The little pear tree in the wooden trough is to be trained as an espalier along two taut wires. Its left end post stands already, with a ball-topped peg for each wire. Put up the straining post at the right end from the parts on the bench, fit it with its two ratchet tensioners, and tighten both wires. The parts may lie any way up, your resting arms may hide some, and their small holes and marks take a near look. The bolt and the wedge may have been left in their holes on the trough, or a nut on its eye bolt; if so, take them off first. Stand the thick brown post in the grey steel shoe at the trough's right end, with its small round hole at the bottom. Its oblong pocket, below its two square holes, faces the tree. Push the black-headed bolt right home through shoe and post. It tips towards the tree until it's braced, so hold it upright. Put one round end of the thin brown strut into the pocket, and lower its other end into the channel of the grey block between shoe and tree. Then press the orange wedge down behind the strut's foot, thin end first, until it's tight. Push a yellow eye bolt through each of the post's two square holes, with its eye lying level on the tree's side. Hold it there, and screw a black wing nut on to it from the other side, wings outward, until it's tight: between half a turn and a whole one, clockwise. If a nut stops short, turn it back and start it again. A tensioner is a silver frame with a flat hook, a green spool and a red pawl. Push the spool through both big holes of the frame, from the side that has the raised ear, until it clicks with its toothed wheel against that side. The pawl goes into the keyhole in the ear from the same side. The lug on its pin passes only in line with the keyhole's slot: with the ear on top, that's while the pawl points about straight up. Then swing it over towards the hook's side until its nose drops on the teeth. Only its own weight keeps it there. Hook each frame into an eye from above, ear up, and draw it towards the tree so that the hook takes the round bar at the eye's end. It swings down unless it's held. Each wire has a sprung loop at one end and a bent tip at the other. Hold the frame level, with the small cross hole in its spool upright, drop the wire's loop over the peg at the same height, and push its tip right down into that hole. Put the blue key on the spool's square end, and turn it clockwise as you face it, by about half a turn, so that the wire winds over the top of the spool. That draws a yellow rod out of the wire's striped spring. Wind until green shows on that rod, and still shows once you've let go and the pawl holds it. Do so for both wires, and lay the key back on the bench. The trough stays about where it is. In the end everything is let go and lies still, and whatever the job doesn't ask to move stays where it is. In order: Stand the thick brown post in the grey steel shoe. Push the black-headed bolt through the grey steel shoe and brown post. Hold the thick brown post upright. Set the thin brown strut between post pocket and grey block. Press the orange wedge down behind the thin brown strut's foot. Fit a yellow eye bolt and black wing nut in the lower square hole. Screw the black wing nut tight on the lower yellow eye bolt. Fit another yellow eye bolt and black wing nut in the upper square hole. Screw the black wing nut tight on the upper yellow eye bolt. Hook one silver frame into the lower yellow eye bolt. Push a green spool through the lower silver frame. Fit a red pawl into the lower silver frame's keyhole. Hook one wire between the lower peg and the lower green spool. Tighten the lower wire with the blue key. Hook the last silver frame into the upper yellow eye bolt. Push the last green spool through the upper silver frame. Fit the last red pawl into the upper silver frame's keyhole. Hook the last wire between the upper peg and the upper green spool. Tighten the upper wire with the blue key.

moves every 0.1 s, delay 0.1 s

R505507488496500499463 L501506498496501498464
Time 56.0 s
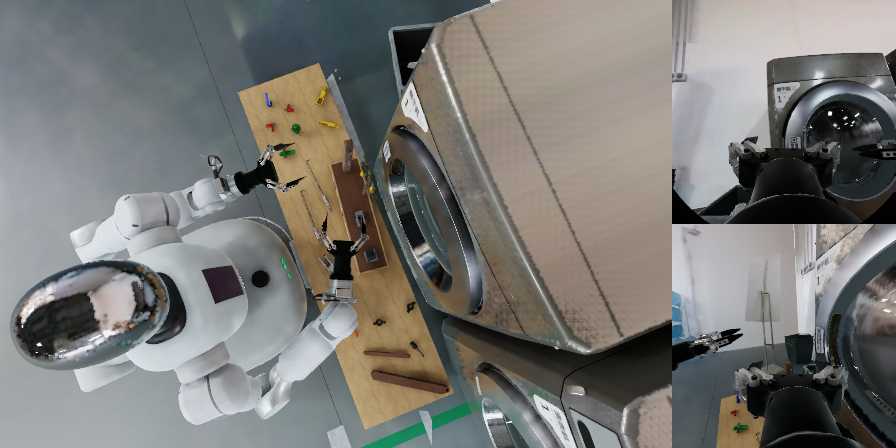C584 R507756290508502600600504492097e444791153 L477743325592475530533508406096e325764266

R511514476493500499463 L502513496492503495464
R516517469491500498473 L503519495489504495473e493497526
R515517469490500498492e514483466 L503520495489504496491e490495535
R516517469490500498500e515480465 L504520492490505496500
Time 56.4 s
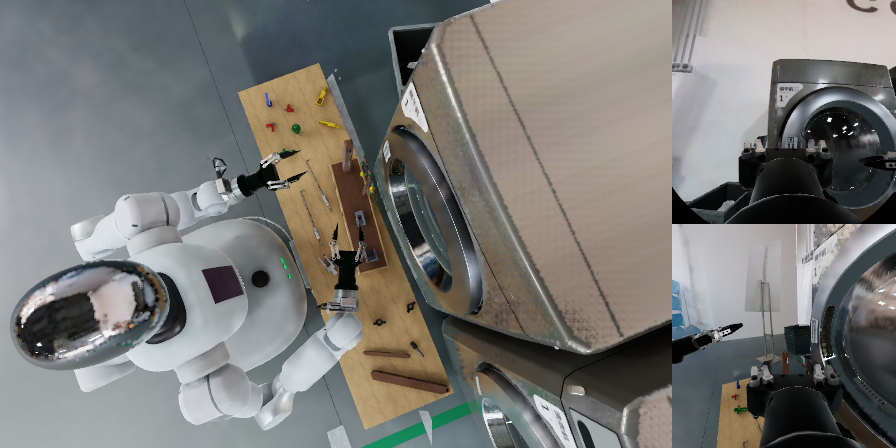C584 R511762282507511599600502493060e446788147 L477748323591472530530494405061e324764270

R511511479494500498500 L502514496494503497500
R511512479494500498500 L502515496494503498500e496497526
R512515474492500498500 L503517495491505498500e496496531
R516518469490501498500e511476469 L504522492490507498500
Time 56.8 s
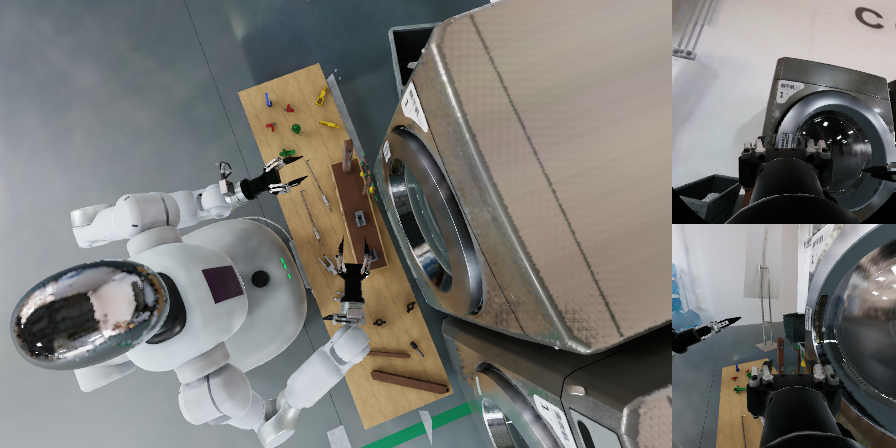C584 R515767272507521598600499494060e450782136 L478754322591471528524482405061e323763279

R511513478493500499500e510480474 L503514495494504498500
R511515477493500498500 L503516495494505500500
R512516473492500498500 L503519494491507500500
R516518469491500498500 L503523493491508501500
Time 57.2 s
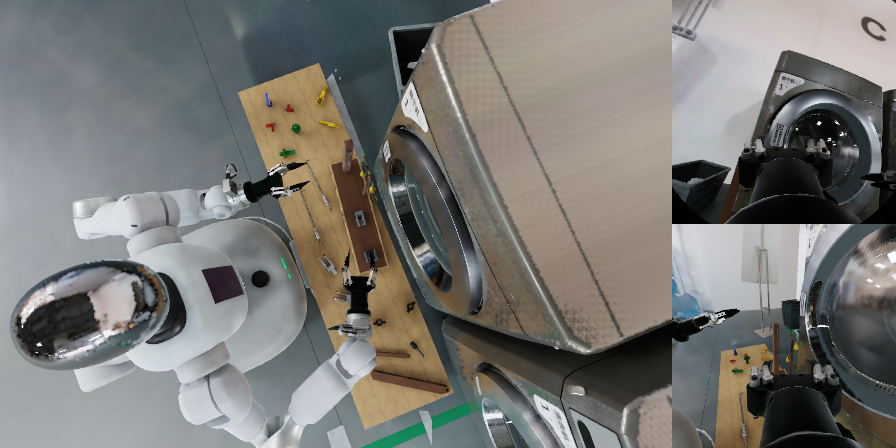C584 R519773262507531595600496494060e453775127 L480761319593472524515470406061e323763285

R512512478493500499500e509478480 L503516495495505501500
R512512478493501499500e509476479 L503516495496506502500e502502501
R512516473491500498500 L503520493493508502500e502502504
R514519469490500498500 L503523496493508503500
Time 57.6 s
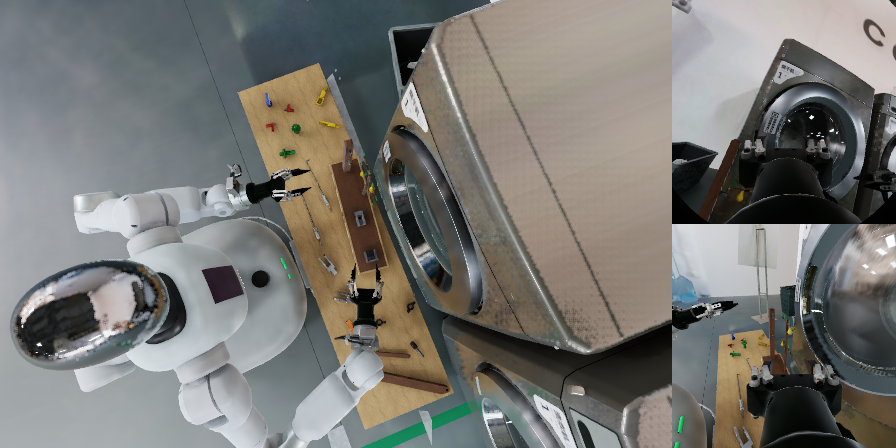C584 R523778252508541591600494494060e456767119 L481768316596476517506462408061e323763289

R511512478494500499500 L503517496496506503500
R511512478494500499500 L503517495497506504500
R512516473492500498500e506475484 L503521493496509505500
R516517468490500498500e507470482 L504524493497510506500
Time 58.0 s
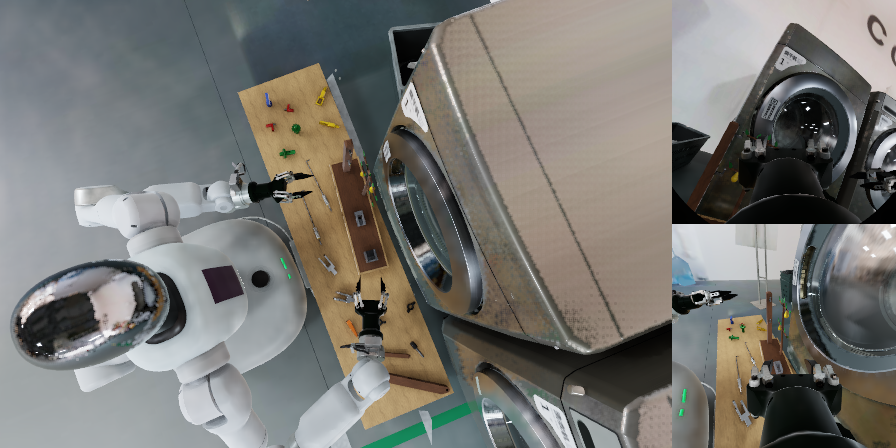C584 R528784243508549587600491496060e457760114 L482775314598482508499455411061e324762294

R510514477493500499500 L503517496498506505500e502500509
R510513478494500499500 L502516496499505505500e502499508
R512516473492500499500 L503519495500507507500
R516517468490500498500 L503523494501509509500
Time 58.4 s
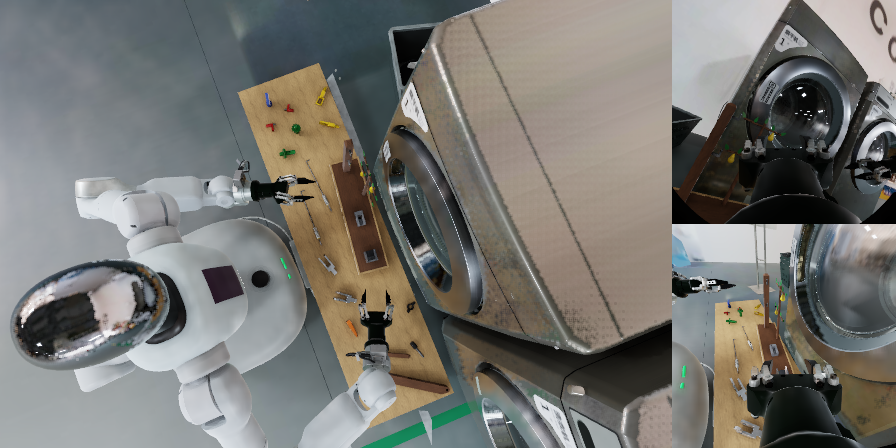C584 R531789234509557582599490497060e458753109 L483782312599488499494453412061e325761299

R510511478493500498500 L502515497500506505500
R510511478494500499500e504482493 L502515497501505505500
R511515473492500499500e505481493 L503520495503506508500
R515518468490500498500 L503521493504507509500
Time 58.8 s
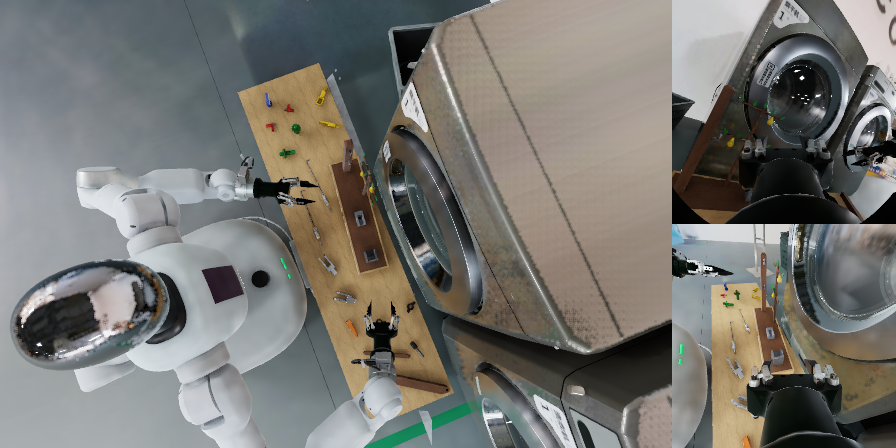C584 R536795222510566574599487498060e460745106 L485791309599500488489453412061e326760307

R510512479494500499500 L502514495502505506500
R510512479494500499500 L502514496503504507500
R511515473492499499500 L503518495505505509500
R514517469491500499500 L504517493506506509500
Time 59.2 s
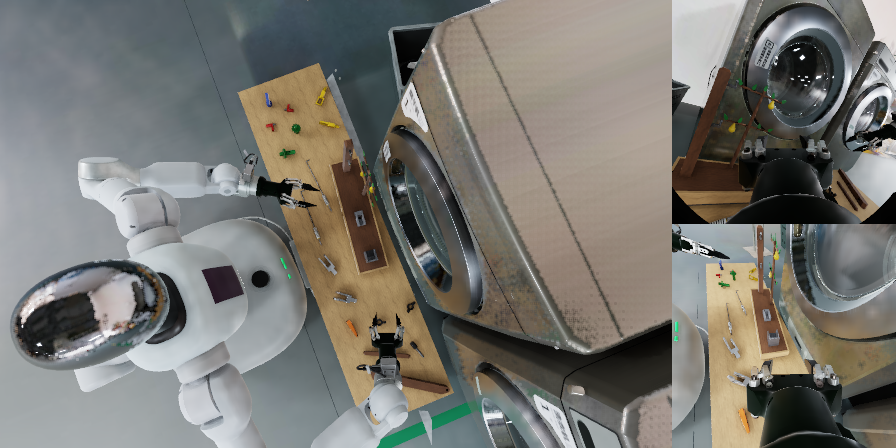C584 R541801212511574567599485501060e461741105 L486798307597513481488456411061e328758314

R510512478494500499500 L502511494504504505500
R509512479494500499500 L502511494504503505500
R512514473492500498500 L502517494506504508500
R514516469491500498500 L503516494507505509500
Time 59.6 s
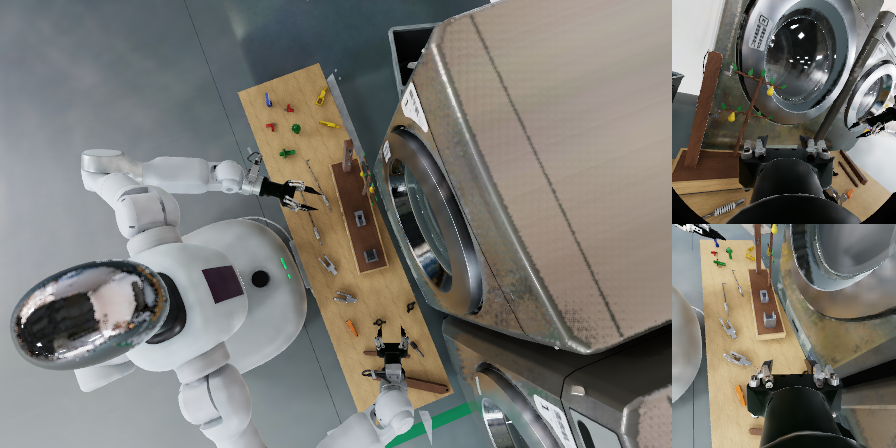C584 R545807202512580559598483502060e463738104 L486805305594524476487462409061e330757319

R509511479493500499500 L502510495505503505500
R509512479494500500500 L503509495505502505500e505503503
R511515473492500499500 L502515494507502508500
R514517468491500499500 L504513493508503507500
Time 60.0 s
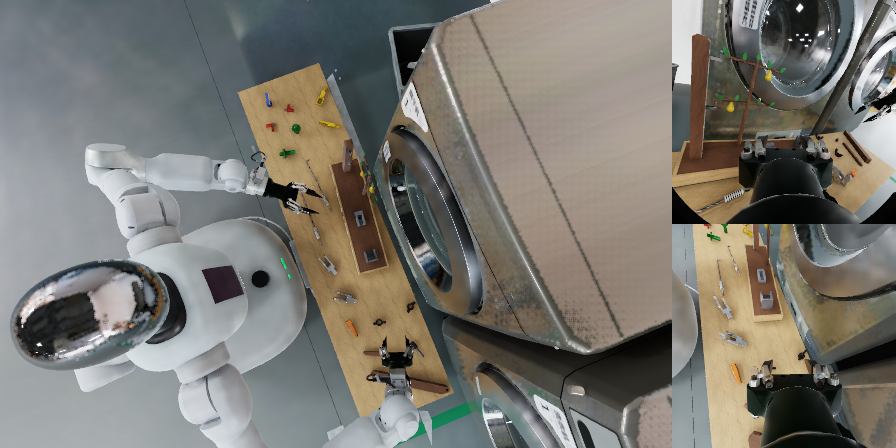C584 R550812192514586550598481505060e464736104 L487811304590536476487469406061e333757323

R508511480494500499500 L502508494505503505500
R509512480494500499500 L502509495506501505500
R511515473492500499500 L502514495508501507500
R514517470492500499500 L503514492508502508500
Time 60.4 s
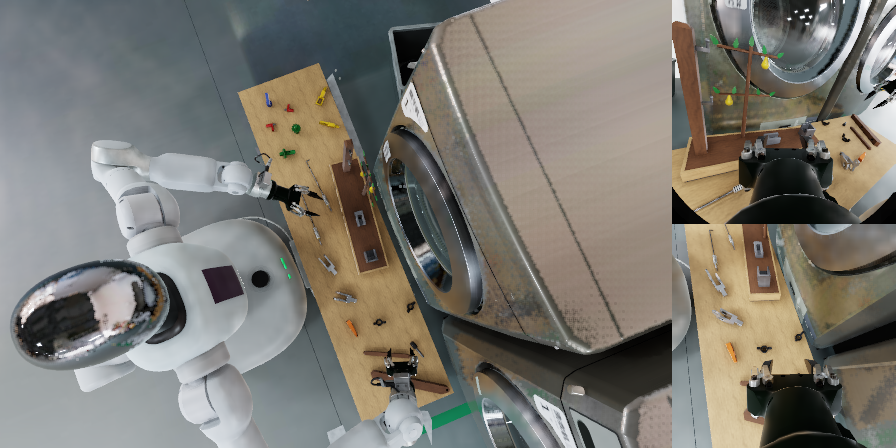C584 R554818181515590540598480507060e465736104 L488816302585547478487477403061e336758325

R508512480494500499500 L503508495506502505500
R508512480494500499500 L502507494506501504500
R511515474492500499500 L502513496508501506500
R513517471492500499500 L503513492508501507500
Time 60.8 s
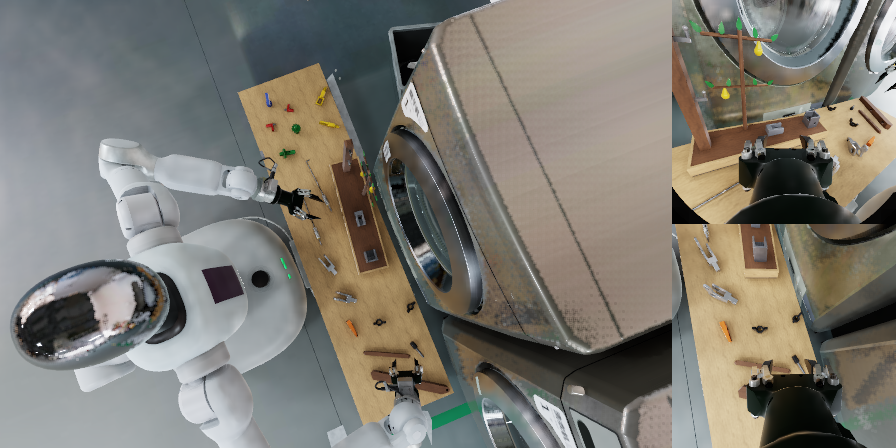C584 R559823171517594530597479510060e467737105 L489821301580557482488487402061e340761327

R507513482495500500500 L503508495506500505500
R507513480494500500500 L503507493506500504500e514503510
R511515474492500499500 L503512495508500506500e518505512
R512517471492500499500 L502514492509501507500
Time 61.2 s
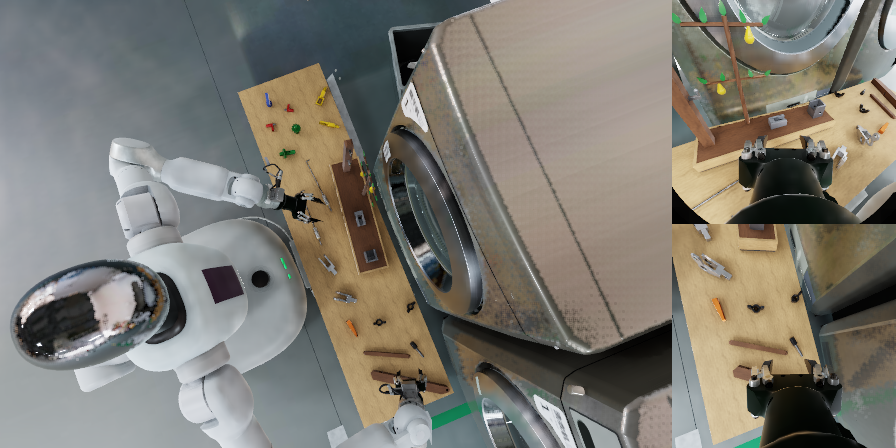C584 R562828162518596522597479512060e468738107 L490825300576564489489496401061e345763329

R507512482495500499500 L502508494506501504500
R507512482495500499500 L502509493506500504500e517507505
R510513479493500499500 L502513496509499506500e526504515
R509513480494500500500 L502513493508500506500
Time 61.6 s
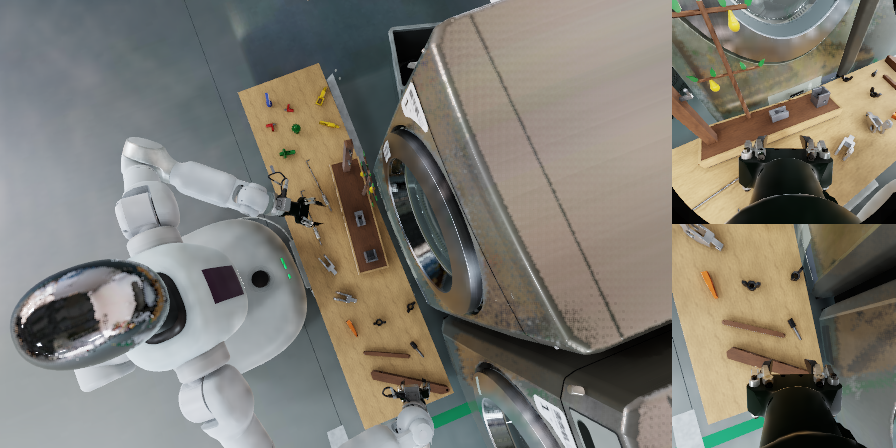C584 R567834151521597511596478515060e470740108 L490830298570572498489508401061e353767332

R505509487496500500500 L501509495506500505500
R504508488497500500500 L500509496506500504500e533491526
R504507490497500499500 L500510497506500504500
R504506491 L500510497505500504500
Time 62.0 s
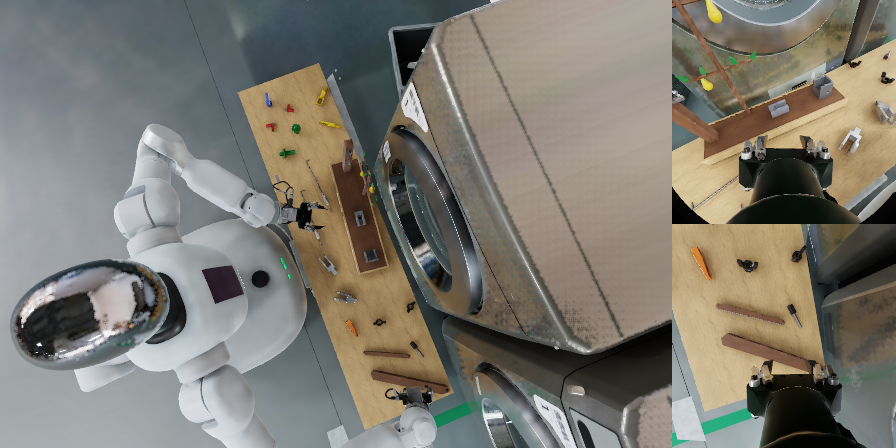C584 R569837145521598505596478516060e471741110 L491834296565576506490517402061e366765340

R503505493498500500500 L500508497504500503500e526495513
R503505493 L500506497504500503500e524495512
R501503498 L500504500503500502500
R500502499 L501505499503500502500
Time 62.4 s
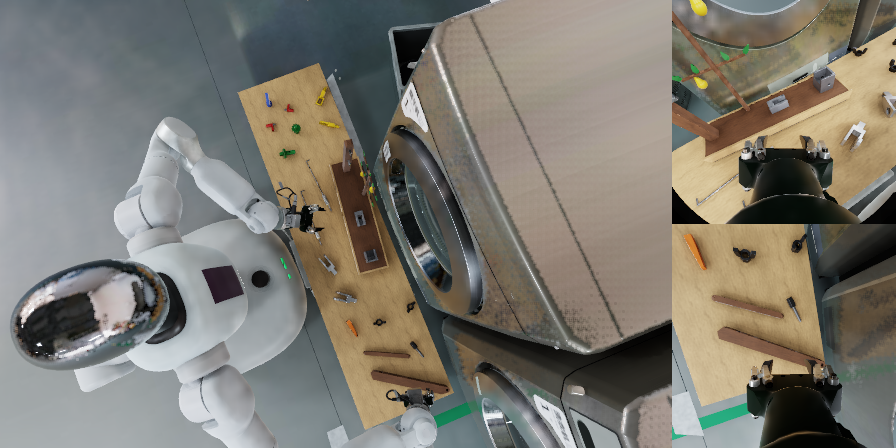C584 R571839142522598503596478517060e472742110 L491836295561578511489522403061e376764345

L500508497504500503500e523500505
L501508496504500503500e528498506
L501504498503500502500
L501502498
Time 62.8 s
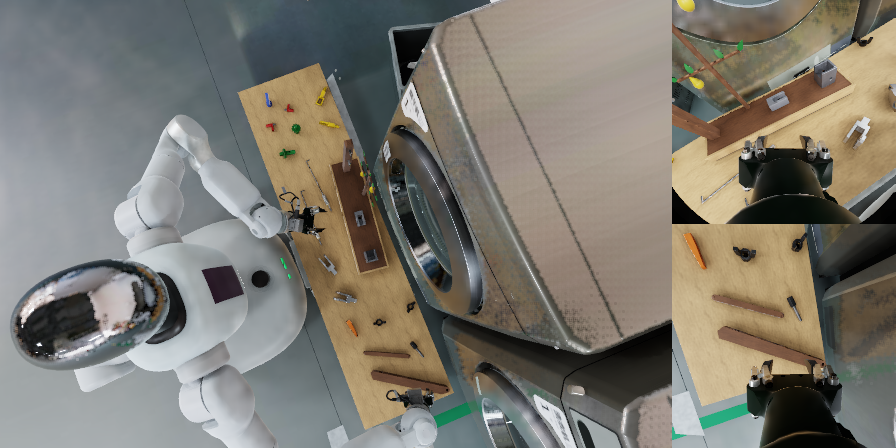C584 R571839142522598503596478517060e472742110 L492839295559579516489527404061e383764346

hold
hold
hold
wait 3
L502496488497503498482
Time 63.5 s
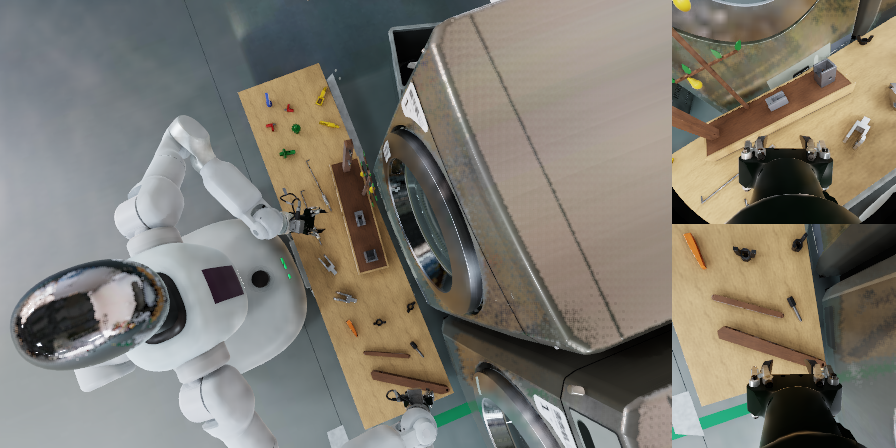C584 R571839142522598503596478517060e472742110 L492839294558580516489527404061e384764346

L505491476495505496482
L506489470495507494487
L507490465494508494500e515491508
L505492468495508496500e518490509
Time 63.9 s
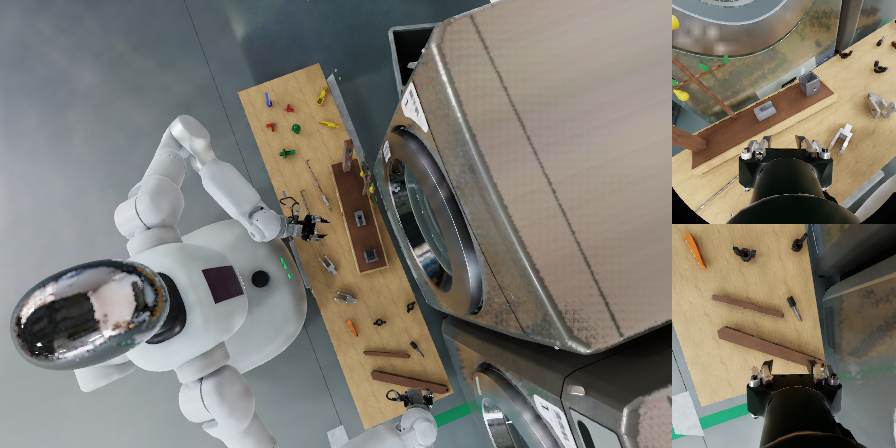C584 R571839142522598503596478517060e472742110 L494837286563577508484523404043e384764346

L506495470496508496500
L507499467495508495500
L507501465495509496500
L507503467496509497500e519501499
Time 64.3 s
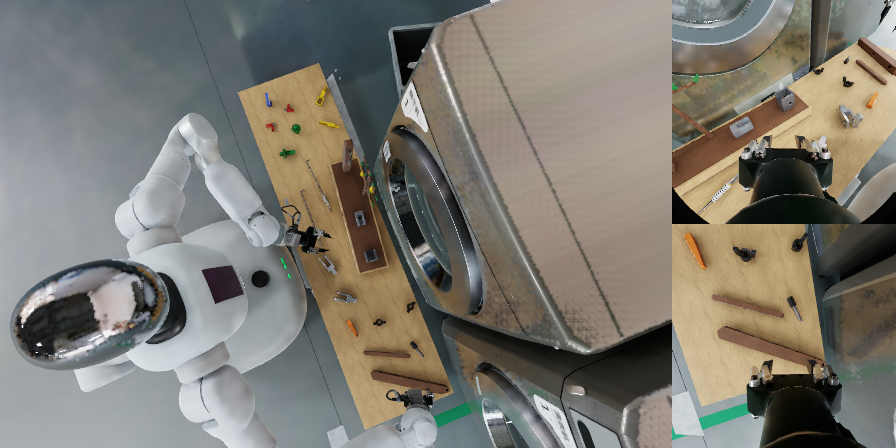C584 R571839142522598503596478517060e472742110 L496835272568573494474516405043e390763348

L508504466497509497500e521502498
L507505466497509497500
L506506466497509498500
L507506467498510498500
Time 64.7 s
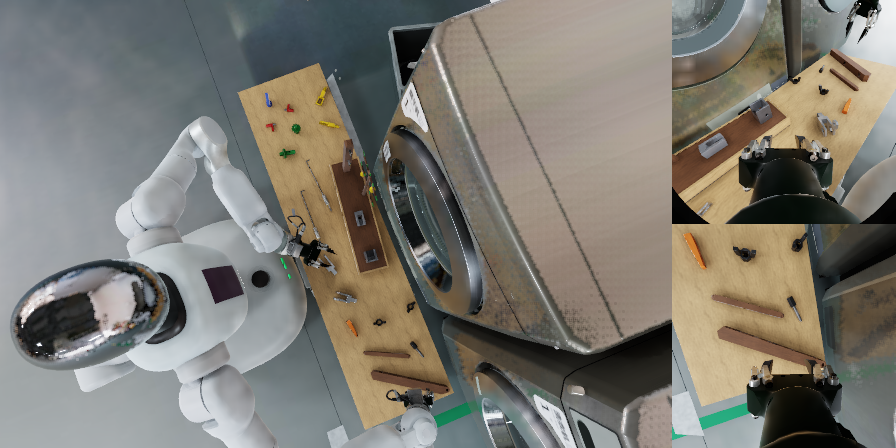C584 R571839142522598503596478517060e472742110 L499836255569569479460512409043e398764346

L508506467497510498500
L508508468498510499500
L508509468499510499500
L508508467499510499500
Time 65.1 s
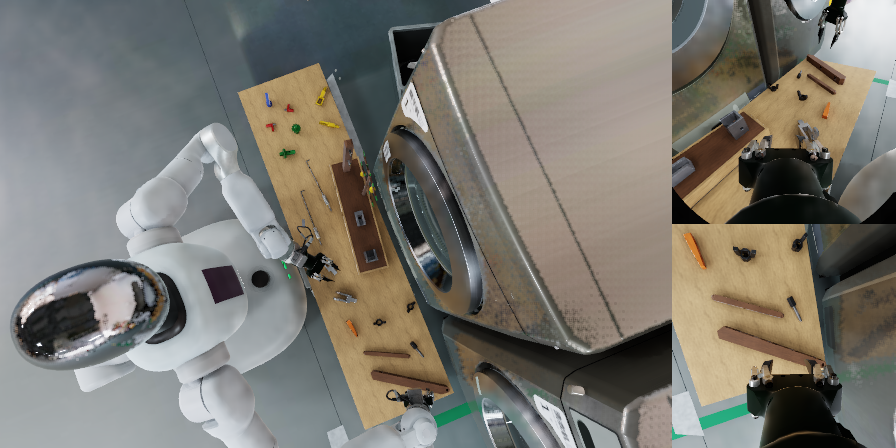C584 R571839142522598503596478517060e472742110 L502839241566567466447510416043e406767342

L507509468499510501500e528501490
L508510468499510501500e530500489
L508510469499510501500
L507514470500510502500
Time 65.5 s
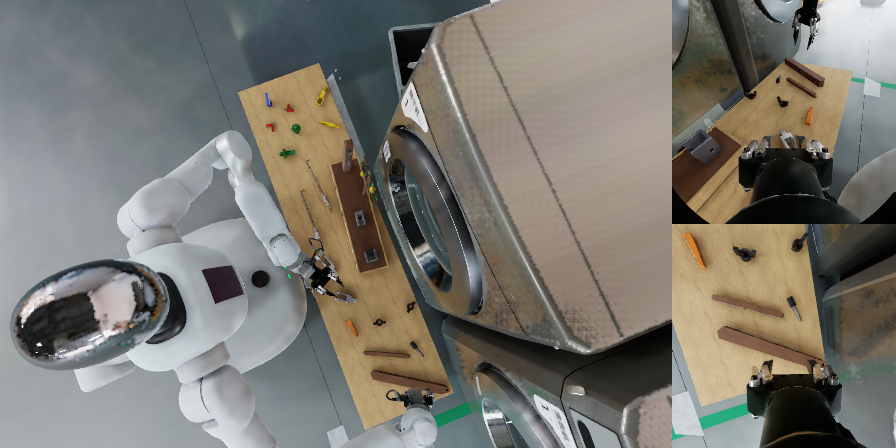C584 R571839142522598503596478517060e472742110 L504843226559567455435507424043e417768337

L508515470500510502500
L508516472500510502500
L505510486501506501500
L505510490501505501500
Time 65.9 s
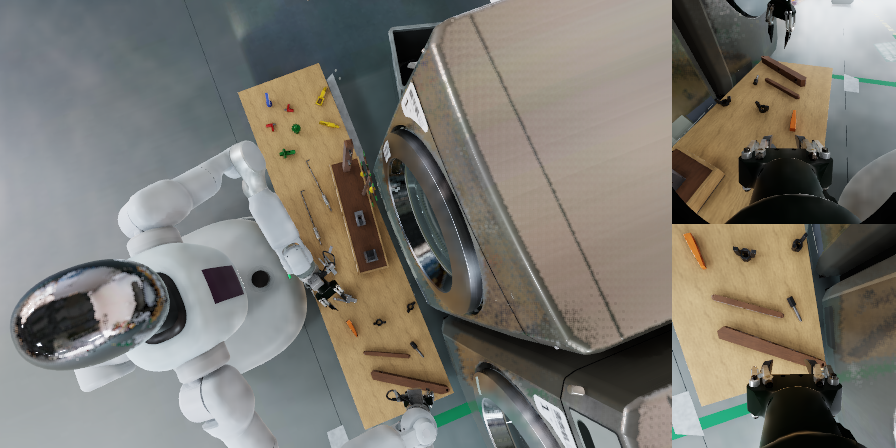C584 R571839142522598503596478517060e472742110 L506848214550568447425504434043e426769331

L503512486501506502500
L505511485501506502500e521496488
L504510489500505502500e518495491
L504507494
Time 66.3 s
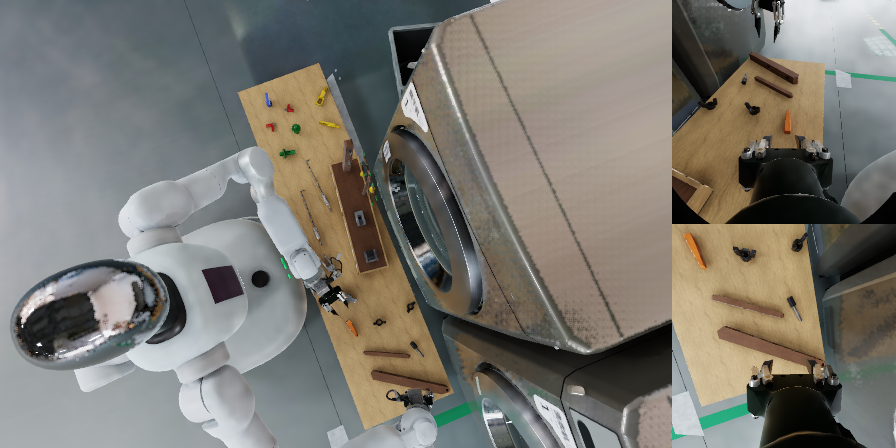C584 R571839142522598503596478517060e472742110 L508852208543570444419502441043e433769326

L502507495501502501500
L501505493500503501500
L501504494
L502505496500502501500
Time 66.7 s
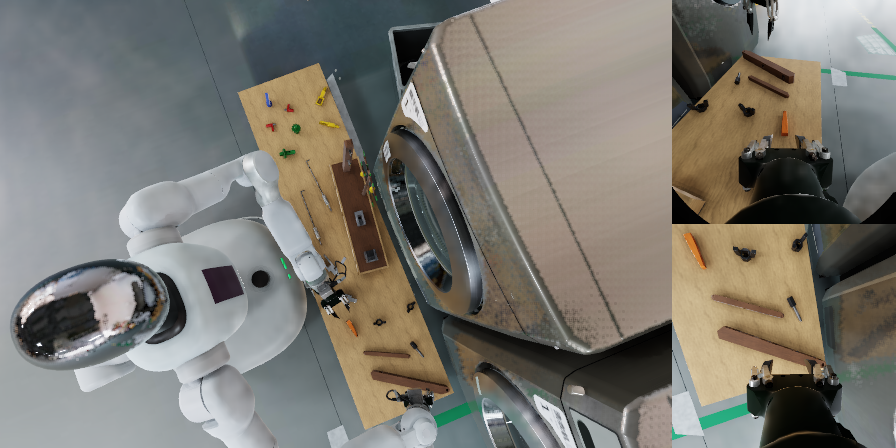C584 R571839142522598503596478517060e472742110 L508854205540571442417501444043e437768323

L501504494e510496494
L503504494500502500500
L501504497
hold
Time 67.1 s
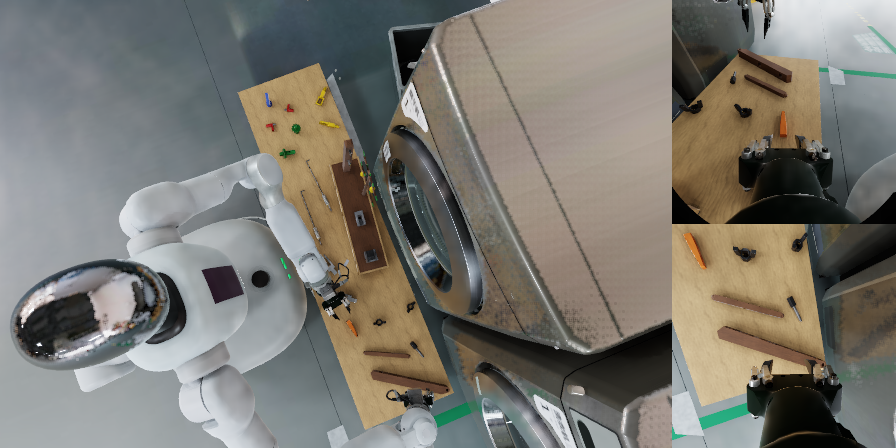C584 R571839142522598503596478517060e472742110 L509856203538571441416500446043e440767321

hold
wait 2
L503506494
L506512490501500500500
L504512491
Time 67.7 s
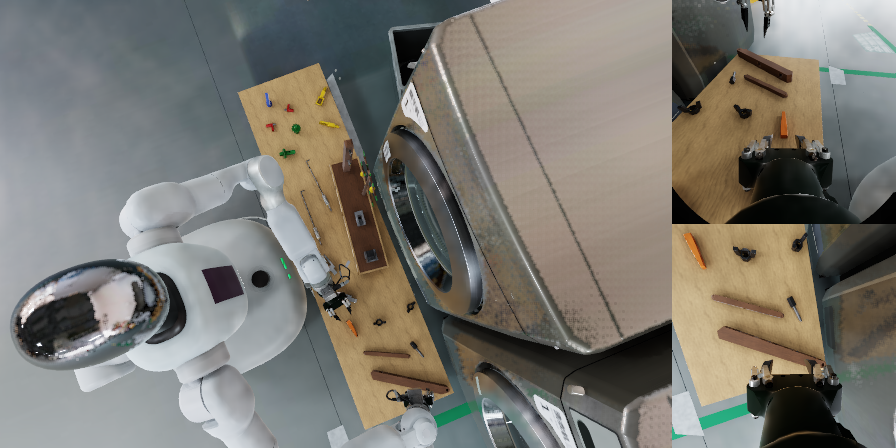C584 R571839142522598503596478517060e472742110 L510857202538571441416501446043e441768320

L504510494
L504509494
L503508494
L502507496
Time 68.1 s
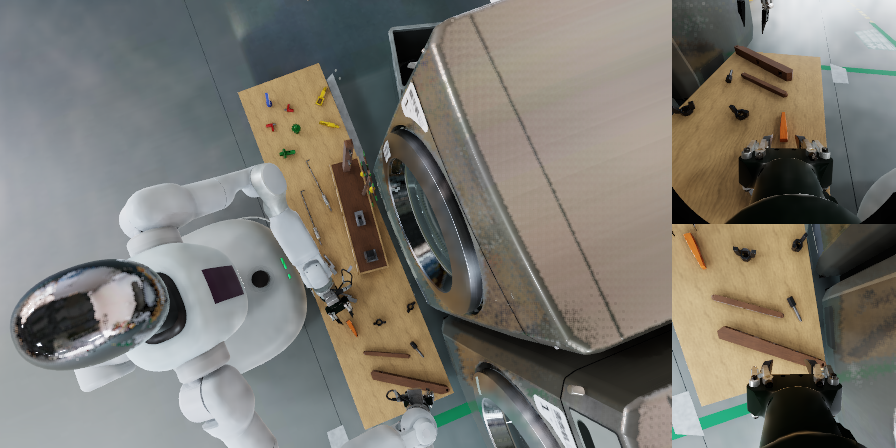C584 R571839142522598503596478517060e472742110 L512861198538572442416501446043e442769314

L502506497
L502506495
L502506495
L501506496e496507493
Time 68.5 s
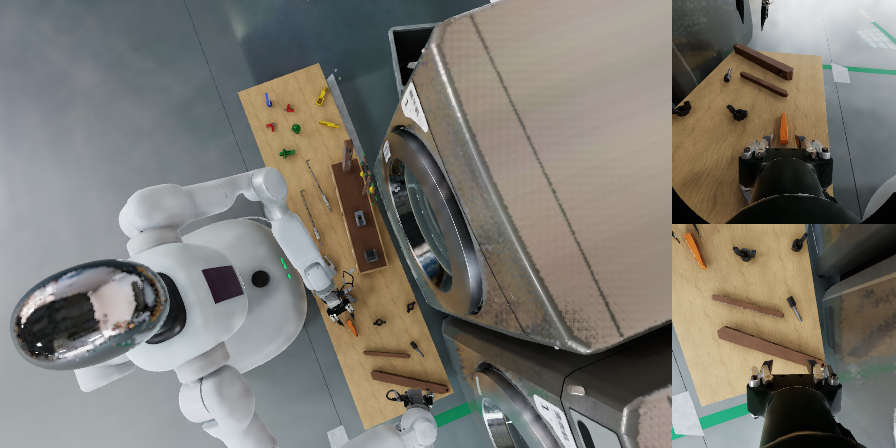C584 R571839142522598503596478517060e472742110 L513864196538572442416501446043e443770312

L501504498500499500460e495506496
L500501499500499501460
L501499500500499501470
L501499500500500500486
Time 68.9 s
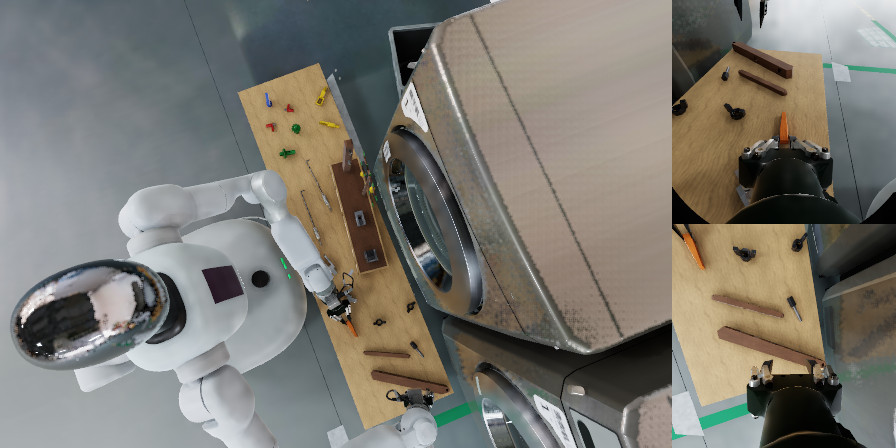C584 R571839142522598503596478517060e472742110 L513865196538572442416501446015e442772310

L501499500499500500486
L501499500499500500486
hold
hold
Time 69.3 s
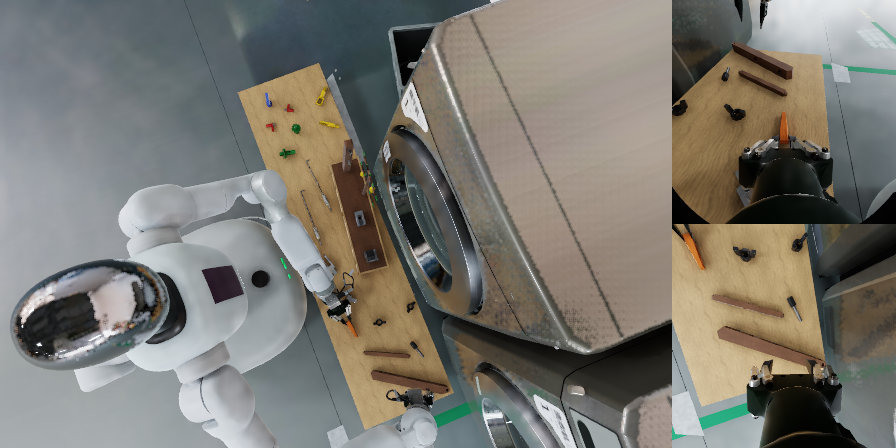C584 R571839142522598503596478517060e472742110 L513865195538572441416500446015e442771311

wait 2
L500486502
L499472503
L494460513500498499490
L487457523499498500490
L482460533499498500490
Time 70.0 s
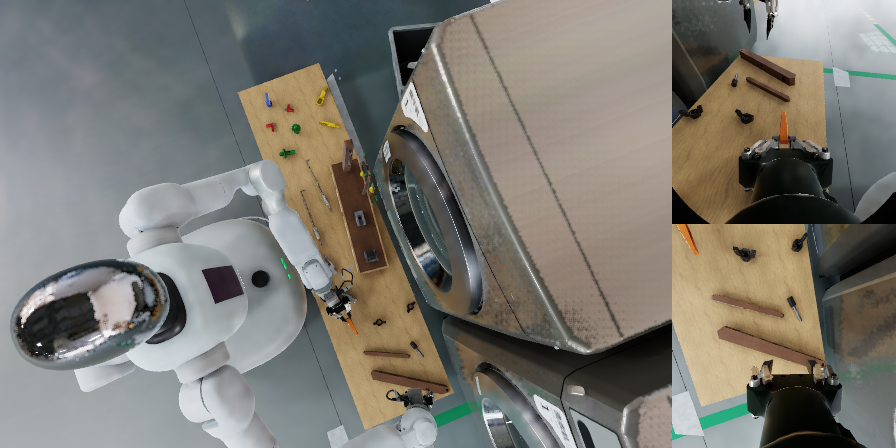C584 R571839142522598503596478517060e472742110 L512854201539572443417501444015e440768318

L483461536499498499490
L481470532499498500490
L485476527
L485480525499499500490
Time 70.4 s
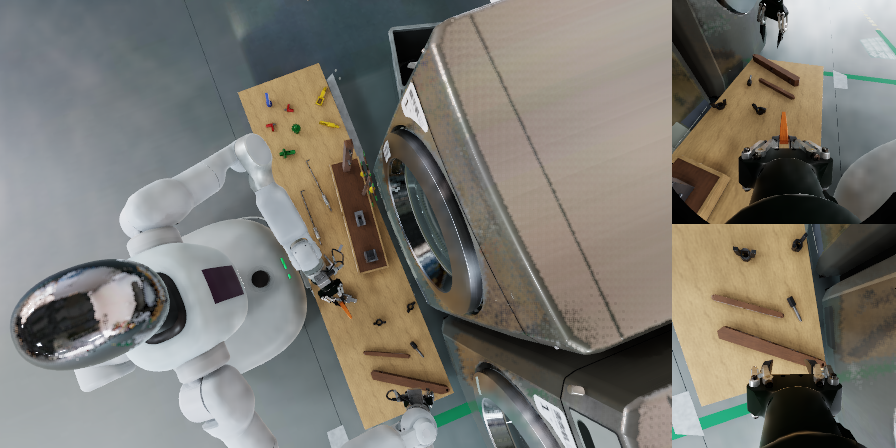C584 R571839142522598503596478517060e472742110 L507843215541572444419501441015e433763333

L491487516
L490491517500499500490e495482517
L488490525e491477522
L485491533501498500490
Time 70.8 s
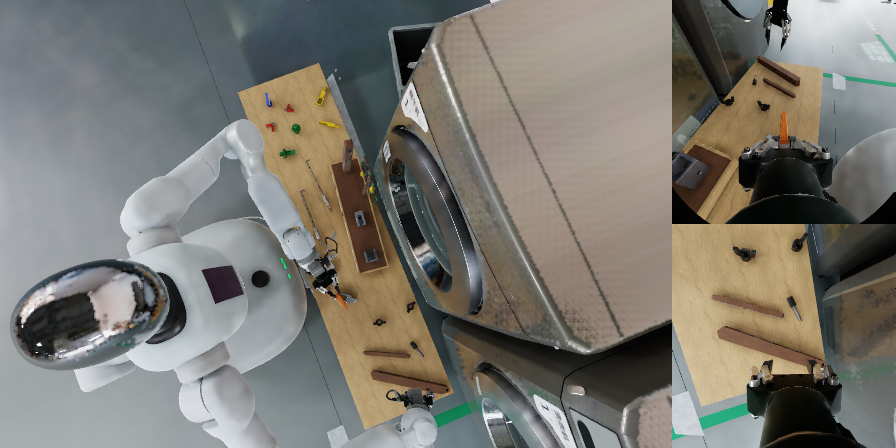C584 R571839142522598503596478517060e472742110 L502836226542572445420500439015e427756343

L488493518
L488494516
L486494525499499500490
L485496534
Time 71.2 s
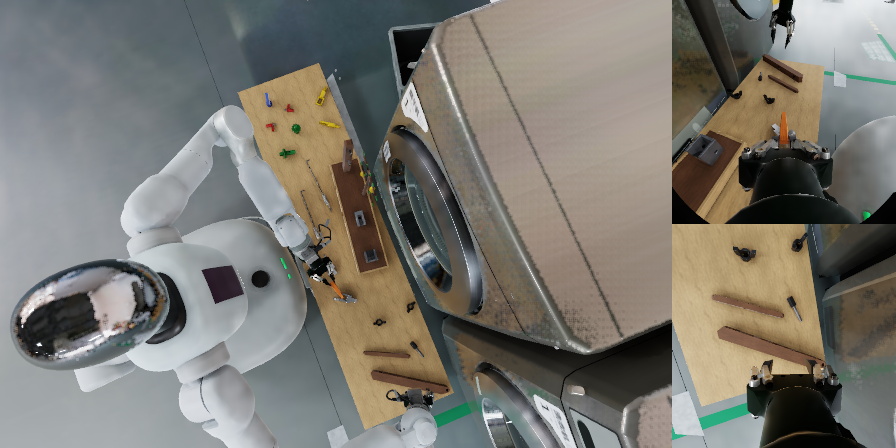C584 R571839142522598503596478517060e472742110 L498834234543572445421500438015e421751349

L489497519e488485512
L490497519500499500490
L486497526500498500490
L484500533
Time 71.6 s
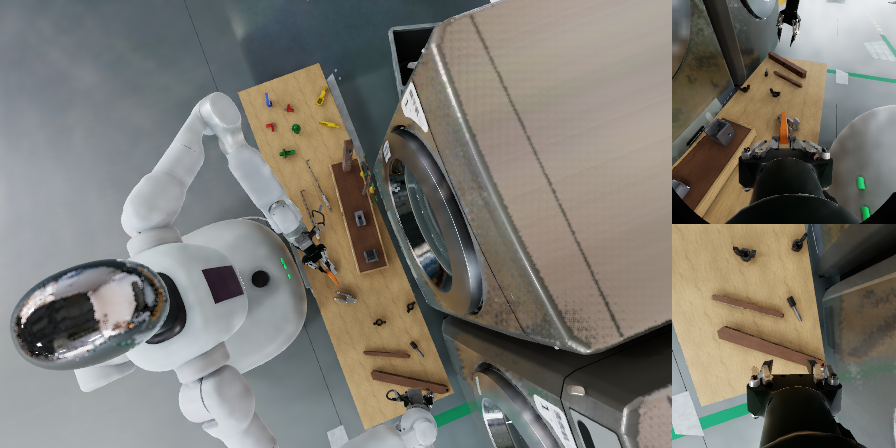C584 R571839142522598503596478517060e472742110 L494832248545572447423500436015e412743356

L489499519
L490499520500498500490
L487499525
L484502533500498501490
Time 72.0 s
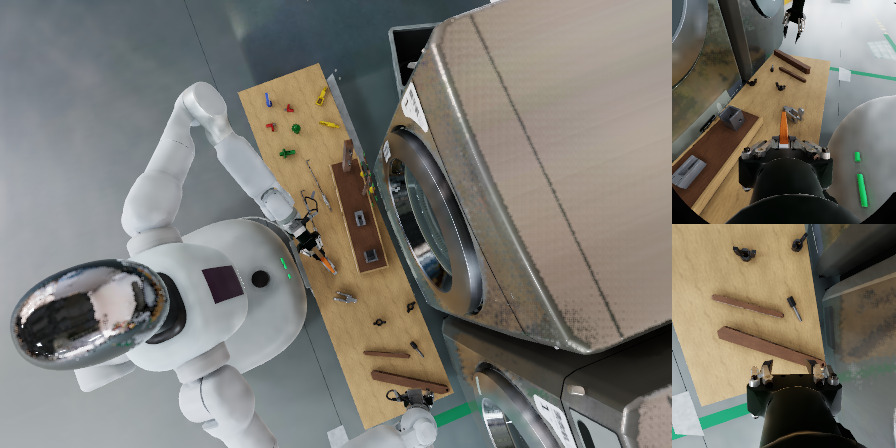C584 R571839142522598503596478517060e472742110 L489832258546572448425500434015e403738361

L489501520
L490500520
L487499526500499499490
L485501535e468487504
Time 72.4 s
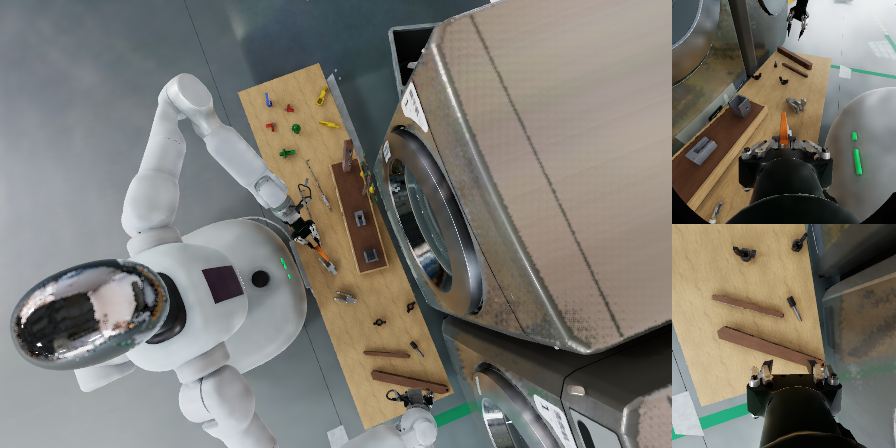C584 R571839142522598503596478517060e472742110 L485832269547572448426500433015e395732363

L489501520500499501490e478494501
L492500521500498500490
L489499528500498500490
L484502535
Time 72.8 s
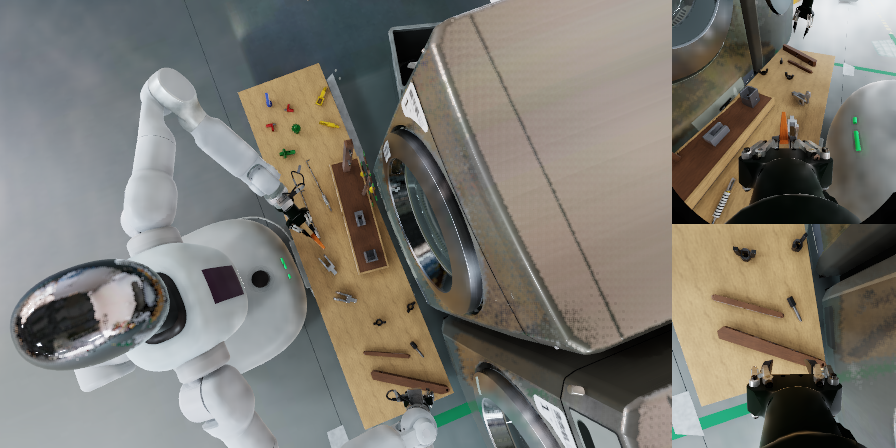C584 R571839142522598503596478517060e472742110 L480832280548571450428500431015e385728364

L490502522500499500490
L491503523500498500490
L487502527
L484505536501497501490
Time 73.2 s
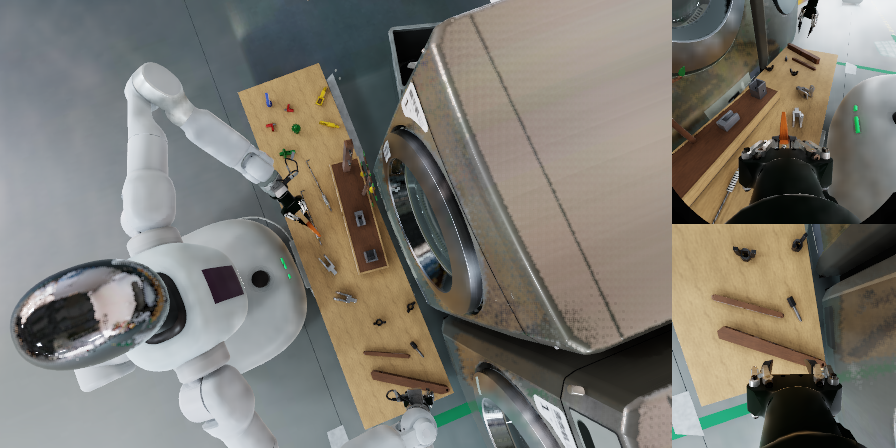C584 R571839142522598503596478517060e472742110 L476831290550571450429500430015e378723365

L490504523
L489505521
L486505526500499500490
L484509537501497501490
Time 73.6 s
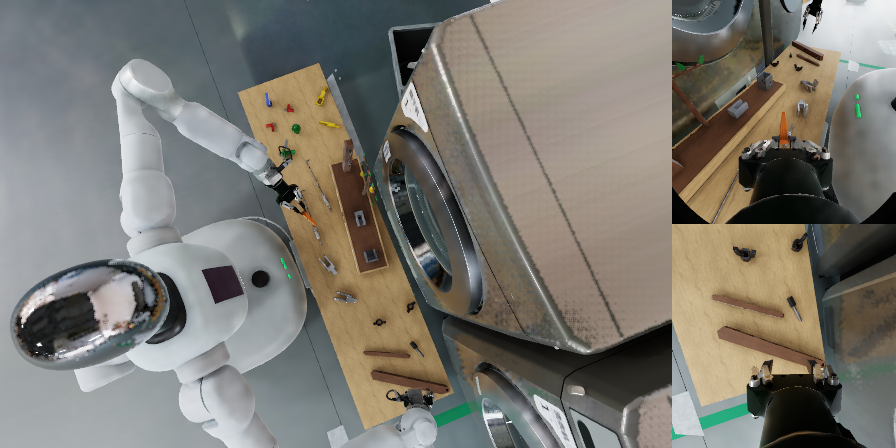C584 R571839142522598503596478517060e472742110 L472832301551571451431500428015e373719364

L489507523
L490508522
L487509526499498500490
L484513536501497501490
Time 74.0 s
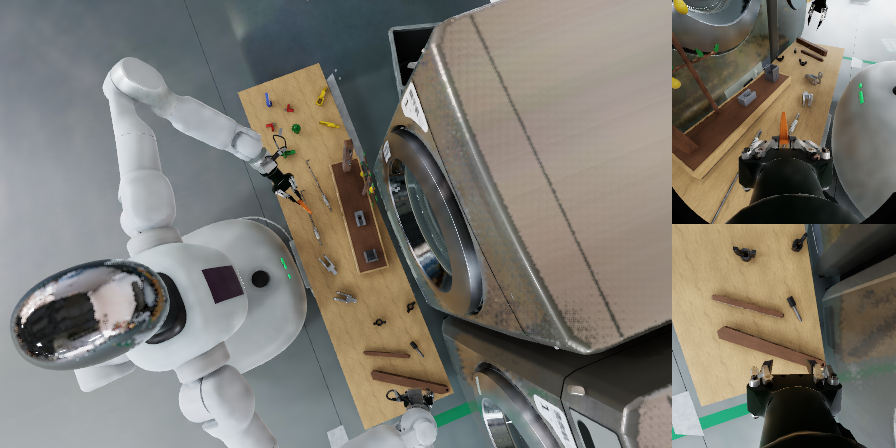C584 R571839142522598503596478517060e472742110 L468834312552571452432500427015e369716364

L488510523
L490512521500498501490
L488515525
L485520532500498501490
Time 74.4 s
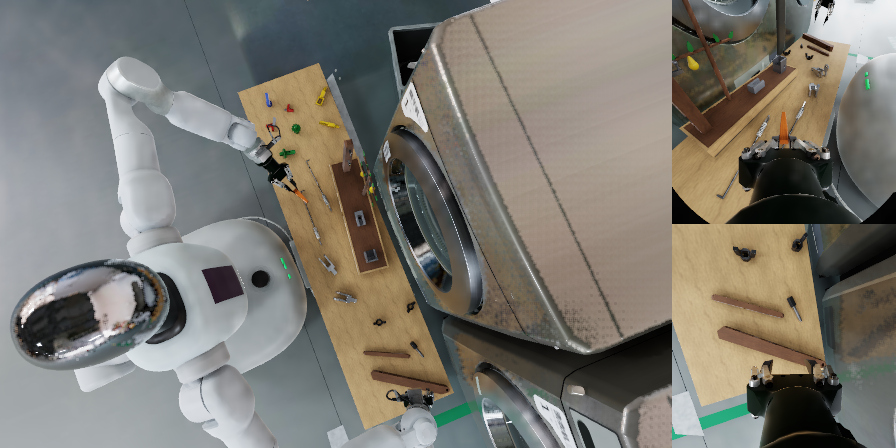C584 R571839142522598503596478517060e472742110 L465838321553571454434500425015e367715363

L491514520
L490516518501498501490
L490519521e502511499
L486524527500498501490e503514499
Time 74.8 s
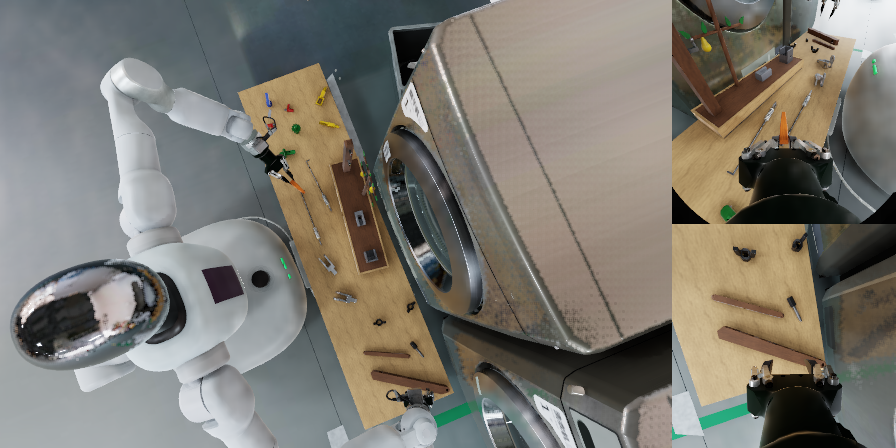C584 R571839142522598503596478517060e472742110 L460845332554571455436500423015e369717364

L493516520
L494516516500498500490
L495517515
L491520516
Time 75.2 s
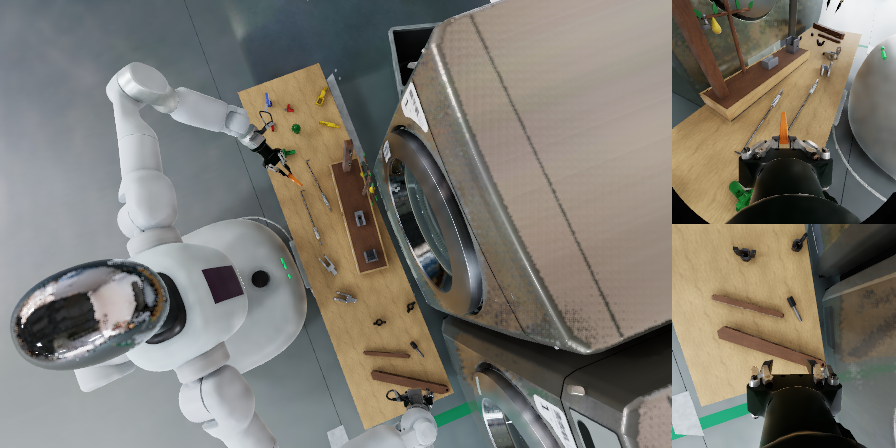C584 R571839142522598503596478517060e472742110 L457851340555571456438500422015e370721363

L494514511500499501490
L496513506
L497513502
L497513501
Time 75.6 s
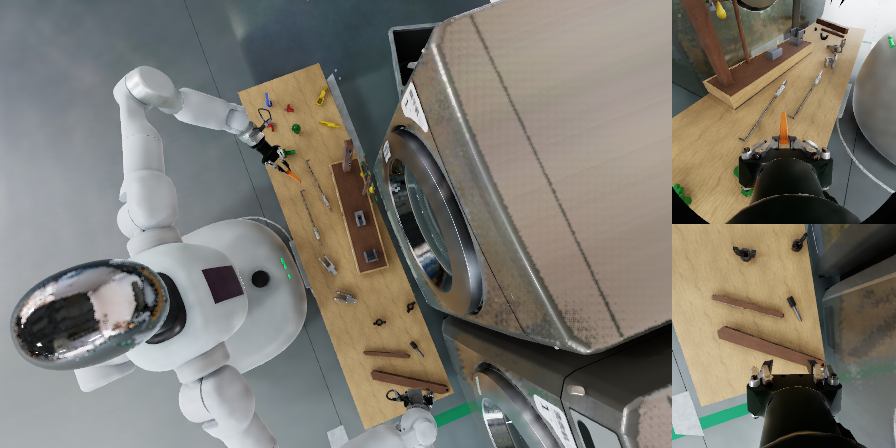C584 R571839142522598503596478517060e472742110 L456856345555571457439500421015e372724363

L497510501
L498508500
L498508499
L499509498
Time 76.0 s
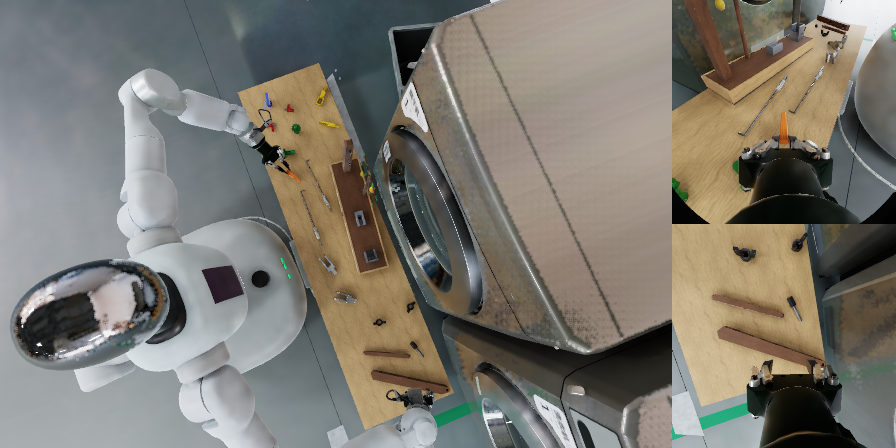C584 R571839142522598503596478517060e472742110 L455860346555572457438500421015e374727363

L499509498
L499507498
L499504498
L499502498
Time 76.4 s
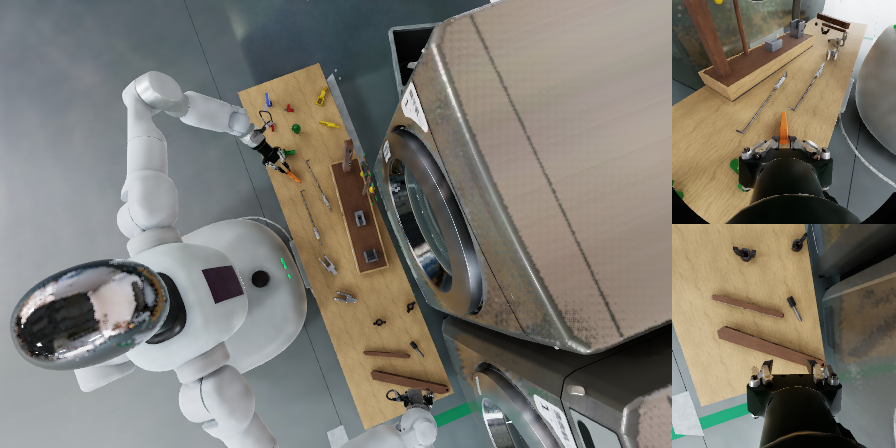C584 R571839142522598503596478517060e472742110 L455863345555572457438500421015e375729363

L499502498
L499502498
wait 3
L500503500
L500505500
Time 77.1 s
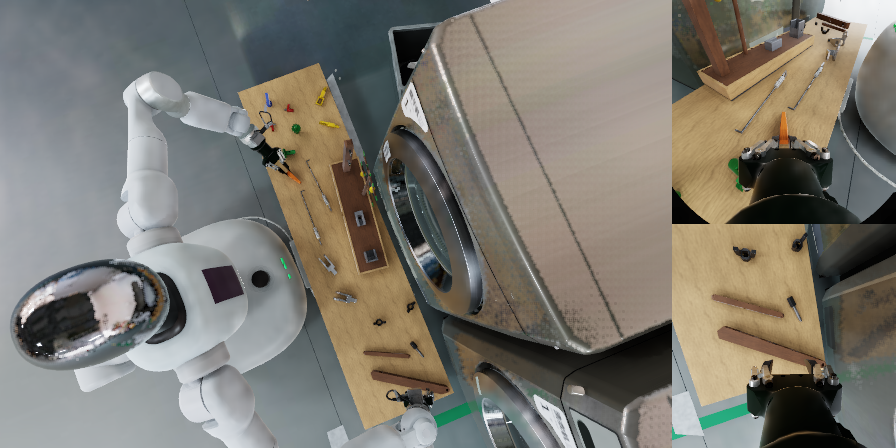C584 R571839142522598503596478517060e472742110 L455863345555572457438500421015e376730363

L500504500
hold
hold
hold
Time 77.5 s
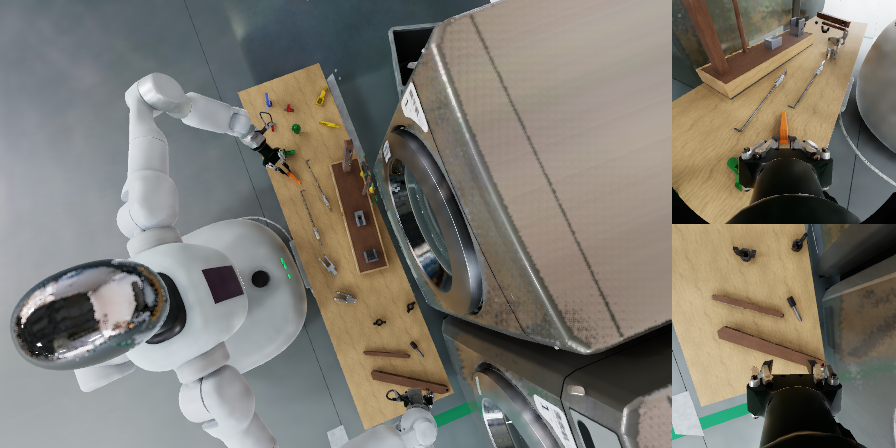C584 R571839142522598503596478517060e472742110 L455864345555572457438500421015e376730363

hold
L500500500500499500514
L500500500500499500514
L499499499500500500512
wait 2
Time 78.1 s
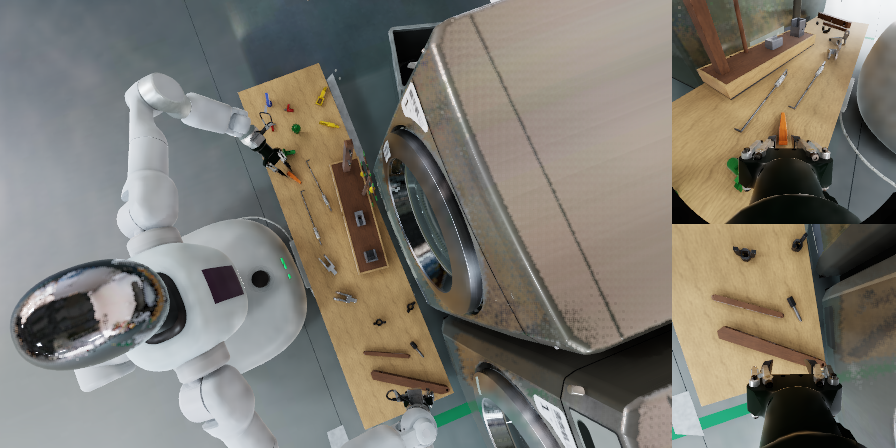C584 R571839142522598503596478517060e472742110 L455864345555571457439500421027e376730363

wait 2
R496502500497496499500 L493489505
R492504501495492498500 L487478510
R488506502495489498500 L484473517
R488506501495489498500 L486473517
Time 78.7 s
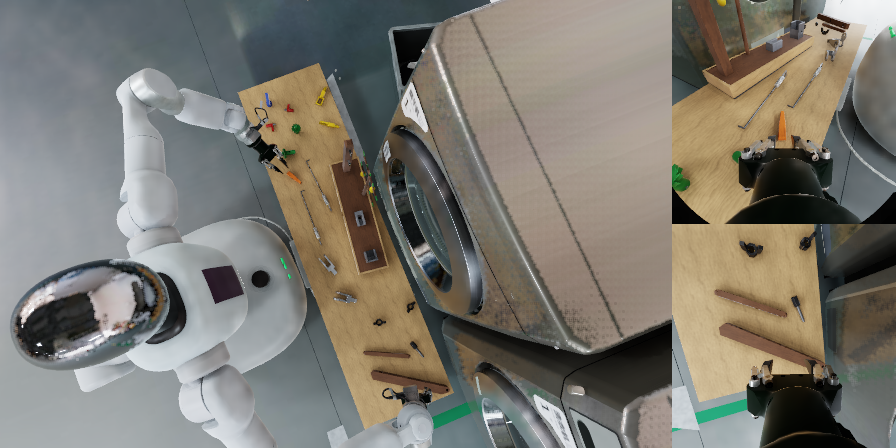C584 R569840142524597500594477525060e471741109 L450859348555572457439499421028e372725363

R488506501494489498500 L486473519
R492504502496493499500 L493483512
R491505502496492499500 L492484513
R489505501495489498500 L489478515
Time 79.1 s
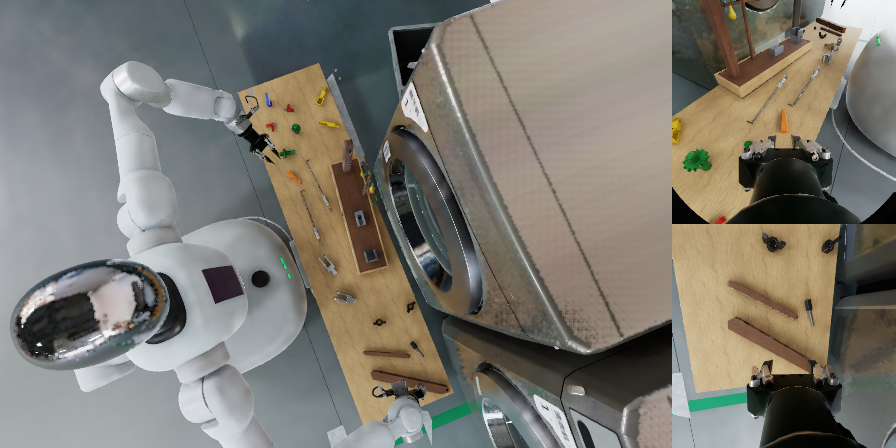C584 R566842143526597497590477537060e469739108 L445851354555572458439500421028e367718363

R486507502495489499500 L486478521
R486507502494487498500 L489481518
R484509502492484497500 L489481517
R480511502491483497500 L494488513
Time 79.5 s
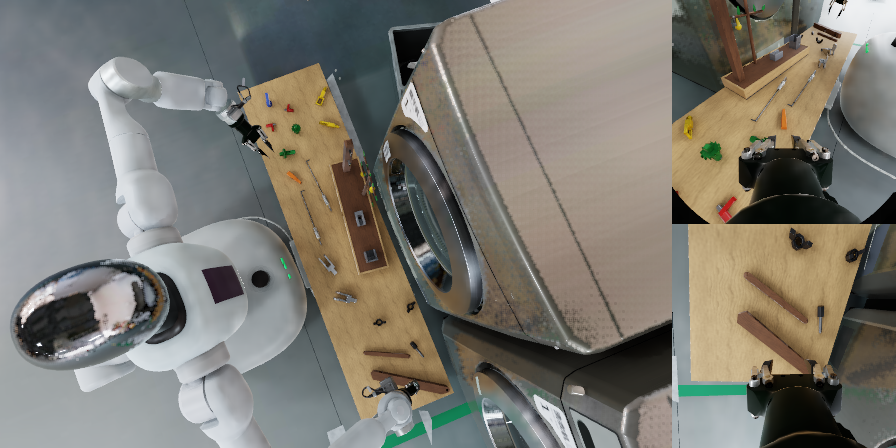C584 R562845144530595494582477553060e467736106 L439844360554572457439499421028e364713362

R480510504492483498500 L500496506
R480510504492483498500 L504498500
R481510503492483497500 L504498500
R479511503492483498500 L503499499
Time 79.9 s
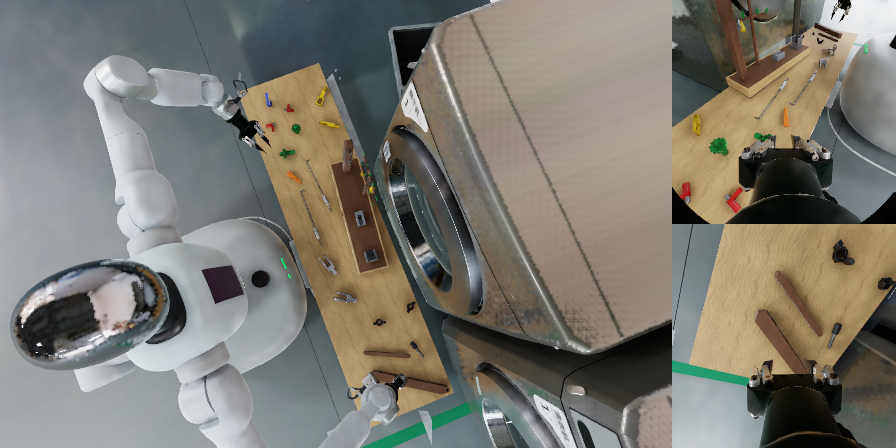C584 R556848145537592491565482574060e465733103 L437841363555572457439500421028e362711362

R479510503492483498500
R480510504492483497500
R482510503493486498500
R486507502495490499500
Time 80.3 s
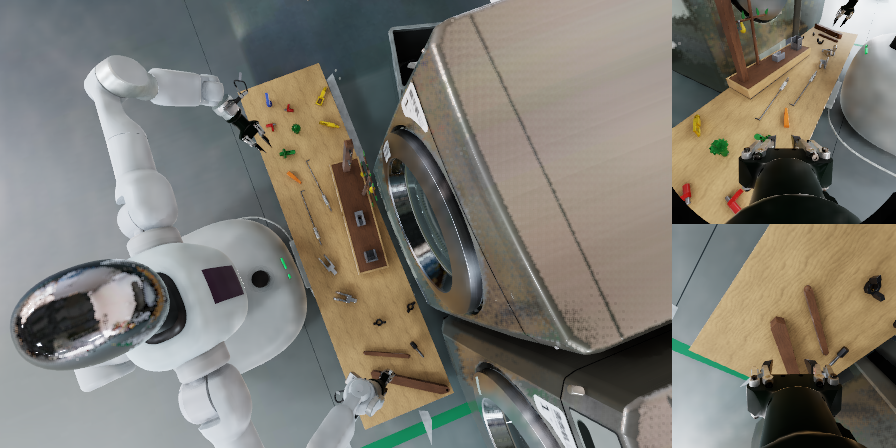C584 R548853146544589489542490590060e464730102 L438841363555572457439500421028e362711362

R490505501496492499500
R490504501496493499500
R490505501497493499500
R492504501498494499500
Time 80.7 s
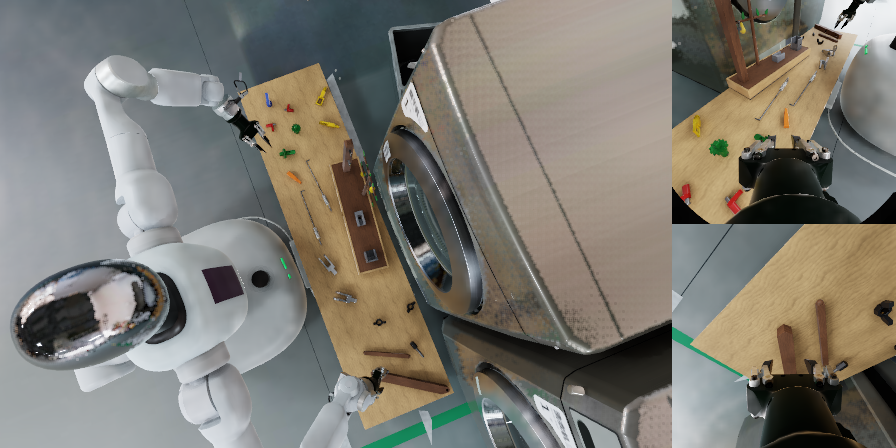C584 R544855147547587490530495595060e463730102 L438841363555572457439500421028e362711362

R492504500497494499500
R493504501497494499500
R493504501498495500500
R496502500
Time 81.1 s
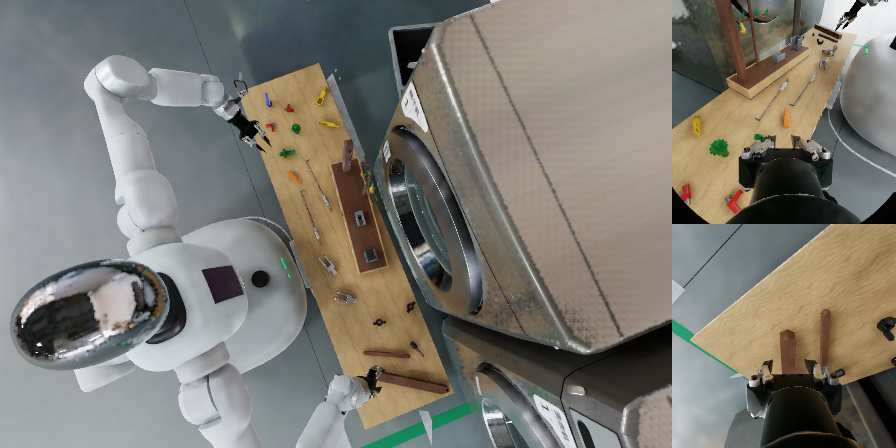C584 R542856147550586490522498598060e463729101 L438841363555572457439500421028e362711362

R497500500
hold
hold
hold
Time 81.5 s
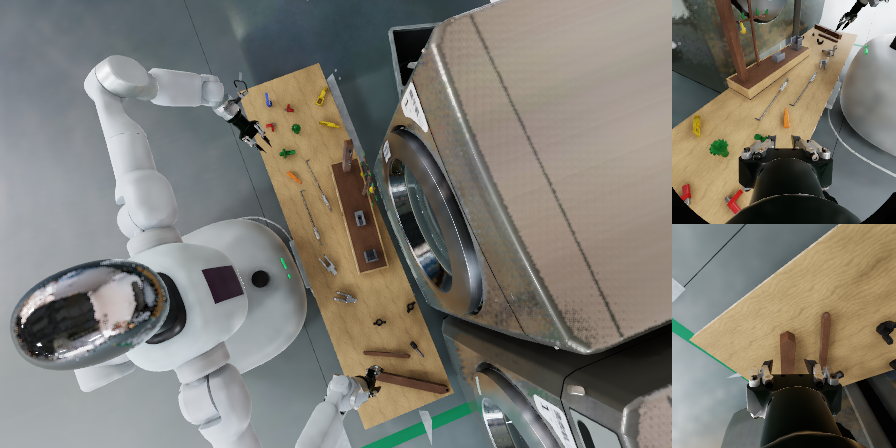C584 R541857147550586491521498598060e463729101 L438841363555572457439500421028e362711362

hold
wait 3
R505508499
R509514498499500501500
R508512499
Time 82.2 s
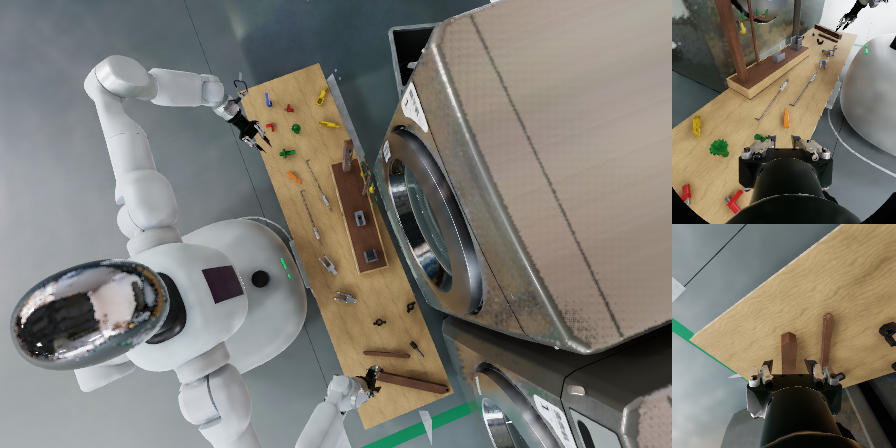C584 R542858147549586491520499598060e463730102 L438841363555572457439500421028e362711362

R507510500
R507509499
R506509500
R505506500
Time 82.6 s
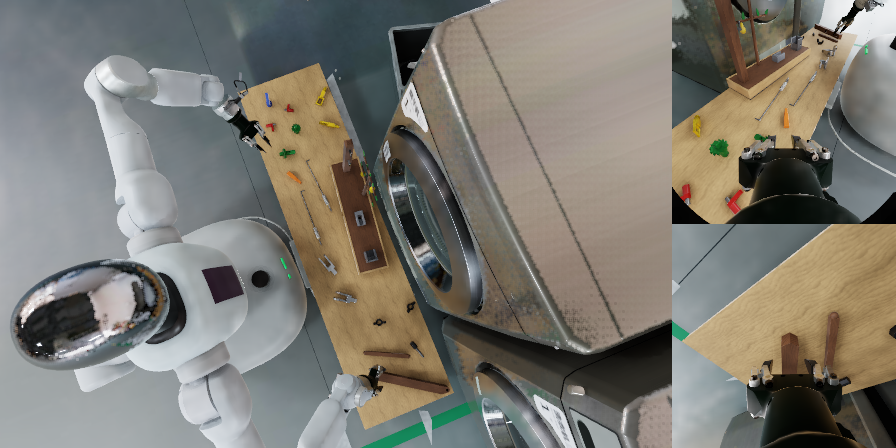C584 R544863146549587490521500598060e463735103 L438841363555572457439500421028e362711362

R504506500
R505506500
R505507500
R504506501
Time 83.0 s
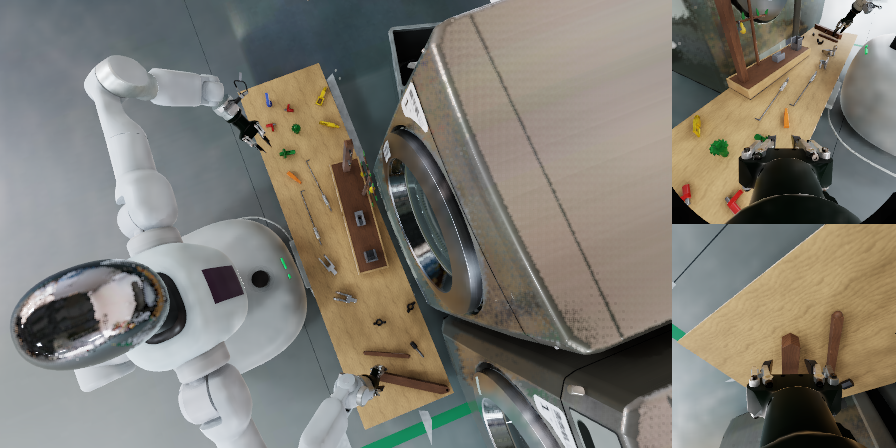C584 R546865146549587490521500598060e463737104 L438841363555572457439500421028e362711362

R503503501500500500460
R502501501500500500460
R502500501500500499460
R501500501500500499470
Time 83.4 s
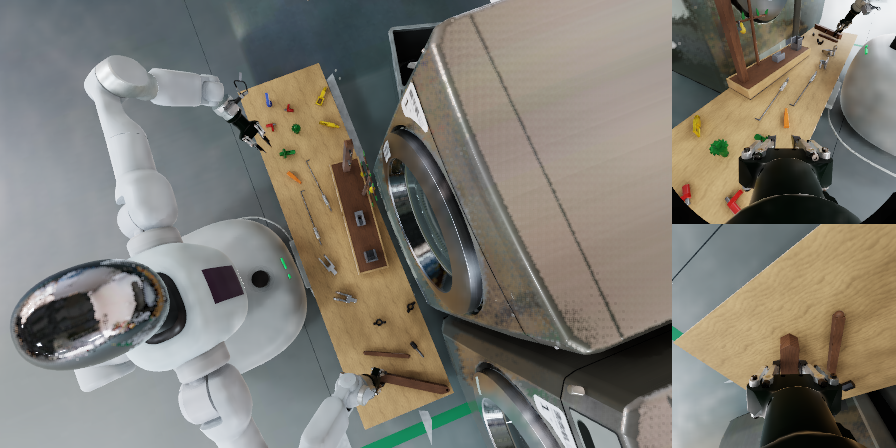C584 R546866146549587490520500598030e463738105 L438841363555572457439500421028e362711362

R501500501501501500470
R501500500501501500470
hold
hold
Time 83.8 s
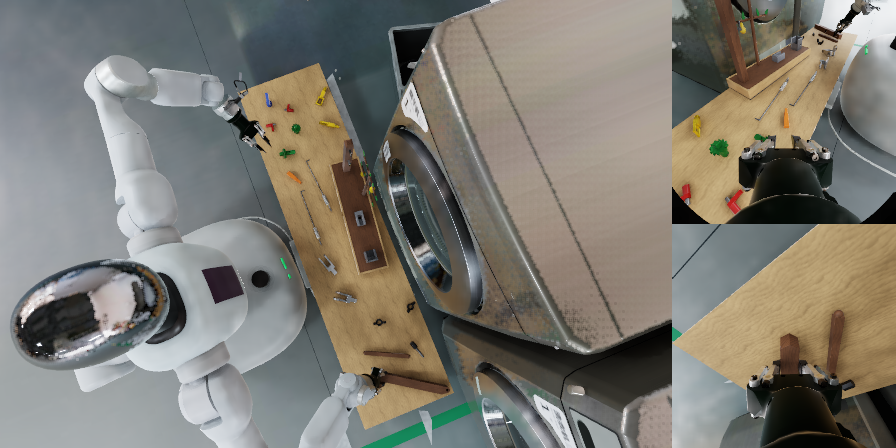C584 R547866146549587490521499598030e463738104 L438841363555572457439500421028e362711362

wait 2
R500486500 L507497489499501499520
R500472501 L515493478498501498520
R502465507505504499490 L520490471498501498514
R502466513509508498490 L519490471498502498500
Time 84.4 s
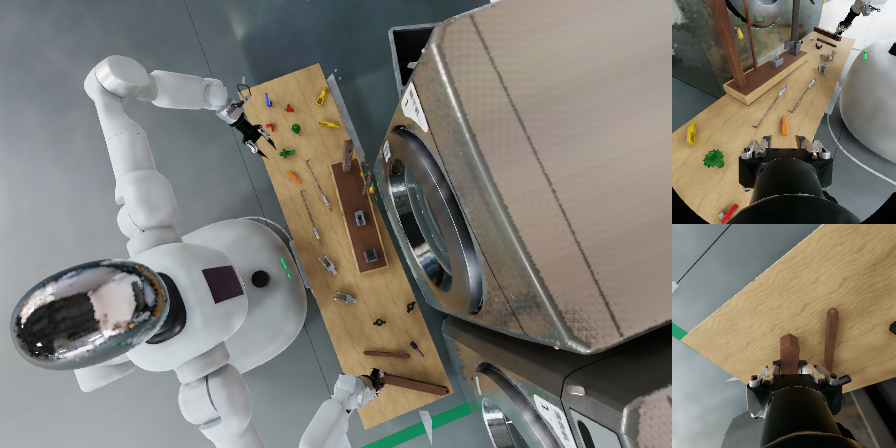C584 R545860147548587491523498597030e463734103 L442839357556570456438499421045e362711362

R502468514509508498490 L519489470498502498500
R501469518509507499490 L519490471498502498500
R501471520509508499490 L519489470498503498500
R500472522509508498490 L519490471499503498500
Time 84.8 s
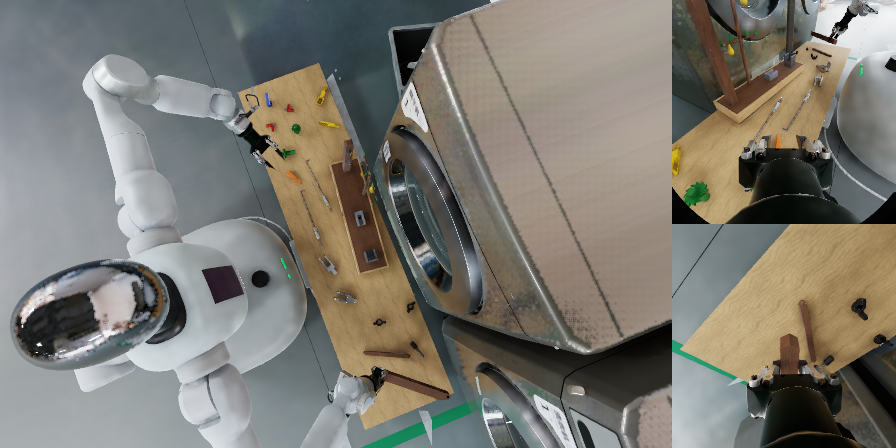C584 R545849153548588496535485593030e463726101 L450835345557567452436499423047e362710362

R501481514505505499490 L513493480
R500483516506504499490 L513494479499502498500
R500480522508507499490 L516493476500503498500
R499476526509508498490 L520490469500504498500
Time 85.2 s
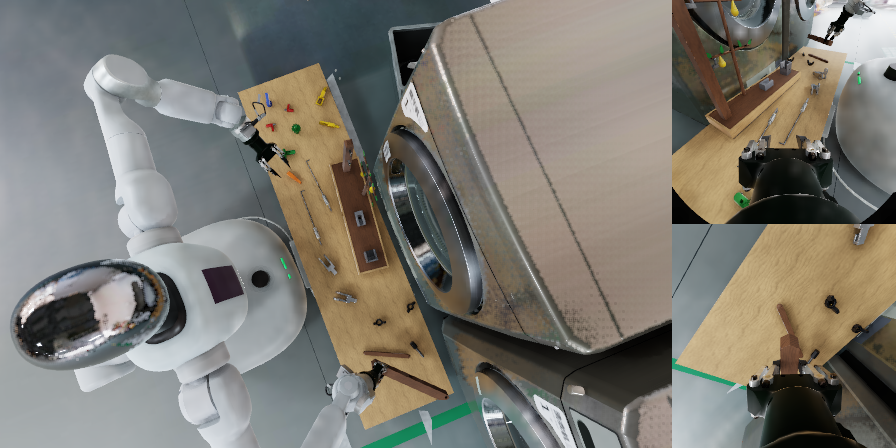C584 R544842160548588501543475587030e463722100 L456832336557565450434500425047e362711362

R501483518506505499490 L513493480
R501484518506504499490 L513493479500503498500
R499482523508507499490 L516493476501503498500
R499478529510508498490 L521490469500504498500
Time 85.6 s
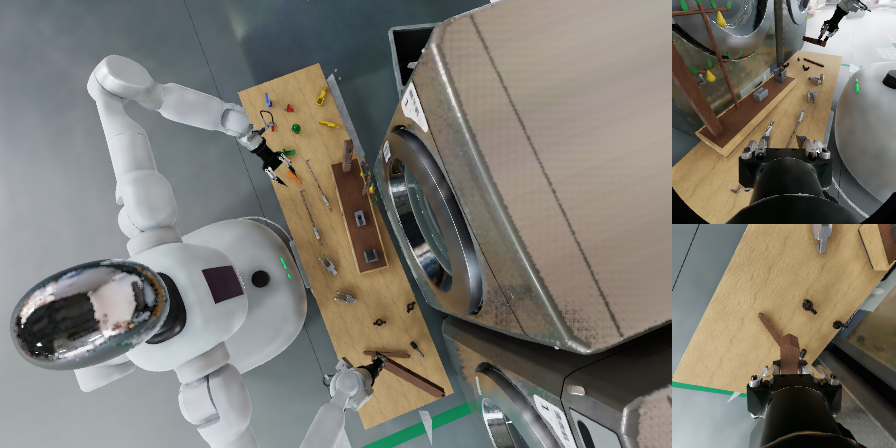C584 R543836168549587505551467579030e463721100 L463829327557564448431502427047e363712362

R500484520507505498490 L512493479500503499500
R500486521506505499490 L513493480501503498500
R498484525508507499490 L516493477502504498500
R498480532510507499490 L521489469501505497500
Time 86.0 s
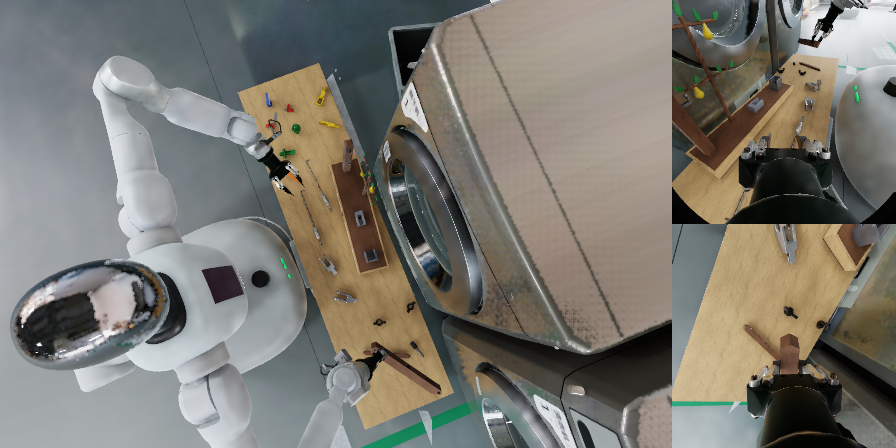C584 R542830177551586509559459570030e463722100 L469827317556564447428505431047e365714363

R500486521507505499490 L512493480501503498500
R500486521507505499490 L512494480501503498500
R498484526508507499490 L516493476502504498500
R498481532510508498490 L521489469502505497500e507516500
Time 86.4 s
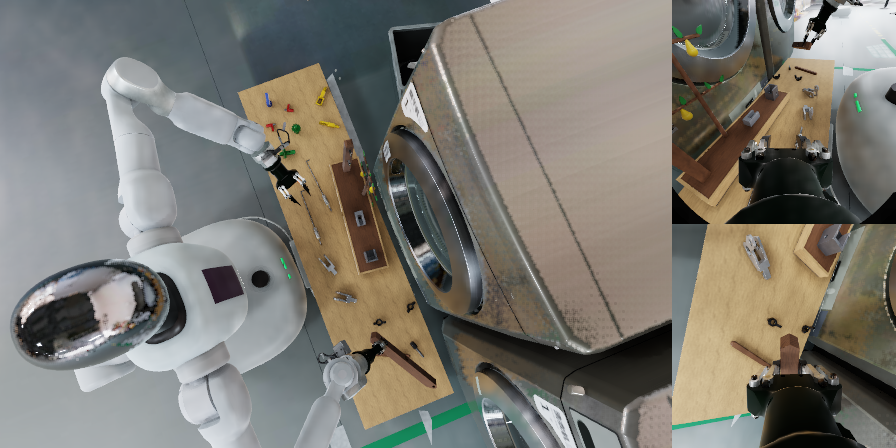C584 R541825186552584513564451559030e463726101 L476824308555563445425508434047e368717363

R499487523507505499490 L512493481502503498500e502512499
R498487522507504499490 L512493480502503498500
R499485526509507499490e494527506 L516494476504504497500
R497483532510508499490e483550511 L520489468503506496500
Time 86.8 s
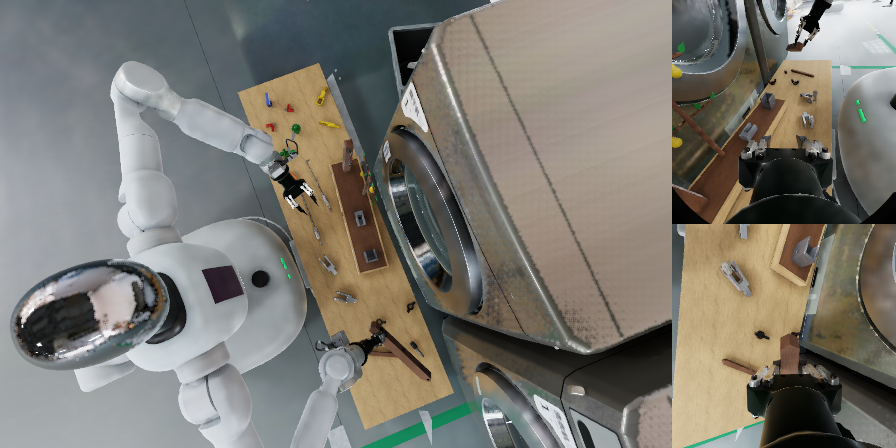C584 R540820195554582516569445547030e463733103 L482821298554564445422513439047e371722363

R498487523507506499490 L512493481502504498500
R499487526509506499490 L513493482502503497500
R499487528509507499490 L516494477504504497500
R495487535512509500490e466573539 L520489468504505496500
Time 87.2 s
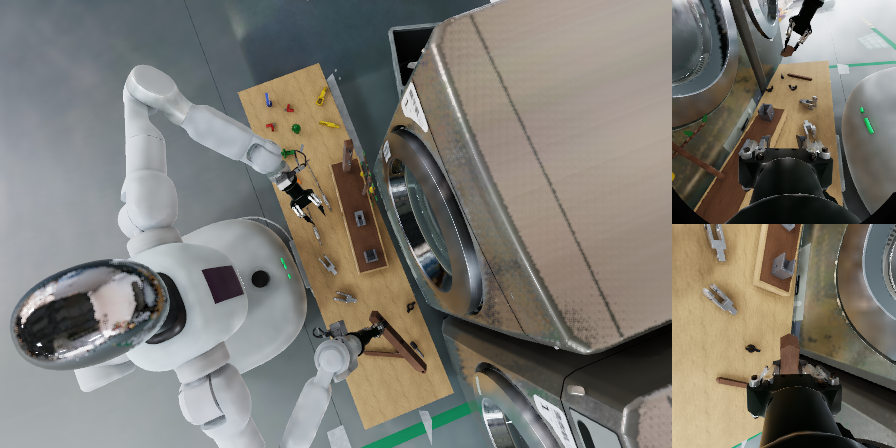C584 R539816204557580519572440536030e456750108 L488818289554564445419519444047e376726364

R497489525509506499490e473552531 L513492481503503497500
R496494524508505500490 L512493481503504497500
R498496524508506499490 L517494478505504496500
R496497529509507500490e475542541 L520489469505505495500e520522495
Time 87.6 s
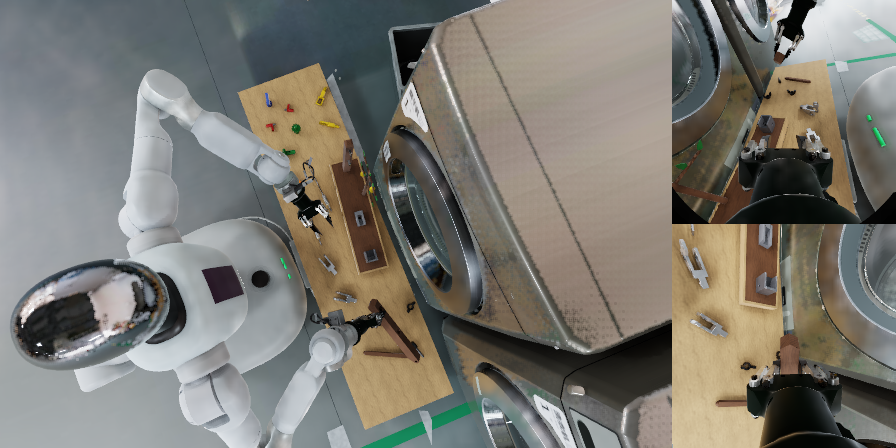C584 R539813214560577522574436522030e447770120 L495815279554564445417526450047e382732363

R495499519506505501490e476533535 L512493481503504497500e512516496
R497498516506503500490 L512493480503504497500
R499499513505504500490 L516495478505504496500
R498500515505504500490e481520529 L519490470505505495500
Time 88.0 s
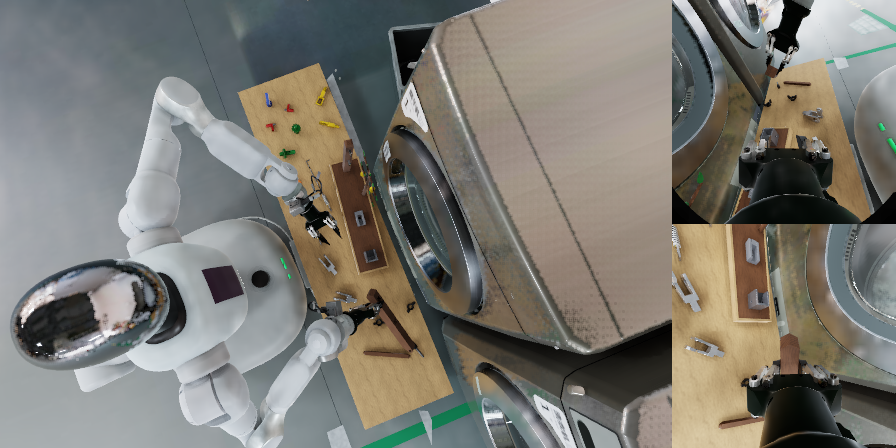C584 R537812221561575524575435513030e440781131 L501812272554565446417533456047e388738362

R498500512503502500490e479519529 L511495482504503497500
R498500506 L511495480504504496500
R502498500 L516496477506504495500
R502499498e484509517 L519491470506505495500
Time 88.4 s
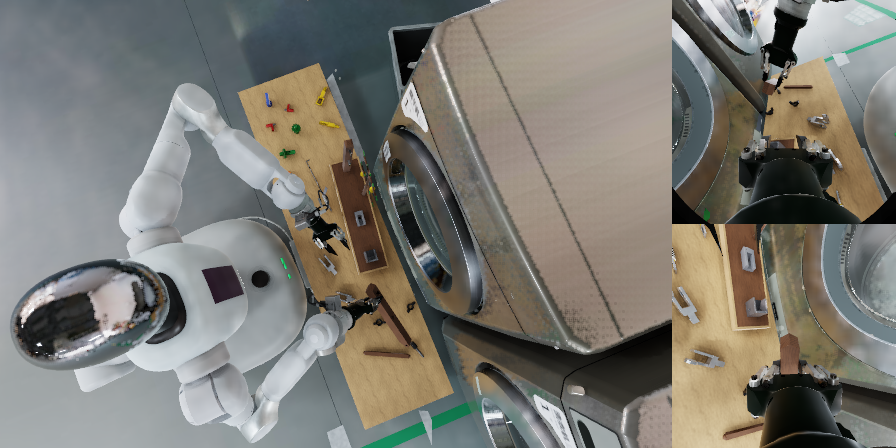C584 R536813225562575525576435508030e435787140 L507809262555565447417541463047e398743360

R501499499e479512524 L512495482504503497500
L512496483504503496500e518510491
R501498499 L516497479506504495500
R502498498e483508522 L519492471506506494500
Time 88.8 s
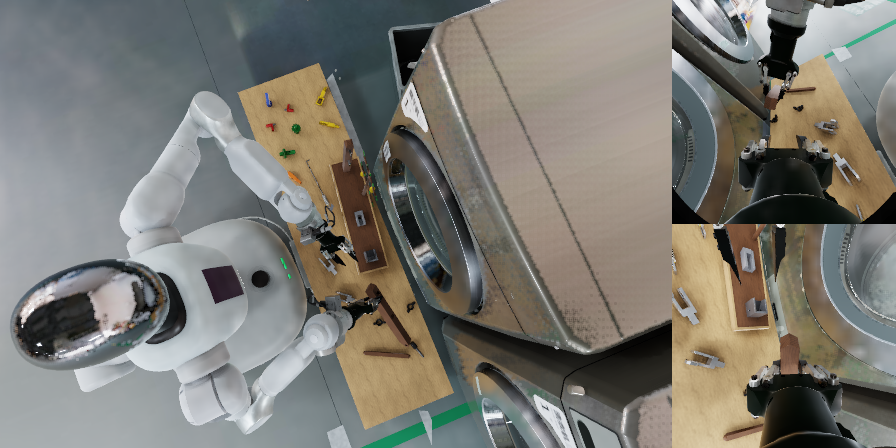C584 R536813225562575525576435507030e430790146 L514805250557564449418551472047e409747355

R501499499e480510526 L513496484505503496500
R498501501 L510498487504502497500
L511499485505503496500
L511497483504503496500
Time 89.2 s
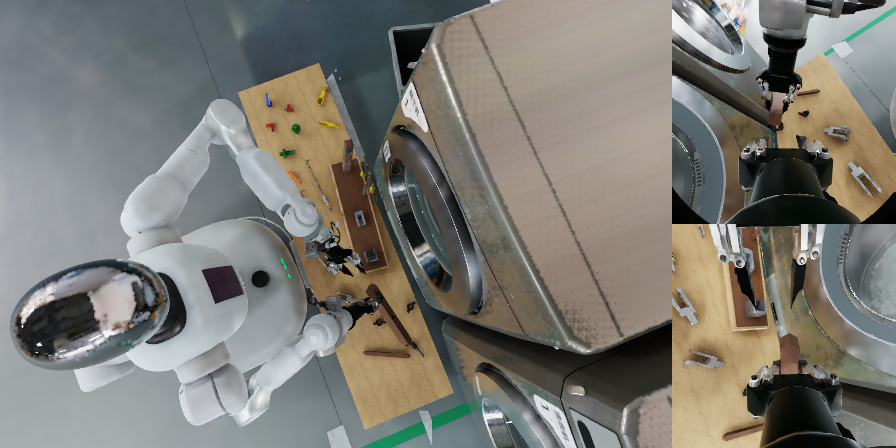C584 R537813225562574525576435507030e427791150 L519802243559564450421557479047e418749351

Re490504513 L508499488504502498500
Re490504512 L506500493503502499500
L505500495502501498500
L505501496502501498500
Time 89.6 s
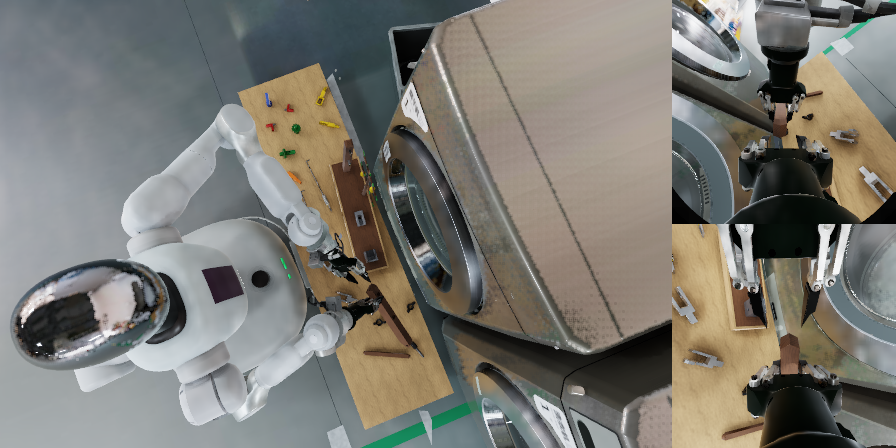C584 R537812225562574525575435507030e426792153 L523800236560563451423562485047e426750348

L504501494
L505501496502501499500
L504502496503501499500
L504501496
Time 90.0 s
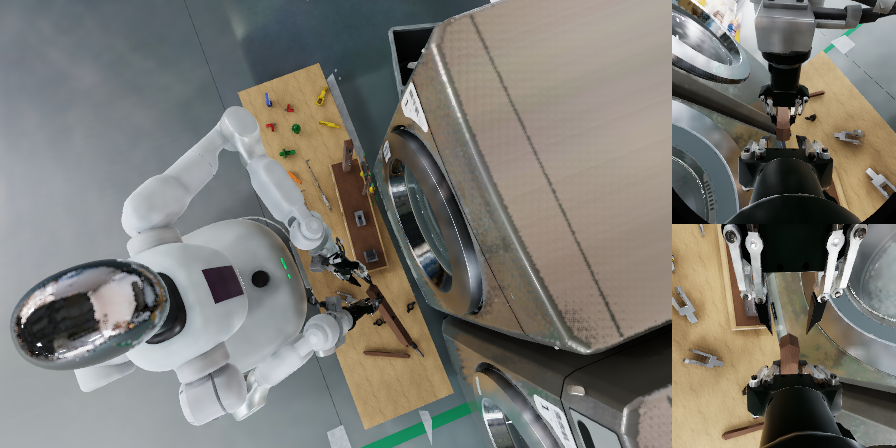C584 R537812225562574525575435507030e425792153 L525799234561562451424564488047e428750346

L503501497501501499500
L501502500
L500503501
L500502501
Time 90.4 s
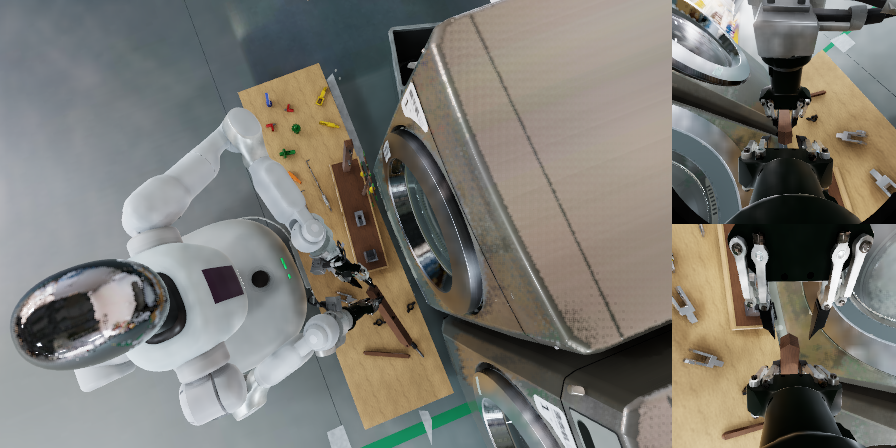C584 R537812225562574525575435507030e425792153 L526799232561562451425565489047e430750345

L500502501
L500502501
L500502501
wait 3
L504507497
L507512495499501501500
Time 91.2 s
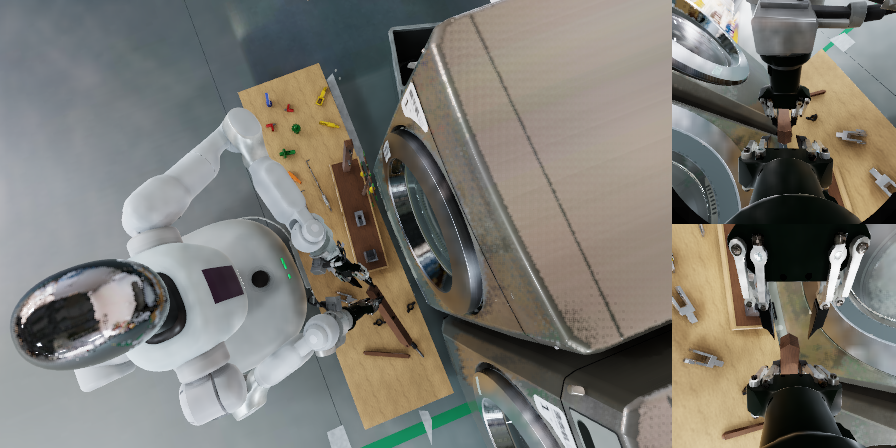C584 R537812225562574525575435507030e425792153 L526800233561562451425565490047e430750345

L506511495
L506509497
L504507494
L504506495
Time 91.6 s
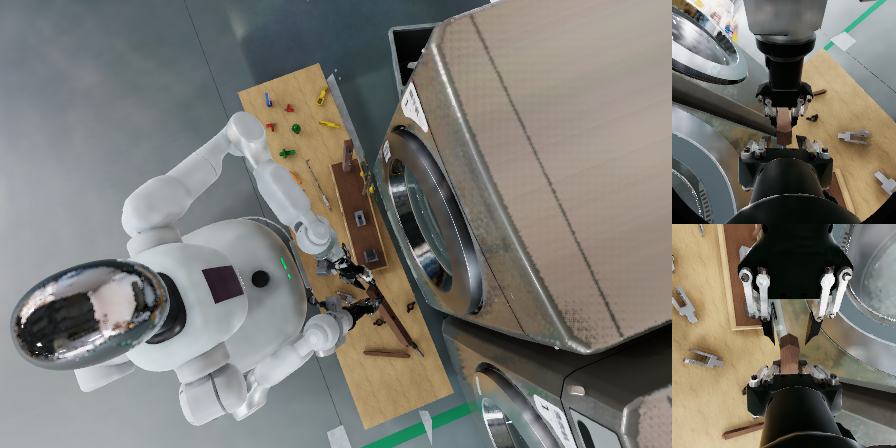C584 R537812225562574525575435507030e425792153 L529804231560562450424565490047e432752343

L504504497
L503505497
L503505496
L504505495
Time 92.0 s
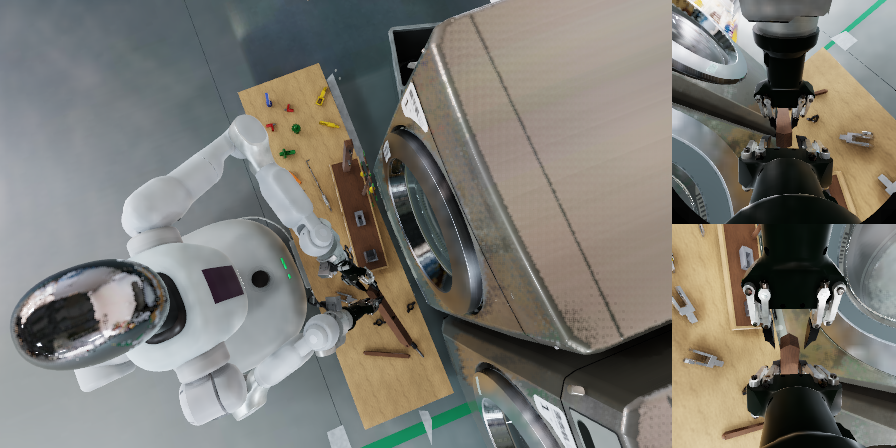C584 R537812225562574525575435507030e425792153 L531805229560562450424565490047e434753341

L504504496
L501503498499500500460
L500501500499500500460
L500501501500500501464
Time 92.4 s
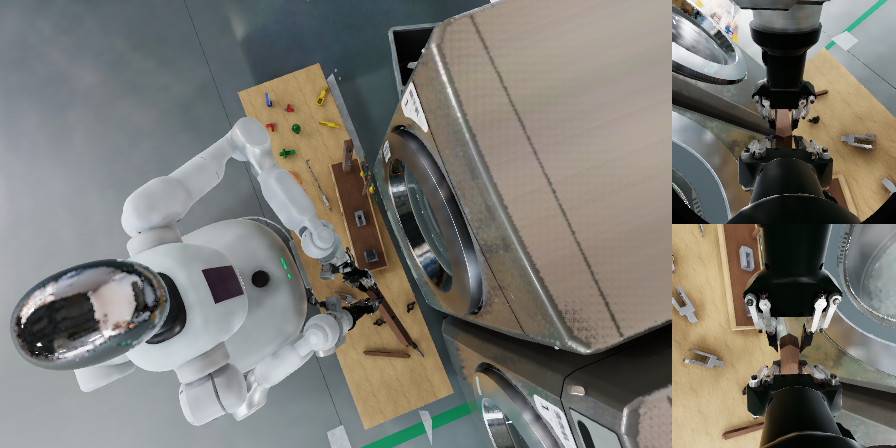C584 R537812224562574525575435507030e425792154 L532806228560562450424565490033e434753340

L500501501500500501471
L500501501500500500471
L500501501500500500471
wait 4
R500500500500500500514
R500500500500500500514
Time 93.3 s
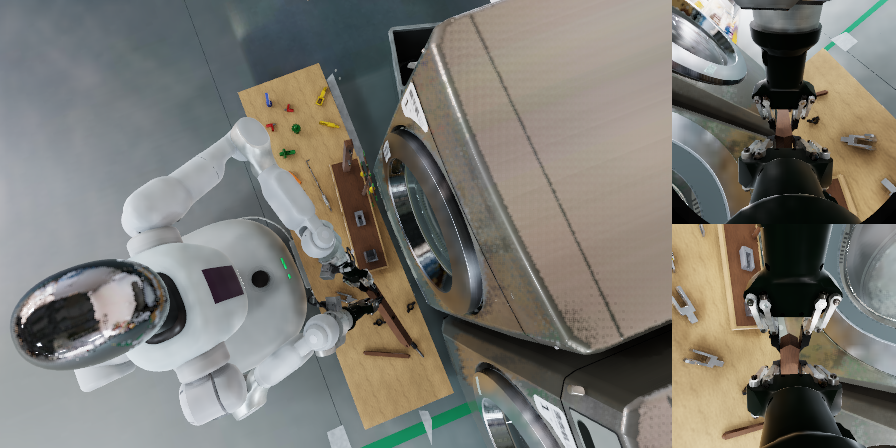C584 R537812225562574525575435507030e425792154 L532806228560562449424565490030e434753340

R500500500500500500512
L500497498
L500497498
L500497498
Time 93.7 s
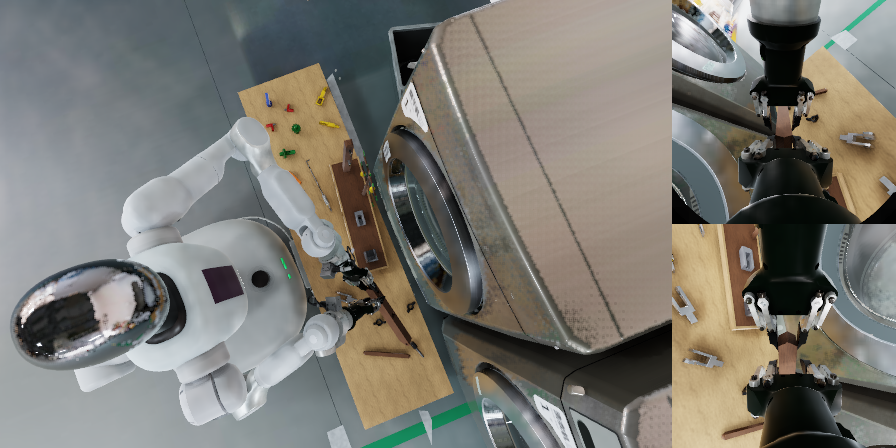C584 R537812225562574525575435507043e425792153 L531807229560563450424564490030e434753340

L500497498
R493491497501499500500 L500498499
R486481494502498499500
R487476495507492498500
R491477498511487498500
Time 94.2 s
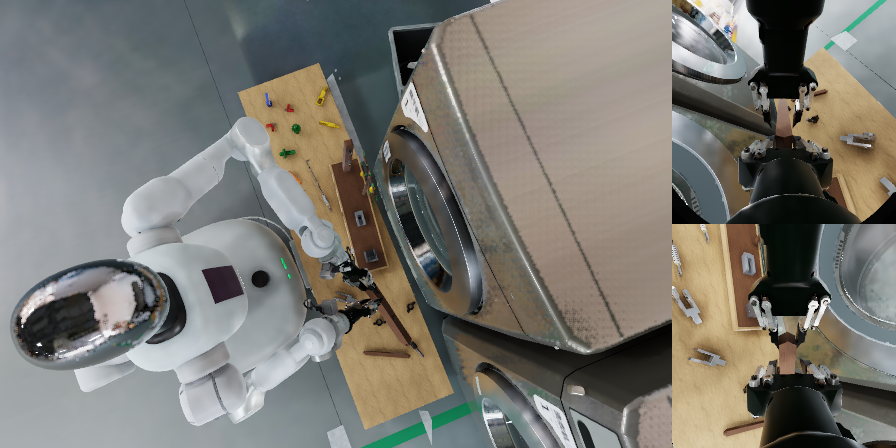C584 R533808225561573531575434508043e422791150 L531807228560562450424564490030e434753340

R498476491511487496500
R500475492511487496500e492485471
R500475491511487498500e500487473 L500495503504503500490
R501475491510487498500 L500491507507506501490
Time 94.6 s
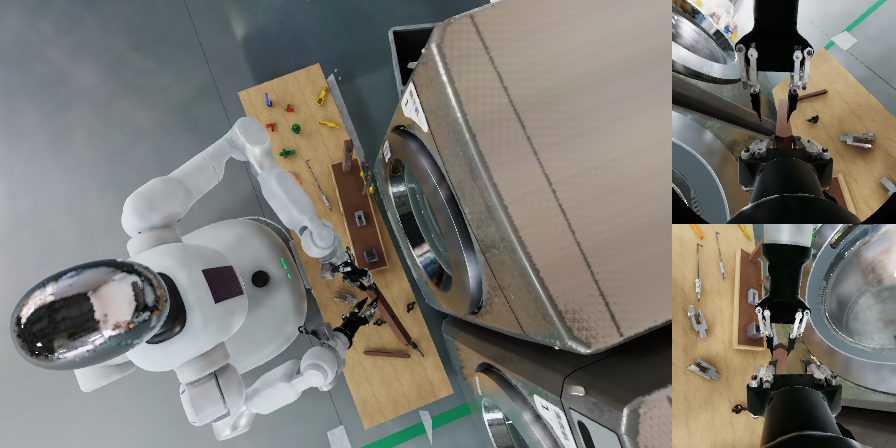C584 R530798226555564553571430511043e417787142 L531807228560562450424564490030e434753340

R502475491509487498500 L501485511511510500490
R501475493509486498500 L499484513514512500490
R502474494509485499500 L501482515515512500490
R502473495509485500500e528485474 L500482514514513501490
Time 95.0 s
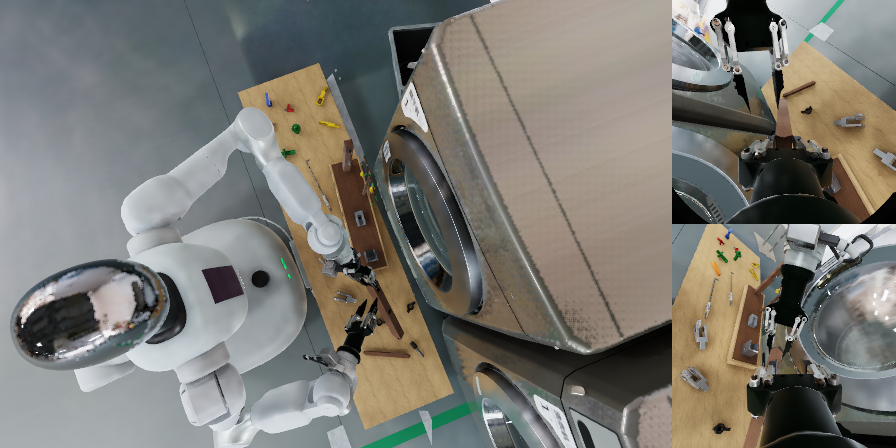C584 R527785225540551576565426515043e422783134 L531801233551572453424563513030e441741343

R502471495508485500500e534479468 L500482514514513501490
R501472494506484500500 L502483517515512500490
R502469496505483501500 L502483515515513500490
R503467498504482502500e551463468 L501483515515513501490e514474494
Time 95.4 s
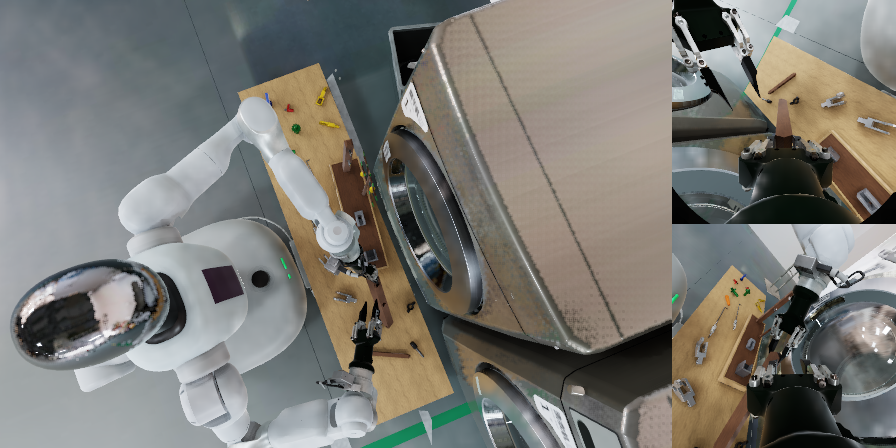C584 R525771225519540590561424521043e435776124 L530793238542581459428557540030e448726343

R507468503502483502500e558451465 L502484516514511500490e513477493
R511474504498484503500 L503483514513510500490
R509484503498488502500 L502489510509507500490
R516505508497490503500e541468495 L502491509508506500490
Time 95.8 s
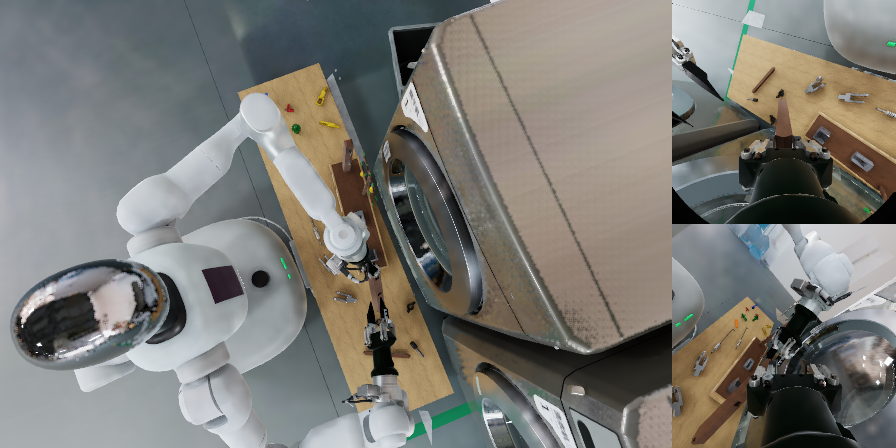C584 R527757227495536593557424532043e458762116 L530786242536588469437547562030e453716340

R522518515495489504500e549472507 L500492512510508501490
R525525513493489504500 L502488511510508501490
R520529513493491504500 L502489511510507501490
R518533514492493503500e533493523 L502490511509507500490
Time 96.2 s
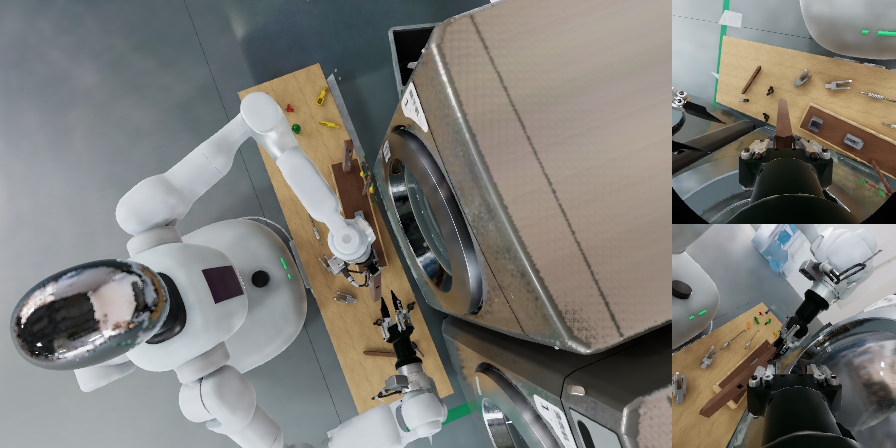C584 R536762231480542588553429546043e476754120 L530782246532592477445537574030e456709338

R516533513491494503500e531488520 L501490510509508500490
R510525507493496502500 L501494509507505501490e504477494
R509527507492498501500 L502493508507505501490e504474492
R511532507489500500500e516490510 L502492512509506500490
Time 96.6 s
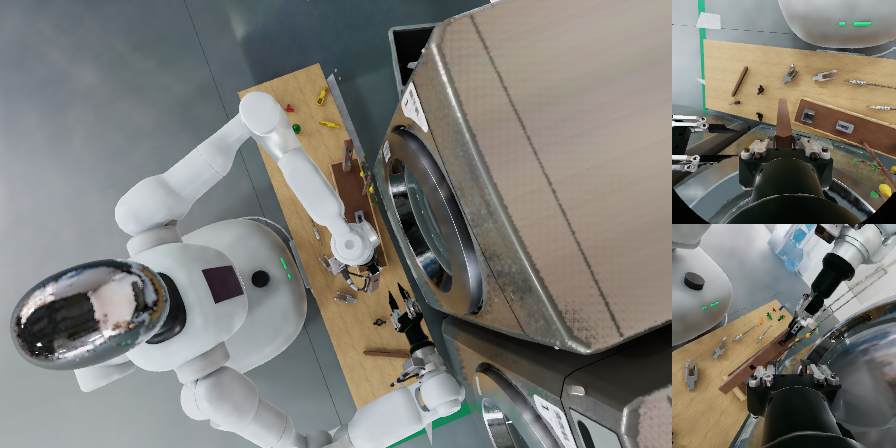C584 R542773235473551582551436557043e486751128 L529778249529594484453528583030e458701335

R511533510489500500500e517487510 L502490511509507500490
R506525504492499500500 L501494508506504501490
R506525505491502499500 L502494508506504500490e501475492
R509532505488505496500e507489500 L500493510508506501490e500469490
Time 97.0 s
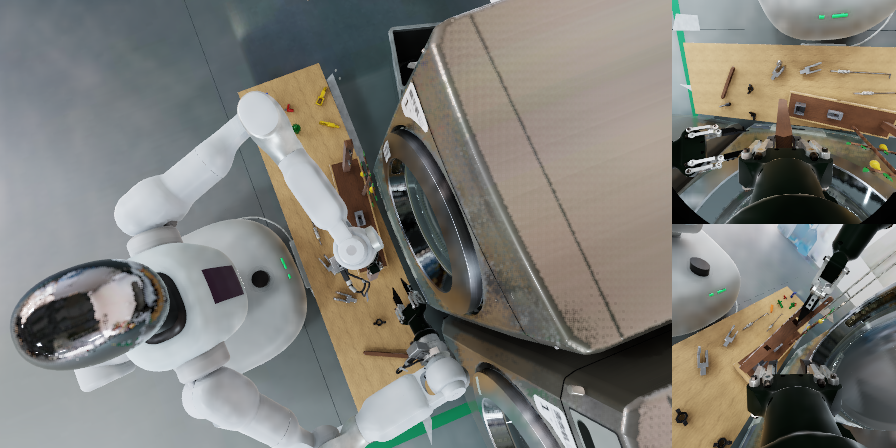C584 R546783237473561575550442564043e491749131 L530775251528595491460520589030e459695333

R505527507490504496500e507486498 L502491511508505500490
R504531502488505496500 L502493511507505500490
R507535503487508494500 L502493511507506501490
R502523506492505496500 L503494508505503500490e499477489
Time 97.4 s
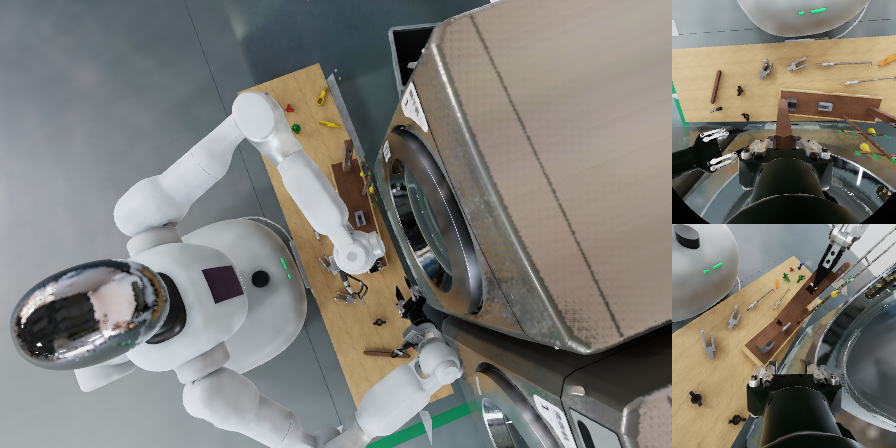C584 R551795238484574565553451569043e493745132 L529772254527596498468511594030e459686329

R499522506493506495500e501495497 L504497508505502500490e499475489
R506529504490510492500e500496496 L505498511506504500490
R503533503489510490500 L507506509504502501490
R503531506490511490500 L511511507
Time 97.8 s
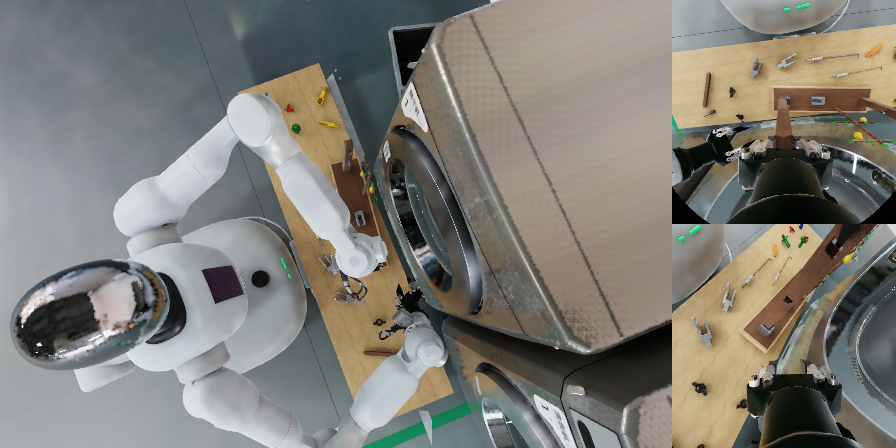C584 R556808239503584554558455567043e493745131 L531770257527596503475504597030e459679325

R499530507491511490500 L507509504e502497495
R500528508493511489500 L503503503e499492496
R499528507493511489500 L501499503
R499527507493512489500 L501501503
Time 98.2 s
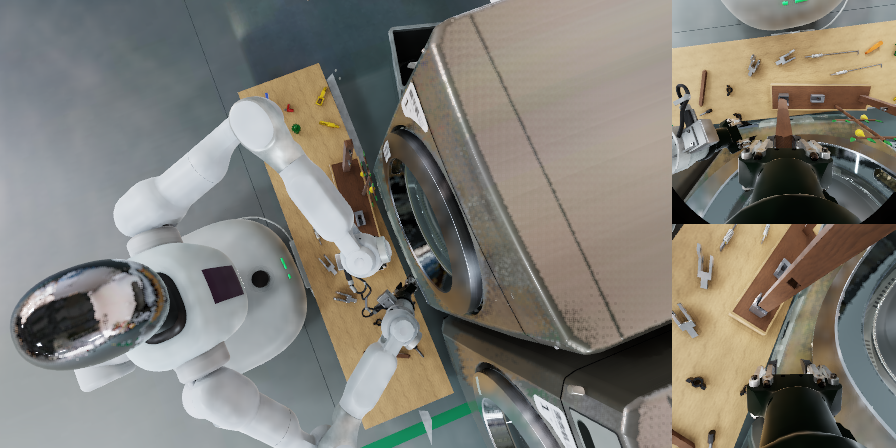C584 R560819240528588539563453561043e492749133 L533773258527596504475503597030e460678324

R498525509495511490500 L500501503
R497522509496508491500 L500501502
R497518506497506493500 L501501502
R497514506498505495500e493520512
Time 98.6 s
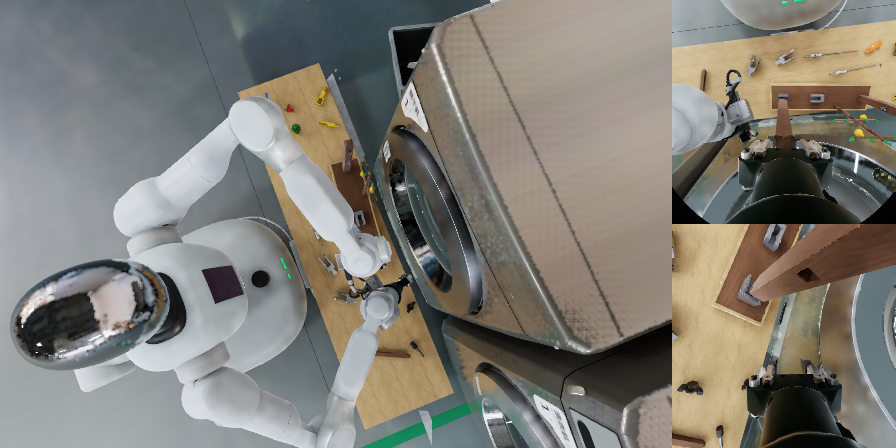C584 R562828241546585526565447555043e491755138 L533773258527596505474503597030e460678323

R498513504498505495500e491522512 Le499494498
R498510505499505496500 Le498494498
R499508504499504497500
R499507503
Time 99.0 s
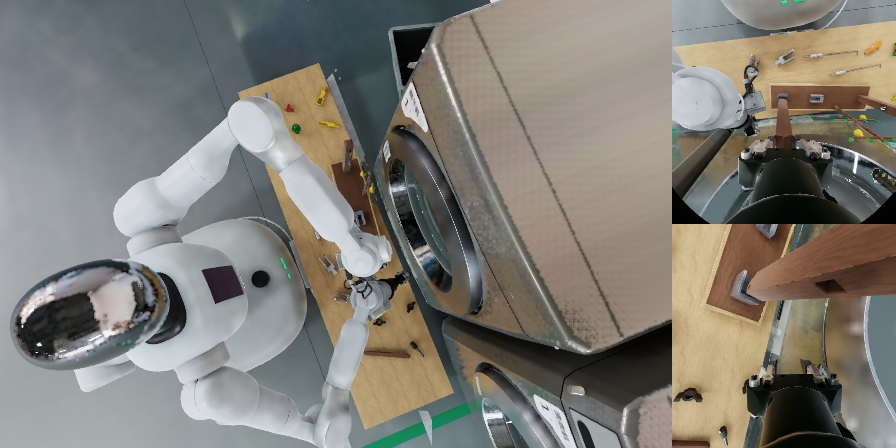C584 R563832242555581520565444551043e489762142 L533773259527596505474502597030e460677323

R498509502499502498500e487520509
R500508501498504496500e483525512
R497509505500504498500
R500503505
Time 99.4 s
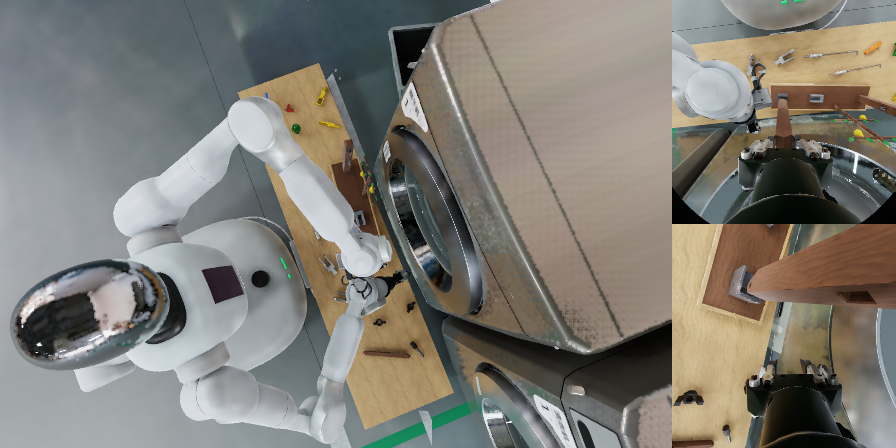C584 R563835242559579516564442550043e485767145 L533773259527596505474502597030e460677323

R500502501e496506503
Re496505502
R498502501
R498502501
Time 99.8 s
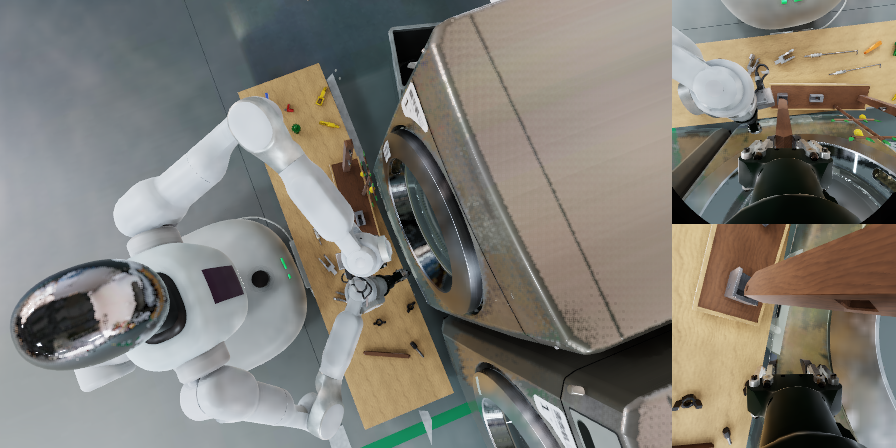C584 R564835242560579515564441549043e484769146 L533773259527596505474502597030e460677323

R498502501
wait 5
L499502499
L499505498
L499507498501500501490
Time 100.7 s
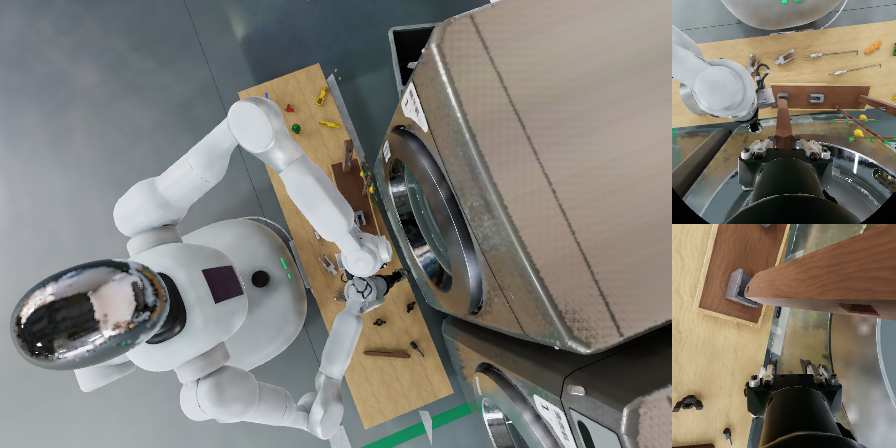C584 R563835243560579515565441549043e484770147 L533773258527596505474502597030e460677323

L499508498
L500507500
L501506501
L501506501
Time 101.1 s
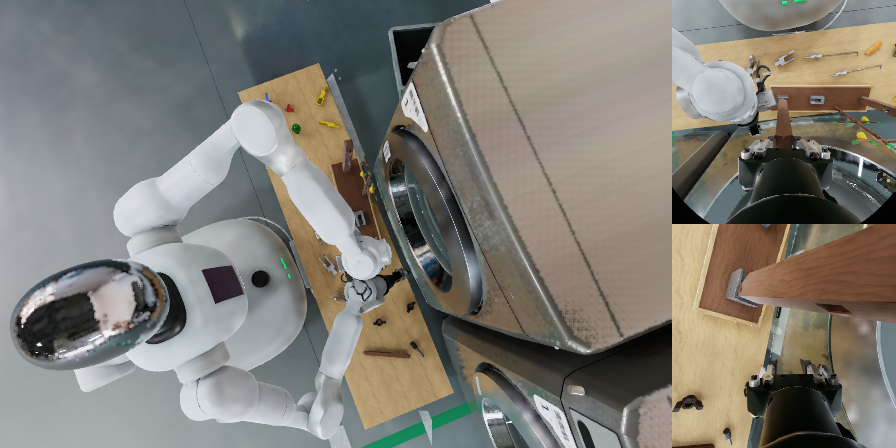C584 R563835243560579515565441549043e484770147 L532776258526597505474501597030e461678322

L501506500
L500507501
L500508500
L500507500
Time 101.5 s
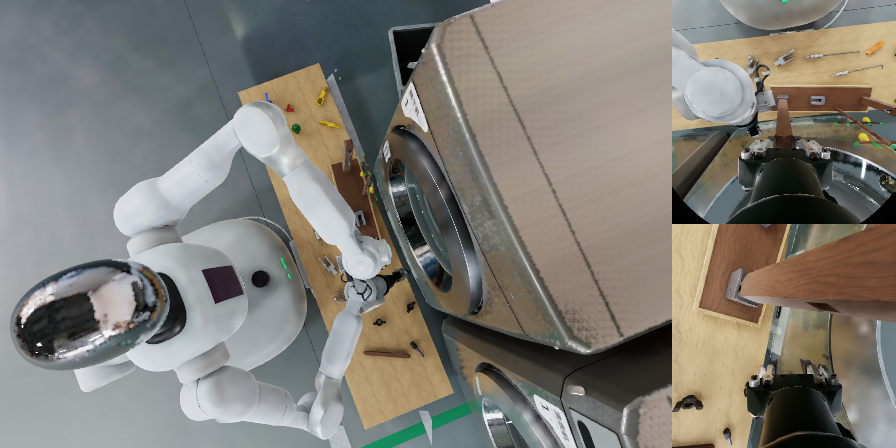C584 R563835243560579515565441549043e484770147 L533778258526597505474501597030e462679321

L500507500
L500508500
L500508500
L500508500
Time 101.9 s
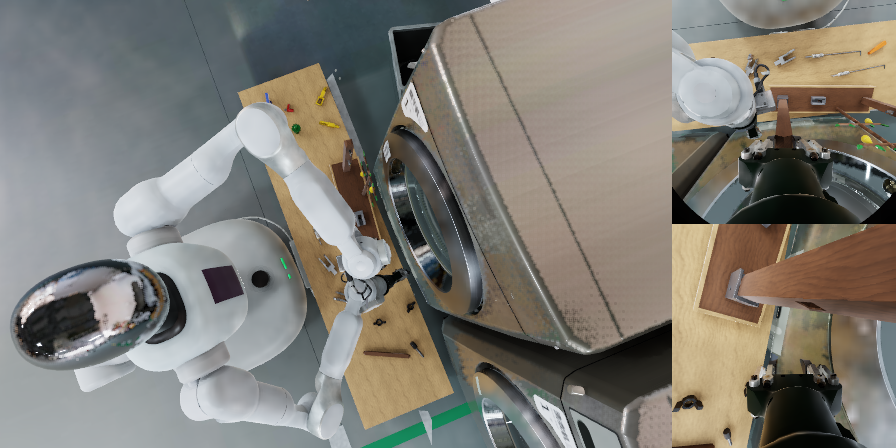C584 R563835243560579515565441549043e484770147 L533781258526597505474501597030e462680321

L500508500e503511502
L500507500e502511503
L500506500
L500506501
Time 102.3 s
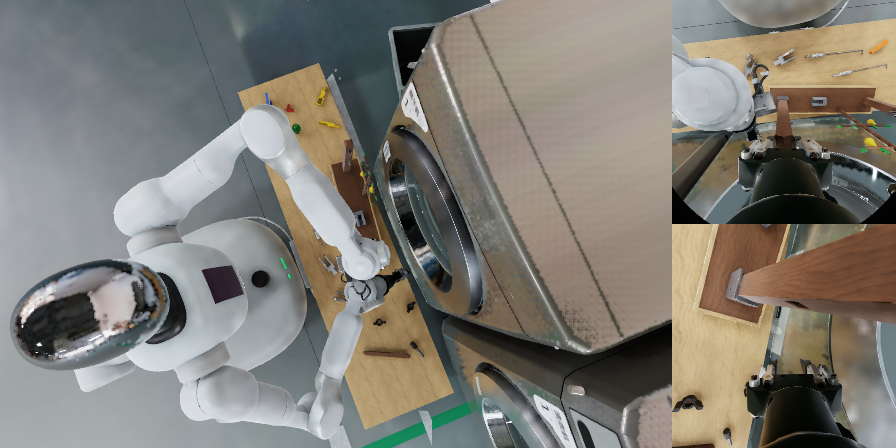C584 R563835243560579515565441549043e484770147 L533784258526596506475501597030e463683322

L500507501
L500508501
L500508500
L500508500
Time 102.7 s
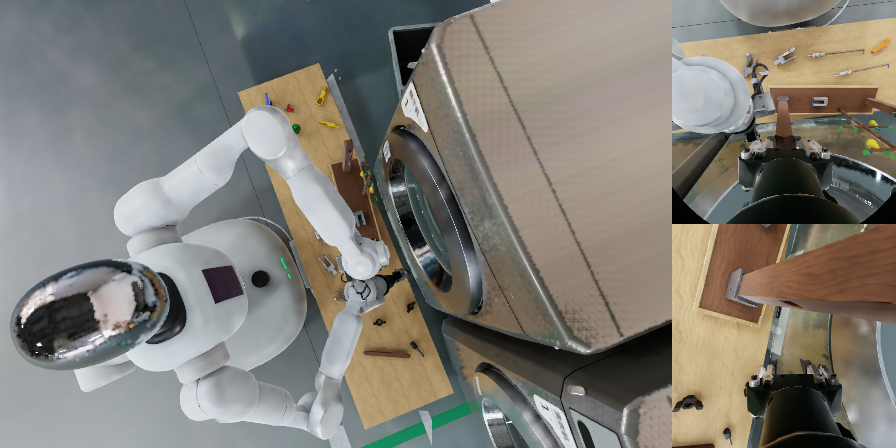C584 R563835243560579515565441549043e484770147 L533786258526596506474501597030e464684322

L500500500
L500500500
hold
hold
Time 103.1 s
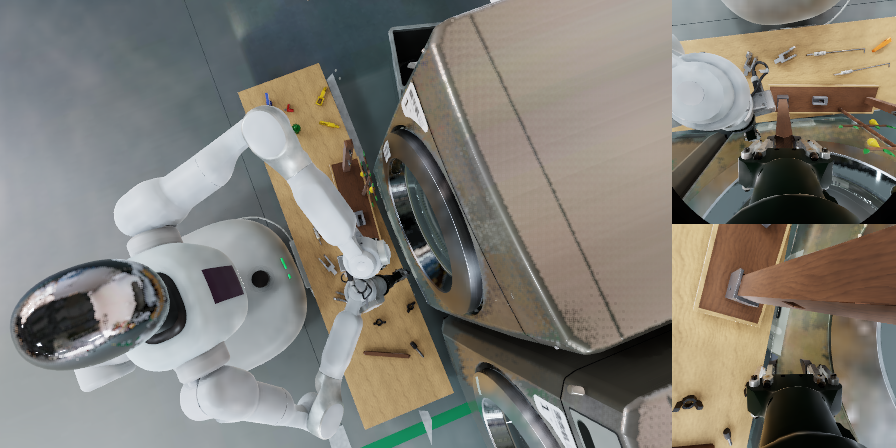C584 R563835243560579515565441549043e484770147 L534786258526596506474501597030e464684322

L499504499
L499506499
L499505500
L500500500
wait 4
R501497495505498500500
R502495490510497500500
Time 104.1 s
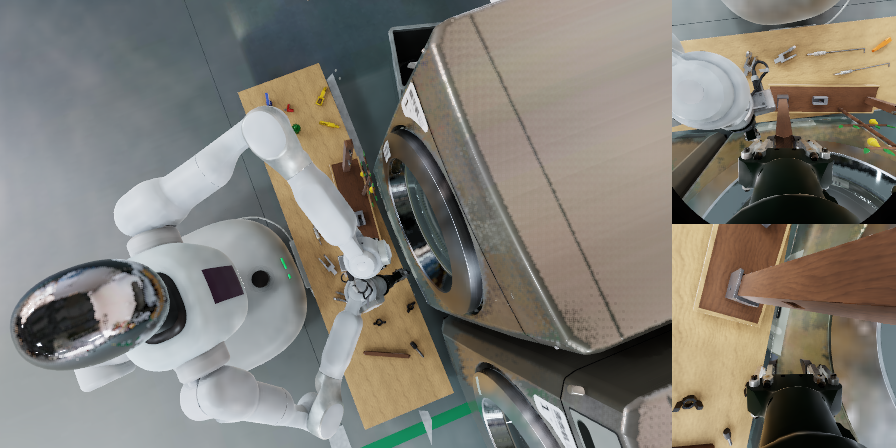C584 R563835243559579517564441549043e482770145 L534786258526596506474501597030e464685322

R505491479514498499500e466505465
R506488477517498498500e460505463
R507491475518500499500
R509492475518500499500
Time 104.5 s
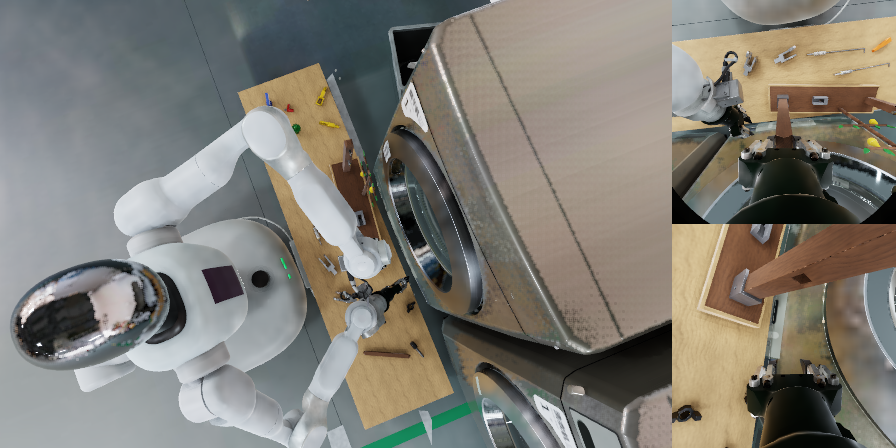C584 R562834239558574534562433540043e472771134 L534786258526596506474501597030e464685322

R507496475519501498500
R508500473518503498500
R506503475517504500500
R507502477518505500500
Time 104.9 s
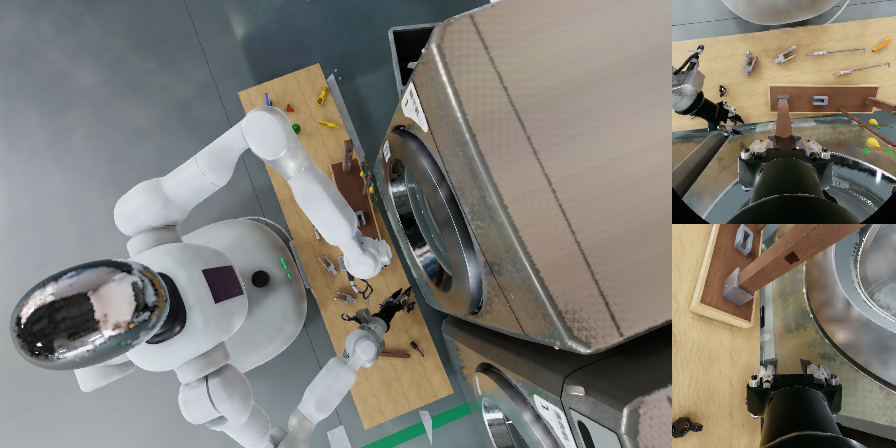C584 R563832230560558555561422516043e457769123 L534786258526596506474501597030e464685322

R507504478518506499500
R506506479517507499500
R504507481517508500500
R504507482517509500500
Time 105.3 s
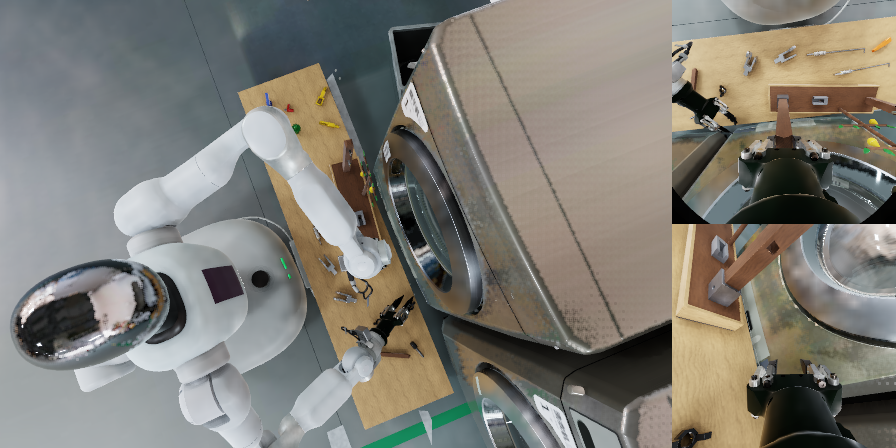C584 R565832223565541564560420490043e448771121 L534786258526596506474501597030e464685322

R504507483517509501500
R503507483517510501500
R504507483516511500500
R502508485516511501500
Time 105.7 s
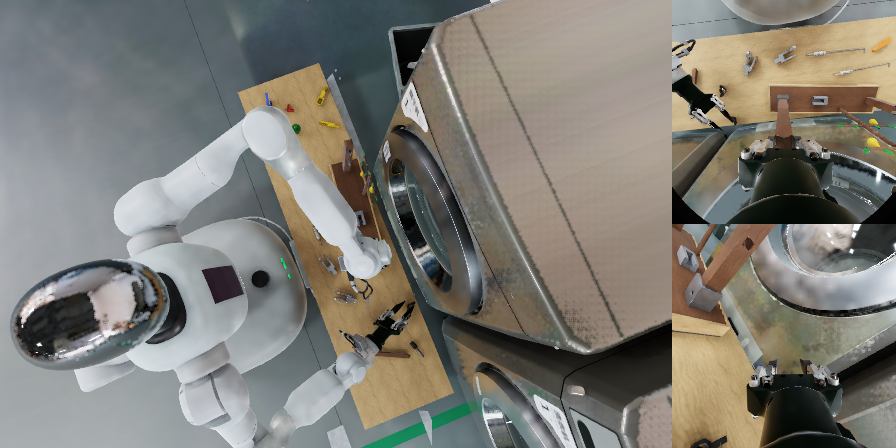C584 R566834217572526564557425466043e441775124 L534786258526596506474501597030e464685322

R503507485516512501500
R503507485515512501500
R502508486515513502500
R502508485515514502500
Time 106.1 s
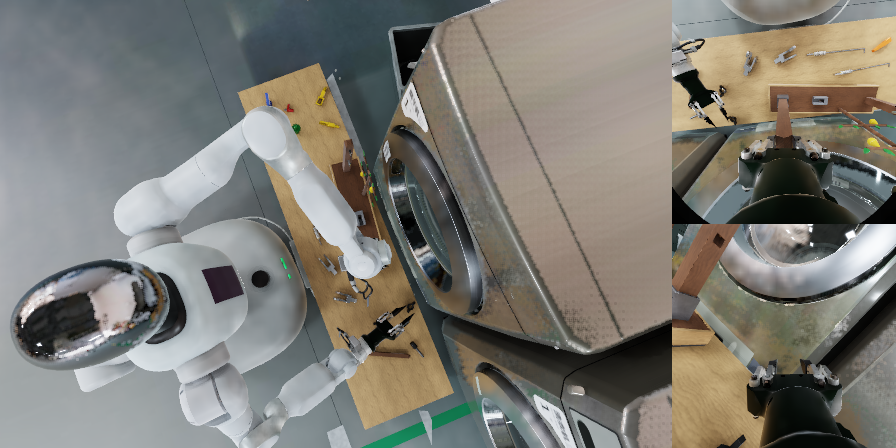C584 R567836211582513556550436441043e435781131 L534786258526596506474501597030e464685322

R502507487514514502500
R502507487513514502500
R502506488513514502500
R501508487513515503500
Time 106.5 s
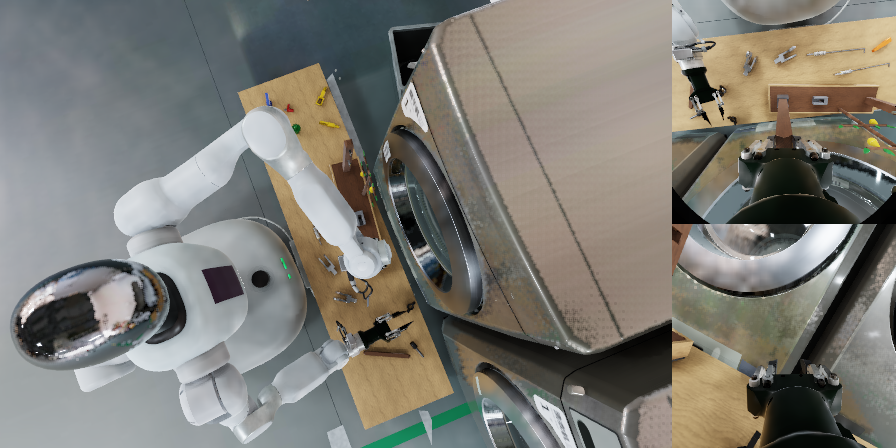C584 R568838205591504541538452421043e429787140 L534786258526596506474501597030e464685322

R502507488513516503500
R502507489512516503500
R502507490511516503500
R503506489511516504500
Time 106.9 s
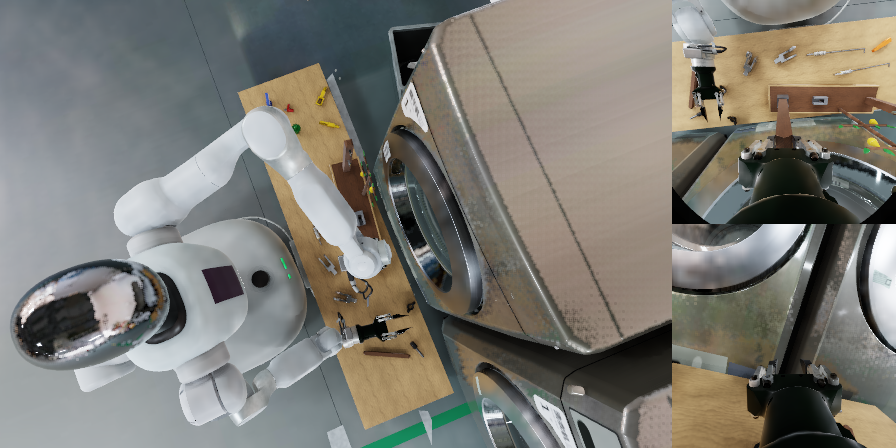C584 R568842199598503517517470406043e425791151 L534786258526596506474501597030e464685322

R502506489511516504500e501505517
R502505490510516504500e505504514
R502506495509515504500
R502506495510516505500
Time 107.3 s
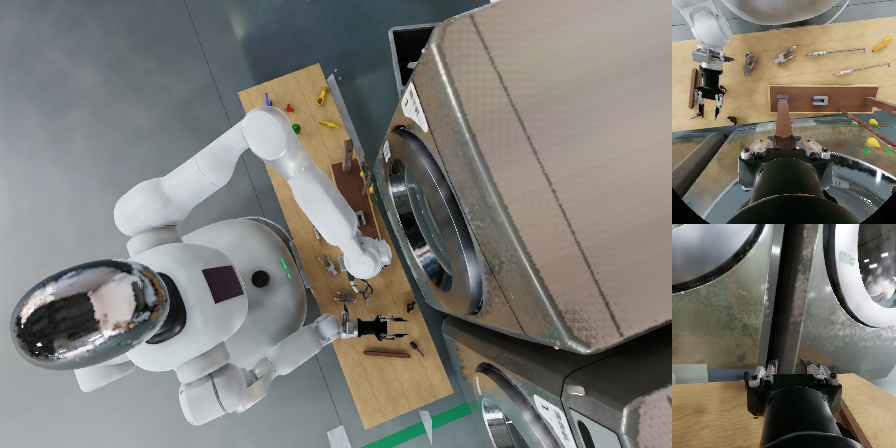C584 R569845192600508494495485401043e424794159 L534786258526596506474501597030e464685322

R502507493509517505500e510504518
R502506492509517505500e515503513
R502507497507515506500
R501508496507515506500
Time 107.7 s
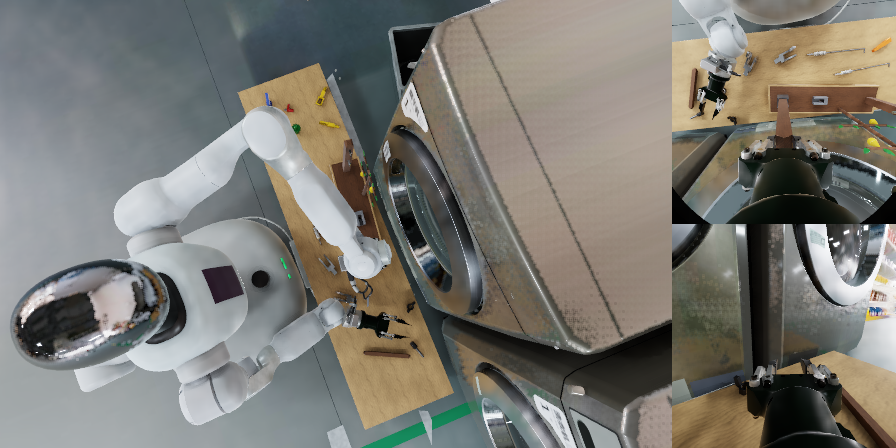C584 R569849188594517471472496404043e428796167 L534786258526596506474501597030e464685322

R501508495508516506500e519502519
R501509492507517507500e525501515
R504506496505516507500
R502507496506516507500
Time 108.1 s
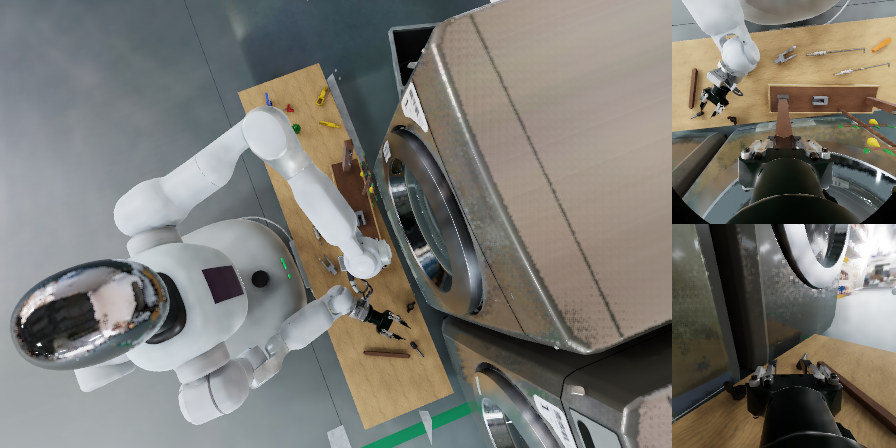C584 R569853184582530452449502414043e435796175 L534786258526596506474501597030e464685322

R501508496506515508500e527497517
R500508494505514507500e530496508
R504502497502509504500
R502504497502509505500
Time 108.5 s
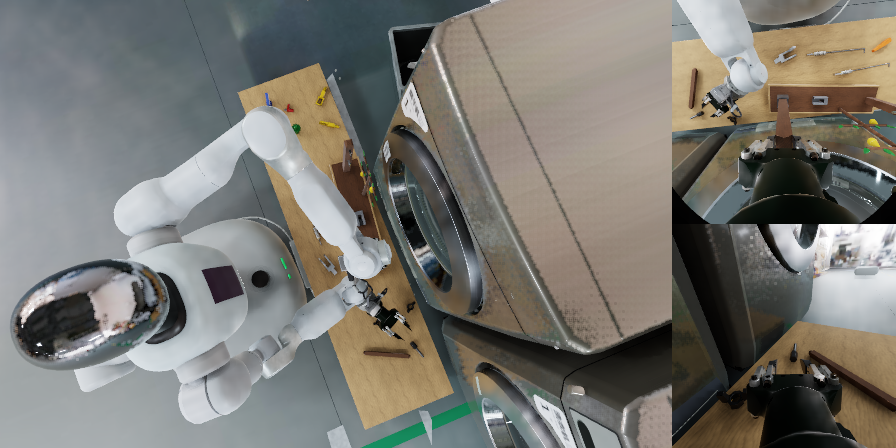C584 R568856182567542439432502427043e445795182 L534786258526596506474501597030e464685322

R500507496503510506500e524494508
R502503497503508504500e522495501
R504500496501505503500
R501502496501506503500
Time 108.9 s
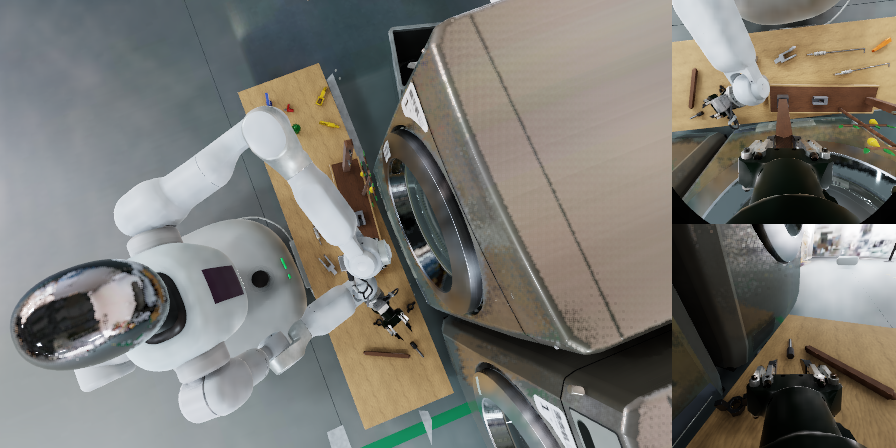C584 R568859181556549433424500435043e453794185 L534786258526596506474501597030e464685322

R501501498501504502500
Re506498498
Re504499496
R503497498
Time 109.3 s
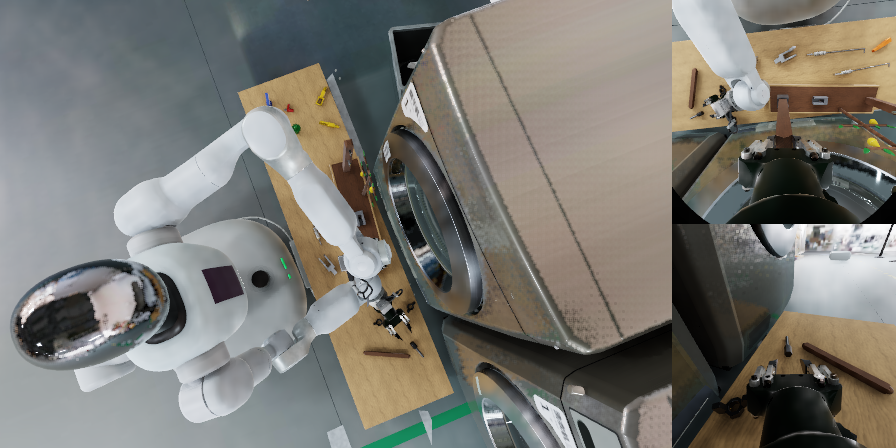C584 R567860181552551432421499439043e456793187 L534786258526596506474501597030e464685322

R502497499
R502498499
R501498500
hold
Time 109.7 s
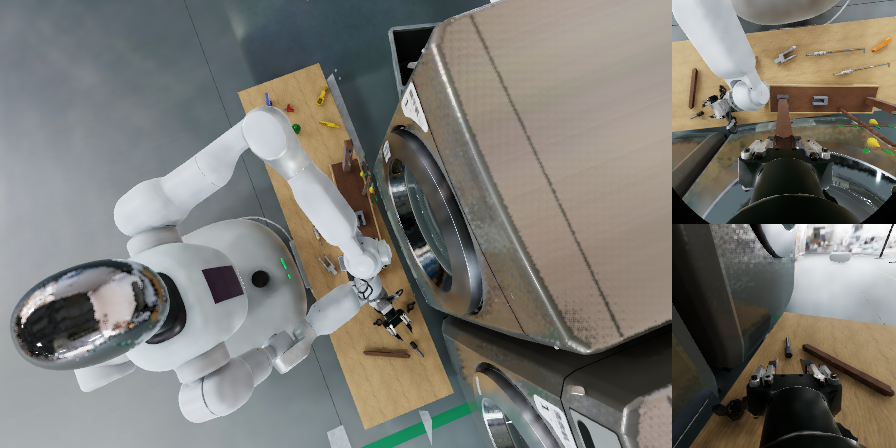C584 R568859180552551432421499439043e456793186 L534786258526596506474501597030e464685322

hold
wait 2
R506504492
R510507486
R508506485
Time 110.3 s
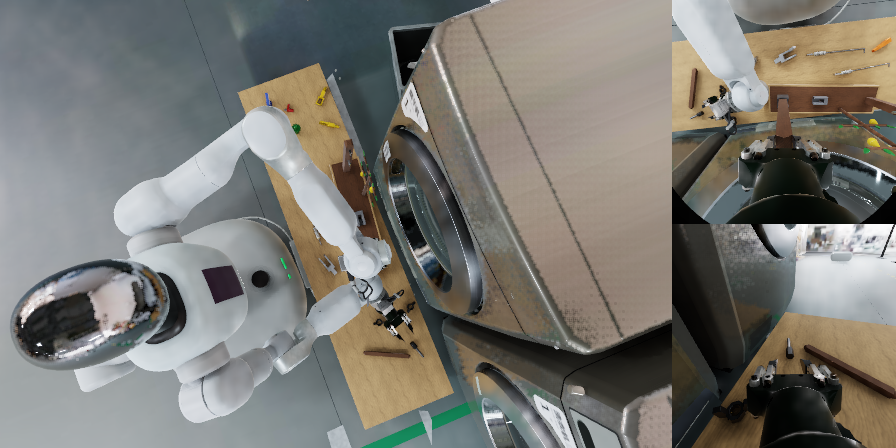C584 R570860179553551432421499438043e457792185 L534786258526596506474501597030e464685322

R506506488e508498489
R506507490e510497489
R508504490
R505504493
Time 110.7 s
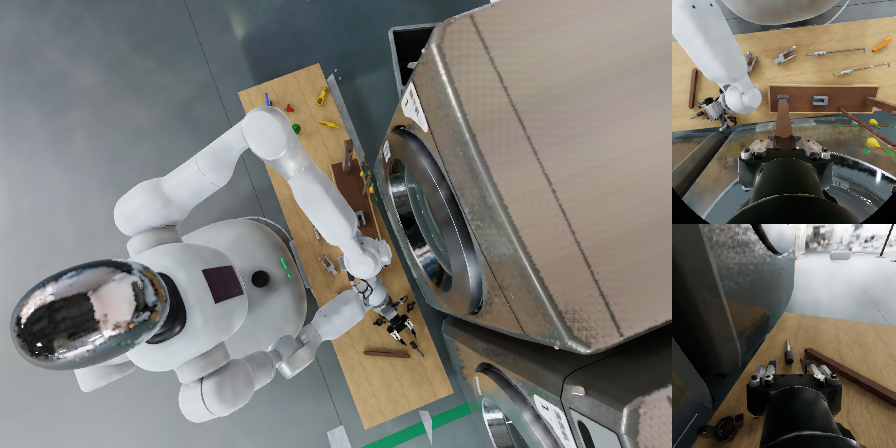C584 R572862175552551432421499439043e460791183 L534786258526596506474501597030e464685322

R504504495
R504504495
R504504494e507498492
R503504493e507497490
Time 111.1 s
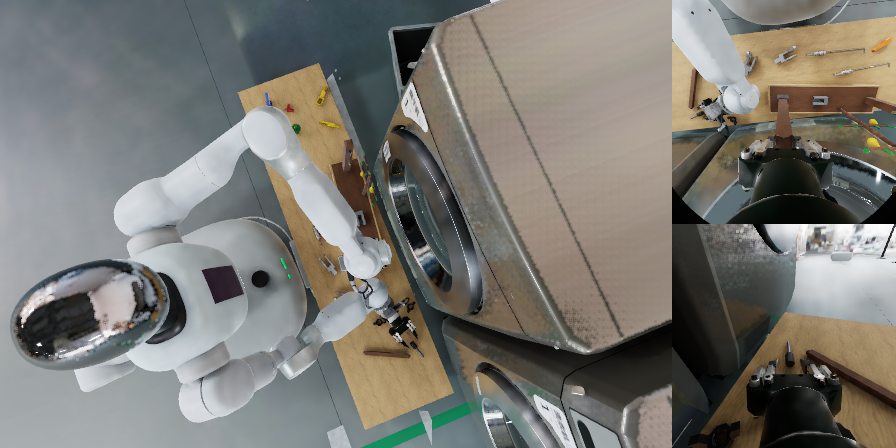C584 R574864173553551432421499438043e462791182 L534786258526596506474501597030e464685322

R503500494
R501501498500499500460
R500501500500499500460
R500501500500500500469
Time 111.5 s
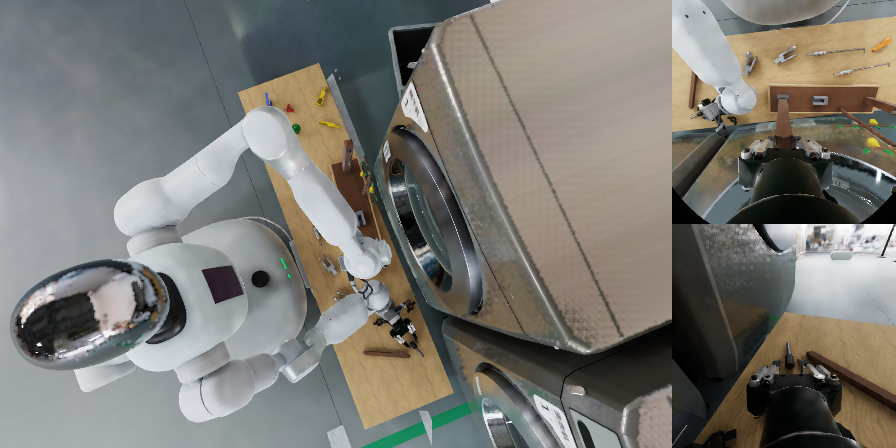C584 R575864171553551432421499438024e464790180 L534786258526596506474501597030e464685322

R499501500500500500483
R499501500500500500483
R499501500500500500483
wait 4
R499488501
R499475501
R494473512500494499490
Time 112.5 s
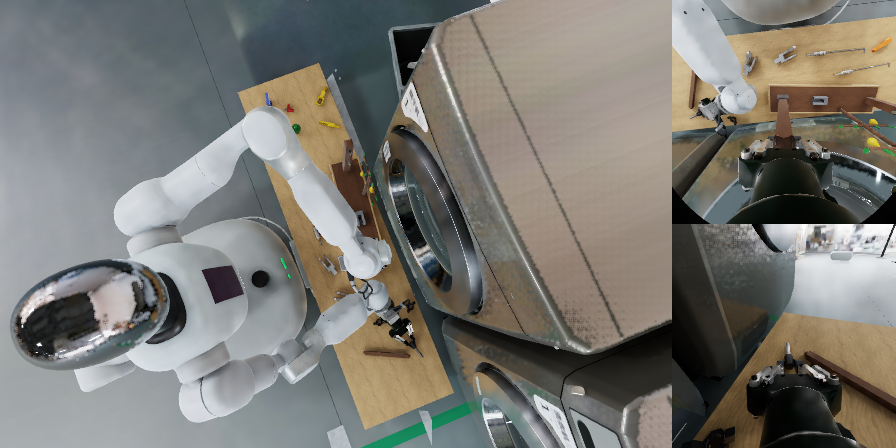C584 R574862172552552432421498439017e462790178 L534786258526596506474501597030e464685322

R486478521501489499490
R480486524501489500490
R483486525501489499490
R482488527500489499490
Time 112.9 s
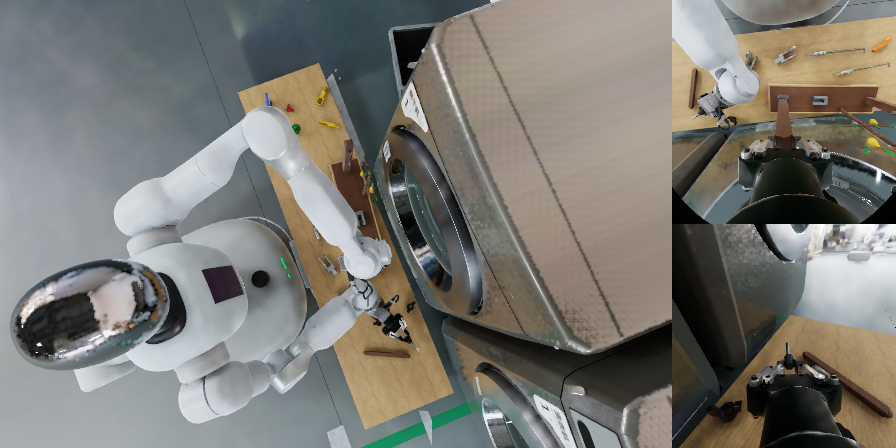C584 R568855179560552440430499429017e453793171 L534786258526596506474501597030e464685322

R477492528500488500490
R488494517500493500490
R488494517500493500490
R484493523500490500490
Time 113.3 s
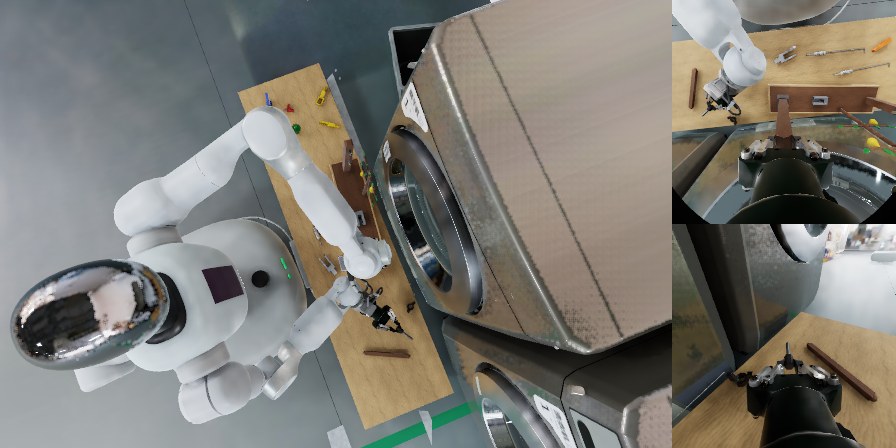C584 R561854188567553447439499421017e447794167 L534786258526596506474501597030e464685322

R476495529500488500490
R477494528500488500490
R478494529501488500490
R478493528501488500490e480500492
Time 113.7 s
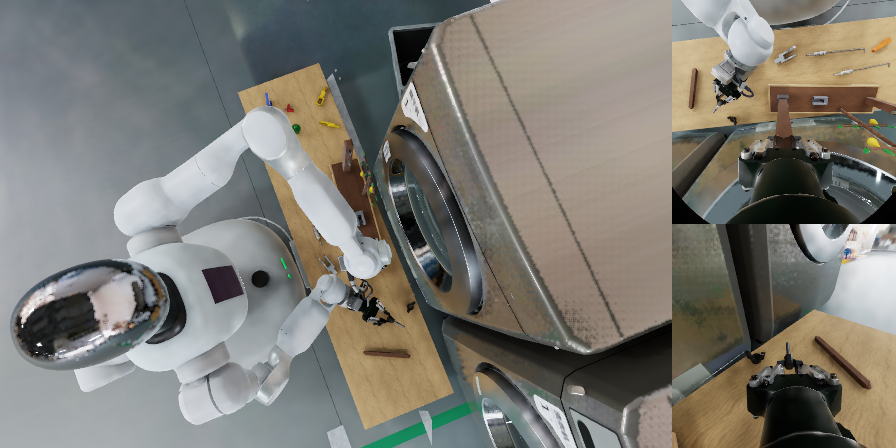C584 R553852198574553458451498413017e440794162 L534786258526596506474501597030e464685322

R487495517500493500490e486501498
R485497517500494501490
R482494524500491500490
R476495530501488500490
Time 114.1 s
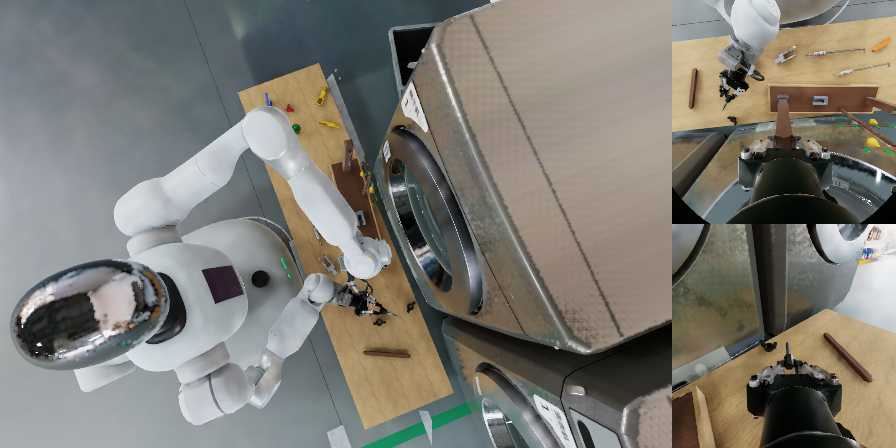C584 R545850208578553468464498407017e434794159 L534786258526596506474501597030e464685322

R486496518500493500490
R487496516500493500490
R482495523500490500490
R475495528500488501490
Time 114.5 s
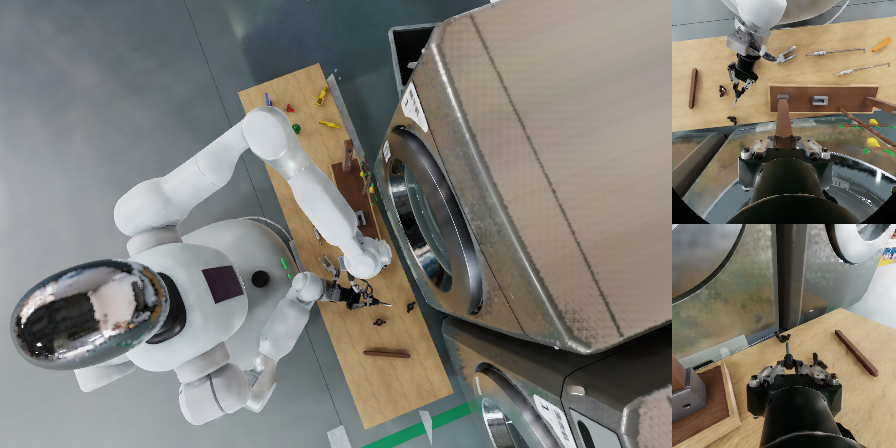C584 R538849217582554479476499403017e431793156 L534786258526596506474501597030e464685322

R486496517500493500490
R487496517500493500490e492499497
R481495523500490500490e491498495
R474496529501489501490
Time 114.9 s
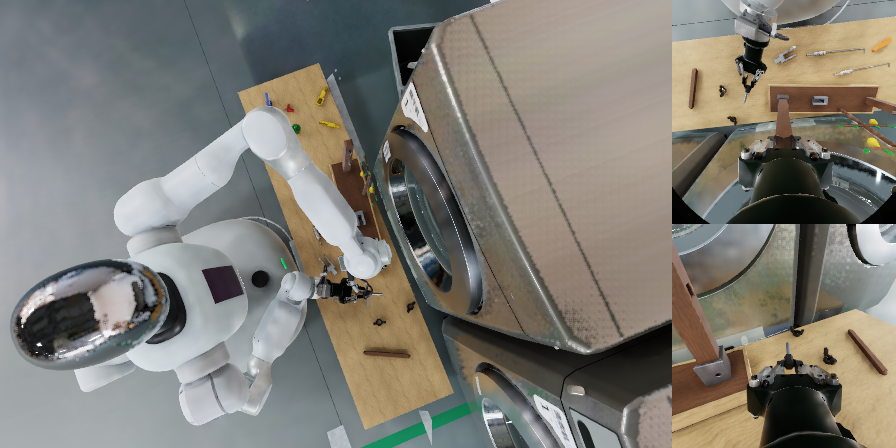C584 R531848226583554489488498401017e428792154 L534786258526596506474501597030e464685322

R476495529501488500490
R477495528500488500490
R476496527500489501490
R486497517500493500490
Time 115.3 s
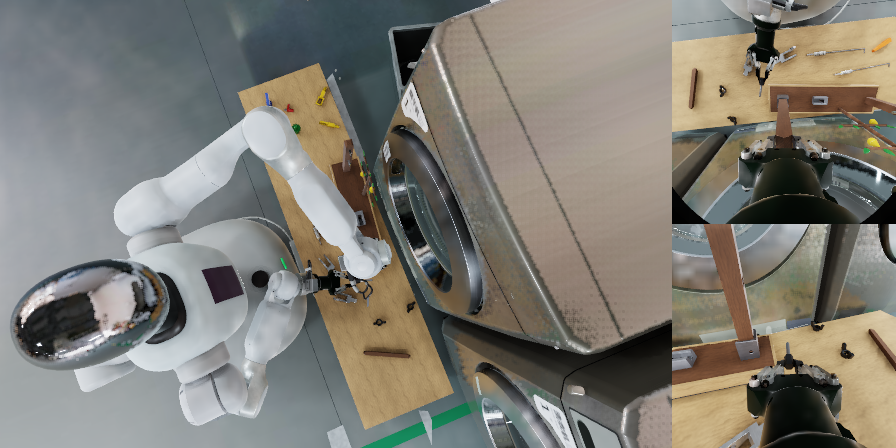C584 R521847238583555503504499400017e426792151 L534786258526596506474501597030e464685322

R486497516500493500490
R484498519500492500490
R483498521500492500490
R488498515500494500490
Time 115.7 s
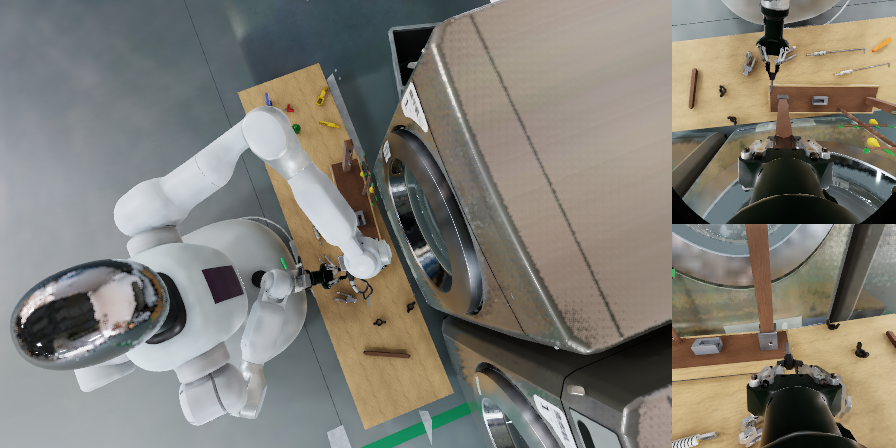C584 R515846245582555512515499401017e426791150 L534786258526596506474501597030e464685322

R492500513500495500490
R495502511500496500490
R496502510500496500490
R498501509500497500490e510500500
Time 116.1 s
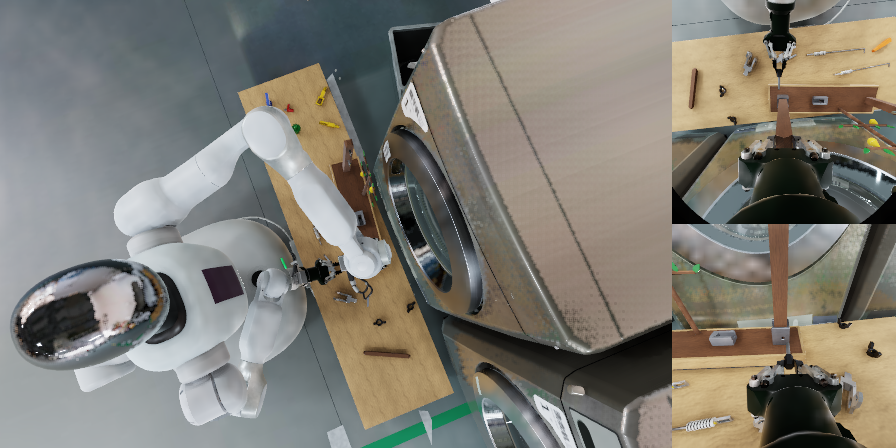C584 R511847250581556517521500402017e426791150 L534786258526596506474501597030e464685322

R501502505e511501501
R505504502
R505506500
R506505501
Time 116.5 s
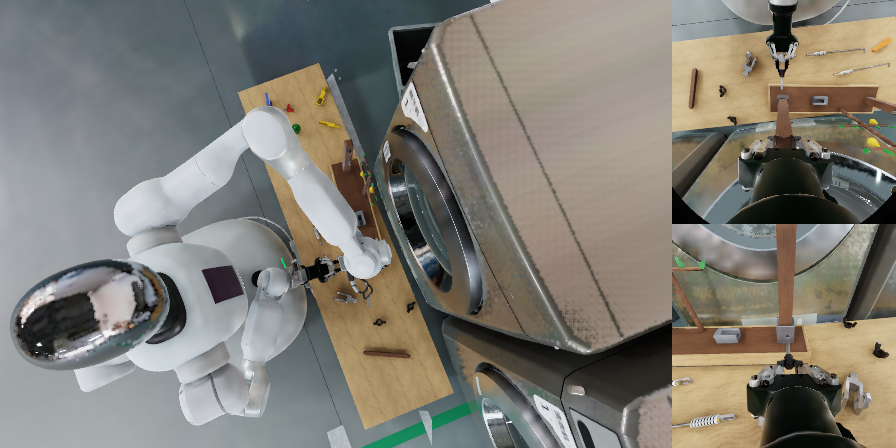C584 R511848252581556519523500403017e429792151 L534786258526596506474501597030e464685322

R505503501
R504501501
R503499501
R503498500
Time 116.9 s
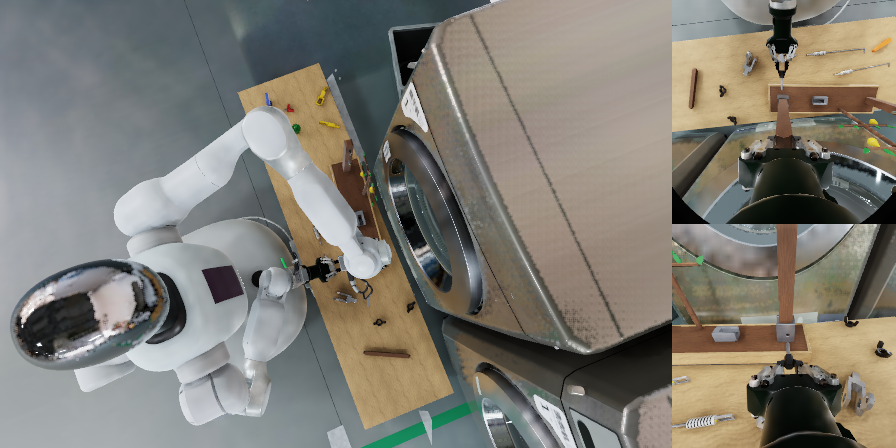C584 R512850253580556519523500403017e430792151 L534786258526596506474501597030e464685322

R503498500
R503498500
R502498500
hold
hold
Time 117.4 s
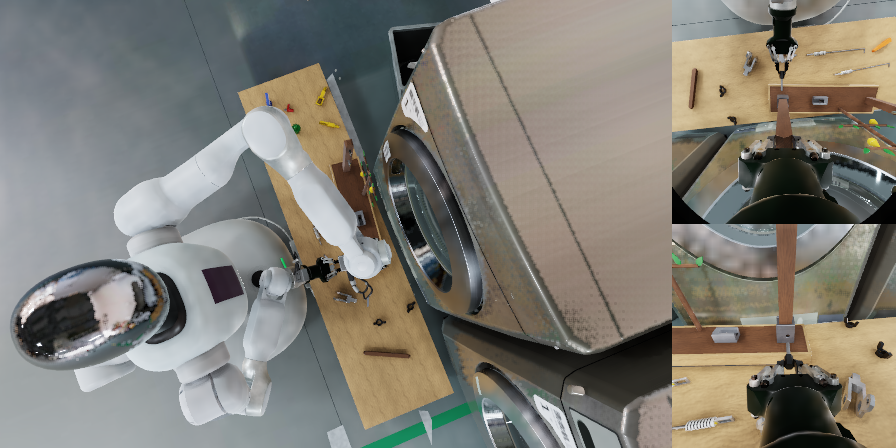C584 R512850253581556519523500403017e430792151 L534786258526596506474501597030e464685322

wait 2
R503500501
R506499502500500499490
R507499502
R506499502500499498490
R506500502
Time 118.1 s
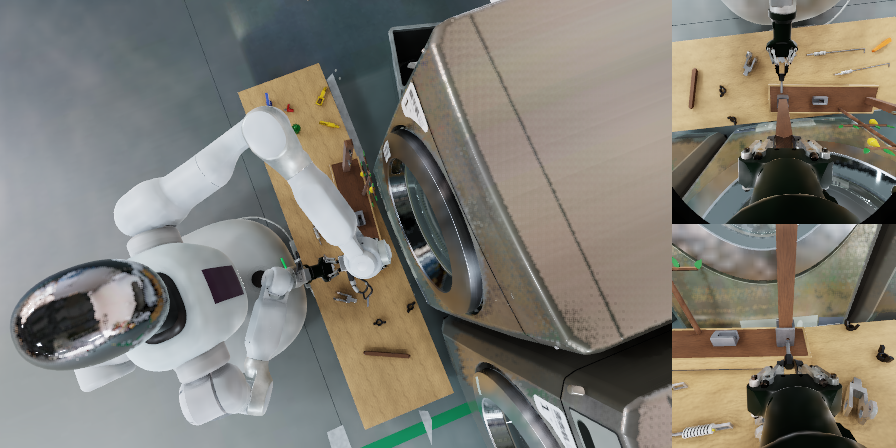C584 R514849253581555519523500403017e431792152 L534786258526596506474501597030e464685322

R505502501
R505502501500500499490
R506501501
R506502501500500498490e510500501
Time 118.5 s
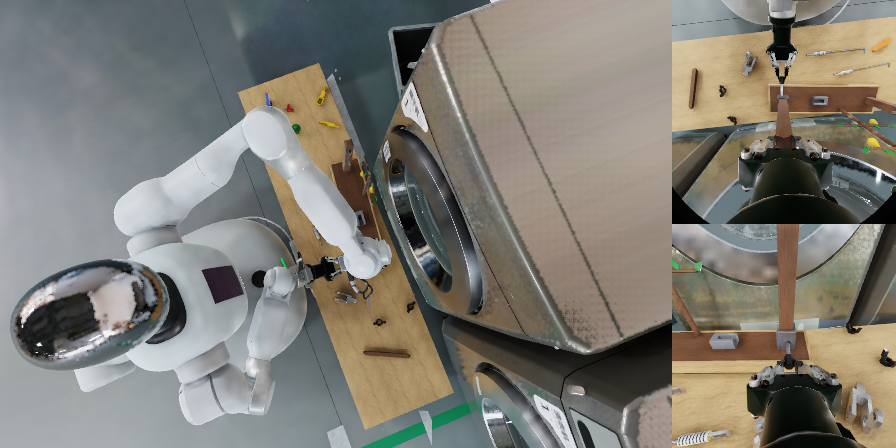C584 R517849254582553520524499403017e432792152 L534786258526596506474501597030e464685322

R507502502e511500502
R506502503500500498490
R506501503
R500500500
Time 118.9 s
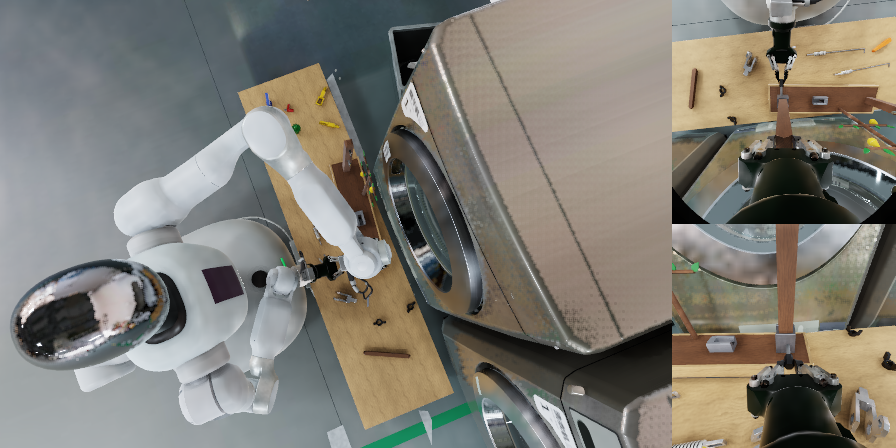C584 R519849254583552520523499403017e435792153 L534786258526596506474501597030e464685322

R500500500
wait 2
R501500501
R502500501
R504500502
R506500502
R500500500
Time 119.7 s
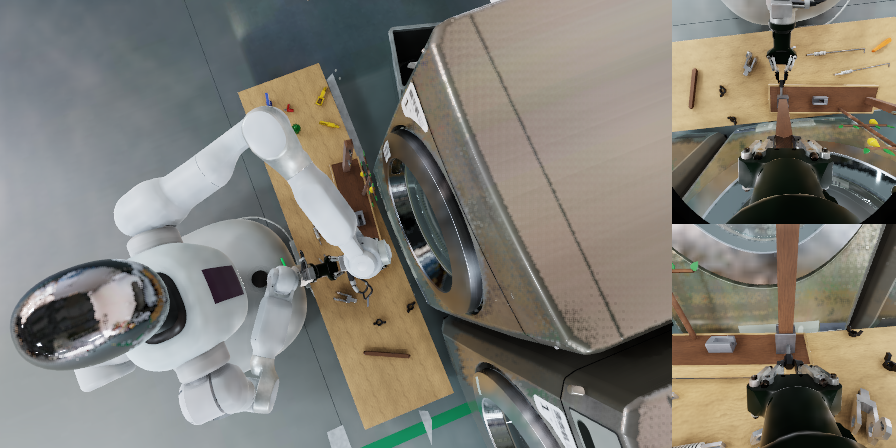C584 R520850254584551520523499403017e435792153 L534786258526596506474501597030e464685322

R500500500
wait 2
R502500501
R505499502
R505499502
R504499501
R503499501
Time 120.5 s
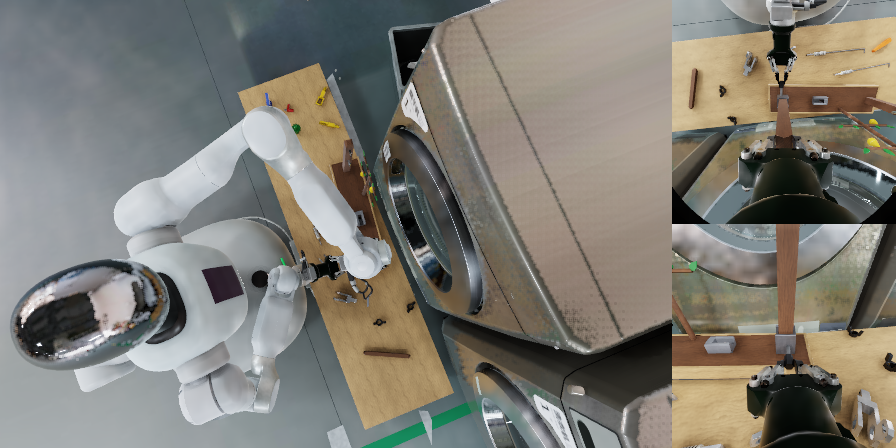C584 R521850255584551520523499403017e436792153 L534786258526596506474501597030e464685322

R503499501
R503499501
R503499501
R503499501
R503499501
R503499501 L500499500
R503499501 L500497500
R503499501 L500497500
R503499501 L501497500
R502499501 L501497500
L501497500
L501497500
L501498500
L501498500
L501498500
R501500501 L501498500
L501499500
R504500501 L502499500
R506500502 L502499501
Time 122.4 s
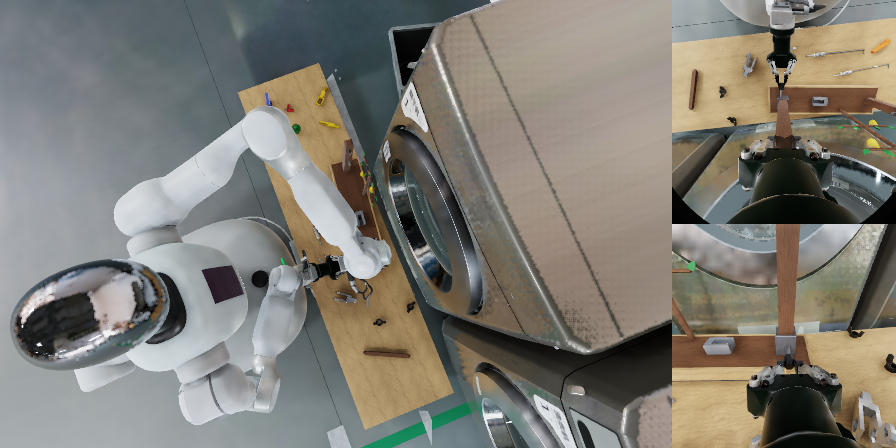C584 R522850255584551519523499403017e436792154 L534786258525597506474501597030e464685322

R500500500 L500500500
R500500500
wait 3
L501500500500500500514
hold
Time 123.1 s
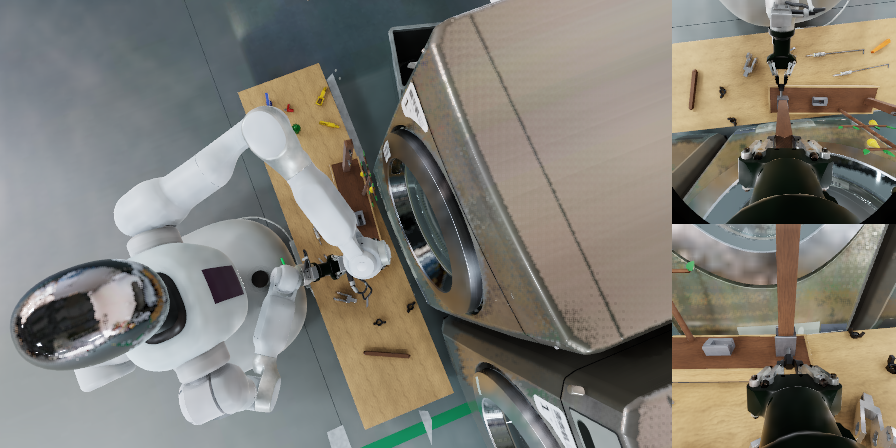C584 R523850255584551520523499403017e437792154 L533786258525597506474501597030e464684322

hold
L499503501500500501494
L499502501500500501491
L499502501500500500493
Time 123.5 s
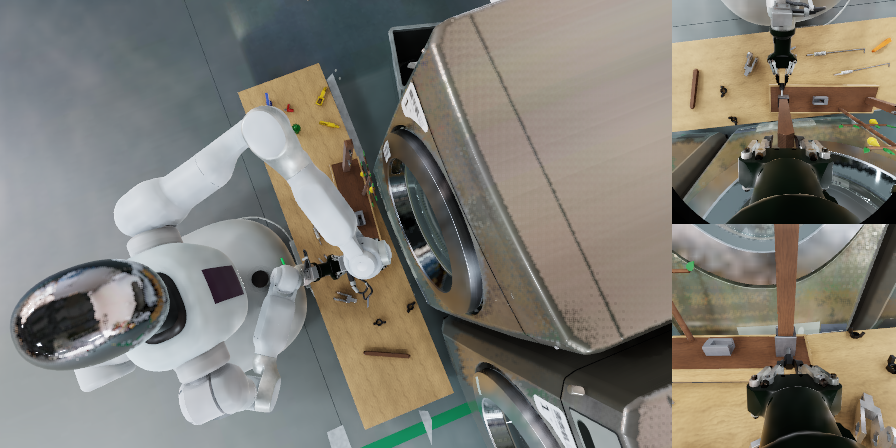C584 R523850255584551520523499403017e437792154 L534785258526596505474502597037e464684322

L498502501
L499501501
hold
hold
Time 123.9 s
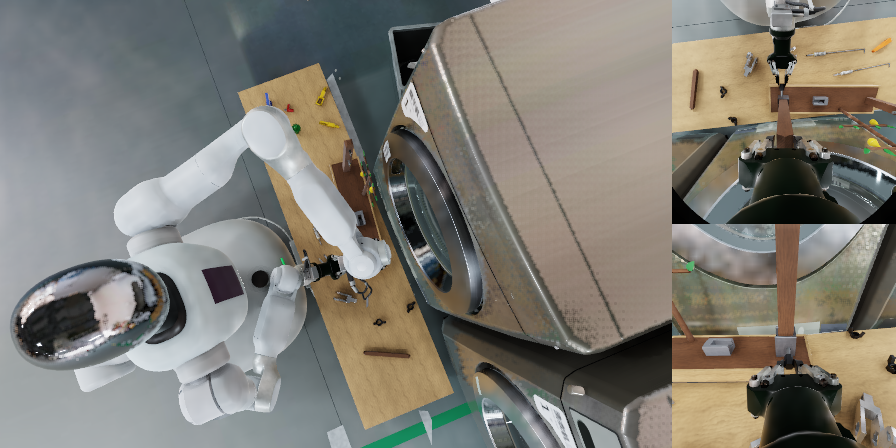C584 R523850255584551520523499403017e437792154 L534785258526596505474502597033e464684322

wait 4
R502500501
R505500502
R507500502
R500500500
R500500500
hold
hold
hold
R501501500
R501501501
R504501501
R507501502
R507501502
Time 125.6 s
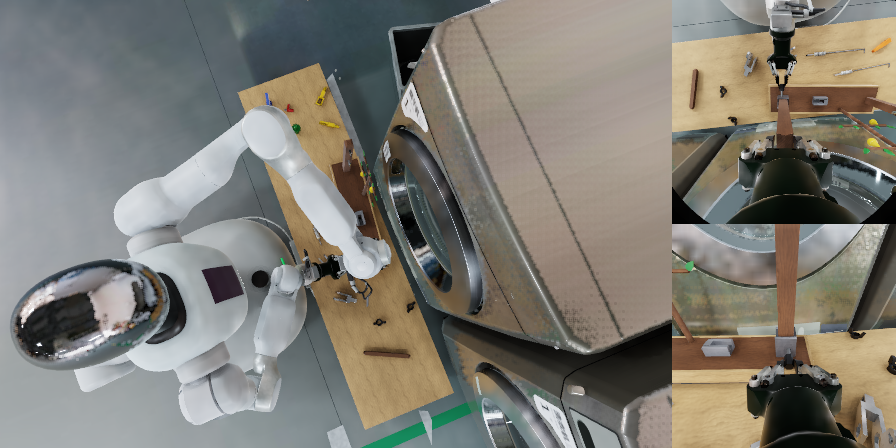C584 R523850255584551520523499403017e437792154 L534785258526596505474502597033e464684322

R500500500
R500500500
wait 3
R502501500
R503501500
R506501501
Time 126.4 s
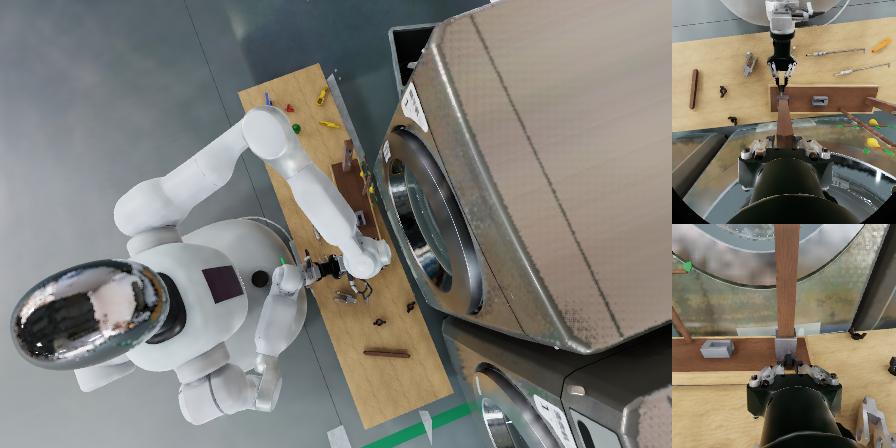C584 R524850255584551520523499403017e438793155 L534785258526596505474502597033e464684322

R507501501
R506500501
R507500501
R509500502e510499502
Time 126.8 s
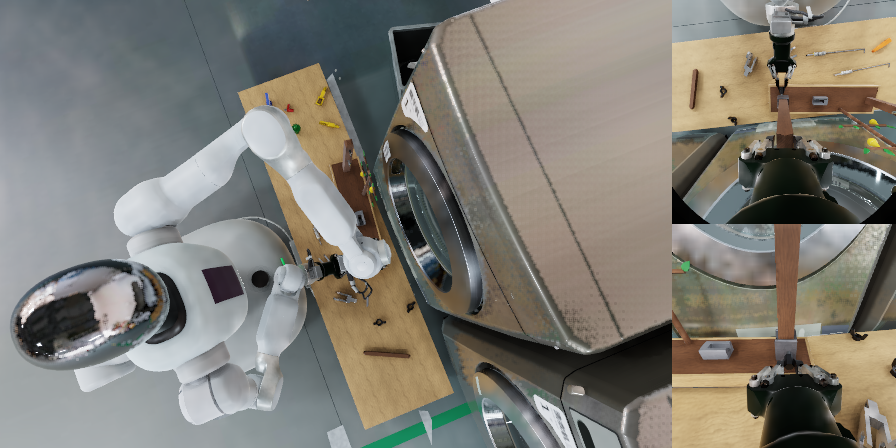C584 R526850256584551520524499403017e439793155 L534785258526596505474502597033e464684322

R507500501e511499501
R505500501
R506500501
R505500501
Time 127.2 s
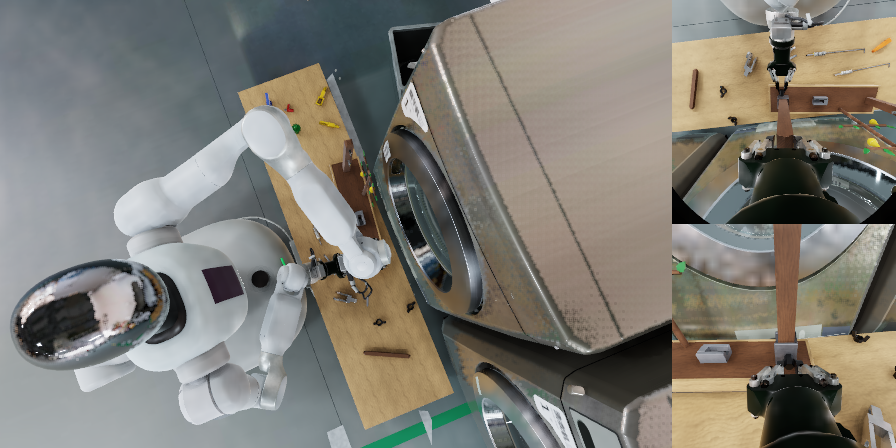C584 R528850256583551520523499403017e441792156 L534785258526596505474502597033e464684322

R500500500
hold
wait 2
R500500500500500500514
R500500500500500500512
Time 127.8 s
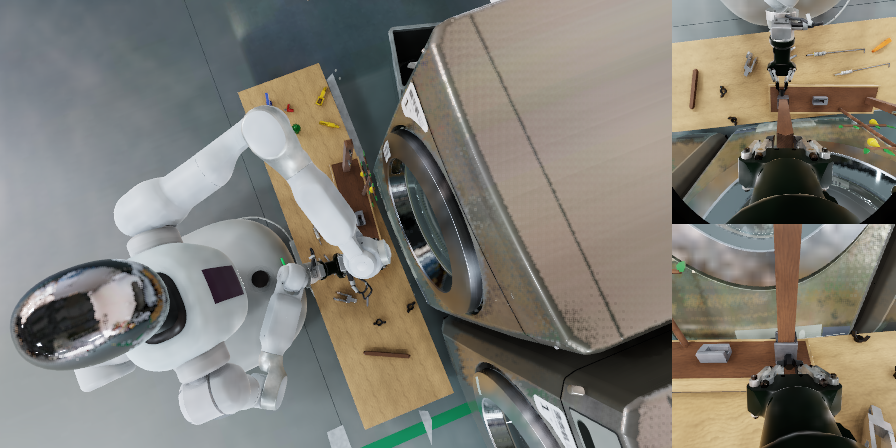C584 R528850256583551520524499403018e441792156 L534785258526596505474502597033e464684322

R500500500500500500510
R499502499
R499502499
R499502499
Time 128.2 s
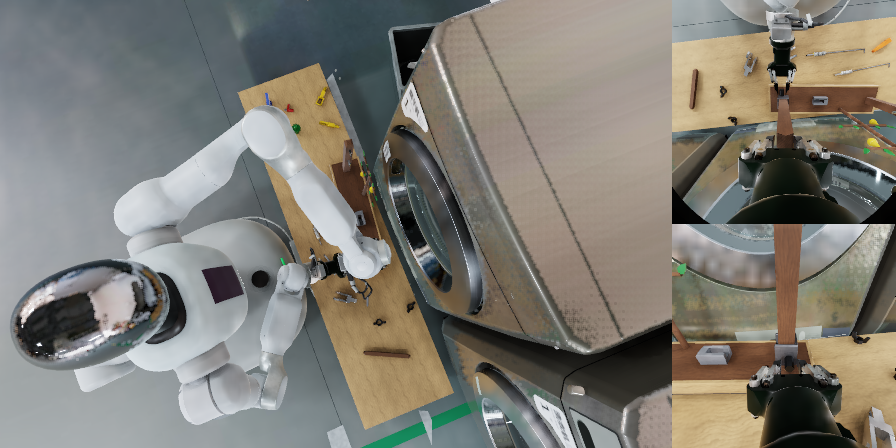C584 R528850257584551520523499403028e441792155 L534785258526596505474502597033e464684322

R499502499
R490494495
R481487489500501501500
R487484479500502502511
R498483472500503503511
R505483467499504502508
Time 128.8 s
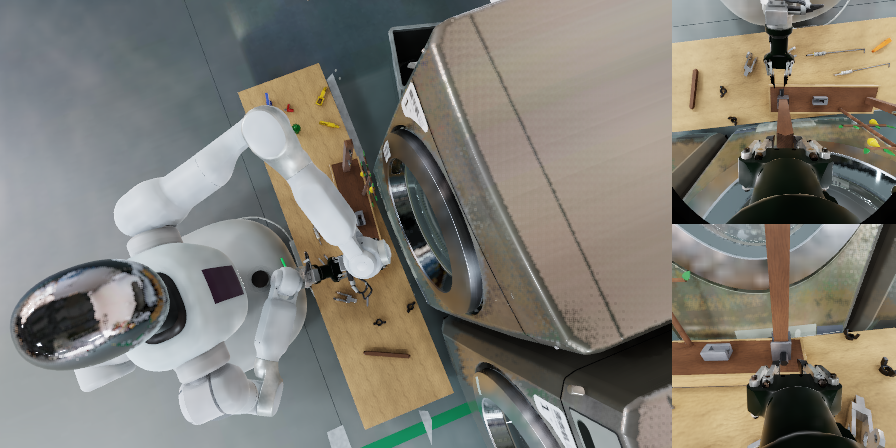C584 R523846251583553518522500402034e439791150 L534785258526596505474502597033e464684322

R507487466500504502500
R509492464500504502500
R511492462499504502500
R507495476
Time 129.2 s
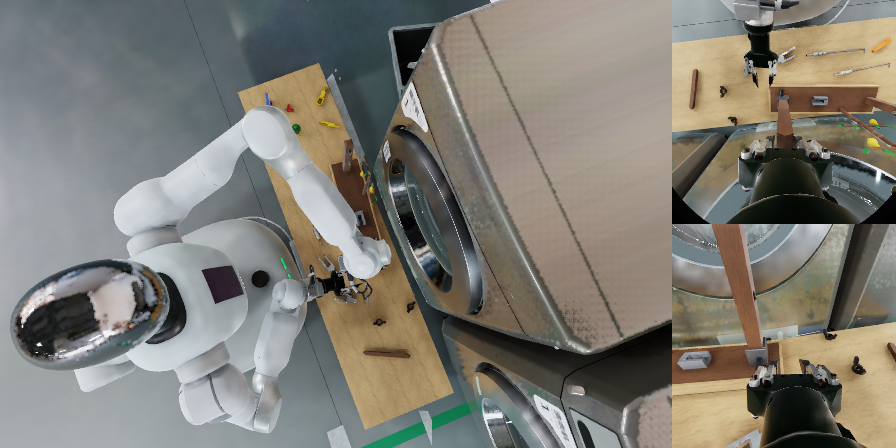C584 R525842237581557514516501401039e438787141 L534785258526596505474502597033e464684322

R508497476499502501500
R507501469499503502500
R511500462499504502500e492487478
R507499476e492492487
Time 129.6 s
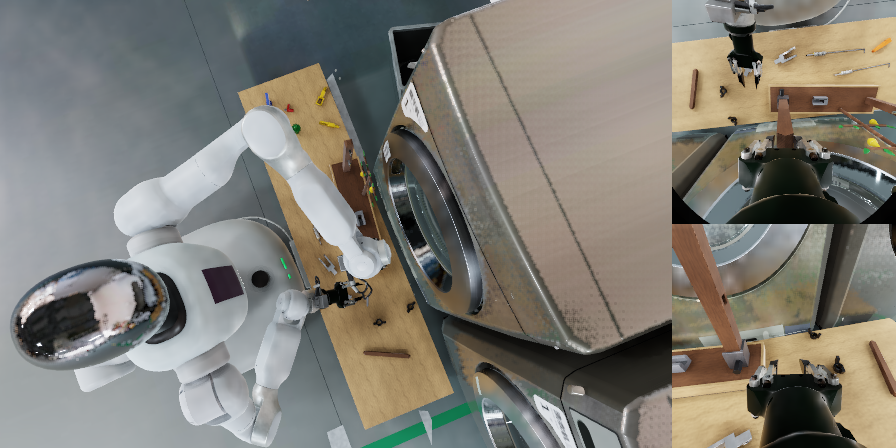C584 R528841228580559511513500401039e438784135 L534785258526596505474502597033e464684322

R508499475500502501500
R508502469500503502500
R511501460499504502500
R507499476
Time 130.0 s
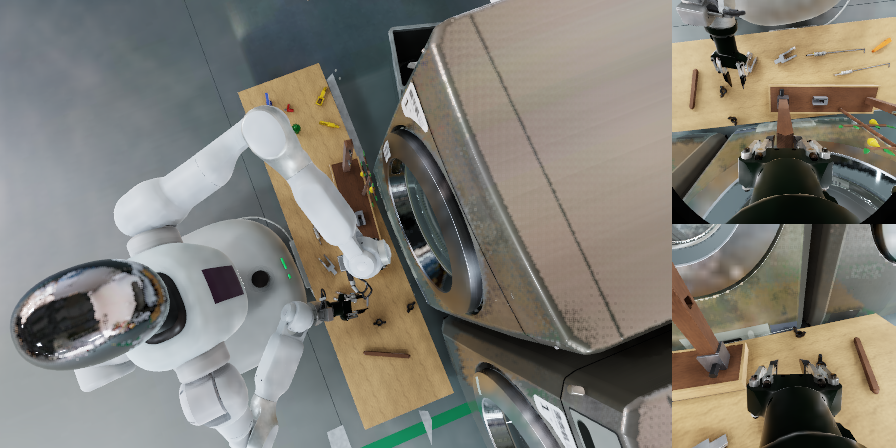C584 R530842215578562507509501400039e436779127 L534785258526596505474502597033e464684322

R508500476499502500500
R508503470500503502500
R510504461499504502500
R508500475e496492491
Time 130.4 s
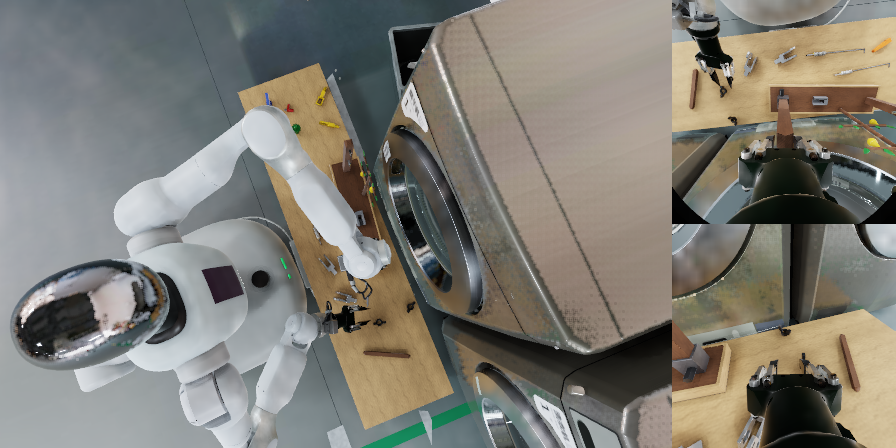C584 R533844204577564504505501400039e436774121 L534785258526596505474502597033e464684322

R507502476499502501500e495493492
R507506470499503503500
R511506462499504502500
R508503475499503501500
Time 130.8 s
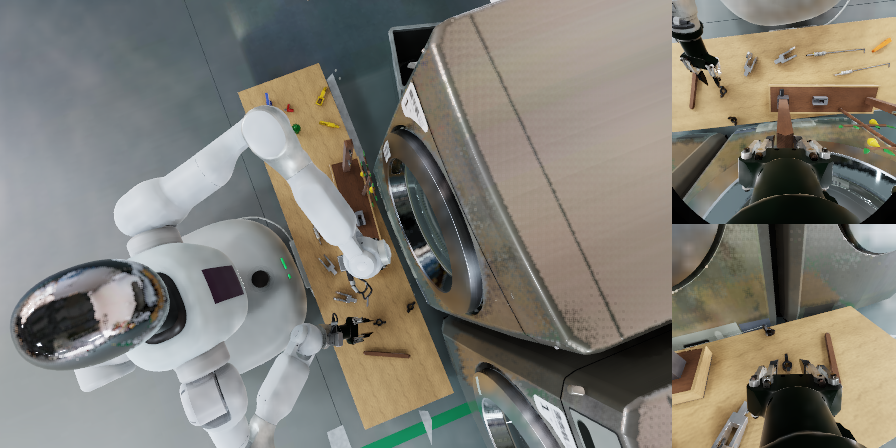C584 R535845193575566501501501400039e434769117 L534785258526596505474502597033e464684322

R507505475498503501500
R507510470499503502500
R510512462499504502500
R508506474499503501500
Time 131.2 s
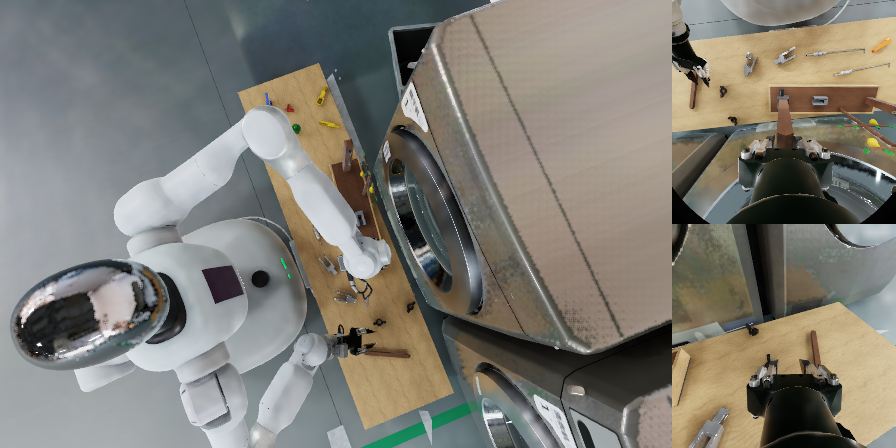C584 R537849182573568498497501400039e434765113 L534785258526596505474502597033e464684322

R506507480499502501500
R505511481499502501500
R505512478499502501500
R504509483500502501500
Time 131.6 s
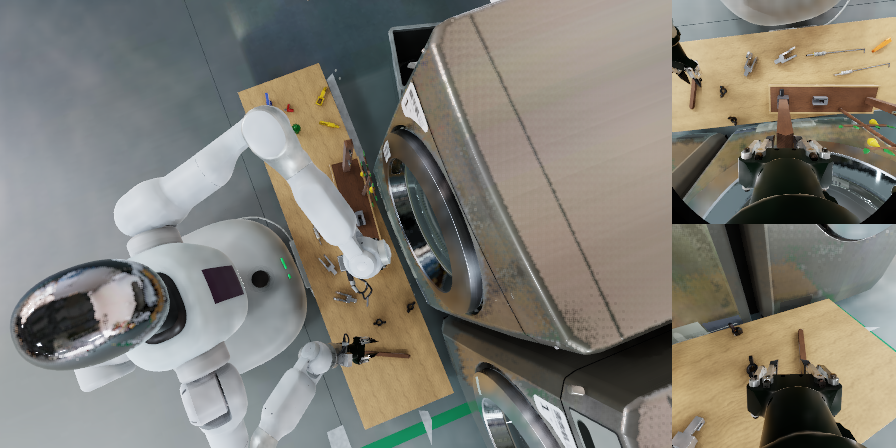C584 R540852175572569496494500400039e435763111 L534785258526596505474502597033e464684322

R503506487
R503505490499501501500
R502505490
R503504491
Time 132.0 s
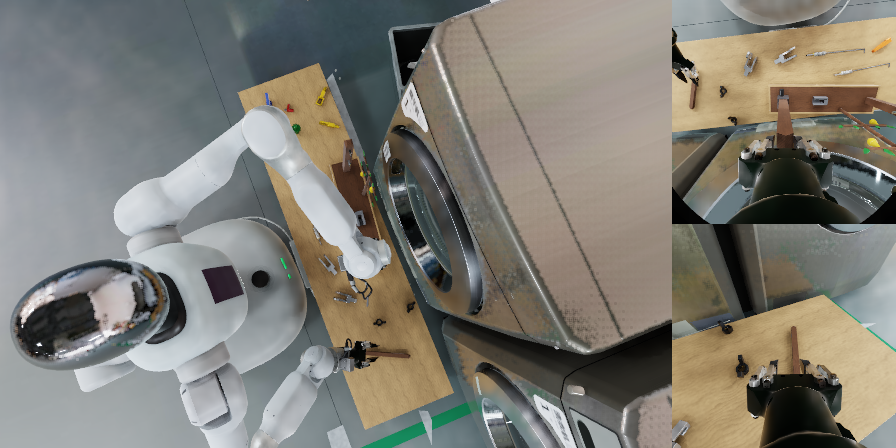C584 R540855170570571494492500400039e435762111 L534785258526596505474502597033e464684322

R503504491500501500500e496502501
R501505491500502501500e496503502
R501504492
R501503494
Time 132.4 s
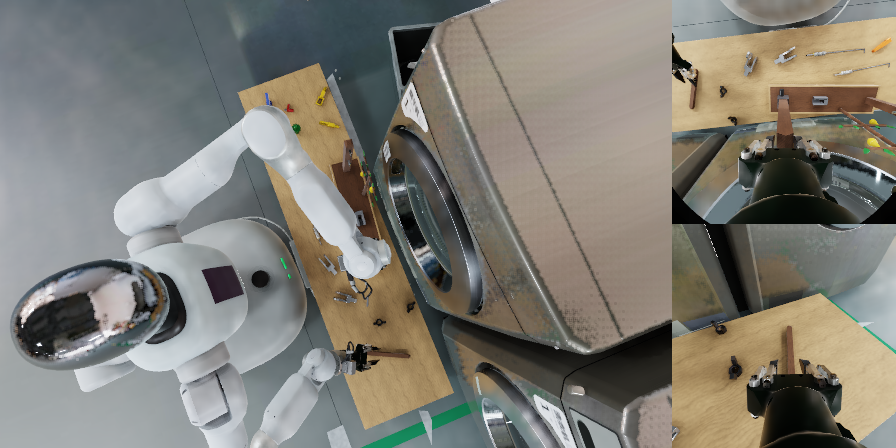C584 R541857167570571493491500400039e434762111 L534785258526596505474502597033e464684322

R501502496
R500501497
hold
hold
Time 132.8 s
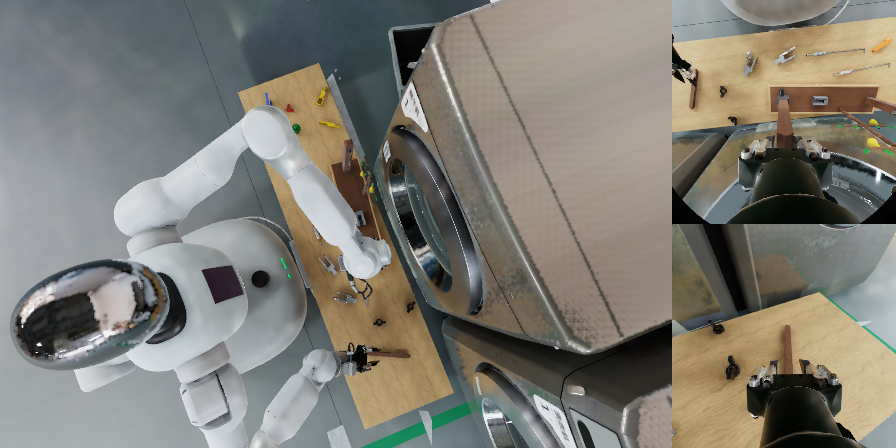C584 R541857166570571493491500400039e434762111 L534785258526596505474502597033e464684322

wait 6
R508506499
R514511499
R511511499
R507511500
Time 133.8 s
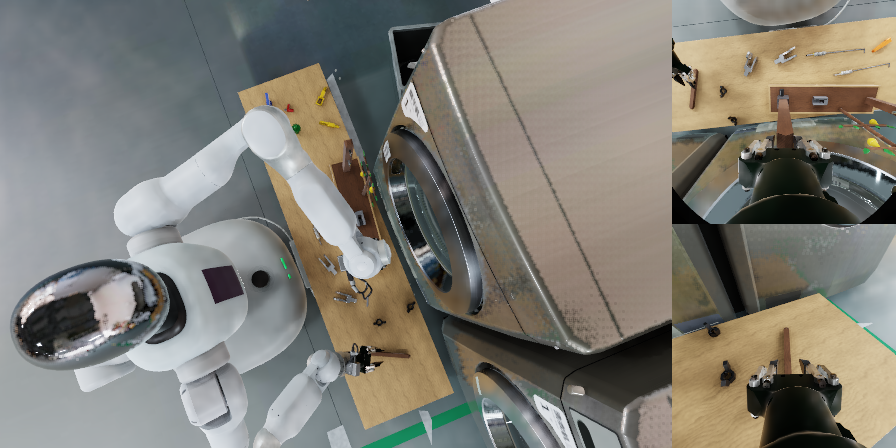C584 R545859165570571493490500400039e435764112 L534785258526596505474502597033e464684322

R506510501
R506508502
R504507502
R504506502
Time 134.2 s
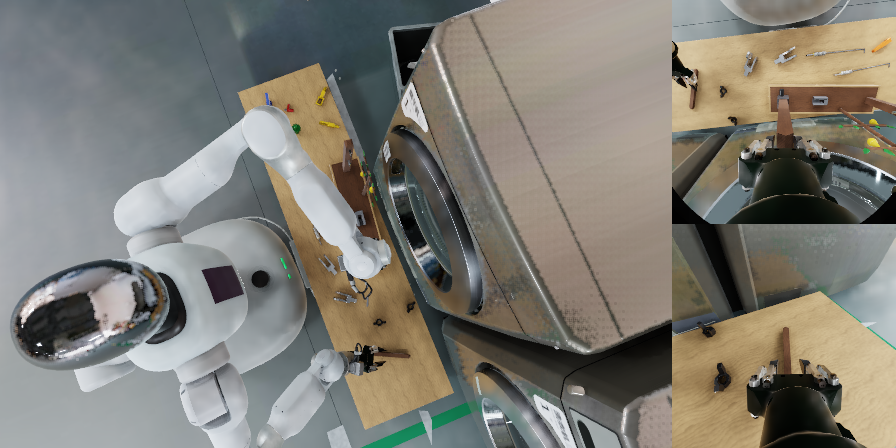C584 R548863164570571493490499400039e437766114 L534785258526596505474502597033e464684322

R504506502
R504506502
R504506502
R502504502500499500460
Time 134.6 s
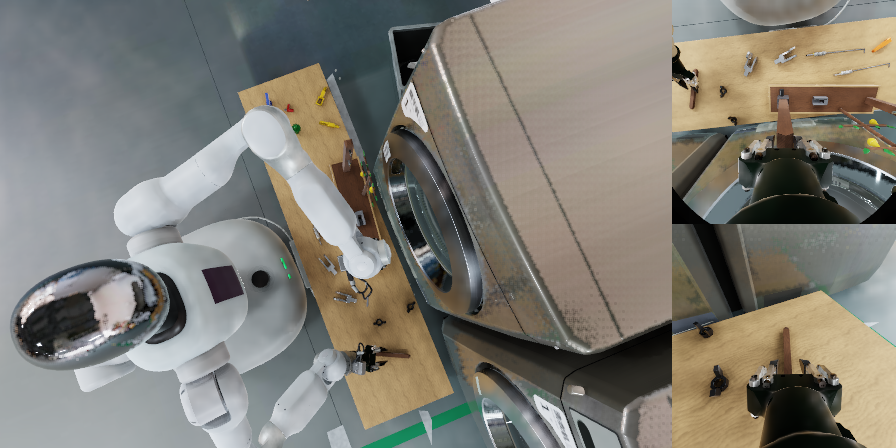C584 R550865164570571493490499400039e438767115 L534785258526596505474502597033e464684322

R500502502500499500460
R499501502500500500473
R499501501500500500487
R499501501500500500487
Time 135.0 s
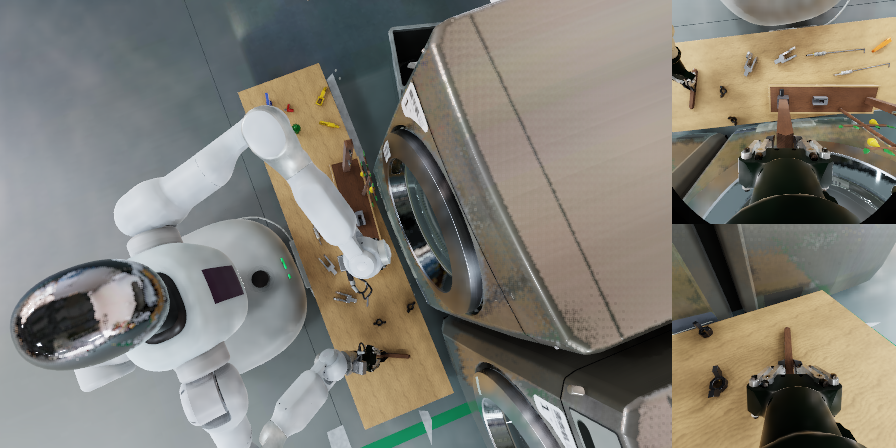C584 R550865164570571493491500400013e438768115 L534785258526596505474502597033e464684322

R499501501500500500487
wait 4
R498487502499499500490
R497473503499498500490
R493467510497491497490
R489468516494485494490
R480478522493483495490
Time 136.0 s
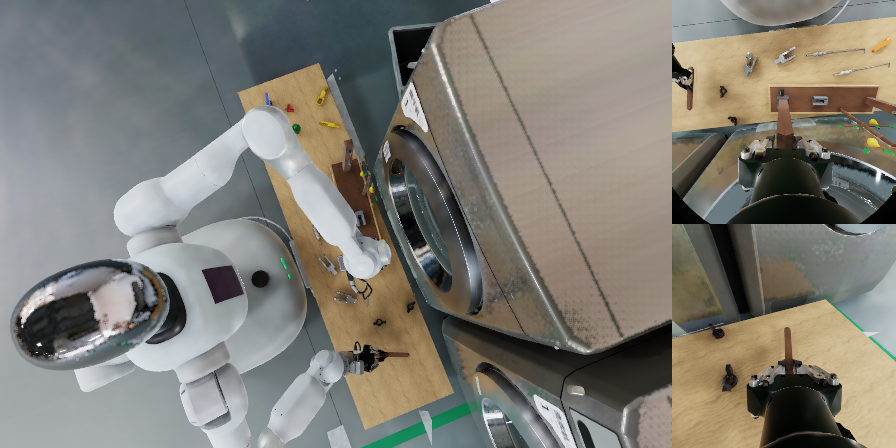C584 R548858167571570495496497400014e438763112 L534785258526596505474502597033e464684322

R477483525493483495490
R484490516496489497490
R484492518496489497490
R484488524493485494490
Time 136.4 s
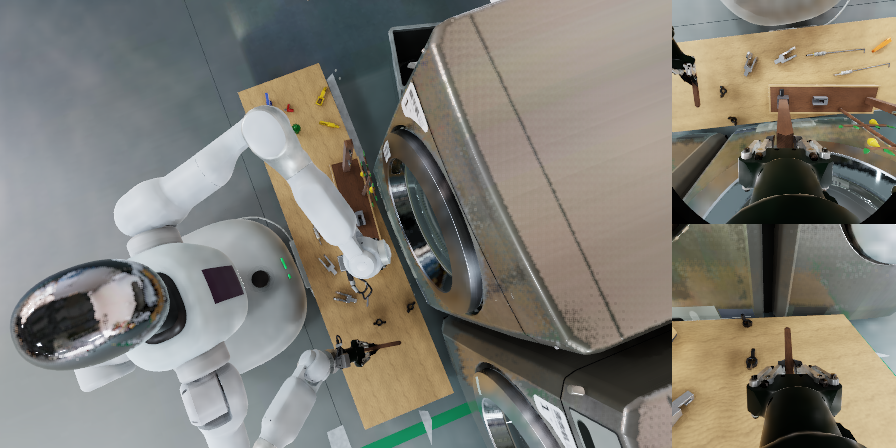C584 R540852175575566505517488402014e438756107 L534785258526596505474502597033e464684322

R485493518496490497490
R486495518496490497490
R486491525493486494490
R488495519495490497490
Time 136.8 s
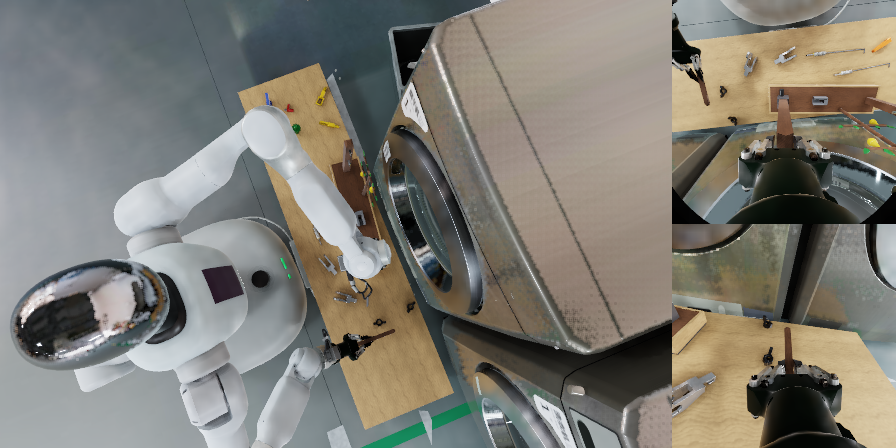C584 R534847185578560514534477409014e439754105 L534785258526596505474502597033e464684322

R490494521496490496490
R490490528493486493490e500503502
R490495520495490497490e498503502
R491495522496491496490
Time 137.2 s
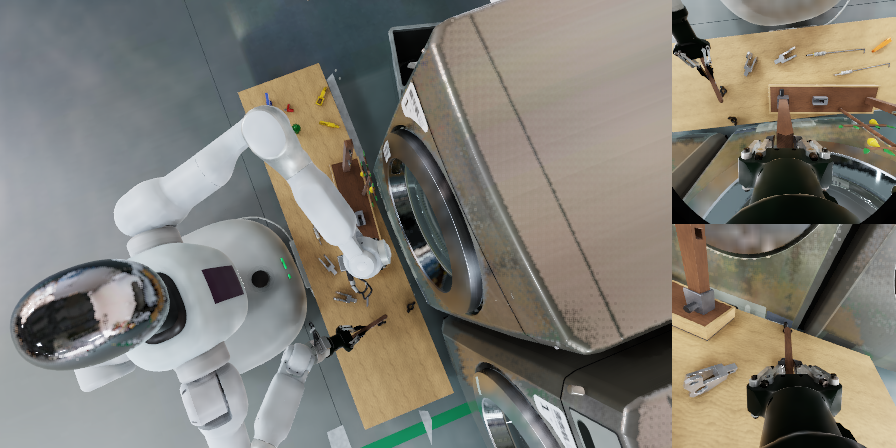C584 R530845194579557522546467418014e440754106 L534785258526596505474502597033e464684322

R490491528494487493490
R490496521496491496490
R492496521495491495490
R491493529493487493490
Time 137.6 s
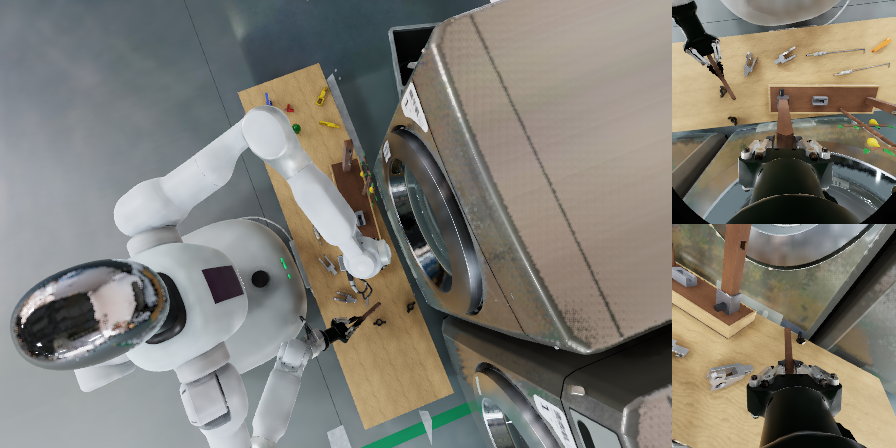C584 R526844203579554529555459427014e440756107 L534785258526596505474502597033e464684322

R493496521496491496490
R493496521496491495490
R491494529493487492490
R493497520495492495490
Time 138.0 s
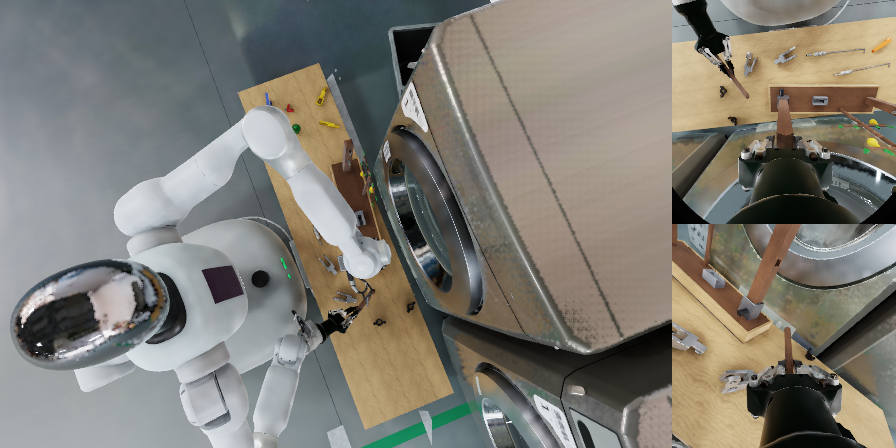C584 R523841215578549539562446443014e443759109 L534785258526596505474502597033e464684322

R493497520495492495490
R492494529493487491490
R494496520496492495490
R493498519495492495490
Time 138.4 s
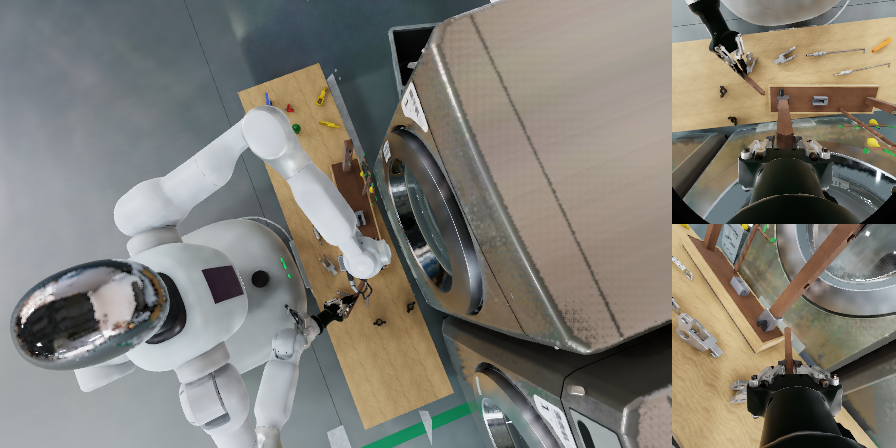C584 R520839225577545546563436456014e445761111 L534785258526596505474502597033e464684322

R492495529492488491490
R494497520496492494490
R493497520496492494490
R492495528492488490490
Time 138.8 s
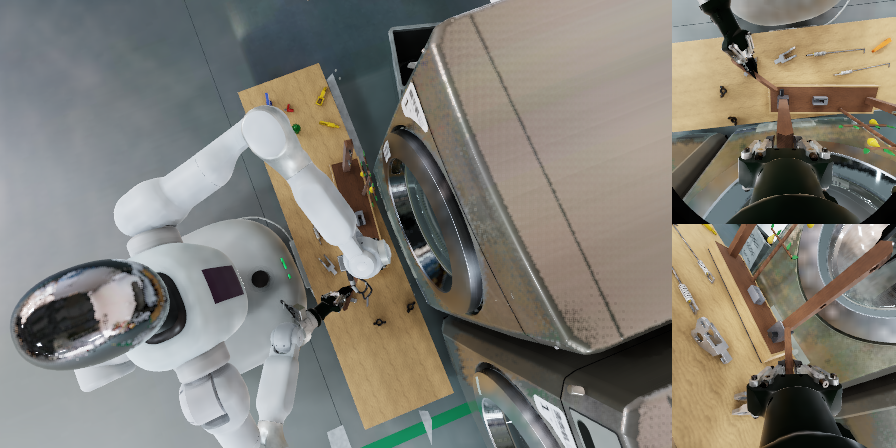C584 R516838234574542552562427471014e448764114 L534785258526596505474502597033e464684322

R492494535492487489490
R491496535492487489490e506513515
R492497535492488488490e506514516
R494496534493489488490
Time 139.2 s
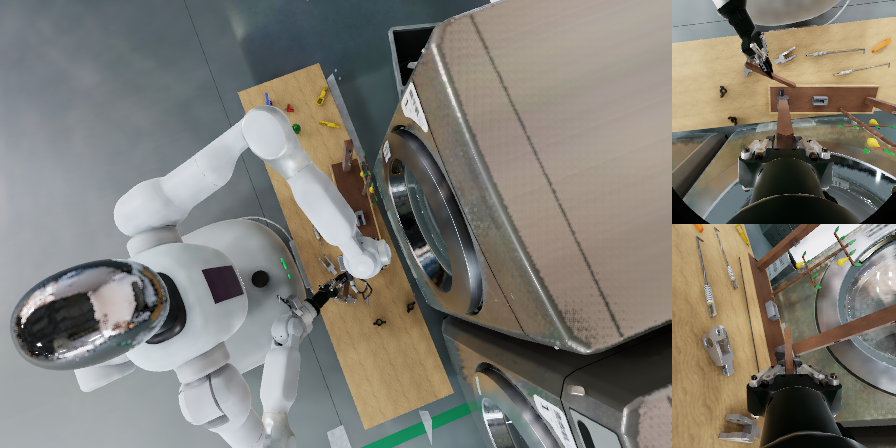C584 R513836249570537561552415492014e453768120 L534785258526596505474502597033e464684322

R494496535493488487490
R495497535492488487490
R497499535492488487490e508513519
R499498535493488486490e504513519
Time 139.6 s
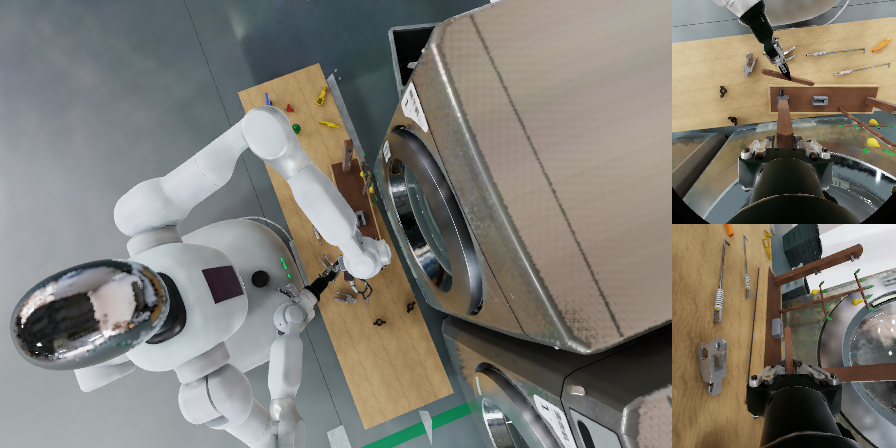C584 R510835261566533568538408508014e458772126 L534785258526596505474502597033e464684322

R504500534494490487490
R507500535494490486490
R507502535494489485490
R509503534493489485490e507510522
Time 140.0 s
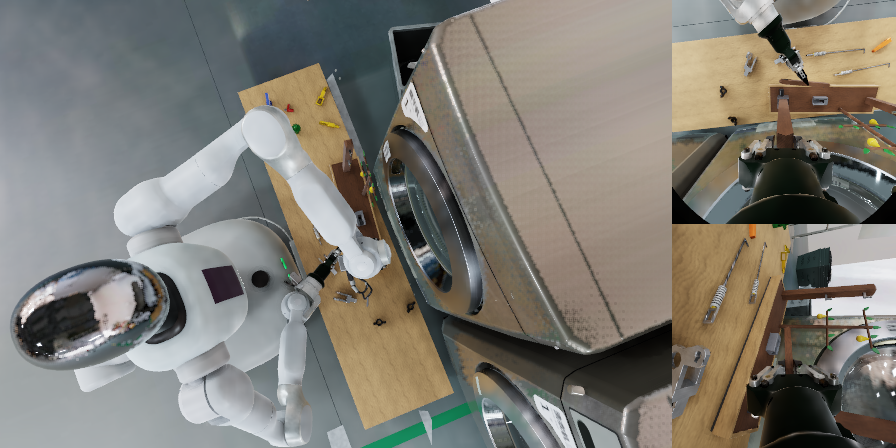C584 R511834278559526576512404524014e463777136 L534785258526596505474502597033e464684322

R515507525493490488490e503509518
R521508516496494491490
R523501508498497493490
R517501504499499497490
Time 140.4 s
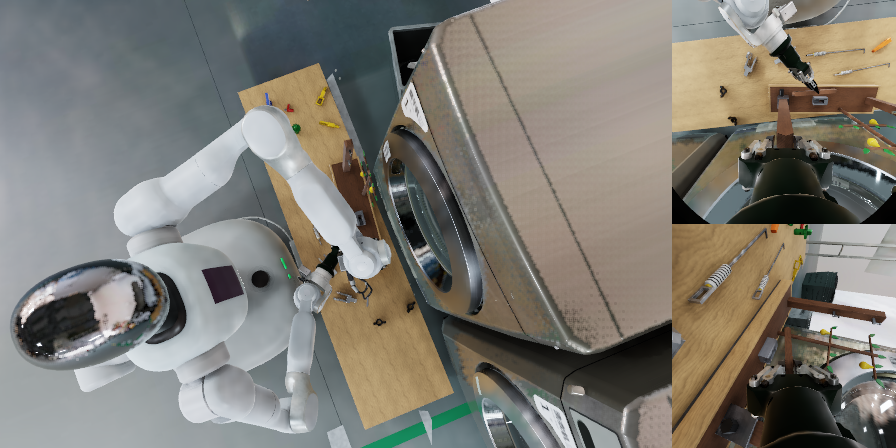C584 R516836288553523582493405532014e467779143 L534785258526596505474502597033e464684322

R516501502e497504504
R516500501e494505503
R516500499
R511500499
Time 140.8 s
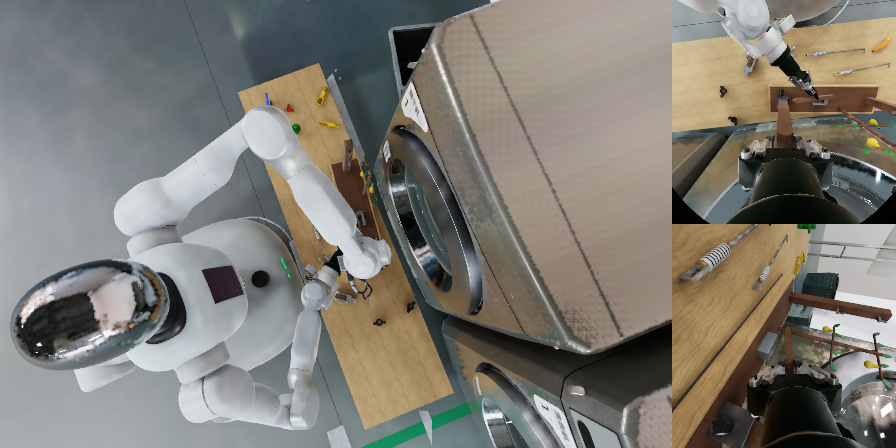C584 R521837289552523582491406532014e467780145 L534785258526596505474502597033e464684322

R509499500
R510498501
R512498500
R511498500
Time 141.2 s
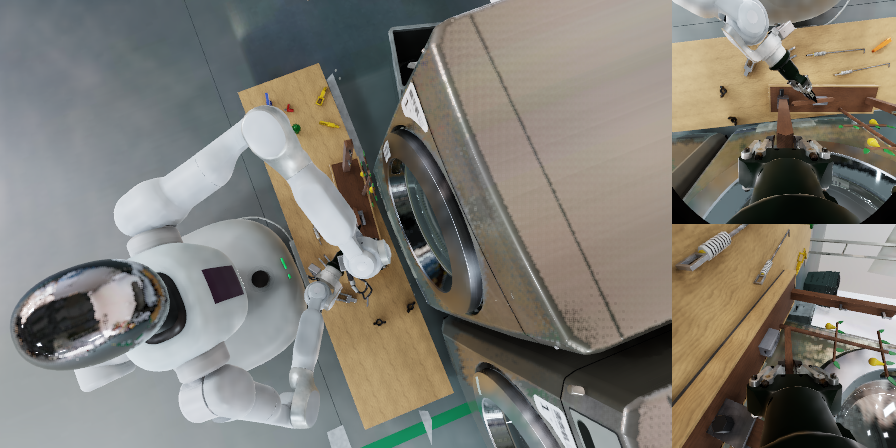C584 R524838289552524582491406533014e467781146 L534785258526596505474502597033e464684322

R510498500e496503501
R507498500e495503501
R505499498
R503499499
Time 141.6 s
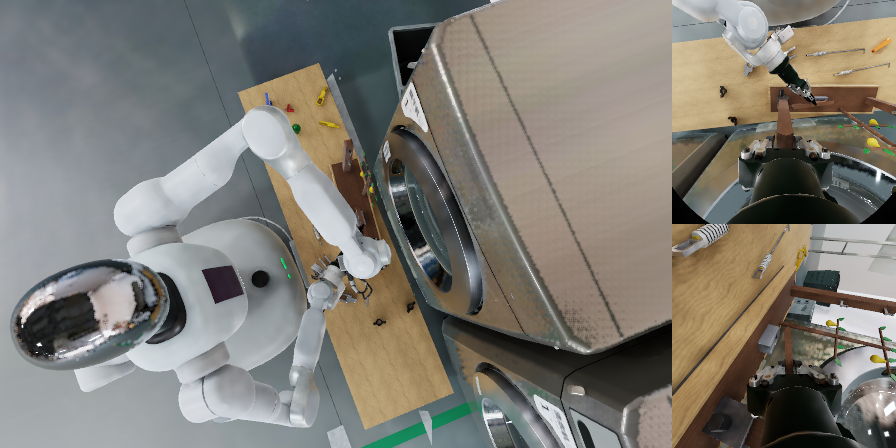C584 R526838290552523582491406532014e467781146 L534785258526596505474502597033e464684322

R502499499
R502499499
R502499499
R501499499
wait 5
R501498497
R501497495
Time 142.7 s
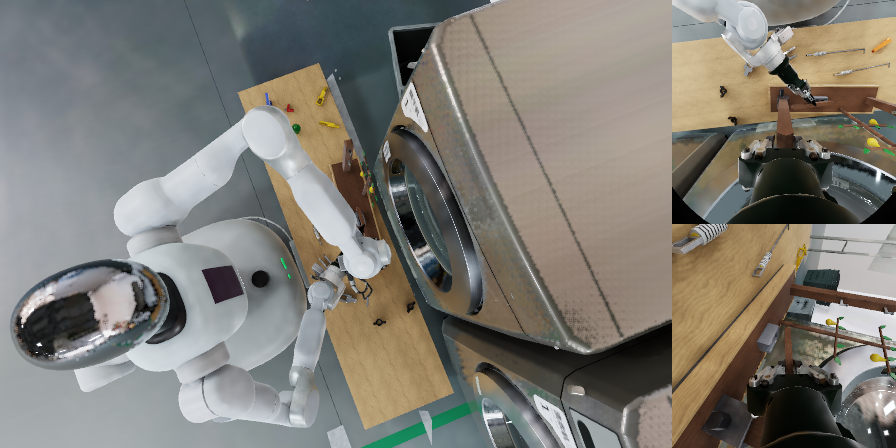C584 R527837289553523582491406532014e466781146 L534785258526596505474502597033e464684322

R502497495
R501498495
R501498495
R501498495
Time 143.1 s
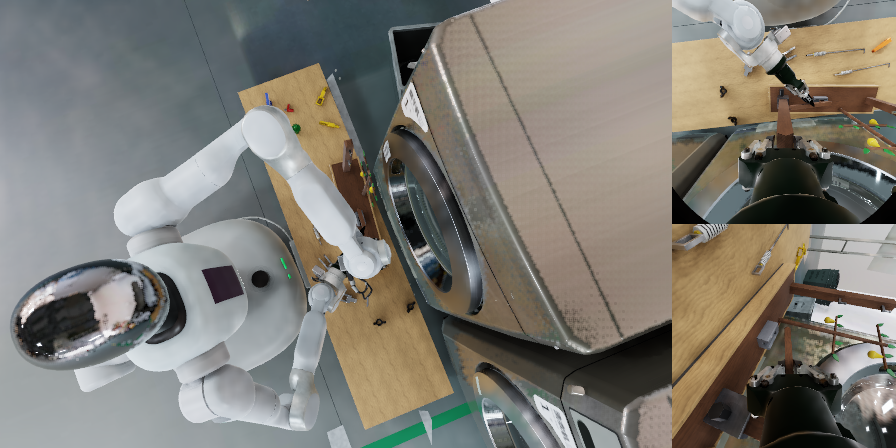C584 R527836287553523582491406532014e466780144 L534785258526596505474502597033e464684322

R502498495
R502498494e495500496
R502497494e495500495
R503497494
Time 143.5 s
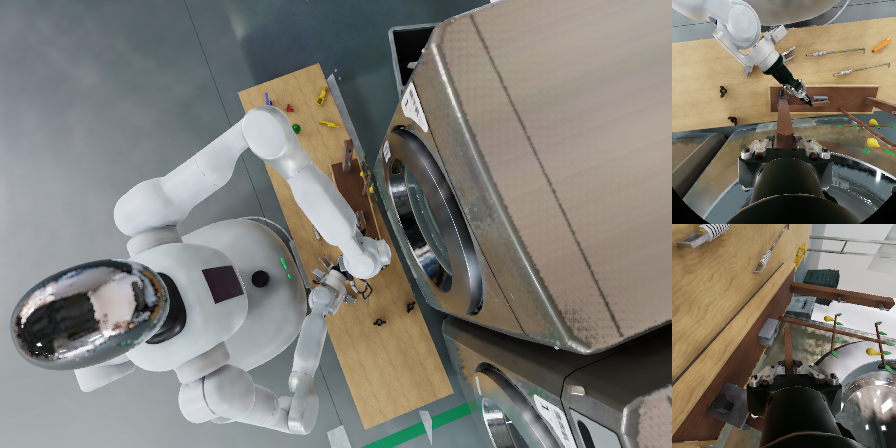C584 R528836285552523582491406532014e466780142 L534785258526596505474502597033e464684322

R503496494
R502497493
R502497493
R500500500
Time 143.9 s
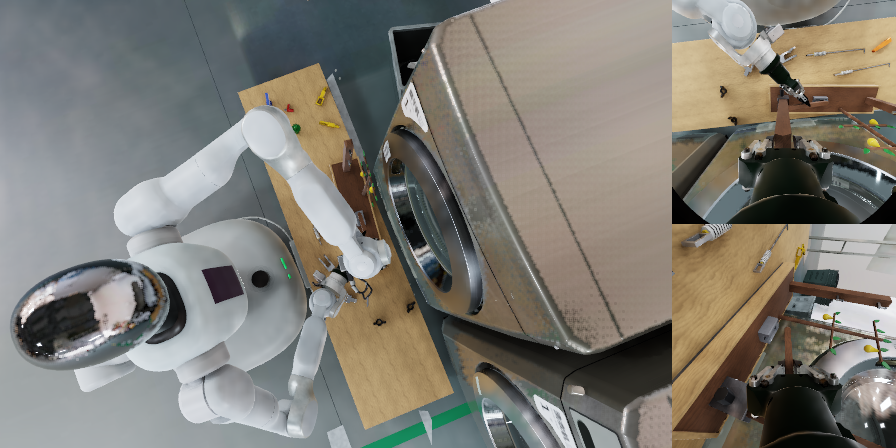C584 R528835283552523582491406532014e465779141 L534785258526596505474502597033e464684322

R500500500500500500490
hold
hold
hold
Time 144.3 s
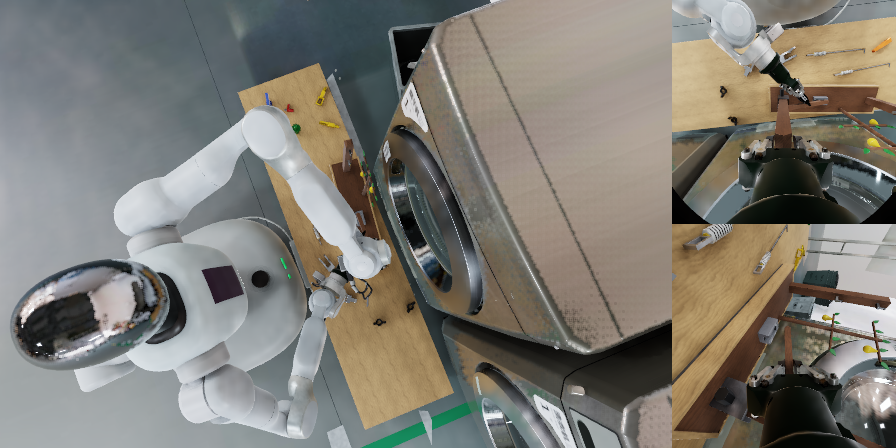C584 R527834283552523582491406532014e465779140 L534785258526596505474502597033e464684322

hold
R502502499497501499490
R503505498493502497490
R503505498492502496490
R503504498493503497490
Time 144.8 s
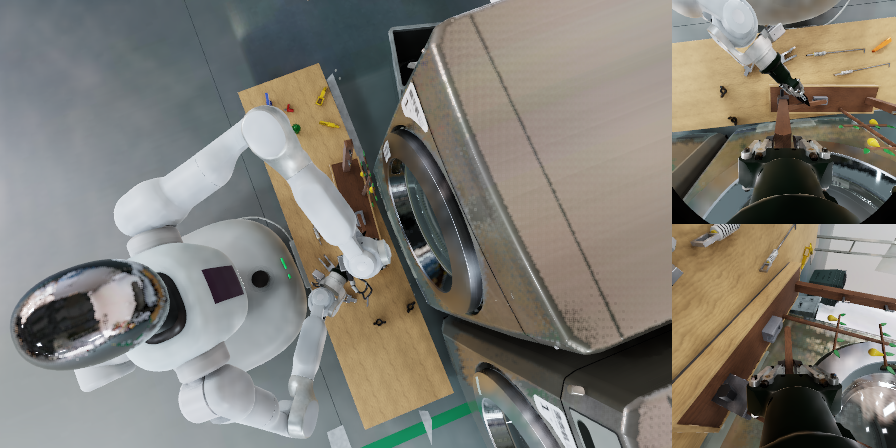C584 R528836283553526581490408537014e466779140 L534785258526596505474502597033e464684322

R502504497492502497490
R502504496491501497490
R502504496491500497490
R501505495490500497490e499500500
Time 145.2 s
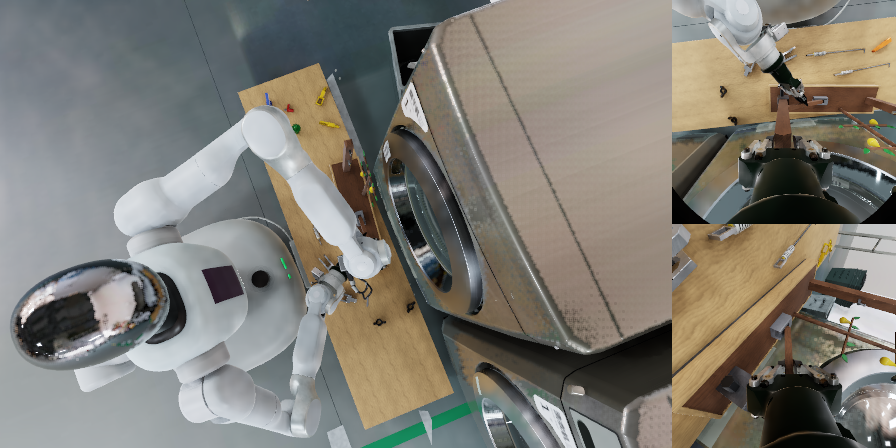C584 R529838282556535575487414550014e468778141 L534785258526596505474502597033e464684322

R501504496493500498490e496502500
R501502498496500499490
R501502498
R500502498
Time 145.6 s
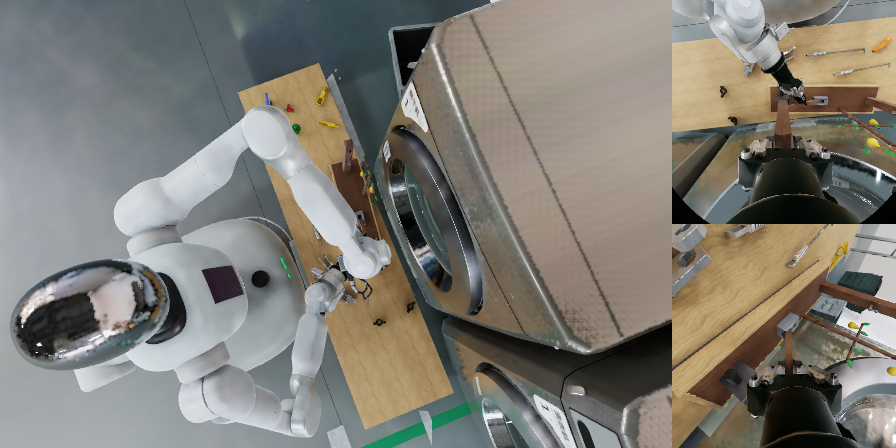C584 R529839281557540572484419557014e468778141 L534785258526596505474502597033e464684322

R500502498
R501502498
R500500500
hold
hold
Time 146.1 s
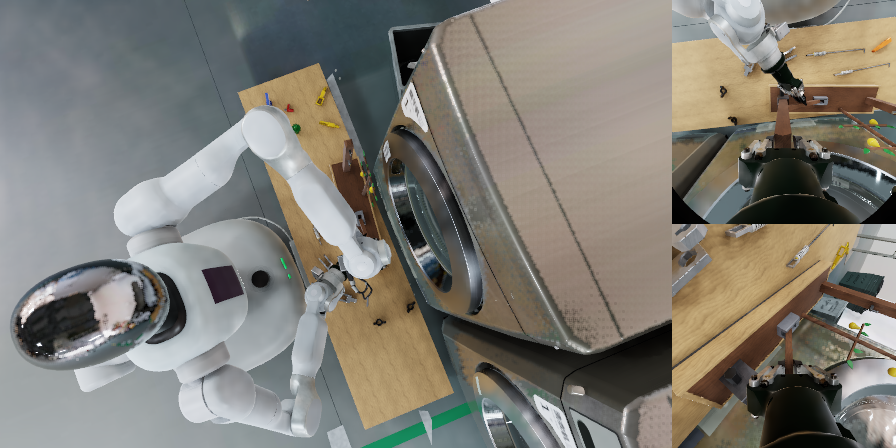C584 R529839281557540572484420558014e469778141 L534785258526596505474502597033e464684322

hold
R502500498
R503499497
R503499497
R500500500
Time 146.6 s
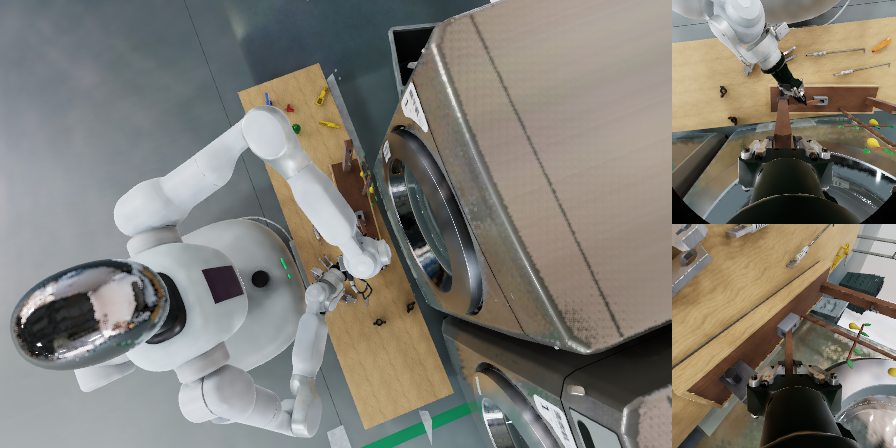C584 R529839281556540572484420558014e469778141 L534785258526596505474502597033e464684322

hold
R501500501
R501500502
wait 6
L500500500500500500516
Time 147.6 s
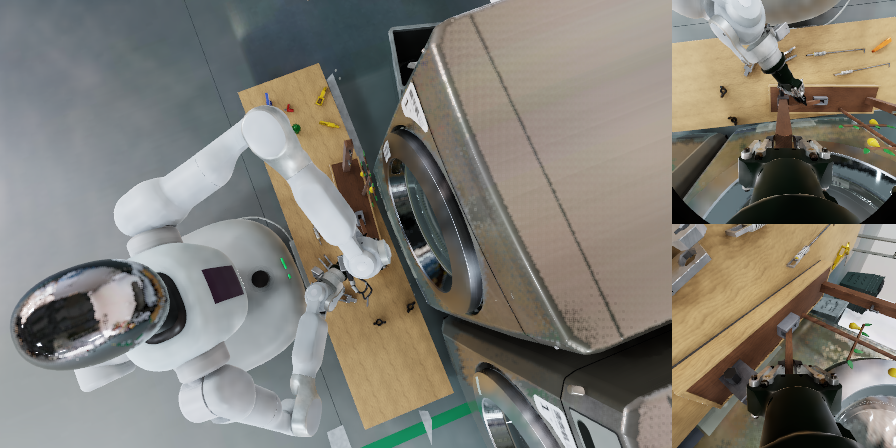C584 R529839281557540572484420558014e469778142 L534785258526596505474502597033e464684322

L500500500500500500516
L500501500500500500511
hold
L499500500
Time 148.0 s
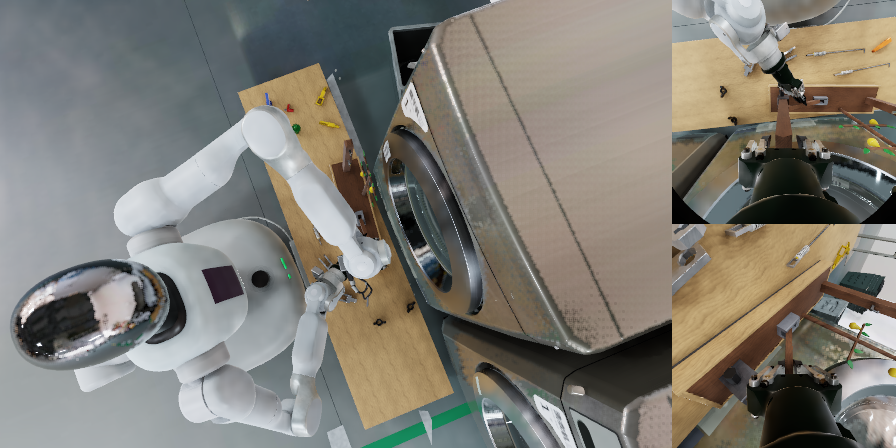C584 R529839281557540572484420558014e469778142 L534785258526596505474502597048e464684322

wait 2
L497486499
L493472498
L487463500497495500500
L481464505495490501500
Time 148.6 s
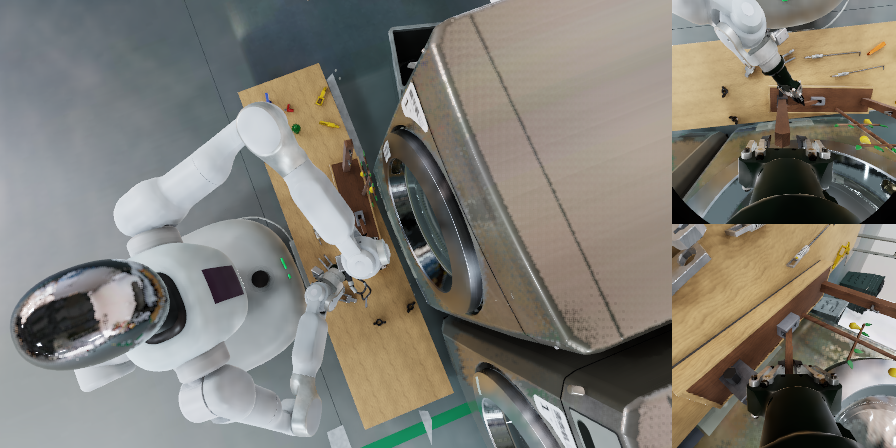C584 R529839281557540572484420558014e469778142 L532780258526596506474501596048e462682322

L478480515494487501500
L475497520494487501500
L477505519495490502500
L478509518495490502494e480496519
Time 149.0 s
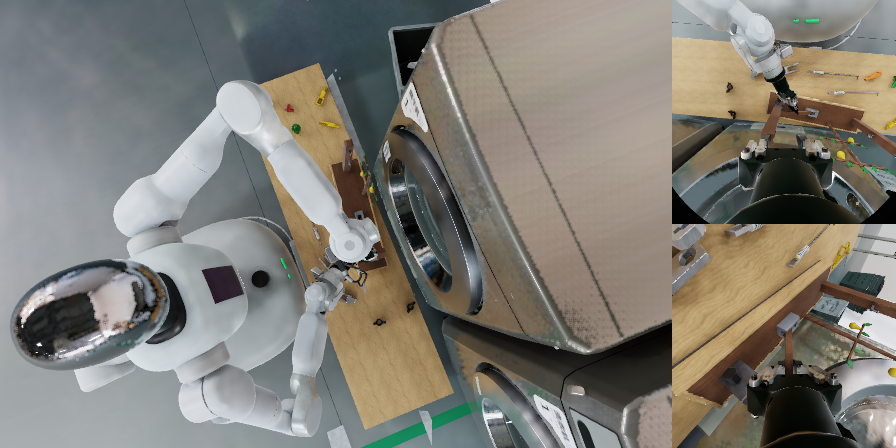C584 R529839281557540572484420558014e469778142 L524772264524597502456508590048e454678332

L477513520494488501494e477497521
L480512521496490501495
L479514518495490502500
L478516519494487501500
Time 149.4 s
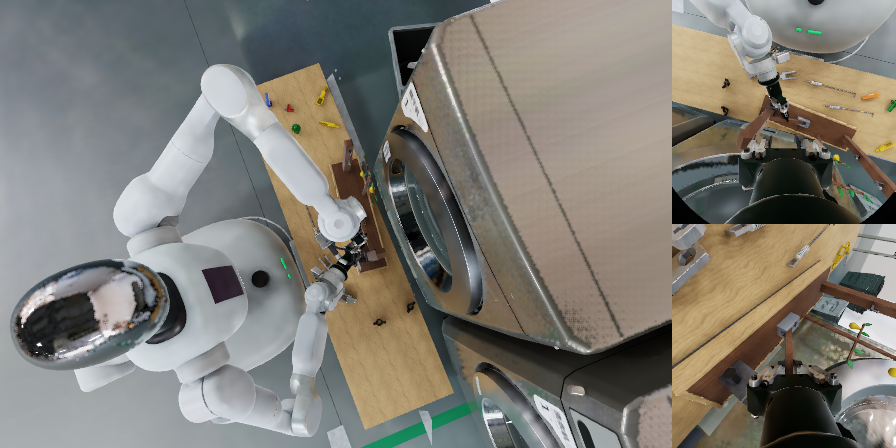C584 R529839281557540572484420558014e469778142 L516776274522598498441514580043e445678342

L479516518495489502500
L479517516495490502500
L479518518494487501500
L480517517495489502500
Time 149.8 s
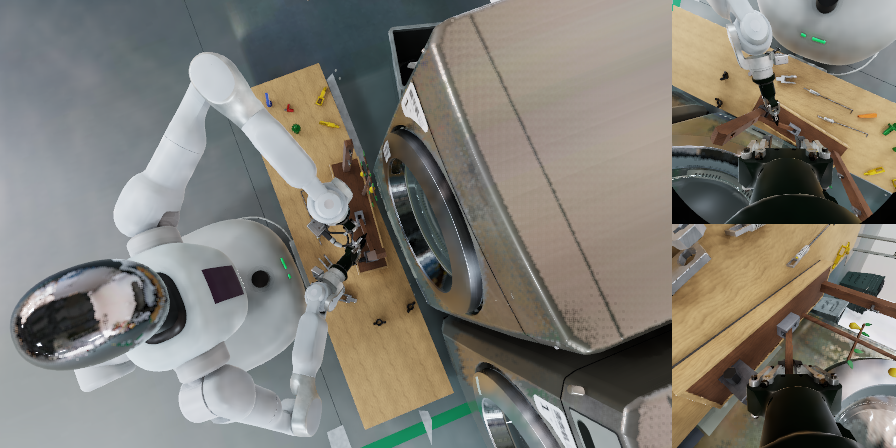C584 R529839281557540572484420558014e469778142 L509783282521598495428519566043e436683350

L480517516494490502500
L480519518494488501500
L481518517495489502500
L481518515495489502500
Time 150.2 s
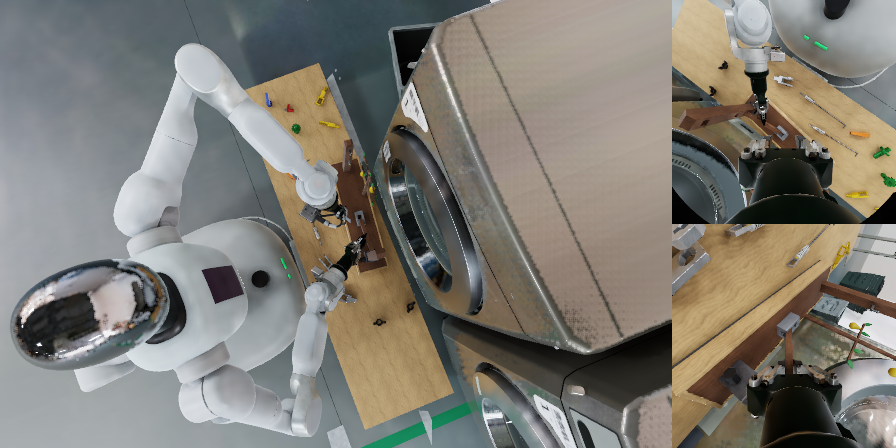C584 R529839281557540572484420558014e469778142 L501790290521597491417523551043e424689358

L480520518494487501500e468522515
L480518516494489502500e470521513
L483517515494489501500
L483517517494487500500
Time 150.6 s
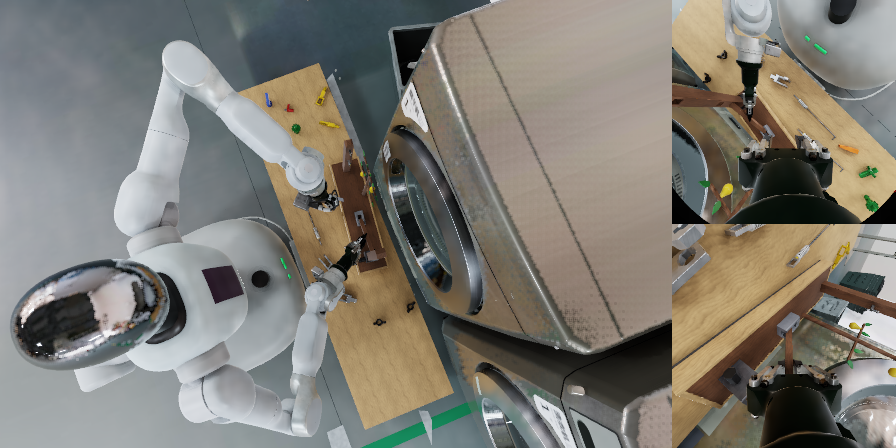C584 R529839281557540572484420558014e469778142 L494797298521597486409524535043e413696363

L481518516495489502500
L482518516495489502500
L482519518494487501500
L482518517494489501500
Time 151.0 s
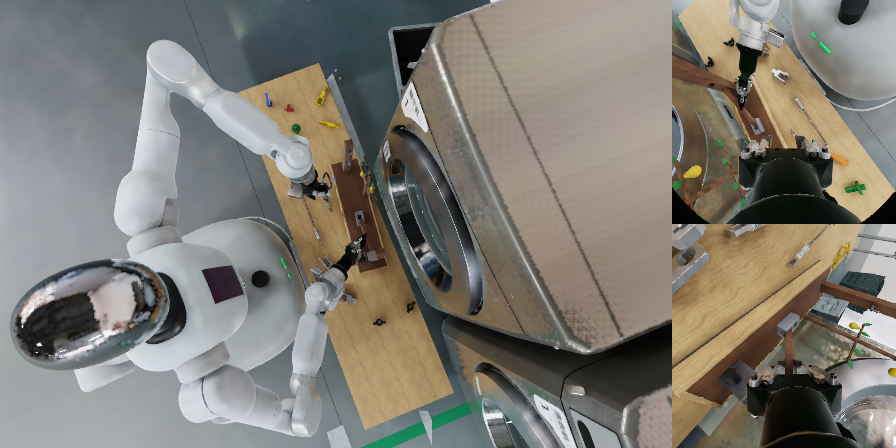C584 R529839281557540572484420558014e469778142 L488805306522596483405525516043e401701366

L482518516494489502500
L481520518494487502500
L483518518495488501500e472512500
L483518518495488501500e472511498
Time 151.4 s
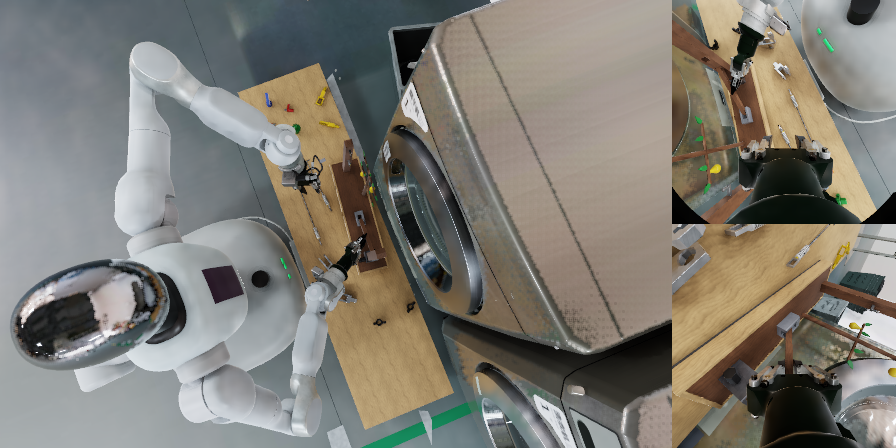C584 R529839281557540572484420558014e469778142 L480813314524595479403524498043e389705367

L484519519494487501500
L485517518495489501500
L484519518495489501500
L482521519494487501500
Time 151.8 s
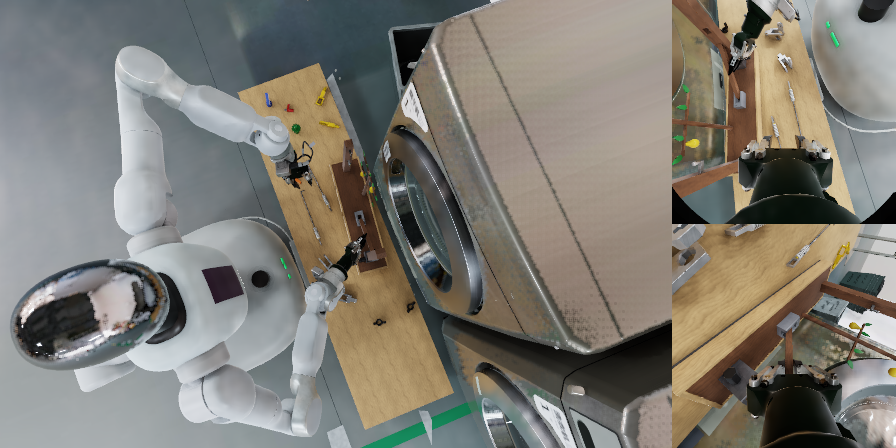C584 R529839281557540572484420558014e469778142 L474820321526593476405522480043e378708366

L483520519495488502500
L484520518495488502500
L484522519494487501500
L483521519495488502500
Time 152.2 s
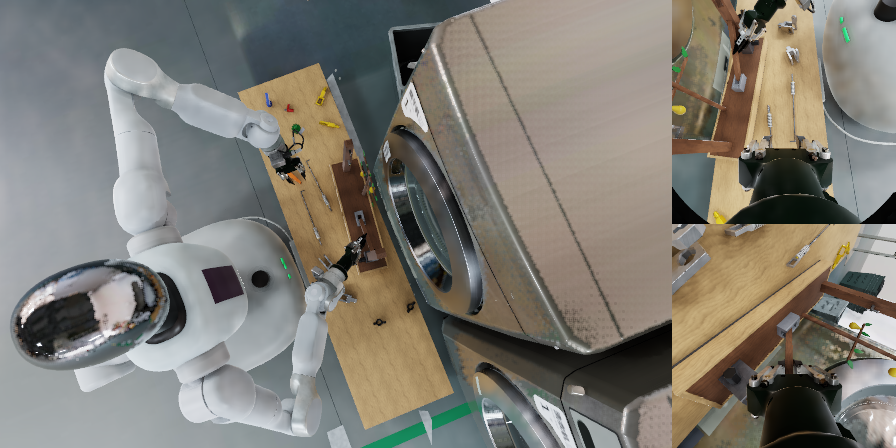C584 R529839281557540572484420558014e469778142 L468828328529592473409518461043e372709365

L484521518495488502500
L485523518494487501500
L484523519496489501500
L485523519496489501500
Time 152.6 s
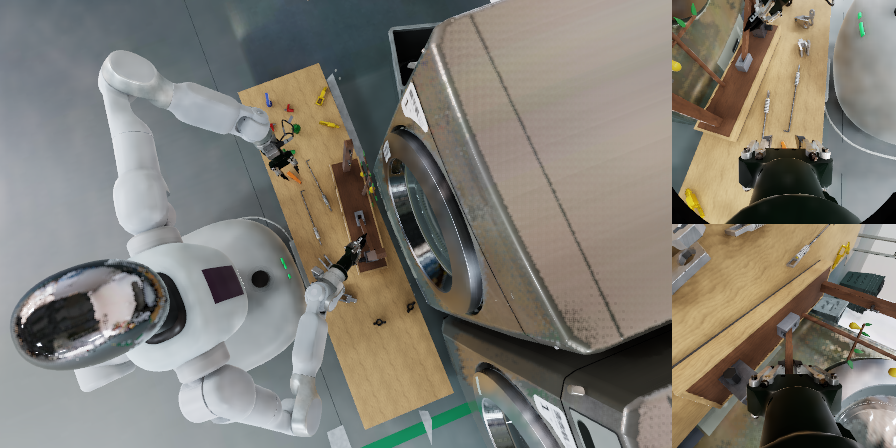C584 R529839281557540572484420558014e469778142 L461837336533590471417512445043e369710364

L485524518494487502500
L484524517495488502500
L489520514497491501500
L490517511497493501500
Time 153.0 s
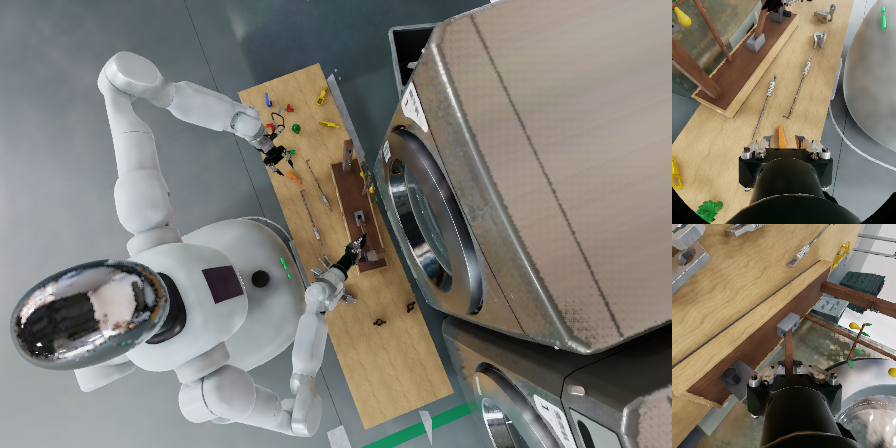C584 R529839281557540572484420558014e469778142 L456846343536589471428507431043e370711364

L493513510497494501500
L494511508498494501500
L497508505499496500500e499505500
L497507503499497500500e499505499
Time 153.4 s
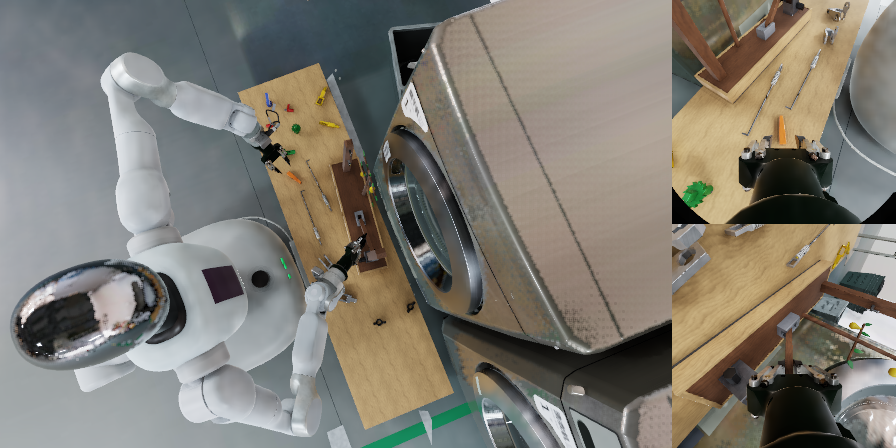C584 R529839281557540572484420558014e469778142 L453851346537588471434503425043e371712365

L499504505499497500500
L498504506499497500500
L499505504498498500500
L499506503498497500500
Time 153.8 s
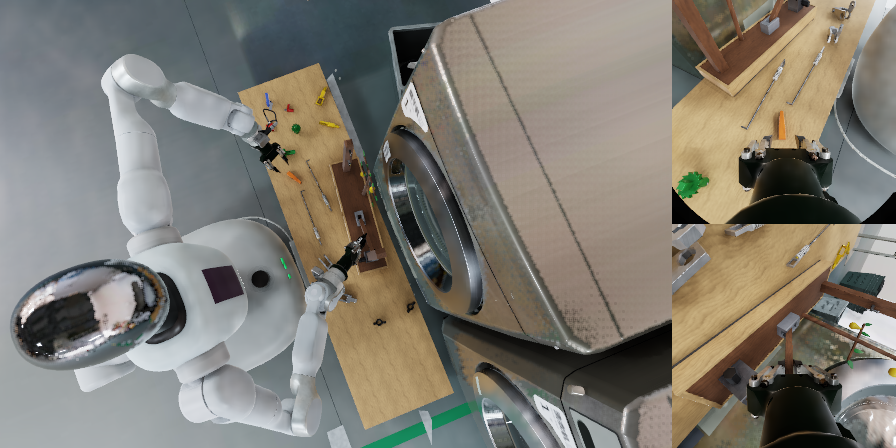C584 R529839281557540572484420558014e469778142 L451853348538588471437501422042e371713365

L499505503
L499503501
hold
hold
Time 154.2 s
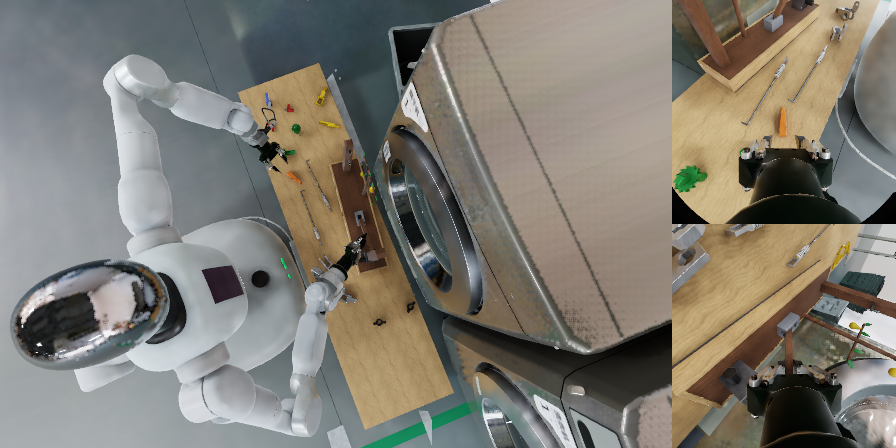C584 R529839281557540572484420558014e469778142 L450855349539587471439500421042e372714365

hold
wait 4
L504508498
L507514496
L506513495
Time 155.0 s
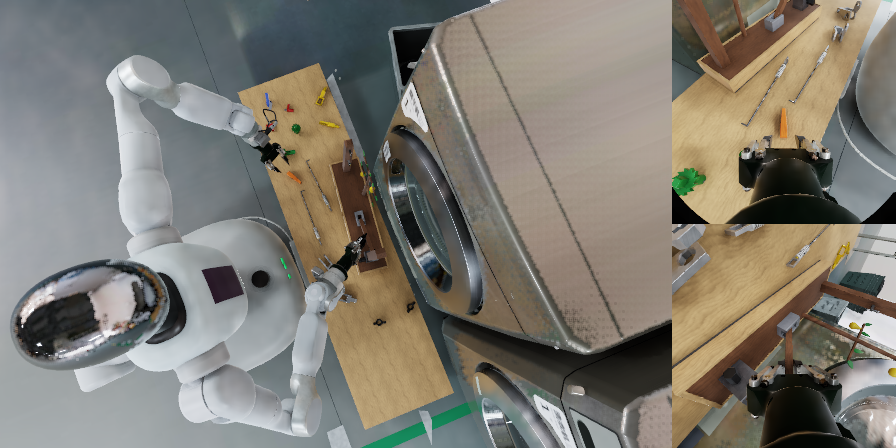C584 R529839281557540572484420558014e469778142 L451856348539587471439501421042e373714365

L504511497
L503510498
L503509498
L502507499
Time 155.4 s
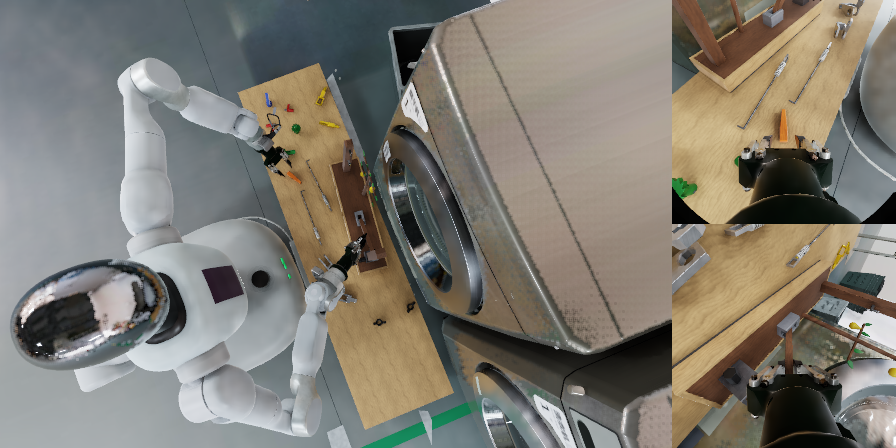C584 R529839281557540572484420558014e469778142 L454861346539587470439500421042e379718366

L502506498
L502506498
L503506498
L503506498
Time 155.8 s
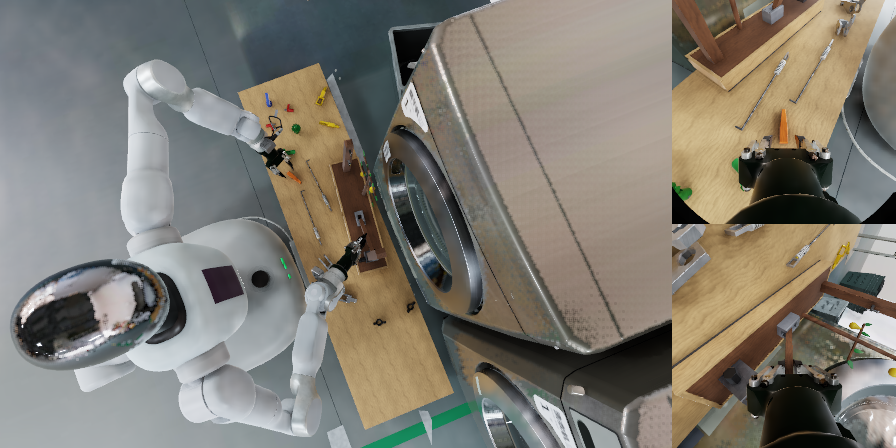C584 R529839281557540572484420558014e469778142 L455864346539587470439500421042e381719366

L501503499500501500460
L500501500500501500460
L499501501500500500470
L500500500500500500486
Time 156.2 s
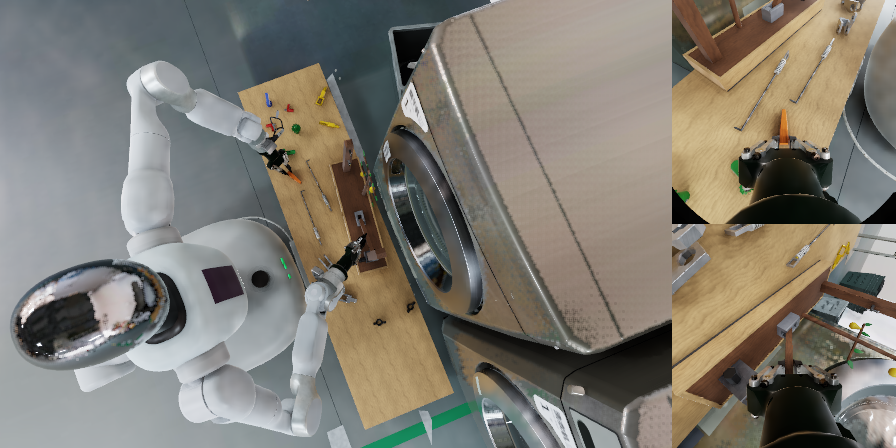C584 R529839281557540572484420558014e469778142 L455865345539587470439500421015e383720366

L499500500500500500486
L499500500500500500486
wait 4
L500486500501501500490
L500472500502502500490
L507464497507506498490
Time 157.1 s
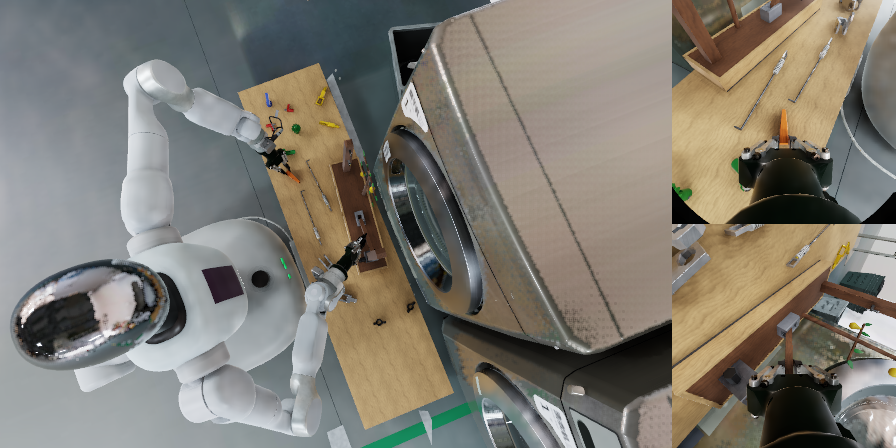C584 R529839281557540572484420558014e469778142 L454862346538588471438501422015e380718366

L511463493511511496490
L515461488512513495490
L514461489513513496490
L515460487513513496490
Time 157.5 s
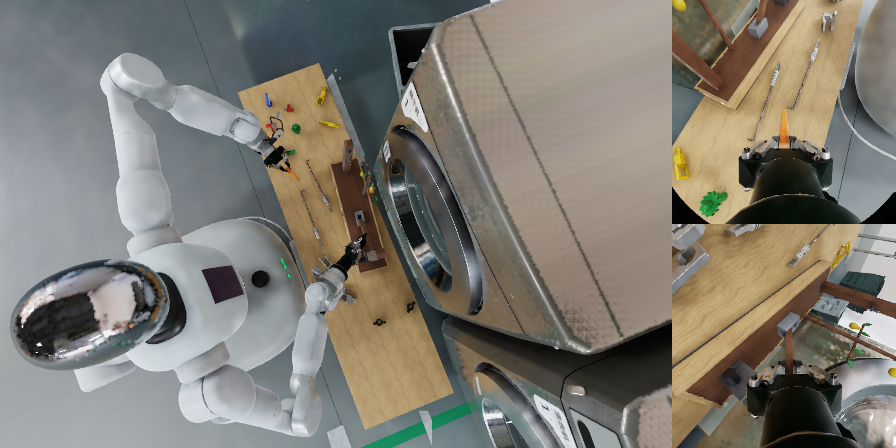C584 R529839281557540572484420558014e469778142 L456848345537591481427516434015e369712364

L515461487513513495490
L515462487513513495490
L515462487513513496490
L517462486513514496490
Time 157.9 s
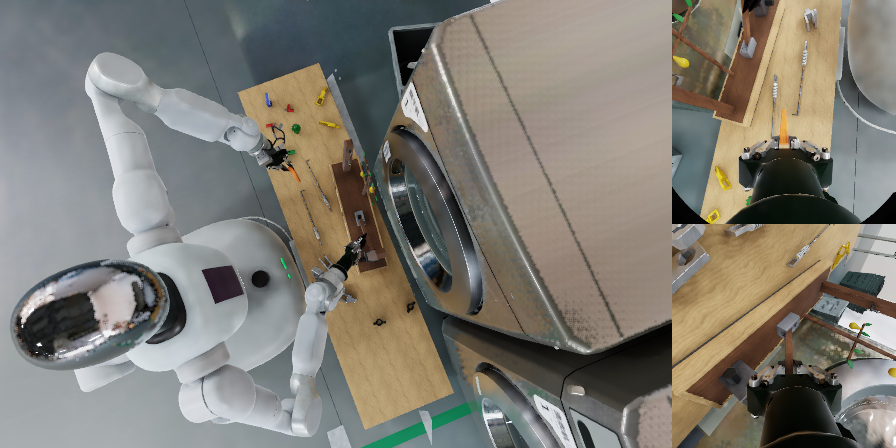C584 R529839281557540572484420558014e469778142 L461833341539592493417532454015e362709362

L518463486513514496490
L519466485513513496490
L521467484513513496490
L523470481513514496490
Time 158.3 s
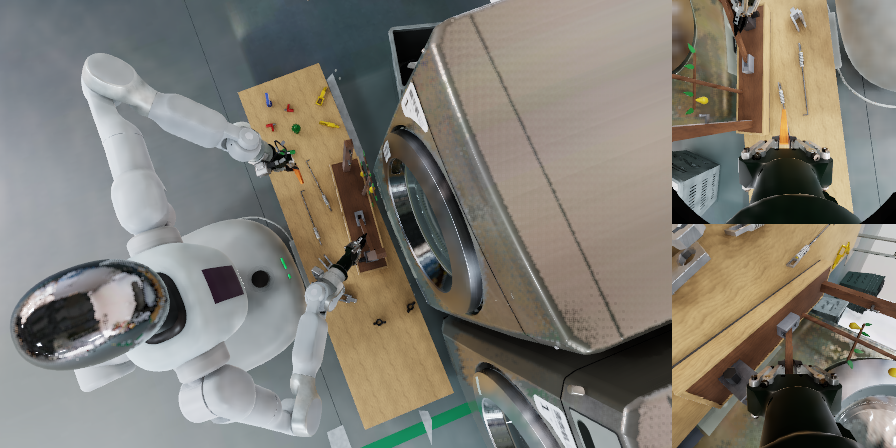C584 R529839281557540572484420558014e469778142 L467820337543590504412543478015e360709361

L525471480513514496490
L526474478513514496490
L528476478513514496490
L527480477513514497490
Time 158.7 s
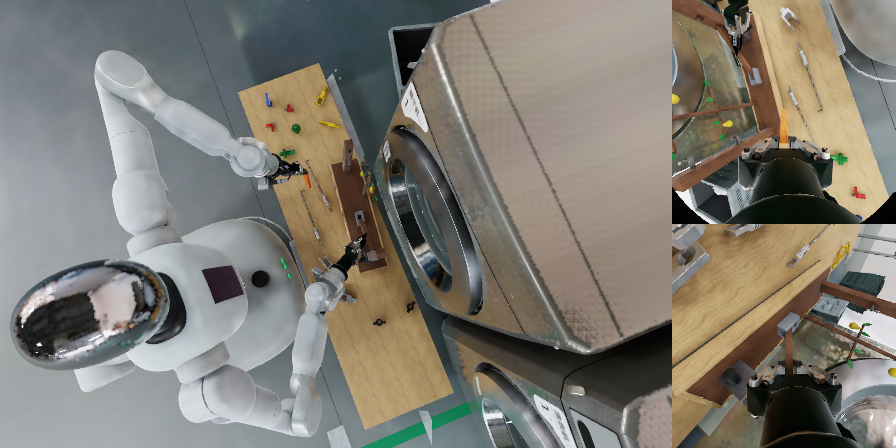C584 R529839281557540572484420558014e469778142 L475810331548587512412548502015e367709364

L528482478514513496490e535515507
L518489485508508497490e520515503
L517492483506508498490
L525489483512511497490
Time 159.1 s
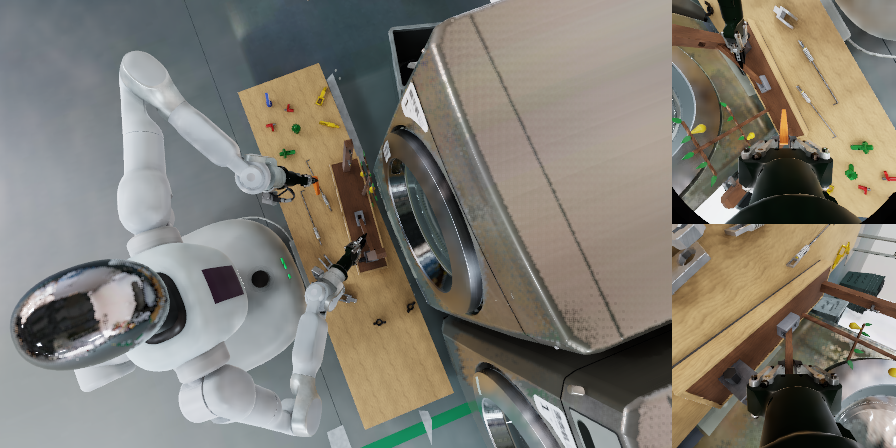C584 R529839281557540572484420558014e469778142 L485804322555582518417549527015e380714366

L519492485508508498490
L517496483507508499490
L525494482512511497490e536517498
L519496485508508498490e523517497
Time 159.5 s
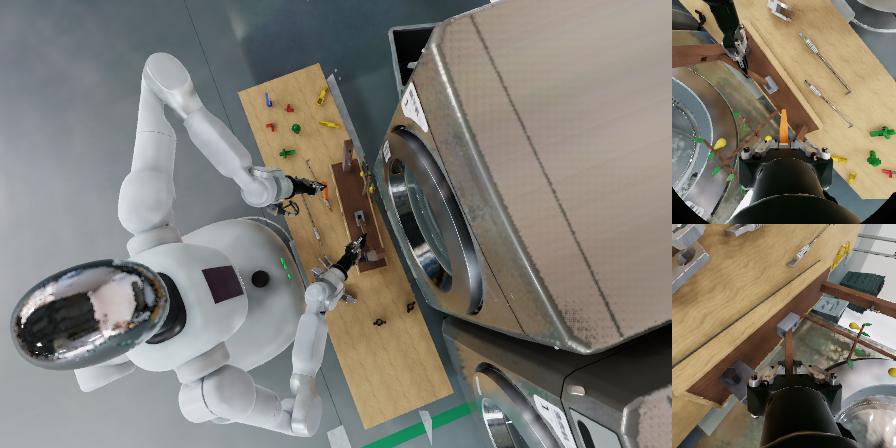C584 R529839281557540572484420558014e469778142 L494801316560577523424547545015e393717366

L517502486507507499490
L527501483512511497490
L517503486508508499490
L516508489508508499490e517519493
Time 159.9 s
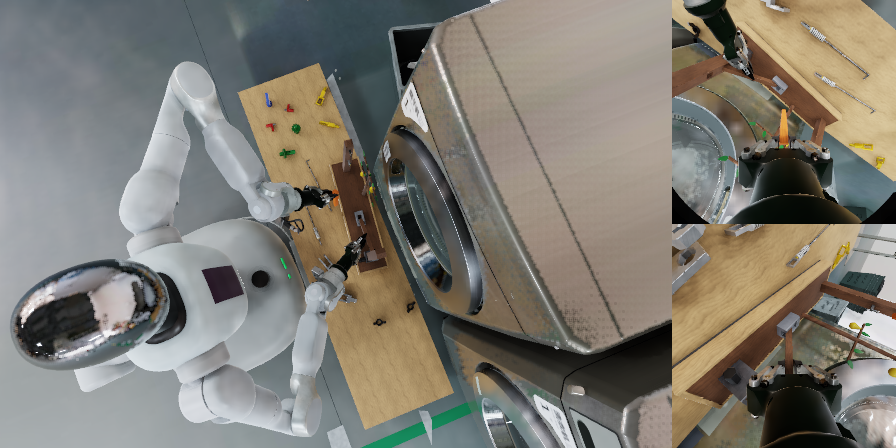C584 R529839281557540572484420558014e469778142 L502801309566571524432542560015e406723364

L523513485512511497490e523527489
L515511487507507498490
L512516491508507499490
L517522490513511498490
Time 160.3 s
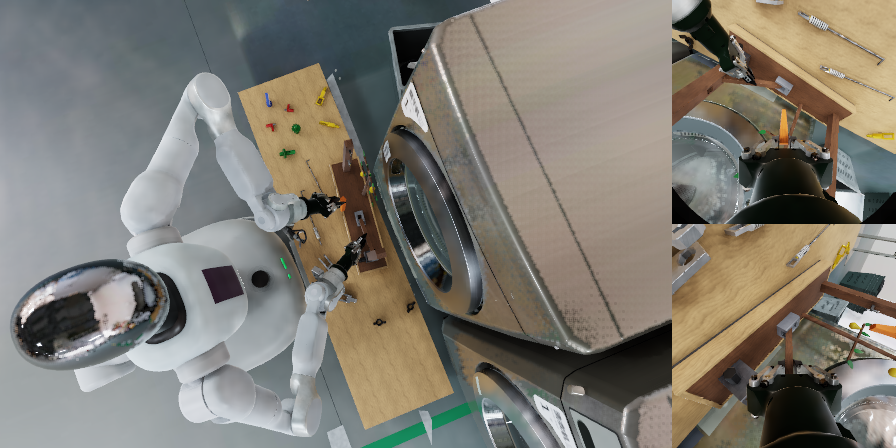C584 R529839281557540572484420558014e469778142 L508805304571566525442535573015e413730361

L510519492508507500490e507520492
L508520496508507499490e500523492
L513525494512510497490
L507522495508507499490
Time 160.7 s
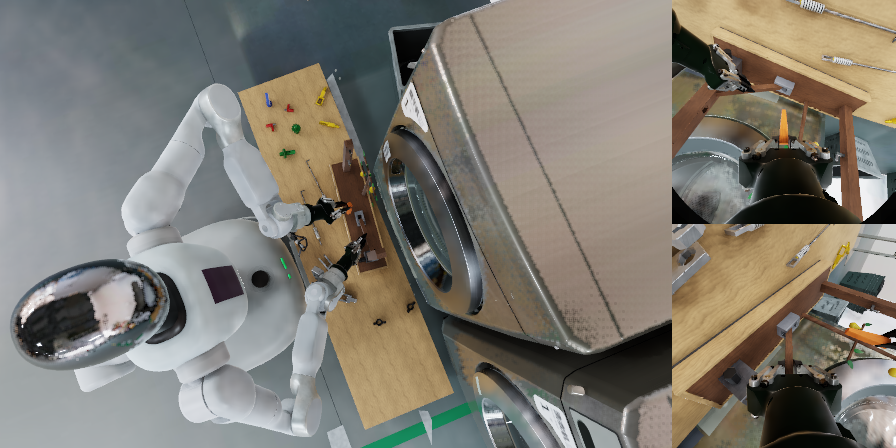C584 R529839281557540572484420558014e469778142 L513813300577559524454525585015e417737358

L507522495508507499490
L512524495511510497490e503519491
L506522496508507499490e499517493
L506517500507505500490
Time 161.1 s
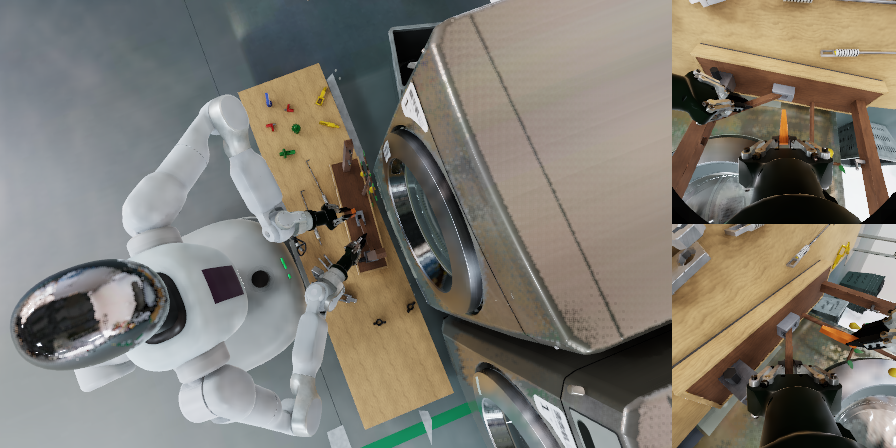C584 R529839281557540572484420558014e469778142 L516823297581554522465514593015e420743354

L511513496507507498490
L507514498506505499490
L505512500505503500490
L507509498504504499490e500508495
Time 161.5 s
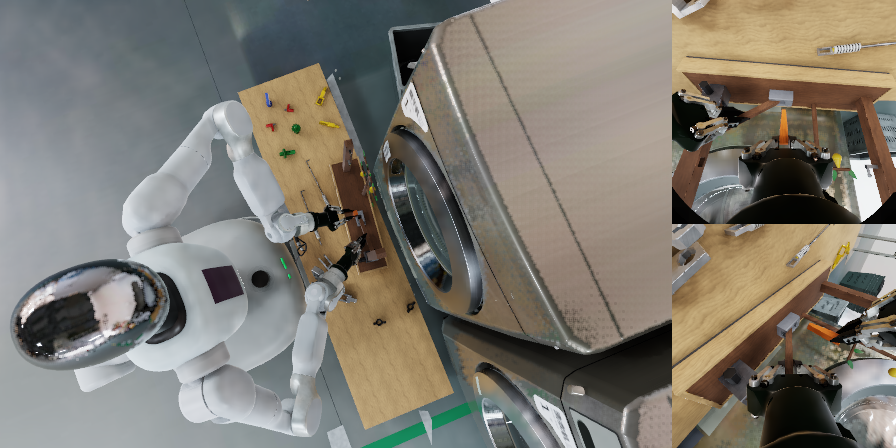C584 R529839281557540572484420558014e469778142 L519828296584551520472507596015e421746352

L507509499503503499490e499508496
L504505501
L506501500
L507501500
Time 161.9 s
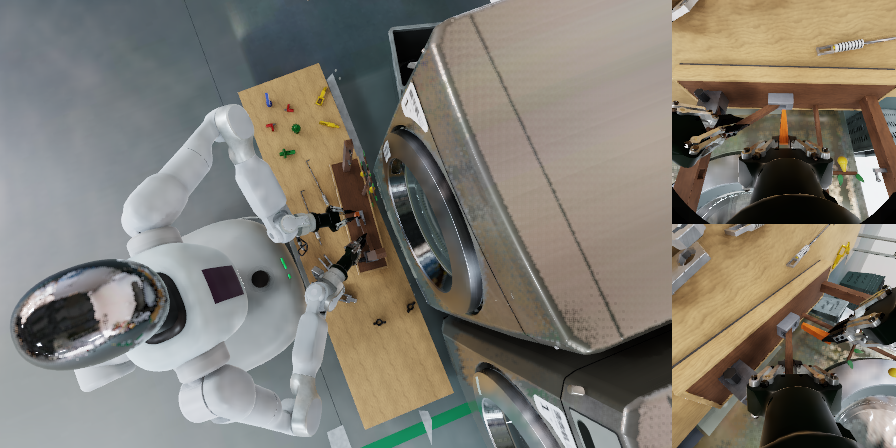C584 R529839281557540572484420558014e469778142 L520832296584550519476504597015e422748351

L508502501
L508502502
L508502502
L505501501
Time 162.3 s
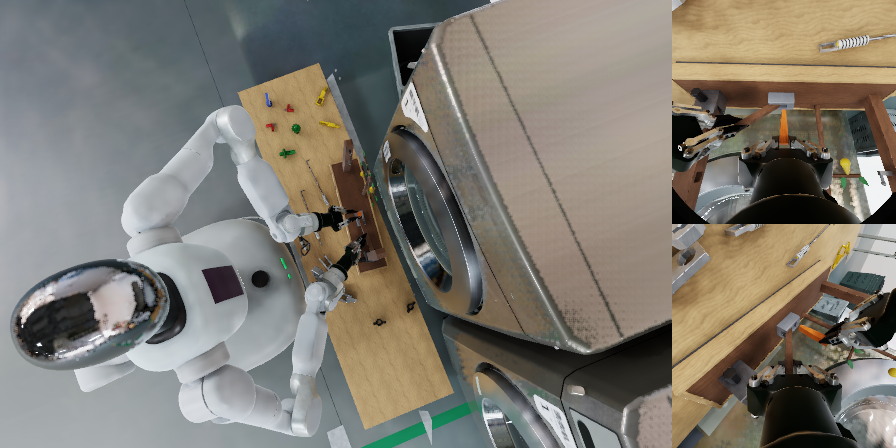C584 R529839281557540572484420558014e469778142 L523833297585550519476504597015e423748350

L503499500
L502498499
L502499499
L502499499
L502499500
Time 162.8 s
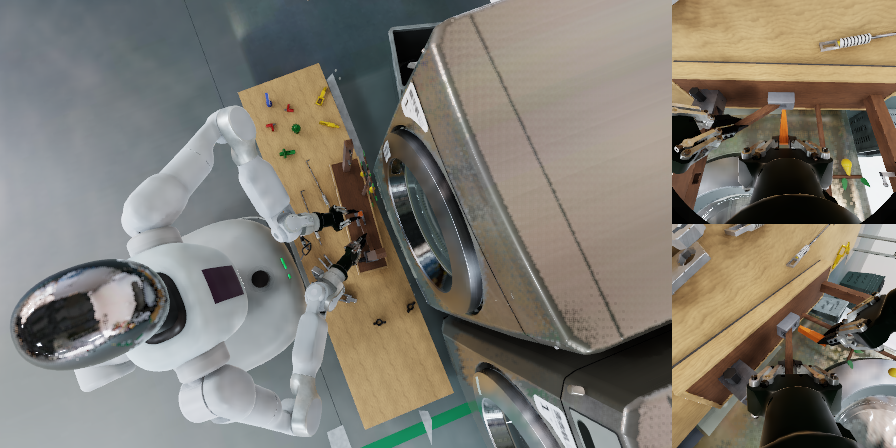C584 R529839281557540572484420558014e469778142 L523833297585550519476504597015e423749350

hold
hold
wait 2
L500503500
L499506500
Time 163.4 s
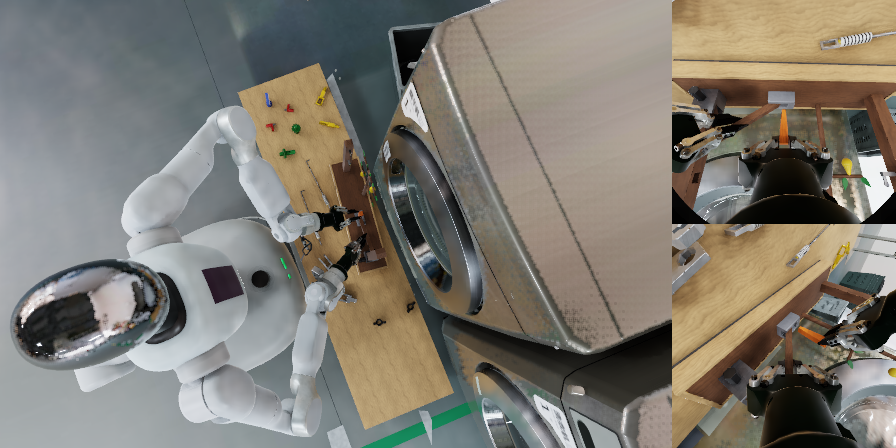C584 R529839281557540572484420558014e469778142 L524833297585550519476504597015e423749350

L499506500500499501490
L499506499
L499506499
L499507501
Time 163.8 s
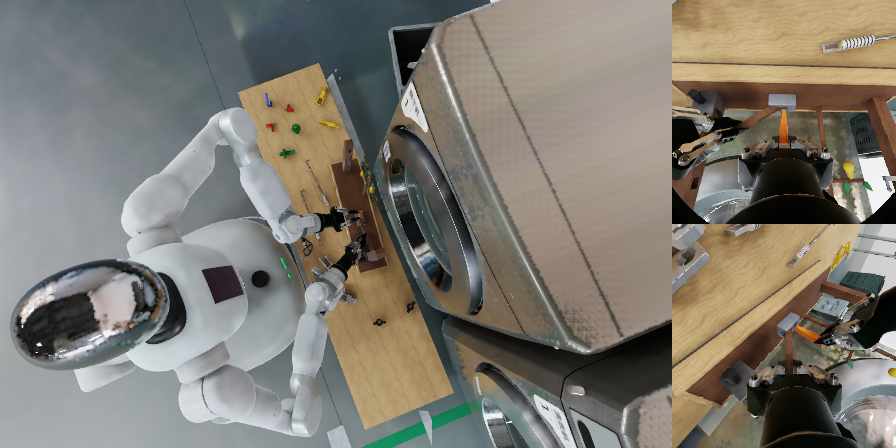C584 R529839281557540572484420558014e469778142 L524835296584550520475503597015e424749349

L499506501
L499507500
L499508499
L499507499
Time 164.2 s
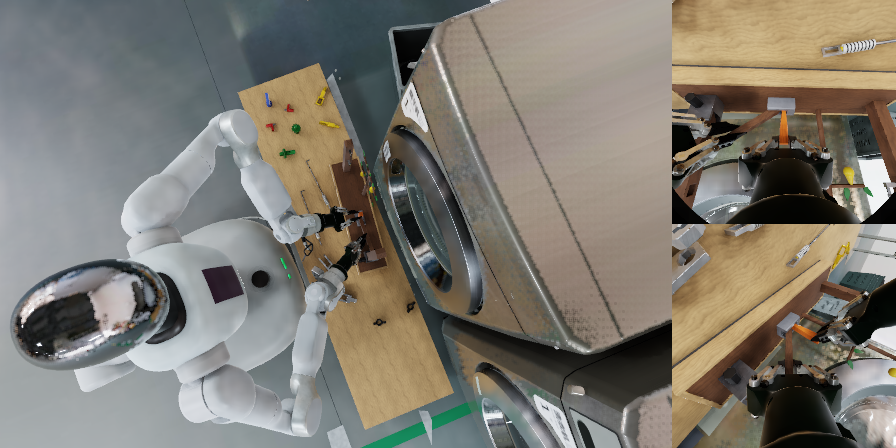C584 R529839281557540572484420558014e469778142 L524837297584550520475503597015e424751348

L498507500e494507498
L498508500e494508498
L498508501
L498508501
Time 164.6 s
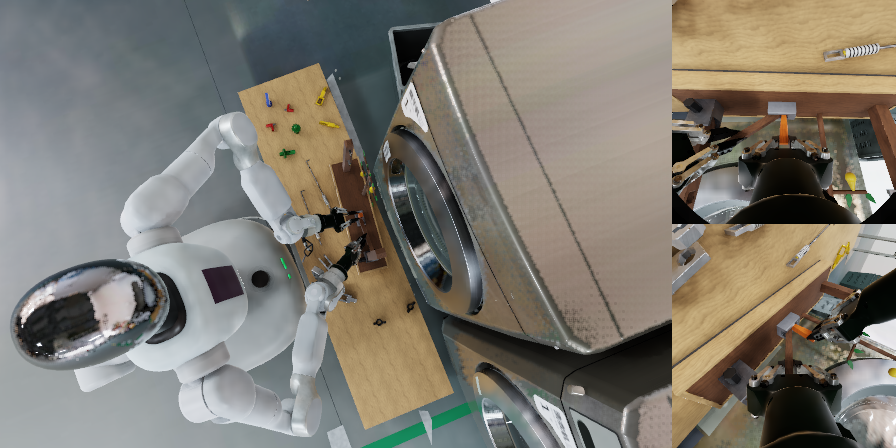C584 R529839281557540572484420558014e469778142 L524840297584550520475503597015e423753347

L499508500
L499507499
L499507499
L498508500
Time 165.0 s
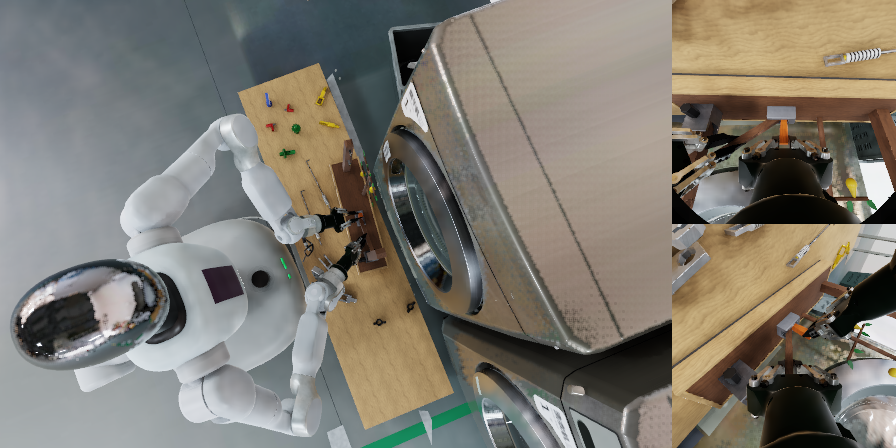C584 R529839281557540572484420558014e469778142 L524842297584550520475503597015e423754346

L498508500
L499507499e494507498
L499508499e493508497
L500500500
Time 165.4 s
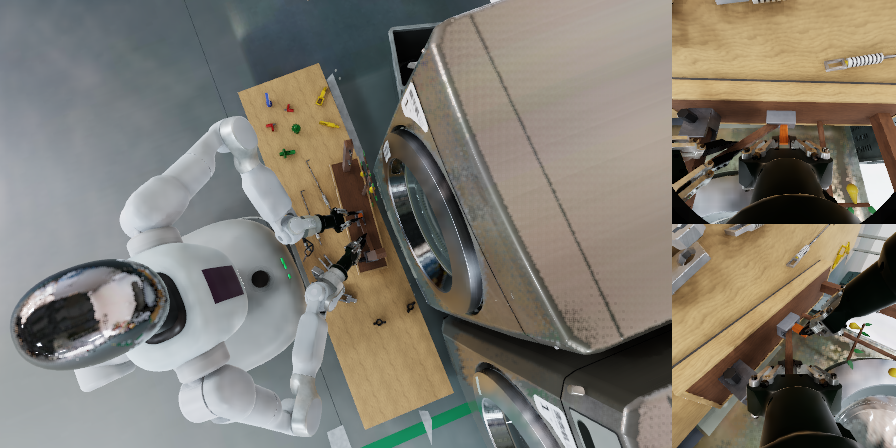C584 R529839281557540572484420558014e469778142 L524844297584550521474503597015e422756346

L500500500
L499500500
hold
R500500500500499500514
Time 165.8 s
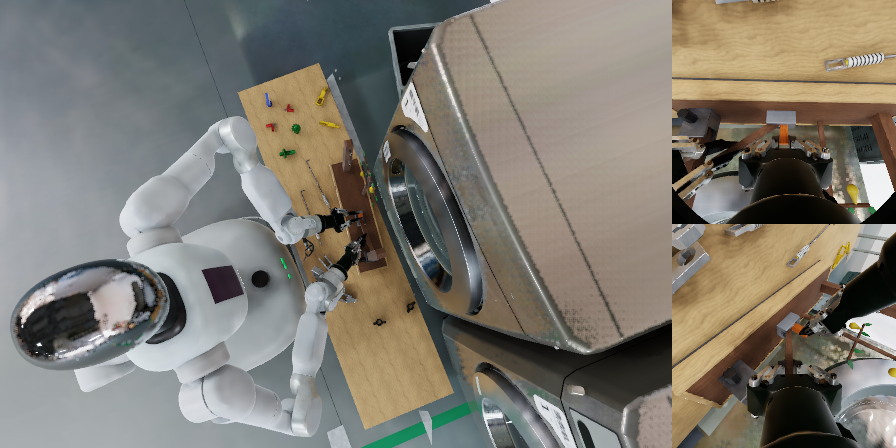C584 R529839281557540572484420558014e469778142 L524845297584550520475503597015e422756345

R500500500500499500514
R500500500500500500512
hold
hold
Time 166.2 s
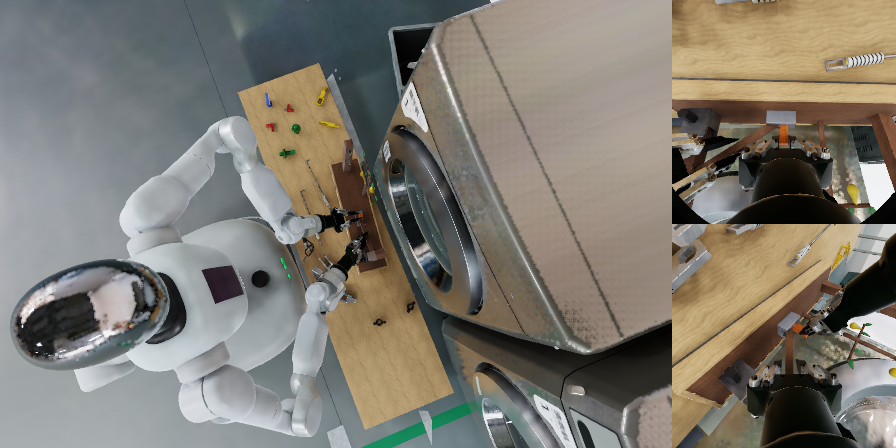C584 R530839281557540572484420558027e469778142 L524845297584550520475503597015e421756346

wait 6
L499503500
L499506500
L499506500
L499508500
L499510500
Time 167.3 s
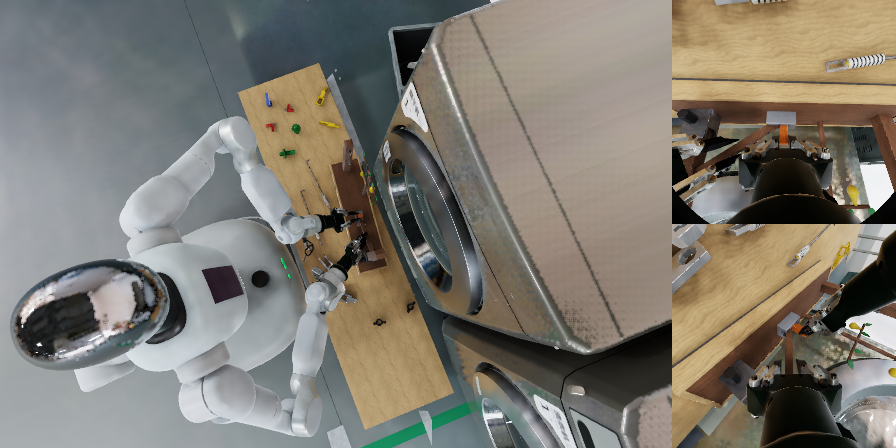C584 R529839281557540572484420558027e469778142 L524845297584550520475504597015e421757345

L500500500
L500500500500500500490
hold
hold
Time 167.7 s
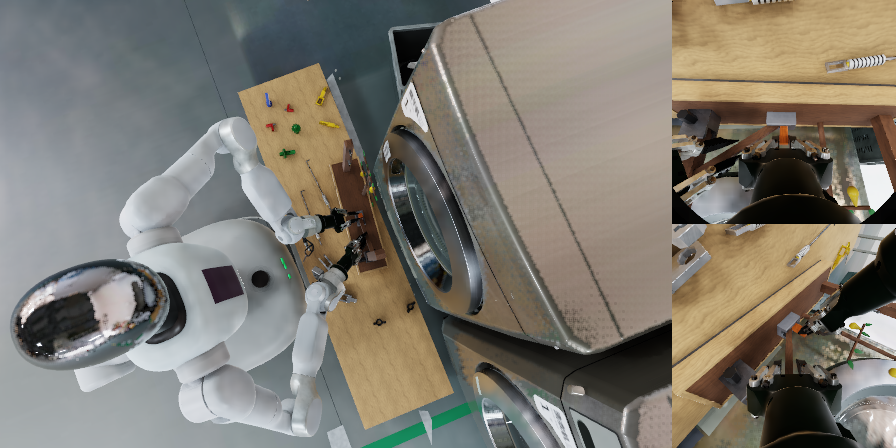C584 R529839281557540572484420558027e469778142 L524845297584550520475504597015e421757345

L500504500
L500506500
L500508500
L500500500
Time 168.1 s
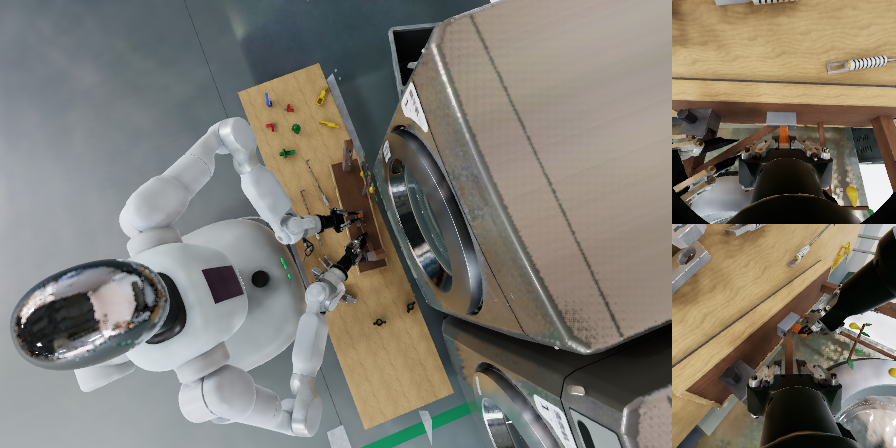C584 R529839281557540572484420558027e469778142 L524845297585549520474505597015e421757345

L500500500500500500490
hold
hold
hold
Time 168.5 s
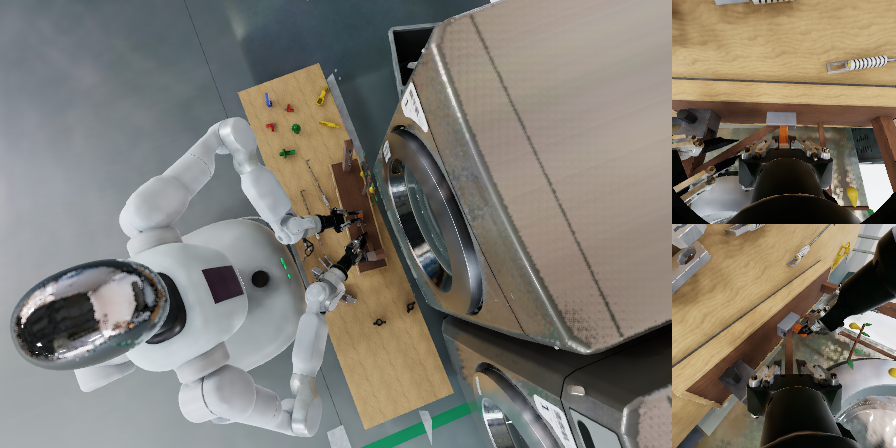C584 R529839281557540572484420558027e469778142 L524845297585549520474505597015e421757345

hold
L500503500
L500506500
L501508500
L501511500
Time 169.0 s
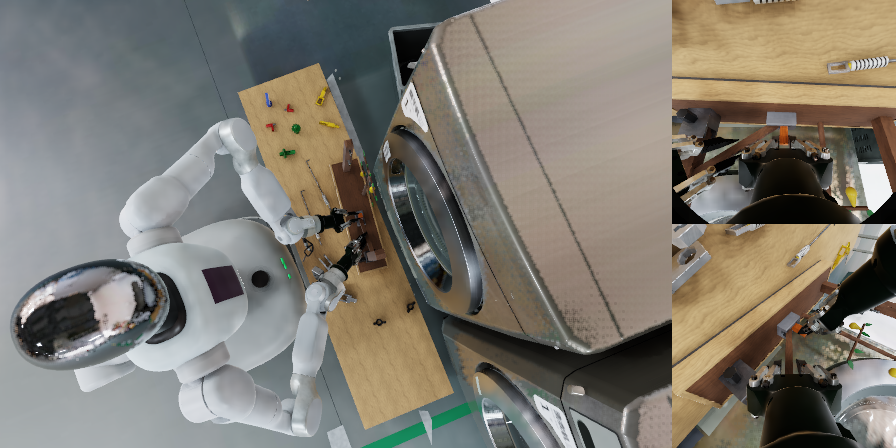C584 R529839281557540572484420558027e469778142 L524845297585548520474505596015e421758345

L500500500500500500490
L500500500
hold
hold
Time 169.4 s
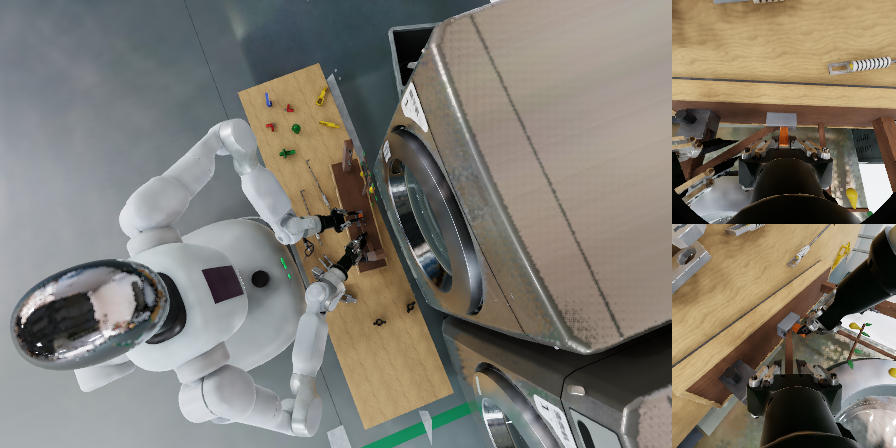C584 R529839281557540572484420558027e469778142 L525846297586548520474505596015e421758344

hold
L500500500500500500514
L500500500500500500506
hold
hold
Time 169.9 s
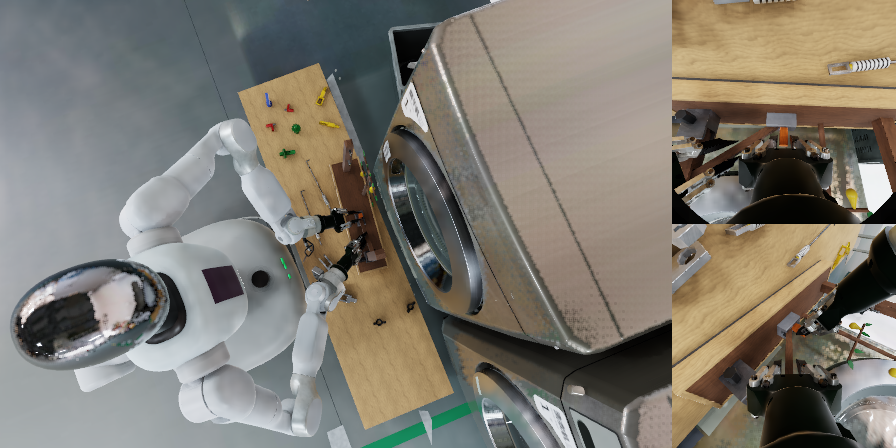C584 R529839281557540572484420558027e469777141 L525846297585548520474505596022e421758345

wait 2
R492494490499500501500 L489493498499499500500
R484489479498500501500 L478487496498498500500
R483490470494500500523 L478486497494495499500
R483495467490499500523 L483487502491493499500e477502506
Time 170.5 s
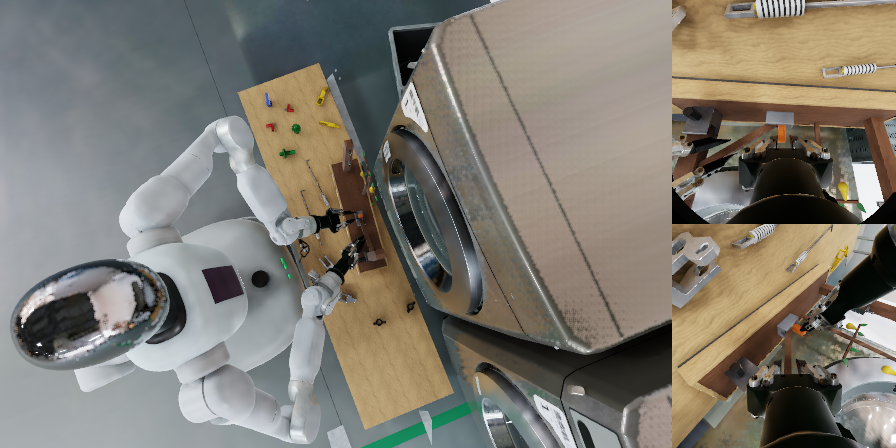C584 R525837276557543570485422560030e468775137 L519843297585548522471507595021e418757346

R483494467489499501516 L486487505490492499500e475503506
R489497479493499501500e494491484 L492491504494495500500
R492499478494499500500e492492485 L493491504494495500510
R495501468491501501500 L490489508492493499510
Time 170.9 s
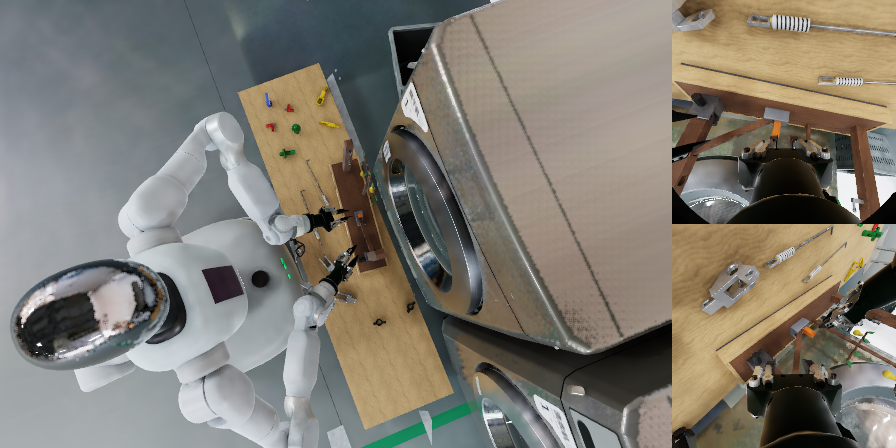C584 R519836266555551566485429569050e467770129 L514839298583550524464517592021e411757349

R494500463489500501500 L488487510490492499508e474501505
R496499476493500500500 L492491505493494499500e477505501
R499503475493500500500 L492490507494494499500
R500507467490499501500 L490489509492493499500
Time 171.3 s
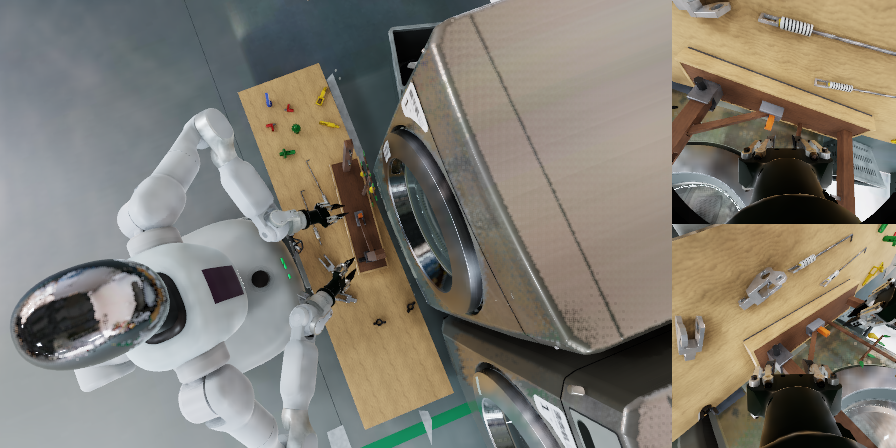C584 R517837253555560558487438577050e467763122 L510835302581553526455528585031e403757351

R502507461488499501500 L489488512491492499500
R503503474492500500500 L493491507494495499500e479503500
R503504475493500500500 L494491508494495499500e475504499
R504507468491500500500 L490492512491492500500
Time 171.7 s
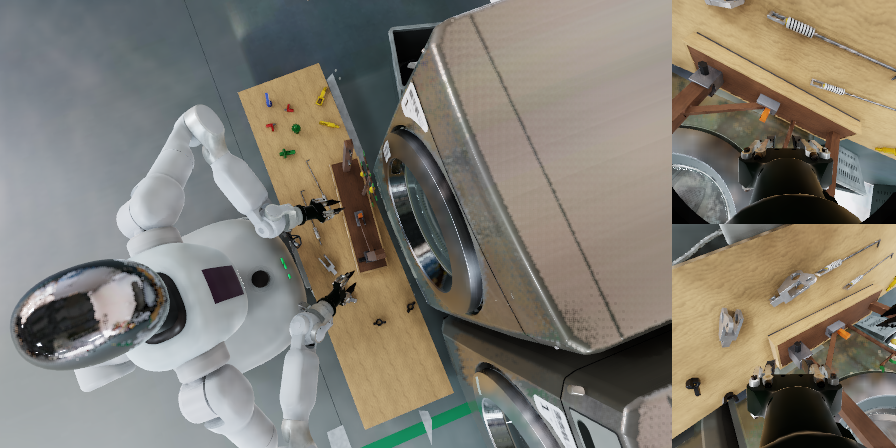C584 R517839242554567550487448584050e467758118 L506832305579555527448535578031e397756352

R507509462489500500500 L490490515490491499500
R505506475492500500500 L495492509494495499500
R506505475492500500500 L494494511494495499500e479502498
R507508469490499501500 L492495515492493499500e474502497
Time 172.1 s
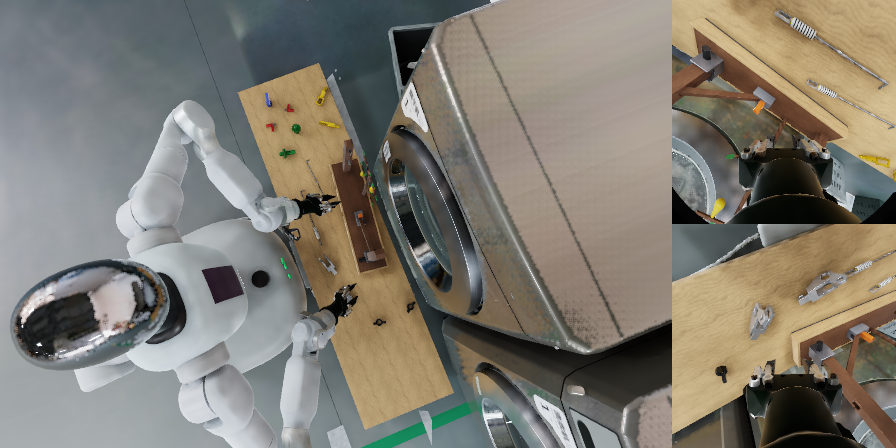C584 R518842230554574541488458590050e468753114 L502829310576559529441544568031e390754354

R510509463489500501500 L490495519491491500500
R509506474492500500500 L495494512494494499500
R511507475492500500500 L496495512495495498500
R513511470490500501500 L492498515492493499500e479499497
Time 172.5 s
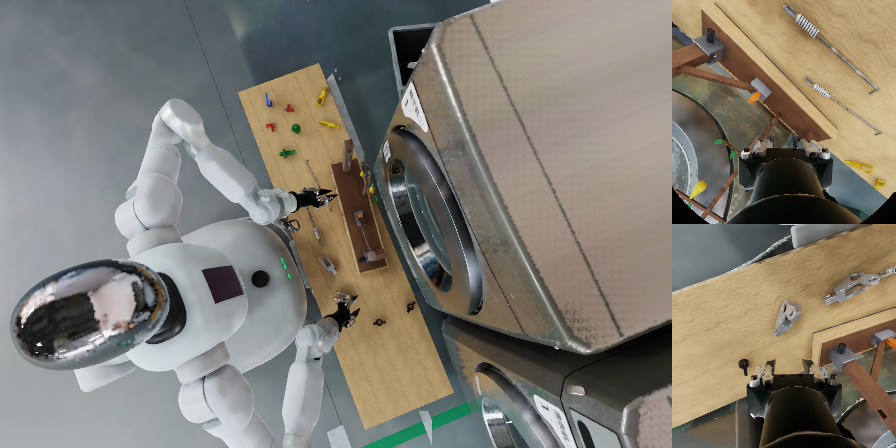C584 R521846218552580531487471595050e469748112 L499828316573562529435552556031e381753354

R516513465488501501500 L492496520491491499500e475499496
R512508475492501500500 L495497514494494500500
R516509480493500500500 L496497516494494499500
R522514477490499500500 L493499520490491499500
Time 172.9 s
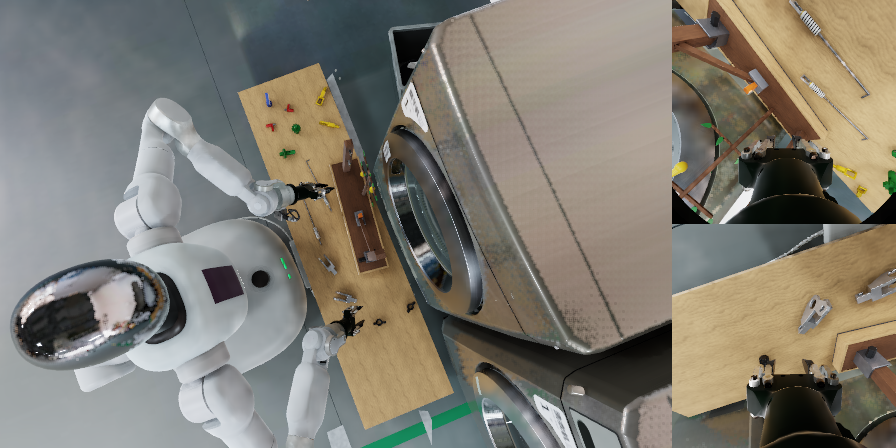C584 R525849208551583521488482598050e469746111 L496827322571564529430556544031e375752354

R523513478490500500500 L492498522492491499500e480496497
R520512483492501501500 L492497525490490499500e477497495
R520512485492501501500 L489501527486488499500
R514507490495500500500 L491499534487487499500
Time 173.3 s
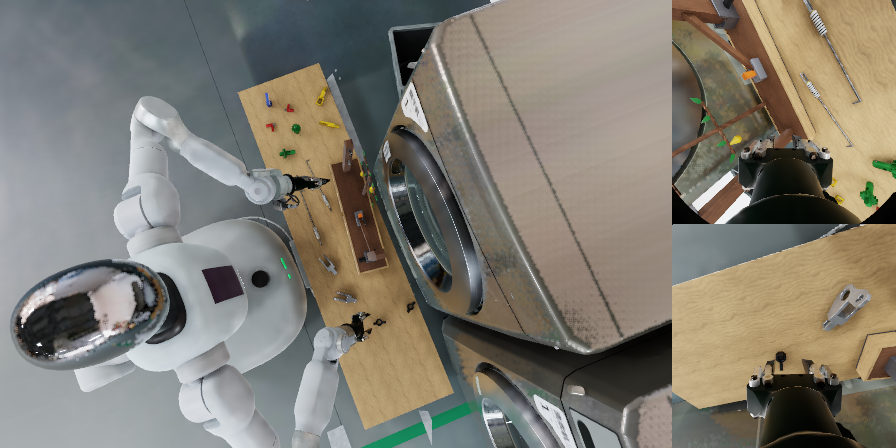C584 R532855199550586511488494599050e472748113 L493828329567569527426562526031e368749353

R505502497 L490502535487487500500
L491502535487487499500e482491497
L490503536487487499500e482495495
L490504535487486499500
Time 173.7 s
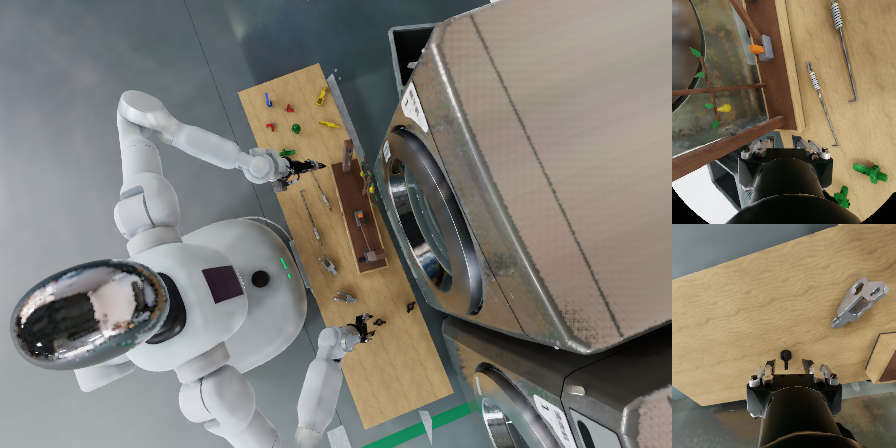C584 R535857197550587507488498599050e473749115 L489828342563574524424565499031e361742354

L490503536487486499500
L490505535487487500500
L491505537487487500500
L492506537487486499500
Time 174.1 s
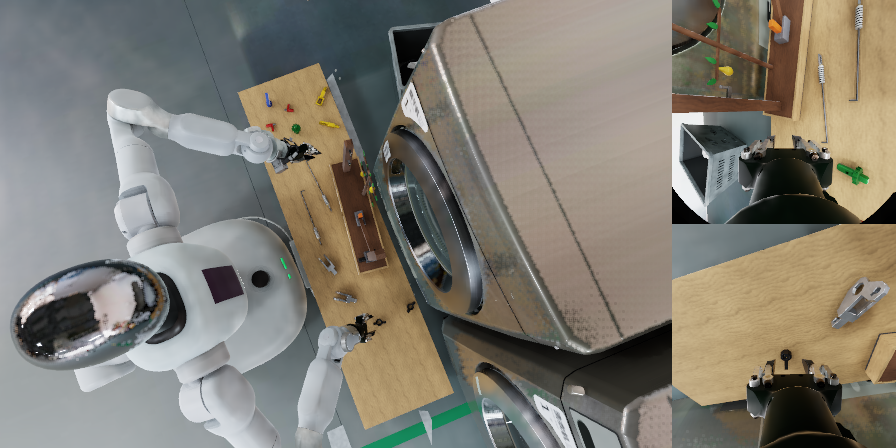C584 R535857197550587507488499599050e473749115 L485830354559579519427562470031e356739354

L492507537487486500500e494507494
L492510535487486500500e497512493
L493511535486486499500
L493513534486486500500
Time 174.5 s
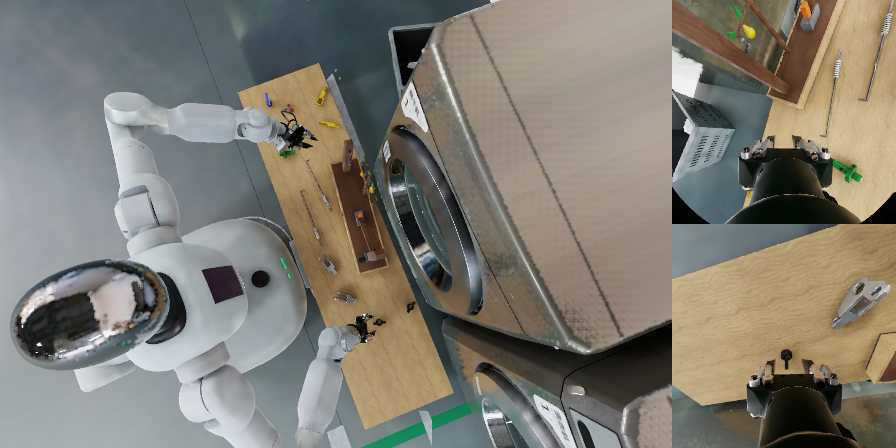C584 R535857197550587507488499599050e473749115 L482834368556582512437551442031e355742352

L495513536486486500500
L498514533486486499500
L498517534486486499500
L500519530486486499500
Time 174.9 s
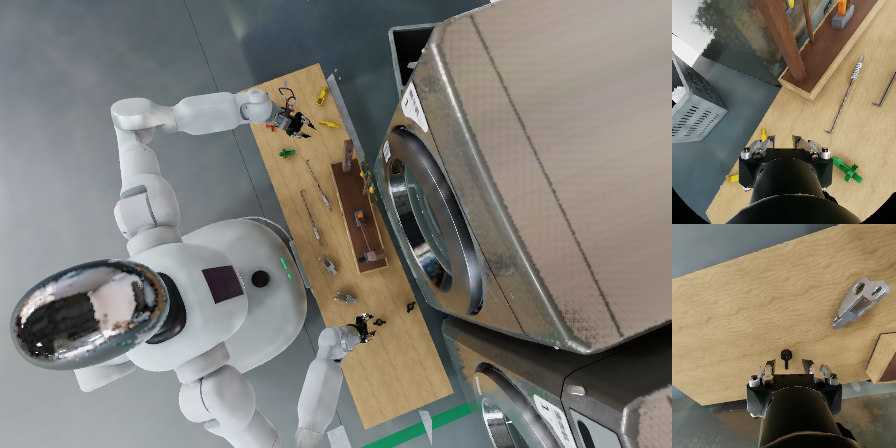C584 R535857197550587507488499599050e473749115 L480839381555584504450537422031e358748350

L500522530486486500500
L501523525486487500500
L501520523488488500500
L501515517491491500500
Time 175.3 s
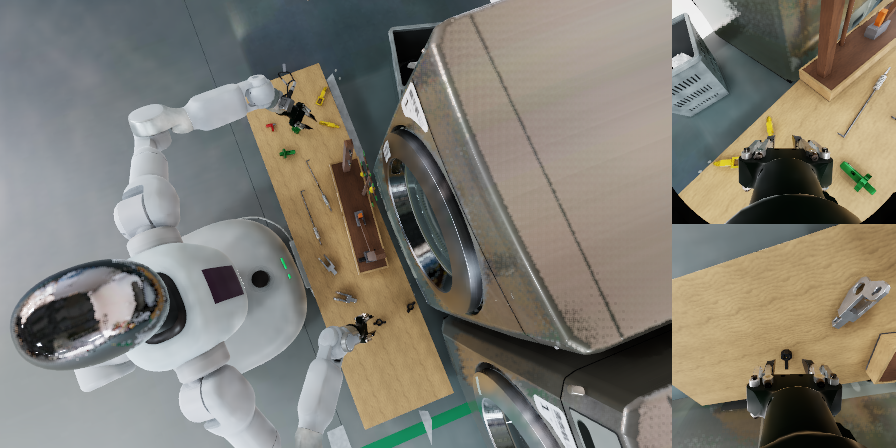C584 R535857197550587507488499599050e473749115 L481846390555584498464522409031e365756348

L501512514492493500500
L501511511493494500500
L500511509494494500500
L500509507495495500500
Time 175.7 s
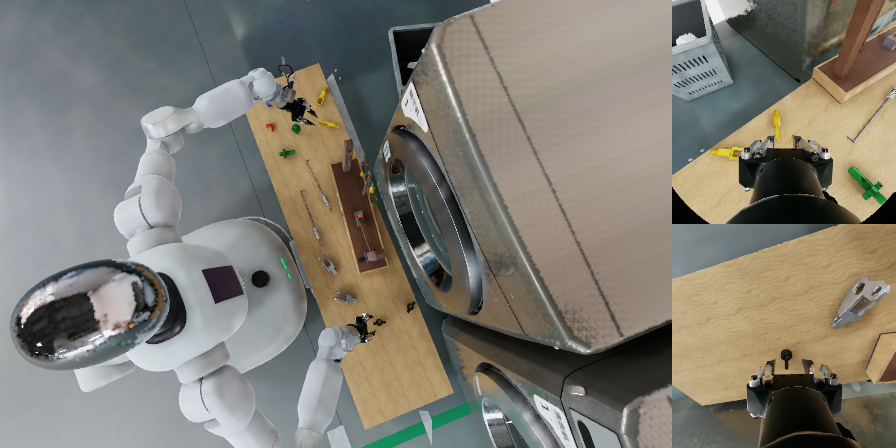C584 R535857197550587507488499599050e473749115 L482851397555583494474510404031e373760348

L501506505497497500500
L501505504497498500500
L501506503496497500500
L501507505496496500500
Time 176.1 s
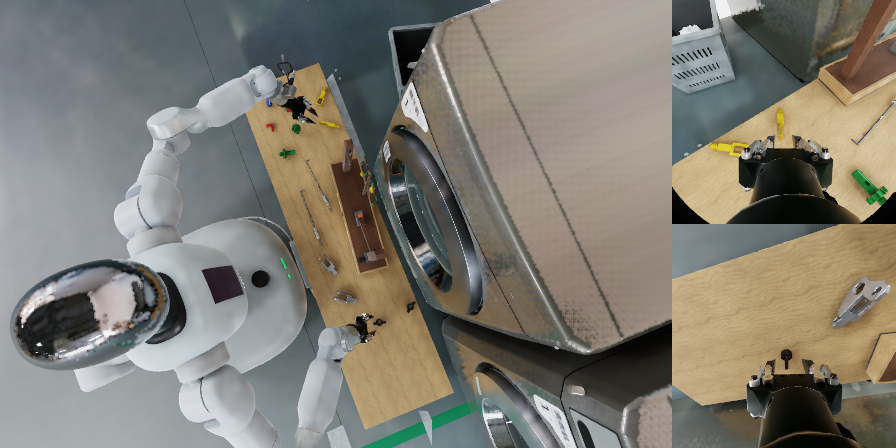C584 R535857197550587507488499599050e473749115 L482853399556583493478506403031e377761347

L501507504496497500500
L500504502
L500502500
L500501498
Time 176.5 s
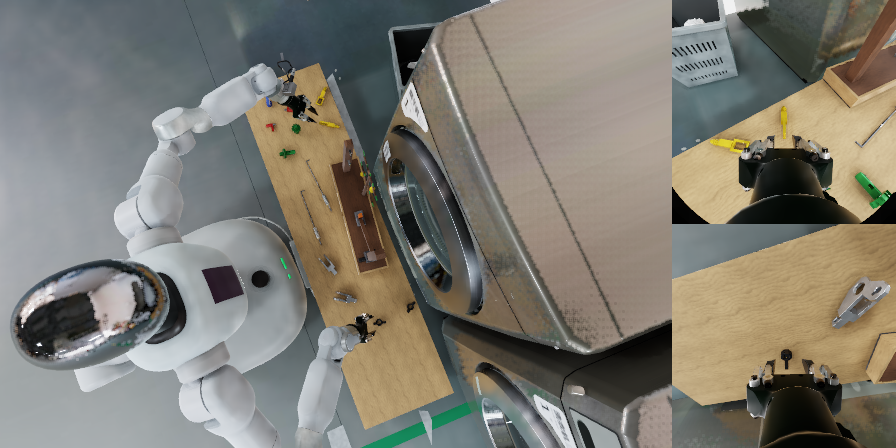C584 R535857197550587507488499599050e473749115 L482855401556582491482502402031e381762347

L500501498
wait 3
R507507500 L506508498
R512513500 L509513498
R510512500499501501500 L507512498
R506510501 L504510501
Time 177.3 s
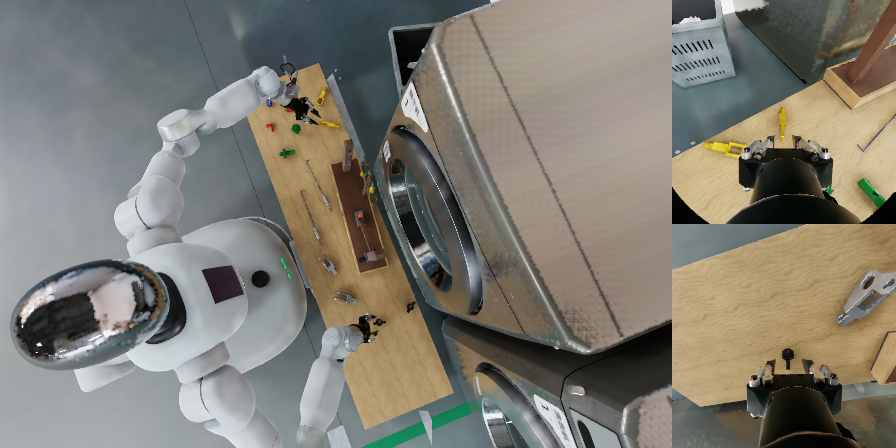C584 R538859196550586507488499599050e473750116 L485858400556582490482501402031e383763347

R505509502 L504509501
R504509502 L504509499
R503507502 L502506500
R503506502 L502505501
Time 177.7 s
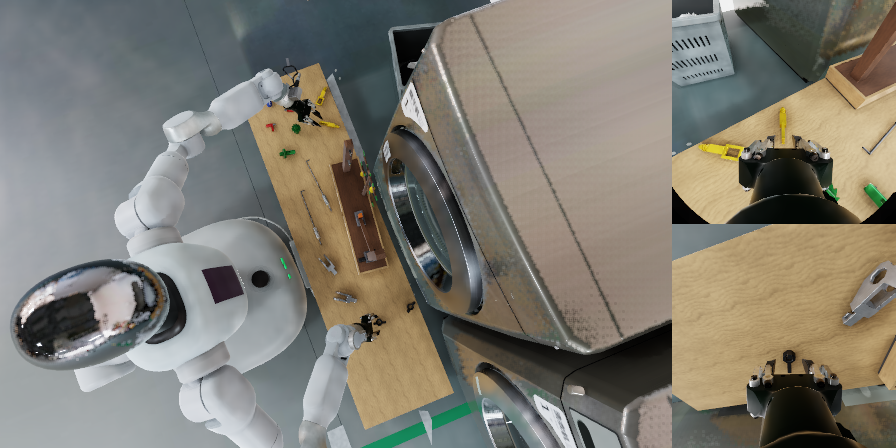C584 R540863196549587506489500599050e474752118 L487861399556582491482501402031e387765346

R503507502 L503506501
R502507502 L503507500
R502507502 L503507500
R501504502501500500460 L501504500501499501469
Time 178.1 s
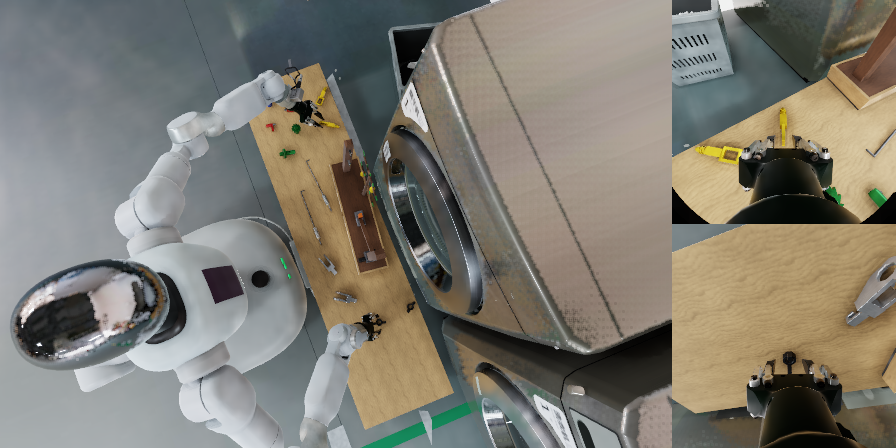C584 R542865196549587506489500599050e474754119 L488863399556582491482501402031e390765345

R500501502500500500460 L500502500500499501469
R500500501500500500461 L499500500500500500480
R499500502500500500476 L500500501500500500495
R499500501500500500476 L500500501500500500495
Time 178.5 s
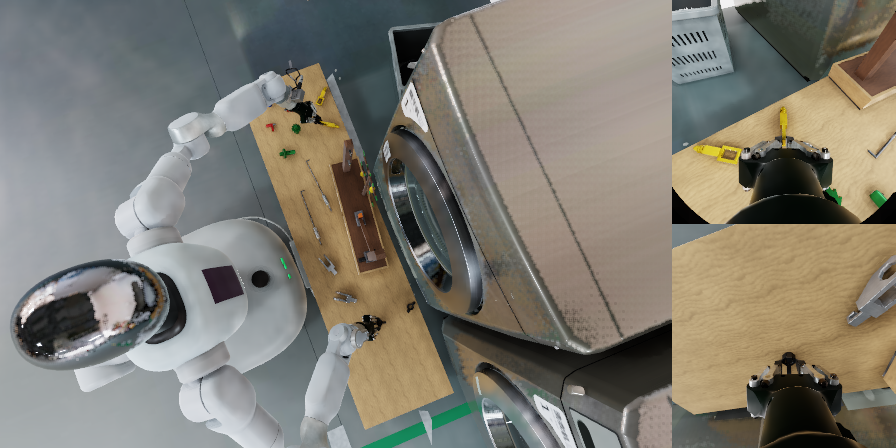C584 R542866197549587506488499599024e475754119 L488864399556583491483501401006e390765345

R499500501500500500476 L500499501500500500495
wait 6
R500488500 L499486499501501499495
R500476500 L499473498
R505466514507500497490 L494465486506505494495
R508463527514500494490 L490464470510509489495
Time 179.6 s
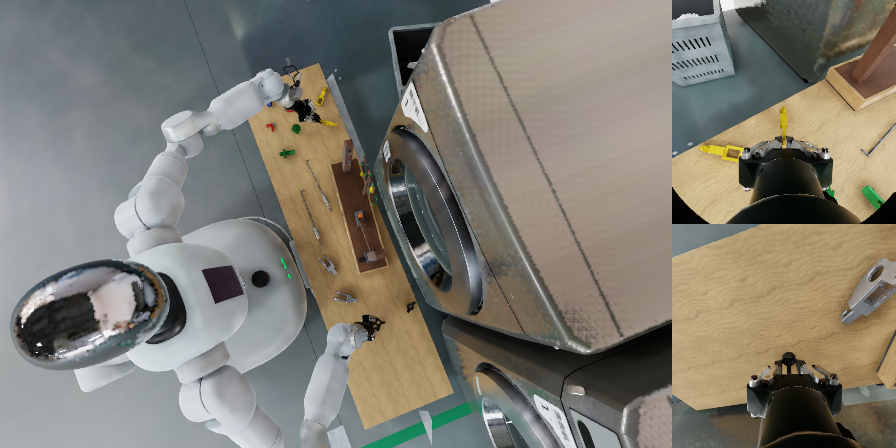C584 R541860198549587508488498599024e474752118 L487857398557582492482504402006e383764346

R506470529514500495490 L485475462509510490495
R505478526511501496490 L489478464508509490495
R505480526510501495490 L489481469508508491495
R504481529511500495490 L489483467507508492495
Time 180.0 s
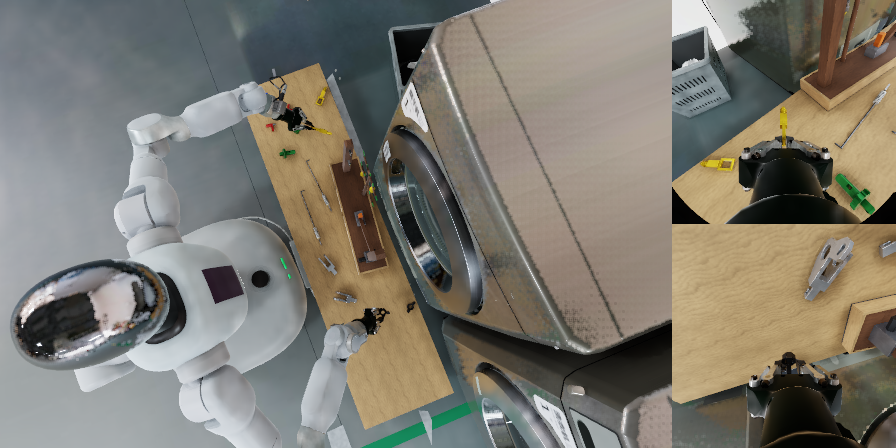C584 R544849210556580522489481598024e473750116 L481848386567574495472519406006e360760343

R504481530512500496490 L492482467507507492495
R505481529511501496490 L493483467507507492495
R505481529511501496490 L496484466507508492495
R504481531511500496490 L499484465507507491495
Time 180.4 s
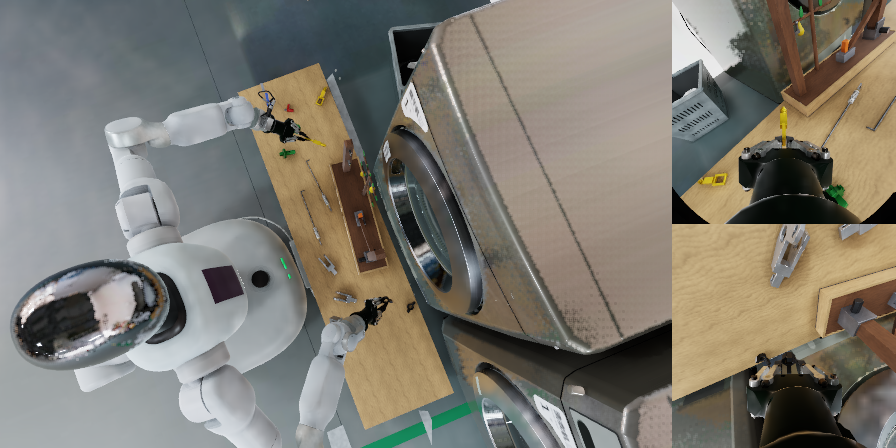C584 R546841222561571534488466593024e473752117 L477842373575566495465533412006e347756339

R504482529511500495490 L500484465507507491495
R504482530511500495490 L502486463507507492495
R503483530511501496490 L506485465507507492495
R505482529511501496490 L507485464506507491495
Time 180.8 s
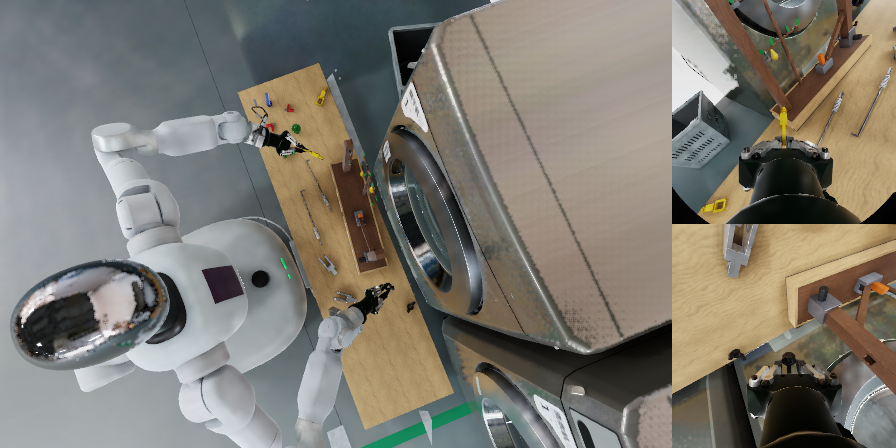C584 R548833234566561544485453587024e472755119 L476836359582558494461547421006e340753334

R504485526510500497490 L508486465507507491495
R505487523509500497490 L509488464507507492495
R505487521508501497490 L510487464506507492495
R504489517507501497490 L511487465506506492495
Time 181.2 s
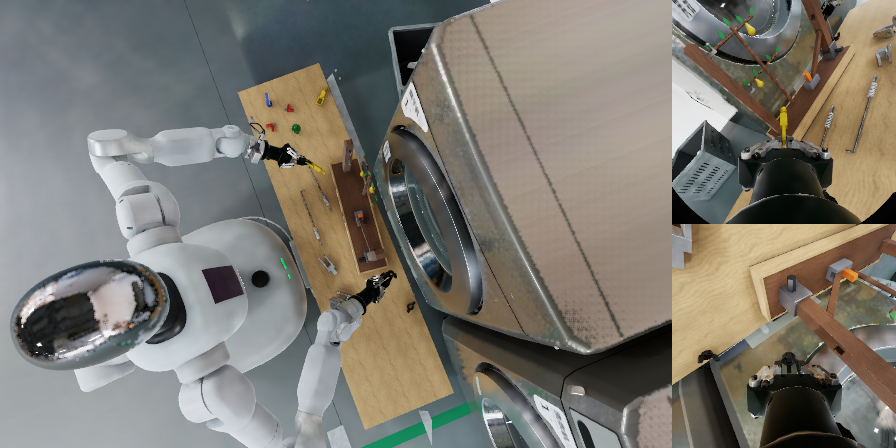C584 R550827244569551551483443580024e472759122 L479831347587549491460558429006e337754331

R503491515506500498490 L511488465506506492495e497510487
R503494512505501498490 L512488464506507491495
R503495507503501499490 L513488466506507491495
R501499502 L514487466507507492495
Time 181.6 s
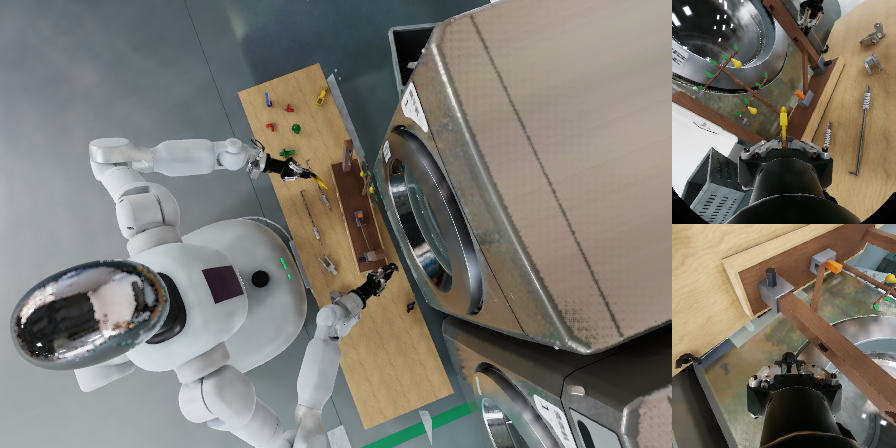C584 R551823251571544555481437575024e472763125 L483827333591540487461570440006e336757326

R502500499 L513487466507507492495
R502500499 L514486466506507491495
R502500499 L515488467506507491495
R502500499e495504500 L515488467506506492495
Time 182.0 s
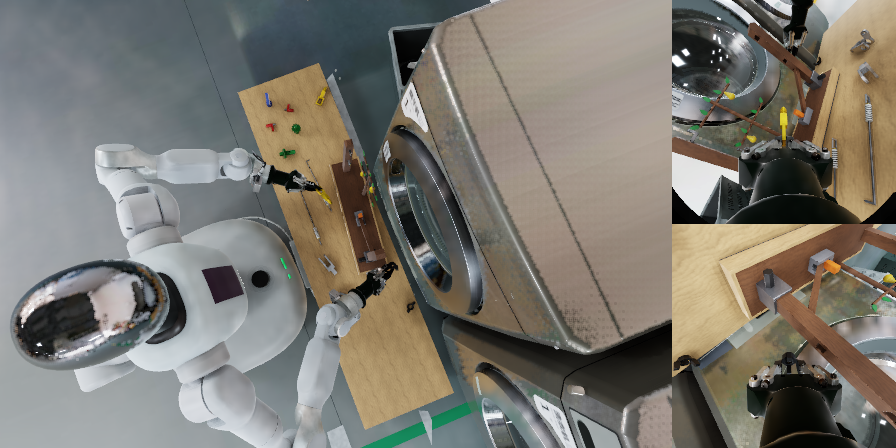C584 R551823252571544555481436575024e472764126 L489822318594529480465581454006e337762323

Re495504500 L517488468506506492495
L519488469506507491495
L520489470506507491495
L521493473507506492495
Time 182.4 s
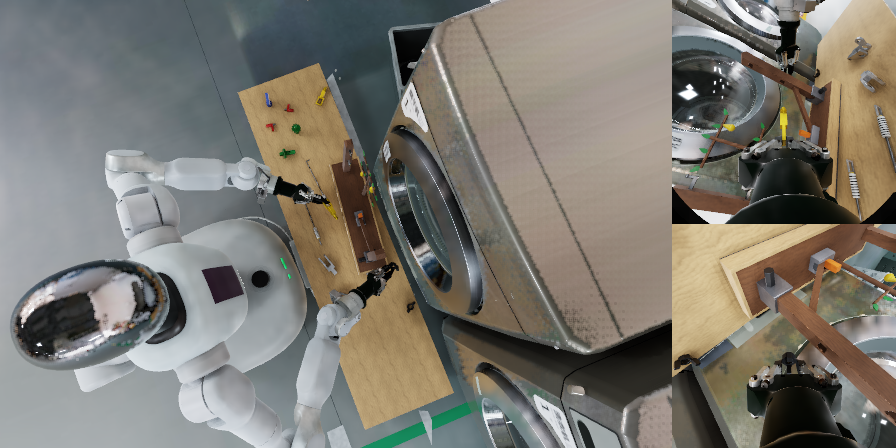C584 R551823251571544555481436575024e471764126 L495817306594521474470589464006e341766321

L524493473507506492495
L525493475506507492495
L527494478506507492495
L530497482507506492495
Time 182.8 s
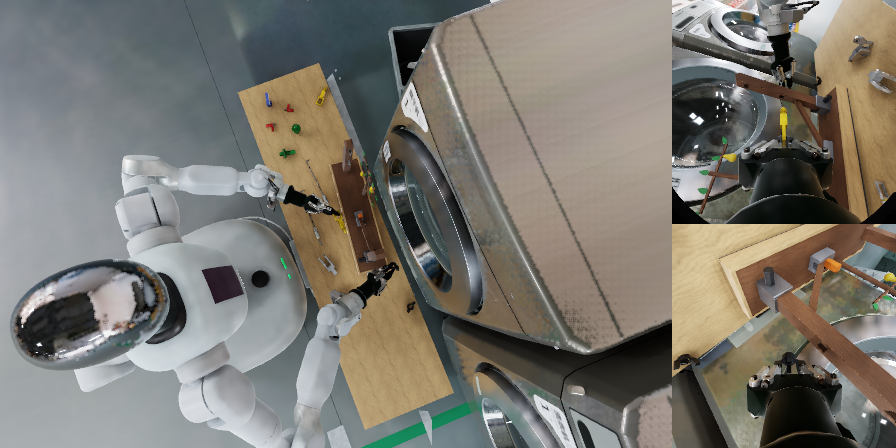C584 R551823251571544555481436575024e471764126 L505814294593512466479595479006e350774319

L531498482506506492495
L530499485506506492495
L528500489506506493495
L524501492505505495495
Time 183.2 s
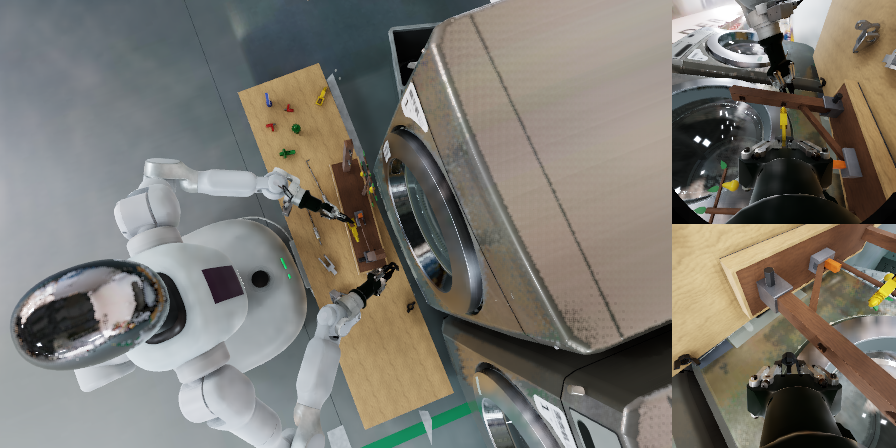C584 R551823251571544555481436575024e471764126 L517813287590505458490599490006e363781319

L515501495502502497495
L512501495501502497495
L512501494502503497495e516500507
L512499496502502497495e515499509
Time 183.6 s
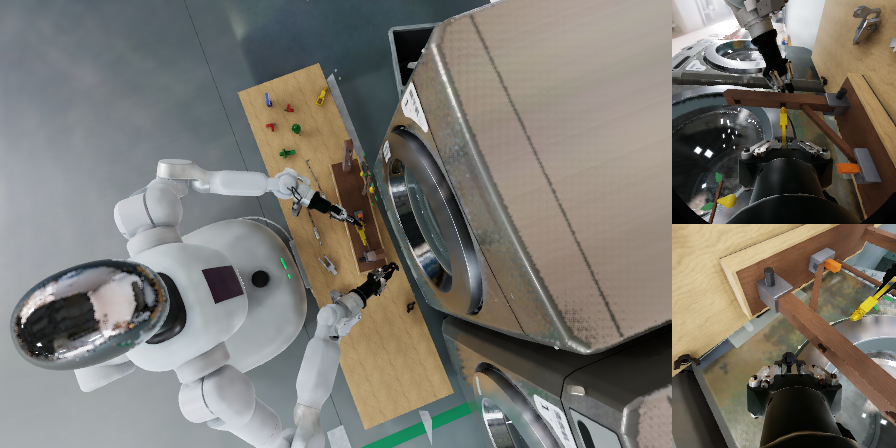C584 R551823251571544555481436575024e471764126 L523814284589503454494600495006e370783319

L509500497502501498495
L505502498
L505500498501501499495
L506499497501501498495
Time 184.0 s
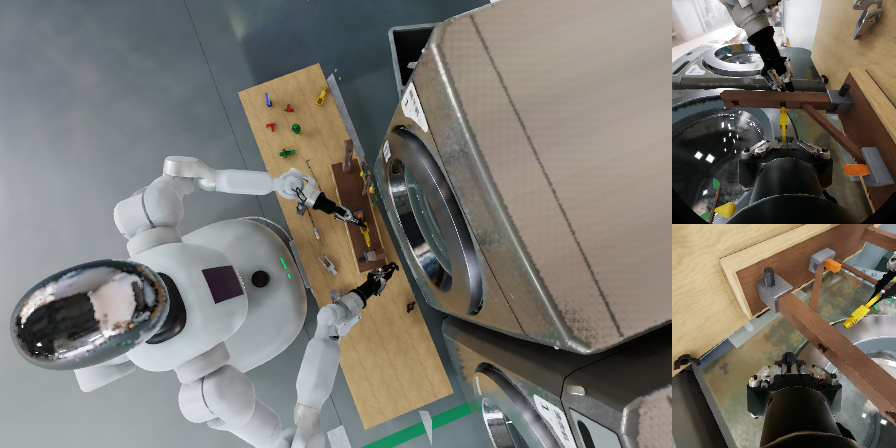C584 R551823251571544555481436575024e471764126 L526814283588502452497600497006e375783321

L508498497501501498495
L507500496501502498495e511498507
L505499497e508497508
L502501501
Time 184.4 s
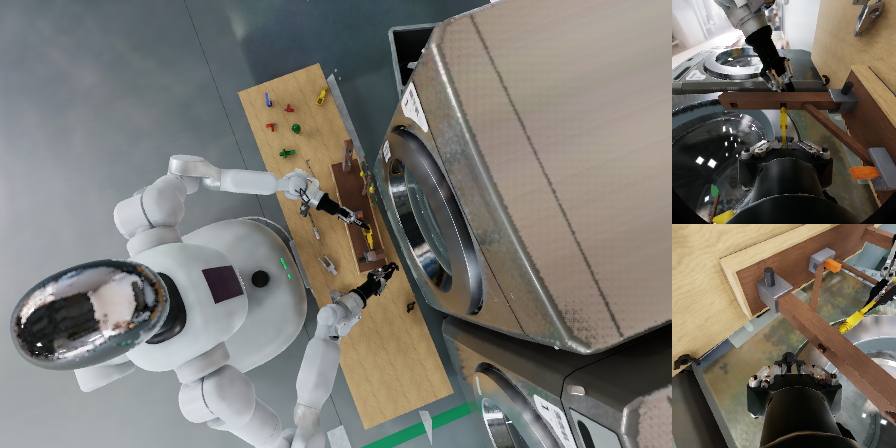C584 R551823251571544555481436575024e471764126 L529813281587500450499600500006e379783322

hold
hold
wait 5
L501499497500499500495
L502499494500498500495
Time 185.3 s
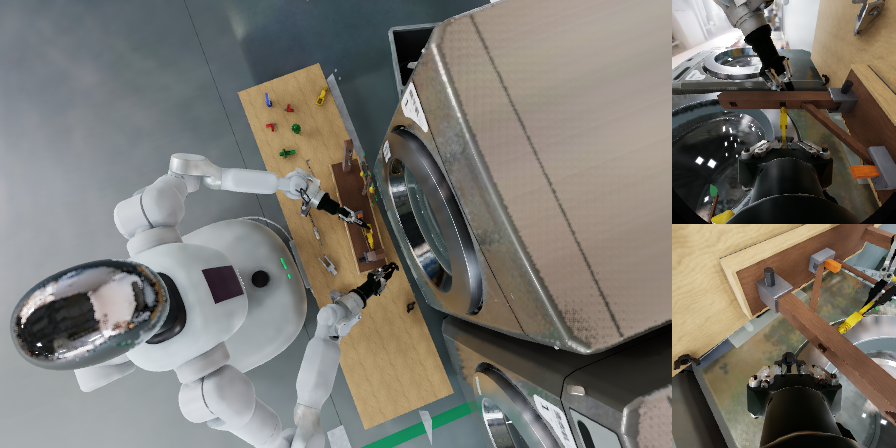C584 R551823251571544555481436575024e471764126 L530814282587500450500600500006e380783323

L501498491
L501498490
L502499492
L501500491
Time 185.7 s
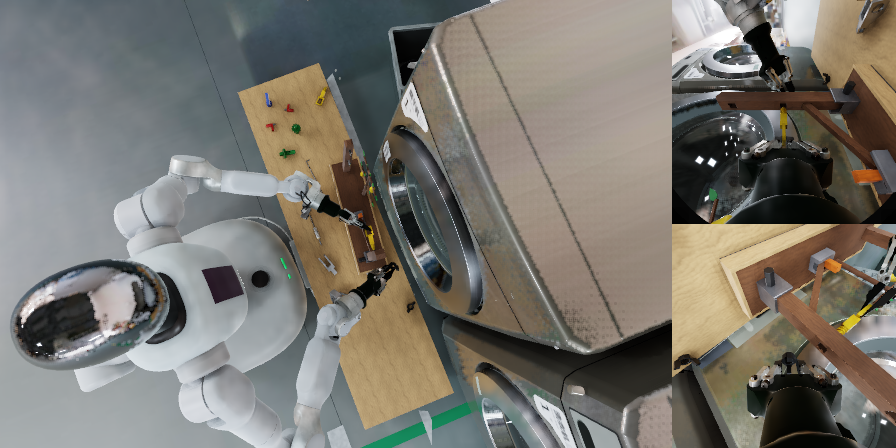C584 R551823251571544555481436575024e471764126 L530813280588500452499600500006e379783322

L501500492
L502499491
L502499490
L502499490
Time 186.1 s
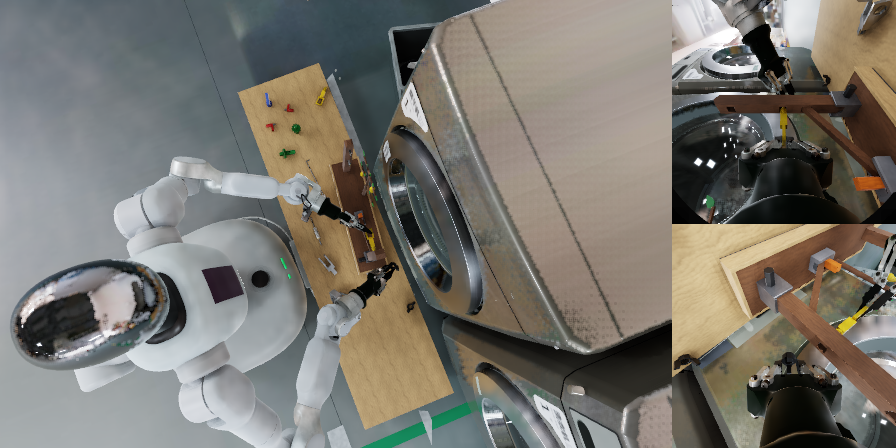C584 R551823251571544555481436575024e471764126 L531814278588500452499600500006e380784321

L501500490
L501500489
L500500500
L500500500500500500495
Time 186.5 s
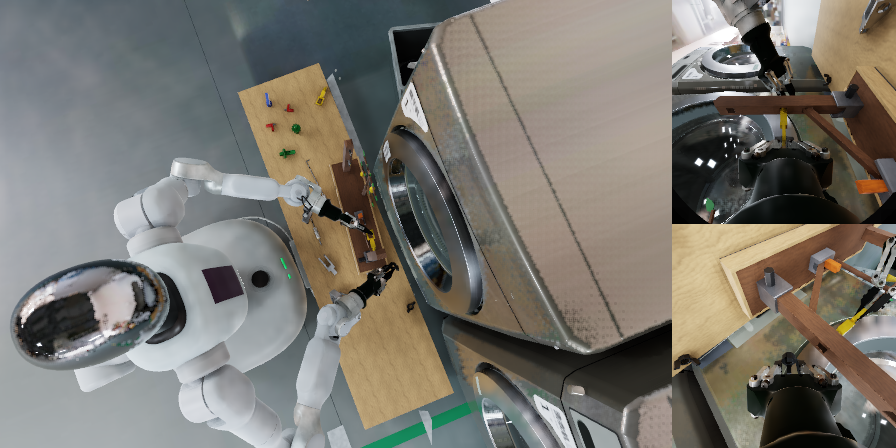C584 R551823251571544555481436575024e471764126 L532814277588500452500600500006e380785320

hold
hold
L500500500
L499500501
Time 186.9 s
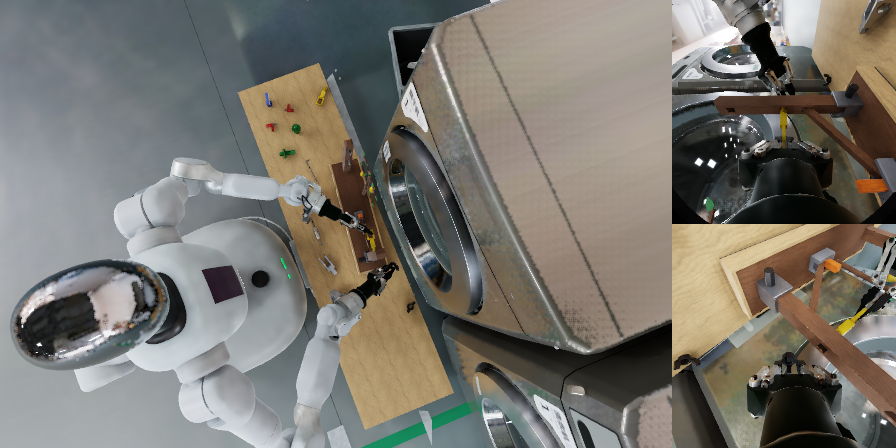C584 R551823251571544555481436575024e471764126 L532814277588500452500600500006e380785320

L498500500
L497501499
L498501497
L500501496
L500501495
L501501493
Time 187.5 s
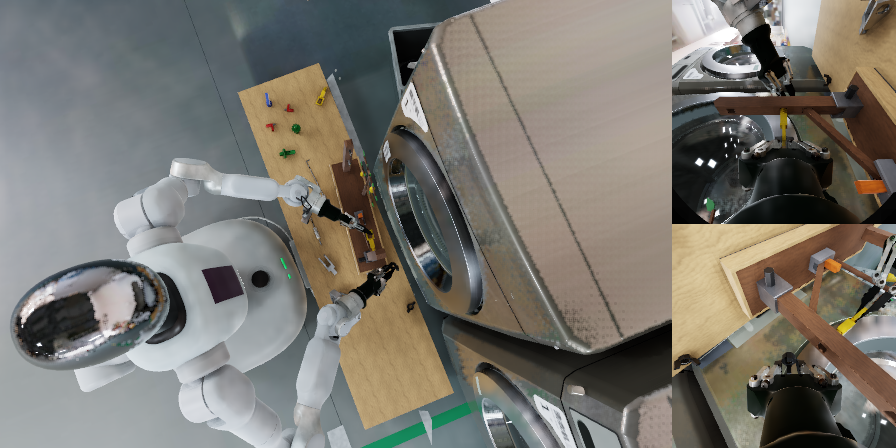C584 R551823251571544555481436575024e471764126 L531814277588500453500600500006e380785320

L501501491
L501501490
L501501491
L501501491
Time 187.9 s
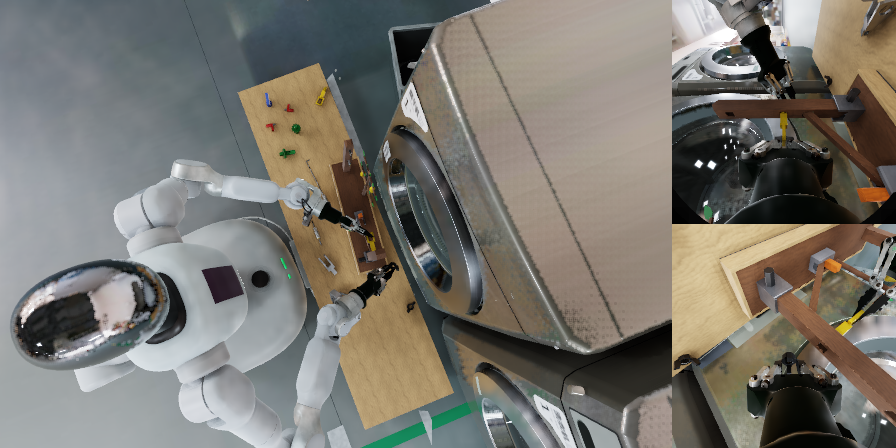C584 R551823251571544555481436575024e471764126 L532814274588500453500600500006e380785319

L501501491
L501501491
L501501491
L501501491
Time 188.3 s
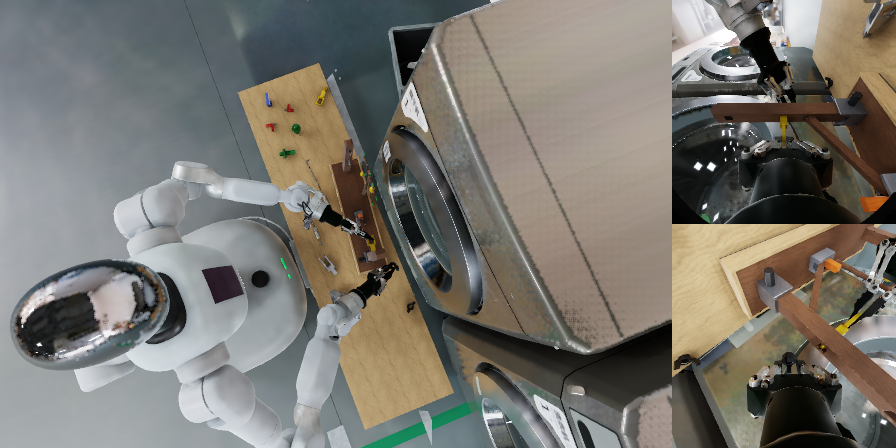C584 R551823251571544555481436575024e471764126 L532814272588500453500600499006e381786318

L501501491
L501501491
L502501490
L502501491
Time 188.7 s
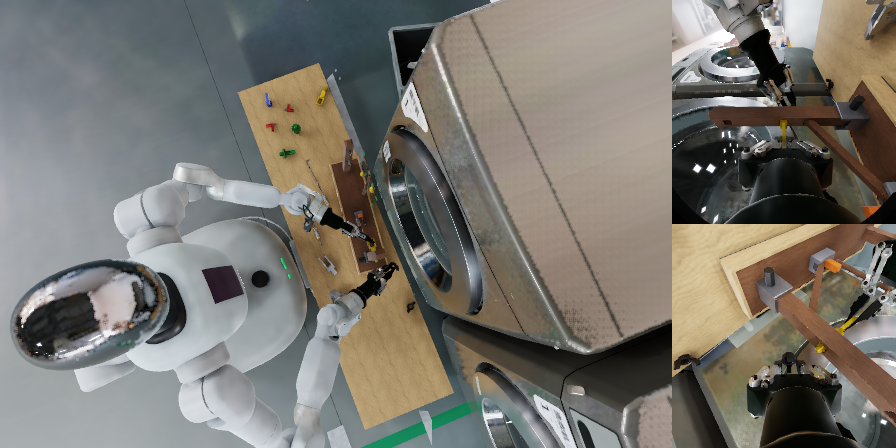C584 R551823251571544555481436575024e471764126 L533814269588500453500600499006e381787316

L501501491
L501501492
L501501491
L501501493
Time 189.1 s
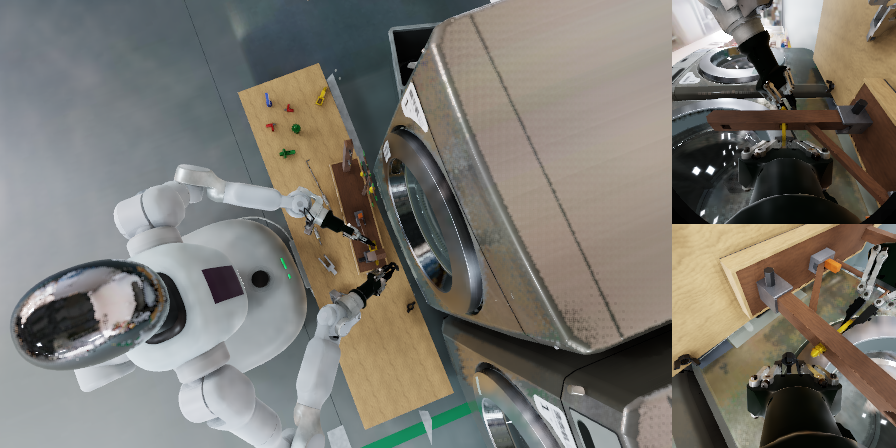C584 R551823251571544555481436575024e471764126 L533814267588500453500600500006e382787315

L500500500
hold
hold
hold
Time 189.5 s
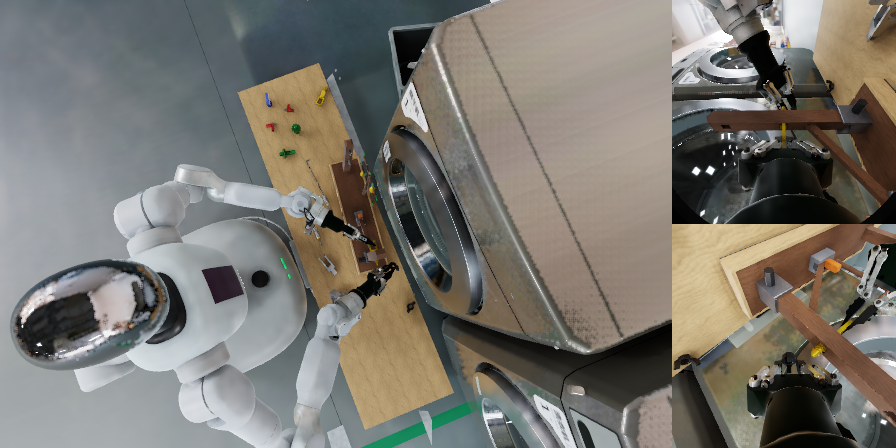C584 R551823251571544555481436575024e470764125 L534814267588500453500600500006e382787315

hold
R501496494503498502490
R503492487507496503490
R508487475511495504490
R509486470513494506490
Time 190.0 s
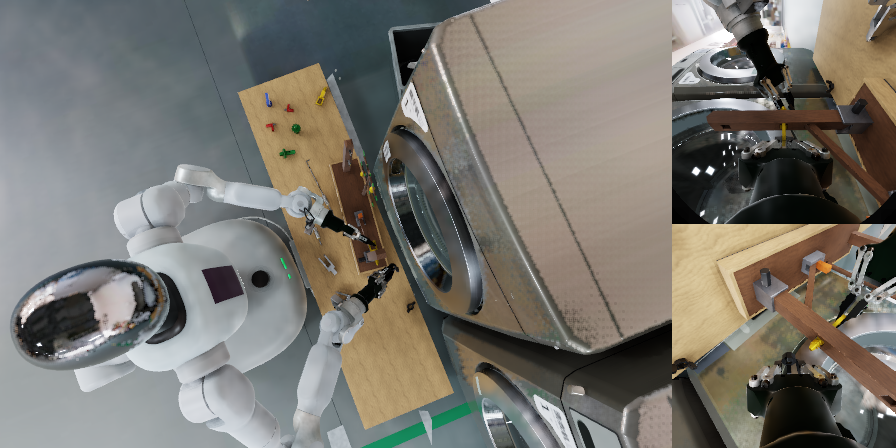C584 R551820250566541562480429568024e469760121 L534814267588500453500600500006e382787315

R512485464512494506490
R512484464513494506490
R508485464513494507490
R503486465513493507490
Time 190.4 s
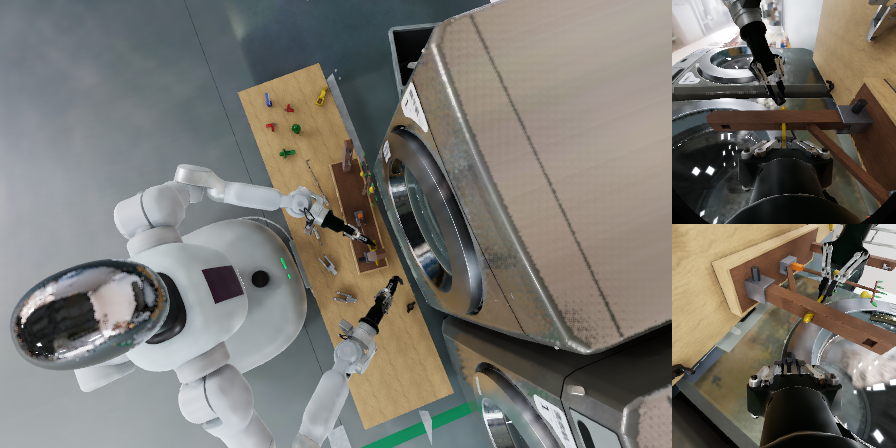C584 R552813239555532577482414548024e466749111 L534814267588500453500600500006e382787315

R492490476513493506490
R483496486513494507490
R478505504513493508490
R482511515513493507490
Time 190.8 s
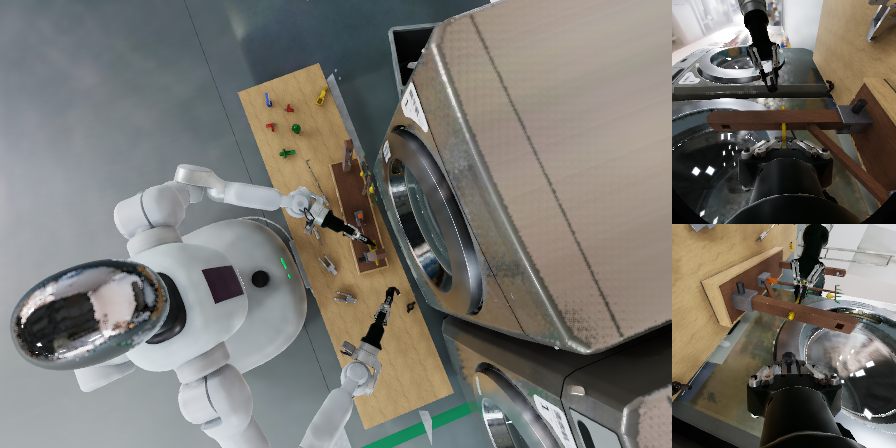C584 R546808232543519588487404527024e464744107 L534814267588500453500600500006e382787315

R490510513508496505490
R494509512507497504490
R494506514509496504490
R494509511506497503490
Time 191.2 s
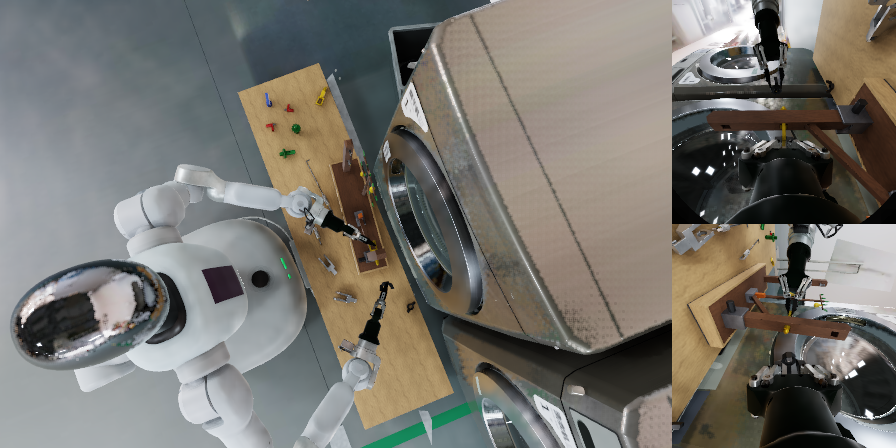C584 R542811238535509593493401512024e464751112 L534814267588500453500600500006e382787315

R495507509504498503490
R496505509505498503490
R496504509505498502490
R496505507503498502490
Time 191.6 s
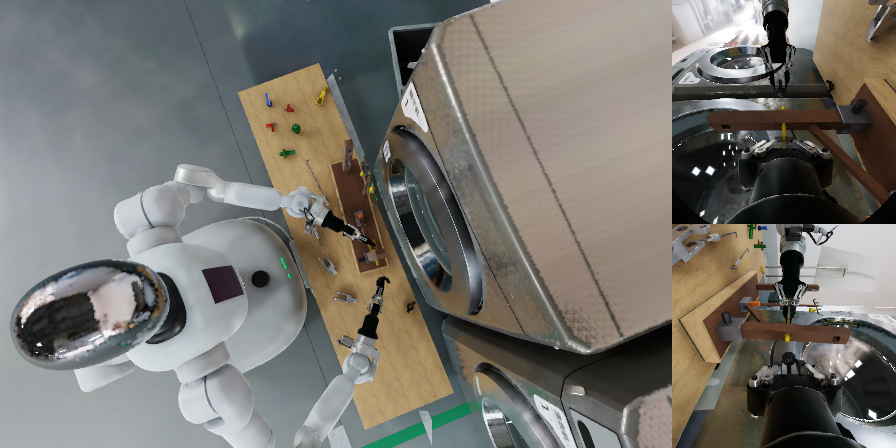C584 R540813241532503595496400505024e465757115 L534814267588500453500600500006e382787315

R497503507503498502490
R497503506503498501490
R497504506503499501490
R497504506503499502490
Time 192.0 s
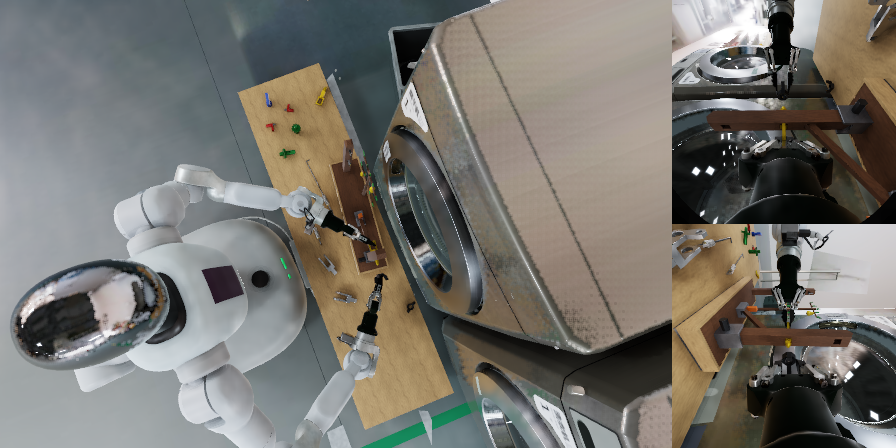C584 R538814244529499596498400499024e465761119 L534814267588500453500600500006e382787315

R497503506503498502490
R499501503
hold
hold
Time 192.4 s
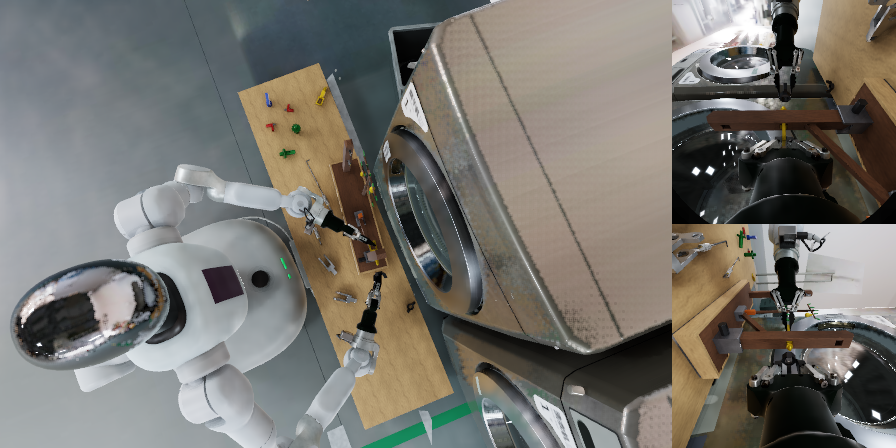C584 R537815245528496596500400496024e466763121 L534814267588500453500600500006e382787315

hold
R500499505
R501498509500499501490
R501497511
R500497508
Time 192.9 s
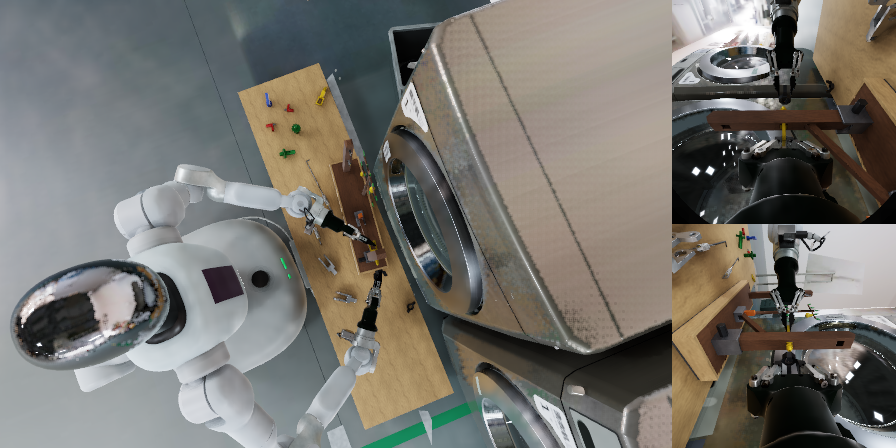C584 R538815247527497596501400496024e466764122 L534814267588500453500600500006e382787315

R498498507
R498499508
R498499509
R498499507
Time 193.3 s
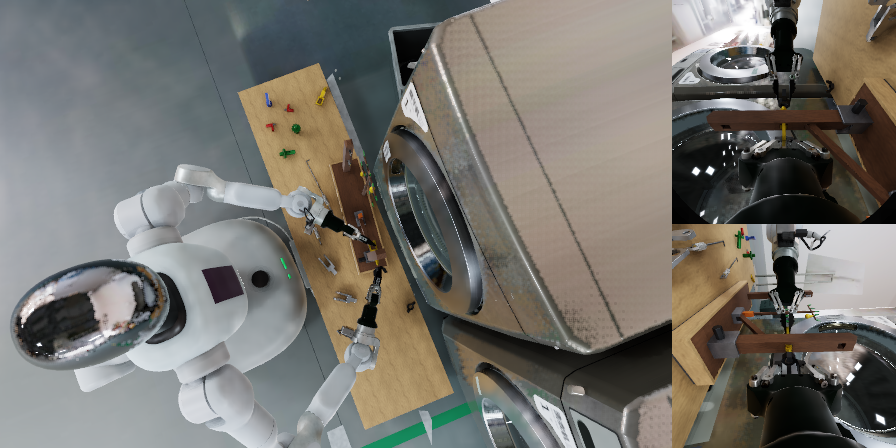C584 R537814250527497596501400496024e466764123 L534814267588500453500600500006e382787315

R499499504
R500499502
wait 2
R499500504
R498500506
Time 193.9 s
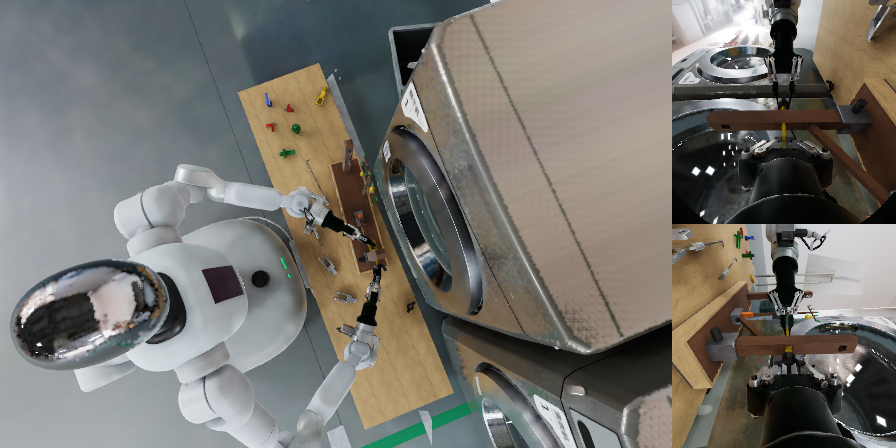C584 R537814251527497596501400496024e466765123 L534814267588500453500600500006e382787315

R498499506
R499499506
R499499506
R500500500
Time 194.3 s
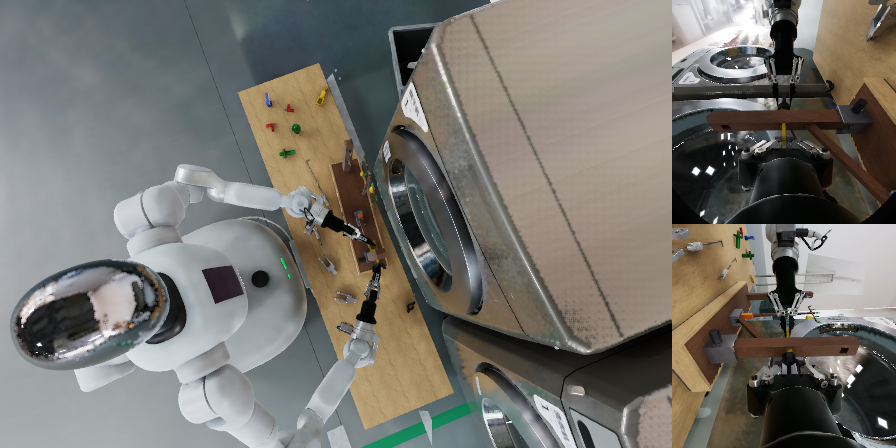C584 R537814253527497596501400496024e466765124 L534814267588500453500600500006e382787315

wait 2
R499500499
R499500498
R499499498
R498500500
R498500502499500500490
R498501502
R498501501
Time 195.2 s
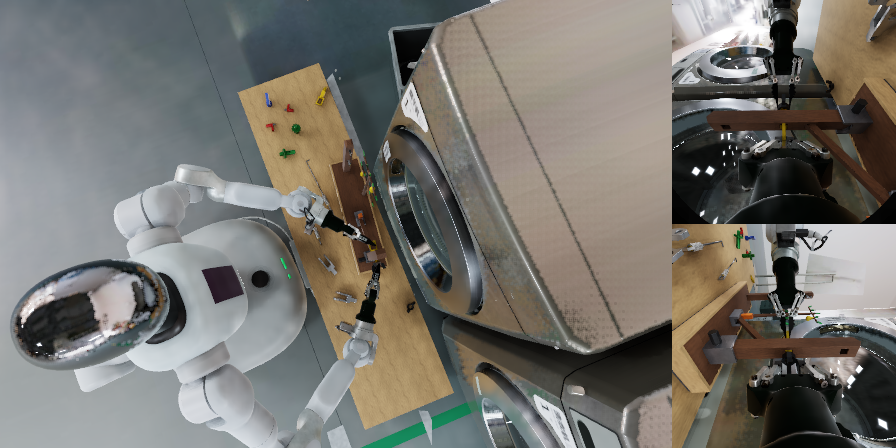C584 R536814254527497596501400497024e466765123 L534814267588500453500600500006e382787315

R498500500
R499499500
hold
R500499500
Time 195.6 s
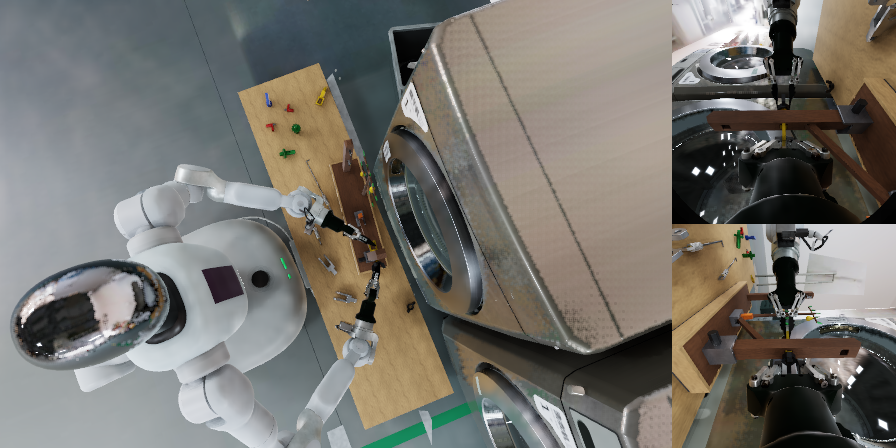C584 R536814254527497596501400497025e466765123 L534814267588500452500600500006e382787315

R501500500
hold
R500501500
R500502499
R499502499
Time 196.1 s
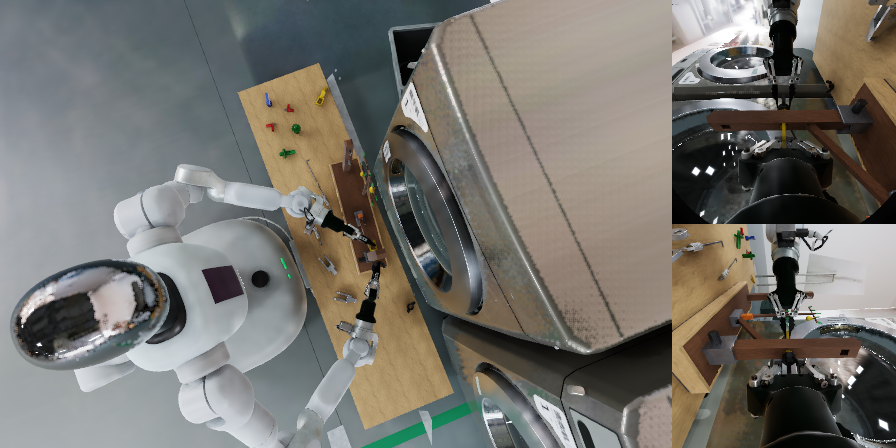C584 R536814254527497596501400497025e466765124 L534814267588500452500600500006e382787315

R498502499
R498501499
R497501499
R497500499
R497499499
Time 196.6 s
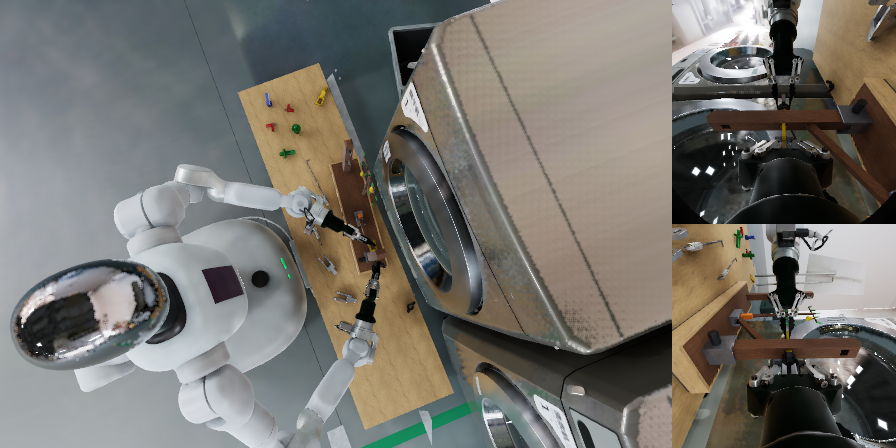C584 R536814254527497596501400497025e466765124 L534814267588500452500600500006e382787315

R498499499
R498498499
R499498499
R499498500
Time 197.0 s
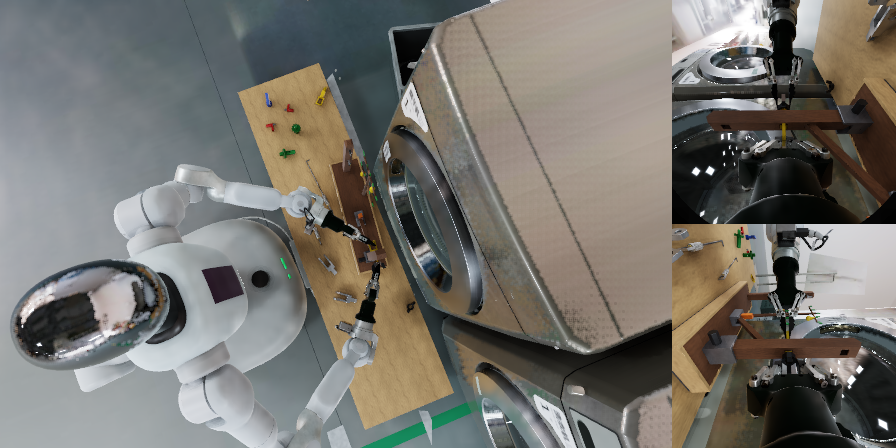C584 R536814254527498596501400497025e466765123 L534814267588500452500600500006e382787315

R499499500
R499501500
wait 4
R498500503
R498500506
R497500507
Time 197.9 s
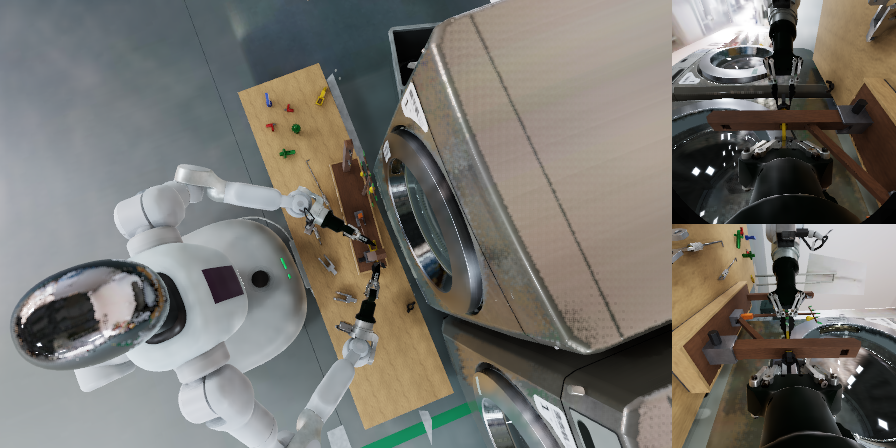C584 R536814254527497596501400497025e466765123 L534814267588500452500600500006e382787315

R498500505
R500500500
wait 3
R500500501498500507490
R500500501496500515490
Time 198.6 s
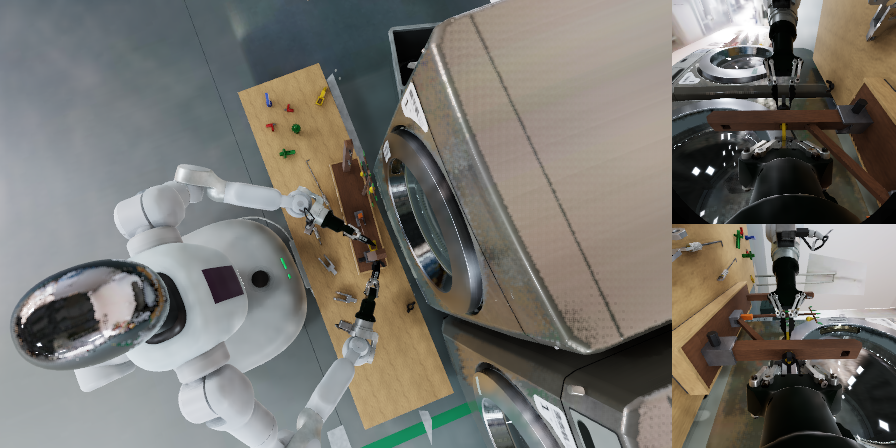C584 R536814255527498596504400497025e466765123 L534814267588500453500600500006e382787315

R499500500495499517490
R499500500495499516490
R499500500495499516490
R499500500495500517490
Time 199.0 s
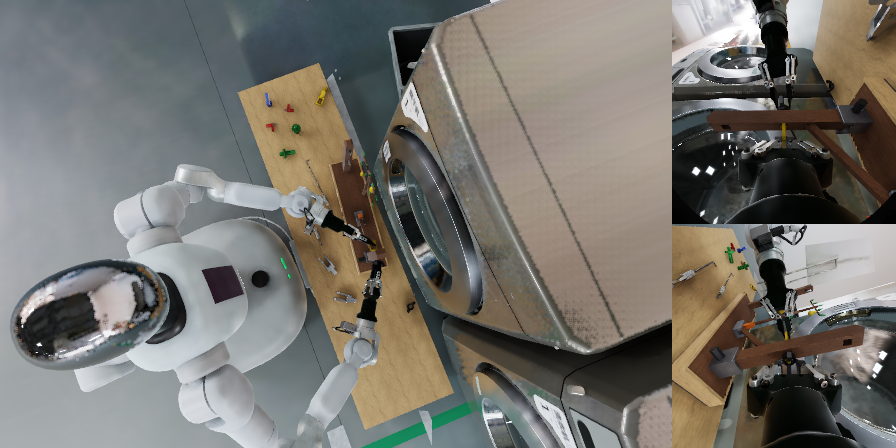C584 R536814255525510596529404503025e467761120 L534814267588500453500600500006e382787315

R499500500495500516490
R499500500495499516490
R499500500495499517490
R499500500495499517490
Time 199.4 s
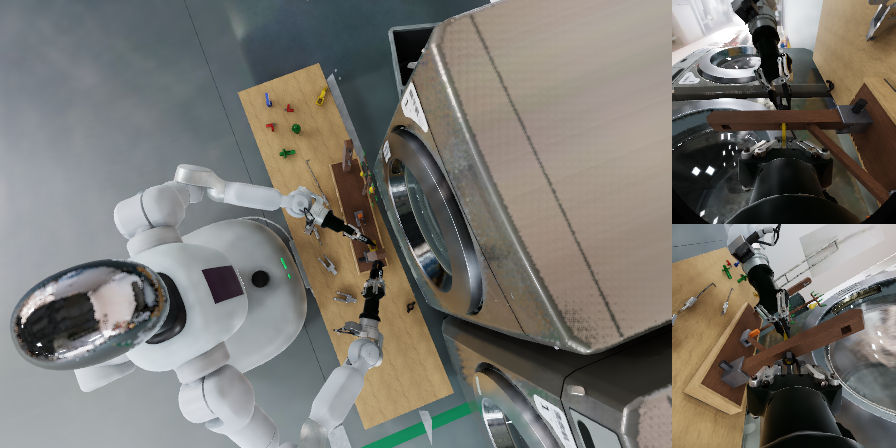C584 R536815255520523595552415509025e470757119 L534814267588500453500600500006e382787315

R499500500495499516490
R500500500495499516490
R500500500495499517490
R499500500495500517490
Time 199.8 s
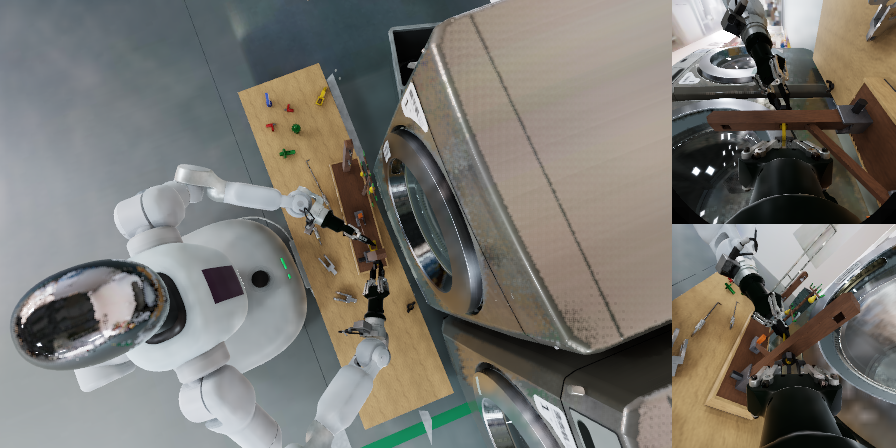C584 R536815255513532594570430515025e473755119 L534814267588500453500600500006e382787315

R500500501495500517490
R500500501496499517490
R500500501496499517490
R500500501495500517490
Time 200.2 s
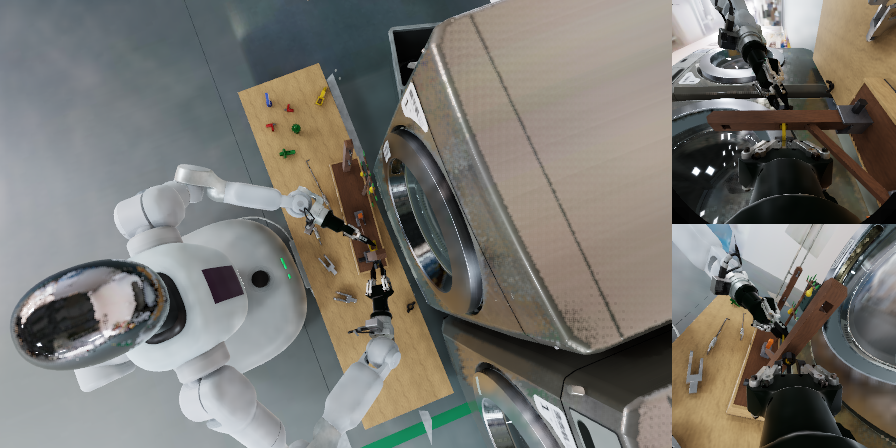C584 R536815255501541591587454520025e478754122 L534814267588500453500600500006e382787315

R500500501495500517490
R500500501496500517490
R500500501496499517490
R500500501496499517490
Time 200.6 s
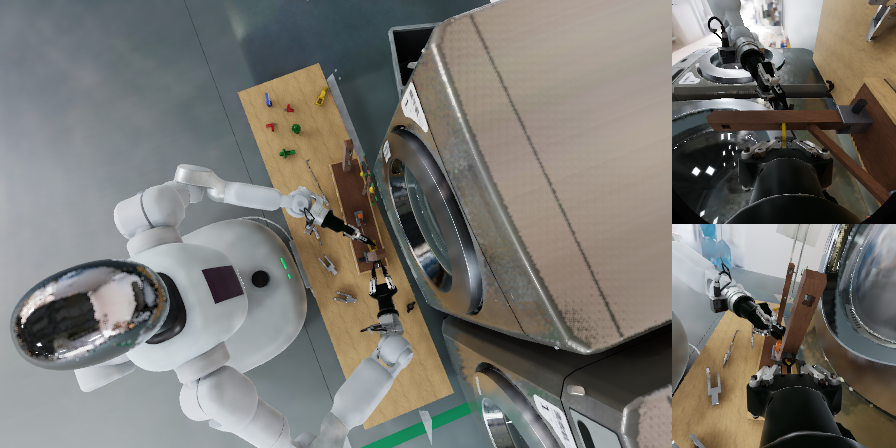C584 R535816255489546588595479522025e482755126 L534814267588500453500600500006e382787315

R500500501495500517490
R500500501495500518490
R500500501496500518490
R500500501496500518490
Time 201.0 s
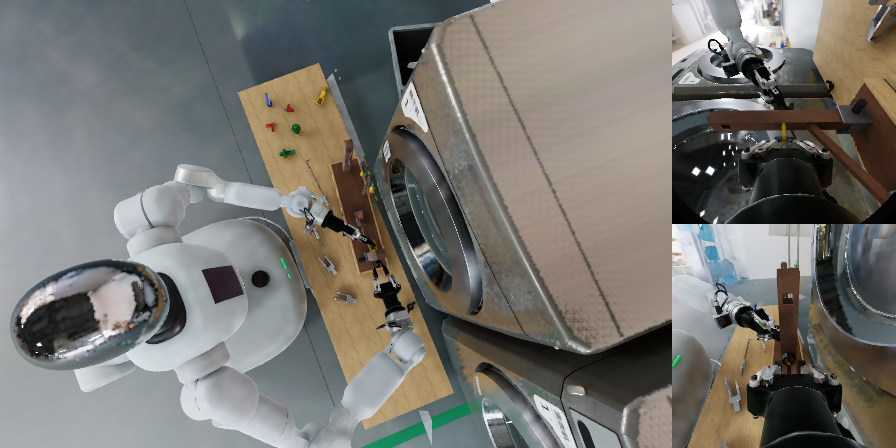C584 R535816255477547585597505524025e487756133 L534814267588500453500600500006e382787315

R500500501495500518490
R500500501495500517490
R500500501496500517490
R500500501496500518490
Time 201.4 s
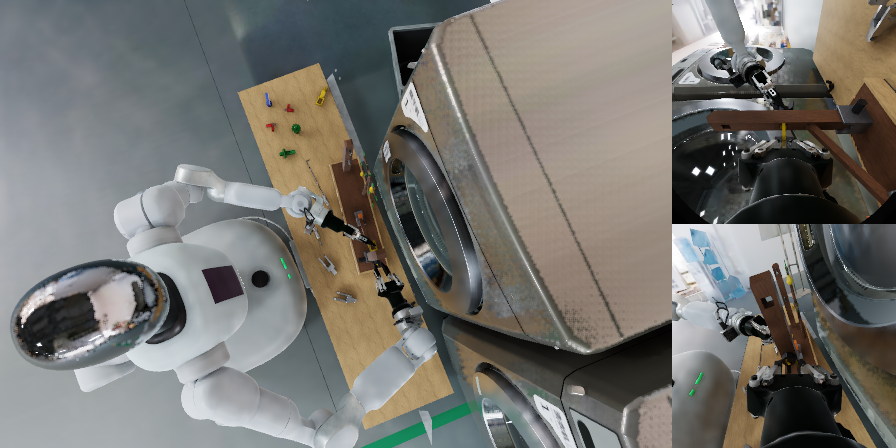C584 R534816255466546582593528523025e491757139 L534814267588500453500600500006e382787315

R501500501496500518490
R501500501495500518490e518492525
R501500501495500518490e518490526
R500501501495499518490
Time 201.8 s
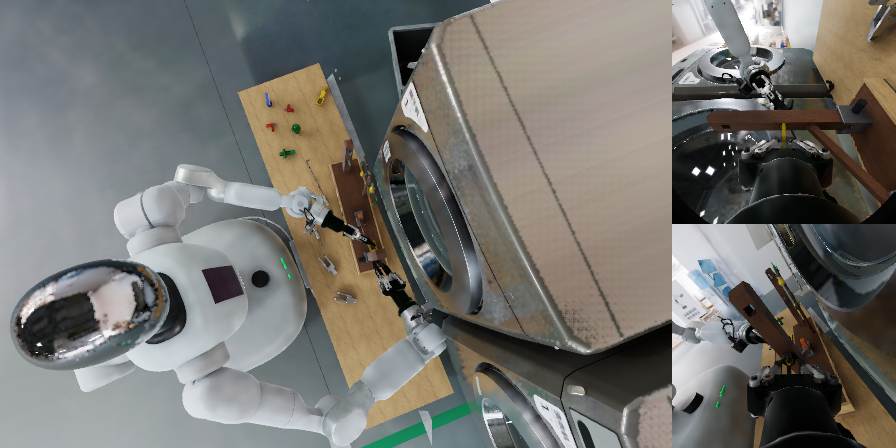C584 R534816255453539579581555521025e498756149 L534814267588500453500600500006e382787315

R501500501497500511490
R501501500498500503490
hold
hold
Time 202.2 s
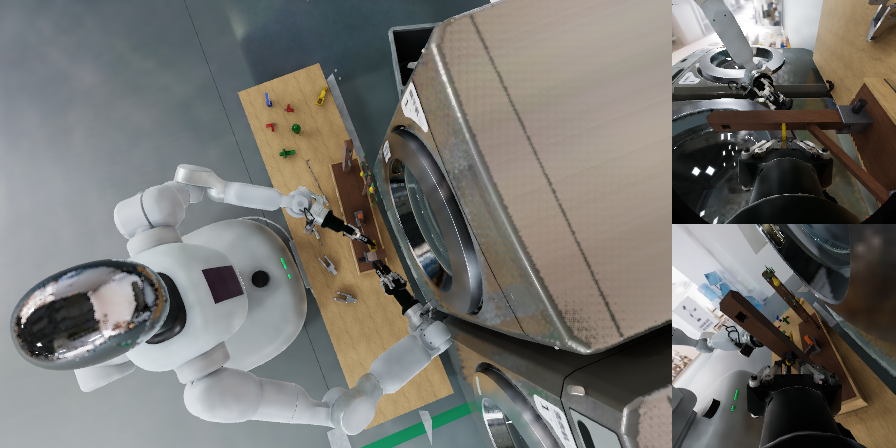C584 R534816255447535577573566520025e502752155 L534814267588500453500600500006e382787315

R502500498
R502500495
R503500493
R500500500
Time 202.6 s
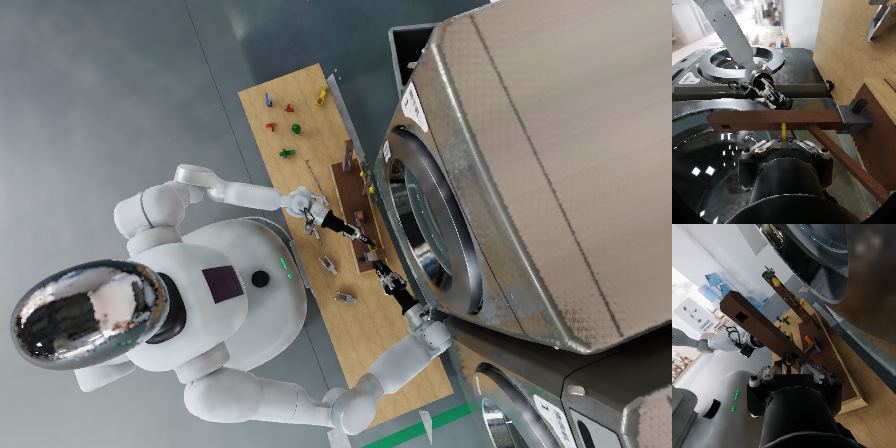C584 R534816255447535578573566520025e503752155 L534814267588500453500600500006e382787315

hold
hold
hold
hold
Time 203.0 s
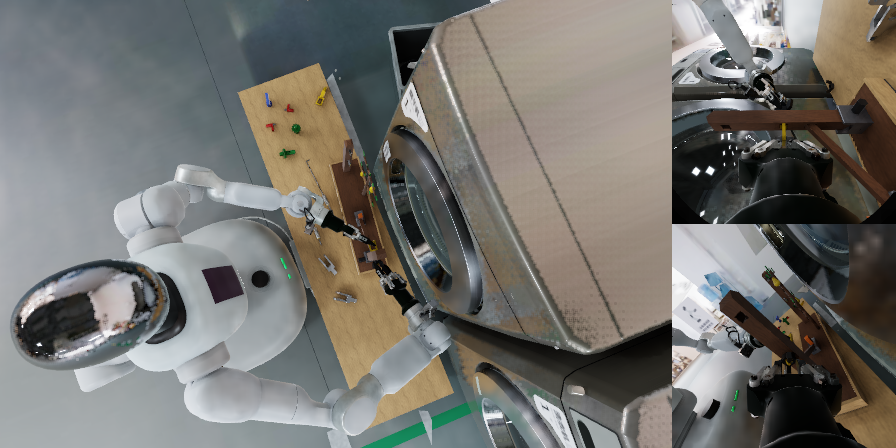C584 R534816255448535578573566519025e503751155 L534814267588500453500600500006e382787315

R500499499501500500540
R500500499501500500540
R500500499500500500536
R500500499500500500516
hold
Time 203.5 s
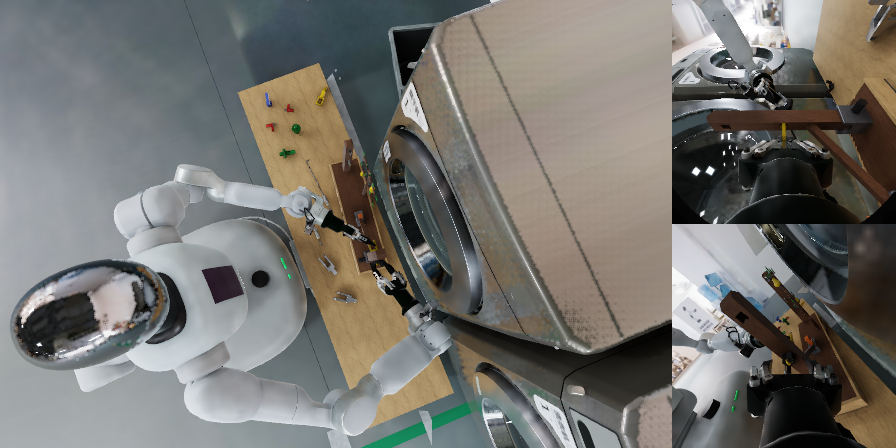C584 R534816255448535578573566519063e503751155 L534814267588500453500600500006e382787315

hold
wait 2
R501499501505504502500
R502498502510509503500
R502502499511512503500
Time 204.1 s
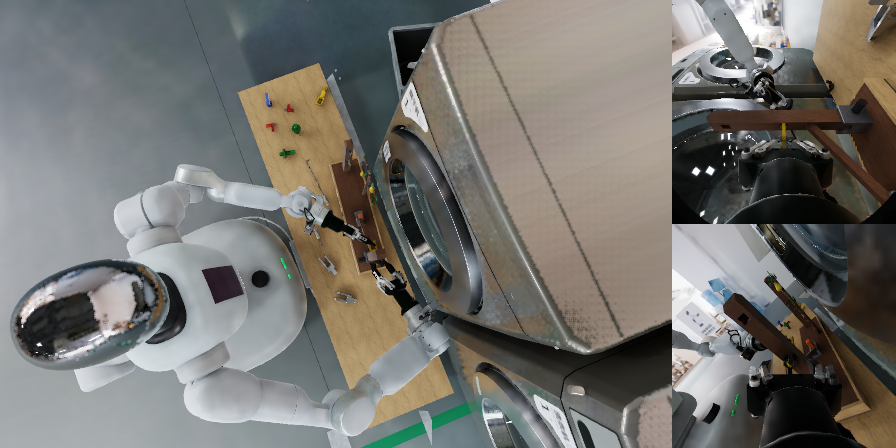C584 R534815256450530582573566520065e501753154 L534814267588500453500600500006e382787315

R501499499512512503500
R501498500513511503500
R501499500513511503500
R502499500512512504500
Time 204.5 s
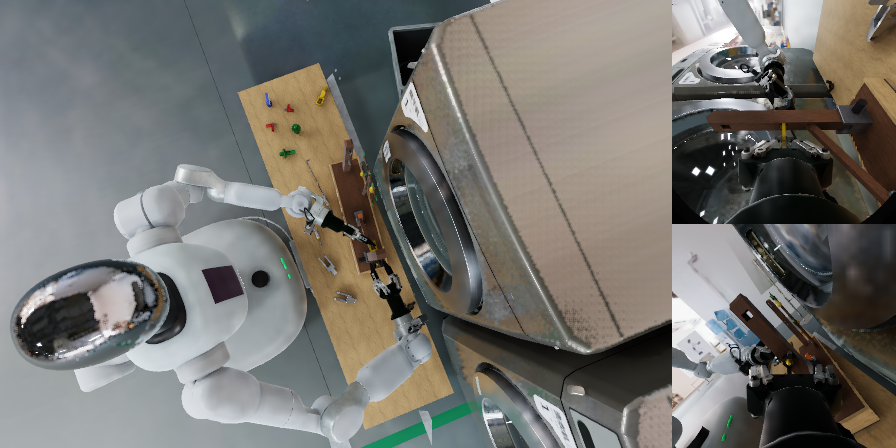C584 R535815255464512593573565520065e494760148 L534814267588500453500600500006e382787315

R501499501512512504500e485514493
R501499501507507502460e493506497
R498503500501501500460
R500500500500500500460
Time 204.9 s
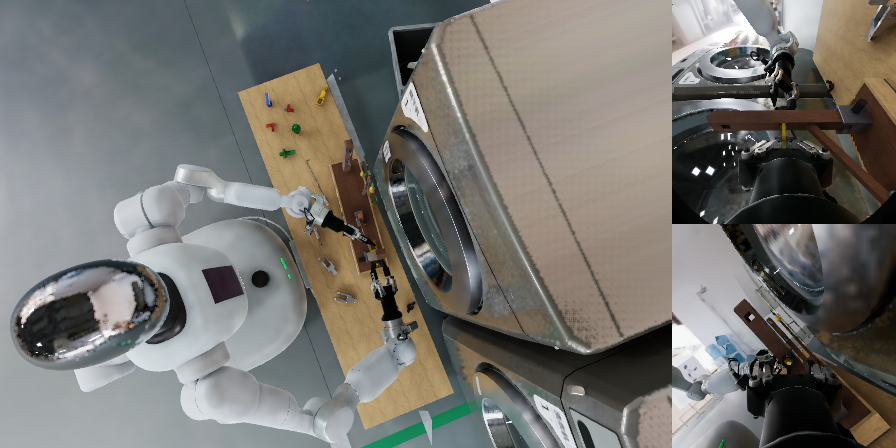C584 R535814255476498597573566519054e489764146 L534814267588500453500600500006e382787315

R500499500500500500465
R501500500500500500476
R501500500500500500476
R500500500500500500476
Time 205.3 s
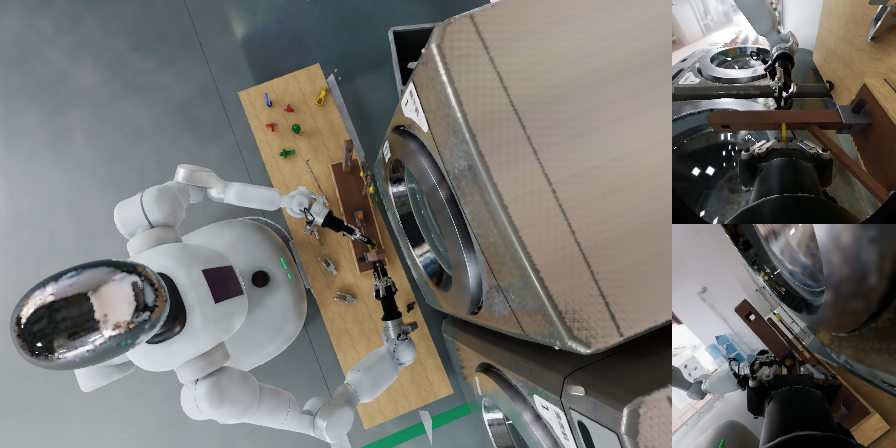C584 R535814255476498597573565519024e489764145 L534814267588500453500600500006e382787315

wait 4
R500500501498500508490
R500500501496499515490
R500500500495499517490
R500500500495500517490
R500500500496500517490
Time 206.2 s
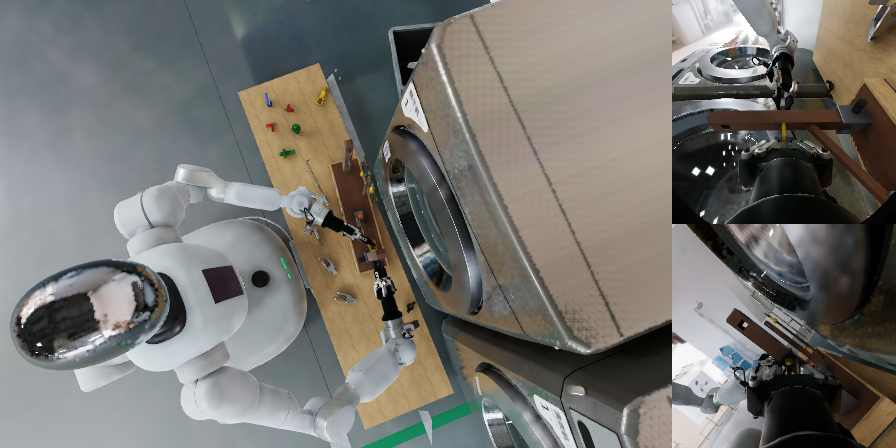C584 R535815256476498597557580516024e489764146 L534814267588500453500600500006e382787315

R500500500496499517490
R500500501495499518490
R500500500495500518490
R500500500496500517490
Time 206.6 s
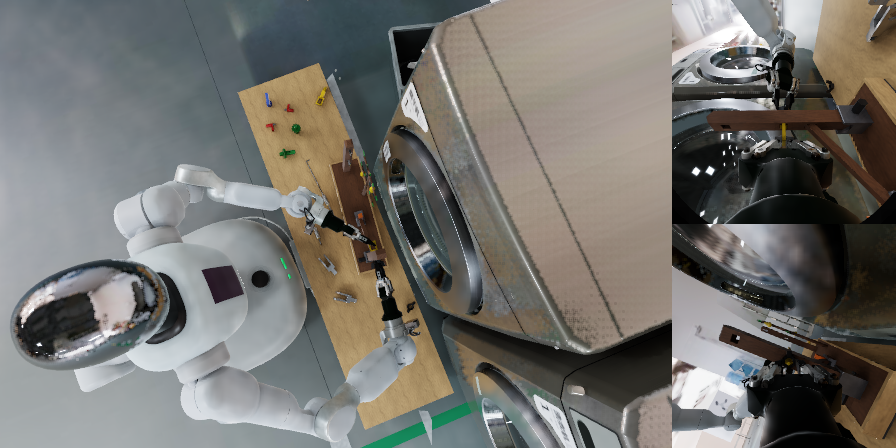C584 R535815256476498597534594510024e490763146 L534814267588500453500600500006e382787315

R500500500496499517490e508492501
R500500500496499517490e521476503
R499501500495499517490
R499501500494499517490
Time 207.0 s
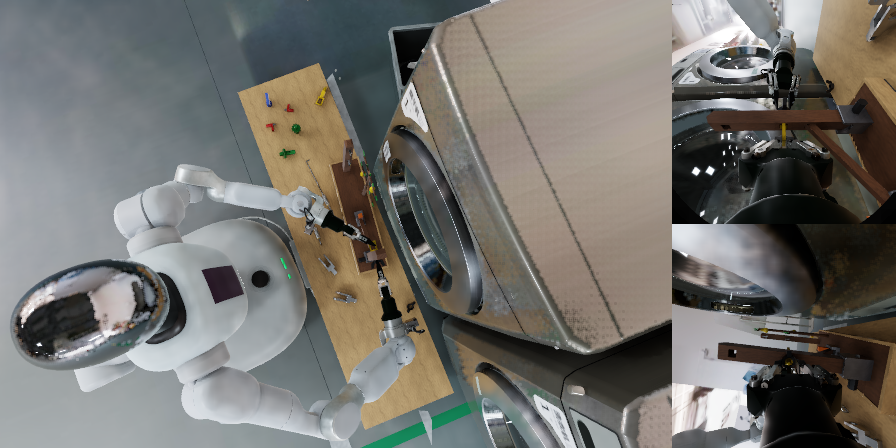C584 R535815256476497597511599506024e493760146 L534814267588500453500600500006e382787315

R499501500494498517490
R498501500496498510490
R499501500498498503490
hold
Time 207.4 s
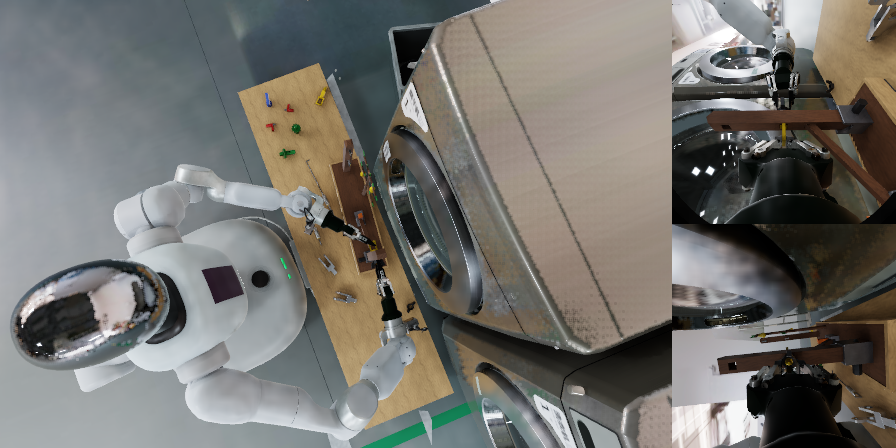C584 R535815256475498597489599499024e506745154 L534814267588500453500600500006e382787315

hold
hold
hold
R500499500500500500540
R500499500500500500540
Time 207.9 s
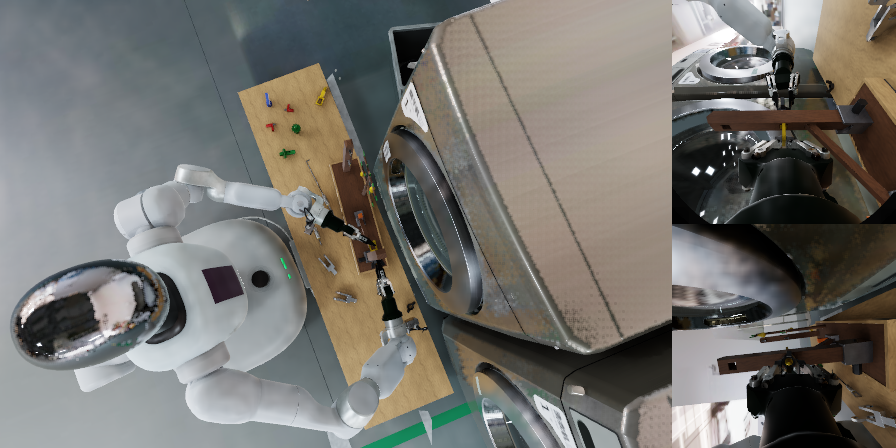C584 R535815256475498597489599499026e506744155 L534814267588500453500600500006e382787315

R499500500500500500536
R499501500500500500517
hold
hold
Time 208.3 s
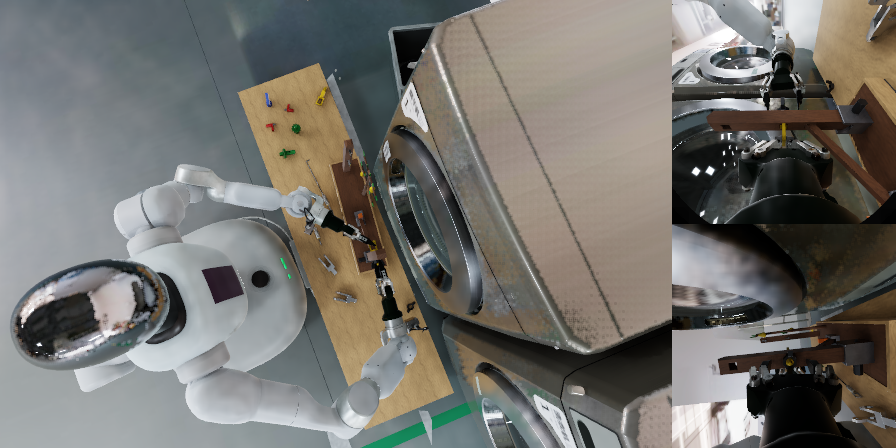C584 R535815256475498597489599499065e506744155 L534814267588500453500600500006e382787315

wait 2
R500500500502501493500
R500500499504501485500
R500499499505500483500
R501498500505500484500
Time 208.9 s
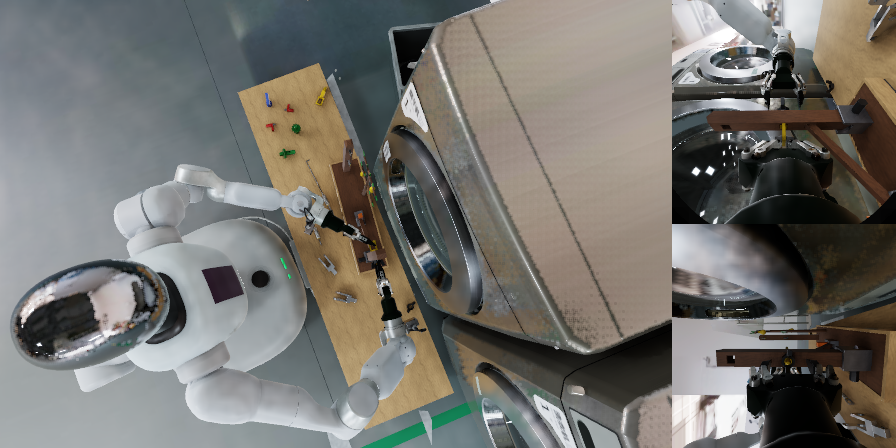C584 R535815256475498597504600503065e506744155 L534814267588500453500600500006e382787315

R502499500505501484500
R501498500505501483500
R501498500505501483500
R502498500505501484500e494506492
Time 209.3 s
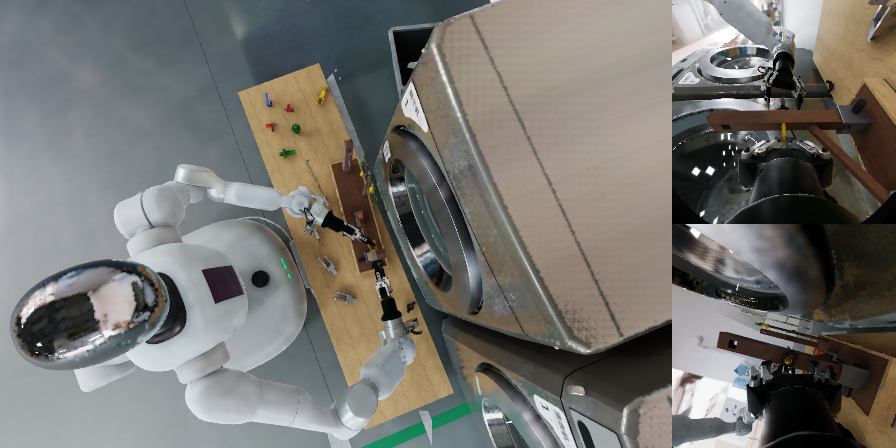C584 R535815255475498597529595509065e505745154 L534814267588500453500600500006e382787315

R501499500504500484500e493508491
R505496499505502483500
R506495500506502483500
R501499500505500484500
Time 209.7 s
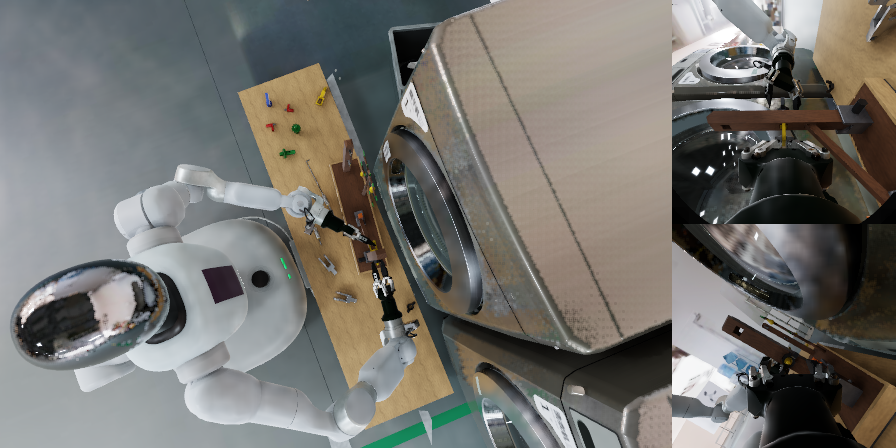C584 R535815255476498597552584514065e504747152 L534814267588500453500600500006e382787315

R501499500504500483500
R502498500505501483500
R502497500505501484500e495506494
R501499500505501484500e494507494
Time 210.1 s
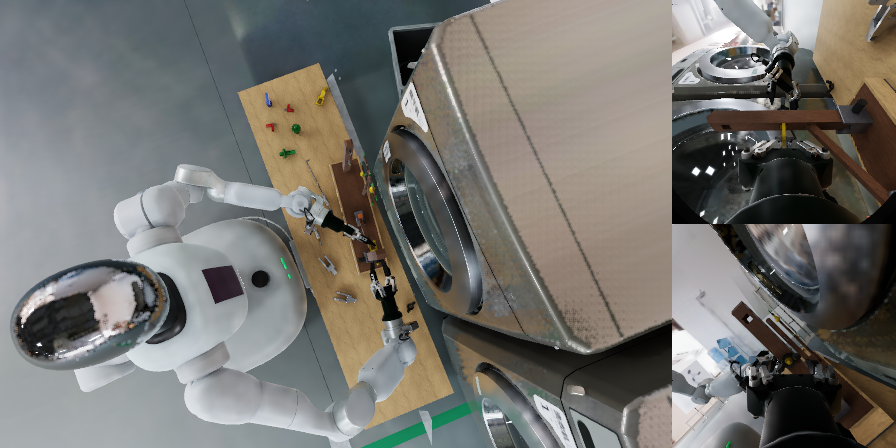C584 R535815255475499597571568519065e503748151 L534814267588500453500600500006e382787315

R504496500506501483500
R503497500505501483500
R503498500504501483500
R501499500504501484500
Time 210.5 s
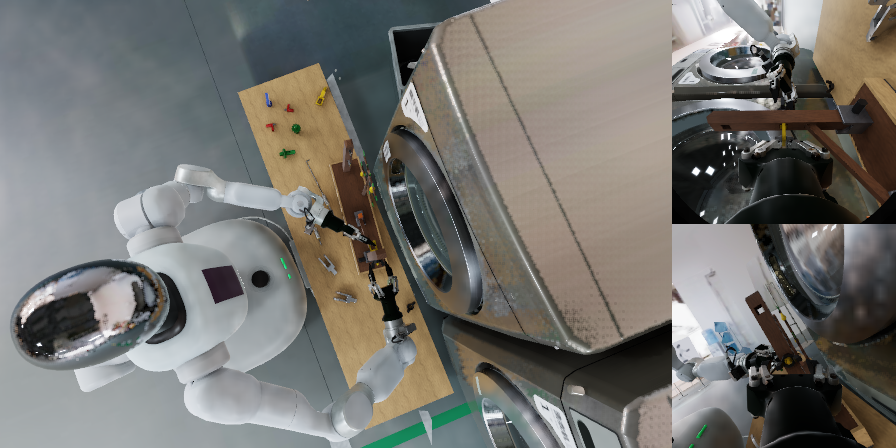C584 R535814255476498597586546522065e502750150 L534814267588500453500600500006e382787315

R501498499505501484500
R501498499505500483500e494507495
R501500500504500483500e493508495
R506496500506502483500
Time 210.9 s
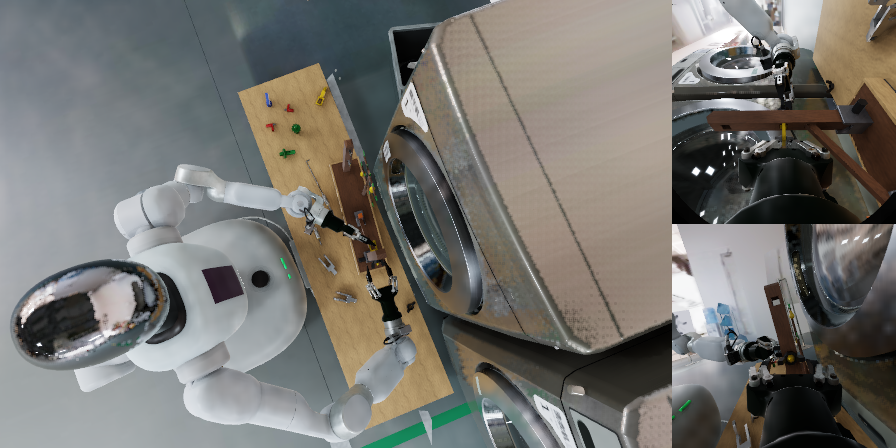C584 R534815255475499597594522525065e500751149 L534814267588500453500600500006e382787315

R505496500504501491460
R502499499500501498460
R501499501500500500460
R501499501500500500460
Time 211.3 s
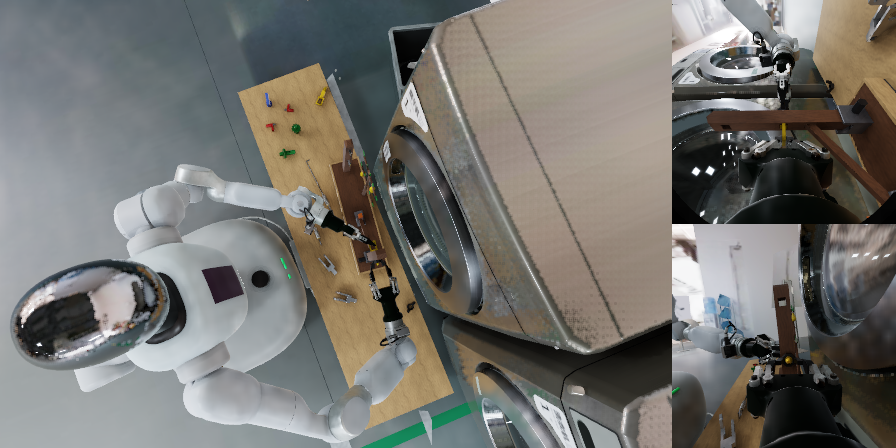C584 R535814254476498597597510524049e500752148 L534814267588500453500600500006e382787315

R501499501500500500460
R501499501500500500460
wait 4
R500499501499500503490
R500498501498500506490
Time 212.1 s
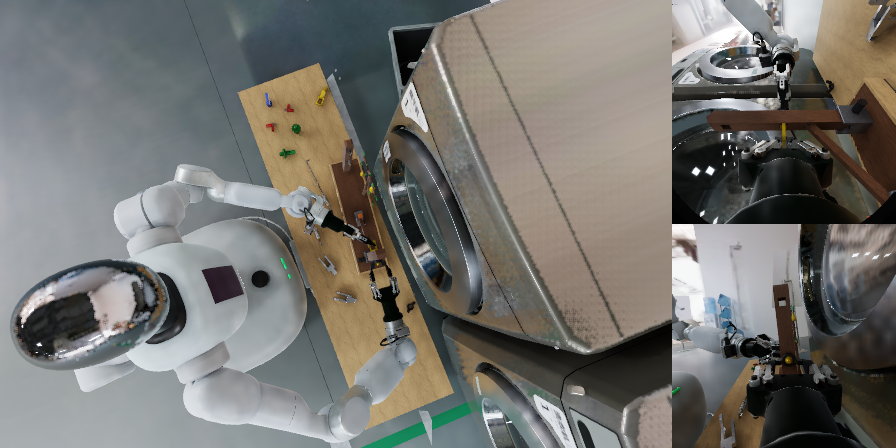C584 R535814254476498597596511524049e500752148 L534814267588500453500600500006e382787315

R500498501498500508490
R500499501499500508490e495506497
R500499501499500508490e494507497
R501498501499501508490
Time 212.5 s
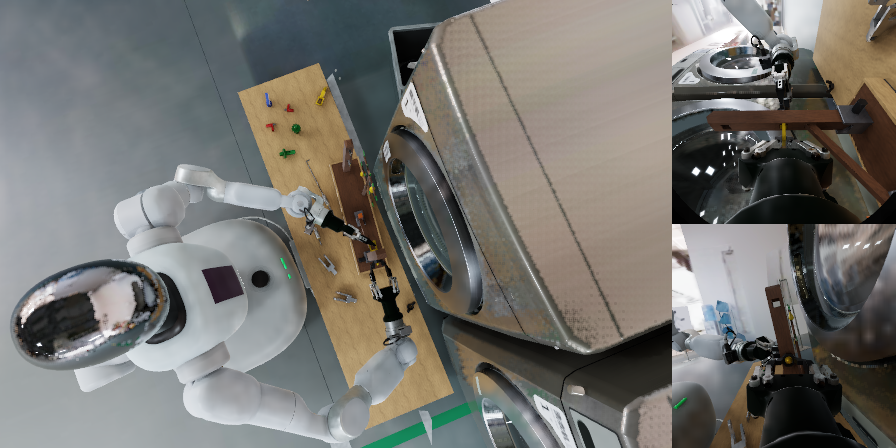C584 R535814254476499597594523524049e499752147 L534814267588500453500600500006e382787315

R500498501498500507490
R500499501499500507490
R500499501499500508490
R500499501498500508490
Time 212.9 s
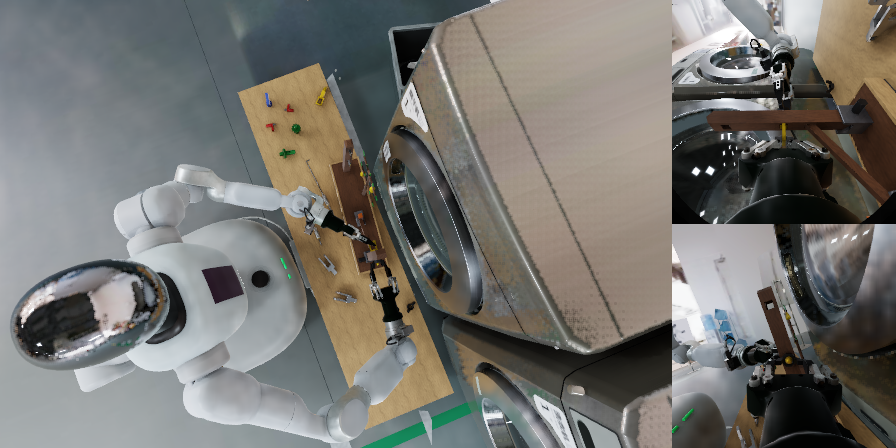C584 R535814254476498597591534523049e498753147 L534814267588500453500600500006e382787315

R500499501498500507490
R500499501498500507490
R500499501498500508490
R500499501499500508490
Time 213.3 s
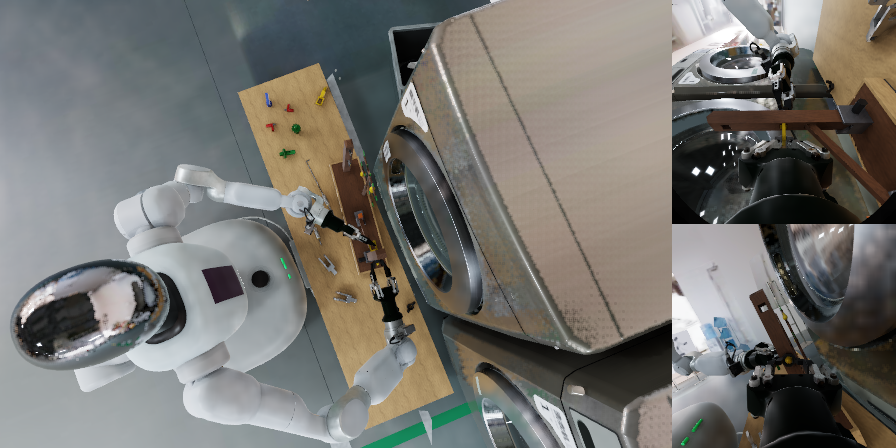C584 R535814254476499597587545522049e498753147 L534814267588500453500600500006e382787315

R500499501499500508490
R500499501498500508490
R500500500500500500490
R500500500500500500490
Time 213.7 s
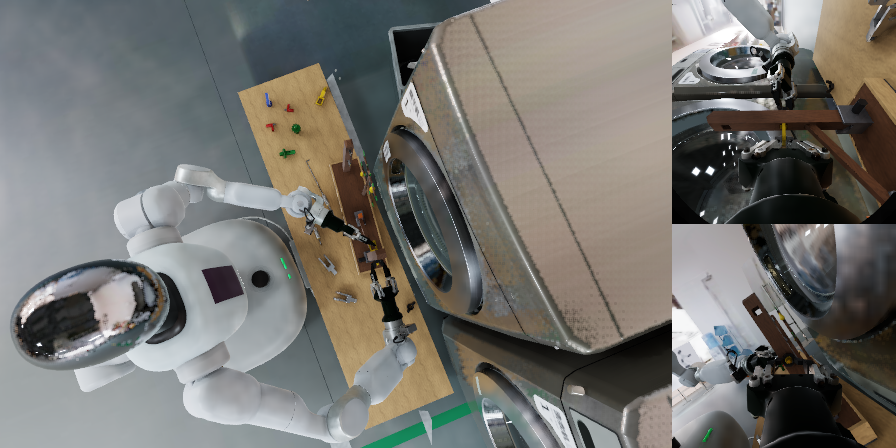C584 R535814254476499597582553521049e499753147 L534814267588500452500600500006e382787315

hold
hold
hold
hold
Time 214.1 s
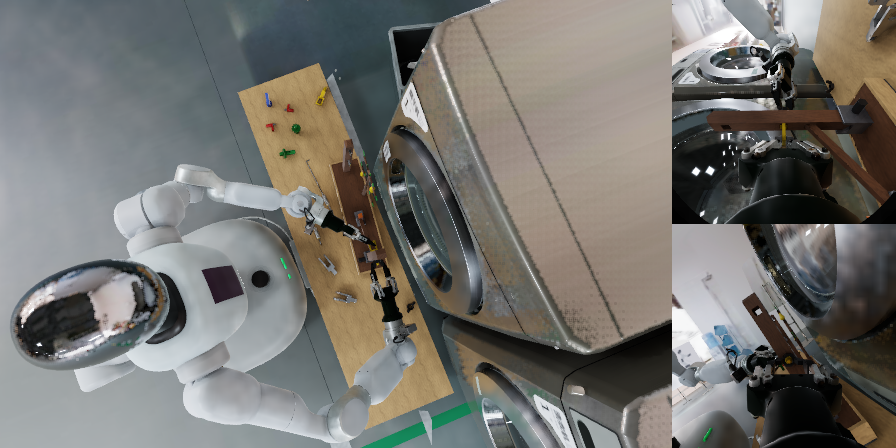C584 R535815254476499597582554521049e499753147 L534814267588500452500600500006e382787315

R500500500500500500518 L500500500500499500514
R500500500500500500518 L500500500500499500512
R500500500500500500516 L500500501500499500509
R499501499500500500505 L501500504
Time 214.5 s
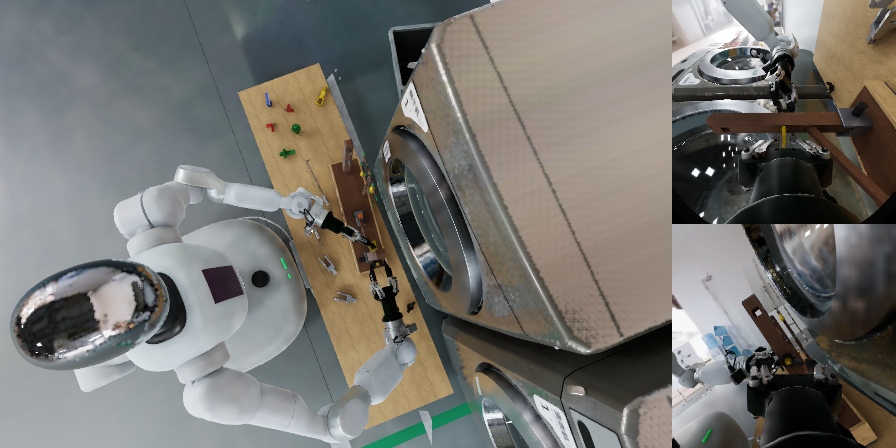C584 R536814255476498597581554521061e499753147 L533814266588500452500600499015e382787315

L501500504
L501500503
L501500502
R503501488499499499500 L489499509499499500500
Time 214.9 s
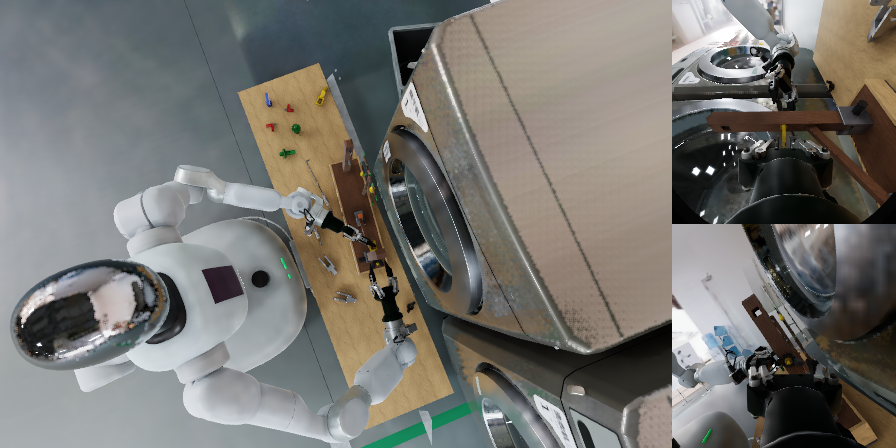C584 R536814255476498597581554521066e499753147 L533814267588500453500600500016e382787315

R506502475 L478499516497497500500
R509504476493497495500 L474499523493493502536
R508505485488495492500 L476496525490490503536
R507498494492496493500 L484495518493492502525
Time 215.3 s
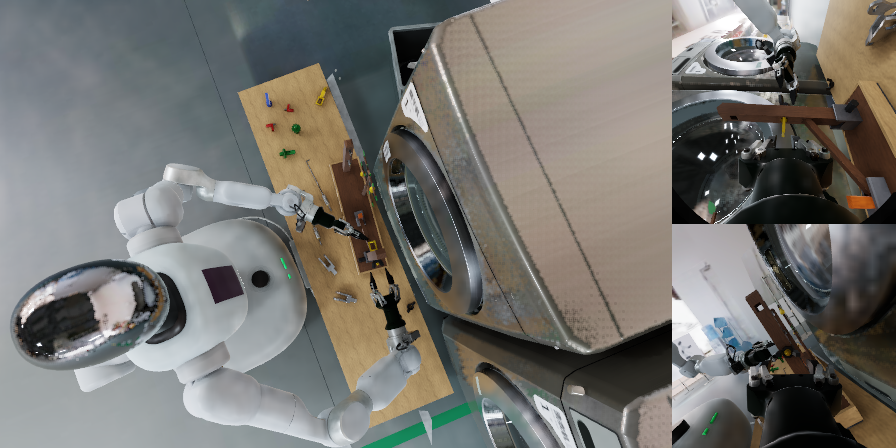C584 R536816248473504596582553521066e499751146 L527814273591499458498600494026e374786316

R503502494492496493500 L484495519492492502508
R502507492488494492500 L481494525489490503500
R505501494492495493500 L484498520492492503500
R505502494492495493485 L485495520493492502500
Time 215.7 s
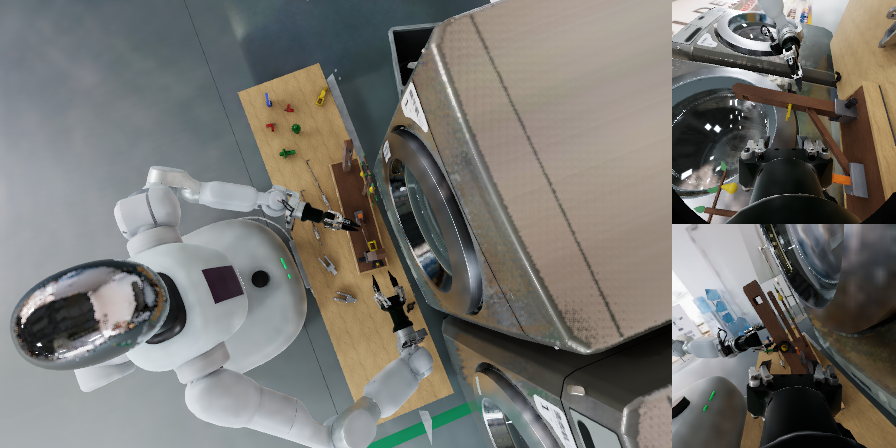C584 R539817245467523592587545520066e503742143 L518812283596499472495598479051e361783313

R504508492489494491485 L481493526490489502500
R506501495493496492489e503489496 L483497520492492502500
R504503494493496492500e502490496 L484496519492492502500
R505505493491494490500 L482494527490489503500
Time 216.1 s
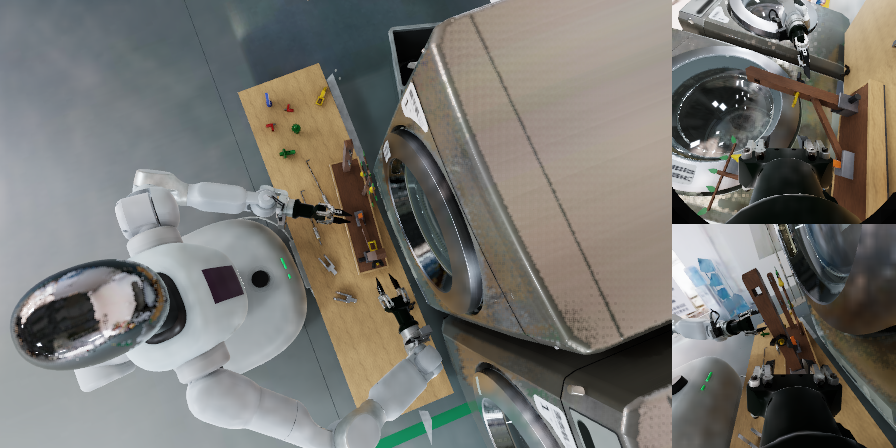C584 R540820243464538585590538521051e505736143 L512811292599499485496594467051e353780310

R506500496494495492500 L484496520492492502500
R504503496494495492500 L485495520492492501500
R503508493491494490500 L482495526490489503500
R505501496494495492500 L485497520492491502500
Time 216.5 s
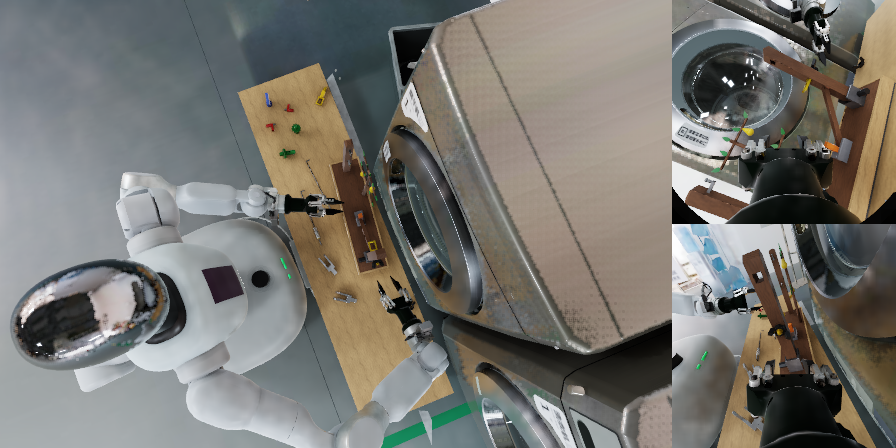C584 R541822240463550578592529525051e506732143 L506810301600502496497590456051e346778307

R504502496494495491500 L487495520492492501500
R504507493492493489500 L483497528489489503500
R503502496494494492500 L486497522492492502500
R504504496494495491500 L487497521492492501500
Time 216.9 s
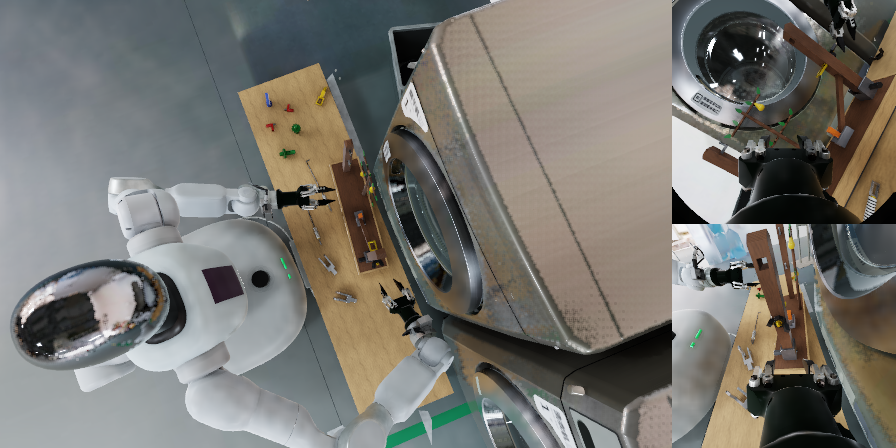C584 R543824238465564569594519530051e507727143 L499810312599507511500583444051e339774303

R504506495493493488500 L484500528489489503500e489496483
R503502496496494492500 L487500521492491503500
R503503495496494492500 L489498522492491501500
R505507493494492488500 L486500529490490502500
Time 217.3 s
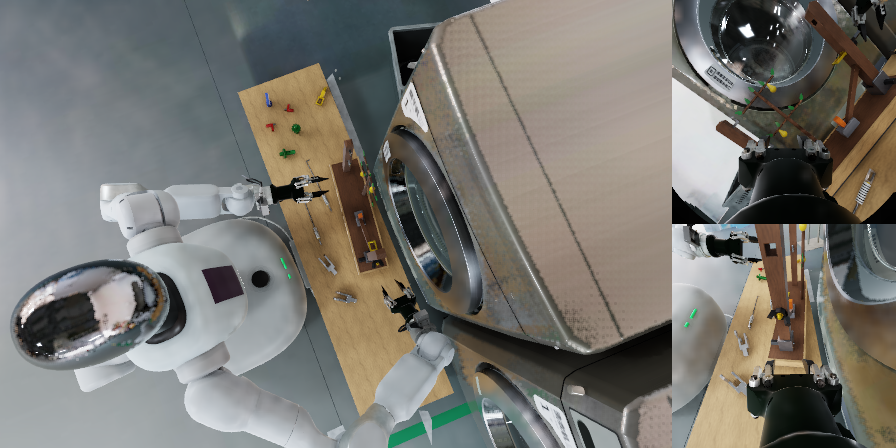C584 R545827236470575559592508538051e508722143 L493809322596513523506575434051e334772298

R503502497496494491500 L488501523492492502500
R502503496496494491500 L490500524492491502500
R505507492494492488500 L487504529490489503500
R503503496496494492500 L490501523493492502500
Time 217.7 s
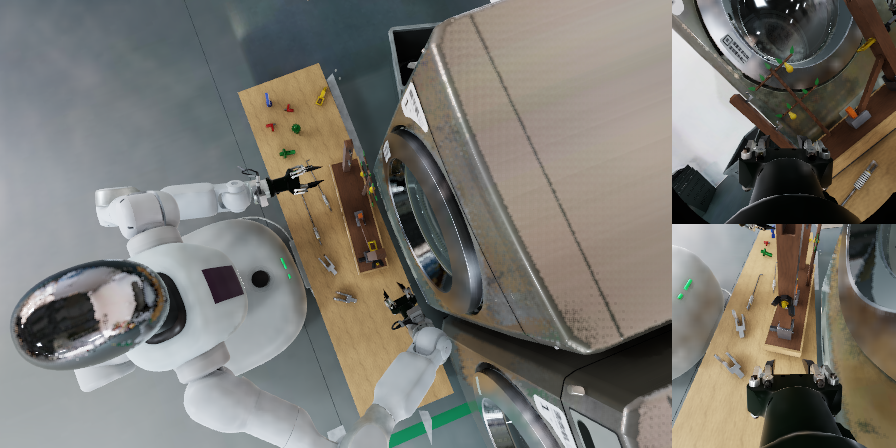C584 R547829233477583550588496547051e509719143 L488811334592521534513566426051e333772294

R503503496496494492500 L491502523492492502500
R506506494495491488500 L489505530489489502500
R503503497497493491500 L491502524492491501500
R501504497498493492500e498500497 L493502523493492502500
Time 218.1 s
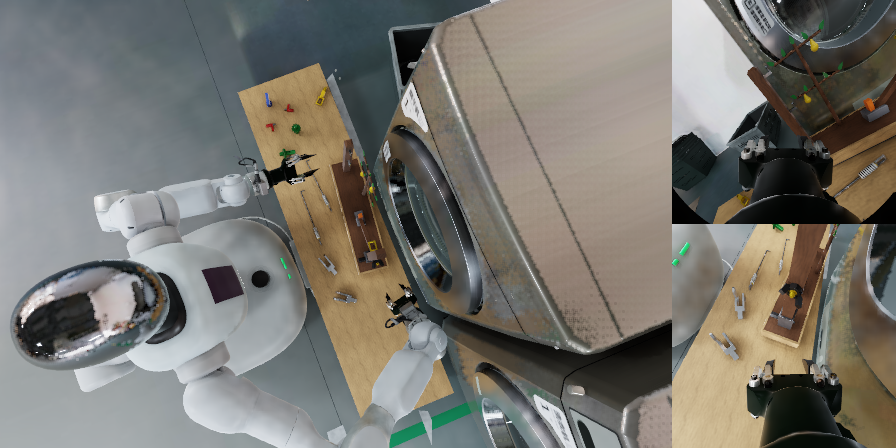C584 R550831232484589543581487557051e509716142 L483813345585529543521557420051e333773291

R504505494497492491500e498500496 L492505525492491502500
R503503497498493492500 L494502525493492501500
R502501499499496496500 L497502513495495501500
R502501498499497497500 L497501511496496500500
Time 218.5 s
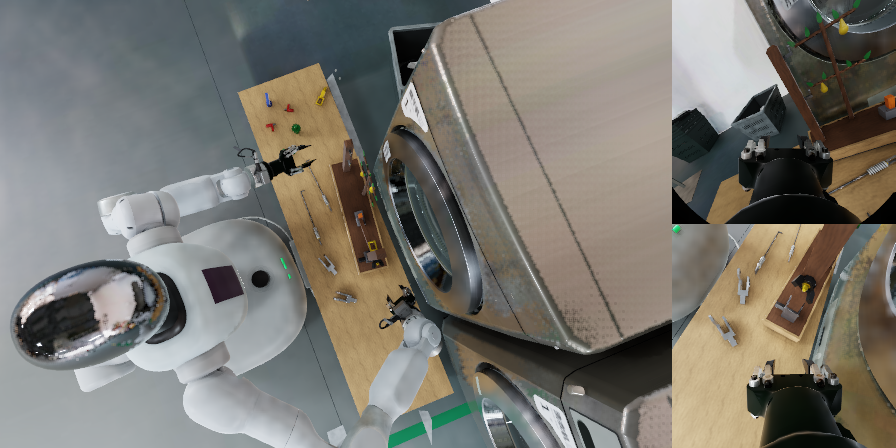C584 R551833230490592538573481565051e509715142 L480815354579537549528549418051e335775289

R503502497498496495500 L497502511495496500500e503502505
R502501499499496495500 L497502513496496501500e503501507
R501501499499497497500 L498501511498497501500
R502501497499498498500 L498501509498497501500
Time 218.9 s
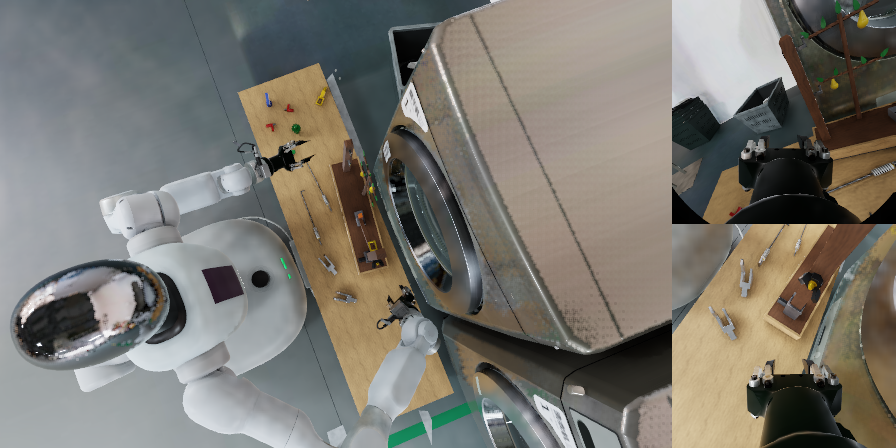C584 R551834229494593536569478569051e509715142 L479816358576541551532545416051e336776290

R502500498499498497500 L498502508497497501500
R501500499500498497500 L499502507497497500500
R501501499500498498500 L498502506497497500500
R502501498499498498500 L498503506498498500500e501500504
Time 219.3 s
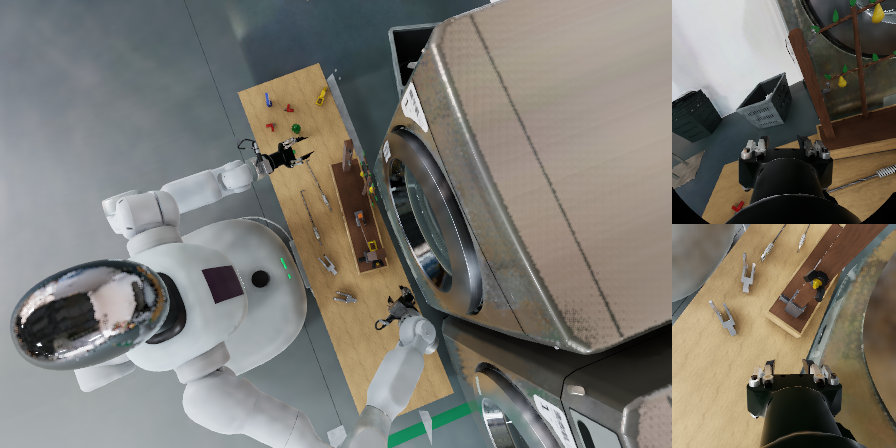C584 R552835229496594535566476571051e508714141 L478817361573543552534543416051e338777290

L499501504e500499505
hold
hold
hold
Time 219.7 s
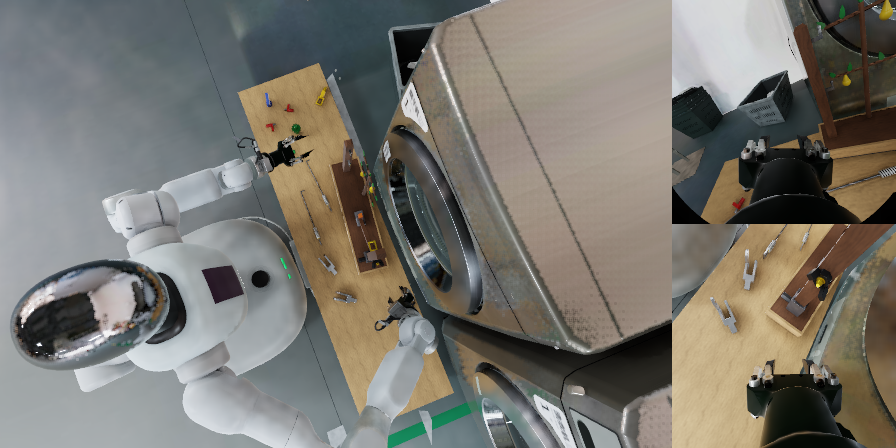C584 R552835228497594534565476572051e508714141 L478817363573544553536542416051e338777291

R503502498499495495500 L496504513495495501500
R506505495498490490500 L492508528490490503500
R502505496498491493500 L494504526492491502500
R501505494498491493500 L493504525492491502500
R505506494498489490500 L490510529489489503500
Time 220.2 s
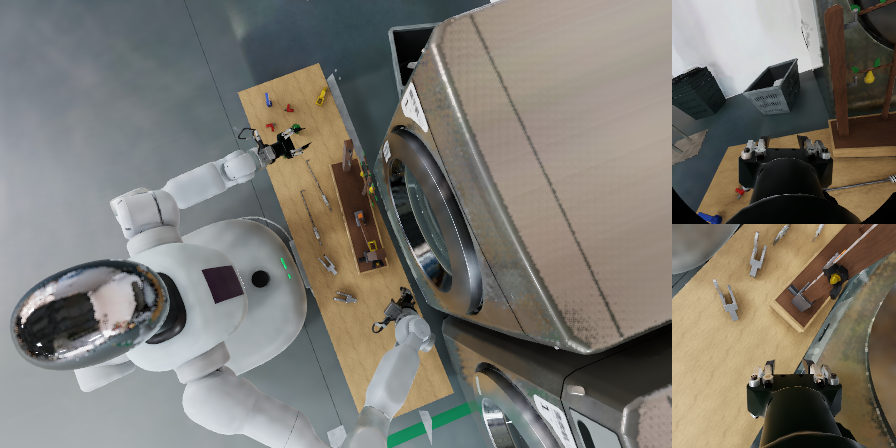C584 R554837227504595532552471580051e508713141 L475820371565553555544534416051e343780293

R501505495498491493500 L493504526493491502500e513506512
R501505494498491494500 L493506525493491502500e491477559
R505506494498488492500 L491509530490490503500
R503506494498491494500 L489510526493493505500e492462571
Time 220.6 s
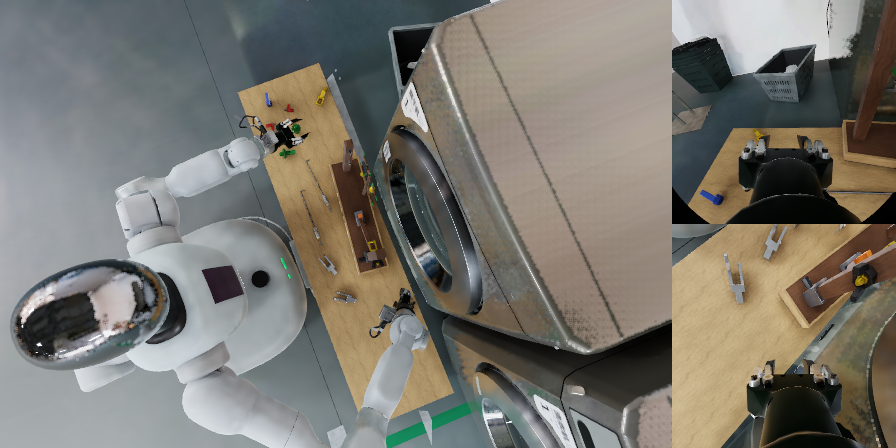C584 R556838225510595530538468587051e508712141 L473821380557560556554524419051e346780301

R502505494498491494500 L489511527492492505500e502470555
R504505494498487492500 L491513530490490504500
R502505494499490495500 L494507527494492503500
R503506494499491495500 L494510525493491503500e513482531
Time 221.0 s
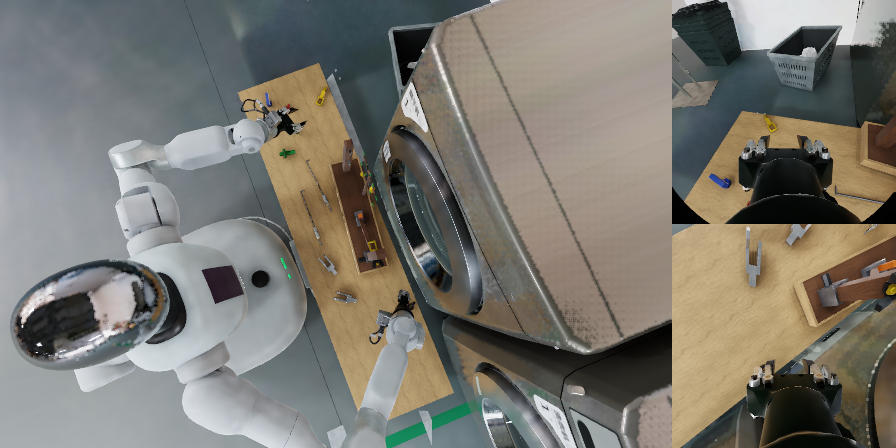C584 R558841223516594529519468593051e508712140 L469825392546570554563517424051e346767326

R506507493498488493500 L494514528489489504500e518478537
R503506493498490495500 L496508528494492503500
R503506493498490495500e498504496 L497513526493492503500
R506506493498487494500e498505496 L499520526489490504500e527486527
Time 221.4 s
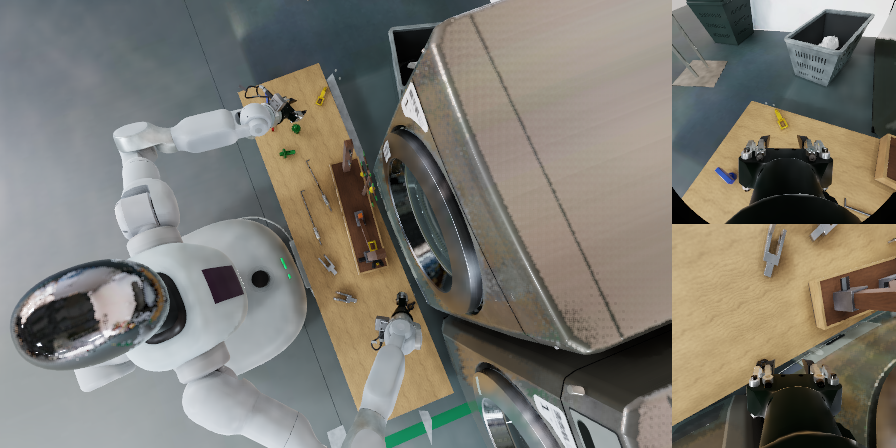C584 R560843221520593530499469595051e508712140 L468830403536579550573510432051e354760339

R504506494498491496500 L499511528493492503500e522483526
R505505493498490496500 L503515524493491503500
R505507492497486495500 L509525520490489504500
R505507492498490496500 L508518517493491503500e532493517
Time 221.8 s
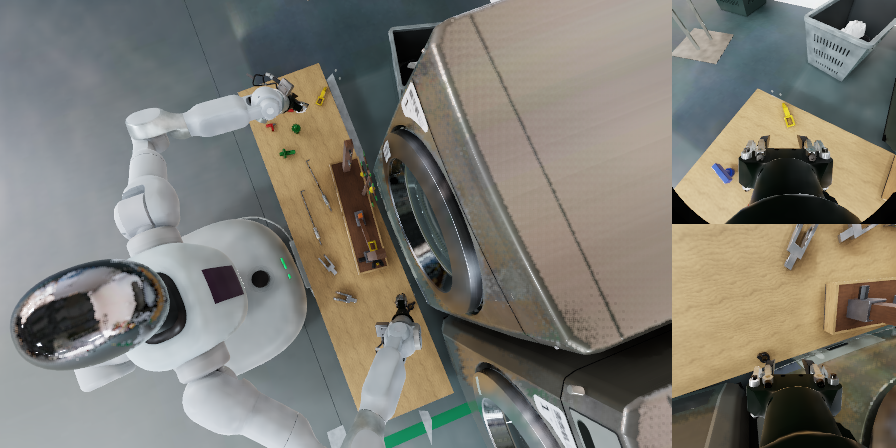C584 R561845219521593531483472594051e508713139 L468836411527586544580505440051e363757346

R505506494498490496500 L509520514493491504500e535492515
R505507493497486496500 L515524513490490504500
R504506494497490497500 L514519510492492503500
R507506493496489497500 L511520509493492503500
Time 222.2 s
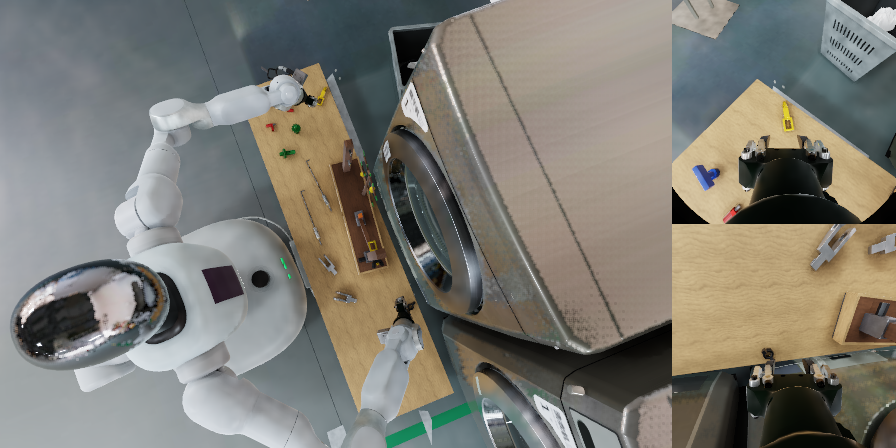C584 R563848217521592532464477590051e508713140 L475844416518592535587501451051e380755352

R506506494496485497500 L513521507492491503500
R506505493497490497500 L510515505494494502500
R507506492497489497500 L505512506496495503500
R507507493496485498500 L506513505495495503500
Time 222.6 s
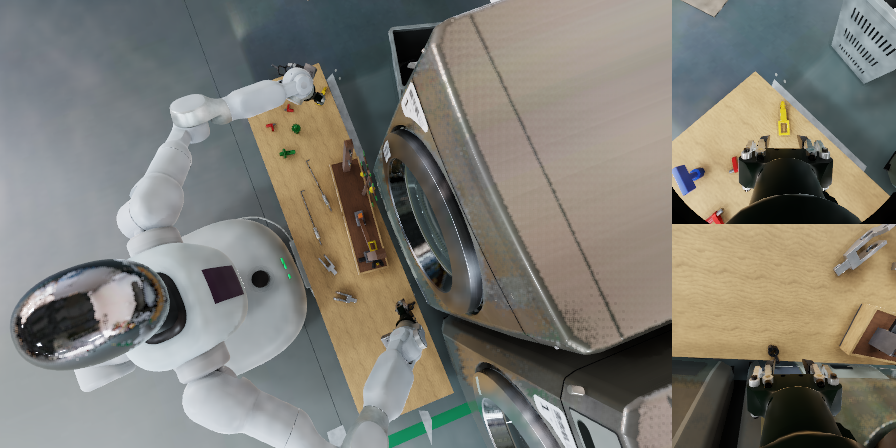C584 R565850214519593532446483582051e510713143 L480851419511596527592500461051e396753354

R506505493496491499500 L507509502497497501500
R507505494496491498500 L498503504
R505506494495487498500 L498502501
R506505493495489499500 Le503492504
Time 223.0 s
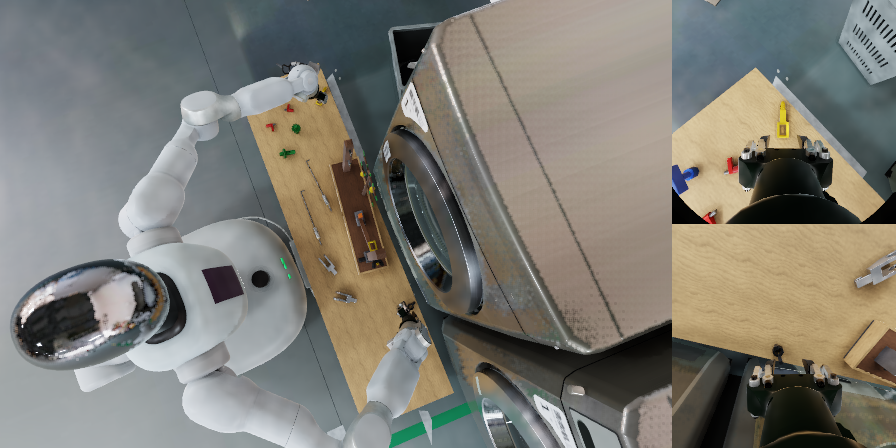C584 R566853212516594530432489572051e511713147 L482854420509597524593500465051e403750355

R506504494496491499500e502503506 Le503490505
R506504494496491499500e502504506 L499499502
R504505496497492499500
R505504497497493499500
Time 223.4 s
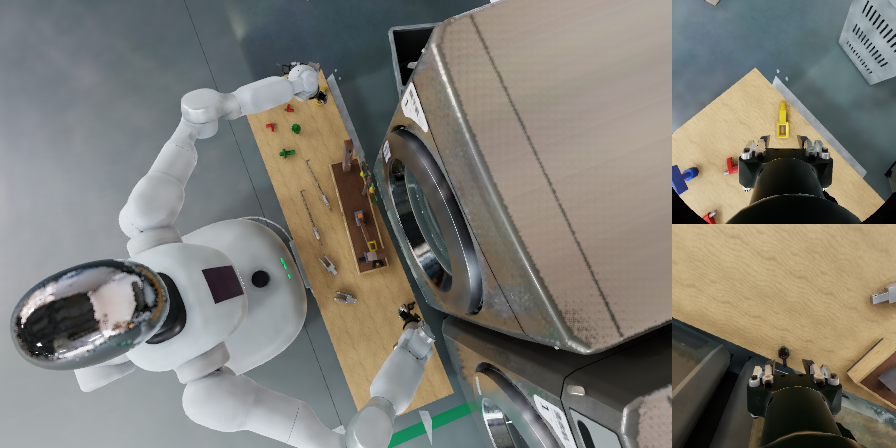C584 R568854210513595527422494562051e512713150 L482854420509597524593500464051e404748356

R504505495497493500500
R503503496498496500500 Le503490505
R502502498 Le503491504
L497499502
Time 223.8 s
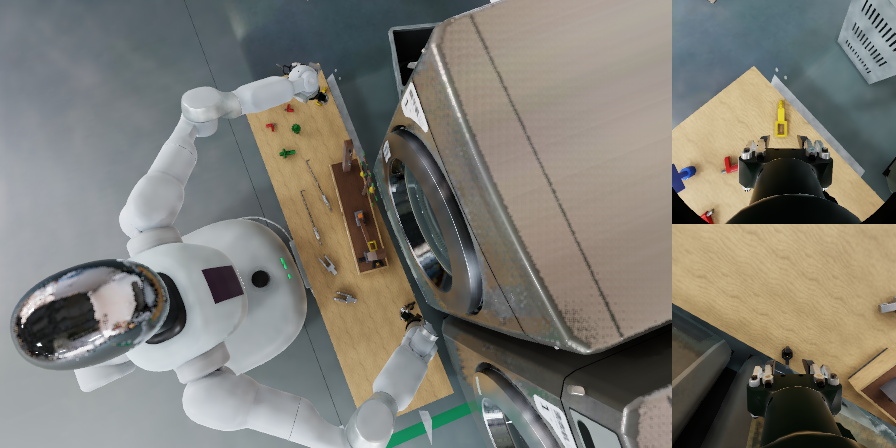C584 R569855209512596525417496556051e513714153 L483854420509597524593500464051e404747357

hold
hold
hold
hold
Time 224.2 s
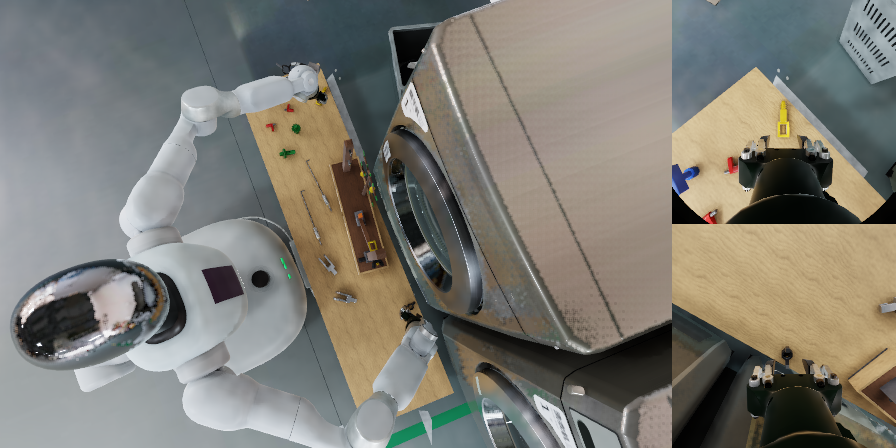C584 R569855209512596525417496556051e513714153 L482854420509597524593501464051e404746357

hold
hold
hold
R501509502498501499500 L501508503499500501500
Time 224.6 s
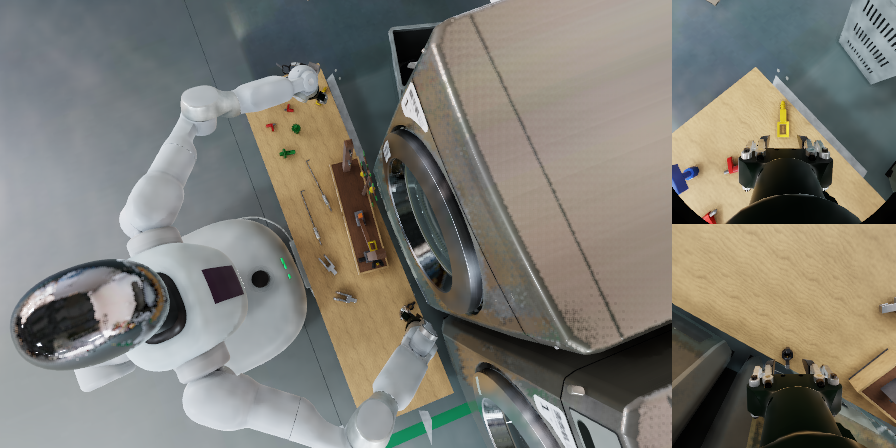C584 R569856209512596525417496556051e513714153 L482854420509597524593500464051e404746357

R503515504498502498500 L502514505
R500513506499502499500 L500513504
R503510505 L498511503
R503509505 L499511503
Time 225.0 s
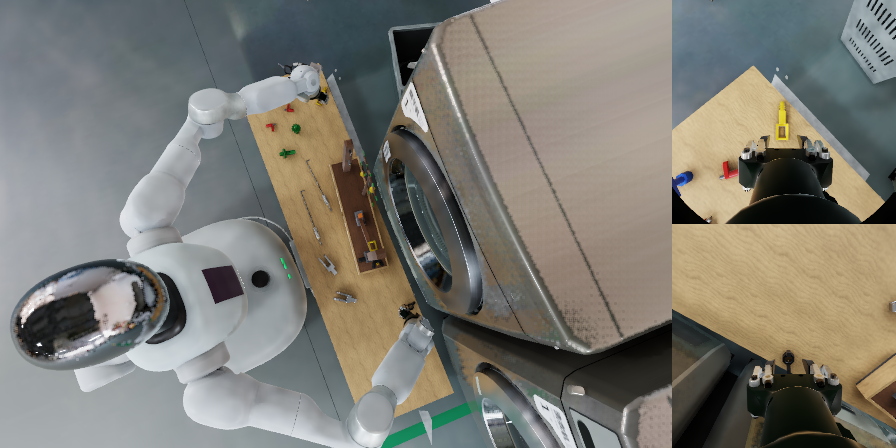C584 R570861209514597522419499558051e514717156 L483858422509597523593500465051e409747355

R502508504 L500511501e513497498
R502505504 L499508501e511495500
R502505503 L498506504
R501506504 L500507501
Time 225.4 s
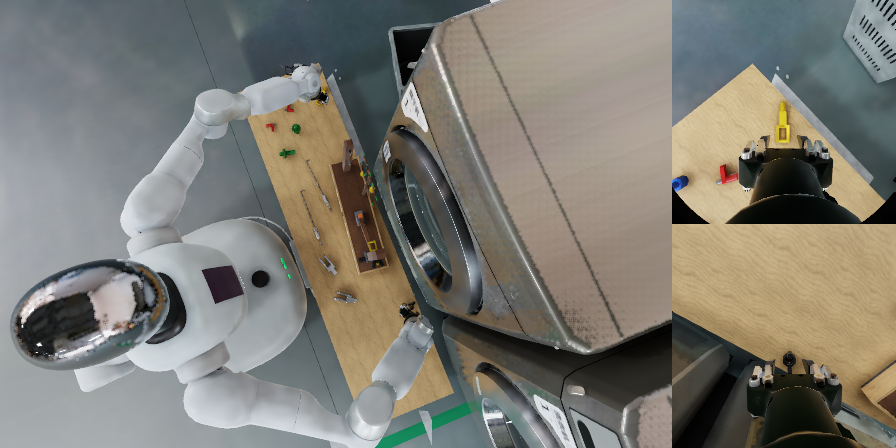C584 R571864210514597522419499558051e514720158 L483861423508597523593500465051e413747355

R501506504 L500507501
R501505504 L500506501
R501502503 L499504501
R500500502 L499502499
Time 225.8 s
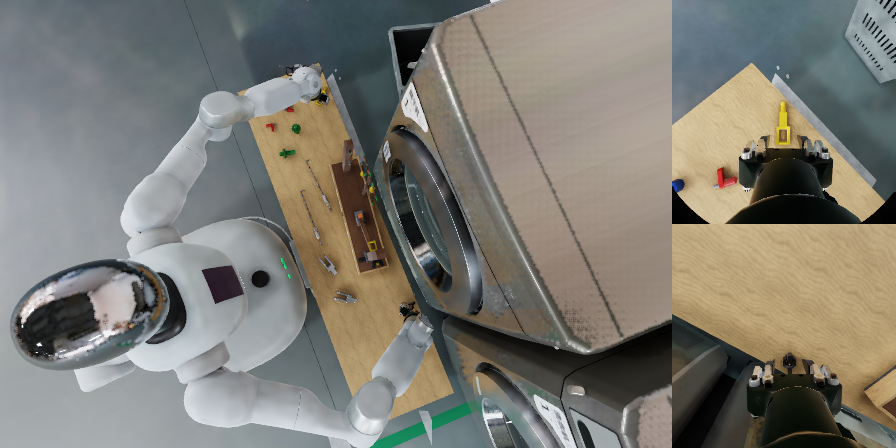C584 R571867210514597522419499558051e514722160 L483863423508597523594500465051e415748354

R500500502
R500500502
R500500502
R500500502
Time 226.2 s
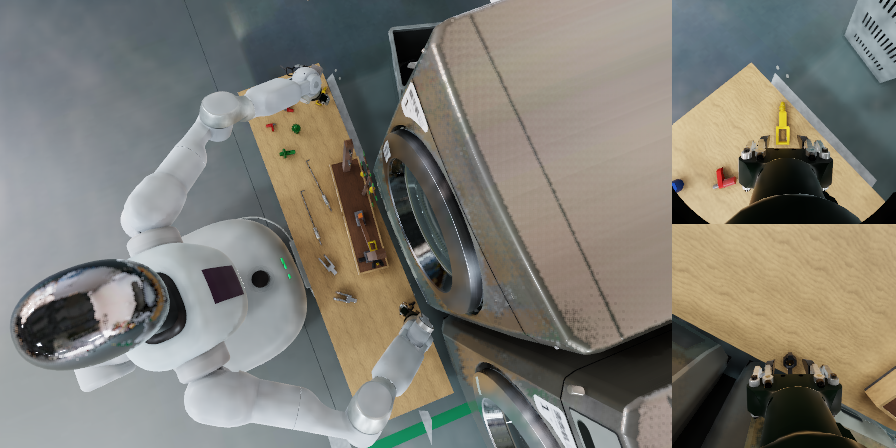C584 R571867211514597522419499558051e514722160 L483863423508597523593501465051e415748353

hold
L500502500
L500503500
L500504499
L501504499
L500504499
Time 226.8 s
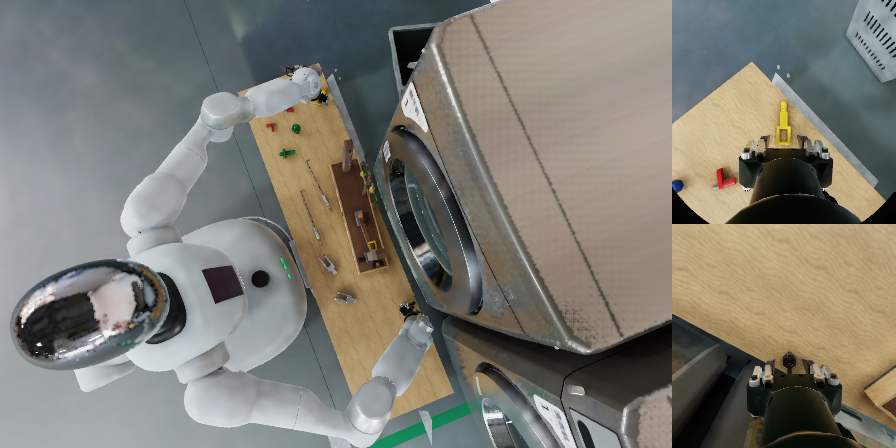C584 R571867211514597522419499558051e514722160 L483864423508597523594501465051e416748353

L500504499
L500503500e507497499
L500500500
hold
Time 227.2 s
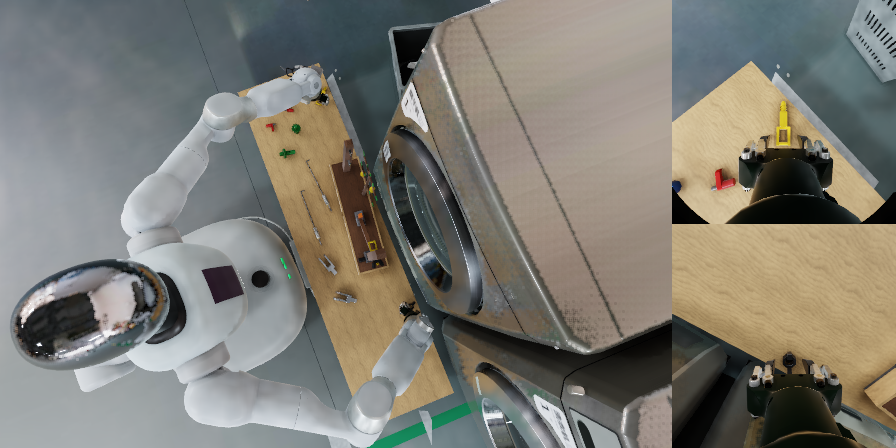C584 R571867211514597522419499558051e514722160 L483865423508597523594500465052e417748353

L500499500
hold
R500500500500500500460 L500500500500499499460
R500500500500500500460 L500500500500499499460
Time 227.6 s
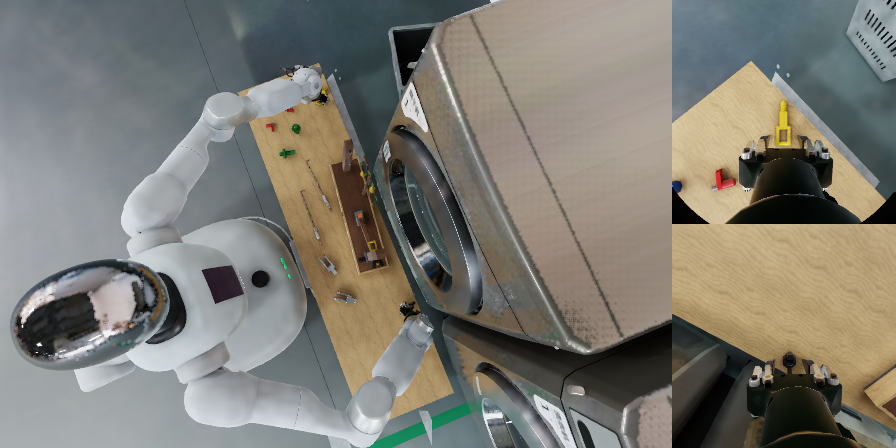C584 R571867211514597522419499558045e514722160 L483865423508597523594501465047e417747353

R499500500499500500460 L500500500500500500460
R500499500499500500476 L502499499500500500476
R500499500500499500476 L502500499500500500475
R500500499500500500476 L501500499500500500475
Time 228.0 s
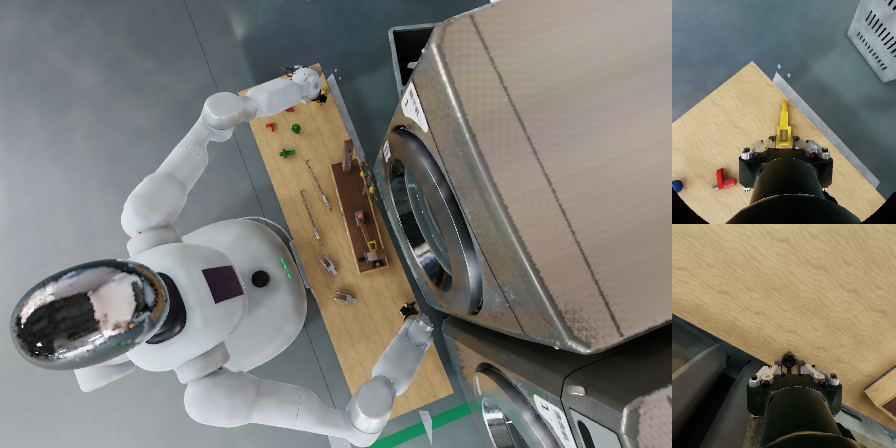C584 R571867211514597522419499558024e514722160 L483865423508597523594501465026e417747353

hold
hold
hold
hold
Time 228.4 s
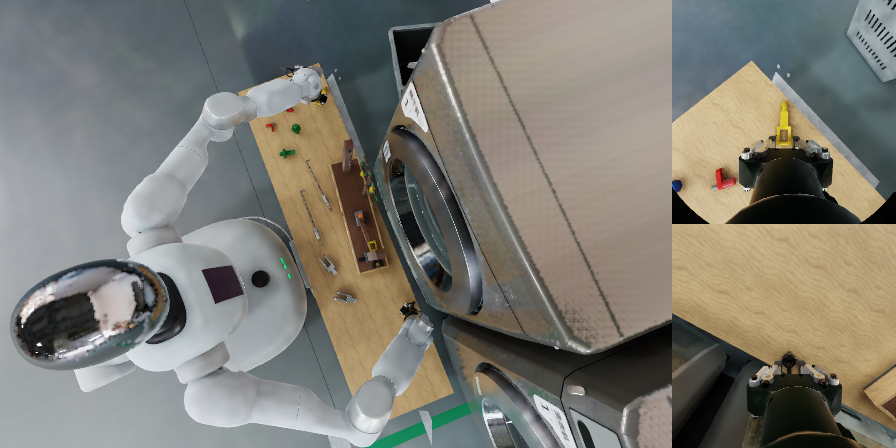C584 R571867211514597522419499558024e514722160 L483865423508597523594501465026e416747354

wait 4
R500487500 L500486499500501500490
R500474501 L499472498500502500490
R496462510506505500490 L495466486500510499490
R488458517511509500490 L493467471499517499490
R485462519511509500490 L491476465499518500490
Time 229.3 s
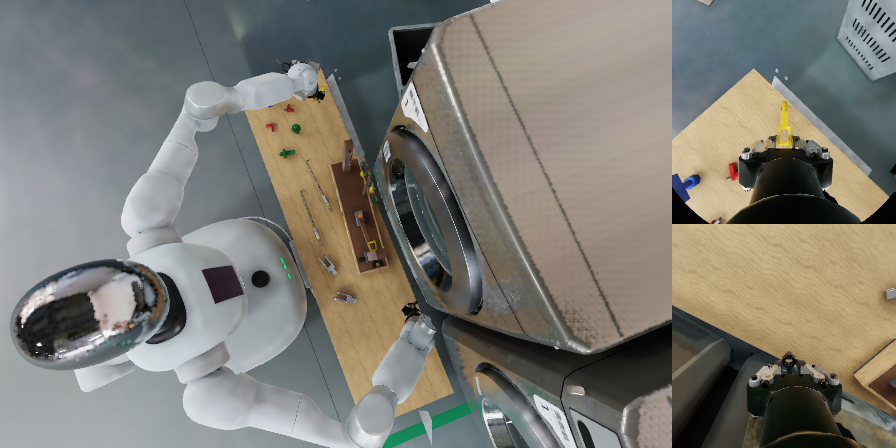C584 R571857212515596523420498560025e514716156 L482856422509597523592501460026e407742359

R486466520510508500490 L493482465500516500490
R487469520510508500490 L490486466500515501490e473476508
R488469520509508499490 L489485469500514501490e476475507
R488469520509507499490 L490485470500514500490
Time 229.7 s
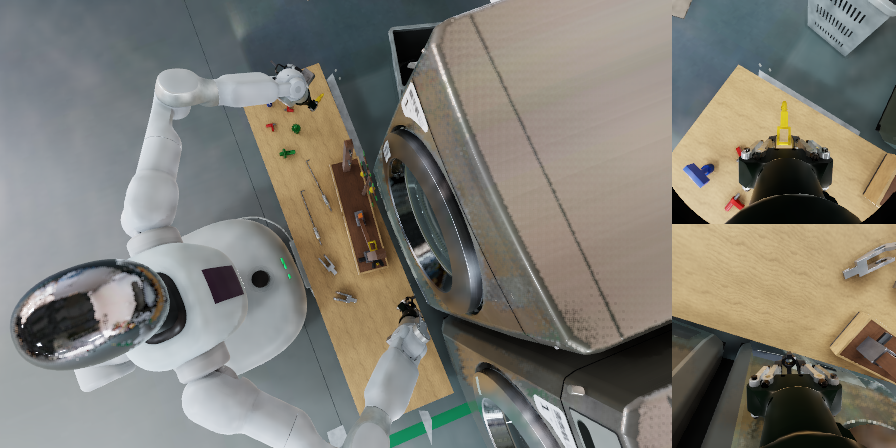C584 R566843220520592534429489570025e510709144 L477847410514597520581501441026e391732364

R487469522510507500490 L490485470500514500490
R488469520509508500490 L491486469500514501490
R488469521509507499490 L494486468500514501490
R488468522510507499490e488502480 L495485467499513500490
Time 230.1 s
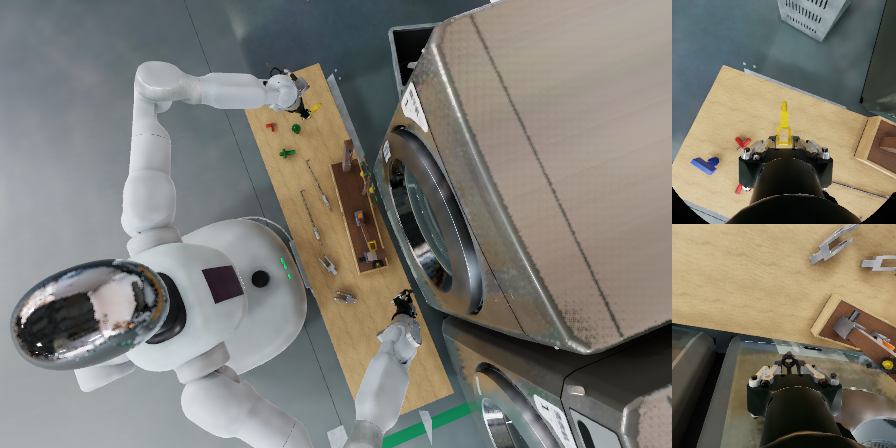C584 R561830228526586543438480576025e505707135 L473840397517597517566502425026e381724365

R487469520509508500490e488503481 L496484468499513500490
R487468520509508500490 L498485469500514500490
R487469521509507499490 L499485469500514501490
R489468521510507499490 L498486469500513501490
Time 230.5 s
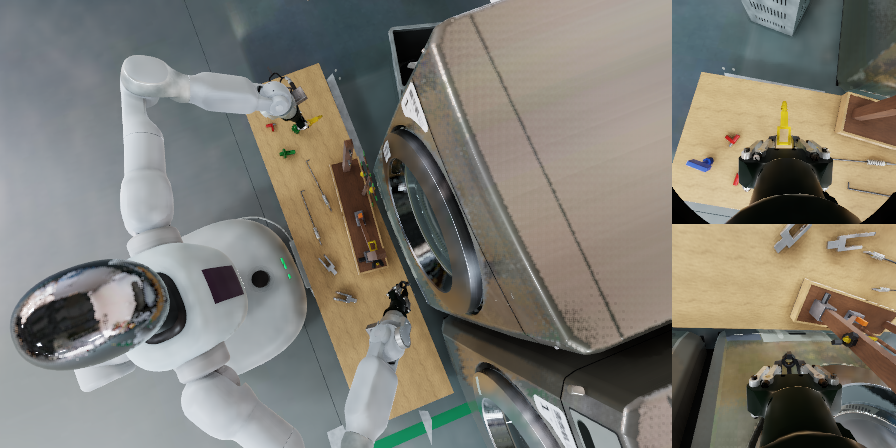C584 R557819235531581549446472580025e501707129 L472834386521597514553501415026e377718365

R488468521510507499490 L500486470501513501490
R489469519509508499490 L500487469500513501490
R488471519508507500490 L504486468500514500490
R489472518508506500490 L505486467500515501490
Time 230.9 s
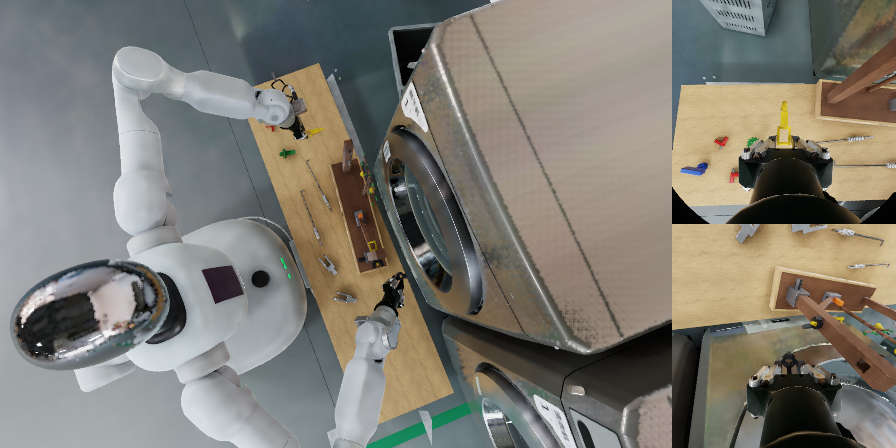C584 R552806244539573556457461581025e498706125 L473827372522597509534501406026e378708366

R491475516507505499490 L505487468500514501490e513477501
R492480513505504499490 L507486471501513501490
R493482512505504499490 L507487470500514501490
R495484510505503499490e498505498 L508487471500514500490
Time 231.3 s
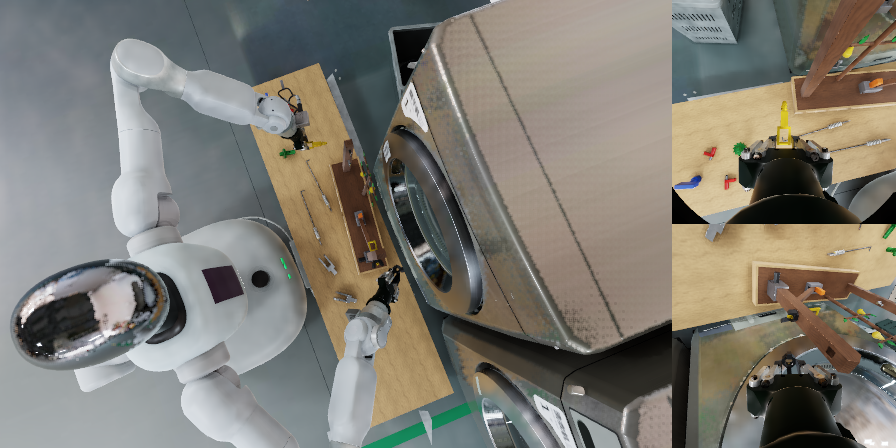C584 R549797249544568559462455581025e497707124 L476821359523597505515501401026e382699366

R497491506e498505498 L507487472501513500490
R500497502 L508486469500514501490e520477498
L508486471500513501490e522476497
L508487474501513500490
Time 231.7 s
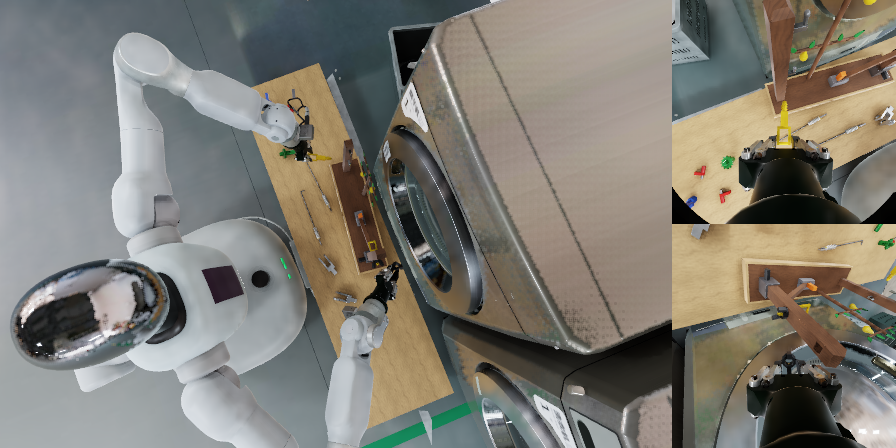C584 R548794251545566560463452580025e497707123 L480815347523597500496501400026e389692365

L508487471501514500490
L508487472501513501490e523477494
L510485471500513501490e527473491
L509486471500514501490
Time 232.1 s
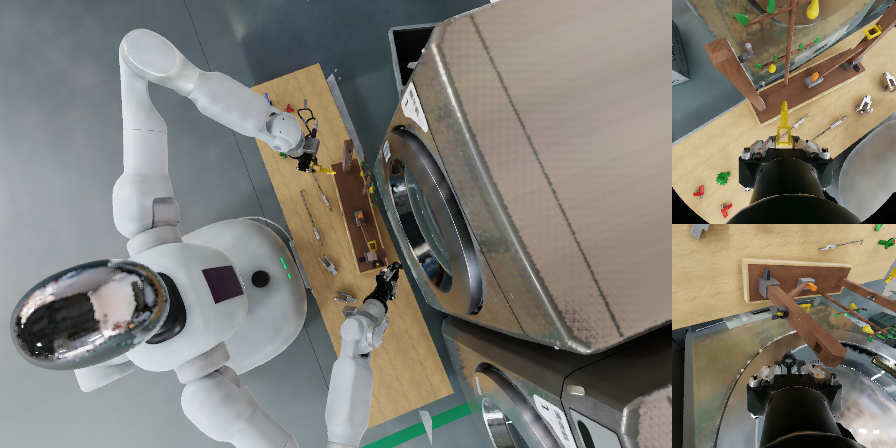C584 R548794251545566560464452580025e497708123 L484810335523597496477501403026e397684363

L508487474501513500490
L510486473501513500490e525475487
L511485471500514500490e531470482
L510487474501513500490
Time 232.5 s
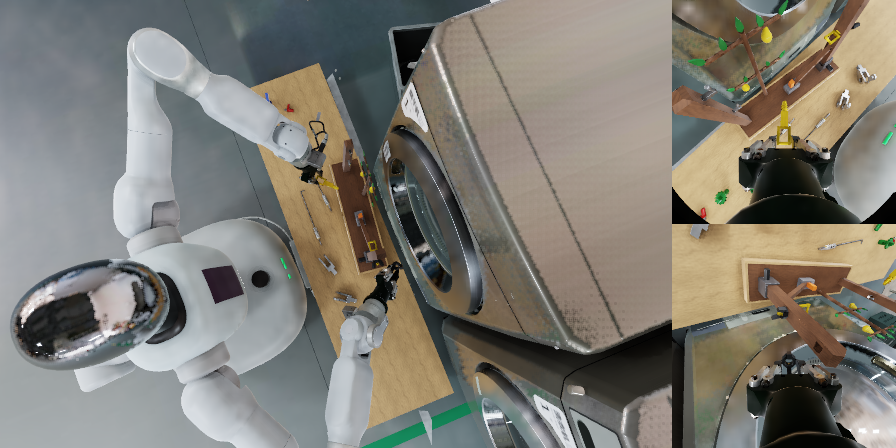C584 R548794251546566560464452580025e497708123 L487805324521597492461501408026e405676360

L511489476501513500490
L514487472500514500490
L515487475501512500490e531474475
L518488477501512500490e534471469
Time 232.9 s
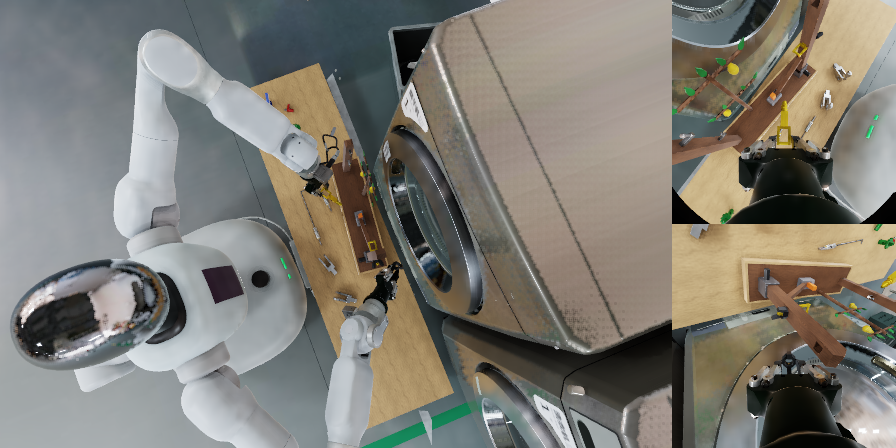C584 R548794251546566560464452580025e497708123 L493799310519597487442501419026e416667353

L520488478501514500490
L520490481501513500490
L523490480501512500490e529484471
L527490480501513499490e531483466
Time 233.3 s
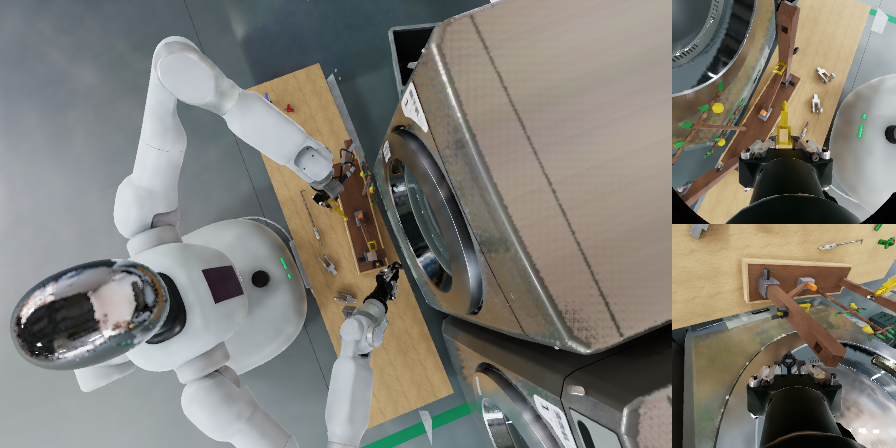C584 R548794251546566560464452580025e497708123 L500794299515597484427500431026e428660342

L526491484501512499490
L528493487501512500490
L532493485501513500490
L533493487501512499490e524502479
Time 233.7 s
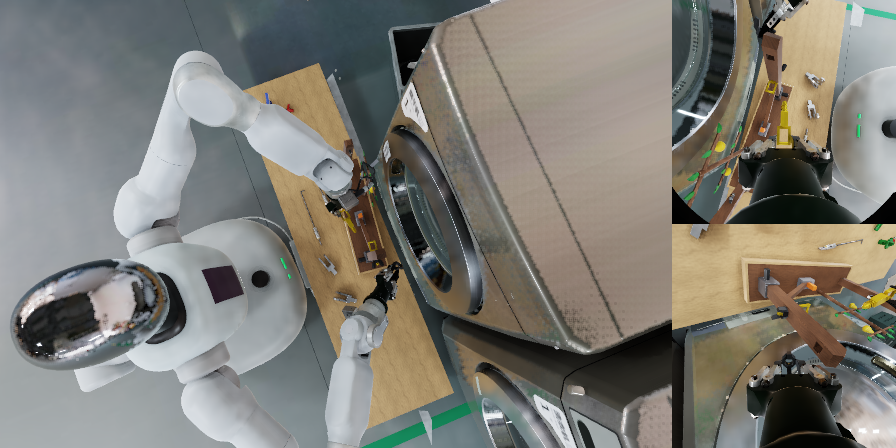C584 R548794251546566560464452580025e497708123 L509791291512598481416500446026e439656331

L530494489501511499490
L527495491501510499490
L524495492500508499490
L516497497500505499490e507510502
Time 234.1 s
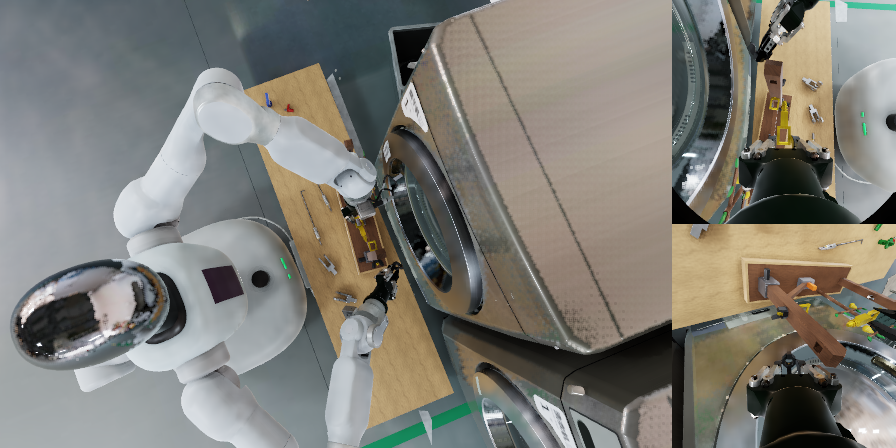C584 R548794251546566560464452580025e497708123 L519789285509598480409500459026e447658324

L513498498501504499490e505511505
L511498496500504500490
L512497496500504500490
L511498497
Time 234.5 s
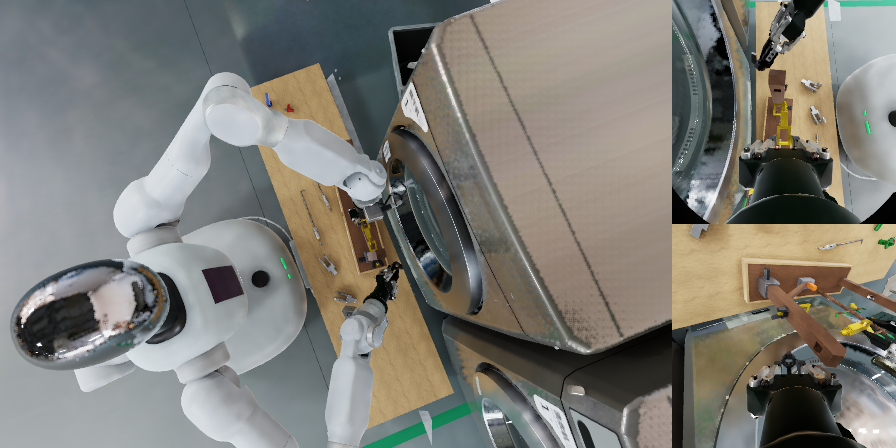C584 R548794251546566560464452580025e497708123 L524788283508598479406500467026e450661324

L507499499e502508505
L505499499501502500490e501509507
L506499498500503500490
L509498498
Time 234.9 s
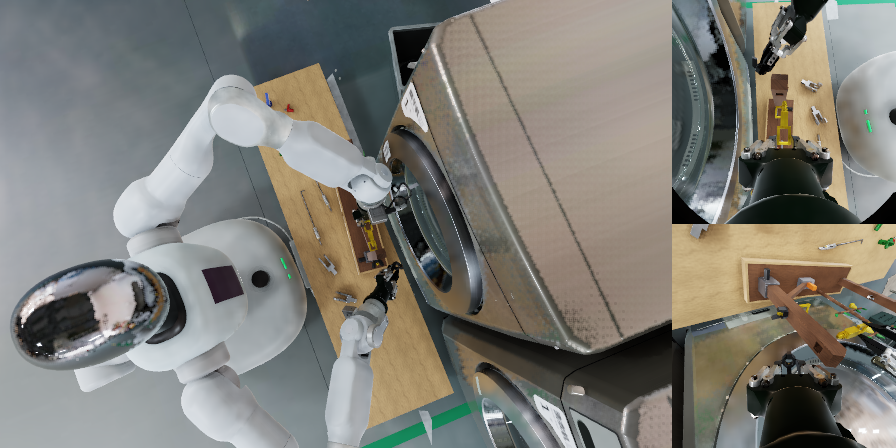C584 R548794251546566560464452580025e497708123 L526788282507598480405500470026e451664325

L508498498500503499490
L505499499
L503500501e501505503
Le500504503
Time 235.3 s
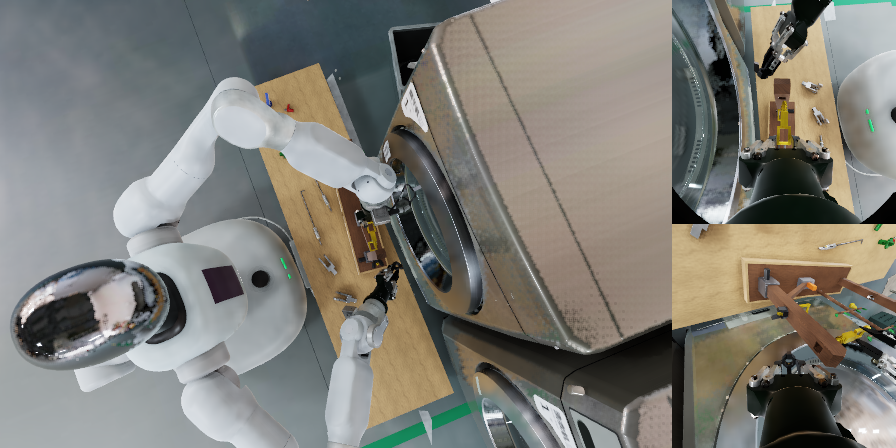C584 R548794251546566560464452580025e497708123 L529787281507598479404501473026e453665324

hold
L501499502
L501499502
L501499502
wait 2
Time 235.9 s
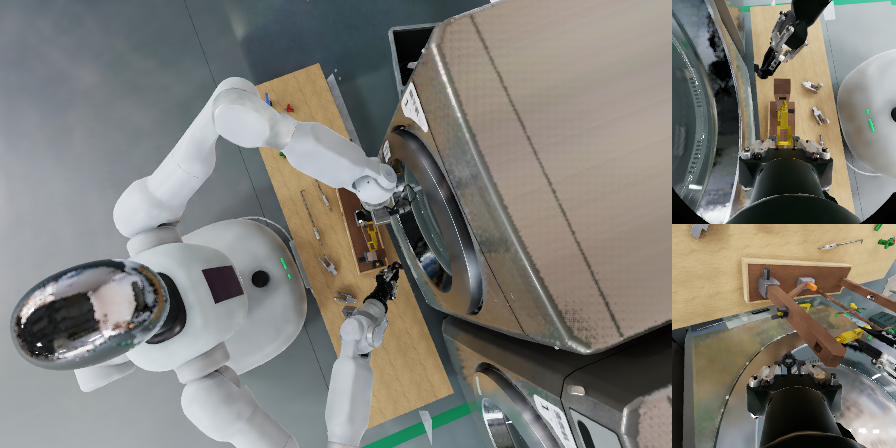C584 R548794251546566560464452580025e497708123 L529787281507598479404501473026e453666325

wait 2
L502501498500499501490
L504501495500498501490
L503502494
L502501494
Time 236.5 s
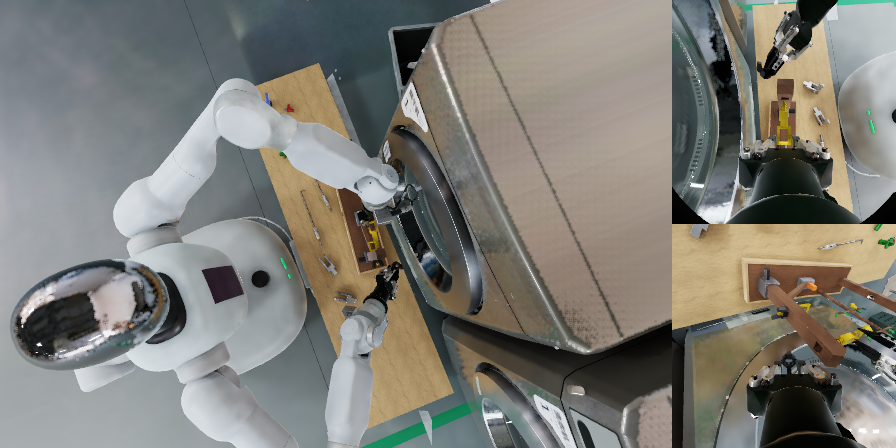C584 R548794251546566560464452580025e497708123 L530787281507598480404500471026e453666324

L502501494
L501501492e502507503
L501502492e502507504
L501501491
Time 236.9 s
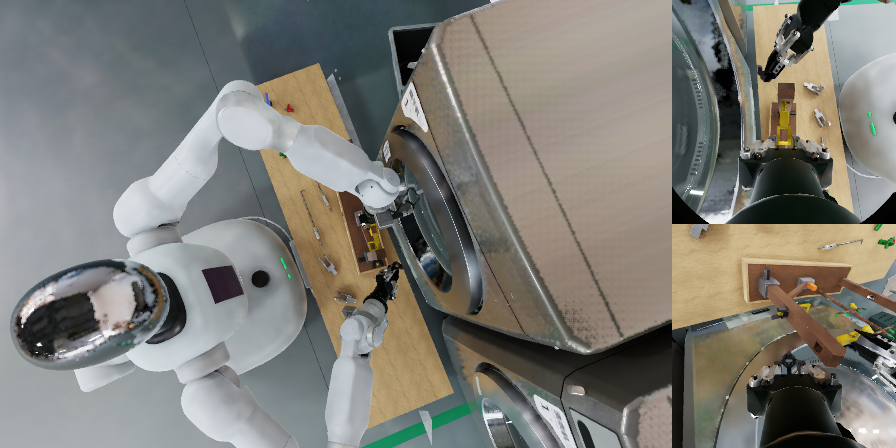C584 R548794251546566560464452580025e497708123 L531788279507598480404501471026e454667324

L501501492
L501501492
L501501490
L502500489
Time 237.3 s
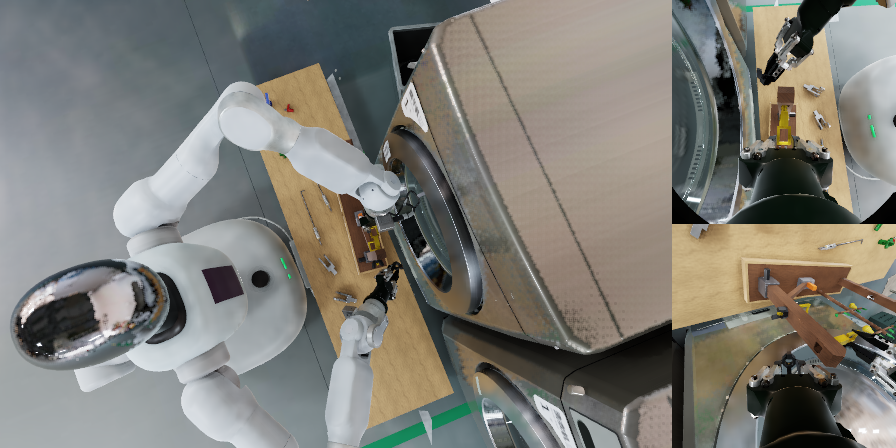C584 R548794251546566560464452580025e497708123 L531788277506598480404500471026e455668324

L500500500500500500490
L500500500
hold
hold
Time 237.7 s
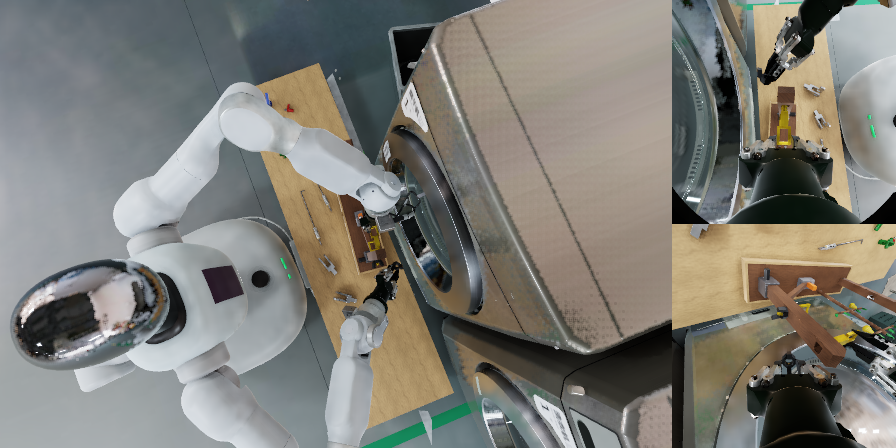C584 R548794251546566560464452580025e497708123 L531788277506598481405500470026e455668323

L500500500
L499500501
L499501500
L499502499500501499490
L500502497
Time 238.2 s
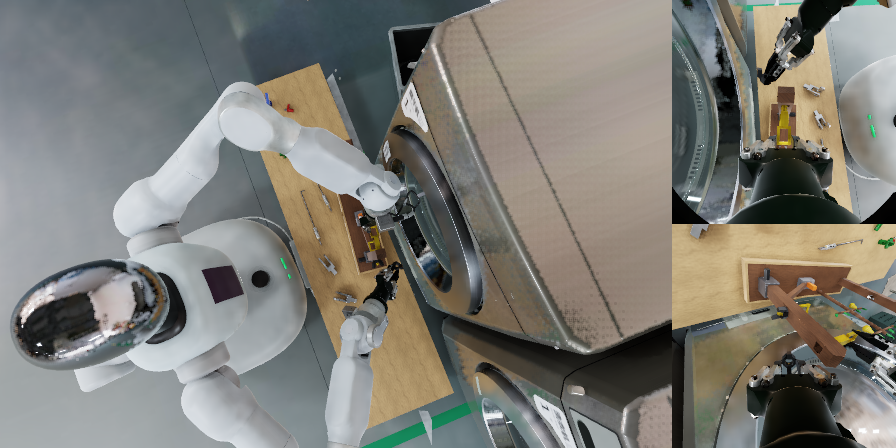C584 R548794251546566560464452580025e497708123 L531788277507598480404501470026e455668324

L500502496
L500501494
L500501492
L501502490e503505500
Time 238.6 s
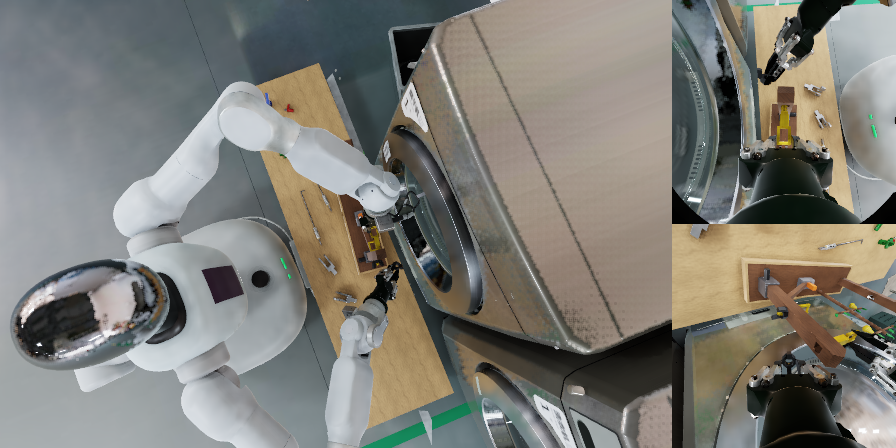C584 R548794251546566560464452580025e497708123 L531788277507598481404501471026e455668324

L500500500
L500500500500500500490
hold
L501500498
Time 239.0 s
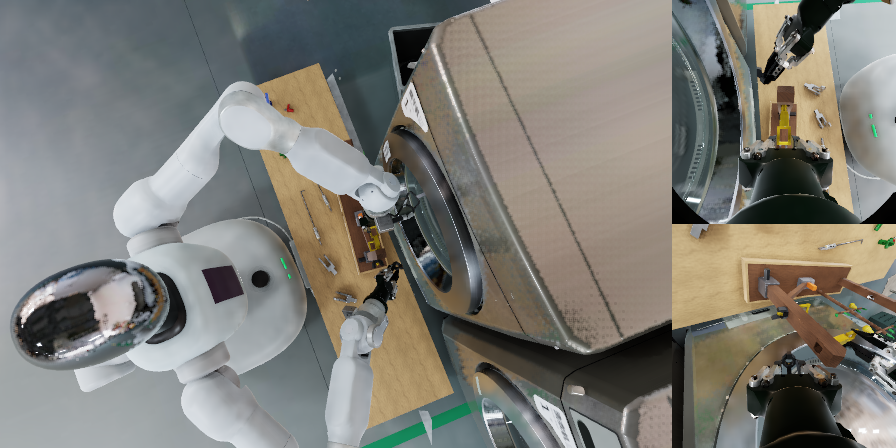C584 R548794251546566560464452580025e497708123 L531788277507598481404501471026e455669325

L500500500
L500500501
L499498500499500500490
L499497500498501500490
L500497498
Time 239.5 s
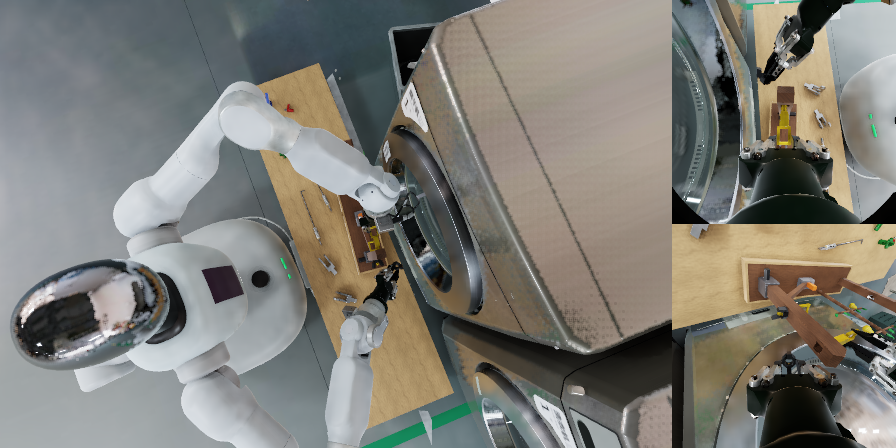C584 R548794251546566560464452580025e497708123 L531788277507598481404501471026e455669324

L502498496
L502499495
L502499493
L502499490
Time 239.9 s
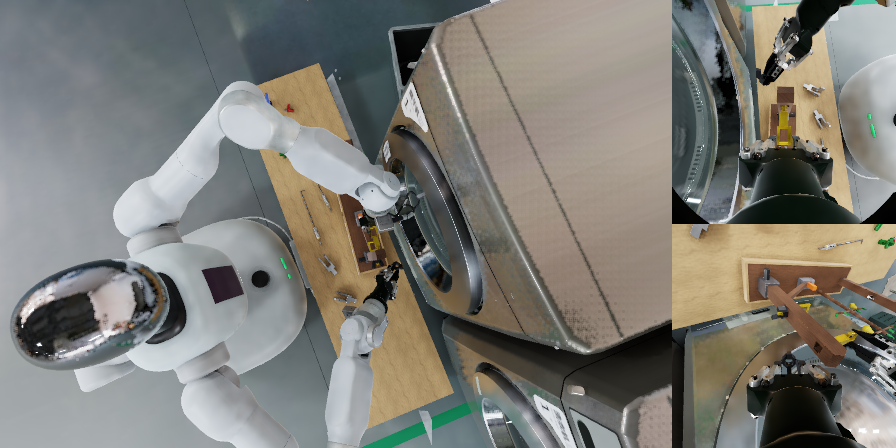C584 R548794251546566560464452580025e497708123 L531788277507598480404501471026e455669325

L503499488
L500500500500500500490
hold
hold
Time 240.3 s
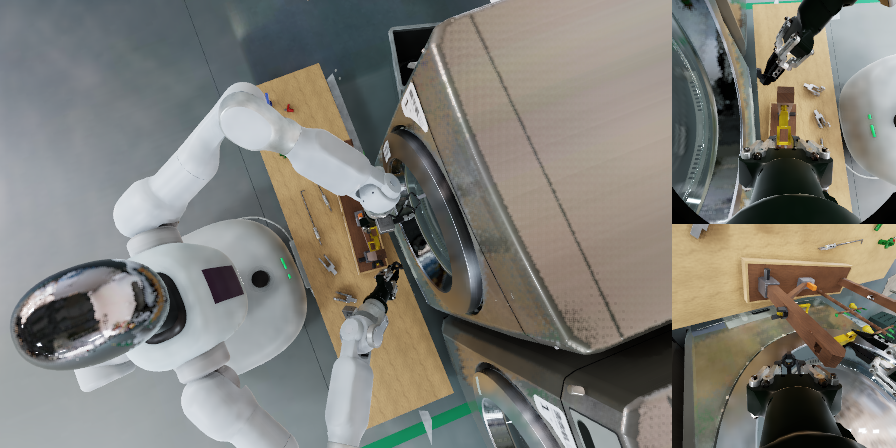C584 R548794251546566560464452580025e497708123 L531788277506598481404501470026e455669324

L500500498
L500500499
L500500501
L499500500
L498500499
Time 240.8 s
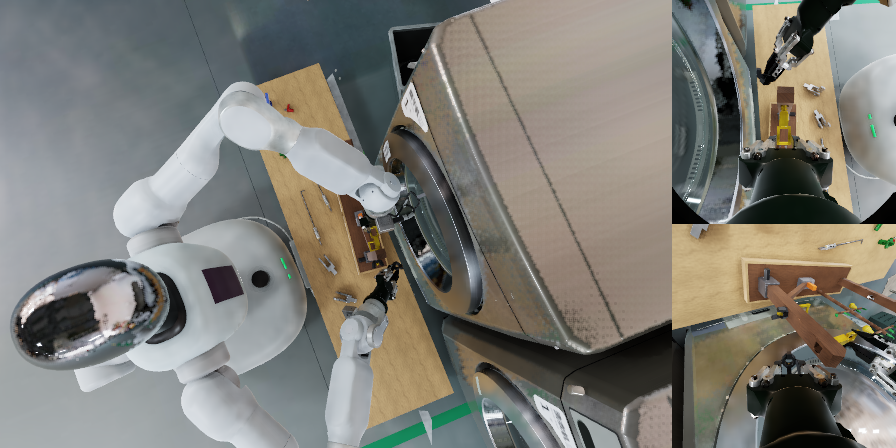C584 R548794251546566560464452580025e497708123 L531788277506598481404501471026e455669324

L499500497
L499500495
L500500494
L500500492
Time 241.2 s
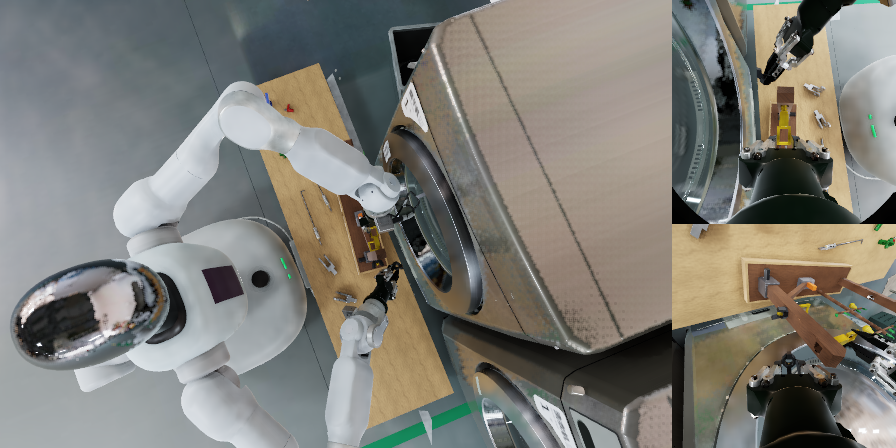C584 R548794251546566560464452580025e497708123 L531788277507598481404501470026e455668324

L501500489
L500500500
L500500500500500500490
hold
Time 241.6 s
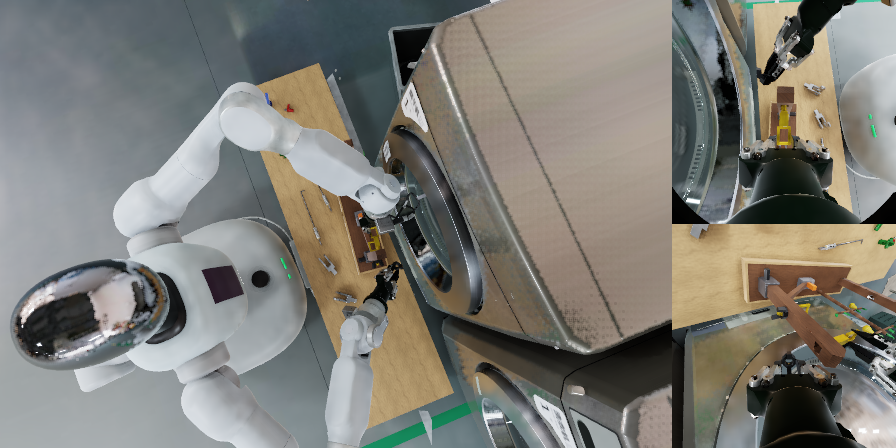C584 R548794251546566560464452580025e497708123 L531788277507598482405501470026e455668324

hold
hold
hold
L499499499502501501490
L498499500503501502490
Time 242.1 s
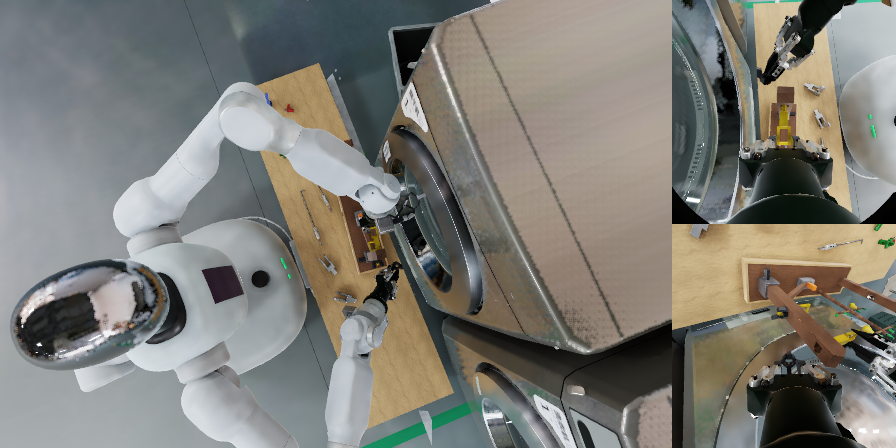C584 R548794251546566560464452580025e497708123 L531788277506598482405501470026e455668324

L499499500502501502490
L499500500
hold
hold
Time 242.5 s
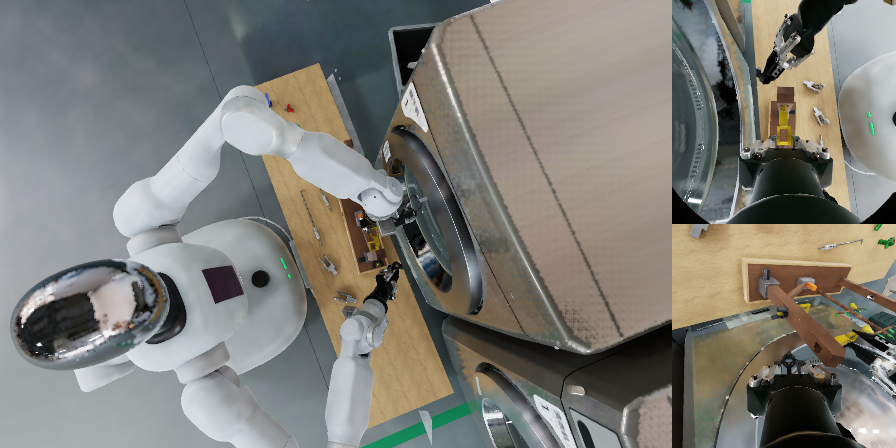C584 R548794251546566560464452580025e497708123 L531787277505599485404500471026e456668322

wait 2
L498501502
L498501504
L498500504
L499500504
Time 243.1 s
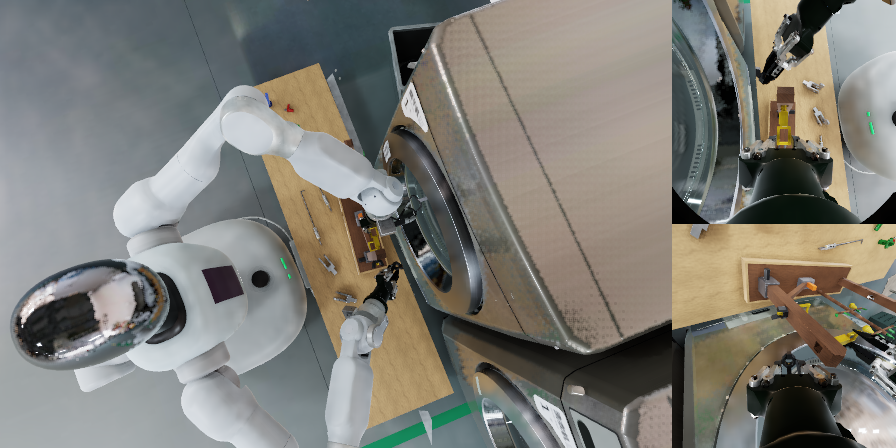C584 R548794251546566560464452580025e497708123 L531788277505599484404500471026e456668322

L499500504
L500500504
L500500504
L500500504
L500500503
L501500503
hold
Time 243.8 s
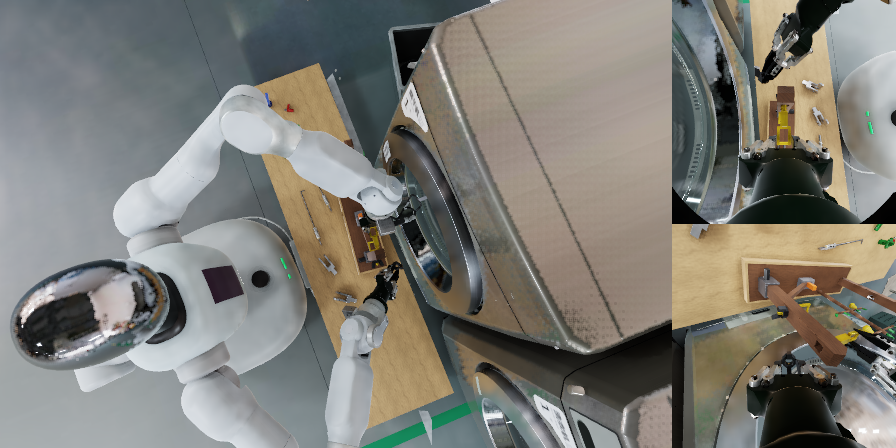C584 R548794251546566560464452580025e497708123 L530788277504599484404499471026e456668322

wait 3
L499500500
L497500499
L497500499
L498501499
hold
hold
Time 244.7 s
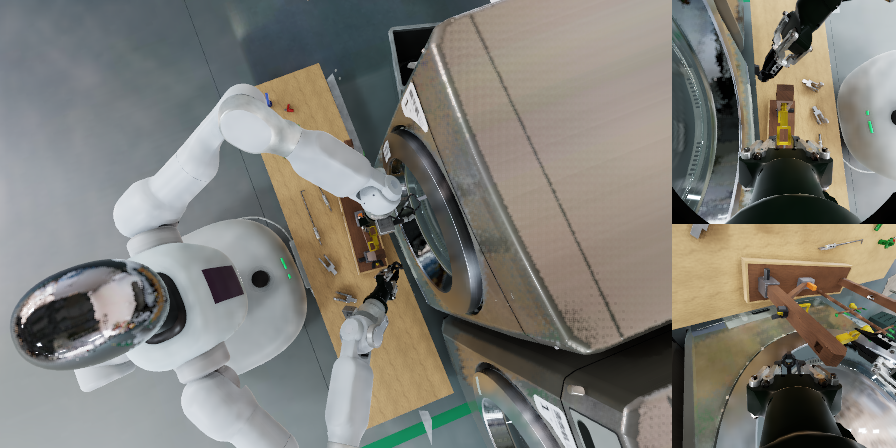C584 R548794251546566560464452580025e497708123 L530787278505599485404500471026e455667322

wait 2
L499500498
L499500498
L499500496
L500500495
L501500494
L501500493
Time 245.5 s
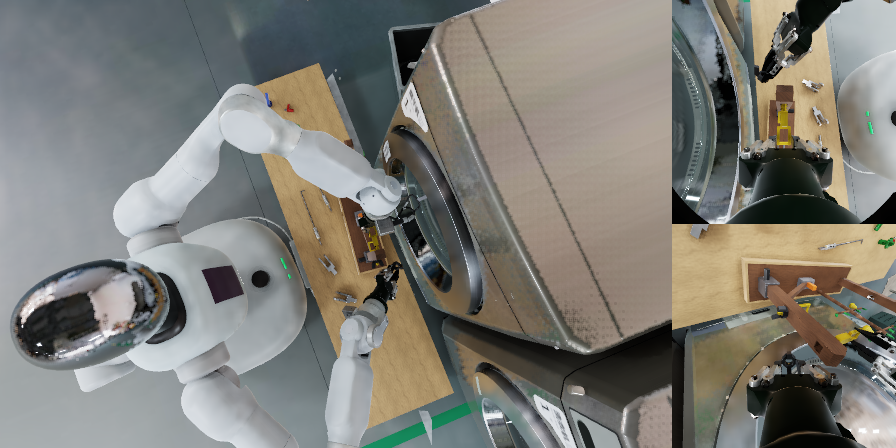C584 R548794251546566560464452580025e497708123 L530788277504599484404500471026e456667322

L502500492
L502500490
L502500491
L502500492
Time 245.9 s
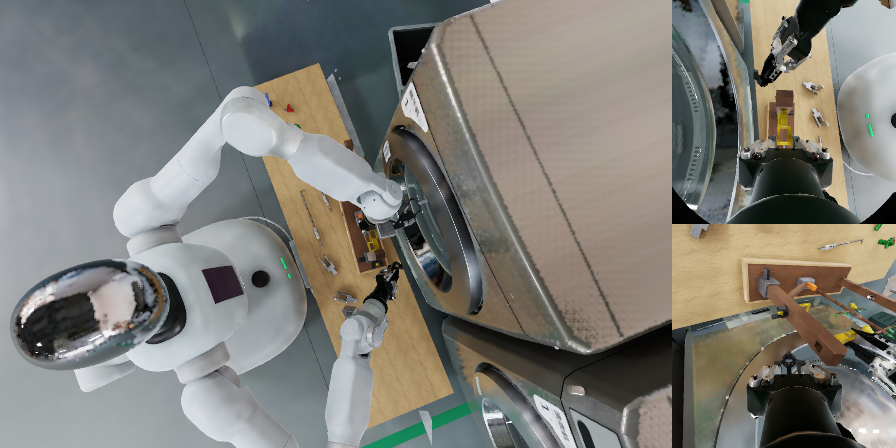C584 R548794251546566560464452580025e497708123 L530788275504599485404500471026e456668321

L502500492
L502500492
L502500492
L502500491
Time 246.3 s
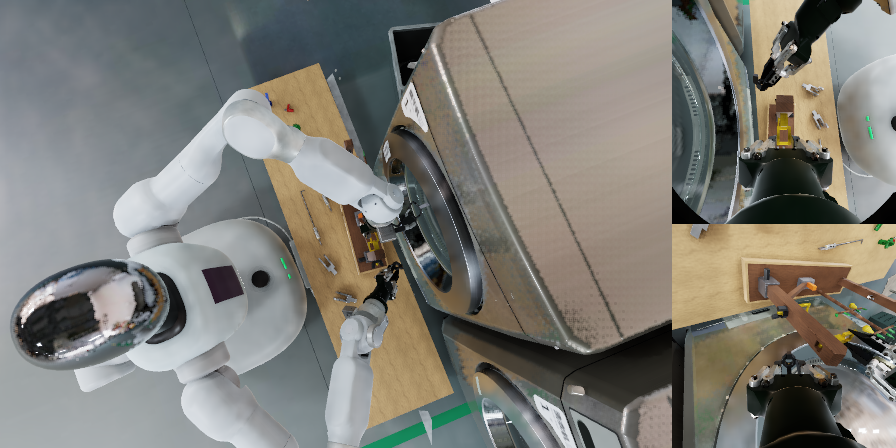C584 R548794251546566560464452580025e497708123 L531788273504599484404500471026e457668320

L502500493
L502500492
L502500491
L502499492
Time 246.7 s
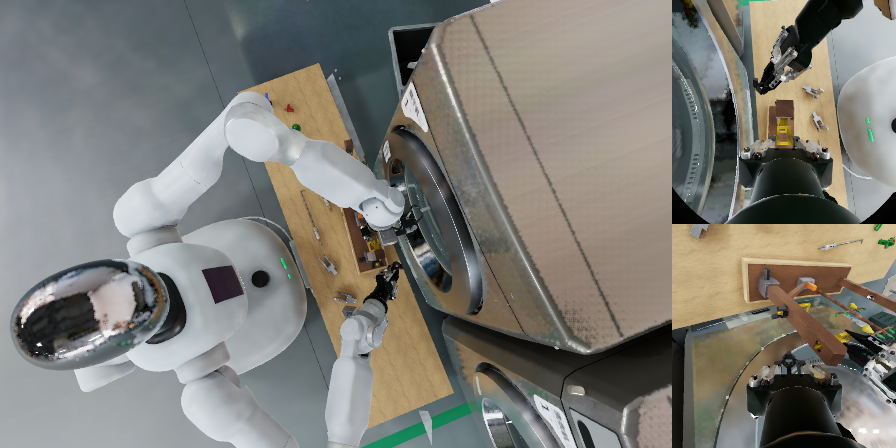C584 R548794251546566560464452580025e497708123 L531788271504599485404500471026e458668319

L502499492
L502499490
L502500490
L500500500500500500490
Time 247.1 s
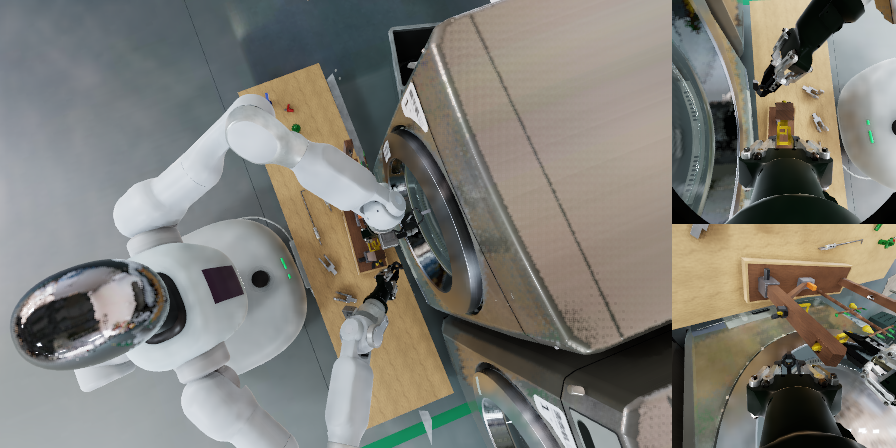C584 R548794251546566560464452580025e497708123 L531788270504599486404500470026e459668318

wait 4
L501499497
L501499495
L501499493
L502500490
L502500490
L500500500500500500490
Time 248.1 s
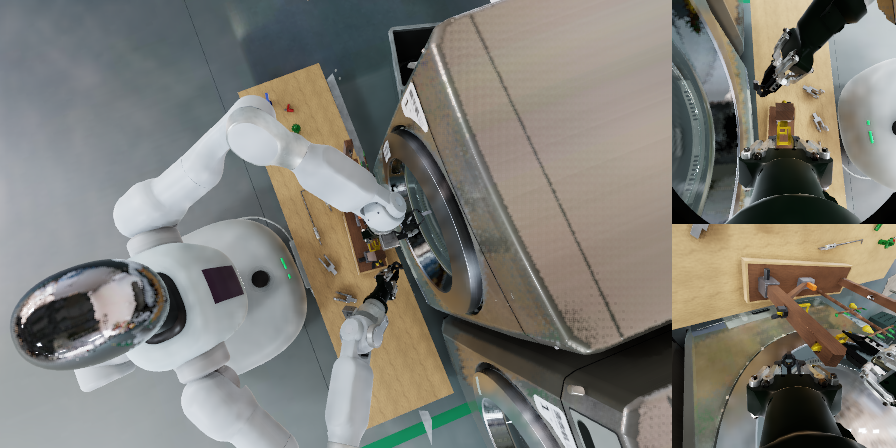C584 R548794251546566560464452580025e497708123 L532788269504599486405500470026e459668317

L500500500
hold
hold
hold
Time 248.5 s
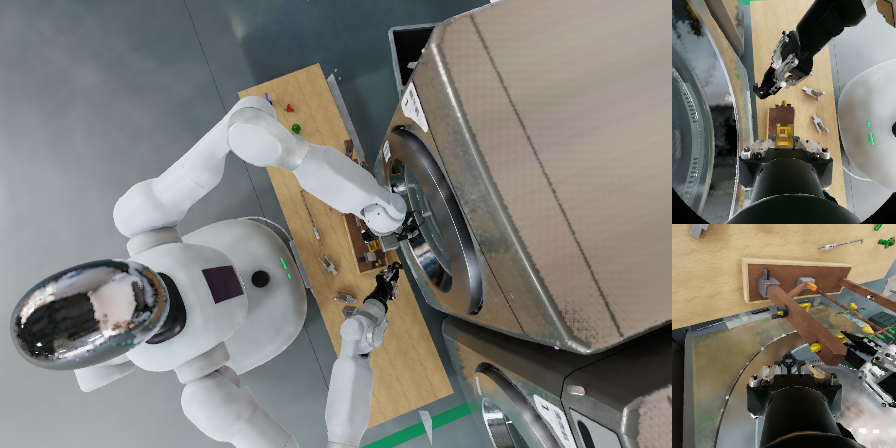C584 R548794251546566560464452580025e497708123 L532788268504599486405500470026e460668316

L501500499
L501500497
L501500496
L501500495
L501500496
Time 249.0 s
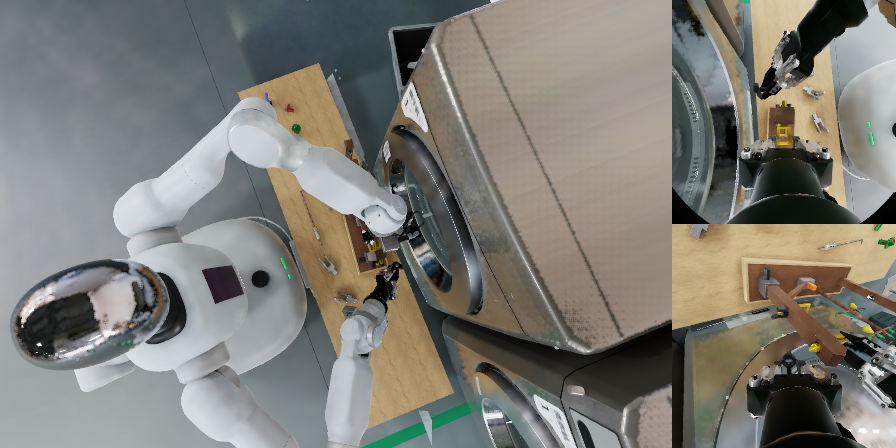C584 R548794251546566560464452580025e497708123 L532788268504599487405500470026e460668316

L500500496
L500500496
L500500496
L500500496
L500500496
L500500496
L500500496
L501500496499502500490
L501499496499504500490
L501499496
L501500498
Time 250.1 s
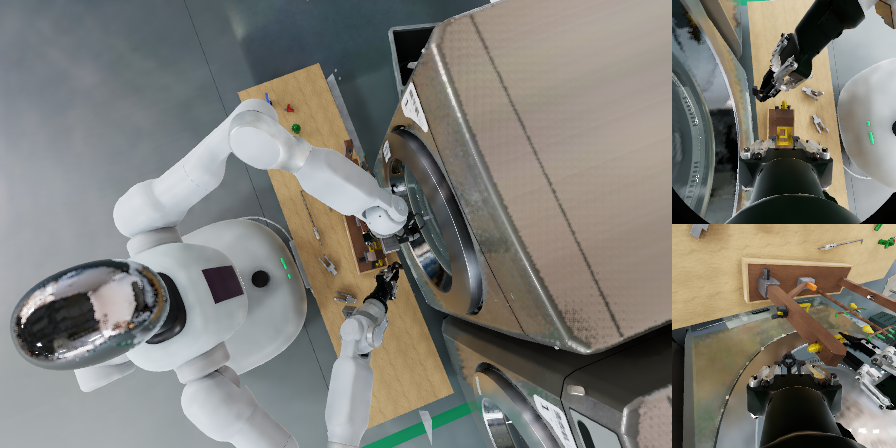C584 R548794251546566560464452580025e497708123 L532788267504599486404500472026e460669315

L501500498
L501499498
L501499498
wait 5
R499496500504499503490
R498492500508498506490
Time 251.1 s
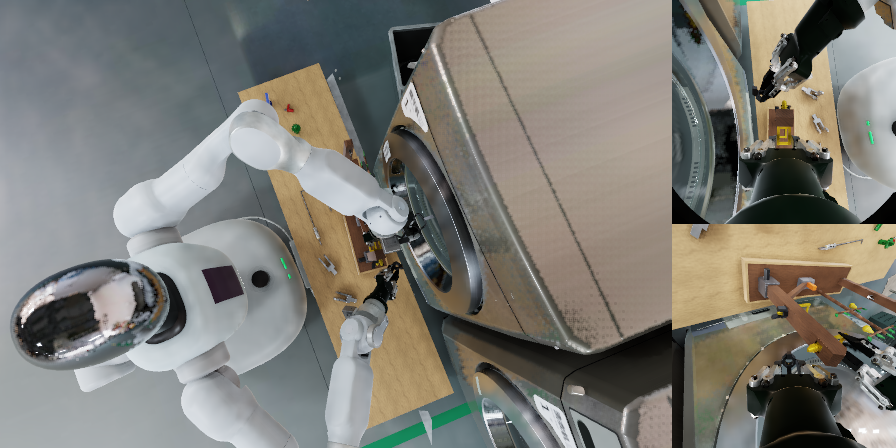C584 R548793252544565561463451579025e496708122 L532788267503599486404499472026e461669315

R502488496512498507490
R501486495514497509490
R502486493515497510490
R503485494516497510490
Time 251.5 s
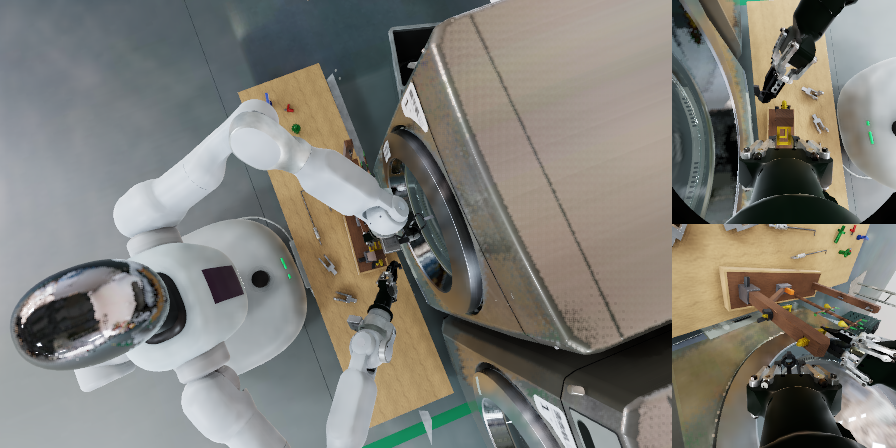C584 R546788252533557575466433566025e491709117 L532788267503599486404499472026e461669315

R501487492515497510490
R500487492515497509490
R498489491514498509490
R497493490513498509490
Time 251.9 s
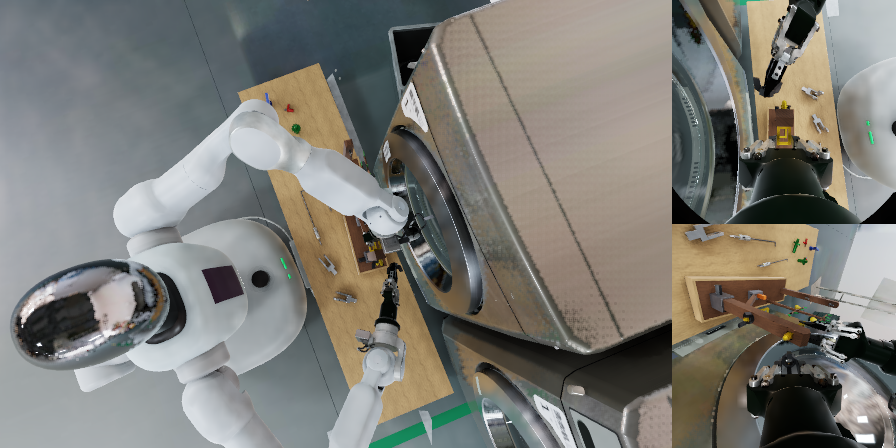C584 R544782251522543587472417548025e486710113 L532788267503599486404499472026e461669315

R495497491512497508490
R495501490511497508490
R495505492510498507490
R496509493509498506490
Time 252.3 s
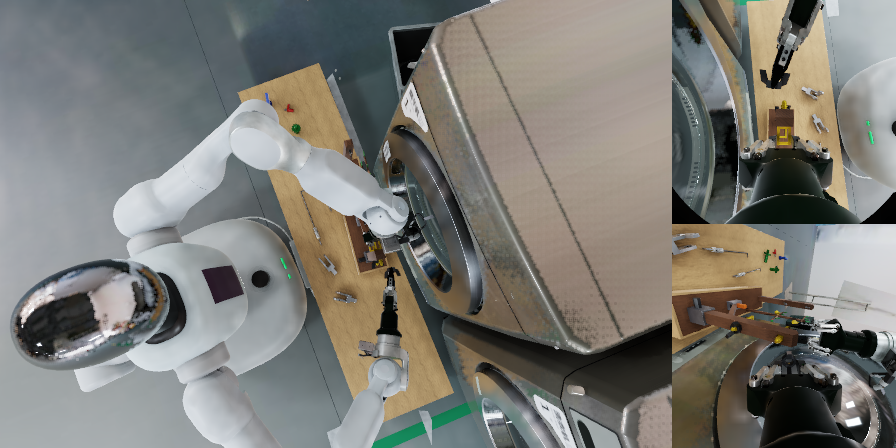C584 R541778248513526596482406528025e485712112 L532788267503599486404499472026e461669315

R496510496508498506490
R498511497507498506490
R498510498507498505490e507513507
R499510499506498505490e506514507
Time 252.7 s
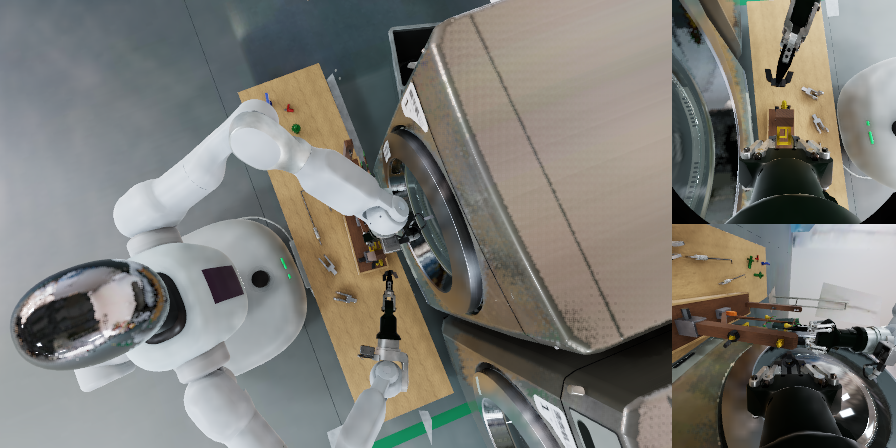C584 R539781246508514599489402515025e488715114 L532788267503599486404499472026e461669315

R500506500506498504490
R501503501506498503490
R500506500505498503490
R500506499504499503490
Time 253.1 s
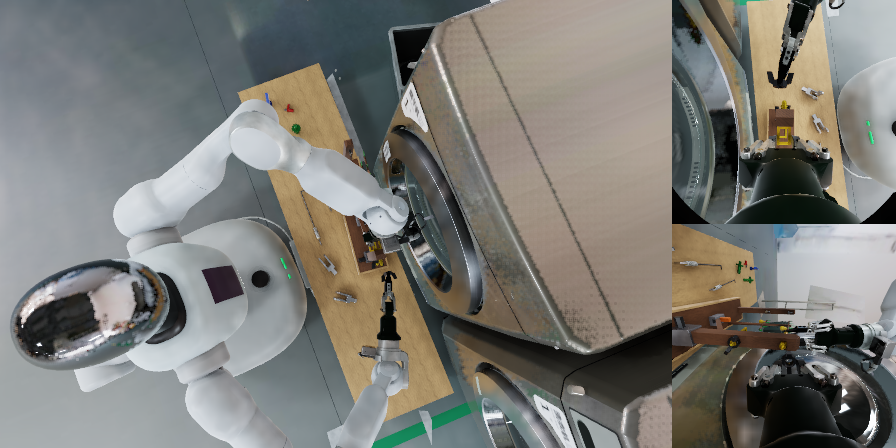C584 R539783246505505600494400506025e490720117 L532788267503599486404499472026e461669315

R499506499504499503490
R498506500505499504490
R498507500504498504490
R498507500504498503490
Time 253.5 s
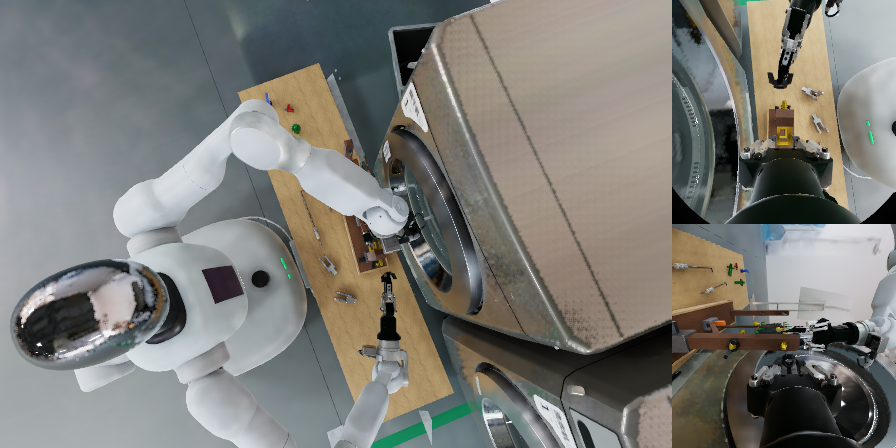C584 R539784245503499600499400499025e492723120 L532788267503599486404499472026e461669315

R500505500
R499504500
hold
hold
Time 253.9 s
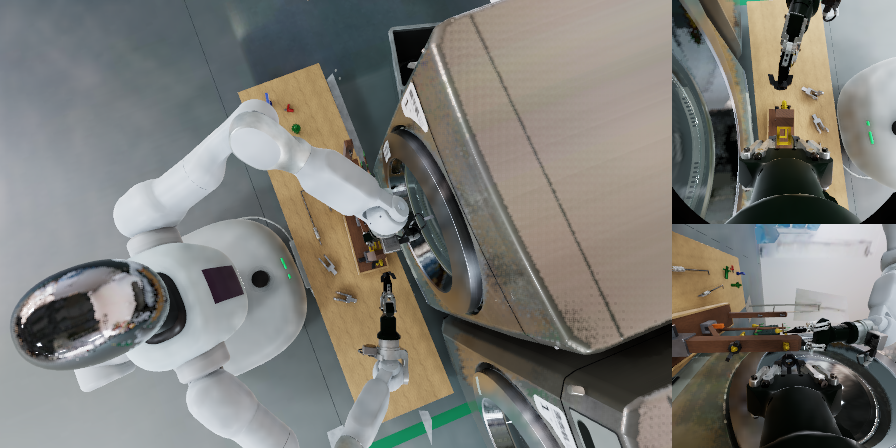C584 R539785245502496600500400496025e494725122 L532788267503599486404499472026e461669315

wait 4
R496501503
R494502506
R492502508
R493501507
R495500507
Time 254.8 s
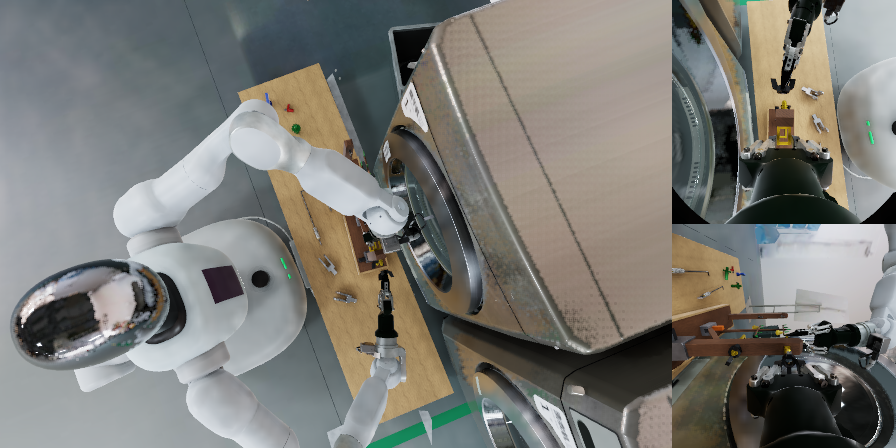C584 R537786247502496600500400496025e494725122 L532788267503599486404499472026e461669315

R497500507
R497500508
R498500507
R498500505
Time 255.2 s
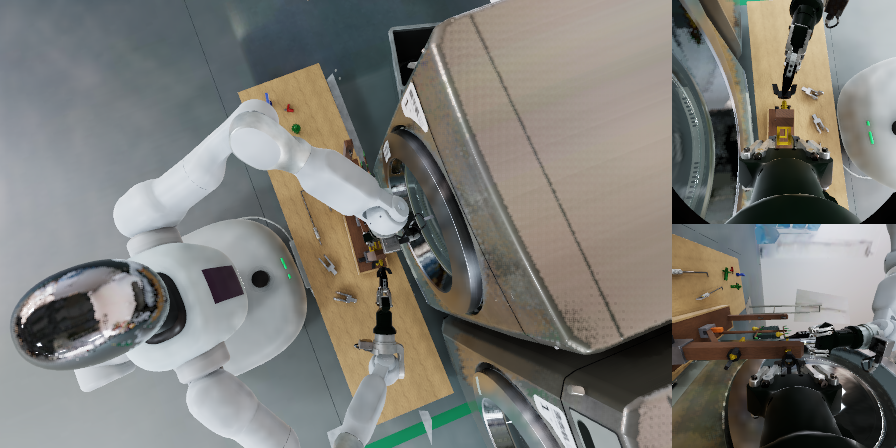C584 R536786250502496600501400496025e494725123 L532788267503599486404499472026e461669315

R499499503
hold
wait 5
R500500503
R499500506
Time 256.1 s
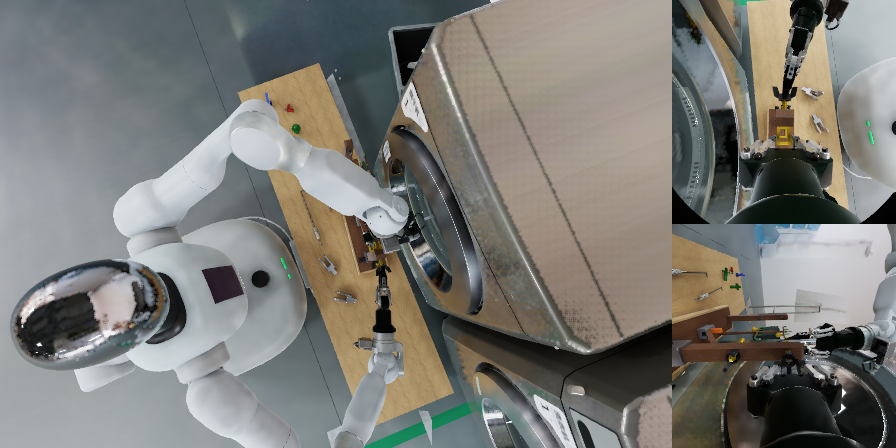C584 R535786251502496600501400496025e495726123 L532788267503599486404499472026e461669315

R498500505
R498499505
R498500506
R498499505
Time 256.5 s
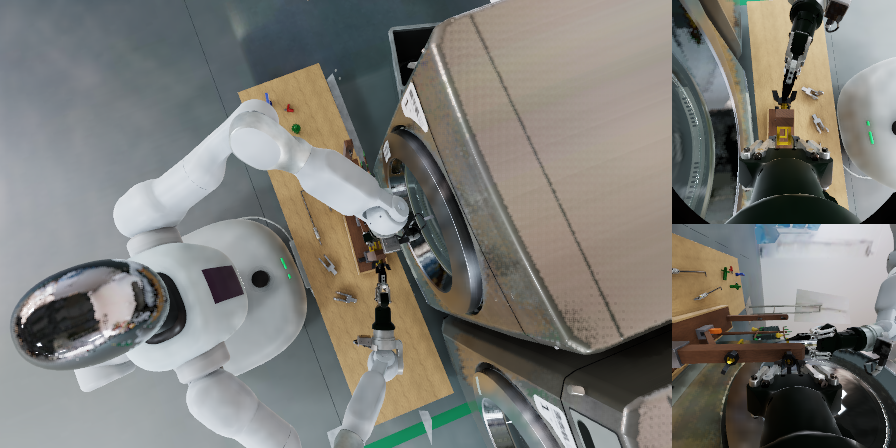C584 R535786253502496600500400496025e495726124 L532788267503599486404499472026e461669315

R498499506 L500500498
R498499507 L500500498
R498499506 L500500498
R500500500 L500499498
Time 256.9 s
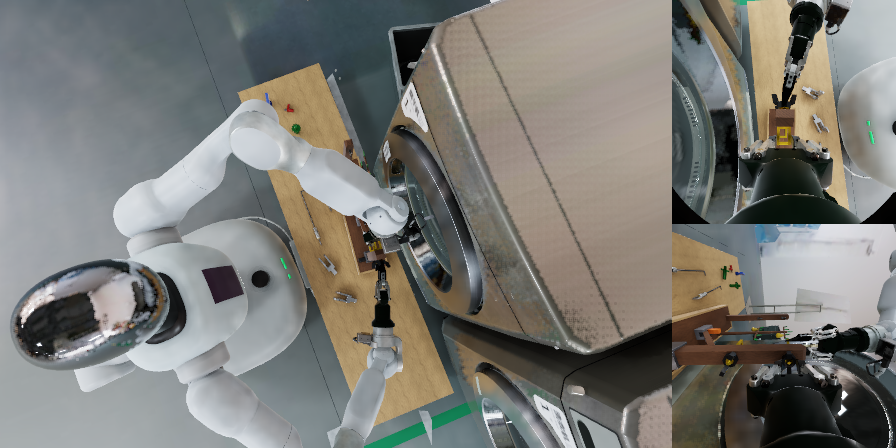C584 R535786254502496600500400496025e496726125 L533788267504599486404500472026e461669315

L500499497
L500499497
L499500497
R500500501498500507490 L499500498
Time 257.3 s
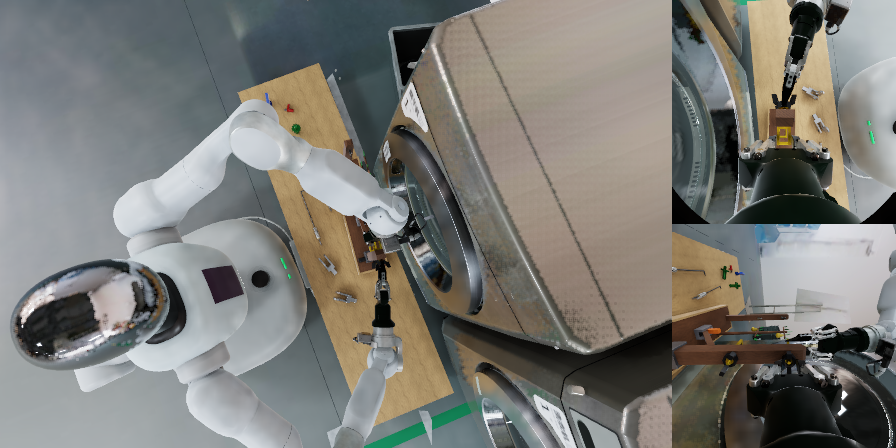C584 R535786254502496600500400496025e496726125 L533788267504599486404500472026e461669315

R500500501496500513490 L500499498
R499500500496499514490 L500499498
R499500500496499515490 L499500497
R499500500496500515490 L499500497
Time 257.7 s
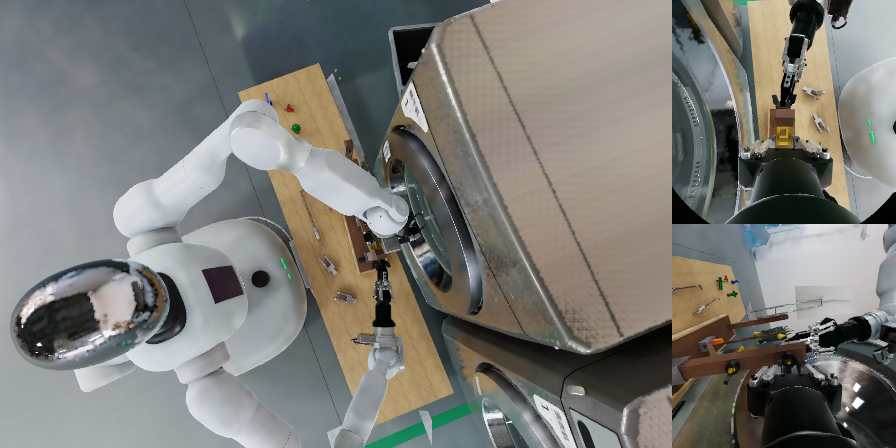C584 R535786255502500600516401500025e496725124 L533788267504599486404500472026e461669315

R499500500496500515490 L499500497
R499500500496499515490 L499499497
R499500500495499515490 L499499497
R499499500497499508490 L499500497
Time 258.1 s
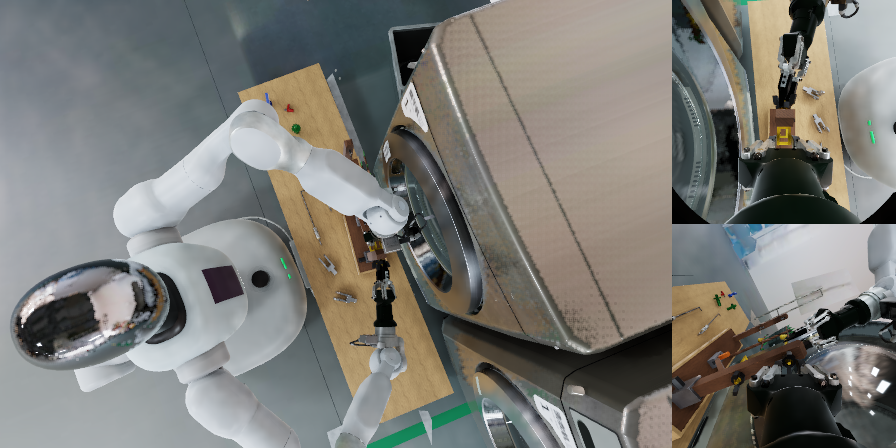C584 R535786255500507600541409506025e496722123 L533788267504599486404500472026e461669315

L499500497
L499500498
L499499498
L499499498
L499500498
L499500498
L499500498
R500500498 L499500498
R501500495 L499500498
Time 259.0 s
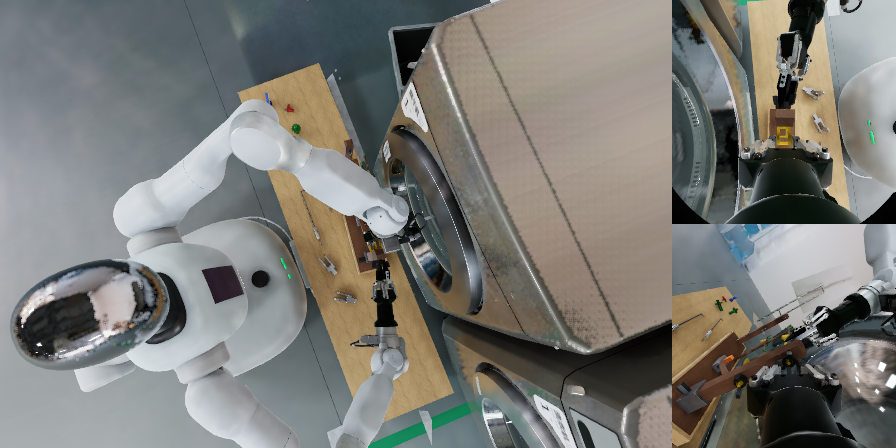C584 R535786255499508600545411508025e496721123 L533788267504599486404500473026e461669315

R502500493 L499500498
R500500500
R500500500
hold
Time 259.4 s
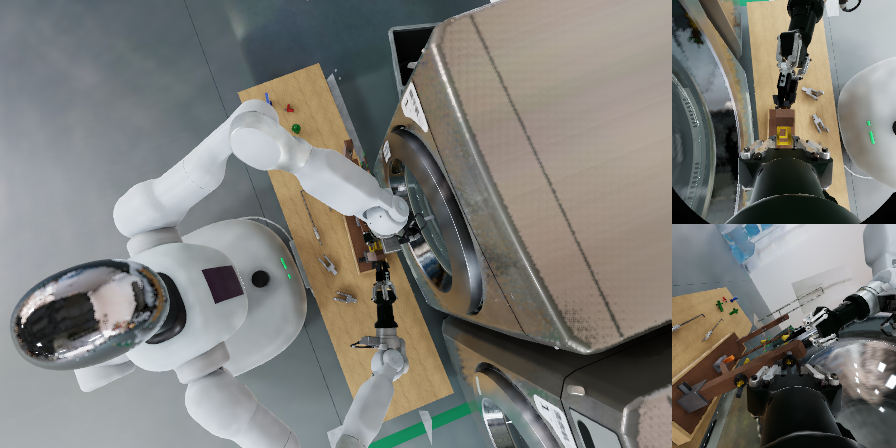C584 R535786254499508600545411508025e495721123 L533788267504599486404500473026e461669315

hold
hold
R500500499500500500540
R500500499500500500540
R501501499500500500536
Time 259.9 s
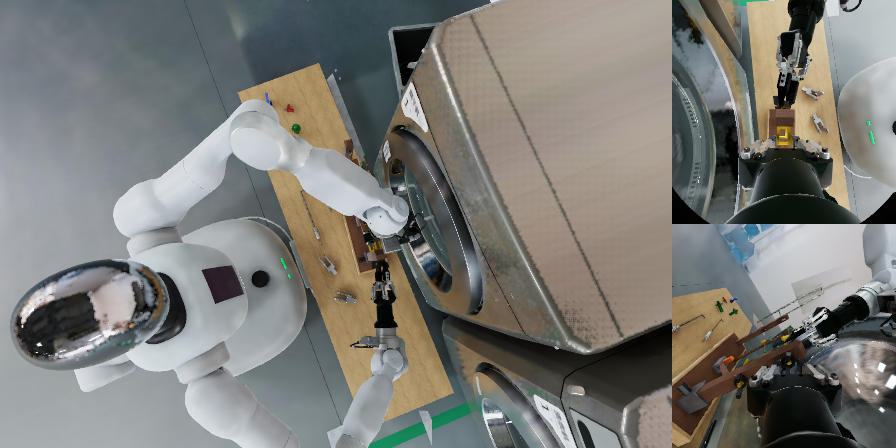C584 R535786254499508600545411508039e495720123 L533788267504599486404500473026e461669315

R502501499500500500516
R502501500
R500501500
hold
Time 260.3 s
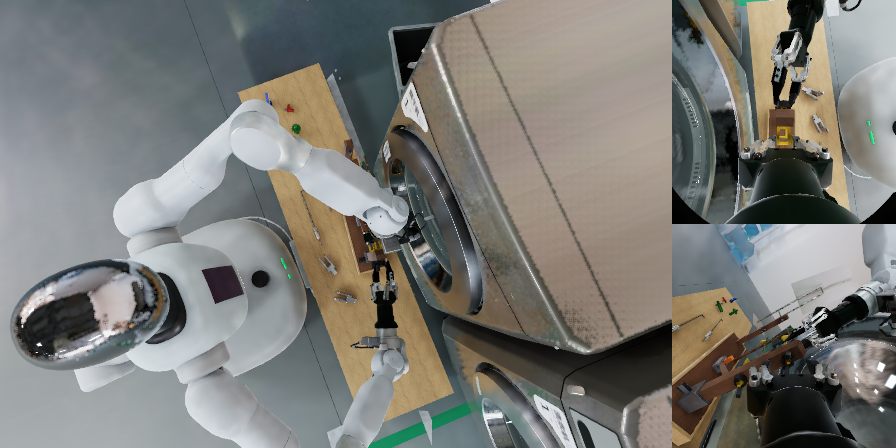C584 R535786254499508600545411508065e495720123 L533788267504599486404500473026e461669315

hold
R500500501
hold
R500500501500501500460
R500500501500501500460
R499499500500500500460
R500500500500500500465
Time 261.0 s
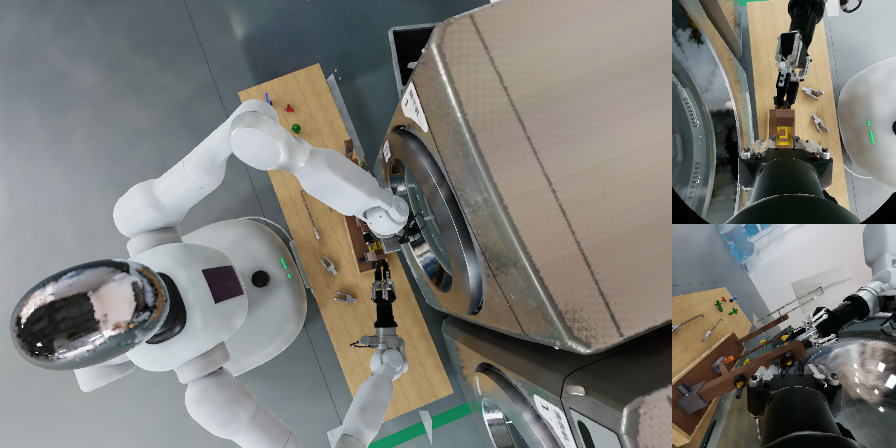C584 R535786254499508600545411508030e495721123 L533788267504599486404500473026e461669315

R500499500500500500475
R501499500500500500475
R501499500500500500475
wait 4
R500500500498500508490
R500500500496500516490
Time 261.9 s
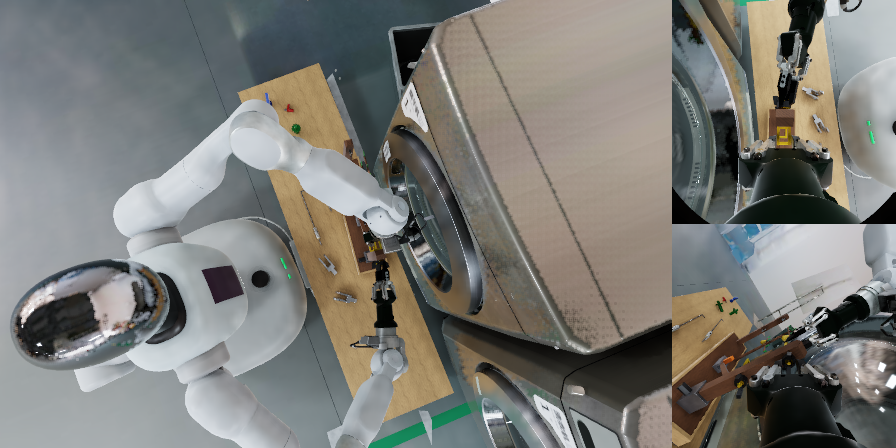C584 R535786254499509600547412508025e495720123 L533788267504599486404500473026e461669315

R500500500495500517490
R500499501495499517490
R500499501496499518490
R501499500496500517490
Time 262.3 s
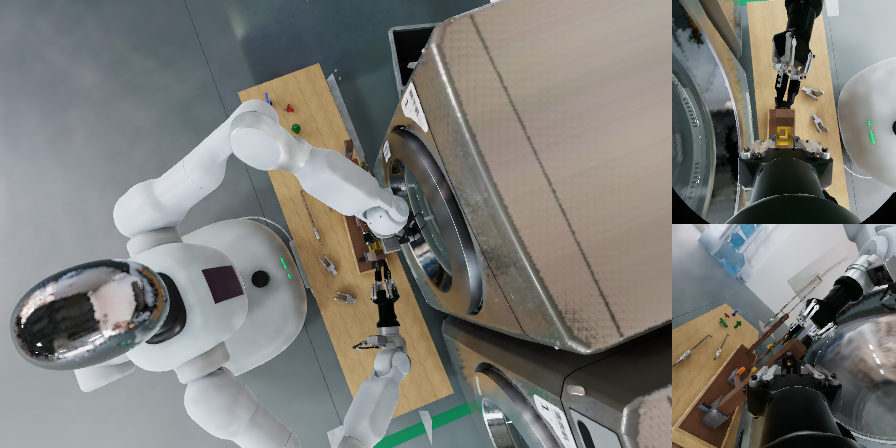C584 R535786254495515599569429514025e496718123 L533788267504599486404500473026e461669315

R501499500496500517490
R501499500495499517490
R501500500495499517490
R501500501495499517490e501505502
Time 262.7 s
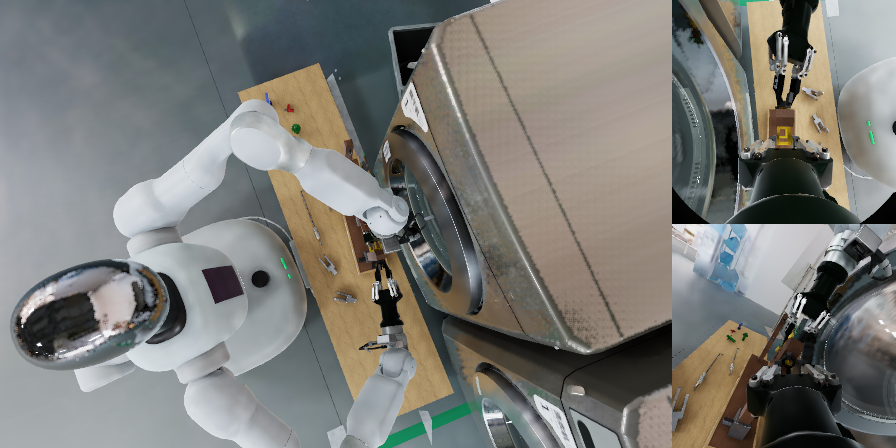C584 R535786254491519598584448518025e497717124 L533788267504599486404500473026e461669315

R501500501495499517490e500509501
R502498501496500518490
R501499501496500518490
R501499501495499517490
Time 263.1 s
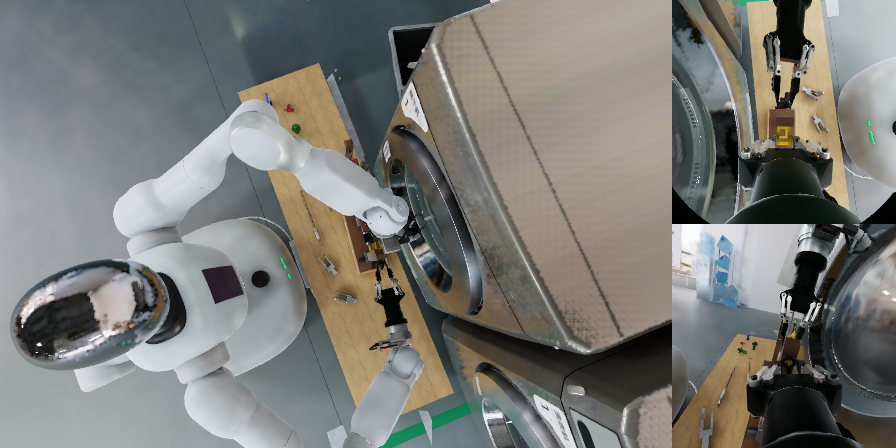C584 R535786255483522596595478522025e498719125 L533788267504599486404500473026e461669315

R501499501495499517490
R502500501496500517490e503507506
R502500501496499517490e503509506
R502499501495499518490
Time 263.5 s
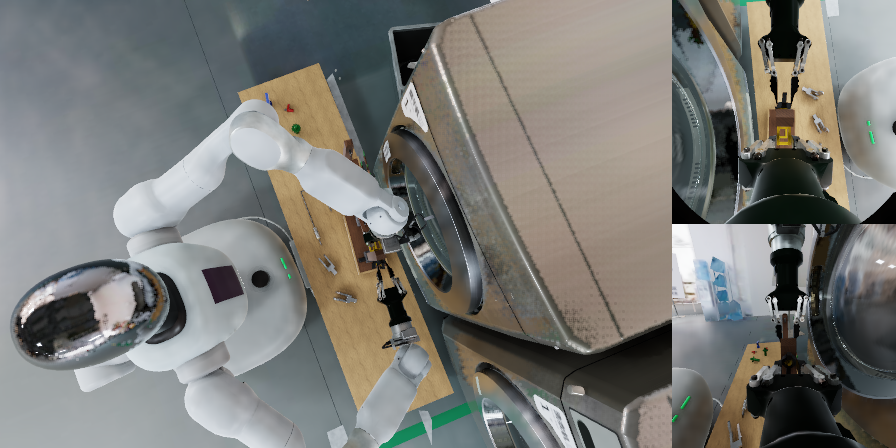C584 R535787255476523594597505524025e500720128 L533788267504599486404500473026e461669315

R502499501495500518490
R502499501496500517490
R502499501496500517490
R502500501495500518490
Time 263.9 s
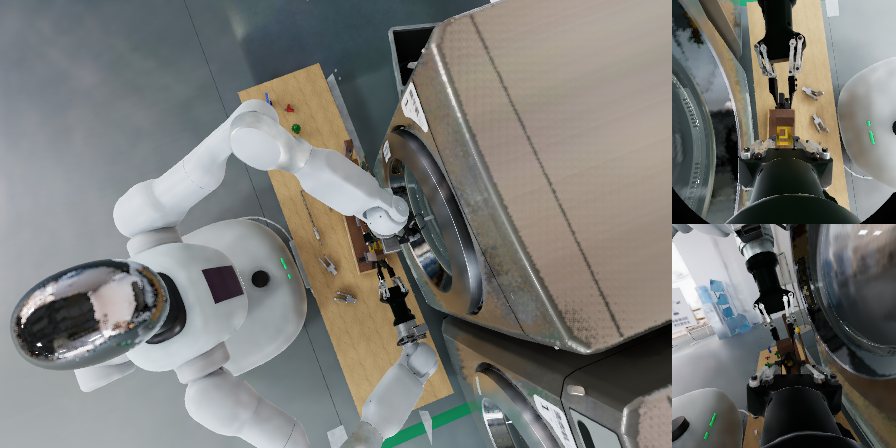C584 R535787255469522592592532523025e502722132 L533788267504599486404500473026e461669315

R502500501495499518490
R502500501496499518490
R502500501496500518490
R502500501495500518490
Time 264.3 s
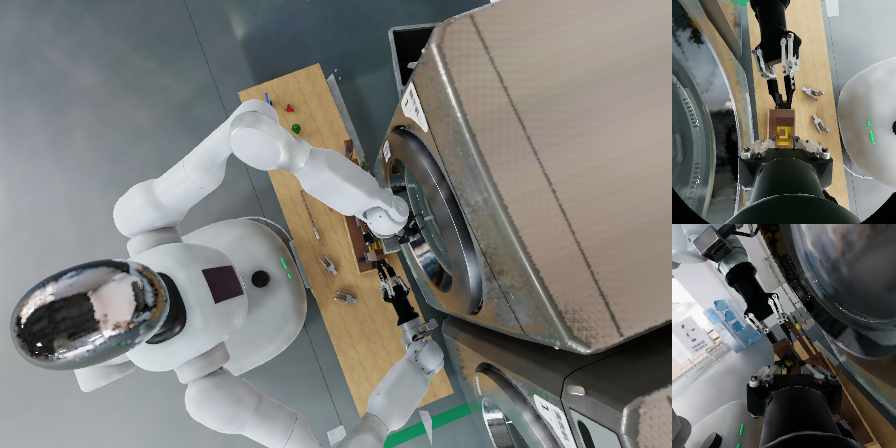C584 R535787255462519591579557521025e505724137 L533788267504599486404500473026e461669315

R502500501495500518490
R502500501495500518490e503512510
R502500501495500518490e502513511
R503500501496500518490
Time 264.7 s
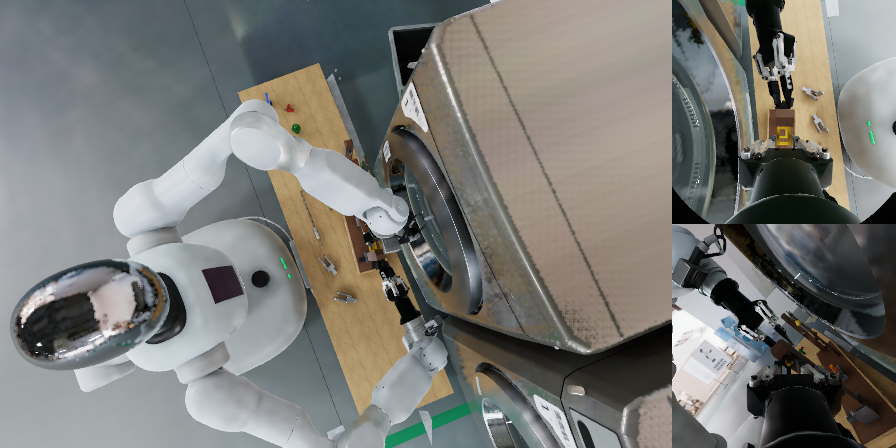C584 R535787255458515589563576517025e507726141 L533788267504599486404500473026e461669315

R502500501496500518490
R502500501496500518490
R502501501495499518490
R502501501495499518490
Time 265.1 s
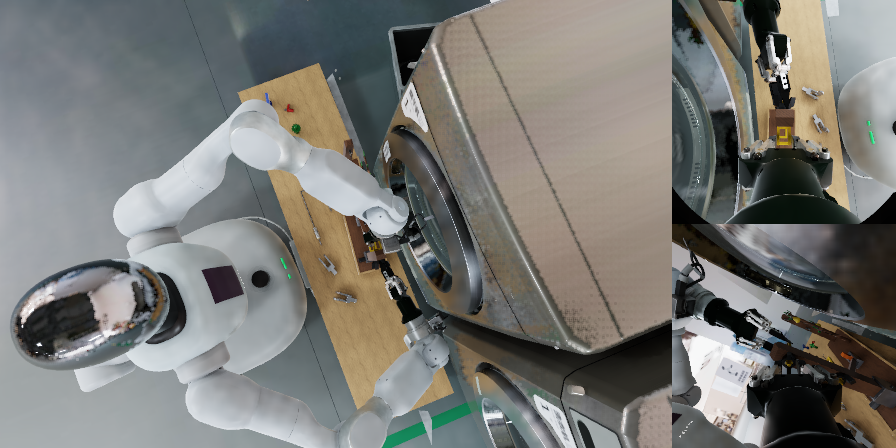C584 R535787255453508588537592511025e508730146 L533788267504599486404500473026e461669315

R502501501497500510490
R502501501
R502500500
R502500500
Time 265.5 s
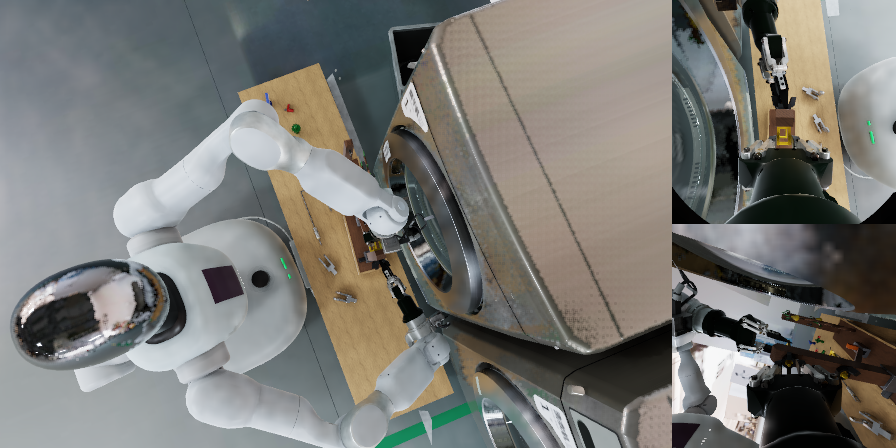C584 R535787255452505587525596509025e509731149 L533788267504599486404500473026e461669315

R502500500
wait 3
R502500500500501500540
R502500500500501500540
R500501500500500500536
R498501500500500500516
R498501500
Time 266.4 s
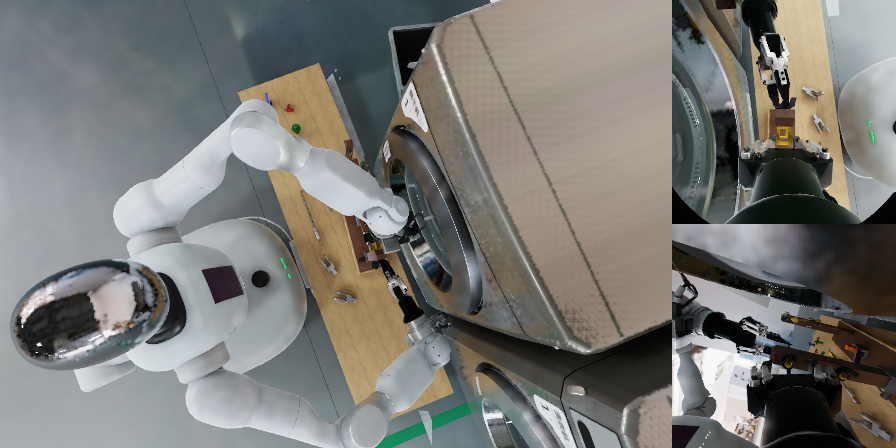C584 R536787255453505588525596508063e509731149 L533788267504599486404500473026e461669315

hold
hold
hold
R499500500503502493500
R500500500505505486500
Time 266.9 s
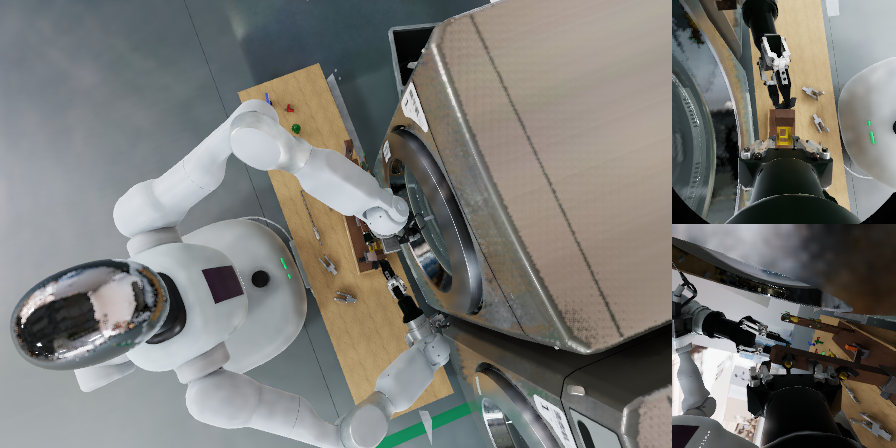C584 R535787255453505588525596508065e509731149 L533788267504599486404500473026e461669315

R499499499507506485500
R498498499507506485500
R498499499507505485500
R499497499508505485500
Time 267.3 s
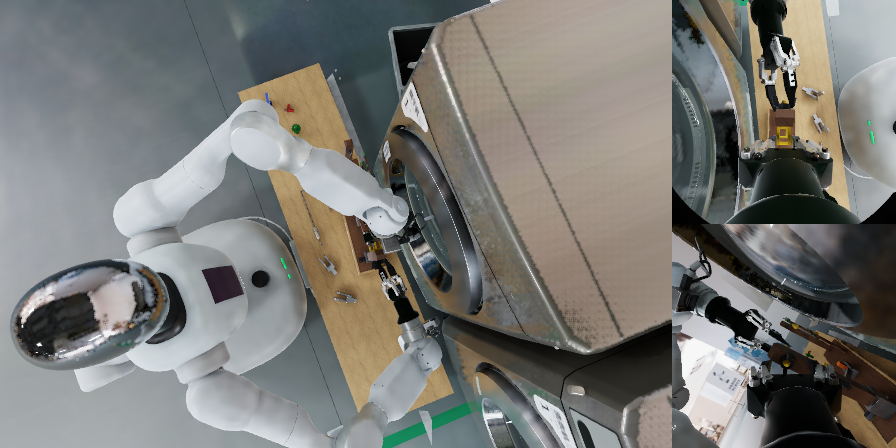C584 R536787256462507592550586514065e505730140 L533788267504599486404500473026e461669315

R499500499508505485500
R498500499508505485500
R499500499508505485500
R499499499508504485500
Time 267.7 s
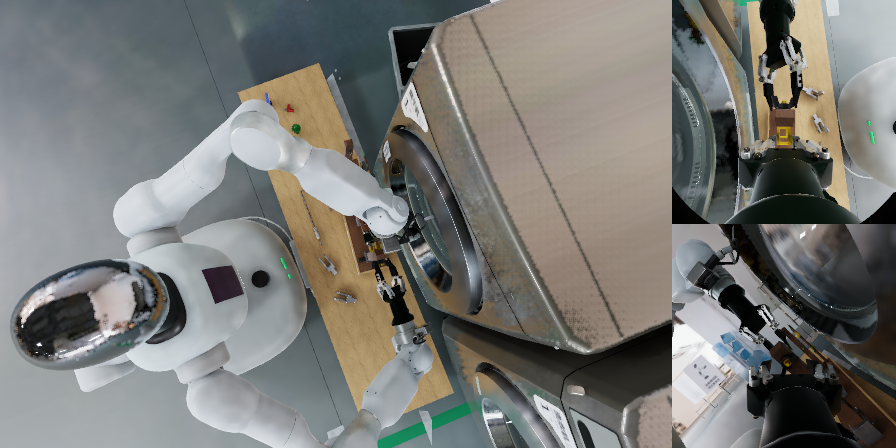C584 R536787255471504596570569519065e502731135 L533788267504599486404500473026e461669315

R499500500508504485500
R499500500509504485500
R499500500505502492460
R500501500501501498460
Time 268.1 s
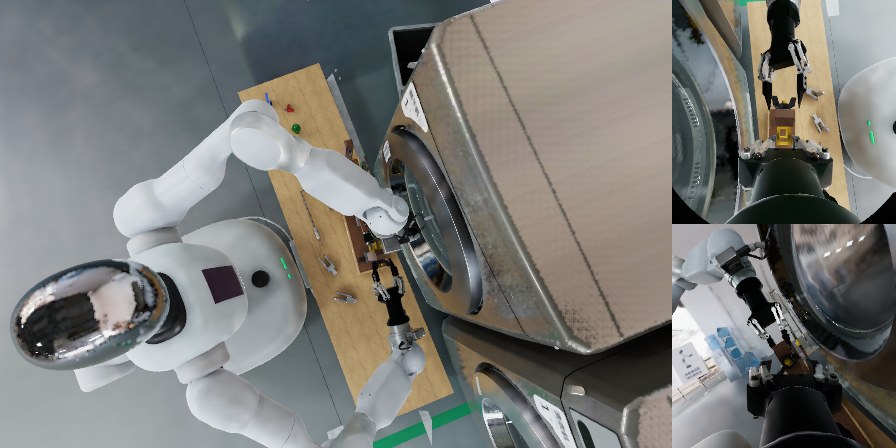C584 R536786255476498597583551522065e500733133 L533788267504599486404500473026e461669315

R501499500500500499460e497504498
R500500500500500500464
R502499500500501500475
R501500500500500500476
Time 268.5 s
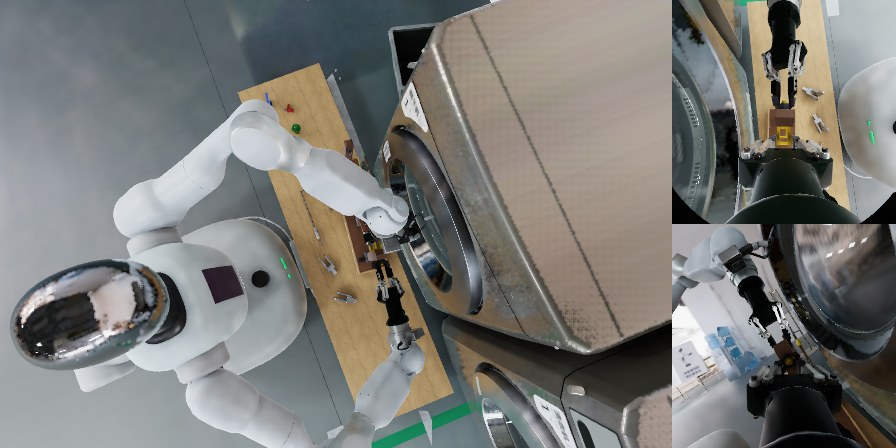C584 R535786255476498597584550522025e499735133 L533788267504599486404500473026e461669315

R501500500500500500476
hold
hold
hold
hold
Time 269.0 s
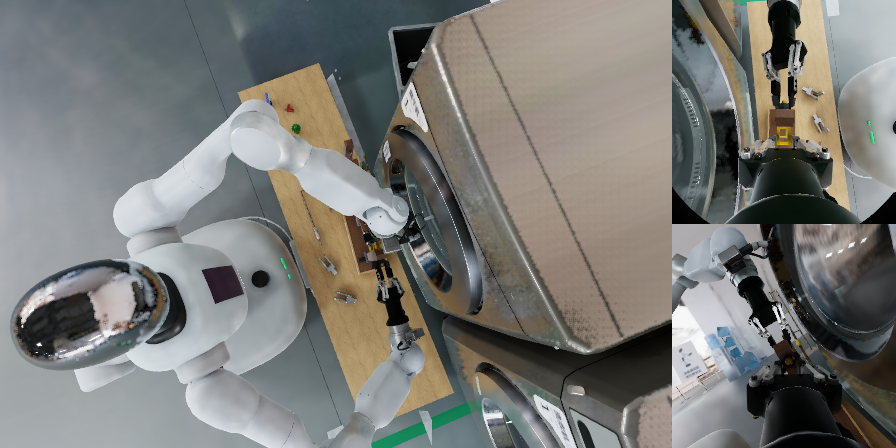C584 R535786255476498597584550522025e499735133 L533788267504599486404500473026e461669315

R501500500498500507490
R501500500496500513490
R501500500496500515490
R501500500496500515490
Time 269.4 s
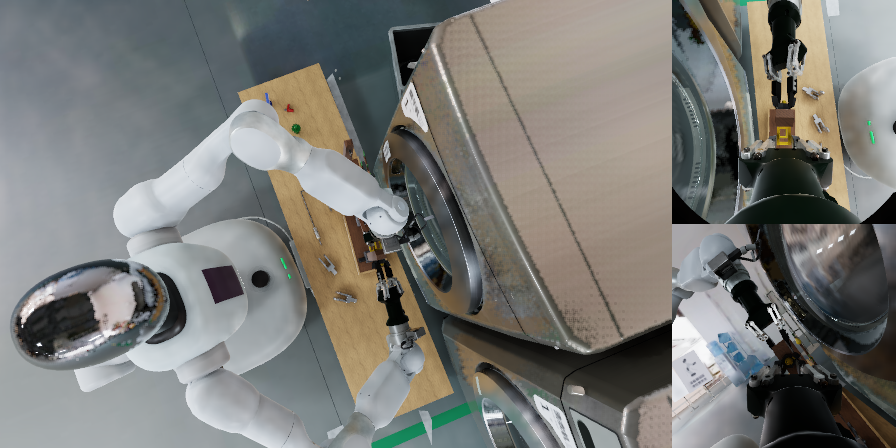C584 R535787255476498597578558521025e499735133 L533788267504599486404500473026e461669315

R501500500496500515490
R501500500496499515490
R500500500496499516490
R501500500496500516490e498503499
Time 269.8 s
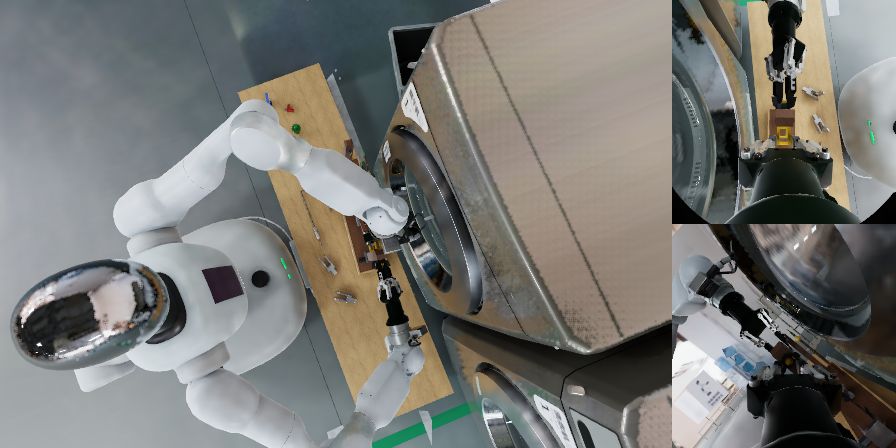C584 R535787255476498597560578517025e499735133 L533788267504599486404500473026e461669315

R501500500497500508490e497504498
hold
hold
hold
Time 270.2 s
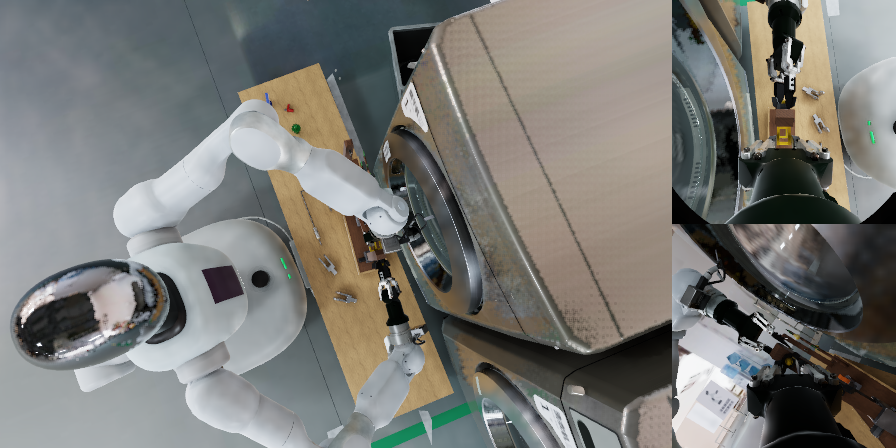C584 R535787255475498597551585514025e499735133 L533788267504599486404500473026e461669315

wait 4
R500500500500500503490
R499500500499500507490
R499500499498500508490
R499500500498500508490
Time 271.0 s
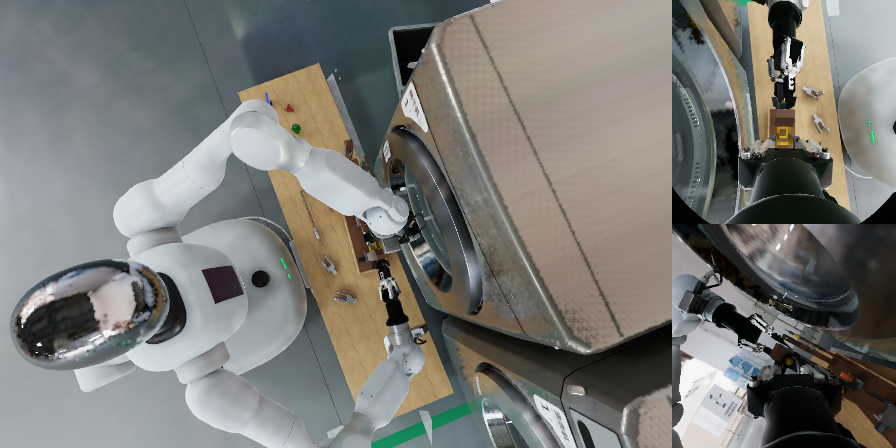C584 R535787255476498597546588513025e499736133 L533788267504599486404500473026e461669315

R499500500498500508490
R499500500498500508490
R499500500498499507490
R499500500498499507490
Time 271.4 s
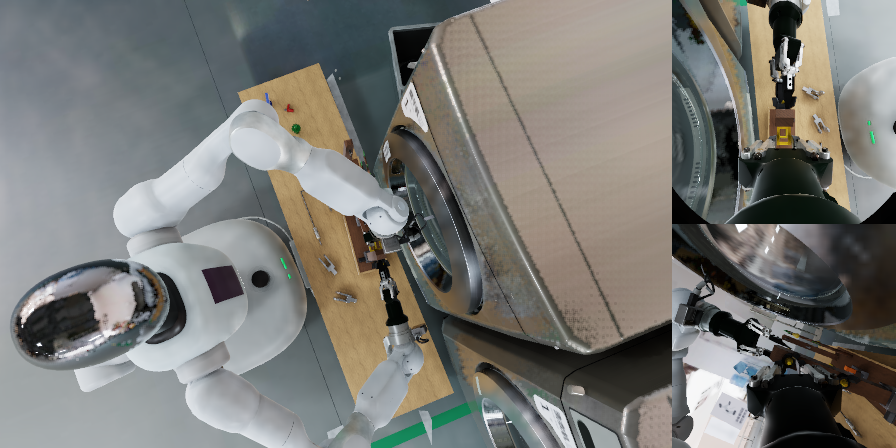C584 R535787255476498597535593511025e499735132 L533788267504599486404500473026e461669315

R499500500498500508490
R499500500498500508490
R499500500498499508490
R499500500498499508490e506491504
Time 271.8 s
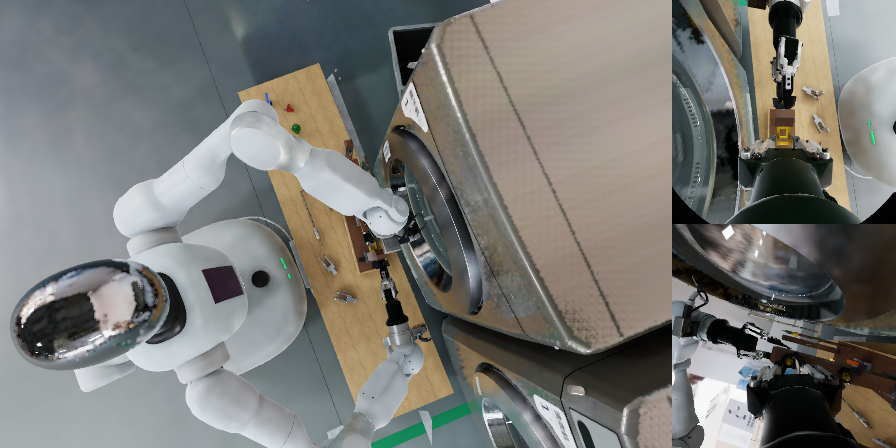C584 R535787255476498597526596508025e499735132 L533788267504599486404500473026e461669315

R499500500498500508490e507489504
R500500500500500500490
R500500500500500500490
hold
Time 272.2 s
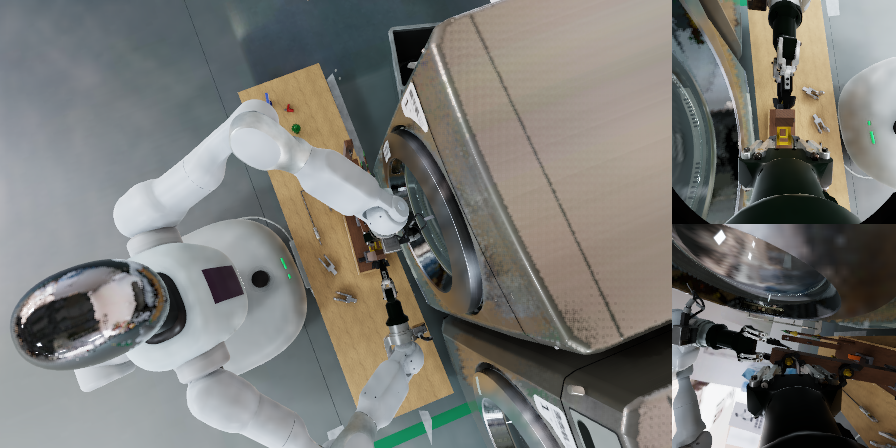C584 R535787255476498597519598507025e501732134 L533788267504599486404500473026e461669315

hold
hold
hold
R500500500500500500518 L499499499500500500514
R500500500500500500518 L499499499500500500512
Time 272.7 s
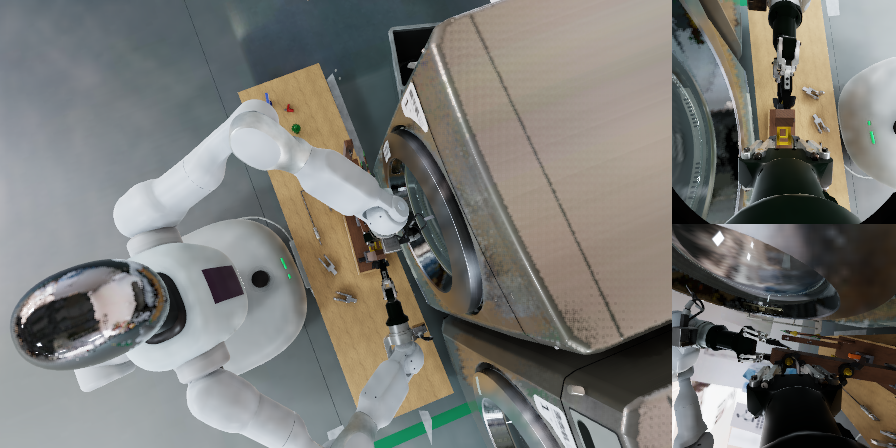C584 R535787255476498597518598506025e501732134 L533788267504599486404500473026e461669315

R500500500500500500515 L499500499500500500510
L501501505
L501501505
L501501505
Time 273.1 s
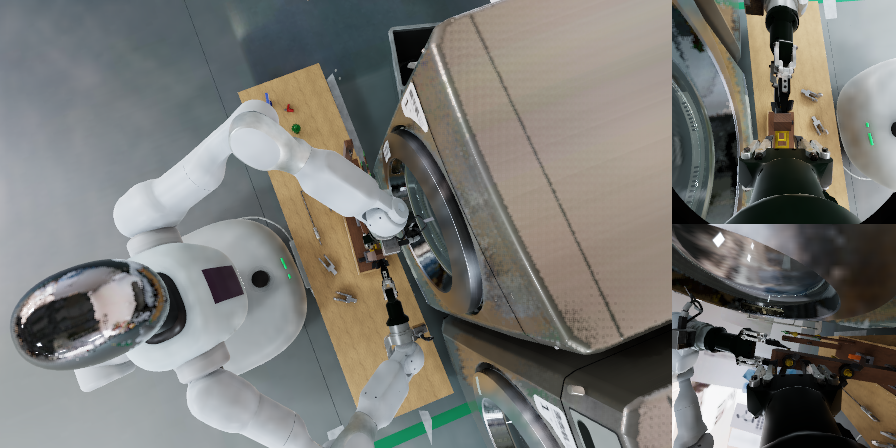C584 R536787256476498597518598506041e501732134 L532788265504599485404500473036e461669315

L501501503
R502501487 L499489503500501500500
R506501473 L497476503500503499500
R510496465 L497474502500507498500
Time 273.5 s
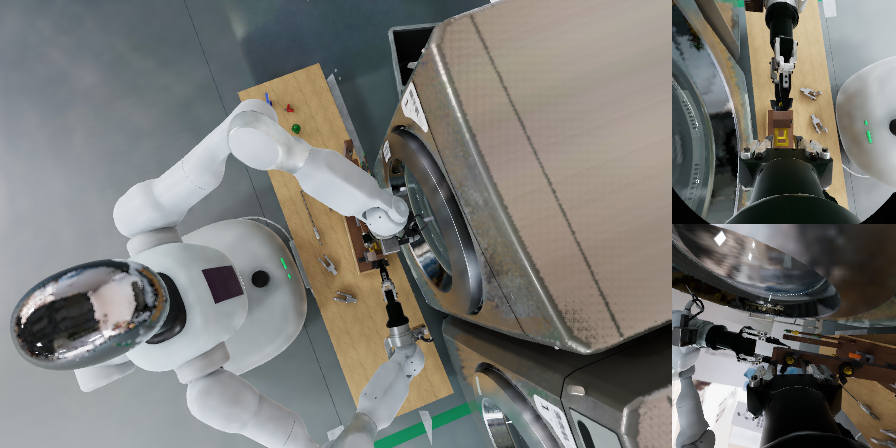C584 R535787253475498597518598507041e500732133 L532785267504599486403500474036e460667315

R508490465 L495479499501511498500
R507486465 L494481498501512498500
R504492479 L496488498500507499500e495500508
R504488476e496485490 L495485497500510498520e493500511
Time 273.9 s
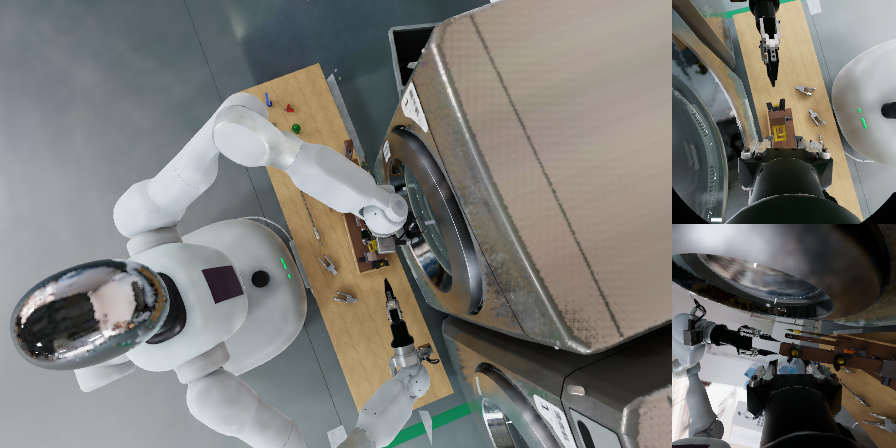C584 R538783240475498597518598507041e497728127 L531777267504599487401503487036e456661315

R503479466e493480485 L492477495500516498520
R505481464 L490470493501519497514
R503486471 L488472494501518496500e487492511
R501491485 L482484492501518497500e488499517
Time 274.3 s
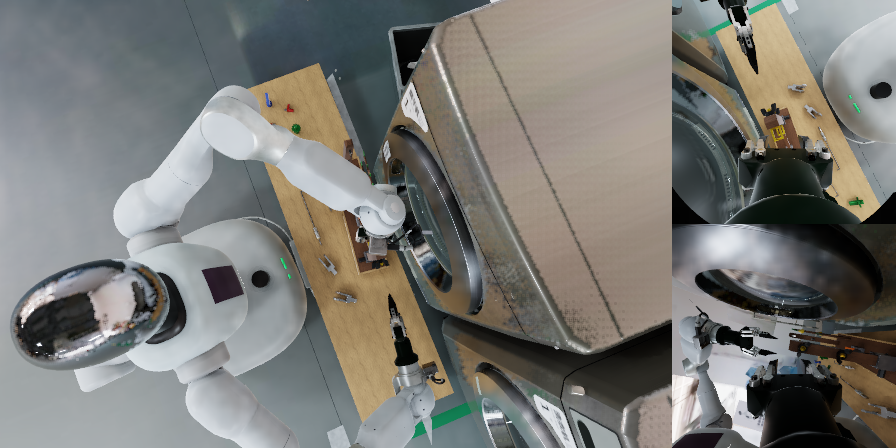C584 R539776228476498597518598506041e494722122 L527767266505599488401507510055e452658317

R501497495 L478494488500519497500
L476508487501520497500
Re504494503 L478517490501519497500
Re505493504 L478524491501519498500e502514513
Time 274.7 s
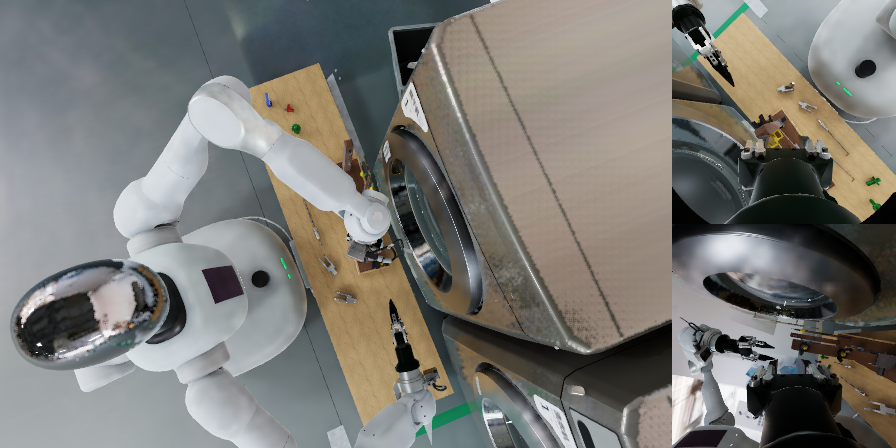C584 R540775225476498597518598506041e493721120 L520766262508599488408512537056e448658322

R498501500 L480526493502518498500e504518515
L480526490501518498500
L482525490500519498500
L483527493501519498500
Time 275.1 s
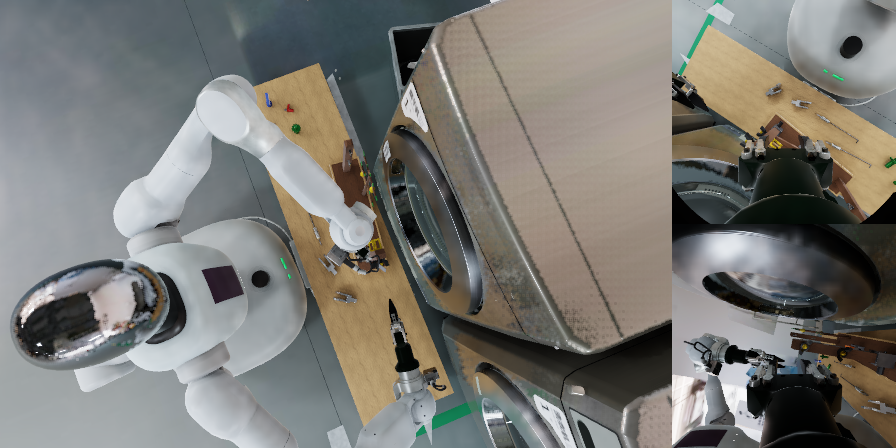C584 R539775225476498597518598506041e494720121 L514775259509599488420514558056e450662326

L484528495501519498500e506518509
Re505493505 L483528494501519498500e507521510
Re505493505 L484528492501518498500
R498503501 L485527492501518498500
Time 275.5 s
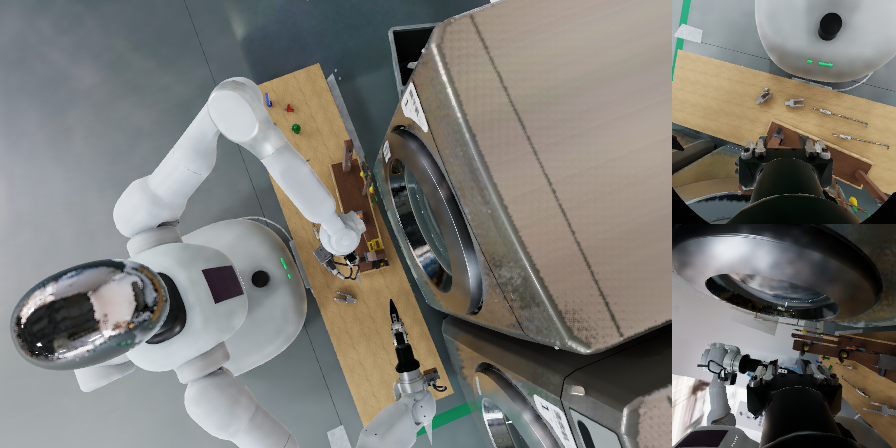C584 R540775225476498597518598507041e495718122 L507788257510599488442516580056e452669328

L485529494501519498500e508520504
L486530496501519498500e508524507
L487529494501518498500
L489528495501518498500
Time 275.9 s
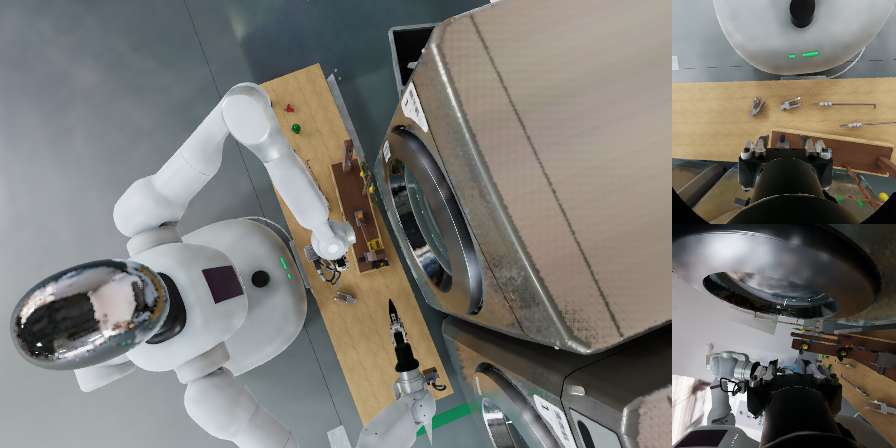C584 R539775225476498597517598506041e495718122 L503798255511599487465516592056e455675329

L487530495501519498500e508523503
Re504494504 L488530496502518498500e507527505
Re505493505 L489530494501518498500
R499502499 L492529494500518497500
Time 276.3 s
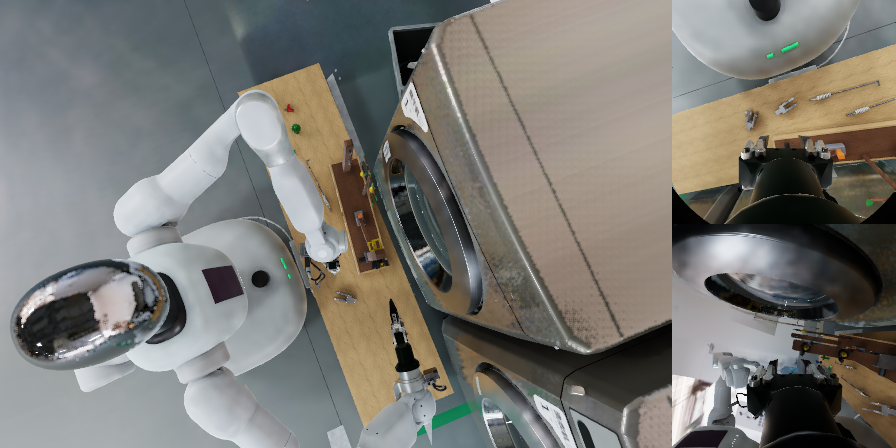C584 R540775225476498597518598506041e496717123 L499812254512598486495514599056e459685330

L490530497501518498500
L490530498502519498500e505529503
L492530498502518498500e503533505
L493530497501517498500
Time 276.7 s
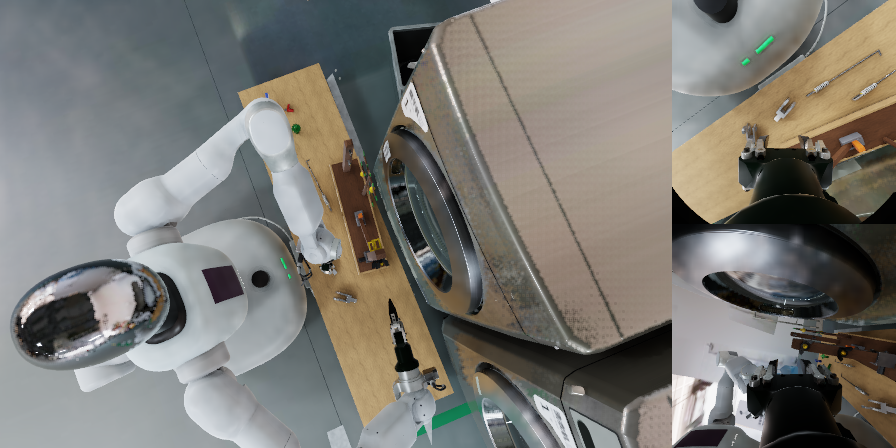C584 R539775225476498597517598506041e496716123 L496822253513598485521512597056e461692329

L496530498501518498500
L494531499502518498500
L495531500502517497500e502526500
Re503495504 L494529499502517498500e501527501
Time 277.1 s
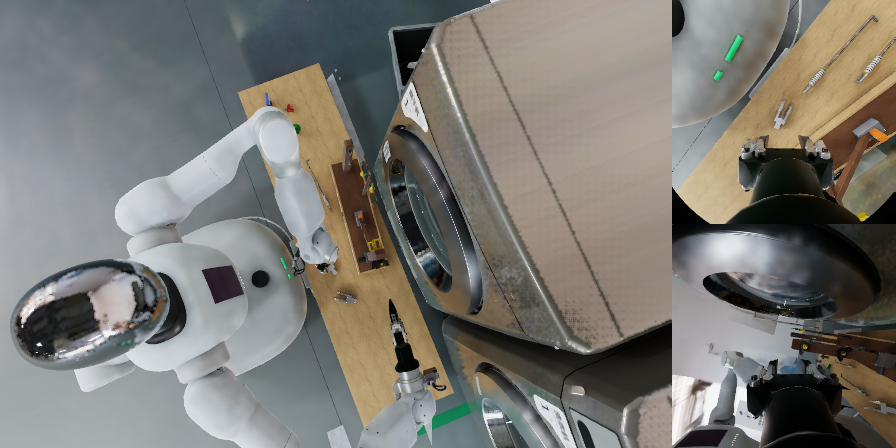C584 R539775225476498597517598506041e497716124 L494836252513598484549508587056e463702328

Re504495504 L494525498501514499500
R499502500 L498518500501510499500
L496516500501508499500
L498513500501508499500
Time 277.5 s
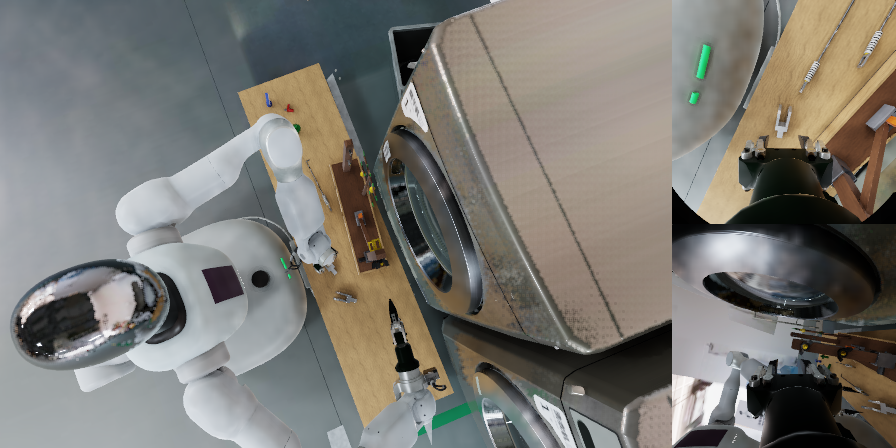C584 R539775225476498597518598506041e497715124 L492845252512598482564506577056e464709327

L497512499500507499500e499511500
L499509500501505499500e498511502
L498507500500503500500
L501505499500503499500
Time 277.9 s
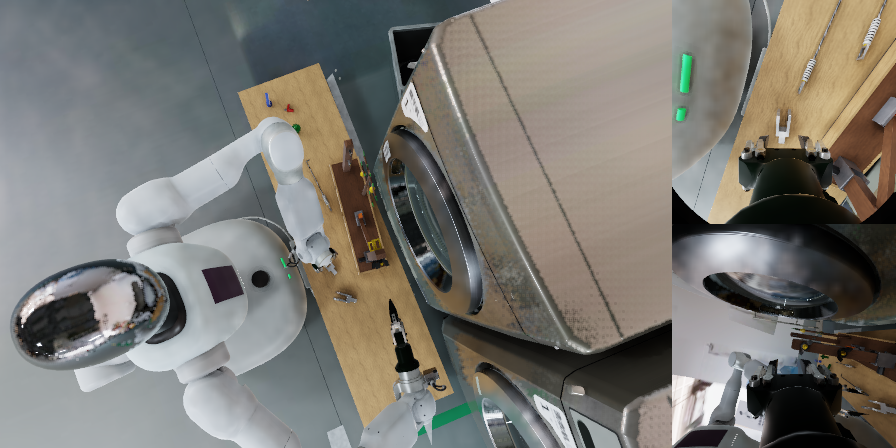C584 R539775225476498597517598506041e497715124 L491850252512598482572504569056e465713326

L500506500500504499500
L498508499500505500500
L499507500501503500500
L499504500
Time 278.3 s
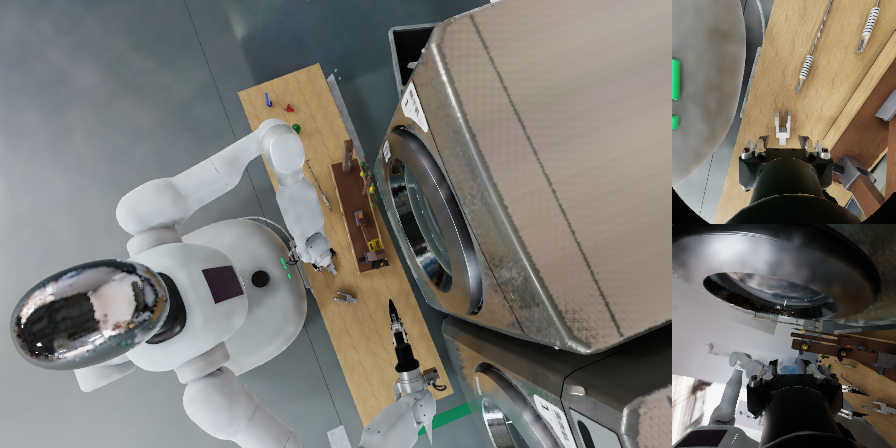C584 R539775225476498597517598506041e498714125 L491852252512598482576503565056e465714326

Re503496503 Le498504503
Re503496503 Le497504503
R499502500
hold
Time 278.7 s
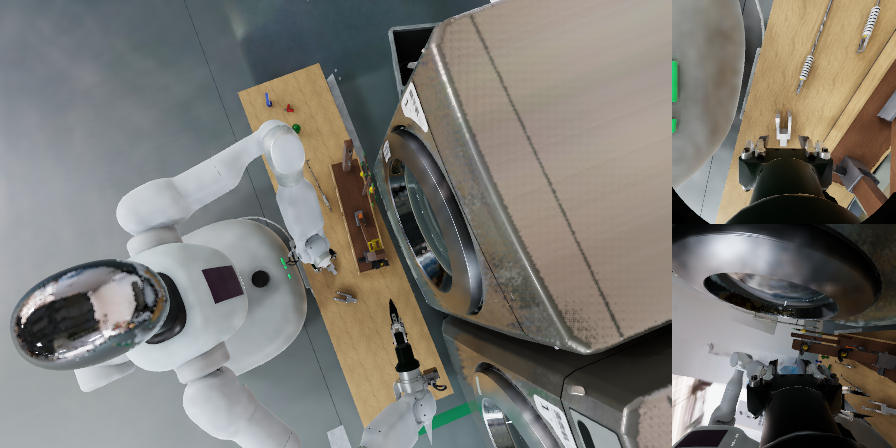C584 R540775225476498597518598506041e498714125 L490853252512598482576502565056e465715326

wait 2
L501508499
L502515498499500500500
L502514498
L502512499
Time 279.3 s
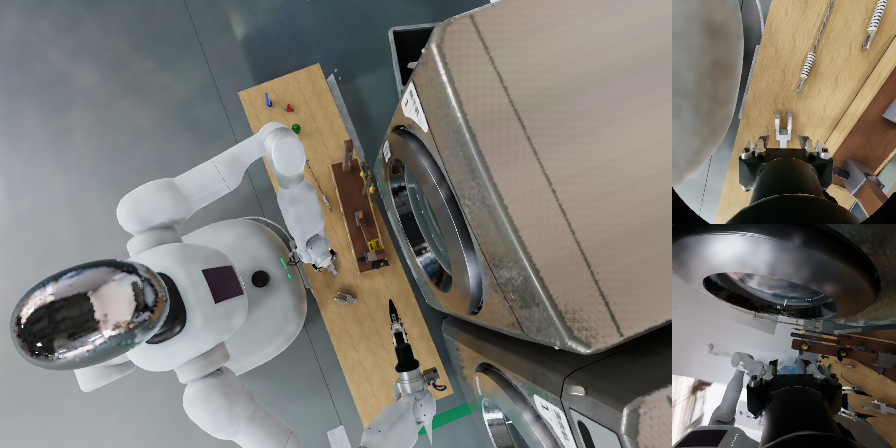C584 R539775225476498597517598506041e498714125 L491856251512597481576503565056e465718325

L502510498
L500510498e497513500
L501507498e496512502
L501506498
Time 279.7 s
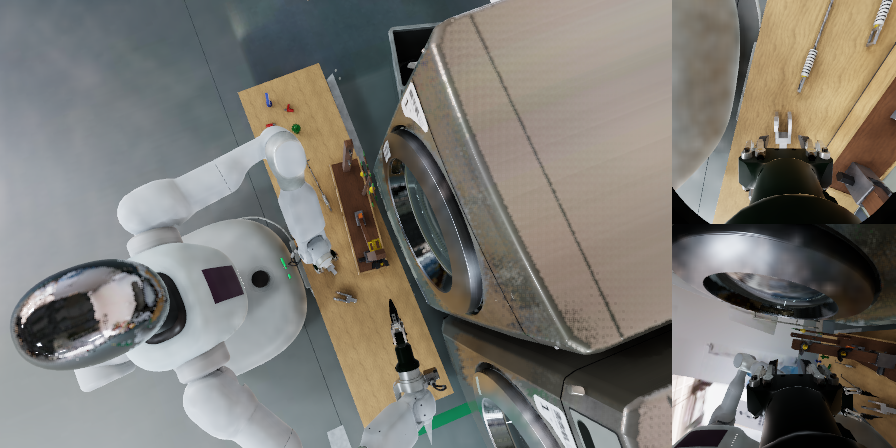C584 R540775225476498597517598506041e498714125 L492860251512597481577503564056e465722324

L503506499
L501508499
L501507497
L500504499500500501460
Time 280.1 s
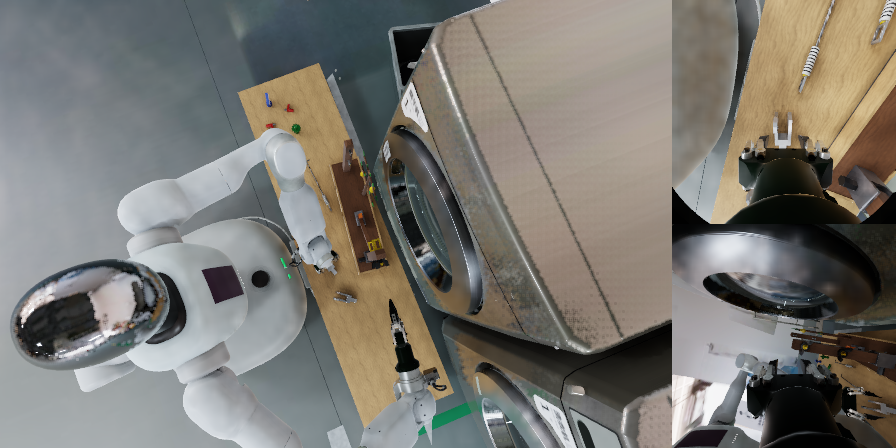C584 R540775225476498597518598506041e498714125 L492863251512597481576503565056e464725324

L500501499500500500460
L500500499500500500460e498503502
L499500499500501500471
L499500499500500500471
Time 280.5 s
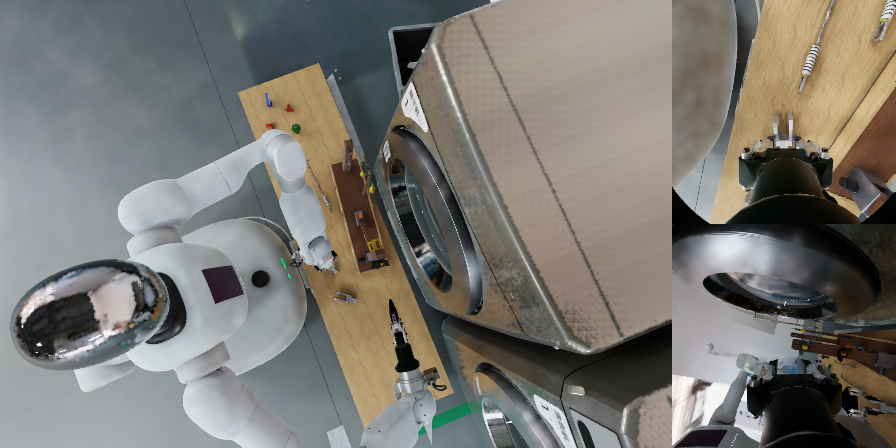C584 R540775225476498597518598506041e498714125 L492864250512598482576503565030e464726324

L499500499500500500471
hold
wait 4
L500487500
L501473500
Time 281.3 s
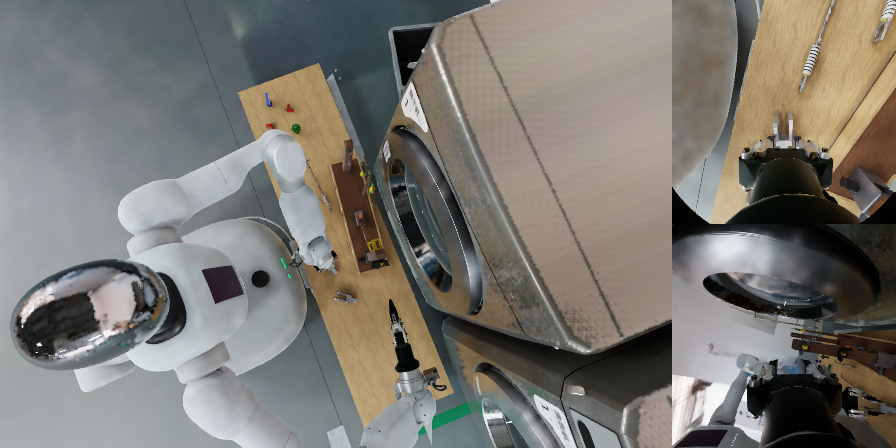C584 R540775225476498597518598506041e498714125 L492863250512598482576503565030e464725324

L509466506497503499490
L514467510496507498490
L517470515497506497490
L517471514496506497490
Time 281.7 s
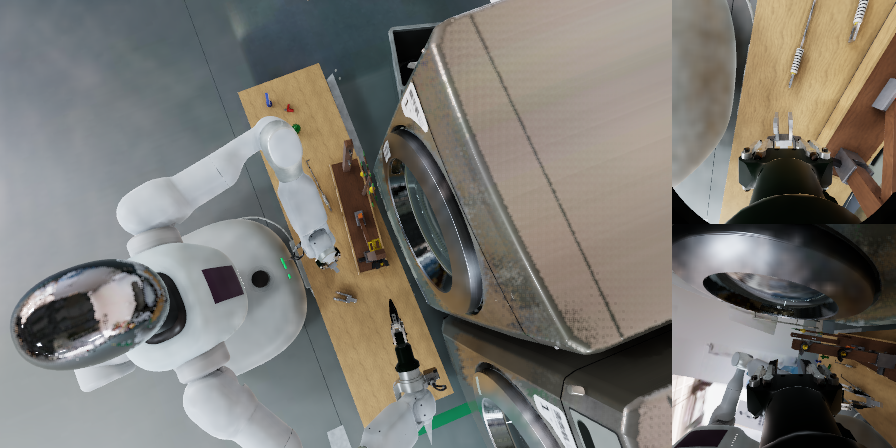C584 R540775225476498597518598506041e498714125 L494852252512597478580504560030e463716329

L517472516496507498490
L519472518496507497490
L514482512498503498490
R491502504498501499500 L514483514498503498490
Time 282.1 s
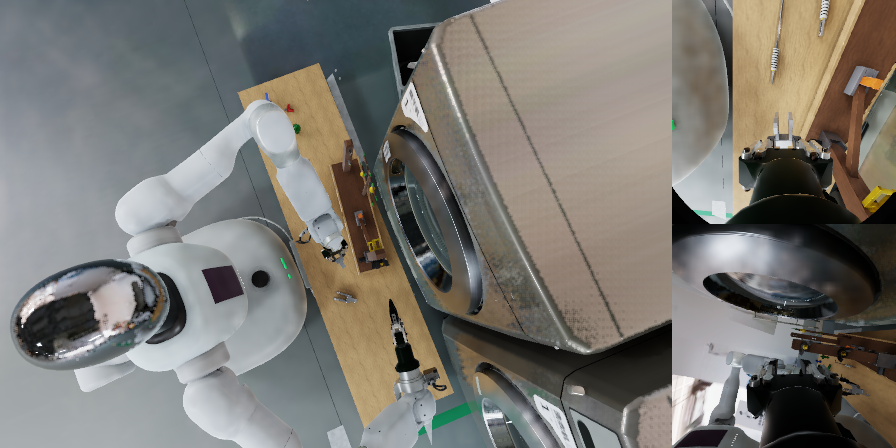C584 R540775225476498597518598506041e498714125 L501840257512595470586505551030e459705334

R483505507495502498500 L516477514497506498490
R477504507495502498500 L524472521497506497490
R485502504497502499500 L516482514498503498490
R482506509495502498500 L516483515498503498490
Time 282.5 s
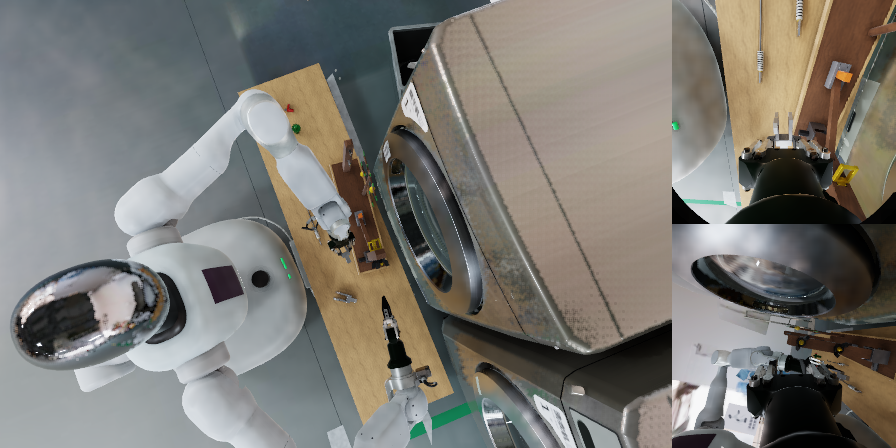C584 R534777228478505597521598499041e494711120 L507830262512593464590505543030e456697337

R477513515492504496500e486489486 L517478514496506498490
R470512519492504496500e485490485 L526472521497506496490
R477509511495502499500 L518483515498503497490
R482509514495502499500 L516485513498502498490
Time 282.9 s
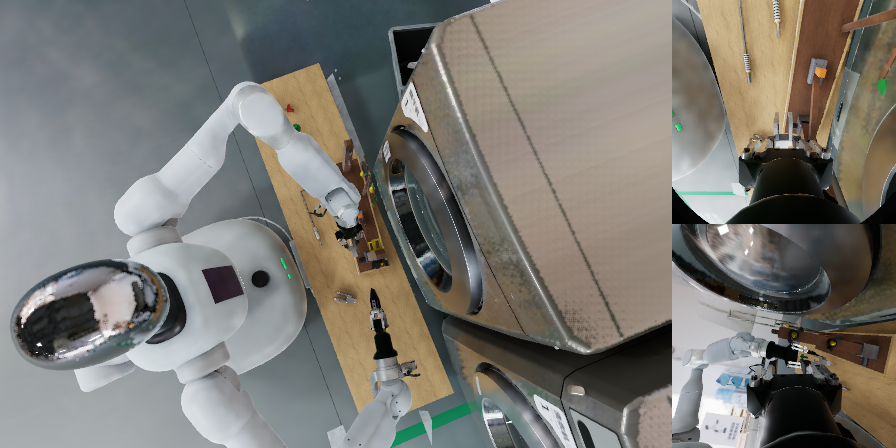C584 R528782233484517597526596488041e489708116 L512823266510591459593505535030e453693339

R485518520491503496500 L516481513497505498490
R479518526492503496500 L523476517497505497490
R484512518495502498500 L517484514498503498490
R485514518494502498500 L516491510
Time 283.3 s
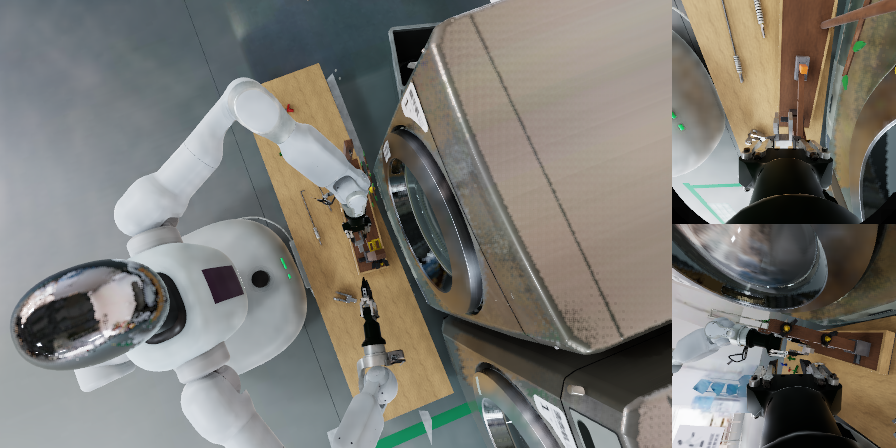C584 R523789240490528596529593476041e488707114 L518815270509588454596505529030e452690340

R488520523491503496500 L515493507499501499490
R482521528491502497500 L517492505499502498490
R485514520494501498500 L513494504
R487514521494502498500 L511498501
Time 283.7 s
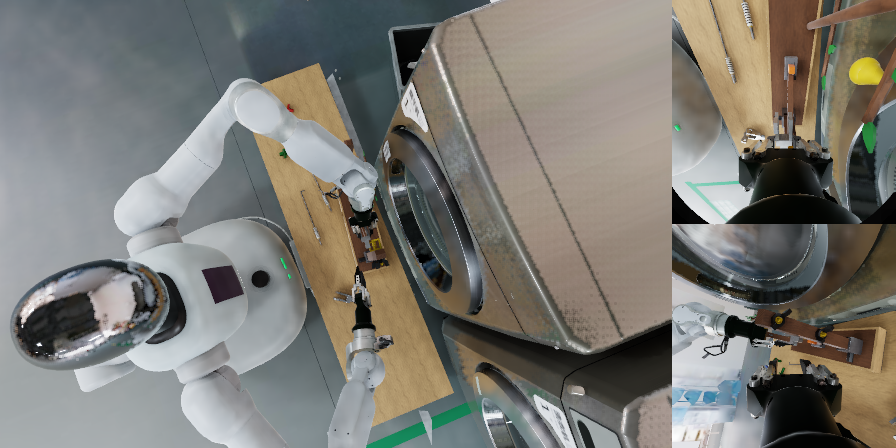C584 R518797249497540592532587463041e492707118 L524812274509588453596504526030e452690339

R491520525492504496500 L511501500
R484521529492502496500 L512502499
R487514521494501498500 L510500499
R491515522494501498500e514509518 L506499499
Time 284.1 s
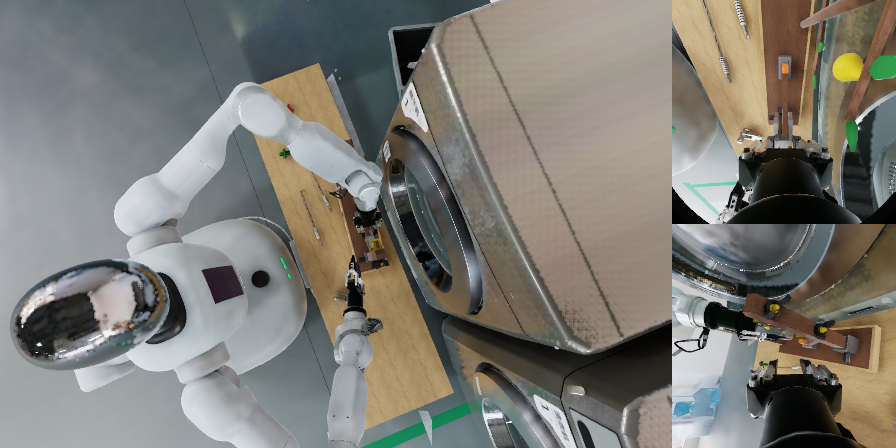C584 R516805258504550587534581452041e498708125 L527813274510588453597503526030e454691337

R496520525492503496500e518512525 L503498499e499504502
R493521530491503496500 L502499499e499504503
R492513523494501498500 L502499501
R496513521495500498500 L501499502
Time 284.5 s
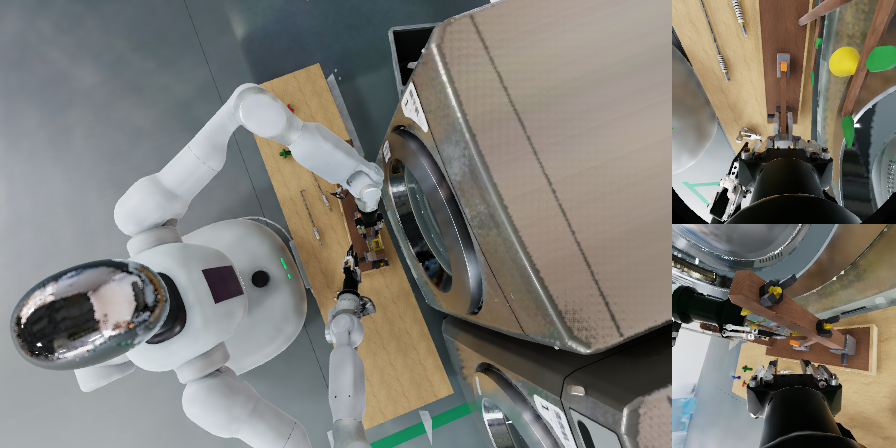C584 R516813265511559580535573441041e504711133 L528813273510587452597503526030e454692337

R504516519494502497500
R503514520495502497500
R502511516496501498500
R501508511497501499500
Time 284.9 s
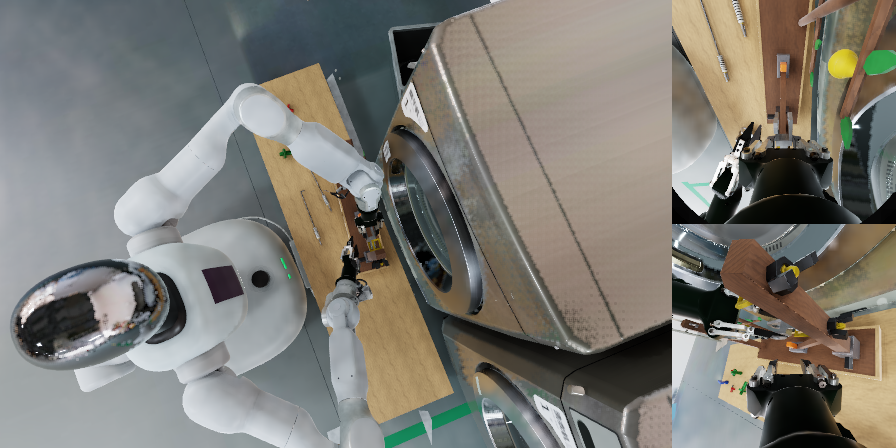C584 R517820273516565574536566434041e510713145 L528812273510587453597503526030e454692338

R503507509497501499500
R502507508497501499500
R502505507e502507508
R500505506498500499500e502507506
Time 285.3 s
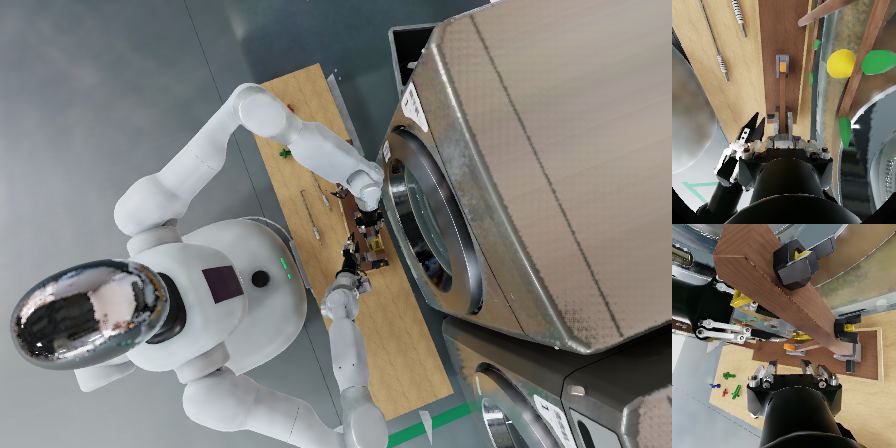C584 R518822276518568571536563431041e512714150 L528812274510587453597503526030e454692338

R501505505
R501503507498501499500
R502505506
R499502505
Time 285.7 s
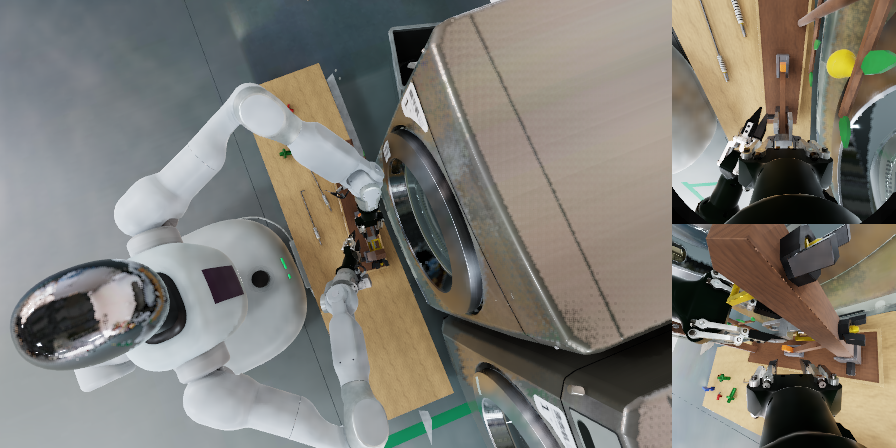C584 R519825278520570569536560429041e513716153 L528812274510587453597503526030e454692338

hold
hold
hold
L499502501501502501490
L499503502502503501490
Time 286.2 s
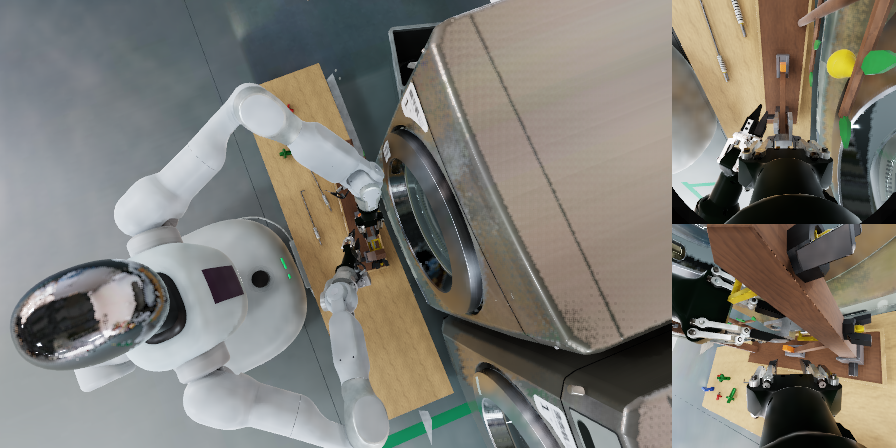C584 R519825279520570569536560429041e513717154 L528812274510587453597503526030e454692338

L501504500
L500505500
L500506500
L500507500
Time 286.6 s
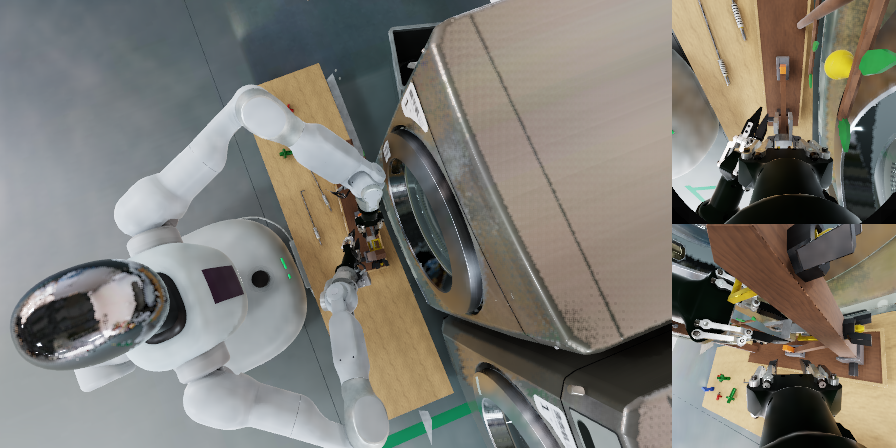C584 R519825279520570569536560429041e513717154 L528814274508588454597504524030e455693337

L500507499
L500508500
L501505500
L501506500
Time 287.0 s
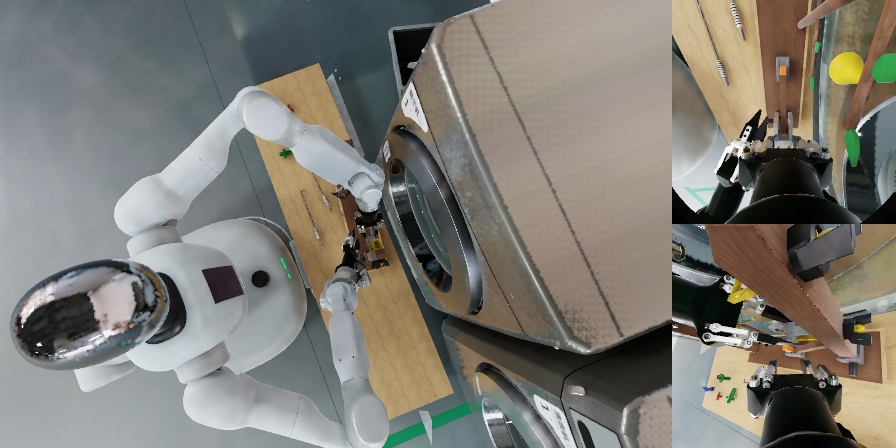C584 R519825279520570569536560429041e513717154 L528816274508588454597504524030e456694336

L501507499
L500505499
L500500500
hold
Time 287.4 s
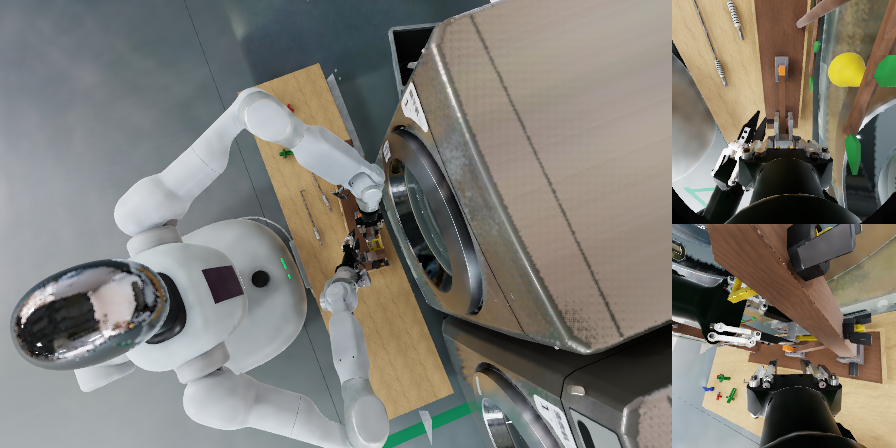C584 R519825279520570569536560429041e513717154 L528817274508588454597503524030e456695336

hold
hold
L500502500
L500504500
L500505500
L500500500
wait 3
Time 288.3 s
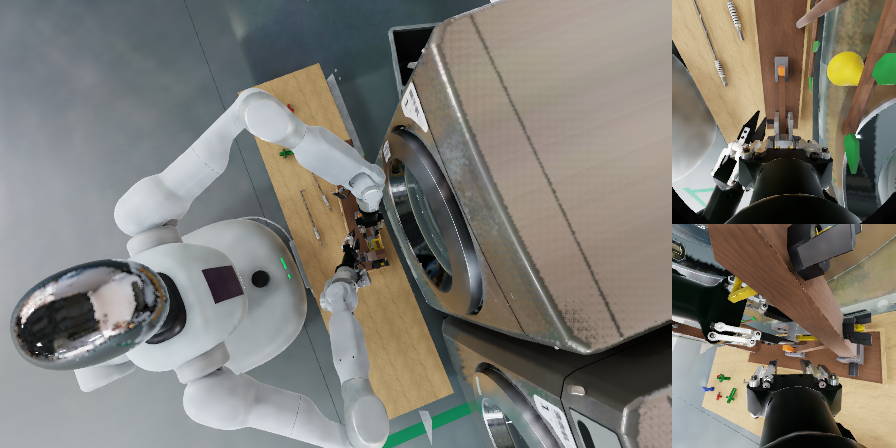C584 R519825279520570569536560429041e513717154 L528817274508588454597503524030e456695336

L499501503
L499500506
L499500506
L498501507
L498501508
L498500507
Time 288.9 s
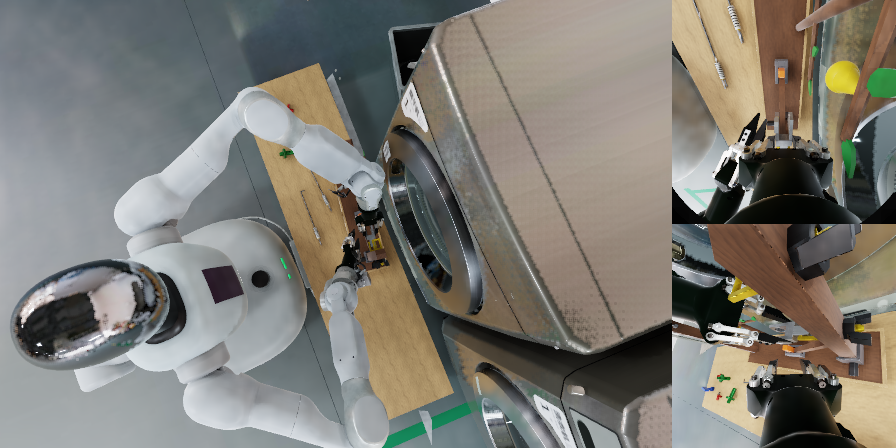C584 R519825279520570569536560429041e513717154 L528817276508588454597503523030e456694337

L498500507
L498500508
L498501507
L499501505
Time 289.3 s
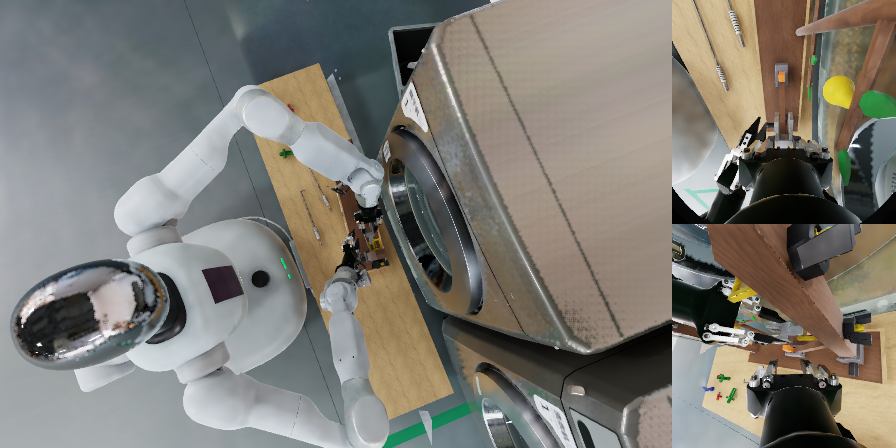C584 R519825279520570569536560429041e513717154 L527817278508588454597503523030e455694337

L500500500
hold
hold
hold
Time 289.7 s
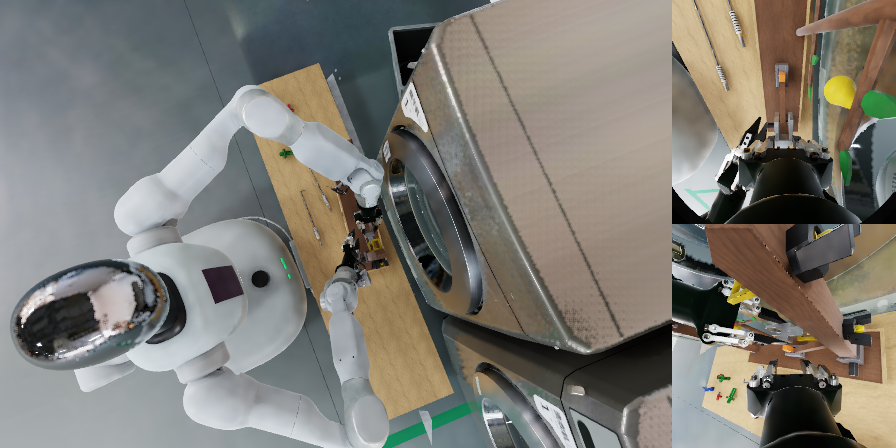C584 R519825279520570569536560429041e513717154 L527817278508588454597503523030e455694337

hold
R499499499498498495494
R497498498497497491494
R492497498497495487500
R490497497496494485500
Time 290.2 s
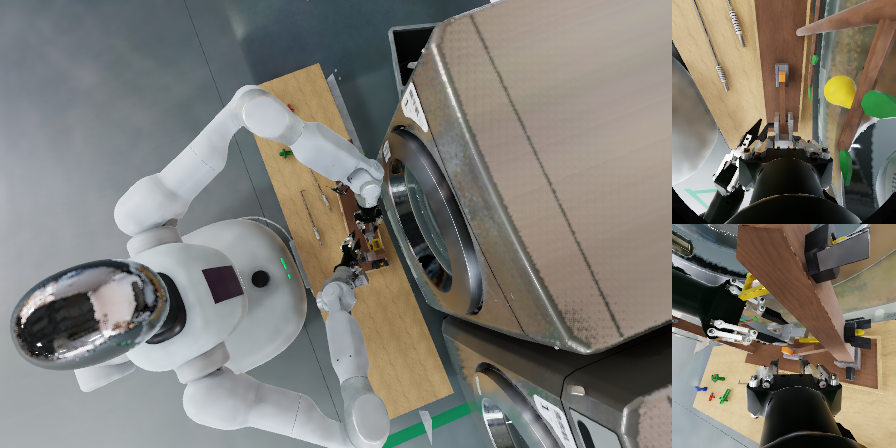C584 R520824278525569567543554428036e514716156 L527817278508588454597503523030e455694337

R488498496495493484500
R489497497494493484500
R488498496494493484500
R489497497495493483500e503501518
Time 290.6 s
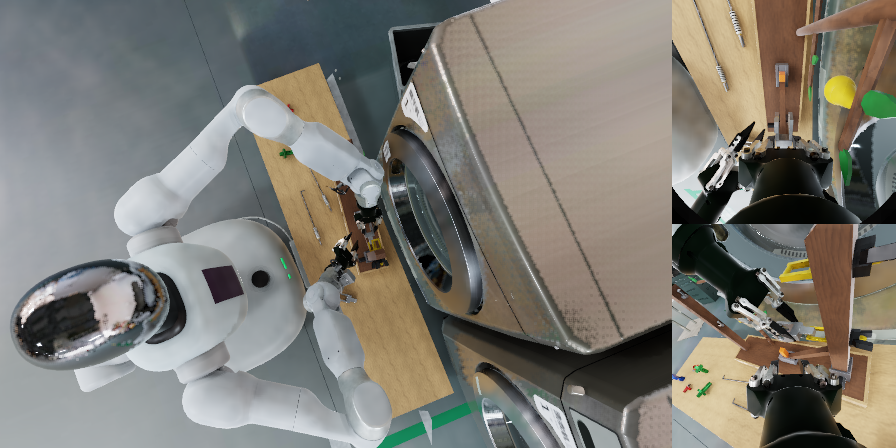C584 R518822277535567565558539428036e516713162 L527817278508588454597504523030e455694337

R488499495495493484500e502505516
R488499495495494485500
R489498495494493484500
R489497496494493483500e501508518
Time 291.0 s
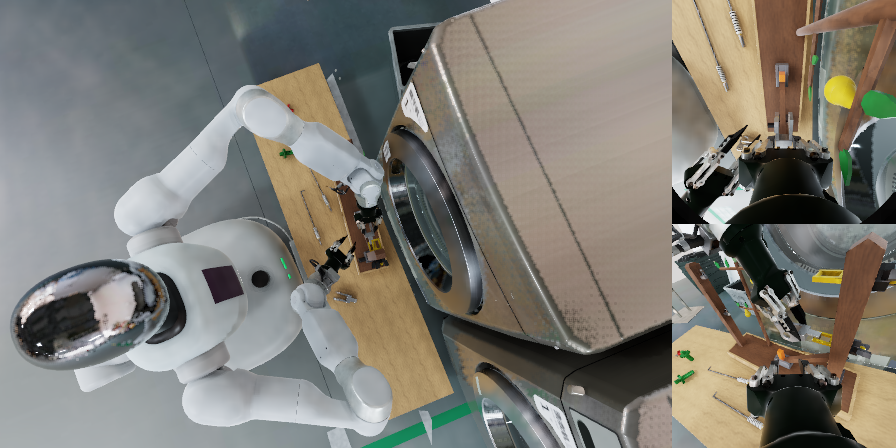C584 R515820275548561564572514433036e517713171 L527817278508588454597504523030e455694337

R491497496495493483500e500513512
R490499494495494485500
R493498494494494484500
R492499494494493484500
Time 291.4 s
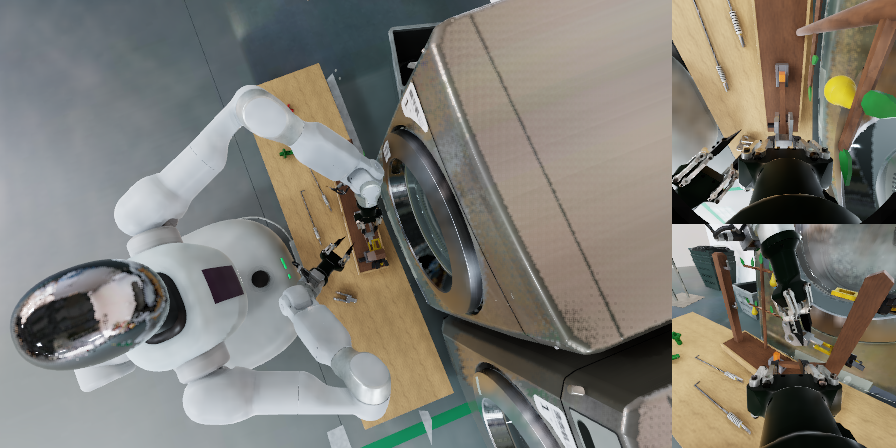C584 R513817273556553564578493438036e517716177 L527817278508588454597504523030e455694337

R494498494494493484500e499512508
R496498492494493483500e498515500
R502498491495494483500
R504499492494494483500
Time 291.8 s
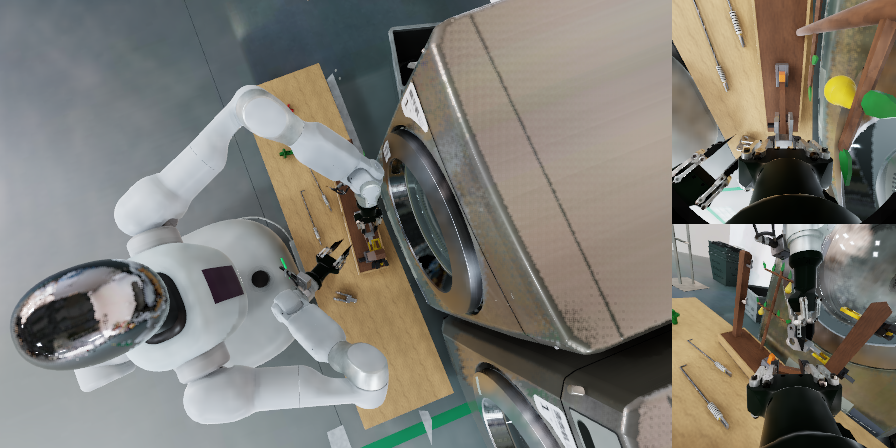C584 R511814272562543566579468447036e517720182 L527817278508588454597504523030e455694337

R505500494494494483500e498515493
R505500496494494483500e497519483
R512501493495496483500
R512500497496495483500
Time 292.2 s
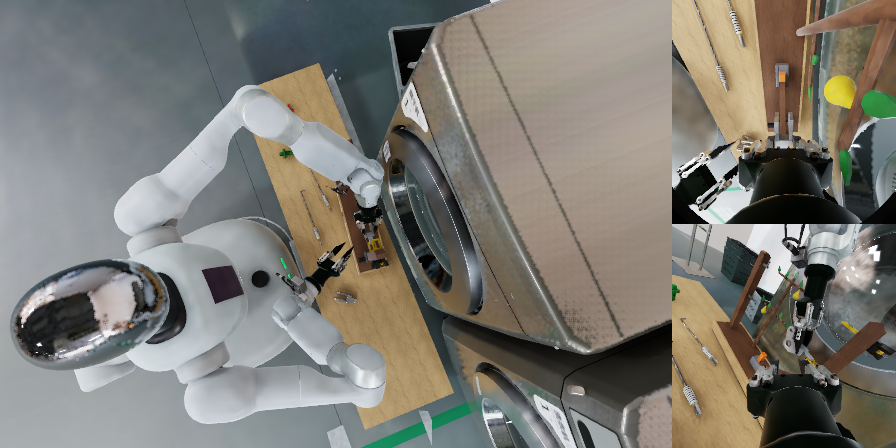C584 R513813269566531569571443458036e516726180 L527817278508588454597504523030e455694337

R510503498494494483500e497515487
R508504500494494483500e496518480
R514503496495496483500
R513502499495495482500
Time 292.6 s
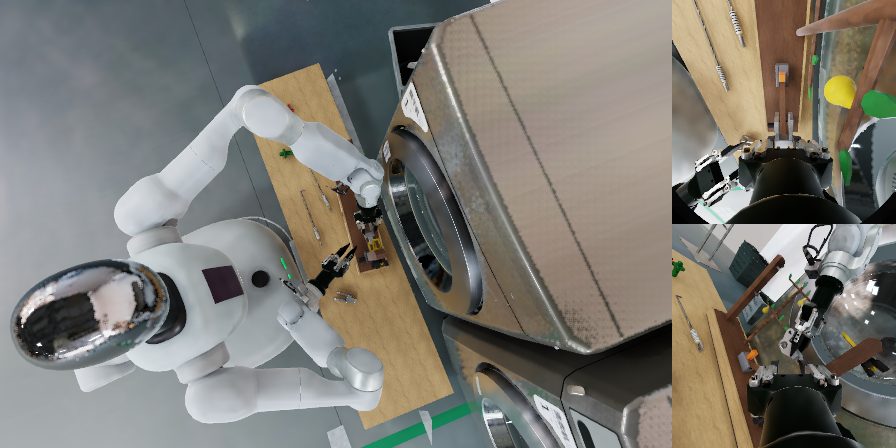C584 R516813269566520573557424469036e515731177 L527817278508588454597504523030e455694337

R510504501495494482500e496514488
R507505502495494483500e494517481
R514504497495496483500
R513502500495495482500
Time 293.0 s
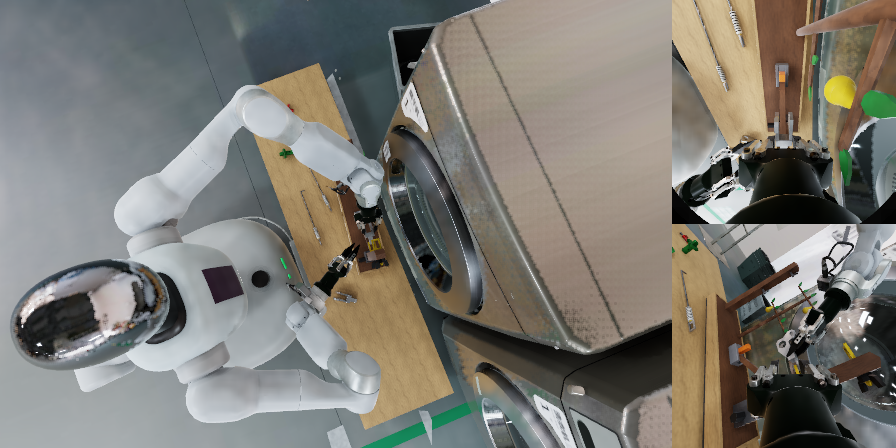C584 R519813270563508577538410479036e513736173 L527817278508588454597504523030e455694337

R510504501495495483500e496510489
R507504502495495484500e495512483
R511503497497498489500
R510501500497498490500
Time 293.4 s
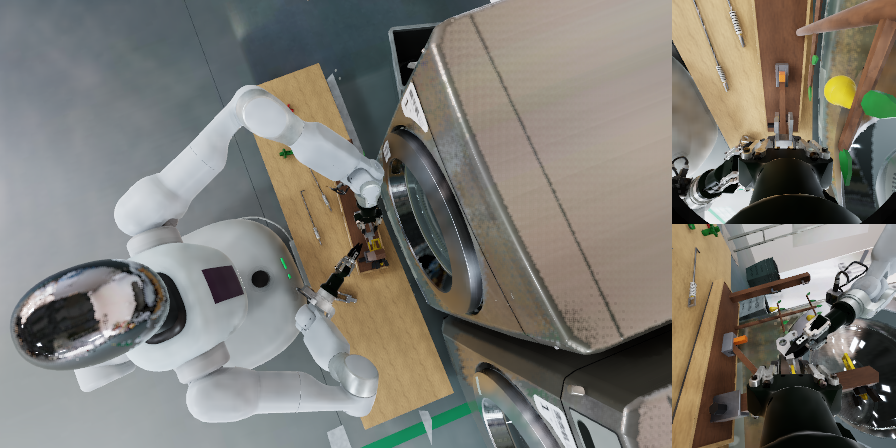C584 R522814270558500582518403487036e512739170 L527817278508588454597504523030e455694337

R507502501496496488500e496507488
R505502501496496489500e495509483
R511503496497499491500
R506500500499500495500
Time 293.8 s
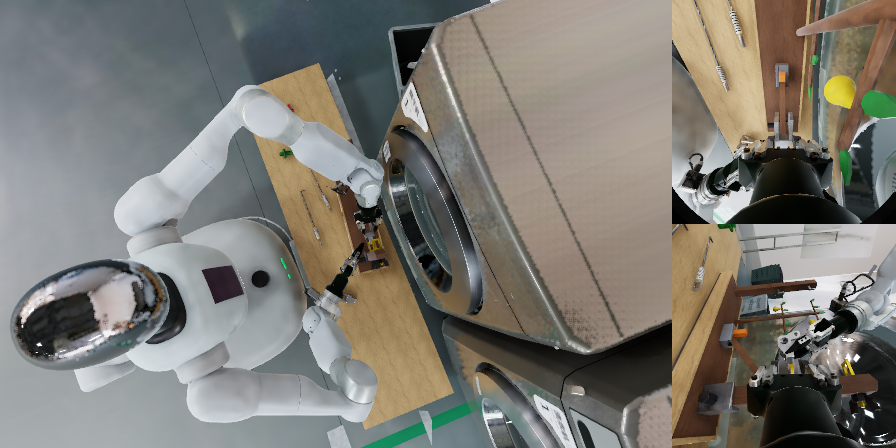C584 R524815271553495585504400492036e511741167 L527817278508588454597504523030e455694337

R502501500e498503496
Re498503496
hold
hold
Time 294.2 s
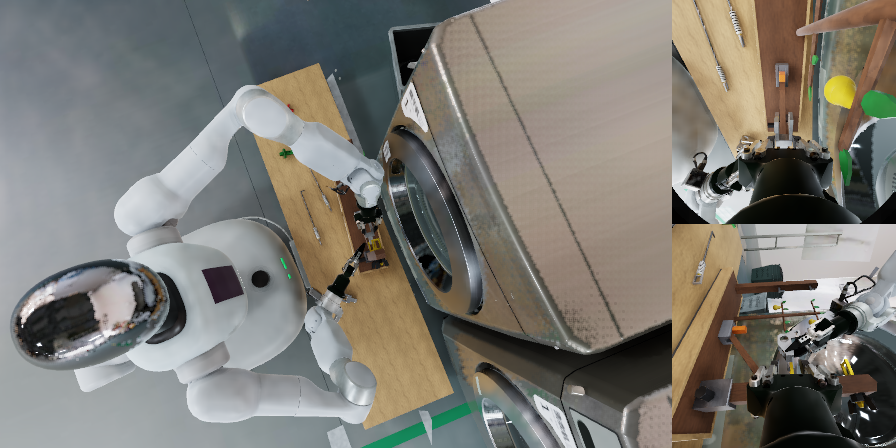C584 R525815271553494585501400492036e510742166 L527817278508588454597504523030e455694337

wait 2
R506498506498500499500
R510496511496500499500
R508493510e501496493
R504496509e497503491
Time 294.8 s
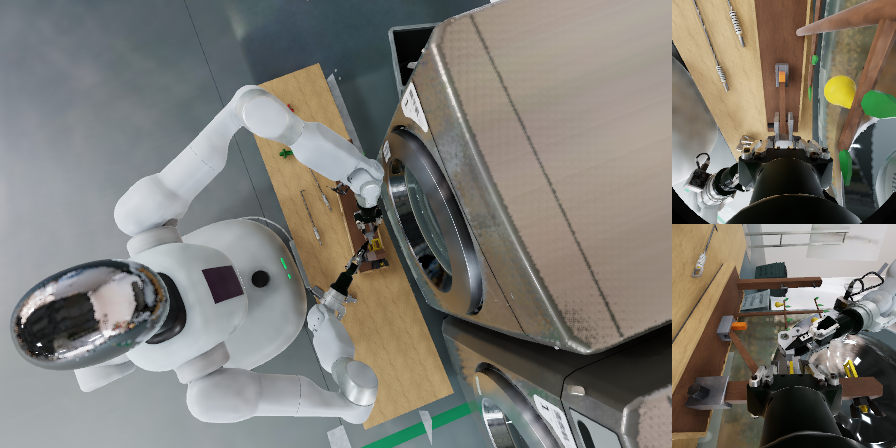C584 R527814273553497585500400496036e511740166 L527817278508588454597504523030e455694337

R506499506
R506498507
R503499506
R503499506e497504496
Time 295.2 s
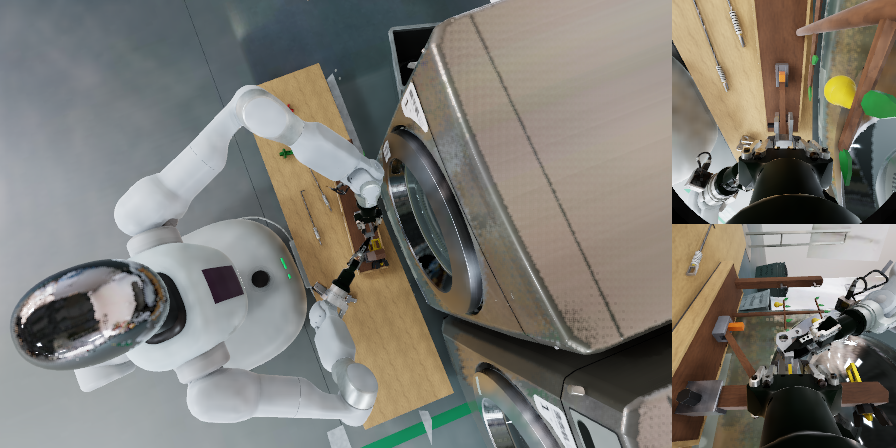C584 R529814275553497585500400496036e510741165 L527817278508588454597504523030e455694337

R503499507e497505495
R506499505
R505499505
R502499503500500500464
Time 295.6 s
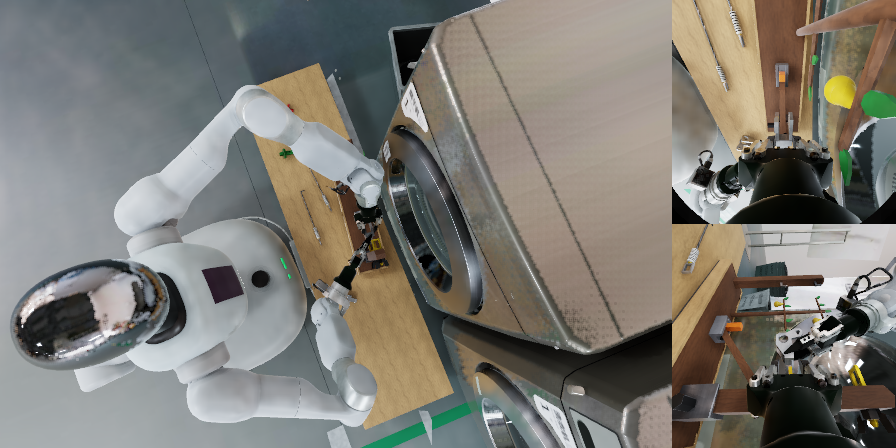C584 R530814278553497585500400496036e510742164 L527817278508588454597504523030e455694337

R500499502500500500464
R500499501500500500476
R499500501500500500484
R499500501500500500484
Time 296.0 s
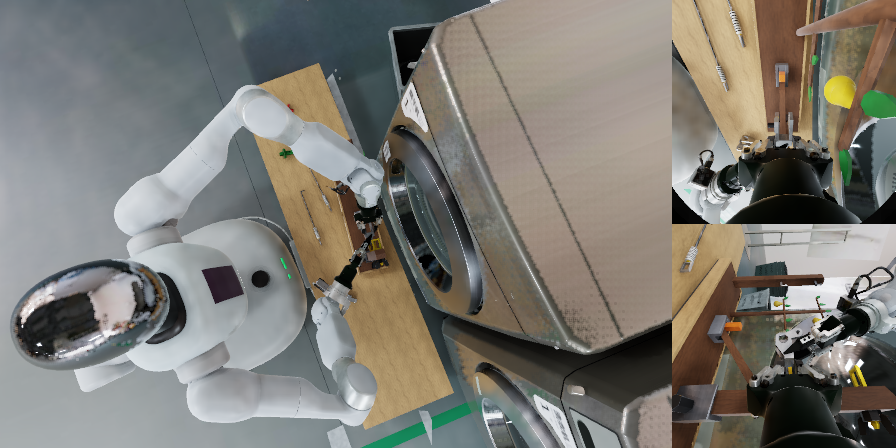C584 R531813278553497585500400496017e510742165 L527817278508588454597503523030e455694337

R500500501500500500484
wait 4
L500500500500500500516
L500500500500500500516
L500500500500500500514
L500500499499501500505
hold
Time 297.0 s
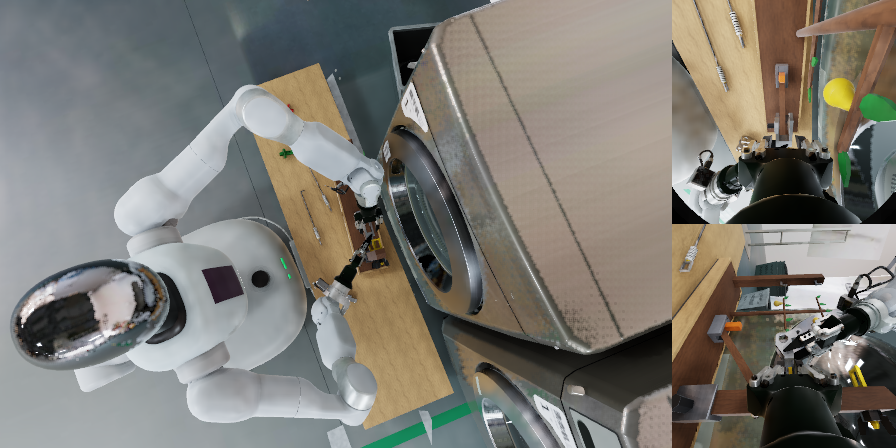C584 R531813278553497585500400496017e510742165 L527817278508588454597503524044e455694338

hold
L499500498
L497489504500499500500
L496478510500497499500
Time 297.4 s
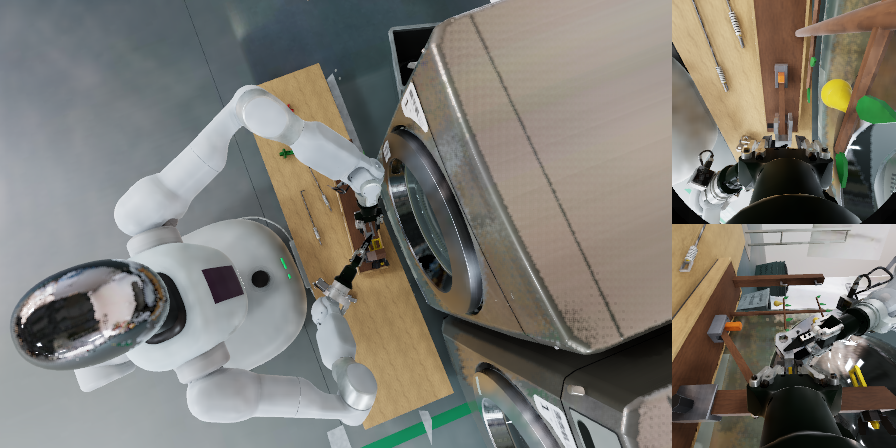C584 R531813278553497585500400496017e510742165 L527816278508588454597504523044e454694338

L495476514500490498500
L491481514499484498500
L487483514499482497500
L488482517500482496500
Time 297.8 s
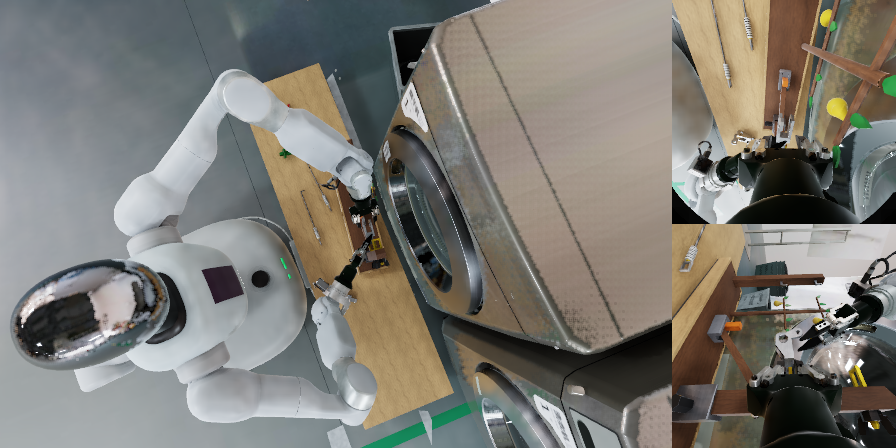C584 R531813278553497585500400496017e510742165 L525808285519588456592500540044e445688345

L483484511499483498494
L484485511498482498494
L485486512499482497495e462505521
L483488513499483497500e462507519
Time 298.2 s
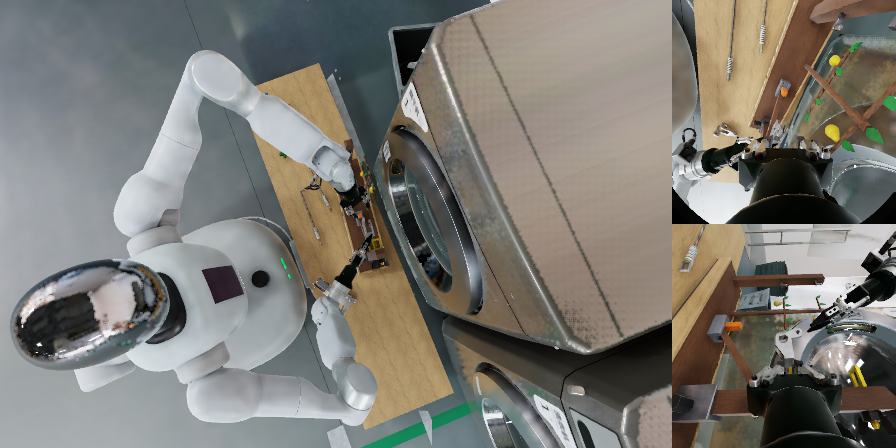C584 R531813278553497585500400496017e510742165 L522803292533587463579497562040e432685354

L483489512498483497500
L483491515499482497500
L483494515499483497500
L483496514499483497500
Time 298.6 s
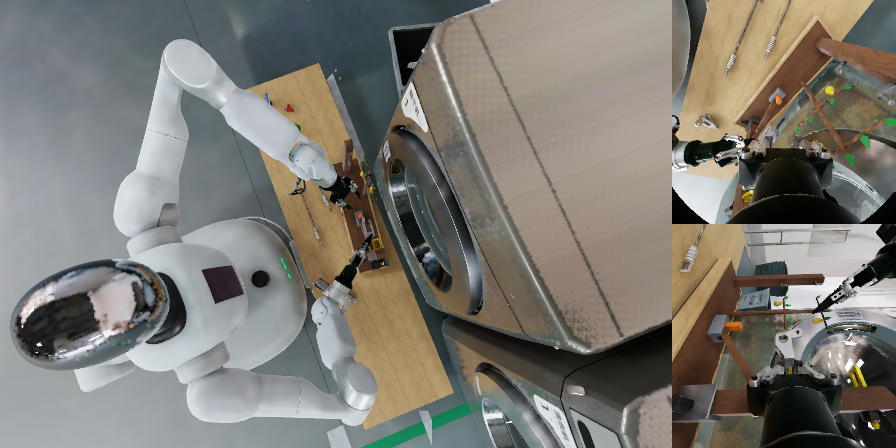C584 R531813278553497585500400496017e510742165 L516799300546585474558493581039e417688361

L483499516499482497500
L482500515499482497500
L483502516499482497500
L484502515498483497500
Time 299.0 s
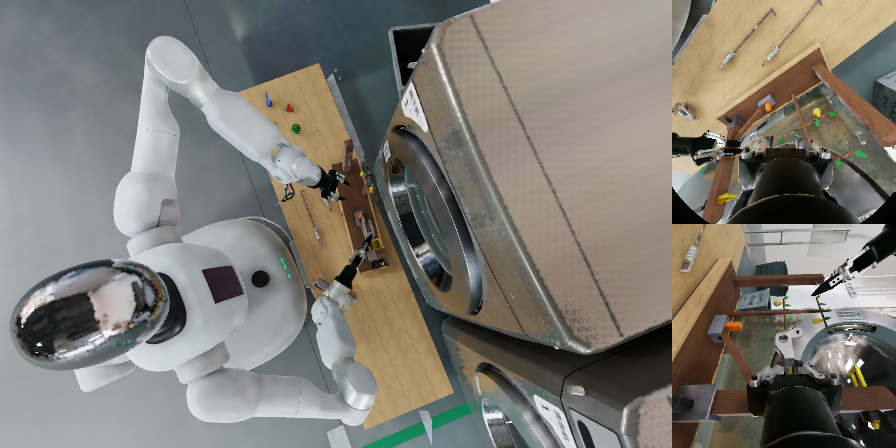C584 R531813278553497585500400496017e510742165 L509798310557582490530491595039e405693365

L484504516498483497500
L484505517499482497500
L483506517499482497500
L483507517499482497500
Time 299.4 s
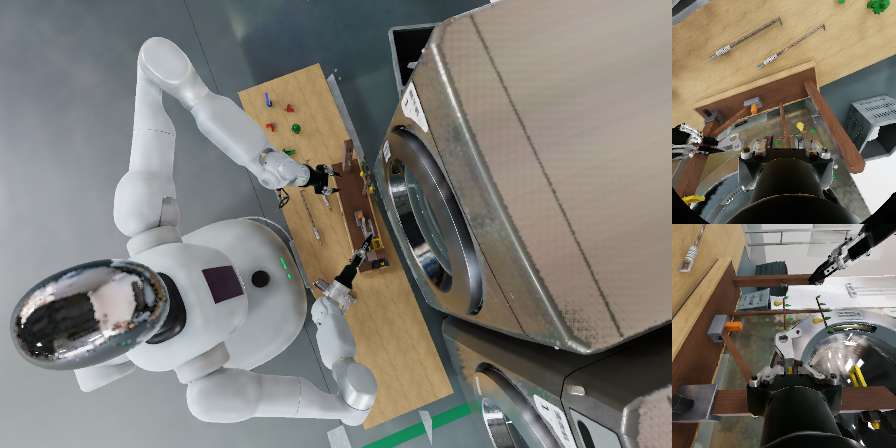C584 R531813278553497585500400496017e510742165 L504800318562579505503491600039e399697366

L483508517499482498500
L483508516499482498500
L484507518499481497500
L484508517499482497500e500514501
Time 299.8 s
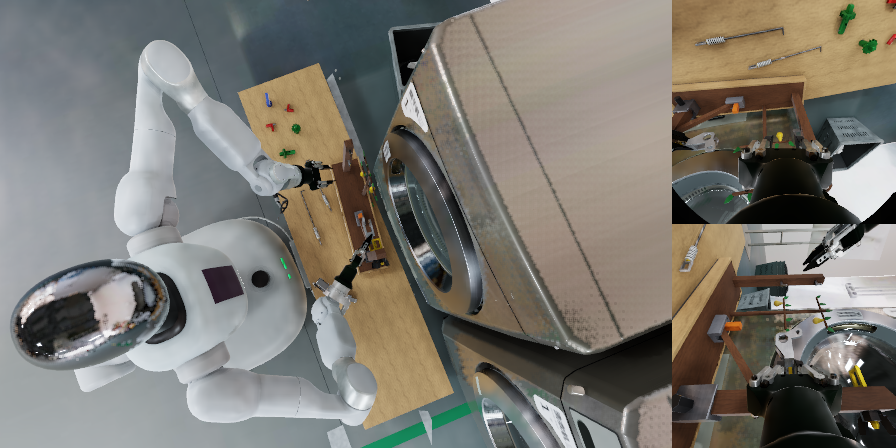C584 R531813278553497585500400496017e510742165 L498802327561576523475492596039e398701366

L485508517499482497500e502514501
L485508518499481497500
L486507518499482497500
L486508518499482497500
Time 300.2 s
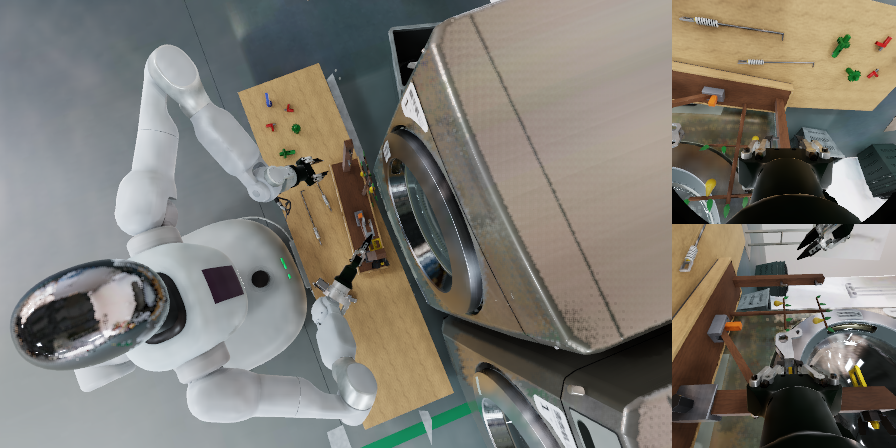C584 R531813278553497585500400496017e510742165 L492805335556573538449494586039e399706367

L486508519500482497500
L486509518500482497500
L486509519500482497500
L487509520500482497500
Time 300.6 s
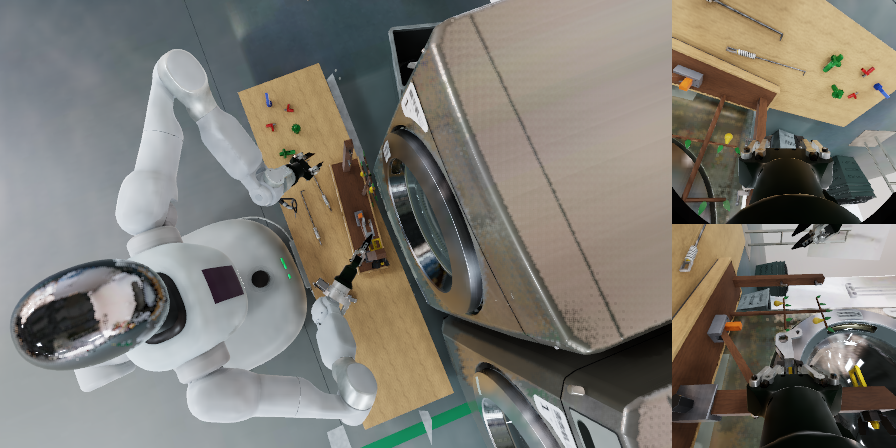C584 R531813278553497585500400496017e510742165 L486808343548571551430497571039e403709366

L487510520499482497500
L487510520499482497500
L485513523500489498500e487514501
L484516524e471513503
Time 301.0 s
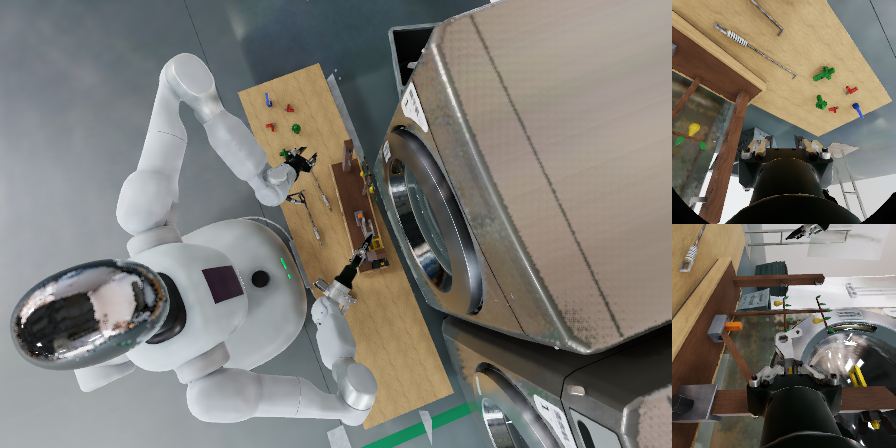C584 R531813278553497585500400496017e510742165 L480812352536570562413501549039e404712366

L479518528
L488511518
L487513517
L486519520
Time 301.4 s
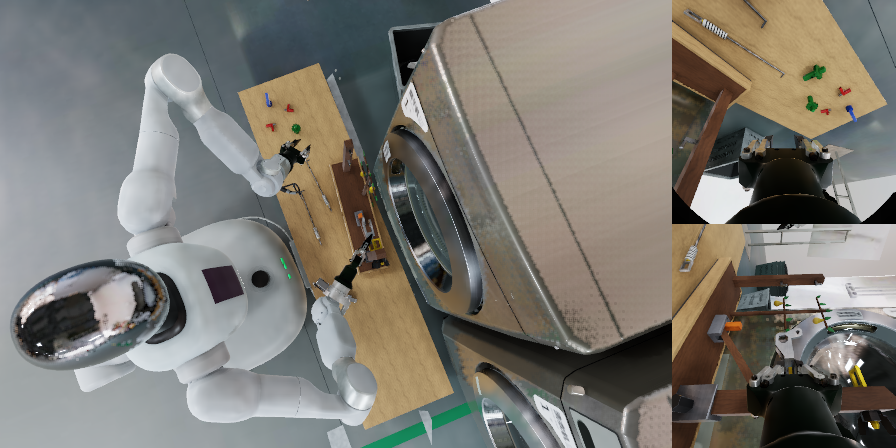C584 R531813278553497585500400496017e510742165 L474818361535569563412502547039e394715367

L479523526e475507499
L487514518e481508499
L489516516
L491522518
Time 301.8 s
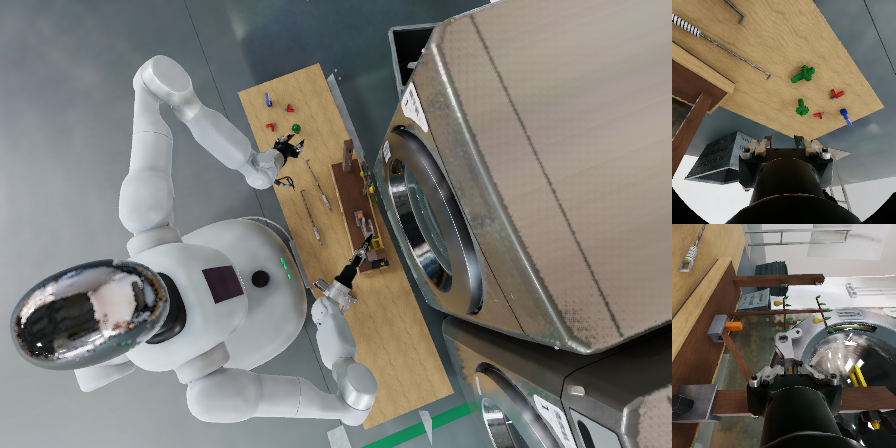C584 R531814278553497585500400496017e510742165 L468826368535570563412502548039e387717366

L483527523
L487518516
L489515513e491508498
L491516513e491509498
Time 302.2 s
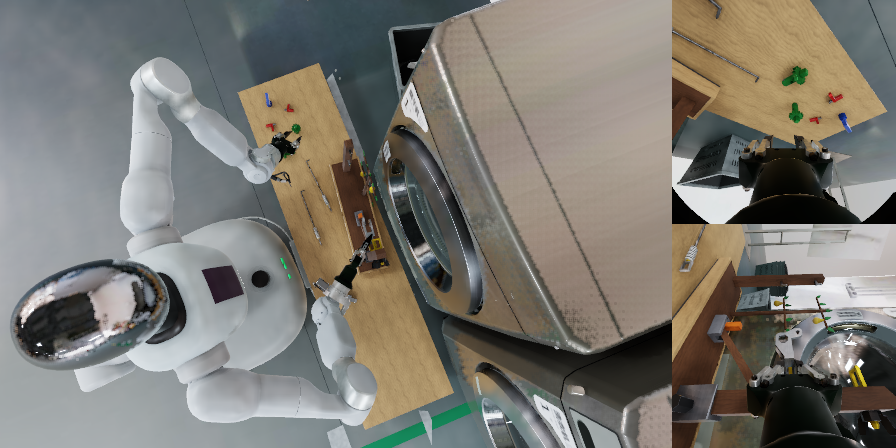C584 R531814278553497585500400496017e510742165 L464834375535570563412502548039e385719366

L490516514
L494512511
L496509508
L497508506
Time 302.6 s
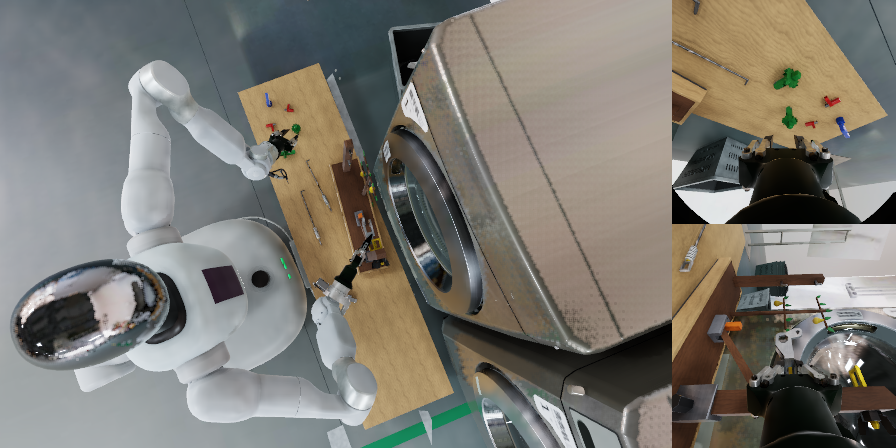C584 R531814278553497585500400496017e510742165 L461839379535569563412502547039e383721366

L497508504e495507498
L496507504e494507498
L497505505
L498505506
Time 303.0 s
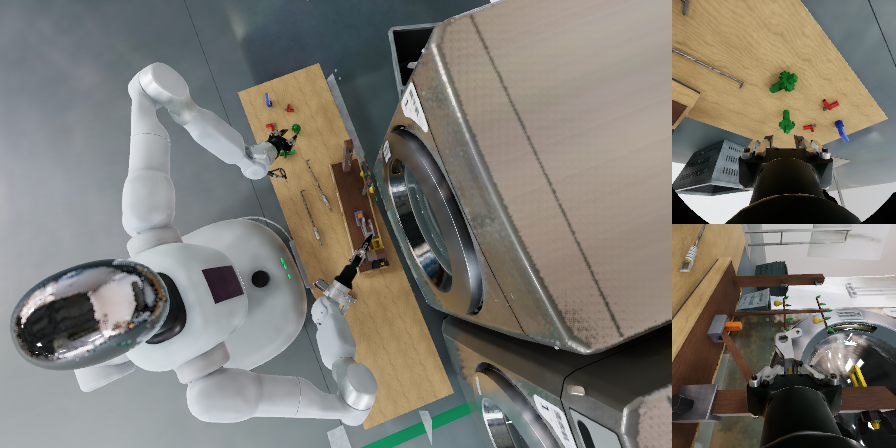C584 R531814278553497585500400496017e510742165 L460843380535570563412501547039e382723365

L498506505
L499504504
L500502501
Le496504499
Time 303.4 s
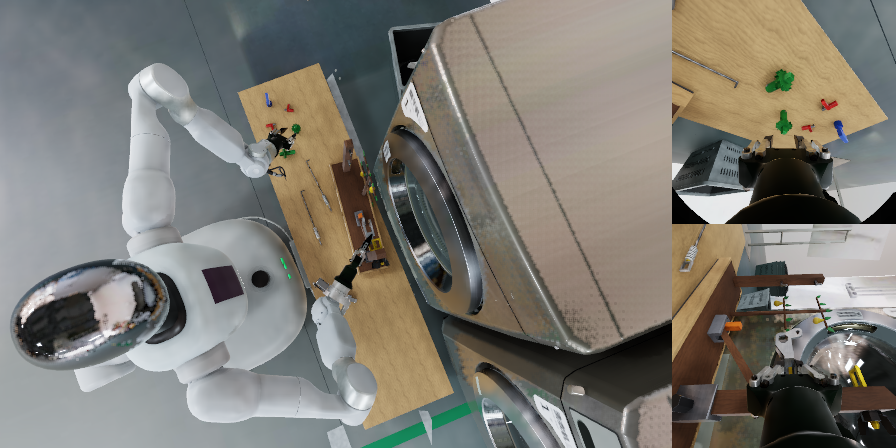C584 R531814278553497585500400497017e510742165 L459844382535569563412501547039e382723365

Le496504499
hold
hold
hold
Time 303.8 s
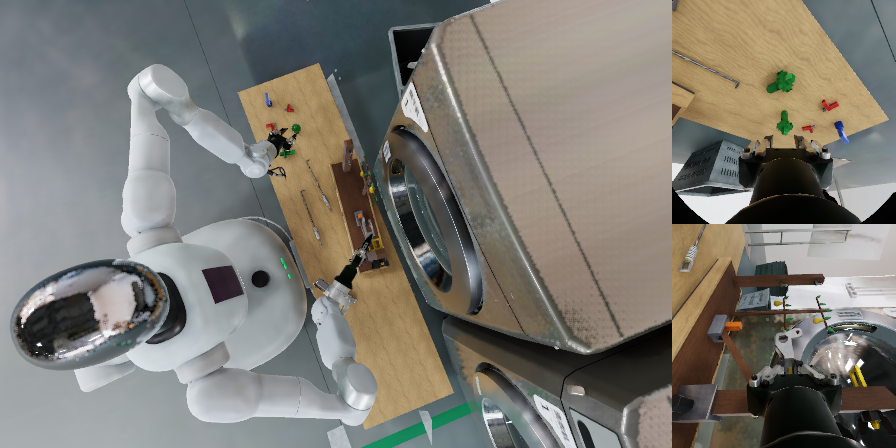C584 R531814278553497585500400497017e510742165 L459844382535569563412502547039e381724365

hold
hold
hold
L500501502500505500500
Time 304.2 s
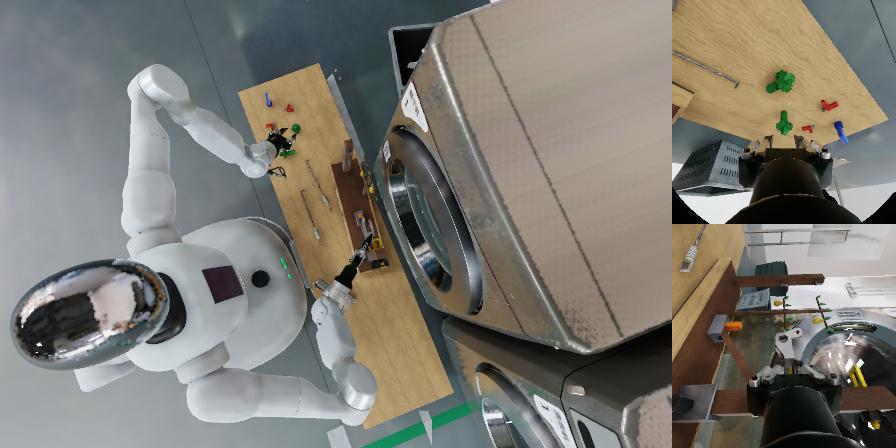C584 R531814278553497585500400497017e510742165 L459844382535569563412502547039e381724365

L500502503500509500500
L496504506500511501500
L497505505499513501500
L496504506499513501500
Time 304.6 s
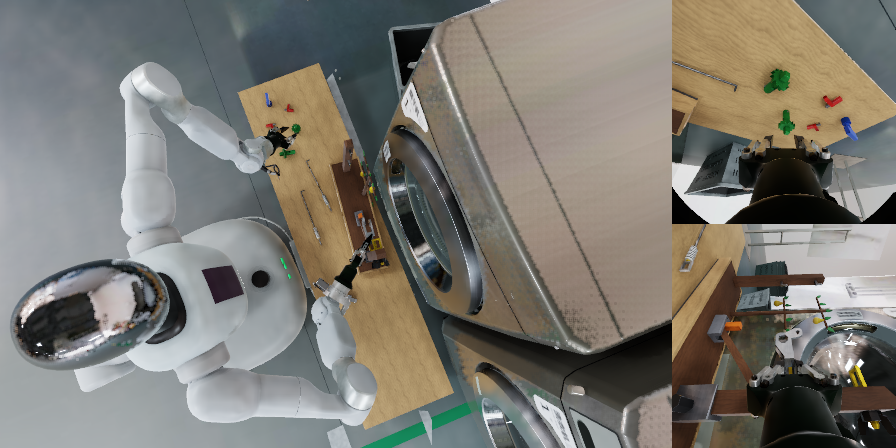C584 R531814278553497585500400497017e510742165 L460845383542570558418502557039e377722365

L496504506500512501500
L497504505500511500500
L497504505499511500500
L496504505500511501500
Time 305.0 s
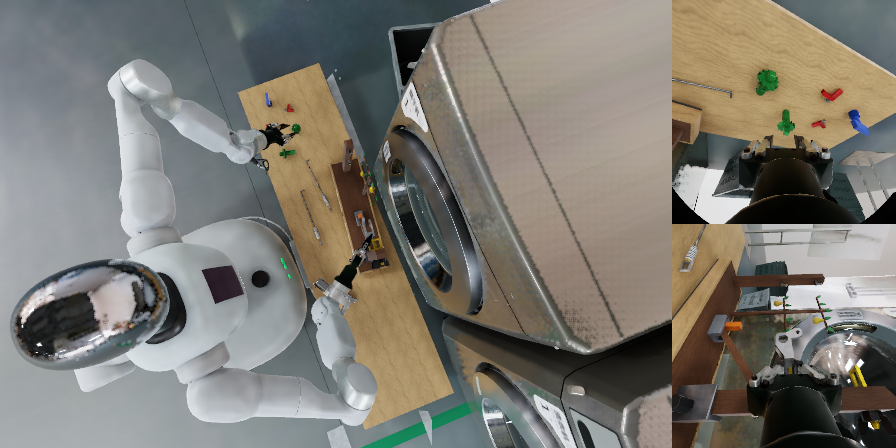C584 R531814278553497585500400497017e510742165 L459846385554570547431504573039e372718364

L496504506500510501500
L497504504499509501500
L497503506500509501500
L501506505500506501500
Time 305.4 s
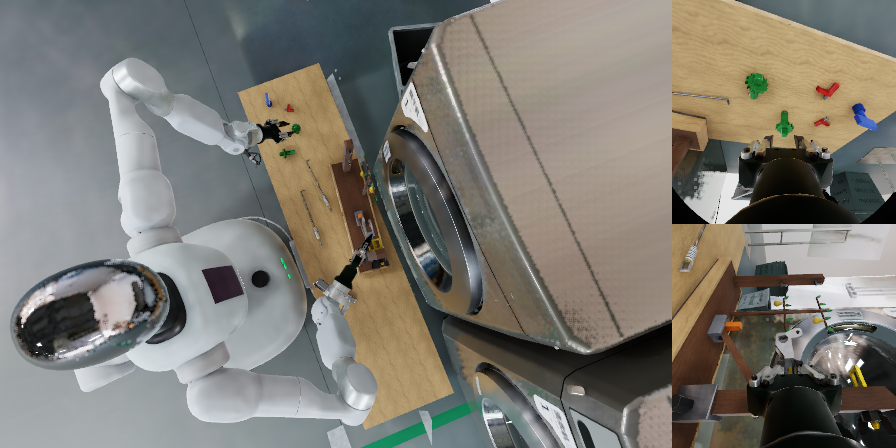C584 R531814278553497585500400497017e510742165 L459847386559571539442504581039e369716364

L503508506
L506508502500502500500
L503505500
L502505501
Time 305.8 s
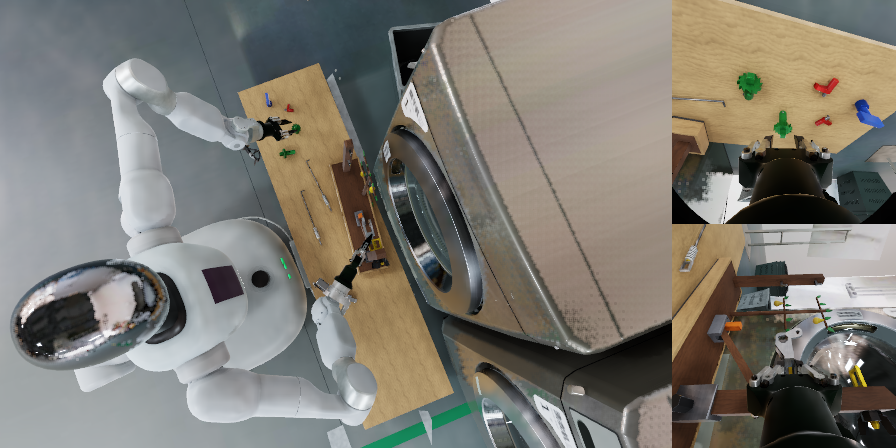C584 R531814278553497585500400497017e510742165 L460849388561571536446503584039e370717364

L504506500
L505507500
L504507501
L503505500e500507499
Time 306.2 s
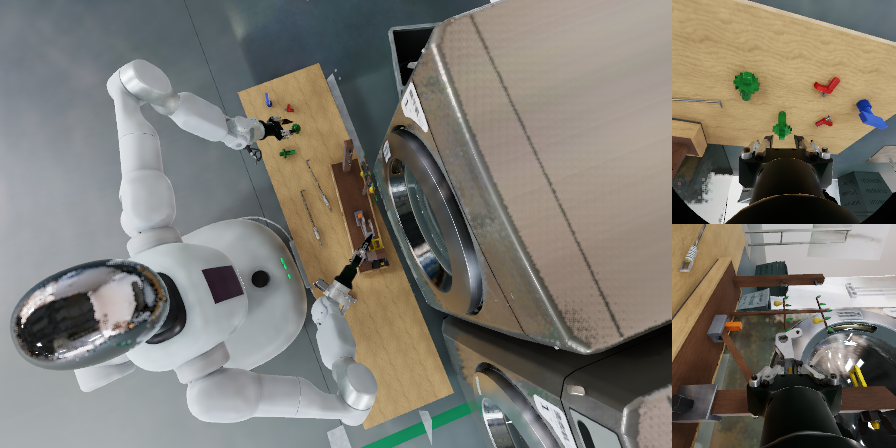C584 R531814278553497585500400497017e510742165 L461851389561571536447503585039e372718364

L502503499500500500461e498505499
L502501499500500500461
L502500499500500500474
L501501498500501500489
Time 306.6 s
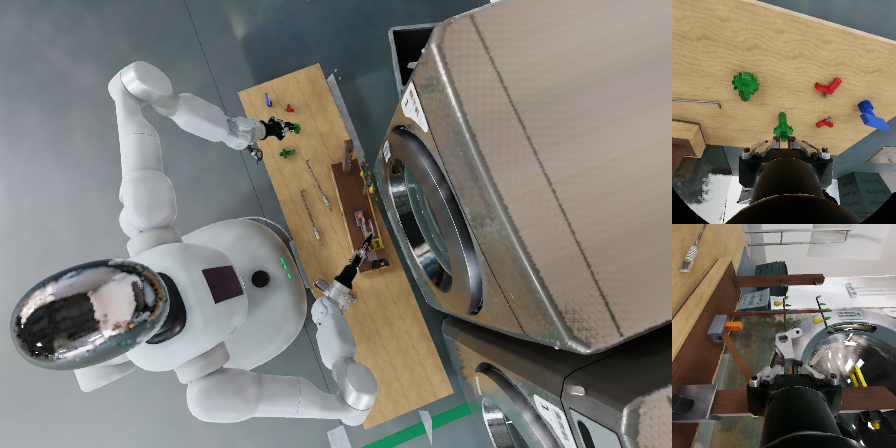C584 R531814278553497585500400497017e510742165 L461852390561571536446503584012e372719364

L501501498500501500489
L501501499500500500489
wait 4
L500487498499499500490
L501474497498498500490
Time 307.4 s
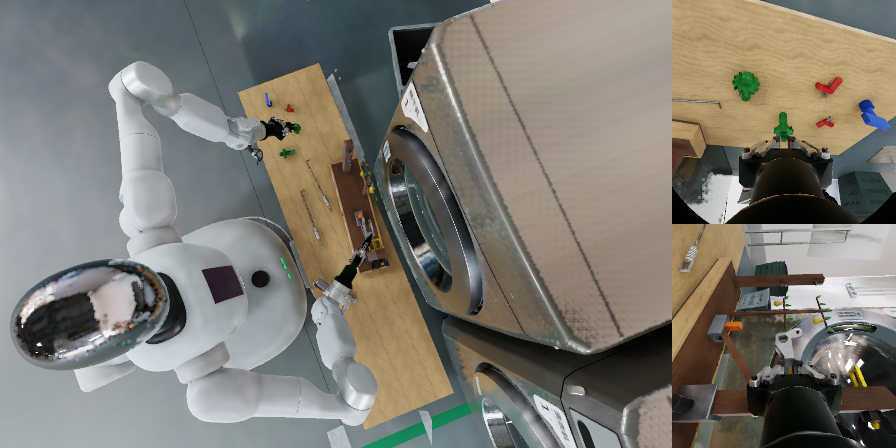C584 R531814278553497585500400497017e510742165 L461852389561571536447503585012e371719364

L505472494494492499490
L508480487490486498490
L511485479488485498490
L511487478488485499490
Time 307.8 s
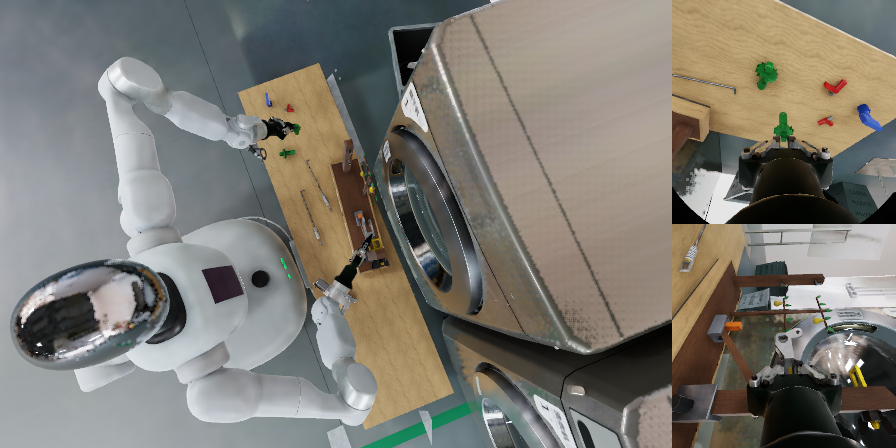C584 R531814278553497585500400497017e510742165 L462845386556574536437510577012e368715364

L511488479489486499490
L512489478489486499490
L512491477488486499490
L513491477487486499490
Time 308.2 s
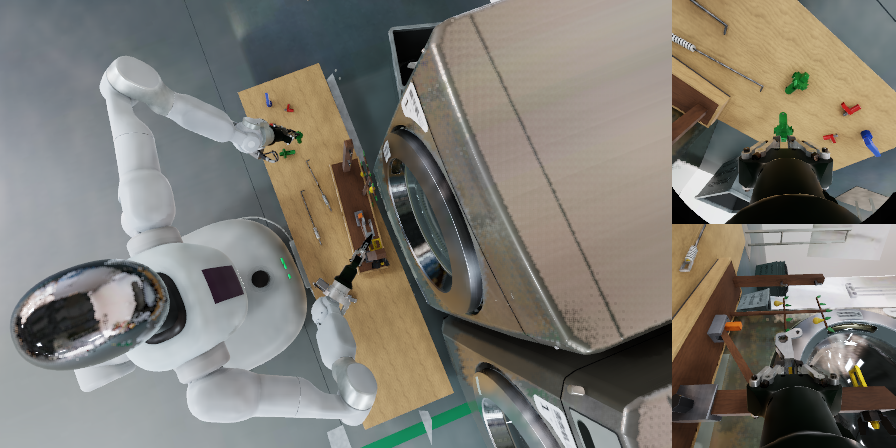C584 R531814278553497585500400497017e510742165 L466841377547581534420523555012e368715364

L512491480488486499490
L513491480488486499490
L512492479487486500490
L512491480488486500490
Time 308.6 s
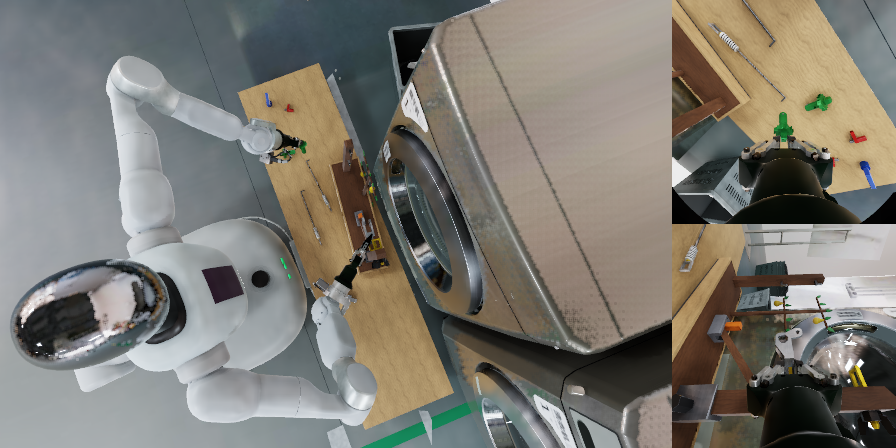C584 R531814278553497585500400497017e510742165 L469839368539588527410531531012e371716364

L512491481488486500490
L511492480487487501490
L511492482487487501490
L511492483488486501490e504508500
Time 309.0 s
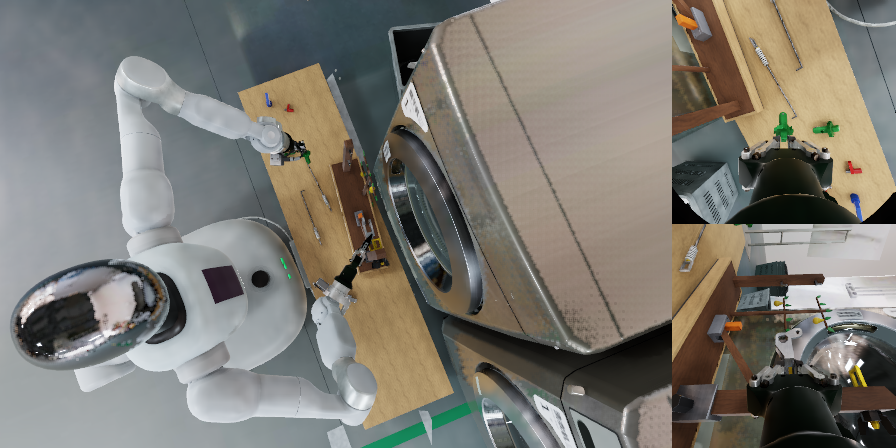C584 R531814278553497585500400497017e510742165 L473836358533593516406532505012e374718365

L511493483487486501490e504509500
L511494482486486501490
L509494485487486501490
L509494484487487501490
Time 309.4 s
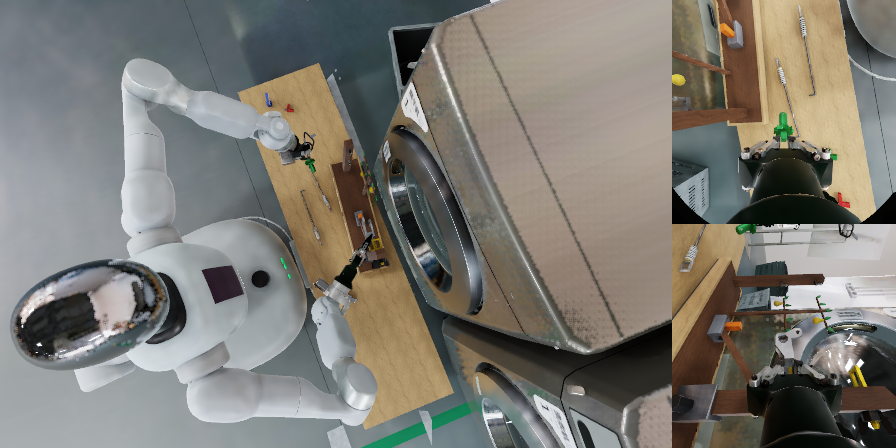C584 R531814278553497585500400497017e510742165 L477834350528596503406528479012e377721365

L509494484487487502490
L509494484487487502490
L510494484486487501490
L509495484486487502490
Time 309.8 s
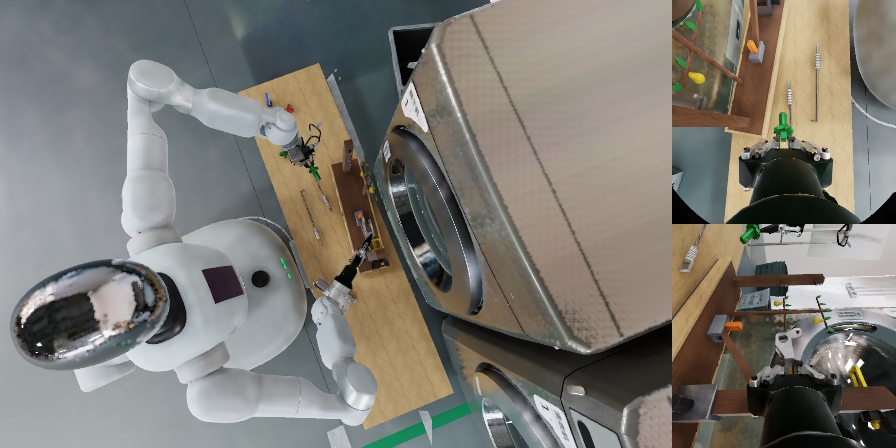C584 R531814278553497585500400497017e510742165 L480832342526596488412519457012e379723365

L509495485487487502490
L509494484486488502490
L505497493492493501490
L504498495494493501490
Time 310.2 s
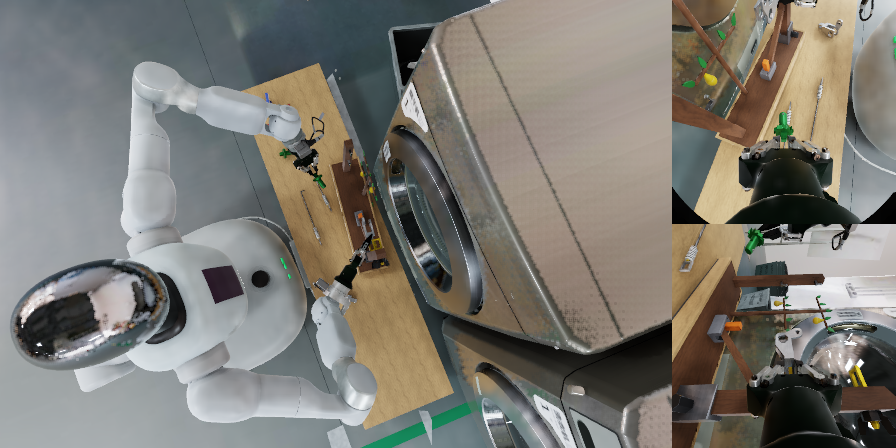C584 R531814278553497585500400497017e510742165 L483830335526593474420506440012e381725365

L505496490491492501490
L505496490491493501490
L503498496495496501490
L503499497497496501490
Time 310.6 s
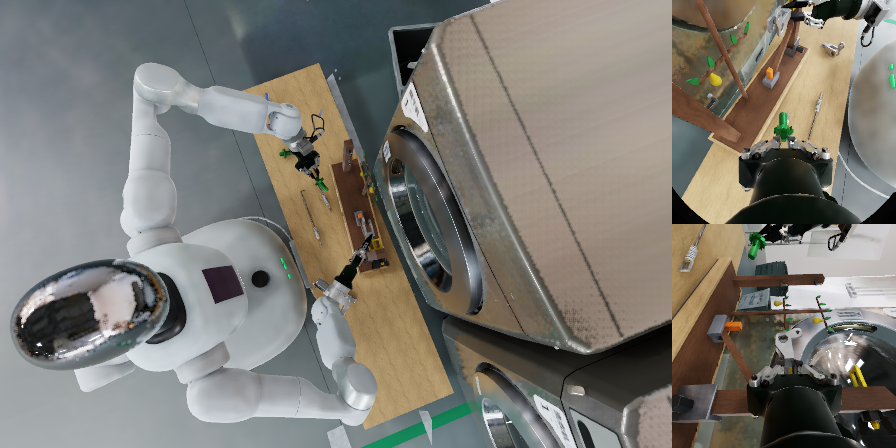C584 R531814278553497585500400497017e510742165 L484829331527590466426497433012e381726365

L503497495495495501490
L503497495495496500490
L503498496495496500490
L504498495495496501490
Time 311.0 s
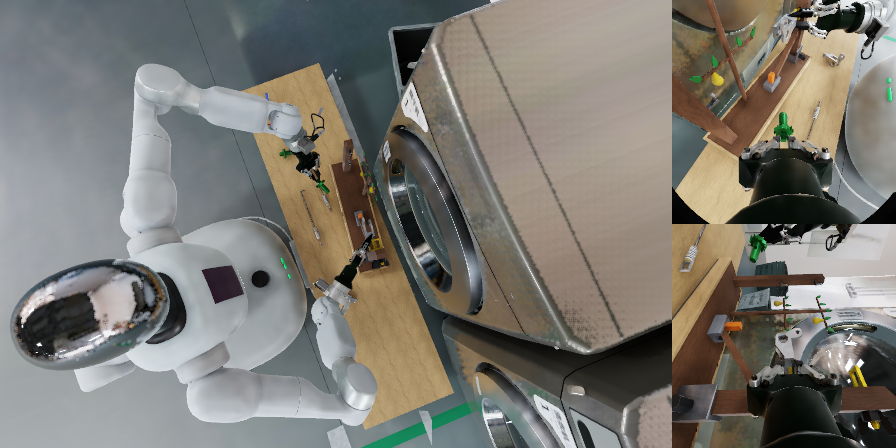C584 R531814278553497585500400497017e510742165 L485829328528588461430491429012e381726364

L504498496496496501490
L502498499
hold
L500499502
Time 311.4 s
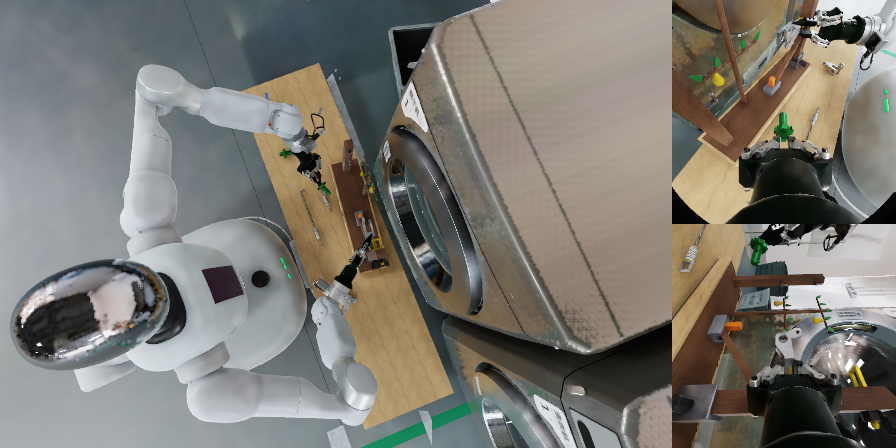C584 R531814278553497585500400497017e510742165 L486829327529586458433487427012e382727364

L500499501
L501498502
L500499501
hold
L503497493494495501490
L507495484487490501490
L508497483485488502490
L508498482485489502490
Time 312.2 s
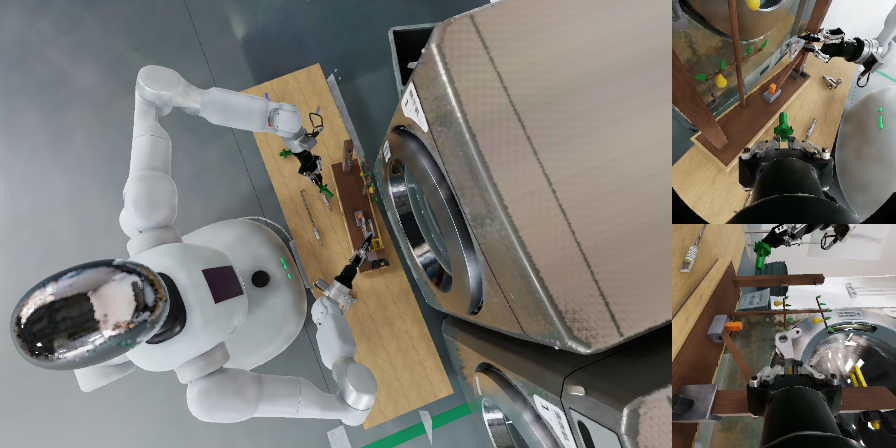C584 R531814278553497585500400497017e510742165 L488827324532582452440479423012e381728364

L508497482485489502490
L508497481485489502490
L508497481485489502490
L508497481485489502490
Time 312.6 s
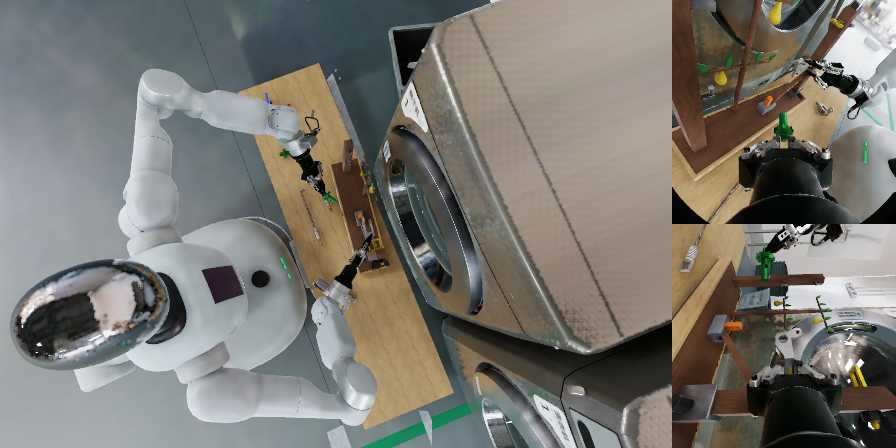C584 R531814278553497585500400497017e510742165 L491826316538571441454459421012e381731363

L508497481485489502490
L508497481484489502490
L508497481484489502490
L508497481485489502490
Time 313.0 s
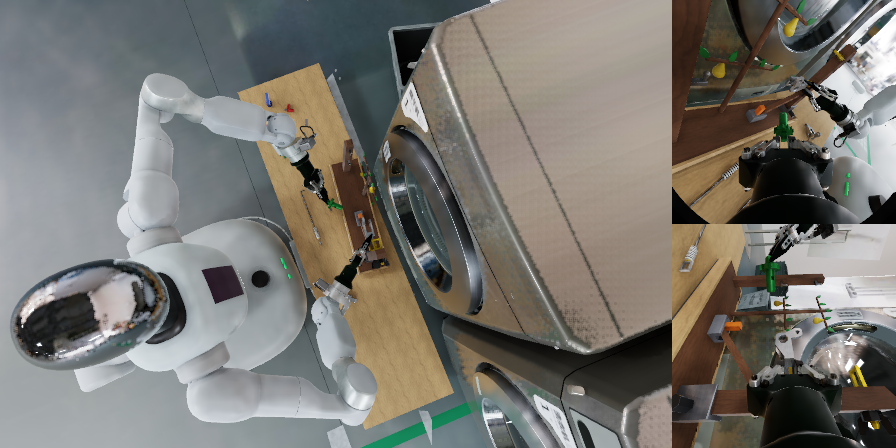C584 R531814278553497585500400497017e510742165 L494824307548556432471437428012e380735362

L508496480485489502490
L507496479484489502490
L507496479484490501490
L507497479485490501490
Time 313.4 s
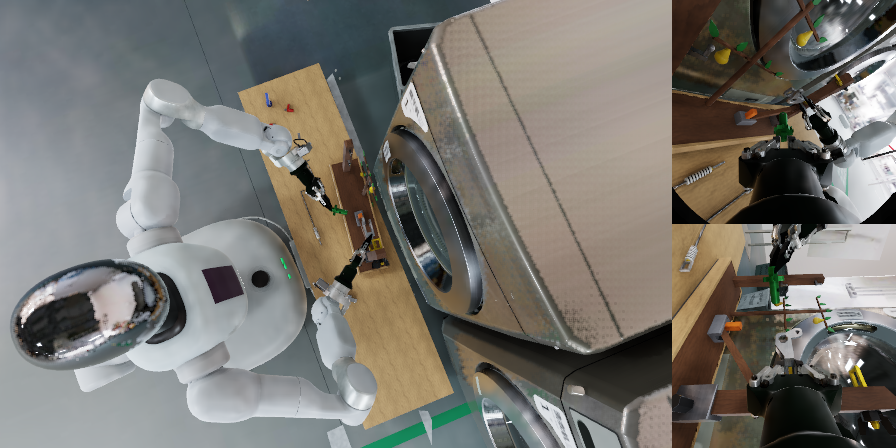C584 R531814278553497585500400497017e510742165 L497822301557543430484423438012e379738361

L508496480484489502490
L507495479484489502490
L507496479485490501490
L506496479485491501490
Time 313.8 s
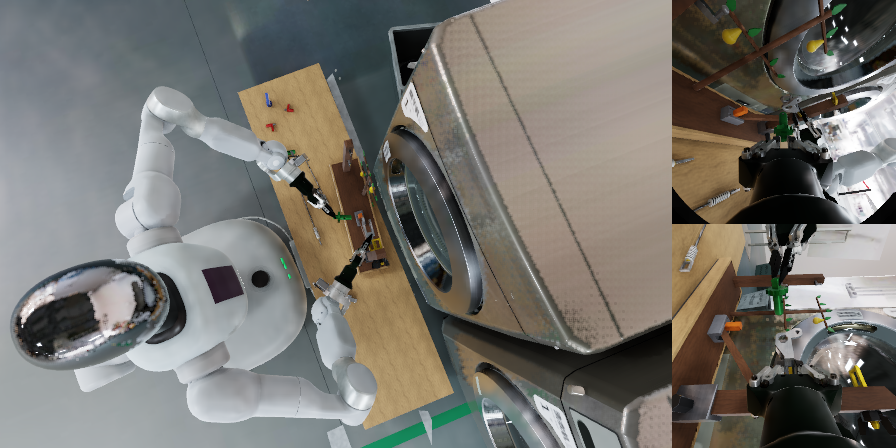C584 R531814278553497585500400497017e510742165 L501821293569528433496409458012e378745358

L506496482487492501490
L506495484489492501490
L506495486490493500490
L505496486490494500490
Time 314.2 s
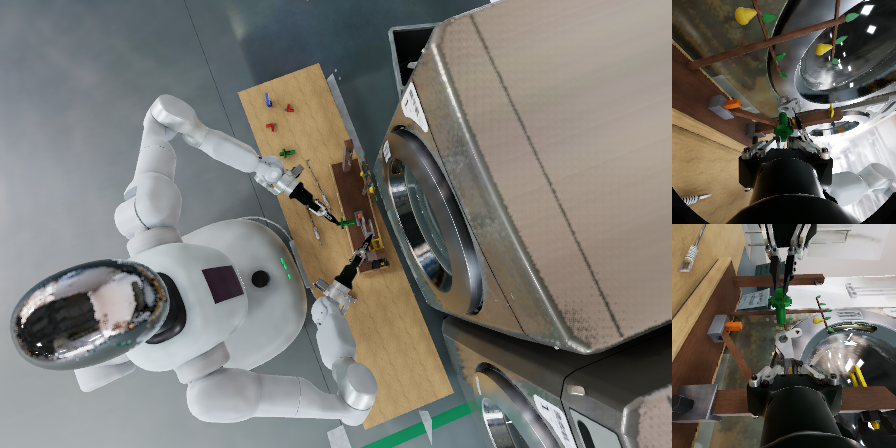C584 R531814278553497585500400497017e510742165 L503819287577517439502403475012e378750355

L505497489491495501490
L504497490492496500490
L505496491494496500490
L504498492494496500490
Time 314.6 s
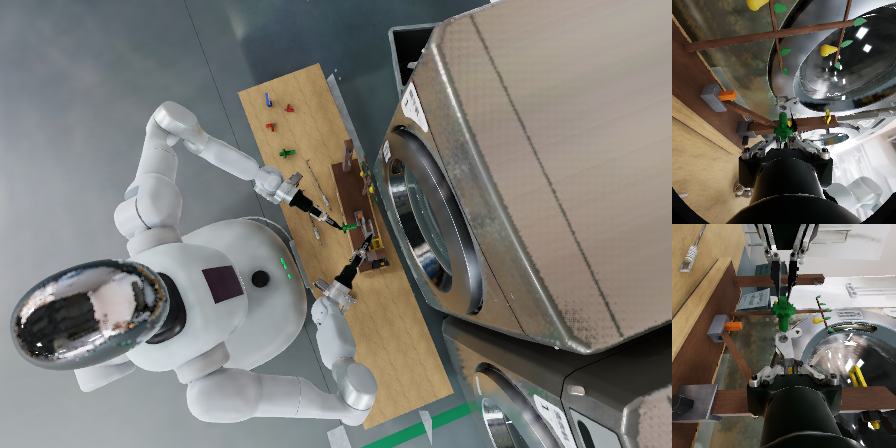C584 R531814278553497585500400497017e510742165 L505818283581511443505401487012e377755352

L505497495496497500490e498510493
L506499497
L508498499
L507499498
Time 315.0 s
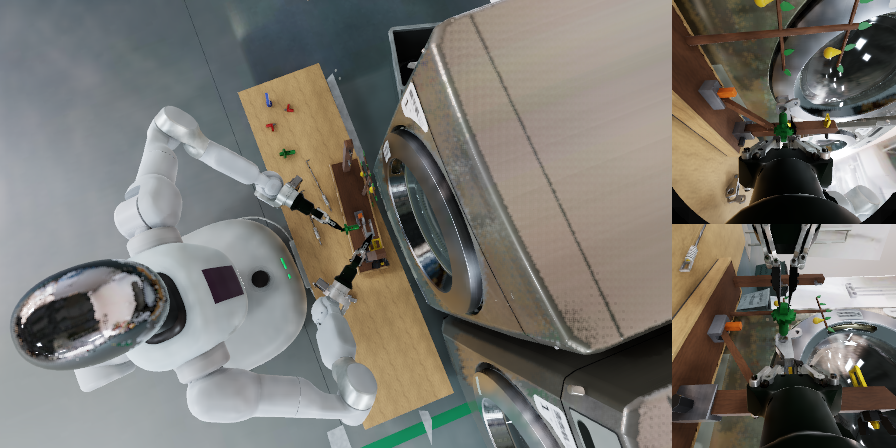C584 R531814278553497585500400497017e510742165 L506818282583509446506401492012e377757350

L504499499
hold
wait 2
L502501501498499499490
L504503503497499498490
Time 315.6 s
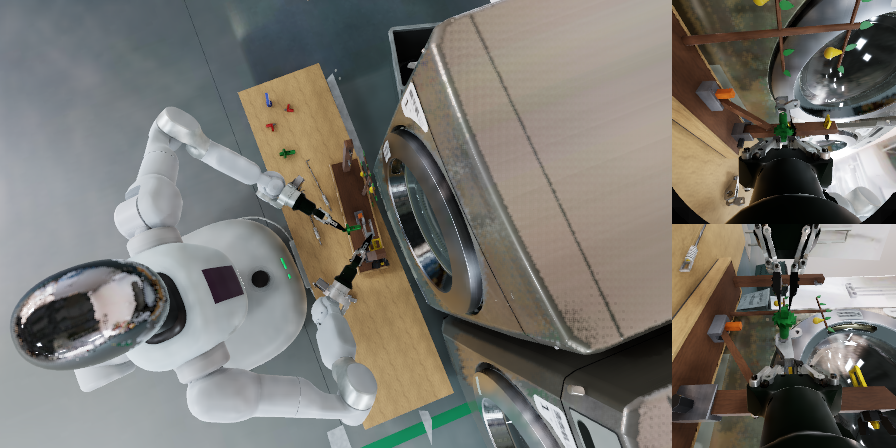C584 R531814278553497585500400497017e510742165 L508818281583508446505400492012e378758350

L504504503
L505503503
L506499501
L506499501
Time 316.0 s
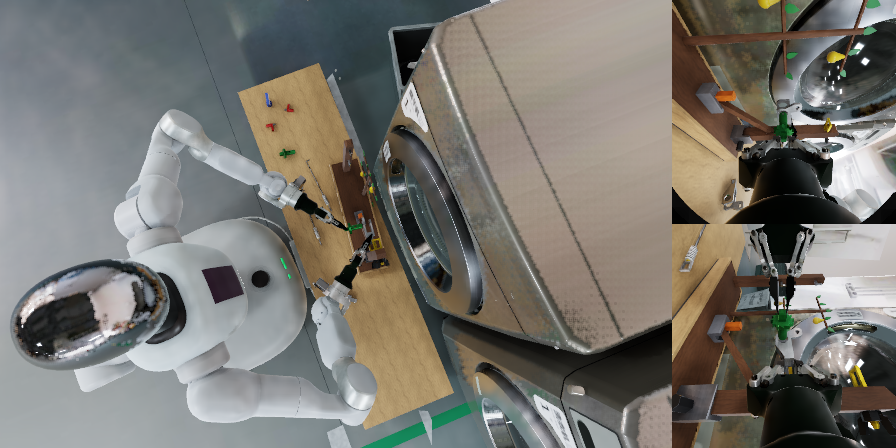C584 R531814278553497585500400497017e510742165 L510819282584506446504400494012e379760349

L507500501
L508500502
L507500502
L507500502
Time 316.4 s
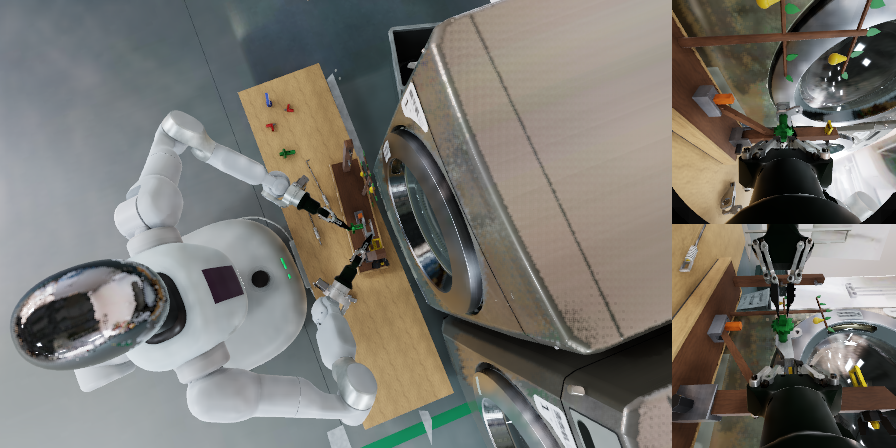C584 R531814278553497585500400497017e510742165 L512819282584506446504400494012e380761348

L508500503
L507500502
L507500502
L507500502
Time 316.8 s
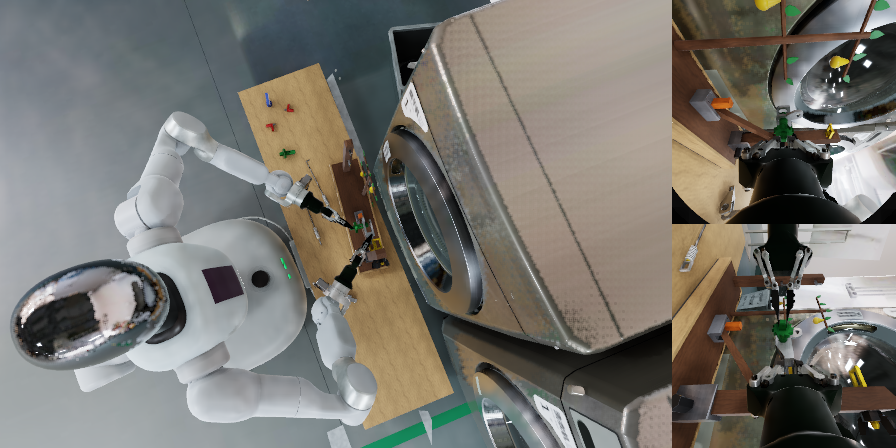C584 R531814278553497585500400497017e510742165 L515819283584506446504400494012e382762348

L506499502
L506500502
L508500502
L507500502
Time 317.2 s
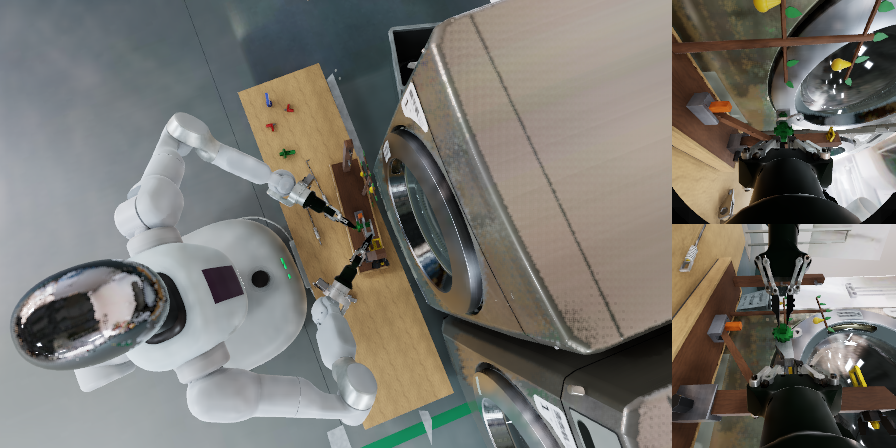C584 R531814278553497585500400497017e510742165 L517819284584506446504400494012e383762347

L507499503
L508499503
L507499503
L507500503
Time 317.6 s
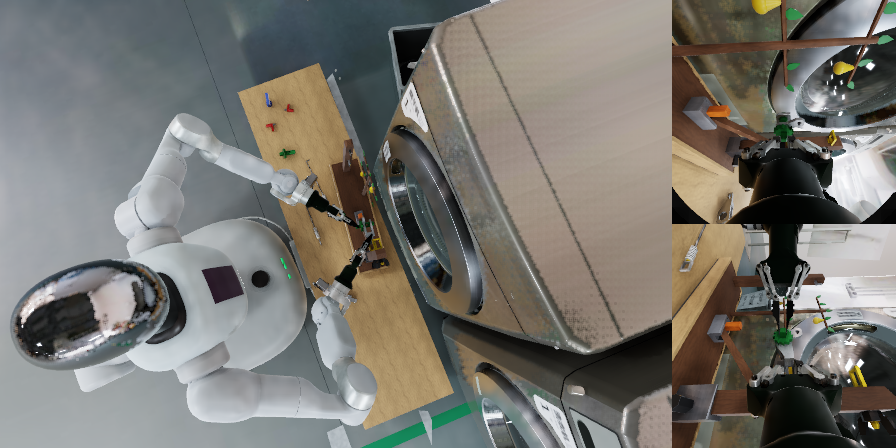C584 R531814278553497585500400497017e510742165 L520819284584507446504400494012e385763347

L509500503
L509499503
R498499500 L500500500500500500490
R497499501 L500500500
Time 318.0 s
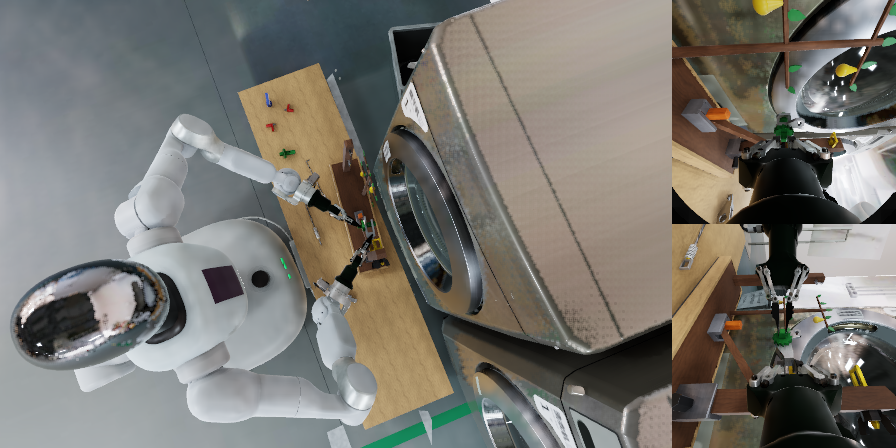C584 R532814278554497584500400497017e510742165 L521819284583507445504400494012e386764347

R497499501
R498499500
R498499500 L498500499
R498499501 L495500499
R498499500 L495500499
L494500499
L500500500
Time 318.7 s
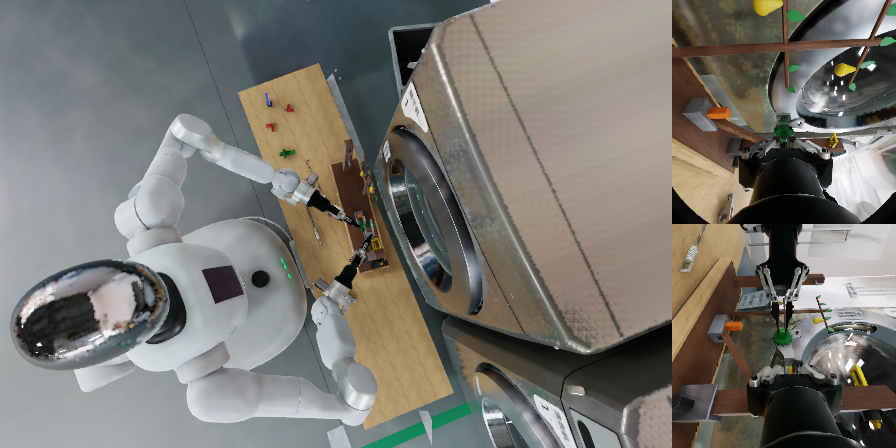C584 R531814278553497585500400497017e510742165 L520819285584507445504400494012e386763347

L500500500
hold
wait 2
L499501500500500500514
L499500500500500500512
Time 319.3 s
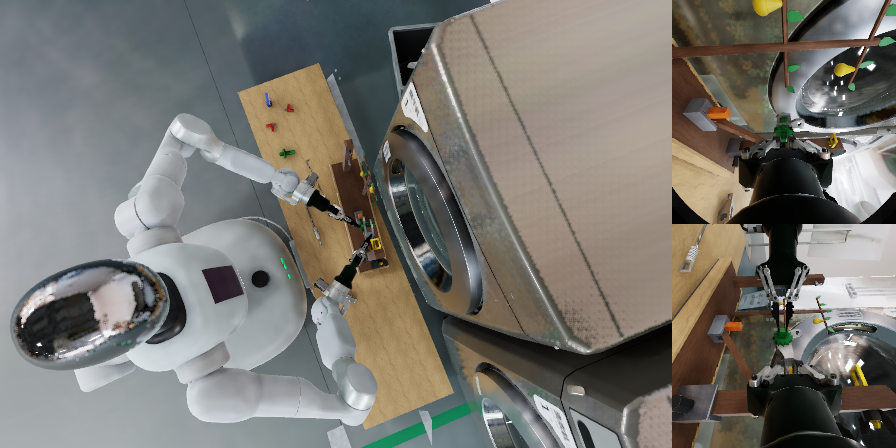C584 R531814278553497585500400497017e510742165 L520819285583507445504400494012e386763347

L500500500500500500510
hold
hold
hold
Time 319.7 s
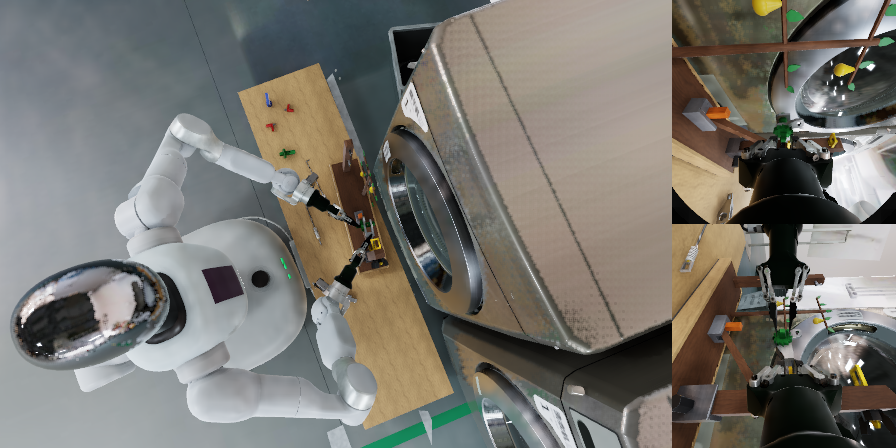C584 R531814278553497585500400497017e510742165 L520819285583506445504400494022e385763347

hold
L489501507501499499500
L479501514502499497500
L474505521506498493516
L475507524510496489516
L483509516507497493511
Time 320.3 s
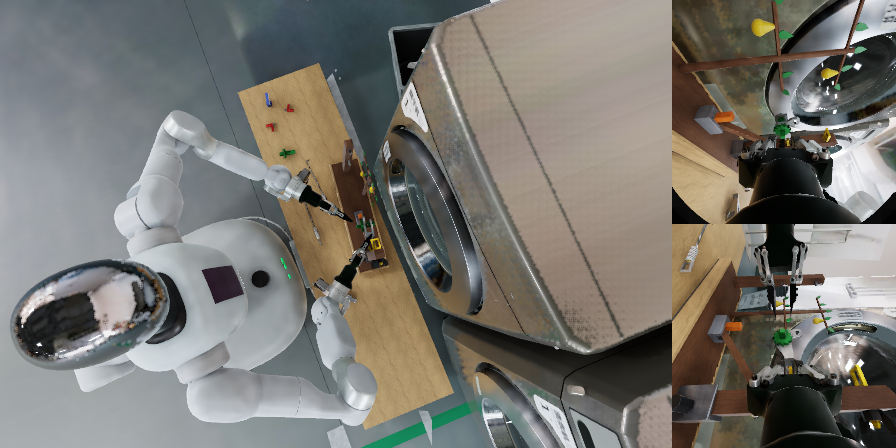C584 R531814278553497585500400497017e510742165 L514818290585503447497400491027e381761348

L484510517507497493500
L480508523509495489500
L483511519507496493500
L484510519508496494500
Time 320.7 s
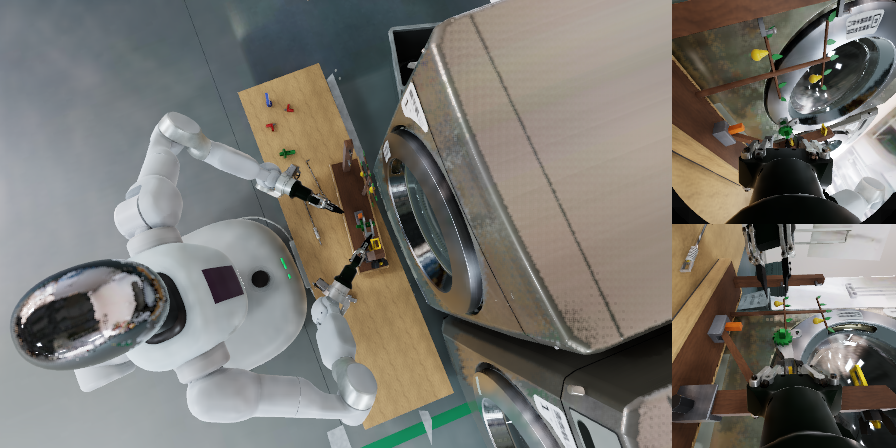C584 R531814278553497585500400497017e510742165 L505822299588496453484404477037e377761347

L481507524510495490500e487506492
L482511520508496493500e488507492
L484511521508495495500
L481508524511495492500
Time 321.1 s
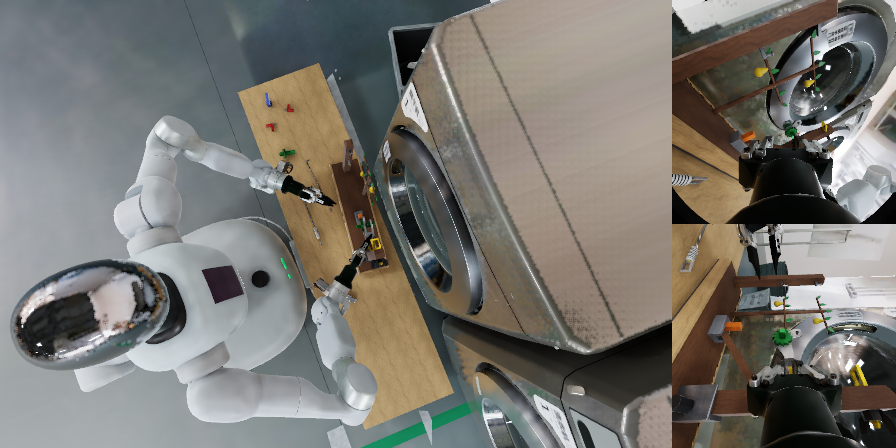C584 R531814278553497585500400497017e510742165 L498825307590491457475410465037e373763345

L482510521509495494500
L483511522509495495500
L480509523511494494500
L481511523510495496500
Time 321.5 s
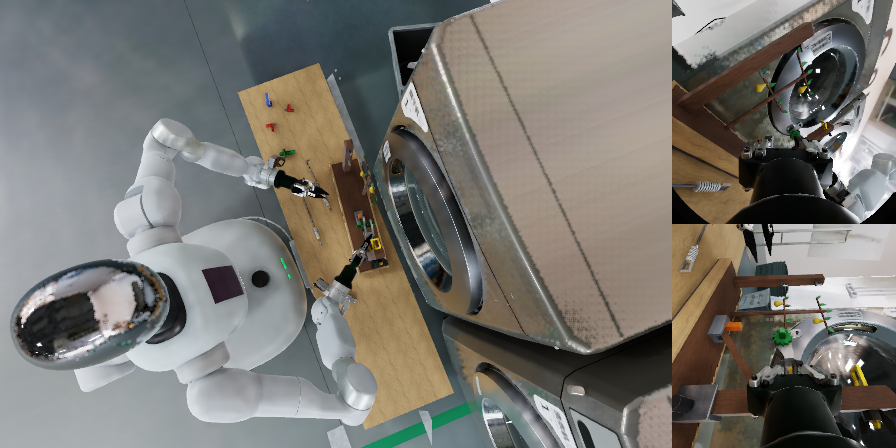C584 R531814278553497585500400497017e510742165 L491828316592487463469419451037e371764343

L480511522509495496500e490506491
L480510525511494495500e488508488
L480511523510494497500
L480510525510493497500
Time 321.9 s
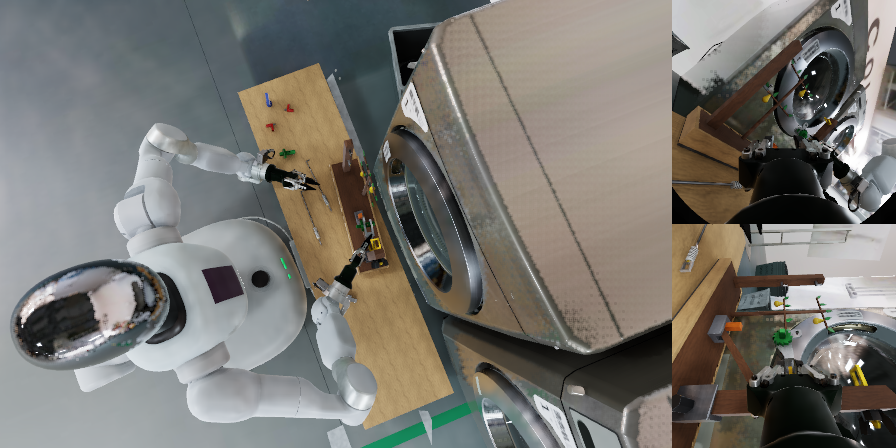C584 R531814278553497585500400497017e510742165 L483831326594486468468429437037e367766340

L478510526511493497500
L479512525511494499500
L479511526511494500500e486504488
L478511527511493500500e483505486
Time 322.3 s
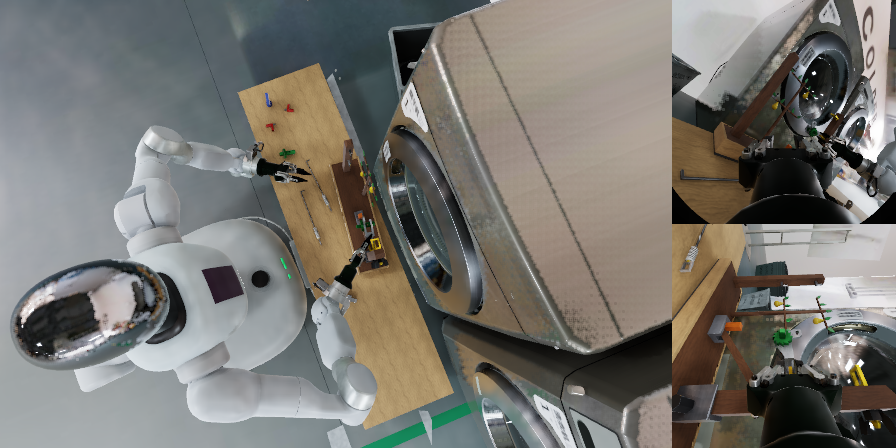C584 R531814278553497585500400497017e510742165 L475835334596487473471440426037e364766339

L477511529511492500500
L477511527510493502500
L477511527510494503500
L476511528511494503500e485501489
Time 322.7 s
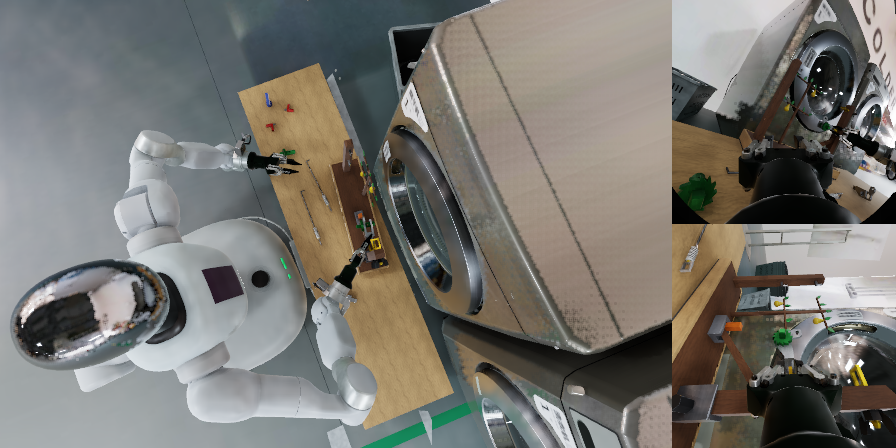C584 R531814278553497585500400497017e510742165 L465839346598492482480453414037e358767335

L485506519507496502500e487505486
L485506520505494503500
L482508524507494504500
L476510526509494505500
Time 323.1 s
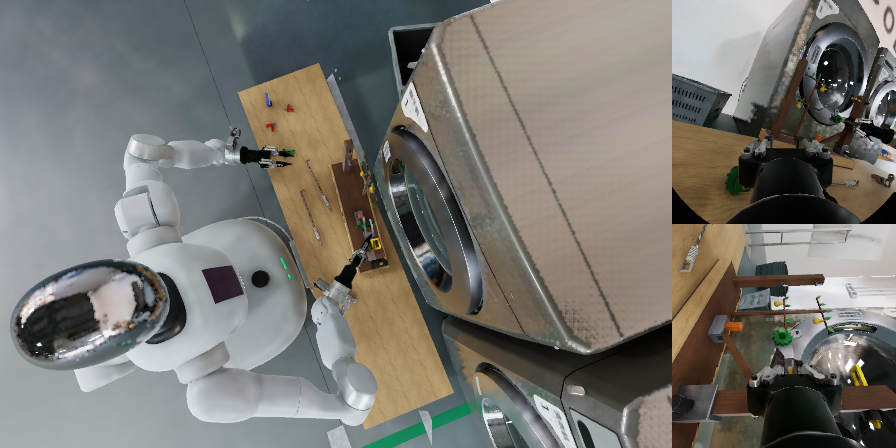C584 R531814278553497585500400497017e510742165 L458842355599498489488463408037e353767332

L484507518506496504500e489502489
L484507518505497505500e488500490
L481507525507494506500
L477510528508494507500
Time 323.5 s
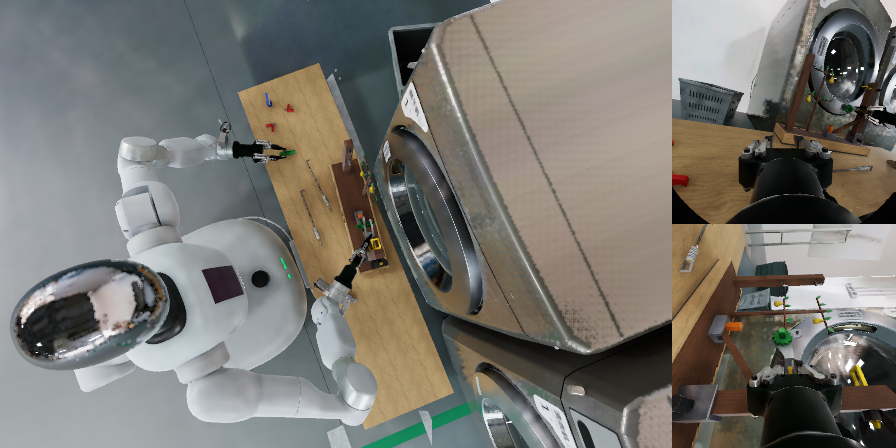C584 R531814278553497585500400497017e510742165 L451845362600504493495470405037e349766330

L485505516505497504500e491499493
L485506518504496505500e489499492
L480509524504494508500
L477509527505495510500
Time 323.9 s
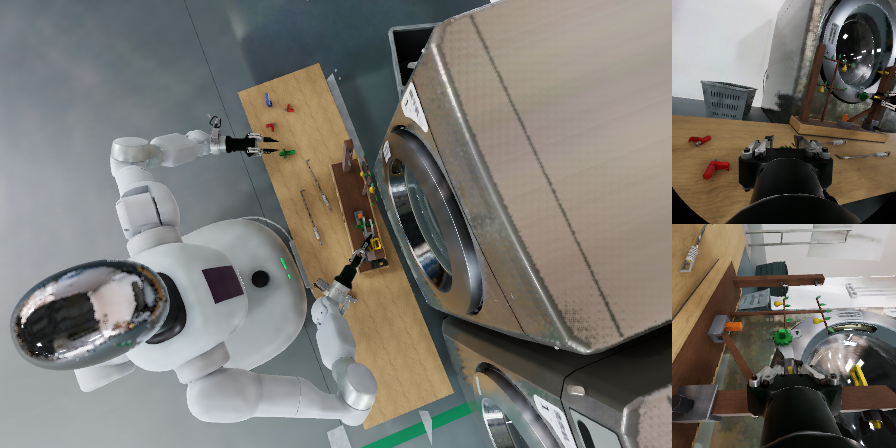C584 R531814278553497585500400497017e510742165 L442850373599515503506480402037e345764329

L486504517504498506500e491498494
L486506515502498506500e491501490
L480509523502495508500
L476509528503495511500
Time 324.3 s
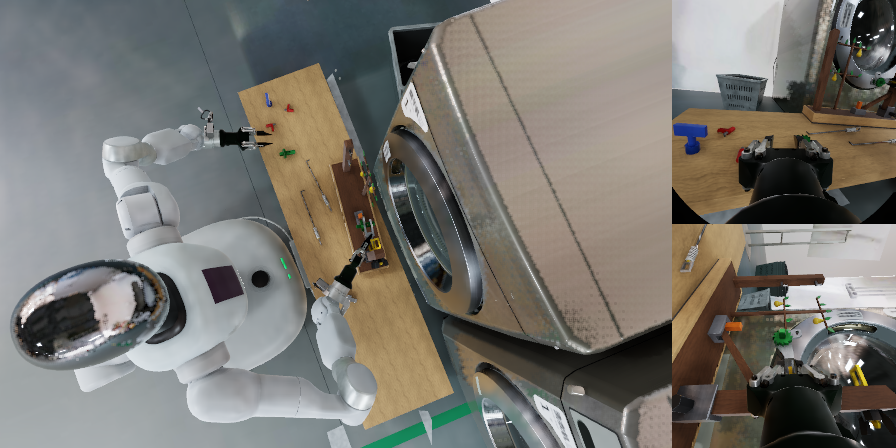C584 R531814278553497585500400497017e510742165 L435853381596526509513486402037e341761328

L486504517502497507500
L489504512501498505500e494500493
L488507514501498506500e494502491
L486504518501497506500
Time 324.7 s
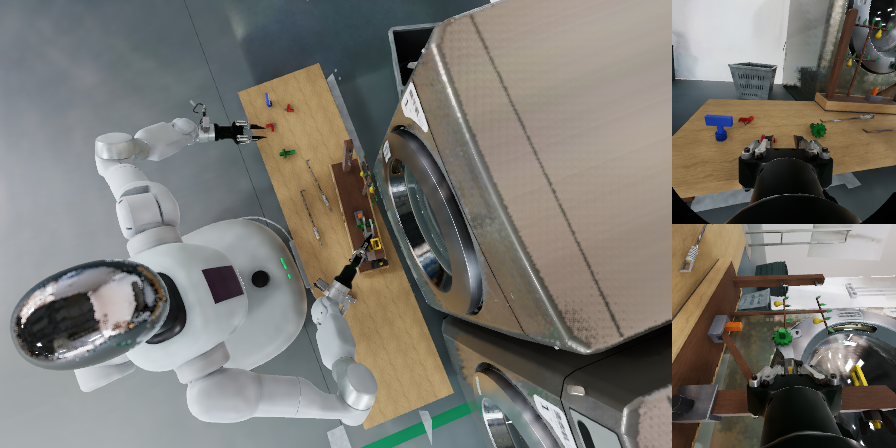C584 R531814278553497585500400497017e510742165 L429856387593535513517490402037e339758329

L488504514501498506500
L493502509501499504500
L495501506500499503500e498503495
L495502506e498504493
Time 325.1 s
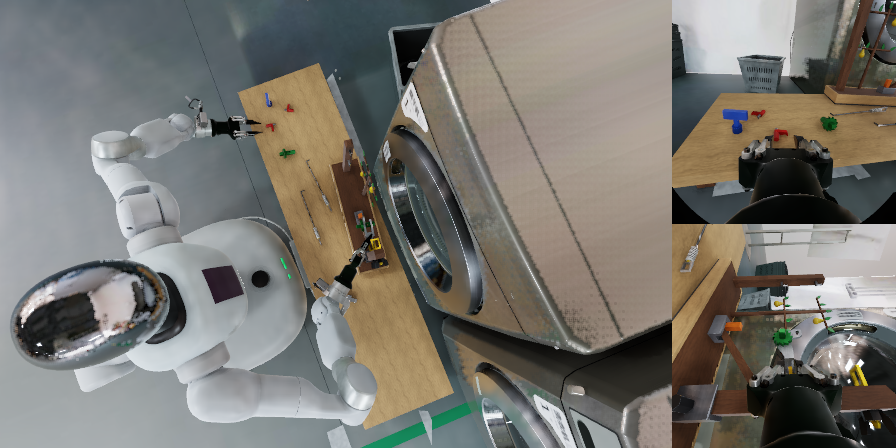C584 R531814278553497585500400497017e510742165 L425857393589542517522492403037e337756329

L495501507500499502500
L494503507500499503500
L495502506500499503500
L496501506
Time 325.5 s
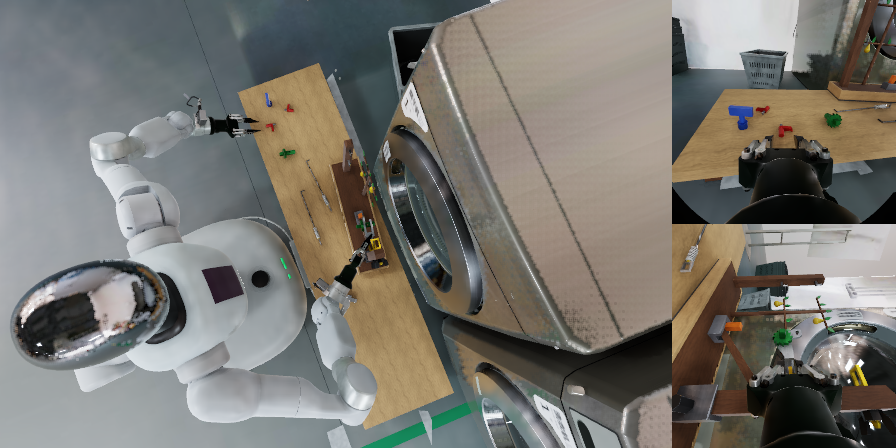C584 R531814278553497585500400497017e510742165 L422859396587546518523493403037e337756328

L497500504500500502500e499503495
L498500504e499504495
hold
hold
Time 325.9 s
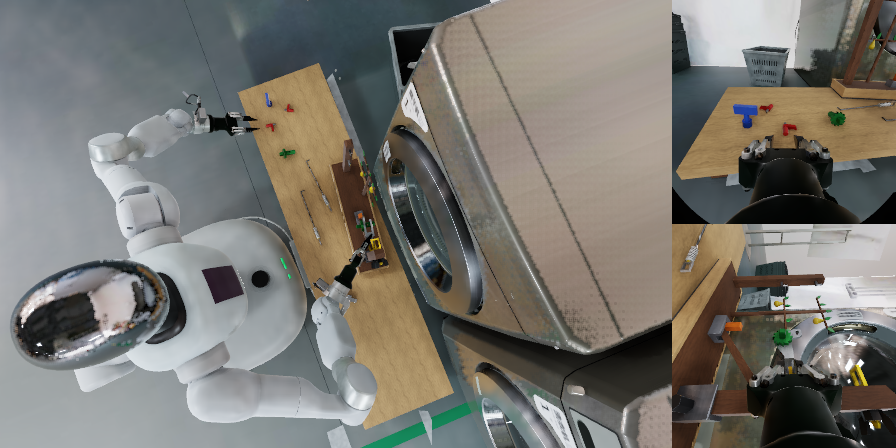C584 R531814278553497585500400497017e510742165 L421859398586548518524494403037e336756328

hold
L509504499501500501500
L517507499502500502500
L518505498
L514505499
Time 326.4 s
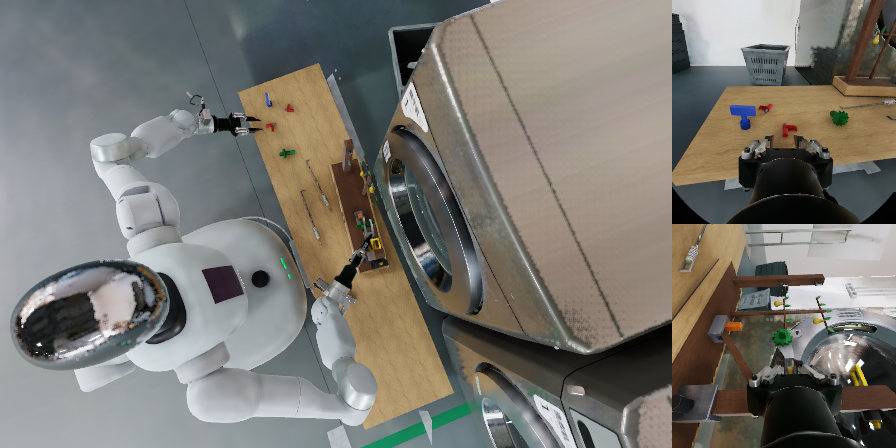C584 R531814278553497585500400497017e510742165 L425860398585549519524496403038e337758328

L510506501
L508506501
L506506501
L505506501e505508496
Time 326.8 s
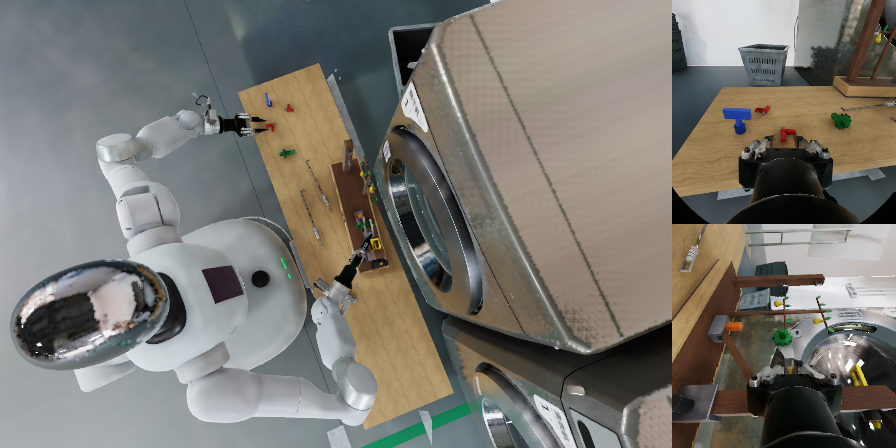C584 R531814278553497585500400497017e510742165 L429862398585548519524496403037e340759328

L505505502e505508496
L505503503
L506503503
L503503501
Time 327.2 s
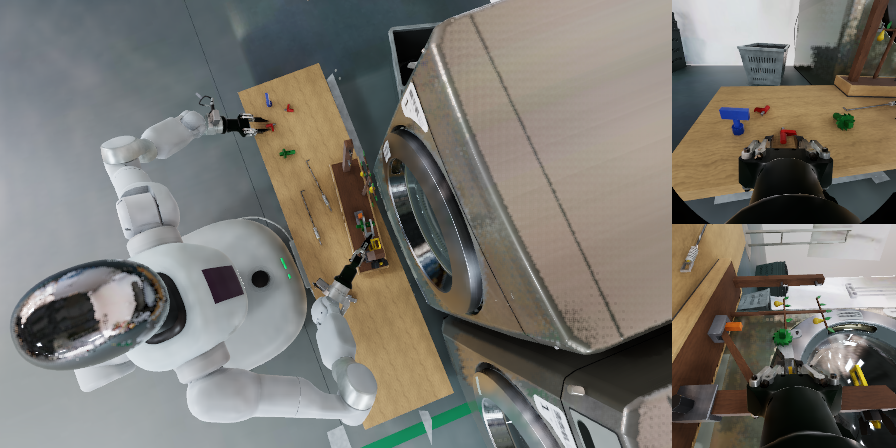C584 R531814278553497585500400497017e510742165 L432863398585549519524496403037e342762327

L500502499500500500462
L499502499500500501462
L499502499500500501474
L499501499500500500489
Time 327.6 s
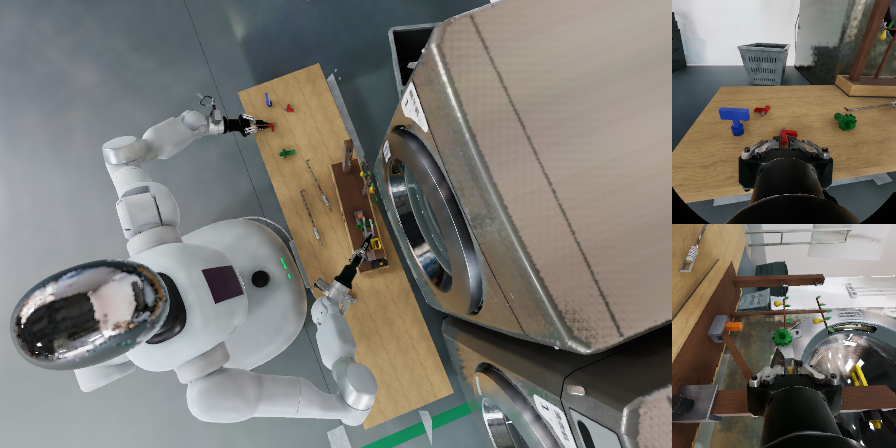C584 R531814278553497585500400497017e510742165 L433864399585549519524496403012e343763328

L499501499500500500489
L500501500500500500489
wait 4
L500488498
L501474497499500500490
L515465486493501498490
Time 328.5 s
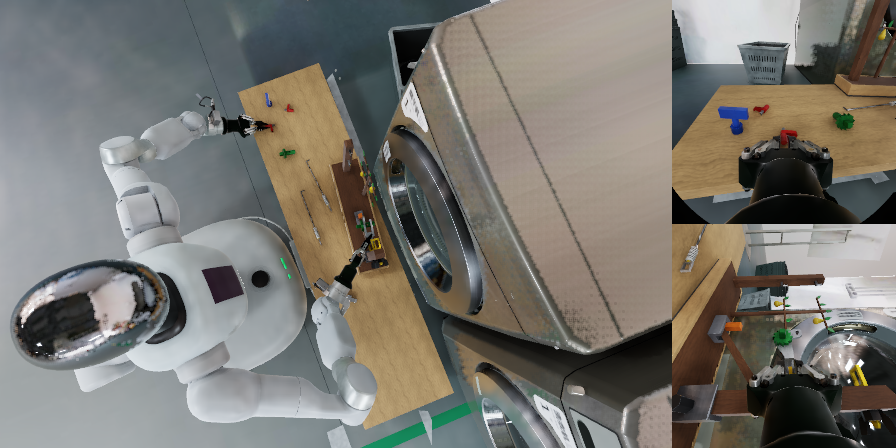C584 R531814278553497585500400497017e510742165 L431862397585550519525495403012e340761327

L529463473487501496490
L531470467487502495490
L527477470489502496490
L525481473490501497490
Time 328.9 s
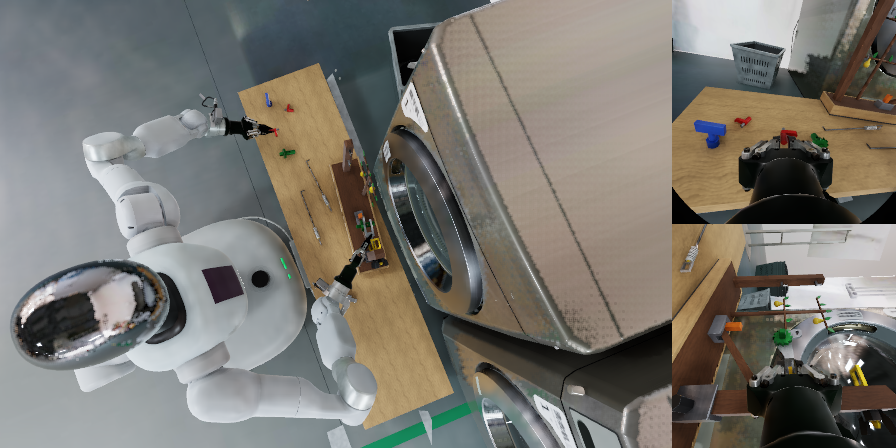C584 R531814278553497585500400497017e510742165 L439852387586550510524478405012e334754327

L517485485494501497490
L517486485494501497490
L520486479491500497490
L525482473490500497490
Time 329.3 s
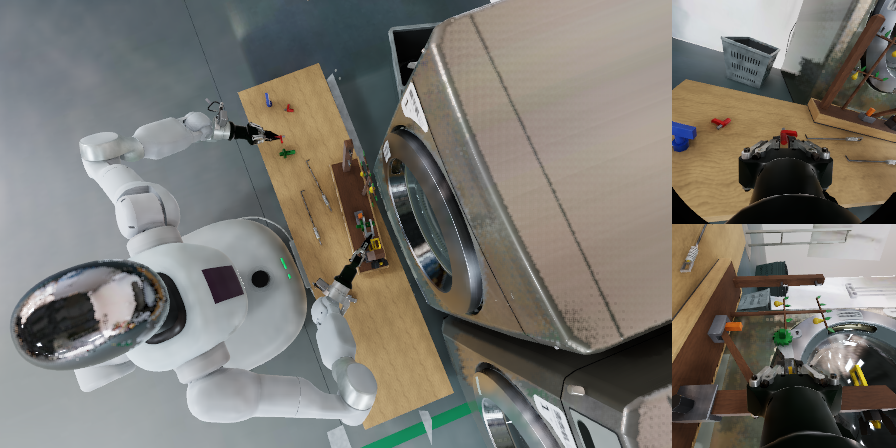C584 R531814278553497585500400497017e510742165 L446848378587548504523466409012e333753327

L516487483494500498490
L516487483494501497490e499504495
L519487478491500497490e500506494
L525483473490500496490
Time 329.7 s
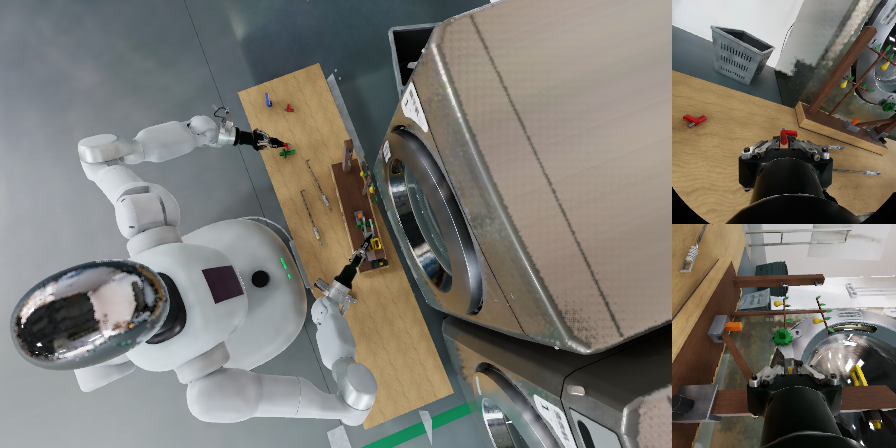C584 R531814278553497585500400497017e510742165 L452845369588547498522455413012e332753326

L517487484494501497490
L516488483493501497490
L520487477490500498490
L524484471489500497490
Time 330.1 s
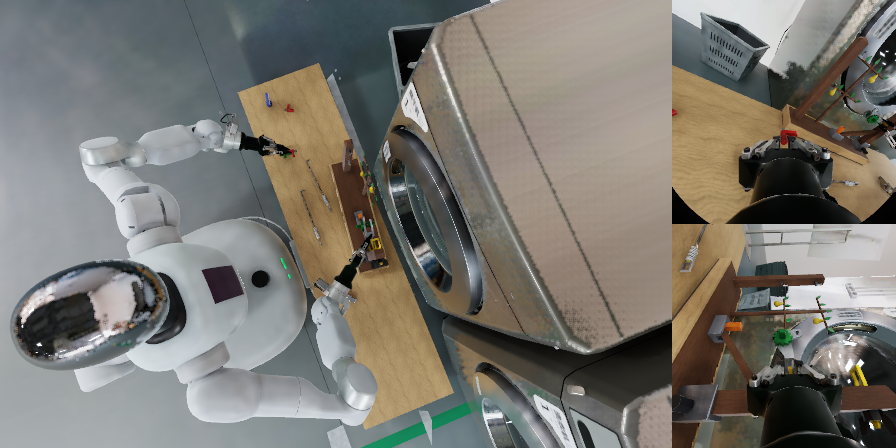C584 R531814278553497585500400497017e510742165 L459841361589544492520444419012e332754324

L517487482494501497490
L516489483494501497490
L519487477491500497490
L523484471489500497490
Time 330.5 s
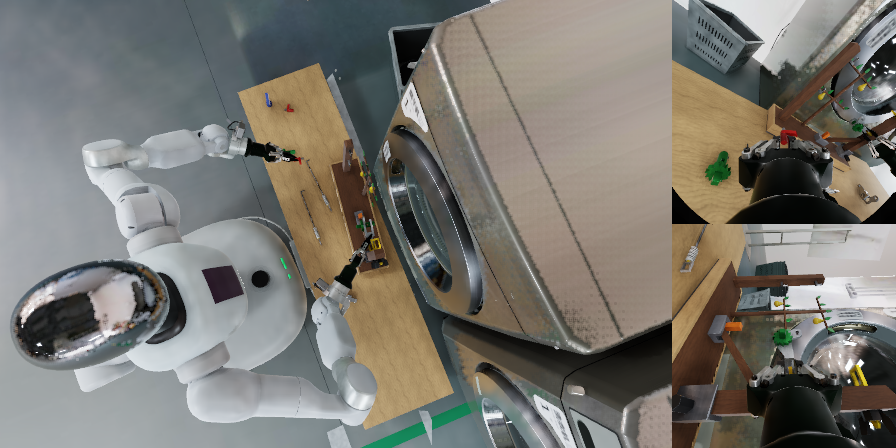C584 R531814278553497585500400497017e510742165 L465837352591540487518435426012e333756323

L516488482493501498490
L516487483494501497490
L519487477491500497490e504511491
L523484471489500497490
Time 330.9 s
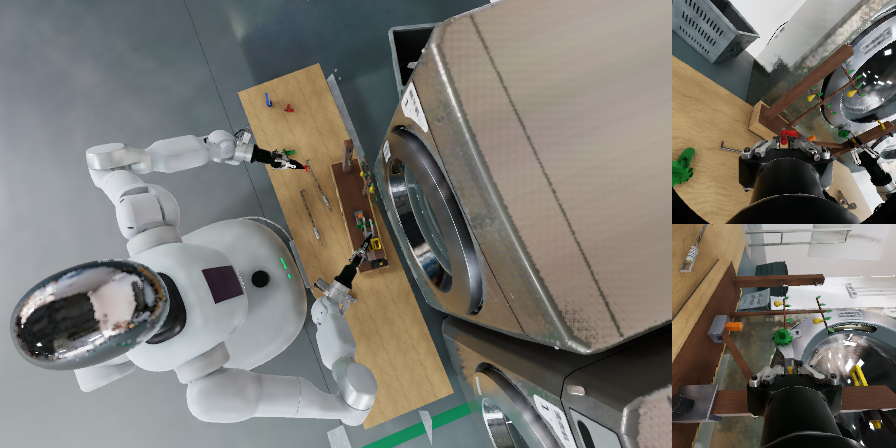C584 R531814278553497585500400497017e510742165 L472834342591536482516426435012e334759322

L516488483493500498490
L516487483494501497490
L519487477491500497490
L522484471489500497490
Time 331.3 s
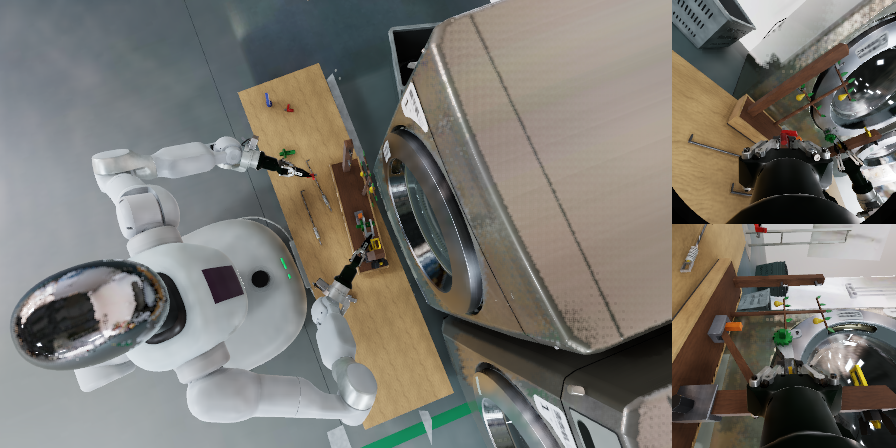C584 R531814278553497585500400497017e510742165 L478830333592532477514418444012e336763319

L515488483493501498490
L515488483493501497490
L519487478491500497490
L522486472489500497490
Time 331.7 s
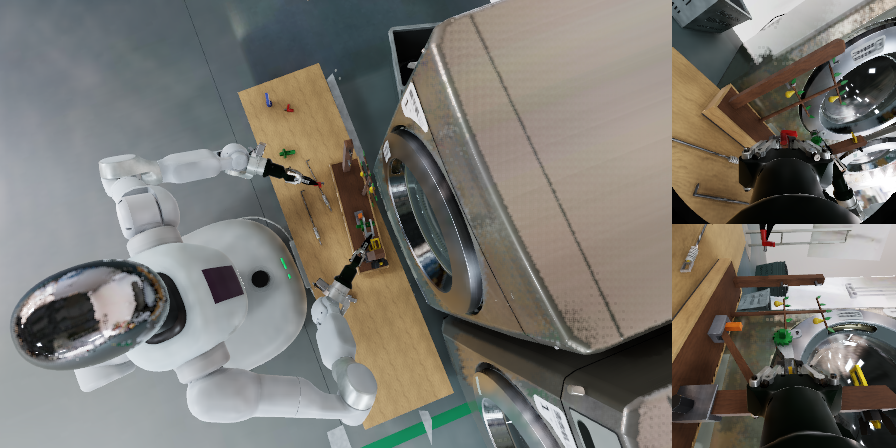C584 R531814278553497585500400497017e510742165 L484827326593527474512412453012e338767316

L515487483493500498490
L514488483494500498490e506502505
L518486478491500497490e509504505
L521484471490502497490
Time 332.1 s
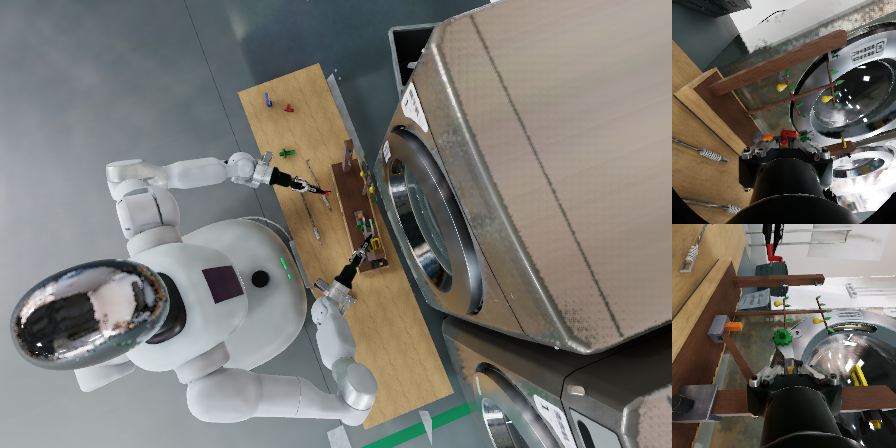C584 R531814278553497585500400497017e510742165 L490823317593521471511407465012e341771314

L514489483493501498490
L515489483493500498490
L519487478491500498490
L522484472489501497490e513510498
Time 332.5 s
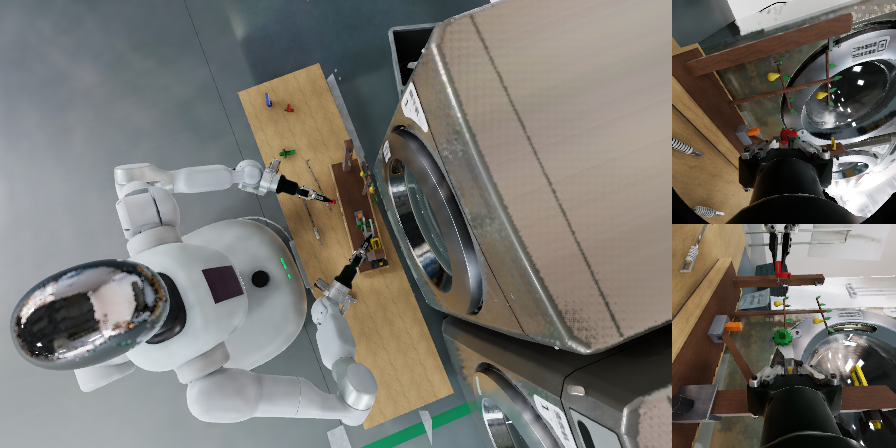C584 R531814278553497585500400497017e510742165 L498819306593515468508403477012e345775312

L514488484493500497490e509503506
L513491484494500498490
L516490482492500498490
L517488480492501498490
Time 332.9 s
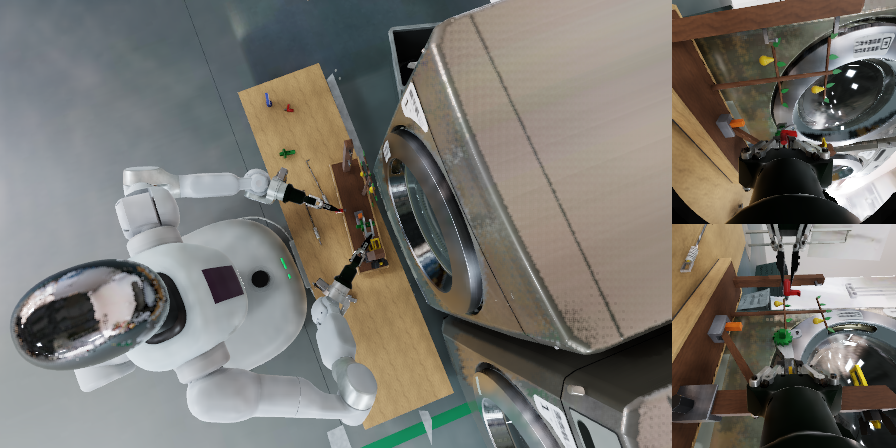C584 R531814278553497585500400497017e510742165 L504815297594508466505401489012e349778311

L511492488495500499490e508504502
L509493492495500499490e507502505
L509494492496500499490
L509494493496500499490
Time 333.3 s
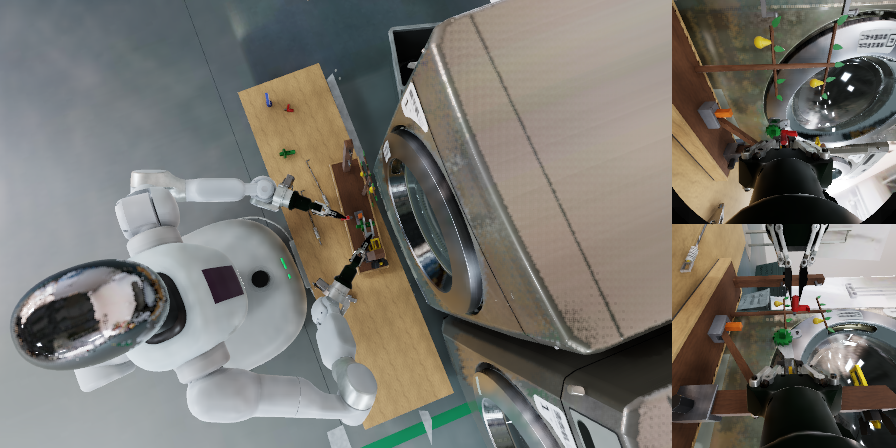C584 R531814278553497585500400497017e510742165 L509813292594504465504400497012e352780310

L507495494496500499490
L505496497e505500506
L506497499e505499508
L507498501
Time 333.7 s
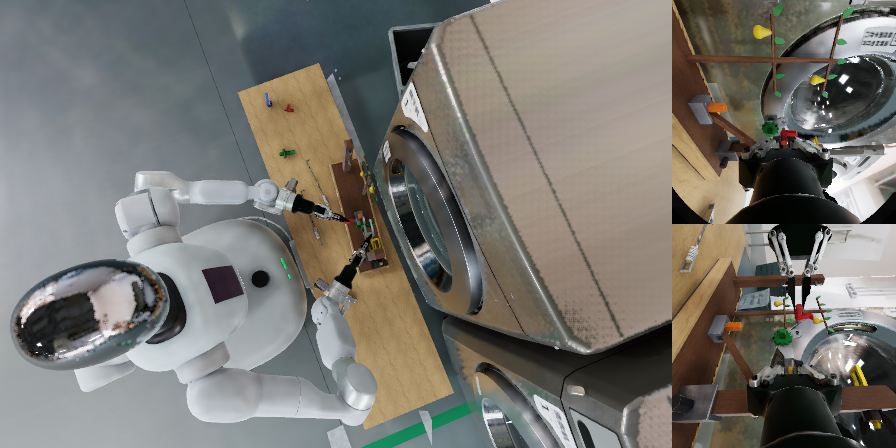C584 R531814278553497585500400497017e510742165 L512811288593502464503400502012e355782310

L508498502
L508498503499499499490
L505497502
L502498502e502498506
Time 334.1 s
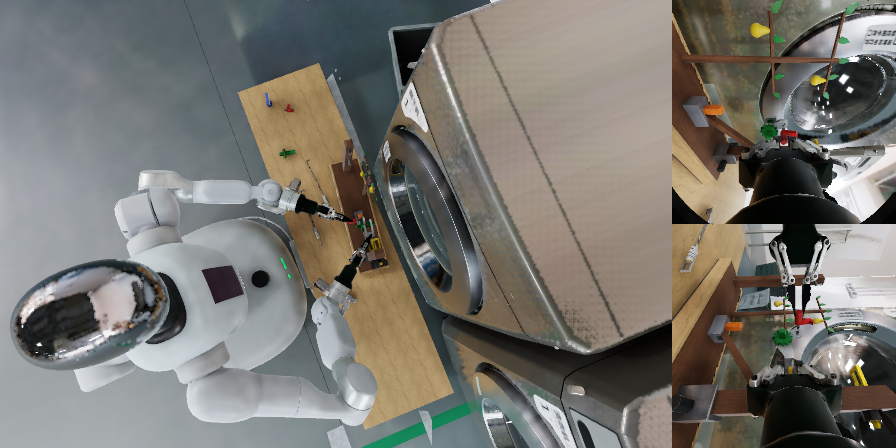C584 R531814278553497585500400497017e510742165 L514811288593502464502400501012e357783310

L501498502e501498507
L500498502
L500498502
L500498503
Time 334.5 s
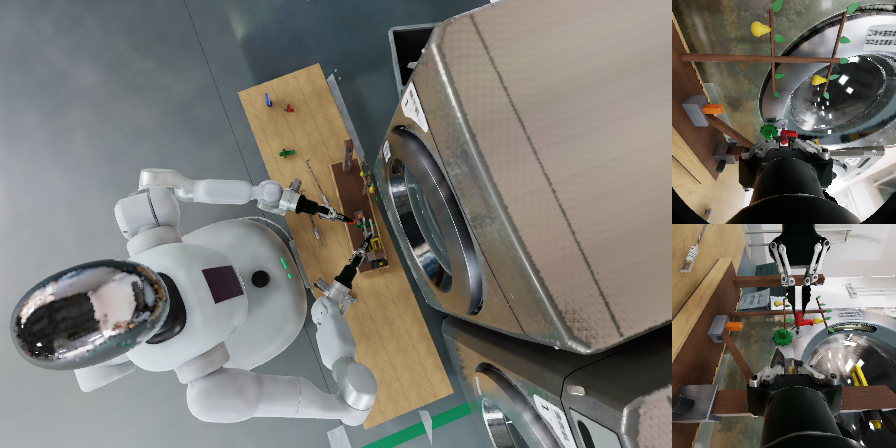C584 R531814278553497585500400497017e510742165 L515811288594501465502400502012e358782312

L500498503
L500499502
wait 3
L503500501500499501490
L506501501499498503490
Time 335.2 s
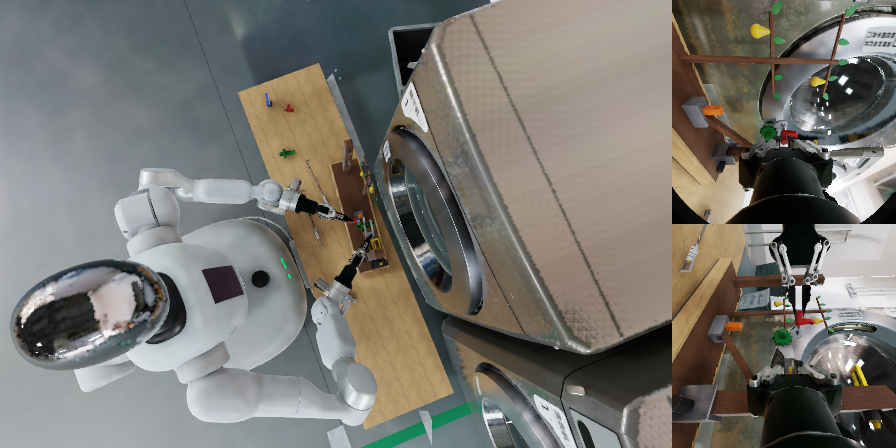C584 R531814278553497585500400497017e510742165 L515811289594501465502400502012e358782312

L506499500
L505497499
L506499500
L506500500
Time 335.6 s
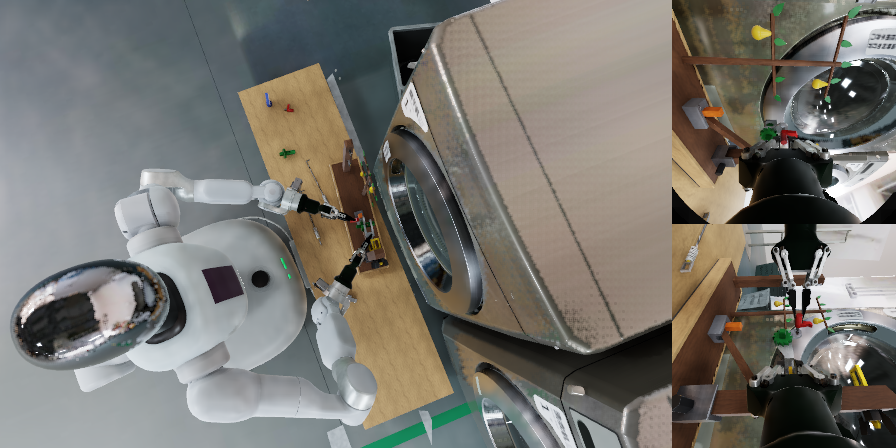C584 R531814278553497585500400497017e510742165 L517811289594503467504400503012e359783311

L506502500
L500500500
L500500500
hold
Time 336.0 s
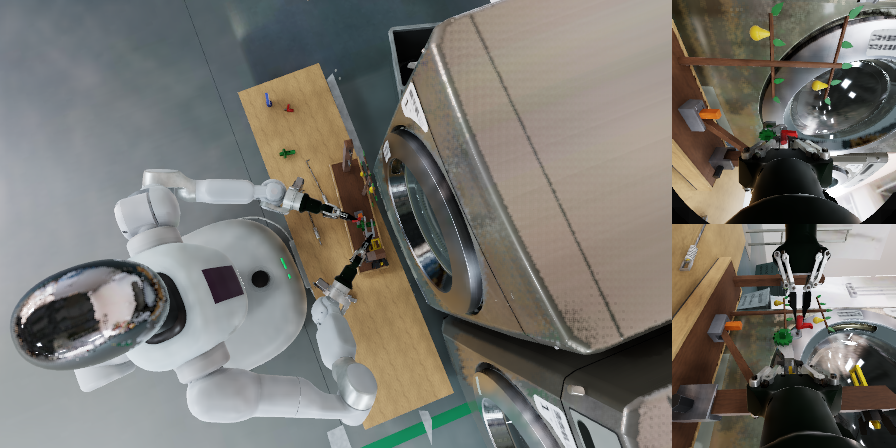C584 R531814278554497584500400497017e510742165 L518811290594503467504400503012e360783311

hold
L502502499
L503502499
L503502499
L502502499
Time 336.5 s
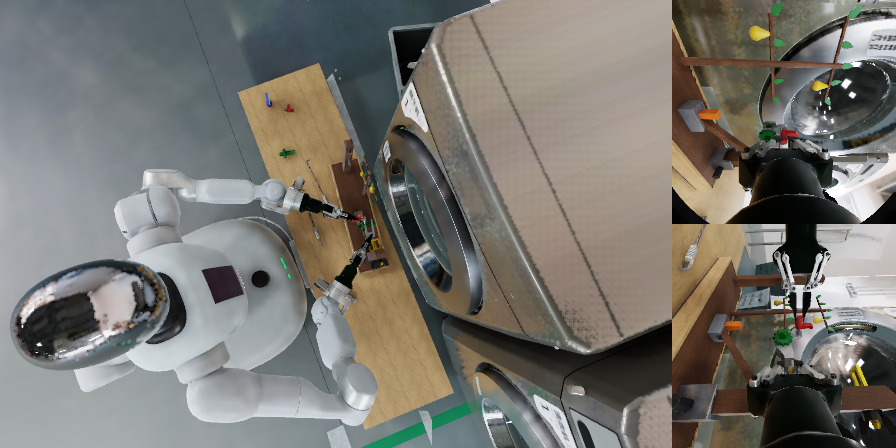C584 R531814278554497584500400497017e510742165 L518810290594503467504400503012e360783311

L501502499
R498499500
R498499500 L501500499
L501500498
L501500498
L500500498
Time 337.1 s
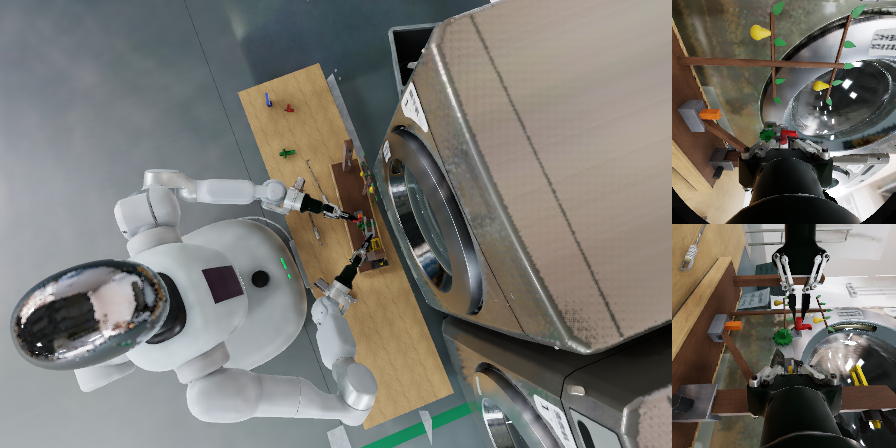C584 R531814278554497584500400497017e510742165 L519811289594503467505400503012e360784311

hold
L500501498
L500501499
L499502499
L499501500
L499501500
L499501501
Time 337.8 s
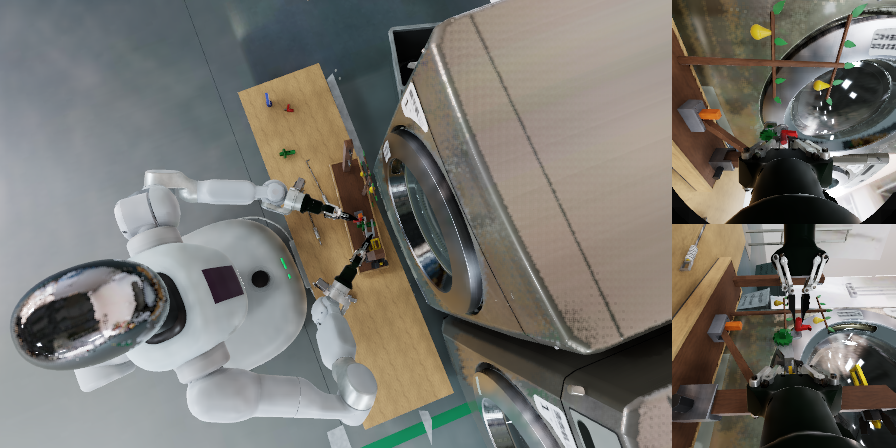C584 R531814278553497584500400497017e510742165 L519811289594503467504400503012e361784311

hold
L499500501
Le500497506
L499499501e499497507
hold
L500498501
L500498500
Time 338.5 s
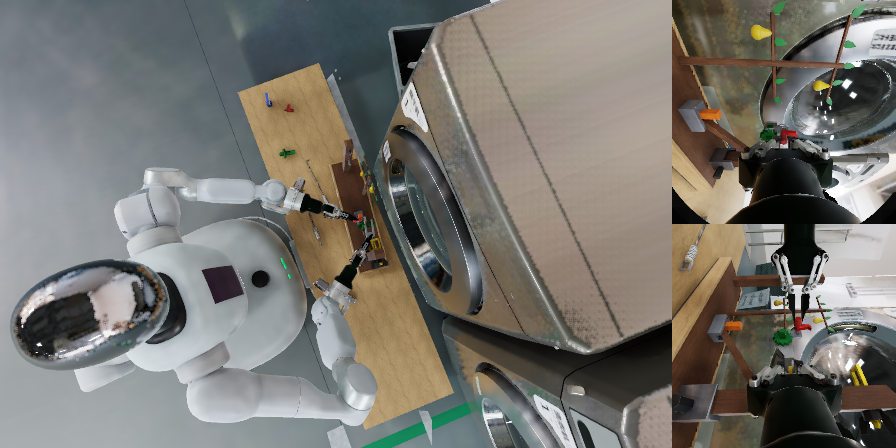C584 R531814278553497584500400497017e510742165 L519811289594503467504400503012e361783312

hold
L500498499
L500500500
L500501500
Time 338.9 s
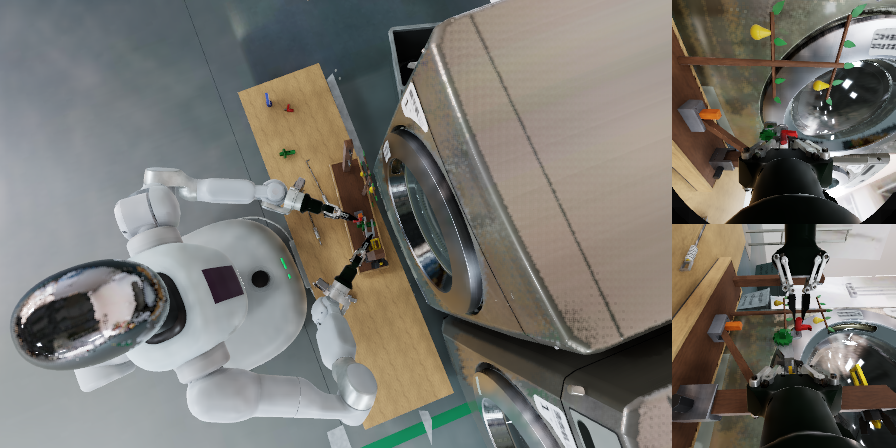C584 R531814278553497584500400497017e510742165 L519811289594503467505400503012e361783313

hold
hold
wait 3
L502501500
L504501500
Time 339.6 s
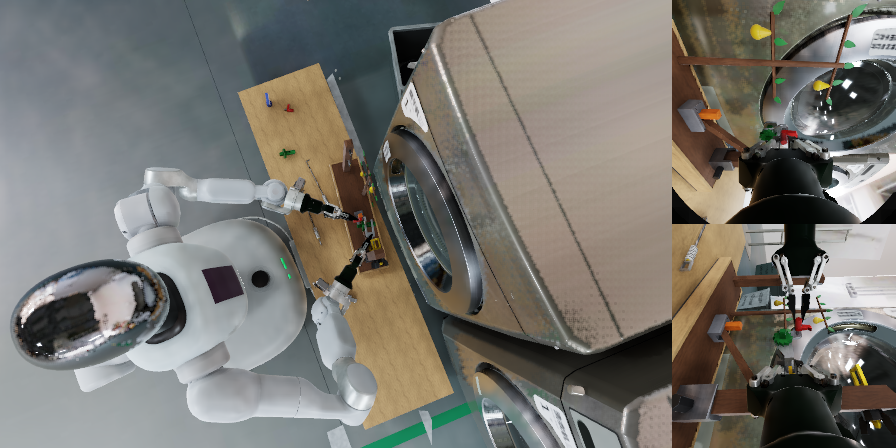C584 R531814278553497584500400497017e510742165 L519811289594503467504400503012e361783313

L506500501
L507500501
L507500501
L504501501
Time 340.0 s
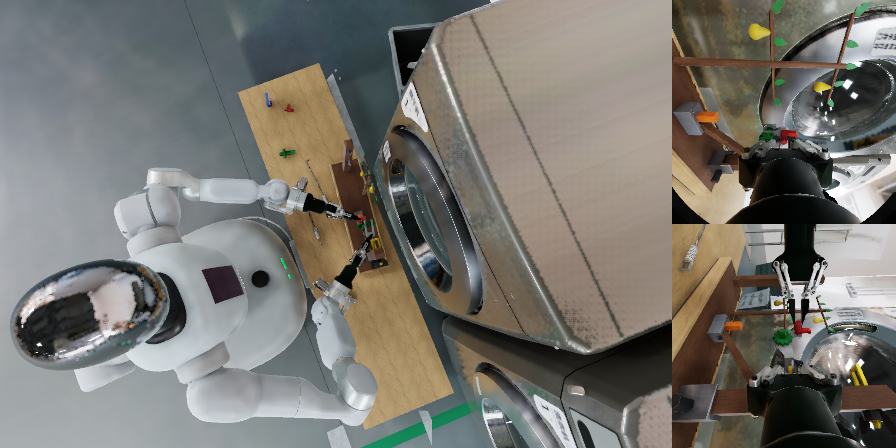C584 R531814278554497584500400497017e510742165 L521811290594503466504400503012e363784313

L500500500
R498499501 L500500500
R498499501
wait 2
L500500500506503501490
L500500501511507501490
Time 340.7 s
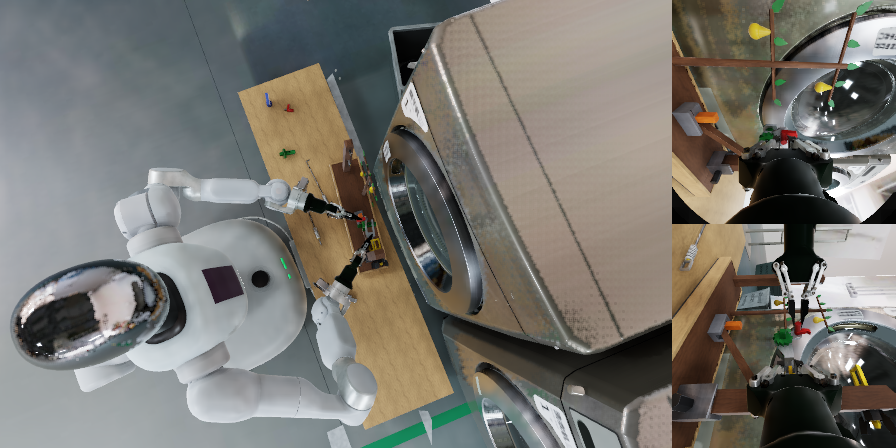C584 R531814278554497584500400497017e510742165 L522811290594504466505400502012e363784313

L500500501516506502490
L500500500518502503490
L499499500519501503490
R498499501 L499499500519501502490
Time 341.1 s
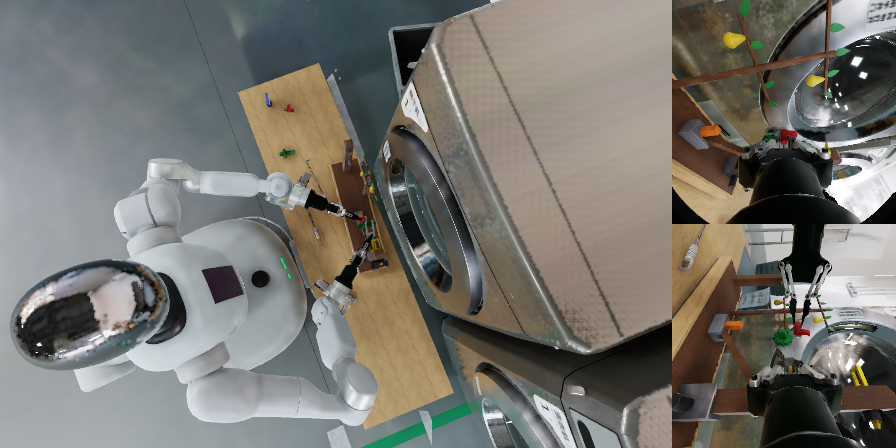C584 R532814278554497584500400497017e510742165 L522811290592513462507402482012e364781319

R498499501 L499499499518501502490
L499499499518500503490
L500499499519500503490
L500499499519501503490
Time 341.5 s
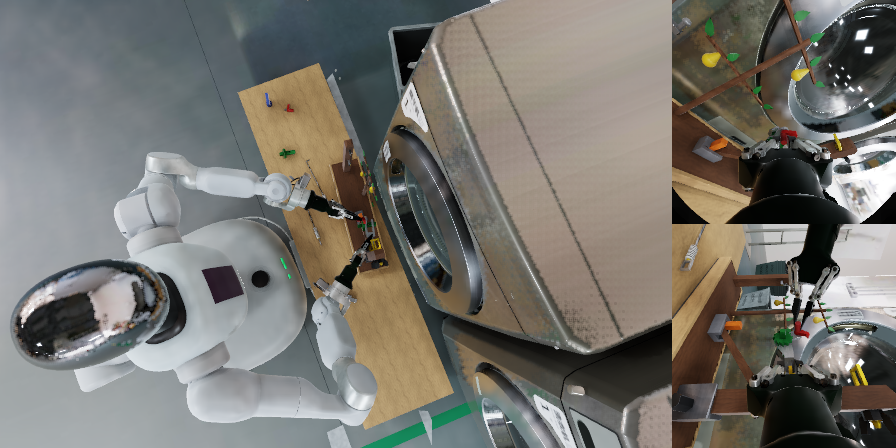C584 R531814278554497584500400497017e510742165 L522811291591528469511412453012e364778324

L499499499518501503490
L499499499518500502490
L499499499518500502490
L500499499518501503490
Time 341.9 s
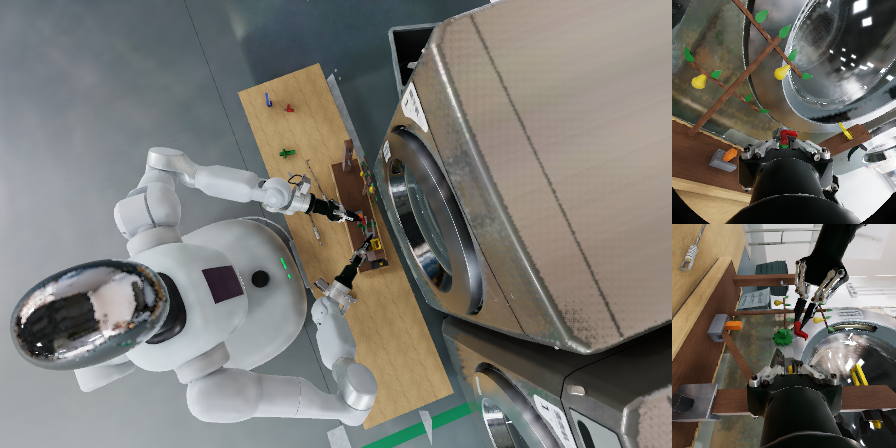C584 R531814278554497584500400497017e510742165 L522811291590537476513426434012e365777326

L500499499519501503490
L500499499519501503490e508503500
L499499499518501503490e509504498
L500499499518500502490
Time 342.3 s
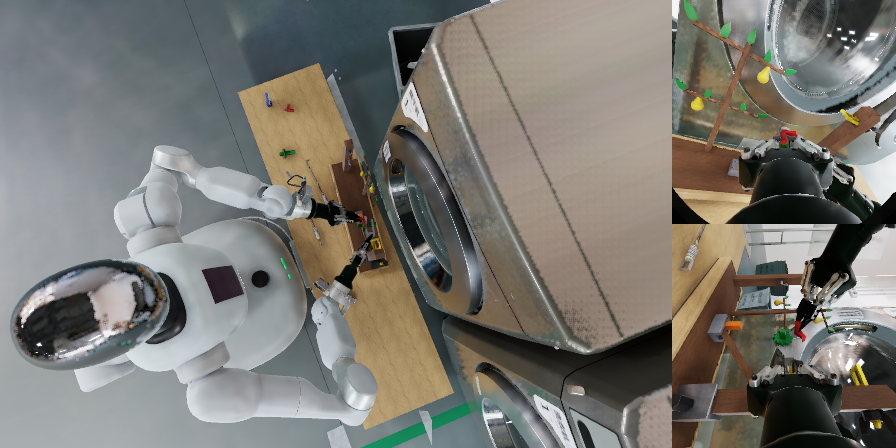C584 R531814278554497584500400497017e510742165 L522810291588547489516451414012e369778328

L500499499518500502490
L500499499518500503490
L500499499518501503490
L500499499518501503490
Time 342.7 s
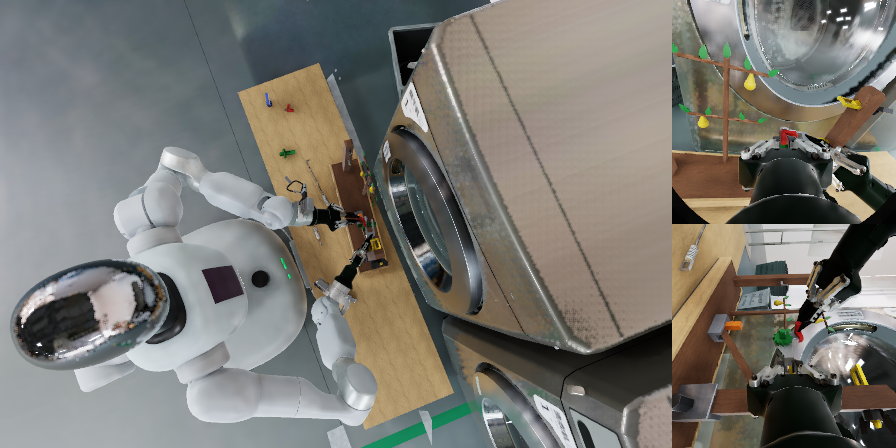C584 R531814278554497584500400497017e510742165 L521810291586551503517476404012e374779327

L500500499511500501490
Le505498505
Le503497506
hold
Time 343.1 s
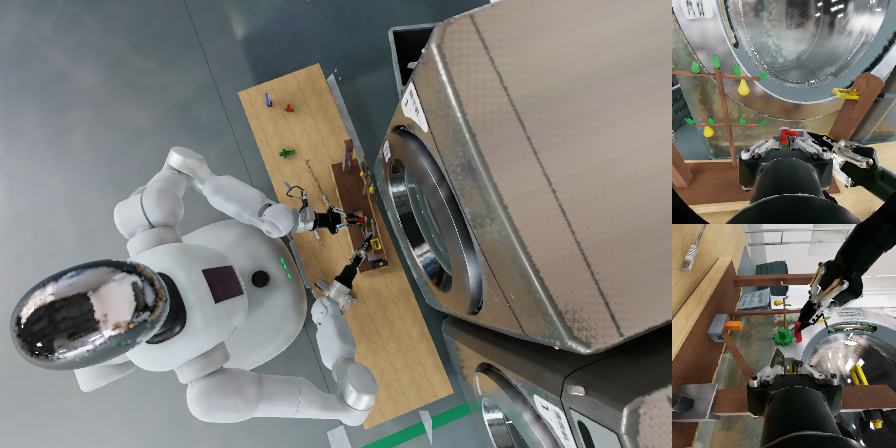C584 R531814278554497584500400497017e510742165 L521810291585552509518489402012e377780327

hold
hold
L498500499500498500490
L496500498500496500490
L495500497500495500490
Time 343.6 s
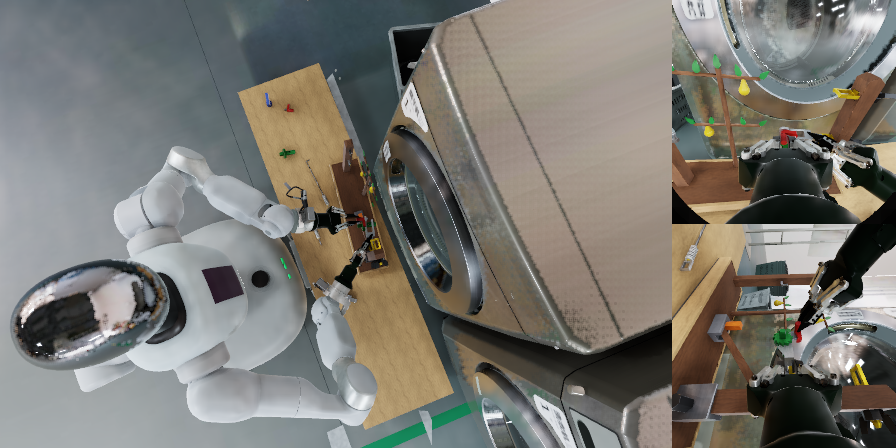C584 R531814278553497584500400497017e510742165 L521810291585551511519489403012e378780327

L495500497500495501490e504503497
L497500497500497501490e504500501
L500500500
hold
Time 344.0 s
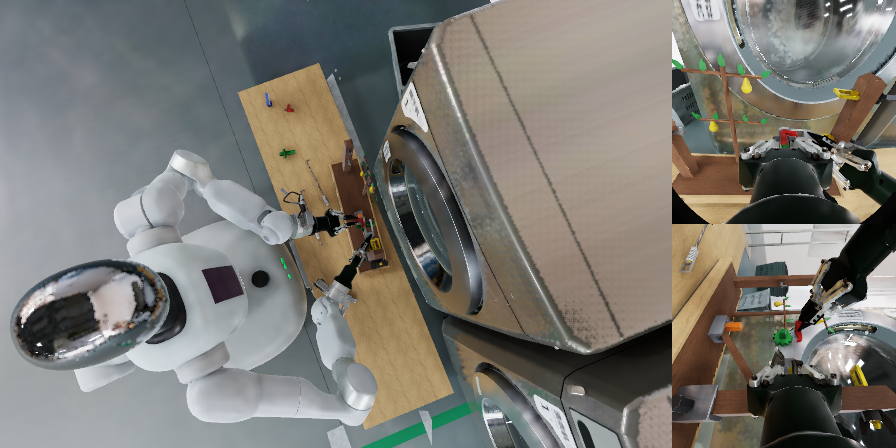C584 R531814278553497585500400497017e510742165 L520810291584552516525489404012e379782325

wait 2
L500500500500500500514
L500500500500500500512
L500500500500500500510
hold
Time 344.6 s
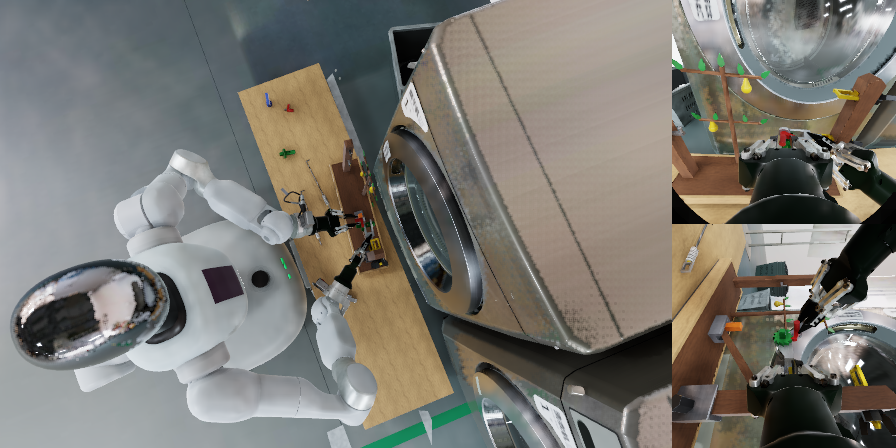C584 R531814278553497585500400497017e510742165 L520809290584552516525489404022e379781325

hold
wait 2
L489496499499499500500
L479492498497498500500
L475500501491494501500
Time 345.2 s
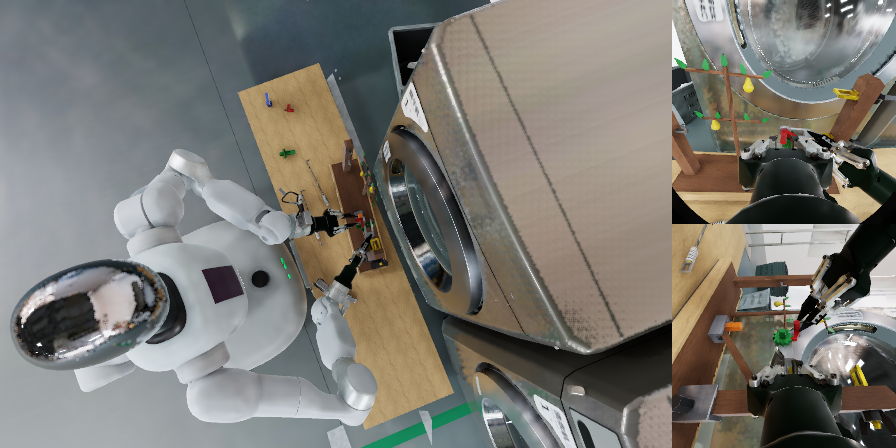C584 R531814278553497585500400497017e510742165 L519809291584552516525489404023e378781325

L477509506487490502500
L478517510486488504500
L480517509486487504500
L481517510487487504491
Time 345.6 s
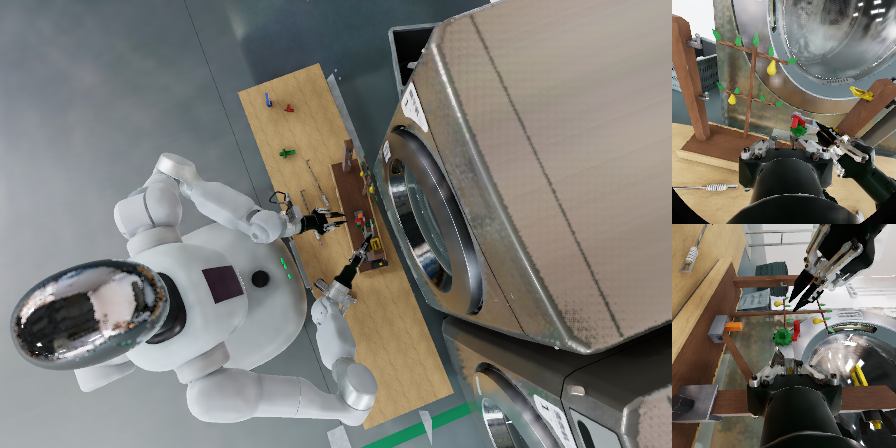C584 R531814278553497585500400497017e510742165 L507814293579559518540473412023e368781322

L482518509487487504491
L483518510487486505493
L483518509487486506500
L483517510488486506500
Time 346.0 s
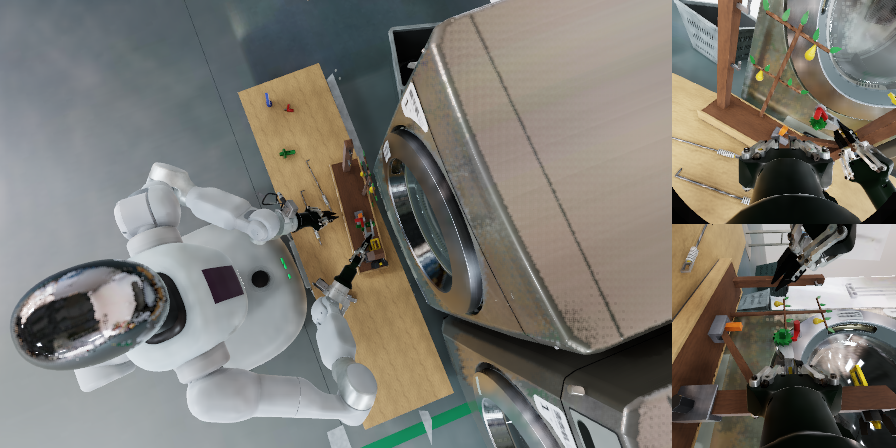C584 R531814278553497585500400497017e510742165 L500822297570568520558461429015e363783314

L483518510489485506500
L484518509489485507500
L484519509489486507500
L485518510490486507500
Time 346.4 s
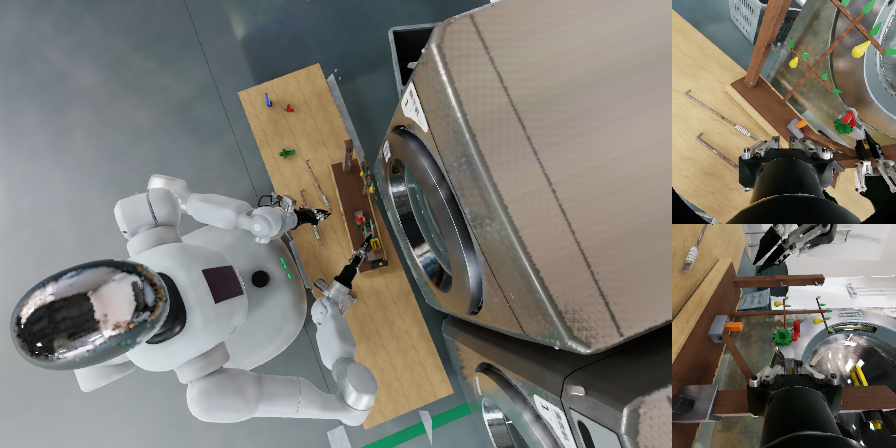C584 R531814278553497585500400497017e510742165 L492829300558578521575457450015e362786306

L484519509490485508500
L485517509490485508500
L486516510490485508500
L486516510490485508500
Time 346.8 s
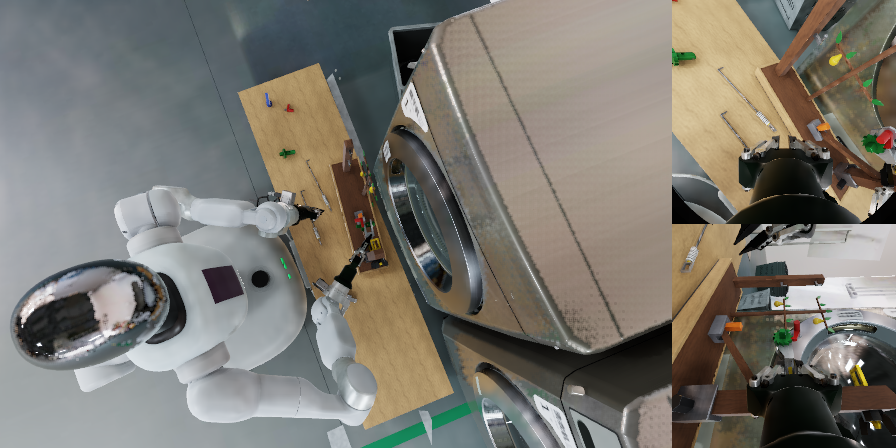C584 R531814278553497585500400497017e510742165 L485836304544588520588462474015e364789299

L486517509491486508500
L486517509491486509500e514504502
L485517508490485509500e515502509
L486516511492486509500
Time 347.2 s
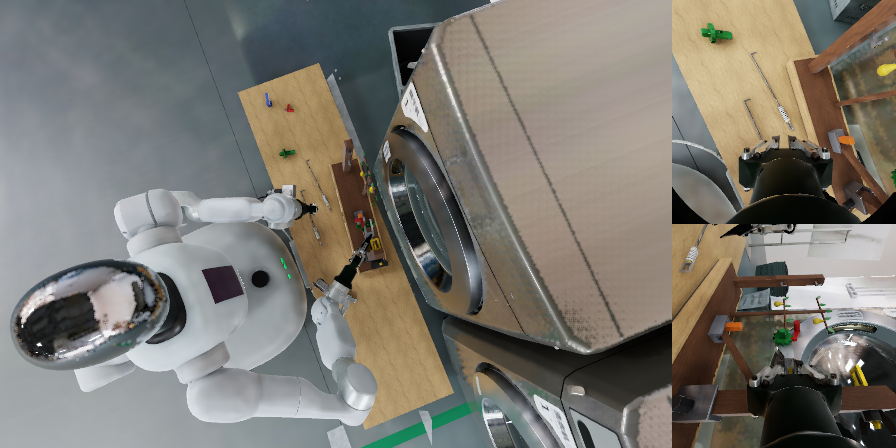C584 R531814278553497585500400497017e510742165 L479843306529595514596471498015e369790298

L485517510492486510500
L487516507491486510500e515469596
L484514518496490510500
L490511507496493507500
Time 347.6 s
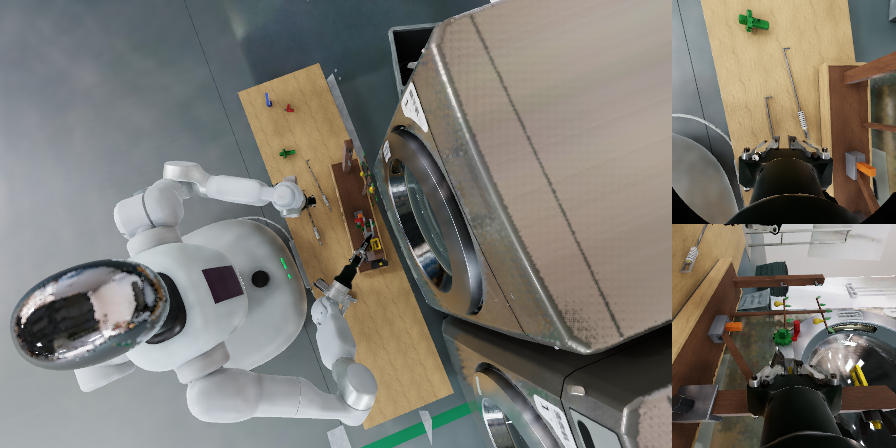C584 R531814278553497585500400497017e510742165 L474848309515599506597484520015e375785318

L492509505496494505500e507490519
L493508506497495504500
L494508505497495504500
L495506503497495504500e506493512
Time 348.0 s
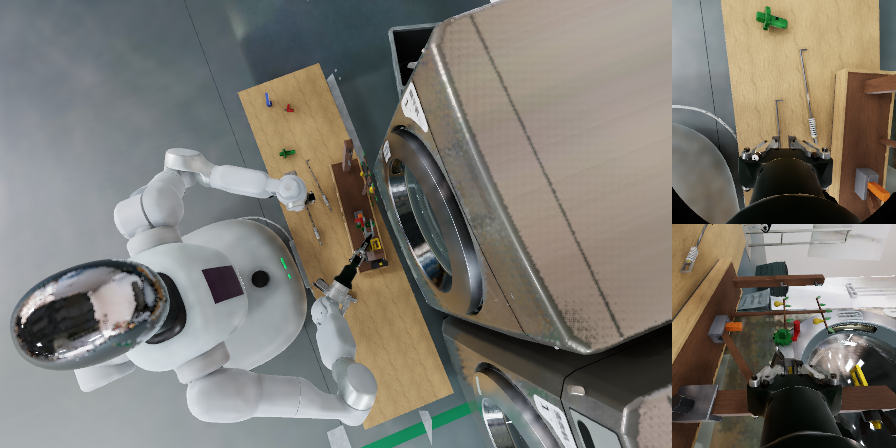C584 R531814278553497585500400497017e510742165 L471852311507600501595493529015e378780326

L497503504499497502500e505490515
L496504505499498503500
L495506502497496504500
L496505503497495503500
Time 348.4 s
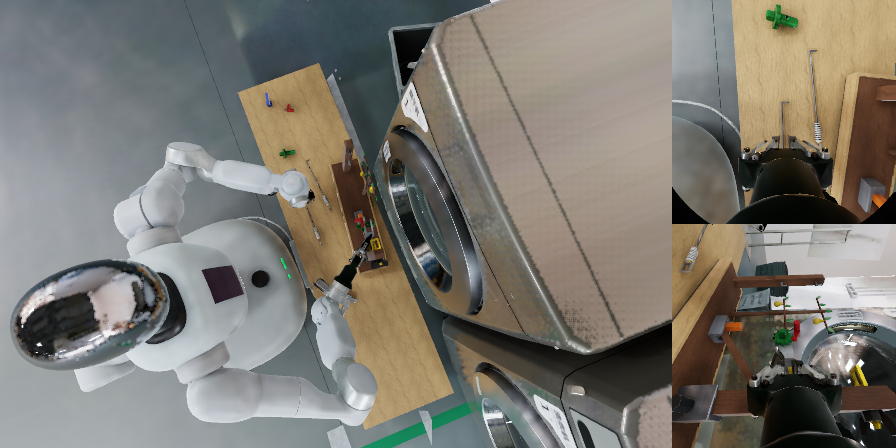C584 R531814278553497585500400497017e510742165 L469854312501600497594500535015e379778331

L498503500498498501500e503494509
Le503493510
L499500503
L500500500
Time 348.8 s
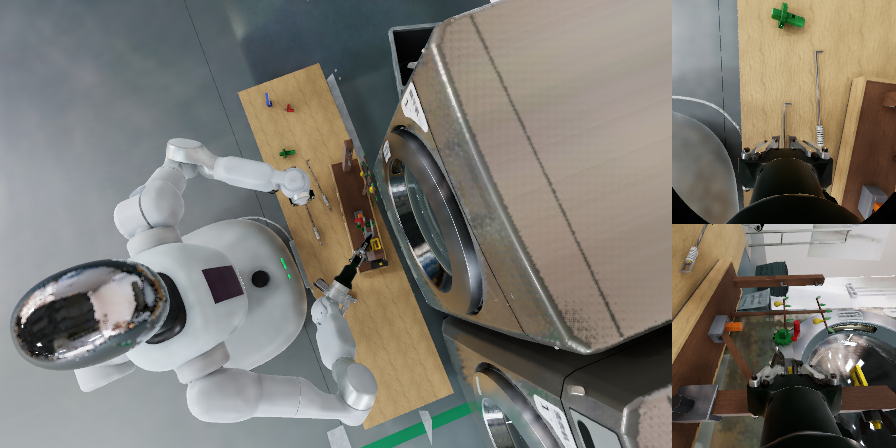C584 R531814278553497585500400497017e510742165 L468855312500600495593502538015e380777333

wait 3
L500508500
L501514500
L500513498
L499511498e504496506
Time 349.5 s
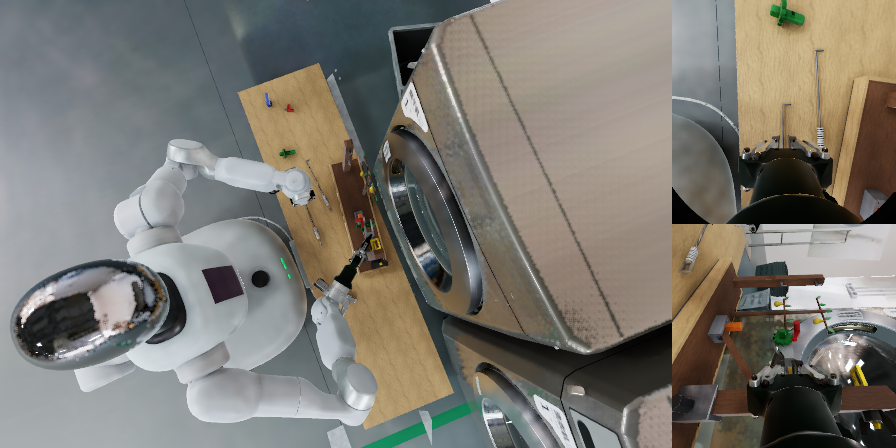C584 R531814278553497585500400497017e510742165 L469857313500600495592502538015e380777332

L500510499e504494509
L499508502
L499506501
L500507500
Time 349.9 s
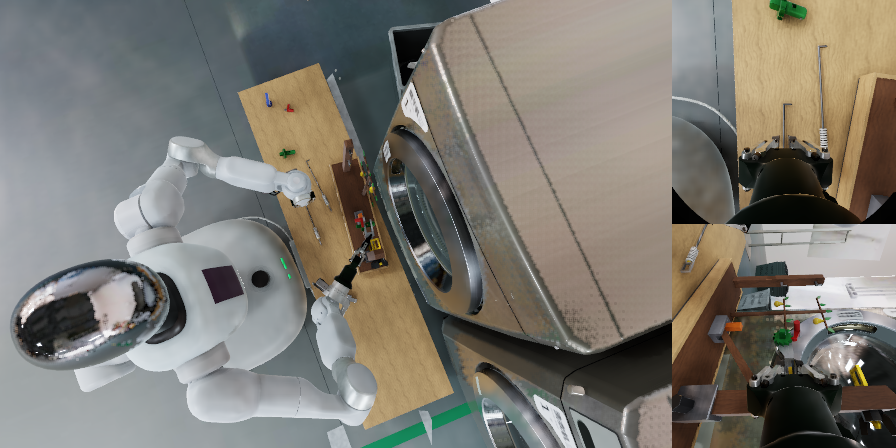C584 R531814278553497585500400497017e510742165 L468861312500600495593502538015e381776334

L500508498
L499508497e504497504
L499505497e504495507
L499502502
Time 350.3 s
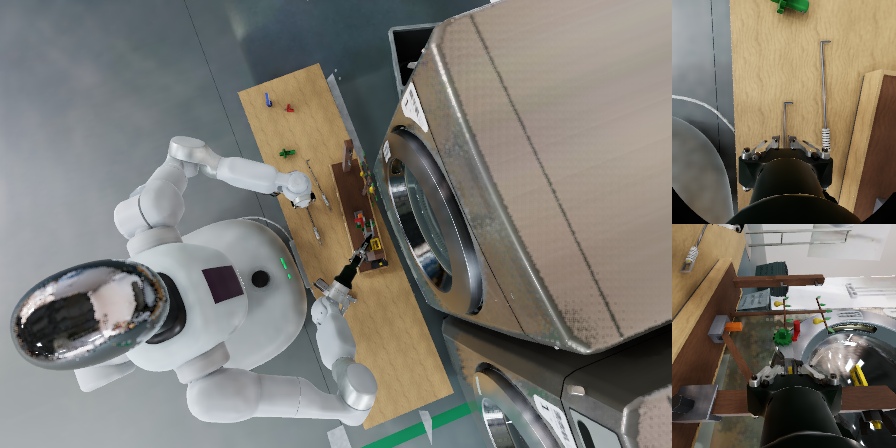C584 R531814278553497585500400497017e510742165 L468864312500600495593502538015e382776334

hold
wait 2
L500501500
L500502500
L500503500
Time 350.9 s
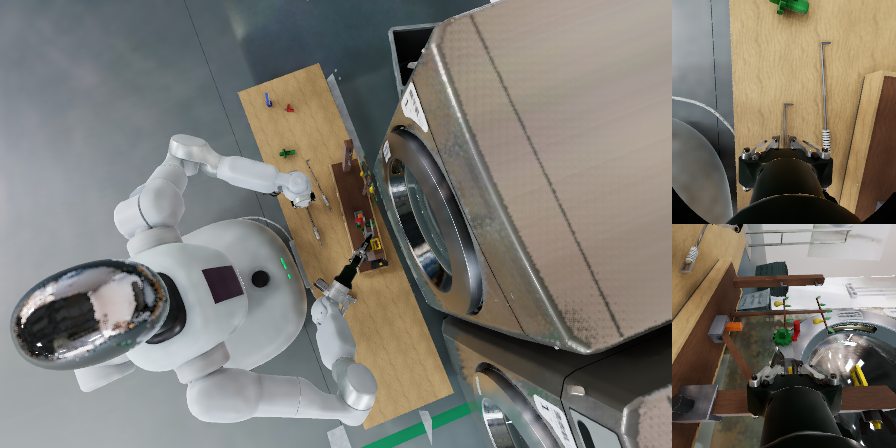C584 R531814278553497585500400497017e510742165 L468865312500600495593502538015e382775335

L500503499
L500503498
L501503497e504497504
L500504497e504497505
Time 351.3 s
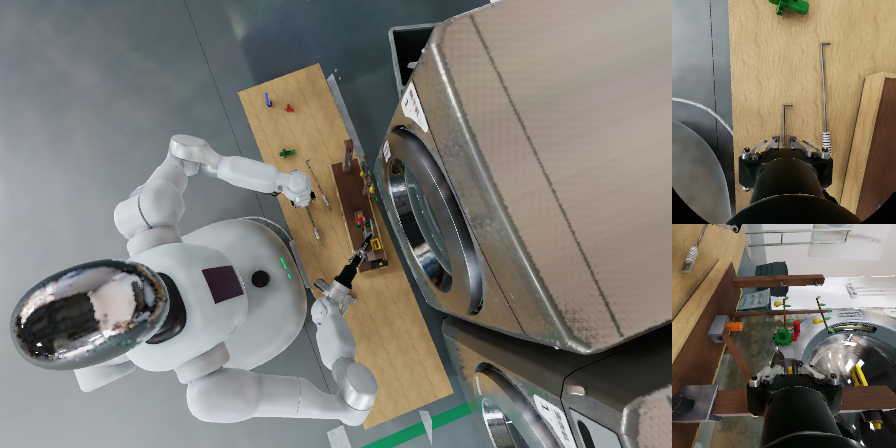C584 R531814278553497585500400497017e510742165 L469866312500600495592502538015e382775335

L499504499
L500500500
hold
L499500500
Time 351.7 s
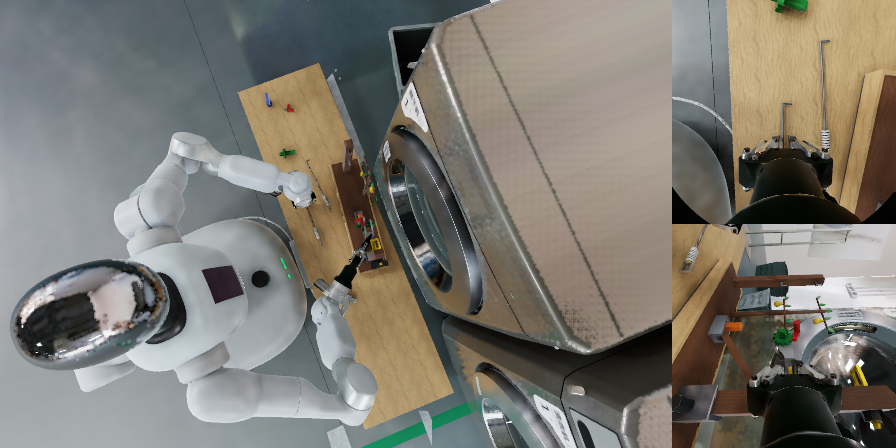C584 R531814278553497585500400497017e510742165 L469866312500600495593502538014e383774336

hold
L499500500500500500486
L500500500500500500486
L500500499500500500493
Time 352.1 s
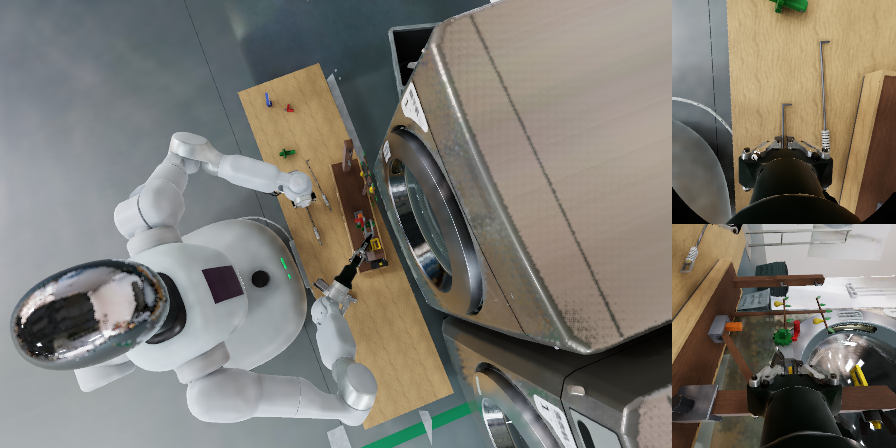C584 R531814278553497585500400497017e510742165 L469866312500600495593502538005e383774337

hold
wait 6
L500485500
L500470501
L504456515
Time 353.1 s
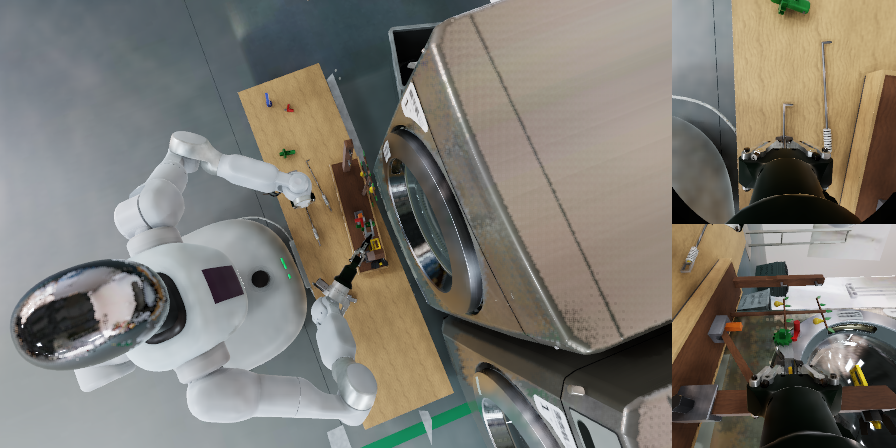C584 R531814278553497585500400497017e510742165 L468862312499600495593503538003e383772338

L506451526
L510452532501500498498
L511455529502501498498
L508471519508504494498e500475520
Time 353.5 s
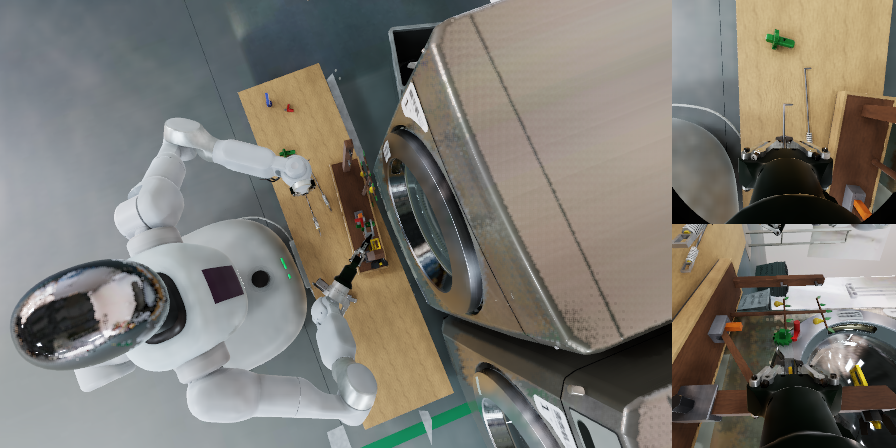C584 R531814278553497585500400497017e510742165 L470844321500600496593502538003e383765345

L507485509513507491498e495478516
L500492499514510492498
L504491500515510491498
L502492501515509492498
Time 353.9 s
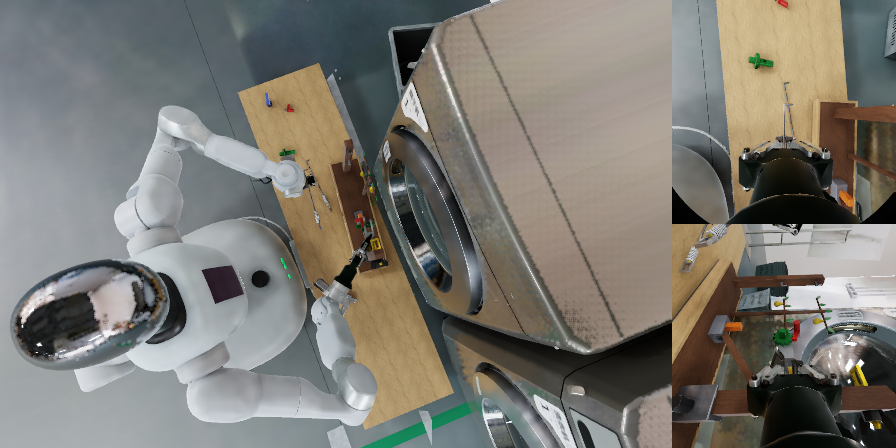C584 R531814278553497585500400497017e510742165 L473838326511599511595487529003e382758350

L502492499514509493498
L503492500514510493498
L503492500514510493498
L502493500514510493498e488509491
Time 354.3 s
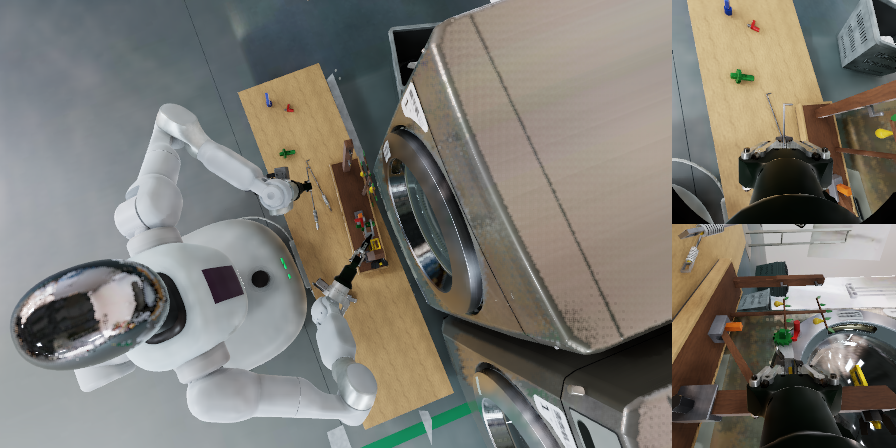C584 R531814278553497585500400497017e510742165 L475834327527591532595469509003e380757351

L503493500514510493498e485514487
L502494497514509494498
L504493499514510494498
L503495497514510495498e486510488
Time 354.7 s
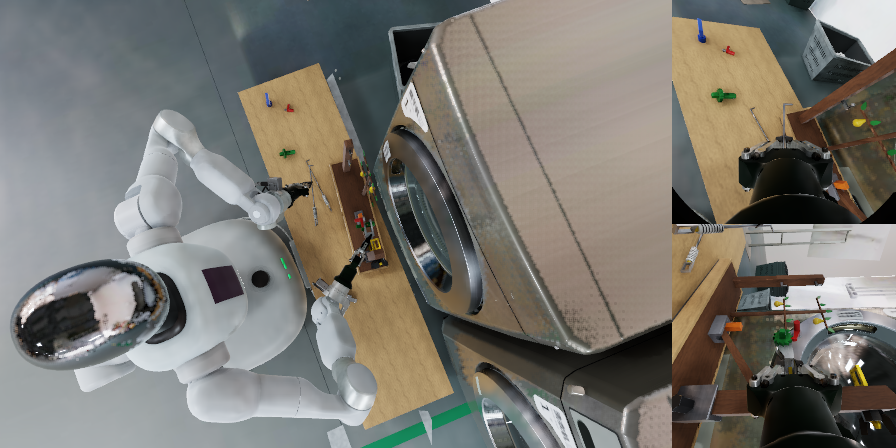C584 R531814278553497585500400497017e510742165 L477830328542578546590459487003e375760348

L503493500515510495498e481513484
L502496498514509496498
L504495501515510496498
L504496499515510497498e483507487
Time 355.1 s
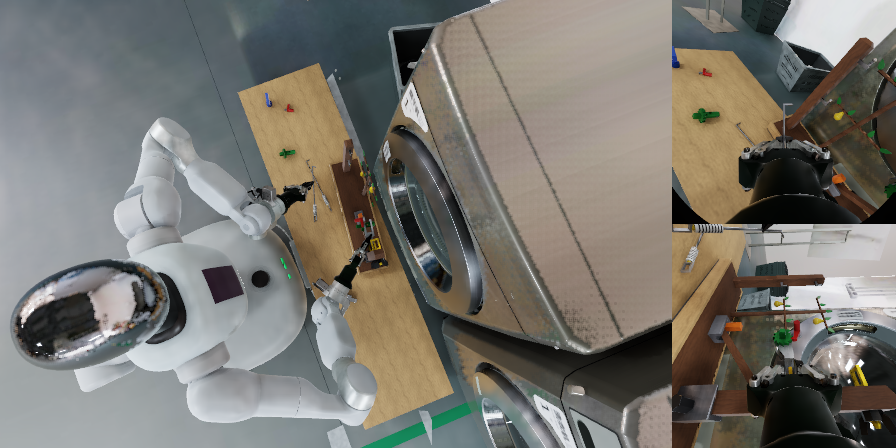C584 R531814278553497585500400497017e510742165 L479826328556562555583456465003e370764343

L503496501515510497498e479508484
L503496501515509497498
L504495503516509498498
L504496499516510499498
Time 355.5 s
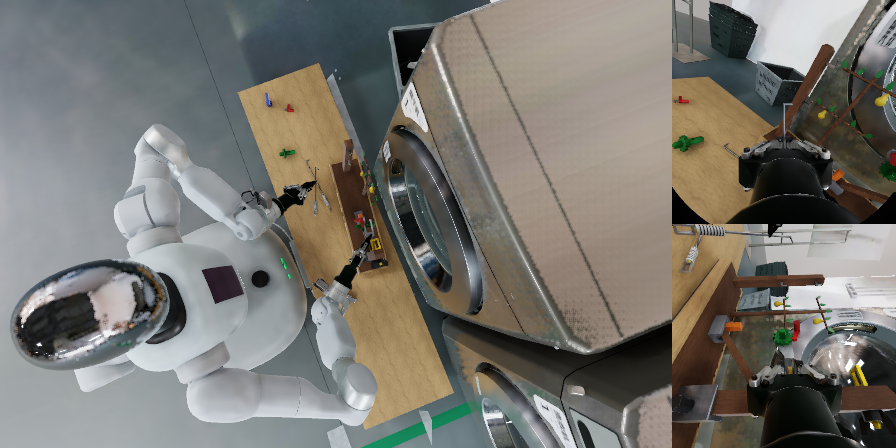C584 R531814278553497585500400497017e510742165 L482823328568546558574462444003e364765340

L504496500516510499498e487501492
L504496501516510499498e485501492
L504496502516509500498
L505495502517509500498
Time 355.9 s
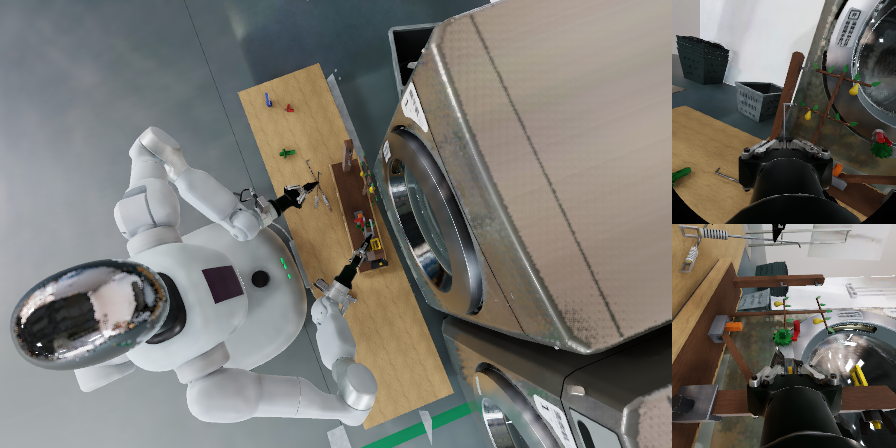C584 R531814278553497585500400497017e510742165 L484820327578530556563476426003e361765338

L505495502518509500498
L502499503510505501498
L500502503503501501498
Le497501498
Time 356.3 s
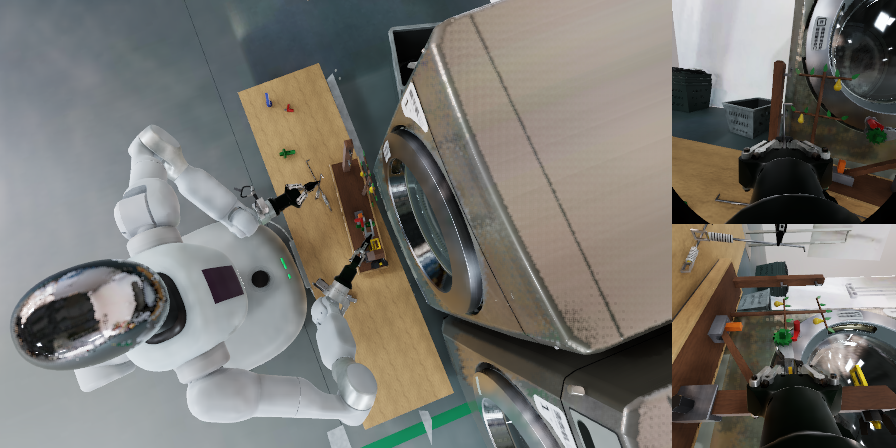C584 R531814278553497585500400497017e510742165 L486818327583520552555489417003e361764339

hold
hold
hold
hold
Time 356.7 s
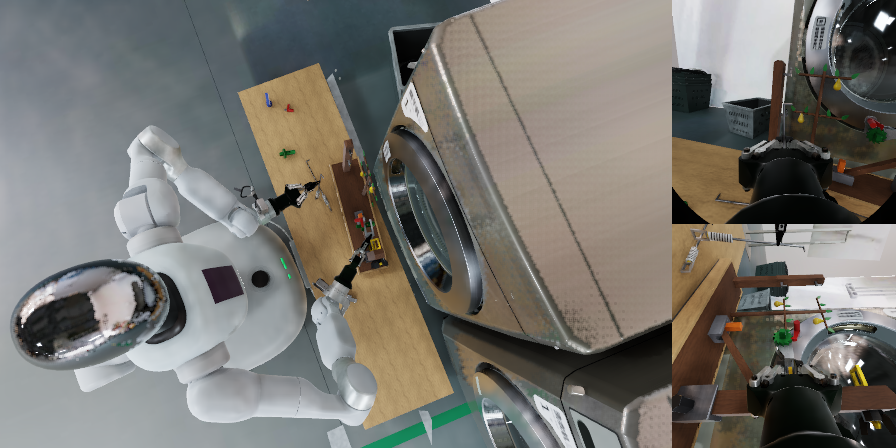C584 R531814278553497585500400497017e510742165 L486818327583520552555490417003e360764339

L503496500507504501498
L506493499514508501498
L505494500517509501498
L505495499518508502498
L505495499518507503498
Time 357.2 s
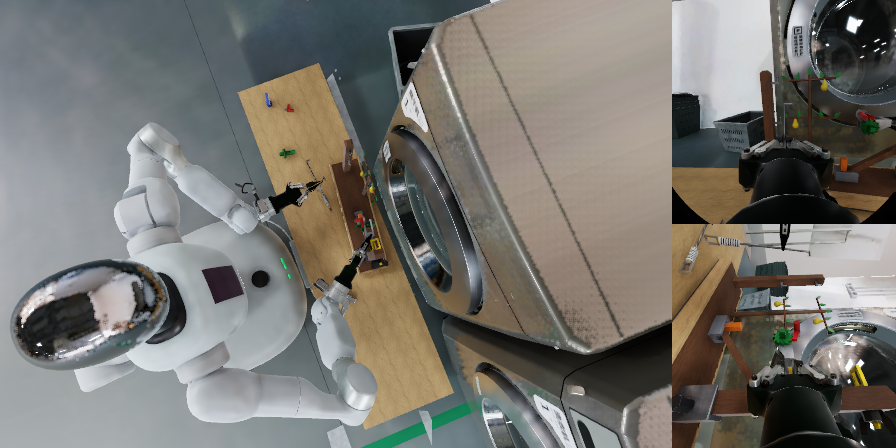C584 R531814278553497585500400497017e510742165 L488814326588511546546507411003e361763341

L505495499517507503498
L505495499517507503498
L506494498518507504498
L506494498518506504498
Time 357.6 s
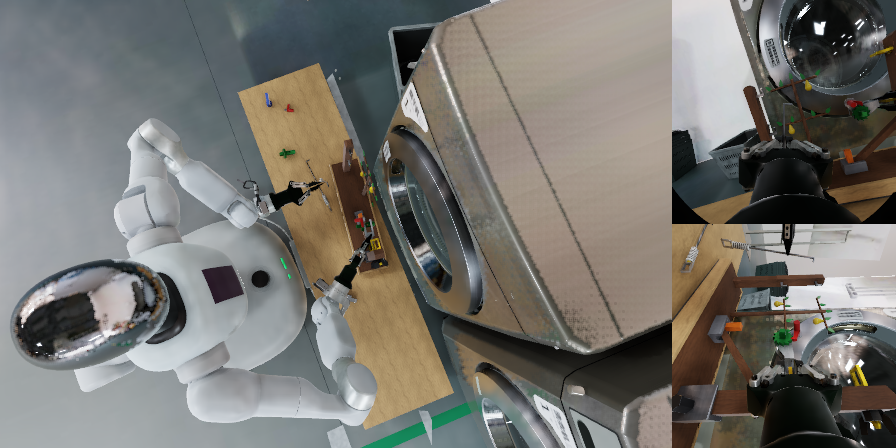C584 R531814278553497585500400497017e510742165 L491811325592503539536532412003e362761343

L506494498517505504498e498496502
L506495498517505505498e498497502
L506494499518504505498
L507493498518503505498
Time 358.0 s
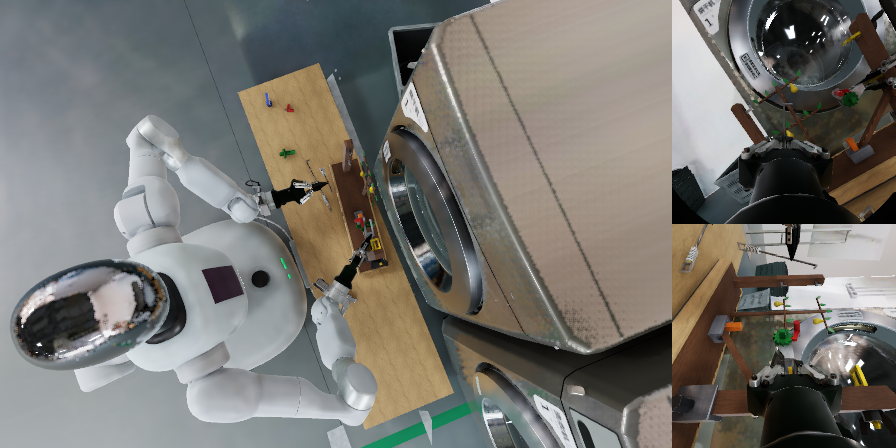C584 R531814278553497585500400497017e510742165 L494809324595499531526557422003e362759345

L507493496517503504498
L507493495517503505498
L507494496518502506498
L507492495518502505498
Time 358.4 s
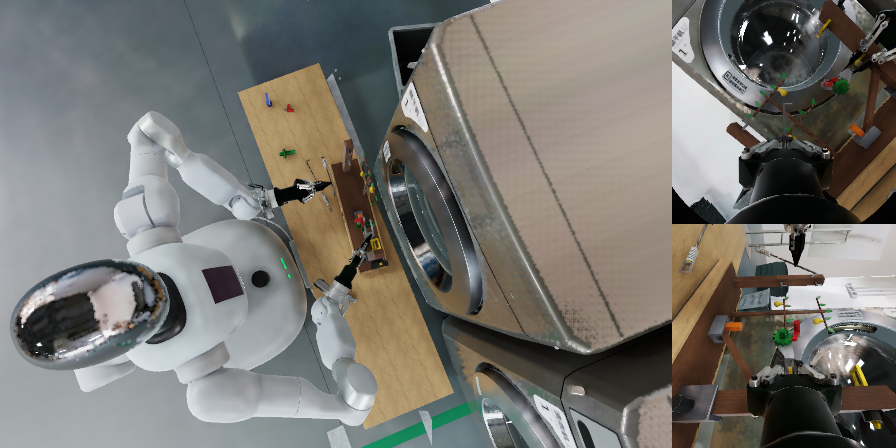C584 R531814278553497585500400497017e510742165 L497806322596498528519577439003e364757347

L507493495518501505498
L507494495518500505498
L507494493517499505498
L507495492517499505498
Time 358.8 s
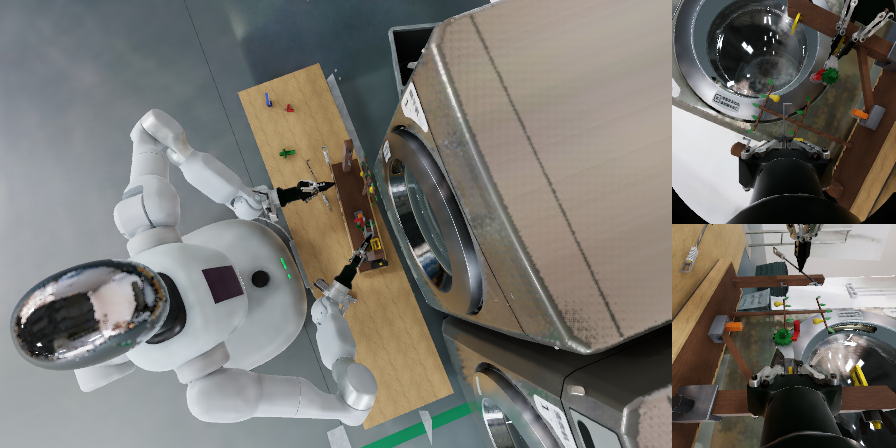C584 R531814278553497585500400497017e510742165 L500804321596498526513591461003e366756348

L508494491517499505498e503508495
L515493484510499503498e505516489
L521492477
L524490475
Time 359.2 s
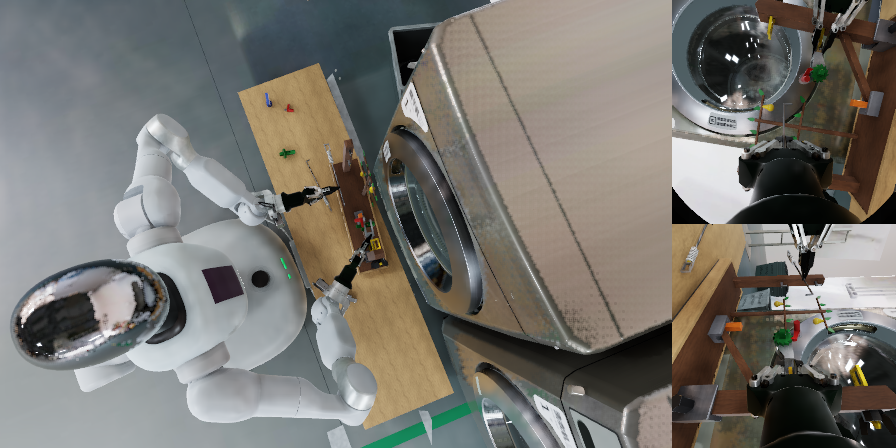C584 R531814278553497585500400497017e510742165 L505801315596499528507598482003e368762344

L523495475
L520499480e493535460
L517501484e497528466
L511502491
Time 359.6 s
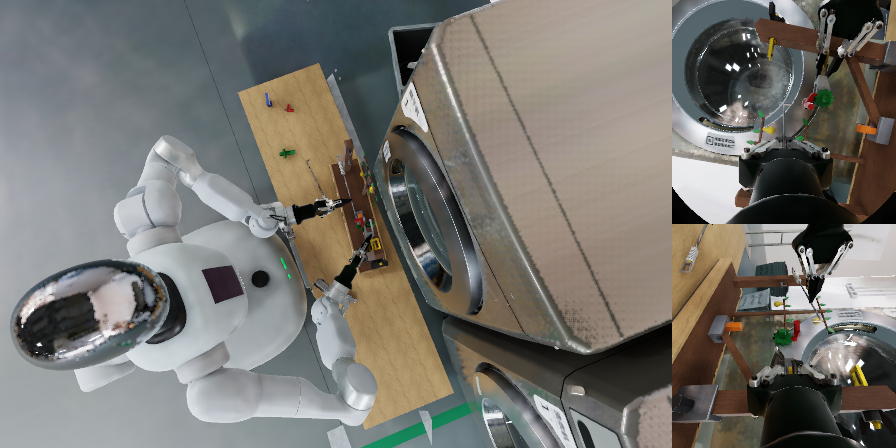C584 R531814278553497585500400497017e510742165 L514799304596498527507598482003e369774333

L511502495
L512503498e501513482
L511503497e497514477
L508505500
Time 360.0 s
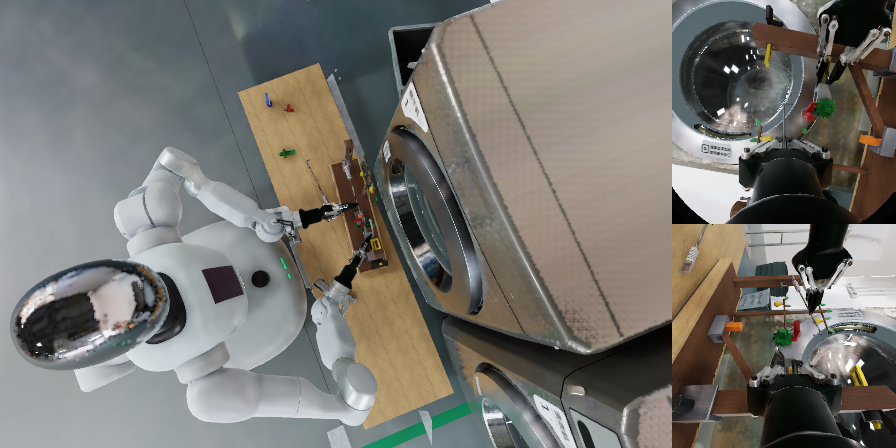C584 R531814278553497585500400497017e510742165 L519800301596498527507598482003e370779326

L505503501
L505501501e495508484
L506502501e494510479
L505504503
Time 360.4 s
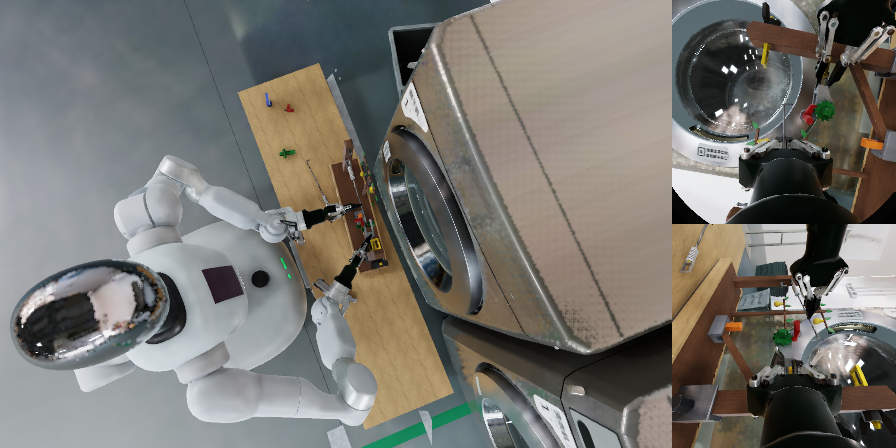C584 R531814278553497585500400497017e510742165 L522800301596498527507598482003e369782320

L506504503
L505502501e497507482
L503501501e495506483
L499503502
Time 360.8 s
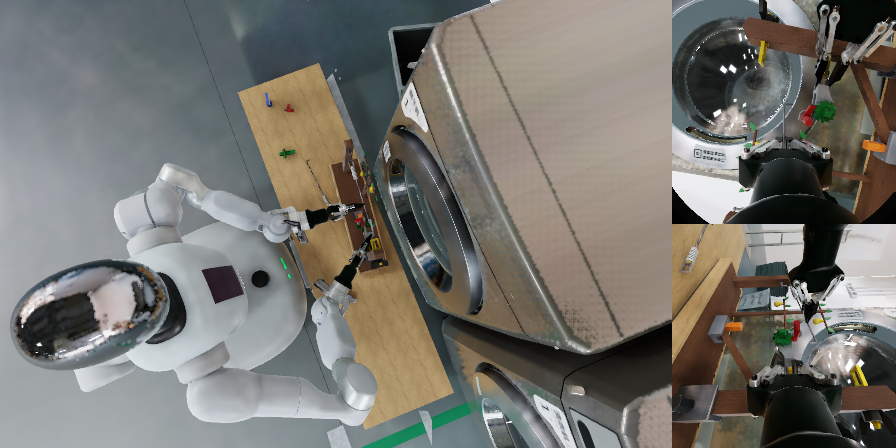C584 R531814278553497585500400497017e510742165 L524801301596497527507598483003e369785315

hold
hold
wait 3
L500501500502500499497
L500502500503501498497
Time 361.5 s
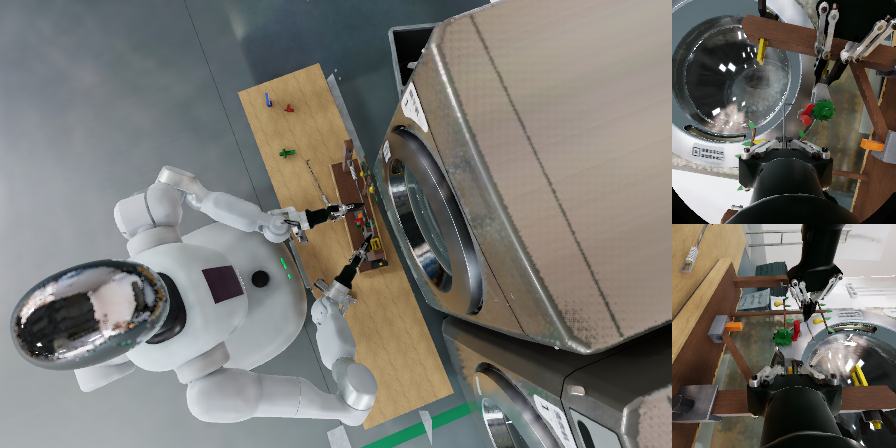C584 R531814278553497585500400497017e510742165 L524802302596498528508598482003e368785313

L500506500
L500507500500500499497e493506480
L500506500e492507475
L498509503498499500497
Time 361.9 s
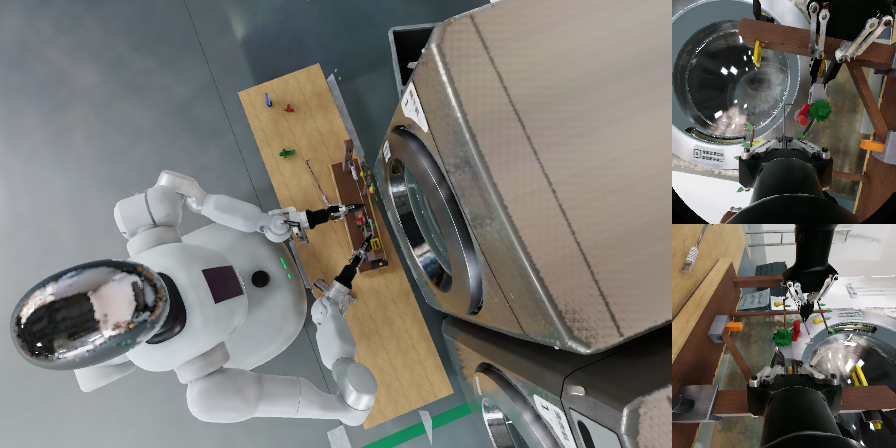C584 R531814278553497585500400497017e510742165 L524803301596495527509598484003e367786310

L499508503
L500507501
L501504498e497504485
L501501495e497505482
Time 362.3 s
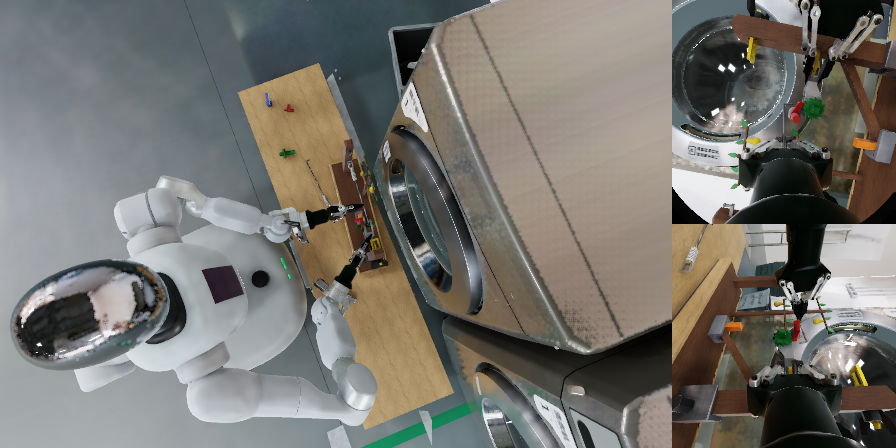C584 R531814278553497585500400497017e510742165 L524806302596496527509598483003e366788306

L501501495
L501500495
L502500492
L502500491501501500498
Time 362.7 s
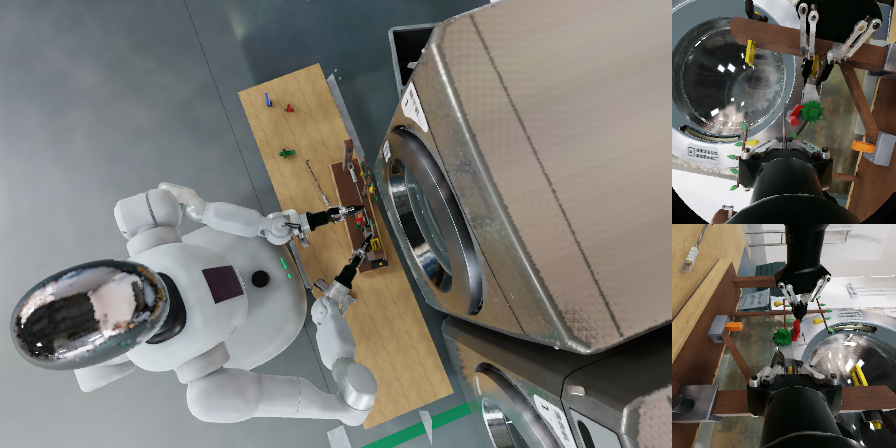C584 R531814278553497585500400497017e510742165 L524806300596496528509598483003e366789301

L502500493e499502491
L501499495e499502492
L500499496
L500499496
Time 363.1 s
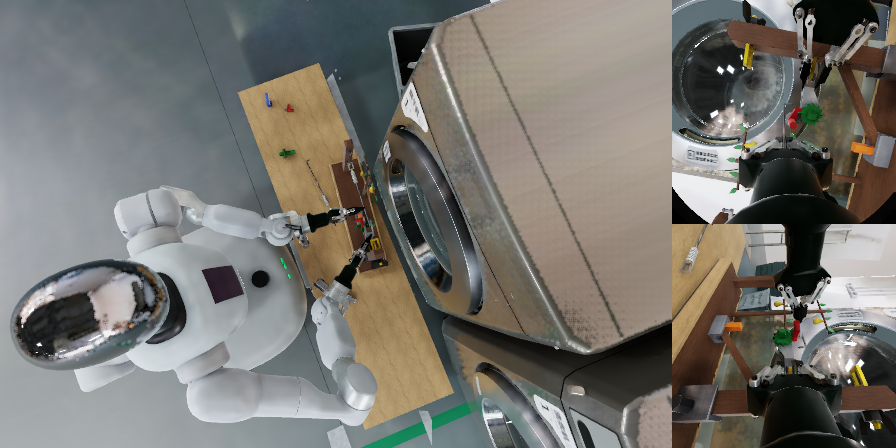C584 R531814278553497585500400497017e510742165 L525807299596496528509598484003e366789299

L500499496
L500499496
L500499496
L500499497
L500500498
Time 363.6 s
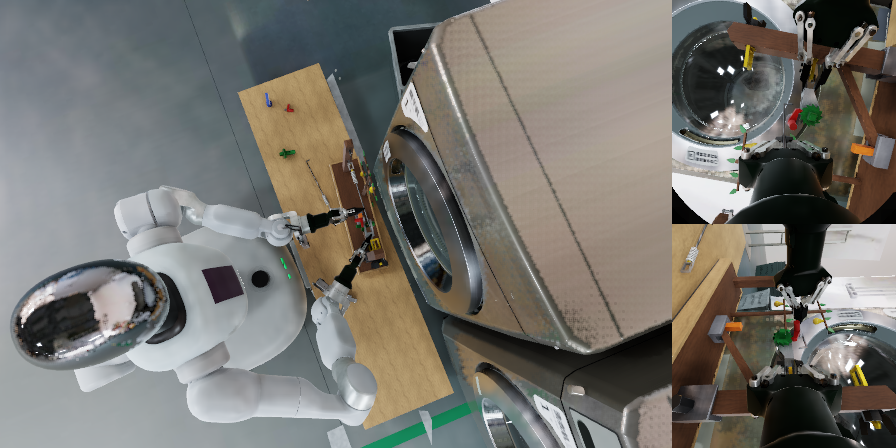C584 R531814278553497585500400497017e510742165 L525806299596496527509598483003e366789299

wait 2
L500501502501500501498
L500503505501500502498
L500502507501500502498
L499502508502499502498
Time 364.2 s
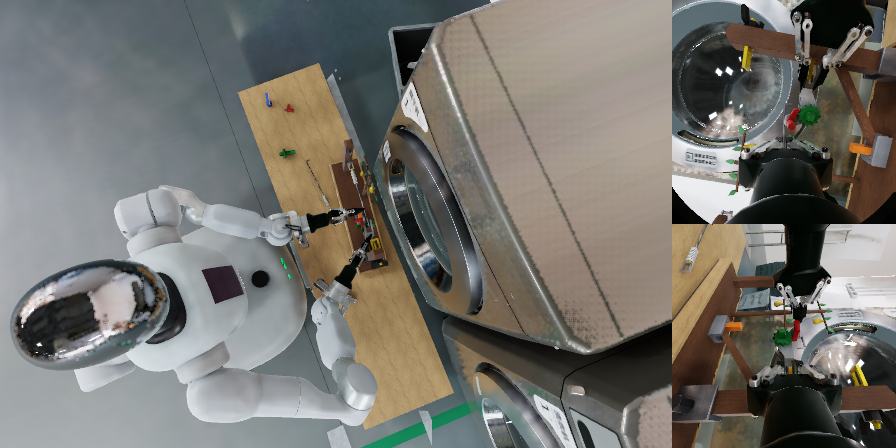C584 R531814278553497585500400497017e510742165 L525807299596497526507598484003e365789299

L499502510502499502498e498500497
L500501510e497500495
L500499507
L500499505
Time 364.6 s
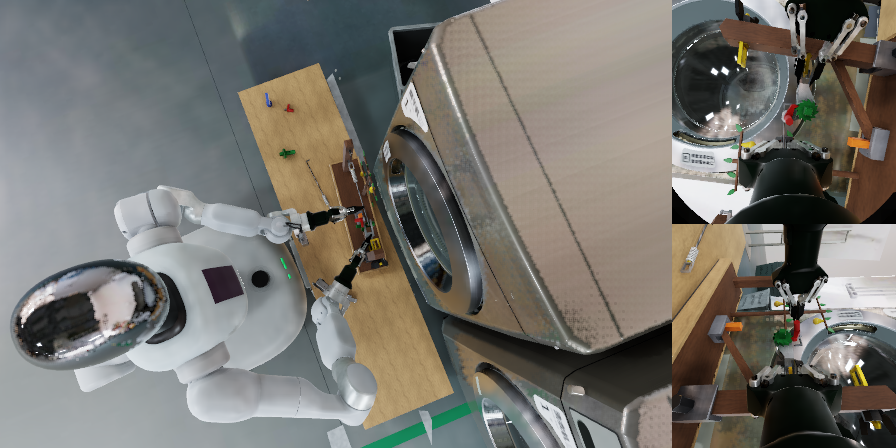C584 R531814278553497585500400497017e510742165 L524808300597499526505599486003e365789299

L500500505
L500500505
L500500505
L500500505
L499500504
L499500503
L500500502
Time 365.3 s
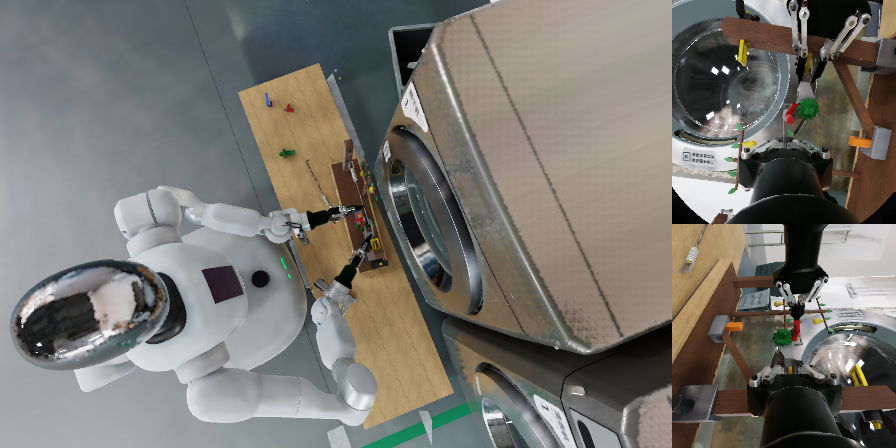C584 R531814278553497585500400497017e510742165 L525808301596498527506599486003e365789299

hold
L499503501503500501498
L499506500505500502498
L499507499504500502498
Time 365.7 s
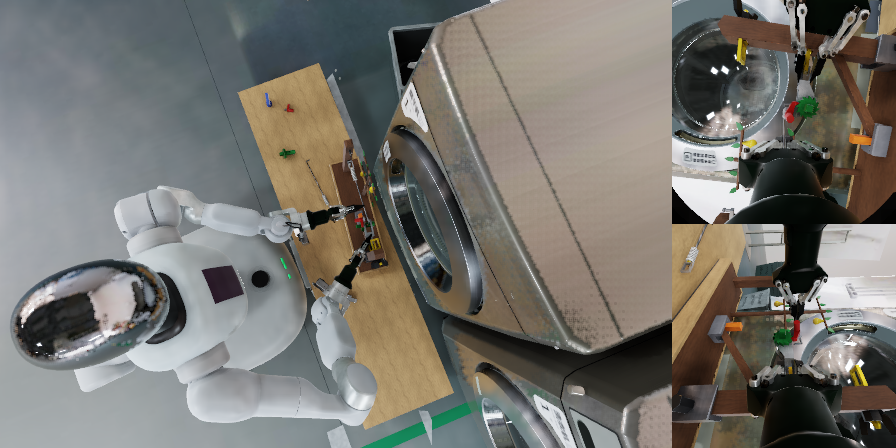C584 R531814278553497585500400497017e510742165 L524808302596498527505599488003e365789299

L500505498
L500505499503500501498
L500504499503500501498e499501493
L500504498503501500498e499501492
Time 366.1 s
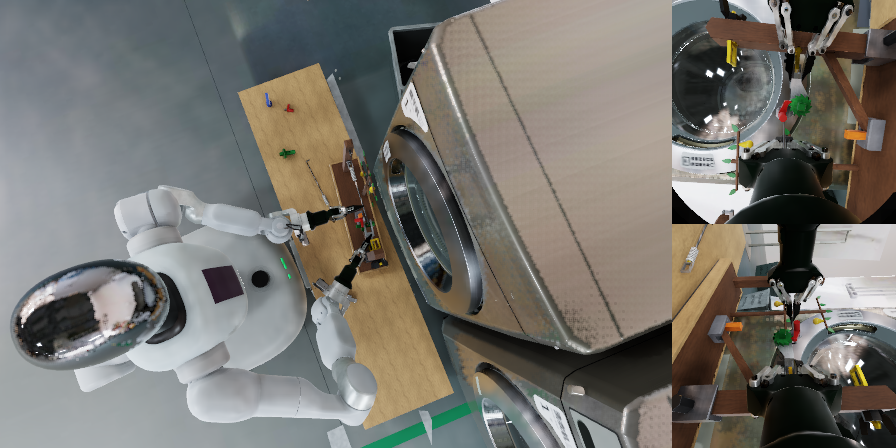C584 R531814278553497585500400497017e510742165 L524810301596499527503600493003e365789299

L499507499503500501498
L499509500504500502498
L500508499504500501498
L500507499
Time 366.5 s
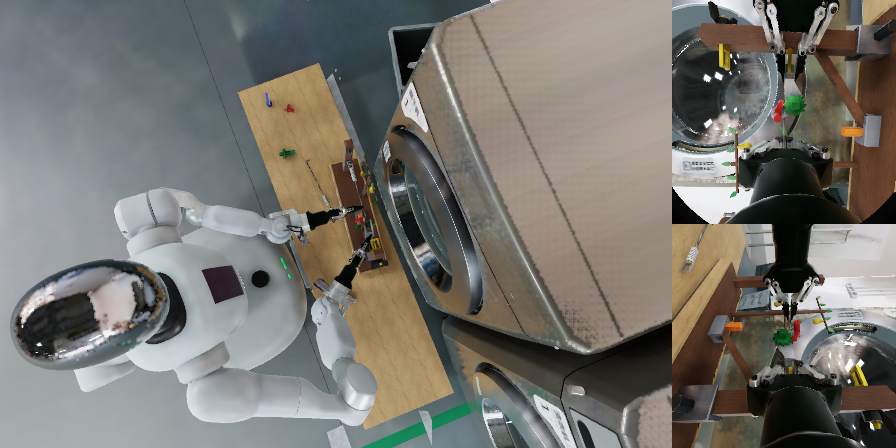C584 R531814278553497585500400497017e510742165 L524812301596498527502600498003e365790298

L500503499
hold
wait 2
L500500499500500500514
L500500499500500500512
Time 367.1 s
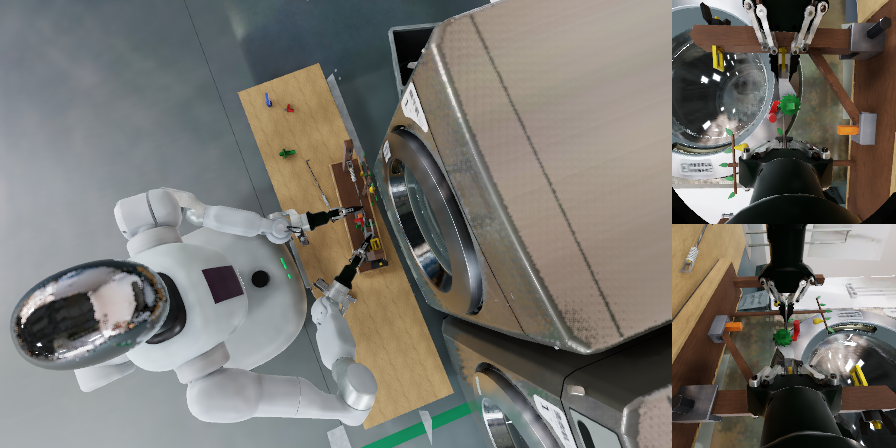C584 R531814278553497585500400497017e510742165 L524814301596498527502600499004e365790298

L500500499500500500509
hold
hold
hold
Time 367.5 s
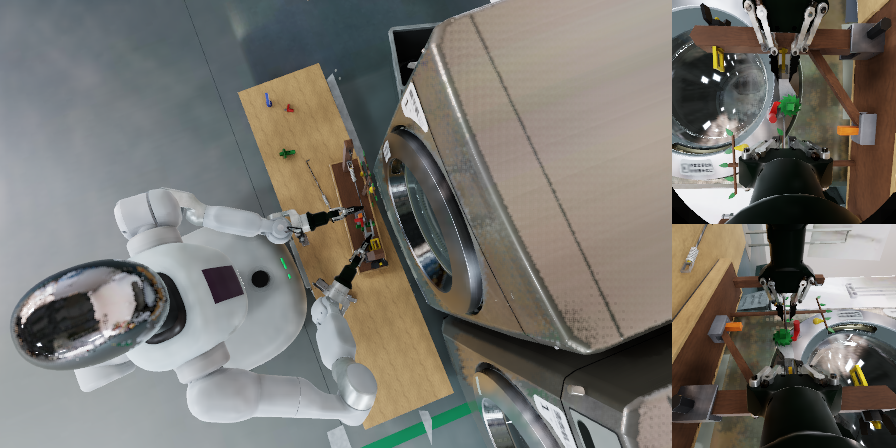C584 R531814278553497585500400497017e510742165 L524814301596498527502600500014e365789298

hold
L488500498501501501500
L475501497501502502500
L470504508503505506500
L472504519506507509500e469479527
L480501522506506507500e477481523
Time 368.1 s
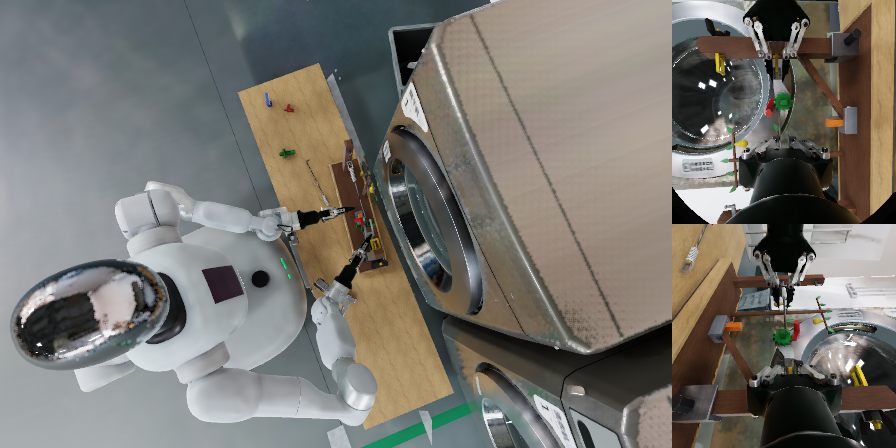C584 R531814278553497585500400497017e510742165 L515816302598504522495600503014e357785303

L481502521504506507540
L480504526505508509540
L482503527506507508540
L482503526506507508526
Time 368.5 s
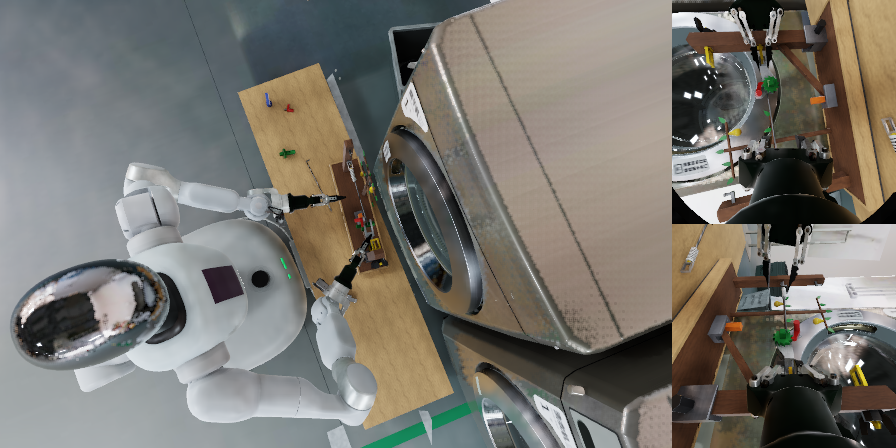C584 R531814278553497585500400497017e510742165 L508818310598513513485598511044e349777314

L480506526505508509515
L483504526505507508506
L483504525506507508500
L480506527506508509500
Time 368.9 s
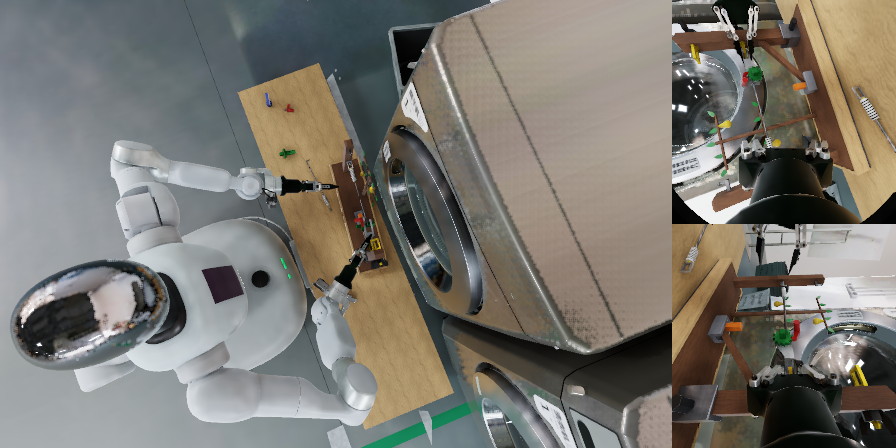C584 R531814278553497585500400497017e510742165 L500820321597524505476595520069e345765327

L482505527505507509500
L483506527505507509500
L481507528506508509500
L482506528506506508500
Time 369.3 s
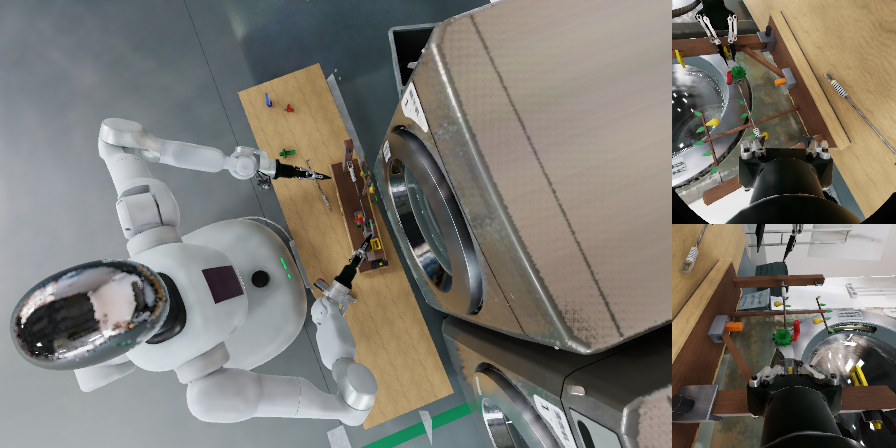C584 R531814278553497585500400497017e510742165 L492823332593537495466588532069e344750340

L482506527506506509500
L480507528506508510500
L483506528506507508500
L482507528505507509500e506475514
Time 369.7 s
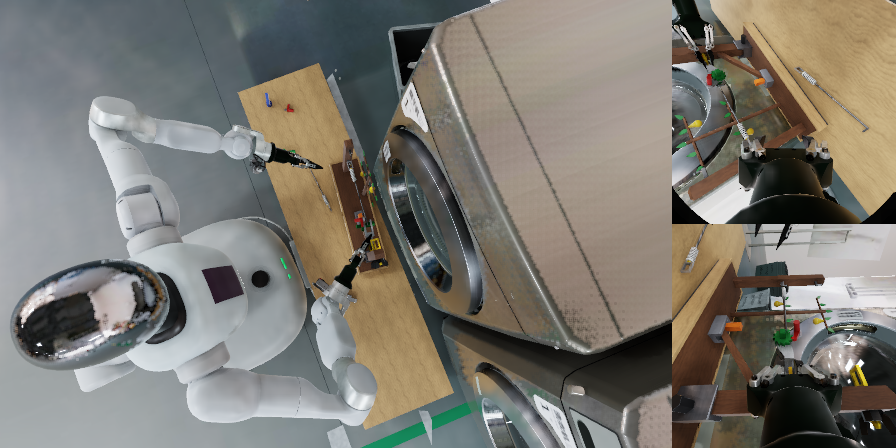C584 R531814278553497585500400497017e510742165 L485826342586549489460580543069e346737349

L479508529505508510500
L483504530506506508500
L482506528506506509500
L480507528506508510500
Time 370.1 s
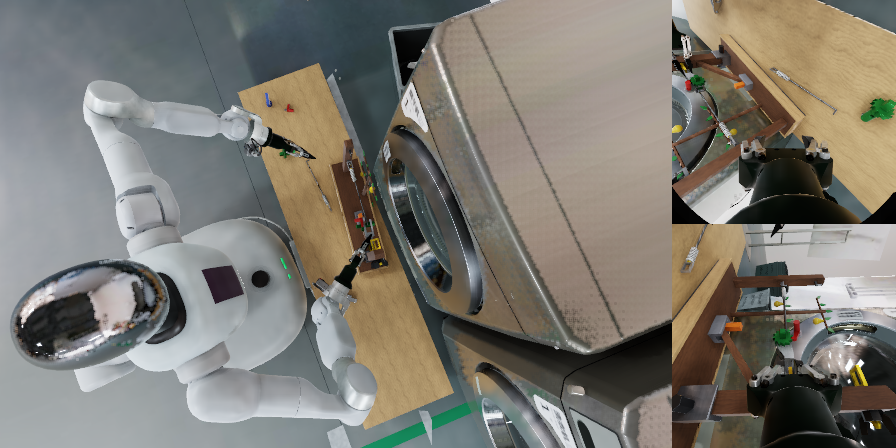C584 R531814278553497585500400497017e510742165 L478828352579559485455573552069e349727353

L483506529506507508500
L483506529506507508500
L480507529506508510500
L483505529506506509500
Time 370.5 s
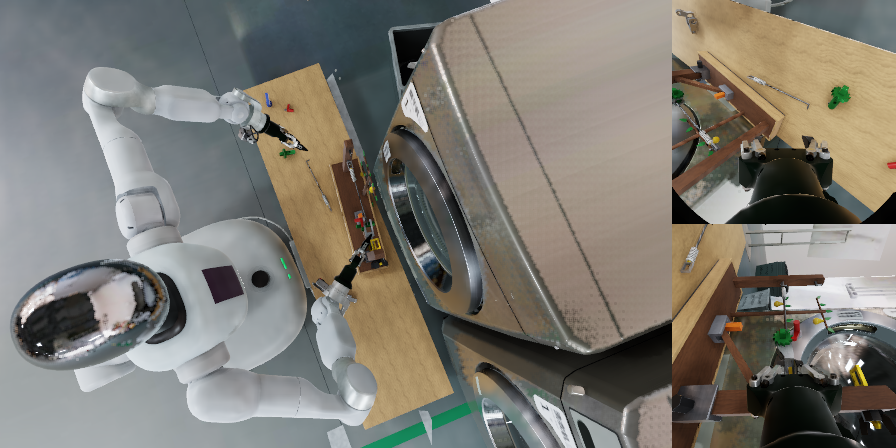C584 R531814278553497585500400497017e510742165 L471831362569570482453562563069e353719358

L482506528506506508500
L480507529506508509500
L483506529505507509500
L484505529505506508500
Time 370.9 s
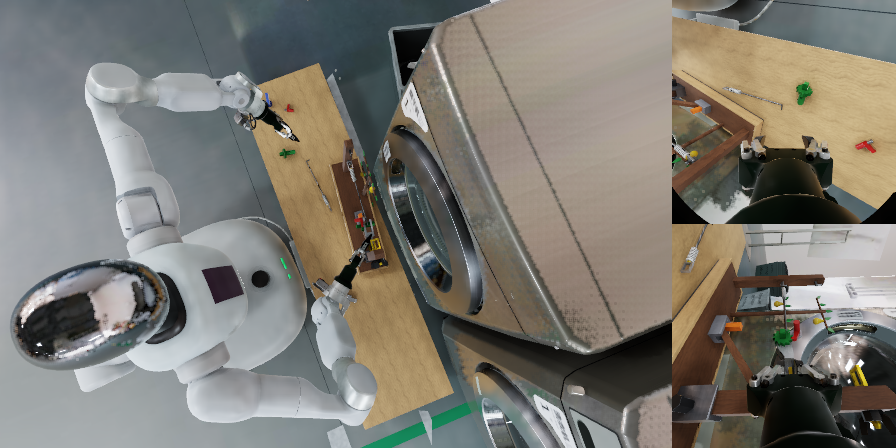C584 R531814278553497585500400497017e510742165 L463834373557580481454550574069e356717359

L481506529505506509500e505507501
L483505527505505508500e507504502
L483505527505506508500
L480507528505508509500
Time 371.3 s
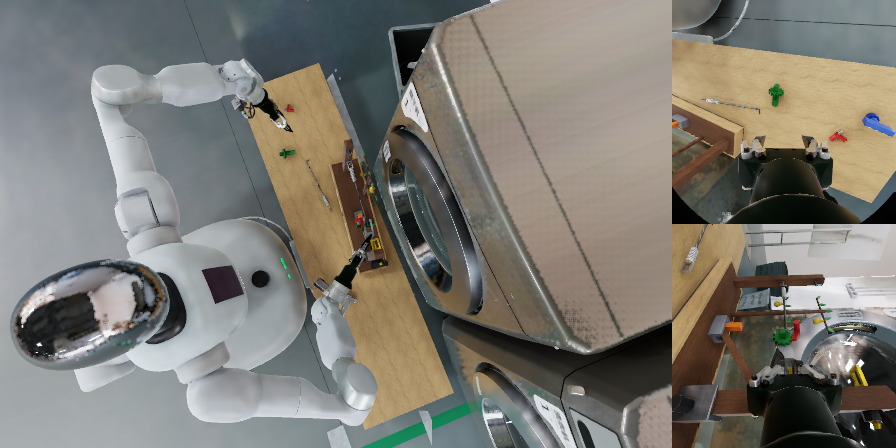C584 R531814278553497585500400497017e510742165 L455837385543589483457537582069e358721360

L484505527505506507500
L484505528505505508500e514496506
L480507529506507510500
L478505530506506509500
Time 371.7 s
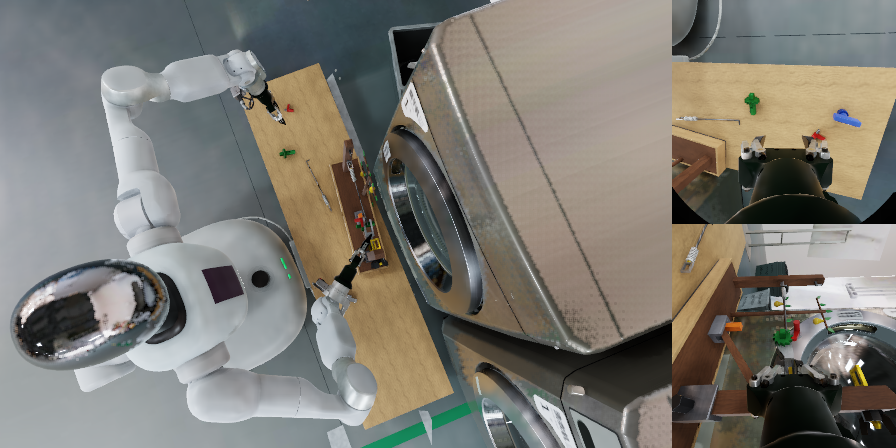C584 R531814278553497585500400497017e510742165 L448840395530594486463525589069e363724361

L479505528505506509500
L478506529506507510500
L481506527505506508500
L484505522504505507500
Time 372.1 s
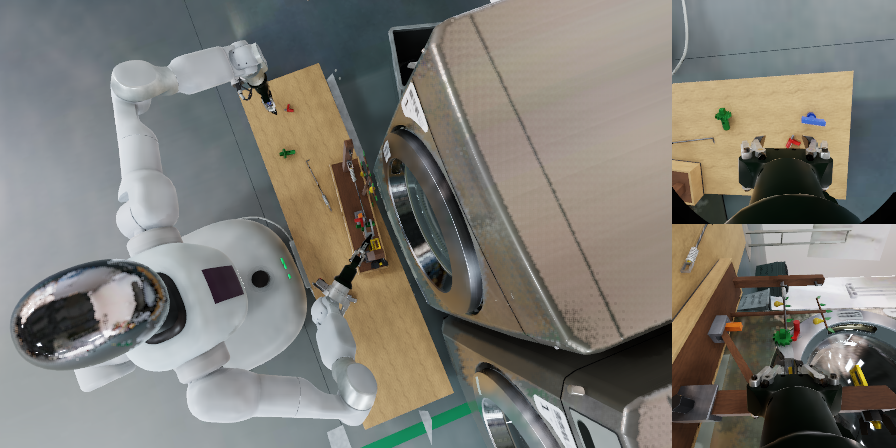C584 R531814278553497585500400497017e510742165 L440843407516598492470513595069e369723363

L488504519504504506500
L491503515503503504500
L491502512502502504500
L493501509501501503500
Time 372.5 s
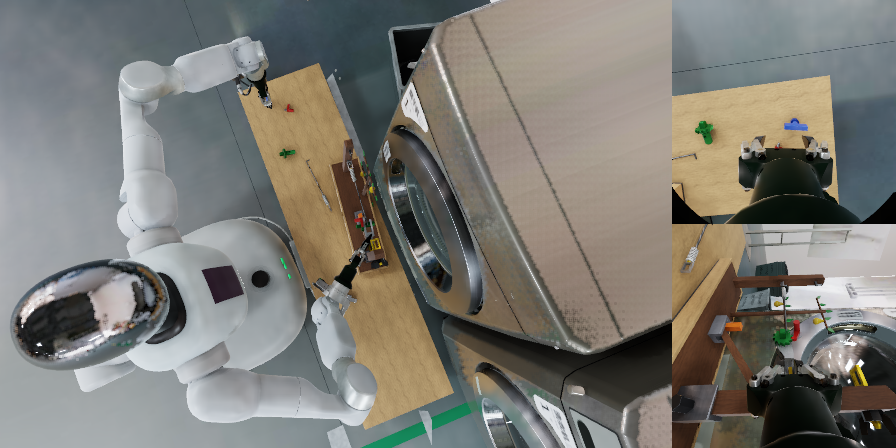C584 R531814278553497585500400497017e510742165 L435844414508600496476506597069e372725363

L496501506501501502500
L495502507502501502500
L496501506501502502500
L496501506
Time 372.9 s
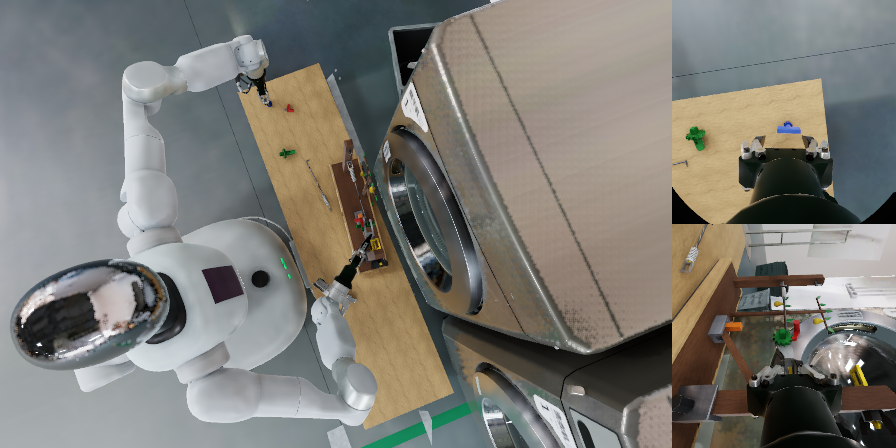C584 R531814278553497585500400497017e510742165 L433845417505600498478503597069e374725364

L496501507501501502500e506496502
L495501507e505495502
L498501503
hold
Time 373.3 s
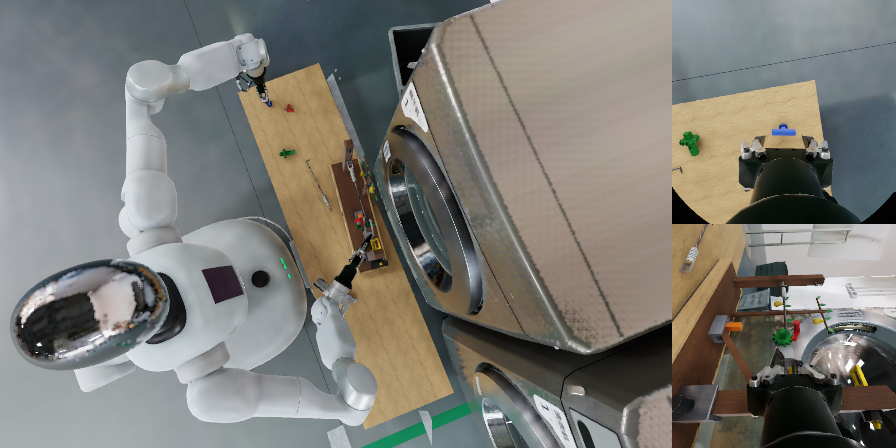C584 R531814278553497585500400497017e510742165 L431845419502600499480502598069e376725364

hold
hold
L502509500
L502516500
L500515499
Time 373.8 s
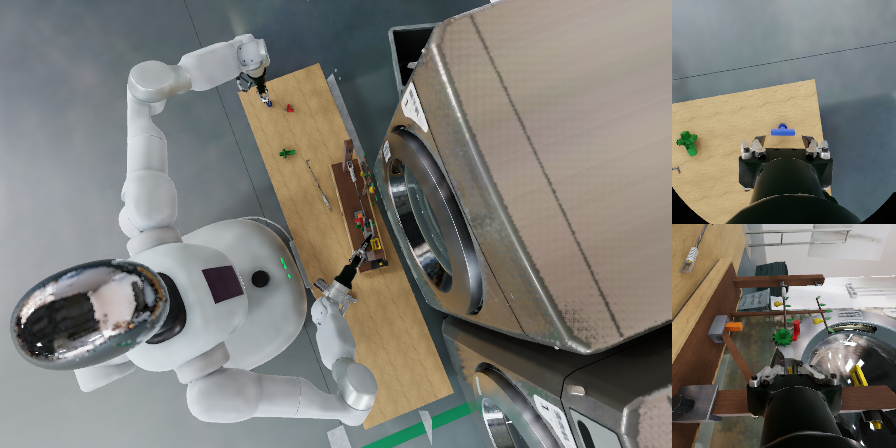C584 R531814278553497585500400497017e510742165 L432846419503600499479502598069e377726364

L498511501
L498510502
L499510500
L499508500
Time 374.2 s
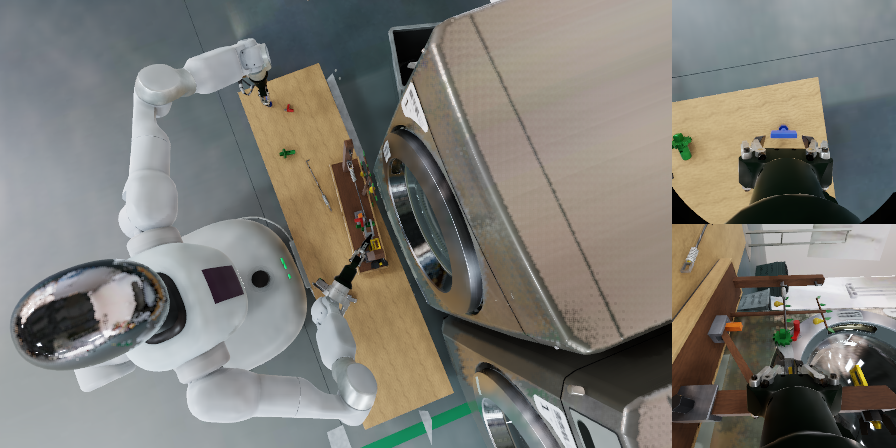C584 R531814278553497585500400497017e510742165 L432852419503600499480502598069e380729364

L499507500
L498507501
L498508501e508500501
L498507500e508499501
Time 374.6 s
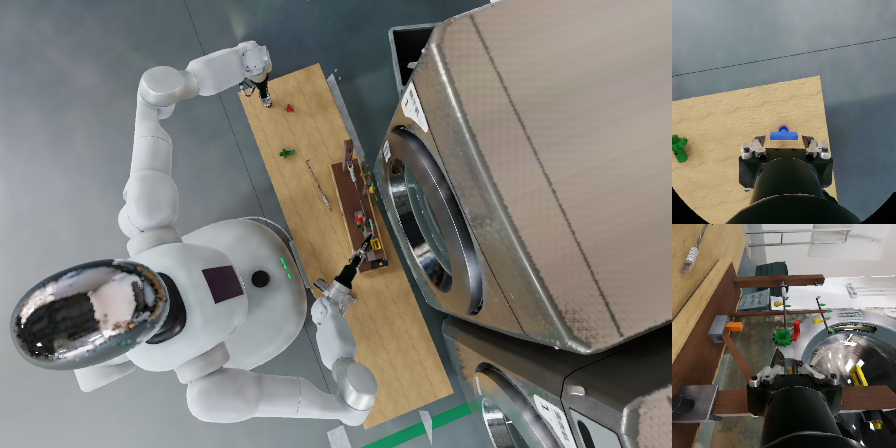C584 R531814278553497585500400497017e510742165 L432855419503600498479502598069e381731363

L498503501500501501460
L500501501500500501460
L500500501500500500460
L499500500500500500460
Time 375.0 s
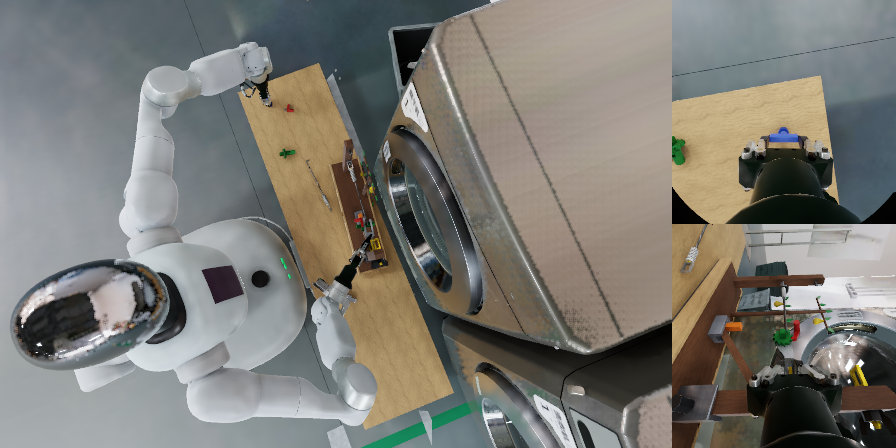C584 R531814278553497585500400497017e510742165 L432857419502600498480502598052e383731364

L499500500500500500460
L498500500500500500460
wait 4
L501486499
L502473497500499499490
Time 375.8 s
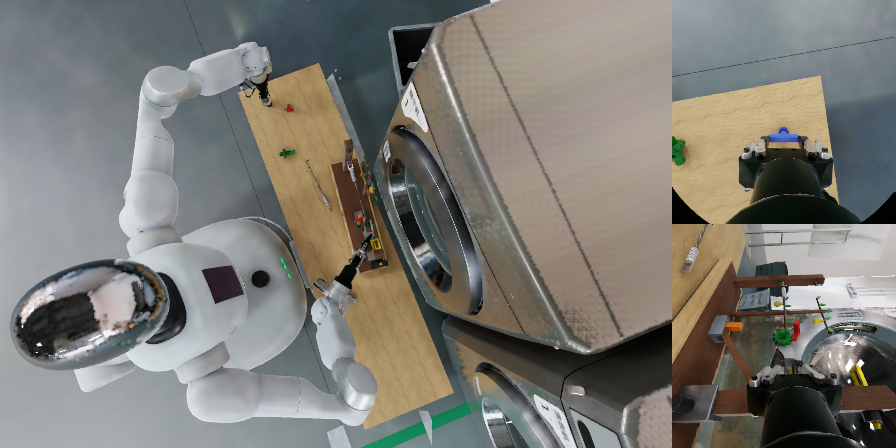C584 R531814278553497585500400497017e510742165 L431856419502600498480502598052e382730364

L510472487497495495490
L517479474494493491490
L517485473494494492490
L515488473495494492490
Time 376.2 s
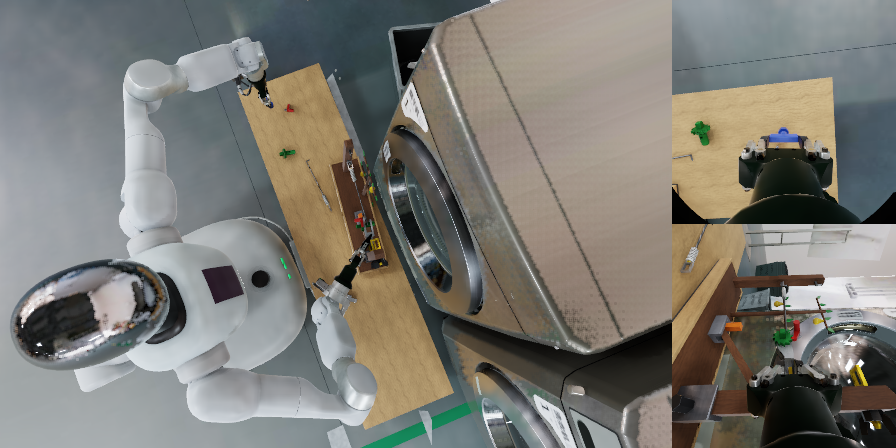C584 R531814278553497585500400497017e510742165 L435847412510599493472509596052e375723364

L518489470495493491490
L517490469494494492490
L519491468494494491490
L518491468494493491490
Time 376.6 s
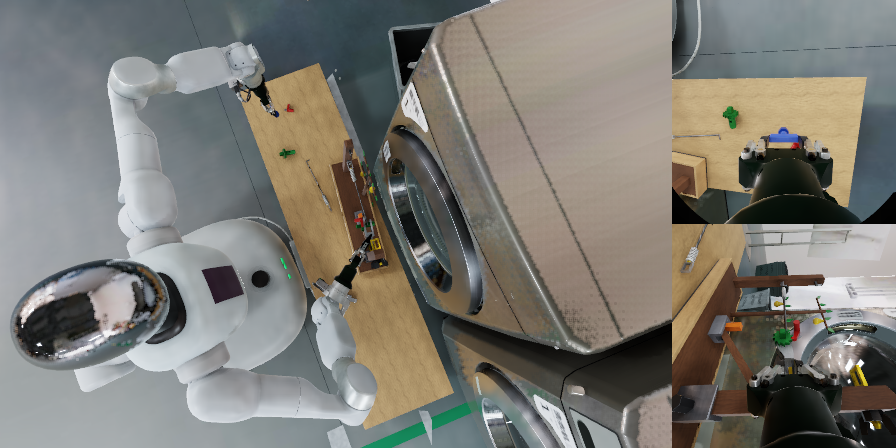C584 R531814278553497585500400497017e510742165 L440843402521597488465519592052e369719363

L516491468494493492490
L518491468495493492490
L518492467495493491490
L516492467494494491490
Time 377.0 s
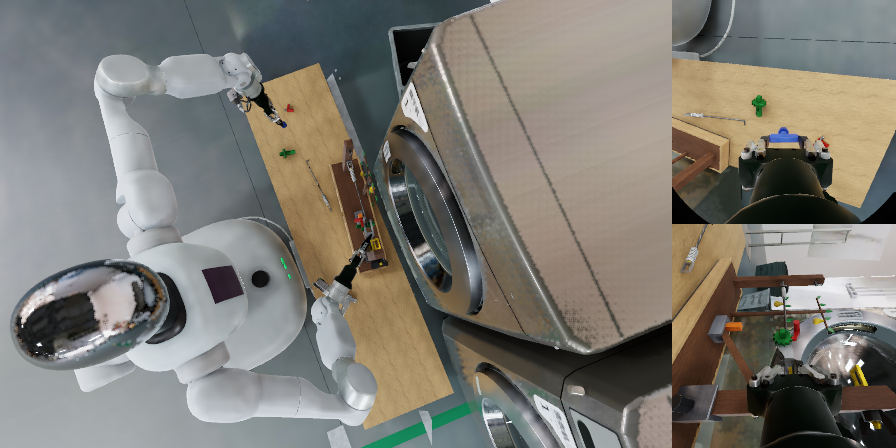C584 R531814278553497585500400497017e510742165 L449839388537591483457533584052e364713362

L514493467494494492490
L516492467494493492490
L515493466494493492490
L515493466494493492490
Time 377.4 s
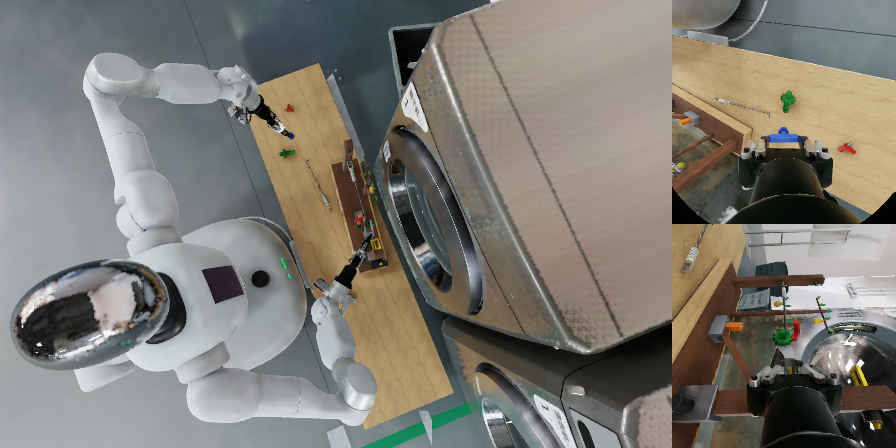C584 R531814278553497585500400497017e510742165 L455835376550584480453546575052e361709362

L515493466494493492490
L515492467494494492490
L515492467494493492490
L516492467494493491490
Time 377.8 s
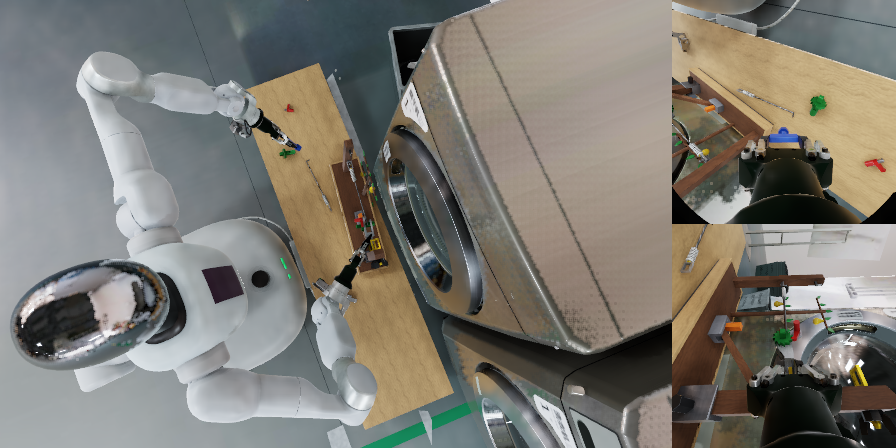C584 R531814278553497585500400497017e510742165 L462832363562576480451558565052e359706361

L515493465493494492490
L515492466493493492490
L517492465494493491490
L516493463493493492490
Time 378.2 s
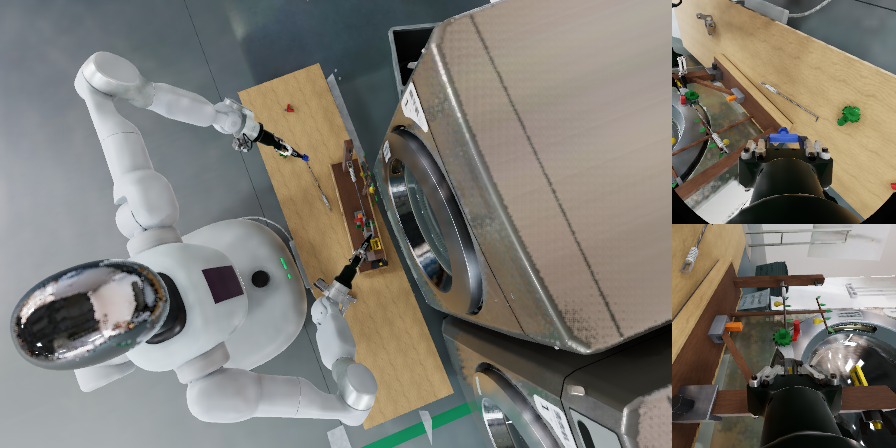C584 R531814278553497585500400497017e510742165 L468829351573565482452569555052e359706361

L516492464493493492490
L517491464494493491490
L517492464493493491490
L516492464493494491490
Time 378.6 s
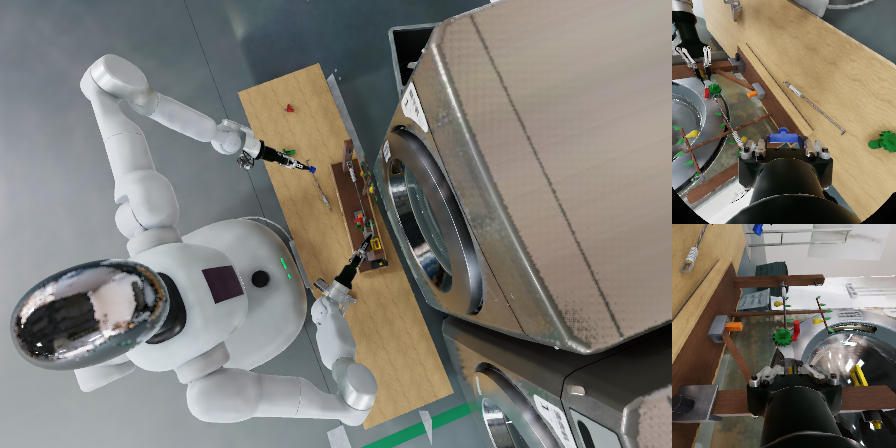C584 R531814278553497585500400497017e510742165 L474825338583554485456579543052e361710362

L516492465494493491490
L516493465493493492490
L516492464493494492490
L517491466494493491490
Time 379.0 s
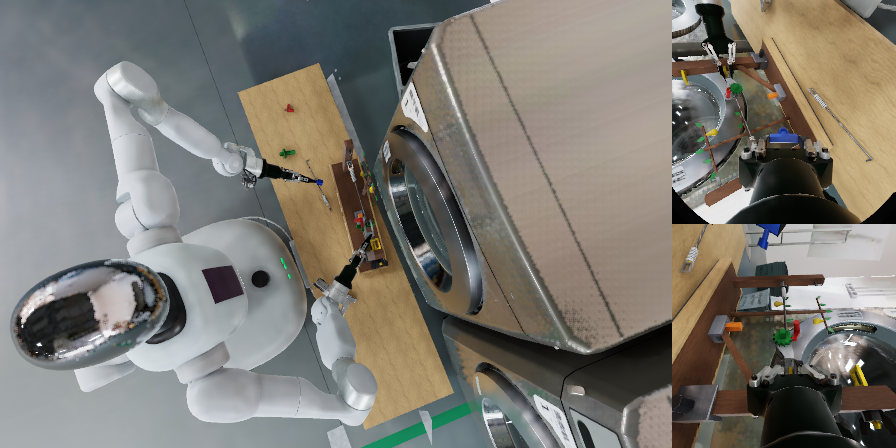C584 R531814278553497585500400497017e510742165 L481822325590542491462587531052e365719362

L516492466493493491490e504535494
L516492466493493492490e502539491
L518489469494492491490
L519488467493493491490
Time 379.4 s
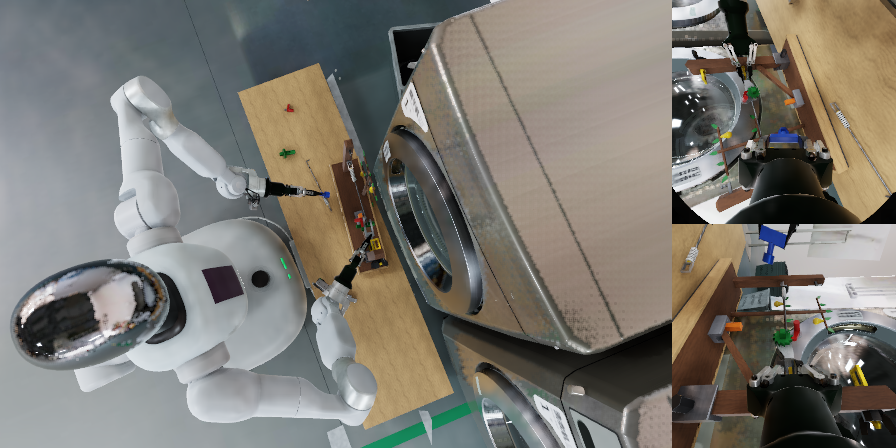C584 R531814278553497585500400497017e510742165 L486820314595533497469593521052e367731360

L517491468493493491490
L518490469494492491490
L517492471494492491490e468561449
L516492478494491491490
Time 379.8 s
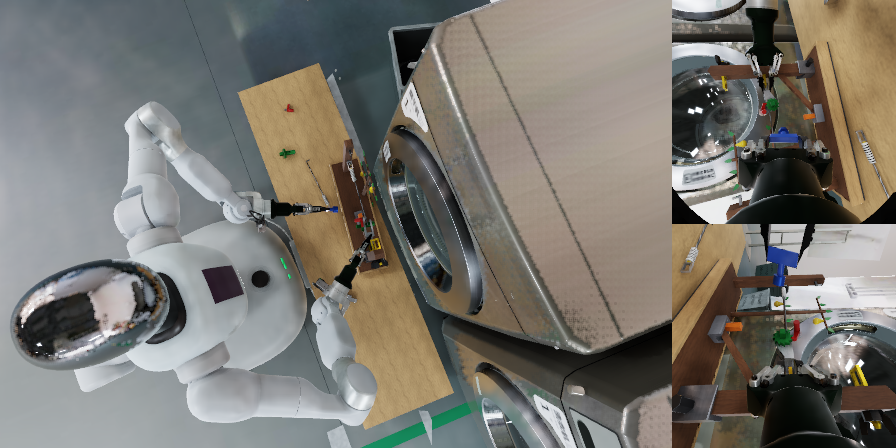C584 R531814278553497585500400497017e510742165 L494815298598518505481598508052e364753349

L515494481495492493490
L513495482496493494490e488536455
L508496490497495496490e489524465
L507498493498497497490
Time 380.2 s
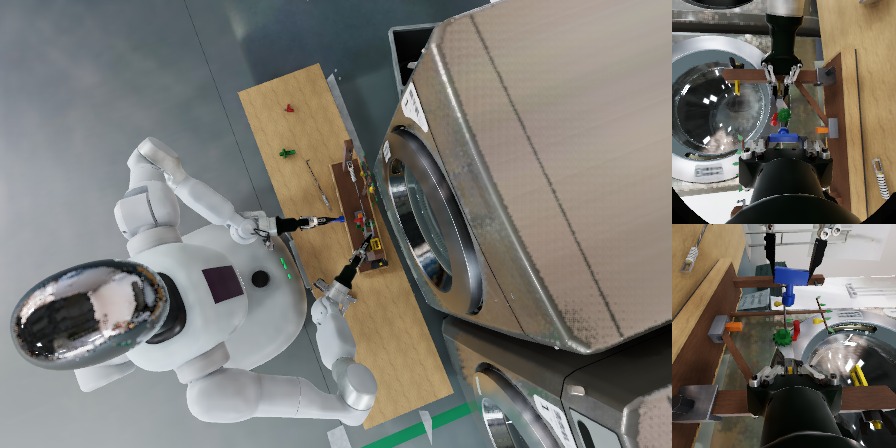C584 R531814278553497585500400497017e510742165 L499812289599510514490600499052e357771330

L508497493499497497490
L508497492498497497490e494516469
L507497492498498497490e490515467
L504500498499498498490
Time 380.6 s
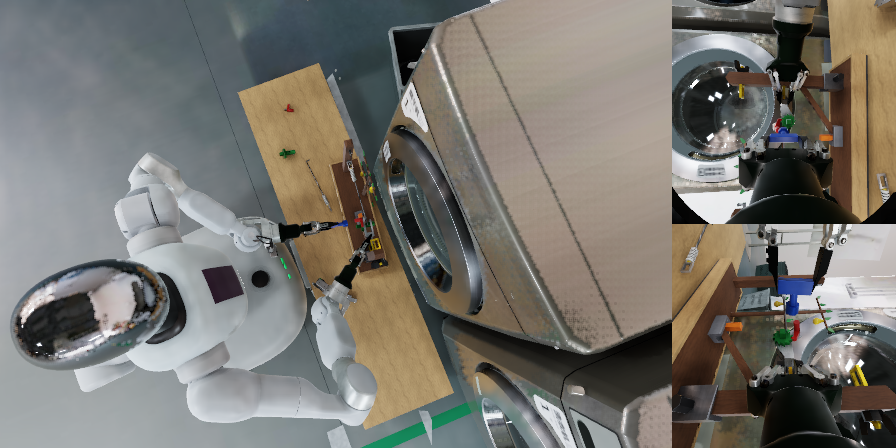C584 R531814278553497585500400497017e510742165 L501811285598506517494600496052e355776320

L505499501
L507498501e495507480
L510497500500499499490e494509473
L508500502
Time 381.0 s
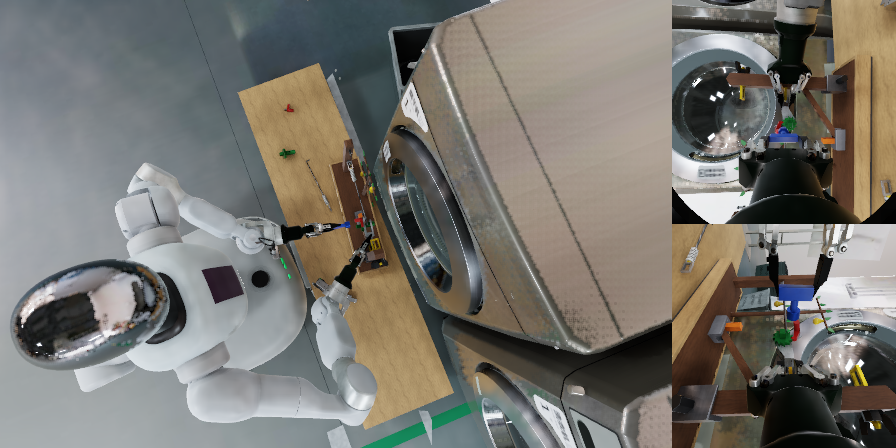C584 R531814278553497585500400497017e510742165 L503811284598505518496600496052e353779313

L505500502
L503499501e499502493
L502498500e498502493
hold
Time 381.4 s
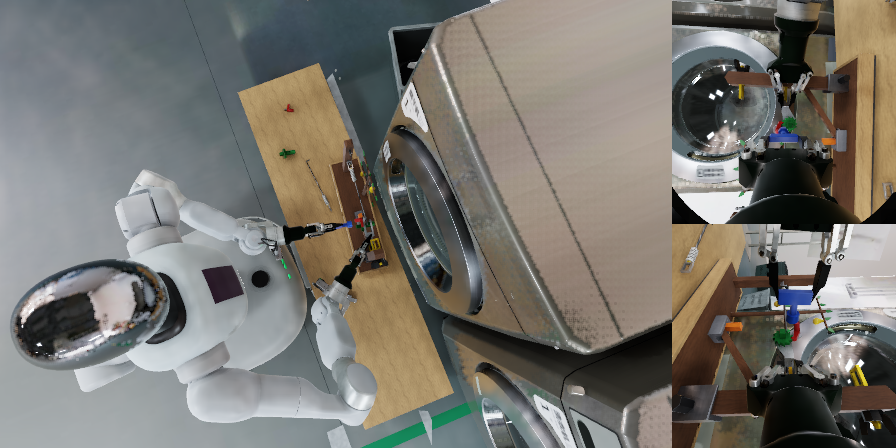C584 R531814278553497585500400497017e510742165 L505811285598505519496600496052e352781309

L501499501
L501499501
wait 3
L502501499
L503504497
L502505497499500500490e494505476
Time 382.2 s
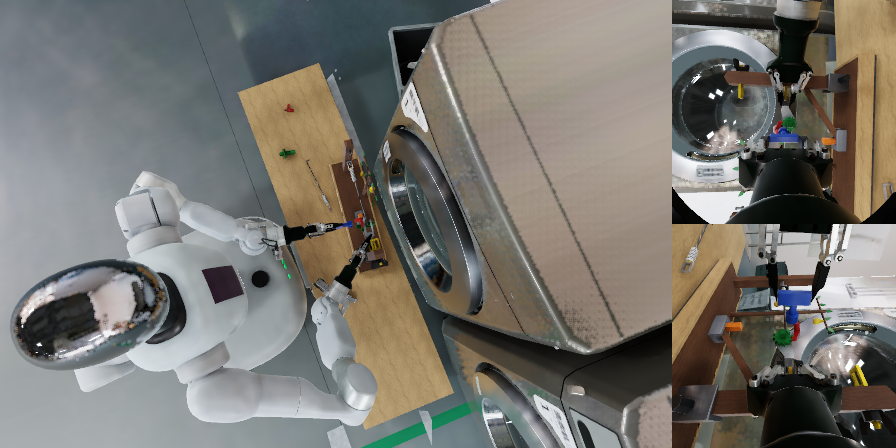C584 R531814278553497585500400497017e510742165 L505811285598505519496600496052e352781307

L501506496e491505470
L500509500
L501507500
L502506498500499501490e498503480
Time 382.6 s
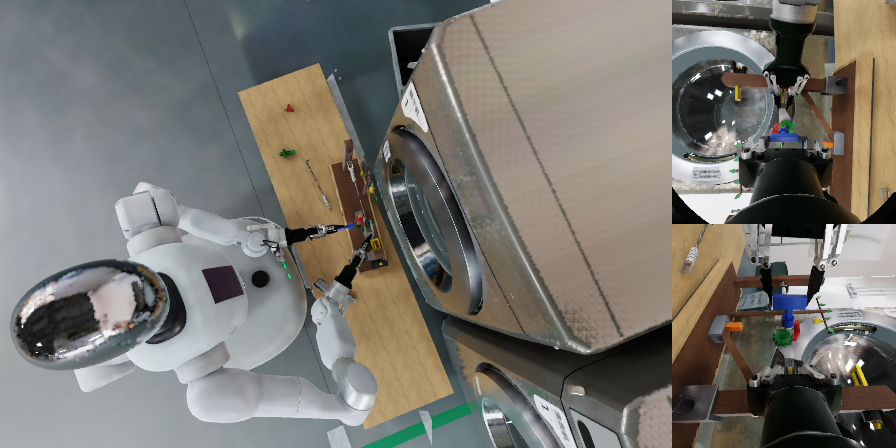C584 R531814278553497585500400497017e510742165 L506814283598505519496600495052e350783299

L503506496e498504476
L501507498
L502505501
L504502501
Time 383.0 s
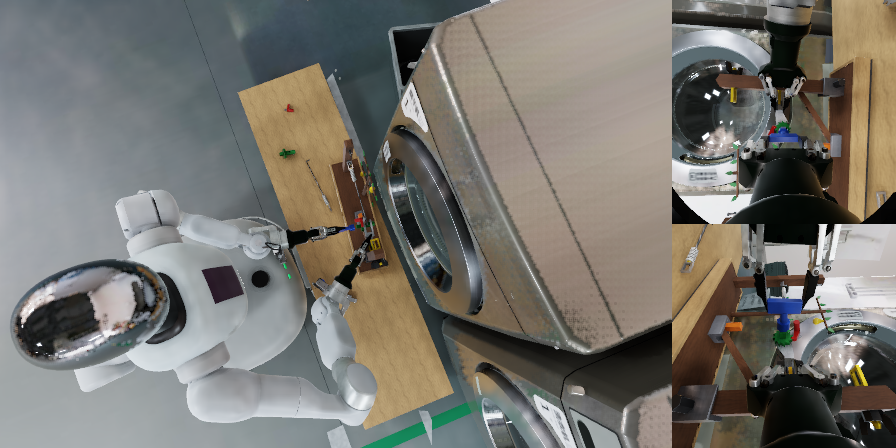C584 R531814278553497585500400497017e510742165 L507815282598505520496600495052e350784294

L505500501e502502490
L504500501e501502489
L503502502499499500490
L504502502
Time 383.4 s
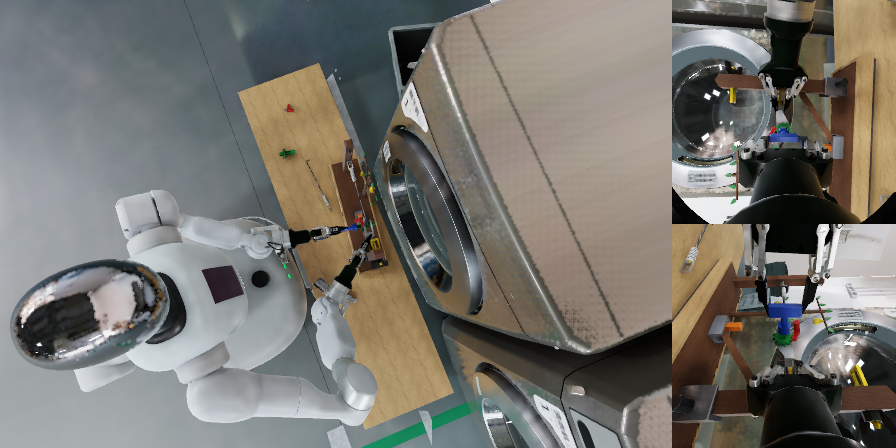C584 R531814278553497585500400497017e510742165 L509815283598505520496600495052e351785291

L505501501
L506501501500500499490
L507501501
L507501502
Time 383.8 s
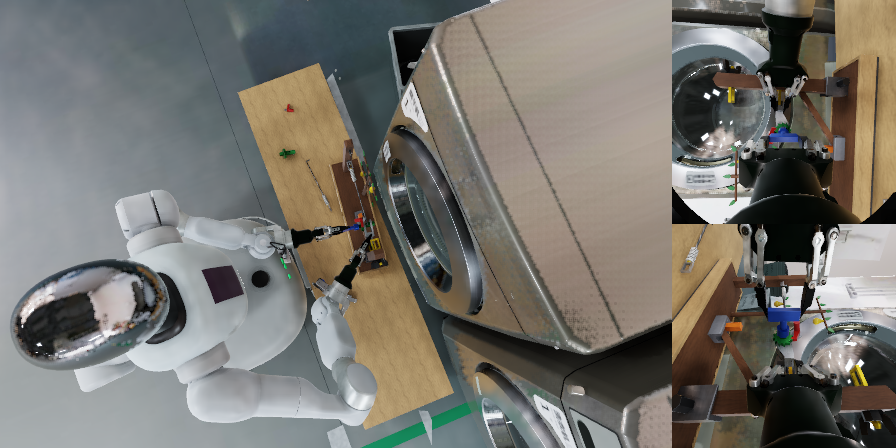C584 R531814278553497585500400497017e510742165 L511816283598504520497600495052e353786290

L504501501
hold
L500500500
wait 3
L500500500516501503490
L500500500533502507490
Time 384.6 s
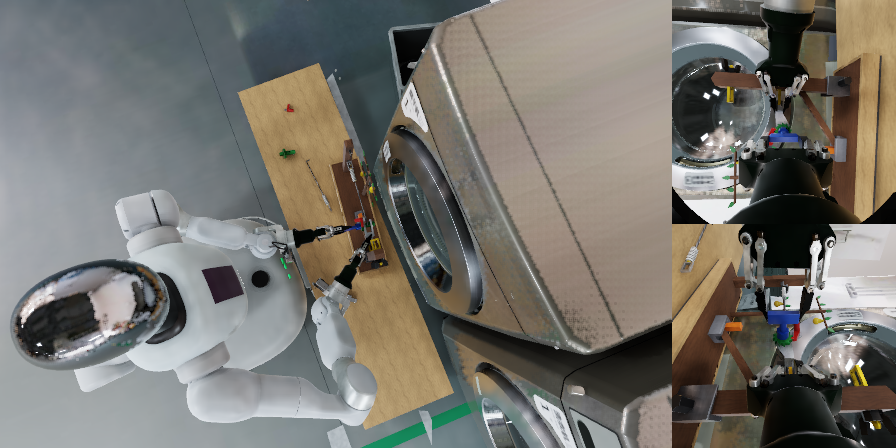C584 R531814278553497585500400497017e510742165 L512816283598504520496600499052e354787291

L500500500538503508490
L500500500537503507490e500500501
L500500499537503507490e497501491
L499501500536501508490
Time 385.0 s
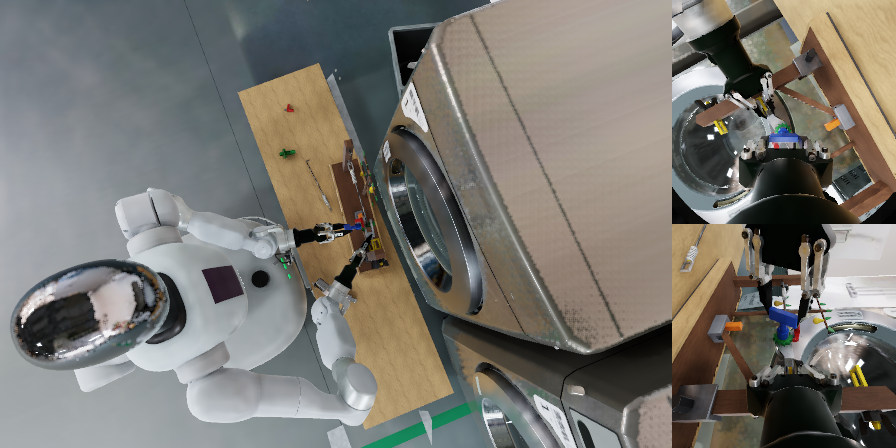C584 R531814278553497584500400497017e510742165 L513816283598503518488584553052e356786296

L499501499536502508490
L500500499537503508490
L500501500538503508490e504499512
L500501499537503507490
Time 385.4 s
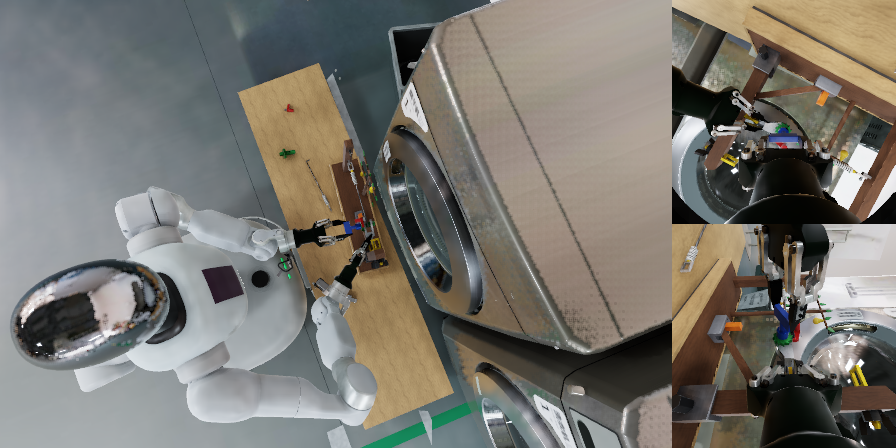C584 R531814278553497585500400497017e510742165 L513817282598504518482541589051e359786300

L500501499537503507490
L499501499537503508490e577475611
L499501499541505509490e586467596
L499501499542504509490e575469560
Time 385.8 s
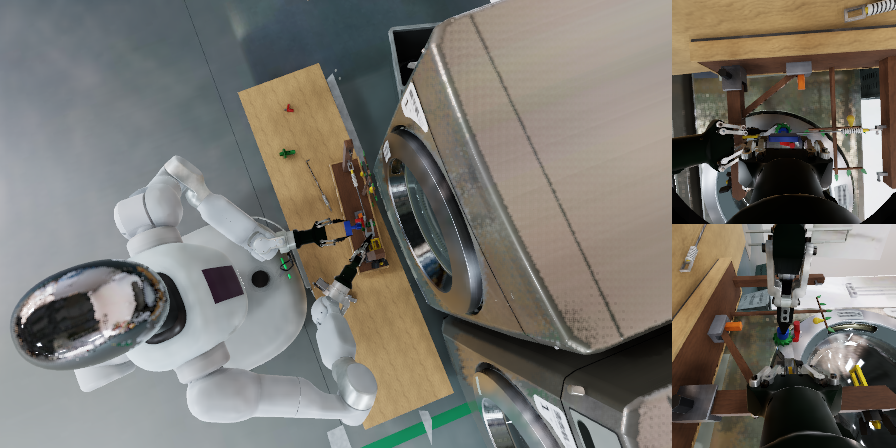C584 R531814279553497584500400497017e510742165 L513817282598505518482496598051e372783321

L499501499540504508490
L499501499538504508490
L499501500538503508490e538483515
L500501500538503508490e534484511
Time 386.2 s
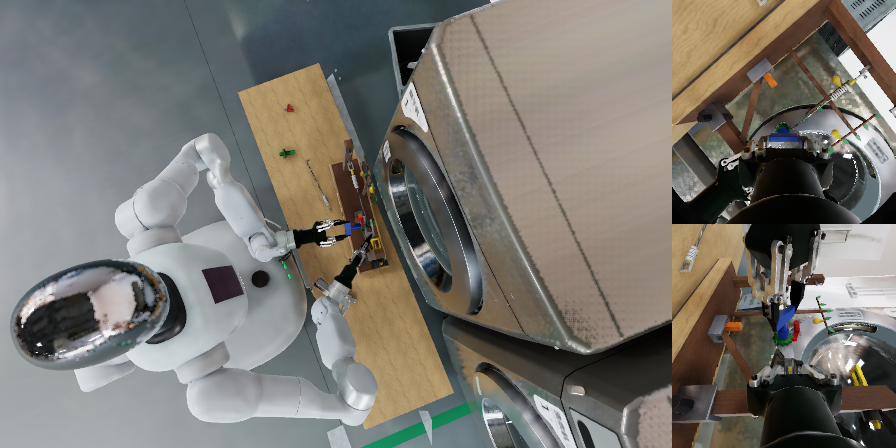C584 R531814279553497585500400497017e510742165 L512818283598506517492434574051e398772338

L500501500538503508490
L500501500538503507490
L500501501514501502490e518491503
L500501501490500498490
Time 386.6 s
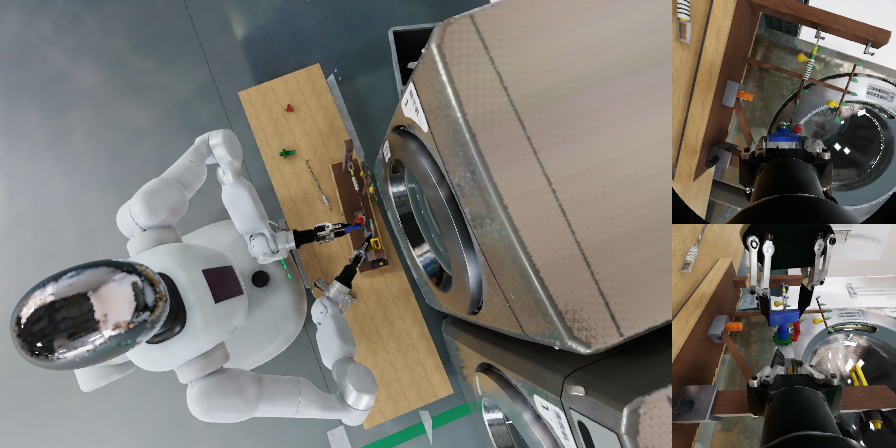C584 R531814279553497585500400497017e510742165 L512818283598507517501406533051e408768341

L500501501484500497490
L500501501484499497490
L500501501490499498490e507497501
Le509496501
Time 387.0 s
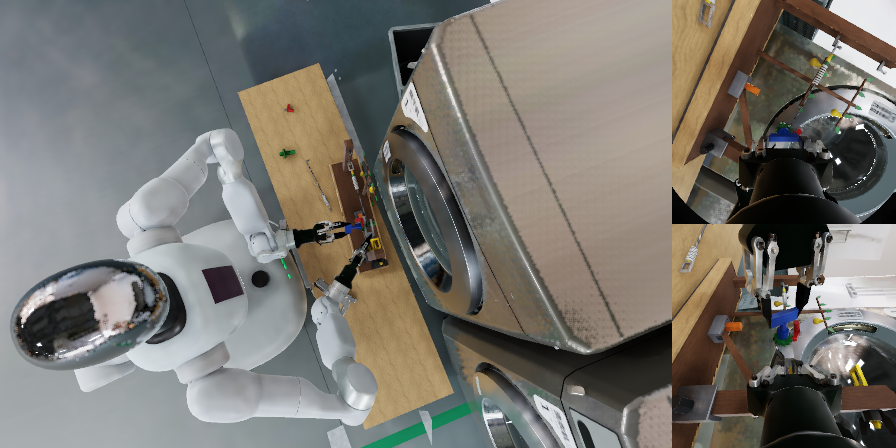C584 R531814279553497585500400497017e510742165 L512818283598507516497414551051e410767341

hold
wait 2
L497500500
L494500499
L492500499
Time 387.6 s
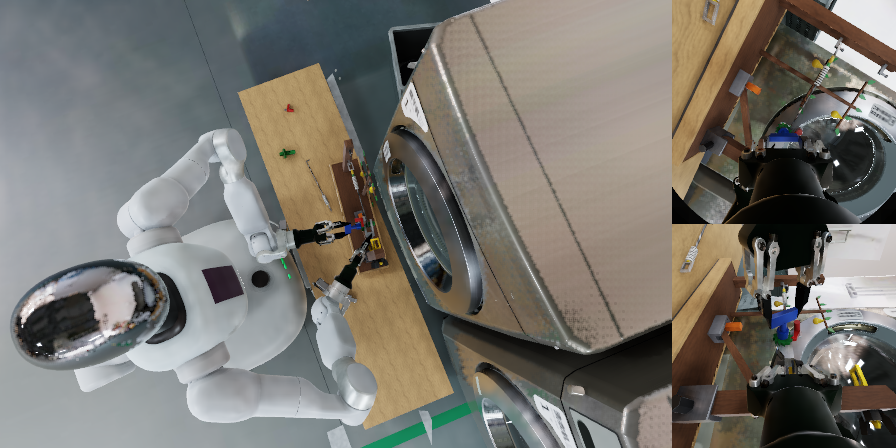C584 R531814279553497585500400497017e510742165 L512818283598506516497415553051e412766341

L491500499e503497502
L490500499e503496502
L492500498
L495500499
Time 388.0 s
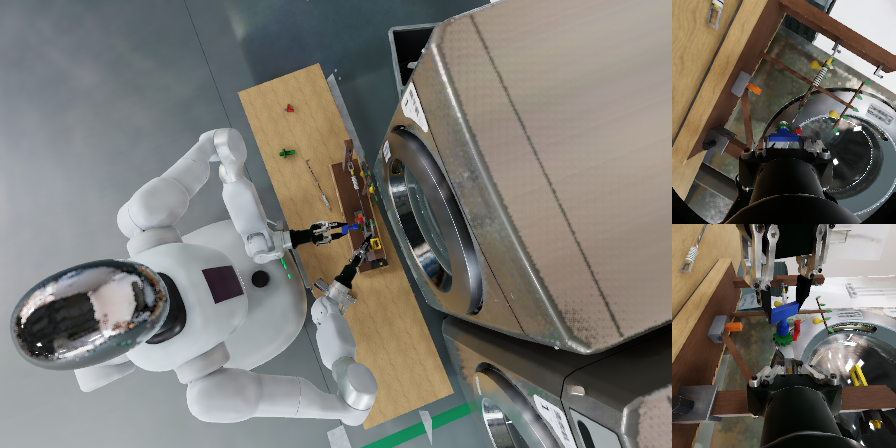C584 R531813279553497585500400497017e510742165 L509818282598506516497415552051e412766342

L497501500
L498501500
L498501500
L498501500
L498501500
L498501500
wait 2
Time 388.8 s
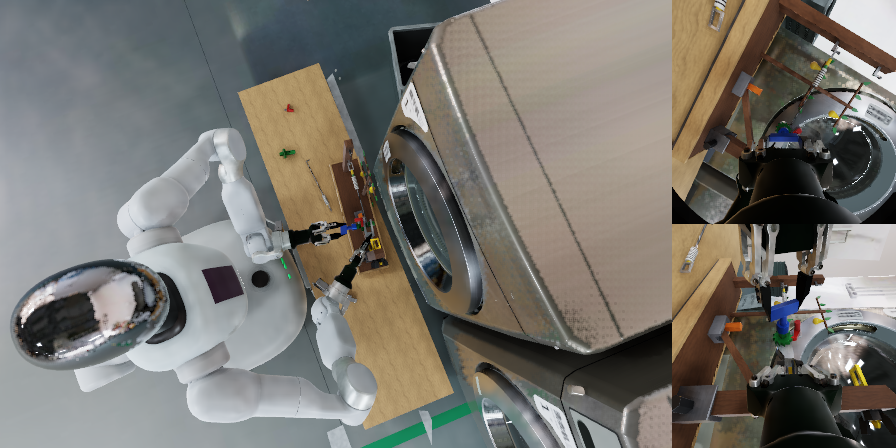C584 R531813279553497585500400497017e510742165 L508818282598507516497415553051e412766342

hold
R501500500500500500520
R501500500500500500520
R501501499500501500517
R503503497499501500505
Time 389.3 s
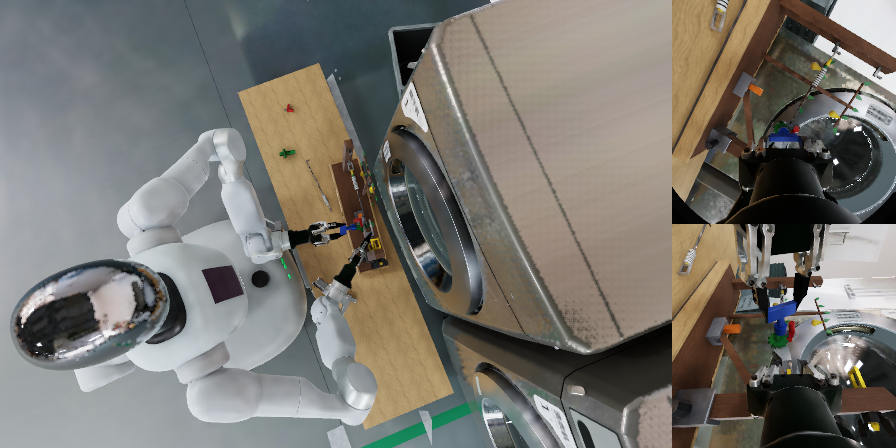C584 R530813279553496585500400496031e510742165 L508818282598507516497415553051e412766342

R502503498
R502503498
R502502498
R495502488499500501500 L492498500500502503490
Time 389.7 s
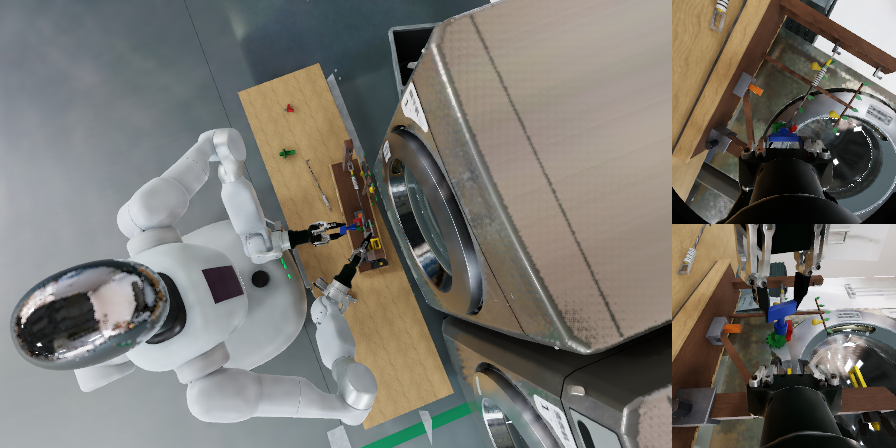C584 R530813279553497585500400496036e510742164 L508818282598507516497415553051e411765343

R489501479498500502500 L484497500500504506490
R487502479494501508500 L480495503499507512490
R489502484491501514500e503474476 L481493506498509516490
R488499487491500516520e504469476 L481495511498509516490
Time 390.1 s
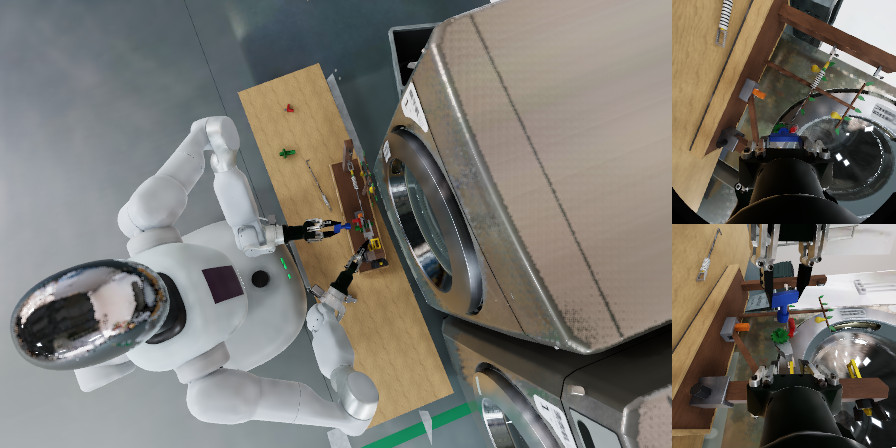C584 R527815273554507584508400503036e510737159 L502817284598519509512415552051e408756350

R488500485491499516520 L480501510499509517490e496445529
R486501486490498516513 L480505511500509518490e500444524
R486501486490498516500 L482507510500509518490
R486500486490497516500 L481511512500507518490
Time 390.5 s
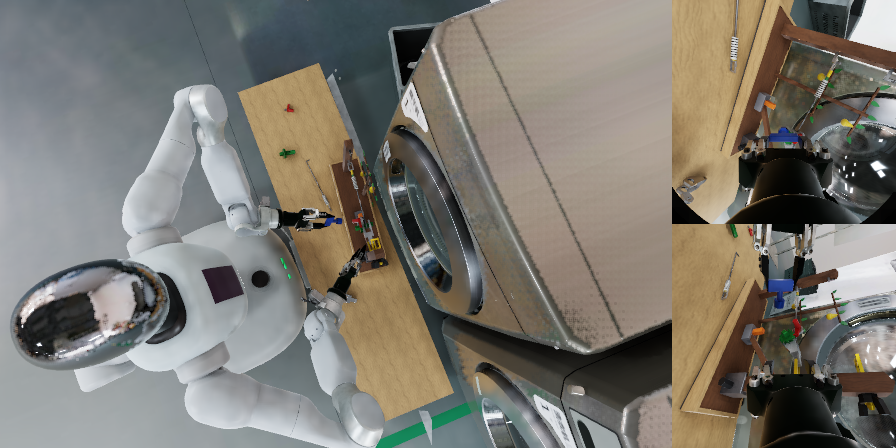C584 R523816267548531582531407517055e511723151 L494819290590544497540422548051e405735361

R487501486490496515500 L482512512500507517490
R488502486490495515500 L482513511501506518490e497461507
R488504485490494515500 L483513513502505518490e504463505
R491504485491494514500 L484514511502505518490
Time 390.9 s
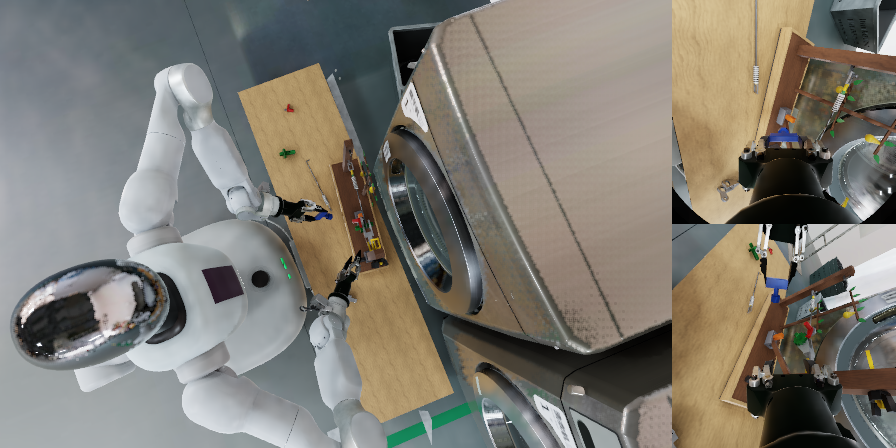C584 R517818262532553578550420534055e511709146 L487824295574566490564435542051e400719366

R491506484490493513500e493478489 L483516514502504519490
R494507484490492513500e494481492 L484517514503503519490
R497506485491492512500 L485518515503501519490e522480497
R499508484490491511500 L486520512503500519490e532482495
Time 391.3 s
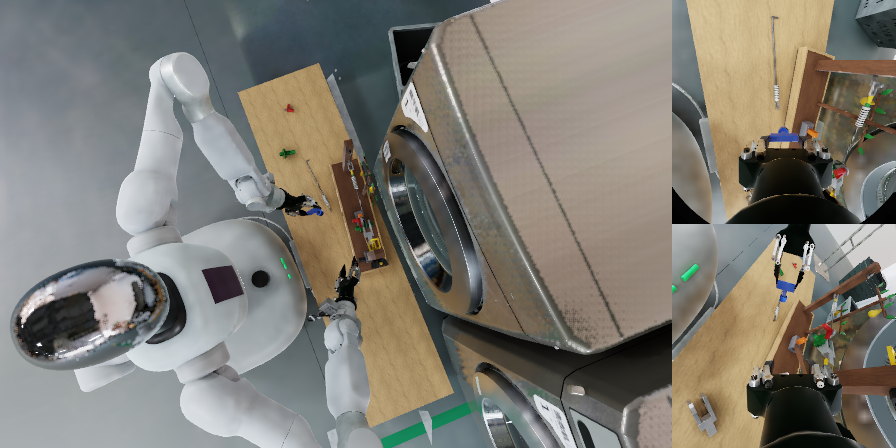C584 R511821256510569572560438551055e509699143 L479831300552585489581455537051e403709366

R497509484490490511500 L487520514504500519490
R500509485490489510500 L487523513503498519490
R500511485490489510500 L491523512503497518490
R501511486490488509500 L493523510502496517490e545494485
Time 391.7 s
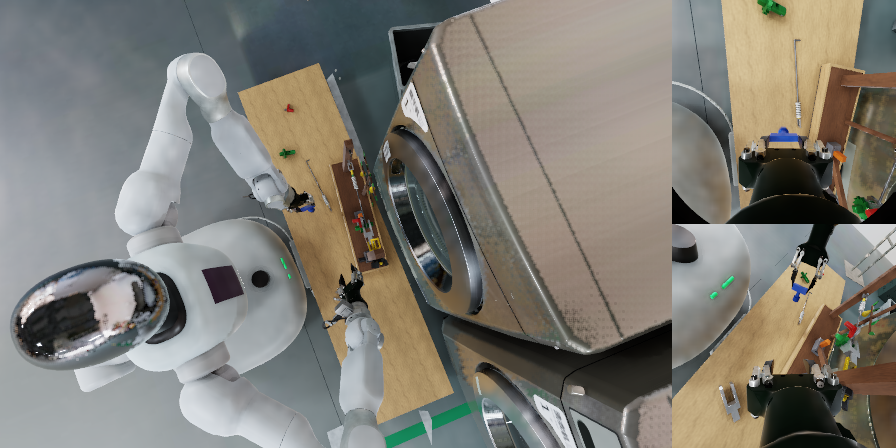C584 R508825249489577562561456566055e509694146 L473838305529595493590475537051e414705364

R500511486489488508500 L494523509502495516490e546494482
R500512486489487508500 L496520509502496513490
R499513486489486508500e509509527 L496519508502495511490
R501513486489486506500e508513527 L498519505501496508490e528502485
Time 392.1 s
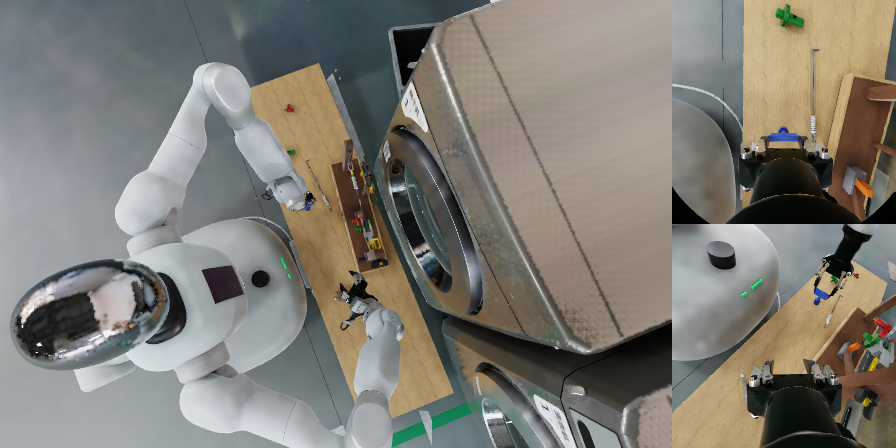C584 R506830241465583543551478583055e513693158 L470847308505600497590497543051e431704357

R501511490490486505500 L501518502500498504490e528500484
R501512489490486505500 L500518504
R501513488490486504500 L499518503
R503519484494492502500 L498512500e514501490
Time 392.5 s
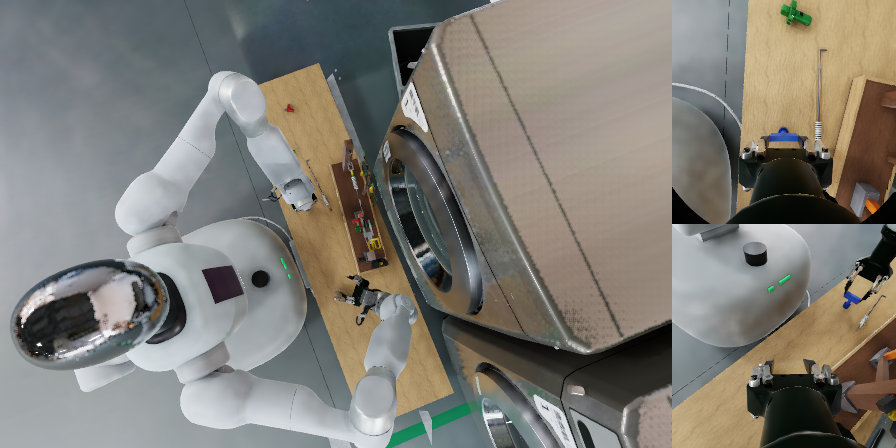C584 R505834235451584524536494593055e516698169 L470853309500600498589501545051e439705352

R504524480499497500500e501524489 L499504500e515494490
R502527472e499527476
R501515485
R507513492
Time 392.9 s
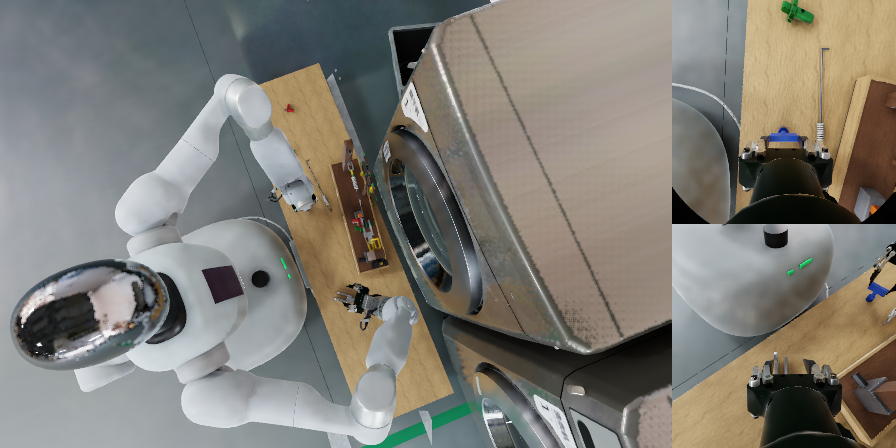C584 R505844225449584515528500596055e517707169 L469856309499600498589502545051e443704349

R511516494 Le512493491
R510518491e499521494 Le514492489
R509514493e498519491
R506508497
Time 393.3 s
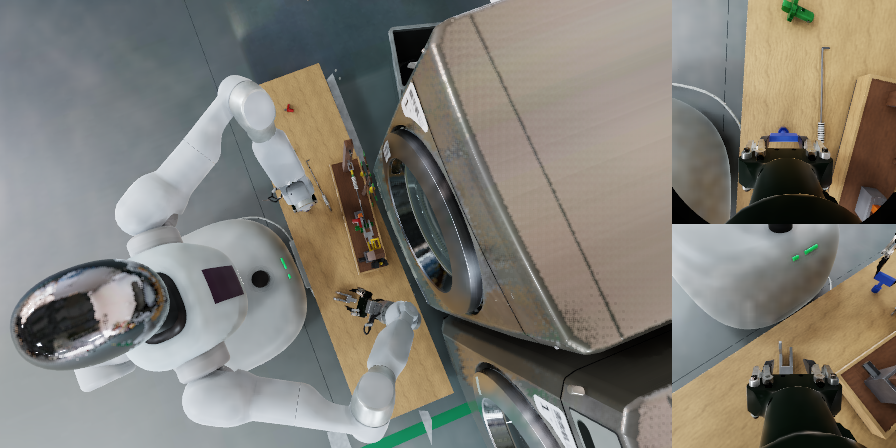C584 R509850222448584515528500596055e517713167 L469856308499600497589502545051e446703347

R506506498
R505506499 Le511493491
R505506499 Le512493490
R505506500e498513494
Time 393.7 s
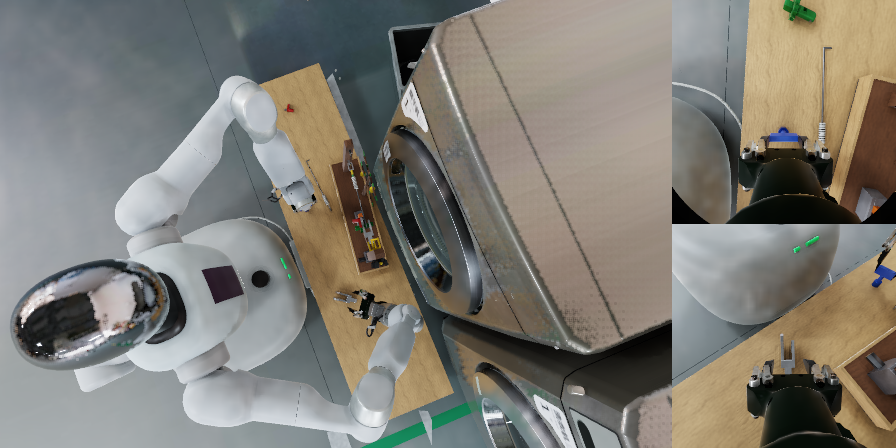C584 R511853220449584516529500596055e516716166 L469856308499600497589502546051e447702346

R504506500e497514492
R505505500
R505503500
R502502500 Le508496493
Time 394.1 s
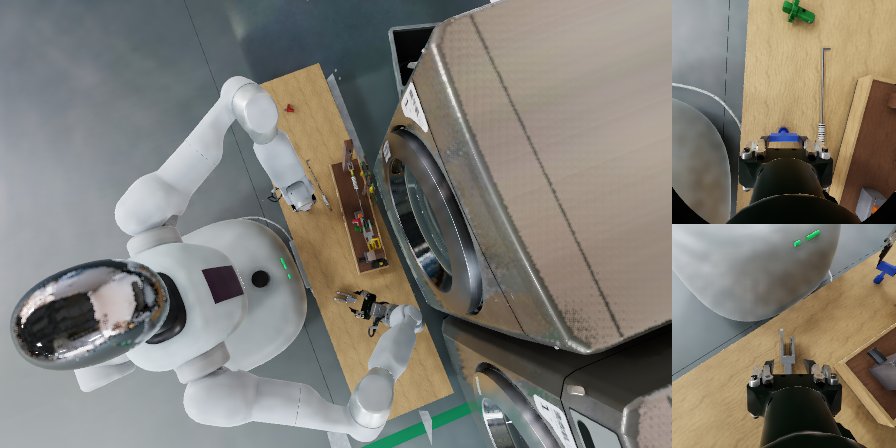C584 R513855219449584516529499596055e516720164 L469856309499600498589502545051e448701345

Le507496494
hold
hold
L500502500
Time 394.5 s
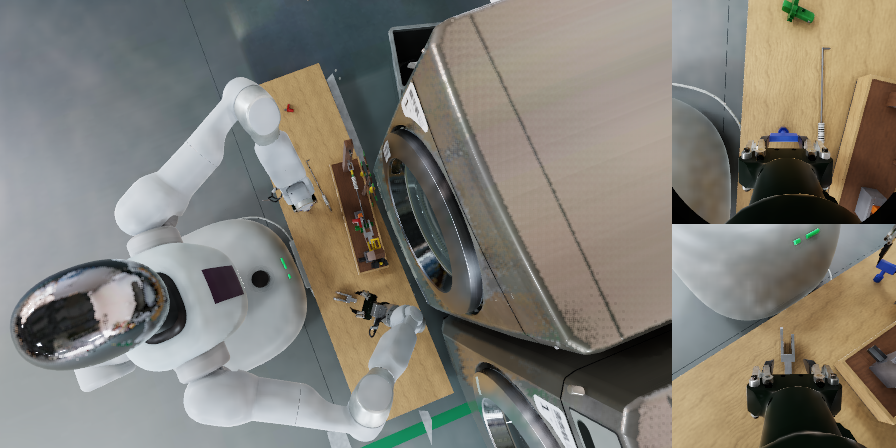C584 R513855219449584516529499596055e515721164 L469856309499600497589502545051e449700344

L500504500
L499506499
L500506499
L500500500
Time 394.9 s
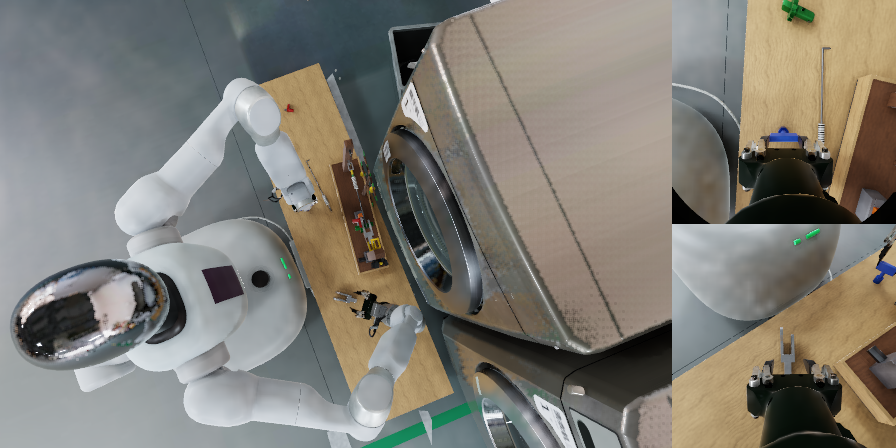C584 R513855220449584516529499596055e515721164 L469857309499600498589502545052e450701344

hold
hold
hold
hold
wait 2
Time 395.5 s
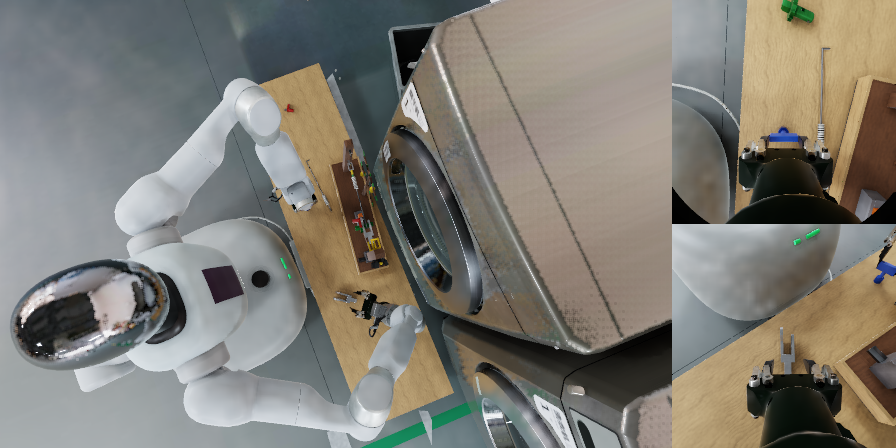C584 R513855220449584516529499596055e515721164 L469857309499600498589502545052e450701344

R495507500
R492512501
R492510501501501501500
R495508502e497511494
R496508501e497511493
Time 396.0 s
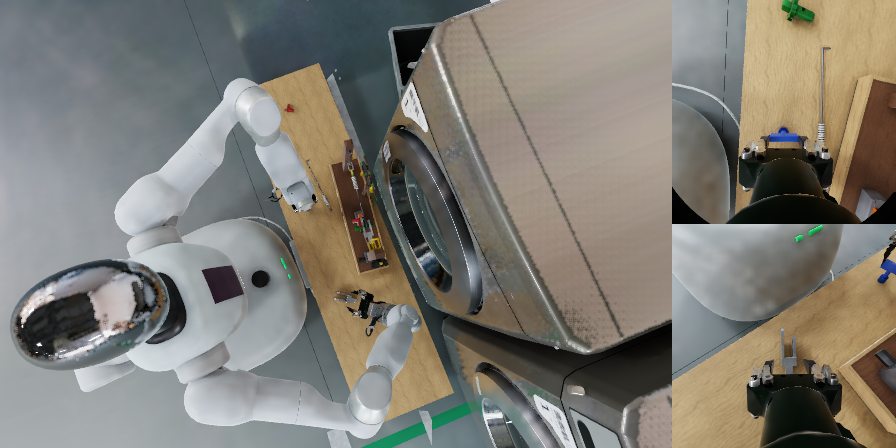C584 R510859220448584517529499596055e515723165 L469857309499600498589502545052e450701344

R496507502
R499504502
R499505501
R498506502
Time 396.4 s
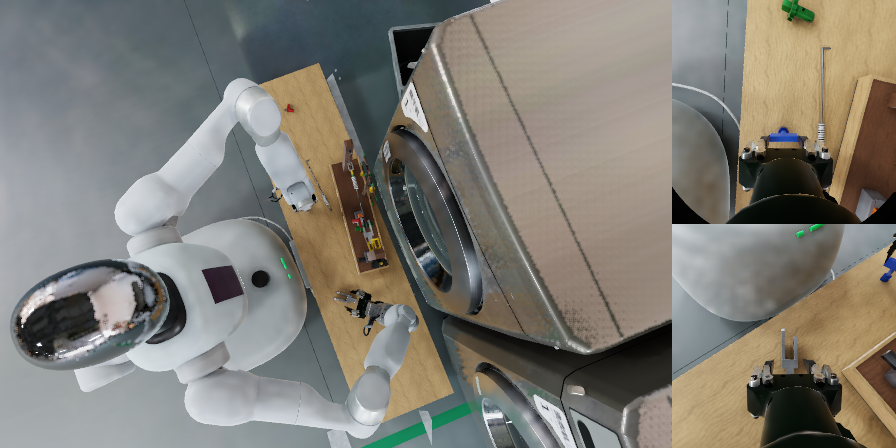C584 R509861220448584517529499596055e514726163 L469857309499600498589502545052e450701344

R496506502
R497505502e497508494
R499502501500500499460e497507493
R501500501500501500460
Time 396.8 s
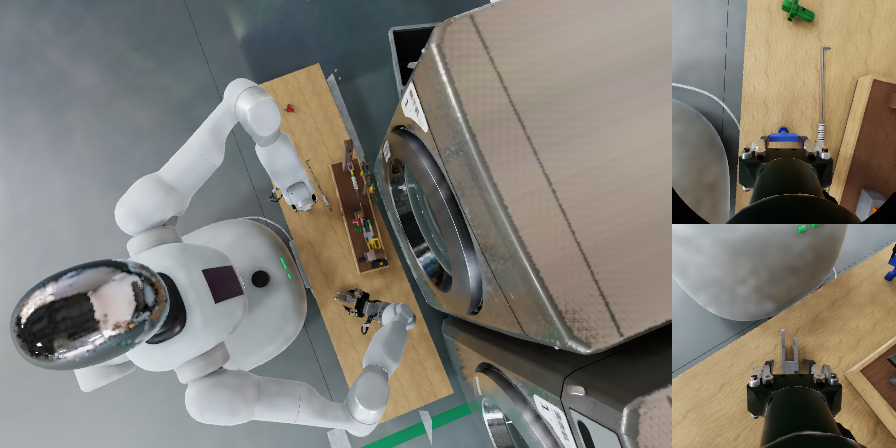C584 R507864221448584517528499596055e514729163 L469857309499600498589502545052e450701344

R501499501500501500460
R501500500500500500471
R500500501500500500470
R500500501500500500470
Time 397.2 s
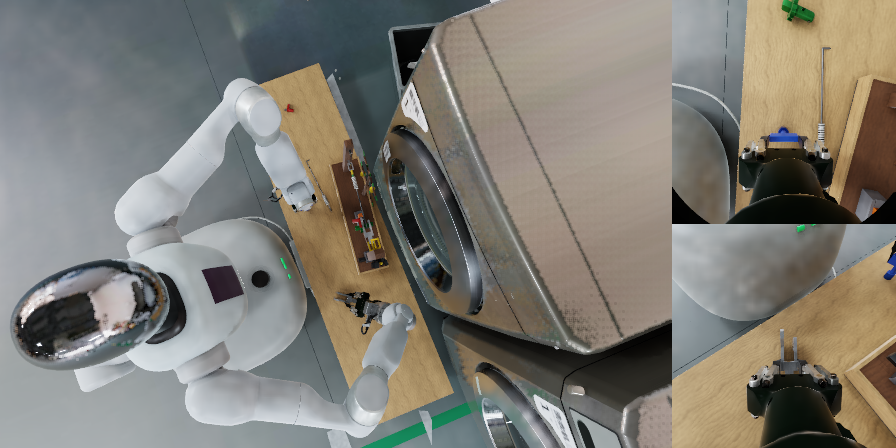C584 R507864221448584517529499596030e513729162 L469857309499600498589502545052e450701344

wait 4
L500500500500500500516
L500500500500500500516
L500500500500500500514
L500500500500500500505
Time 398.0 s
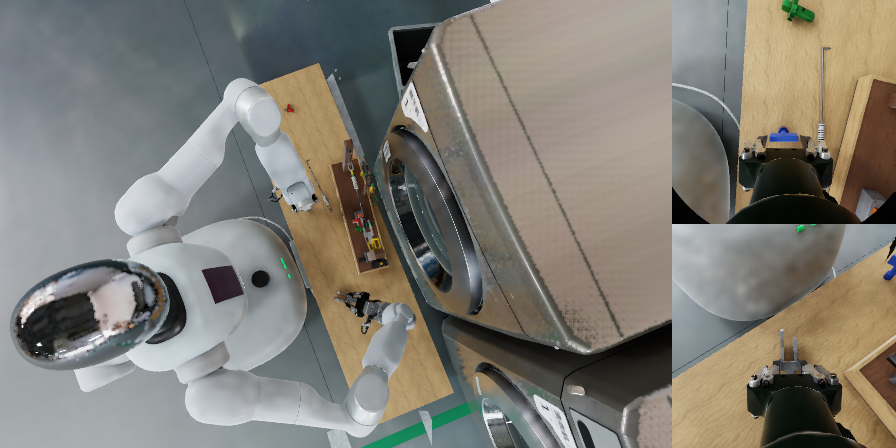C584 R507864221448584517529499596030e514729163 L469857309499600498589502545062e450700344

hold
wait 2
R500485500501501499490
R500471500
R496464503502506498490
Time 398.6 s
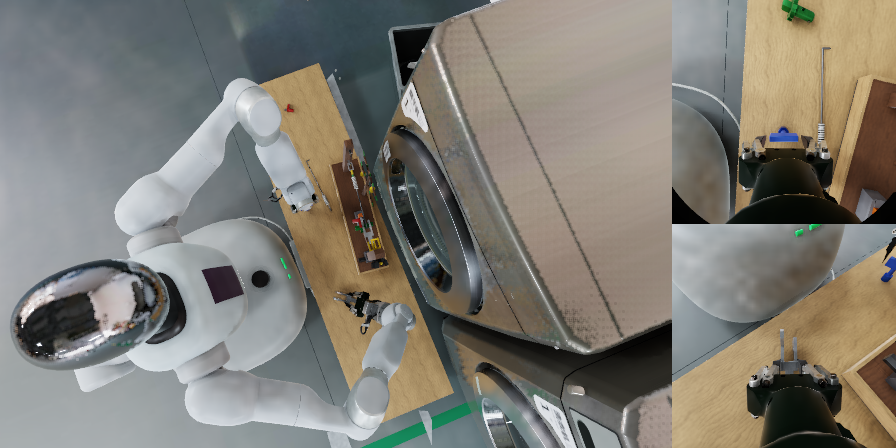C584 R507862221449584517530499595030e514728161 L469857309499600498589502545066e450700344

R489465507502510497490
R484465507503511497490e488481456
R489476505503506499490e490491469
R490476508503507499490 Le504497496
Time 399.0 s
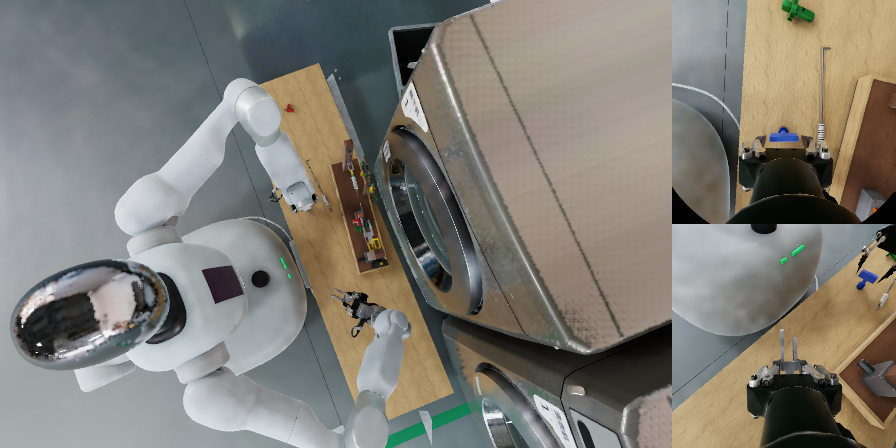C584 R505848224456586525541495591030e511717147 L469857309499600498589502545066e450700343

R493471514502510497490 Le505497495
R490465517503510498490
R491476512502506499490
R495477513501507499490
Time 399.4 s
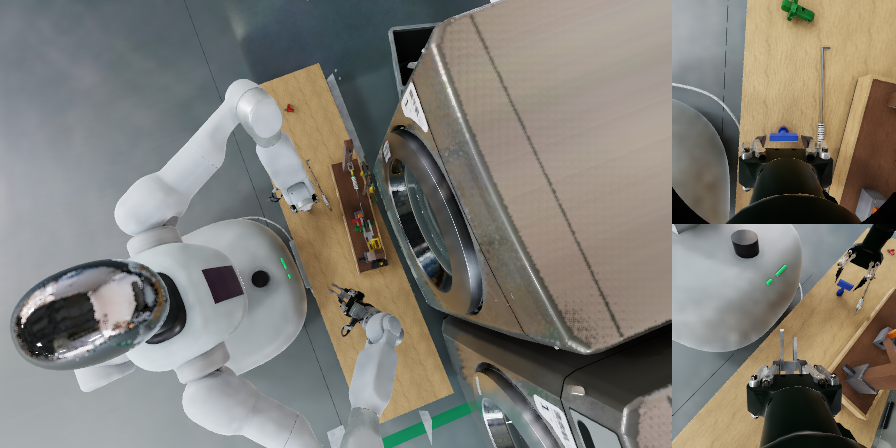C584 R502837228462587532552492585030e507712139 L469857309499600498589502545066e451700343

R498472518501509498490
R500467522502510497490
R499477516501507499490e494497490
R501470521500509499490e496497494 L501485499
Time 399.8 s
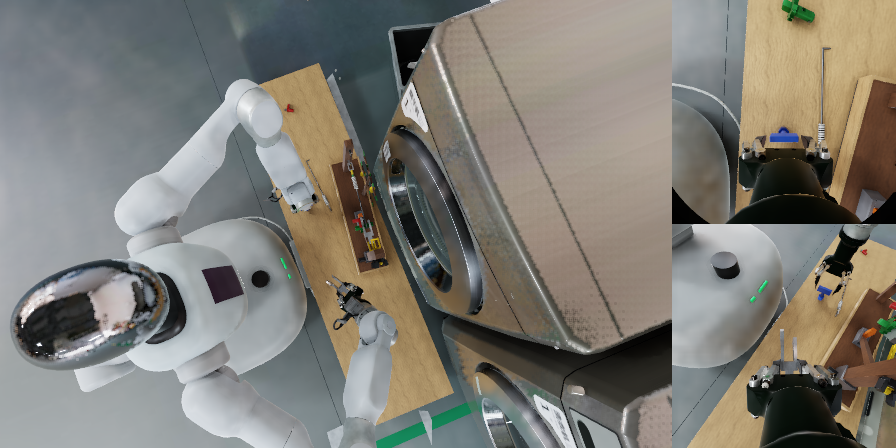C584 R502828234468587537562490578030e505709135 L469857309499600498589502545066e451700343

R504459531499514498490 L501472498499501500500
R506450539499515497490 L508462486493503497500
R507451539497515498490 L513459475488506495500
R509453540496514498490 L518458467486507494500
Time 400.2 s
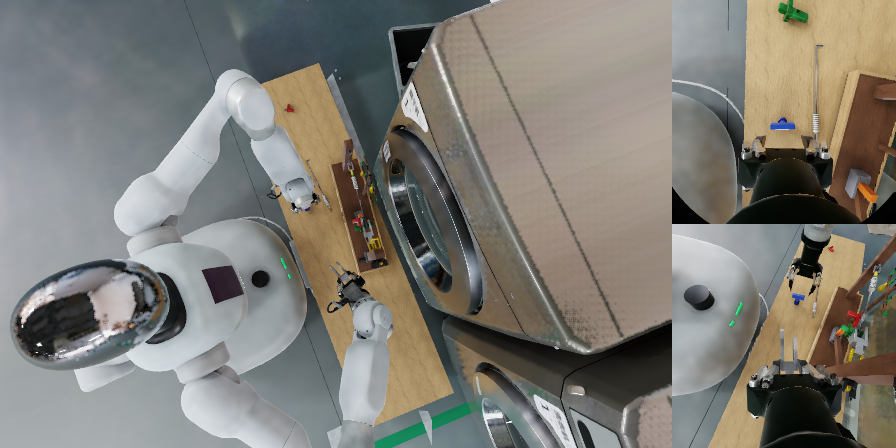C584 R505811247478589539578492562030e506705136 L472845305502600491591503542066e447690344

R512454542496514498490 L519460465486507494500
R516457543495514498490 L521460463486507493474
R522459543493514498490 L523460463487507493474
R524470537494512498490 L519467468489506494481
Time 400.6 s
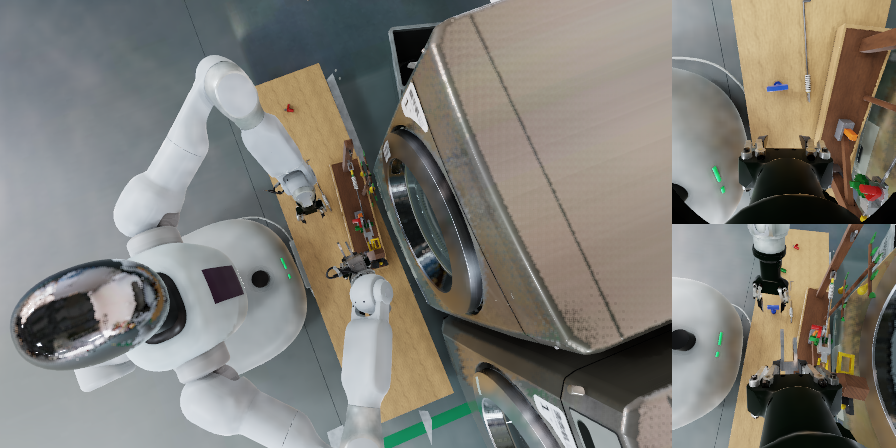C584 R510793263487593536590497543030e510697148 L480829290508595470595502532052e440681347

R528485523493509496490 L516473474490505495495
R524494516492509499490 L514476476491505496500
R519494513495506498490e492466538 L511483485494503497500
R518498508497503498490e493477527 L512483486494503497500
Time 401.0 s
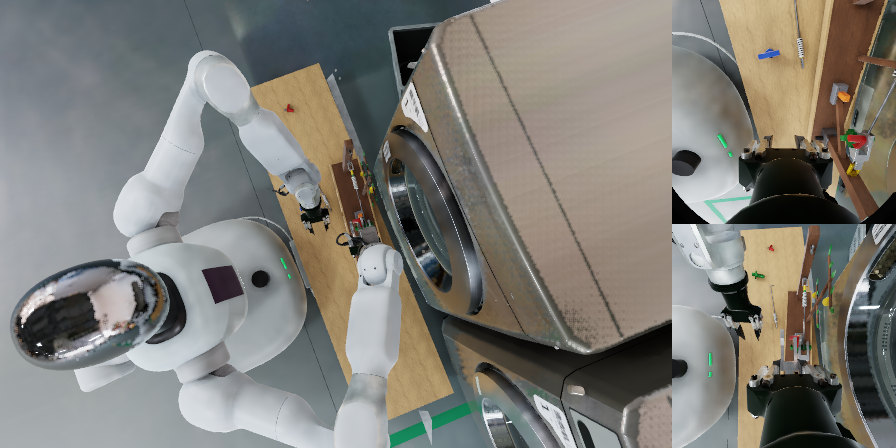C584 R519785273492595530596499529030e510676168 L485818279511589456597500524041e437678348

R517501503496503499490 L514479481493504496500
R520499505497504499490 L518475478492504495500
R513498505498503499490 L512483486494503497500e495505505
R510501501e492484516 L512484486494503497500e495506506
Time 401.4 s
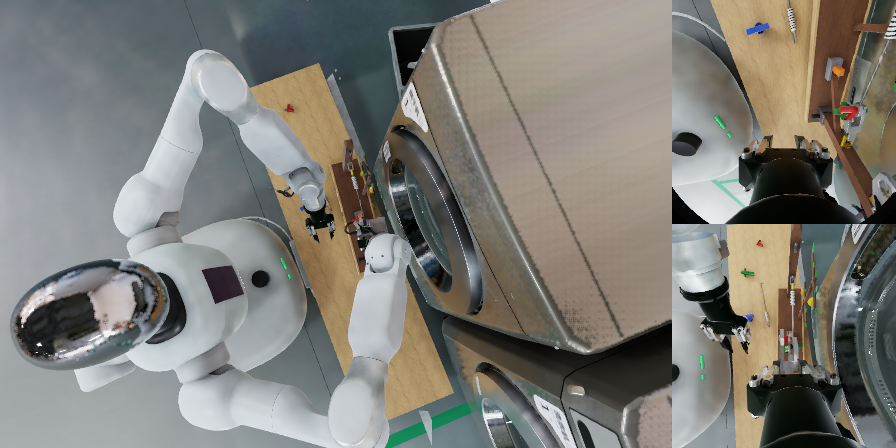C584 R525785276494596526597499525030e509670177 L490810271512584447598498519041e435678348

R509504498e490481517 L513479480492504496500
R516504495 L516475477491504495500
R510504496 L512484486495502497500
R505501499e493488510 L510486488495502498500
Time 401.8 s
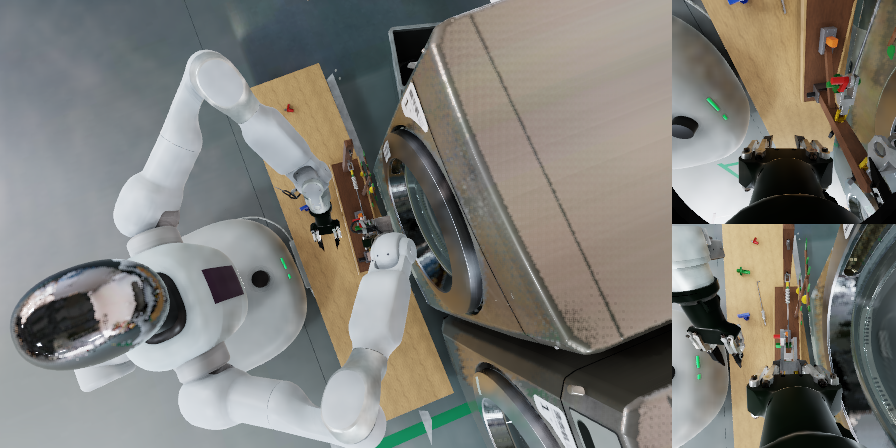C584 R529785276495597525597499524030e506666182 L494802263513577437599495514041e435679350

R501501499e490485513 L510484485494503498500
R504501497 L511485486495503497500
R503502497 L508488489496502498500
R502500499 L505492492497501499500
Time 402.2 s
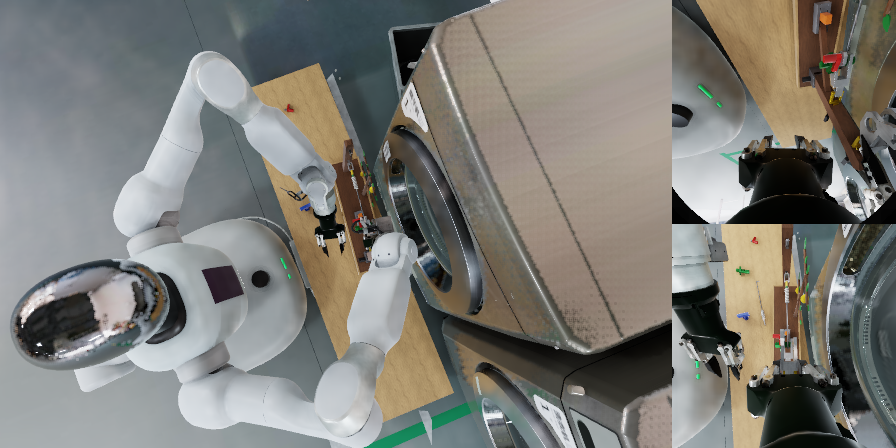C584 R529786276495597525597499524030e504663185 L498796257513572431599493511041e435680349

Re493490509 L505494493497501499500
Re491488511 L505494494498502499500
R503501498 L505494495498501499500
L504494495498501498500e499505503
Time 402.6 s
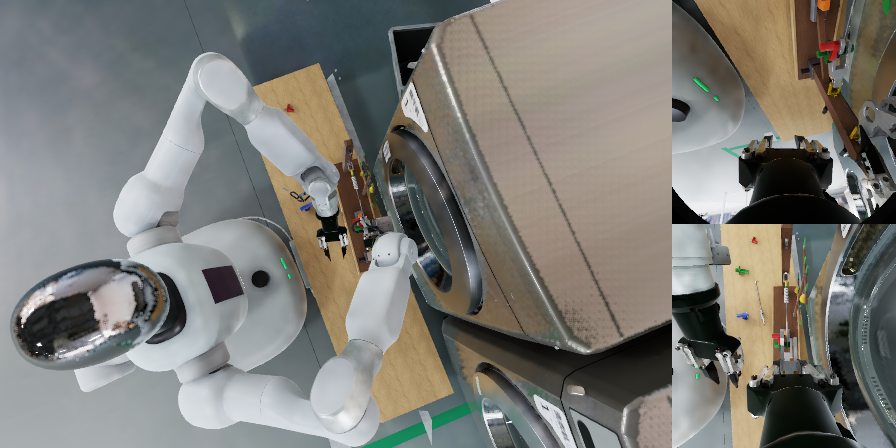C584 R529786276495597525597499524030e503661187 L499793255512569429599492509041e436681349

L503495495
L504495496498501499500
L503495496
Re495494505 L503498498
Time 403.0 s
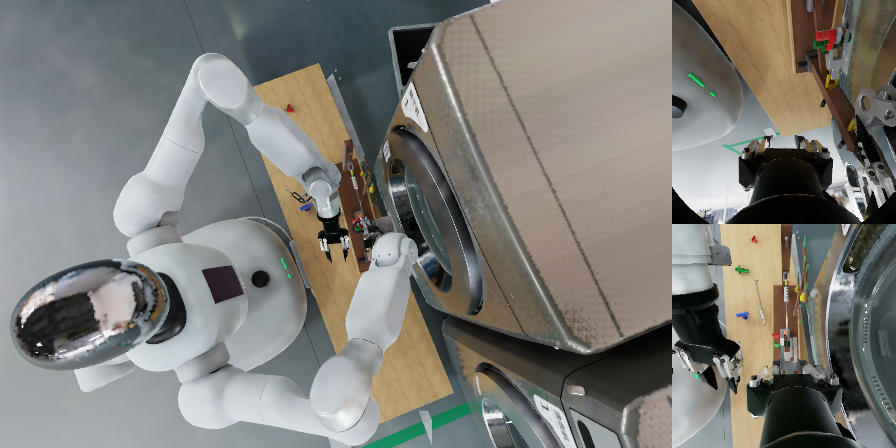C584 R529786275495597525597499524030e503661187 L500791253512567427599491508041e436682350

Re496495504 L502499499
hold
hold
hold
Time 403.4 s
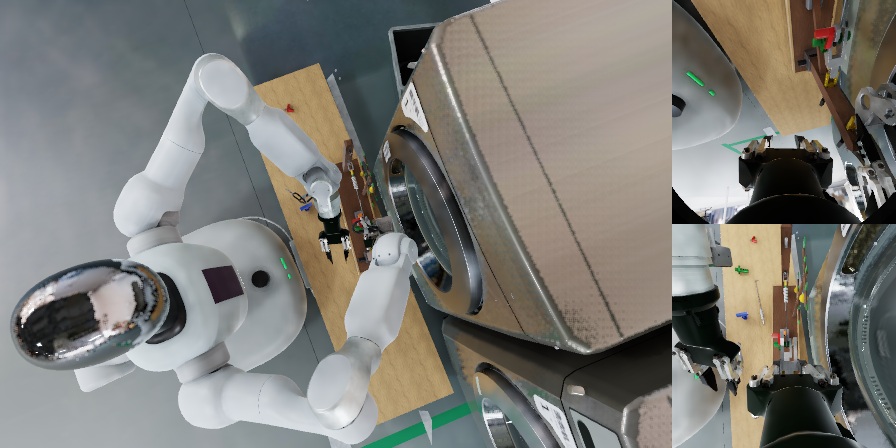C584 R530786275495597525597499524030e502660189 L501791252512567426599491508041e436682350

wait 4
R499500500
R499501501501501501490
R499504501
R500506500
R500507500
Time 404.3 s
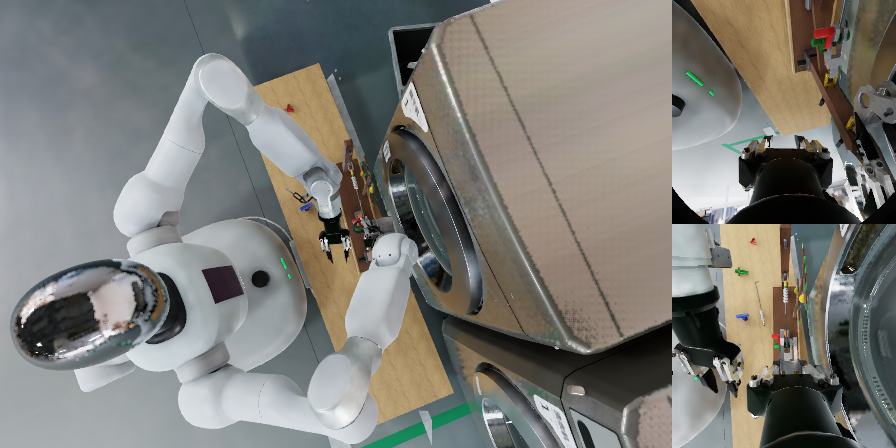C584 R529786276495596526597499524030e502660189 L501791252512567426599491508041e436682350

R500507500
R500508499
R500508499
R500506499
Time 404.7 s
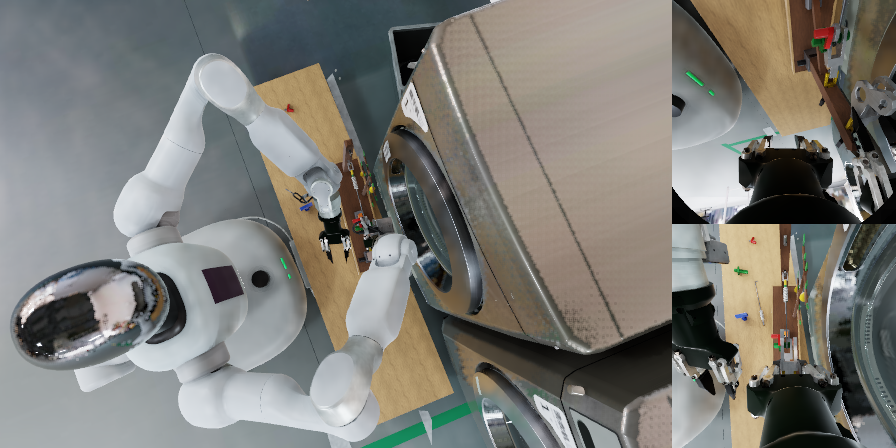C584 R529789276494596526597499524030e503661189 L501791252512567426599491508041e436682350

R500506499
R500508499
R500507499
R500500500
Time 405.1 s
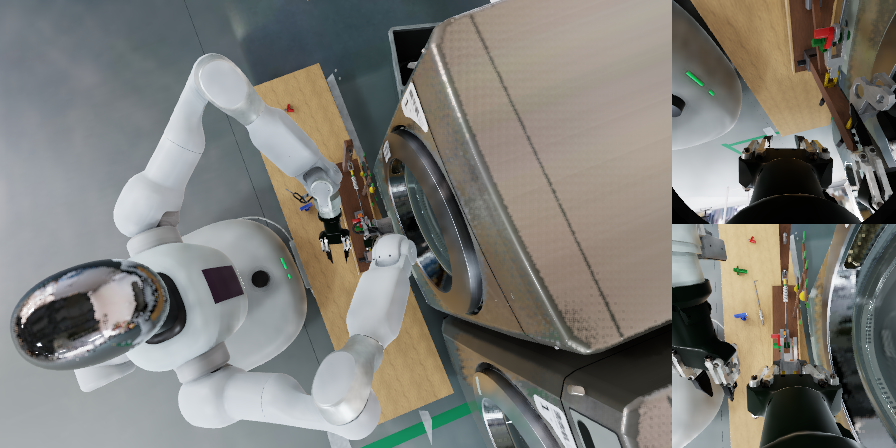C584 R530790276495596527597499523030e503662189 L501791252512567426599491508041e436682350

R500500500
hold
hold
R500503499
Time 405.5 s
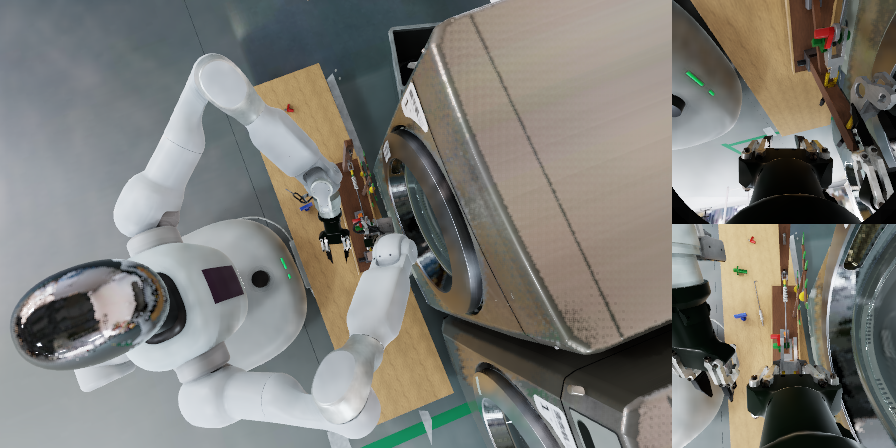C584 R530790276494596526597499523030e503662190 L501791252512567426599491508041e436682350

R500504499
R500505499
R500500500
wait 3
R499501503
R499500506
R498500506
R498500506
R498500507
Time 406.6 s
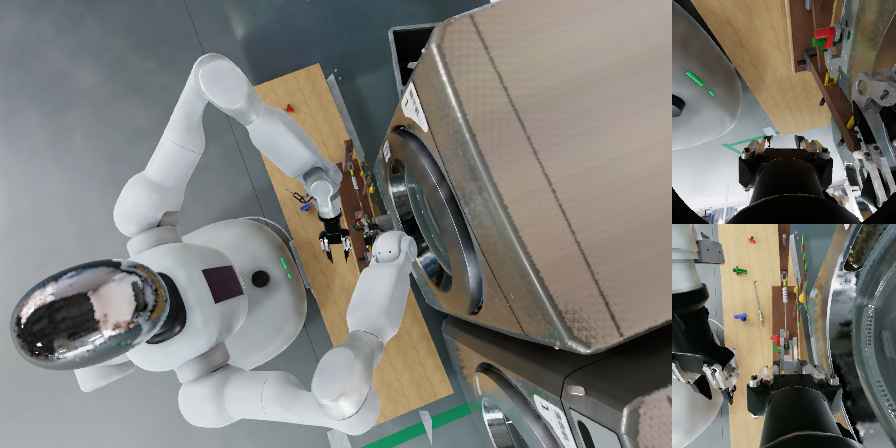C584 R530790278494596526597499523030e503663191 L501791252512567426599491508041e436682350

R498500506
R498500507
R498500508
R498500507
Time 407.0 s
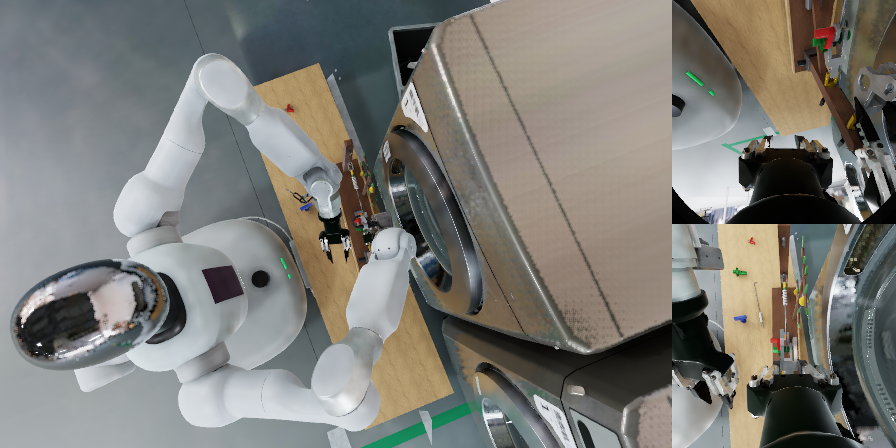C584 R529790280494597526597499523030e503663192 L501791252512567426599491508041e436682350

R498500505
R500500500500500500490
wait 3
L497502504495498502500
L495504507490495503500
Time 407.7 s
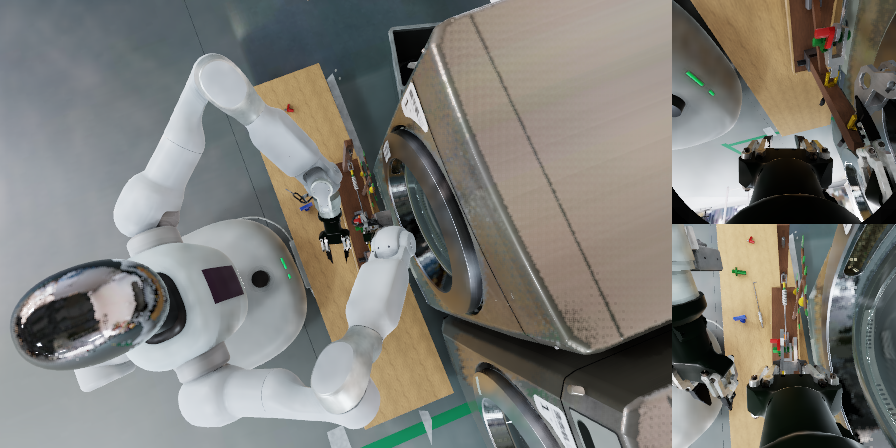C584 R529790280495597525597499523030e503663193 L501791252512566426599491508041e436683350

L494507514487492505500
L493508515485491506500
L493509517484491507500
L492509517484491507500
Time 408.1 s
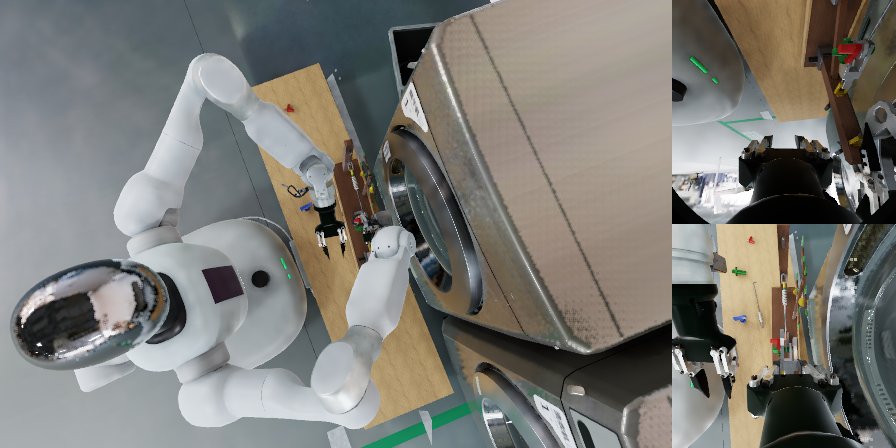C584 R529790280495597525597499523030e503663193 L498792256515551415598502519041e430692356

L494509517484490507500
L493509517485490507500e476535513
L493510517485490507500e473536512
L494507516484489507500
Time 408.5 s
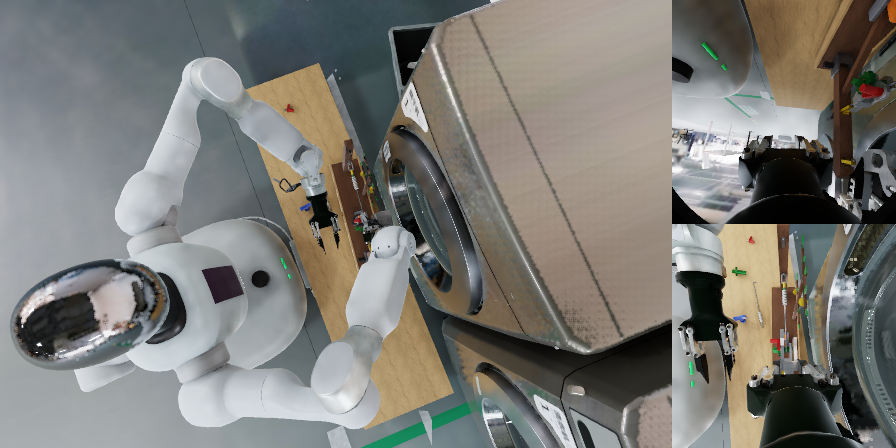C584 R529790280495597525597499523030e503663193 L495796262523532408594518529041e423705361

L494508516485489508500
L493508517486490508500
L493508517486490507500e475529504
L493509517486489508500e472530503
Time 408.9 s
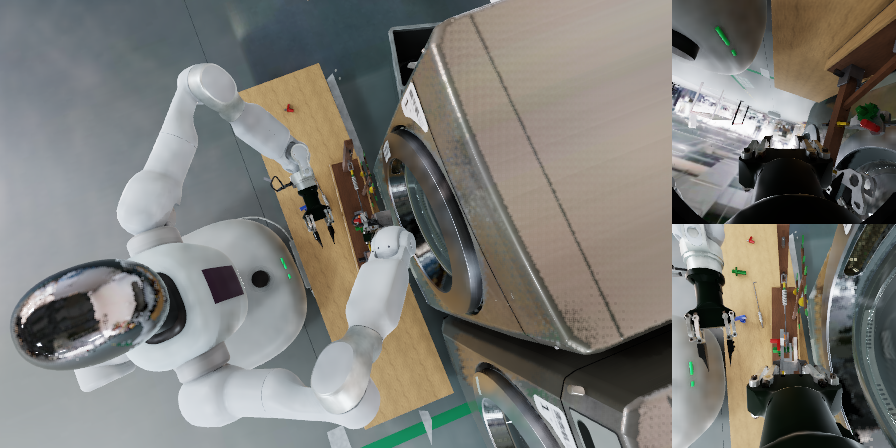C584 R529790280495597525597499523030e503663193 L492798267534514407586536536041e416716363

L493509517486489509500
L493508516486490508500
L493508516487489508500
L492509516487489509500e475520499
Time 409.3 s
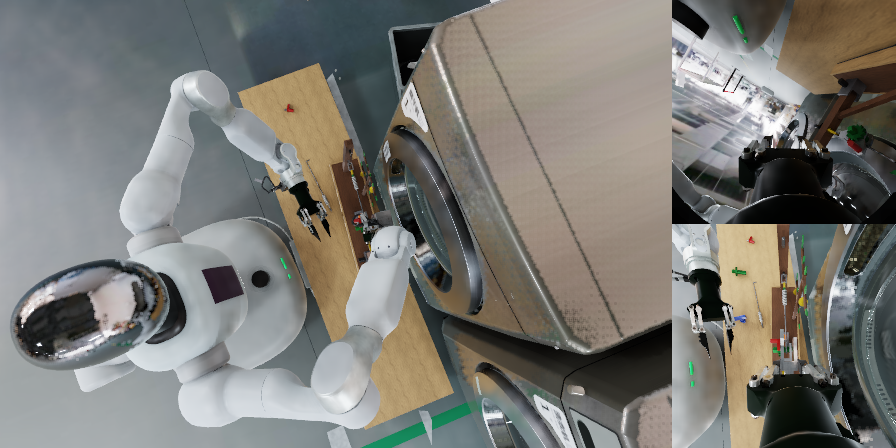C584 R529790280495597525597499523030e503663193 L489800273547500412574555539041e407726363

L491508516487490509500e473520499
L492509517487489510500
L493508517487489510500
L491508515487489510500
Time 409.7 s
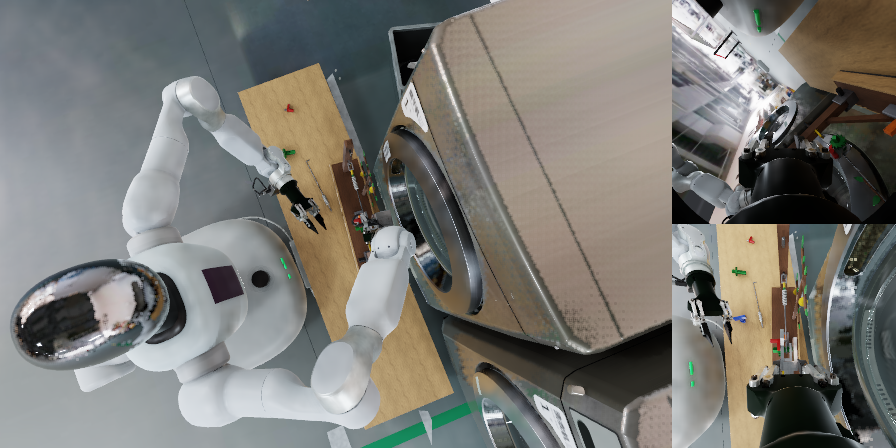C584 R529790280495597525597499523030e503663193 L486803279561491421559572537041e399733363

L491509516488489510500
L490508514487490510500e479510497
L491507514487490510500e478510497
L492507515487489510500
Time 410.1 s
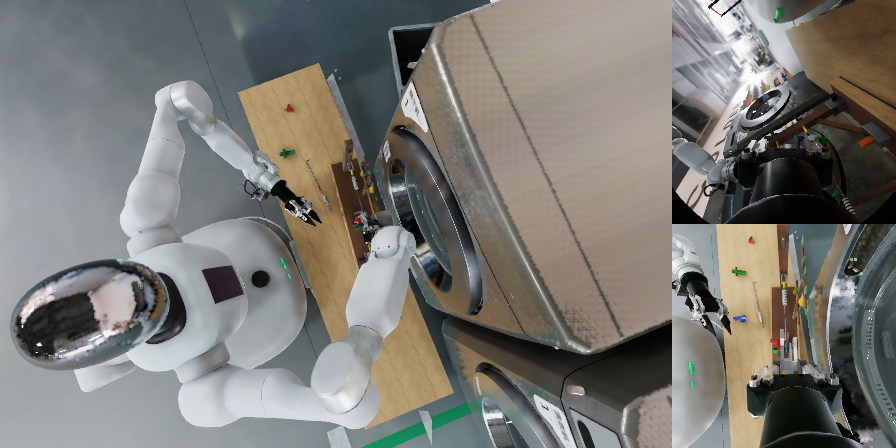C584 R529790280495597525597499523030e503663193 L484807286574487434541586530041e392736362

L491507515487489509500
L490507514487490510500
L490508514488490511500
L491507514488490510500
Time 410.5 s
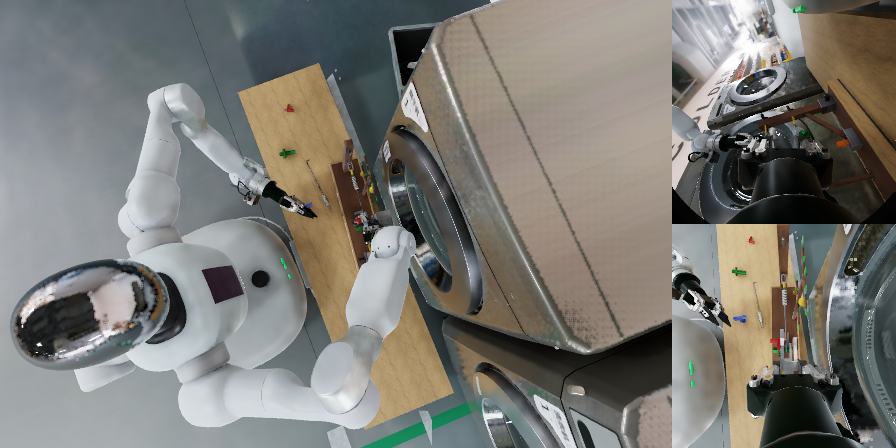C584 R529790280495597525597499523030e503663193 L481810293586488449523596517041e387738361

L491506512488491509500
L492505511491492508500e485499499
L494503509493493506500e486498499
L497501505496496503500
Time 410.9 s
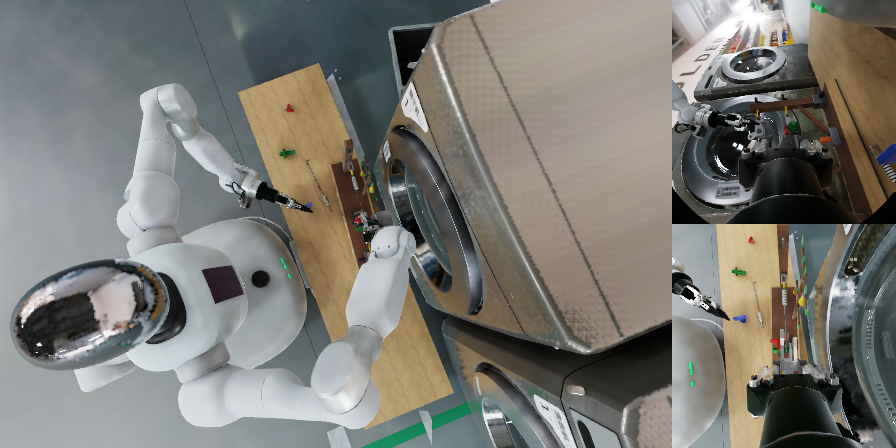C584 R529790280495597525597499523030e503663193 L478813298592493462509599505041e382738361

L497501503496497503500
L497502506495496504500
L495503506495496504500
L496502506496496504500
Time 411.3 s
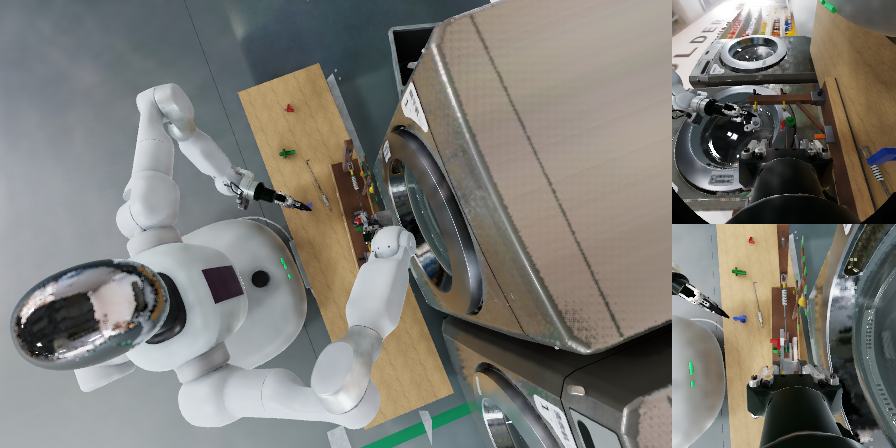C584 R529790280495597525597499523030e503663193 L477814300595496468504600498041e380738361

L496502506496496504500
L497501504497497503500
L498500502
hold
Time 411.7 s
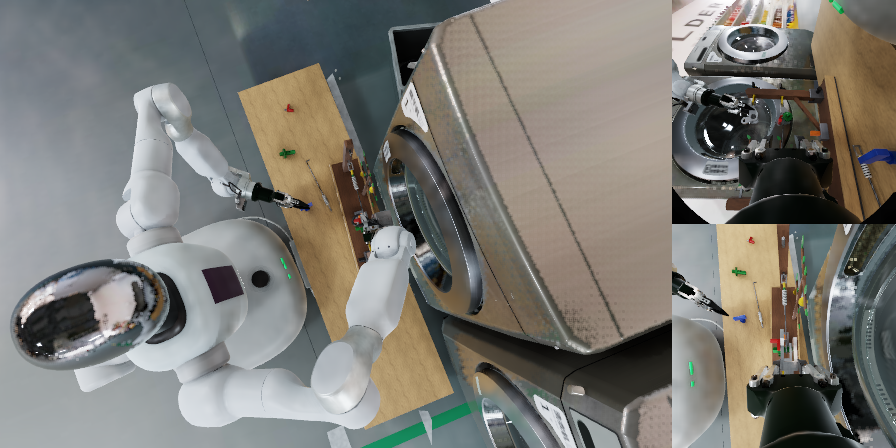C584 R529790280495597525597499523030e503663193 L476815302596499473499600494041e379737361

hold
hold
L496504507495496505500
L493507514489491509500
L490508514487489510500
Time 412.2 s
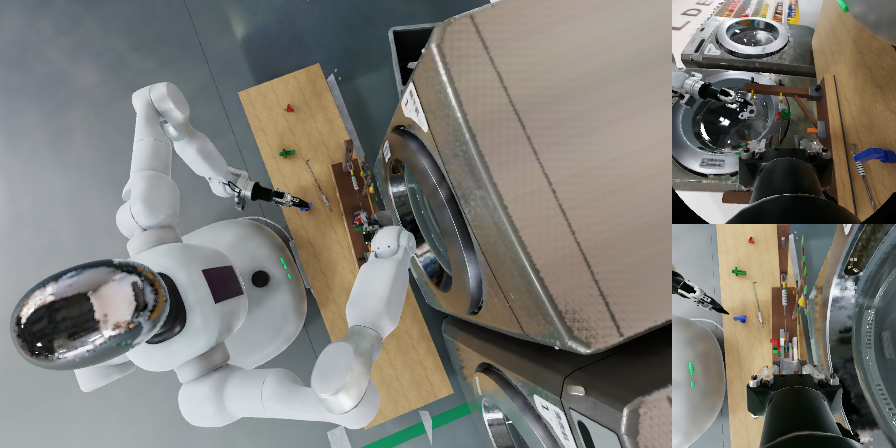C584 R529790280495597525597499523030e503663193 L475816304597502477495599488041e377736361

L490507513488490510500
L490507513488490510500
L491507515488489510500
L491508513487490510500
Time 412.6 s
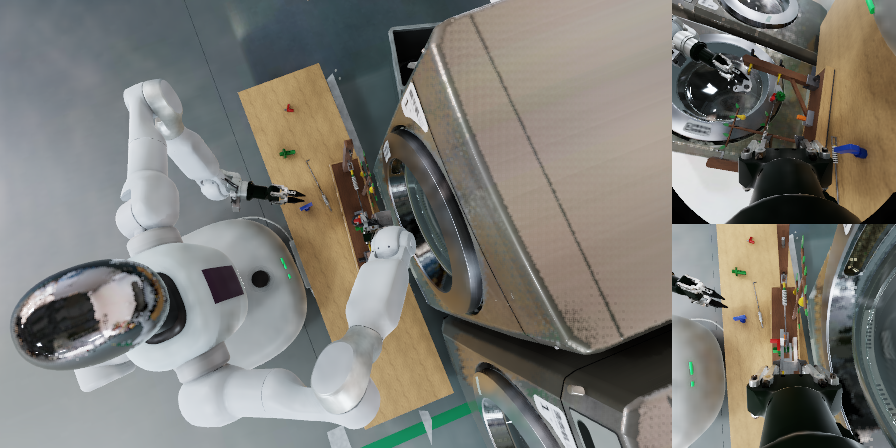C584 R529790280495597525597499523030e503663193 L472819311599513490484595471041e374733362

L491507514487490510500
L490507515488489510500
L490507515488489510500
L491507514488489509500
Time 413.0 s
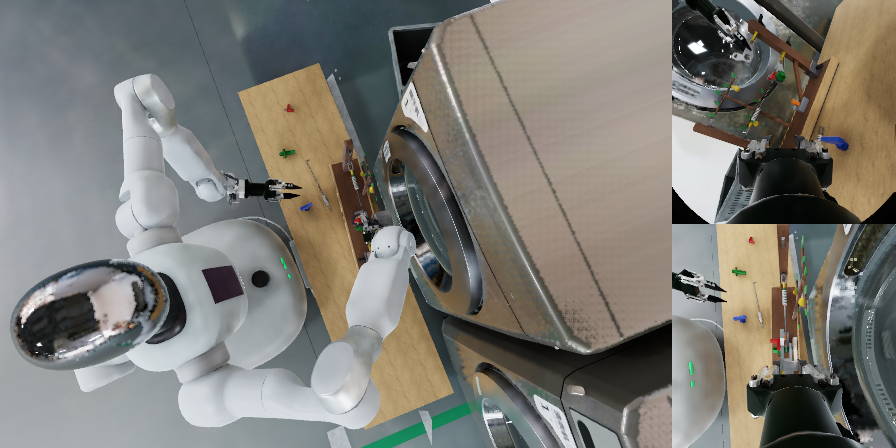C584 R529790280495597525597499523030e503663193 L468824319595530504476582449041e370727362

L491507515488489509500
L491507515487489509500
L491506517488489509500
L491507517488489508500
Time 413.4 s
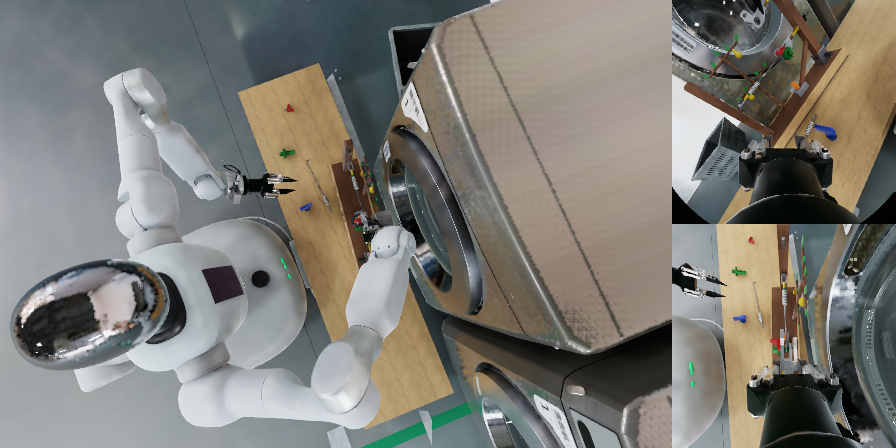C584 R529790280495597525597499523030e503663193 L464828325589544512475569433041e368722363

L491507517488489508500
L491508518488488508500
L491507518488488508500
L491508518488489508500
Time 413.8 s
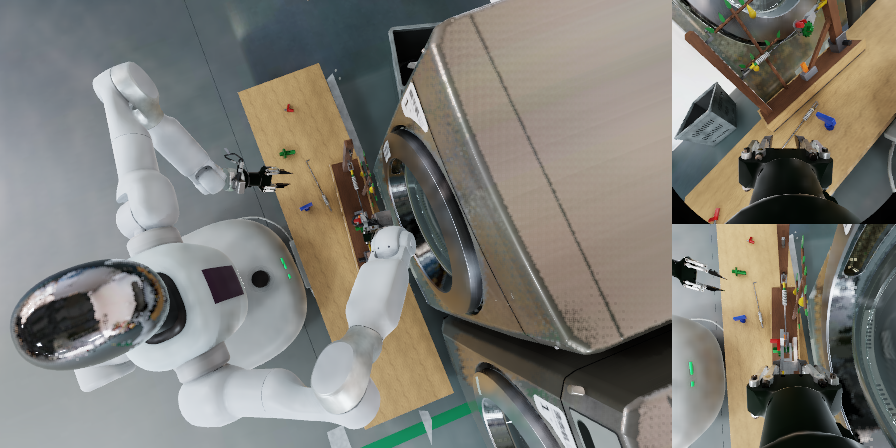C584 R529790280495597525597499523030e503663193 L459832333579558518480552417041e365716363

L491508520488488507500
L490508521488488507500
L489509522488488507500
L489510526489487506500
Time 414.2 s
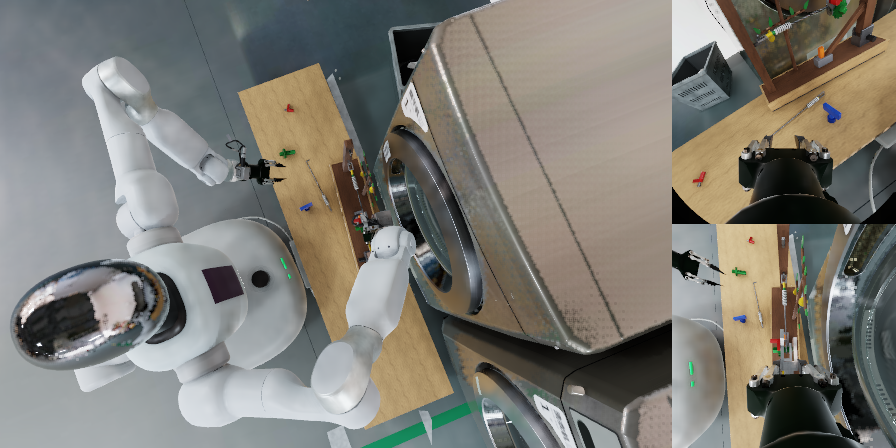C584 R529790280495597525597499523030e503663193 L453838341566573518492530405041e362710362

L489511526489487506500
L488511527488487506500
L487511528488487505500
L486511528490488505500
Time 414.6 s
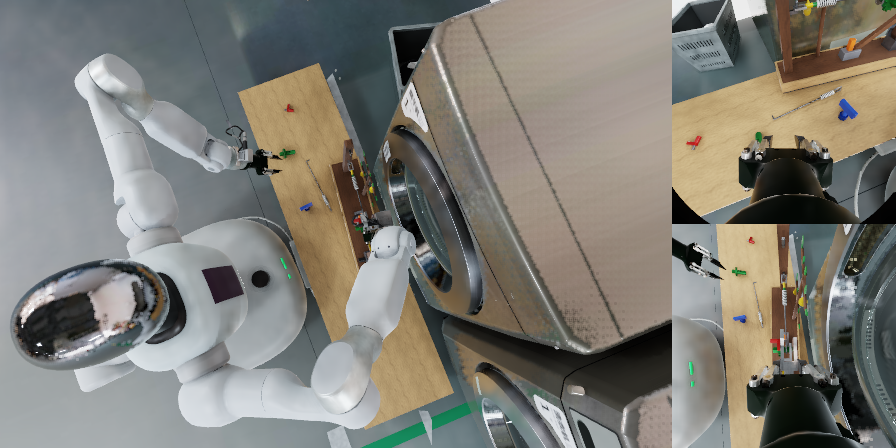C584 R529790280495597525597499523030e503663193 L448843350556582514509511401041e360707361

L487511526491490504500
L491508521493492503500
L492507519495493502500
L494505514496494501500
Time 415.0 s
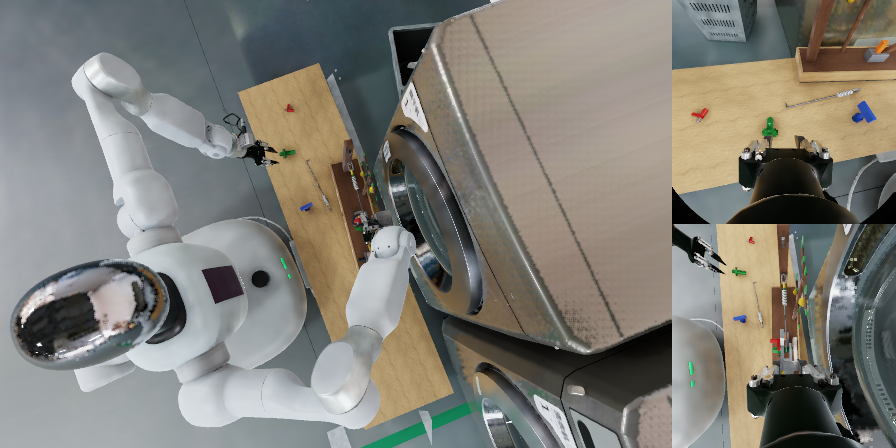C584 R529790280495597525597499523030e503663193 L444847358550586511522500402041e359706361

L494505513496495501500
L495504510497497501500
L496503509498498501500
L497503507498497501500
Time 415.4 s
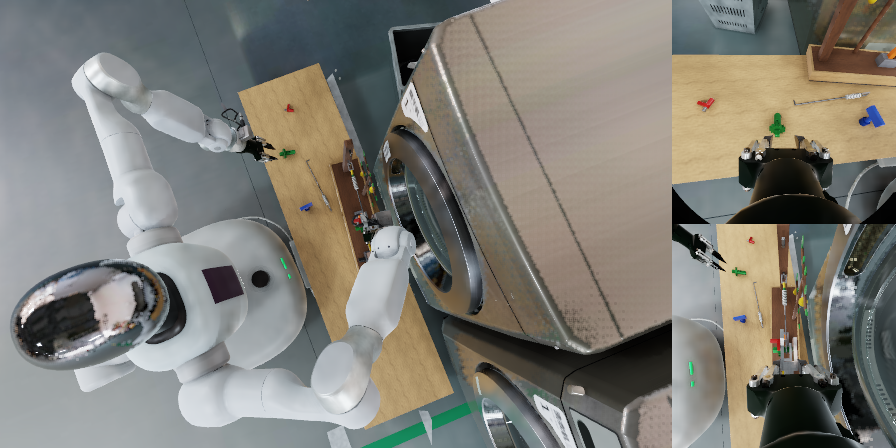C584 R529790280495597525597499523030e503663193 L442849363548587508529493404041e359706361

L497503508498497501500
L497503507497498501500
L497503506497498501500
L499502505
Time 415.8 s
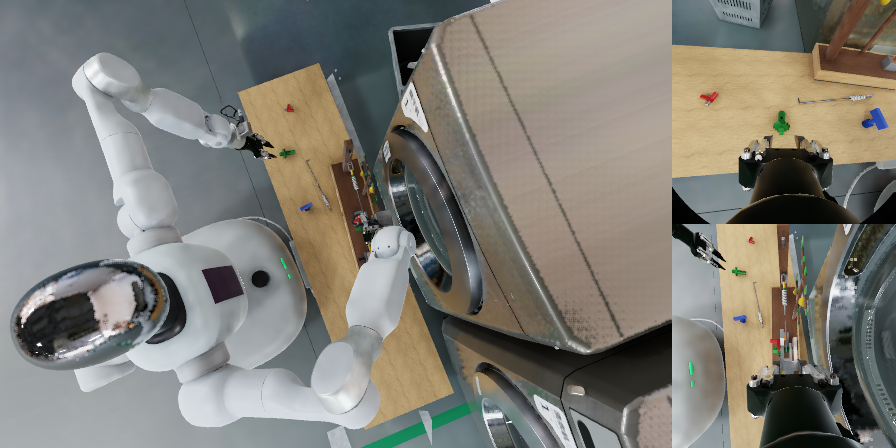C584 R529790280495597525597499523030e503663193 L440850365546588507533490406041e359706361

L500501502
hold
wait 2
L505508500500500499500
L508514500500501498500
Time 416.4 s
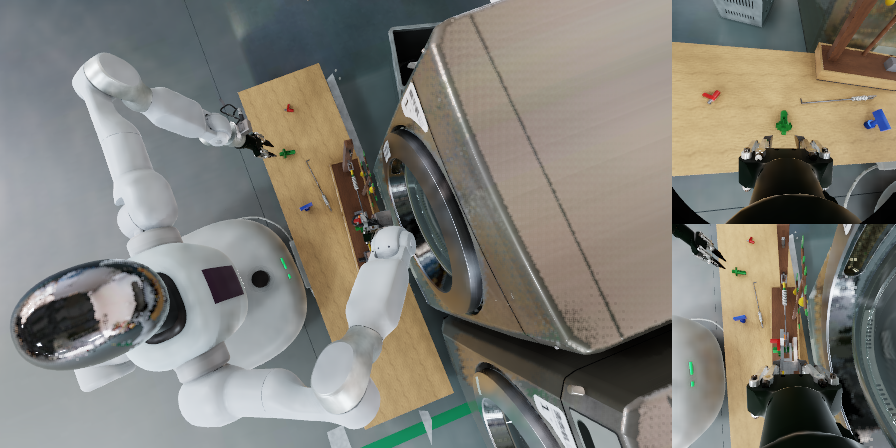C584 R529790280495597525597499523030e503663193 L440851366546588506533489406041e359707361

L505513499
L502511502
L503510502
L503510501
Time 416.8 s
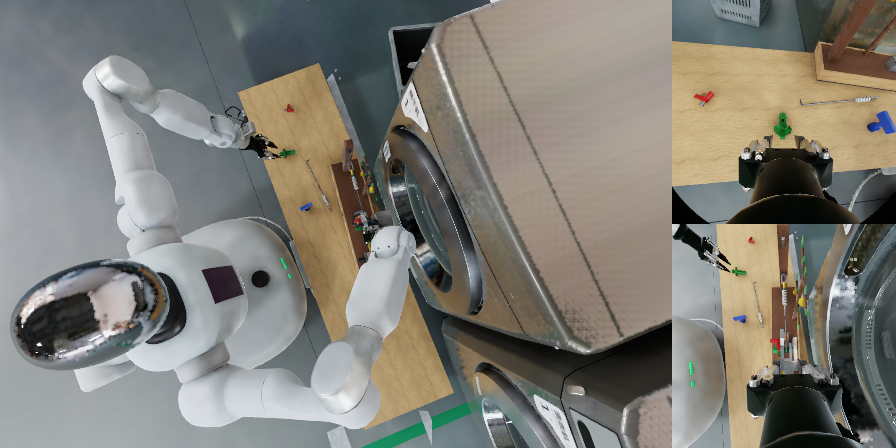C584 R529790280495597525597499523030e503663193 L444855366548588506532488406041e362711362

L501507501
L501506501
L501507501
L501508500
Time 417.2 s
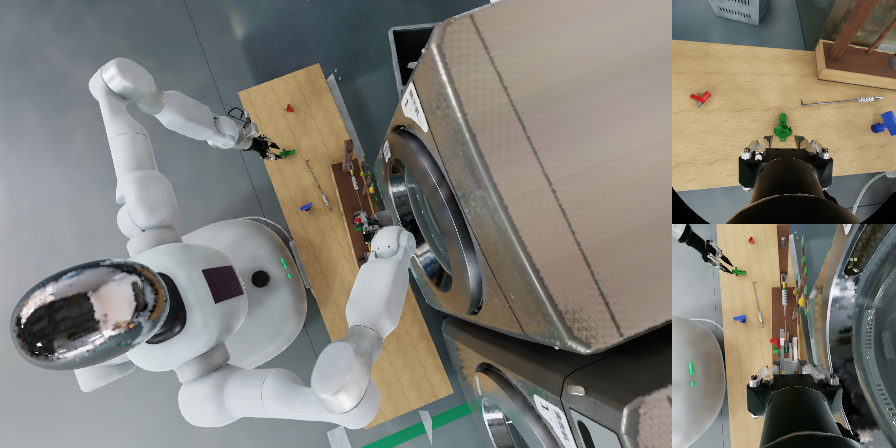C584 R529790280495597525597499523030e503663193 L445858366548588506532489406041e364713363

L501507500
L499504501500500500460
L498502501500500500460
L497501501500500501472
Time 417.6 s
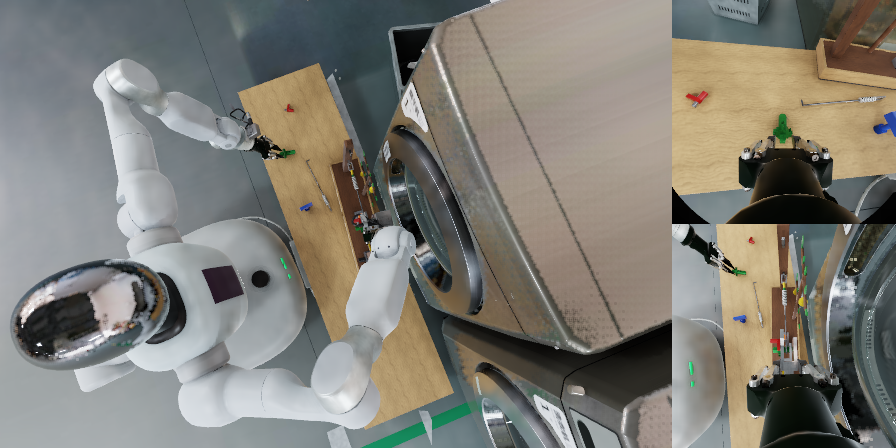C584 R529790280495597525597499523030e503663193 L446860366548587506532488406029e365715363

L498501500500500501490
L498501500500500500489
L498501500500500500489
hold
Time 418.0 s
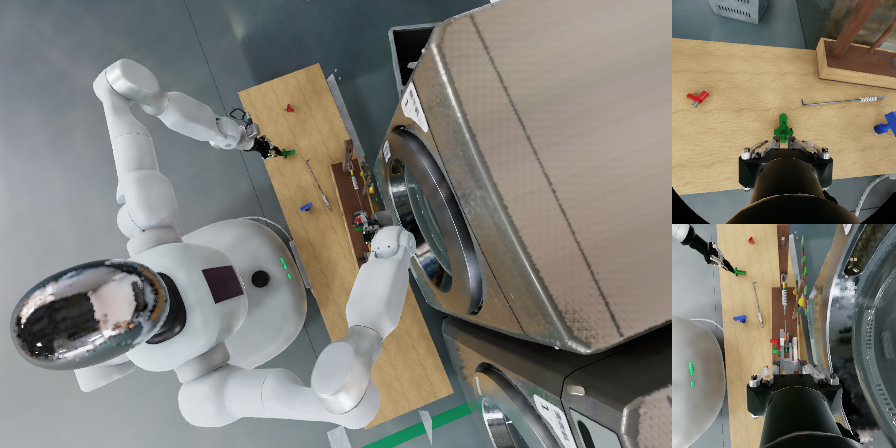C584 R529790280495597525597499523030e503663193 L446860366548587506532488406012e365715363

hold
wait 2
L499487499
L500473498
L515462486502500497490
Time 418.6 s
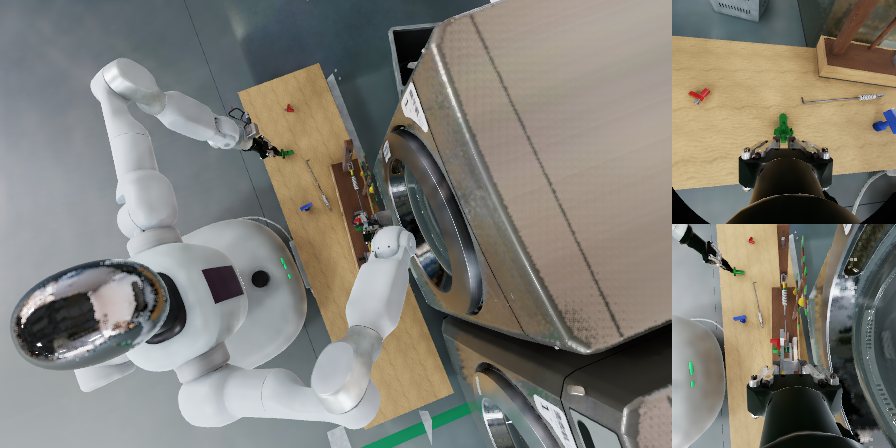C584 R529790280495597525597499523030e503663193 L444858366546588506532489406012e364713362

L528459472503501496490
L533461457502502495490
L535462457503502495490
L534465455502502495490
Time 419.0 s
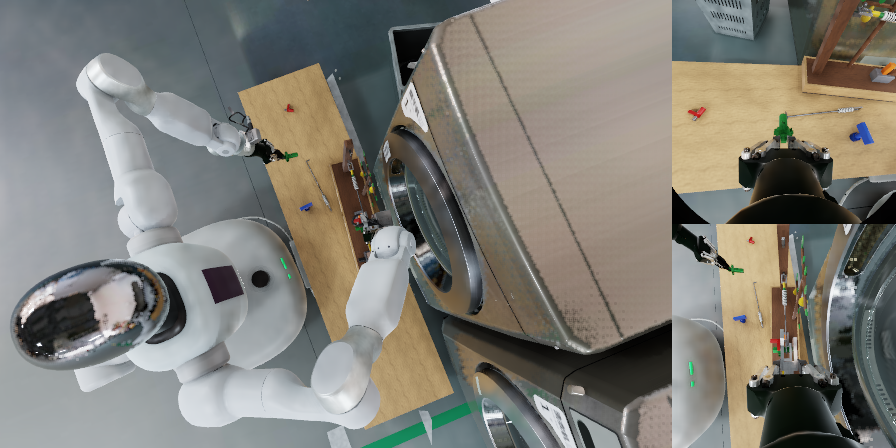C584 R529790280495597525597499523030e503663193 L452844356549587510532493406012e360708361

L536465456502502495490
L535466455503502495490
L536465453502502495490
L534466453502502495490
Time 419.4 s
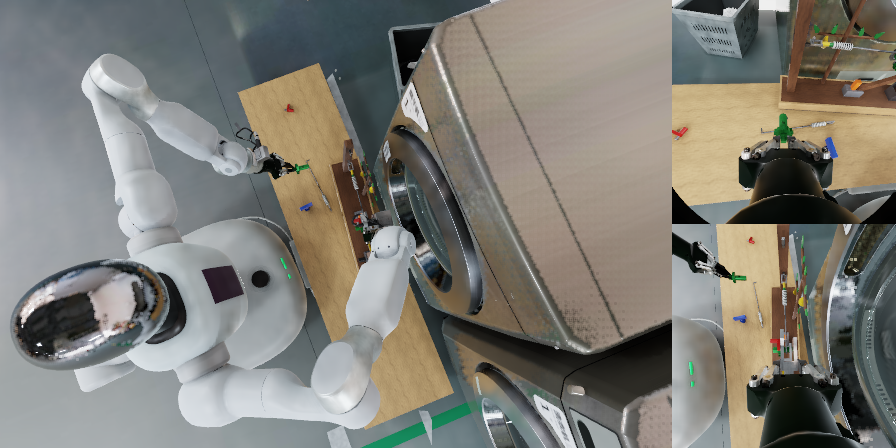C584 R529790280495597525597499523030e503663193 L463831340553584514531496405012e362710362

L535466455502502495490
L534466454502502496490
L534465455502502495490
L534465454502502495490e528539500
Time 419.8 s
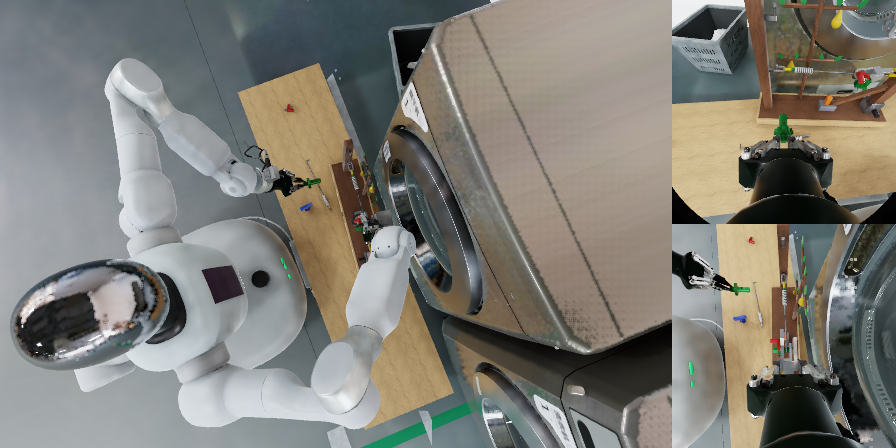C584 R529790280495597525597499523030e503663193 L475819323556581517529500404012e371720364

L532466456502502495490e532544496
L533466455501501495490
L532466457502501496490
L533465456502502495490
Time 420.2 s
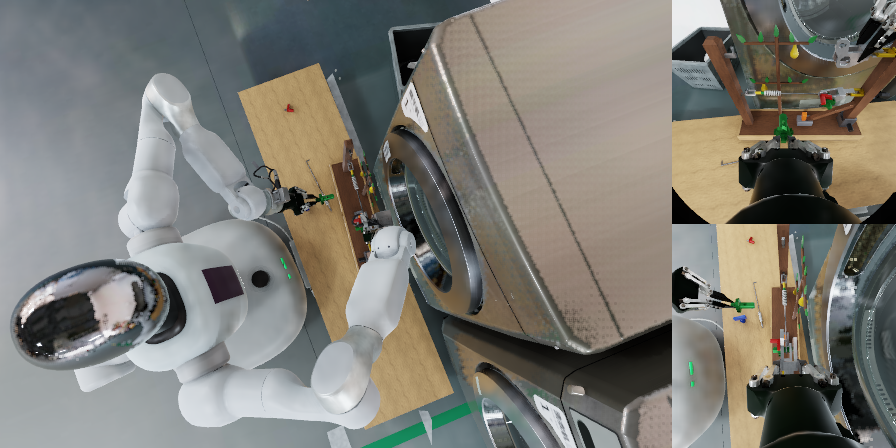C584 R529790280495597525597499523030e503663193 L487807306560578520528503404012e386736362

L532466457502502495490
L531468460502501496490
L530470464502501496490e592459493
L523478476501500496490
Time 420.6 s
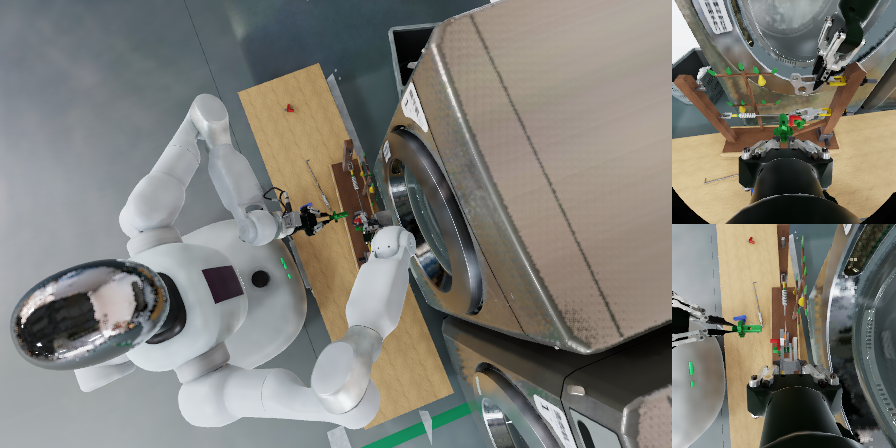C584 R529790280495597525597499523030e503663193 L497797291563574521526505404012e407749355

L517484491504500497490e561434499
L511490494503501499490e535460495
L508493495
L506494496
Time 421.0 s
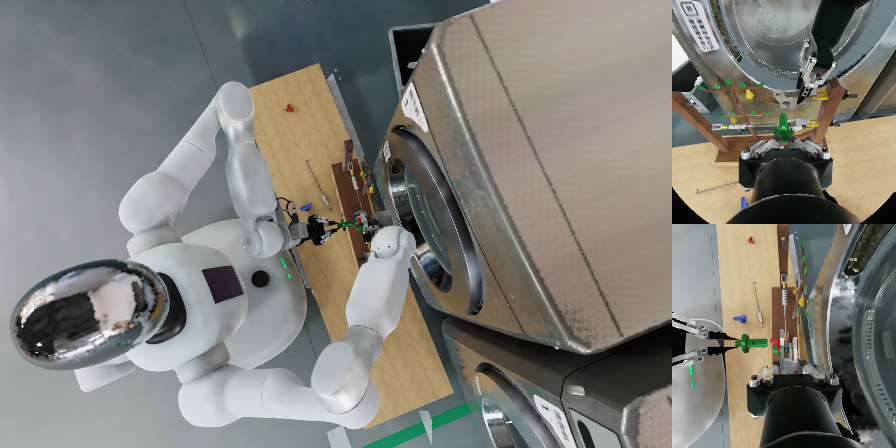C584 R529790280495597525597499523030e503663193 L504790283565572522526506404012e433726354

L506496497e513483496
L509495498e514478496
L510495500501500498490
L509497500
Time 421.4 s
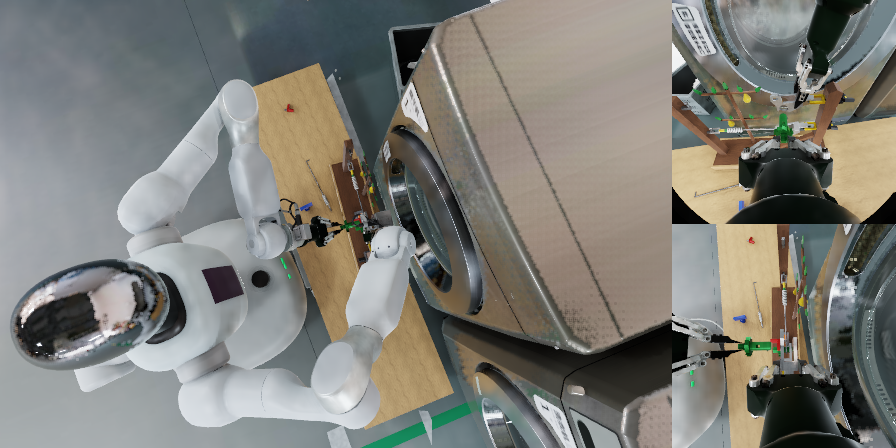C584 R529790280495597525597499523030e503663193 L506790282566572522526506404012e437721353

L506497500
L503497499e507485498
L502497499e506485498
L502497499
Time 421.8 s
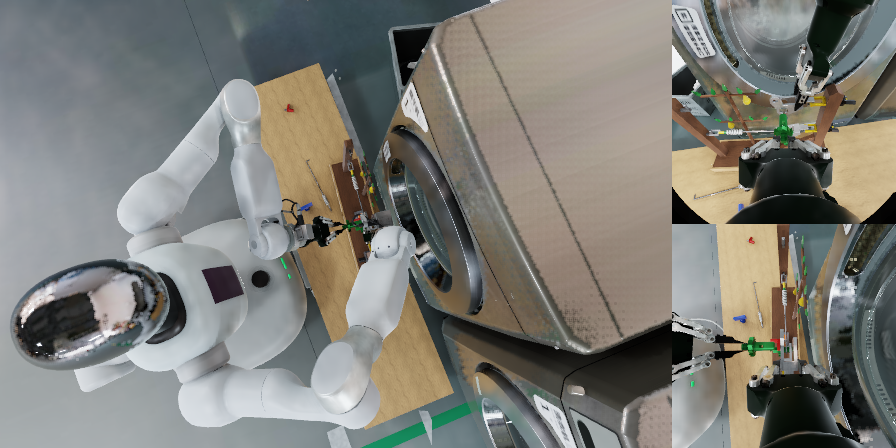C584 R529790280495597525597499523030e503663193 L507790283566572523526507404012e438718352

L501498499
L501498499
L501498499
hold
hold
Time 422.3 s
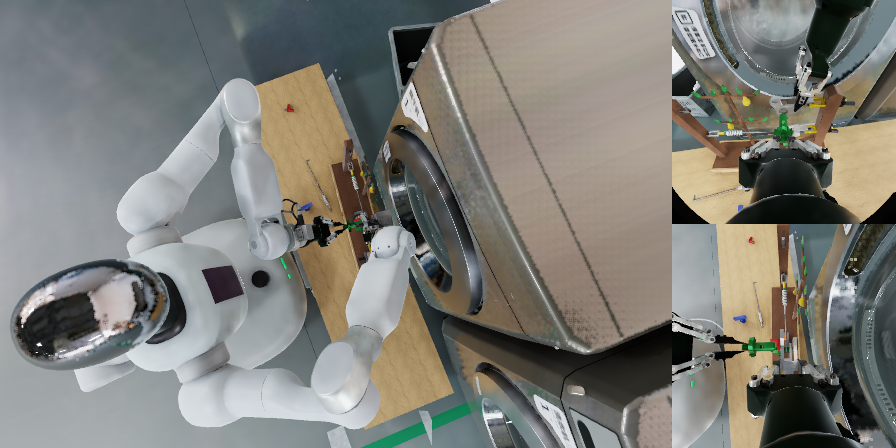C584 R529790280495597525597499523030e503663193 L508789282566572523526506404012e439717352

hold
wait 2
L502501501498500501490
L505502502497501501490
L507500505
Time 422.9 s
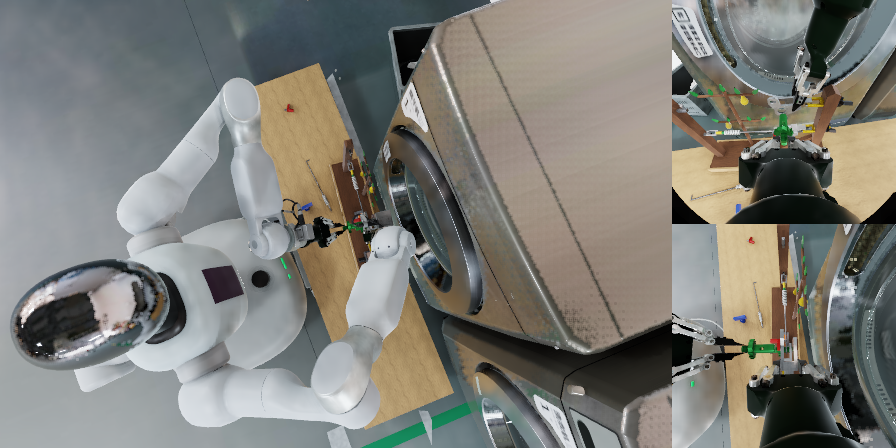C584 R529790280495597525597499523030e503663193 L508789282566572521525505403012e439717352

L506500505e503483500
L506500503e506479498
L506500503
L506501503
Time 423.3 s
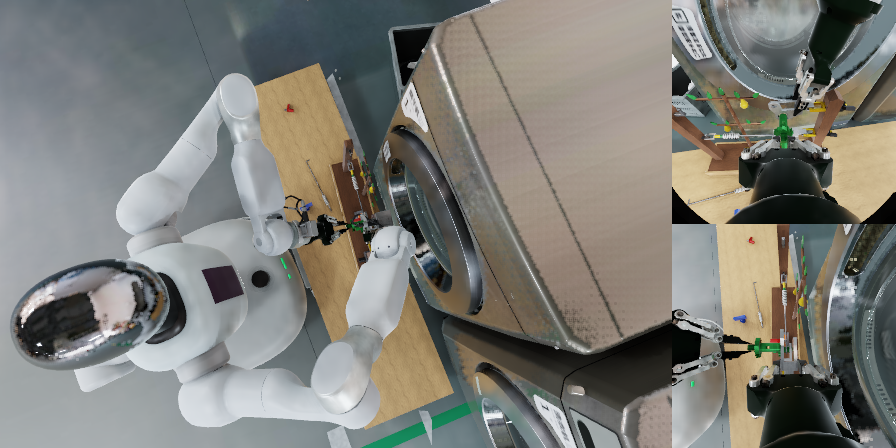C584 R529790280495597525597499523030e503663193 L511789283566572520525504403012e439711353

L507501503
L507501502e505486497
L507501502e506483496
L508501502
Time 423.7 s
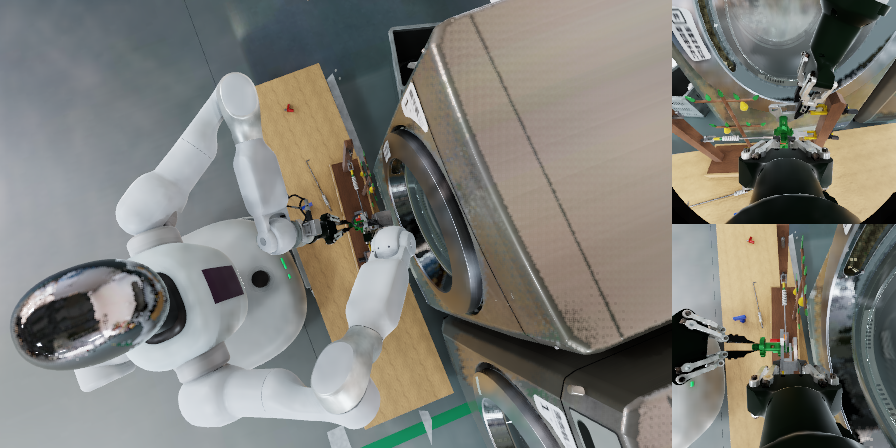C584 R529790280495597525597499523030e503663193 L513789284566572520525504403012e440708352

L506501501
L506501502
L507500502e503489497
L506500502e504486496
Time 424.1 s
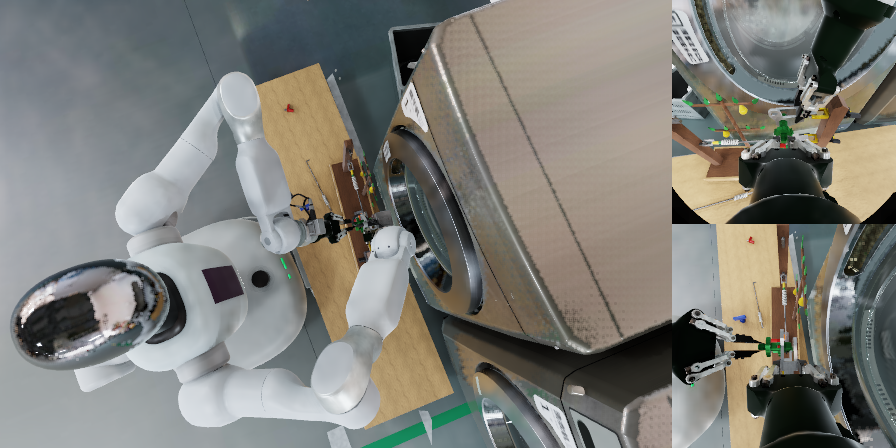C584 R529790280495597525597499523030e503663193 L515789284566572520525504403012e441706351

L506501502
L507501502
L507501502
L507500502
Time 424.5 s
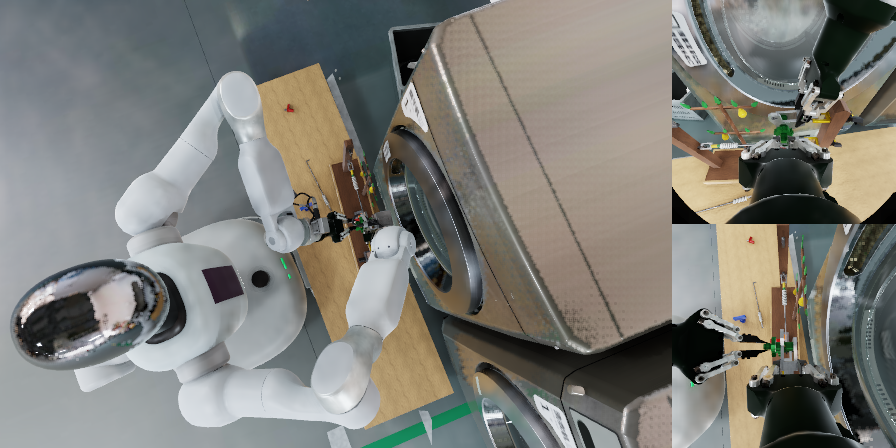C584 R529790280495597525597499523030e503663193 L518789285566572520525504403012e442703350

L507500502e503490497
L507500501e504489496
L507500502
L508501502
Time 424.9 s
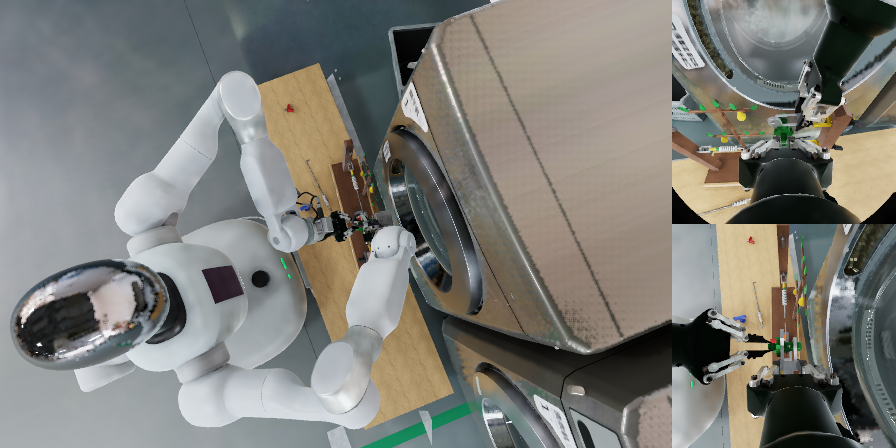C584 R530790280495597525597499523030e503663193 L520789285566573520525504403011e443700349

L509500502
L500500500
L500500500500500500490
hold
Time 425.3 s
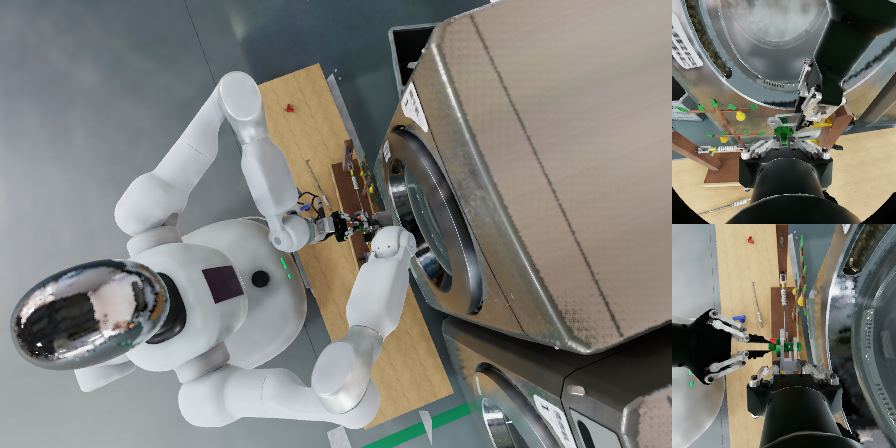C584 R530790280495597525597499523030e503663193 L520790285565573520525504403011e443700349

hold
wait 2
L499500500
L496500499
L494500498
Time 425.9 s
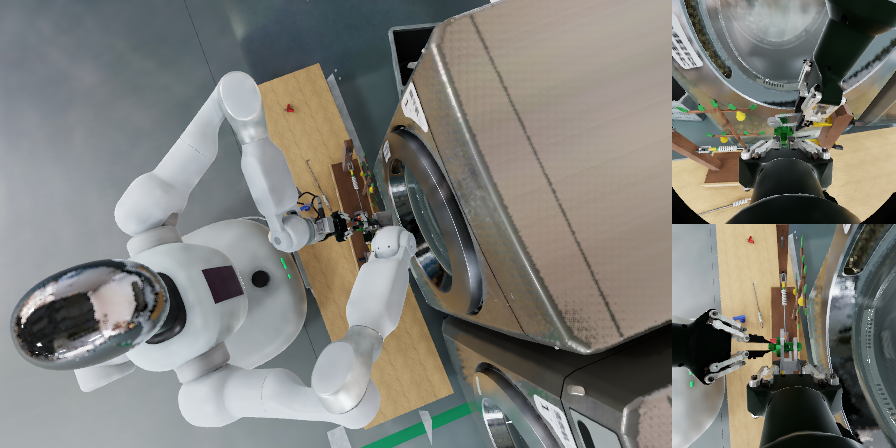C584 R530790280495597525597499523030e503663193 L520790285565573520525504403011e443700349

L493500498
L500500500
R503500500 L500500500
R503500500
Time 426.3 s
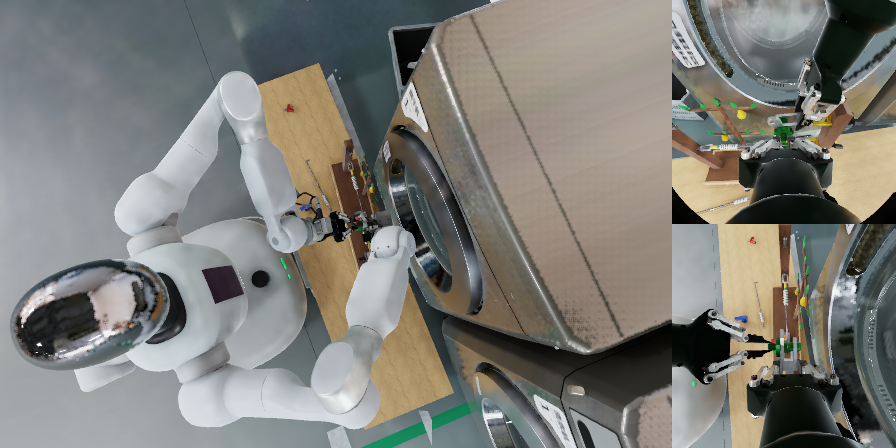C584 R529790280494597525597500523030e503663193 L519790285565573520525505403011e443700349

R502500500
R502500500
L499500500500500500514
L499500500500500500512
L499500500500500500510
hold
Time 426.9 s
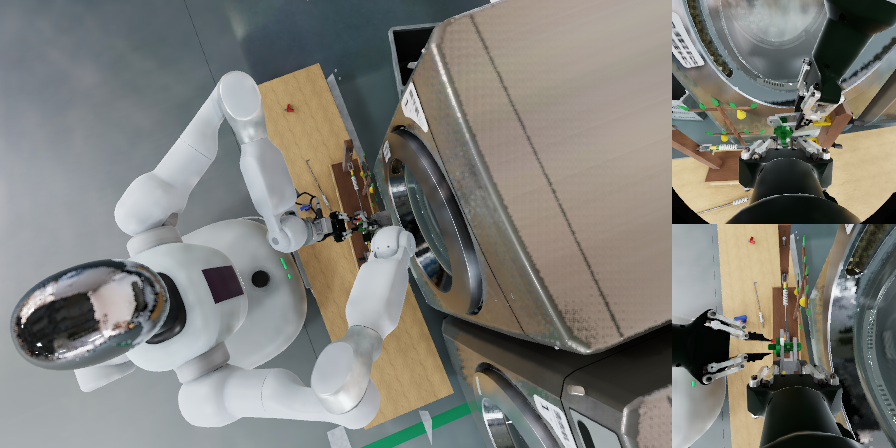C584 R529790280494597525597500523030e503663193 L519790285565573520525504403021e443700349

hold
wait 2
L491491501
L481481502
L480480512
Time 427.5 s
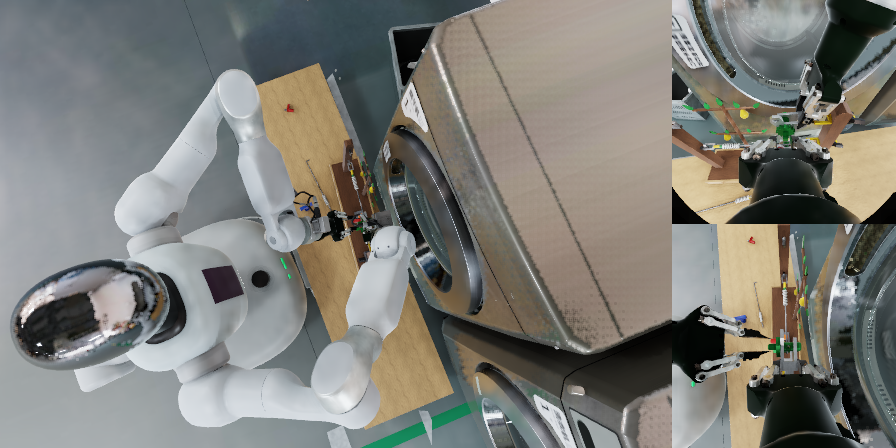C584 R529790280494597525597500523030e503663193 L517787286565573521525505403022e441699351

L482484522
L482487529
L488493516
L489497518
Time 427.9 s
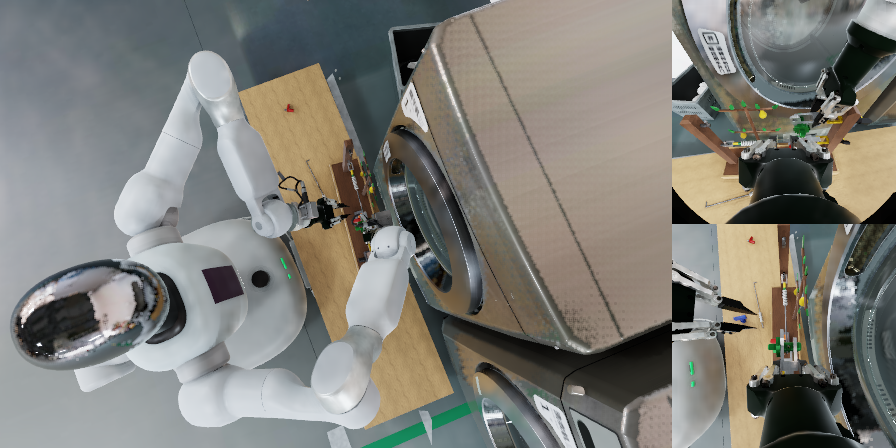C584 R529790280495597525597500523030e503663193 L511781294565573520525504403022e429695357

L487497526e461496514
L485497534e451499515
L490498521
L489503521
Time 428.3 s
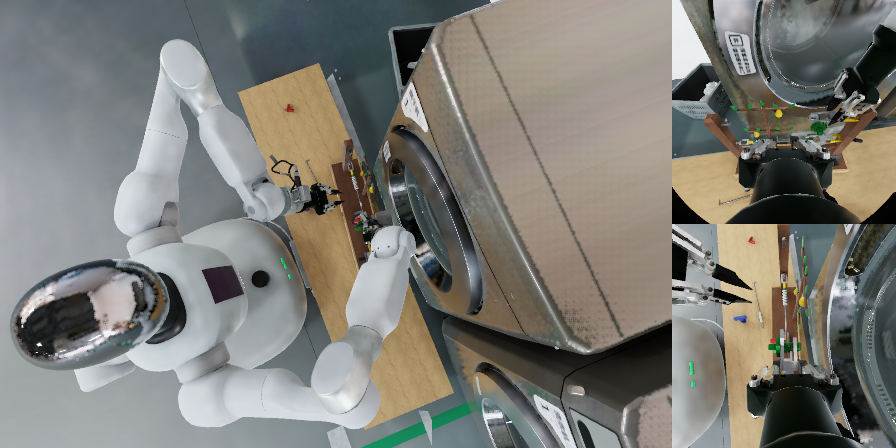C584 R529790280495597525597499523030e503663193 L506779304566573520525504403022e413694363

L487506526
L484508533
L489506521
L489508521e468513502
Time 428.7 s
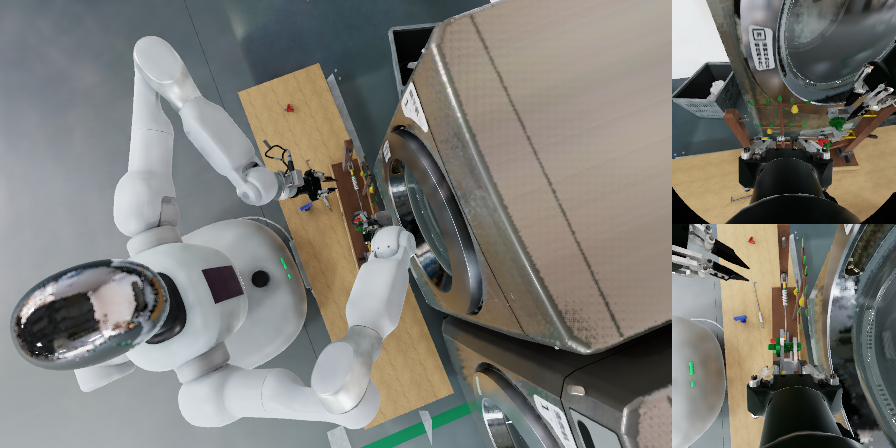C584 R529790280495597525597499523030e503663193 L501781316566573520525504403022e395698366

L488511526e459517500
L485514532
L491509522
L489512522
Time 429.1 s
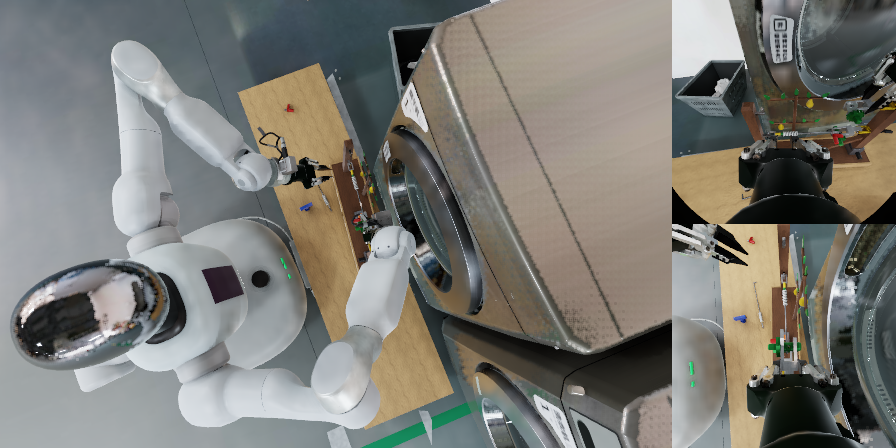C584 R529790280495597525597499523030e503663193 L497784326566573520525504403022e379703366

L488515526500501501500
L485519533
L490513523
L489513522500502502500
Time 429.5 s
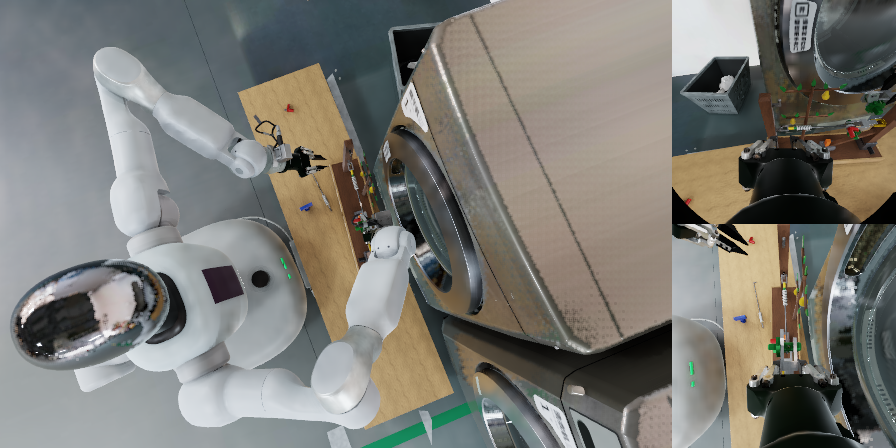C584 R529790280495597525597499523030e503663193 L493789336566573519524504403022e367707364

L488516526501506503500
L485519535501504504500
L490512524501502503500
L490512524501502503500
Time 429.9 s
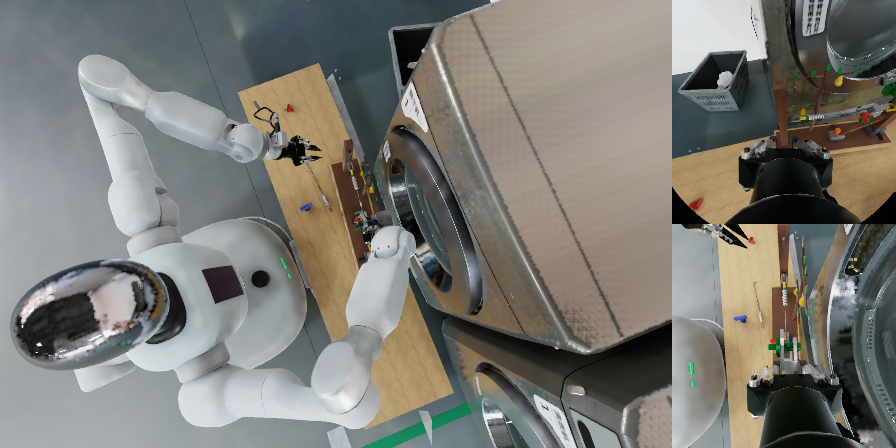C584 R529790280495597525597499523030e503663193 L489794344565575515517506402022e358709361

L489515526501505504500
L486517535502504506500
L490512525501503504500
L491512524501503504500
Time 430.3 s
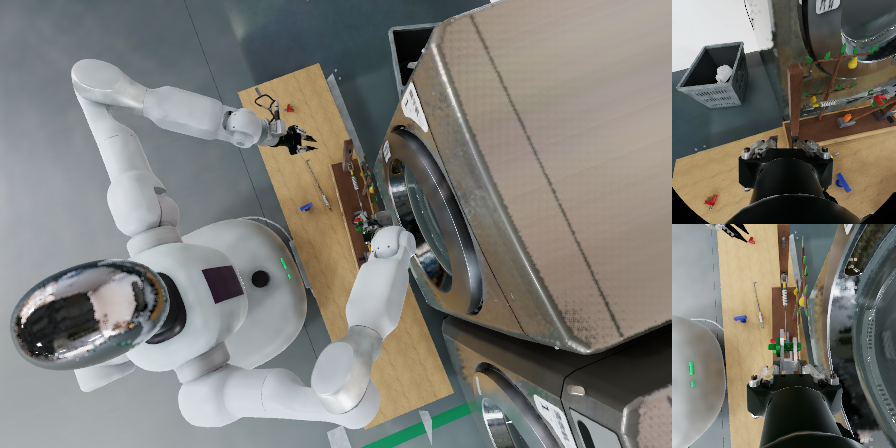C584 R529790280495597525597499523030e503663193 L484800355561578513509509401022e354711359

L488516528501504507500e503494502
L486517534502504508500e506493503
L492510524502503505500
L491512523501503506500
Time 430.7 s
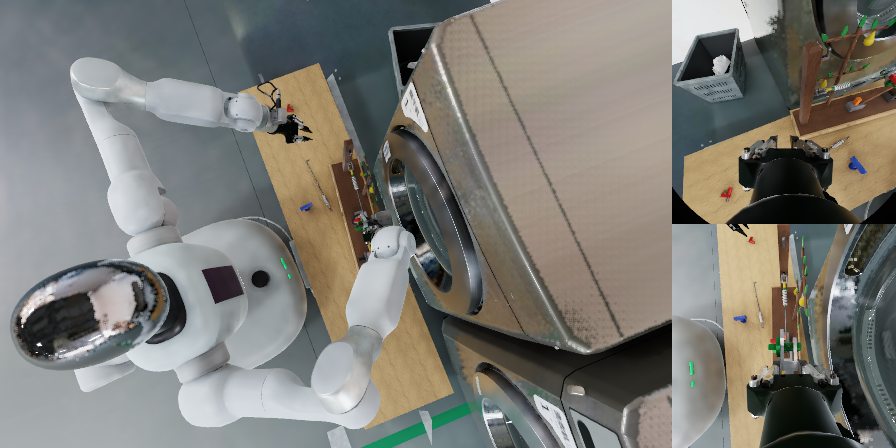C584 R529790280495597525597499523030e503663193 L480806365555583510502511401022e354709359

L489517525501504509500
L487519533502503510500
L492512522501502507500
L492514522501502508500
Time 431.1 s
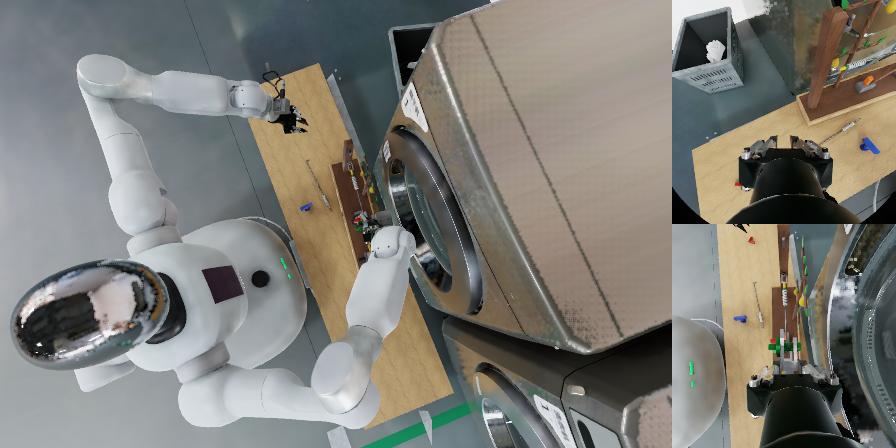C584 R529790280495597525597499523030e503663193 L476811373546588509495513401022e358709360

L490519525501503511500
L488521531501503512500
L491515521501501508500
L491516520501500508500
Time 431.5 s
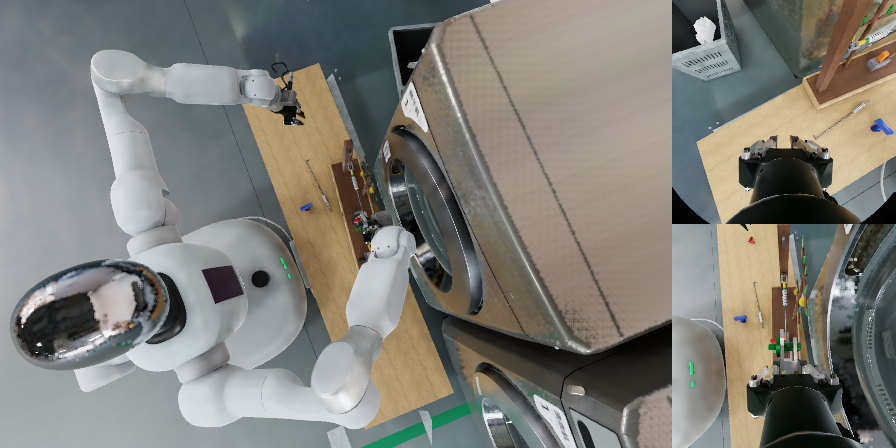C584 R529790280495597525597499523030e503663193 L472818384534594509489513401022e367708364

L488522522500501512500
L487525528501501514500
L487525529502500514500
L487526527501499514500
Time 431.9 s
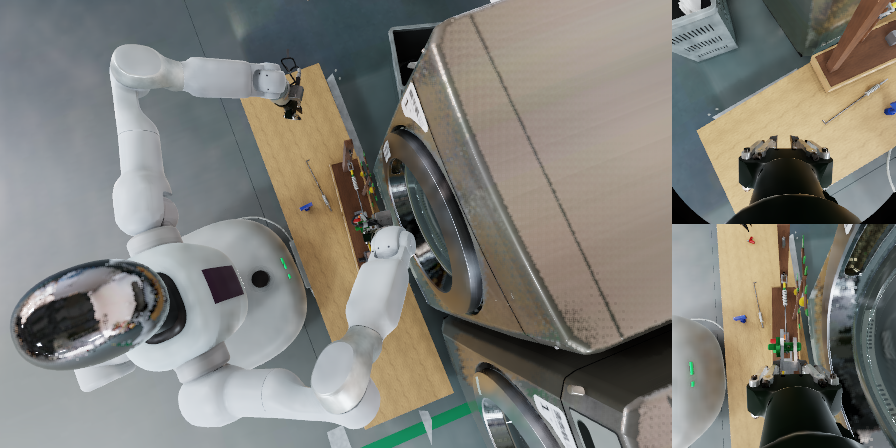C584 R529790280495597525597499523030e503663193 L468827392518598509485512402022e380706366

L489525526501498513500
L488527526501497513500
L488528524501496513500
L489527524502496513500
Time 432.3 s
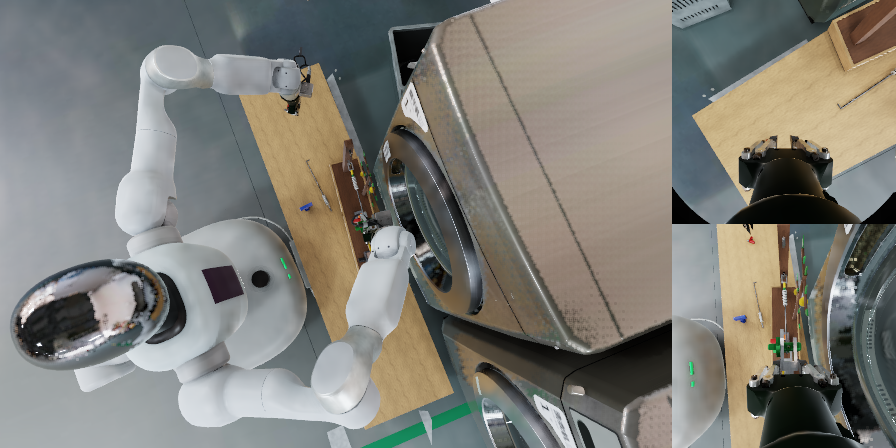C584 R529790280495597525597499523030e503663193 L464838401499600509485509402022e399707366

L490523523502496511500e550512491
L492519520502496509500
L492514518502497508500
L495512513501497506500
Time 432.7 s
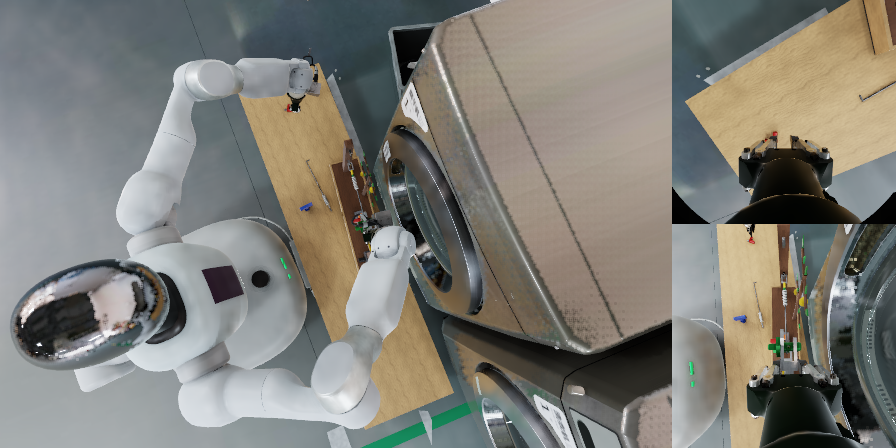C584 R529790280495597525597499523030e503663193 L461848408484598510488509401022e417712363

L497508510501498504500
L497506508501498503500e520506492
L498506507501498502500e520504491
L498504508502500503500
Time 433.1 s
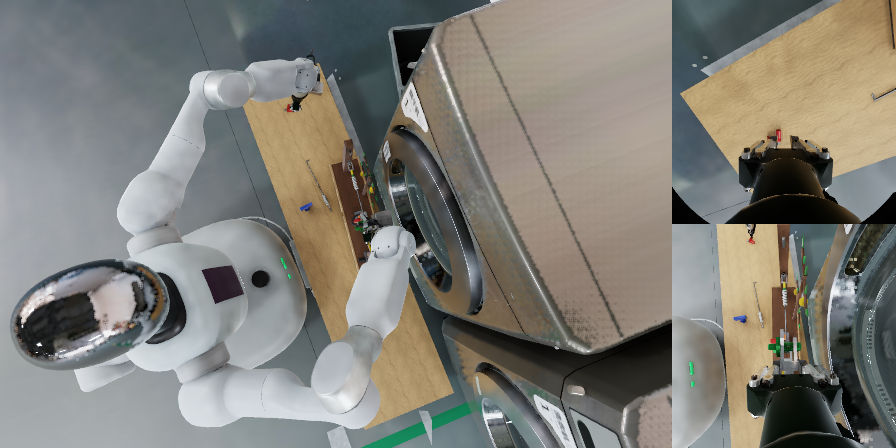C584 R529790280495597525597499523030e503663193 L460851410479597510491508401022e424717360

L498504507501499503500
L499506505500499503500
L499505506501498502500
L500503505
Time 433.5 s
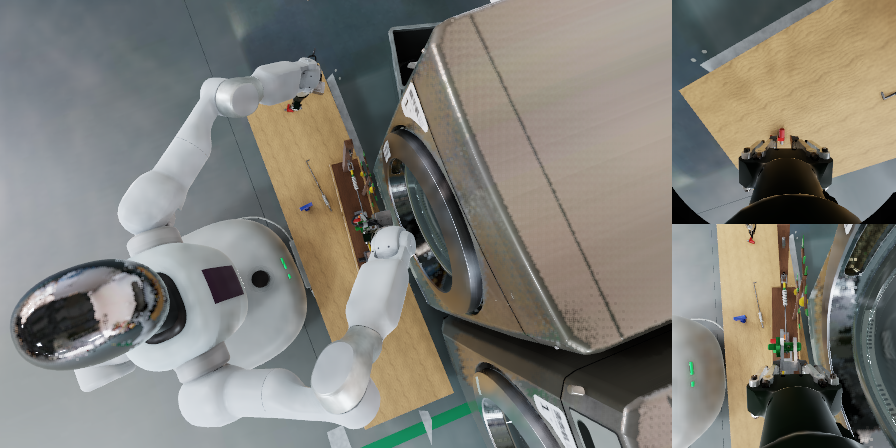C584 R529790280495597525597499523030e503663193 L459854413475596511492509401022e430721357

L501501502e510501495
L502501499e509500495
L500498502
L501499501
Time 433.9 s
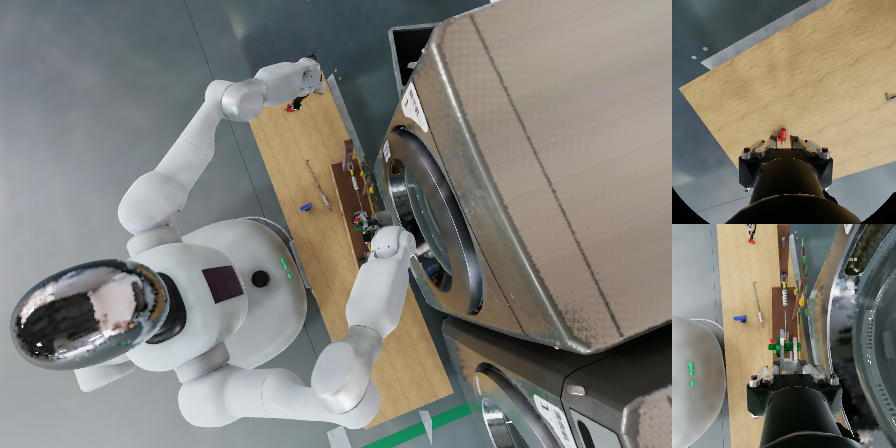C584 R529790280495597525597499523030e503663193 L458855413474596511493509401022e432722355

hold
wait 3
L496507500500501501500
L492513500500503500500
L492512499
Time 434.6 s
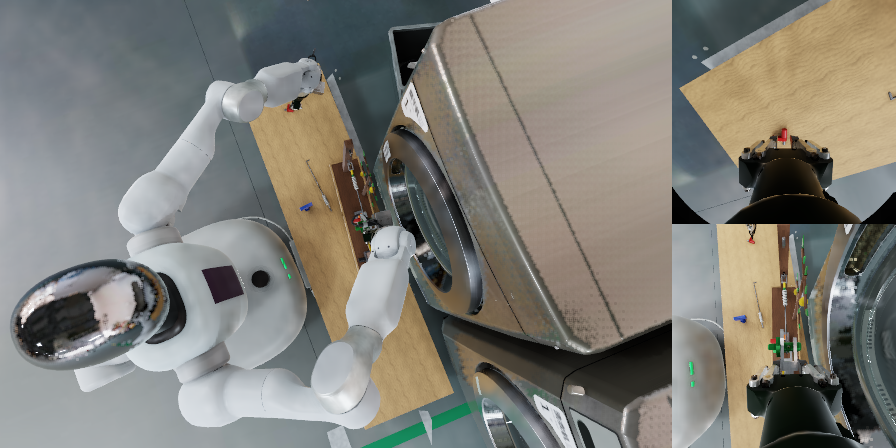C584 R529790280495597525597499523030e503663193 L458855414474596511492510401022e432722355

L494510500
L497510500
L498509501e507509494
L501507500e508508494
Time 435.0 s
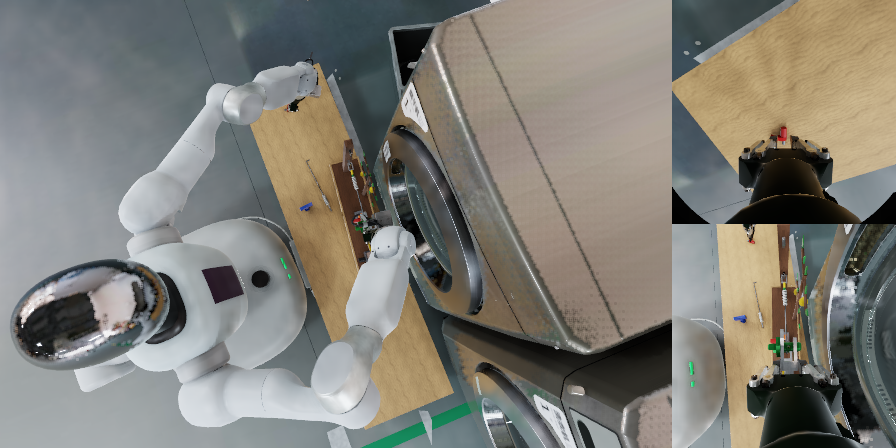C584 R529790280495597525597499523030e503663193 L455861414474596512491509401022e431726355

L497506503
L498507502
L499507501
L501505500
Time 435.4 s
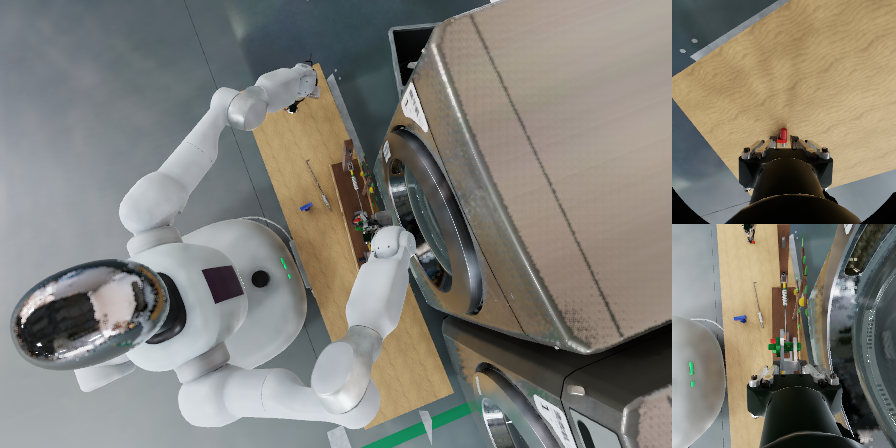C584 R529790280495597525597499523030e503663193 L454863414474596512490510401022e433729353

L502502500
L503501499
L503501499
L502501498
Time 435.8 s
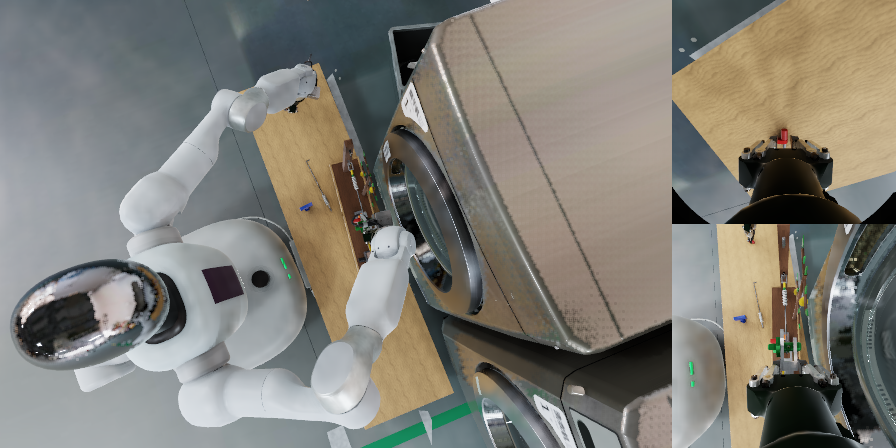C584 R529790280495597525597499523030e503663193 L454864415474596512490510401022e433730353

L502500499
hold
hold
L501501500
L500503500
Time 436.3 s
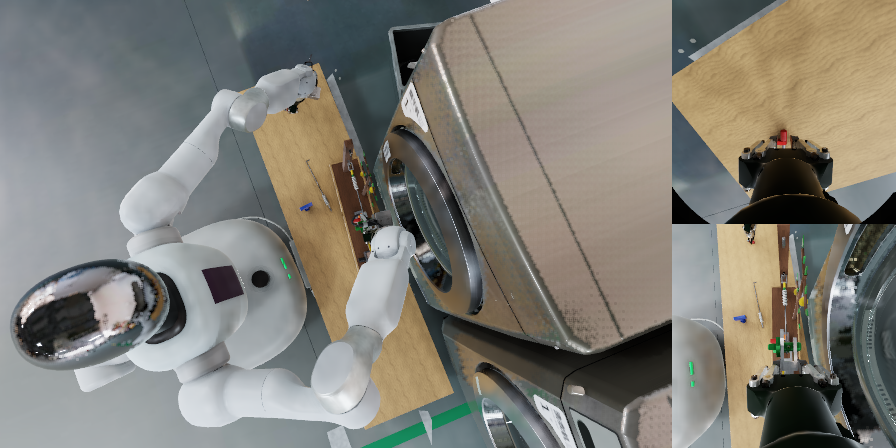C584 R529790280495597525597499523030e503663193 L454865414474596512490510401022e433730353

L500504500
L500504499
L500500500
hold
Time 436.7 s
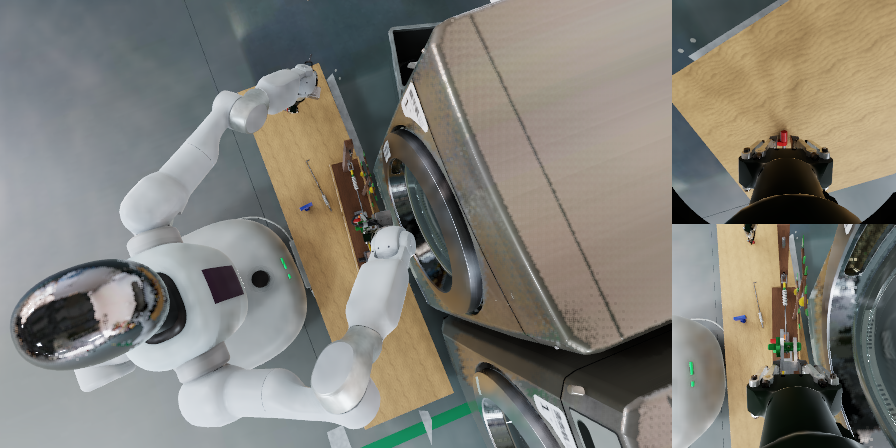C584 R529790280495597525597499523030e503663193 L454865415474596512491510401023e433731352

L499499500
hold
L498500501500499500477
L497500502500499500477
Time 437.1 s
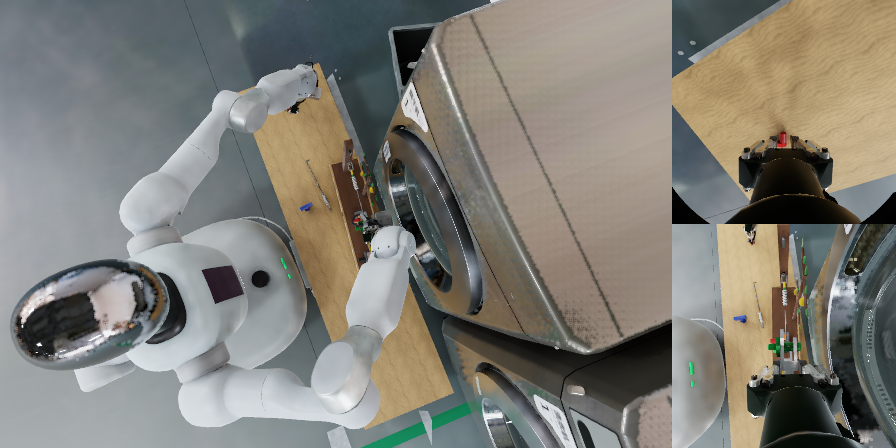C584 R529790280495597525597499523030e503663193 L455865414475596512490509401023e433731352

L497500501500500501487
L498500501500500501489
L499500501500500500489
L500500500500500500489
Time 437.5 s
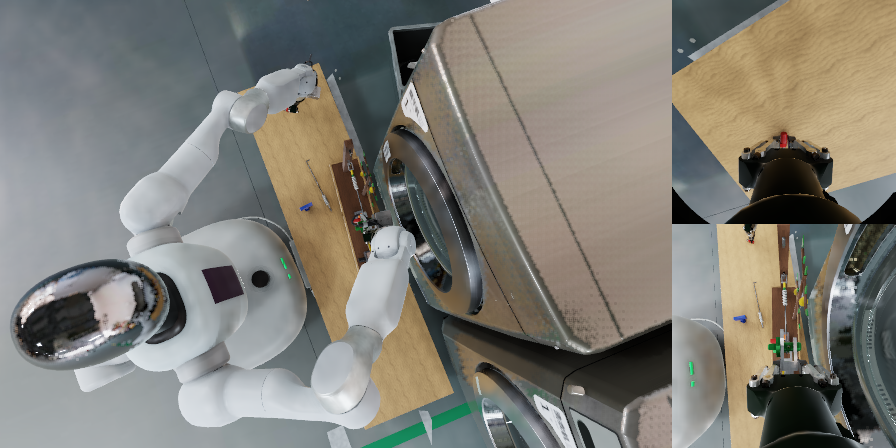C584 R529790280495597525597499523030e503663193 L454865415474596511491509401012e433731353

hold
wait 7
L500486499500501499490
L501473498501502498490
L505470490500507493490
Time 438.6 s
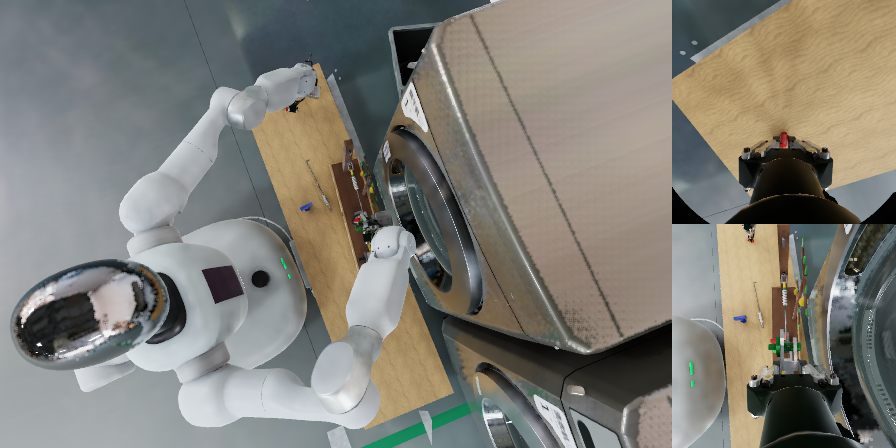C584 R529790280495597525597499523030e503663193 L455861415476596513490510401012e431726354

L507476477499512490490
L507480467498513488490
L510482463498514487490
L510482463498514487490e465465508
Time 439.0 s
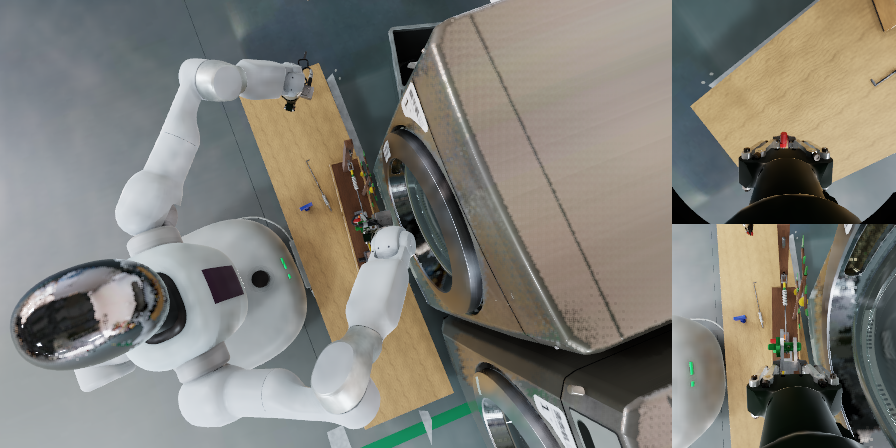C584 R529790280495597525597499523030e503663193 L459850410493598517475515404012e420705362

L511482464499514487490e465472506
L511482466499515487490
L511482465499514487490
L512482466499514487490
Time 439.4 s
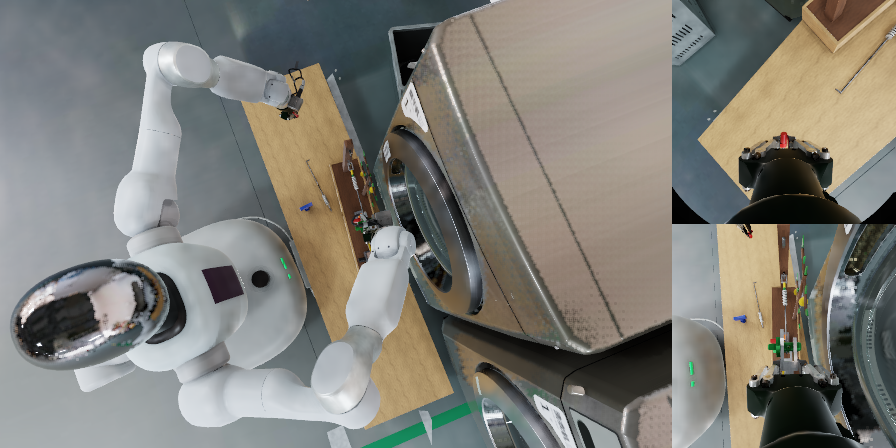C584 R529790280495597525597499523030e503663193 L464841397516597516459521411012e405694365

L513482465499514487490
L512482467500514487490
L512481467499514486490e455505500
L512481468499513486490e452511499
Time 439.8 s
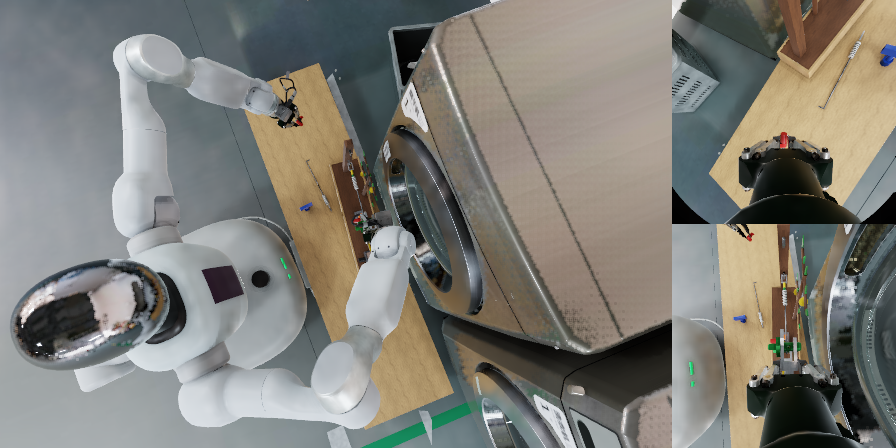C584 R529790280495597525597499523030e503663193 L469833385537592511445531422012e390691365

L513481468499513486490
L515480468500514486490
L514481469500514487490e473508496
L513481469499514487490e485501497
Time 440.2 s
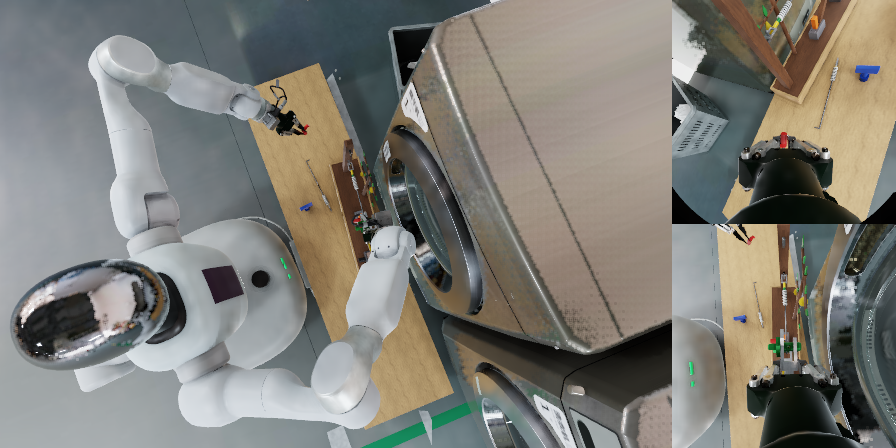C584 R529790280495597525597499523030e503663193 L474825373556583501438543435012e375693364

L513480470499513486490
L511481472501514487490
L512481471501514487490e513488501
L513480471500514487490e515490501
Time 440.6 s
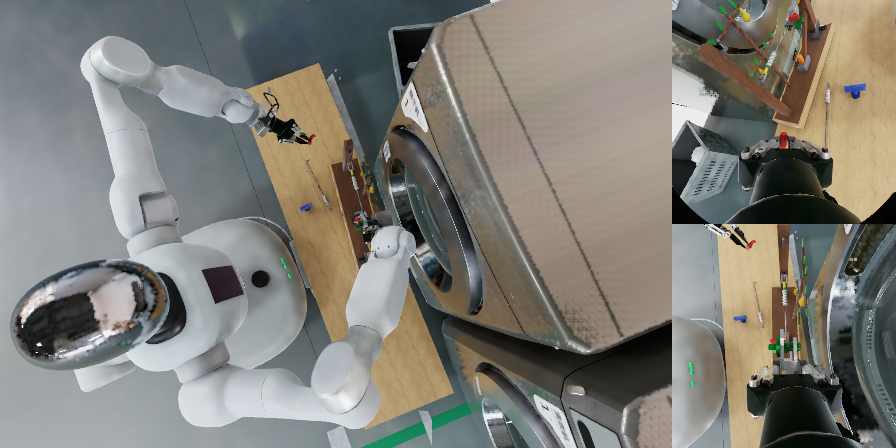C584 R529790280495597525597499523030e503663193 L479818362569572490435554446012e372693364

L511482470500514488490
L512481473501514487490
L513479473500513486490
L513479474500513487490e495515501
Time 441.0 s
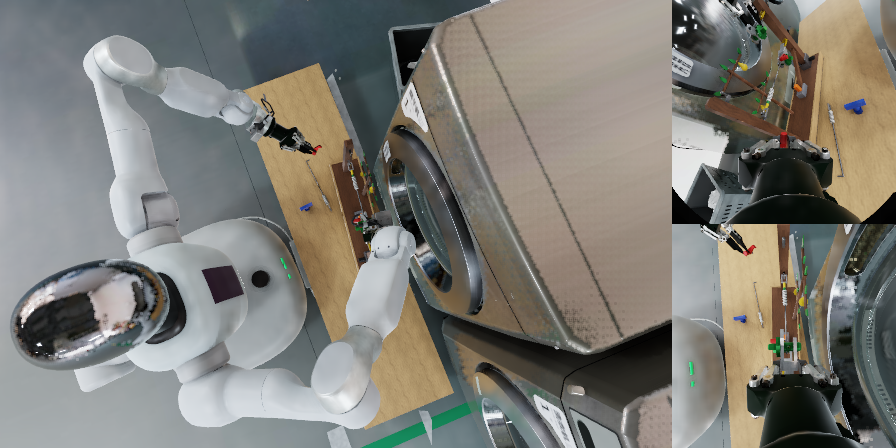C584 R529790280495597525597499523030e503663193 L484809348578556472438569463012e374693364

L514479474500513487490e493519501
L515479475500513486490
L514479475500513486490
L514479475501513486490
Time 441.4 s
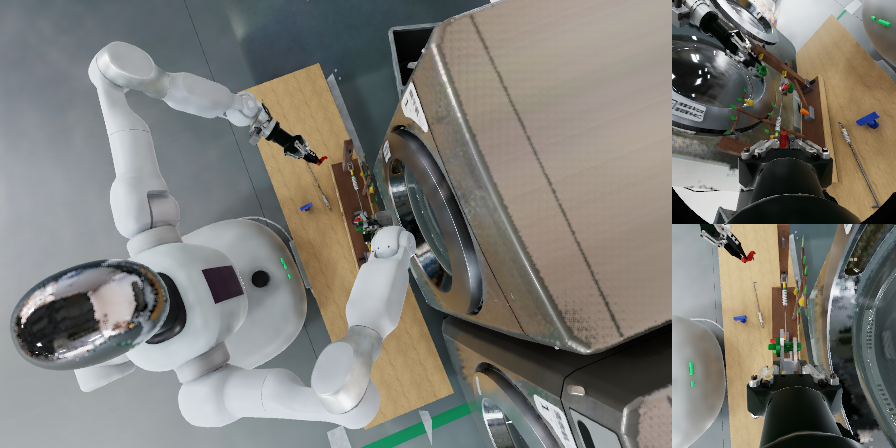C584 R529790280495597525597499523030e503663193 L488801336580540456446580474012e373700365

L514480473501514486490
L512481473500514487490
L513481474500514488490
L513480474501514487490
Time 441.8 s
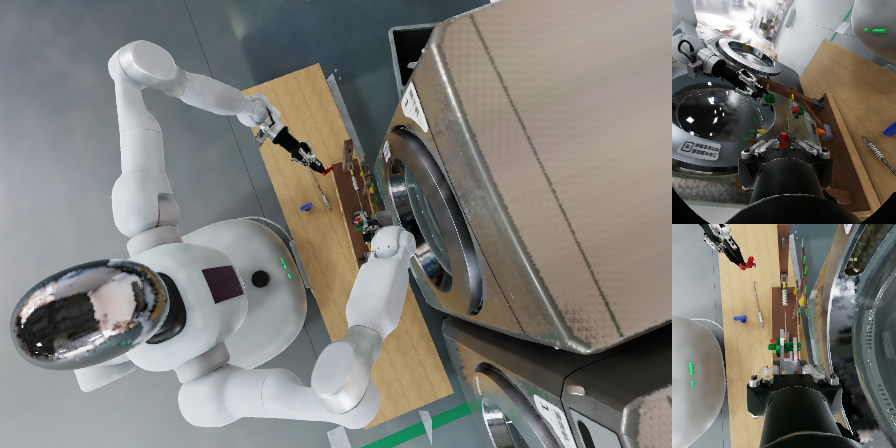C584 R529790280495597525597499523030e503663193 L493792325576525440459590485012e385700366

L514480474501514486490
L514481474501514487490
L514481474501514487490
L514481475501513487490
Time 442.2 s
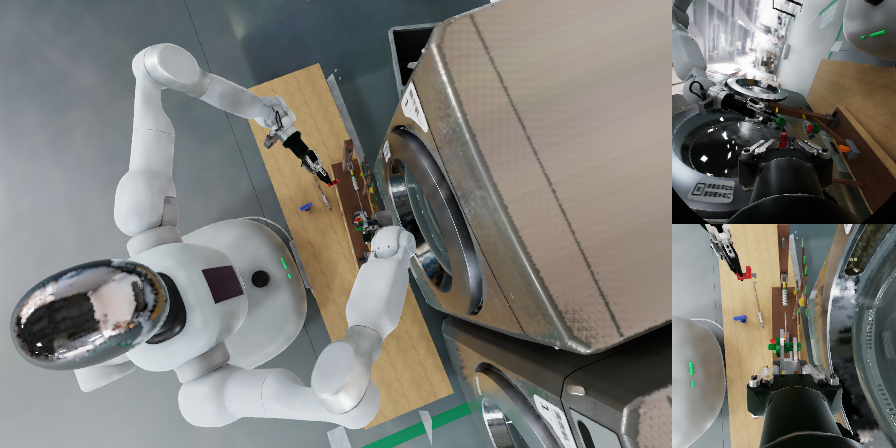C584 R529790280495597525597499523030e503663193 L497784313565511425475597493012e398701366

L514483476501513487490
L513485480500511489490
L512489485500508492490
L508493491501505495490e519499496
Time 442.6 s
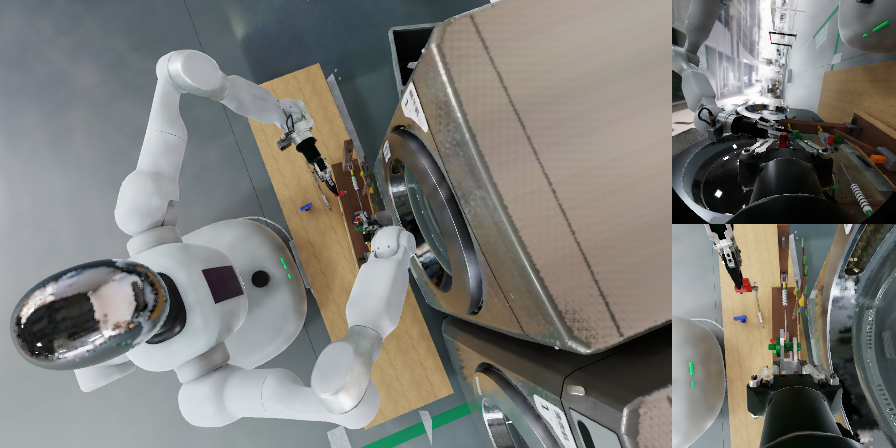C584 R529790280495597525597499523030e503663193 L501778304553502415489599496012e409703365

L507494493500504496490e517499496
L506495494500504496490
L506497494500504496490
L507498497
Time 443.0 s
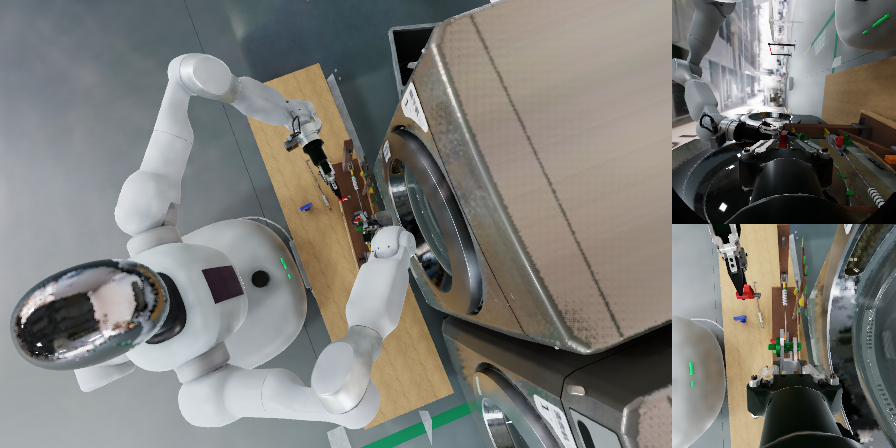C584 R529790280495597525597499523030e503663193 L504776300547500412495600497012e416704363

L507501500
L507502502
L508501502
L507501501
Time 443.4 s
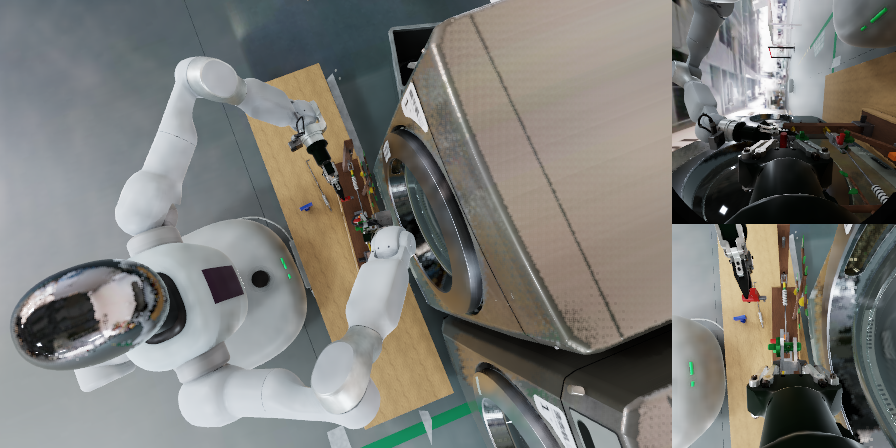C584 R529790280495597525597499523030e503663193 L506776300545499411497600497012e419705362

L504499500
L502498500
L502497500
L502497500
L502498500
L501498500
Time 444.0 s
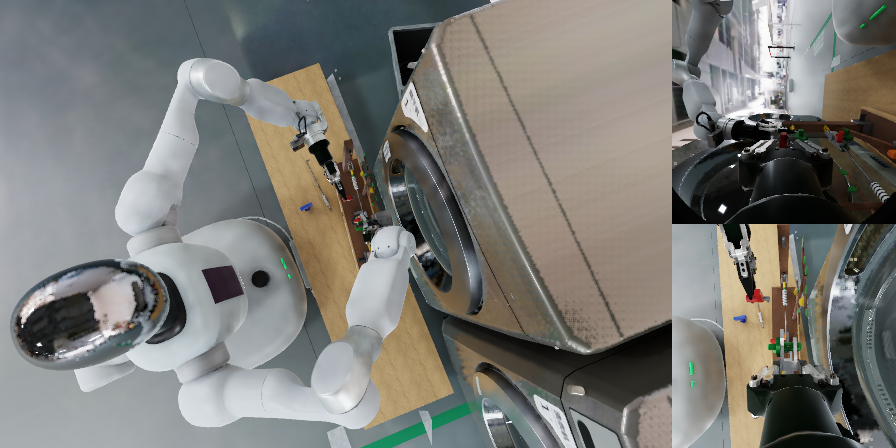C584 R529790280495597525597499523030e503663193 L508777300545499411497600497012e421706362

L501498499
L500499499
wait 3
L504504489500499501490
L507508480500498502490
L504507480
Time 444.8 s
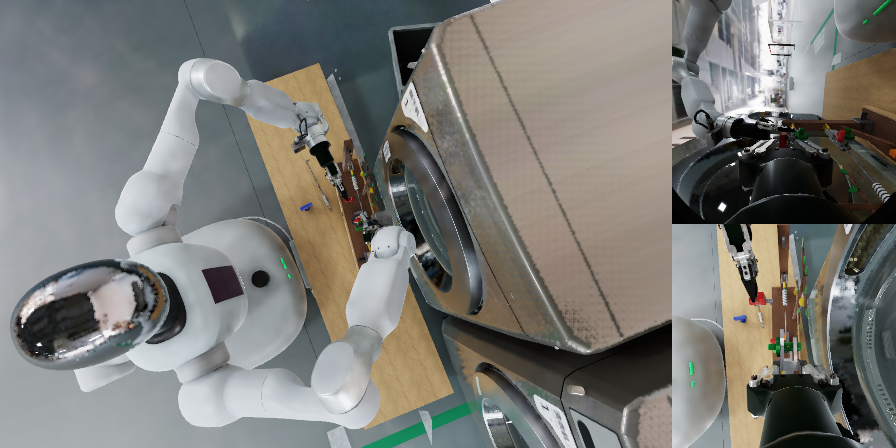C584 R529790280495597525597499523030e503663193 L509778298547499412497600497012e421706361

L503505484
L505505487500500501490
L504504487
L503503489
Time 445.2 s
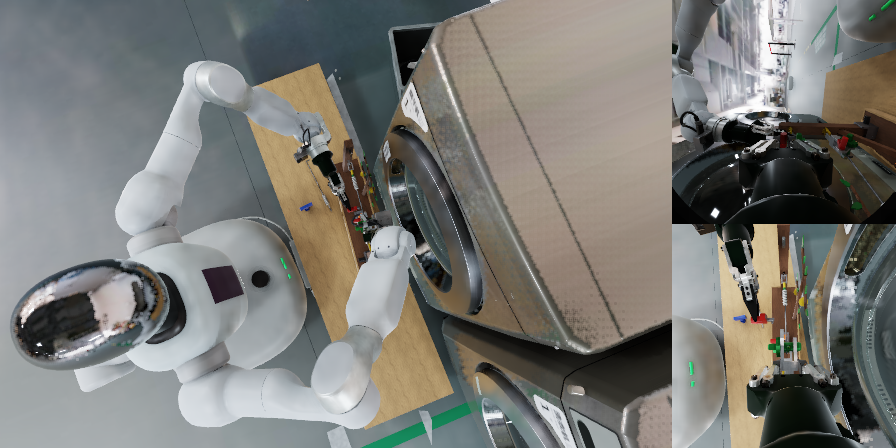C584 R529790280495597525597499523030e503663193 L511780292547499412495600497012e424707360

L502503493
L502502494
L503501494
L503501493
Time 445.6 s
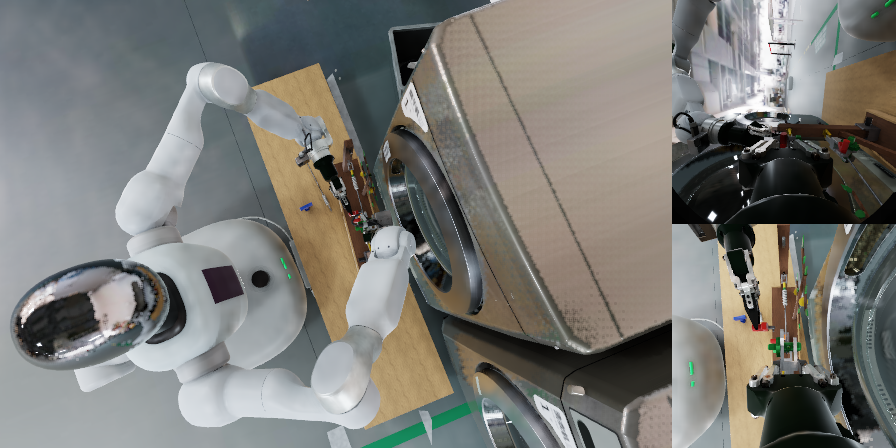C584 R529790280495597525597499523030e503663193 L512780289547500412495600497012e426707360

L503501493
L502501494
L501501496
hold
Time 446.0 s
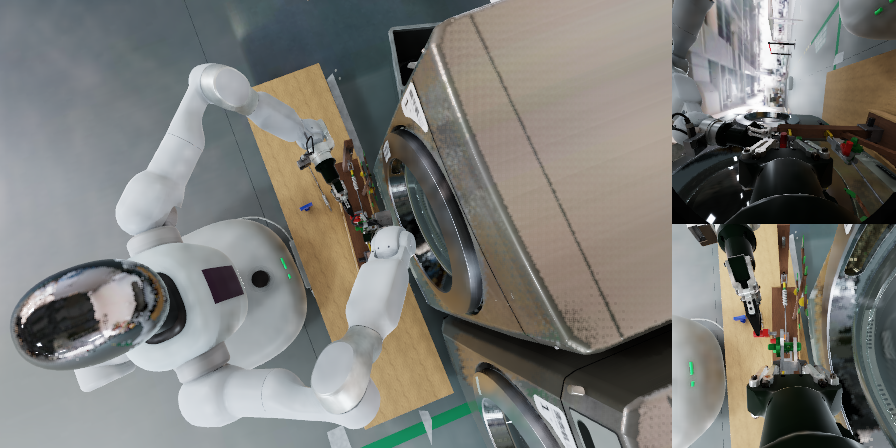C584 R529790280495597525597499523030e503663193 L513781287547499412495600497012e427707359

hold
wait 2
L500500501498500501490
L500499502495500501490
L501500503497500500490
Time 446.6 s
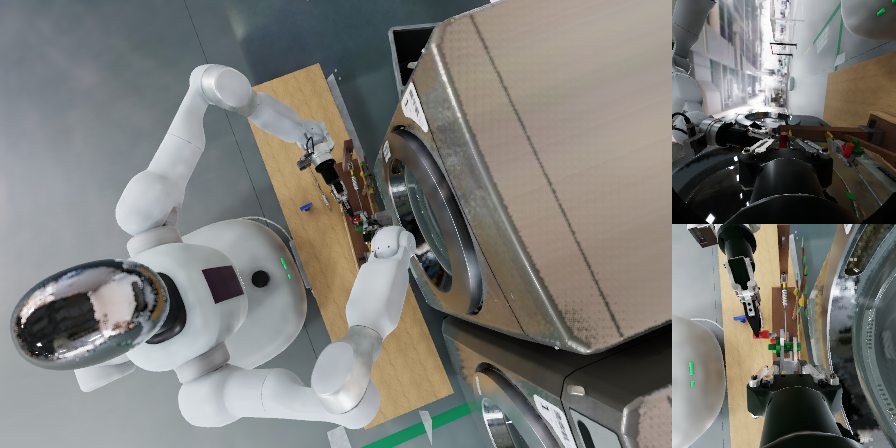C584 R529790280495597525597499523030e503663193 L513781286547499412495600496012e427708359

L502501502
L503499502
L503500501
L502500501
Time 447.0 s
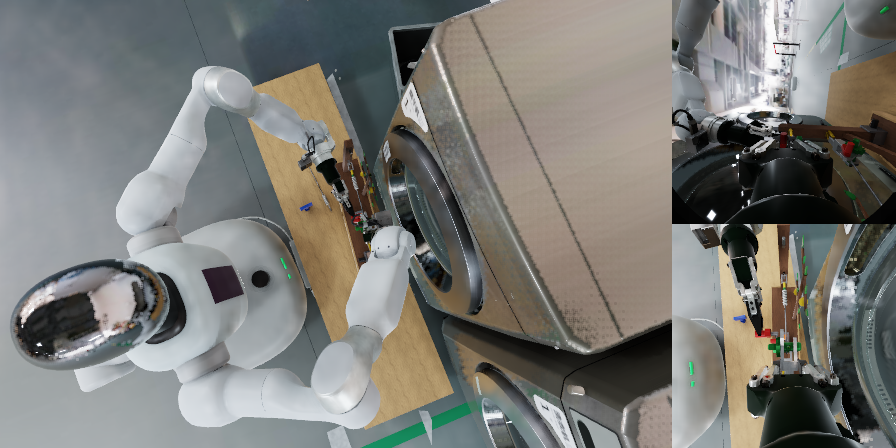C584 R529790280495597525597499523030e503663193 L514781287547496412495600493012e428709359

L502500501
L504499502
L506499502
L507499503
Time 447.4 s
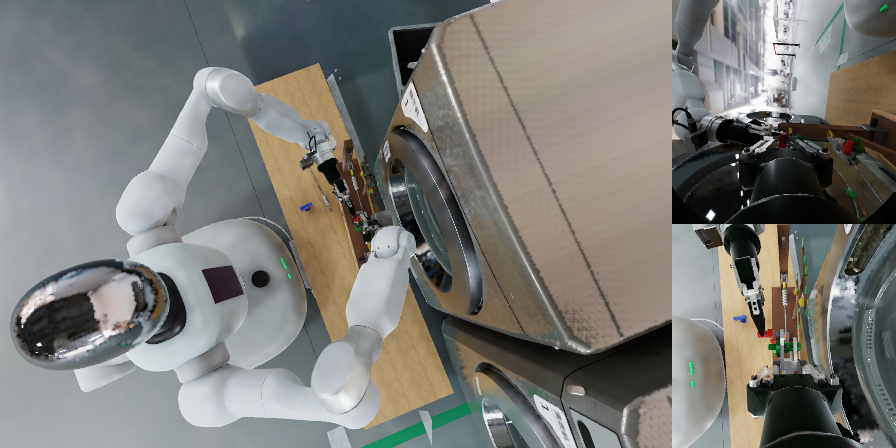C584 R529790280495597525597499523030e503663193 L515781287546497411494600493012e429710358

L508499504
L505498503
L502498502
L501498502
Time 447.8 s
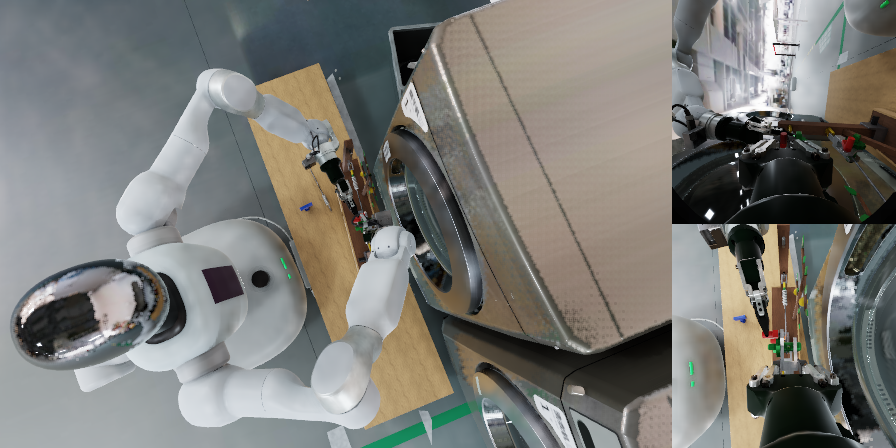C584 R529790280495597525597499523030e503663193 L517781287546497411494600493012e430710357

L501498502
L501498502
L501498502
L500500500
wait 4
L501500500
L502500500
L503500500
L504500501
L503500500
hold
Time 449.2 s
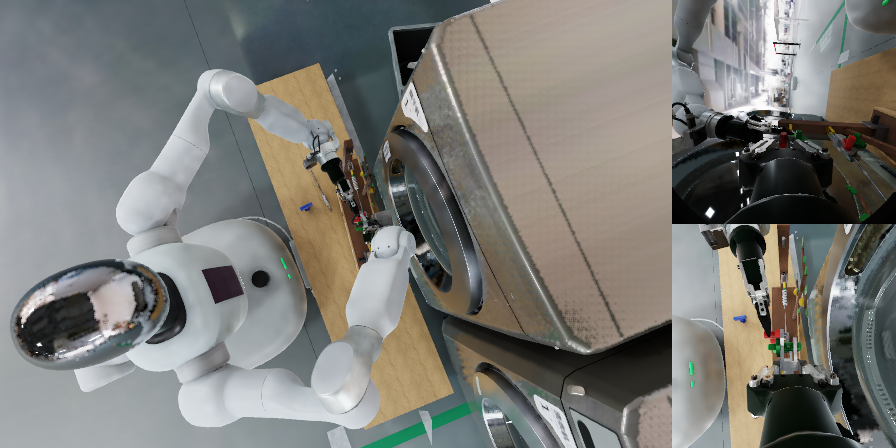C584 R529790280495597525597499523030e503663193 L518781287547496412494600493012e431710357

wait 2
L501500500508501502490
L500501500515501504490
L499500500517500504490
L499500500516499504490
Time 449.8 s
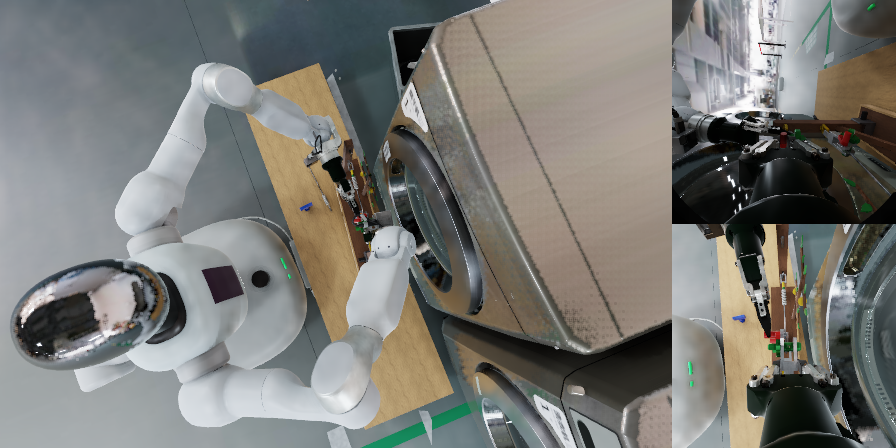C584 R530790280495597525597499523030e503663193 L518781287546510412491599507012e429703358

L499499500517500504490
L499499500517500504490
L499499500517500504490
L499499500517500504490e500463490
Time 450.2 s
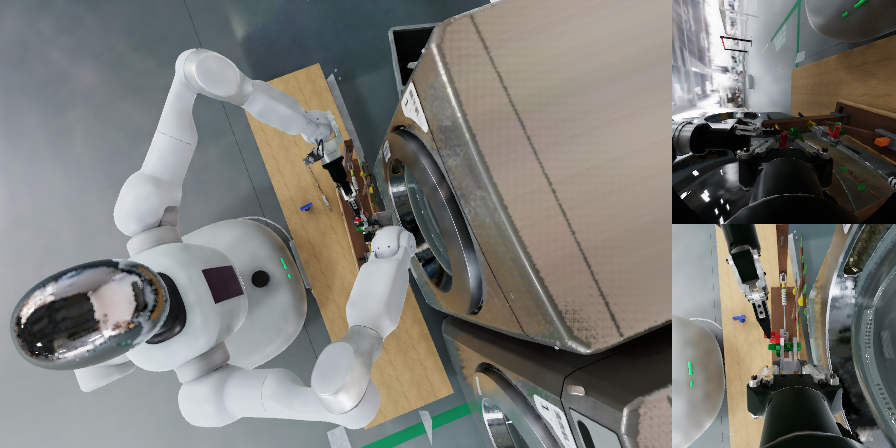C584 R530790280495597525597499523030e503663193 L518782287544535417485594531012e425689358

L499500500517501504490e503463487
L499500500517501504490
L499500500517500503490
L499499500518500503490
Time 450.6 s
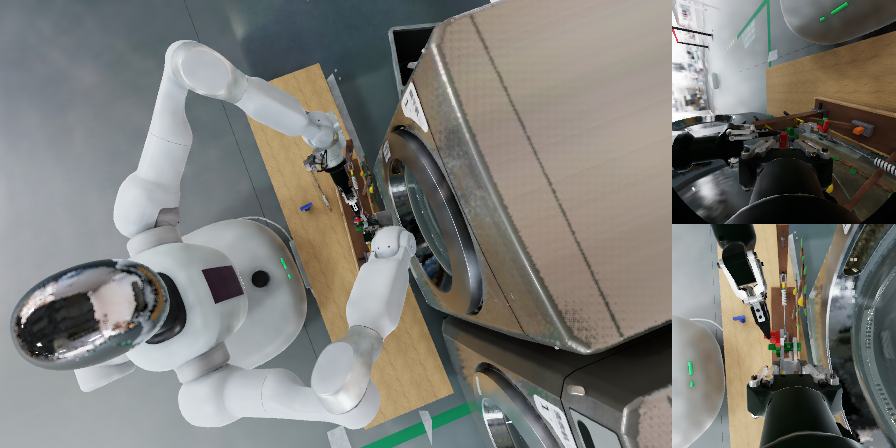C584 R530790280495597525597499523030e503663193 L518782287541557429479582553012e426675353

L499499500518501504490
L499499500517501504490
L500499501517501504490
L500499501517501504490
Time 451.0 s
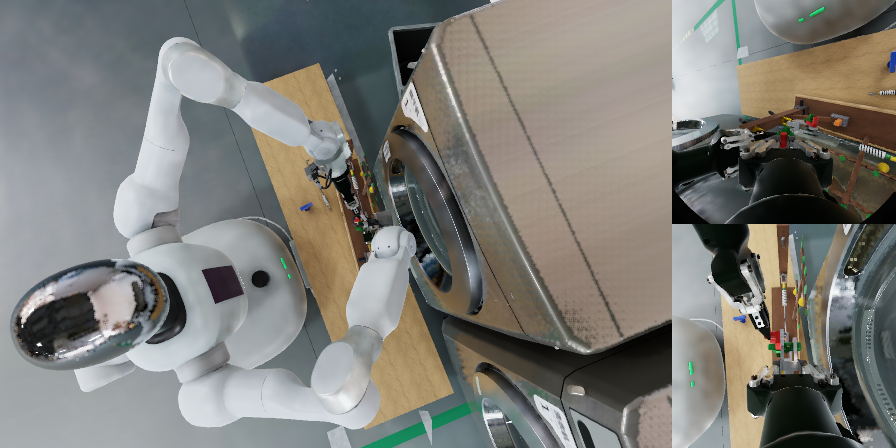C584 R529790280495597525597499523030e503663193 L518782287537575445475565572012e428663344

L500499501517501503490
L500499501518500503490
L500499501518500503490
L500499501518501504490e512485472
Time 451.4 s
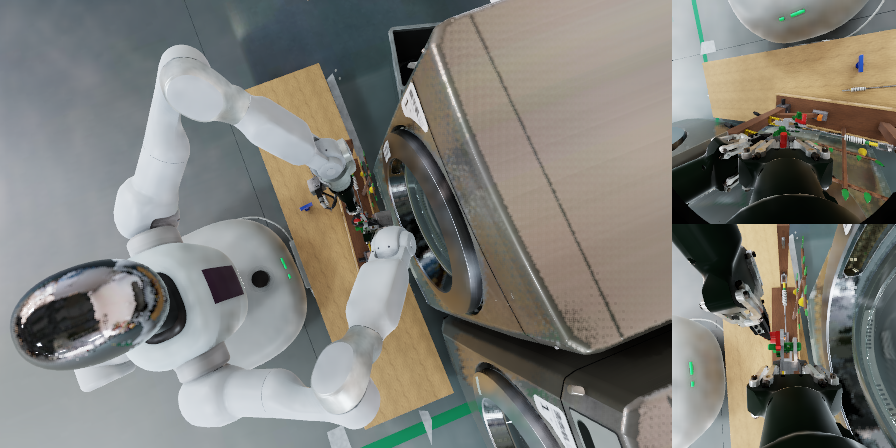C584 R529790280495597525597499523030e503663193 L518783287532588466472543586012e433653332

L501498501510501502490e506494487
L501498500
L501498500
L502498500
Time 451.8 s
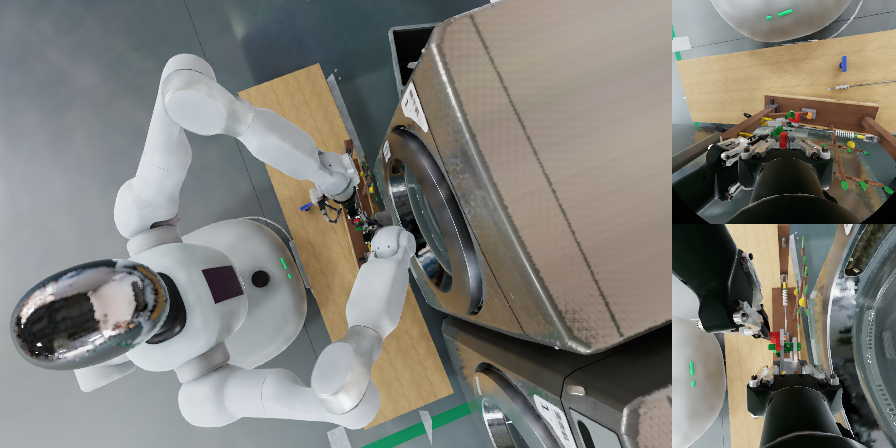C584 R529790280494597525597500523030e503663193 L518783287529593477471532590012e436649326

L502499500
L501499501
L501499501
L501499500
L501499500500500500514
L501499500500500500512
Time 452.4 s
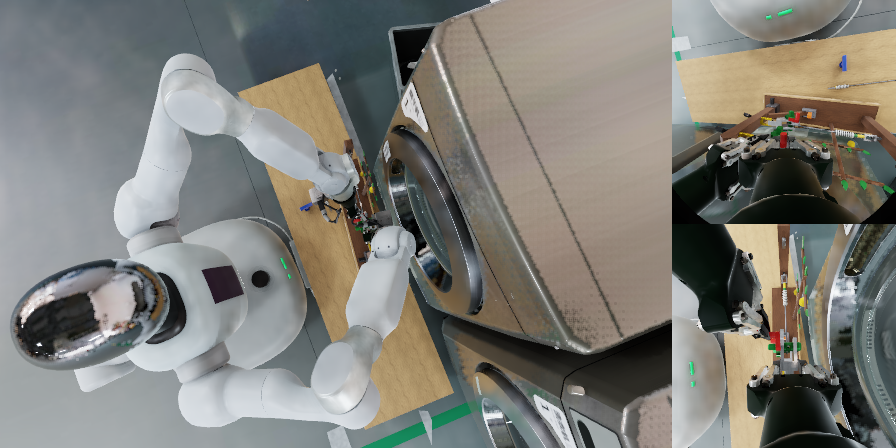C584 R529790280494597525597500523030e503663193 L518783287530593477472532590012e436649326

L501500500500500500510
L497503501
L497503501
L497502501
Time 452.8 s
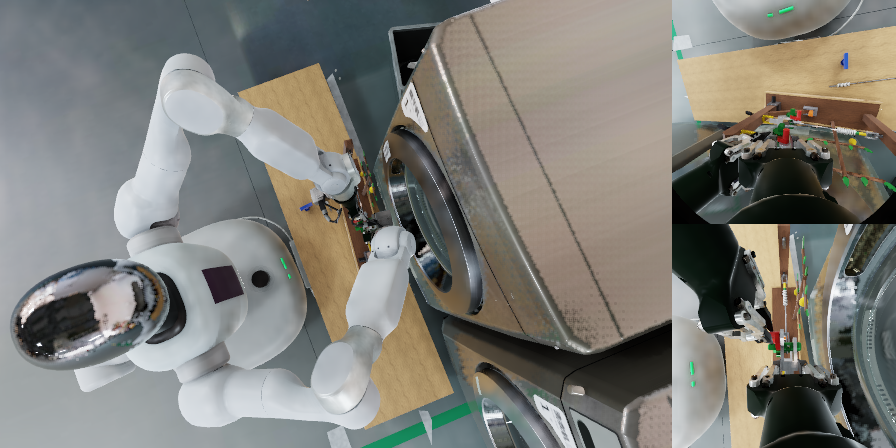C584 R529790280494597525597500523030e503663193 L519782286531592477472532590023e436649326

L498502501
L498501501
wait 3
L494490504500502499500
L489480509500504499500
L482483516500508497500
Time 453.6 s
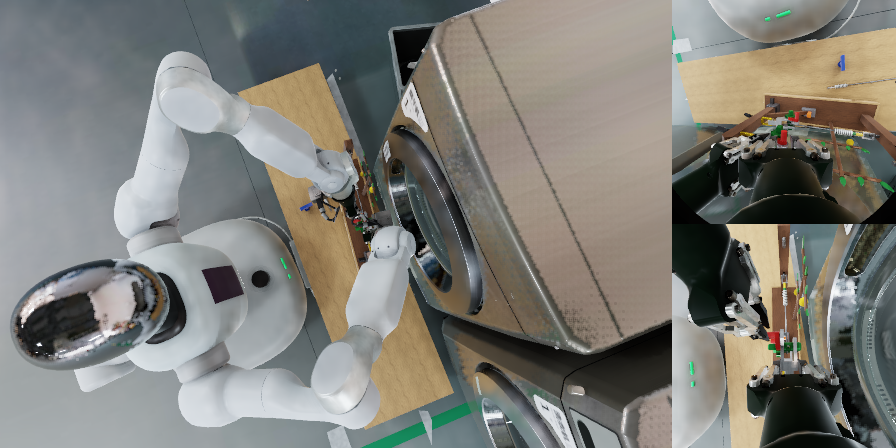C584 R529790280495597525597500523030e503663193 L517780288530592476474532591023e433648328

L476491520500512495500
L476497517499510496500e467507528
L477498516499509496491e467509527
L474499519499511496491
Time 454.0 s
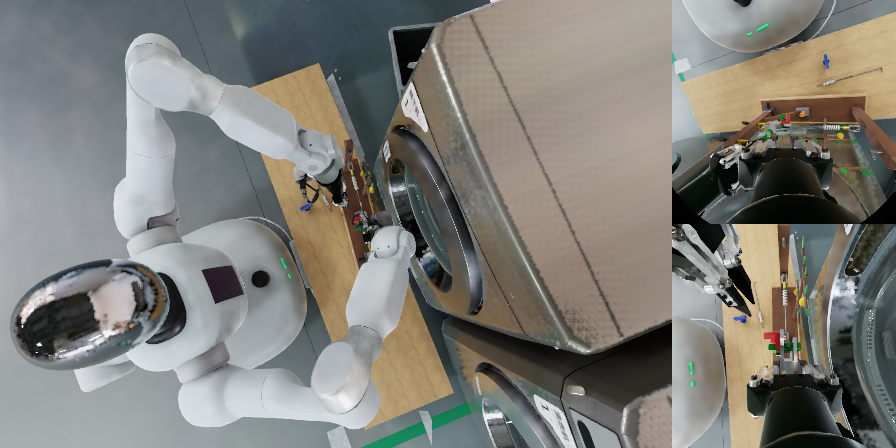C584 R529790280495597525597499523030e503663193 L508776296532590472490533594022e419649337

L473499520499511496493
L474500520499511496500
L474502521499511496500
L474503522500511496500e469506509
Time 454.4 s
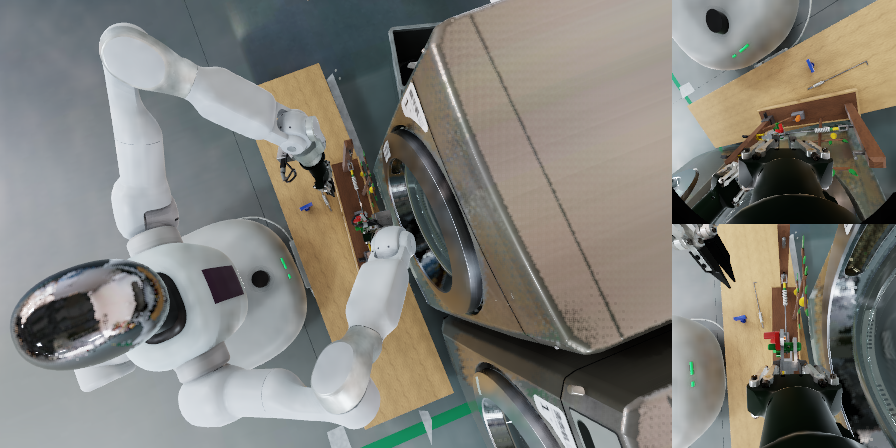C584 R529790280495597525597499523030e503663193 L497776305532588466509534594015e405654347

L474505522500511496500e474502504
L475508523500510495500
L475510524500510496500
L485506514500506498500
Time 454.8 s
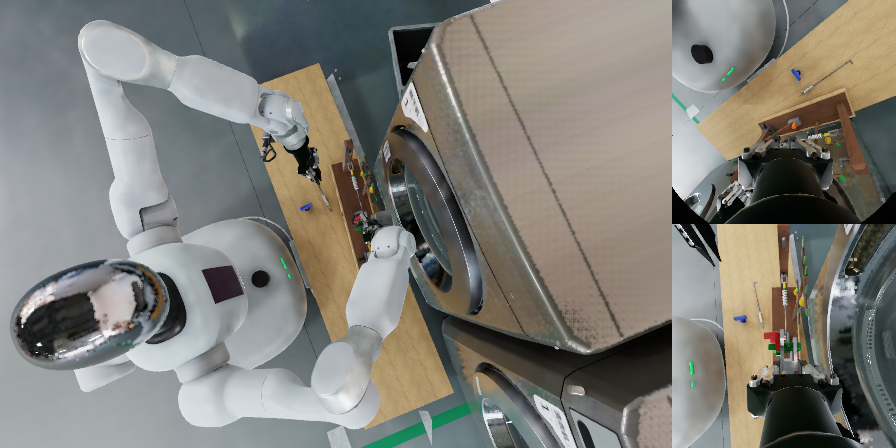C584 R529790280495597525597499523030e503663193 L486779314531587460527532591014e393657351

L489508516501506497500
L483513520502510496500
L479517524501509497500
L488510516501505498500
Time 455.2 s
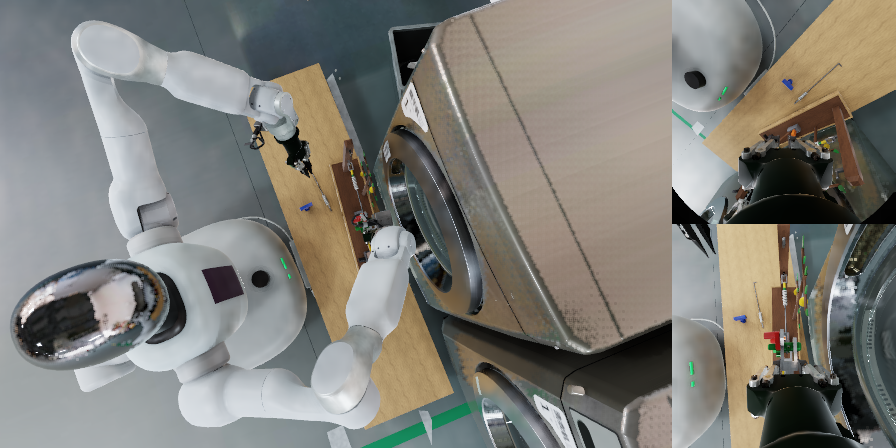C584 R529790280495597525597499523030e503663193 L478784321529586458539530587014e387662354

L489513516502505498500e484520510
L486518519502509497500e482526512
L484522521502509497500
L491514516502506498500
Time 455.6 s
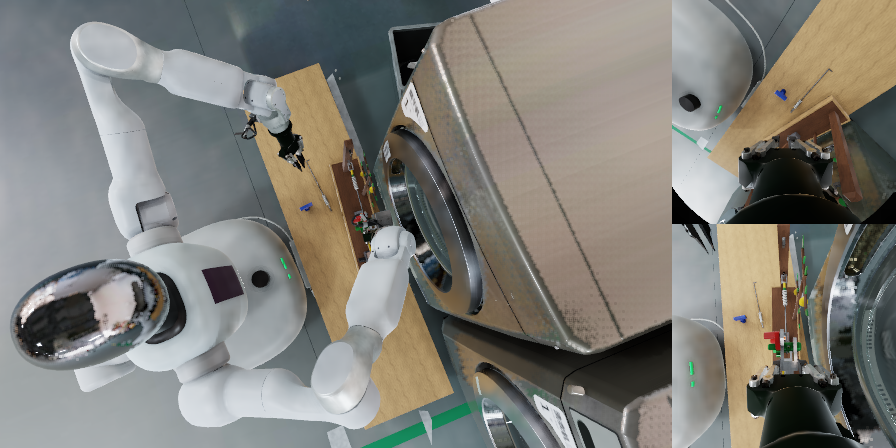C584 R529790280495597525597499523030e503663193 L472791329527586457550526583014e382669357

L490516514502506499500e492517507
L488522518503508498500e491522509
L488526519503508497500
L492517514503505498500
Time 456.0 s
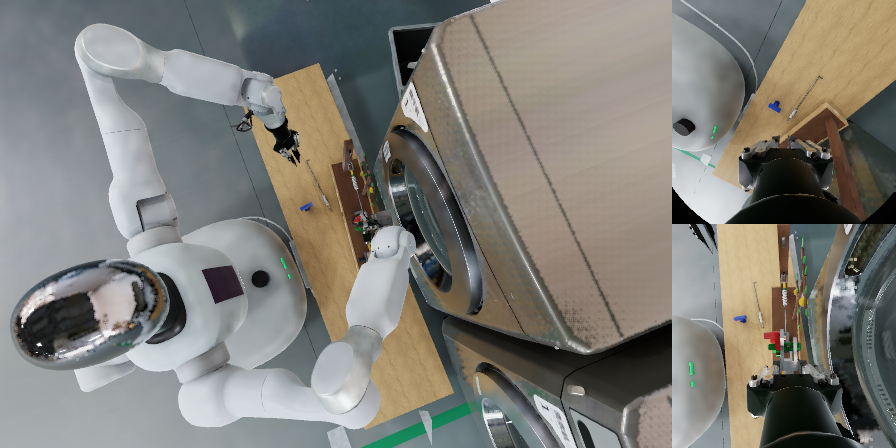C584 R529790280495597525597499523030e503663193 L467799335525587458560521578014e380675360

L491519513503505500500
L491525517504508500500e499520507
L489529519505508500500e497524508
L496518512503504499500
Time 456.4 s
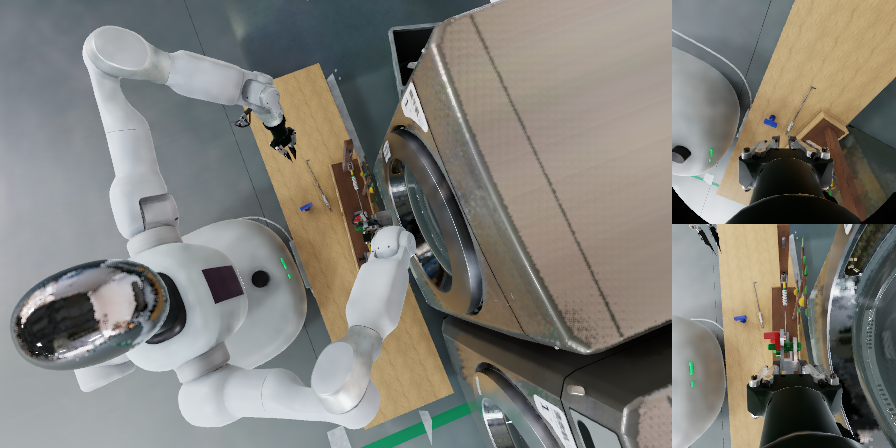C584 R529790280495597525597499523030e503663193 L462809342521589460567517572014e381680362

L498519511504505499500
L498527514506508499500
L495533515507508501500e518512505
L498520510504505501500e509510504
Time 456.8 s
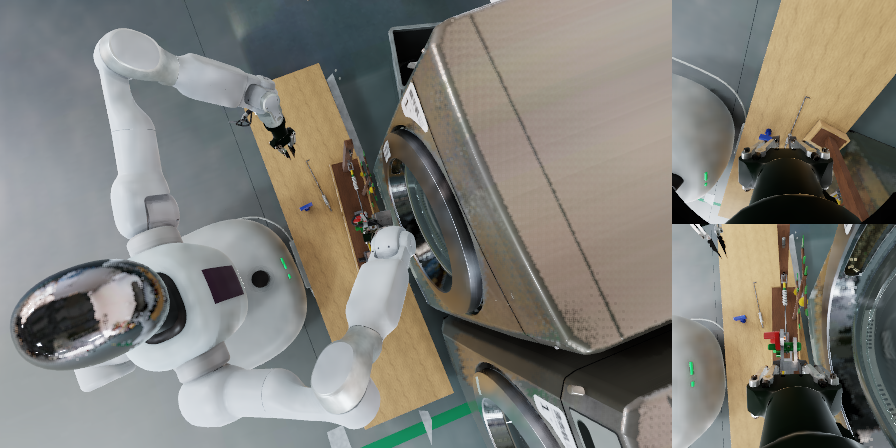C584 R529790280495597525597499523030e503663193 L460819347518592465574511567014e385685364

L503520505504505501500
L507529506507507501500
L507535505508508502500
L505522503505505501500
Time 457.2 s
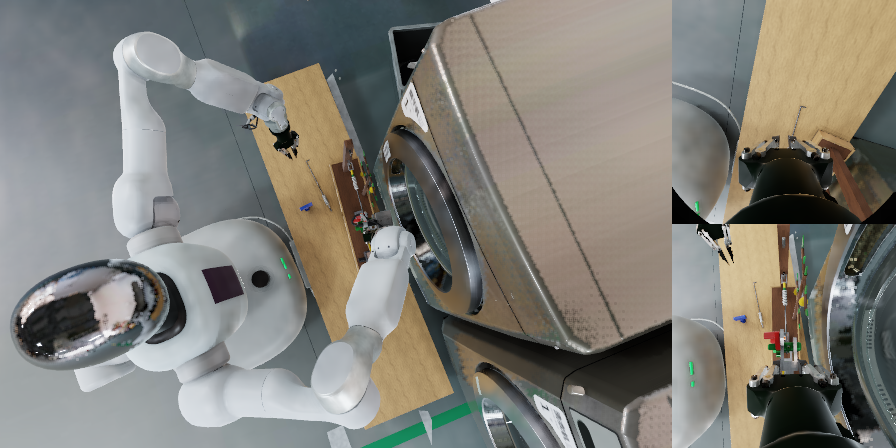C584 R529790280495597525597499523030e503663193 L461829349514594470578508562014e393688365

L510519498505505501500
L517525496508507502500
L519529493509508503500
L513519495505504502500
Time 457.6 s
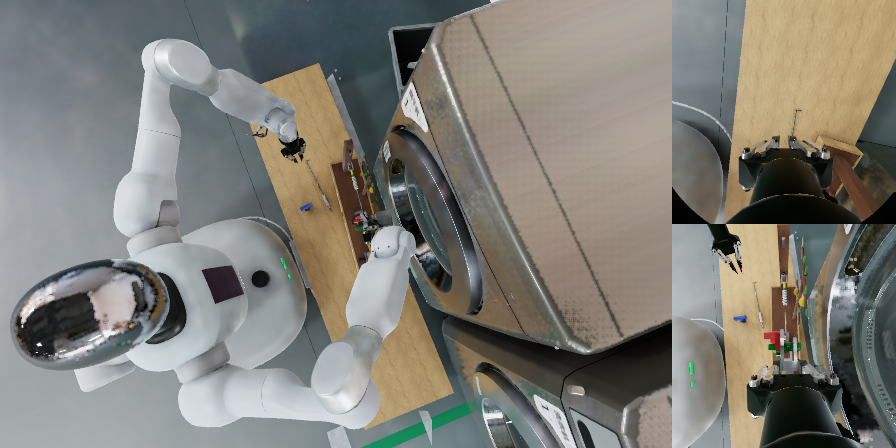C584 R529790280495597525597499523030e503663193 L465839349510597478583504556014e407690364

L511515496505503503500
L513517498506504503500
L515515493505505502500
L511513497505503502500
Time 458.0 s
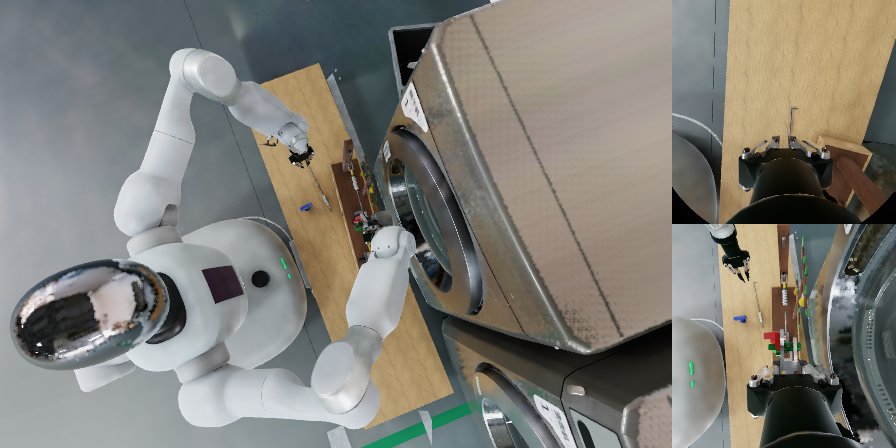C584 R529790280495597525597499523030e503663193 L470848347504599487587503550014e422695360

L509509497503502501500
L508507498502502501500
L507506499503501501500
L507506497502501500500
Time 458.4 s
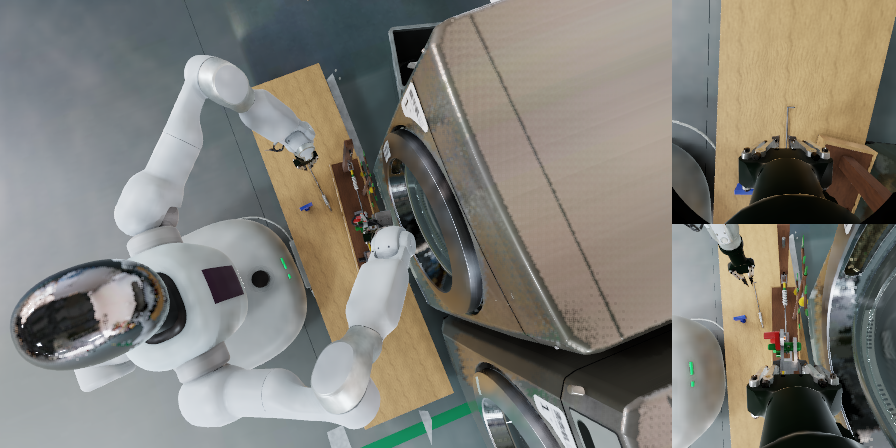C584 R529790280495597525597499523030e503663193 L473852346501600492588503548014e429697357

L506506497502502500500
L506506498502502501500
L507505498502502501500
L505503499
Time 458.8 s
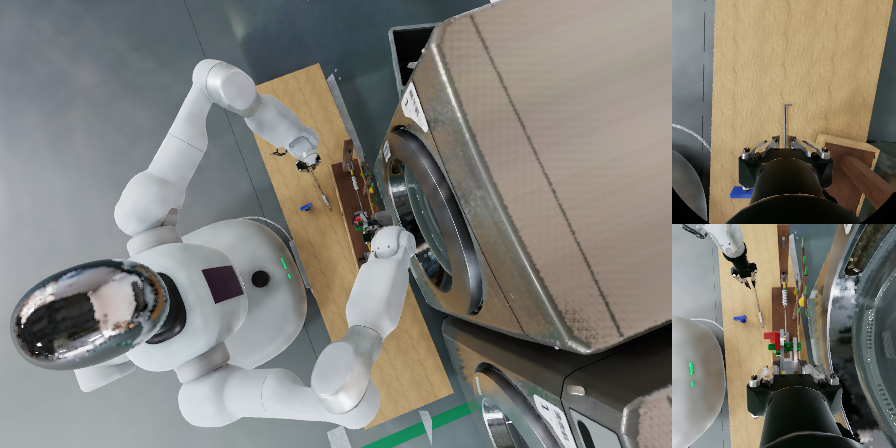C584 R529790280495597525597499523030e503663193 L474854345500600495589502546014e433699356

L503501499
L503500500
L502500500
L502500499
L502500499
hold
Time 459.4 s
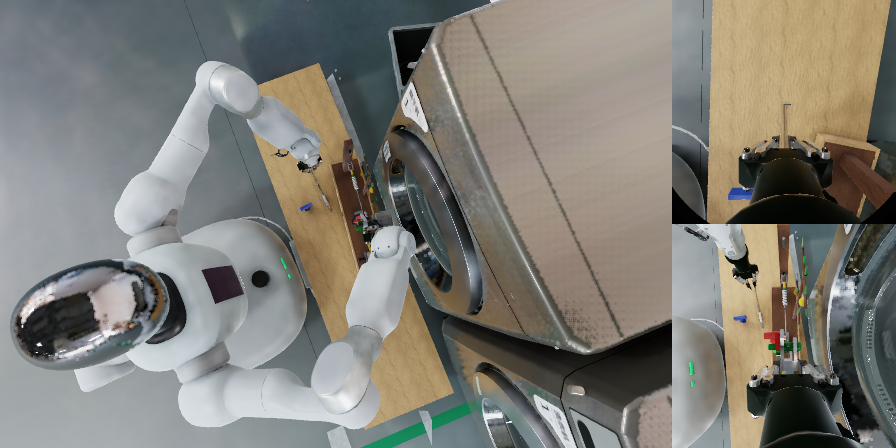C584 R529790280495597525597499523030e503663193 L475855345500600496589502545014e434700355

hold
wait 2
L500508499
L500514499
L500512499
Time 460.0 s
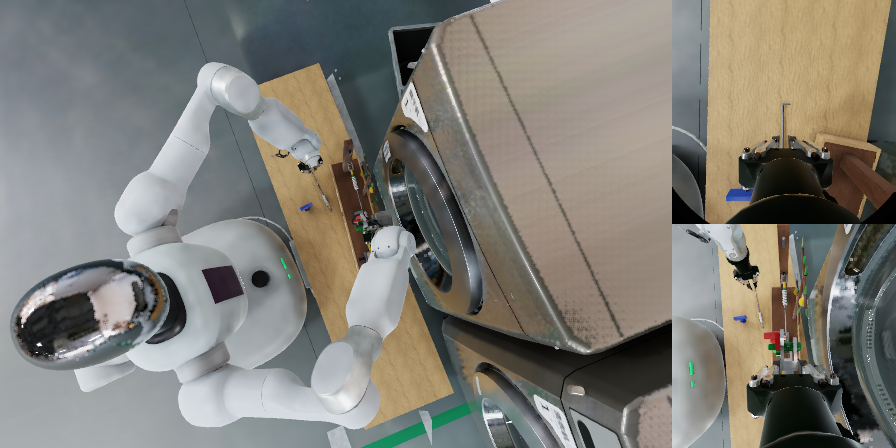C584 R529790280495597525597499523030e503663193 L476856345500600496589502545014e435701355

L501509500
L502508500
L500508500
L501506500
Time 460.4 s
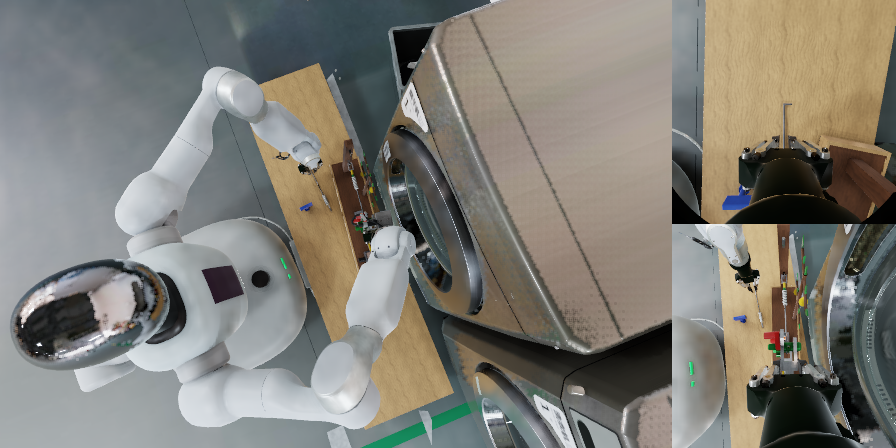C584 R529790280495597525597499523030e503663193 L475861344500600496589502545014e437705354

L501506500
L501507500
L501507500
L501505500
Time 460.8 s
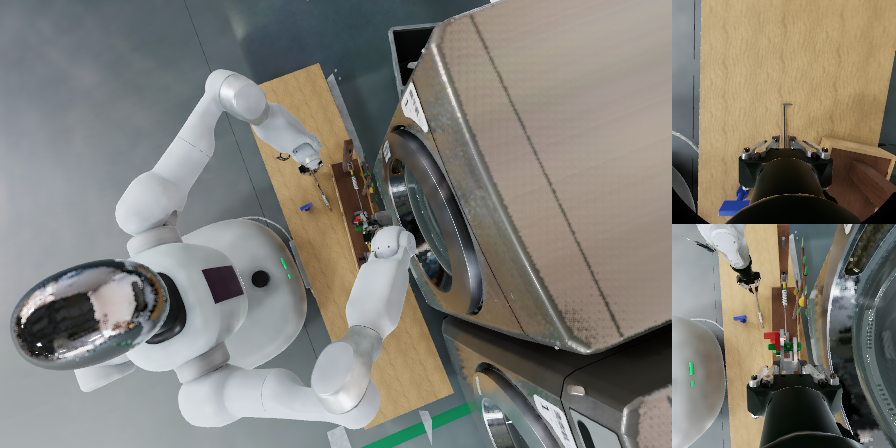C584 R529790280495597525597499523030e503663193 L475864344500600496589502545014e437707354

L501502500
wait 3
L501501499
L500502500
L500503500
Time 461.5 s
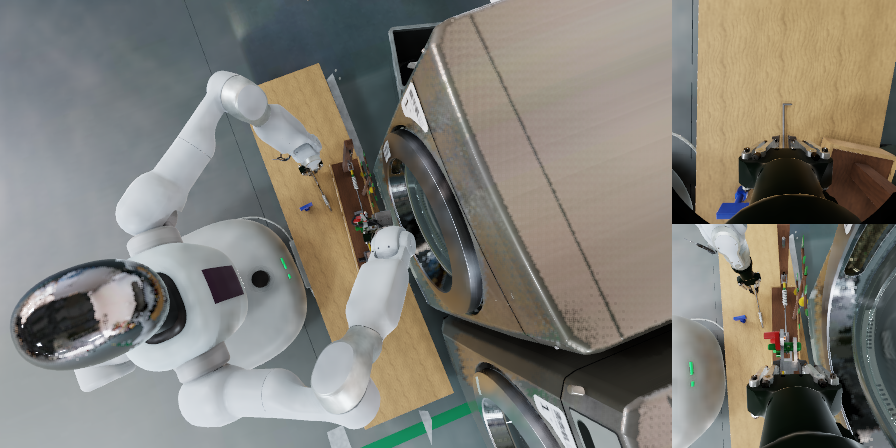C584 R529790280495597525597499523030e503663193 L475865344500600496589502545014e438708353

L500503500
L500503500
L500503500
L500500500
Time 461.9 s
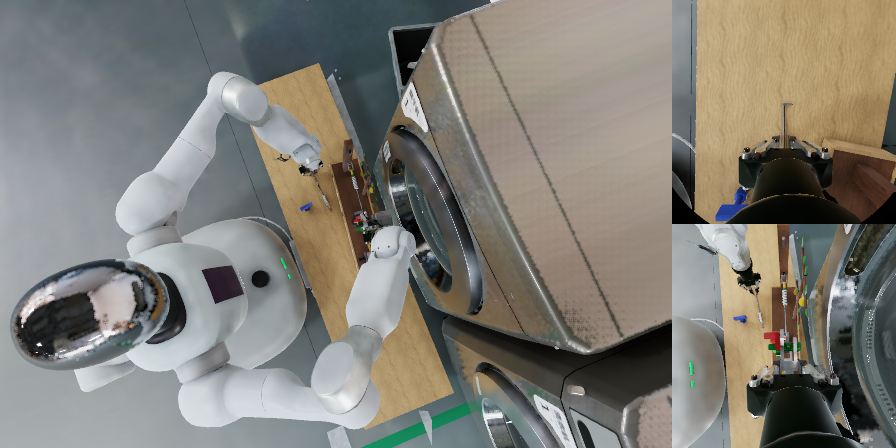C584 R529790280495597525597499523030e503663193 L475866344500600496589502545014e438708353

hold
L500499500
hold
L499500500500500500486
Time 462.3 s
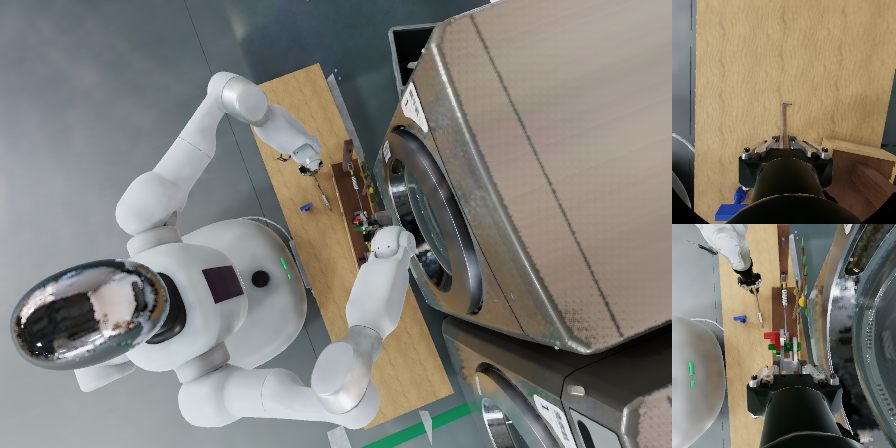C584 R529790280495597525597499523030e503663193 L476866344500600496589502545014e438708353

L498501500500500500486
L498501500500500501493
L498501500
hold
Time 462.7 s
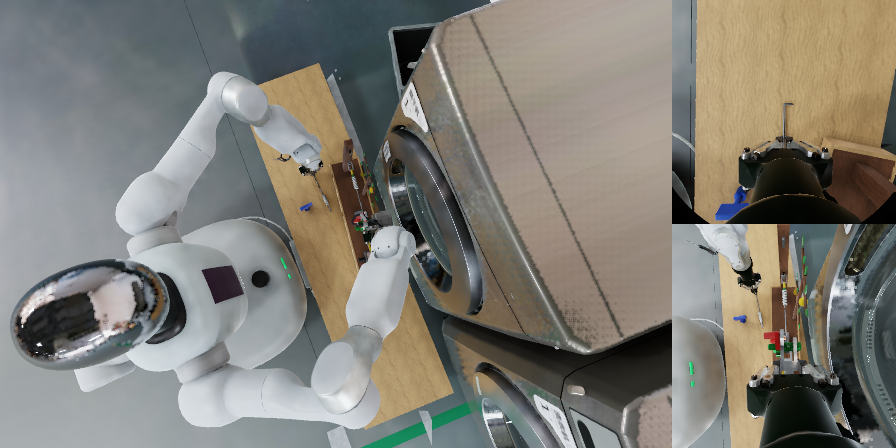C584 R529790280495597525597499523030e503663193 L476866344500600496589502545003e438708353

hold
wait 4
L499487500499499500498
L499474500498498499498
L499473498494493497498
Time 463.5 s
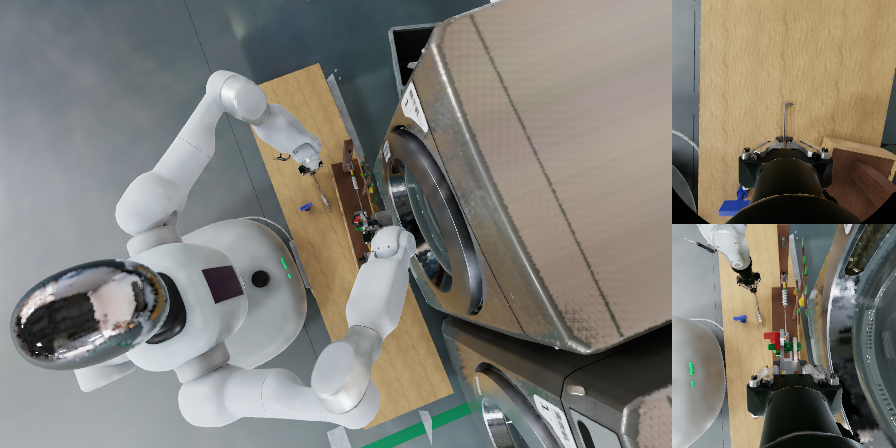C584 R529790280495597525597499523030e503663193 L475864344499600495589503546003e438707353

L495481494489488497498
L493484492486486497498
L496483492487486496498
L495484491487486495498
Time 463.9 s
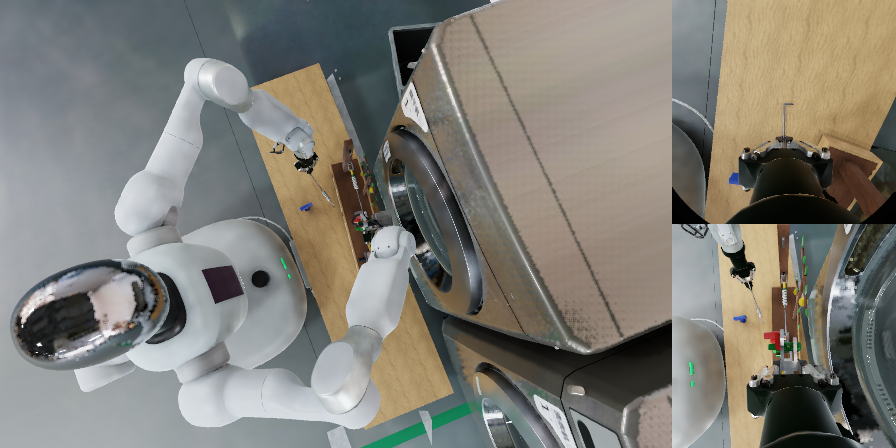C584 R529790280495597525597499523030e503663193 L473855342505598482581507558003e426702359

L493485489486487495498
L492485489486487496498
L494484489487486496498
L494484489487486496498
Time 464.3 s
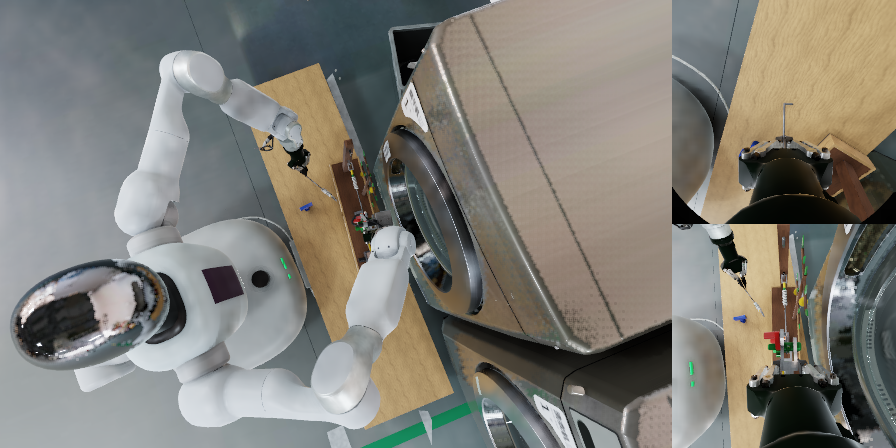C584 R529790280495597525597499523030e503663193 L470849337517591463567517572003e410702365

L493485489487487496498
L494485490487487496498
L495485489486486496498e463509502
L495485489486486496498e463509501
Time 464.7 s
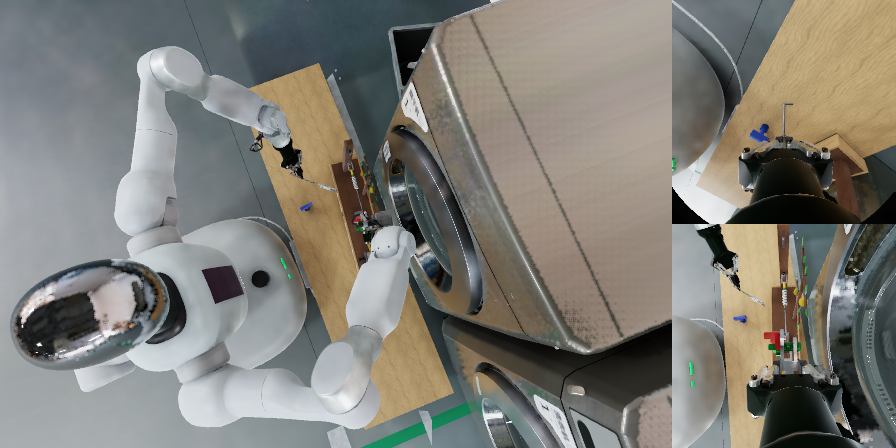C584 R529790280495597525597499523030e503663193 L467843333530582451553528580003e396704367

L495484489487486495498
L497483488487487495498
L496483487486487496498
L499483489487486496498
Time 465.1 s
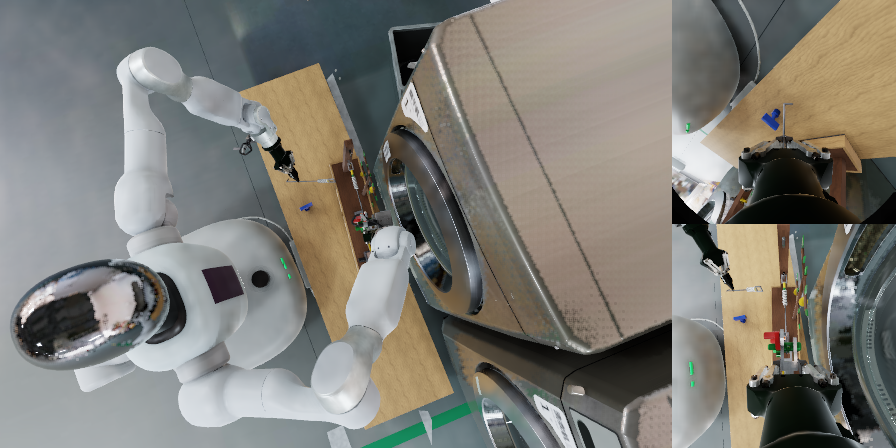C584 R529790280495597525597499523030e503663193 L465836328545569444538542582003e383707367

L499483489487486496498
L500483488486487496498
L501483489487487496498
L502483490487487496498
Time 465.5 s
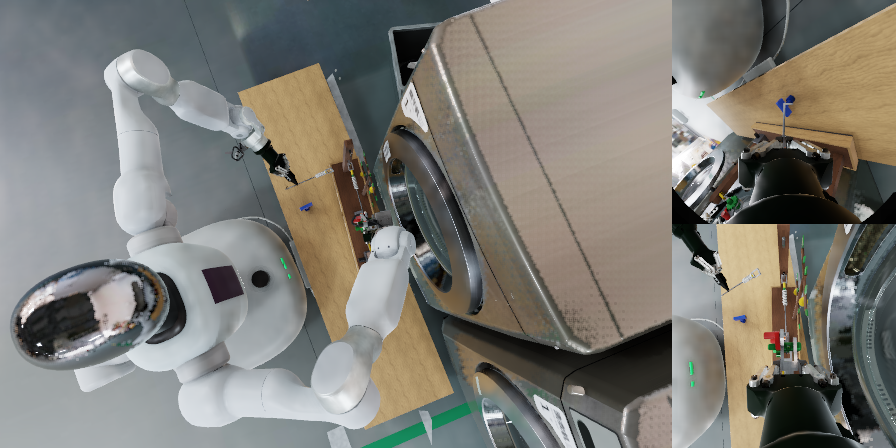C584 R529790280495597525597499523030e503663193 L464831325559557442525555580003e376709366

L502482489486487496498
L502483490487487496498
L503482489487487496498
L503482488487487496498
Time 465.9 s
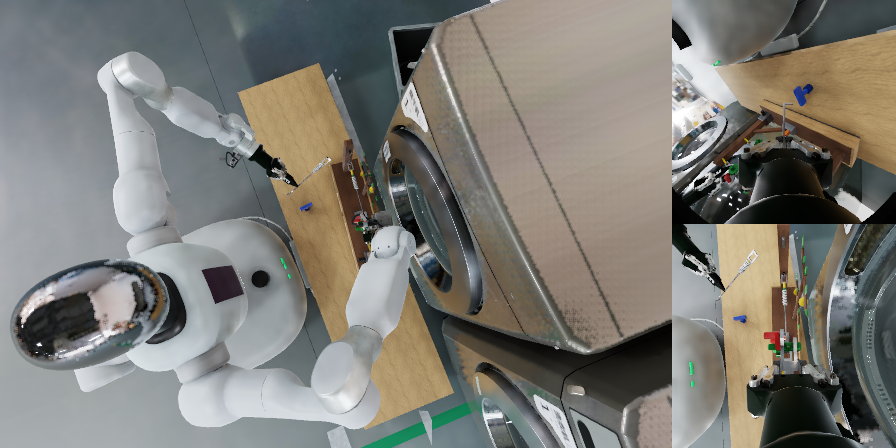C584 R529790280495597525597499523030e503663193 L466823321574541447512570570003e371710365

L504483489487487496498
L501490493492492498498
L499497495
L501498499
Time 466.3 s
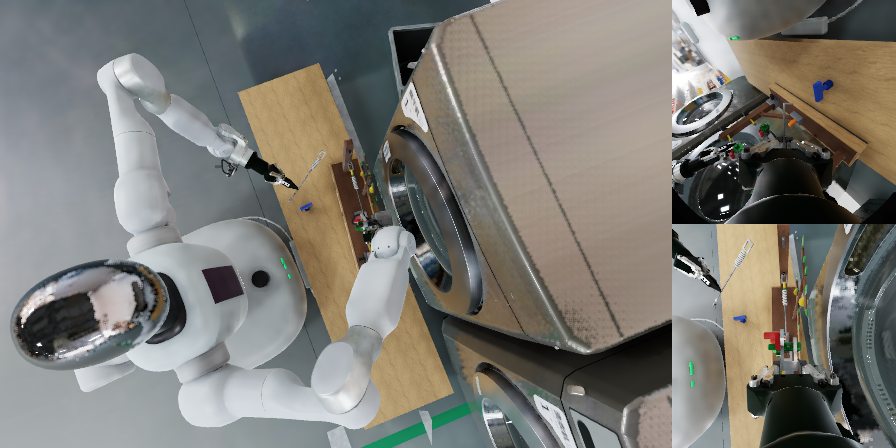C584 R529790280495597525597499523030e503663193 L467818318583531453505579561003e371710365

hold
L503492497494494498498
L505486493489489496498
L505484487487488496498
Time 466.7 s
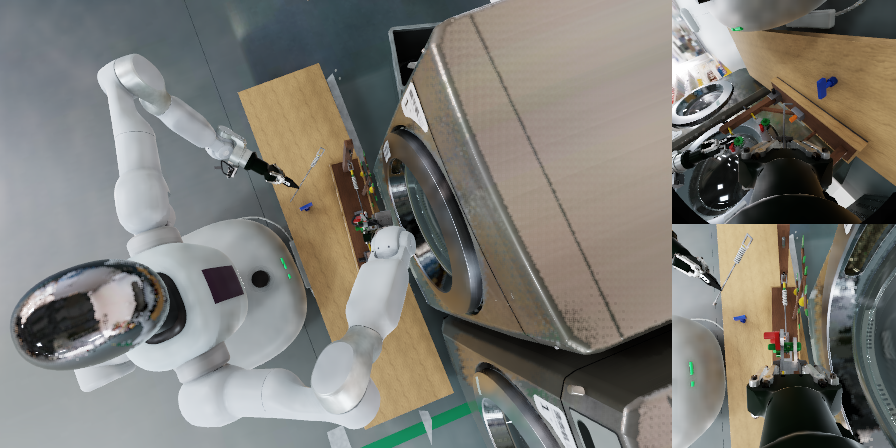C584 R529790280495597525597499523030e503663193 L468815318587526458503582557003e372711365

L506484487487487496498
L506483487486488496498
L506484487486488496498
L508483489487487496498
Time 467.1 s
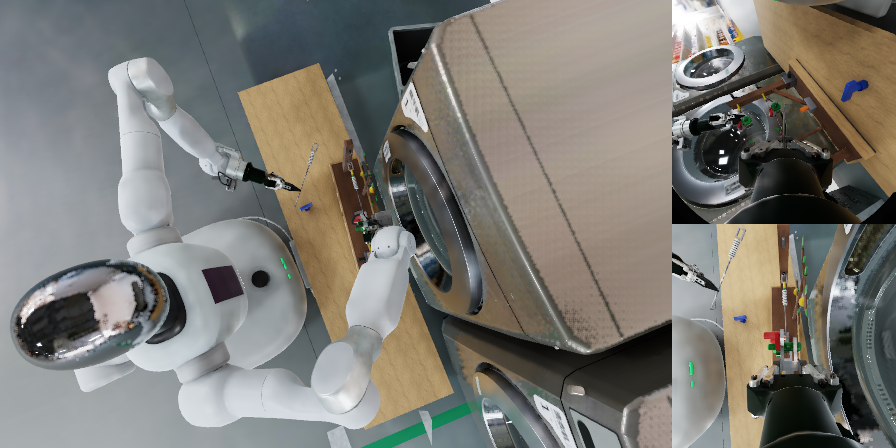C584 R529790280495597525597499523030e503663193 L470809315595515472498592540003e376715365

L507483486486488496498e504517499
L508483487486488496498e503519498
L509483490486487496498
L510482488486487495498
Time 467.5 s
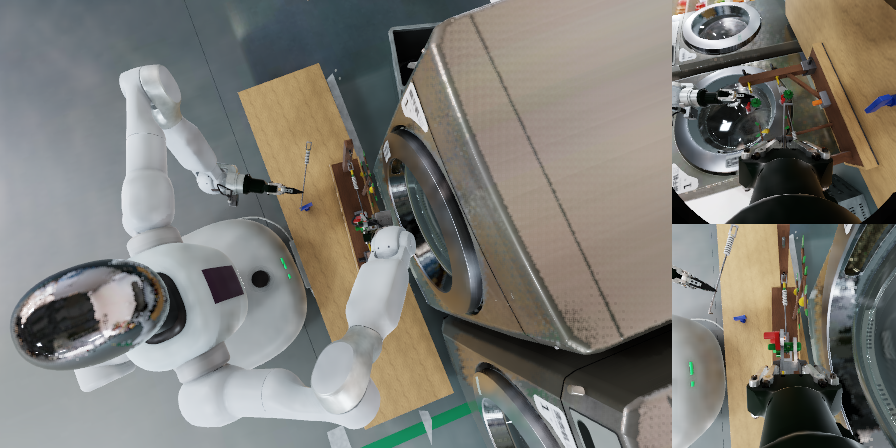C584 R529790280495597525597499523030e503663193 L473803312599506490496598520003e378722365

L509483488487487495498
L509483491487486495498
L510481494487484495498e437542467
L511479494486483495498e422553448
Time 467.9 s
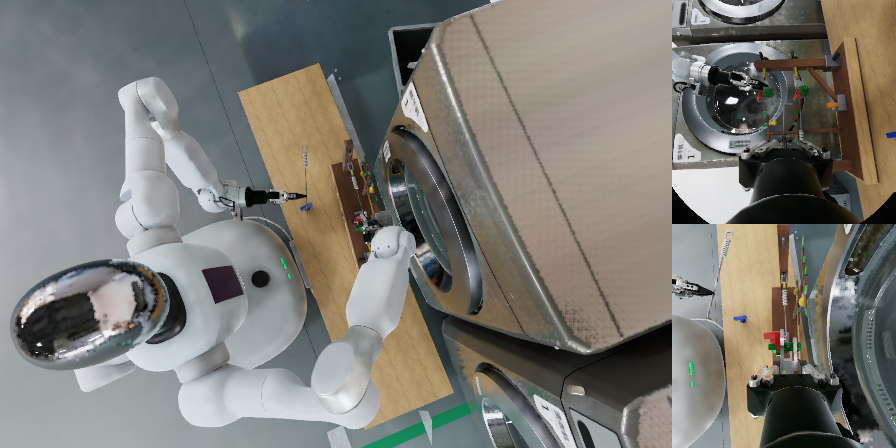C584 R529790280495597525597499523030e503663193 L476798307600500504499600502003e369733360

L511477500484479495498e415560430
L516469504486480496498e417558418
L520463506489482497498e430554414
L531458507495488498498e460547427
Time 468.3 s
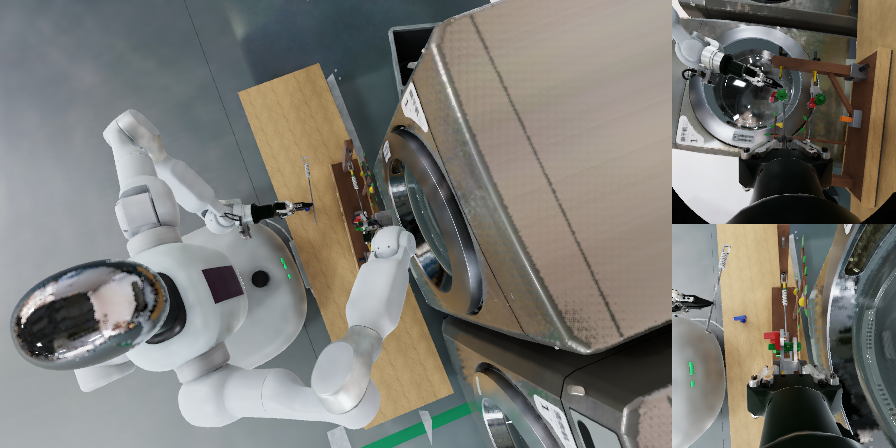C584 R529790280495597525597499523030e503663193 L483790300598499520504599486003e350752343

L540459500498495498498
L541469498
L537478499e519532477
L534485500e519530475
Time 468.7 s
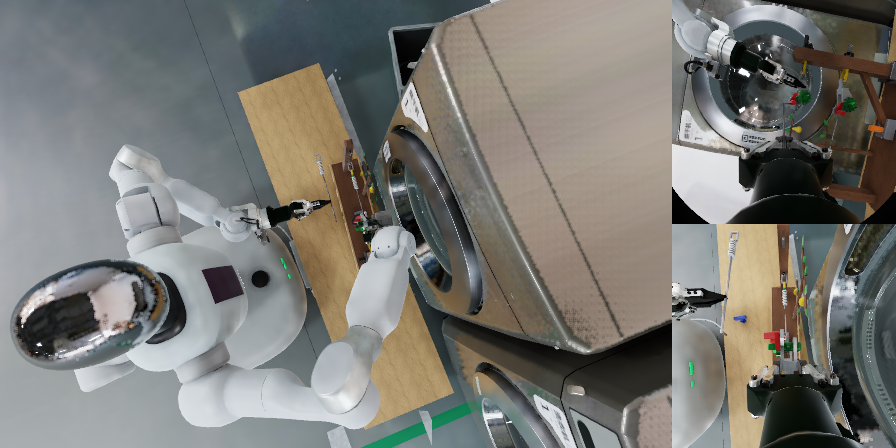C584 R529790280495597525597499523030e503663193 L498778300596499527506598483003e346768324

L523490502
L524491503
L528494503e520522478
L528492503e518523471
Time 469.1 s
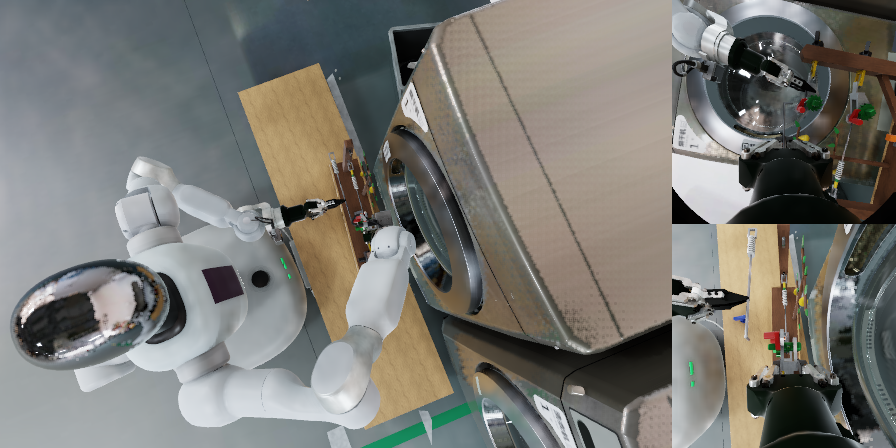C584 R529790280495597525597499523030e503663193 L509774300596498527507598482003e353777317

L518496504
L515497504
L515500503e509513476
L514501502e506514469
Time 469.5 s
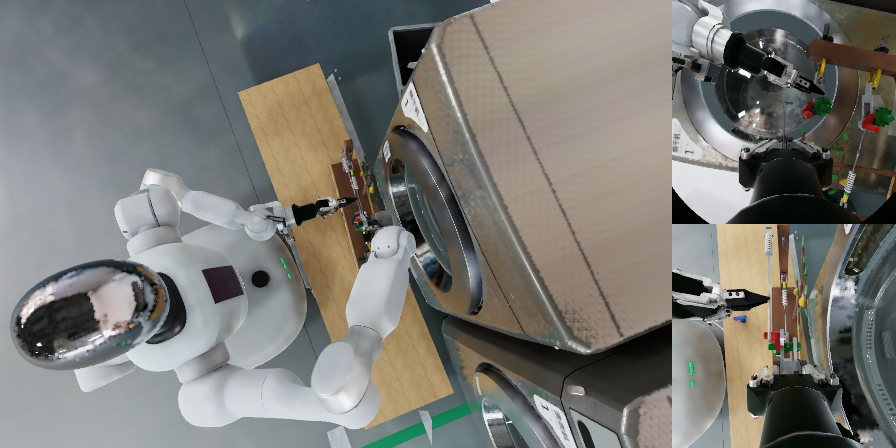C584 R529790280495597525597499523030e503663193 L516772301596498527507598482003e358783311

L510503505
L506501503
L506500502e502506479
L506501502e503507475
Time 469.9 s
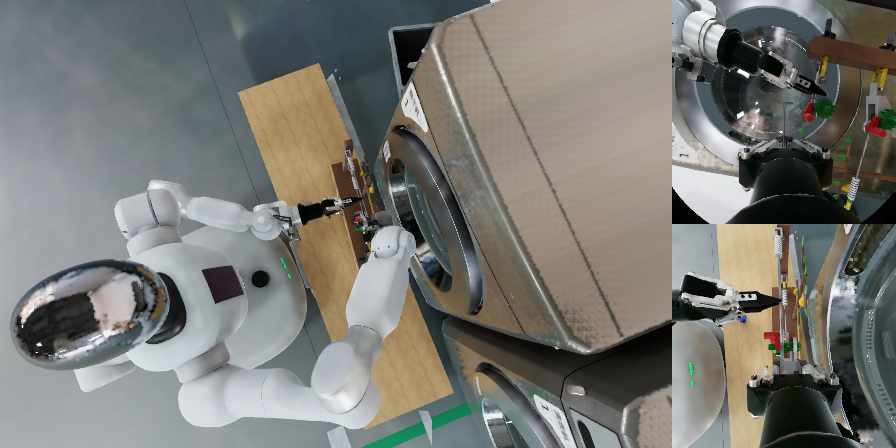C584 R529790280495597525597499523030e503663193 L521773301596498527507598482003e361786303

L506504504
L507502504
L506501502
L503500502e503502493
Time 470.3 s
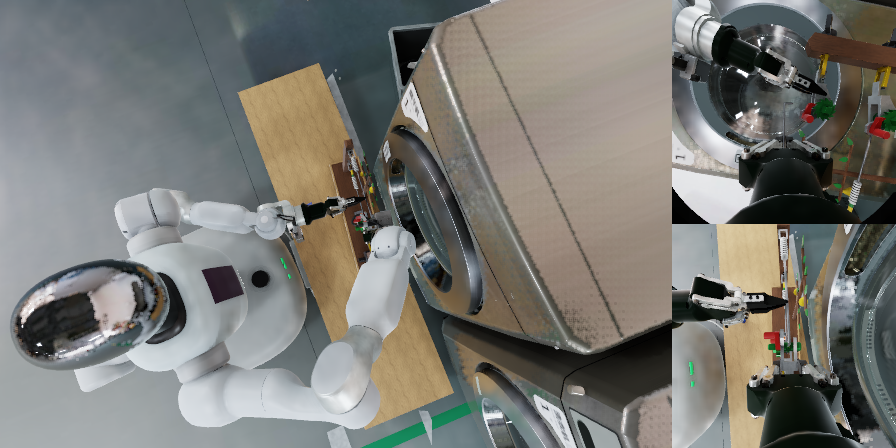C584 R529790280495597525597499523030e503663193 L523774302596498527507598482003e362789297

Le501502493
hold
hold
hold
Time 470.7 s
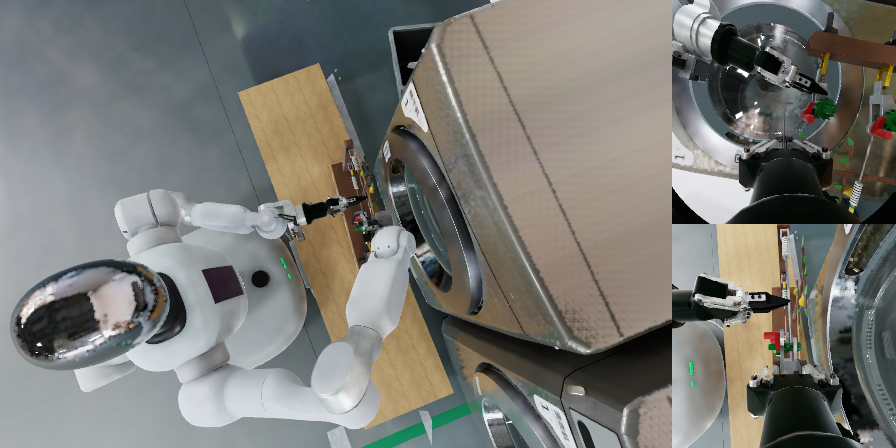C584 R529790280495597525597499523030e503663193 L524774302596498527507598482003e362789295

L500500500499499500498
L499500500
L499503500498499500498
L500506501
L500507501
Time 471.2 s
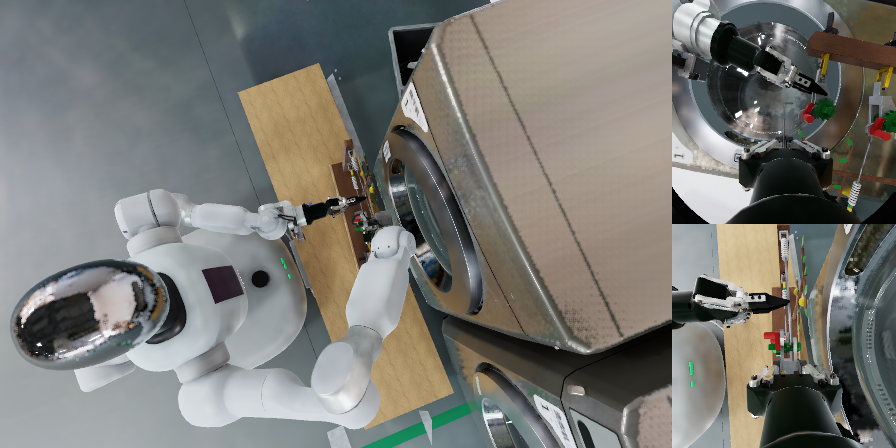C584 R529790280495597525597499523030e503663193 L524774302596498528507598481003e362789294

L500508501498499500498
L500508500
L500507500498500500498
L501504497
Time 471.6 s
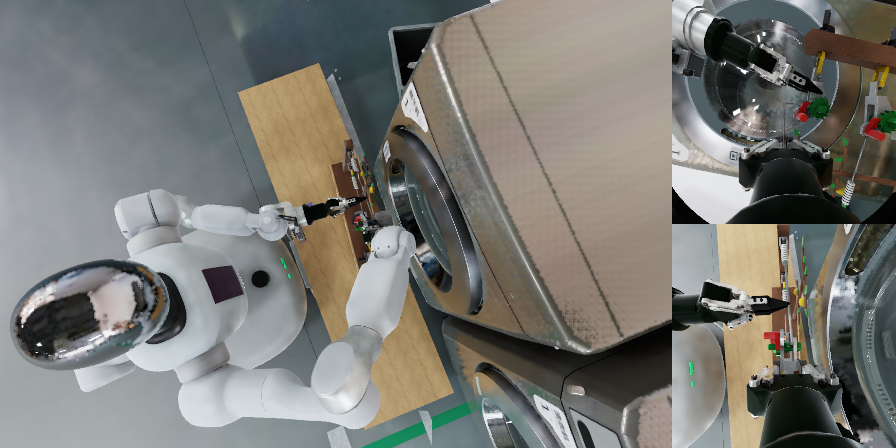C584 R529790280495597525597499523030e503663193 L524777302596498529508598480003e362789293

L501501495
L502502493
L502502493500500500498
L502501491
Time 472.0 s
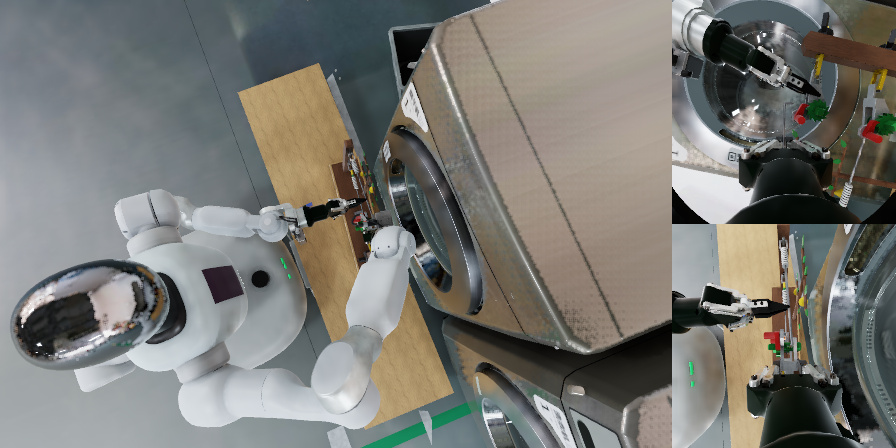C584 R529790280495597525597499523030e503663193 L524778301596498529508598479003e363790292

L502501490500500500498
L502500492
L502500494
L501500495
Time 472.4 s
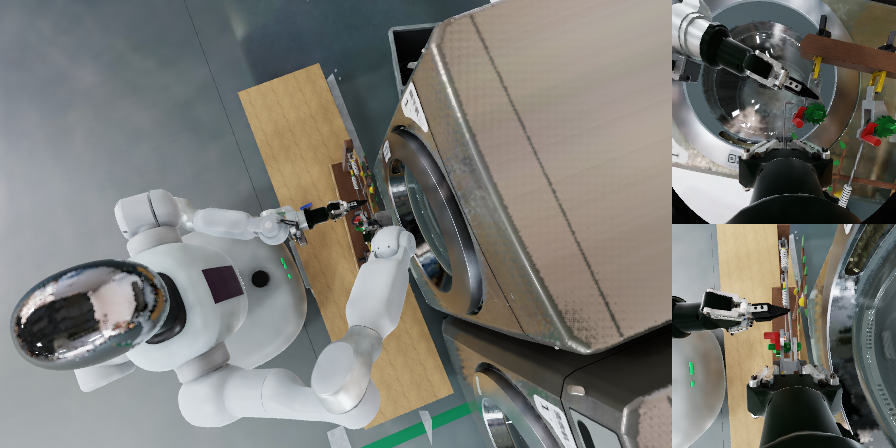C584 R529790280495597525597499523030e503663193 L524778300595498530508598480003e363790291

L501500495
L501500495
L501500495
L501500496
L501500497
L500500498
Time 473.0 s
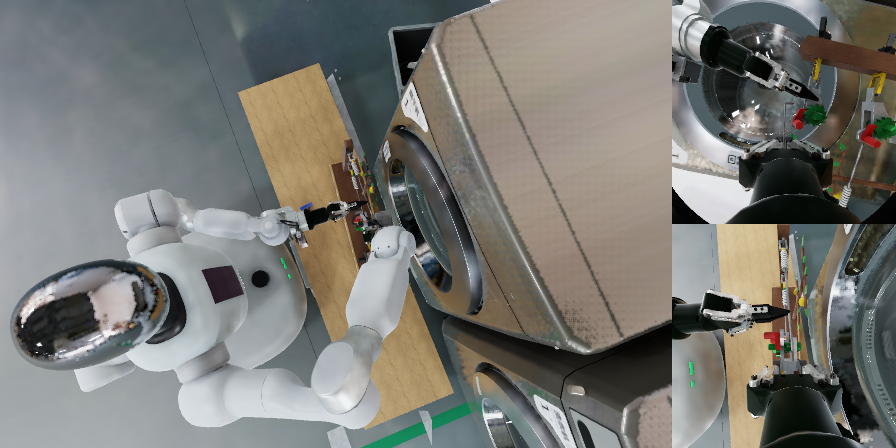C584 R529790280495597525597499523030e503663193 L525778299595498530508598480003e363790291

L500500498
hold
L500503501501501501498
L499505504503502501498
L498505506503501500498
L498504507503501500498
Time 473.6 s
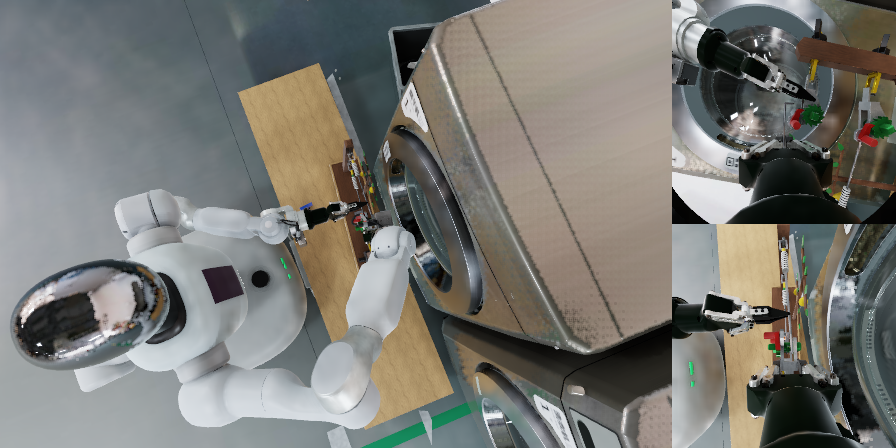C584 R529790280495597525597499523030e503663193 L525779299596498528507598481003e363790292

L498505507
L497505509503501501498
L498503506
L499501505
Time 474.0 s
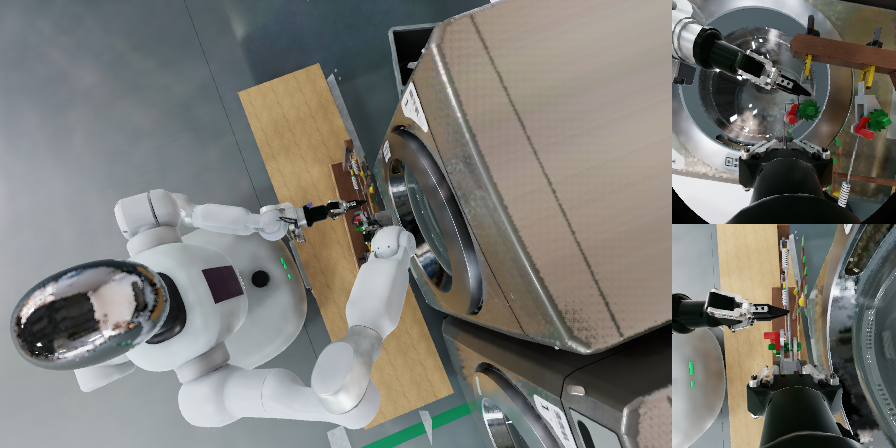C584 R529790280495597525597499523030e503663193 L524780300597498525507598484003e362789295

L499500504
L499500504
L499500504
L499500503
L500500503
L500500503
L500500502
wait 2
L499503501502499500498
L499506501504499501498
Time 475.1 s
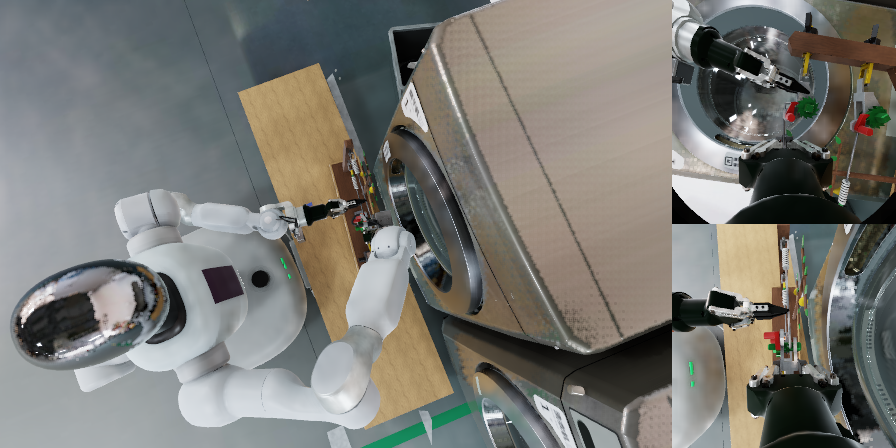C584 R529790280495597525597499523030e503663193 L524781301597498525506599485003e361789295

L499507499503500501498
L499505498503500501498
L499504498503500501498
L500505498502501501498
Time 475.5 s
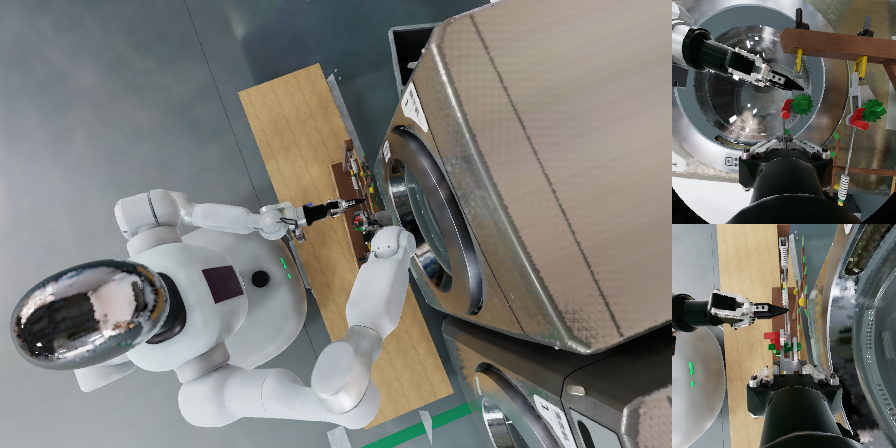C584 R529790280495597525597499523030e503663193 L524782301596497526505599490003e361788296

L500505498503500501498
L500506498504500501498
L500507498504500501498
L500507499505500501498
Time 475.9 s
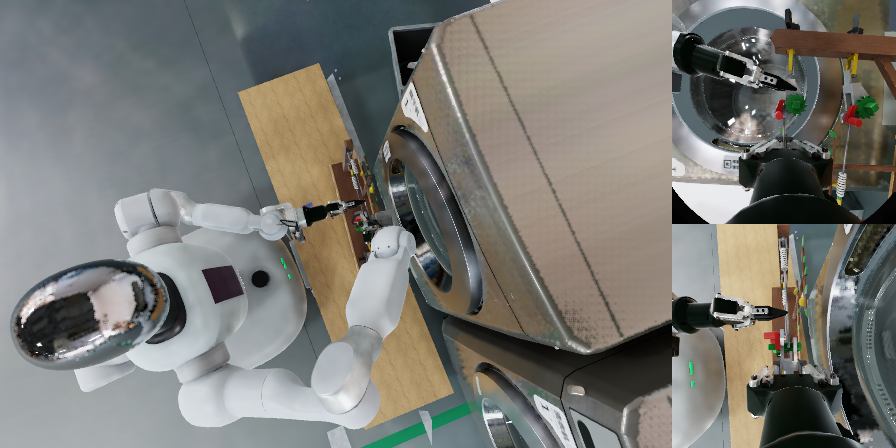C584 R529790280495597525597499523030e503663193 L523784301596497526504600494003e361788297

L500504498
L500502498e499501495
Le499501494
hold
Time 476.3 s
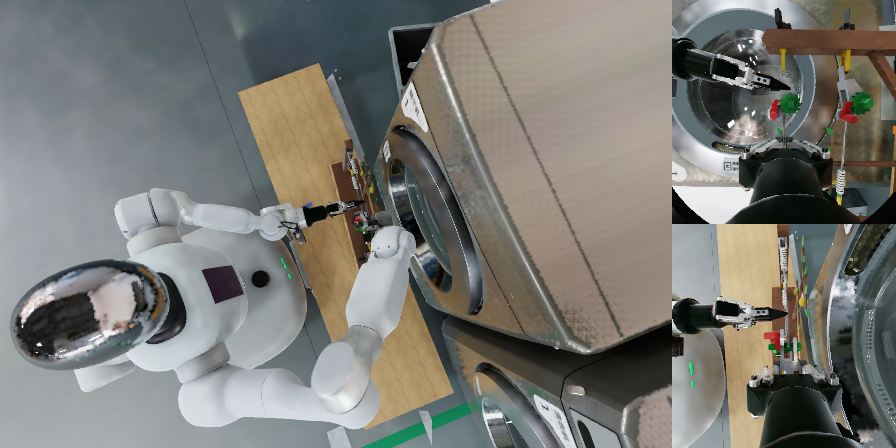C584 R529790280495597525597499523030e503663193 L523786301596497526504600499003e361788297

hold
hold
L500500499500501500514
L500500499500501500512
L500500500500500500509
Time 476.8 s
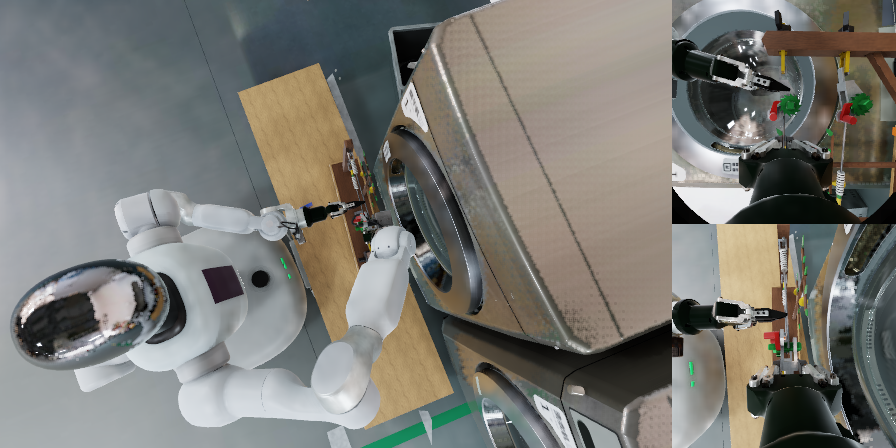C584 R529790280495597525597499523030e503663193 L523786300597497526504600499008e361788296

hold
hold
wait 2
L487500498499500501500
L474500496499500502500
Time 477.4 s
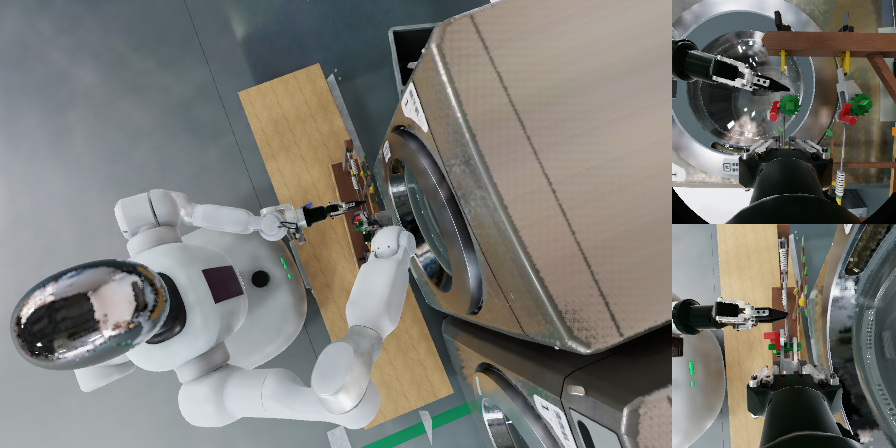C584 R529790280495597525597499523030e503663193 L523786300597497526503600499013e359788297

L467499503497500507500
L467496511495500511500
L470490513496500509500e470483501
L471490513496501509540e472483498
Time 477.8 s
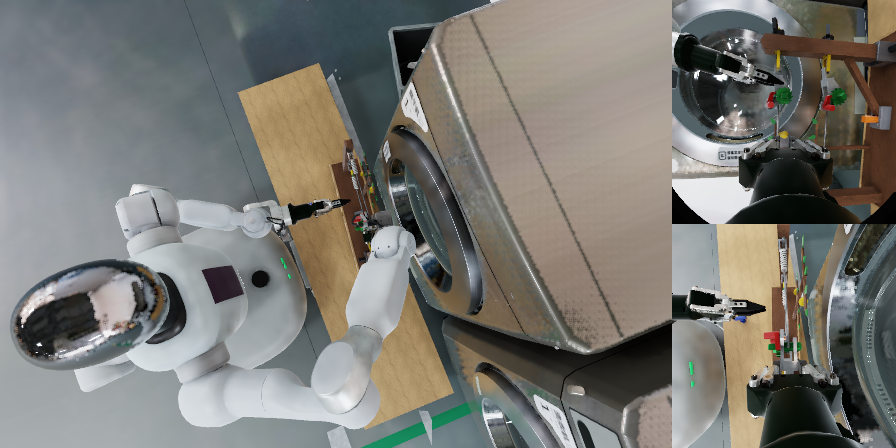C584 R529790280495597525597499523030e503663193 L510788303596511525491599494013e348781299

L469493516496501510540
L470490518496500510540
L470493517496500511527
L470493517496501510515
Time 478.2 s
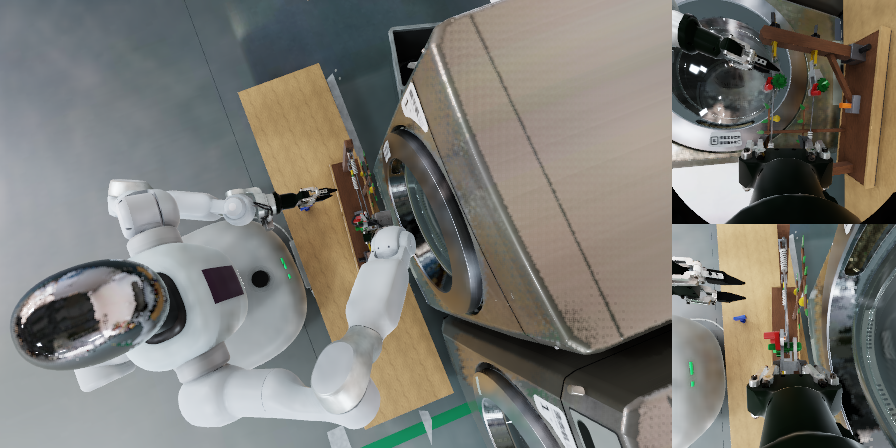C584 R529790280495597525597499523030e503663193 L499787309594526524476596488055e339775301

L471494516497501510506
L471498516497501511500
L471502515496501511500
L472504516497500510500e486482504
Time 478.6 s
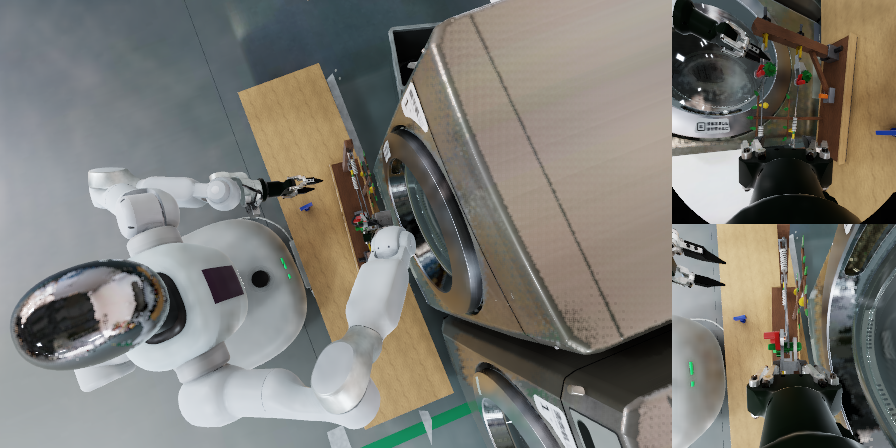C584 R529790280495597525597499523030e503663193 L487787315588543520460590482069e331765308

L473509514497500511500
L472514513497500512500
L474513512497501511500
L476517510497501511500
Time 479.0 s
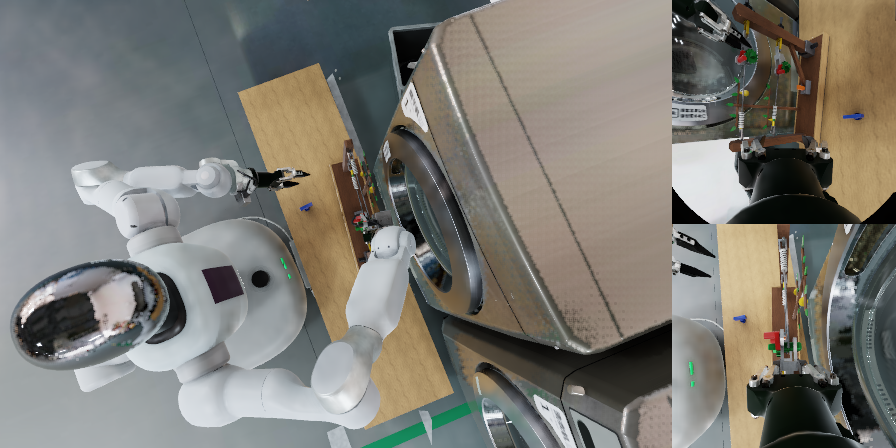C584 R529790280495597525597499523030e503663193 L474793322578560517444579476069e326757310

L477522510497500512500
L478524508496500512500
L480526507496500511500
L481530506496500512500
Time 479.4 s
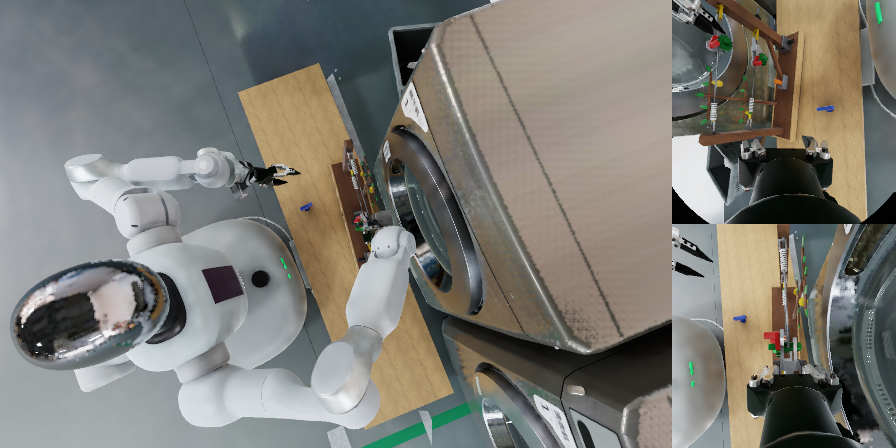C584 R529790280495597525597499523030e503663193 L466801325568572513432569473069e324754313

L483529504496500512500
L489530500496500512500
L492534497496500512500
L494531496496500511500
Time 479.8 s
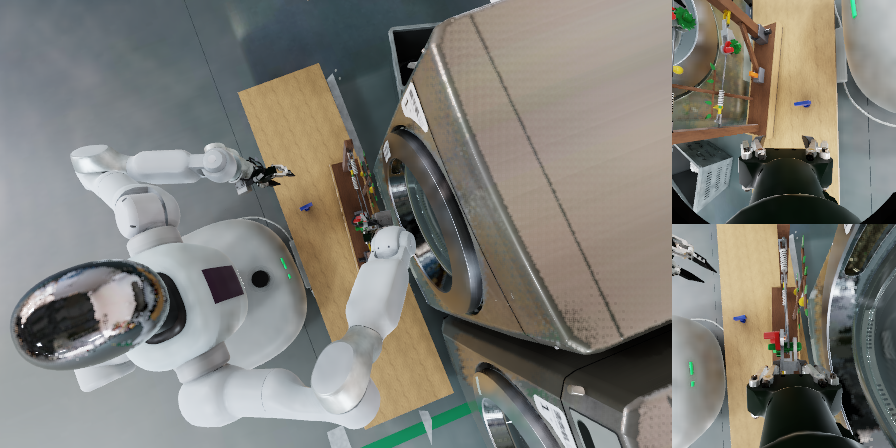C584 R529790280495597525597499523030e503663193 L459813326554584509422554469069e328754320

L500531492495500512500
L507532488495500513500
L508529489496500511500
L512527488496500511500
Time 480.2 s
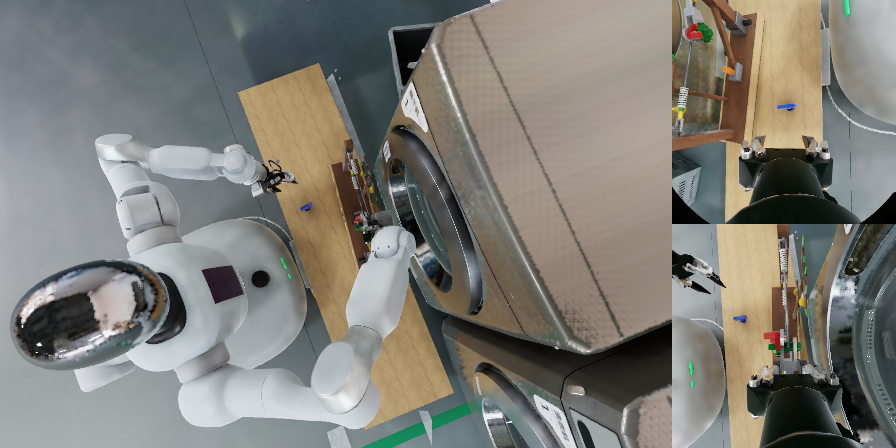C584 R529790280495597525597499523030e503663193 L459828322537593503413535465069e342759330

L516527485495499513500
L517523486496499511500e548517515
L515520487496500509500e540510512
L511517490496500508500
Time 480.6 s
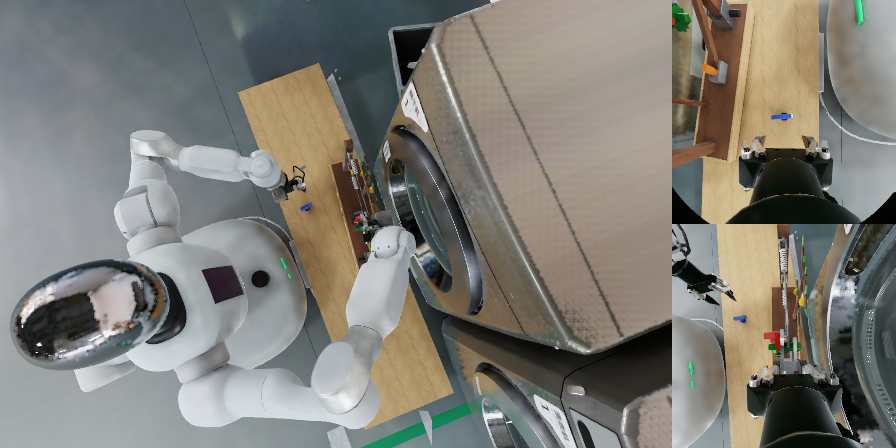C584 R529790280495597525597499523030e503663193 L465837317521598497409519463069e360767336

L510514491497500507500
L507512492498500506500
L506508495499499503500e516497509
L504507496499499503500e513493512
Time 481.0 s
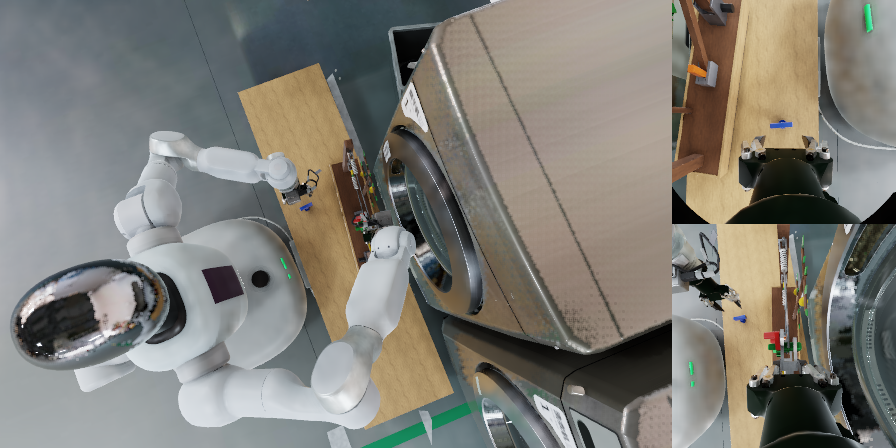C584 R529790280495597525597499523030e503663193 L469843313513599493408509462069e371771337

L502506499499500503500
L503506497499500503500
L504506495499500503500
L504506495499500503500e514495508
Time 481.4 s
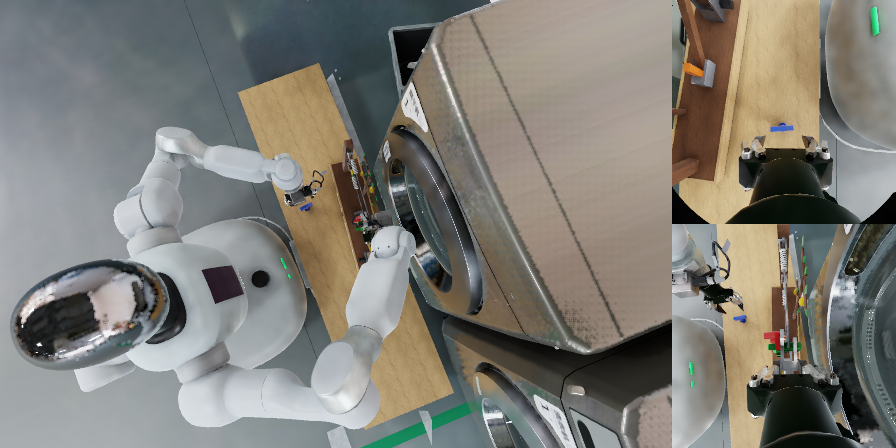C584 R529790280495597525597499523030e503663193 L470845312509599492408505461069e376770340

L503505497e513492511
L501503501
hold
hold
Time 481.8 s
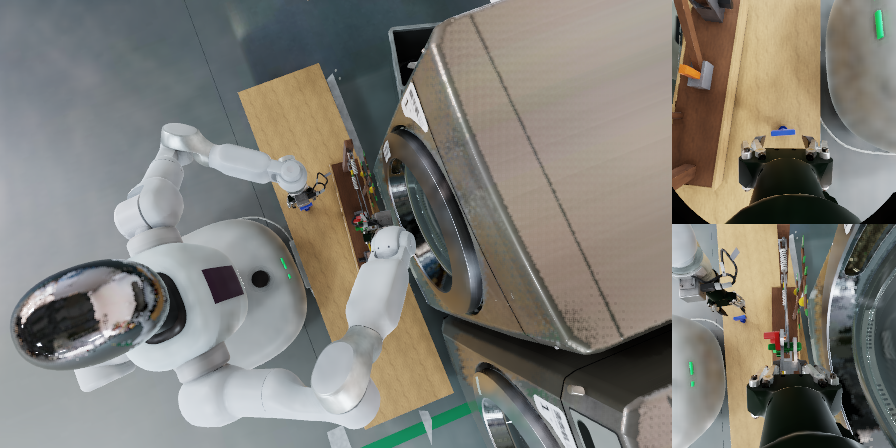C584 R529790280495597525597499523030e503663193 L472847310507599491408503461069e380769341

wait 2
L500508499503500502500
L501514499506499503500
L500511496503500502500
L500509497502500502500
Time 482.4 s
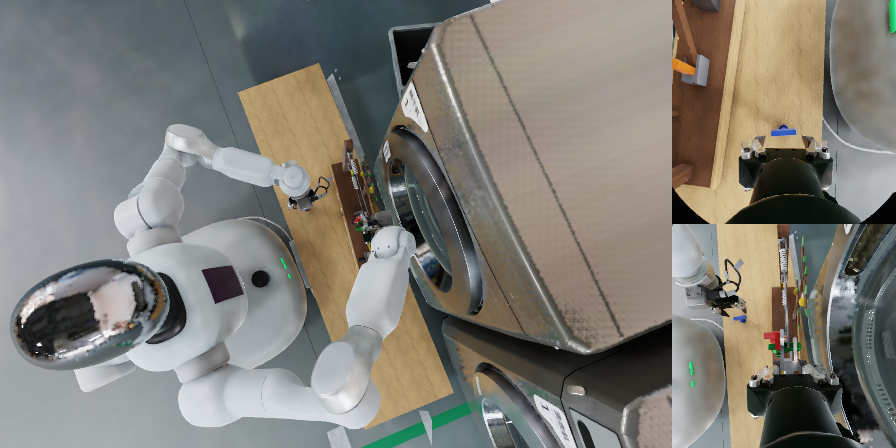C584 R529790280495597525597499523030e503663193 L472849311505600496408503460069e382770341

L501510500503500502500e510498503
L500510497503500501500e509498503
L499506500
L499505500
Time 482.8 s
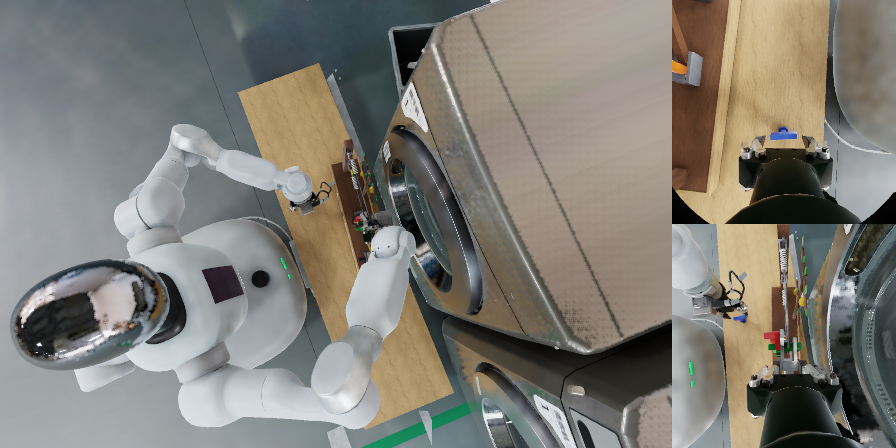C584 R529790280495597525597499523030e503663193 L472853310503600500408502460069e385770341

L501506501502500501500
L500508500
L500508498
L500505499
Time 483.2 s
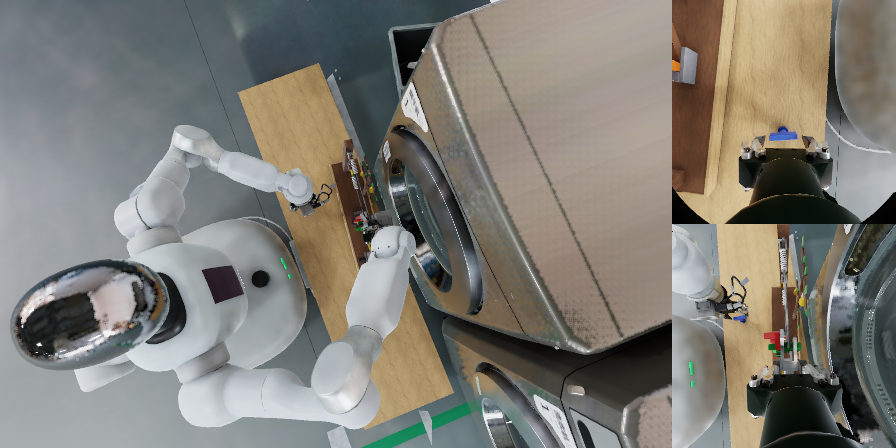C584 R529790280495597525597499523030e503663193 L472856310502600502408502460069e386770341

L500502498500501500460
L500501499500501500460
L500500499500500500460
L501500499500500500460
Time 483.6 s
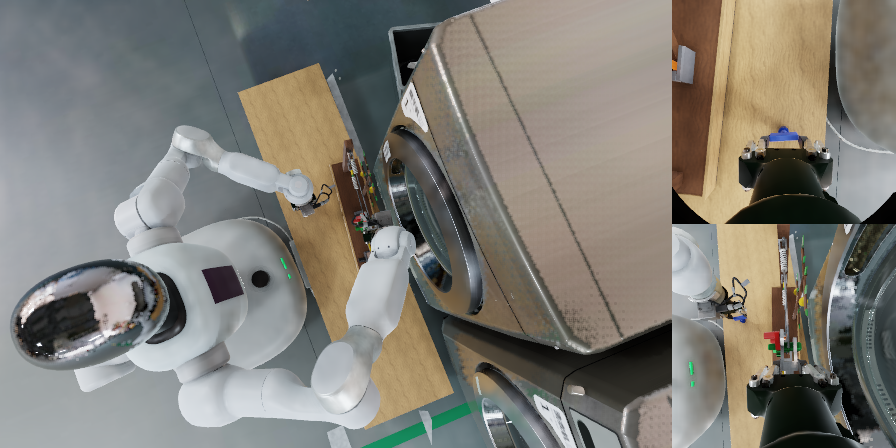C584 R529790280495597525597499523030e503663193 L472857310501600502408502460052e386771340

L501500499500500500460
L500500499500500500460
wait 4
L500491499497500498490
L500481499493500497490
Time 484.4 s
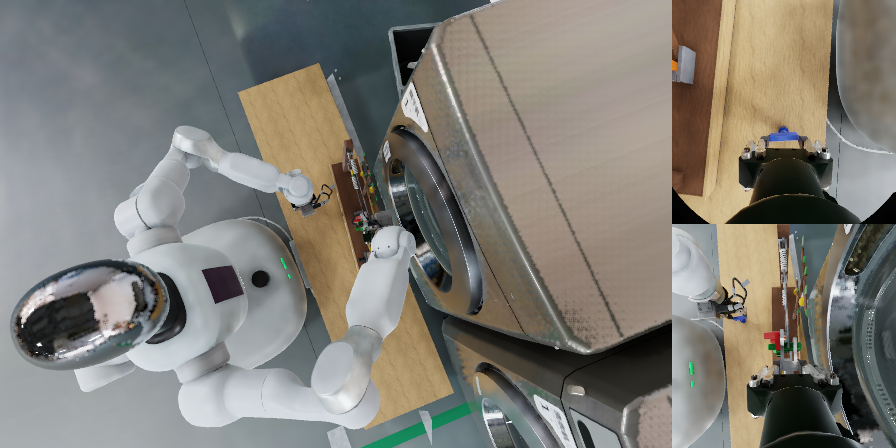C584 R529790280495597525597499523030e503663193 L472856309502600501408502460052e386770340

L502475503490500495490
L503475503488500494490
L501479503489500495490
L501483504492499496490e487483512
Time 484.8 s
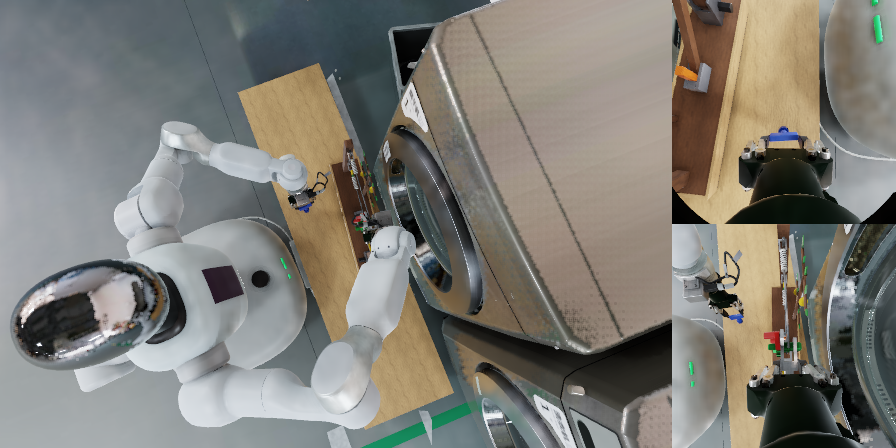C584 R529790280495597525597499523030e503663193 L472849308507599487408501461052e380768342

L501491503496499497490e494487510
L500497504
hold
L501498501
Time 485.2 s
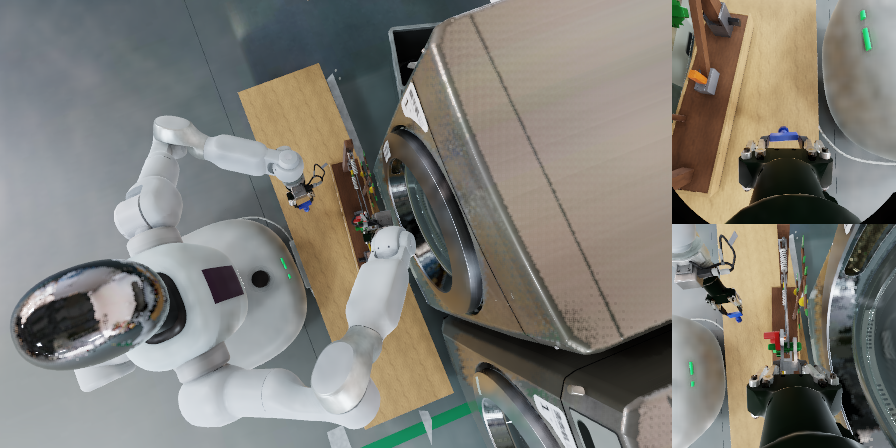C584 R529790280495597525597499523030e503663193 L472845309511597480409501460052e376763346

L501498501
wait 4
Le504489510
Le508478519
L498501502e510473522
L497502500e512471521
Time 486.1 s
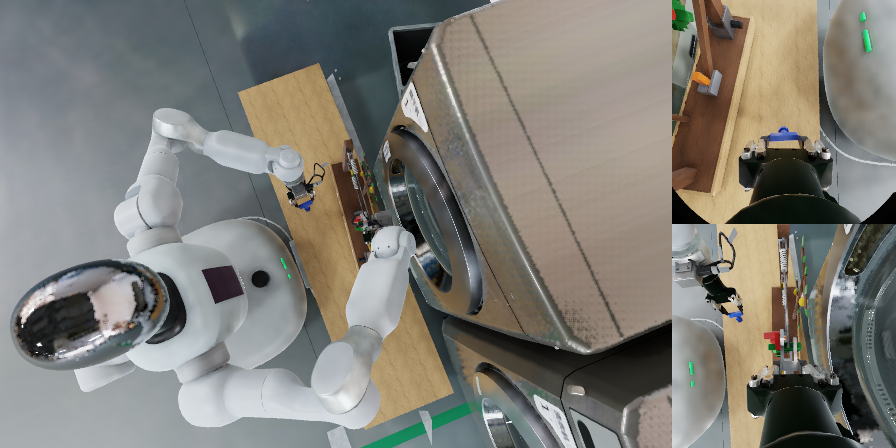C584 R529790280495597525597499523030e503663193 L473844309511597479408502460052e378758350

L497501502e514467522
L497501503e516464523
L497501504e517461522
L495502505e515465519
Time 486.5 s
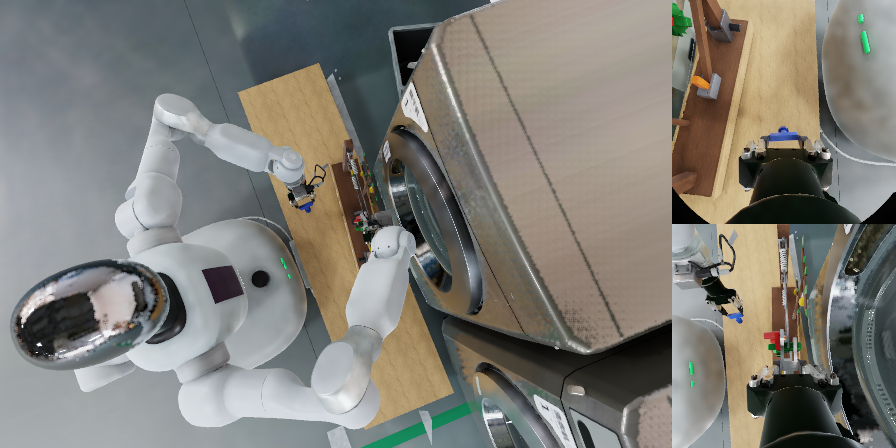C584 R529790280495597525597499523030e503663193 L473844308512597479408502461052e382749356

L495502507
L496501505
L498501503
L499501503
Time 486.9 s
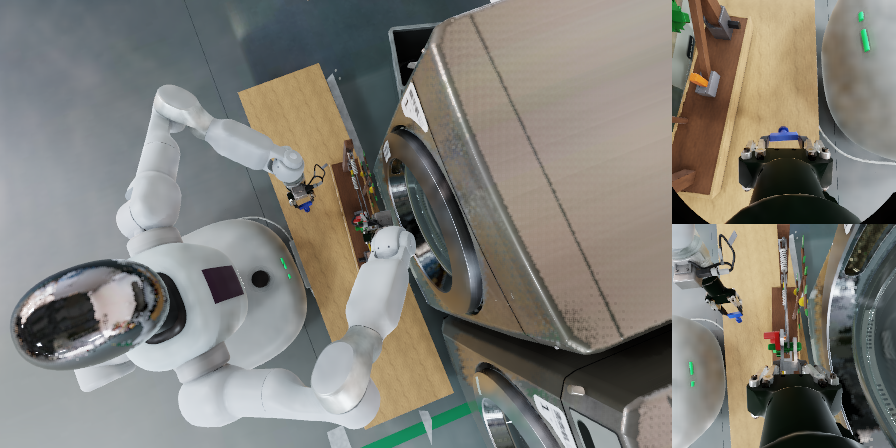C584 R529790280495597525597499523030e503663193 L473844309511597479408502460052e385744359

L497502501
L496502500
L498501500
hold
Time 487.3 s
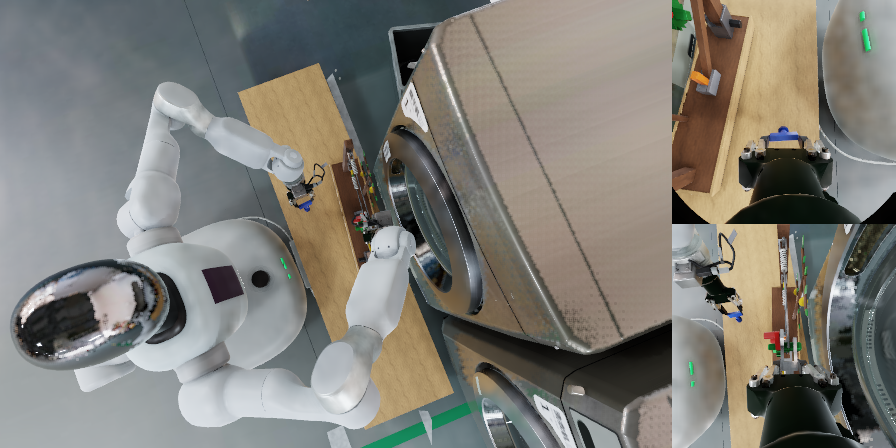C584 R529790280495597525597499523030e503663193 L472844309511597479408502460052e385742360

L503496497498497497490
L506491495497494493490
L508485492495491490490
L510481488494489487490
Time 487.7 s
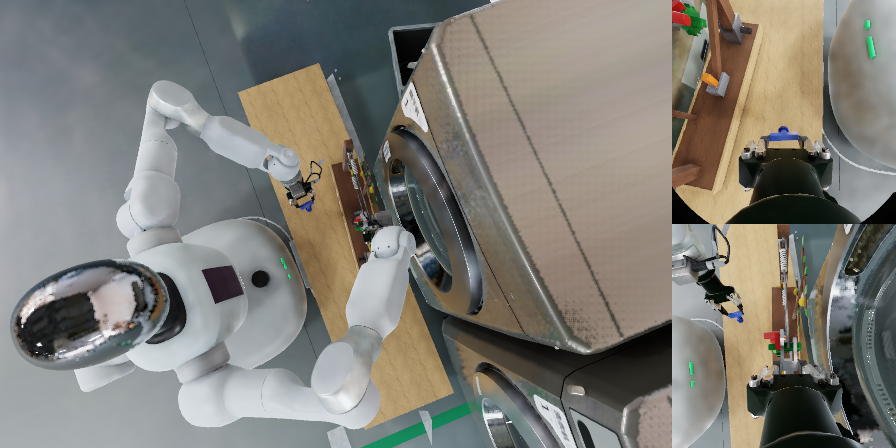C584 R529790280495597525597499523030e503663193 L474842309519595477412507453052e381740360

L511480488494489486490
L510480486493489486490
L511480487493489486490
L510480487494489487490
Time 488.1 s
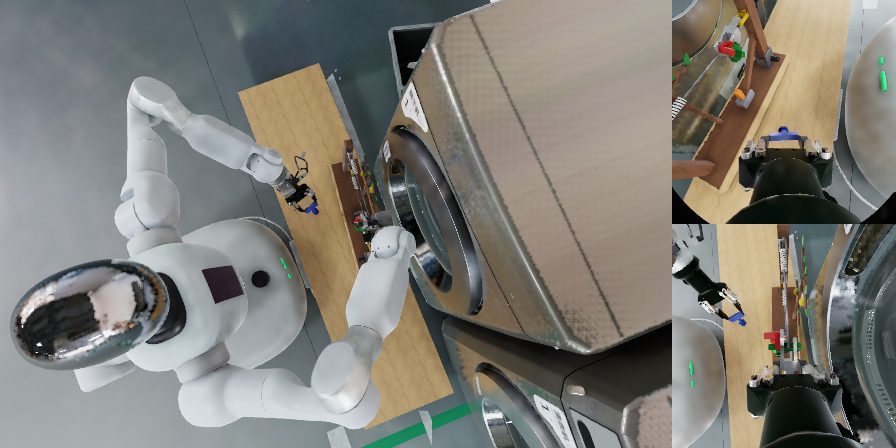C584 R529790280495597525597499523030e503663193 L479834305543587474424519437052e371735360

L511480487494489487490
L511480486493489486490
L510480486493488486490
L509480486493488487490
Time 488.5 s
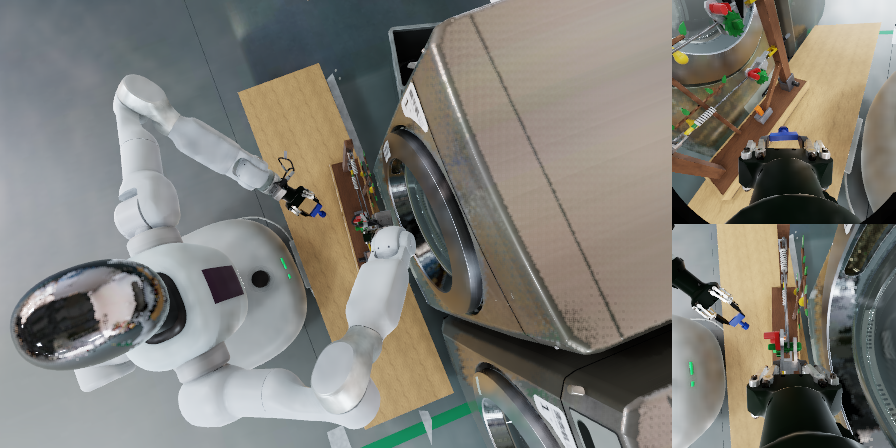C584 R529790280495597525597499523030e503663193 L484825301564573477442526423052e365732360

L510480486493489487490
L511480487493489486490
L511481485492489486490
L510482484492489487490
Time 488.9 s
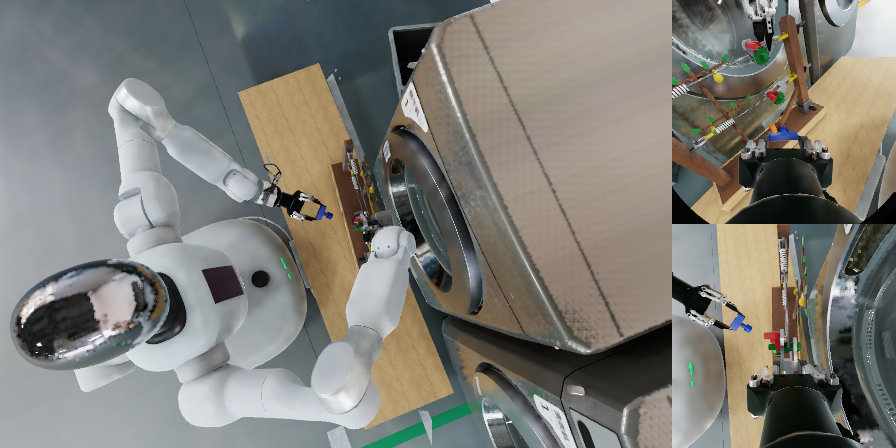C584 R529790280495597525597499523030e503663193 L489817297581556483462528412052e363734358

L510481485493488487490
L510481485493488486490
L510481485492489486490e502532485
L510483487493488487490e503534482
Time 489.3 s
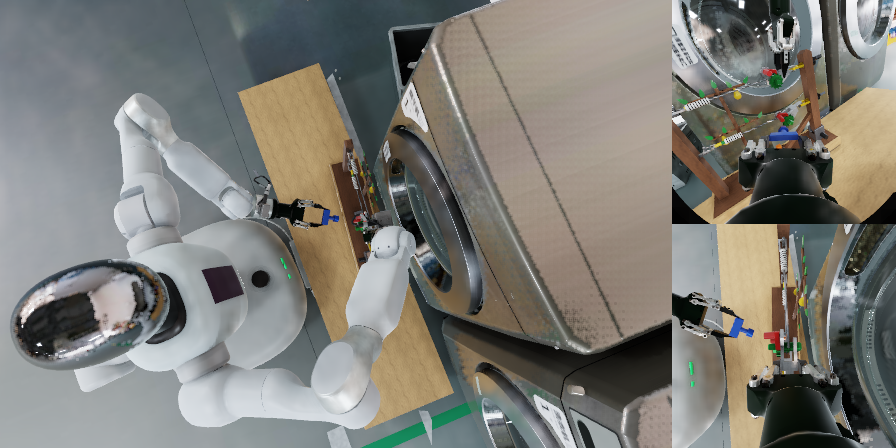C584 R529790280495597525597499523030e503663193 L493809293592539493482525405052e361744353

L511484489494489487490
L510485488493490488490
L508488492494491490490
L507488491495492491490
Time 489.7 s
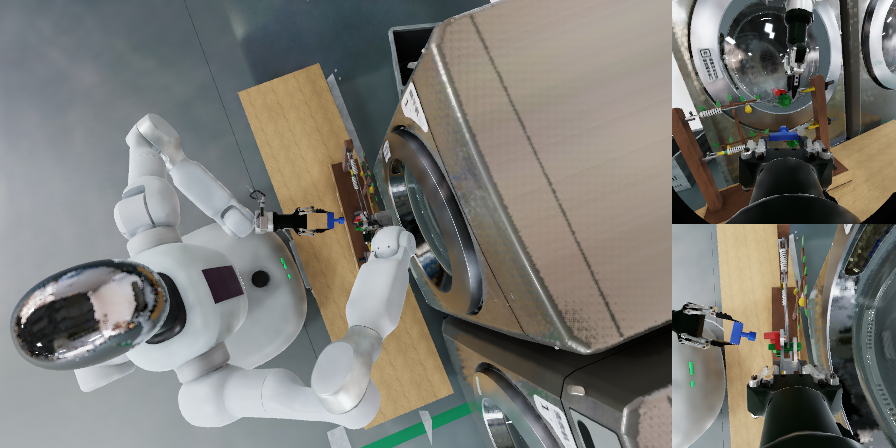C584 R529790280495597525597499523030e503663193 L497802289598521506502518402052e362758345

L506491493496493492490
L505492493496494493490
L505494494497494494490
L504493494497495494490
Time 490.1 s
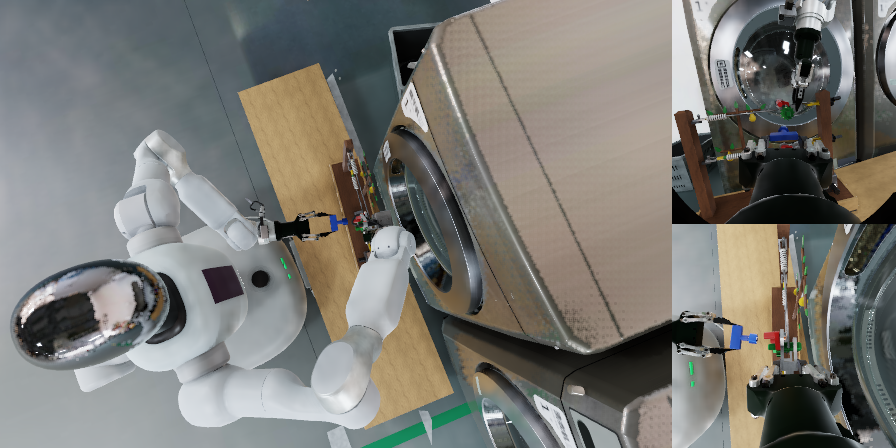C584 R529790280495597525597499523030e503663193 L500796286598508517516510402052e363769336

L503495495497496495490
L503496496498497496490
L503495496498497496490
L503495496498496496490
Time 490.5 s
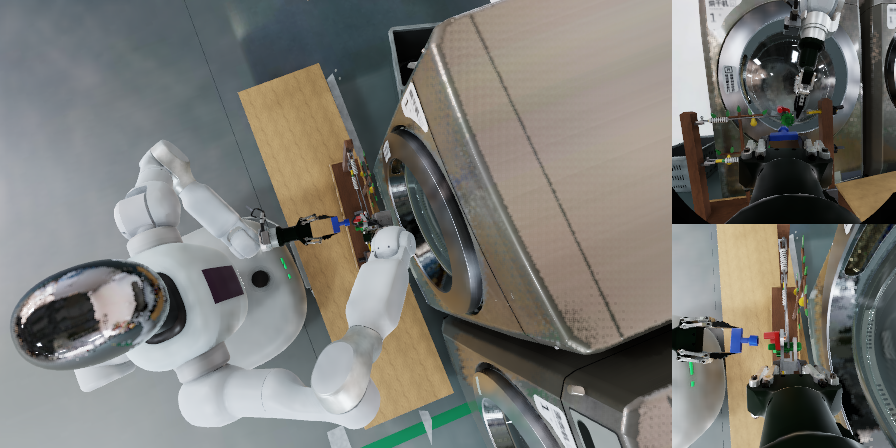C584 R529790280495597525597499523030e503663193 L501794285597502522522505403052e365774330

L502497496498498498490
L501500497
hold
hold
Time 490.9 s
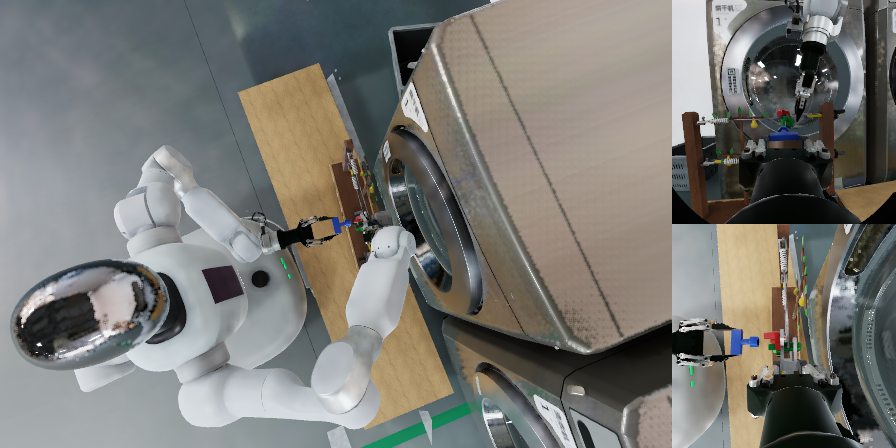C584 R529790280495597525597499523030e503663193 L502793284597500525525503403052e365776328

hold
L502498498501500500490
L505496498503501500490
L504496498
L504496498503500500490
L505496497504500501490
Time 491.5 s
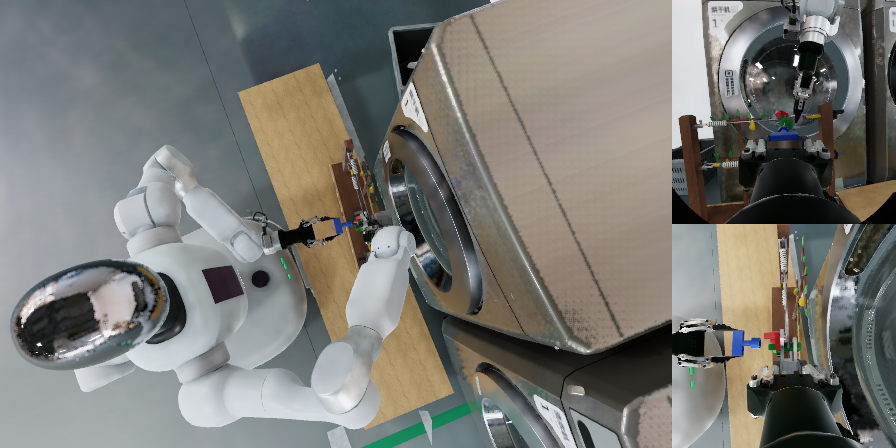C584 R529790280495597525597499523030e503663193 L503793284597500524524506403052e366777328

L505496497
L504495497502501499490
L505495496503501500490
L504497497
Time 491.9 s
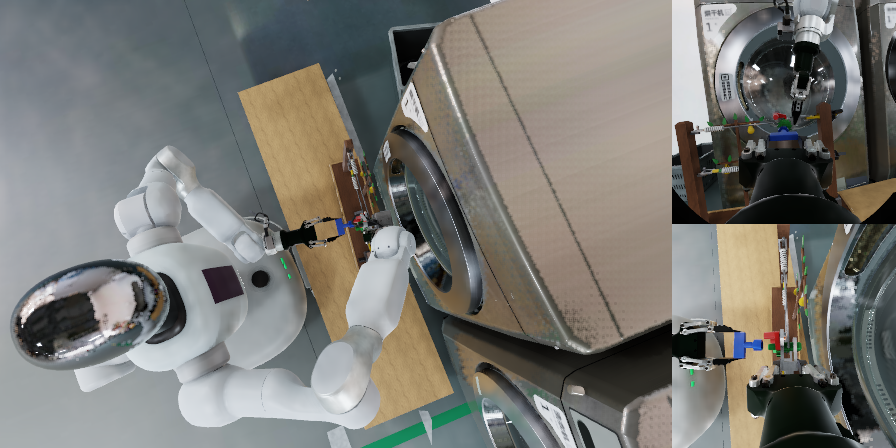C584 R529790280495597525597499523030e503663193 L505791283597500524524510403052e368777328

L504497498
L505498500
L506499501
L506499501
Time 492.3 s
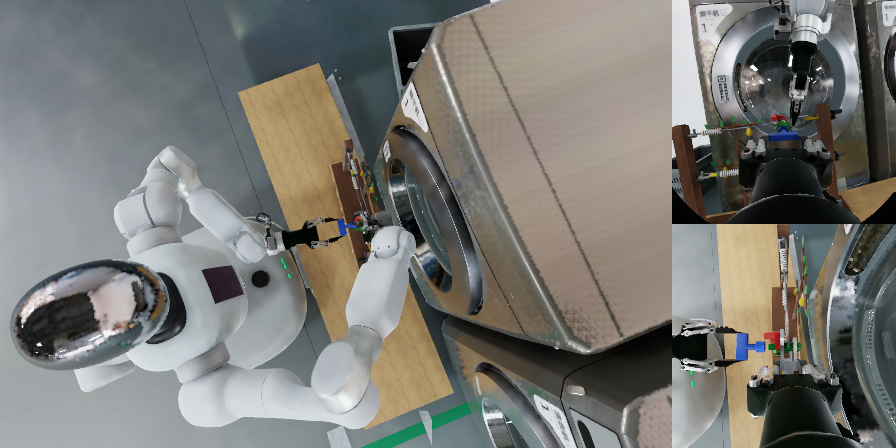C584 R529790280495597525597499523030e503663193 L506791282597500523523511403052e369778327

L505499501
L505499501
L506500502
L507500502
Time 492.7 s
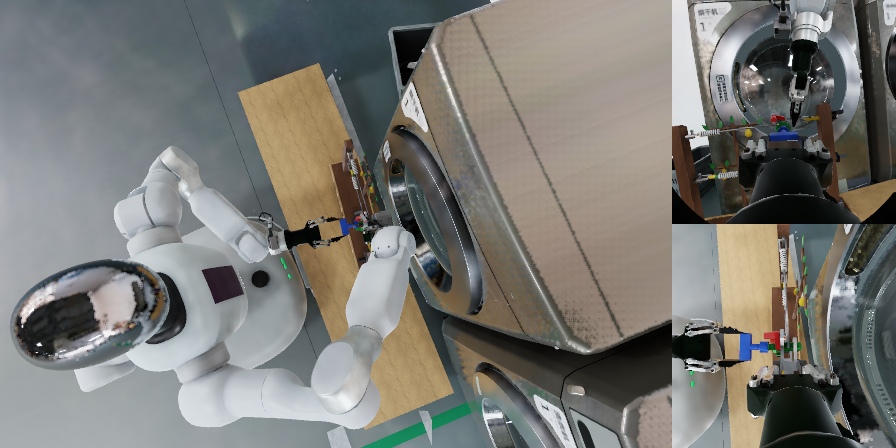C584 R529790280495597525597499523030e503663193 L508791283597500523523511403052e370778327

L508500502
L508500502
L505500502
L502500501
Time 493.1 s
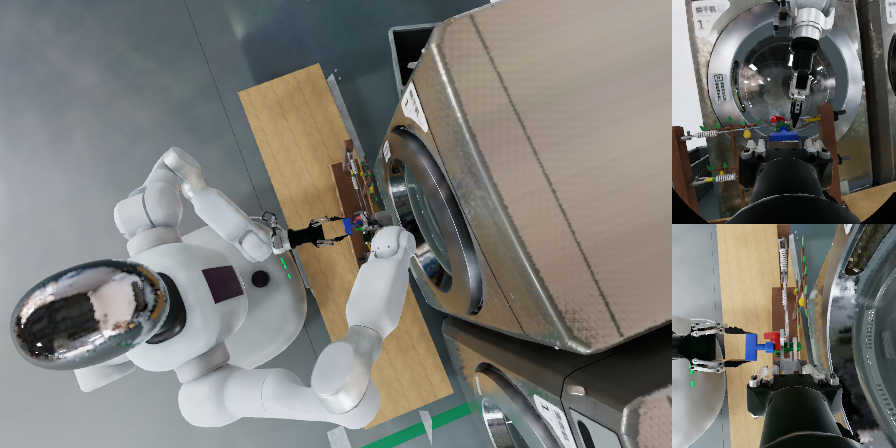C584 R529790280495597525597499523030e503663193 L511791283597499523523511403052e372779327

hold
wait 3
L500500500516500503490
L500500501532499507490
L499500501537499508490
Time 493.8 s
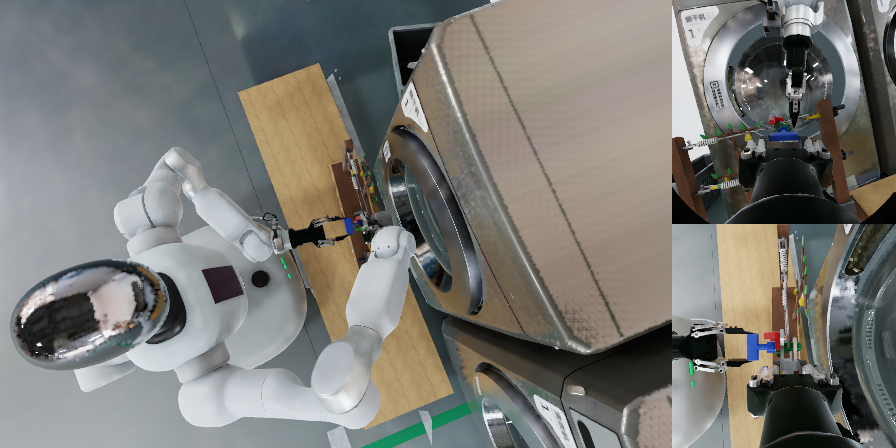C584 R529790280495597525597499523030e503663193 L511790284597499524523528407052e373779328

L499500501536500509490
L499500500536500509490
L499499500536500508490
L499499500537500508490
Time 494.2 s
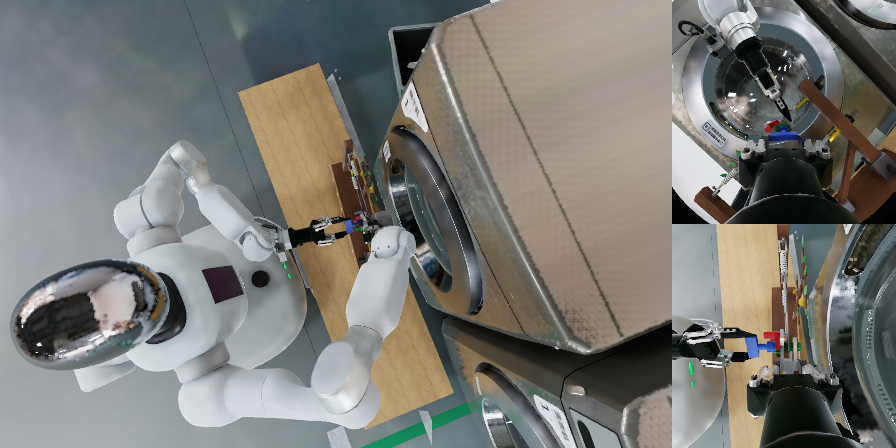C584 R529790280495597525597499523030e503663193 L512789283597498524517575436052e376777330

L499499500537500508490
L498501503539497510490e439523426
L497502505544497511490e452516433
L497502506548497512490e466510450
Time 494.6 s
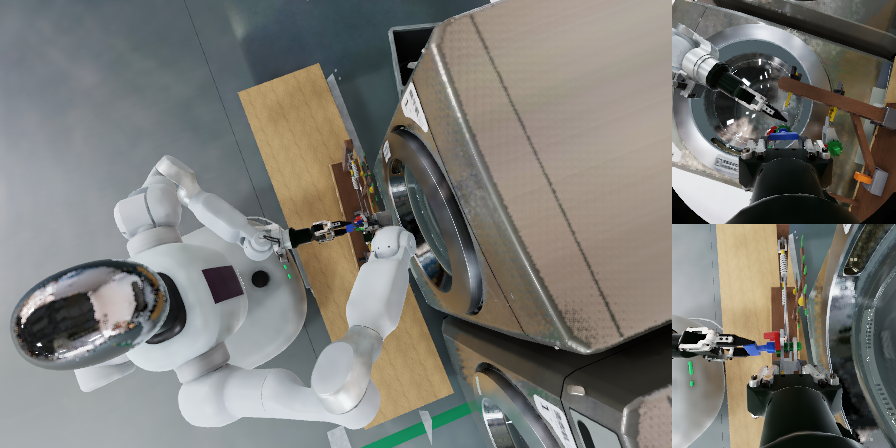C584 R530790280495597525597499523030e503663193 L512789282598495521510596475052e365781319

L497501505551497513490e481505471
L497501505551497513490e492501489
L497500504550497512490e498500497
L498499503547498511490
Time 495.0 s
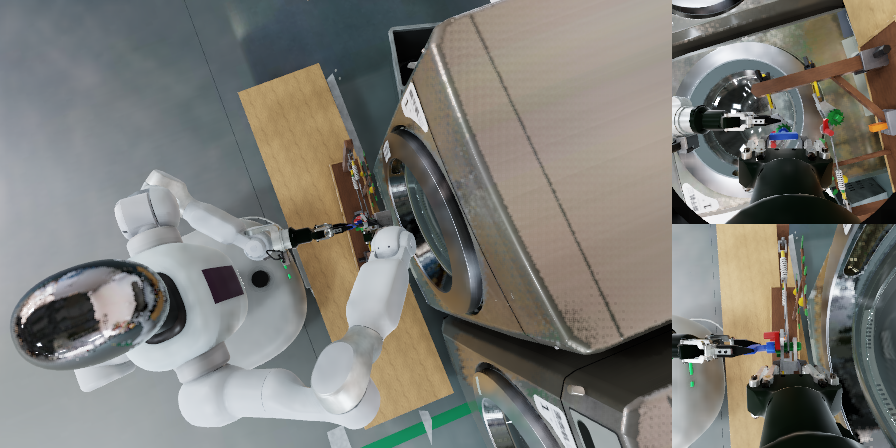C584 R529790280495597525597499523030e503663193 L512789281598496520499597525052e359783310

L499499502544498510490
L499499501539499508490e497501495
L499499500536499508490e498500497
L500499500536499508490
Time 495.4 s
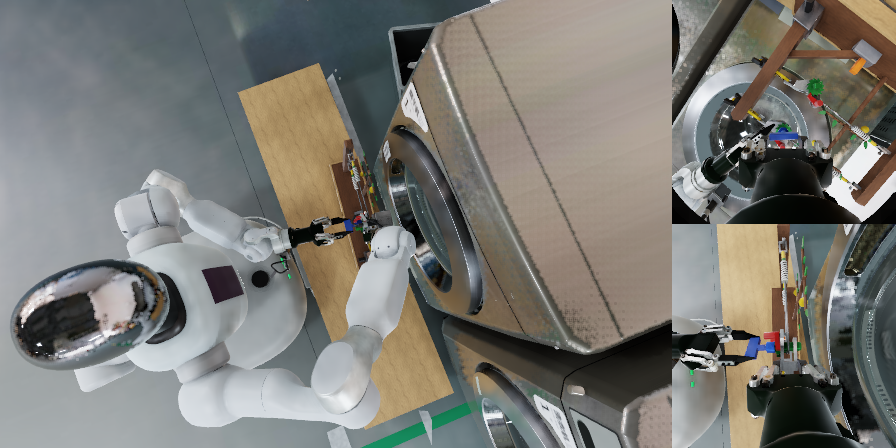C584 R529790280495597525597499523030e503663193 L512790281598496520486555583052e359783311

L500499500536500508490
L500499500513500503490
L500499500490500498490e511496518
L500499500484500496490e511496518
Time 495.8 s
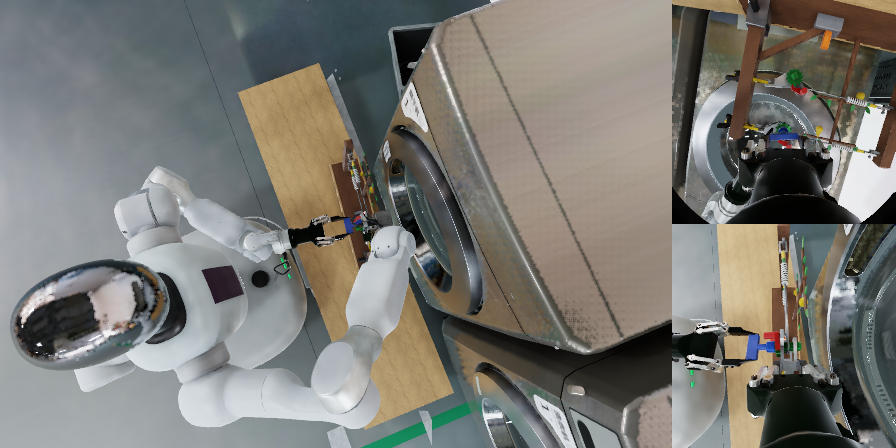C584 R529790280495597525597499523030e503663193 L512790281598497520482527595052e361783313

L500499499485501496490
L500499499491501498490
hold
hold
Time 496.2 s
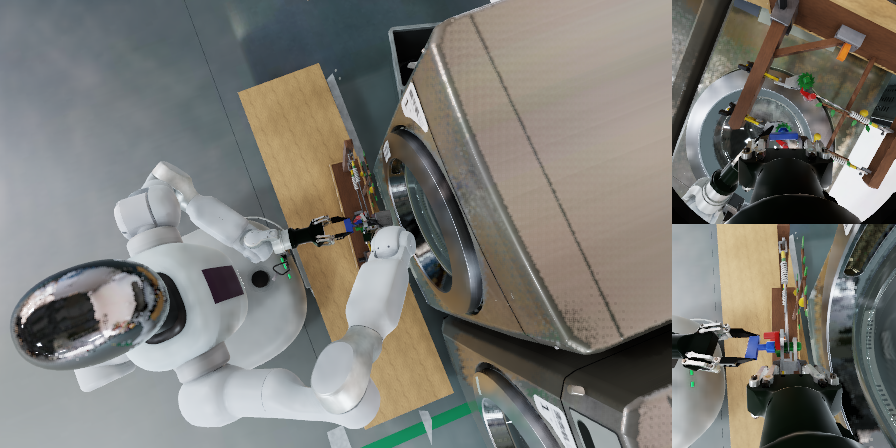C584 R529790280495597525597499523030e503663193 L512790281598497520483543589052e363782316

hold
L496500499
L494500498
L492500498
R502500500 L491500498
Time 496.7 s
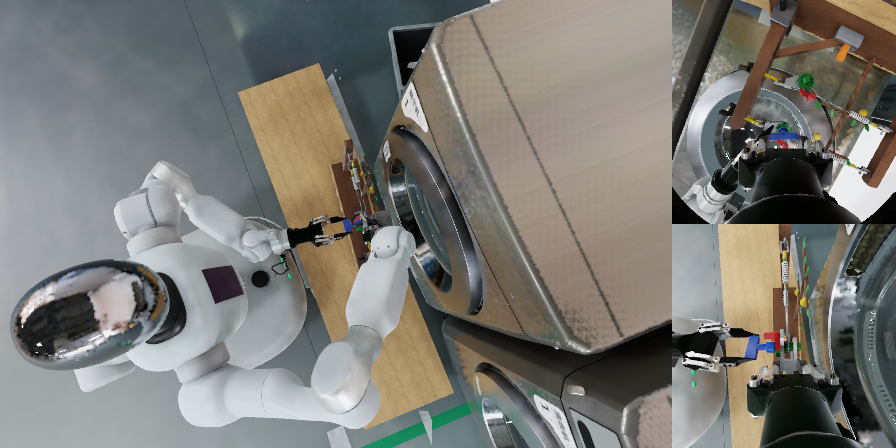C584 R528790280494597525597500523030e503663193 L511790281598497520484543589051e362782317

R503500501 L500500500
R504500500 L500500500
R503500500
hold
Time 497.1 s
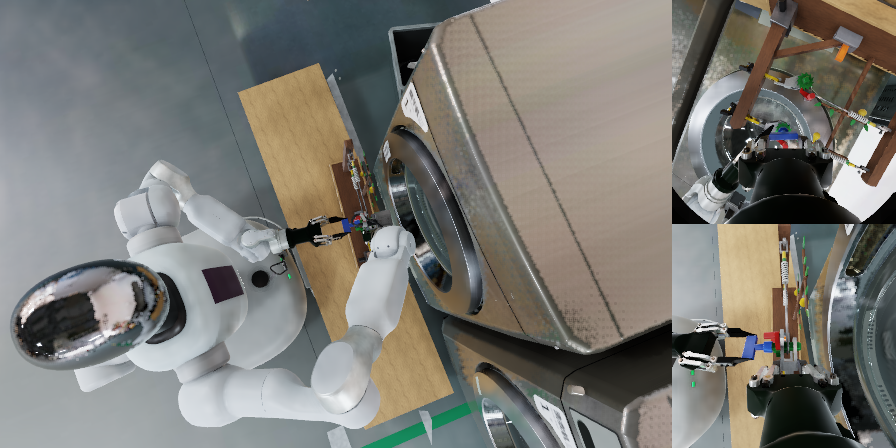C584 R529790280494597525597500523030e503663193 L510790281598497519484543589051e362781317

L496500499
L494501498
L493501498
L493501498
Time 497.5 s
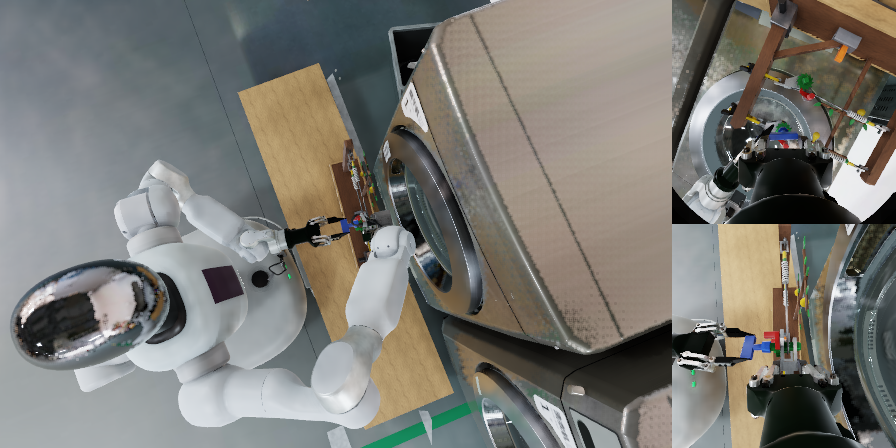C584 R529790280494597525597500523030e503663193 L509790281598496519484543589051e361781317

L495501498
L499499499
hold
hold
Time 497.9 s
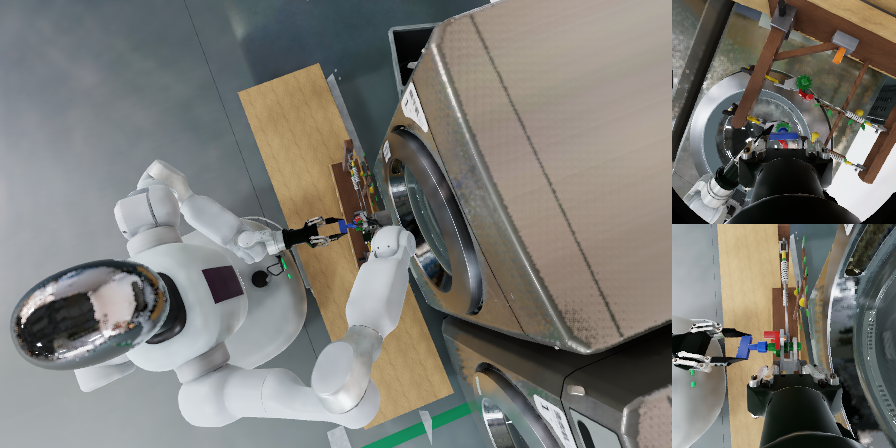C584 R529790280494597525597500523030e503663193 L507790280598497520484543589051e360781317

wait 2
R500500500500500500520
R500500500500500500520
R500500500500500500517
R496500500500500501505
R496500500
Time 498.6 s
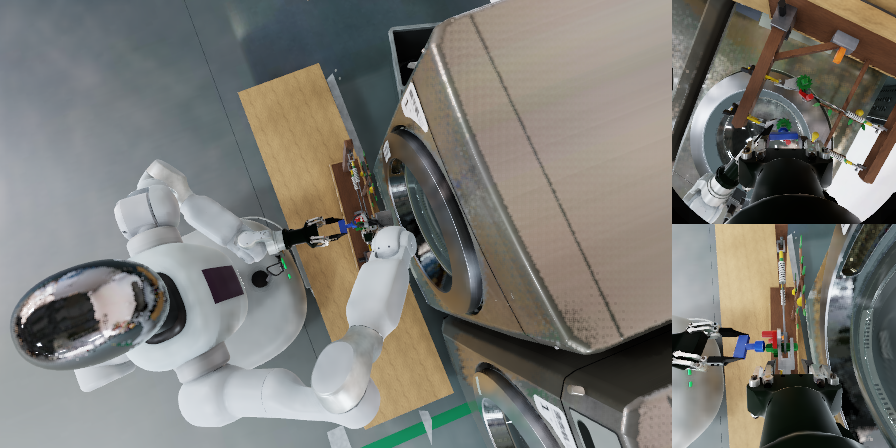C584 R530790280495597525597499523048e503663193 L507790280598497519484543589051e360780317

R496500500
R498500500
R499487497 L491507502501501503490
R501474494 L481514504502502505490
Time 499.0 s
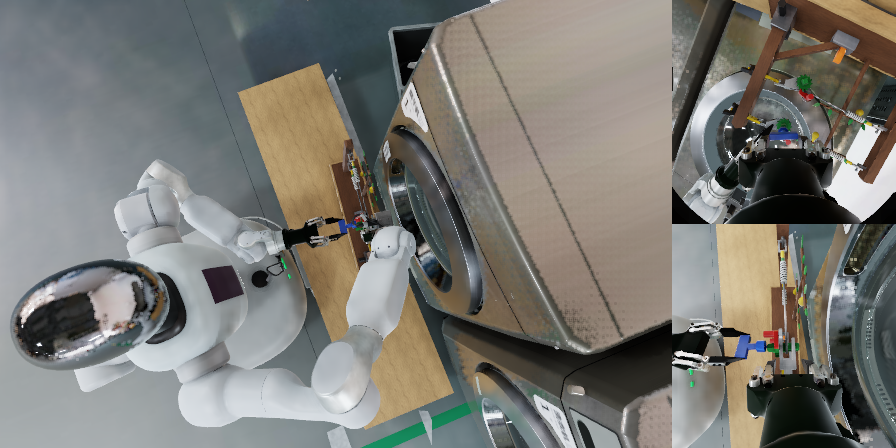C584 R529790280495597525597500523048e503662192 L507790281598497519484543589051e359780318

R502469488 L480524508504504508490
R500471483 L484528513505505509490
R499473480 L486528516506505509490
R499477476 L486528515506505510490
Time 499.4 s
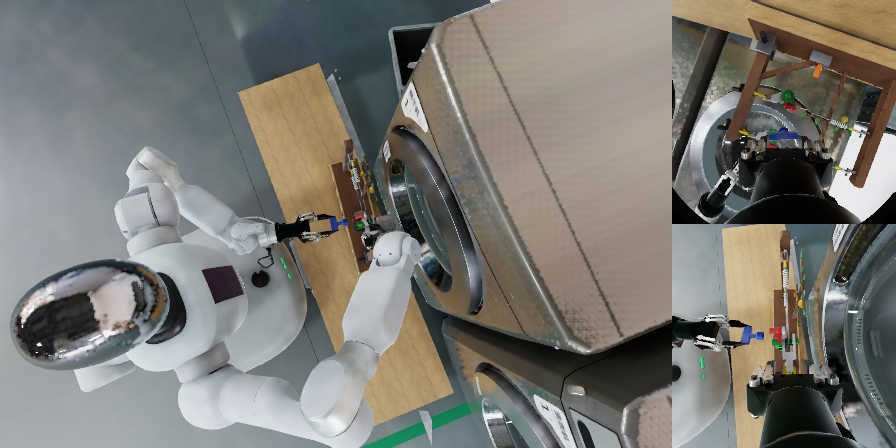C584 R529778275495597525597499523048e499655186 L500800284599507513485536592051e355772326

R497481471 L487529515506505510490
R497482469e483481478 L487529516505505510490
R498489480e486485491 L492519511503503506490
R498494477 L491519511504504506490
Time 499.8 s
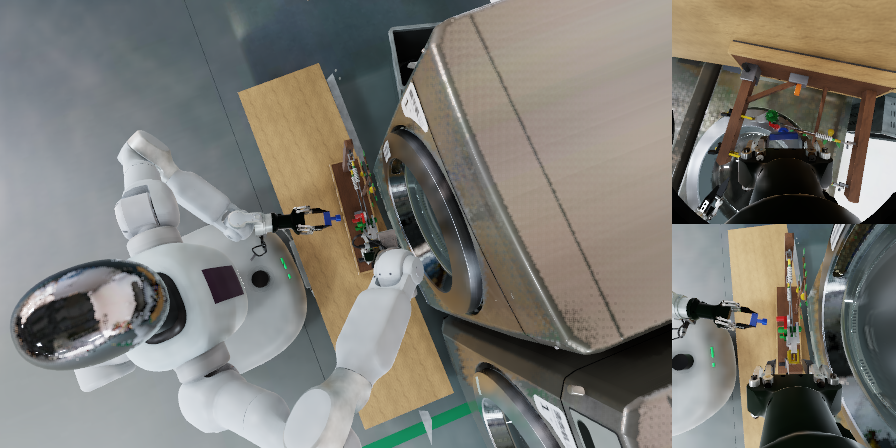C584 R528770265495597526597499523048e494649178 L495810290598519508487528595051e353764335

R496494469 L488527513505505509490
R497490465 L486533519506505510490
R497495478e487489489 L492520511504503506490
R497498478e487490491 L492520513504503506490
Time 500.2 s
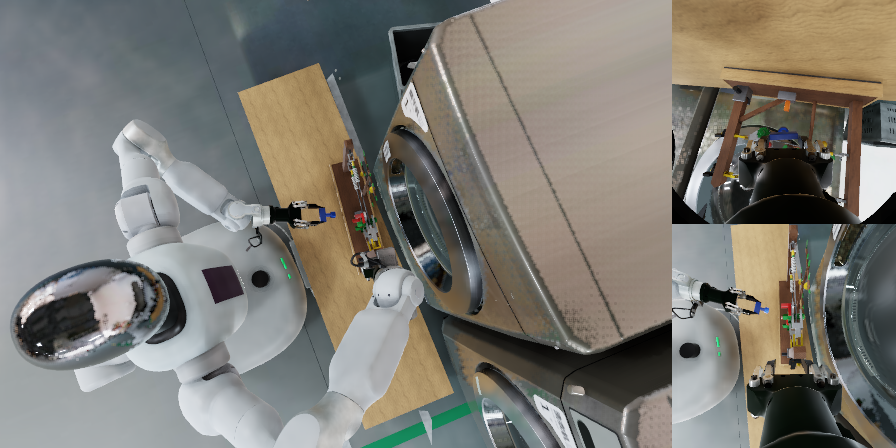C584 R527766254495597526597499523048e488645169 L490821295595530503491520598051e353757341

R497499468 L489525514505505508490
R496497463 L486532519506505510490
R496498477 L492520512504503506490e506490510
R497504481 L492520512504503507490e506491510
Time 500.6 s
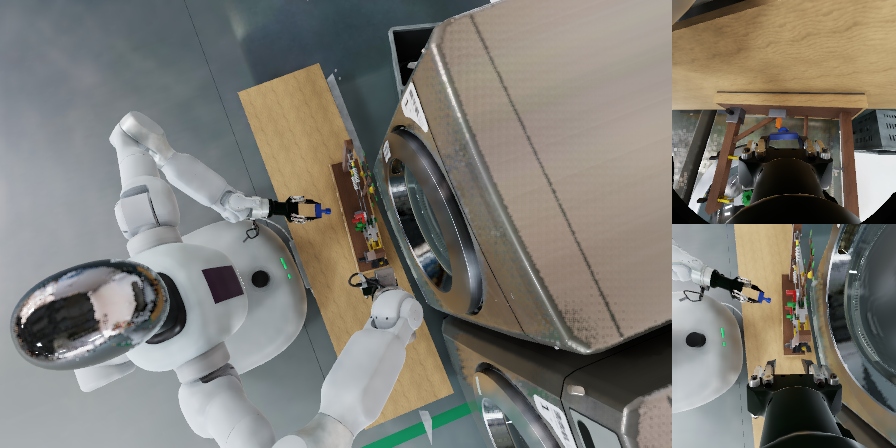C584 R526764243495597525597499523048e483642162 L486831300592540499496513599051e354752345

R497508477 L489527513505505509490
R497509473e493499485 L487532518506505510490
R497506484e494498493 L491521512503503506490
R498508487 L492519510503503506490
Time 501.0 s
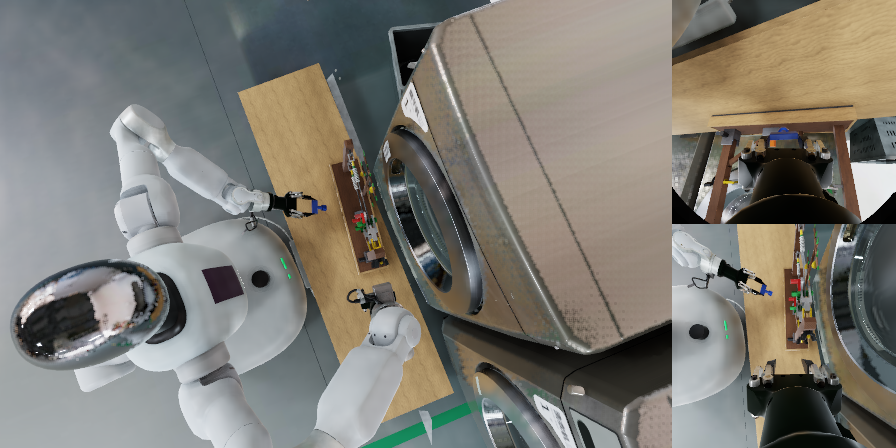C584 R525766235495597525597499523048e481642157 L482840305587549496500507600051e356749348

R499509488 L491523510504504507490
R499510487 L491523513504503507490
R499506492 L493516509503502505490
R499503496 L496513505502501503490
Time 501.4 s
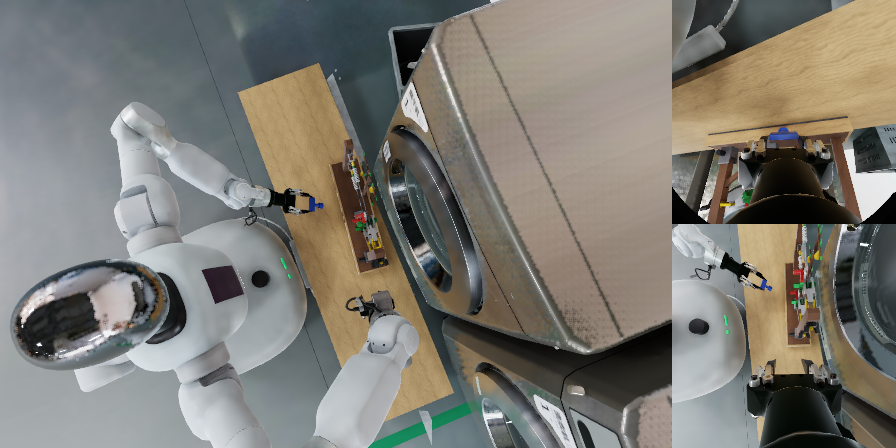C584 R524770230495597525597499523048e481642155 L479848309582557495505502600051e357748349

L497514503501501502490
L498514502501501502490
L498511502
L499509501
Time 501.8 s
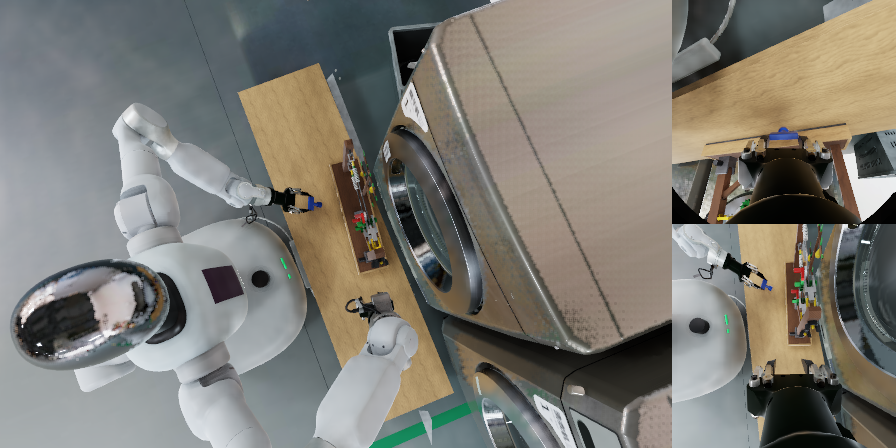C584 R524770229495597525597500523048e481642154 L477853311580560495506500600051e357749349

L499509500e504503500
L500508499e504504500
L500509500
L500507500
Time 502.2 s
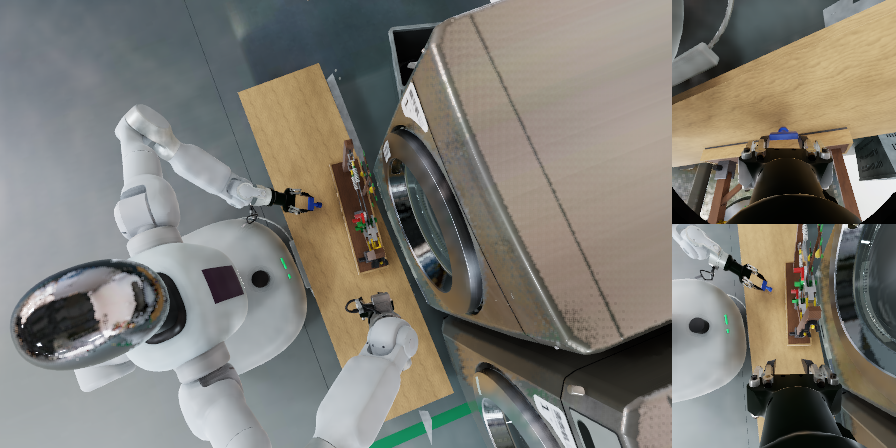C584 R524770229495597525597499523048e481642154 L477856311580560495507500600051e358750349

L500504500
hold
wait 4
L500503499
L500506499
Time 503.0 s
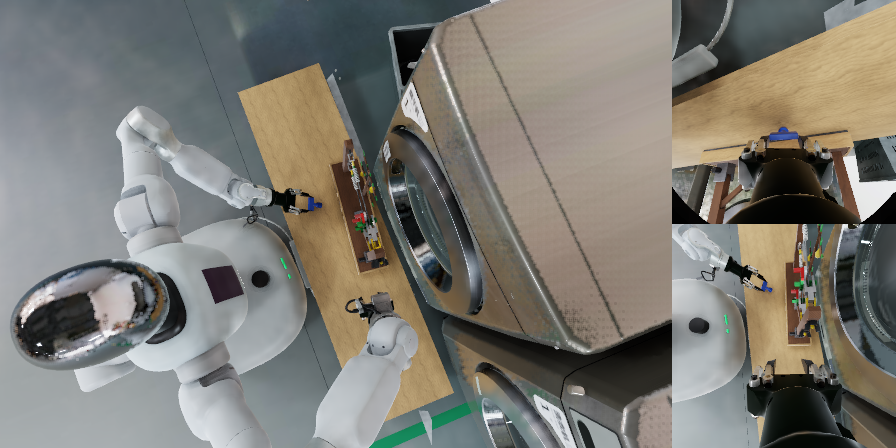C584 R524770229495597525597499523048e481642154 L477857311580560495506500600051e359752348

L500507500
L500504501
L498503501
L498503501
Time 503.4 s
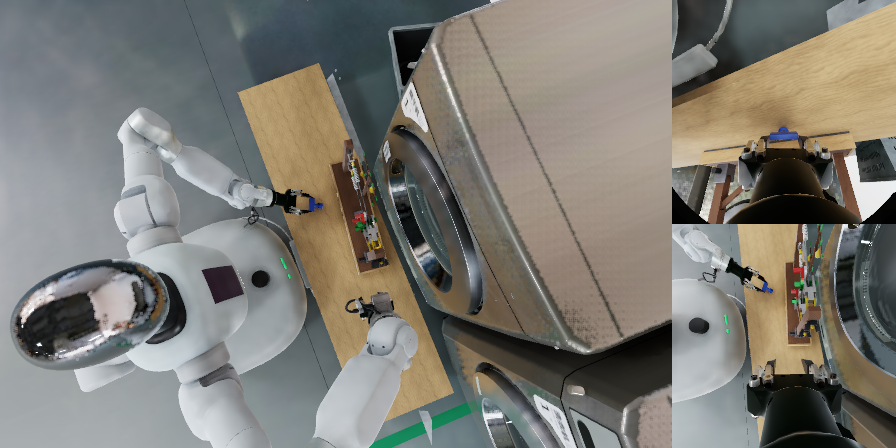C584 R524770229495597525597499523048e481642154 L478858310580559495507500600051e359753347

L498503501
L500500500
hold
L499499500
hold
L499503501500500500508
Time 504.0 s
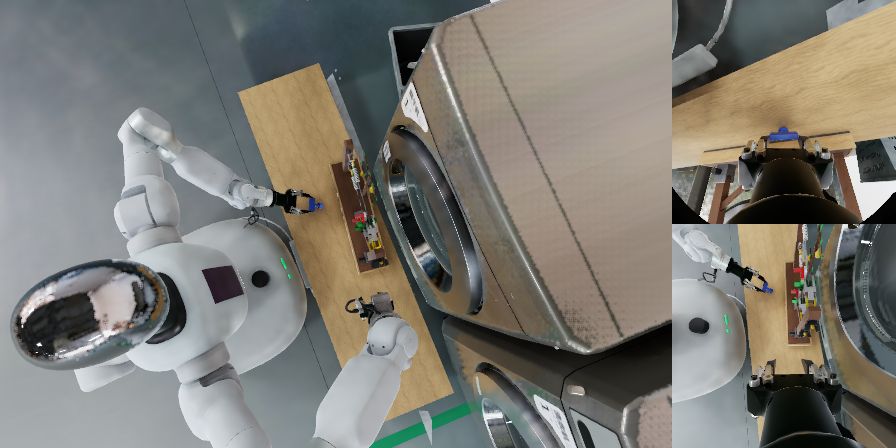C584 R524770229495597525597499523048e481642154 L478858310580560495507500600051e359753347

L499506501
L499507501
L498509501
L498509501
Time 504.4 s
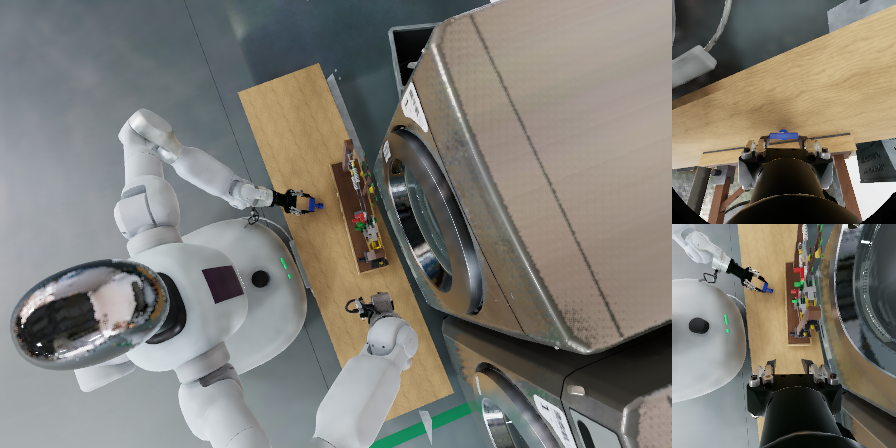C584 R524770229495597525597499523048e481642154 L478860310580559495507500600052e359754347

L499508501
L498508501
L499508501
L499508501
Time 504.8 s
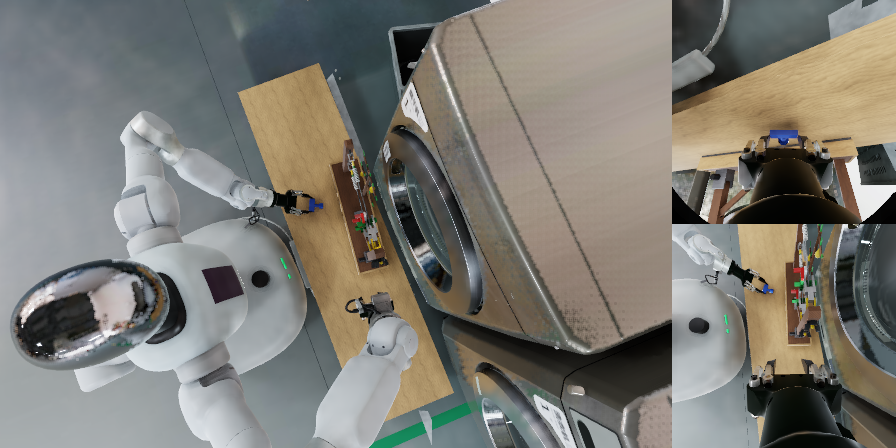C584 R524770229495597525597499523048e481642154 L478863311580559495507500600052e359756346

L499505501
L499503501
L499502501
L498502501
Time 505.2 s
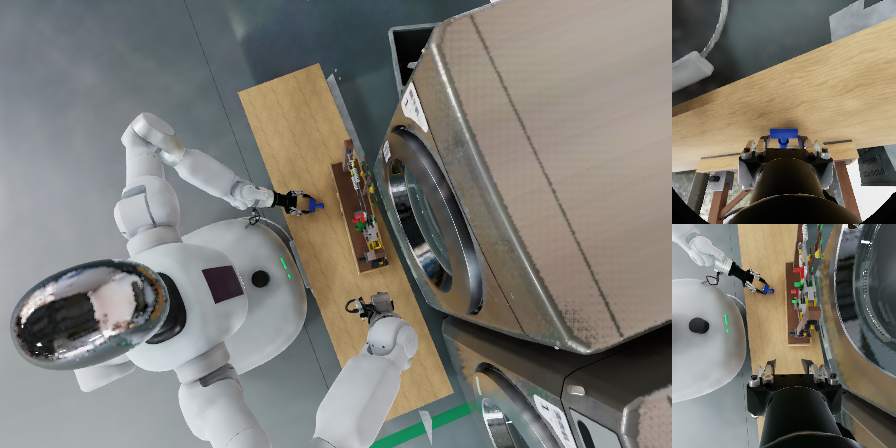C584 R524770229495597525597499523048e481642154 L478864311580559495507500600052e360756345

L498502501
L499502501
L499502501
L498502500
L498502500500500501514
L499501500500500501514
L501499500500500500510
L501498500
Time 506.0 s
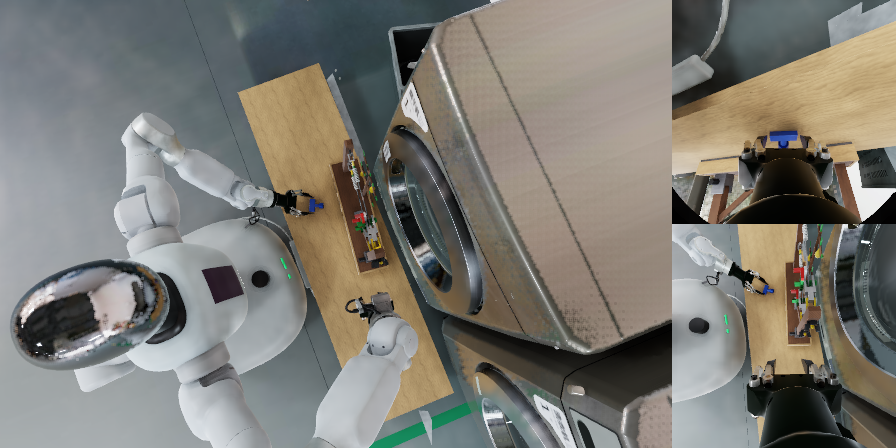C584 R524770229495597525597499523048e481642154 L477865311580560495507500600063e360756345

L501498500
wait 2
L493488501
L485478501499500499500
L487471501493502494500
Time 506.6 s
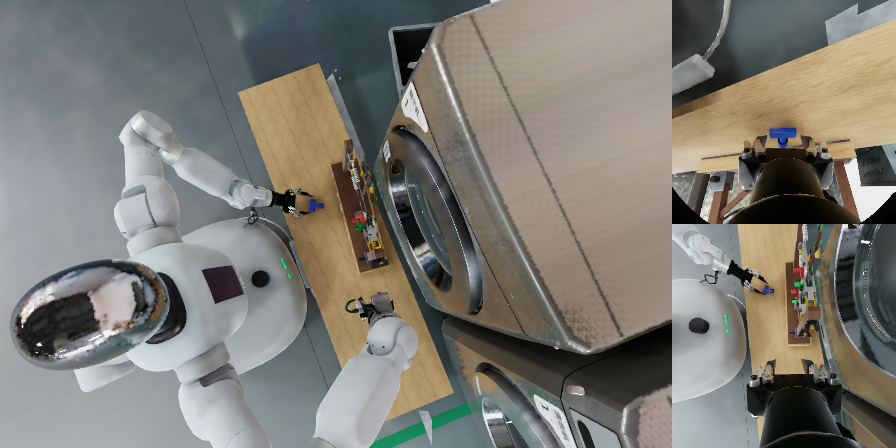C584 R524770229495597525597499523048e481642154 L475862311580560495507500600064e359753347

L491469501488503489500
L493468509488502487500
L493469510489502486500
L495464512491500485500
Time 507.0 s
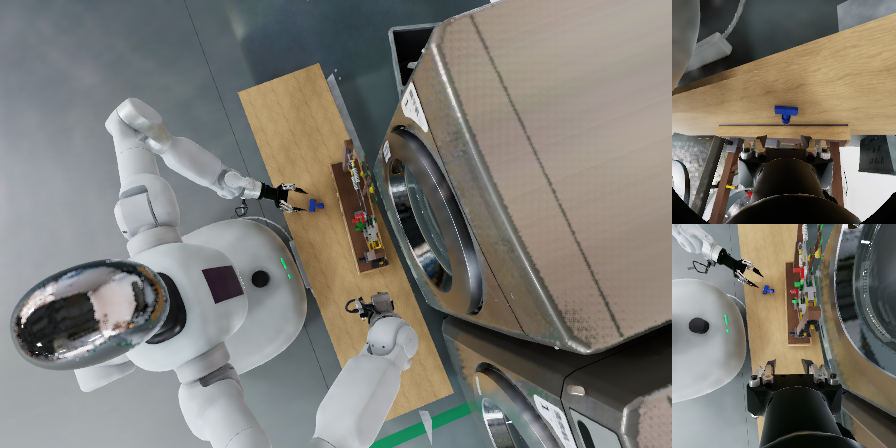C584 R524770229495597525597499523048e481642154 L472847312589543483512516598064e355744351

L494462513492499485500
L495455513494497484500
L495451516496495484500
L496444518499492485500e442509451
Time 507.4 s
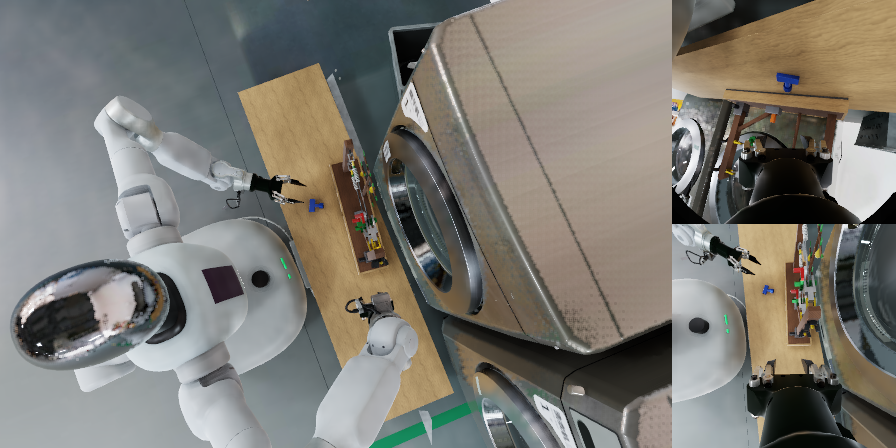C584 R524770229495597525597499523048e481642154 L471830316596520480515524596064e348740348

L496441522503489488500e453499458
L498440517506489493500
L498441514508489497500
L499445508509491502500e475469486
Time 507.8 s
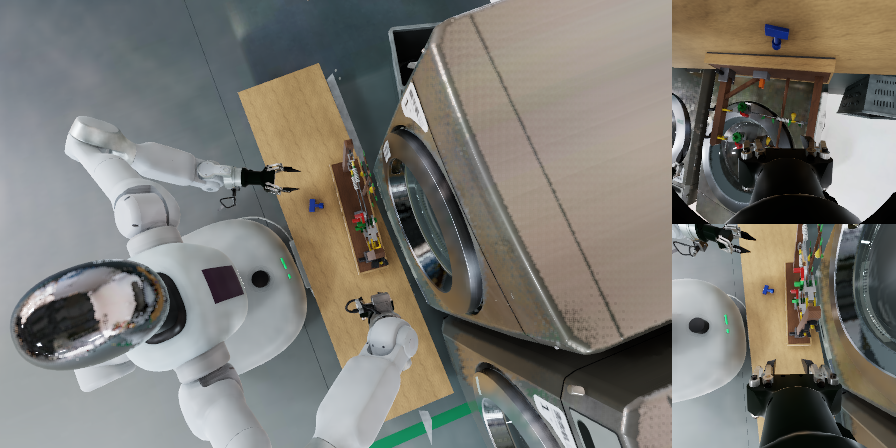C584 R524770229495597525597499523048e481642154 L469810324600507495504518598064e331739335

L499451506509491505500e473473478
L499458506507492505500
L501468503505495505500
L501483500503498503500e491493490
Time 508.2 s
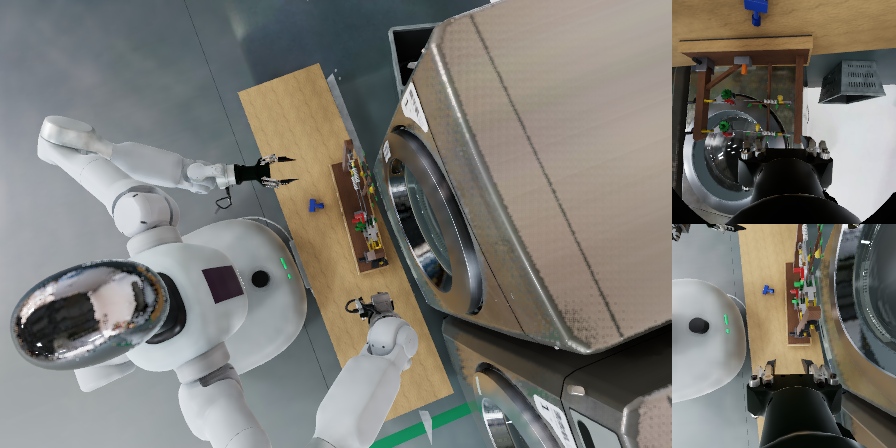C584 R524770229495597525597499523048e481642154 L469792328599514509490505599064e322727330

L500493498e494501491
L499499501
hold
hold
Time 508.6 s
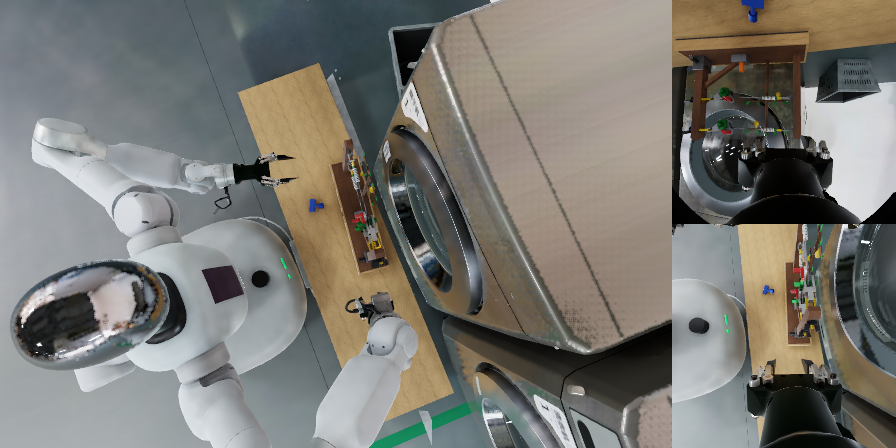C584 R524770229495597525597499523048e481642154 L469787328598516511488503599064e320725328

hold
hold
hold
hold
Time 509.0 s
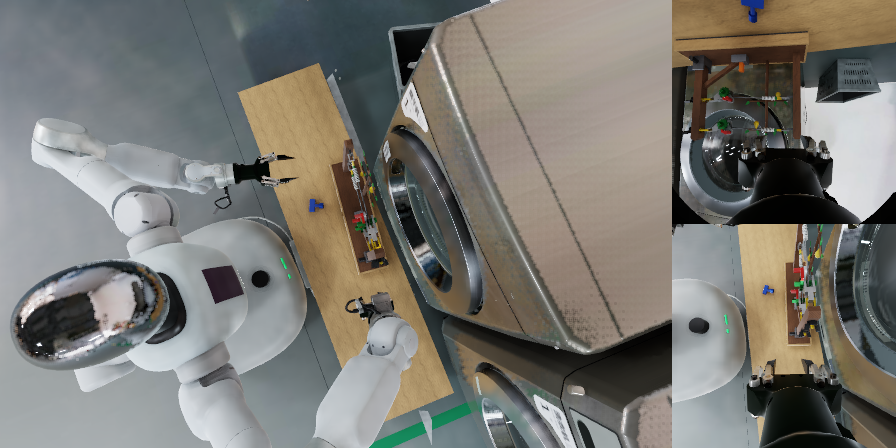C584 R524770229495597525597499523048e481642154 L469787328598516511488502599064e320725327

hold
hold
hold
hold
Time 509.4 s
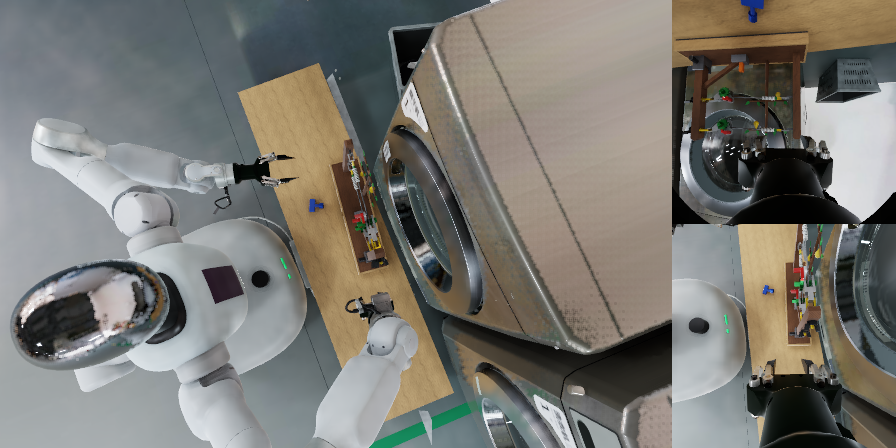C584 R524770229495597525597499523048e481642154 L469787328598516511488502599064e320725327

hold
hold
hold
hold
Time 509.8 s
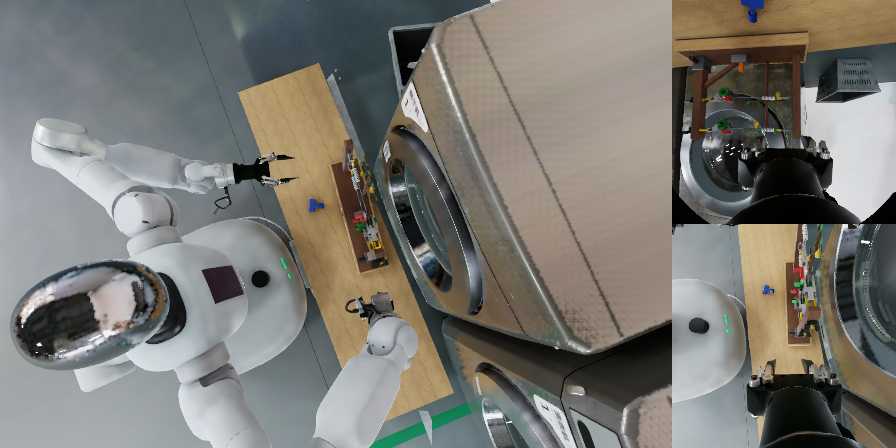C584 R524770229495597525597499523048e481642154 L469787328598516511488502599064e320725327

done
